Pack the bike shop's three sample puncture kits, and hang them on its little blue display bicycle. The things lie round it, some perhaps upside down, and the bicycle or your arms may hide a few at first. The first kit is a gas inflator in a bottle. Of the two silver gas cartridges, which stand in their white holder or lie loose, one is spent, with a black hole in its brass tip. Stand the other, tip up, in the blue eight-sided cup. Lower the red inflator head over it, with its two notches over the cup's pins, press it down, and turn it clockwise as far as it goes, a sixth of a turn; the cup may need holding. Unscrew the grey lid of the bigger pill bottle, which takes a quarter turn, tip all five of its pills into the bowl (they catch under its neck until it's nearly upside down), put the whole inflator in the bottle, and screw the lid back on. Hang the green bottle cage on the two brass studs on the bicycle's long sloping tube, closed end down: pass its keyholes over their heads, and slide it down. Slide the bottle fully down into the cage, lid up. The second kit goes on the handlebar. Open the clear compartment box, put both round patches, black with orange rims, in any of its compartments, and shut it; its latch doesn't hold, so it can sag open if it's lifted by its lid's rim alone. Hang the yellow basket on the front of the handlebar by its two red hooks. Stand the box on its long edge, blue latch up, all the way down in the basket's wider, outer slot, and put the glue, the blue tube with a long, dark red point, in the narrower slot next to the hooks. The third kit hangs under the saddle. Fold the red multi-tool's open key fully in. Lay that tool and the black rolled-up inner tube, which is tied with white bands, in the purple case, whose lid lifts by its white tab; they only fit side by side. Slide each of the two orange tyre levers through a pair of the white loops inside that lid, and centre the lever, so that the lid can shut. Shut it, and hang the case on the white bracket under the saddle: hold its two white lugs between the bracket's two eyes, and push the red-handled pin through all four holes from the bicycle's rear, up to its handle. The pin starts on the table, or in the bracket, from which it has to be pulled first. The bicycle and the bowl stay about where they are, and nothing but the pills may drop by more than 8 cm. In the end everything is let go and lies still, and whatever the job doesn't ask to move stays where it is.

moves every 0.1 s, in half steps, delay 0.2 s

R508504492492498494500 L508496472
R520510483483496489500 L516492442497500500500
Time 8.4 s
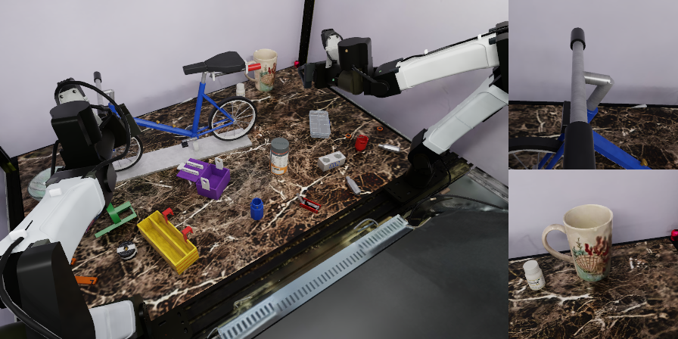C547 R540614464458525587591505542094 L416602387472519594591475532093

R527512476476494484500 L524488417
R535502467469494483500 L516498408483498497500
R540496463463492480500 L507524411467498493500
R544502459459492476500 L497560421448496487500
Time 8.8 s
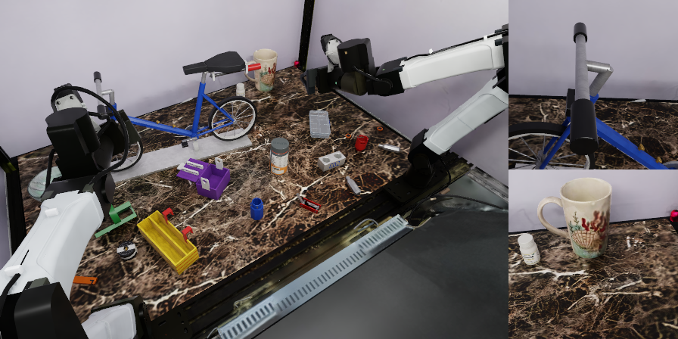C547 R543618461459535584590501544094 L418600379472518594591475532093

R549514453456490473500 L493570428439498487500
R554524449453490470500 L499560431441500486500
R555526445452490469500 L501554428442502487500
R555522445452490469500 L504554425443502486500
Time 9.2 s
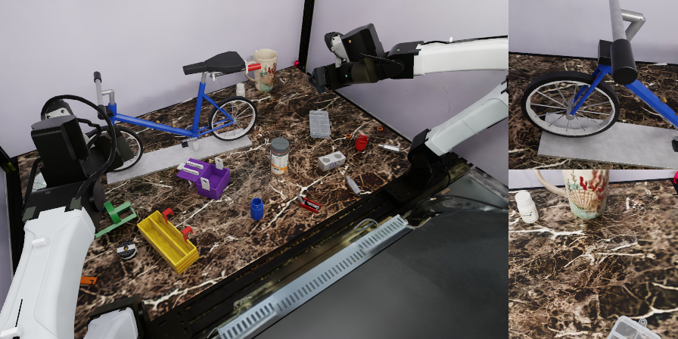C547 R549619456461556573588498548094 L416608366469542586588479542093

R555518442452490469500 L504554425443504486500
R555518442452490469500 L506554426443504486500
R557522441452490469500 L506554426442504484500
R557526441450488468500 L507550425445504484500
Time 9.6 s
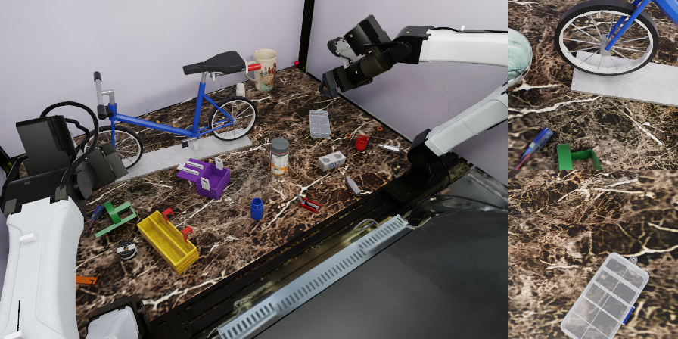C547 R556622449467575557585497553094 L415616356470565570586486549093

R558524439452488466500 L506548424445502484500
R557520441452486466500 L504546422446502486500
R552516442455484469500 L506542426449502486500
R541510453465486476500 L504526442462502490500
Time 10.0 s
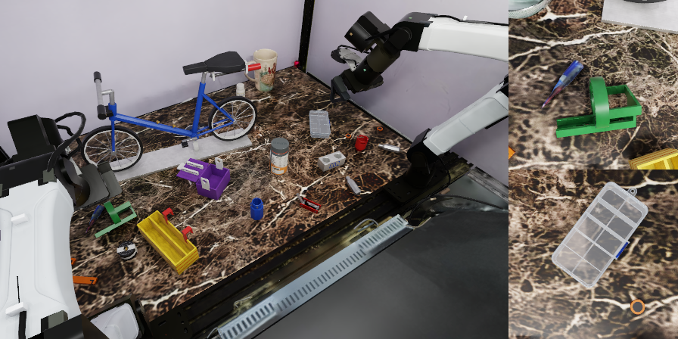C547 R564626442478590537583497556094 L414625345475583549585494553093

R540506455467486476500 L504508462476504496500
R537502458470488479500 L504494479487504499500
R535500462472490480500 L501486490494502500500
R530498470479492484500 L499486496
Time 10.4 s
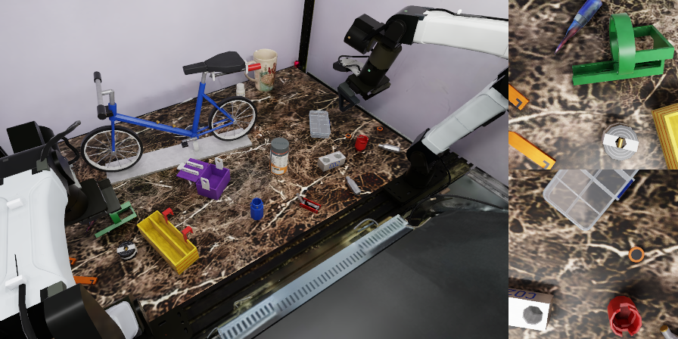C547 R569629437486597522580498560094 L415630339480591536585497553093

R525496475480492486500 L497486497
R523494477483492489500 L497486497
R521492479483492489500 L497486497
R521492479483494489500 L499486499
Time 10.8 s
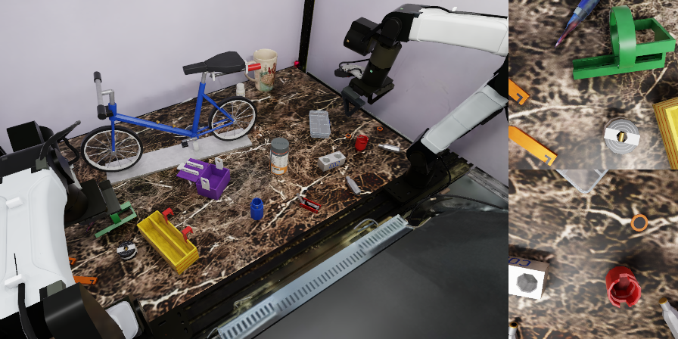C547 R572631433493599511578499562094 L415630338481592535585498553093

R520492477483494489500 L499486499
R521494479483494489500 L499486499
R520492480487494490500 L499486499
R516490484490494493500 L499486499
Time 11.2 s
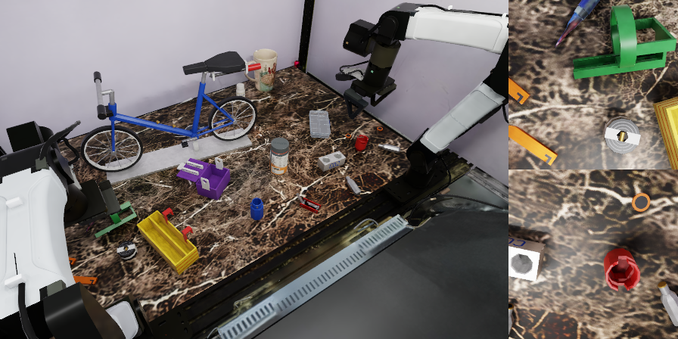C547 R574632431498600504577499564094 L415630338481592535585498553093

R511488489493496496500 L499486499
R508488492496496496500 L499492499
R507488493
R506488494
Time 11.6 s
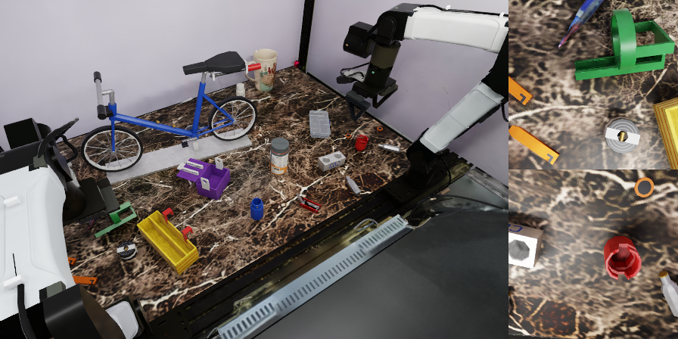C547 R576632430499600502576499565094 L415628338480591535585498553093

R506488494
R506488494
R506486494
R506486494
R506486494
R506488494
R506488494
R506490494
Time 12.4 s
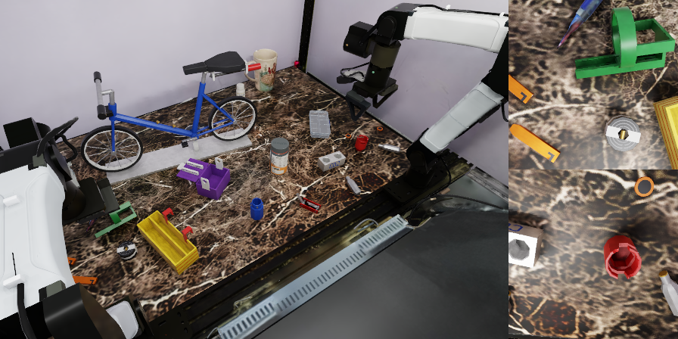C547 R576632430499600502576499565094 L415628338480592535585499553093

R506492494
R506492494
R504492496
R504492496
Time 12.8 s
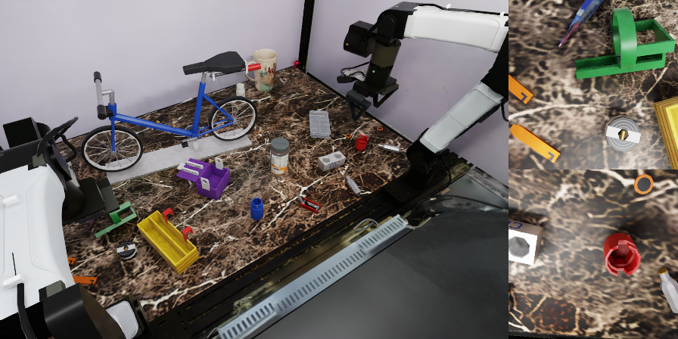C547 R576631430500600501576499565094 L415628338480592535585499553093

R504492496
R504492496
R504492496
R503494497
R503496497
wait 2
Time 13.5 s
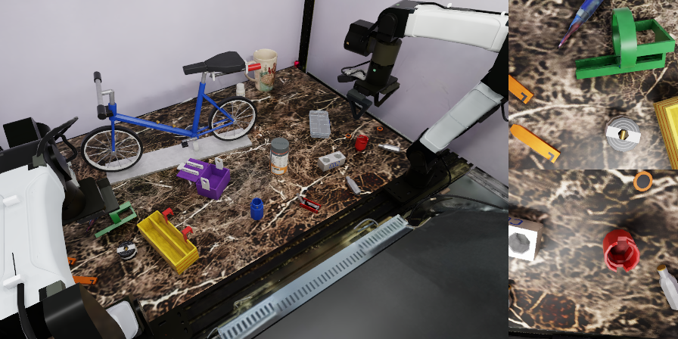C547 R576630430500600501576499565094 L415628338480592535585499553093

hold
hold
hold
R504518507500514503460
R508536511503528506460
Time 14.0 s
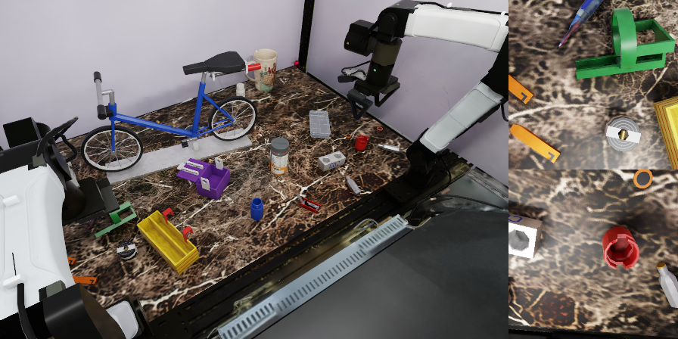C547 R576630429501600500576499565094 L415628338480592535585499553093

R511548517503540506474
R513556516504548504500
R508548517507548507500
R506542520508546508500
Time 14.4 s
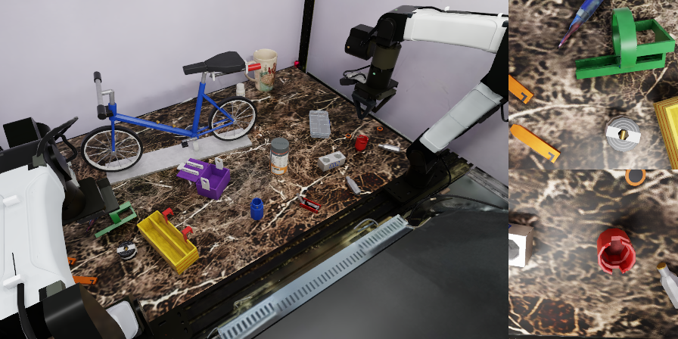C547 R578635431501600499583499556054 L415628338480592535585499553093

R506534517508540508500
R504528516506538508500
R503526514506536508500
R506524514504536507500
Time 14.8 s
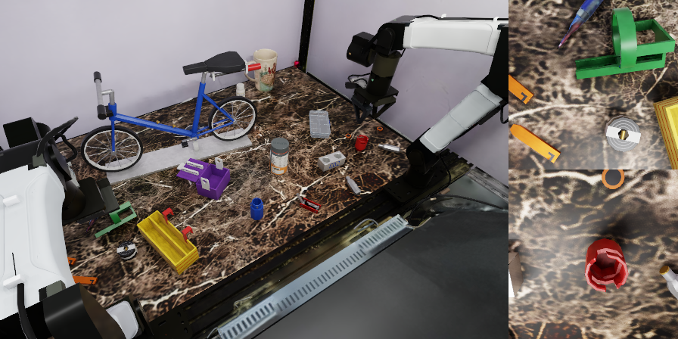C547 R579640433500600501591500541054 L415628338480592535585499553093

R504520510504530504500
R504520504501522501500
R503524500497514497500
R504526496494510497500
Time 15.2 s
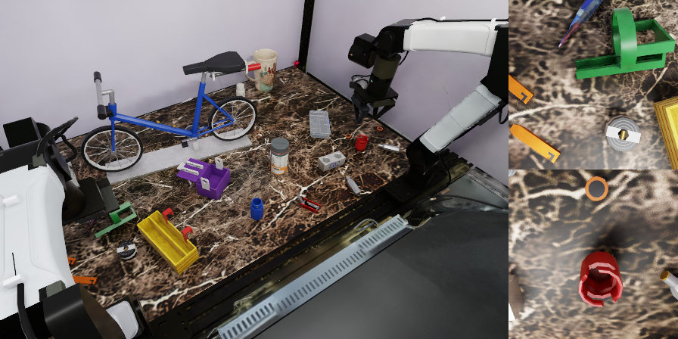C547 R580642435498600503596501529054 L415628338480592535585499553093

R504526496494508497500
R504522496497508497500
R504518496499508499500
R506518494499508499500
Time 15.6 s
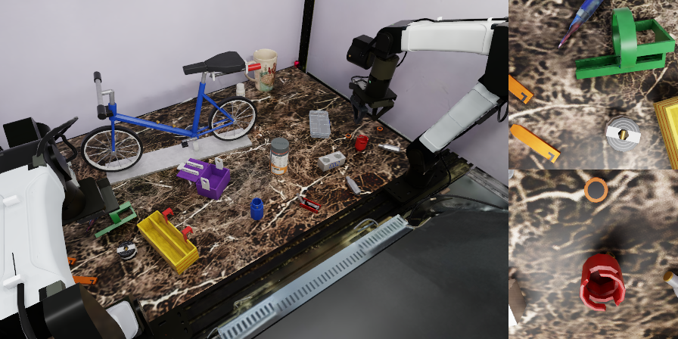C547 R579643435499600501596501528054 L415628338480592535585499553093

R507518496499508499500
R507518496499506499500
R506518494499506499500
R504516496499506499500
R506516494499506499500
R507516496499506499500
R507516496499506499500
R506516494499506499500
R506516494499506499500
R506516494499506499500
R507516496499506499500
R506516497499506499500
R506514497499506499500
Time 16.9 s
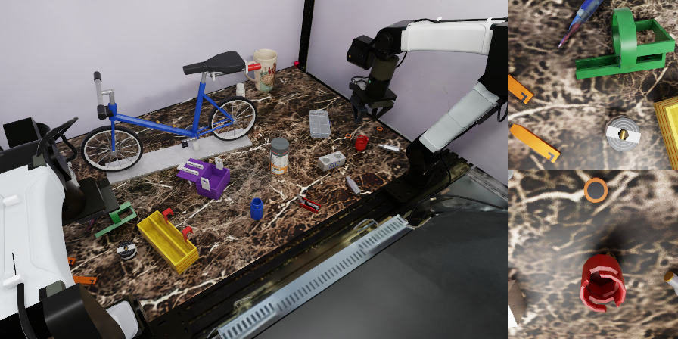C547 R580643435499600501596500527054 L415628338480592535585499553093

R503510500
R504510499
R504510499
R504510499
R504510499
R504510499
R503508497
R501506499
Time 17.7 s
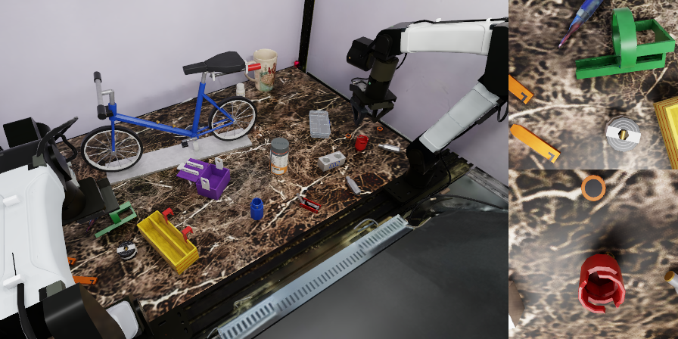C547 R580644435500600501597500526054 L415628338480592535585499553093

hold
hold
hold
hold
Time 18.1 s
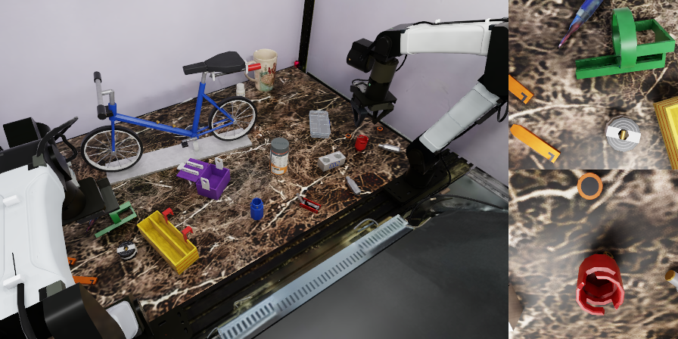C547 R580645435500600501597500525054 L415628338480592535585499553093

R506530500499504499515
R508552500499506499515
R511564500500508497510
R504544507503506500500
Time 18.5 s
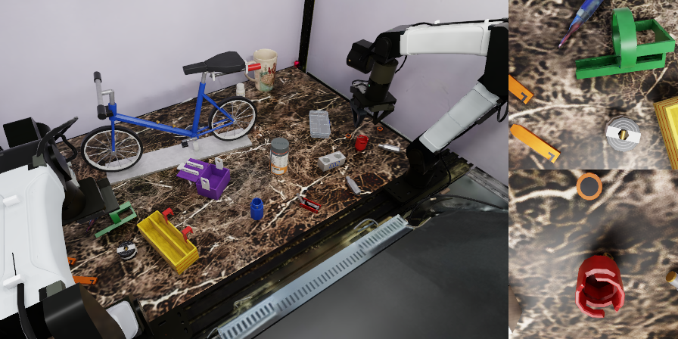C547 R581648434501600499597499524068 L415628338480592535585499553093

R496534513506504503500
R493528516506502503500
R496532510
R497526508
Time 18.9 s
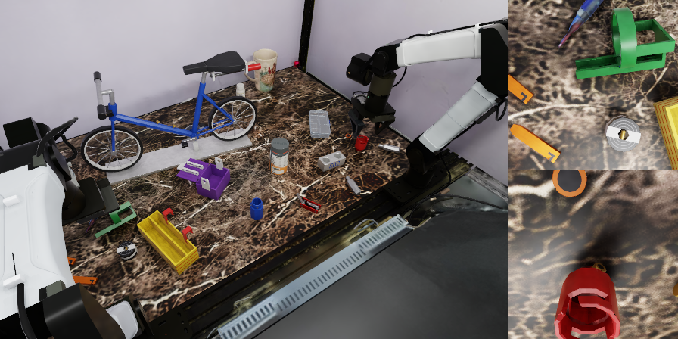C547 R582655434501600499598499521068 L415628338480592535585499553093

R497522508
R497518508
R499520507
R500520506
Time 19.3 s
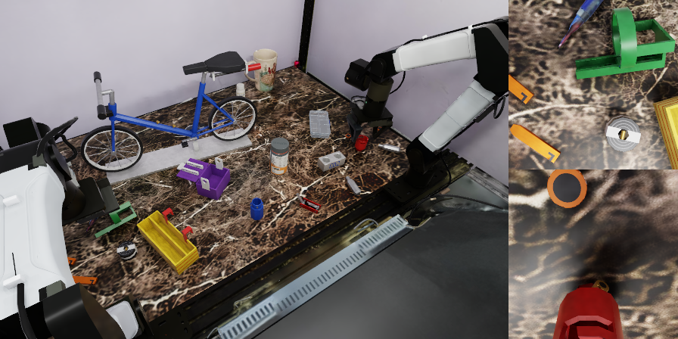C547 R582659434501600499598499521068 L415628338480592535585499553093

R500520506
R499516507
R497510506
R497504506
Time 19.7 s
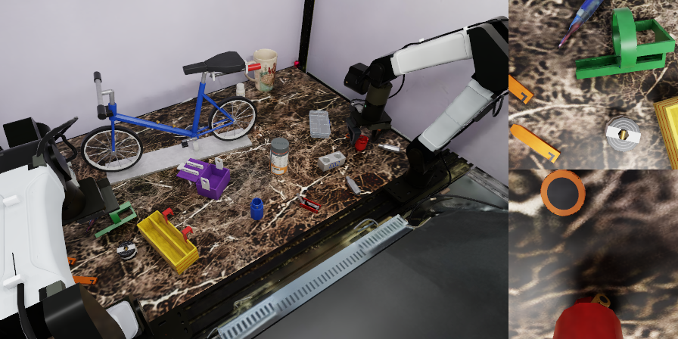C547 R582662434501600499598499521068 L415628338480592535585499553093

R499502504
hold
hold
hold
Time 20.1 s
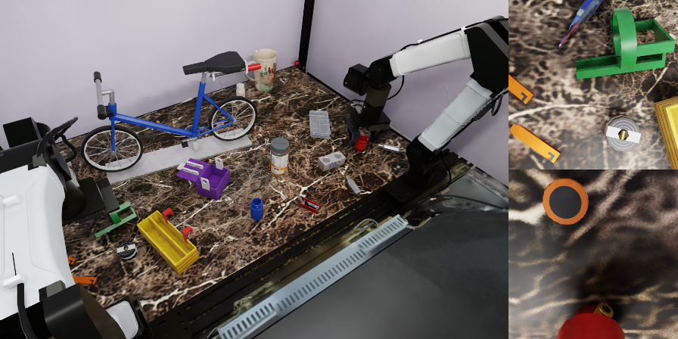C547 R582663435500600500598500521068 L415628338480592535585499553093

R503502500501500499460
R503502500501500499460
R503500500501500499460
R501500501501500499466
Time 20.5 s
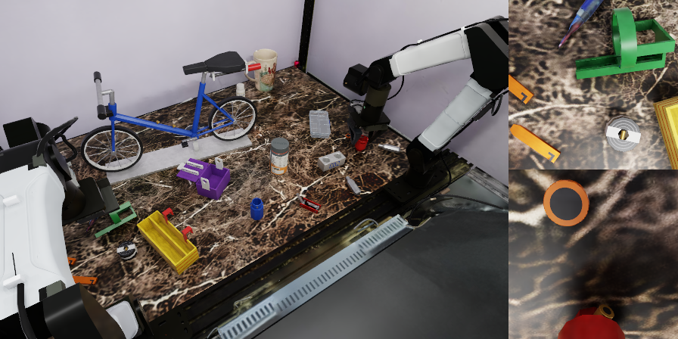C547 R582663435500600500598500521034 L415628338480592535585499553093

R501500501501500499467
R501500501501500499467
hold
hold
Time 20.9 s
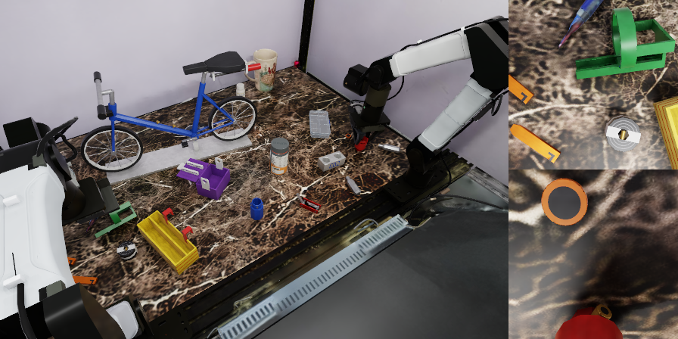C547 R582663435500600500598500520034 L415628338480592535585499553093

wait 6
R500472500501500501490 L516500507501504493460
R496446499501498504490 L528502514504506484460
R492420497503498506490 L540502520506508477463
R483396500504496510490 L551502523506510472488
R467396487503492520490 L562496525510510465492
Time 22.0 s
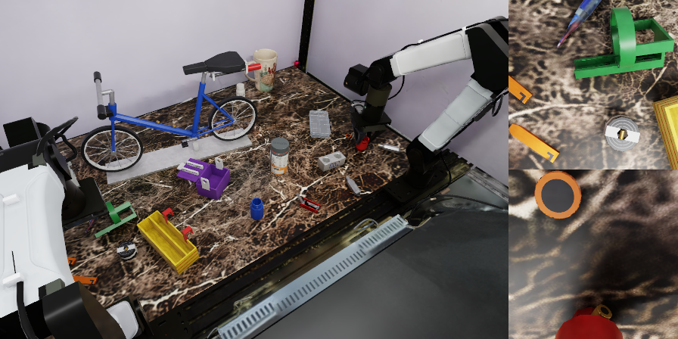C547 R582660434501600500598499520034 L415629339483592535585496552050

R458404466496488527490 L571492528511510460500
R453420451493484530490 L571490525514508460500
R443420443490484535490 L575492527514510458500
R435418443489482540490 L578492527516510456500
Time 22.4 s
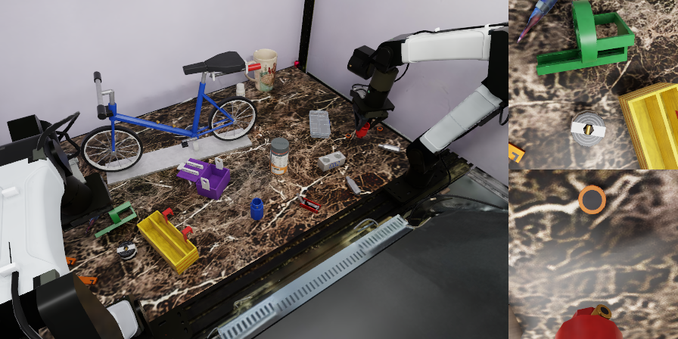C547 R578648434493600504597506524034 L422628342496592539586483549042

R435420446489484540490 L574494525514510458500
R431418448489484542490 L576496525513510456500
R431416445490484544490 L578498527513510453500
R434418448492484542490 L575502524513510456500
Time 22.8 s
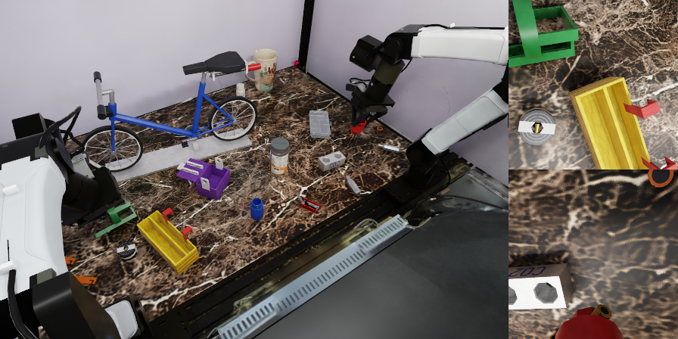C547 R571639428479598500593520531034 L430627345511589545583467545042

R435418455493484541490 L571502523513510459500
R438420460493484541490 L566502521510508462500
R438422463493486541490 L564498521511508463500
R436420462494484542490 L562498520511508463500
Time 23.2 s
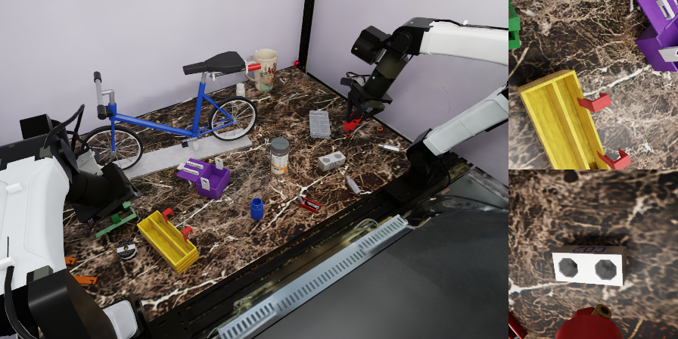C547 R565633423467594497588532535034 L436626348525584548579454541042

R428410456496482547490 L568496520513510459500
R421398452496480552490 L576492523516512456500
R425400453496480549490 L575488521517512458500
R421408446493480552490 L581482524520512455500
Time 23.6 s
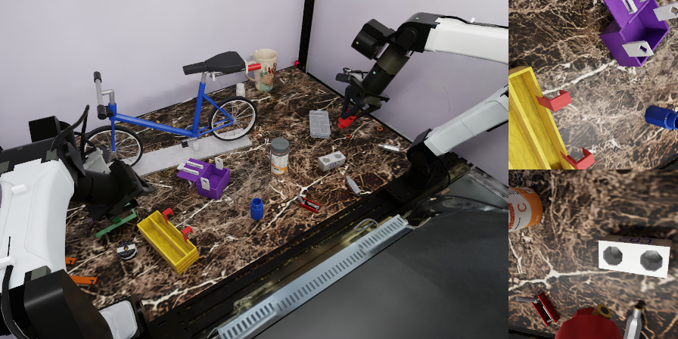C547 R557625417455589492581544540034 L444626351538577551572440536042

R419418439490478555490 L588476525523512449500
R409420432490474561490 L596472528525514443500
R405422431489472565490 L598470530525516441500
R405434431487472564490 L596472531524516439500
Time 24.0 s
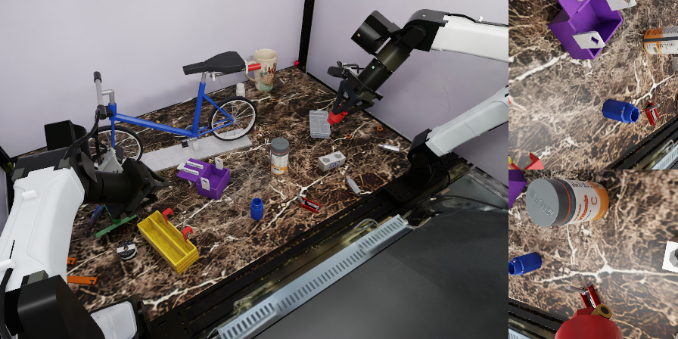C547 R548618411440579487568558545034 L454625355553565555560426529042

R404440432489472565490 L595472530523516438500
R400450434489472565490 L593478528520514438500
R398456435490472566490 L591480528518514439500
R419452451493478555490 L566476521516512453500
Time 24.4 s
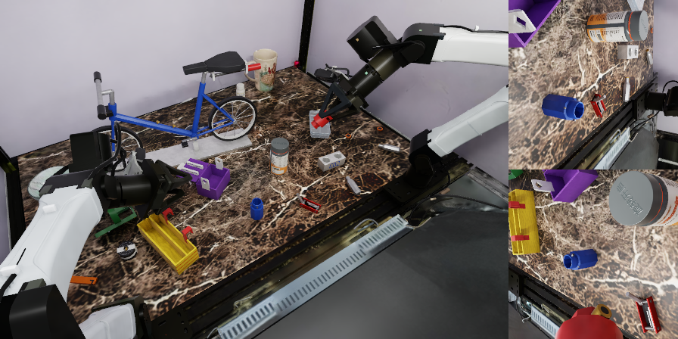C547 R538617403429567478552571547034 L465625358567548556543413523042

R418444452493476558490 L564470524520510455500
R414436448494476565490 L562468525523506455500
R407438435494470571490 L575462521525510449500
R405440428494468574490 L578446518528514446500
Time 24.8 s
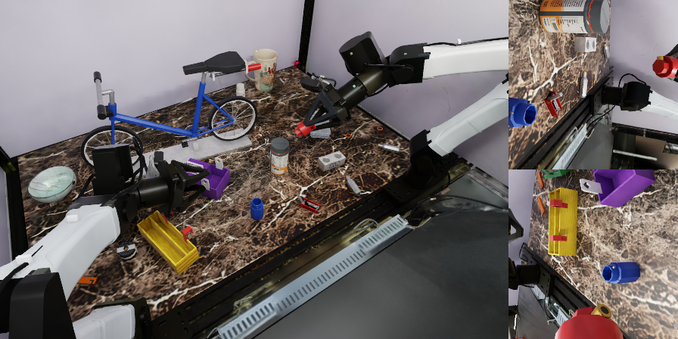C547 R526617397419550470532582548034 L475626363577528557522404517042

R404428429496468578490 L552416524535508459500
R409418432496470581490 L531400523540504472500
R435414446497476571490 L514412511535502482500
R449410449497476568490 L507438501525502489500
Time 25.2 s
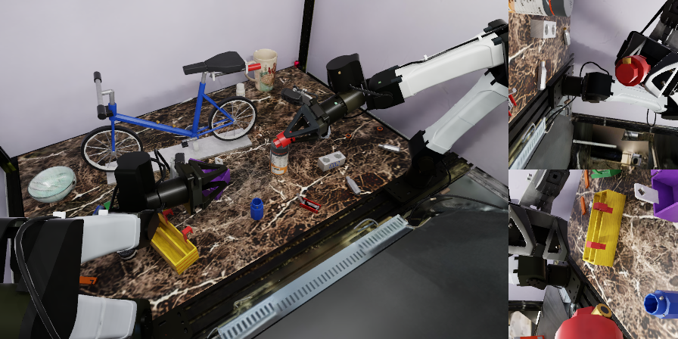C547 R514620389414534461513587547034 L484624366583511554505401513042

R460412455499478564490 L506460500517502494500
R462422453500478559490 L507474499511502497500
R469436455500478551490 L507480499510502499500
R483432463501482544490 L507482499510502499500
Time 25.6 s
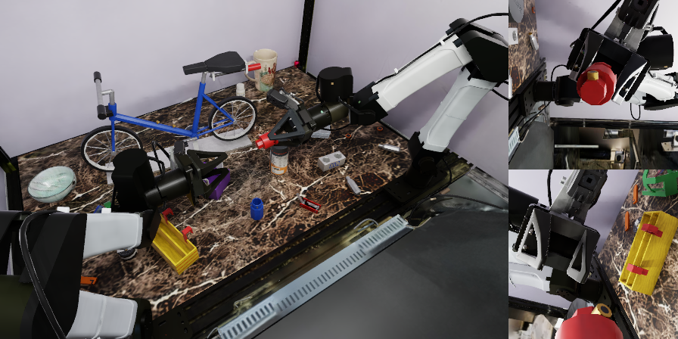C547 R504618384412513455490589545034 L484617368583502555499400504042

R496434470501484535490 L506482497508502497500
R506440475503486528490 L506482497507502499500
R508454477503488523490 L507484496507502499500
R511466477503488517490 L506486497507502499500
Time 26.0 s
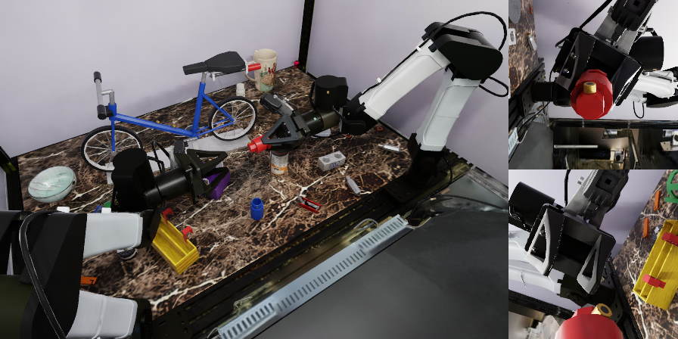C547 R502617382412505453482588544034 L484617368583501555499400503042

R513476476503488514490 L507486496507502499500
R514484477501488510490 L507486496507504499500
R514482477501488510490 L507486496507504499500
R511476477501488513490 L507484496508504500500
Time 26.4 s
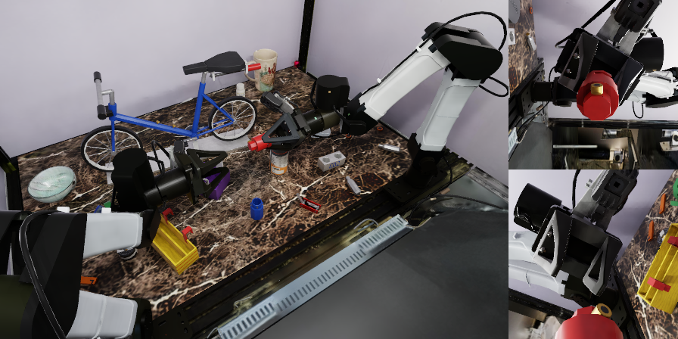C547 R502617382412505453481588544034 L484617368583501555499400504042

R510472479503488514490 L506486497508502500500
R508470477503488514490 L506486497508502500500
R507470479503488514490 L506486497508502500500
R507470479503488514490 L506486497508502500500
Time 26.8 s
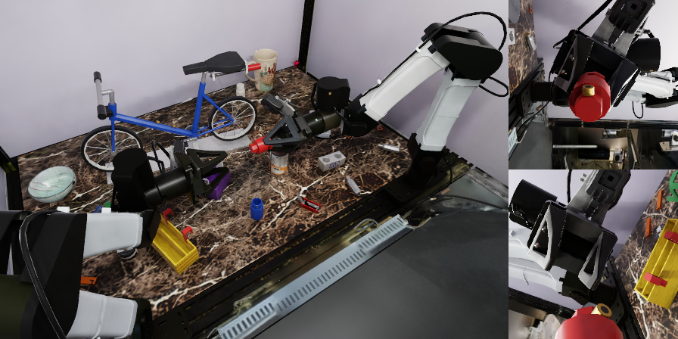C547 R503618382412506453482588544034 L484617368583501555499400503042

R507470479503488514490 L506486497508502500500
R507470479503488514490 L506486497507502499500
R507470479503488514490 L506488497506502500500
R507472482503490514490 L504492499
R504476487503492511490 L503494500
R503482494501496507490 L503494500
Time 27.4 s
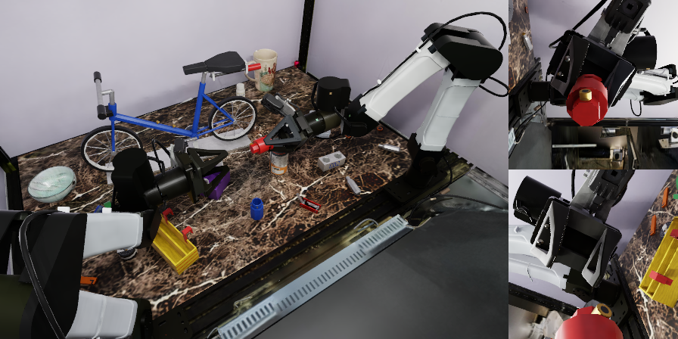C547 R503616380414503450478587543034 L485616368584500555499400501042

R500488497 L503496497
R499488499 L503498497
R500488500 L503498497
R500490500
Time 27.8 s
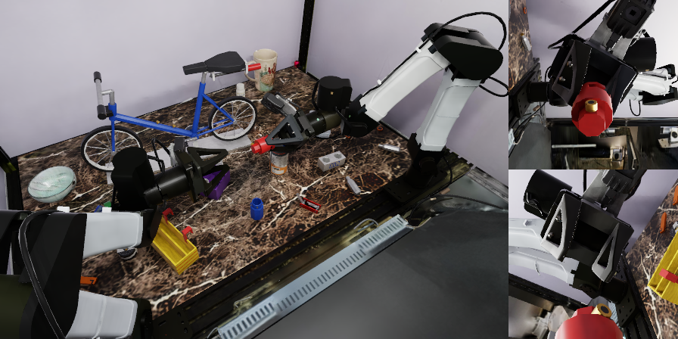C547 R504616379415502448476587543034 L485615368584499555499400501042

R500488500 L503498497
R500488500 L503498497
R500488500
R500488500
R500490500
R500490500
R500490500
R500490500
R500490500
R500490500
R500490500
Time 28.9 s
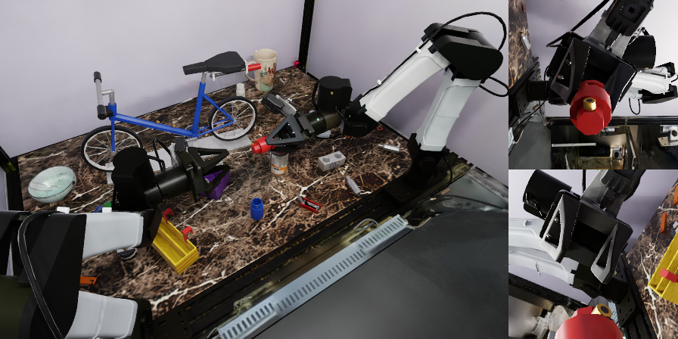C547 R504616379415502448476587543034 L485615367584499554499400500042

R500490500
R500490500 L518486518499498499516
R500490500 L537472534497496497516
R499492499 L547464547497494494511
R497494500 L531482542493490496500
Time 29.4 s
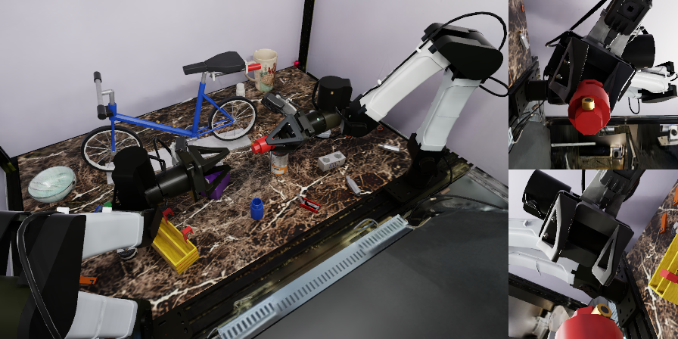C547 R504615379415502448476587543034 L488612368585498553498400498057

R497494500 L521518541490488496500
R499494501 L517536537490490496500
R499494501 L520538534493494496500
R499494501 L514522525499494496500
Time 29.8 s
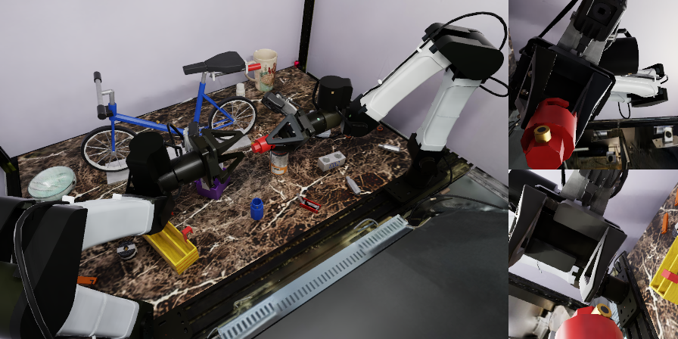C547 R504615379415502448475587543034 L494610373584497555498400499057

R499494501 L513502518503496494500
R499494501 L513494513504498496500
R499494501 L516498513
R497494500 L514504511
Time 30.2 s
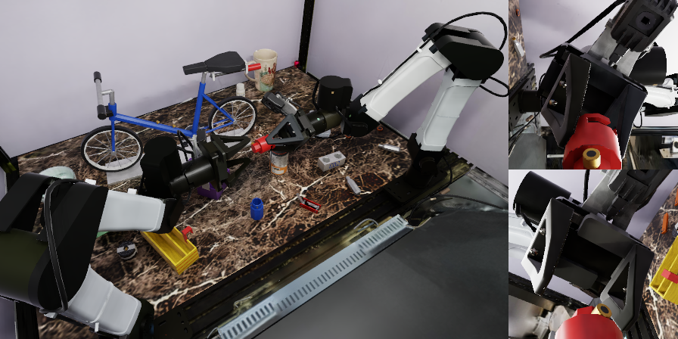C547 R504615379415502448475587543034 L497614375583498555497400500057

R497496500 L514508511497500497500
R497498500 L514508511
L511506511
R497498500 L507504510
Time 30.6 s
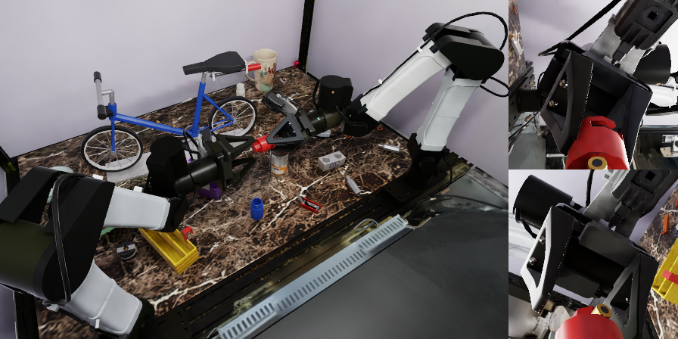C547 R504615379415501448475587543034 L499615376584499555498400501057

L501502507
L499500507
L500498506
L500500506
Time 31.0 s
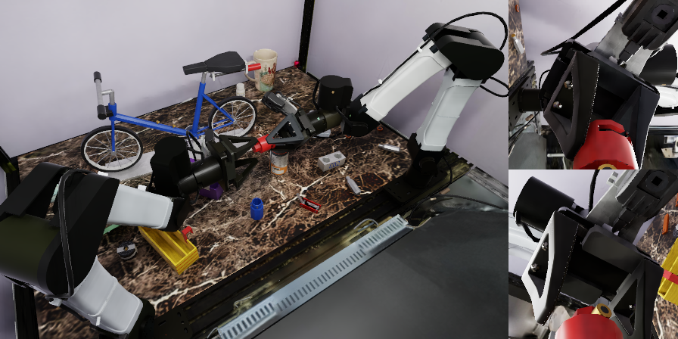C547 R504615379415501448475587543034 L500616376584499555498400501057

L500500506
L500500506
L500500506
L500500506
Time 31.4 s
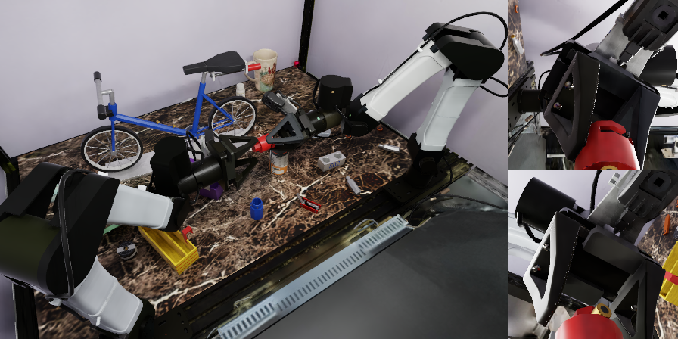C547 R504614379415501448474586543034 L500616376584499555498400501057

L500500506
L501500504
L500500506
L500500503
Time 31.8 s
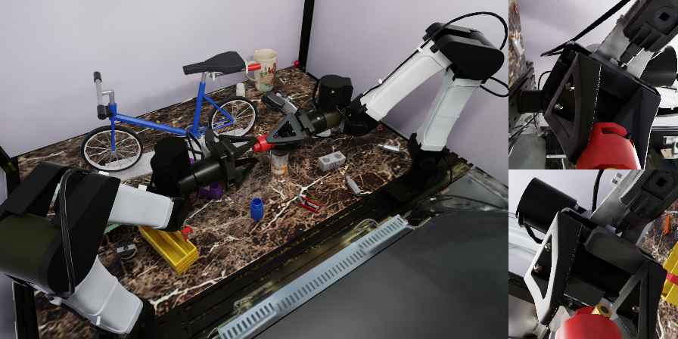C547 R504614379415501448474586543034 L500616376583498555497400501058

L499500504
hold
hold
hold
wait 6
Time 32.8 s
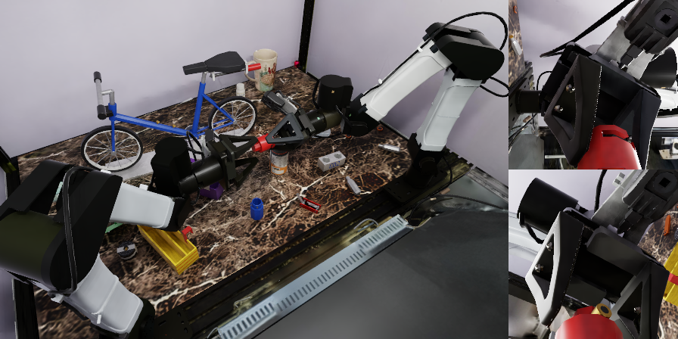C547 R504614379415501448474586543034 L500616377583498555496400502057

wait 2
L500496500503500500500
L500488500507500499500
L500490500507500499500
L500492500506500500500
L499496499
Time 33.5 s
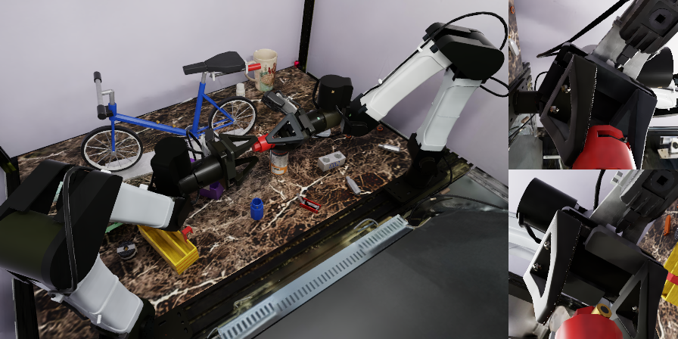C547 R504614379415501448474586543034 L500615377583496555496400500058

hold
L499498499503500500460
L499498499503500500460
L500498497503500500460
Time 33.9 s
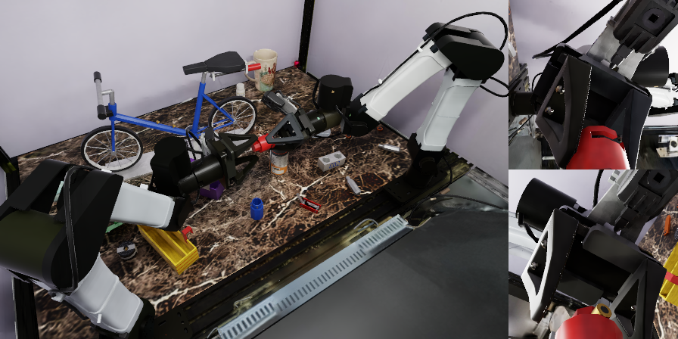C547 R504614379415501448474586543034 L500615377583496555495400499044

L501502499500500500480
L501502499500500500481
L499502499500500500481
L499502499500500500481
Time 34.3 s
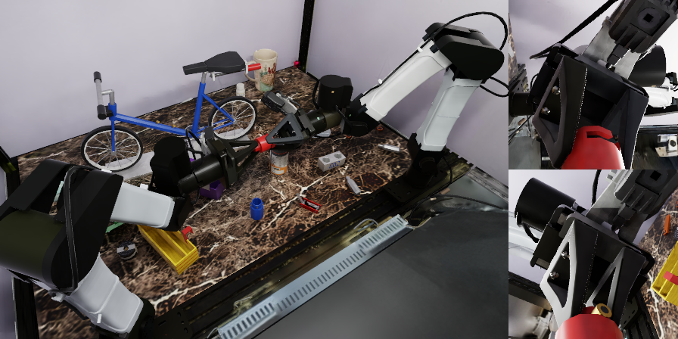C547 R504614379415501448475586543034 L500614377583495555495400498019

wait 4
R500500500500500500532
R500500500500500500532
R500500500500500500530
hold
hold
hold
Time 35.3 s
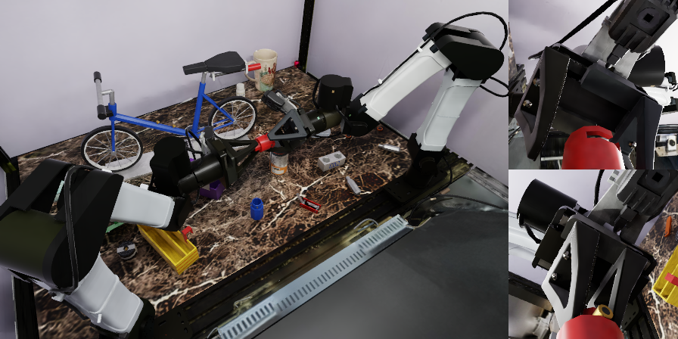C547 R504614379415500448474586544064 L500614377583494555495400498019

R520512517501502496500
R540520534501504493500
R559530548503504489500
R576536557503506486500
R574534562510508482500
R569538566517510477500
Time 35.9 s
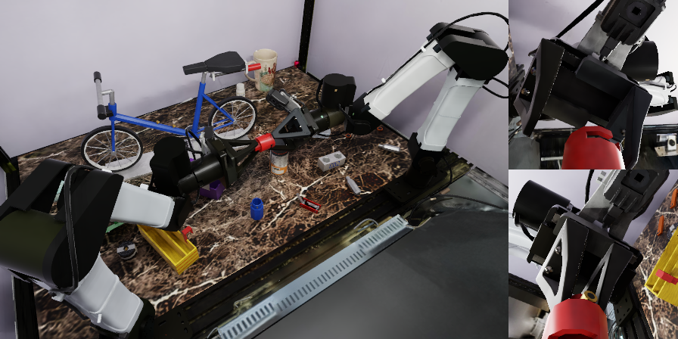C547 R509615385413503450477586545064 L500614377583494555495400498019

R558542558518510476500
R554548562523514472500
R550552566525516466500
R541548555520512469500
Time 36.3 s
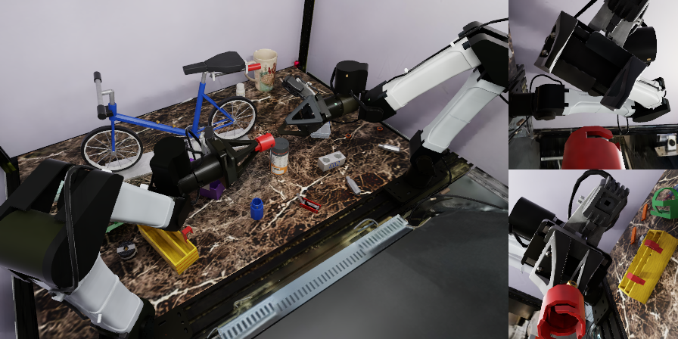C547 R516614396410510458484582554064 L500614377583495555495400498019

R537540554520512472500
R533536547518512476500
R535536547518514476500
R537532551520516477500
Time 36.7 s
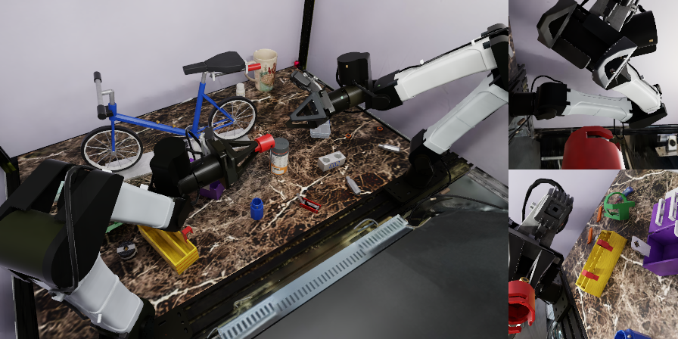C547 R520619404409525466497577563064 L500614377583495555495400498019

R542530568524520476500 L493498493496504513490
R547532578527522473500 L484496487493508527490
R544532566523518475500 L482492484493510530490
R548536565524518470500 L486480483494512534490
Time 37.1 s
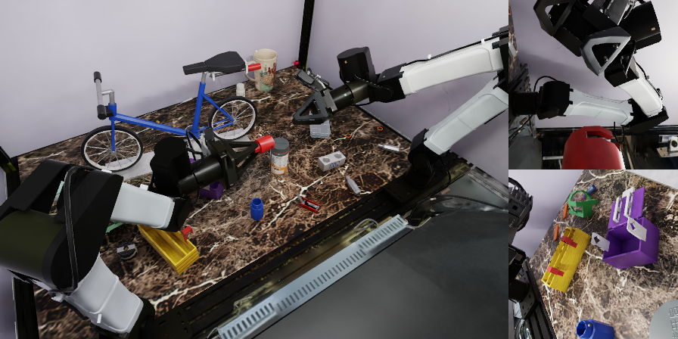C547 R524623413409536477510570571064 L499617376584500555499400502019

R550542566525518469500 L492490483492516537490
R547536561523516472500 L496504482487516535490
R550538566523518472500 L490510482486514537490
R547540561520516472500 L489510480486512537490
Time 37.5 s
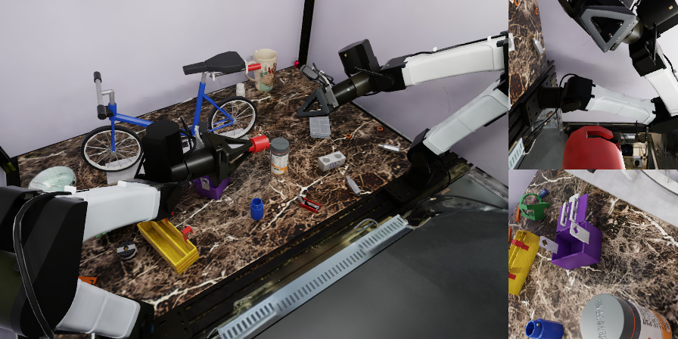C547 R529626424413548490524559577064 L496613375584514552514401504019

R545540559520516472500 L489506480487512535490
R535534544513512476500 L492498483493510527490
R535532535511510477500 L492500483493510524490
R533528530508508480500 L492500486493508521490
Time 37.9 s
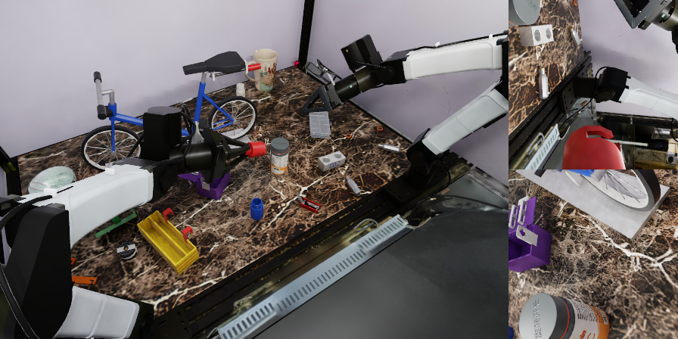C547 R534630433417556502534548581064 L495615374582531547530405510019

R534526531507510482500 L492494492496506518490
R528520523506508486500 L493490496499504513490
R525518517504506487500 L493494496499504513490
R524516516503506489500 L494494497497504511490
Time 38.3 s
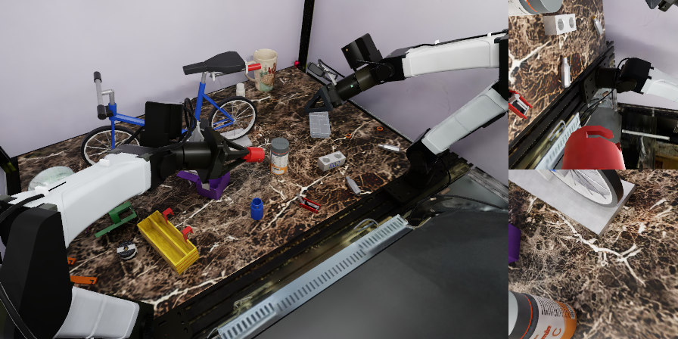C547 R536632437421561507540541582064 L494617372581540544538408513019

R524516518503506489500 L496488501500504511490
R525514520503508489500 L496488501500504511490
R524514518504508487500 L496492501499504510490
R523516517501506487500 L497494500499504510490
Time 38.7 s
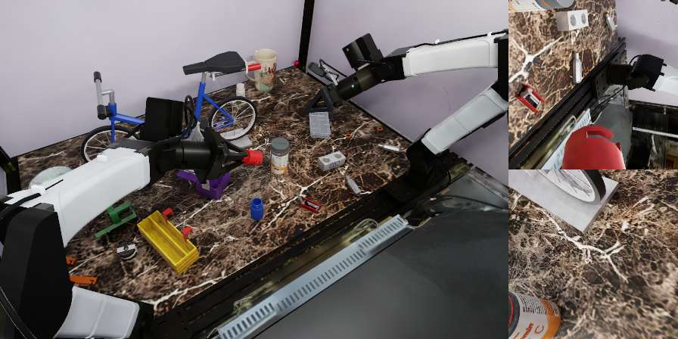C547 R538633439423563510542538583064 L493618371579544542543411514019

R520514511500506489500 L499492501499504507490
R517512508497504492500 L500488503
R514512503499504493500 L501486504
R514510503497504494500 L501484504
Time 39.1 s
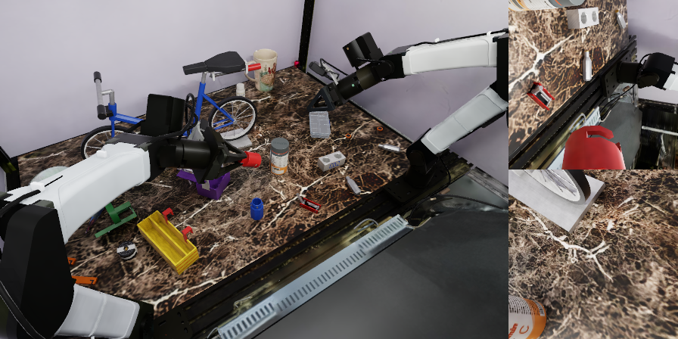C547 R539634440425565513544535583064 L493619371578548540546413516019

R513510501497504494500 L501484504
R513508501497504494500 L501482504
R513508501496504496500 L503482506
R513508501496504496500 L503482506
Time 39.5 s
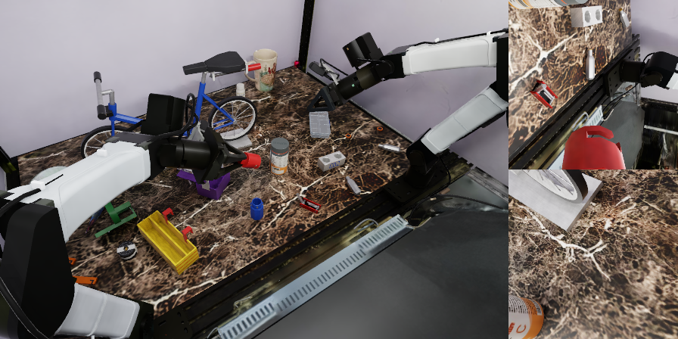C547 R540634441425565513544534583064 L493619371578549540547413516019

R511508500496504496500 L503482506
R511508500496504496500 L501482507
R511508500496504496500 L503482506
R513508501496504496500 L503480506
R513508501496504496500 L503480506
R511508500496504496500 L501480507
R511508500496502496500 L501480507
R510506499 L503480506
R510506499 L503480506
R508506500 L503482506
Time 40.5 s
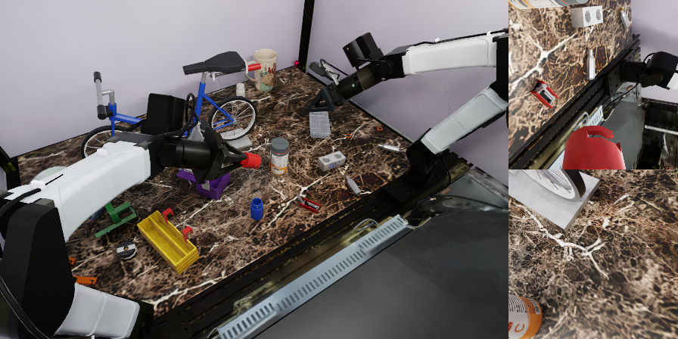C547 R540634441426566513545534583064 L493619371578549540547413516019

R508504500 L503482506
R508504500 L503482506
R508504500 L503482506
R508504500 L501482504
R507504501 L501482504
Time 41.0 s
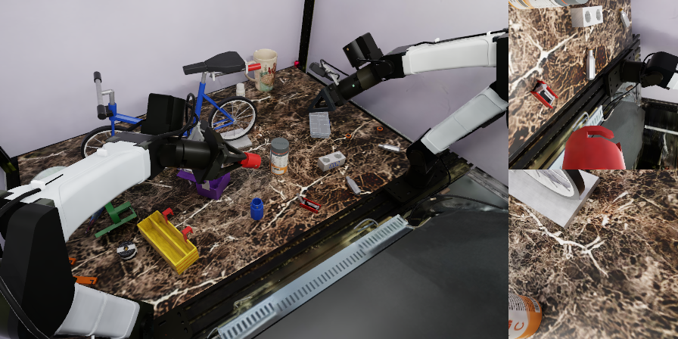C547 R540634441426566513545534582064 L493619371578549540547413516019

R506504500 L501488501
L500494500
R528506514506504489500 L500496492497506511490
R555510527513506479500 L499496484493512524490
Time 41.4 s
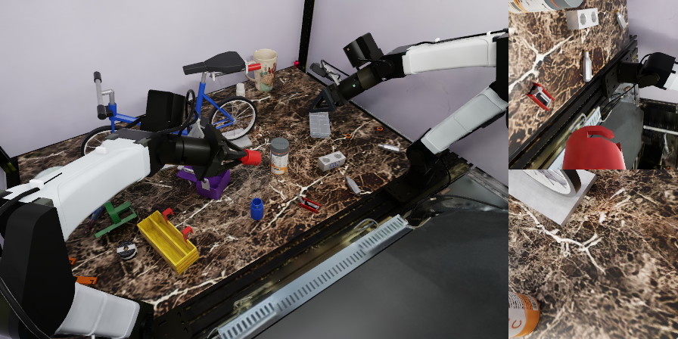C547 R541635441427567513546535582064 L493618372578549540547413515019

R562512531516506476500 L500496483493512527490
R578514518514502469500 L493504479490514533490
R585514503510496465500 L490518470483514537490
R588512494507494465500 L487522470482512535490
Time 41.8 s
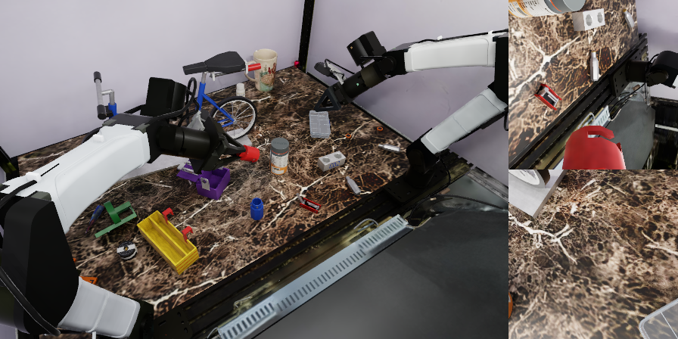C547 R548637446434573519552526581064 L492615372574556538556418513019

R595516484501490462500 L486520469482512538490
R599520469496486462500 L483520466482512538490
R598522462493486462500 L483516466482512538490
R600522456490484462500 L482518467483512540490
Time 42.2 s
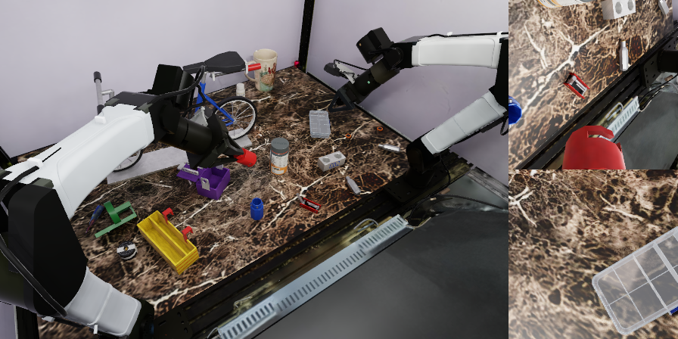C547 R560638446446582519553516583064 L490616370565570530569429515019

R599522452489482460500 L479520465482512541490
R598520453489482460500 L480522466483512540490
R599520452489482460500 L477522466483512540490
R602520449487482459500 L476524467482512541490
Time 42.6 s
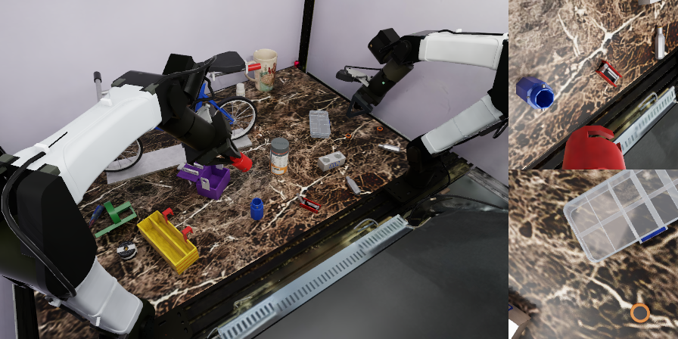C547 R572640443457589515552511585064 L489616369555580524579441515019

R599518452487484462500 L476524467482510538490
R592520450486484463500 L477524469483510537490
R585520449486484466500 L477528469483508534490
R581522448484484467500 L477526472484508533490
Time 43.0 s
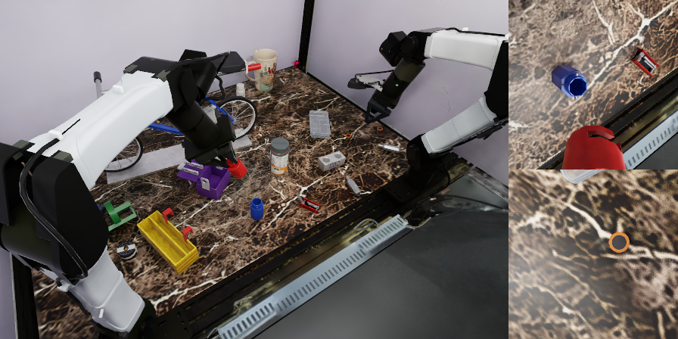C547 R587643439474596509548505588064 L486619366540590516590458513019

R581526445482486467500 L479524473486508531490
R576524449484486470500 L477536472484508533490
R572522453486486472500 L477544469484508533490
R568520458487484473500 L476554467483510534490
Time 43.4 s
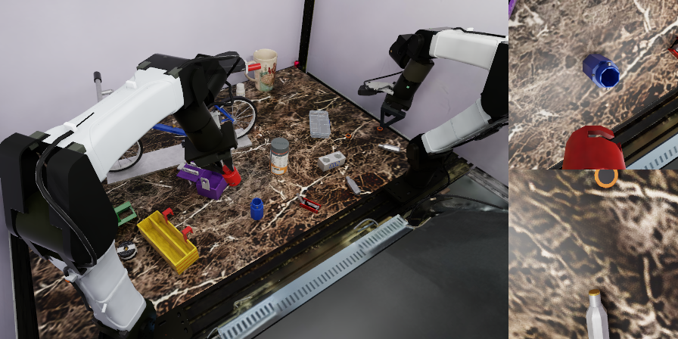C547 R598644437487599506544501590064 L484623364528596510595471512019

R565518460487484473500 L475560466480508534490
R548518460487488479500 L477582469483508531490
R533518462486490486500 L479600473484506530490
R518518462486494492500 L482610479489506525490
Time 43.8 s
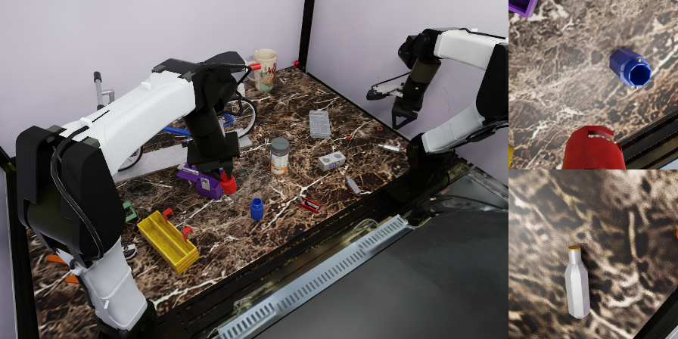C547 R606645436496600506539496592064 L482629363516599505598484509019

R511518463486496494500 L490578490494504517490
R508518463486498494500 L493576496497504514490
R507518462484500496500 L493572496499504513490
R507518462486500497500 L492582489497504514490
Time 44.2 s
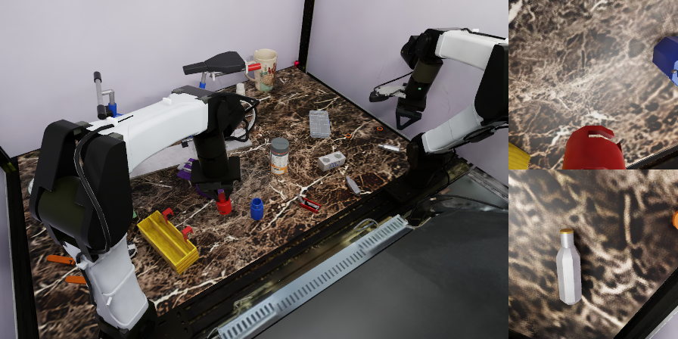C547 R607645436498600507537495593064 L480642361507600500599493507019

R507518462486502497500 L493566487496504513490
R507518462486500497500 L494556489497504508490
R506518463486500497500 L494546492499502507490
R506518463486500497500 L493544487496502507490
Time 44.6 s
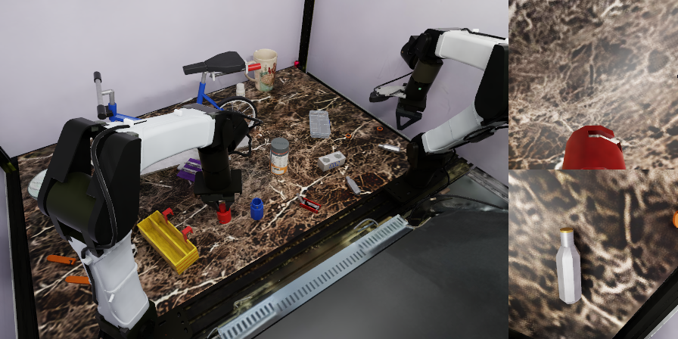C547 R607645436498600507537495593064 L480651361504600500600496506019

R506518463486500497500 L493544484494502508490
R506518463486500497500 L493540484494502508490
R506518463486500497500 L493538482496502507490
R506518463486500497500 L493530482494502506490
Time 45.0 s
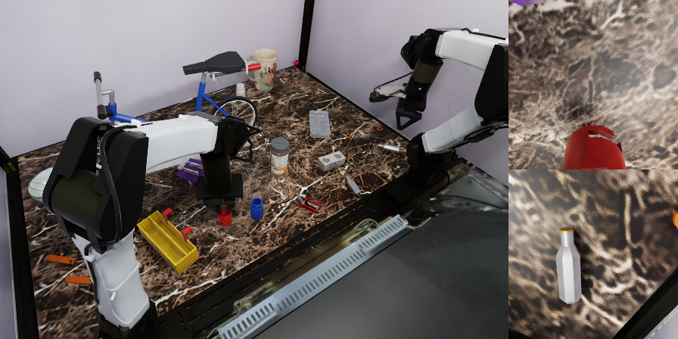C547 R607645436498600507536494593064 L480656361503600500600497506019

R506518463486502497500 L494528486496502504490
R507514467487502496500 L497524492
R504508479492502497500 L499526493499502504490
R504504487 L497524489497502506490
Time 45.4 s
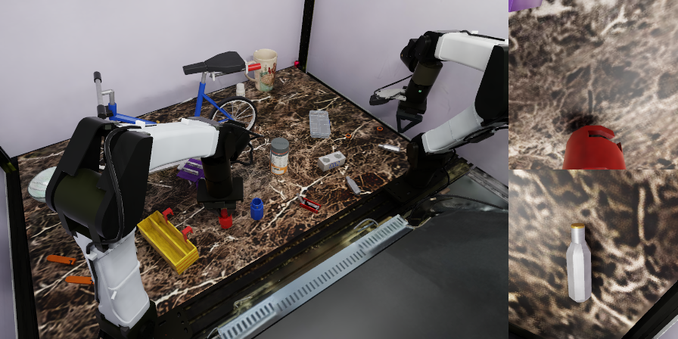C547 R608646433499600502536498593064 L480658362503600502600497505019

R503504489 L496520487497500506490
R503504489 L494518483494500506490
R503504489 L492516480493500507490
R503504489 L492516477493500507490
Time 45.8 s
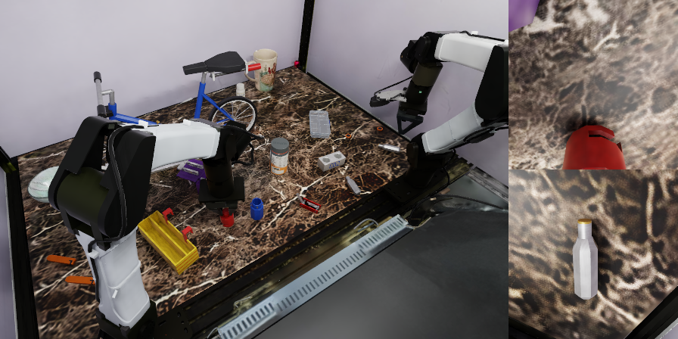C547 R608646433499600502536498593064 L481659363504600504600496505019

R503504489 L492516477493500507490
R503504489 L492516477493500507490
R503504489 L492516477493500507490
R503504489 L492516477493500507490
R501504490 L492516477493500507490
R501502493 L492514480492500506490
L494508486494500503490
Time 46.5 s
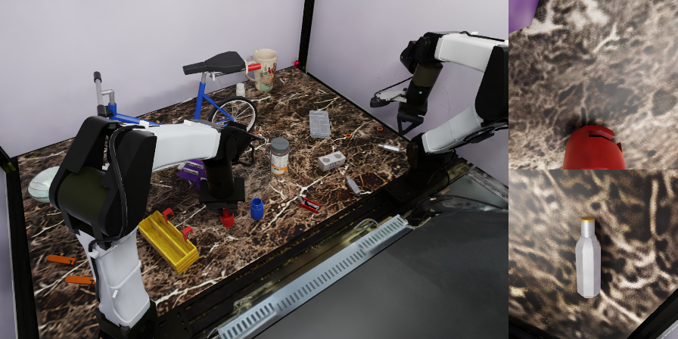C547 R608647432500600501536499593064 L481660362503600503600497505019

L494504492
L494504492
L494504492
L494504492
L494504492
L494504492
L496504493
R500500500500500500475 L496504493496500501532
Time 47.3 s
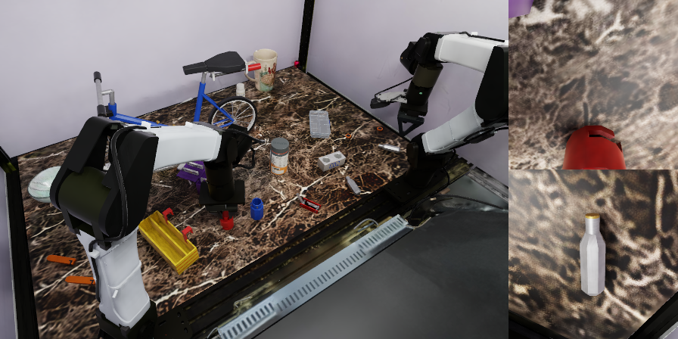C547 R608647432500600500537500593064 L481660362502600502600498504019

R500500500500500500475 L496504493496500501532
R500500500500500500483 L496504493496500501529
L497500497
hold
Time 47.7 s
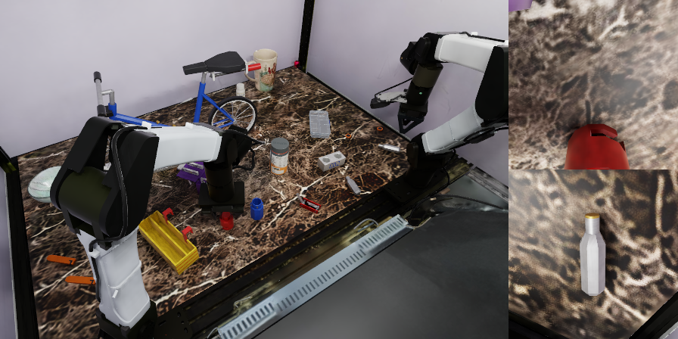C547 R608647432500600500537500593040 L480661361502600501600498504050

hold
R500522500 L499472499
R500542500497500500500 L499446499501498499500
R499560501 L500422503
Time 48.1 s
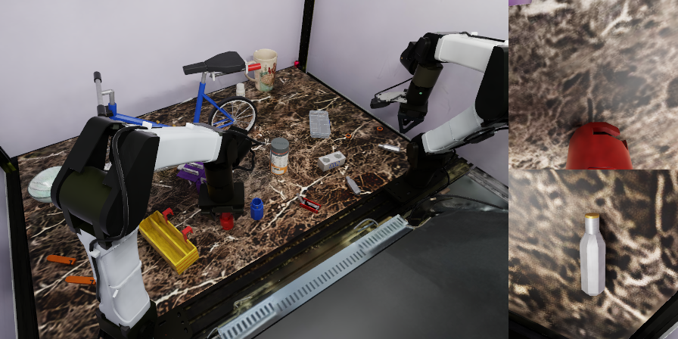C547 R608647431500600500537500593040 L480661360501600500600499504050

R497562511501500501500 L504402510510498496500
R497556520 L504384510511498494500
R497548523507500501500 L501378504510498496500
R497540523508498503500 L500386500506500497500
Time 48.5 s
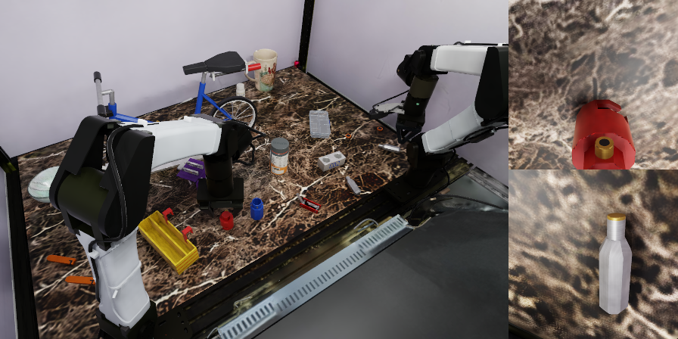C547 R609657428500600495537505593040 L480653361501600499600499504050

R497528523508498503500 L499414496
R497518523507498501500 L494428492
R497510523507498501500 L496434490
R497510520507498501500 L499432496
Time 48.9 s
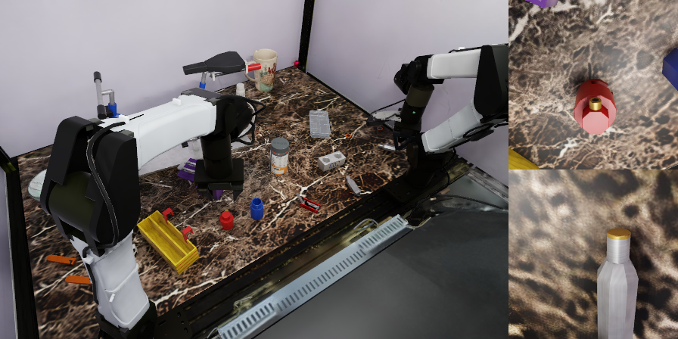C547 R609661429500600496538503593040 L480642361501600499600499504050

R496510516507498501500 L501436501506498497500
R497508514504498501500 L501444501
R497506514 L500450500
R499504516 L501456501
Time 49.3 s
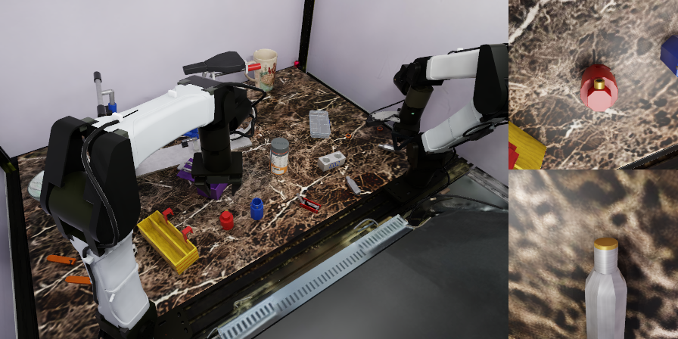C547 R609662430500600498538502593040 L480635361500600499600500504050

R497506514504498501500 L501458501
R496506513 L503458503
R497506511 L503464503
R497504511 L503470503
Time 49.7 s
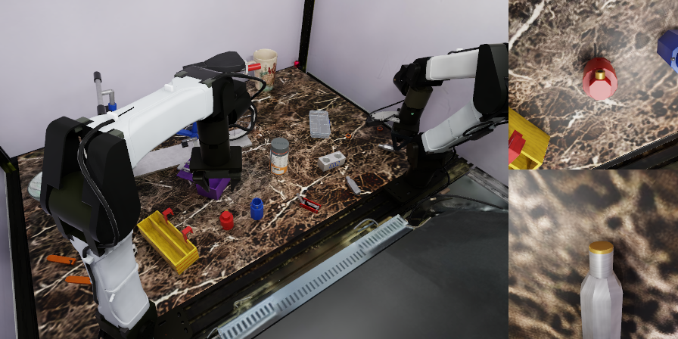C547 R609663430500600499538501593040 L480632360500600498600500504050

R499504510 L504476504
R497504511 L506478506
R499504510 L504478507506500497500
R497504508 L506480508506500497500
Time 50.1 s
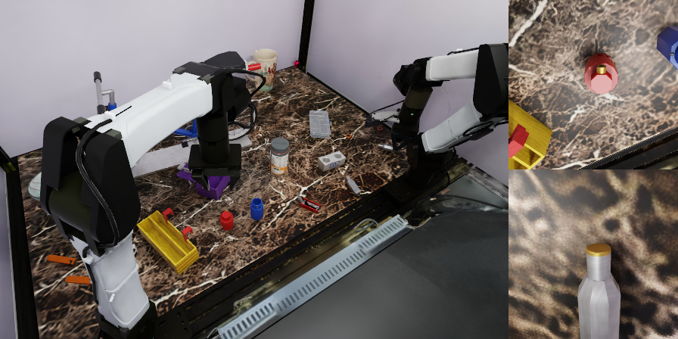C547 R609663431500600499538501593040 L479630360500600498600500504050

R497504508 L506480508506500497500
R497504508 L506484508506500497500
R497502508 L506484508506500497500
R497502508 L506486508506500497500
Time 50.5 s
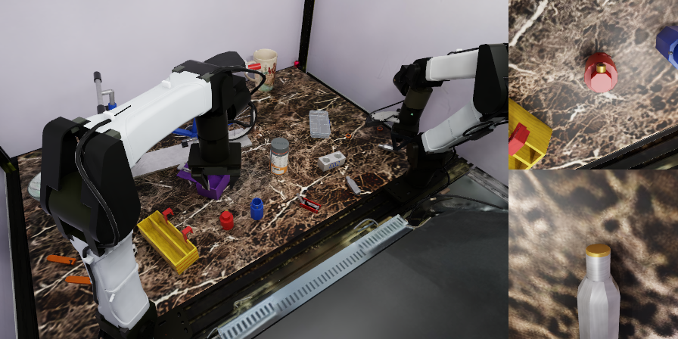C547 R609663431500600500538500593040 L479630360500600498600500504050

R497502508 L506486508506500497500
R499502510 L506486508506500497500
R499502510 L506486508506500497500
R497502508 L506486508506500497500
R497502508 L504486507506500497500
R497502508 L504490504
R499502507 L501494501
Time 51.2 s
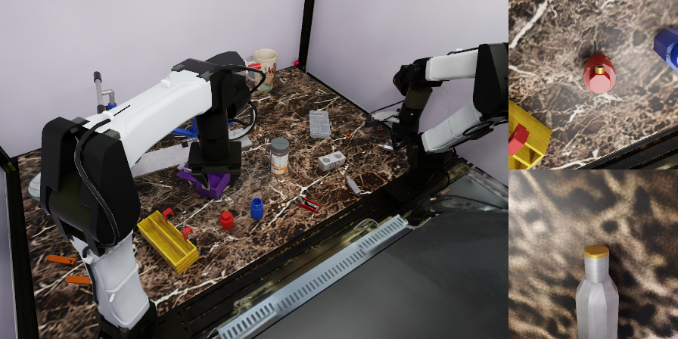C547 R609663431500600500538500593040 L480629361501600499600499504050

R499502507 L501496501
R497502506 L503496500
R497502506 L503496500
R497502506 L501496501
R499502507 L503496500
R499502507 L503496500
R499502507 L501496501
R497502506 L503496500
R497502506 L503496500
R497500506 L501496501
R499500504 L501496501
R499500504 L503496500
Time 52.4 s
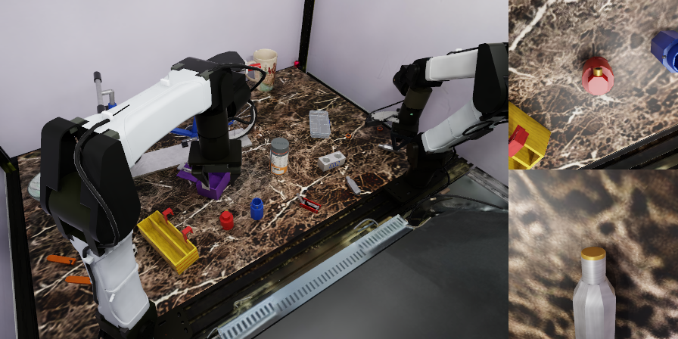C547 R608663431500600500538500593040 L480629361501600500600499504050

R499500504 L503496500
R499500504 L501496501
R499510504 L503496500
R499516504 L503496500
R499522504 L503496500
R499516504 L501496501
R499514507 L503496500
R499514507 L501496501
R499520504 L501496501
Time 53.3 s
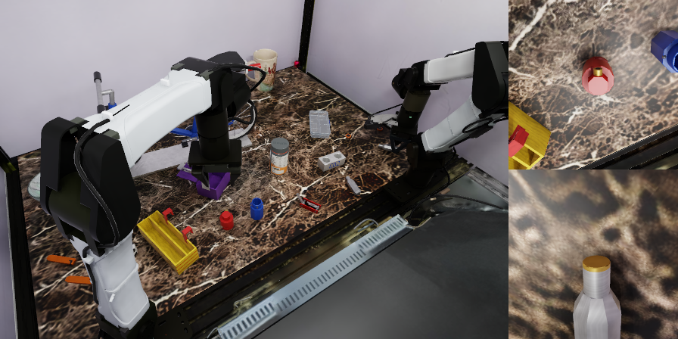C547 R608666431500600499538500593039 L480629361501600500600499504050

R499520504 L503496500
R499514504 L503496500
R499506507 L501496501
R499502507 L501496501
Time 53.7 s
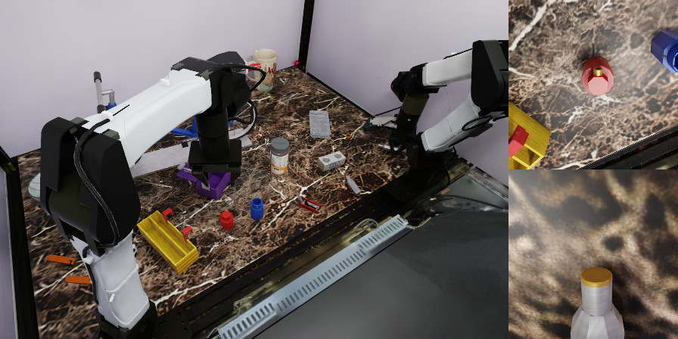C547 R609668431500600499538501593039 L480629361501600500600499504050

R499502504 L503496500
L503496500
L503496500
L501496501
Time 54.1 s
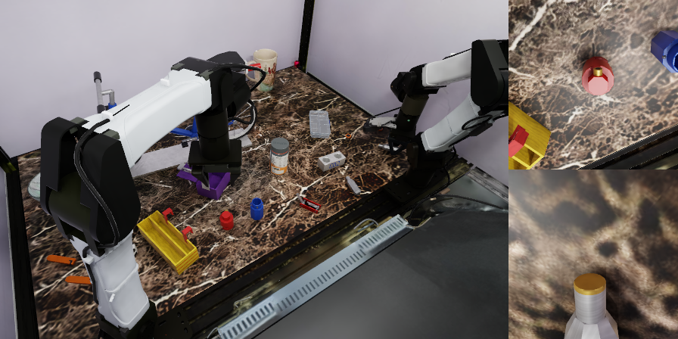C547 R608669431500600500538500593039 L480629361501600500600499504050

L501496501
L501496501
L503496500
L501496501
L501496501
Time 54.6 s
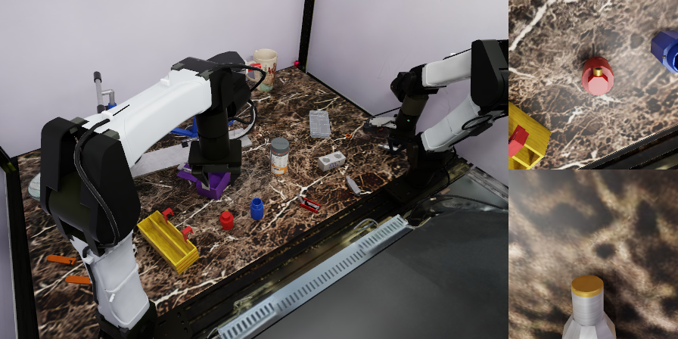C547 R608669432500600500538500593039 L480629361501600500600499504050

L501496501
L501496501
L501496501
L501496501
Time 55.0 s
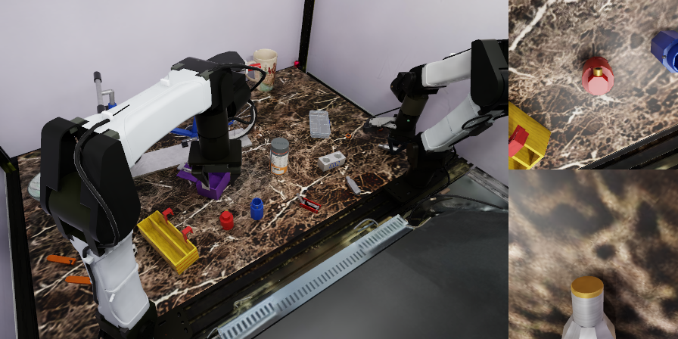C547 R608669432500600500537500593039 L480628361501600500600499504050

L503496500
L503496500
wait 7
R500498500500500500460
R500498500500500500460
R500500500500500500479
R500500500500500500481
R500498500500500500481
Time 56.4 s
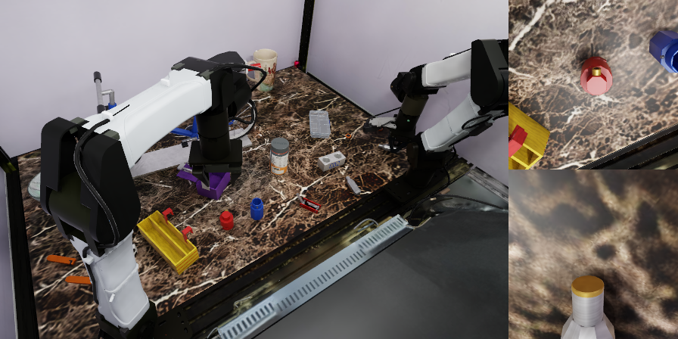C547 R608669432500600500537500593019 L480628361501600500600499505050

R500498500500500500481
hold
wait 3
R499472501503500500490 L501502510497494492480
R499446501 L503504520496488484480
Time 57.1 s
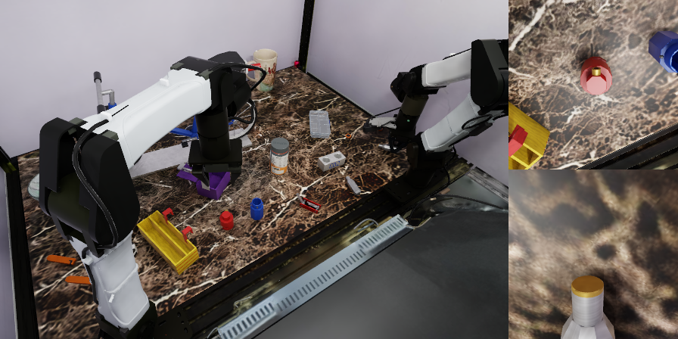C547 R608669432500600500537500593019 L480628361501600500600499505050

R497420503506498500490 L506506528493484479487
R496402513508500500490 L509512531490482473500
R489398503507498501490 L511514531487480470500
R483400489503498503490 L517518531484480467500
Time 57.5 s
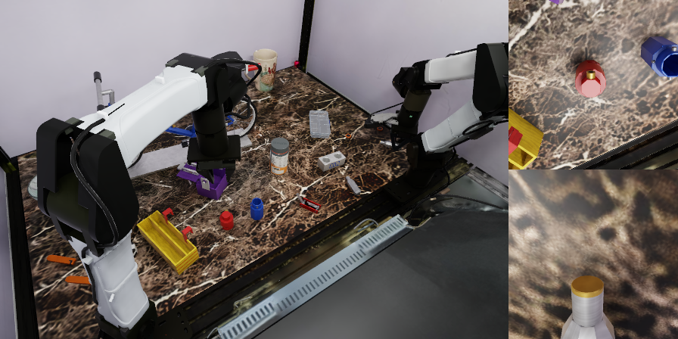C547 R608661433500600503537497593019 L480626363508600501599492510030

R477400477501498504490 L517518531483480466500
R476398473503502506490 L520514531484480465500
R472398472504504507490 L521512533484480465500
R470400470504506507490 L523508531484482465500
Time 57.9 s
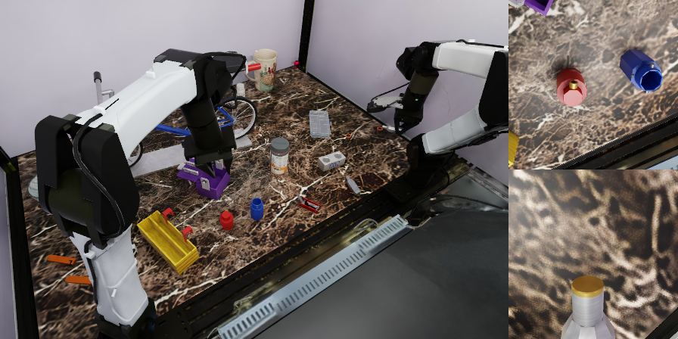C547 R606647432499600507533494594019 L480626367521598499596479520030

R462404470510506510490 L525506534484480465500
R455408472514508511490 L527504535483480463500
R453416476518510513490 L528504534483480463500
R443430472520512517490 L533498535483480463500
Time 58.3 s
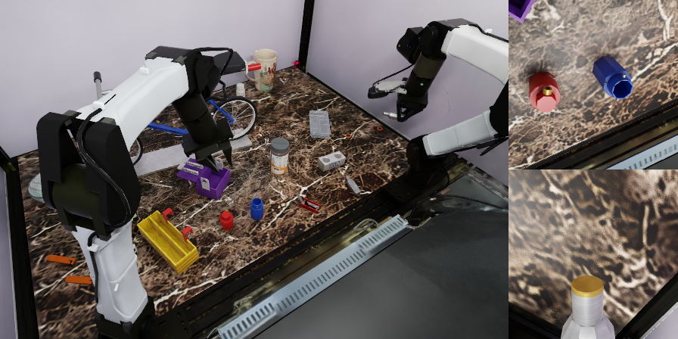C547 R601634429496599512531490595019 L482625371535594498590467530030

R435442469521514518490 L535494538484478462500
R426450466523516523490 L540488540484478462500
R449460483518520518490 L531494531486484469500
R448472490521526518490 L533492533486484469500
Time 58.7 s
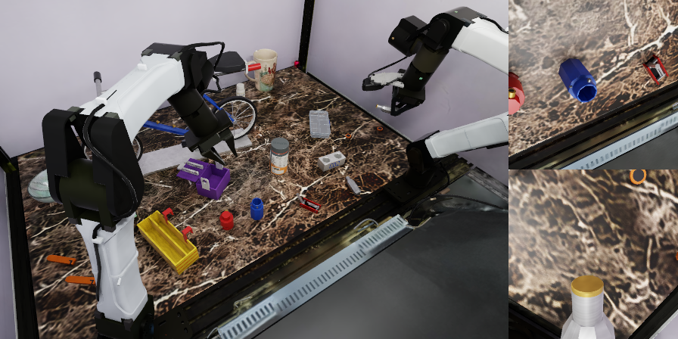C547 R590626423488598519525485596019 L486622376548588498581457540030

R443486492521528516490 L535490535484482467500
R421494480525520517490 L541484541484480465500
R436494493520522517490 L533490535486484472500
R435492500523528523490 L535488535484484470500
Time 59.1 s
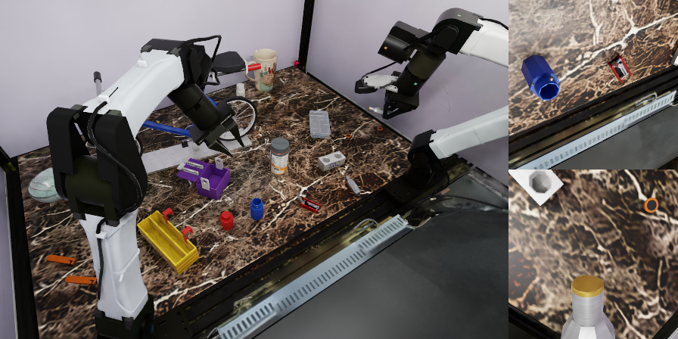C547 R582625416484595525523479595019 L490619380558582500572449547030

R428490499525528525490 L540486537483484469500
R409486486530520530490 L545480542483482463500
R425486490524518527490 L537488534484486470500
R425480496524522530490 L535484530484486470500
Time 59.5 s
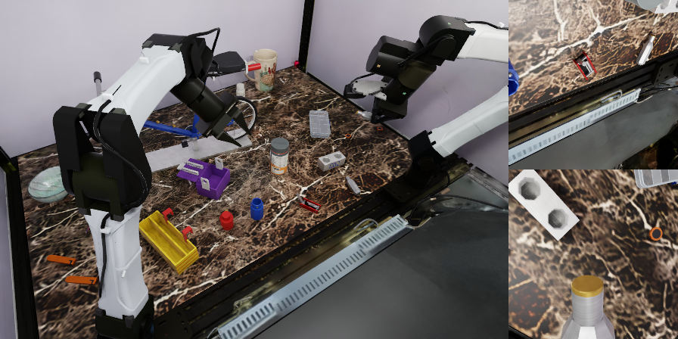C547 R573626412481593533525472593019 L495615385566575502562444555030

R421472494525520534490 L537476528486486472500
R405468484528516537490 L542468531486484469500
R414466484523514534490 L538476527487488473500
R409458486523514540490 L527504518486492483500
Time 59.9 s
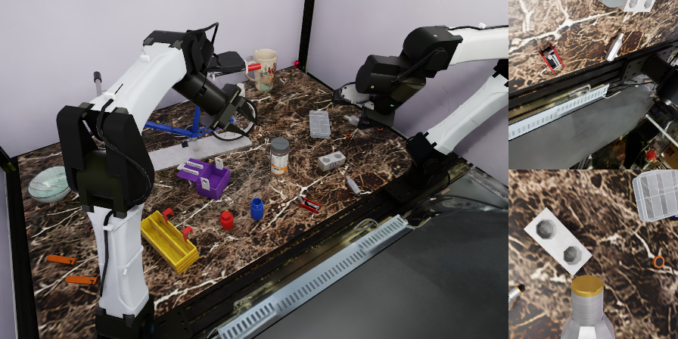C547 R564627408478588542528464589019 L498610388572569506552440561030

R404450483525514542490 L516530510484496493500
R394450473528510542490 L506548506483498500500
R409454480523510540490 L504550504486500500500
R411454482523510540490 L504550504486500500500
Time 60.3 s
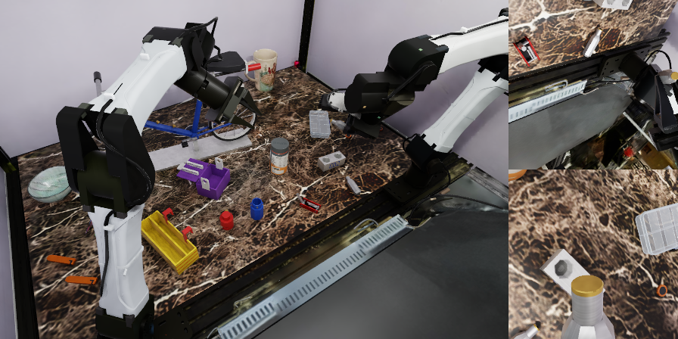C547 R553626404471581551531458585019 L500607389575566508546440565030

R411450479523510542490 L504548504487500499500
R397448468527506544490 L504542507489500500500
R414454473523506540490 L504538507490502499500
R415456475523506540490 L504536507492502500500
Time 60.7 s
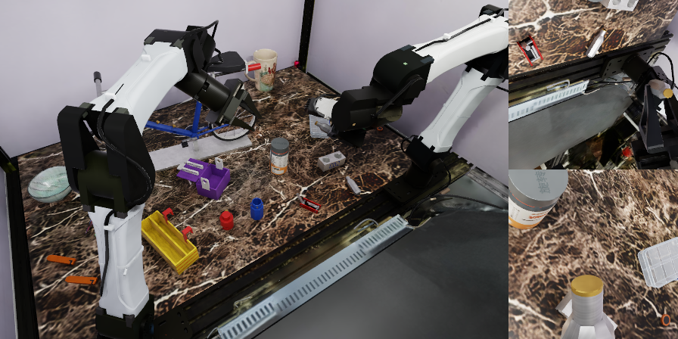C547 R542625399465573559535452581019 L500609389575566507546442567030

R411454473524506541490 L504536507492502500500
R398454463527506544490 L504536507492502500500
R417458470523506540490 L504534507492502500500
R426474475520506537490 L504534507492502500500
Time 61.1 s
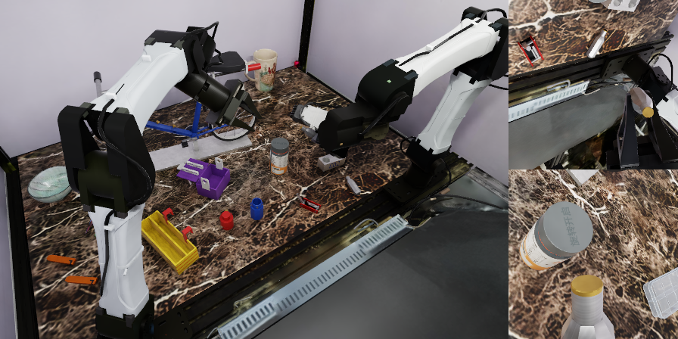C547 R532625394459564565538447576019 L500609389574566506546442567030

R435482480518506535490 L504530504493502499500
R434490479518506533490 L503522503
R435492477517506531490 L504518501
R443484480513504533490 L504518501
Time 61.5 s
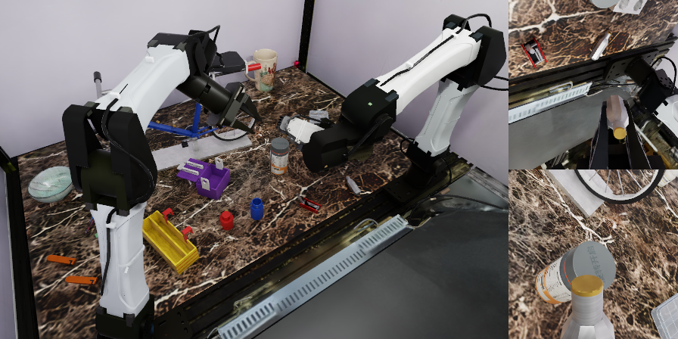C547 R524629391456556570540443571019 L500611389574567505546443568030

R462476493509506528490 L504518501
R475472500504506524490 L504518501
R486476506504506518490 L504518501
R489482508504506516490 L503516500
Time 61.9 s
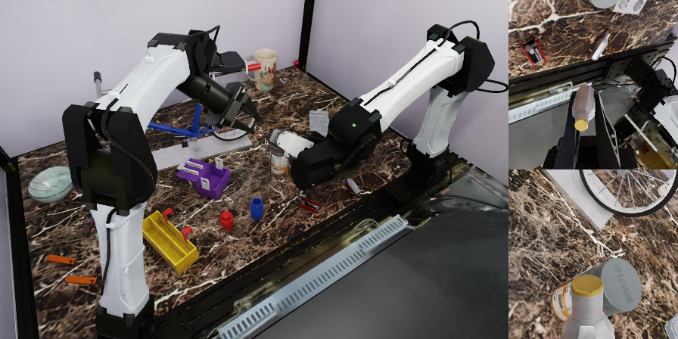C547 R519632389454552572543442569019 L500611390574567505546443568030

R492486511503506514490 L503516500
R493492513503508511490 L503516500
R497496514503506508490 L503516500
R499496513503506508490 L503516500
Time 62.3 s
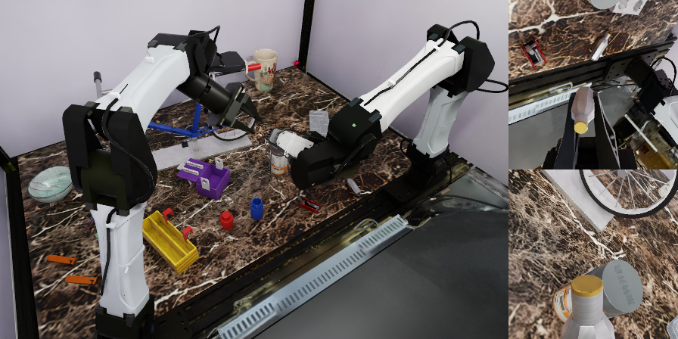C547 R519632389454552572543442570019 L500611390574567505546443568030

R497496511503506508490 L503516500
R496492507503506508490 L503516500
R494490506503504511490 L503514500
R494490506503504511490 L504510501
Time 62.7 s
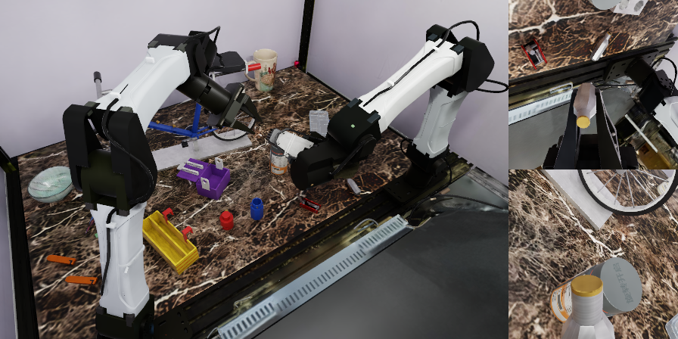C547 R520633390455552572543442569019 L500612389574567505546444568030

R494490506503504511490 L503504500
R494490506503504511490
R494488506503504511490 L501496499
R494488506503504508490 L501496499
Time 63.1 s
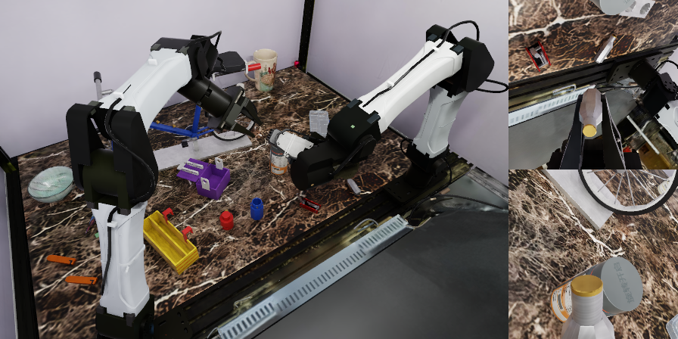C547 R520633390455552572543442569019 L500614390574567504547445569030

R496488507503504508490 L501496499
R496488507503504508490 L501496499
R496488507503504508490 L503496497
R496486507503504508490 L503496497
R496486507503504508490 L501496499
R496488504503504508490 L501496499
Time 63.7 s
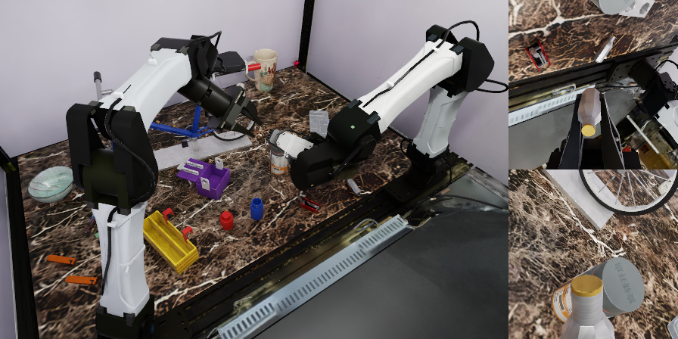C547 R519633390454552572544442569019 L500614390574567504546445569030

R496488504503504508490 L501494499
R496488504503504508490 L501496499
R496488504504504507490 L501496499
R496488504504504507490 L501496499
R496488504504502507490 L501496499
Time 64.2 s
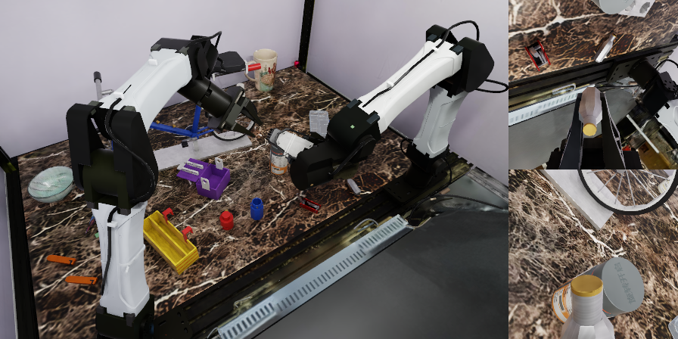C547 R519633390455552572544443569019 L500614390574567504546445569030

R496488504504502507490 L501496499
R496488504506502506490 L501496499
R496488504506502506490 L500496500
R496488504506502506490
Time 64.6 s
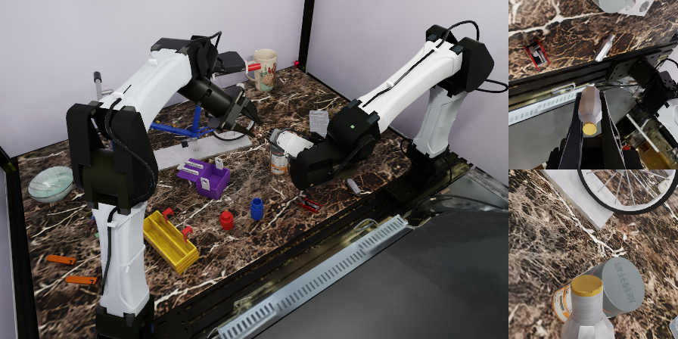C547 R519633390455552572545444569019 L501614390575567503546444569030

R496488504506502506490
R496488504506502506490
R496488504506502506490
R497490503503502506490
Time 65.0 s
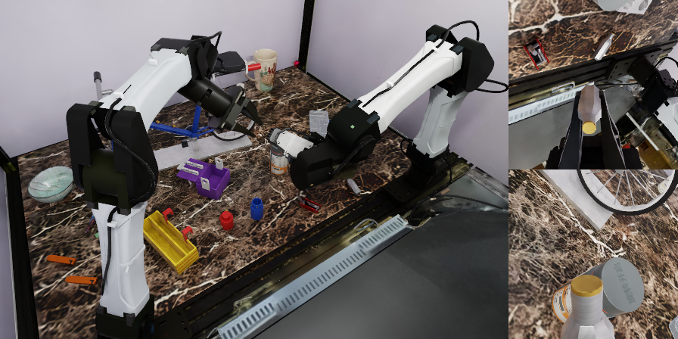C547 R519633390454552573545443569019 L501614390575566503546444569030

R497492503
R497494500
R497496500
R497496500 L514514497499500501505
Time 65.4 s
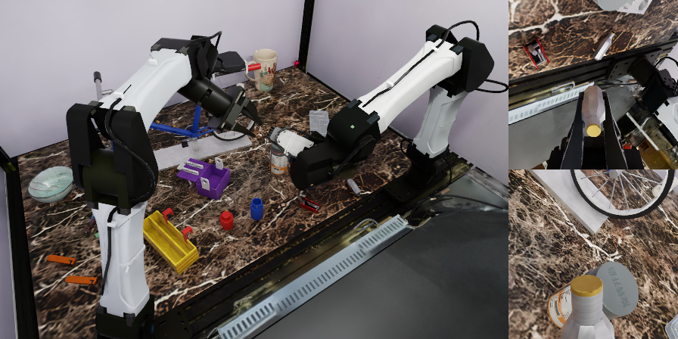C547 R519632390454550573546443568019 L501614390575566503546444569030

R497496500 L524526493497500503505
R497496500 L534536491
R497496500 L535538490
R497496500 L528528494499498501500
R497496500 L520516500
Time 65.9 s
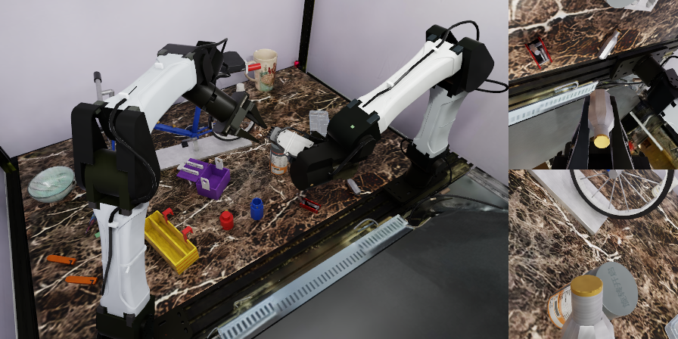C547 R519632391454550574546443568019 L505619388575566500548446569035

R497496500 L514508506504494501500
R499498499 L516504507504494501500
L517502508504494501500
L517502508506494500500
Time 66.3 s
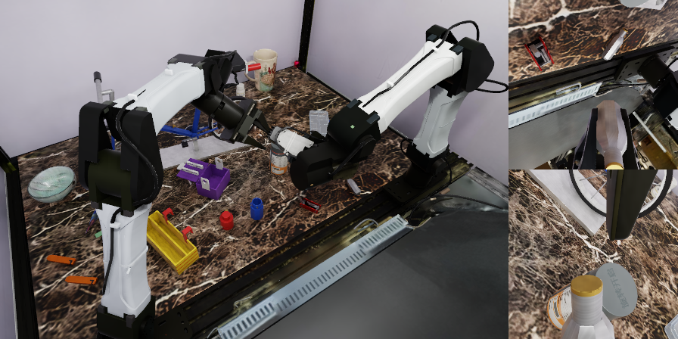C547 R519632391454549574547443568019 L508621388575566500548446569035

L516504510504494501500
L510506507503496503500
L506500506503496503500
L501502504
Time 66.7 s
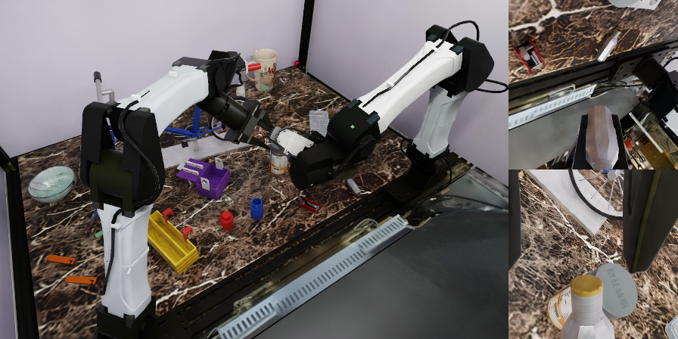C547 R519632391454549574547443567019 L510622389576565501546444569035

L501502504503496503500
L501502504
L501502504
hold
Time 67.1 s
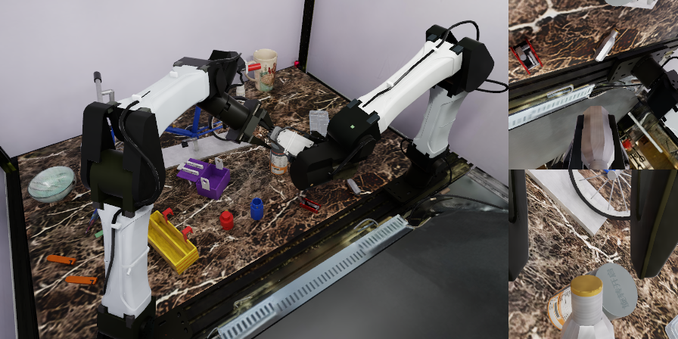C547 R519632391454549574547443567019 L510622389576565502546444568035

hold
L504508501
L510512501
L513514501
L513516501
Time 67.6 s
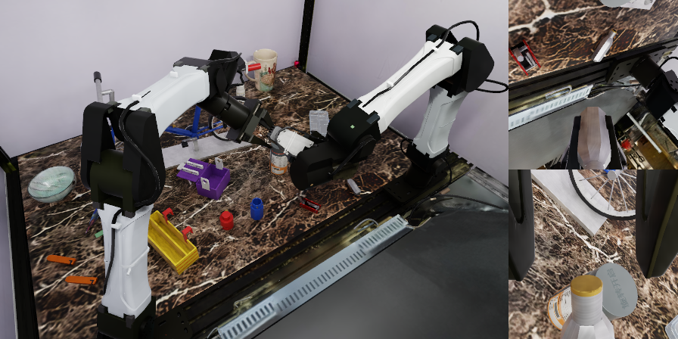C547 R519632391454549574547443567019 L511622389576564502546443568035

L513518504501496504500
L511522503500496506500
L507518504500496506500
L504516504500496506500
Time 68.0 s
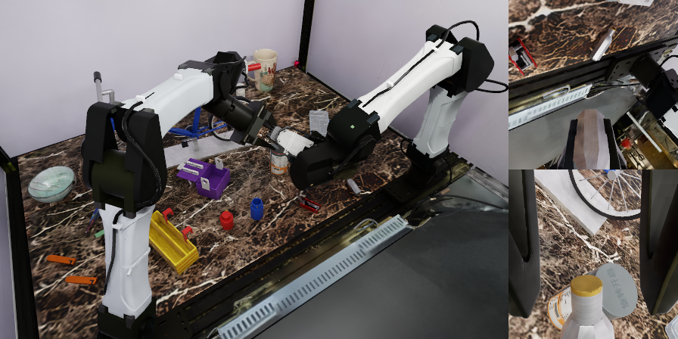C547 R519632391454549574547443567019 L513623389577564502546443568035

L499514504500496506500
L497516506500494506500
L496516504500496506500
L496516504500496506500
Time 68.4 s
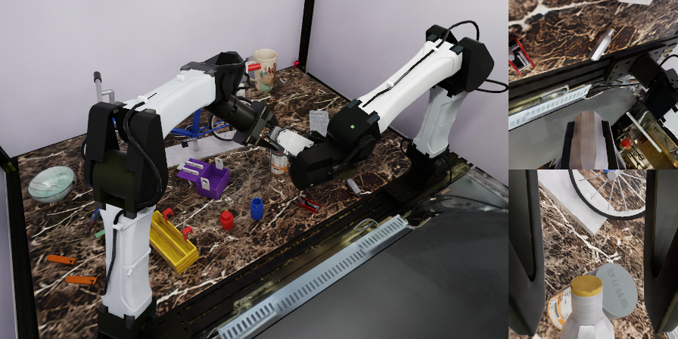C547 R519632391454549574547443567019 L514623389577564502546443568035

L496512504500496506500
L496512504500496506500
L496512504500496506500
L496512504500496506500
L496512504500496506500
L497510503500496506500
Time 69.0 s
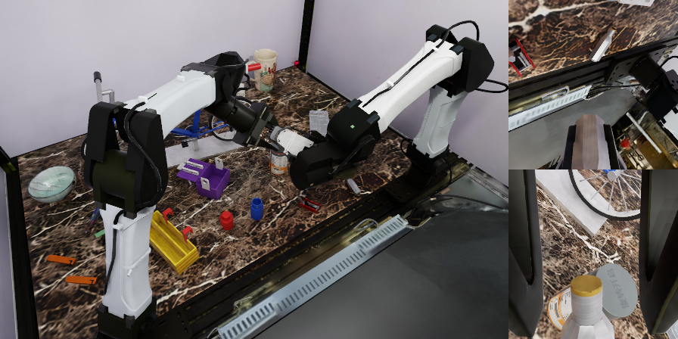C547 R519632391454549574547443568019 L514623389577564502546443568035

L499508501
L500504500
hold
hold
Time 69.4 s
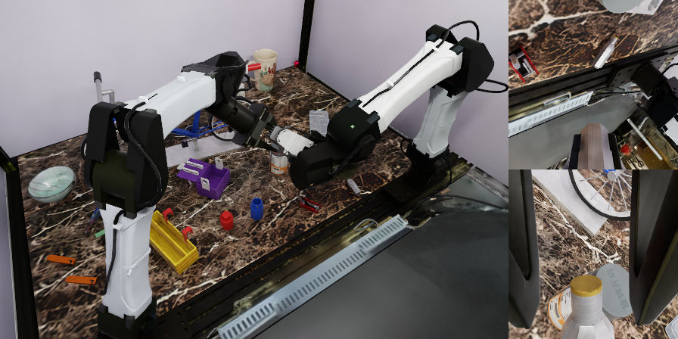C547 R519632391454549574547443568019 L513625390575566503546444569035

L501500499500500500464
L501500499500500500464
L500498500500500500480
L499500499500500500489
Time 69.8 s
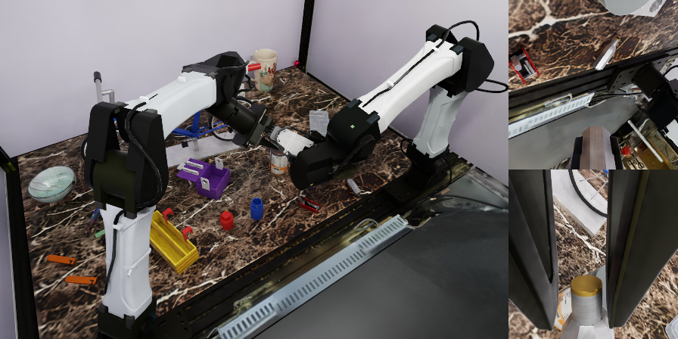C547 R519632390454550574547444568019 L514625390575566504546444569011

L499500499500500500489
L500498497500500500489
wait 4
R499498501500500500532
R499498501500500500532
R500498500500500500529
L500492500
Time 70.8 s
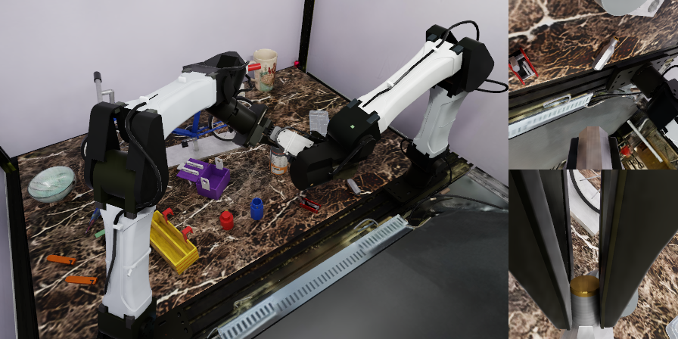C547 R519632390454549574547443568049 L514626389575566503546445570011

L501490501
L501490501
R518490479494500497500 L500490500
R535478456490502496500 L501490501
R545472446487504496500 L501490501
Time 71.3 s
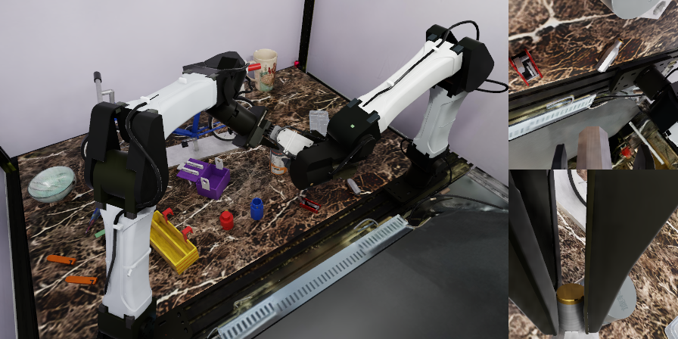C547 R519631391454549574548444567050 L513626389575567503546445570011

R548482463482506493500 L501490501
R549502496479510490500 L501490501
R548512520475514489500 L501490501
R544506524470516493500 L501492501
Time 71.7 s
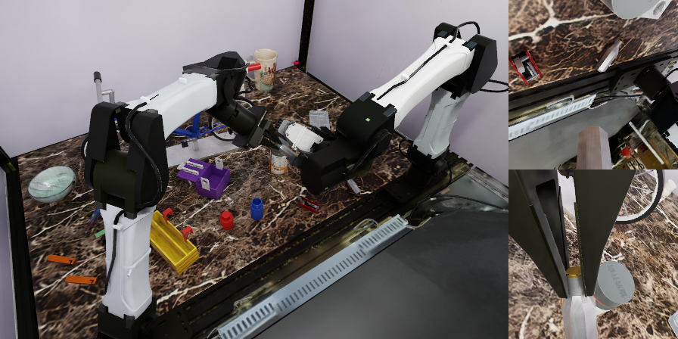C547 R522625384452551572551449570050 L513626389575567503546445570011

R545502525460518497500 L501492501
R547508527452518500500 L501490501
R548512528446520497500 L501490501
R550518527443518497500 L500492500
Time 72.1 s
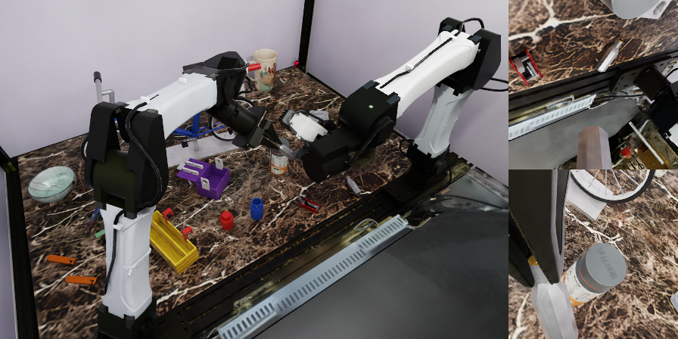C547 R525623388457560568558460571050 L513626389575567503546445570011

R545518520442518499500 L492488489504504513490
R544522516443516497500 L482486476506506528490
R542522511441514497500 L475490466507508541490
R541520510441514497500 L470496459509510548490
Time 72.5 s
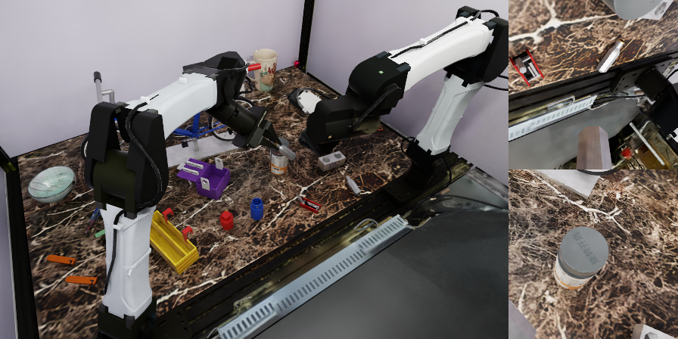C547 R530621395462572558568479571050 L513626388572569503548447570011

R541520510439514499500 L462512453504510552490
R538516504439512501500 L453518453504510555490
R535514501439510501500 L449514455504510558490
R533510499439508504500 L446512455504510558490
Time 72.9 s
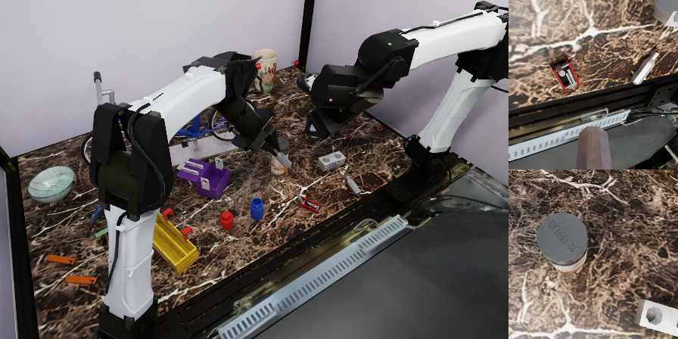C547 R535620400465582545575495566050 L511628383558582501561456567011

R534508497441508503500 L446508452504510558490
R538510496439506501500 L445510451503510559490
R534514489448502499500 L446510458503508554490
R528520483455498494500 L448508465501506547490
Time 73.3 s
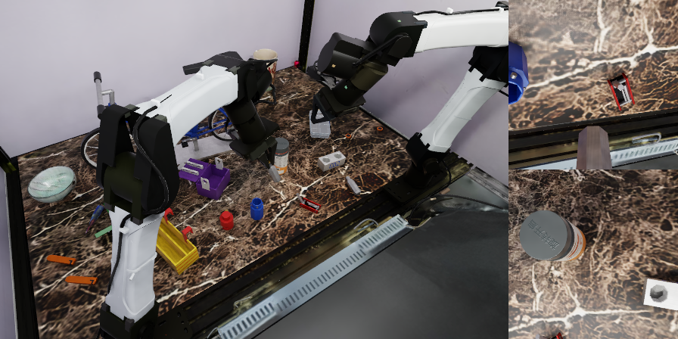C547 R539617407465590527583516553050 L506632376532595498574476562011

R524524476462492493500 L450508470501506541490
R520524477463492494500 L452510472499504538490
R516522476470490496500 L456516473499504535490
R513520476477490497500 L462520473499504533490
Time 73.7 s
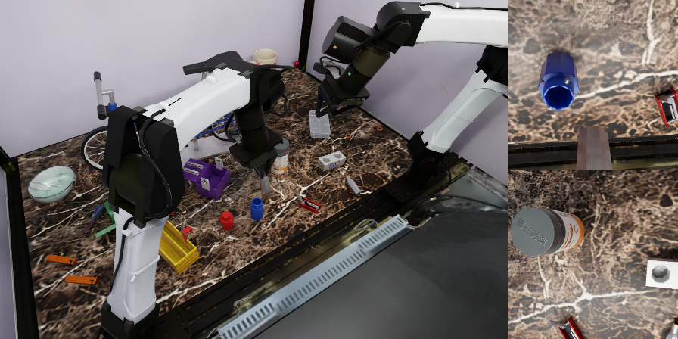C547 R542617409466593516586524545050 L503634372515599498580489559011

R510518467483486497500 L465524476499502530490
R510516467486486497500 L466522480497500525490
R510516470489486497500 L473512490501500518490
R508516472489486497500 L480506500503498511490
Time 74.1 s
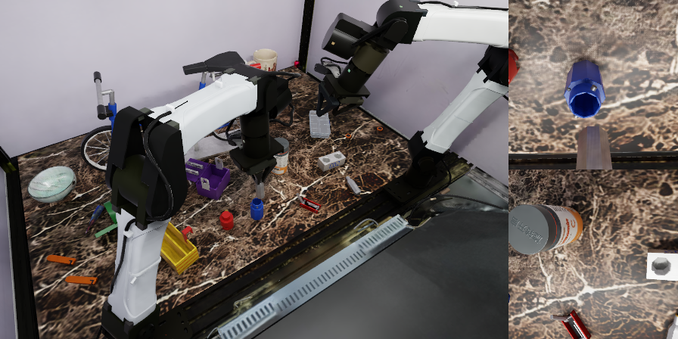C547 R543618410466593512587526542050 L501637369505600498582497557011

R508516472489486497500 L486504506504498507490
R508516472489486497500 L492502508506498506490
R508516472489486497500 L489502506506498506490
R508516472489486497500 L489502503504498507490
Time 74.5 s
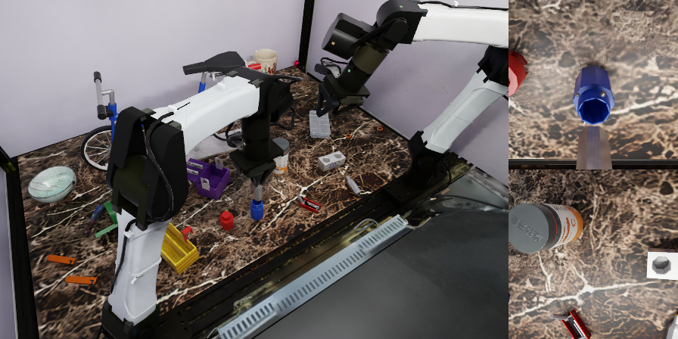C547 R543618410467593512587526542050 L500638369503600499582498557011

R507512476490488499500 L486502500501498507490
R506508477490490499500 L486500497501498507490
R506508480492490500500 L486500497501500507490
R506508480492492500500 L486500497501500507490
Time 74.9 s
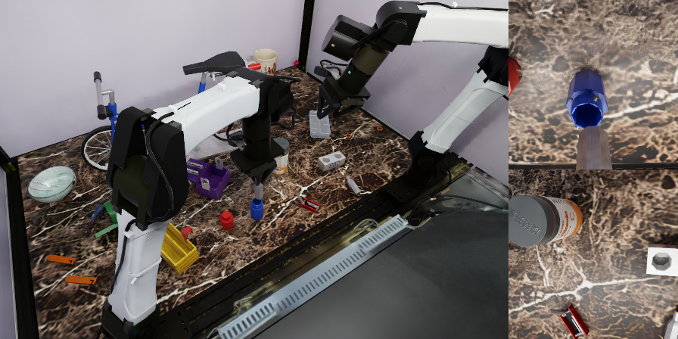C547 R543619409467594510586526543050 L501638370503600501582497557011

R506508480492492500500 L486500497501500507490
R504508482493492499500 L486500497501500507490
R504508482493492499500 L484500496501500507490
R504508482493492499500 L484500496501500507490
R504508482493492499500 L484500496500500506490
R504508482493492499500 L486498497501500507490
R504508482493492499500 L486498497501500507490
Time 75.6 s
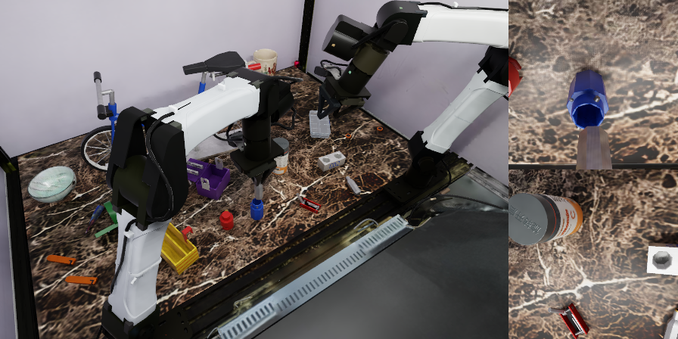C547 R543619409467594510586526544050 L501638370503600501582497557011

R504508482493492499500 L486498497501500507490
R504506487494494500500 L486498497501500507490
R503502492 L486498497501500507490
R501500496 L487498499
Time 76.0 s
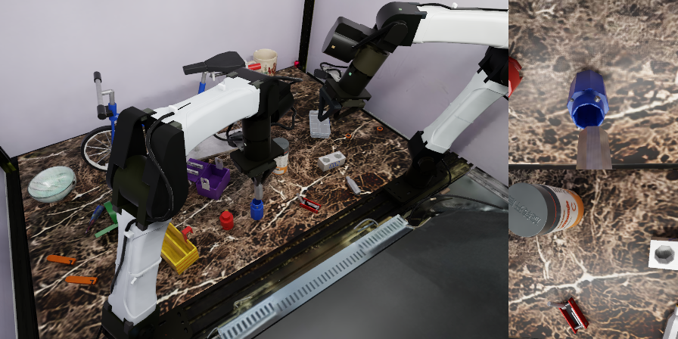C547 R543620407468594507585526545050 L501638370503600501582497557011

L490498496
L493498496
L494498494
L496496496
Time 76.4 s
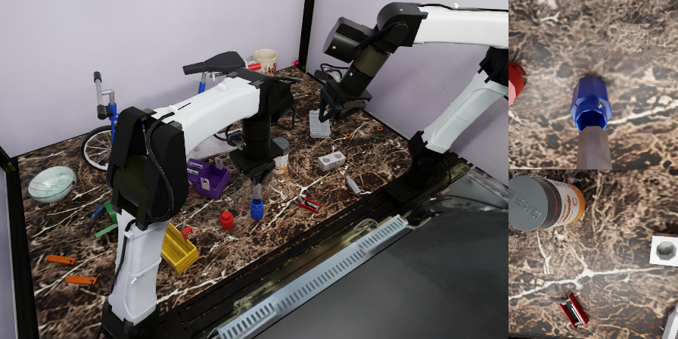C547 R544620407467594506585527546050 L500638371501600502582498557011

L496496496
L496496496
L496496496
L496496496
L496502496
L499508496
L500508497
L504510501
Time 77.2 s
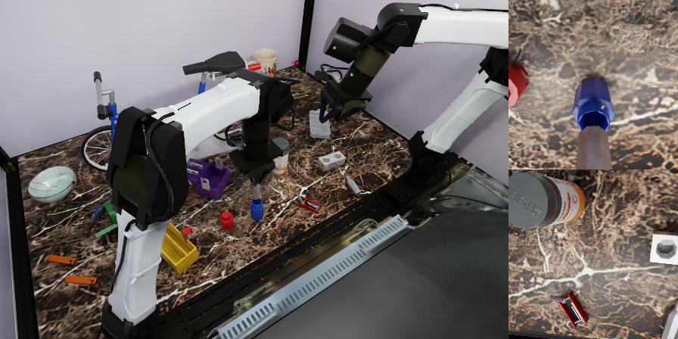C547 R544620406467594505585527546050 L499639370500600501582499557011

L506514506504502499490
L506512506
L506510506
L506500508
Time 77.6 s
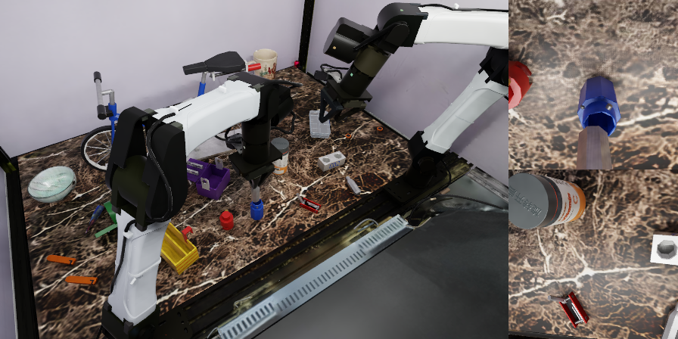C547 R544620406467594505585527546050 L499641369499600500583500556011

L506498508
L503498506
L504498504
L504498504
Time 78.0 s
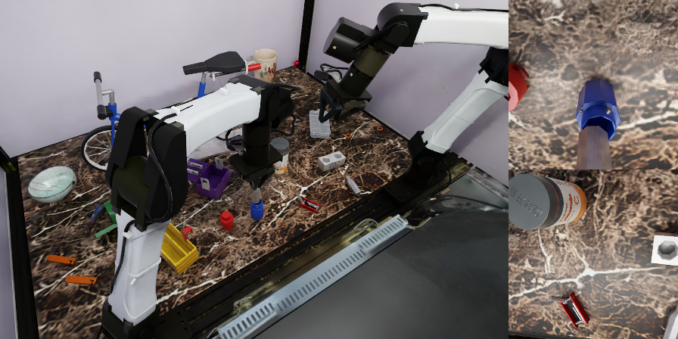C547 R544620406467594505585527546050 L499641370500600502583499556011

L504498504
L504498504
L504498504
L503498506
L503498506
L504498504
L503498503
L503498503
L501498504
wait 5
L501500501
hold
hold
hold
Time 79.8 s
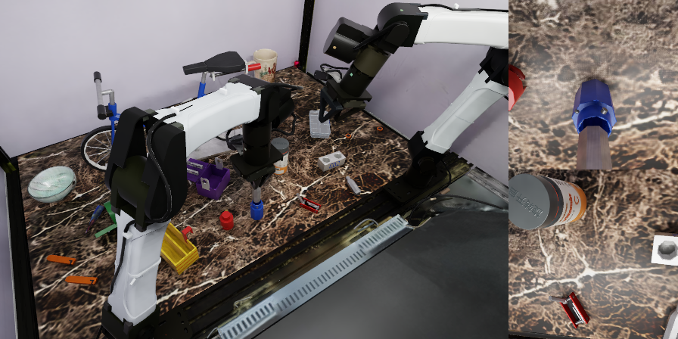C547 R544620406467594505585527546050 L499641370500600502583499556011

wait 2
L500504500
L500508500
L500510500
L500510500
L500508503
L500508503
L500508503
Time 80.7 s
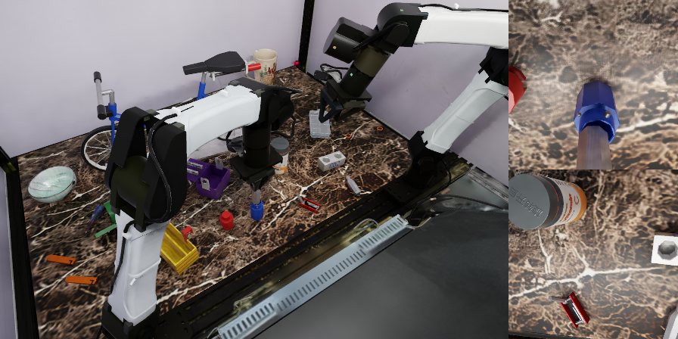C547 R544620406467594505585527546050 L499643370500600502583499556011

L500510503
L500512503
L500516503
L500516503
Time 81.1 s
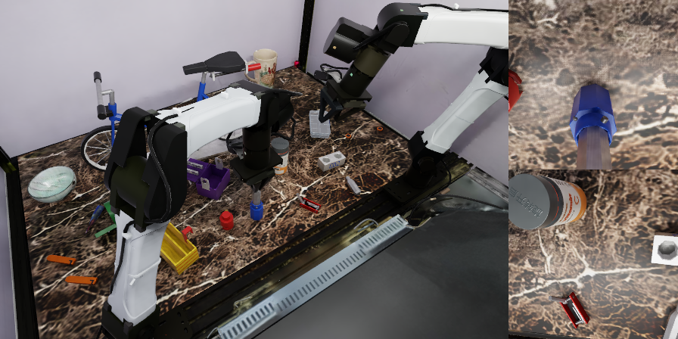C547 R544620406467594505585527546050 L499644370500600502583498556011

L500516503
L500516503
L501516504
L501516504
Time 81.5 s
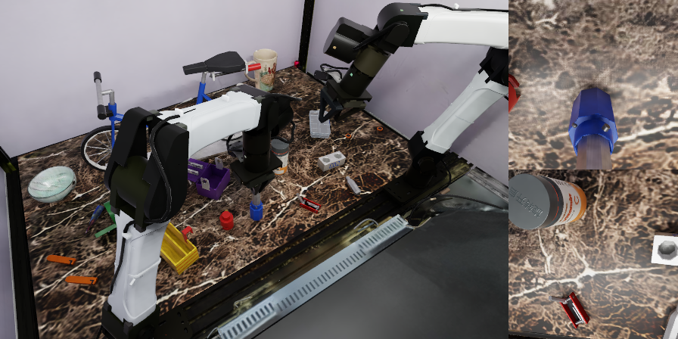C547 R544620406467594505585527546050 L499646370500600502583499556011

L501518504
L500518503
L500520503
L501520504
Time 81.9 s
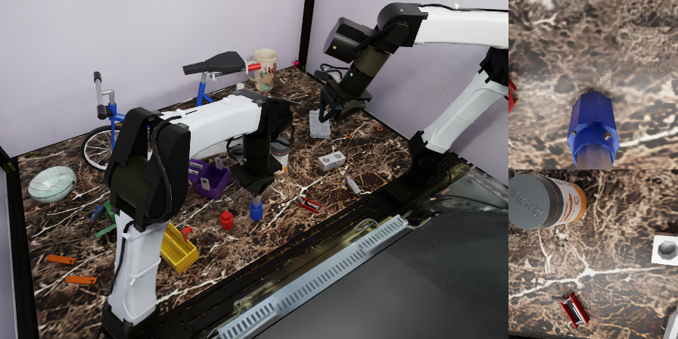C547 R544620406467594505585527546050 L499649370500600502583499556011

L501518504
L501520504
L501520504
L500520503
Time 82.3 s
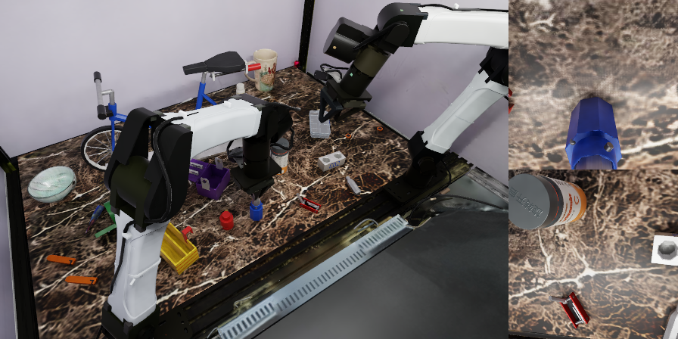C547 R544620406467594505585527546050 L499651370500600502583498556010

L500522503
L500522503
L500522503
L500522503
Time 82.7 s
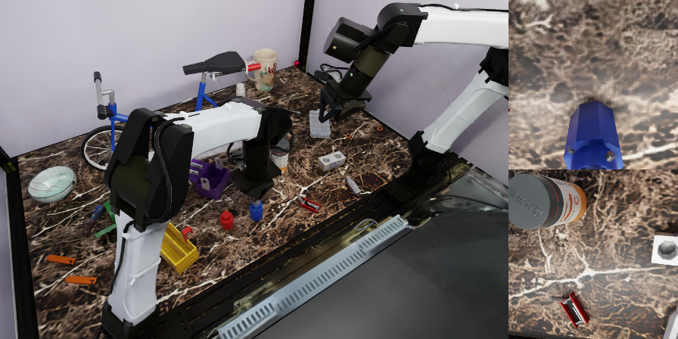C547 R544620406467594505585527546050 L499653370500600503583498556010

L500518503
L500516503
L500514503
L500514503
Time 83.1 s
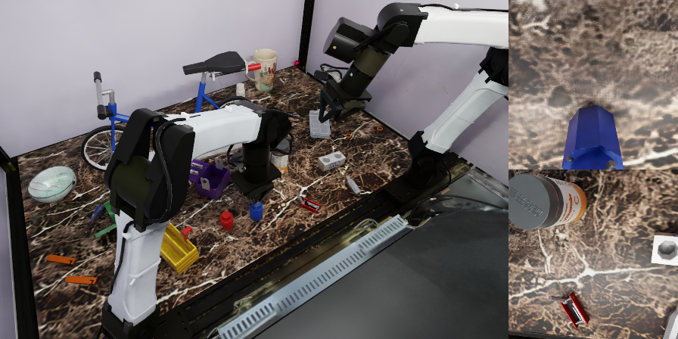C547 R544620406467594505585527546050 L499654370501600503583498556010

L499512501
L499512501
L499514501
L499514501
L499512501
L499514501
L499514501
L499514501
L499512501
L499512501
L499512501
L499512501
L499512501
L499512501
L499512501
L499512501
L499510501
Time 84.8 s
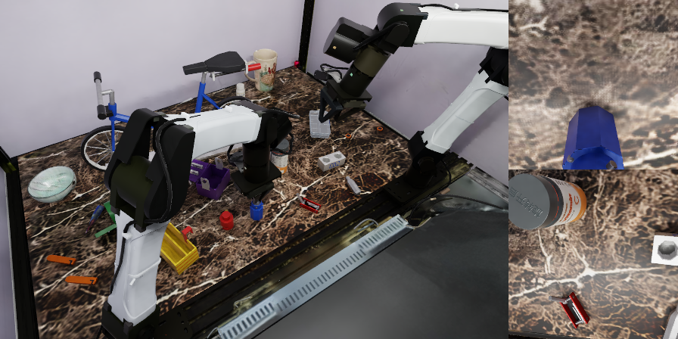C547 R544620406467594505585527546050 L500654370501600503583497556010

L499504501
hold
hold
L500502500497500500534
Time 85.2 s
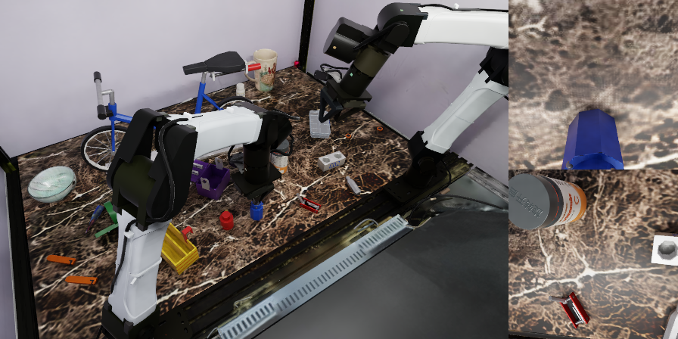C547 R544620406467594505585527546050 L500655370500600503583498556010

L500502500497500500534
L499502499499500501530
hold
L500496497
L499494499
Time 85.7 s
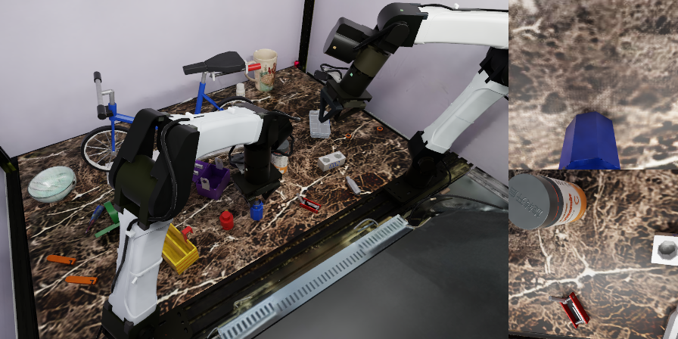C547 R544620406467594505585527546050 L500656370500600502583498556043

L499494499
L499494499
L499494499
L499494499
L497494500
L499494499
L499494499
L499494499
L499494499
L499494499
L499494499
L499494499
L499496499
L499496499
L499496499
L499496499
L499496499
L499496499
L500496500
L501496499
L500496500
L500496500
L500496500
L501502501499504499516
L500508500499508499516
L501514499497512497511
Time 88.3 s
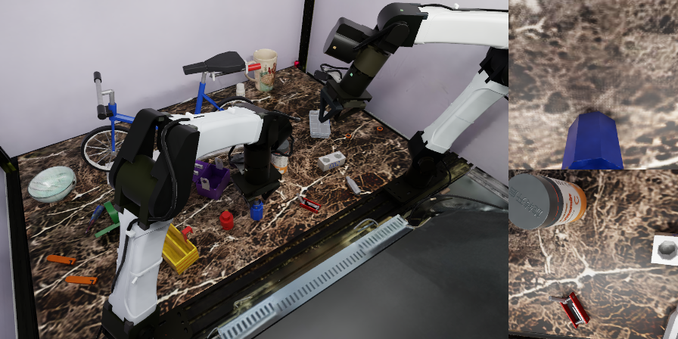C547 R544620406467594505585527546050 L500656370500600502583499556049

L504512499497510497500
L503512497497508497500
L504512499
L504512499
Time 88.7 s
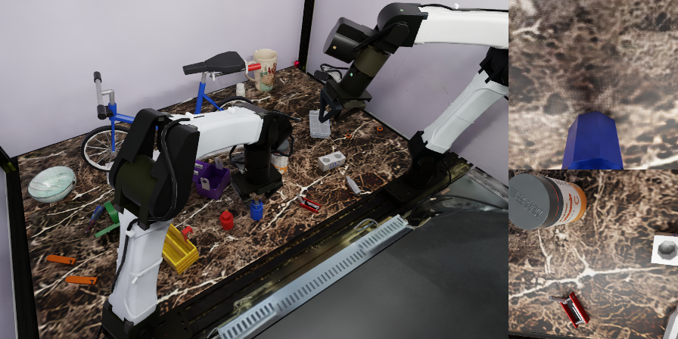C547 R544620406467594505585527546050 L500656370500600502585499552059

L504512499
L503512497
L503512497
L503512500
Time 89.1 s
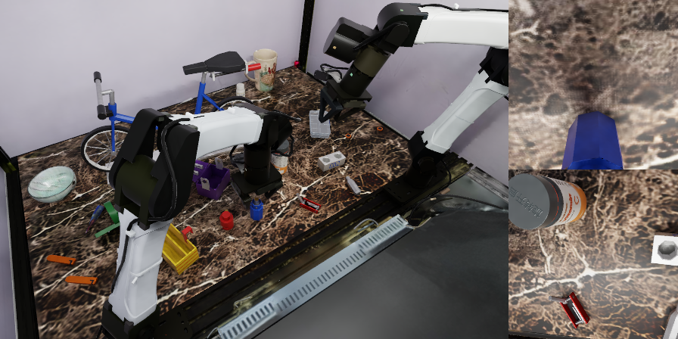C547 R544620406467594505585527546050 L500656370500600502586499552059

L503512500
L504510501
L504510501
L504510499
L504510499
L503510500
L506510500
L504510499
L504510499
L503510500
L506510500
L504510499
L504510499
L504510499
L504510499
L506510500
L504510499
L504508501
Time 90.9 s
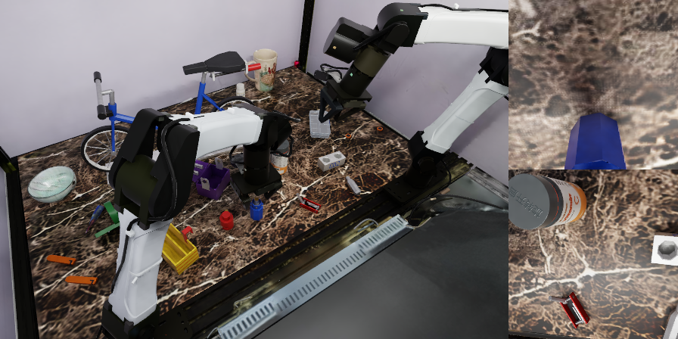C547 R544620406467594505585527546050 L499656370500600502586499551059

L503508500
L503506500
L503506500
L504506499
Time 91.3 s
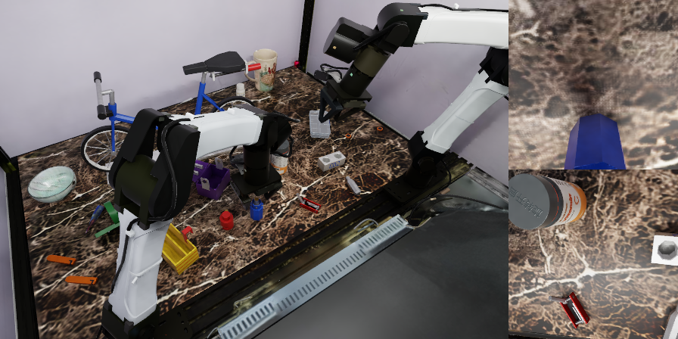C547 R544620406467594505585527546050 L499657370500600501586499551059

L504506499
L503506500
L501506499
L501506499
L501506499
L501506499
L501506499
L501506499
L501506499
L501506499
L501506499
L500506500
L500504500
L500504500500500500460
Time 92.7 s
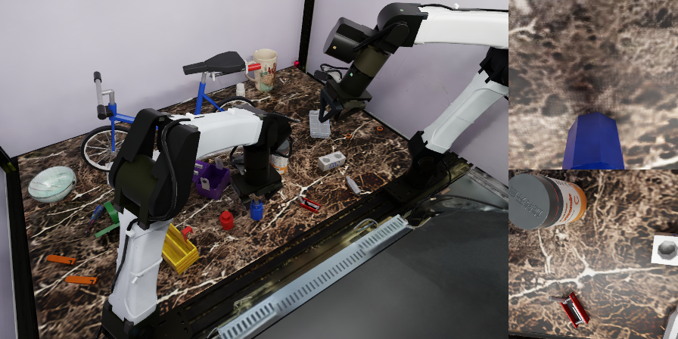C547 R544620406467594505585527546050 L500657370501600501586499551059

L500502500500500500460
L500500500500500500460
L500500500501500501474
L500500500500500500474
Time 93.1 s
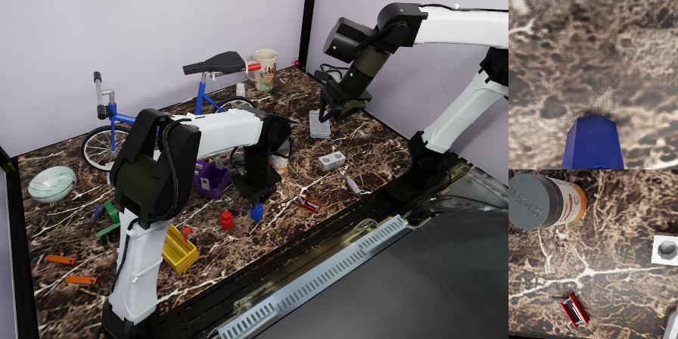C547 R544620406467594505585527546050 L500658370501600501586499551026

L500500500500500500474
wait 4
R503506500493506499505 L504472501504500501490
R506510500486510500505 L508446506510502501490
R510516499479514499500 L514420511514502500490
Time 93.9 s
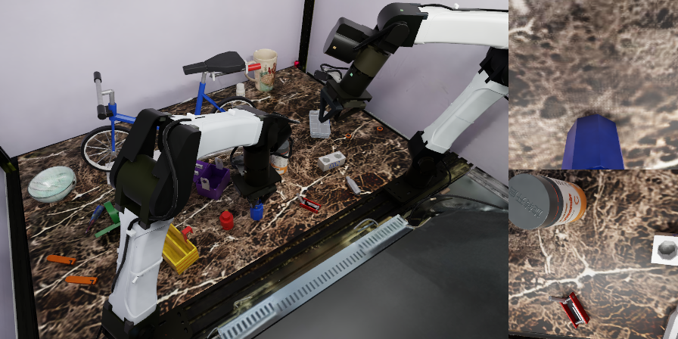C547 R544620406467594505585527546051 L500658370501600501586499551026

R511520497475516500500 L517396517518502499490
R508514494469518503500 L538404533528502497490
R506506492463522509500 L554422545538502496490
R501498490466520511500 L552442544535500496490
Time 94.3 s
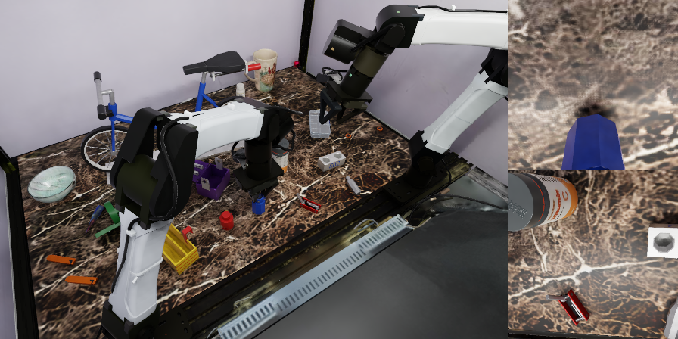C547 R546623407469595499588529537054 L502651372502600505586496550026

R500496489465522513500 L559444554542498494490
R499496487460522514500 L568440568549498490490
R497498489467518513500 L559444565545496491490
R497498489465520513500 L567442566547496490490
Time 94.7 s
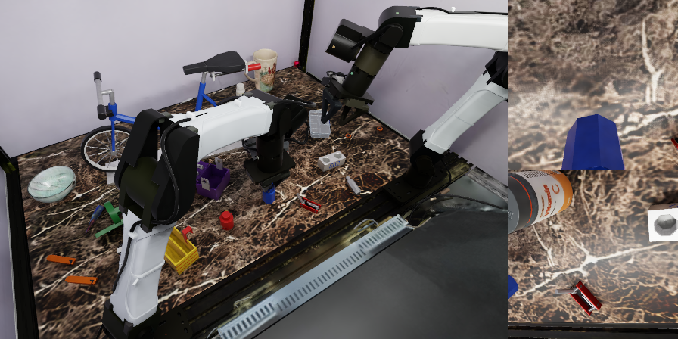C547 R547624408466593489591536522054 L509646376504598518588488547026

R496494487465520513500 L571438571549496490490
R496494487466518514500 L567438569548496489490
R497494492465520513500 L574430571552496487490
R497494489463520514500 L576424573554496486490
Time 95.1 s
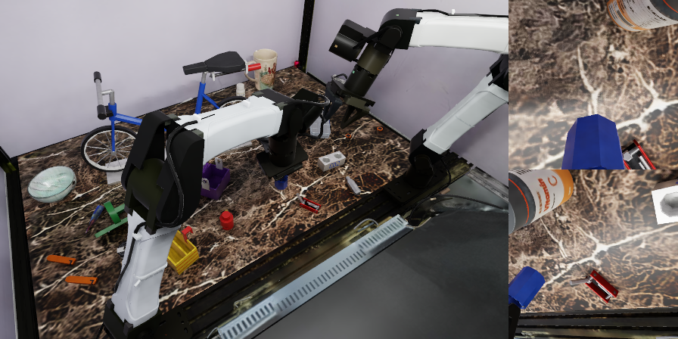C547 R548624409462590481591540508054 L516643382507595531588480543026

R496492487465518513500 L571424571551494486490
R496490487466516514500 L567424566548494486490
R494486486469514514500 L559426559545494486490
R494486486470514516500 L558426558545494486490
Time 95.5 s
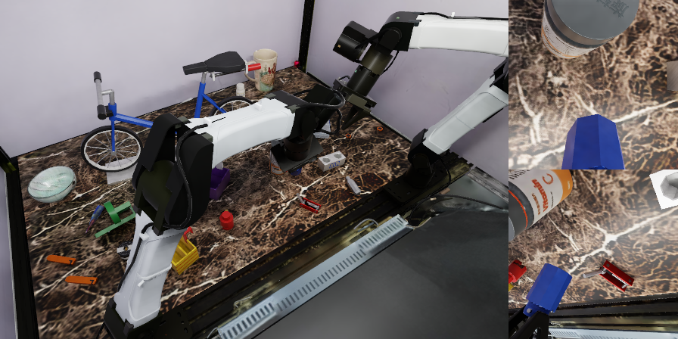C547 R548625409456585473590543491054 L526638389511587547588469537026

R497486486470514516500 L559422557545494486490
R499484487463518517500 L569422564551496486490
R499484490458522520500 L576422571555496484490
R497484489463518517500 L561428561548496486490
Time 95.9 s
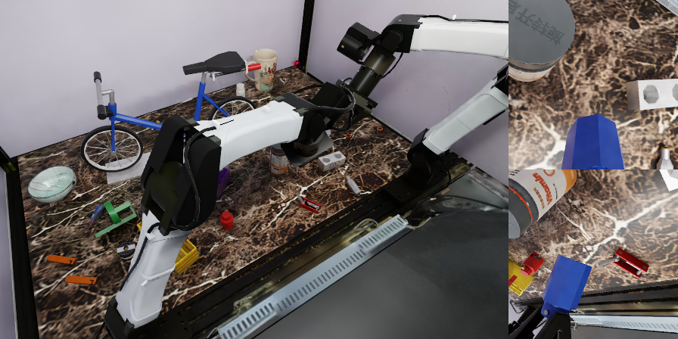C547 R549625409449580467586546478054 L532635395513580558586462533026

R494482486465516518500 L534452548533496487490
R493478484465514518500 L510464535518496490490
R496480487465516518500 L497474531513496493490
R496482490472512514500 L496478524510496493490
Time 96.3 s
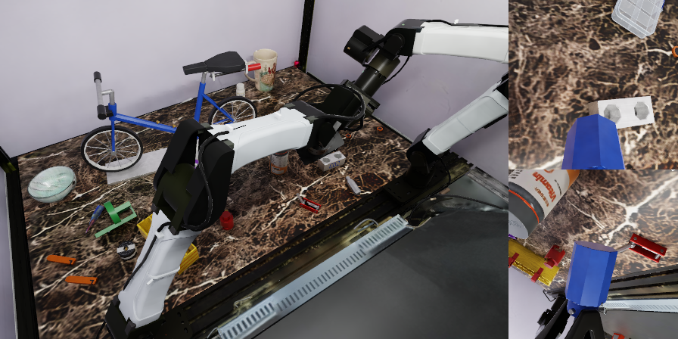C547 R550625410442572462581546462054 L538635399516573566586457528026

R493472493470514518500 L499478521510496493490
R492466494469516523500 L504478516510498493490
R493466496469516523500 L510474513510498493490
R493478493476508516500 L511472514510498493490
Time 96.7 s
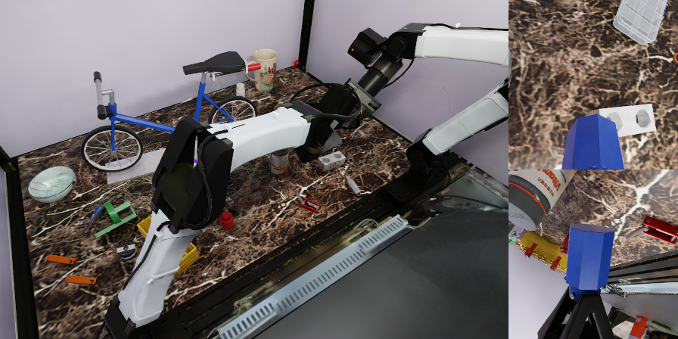C547 R550624410436566460575545452054 L536635401515573566586457529026

R489488489483500508500 L511472514510498493490
R490500487487498501500 L511472514510498493490
R492508489489498497500 L513470513511498492490
R493512490490496496500 L513468513511498492490
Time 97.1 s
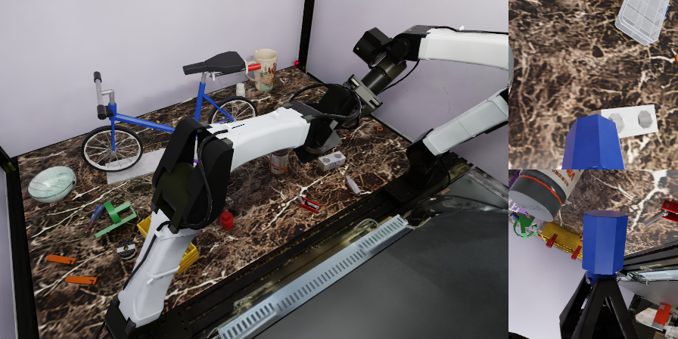C547 R550622411430560460570545444054 L536636401514574566586457529026

R493510490490496496500 L511468514511498492490
R494508492492496497500 L511468514511498492490
R497504492494498500500 L511468514511498492490
R497502492494498500500 L511468514511498492490
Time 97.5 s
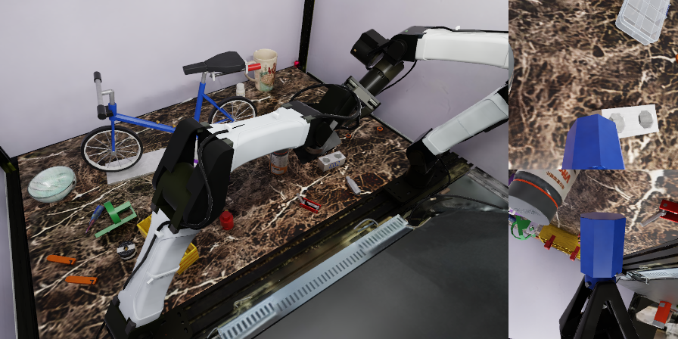C547 R549623411432560459571542443054 L536636401514574566586457529026

R497502492494498500500 L511468514511498492490
R497502492494498500500 L511468514511498492490
R497500492494498500500 L510470513510498493490
R497502492494498500500 L506474511508498494490
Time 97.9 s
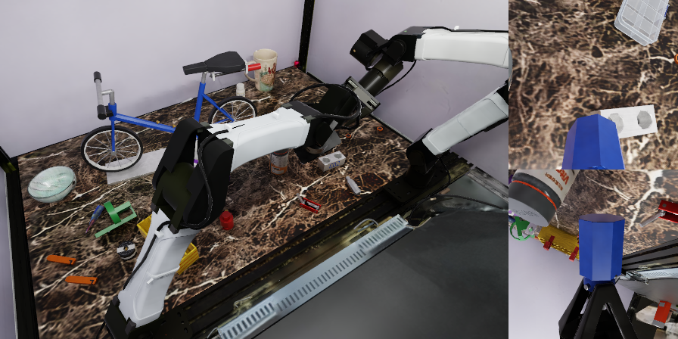C547 R549623411432560459571542443054 L537635401515573567585456529026

R497500492 L503476508507498496490
R499500493 L501478507506498497490
R499502493 L500480506506498497490
R497500494 L500480506506498497490
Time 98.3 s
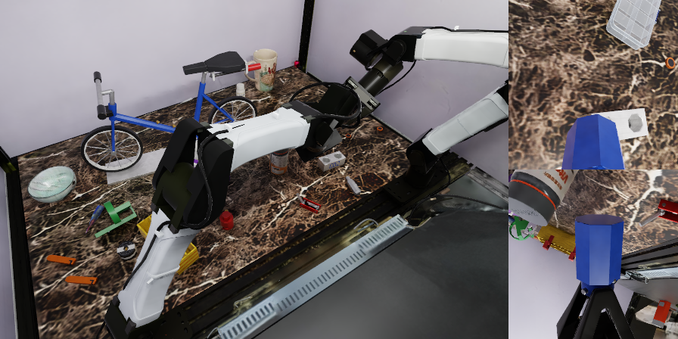C547 R549623411432560458571542443054 L537635402516572568585455528026

R497502494 L500480506
R497502494 L500482506
R499502493 L499482504
R499500493 L499482504
R499502493 L500482503
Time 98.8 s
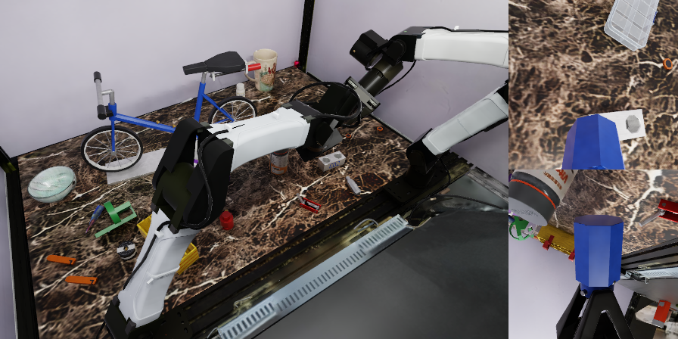C547 R549623411432560458571541443054 L538634402516571568584454528026

R499502493 L500484503
R499500493 L499484504
R497500494 L499482504
R497500494 L499482504
R497500494 L499482504
R497500494 L499482504
R499500493 L499482504
R497500494 L499484504
R497500494 L499484504
R499500496 L499484504
R499500496 L499484504
R499500496 L499484504
R499500496 L499484504
R499500496 L499484504
R499500496 L499484504
R499498496 L499486504
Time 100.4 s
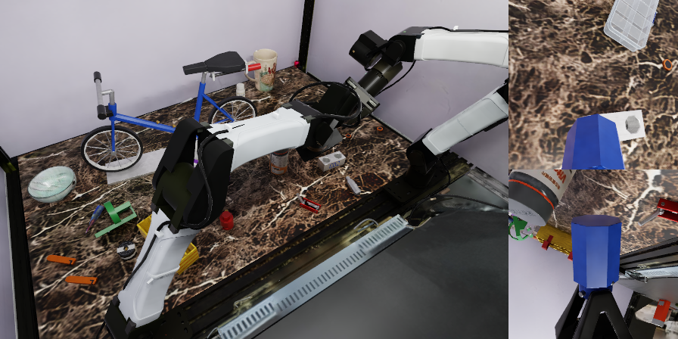C547 R549623411432560458571541443054 L538634402516571569584454528026

R499498496 L500486503
R499496496 L501486501
R499496496 L501486501
R500496497 L501486501
R500496497 L500486500
L500488500
L500488500
L500488500
L500488500
L500488500
L500488500
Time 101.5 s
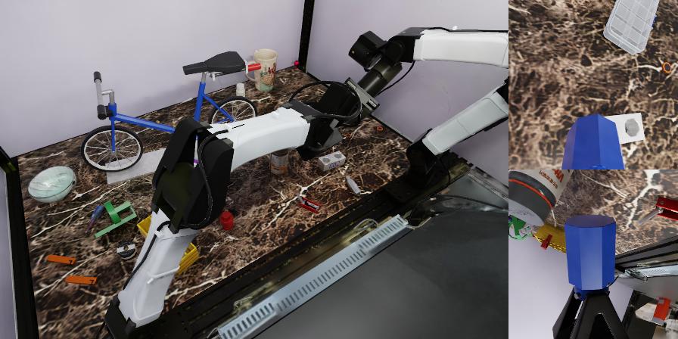C547 R549624410432560457571540443054 L538634402516571569584454528026

L500488500
L500488500
L499488501
L500488500
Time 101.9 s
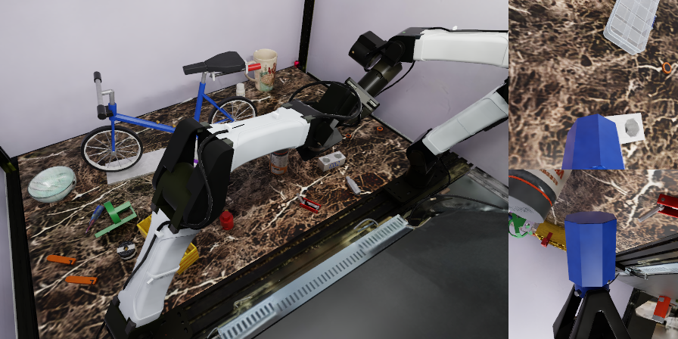C547 R549623410432559457571540443054 L538634402516570569584454528026

L500490500
L500490500
L500490500
L500490500
L500490500
L500490500
L500490500
L500490500
L500490500
L500492500
L500494500
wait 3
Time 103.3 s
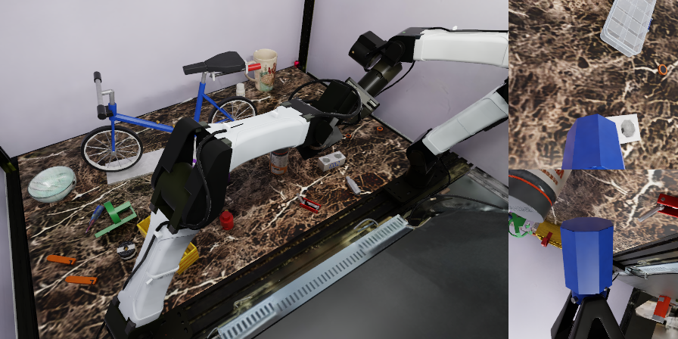C547 R549623410432559457571540443054 L538632402516570570584453528026

hold
R483526506504502504516
R469548509507506507516
R459562513508508508511
R462544513510508510500
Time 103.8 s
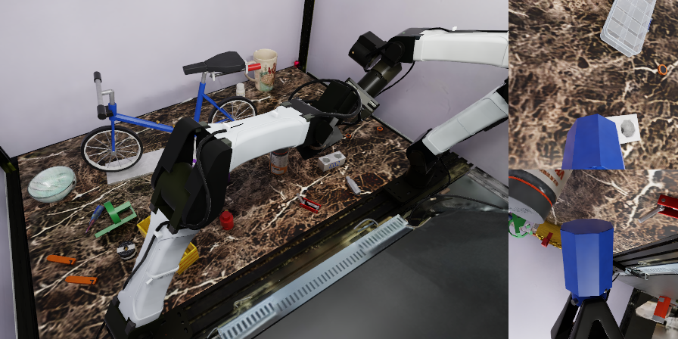C547 R548626410432559457571541443069 L538632402516570570584453528026

R456528518511508511500
R456522516511508508500
R459526507508508506500
R467524507506508503500
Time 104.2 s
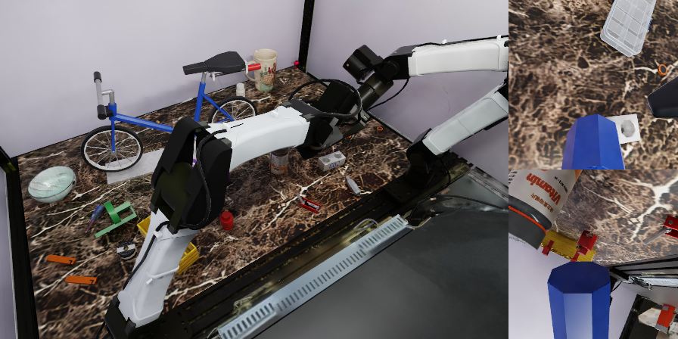C547 R544632409429556458569545443070 L538632402516570570584453528026

R472520506503508500500
R475516506501506499500
R477516500
R480518497
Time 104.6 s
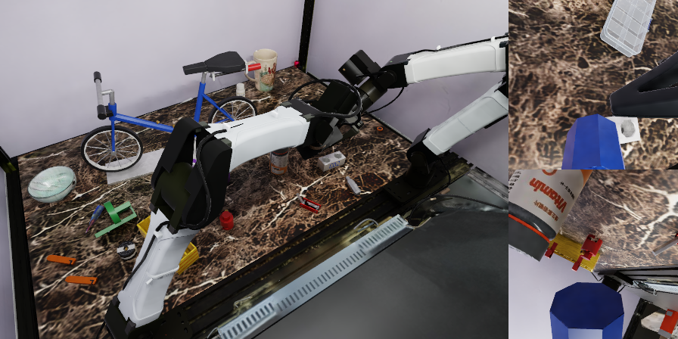C547 R540635408428555459568546443070 L538632403516570570584453528026

R483518497500504497500
R483518497
R484516501
R489514503501506499500
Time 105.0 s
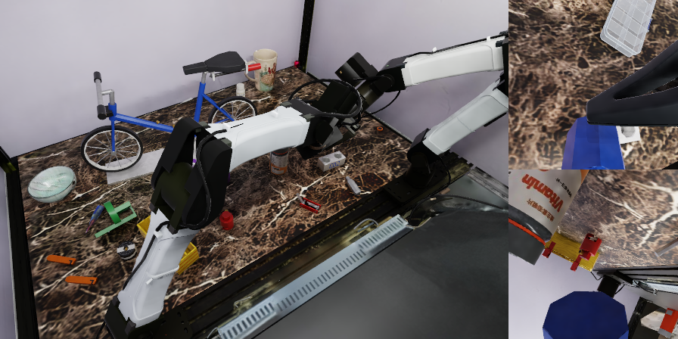C547 R538636407428555458568545443070 L538632403516570570584453528026

R490510507501506499500
R492508508503506497500
R493508507503504497500
R493508507
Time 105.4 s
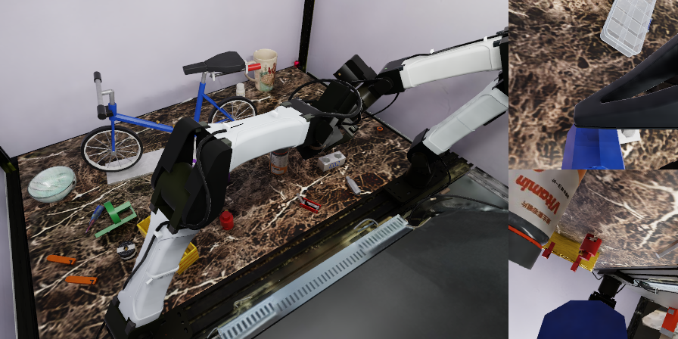C547 R538637406428555457568544442070 L538632403516570570584453528025

R493508507
R493508507
R493506507
R493506507
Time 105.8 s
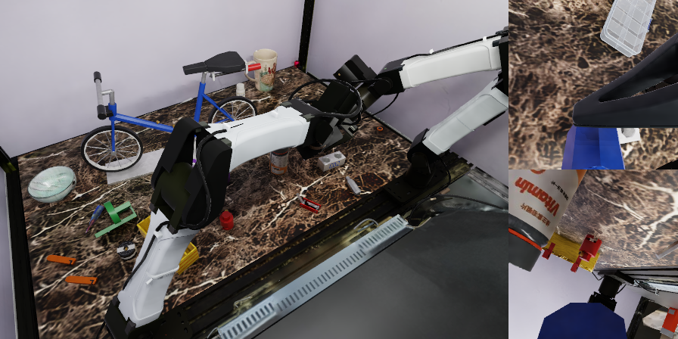C547 R538637406428555458568544442070 L538632403516570570584453528025

R493506507
R493506507
R493506507
R494504506
R496502504
R497500503
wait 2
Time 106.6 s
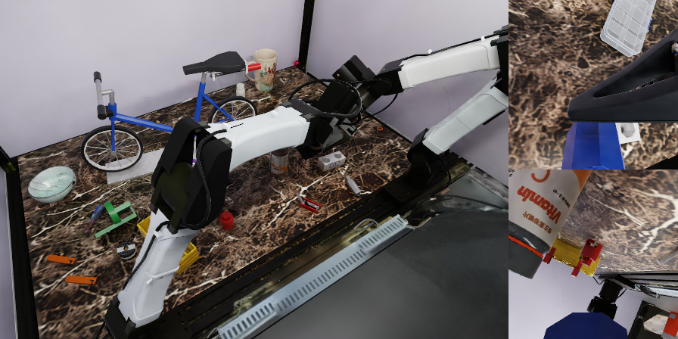C547 R537638407428556459568544442070 L538632403516570570584453528025

R499500501501502501460
R499500501500502500460
R500500500500500500460
R500500500500500500466
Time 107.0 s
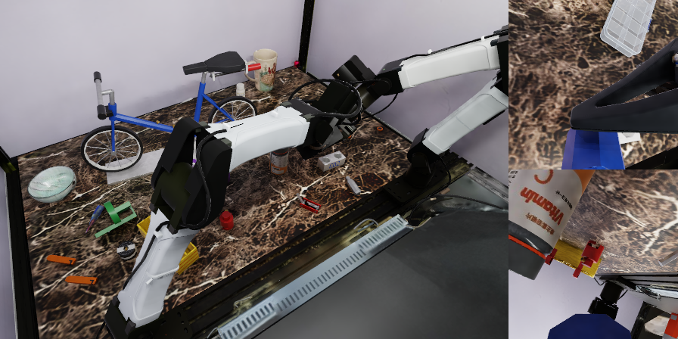C547 R537638407428556459568544441034 L537632403516570570584453528026

R500500500500500500467
R500500500500500500467
hold
hold
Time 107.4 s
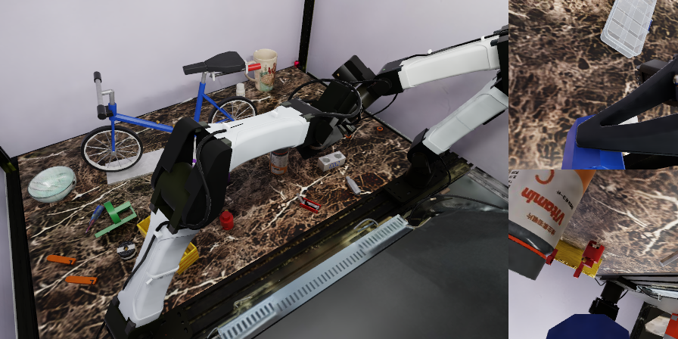C547 R537638407428556459568544441034 L537632403516570570584453528026

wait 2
L501502499499500501532
L501502499499500501532
L500502500499500501530
L499508499
L496514496
L496514496
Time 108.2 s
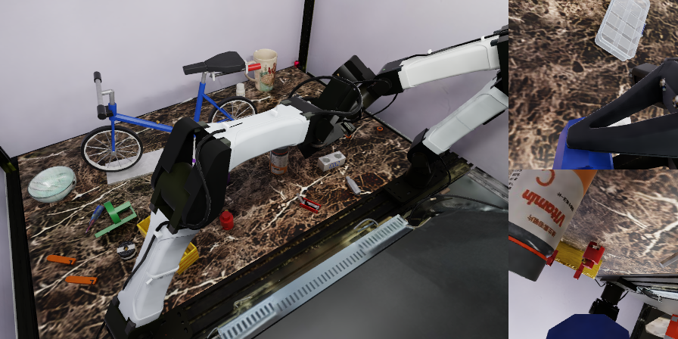C547 R537638407428557460568544441034 L538631403517569571583452527056

L484504470492502508500
L473494445487504513500
L463486421484504516500
L438472415476510521500
L417470417466514528500
L404492424458518534500
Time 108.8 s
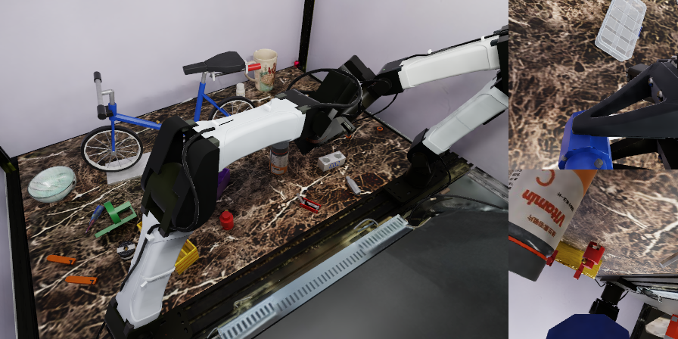C547 R537638407428557460568544441034 L534621397517569570584452526056

L404510427453522538500
L412528435456520535500
L425546434456520535500
L435556432458520531500
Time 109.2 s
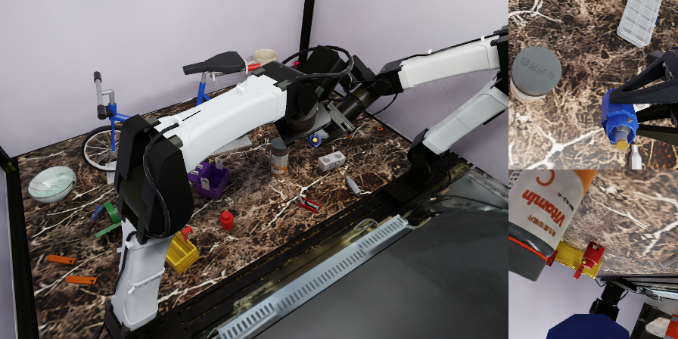C547 R537638407428557460568544441034 L522613390513579560589464527056

L435556435458520528500
L435554435458520525500
L424556429456520524500
L414564425452522525500
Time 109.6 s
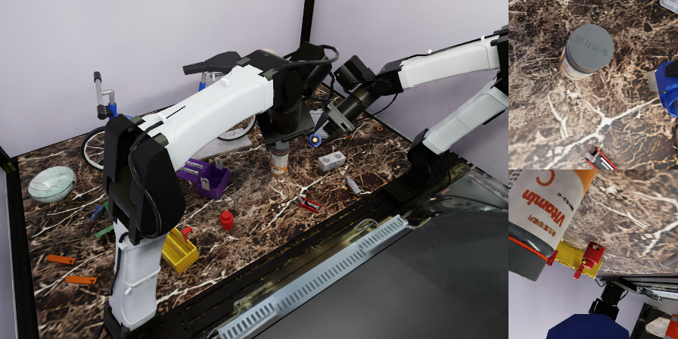C547 R537638407428557460568544441034 L515615385510586550593475525056

L418568424453522524500
L422572422453522521500
L424578421452524517500
L426582421452524517500
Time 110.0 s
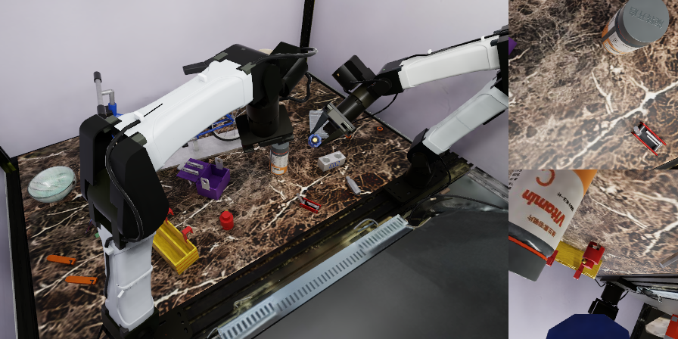C547 R537638407428557460568544441034 L502618378506593537597485521056

L428588428453522513500
L435592432458522509500
L446592438460522506500
L456584448466520503500
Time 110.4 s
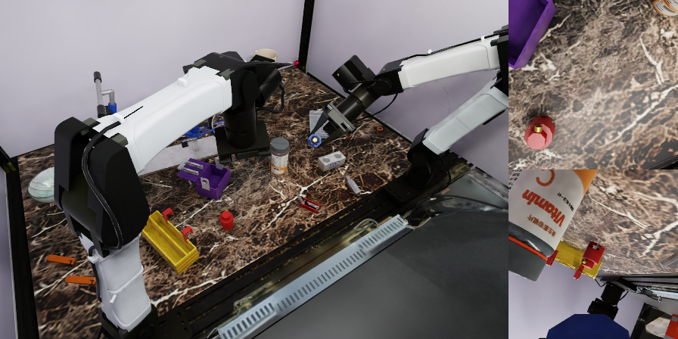C547 R537638407428557460568544441034 L490625370503597523598493516056

L467570459473520501500
L473564465476518501500
L477558466477516503500
L482552467477514503500
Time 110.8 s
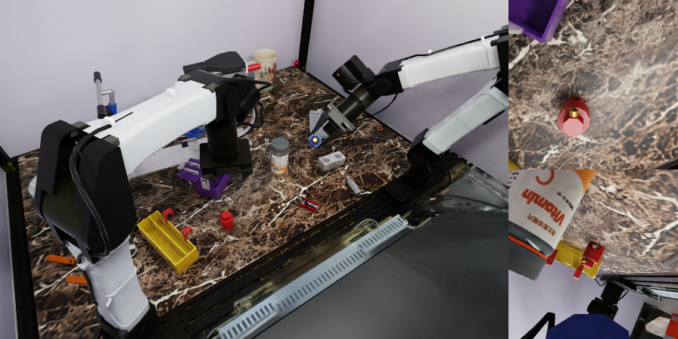C547 R537638407428556460568544441034 L483633366503599514599496510056

L484550467479512501500
L489550469477508503500
L491550469477506503500
L496550470476504504500
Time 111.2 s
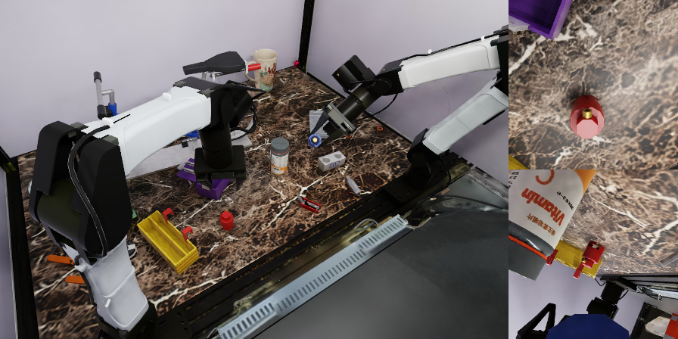C547 R537638407428556460568544441034 L481636365503599512600496507056

L497556469475504506500
L496556470475504506500
L496556470475504506500
L497554469475504506500
L496554467475504506500
L496554467473504507500
L496554467473502507500
L497554469475502506500
L494554469475502506500
L494552469475502506500
L494552469475502506500
L496552467475502506500
L496552467475502506500
L496552467475502506500
L496552467475502506500
L496552467475502506500
L496548470476502504500
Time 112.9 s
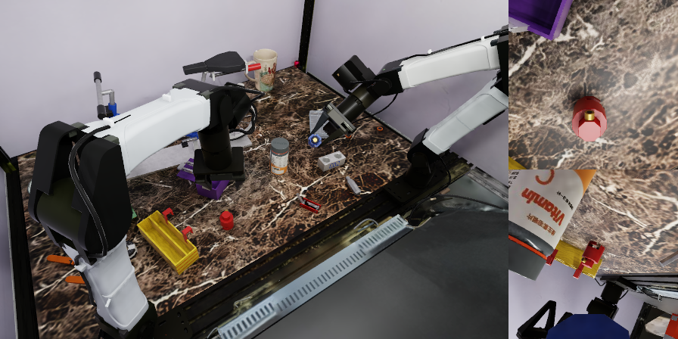C547 R537638407428556460568544441034 L481637365503599511600496506056

L496530479483502503500
L499510487490502501500
L497500492
L496498493
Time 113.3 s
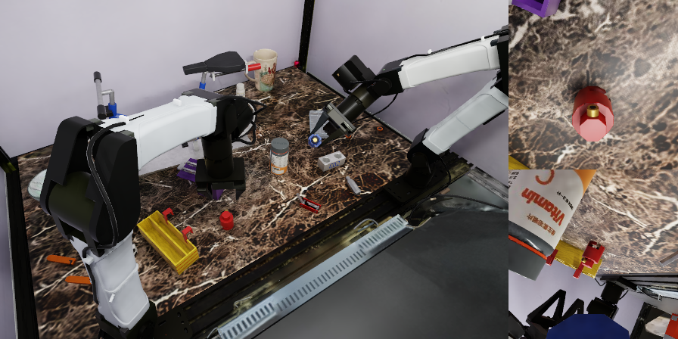C547 R537638407428556460568544441033 L481643363502600503600498505056

L496498493
L496498493
L496498493
L496498493
L497498494
hold
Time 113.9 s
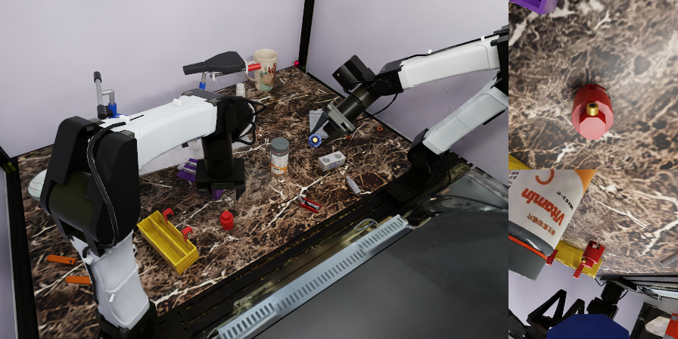C547 R537638407428556460568544441033 L481643362501600501600499505056

hold
hold
L500496503
L500496503
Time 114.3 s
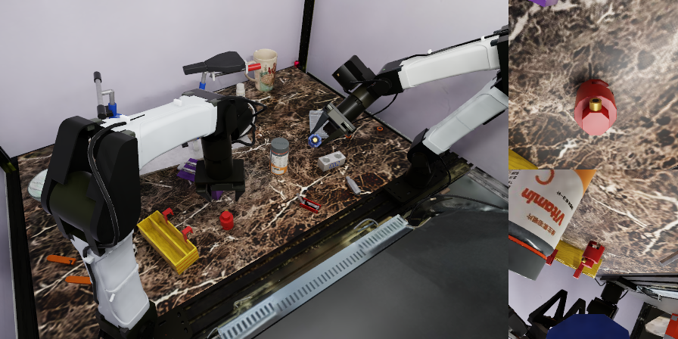C547 R537638407428556460568544441033 L480643362501600500600499505056

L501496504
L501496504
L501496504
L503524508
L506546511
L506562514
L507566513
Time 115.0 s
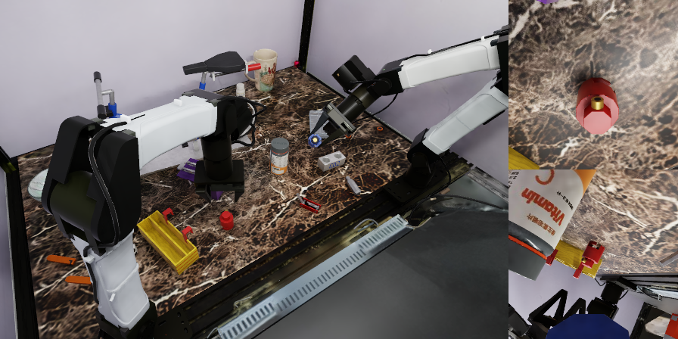C547 R537638407428556460568544441033 L480644362500600499600500505056

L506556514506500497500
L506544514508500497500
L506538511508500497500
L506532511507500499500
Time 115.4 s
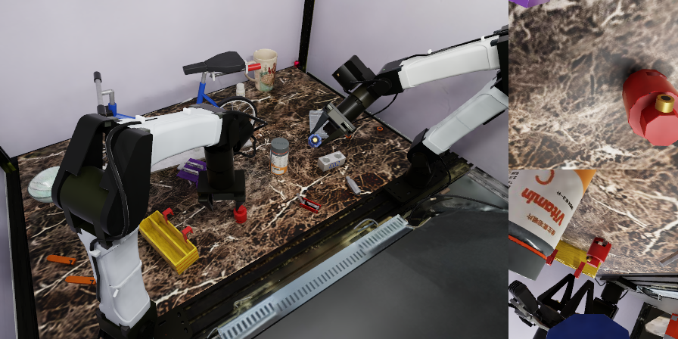C547 R537638407428556459568544441033 L480653362500600498600500505056

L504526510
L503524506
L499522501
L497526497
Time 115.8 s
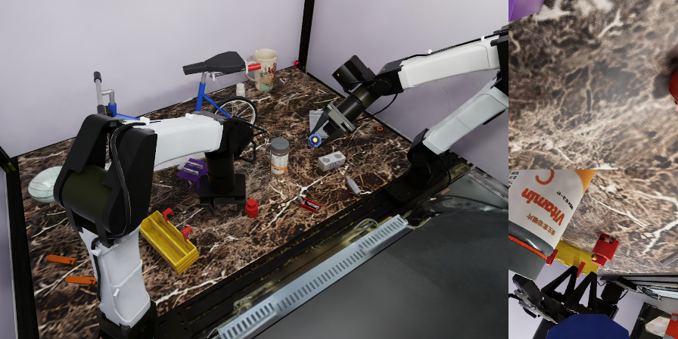C547 R537638407428556459568544441033 L481656363501600499600499505056

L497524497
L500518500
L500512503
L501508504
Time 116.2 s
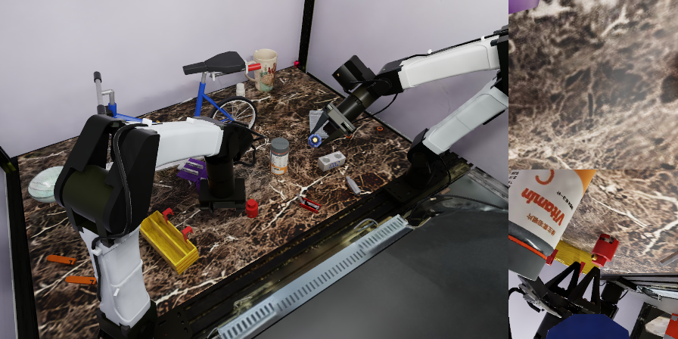C547 R537638407428556459568544441033 L480659361500600499600500505056

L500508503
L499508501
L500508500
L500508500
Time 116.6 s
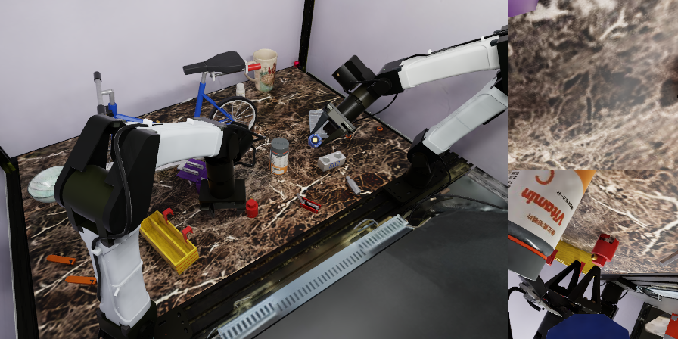C547 R537638407428556459568544441033 L481659362501600500600499505056

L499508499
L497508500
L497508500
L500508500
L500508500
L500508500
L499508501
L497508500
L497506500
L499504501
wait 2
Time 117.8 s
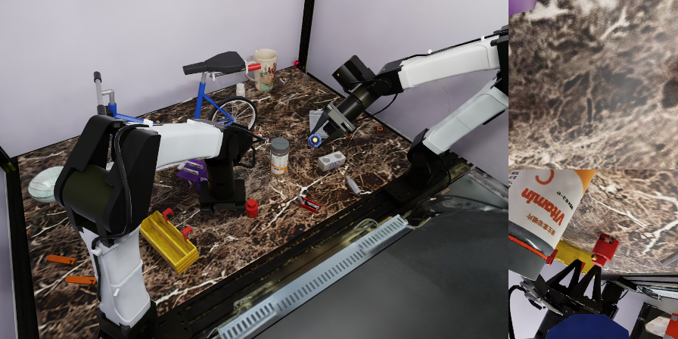C547 R537638407428556459568544441033 L480660362501600500600499505056

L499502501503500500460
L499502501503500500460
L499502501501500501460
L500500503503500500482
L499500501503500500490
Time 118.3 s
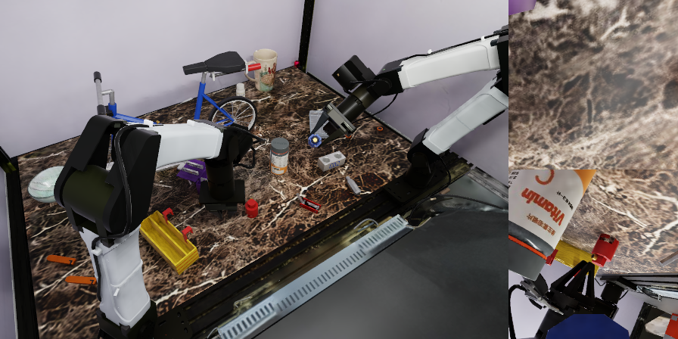C547 R537638407428556459568544441033 L480660362501600500600499505010

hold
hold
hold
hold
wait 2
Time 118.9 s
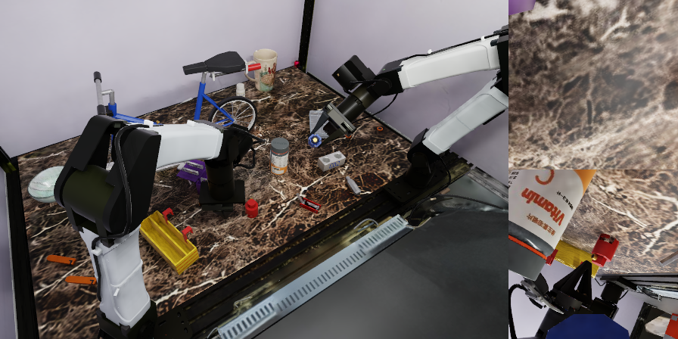C547 R537638407428556459568544441033 L480661362501600500600499505000

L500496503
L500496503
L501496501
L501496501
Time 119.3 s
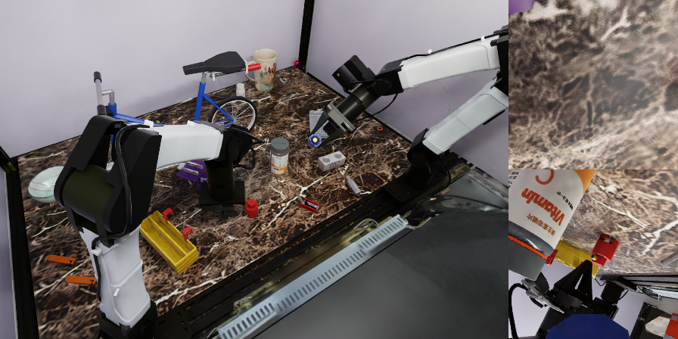C547 R537638407428556459568544441033 L480661362501600500600499505000

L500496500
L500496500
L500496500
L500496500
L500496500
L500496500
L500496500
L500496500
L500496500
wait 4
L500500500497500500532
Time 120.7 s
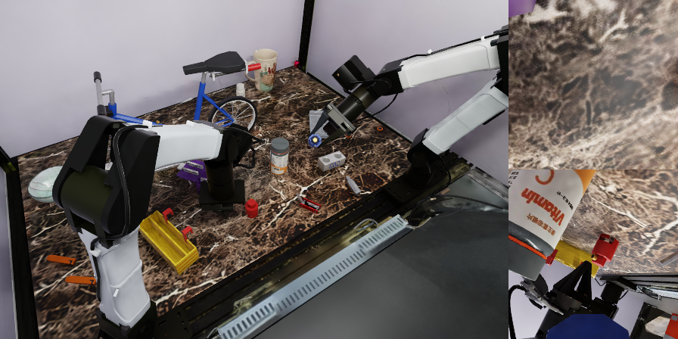C547 R537638407428556459568544441033 L480660362501600501600499505000

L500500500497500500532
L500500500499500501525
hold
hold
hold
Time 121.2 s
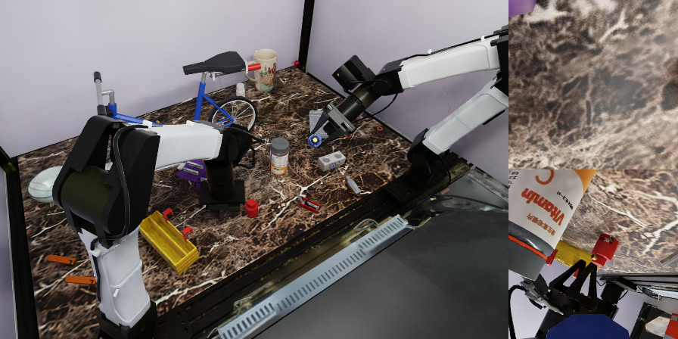C547 R537638407428556459568544441033 L480660362501600501600499505031

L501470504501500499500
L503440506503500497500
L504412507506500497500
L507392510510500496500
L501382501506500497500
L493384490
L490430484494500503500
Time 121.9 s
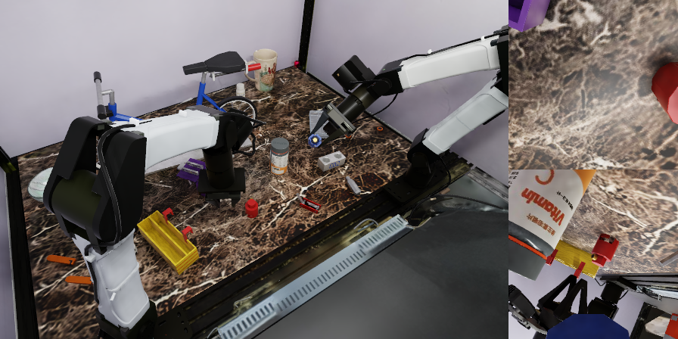C547 R537638407428556459568544441033 L482647364504600506600496505031

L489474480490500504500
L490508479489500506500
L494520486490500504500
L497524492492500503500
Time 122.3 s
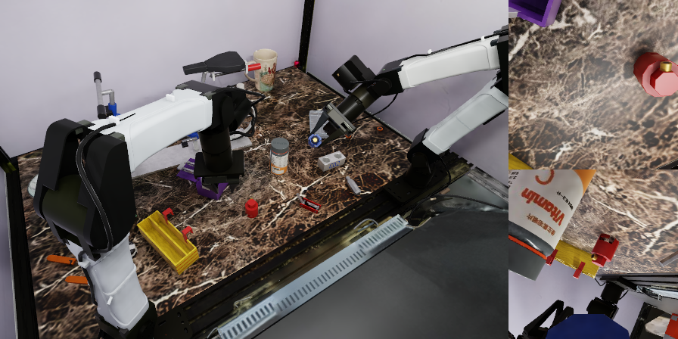C547 R537638407428556459568544441033 L481638364504600506600496505031

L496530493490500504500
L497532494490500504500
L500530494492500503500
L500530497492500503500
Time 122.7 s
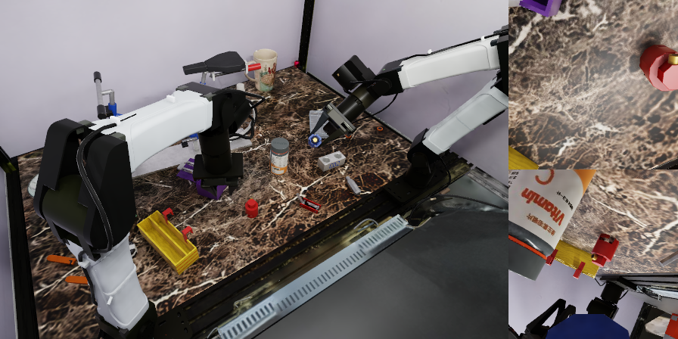C547 R537638407428556459568544441033 L481639363503600504600497505031

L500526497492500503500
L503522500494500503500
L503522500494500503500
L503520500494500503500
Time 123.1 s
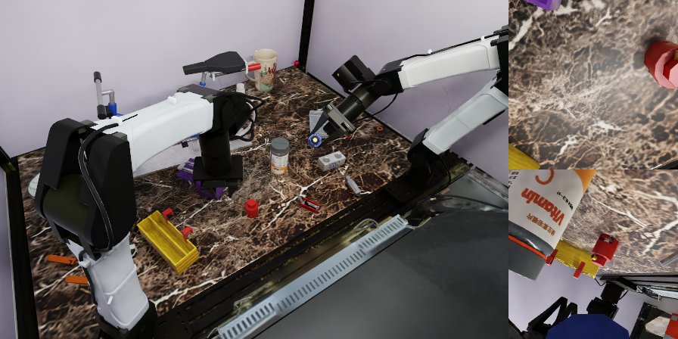C547 R537638407428556459568544441033 L480640362502600503600498505031

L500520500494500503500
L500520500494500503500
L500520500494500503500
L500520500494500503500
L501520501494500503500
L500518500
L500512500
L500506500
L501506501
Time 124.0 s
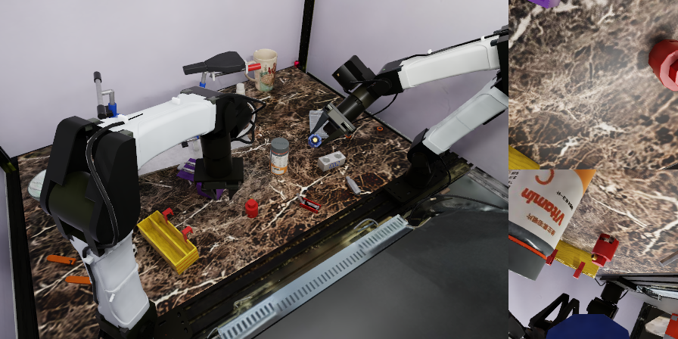C547 R537638407428556459568544441033 L480642362501600500600499505031

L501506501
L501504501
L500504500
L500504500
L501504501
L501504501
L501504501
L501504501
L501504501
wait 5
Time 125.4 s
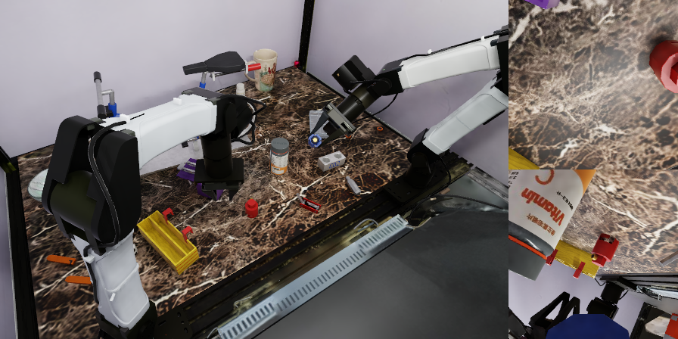C547 R537638407428556459568544441033 L480643362501600500600499505031

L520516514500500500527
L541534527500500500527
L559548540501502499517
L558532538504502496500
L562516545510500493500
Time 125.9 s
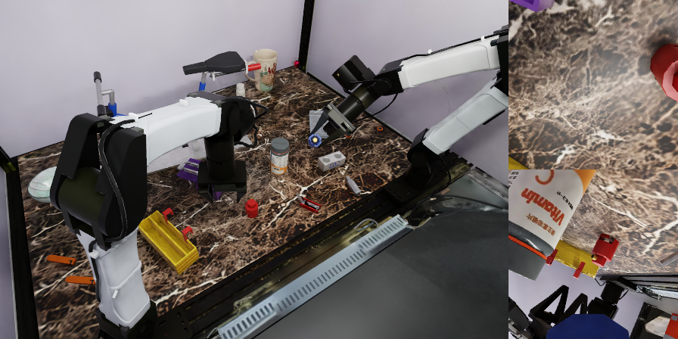C547 R537638407428556459568544441033 L483649363499600496600501504057

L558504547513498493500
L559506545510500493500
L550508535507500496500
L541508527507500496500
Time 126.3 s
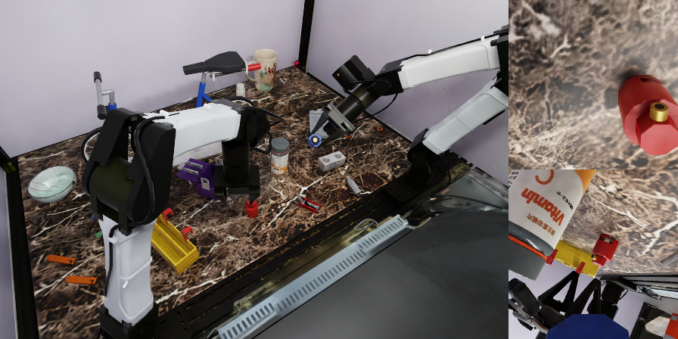C547 R537638407428556459568544441033 L491654368500600498600500504057

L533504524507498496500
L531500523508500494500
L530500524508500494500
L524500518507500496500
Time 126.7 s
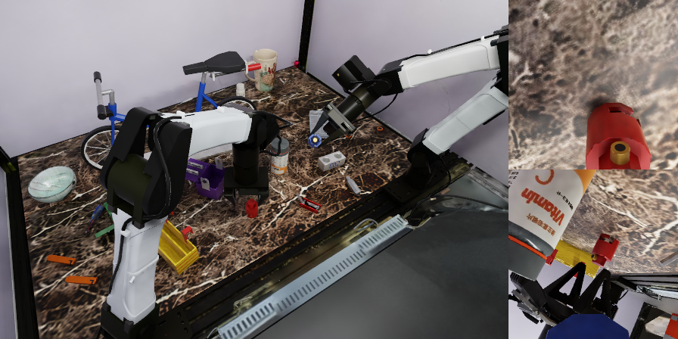C547 R537638407428556459568544441033 L494658370500600498600500504057

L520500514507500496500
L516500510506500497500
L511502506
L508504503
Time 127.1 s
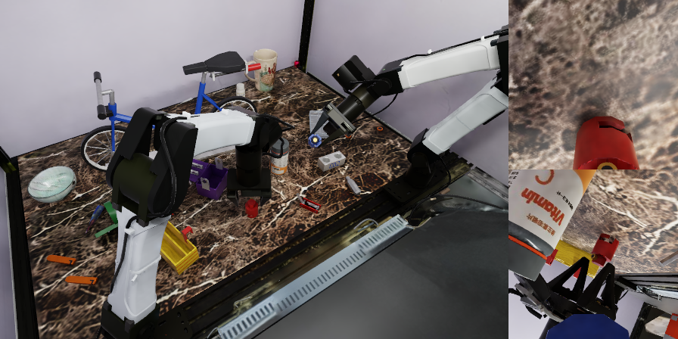C547 R537638407428556459568544441033 L495660371501600499600499504057

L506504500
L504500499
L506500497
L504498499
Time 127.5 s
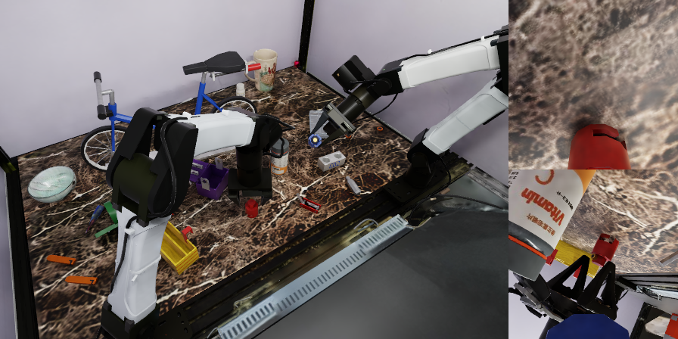C547 R537638407428556459568544441033 L496660372501600500600499504057

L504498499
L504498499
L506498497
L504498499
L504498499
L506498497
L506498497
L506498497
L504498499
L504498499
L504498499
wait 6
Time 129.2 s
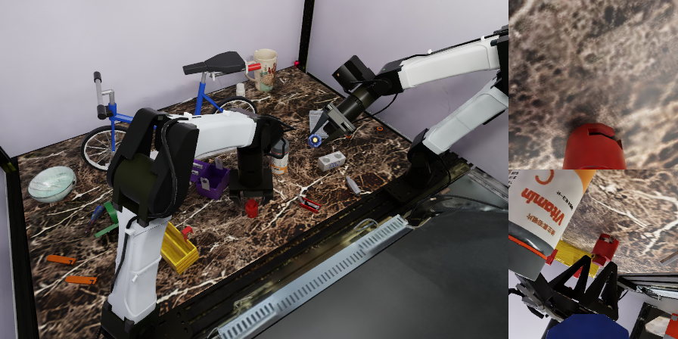C547 R537638407428556459568544441033 L497660371501600501600499503057

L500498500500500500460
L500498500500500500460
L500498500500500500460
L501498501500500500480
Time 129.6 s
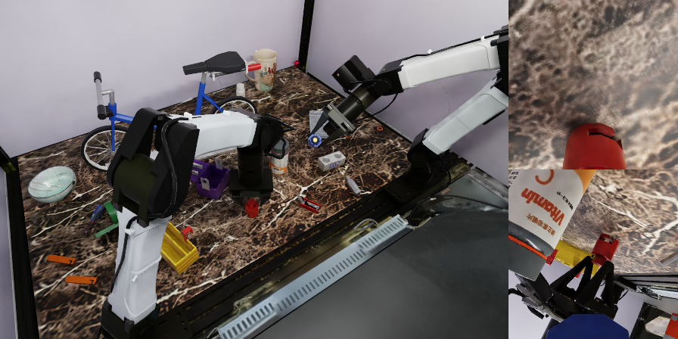C547 R537638407428556459568544441033 L496660371501600501600499503020

L501498501500500500481
L501498501500500500481
L500498503501500499481
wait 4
L503472500501498499490
L506444497501496496490
L508418497504494493490
L511396497506492492490
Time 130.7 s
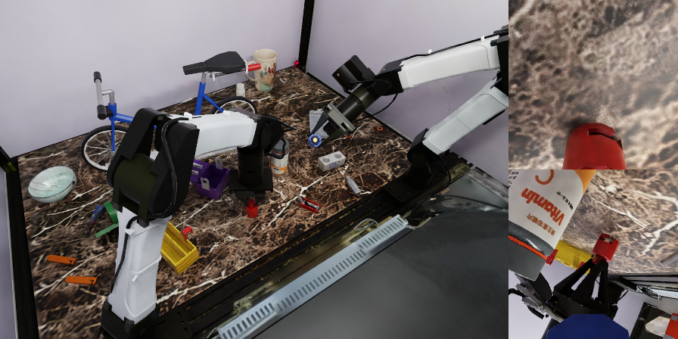C547 R537638407428556459568544441033 L496660371501600500600499504019

L525370500514482486490
L538348504524472482490
L550336510528464477490
L552332510531460475490
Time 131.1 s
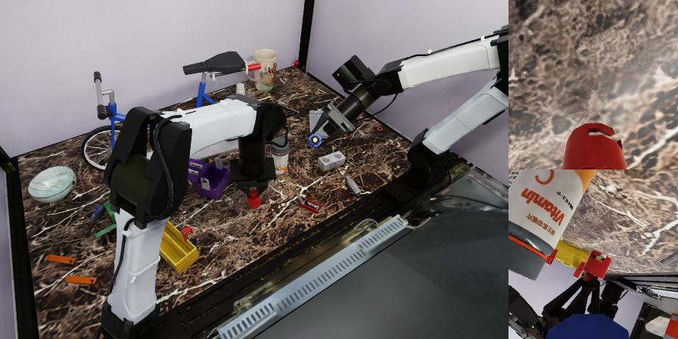C547 R537638407428556459568544441033 L500647373504600506599495510019

L551352514527456476490
L547372513524454479490
L538402513521458482490
L531428514520464483490
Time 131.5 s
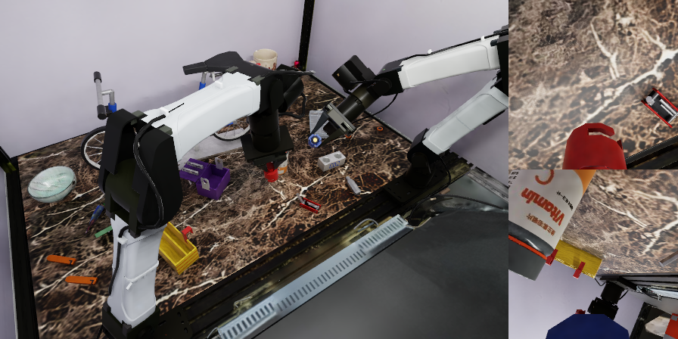C547 R537638407428556459568544441033 L510626376514597522595481525019

L527452516516468484490
L525454520518470484490
L537450525525466480490
L547452527530462476490
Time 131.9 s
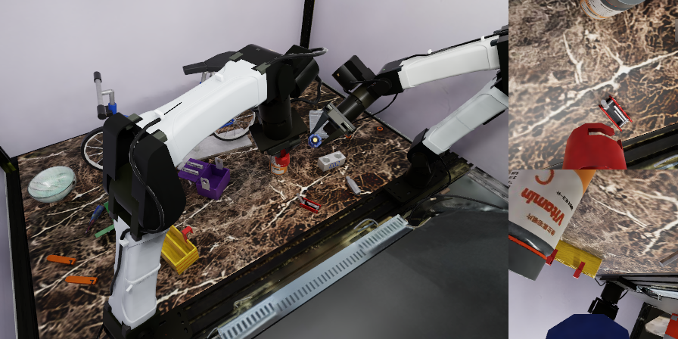C547 R537638407428556459568544441033 L514619377516594530589474536019

L547460527531464477490
L541464527531468477490
L533470527528470480490
L527468527528472480490
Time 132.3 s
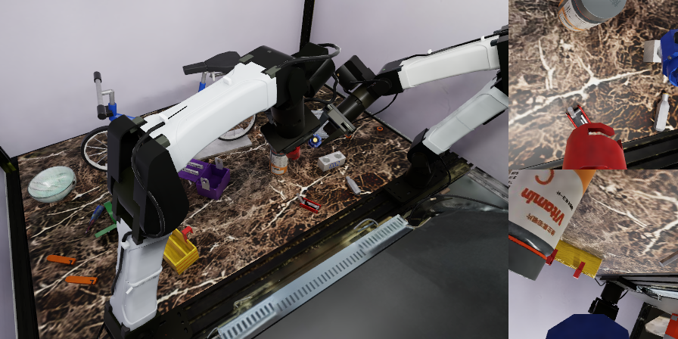C547 R537638407428556459568544441033 L521617378517589542581463546019

L540476531533466476490
L548490534535462476490
L540488528531468480490
L544476535533468476490
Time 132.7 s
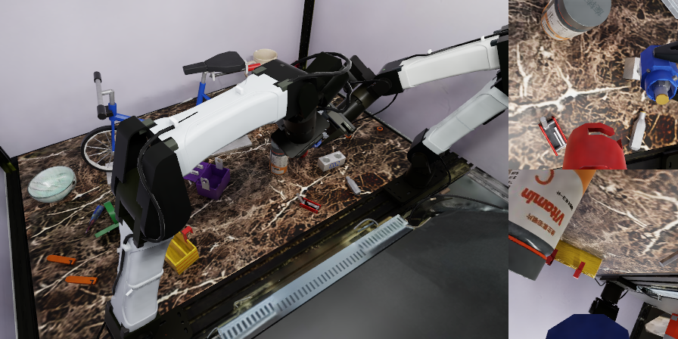C547 R537638407428556459568544441033 L526619380515584552572455553019

L541474541534468475490
L540482542533468476490
L533498538525476483490
L525506537520482489490
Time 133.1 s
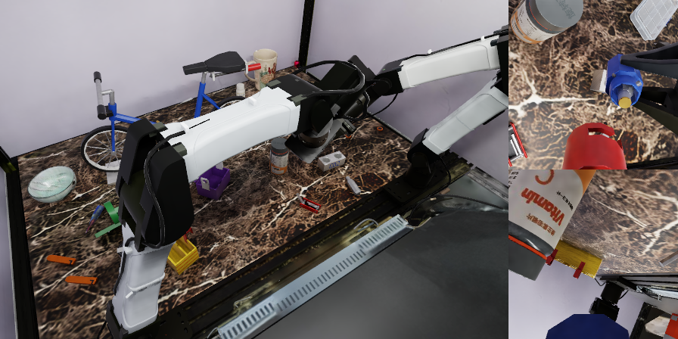C547 R537638407428556459568544441033 L532617383515575564560441554019

L516506535516488493490
L510504533513490496490
L507502527510492496490
L501502527506494494490
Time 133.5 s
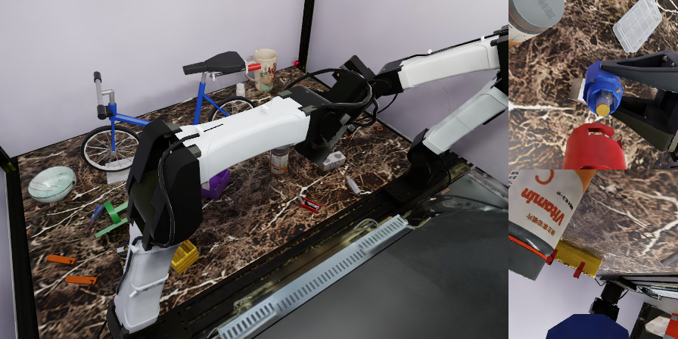C547 R537638407428556459568544441033 L536619386514571569555436554019

L496500527504496493490
L493496527501496493490
L496496521501498493490
L499498518501498493490
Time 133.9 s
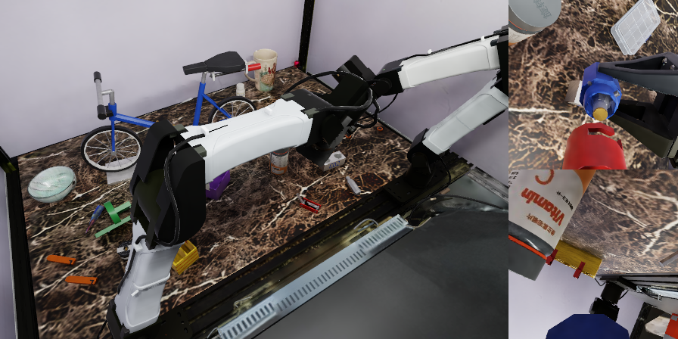C547 R537638407428556459568544441033 L536620387514570570554436554019

L503498514501500493490
L506496511503500494490
L506496511
L503498511
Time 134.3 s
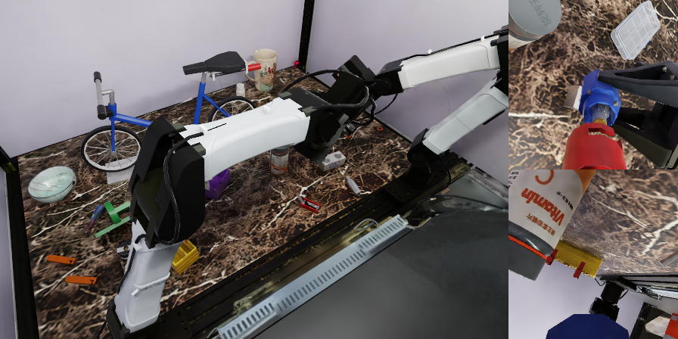C547 R537638407428556459568544441033 L535620389514570570553435555019

L503498511
L503498511
L503498511
L503498511
L503498511
L503498511
L503498511
L501498510
L501500507
L500502503
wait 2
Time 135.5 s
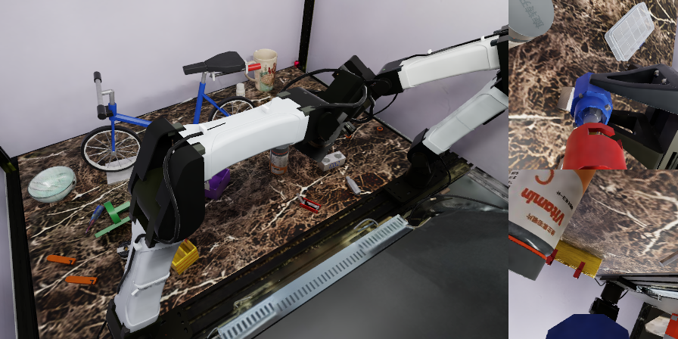C547 R537638407428556459568544441033 L535619390515569571551434554019

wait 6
L500504506499498499490
L500508511499498496490
L500512514499496496490
L500514517497496494490
L501518516497496494490
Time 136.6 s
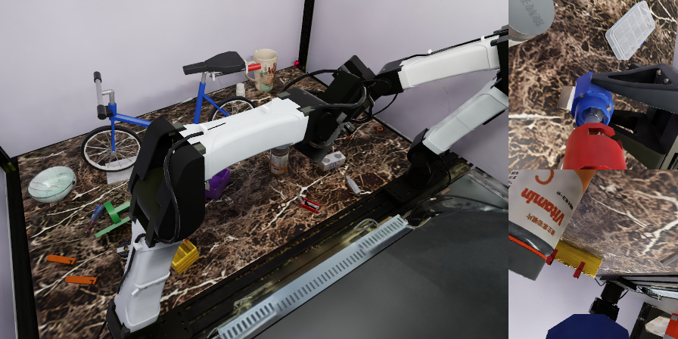C547 R537638407428556459568544441033 L535620391515570570551433555019

L503518514497496494490
L503512511499496496490
L504508507
L504506504
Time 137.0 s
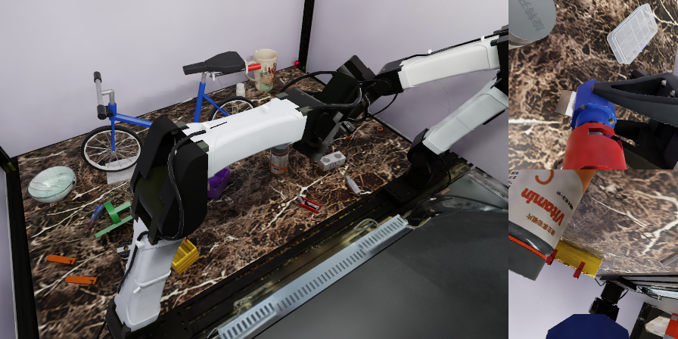C547 R537638407428556459568544441033 L535622393515570570548433556019

L503502503
hold
hold
hold
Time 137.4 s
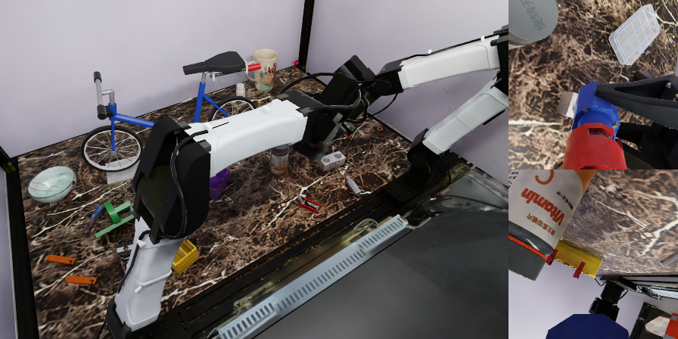C547 R537638407428556459568544441033 L535623393515570570548433557019

hold
hold
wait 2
L501496501
L503496500
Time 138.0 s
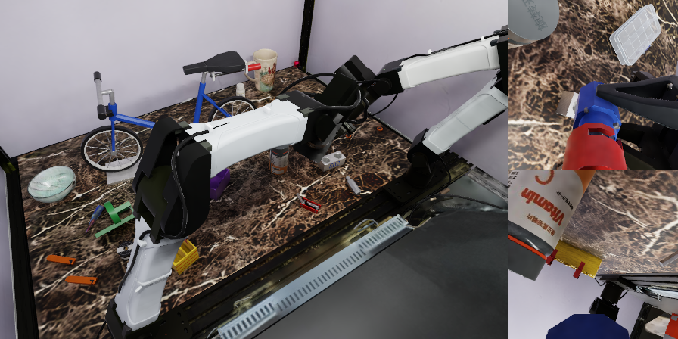C547 R537638407428556459568544441033 L535624393515570569548433557019

L501494501
L501494501
L501494501
L501494501
L501494501
L503494500
L501496501
L501494501
L501494501
L501494501
L501494501
L501494501
L501496501
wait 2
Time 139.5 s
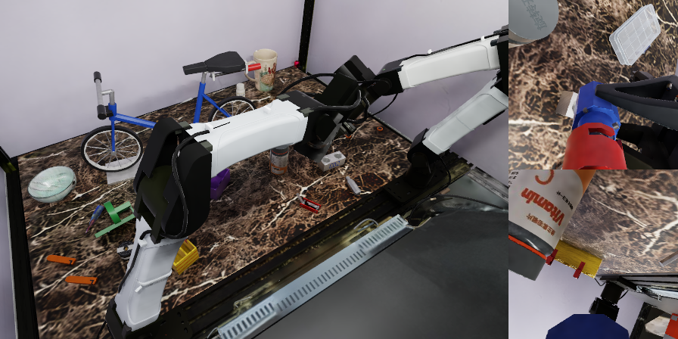C547 R537638407428556459568544441033 L535623393515570570547433557019

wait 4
L500502503
L500504506
L501506507
L503508508
L503508508
L503504508
L501504507
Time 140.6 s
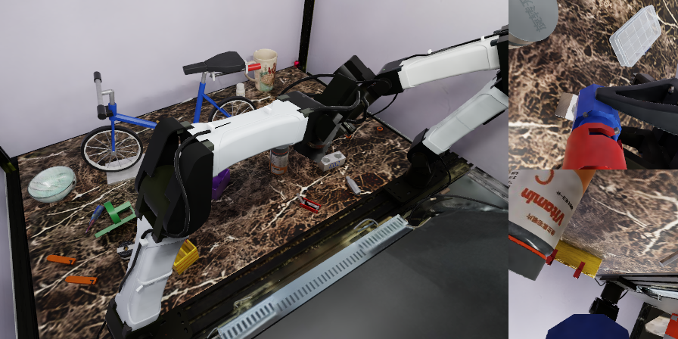C547 R537638407428556459568544441033 L536624394515570570547433558019

L501504507
L501506507
L501506507
L503506508
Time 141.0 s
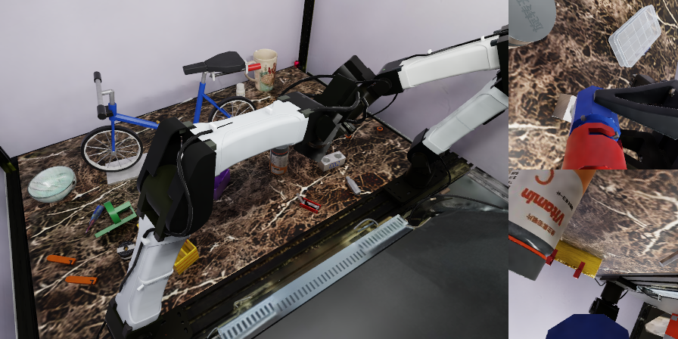C547 R537638407428556459568544441033 L536625395515570570546433558019

L501506510
L503506508
L501506507
L501502504
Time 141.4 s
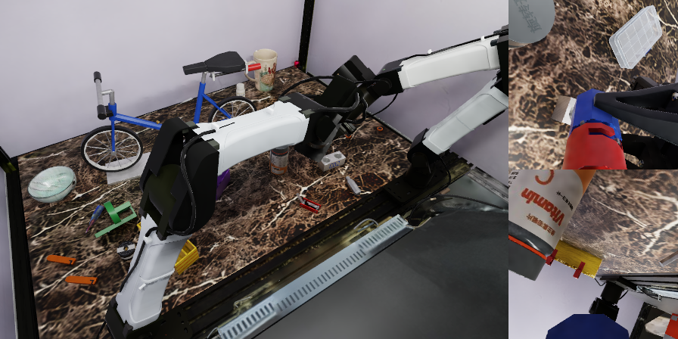C547 R537638407428556459568544441033 L536626397515570570546433558019

L500502503
hold
L500502503
hold
L500502503
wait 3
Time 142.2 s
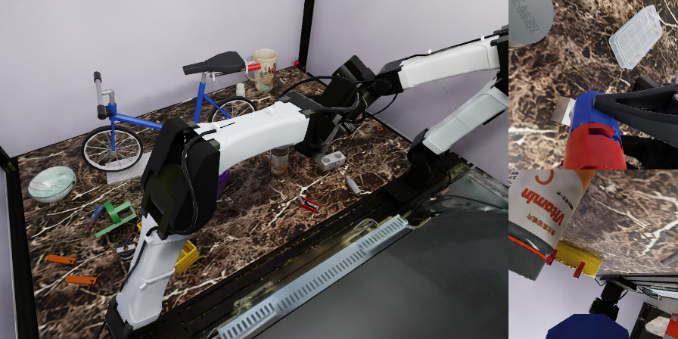C547 R537638407428556459568544441033 L536626397515570570547433558019

hold
L501502501504514513490
L500502500507528527490
L500502500511544542490
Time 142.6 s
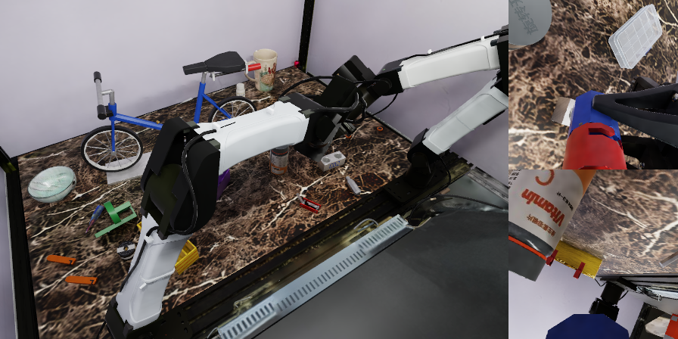C547 R537638407428556460568544441033 L536626397515570570548433557019

L499502501514554554490
L499502501516562561490
L499502501517564565490
L500500500517562562490
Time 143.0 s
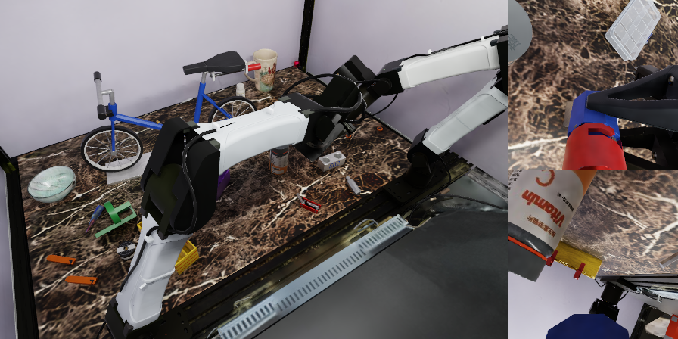C547 R537638407428557460568544441033 L536627397516570569573444540019

L500502500516558558490
L500500500514552554490
L500500500514548548490
L501500501511542542490
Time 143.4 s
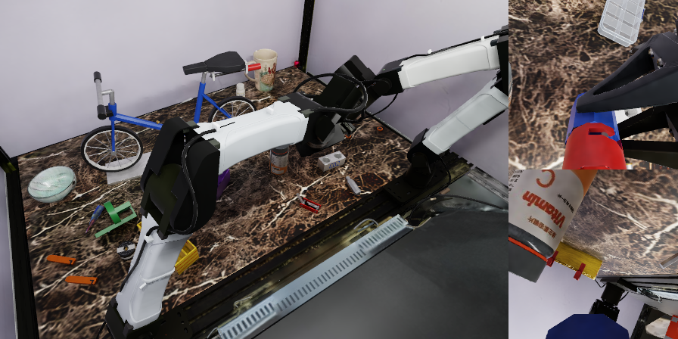C547 R537638407428557460568544441033 L536627397516571569591463516019

L501500501511538540490
L501500501510534535490
L501500501509532531490
L501500501507522521490
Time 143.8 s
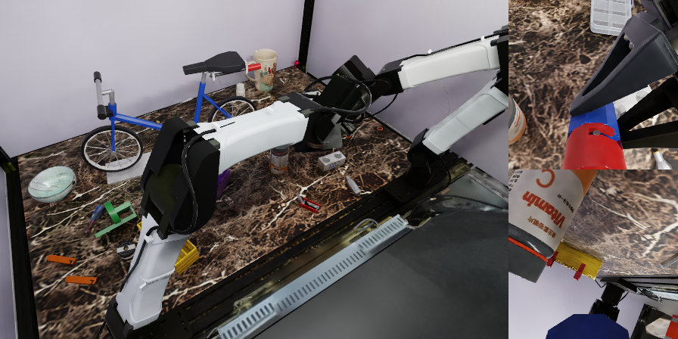C547 R537638407428557460568544441033 L536627397516571569598484493019

L501500501504514513490
L501500501503506506490
L503500500503504503490
L503500500503504503490
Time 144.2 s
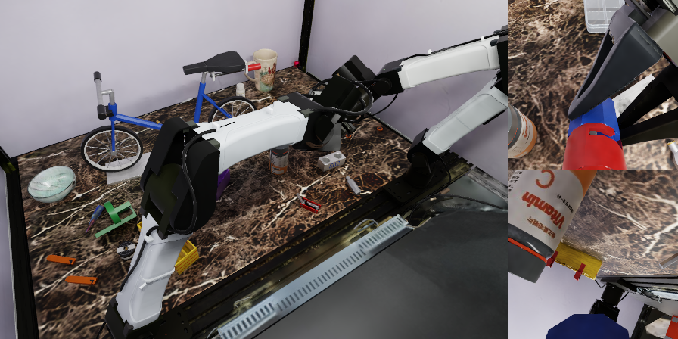C547 R537638407428557460568544441033 L536627397516571569599492485019

R500498497499500501532 L503500500503504503490
R501498499499500501532 L503500500503504503490
R501498499499500501530 L503500500503504503490
R501504504
R501506507503504497500 L499498496
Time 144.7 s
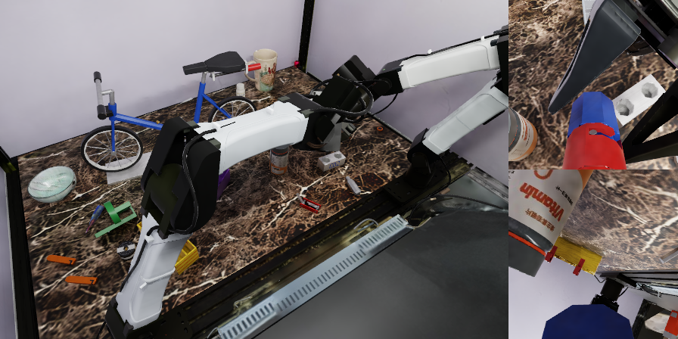C547 R537637406428555458568544441064 L537627398517571569598494483019

R501508507506504497500 L499500496
R517490520508504497500 L496498496
R531470531510504499500 L497496497
R545452540510504499500 L497496497
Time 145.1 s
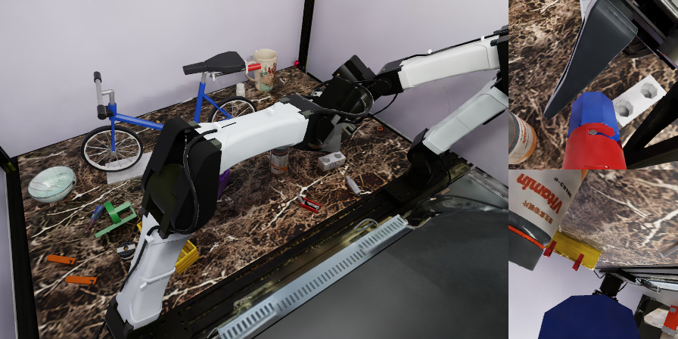C547 R537637406428554457568544442064 L537627398517570569598494482019

R551438545514504500500 L499496496
R547458535517502492500 L499496496
R542484525520500480500 L499496496
R537504523521498473500 L497496497
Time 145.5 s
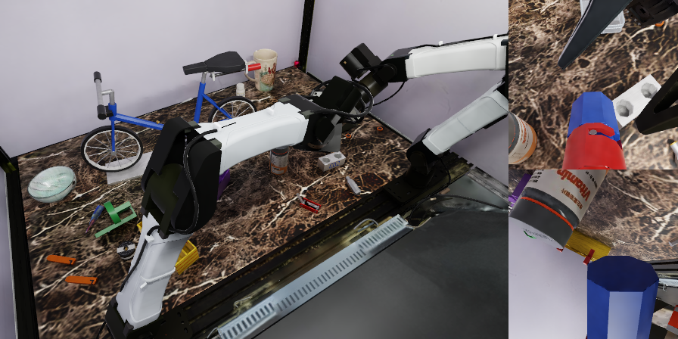C547 R542628413425554461565549442064 L537627398517570569598494482019

R535512530525500469500 L497496497
R533512538535500465500 L497496497
R534510540542500460500 L499496496
R535504547548500458500 L499496496
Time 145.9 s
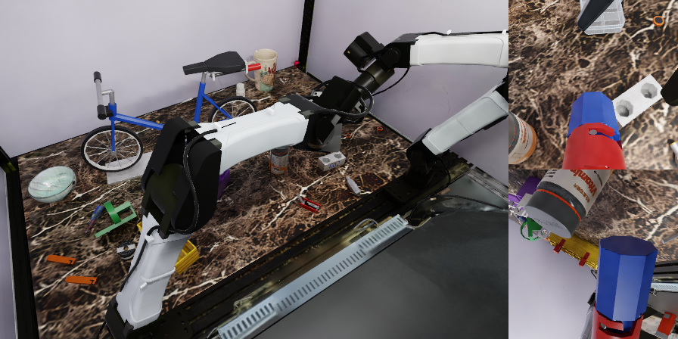C547 R544625414430561463570549448064 L537627398517570569598494482019

R538504552549500456500 L497496497
R540508551549502456500 L482484473492498500490
R541512552547502456500 L467470451484496501490
R540512545542502460500 L462464436482496501490
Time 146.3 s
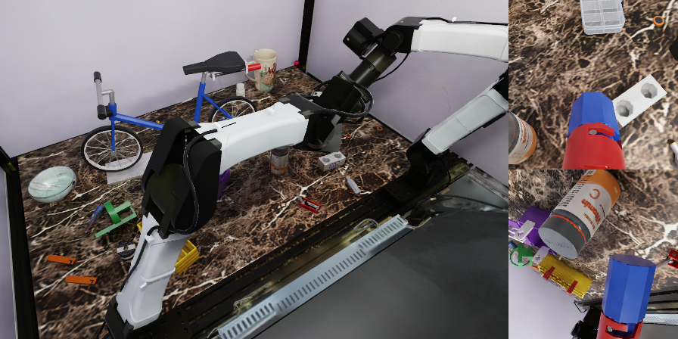C547 R546622420438575476576550458064 L537627398517570569598494482019

R537510545537504463500 L452470441476492501490
R535508544534504466500 L449476452475490500490
R534506542534504469500 L450494459472490500490
R533502541534502469500 L453506465470490501490
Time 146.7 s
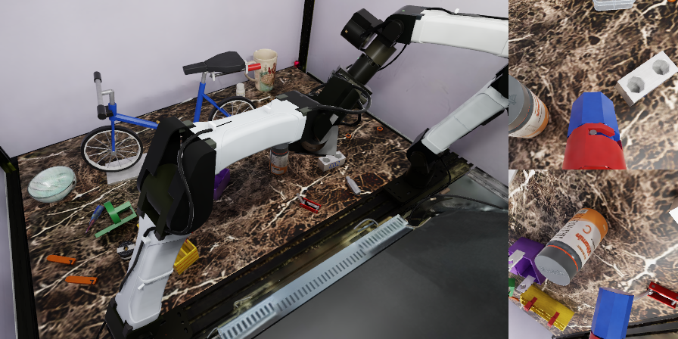C547 R548622423447584486582546466064 L532628392513577562599496484019

R534498548541502467500 L443506463463488500490
R538492555547502462500 L436508459456486501490
R540494565552502459500 L432514452451484501490
R541498569555502456500 L428524445445484504490
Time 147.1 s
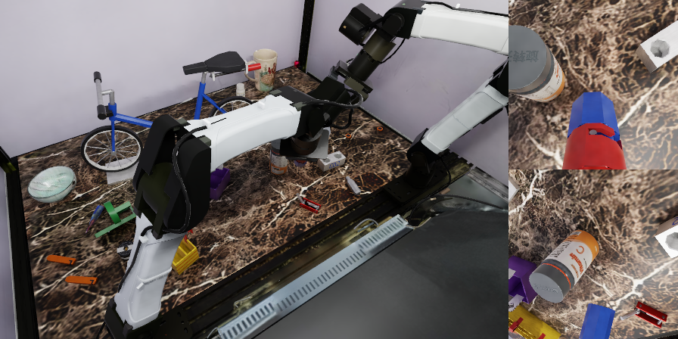C547 R549620426454589496586543473064 L525632389509586550599496488019

R540506559545504463500 L426538438439484507490
R537506545533506470500 L428546434435486509490
R533502535524506479500 L428548431435486509490
R528500531518506482500 L432542429438486509490
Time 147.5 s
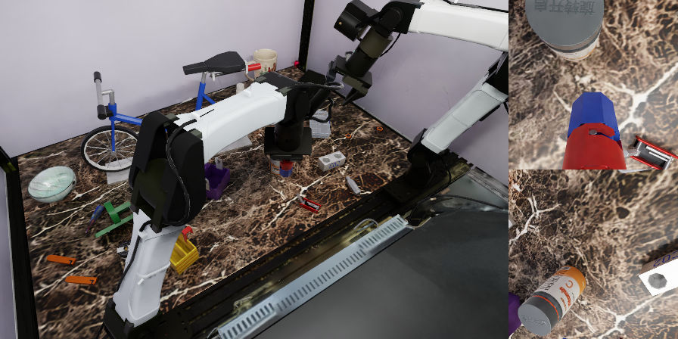C547 R551620431465593510591537481064 L516635385506595531600495496019

R524500527517504483500 L449526438452488506490
R523500525517504486500 L462522442460490506490
R523498525517504486500 L472522446466492506490
R521498524516504487500 L473526448469494509490
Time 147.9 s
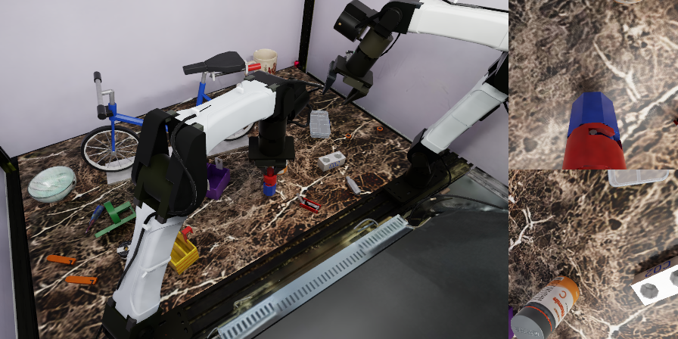C547 R552620432466593512592535481064 L507642381502599511600498502019

R521498524516504487500 L473528451472494509490
R521498524516504487500 L477532455475496508490
R521498524516504487500 L480528463479496507490
R521498524516504487500 L486526472484496504490
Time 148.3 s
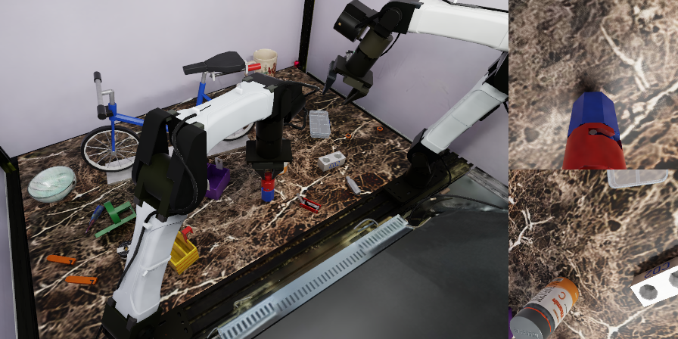C547 R552620432467593512592535481064 L506644379502600506600498502019

R521498524516504487500 L487524473486496503490
R520498523513504487500 L492522477487496501490
R516498518511504489500 L497516483492496500490
R511500514508504492500 L499512487493496499490
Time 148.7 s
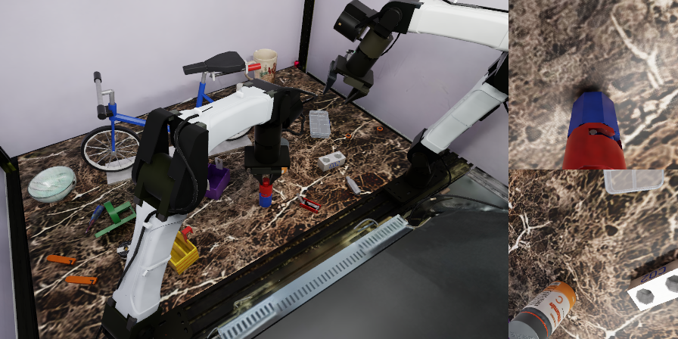C547 R553620433469594515593534482064 L505648378501600503600499503019

R511502511507504493500 L494512483490496501490
R508502508506504494500 L493508479489496503490
R508502508504504496500 L490506476489496503490
R507502507504502496500 L490506476487496504490
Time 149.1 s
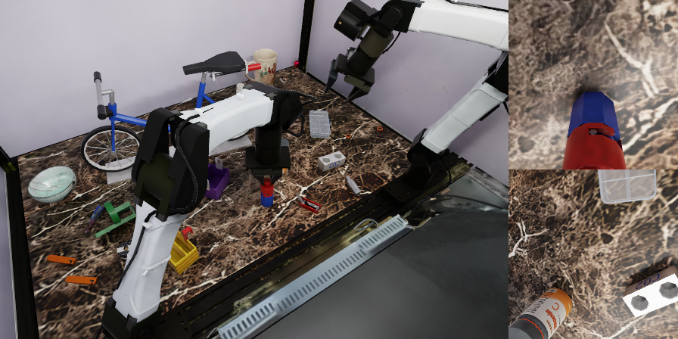C547 R553620434470594517593532482064 L507648379503600505600497503019

R507502510504504496500 L489508475487496504490
R506502508504504496500 L489506475487496504490
R507502507504504496500 L489506475487496504490
R508502508504504496500 L489506475487496504490
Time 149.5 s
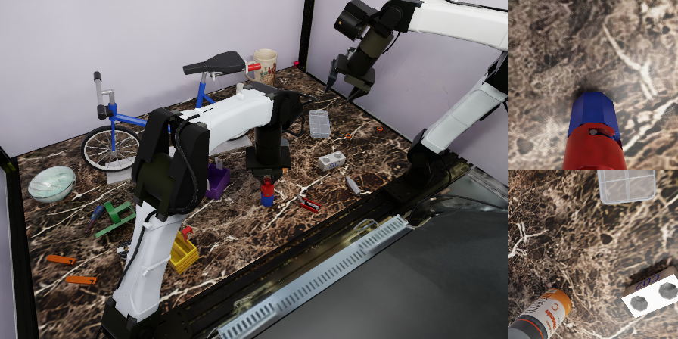C547 R553620434470594517593532482064 L507649380503600506600497503019

R506502508504504496500 L489506475487496504490
R507502510504504496500 L489506475487496504490
R507502507504504496500 L489506475487496504490
R507502507504504496500 L489506477489496503490
R508502508504504496500 L490506482490498504490
R507502510504504496500 L492504486492498503490
R507502510504504496500 L493502487494498503490
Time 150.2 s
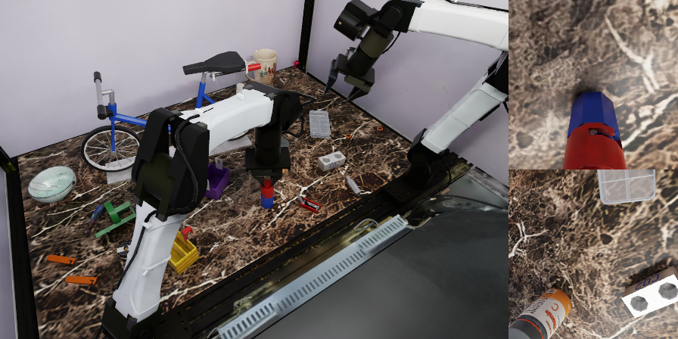C547 R553620434470594517593532483064 L506649378503600503600497504019

R508502508504504496500 L494502489494498503490
R508502508504504496500 L493502490494498503490
R508502508504504496500 L493502490494498503490
R507502510504504496500 L493502490494498503490
R508502508504504496500 L494502489494498503490
R507502507 L494502489494498503490
R506502506 L493502490
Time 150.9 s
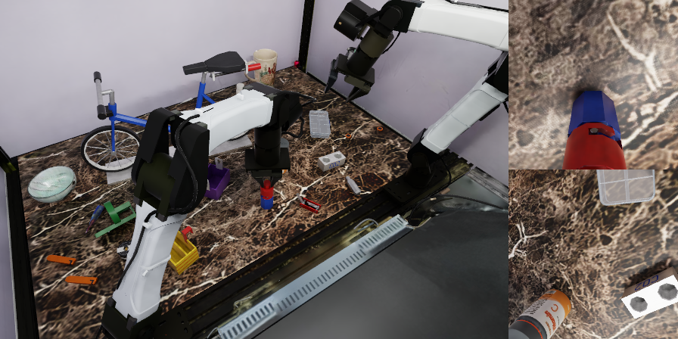C547 R554620434471594517593532483064 L506649378503600503600497504019

R506502506 L494502492
R506502506 L494502492
R506502506 L494502492
R506502506 L494502492497500503532
R506502506 L494502492497500503532
R504502504 L494502492497500503529
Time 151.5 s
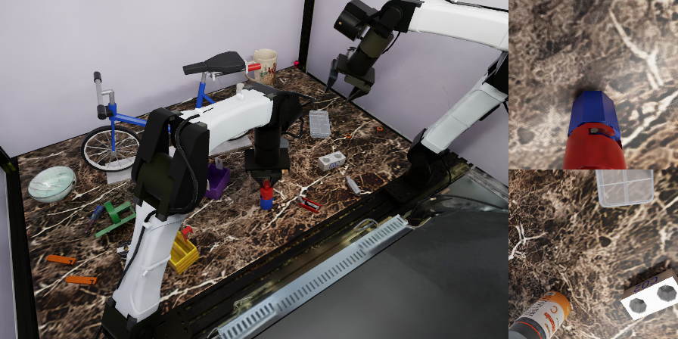C547 R554620434471594518593532482064 L506649378503600502600497504021

R503502503 L494502492
L494502492
L496502493
L493474496
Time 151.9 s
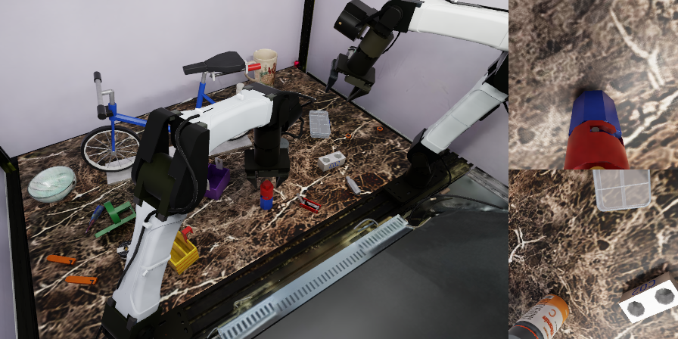C547 R554620435472594519593531482064 L506649377502600502600498504050

L490448499503498503500
L487424501506498503500
L487406507510498501500
L463410500514492503500
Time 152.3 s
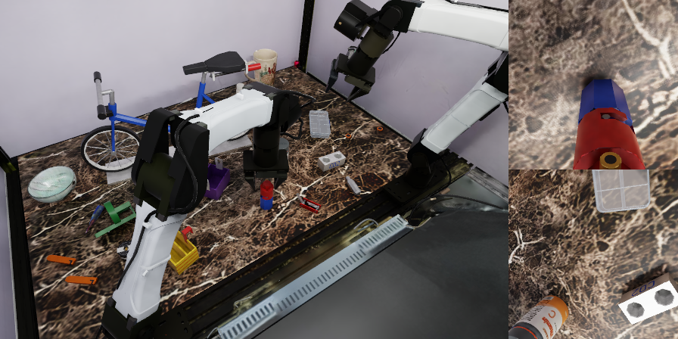C547 R554620435472594519593531482064 L505646376501600499600499505050

L438418492518488507500
L415424486523484508500
L404430486528480508500
L401444489533480507500
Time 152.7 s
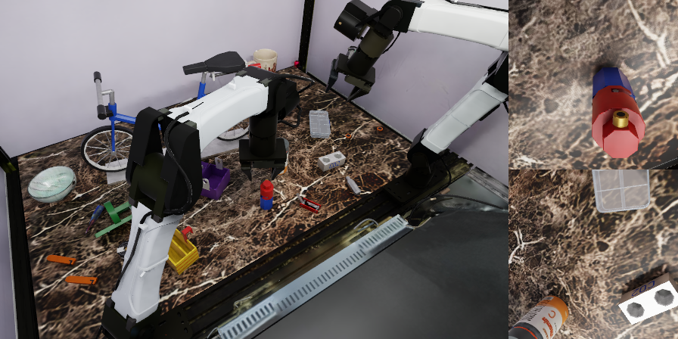C547 R554620435472594519593531482064 L501639375499600502600501507050

L404460494533478507500
L434472507530484504500
L438476514533484504500
L434480513534484506500
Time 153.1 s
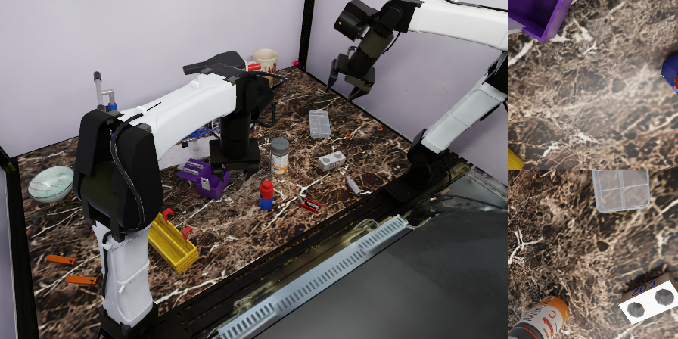C547 R554620435472594519593531482064 L483633368493599509598505518050

L415482506535480507500
L434474513533484504500
L432470517535482504500
L431474516535484507500
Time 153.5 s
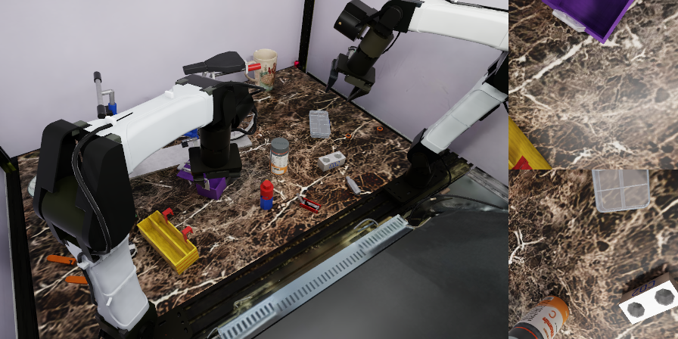C547 R554620435472594519593531482064 L472633365489598516596506527050

L415484506535482510500
L431478510531484508500
L429472514534484508500
L428470516535486510500
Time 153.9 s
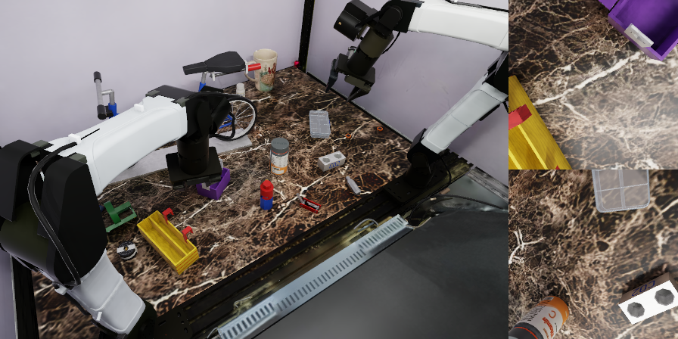C547 R554620435472594519593531482064 L463634363485596522594506534050

L414478504535484510500
L429474509533488510500
L428470513534488511500
L426474514534488514500
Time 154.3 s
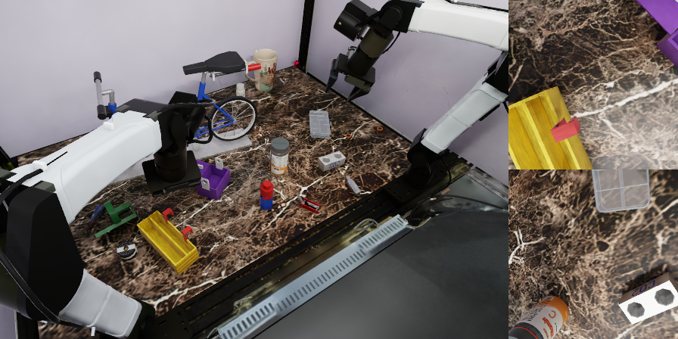C547 R554620435472594519593531482064 L450633360480593530589504546050

L412480506534486514500
L426476509530488513500
L428480513533490513500
L426490514533490513500
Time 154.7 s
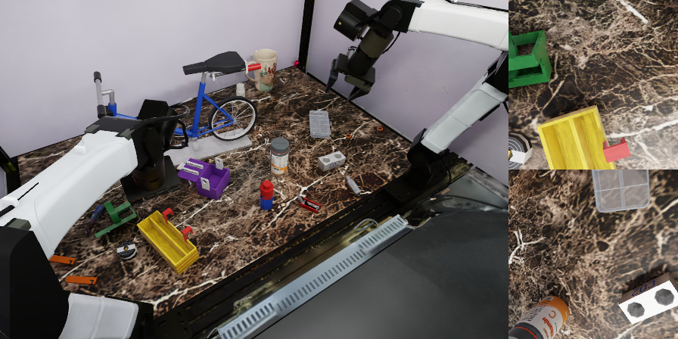C547 R554620435472594519593531482064 L438633357474589537584502553050

L418504509533488513500
L425508513531490511500
L446506525531496511500
L463508534527500510500
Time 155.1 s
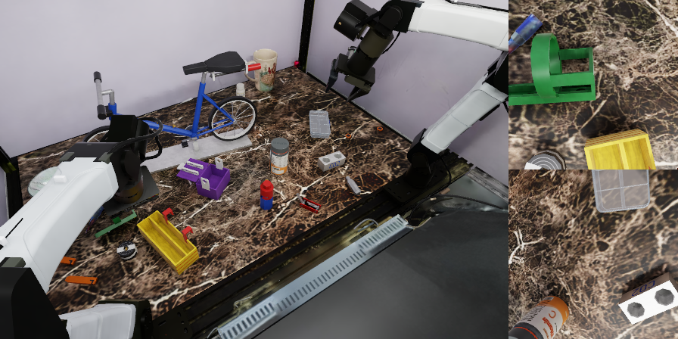C547 R554620435472594519593531482064 L427636353468585541579501561050

L472504534523502508500
L476496535523502508500
L477490534523502508500
L482490530521502507500
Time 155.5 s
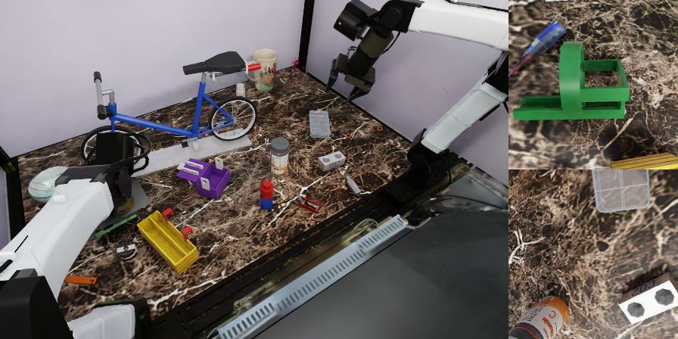C547 R554620435472594519593531482064 L423642353465583543578500563050

L486484528520502506500
L490484530516502504500
L494486528513504504500
L496492527507504504500
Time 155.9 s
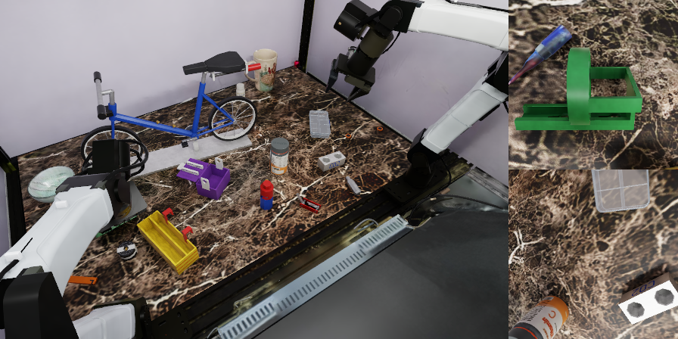C547 R554620435472594519593531482064 L421644354464582545577499563050

L496496524506504503500
L494496523506504503500
L494488523510502504500
L494484523511502506500
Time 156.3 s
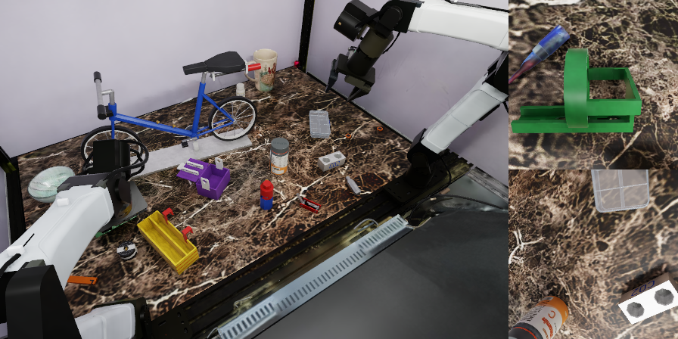C547 R554620435472594519593531482064 L421645354465583544578500563050

L494484523511502506500
L494484523511502506500
L493484521510502504500
L493484521510502504500
L496484521510502504500
L496484521510502504500
L496484521510502504500
L496484521510502504500
L496484521510502504500
L496484521510502504500
L494486520508502506500
L496488516507502504500
L494490511504500504500
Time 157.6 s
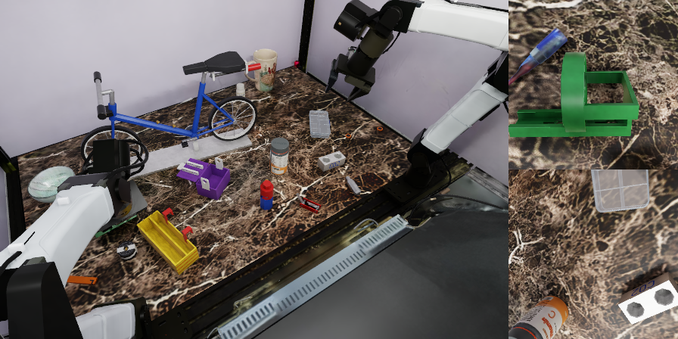C547 R554620435472594519593531482064 L421645356465581546578499563050

L496492507
L496494504
L496494504
L496492504
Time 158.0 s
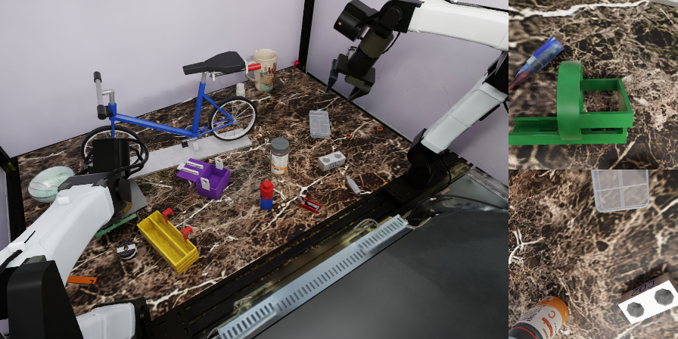C547 R554620435472594519593531482064 L420644356464581547578498562050

L496492504
L496492504
L496492504
L496492504
L496492504
L490518518501502501539
L486538528501502499539
L486552534500504497525
L489550525499504496500
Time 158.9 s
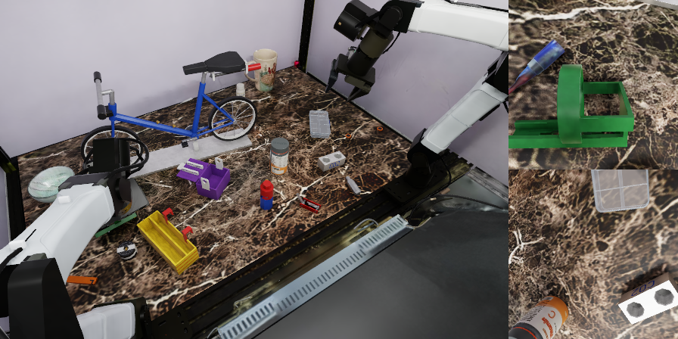C547 R554620435472594519593531482064 L420646358464580547578499562088

L492540523501504496500
L492530523504504496500
L492530517
L493528513503504497500
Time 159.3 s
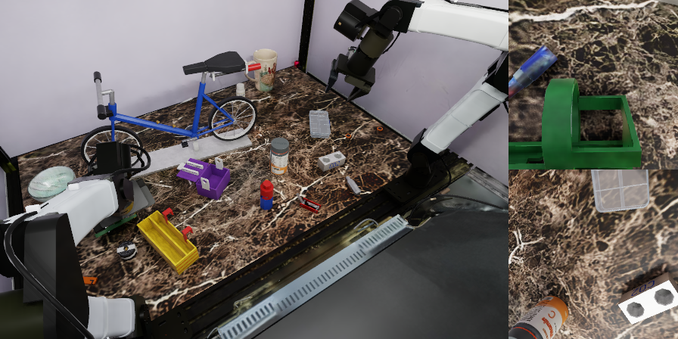C547 R554620435472594519593531482064 L417652362463581546578500562088

L494524511
L494518511504502499500
L494518511
L494518508
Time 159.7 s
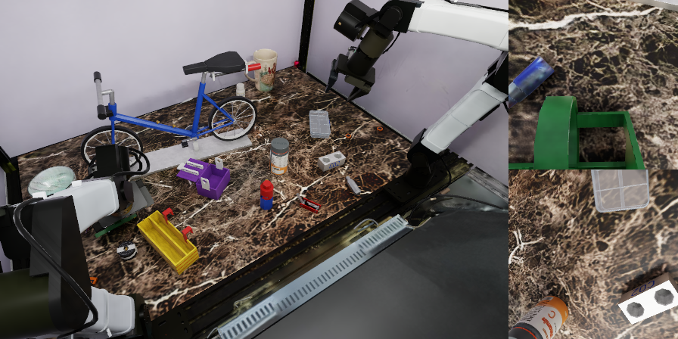C547 R554620435472594519593531482064 L415655364463580547578500562088

L494518506501502499500
L499514501
L501512499
L504510496
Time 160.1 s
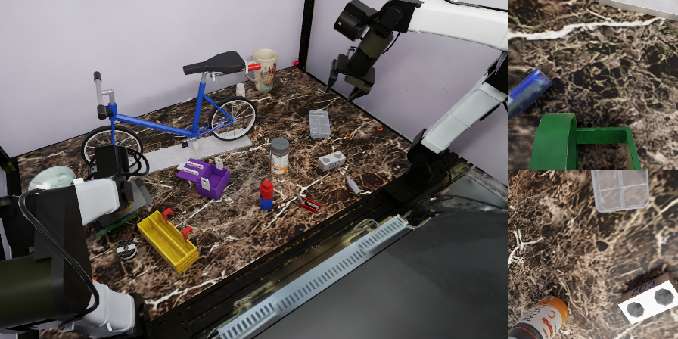C547 R554620435472594519593531482064 L414656366462579548578500562088

L504512493
L504512493
L504512493
L504514493
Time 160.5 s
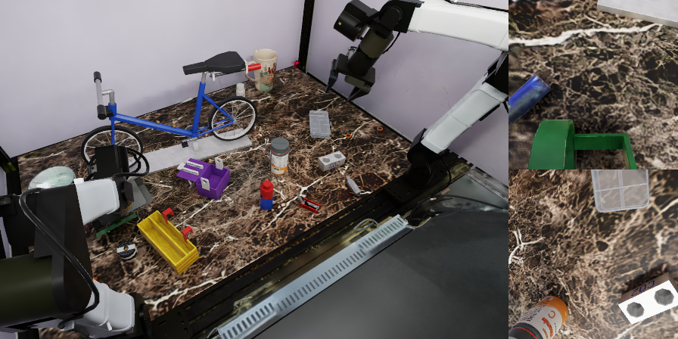C547 R554620435472594519593531482064 L414656367462579549578499562088

L504514493
L504514493
L504512490
L504512490
L504512493
L503508494
L504508496
L504508496
L504508496
L504508496
L504508496
L504506496
L504506496
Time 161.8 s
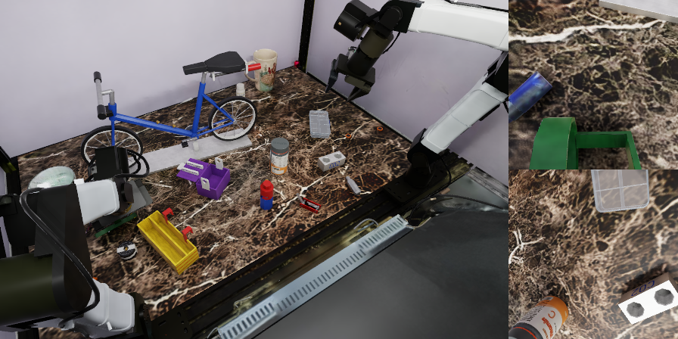C547 R554620435472594519593531482064 L413657366462579548578500562088

L503502497
hold
hold
hold
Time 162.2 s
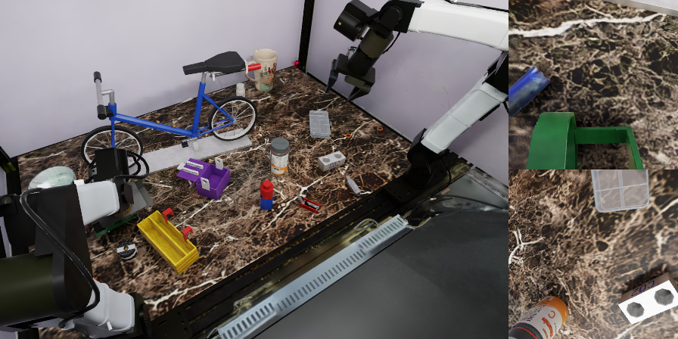C547 R554620435472594519593531482064 L414657366463580548579499562088

L500500500501500499460
L500500500501500499460
L500500500500500500460
L500498500500500500460
L500498500500500500460
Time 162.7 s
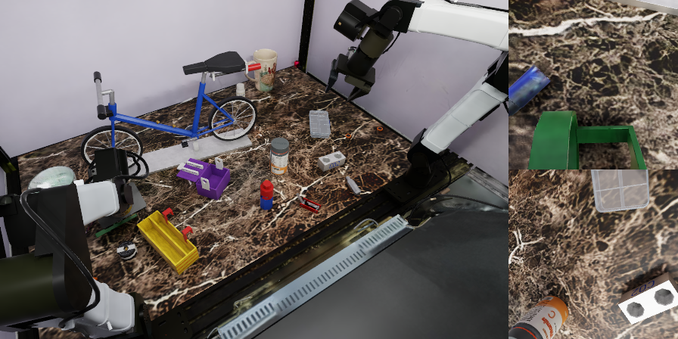C547 R554620435472594519593531482064 L414657366463580548579499562053

L500498500500500500460
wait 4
R486486503504494504500 L504470504503502503490
R472474503510488507500 L508442508504504507490
R459460504514482511500 L510416513507506510490
R448446510518478516500 L508392523511506514490
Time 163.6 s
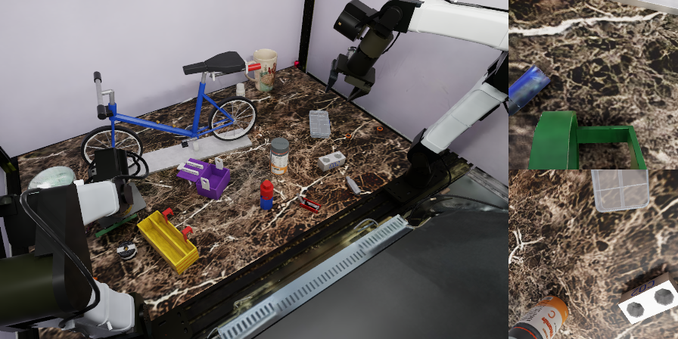C547 R554620434473594519594531483064 L414657365463580547579499562053

R435424514525472520500 L518408535516512524490
R425414513530468521500 L528438540514518531490
R438426511527472518500 L525468528510516527490
R438424511528470517500 L524476538513516533490
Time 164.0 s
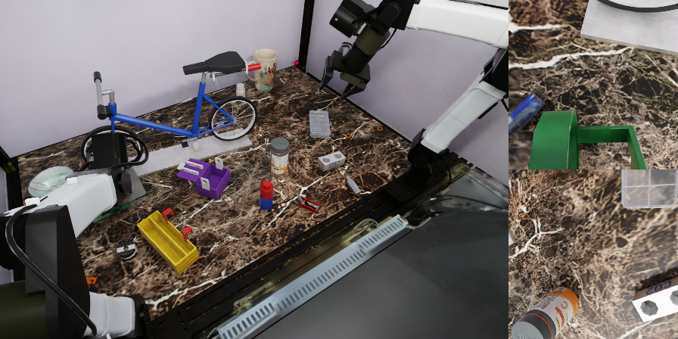C547 R548616434467592520594535494064 L417646369462575554582500557053

R438420514530470518500 L521480544516516535490
R443426514527474516500 L518480541514514531490
R438420509528470520500 L523474548518514533490
R435418506528468520500 L523462554523514537490
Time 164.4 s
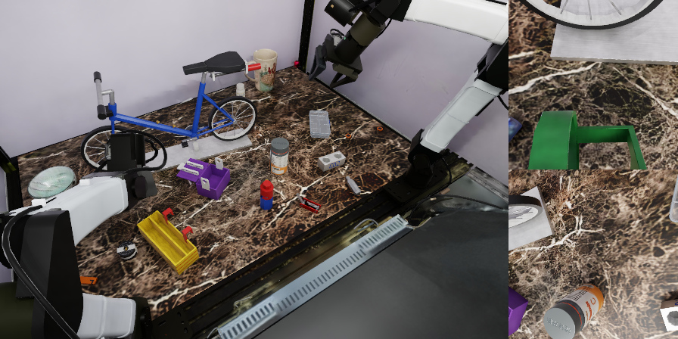C547 R538607434457587524590541513064 L423644374460568562588510546053

R442426504525472520500 L523464548521512533490
R434418504527468521500 L528460554524514533490
R432414503528464523500 L528454557527512535490
R438420503524470521500 L524460547525510531490
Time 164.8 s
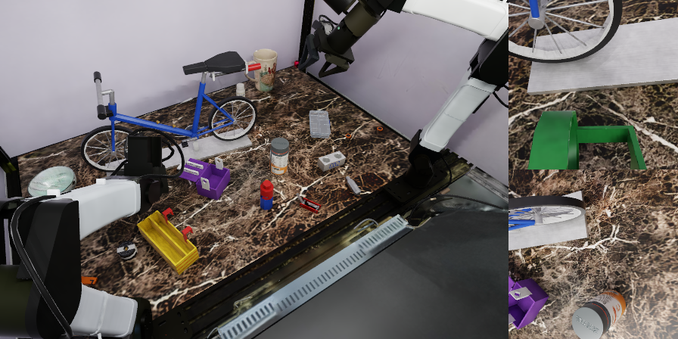C547 R532601433451584525586543527064 L427642380459559569591518539053

R435416500525466523500 L533452555528510534490
R432416497525464523500 L534442559533510535490
R439422499523468523500 L531442554531506531490
R443430497523470523500 L530436552531504525490
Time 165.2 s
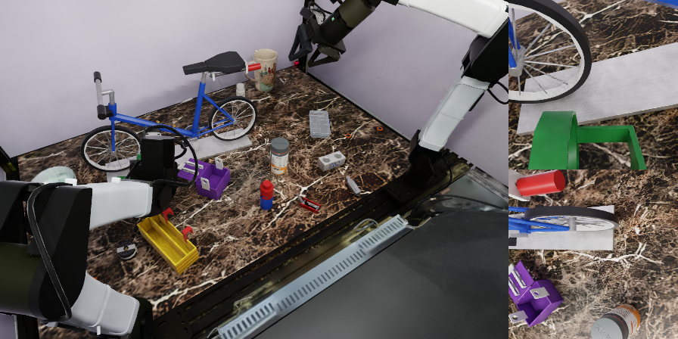C547 R524592434443578525579543544064 L433639387458546578590529532053

R452440497520472520500 L525428548534502523490
R451438496521472521500 L528422554535502521490
R445434496521472524500 L534418559537504520490
R439434496524468524500 L545412568540504523490
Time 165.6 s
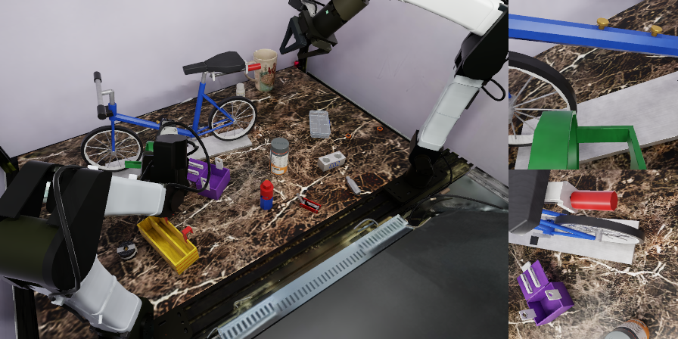C547 R518588433437574523571542556064 L438636393458534584588538529053

R432432494527466527500 L554404574545506525490
R434434496525468525500 L552412566542504523490
R429436494528464528500 L555418566542504525490
R424436494531458531500 L555418569545502528490
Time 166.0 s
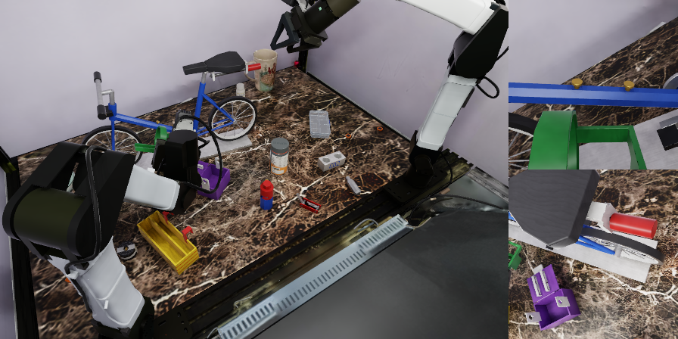C547 R511586433432570521562540568064 L445631403460519589584546528053

R438440494525466528500 L542426554540502523490
R432444497528464528500 L520454528525502514490
R429446500530462530500 L494472500516502507490
R419450501534456534500 L490474496513502501490
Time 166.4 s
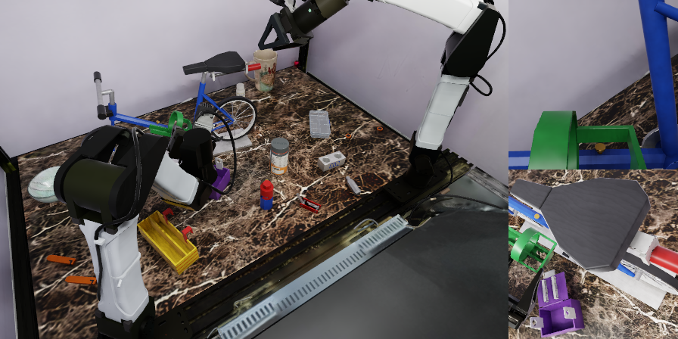C547 R503585433426565516549536579064 L452629411461505592579554530053

R415458506537454534500 L493484496508502500490
R414452507538454535500 L499484499507502499490
R415450506540452537500 L504480501508502497490
R415450503538452538500 L504480501508502497490
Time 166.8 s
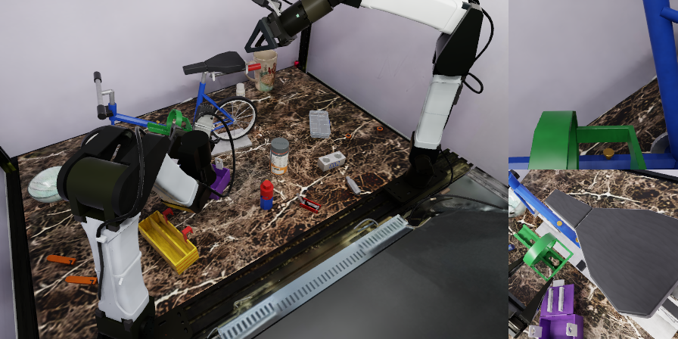C547 R493586432419558508530529591064 L450628410461503592578555531053

R417444499540450540500 L504480501508502497490
R439436496531462537500 L504480501508502497490
R445438493528464534500 L504480501508502497490
R453442493527466530500 L504480501508502497490
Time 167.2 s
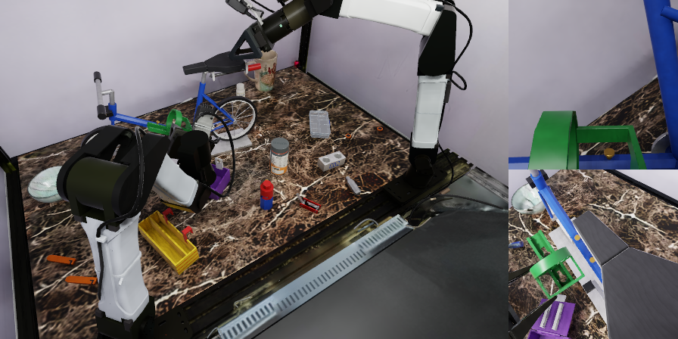C547 R482589432414552498509519598064 L450628410461503592578555531053

R452446494525466528500 L504482501508502497490
R463452497520474525500 L504484501508502497490
R470458499517478523500 L503488500506502497490
R476452501517480523500 L503492500
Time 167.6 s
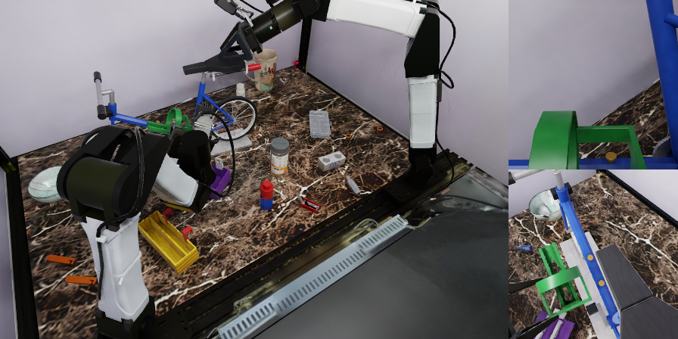C547 R476589431413548491497512599064 L450627410461501592578554532053

R473448504518482524500 L503494500
R473448504517484523500 L503496500
R475454506516484521500 L501496501
R476454507516484521500 L501496501
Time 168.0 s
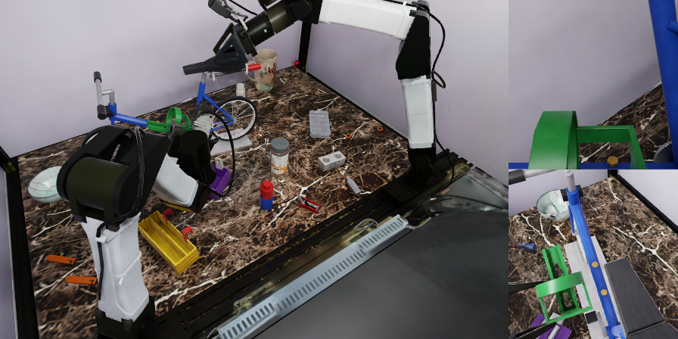C547 R472590430412546487488507599064 L451626410461500592578553533053

R477456506514484520500 L501494501
R484456504511488520500 L503496500
R492456506508490517500 L503494500
R499456504507494516500 L503496500
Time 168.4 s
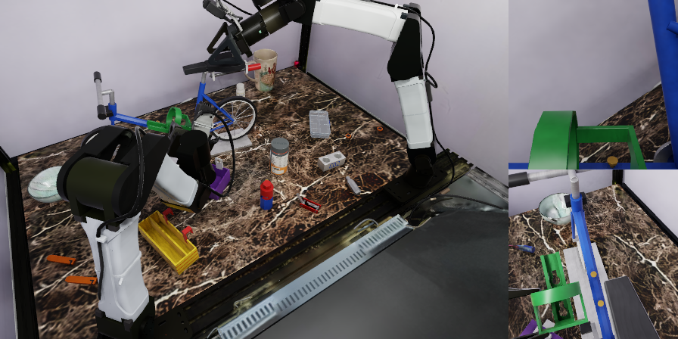C547 R469590430412544484483502599064 L451626410461500592578553533053

R497454506506494517500 L501494501
R497454506506494517500 L501496501
R497454506506496517500 L500496500
R497456506504496516500 L501496501
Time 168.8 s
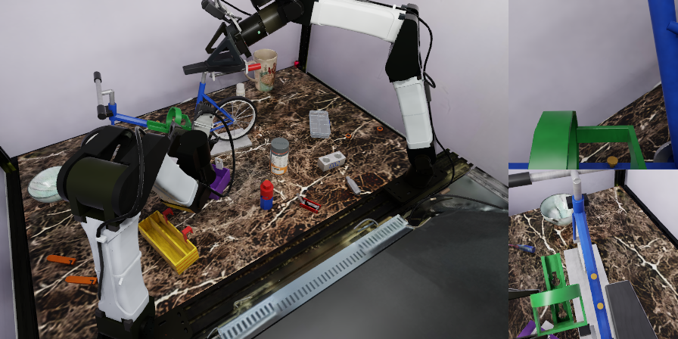C547 R469590430412544483482501598064 L451626411461500592578553533053

R499456507504496516500 L503494500
R499456507504496516500 L503494500
R497456506504496516500 L503496500
R497456506504496516500 L501496501
R499456507504496516500 L500496500
R499456507504496516500 L501494501
R497456506504496516500 L501496501
R497456506504496516500 L503496500
R499456507504496516500 L503494500
R499456507504496516500 L503494500
R499456507504496516500 L501494501
R499456507504496516500 L500496500
R497456506504496516500 L501496501
R497458506506496514500 L503496500
R497462503504496513500 L503496500
R497470500504496510500 L501496501
R500476500503498508500 L500496500
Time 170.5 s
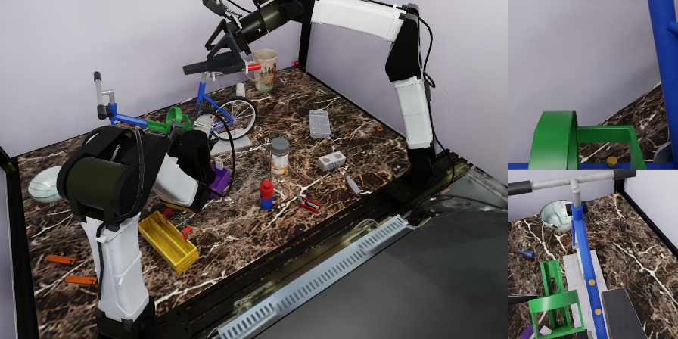C547 R469587431411541483481500598064 L451626411461500592578553533053

R499480501504498507500 L501496501
R499480501504498507500 L503496500
R499482501503498506500 L503494500
R500482500503498506500 L503496500
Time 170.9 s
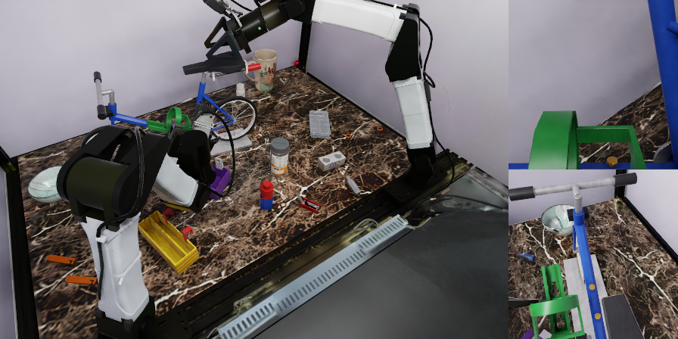C547 R469586431410541483481500598064 L451626411461500592578553533053

R499482501503498506500 L492496523
R499480501503498506500 L483496542
R499480501503498506500 L486494542
R499482501 L484498550
R500488500 L492508545
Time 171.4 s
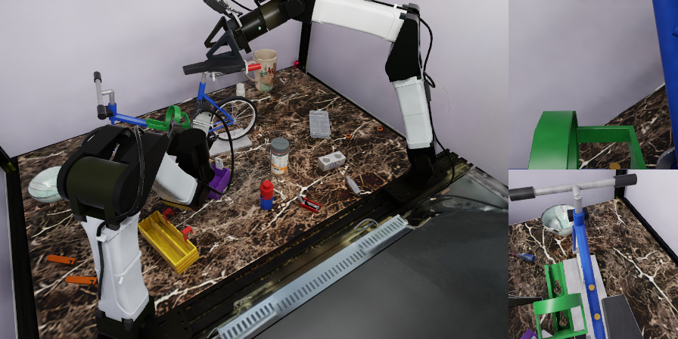C547 R469586431410540483481499598064 L448624414461498592578552534053

R500490500 L493510547
R500490503 L497512542494504500490
R499490501 L492516531
R500490500 L492520525
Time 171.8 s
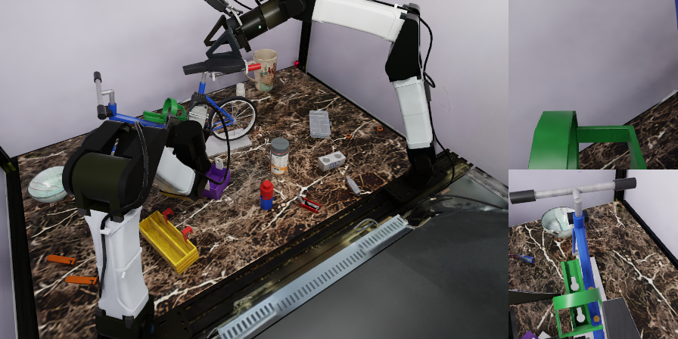C547 R469585431410540483481499598064 L446624419461498592578552534053

R499490501 L492522523
R499490501 L492522523
R499490501 L492518523
R499490501 L492514523
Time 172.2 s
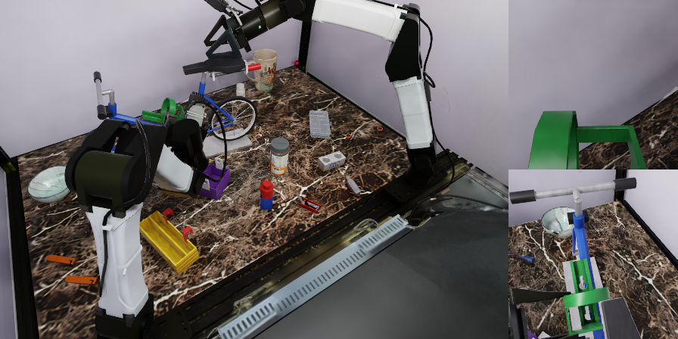C547 R469585431410540483481499598064 L444626421461499592578553533053

R500490500 L494510520
R499490501 L499504516
R500490503 L503500514
R500490503 L504500513
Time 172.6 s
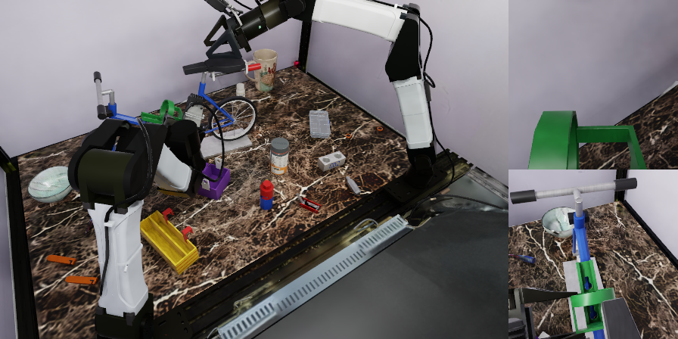C547 R469585431410540482480499598064 L443628422461500592578553533053

R500490503 L503500511
R499490501 L503500511
R499490501 L503500511
R500490500 L503500511
R499492501 L503500511
R499492501 L503500511
R499494501 L501502510
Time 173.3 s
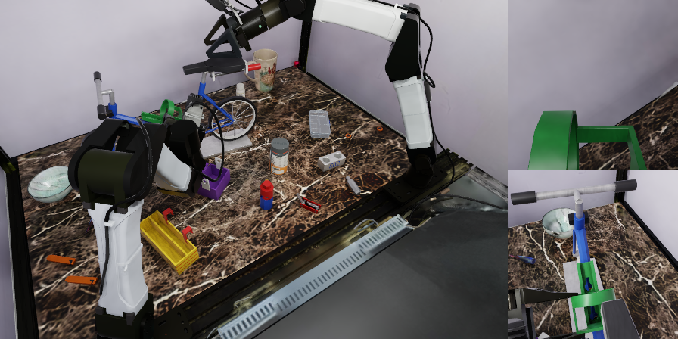C547 R469585431410539482480498598064 L443628423462500592578553533053

R499492501 L501506507
R499494501 L500508503
R499494501 L499508501
R499494501 L499506501
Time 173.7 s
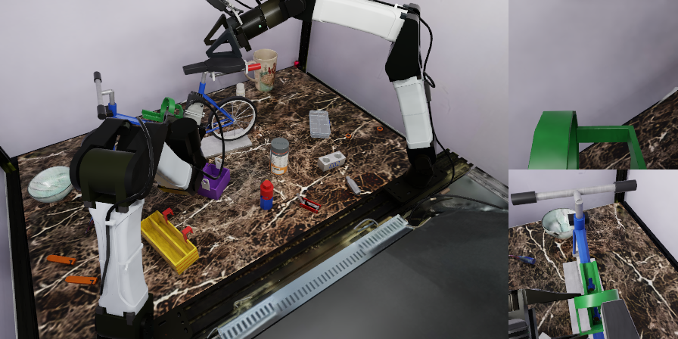C547 R469585431410539482480498598064 L444627424462499592579552533053

R499494501 L499506501
R499494501 L499506501
R499494501 L499506501
R499494501 L499506501
R499494501 L499506501
R499494501 L500504500
hold
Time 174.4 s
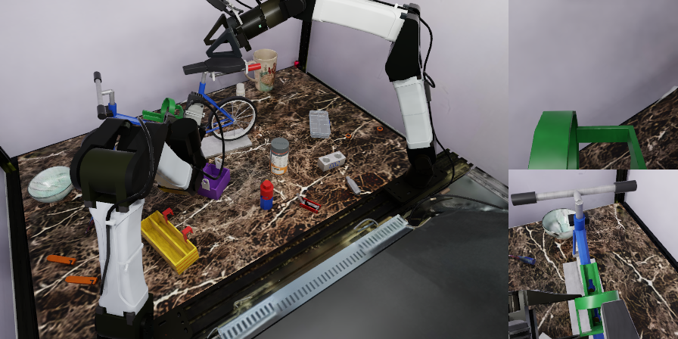C547 R469585431410539482480498598064 L444628424462500593579552533053

hold
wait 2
L499504499499498499490
L499510499497498497490
L499512499
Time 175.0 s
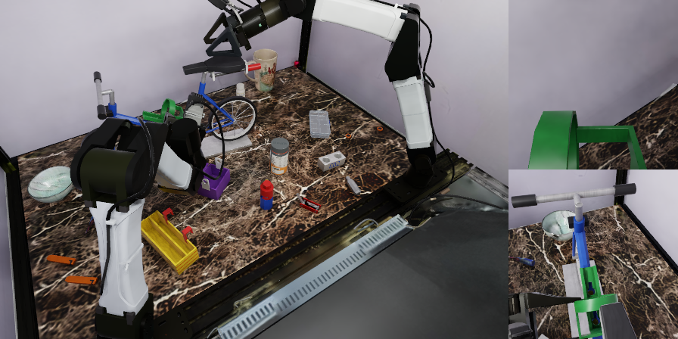C547 R469584431410539482480498598064 L444629424462500593579552532053

L499510499
L499506499
L499504499
hold
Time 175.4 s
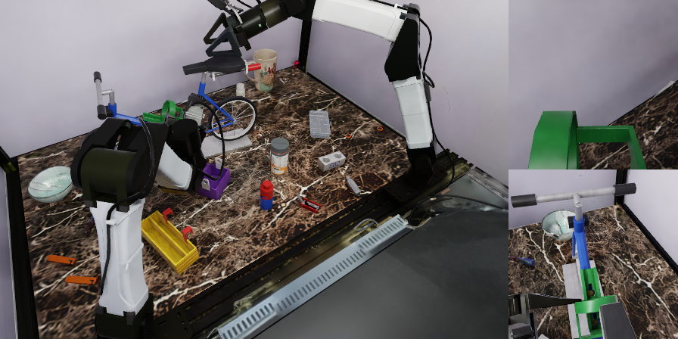C547 R469584431409539482480498598064 L444630424462502593580552532053

L499506496499500501490
L499508496
L499514493496500501490
L499518490
L499518490
L499518490
L499518490
L499516490
L499518490
L499514493
L501510496
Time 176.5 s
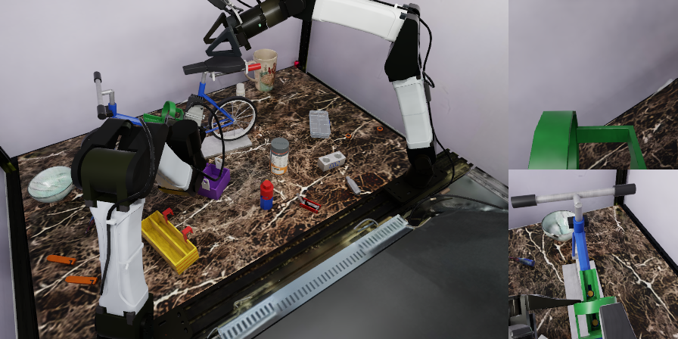C547 R468584431409539482480498598064 L443631423462503592580552531053

L501508496
L501508496
L501508496
L501508496
L499508496
L499508496
L497508497
L500508497
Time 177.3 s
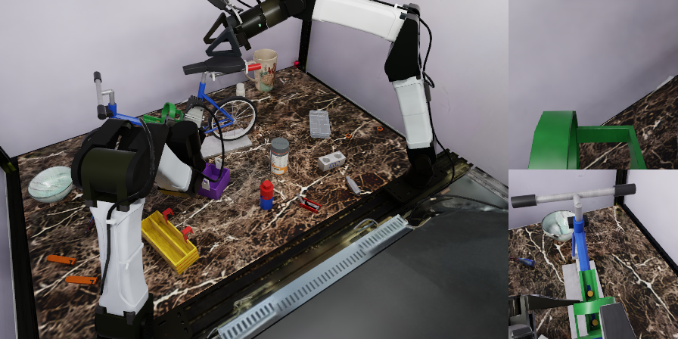C547 R468584431409539482480498598064 L443631423462502593580552531053

L497508497
L500508497
L497508497
L500508497
L497508497
L500508497
L497508497
L499508496
L497508497
L500508497
L500508500503494497490
L501508501508488497490
L497510500504492496490
L497512497497498497490
L496516496490500496490
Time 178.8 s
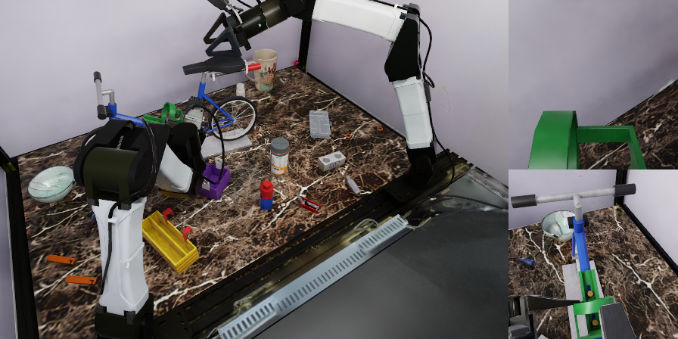C547 R468584431409539482480498598064 L443631423461499592579551534053

L493520496487502496490
L504520499492500497490
L517518506496498496490
L525512508499498499490
L528504511501498501490
L524510507496504501490
L520514503489512500490
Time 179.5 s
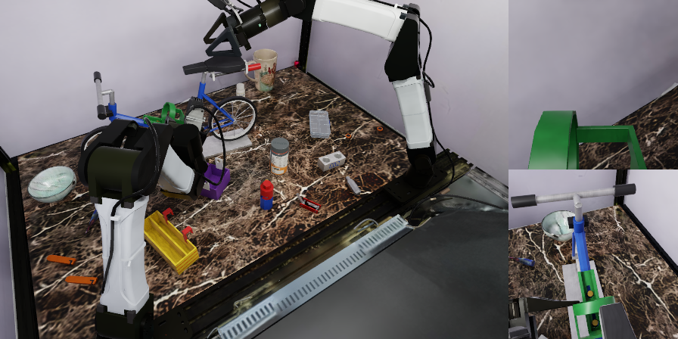C547 R468584431409539482480498598064 L444631423459498591578551536053

L523518503486518500490
L525520503483522500490
L531524506486518500490
L538528507489512500490
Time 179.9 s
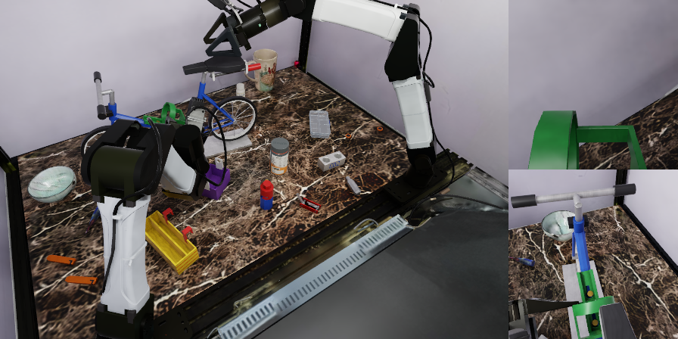C547 R468584431409539482480498598064 L444631423460497592578551536053

L540534508489510500490
L540540508489510500490
L527526507492506500490
L511510506496500499490
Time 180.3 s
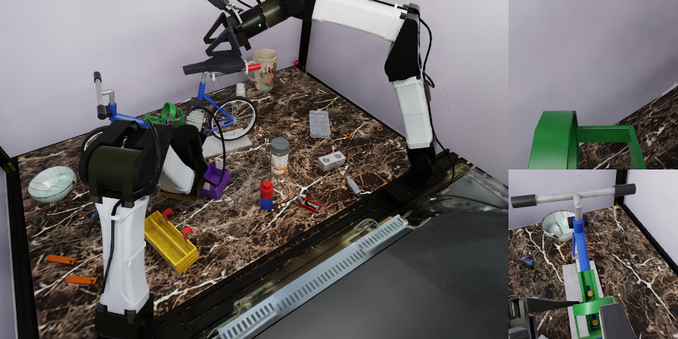C547 R468584431409539482480498598064 L443631423461497592578551535053

L513512507493500499490
L513512507493502499490
L513512507493502499490
L516512507493502499490
L514512506493502499490
L516512507493502499490
L514512506493502499490
L514512506493502499490
L514512506493502499490
L514512506493502499490
L514512506493502499490
L513512507493502499490
L513512507493502499490
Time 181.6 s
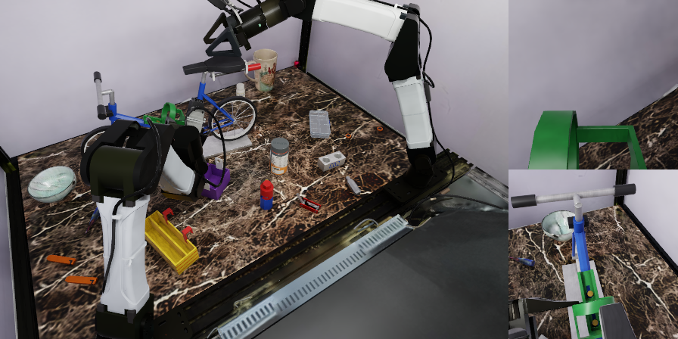C547 R468584431409538482480498598064 L444631423460497592578551536053

L513512507494504500490
L514512506496504499490
L513510504496506499490
L489526492494498494490
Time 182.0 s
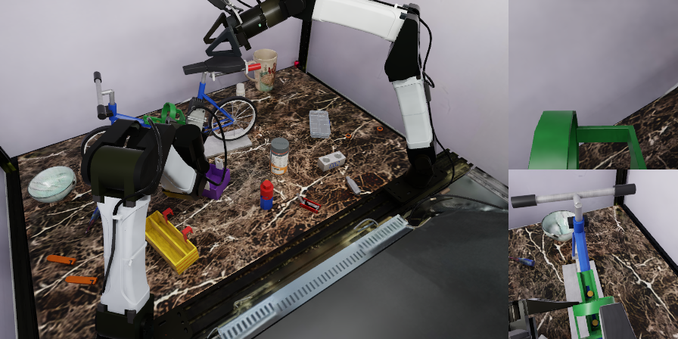C547 R468584431409538482480498598064 L444631423459498591578552536053

L466542480493490493490
L467542479493490493490
L475538480489498492490
L486532483487506490490
L487534484483510489490
L489536483482512487490
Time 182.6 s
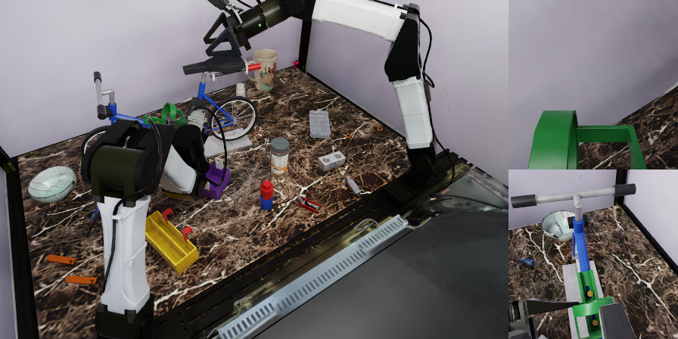C547 R468584431409538482480498598064 L444631423460498591578552535053

L499536493490504487490
L508534500497496489490
L516528504501494496490
L521520507504492501490
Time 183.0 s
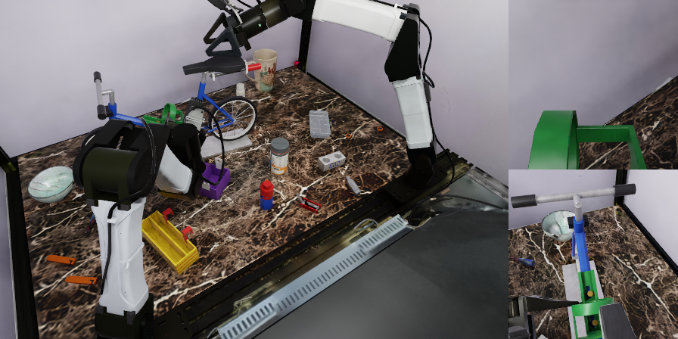C547 R468584431409538482480498598064 L444631423463501593579552531053

L514524500497502500490
L510530493487512499490
L507528487483518497490
L503526486483520497490
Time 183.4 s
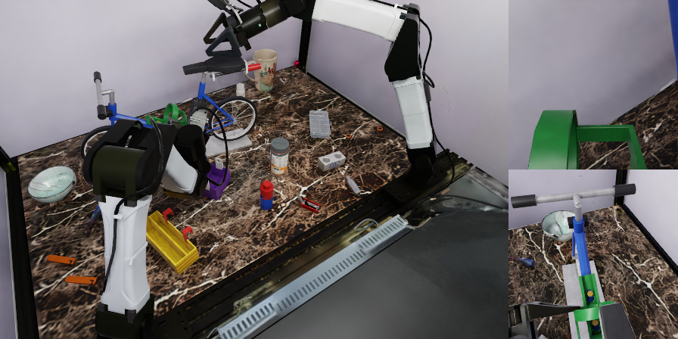C547 R468584431409538482480498598064 L446633424461500592578553533053

L513524493489512497490
L521524499496504499490
L524526501497500500490
L525528503499498501490
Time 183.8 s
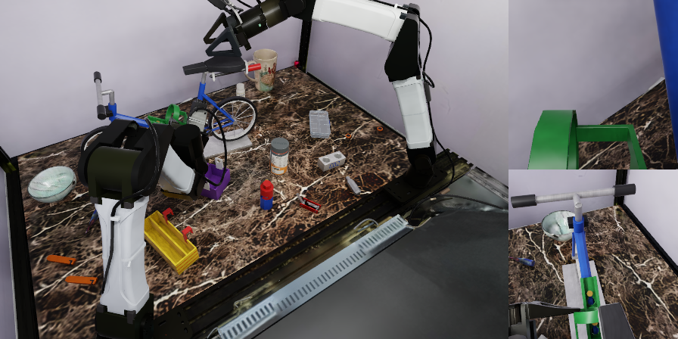C547 R468584431409538482480498598064 L446633424464502593580553529053

L510512501501496501490
L494496500501496499490
L494496500
L496498499
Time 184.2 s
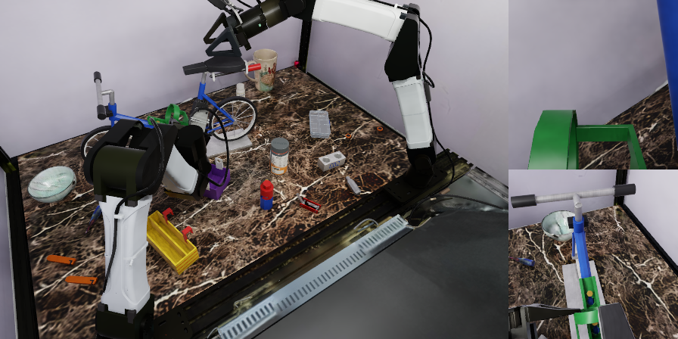C547 R468584431409538482480498598064 L446633424461500592578552534053

L497498500
hold
L497498500
L497498500
L497498500
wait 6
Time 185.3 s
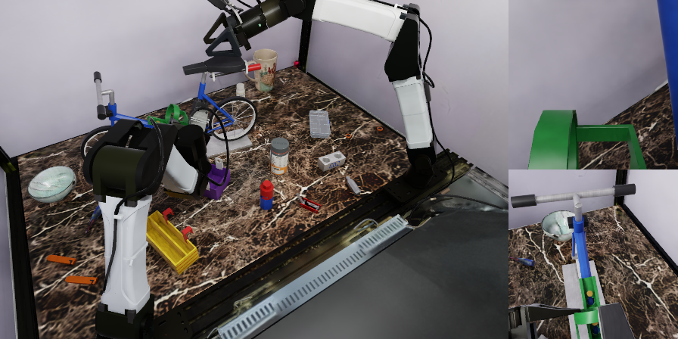C547 R468584431409538482480498598064 L446633424461500592579552533053

hold
hold
R501500499500500500509 L497498500503500500532
R501500499500500500509 L497498500503500500532
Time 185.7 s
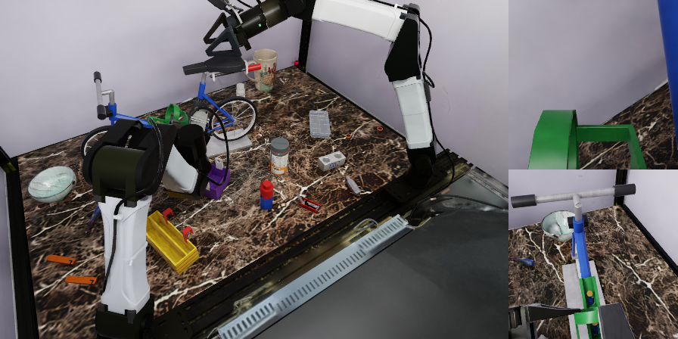C547 R468584431409538482480498598064 L446633424461500592579552533053

R501500499500500500506 L497498500503500500530
L497488500
L497484500507500504500
L497480500508500506500
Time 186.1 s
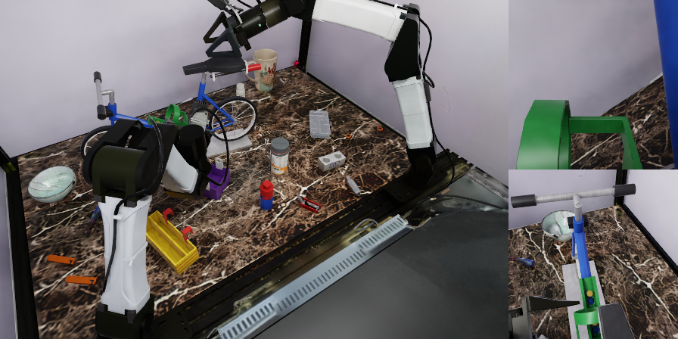C547 R468584431409538482480498598072 L446635424461504592580551532084

R511500492497506494500 L506470475508500506500
R523500483494514489500 L513460450510498504500
R535500479493520482500 L518452428511498503500
R547498473492524477500 L521430419517496503500
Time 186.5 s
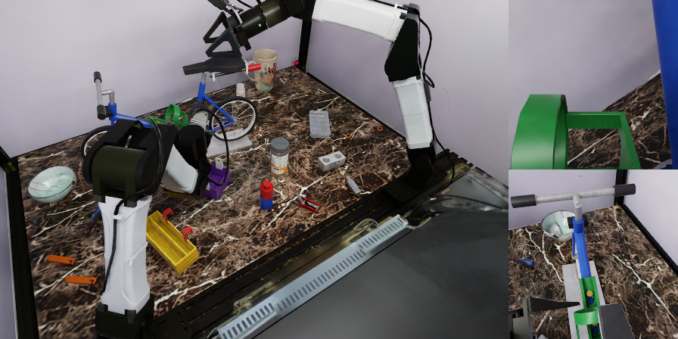C547 R468584431409539483481498598072 L446638422461507592580552530084

R551484469490524479500 L520426429513500501500
R552480473492524480500 L514436438506502503500
R549484482492524480500 L511452443494506503500
R548486486492526480500 L513466445487508504500
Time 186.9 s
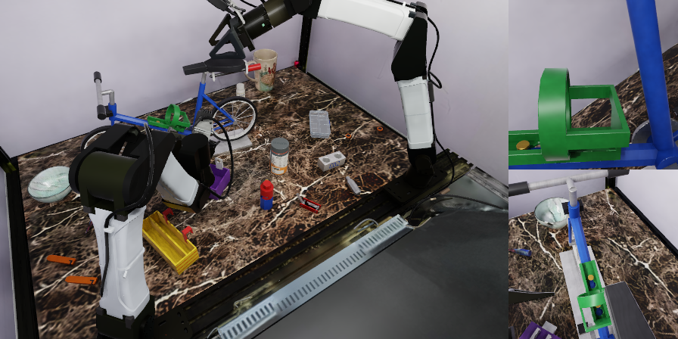C547 R473584428412546490489502599072 L451633412464507593581552527084

R555484482489532475500 L516478439476514504500
R566474476487538473500 L518484434466520506500
R565476475489536475500 L521484442467520504500
R561490479489534475500 L521486453470520504500
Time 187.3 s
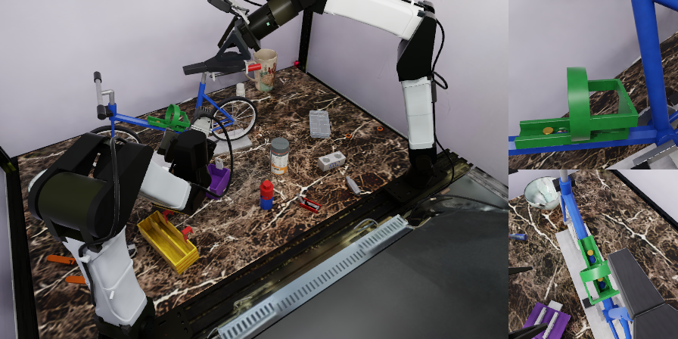C547 R477585426417556498501506600072 L452628403468517593583553518084

R555506487489530475500 L521496465473520504500
R549512493492530475500 L521500470475518506500
R557514489489534472500 L524488462470522504500
R565518480489538469500 L525470452469526503500
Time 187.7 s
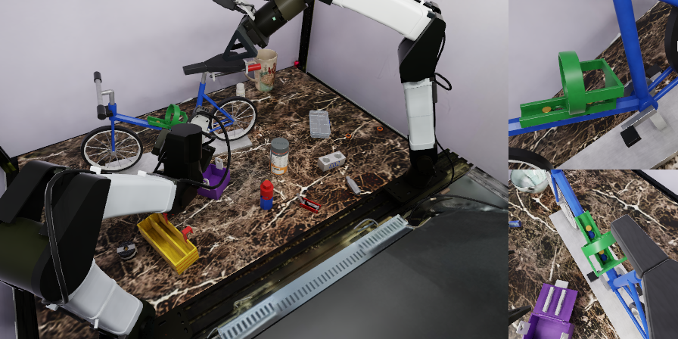C547 R482584423423563504512509599072 L453627396475530592584554506084

R576532475487542462500 L528460443465528501500
R585550474486546458500 L530466436460530503500
R589564479487548456500 L527482434455530503500
R589574482489548458500 L525496429451532504500
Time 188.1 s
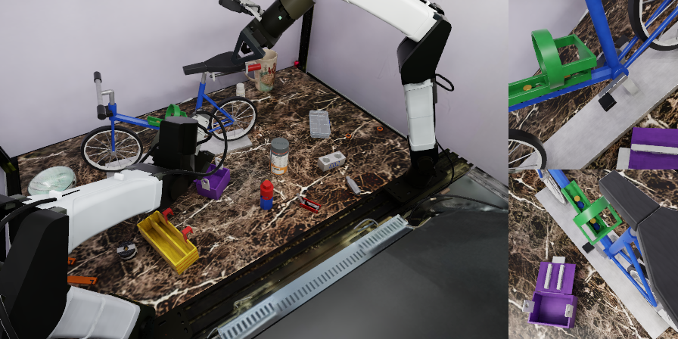C547 R490587419434574511529512595072 L456623387485548587585551487084

R572556490493538467500 L520502449465526504500
R568558491494538475500 L518496450466526503500
R561556493494538480500 L518490450469526503500
R555552493497534483500 L517480463476524504500
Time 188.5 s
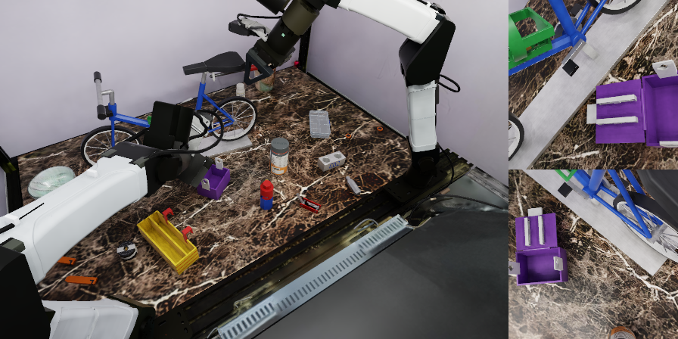C547 R498597416450585516546511588072 L458624377494567574583545466084

R542544491499530487500 L518478470480524503500
R533538493500528489500 L517486475482522504500
R537544491499526487500 L516490476482524504500
R541546490499526484500 L518490479482524504500
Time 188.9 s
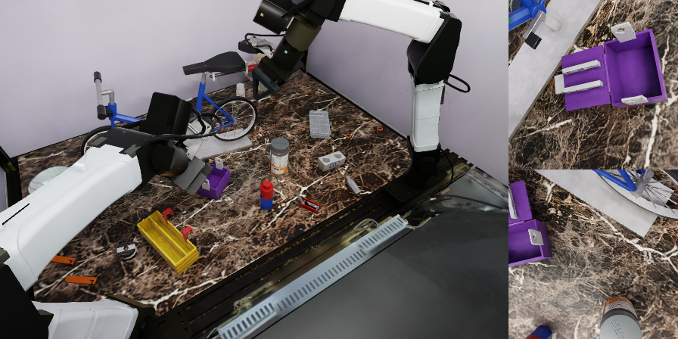C547 R504607414461590518557509582072 L460624369500578562581537454084

R547558487496528482500 L518488476479526504500
R549558487497528480500 L520488475476528504500
R549556487497528480500 L518486476477526503500
R544542490499524484500 L517488480483524503500
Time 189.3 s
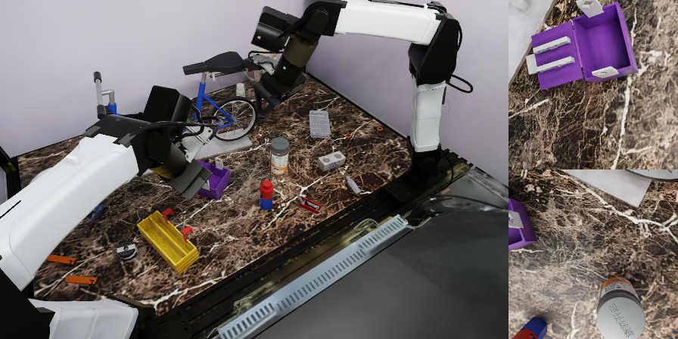C547 R508617412471594517566506575072 L461623363504586551578530445084

R540532494501524487500 L516492482486524503500
R537526497500522489500 L516492487489524503500
R534522497501520490500 L516490493490524501500
R533520499501518490500 L517488500494522500500
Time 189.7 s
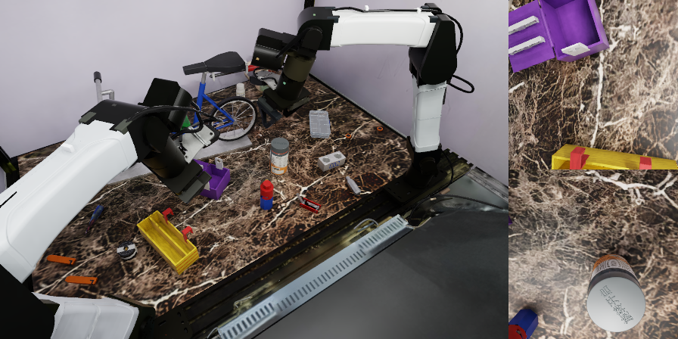C547 R512624410479597516573504569072 L462622358506591540575522438084

R530518499501514490500 L517490503497522500500
R530516499503514489500 L516490504497520500500
R531516497503512489500 L516488507500520500500
R531520497503512489500 L516488510500520500500
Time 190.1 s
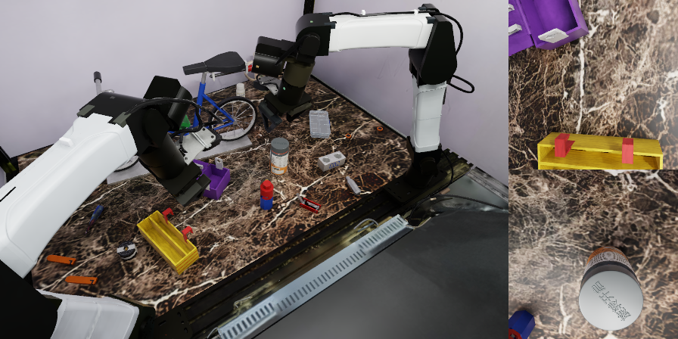C547 R513627410482597516576504564072 L463621355508594534573518434084

R533522496501510487500 L514490511503520500500
R528514497503508489500 L514490514503518500500
R524506499503506492500 L514492520506516500500
R523506497504504493500 L514490523508516500500
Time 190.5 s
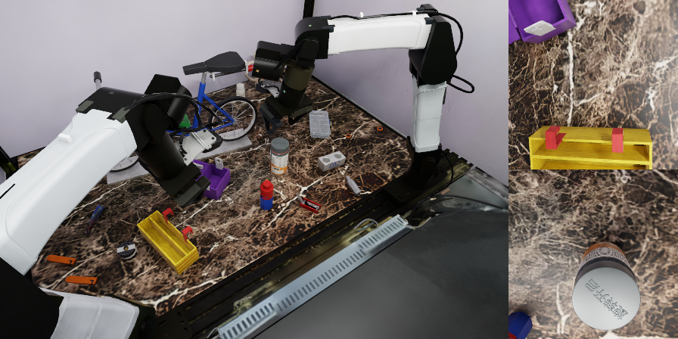C547 R514629410485598516579503561072 L463621352509595530572514432084

R523506497504504493500 L513492524508516500500
R523506497503504492500 L514492525508516500500
R524504499504504490500 L514490525511516500500
R524502499504502490500 L513490527511514500500
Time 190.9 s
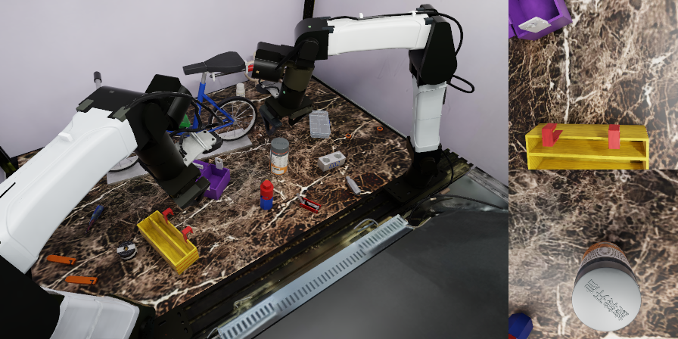C547 R514629410484598516580503560072 L463621352509595529572514431084

R524502499504502490500 L513490527511514500500
R524502499504502490500 L513490527511514500500
R523502497504502493500 L513490527511514500500
R523502497504502493500 L513490527511514500500
R521502499504502493500 L513490527511514500500
R521502501504502493500 L513490527511514500500
R521502501504502493500 L513490524510512499500
R521502501504502493500 L508492517507508499500
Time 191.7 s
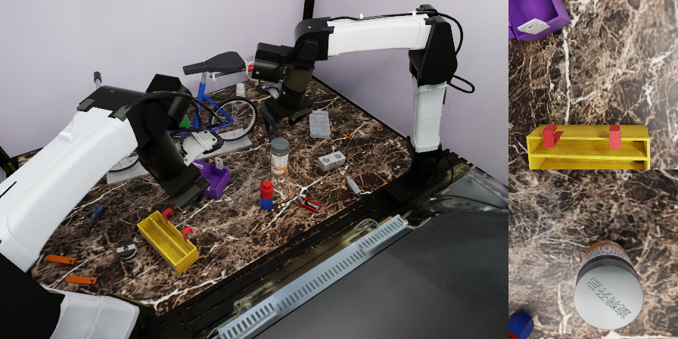C547 R514629409484598516580503560072 L464621353509595529569515430084

R521502501504502493500 L507494510504506499500
R521502501504502493500 L506496508
R521502501504502493500 L506498508
R520502503504502493500 L506498508
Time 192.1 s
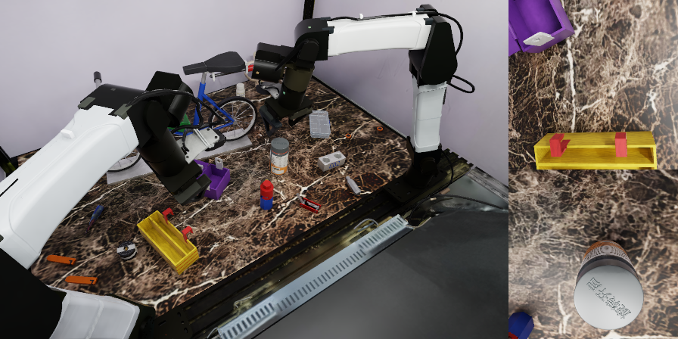C547 R514629409484598516580503560072 L464620354510595531568516428084

R517498503504502496500 L506498508
R511496503 L506498508
R507494504 L504496507
R506494503 L506496508
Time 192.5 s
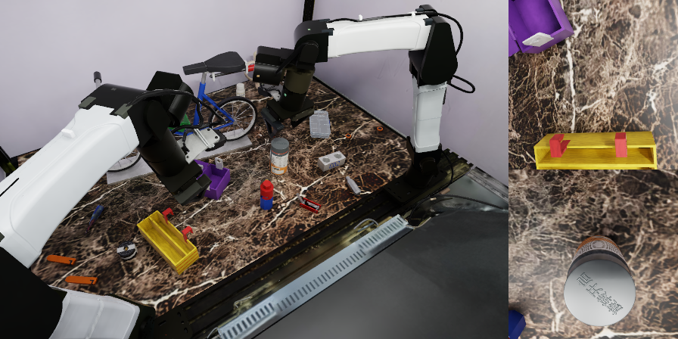C547 R516631409487598517580500560072 L464620354510595530567516428084

R506494503 L504496507
R506494503 L504496507
R494496511489502492516 L504496507
R486500520476502484516 L504496507
R482526521472502483511 L504496507
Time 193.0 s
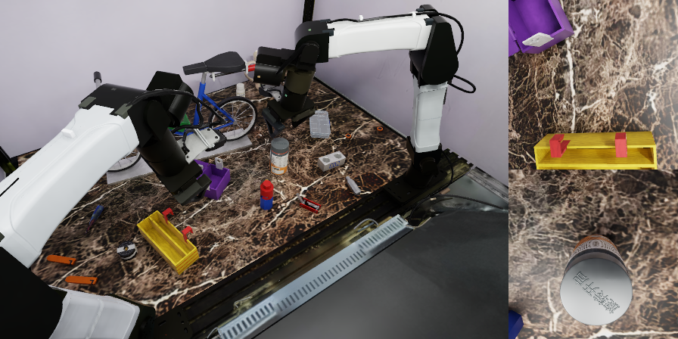C547 R517631409488598517580499560078 L464620354510595530567516428084

R486558520473500482500 L504496507
R501580507477494480500 L503498506
R500568497482492484500 L501500504
R496562493484492490500
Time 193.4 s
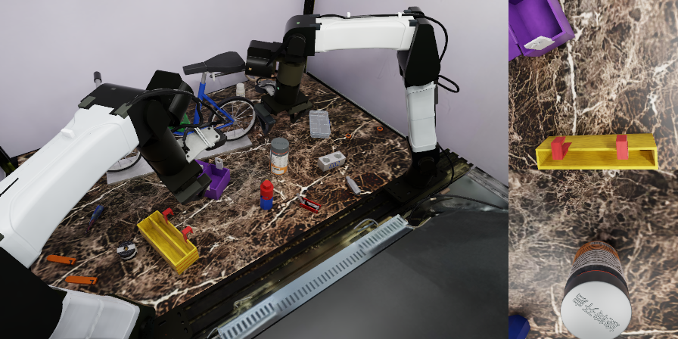C547 R514633413494600508583501556088 L465620355511594532567516427084

R490556496490492496500
R492552497492492497500
R493548499493494496500
R492540500493496499500
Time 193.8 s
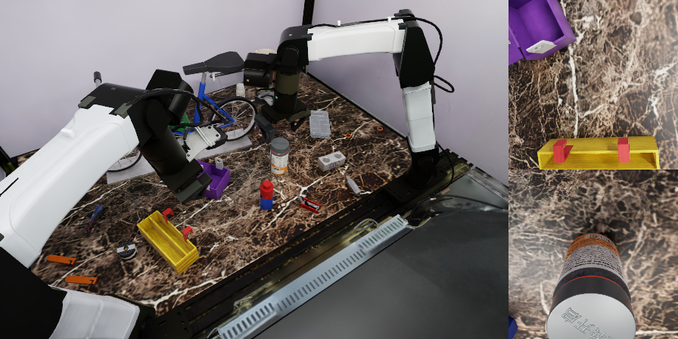C547 R515639412498600504581500558088 L465620355511594532567517427084

R494540500494496497500
R499542499493496496500
R500538500494496494500
R497534500493496496500
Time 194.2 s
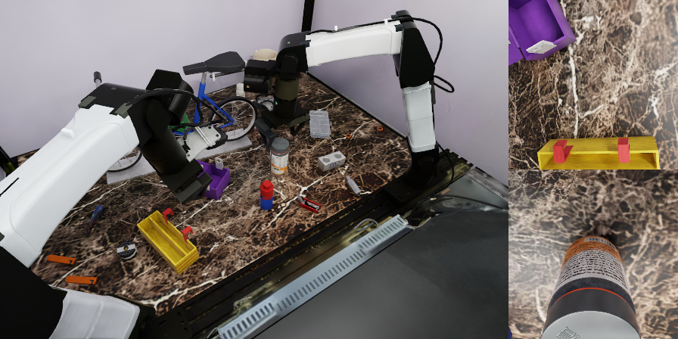C547 R516643412498600504581500559088 L465620355511594532567517427084

R497528500493496496500
R497526500493496496500
R497526500494496497500
R499526501494496494500
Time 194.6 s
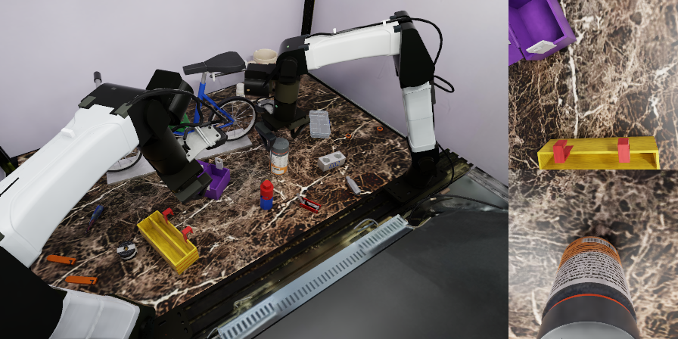C547 R516644412498600503581500559088 L465620355511594532567517427084

R499524501494496494500
R496520501494496497500
R496520501494498497500
R496520501494498497500
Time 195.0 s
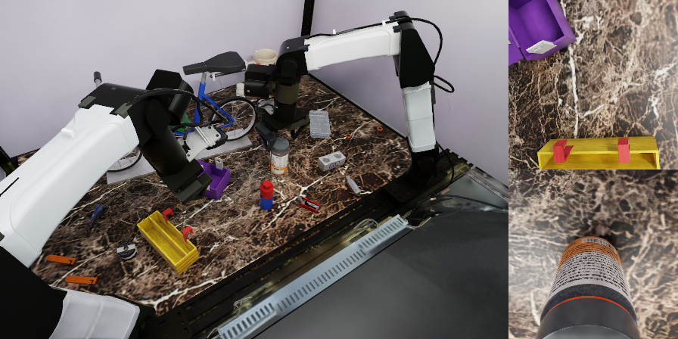C547 R516644411498600503581500559088 L465620355511594532567517427084

R496520501494498497500
R496520501496498496500
R497520503496498496500
R499520501496498496500
R499516501494498497500
R499516501494498497500
R499516501496498496500
R499516501496498496500
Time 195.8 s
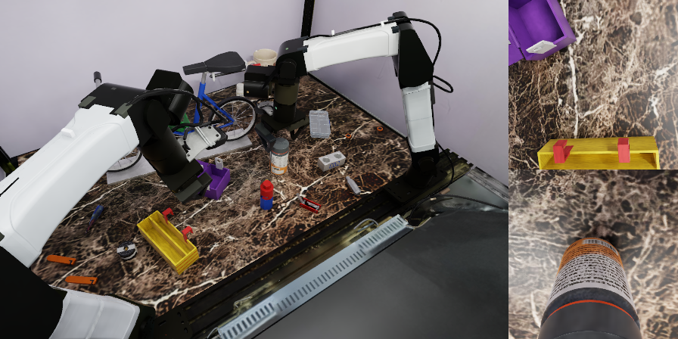C547 R516645411498600503581500559088 L465620355511594532567517427084

R499514501
R499514501
R499514501
R499514501
R499514501
R499514501
R499514501
R499512501
R497506500
hold
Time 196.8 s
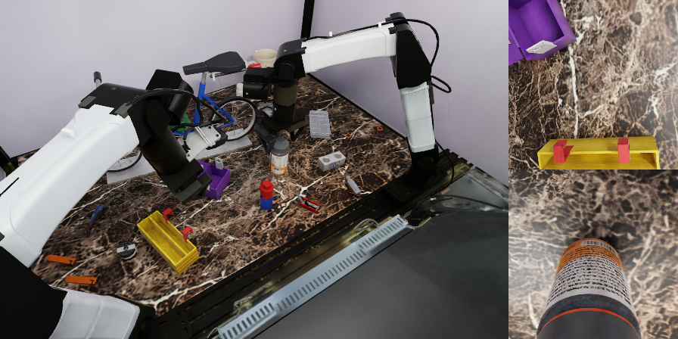C547 R516647412501600501580499560088 L465620355511594532567517427084

R496494499
R497494500
R497494500500500503460
R497494500500500503460
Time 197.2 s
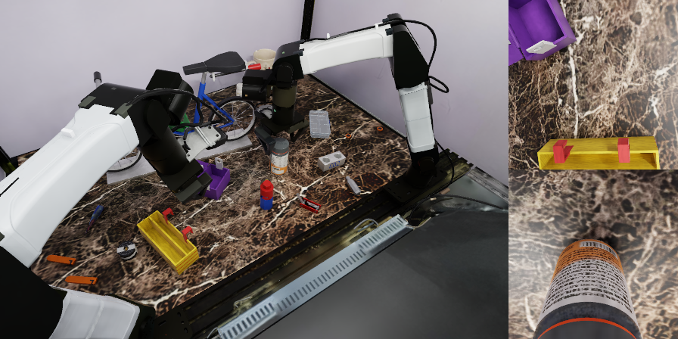C547 R516648412501600500580499560088 L465620355511594532567517427084

R497494500500500503460
R497494500500500503460
R496494501500500503460
R497494500501500501460
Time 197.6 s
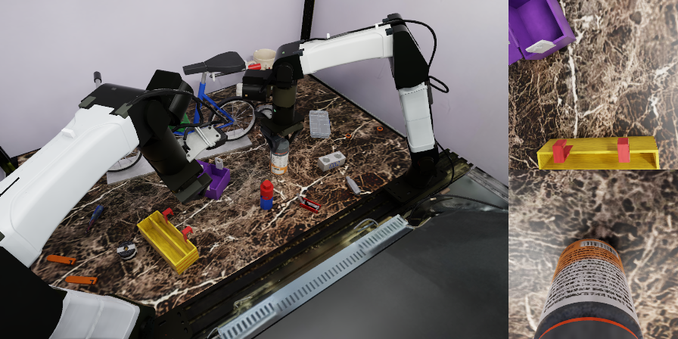C547 R516648412501600500580499560050 L465620355511594532567517427084

R497494500
R497494500
R497494500
R497494500
R496494501
R497494503
R497494503
R497494503
R497494503
R497494503
R496494501
R499494501
hold
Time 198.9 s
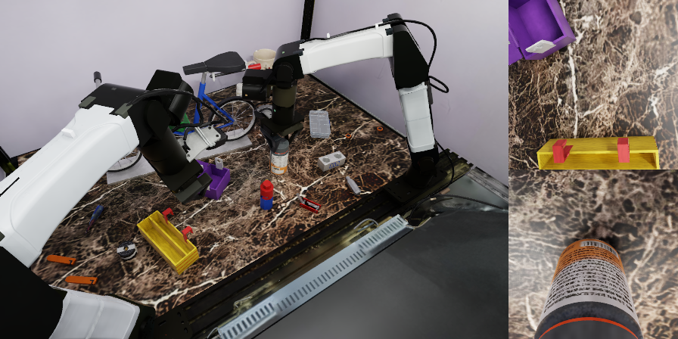C547 R515647412501600500580499560050 L465620355511594532567517427084

hold
hold
R504478496506498503490 L503500506496492496490
R510456490510496504490 L504500510490486493490
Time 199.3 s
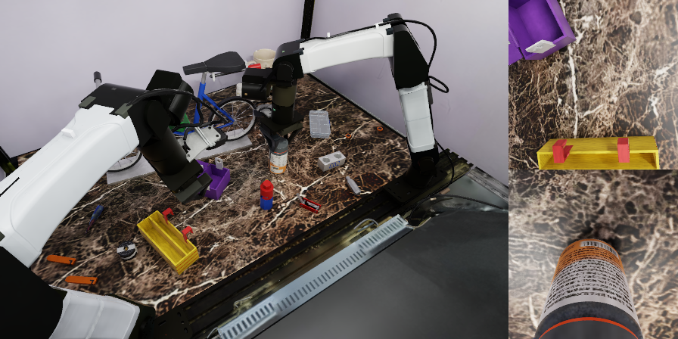C547 R515647412500600500580500560050 L465620355511594532567517427084

R513436487513496507490 L507500516484480490493
R514416486516496510490 L510492518484476487500
R514414475524494521490 L516484521482468482500
R514424469530494530490 L521484518477462477500
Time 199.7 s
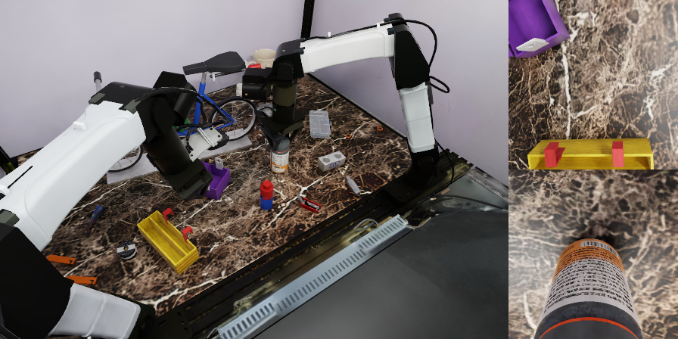C547 R516644411501600504578497562050 L466623357512596526571510430075

R516436462534494534490 L525488520475458475500
R513450462535496535490 L527490518470456473500
R506462469540496537490 L528490517469454472500
R503468475541498541490 L528488517469454472500
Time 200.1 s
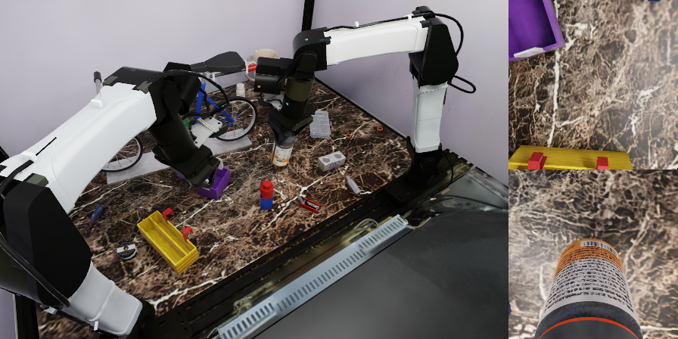C547 R519634404488598516574498567050 L469623362517597518582496443075

R506474477542498542490 L530488516469454472500
R503476477544498547490 L531488514469454472500
R501480479542500548490 L533486516467454470500
R499484479542500551490 L533486516467454470500
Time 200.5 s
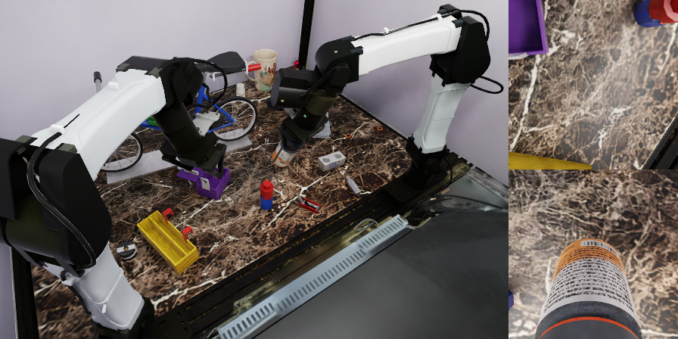C547 R522632398476592530569495572050 L473624366525596510590481460075

R492488477540500551490 L533486516467454470500
R486488477537502551490 L533486516467454470500
R469486489521506541490 L534484517466454469500
R458484500507510533490 L534482520466454469500
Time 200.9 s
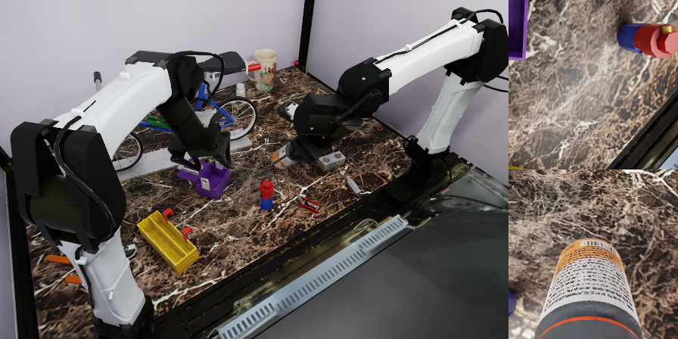C547 R524634391457579545564491576050 L477625371536593503592465485075

R462482510500512525490 L534482525469454469500
R473488510500510517490 L537482531472456469500
R482490510501510513490 L538480530472456469500
R484490507501508513490 L537480531470456467500
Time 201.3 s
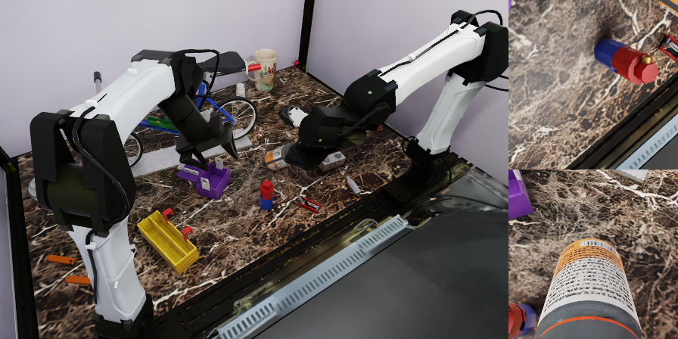C547 R521633389451574546565495576050 L481626375547588498588453510075

R486488508501508513490 L537480534472454466500
R486488508501508513490 L535478535472454466500
R487488507501508513490 L533480530475460472500
R487488507503508511490 L528484523477468475500
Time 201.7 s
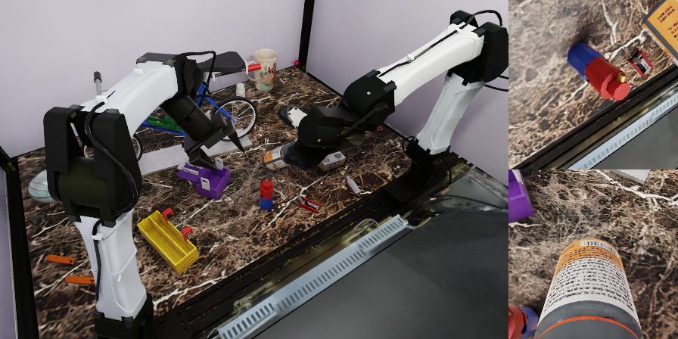C547 R521633389451574547565496576050 L486626379558581497577446535075

R487488507503508511490 L525490517477472477500
R487488507503508511490 L521494513479474479500
R487488507503508511490 L525490517476470476500
R487488507503508511490 L530488518472466472500
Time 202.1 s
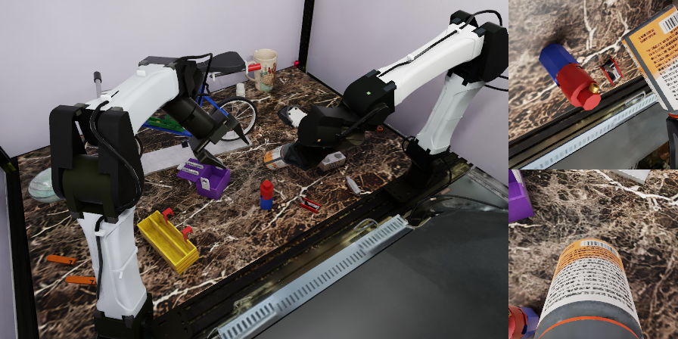C547 R521633389451574547565496576050 L489626382566576499566444550075

R487488507503508511490 L535478524470462467500
R486488508503508511490 L538474527469460463500
R487490507501506510490 L541464524470460462500
R490492504500504508490 L545454520473462462500
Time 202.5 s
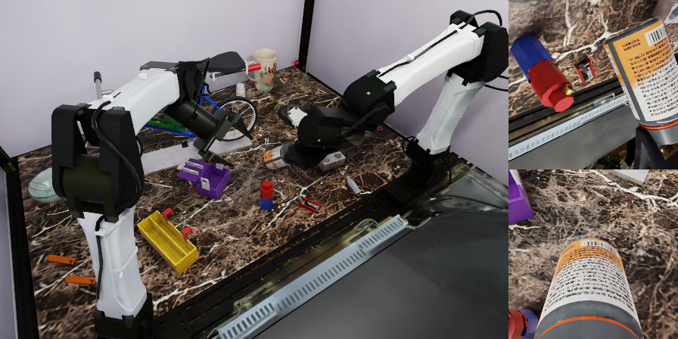C547 R521633390450573548566496575050 L493626384573568502550444567075

R492492503501504507490 L545448520475464460500
R494494503500502506490 L544438521477464460500
R494494503 L537434514487476467500
R494496503 L528448508493484479500
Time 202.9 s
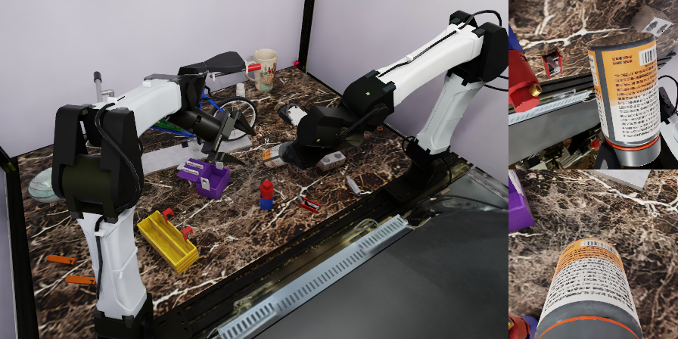C547 R520632390450572548567497574050 L497626388581558508527451583075

R494496503 L520462506499494487500
R496496501 L511476500500496494500
R496496501 L510484496
R497496503 L508490497499500499500
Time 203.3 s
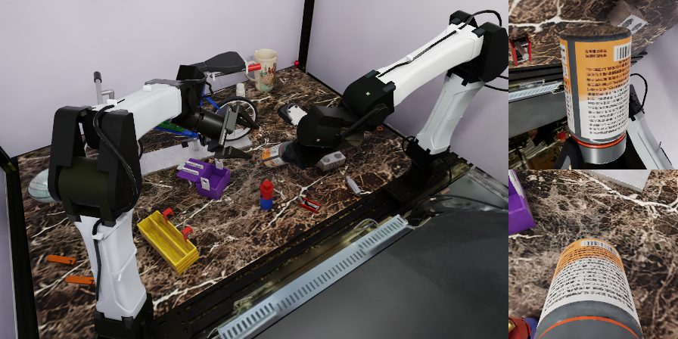C547 R520632390449571548567498574050 L499624391584554512518453587075

R497496503 L507496496
R497496503 L507498499499500501500
R497496503 L507498499
R497496503 L507498499
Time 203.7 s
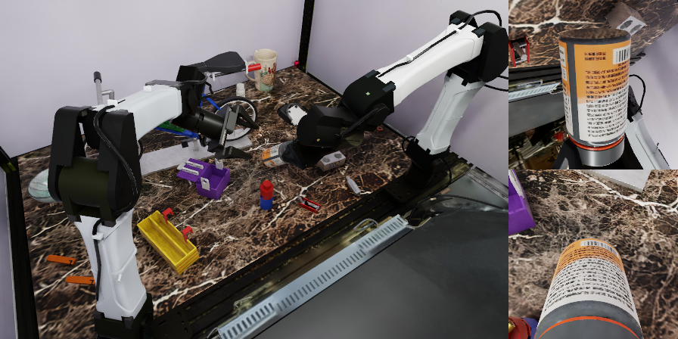C547 R520632390449571548567498574050 L499625391584554512517454587075

R497496503 L507498499
R497496503 L507498499
L506498500
L503496500
hold
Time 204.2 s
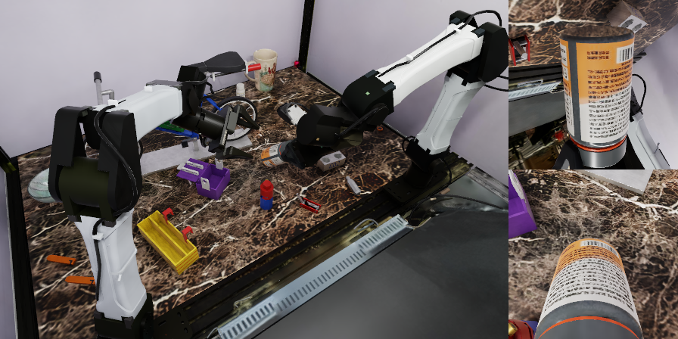C547 R519632390449571548568499574050 L499625390584554511517454587075

L499496501
L500496503
L499496501
L500496503
L499496501
L499498501
L499496501
L500496503
L500496503
L500496503
L499496501
L499496501
L500496503
L500496503
L499496501
L499496501
L500496503
L500496503
L499496501
L520510503501498501516
L540524503500498503516
L557540503500498506511
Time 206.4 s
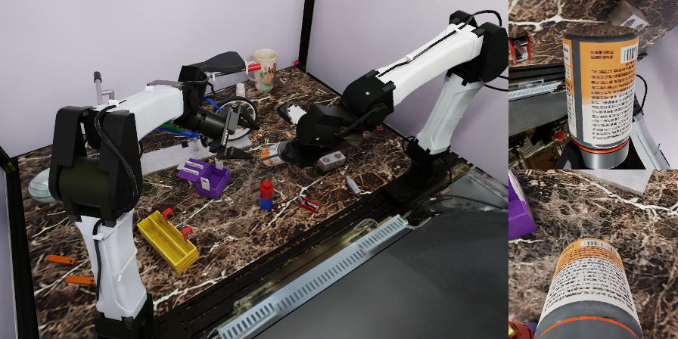C547 R519632390449571549568499574050 L500625390583554511517455587077

L559548503
L540542508
L531532517501494501500
L527520521503494500500
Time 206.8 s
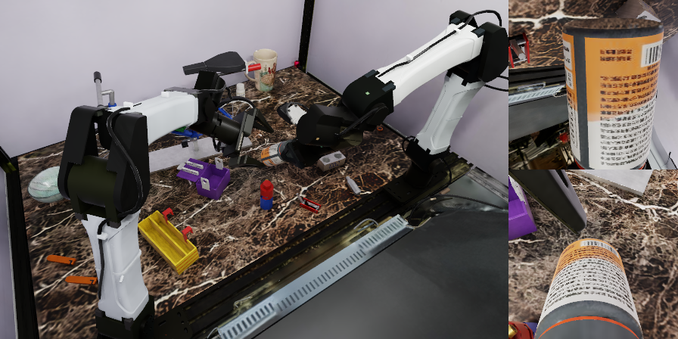C547 R519632390449571549568499574050 L509630389582556509520456588090

L528516520504496499500
L528514514
L520510511
L516506513
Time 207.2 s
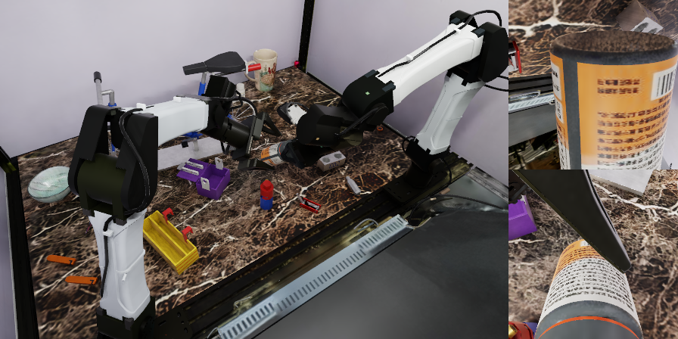C547 R519632390449571549568499574050 L514633391582556511519456588090

L513506513504496499500
L514508514
L516510513
L517512511503498497500
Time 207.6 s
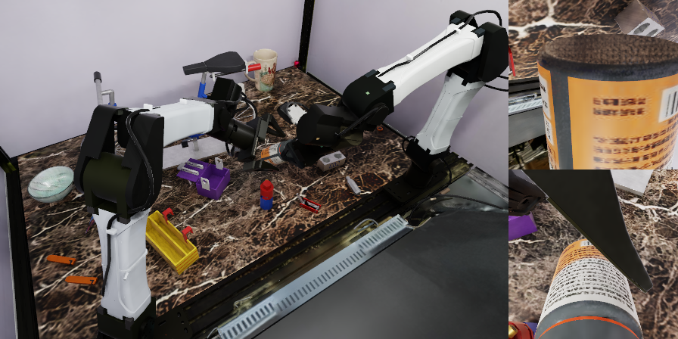C547 R519632390448571549568499574050 L516634392582555511518455588090

L511510508
L506506508
L500504506
L499506504
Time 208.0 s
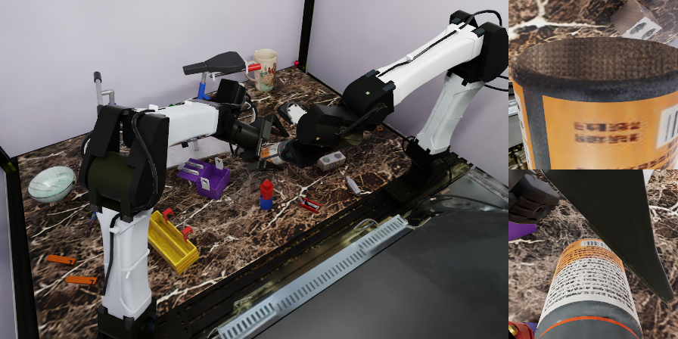C547 R519632390448571549568499574050 L518634393583554512517454587090

L499506504
L500506503
L500506503
L499506501
L499508501
L499508501
L499506501
L499508501
L499508501
L499508501
L499508501
L499508501
L499508501
L499506501
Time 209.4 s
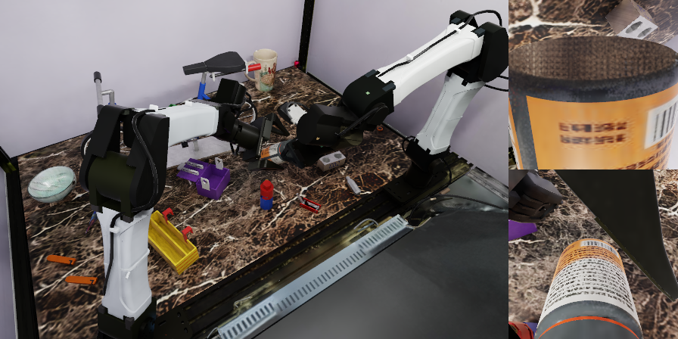C547 R519632390448571549568499574050 L518634393583554513517454587090

L499504501
hold
hold
L499500501500500500460
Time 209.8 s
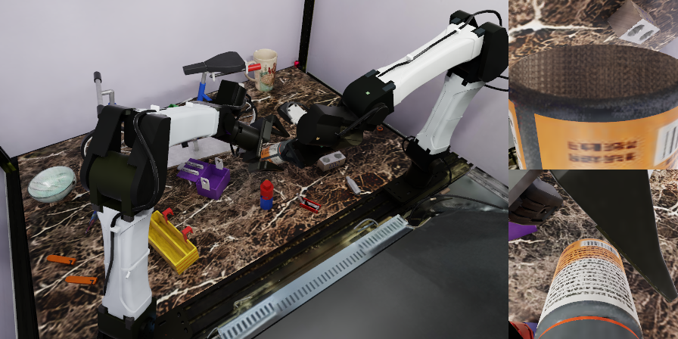C547 R519632390448571549568499574050 L518635393583554513517454587090

L497500500500500500460
L497500500500500500460
L499500499500500500460
L499500499500500500460
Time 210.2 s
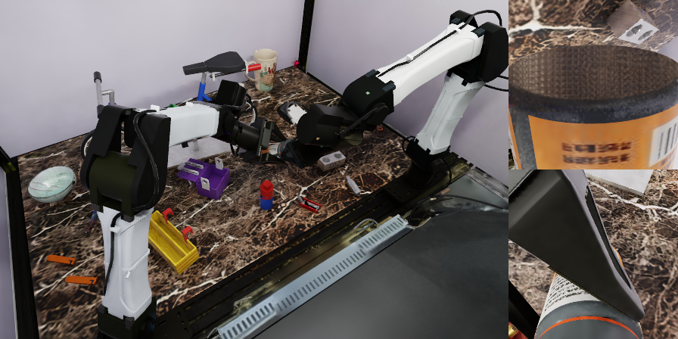C547 R519632390448571548568499574050 L518635393583554513517454587052

L499500499500500500460
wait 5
R501502499521474482490
R501502499542446463490
R501502499559422446490
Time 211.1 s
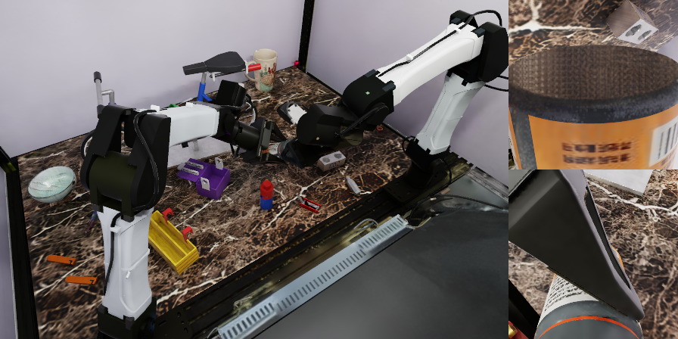C547 R519632390449571549567497574050 L518635393583554513516453587052

R500502500571410438490
R500500500576402432490
R500500500578400431490
R499500501578400431490
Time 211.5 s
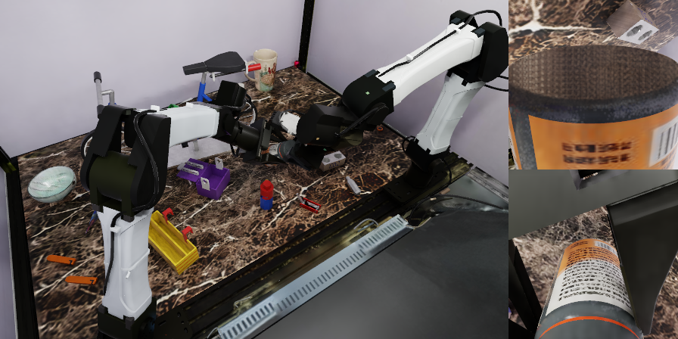C547 R519632390448570549531462587050 L518636393583554513516454587052

R500500500578400431490
R500500500578398431490 L499496501
R499502499578398431490 L499496501
R500502500558426448490 L500496500
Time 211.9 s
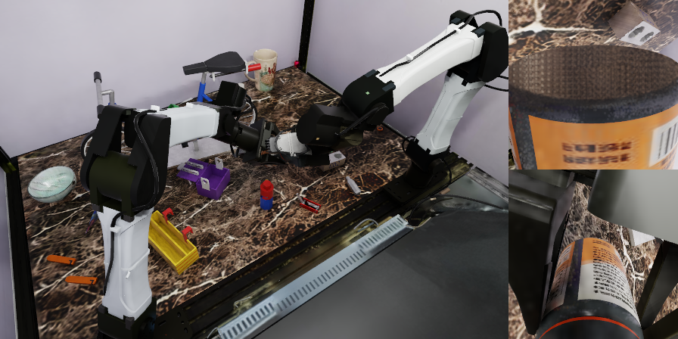C547 R520632390448570549475433570050 L518636393583554513516454587052

R500502497537452466490 L499494501
R501502499518476482490 L500494503
R500502500510488490490 L500494500
R500502500506494494490 L500494500
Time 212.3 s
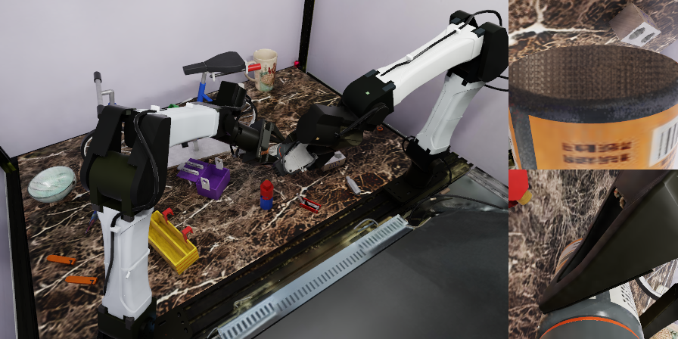C547 R520632391447570548444429542050 L518636393583554513516454587052

R500502500503496497490 L500494500
R501502499 L500494500
L500494500
L500494500
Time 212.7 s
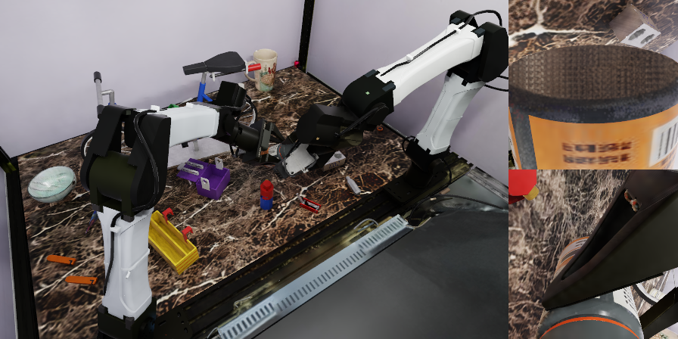C547 R520632391447570549442429539050 L518636393583555513516454587052

L500494500
L500494500
L503494500
L503494500
L503494500
L500494500
L501494501
L501494499
L503494500
L503494500
L501494501
L501494501
L500494500
L503494500
L503494500
L503494500
R503498497 L501494501
R507494493 L501494501
R508492492 L503494500
R511488489 L503494500
R513484487 L501494501
R511482489 L501492501
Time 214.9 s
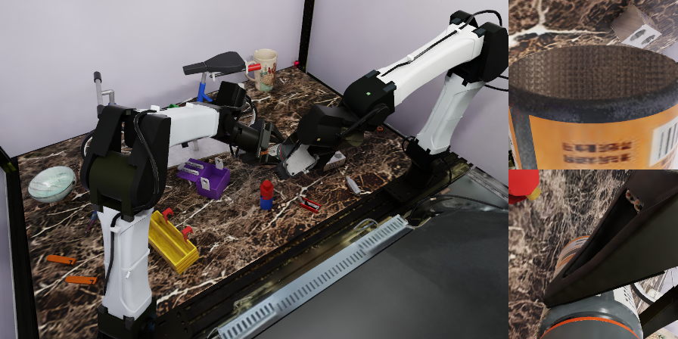C547 R520632390447569549441428538050 L518636393583555513516455588052

R511482489 L503492503
R513480487 L504492501
R511480489 L503492503
R510484490 L503492503
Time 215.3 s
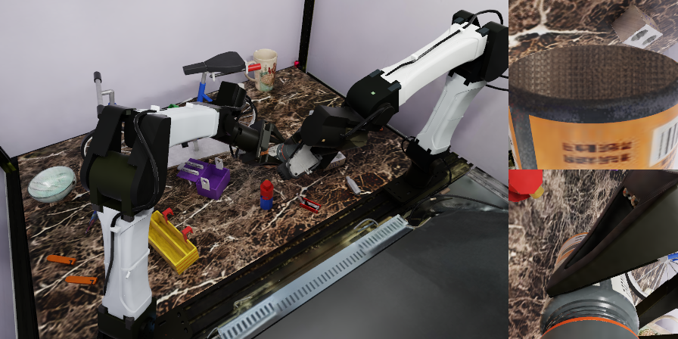C547 R521630389446568549442428537050 L518636393583555513516455588052

R506486492 L503492503
R500486494494502500490 L503492503
R496486493494502503490 L503492503
R492484492493502504490 L506492503
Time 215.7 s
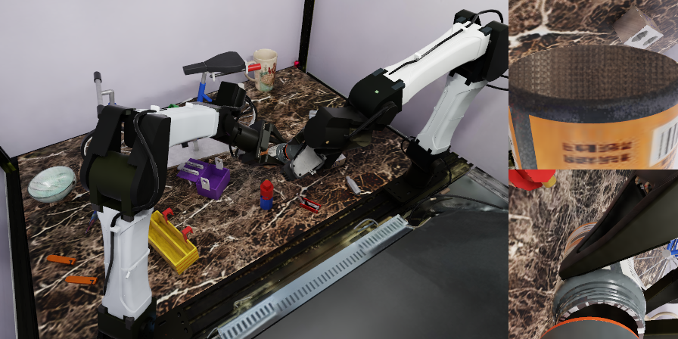C547 R524630389448570550439429536050 L518636393582555513516455588052

R490484490492502506490 L506492503
R490484490492502506490 L504492501
R490484490492502506490 L506492503
R490484490492502506490 L506492503
R490484490492502506490 L504492501
R490486490492502506490 L504492501
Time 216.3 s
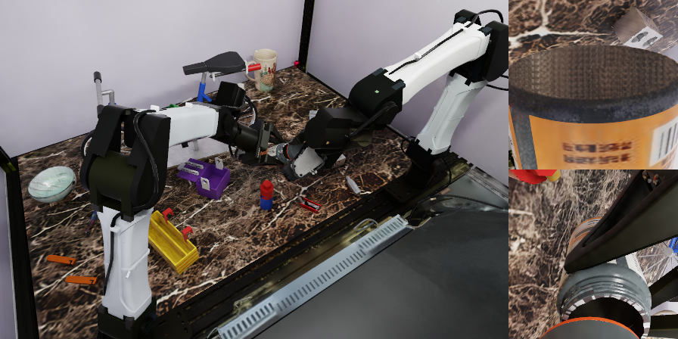C547 R524630389449570550439429536050 L518636393582555513516455588052

R492490492493502504490 L506492503
R496498493 L506492503
R497502494 L506492503
R497502494 L504492501
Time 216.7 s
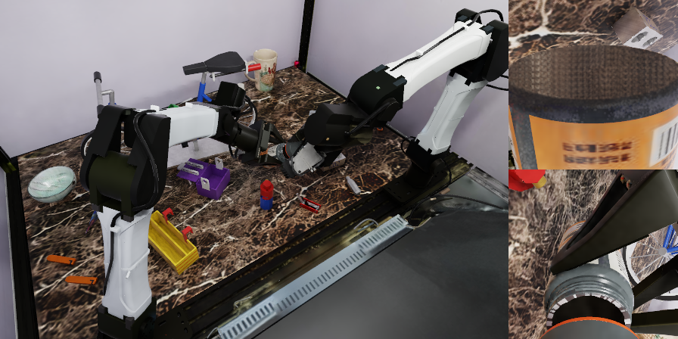C547 R523628389448569550441429538050 L518636393582555513516455588052

R497502494 L504492501
R497502494 L504492501
R497502494 L504492501
R497502494 L504492501
R497502494 L504492501
R497502494 L504492501
R497502494 L503494503
R499502496 L503494503
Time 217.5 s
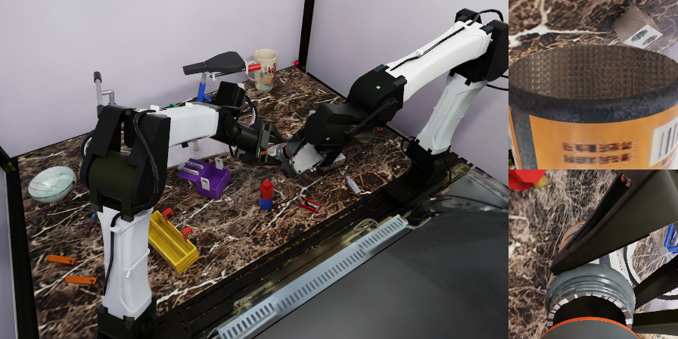C547 R523628388448570549441429538050 L518636393583555513516455588052

L501496501
L501496501
L501496501
R516494493493504496490 L501496501
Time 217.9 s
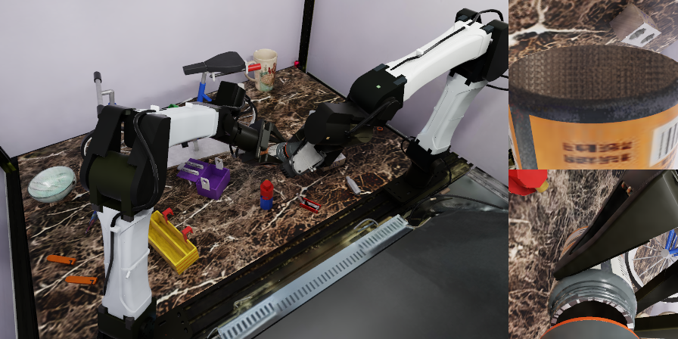C547 R523628388448570548441429539050 L518636393583554513516454588052

R531486486484510493490 L501496501
R531486486487510493490 L501496501
R525494489492506494490 L501496501
R520504497497502494490 L501496501
R514506503 L501496501
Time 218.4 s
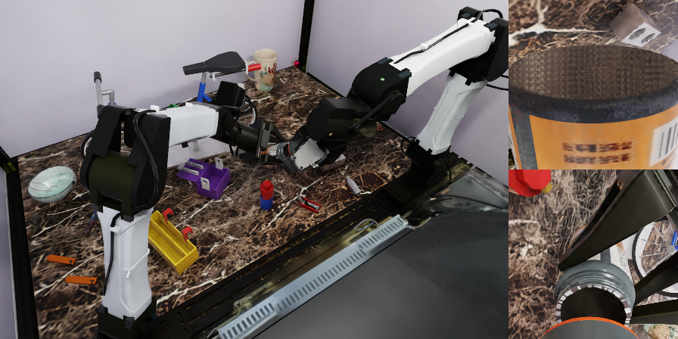C547 R525626386450573546442432545050 L518636393583554513516454588052

R510504501 L501496501
R507502501
R507502501 L484490499506492503490
R507502501 L465482496514484506490
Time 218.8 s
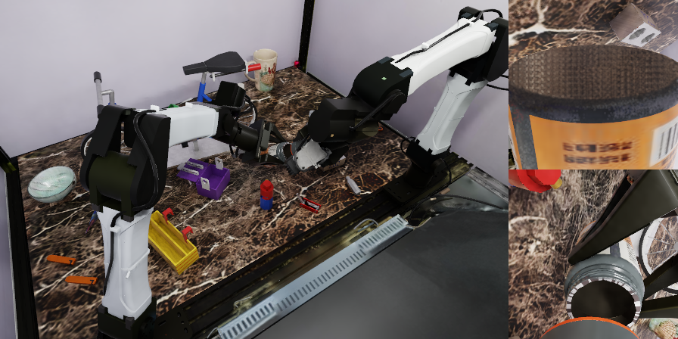C547 R526626386451575546441433546050 L518636393583554513516454587052

R507502501 L449478492520476508490
R507502501 L435478492521470513490
R507502501 L419486493523462514490
R507502501 L405500493520456517490
R506502500 L409514494513456516490
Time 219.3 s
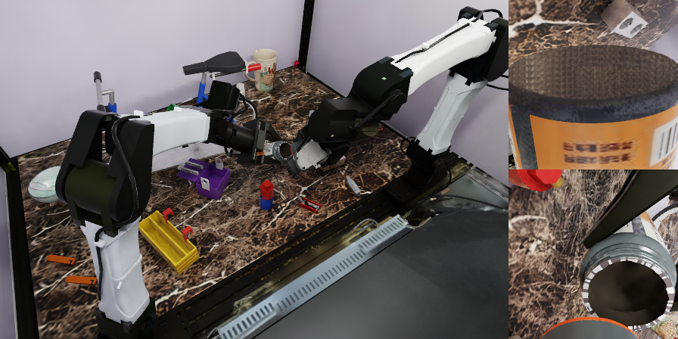C547 R526626386452575546441434546050 L513629389581553524512444582052

R504502501 L407512494514454517490
R504504501 L404510494517454517490
R504506501 L411516493513458516490
R504530521494510492490 L405514496513456516490
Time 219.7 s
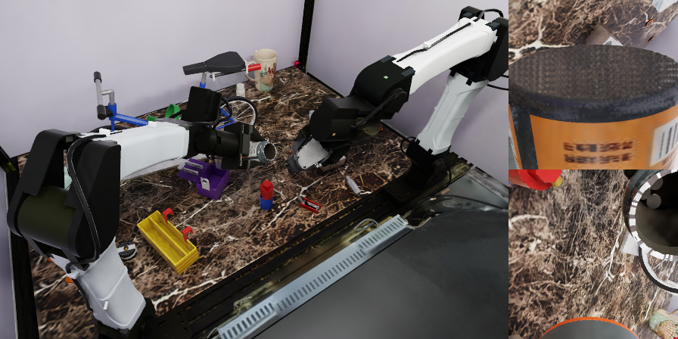C547 R527626386451575545441433546050 L502628385573555541503438578052

R506554540487520487490 L405512499514454517490
R507566549484526484490 L408520493511456517490
R504572555480530483490 L398518492511452517490
R500570545476528484490 L391516493514450517490
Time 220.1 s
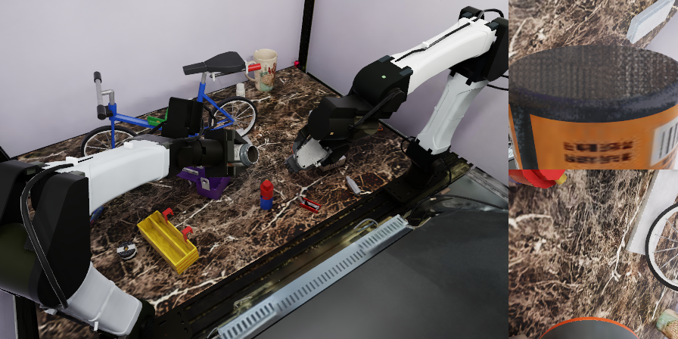C547 R528629390456578545443437553050 L491627381562555556495432573052

R497564534477524486490 L400520496511454514490
R497568534477524486490 L395520497510452516490
R499566533477522486490 L398520500510454516490
R499564533476522487490 L398522500508454514490
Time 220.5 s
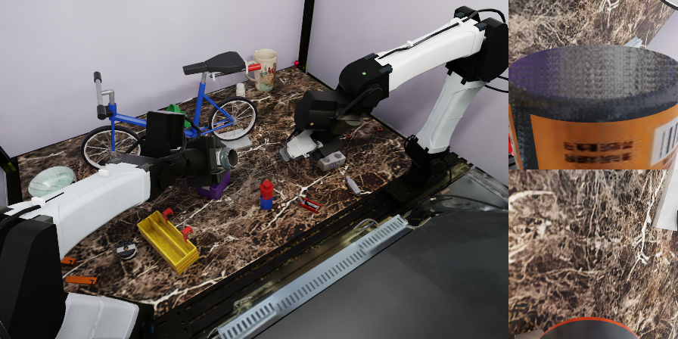C547 R528634397466584542448446566050 L479626379549552570487425565052

R500554523483516489490 L421524500504464513490
R499548516486514492490 L431524504503468511490
R497544511489510492490 L438524503501470510490
R497544514489510492490 L436528501500472508490
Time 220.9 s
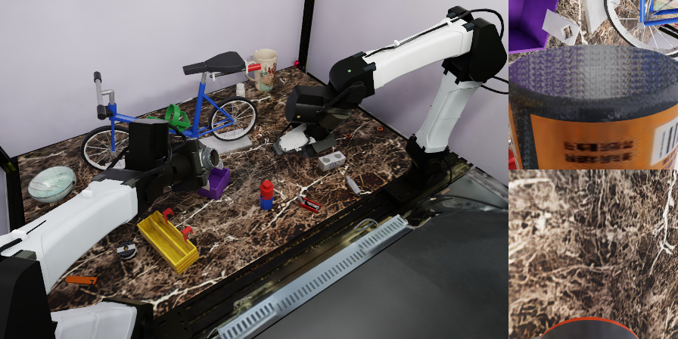C547 R528639401473589537454454576050 L470625378537550578482421559052

R497544517489510492490 L438526500500472508490
R499540518490510490490 L445524501501474507490
R499538513492508492490 L451526501500476508490
R500536511492508492490 L453526501500478508490
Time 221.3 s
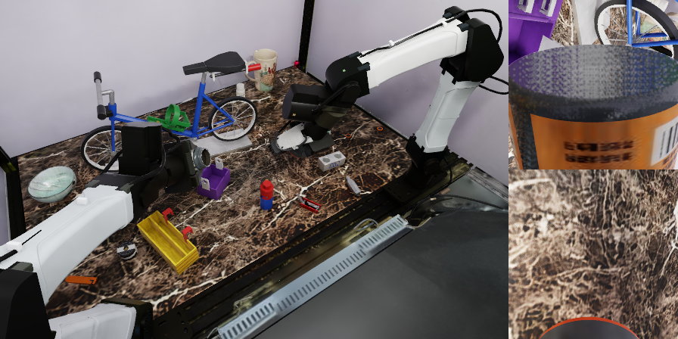C547 R528641403475591534457458580050 L465625378531549581480420556052

R497534511493508493490 L452524503500478508490
R497534514493508493490 L451524501501478507490
R497532511494506492490 L458526500499480507490
R497528508496504493490 L463524500499484507490
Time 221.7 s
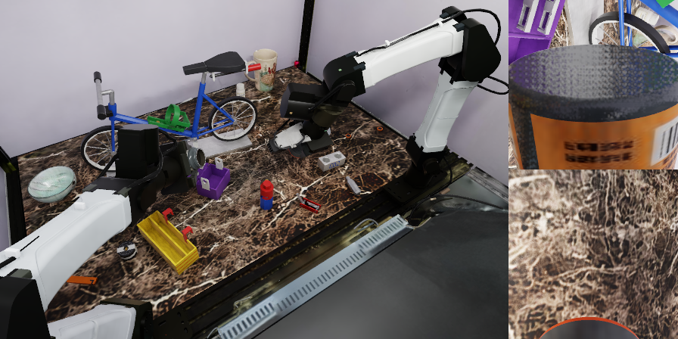C547 R528642404477592532458461582050 L462625378527549583478419554052

R496526504497502494490 L470524501497486506490
R496522504 L473524501497486506490
R496522504 L473524501497486506490
R496522504 L473524501497486506490
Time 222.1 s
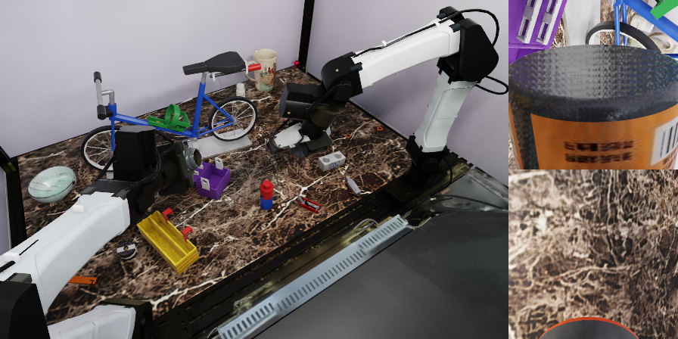C547 R528643404479593531459463583050 L460625377525548584478418553052

R496522504 L473524501497488506490
R496522504 L473524501497488506490
R496522504 L475524500497488506490
R497520506 L475524500497488506490
R499512504 L473524501497488506490
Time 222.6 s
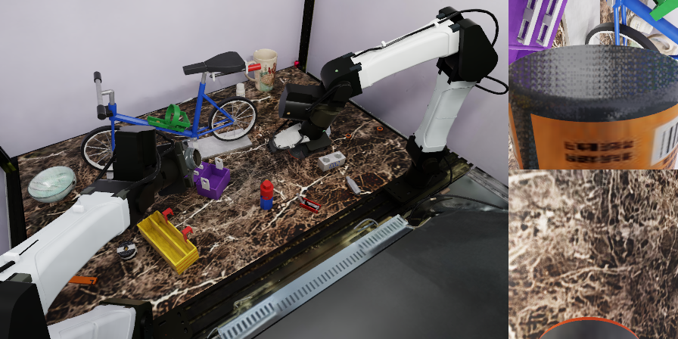C547 R528644404479593531459463583050 L460625377524548584478418553052

R500504503 L473524501497488506490
L475524500497488506490
L475526500497488506490
L476524501497488506490
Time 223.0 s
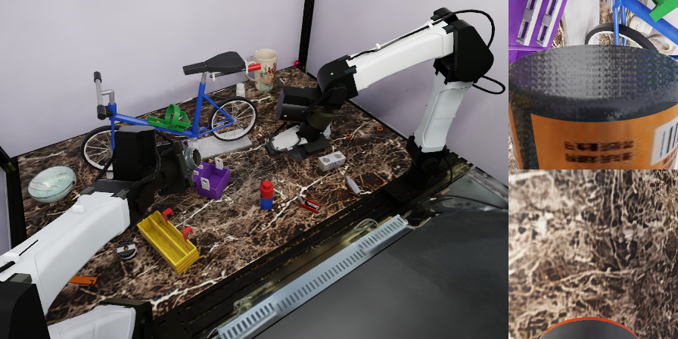C547 R527646405480593530459464584050 L460625378524548584477418553052

L476526501497488506490
L475526500497488506490
L475526500497488506490
L476526501497488506490
L476526501497488506490
L476526501497488506490
L476526501496488504490
L475526500496488504490
L477524500496490504490
L479520501497490503490
L482520501497490503490
R496510516493508499490 L452520497501480507490
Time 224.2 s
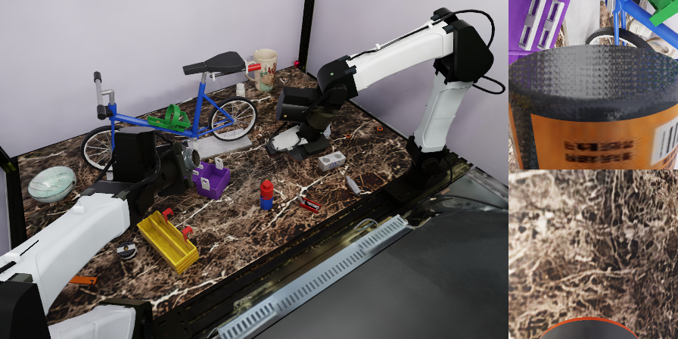C547 R528646405481593530459464584050 L459626378523548585477418553052

R493520530484518499490 L421518494506468511490
R492524534480520497490 L409516494507464513490
R492530534477522494490 L400508493510460516490
R490530530475524494490 L398504494511458517490
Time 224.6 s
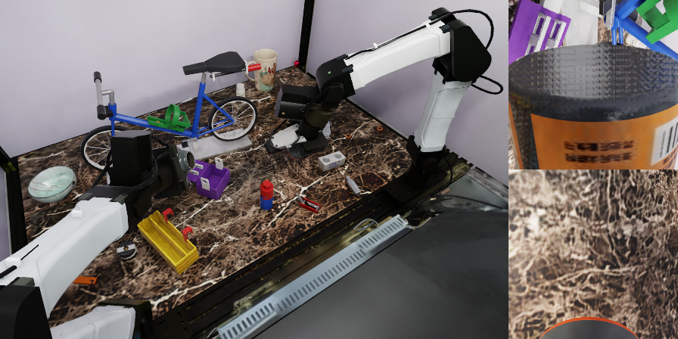C547 R528649409485595527465469588050 L453627377514547587474417549052

R489524525477522497490 L404508494510462516490
R489522525476524496490 L400508493510460516490
R490522530473526496490 L397506493511458517490
R489518525476524496490 L404506492510462516490
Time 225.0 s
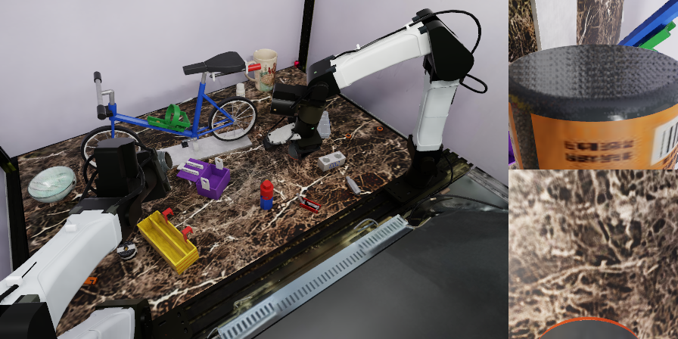C547 R530655415493598519474480595050 L440627376498543590472413540052

R490522527476524496490 L400510493510460516490
R492522525475524494490 L398512494510460516490
R489518523476522496490 L402516496507460516490
R484518516483516497490 L398518497506460514490
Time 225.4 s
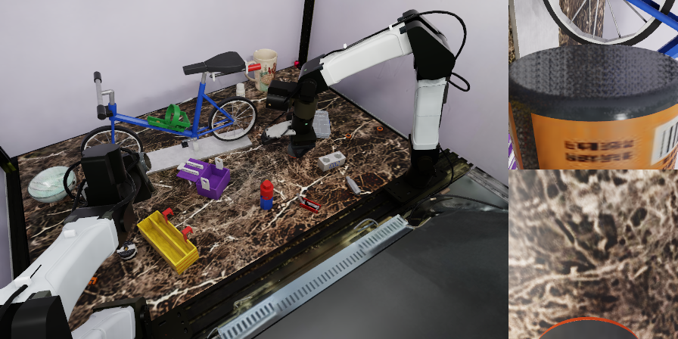C547 R529660421497599510485490598050 L429627375482538591471410532052

R484516513489512500490 L395512497508458514490
R482512507493508501490 L397508496510460516490
R483512503494506503490 L404500497511462514490
R484510501 L412492500513466516490
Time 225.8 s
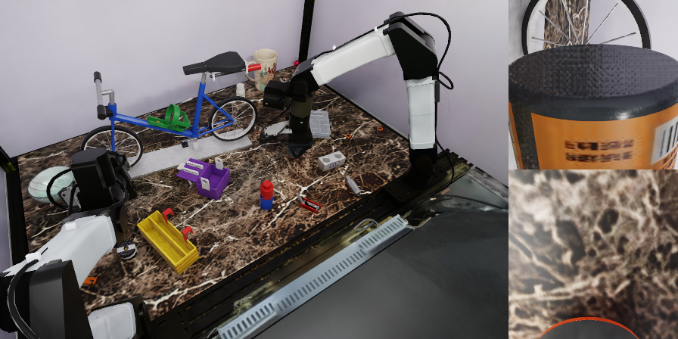C547 R530665424502600502494498600050 L414629376463533587471407523052

R489510497497502503490 L414484504514466514490
R496514496 L412480506514466514490
R497514494 L402482507514462514490
R499514496497502500490 L393476509518460516490
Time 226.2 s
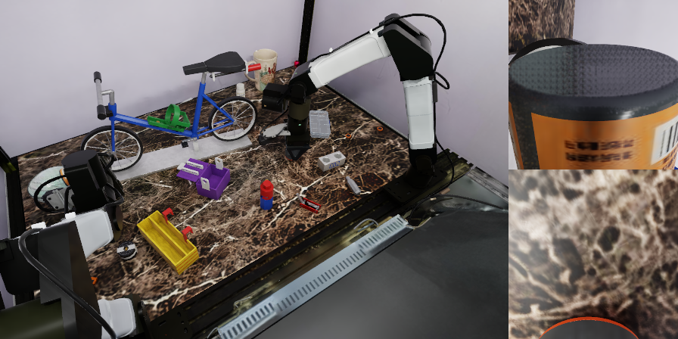C547 R528667425500600502494498600050 L403630376451528583473405516052

R494508497 L388472510520458517490
R496506496 L385472510520458517490
R499504496 L387470509520456517490
R499504496 L388470507520458517490
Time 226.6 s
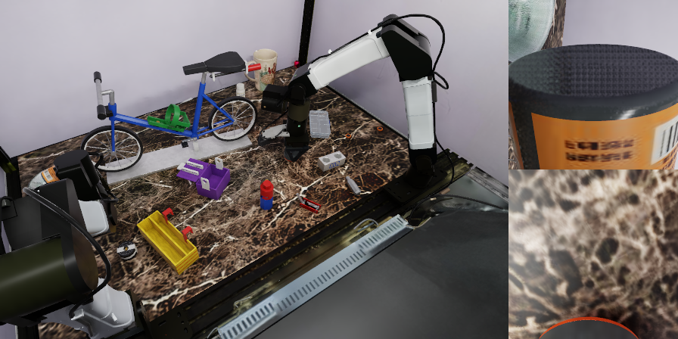C547 R528668425499600502494498600050 L389631378437523575475404508052

R499502496 L390474503520456517490
R499502496 L388480499518456516490
R499502496 L394482499517456514490
R499502496 L400484496516458513490
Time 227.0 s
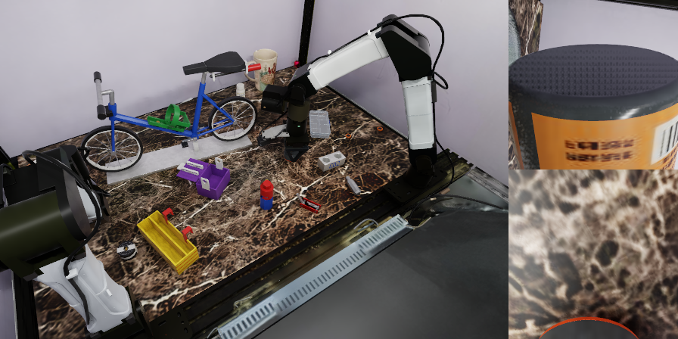C547 R528668425499600502494498600050 L375630381425514564480402498052

R499502496 L409488494513462513490
L431490490510470510490
L449508486506476506490
R499496499 L466520486503482503490
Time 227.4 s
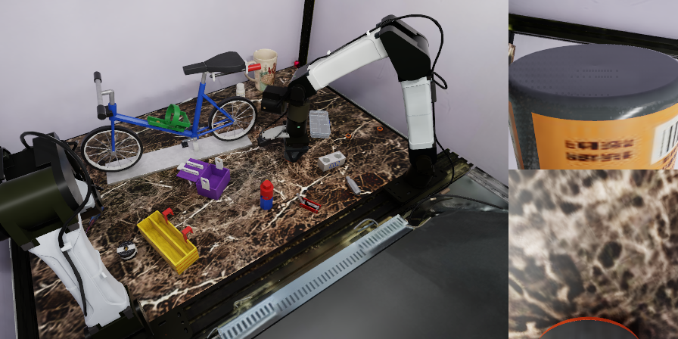C547 R528669424500600501494499600050 L362629383416507553486402490052

R499496499 L472524489501486501490
R497496500 L477528489499488501490
R499496501 L480524486499490501490
R499496501 L482518487499490501490
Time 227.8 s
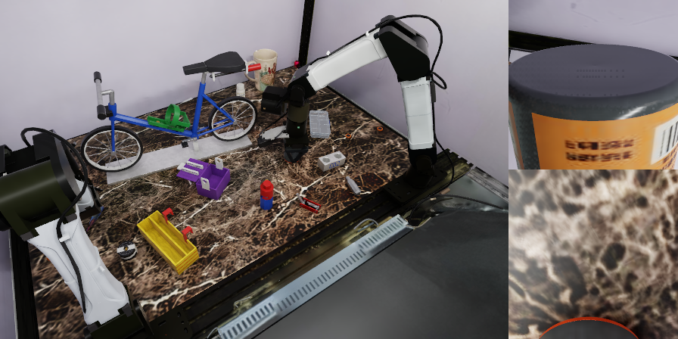C547 R528669424500600500495500600050 L360633383414507550486401490052

R499496501 L484520487499490501490
R499496501 L486526486497490500490
R499496501 L486528486497490500490
R499496501 L486526486496490499490
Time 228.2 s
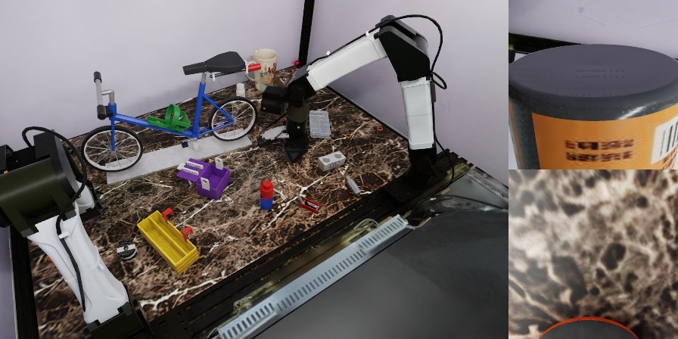C547 R528669424500600500495500600050 L360634383414506550487401489052

R499496501 L487520484497492500490
R499496501 L487514484497492500490
R499496501 L487514484499492499490
L489516486499492499490
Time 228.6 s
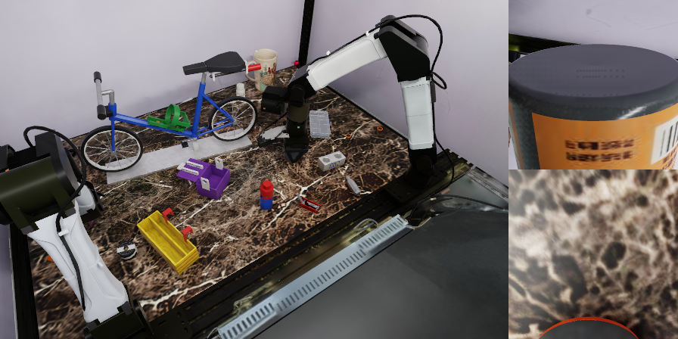C547 R528669424500600500495500600050 L359635383414506550487401490052

L489516486497492500490
L489516486497492500490
L489516486497492500490
L489518486496492499490
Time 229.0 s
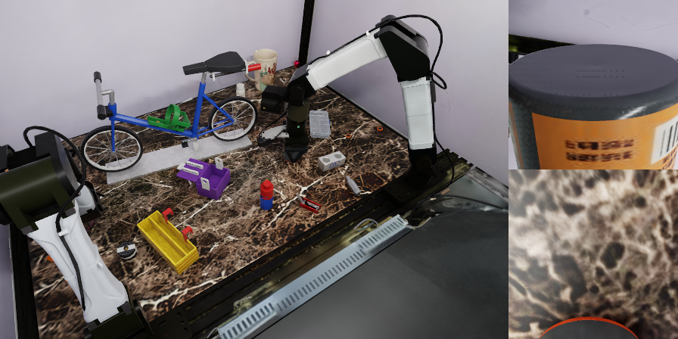C547 R528669424500600500495500600050 L359635383413506550487401489052

L489518486496492499490
L489518486497492497490
L489518486497492497490
L489518486496492499490
L489518486496492499490
L489518486496492499490
L489518486496492499490
L489518486496492499490
L490516487497492497490
L493512490499494499490
L496504493
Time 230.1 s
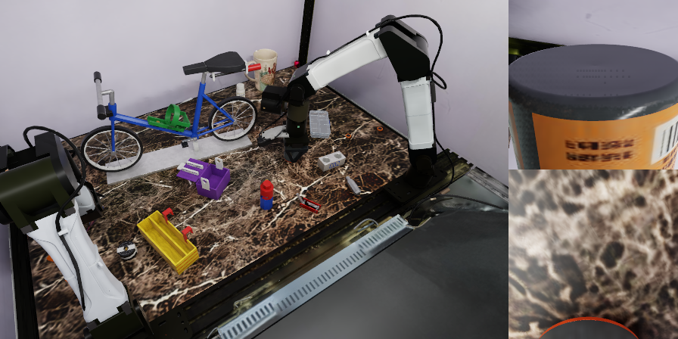C547 R528669424500600500495500600050 L358637382413507548487401490052

L499502496
hold
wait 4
R499500499501500501532
R499500499501500501532
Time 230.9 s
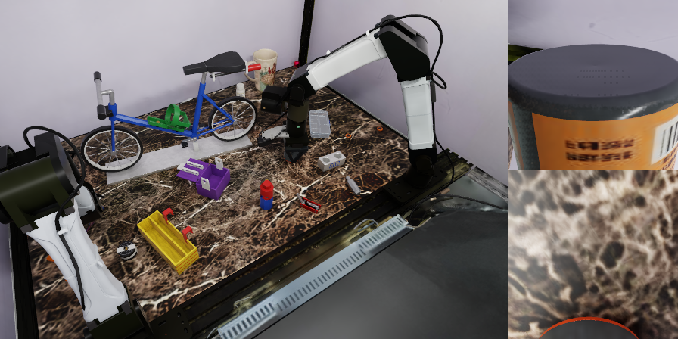C547 R528669424500600500495500600050 L358637381412507547487401490052

R499500499501500501530
hold
hold
hold
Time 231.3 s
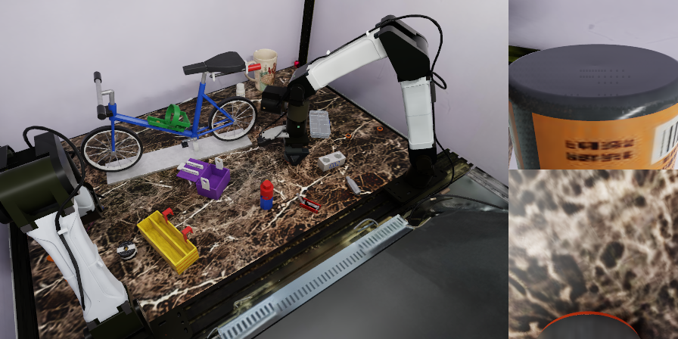C547 R528669424500600500495500600081 L358637381412507547487401490052

L500500500487502507490
L500498500476502516490
L500494500465504524490
L501492501458506528490
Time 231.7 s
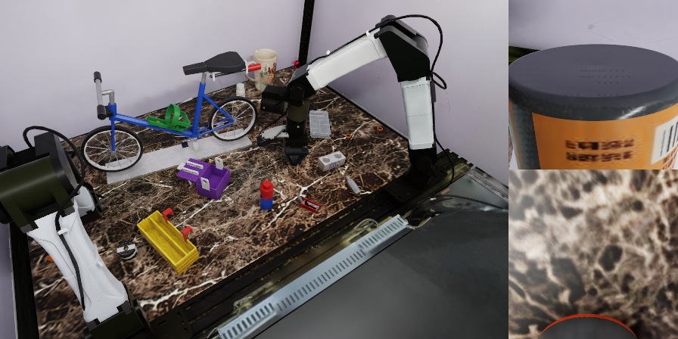C547 R527669424499600501495499600081 L358637381412506547489401493052

R504500499 L501490501456506530490
R506500500 L503490503455506531490
R506500500 L503492506453508533490
R506500500 L506494508453508533490
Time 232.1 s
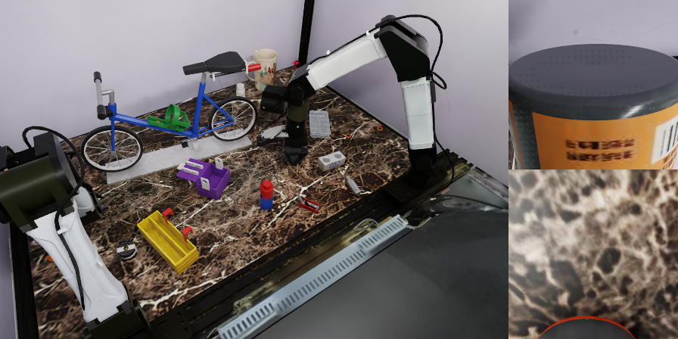C547 R527669424499600501495499600081 L357636381411504546502401511052

R504500499 L506496508452510531490
R504500499 L508496511452510531490
R504500499 L508494511453510533490
R504500499 L508494514453510533490
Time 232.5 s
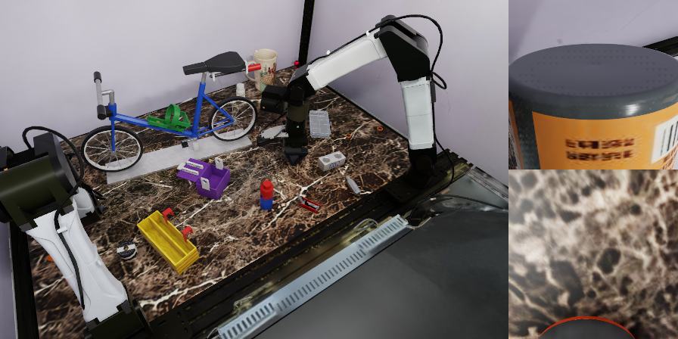C547 R527669424499600501495499600081 L357635381412502547514405529052

R504500499 L508498514452512534490
R504500499 L510498516452512534490
R504500499 L510498516453512533490
L513500516453512533490
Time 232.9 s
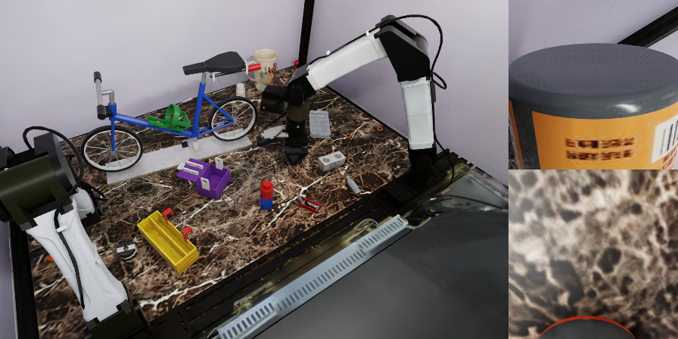C547 R527669424499600501495499600081 L357635381413499549527416547052

L513500516453512533490
L513504516453512533490
L511506517453512533490
L513508518453512533490
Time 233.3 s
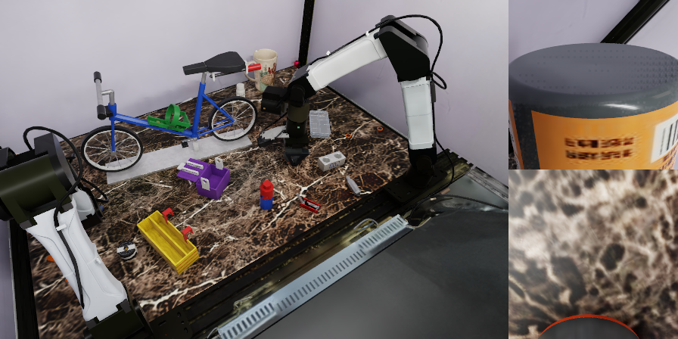C547 R528669424500600500495500600081 L358635382415498552541435564052

L513508518453512533490
L514508520453512533490
L514508520455512534490
L514510520455512534490
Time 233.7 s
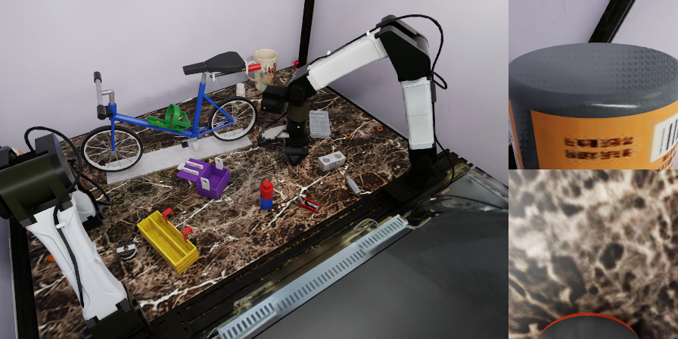C547 R528669424499600501495499600081 L358637383416498555550456575052

L514510520455512534490
L516510521455512534490
L516502521455512534490
L514500520456512533490
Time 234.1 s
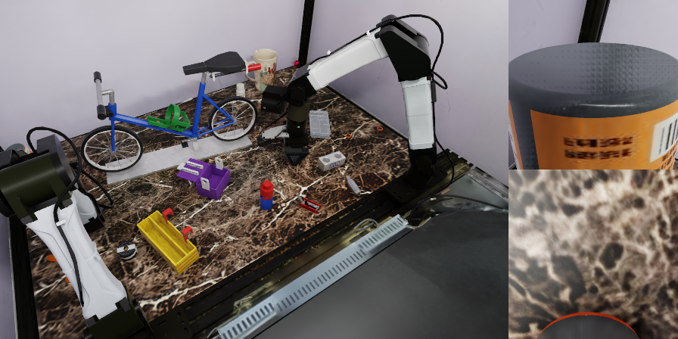C547 R528669424499600501495499600081 L359640385418499558557480580052

L513490518456510533490
L513484516456508533490
L513480516456508533490
L513476516455506531490
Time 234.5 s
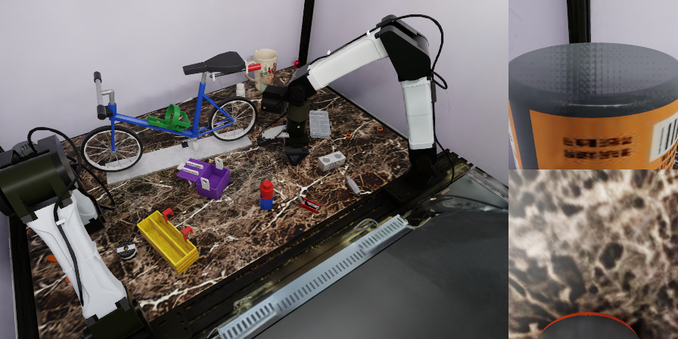C547 R528669424499600501495499600081 L360640385419499559559502581052

L511470514455506531490
L510462513455506531490
L510454513456506533490
L510456513456506533490
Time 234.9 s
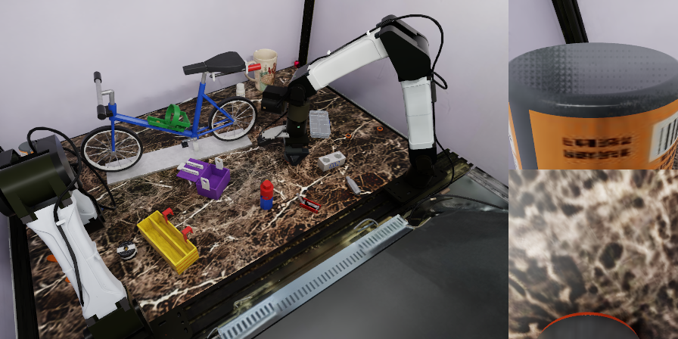C547 R528669424499600501495499600081 L360641385420502559557531576052

L510464513469506525490
L510472513480506517490
L510474513490506510490
L510474513497506506490
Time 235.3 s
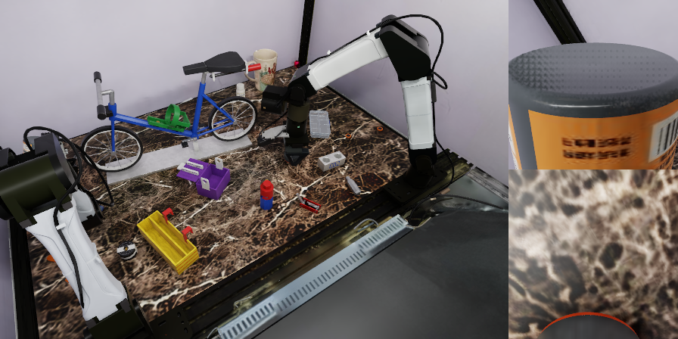C547 R528669424499600501495499600081 L360638386420503559553550569052

L510472513500506503490
L510470513503506503490
L510470513503506503490
L510468513503506503490
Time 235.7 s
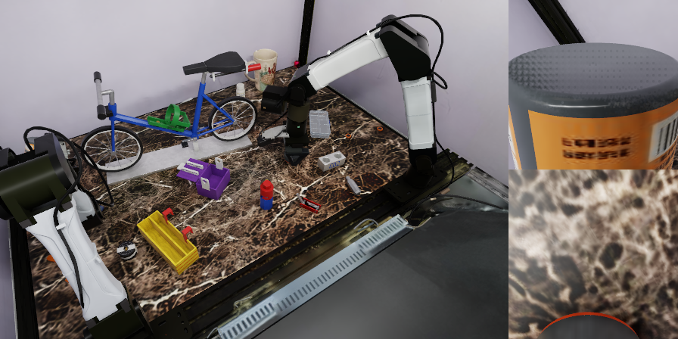C547 R528669424499600501495499600081 L360639386420504559552553567052

L510468513503506503490
L510468513503506503490
L510468513506506503490
L510466513506506503490
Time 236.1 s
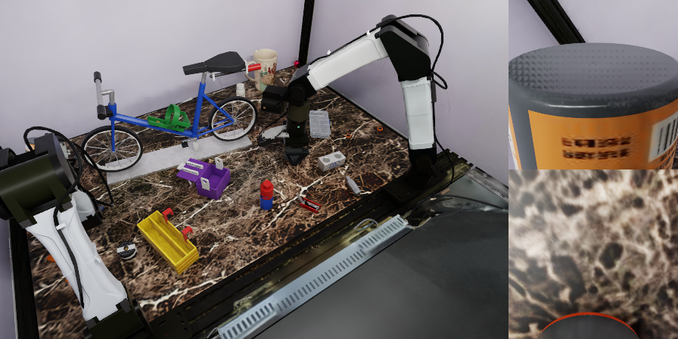C547 R528669424499600501495499600081 L360639386420505559552553567052

L510466513506506503490
L510466513506506503490
L510466513506506503490
L510466513506506503490
L510466513506506503490
L510466513506506503490
L510468513506506503490
L507478513503506503490
L506490511
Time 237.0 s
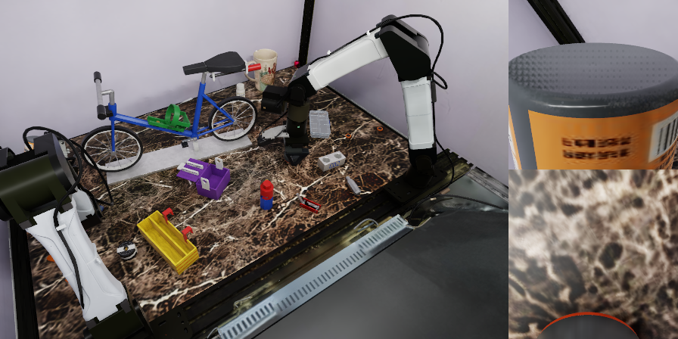C547 R528669424499600501495499600081 L360636386420503560552553567052

L504500510
L503500508
L503498508
L503498508
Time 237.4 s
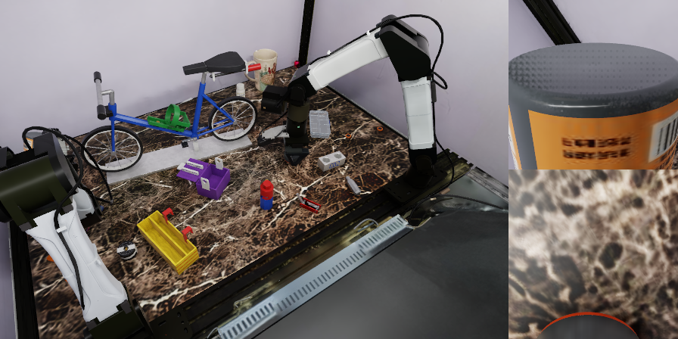C547 R528669424499600501495499600081 L361635386420502560552553567052

L503498508
L503498508
R499474499500498500500 L503500508507502496490
R497450494500494500500 L503502508514504492490
R494426492501492501500 L501504507521504487490
R484404493501490504500 L500506506525502483490
R476408479504474507500 L499510504534502477490
R476422459504458507500 L497516503542502472490
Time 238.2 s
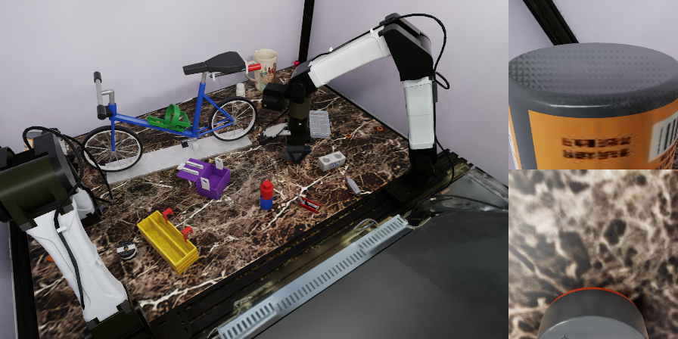C547 R528663424500600500495500600081 L361635387421502561555547569052

R480444443504446504500 L497520503549502467490
R479454439504440504500 L497526503552504465490
R473454445507438507500 L496526499552502465490
R470452448507438510500 L493522496555500465490
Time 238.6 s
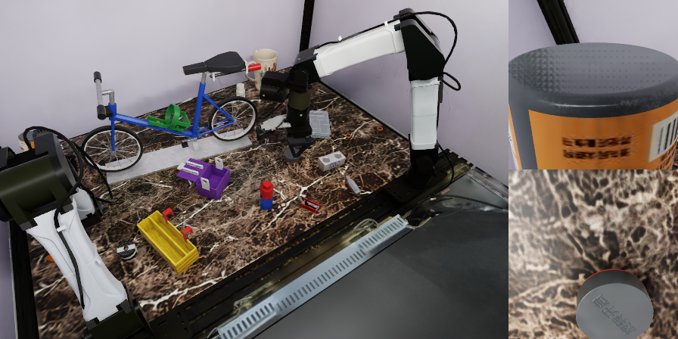C547 R526655418498600502480498598081 L361635387421501561559529575052

R467448448506438511500 L489504489555496465490
R466448446506438511500 L486492483555492465490
R466448446507438513500 L484482479554490463490
R467450445507436513500 L483472477554488463490
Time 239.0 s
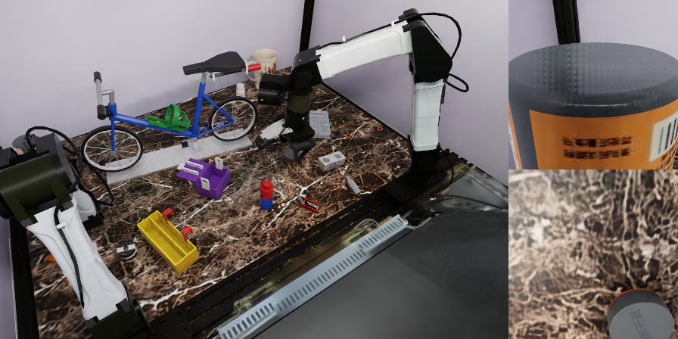C547 R523650409494600503452495587081 L361636387421499562562498579052

R469452443506436511500 L483458477555488465490
R467450445506436511500 L482452479555488465490
R469458452504446510500 L482462482548490469490
R475468460504452507500 L480474486540490472490
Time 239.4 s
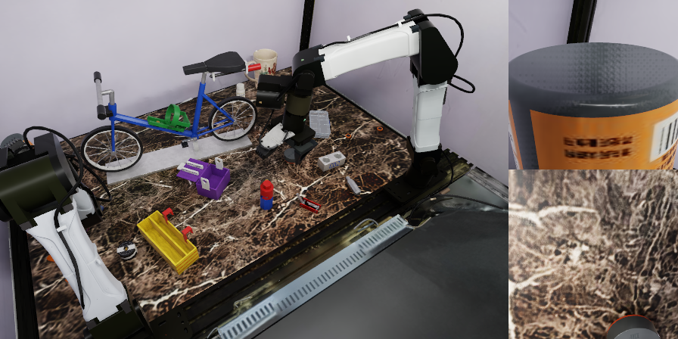C547 R520646401490599503430491571081 L360630385419496559557470576052

R479476465504460504500 L480480489533492476490
R479480467503462503500 L480480492530492479490
R473478456503456503500 L482474487535492476490
R470476445500448503500 L483468486542490472490
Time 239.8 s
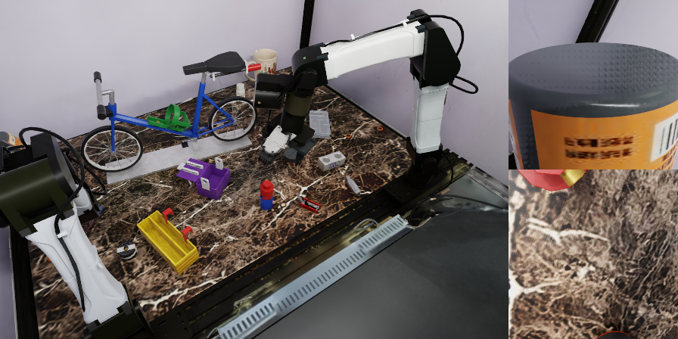C547 R518642396487599502418488556081 L360627385418496557551451571052

R469478438501440501500 L504478484544494465490
R470484434503436500500 L523488483541500459490
R477492443503444497500 L545502483528508460490
R480496452503452497500 L564518482511514463490
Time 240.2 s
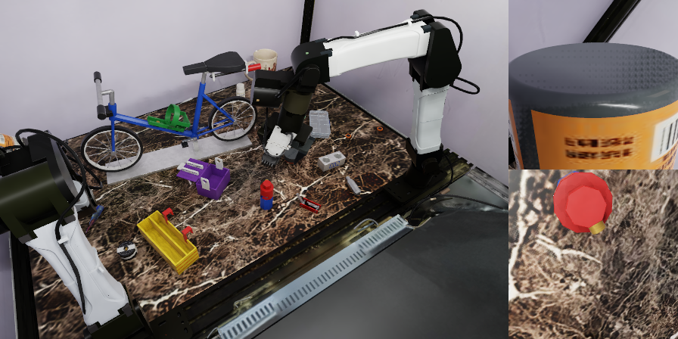C547 R514637390483599501408484536081 L360621383417496555543432560052

R483496460501458496500 L574534483500518466490
R483496463500462497500 L575538487493522470490
R482494459501460499500 L582542486490524470490
R482494456501458501500 L591544483487526470490
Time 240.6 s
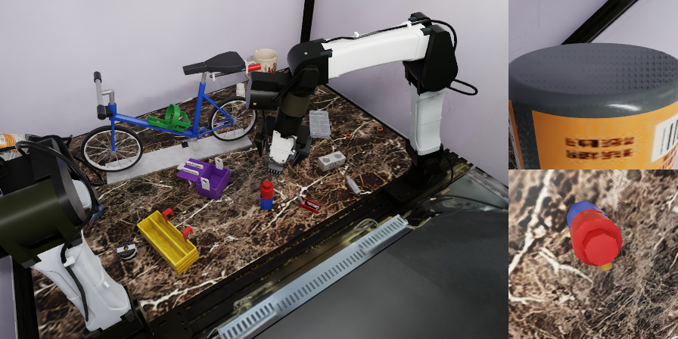C547 R513635385483599500403483520081 L368618381420501560538423552052

R480492452501456501500 L596544480486528469490
R483496460501464501500 L571544486486522475490
R486498472499474501500 L571548486484522473490
R490502479497484503500 L575556484483522472490
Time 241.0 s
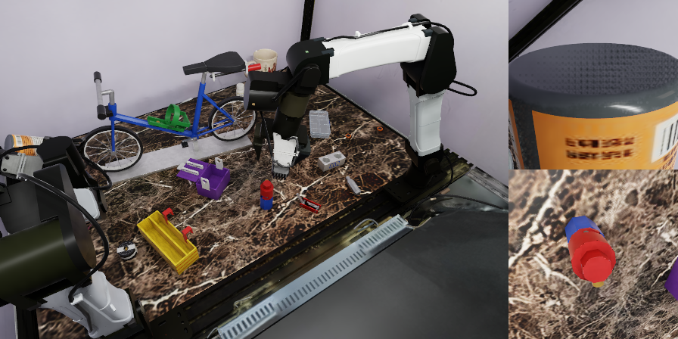C547 R511632381481598499402481502081 L383617378430509570536419547052

R492500483496488504500 L592560479480526469490
R490500484496490504500 L572550482483520475490
R493500484496492504500 L571548483483520475490
R493500484496492504500 L575556482480522472490
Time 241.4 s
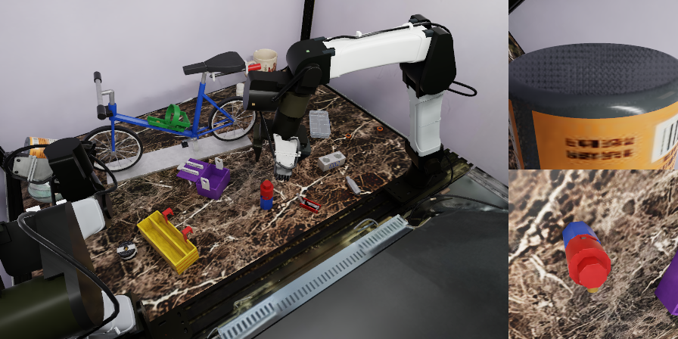C547 R511632380480598498402480499081 L395617375439516578534417544052

R496500484496492504500 L590562480477526469490
R494498486496492504500 L598544482480528469490
R496496484496492504500 L598536487482528470490
R493494484496492504500 L591534491480528469490
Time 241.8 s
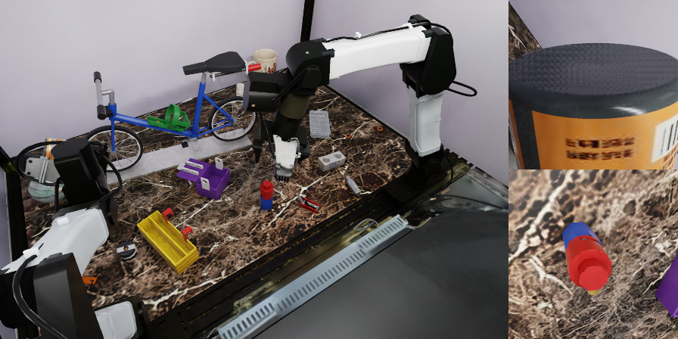C547 R511633380481598498402481498081 L405617373449522583532415542052

R494494483496492504500 L591534494480528469490
R494492486496492504500 L591526494482528467490
R494494486496492504500 L585520497484526470490
R496494484496492504500 L588516497484528470490
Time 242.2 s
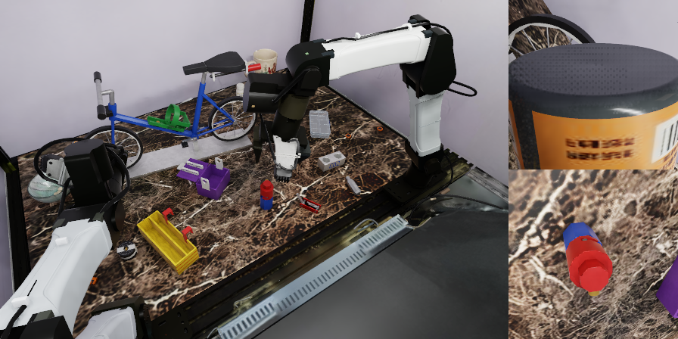C547 R511633380481598498402481498081 L421619372468533589527413542052

R496494484496492504500 L588516500484528470490
R496494484496492504500 L582514500484526473490
R494492486496492504500 L586514504486526472490
R494492486496492504500 L582516506486524475490
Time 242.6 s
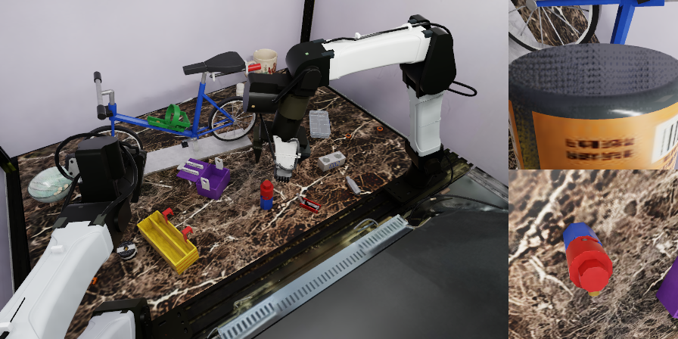C547 R511633380481598498402481498081 L435619371487540591523412542052

R496492484496494504500 L576514508486524475490
R496492484496494504500 L554514508489516480490
R496492484496494504500 L542516508489512483490
R497494486494494503500 L540516506490512484490
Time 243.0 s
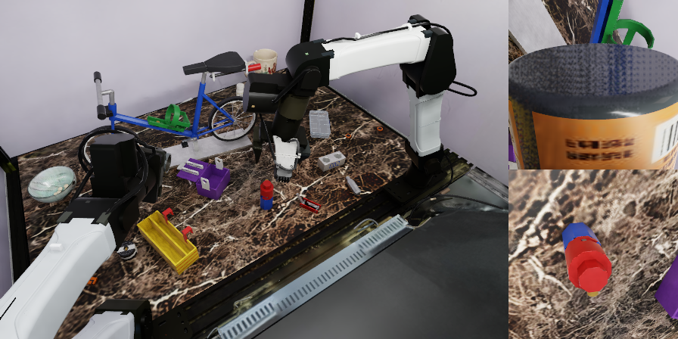C547 R510633380480598498402480498081 L447620371503544590519411543052

R497494486496494501500 L540516506489512486490
R497494486496494501500 L534514506490510487490
R497492486496494501500 L528514506490508490490
R496492487496494504500 L525510506492506492490
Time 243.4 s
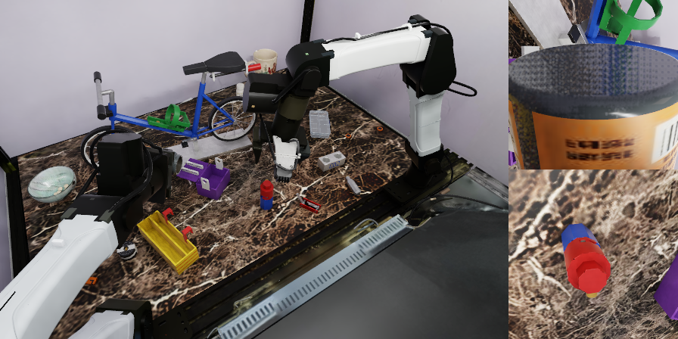C547 R510633380480598498402480497081 L452622371511546588516412544052

R496492487496494504500 L524510507492506492490
R496492487496494504500 L524510507492506492490
R497494486496494501500 L521510507492506492490
R497494486496494501500 L516508507493504493490
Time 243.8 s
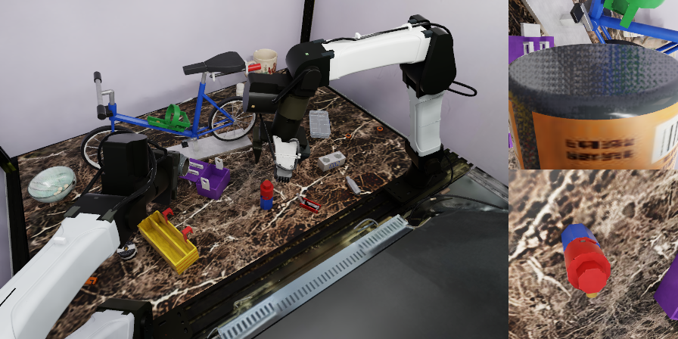C547 R510633380480598498402480497081 L455622371515547587514412545052

R497492486496496501500 L510506507494502494490
R496492487496496504500 L506506508
R496492487496496504500 L506506508
R496492487496494504500 L506506508
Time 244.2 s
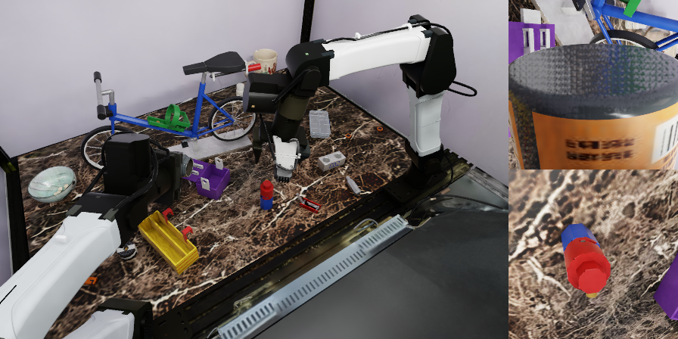C547 R510633380480598498402480497081 L457623370518547586512412546052

R496494487496496501500 L503506508
R497492486496496501500 L503506508
R497494486496496501500 L503506508
R496492487496496504500 L503506508
R494492486496494504500 L503506508
R496492487496494504500 L503506508
R496494487496496501500 L503506508
R497494486496496501500 L503506508
R497494486496496501500 L501504507
R496492487496496504500 L501500504
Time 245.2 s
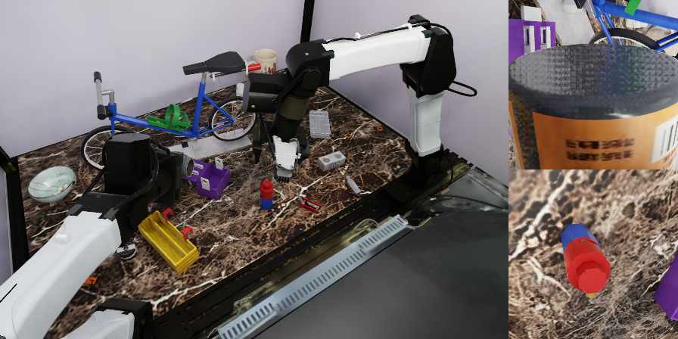C547 R510633380480598498402480497081 L457624371518548586512412547052

R496492487496496504500
R496494487497494503500
R497494486496496501500
R497494486496496501500
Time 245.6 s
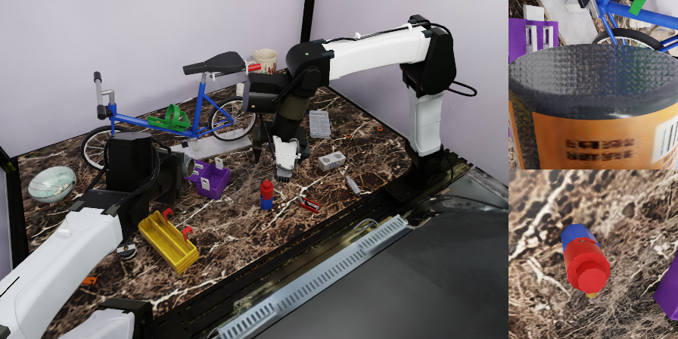C547 R510633380480598498402480497081 L457624371518549585512413547052

R497494486496496501500
R496492487497494503500
R496492487496494504500
R496492487496496504500
R496494490497496503500
R497494492
R493512490499496493477
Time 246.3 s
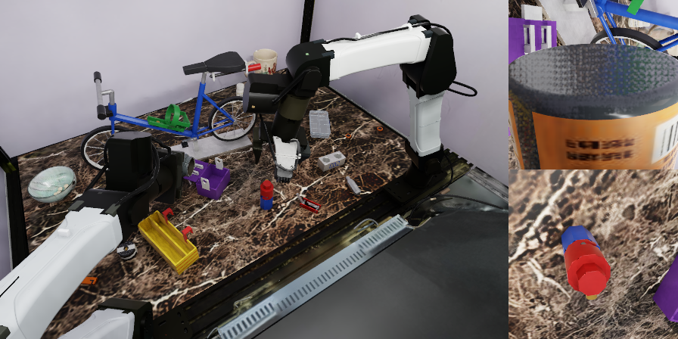C547 R510633379480598498402480497081 L458623371518549585512413547052

R490530490499496484477
R484548490501496476485
R482566490503496469500
R492562492503496472500
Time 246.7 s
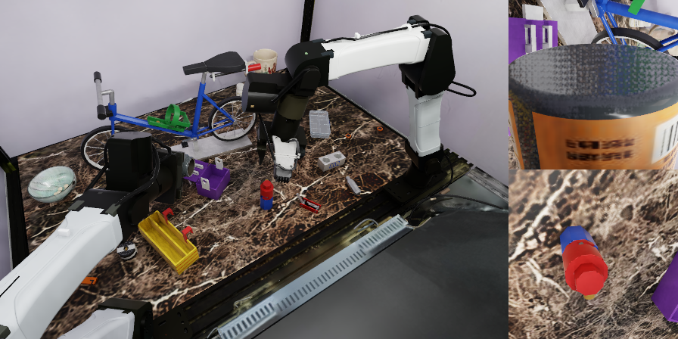C547 R509633379481598498402481497059 L458624371518549585512413547052

R497554494503496475500
R500540494501494479500
R494530494500494483500
R497536494500496486500
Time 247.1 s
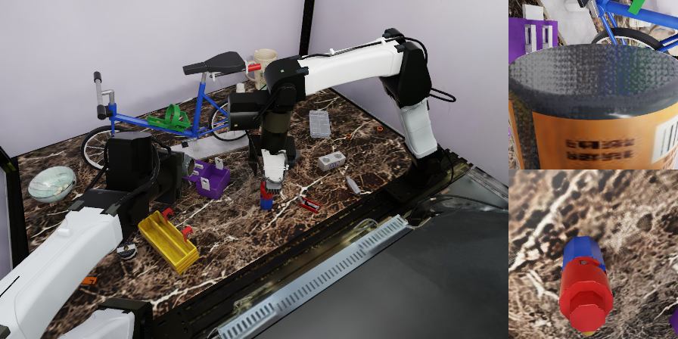C547 R507641379492600500400492496059 L458624371518549585512413547052

R504538496500496486500
R504536496499496490500
R504540496499496490500
R504546496499498490500
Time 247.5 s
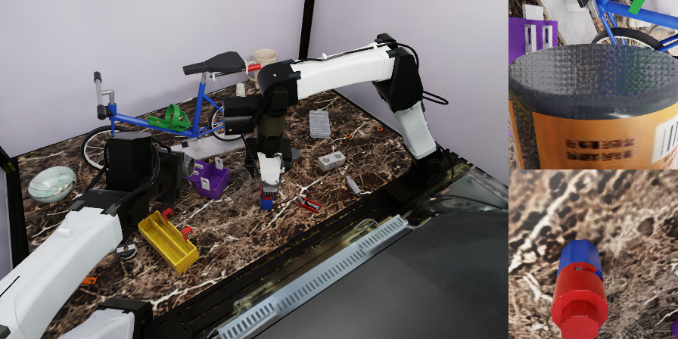C547 R506642379494600500400494495059 L458624371518549585512413547052

R504548496499498490500
R503542494500498492500
R500536494499498493500
R500532494499498493500
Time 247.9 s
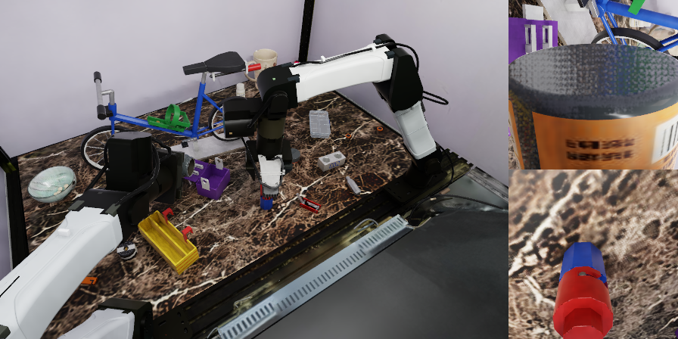C547 R506644379495600500400495495059 L458624371518549585512413547052

R503532494500498492500
R504532496499498490500
R504532496499498490500
R504532496499498490500
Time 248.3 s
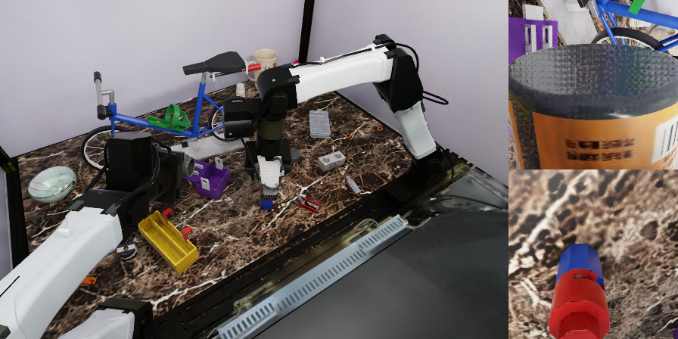C547 R506645378495600500400495495059 L458624371518549585512413547052

R504532496499498490500
R504532496499498490500
R504528496500498492500
R503518497500498494500
R501506499
hold
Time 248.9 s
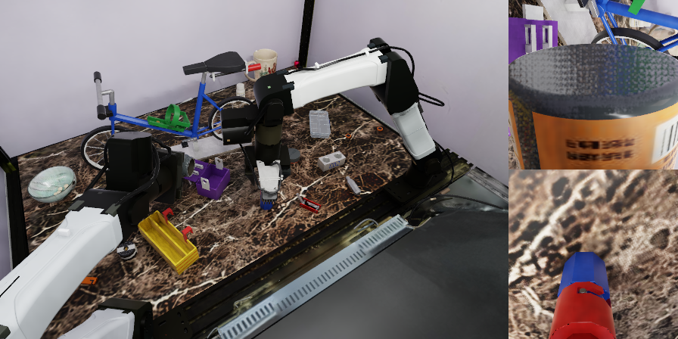C547 R506649378499600500400499495059 L458624371518549585512413547052

hold
R501498499500498500460
R501498499500498500460
R501498499500498500460
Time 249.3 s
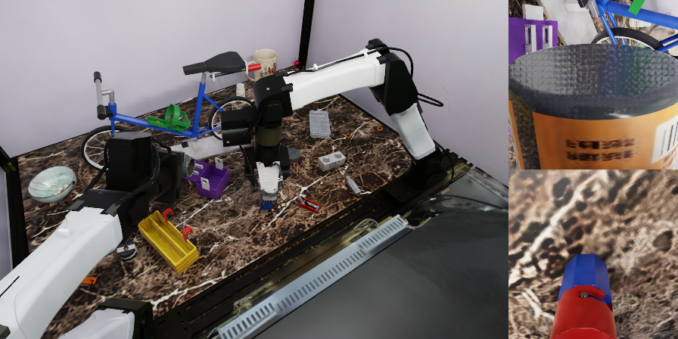C547 R506649378499600500400499494051 L458624371518549585512413547052

R501498499500500500479
R501498499500500500480
R501498499500500500481
R501498499500500500481
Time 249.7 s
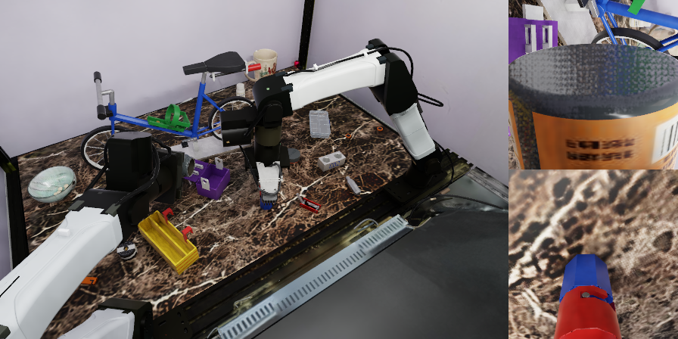C547 R506649378499600500400499494020 L458624371518549585512413547052

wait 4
R506474503503500503490 L516494510497506497490
R507450507504500507490 L531488517493512493490
R511426511507500510490 L545484525489516489490
R513402516508500514490 L552484524487518487490
R524380521514500525490 L565488523483522483490
R531364528517498537490 L575494521479526479490
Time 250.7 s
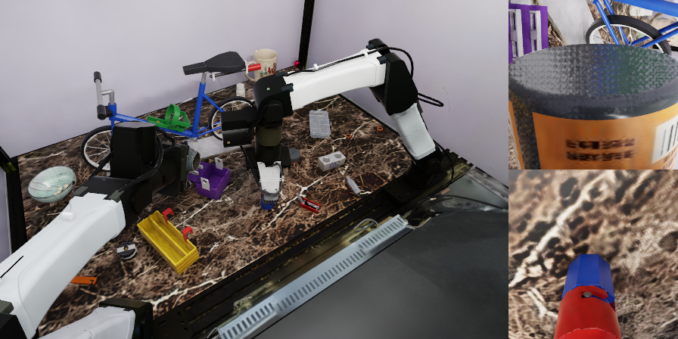C547 R508648378501600501400501494020 L462621375525551582512414550052

R533374530518500538490 L568498517480524480490
R538384533518500538490 L565504511479522482490
R531400534520500537490 L562506508479522482490
R537408537521502535490 L568506511479522482490
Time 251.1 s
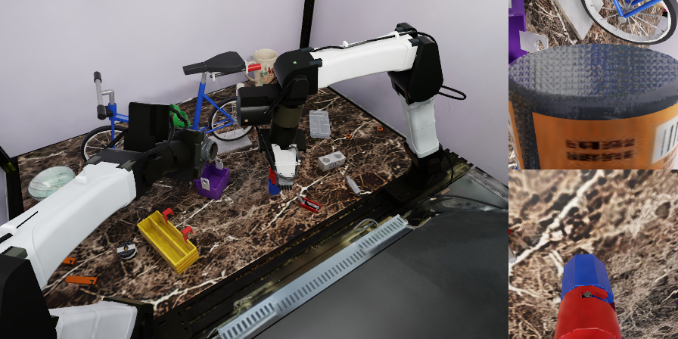C547 R514632380488599506401488491020 L472620380538555574510418556052

R521424530516502530490 L551506506483518486490
R523416531517502531490 L551510506483516486490
R527412535518502533490 L554512506482518484490
R541408538521502533490 L564512513479520482490
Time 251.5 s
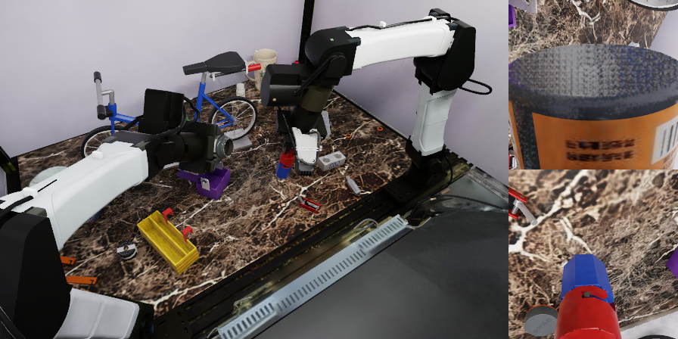C547 R520623383478597512403480489020 L480620382548558566509422562052

R531420531518502530490 L550512507482518484490
R531412534518502533490 L549512504480518486490
R531412537518504533490 L551512503480518486490
R538408541520504534490 L562512508477520483490
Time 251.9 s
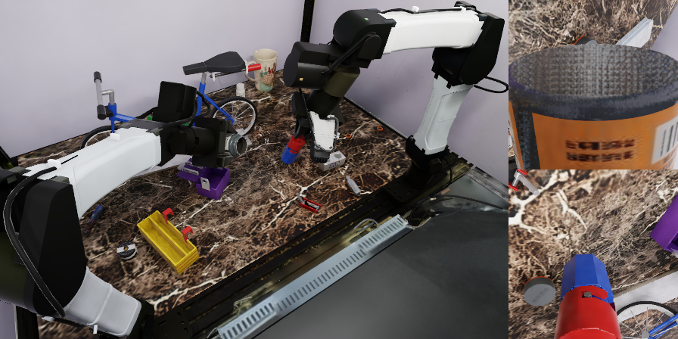C547 R526613385467593517406470486020 L488622386557559557509427567052

R531418537518504530490 L551516503480516486490
R537414537520502531490 L555524501476518484490
R541416535521500530490 L561524504475520483490
R540422534520500528490 L565522508476522482490
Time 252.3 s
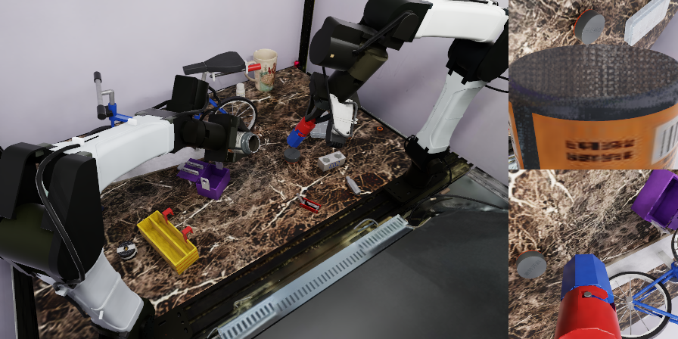C547 R531603388457588521410460484020 L495624388564560548510432573052

R517442528516502524490 L571532508472522480490
R493464521513504518490 L566534501472522480490
R475486514511506511490 L562530503473520482490
R470492510510506510490 L547522496477516486490
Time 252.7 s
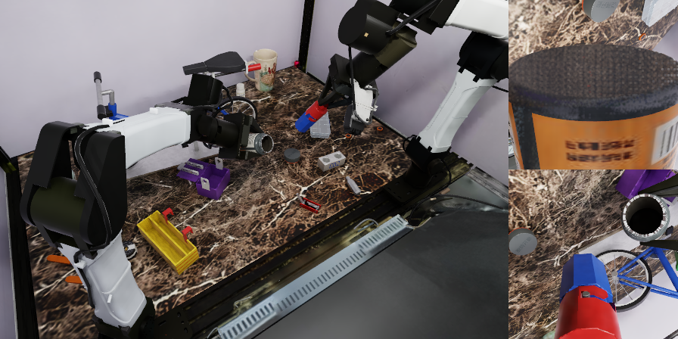C547 R536596390450583524414454480020 L505628393573559535512439579052

R472490509508506511490 L540518491479514487490
R476484510507506513490 L534514489480514489490
R480478511507506516490 L534514489482514487490
R480478511506506514490 L528518486482512490490
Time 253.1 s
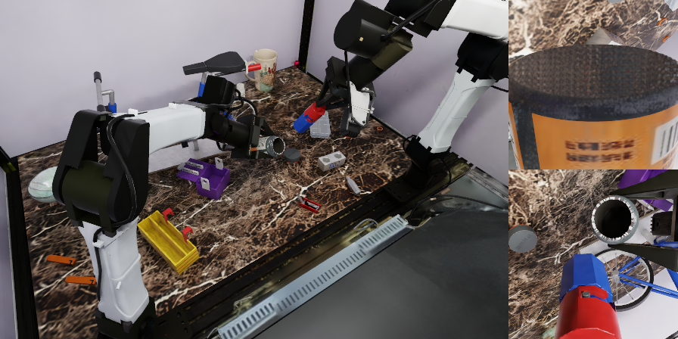C547 R534598390451584525413456479020 L511631395578557526513445582052

R480478511506506514490 L524518484483510492490
R480480511506506514490 L521514484484510493490
R480480511506504514490 L521510487486510492490
R480480511506504514490 L523512486484510493490
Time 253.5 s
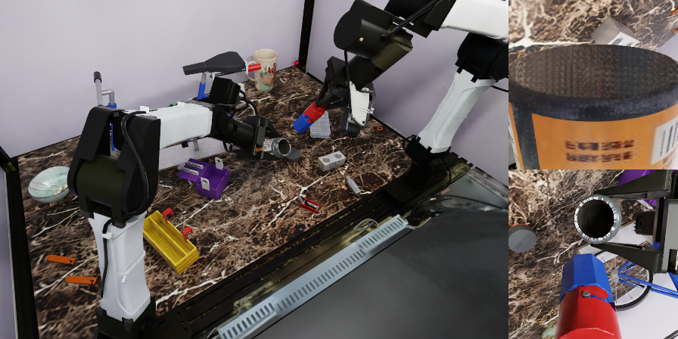C547 R534598390451584525413456479020 L515633395580556520514448584052

R480480511506506514490 L520512486484508493490
R482480513506506514490 L514512483487508496490
R483480511506506514490 L508508483490506496490
R483480511506506514490 L504504484492504497490
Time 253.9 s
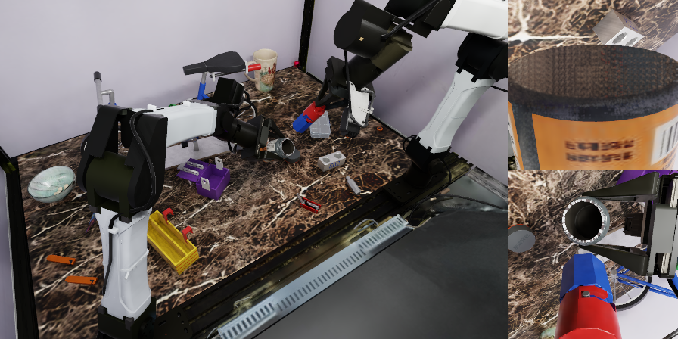C547 R534598390451583525413455479020 L517635395582555517515451586052

R483480511506506514490 L504504484492504497490
R483480511506506514490 L504504484492504497490
R483480511506506514490 L503504486492504497490
R484482510504504513490 L503504486492504497490
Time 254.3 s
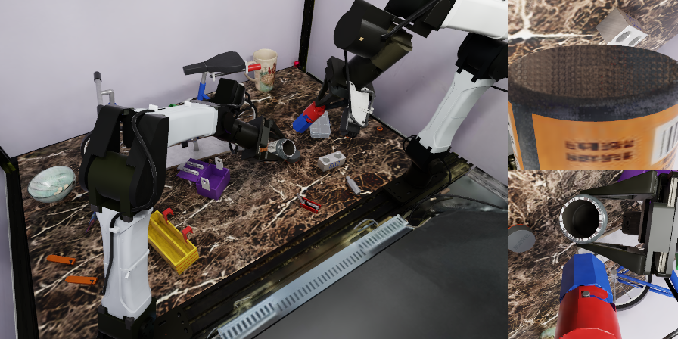C547 R534598390451583526413455479020 L517635395582555516515451586052

R489486508504504510490 L504504484492504497490
R494490506503502506490 L503504486492504497490
R499492504 L503504486492504497490
R500494503 L503504486492504497490
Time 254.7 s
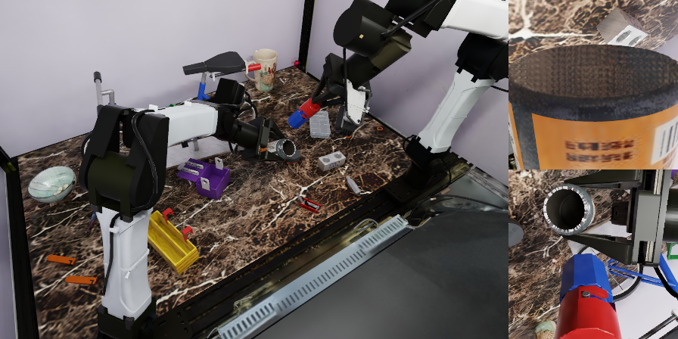C547 R532596391448580528415452480020 L517635395582555516515451586052

R500494503 L503504486493504499490
R500496503 L503504486493504499490
R500496503 L503504489494504497490
R501496501 L504504490494504497490
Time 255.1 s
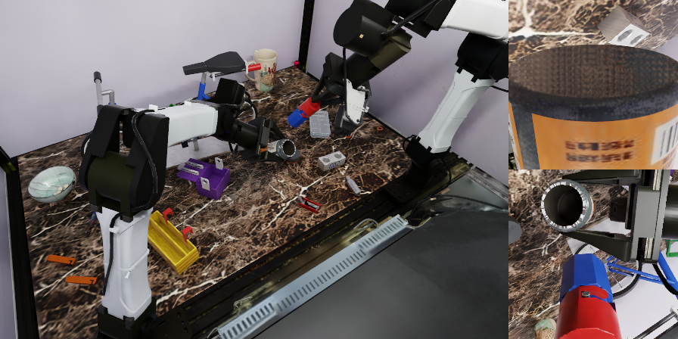C547 R532596391447580529415451480020 L517635395582555515516452586052

R501496501 L504504490494504497490
R500496503 L503504492
R501496501 L503504492
R501496501 L503504492
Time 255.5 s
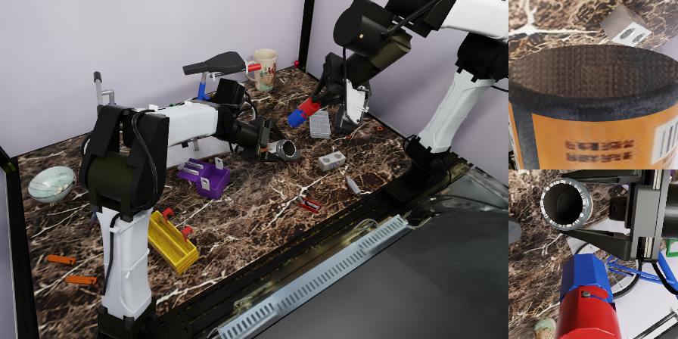C547 R532596391447580529415451480020 L518635394583554515516452587052

R501496501 L503504492
R501496501 L501504490
R501496501 L501504490
R501496501 L501504490
R501496501 L501504490
R500496500 L501506490
L501504493
L500504494
L501504496
R500496500 L500504497
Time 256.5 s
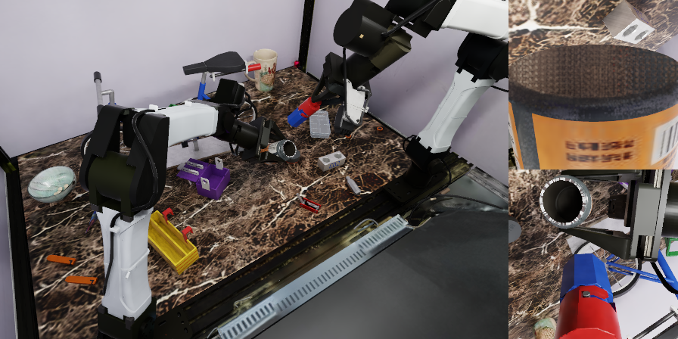C547 R532596391447580529415451479020 L518635394583554513516453587052

R501496501 L500504497
R506508486504504504490 L500504497
R510520470508506506490 L500504497
R514532458511508508490 L500504497
R516534459513514510490 L500504497
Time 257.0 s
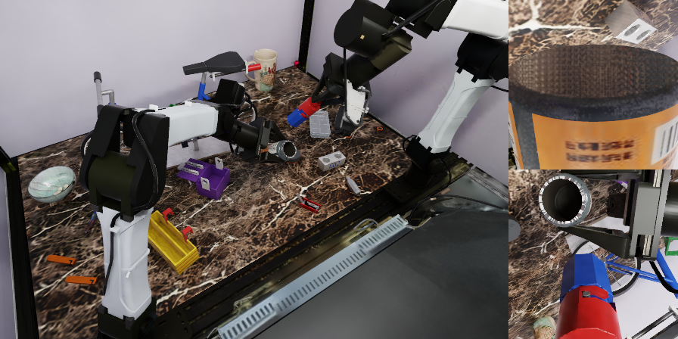C547 R532597389447579531415452477020 L518635394583554513516454587052

R513530467513518513490 L500504497
R511528472514522514490 L500504497
R506522486511520511490 L500504497
R503528489511520508490 L500504497
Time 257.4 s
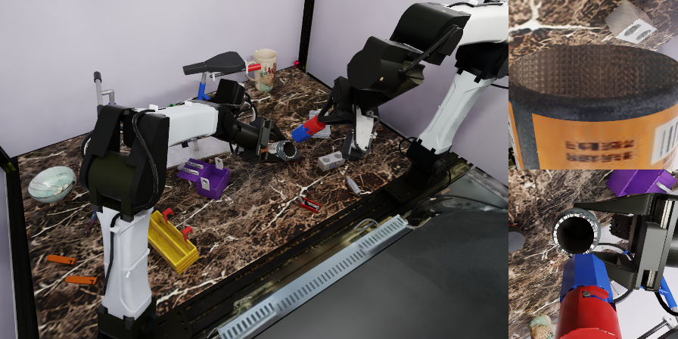C547 R535602381445576535417451474020 L518635394583554513516454587052

R501530493513518507490 L500504497
R504532490514516506490 L500504497
R504528493511512503490
R499524507510512501490
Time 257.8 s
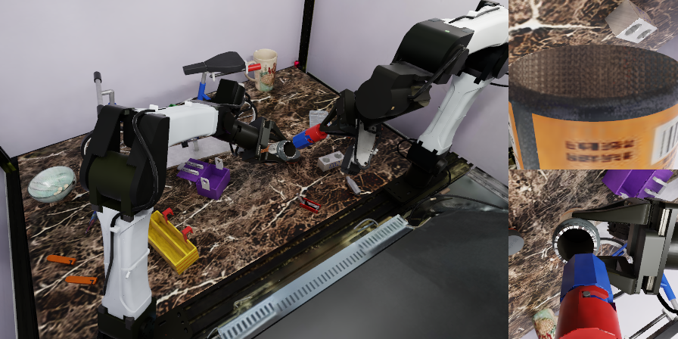C547 R536605376443571541418448476020 L518635393583554513516454587052

R496520518510512501490
R492522520508510500490
R489524520508508500490
R487524521507508501490
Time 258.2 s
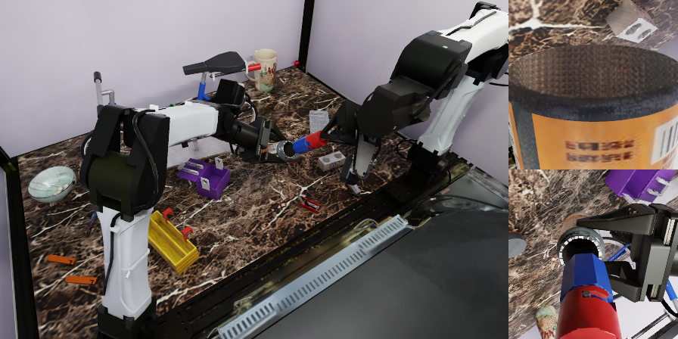C547 R536608375443570543418448476020 L518635393583554513516454587052

R487524521508506500490
R489516520507506499490
R492508517507504499490
R496506516507504499490
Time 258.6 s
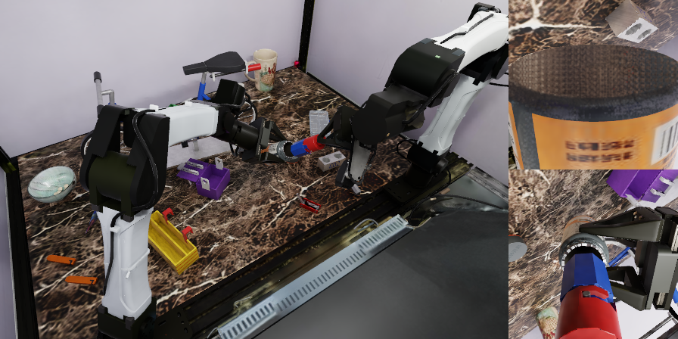C547 R534611376443569544418447477020 L518635393583554513516454587052

R497506514507504499490
R499506516508504497490
R499506516508504497490
R500506517508504497490
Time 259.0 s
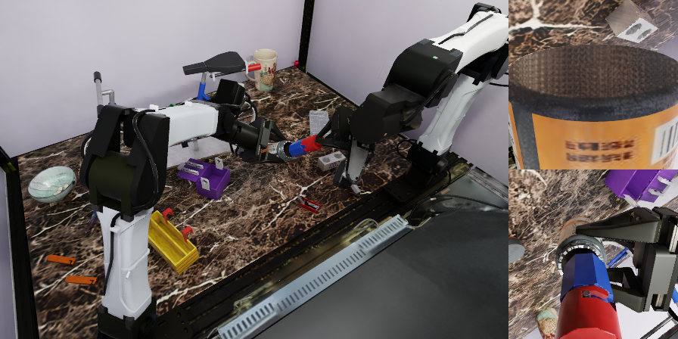C547 R534611376442569544419446478020 L518635393583554513516454587052

R500506517508504497490
R500506517508504497490
R500506517508504497490
R500506517508504497490
R500506514507504496490
R501506510507502496490
R503506506504500496490
R503506503
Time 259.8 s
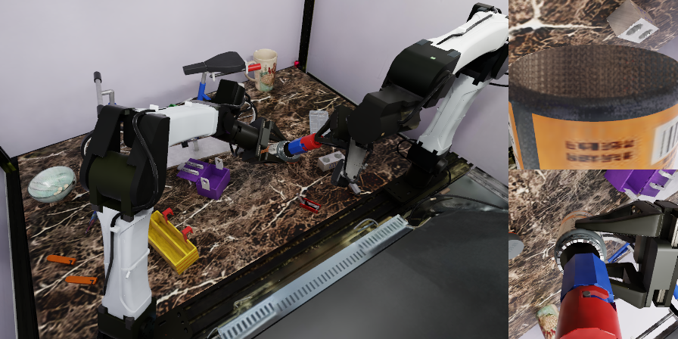C547 R533611377443568546419446478020 L518635393583554513516454587052

R504504504
R503504503
R503504503
R503504503
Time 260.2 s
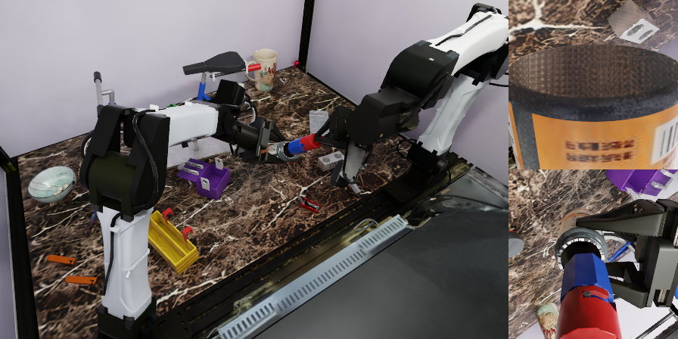C547 R533611378443568547418447477020 L518635393583554512516454587052

R503504503
R503504503
R503502503
R503502503
hold
R499508504
R496512507
R494514508499502499490
R492512506
R489508503494502503490
R489510500493500501490
R490506499493500501490
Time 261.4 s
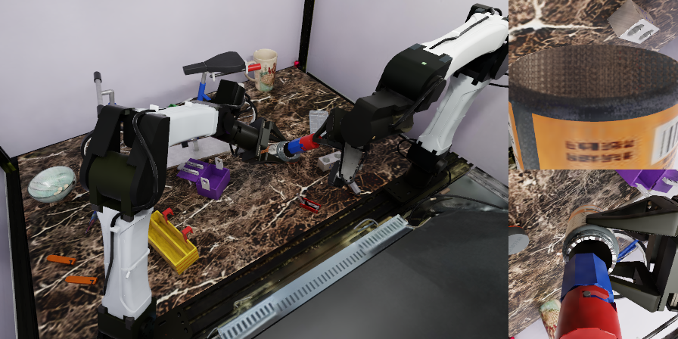C547 R533614380445568549417449478020 L518635393583554512516454587052

R492502494493498501490
R494502494493500501490
R494500494494500503490 L501496501
R494500494493500504490 L501496501
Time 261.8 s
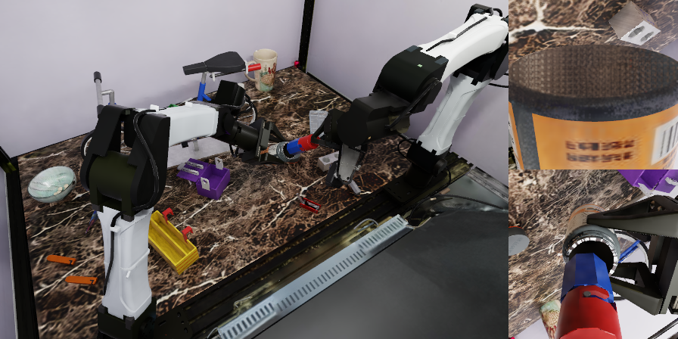C547 R533615381446568549417450477020 L518635393583554512516455588052

R494500494493500504490 L501496501
R494500494493500504490 L501496501
R494498494493500504490 L501494501
R494498494493500504490 L501494501
R494498494494500503490 L501494501
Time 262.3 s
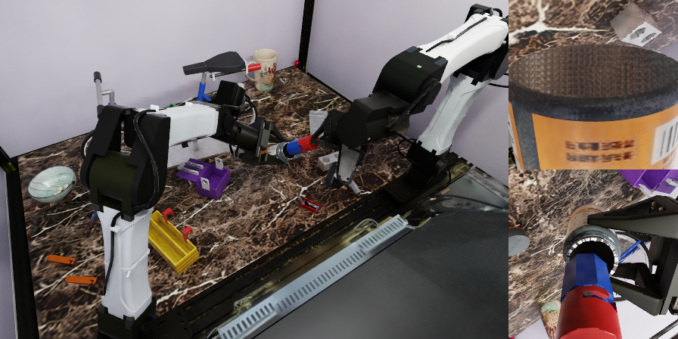C547 R533615381446568549417450477020 L518636393583554512516455588052

R496498496494500503490 L501494501
R496498496493500501490 L501494501
R496496496493500501490 L501494501
R497498494494500503490 L501494501
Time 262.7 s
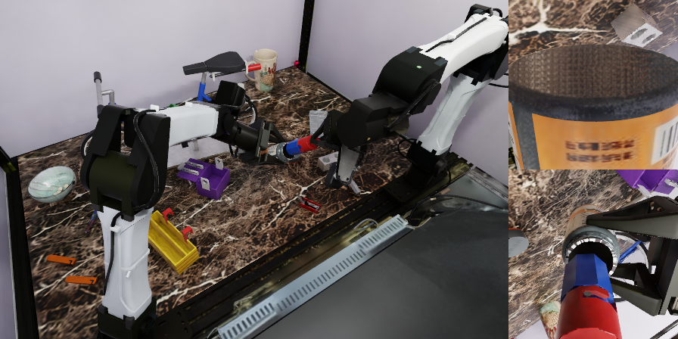C547 R532615380445568549417449478020 L518636393583555512516455588052

R497496494 L501492501
R497496494 L503492500
R497496494 L501492501
R497496494 L501494501
R497496494 L503494500
R499496496 L501492501
L501492501
L503494500
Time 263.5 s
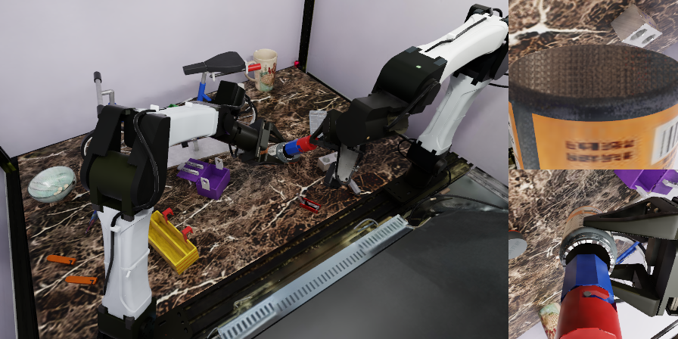C547 R532615380445568548417448478020 L518636393583555512516455588052

L503494500
L501494501
L501494501
R501500499 L501494501
R501504499 L503492500
R501504499 L501494501
R501504499 L501494501
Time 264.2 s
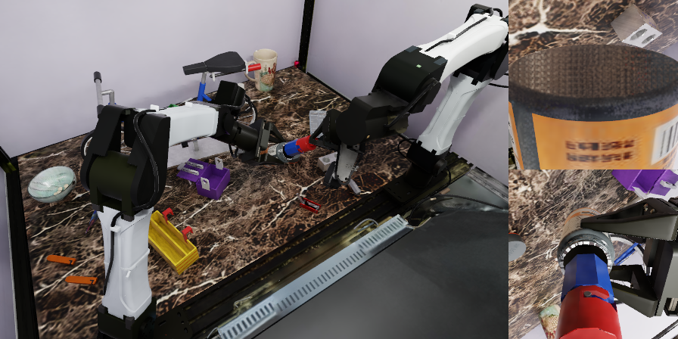C547 R531615380444568547418447479020 L518636393583555512516455588052

R503504500 L501494501
R503504500 L501492501
R503504500 L501494501
R503504500 L501494501
R503504500 L501494501
R503504500 L501494501
R503504500 L501494501
R503504500 L501494501
R503504500 L501494501
L501494501
L501494501
L501494501
L501494501
L501494501
L501494501
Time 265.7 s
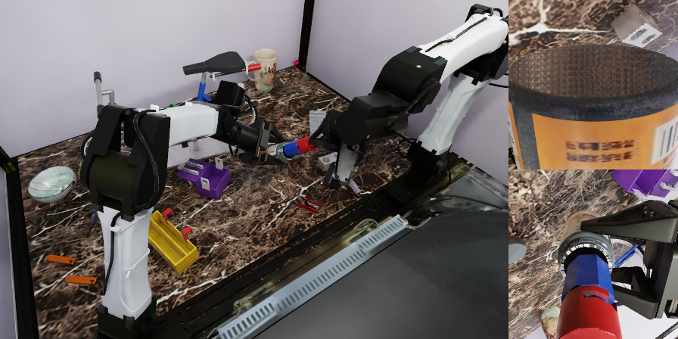C547 R532615380444569547418447479020 L518636393583555512516455588052

L501494501
L501494501
L501494501
L501494501
L501494501
L501494501
L501494501
L501494501
R499502504 L501494501
R497504506 L501494501
R496506507 L501496501
R494508506 L501496501
R493508507 L503496500
R492510508 L503496500
R490512510 L503496500
R490514510 L503494500
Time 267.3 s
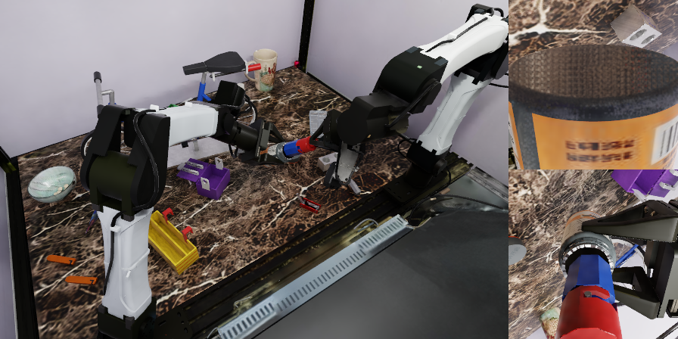C547 R532615380444568546418446479020 L517636393583555512516455588052

R486518511 L504494499
R484520513 L506494497
R484522513 L507494496
R484524513 L513492493
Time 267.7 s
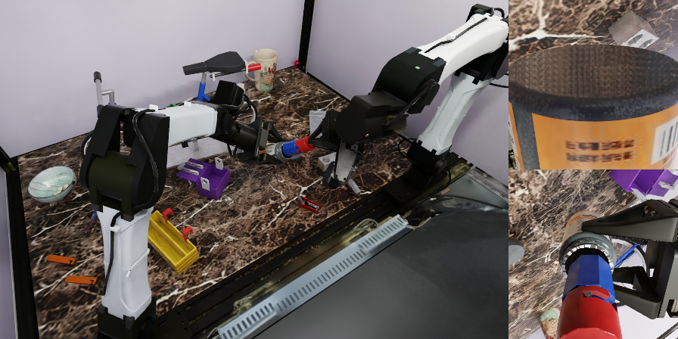C547 R531616381443568546419446480020 L516636394582556514515455588052

R484526513 L516490490501506496490
R486526511 L517490489501506496490
R483528511 L520488486500508494490
R482530513 L523486483500508492490
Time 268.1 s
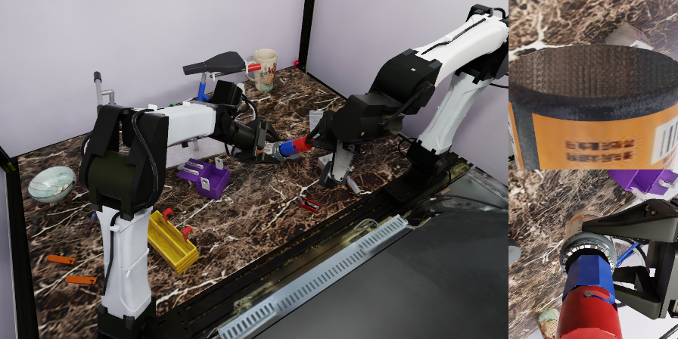C547 R530617382443567547419445479020 L515637396580557516514455588052

R483530511 L524484482500510492490
R482532513 L527482479500512492490
R479522504 L511492486499506496490
R480524506 L513490484499506496490
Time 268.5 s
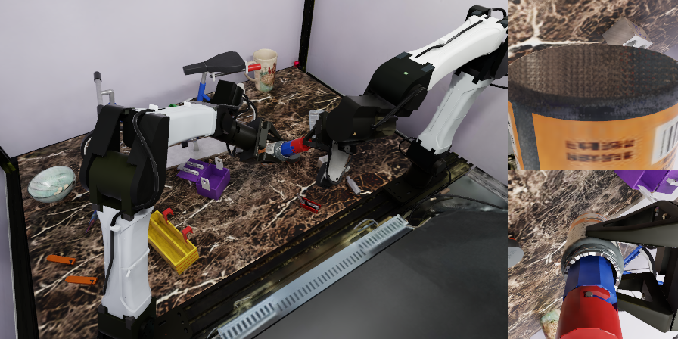C547 R529620384444568547418446480020 L516637395581556516515454588052

R477526508 L516490484499506496490
R477528508 L518488482499508493490
R477528508 L520486480499510493490
R477530508 L523484477497510492490
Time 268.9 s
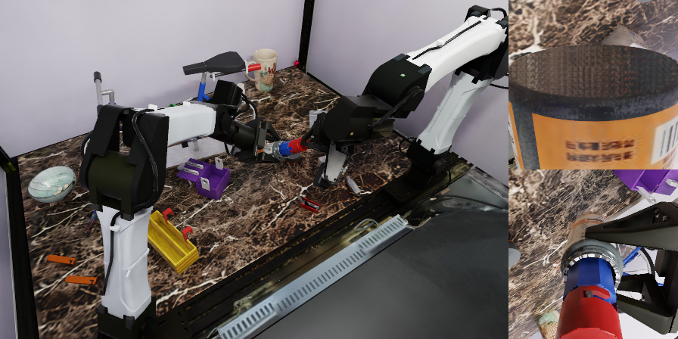C547 R528621385443567547418446479020 L515637396580558518514454588052

R477534508 L525484475497512492490
R479534510 L530482473499512490490
R479534510497498494490 L531480472497514489490
R477536511497498494490 L535478470499516487490
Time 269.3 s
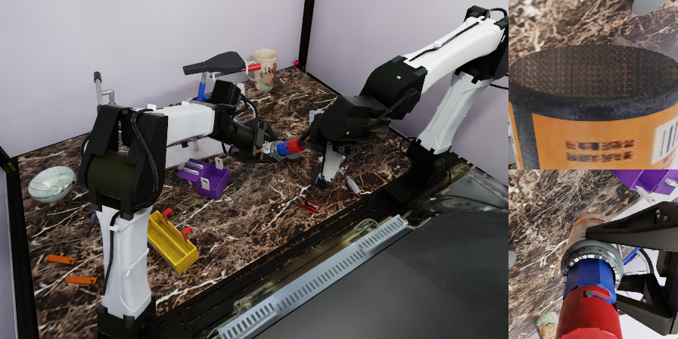C547 R526622386443567547419445479020 L513638397578559519513455588052

R479536510497498494490 L537476469497516486490
R479538510497500494490 L540474466499518484490
R477538511497500494490 L542470466500518483490
R479538513499500493490 L544468465500520483490
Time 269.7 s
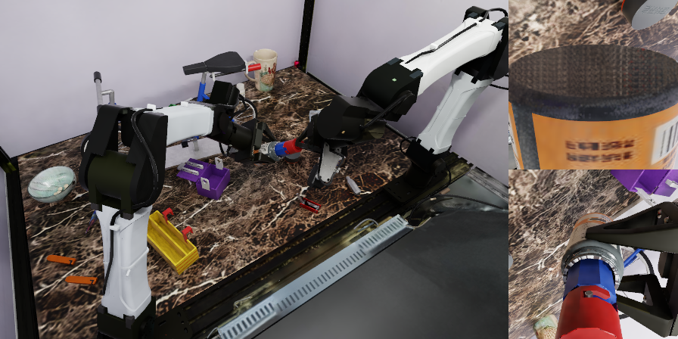C547 R525623387442567547419445479020 L512640398577561520512455589052

R477542514499500493490 L545468463499520482490
R477544514499500493490 L548466460499522482490
R479544513499500493490 L552464459500522480490
R500500500500500500490 L554462458500524480490
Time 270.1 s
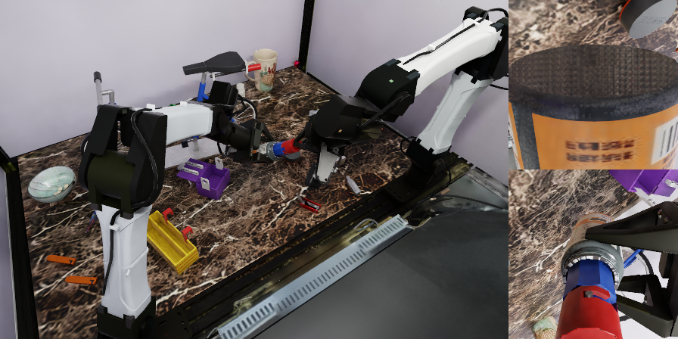C547 R524624388442567547420445479020 L510640399576562521511455589052

R500500500 L555460456499524479490
L557460455500524477490
R497502503 L554460458500524477490
R497502503 L551460458499524479490
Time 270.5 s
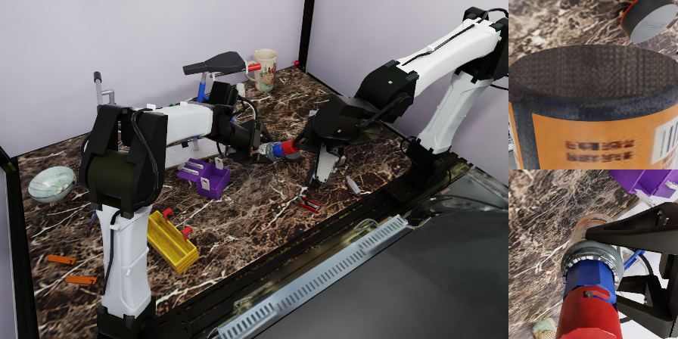C547 R524624388442567546420445478020 L511641399575562521511456589052

R499502501 L551460458499522479490
R500500500 L551460458499522479490
L551462458499522479490
L549462459499522479490
R496502501 L548462460499522479490
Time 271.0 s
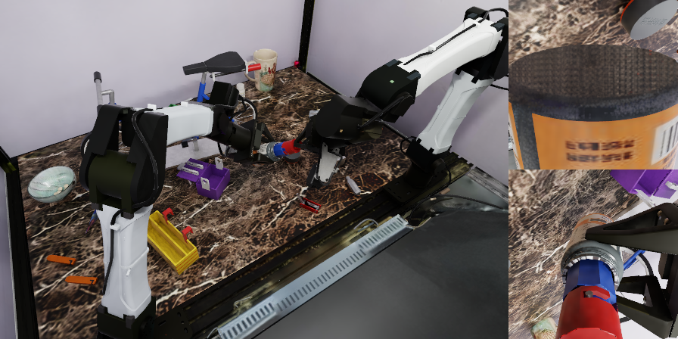C547 R525624388442567546419445478020 L511640399576562521512455589052

R494502503 L548462460499522479490
R494502503 L548462460499522479490
R494502503 L548462460500522480490
R494502503 L548462460500522480490
R494502503 L547462459499522479490
R494502503 L548462460499522479490
R513482482490512504490 L548462460499522479490
R530462459480524508490 L548462460499522479490
R530462467492512500490 L545462460500522480490
R521472484507496490490 L533470470500514486490
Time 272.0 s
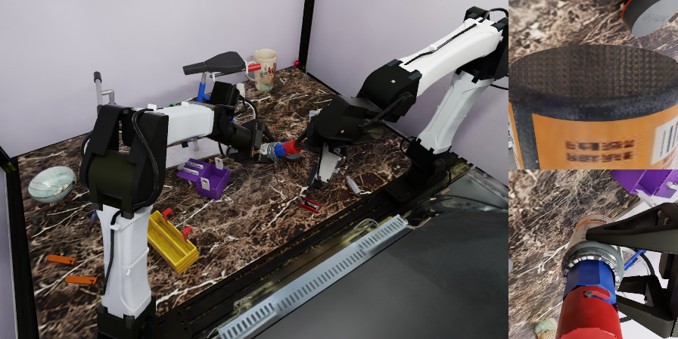C547 R527623386443568546419444482020 L514639397579559518513455588052

R508486503520480483490 L500486494
R500486503527470482490 L482498510499492504490
R494488497513486493490 L476506510499490507490
R493488490499504507490 L476508510497490508490
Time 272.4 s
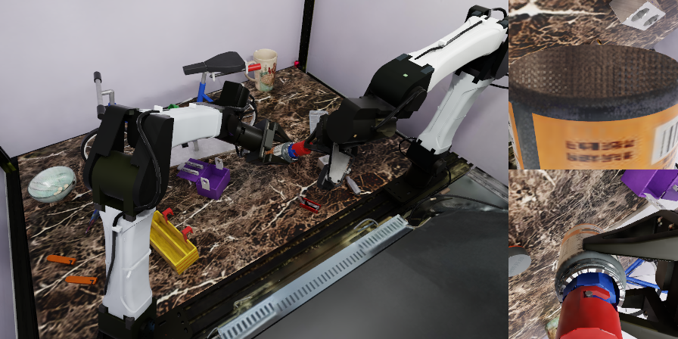C547 R530621384445570545417449478020 L521634392585551510518453586052

R490488490486522517490 L475508511497490508490
R487488487479532524490 L475508511497490508490
R486486492492516511490 L475508511497490508490
R484482493507494499490 L475510511497490508490
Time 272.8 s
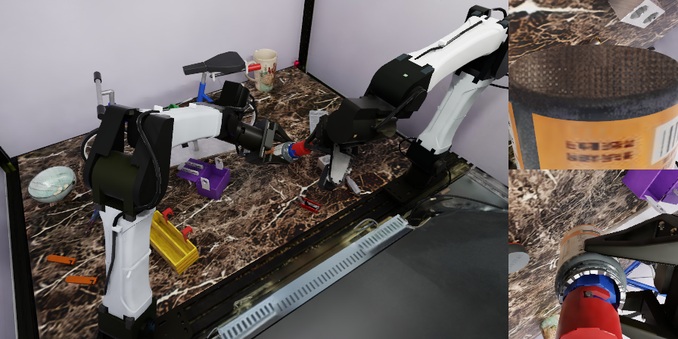C547 R530622383445570546417446483020 L521634392586551509518453586052

R486478500520476489490 L473510513497488508490
R487476504527466482490 L473510513499488510490
R487476504513484493490 L473512513497488511490
R490478501497504508490 L472512514497488511490
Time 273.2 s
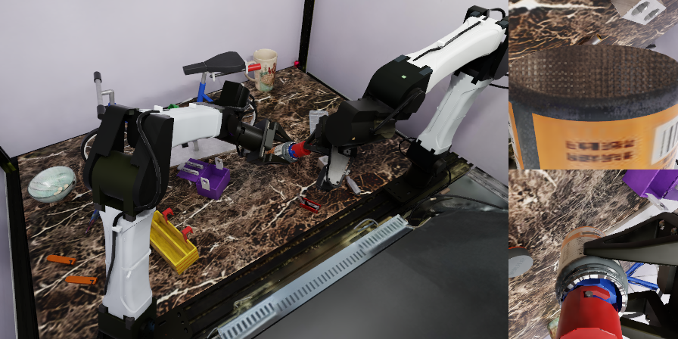C547 R530622383446570546416450478020 L521634392586550509519453586052

R492480497483522520490 L473512513497488511490
R492482494476532527490 L473512513497488511490
R492482494489514514490 L473512513497488511490
R492482497504496501490 L473510513497488511490
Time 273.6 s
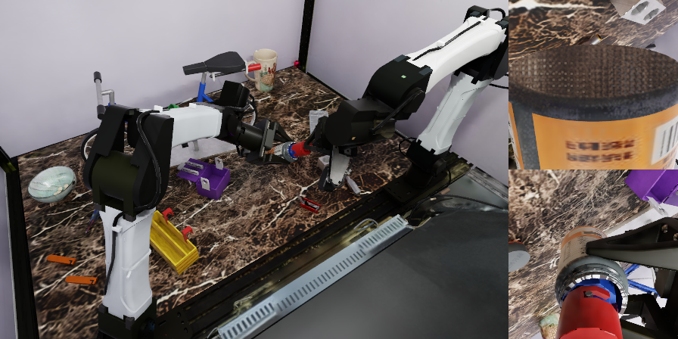C547 R530622383446570546416449479020 L521634392586550509519453586052

R492482497508488497490 L473512513497488511490
R493482499508490497490 L473512513497488511490
R493482499506494500490 L473512513497488511490
R493482499504496501490 L473512513497488511490
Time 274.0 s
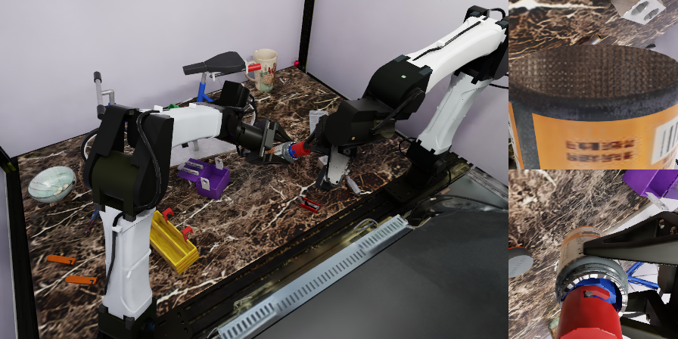C547 R530622383446570546417448482020 L521634392586550509519453586052

R492482497 L473510513497488511490
R492482497 L477512511497490511490
R492482497 L480510508497490508490
R492482497 L482510510499492507490
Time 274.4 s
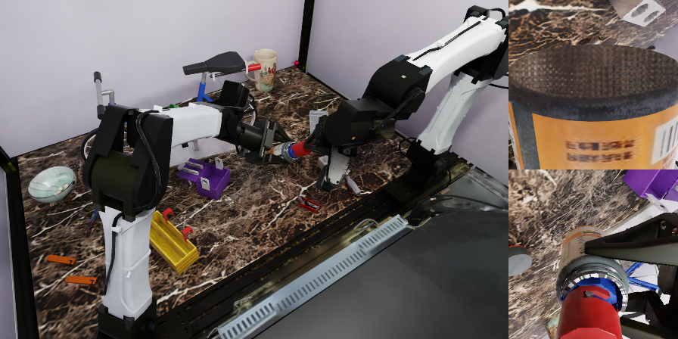C547 R530622383446570546417447482020 L521634391585551510519453586052

R492482497 L482510510499492507490
R493482499 L483512508499492507490
R493484499 L484512510499492507490
R494492500 L486512508499492507490
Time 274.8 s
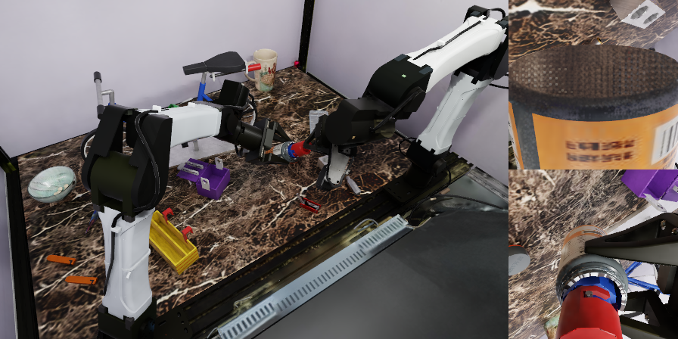C547 R529621383445570546417448481020 L521634392585552510518453586052

R494494500 L486512508497494506490
R494494500 L487512507497494506490
R494494500 L487512507497494506490
R494494500 L487512507497494506490
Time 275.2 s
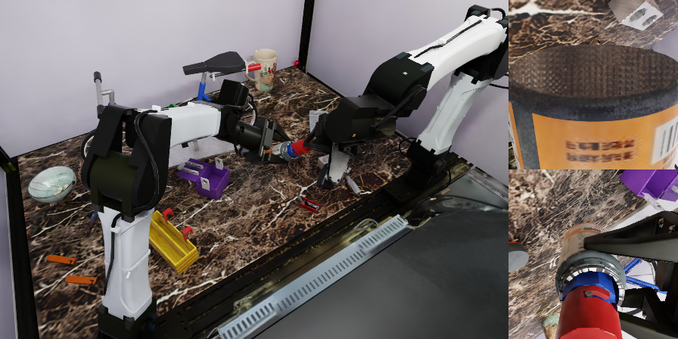C547 R529620383445570546417448480020 L520634392585552510518453587052

R494494500 L487512507497494506490
R494494500 L487512507497494506490
R494494500 L487510507497494506490
R494496500 L487510507497494506490
L489510506499494504490
L492510506499496504490
L493510504499496504490
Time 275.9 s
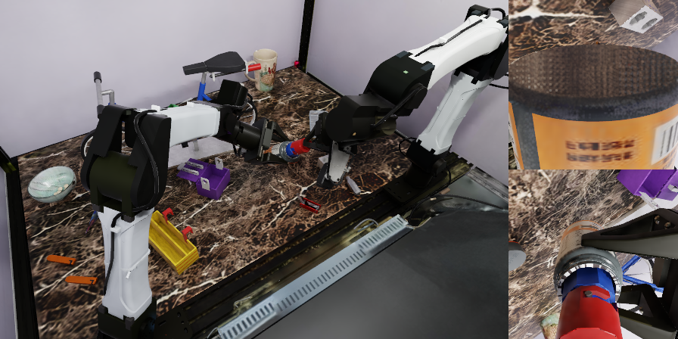C547 R529619383445570546417448480020 L520634392585552511518454587052

L493510504499496504490
L493508504499496504490
L493508504499496504490
R496504504 L493508504499496504490
R492508506 L493508504499496504490
R489512508 L493508504
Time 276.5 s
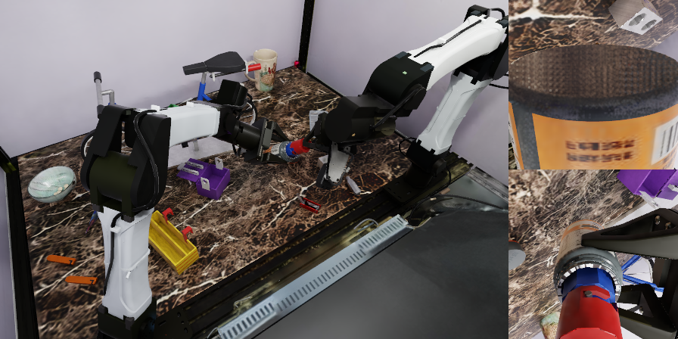C547 R529620383445569546417448480020 L519634392584552511518454587052

R489516508 L494508503
R489518508 L497508503
R490520507 L500508500
R493522507 L500508500
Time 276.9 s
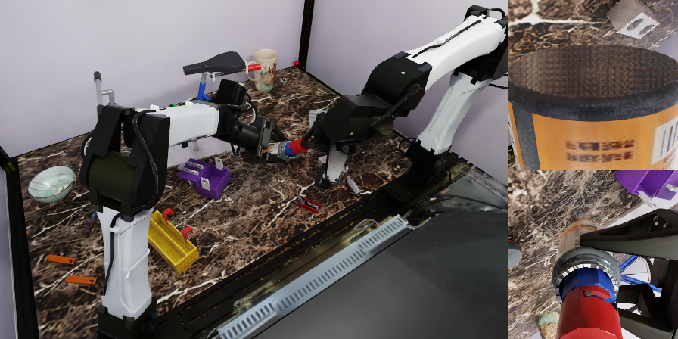C547 R528619384444569547417448479020 L518634393584553513516453587052

R494524506 L503506497
R494524506 L504506496
R493524504 L504506496
R492528506 L504504496
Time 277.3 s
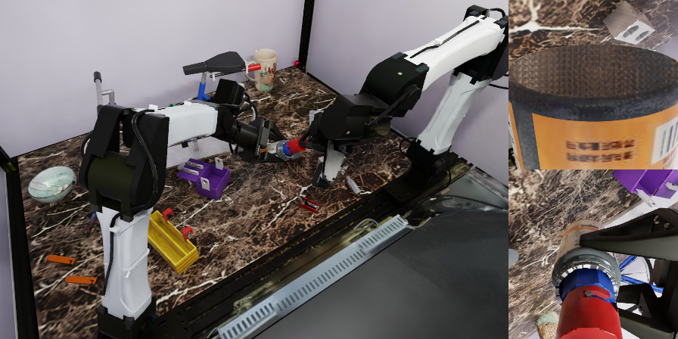C547 R527620385444569547418448478020 L518635394583554514516453587052

R489530508 L506504494
R489530508 L506504494
R489530508 L506504494
R489530508 L506504494
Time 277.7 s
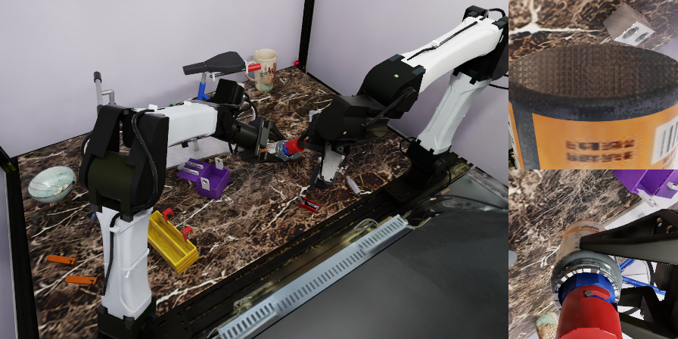C547 R526621385444568547418448478020 L517635394583554514516453587052

R490530507 L507504493
R489532508 L507504493
R489532508 L507504493
R490530507 L507504493
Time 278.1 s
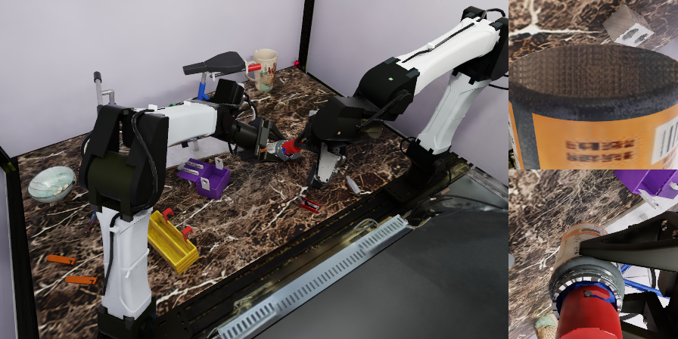C547 R524623387444568547418448478020 L517635394583554514516453587052

R490530507 L507504493
R490532507 L507504493
R490530507 L507504493
R492532508 L507504493
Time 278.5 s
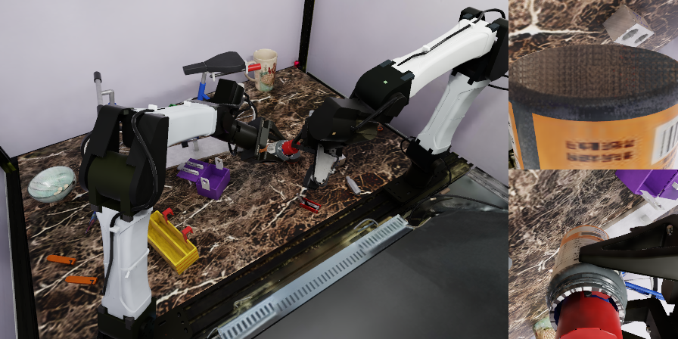C547 R523625388444568548418448478020 L517635394583554514516453587052

R489534508 L508500492
R489536508 L508500492
R489536508494500500490 L511498489499506496490
R489538508493500499490 L514496489497506494490
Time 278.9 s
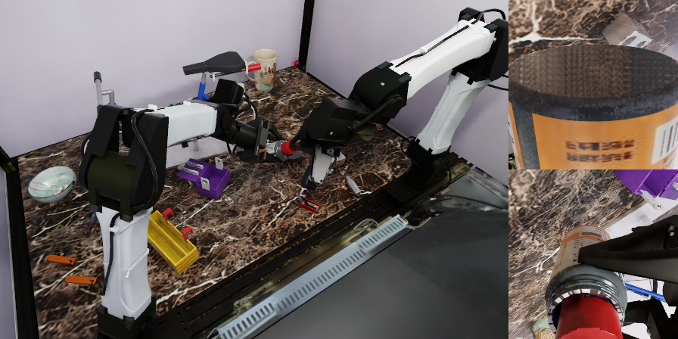C547 R522626389444568548418447478020 L516636395581556516515454587052

R492536508494500497490 L517496486499508493490
R493534507494500497490 L518494484499508493490
R496534504494500497490 L521492484499510493490
R496534504494500497490 L523492483497510492490
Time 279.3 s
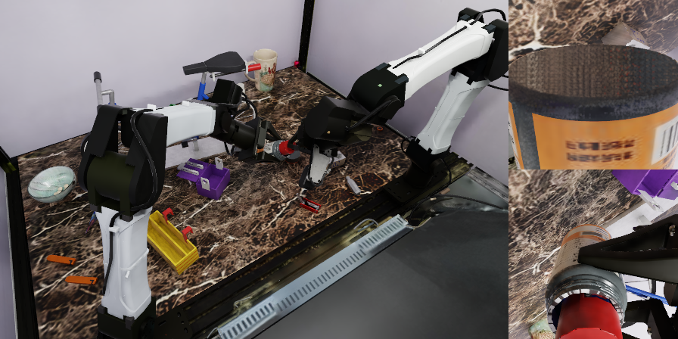C547 R521626389443567548418447477020 L515636396580557517514454588052

R496534504494502497490 L523492483499510490490
R497532506494502497490 L523490483499510490490
R497532506494502497490 L523490483499510490490
R499532504494502497490 L523490483499510490490
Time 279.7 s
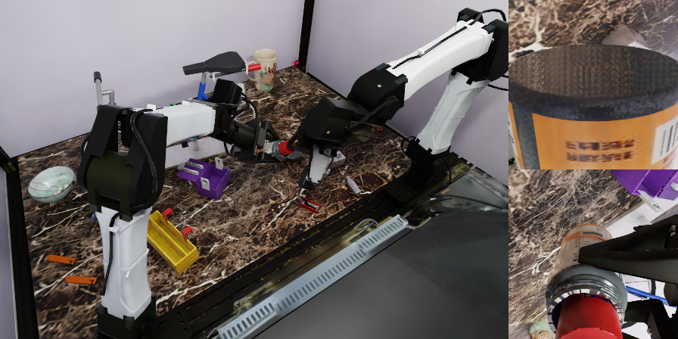C547 R521627389443567548418447477020 L515636396580558517514455588052

R497532506494502497490 L523490483499510490490
R497532506494502497490 L523490483499510490490
R501536504494500497490 L523490483500510492490
R506538503494502497490 L523490483500510492490
R506538503494502497490 L523490483500510492490
R507536504493502496490 L524490484500510492490
R507536504493502496490 L524488484500510489490
R507536504493502496490 L524488484500510489490
R507534504493502496490 L524488484500510489490
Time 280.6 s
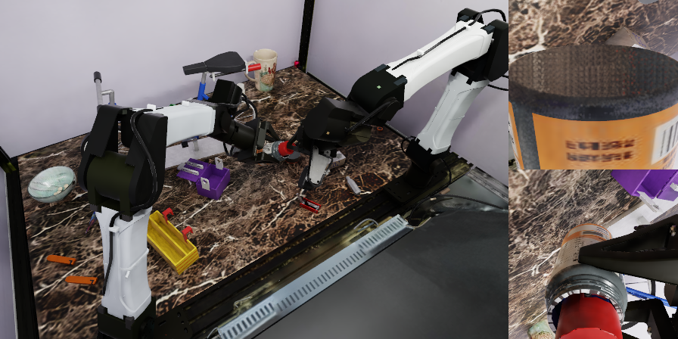C547 R521627389443567547419446477020 L514637395580558517514455588052

R507534504493502496490 L524488484501510490490
R507534504493502496490 L524488484501510490490
R507534504493500496490 L524488484501510490490
R517518494486512503490 L524488484501510490490
R525502486477524511490 L524488484501510490490
R530504490486512503490 L524488484501510490490
R531504503500496492490 L523488486501510490490
R524504507513480482490 L508494497501504496490
R518502504520468480490 L487504507
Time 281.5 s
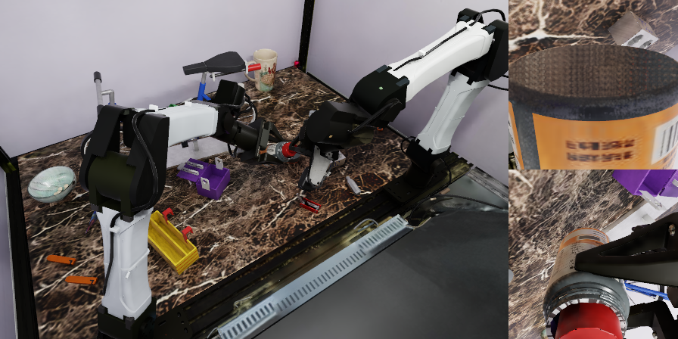C547 R523628388445568548418445483020 L520635392584554512517454587052

R517504497506486492490 L480510511499494504490
R514508492492504506490 L479512513497492506490
R508506489477522517490 L479514513499492507490
R504506484472532523490 L477516514499490507490
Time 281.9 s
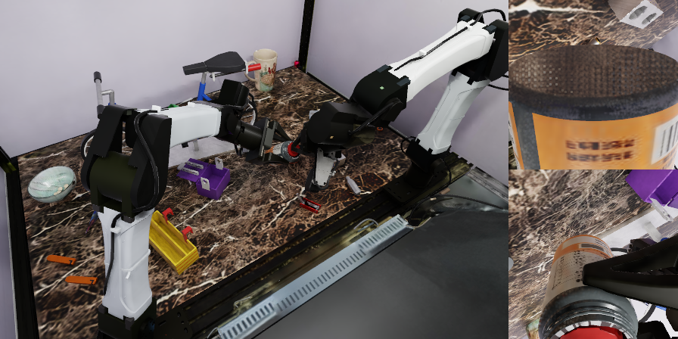C547 R523628389445569548417452473020 L521633391585551510518453586052

R501504490483516511490 L476516516499490510490
R499502496499496496490 L476518516499490510490
R499498504513478484490 L475518517499490510490
R500492508520468477490 L475516517499490510490
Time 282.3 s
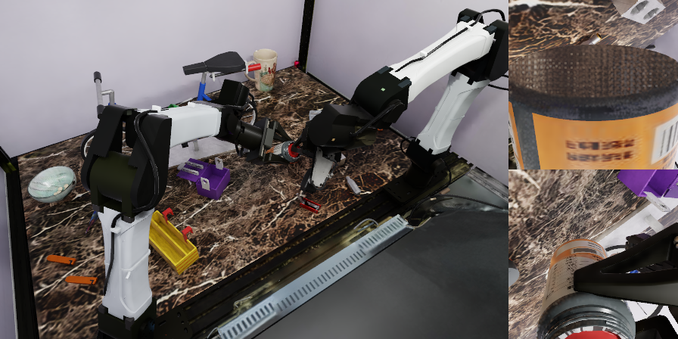C547 R523628387444568548418445484020 L521633391586551509518453586052

R503496508506486489490 L475516517499490510490
R504496507490506504490 L475518517499490510490
R507498499476522516490 L475518517499490510490
R508502494467532524490 L475518517499490510490
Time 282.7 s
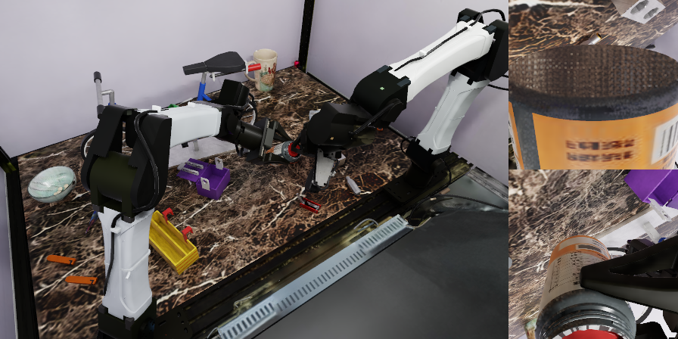C547 R523628388445568548417452472020 L521633391586551509518453586052

R508502494482516513490 L475518517499490510490
R507502496496496499490 L475518517499490510490
R508502500503490494490 L476518516499490510490
R507502499503492494490 L479516516499490510490
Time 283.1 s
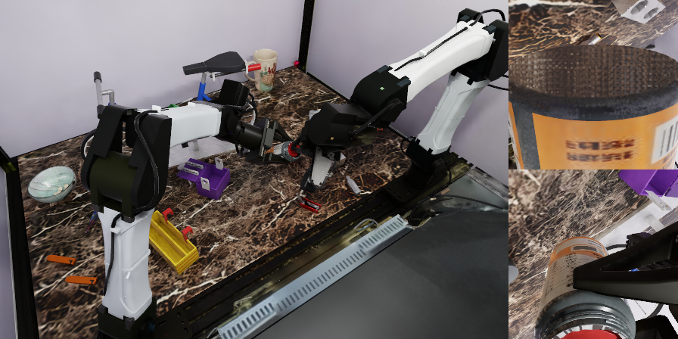C547 R523628388445568548418445483020 L521633391586551509518453586052

R507502499500494497490 L482516513500492508490
R507502499 L483514511499492507490
R507502499 L484512510499494507490
R507502499 L484514510499494507490
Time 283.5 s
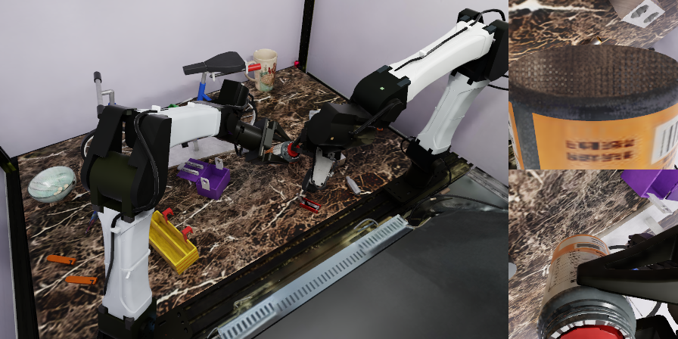C547 R523628388445568548417448479020 L521633391585551510518453587052

R507502499 L486512511499494507490
R507502499 L486512511500494506490
R507502499 L486512511500494506490
R507502499 L486512511500494506490
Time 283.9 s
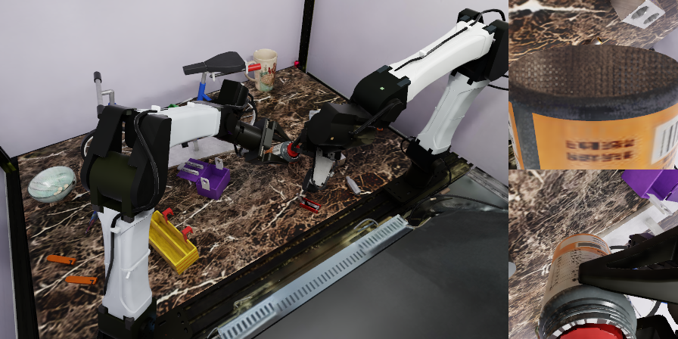C547 R523628388445568548417448479020 L520634391585552510518454587052

R504502499 L487512510500494506490
R504504499 L487512510500494506490
R503504500 L487512510500494506490
R503506500 L489512508500494506490
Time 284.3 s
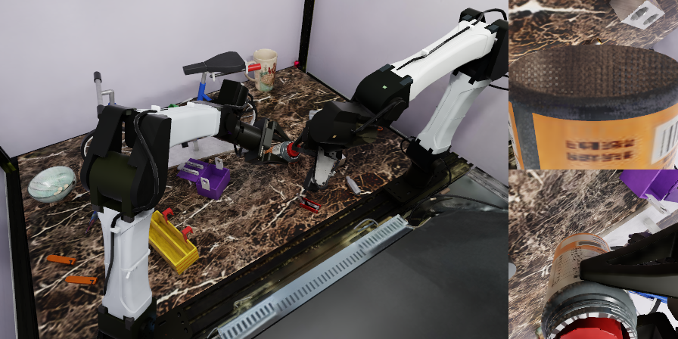C547 R524627388444568547418447479020 L520634392585552510518454587052

R503506500 L489512508500494506490
R503506500 L489510508500494506490
R503506500 L490510507500496506490
R503506500 L490510507499496504490
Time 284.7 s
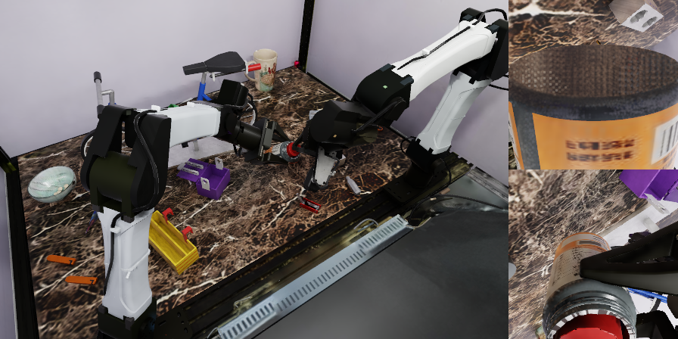C547 R524627388444568547418447479020 L520634392585552511518454587052

R501506499 L490510507499496504490
R501504499 L490508507
R503504500 L490508507
R503504500 L490508507
R501504499 L490508507
R501504499 L490508507
R503504500 L490508507
R503504500 L492508506
R499508504 L496506504
R496512507 L500504503
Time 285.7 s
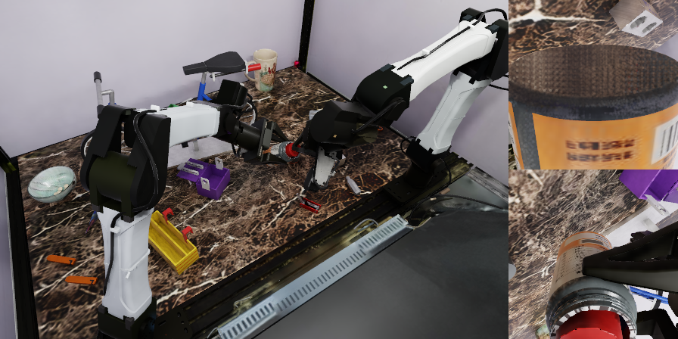C547 R524627388444568546418446479020 L519635392584554512517454587052

R493516510
R492518508497500497490
R492518508
R493518507 L504498501
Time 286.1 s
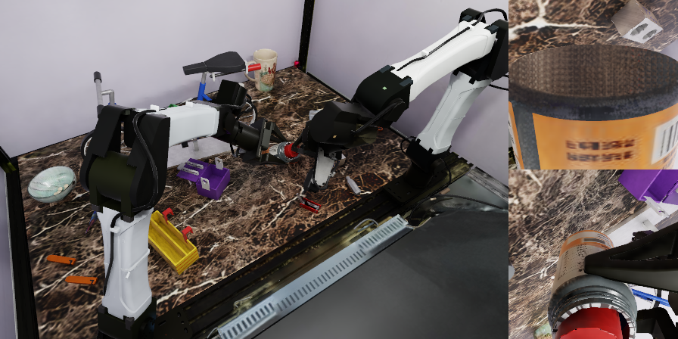C547 R523628388443568546418446478020 L518635393583555512517455588052

R494518506 L504498501
R493518507 L506498500
R493518507 L506498500
R493518507 L506498500
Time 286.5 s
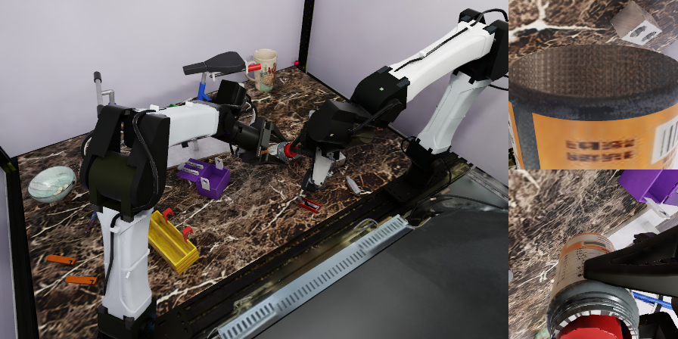C547 R522629389443568545419446479020 L518635393583555512517455588052

R494518506 L506498500
R494518506 L504498499
R497516506 L503498500
R497516506 L503498500
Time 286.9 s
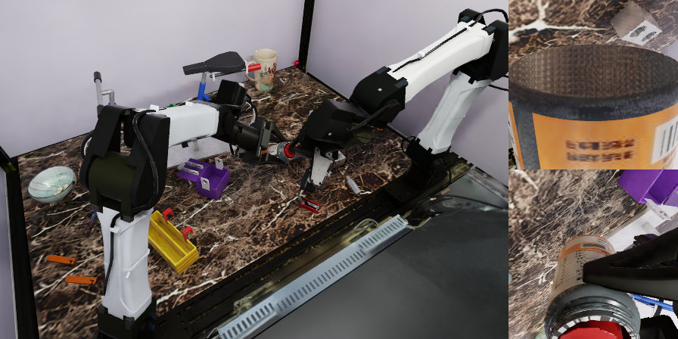C547 R522629389443568545419446479020 L518635393583555512517455588052

R499514504 L503498500
R499514504 L503498500
R499514504 L503498500
R499514504 L503498500
R499514504 L503498500
R499514504 L504498499
R499514504 L503498500
R499514504
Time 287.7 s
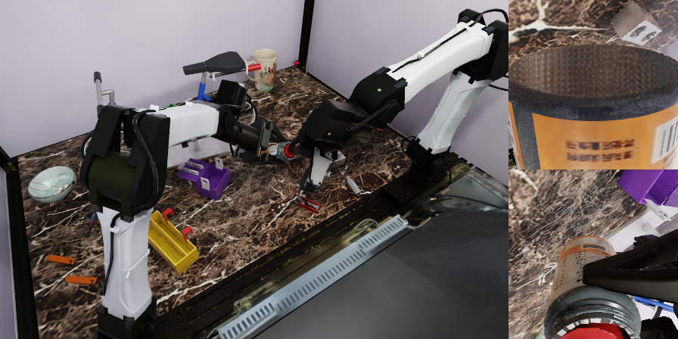C547 R522630390443569545419446479020 L518635393583555512517455588052

R499512501
R500512500
R500512500 L504498499
R500510500
R501510501
R501510501
R501510501
R501510501
R500510500
R501510501
R501508501
R501506501
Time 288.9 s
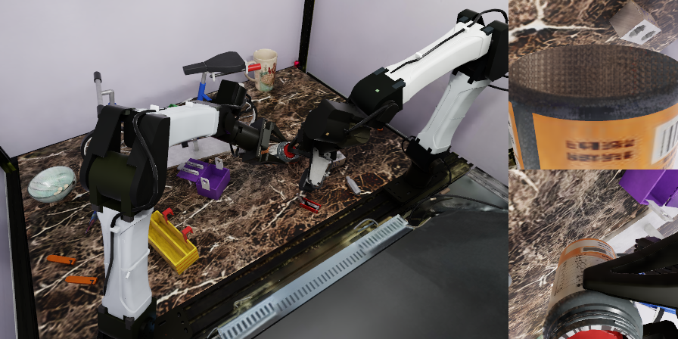C547 R521631390443569545418446480020 L518635393583555512517455587052

R501504501
R501504501
R501504501
R501504501503500497514
R501504501503500497506
R501504501503500497505
R506506503
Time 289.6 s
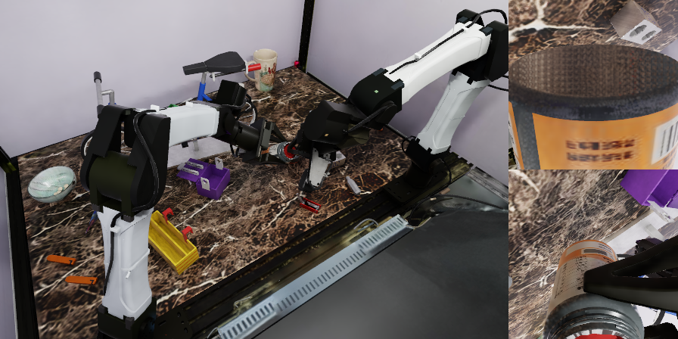C547 R521631390442569544419445479028 L518636393583555512517455588052

R506506503 L499496501
R506504503
R518480493501502499500
R533456484501504501500 L501496499
R542432477500506506500 L501496499
R551412475499508507500
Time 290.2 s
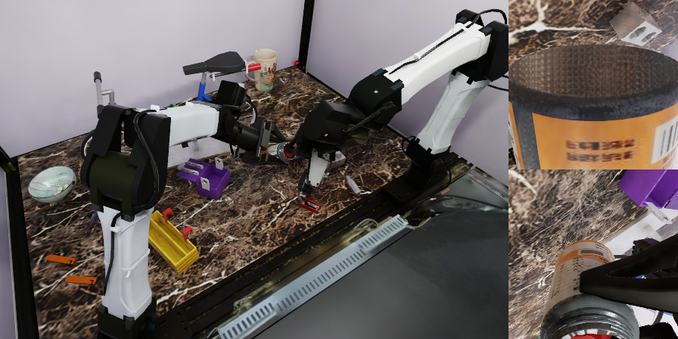C547 R521631389443569545418446479025 L518636393583554512517455588052

R537416489489514514500
R524428504480520517500
R517450520477524514500
R511462520473524513500
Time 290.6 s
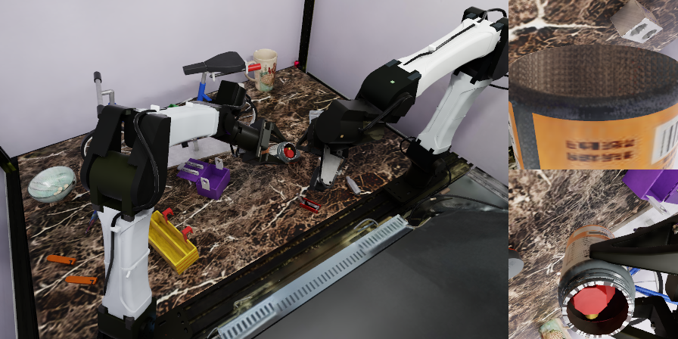C547 R527624386445570546417448480025 L518635393583554512517455588052

R504462524465528516500
R501458527458534520500
R500456528452536523500
R499454527451538524500
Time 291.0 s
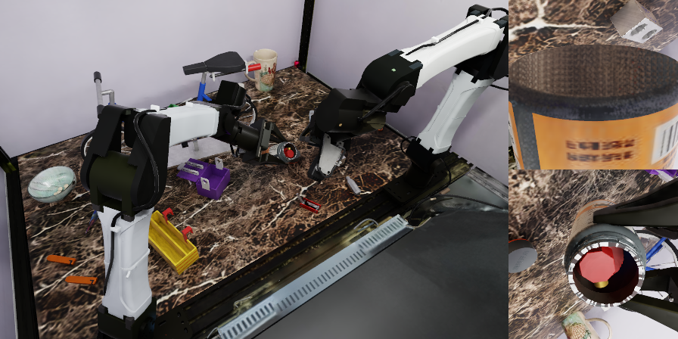C547 R529622391450572548417445495025 L518635393583554512517455588052

R499456524449538525500
R497458523449538525500
R496458521449538525500
R496458521449538525500
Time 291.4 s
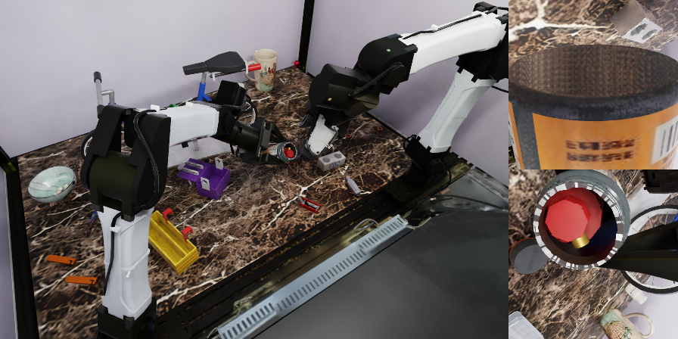C547 R529620399455577544423441524025 L518635393583554512517455588052

R496462521449538523500
R494466523451538521500
R494470523452538520500
R492476523452538517500
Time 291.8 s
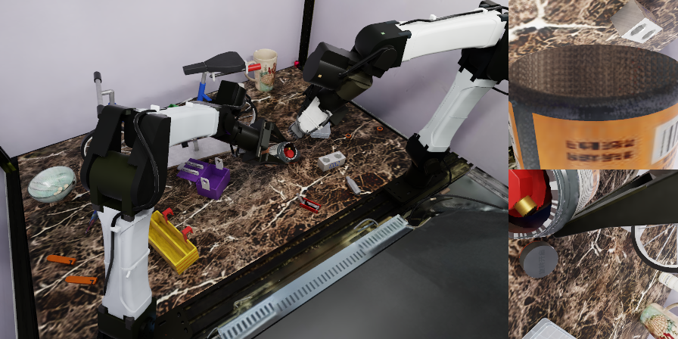C547 R529618407459583539434444550025 L518635393583554512517455588052

R492480523453538516500
R493484524452540514500
R494492528453540510500
R496496530453540507500
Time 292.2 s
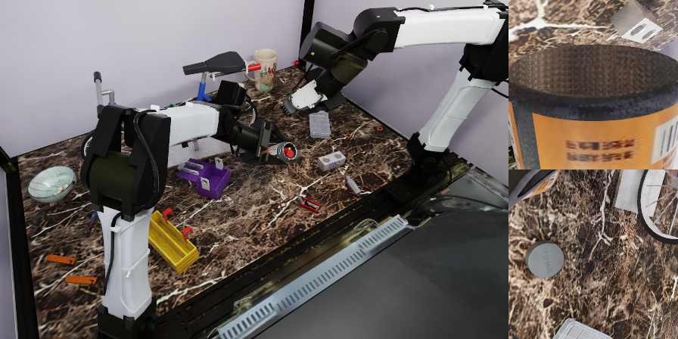C547 R529617414462587532450452572025 L518635393583554512517455588052

R493508527456540504500
R490518524458540500500
R486540514460538494500
R480556508462536490500
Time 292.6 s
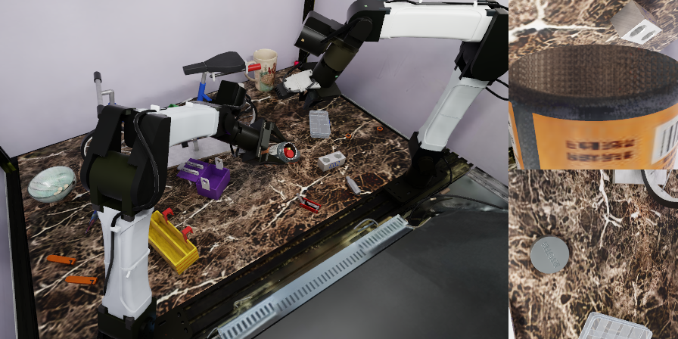C547 R530620422470592524467466588025 L518636393583554512517455588052

R480540497469526494500
R477544492473522496500
R473546490477522497500
R469556492477522494500
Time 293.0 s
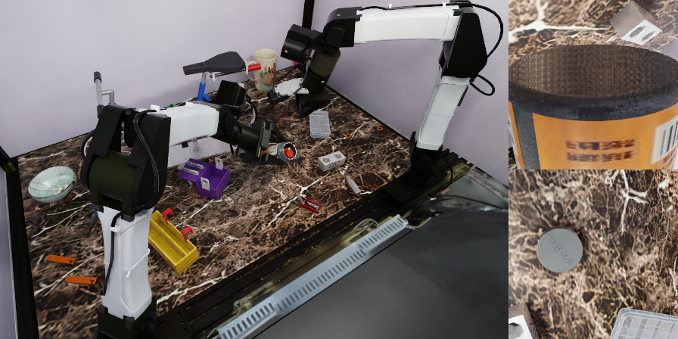C547 R530631426483597516479480596025 L518636393583554512517455588052

R467566493477522492500
R469560494479522493500
R467544493482520499500
R467528493484518501500
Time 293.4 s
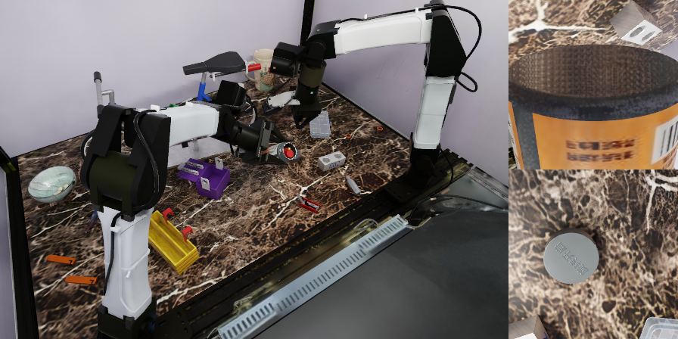C547 R529643426494599509486490599025 L518636393583554512517455588052

R467518493487514504500
R467508493489512506500
R477502492492510506500
R483496489493508507500
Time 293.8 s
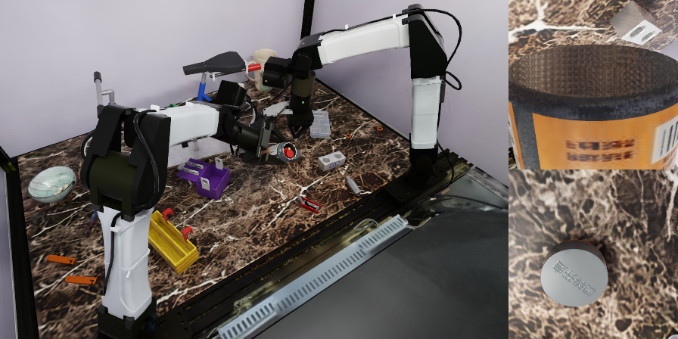C547 R528650426499600505492495600025 L518635393583554512517455588052

R487496487493506507500
R492498486493504504500
R499504484492504503500
R501506484492504500500
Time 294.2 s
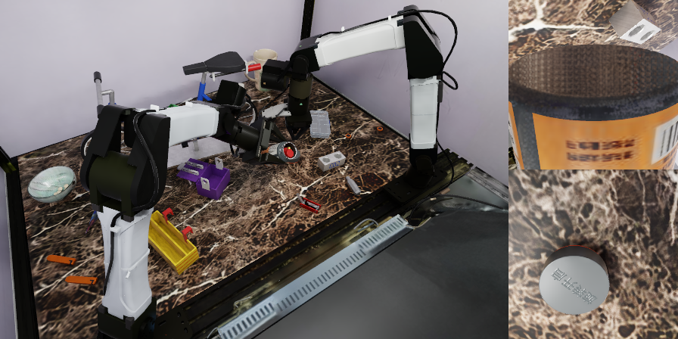C547 R527650426499600505493495600025 L518635393583554512517454587052

R501506484492504500500
R499502484493504501500
R497500486492504503500
R497500486492504503500
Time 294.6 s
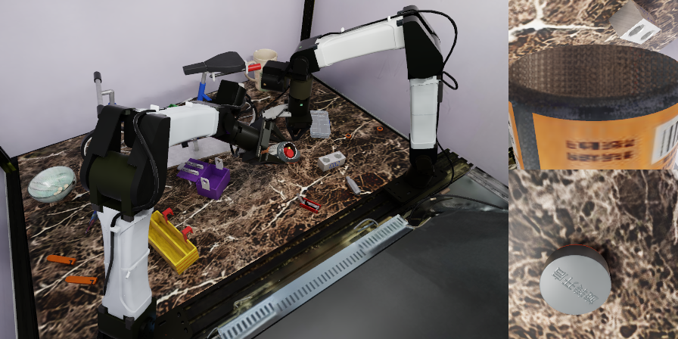C547 R528651426500600504493496600025 L518635393583554512517454587052

R497500486492504503500
R496500484493504501500
R496500484493504501500
R497500486493502501500
R497500489493502501500
R497500489494502500500
R497500489
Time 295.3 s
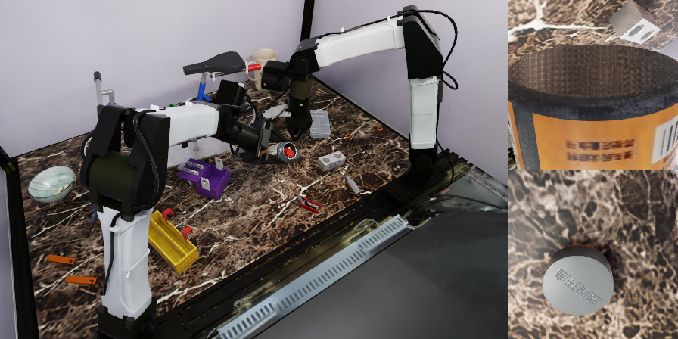C547 R528651426500600503494497600025 L518635393583554512517454587052

R499500490
R499500490
R499500490
R499500490
R497500489
R499500490
R499500493
R500498494
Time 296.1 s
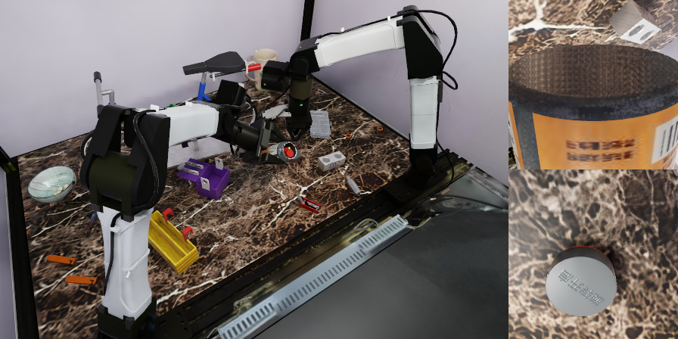C547 R528651425500600502495498600025 L518635393583554512517454587052

R499498496
R499498496
R500498497
R499498496
R499498496
R500498494
R500526494499500501540
R500548494499500501540
R501564493497500500540
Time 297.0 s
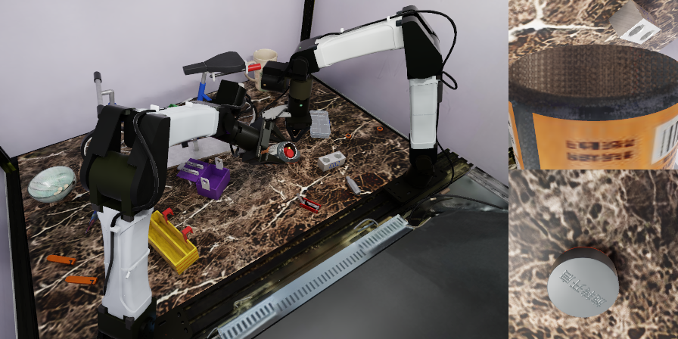C547 R528651425500600502495498600039 L518635393583554512517454587052

R493554496499500501525
R484544499500500506519
R483536500501500507507
R487532499501500507500
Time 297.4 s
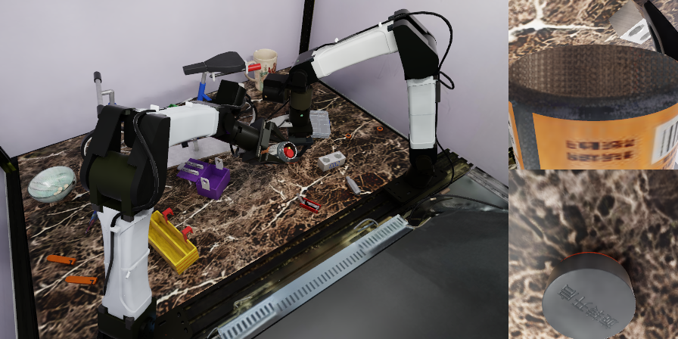C547 R529660424502600501495499600088 L518635393583554512517454587052

R489528497
R489526497
R489522497
R490520499
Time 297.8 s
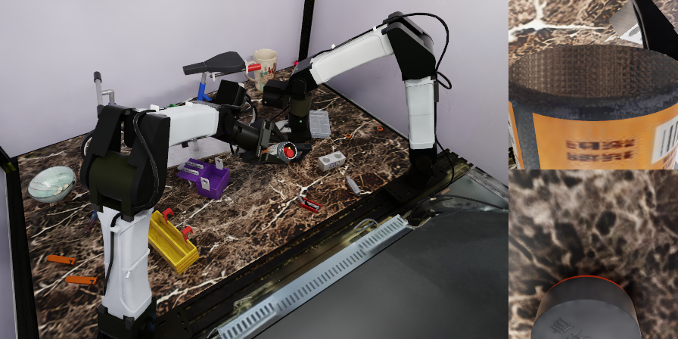C547 R529664424501600501495499600088 L518635393583554512517454587052

R490518499
R489518497
R490514499
R492510497
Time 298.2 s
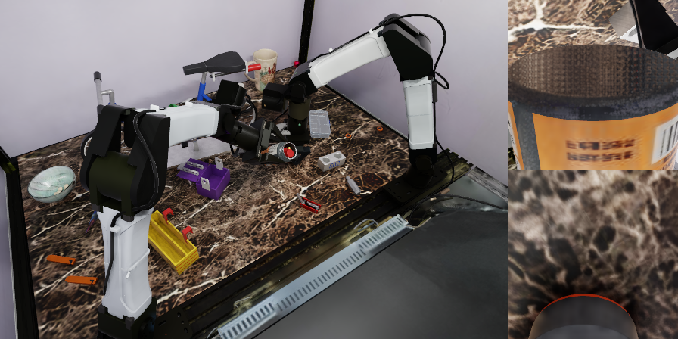C547 R528667425500600502495498600088 L518635393583554512517454587052

R494506497
R496504496
R496504496
R497504494
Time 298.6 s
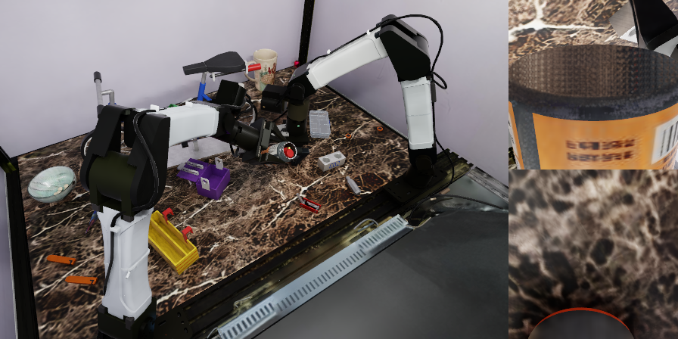C547 R528668425500600502495498600088 L518635393583554512517454587052

R497504494
R497504494
R497504494
R497504494
R497504494
R499504496
R499502496
R499502496
R499500496
R499500496
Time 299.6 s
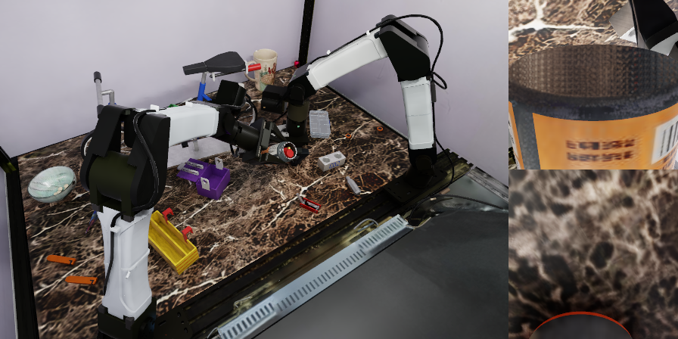C547 R527668425499600502495498600088 L518635393583554512517454587052

R499500496
R499500496
R499500496
R499500496
R499500496
R499500496
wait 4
R500500500500500500460
R500500500500500500460
R500500500500500500460
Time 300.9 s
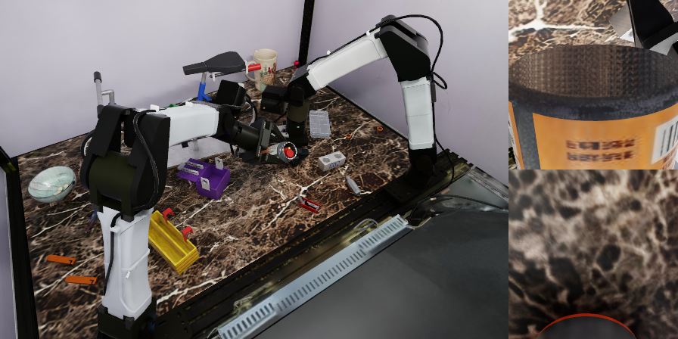C547 R527668424499600501495499600075 L518635393583554512517455587052

R499500501500500500460
R500500500500500500460
R499500501500500500460
hold
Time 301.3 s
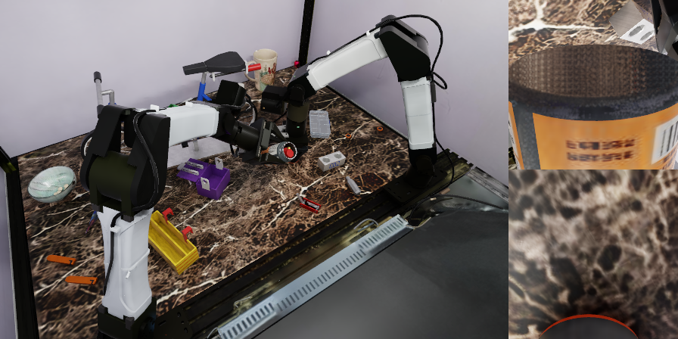C547 R527669424499600501495499600050 L518635393583554512517455587052

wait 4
R499470501500500503490
R496440501501500504490
R494410503501500507490
R490384504503498511490
R483350500507494524490
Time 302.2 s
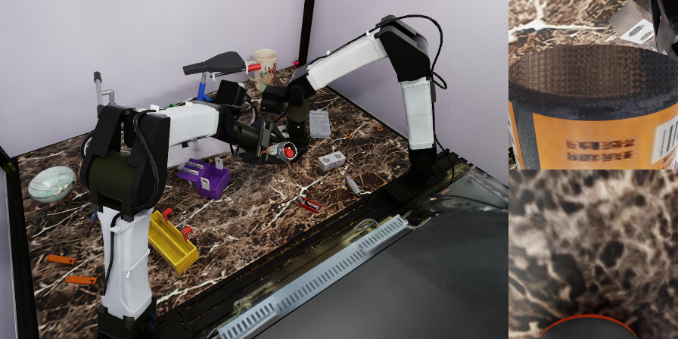C547 R528667424501600501495500600050 L518635393583554512517454587052

R483326497511490534490
R490360496509492528490
R490358493510488533490
R490358493511486534490
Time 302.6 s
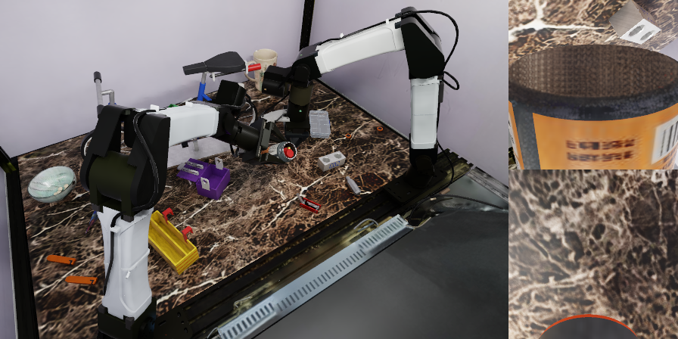C547 R525649424490599504495495600050 L518635393583554512517454587052

R490342490513482538490
R483318489517480545490
R487354490513484538490
R497368480523482534490
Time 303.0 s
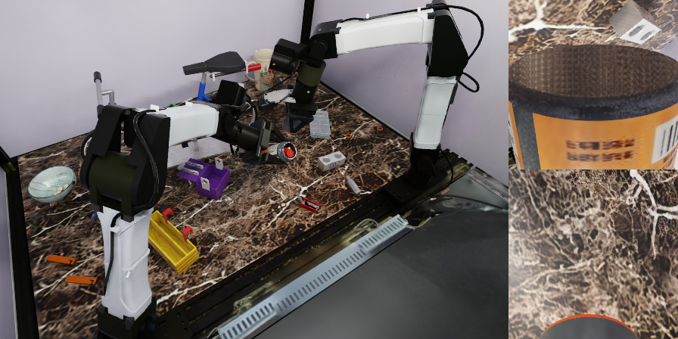C547 R524635424479598507492491599050 L518635393583554512517454587052

R506380472530480530490
R511404446538474524490
R516422434544472521490
R514444455537480517490
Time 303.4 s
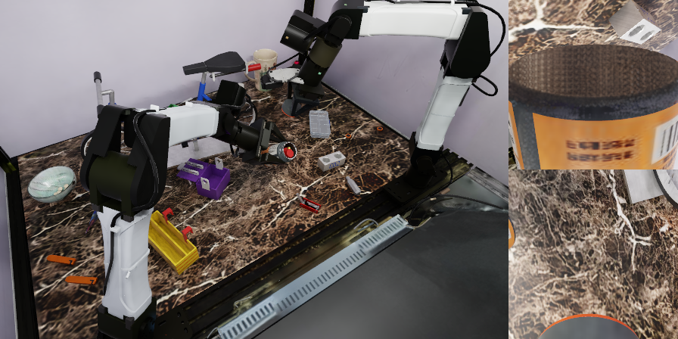C547 R523618417464592512483481597050 L518635393583554512517454587052

R518474459540482508490
R516488462544484507490
R517490455551480506490
R514482443551476508490
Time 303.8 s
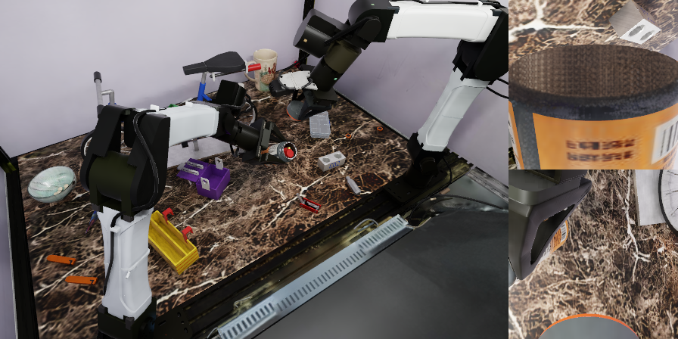C547 R525616406460589520470467589050 L518635393583554512517454587052

R508474469545482511490
R504476490542488511490
R503478500538490510490
R501480499537490508490
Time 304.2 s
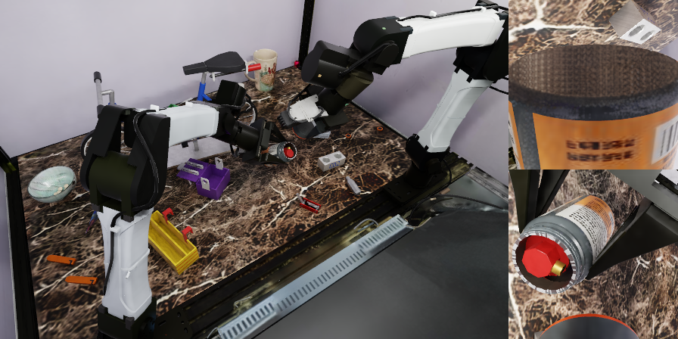C547 R528618394458586530456452576050 L518635393583554512517454587052

R501480493535488507490
R501482493534488506490
R503486494535486504490
R504490496535486501490
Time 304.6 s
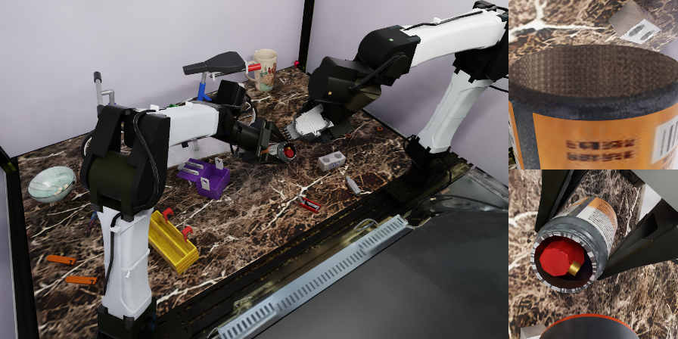C547 R529618390455581537451443566050 L518635393583554512517454587052

R503492494537486500490
R501490493538486501490
R501490493538486501490
R503488494537486503490
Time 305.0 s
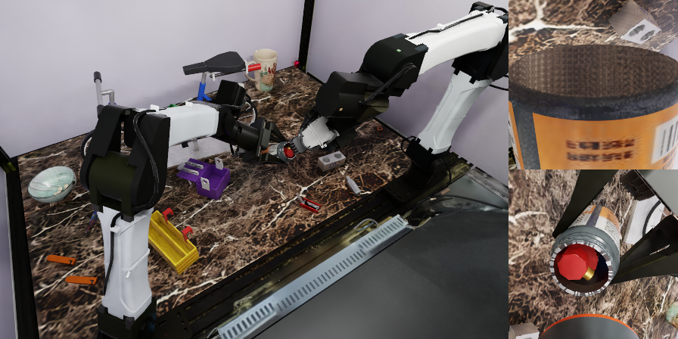C547 R529618386452577542445436554050 L518635393583554512517454587052

R497492500533488504490
R492496506527492504490
R486498508523494506490
R480498508517494508490
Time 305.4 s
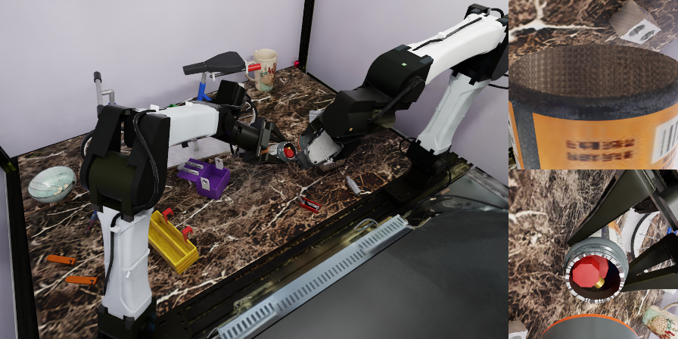C547 R530619382450573546440432543050 L518635393583554512517454587052

R480496506516494510490
R484496510510498507490
R487494513503500506490
R489492514
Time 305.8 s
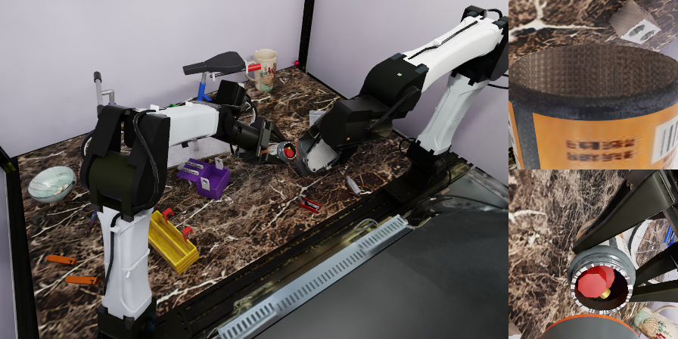C547 R529622382449572547439431539050 L518635393583554512517454587052

R492492514
R493492513
R494492511
R494492511
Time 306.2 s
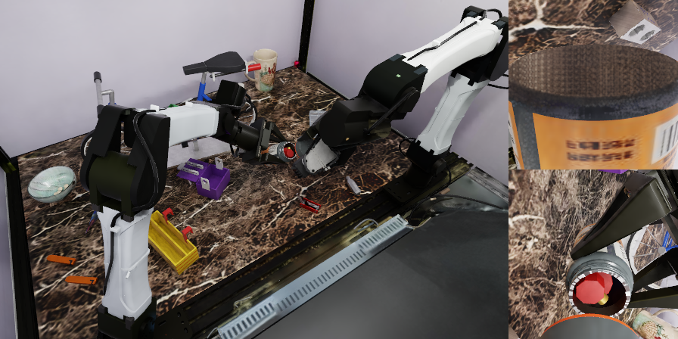C547 R528622382448572546439431539050 L518635393583554512517454587052

R496492513
R496492513
R496492513
R496492513
R496492513
R496492510
R499490507
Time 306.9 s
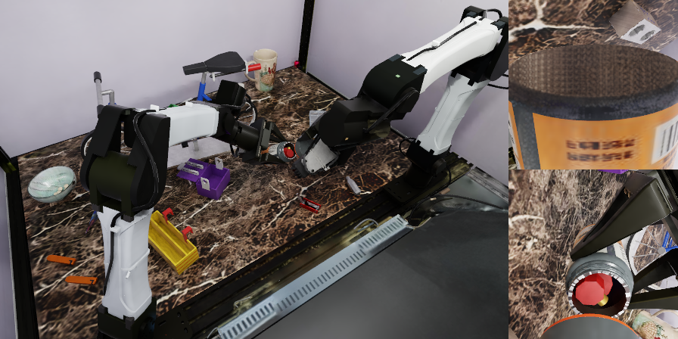C547 R528622382448572546439431539050 L518635393583554512517454587052

R499490504
R499490504
R499490504
R499490504
R499490504
R500490506
R500490506
R500490506
R500490506
R500490506
R500490506
R500490506
R500492506
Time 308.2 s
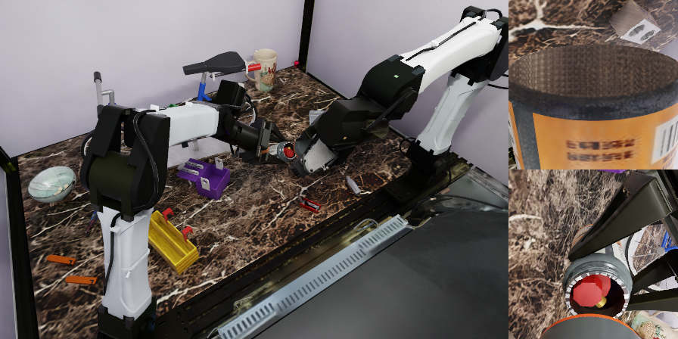C547 R527622383448571547439430538050 L518635393583554512517454587052

R500492503
R500496503
hold
hold
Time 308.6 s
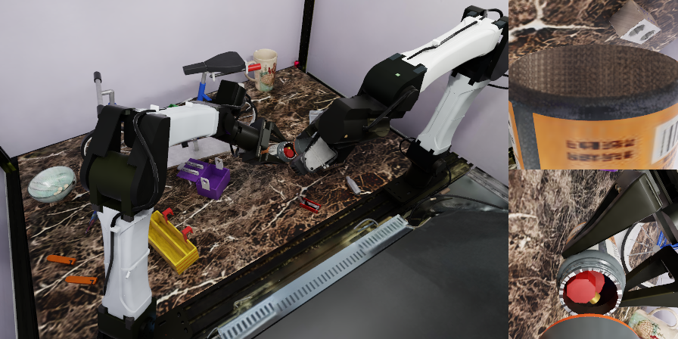C547 R527621383447570547440430538050 L518635393583554512517454587052

R494506506
R489514511
R483522517
R480524517
R480522511499500499490
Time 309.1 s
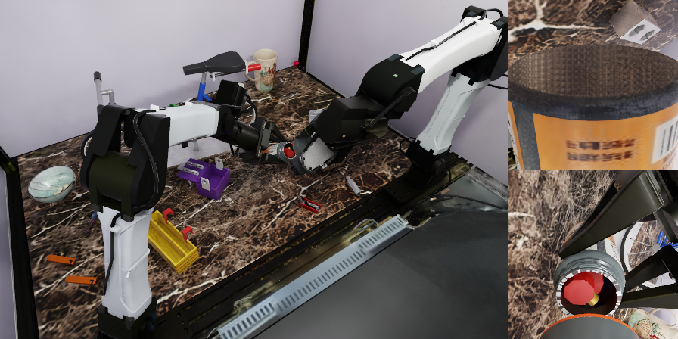C547 R527622385447570548440429538050 L518635393583554512517454587052

R480520506
R482520501
R486520497
R487524496499496496490
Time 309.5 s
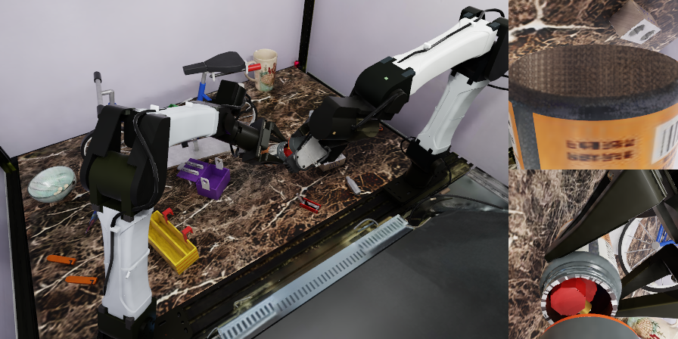C547 R524624388447569549442428538050 L518635393583554512517454587052

R487526496499496496490
R487530499497496494490
R486530500497498494490
R487526496497498494490
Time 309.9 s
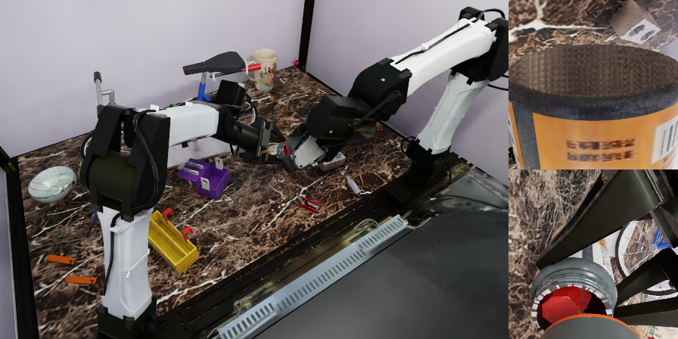C547 R523625389447569550442428537050 L518635393583554512517454587052

R490524490496496496490
R493526487496496493490
R494526489496496493490
R494524489496496493490
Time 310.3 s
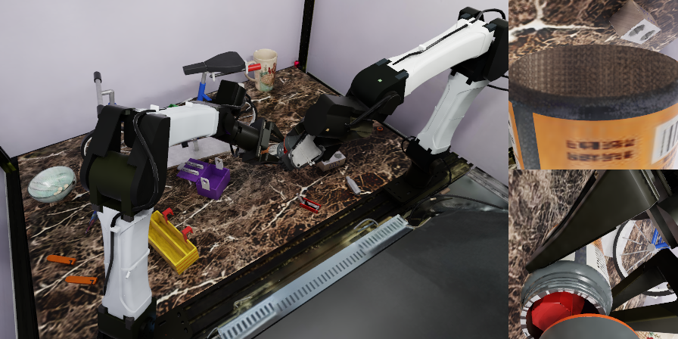C547 R522625390446568550443427537050 L518635393583554512517454587052

R494524489496496493490
R497524489496498493490
R497524489496498493490
R497524489496498493490
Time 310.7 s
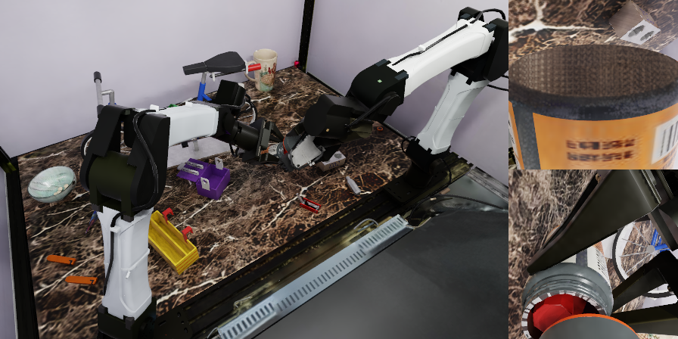C547 R522625390446568550443427537050 L518635393583554512517454587052

R497524489496498493490
R497524489496498493490
R497524489496498493490
R497524489496498493490
R497524489496498493490
R497524492496498493490
R499518493497498494490
R499510496 L504500499
L504498499
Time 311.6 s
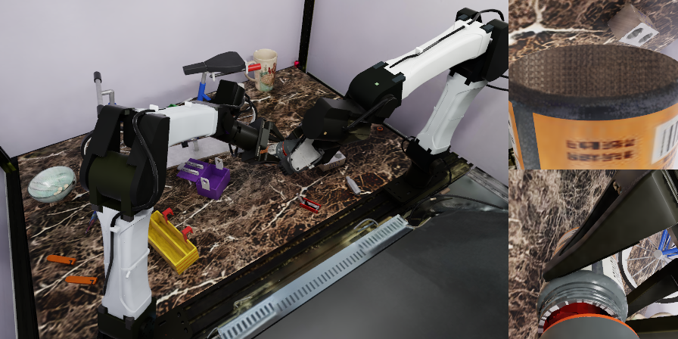C547 R522628389447570548440429537050 L517635394583554513516454588052

L504500499
L504498499
L504500499
L504498499
L504500499
L504500499
L504500499
R500502503 L504500499
R497502506 L504500499
R494504506 L504500499
R494506508 L504498499
R494506508 L503498497
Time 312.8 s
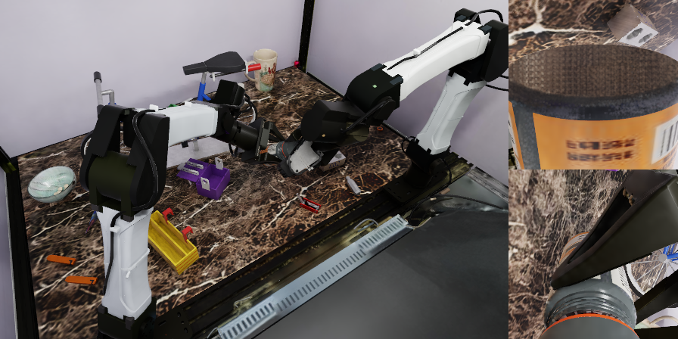C547 R521629389447571547440430538050 L517635394583554513516454588052

R494506508 L503500497
R494504508
R494504508
R494504508
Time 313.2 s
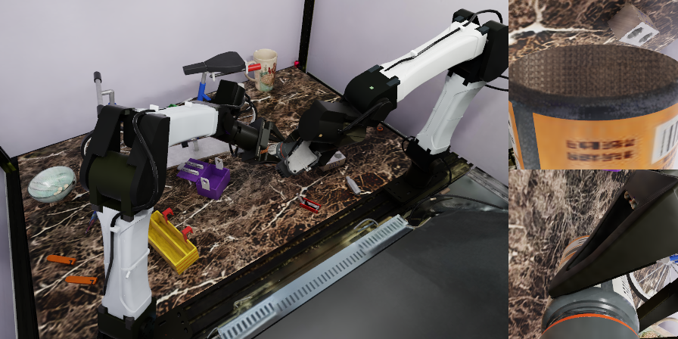C547 R520630390448571547440430538050 L518635393583554513516454587052

R494504508
R494504508
R493506510
R492508511
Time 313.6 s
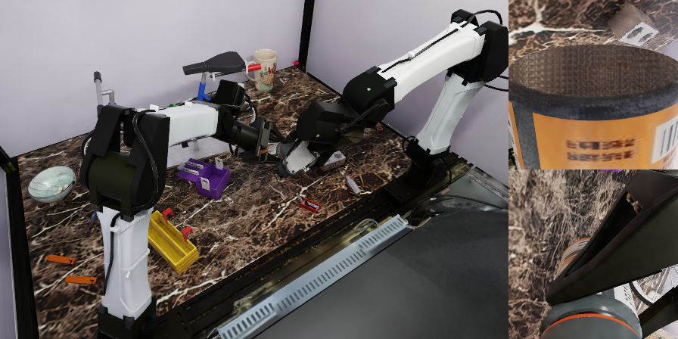C547 R520631390448571547440430539050 L518635393583554513516454587052

R489510511
R490508510 L503498497
R494508508 L504498496
R494508508 L506498494
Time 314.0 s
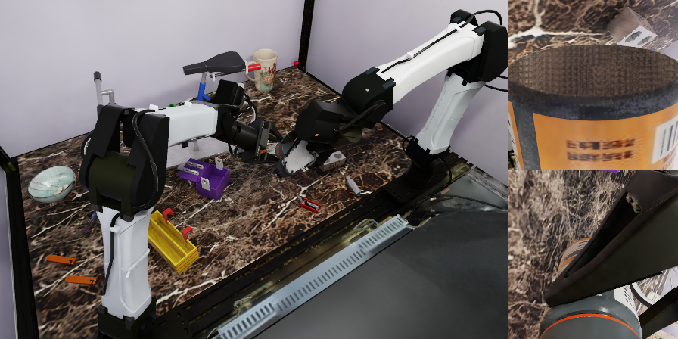C547 R519631391447570547440430538050 L517636394582555514516454588052

R494508508 L506498494
R496506507 L507496496
R496506507 L507496496
R496506507 L507496496
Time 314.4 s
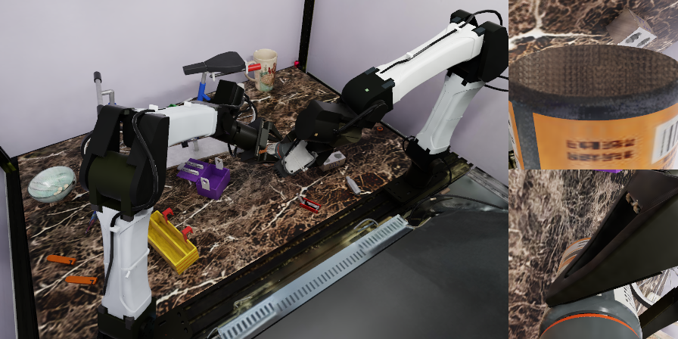C547 R519631391447570547440429538050 L517636394582555514516454588052

R496506507 L507496496
R496506507 L508496494
R496506507 L507496496
R496506507 L508496494
R497506506483524517490 L508496494
R497506506463550534490 L508496494
R497506506445572550490 L508496494
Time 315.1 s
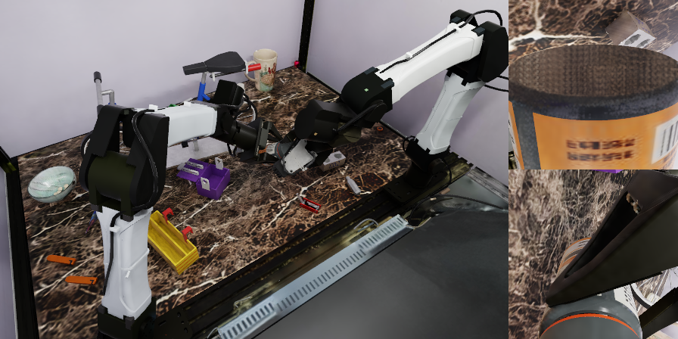C547 R519632391447570547441429539050 L517636394582555514515454588052

R500502506435586557490 L508494494
R501500504431592561490 L508494494
R501500504428596564490 L508494494
R503500506426598565490 L508494494
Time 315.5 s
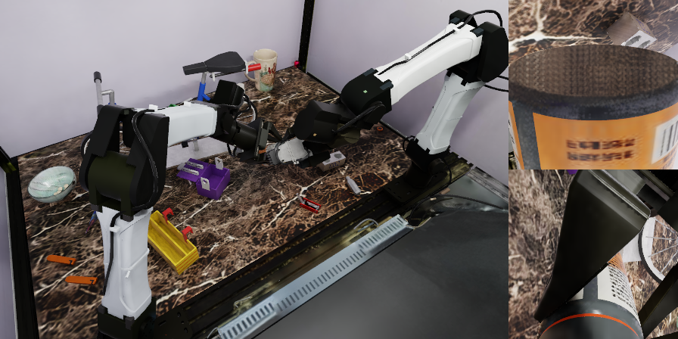C547 R518632391447570547469432566050 L516636394582556514515455588052

R503500506425600567490 L508494494
R503498506445576550490 L508494494
R501498507465552533490 L508494494
R501498507482530518490 L508494494
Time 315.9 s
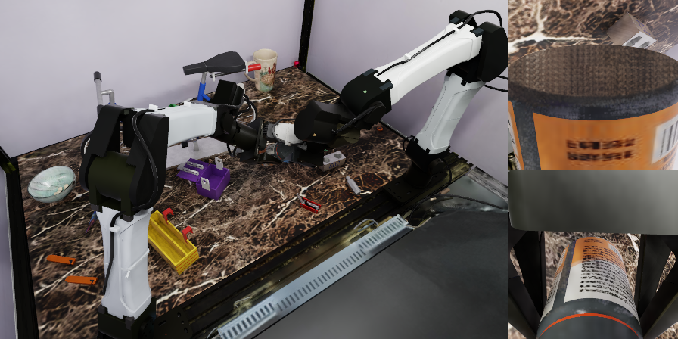C547 R518632391447571547523459588050 L516636394582556514515455588052

R503498508489518511490 L508494494
R503498508493514507490 L508494494
R503498508494510506490 L508494494
R503498508497510506490 L508494494
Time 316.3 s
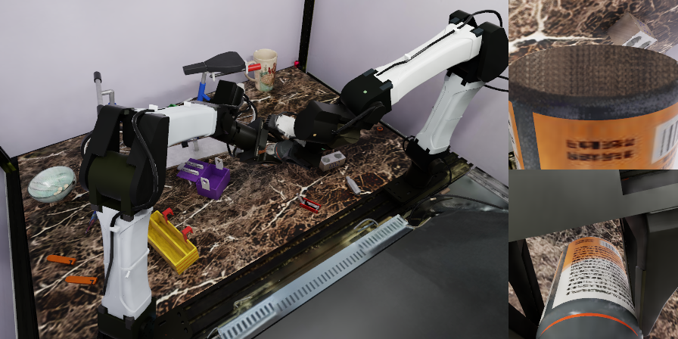C547 R518632391447571547533466588050 L516636394582556514515455588052

R503498508497510506490 L508494494
R503498508490516510490 L508494494
R503498508486524514490 L508494494
R503498508482530518490 L508494494
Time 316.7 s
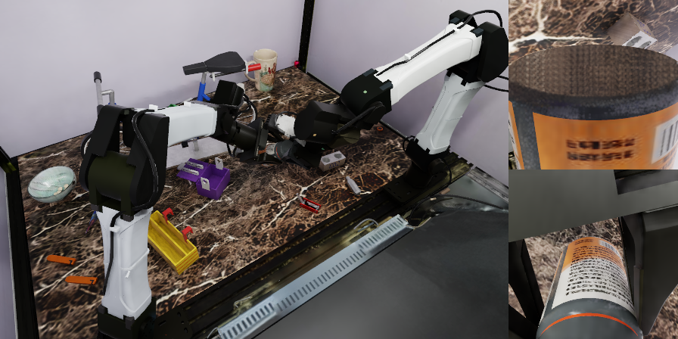C547 R518632391447571547534467588050 L516636394582556514515455588052

R503498508479534521490 L507494496
R503498508477536523490 L507494496
R503498508476538524490 L507494496
R504498510476538524490 L507494496
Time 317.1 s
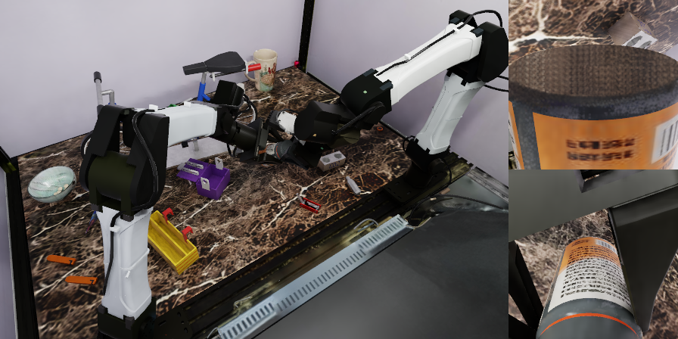C547 R518632391447571547545476586050 L516636394582556514515455588052

R504498510476538524490 L508494497
R504498510475538525490 L508494497
R504498510475540525490 L508494497
R504498510475540525490 L507492496
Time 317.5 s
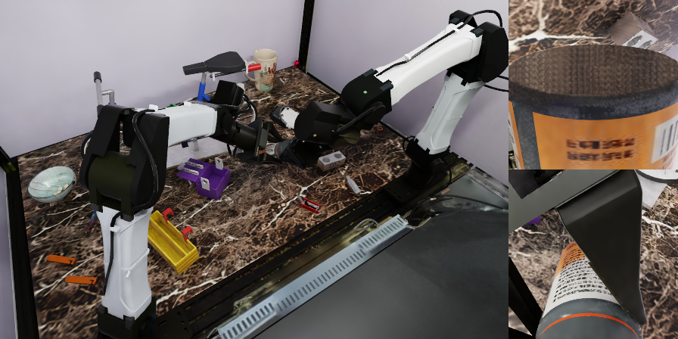C547 R518632391447571547557489581050 L517636394582556514515455588052

R504496510475540525490 L507492496
R504496510475540525490 L508492497
R504496510475540525490 L508492497
R504496510480532520490 L508492497
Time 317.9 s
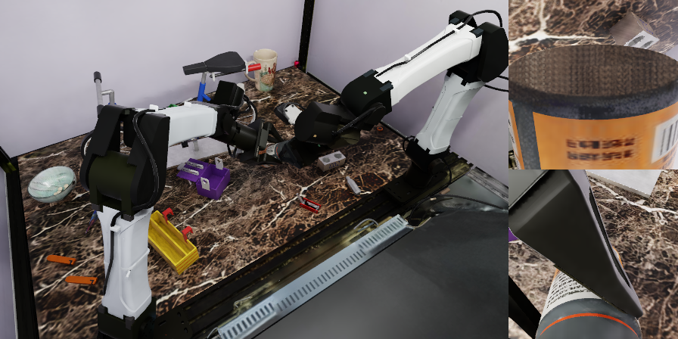C547 R518632391447571547567501574050 L517636394582555513515456588052

R500500500500500500490 L506490500
R500500500500500500490 L504488504506502497490
L506488506507502496490
L506488506507502496490
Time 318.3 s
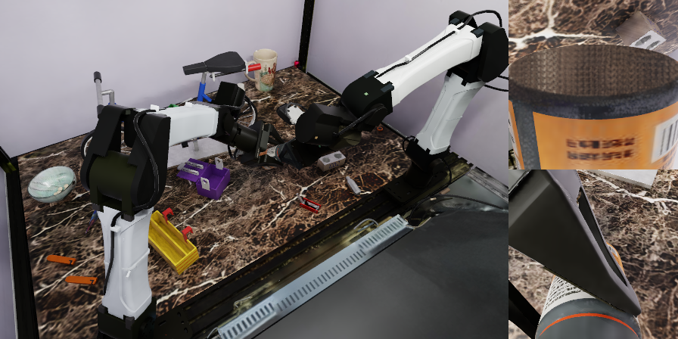C547 R518633390448572546569504572050 L517637393582556512516457589052

L506488506507502496490
R500500500 L506488506507502496490
L504488507507502496490
L506488506507502496490
L506488506507502496490
L504488504507502496490
L503488506507502496490
L504488507507502496490
L506488506507502496490
L506488506507502496490
L503488506507502496490
L504488504507502496490
R500500500500500500520 L504488504507502496490
R500500500500500500520 L504488504507502496490
R500500500500500500519 L504488504507502496490
R496498496 L500490508
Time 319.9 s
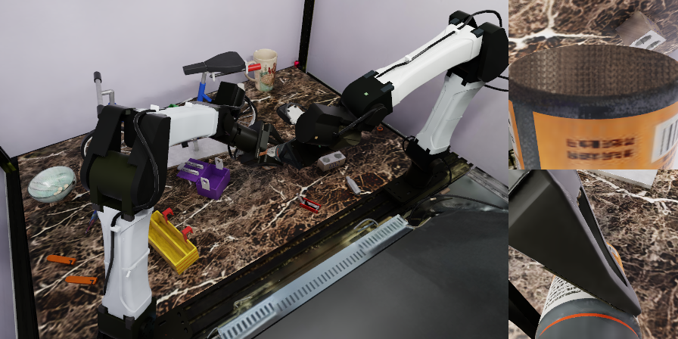C547 R519633390449572547569503572067 L517637392583555511517456588052

R494496494 L500490508
R494496494 L500490508
R508472489497500506500 L500488508
R524446482499502507500 L500490508
R538424476497502508500 L500490508
R547400476497504511500 L499492507
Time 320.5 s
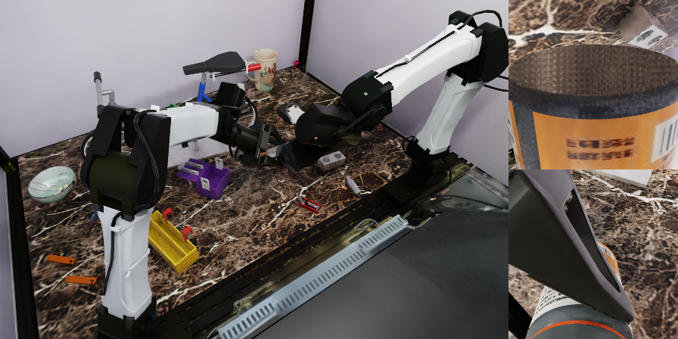C547 R519633391449572547570503572068 L518636392583555511518455588052

R548410497492512511500 L489500511501492504490
R550430524487520510500 L476508518499488510490
R554456545484524504500 L469512523497486511490
R552472549482526501500 L467514521497486511490
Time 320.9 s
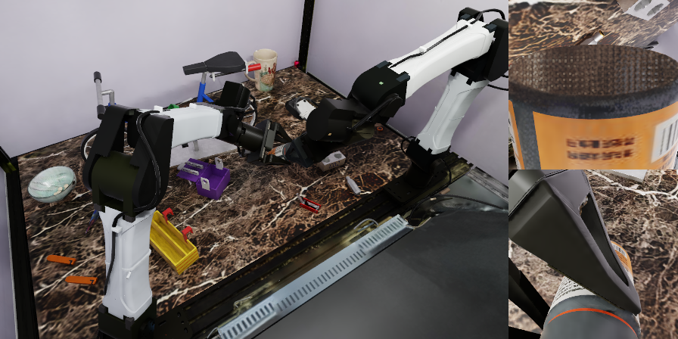C547 R524626387449573545570505571068 L522634391586550508520452586052

R559478559473530501500 L467514521497486511490
R567482564469532503500 L467514521496484513490
R559486551473526501500 L467516521497484514490
R562488554473528499500 L467516521499486513490
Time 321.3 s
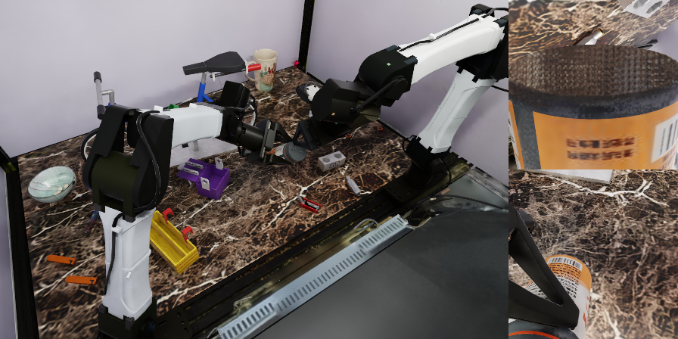C547 R529623397454577544580514558068 L522633391587549508519452586052

R559490551469528500500 L467516521499486513490
R551492537475522500500 L467516521499486513490
R551488534476520501500 L462508518506486517490
R544488521479514501500 L458500517514488523490
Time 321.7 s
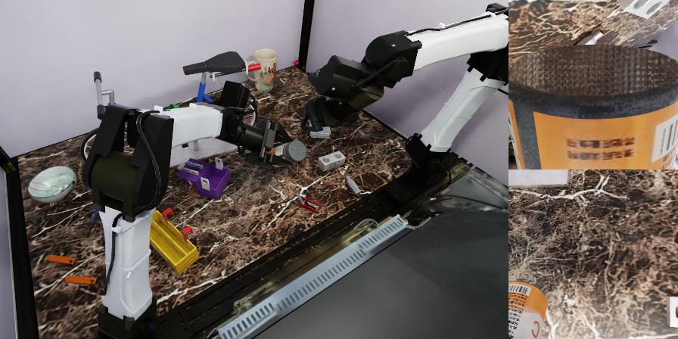C547 R535622407461581543588519544068 L522633391587549508519452586052

R544492521477514500500 L453494513521488530490
R545490528477518500500 L449488511527488533490
R548480540473522504500 L445490504533490541490
R551470548469526509500 L441496500537492545490
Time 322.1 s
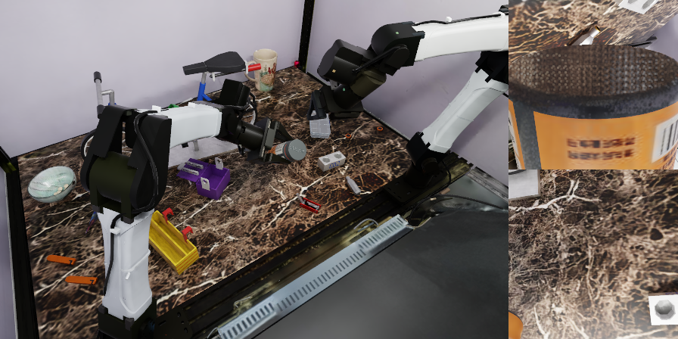C547 R541622414465586538592524531068 L522630390586550510522447582052

R542468537475520508500 L441512503527492544490
R541470535473518507500 L436520501528492545490
R538472535472516506500 L432526500530492549490
R528472528475512506500 L435528503525490545490
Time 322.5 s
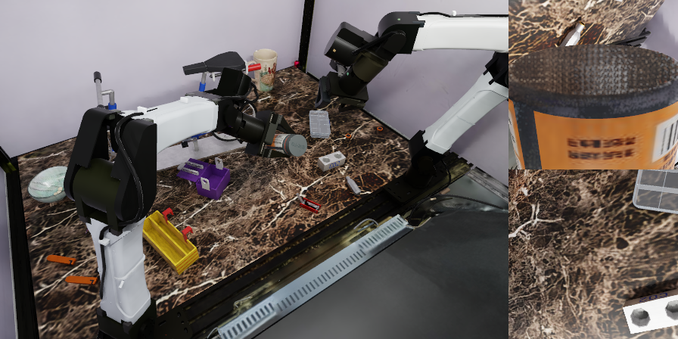C547 R548622424471590533596527511068 L521624388583554515530435570052

R531480537472516506500 L432522497528492548490
R528488534467514504500 L431520496534492551490
R521490521475508503500 L425522493537494557490
R511484506484502504500 L421520492540496559490
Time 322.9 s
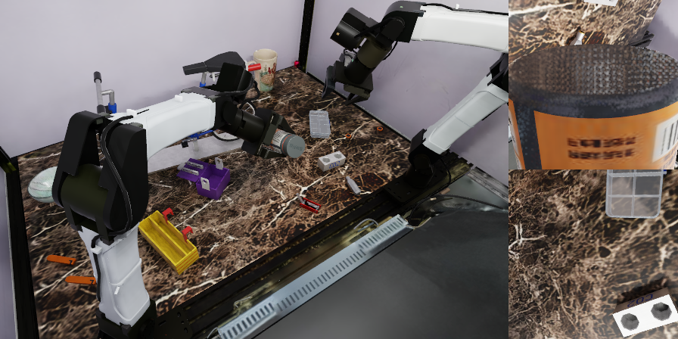C547 R553622433474593525596529494068 L519621386578559521539428558052

R496478479492490506500 L418518497541498561490
R492474475496488507500 L414520499541498561490
R494474480499490504500 L411520504541498564490
R494474483500492506500 L409516506540498565490
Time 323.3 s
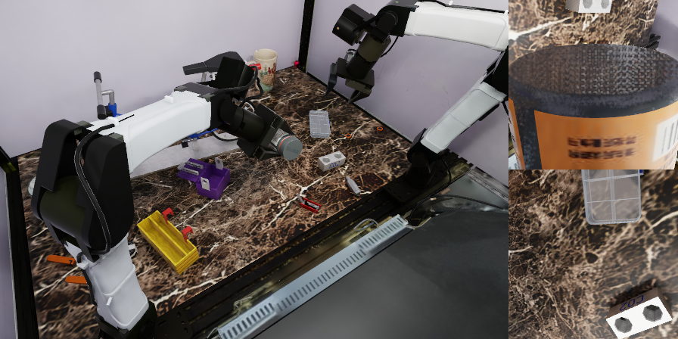C547 R556623437475595520595528486068 L516617382571564529553424538052

R494472483500492506500 L409508511540498565490
R494472483500492506500 L408504513540498565490
R496472484500492506500 L415506517530494555490
R496472484501494504500 L415504520528494554490
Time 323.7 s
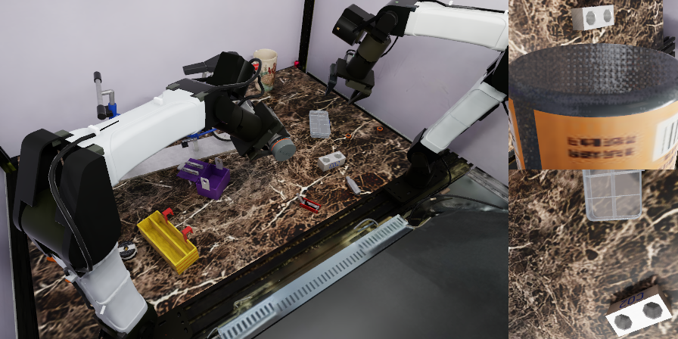C547 R556623436475595519595528487068 L512615379562570536568429519052

R496472484501494504500 L417502521527494552490
R494472486501494504500 L418500523527494552490
R494472486501494504500 L425498521521490544490
R494472486501494504500 L426496523520488542490
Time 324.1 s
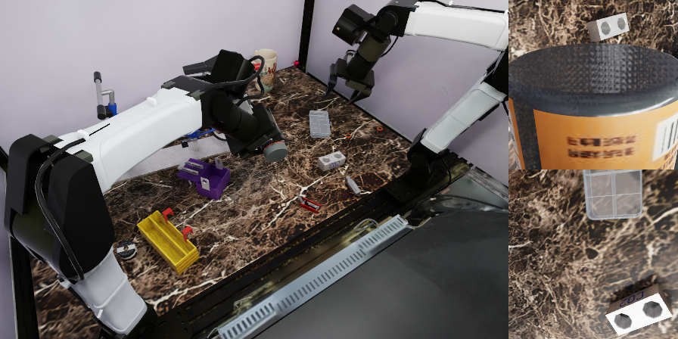C547 R556623436475595519595528487068 L508615379555574539578438507052

R494472486501494504500 L424496523520488542490
R494474486501494504500 L424496523520490545490
R497476489501494504500 L421494523520490545490
R500486492 L424494523518488541490
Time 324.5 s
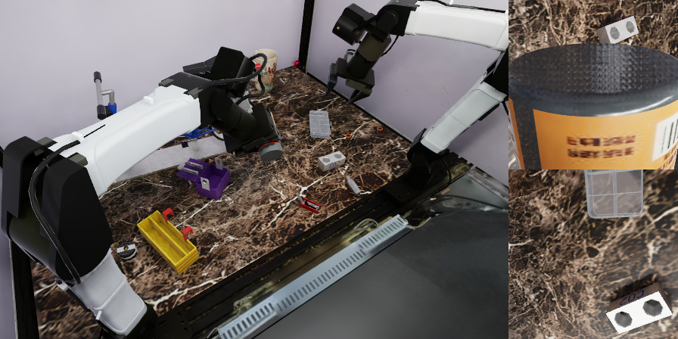C547 R555622436474595519595528489068 L506614379551575542583444500052

R504490493 L428498521516486535490
R503490494 L432500520511482531490
R500490494 L438502520509482528490
R500490494 L438504520507480527490
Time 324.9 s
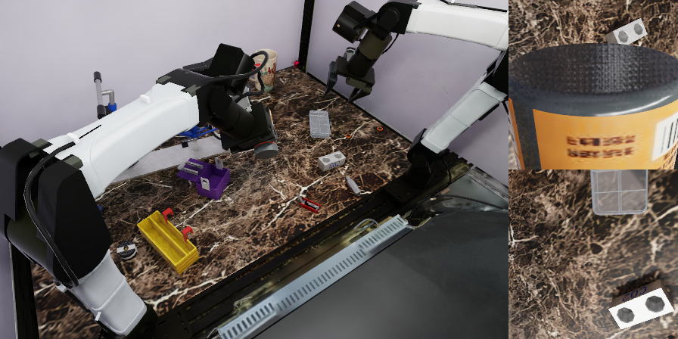C547 R555621435474595519595528489068 L504612379547576544586450494052

R500490494 L439504521507480524490
R500490494 L441502523507480524490
R500490494 L441502523507480524490
R500490494 L441502523507480524490
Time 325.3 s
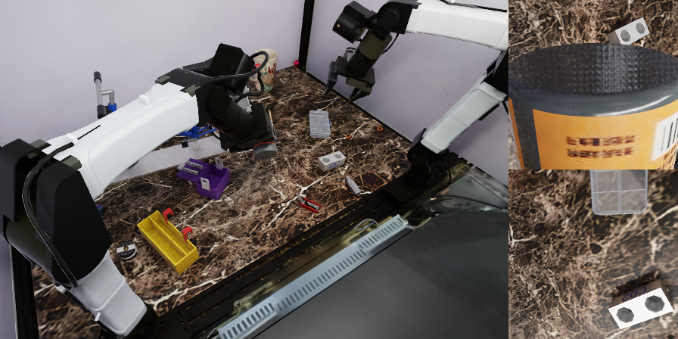C547 R555621435474595518595528489068 L504612378547577544587451494052

R501490496 L441502523507480524490
R500492497 L441502523507480524490
R501494499 L443502523508480523490
L452504520507482518490
L460504517507484516490
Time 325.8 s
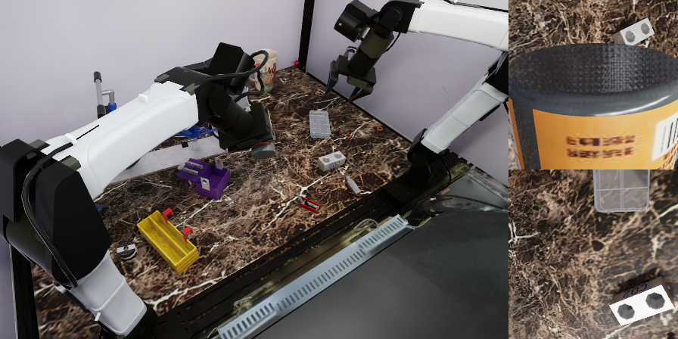C547 R555620435473594519595529490068 L502612379544578545588454494052

L466504517506486514490
L467504516506488511490
L470504516506488511490
L470502516506488511490
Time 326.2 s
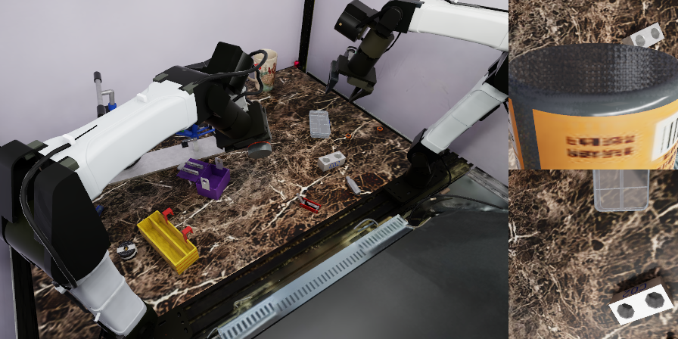C547 R555620434473594518595529490068 L501612379541579546589456495052

L470504516506488511490
L470504516504488510490
L470502516504488510490
L470502516504488510490
L472502514506488511490
L473502516506488511490
L473502516506488511490
L473502516504488510490
L460496517511494523490
L448492516517500537490
L438488517524506549490
L429486517525510557490
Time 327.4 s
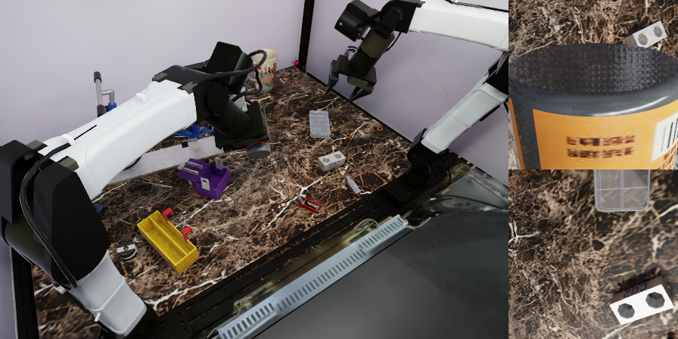C547 R555620434473594519595530490068 L500612379539579546591459493052

L424486517524510561490
L421486517524512564490
L421486517524512564490
L419488516523512565490
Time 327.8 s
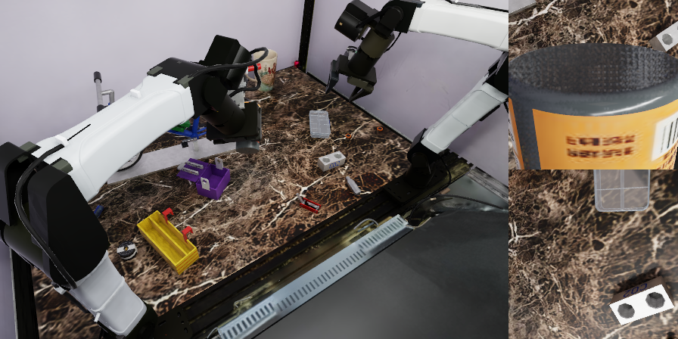C547 R555620434473594519595530490068 L495610380530581551595476482052

L418486517523510565490
L415482520523510565490
L410482523521510566490
L402484524520508568490
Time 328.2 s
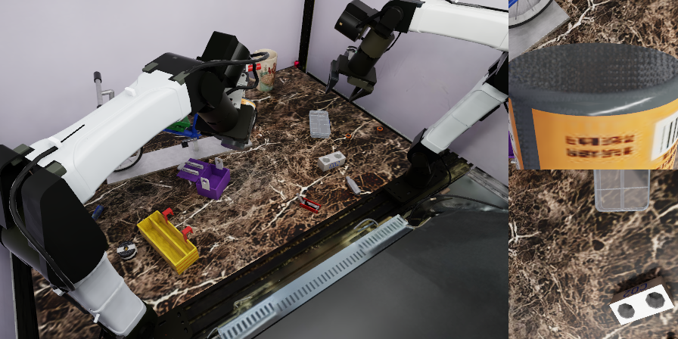C547 R555620434473594519595530490068 L487608381515581556595504468052

L405486527517508568490
L405488530517508568490
L408490530513508569490
L410492531511510571490
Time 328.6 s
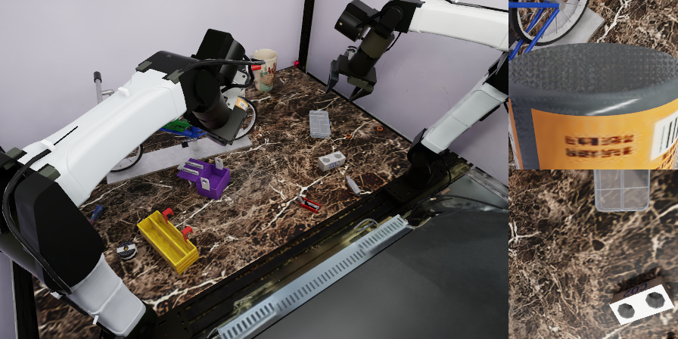C547 R555620434473594519595530490068 L479606383503579561586529459052

L417496530509506562490
L425498530507502555490
L434502530504500549490
L438506531504498547490
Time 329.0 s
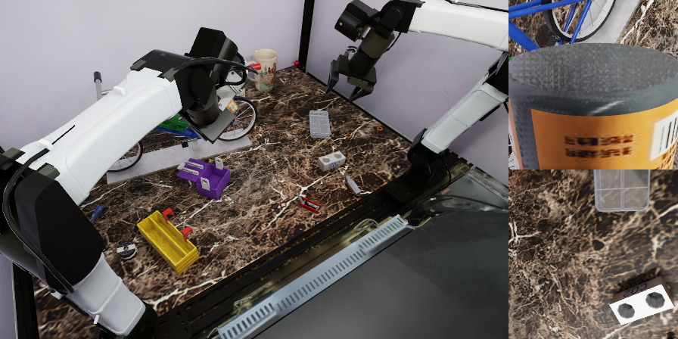C547 R555620434473594519595530490068 L472604386491577564572549451052

L429498537504500552490
L421490545504500558490
L411492550500500565490
L407494554497500568490
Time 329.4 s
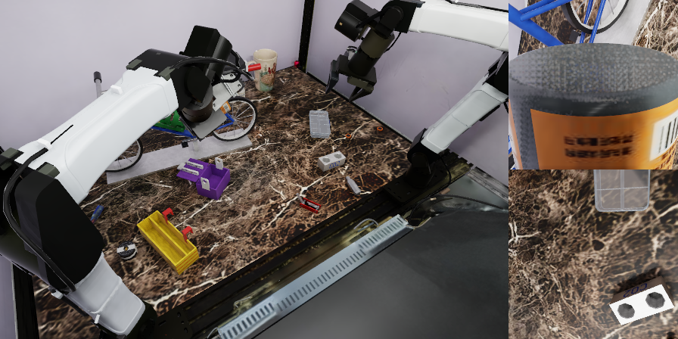C547 R555620434473594519595530490068 L466603388483574565559561447052

L407494554494500571490
L405496552492500571490
L405494552492500571490
L405492550492500571490
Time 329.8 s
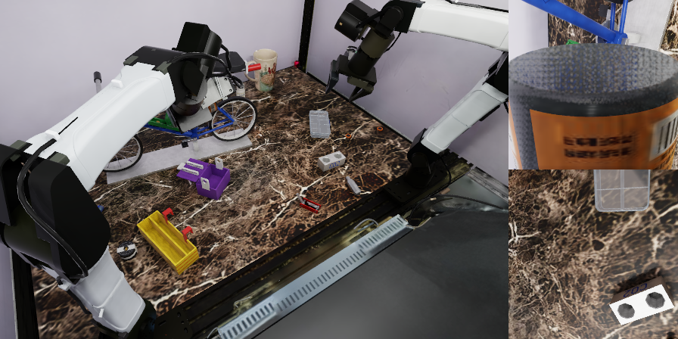C547 R555620434473594519595530490068 L457602394470570565538571441052

L414498541492498565490
L424504534492496557490
L431512530492494551490
L435522525489492548490
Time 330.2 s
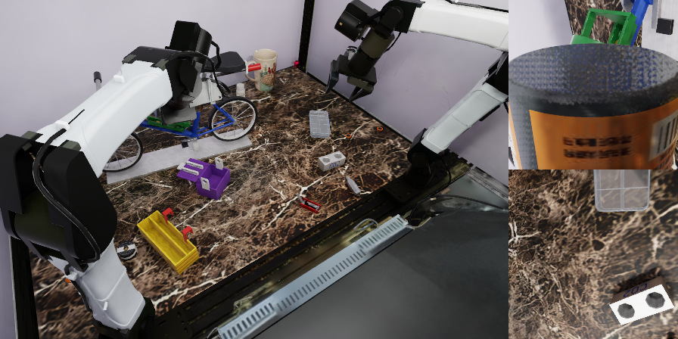C547 R555620434473594519595530490068 L448602399459564564516575436052

L422526530486494554490
L412532534484494561490
L408540538484494558490
L412542537489492551490
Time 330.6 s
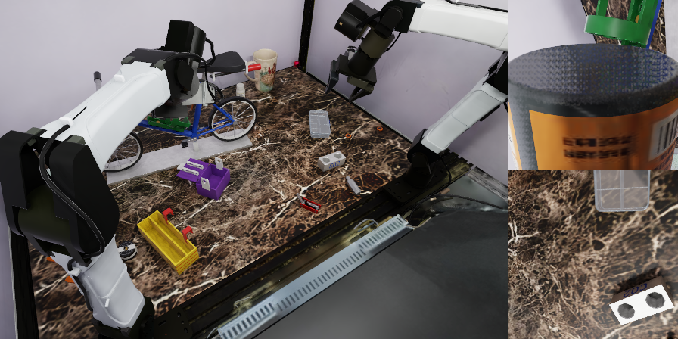C547 R555620434473594519595530490068 L442601403452559565499574433052

L431536530492490540490
L448540524494490528490
L459540518494490520490
L463548514493488516490
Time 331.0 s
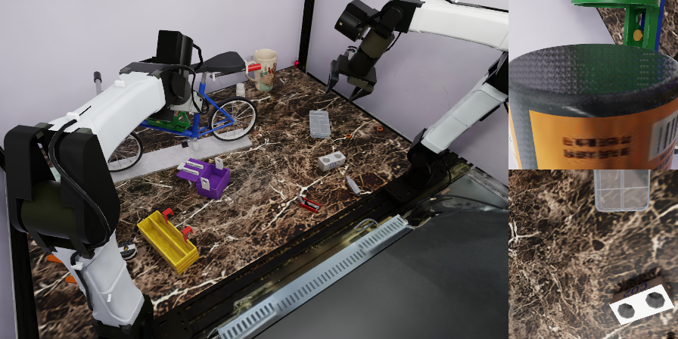C547 R555620434473594519595530490068 L435605408446554565485570430052

L466554511492488511490
L467552507493488510490
L472540503493488510490
L473528499494486508490
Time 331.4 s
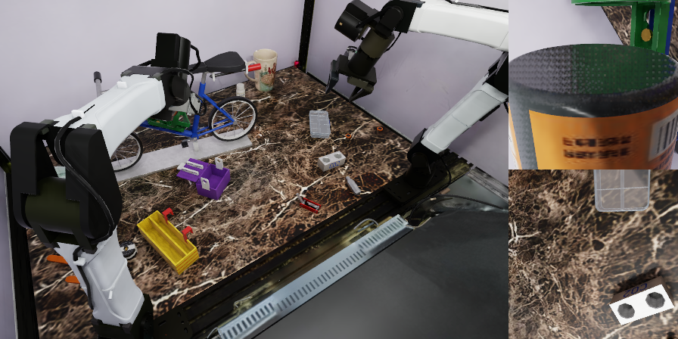C547 R555620434473594519595530490068 L434606410445553565483569430052

L475518500496486510490
L473512499497486508490
L473512499497486508490
L476512499497486508490
L473512499497486508490
L475514497497486508490
L475514497497486508490
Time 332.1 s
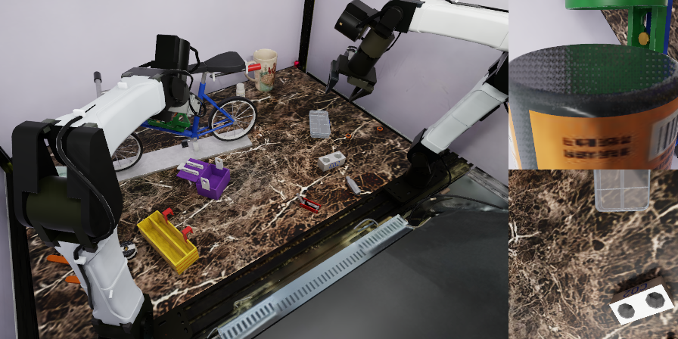C547 R555620434473594519595530490068 L434607411446553565482568429052

L475514497497484508490
L475514497497484508490
L475514497497484508490
L475516497497484508490
L472518497496484507490
L475514497496486507490
L475508494499486507490
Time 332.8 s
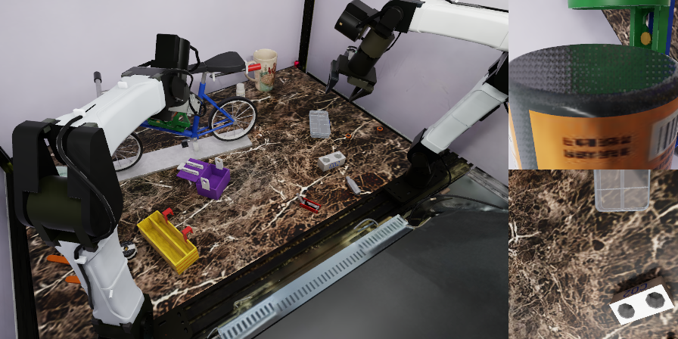C547 R555620434473594519595530490068 L434608411446553565482568429052

L475504494500486508490
L475506494500486508490
L475506494500486508490
L475506494500486508490
L476506493500486508490
L475506494500486508490
L477506494499486507490
L479506496500488506490
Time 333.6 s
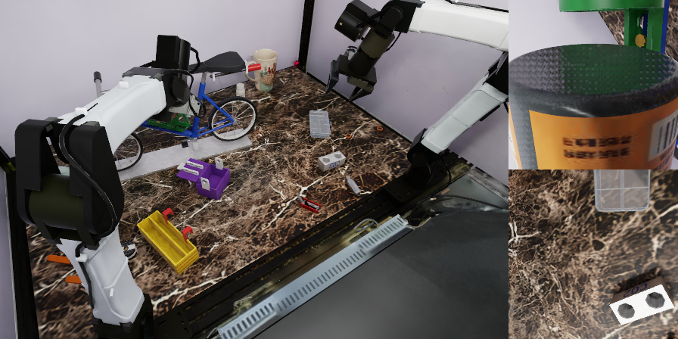C547 R555620434473594519595530490068 L433608411445554564482567428052

L480506494500488506490
L480506494500488506490
L480504494500488506490
L480504494500488506490
L480504494500488506490
L480504494500488506490
L480504494500488506490
L482504496500488506490
L489504497501492504490
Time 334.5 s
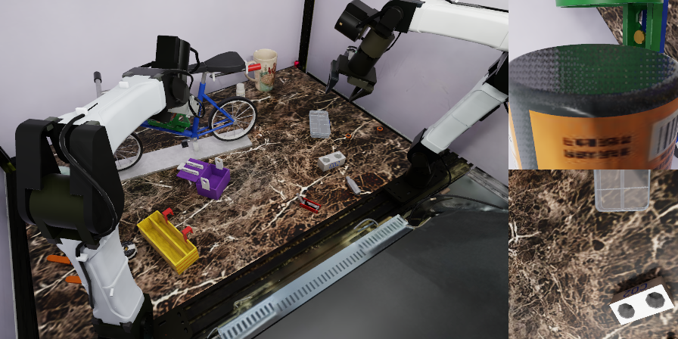C547 R555620434473594519595530490068 L432608411443553563482567428052

L494502497
hold
hold
hold
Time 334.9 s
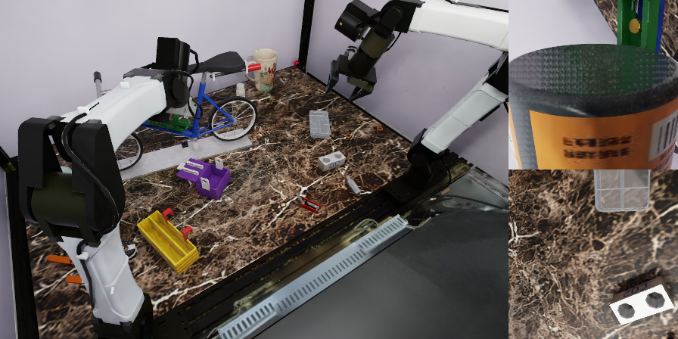C547 R555620434473594519595530490068 L430609411440552561483566427052

hold
L492508506499498499490
L486516511496496499490
L479524518493494496490
L477526523492494494490
L479524524492494494490
L480522520490496493490
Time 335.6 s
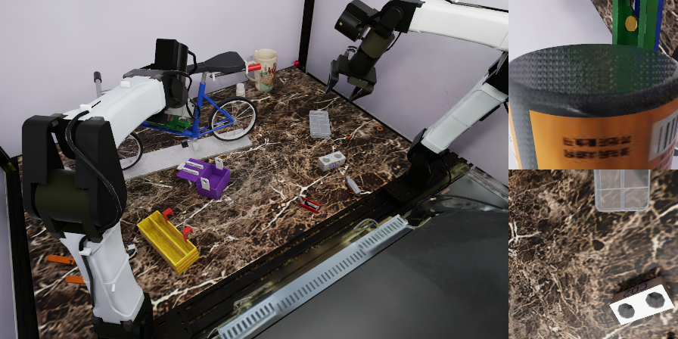C547 R555620434473594519595530490068 L427612413438553558487565425052

L484524521490498493490
L487528521490500493490
L494524514492502494490
L500524514494504494490
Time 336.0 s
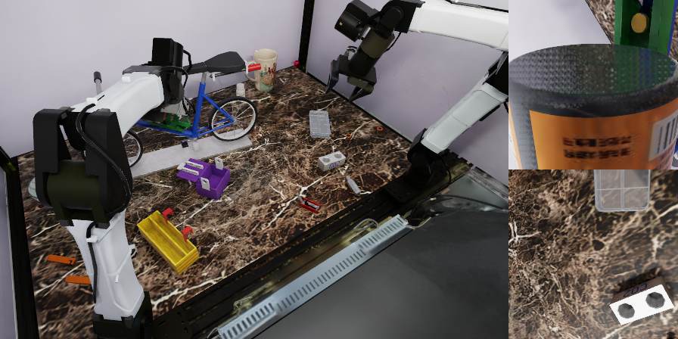C547 R555620434473594519595530490068 L423614416436555553491563423052

L501518516496506496490
L501516518497506494490
L501512518499506496490
L507510521499506496490
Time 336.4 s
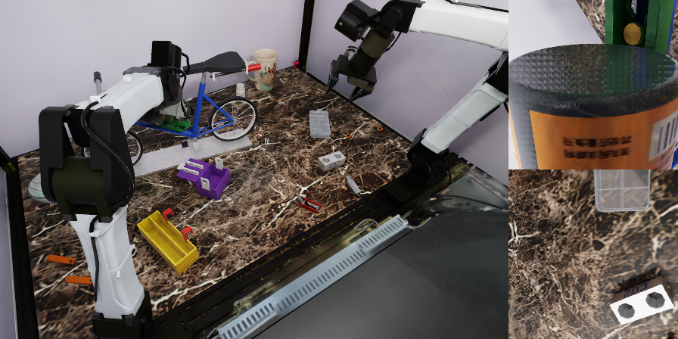C547 R555620434473594519595530490068 L422617417436557551491561421052

L511508523501506496490
L513512524500506497490
L514514523500508497490
L513512518500506497490
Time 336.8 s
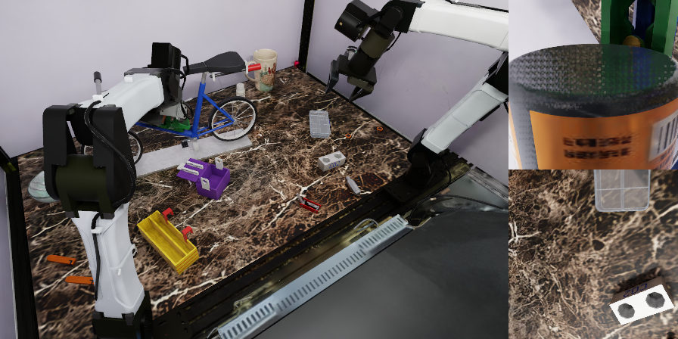C547 R555620434473594519595530490068 L421619419436557551492561421052

L510510513499506496490
L508508511497506497490
L508508508497506497490
L510508510497506497490
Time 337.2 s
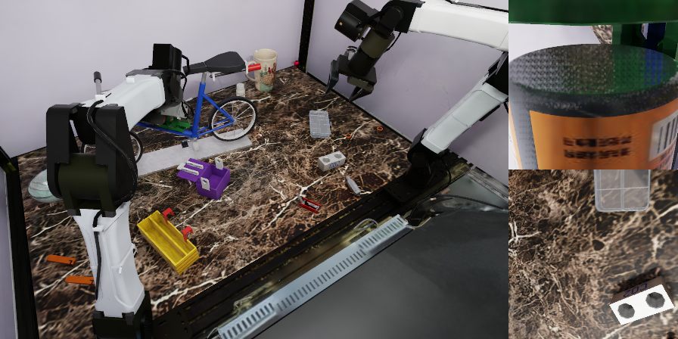C547 R555620434473594519595530490068 L421619420436557552492562422052

L511508508497506497490
L508508508497506497490
L508508508497506497490
L508508508497506497490
L511508508497506497490
L510506507497506497490
L507506507497506497490
L507506507497506497490
L507506507497506497490
L508506506497506497490
L508506506497506497490
L508504506497506497490
L506504506497506497490
L506504506
L507504504
L508504506
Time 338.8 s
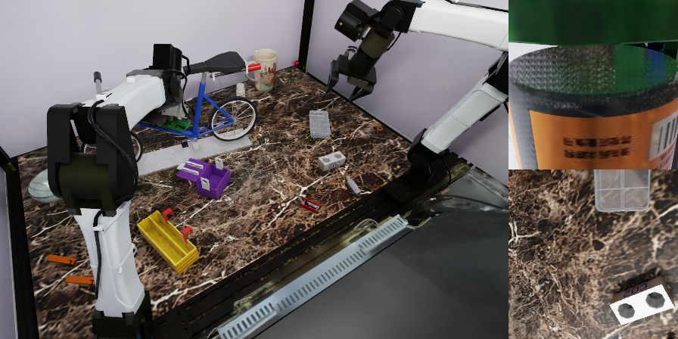C547 R555620434473594519595530490068 L422620420437557552492562422052

L508502506
L507504504
L507504504
L507504504
L507504504
L507504504
L507502504
L504502504
hold
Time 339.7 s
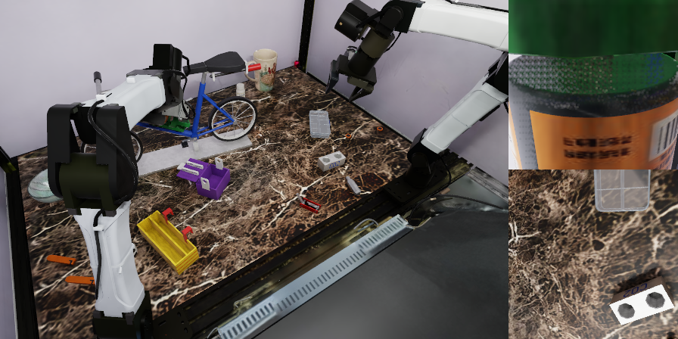C547 R555620434473594519595530490068 L422620421438558553491562422052

hold
hold
hold
L504500501
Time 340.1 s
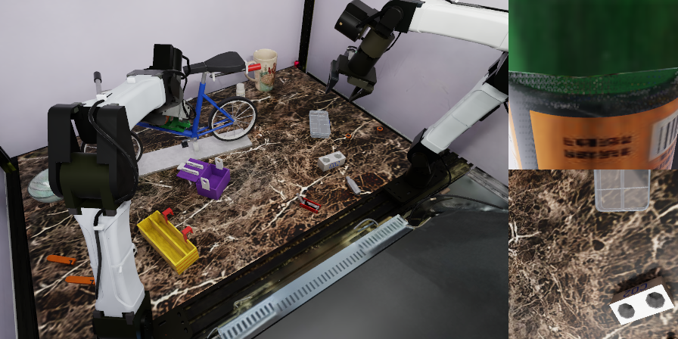C547 R555620434473594519595530490068 L423621421439559553491561422052

L506502500
L507504501
L507504501
L510504501
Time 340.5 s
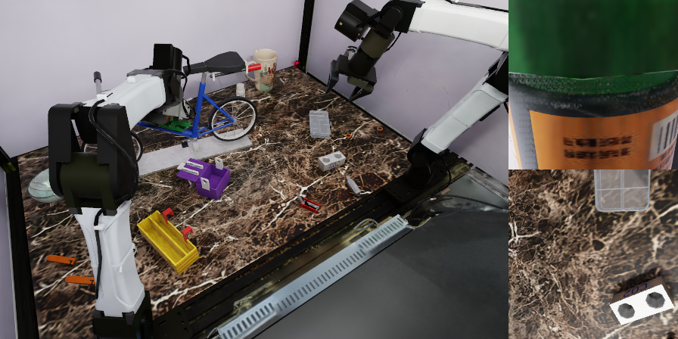C547 R555620434473594519595530490068 L423621421439559553491561422052

L511506500
L513506499
L514508500
L517510500
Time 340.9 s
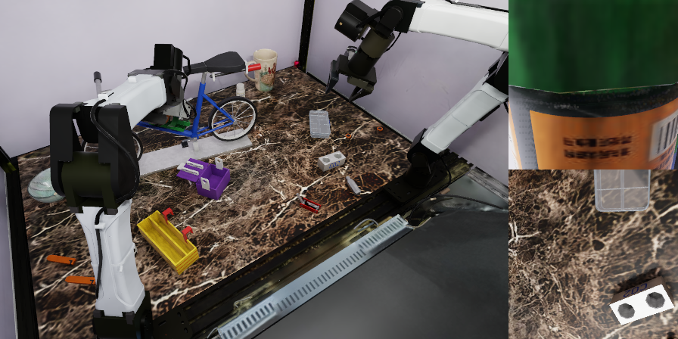C547 R555620434473594519595530490068 L423621422439559553490561422052

L520510503
L518510501
L517510503
L517510500
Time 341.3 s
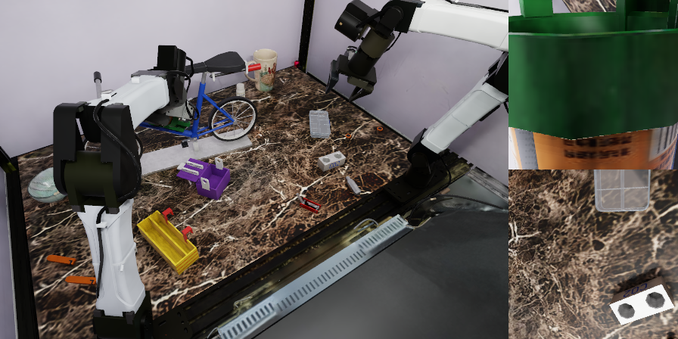C547 R555620434473594519595530490068 L425623423440559554490561421052

L514508500501494501490
L514508500501494501490
L518512501
L521514501
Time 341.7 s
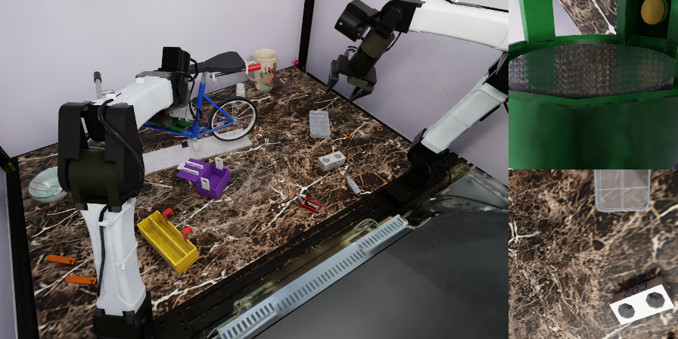C547 R555620434473594519595530490068 L426623423439559553490561421052

L524516504
L528520506
L530522507
L527520504
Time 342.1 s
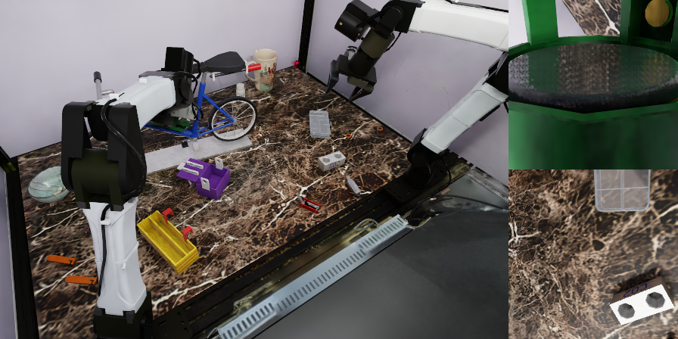C547 R555620434473594519595530490068 L428624424438558553490561421052

L520514503
L516510501
L514510500
L516512499
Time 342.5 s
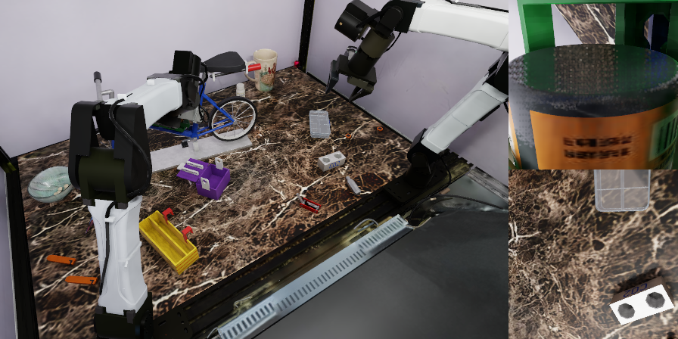C547 R555620434473594519595530490068 L431626425439558553490561421052

L516512499
L514512500
L513510499
L510508499
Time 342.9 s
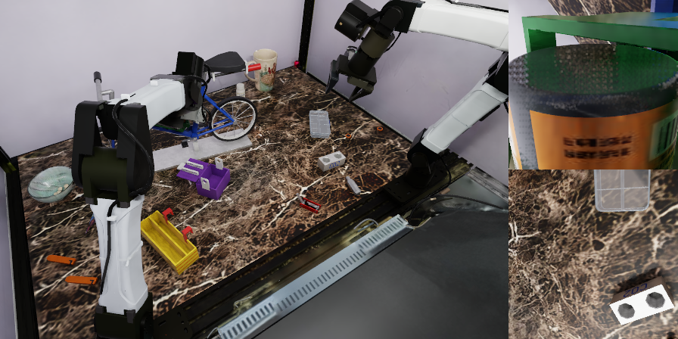C547 R555620434473594519595530490068 L433627426439559554490561421052

L508506497
L506504497
L506504494
L506504494
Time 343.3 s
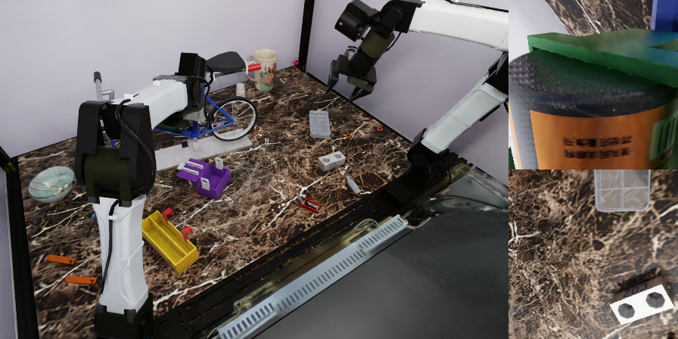C547 R555620434473594519595530490068 L433628426440559554490561421052

L506504494
L506504494
L504504496
L504504496
L504504496
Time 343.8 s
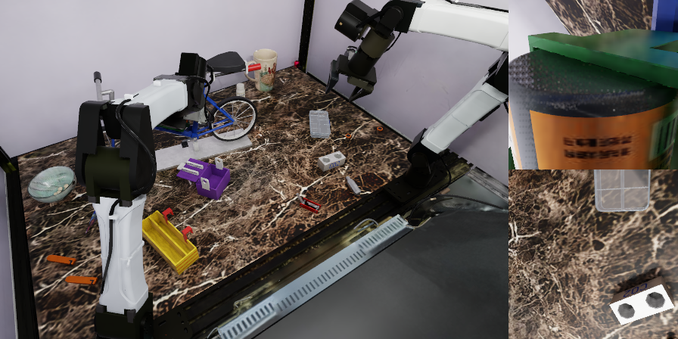C547 R555620434473594519595530490068 L433628426439559553491562422052

L504504496
L504504496
L504504496
L503504497
L503504497
L504504496
L504504496
L504504496
L503504497
L504504496
L503504497
L503504497
L503504497
L503504497
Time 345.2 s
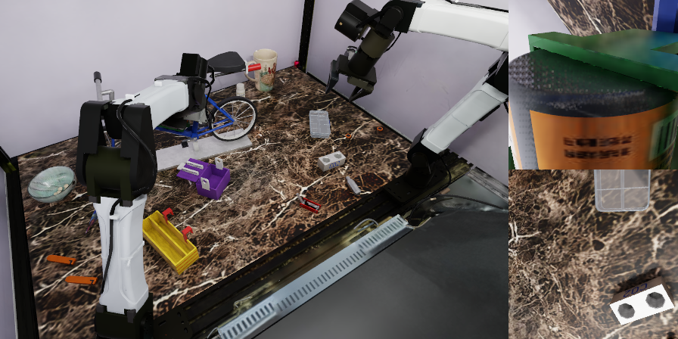C547 R555620434473594519595530490069 L433628426438558553491562422052

L503504497
L503504497
L503504497499500501532
L503504497499500501532
L501504499499500501530
L497504497
L492504497
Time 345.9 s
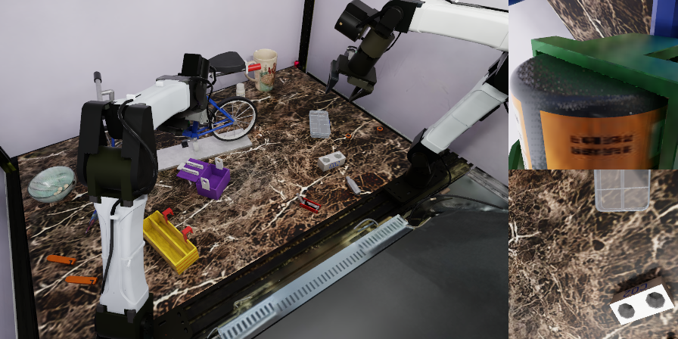C547 R555620434473594519595530490069 L435628426439558554491562422083

L492504497
L504486484
L518468470500500500500
L530452459501500499500
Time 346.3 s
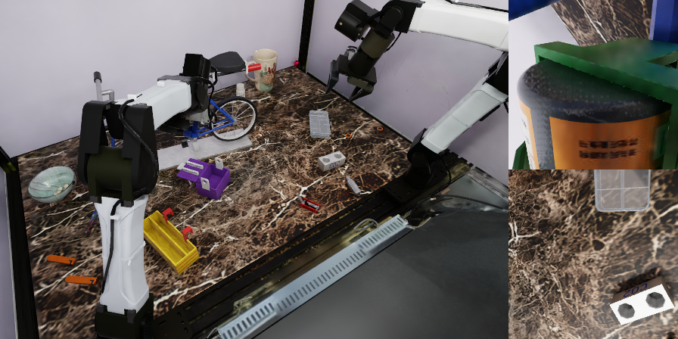C547 R555620434473594519595530490068 L435628426438558553491562422083

L537434449
L528438426508488492500
L520450409513478487500
L504468417510476487500
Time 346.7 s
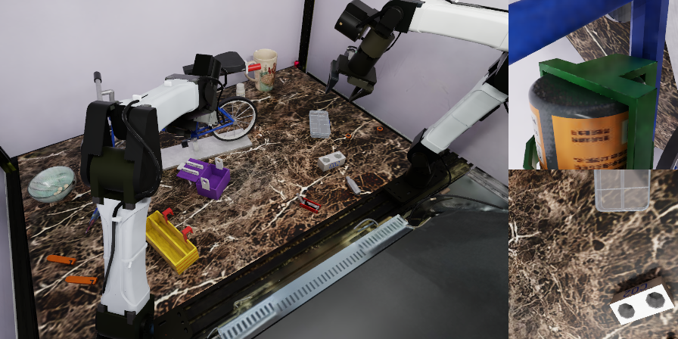C547 R555620434473594519595530490069 L443625422440559554490562422083

L494492415510470484500
L487508417511464480500
L486514409516460476500
L489508407518458473500
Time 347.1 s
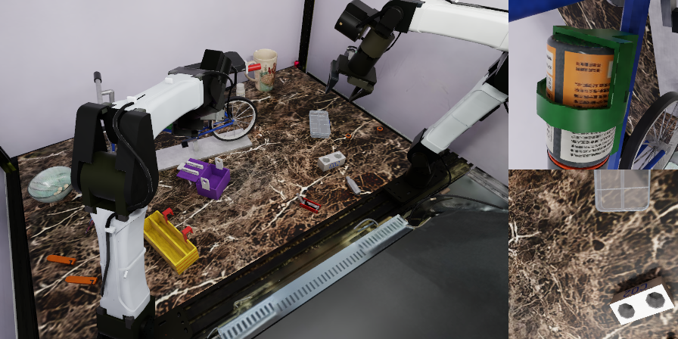C547 R555620434473594519595530490069 L446622413439560552504568427083

L494504407521458470500
L496504408523456466500
L496510405523456466500
L496514405520456466500
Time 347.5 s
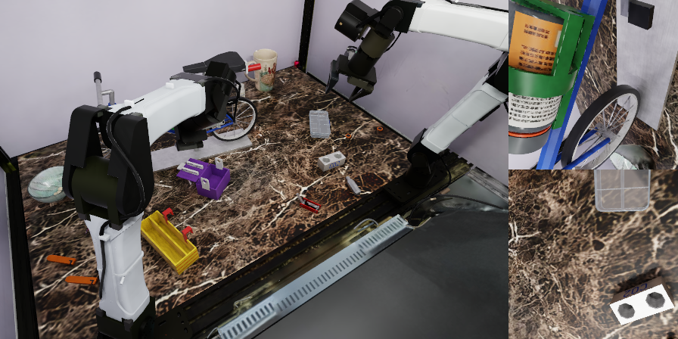C547 R555620434473594519595530490069 L447624402438563546526573436083

L497516407520456466500
L500516407518456465500
L499518405518456465500
L499518405518456465500
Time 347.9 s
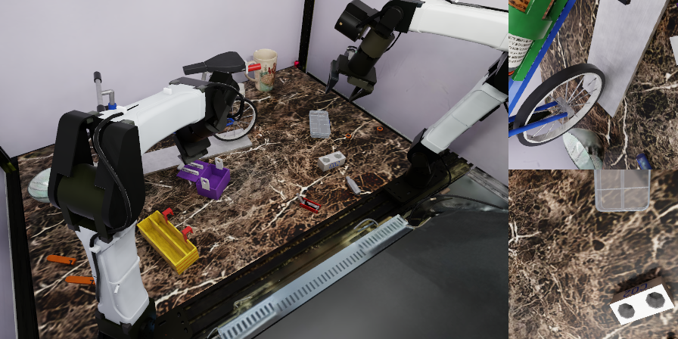C547 R555620434473594519595530490069 L448625391438567542548574453083

L497520404518456465500
L499518405517454466500
L499520405517454466500
L500522407517454466500
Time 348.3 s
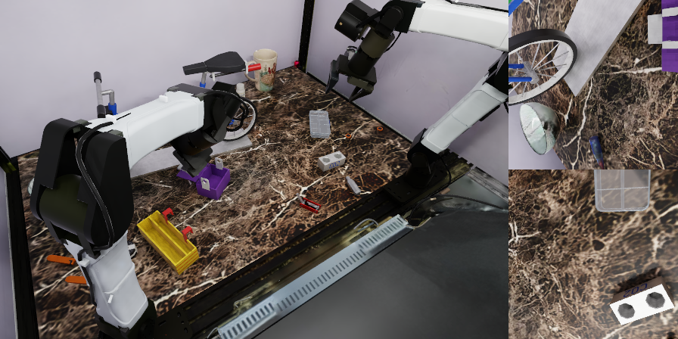C547 R555620434473594519595530490069 L449627381441571539566570473083

L499524402516456467500
L499522402516456467500
L500522404516456467500
L499522405514454466500
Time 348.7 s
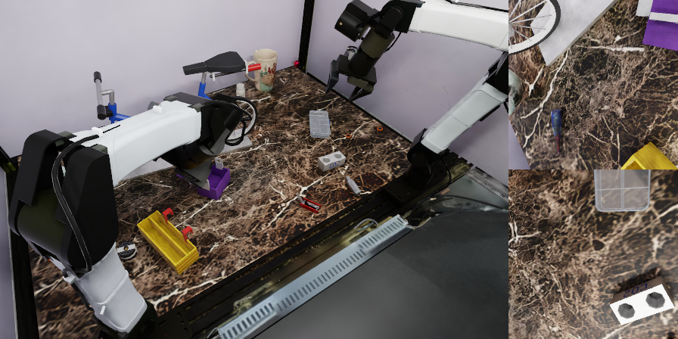C547 R555620434473594519595530490069 L450628370445575536579561495083

L499524405514454466500
L499526405513454467500
L497526404513454467500
L497526404511454469500
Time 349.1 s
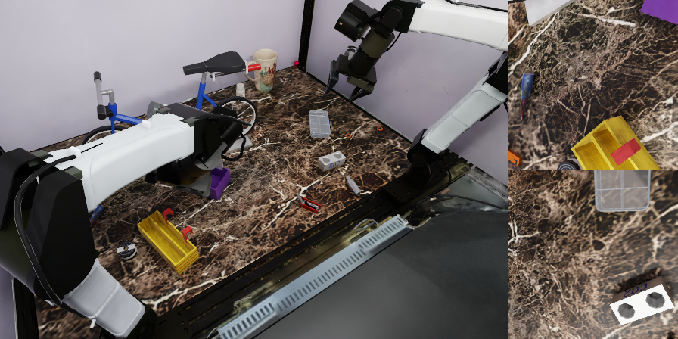C547 R555620434473594519595530490069 L452629361449578536586549515083

L496526402511454469500
L494524401511454469500
L493524400510456470500
L491524398510454470500
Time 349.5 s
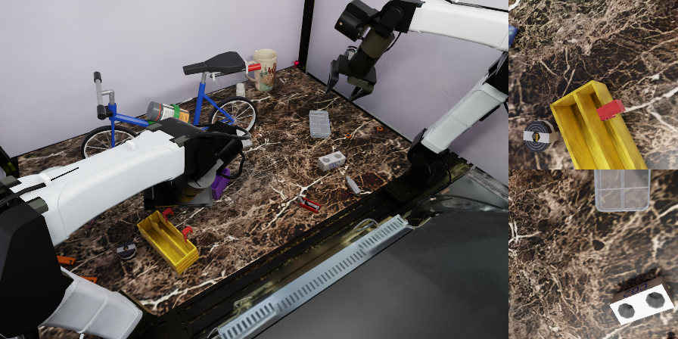C547 R555620434473594519595530490069 L454631349456582536587529539083

L489524401508456475500
L484524408506458477500
L482524422501464484500
L480520432501466487500
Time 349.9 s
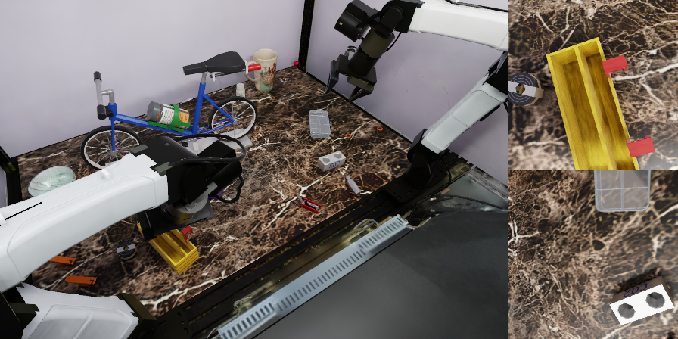C547 R555620434473594519595530490069 L456632338464585539582510556083

L482518439501470490500
L482516442500474492500
L479514448499476493500
L476516456494482500500
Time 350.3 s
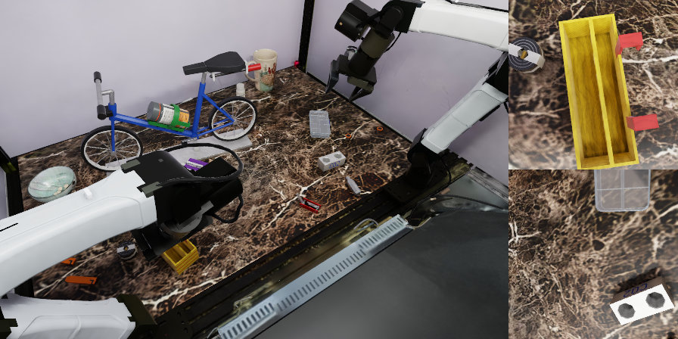C547 R555620434473594519595530490069 L457632333467585541575498566083

L477520469492484503500
L479524479487488507500
L482526487487490507500
L483526489486492508500
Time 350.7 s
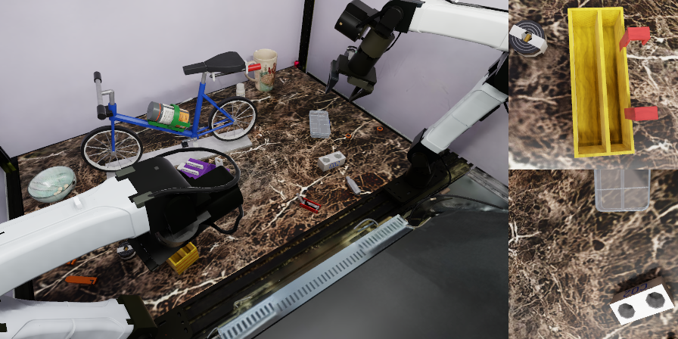C547 R555620434473594519595530490069 L457632331468585542570491571083

L484524487487494507500
L483522486489496506500
L483520483489496506500
L483518483489498506500
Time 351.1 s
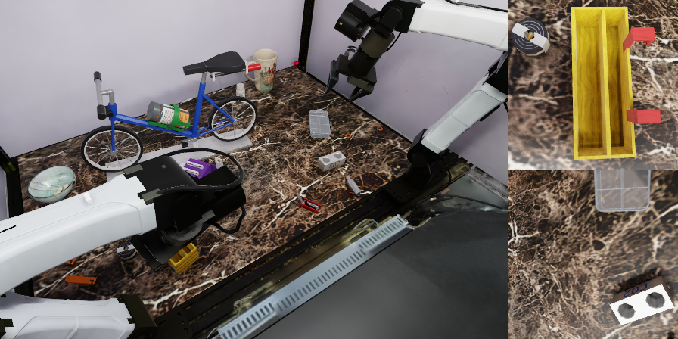C547 R555620434473594519595530490069 L457633331466585540569493572083

L482518482489498506500
L482518482489498506500
L482518482489498506500
L482518482489498506500
L482518482489498506500
L482518482489498506500
L484516484489498506500
L489510489493500504500
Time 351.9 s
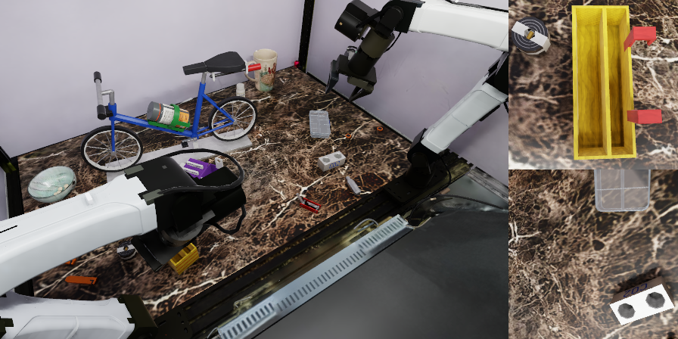C547 R555620434473594519595530490069 L457634331466586539568495573083

L492504492494500503500
L493502493496502504500
L492500494
L492500494
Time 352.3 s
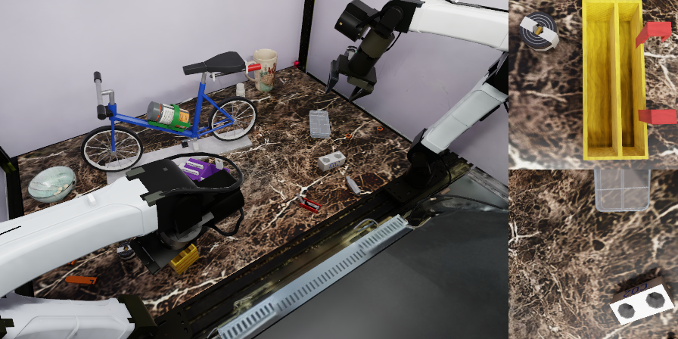C547 R555620434473594519595530490069 L456635330465586537567496574083

L492500494
L492500494
L492500494
L492500494
L493500493
L494500494
L496500496
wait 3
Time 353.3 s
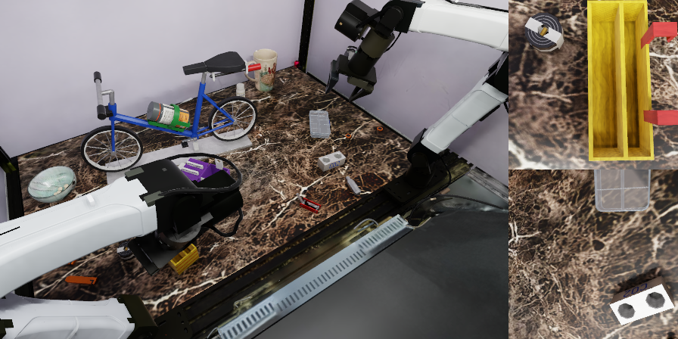C547 R555620434473594519595530490069 L455635329464586536568497574083

L514504520500500500460
L530506538501498499460
L544508558503498497460
L561504575507498493474
L537516557511500489480
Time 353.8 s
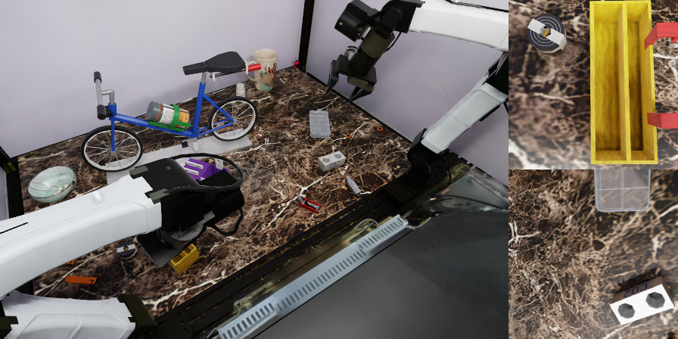C547 R555620434473594519595530490069 L456637331460586532567503574039

L509534531513500487493
L479550507511502492500
L476548499508502494500
L482540504510502493500
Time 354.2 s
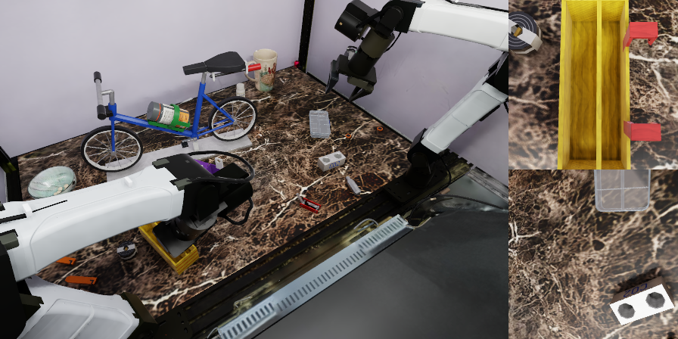C547 R555620434473594519595530490069 L456643335461586532566501575019

L490532510510502493500
L490532510508502494500
L499518513508502494500
L501516518508502494500
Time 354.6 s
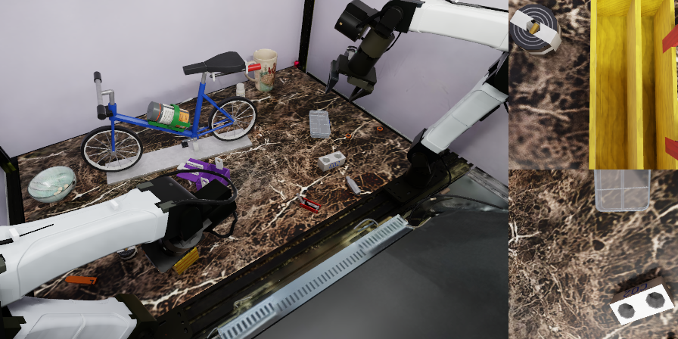C547 R555620434473594519595530490069 L451650332462586533566501575019

L503514520508502494500
L500516517508502494500
L503510517507502496500
L506510517507504496500
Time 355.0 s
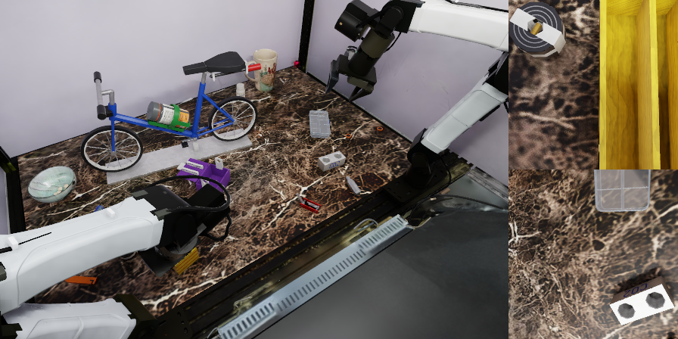C547 R555620434473594519595530490069 L449653332462586533566501575019

L506510517504504496500
L503514514
L503514514503502497500
L506510514
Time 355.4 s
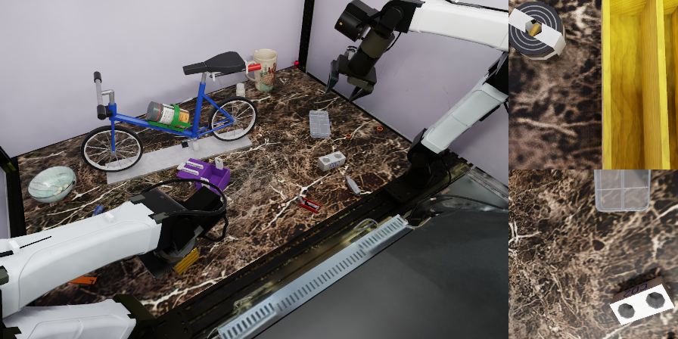C547 R555620434473594519595530490069 L448655332462586533567501574019

L508504514504502496500
L511502514504502496500
L510500513504502496500
L510500513506500497500
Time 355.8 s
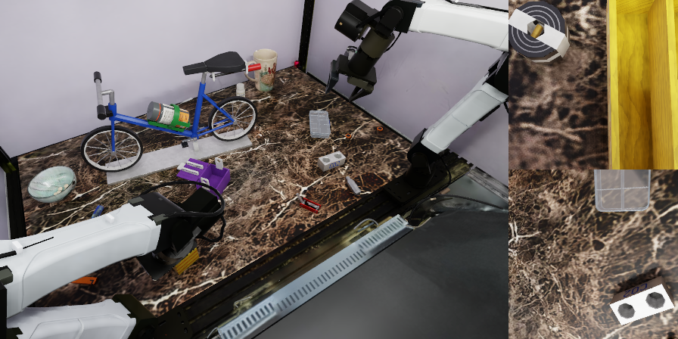C547 R555620434473594519595530490069 L447656332462586533568502574019

L510500513506500497500
L510500513506500497500
L508500511506500497500
L508500511506500497500
L508500511504500496500
L508500511506498497500
L508500511506498497500
L510500513506500497500
L510500513506500497500
L508500514506500497500
L508500511506500497500
L508500511506498497500
L508500511506498497500
L508500511506500497500
L508500511506500497500
L507500513506500497500
L507500513506500497500
L508500511506498497500
L510500513506500497500
L510500513506500497500
L510500513506500497500
L508500511506500497500
L508500511506498497500
L508500511506498497500
L507500513506500497500
L508500514506500497500
L510500513506500497500
L508500511506500497500
L508500511506500497500
L508500511506498497500
L508500511506498497500
L507500513506498497500
L507500513506500497500
L510500513506500497500
L510500513506500497500
L508500511506500497500
L508500511506498497500
L508500511506498497500
L508498511506498497500
L507498513506500497500
L508500514506500497500
L508498514507500496500
L510500513506500497500
L510500513504500496500
L508500511506500497500
L504508516506498497500
L503516520506500497500
L503514520506500497500
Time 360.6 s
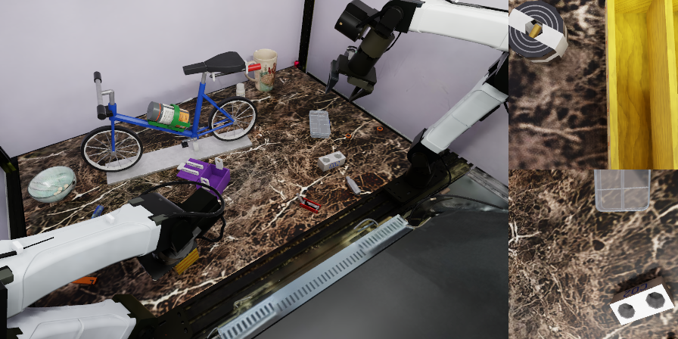C547 R555620434472594519595530490069 L447656333462586533568502573019

L501516521506500497500
L503518523506500497500
L501522524507500496500
L500528523504500496500
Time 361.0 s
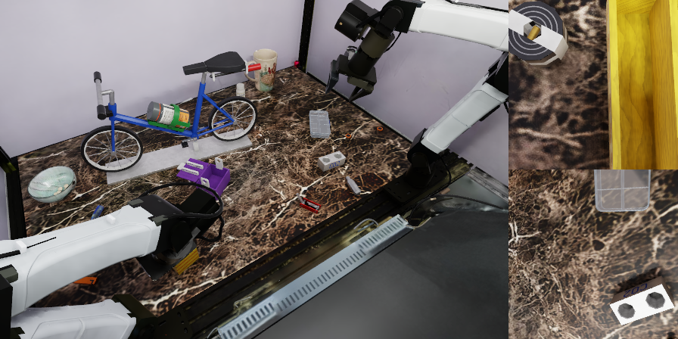C547 R555620434472594519595530490069 L447657333462586533568502573019

L500532520
L500536517
L501534516
L508514517506502494500
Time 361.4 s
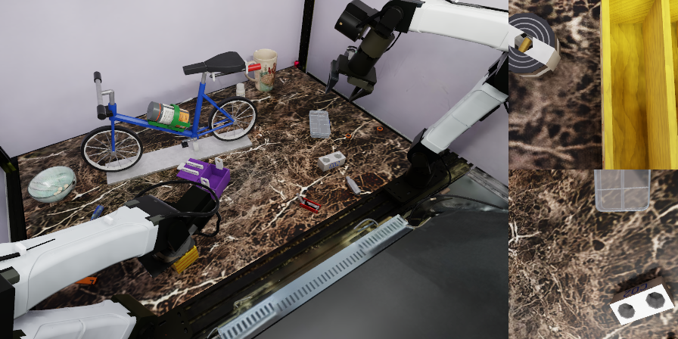C547 R555620434472594519595530490069 L445660335462586533567501574019

L514500523510502493500
L511498520508502494500
L511498517508500494500
L510498516507500496500
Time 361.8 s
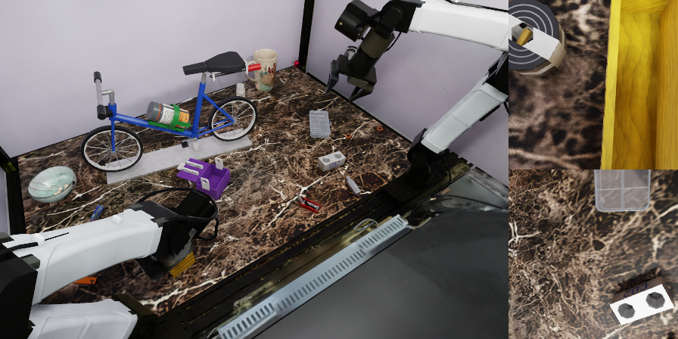C547 R555620434472594519595530490069 L445662335462587532568503573019

L510498516507500496500
L510498516507500496500
L510498516507500496500
L510498516507500496500
L510498516507500496500
L507498513507500496500
L506498508
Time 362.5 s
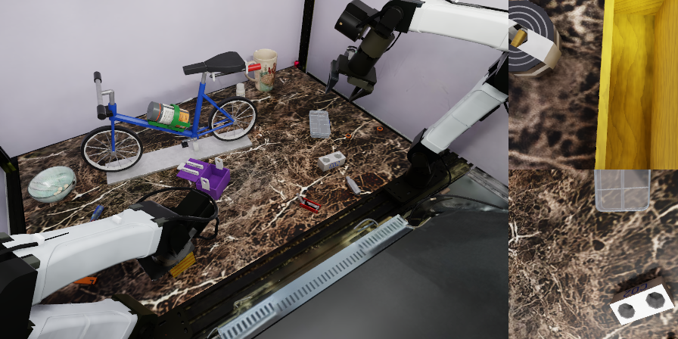C547 R555620434472594519595530490069 L445662335463587533568501573019

L504500504
hold
hold
hold
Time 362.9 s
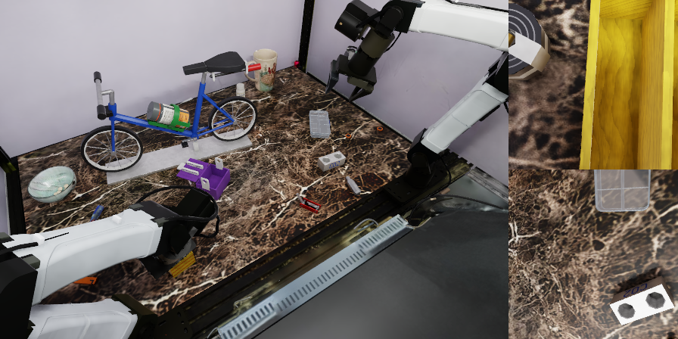C547 R555620434472594519595530490069 L446662336463586535568499573019

hold
L500500500500498500481
L500500500500500500481
L499498501500498500490
hold
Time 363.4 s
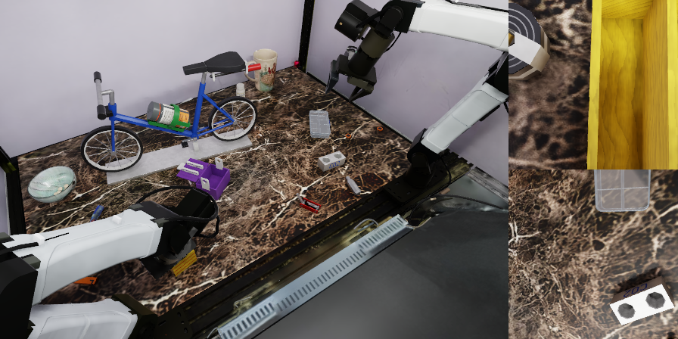C547 R555620434472594519595530490069 L446662336464586535568499573004

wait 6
L497472503
L493444504501502499496
L492418508
L489402511507504499496
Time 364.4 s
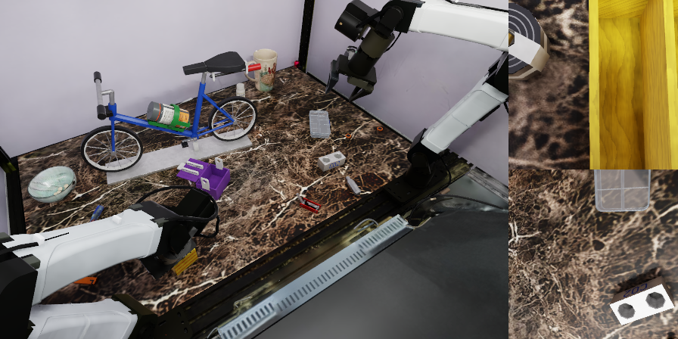C547 R555620434472594519595530490069 L445661336463587534567500574004

L472416511504506501496
L453434510501510504496
L441446514500512506496
L442446521500516506496
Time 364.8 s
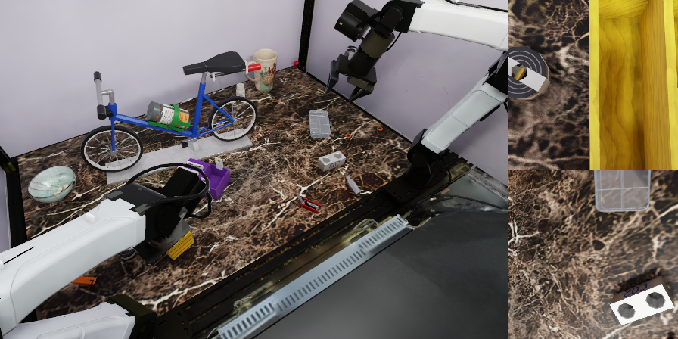C547 R555620434472594519595530490069 L442649339465586538566494575004

L429432534500522506496
L411420544499528507496
L410418545501530507496
L422424550501534507496
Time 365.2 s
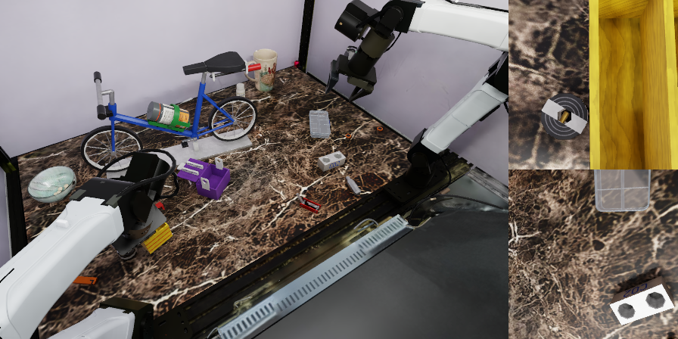C547 R555620434472594519595530490069 L431643340463586535565497576004

L436434552503538506496
L462450547504534504496
L445438547507532504496
L428424547506532506496
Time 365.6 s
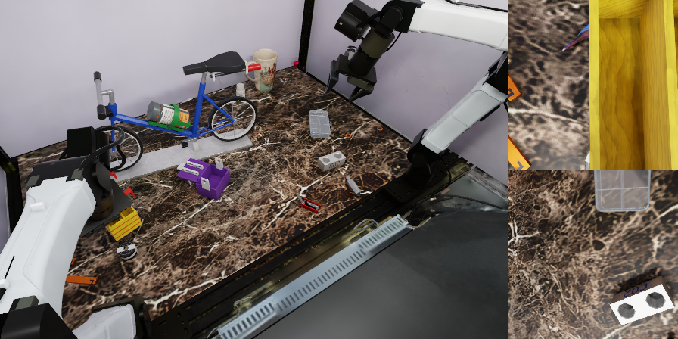C547 R555620434472594519595530490069 L416634343465588533570501572003

L402406555507530504496
L390400557506530506496
L402404567506536506496
L412406576506538506496
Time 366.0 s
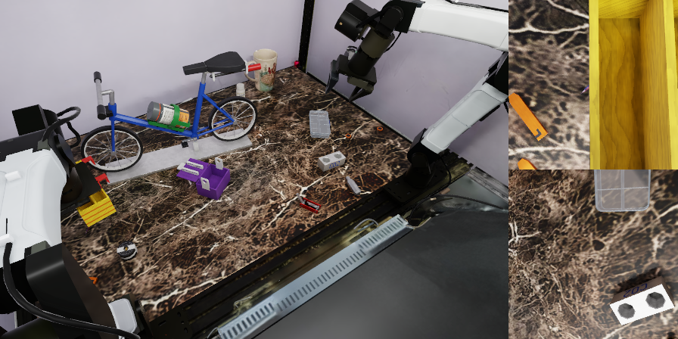C547 R555620434472594519595530490069 L400624348467588535574501568003

L443420588507538504496
L468432592506536503496
L487442592507534501496
L500454571507526501496
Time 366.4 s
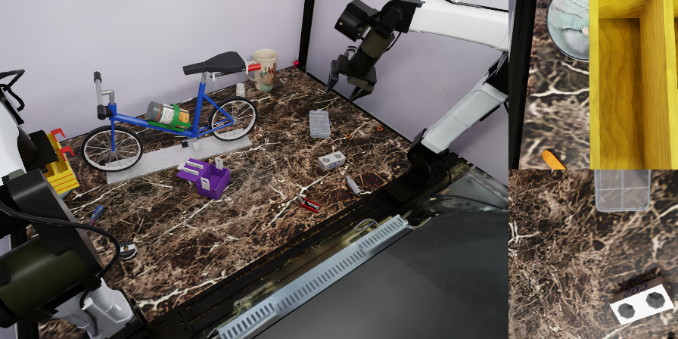C547 R555620434472594519595530490069 L386614359470587538581502559004

L504456575506522503496
L506458579504518504496
L503452593504518507496
L503454599504518507496
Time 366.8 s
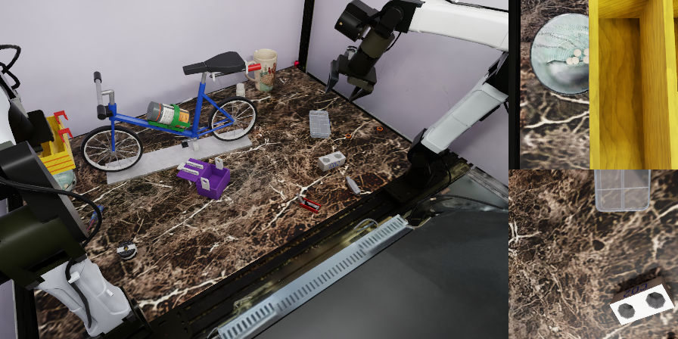C547 R555620434472594519595530490069 L385610370474588540586502551004

L503458591504516507496
L503460582504514507496
L506466559504510504496
L510470549504510504496
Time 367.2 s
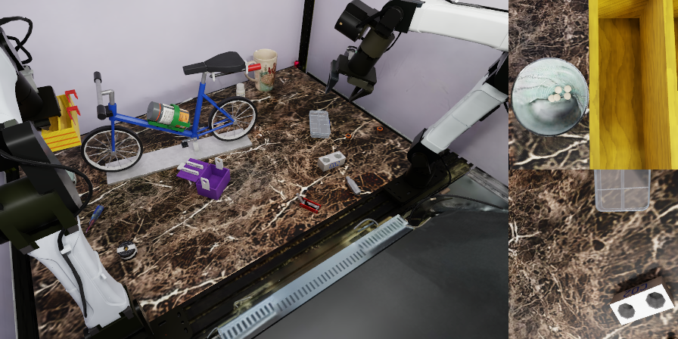C547 R555620434472594519595530490069 L384606385476587542590503544004

L513474541503508503496
L514472542504508504496
L514476537504508504496
L517484528506506503496
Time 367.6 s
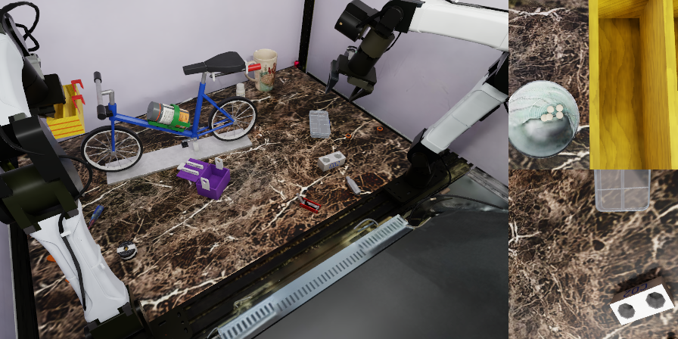C547 R555620434472594519595530490069 L385604392477587543591504541004

L517490520507504501496
L516490518507502501496
L516492521507502501496
L517492523510500501496
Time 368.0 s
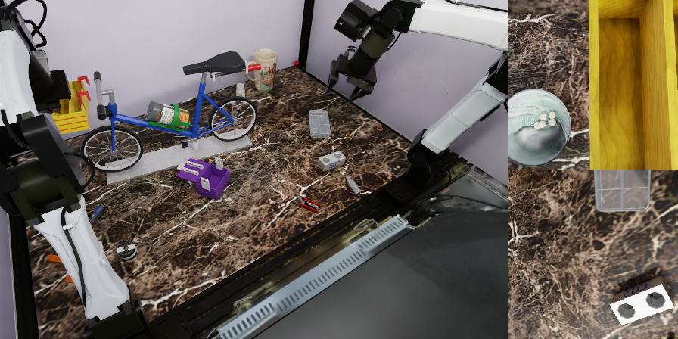C547 R555620434472594519595530490069 L387604394478588542592504539004

L516496524510500501496
L510494521510500501496
L506480520513500504496
L503472520514502506496
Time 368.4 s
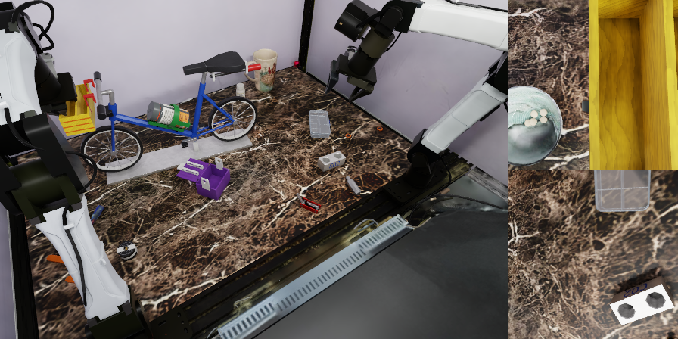C547 R555620434472594519595530490069 L389607395480589540592503540004

L504474518514502506496
L504474518513502504496
L504474518513502504496
L504472518513502504496
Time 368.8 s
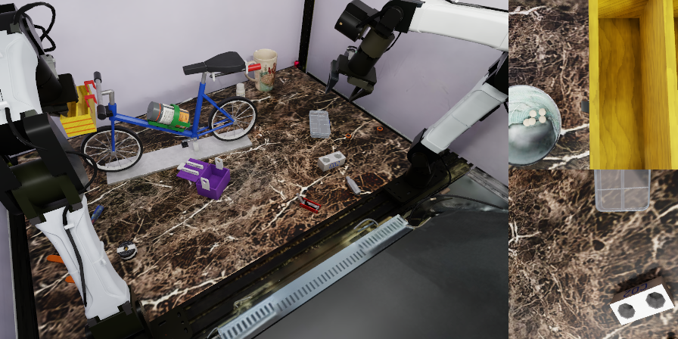C547 R555620434472594519595530490069 L389608395480589541592503540004

L504472518513502504496
L506472517513502504496
L506472517513502504496
L506472517513502504496
L503472517513502504496
L504472518513502504496
L504472516513502504496
L504472516513502504496
L503472517513502504496
L504472516513502504496
L504472516511502506496
L504472516511502506496
L504472516513502504496
L504472516513502504496
L504472516513502504496
L504472516513502504496
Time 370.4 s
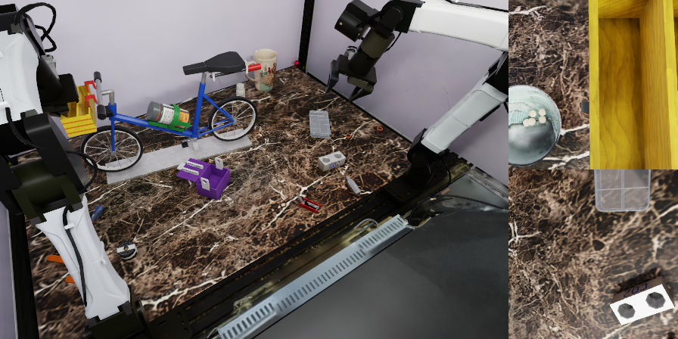C547 R555620434472594519595530490069 L389608395479589541591503540004

L504472516513504504496
L504472516513504504496
L503474514511504506496
L506476511510502504496
L504476510510502504496
L506476508508502503496
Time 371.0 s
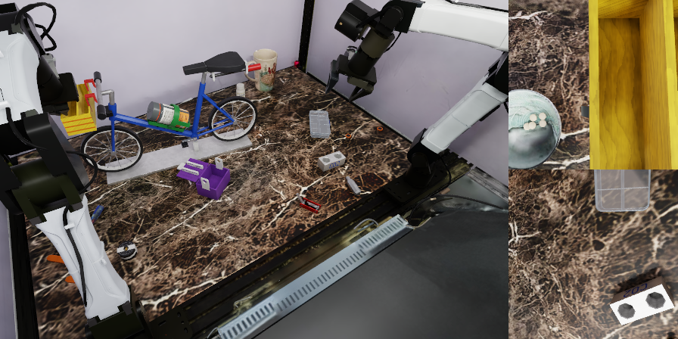C547 R555620434472594519595530490069 L388607396479588542591503540004

L506478508508504503496
L506478508508504503496
L506478508508502503496
L506478508508504503496
L506478508508504503496
L506478508508504503496
L506478508508504503496
L506478508508504503496
L506478506508502503496
L504480504507502501496
L504482501506502500496
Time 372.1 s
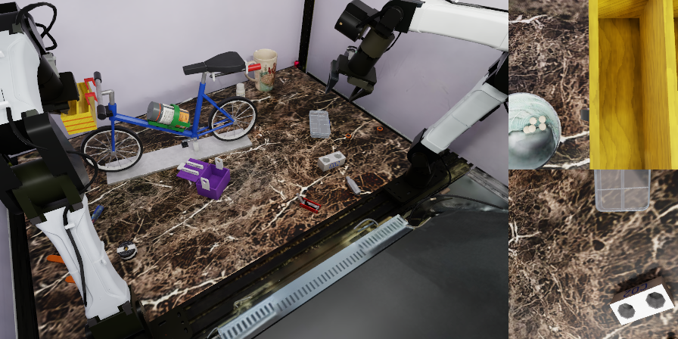C547 R555620434472594519595530490069 L388607397478588543592503540004

L503484497
L503484497
L501484496
L500484497
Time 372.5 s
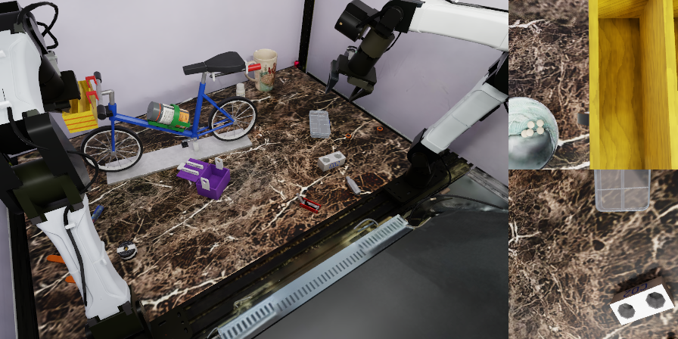C547 R555620434472594519595530490069 L389606398478587544592503539004

L500484497
L500484497
L501484496
L501484496
L500484497
L500484497
L500484497
L506486497
L511488500
L511488500
L514494500
L514502500
L508506497
L506514497
L504518499
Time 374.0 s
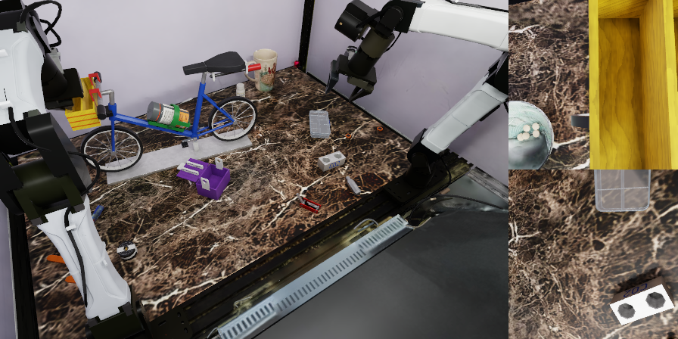C547 R555620434472594519595530490069 L391605399478586546592503538004

L504518499
L504518499
L504520499
L503518497
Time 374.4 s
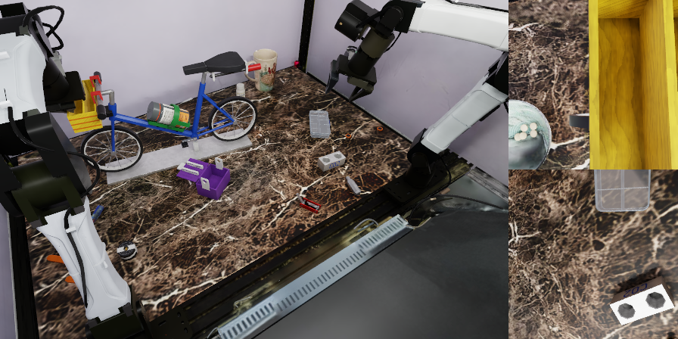C547 R555620434472594519595530490069 L391607399478586546592502539004

L503518497
L501516499
L500514497
L500514497
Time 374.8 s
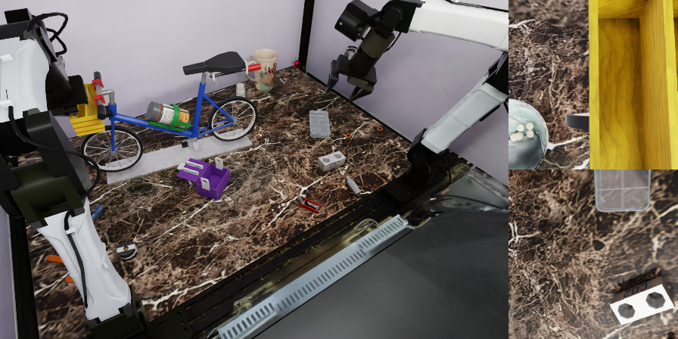C547 R555620434472594519595530490069 L391610399479587545592502539004

L500514497
L501514496
L501512496
L500512494
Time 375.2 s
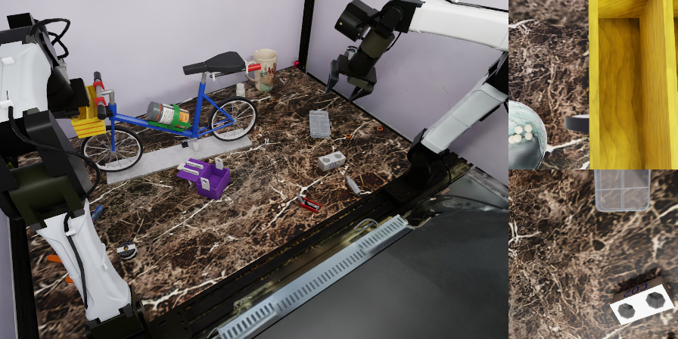C547 R555620434472594519595530490069 L391611399478586546592502539004

L501512493
L501512493
L501512493
L501514493
L501512493
L501512493
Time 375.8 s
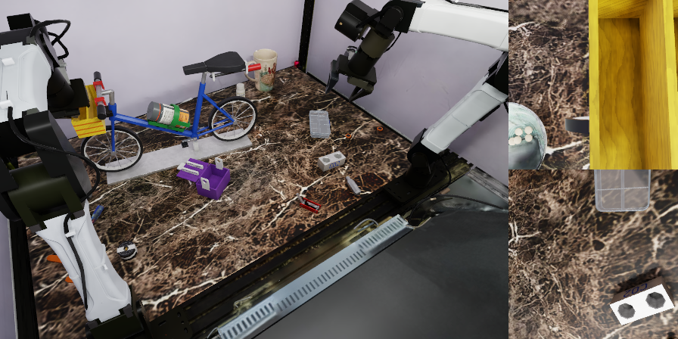C547 R555620434472594519595530490069 L391611399478585547592502539004

L501514493
L501514493
L501514493
L501514493
L501514493
L501512493
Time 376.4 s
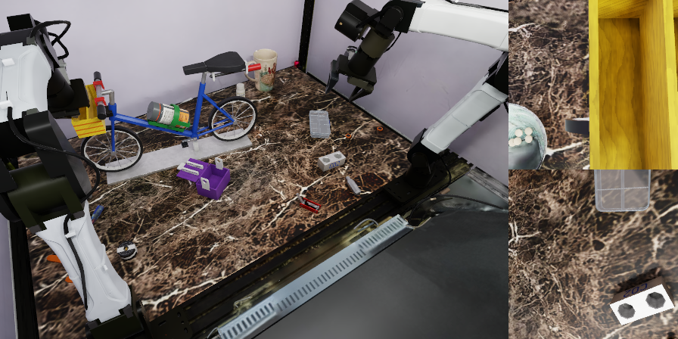C547 R555620434472594519595530490069 L391611399478585547592502539004

L501512493
L501512493
L501512493
L501512493
L501512493
L501512493
L501512493
L501512496
L501512496
L500512494
L500512494
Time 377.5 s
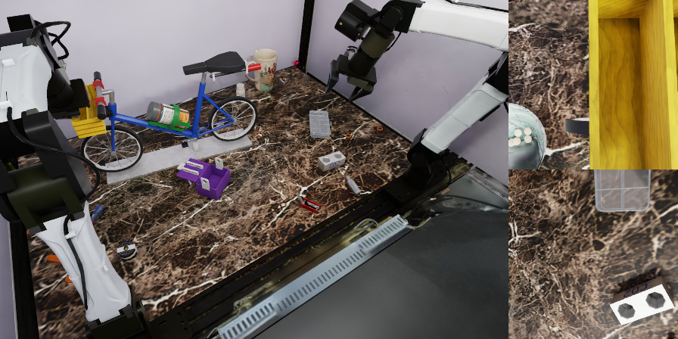C547 R555620434472594519595530490069 L391611399478585548592502539004

L501512493494500500520
L501512493494500500520
L500510494494500500517
hold
hold
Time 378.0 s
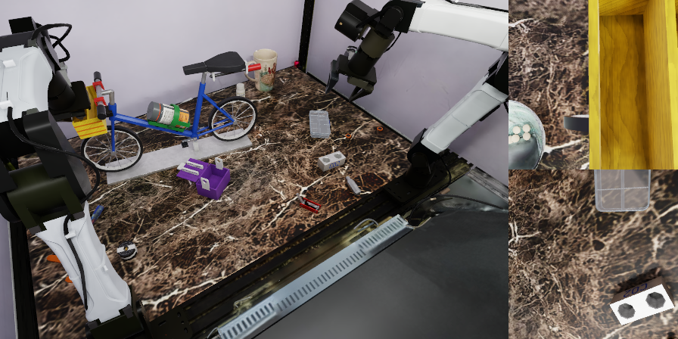C547 R555620434472594519595530490069 L392612399478586546592502539022

hold
L507460470
L513422442497502503500
L518420417494510503500
L520428401493518504500
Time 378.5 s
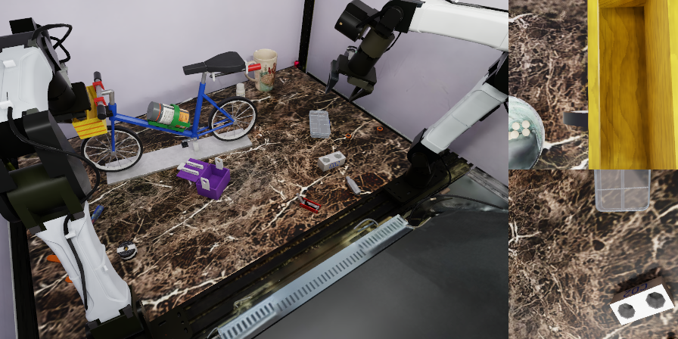C547 R555620434472594519595530490069 L393612396479587544592502539022

L521456394489524503500
L514490393483524511500
L511518395477524520500
L508526418479522521500
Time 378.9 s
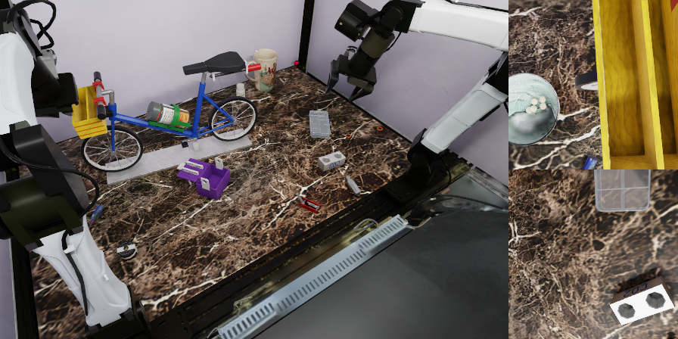C547 R555620434472594519595530490069 L396600383479587545594507532022

L507524425483522528500
L507524434484522533500
L506530441486518531500
L508534449486518525500
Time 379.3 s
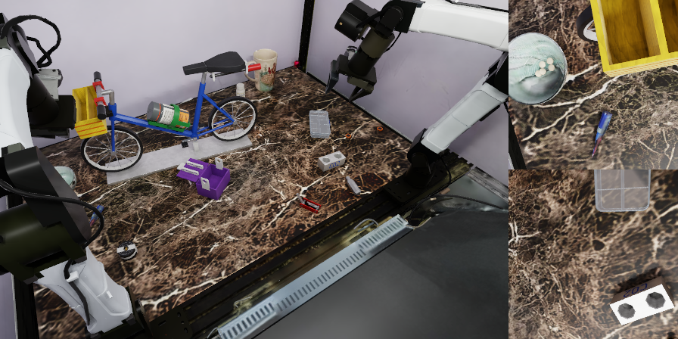C547 R555620434472594519595530490069 L400605368477590538596517520022

L510540456486518520500
L511552458482516516500
L518562462480518506500
L525564466480518497500
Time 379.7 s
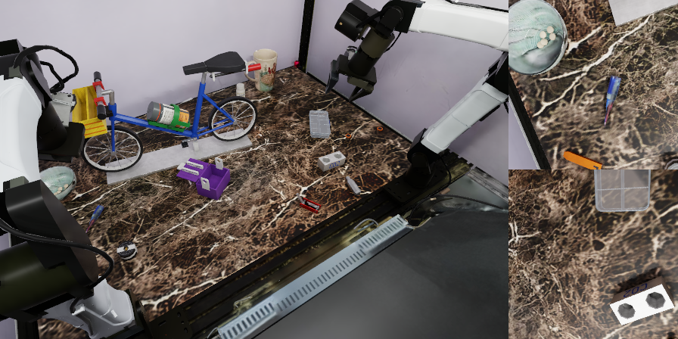C547 R555620434472594519595530490069 L404612358472590532596526510022

L531568469480518492500
L525552480484514493500
L528556480483514489500
L533562479482516484500
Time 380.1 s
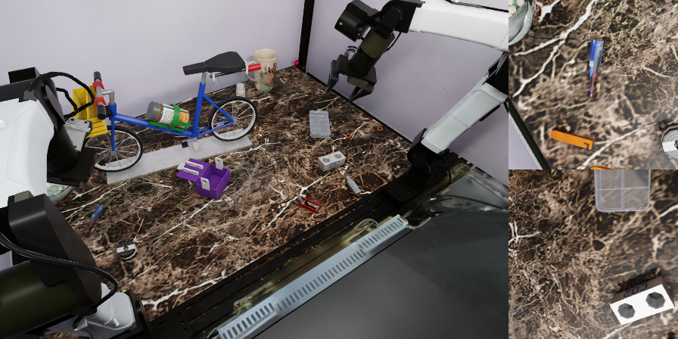C547 R555620434472594519595530490069 L408621352476594524597525500022

L541576470477516480500
L545586472475518477500
L545584477477518477500
L540578483479516479500
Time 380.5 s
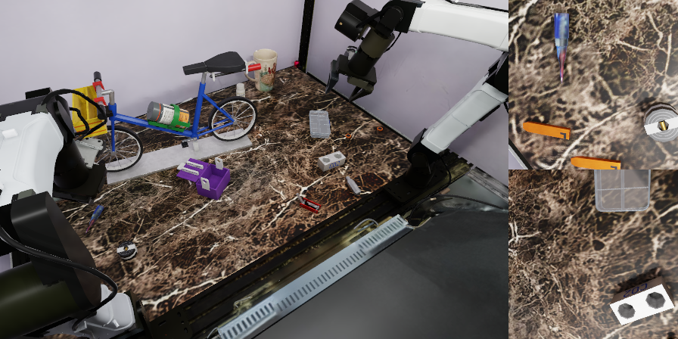C547 R555620434472594519595530490069 L412629348483597517598519493022

L528562491484512482500
L525554494487512484500
L524546493489510486500
L525544489490510487500
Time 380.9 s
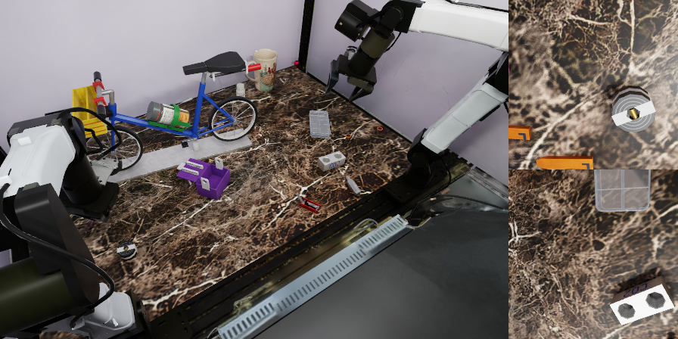C547 R555620434472594519595530490069 L417639344492599508599509486022

L523540489490510487500
L520536492490508487500
L518530493492508489500
L518530493490506490500
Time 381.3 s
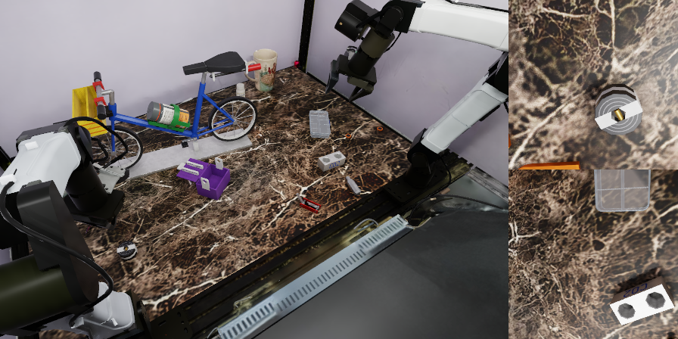C547 R555620434472594519595530490069 L420644342495600505598506482022

L518532490490506490500
L518532490489506489500
L516528493490506490500
L514522494493504490500
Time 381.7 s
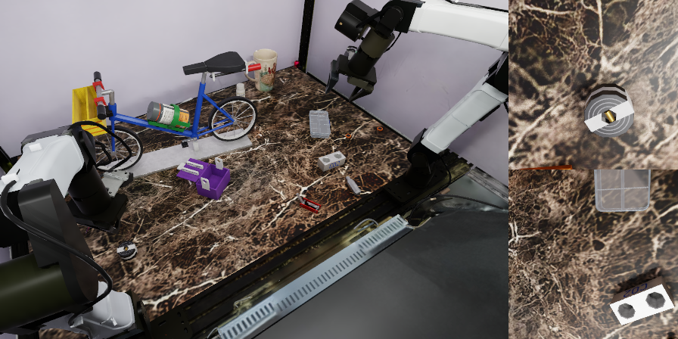C547 R555620434472594519595530490069 L421646342497600503598504480022

L513518496494504492500
L510516496494504492500
L510514496493504493500
L508514494494502494500
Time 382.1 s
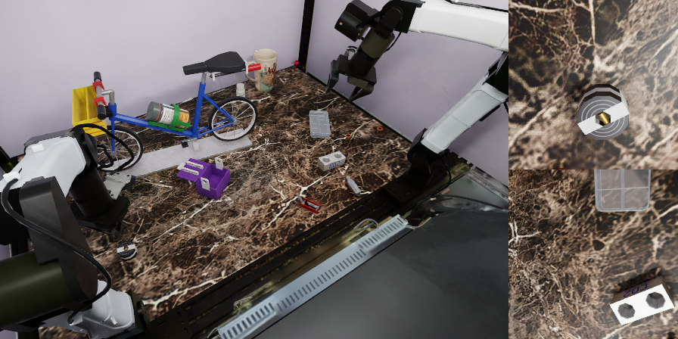C547 R555620434472594519595530490069 L422647342498600503598502480022

L508514494494502494500
L508514494494502494500
L508514494494502494500
L508512494494502494500
L508512494493502493500
L507512496494502494500
L507512496494502494500
L507510496494502494500
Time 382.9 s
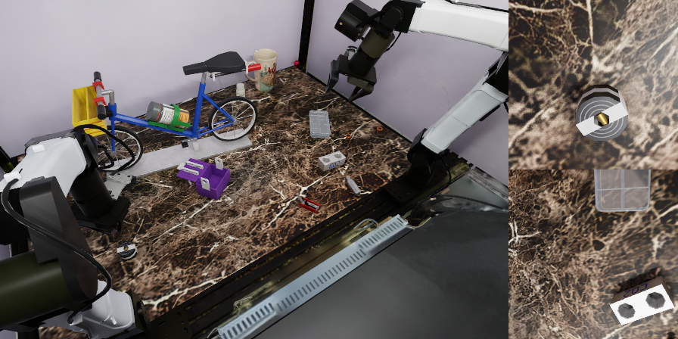C547 R555620434472594519595530490069 L422647341498600502598502479022

L507510496494502494500
L507510496494502494500
L507510496494502494500
L507510496494502494500
L507508496496502496500
L506504497
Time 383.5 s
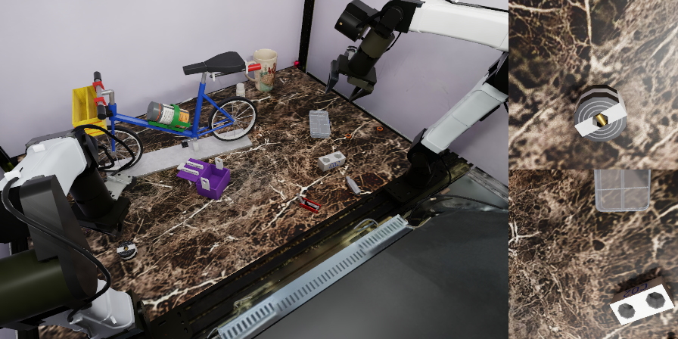C547 R555620434472594519595530490069 L422648341499600501598501479022

hold
hold
hold
hold
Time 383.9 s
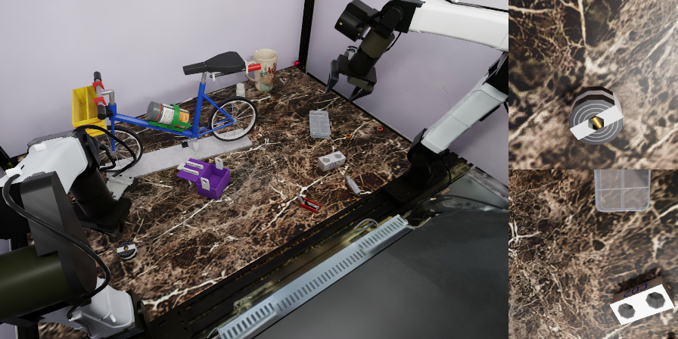C547 R555620434472594519595530490069 L423648341500600501598500478022

L499528501499498499540
L497550506500498500540
L496566507500496500536
L493550513503496500511
L492538520507496501507
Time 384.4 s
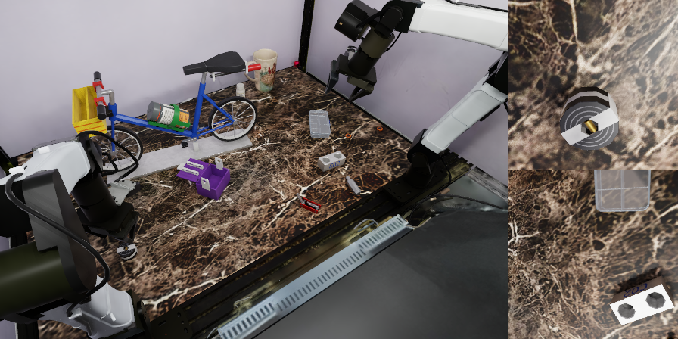C547 R555620434472594519595530490069 L424655339502600497598497478065

L490530521508496503500
L492528514507496501500
L493526510504496501500
L493522510506496503500
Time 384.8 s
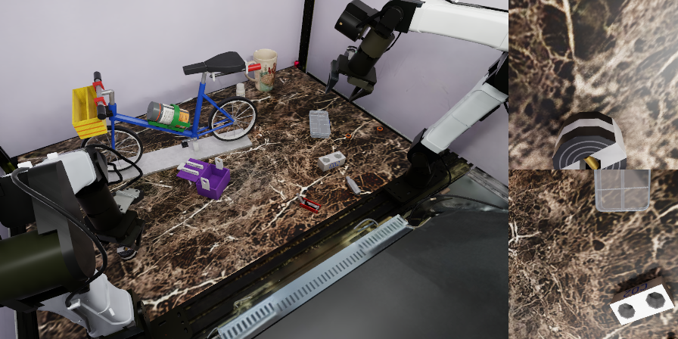C547 R555620434472594519595530490069 L423660341502600498598498478072

L493520510506496503500
L493516507
L494514506
L494516503
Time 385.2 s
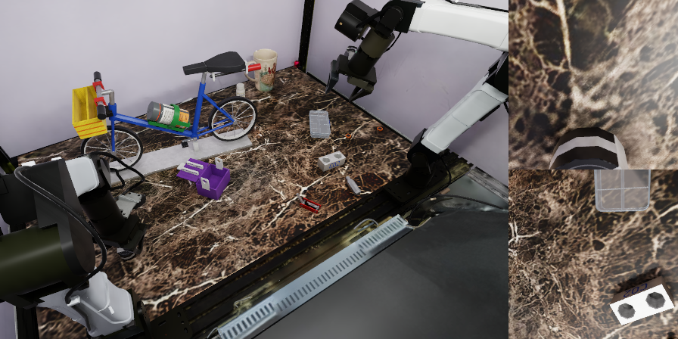C547 R555620434472594519595530490069 L423664341502600499598498478072

L496514501
L496510501
L494504506
L494502506
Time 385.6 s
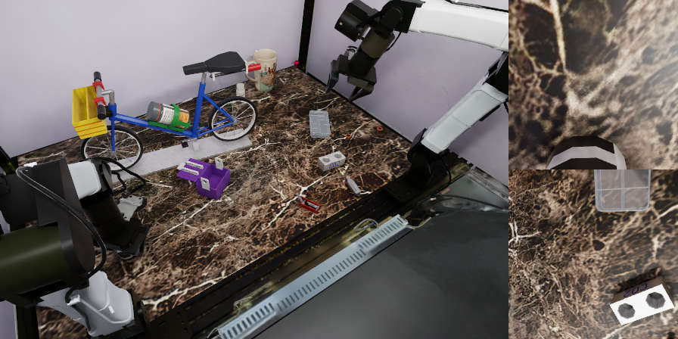C547 R555620434472594519595530490069 L424666340502600500598498478072

L494502503
L494502503
L496502501
L494502503
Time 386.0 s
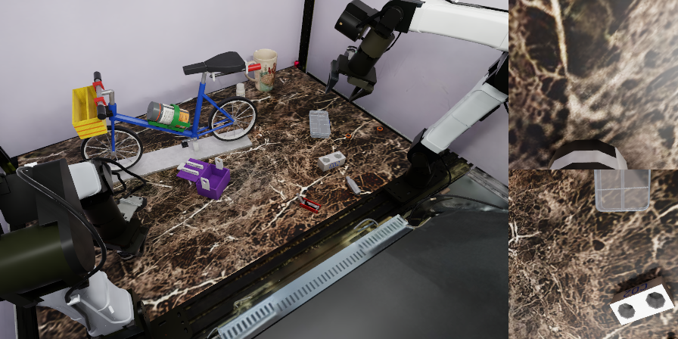C547 R555620434472594519595530490069 L423666341501600500598499478072

L496502501
L496500501
L496500501
L496500501
L494500503
L496500501
L496500501
L496500501
L496500501
L496500501
L496500501
L496500501
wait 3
L499500501499500501494
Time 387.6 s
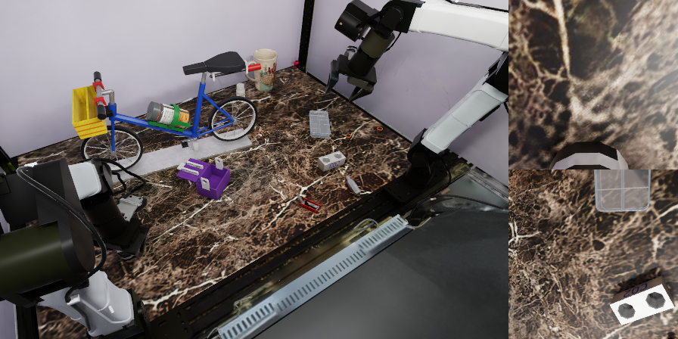C547 R555620434472594519595530490069 L423666341501600501598499479072

L499500501499500501494
L499500501500500500488
L497498503500500500488
L497496503500500500488
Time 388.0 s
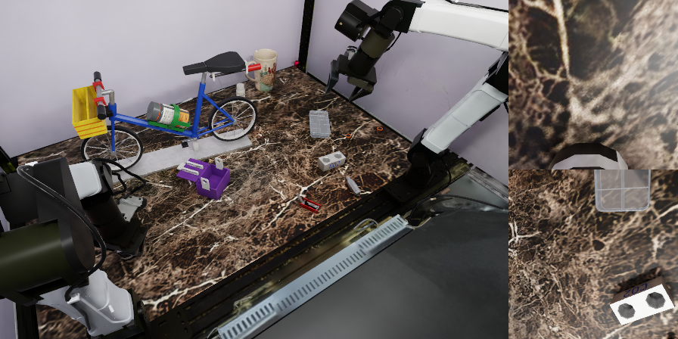C547 R555620434472594519595530490069 L423666341502600500598498480064

L497496503500502500488
L497496503501500501488
L499496504501500501488
L497496506501500501488
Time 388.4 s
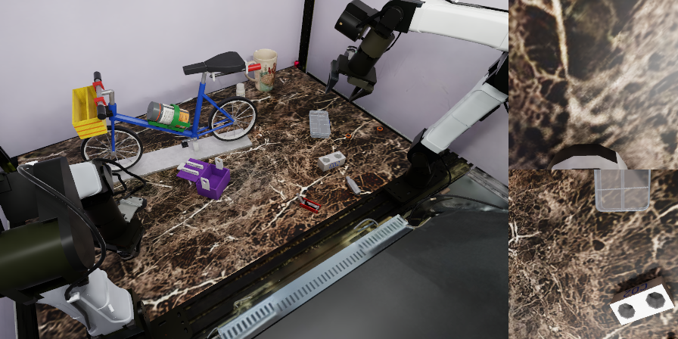C547 R555620434472594519595530490069 L424667341502600500598498480045

L497496503501502501488
L497496503501502501488
L497494503501502501494
L497494503501502501494
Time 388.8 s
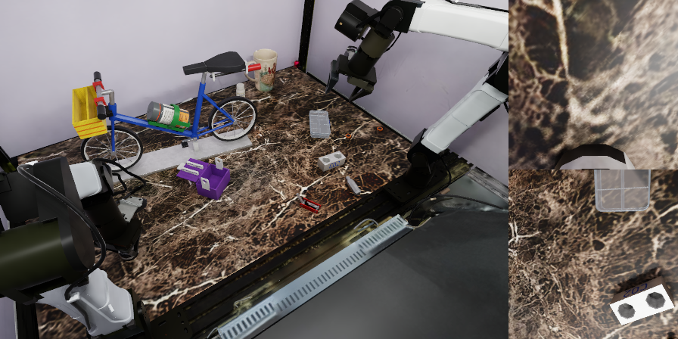C547 R555620434472594519595530490069 L424667341502600500598498480039

L497496503501502501494
L497496503501502501504
L497496503
L497496503
L497496503
L497496503
L497496503
L497496503
L497496503
L497496503
L497496503
L499496504
L499496504
L499496504
L499496504
L499496504
L497496506
L496496504
L496496504
L497496503
L499496504
L499496504
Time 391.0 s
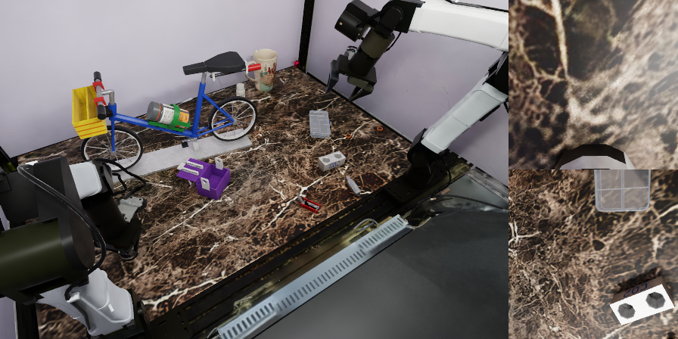C547 R555620434472594519595530490069 L424667341502600500598498479039

L497496506
L496496504
L496496504
L501470510
L506442514504502501500
L510418518
L517408511504502501500
L542428514496502499500
L562452520490502496500
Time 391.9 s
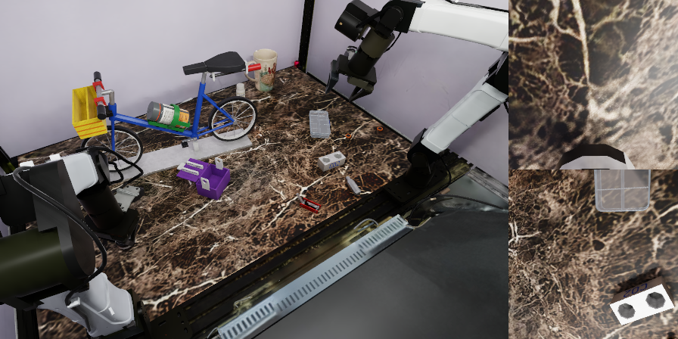C547 R555620434472594519595530490069 L423657346499600506597502478039

L574470528486502494500
L571478534484498496500
L568478537486494497500
L565472540490494499500
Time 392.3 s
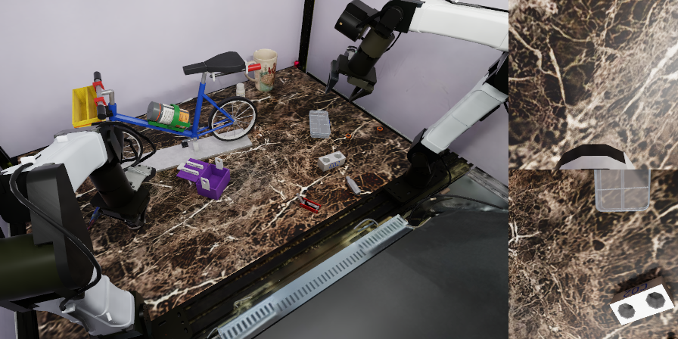C547 R555620434472594519595530490069 L432649353501600505596501472039

L565468542492494500500
L564466541492494500500
L562468540492494500500
L544480521490494501500
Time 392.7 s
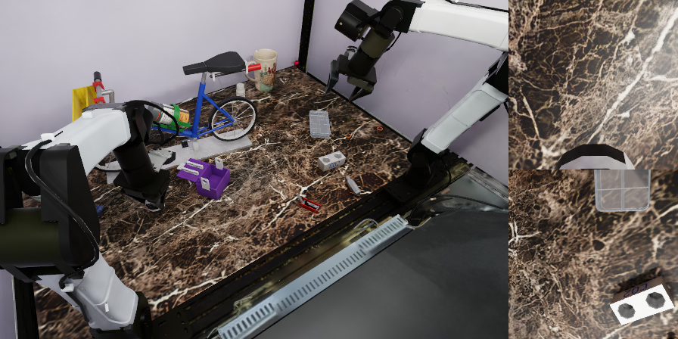C547 R555620434472594519595530490069 L443643362502600505595500470039

L541482521490496501500
L545480525490496501500
L557474540490498501500
L545484528492498503500
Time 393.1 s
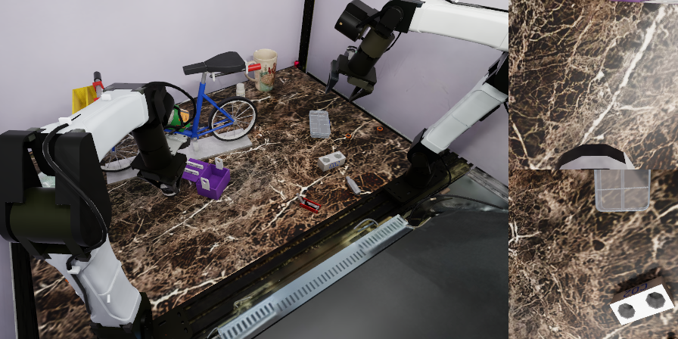C547 R555620434472594519595530490069 L450639369502600505595499469039

L544490527492498503500
L542496528489498503500
L552492544492500503500
L541498533492500503500
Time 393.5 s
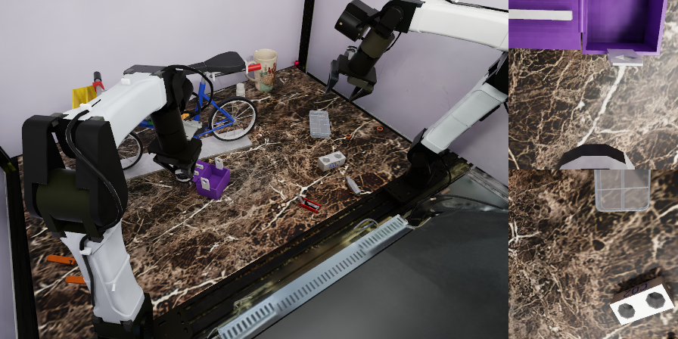C547 R555620434472594519595530490069 L458635376503600504595499468039

L531510525490500504500
L521518518490500504500
L521520527492500503500
L523522525493500504500
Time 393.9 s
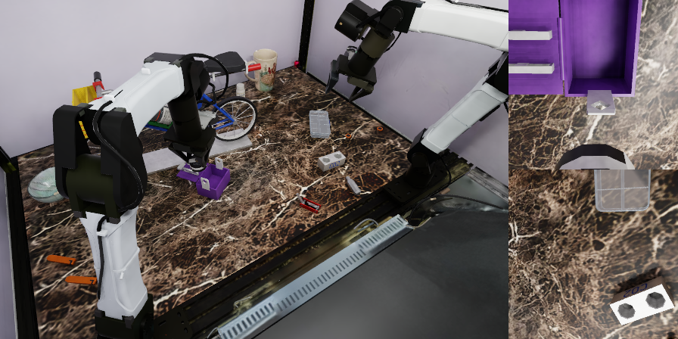C547 R555620434472594519595530490069 L464635384503600504594499465039

L520518520493500504500
L517514514494500503500
L511512508494500503500
L507518501493498504500
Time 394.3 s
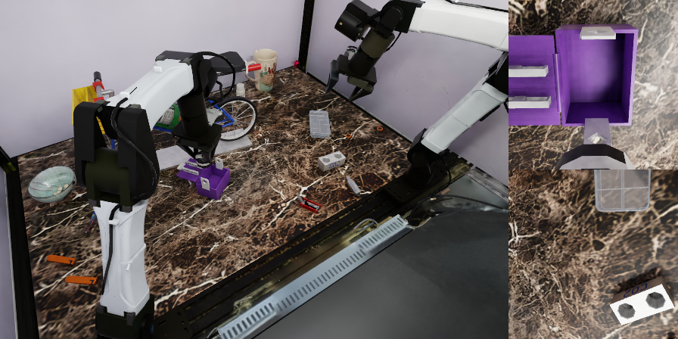C547 R555620434472594519595530490069 L467637390503600504593499464039

L506522497493498504500
L504526493493498504500
L504528493494498503500
L504526493494498503500
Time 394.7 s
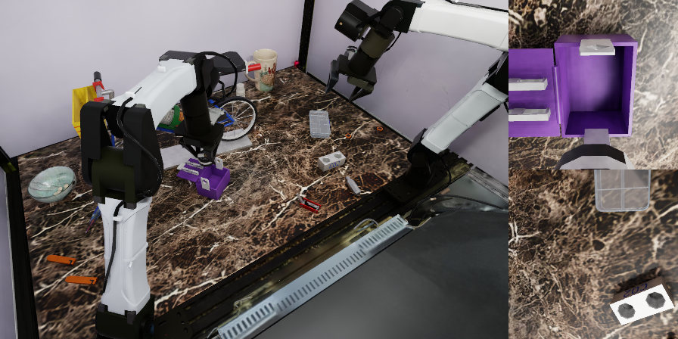C547 R555620434472594519595530490069 L467638391503600503593498464039

L503526492493498504500
L504522493494498503500
L504520493494498503500
L504520493494498503500
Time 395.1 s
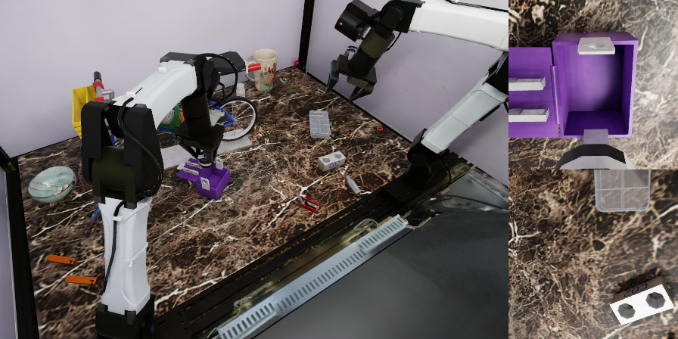C547 R555620434472594519595530490069 L467639390503600502593498464039

L504520493494498503500
L504520493494498503500
L504520493494498503500
L503520494494498503500
L501518496
L500510497
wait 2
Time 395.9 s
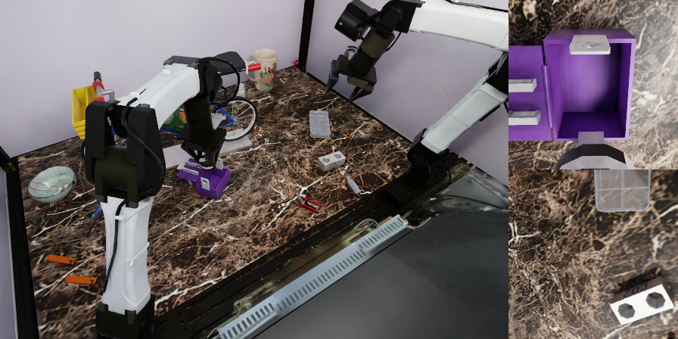C547 R555620434472594519595530490069 L468641390502600500593498465039

hold
L494520506
L490536513501500501500
L487546518
L486544523504500501500
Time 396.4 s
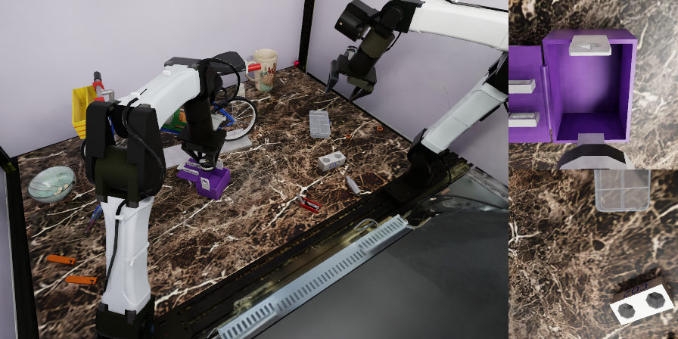C547 R555620434472594519595530490069 L468643390502600500594498465039

L486530523
L493522516
L494518508503502500500
L497518503
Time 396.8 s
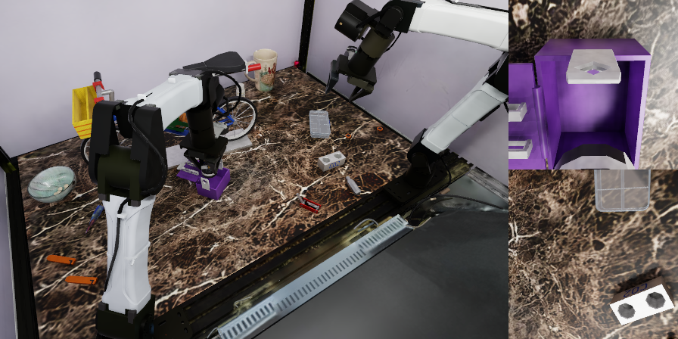C547 R555620434472594519595530490069 L468649391501600500594499465039

L497516500
L497516500499502501500
L497512500
L499510501
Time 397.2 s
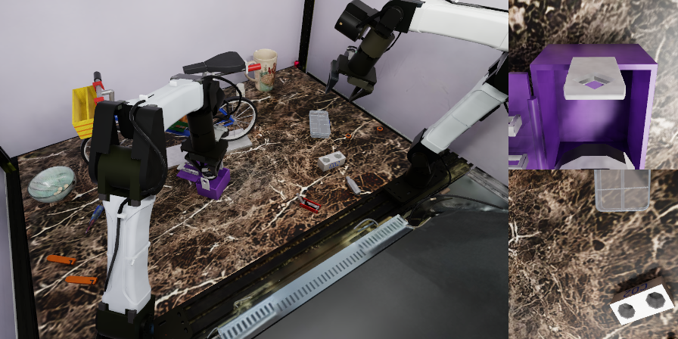C547 R555620434472594519595530490069 L468652391501600500594499465039

L499512499
L499510499
L499508499
hold
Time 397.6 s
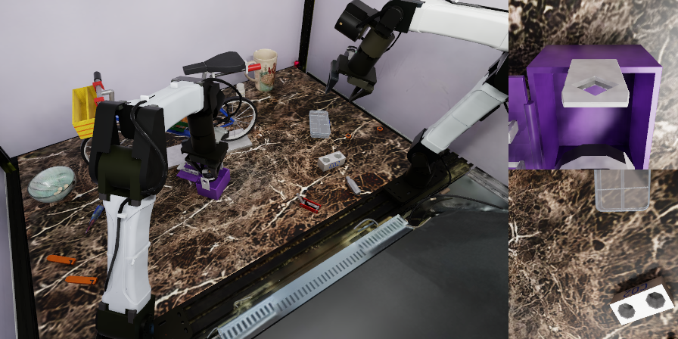C547 R555620434472594519595530490069 L468653390501600499594499465039

hold
L500504500
L499506499
L499510499
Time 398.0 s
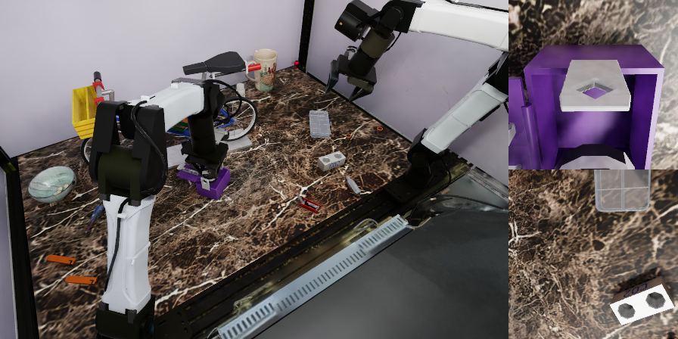C547 R555620434472594519595530490069 L468653391501600500594499465039

L499510499
L500510500
L500508500
L500508500
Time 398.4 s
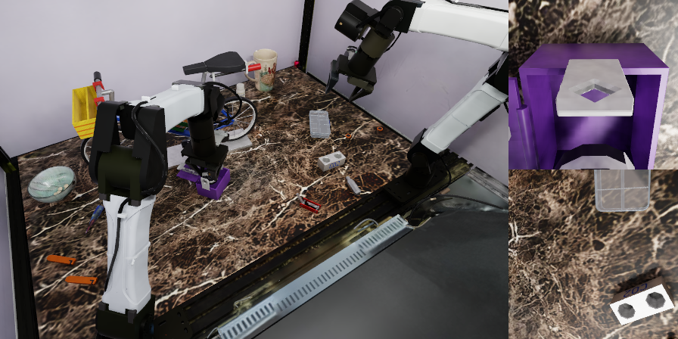C547 R555620434472594519595530490069 L468655390501600499594499465039

L499508501
L499508501
L499508501
L499510499
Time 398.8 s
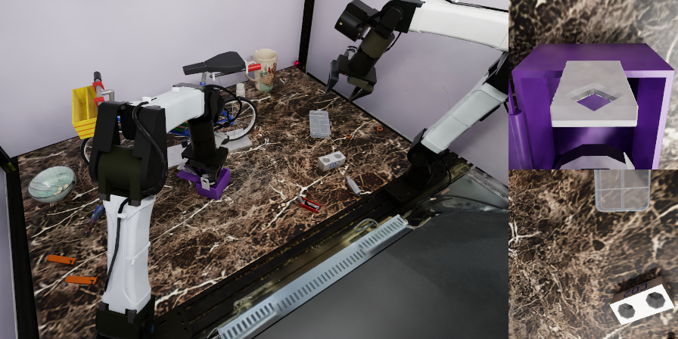C547 R555620434472594519595530490069 L468656390501600499594499465039

L499512499
L499510501
L499510501
L500506503
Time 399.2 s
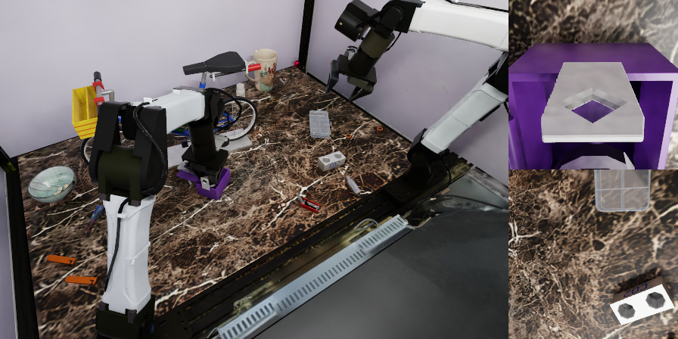C547 R555620434472594519595530490069 L468658389501600499594499465039

L499504501
hold
hold
hold
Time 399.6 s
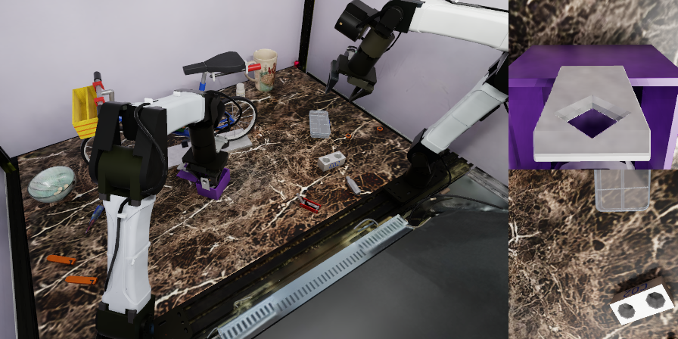C547 R555620434472594519595530490069 L468659389501600499594499465039

hold
L499498501500502500514
L499498501500502500506
hold
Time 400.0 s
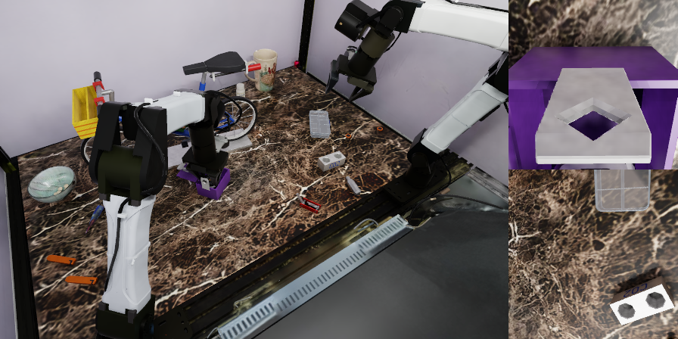C547 R555620434472594519595530490069 L468659390501600499594499465040

hold
hold
hold
L503474503500500497500
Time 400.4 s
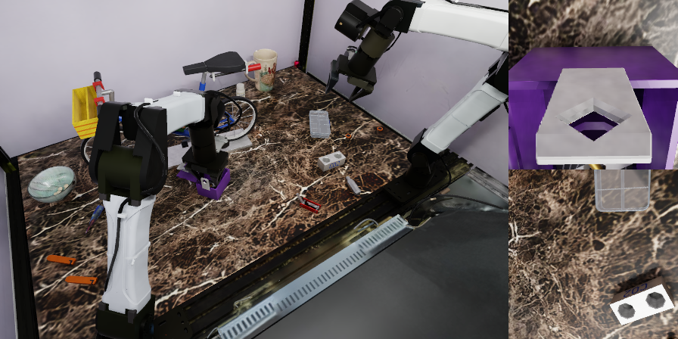C547 R555620434472594519595530490069 L467659390501600499593499464045

L507450507499500496500
L511426508500502494500
L514414508499502493500
L533412490496512484500
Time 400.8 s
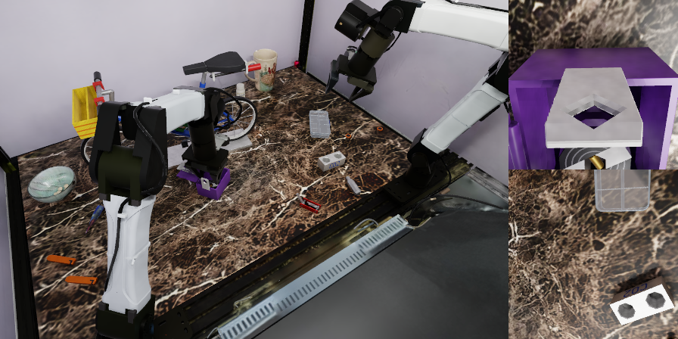C547 R555620434472594519595530490069 L468654392501600502593499464045

L551412475492522477500
L569422465489532469500
L581430459490538465500
L585446460490542462500
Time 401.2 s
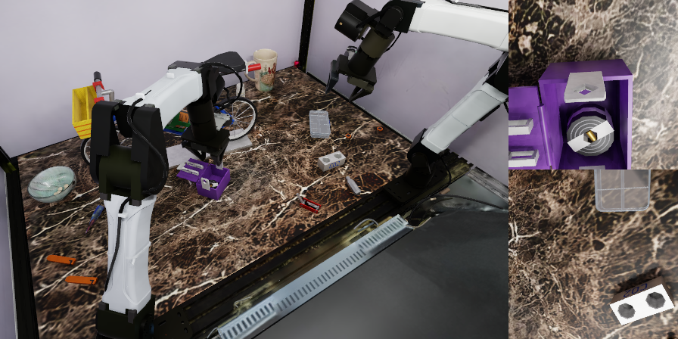C547 R555620434472594519595530490069 L472641394508600504590495457045

L585458460491542460500
L586468467496542459500
L589480473499542456500
L589488476501542456500
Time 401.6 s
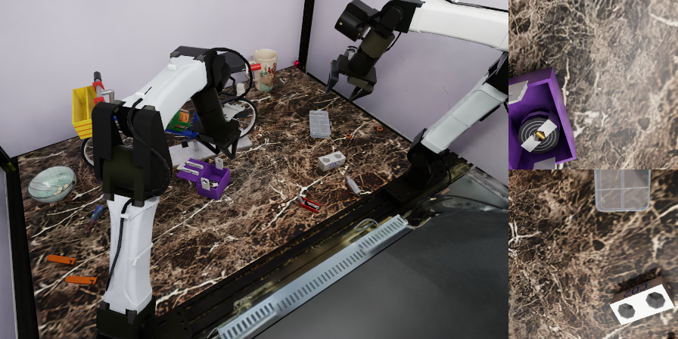C547 R555620434472594519595530490069 L483635390523597499579481441045

L590492477503542455500
L593502477501542453500
L596508477503542452500
L598518479506542449500
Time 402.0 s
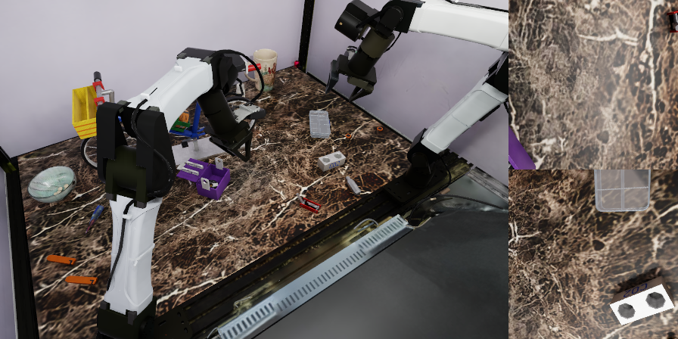C547 R555620434472594519595530490069 L493634387538592494562470428045

L599530480504542448500
L596538483507540448500
L591536489508536449500
L578528490508528455500
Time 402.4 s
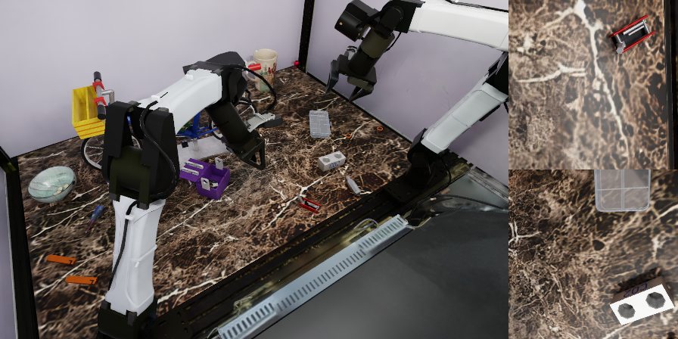C547 R555620434472594519595530490069 L504639384552584486541461418045

L566522493508524460500
L557516497507520465500
L549514496506518469500
L544516493504516473500
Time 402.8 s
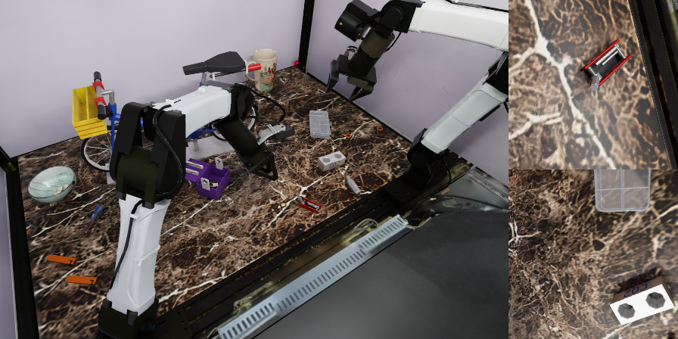C547 R555620434472594519595530490069 L512645383562577483526460412045

L538514490501514476500
L534510489500512477500
L533504490500510480500
L523504492500508486500
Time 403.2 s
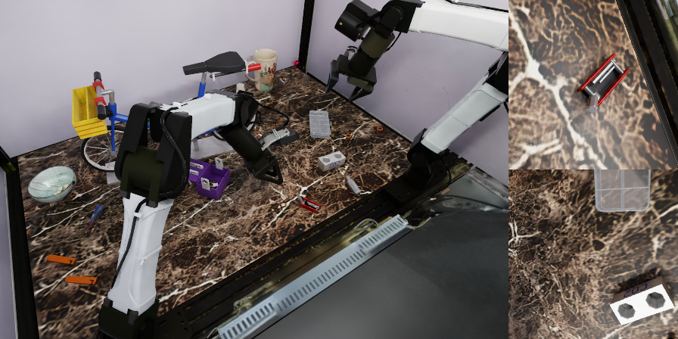C547 R555620434472594519595530490069 L515649383565573482518461410045

L514506494500506492500
L510506493499504496500
L508504494
L507504493
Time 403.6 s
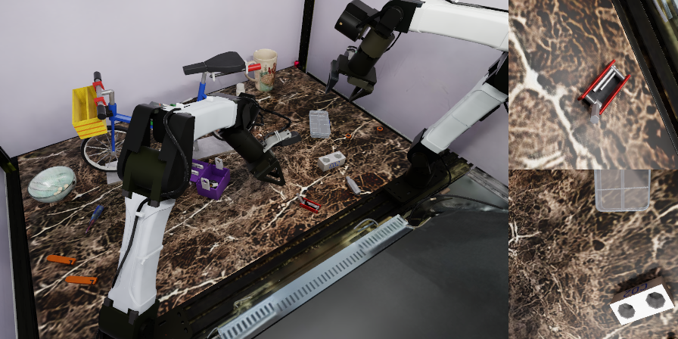C547 R555620434472594519595530490069 L516650383566573482516463409045

L507502493
L508502494
L510502493
L510502493
L508502494
L507500493
L510500493
L508500494
L507500493
L508500494
L510500493
L510500493
L507500493
L508500494
L508500494
L510500493
L510500493
L508500494
L508500494
L508500494
L508500494
L508500494
L508500494
L508498494
L507496496
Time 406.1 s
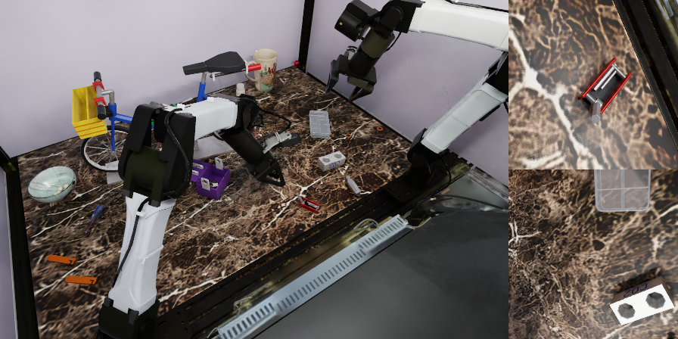C547 R555620434472594519595530490069 L516651383566573481516462409045

L506494497
L503496497
L503494497
L518520490496500493493
L530538484493498493493
L537552480490498493500
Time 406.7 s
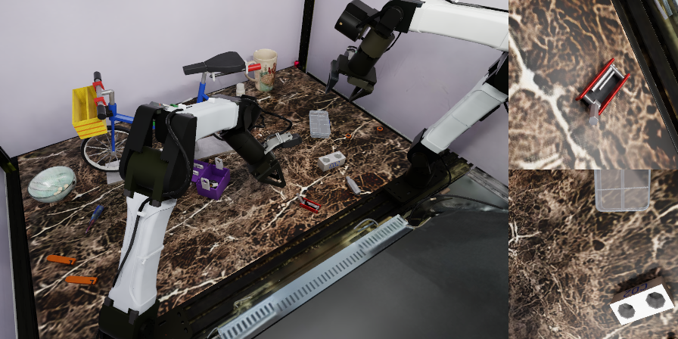C547 R555620434472594519595530490069 L517651383566573481515462409043

L534544483490496493500
L534530494494496492500
L530518501499494493500
L528512506499494493500
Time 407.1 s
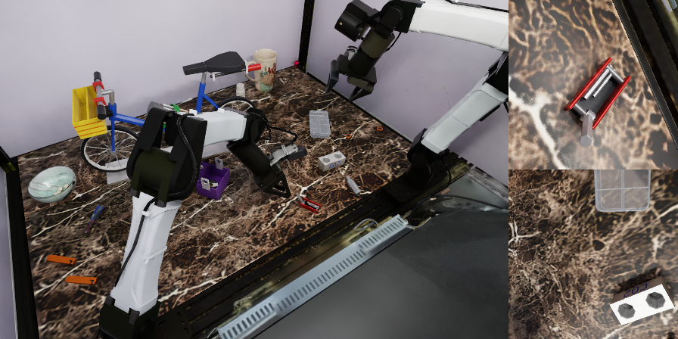C547 R555620434472594519595530490069 L521660379566572477514459410039

L524510501497496494500
L521510499497496494500
L520508500497496494500
L520504500497496494500
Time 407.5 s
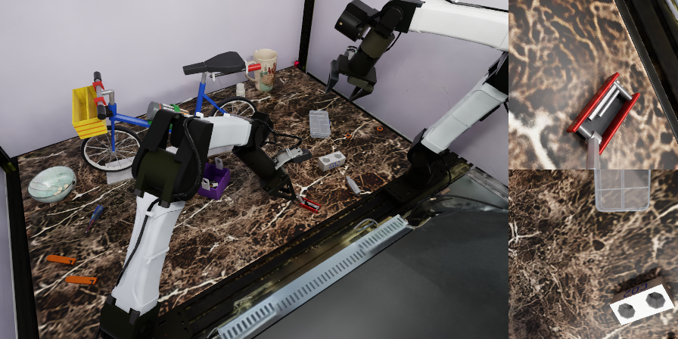C547 R555620434472594519595530490069 L525662380567571479514460409039

L523504500497496494500
L523504500497496494500
L517502500497496494500
L511500500
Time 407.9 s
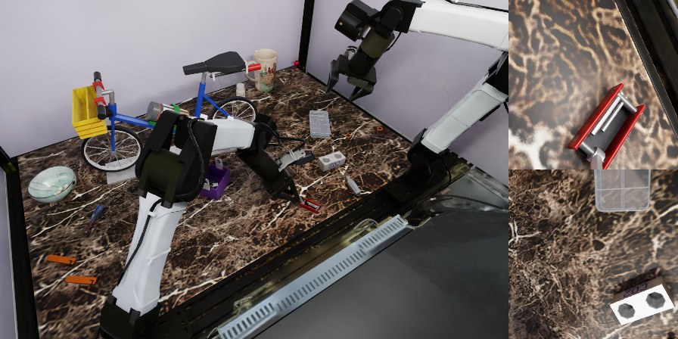C547 R555620434472594519595530490069 L527663380568571480514461409039

L506498500
hold
L503500497
L501500496
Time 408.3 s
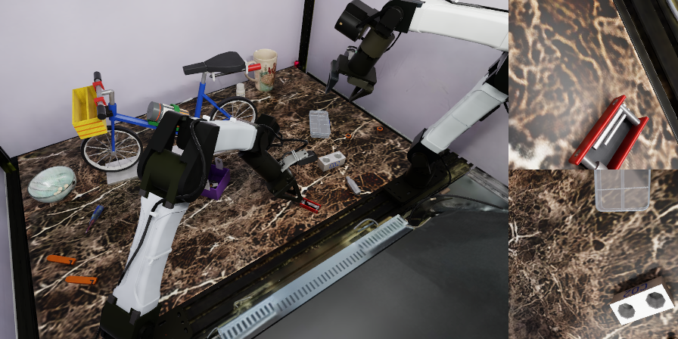C547 R555620434472594519595530490069 L528663380568570481514461409039

L501500496
L501500496
L501498496
L503498497
L503498497
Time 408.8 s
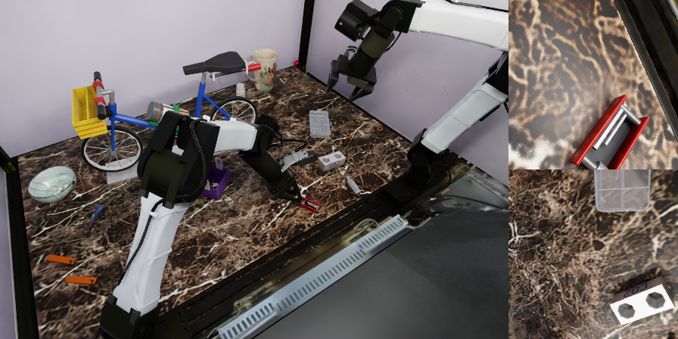C547 R555620434472594519595530490069 L528663380568570481514461409039

L503498497
L503498497
L503498497
L501498496
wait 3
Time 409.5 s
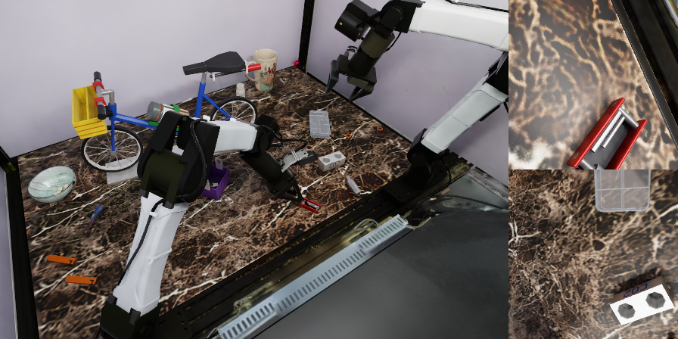C547 R555620434472594519595530490069 L529663380569569480515459410039

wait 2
L499498501500500500494
L499498501500500500494
L500498503501500501488
L499498501501500501488
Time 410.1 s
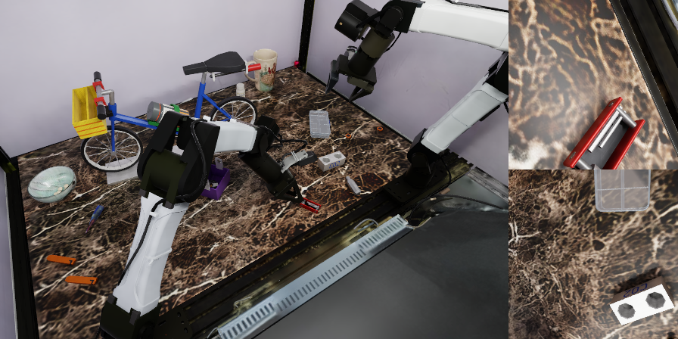C547 R555620434472594519595530490069 L529663380570569480515459410033

L499498501501500501488
L500498503501500501488
L499498501501500501488
L499498501501500501490
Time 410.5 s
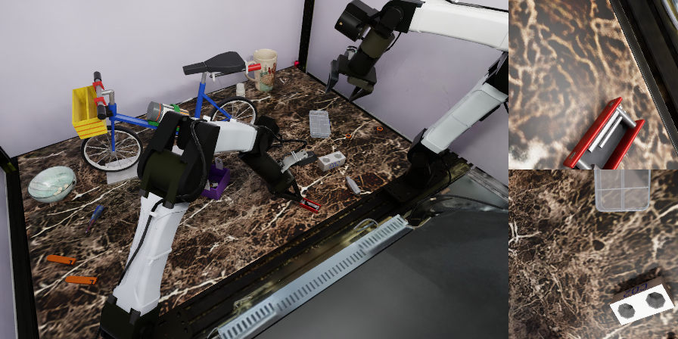C547 R555620434472594519595530490069 L529663380570569480515459410016

L499498501501500501493
L500498503501500501495
L500498503501500501495
L499498501501500501495
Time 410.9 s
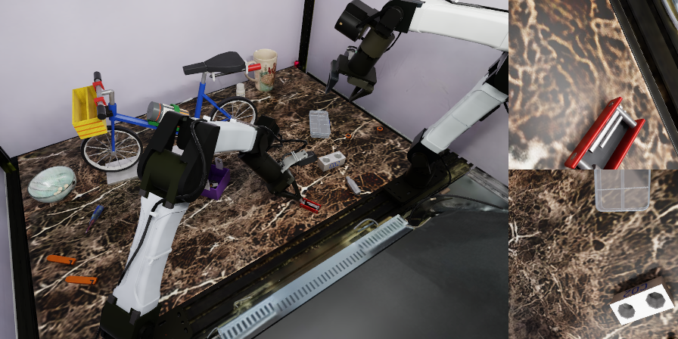C547 R555620434472594519595530490069 L529663380570569480515459410006

L499498501501500501504
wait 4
L501496501508500514500
L503496500517500528500
L506494500525500542500
L504494499533498552500
L499494501535496558500
L489496506535492561500
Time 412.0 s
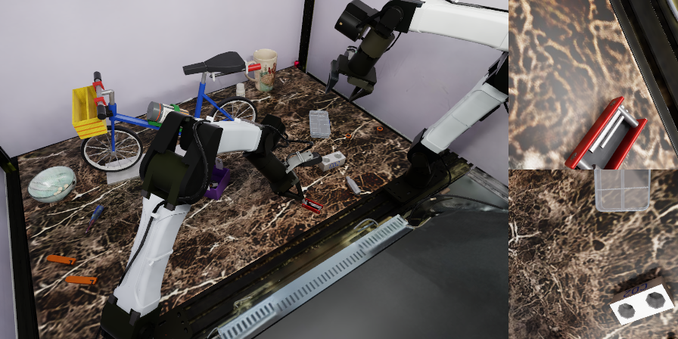C547 R555620434472594519595530490069 L532663379562576484516467407006

L482496510534492562500
L479498510534490562500
L477498508534490562500
L477500511535490561500
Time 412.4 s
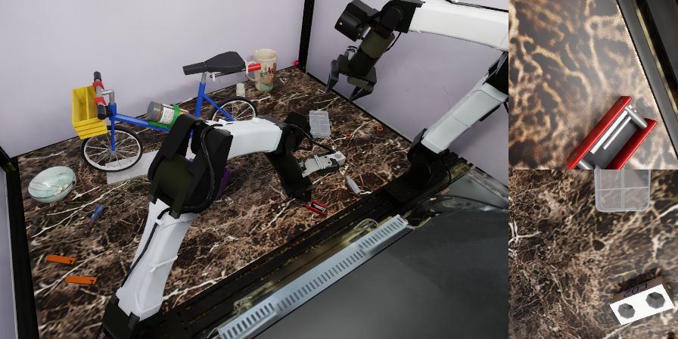C547 R555620434472594519595530490069 L534663377545589494520483404006

L479500513535490561500
L479504516535490561500
L479506516535490561500
L477502514537490559500
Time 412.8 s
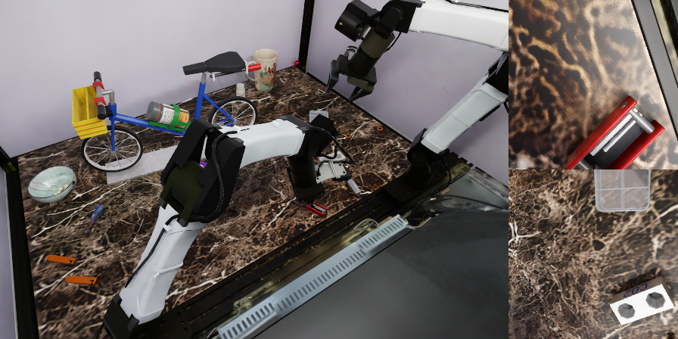C547 R555620434472594519595530490069 L535662376519598509522505403006

L475502514537490559500
L475502514537490559500
L473502516527492547500
L470502516520492534500
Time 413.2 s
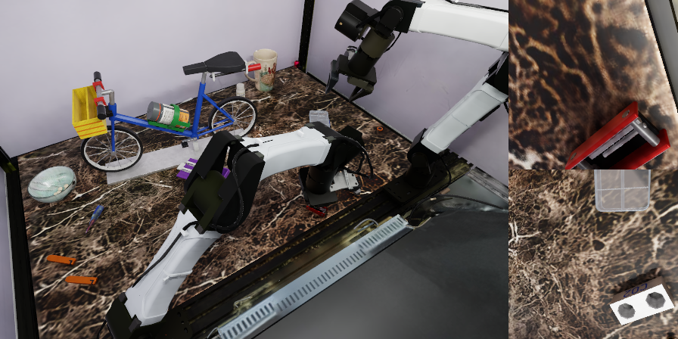C547 R555620434472594519595530490069 L537663375497597524519524405006

L466500514511492523500
L469500517510492516500
L472500517508494514500
L475500517507496513500
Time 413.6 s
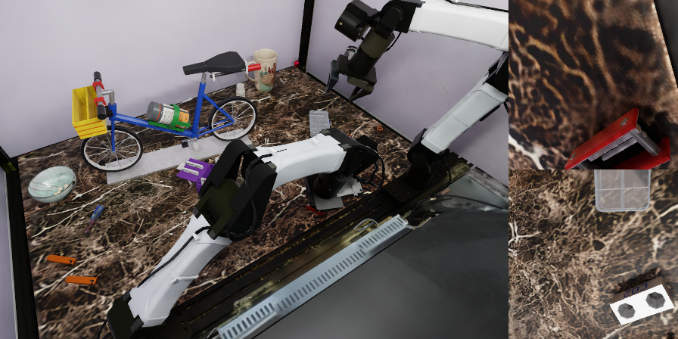C547 R555620434472594519595530490069 L537663375488595529518531406006

L476500516507496513500
L476500516507496513500
L476500516507496513500
L476500516507496513500
L476500516507496513500
L479500516507496510500
L486500511507496507500
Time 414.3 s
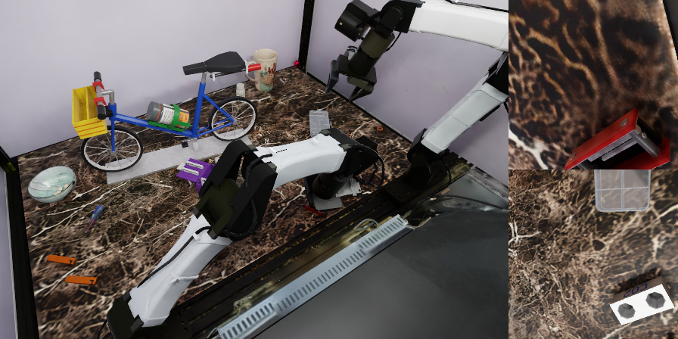C547 R555620434472594519595530490069 L535663376486594530517532407006

L493498507
L496498504
L496498504
L499498504
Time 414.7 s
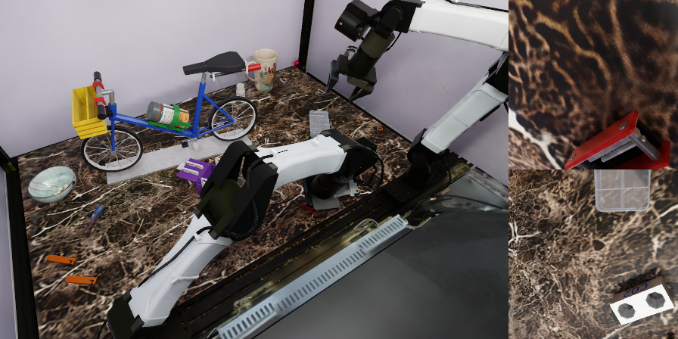C547 R555620434472594519595530490069 L534663377483593532517534408006

L497498503
L499498504
L499498504
L499498504
L499498504
L499498504
L499498504
hold
L500498503500500500514
L501498501500500500510
L501498501500500500507
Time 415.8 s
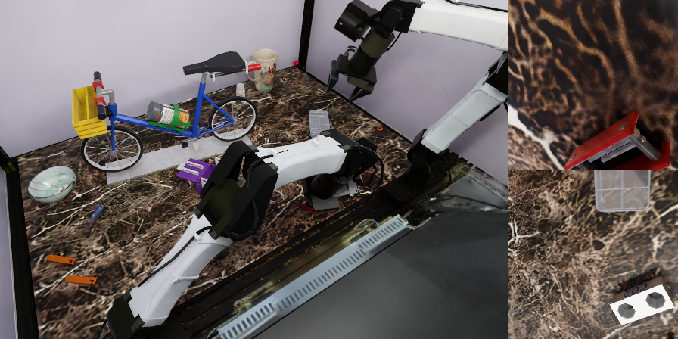C547 R555620434472594519595530490069 L534663377482593532517535408008

L501496501
L503494503
L503492503
L511452492494508492500
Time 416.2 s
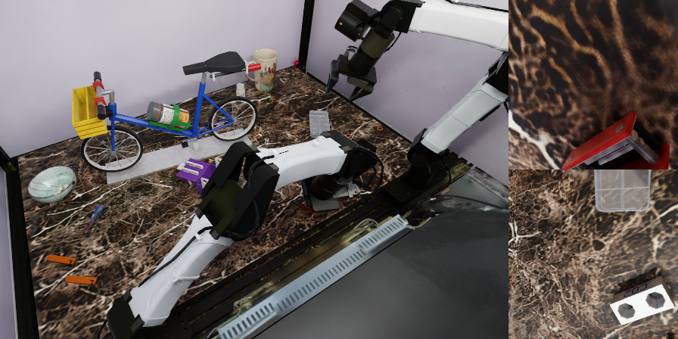C547 R555620434472594519595530490069 L533664377481593532517535408015

L518414479489516486500
L510408487480526483500
L499418496473536482500
L489444497465542484500
L487458499462548484500
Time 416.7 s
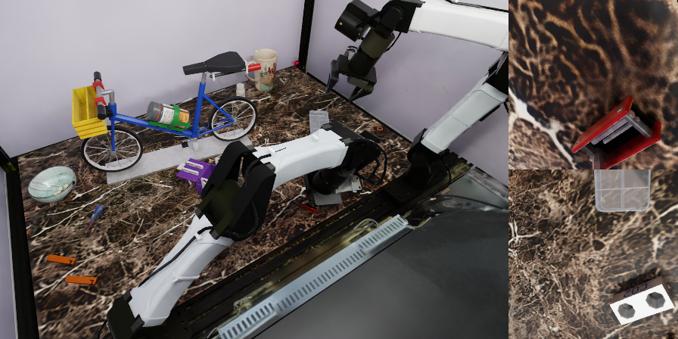C547 R555620434472594519595530490069 L535658376486595527511529405015

L497452497466552477500
L504460490467556476500
L504474487469558475500
L510472490473558470500
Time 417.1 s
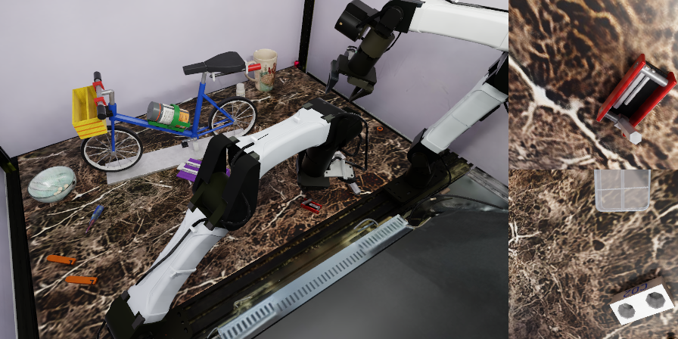C547 R555620434472594519595530490069 L530654380494599515497514401015

L511474492476558465500
L508468492477558463500
L511468494482558462500
L514466494486560463500
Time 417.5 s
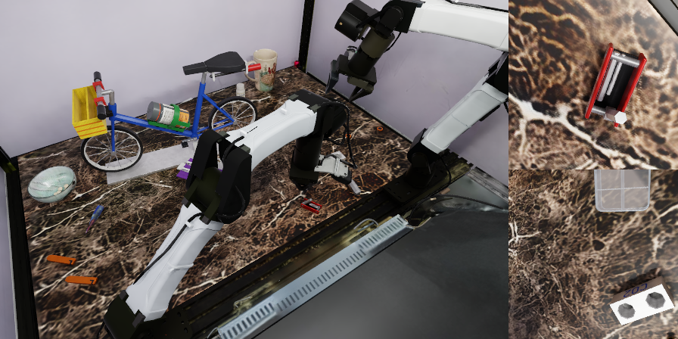C547 R555620434472594519595530490069 L529653381505600503475504403015

L524480484489550472500
L531490477492538477500
L534504472490526484500
L533512470490518487500
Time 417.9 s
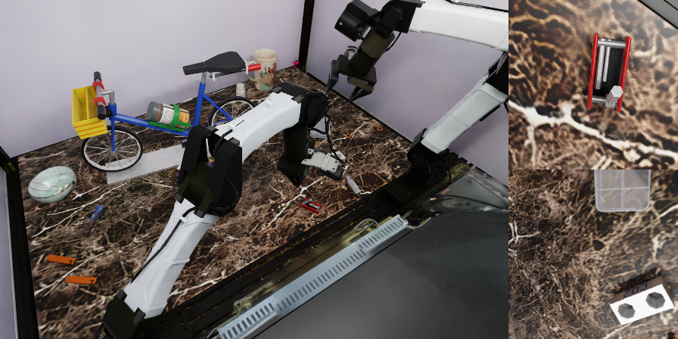C547 R555620434472594519595530490069 L527652383514599496458503409015

L533518470490514490500
L531520472490512490500
L531520472490512490500
L530524473489512492500
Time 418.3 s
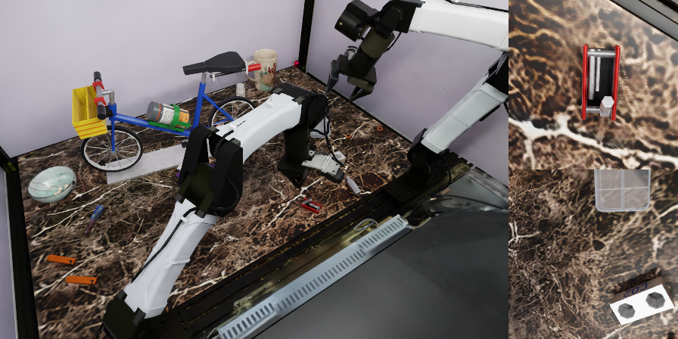C547 R555620434472594519595530490069 L528653381515599494454501411015

L530522476490512490500
L528516477492510492500
L528506480494510489500
L527498482494508489500
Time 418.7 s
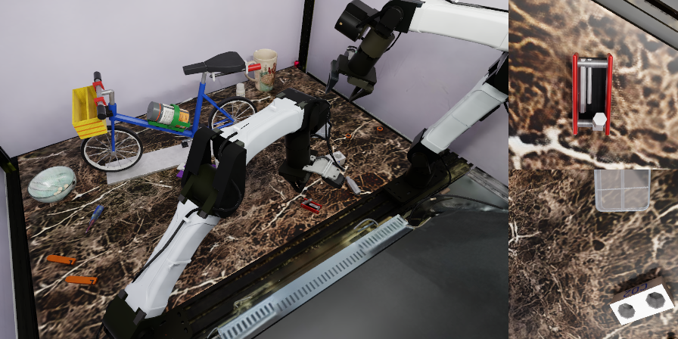C547 R555620434472594519595530490069 L529657380513599492453499412015

L527498482494508489500
L525498480494508489500
L525498483494508489500
L525498483494508489500
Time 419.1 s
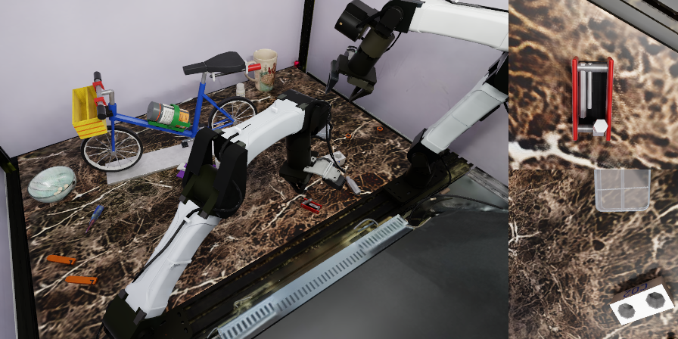C547 R555620434472594519595530490069 L529657380513599492453499412015

L524498482494508489500
L525498483494508489500
L525498483494508489500
L524498482494508489500
L527498482494508489500
L525498483494508489500
L524498482494508489500
L525498483494508489500
L525498483494508489500
L525498483494508489500
L525498483494508489500
L525498483494508489500
L523498483494508489500
L518498487497506492500
L510500493497504494500
L501500496
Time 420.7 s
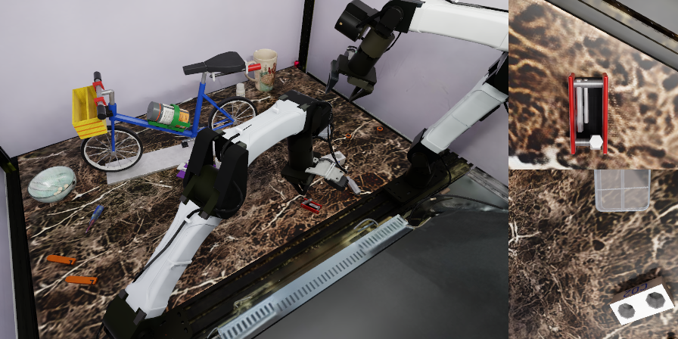C547 R555620434472594519595530490069 L532657378517598489450499413015

L500498497
hold
hold
L500504497499500499484
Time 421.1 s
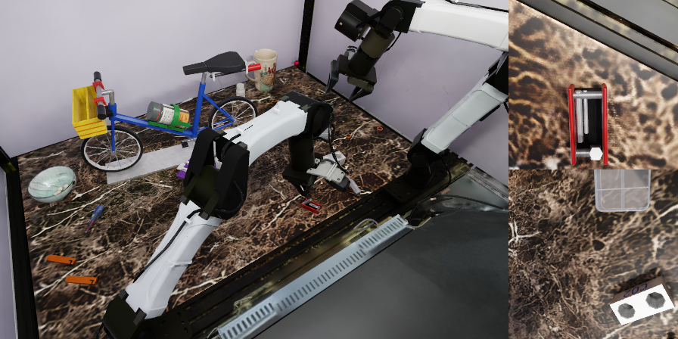C547 R555620434472594519595530490069 L532657378517598489450499414015

L501512499499500499484
L503518497500500500493
L504518499
L508518497
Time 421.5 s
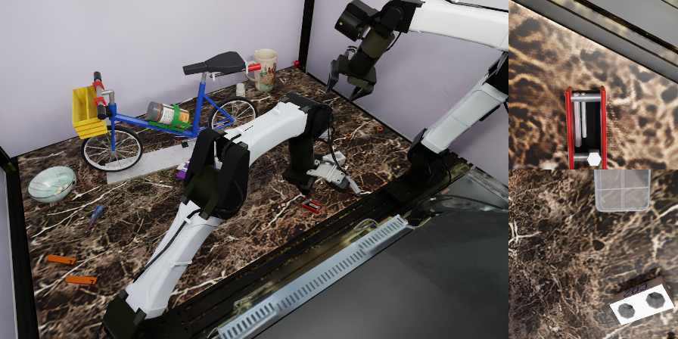C547 R555620434472594519595530490069 L532659378517598488450498414000

L513514496
L516510496
L516510496
L513510496
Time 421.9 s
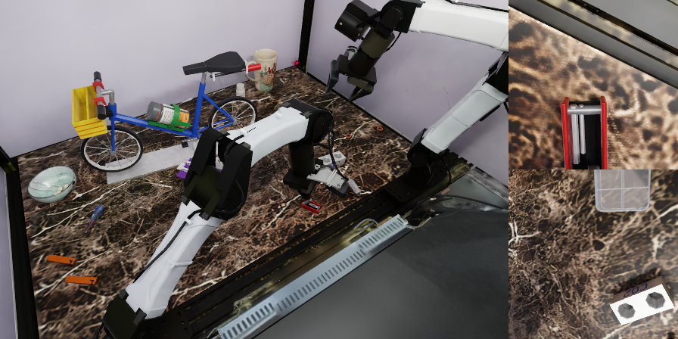C547 R555620434472594519595530490069 L533662377517598488449498414000

L510514496
L510518496
L507518496499494501500
L506516497499494501500
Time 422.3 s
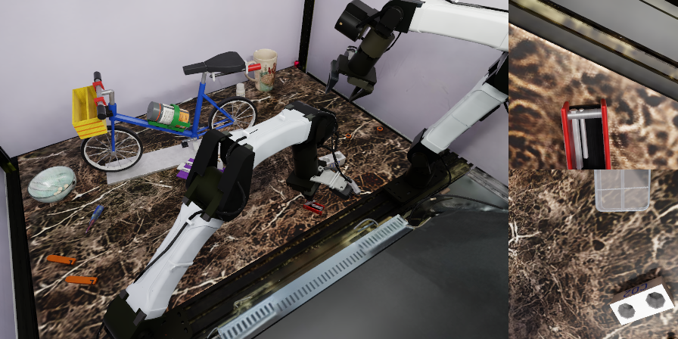C547 R555620434472594519595530490069 L535662377518598489448500415000

L501512499499494501500
L500510497
L499510499
L497508497
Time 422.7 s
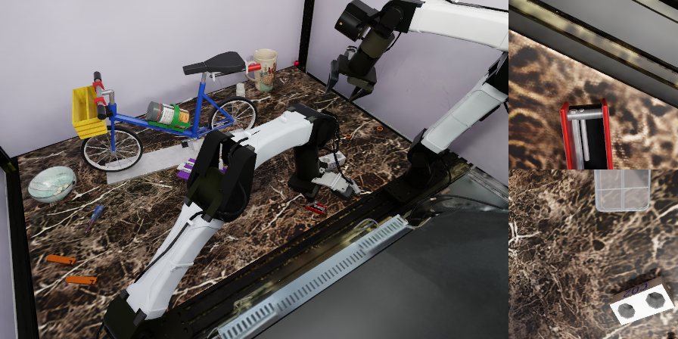C547 R555620434472594519595530490069 L536663376519598489448500414000

L499506499
L499506499
L499506499
L499506499
L499506499
L499506499
hold
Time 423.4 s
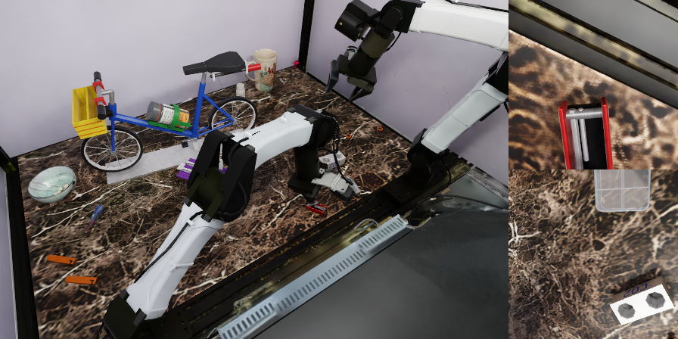C547 R555620434472594519595530490069 L536664376518598489449500414000

hold
hold
L501508499
L503514500
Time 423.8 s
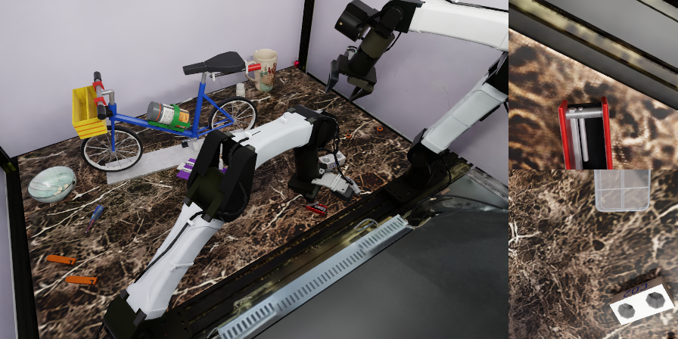C547 R555620434472594519595530490069 L536664376518598489450500413000

L503512500
L503516500
L503518500
L503514500
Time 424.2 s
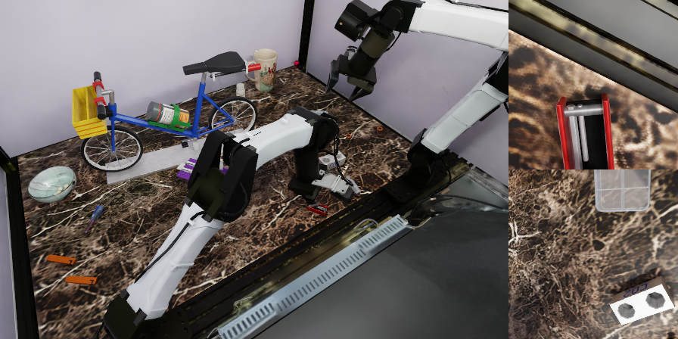C547 R555620434472594519595530490069 L536665376518598489450499413000

L503510500
L503504500
L503504500
L503504500
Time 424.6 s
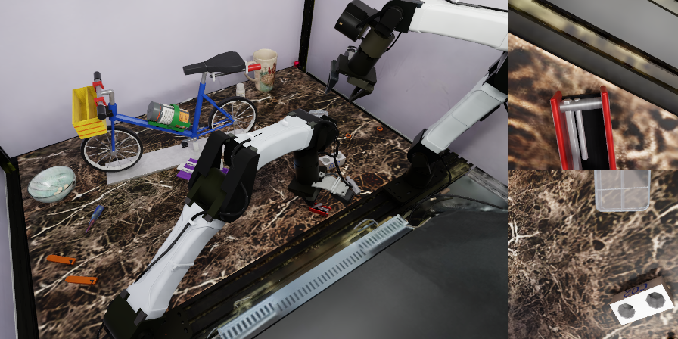C547 R555620434472594519595530490069 L536667376518598489450499413000

L500504500
L500504500
L500504500
L500504500
L500504500
L500504500
L500504500
L500504500
L500504500
L500504500
L500504500
L500504500
L500504500
L500504500
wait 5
L497472497
L494440494501500499500
L492410494
L490380493504498496500
L476364479506492497500
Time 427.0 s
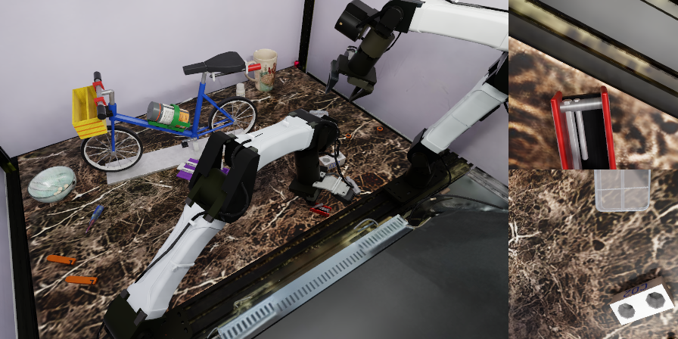C547 R555620434472594519595530490069 L537666376518598488450499413000

L460368458503486500500
L476402462501484501500
L503422483506486497500
L524448504506486494500
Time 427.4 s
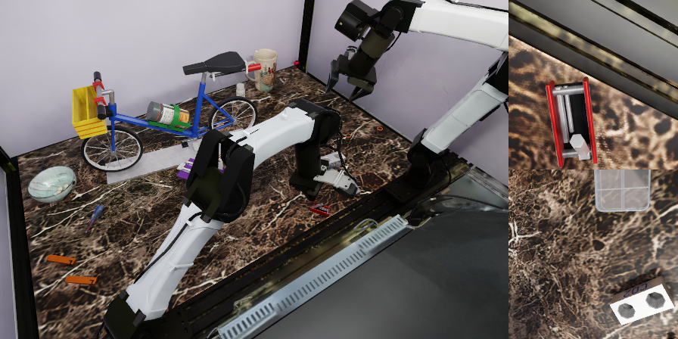C547 R555620434472594519595530490069 L534656372516598487453496412000

L525468511504488496500
L518484513501488499500
L510490507499490501500
L506482506500492500500
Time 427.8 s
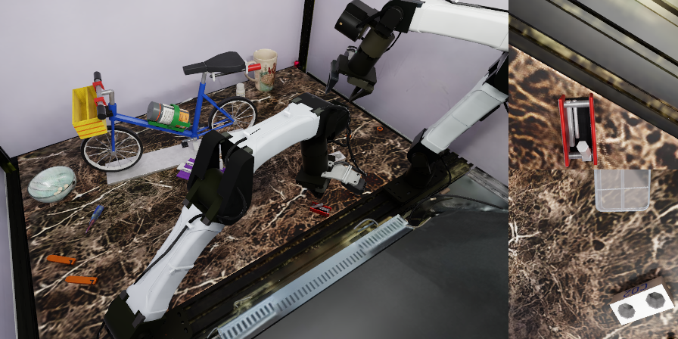C547 R555620434472594519595530490069 L540655373520598490456500410000

L501470504503494500500
L497466503504494499500
L496470504
L494476506
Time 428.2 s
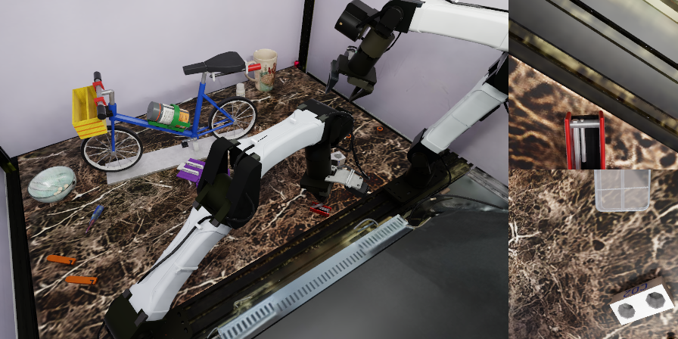C547 R555620434472594519595530490069 L542658373518598489458498409000

L493482507
L494478508
L497464511507498496500
L499458513508498494500
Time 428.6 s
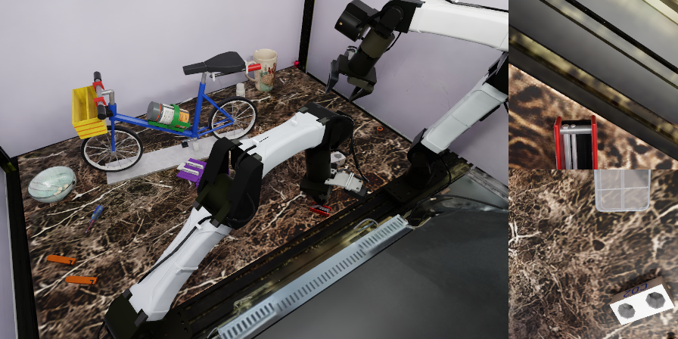C547 R555620434472594519595530490069 L541661372516598487459495409000

L499458513507498496500
L499458513507498496500
L499458513508498494500
L497460511507498496500
L496462510507498496500
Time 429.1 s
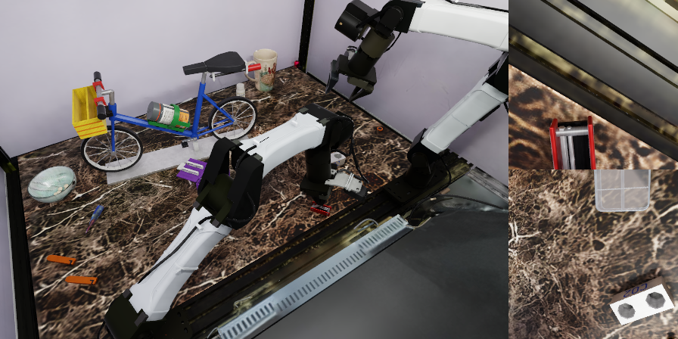C547 R555620434472594519595530490069 L542660372517598488459496409000

L494460508506498497500
L496460510507498496500
L496460510506498497500
L496460510507498496500
L496460510507498496500
L496462510507498496500
L494462508506498497500
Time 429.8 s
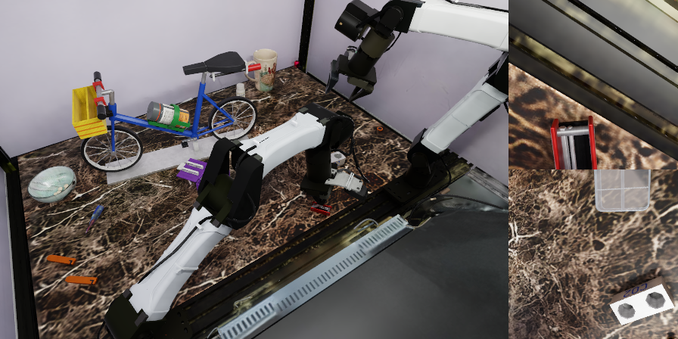C547 R555620434472594519595530490069 L542660372517598488459496409000

L494462508506498497500
L494462508506498497500
L496462510507498496500
L496462510507498496500
L496462510507498496500
L493462507506498497500
L493462507506498497500
L494462508506498497500
L494462508506498497500
L494462508506498497500
L496462510506498497500
L496462510507498496500
L496462510507498496500
L494464508506498497500
L496464507506498497500
L496464507506498497500
L494464508506498497500
L494464508506498497500
L494464508506498497500
L496464507506498497500
L496464507506498497500
L496464507506498497500
L496464507504498496500
L496464507504498496500
L497464506504498496500
L497464506504498496500
L496464507504498496500
L497464508504498496500
L497464506504498496500
L499464507504498496500
L496468507504498496500
L496468507504498496500
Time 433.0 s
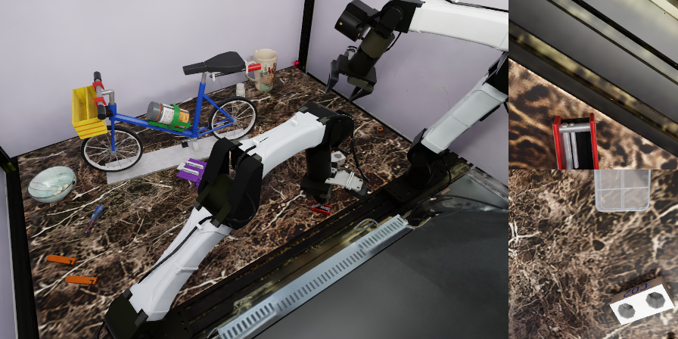C547 R555620434472594519595530490069 L542660373517598489459497409000

L497470506504498496500
L497470506504498496500
L496470507504498496500
L496470507504498496500
L497470506504498496500
L497470506504498496500
L497470506504498496500
L496470507504498496500
L496470507504498496500
L497470506
L497472506
L497474506
L497474506
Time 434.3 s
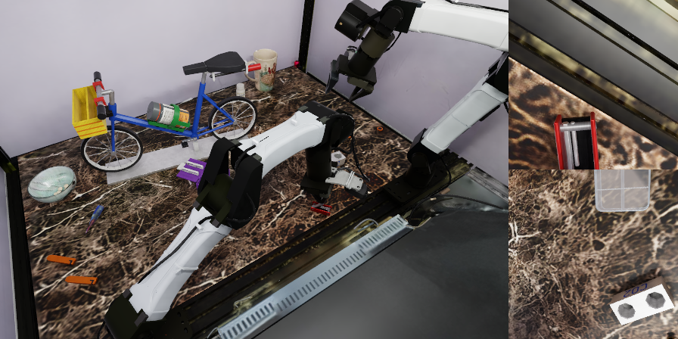C547 R555620434472594519595530490069 L542659373518598489459497409000

L497474506
L497474506
L497474506
L497476506
L496478504
L496482504
L497488503
L499496501500500500500
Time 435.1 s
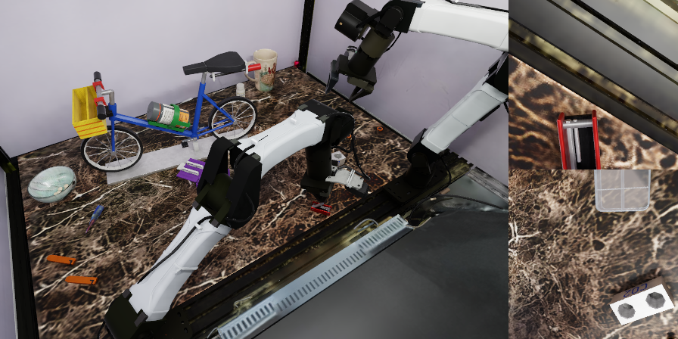C547 R555620434472594519595530490069 L542658373518598490459498409000

L500502500
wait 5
L500496503
L499492504
L497486506501498499500
L494482506
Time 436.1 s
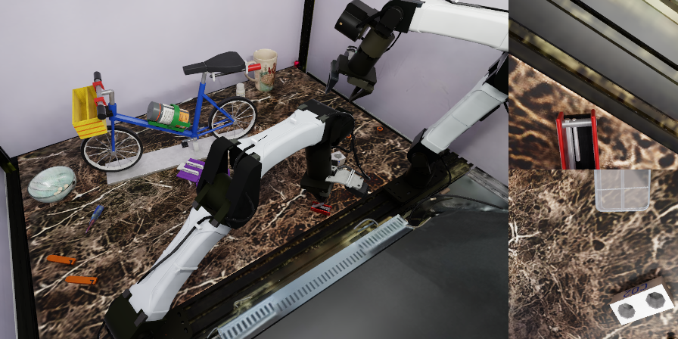C547 R555620434472594519595530490069 L542658373518598490459498409000

L492490503
L492490503
L494490503
L494490503
L496490501
L496490501
L497490503
L496490504
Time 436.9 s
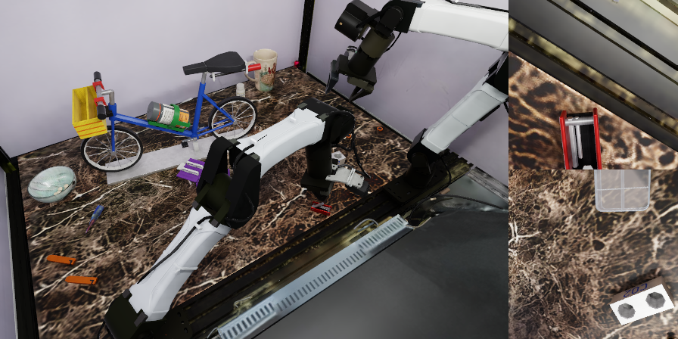C547 R555620434472594519595530490069 L542657373519598490459499409000

L496490504
L494492503
L496492501
L496492501
L496492501
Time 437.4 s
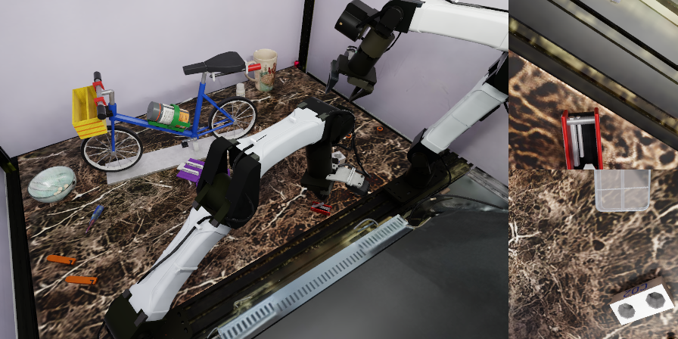C547 R555620434472594519595530490069 L542657373519598490459499409000

L494492503
L494492503
L494492503
L496492501
L496492501
L496492501
L494492503
L494492503
L494492503
L496492501
L499492501
L499492501
L499492501
L497496503
L496498501
L496496501
L497496500
L497496500
L497498500
L496496501
L497498500
L497496500
L497496500
L497498500
L497498500
L497496500
L497498500
L497498500
L497498500
L497498500
L497496500
L497498500
L499504501500496500500
L501508501500494500500
L503512503500492500500
L504512504501492499500
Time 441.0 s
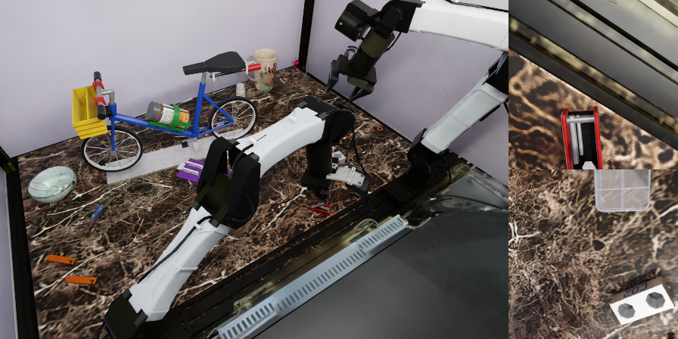C547 R555620434472594519595530490069 L541657373518598490460498408000

L507514507503490497500
L507514507503490497500
L508502508504492496500
L510492510506496494500
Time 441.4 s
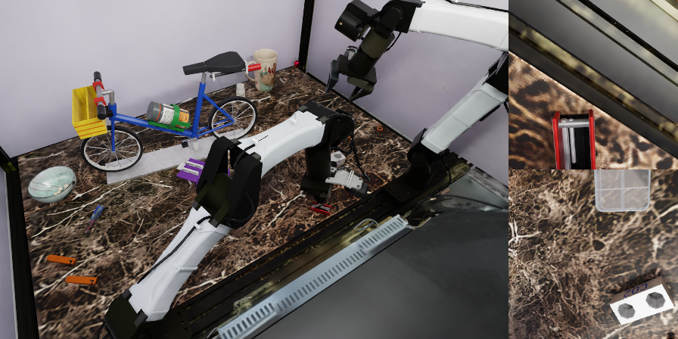C547 R555620434472594519595530490069 L541660372517598489464496407000

L508488508506498494500
L506490506504498496500
L504490507
L503492506
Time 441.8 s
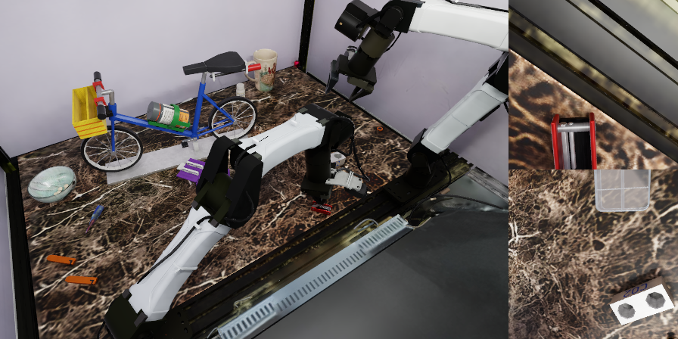C547 R555620434472594519595530490069 L542661373518598490465497406000

L503492506
L503492506
L503492506
L503492506
L504492504
L504492504
L503492506
L503492506
L503492506
L504492504
L504492504
L503492506
L501494504
L500496503
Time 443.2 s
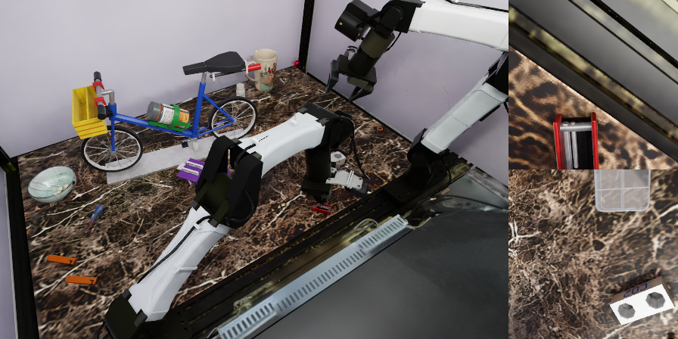C547 R555620434472594519595530490069 L542660373519598491466498406000

hold
L503502500
L503506500
L504510499
L507512499
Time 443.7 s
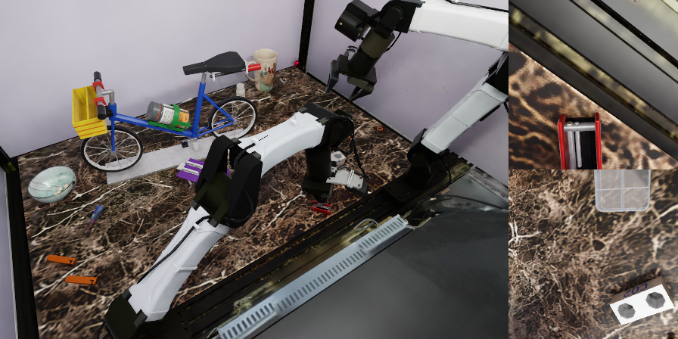C547 R555620434472594519595530490069 L542660374519598491466498406000

L510512499
L510514499
L510518499
L511522497
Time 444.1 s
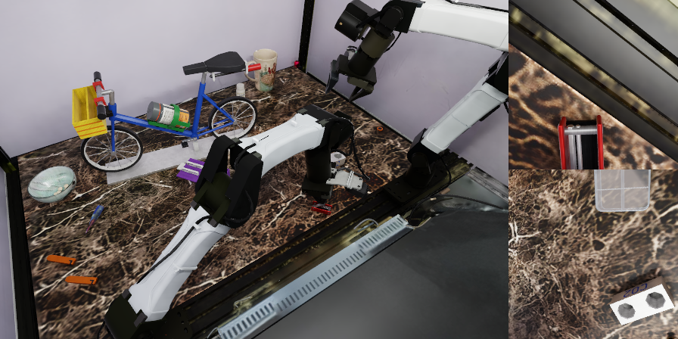C547 R555620434472594519595530490069 L542661374519598492466499406000

L510520496
L507520496
L507520493
L507518493
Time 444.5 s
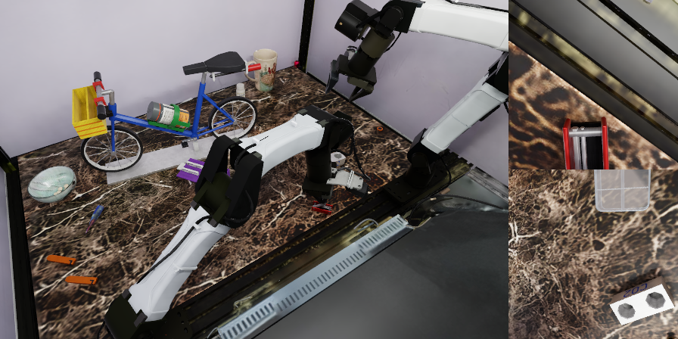C547 R555620434472594519595530490069 L543661374520598493467500406000

L506518492
L506518492
L504518493
L506518492
L506518492
L506518492
L506518492
L506518492
L504518493
L504516493
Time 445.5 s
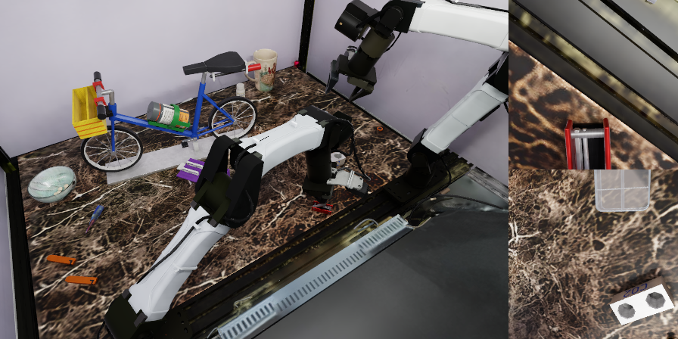C547 R555620434472594519595530490069 L543662375520598493467500406000

L503516494
L503516494
L503516494
L501516493
L501514493
L501516496
L501514496
L501514496
L500514494
L500514494
L499514496
L500514494
L500514494
L500514494
L501514496
L500514494
L500514497
L499514496
L500514497
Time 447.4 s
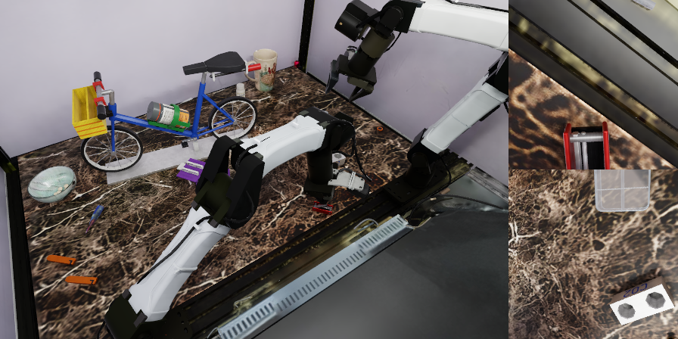C547 R555620434472594519595530490069 L544662374520598493466500406000

L500514497
L500514497
L500514497
L500514497
L500514497
L499514496
L500514497
L501508501501500501500
L503500506503500500500
L503500506
L501500504
L501500504
L501500504
L501500504
L501500504
L501500504
L501500504
L501500504
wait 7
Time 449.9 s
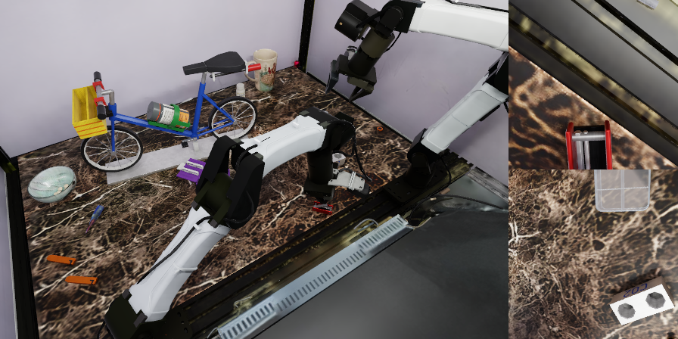C547 R555620434472594519595530490069 L544662374520598494466501406000

hold
L500504500
L500504500
L500504500
L499506499
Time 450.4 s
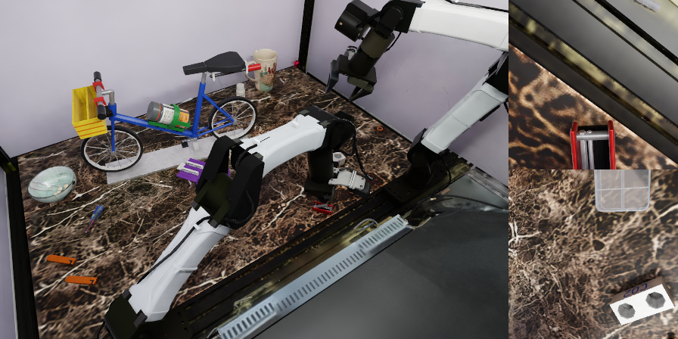C547 R555620434472594519595530490069 L544661375521598494466502406000

L497508497
L497508497
L497508497
L497508497
L497508497
L499506496
L499506496
L499506496
L499506496
L499506496
L497506494
L497504494
L497504494
L497504494
L497504494
L497504494
L497504494
L497504494
L497504494
L499504496
L499504496
L497504497
L497502497
L497504497
L497504497
L497504497
L497504497
L497504497
L497504497
L497504497
L497504497
L497504497
L497504497
L497504497
L497502497
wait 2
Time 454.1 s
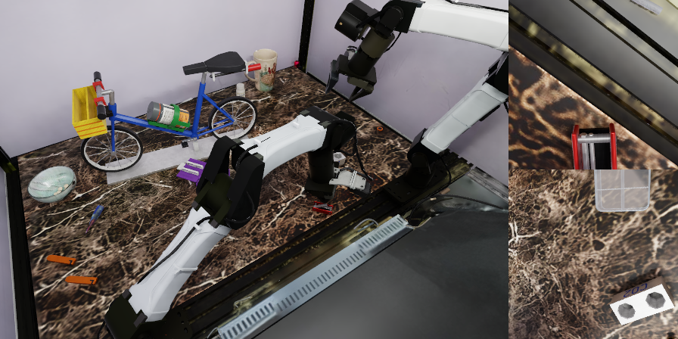C547 R555620434472594519595530490069 L545661375521598494466502406000

hold
L500504500
L500508500
L500512500499500501500
L500514500
L503514503
L503516503499500501500
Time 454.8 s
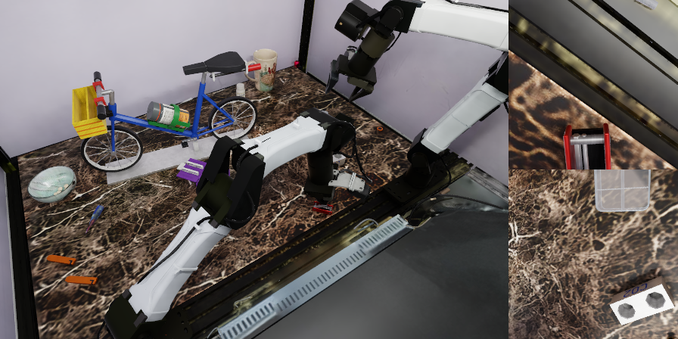C547 R555620434472594519595530490069 L544662374520598493466501406000

L501520501
L503520503
L504516504499500501500
L504514504
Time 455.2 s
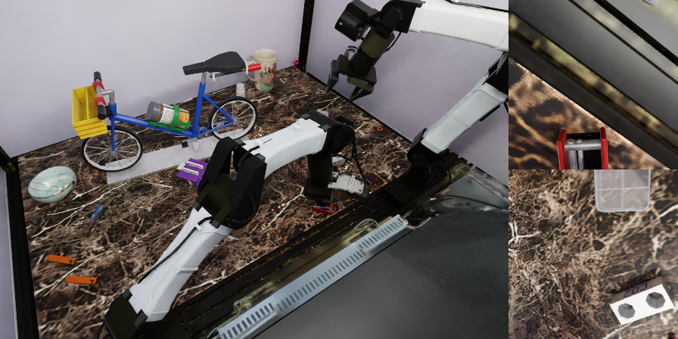C547 R555620434472594519595530490069 L543665374518598492466499406000

L504518504
L504514504
L500500500500500500500
L500500500
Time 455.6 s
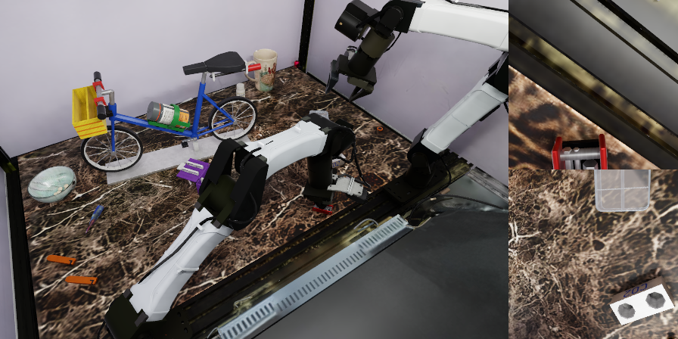C547 R555620434472594519595530490069 L543666374518598492466498406000

hold
hold
hold
L500500500
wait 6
L504494504501500499500
L507486507504500496500
L510482510506500494500
L513478513506500494500
L511480511506500494500
L511480511506500494500
L507486507
L507486507
L507486507
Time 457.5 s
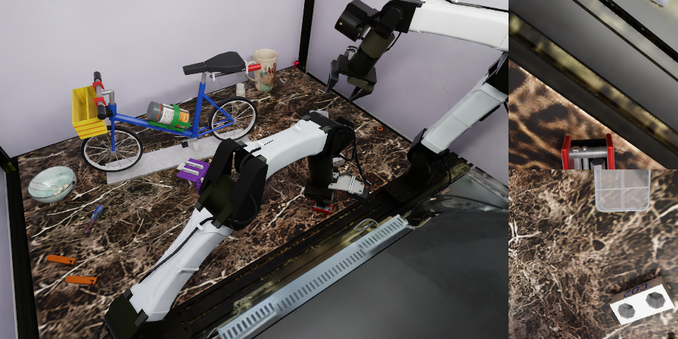C547 R555620434472594519595530490069 L544665374519598493466500406000

L506486506
L507486504
L508486506
L506486506
L506486506
L507486507
L506486506
L506486506
L507486507
L506486506
L506486506
L506486508
L504486507
L506486506
L507486507
L506486506
L506486506
L506486506
L506486506
L506486506
L506486506
L506486506
L506486506
L507486507
L507486507
L507486507
L507486507
L506486508
L507486507
L507486507
L507486507
L507486507
L507486507
L507486507
L507488507
L506488506
L503494503
L501496501
L501496501
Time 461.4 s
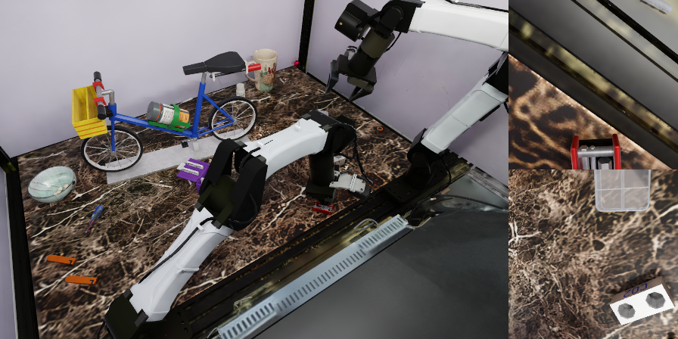C547 R555620434472594519595530490069 L545664375520598494466501406000

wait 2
L500502500
L499508499499500501500
L497512497
L497514497
L496518496497500503500
L496522496
L496524496496500504500
L494528494494500506500
L494532494494500506500
L496528496496500504500
L497518497
L497516497
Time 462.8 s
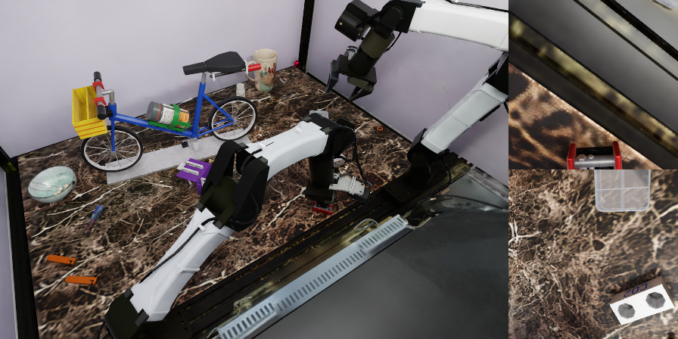C547 R555620434472594519595530490069 L545667375519598493466499406000

L496516496
L496516496
L496516496
L496516496
L496516496
L496516496
L496516496
L496516496
L496516496
L496516496
L496516496
L496516496
L496516496
L496516496
L496516496
L496514496
L496514496
L496514496
L494514497
L496514496
L483482503497498503500
L472452509497494500500
L465420516499492499500
L459392521501492496500
L442372535507488490500
L421374540508488489500
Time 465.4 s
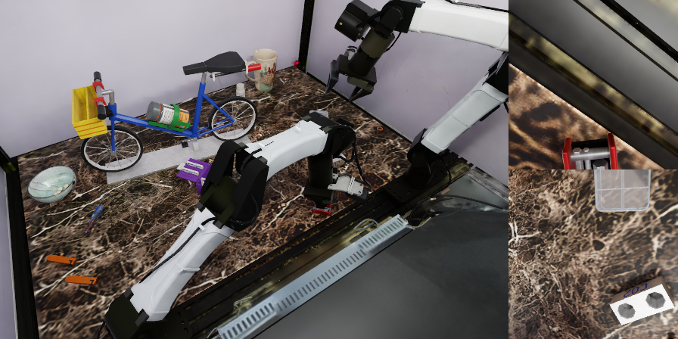C547 R555620434472594519595530490069 L543663375518598492467498406000

L434404521504492493500
L466418511507498490500
L496438499507504490500
L510458484504508493500
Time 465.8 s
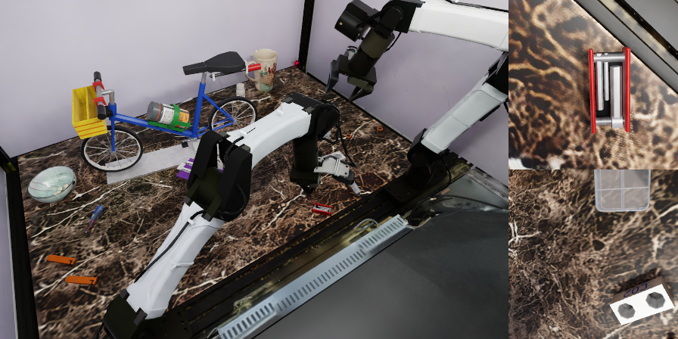C547 R555620434472594519595530490069 L533655381518598493475498403000

L513460484504508493500
L514460489504506493500
L513464490504506493500
L508464494504506493500
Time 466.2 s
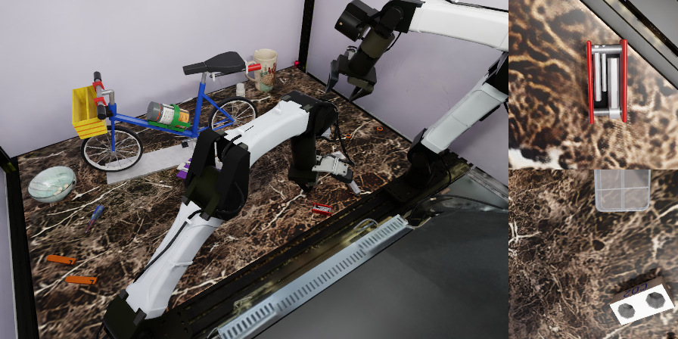C547 R555620434472594519595530490069 L533656379517598492473497404000

L507464496504504493500
L504464499504504493500
L504464499504504493500
L504464499504504493500
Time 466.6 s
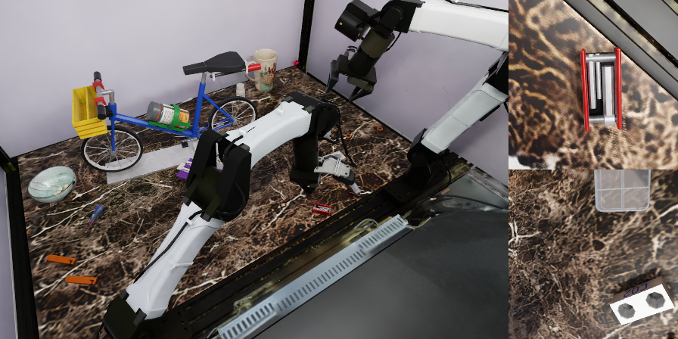C547 R555620434472594519595530490069 L534656378517598492472497404000

L504464499504504493500
L504466499504504493500
L504466499504502493500
L504466499503502494500
L504466499501502493500
L504466499501502493500
L506466500504502493500
L506466500504502493500
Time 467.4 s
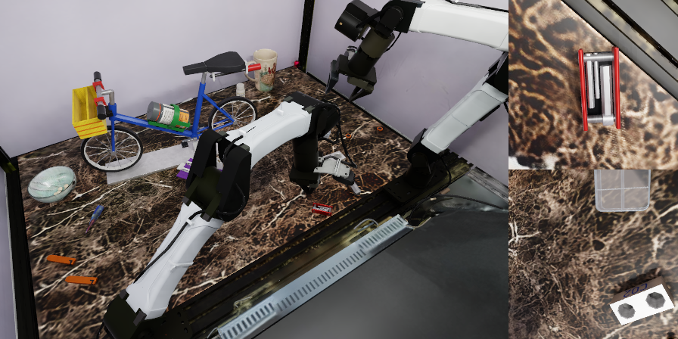C547 R555620434472594519595530490069 L534656378517598492471497404000

L507466501503500492500
L507466501503500492500
L507466501504500493500
L507466501504500493500
L507466501504500493500
L507466501503500492500
L507466501503500492500
L507466501504500493500
L507466501504500493500
L507466501504500493500
L507466501504500493500
L507466501503500492500
L506468500504500493500
L504470501503500494500
L503478500
L503488500
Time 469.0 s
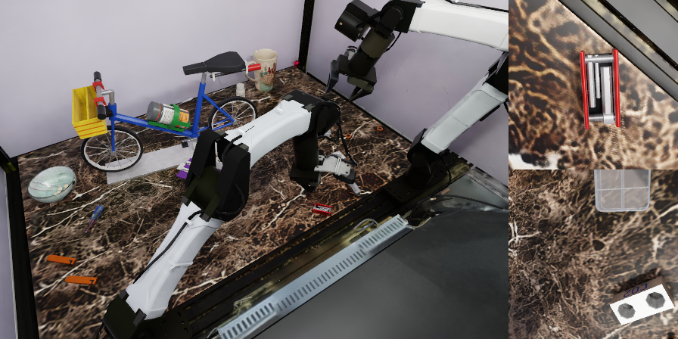C547 R555620434472594519595530490069 L534654378519598493471499404000

L500494497
L500494497
L500494497
L520514486500498497540
L538528476500496497540
L544536470500496497533
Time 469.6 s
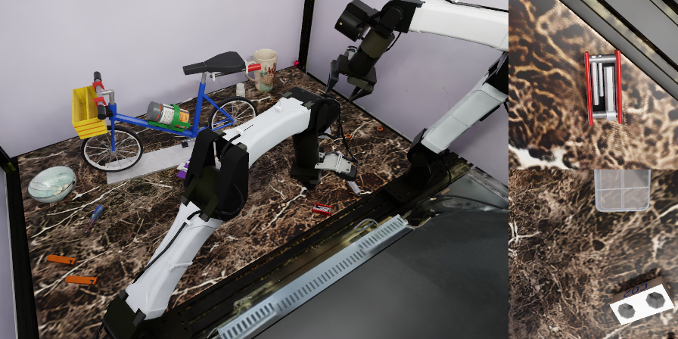C547 R555620434472594519595530490069 L535653378519598493471499404008

L544538479501492496500
L535538490501490496500
L521528507503488494500
L514516517504488493500
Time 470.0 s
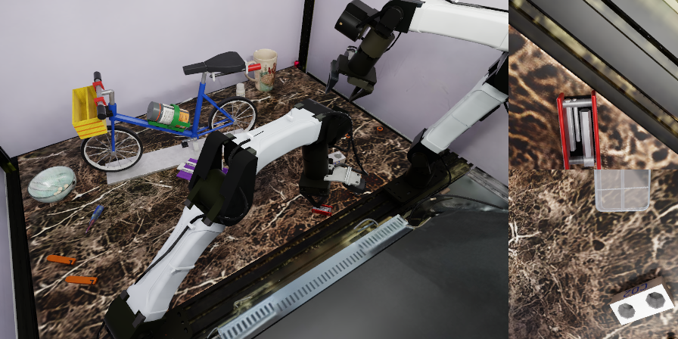C547 R555620434472594519595530490069 L541659372518598492470498405041

L511508517506490494500
L508500514506490494500
L504506510504492496500
L500512508501494499500
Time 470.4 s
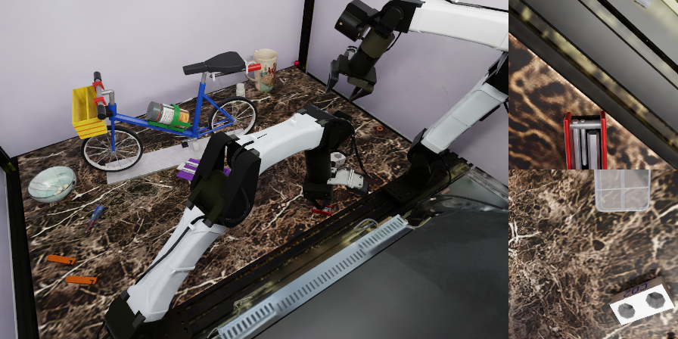C547 R555620434472594519595530490069 L543660373521598494473500404041

L499516507
L499518507500496500500
L497524506499496501500
L496530504497496503500
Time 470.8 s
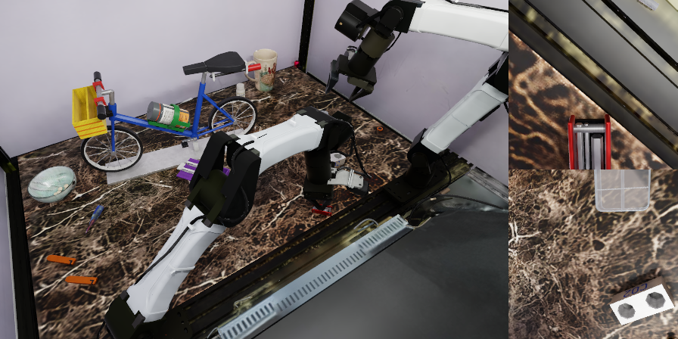C547 R555620434472594519595530490069 L543660374522597495474501403041

L494532503496496504500
L494532503496496504500
L494532503496496504500
L494532503496496504500
L494532503496496504500
L494530503496496504500
L496530501
L496522501
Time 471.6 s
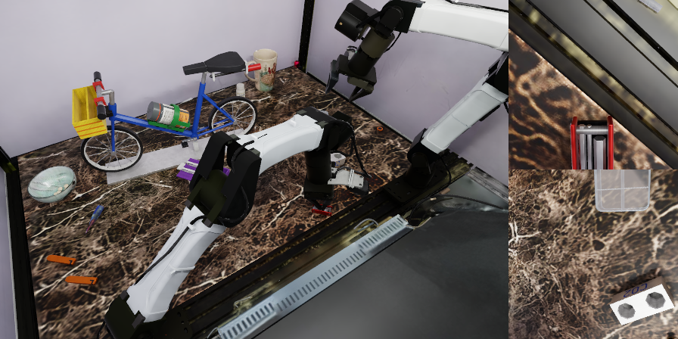C547 R555620434472594519595530490069 L543661374521598495475500403041

L497514503
L497510503
L497510503
L496510504
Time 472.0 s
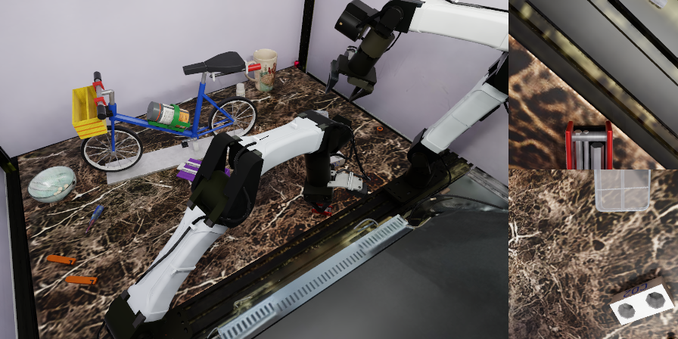C547 R555620434472594519595530490069 L543663373521598494475499403041

L497510503
L497510503
L497510503
L497510503
L497510503
L497510503
L496510504
L497510503
L497510503
L497510503
L497510503
L497510503
L497508503
L497506503
L497512503
L500518503
L500518503
L500524500
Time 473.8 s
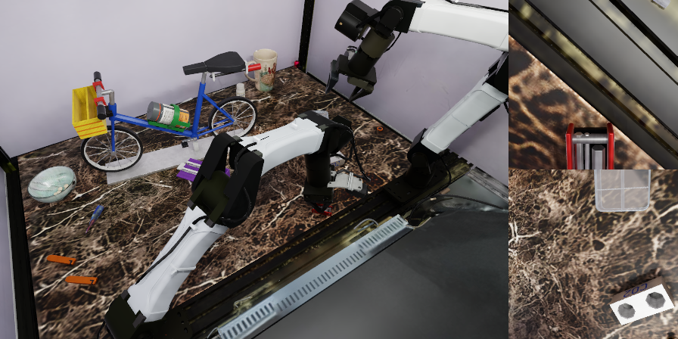C547 R555620434472594519595530490069 L543664374521598494475499403041

L499526499
L499526499
L499520499
L500514500
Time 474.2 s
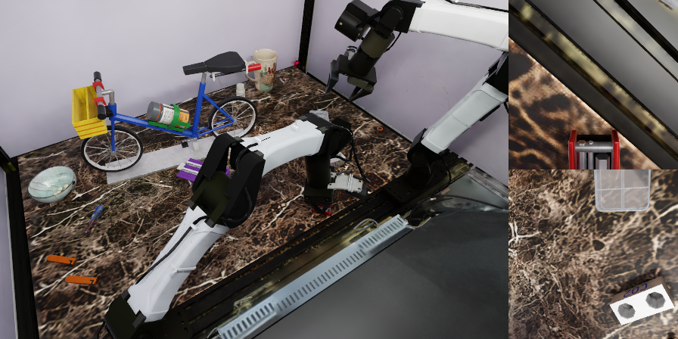C547 R555620434472594519595530490069 L543666374521598494476499403041

L499510499
L499510499
L499510499
L497510497
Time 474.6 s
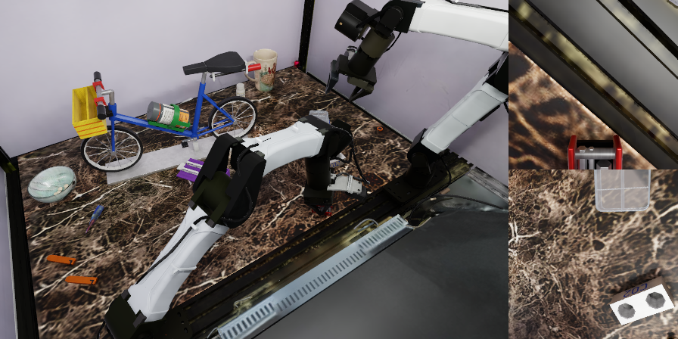C547 R555620434472594519595530490069 L543667374521598494476499403041

L497510497
L497510497
L497508497
L497508497
L497508497
L497508497
L497508497
L497506497
L499504499
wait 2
L500502500500500500494
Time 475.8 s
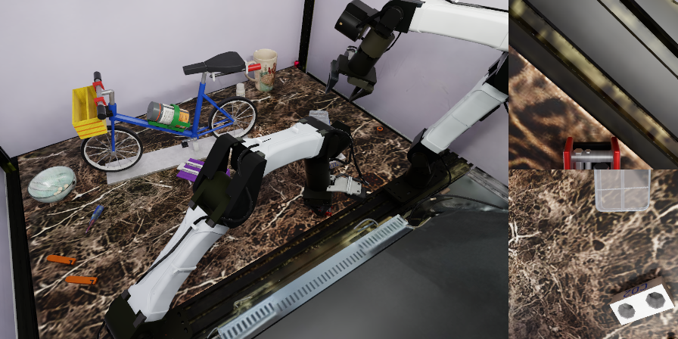C547 R555620434472594519595530490069 L543667374520598494476499403041

L500502500500500500494
L500502500500500500488
L500502500500500500488
L500502500500500500488
L500502500500500500488
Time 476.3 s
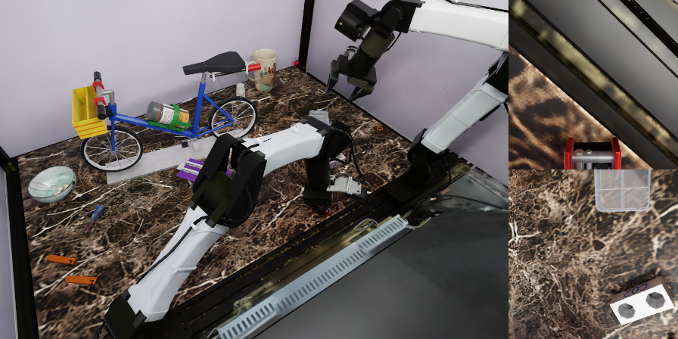C547 R555620434472594519595530490069 L543667374521598494476499403027

L499502499500500500488
L499502499500500500494
L499502499500500500494
L499502499500500500494
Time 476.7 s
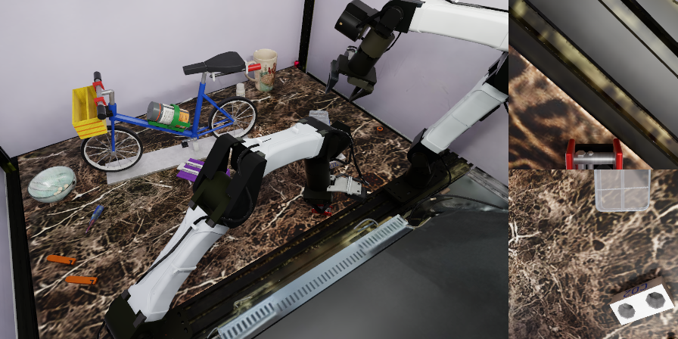C547 R555620434472594519595530490069 L543667374521598494476499403023

L499502499500500500504
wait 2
L492470503
L486440508501498499500
L480410511503498497500
L480382514506498494500
L452374514506500492500
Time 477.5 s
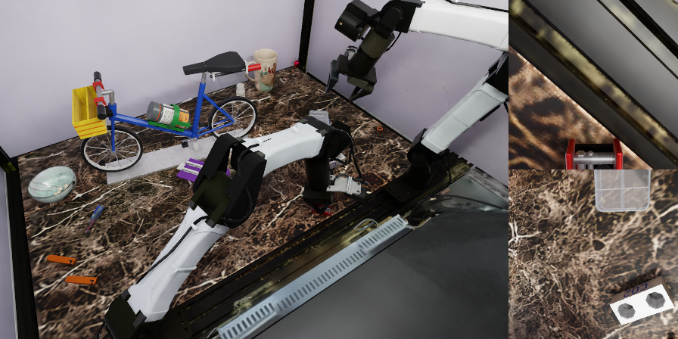C547 R555620434472594519595530490069 L543666373520598493476498403023

L419374510503504492500
L391368510506506492500
L418382509507508490500
L422380510510510487500
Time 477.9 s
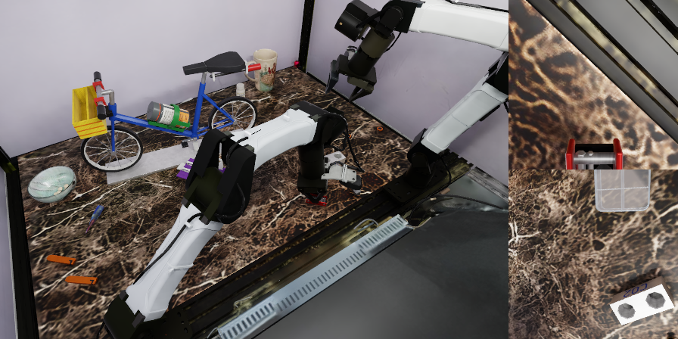C547 R555620434472594519595530490069 L534656376520598493478498402023

L431398507510512487500
L424412500507514490500
L421412500508514492500
L415412511513512490500
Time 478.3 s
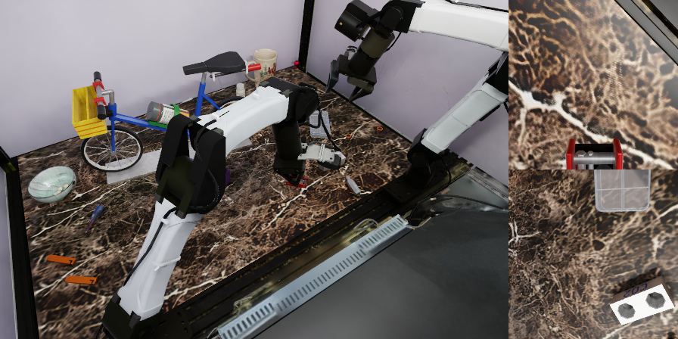C547 R555620434472594519595530490069 L522645379523597496477501403023

L414416513514512489500
L417422510516514487500
L417428513517514489500
L418430514520514489500
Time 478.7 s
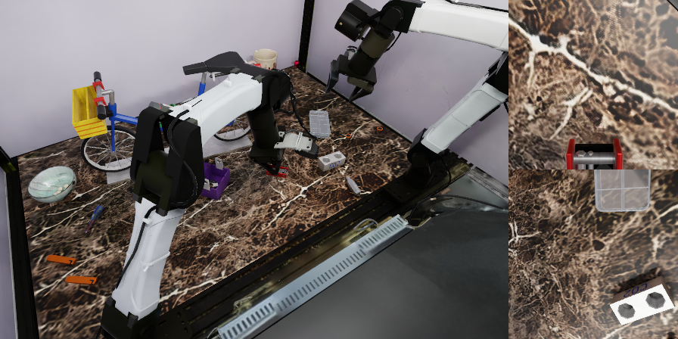C547 R555620434472594519595530490069 L509639384525597499476505403023

L418432517523512489500
L443438511520512489500
L443442514521512490500
L439448516521512490500
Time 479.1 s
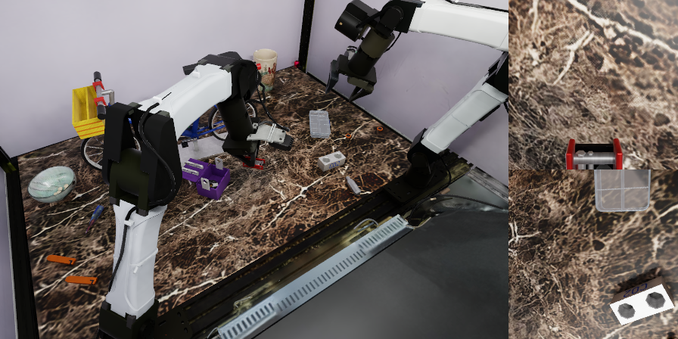C547 R555620434472594519595530490069 L496635386526597502475509404023

L428454516523512492500
L442454513520512492500
L439460518523510492500
L441470520521512493500
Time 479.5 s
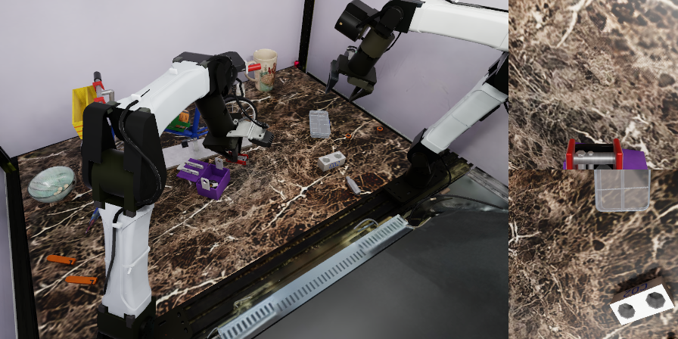C547 R555620434472594519595530490069 L483634389527596506474513404023

L432484517523512494500
L446478517520512494500
L443478520523510497500
L453472521525512497500
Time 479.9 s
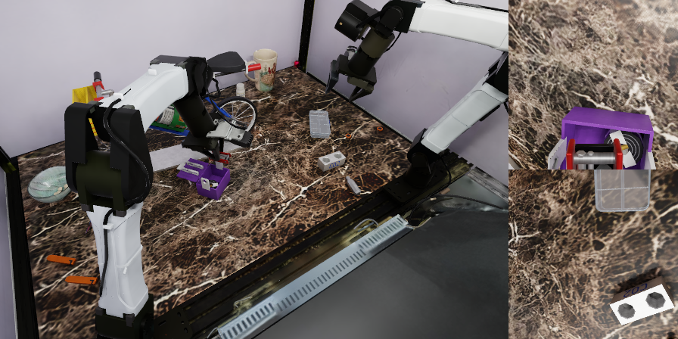C547 R555620434472594519595530490069 L472637391527596509473516405023

L458476517523514497500
L460474514521512499500
L465468516521510499500
L477468511520508497500
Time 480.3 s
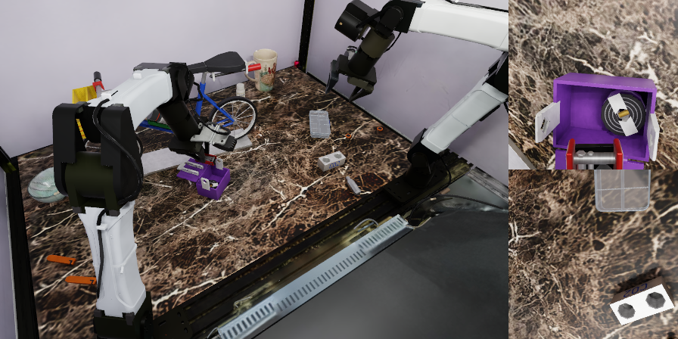C547 R555620434472594519595530490069 L465639393527596512470520407023

L496470507514510497500
L508470503513510496500
L514472503510510496500
L516476501507508496500
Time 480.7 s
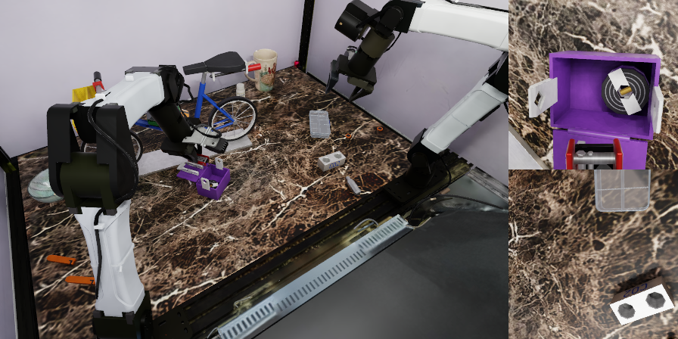C547 R555620434472594519595530490069 L461641394526596514469522408023

L517480500507508496500
L520486500504508496500
L521486499504508496500
L520486500504508496500
L517486500504508496500
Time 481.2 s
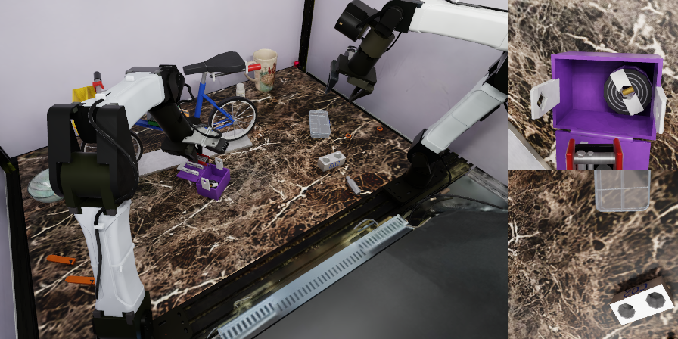C547 R555620434472594519595530490069 L462641395526595514468522408023

L514486500504506496500
L513486501504506496500
L513486501504506496500
L513486501504506496500
L511486500504506496500
L513486501504506496500
L511486500504506496500
L511486500503506497500
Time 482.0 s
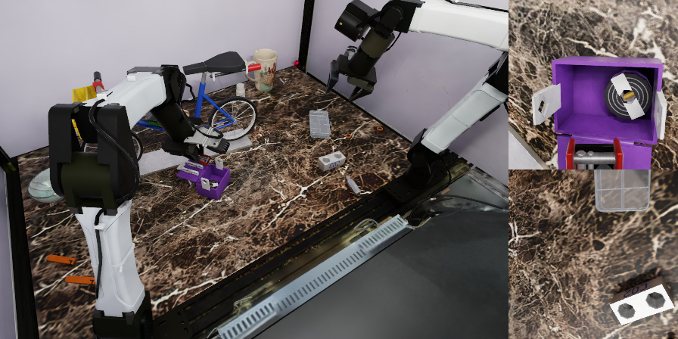C547 R555620434472594519595530490069 L463641395527595514467523408023

L511486500503506497500
L510488501503506497500
L510488501503504497500
L508488500503504497500
L508486500503504497500
L508488500503504497500
L508486500503504497500
L508488500503504497500
L508488500503504497500
L508488500503504497500
L508486500503504497500
L508488500
L507488501
L507488501
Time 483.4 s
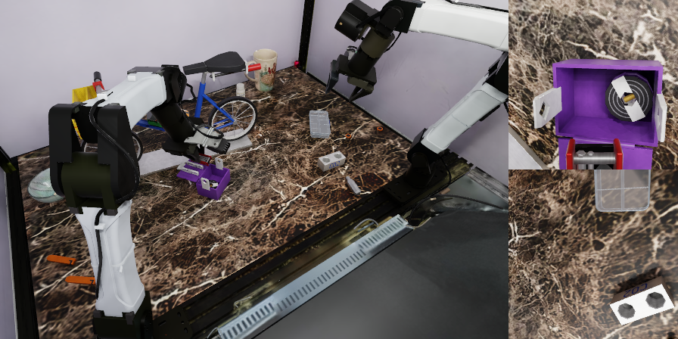C547 R555620434472594519595530490069 L463641394527595514466523409023

L507488501
L527506504500504497500
L545520506
L547524507499504499500
L535538507
L516546507
L503546506499492499500
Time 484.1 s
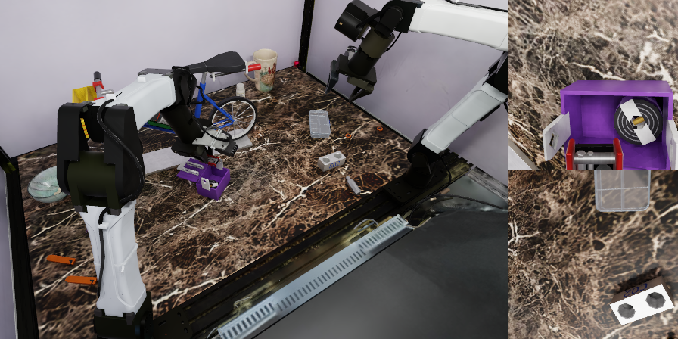C547 R555620434472594519595530490069 L470643395529595513462523411023

L501542507499492499500
L503530508501494499500
L501524510
L500524508
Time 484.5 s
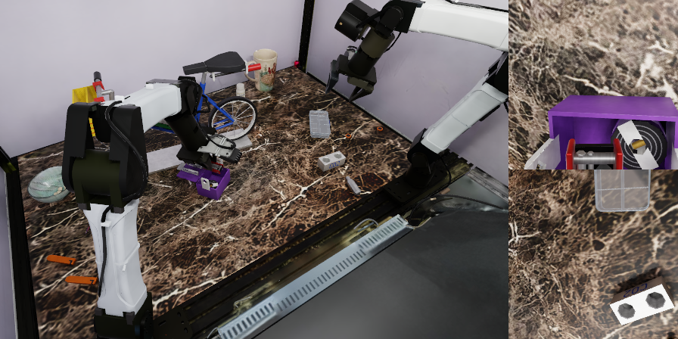C547 R555620434472594519595530490069 L470649395529595512463522410023

L501526507
L500524506500494500500
L500522506501494499500
L501520507501494499500
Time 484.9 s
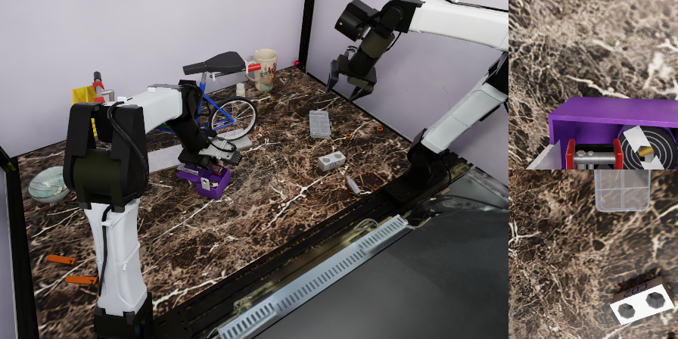C547 R555620434472594519595530490069 L471652396529595513463524410023

L501514507
L501508507
L500508503
L500508500
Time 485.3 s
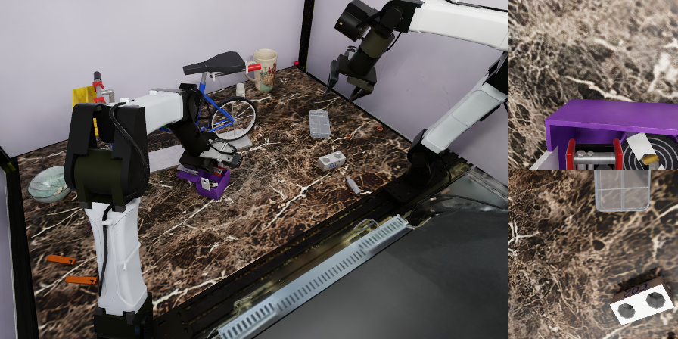C547 R555620434472594519595530490069 L471653397529595515464525410023

L499508499
L499506499
L499506499
L499506499
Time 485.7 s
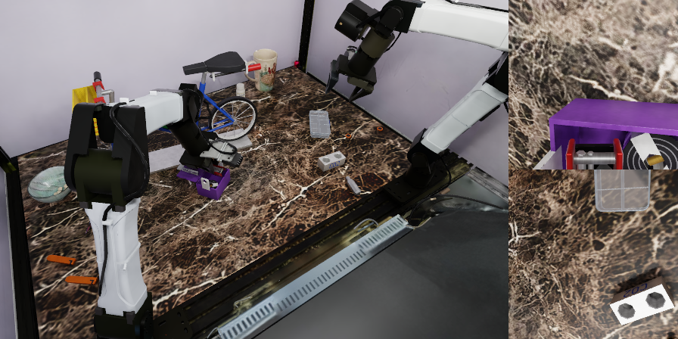C547 R555620434472594519595530490069 L471653397529595515465525410023

L499506499
L499506499
L499504499
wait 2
L500504500
L500508500
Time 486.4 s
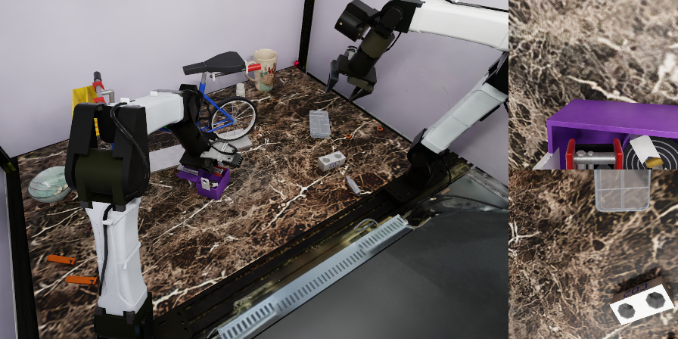C547 R555620434472594519595530490069 L471654397529595515466525409023

L501510501
L500510503
L501510504
L501508504
L500508503
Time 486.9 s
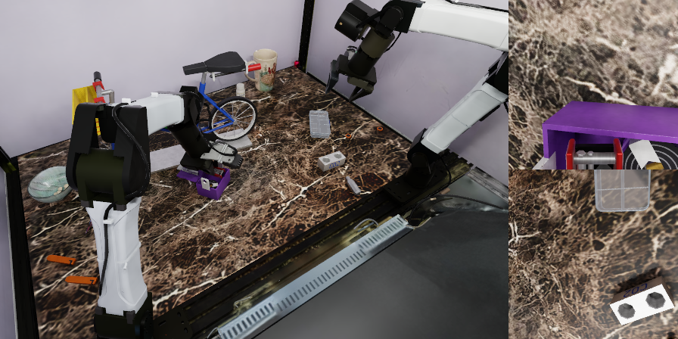C547 R555620434472594519595530490069 L471656397529595514466524409023

L501510501
L501510501
L501510504
L501510504
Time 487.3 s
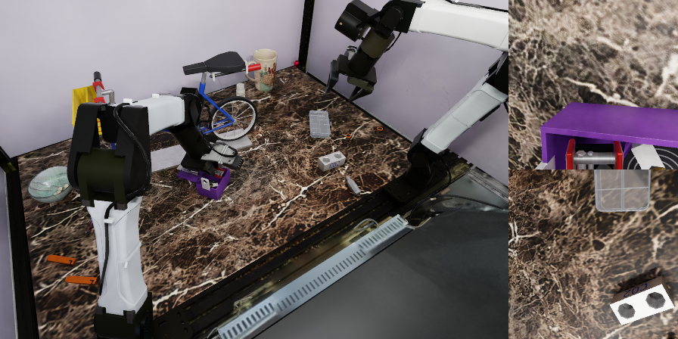C547 R555620434472594519595530490069 L471657397529595514466524409023

L501512504
L501510504
L503510503
L503506503
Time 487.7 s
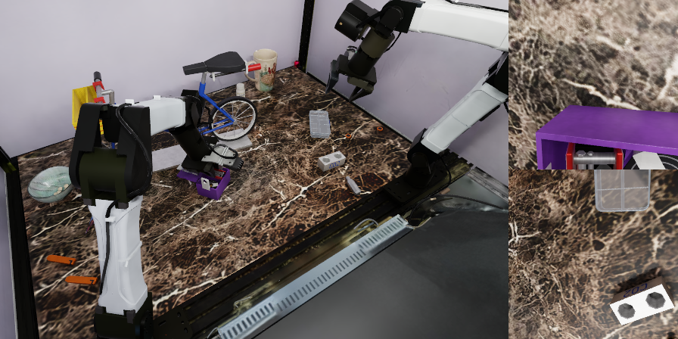C547 R555620434472594519595530490069 L471659398529595514466524409023

L503504503
hold
hold
hold
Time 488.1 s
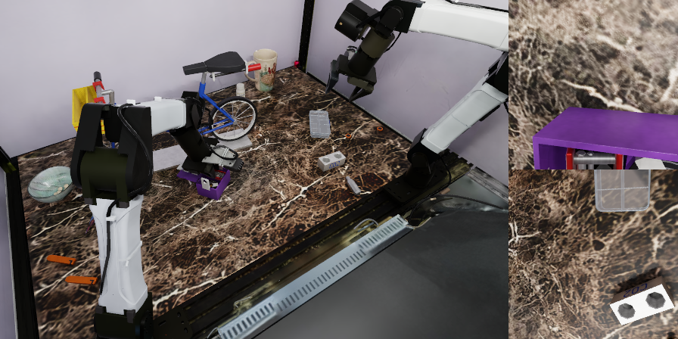C547 R555620434472594519595530490069 L471660398529595514466524409023

hold
hold
L501498501503502500514
L500498500503500500506
hold
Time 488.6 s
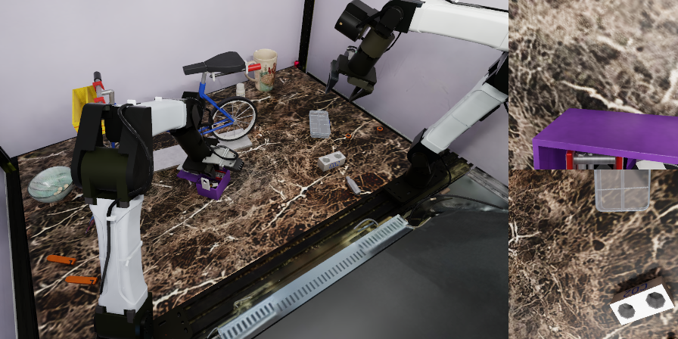C547 R555620434472594519595530490069 L471660398529595514466524409025

hold
L500496497
L499496499
L492466494500498500500
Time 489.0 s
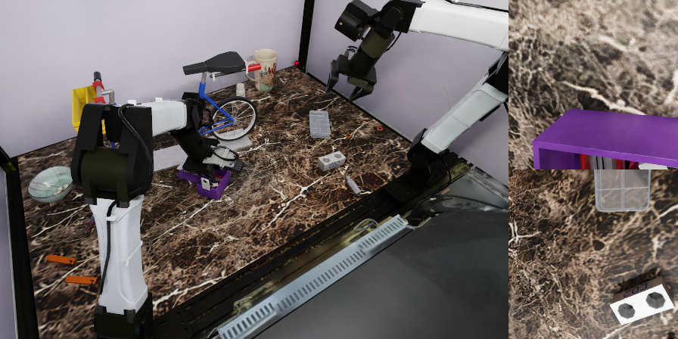C547 R555620434472594519595530490069 L471660398529594515466525409029

L484434490503494500500
L477406489504492501500
L472378489508488500500
L470384493508482500500
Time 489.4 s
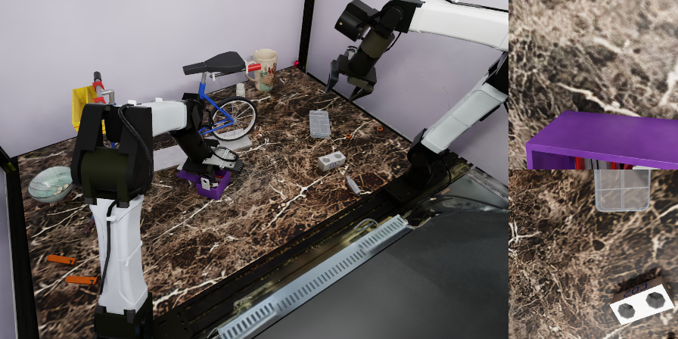C547 R555620434472594519595530490069 L471659396529595513467523409029

L469410489506476500500
L465442484500470503500
L463460480496468504500
L460458486500458503500
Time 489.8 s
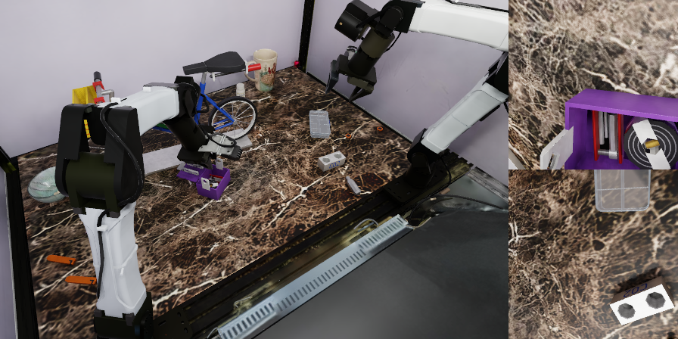C547 R555620434472594519595530490069 L470646396529594519474527407029

L456450490503450500500
L452450489504442499500
L449450489507438499500
L449462483506436497500
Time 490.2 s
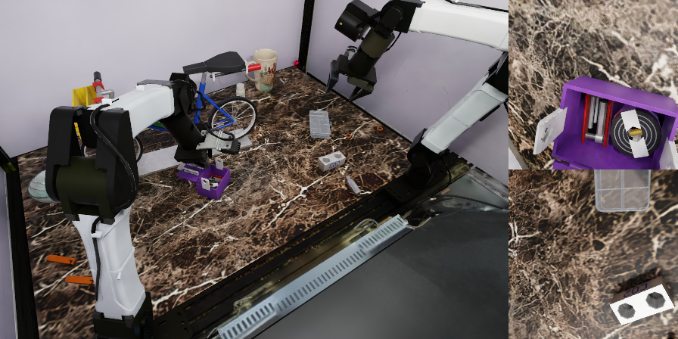C547 R555620434472594519595530490069 L468643394527594521488525404029

L449470480507434496500
L448474479507434496500
L446478480508434497500
L446478480510434496500
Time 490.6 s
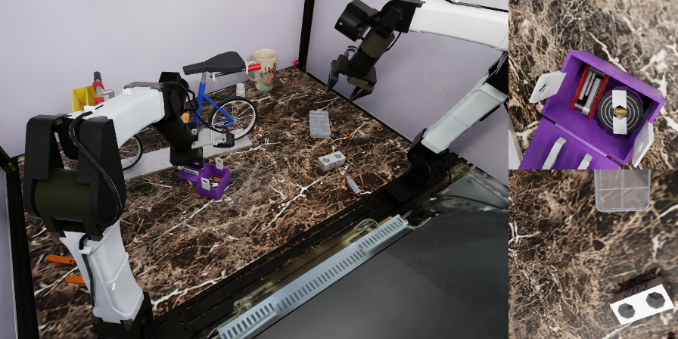C547 R555620434472594519595530490069 L463640388523593528519524405029

L446480480511434497500
L445484479510434496500
L445484479511434497500
L443488477511432497500
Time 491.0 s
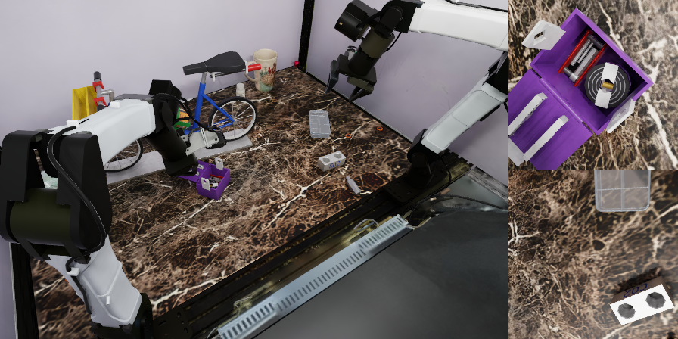C547 R555620434472594519595530490069 L458640382517593533545522414029

L443490475511432497500
L446488477511436497500
L449486483510442499500
L452486489510450499500
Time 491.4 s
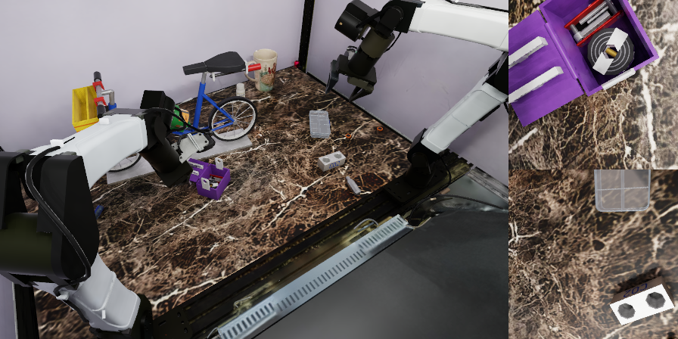C547 R555620434472594519595530490069 L454641377511592536566521427029

L460486497510462501500
L463488497508468503500
L467488499508472503500
L466488497508472503500
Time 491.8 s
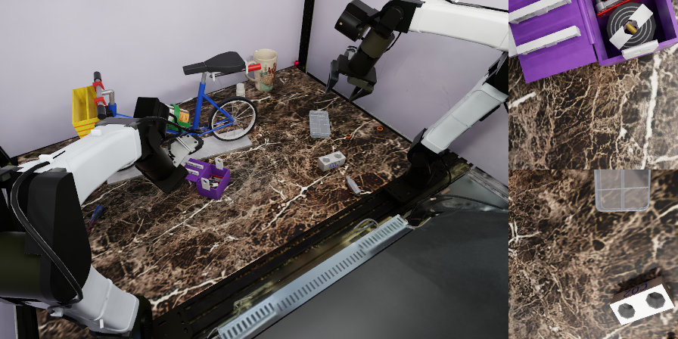C547 R555620434472594519595530490069 L450642373505592539580519443029

L466488494510472504500
L463486494510472504500
L466486497510474504500
L469486503508480506500
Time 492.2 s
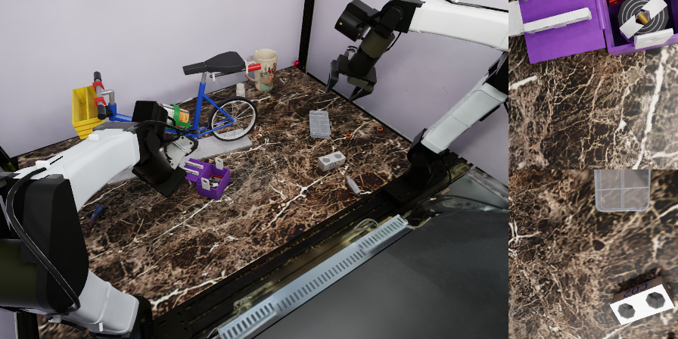C547 R555620434472594519595530490069 L448642371503592539585518451029

L473486507508486506500
L475486508507490507500
L476486507507490507500
L477486508507492507500
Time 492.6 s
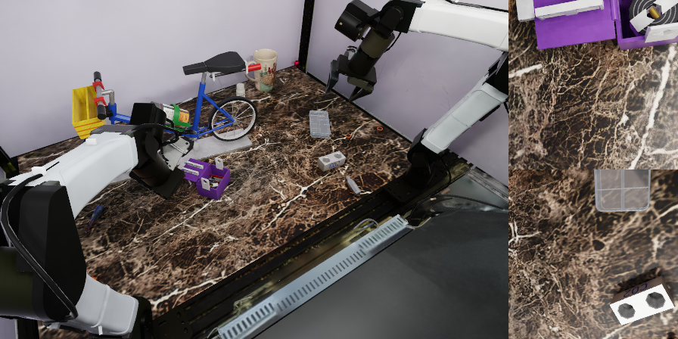C547 R555620434472594519595530490069 L448642370502592539588517456029

L477486508507492507500
L477486508507492507500
L477486508507494507500
L477486508507494507500
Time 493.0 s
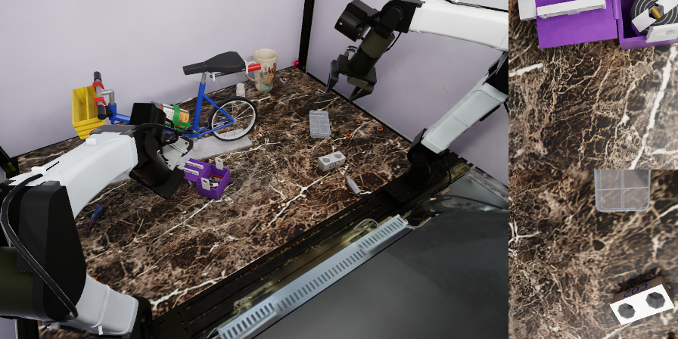C547 R555620434472594519595530490069 L447642370501592540588517457029

L477486508508494508500
L477486508508494508500
L479486507507494507500
L479486507507494507500
L479486507507494507500
L479486507507494507500
L479486507507494507500
L479486507507494507500
L480486508507494507500
L486490508506496506500
L493494507
L496496504
L499496504
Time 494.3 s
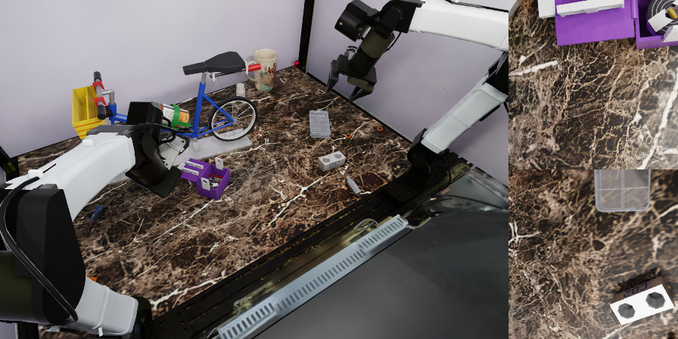C547 R555620434472594519595530490069 L445641371498591542589520459029

L499496504
L499496504
L499496504
L489502489501484499500
L479506470501468496500
L472512455499454493500
L466514446497446492500
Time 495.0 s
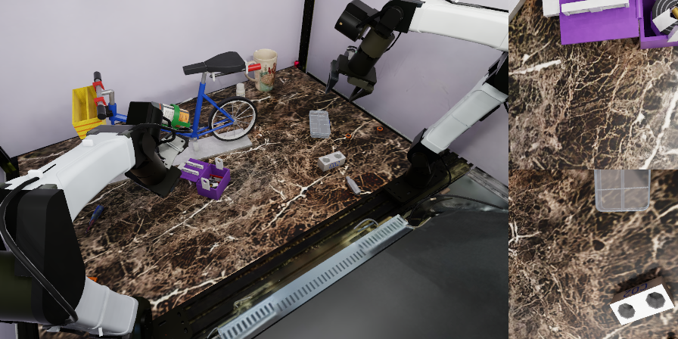C547 R555620434472594519595530490069 L444641370496591542591521463029

L465514448497442492500
L463520443494440492500
L463522441493440490500
L463522441493440490500
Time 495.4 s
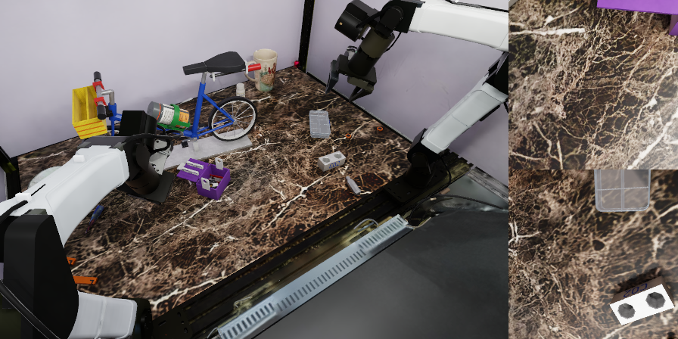C547 R555620434472594519595530490069 L440641363489590542598517488029

L463520441493440490500
L465520439494440492500
L466520438494440492500
L466522438494440492500
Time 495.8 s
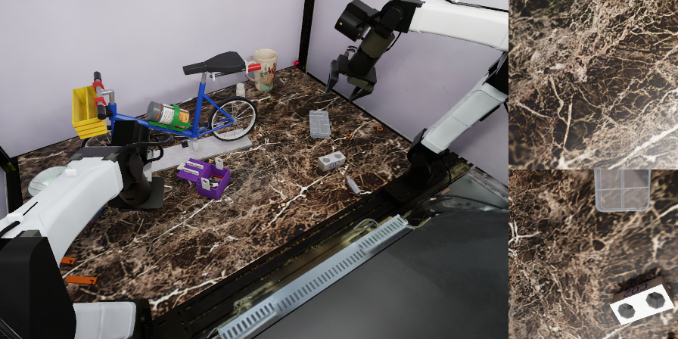C547 R555620434472594519595530490069 L434643357483590539598512515029

L466522438492440492500
L466522438492440492500
L465522436492440492500
L466522435492440492500
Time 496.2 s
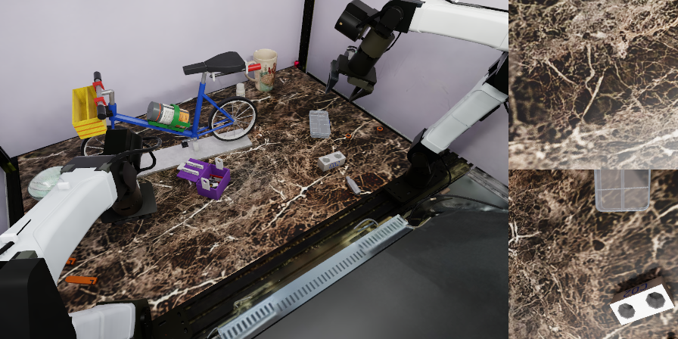C547 R555620434472594519595530490069 L430644350477591534591507542029

L466522435492440492500
L469522435492442492500
L469522432492442492500
L470522434492442492500
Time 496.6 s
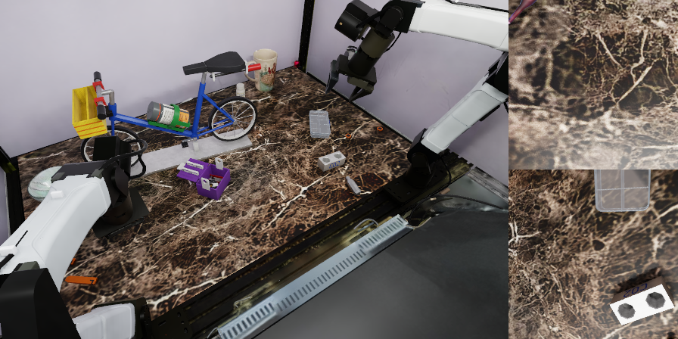C547 R555620434472594519595530490069 L425645344473592529578503563029

L473522431489442492500
L475522429487442490500
L479524428487444487500
L483522426489444486500
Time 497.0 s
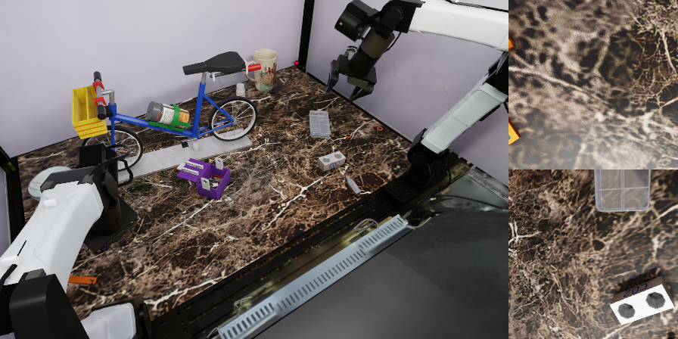C547 R555620434472594519595530490069 L420647337470593520554499584029

L484520431492446486500
L489518438493448484500
L497516452493462487500
L503518458493468487500
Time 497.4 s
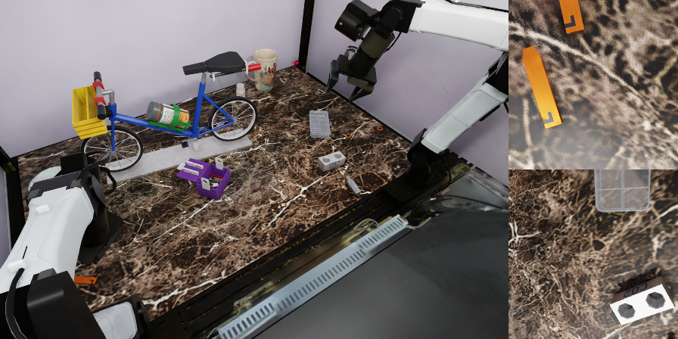C547 R555620434472594519595530490069 L414648328469594511528497596029

L506518463493474487500
L504516462492474486500
L504516465490476487500
L507516476492486489500
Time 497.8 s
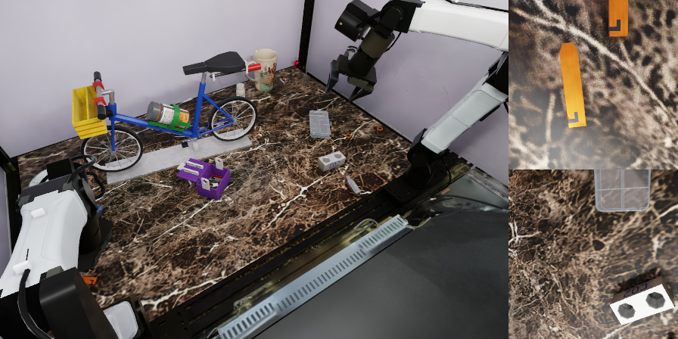C547 R555620434472594519595530490069 L412649325470595508512496599029

L508518489490494490500
L507522496490498490500
L506522497492498492500
L506516497493500493500
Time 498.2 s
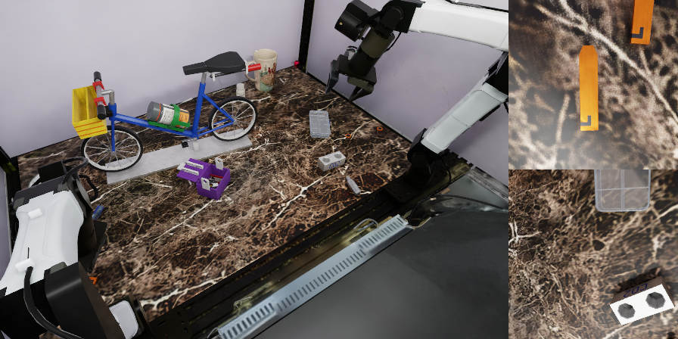C547 R555620434472594519595530490069 L412650323471596505506497600029

L507512496496500496500
L508512494494500494500
L508512494494500494500
L508512492494500494500
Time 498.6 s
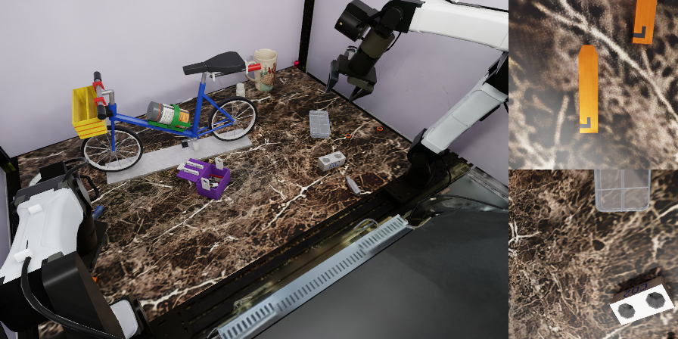C547 R555620434472594519595530490069 L411651324472596505505497600029

L508512492494500494500
L508512492493500493500
L508512492493500493500
L508512492493500493500
L508510492494500494500
L510510493494500494500
L510510493494500494500
L508512492493500493500
L508512492493500493500
L508510492494502494500
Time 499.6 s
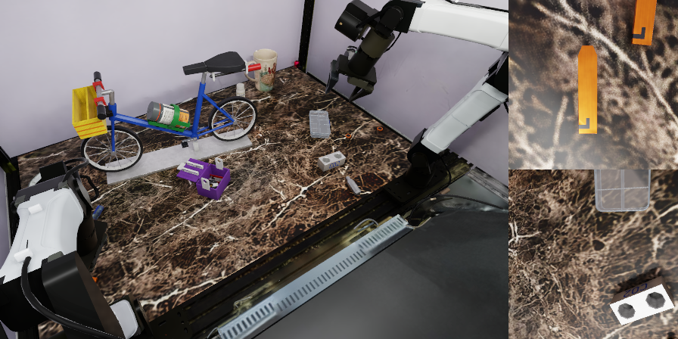C547 R555620434472594519595530490069 L411651324471596505505496600029

L510510493494502494500
L508510492493502493500
L508510492493502493500
L508510492494502494500
L510510493494502494500
L510510493494502494500
L510510493493502493500
L508510492494502494500
L508510492494502494500
L510510493494502494500
L501538496493502493517
L494560500494502494517
L490574501493502493511
L493560504496504493500
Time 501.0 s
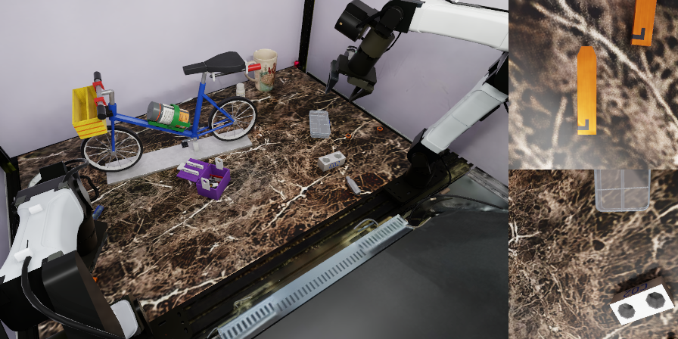C547 R555620434472594519595530490069 L411652324472596505504496600040

L490546510500506497500
L492538508501506499500
L494538503499506499500
L497536500496506496500
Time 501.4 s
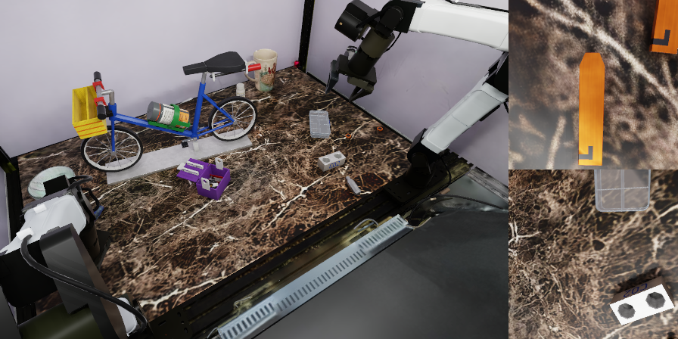C547 R555620434472594519595530490069 L409661324473596503503497600046

L499532499496506496500
L501530496496506496500
L503530492496506496500
L504530490494506494500
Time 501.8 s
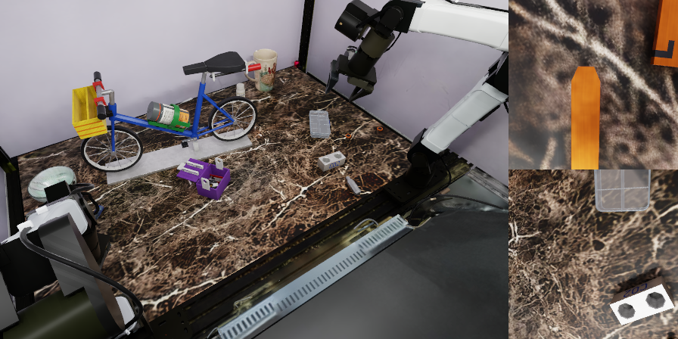C547 R555620434472594519595530490069 L408665325472596504503497600046

L503526492494504494500
L507522493494506494500
L508516494494506494500
L510514493494506494500
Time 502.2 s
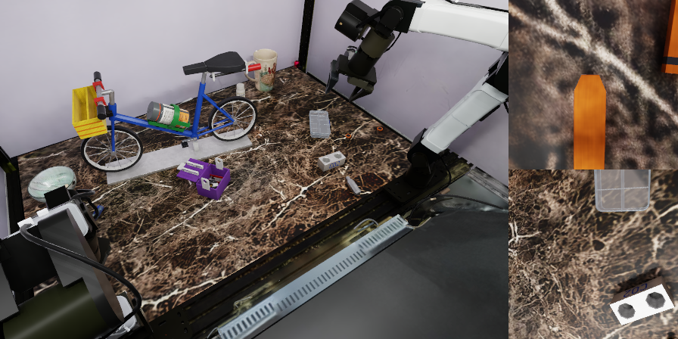C547 R555620434472594519595530490069 L407667325472596504503497600046

L510512493494504494500
L511514492493504493500
L511514492493504493500
L513514490493504493500
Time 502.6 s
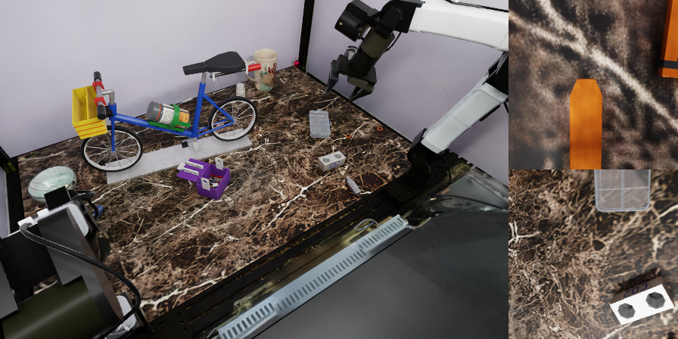C547 R555620434472594519595530490069 L407667325471596505504496600046

L511512492493504493500
L513512490493504493500
L511512492493504493500
L511512492493504493500
L511512492493504493500
L511512492493504493500
L511512492494504494500
L511510492494504494500
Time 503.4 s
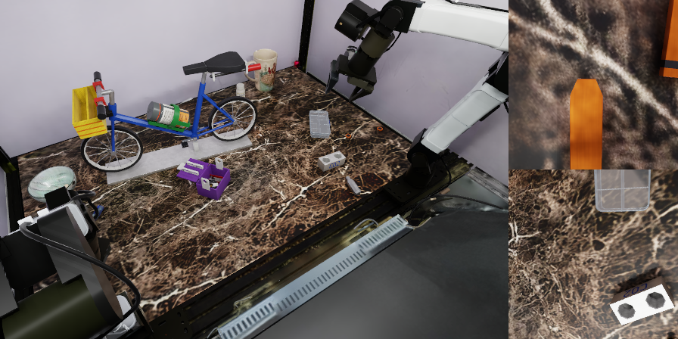C547 R555620434472594519595530490069 L407668325472596504504497600046

L508506492496504496500
L507506493496504496500
L507506493
L507506493
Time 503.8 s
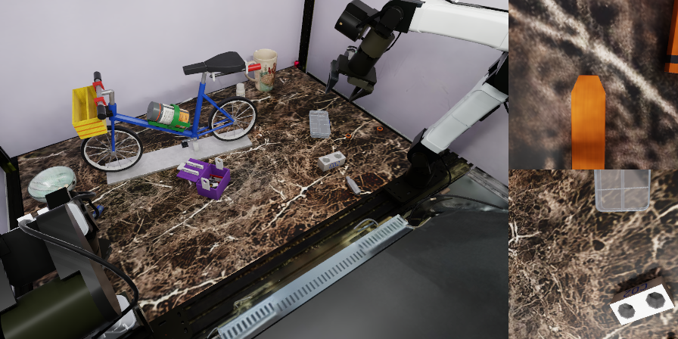C547 R555620434472594519595530490069 L407668325473596504505497600046

L507504493
L507504493
L507504493
L507504493
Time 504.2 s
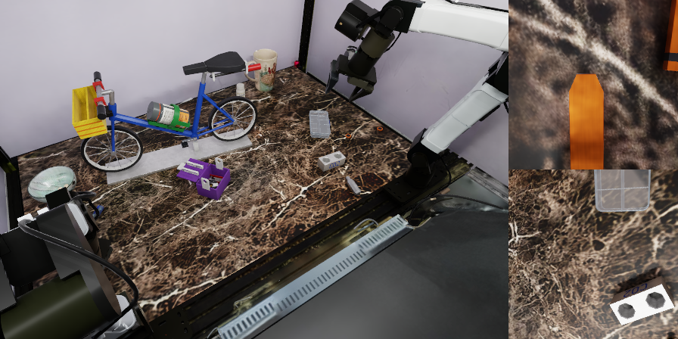C547 R555620434472594519595530490069 L407668325473596504505498600046

L507504493
L507504493
L506504492
L506504492
L504504493
L504504493
L504504493
L504502493
L503502494
L503502494
L503502494
L503502494
L503502494
L504502496
L503502497
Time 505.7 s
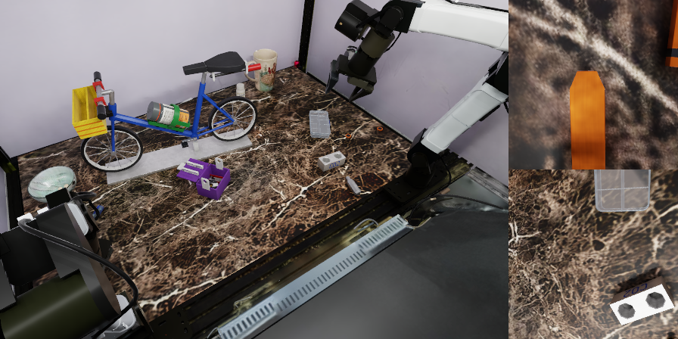C547 R555620434472594519595530490069 L408669324474596503506498600046

hold
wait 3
L501500499500498500492
L501500499500498500492
L501500499500498500484
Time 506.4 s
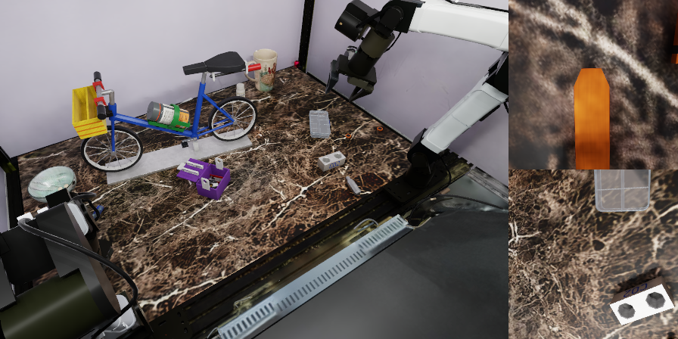C547 R555620434472594519595530490069 L408669324474597503506499600043

L500500500500500500484
L500500500501500501484
L500500500501500501484
L500500500501500501486
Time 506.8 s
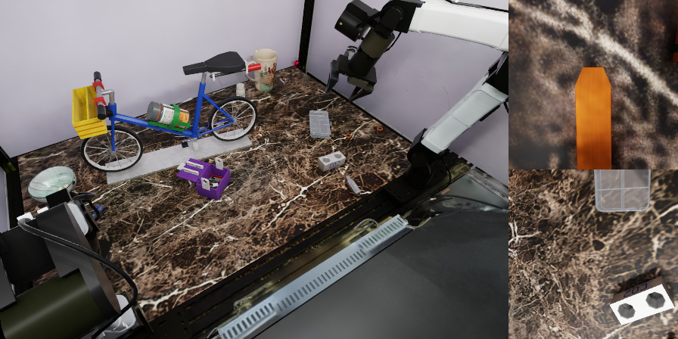C547 R555620434472594519595530490069 L408669324474597502506499600021

L497498503501498501489
L497498503501498501490
L497498503501500501494
L497498503501498501494
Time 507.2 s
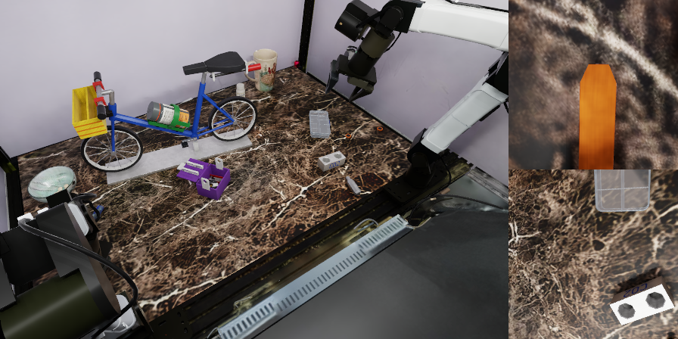C547 R555620434472594519595530490069 L408669323475597502506500600014

L497498503501498501494
L499498504
L497498503
L497498503
L497498503
L497498503
L497498503
L497498503
L497498503
L497498503
L497498503
L497498503
L497498503
L497498503
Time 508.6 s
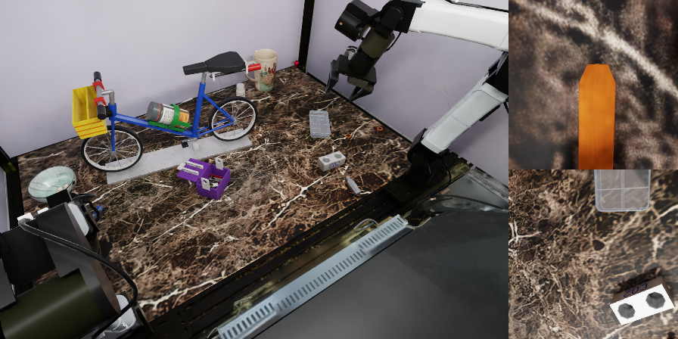C547 R555620434472594519595530490069 L408669323475597502505500600014

L497498503
L497498503
L497498503
L497498503
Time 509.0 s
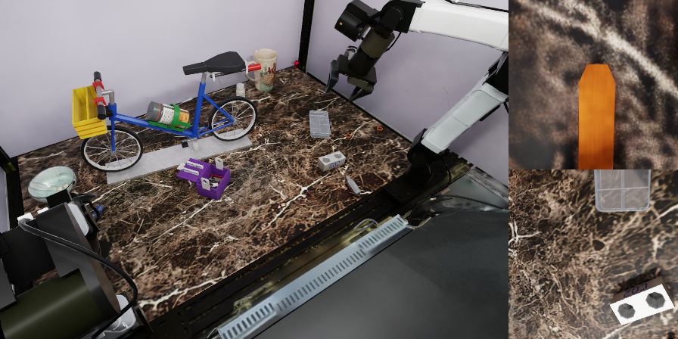C547 R555620434472594519595530490069 L408669323475597502505500600014

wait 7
R483510494506494500461 L500470511503504503490
R469518489511488500461 L501444518507506504490
R455528483517482500475 L503416525508508506490
R450534484521480499500 L506402525510508507490
R445536487525480500500 L530422530504516501490
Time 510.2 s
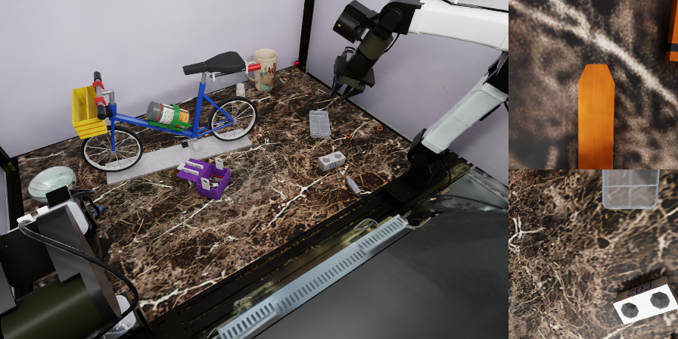C547 R552621432471594519595530497031 L407664326472596506507496600014

R439536490527480501500 L555444532499524499490
R435536489527478501500 L571462537496530499490
R432532489528476503500 L572466541496532499490
R431528487531474506500 L566466544496530501490
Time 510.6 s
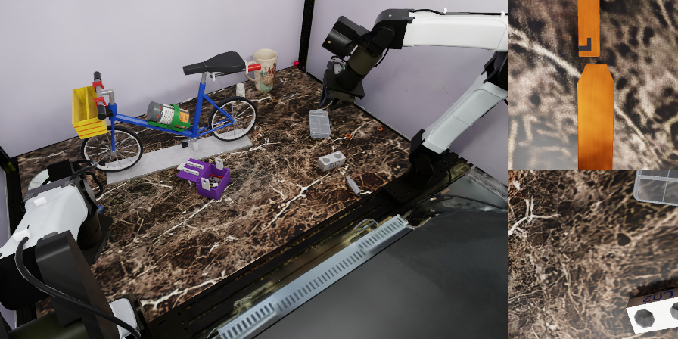C547 R544627427468592524595529512031 L413653334472595514521492598014

R432524486531474506500 L559466542496526501490
R432522486530474507500 L559468545496526504490
R431522487530474507500 L557466545497526503490
R432524486530474507500 L555462547499528504490
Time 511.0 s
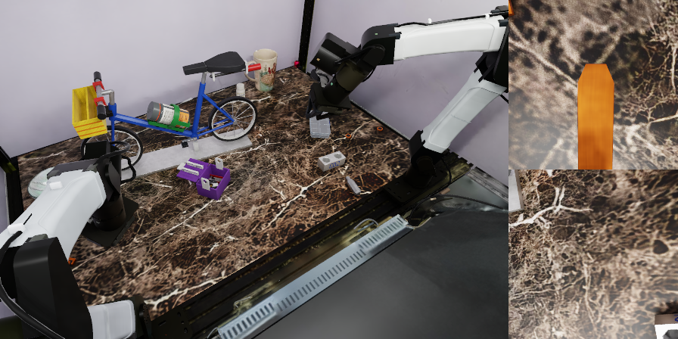C547 R534631423463588529591529528031 L424649343475595519538492592014

R431526484533472507500 L555460549500530506490
R428524482534470508500 L555458549501532507490
R432520483533474507500 L550464544501532507490
R436516487530476507500 L538470538501530504490
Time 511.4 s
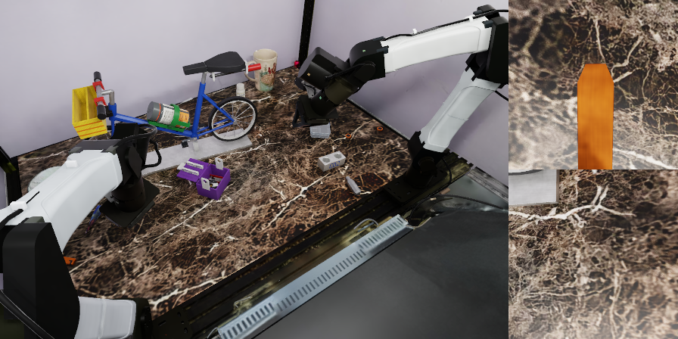C547 R525635418456584533585527545031 L434643352478594524554491584014

R441512489528478508500 L528474534503528503490
R445512490527478507500 L525476534503530503490
R448514487527478507500 L531476537506532500490
R436520479530474507500 L534472542507540501490
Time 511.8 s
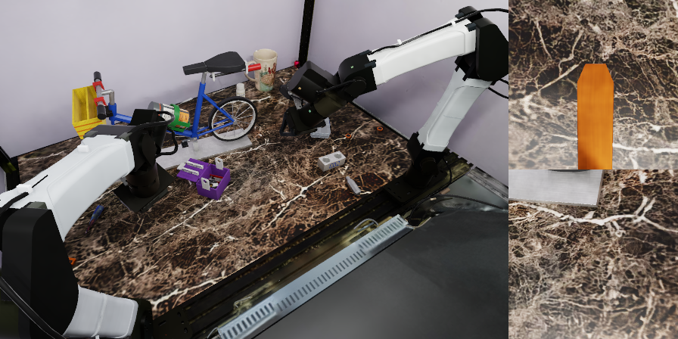C547 R517638415450579535578524558031 L439640358480594529564490576014

R425526473534468508500 L535470549508548503490
R436522479530474507500 L528474542508542503490
R429512477528472511500 L520474542508542503490
R422498476528472514500 L513476538508542503490
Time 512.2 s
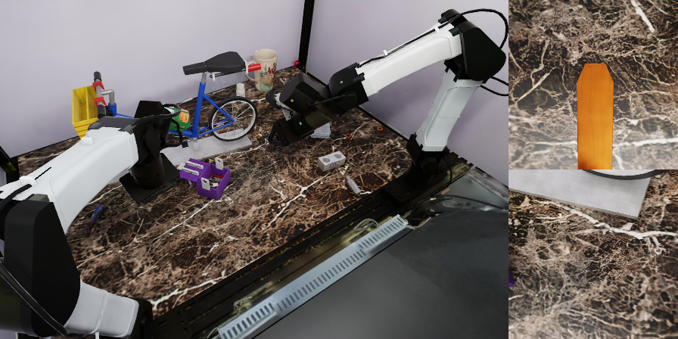C547 R508642410444574536568518571031 L443637363484593533576490564014

R421492475527472516500 L510476538508540503490
R414498468530468516500 L509474542511544503490
R404494466533466518500 L507474544511548503490
R414482473528472520500 L507476538510542501490
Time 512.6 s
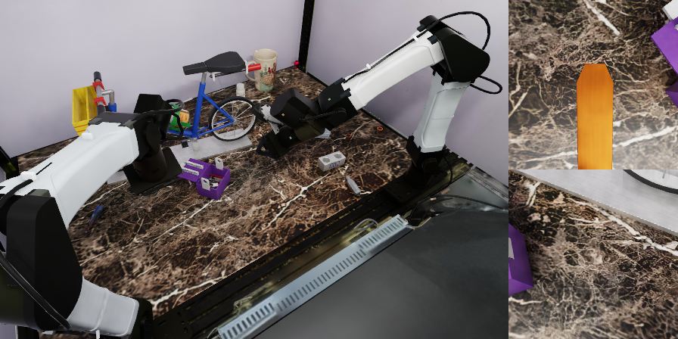C547 R500647406438571535558511581031 L444636367487592537586491550014

R411478473528472520500 L509476540511546503490
R418472477527472518500 L509476537511546503490
R419468479525472520500 L507476535511544503490
R438470483518480516500 L506474540513548504490
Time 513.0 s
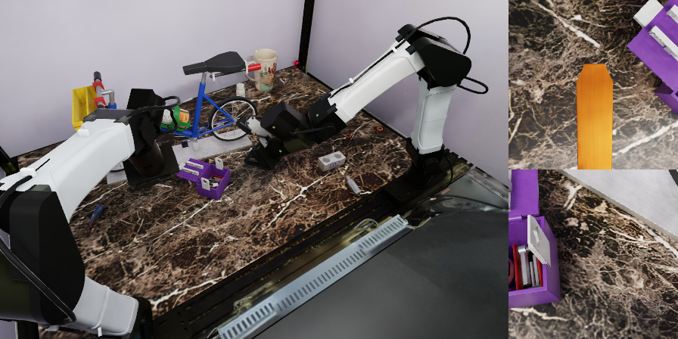C547 R491650402431565533545503589031 L444634370493591540594492533014

R458472486511486514500 L506472542514554503490
R467470487506492514500 L506472545514558503490
R473472487501494513500 L506472542514558503490
R476476487501494510500 L509472540514552503490
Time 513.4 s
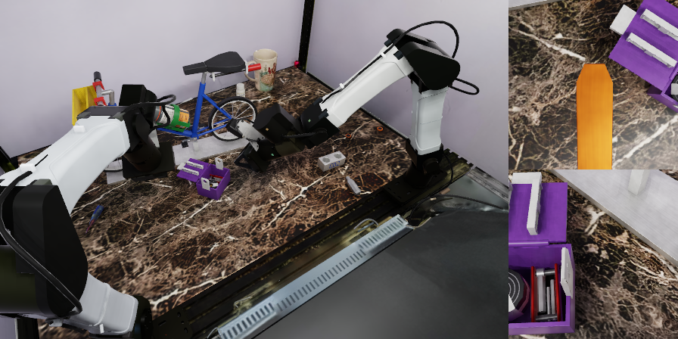C547 R486649402428561532539497592031 L443633373498590543598494517014

R477478489501496510500 L510476533511554503490
R479478487501496510500 L510476530510558501490
R479478487501496510500 L508484525507554501490
R479478490501496510500 L511490517506550503490
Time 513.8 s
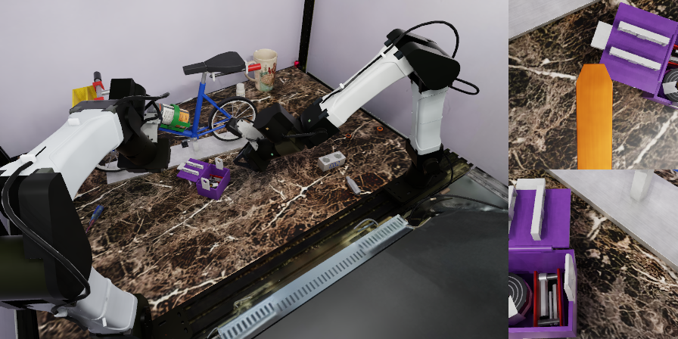C547 R486649402427560532538497592031 L442631378507589544600497492014

R479478490501496510500 L514496508503546503490
R479478490501496510500 L514498506501542501490
R479478490499496510500 L511494506501532499490
R480480492499496510500 L511492506503522497490
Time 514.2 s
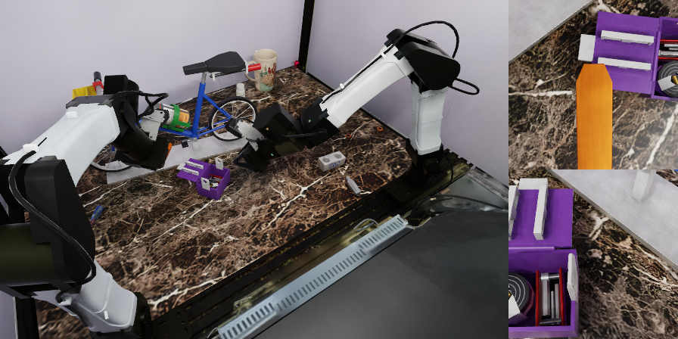C547 R486649401427560532538497593031 L442632380512590543596500473014

R480480492499496510500 L513488501503514494490
R480478492499498510500 L511486503503510494490
R480480492500498508500 L511486503503508494490
R480480492500498508500 L511486503504508493490
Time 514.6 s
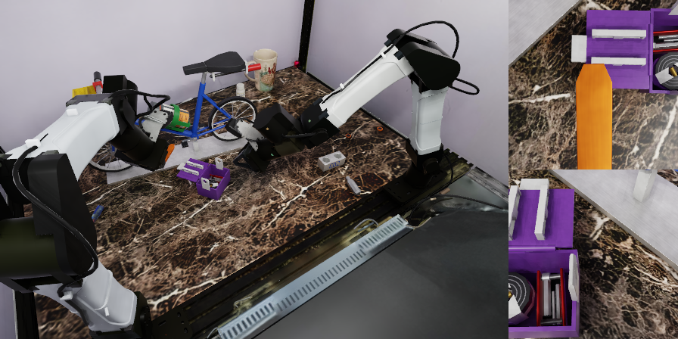C547 R486649401427560532537497593031 L442633380514590541594501467014

R480480492500498508500 L511488503504508493490
R480480492500498508500 L511488503503506494490
R479478493500498508500 L511488503503506494490
R482482493500498508500 L508488503503506494490
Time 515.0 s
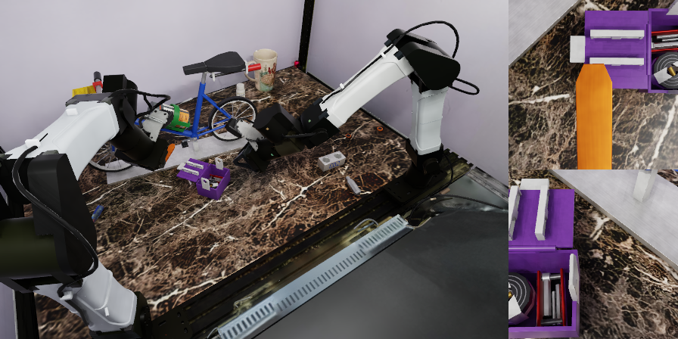C547 R485649401427560532537497593031 L442632380514590541594501466014

R489488494501498507500 L508488503503506494490
R493496496 L508488503503506494490
R494498497 L510488501503506494490
R497500497 L508488503503506494490
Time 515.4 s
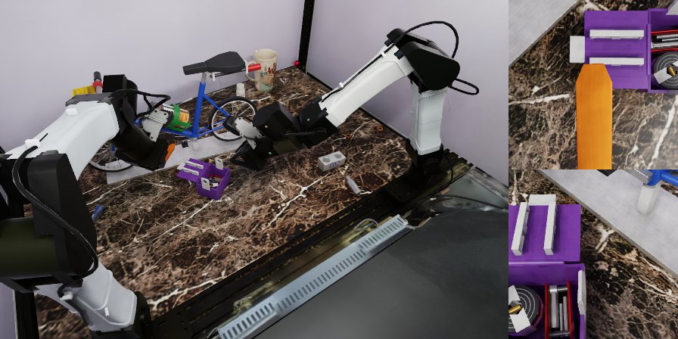C547 R483646400425558531537498593031 L442632380514590541594501466014

L508488503503506494490
L508488503503506494490
L508488503503506494490
L508488503503506494490
L508490503503504494490
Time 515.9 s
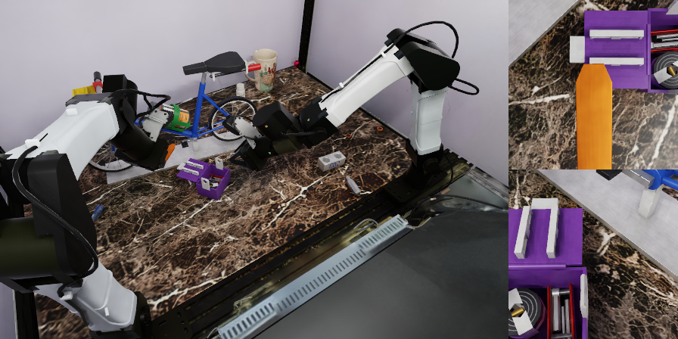C547 R483646400424557531537498593031 L442632380514590541594501466014

L507494501503504494490
R501504499 L506496500
R501504501
R503504503
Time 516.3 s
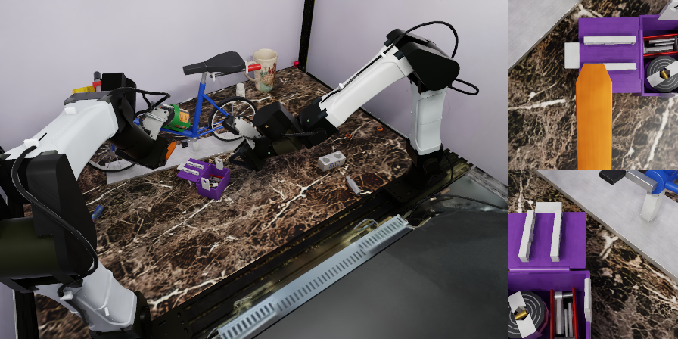C547 R483646400423556531536498593031 L443631381517589542593499464014

R503504503
R503504503
R503504503
R490502510499502501500
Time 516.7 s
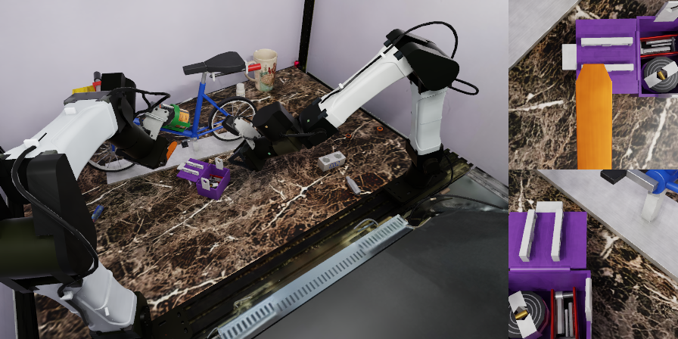C547 R483646400423556531536498593031 L444631381518589542593499463014

R479502516
R469500520497502503500
R467492521497502506500
R475490517497500506500
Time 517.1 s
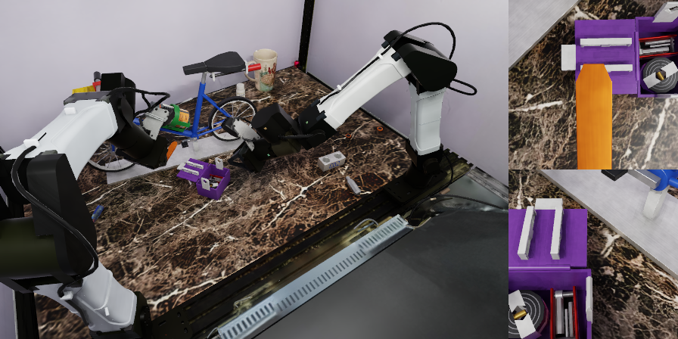C547 R481648400424557531536497593031 L444631381518589542593498463014

R482494516
R484500510499500501500
R484504507
R484504507
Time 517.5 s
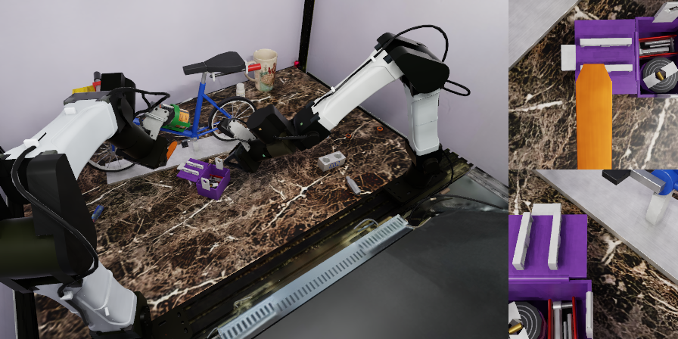C547 R479649401424557531536498593031 L444631381518589542593498463014

R486502508499500501500
R487496507
R489490508
R489484508
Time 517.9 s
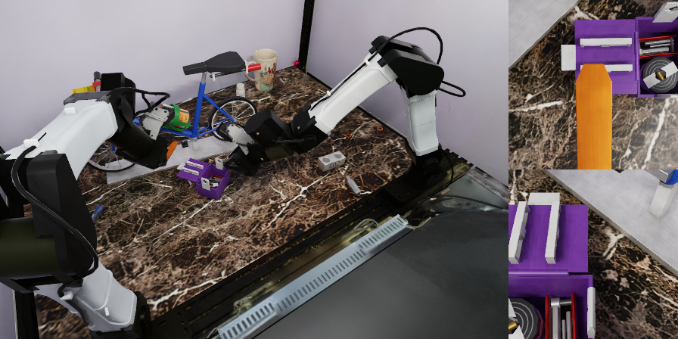C547 R479652401425558531536497593031 L444631381518589542593498463014

R489484508
R489484508
R489484508
R489484508
R489484508
R490486507
R496494504
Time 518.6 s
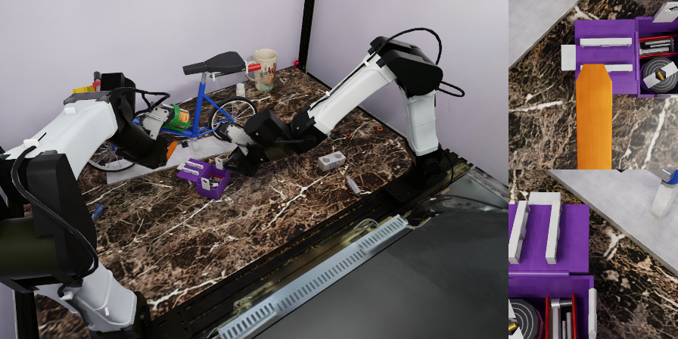C547 R478651401424557531536498593031 L444631381518589542593498463014

R500498503
hold
R494506503
R486512506
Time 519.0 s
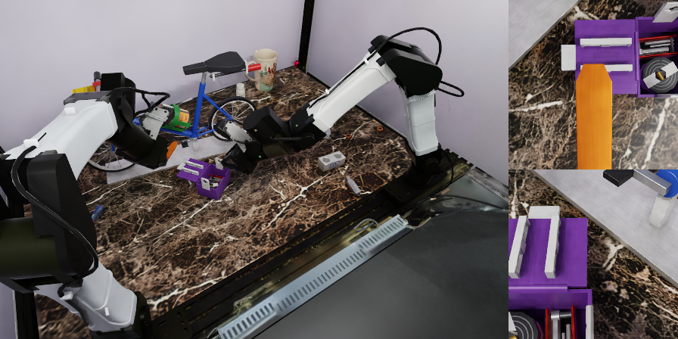C547 R477650402423557530536498593031 L444631381518589542593499463014

R487512507
R486514508
R489512506
R486508506
R483510506
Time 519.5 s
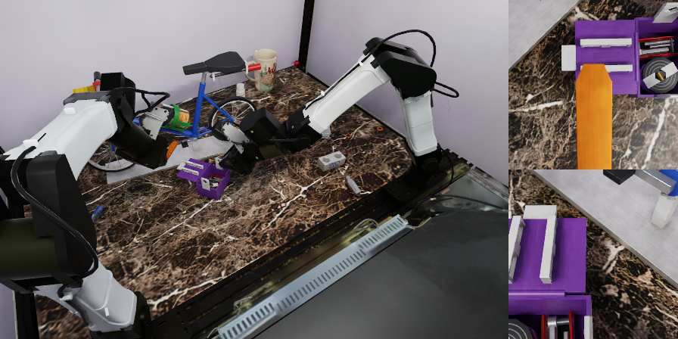C547 R475652403424557531536498593031 L444631381518589542593499463014

R486510506
R484510507
R489508506
R492504503
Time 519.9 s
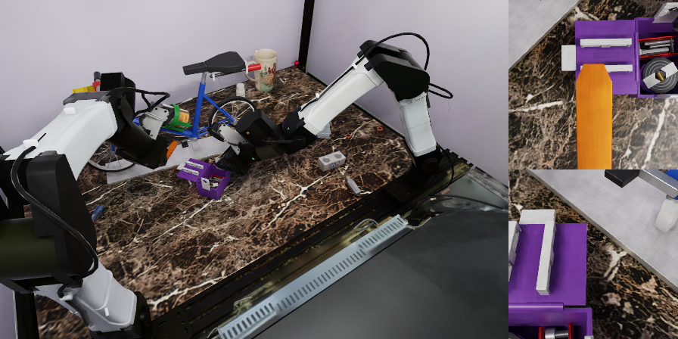C547 R473654404424557531536498593031 L444631381518589542593499463014

R496502501
hold
hold
hold
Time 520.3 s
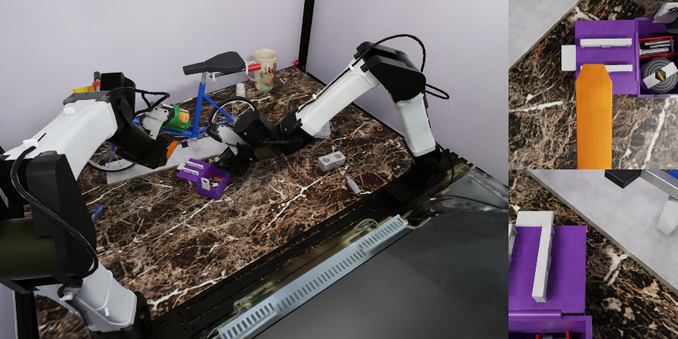C547 R472655404424557530536498593031 L444631381518589542593499463014

hold
R500500500500500500469
R500500500500500500469
R500500500500500500484
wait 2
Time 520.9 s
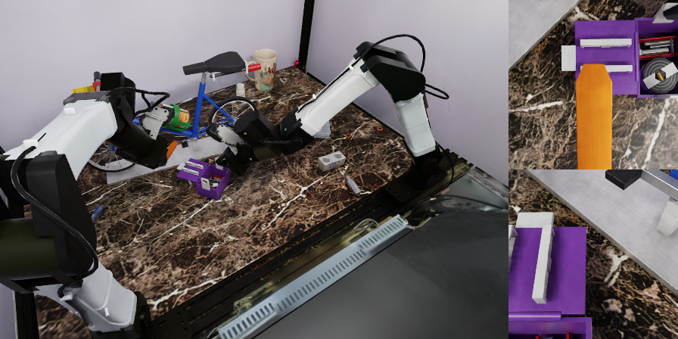C547 R471655404424557530536498593005 L444631381518589542593499463014

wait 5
L511506472494498503490
L524512445490498504490
L534518421487496507490
L530518428486496508490
L530520428484496507490
L528524426483494508490
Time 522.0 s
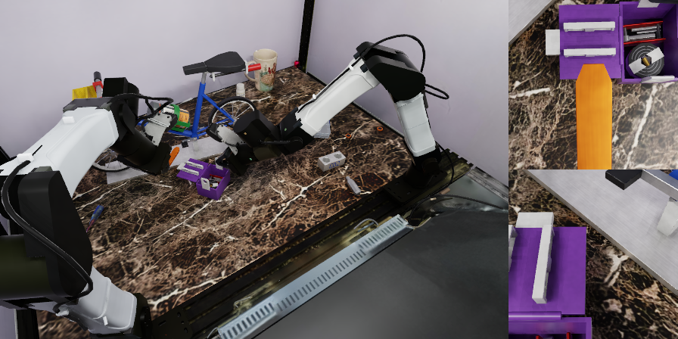C547 R471655404424557530536498593005 L448631372517590541593499462014

L532530417480492508490
L516550445477492508490
L489572480476490510490
L470592507475488511490
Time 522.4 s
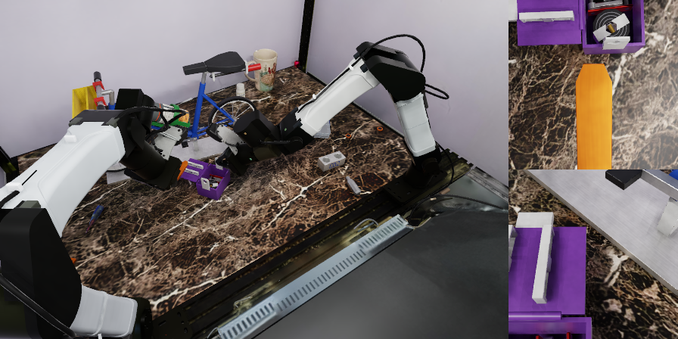C547 R471655404424557530536498593005 L453632364516591537592499462014

L462590535479492510490
L456570561489494506490
L455550579
L453542586501500504490
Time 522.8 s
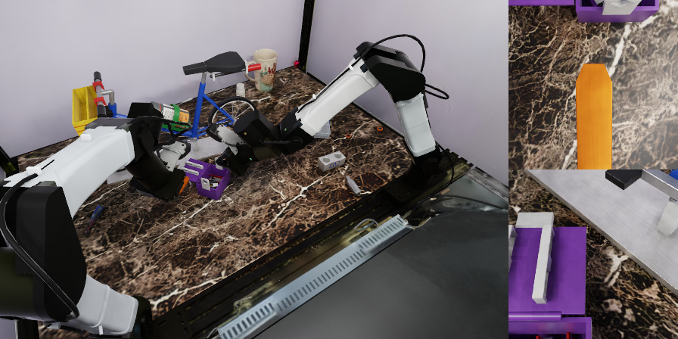C547 R471655404424557530536498593005 L450644364513596525594497466014

L456538592504504504490
L469528571504506504490
L480530554503506503490
L489528540503506503490
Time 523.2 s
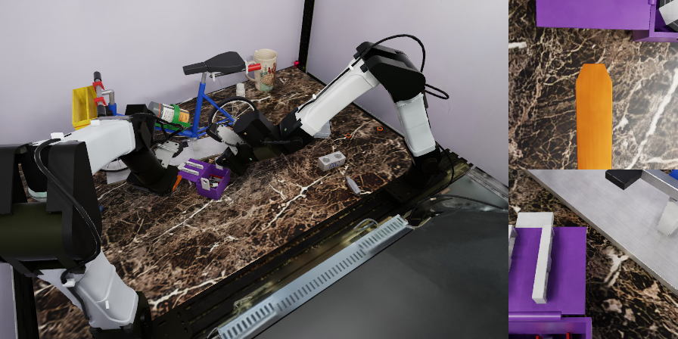C547 R471655404424557530536498593005 L443652375511597523595497468014

L499536524499504501490
L506542514494504503490
L510544501493504501490
L513522518499504501490
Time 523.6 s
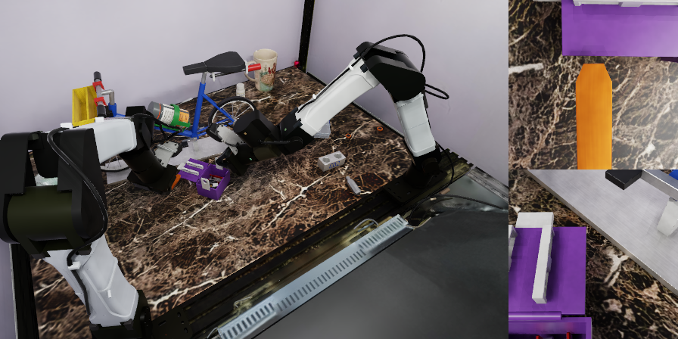C547 R471655404424557530536498593005 L442656377511597523594498466014

L517504534504504501490
L517502531
L514498528
L507502521
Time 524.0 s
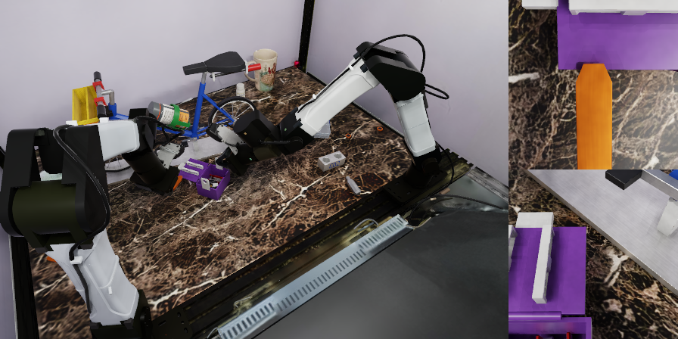C547 R471655404424557530536498593005 L443657379511597523594498465014

L506506514
L504506513
L504506513
L504506513
L506506514
L504506513
L506506511
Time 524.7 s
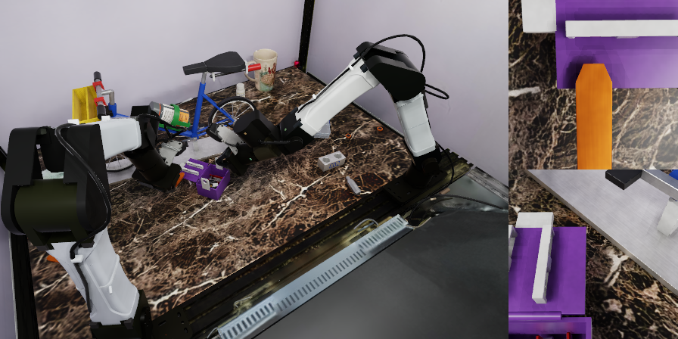C547 R471655404424557530536498593005 L443656381511596525593498464013

L504504507
L504504507
L503504508
L503504508
L503504508
L503504508
L503504508
L503504506
L501502504
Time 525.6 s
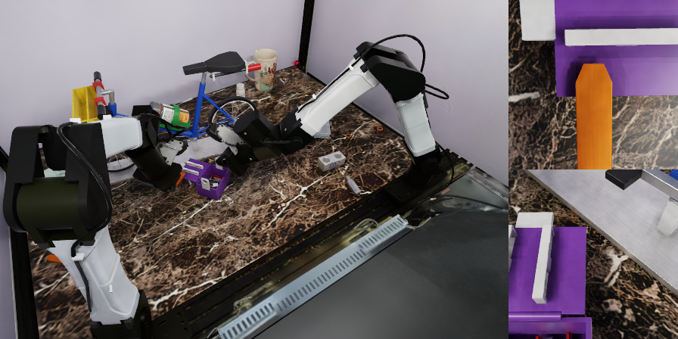C547 R471655404424557530536498593005 L444657381511596524593498464013

hold
hold
hold
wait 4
L501500507
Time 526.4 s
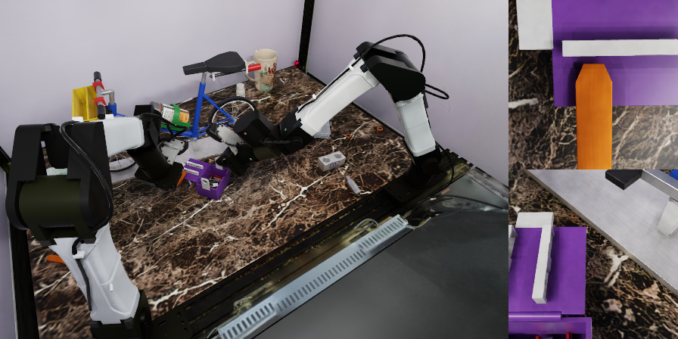C547 R471655404424557530536498593005 L444657382511596524593499464013

L507500516
L508500523
L510500524
L510500521
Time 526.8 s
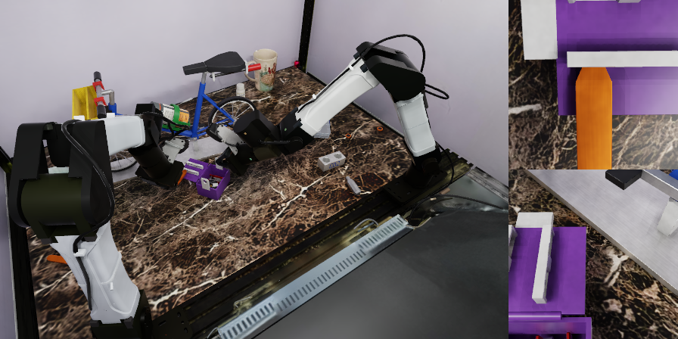C547 R471655404424557530536498593005 L445657384510596525593499464013

L508502520
L508500520
L507500518
L504500510
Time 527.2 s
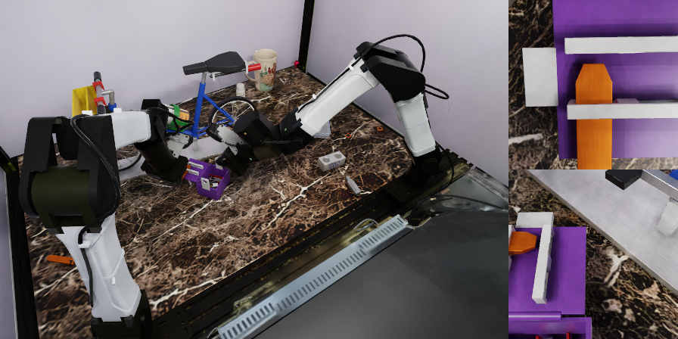C547 R471655404424557530536498593005 L447657389511596526593499464013

L503500506
L501500504
L504500507
L504500510
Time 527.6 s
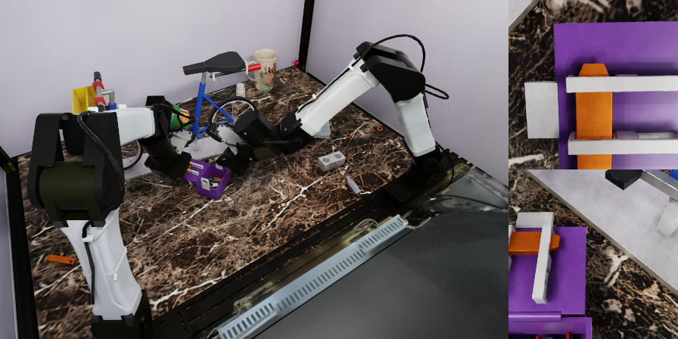C547 R471655404424557530536498593005 L448657392511596526593499464013

L504500510
L503500508
hold
hold
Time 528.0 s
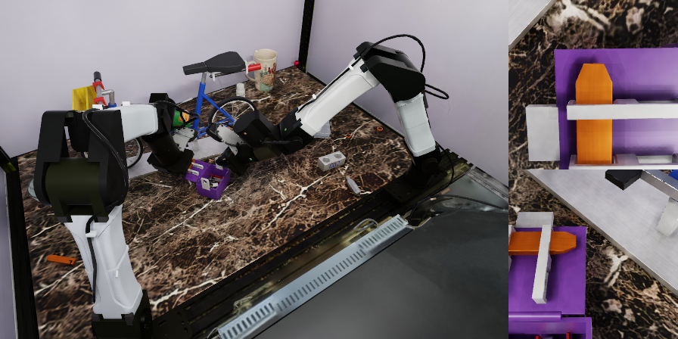C547 R471655404424557530536498593005 L449657395511596526593499464013

L497500494
L499500493
L499500493
L497502494
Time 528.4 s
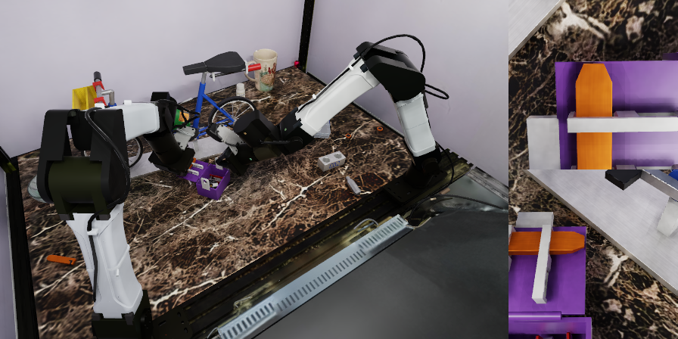C547 R471655404424557530536498593005 L449657395511596526593499464013

L497502494
L497502494
L497502494
L499502493
L499502493
L497502494
L497502494
L497500494
L497502494
L499500496
L499500496
L499500496
L499502496
L499502496
L499502496
L499502496
L499502496
L499502496
L499502496
L499502496
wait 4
L499500499499500501514
L500500497499500501514
L499500499499500501513
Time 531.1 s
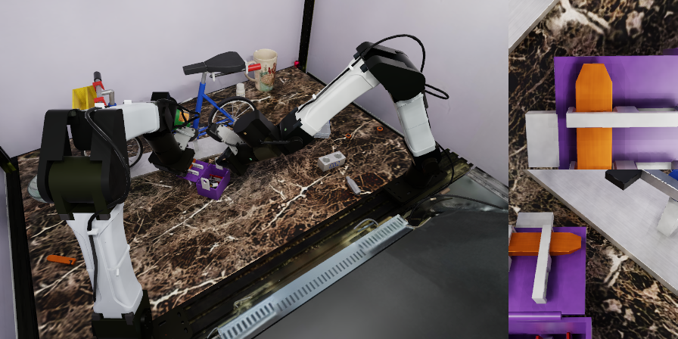C547 R471655404424557530536498593005 L449657395510596524593499464014

hold
hold
hold
L490470470499490499500
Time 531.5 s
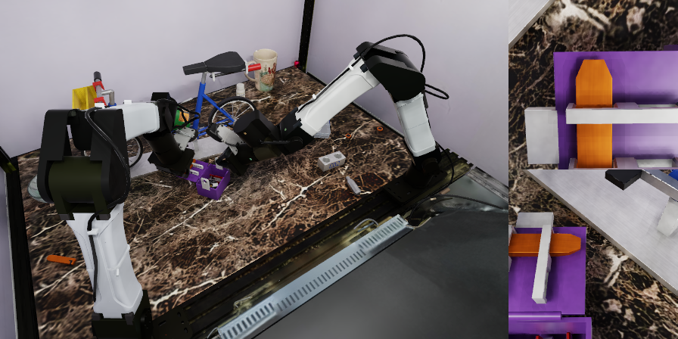C547 R471655404424557530536498593005 L449657394510597524593499464027

L480440438497480497500
L476438411496470496500
L477438395496462496500
L482460408497464497500
L484482408492462497500
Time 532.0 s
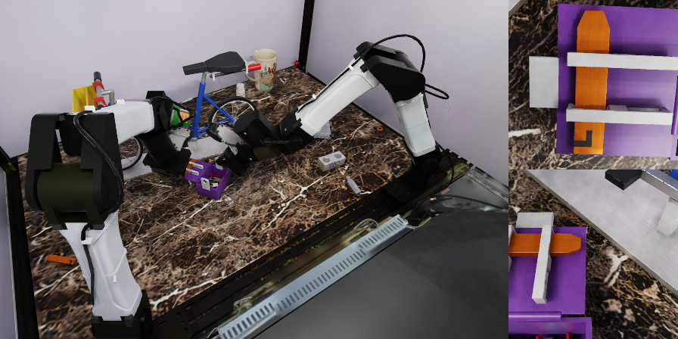C547 R471655404424557530536498593005 L447650385509597524596498474027

L487494405490460496500
L486494415490462496500
L483488412493458496500
L477484412494454497500
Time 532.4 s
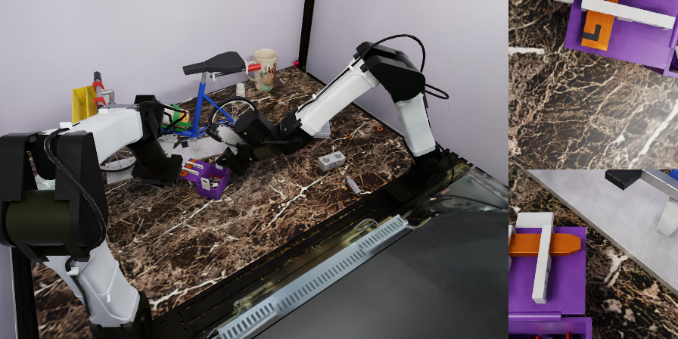C547 R471655404424557530536498593005 L445648372506598521599496491027

L482492425494462497500
L476494422492460497500
L472496424492456497500
L463502412487450496500
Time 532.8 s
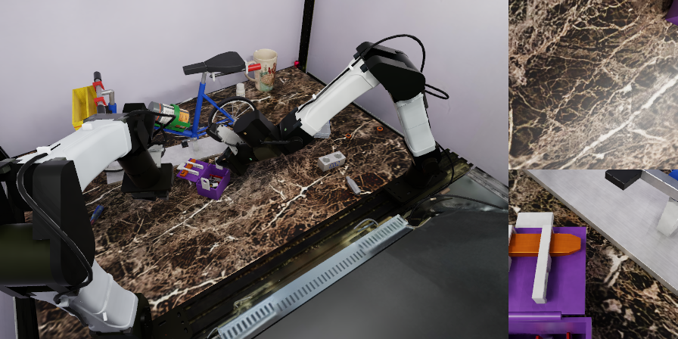C547 R471655404424557530536498593005 L442644363504598521599494509027

L459502408489446494500
L456502414490446496500
L456506417489446494500
L455508424487448496500
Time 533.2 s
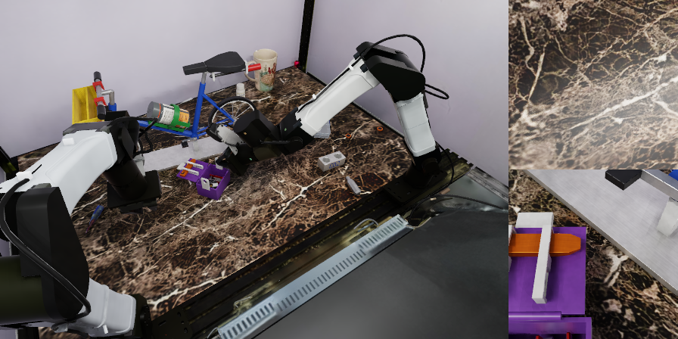C547 R471655404424557530536498593005 L436643352501598518594492534027

L453510428487448496500
L452514432489448494500
L452514435489448494500
L445516445489450494500
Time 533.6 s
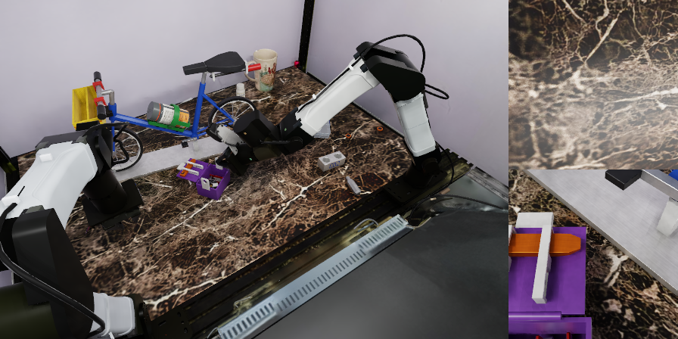C547 R471655404424557530536498593005 L429643344499599515583492555027

L443516455489452494500
L432514472493452496500
L422510487496452499500
L442502499500466500500
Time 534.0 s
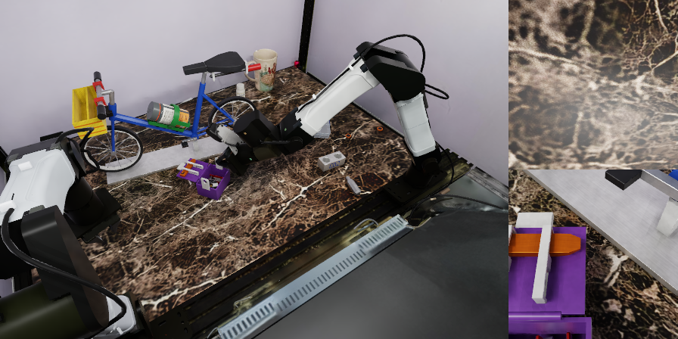C547 R471655404424557530536498593005 L419644337498599511565493576027

L432498509503466503500
L424498511504464504500
L435500511504470504500
L426506511501466504500
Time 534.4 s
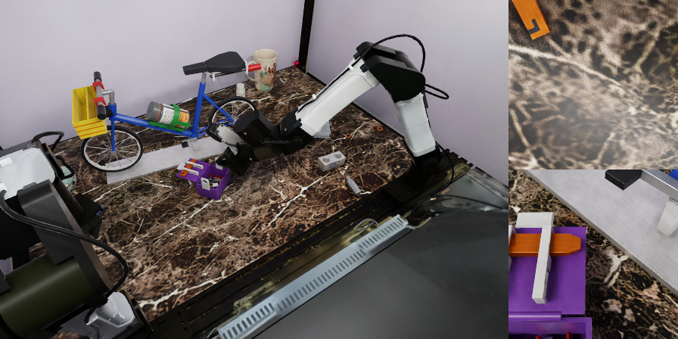C547 R471655404424557530536498593005 L409646335498600507546495588027

L429506511501466504500
L434504513501470504500
L434504510500470503500
L442502510500474503500
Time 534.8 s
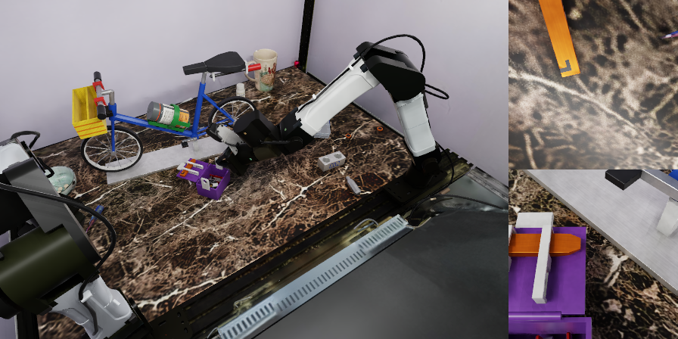C547 R471655404424557530536498593005 L399648336498600505531496595027

L446502511500476503500
L452504509500478503500
L467502504500484503500
L482502501500490503500
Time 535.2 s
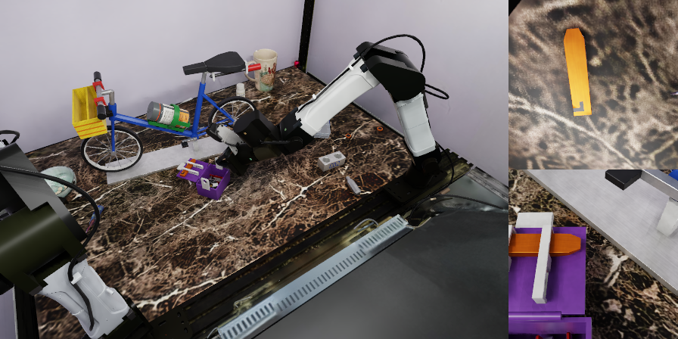C547 R471655404424557530536498593005 L392649337498600504519496598027

L494504497499494501500
L499508493
L501512490496496499500
L507516487494498497500
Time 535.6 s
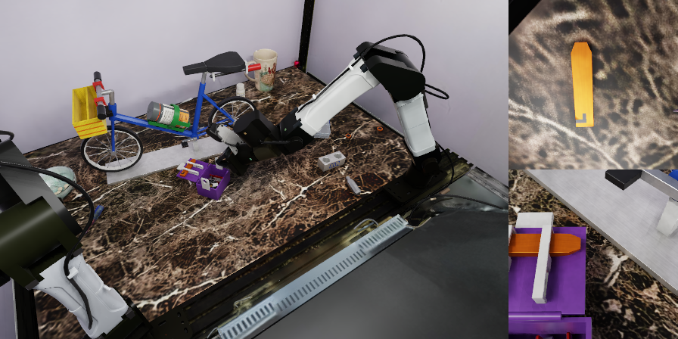C547 R471655404424557530536498593005 L390649337499600504516497599027

L510520484494498497500
L510518484494498497500
L508518486494498497500
L504512490
L503512492
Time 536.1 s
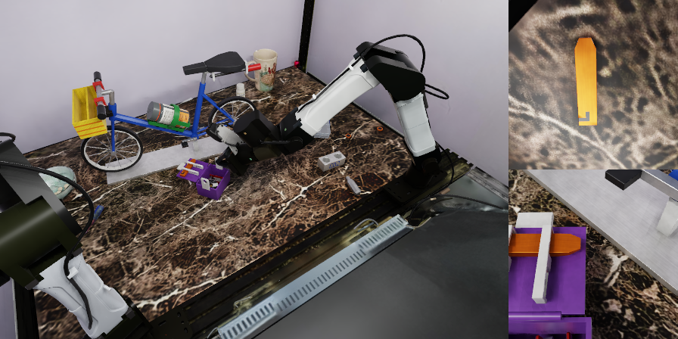C547 R471655404424557530536498593005 L391650336499600503515498599027

L503512492
L503512492
L503512492
L503512492
L503510492
L503508494
L501504496
hold
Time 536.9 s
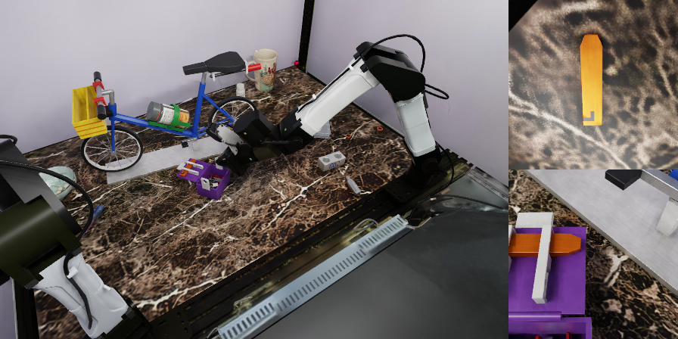C547 R471655404424557530536498593005 L392652335500600501515499599027

hold
hold
hold
L524498516500502500519
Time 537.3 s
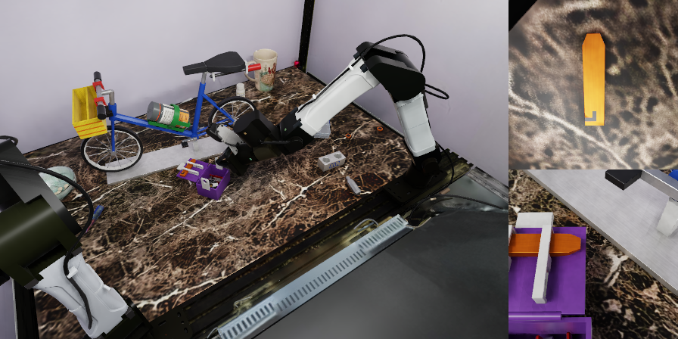C547 R471655404424557530536498593005 L392652335500600501515499599027

L548494534500502500519
L548494534500502500513
L521516521
L484536496504496501500
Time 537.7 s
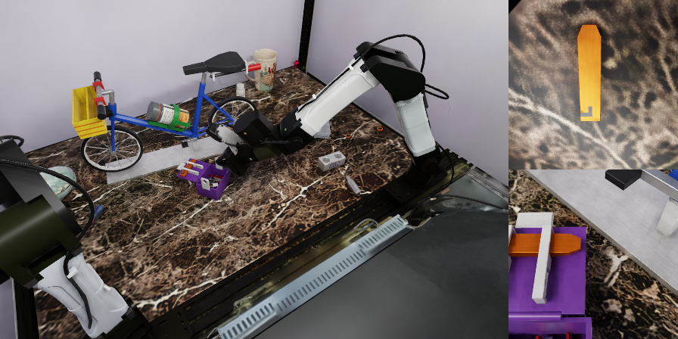C547 R471655404424557530536498593005 L396653338501600500516500599045

L465550484503494503500
L459550487
L467546499504502504500
L476538504504506504500
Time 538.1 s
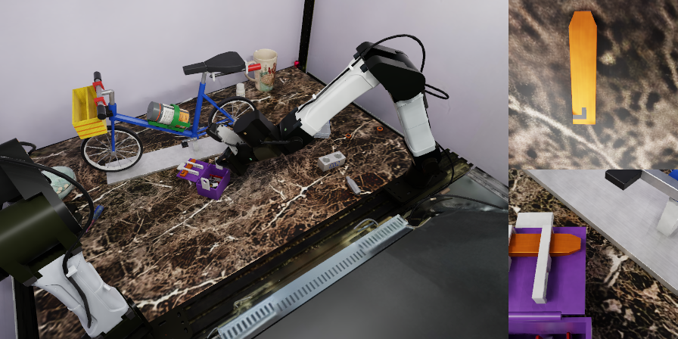C547 R471655404424557530536498593005 L394659336501600499511501599046

L484532504504506504500
L487528504503506503500
L490520504503506503500
L493518504503506503500
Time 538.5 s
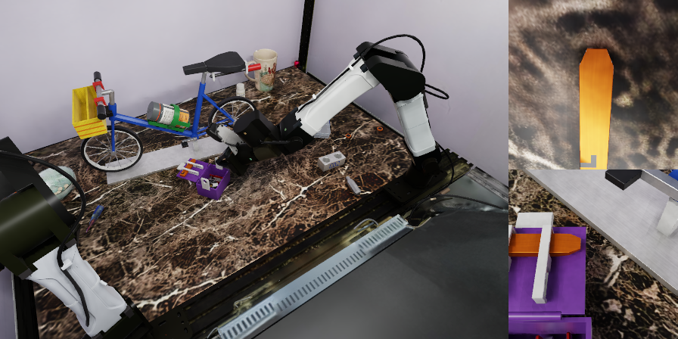C547 R471655404424557530536498593005 L392665335500600500512500599046

L497516503501506501500
L500518500
L500518500
L500516500
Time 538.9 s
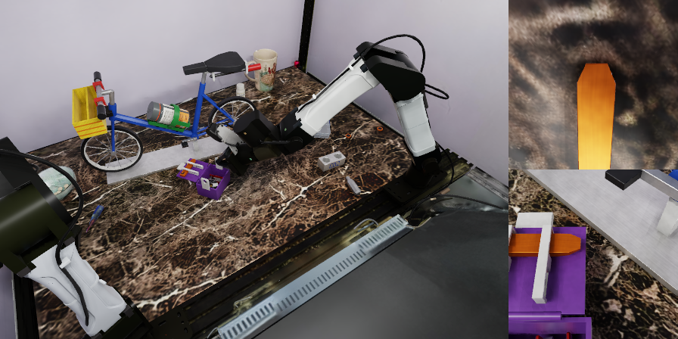C547 R471655404424557530536498593005 L392667335500600500512500599046

L499510501
L499504501
hold
hold
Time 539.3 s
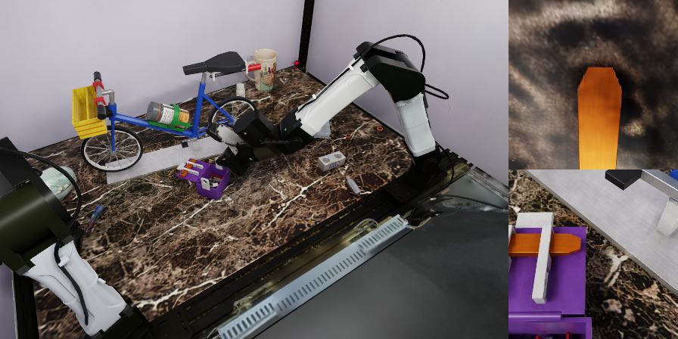C547 R471655404424557530536498593005 L392669335500600500512500599046

hold
hold
L500500500501504499492
L500500500501504499492
L500500500501502499484
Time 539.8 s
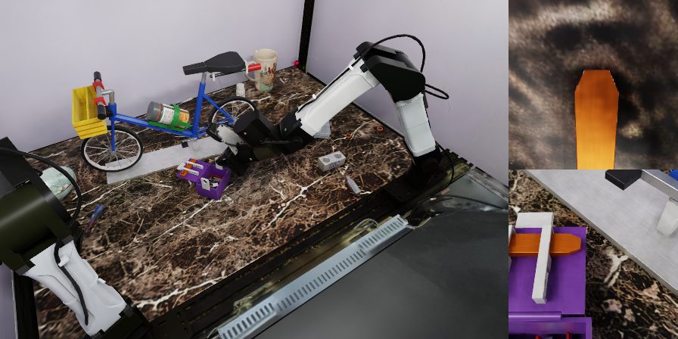C547 R471655404424557530536498593005 L392669335500600501514500599044

L501500501500500500484
L503500503501500499484
L503500503501500499484
L501500501501500499486
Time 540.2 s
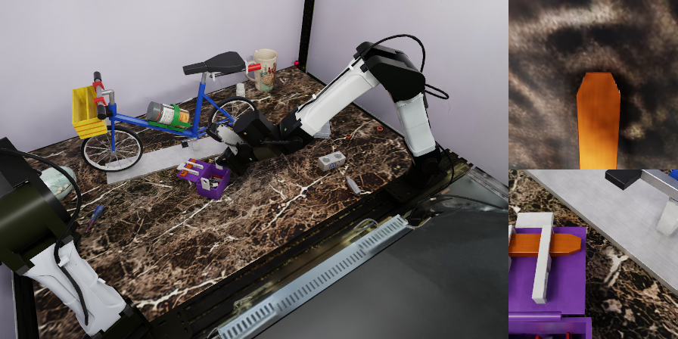C547 R471655404424557530536498593005 L391669335500600501514500599022

L503500503501500499489
L503500503501500499490
L503500503501500499494
L503500503500500500494
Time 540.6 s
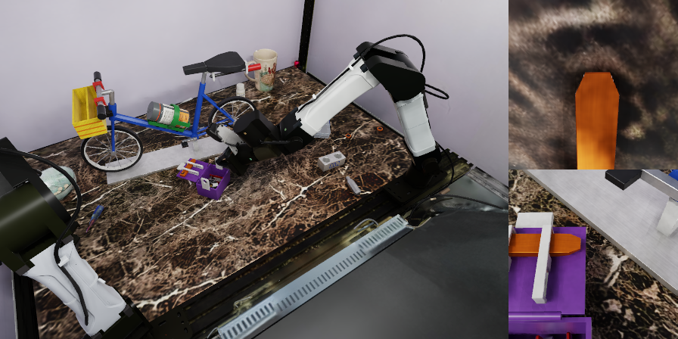C547 R471655404424557530536498593005 L391669335500600501514500599014

L503500503501500499494
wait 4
L507474507503504500490
L511448511504508501490
L513424516506512503490
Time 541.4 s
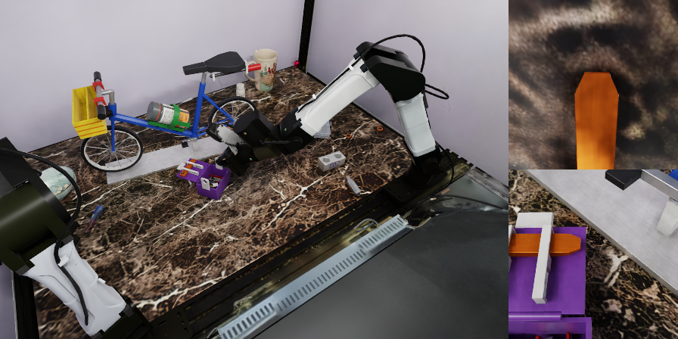C547 R471655404424557530536498593005 L391669335500600501514500599014

L514400520508514506490
L537412523510526504490
L569438516507538499490
L568466506503532494490
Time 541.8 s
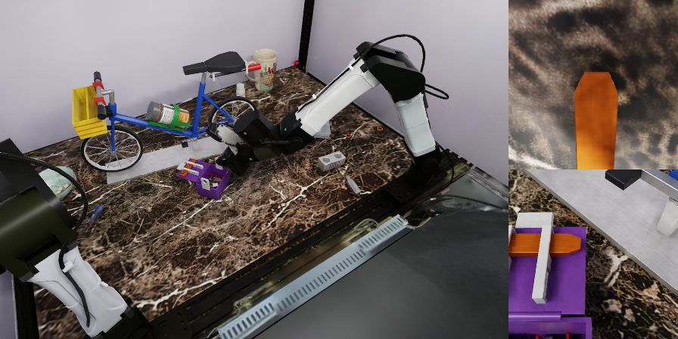C547 R471655404424557530536498593005 L392660337497600503519498598014

L574478503504538493490
L572480504504540496490
L579476508507548499490
L585470514508554500490
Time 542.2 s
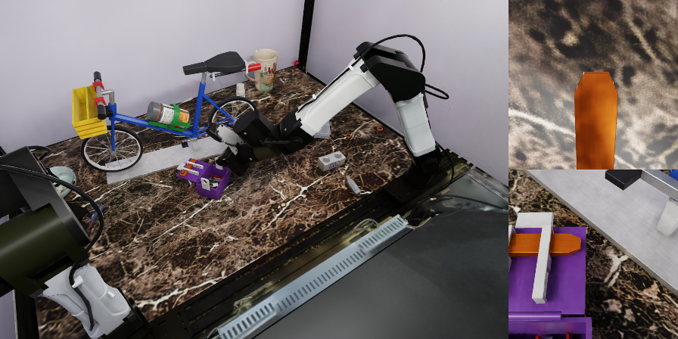C547 R471655404424557530536498593005 L400657338499600504534497594014

L582470514508554500490
L579472511507554499490
L578474513507554499490
L576474514507554499490
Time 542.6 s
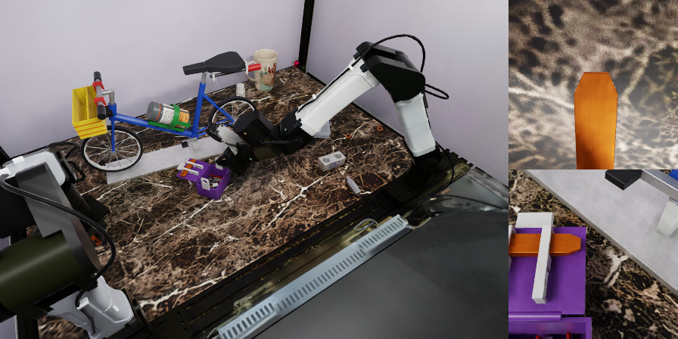C547 R471655404424557530536498593005 L413654340498600508560494580014

L574468525510554501490
L568460537513554501490
L565464540510552501490
L562468542508552500490
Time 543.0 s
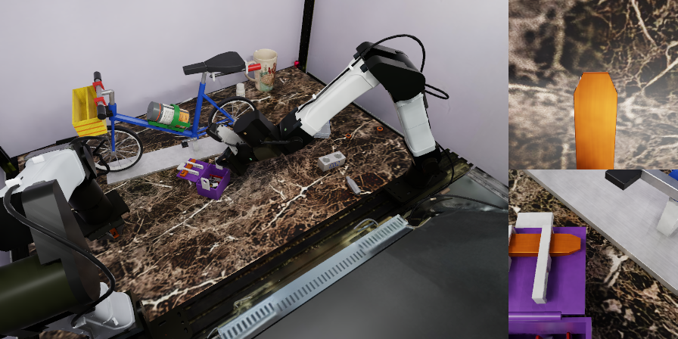C547 R471655404424557530536498593005 L423651344500599511579493561014

L558464549510552501490
L555464555510552501490
L552464561510554501490
L552464564511554500490
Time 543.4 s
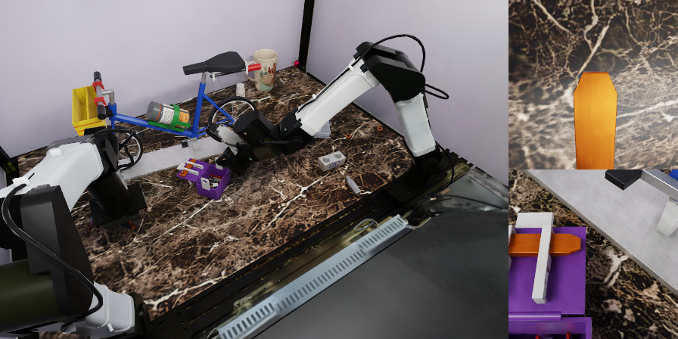C547 R471655404424557530536498593005 L432648349501599513592494538014

L551464568511554500490
L551464568511554500490
L551462571511556500490
L550464569511556500490
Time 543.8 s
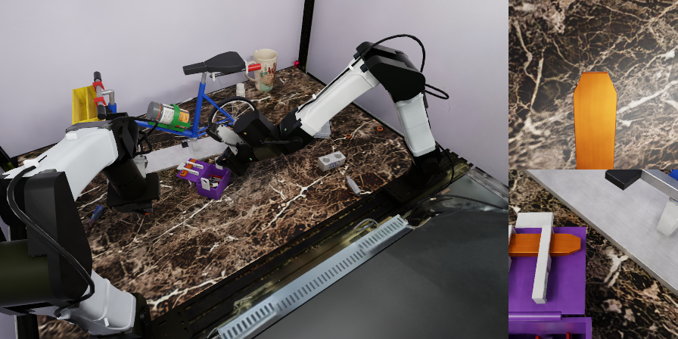C547 R471655404424557530536498593005 L439646358503599515599495514014

L537468551510542499490
L534470545508538500490
L531472540508534500490
L533470544508532500490
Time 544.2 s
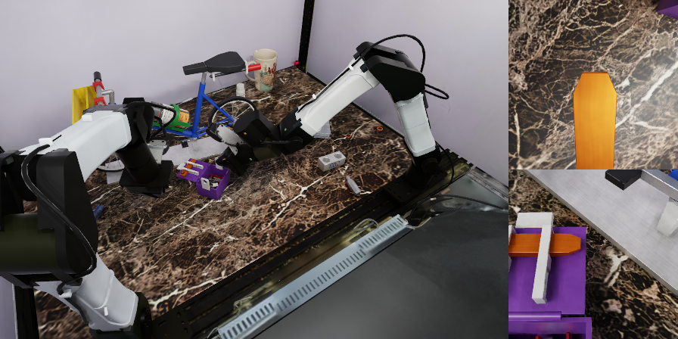C547 R471655404424557530536498593005 L443643366505598516600496492014

L530472541508528500490
L524476535507524499490
L521478530507522499490
L520480528506522500490
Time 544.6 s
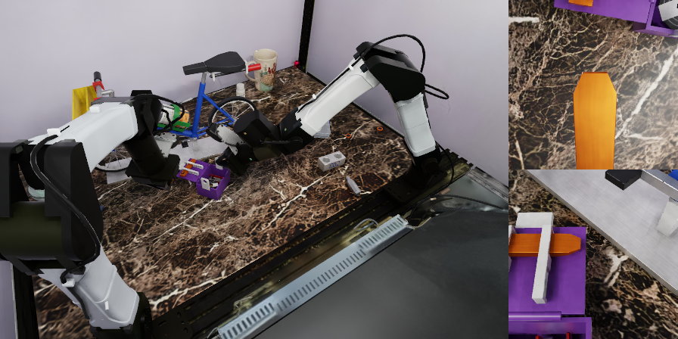C547 R471655404424557530536498593005 L446642371506598518598498479014

L521482527506522500490
L523482528507522499490
L520482528507520499490
L518480524506516497490
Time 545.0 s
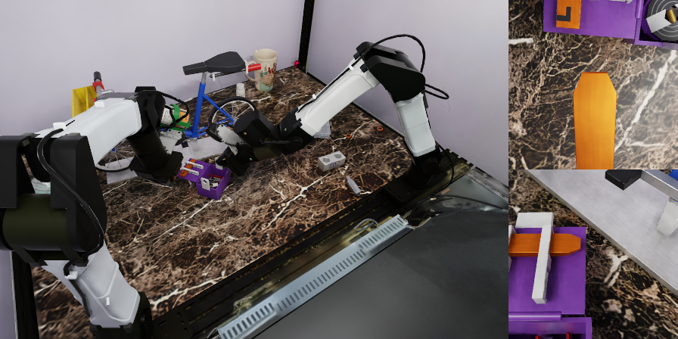C547 R471655404424557530536498593005 L447642373506598517596499471014

L517478523506510497490
L517480517506508497490
L517480511504506496490
L516482510504504496490
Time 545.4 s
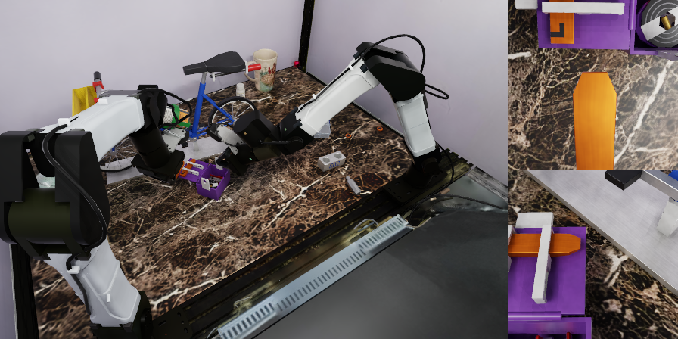C547 R471655404424557530536498593005 L447642375507598517594500467014

L513482510504504496490
L513480510504504496490
L513482510504504496490
L513482510504504496490
L514480511504504496490
L514480511504504496490
L514480511504504496490
L514480511504504496490
L513482510504504496490
L513484510504502496490
L511488506504502496490
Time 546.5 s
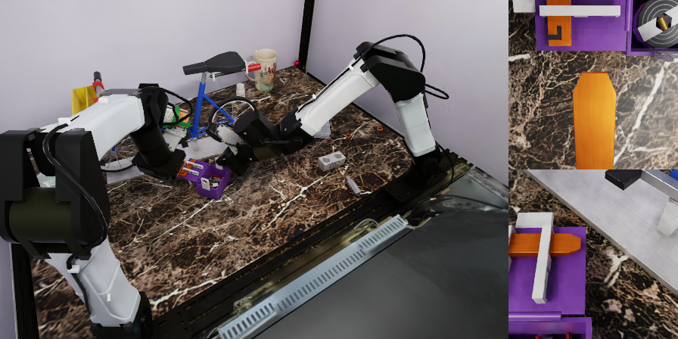C547 R471655404424557530536498593005 L448641376507598518594500466014

L511490506
L511488506
L511490506
L511490506
L511490506
L511490506
L511490506
L510490504
L508490506
L504490504
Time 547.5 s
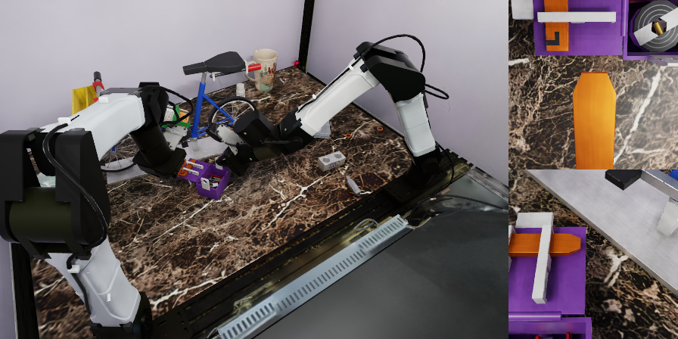C547 R471655404424557530536498593005 L448641376508598518594499465014

L503490506
L500490506
L500490506
L475488492496498504490
L446488477489496508490
L421486463482494513490
L422492462482494513490
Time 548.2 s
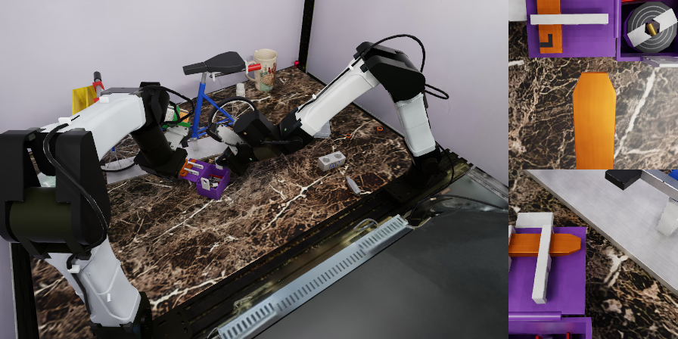C547 R471655404424557530536498593005 L449640375508598517593498464013

L459520479479498513490
L501548499479504513490
L525566514480506511490
L537572523483504508490
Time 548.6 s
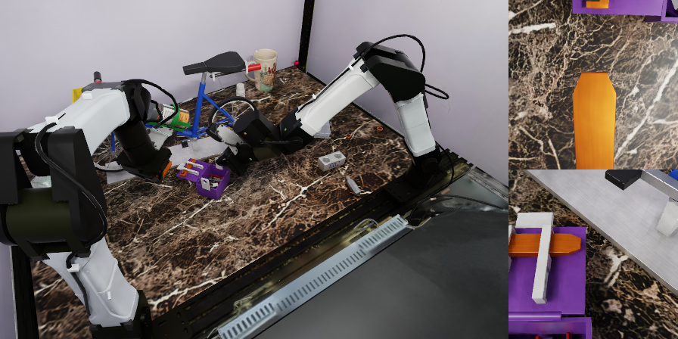C547 R471655404424557530536498593005 L441641373505599510594499467013

L535564530490498507490
L518540527497494508490
L508538517499492507490
L499534507499492507490
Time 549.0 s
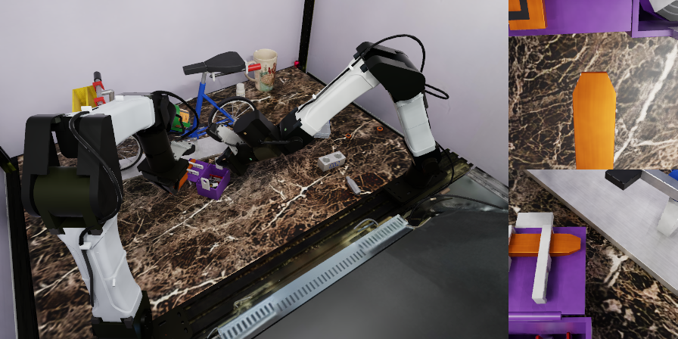C547 R471655404424557530536498593005 L449653374504600499592496462013

L494532503499492507490
L493538496493494507490
L493542490490496507490
L496524507496496507490
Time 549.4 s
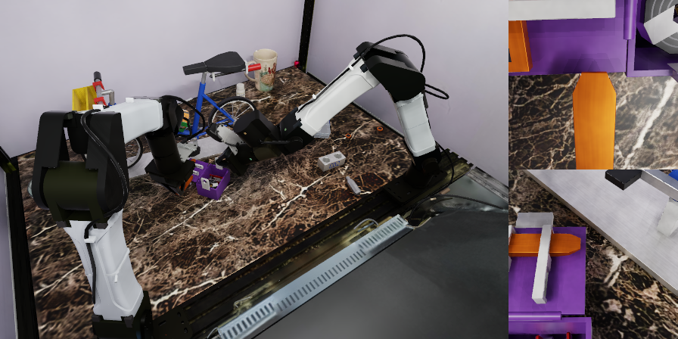C547 R471655404424557530536498593005 L450655376504600500593496463013

L500504525501496507490
L499496524504496507490
L496496521503496506490
L492500506501496507490
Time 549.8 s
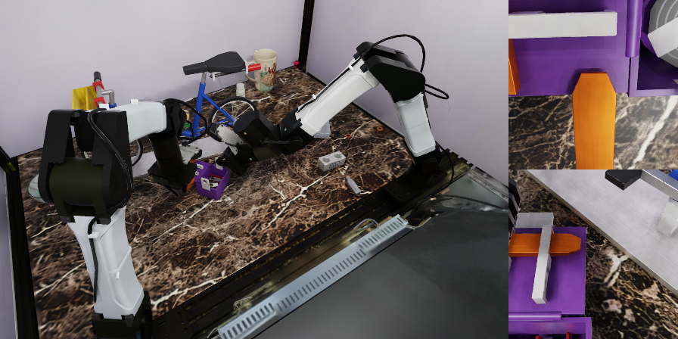C547 R471655404424557530536498593005 L451657379504600500593497463013

L489502503499494507490
L489502503499494507490
L489502503499496507490
L489502500499496507490
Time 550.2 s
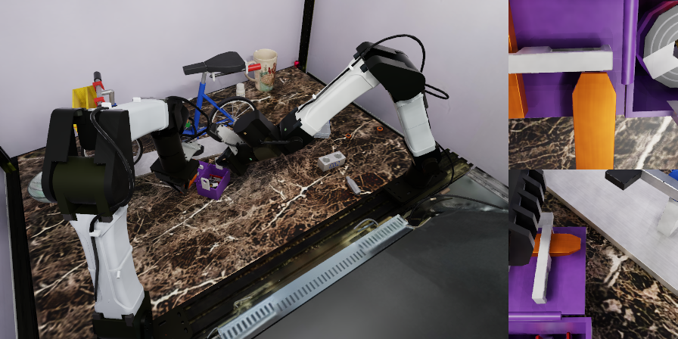C547 R471655404424557530536498593005 L452657379504600501593497463013

L489502500499496507490
L489502500499496507490
L489502500499496507490
L489502500499496507490
L490502501500496506490
L494502500
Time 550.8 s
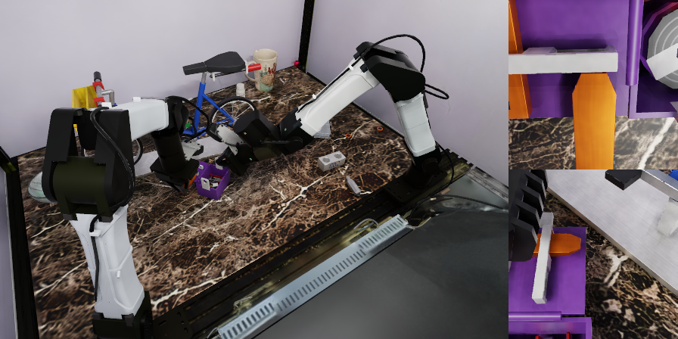C547 R471655404424557530536498593005 L451657380502600501593498464013

L497500500
L497500500
hold
hold
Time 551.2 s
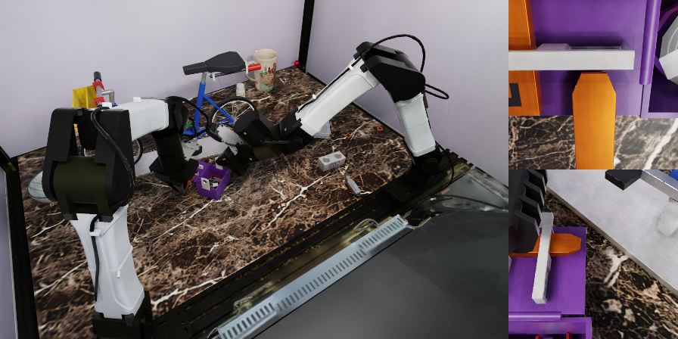C547 R471655404424557530536498593005 L450657380501600501594500465013

L503500508
L506500517
L510500524
L511500523
L511500523
L510498524
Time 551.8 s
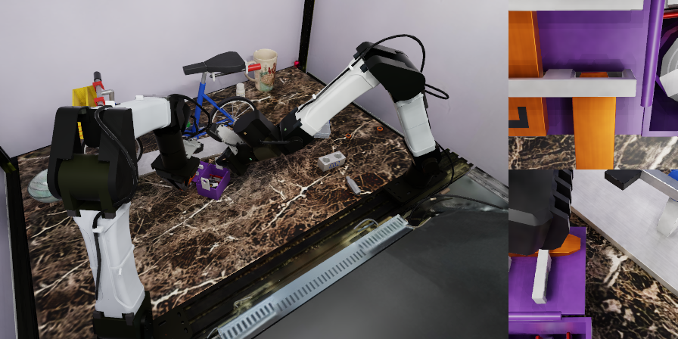C547 R471655404424557530536498593005 L451657383501600501594500465013

L508498523
L508498520
L507498518
L507500516
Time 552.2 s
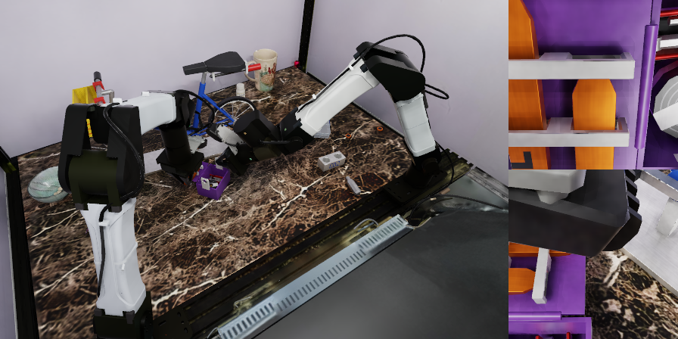C547 R471655404424557530536498593005 L453657388501600502594500465013

L506500511
L506500511
L506498511
L506498511
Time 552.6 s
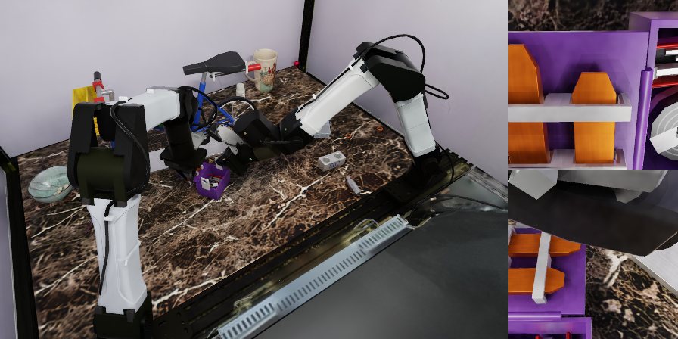C547 R471655404424557530536498593005 L454657391501600502594500465013

L504498507
hold
hold
L500500497
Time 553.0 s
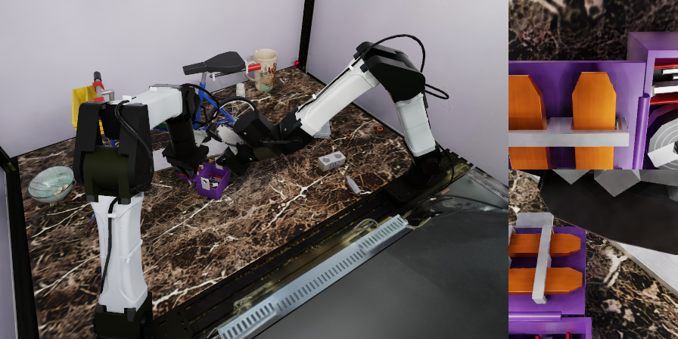C547 R471655404424557530536498593005 L455657393501600502594500465013

L499500496
hold
hold
hold
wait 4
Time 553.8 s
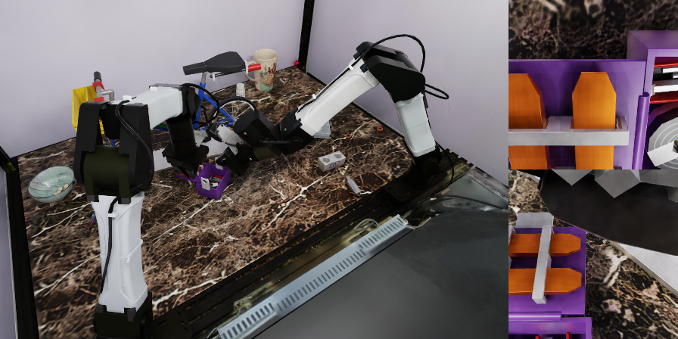C547 R471655404424557530536498593005 L455657392501600501594499465013

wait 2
R500500500500500500532 L500498500500500500514
R500500500500500500532 L500498500500500500505
R500500500500500500526
R501498499 L501498501500500500495
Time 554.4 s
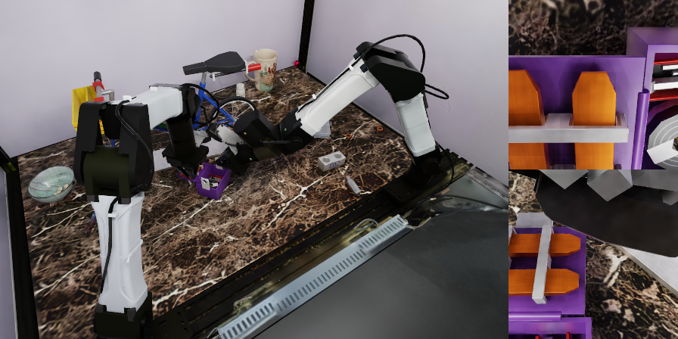C547 R471655404424557530536498593035 L455657392501600501594499465023

R501500499
hold
hold
hold
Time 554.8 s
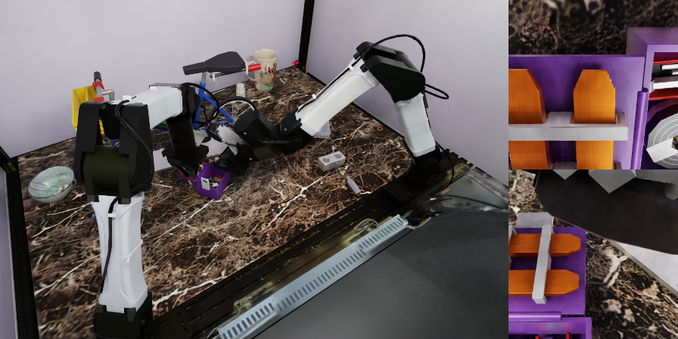C547 R471655404424557530536498593035 L455656392501600501594499465018

R527486493500502497500 L500502500500500500540
R552474484501502493500 L500502500500500500540
R578462479501502490500 L500502500500500500537
R568450480 L501504499499500499512
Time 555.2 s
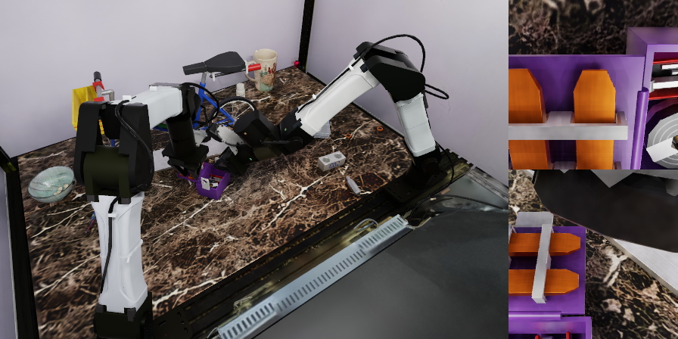C547 R474656404425559531536497593035 L455656392500600501594500465057

R559428486494502494500 L503504497499500499508
R558424499487504487500 L503504497
R559444506487504482500 L503504497
R569446504484502473500 L503504497
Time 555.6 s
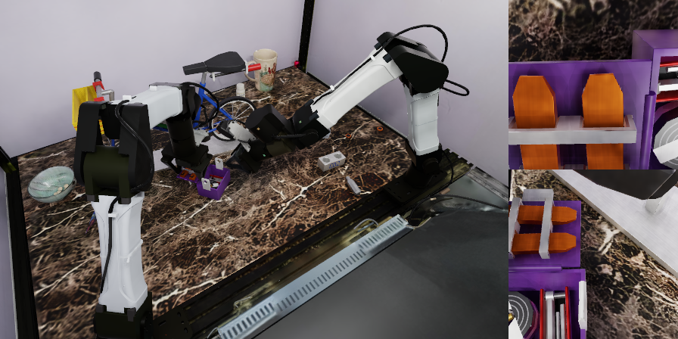C547 R482648402427562530535496594035 L455656392500600501594501465069

R575446501482502467500 L503504497
R561454501483502472500 L503504497
R571448500482502470500 L503504497
R581450499480500466500 L503504497
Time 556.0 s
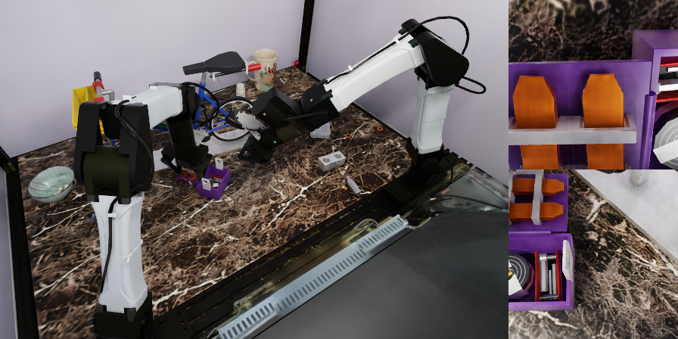C547 R491642402436573526535497594035 L455656392500600501594501465069

R572460499484500470500 L501504499
R569458499484500470500 L501480482501492490500
R571462497483502469500 L500456463506484483500
R561470496484502470500 L500448458506482480500
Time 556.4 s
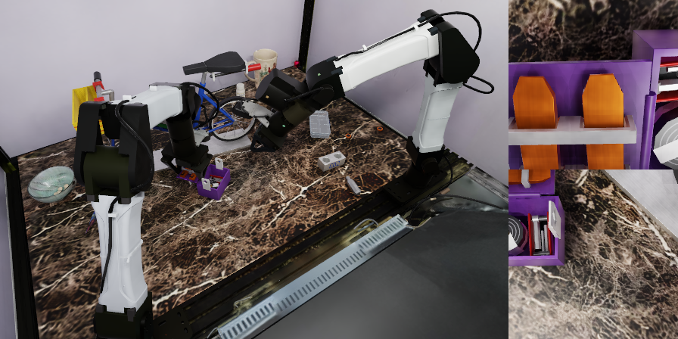C547 R500637402447582521534498594035 L455656392500600501594500466069

R548474497487502479500 L506440466516480479500
R534482497490502487500 L508442486523480480500
R524488496493502493500 L511460486523478480500
R514482497 L513470493524478479500
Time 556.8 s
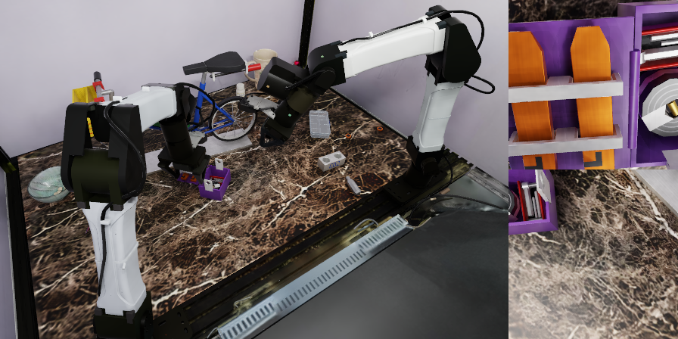C547 R506635402457589516534499594035 L456652385507600501596494473069

R508480497 L517470489528470475500
R504478499 L518464484533464470500
R504478499 L520456483535458467500
R504476499 L523452489538456465500
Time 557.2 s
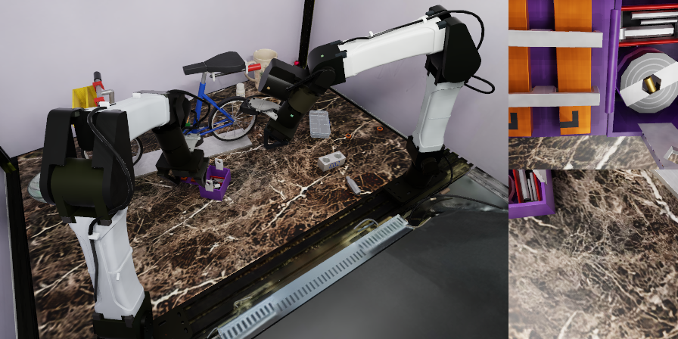C547 R507636402459590516533499594035 L458652379515599507598487484069

R504478499 L521456496538456462500
R504476499496504504500 L520462497537456460500
R503476497496502504500 L516466501537458458500
R503476500 L514464506537460458500
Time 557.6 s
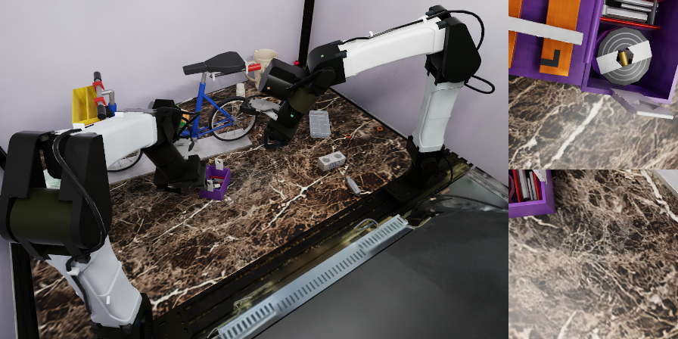C547 R507636402459590516533499594035 L460649373524595521597475500069

R503476500 L510462513538462456500
R503476500 L507462516537462455500
R503476500 L504464521538464453500
R503476500 L503464523538466453500
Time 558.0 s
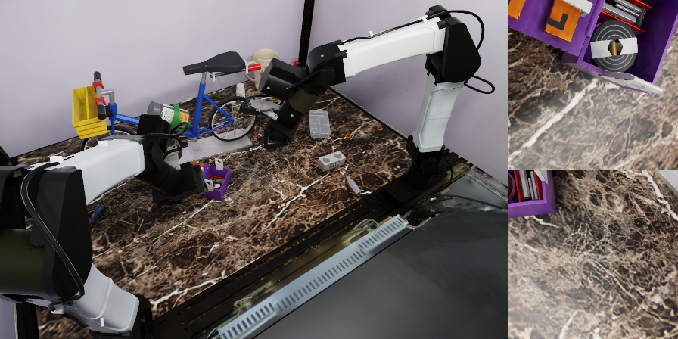C547 R507636402459590515533499594035 L462648369535586538588456517069

R503478500 L500462528540470452500
R500480500 L497460531541472450500
R500488500 L493458535541474450500
R500496500 L492458537542476449500
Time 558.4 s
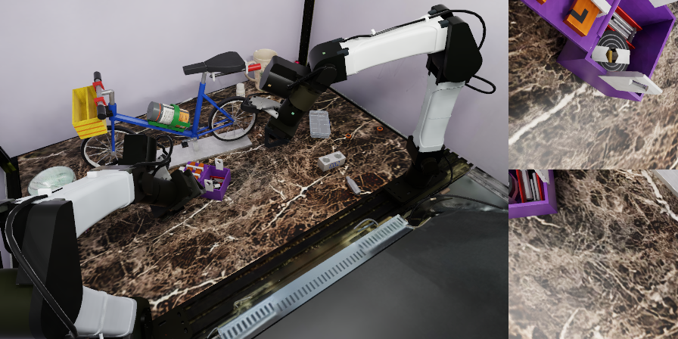C547 R507634402459590515534500594035 L461649368542576550575440527069

L486460542542478449500
L482464547542480449500
L472464557545486449500
L468464561545490449500
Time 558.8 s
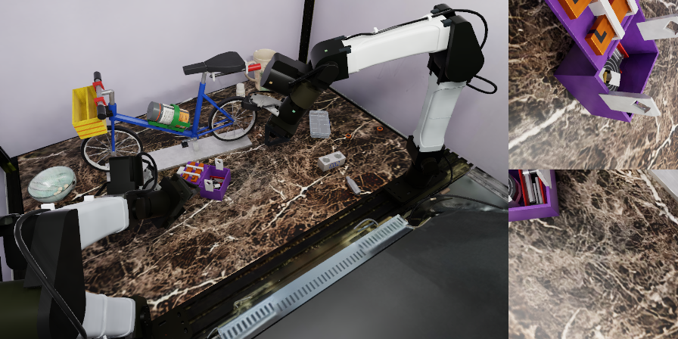C547 R507633402458590514534501594035 L459651370549558565552420532069

L456452572552496453500
L453438581557500460500
L458428576558504470500
L462428569554506477500
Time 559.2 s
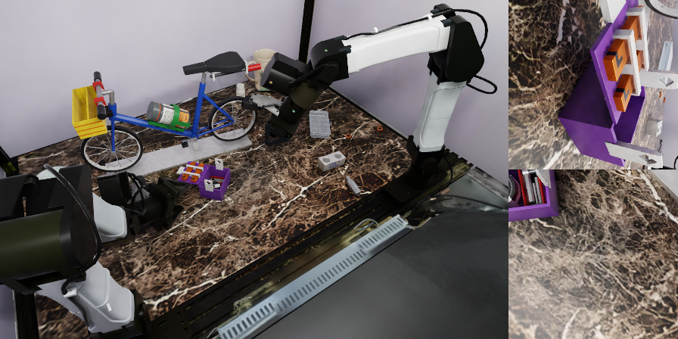C547 R507633402458590514534501594035 L452656377554539574526408530069

L465426564551506483500
L469436554544506487500
L475450540537504491500
L477454531533504493500
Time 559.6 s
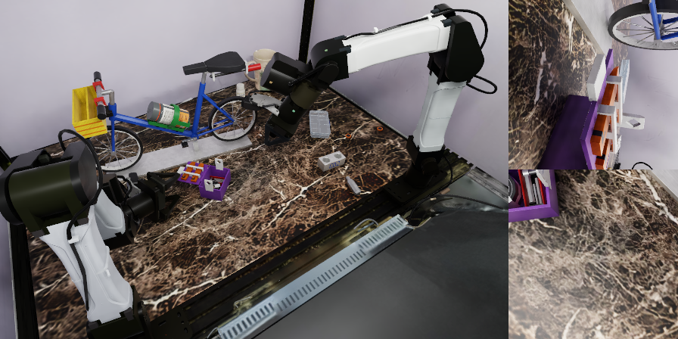C547 R507633402458590514534501594035 L447655386558522579511403520069

L480456525530504496500
L482458521527504499500
L489462517523502503500
L497470514517500506500
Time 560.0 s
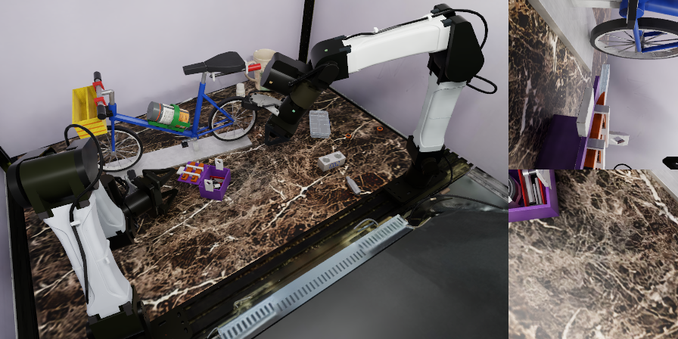C547 R507633402458590514534501594035 L445655389559514579504401515069

L500478514511498506500
L499482513510496507500
L497482514510496507500
L496482513511496506500
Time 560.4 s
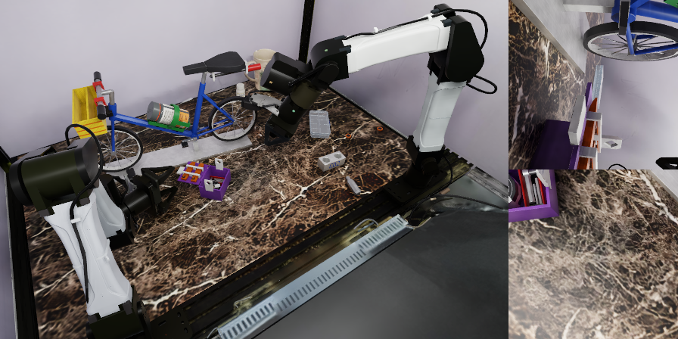C547 R507633402458590514534501594035 L445654390560513579503401514069

L492480511511496506500
L492480511511496506500
L492480511513496507500
L492480511513496507500
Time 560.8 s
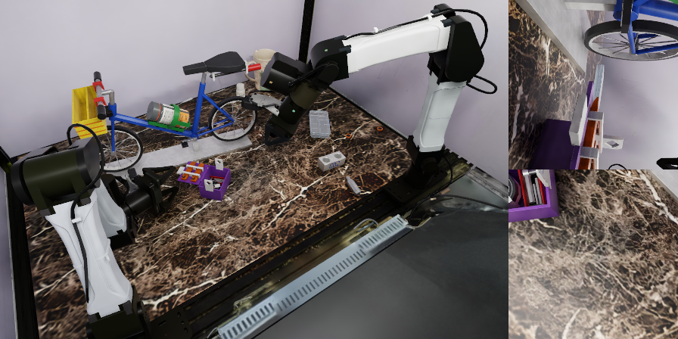C547 R507633402458590514534501594035 L446654390560513579503401514069

L492480511513496507500
L492480511513496507500
L492480511513496507500
L492480511513496507500
L492480511513498507500
L494482508510498507500
L496486507507500504500
L497490503506500503500
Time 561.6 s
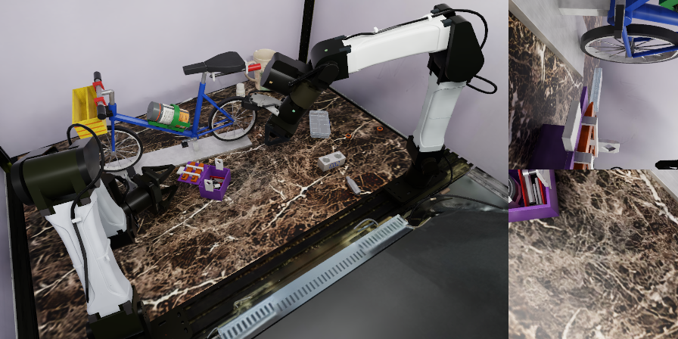C547 R507633402458590514534501594035 L445653391558512580504401512069

L497490503506500503500
L499490501506500503500
L499492501
L499492501
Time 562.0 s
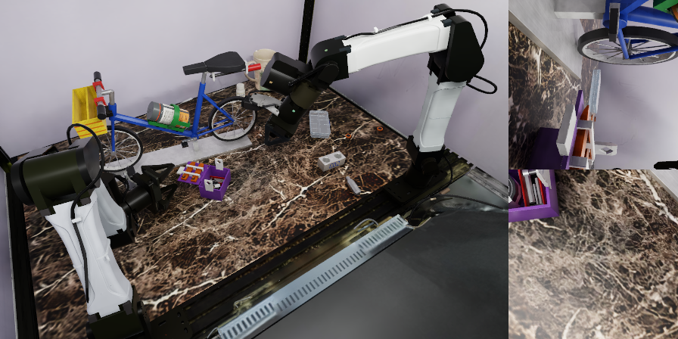C547 R507633402458590514534501594035 L445653391558512580504401511069

L499494501
L499494501
L499494501
L499494501
L499494501
L499494501
L499494501
L504498521503496503500
L510502541501494504500
L518506549
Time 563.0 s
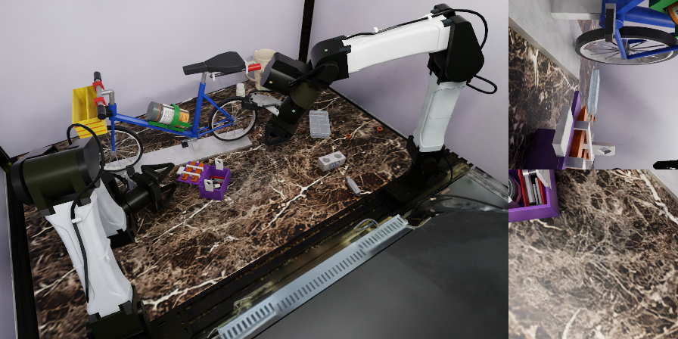C547 R507633402458590514534501594035 L445652391558511581505401510069

L523512545
L523520534492498497500
L524522530490498496500
L517518520490498496500
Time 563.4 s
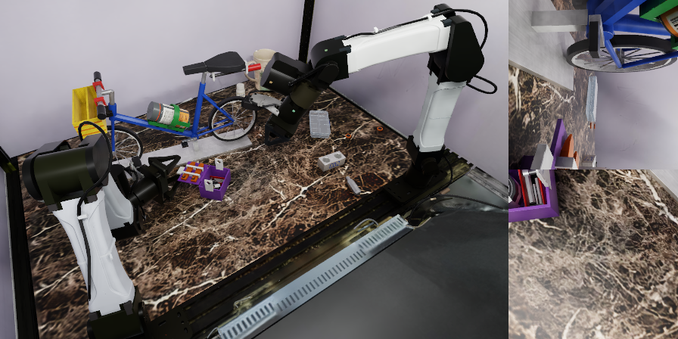C547 R507633402458590514534501594035 L448652399557510581508401507069

L510518510490498496500
L501522501487498496500
L499526499486498494500
L500510497487498496500
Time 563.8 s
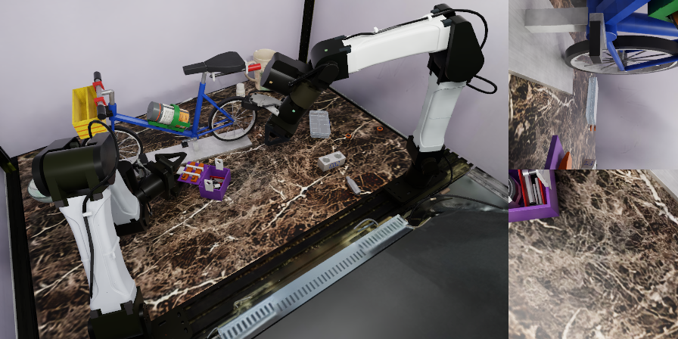C547 R507633402458590514534501594035 L451652401558510581507401507069

L501494496489498497500
L503484494490498499500
L504472493492500500500
L507468493493500501500
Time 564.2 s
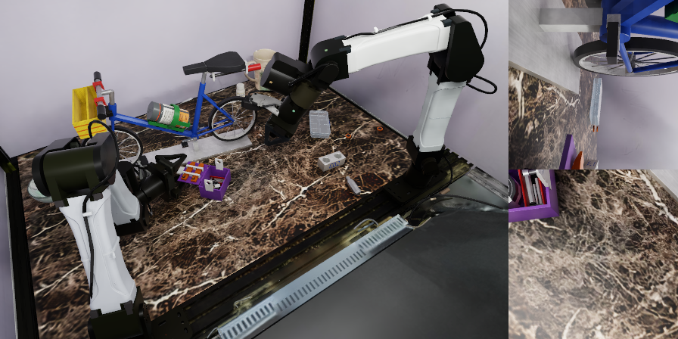C547 R507633402458590514534501594035 L451653401557513581506401512069

L508474492493500501500
L510480490492500503500
L511480489492500503500
L513480487492500503500
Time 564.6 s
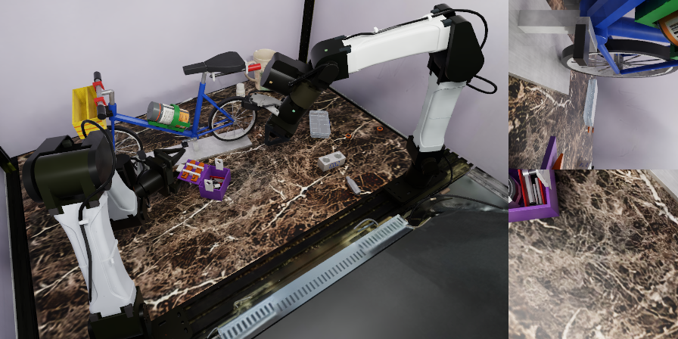C547 R507633402458590514534501594035 L451648401557514581507401512069

L516480484493500501500
L516486482492500503500
L518490479492500503500
L520492477490500501500
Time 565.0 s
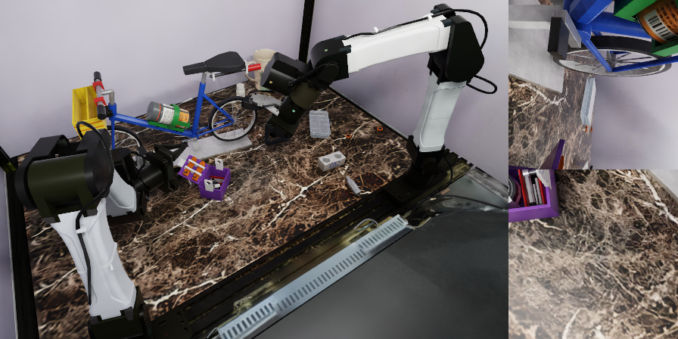C547 R507633402458590514534501594035 L452644401556515581508401514069

L523492477492500503500
L523494477492500503500
L523494477492500503500
L523496477492500503500
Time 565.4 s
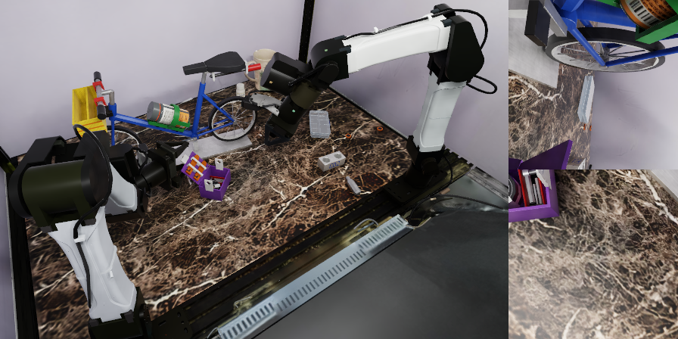C547 R507633402458590514534501594035 L454642400556517581508401515069

L524498479492500503500
L524500479492500503500
L524502479492500503500
L517504480493500501500
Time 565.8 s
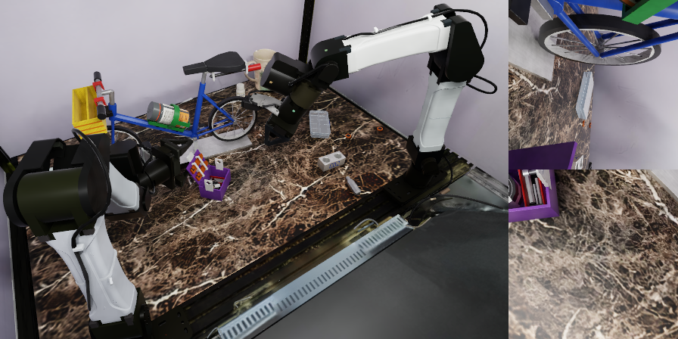C547 R507633402458590514534501594035 L458639399556518581510402516069

L517498477496502501500
L518492476499504501500
L516494476
L511498480
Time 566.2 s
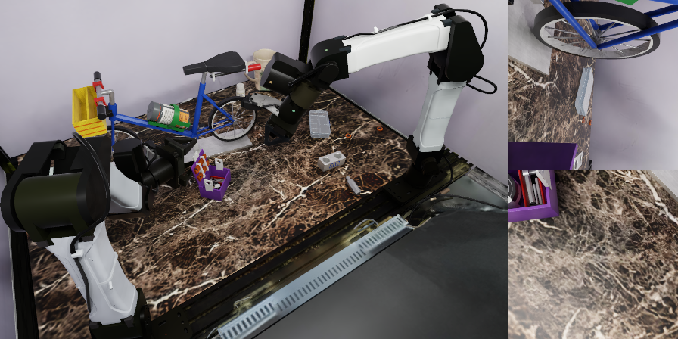C547 R507633402458590514534501594035 L460638398557519580510402516069

L506506483
L504510484
L504510484
L504510484
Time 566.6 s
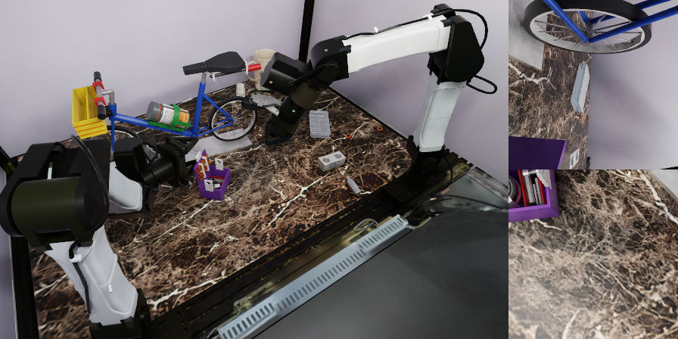C547 R507633402458590514534501594035 L461636398557518580511402515069

L504510484
L504510484
L506508486
L504502490
L503500494
L503502494
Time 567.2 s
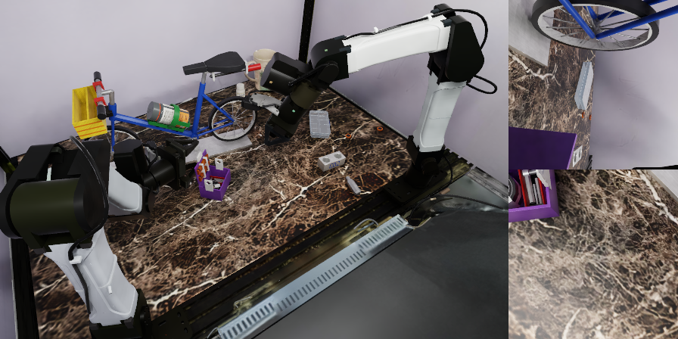C547 R507633402458590514534501594035 L461638396557520580510402517069

L501500496
L501500496
L501500496
L501500496
L501500496
L501500496
L501500496
L501500496
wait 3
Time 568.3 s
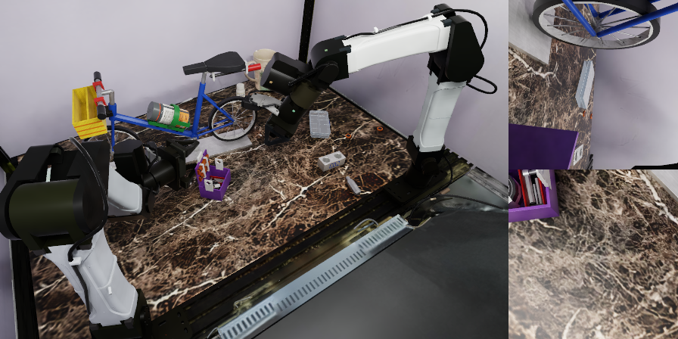C547 R507633402458590514534501594035 L462638396557520579511402517069

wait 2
L510506493
L517508489
L517506489
L516494496
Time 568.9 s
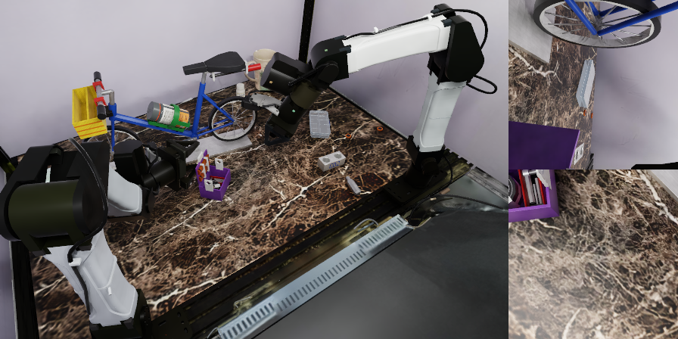C547 R507633402458590514534501594035 L463639394558521579511402518069

L511484506507496499500
L510480507508496500500
L511480508507494499500
L511482508506494497500
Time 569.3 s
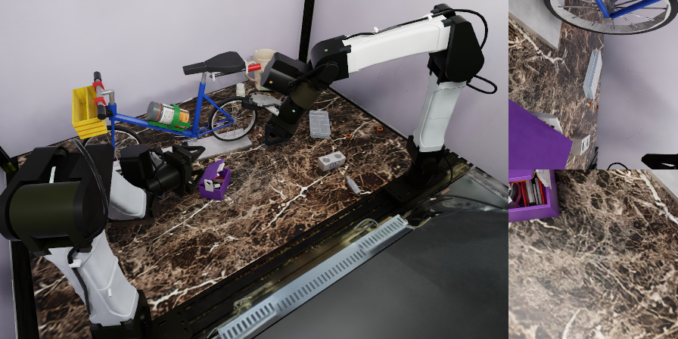C547 R507633402458590514534501594035 L466640393559522578512403519069

L511482508506494497500
L506484508506496497500
L499484507506496497500
L494486508506494497500
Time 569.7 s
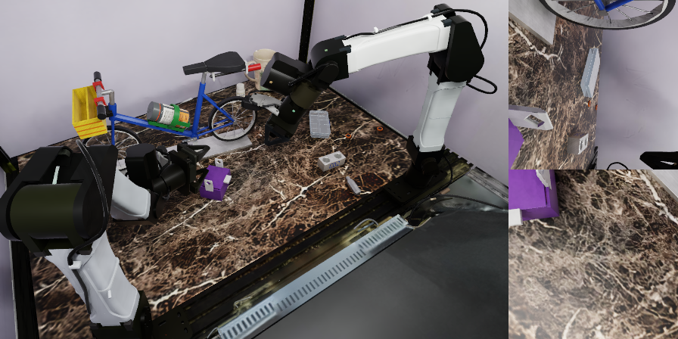C547 R507633402458590514534501594035 L468640393559522578512402518069

L494486508506496497500
L494486508506496497500
L496486507504496496500
L496486507504496496500
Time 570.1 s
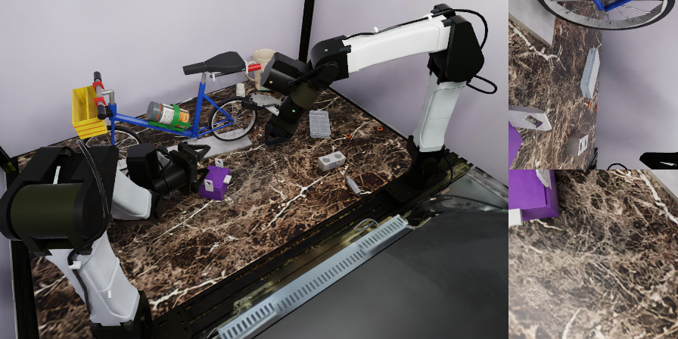C547 R507633402458590514534501594035 L469639393558522578512402518069

L496486507504496496500
L496486507504496499500
L496486507504496499500
L496488507
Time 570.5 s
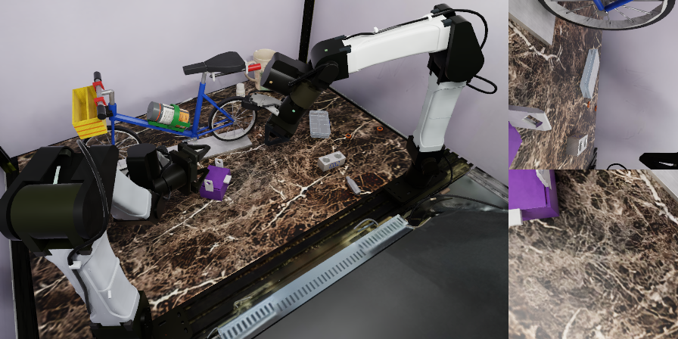C547 R507633402458590514534501594035 L468639393558522578512402518069

L497488506
L497490506
L499490504
L499490504
L499490504
L499490504
L499492504
L499492504
L499492504
L499492504
L499492504
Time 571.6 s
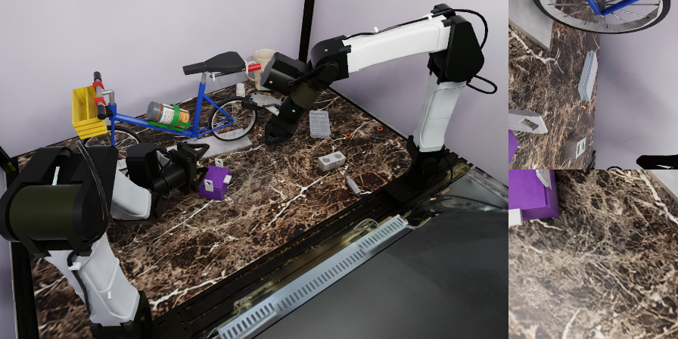C547 R507633402458590514534501594035 L468639394557521579512402518069

L499492504
L499492504
L499492504
L500494503
L500496503
L500496503
hold
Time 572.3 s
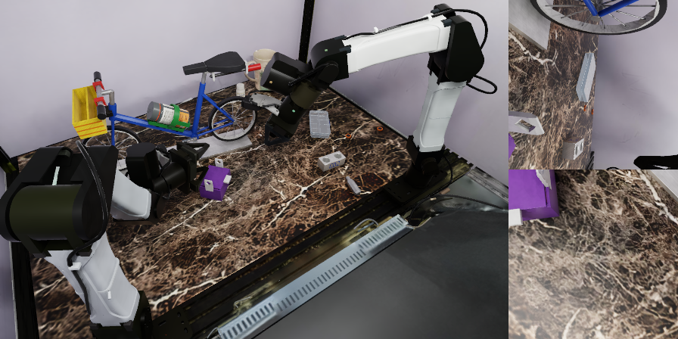C547 R507633402458590514534501594035 L468638394557521579511402517069

hold
R473512493503496494488 L486482480499502499500
R448524487503490489488 L473466459497502497500
R441530486501488487491 L469466452494502497500
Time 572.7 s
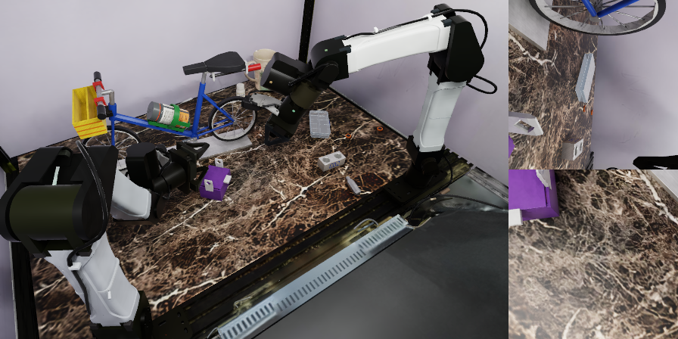C547 R507632402458590514534501594032 L468638394557520580511402517069

R435542486503486483500 L467482434492504497500
R443544483501484482500 L476512422486506497500
R446530483501484487500 L484536422482508499500
R449520480501484490500 L487532428486508500500
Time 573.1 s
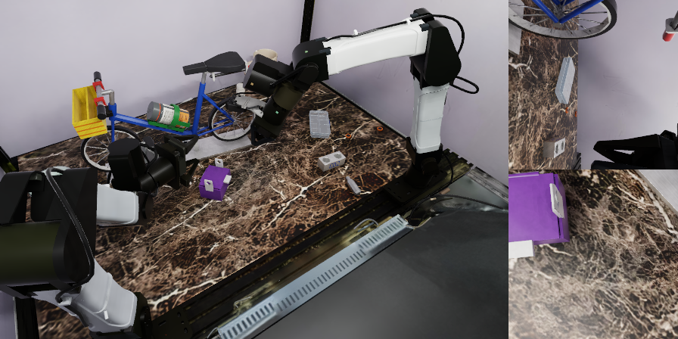C547 R496634402460591514531499595023 L463628386556516582510401512069

R460516480500484489500 L490522439490508501500
R462512479501486490500 L491522443490506501500
R469516480501486490500 L494522449490506501500
R480522480500488489500 L497524458492506500500
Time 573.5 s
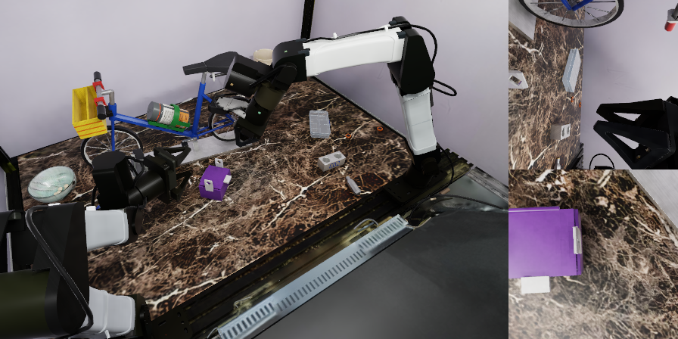C547 R487633401459590513527499596023 L460628378555517582510401513069

R489524486500492489500 L499528470489506500500
R493524493499494493500 L500532480489506500500
R496522499500496494500 L503530489489506500500
R494522503500498497500 L503526489490506499500
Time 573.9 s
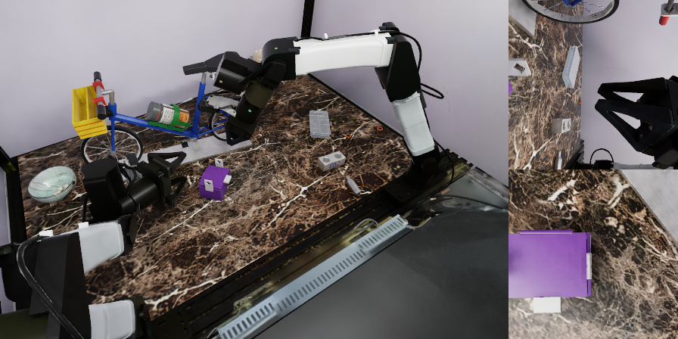C547 R482632400459590512524499597023 L459627373555516582511401513069

R490520507 L501526490490506499500
R489520508500500500500 L501526490490506499500
R490518504 L501526490490506499500
R489520503 L503526492490504499500
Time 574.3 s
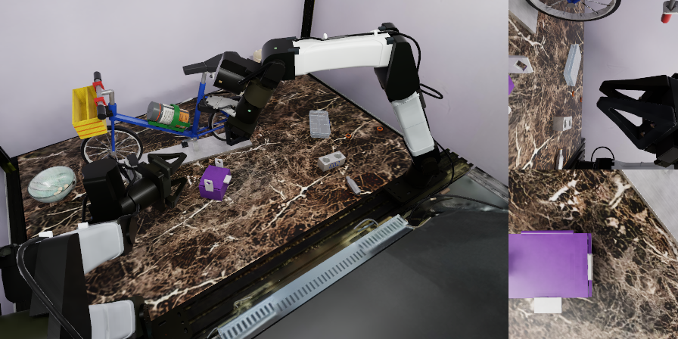C547 R482632400459590511524499597023 L459627373556516581511401512069

R493522501 L503526492490504499500
R494522500 L503526492490504499500
R494522500 L500526492490504499500
R494522500 L500526492490504499500
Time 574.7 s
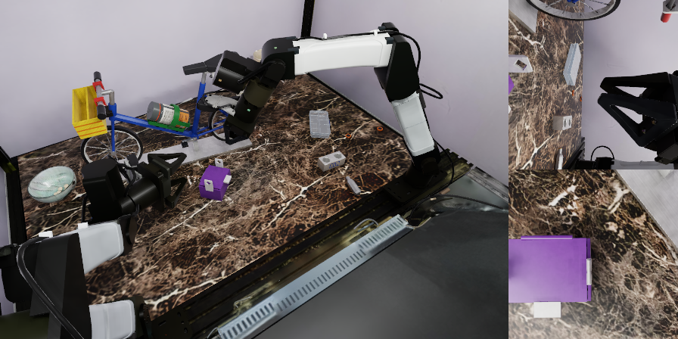C547 R482632401458590512524499597023 L459627373556516581511401512069

R496522499 L501526493490504499500
R496522499 L503526492490504499500
R496522499 L501526493490504499500
R496522499 L501526493490504499500
R496522499 L501526493490504499500
R497522500 L503526492490504499500
R497522500 L501526493490504499500
R500518500 L501526493490504499500
R500514500 L501524493492504500500
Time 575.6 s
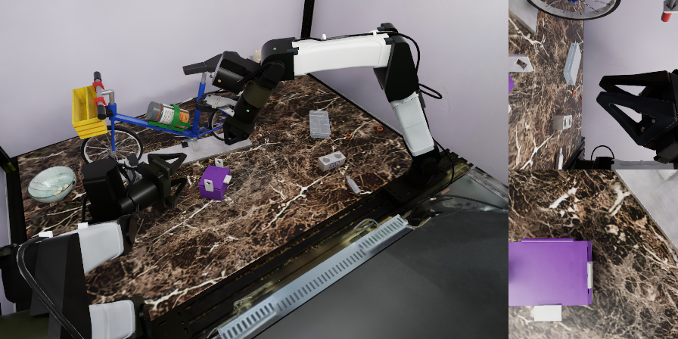C547 R481633401458590511524499597023 L459627373556517581511401513069

R503512500 L501524493492504500500
R503512500 L500524494492502500500
R501512501 L500522494492502500500
R503512500 L500522494492502500500
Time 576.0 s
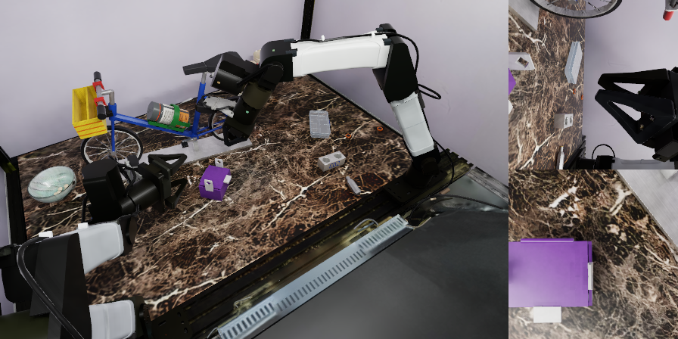C547 R481633401458590511524499597023 L459628373557517581511401513069

R503512500 L500522494492502500500
R503512500 L500520494493502499500
R503512500 L500520494493502499500
R503512500 L500520494493502499500
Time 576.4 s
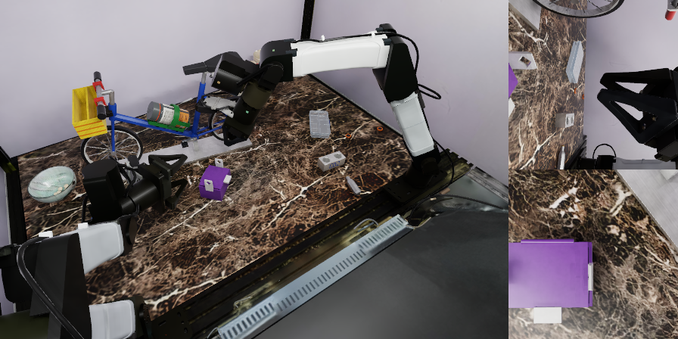C547 R481633401457590511524499597023 L459628373557517581511402513069

R503512500 L499518496493502499500
R503512500 L499516496493502499500
R503512500 L499518496493502499500
R503510500 L500516497493502499500
R503508500 L500518497493502499500
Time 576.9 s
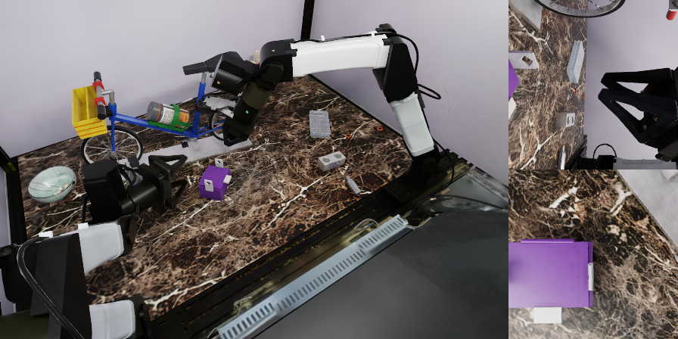C547 R481633401458590511524499597023 L459628373557518581511402514069

R503506500 L500516497493502499500
R504504501 L500516497493502499500
R504504501 L500518497493502499500
R490524504 L500516497493502499500
R480540506 L500516497493502499500
R473550507501502501500 L500516497493502499500
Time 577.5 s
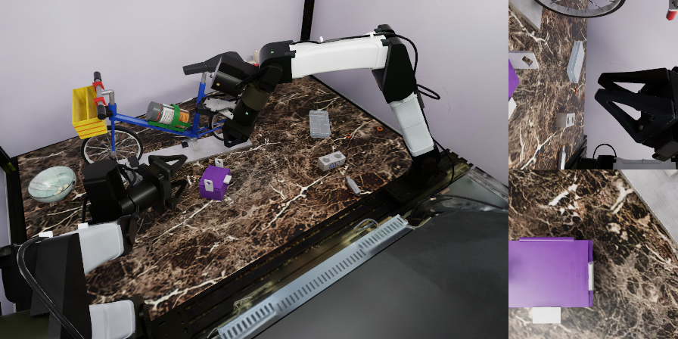C547 R481634401458590511524499597023 L459628373557518581511402514069

R479540507 L500516497493502499500
R480528506 L500518497493502499500
R480516506500502506500 L500516497494502500500
R480514506500502506500 L500512497
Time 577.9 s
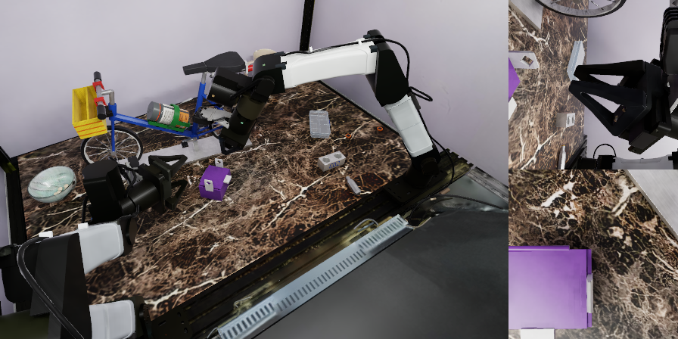C547 R478642401460591511524499597023 L459629372557518580511402515069

R486512506 L500508497
R490514504 L500508497
R494516503 L500506497
R497518503499500499500 L500506497
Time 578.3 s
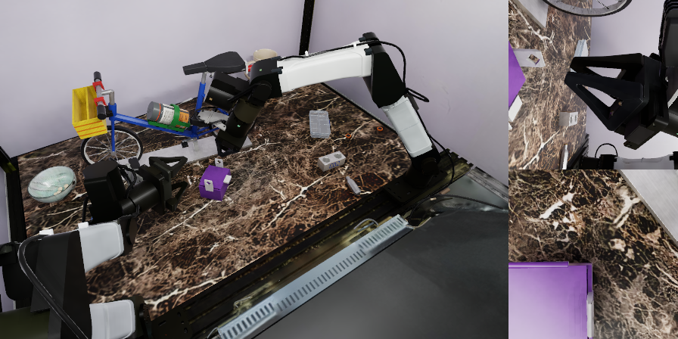C547 R475644402458590512524499597023 L459629372557519580511402516069

R500522503 L500506497
R500522503500500497500 L500506497
R500514503 L500506497
R500508500 L500506497
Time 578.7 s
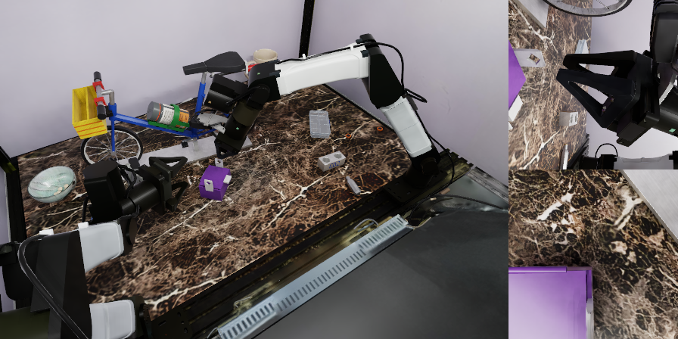C547 R475647402458590511525499597023 L459630372557519580511402516069

L500506497
L500506497
L501506499
L501506499
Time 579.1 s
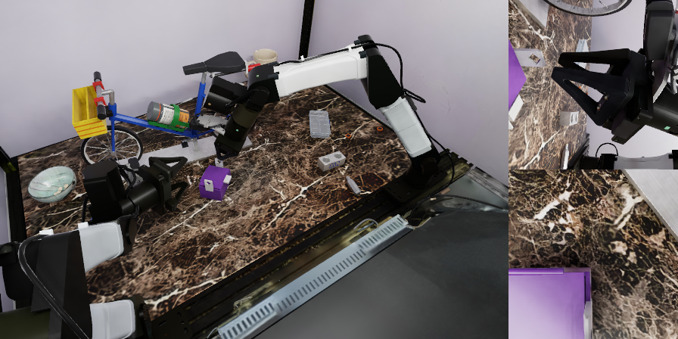C547 R475647402458590511524499597023 L459630372557519580511402516069

L501504499
hold
hold
hold
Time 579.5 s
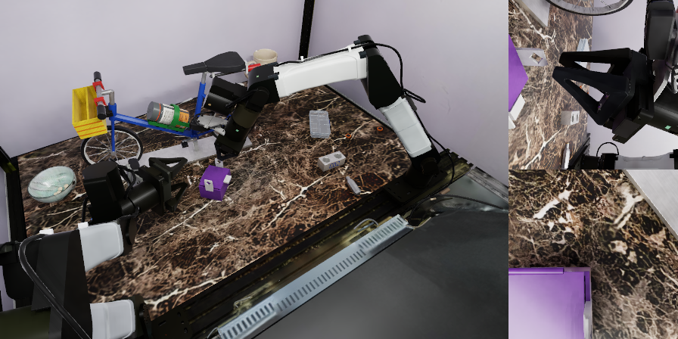C547 R475648402459590511524499597023 L459630372557520580511402516069

R496508501
R492518503
R492518503
R492522503
R492518503
R490514504
R489514506
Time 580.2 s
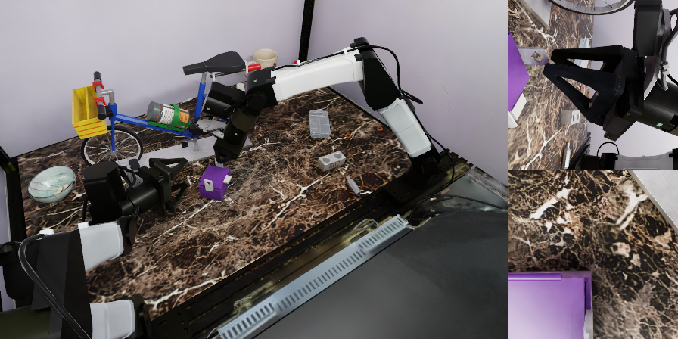C547 R474651402459591511524499597023 L459630372557520580511402516069

R489516506
R489514506
R489508506
R492500506
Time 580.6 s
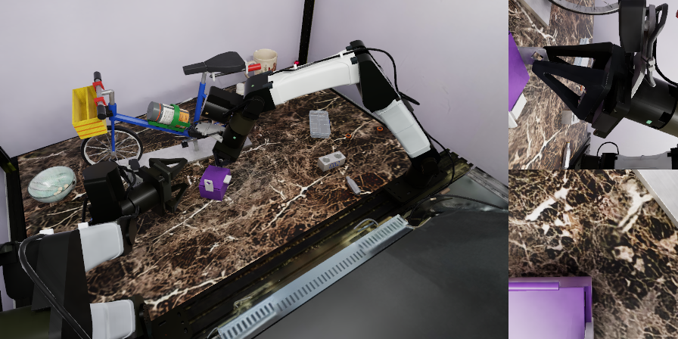C547 R473655403460591511524499597023 L459630372557520580511402516069

R493496504
R494492503
R494494503
R496494501
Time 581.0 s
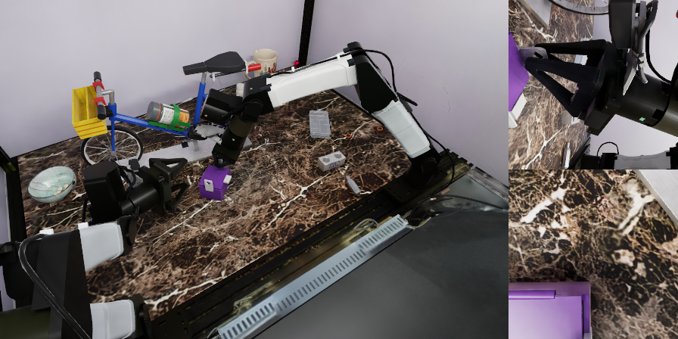C547 R473655403459591511524499597023 L459630372557520580511402516069

R496494501
R496494501
R497494503
R497494503
R496494501
R497494503
R497494503
R497494503
R497494503
R497494503
R497494503
R496494501
R497494500
R497494500
R496494499
R497494500
R497494500
R497494500
R496494499
R496494499
R496494499
R496494499
R497494500
R497494500
R497494500
R496494499
R496494499
R497494500
R497494500
R496494499
R497494500
R497494500
R497494500
R496494499
R497494500
R497494500
R497494500
R497494500
R497494500
R496496499
R497496500
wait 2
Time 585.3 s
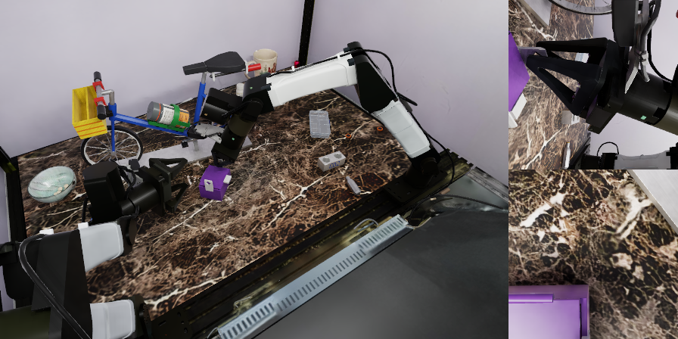C547 R472655403459590512524499597023 L459630372557520580511402516069

hold
hold
R500500500499500499477
R500500500499500499477
R501500499499500499489
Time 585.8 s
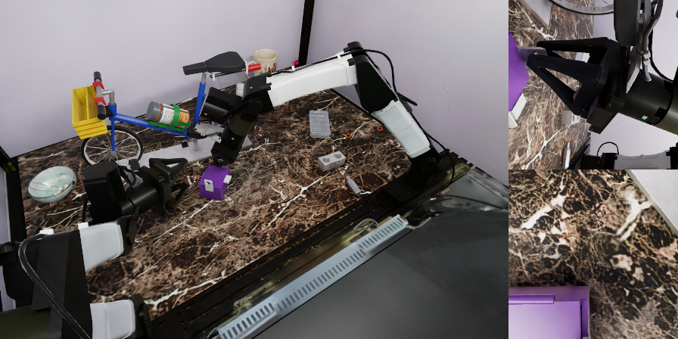C547 R472655403459590512524499597011 L459630372557520580511402516069

hold
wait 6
R504474499500498500496
R507448499501496501496
R510422499500492503496
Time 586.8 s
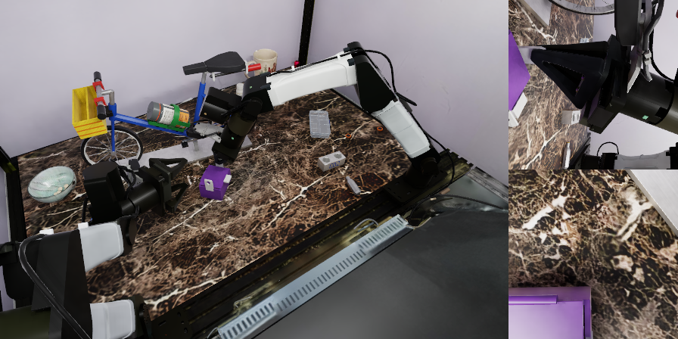C547 R472655403459591511524499597005 L459630372557520580511402516069

R504400499500492508496
R516398499500478511496
R530404496500466511496
R547404493500454511496
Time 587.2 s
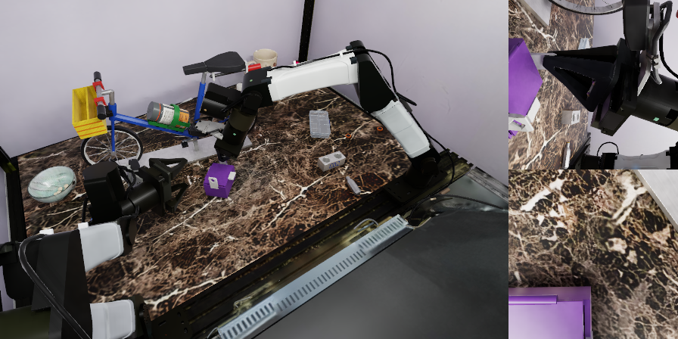C547 R475651404463592510521498598005 L459630372557520580511402516069

R558400490500448511496
R557396486500444514496
R555398482499442516496
R548410480499448516496 L521494507506510497500
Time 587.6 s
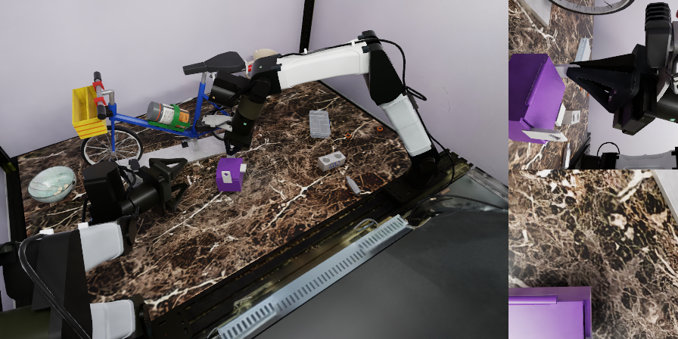C547 R483645404464593502501498600005 L459630372557520580511402516069

R542422480499454513496 L542490511511520494500
R537430480499460513496 L558486518517528492500
R534434480497462511496 L569474518524534490500
R537436480497464511496 L566464521530532490500
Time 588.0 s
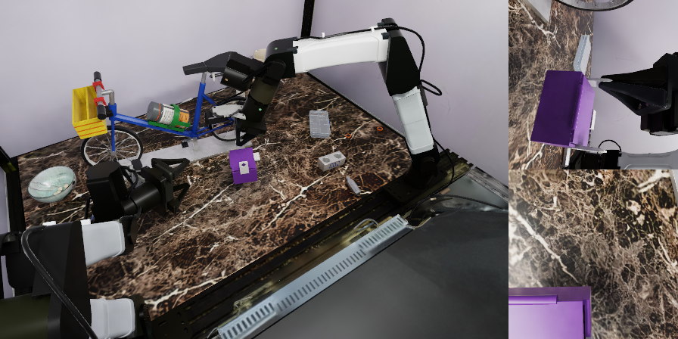C547 R488638404463593494481498598005 L463633373562519576510402517069

R538434482497466511496 L562454523533532490500
R541434482496468513496 L561450524534530491500
R542434480496468513496 L561448527535530490500
R541438479494466511496 L559458523531530489500
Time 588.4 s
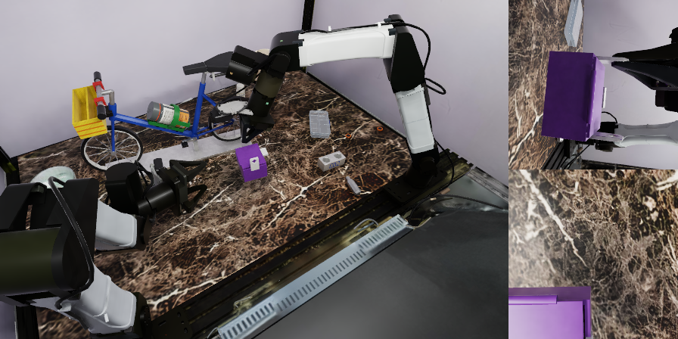C547 R492634403464593489467498594005 L472634375573512567507401511069

R538442479496468510496 L554470517525528489500
R533448479494470508496 L547476513521526490500
R530450479494474508496 L540476508520522492500
R525446480494476511496 L534476508518518493500
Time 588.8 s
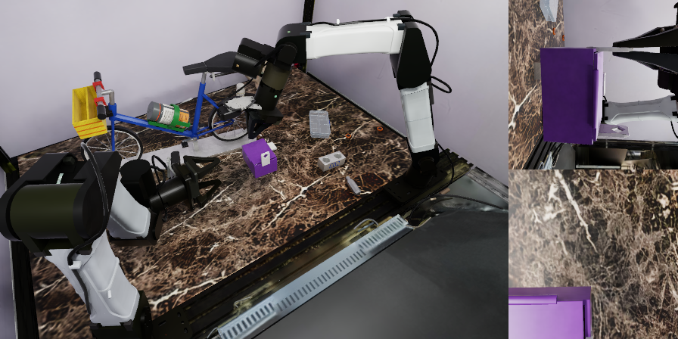C547 R497632403467593485456499590005 L479635377581504558502400504069

R521442482494480514496 L530478507516516493500
R514442483494484514496 L523478506513512496500
R504442484494490517496 L513480510510506496500
R496446484493492516496 L506486514506500497500
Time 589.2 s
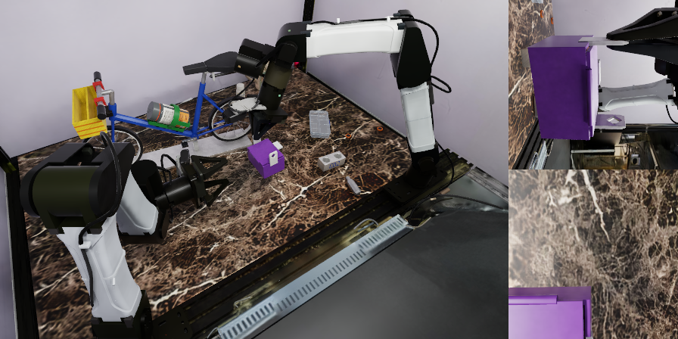C547 R499632403470594482449500586005 L483635378585500552500400500069

R489448486494494517496 L503492517501496499500
R484450487494494517496 L501496521499494499500
R487456487494494514496 L500494520500494497500
R492462486493496513496 L501494518
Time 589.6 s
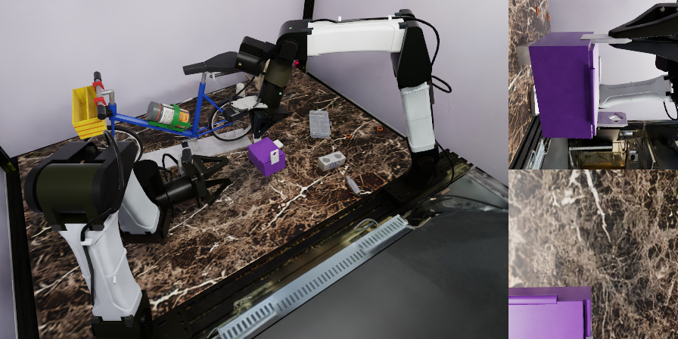C547 R499630403469593481448499585005 L483634378585499552499400500069

R494466486493496510496 L503494517
R497472486493496510496 L503492517
R497472486493496510496 L503490517
R494472486493496510496 L503490517
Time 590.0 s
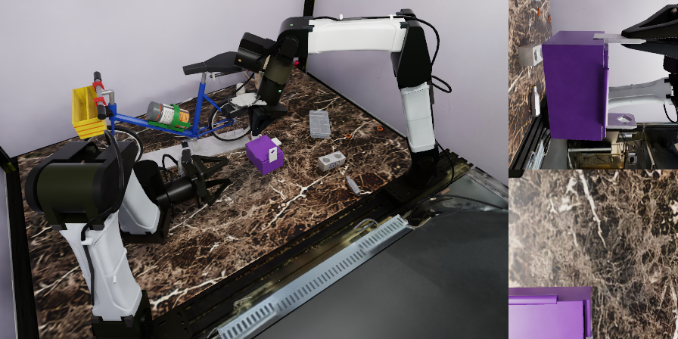C547 R498629403467593481447499585005 L483635378585500553499400501069

R494472486493496510496 L503490517
R494472486493496510496 L503490517
R496472487493496510496 L504490516
R496472487493496510496 L503490517
R496472487494496508496 L503492514
R496474490496496510496 L501494510
R496474490496498510496 L501494510
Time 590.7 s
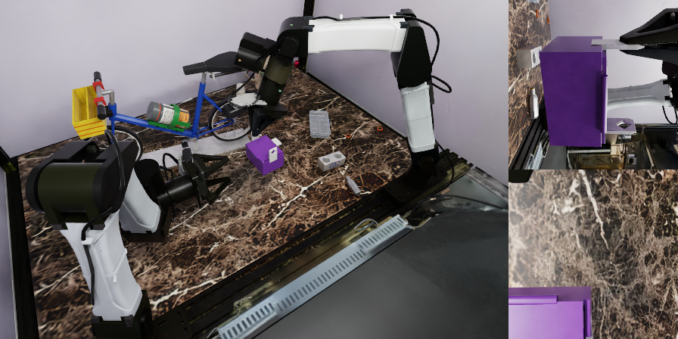C547 R498629402467592480447500585005 L483634379585499553498400501069

R496474490497498508496 L501494510
R496474490497498508496 L501494510
R496474490497498508496 L501494510
R497474492497498508496 L501494510
R497474492497498508496 L501494510
R497476492497498508496 L501494507
R497476492497498508496 L501496504
R497476492497498508496 L501496501
R496476493497498508496
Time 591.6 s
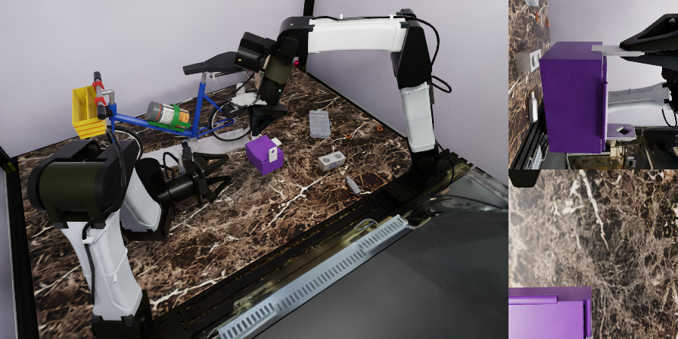C547 R498629402467592480447499585005 L484634380584499554498400501069

R496476493497498508496
R497476494497498508496
R497476494497498508496
R497476494497498508496
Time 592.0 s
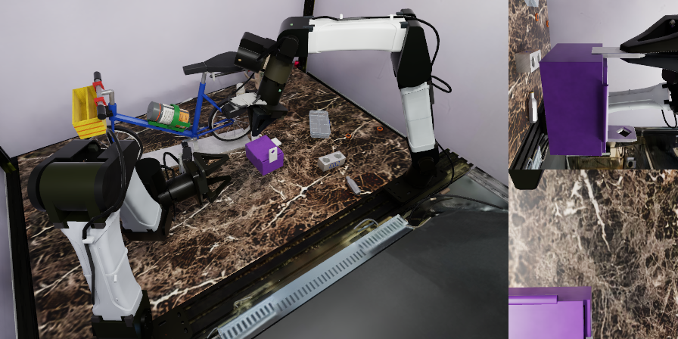C547 R498629402467592479447500585005 L484634380584499554498400501069

R497476494499498507496
R497476494499498507496
R497476494499498507496
R499478496499498507496
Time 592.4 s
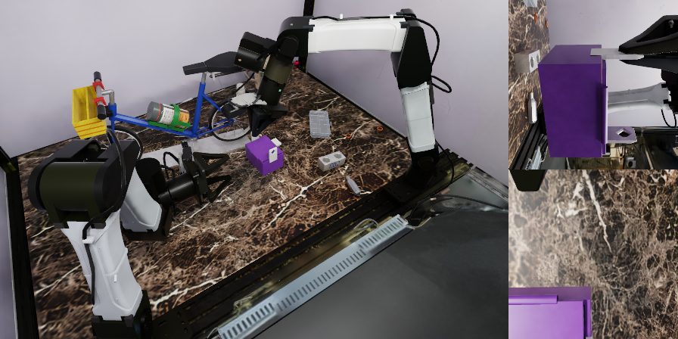C547 R498628401467592479446500584005 L484634380584498554498400500069

R499480496499498507496
R499480496499498507496
R499480496499498507496
R500482494499498507496
R500480494499498507496
R499482496500498506496
R500482497
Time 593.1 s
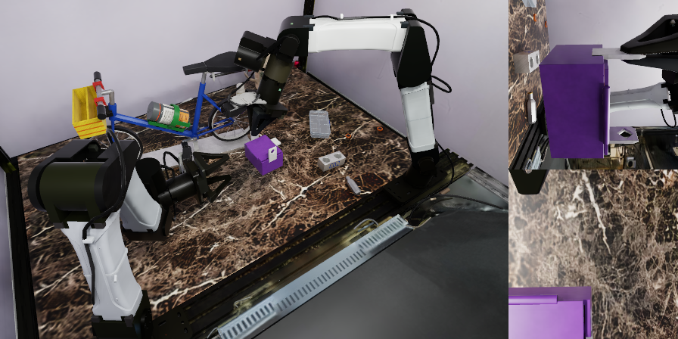C547 R498628401466592478446500584005 L484634380584498554498400500069

R500482497
R500482497
R500482497
R500482497
R500482500
R500484500
R500486500
R499490499
R499494499
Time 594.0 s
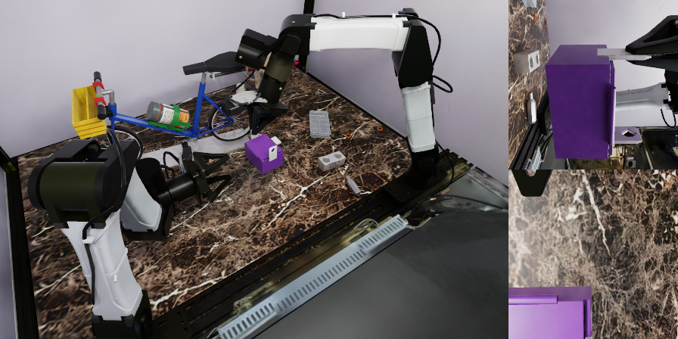C547 R498627401465591478446499584005 L484634380584498554498400500069

R499494499
R499494499
R499494499
R499494499
R499494499
R497494500
R499494501
R499496501
hold
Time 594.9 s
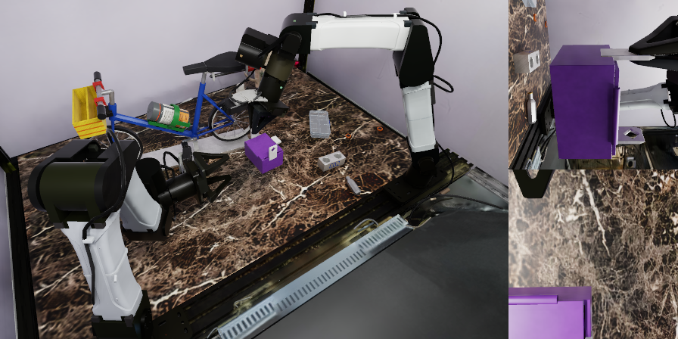C547 R497626401465591478446499584005 L484634380584498554498400500069

hold
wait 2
L524502518500498500517
L545502537501496499517
L562504551503492497511
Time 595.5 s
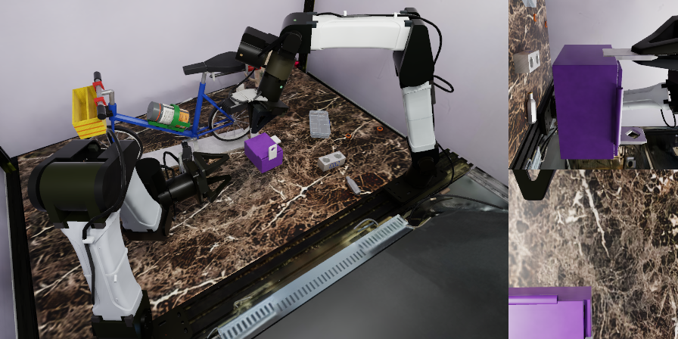C547 R497626401464591478446499584005 L484634380584498554498400500072

L545514542497492497500
L533520538493490499500
L524516535494490500500
L528514534494492500500
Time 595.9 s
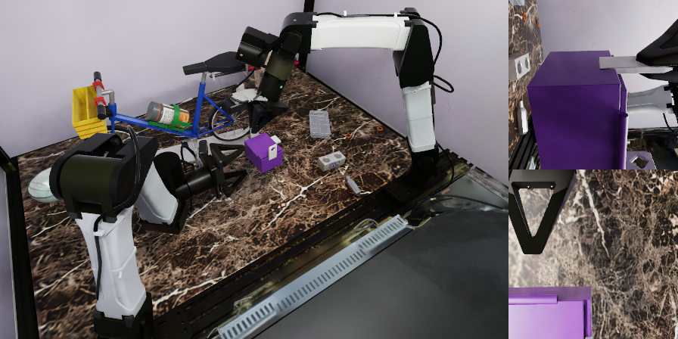C547 R497626401464591478446499584005 L494633386584496554497400498086

L527522527490496501500
L521524521490496501500
L516522518490498501500
L516520516493498501500
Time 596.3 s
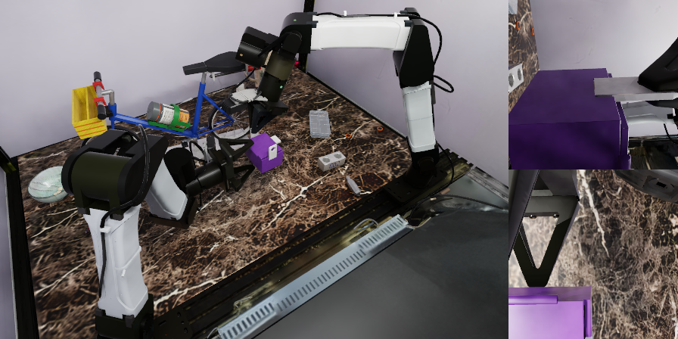C547 R497626401464591478446499584005 L499632390583495555497400497086

L517518511493500501500
L516516510
L516516510496502501500
L511516508
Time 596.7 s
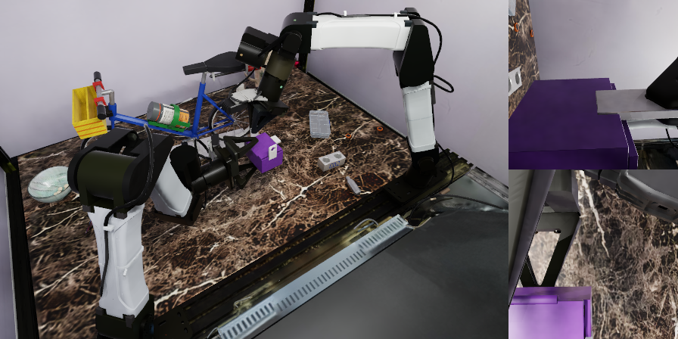C547 R497626401464591478446499584005 L501632392583495555496400496086

L507520507494500503500
L503520503493500501500
L501518501493500501500
L500518503494500503500
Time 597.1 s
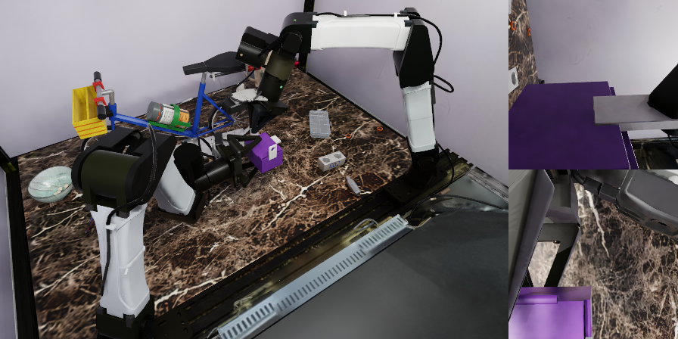C547 R497626401464591478446499584005 L503632392584495555496400496086

L500518503494500503500
L500518503494500503500
L500518503
L500516503
L500516503
L501514501
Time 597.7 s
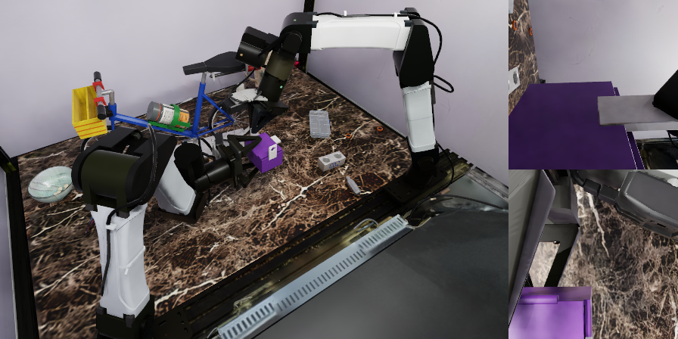C547 R497626401464591478446499584005 L503632393584495555496400497086

L501514501
L500514500
L501512501
L501512501
L501512501
L499512501
L500512500
L500512500
L500510500
L500510500
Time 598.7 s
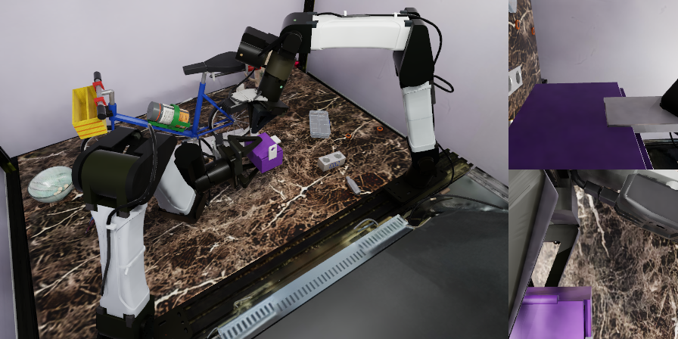C547 R497626401464591478446499584005 L503633393584496555497400498086

L500510500
L500510500
L500510500
L500510500
L500506500
L500502500500500500460
L500500500500500500460
L500500500500500500460
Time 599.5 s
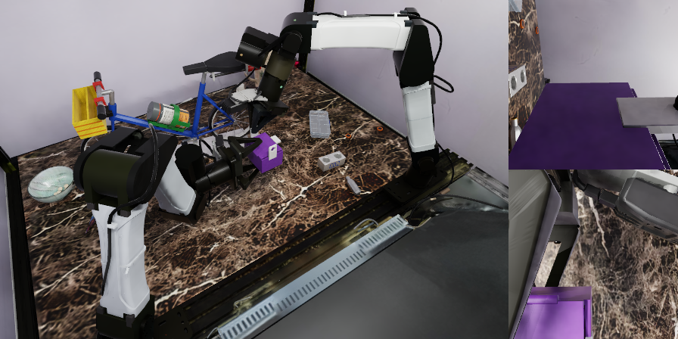C547 R497626401464591478446499584005 L503634393584497555497400499072

L500498500501500499460
L500498500501500499460
L500498500501500499460
hold
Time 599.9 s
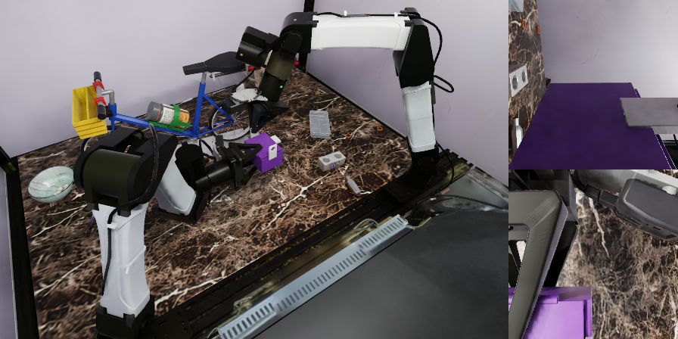C547 R497626401464591478446499584005 L503634393584497555497400499048

hold
hold
hold
hold
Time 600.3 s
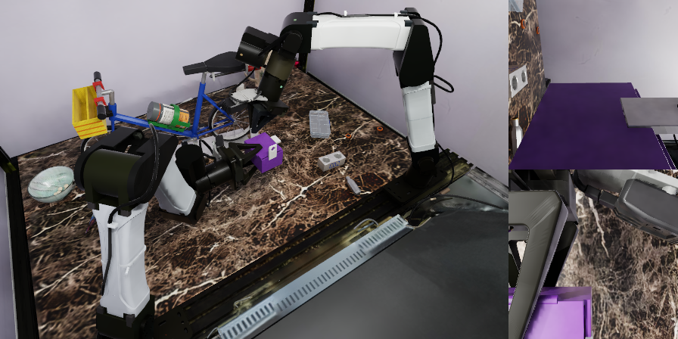C547 R497626401464591478446499584005 L503634393584497555497400499048

hold
R500500500499500501532
R500500500499502501532
R500502500500502500526
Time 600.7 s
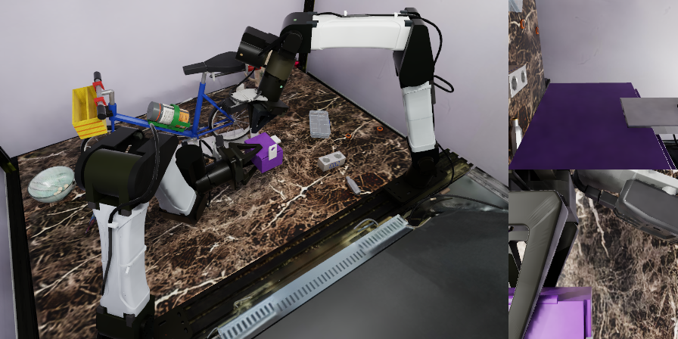C547 R497625401464591478446499584007 L503635393584497555497400499048

R506514503500502494500 L499484499
R507528504501502490500 L499476499510500499490
R507532507501502487500 L499476499510500499490
R520508517504502490500 L499476499510500499490
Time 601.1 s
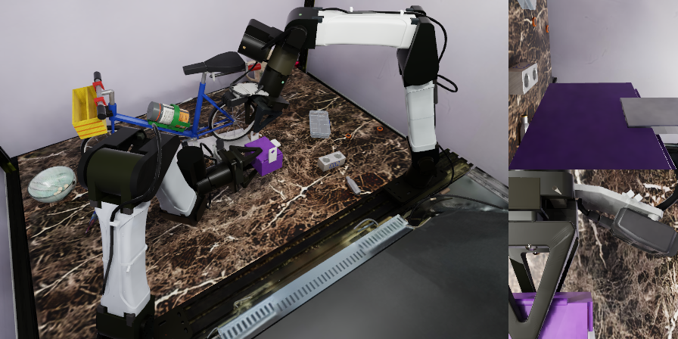C547 R496621400459588476445497584035 L503638393584500555498400503048

R531482531506504492500 L499476499510500499490
R544462541508504492500 L499476499510500499490
R541468535507504490500 L499476499510500499490
R548486548520500497500 L499476499510500499490
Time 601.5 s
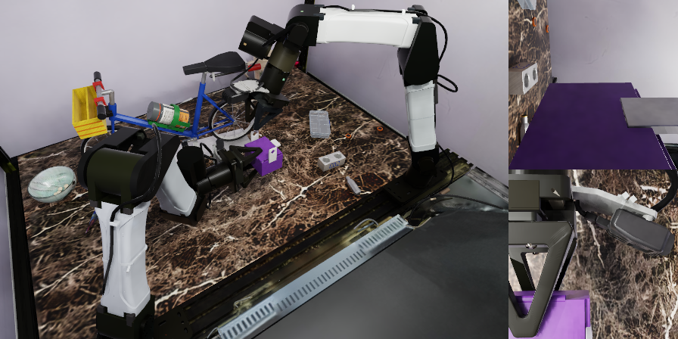C547 R497617403457588477446496584035 L503638393584500555498400503048

R554514562531496503500 L499476499508500500490
R561528578540494508500 L499478499508500500490
R554526588544492516500 L499480499507498499490
R540518590547492521500 L500484500506498500490
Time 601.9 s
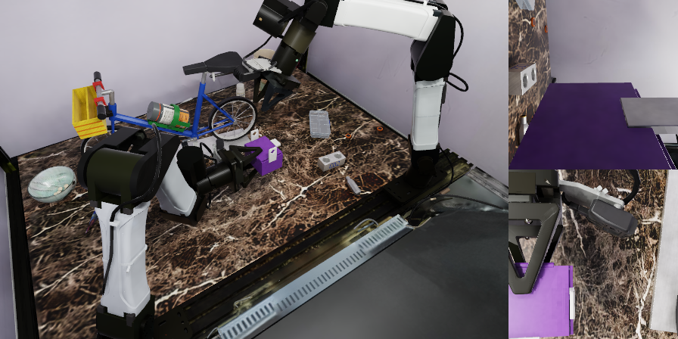C547 R505610408451585483446485583035 L503637393584499555497400502048

R531518588548490523500 L500488500
R528522579545488523500 L492488500501484501490
R527520578541486524500 L484486501499468501490
R525520576542486525500 L479484510499454501490
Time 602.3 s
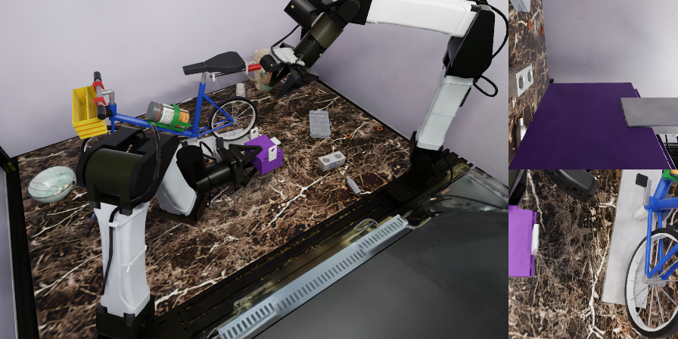C547 R512605419436577496448461576035 L503636393583498556497400501048

R524518575542486525500 L477484520499446501490
R520520568542484525500 L472488531499442501490
R516520566540484525500 L465496535496438501490
R510526564540484525500 L462486541497436500490
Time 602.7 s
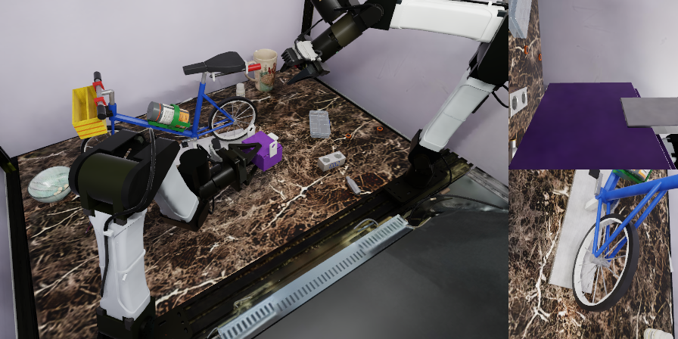C547 R519602430423564506453438563035 L502633394570498571497400500048

R504530561540484525500 L462474547500434500490
R497534554538484527500 L462470544500434500490
R493534550538484527500 L460468542503434500490
R486546548535484527500 L460476545501434501490
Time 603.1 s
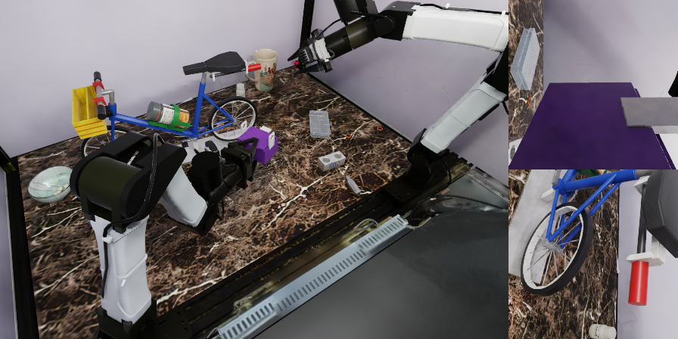C547 R522601438413548512462420547035 L499632398549500587497400501048

R482558547535486527500 L459484544499434501490
R476564541534486528500 L459488541497434503490
R475564537535486530500 L459492538496436504490
R473564535534486531500 L462500535493436504490
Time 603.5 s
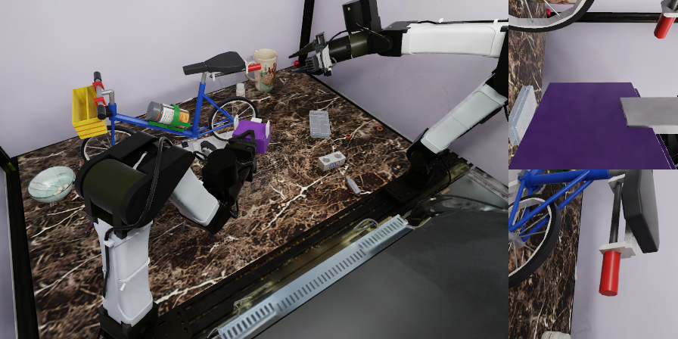C547 R522603444406531512474408529035 L496628403522498597497400499048

R475564534534488531500 L463506534492436506490
R479550527531490528500 L467518530490444507490
R482534518527492524500 L472524523489452508490
R484522513524492521500 L475526517489460508490
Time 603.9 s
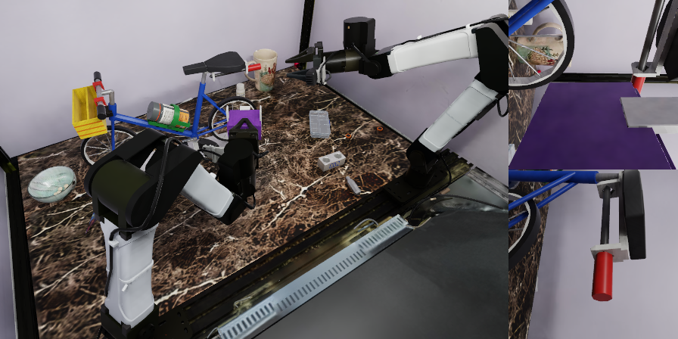C547 R519608448401513507488401512035 L492623407494496600496400495048

R486524511521494518500 L480526517487464507490
R482534516510502510500 L482516521489460506490
R475538520500508500500 L482510524490454504490
R479542518494510494500 L487516518492462506490
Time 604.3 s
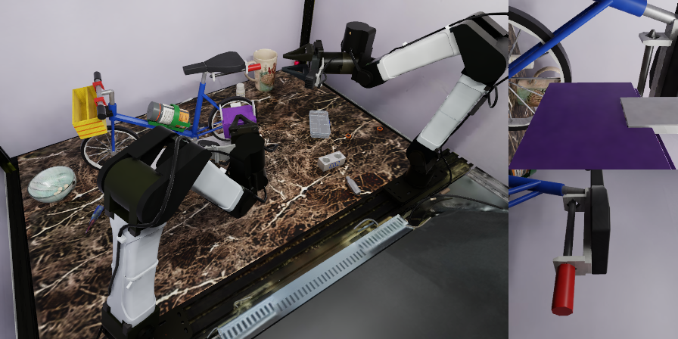C547 R516602448400497501503400496035 L488622409475496597496400495048

R483548520490510490500 L492526511489476508490
R483550523490512490500 L494536503486488511490
R484550524490512490500 L499534504486494511490
R484550524490512490500 L504534507486498511490
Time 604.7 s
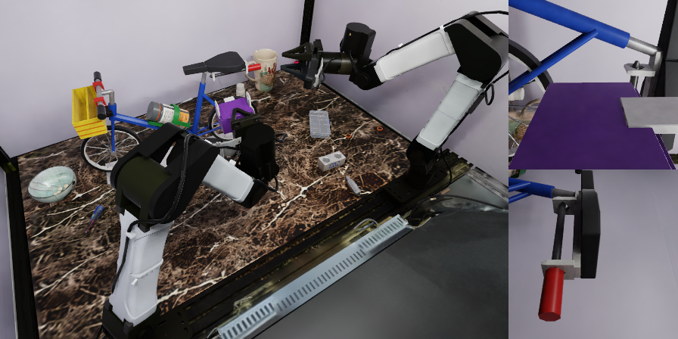C547 R516602447400495500505400494035 L486620410461495592494400492048

R486550525490512490500 L507532507486500511490
R486550525490512490500 L508532508486500511490
R486550525490512490500 L508532508486500511490
R486550525490512490500 L508532508486500511490
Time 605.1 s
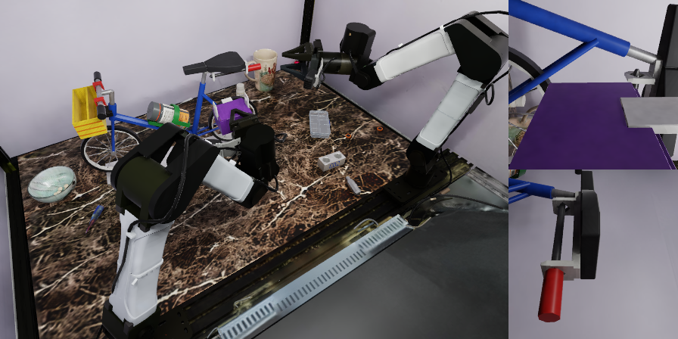C547 R516601447400495500505400494035 L485620410460496591494400493048

R486550525490512490500 L508532508487502510490
R487546524490512490500 L510530510487502510490
R492534517493508493500 L511530508487502510490
R497518508496506496500 L511530508487502510490
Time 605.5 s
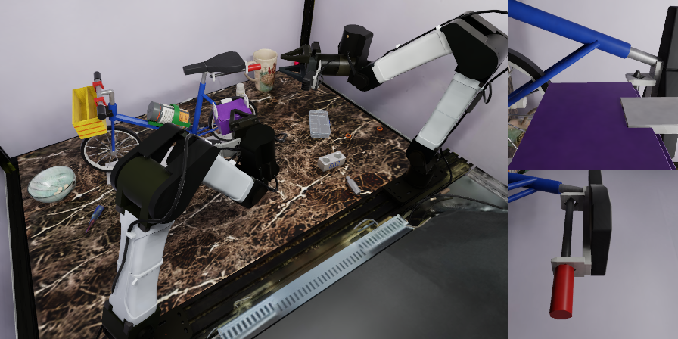C547 R515605449400497502503400496035 L485620410459496591494400493048

R499510504 L511530508487502510490
R500510503 L511530508487502510490
R500510503 L511530508487502510490
R500510503 L510528510487502510490
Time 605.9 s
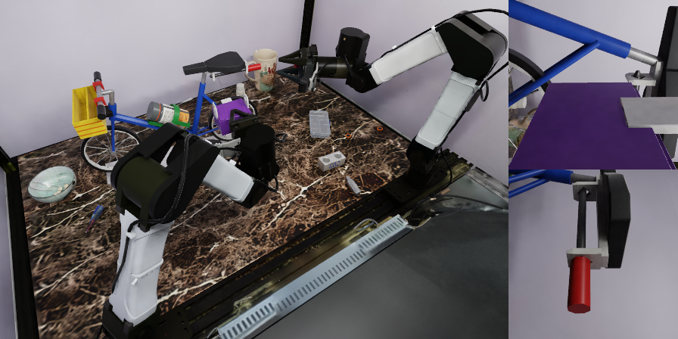C547 R514606450400498505502400497035 L485620410459496591495400493048

R499510501 L507524507492502508490
R499510501 L504516504494502506490
R500510503 L503508503
R500510503 L503504503
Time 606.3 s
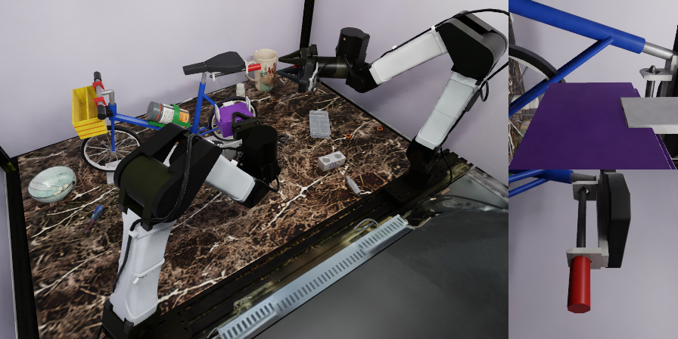C547 R514606450400498505502400497035 L486623411460499591498400497048

R500510503 L504504501
R500510500 L503504503
R501510501 L504504501
R501510501 L503504503
R473510504497502497510 L503504503
R449510506497502497510 L503504503
R435508509499502499506 L503504503
R439506510 L503502503
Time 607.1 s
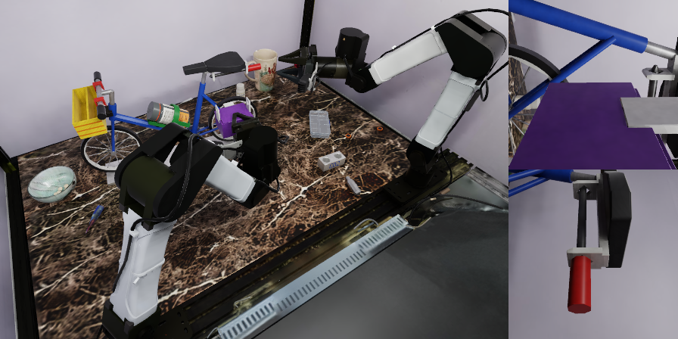C547 R513607450400498505502400497041 L486623411460499591498400497048

R466504511
R475502511499506499500
R477504508
R472506506
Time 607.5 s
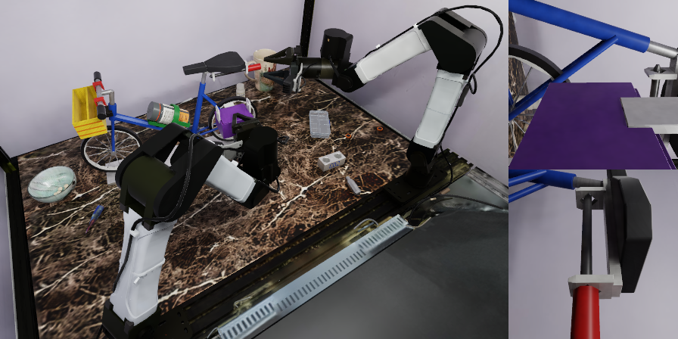C547 R504607451400499505501400497044 L486624411460499592498400498048

R473510504
R479512504
R482508504
R482506504
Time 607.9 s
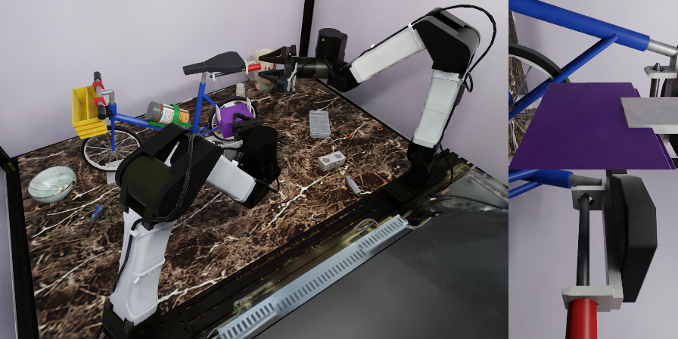C547 R500607451400499506501400497044 L486624411460499592499400498048

R480504500499500499500
R484506501
R490508501
R494508503
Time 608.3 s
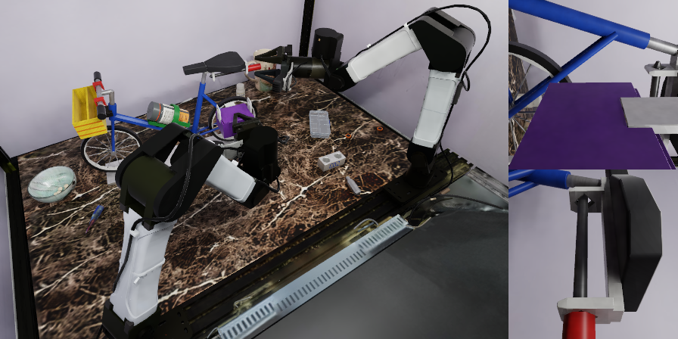C547 R497607451400498505502400497044 L487624411461499592499400498048

R497506503
R497506503
R497506503
R497506503
R497506503
R499506501
R497506503
R499506501
R499508501
R499506501
R499506501
R499506501
R499506501
R499506501
R499506501
R499504501
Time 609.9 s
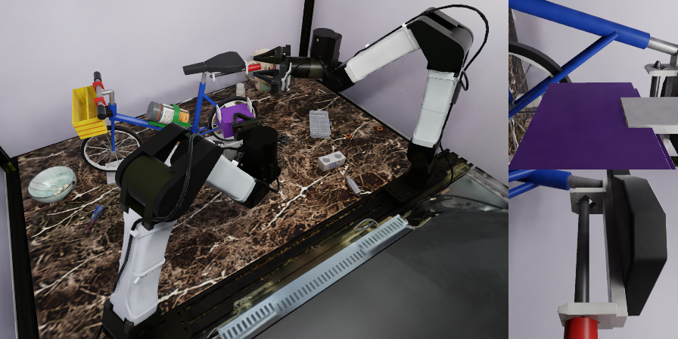C547 R497607451400499506501400497044 L487624411461499592499400498048

R499504499
R499500499
hold
hold
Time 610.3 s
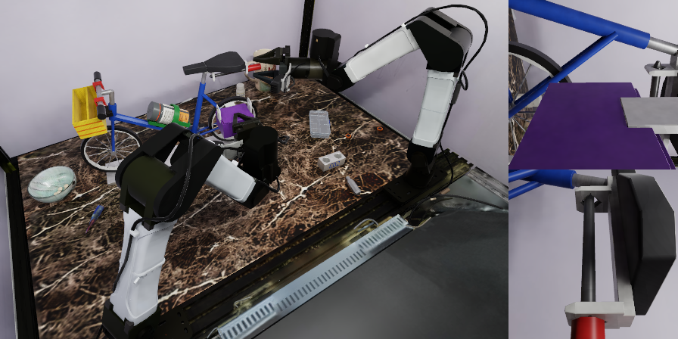C547 R497608451400499506500400498044 L487624411461499592499400498048

R500500500500498500460
R500500500500498500460
R500500500500498500472
R501500499500498500484
R501500499500498500484
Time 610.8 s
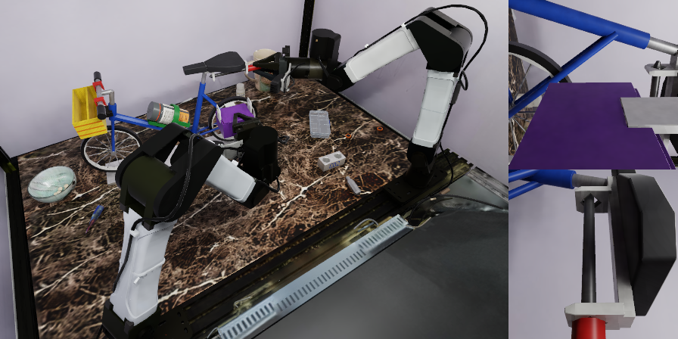C547 R497608452400499506501400498016 L487624411461499592499400498048

R501500499500498500484
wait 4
R506500503
R511498503500500500490
R517498506
R520498503500500500490
R524496504
R527496504501502501490
R530496504
R533496504
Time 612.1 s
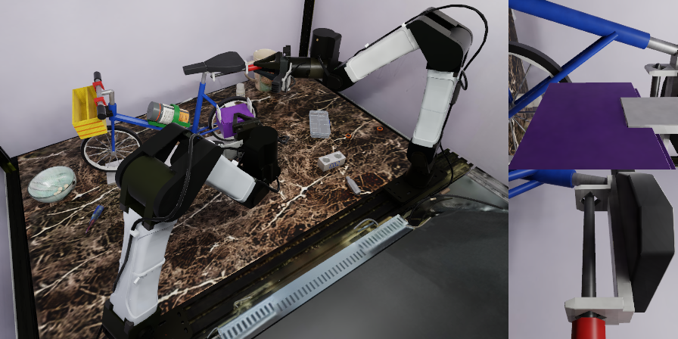C547 R497608452400499505501400498016 L487624411461499592499400498048

R535496504
R537496506
R537496506
R535496504
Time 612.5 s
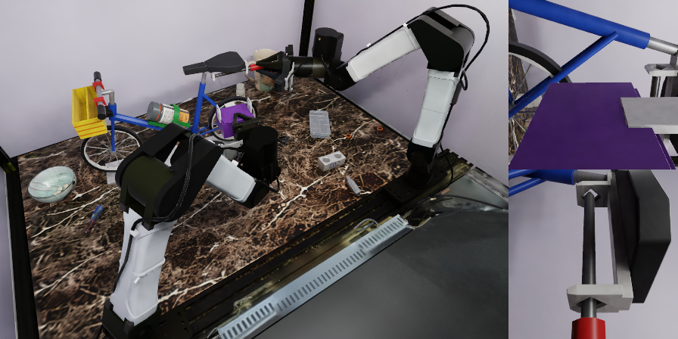C547 R499608453400499504501400498016 L487624411461499592499400498048

R535496504
R535496504
R534496503
R535496504
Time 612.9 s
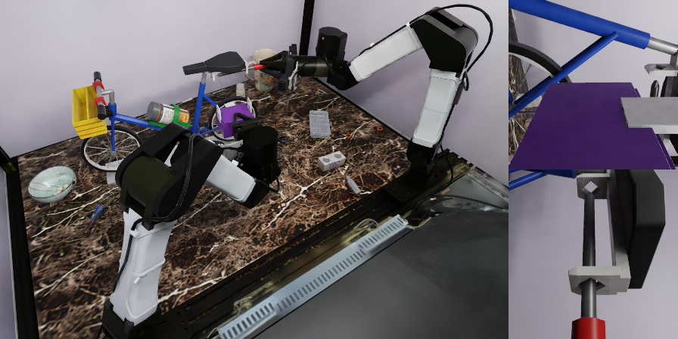C547 R502608454400499504501400498016 L487624411461499592499400498048

R535498504
R534498503
R534498503
R534498503
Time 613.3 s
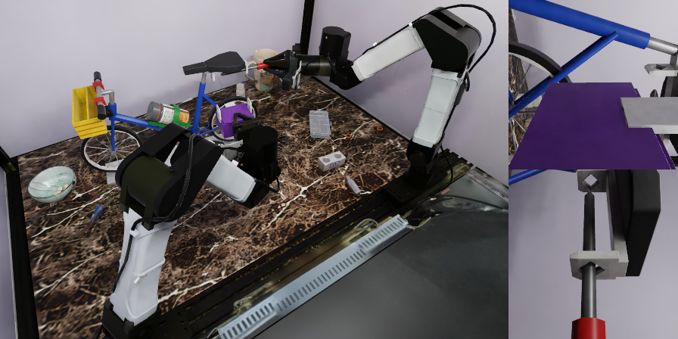C547 R504608455400499504501400498016 L487624411461499592499400498048

R534498503
R535498501
R535498501
R534498503
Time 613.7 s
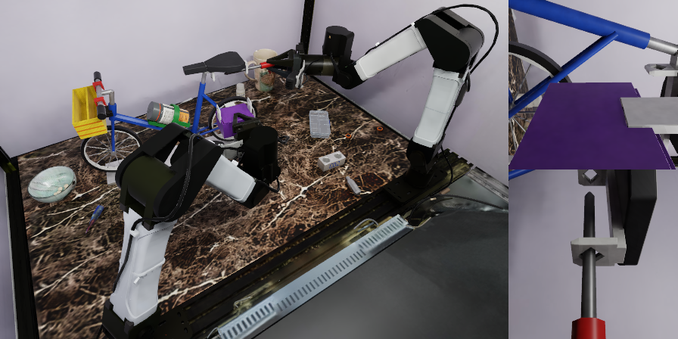C547 R507608456400499504501400497016 L487624411461499592499400498048

R534498503
R534500503
R533500501
R534500500
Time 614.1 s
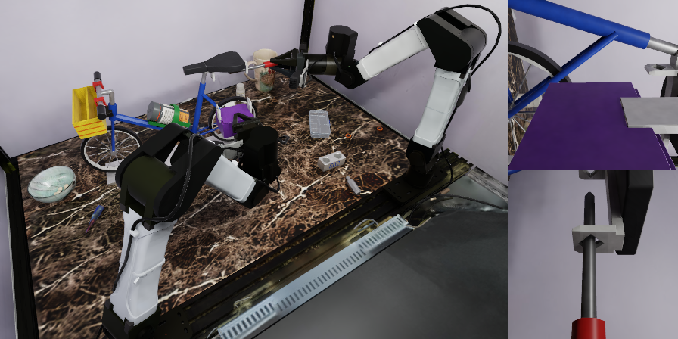C547 R509608457400499504501400497016 L487624411461499592499400498048

R534500500499504499490
R533500501
R533500501
R533500501
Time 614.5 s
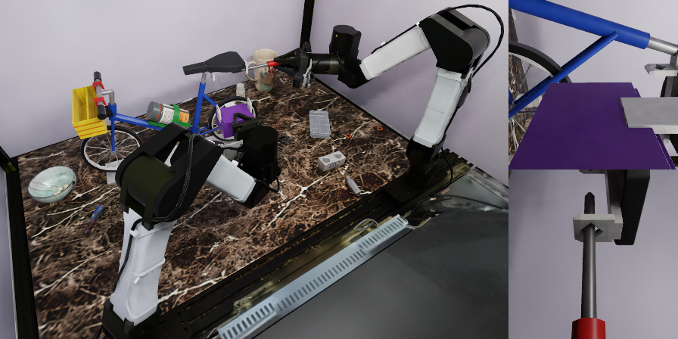C547 R512608458400499505501400497016 L487624411461499592499400498048

R533502499
R533502499
R534502500
R533500499
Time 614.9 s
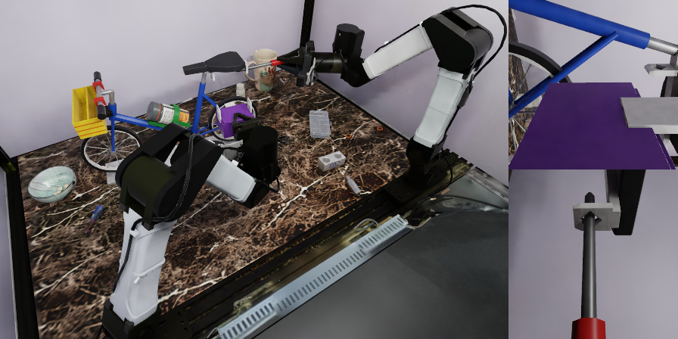C547 R514608459400499505501400498016 L487624411461499592499400498048

R533500499
R533500499
R530500499
R531500500
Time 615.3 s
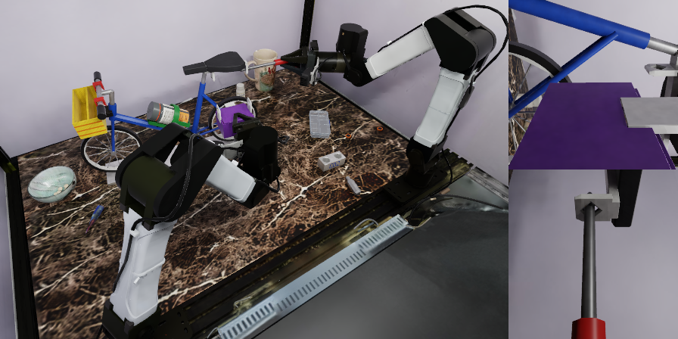C547 R517608460400499505501400498016 L487624411461499592499400498048

R531500500
R531500500
R530500501
R530500501
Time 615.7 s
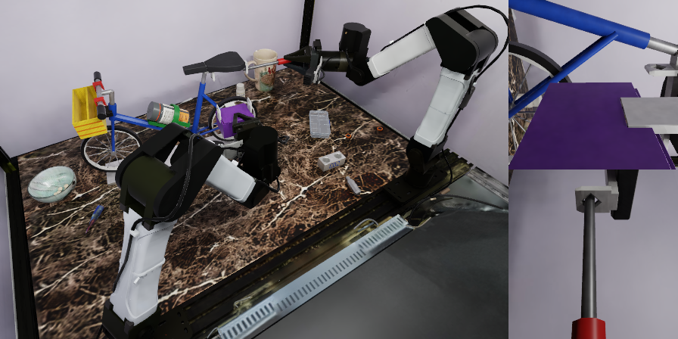C547 R519608462400499505501400498016 L487624411461499592499400498048

R528500500
R527500499
R528500497
R527498496
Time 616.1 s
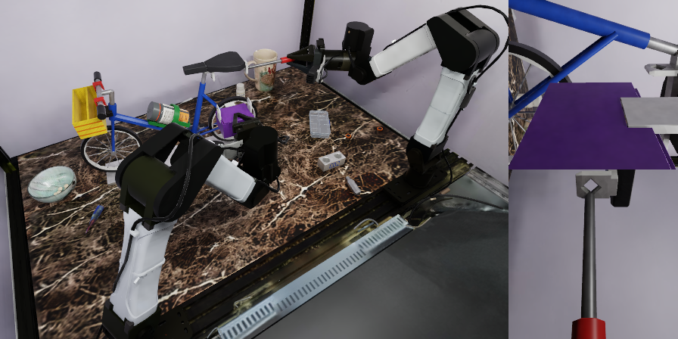C547 R522608464400499507501400498016 L487624411461499592499400498048

R525498492
R524498487500496500490
R518498484
R517498486
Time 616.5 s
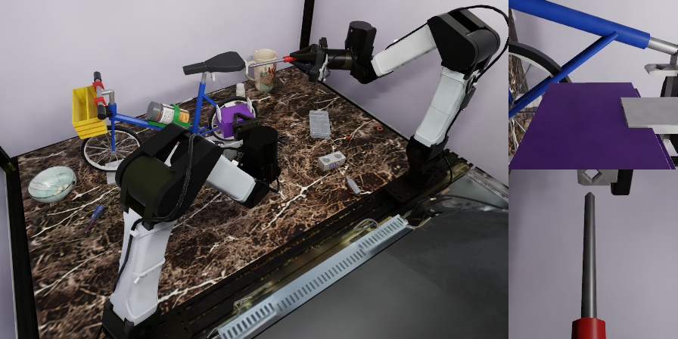C547 R524608465400499507500400498016 L487624411461499592499400498048

R514496486
R514496486
R513496487
R513496487
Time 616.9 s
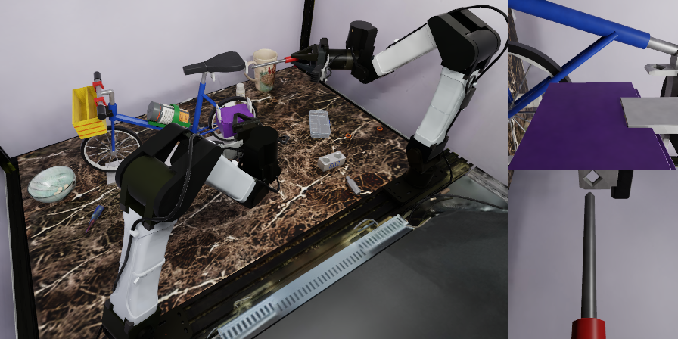C547 R524609465400500505500400498016 L487624411461499592499400498048

R514496489
R514496489
R513496487
R513496487
R513496487
R513496487
R513496487
R511496492
R507498496
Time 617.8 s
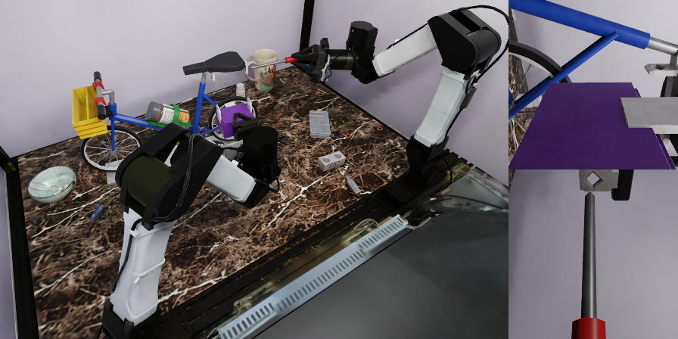C547 R525608464400500505500400498016 L487624411461499592499400498048

hold
R501504499
R501504499
R501504499
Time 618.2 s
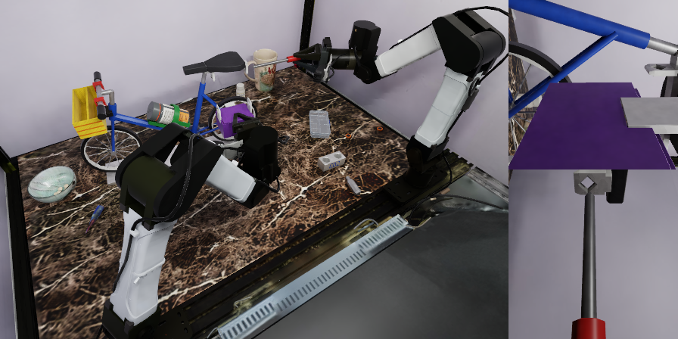C547 R526608463400499505501400497016 L487624411461499592499400498048

R501504499
R500504500
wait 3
R497500500 L503488525
R494500497 L504476549500498500490
R492500497 L507470564
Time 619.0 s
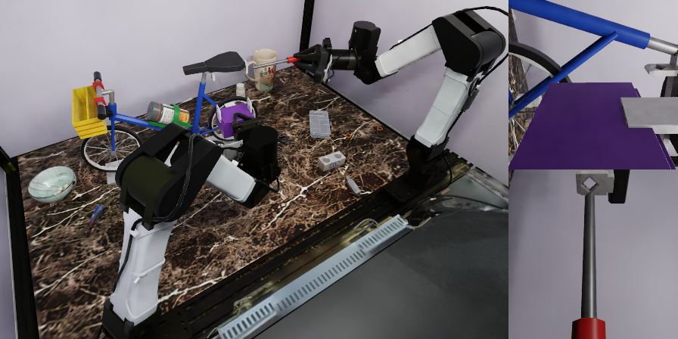C547 R526608463400499505501400498016 L487623411461499592499400498048

R492500497 L504488547
R492500497 L501506541492500506490
R489500497 L506518537490502507490
R487500496 L509516540492504506490
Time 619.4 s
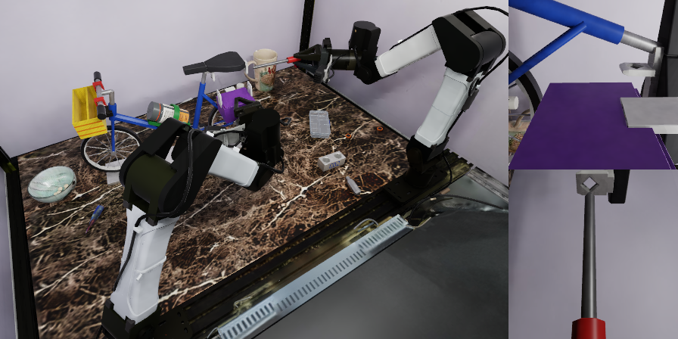C547 R526608463400499505501400498016 L486617419458496590496400494048

R487500496 L504512535493506504490
R490500499 L499512530493506504490
R490500501 L497510528496506504490
R492500503 L501510524497506503490
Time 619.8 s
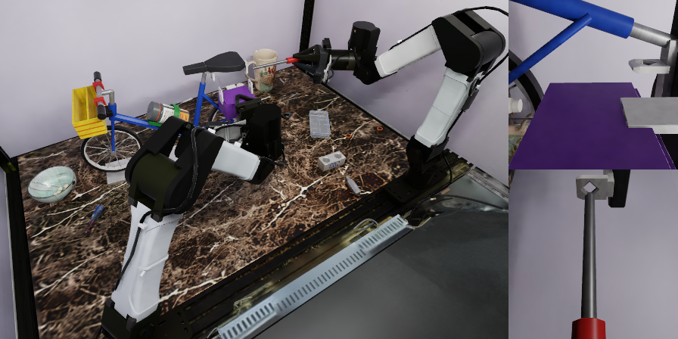C547 R525608462400499504501400498016 L487618424458498590498400497048

R492500503 L508512523497506503490
R492500503 L511512523497508503490
R492500503 L513508524497508503490
R492500503 L510506521497508503490
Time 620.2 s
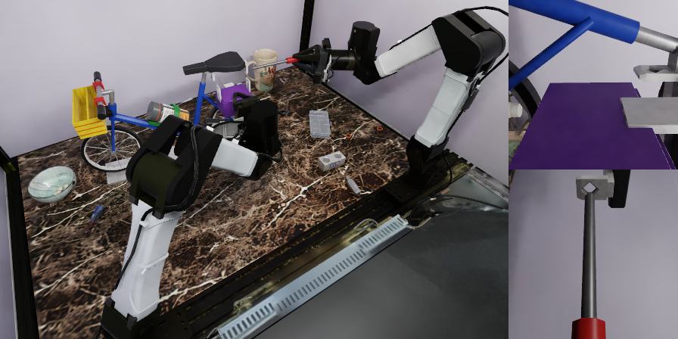C547 R525608463400499504501400498016 L486618426458498591498400497048

R493500501 L507506516496506501490
R494500503 L507508510496506501490
R497500503 L507508507
R497500503 L506506506
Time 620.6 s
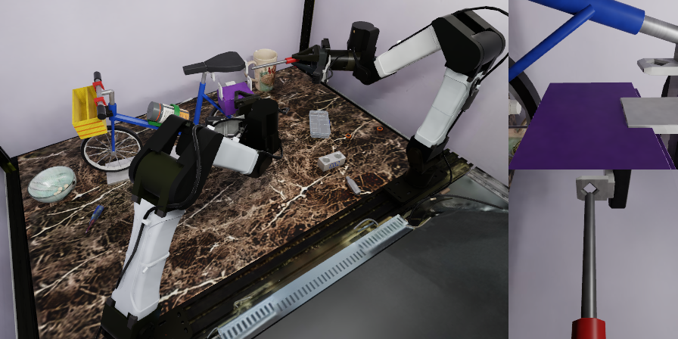C547 R524608462400499505501400498016 L486618428459498591499400498048

L506504506
L506504506
L506504506
L506502506
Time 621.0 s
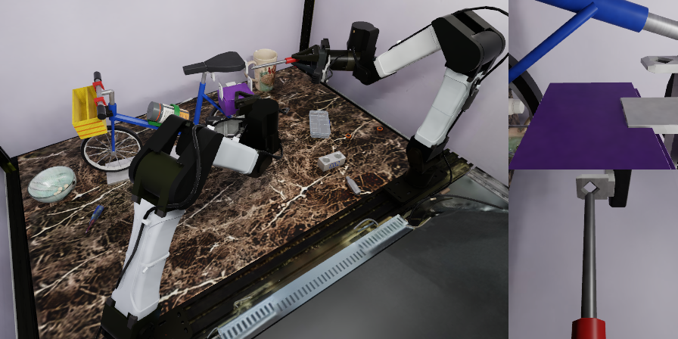C547 R524608462400499505501400498016 L487619428459499591499400499048

L506504506
L506504506
L506502506
L506502506
L506502506
L506502506
L504502504
L504502504
L503500503
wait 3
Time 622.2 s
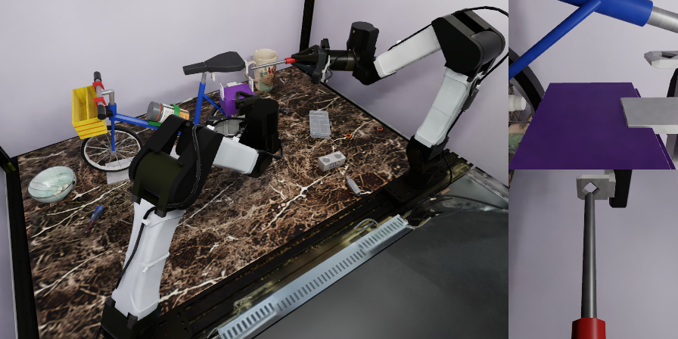C547 R524608462400499505500400498016 L487619429460499592499400499048

hold
hold
hold
hold
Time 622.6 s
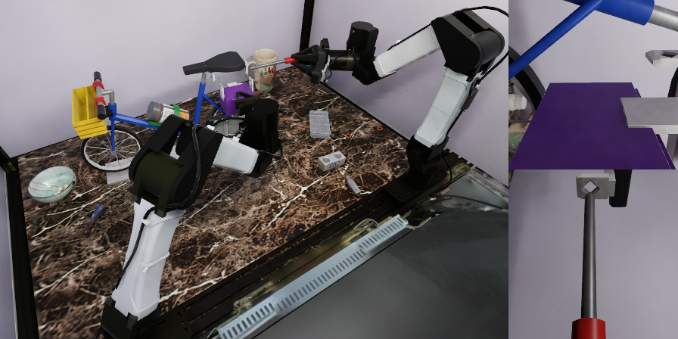C547 R524608463400499505501400498016 L487619429461499592499400499048

L496500510
L493500516
L490500524
L489504525
L493510518
L496512516
L499510513
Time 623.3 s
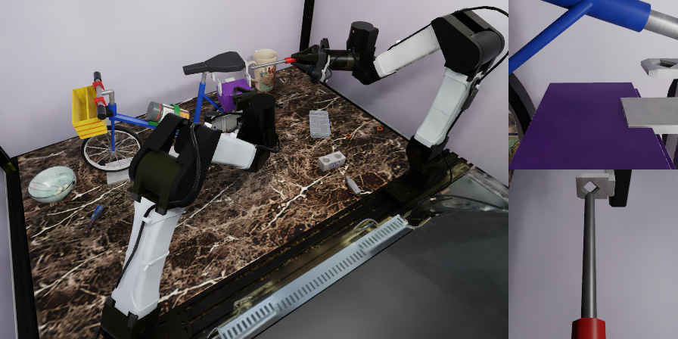C547 R524608463400499505501400498016 L485618433460499592498400498048

L499506516
L497504517
L496504518
L494506517
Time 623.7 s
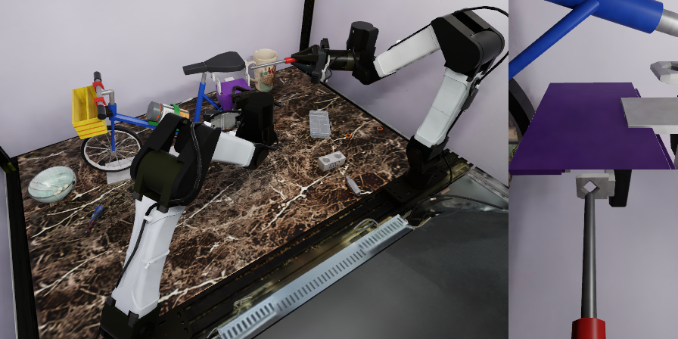C547 R524608463400499505501400498016 L485618435461499592499400499048

L497506511
L500508506
L501506501
L503504500
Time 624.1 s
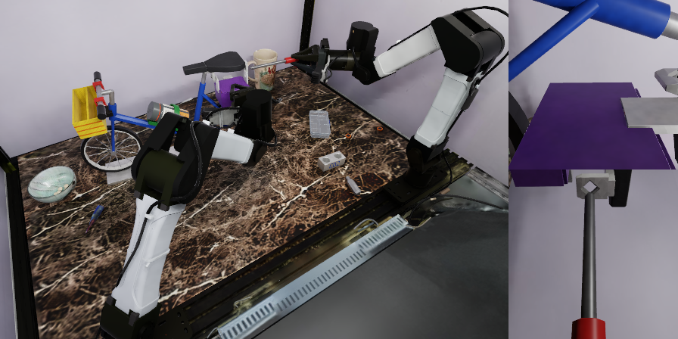C547 R524608463400499505501400498016 L483619437461499592499400499048

L503502500
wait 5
L503502500
L504500501500502500490
hold
hold
hold
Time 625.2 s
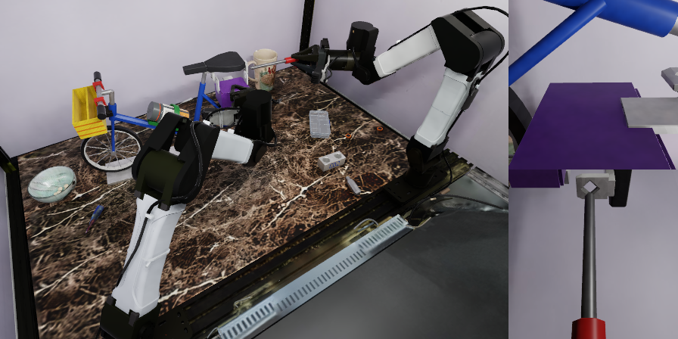C547 R524608463400499505501400498016 L484619437461500592499400499048

hold
L499498504
L496500507
L496500510
L494502511
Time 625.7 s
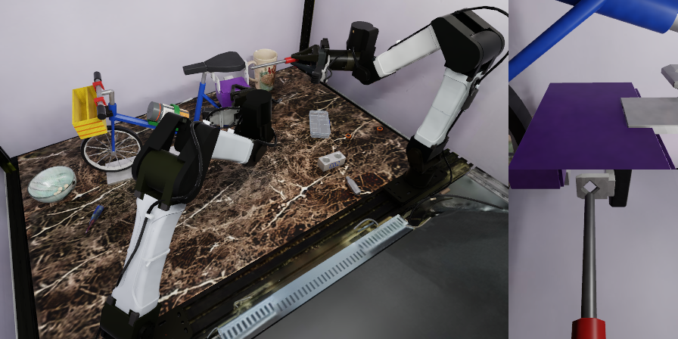C547 R524608463400499505501400498016 L484619438462500592499400499048

L493506507
L494506506
L496504501
L497504500
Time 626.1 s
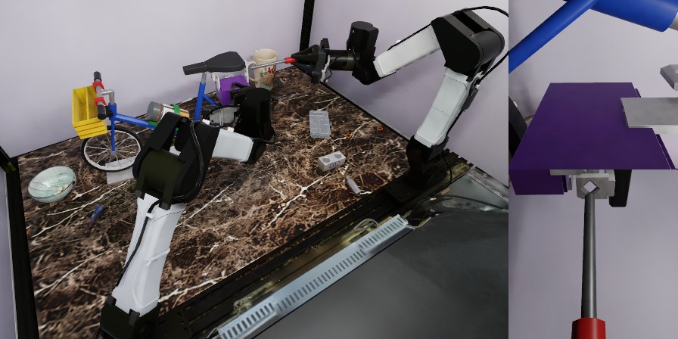C547 R524608463400499505501400498016 L484619439462499592499400499048

L497504500
L497504500
hold
L497504500
L497504500
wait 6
L499500504
L499498507
L496496510
L494492514
L496486516
L496484516
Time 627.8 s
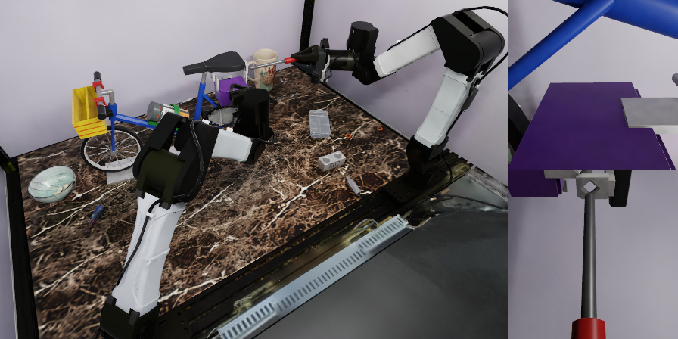C547 R524608463400499505501400498016 L483620440462500592499400500048

L497484514503498500490
L497488514
L497490511
L499490507
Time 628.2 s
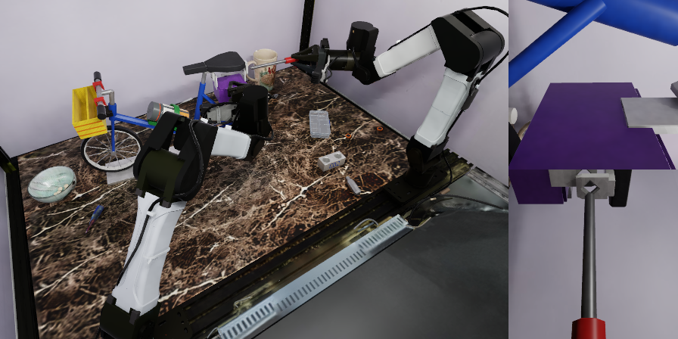C547 R524608463400499505501400498016 L482619442461500592499400499048

L499490504
L500488503
L501488501
L501488501
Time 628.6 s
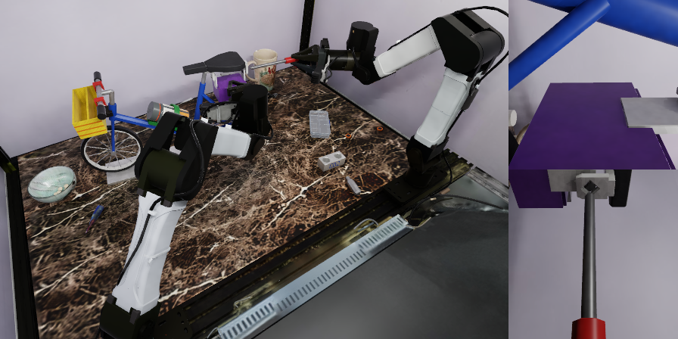C547 R524608463400499505501400498016 L482619443461500592499400499048

L501488501
L501488501
L501488501
L501488501
L501492501
L500494500
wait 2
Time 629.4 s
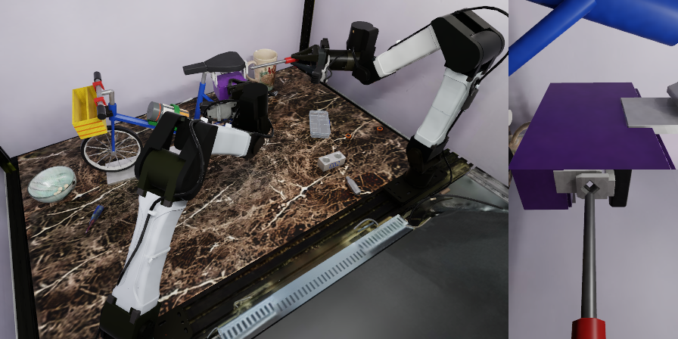C547 R524608463400499505501400498016 L482618443461499592498400498048

hold
R496500499
R492500497
R487500496
R486500497
R487500499
R487498501
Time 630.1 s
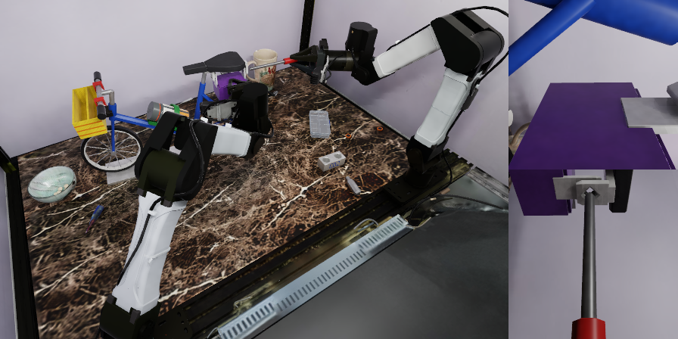C547 R523608461400499504500400498016 L482618443461499592499400499048

R487500501
R486500500
R486500497
R484500496
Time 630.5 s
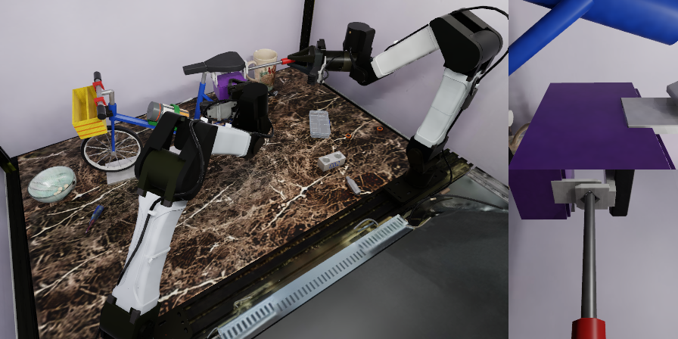C547 R521608461400499505501400498016 L482618443461499592499400499048

R484500496
R483500494
R489500494
R494500497
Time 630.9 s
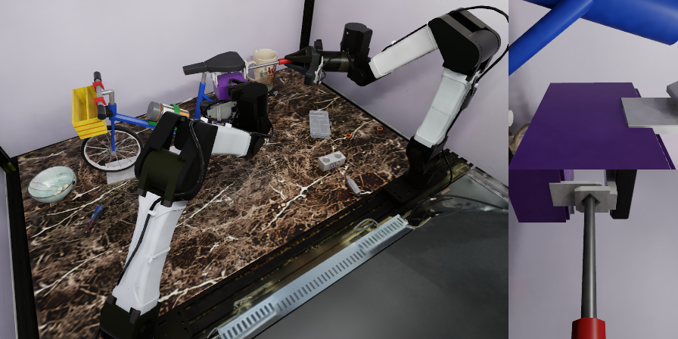C547 R519608461400499506501400498016 L482618443461499592499400499048

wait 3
R492500497
R486500494
R484500493
R484500493
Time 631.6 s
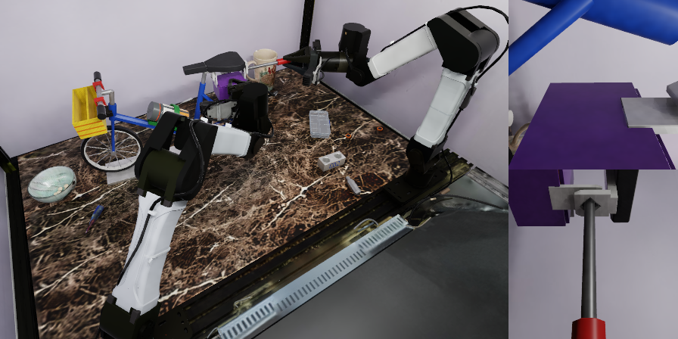C547 R518608460400499506500400498016 L482618443461499592499400499048

R484500493
R486500494
R484500493
R484500493
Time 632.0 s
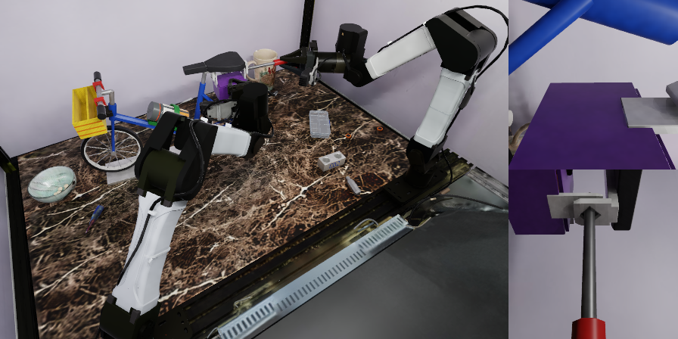C547 R515608459400499506500400498016 L482618443461499592499400499048

R484500493
R483500494
R483500494
R486500494
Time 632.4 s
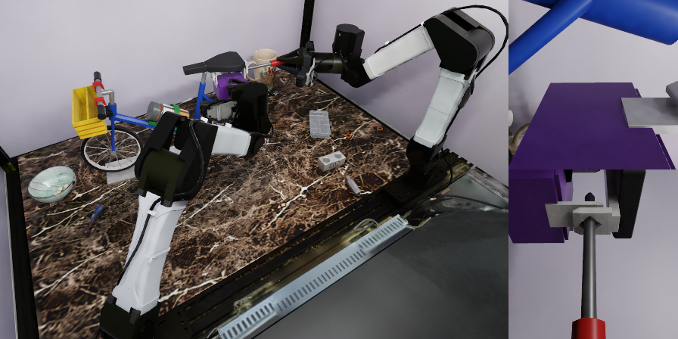C547 R513608458400499506500400498016 L482618443461499592499400499048

R484500493
R484500493
R484500493
R483500494
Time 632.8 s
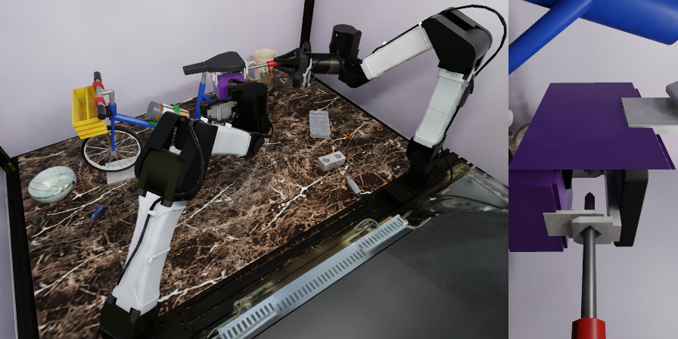C547 R511608457400500505500400498016 L482618443461499592499400499048

R483500494
R486500494
R486500494
R486500494
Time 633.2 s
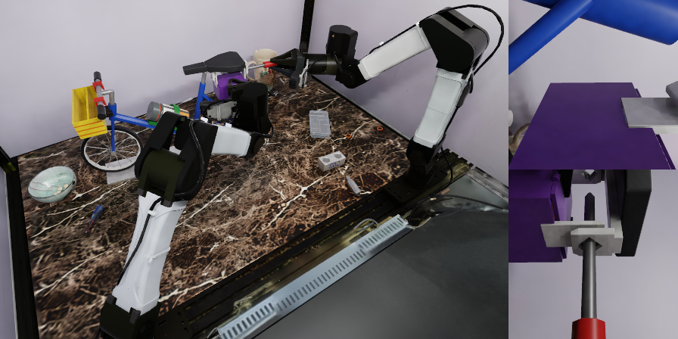C547 R508608456400500505500400498016 L482618443461499592499400499048

R484500496
R483500494
R483500494
R486500494
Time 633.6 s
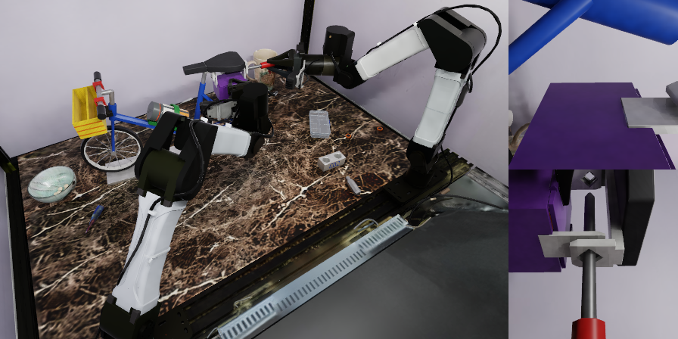C547 R506608455400500505500400498016 L482618443461499592499400499048

R486500494
R483500494
R483500494
R484500496
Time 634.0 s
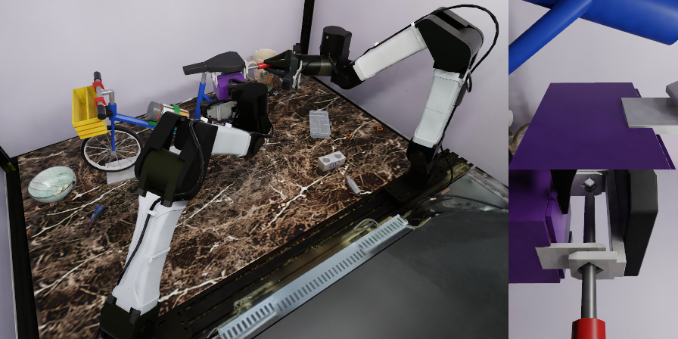C547 R504608454400500505500400498016 L482618443461499592499400499048

R487500496
R487500496
R487500496
R486500494500500500490
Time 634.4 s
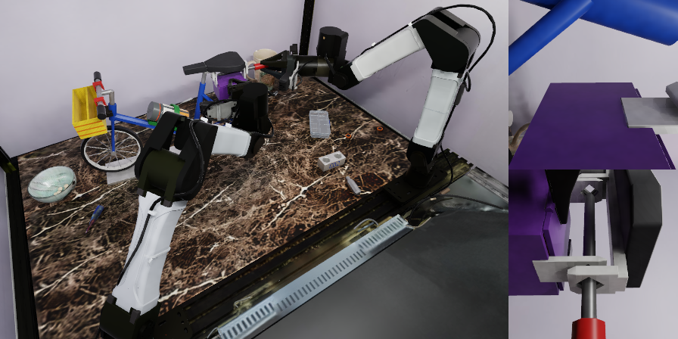C547 R501608453400500505500400498016 L482618443461499592499400499048

R487500496
R487500496
R486500494
R484500496
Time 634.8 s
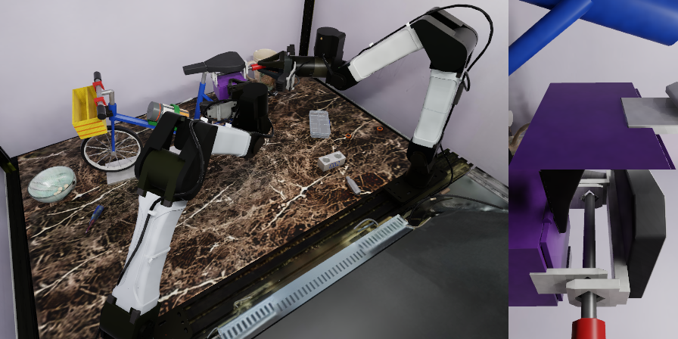C547 R499608452400500505500400498016 L482618443461499592499400499048

R484500496
R486500494
R487500496
R490500496
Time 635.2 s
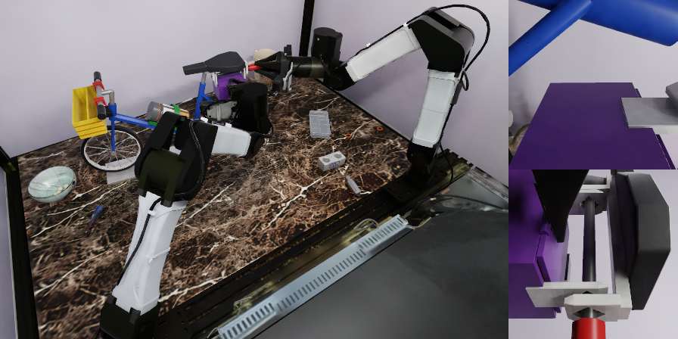C547 R497608452400500505500400498016 L482618443461499592499400499048

R493500499
R496500499
R496500499
R496500499
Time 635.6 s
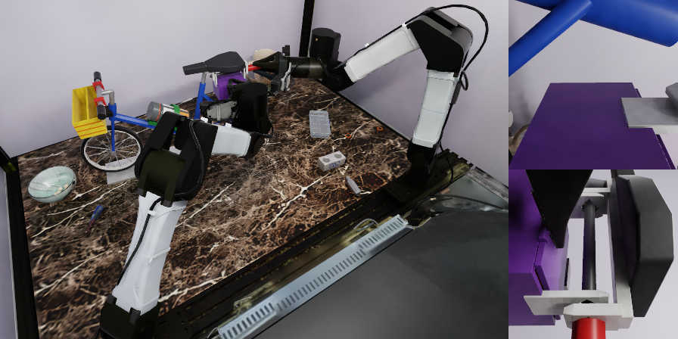C547 R497608451400500505500400498016 L482618443461499592499400499048

R496500499
R496500499
R496500499
R500500500
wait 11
R500500500500500500532 L500500500500500500520
R500500500500500500532 L501500501500500500520
R500500500500500500529 L500500500500500500519
R504506501 L500506500
R506508503 L500514500
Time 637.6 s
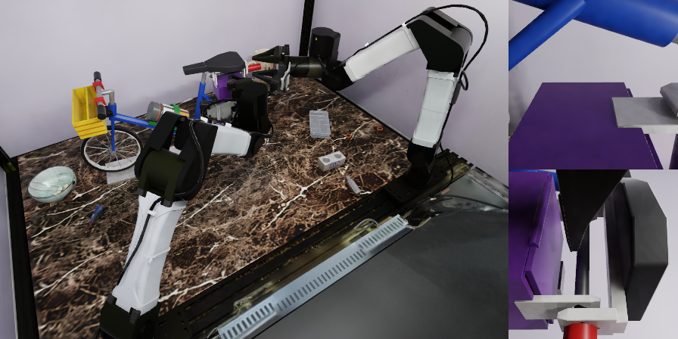C547 R496607451400499505501400498047 L482616443460498592498400497067

R504508504 L500516500494500503500
R533508501 L513514473
R561506501 L524512448496500501500
R585506497497500500500 L527510425
R603498493 L535508411497498500500
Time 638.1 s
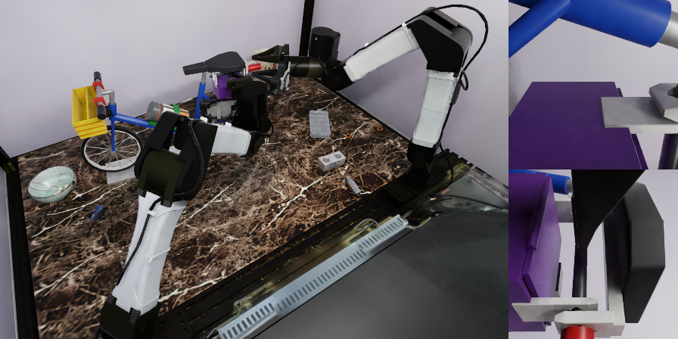C547 R497608451400500505500400498047 L482616442461498592498400496067

R592496493493502501500 L528516412492496503500
R575504490484504499500 L513528419484494507500
R562520491476506496500 L499542425476492510500
R561536496469508492500 L491552426473492513500
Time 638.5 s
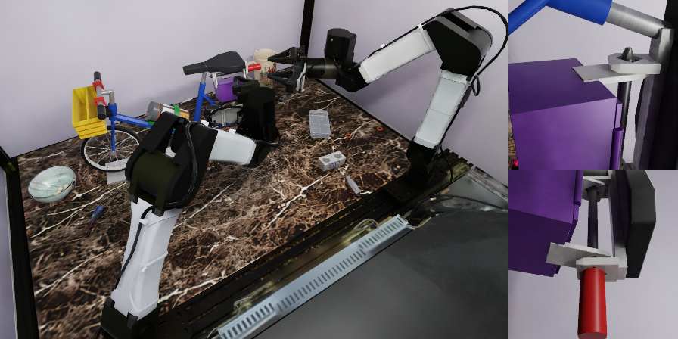C547 R509608452400500508500400500047 L487611429462496592496400494067

R564546499462512487500 L477564421460492517500
R568550503458514486500 L466576415451494521500
R562546503459514487500 L459580422446494523500
R561548501458514489500 L446582426445494521500
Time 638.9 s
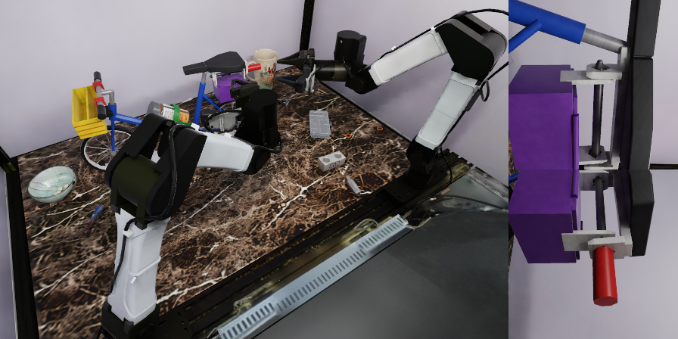C547 R516611451401505511496401512047 L485609419460501592497400500067

R559552500458514489500 L439594428441496520500
R561554499456514487500 L431610428436496521500
R561552496456514487500 L424614424434498518500
R559550491456512487500 L422614422435496517500
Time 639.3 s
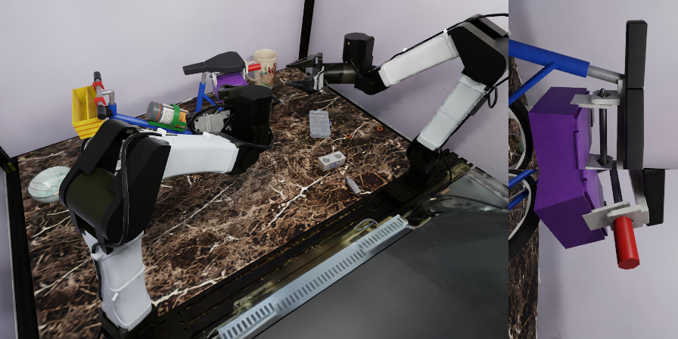C547 R522616452402512516493404528047 L478607409459513590498401514067

R559554489456510487500 L424614418435498514500
R547548487463506489500 L445610434443498514500
R548552489462508490500 L442610434445498513500
R548552486460508489500 L436612431443496509500
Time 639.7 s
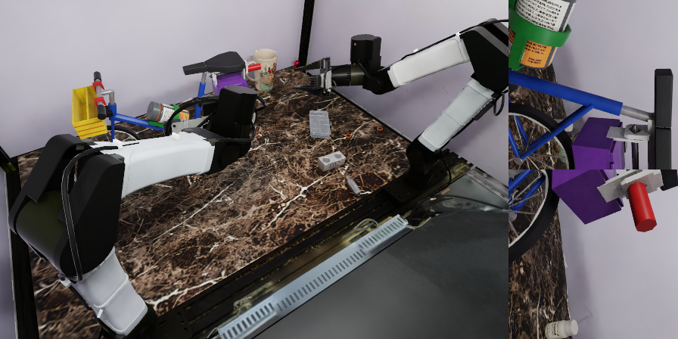C547 R529619453404518520492410542047 L468610400459528587498405530067

R557556486458510489500 L425614419442496507500
R547544484466506492500 L439600434451496507500
R548546483463506492500 L439596431452496503500
R548550483460506492500 L438600429451494499500
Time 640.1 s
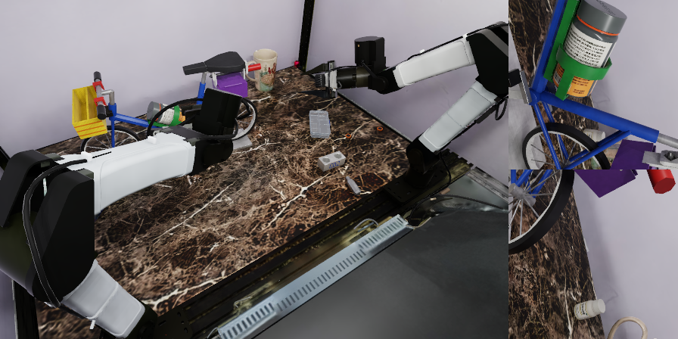C547 R534622454406525523491416554047 L459614393458540582495409541067

R555556482456508490500 L425608419446492494500
R545548480463506492500 L439600431452494497500
R544548479463506492500 L441598429452492494500
R547546479460506492500 L441604426450492490500
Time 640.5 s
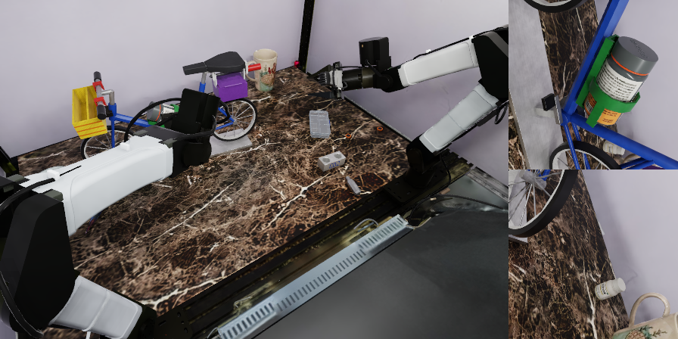C547 R539626454408531524491424565047 L449616386459550576487414549067

R552544484459508493500 L432608421449490486500
R557544486455510492500 L422608417449486480500
R557540483455510492500 L425604417450486476500
R549534482458508494500 L442602425452488477500
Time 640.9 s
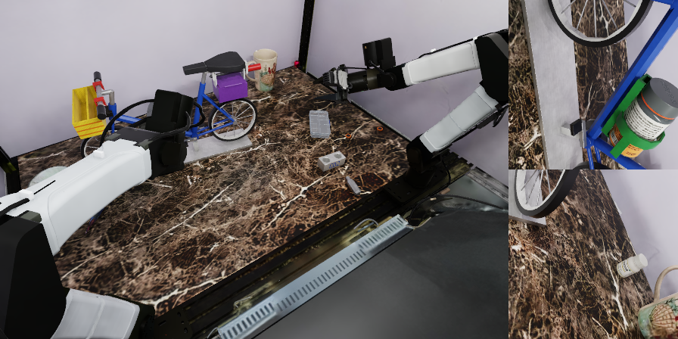C547 R545631455411538524492434575047 L439620380460559570477420555067

R542528483462506496500 L455600432453490479500
R537526483463506497500 L467596439458492480500
R535526484463506497500 L470590442459492479500
R535532484462506496500 L465584442463490477500
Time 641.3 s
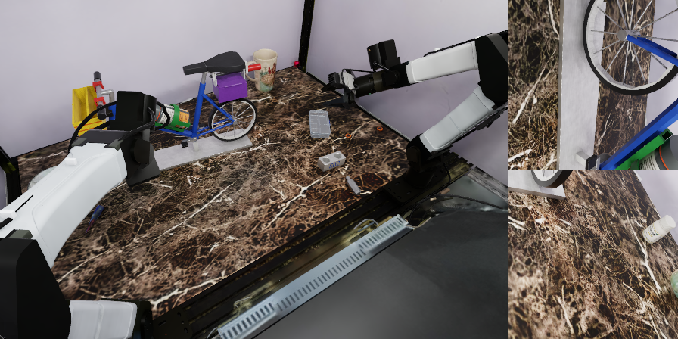C547 R551636455415547523494447585047 L430623374463569562464428559067

R547542484455510494500 L452588441459484470500
R558550487448512490500 L442594439458480463500
R568554486442514490500 L436598439456476456500
R569556482441514489500 L441596443458476452500
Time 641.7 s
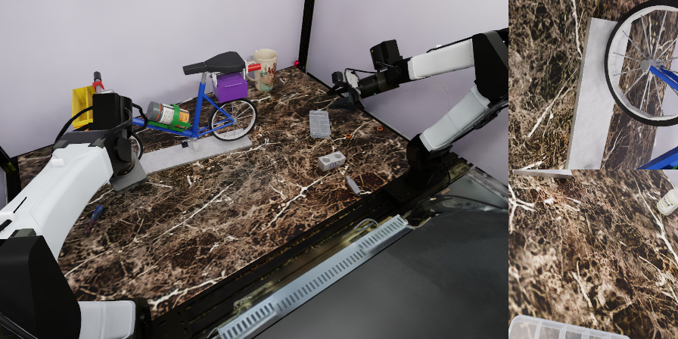C547 R558640457419554521498462592047 L420627370466576555450436558067

R565556472442512490500 L449588449460478449500
R564554465442510490500 L453582451463478446500
R541536465456506496500 L458580455465478445500
R523520466470502499500 L459580456466476443500
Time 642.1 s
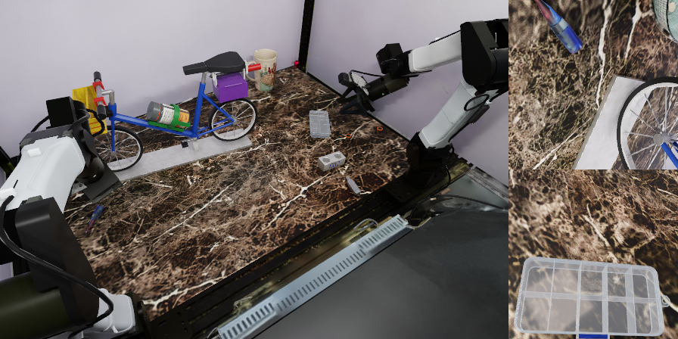C547 R568648458426565514507486599047 L406633365473586543430451552067

R507506467483498503500 L466580460469476441500
R501500473487496504500 L475580463470476439500
R501498479492498506500 L496572467473482448500
R500498480492498506500 L504568470473484451500
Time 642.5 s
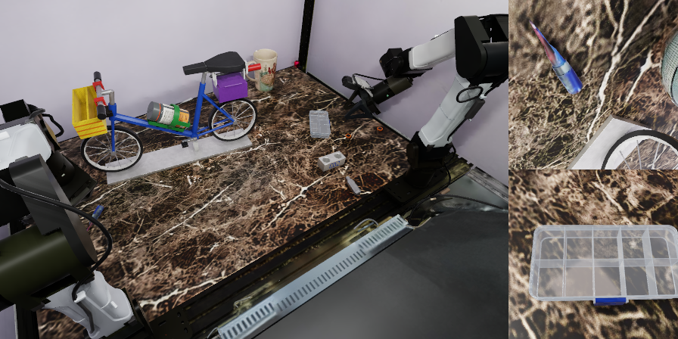C547 R571651457427568510509495599047 L394637363484592536415468543067

R500500480492498506500 L511564472475486452500
R500500480492498506500 L508562475476484453500
R500500480492498506500 L508564472476484456500
R500500480492498506500 L525566469476490462500
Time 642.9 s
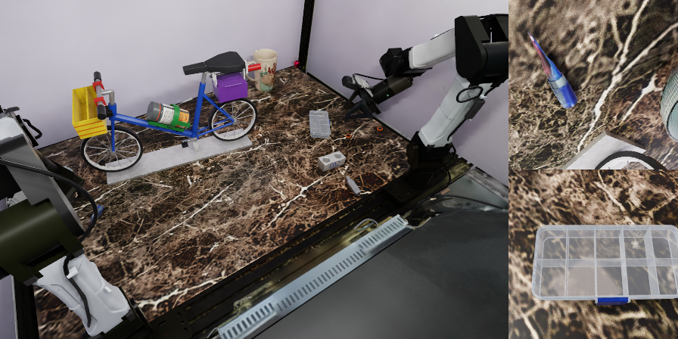C547 R571651457427568510508495600047 L389639364493594534409480537067

R501500482492498506500 L540564472477496466500
R500500483494498506500 L547562473479500470500
R499500484494498506500 L548564475477500472500
R497498489496500504500 L549570473476502473500
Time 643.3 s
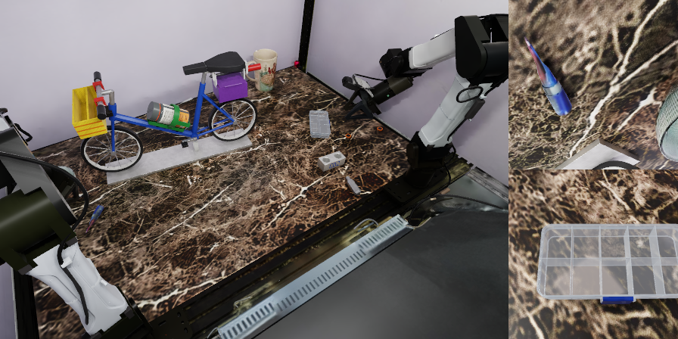C547 R571651456427568508507496600047 L387641364497594534407485534067

R497498489496500504500 L548570472476502473500
R497498489496500504500 L548570472477502475500
R499498490496500504500 L545570469477500475500
R499498490496500504500 L544570470476500476500
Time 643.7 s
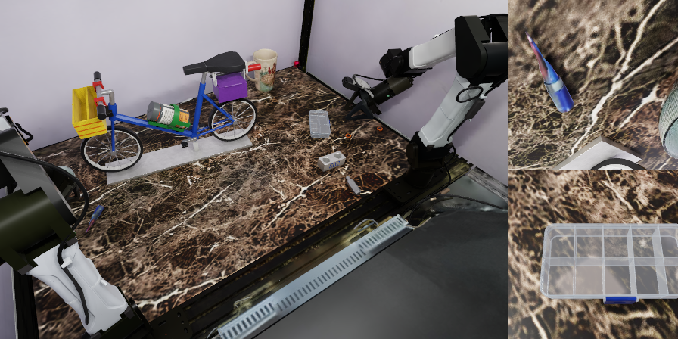C547 R571651456427568508507496600047 L388641364498594534407485535067

R499498490496500504500 L542566472476500476500
R500498492497500506500 L542564472476500476500
R500498492497500506500 L541564470476500476500
R500498492497500506500 L540564469476500476500
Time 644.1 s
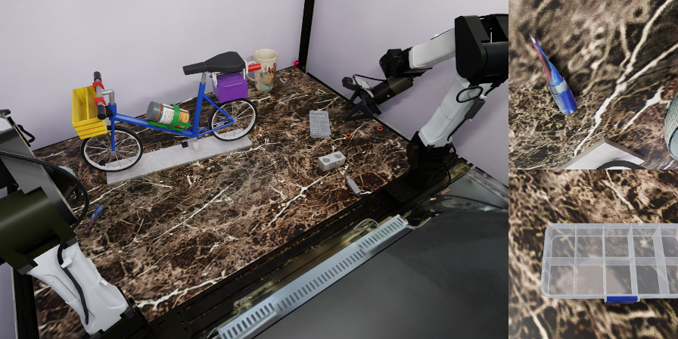C547 R571651455427568508507497600047 L389642364498594534407486535067

R499500490 L540564469476500476500
R499500490 L540564469476500476500
R500500492 L540564469476500476500
R500500492 L540564469476500476500
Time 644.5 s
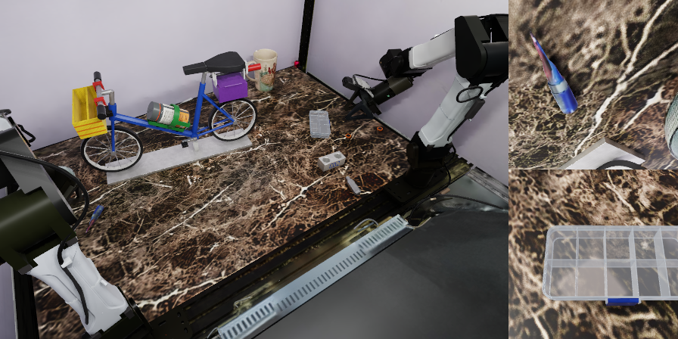C547 R571651455427568507507497600047 L389642364498594534407486535067

R500500492 L538558470477500477500
R500500492 L531540475483500483500
R500500492 L520516483492500489500
R500502492 L513502490497500494500
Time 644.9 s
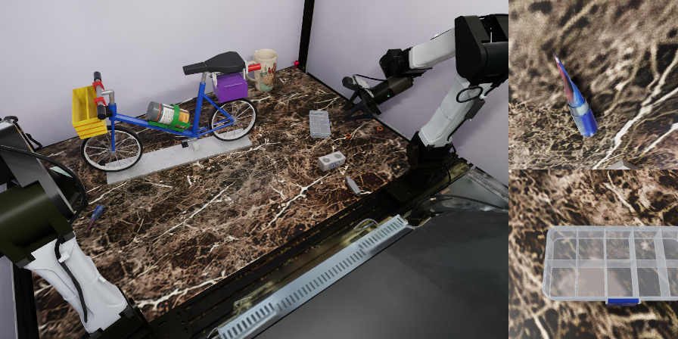C547 R571651455426567507507497600047 L392649362506596526407496536067

R500502492 L511502492497500494500
R499504493 L510502490496500496500
R500504492 L510502490
R500504492 L510502490
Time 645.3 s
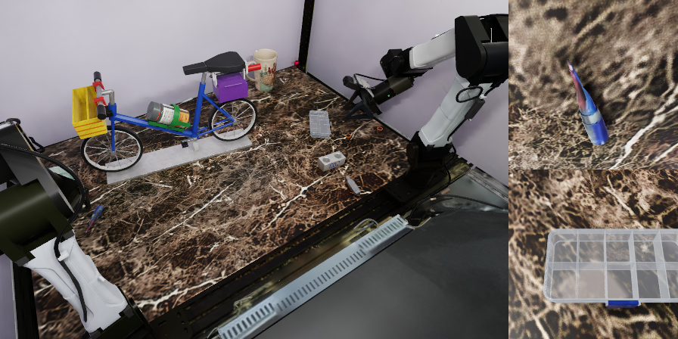C547 R571650455426566507507497600047 L392650362506596526407496536067

R500504492 L510502490
R500506492 L510502490
R500504492 L508502492
R500504492 L506500494
R500504492 L504500496
R500504492
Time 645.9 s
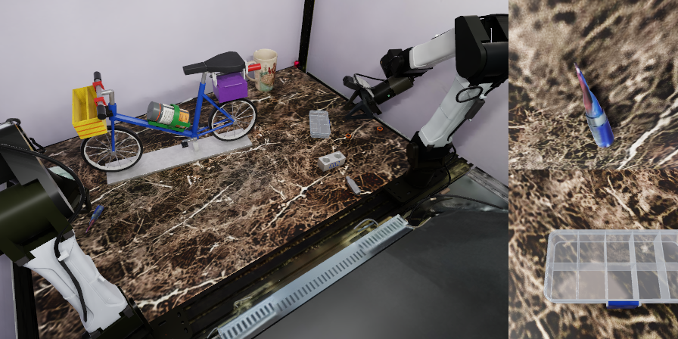C547 R571650455425566507507497600047 L393650361508597524407498536067

R501504493
R500504492
R500504494
R500502497
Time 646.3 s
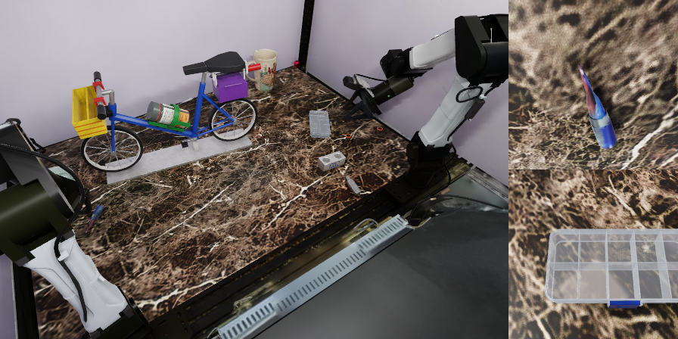C547 R571650455425566507507498600047 L393650361508597524407499536067

hold
hold
L492526489501498501474
L484548479503496503474
L477562475504496504483
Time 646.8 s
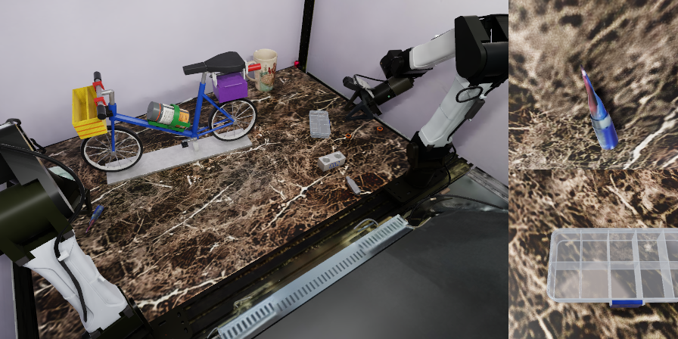C547 R571650455426566507507498600047 L394650360509597523407499536058

L475554494507498507500
L472540514510502510500
L479534527508504508500
L486534525506504506500
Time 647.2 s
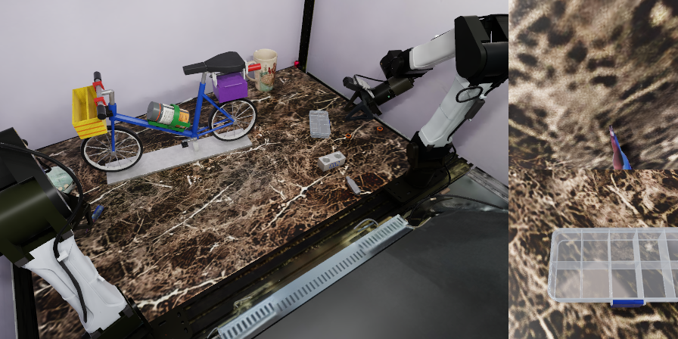C547 R571651454426566507507498600047 L394660355510597522406502533042

L492532523504506504500
L494526520504504504500
L492522514504502504500
L492522511504502504500
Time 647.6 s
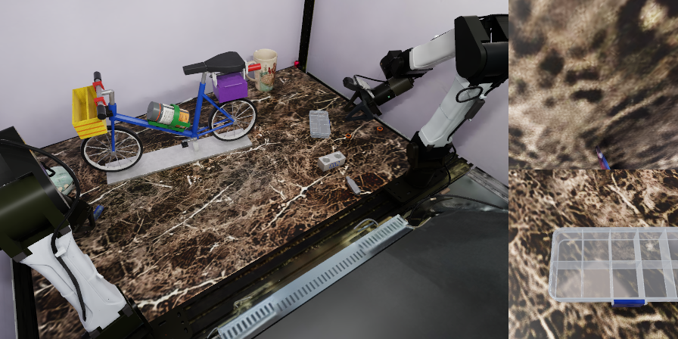C547 R571651454426566506507498600047 L394664357510597522406502535042

L490522510
L490524510503500503500
L490518510
L490512510
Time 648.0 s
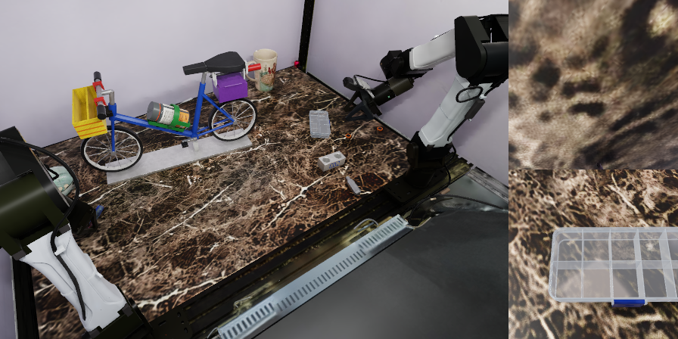C547 R571651454426566506507498600047 L395667357510597522406501535042

L490508510
L492506508
L492506508
L492506508
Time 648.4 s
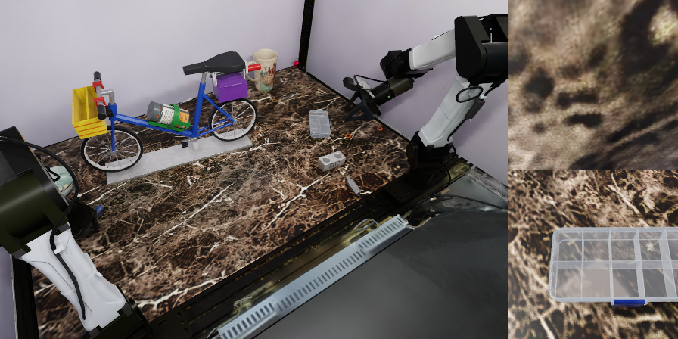C547 R571651454426566506507498600047 L394667358509597523406501535042

L493506507
L493506507
L492506508
L492506508
L492506508
L492506508
L492506508
L493504507
L494502506
L496498504
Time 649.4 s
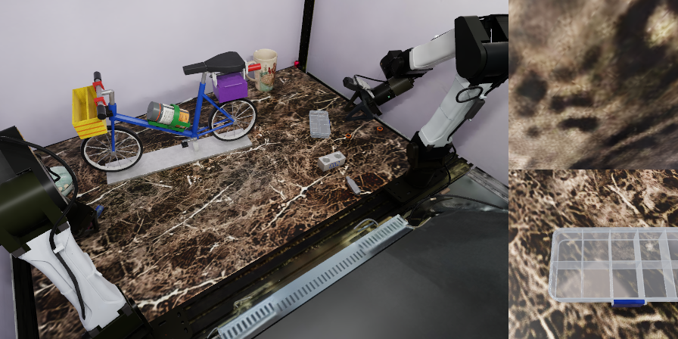C547 R571651454426566507507498600047 L394668358509597523406501535042

L497498503
hold
hold
L499498501501500501460
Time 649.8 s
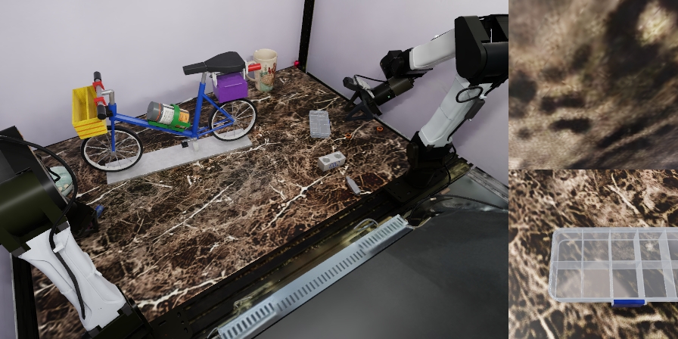C547 R571651454426566507507498600047 L394668358509597523406500535042

L499498501501500501460
L499500501501500501474
hold
hold
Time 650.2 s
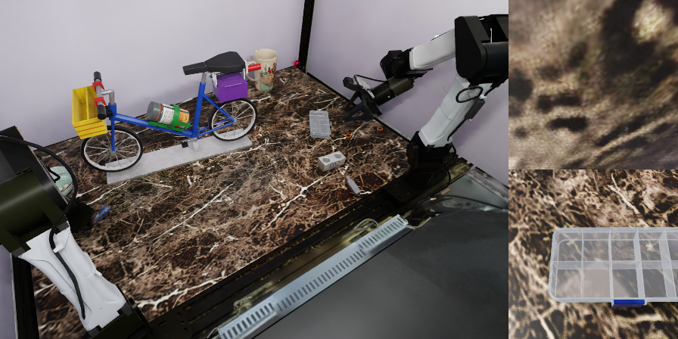C547 R571651454425566507507498600047 L393668359508597524406499535003

hold
hold
hold
hold
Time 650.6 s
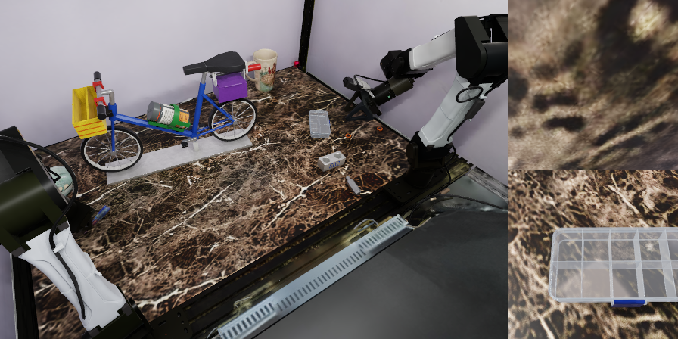C547 R571651454425566507507498600047 L393668359508597524406499535003

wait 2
L497464503501500501497
L493430507504500504497
L496424504503500503497
L497422503501500501497
L500442500
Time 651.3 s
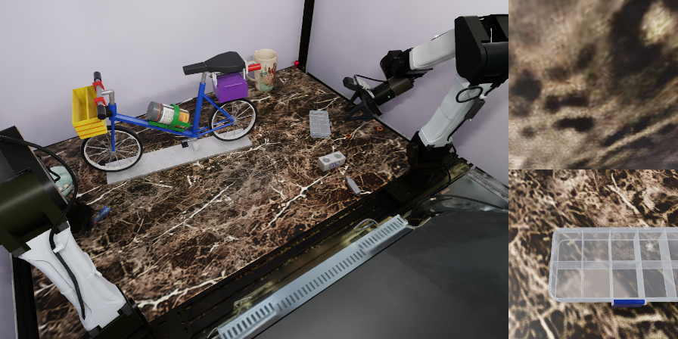C547 R571651454425566507507498600047 L393666359508597524406500535003

L504466496
L503476497
L499476501
L496476504
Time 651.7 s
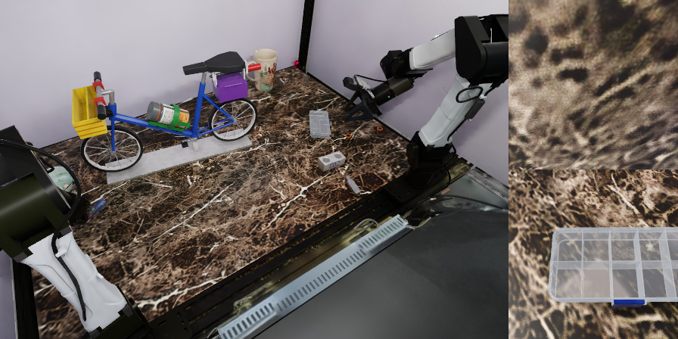C547 R571651454425566507507498600047 L394661358509597523406500535003

L494476506
L494474506
L494476506
L497482503
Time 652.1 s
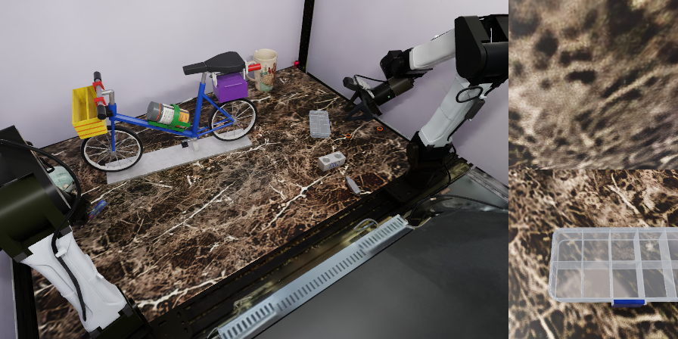C547 R571651454425566507507498600047 L394661358509597522406501535003

L499486501
L499488501
L497488503
L497488503
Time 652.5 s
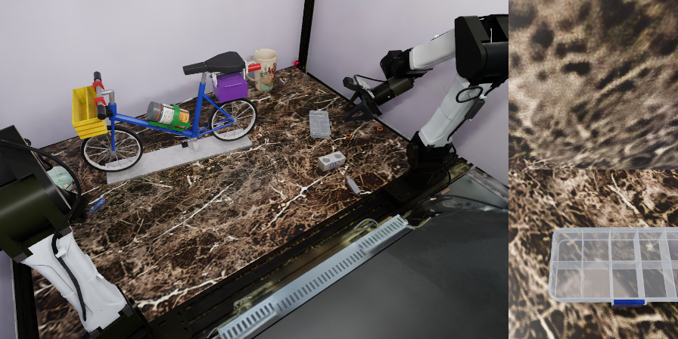C547 R571651454425566507507498600047 L394660358509597523406501535003

L497488503
L497488503
L497488503
L497488503
L497488503
L497490503
L499496501
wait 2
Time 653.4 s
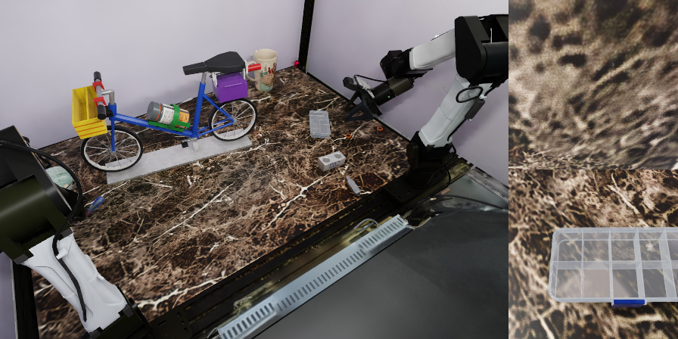C547 R571651454425566507507498600047 L393658359508597524406499535003

hold
L503520497
L506534494497500497497
L507546493
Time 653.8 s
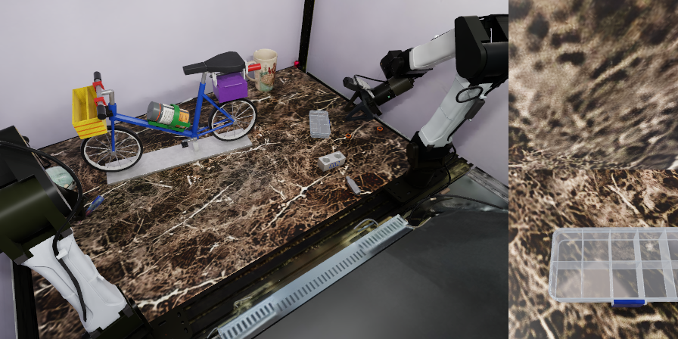C547 R571651454425566507507498600047 L393658359508597524406499535000

L510554490496500496500
L510550490496500496500
L500500500500500500500
L500500500
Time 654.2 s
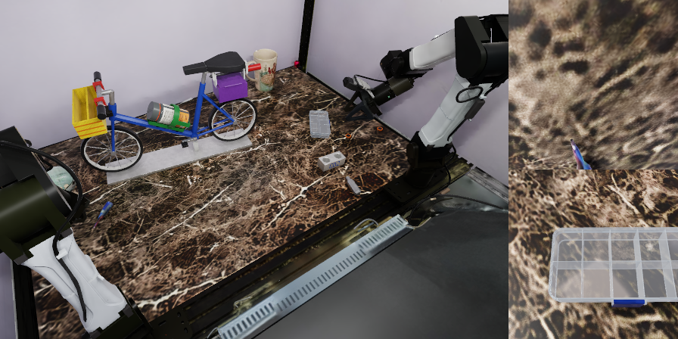C547 R571651454425566507507498600047 L394660358508597524406499535000

hold
hold
hold
L500500500
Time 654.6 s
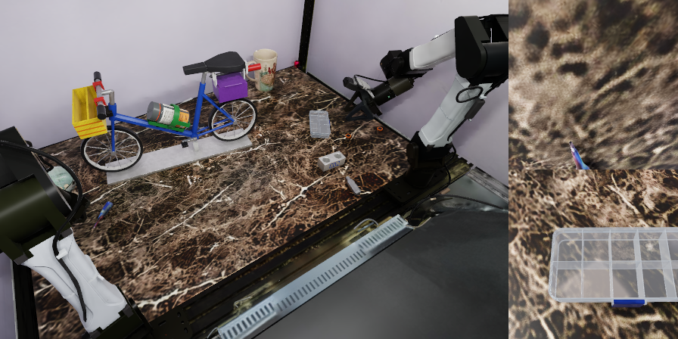C547 R571651454425566507507498600047 L393660359508597524406499535000

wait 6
L508508506499502499526
L516512510499504499526
L520518511497506497521
L518520510497506497500
L514524508
L511528508
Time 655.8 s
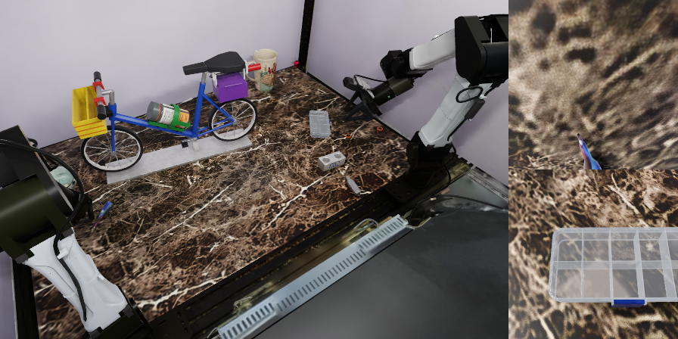C547 R571651454425566507507498600047 L396660360509597524407499538025

L510530507
L507534504
L501540501499498499500
L501540499
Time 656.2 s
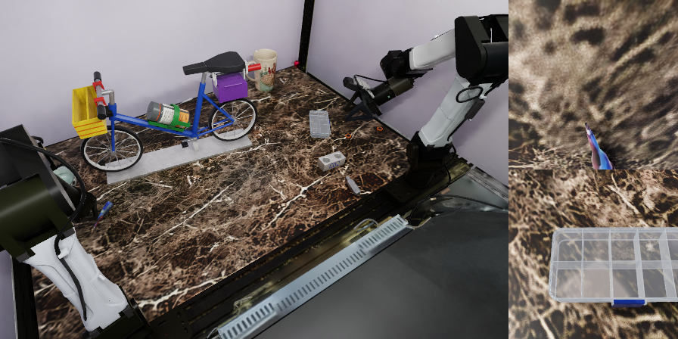C547 R571651454425566507507498600047 L397660362509597524408498539025

L501538496
L504536493
L506534492496500496500
L507534490496500496500
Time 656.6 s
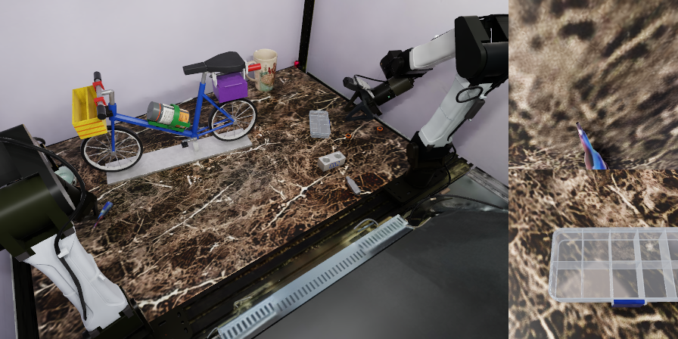C547 R571651454425566507507498600047 L397661363507596526408497539025

L507534490494500494500
L507534490494500494500
L507534490494500494500
L507534490494500494500
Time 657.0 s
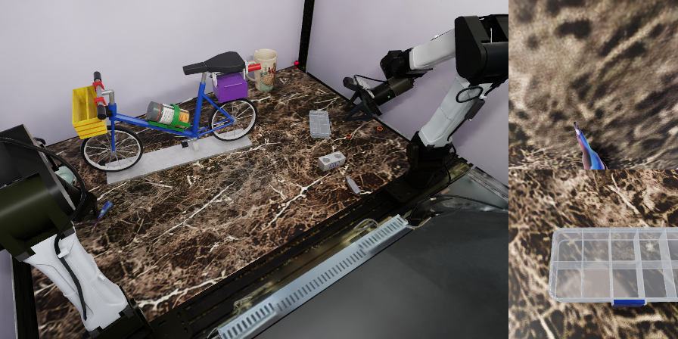C547 R571651454425566507507498600047 L397661363507596526408497539025

L507534490493500496500
L507532490494500494500
L507532490496500496500
L507532490496500496500
L507532490493500496500
L507532490494500494500
L507532490494500494500
L507532490494500494500
L507532490493500496500
L507532490494500494500
L507528490496500496500
L506524492
L504520493
L503520494
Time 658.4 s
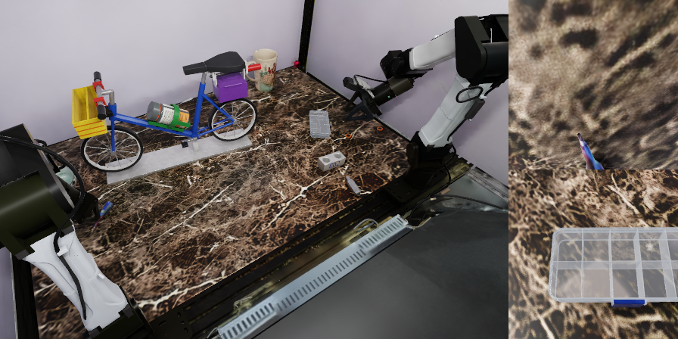C547 R571651454425566507507498600047 L397663362508597525408498539025

L503518494
L504518493
L504518493
L504518493
L504518493
L504518493
L503516494
L501512499
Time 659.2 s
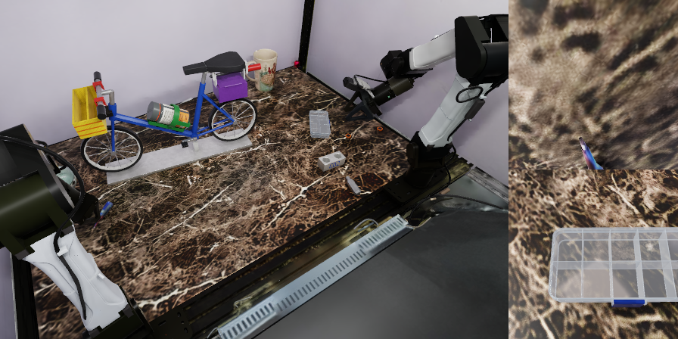C547 R571651454425566507507498600047 L397663362509597525408498539025

L500508500
L500504500
hold
hold
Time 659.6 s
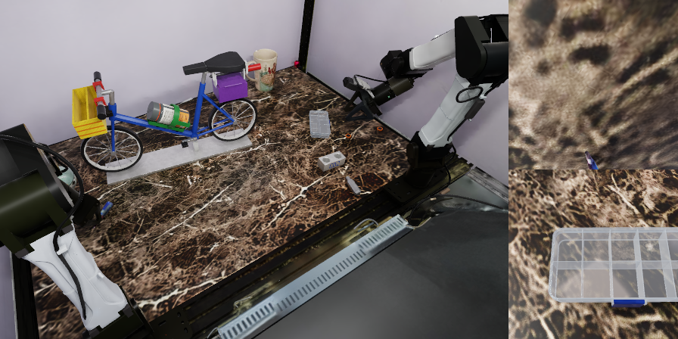C547 R571651454425566507507498600047 L397665362509597524408499539025

hold
L501506499
L500510500
L500512500
L500512500
L499512501
L499510501
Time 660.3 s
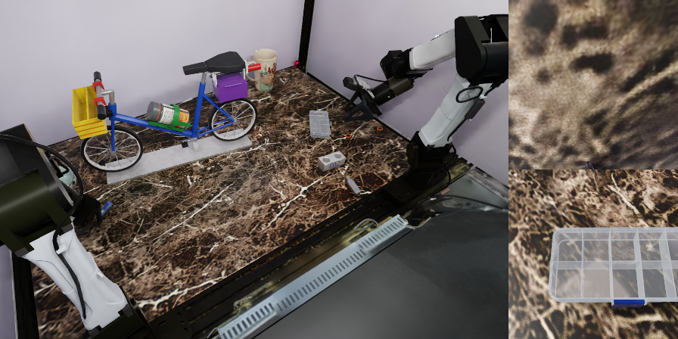C547 R571651454425566507507498600047 L398666362509597524408500539025

L499512501
L499512501
L499512501
L499510501
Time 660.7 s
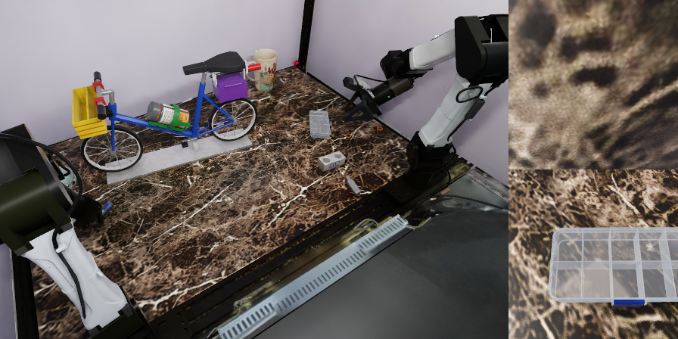C547 R571651454425566507507498600047 L398668361509597524408500539025

L499510501
L499510501
L499508501
L500500500
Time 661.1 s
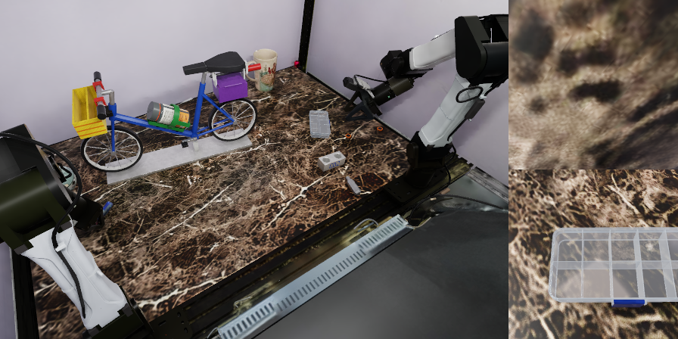C547 R571651454425566507507498600047 L398669362509597524408499539025

hold
hold
hold
hold
L500500500
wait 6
L500500500500500500483
L500500500500500500483
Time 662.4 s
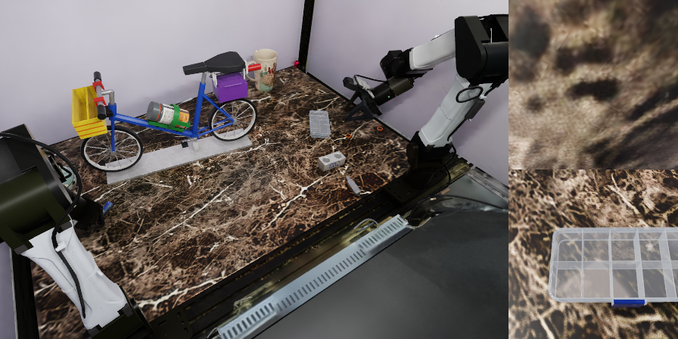C547 R571651454425566507507498600047 L398669362509597524408499539025

L500500500500500500489
hold
hold
hold
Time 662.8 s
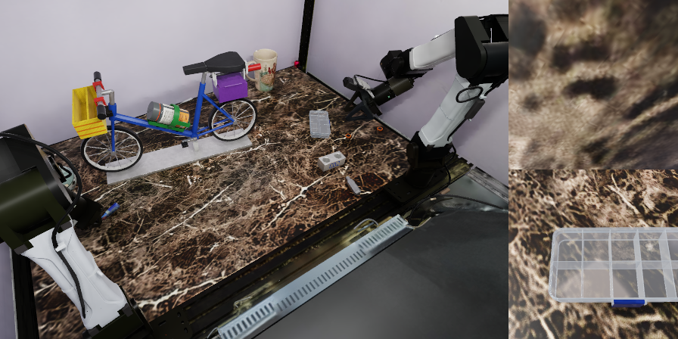C547 R571651454425566507507498600047 L398669362509597524408499539007

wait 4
L500500500500500500495
L500500500500500500495
hold
hold
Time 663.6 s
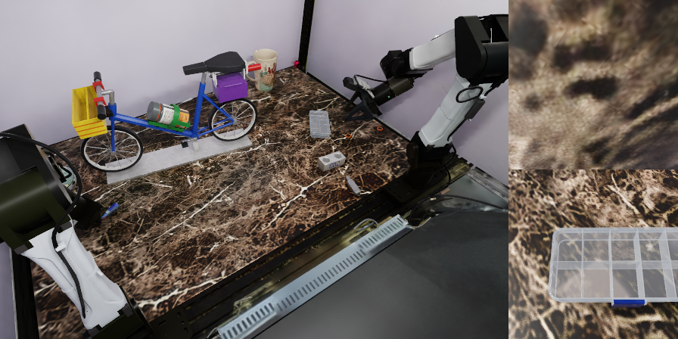C547 R571651454425566507507498600047 L398669362509597524408499539003

hold
hold
L500500500500500500506
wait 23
L500500500500500500526
L499498499500500500526
L499498499500500500519
L500500500
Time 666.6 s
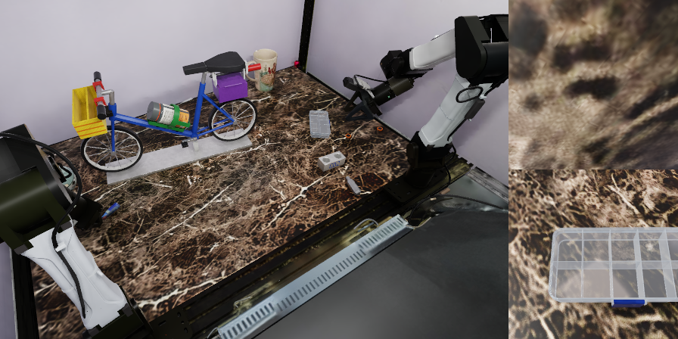C547 R571651454425566507507498600047 L398669362509597524408499539028

L500498500
L500498500
L496474504503500503500
L492452508
L490448504497504508500
L487444504490508513500
L489456506486514517500
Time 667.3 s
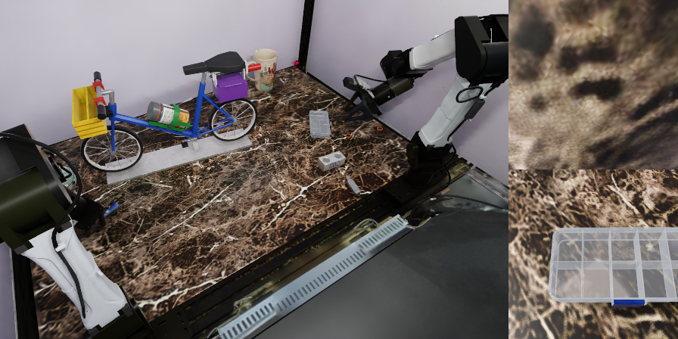C547 R571651454425566507507498600047 L398668362510597523408501539029

L493468504480518517500
L499482501483518514500
L500496497484514510500
L501506493486512506500
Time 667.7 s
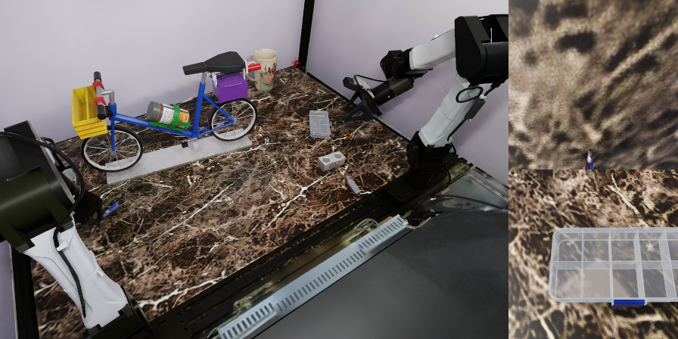C547 R571651454425566507507498600047 L398664363506598518410498544029

L500504494490510504500
L497498500493508504500
L494492503496506504500
L493490504497504506500
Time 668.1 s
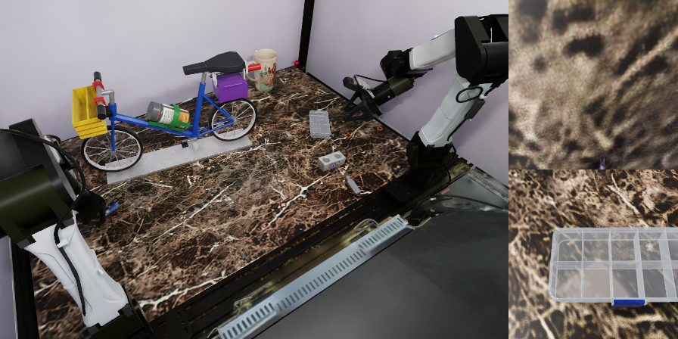C547 R571651454425566507507498600047 L399666362507599513412500548029

L493490504497504506500
L492488506497504506500
L492488506497504506500
L492488506499504504500
L492488506500504506500
L492488506500504506500
L492488506499504504500
L492488506499504504500
L492488506500504506500
L492488506500504506500
L492488506500502506500
L492488506500502506500
L492488506500502506500
L492488506499502504500
L492488506500502506500
L492488506
L493490504
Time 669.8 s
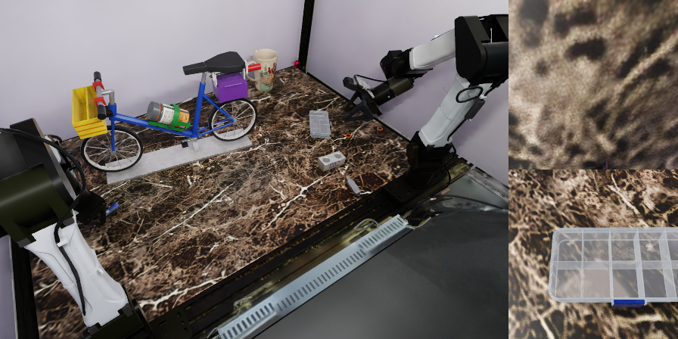C547 R571651454425566507507498600047 L399666362507599511412500548029

L494490506
L494490506
L494490506
L493490504
L493490504
L493490504
L494490506
L494490506
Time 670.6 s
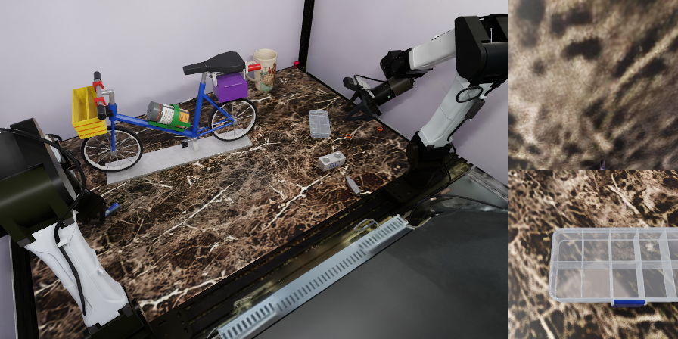C547 R571651454425566507507498600047 L399666362506599511412500548029

L496490504
L499494501
L499494501
L499494501
L499494501
L499494501
L499494501
L499494501
L499494501
L500496500
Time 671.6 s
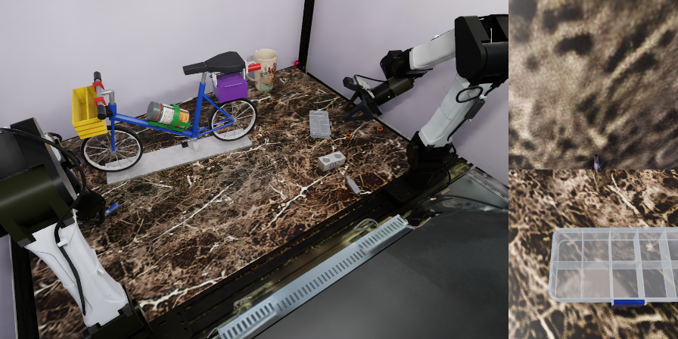C547 R571651454425566507507498600047 L398666363505599511413499549029

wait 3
L499500501
L499504501
L499508501
L499512501500498500500
L499516501
L499518501
L499522501
L499526501
L500528500
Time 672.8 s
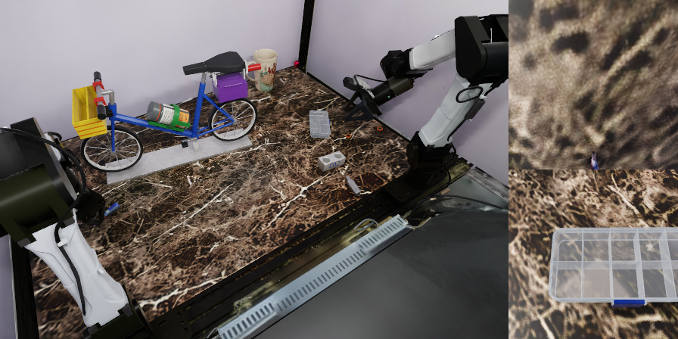C547 R571651454425566507507498600047 L398665363505599511413498549029

L501532499
L504534496
L506536494
L506534492
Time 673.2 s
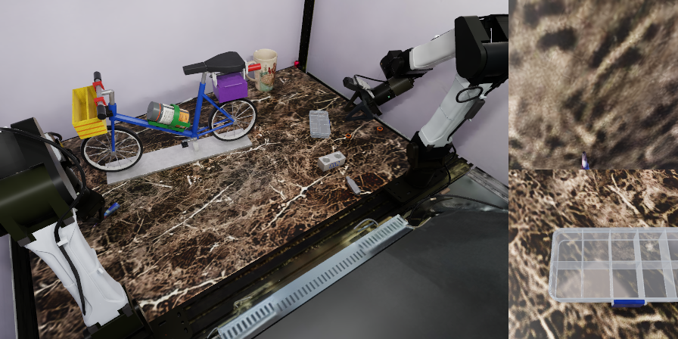C547 R571651454425566507507498600047 L397666364504599512413497549029

L506530492
L506528492
L506526492
L506526492
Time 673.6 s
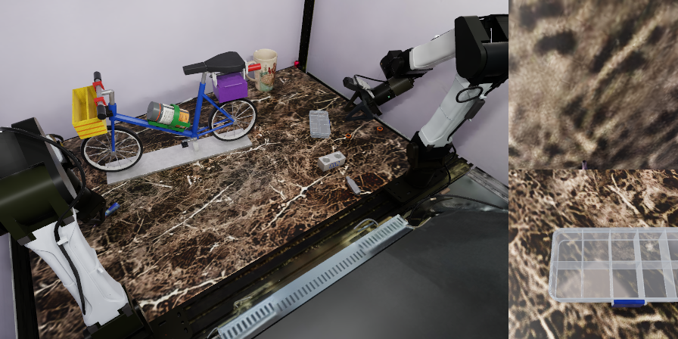C547 R571651454425566507507498600047 L397667364504599512413497549029

L506526492
L507526490
L507526490
L506526492
L506526492
L506526492
L506526492
L506526492
L506524492
L503514494
L500500500500500500500
L500500500
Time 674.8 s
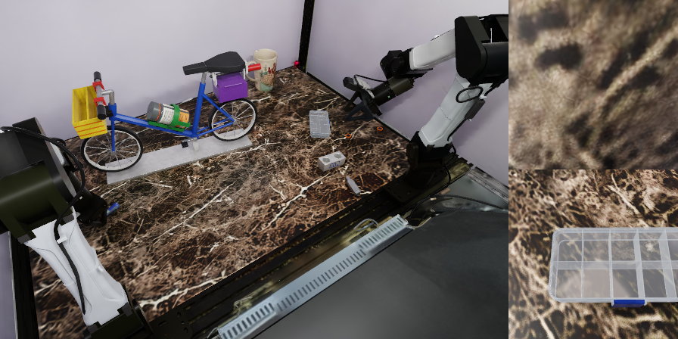C547 R571651454425566507507498600047 L398669363505599511413498549029

L500498500
L500496500
L499494501
L499492501
L499490501
L499488501
L499486501
L497484500
L497484500
L500488500
L500496500
L500500500
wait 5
L500500500500500500480
L500500500500500500480
L500500500500500500486
hold
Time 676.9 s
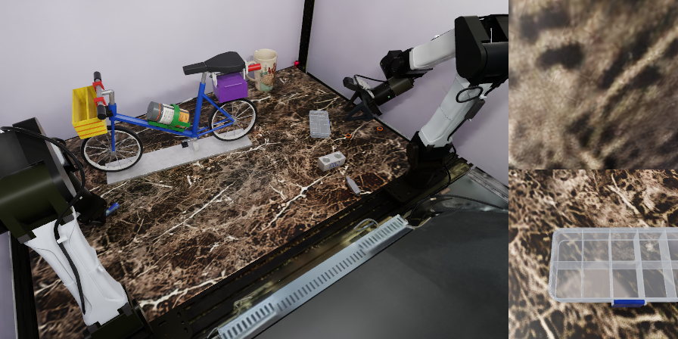C547 R571651454425566507507498600047 L398669363505599511413498549009

hold
hold
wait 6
L500500500500500500495
L500500500500500500495
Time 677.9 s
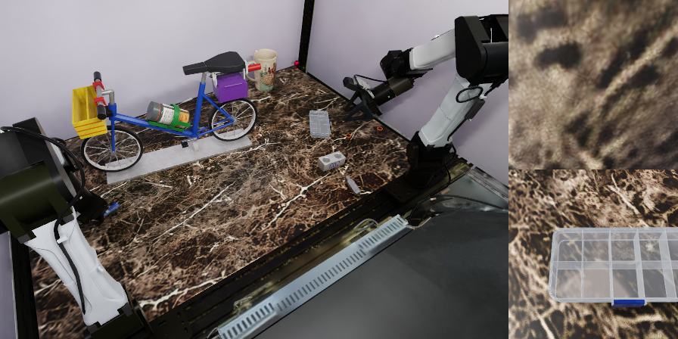C547 R571651454425566507507498600047 L398669363504599511413498549007

L500500500500500500495
L500500500500500500495
L500500500500500500495
L500500500500500500506
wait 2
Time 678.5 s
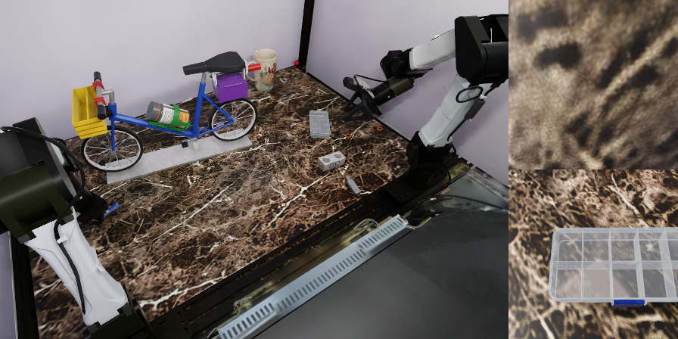C547 R571651454425566507507498600047 L398669363504599511413498549005

hold
L494470500501498501500
L489442500503498503500
L494442494
L496442493501500501500
L497452492
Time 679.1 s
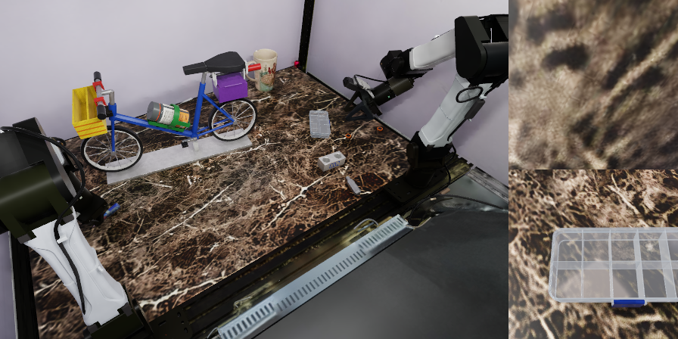C547 R571651454425566507507498600047 L398668363505599510413500549005

L494462494
L493466499
L492466503
L490466504506500503500
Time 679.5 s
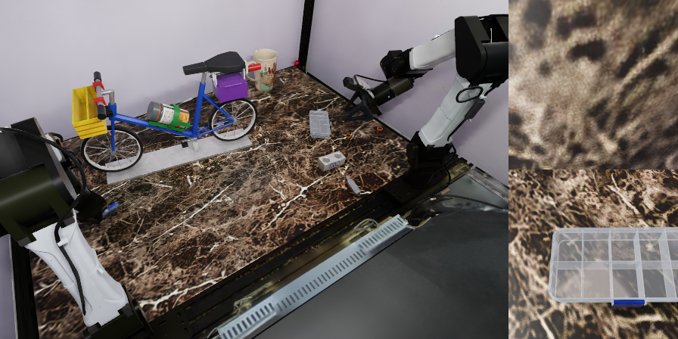C547 R571651454425566507507498600047 L399666361506599509413501549005

L489466506506500503500
L489466506506500503500
L487466507507500504500
L489468508507500504500
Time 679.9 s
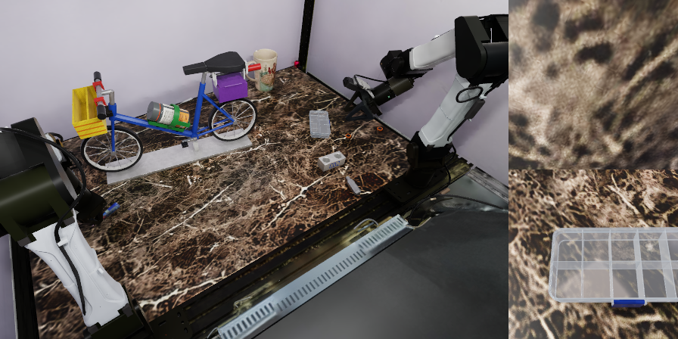C547 R571651454425566507507498600047 L399666361507599508413502549005

L489468508507500504500
L489468508507500504500
L487468507507500504500
L487468507507500504500
L490470507507500504500
L492474506506500503500
L493476504
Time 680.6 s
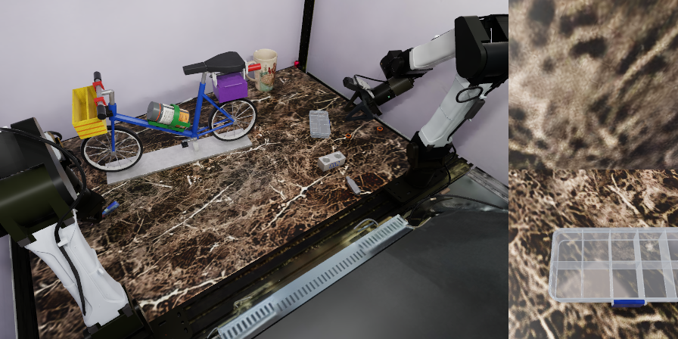C547 R571651454425566507507498600047 L399665362506599509413501549005

L493476504
L493476504
L492476506
L492476506
L492476506
L492478506
L492478506
L492480506
L494482503
L494484503
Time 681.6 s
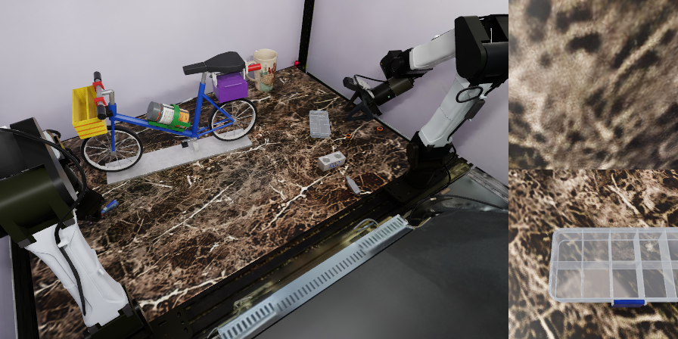C547 R571651454425566507507498600047 L399664362506599510413500549005

L496486501
L496490501
L496492501
L496492501
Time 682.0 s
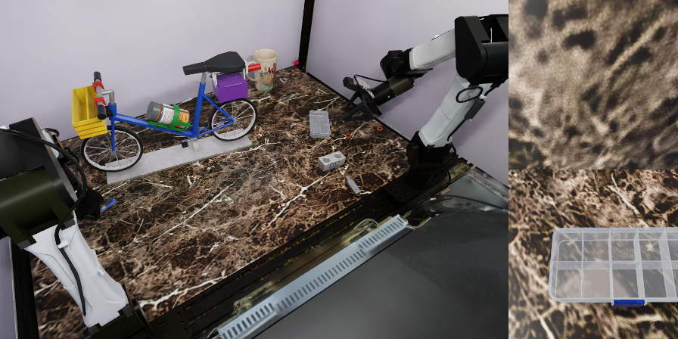C547 R571651454425566507507498600047 L398663362505599510413499549005

L508478494510514501500
L521466487517528503500
L527448482521538504500
L533442479523544506500
L530440484521548507500
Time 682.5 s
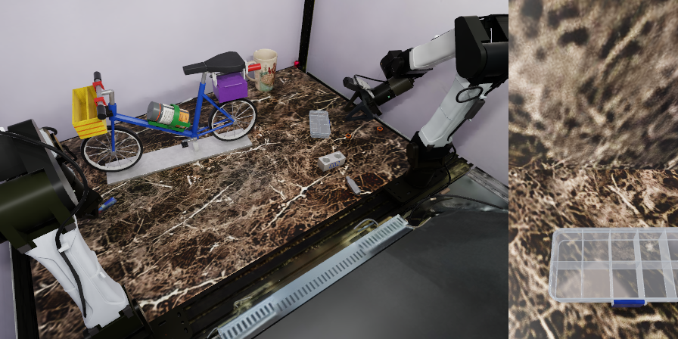C547 R571651454425566507507498600047 L399658361503599515418494556005

L531442483521550507500
L528450489517546506500
L524456493514538506500
L518462499514534506500
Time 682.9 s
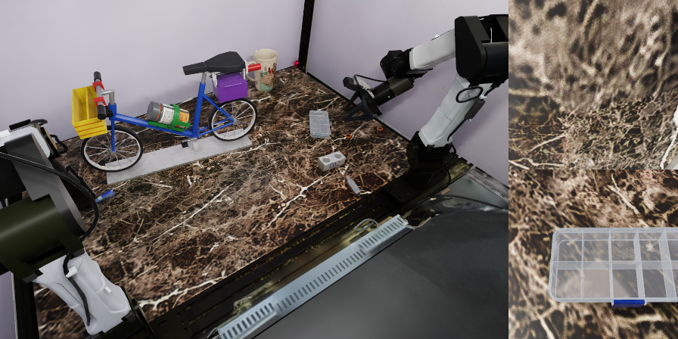C547 R571651454425566507507498600047 L401646359500596527432480571005

L516460504514530506500
L516444507518536510500
L517426508523540514500
L517412511524546518500
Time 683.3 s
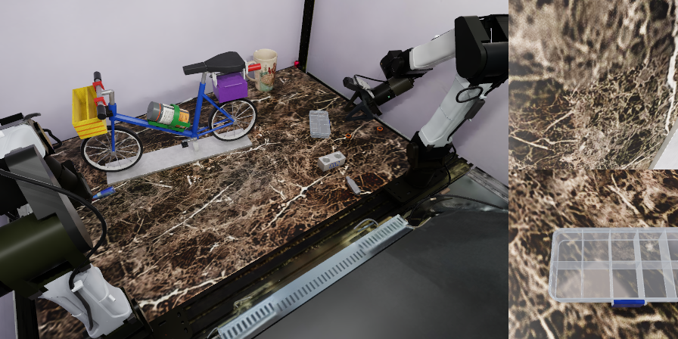C547 R571651454425566507507498600047 L403641358501595531444475579005

L517406511525548520500
L520408514524550521500
L524414516523552520500
L525416520521554521500
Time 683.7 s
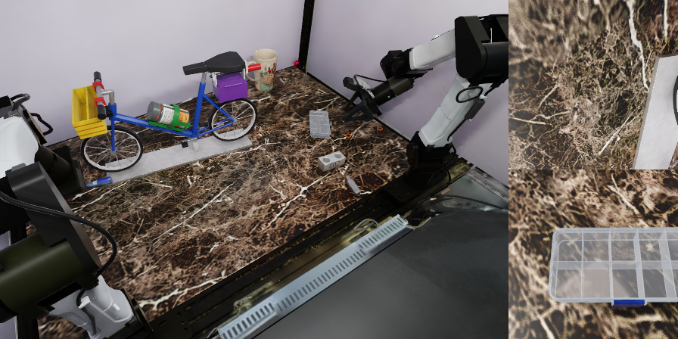C547 R571651454425566507507498600047 L405627359498591541464461585005

L527416524523554523500
L524416527523554525500
L525418528524552527500
L521424535523552525500
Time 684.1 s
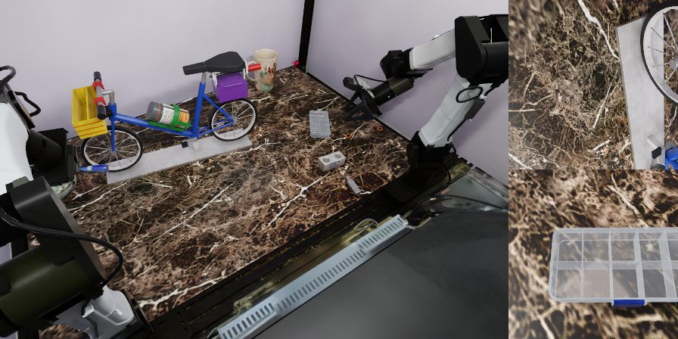C547 R571651454425566507507498600047 L406616360497587549485452586005

L517432542520552525500
L514434548520552525500
L513436552521552527500
L509442559521550530500
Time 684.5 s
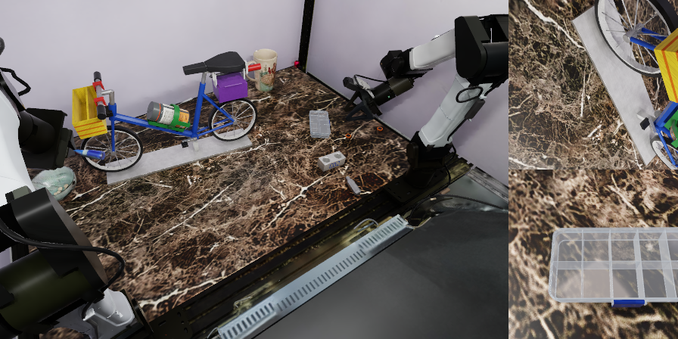C547 R571651454425566507507498600047 L408603363497581558514443581005

L506440562523550531500
L501438569525550534500
L500438574527550535500
L499446578525548537500
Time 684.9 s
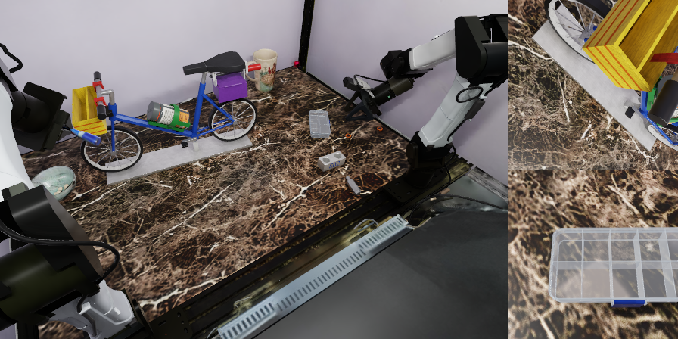C547 R571651454425566507507498600047 L408595368498577564535441572005

L497446585527548538500
L494448591528548540500
L490450595530546541500
L489456599531546542500
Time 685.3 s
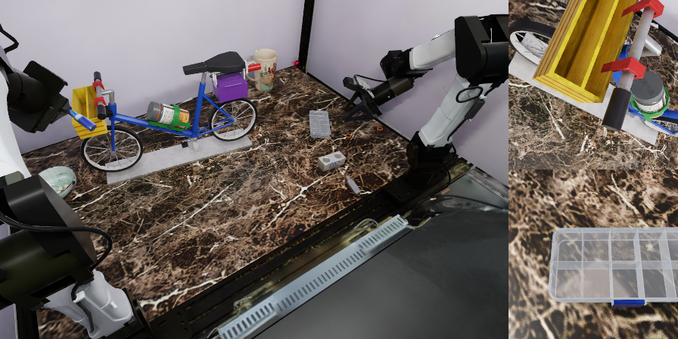C547 R571651454425566507507498600047 L407587377499571570560444557005

L487458603533546544500
L485462609533544544500
L483464613534544545500
L480470619535544547500
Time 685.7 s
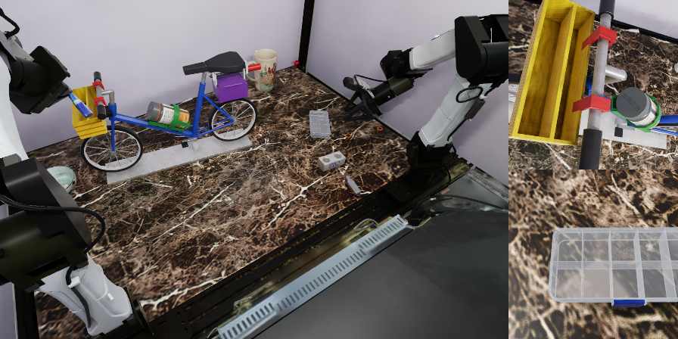C547 R571651454425566507507498600047 L405584387501566576578453541005

L479476623535544547500
L477476622537540548500
L480474613537536545500
L489472591533528538500
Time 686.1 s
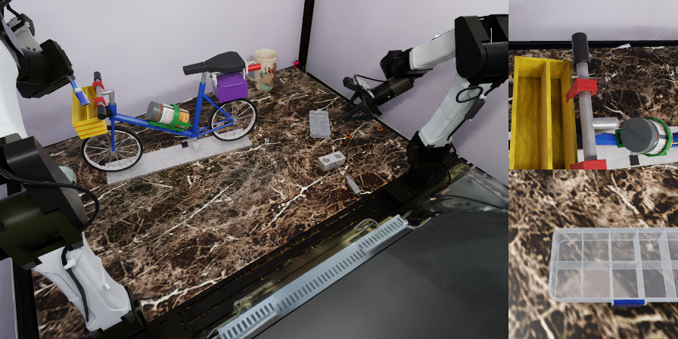C547 R571651454425566507507498600047 L401585400502559580591466523005

L494480568527520527500
L499488549523514517500
L499500541518510510500
L500516537513508507500
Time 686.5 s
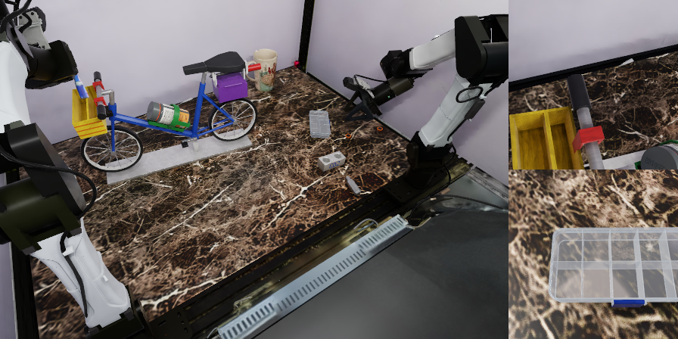C547 R571651454425566507507498600047 L399584408502554584596477513005

L503520531510508504500
L503512528510508504500
L503508528513506504500
L500508528513506504500
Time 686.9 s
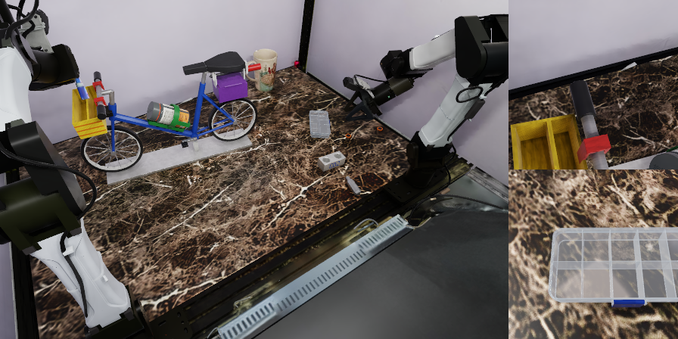C547 R571651454425566507507498600047 L398588409502554584597477513005

L500512528513504504500
L500504528513504504500
L500496525513504504500
L501490524513504504500
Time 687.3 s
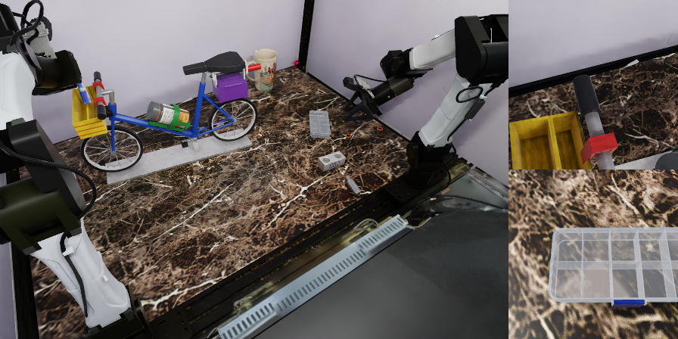C547 R571651454425566507507498600047 L398592410502554584597477513005

L503490523511504506500
L501490521510504504500
L503490520510504504500
L503492520510504504500
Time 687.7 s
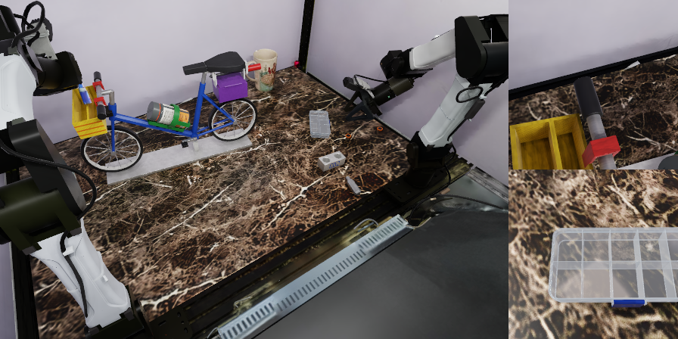C547 R571651454425566507507498600047 L397591410501553585597478512005

L503492520510504504500
L503492520510504504500
L503492520510504504500
L504492521510504504500
L503492520510504504500
L503496517508504503500
L501498513507504501500
L500500511
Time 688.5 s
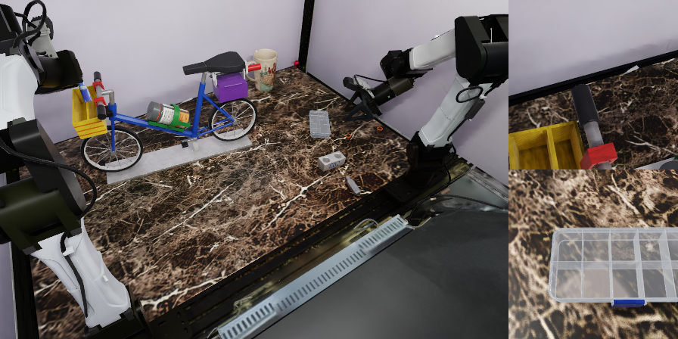C547 R571651454425566507507498600047 L398590412501551586597479511005

L501498510
L501498510
L501498510
L501498510
L501498510
L501498510
L501498510
L501498510
L501498510
L503500508
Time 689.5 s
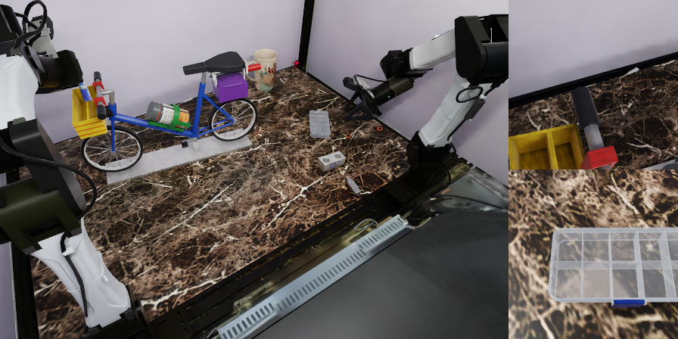C547 R571651454425566507507498600047 L397590412501550586597479511005

L501502507
L501504504
L501504504
L501504504
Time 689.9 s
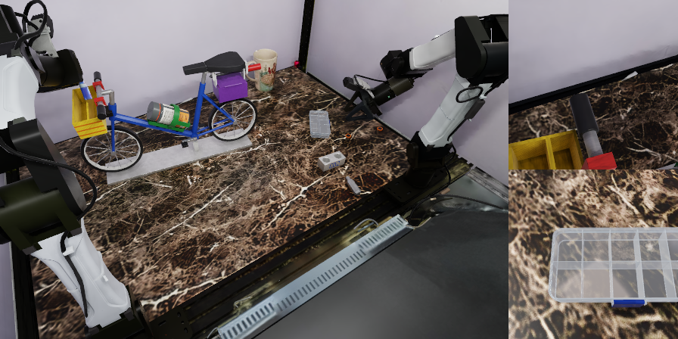C547 R571651454425566507507498600047 L398590412502549587597479510005

L500506503
L503506500
L506508497497502497500
L504514496
L504516496496502496500
L504520496493502496500
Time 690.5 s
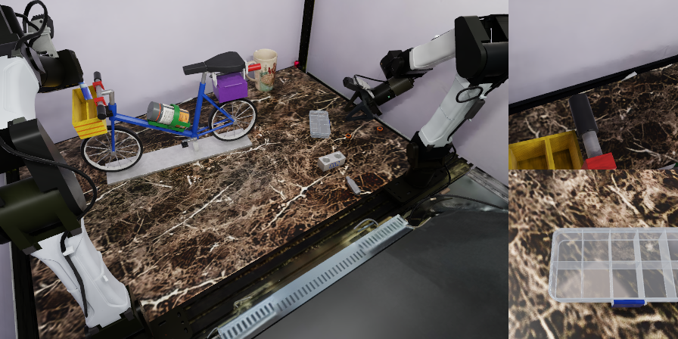C547 R571651454425566507507498600047 L398590413502549587597479510005

L504518496494500497500
L504514496496500496500
L504514496496500496500
L503510497
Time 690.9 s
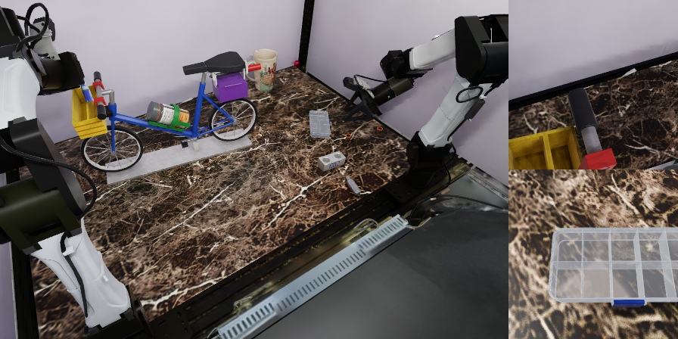C547 R571651454425566507507498600047 L398592412503550587597478510005

L503506497
L503504497
L503504497
L503504497
L503504497
L503504497
L503504497
L503504497
L503504497
L503502497
L503502497
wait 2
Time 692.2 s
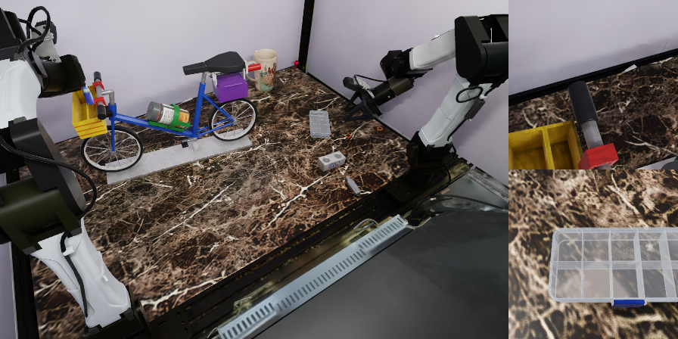C547 R571651454425566507507498600047 L398593412503551586597478509005

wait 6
L500504500
L500506503
L500510503501500501500
L500514503
L499514504
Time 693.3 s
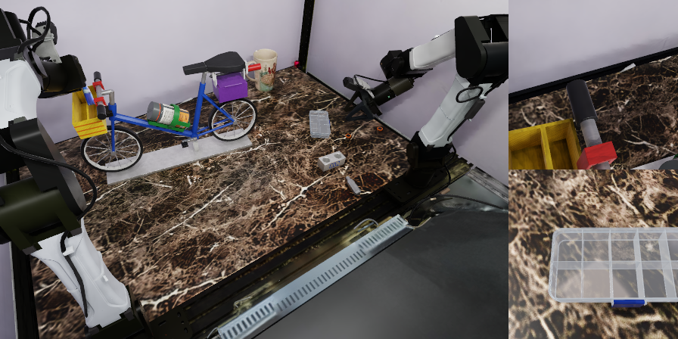C547 R571651454425566507507498600047 L398594412504551586597477510005

L497500506506500503500
L494492508508500506500
L494494508508500506500
L496490507508500506500
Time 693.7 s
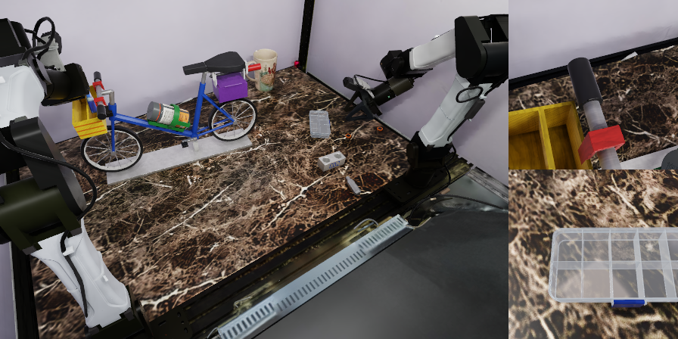C547 R571651454425566507507498600047 L399599412504554584596476510005

L496492507508500506500
L496492507508500506500
L496488507508500506500
L496488507508500506500
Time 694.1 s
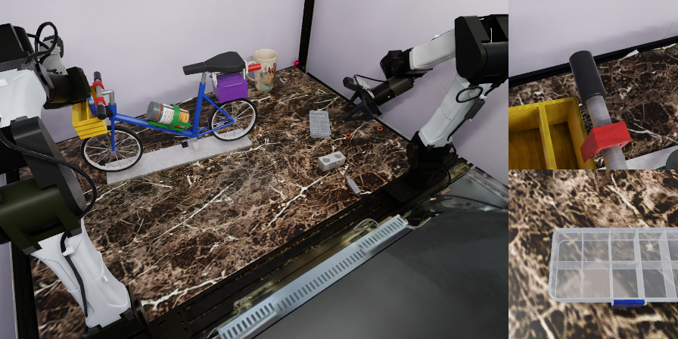C547 R571651454425566507507498600047 L399601412505554584596476510005

L496488507511500506500
L496490507510500507500
L497490506508500506500
L497482506511500506500
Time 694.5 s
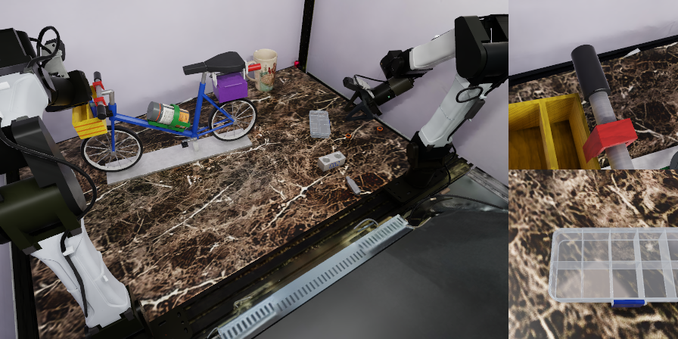C547 R571651454425566507507498600047 L399604412505555584596475510005

L497486503508500506500
L497488503508500506500
L497488503507500504500
L497488503507500504500
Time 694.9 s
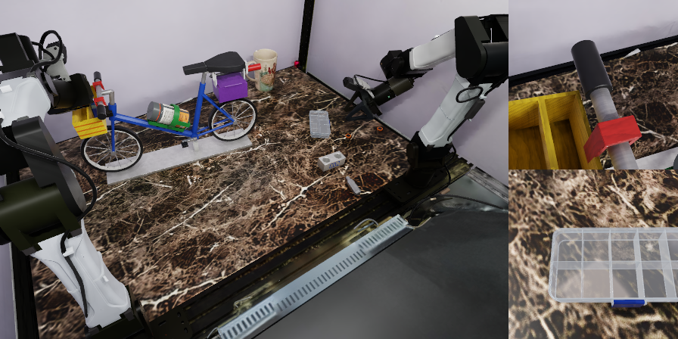C547 R571651454425566507507498600047 L399604412505553585597476510005

L496488501504500504500
L496490501504500504500
L496490501504498504500
L496490501504498504500
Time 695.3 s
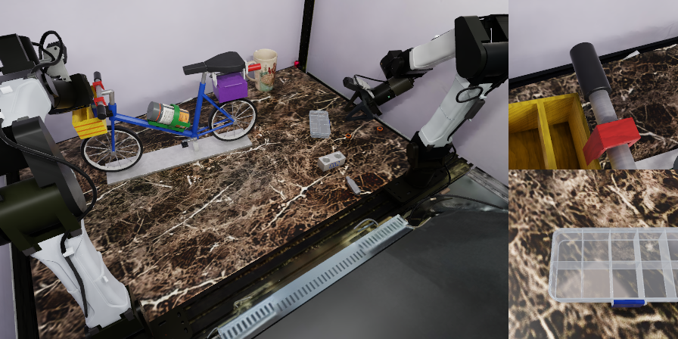C547 R571651454425566507507498600047 L399604413505552585597476509005

L496490501
L497490500
L497490500
L497490500
L496490501
L496490501
L496490501
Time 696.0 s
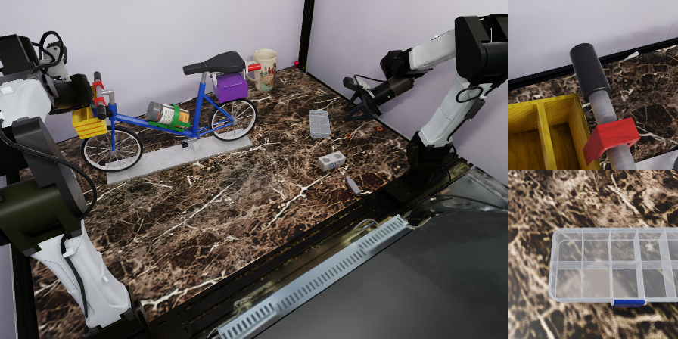C547 R571651454425566507507498600047 L398604412504552586597477509005

L497490500
L497490500
L497490500
L497490500
L497490500
L497490500
L497490500
L497492500
L499494501
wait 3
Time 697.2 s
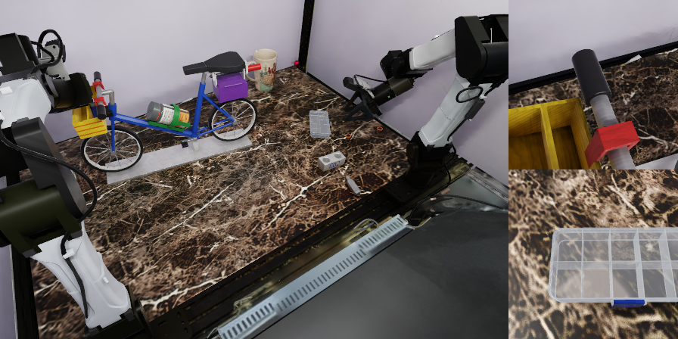C547 R571651454425566507507498600047 L398603412503551586597478510005

R499500499500500500505 L501500501500502500514
R500500500500500500505 L500500500500502500507
hold
hold
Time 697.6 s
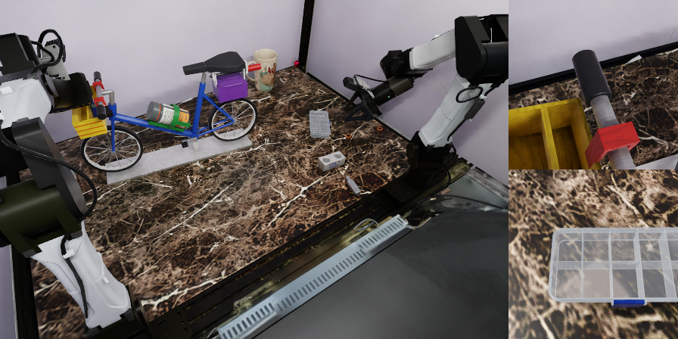C547 R571651454425566507507498600052 L398603412503551586597478510016

hold
hold
R492522517500500506500 L497476486504498501500
R482544535500502514500 L494450472510496504500
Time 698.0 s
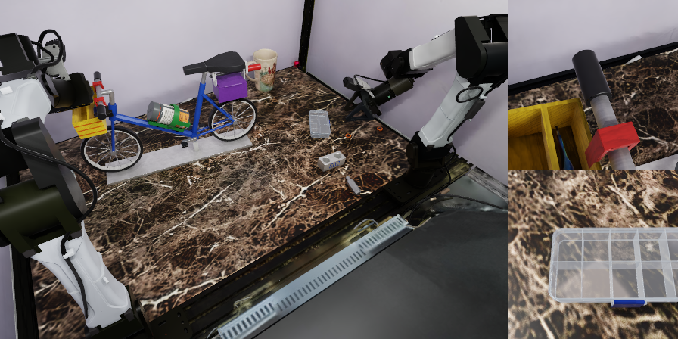C547 R571651454425566507507498600052 L398603412503551586597478510013

R475560545500502520500 L491434460513494507500
R473558538500500520500 L507440439510496504500
R473542530501500518500 L517460426504500499500
R475526525504500518500 L524486422497502494500
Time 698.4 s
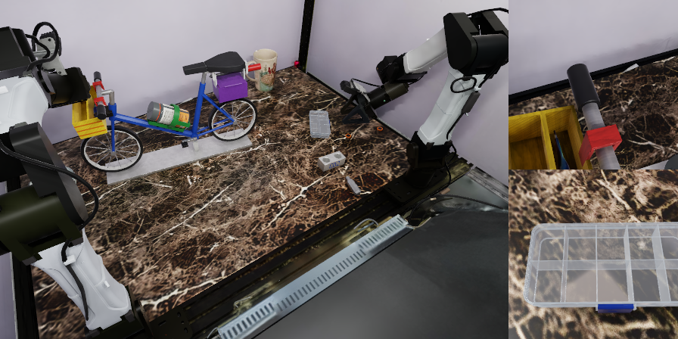C547 R569659459423563506508500600052 L399594408501545589598481509013

R477520514503500514500 L527498428494504494500
R480518503499498510500 L525506435493504496500
R482516496497498508500 L523512446493504496500
R484514493496498507500 L517514455493502496500
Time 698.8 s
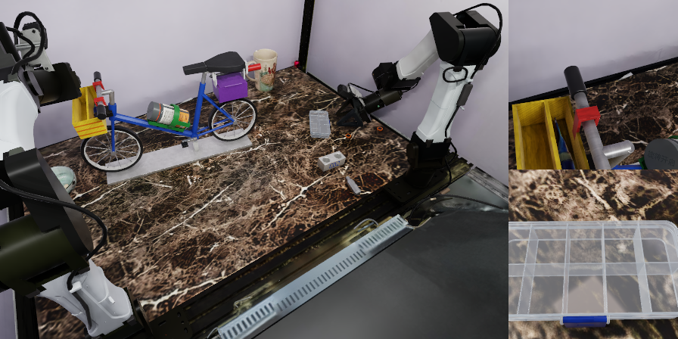C547 R568662463420560508508497600052 L402587399499542591598481509013

R486514492494498506500 L513516465493502496500
R487512487493498504500 L508522475493502496500
R487516487493498504500 L504524484492502494500
R489522486493498504500 L500526492492502494500
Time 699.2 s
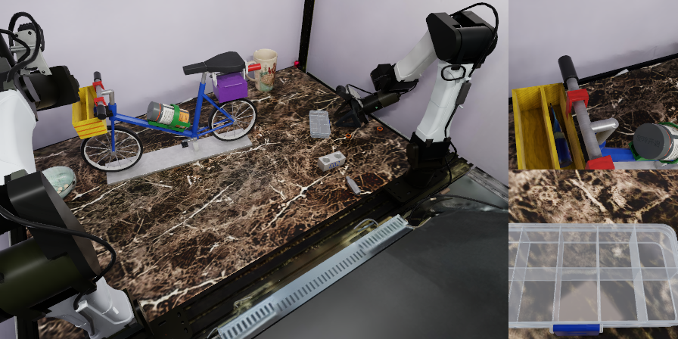C547 R566663464419558509508495600052 L405585392499541591598482509013

R492524486492498503500 L499526496492502494500
R487522487494500503500 L499526496492502494500
R484516490 L499526496492502494500
R480512492496500504500 L499526496492502494500
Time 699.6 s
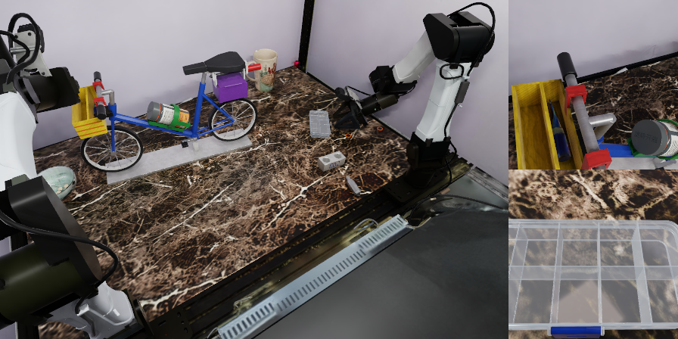C547 R566665464419558509508496600052 L405585391499542591598482509013

R480510492492502503500 L499524496492502494500
R486510492492502503500 L499524496493502496500
R492512489490502501500 L497522497493502496500
R494512489490502501500 L499520499494502497500
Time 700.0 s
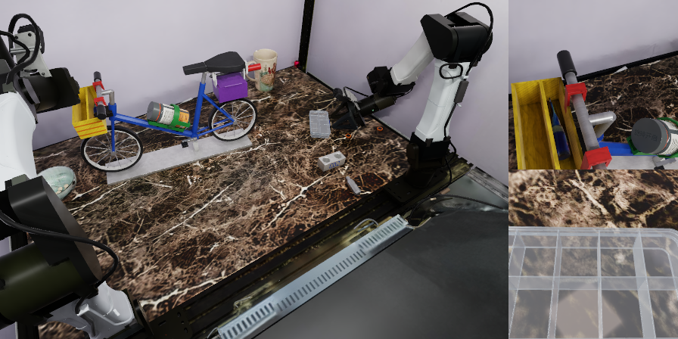C547 R564665464419557509508495600052 L405586391499542591598482510013

R496514487492500500500 L499518499494502497500
R496514487493500501500 L499518499494502497500
R496514487493500501500 L499518499494502497500
R496514487493500501500 L499518499496502496500
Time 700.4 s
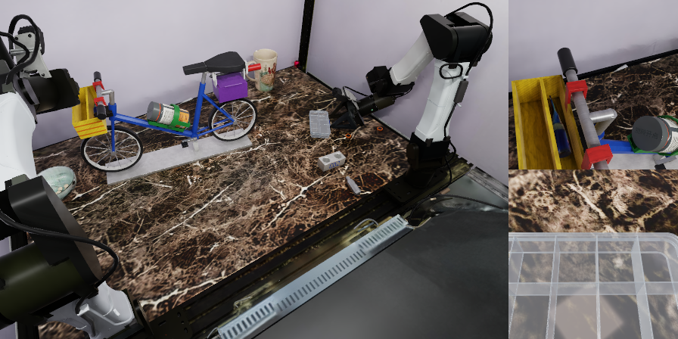C547 R564665464418557509508495600052 L405586390499543590598482509013

R496512487492500500500 L499518499496502496500
R496512487492500500500 L499518499494502494500
R496512484492500500500 L499516501496502496500
R496512484492500500500 L499516501496502496500
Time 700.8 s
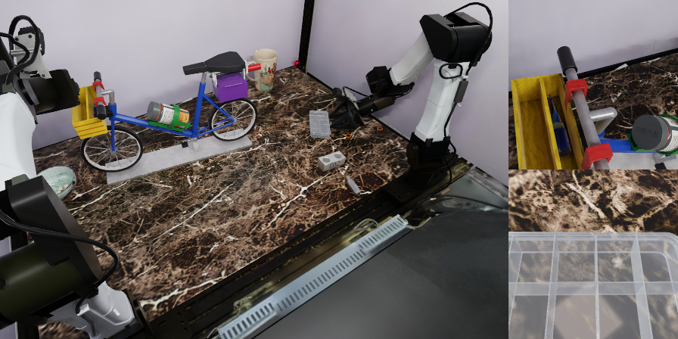C547 R564665464418557510508495600052 L405586390499543590598482509013

R497512486492500500500 L499514501496502496500
R497512486492500500500 L499516501496502496500
R496512487492500500500 L499516501496502496500
R496512487492500500500 L499516501494500497500
R496512484492500500500 L497516500494500497500
R496512487493500501500 L497516500494500497500
R497512486492500500500 L497516500494500497500
R497512486493500501500 L497514500
R496512487492500500500 L497514500
R496512487492500500500 L499514501
R496512487493500501500 L497512503
R496512487493500501500 L496510501
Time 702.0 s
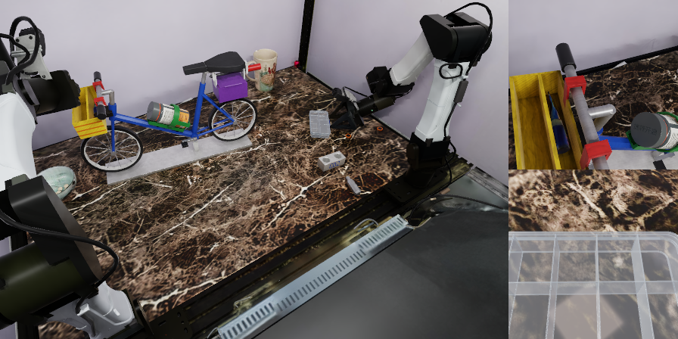C547 R564665464418557510509495600052 L406587390500544590598481509013

R496512487493500501500 L496510501
R496512487492500500500 L496510501
R496512487492500500500 L497510503
R496510487493498501500 L497510503
R496508487494498500500 L497510503
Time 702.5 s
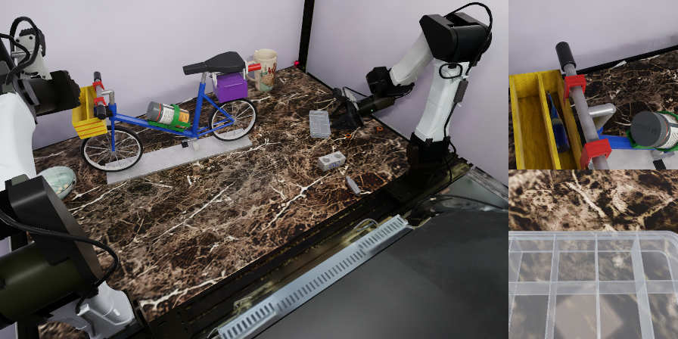C547 R564666464418557510509496600052 L406587390500544590598481509013

R497508489494498500500 L497508503
R497508489 L496508504
R497508489 L497508503
R497508489 L496508504
R497508489 L496508504
R497508489 L496508504
R497506489 L496508504
R497504492 L497508503
R499502493 L496508504
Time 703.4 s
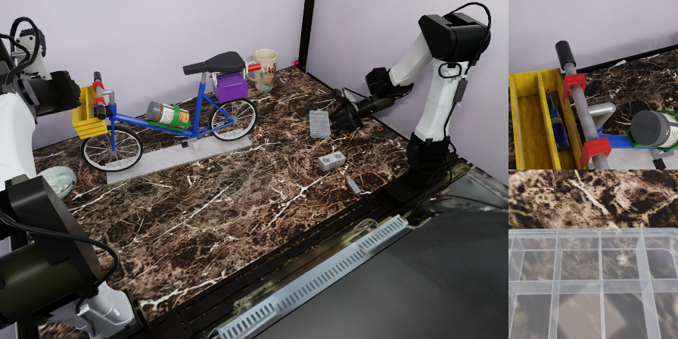C547 R563667464419557509508497600052 L406587390500544590598481509013

R500500494 L497506503
R500500494 L497504503
R499500496 L497502503
R499500496 L497502503
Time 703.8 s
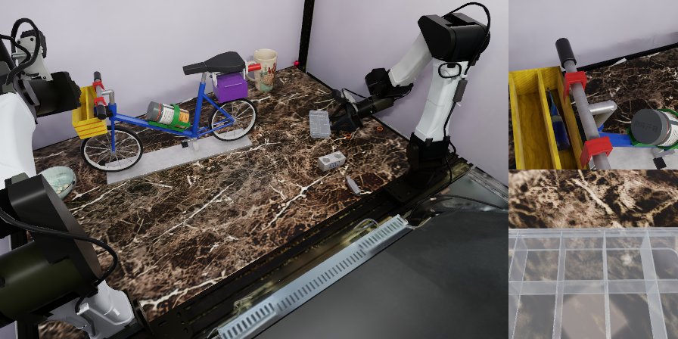C547 R563667463419557508508497600052 L406588390500545589598481509013

L497502503
R496500496499500501495 L497502503
R493500496499500501495 L497502503
R493500496497500500494
R492500500499502501494
R493498504499502501494
R494498506500502500494 L499494499
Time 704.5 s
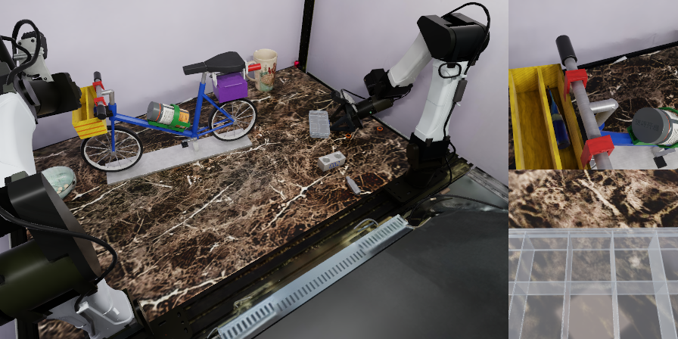C547 R562667462418558507507499600045 L405589390501546589598480509013

R497498506500502500494 L499494499
R497498506501502501494 L500494500
R499498507501502501494 L500494500
R499498507503502500494 L500494500
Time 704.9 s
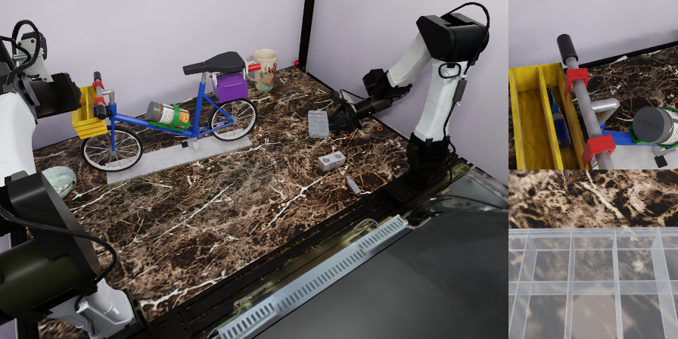C547 R562667462418557506508500600036 L405589390500546589598480510013

R500498506503502500494 L500494500
R500498506501502501494 L500494500
R499498504501502501494 L500494500
R499498504500502500494 L500494500
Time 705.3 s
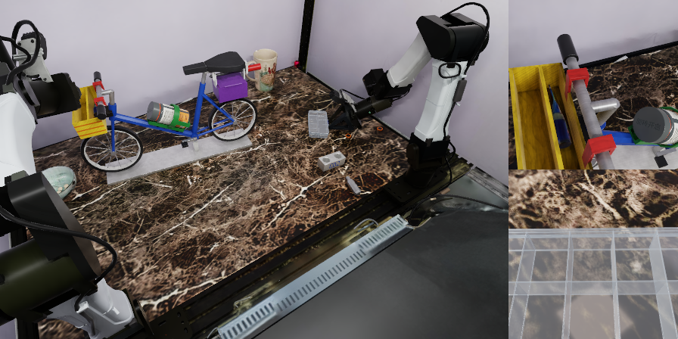C547 R562667462418557507508499600030 L405589390500546589598481510013

R499498504500500500494 L501496501
R500500503500500500494 L503496500
R500500503500500500494
R500498503500500500495
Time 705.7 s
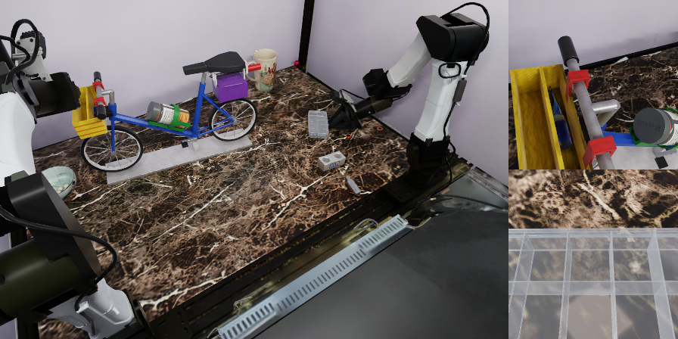C547 R562667462418557507508499600023 L405589390500545589598481510013

R500498503500500500507
hold
hold
hold
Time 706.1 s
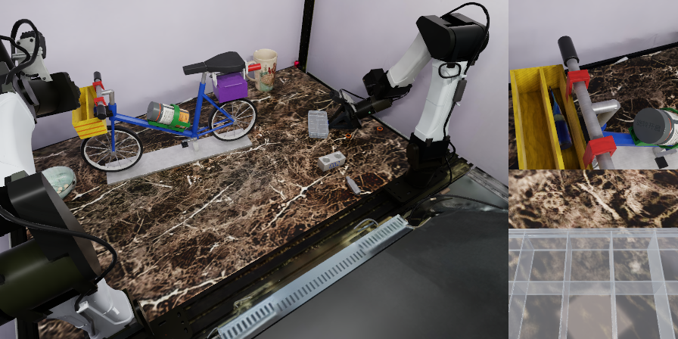C547 R562667462418557507508499600023 L405589390500545589598481510013

R499498504
R499498504
R500498506
R500498506
R500498506
R500498506
R500498506
R500498506
R500498506
R500498506
R500498506
R500498503
hold
R500490503501502484500
R500480503501502470500
R500470503500502458500
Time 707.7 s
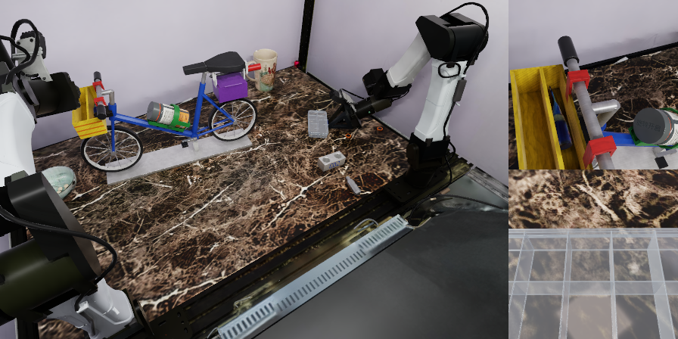C547 R561667463418557507508500600023 L405589390500545589598481510013

R501464501500502449500
R506462503499506445500
R508468500496508442500
R510470499496510439500
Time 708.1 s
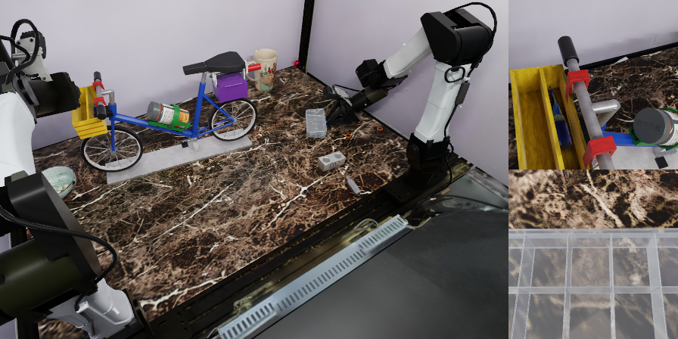C547 R559662463430571504504499600023 L405589390500545589598481510013

R511470497497510441500
R511466497497510441500
R513466499499510442500
R511470500499512439500
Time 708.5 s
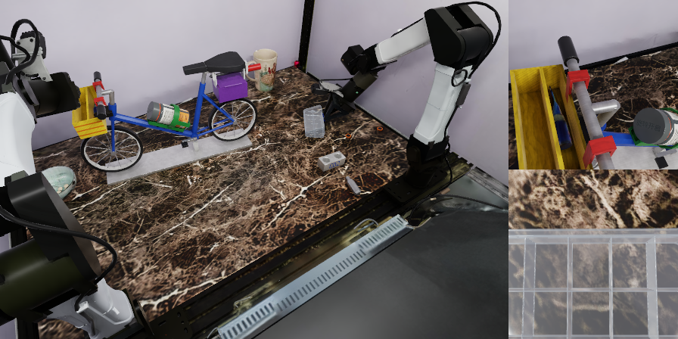C547 R557658463450587502503499600023 L405589390500545589598481510013

R513480499497512438500
R513488496496512436500
R516486496496512436500
R514482497499512436500
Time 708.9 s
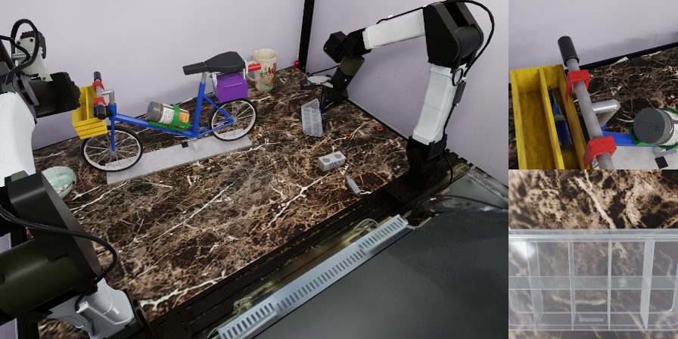C547 R553653464472596502503499600023 L405588390500545589598481510013

R514480497499510436500
R517486497500510441500
R521488496500508446500
R524490496501508451500
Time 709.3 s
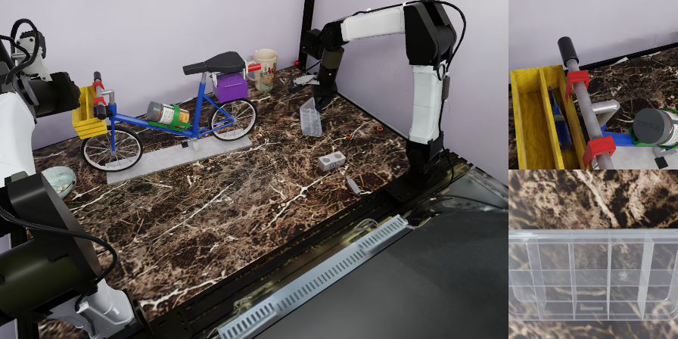C547 R549651464496600499503501600023 L405588390500545589598481510013

R527488496503508460500
R527488499503506472500
R528490497506506480500
R525490500506504486500
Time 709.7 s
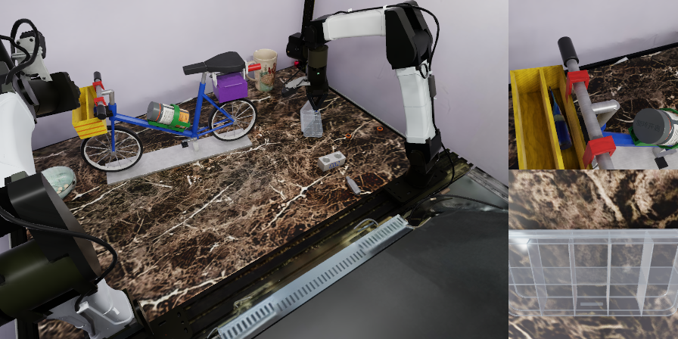C547 R549651464512599497505502600023 L405588390500545589598481510013

R521490504507504487500
R518492504506502489500
R518492504507502490500
R516492504507502490500
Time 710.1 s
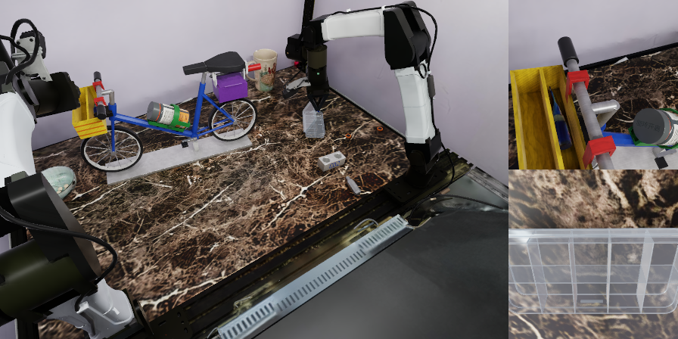C547 R550651463515599497506503600023 L405588390500545589598481510013

R516492504507502490500
R516492504507502490500
R516492504507502490500
R516492504507502490500
R514492506507502490500
R513492504506502492500
R508492503504500496500
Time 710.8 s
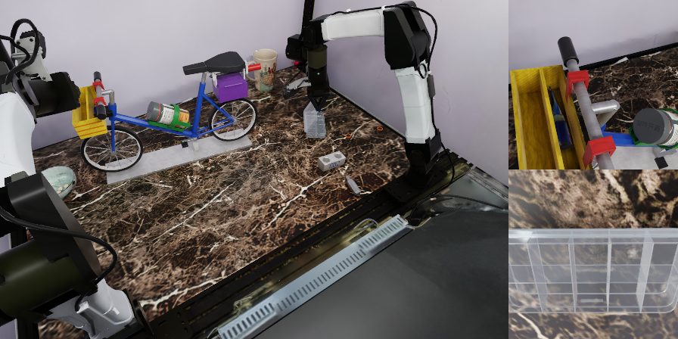C547 R551651463517599497507501600023 L405588390500545589598481509013

R506494503
R503494503
R503494503
R503494503
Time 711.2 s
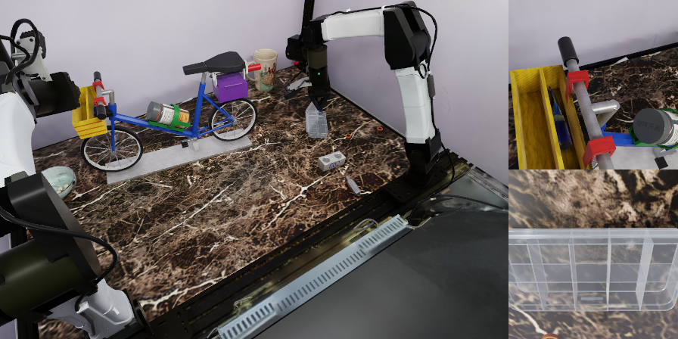C547 R552650463518598498507501600023 L405588390500545589598481509013

R503494503
R503494503
R503494503
R503494503
R501494501
R500496500
R500496500
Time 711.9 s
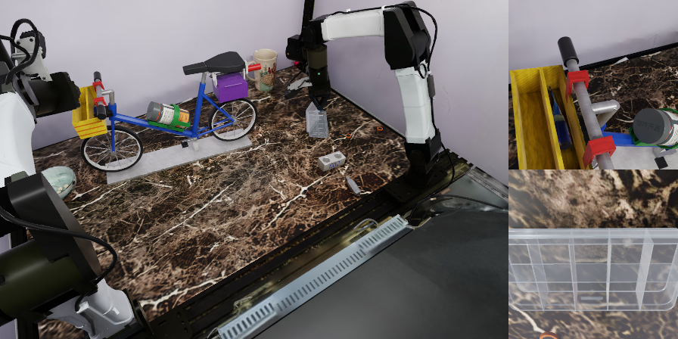C547 R552650464519598499507500600023 L405588390500545589598481509013

R500496500
R500496500
R500496500501500501532
R499496499501500501532
R499496499501500501522
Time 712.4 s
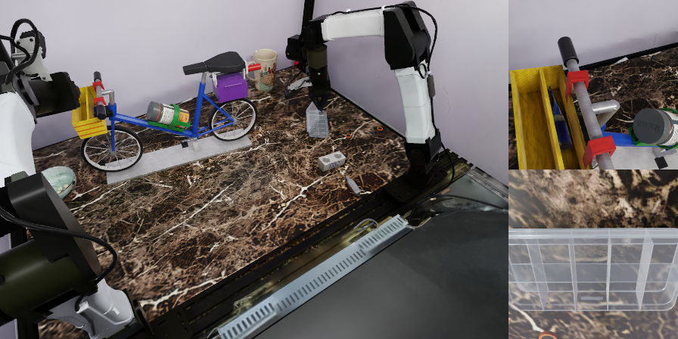C547 R552650464519598499507500600033 L405588390500545589598481509013

R499496499
R499496499
R499496499
R506454494501506513500
R513412490503510523500
R537420477506514537500
R557448466507516547500
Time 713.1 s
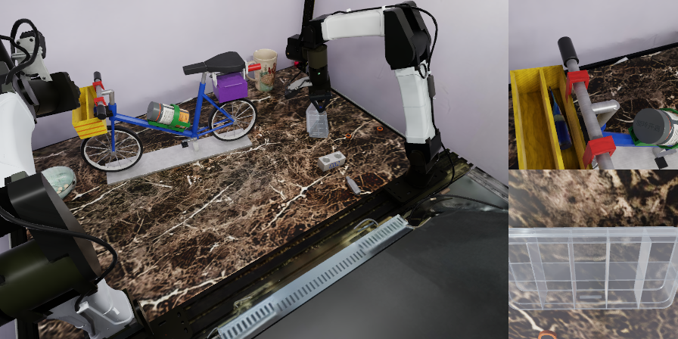C547 R552647463517598500507499600054 L405588390500545589598481509012

R564486467506516545500
R544510479504512541500
R514516494506506540500
R508520497504504538500
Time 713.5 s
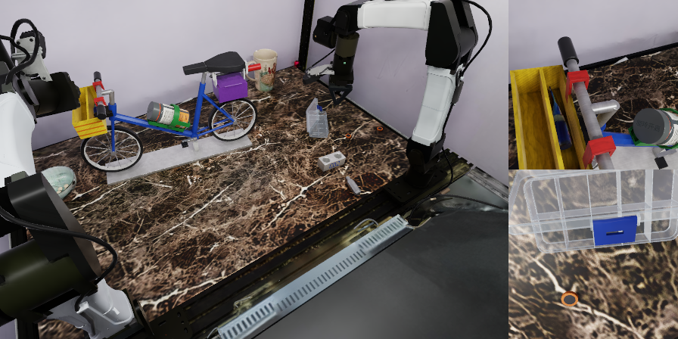C547 R563638457502600504517496598054 L405588390500545589598481509012

R511518494504502538500
R517516494507504538500
R517516494510502538500
R516518493510502538500
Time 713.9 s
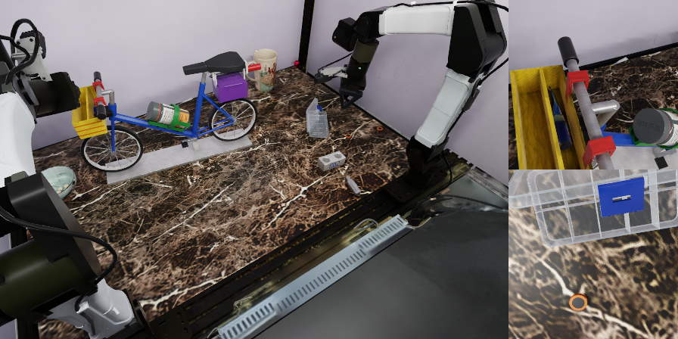C547 R569640455486599507524496597054 L405588390500545589598481509012

R514520494510500538500
R514524497510500538500
R513526496511500537500
R513528496513498538500
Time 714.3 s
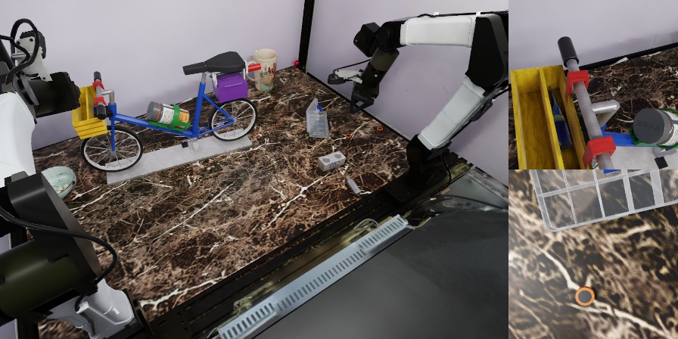C547 R576643451474596512530497595054 L405588390500545589598481509012

R516528496513498538500
R516526499513498535500
R511522500511496531500
R504518501511492528500
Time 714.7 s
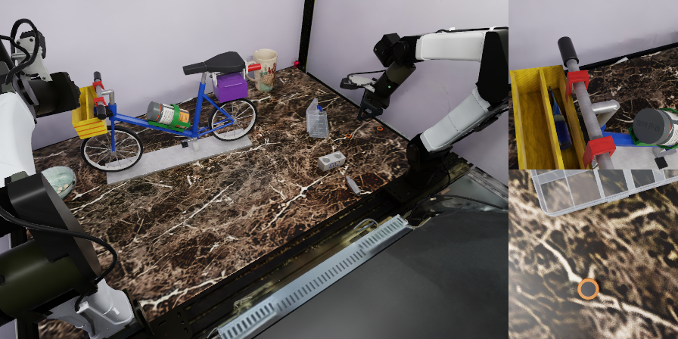C547 R582648449462591517536497593054 L405588390500545589598481509012

R499514501511492525500
R497512503510492521500
R493514501507490516500
R490516501503490508500
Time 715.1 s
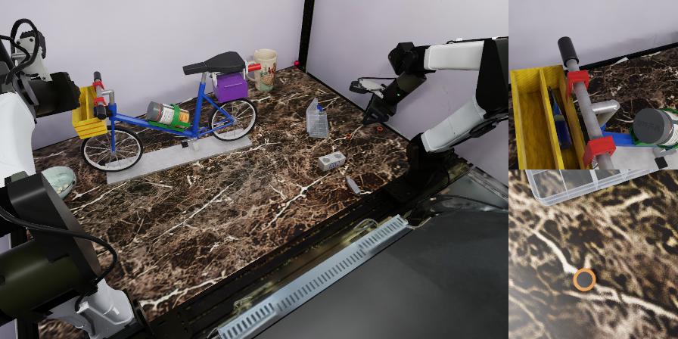C547 R585650448456587520537498593054 L405588390500545589598481509012

R489520500499490504500
R490524499496492501500
R493524499496492501500
R492522500497492503500
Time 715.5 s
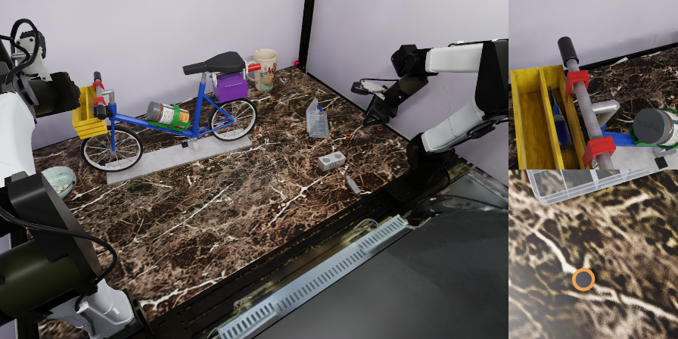C547 R585651448455587520536497593054 L405588390500545589598481509012

R493518501499494501500
R493518501500494503500
R494516500500494503500
R496516501499496504500
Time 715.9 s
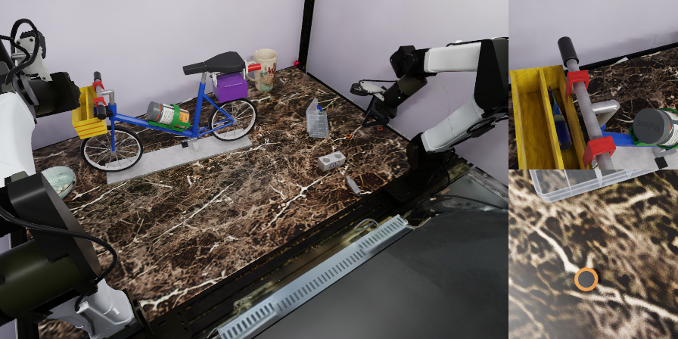C547 R585652448455587519535498593054 L405588390500545589598481509012

R494516500499496504500
R494516500499496504500
R494516500499496504500
R494516500499496504500
R494516500499496504500
R494514500497496503500
R494508503
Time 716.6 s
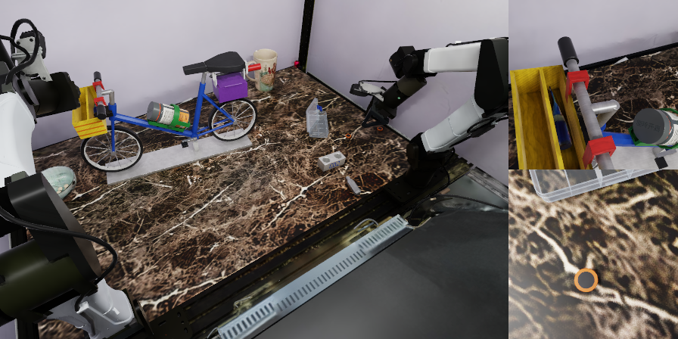C547 R585653448455587519535498594054 L405588390500545589598481509012

R494500503
R496498501
R494496500
R494496500
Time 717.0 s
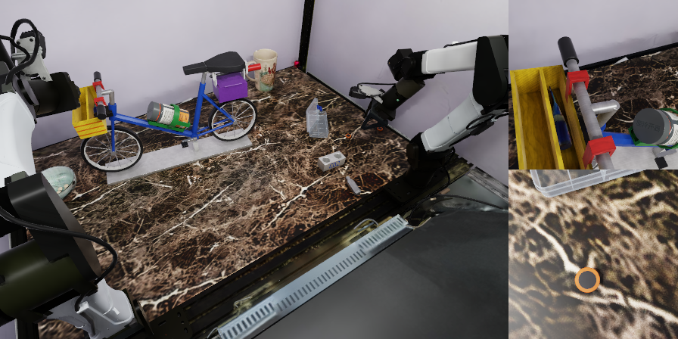C547 R585654448455588518534499594054 L405588390500545589598481509012

R494496500
R494496500
R494496500
R494496500
R497498500
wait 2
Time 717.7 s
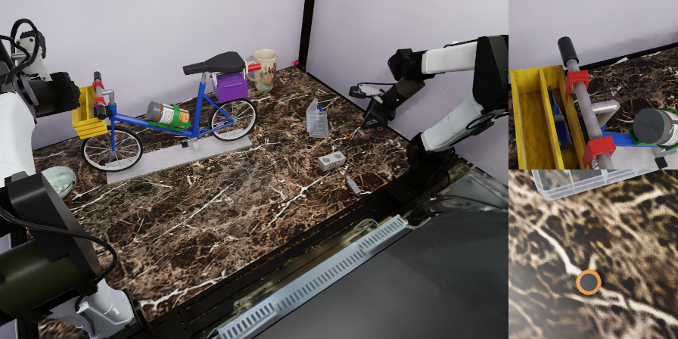C547 R584654448454587517534499594054 L405588390500545589598481509012

hold
R487526504499500499496
R479546507
R473560507497500494500
R479550510499502496500
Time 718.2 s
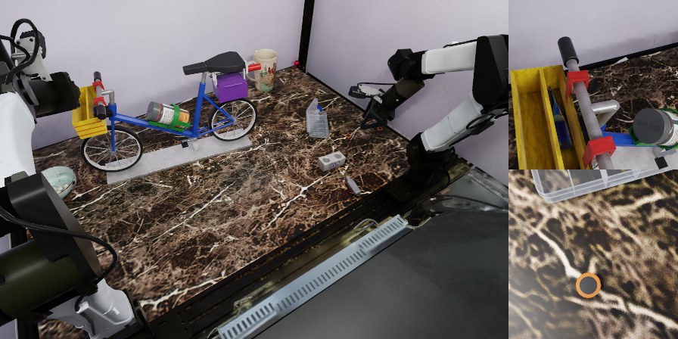C547 R583656448453587516532499595051 L405588390500545589598481509012

R482536518503506497500
R486530523506508497500
R486528517503508497500
R489526514503508497500
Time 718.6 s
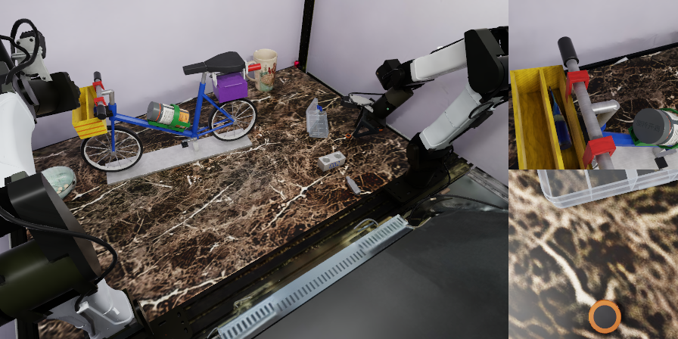C547 R579663448453587513530502595051 L405588390500545589598481509012

R496516513503508497500
R497514514503508497500
R497514514503508497500
R494518514503508497500
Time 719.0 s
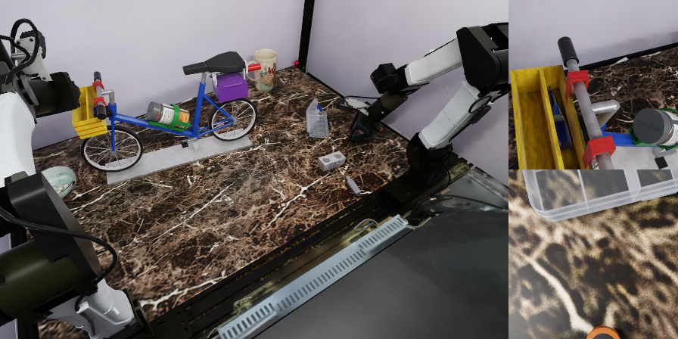C547 R577666449452586514530501595051 L405588390500545589598481509012

R493518513503508497500
R494514511503508497500
R499510510503508497500
R503506508501508496500
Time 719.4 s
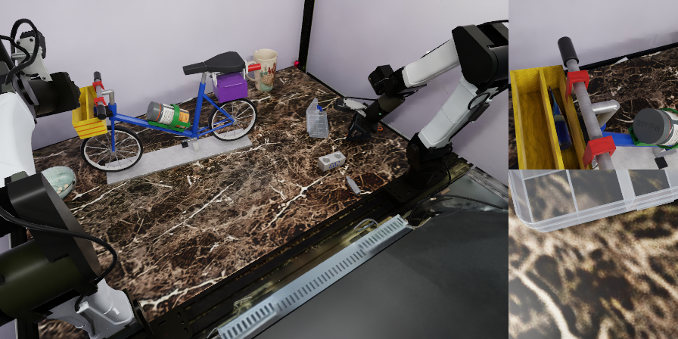C547 R575668450451586515531500595051 L405588390500545589598481509012

R506506506501506496500
R506506503500506494500
R506506503500506494500
R506506503500506494500
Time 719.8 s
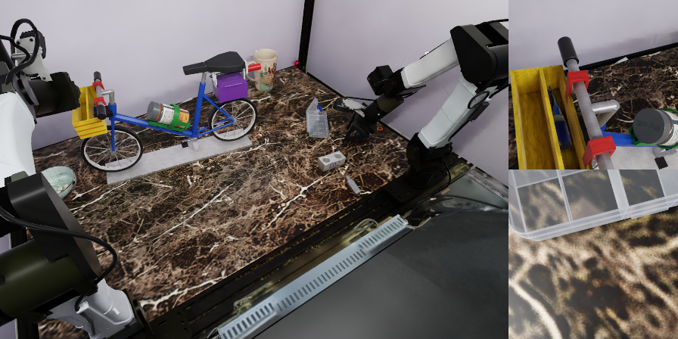C547 R575668451451585517531499595051 L405588390500545589598481509012

R507506501500506494500
R507506501500506494500
R507506501500506494500
R507506501500506494500
R506506503500506494500
R504506501499504496500
R503502503
R501502501
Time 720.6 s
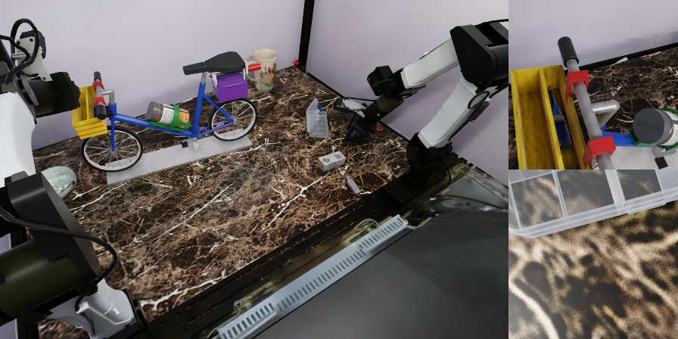C547 R575669451452586517532499595051 L405588390500545589598481509012

hold
R500502500
R500504497500500500500
R500504497497500500500
R500506497
R500504497
R500500500500500500500
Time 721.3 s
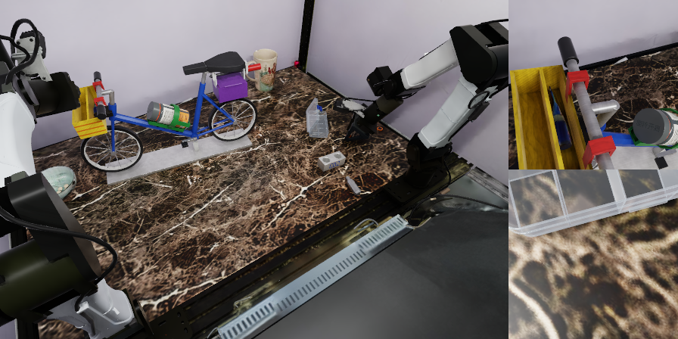C547 R575669451452586517533499595051 L405588390500545589598481509012

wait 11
R500500500500500500495
R500500500500500500495
R500500500500500500490
R500500500500500500490
R500500500500500500490
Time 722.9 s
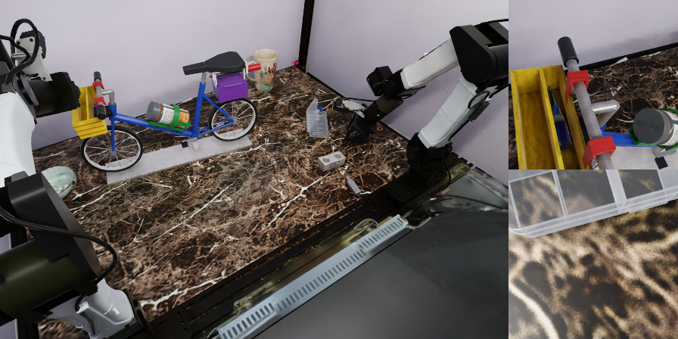C547 R575669451452586517533499595044 L405588390500545589598481509012

R500500500500500500490
R500500500500500500490
R500500500500500500490
R500500500500500500490
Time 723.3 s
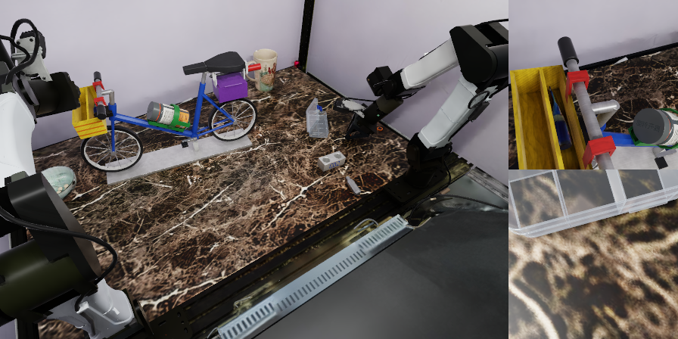C547 R575669451452586517533499595031 L405588390500545589598481509012

R500500500500500500490
R500500500500500500490
R500500500500500500490
R500500500500500500491
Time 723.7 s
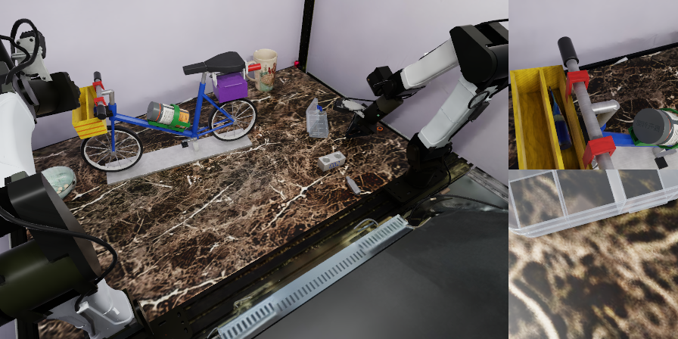C547 R575669451452586517533499595018 L405588390500545589598481509012

R500500500500500500495
R500500500500500500495
R500500500500500500495
R500500500500500500505
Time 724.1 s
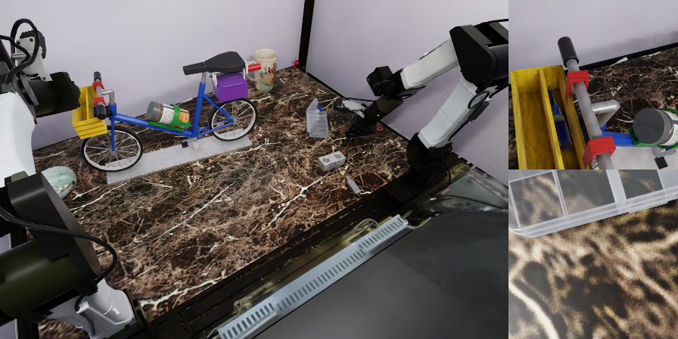C547 R575669451452586517533499595018 L405588390500545589598481509012

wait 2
R496474501
R490450504501500501500
R484424507504500501500
R480402517508502503500
R455422523508502503500
R436454516
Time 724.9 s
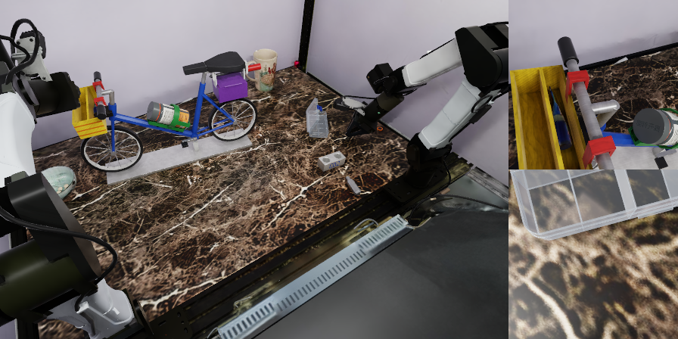C547 R574662451452586518531498595018 L405588390500545589598481509012

R431482510
R438498511497508500500
R448498521501510501500
R459490527504510504500
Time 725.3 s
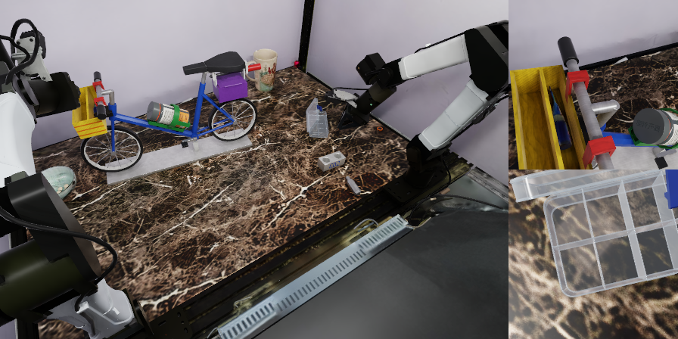C547 R565660449452587514528500596018 L405588390500545589598481509012

R462488530507508504500
R466486531507508504500
R470484530508506506500
R469486528508506506500
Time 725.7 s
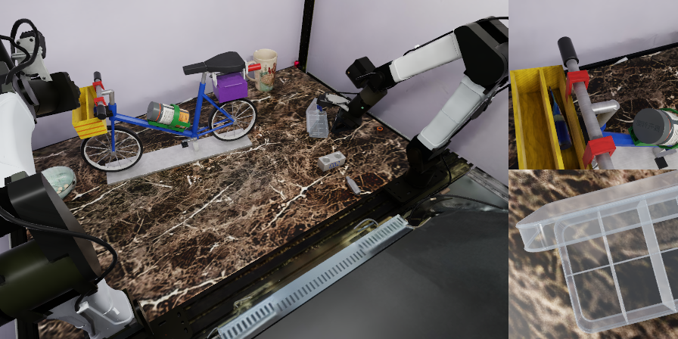C547 R561662448454588514531501595018 L405588390500545589598481509012

R472486528508504506500
R470490527507504504500
R472490525507502504500
R470490527507504504500
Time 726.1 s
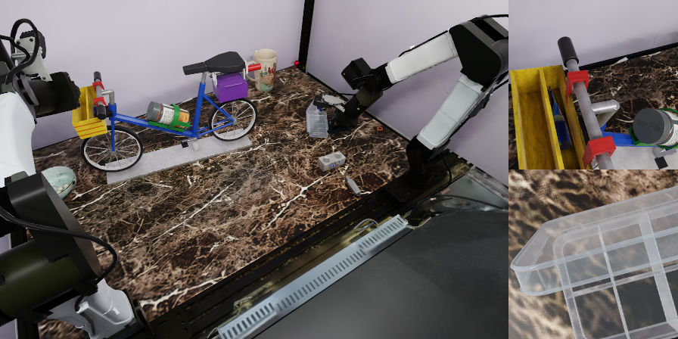C547 R559664449454588514531501595018 L405588390500545589598481509012

R472494523507504504500
R476494521506504503500
R484494518
R490494516
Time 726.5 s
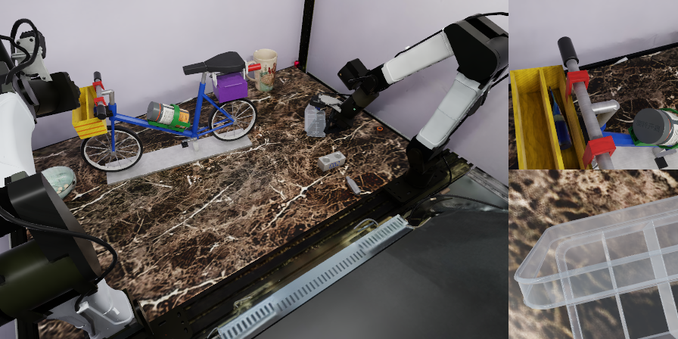C547 R556664450452586516532500595018 L405588390500545589598481509012

R492494514
R493494513
R493494513
R494494514
R493494513
R493494513
R493494513
R493494513
R493494513
R493494513
R496494510
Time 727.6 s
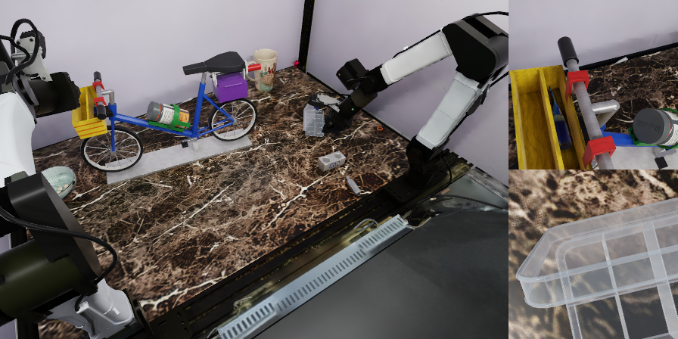C547 R555664451452586516532500595018 L405588390500545589598481509012

R497494508
R499494507
R497494506
R497494506
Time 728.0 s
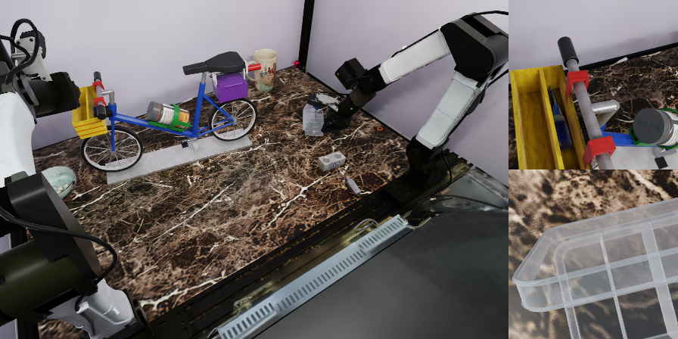C547 R554664451453586517533500594018 L405588390500545589598481509012

R497494506
R497494506
R497494506
R497494506
R499494504
R497494503
R499496501
R499496501
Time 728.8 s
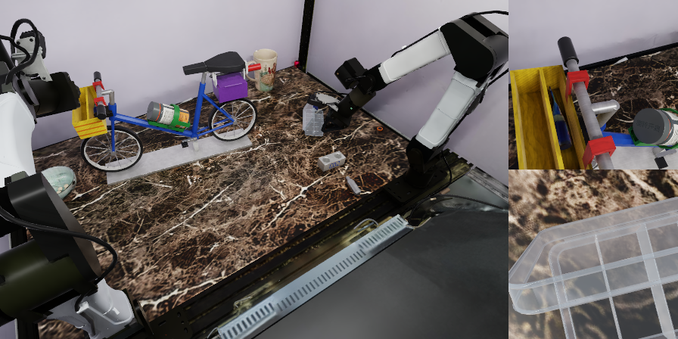C547 R554663452453586518533499594018 L405588390500545589598481509012

R499496501
R499496501
R499496501
R499496501
R499496501
R496494504
R494492506
R492488508503500503500
R492488508
R490492504501498501500
R484494504
R489500500
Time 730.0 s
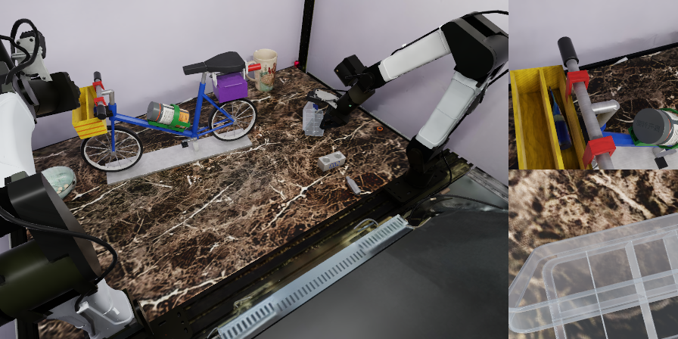C547 R553661454452585520533497594018 L405588390500545589598481509012

R487506496499496499500
R487506496
R487508496497496497500
R490510496
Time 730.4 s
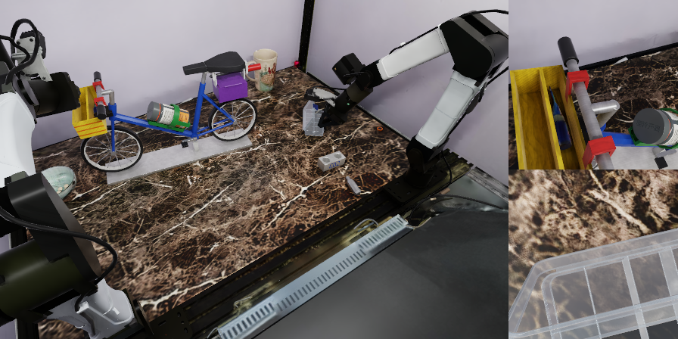C547 R551661454451585519532497595018 L405588390500545589598481509012

R496512496
R500514494497498497500
R500512494
R500510494
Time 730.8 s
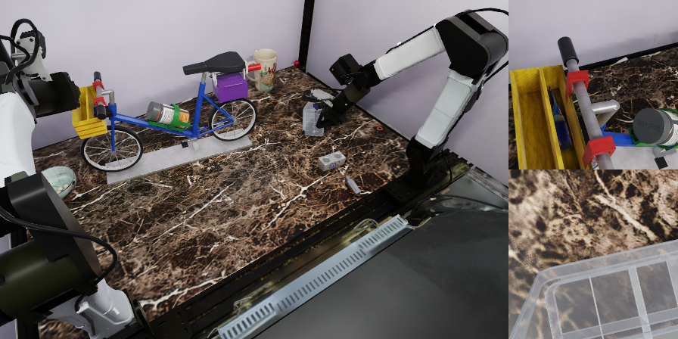C547 R550662454452586518531498595018 L405588390500545589598481509012

R500506494
R499504496
R499504496
R499504496
R499504496
R499504496
R499504496
R500504497
R501504499
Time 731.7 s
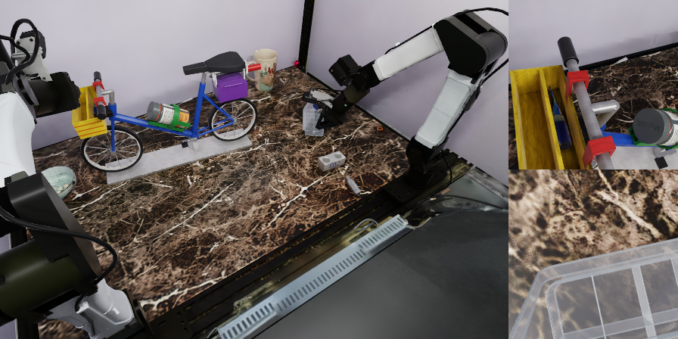C547 R550662454452586517531498595018 L405588390500545589598481509012

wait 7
R503502497
R503502497
R503502497
R503502497
R503502497
R503504497
R503504497
R503502497499500499514
R503504497499500499510
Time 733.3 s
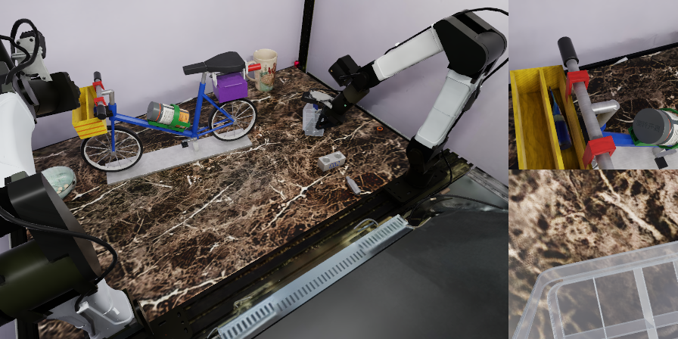C547 R550662454452586517531498595018 L405588390500545589598481509012

R503502497499500499508
R503504497
R503502497
R503502497
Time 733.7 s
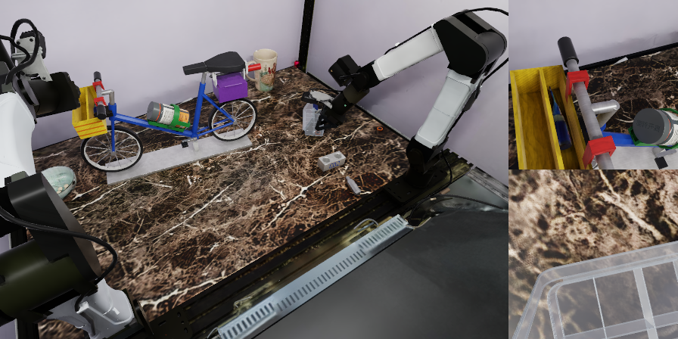C547 R550662454452586517531498595029 L405588390500545589598481509012

R503492497501500501500
R503480497506500506500
R518476490506504506500
R533472482506508506500
R552470484504518504500
R566474490503526503500
R581482504499540499500
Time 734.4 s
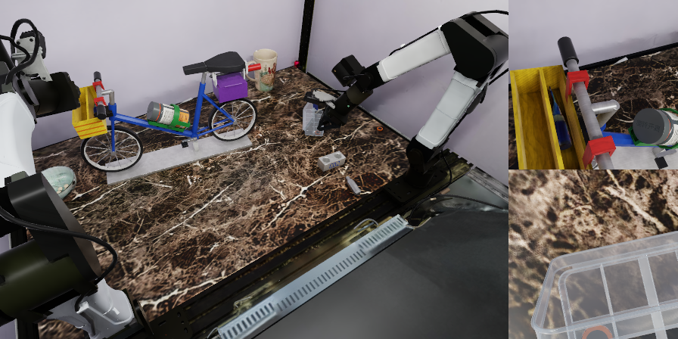C547 R552660452450584520531496595029 L405588390500545589598481509012

R586488510493550496500
R588492514490556496500
R589494513490558496500
R592498507490560496500
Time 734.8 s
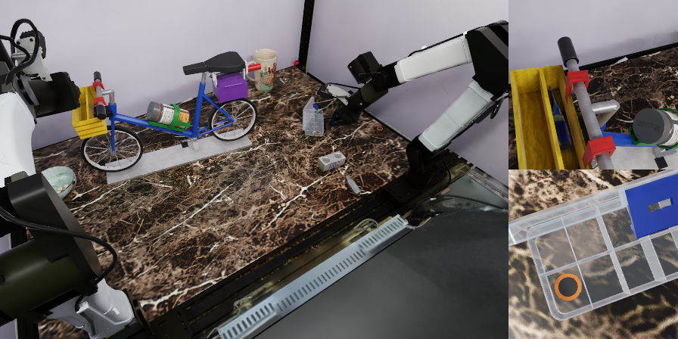C547 R563656454454584530549495587029 L405588390500545589598481509012

R592498501490560496500
R592498499490560499500
R592498496490562499500
R592500490490562499500
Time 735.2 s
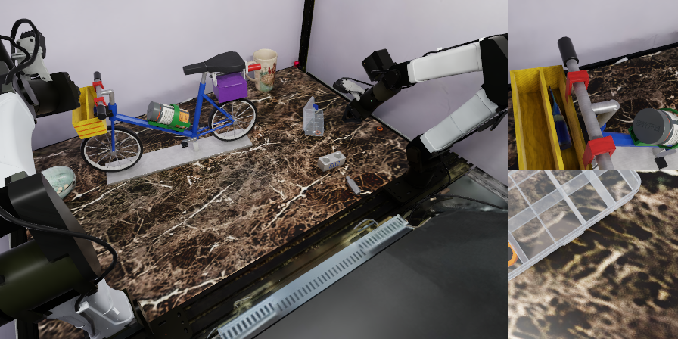C547 R575655456464585539570497572029 L405588390500545589598481509012

R589500484490562499500
R589500479490562499500
R590502474492562500500
R588504472493560499500
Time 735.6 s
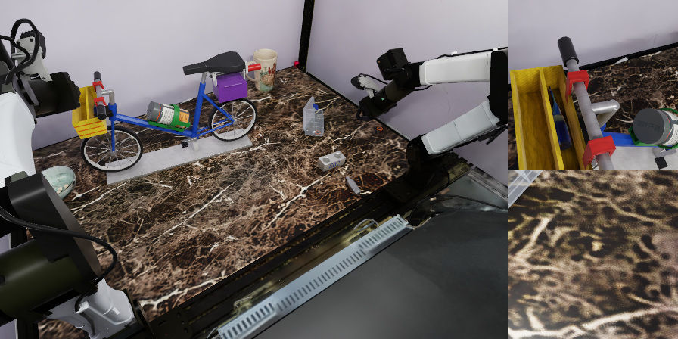C547 R587653457475585546587498550029 L405588390500545589598481509012

R582506469493556499500
R565508472493546499500
R555508473493542499500
R548510475493536499500
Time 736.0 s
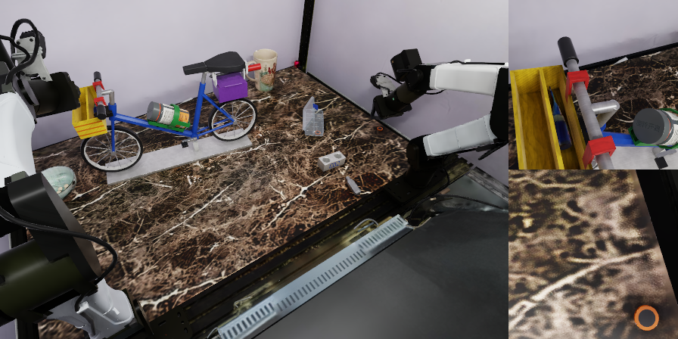C547 R598652454487585551596499527029 L405588390500545589598481509012

R544510476493532499500
R541508479496530499500
R535508479496526499500
R530508482496522499500
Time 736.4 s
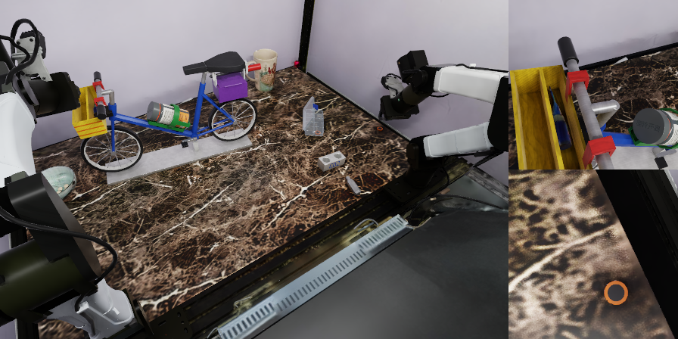C547 R603652453493586551599499514029 L405588390500545589598481509012

R524510490496518499500
R517514497496514499500
R513514501496512499500
R511514503497510497500
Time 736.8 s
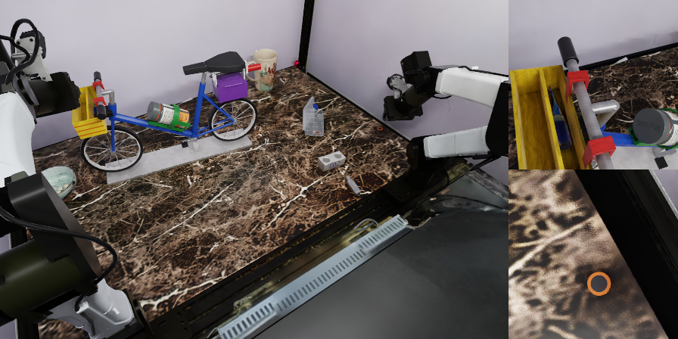C547 R605652452496586551600499509029 L405588390500545589598481509012

R511508503499510499500
R511504503501508499500
R510504501501508499500
R508504500501508499500
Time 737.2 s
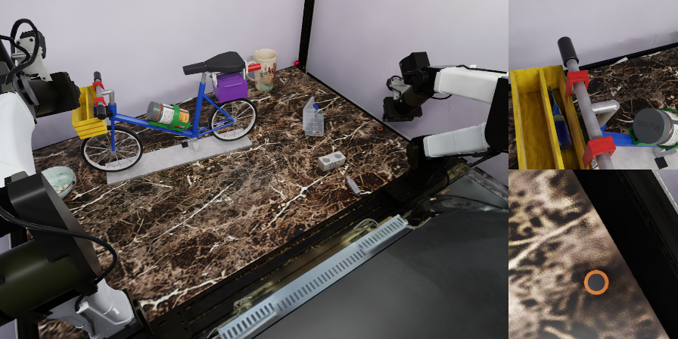C547 R605653452497587550600499508029 L405588390500545589598481509012

R510504499501508499500
R511504500501508499500
R511502500501508499500
R510502501501508499500
R508502500501508499500
R508502500501508499500
R511502500501508499500
R511502500501508499500
R511502500501508499500
R508502500501508499500
R508502500501508499500
R508502500501508499500
R511502500501508499500
R511502500501508499500
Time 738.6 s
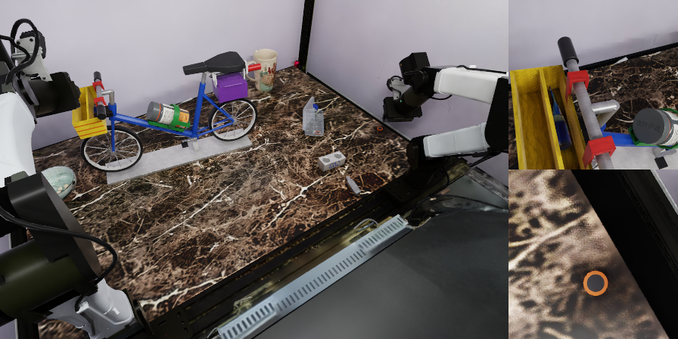C547 R605653452497587550600499507029 L405588390500545589598481509012

R508502500501506499500
R507500501
R507500501
R508500500
R506500500
R506500500
R504524518499502499511
R503542531497500500511
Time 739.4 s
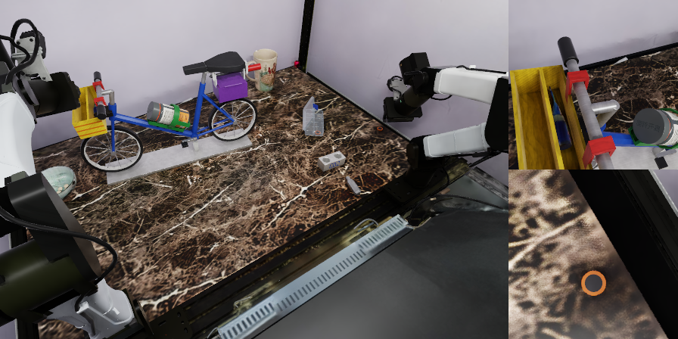C547 R605654452497587550600499507029 L405588390500545589598481509012

R501554541497496500507
R499544535
R496530535507494501500
R494514537513494501500
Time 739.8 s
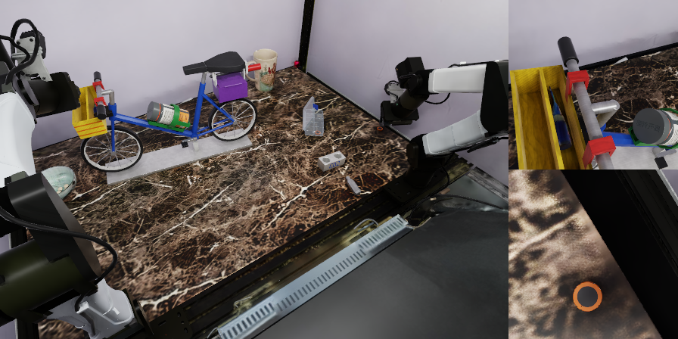C547 R606662454499590544600498506039 L405588390500545589598481509012

R496518533508496500500
R499520524504496501500
R497516520504496501500
R499514516504496501500
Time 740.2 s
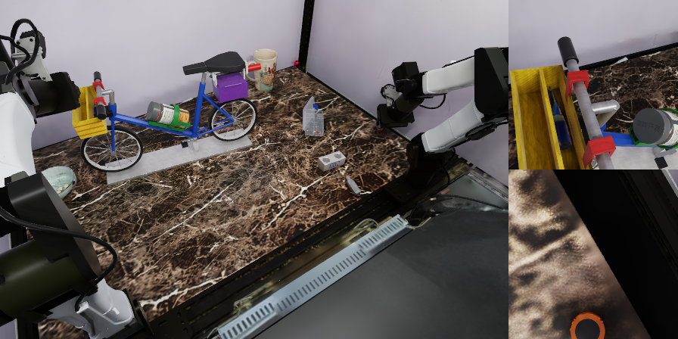C547 R606665459498588547600498507039 L405588390500545589598481509012

R499516513
R497518511
R499516510
R499510507
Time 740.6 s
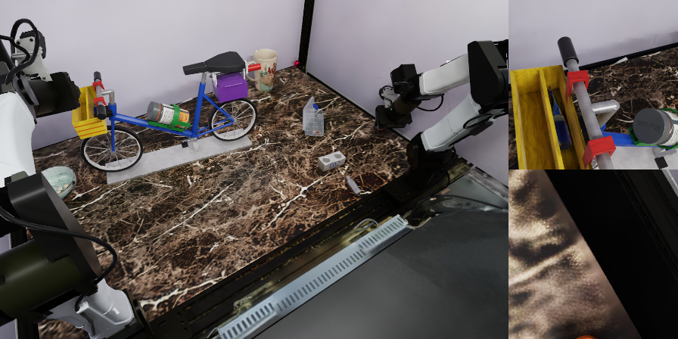C547 R606668461498588547600498507039 L405588390500545589598481509012

R497504506
R499500504
hold
hold
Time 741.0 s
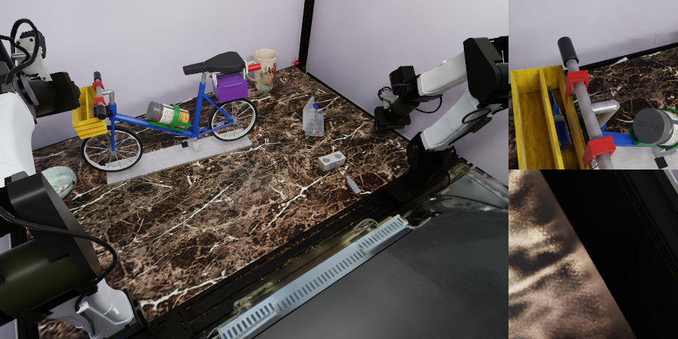C547 R606669462498587548600498507039 L405588390500545589598481509012

hold
hold
hold
hold
hold
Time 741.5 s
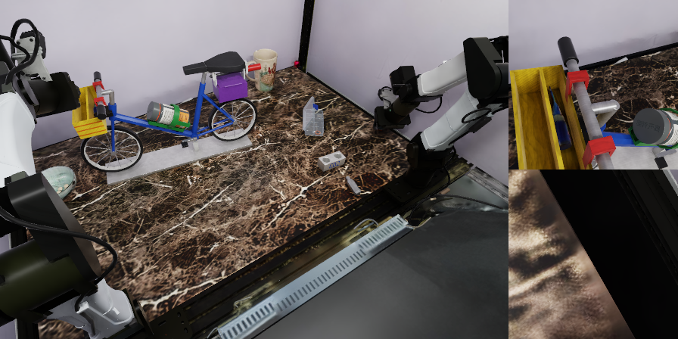C547 R606669462497588548600499508039 L405588390500545589598481509012

hold
R500502497500502500495
R501504499499502499495
R501504499499502499490
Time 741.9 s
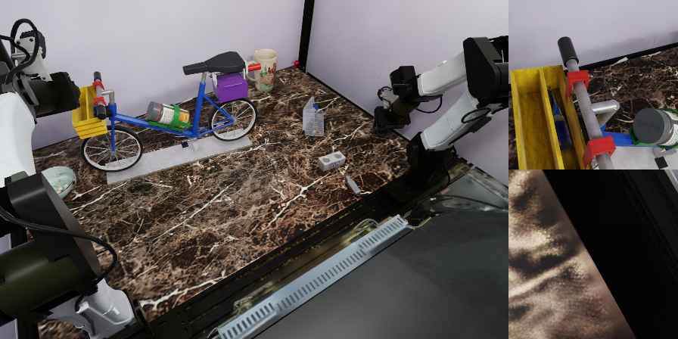C547 R605669462497587548600499509038 L405588390500545589598481509012

R501502499499502499490
R501502499497502500490
R503502497497502500490
R503502497497502500490
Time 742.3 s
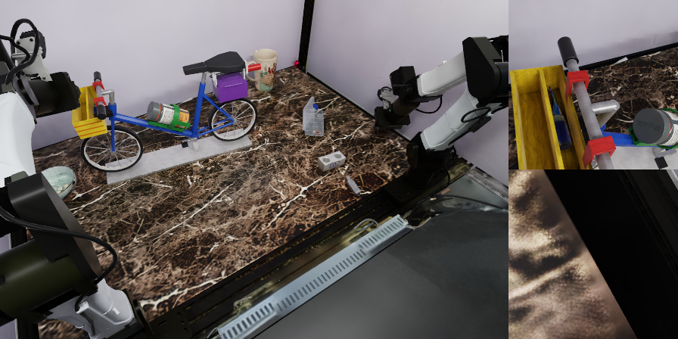C547 R605669462496587549600499509025 L405588390500545589598481509012

R501502496499502499490
R501502496499502499491
R501502496499502499495
R501502496499502499495
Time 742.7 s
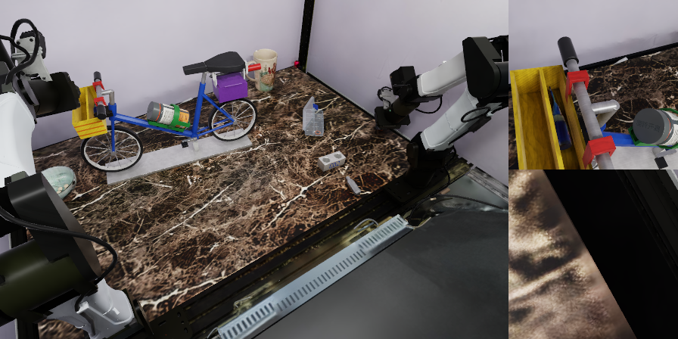C547 R605669462496587549600499509018 L405588390500545589598481509012

R503502497499502499495
R503502497497502500505
R504502496
R501502496
R501502496
R501502496
R501502496
R501502496
R501502496
R501502496
R501502496
R501502496
R501500496
R501502496
hold
R501500496
R501500496
R501500496
R501502496
R501502496
R486494503500492500500
R472488509504484501500
R460480514508478503500
R452474523510472504500
R432462531516460507500
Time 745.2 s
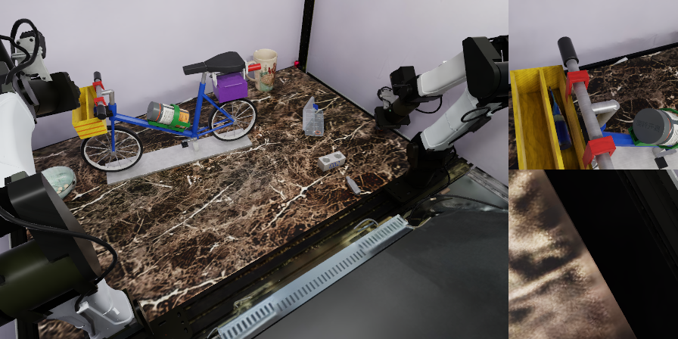C547 R604669462495587549599499511018 L405588390500545589598481509012

R417450538520452508500
R402444541524446510500
R395442540524442510500
R395444534524442510500
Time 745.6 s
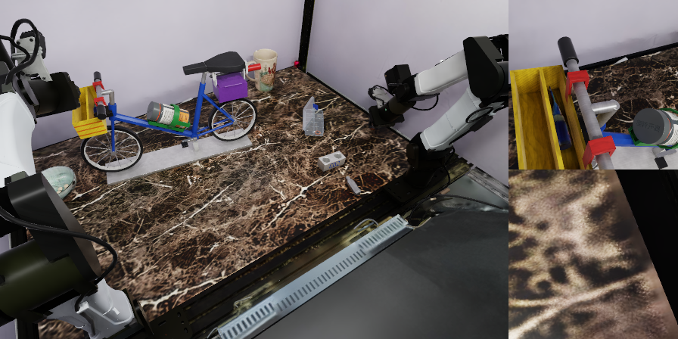C547 R595666463484586549596501529018 L405588390500545589598481509012

R394444533525440511500
R393444526527440513500
R393446520527440513500
R391448513527440513500
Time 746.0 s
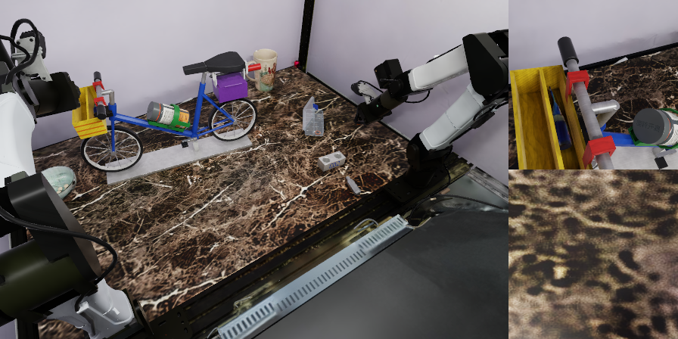C547 R582663464469583546585502553018 L405588390500545589598481509012

R395450509525440514500
R419454513523454514500
R428458510521458513500
R431460507521460513500
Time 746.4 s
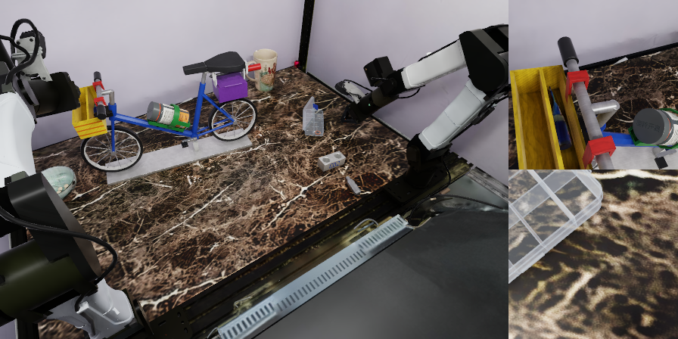C547 R570661462455580540568502573018 L405588390500545589598481509012

R428462504520460514500
R438462509518468513500
R446464509517472514500
R452464509517474514500
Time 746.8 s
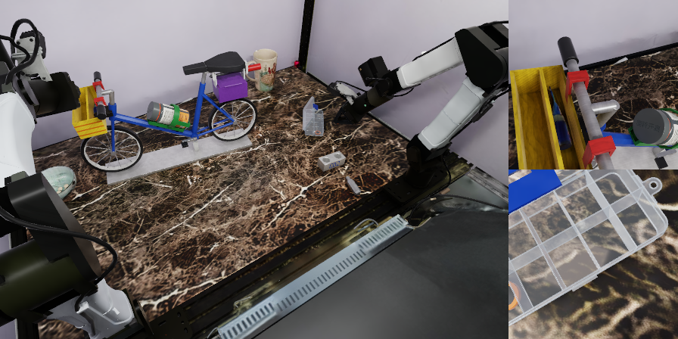C547 R564661460448578534556502583018 L405588390500545589598481509012

R453466507517474514500
R453468507516474513500
R453468507516476513500
R453468507516476513500
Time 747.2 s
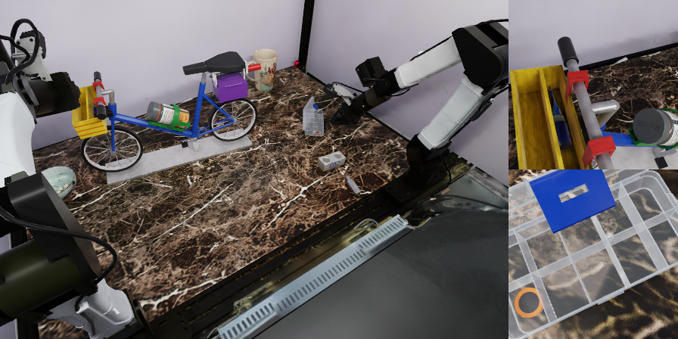C547 R562660458444577530549502587018 L405588390500545589598481509012

R455468509516478513500
R460466511516482513500
R465466516514486511500
R469466517514488511500
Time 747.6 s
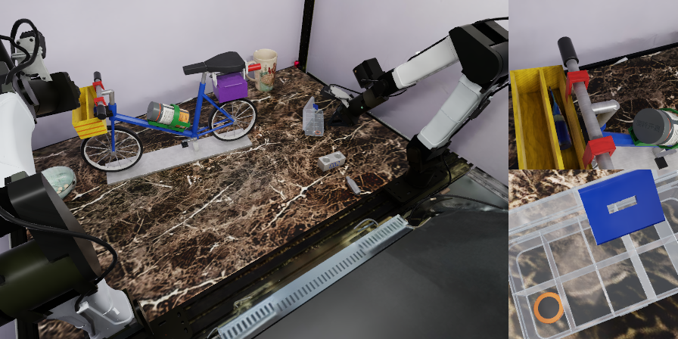C547 R559661456441577526543502590018 L405588390500545589598481509012

R470466518514490511500
R472466517511490511500
R472466517511492511500
R472468517511492511500
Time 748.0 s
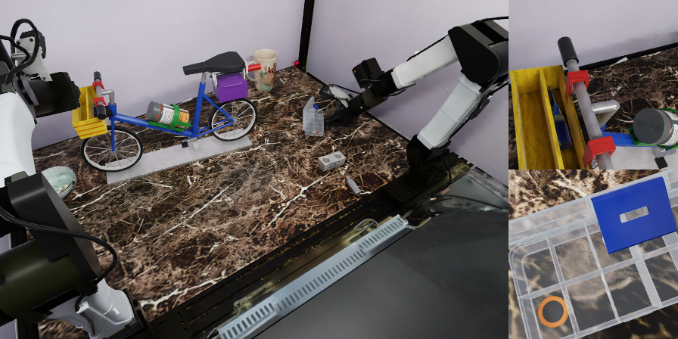C547 R559661457441576526542501591018 L405588390500545589598481509012

R476470516511492511500
R476470516511492511500
R475470514511492511500
R476470516511494511500
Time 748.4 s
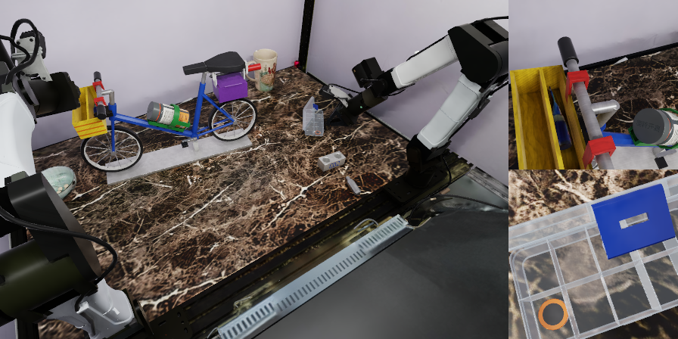C547 R558660457440576526541501591018 L405588390500545589598481509012

R476470516513494510500
R476470516513494510500
R476470516510494510500
R476472516510494510500
R476470516510494510500
R476470516510494510500
R476470516510494510500
R476470516511494508500
R476470516510494510500
R477474514510494510500
R480478511508494508500
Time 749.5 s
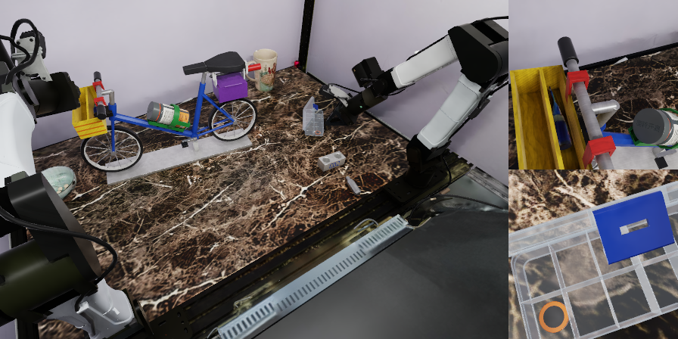C547 R558660457440575526541501591018 L405588390500545589598481509012

R483478511508494508500
R483480511508494508500
R483480511510494507500
R483480511508496506500
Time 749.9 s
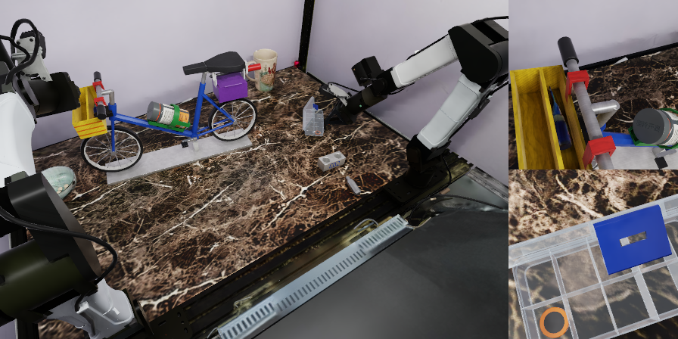C547 R557659457439575526540501592018 L405588390500545589598481509012

R486480511508496506500
R486480511508496506500
R486480511508496506500
R486480511508496506500
R486480511508496506500
R486482511508496506500
R487484507506496506500
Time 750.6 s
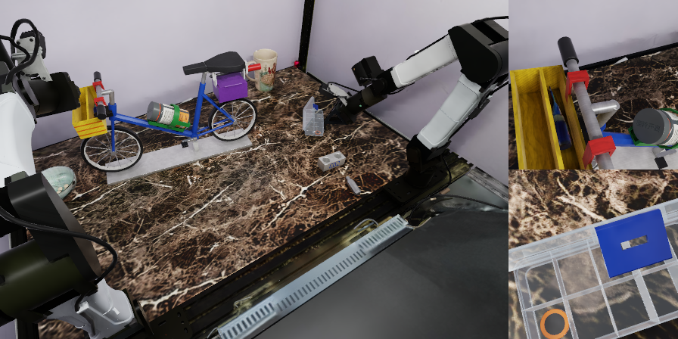C547 R557659458438574527540500592018 L405588390500545589598481509012

R492490503504498504500
R494494500
R494496500
R497496500
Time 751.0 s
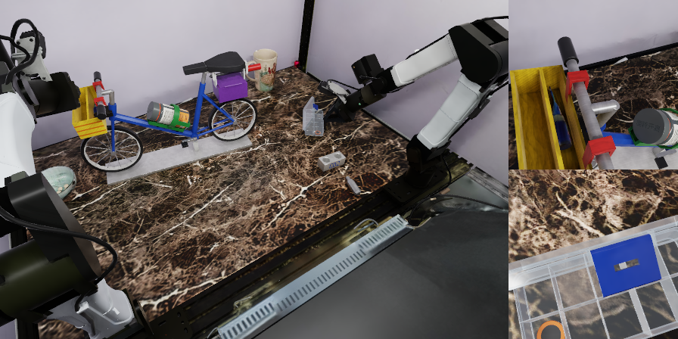C547 R556657459437572528539499592018 L405588390500545589598481509012

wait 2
R493502501
R487508504500498500500
R482512507500496500500
R479516507500496500500
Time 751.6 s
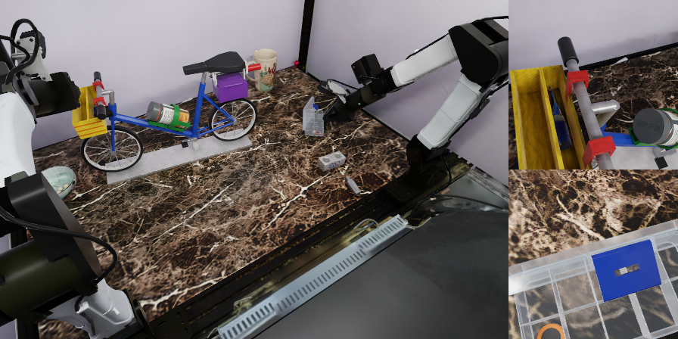C547 R555657459436572528538498592018 L405588390500545589598481509012

R483510508
R484506507501496501500
R484506510
R486506508
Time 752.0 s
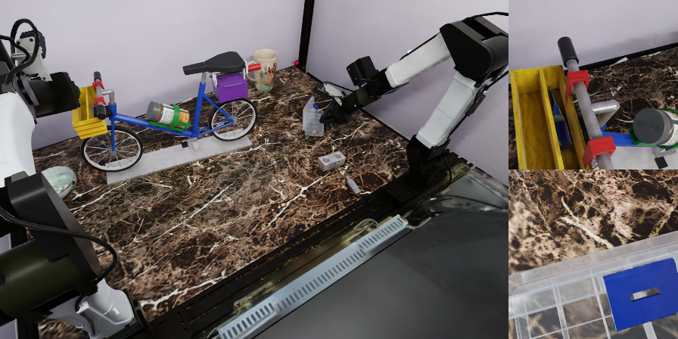C547 R553660459436573526536499593018 L405588390500545589598481509012

R489510503
R493510499499498499500
R497510500
R499512499
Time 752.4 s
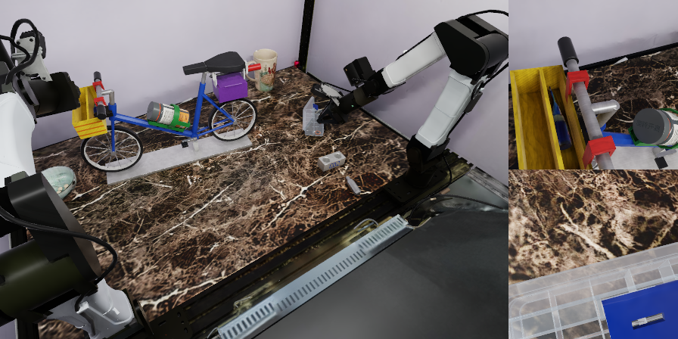C547 R551660460436572525535498594018 L405588390500545589598481509012

R500510500
R500506500
R500506497
R500504497
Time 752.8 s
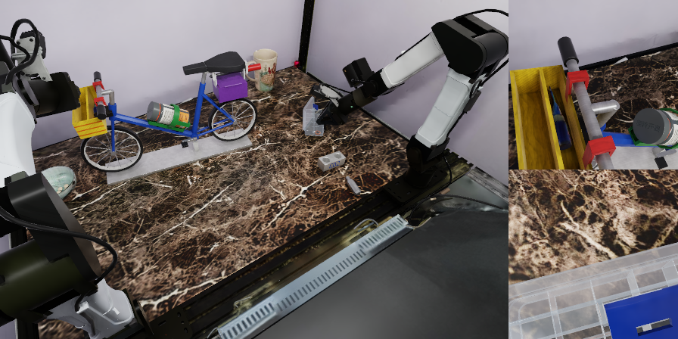C547 R551661460436573525535499594018 L405588390500545589598481509012

R500504497
R501506499
R501506499
R501506499
R501506499
R501506499
R501504499
R500504497
hold
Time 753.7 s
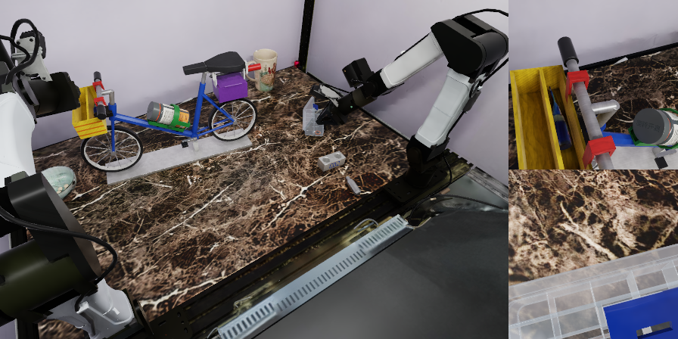C547 R551662460436573525535499594018 L405588390500545589598481509012

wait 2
R503502497
R503502497
R503502497
R503502497
R503502497
R503504497
R503502497
R503502497
R503502497
R503502497
R503504497
R503502497
R503504497
R503502497
R503502497
R503502497
R503502497
R503502497
R503504497
R503502497
R503502497
R503502497
R503502497
R503502497
R503504497
R503502497499500499514
R503504497499500499510
R503502497499500499507
R503502497
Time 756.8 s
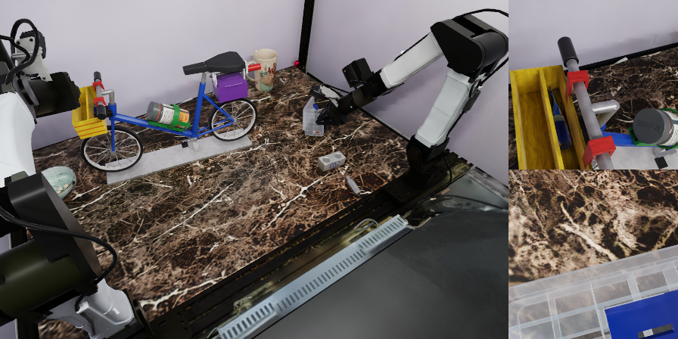C547 R551662460436573525535499594029 L405588390500545589598481509012

R503502497
hold
R504496493
R507488487501500501500
R518482482500506503500
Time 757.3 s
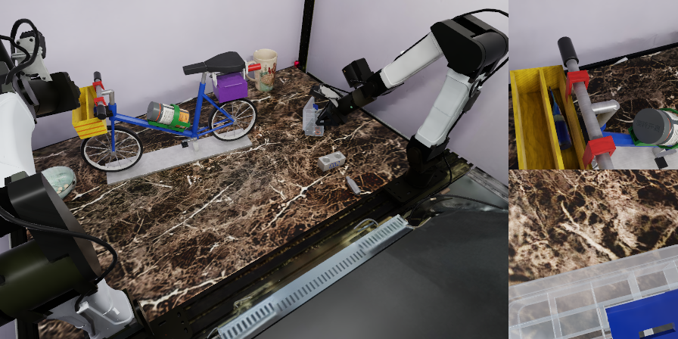C547 R551662460436573524535499594028 L405588390500545589598481509012

R530474479500512503500
R534466483496520504500
R537460491490530504500
R530462499477538500500
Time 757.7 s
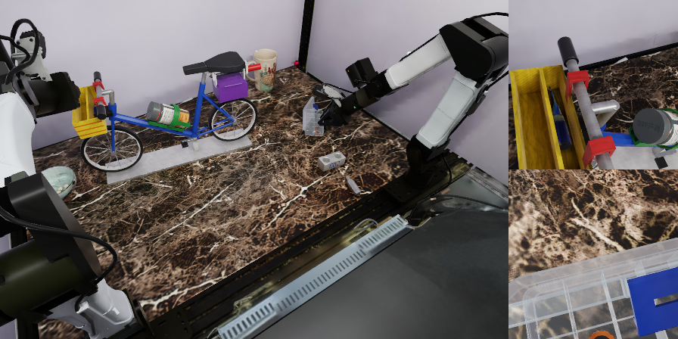C547 R553658457435571526535498593028 L405588390500545589598481509012

R527466504467542496500
R517468508460546492500
R510458518462548490500
R504456518465550487500
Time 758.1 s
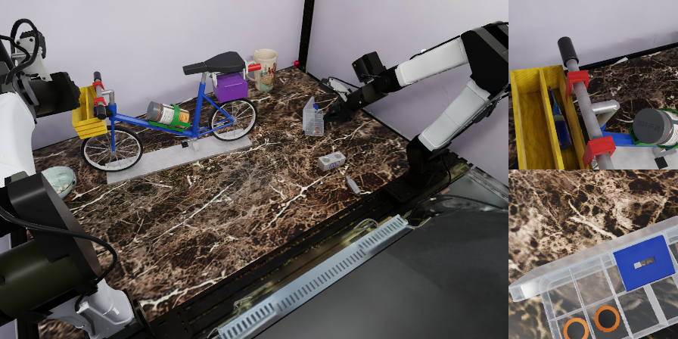C547 R556653456439575528549507587028 L405588390500545589598481509012

R501464513463550486500
R497474508463552483500
R497482511462554482500
R494486511465558479500
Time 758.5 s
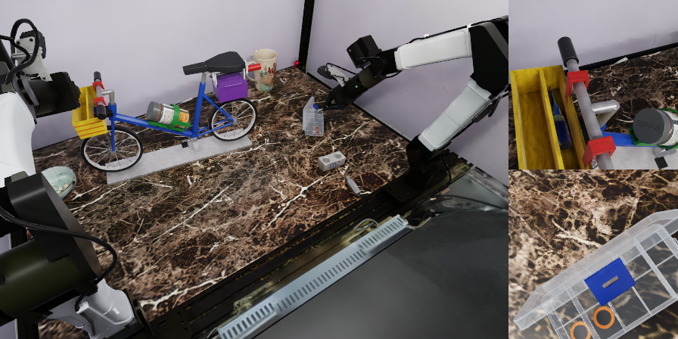C547 R554645459448581528564516575028 L405588390500545589598481509012

R492486514467558479500
R487488513473560479500
R487492513477560477500
R484496513482562476500
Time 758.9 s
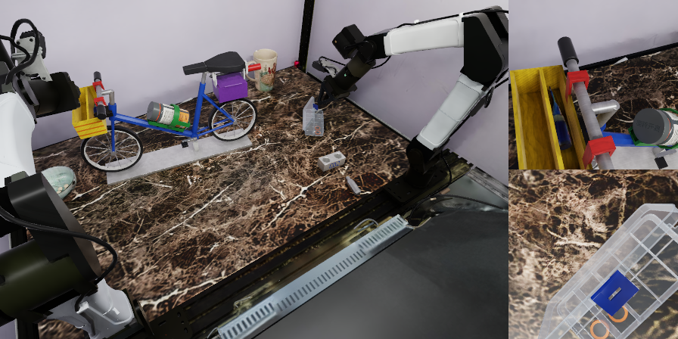C547 R550642460460588524580520557028 L405588390500545589598481509012

R483498517484564476500
R482504518489564475500
R482510518492566475500
R484516516497564475500
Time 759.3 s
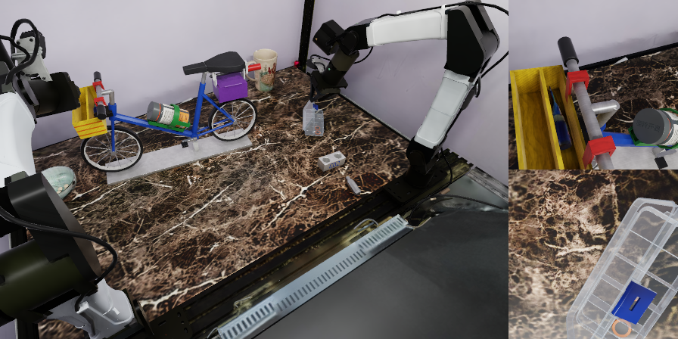C547 R544641461474594524592516535028 L405588390500545589598481509012

R489518514500560477500
R497514514504552482500
R501512516507544484500
R504508518508538486500
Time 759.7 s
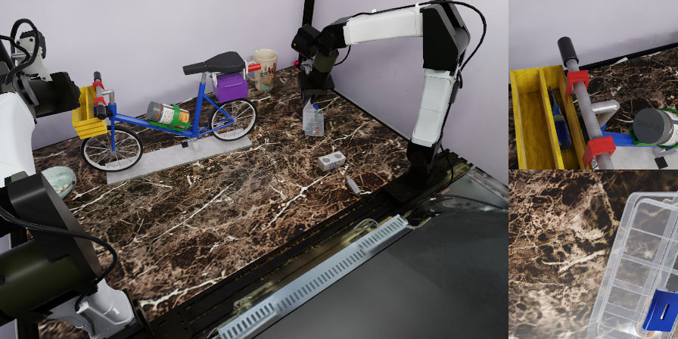C547 R538645462489596524599508513028 L405588390500545589598481509012

R501508518510534487500
R500508517510530487500
R500510514510528487500
R500508514510526487500
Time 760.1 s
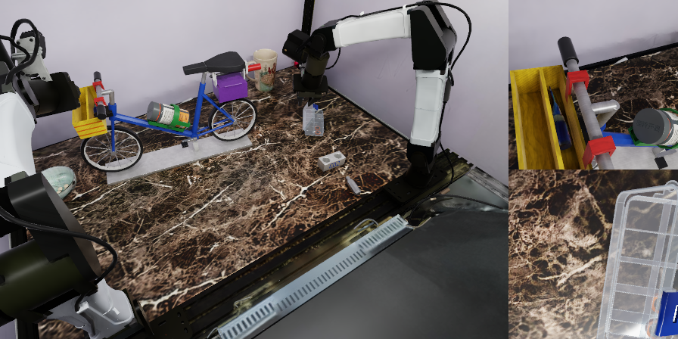C547 R537647463496596527600504500028 L405588390500545589598481509012

R503504514510520490500
R507498516508516492500
R511494514508512492500
R511494514507510493500
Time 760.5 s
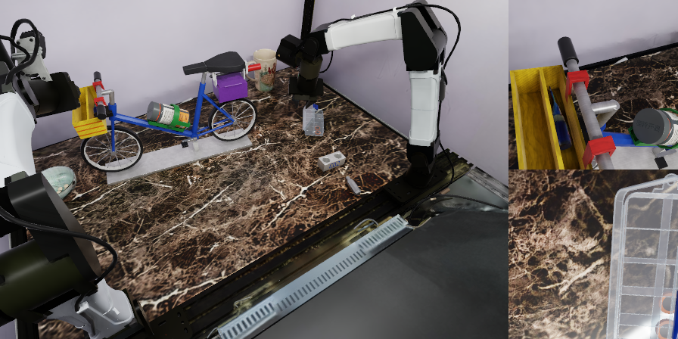C547 R536648463500596528600502494028 L405588390500545589598481509012

R508494514507510493500
R508496514507508493500
R508496514507508493500
R508496514507508493500
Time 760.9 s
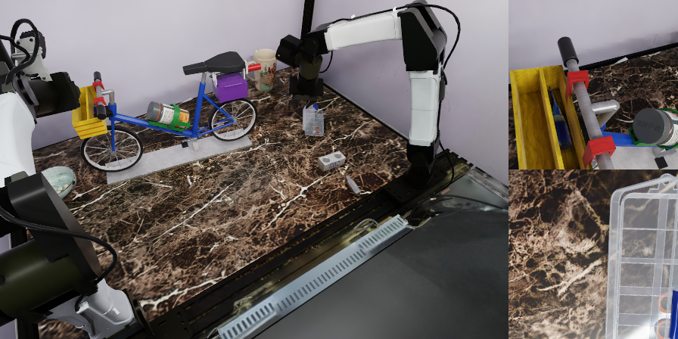C547 R536648463501596528600502493028 L405588390500545589598481509012

R508496514507508493500
R508496514507508493500
R510496513507508493500
R508496514507508493500
R508498511506506494500
R507498510506504494500
R506498508506504494500
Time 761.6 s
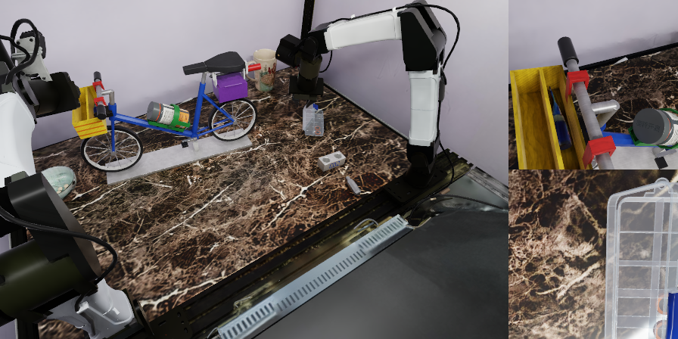C547 R536648463502596529600501491028 L405588390500545589598481509012

R506498508504504496500
R506498508504504496500
R504498507504504496500
R504498507504504496500
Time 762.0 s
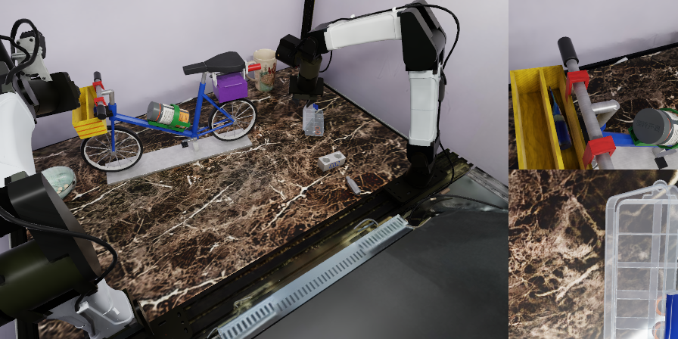C547 R536648463502596530600501491028 L405588390500545589598481509012

R504498507504504496500
R504498507504504496500
R504500507504504496500
R506500506504504496500
R504500504
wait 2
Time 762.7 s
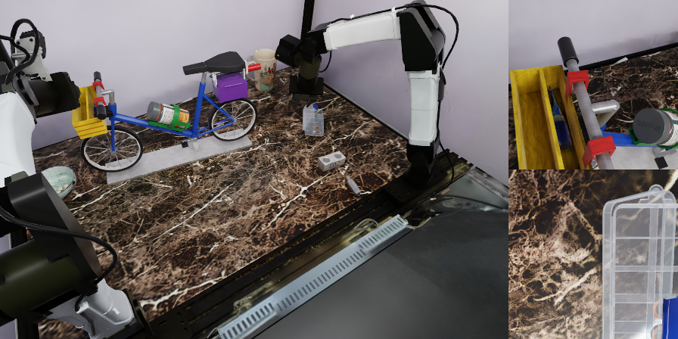C547 R537648464503595531599500490028 L405588390500545589598481509012

hold
R504526501
R506552503
R527548504500502500500
R548538503500502503500
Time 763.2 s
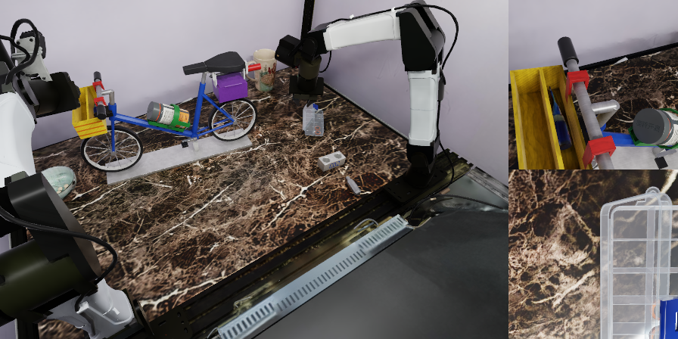C547 R537649464504595531599499489028 L405588390500545589598481509012

R559528503
R559516506504502507500
R538498507506498511500
R521502504506496511500
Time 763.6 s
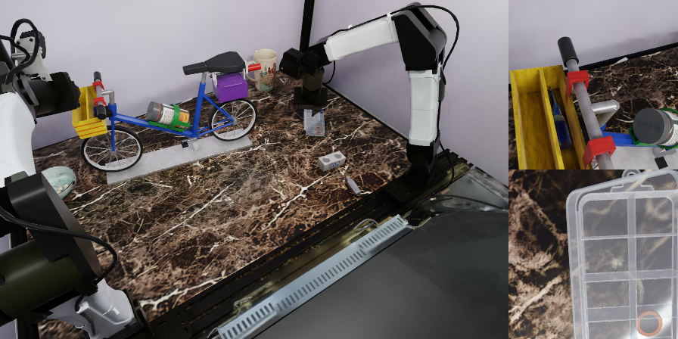C547 R545658463508595529599496487028 L405588390500545589598481509012

R513510501506494508500
R516520499503494506500
R516518499501494504500
R511506503503496506500
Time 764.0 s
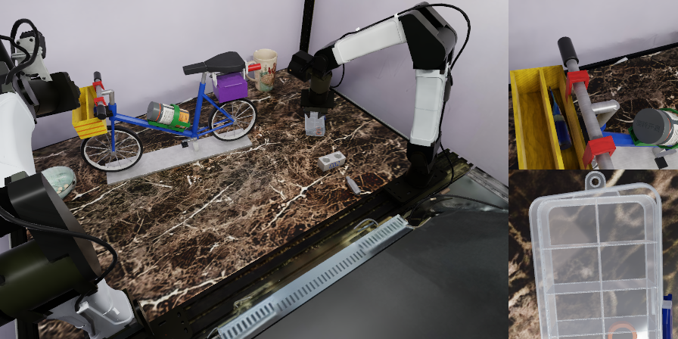C547 R548660463507595531599497487028 L405588390500545589598481509012

R508504503503496506500
R507506501503496506500
R508508500501496504500
R508510500
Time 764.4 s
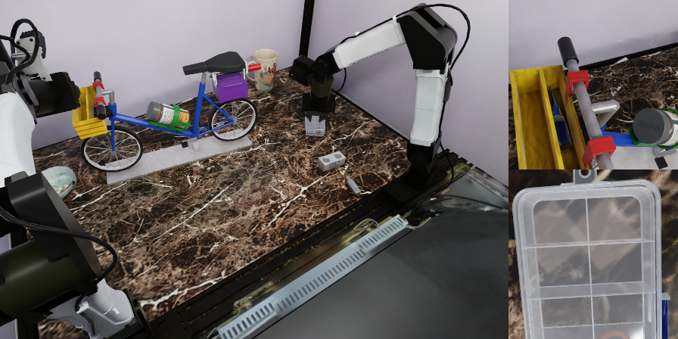C547 R549662463507595531599497488028 L405588390500545589598481509012

R507512501500496503500
R508512500
R508510500
R510510499
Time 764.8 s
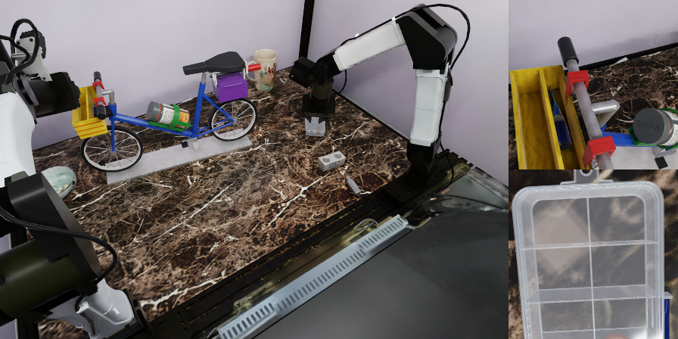C547 R548663463505595532599498488028 L405588390500545589598481509012

R511510497
R513510499
R514510497
R513510496
R513510496
R513510496
R513510496
R513510496
R513508496
R511508497
R511508497
R513508496
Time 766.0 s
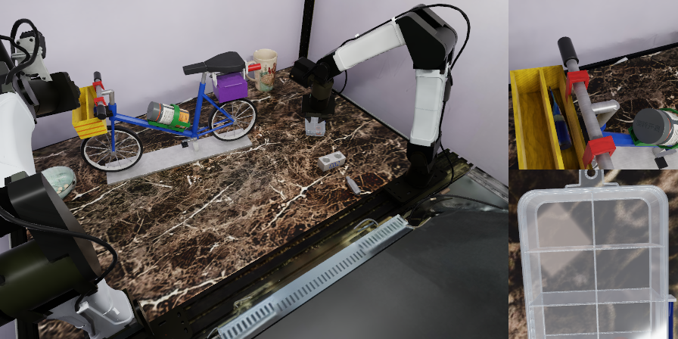C547 R548663463505595532599499489028 L405588390500545589598481509012

R508494494497498506540
R504480493500496511540
R503474489500496517540
R500470483501494521523
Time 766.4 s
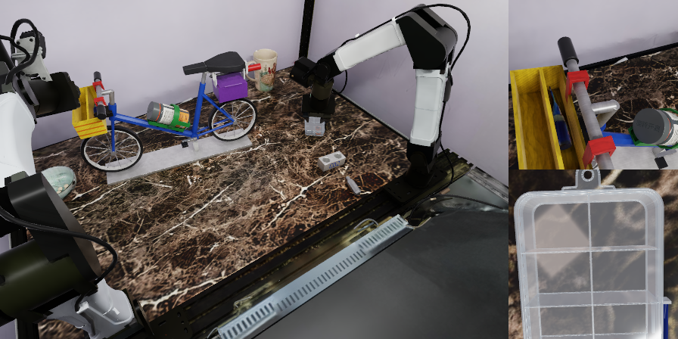C547 R549663463505594532599499489067 L405588390500545589598481509012

R497472483501494521517
R497480483500494520506
R497492486500494517500
R497498486499494516500
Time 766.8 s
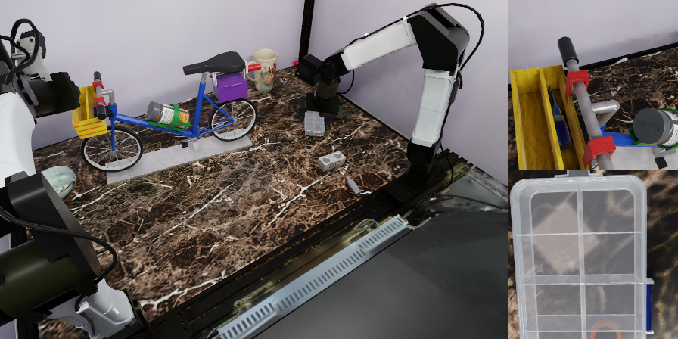C547 R550661461499594533599505490089 L405588390500545589598481509012

R497494492499496513500
R493488496500496511500
R494486500500496511500
R494486500501496510500
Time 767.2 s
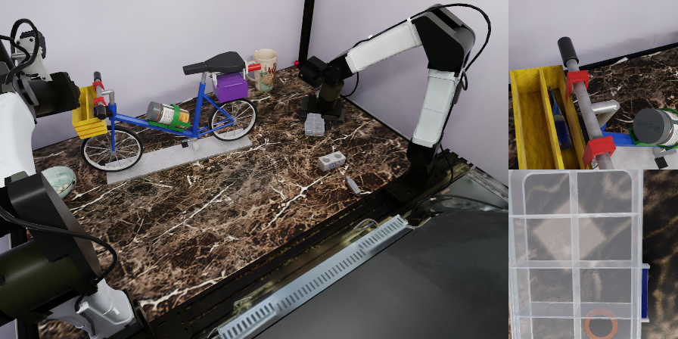C547 R550662459497595532599507490089 L405588390500545589598481509012

R494486500501496510500
R496488499500498508500
R497488497500498508500
R497488497500498508500
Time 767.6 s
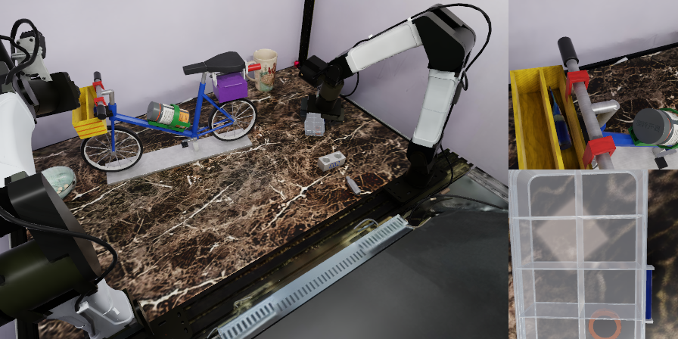C547 R550662459496595532599508491089 L405588390500545589598481509012

R497488497500498508500
R497488497500498508500
R497488497500498508500
R497490497501498507500
R497494500
hold
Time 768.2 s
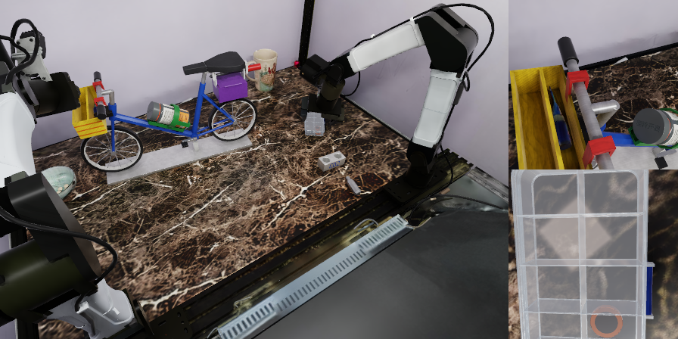C547 R550660459493594532599511491089 L405588390500545589598481509012

hold
hold
hold
hold
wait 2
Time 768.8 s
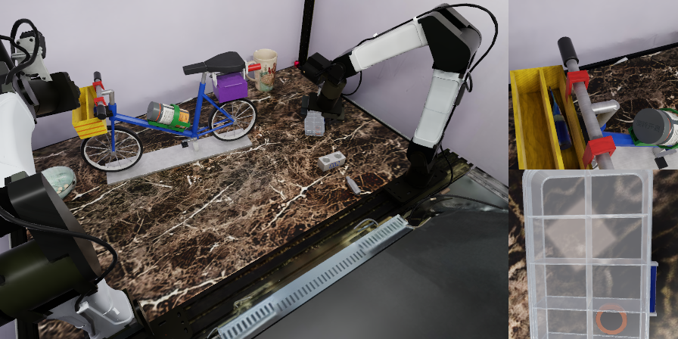C547 R549660459492594533599512491089 L405588390500545589598481509012

R500514500500500503500
R499522501
R499526501503502506500
R494522506503502506500
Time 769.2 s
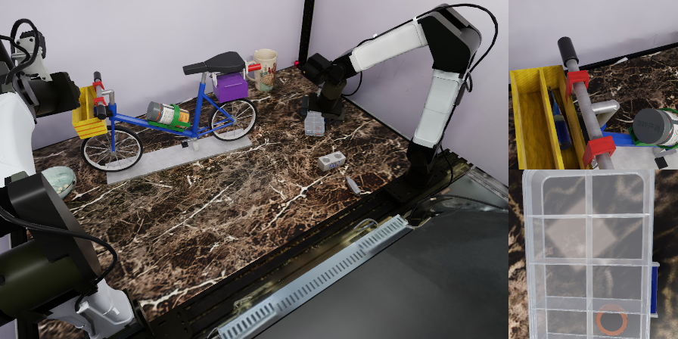C547 R550661459491594533599512491089 L405588390500545589598481509012

R492522506504502507500
R492520506504502507500
R493518504503502506500
R496518504
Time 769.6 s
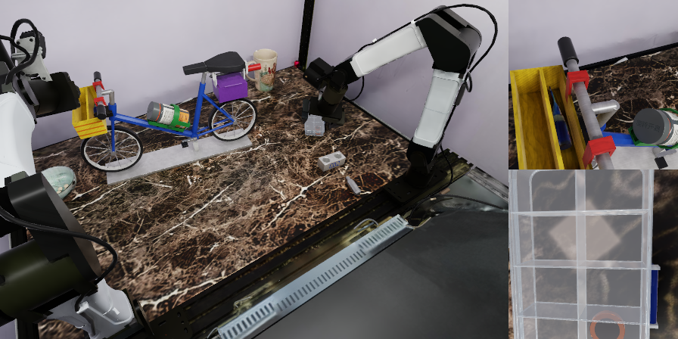C547 R550664459489593534598515492089 L405588390500545589598481509012

R494518506503502506500
R496516504
R499516501
R496508501
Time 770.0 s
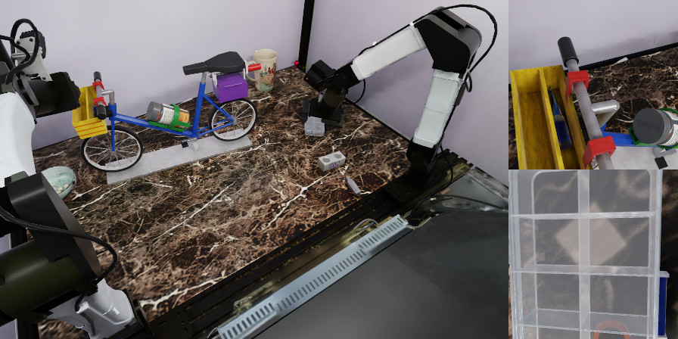C547 R549666459487592536598517492089 L405588390500545589598481509012

R494506503
R499508501
R499508501
R499508501
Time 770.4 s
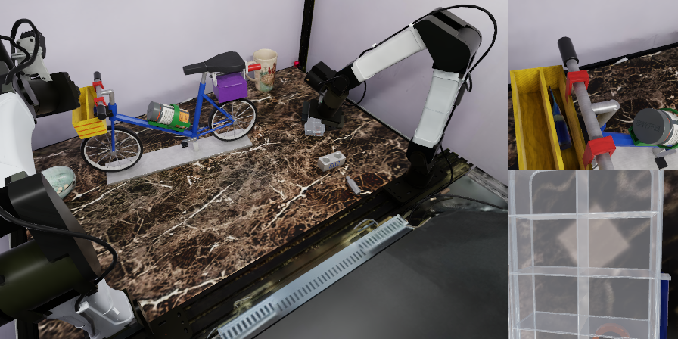C547 R549666460486592536598519492089 L405588390500545589598481509012

R500508500
R500508500
R500508500
R500508500
R500508500
R500508500
R500508500
R500508500
R500504500
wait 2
R499498501500502500460
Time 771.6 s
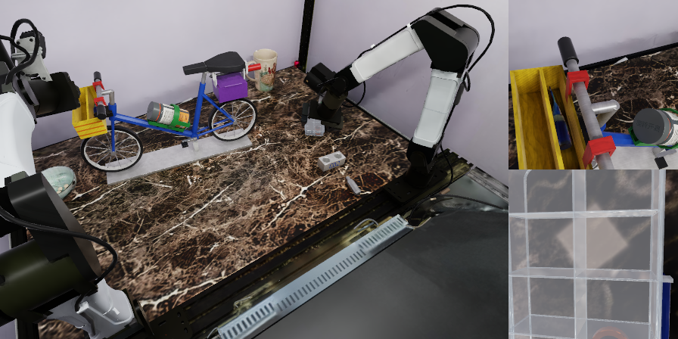C547 R549667459486592536598518492089 L405588390500545589598481509012

R499498501500502500460
R499498501500502500460
R499498501500502500460
R499498501500502500460
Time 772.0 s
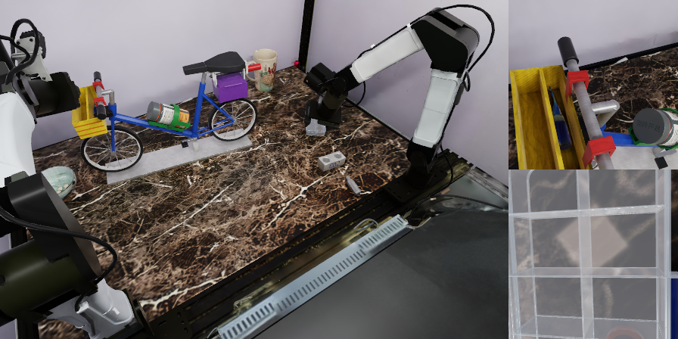C547 R549667459486592536598518492067 L405588390500545589598481509012

R499498501500502500460
hold
hold
hold
hold
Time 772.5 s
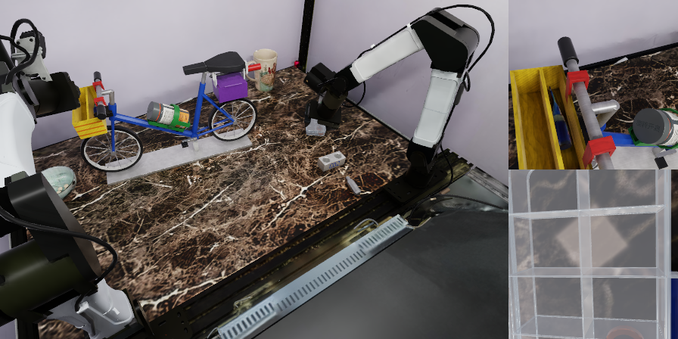C547 R549667459486592536598518491067 L405588390500545589598481509012

R500472497507484501490 L500500500500500500533
R501442493513468501490 L500500500500500500533
R500434489517462503490 L500500500501500499522
R494432486518458504490
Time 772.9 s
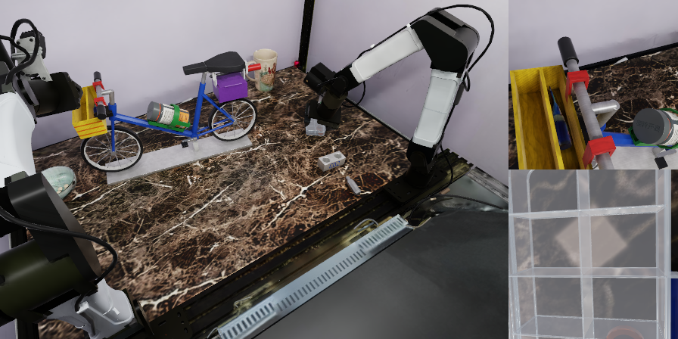C547 R549666459486592536598517493067 L405588390500545589598481509044

R494446483518460504490
R497466480514460500490
R499474476513462499490
R493468476516462501490
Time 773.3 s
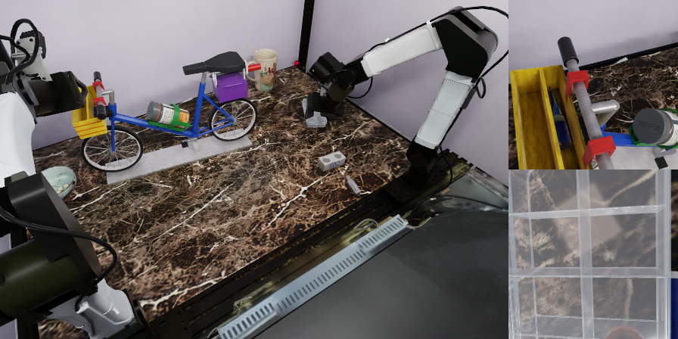C547 R548658459478589540598520509067 L405588390500545589598481509045

R492466475517462503490
R490466473517462503490
R486462469523454503490
R483458466525446503490
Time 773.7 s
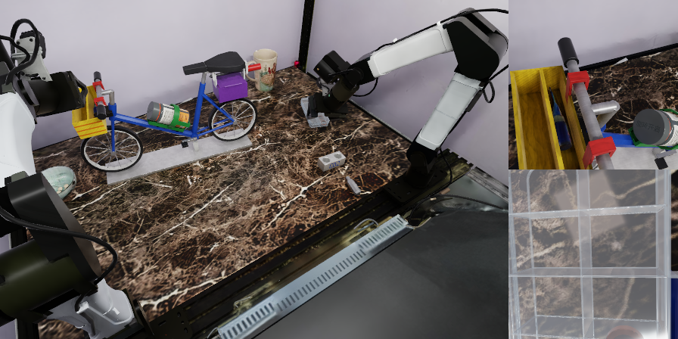C547 R549655456474587541596518523067 L405588390500545589598481510045

R479458459530440504490
R475456458533438504490
R469460455534438506490 L513500482493506499500
R467464453535438504490 L525500463487510496500
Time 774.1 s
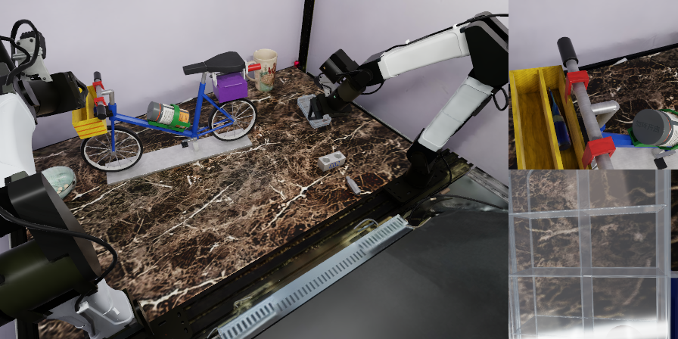C547 R548650451465584542589515544067 L405588390501545589598480509045

R463468452535440504490 L542502449482516493500
R463470452537440506490 L555500442479520493500
R462472453540442506490 L568498446479524496500
R465472456542446506490 L576502449477526497500
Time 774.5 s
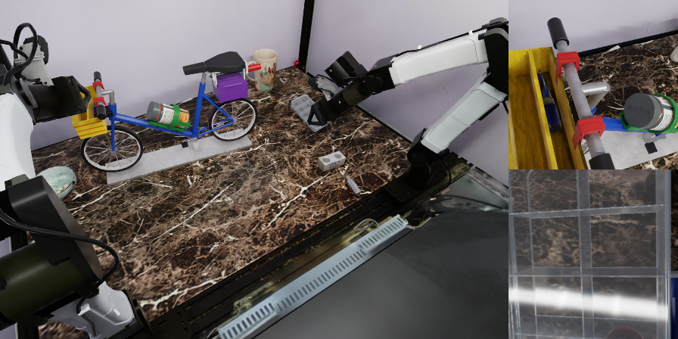C547 R544648444456580541574507567067 L409590386506550586597477506045

R459472456544446507490 L578514453475526497500
R455472455545448508490 L579520458473526499500
R452478455544448507490 L575524462473526501500
R450482453545450506490 L569526465473524504500
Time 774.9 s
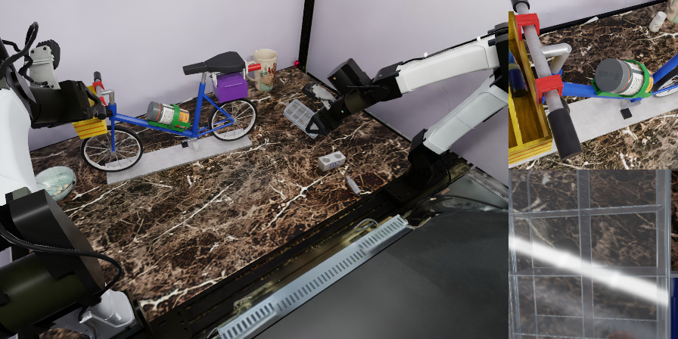C547 R541648436447576539557498582067 L417591381514557581597475500045

R445484453545450508490 L566534470473524504500
R443486452545452508490 L564544473470524504500
R439490451545452508490 L561554476469524506500
R436488451547454510490 L558564479467524504500
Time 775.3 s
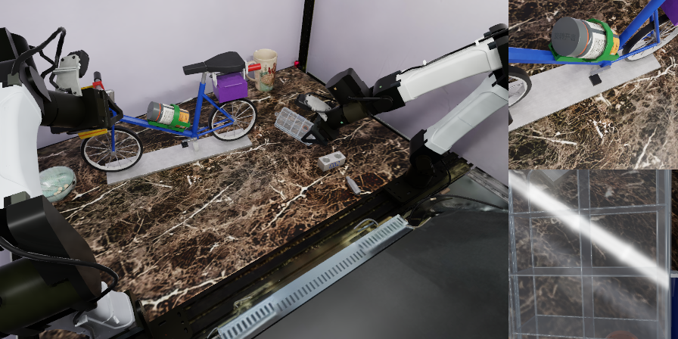C547 R534648427437569535533483593067 L429596377526565571596473489045

R428480448548454514490 L557568483466524506500
R422474448547456518490 L557570486467526507500
R417466448547458521490 L554570486467524507500
R411458451545460525490 L551566486470524507500
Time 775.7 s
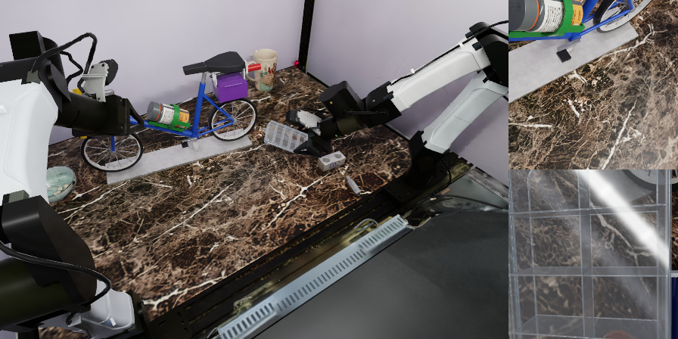C547 R525651418430564531511467594067 L439601376534572561594473480045

R422452462538468527490 L537556486475518506500
R414446462537470528490 L534552489475520506500
R404438458537470531490 L537548491477520506500
R408438459534472531490 L534544491479520507500
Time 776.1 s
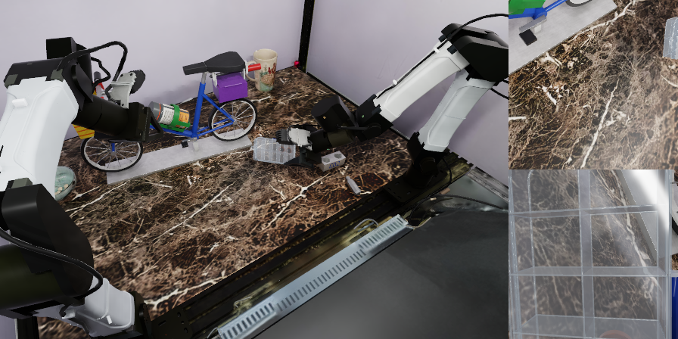C547 R518654410424560527494454588067 L446607376539576552592472472045

R408442453533472530490 L534538494480520506500
R409442455533472530490 L533536496482520507500
R409442455533472530490 L528534497482520507500
R411442453530472530490 L527530499483520508500
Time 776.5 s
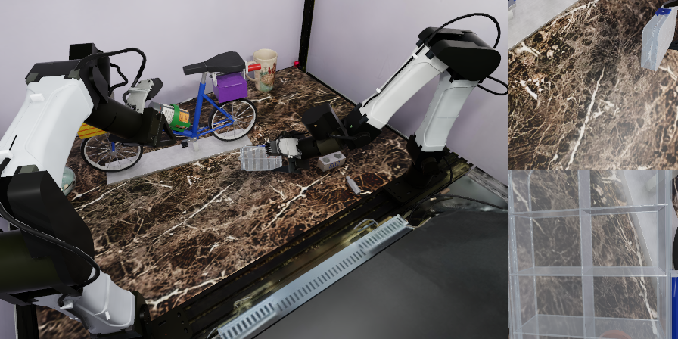C547 R507653404418553523485443580067 L452612377544579543589470466045

R417442456527474530490 L523526497484518507500
R417442453525474528490 L520526497484516507500
R418442452523472528490 L521528496484516507500
R436444459517478525490 L514522494484514507500
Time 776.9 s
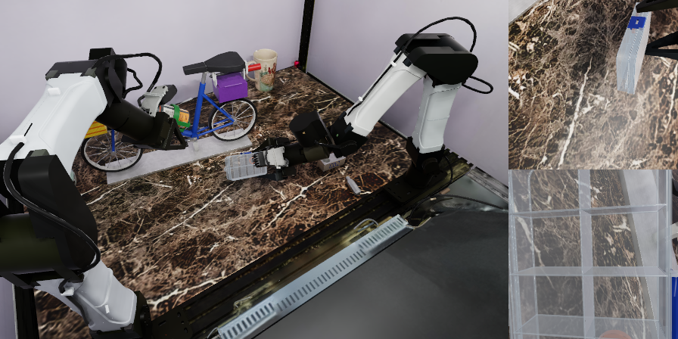C547 R496653399414547519479433571067 L457616378546581535586468460045

R443448466517480523490 L510518493487514507500
R449454469517482523490 L507514493487512507500
R446456469516482521490 L508514492487512507500
R450458470516482521490 L508514492487512507500
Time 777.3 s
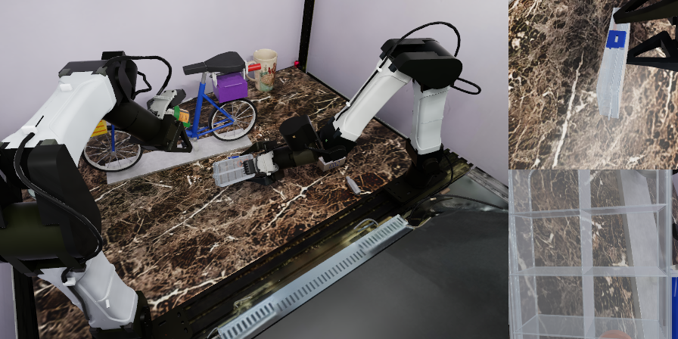C547 R489653396411543516476428565067 L459618378548582530584467457045

R458456472513484521490 L507514490489510506500
R462452473511484520490 L504512490489510506500
R462452473510486521490 L504512490489510506500
R462454473508486520490 L504512490489510506500
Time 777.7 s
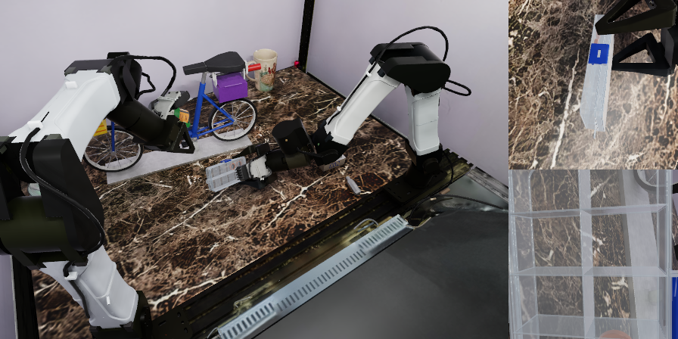C547 R485654395410542515474424560067 L460620379548583528583467456045

R463456475508486520490 L506512489489510506500
R469456475507486518490 L506510489489508506500
R475454477507488518490 L504506490490508504500
R479452479504490518490 L503506489490506504500
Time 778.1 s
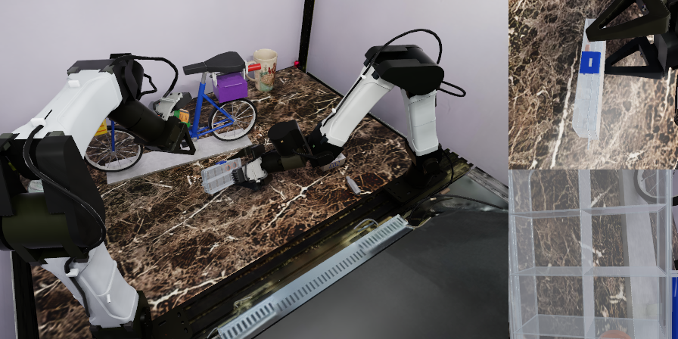C547 R482655394410541513473422557067 L460621379549584526582466454045

R480452480504490518490 L500506489490506504500
R483452480503492520490 L500506489490506504500
R483454480503492520490 L500506489492506506500
R483454480501492518490 L501506490492506506500
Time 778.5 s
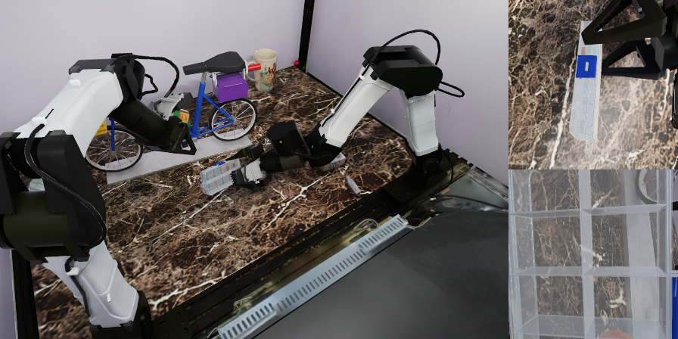C547 R482654394410541513473422556067 L461621379549584525582466454045

R483456480503492517490 L501504490493504504500
R483456480503492517490 L501504490493504504500
R483456480503492517490 L501506490492504506500
R483456480503492517490 L500506489492504506500
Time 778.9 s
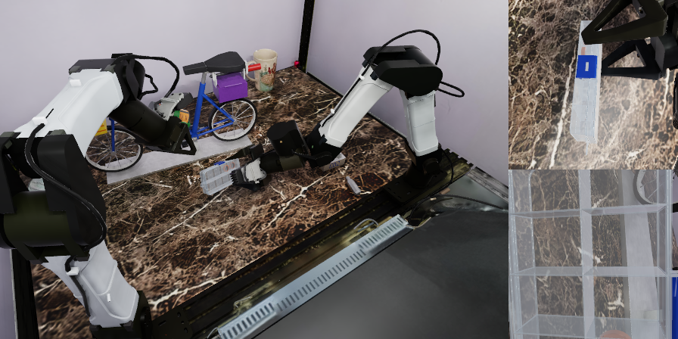C547 R481654393409540513473422556067 L461621379549584525582466454045

R483456480503492517490 L501504490493504504500
R483456480503492517490 L500504489493504504500
R484458484501492516490 L500506489492504506500
R487466490501494513490 L500506489492504506500
R493476496500496508490 L500504489493504504500
R497484500 L500504489493504504500
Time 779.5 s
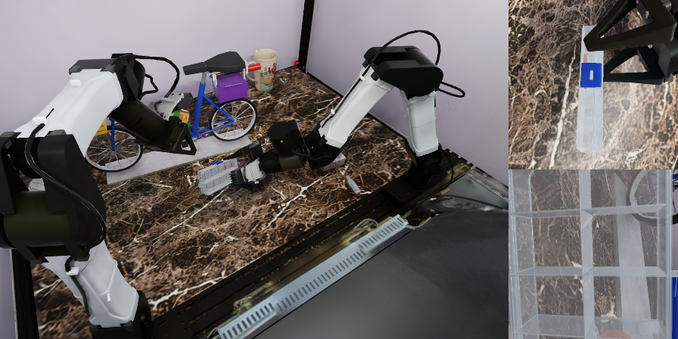C547 R480651391407536511475420554067 L461621379549584525582466454045

R497486500 L500506489492504506500
R499486501 L500506489492504506500
R499486501 L500504489493504504500
R499488501 L500506489493504504500
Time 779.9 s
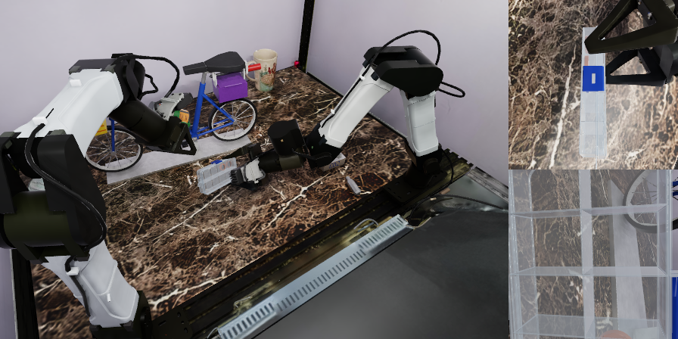C547 R479650391407535510475419554067 L461621379549584525582466454045

R499488501 L500506489492504506500
R499488501 L501506490493504504500
R499488501 L500506489492504506500
R499488501 L500506489492504506500
R499488501 L500504489493504504500
R499490501 L500506489493504504500
R499490501 L500506489492504506500
R500490503 L500506489492504506500
R500490503 L500504489493504504500
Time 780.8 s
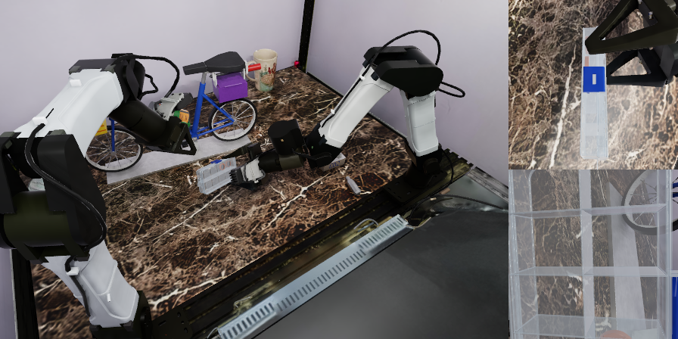C547 R479650391407534509476419554067 L461621379549584525582466454045

R500490503 L500506489493504504500
R500492503 L500506489492504506500
R500492503 L500506489492504506500
R500492503 L501504490493504504500
R500492503 L500504489493504504500
R500492503 L500504489493504504500
R500492503 L500504489493504504500
R500492503 L500506489492504506500
R500492503 L500506489492504506500
R500492503 L500504492493504504500
R500492503 L500504492493504504500
R500492503 L500504494493504504500
R500492500 L500504494493504504500
R500494500 L500504494493504504500
L499504493494504503500
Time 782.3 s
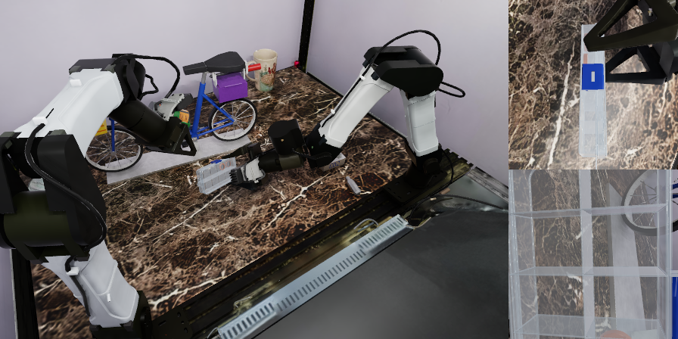C547 R479649391406534509476419554067 L461621378549584524582466454045

L500506492494504503500
L500504492494504503500
L508534497493502504512
L518556501493502504512
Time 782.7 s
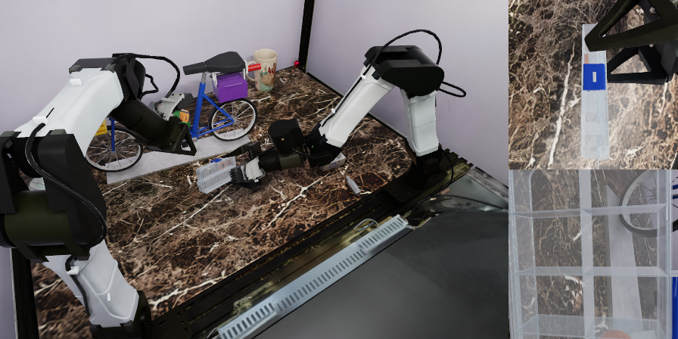C547 R479649391406534509476419554067 L461621378549584524582466454045

L523576503493502504508
L521572504494500506500
L516560510
L514548514
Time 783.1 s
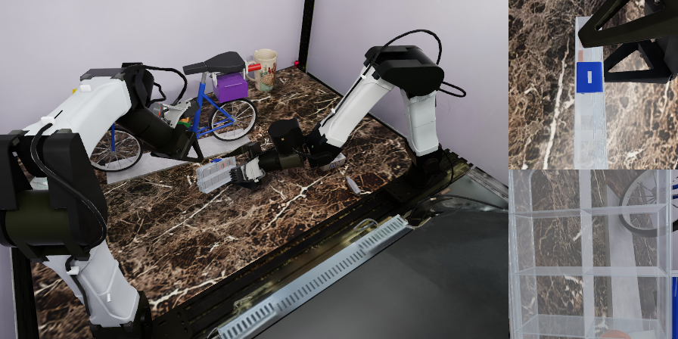C547 R479649391406534509476419554067 L464627378549585521581465453057

L513544513497498503500
L511540508
L508536506494498503500
L508534503493498501500
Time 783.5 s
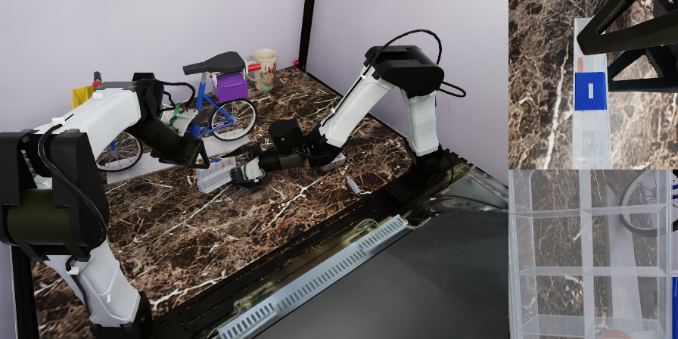C547 R479649391406534509476419554067 L466632380549584523581466452057

L511530503493498501500
L511532503493498501500
L513534501493500501500
L511532500492500503500
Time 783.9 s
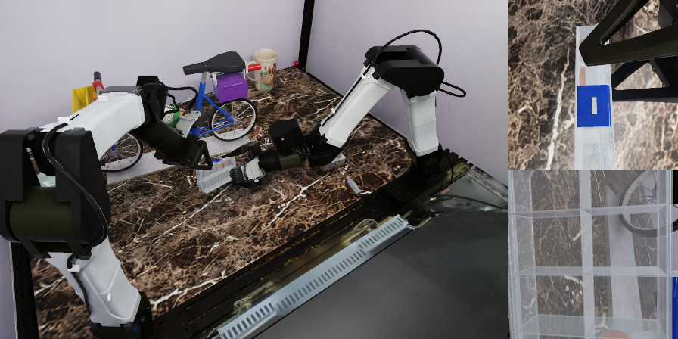C547 R479649391406534509476419554067 L468634381549584524581466453057

L507528499492500503500
L504522496492498503500
L501520496493498504500
L500518494493498504500
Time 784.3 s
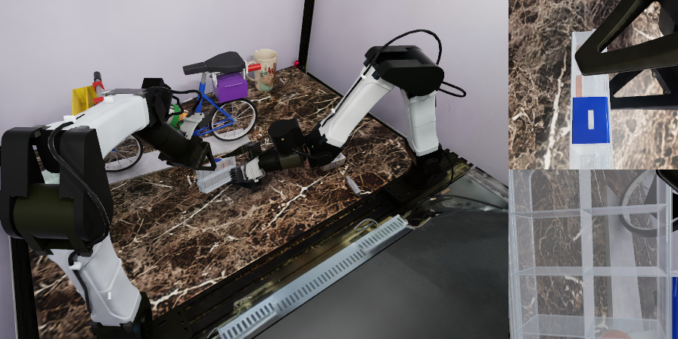C547 R479649391406534509476419554067 L469636381549584523581465453057

L501520493493500504500
L500520492493500504500
L499520493493500504500
L500520492493500504500
L500520492493500504500
L500520492493500504500
L500520492493500504500
L500518492493500504500
L499516493493500504500
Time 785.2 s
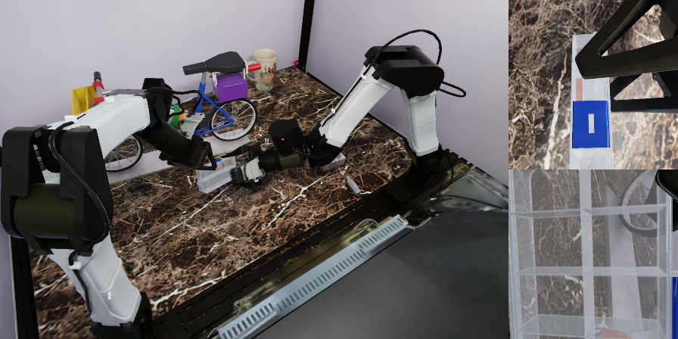C547 R479649391406534509476419554067 L469636382549584524581466453057

L497514494494500503500
L496512496
L497510494
L497510494
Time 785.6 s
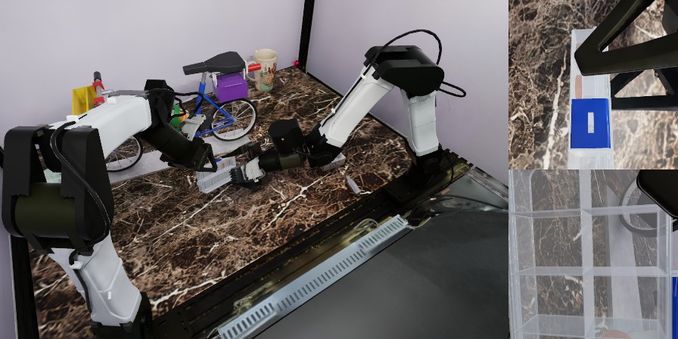C547 R479649391406534509476419554067 L470637381548584523581466453057

L497510494
L499510496
L499510496
L499508496
L499508496
L499506496
L499506496
L499506496
L499506496
L499506496
L499506496
L499504496
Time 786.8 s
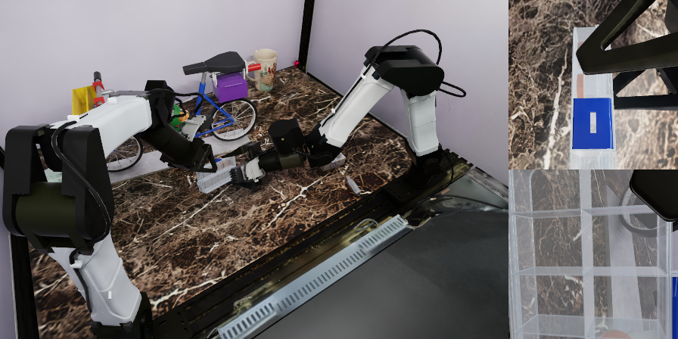C547 R479649391406534509476419554067 L469638381548585522582466453057

L499502496
L499500496
L499500496
L499500496497500500460
L499500496497500500460
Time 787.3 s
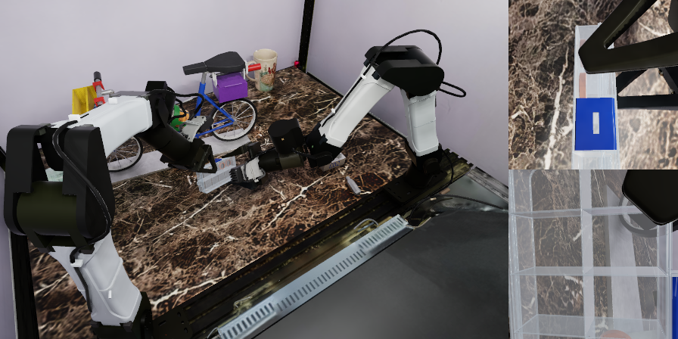C547 R479649391406534509476419554067 L469638381548585522582466453057

L499500496497500500460
L499500496497500500477
L499500496497500500478
L499500496497500500478
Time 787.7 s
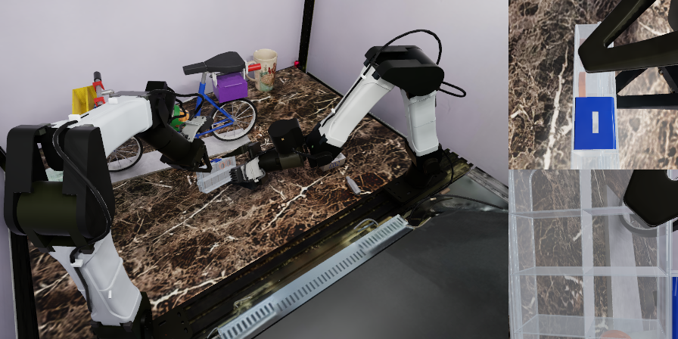C547 R479649391406534509476419554067 L469638381548585522582466453022

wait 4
R500500500500500500524
R500500500500500500524
R500500500500500500522
L500494508
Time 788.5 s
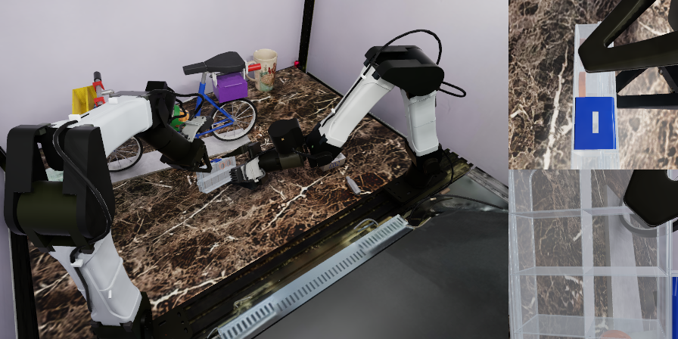C547 R479649391406534509476419554089 L469639380548586519582464455022

L500490511508500500490
L500490511508500500490
R531500503501504499500 L500490511508500500490
R559500506501506496500 L500490511508500500490
R569500507503508494500 L500490511508500500490
R578492504501506493500 L501490510507500499490
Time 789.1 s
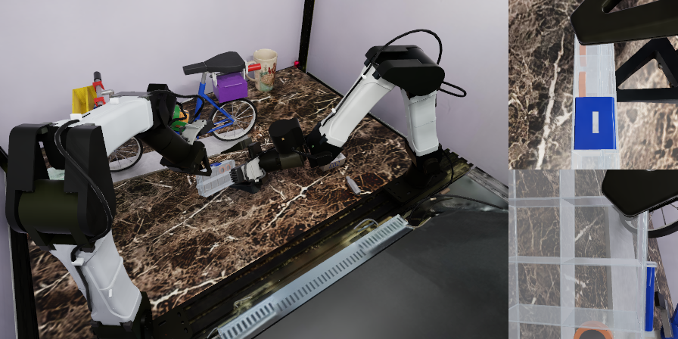C547 R482648391406534509476419554089 L469639379548586518582464455022

R581490496501504490500 L501490510507500499490
R585482491500502489500 L483450503513492501490
R581472490501502487500 L465410493518484504490
R566454487499502493500 L448372490525476506490
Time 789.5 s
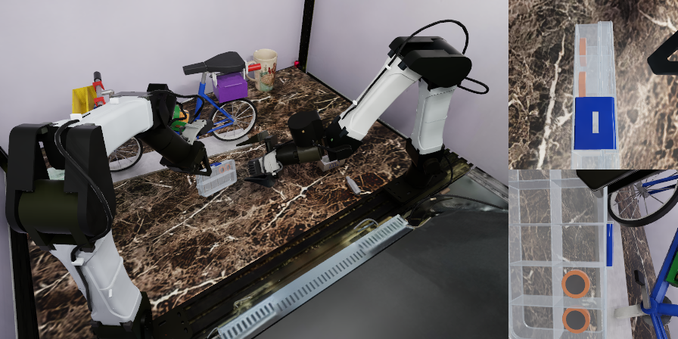C547 R492641391406532510478418554089 L469639379548586518582464455022

R561448484499500493500 L436344487531468508490
R545486489499500487500 L439356490530468507490
R531526494499502482500 L445386487521470507490
R517560500500504477500 L448412487514472506490
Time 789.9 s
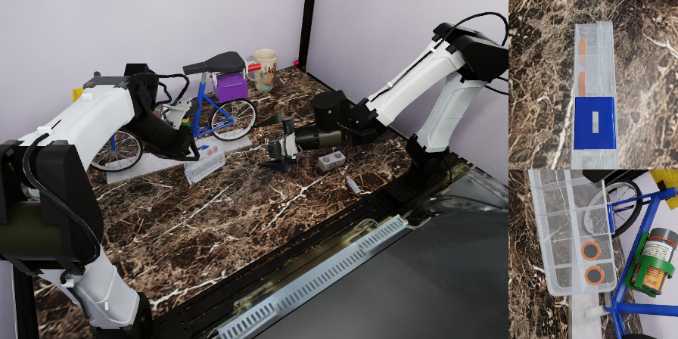C547 R500622389403524508484417554089 L461619379541583537588474460022

R511574500501504476500 L446422489514472506490
R511566500501504479500 L442416490517470506490
R510562499500502480500 L443408489521470507490
R510562499500502480500 L441402492524470507490
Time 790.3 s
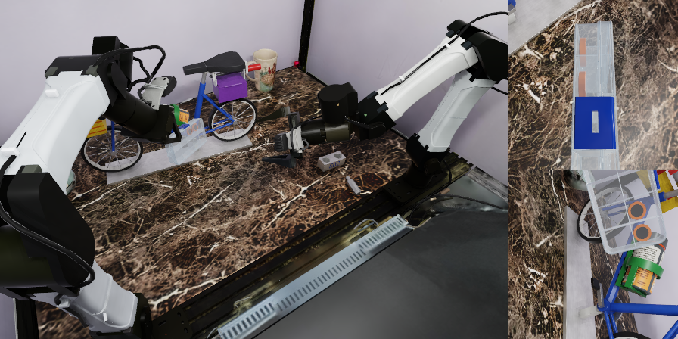C547 R501622389404525509483418554089 L454608378534582547593479470022

R508560497500502480500 L441404492524470507490
R508560497501502482500 L439408493523468506490
R508558497500502483500 L436412493523466506490
R508556497500502483500 L435412494524466507490
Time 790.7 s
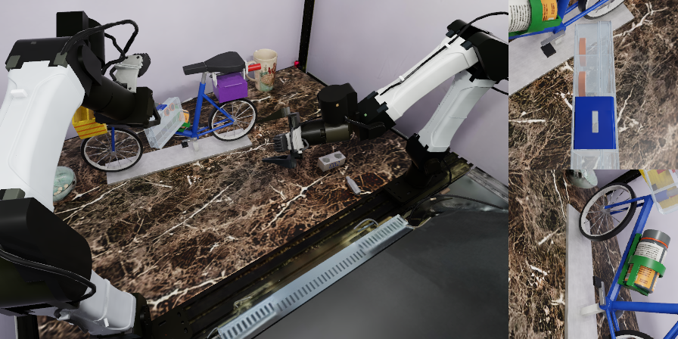C547 R501623389404526509482418554089 L445595378523577560597485481022

R508556497500502483500 L432414494524466507490
R508556497500502483500 L429414497525466508490
R508556497500502483500 L428414499525466508490
R508556497500502483500 L429418500523466508490
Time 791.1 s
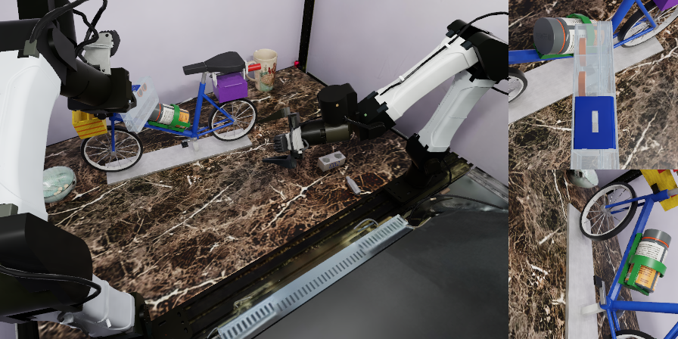C547 R501623389404526509482418554089 L435584377511571569599489495022

R507554499501502484500 L424422506523464508490
R506546500501502487500 L419428513523464508490
R504528501500502492500 L415442520520464508490
R501510501 L408456533517464508490
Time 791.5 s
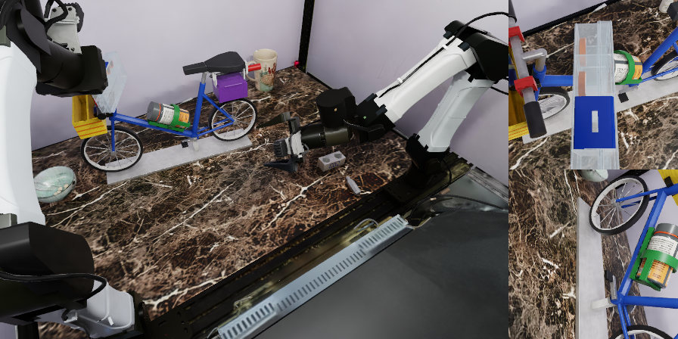C547 R502629388406532509478419554089 L425573377497564577599493510022

R500506500 L404458542517466508490
R500504500 L401458548520466508490
L407472557517470508490
L412488562516472507490
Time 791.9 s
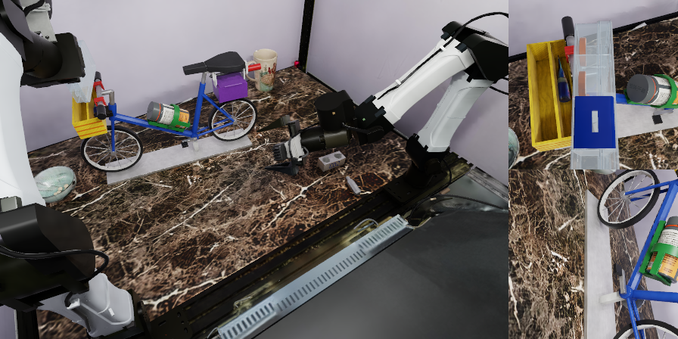C547 R502629389406533509477420555089 L412571380483563576597495525022

L419496567513476507490
L429512568511482506490
L441522568508486506490
L452526562507488504490
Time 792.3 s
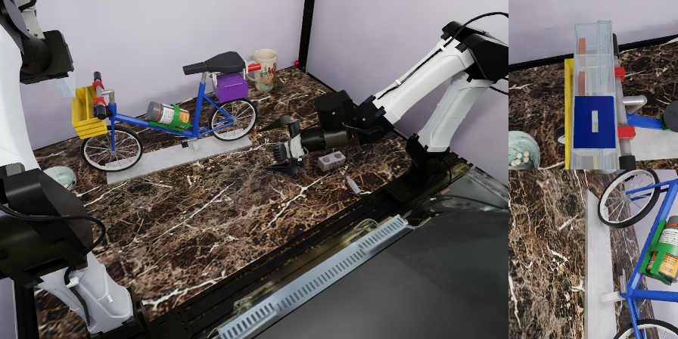C547 R502629389406533509477420555089 L402576388475564573594496535022

L463520548507490504490
L473528541504492501490
L480530534504494501490
L484528533504496501490
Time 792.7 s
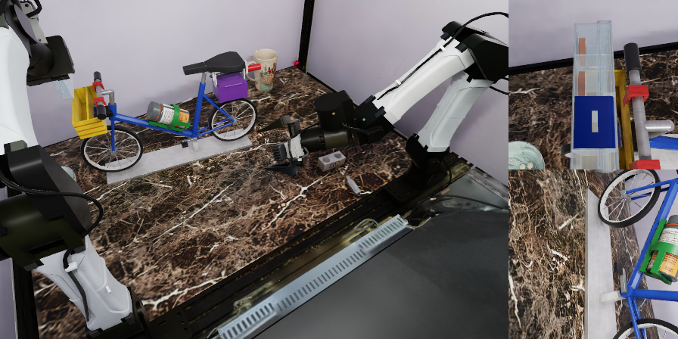C547 R502630389406533510477420555089 L397581394473565571593497538022

L484528530504496501490
L487522530504498501490
L489514525
L490510524506498503490
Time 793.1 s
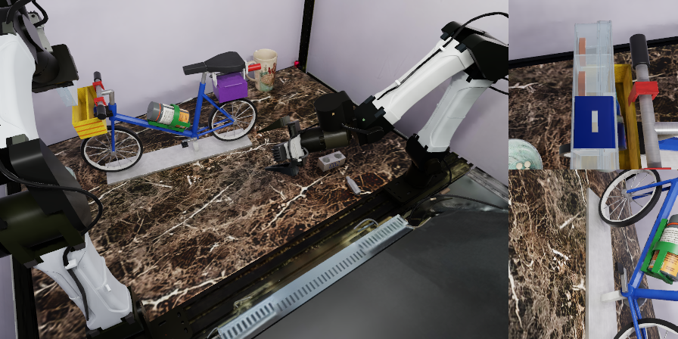C547 R502630389406533510477420555089 L397586396474567570592496538022

L490512524506498503490
L492514525
L492518525503498503490
L493516524
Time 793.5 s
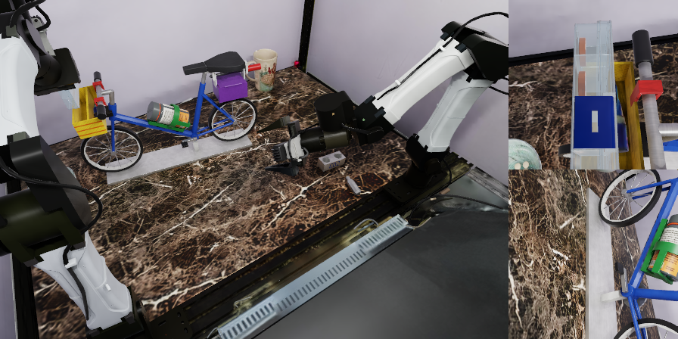C547 R502630389406533510477420555089 L396588396474567569592496538022

L494510523
L496504521506498503490
L494500520506498503490
L494498520506498503490
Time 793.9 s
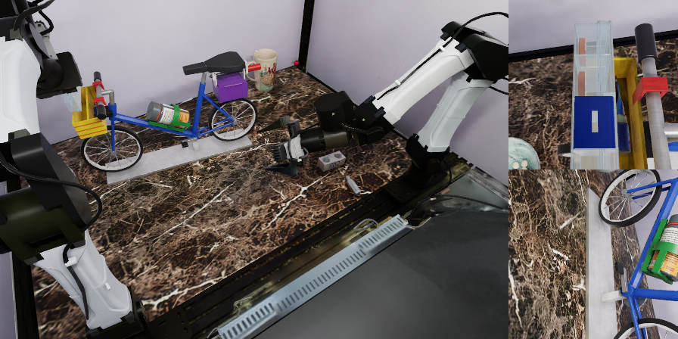C547 R502630389406533510477420555089 L396590397474568568592496538022

L494498520506498503490
L496496518507498504490
L497494517507498504490
L497492517507498504490
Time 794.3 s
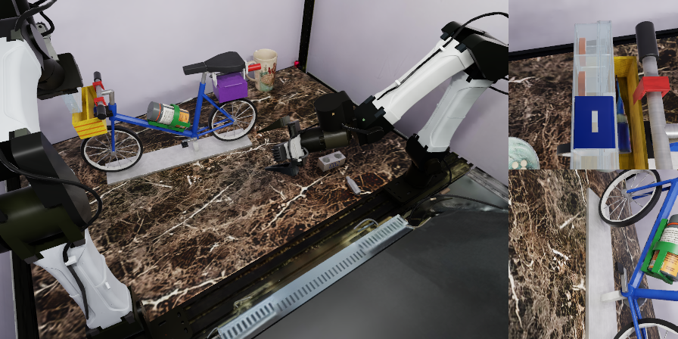C547 R502630389406533510477420555089 L396591397474569568592496538022

L497492517508498503490
L497492517508498503490
L496492516508498503490
L496492516507498504490
L496492516507498504490
L496492516507498504490
L496492516508498503490
L496492516508498503490
L496494516507498504490
L496496513506498503490
L497498511
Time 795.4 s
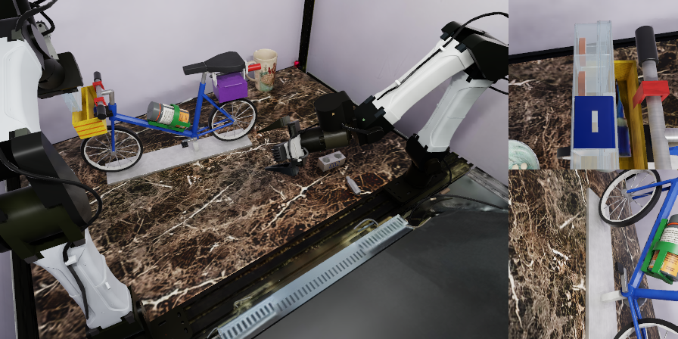C547 R502630389406533510477420555089 L396590398474568569592497538022

L497498511
L499498510
L497498511
L499500510
L497498511
L497498511
L499498510
L499498510
L499498510
L499498510
L499498510
L499498510
L499498510
L499498510
L499498507
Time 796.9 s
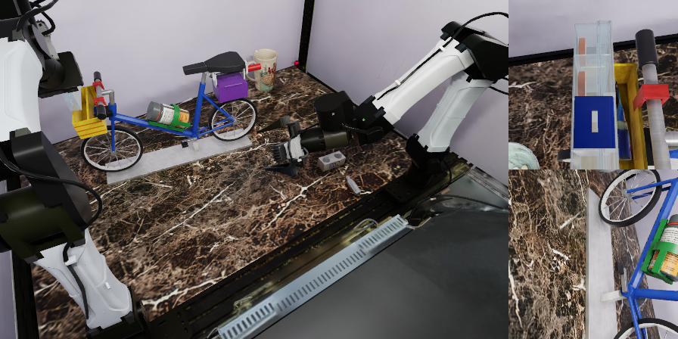C547 R502630389406533510477420555089 L396590399473567569592497539022

L499498504
hold
hold
hold
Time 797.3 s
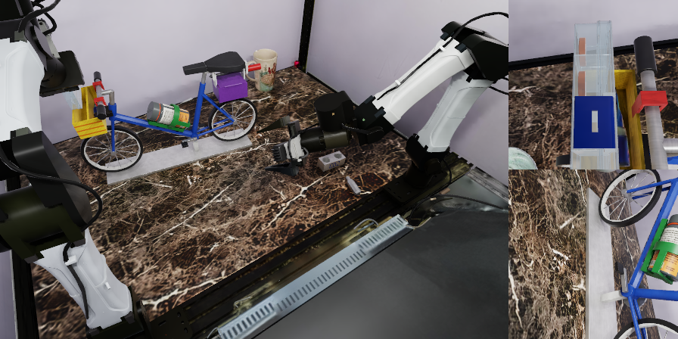C547 R502630389406533510477420555089 L395590400473566570592497539022

hold
L500506500
L499512501499500499490
L500516500
L500514500499500499490
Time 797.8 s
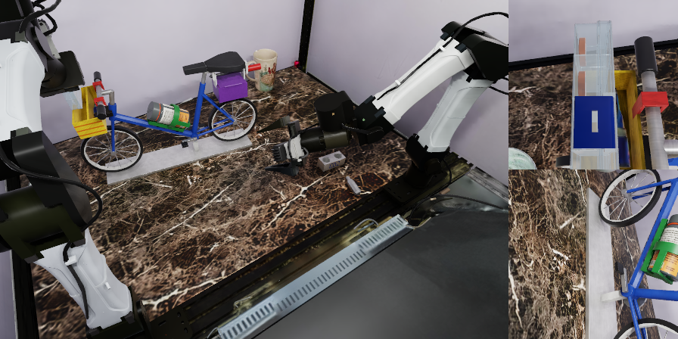C547 R502630389406533510477420555089 L395591400473566570592497539022

L499512501
L500508500499500499490
L499508501
L499510501
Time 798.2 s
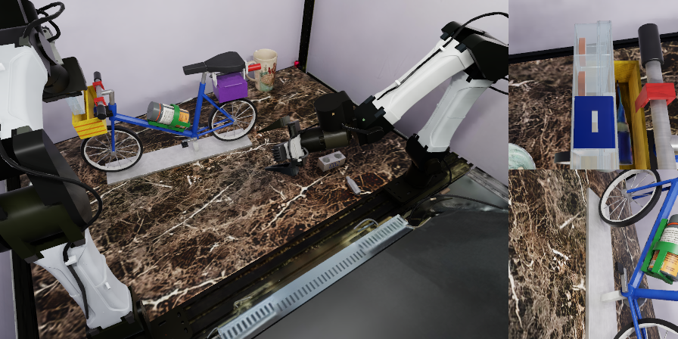C547 R502630389406533510477420555089 L395594400473568569592497539022

L499516501497500500490
L500516500
L500510500
L500514503499502499490
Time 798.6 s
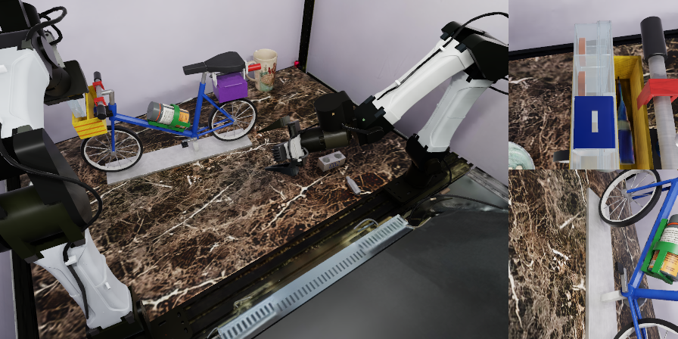C547 R502630389406533510477420555089 L395596400473568568592497539022

L500512500
L500510503499502499490
L499516501
L499516501
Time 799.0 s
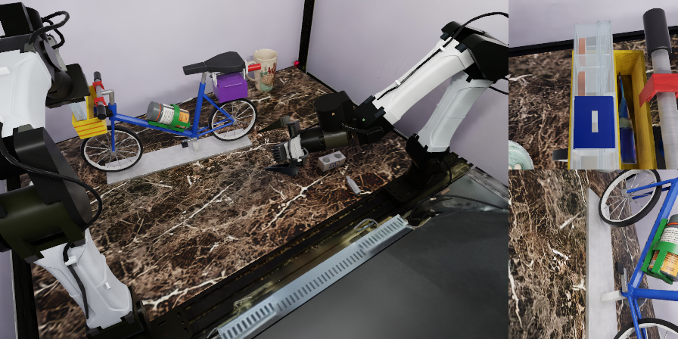C547 R502630389406533510477420555089 L395599400474569567592497539022

L499518501
L500518500497500500490
L499512501
L499508501
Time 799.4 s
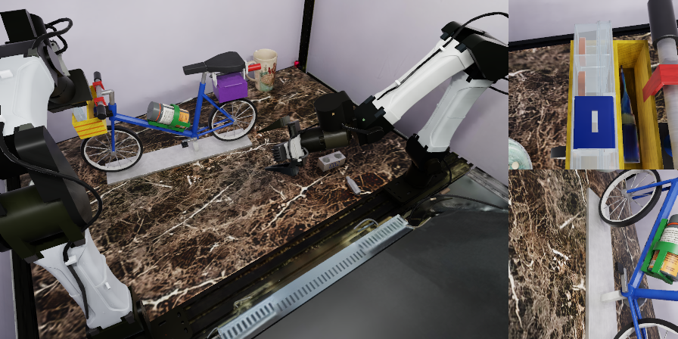C547 R502630389406533510477420555089 L395602400474570566592497539022

L499512501499502499490
L500512500
L500512500
L500516500
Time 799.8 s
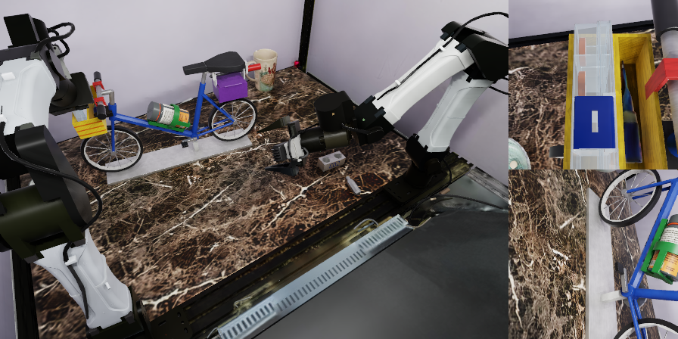C547 R502630389406533510477420555089 L395603400474571566592497539022

L500514500497500500490
L499510499
L500510497
L500510497
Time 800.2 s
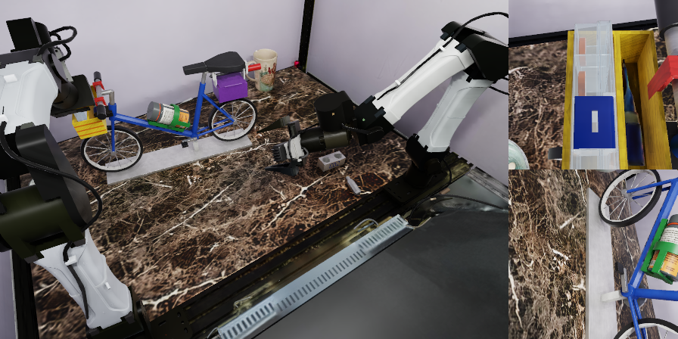C547 R502630389406533510477420555089 L395605401474570566592497539022

L503508497
L503508497
L501510496
L501508496
L501508496
L503510497
L501508496
L501508496
L501508496
L503508497
L501508496
L501508496
L501508496
L501508496
L501508496
L501508496
L501508496
L501508496
L501508496
L501508496
L501508496
L501508496
L501508496
L501508496496500499516
L501508496496500499516
L501508496496500499515
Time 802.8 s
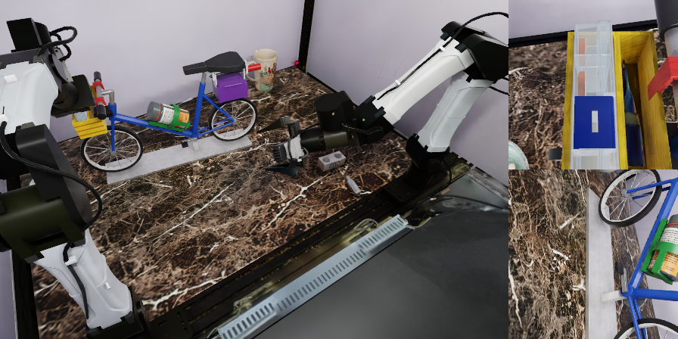C547 R502630389406533510477420555089 L395605401474570566592497539022

L501508496
L501508496
L501506499
L504480490504502501500
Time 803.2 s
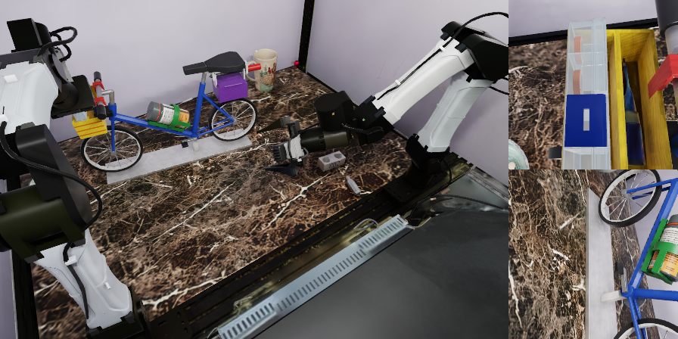C547 R502630389406533510477420555089 L395605401474571566592497539037

L508454483510502504500
L513420470517500508500
L517384460527500513500
L527370439527500513500
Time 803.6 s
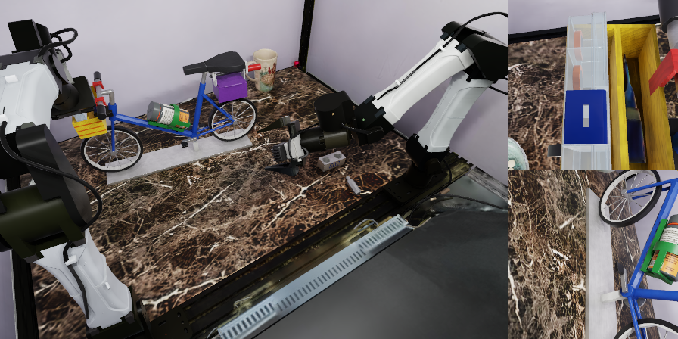C547 R502630389406533510477420555089 L396605400474571566592497539037

L532376425525500511500
L540422412510500504500
L542466407497500500500
L532494425492500497500
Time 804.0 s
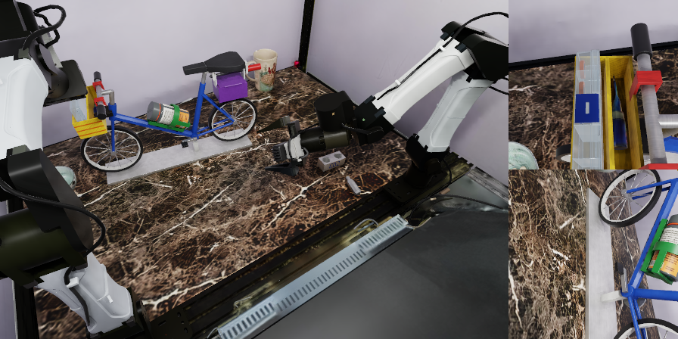C547 R502630389406533510477420555089 L399589393471561574592497539037

L530520434484500493500
L527528442484502493500
L525532443483502492500
L524524448486500494500
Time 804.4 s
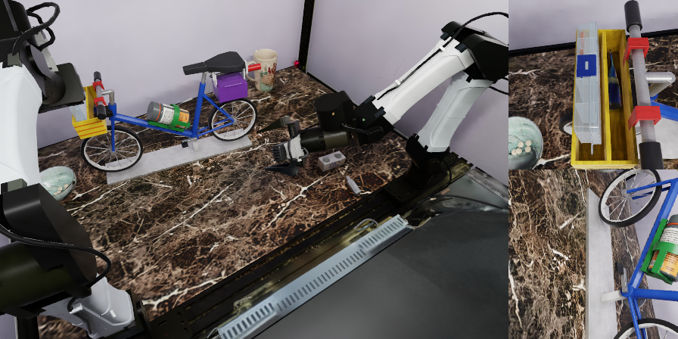C547 R502630389406533510477420555089 L404589382472565570592497539037

L518506459492500497500
L516502465494500497500
L514502469
L513504470496500499500
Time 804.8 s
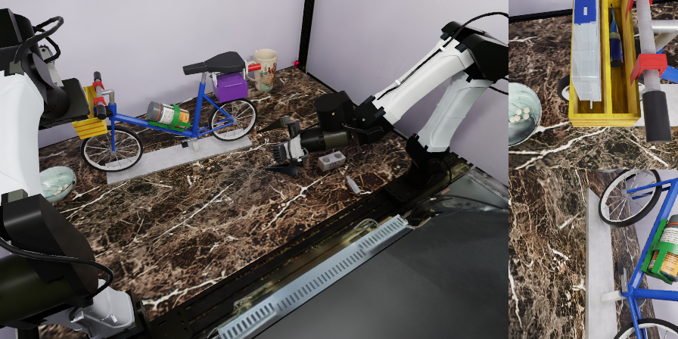C547 R502630389406533510477420555089 L406593376474571566592497539037

L511502472496500499500
L511498475
L511498475497500497500
L511500475
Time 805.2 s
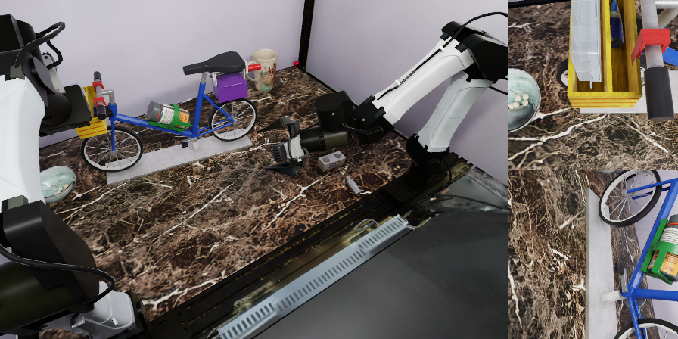C547 R502630389406533510477420555089 L407596374475574563592497539037

L510494479
L507492484
L506488486
L504486490
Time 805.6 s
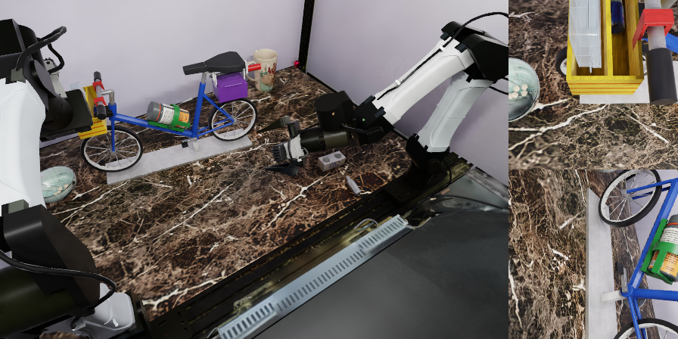C547 R502630389406533510477420555089 L408597372476575562592497540037

L504486490
L504486490
L504486490
L504486490
L504488490
L504488493
L503490494
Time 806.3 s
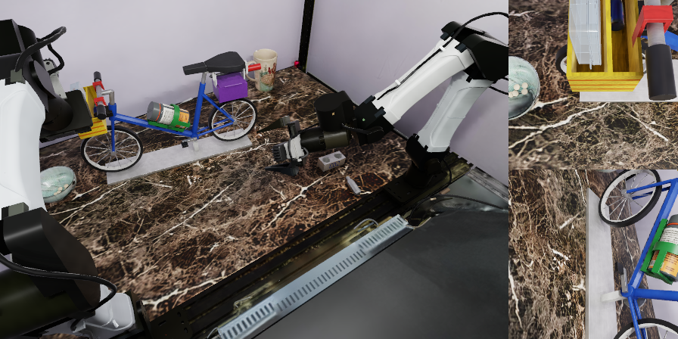C547 R502630389406533510477420555089 L408597371476575562592497540037

L503492494
L503492494
L503492494
L503492494
L503492494
L501492496
L501494496
hold
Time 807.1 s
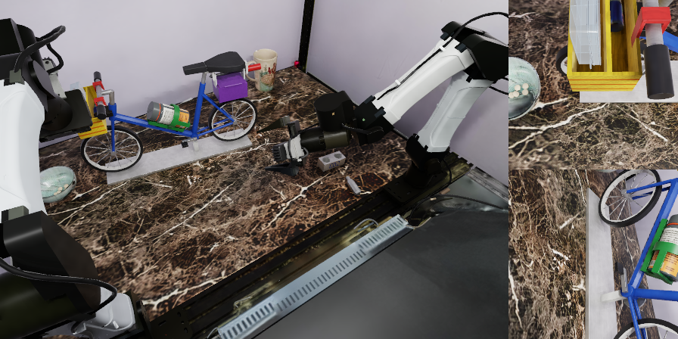C547 R502630389406533510477420555089 L409596371476574562592497540037

hold
hold
hold
hold
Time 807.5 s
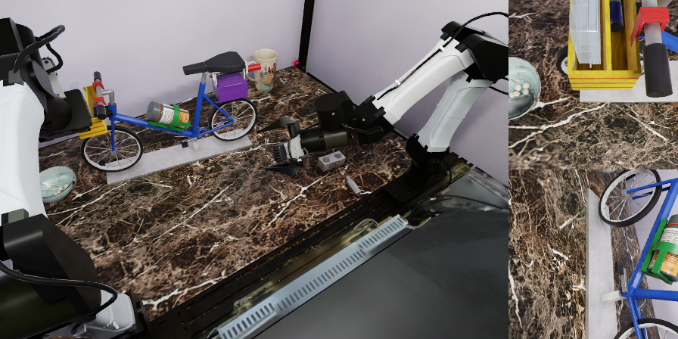C547 R502630389406533510477420555089 L409596370476574562592497540037

hold
hold
hold
hold
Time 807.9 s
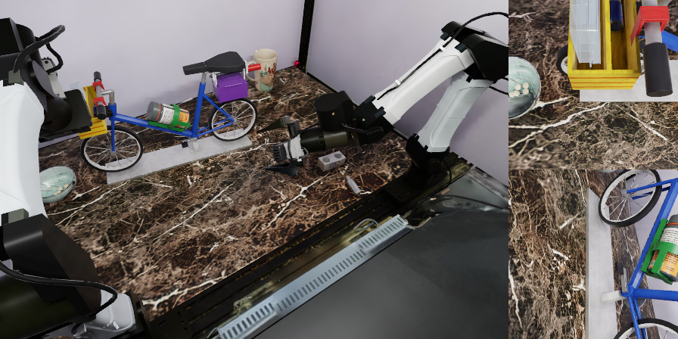C547 R502630389406533510477420555089 L409596370476574562592497540037

hold
hold
hold
hold
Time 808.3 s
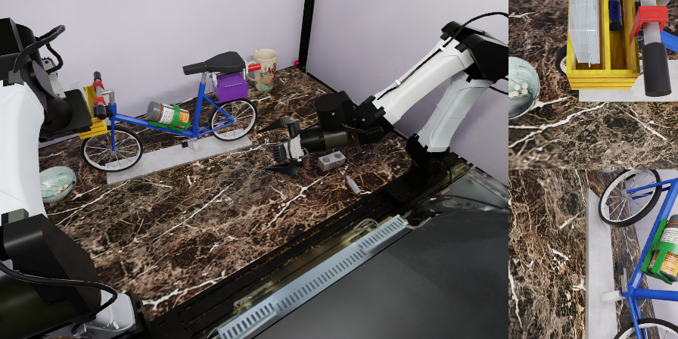C547 R502630389406533510477420555089 L409596370476574562592497539037

done
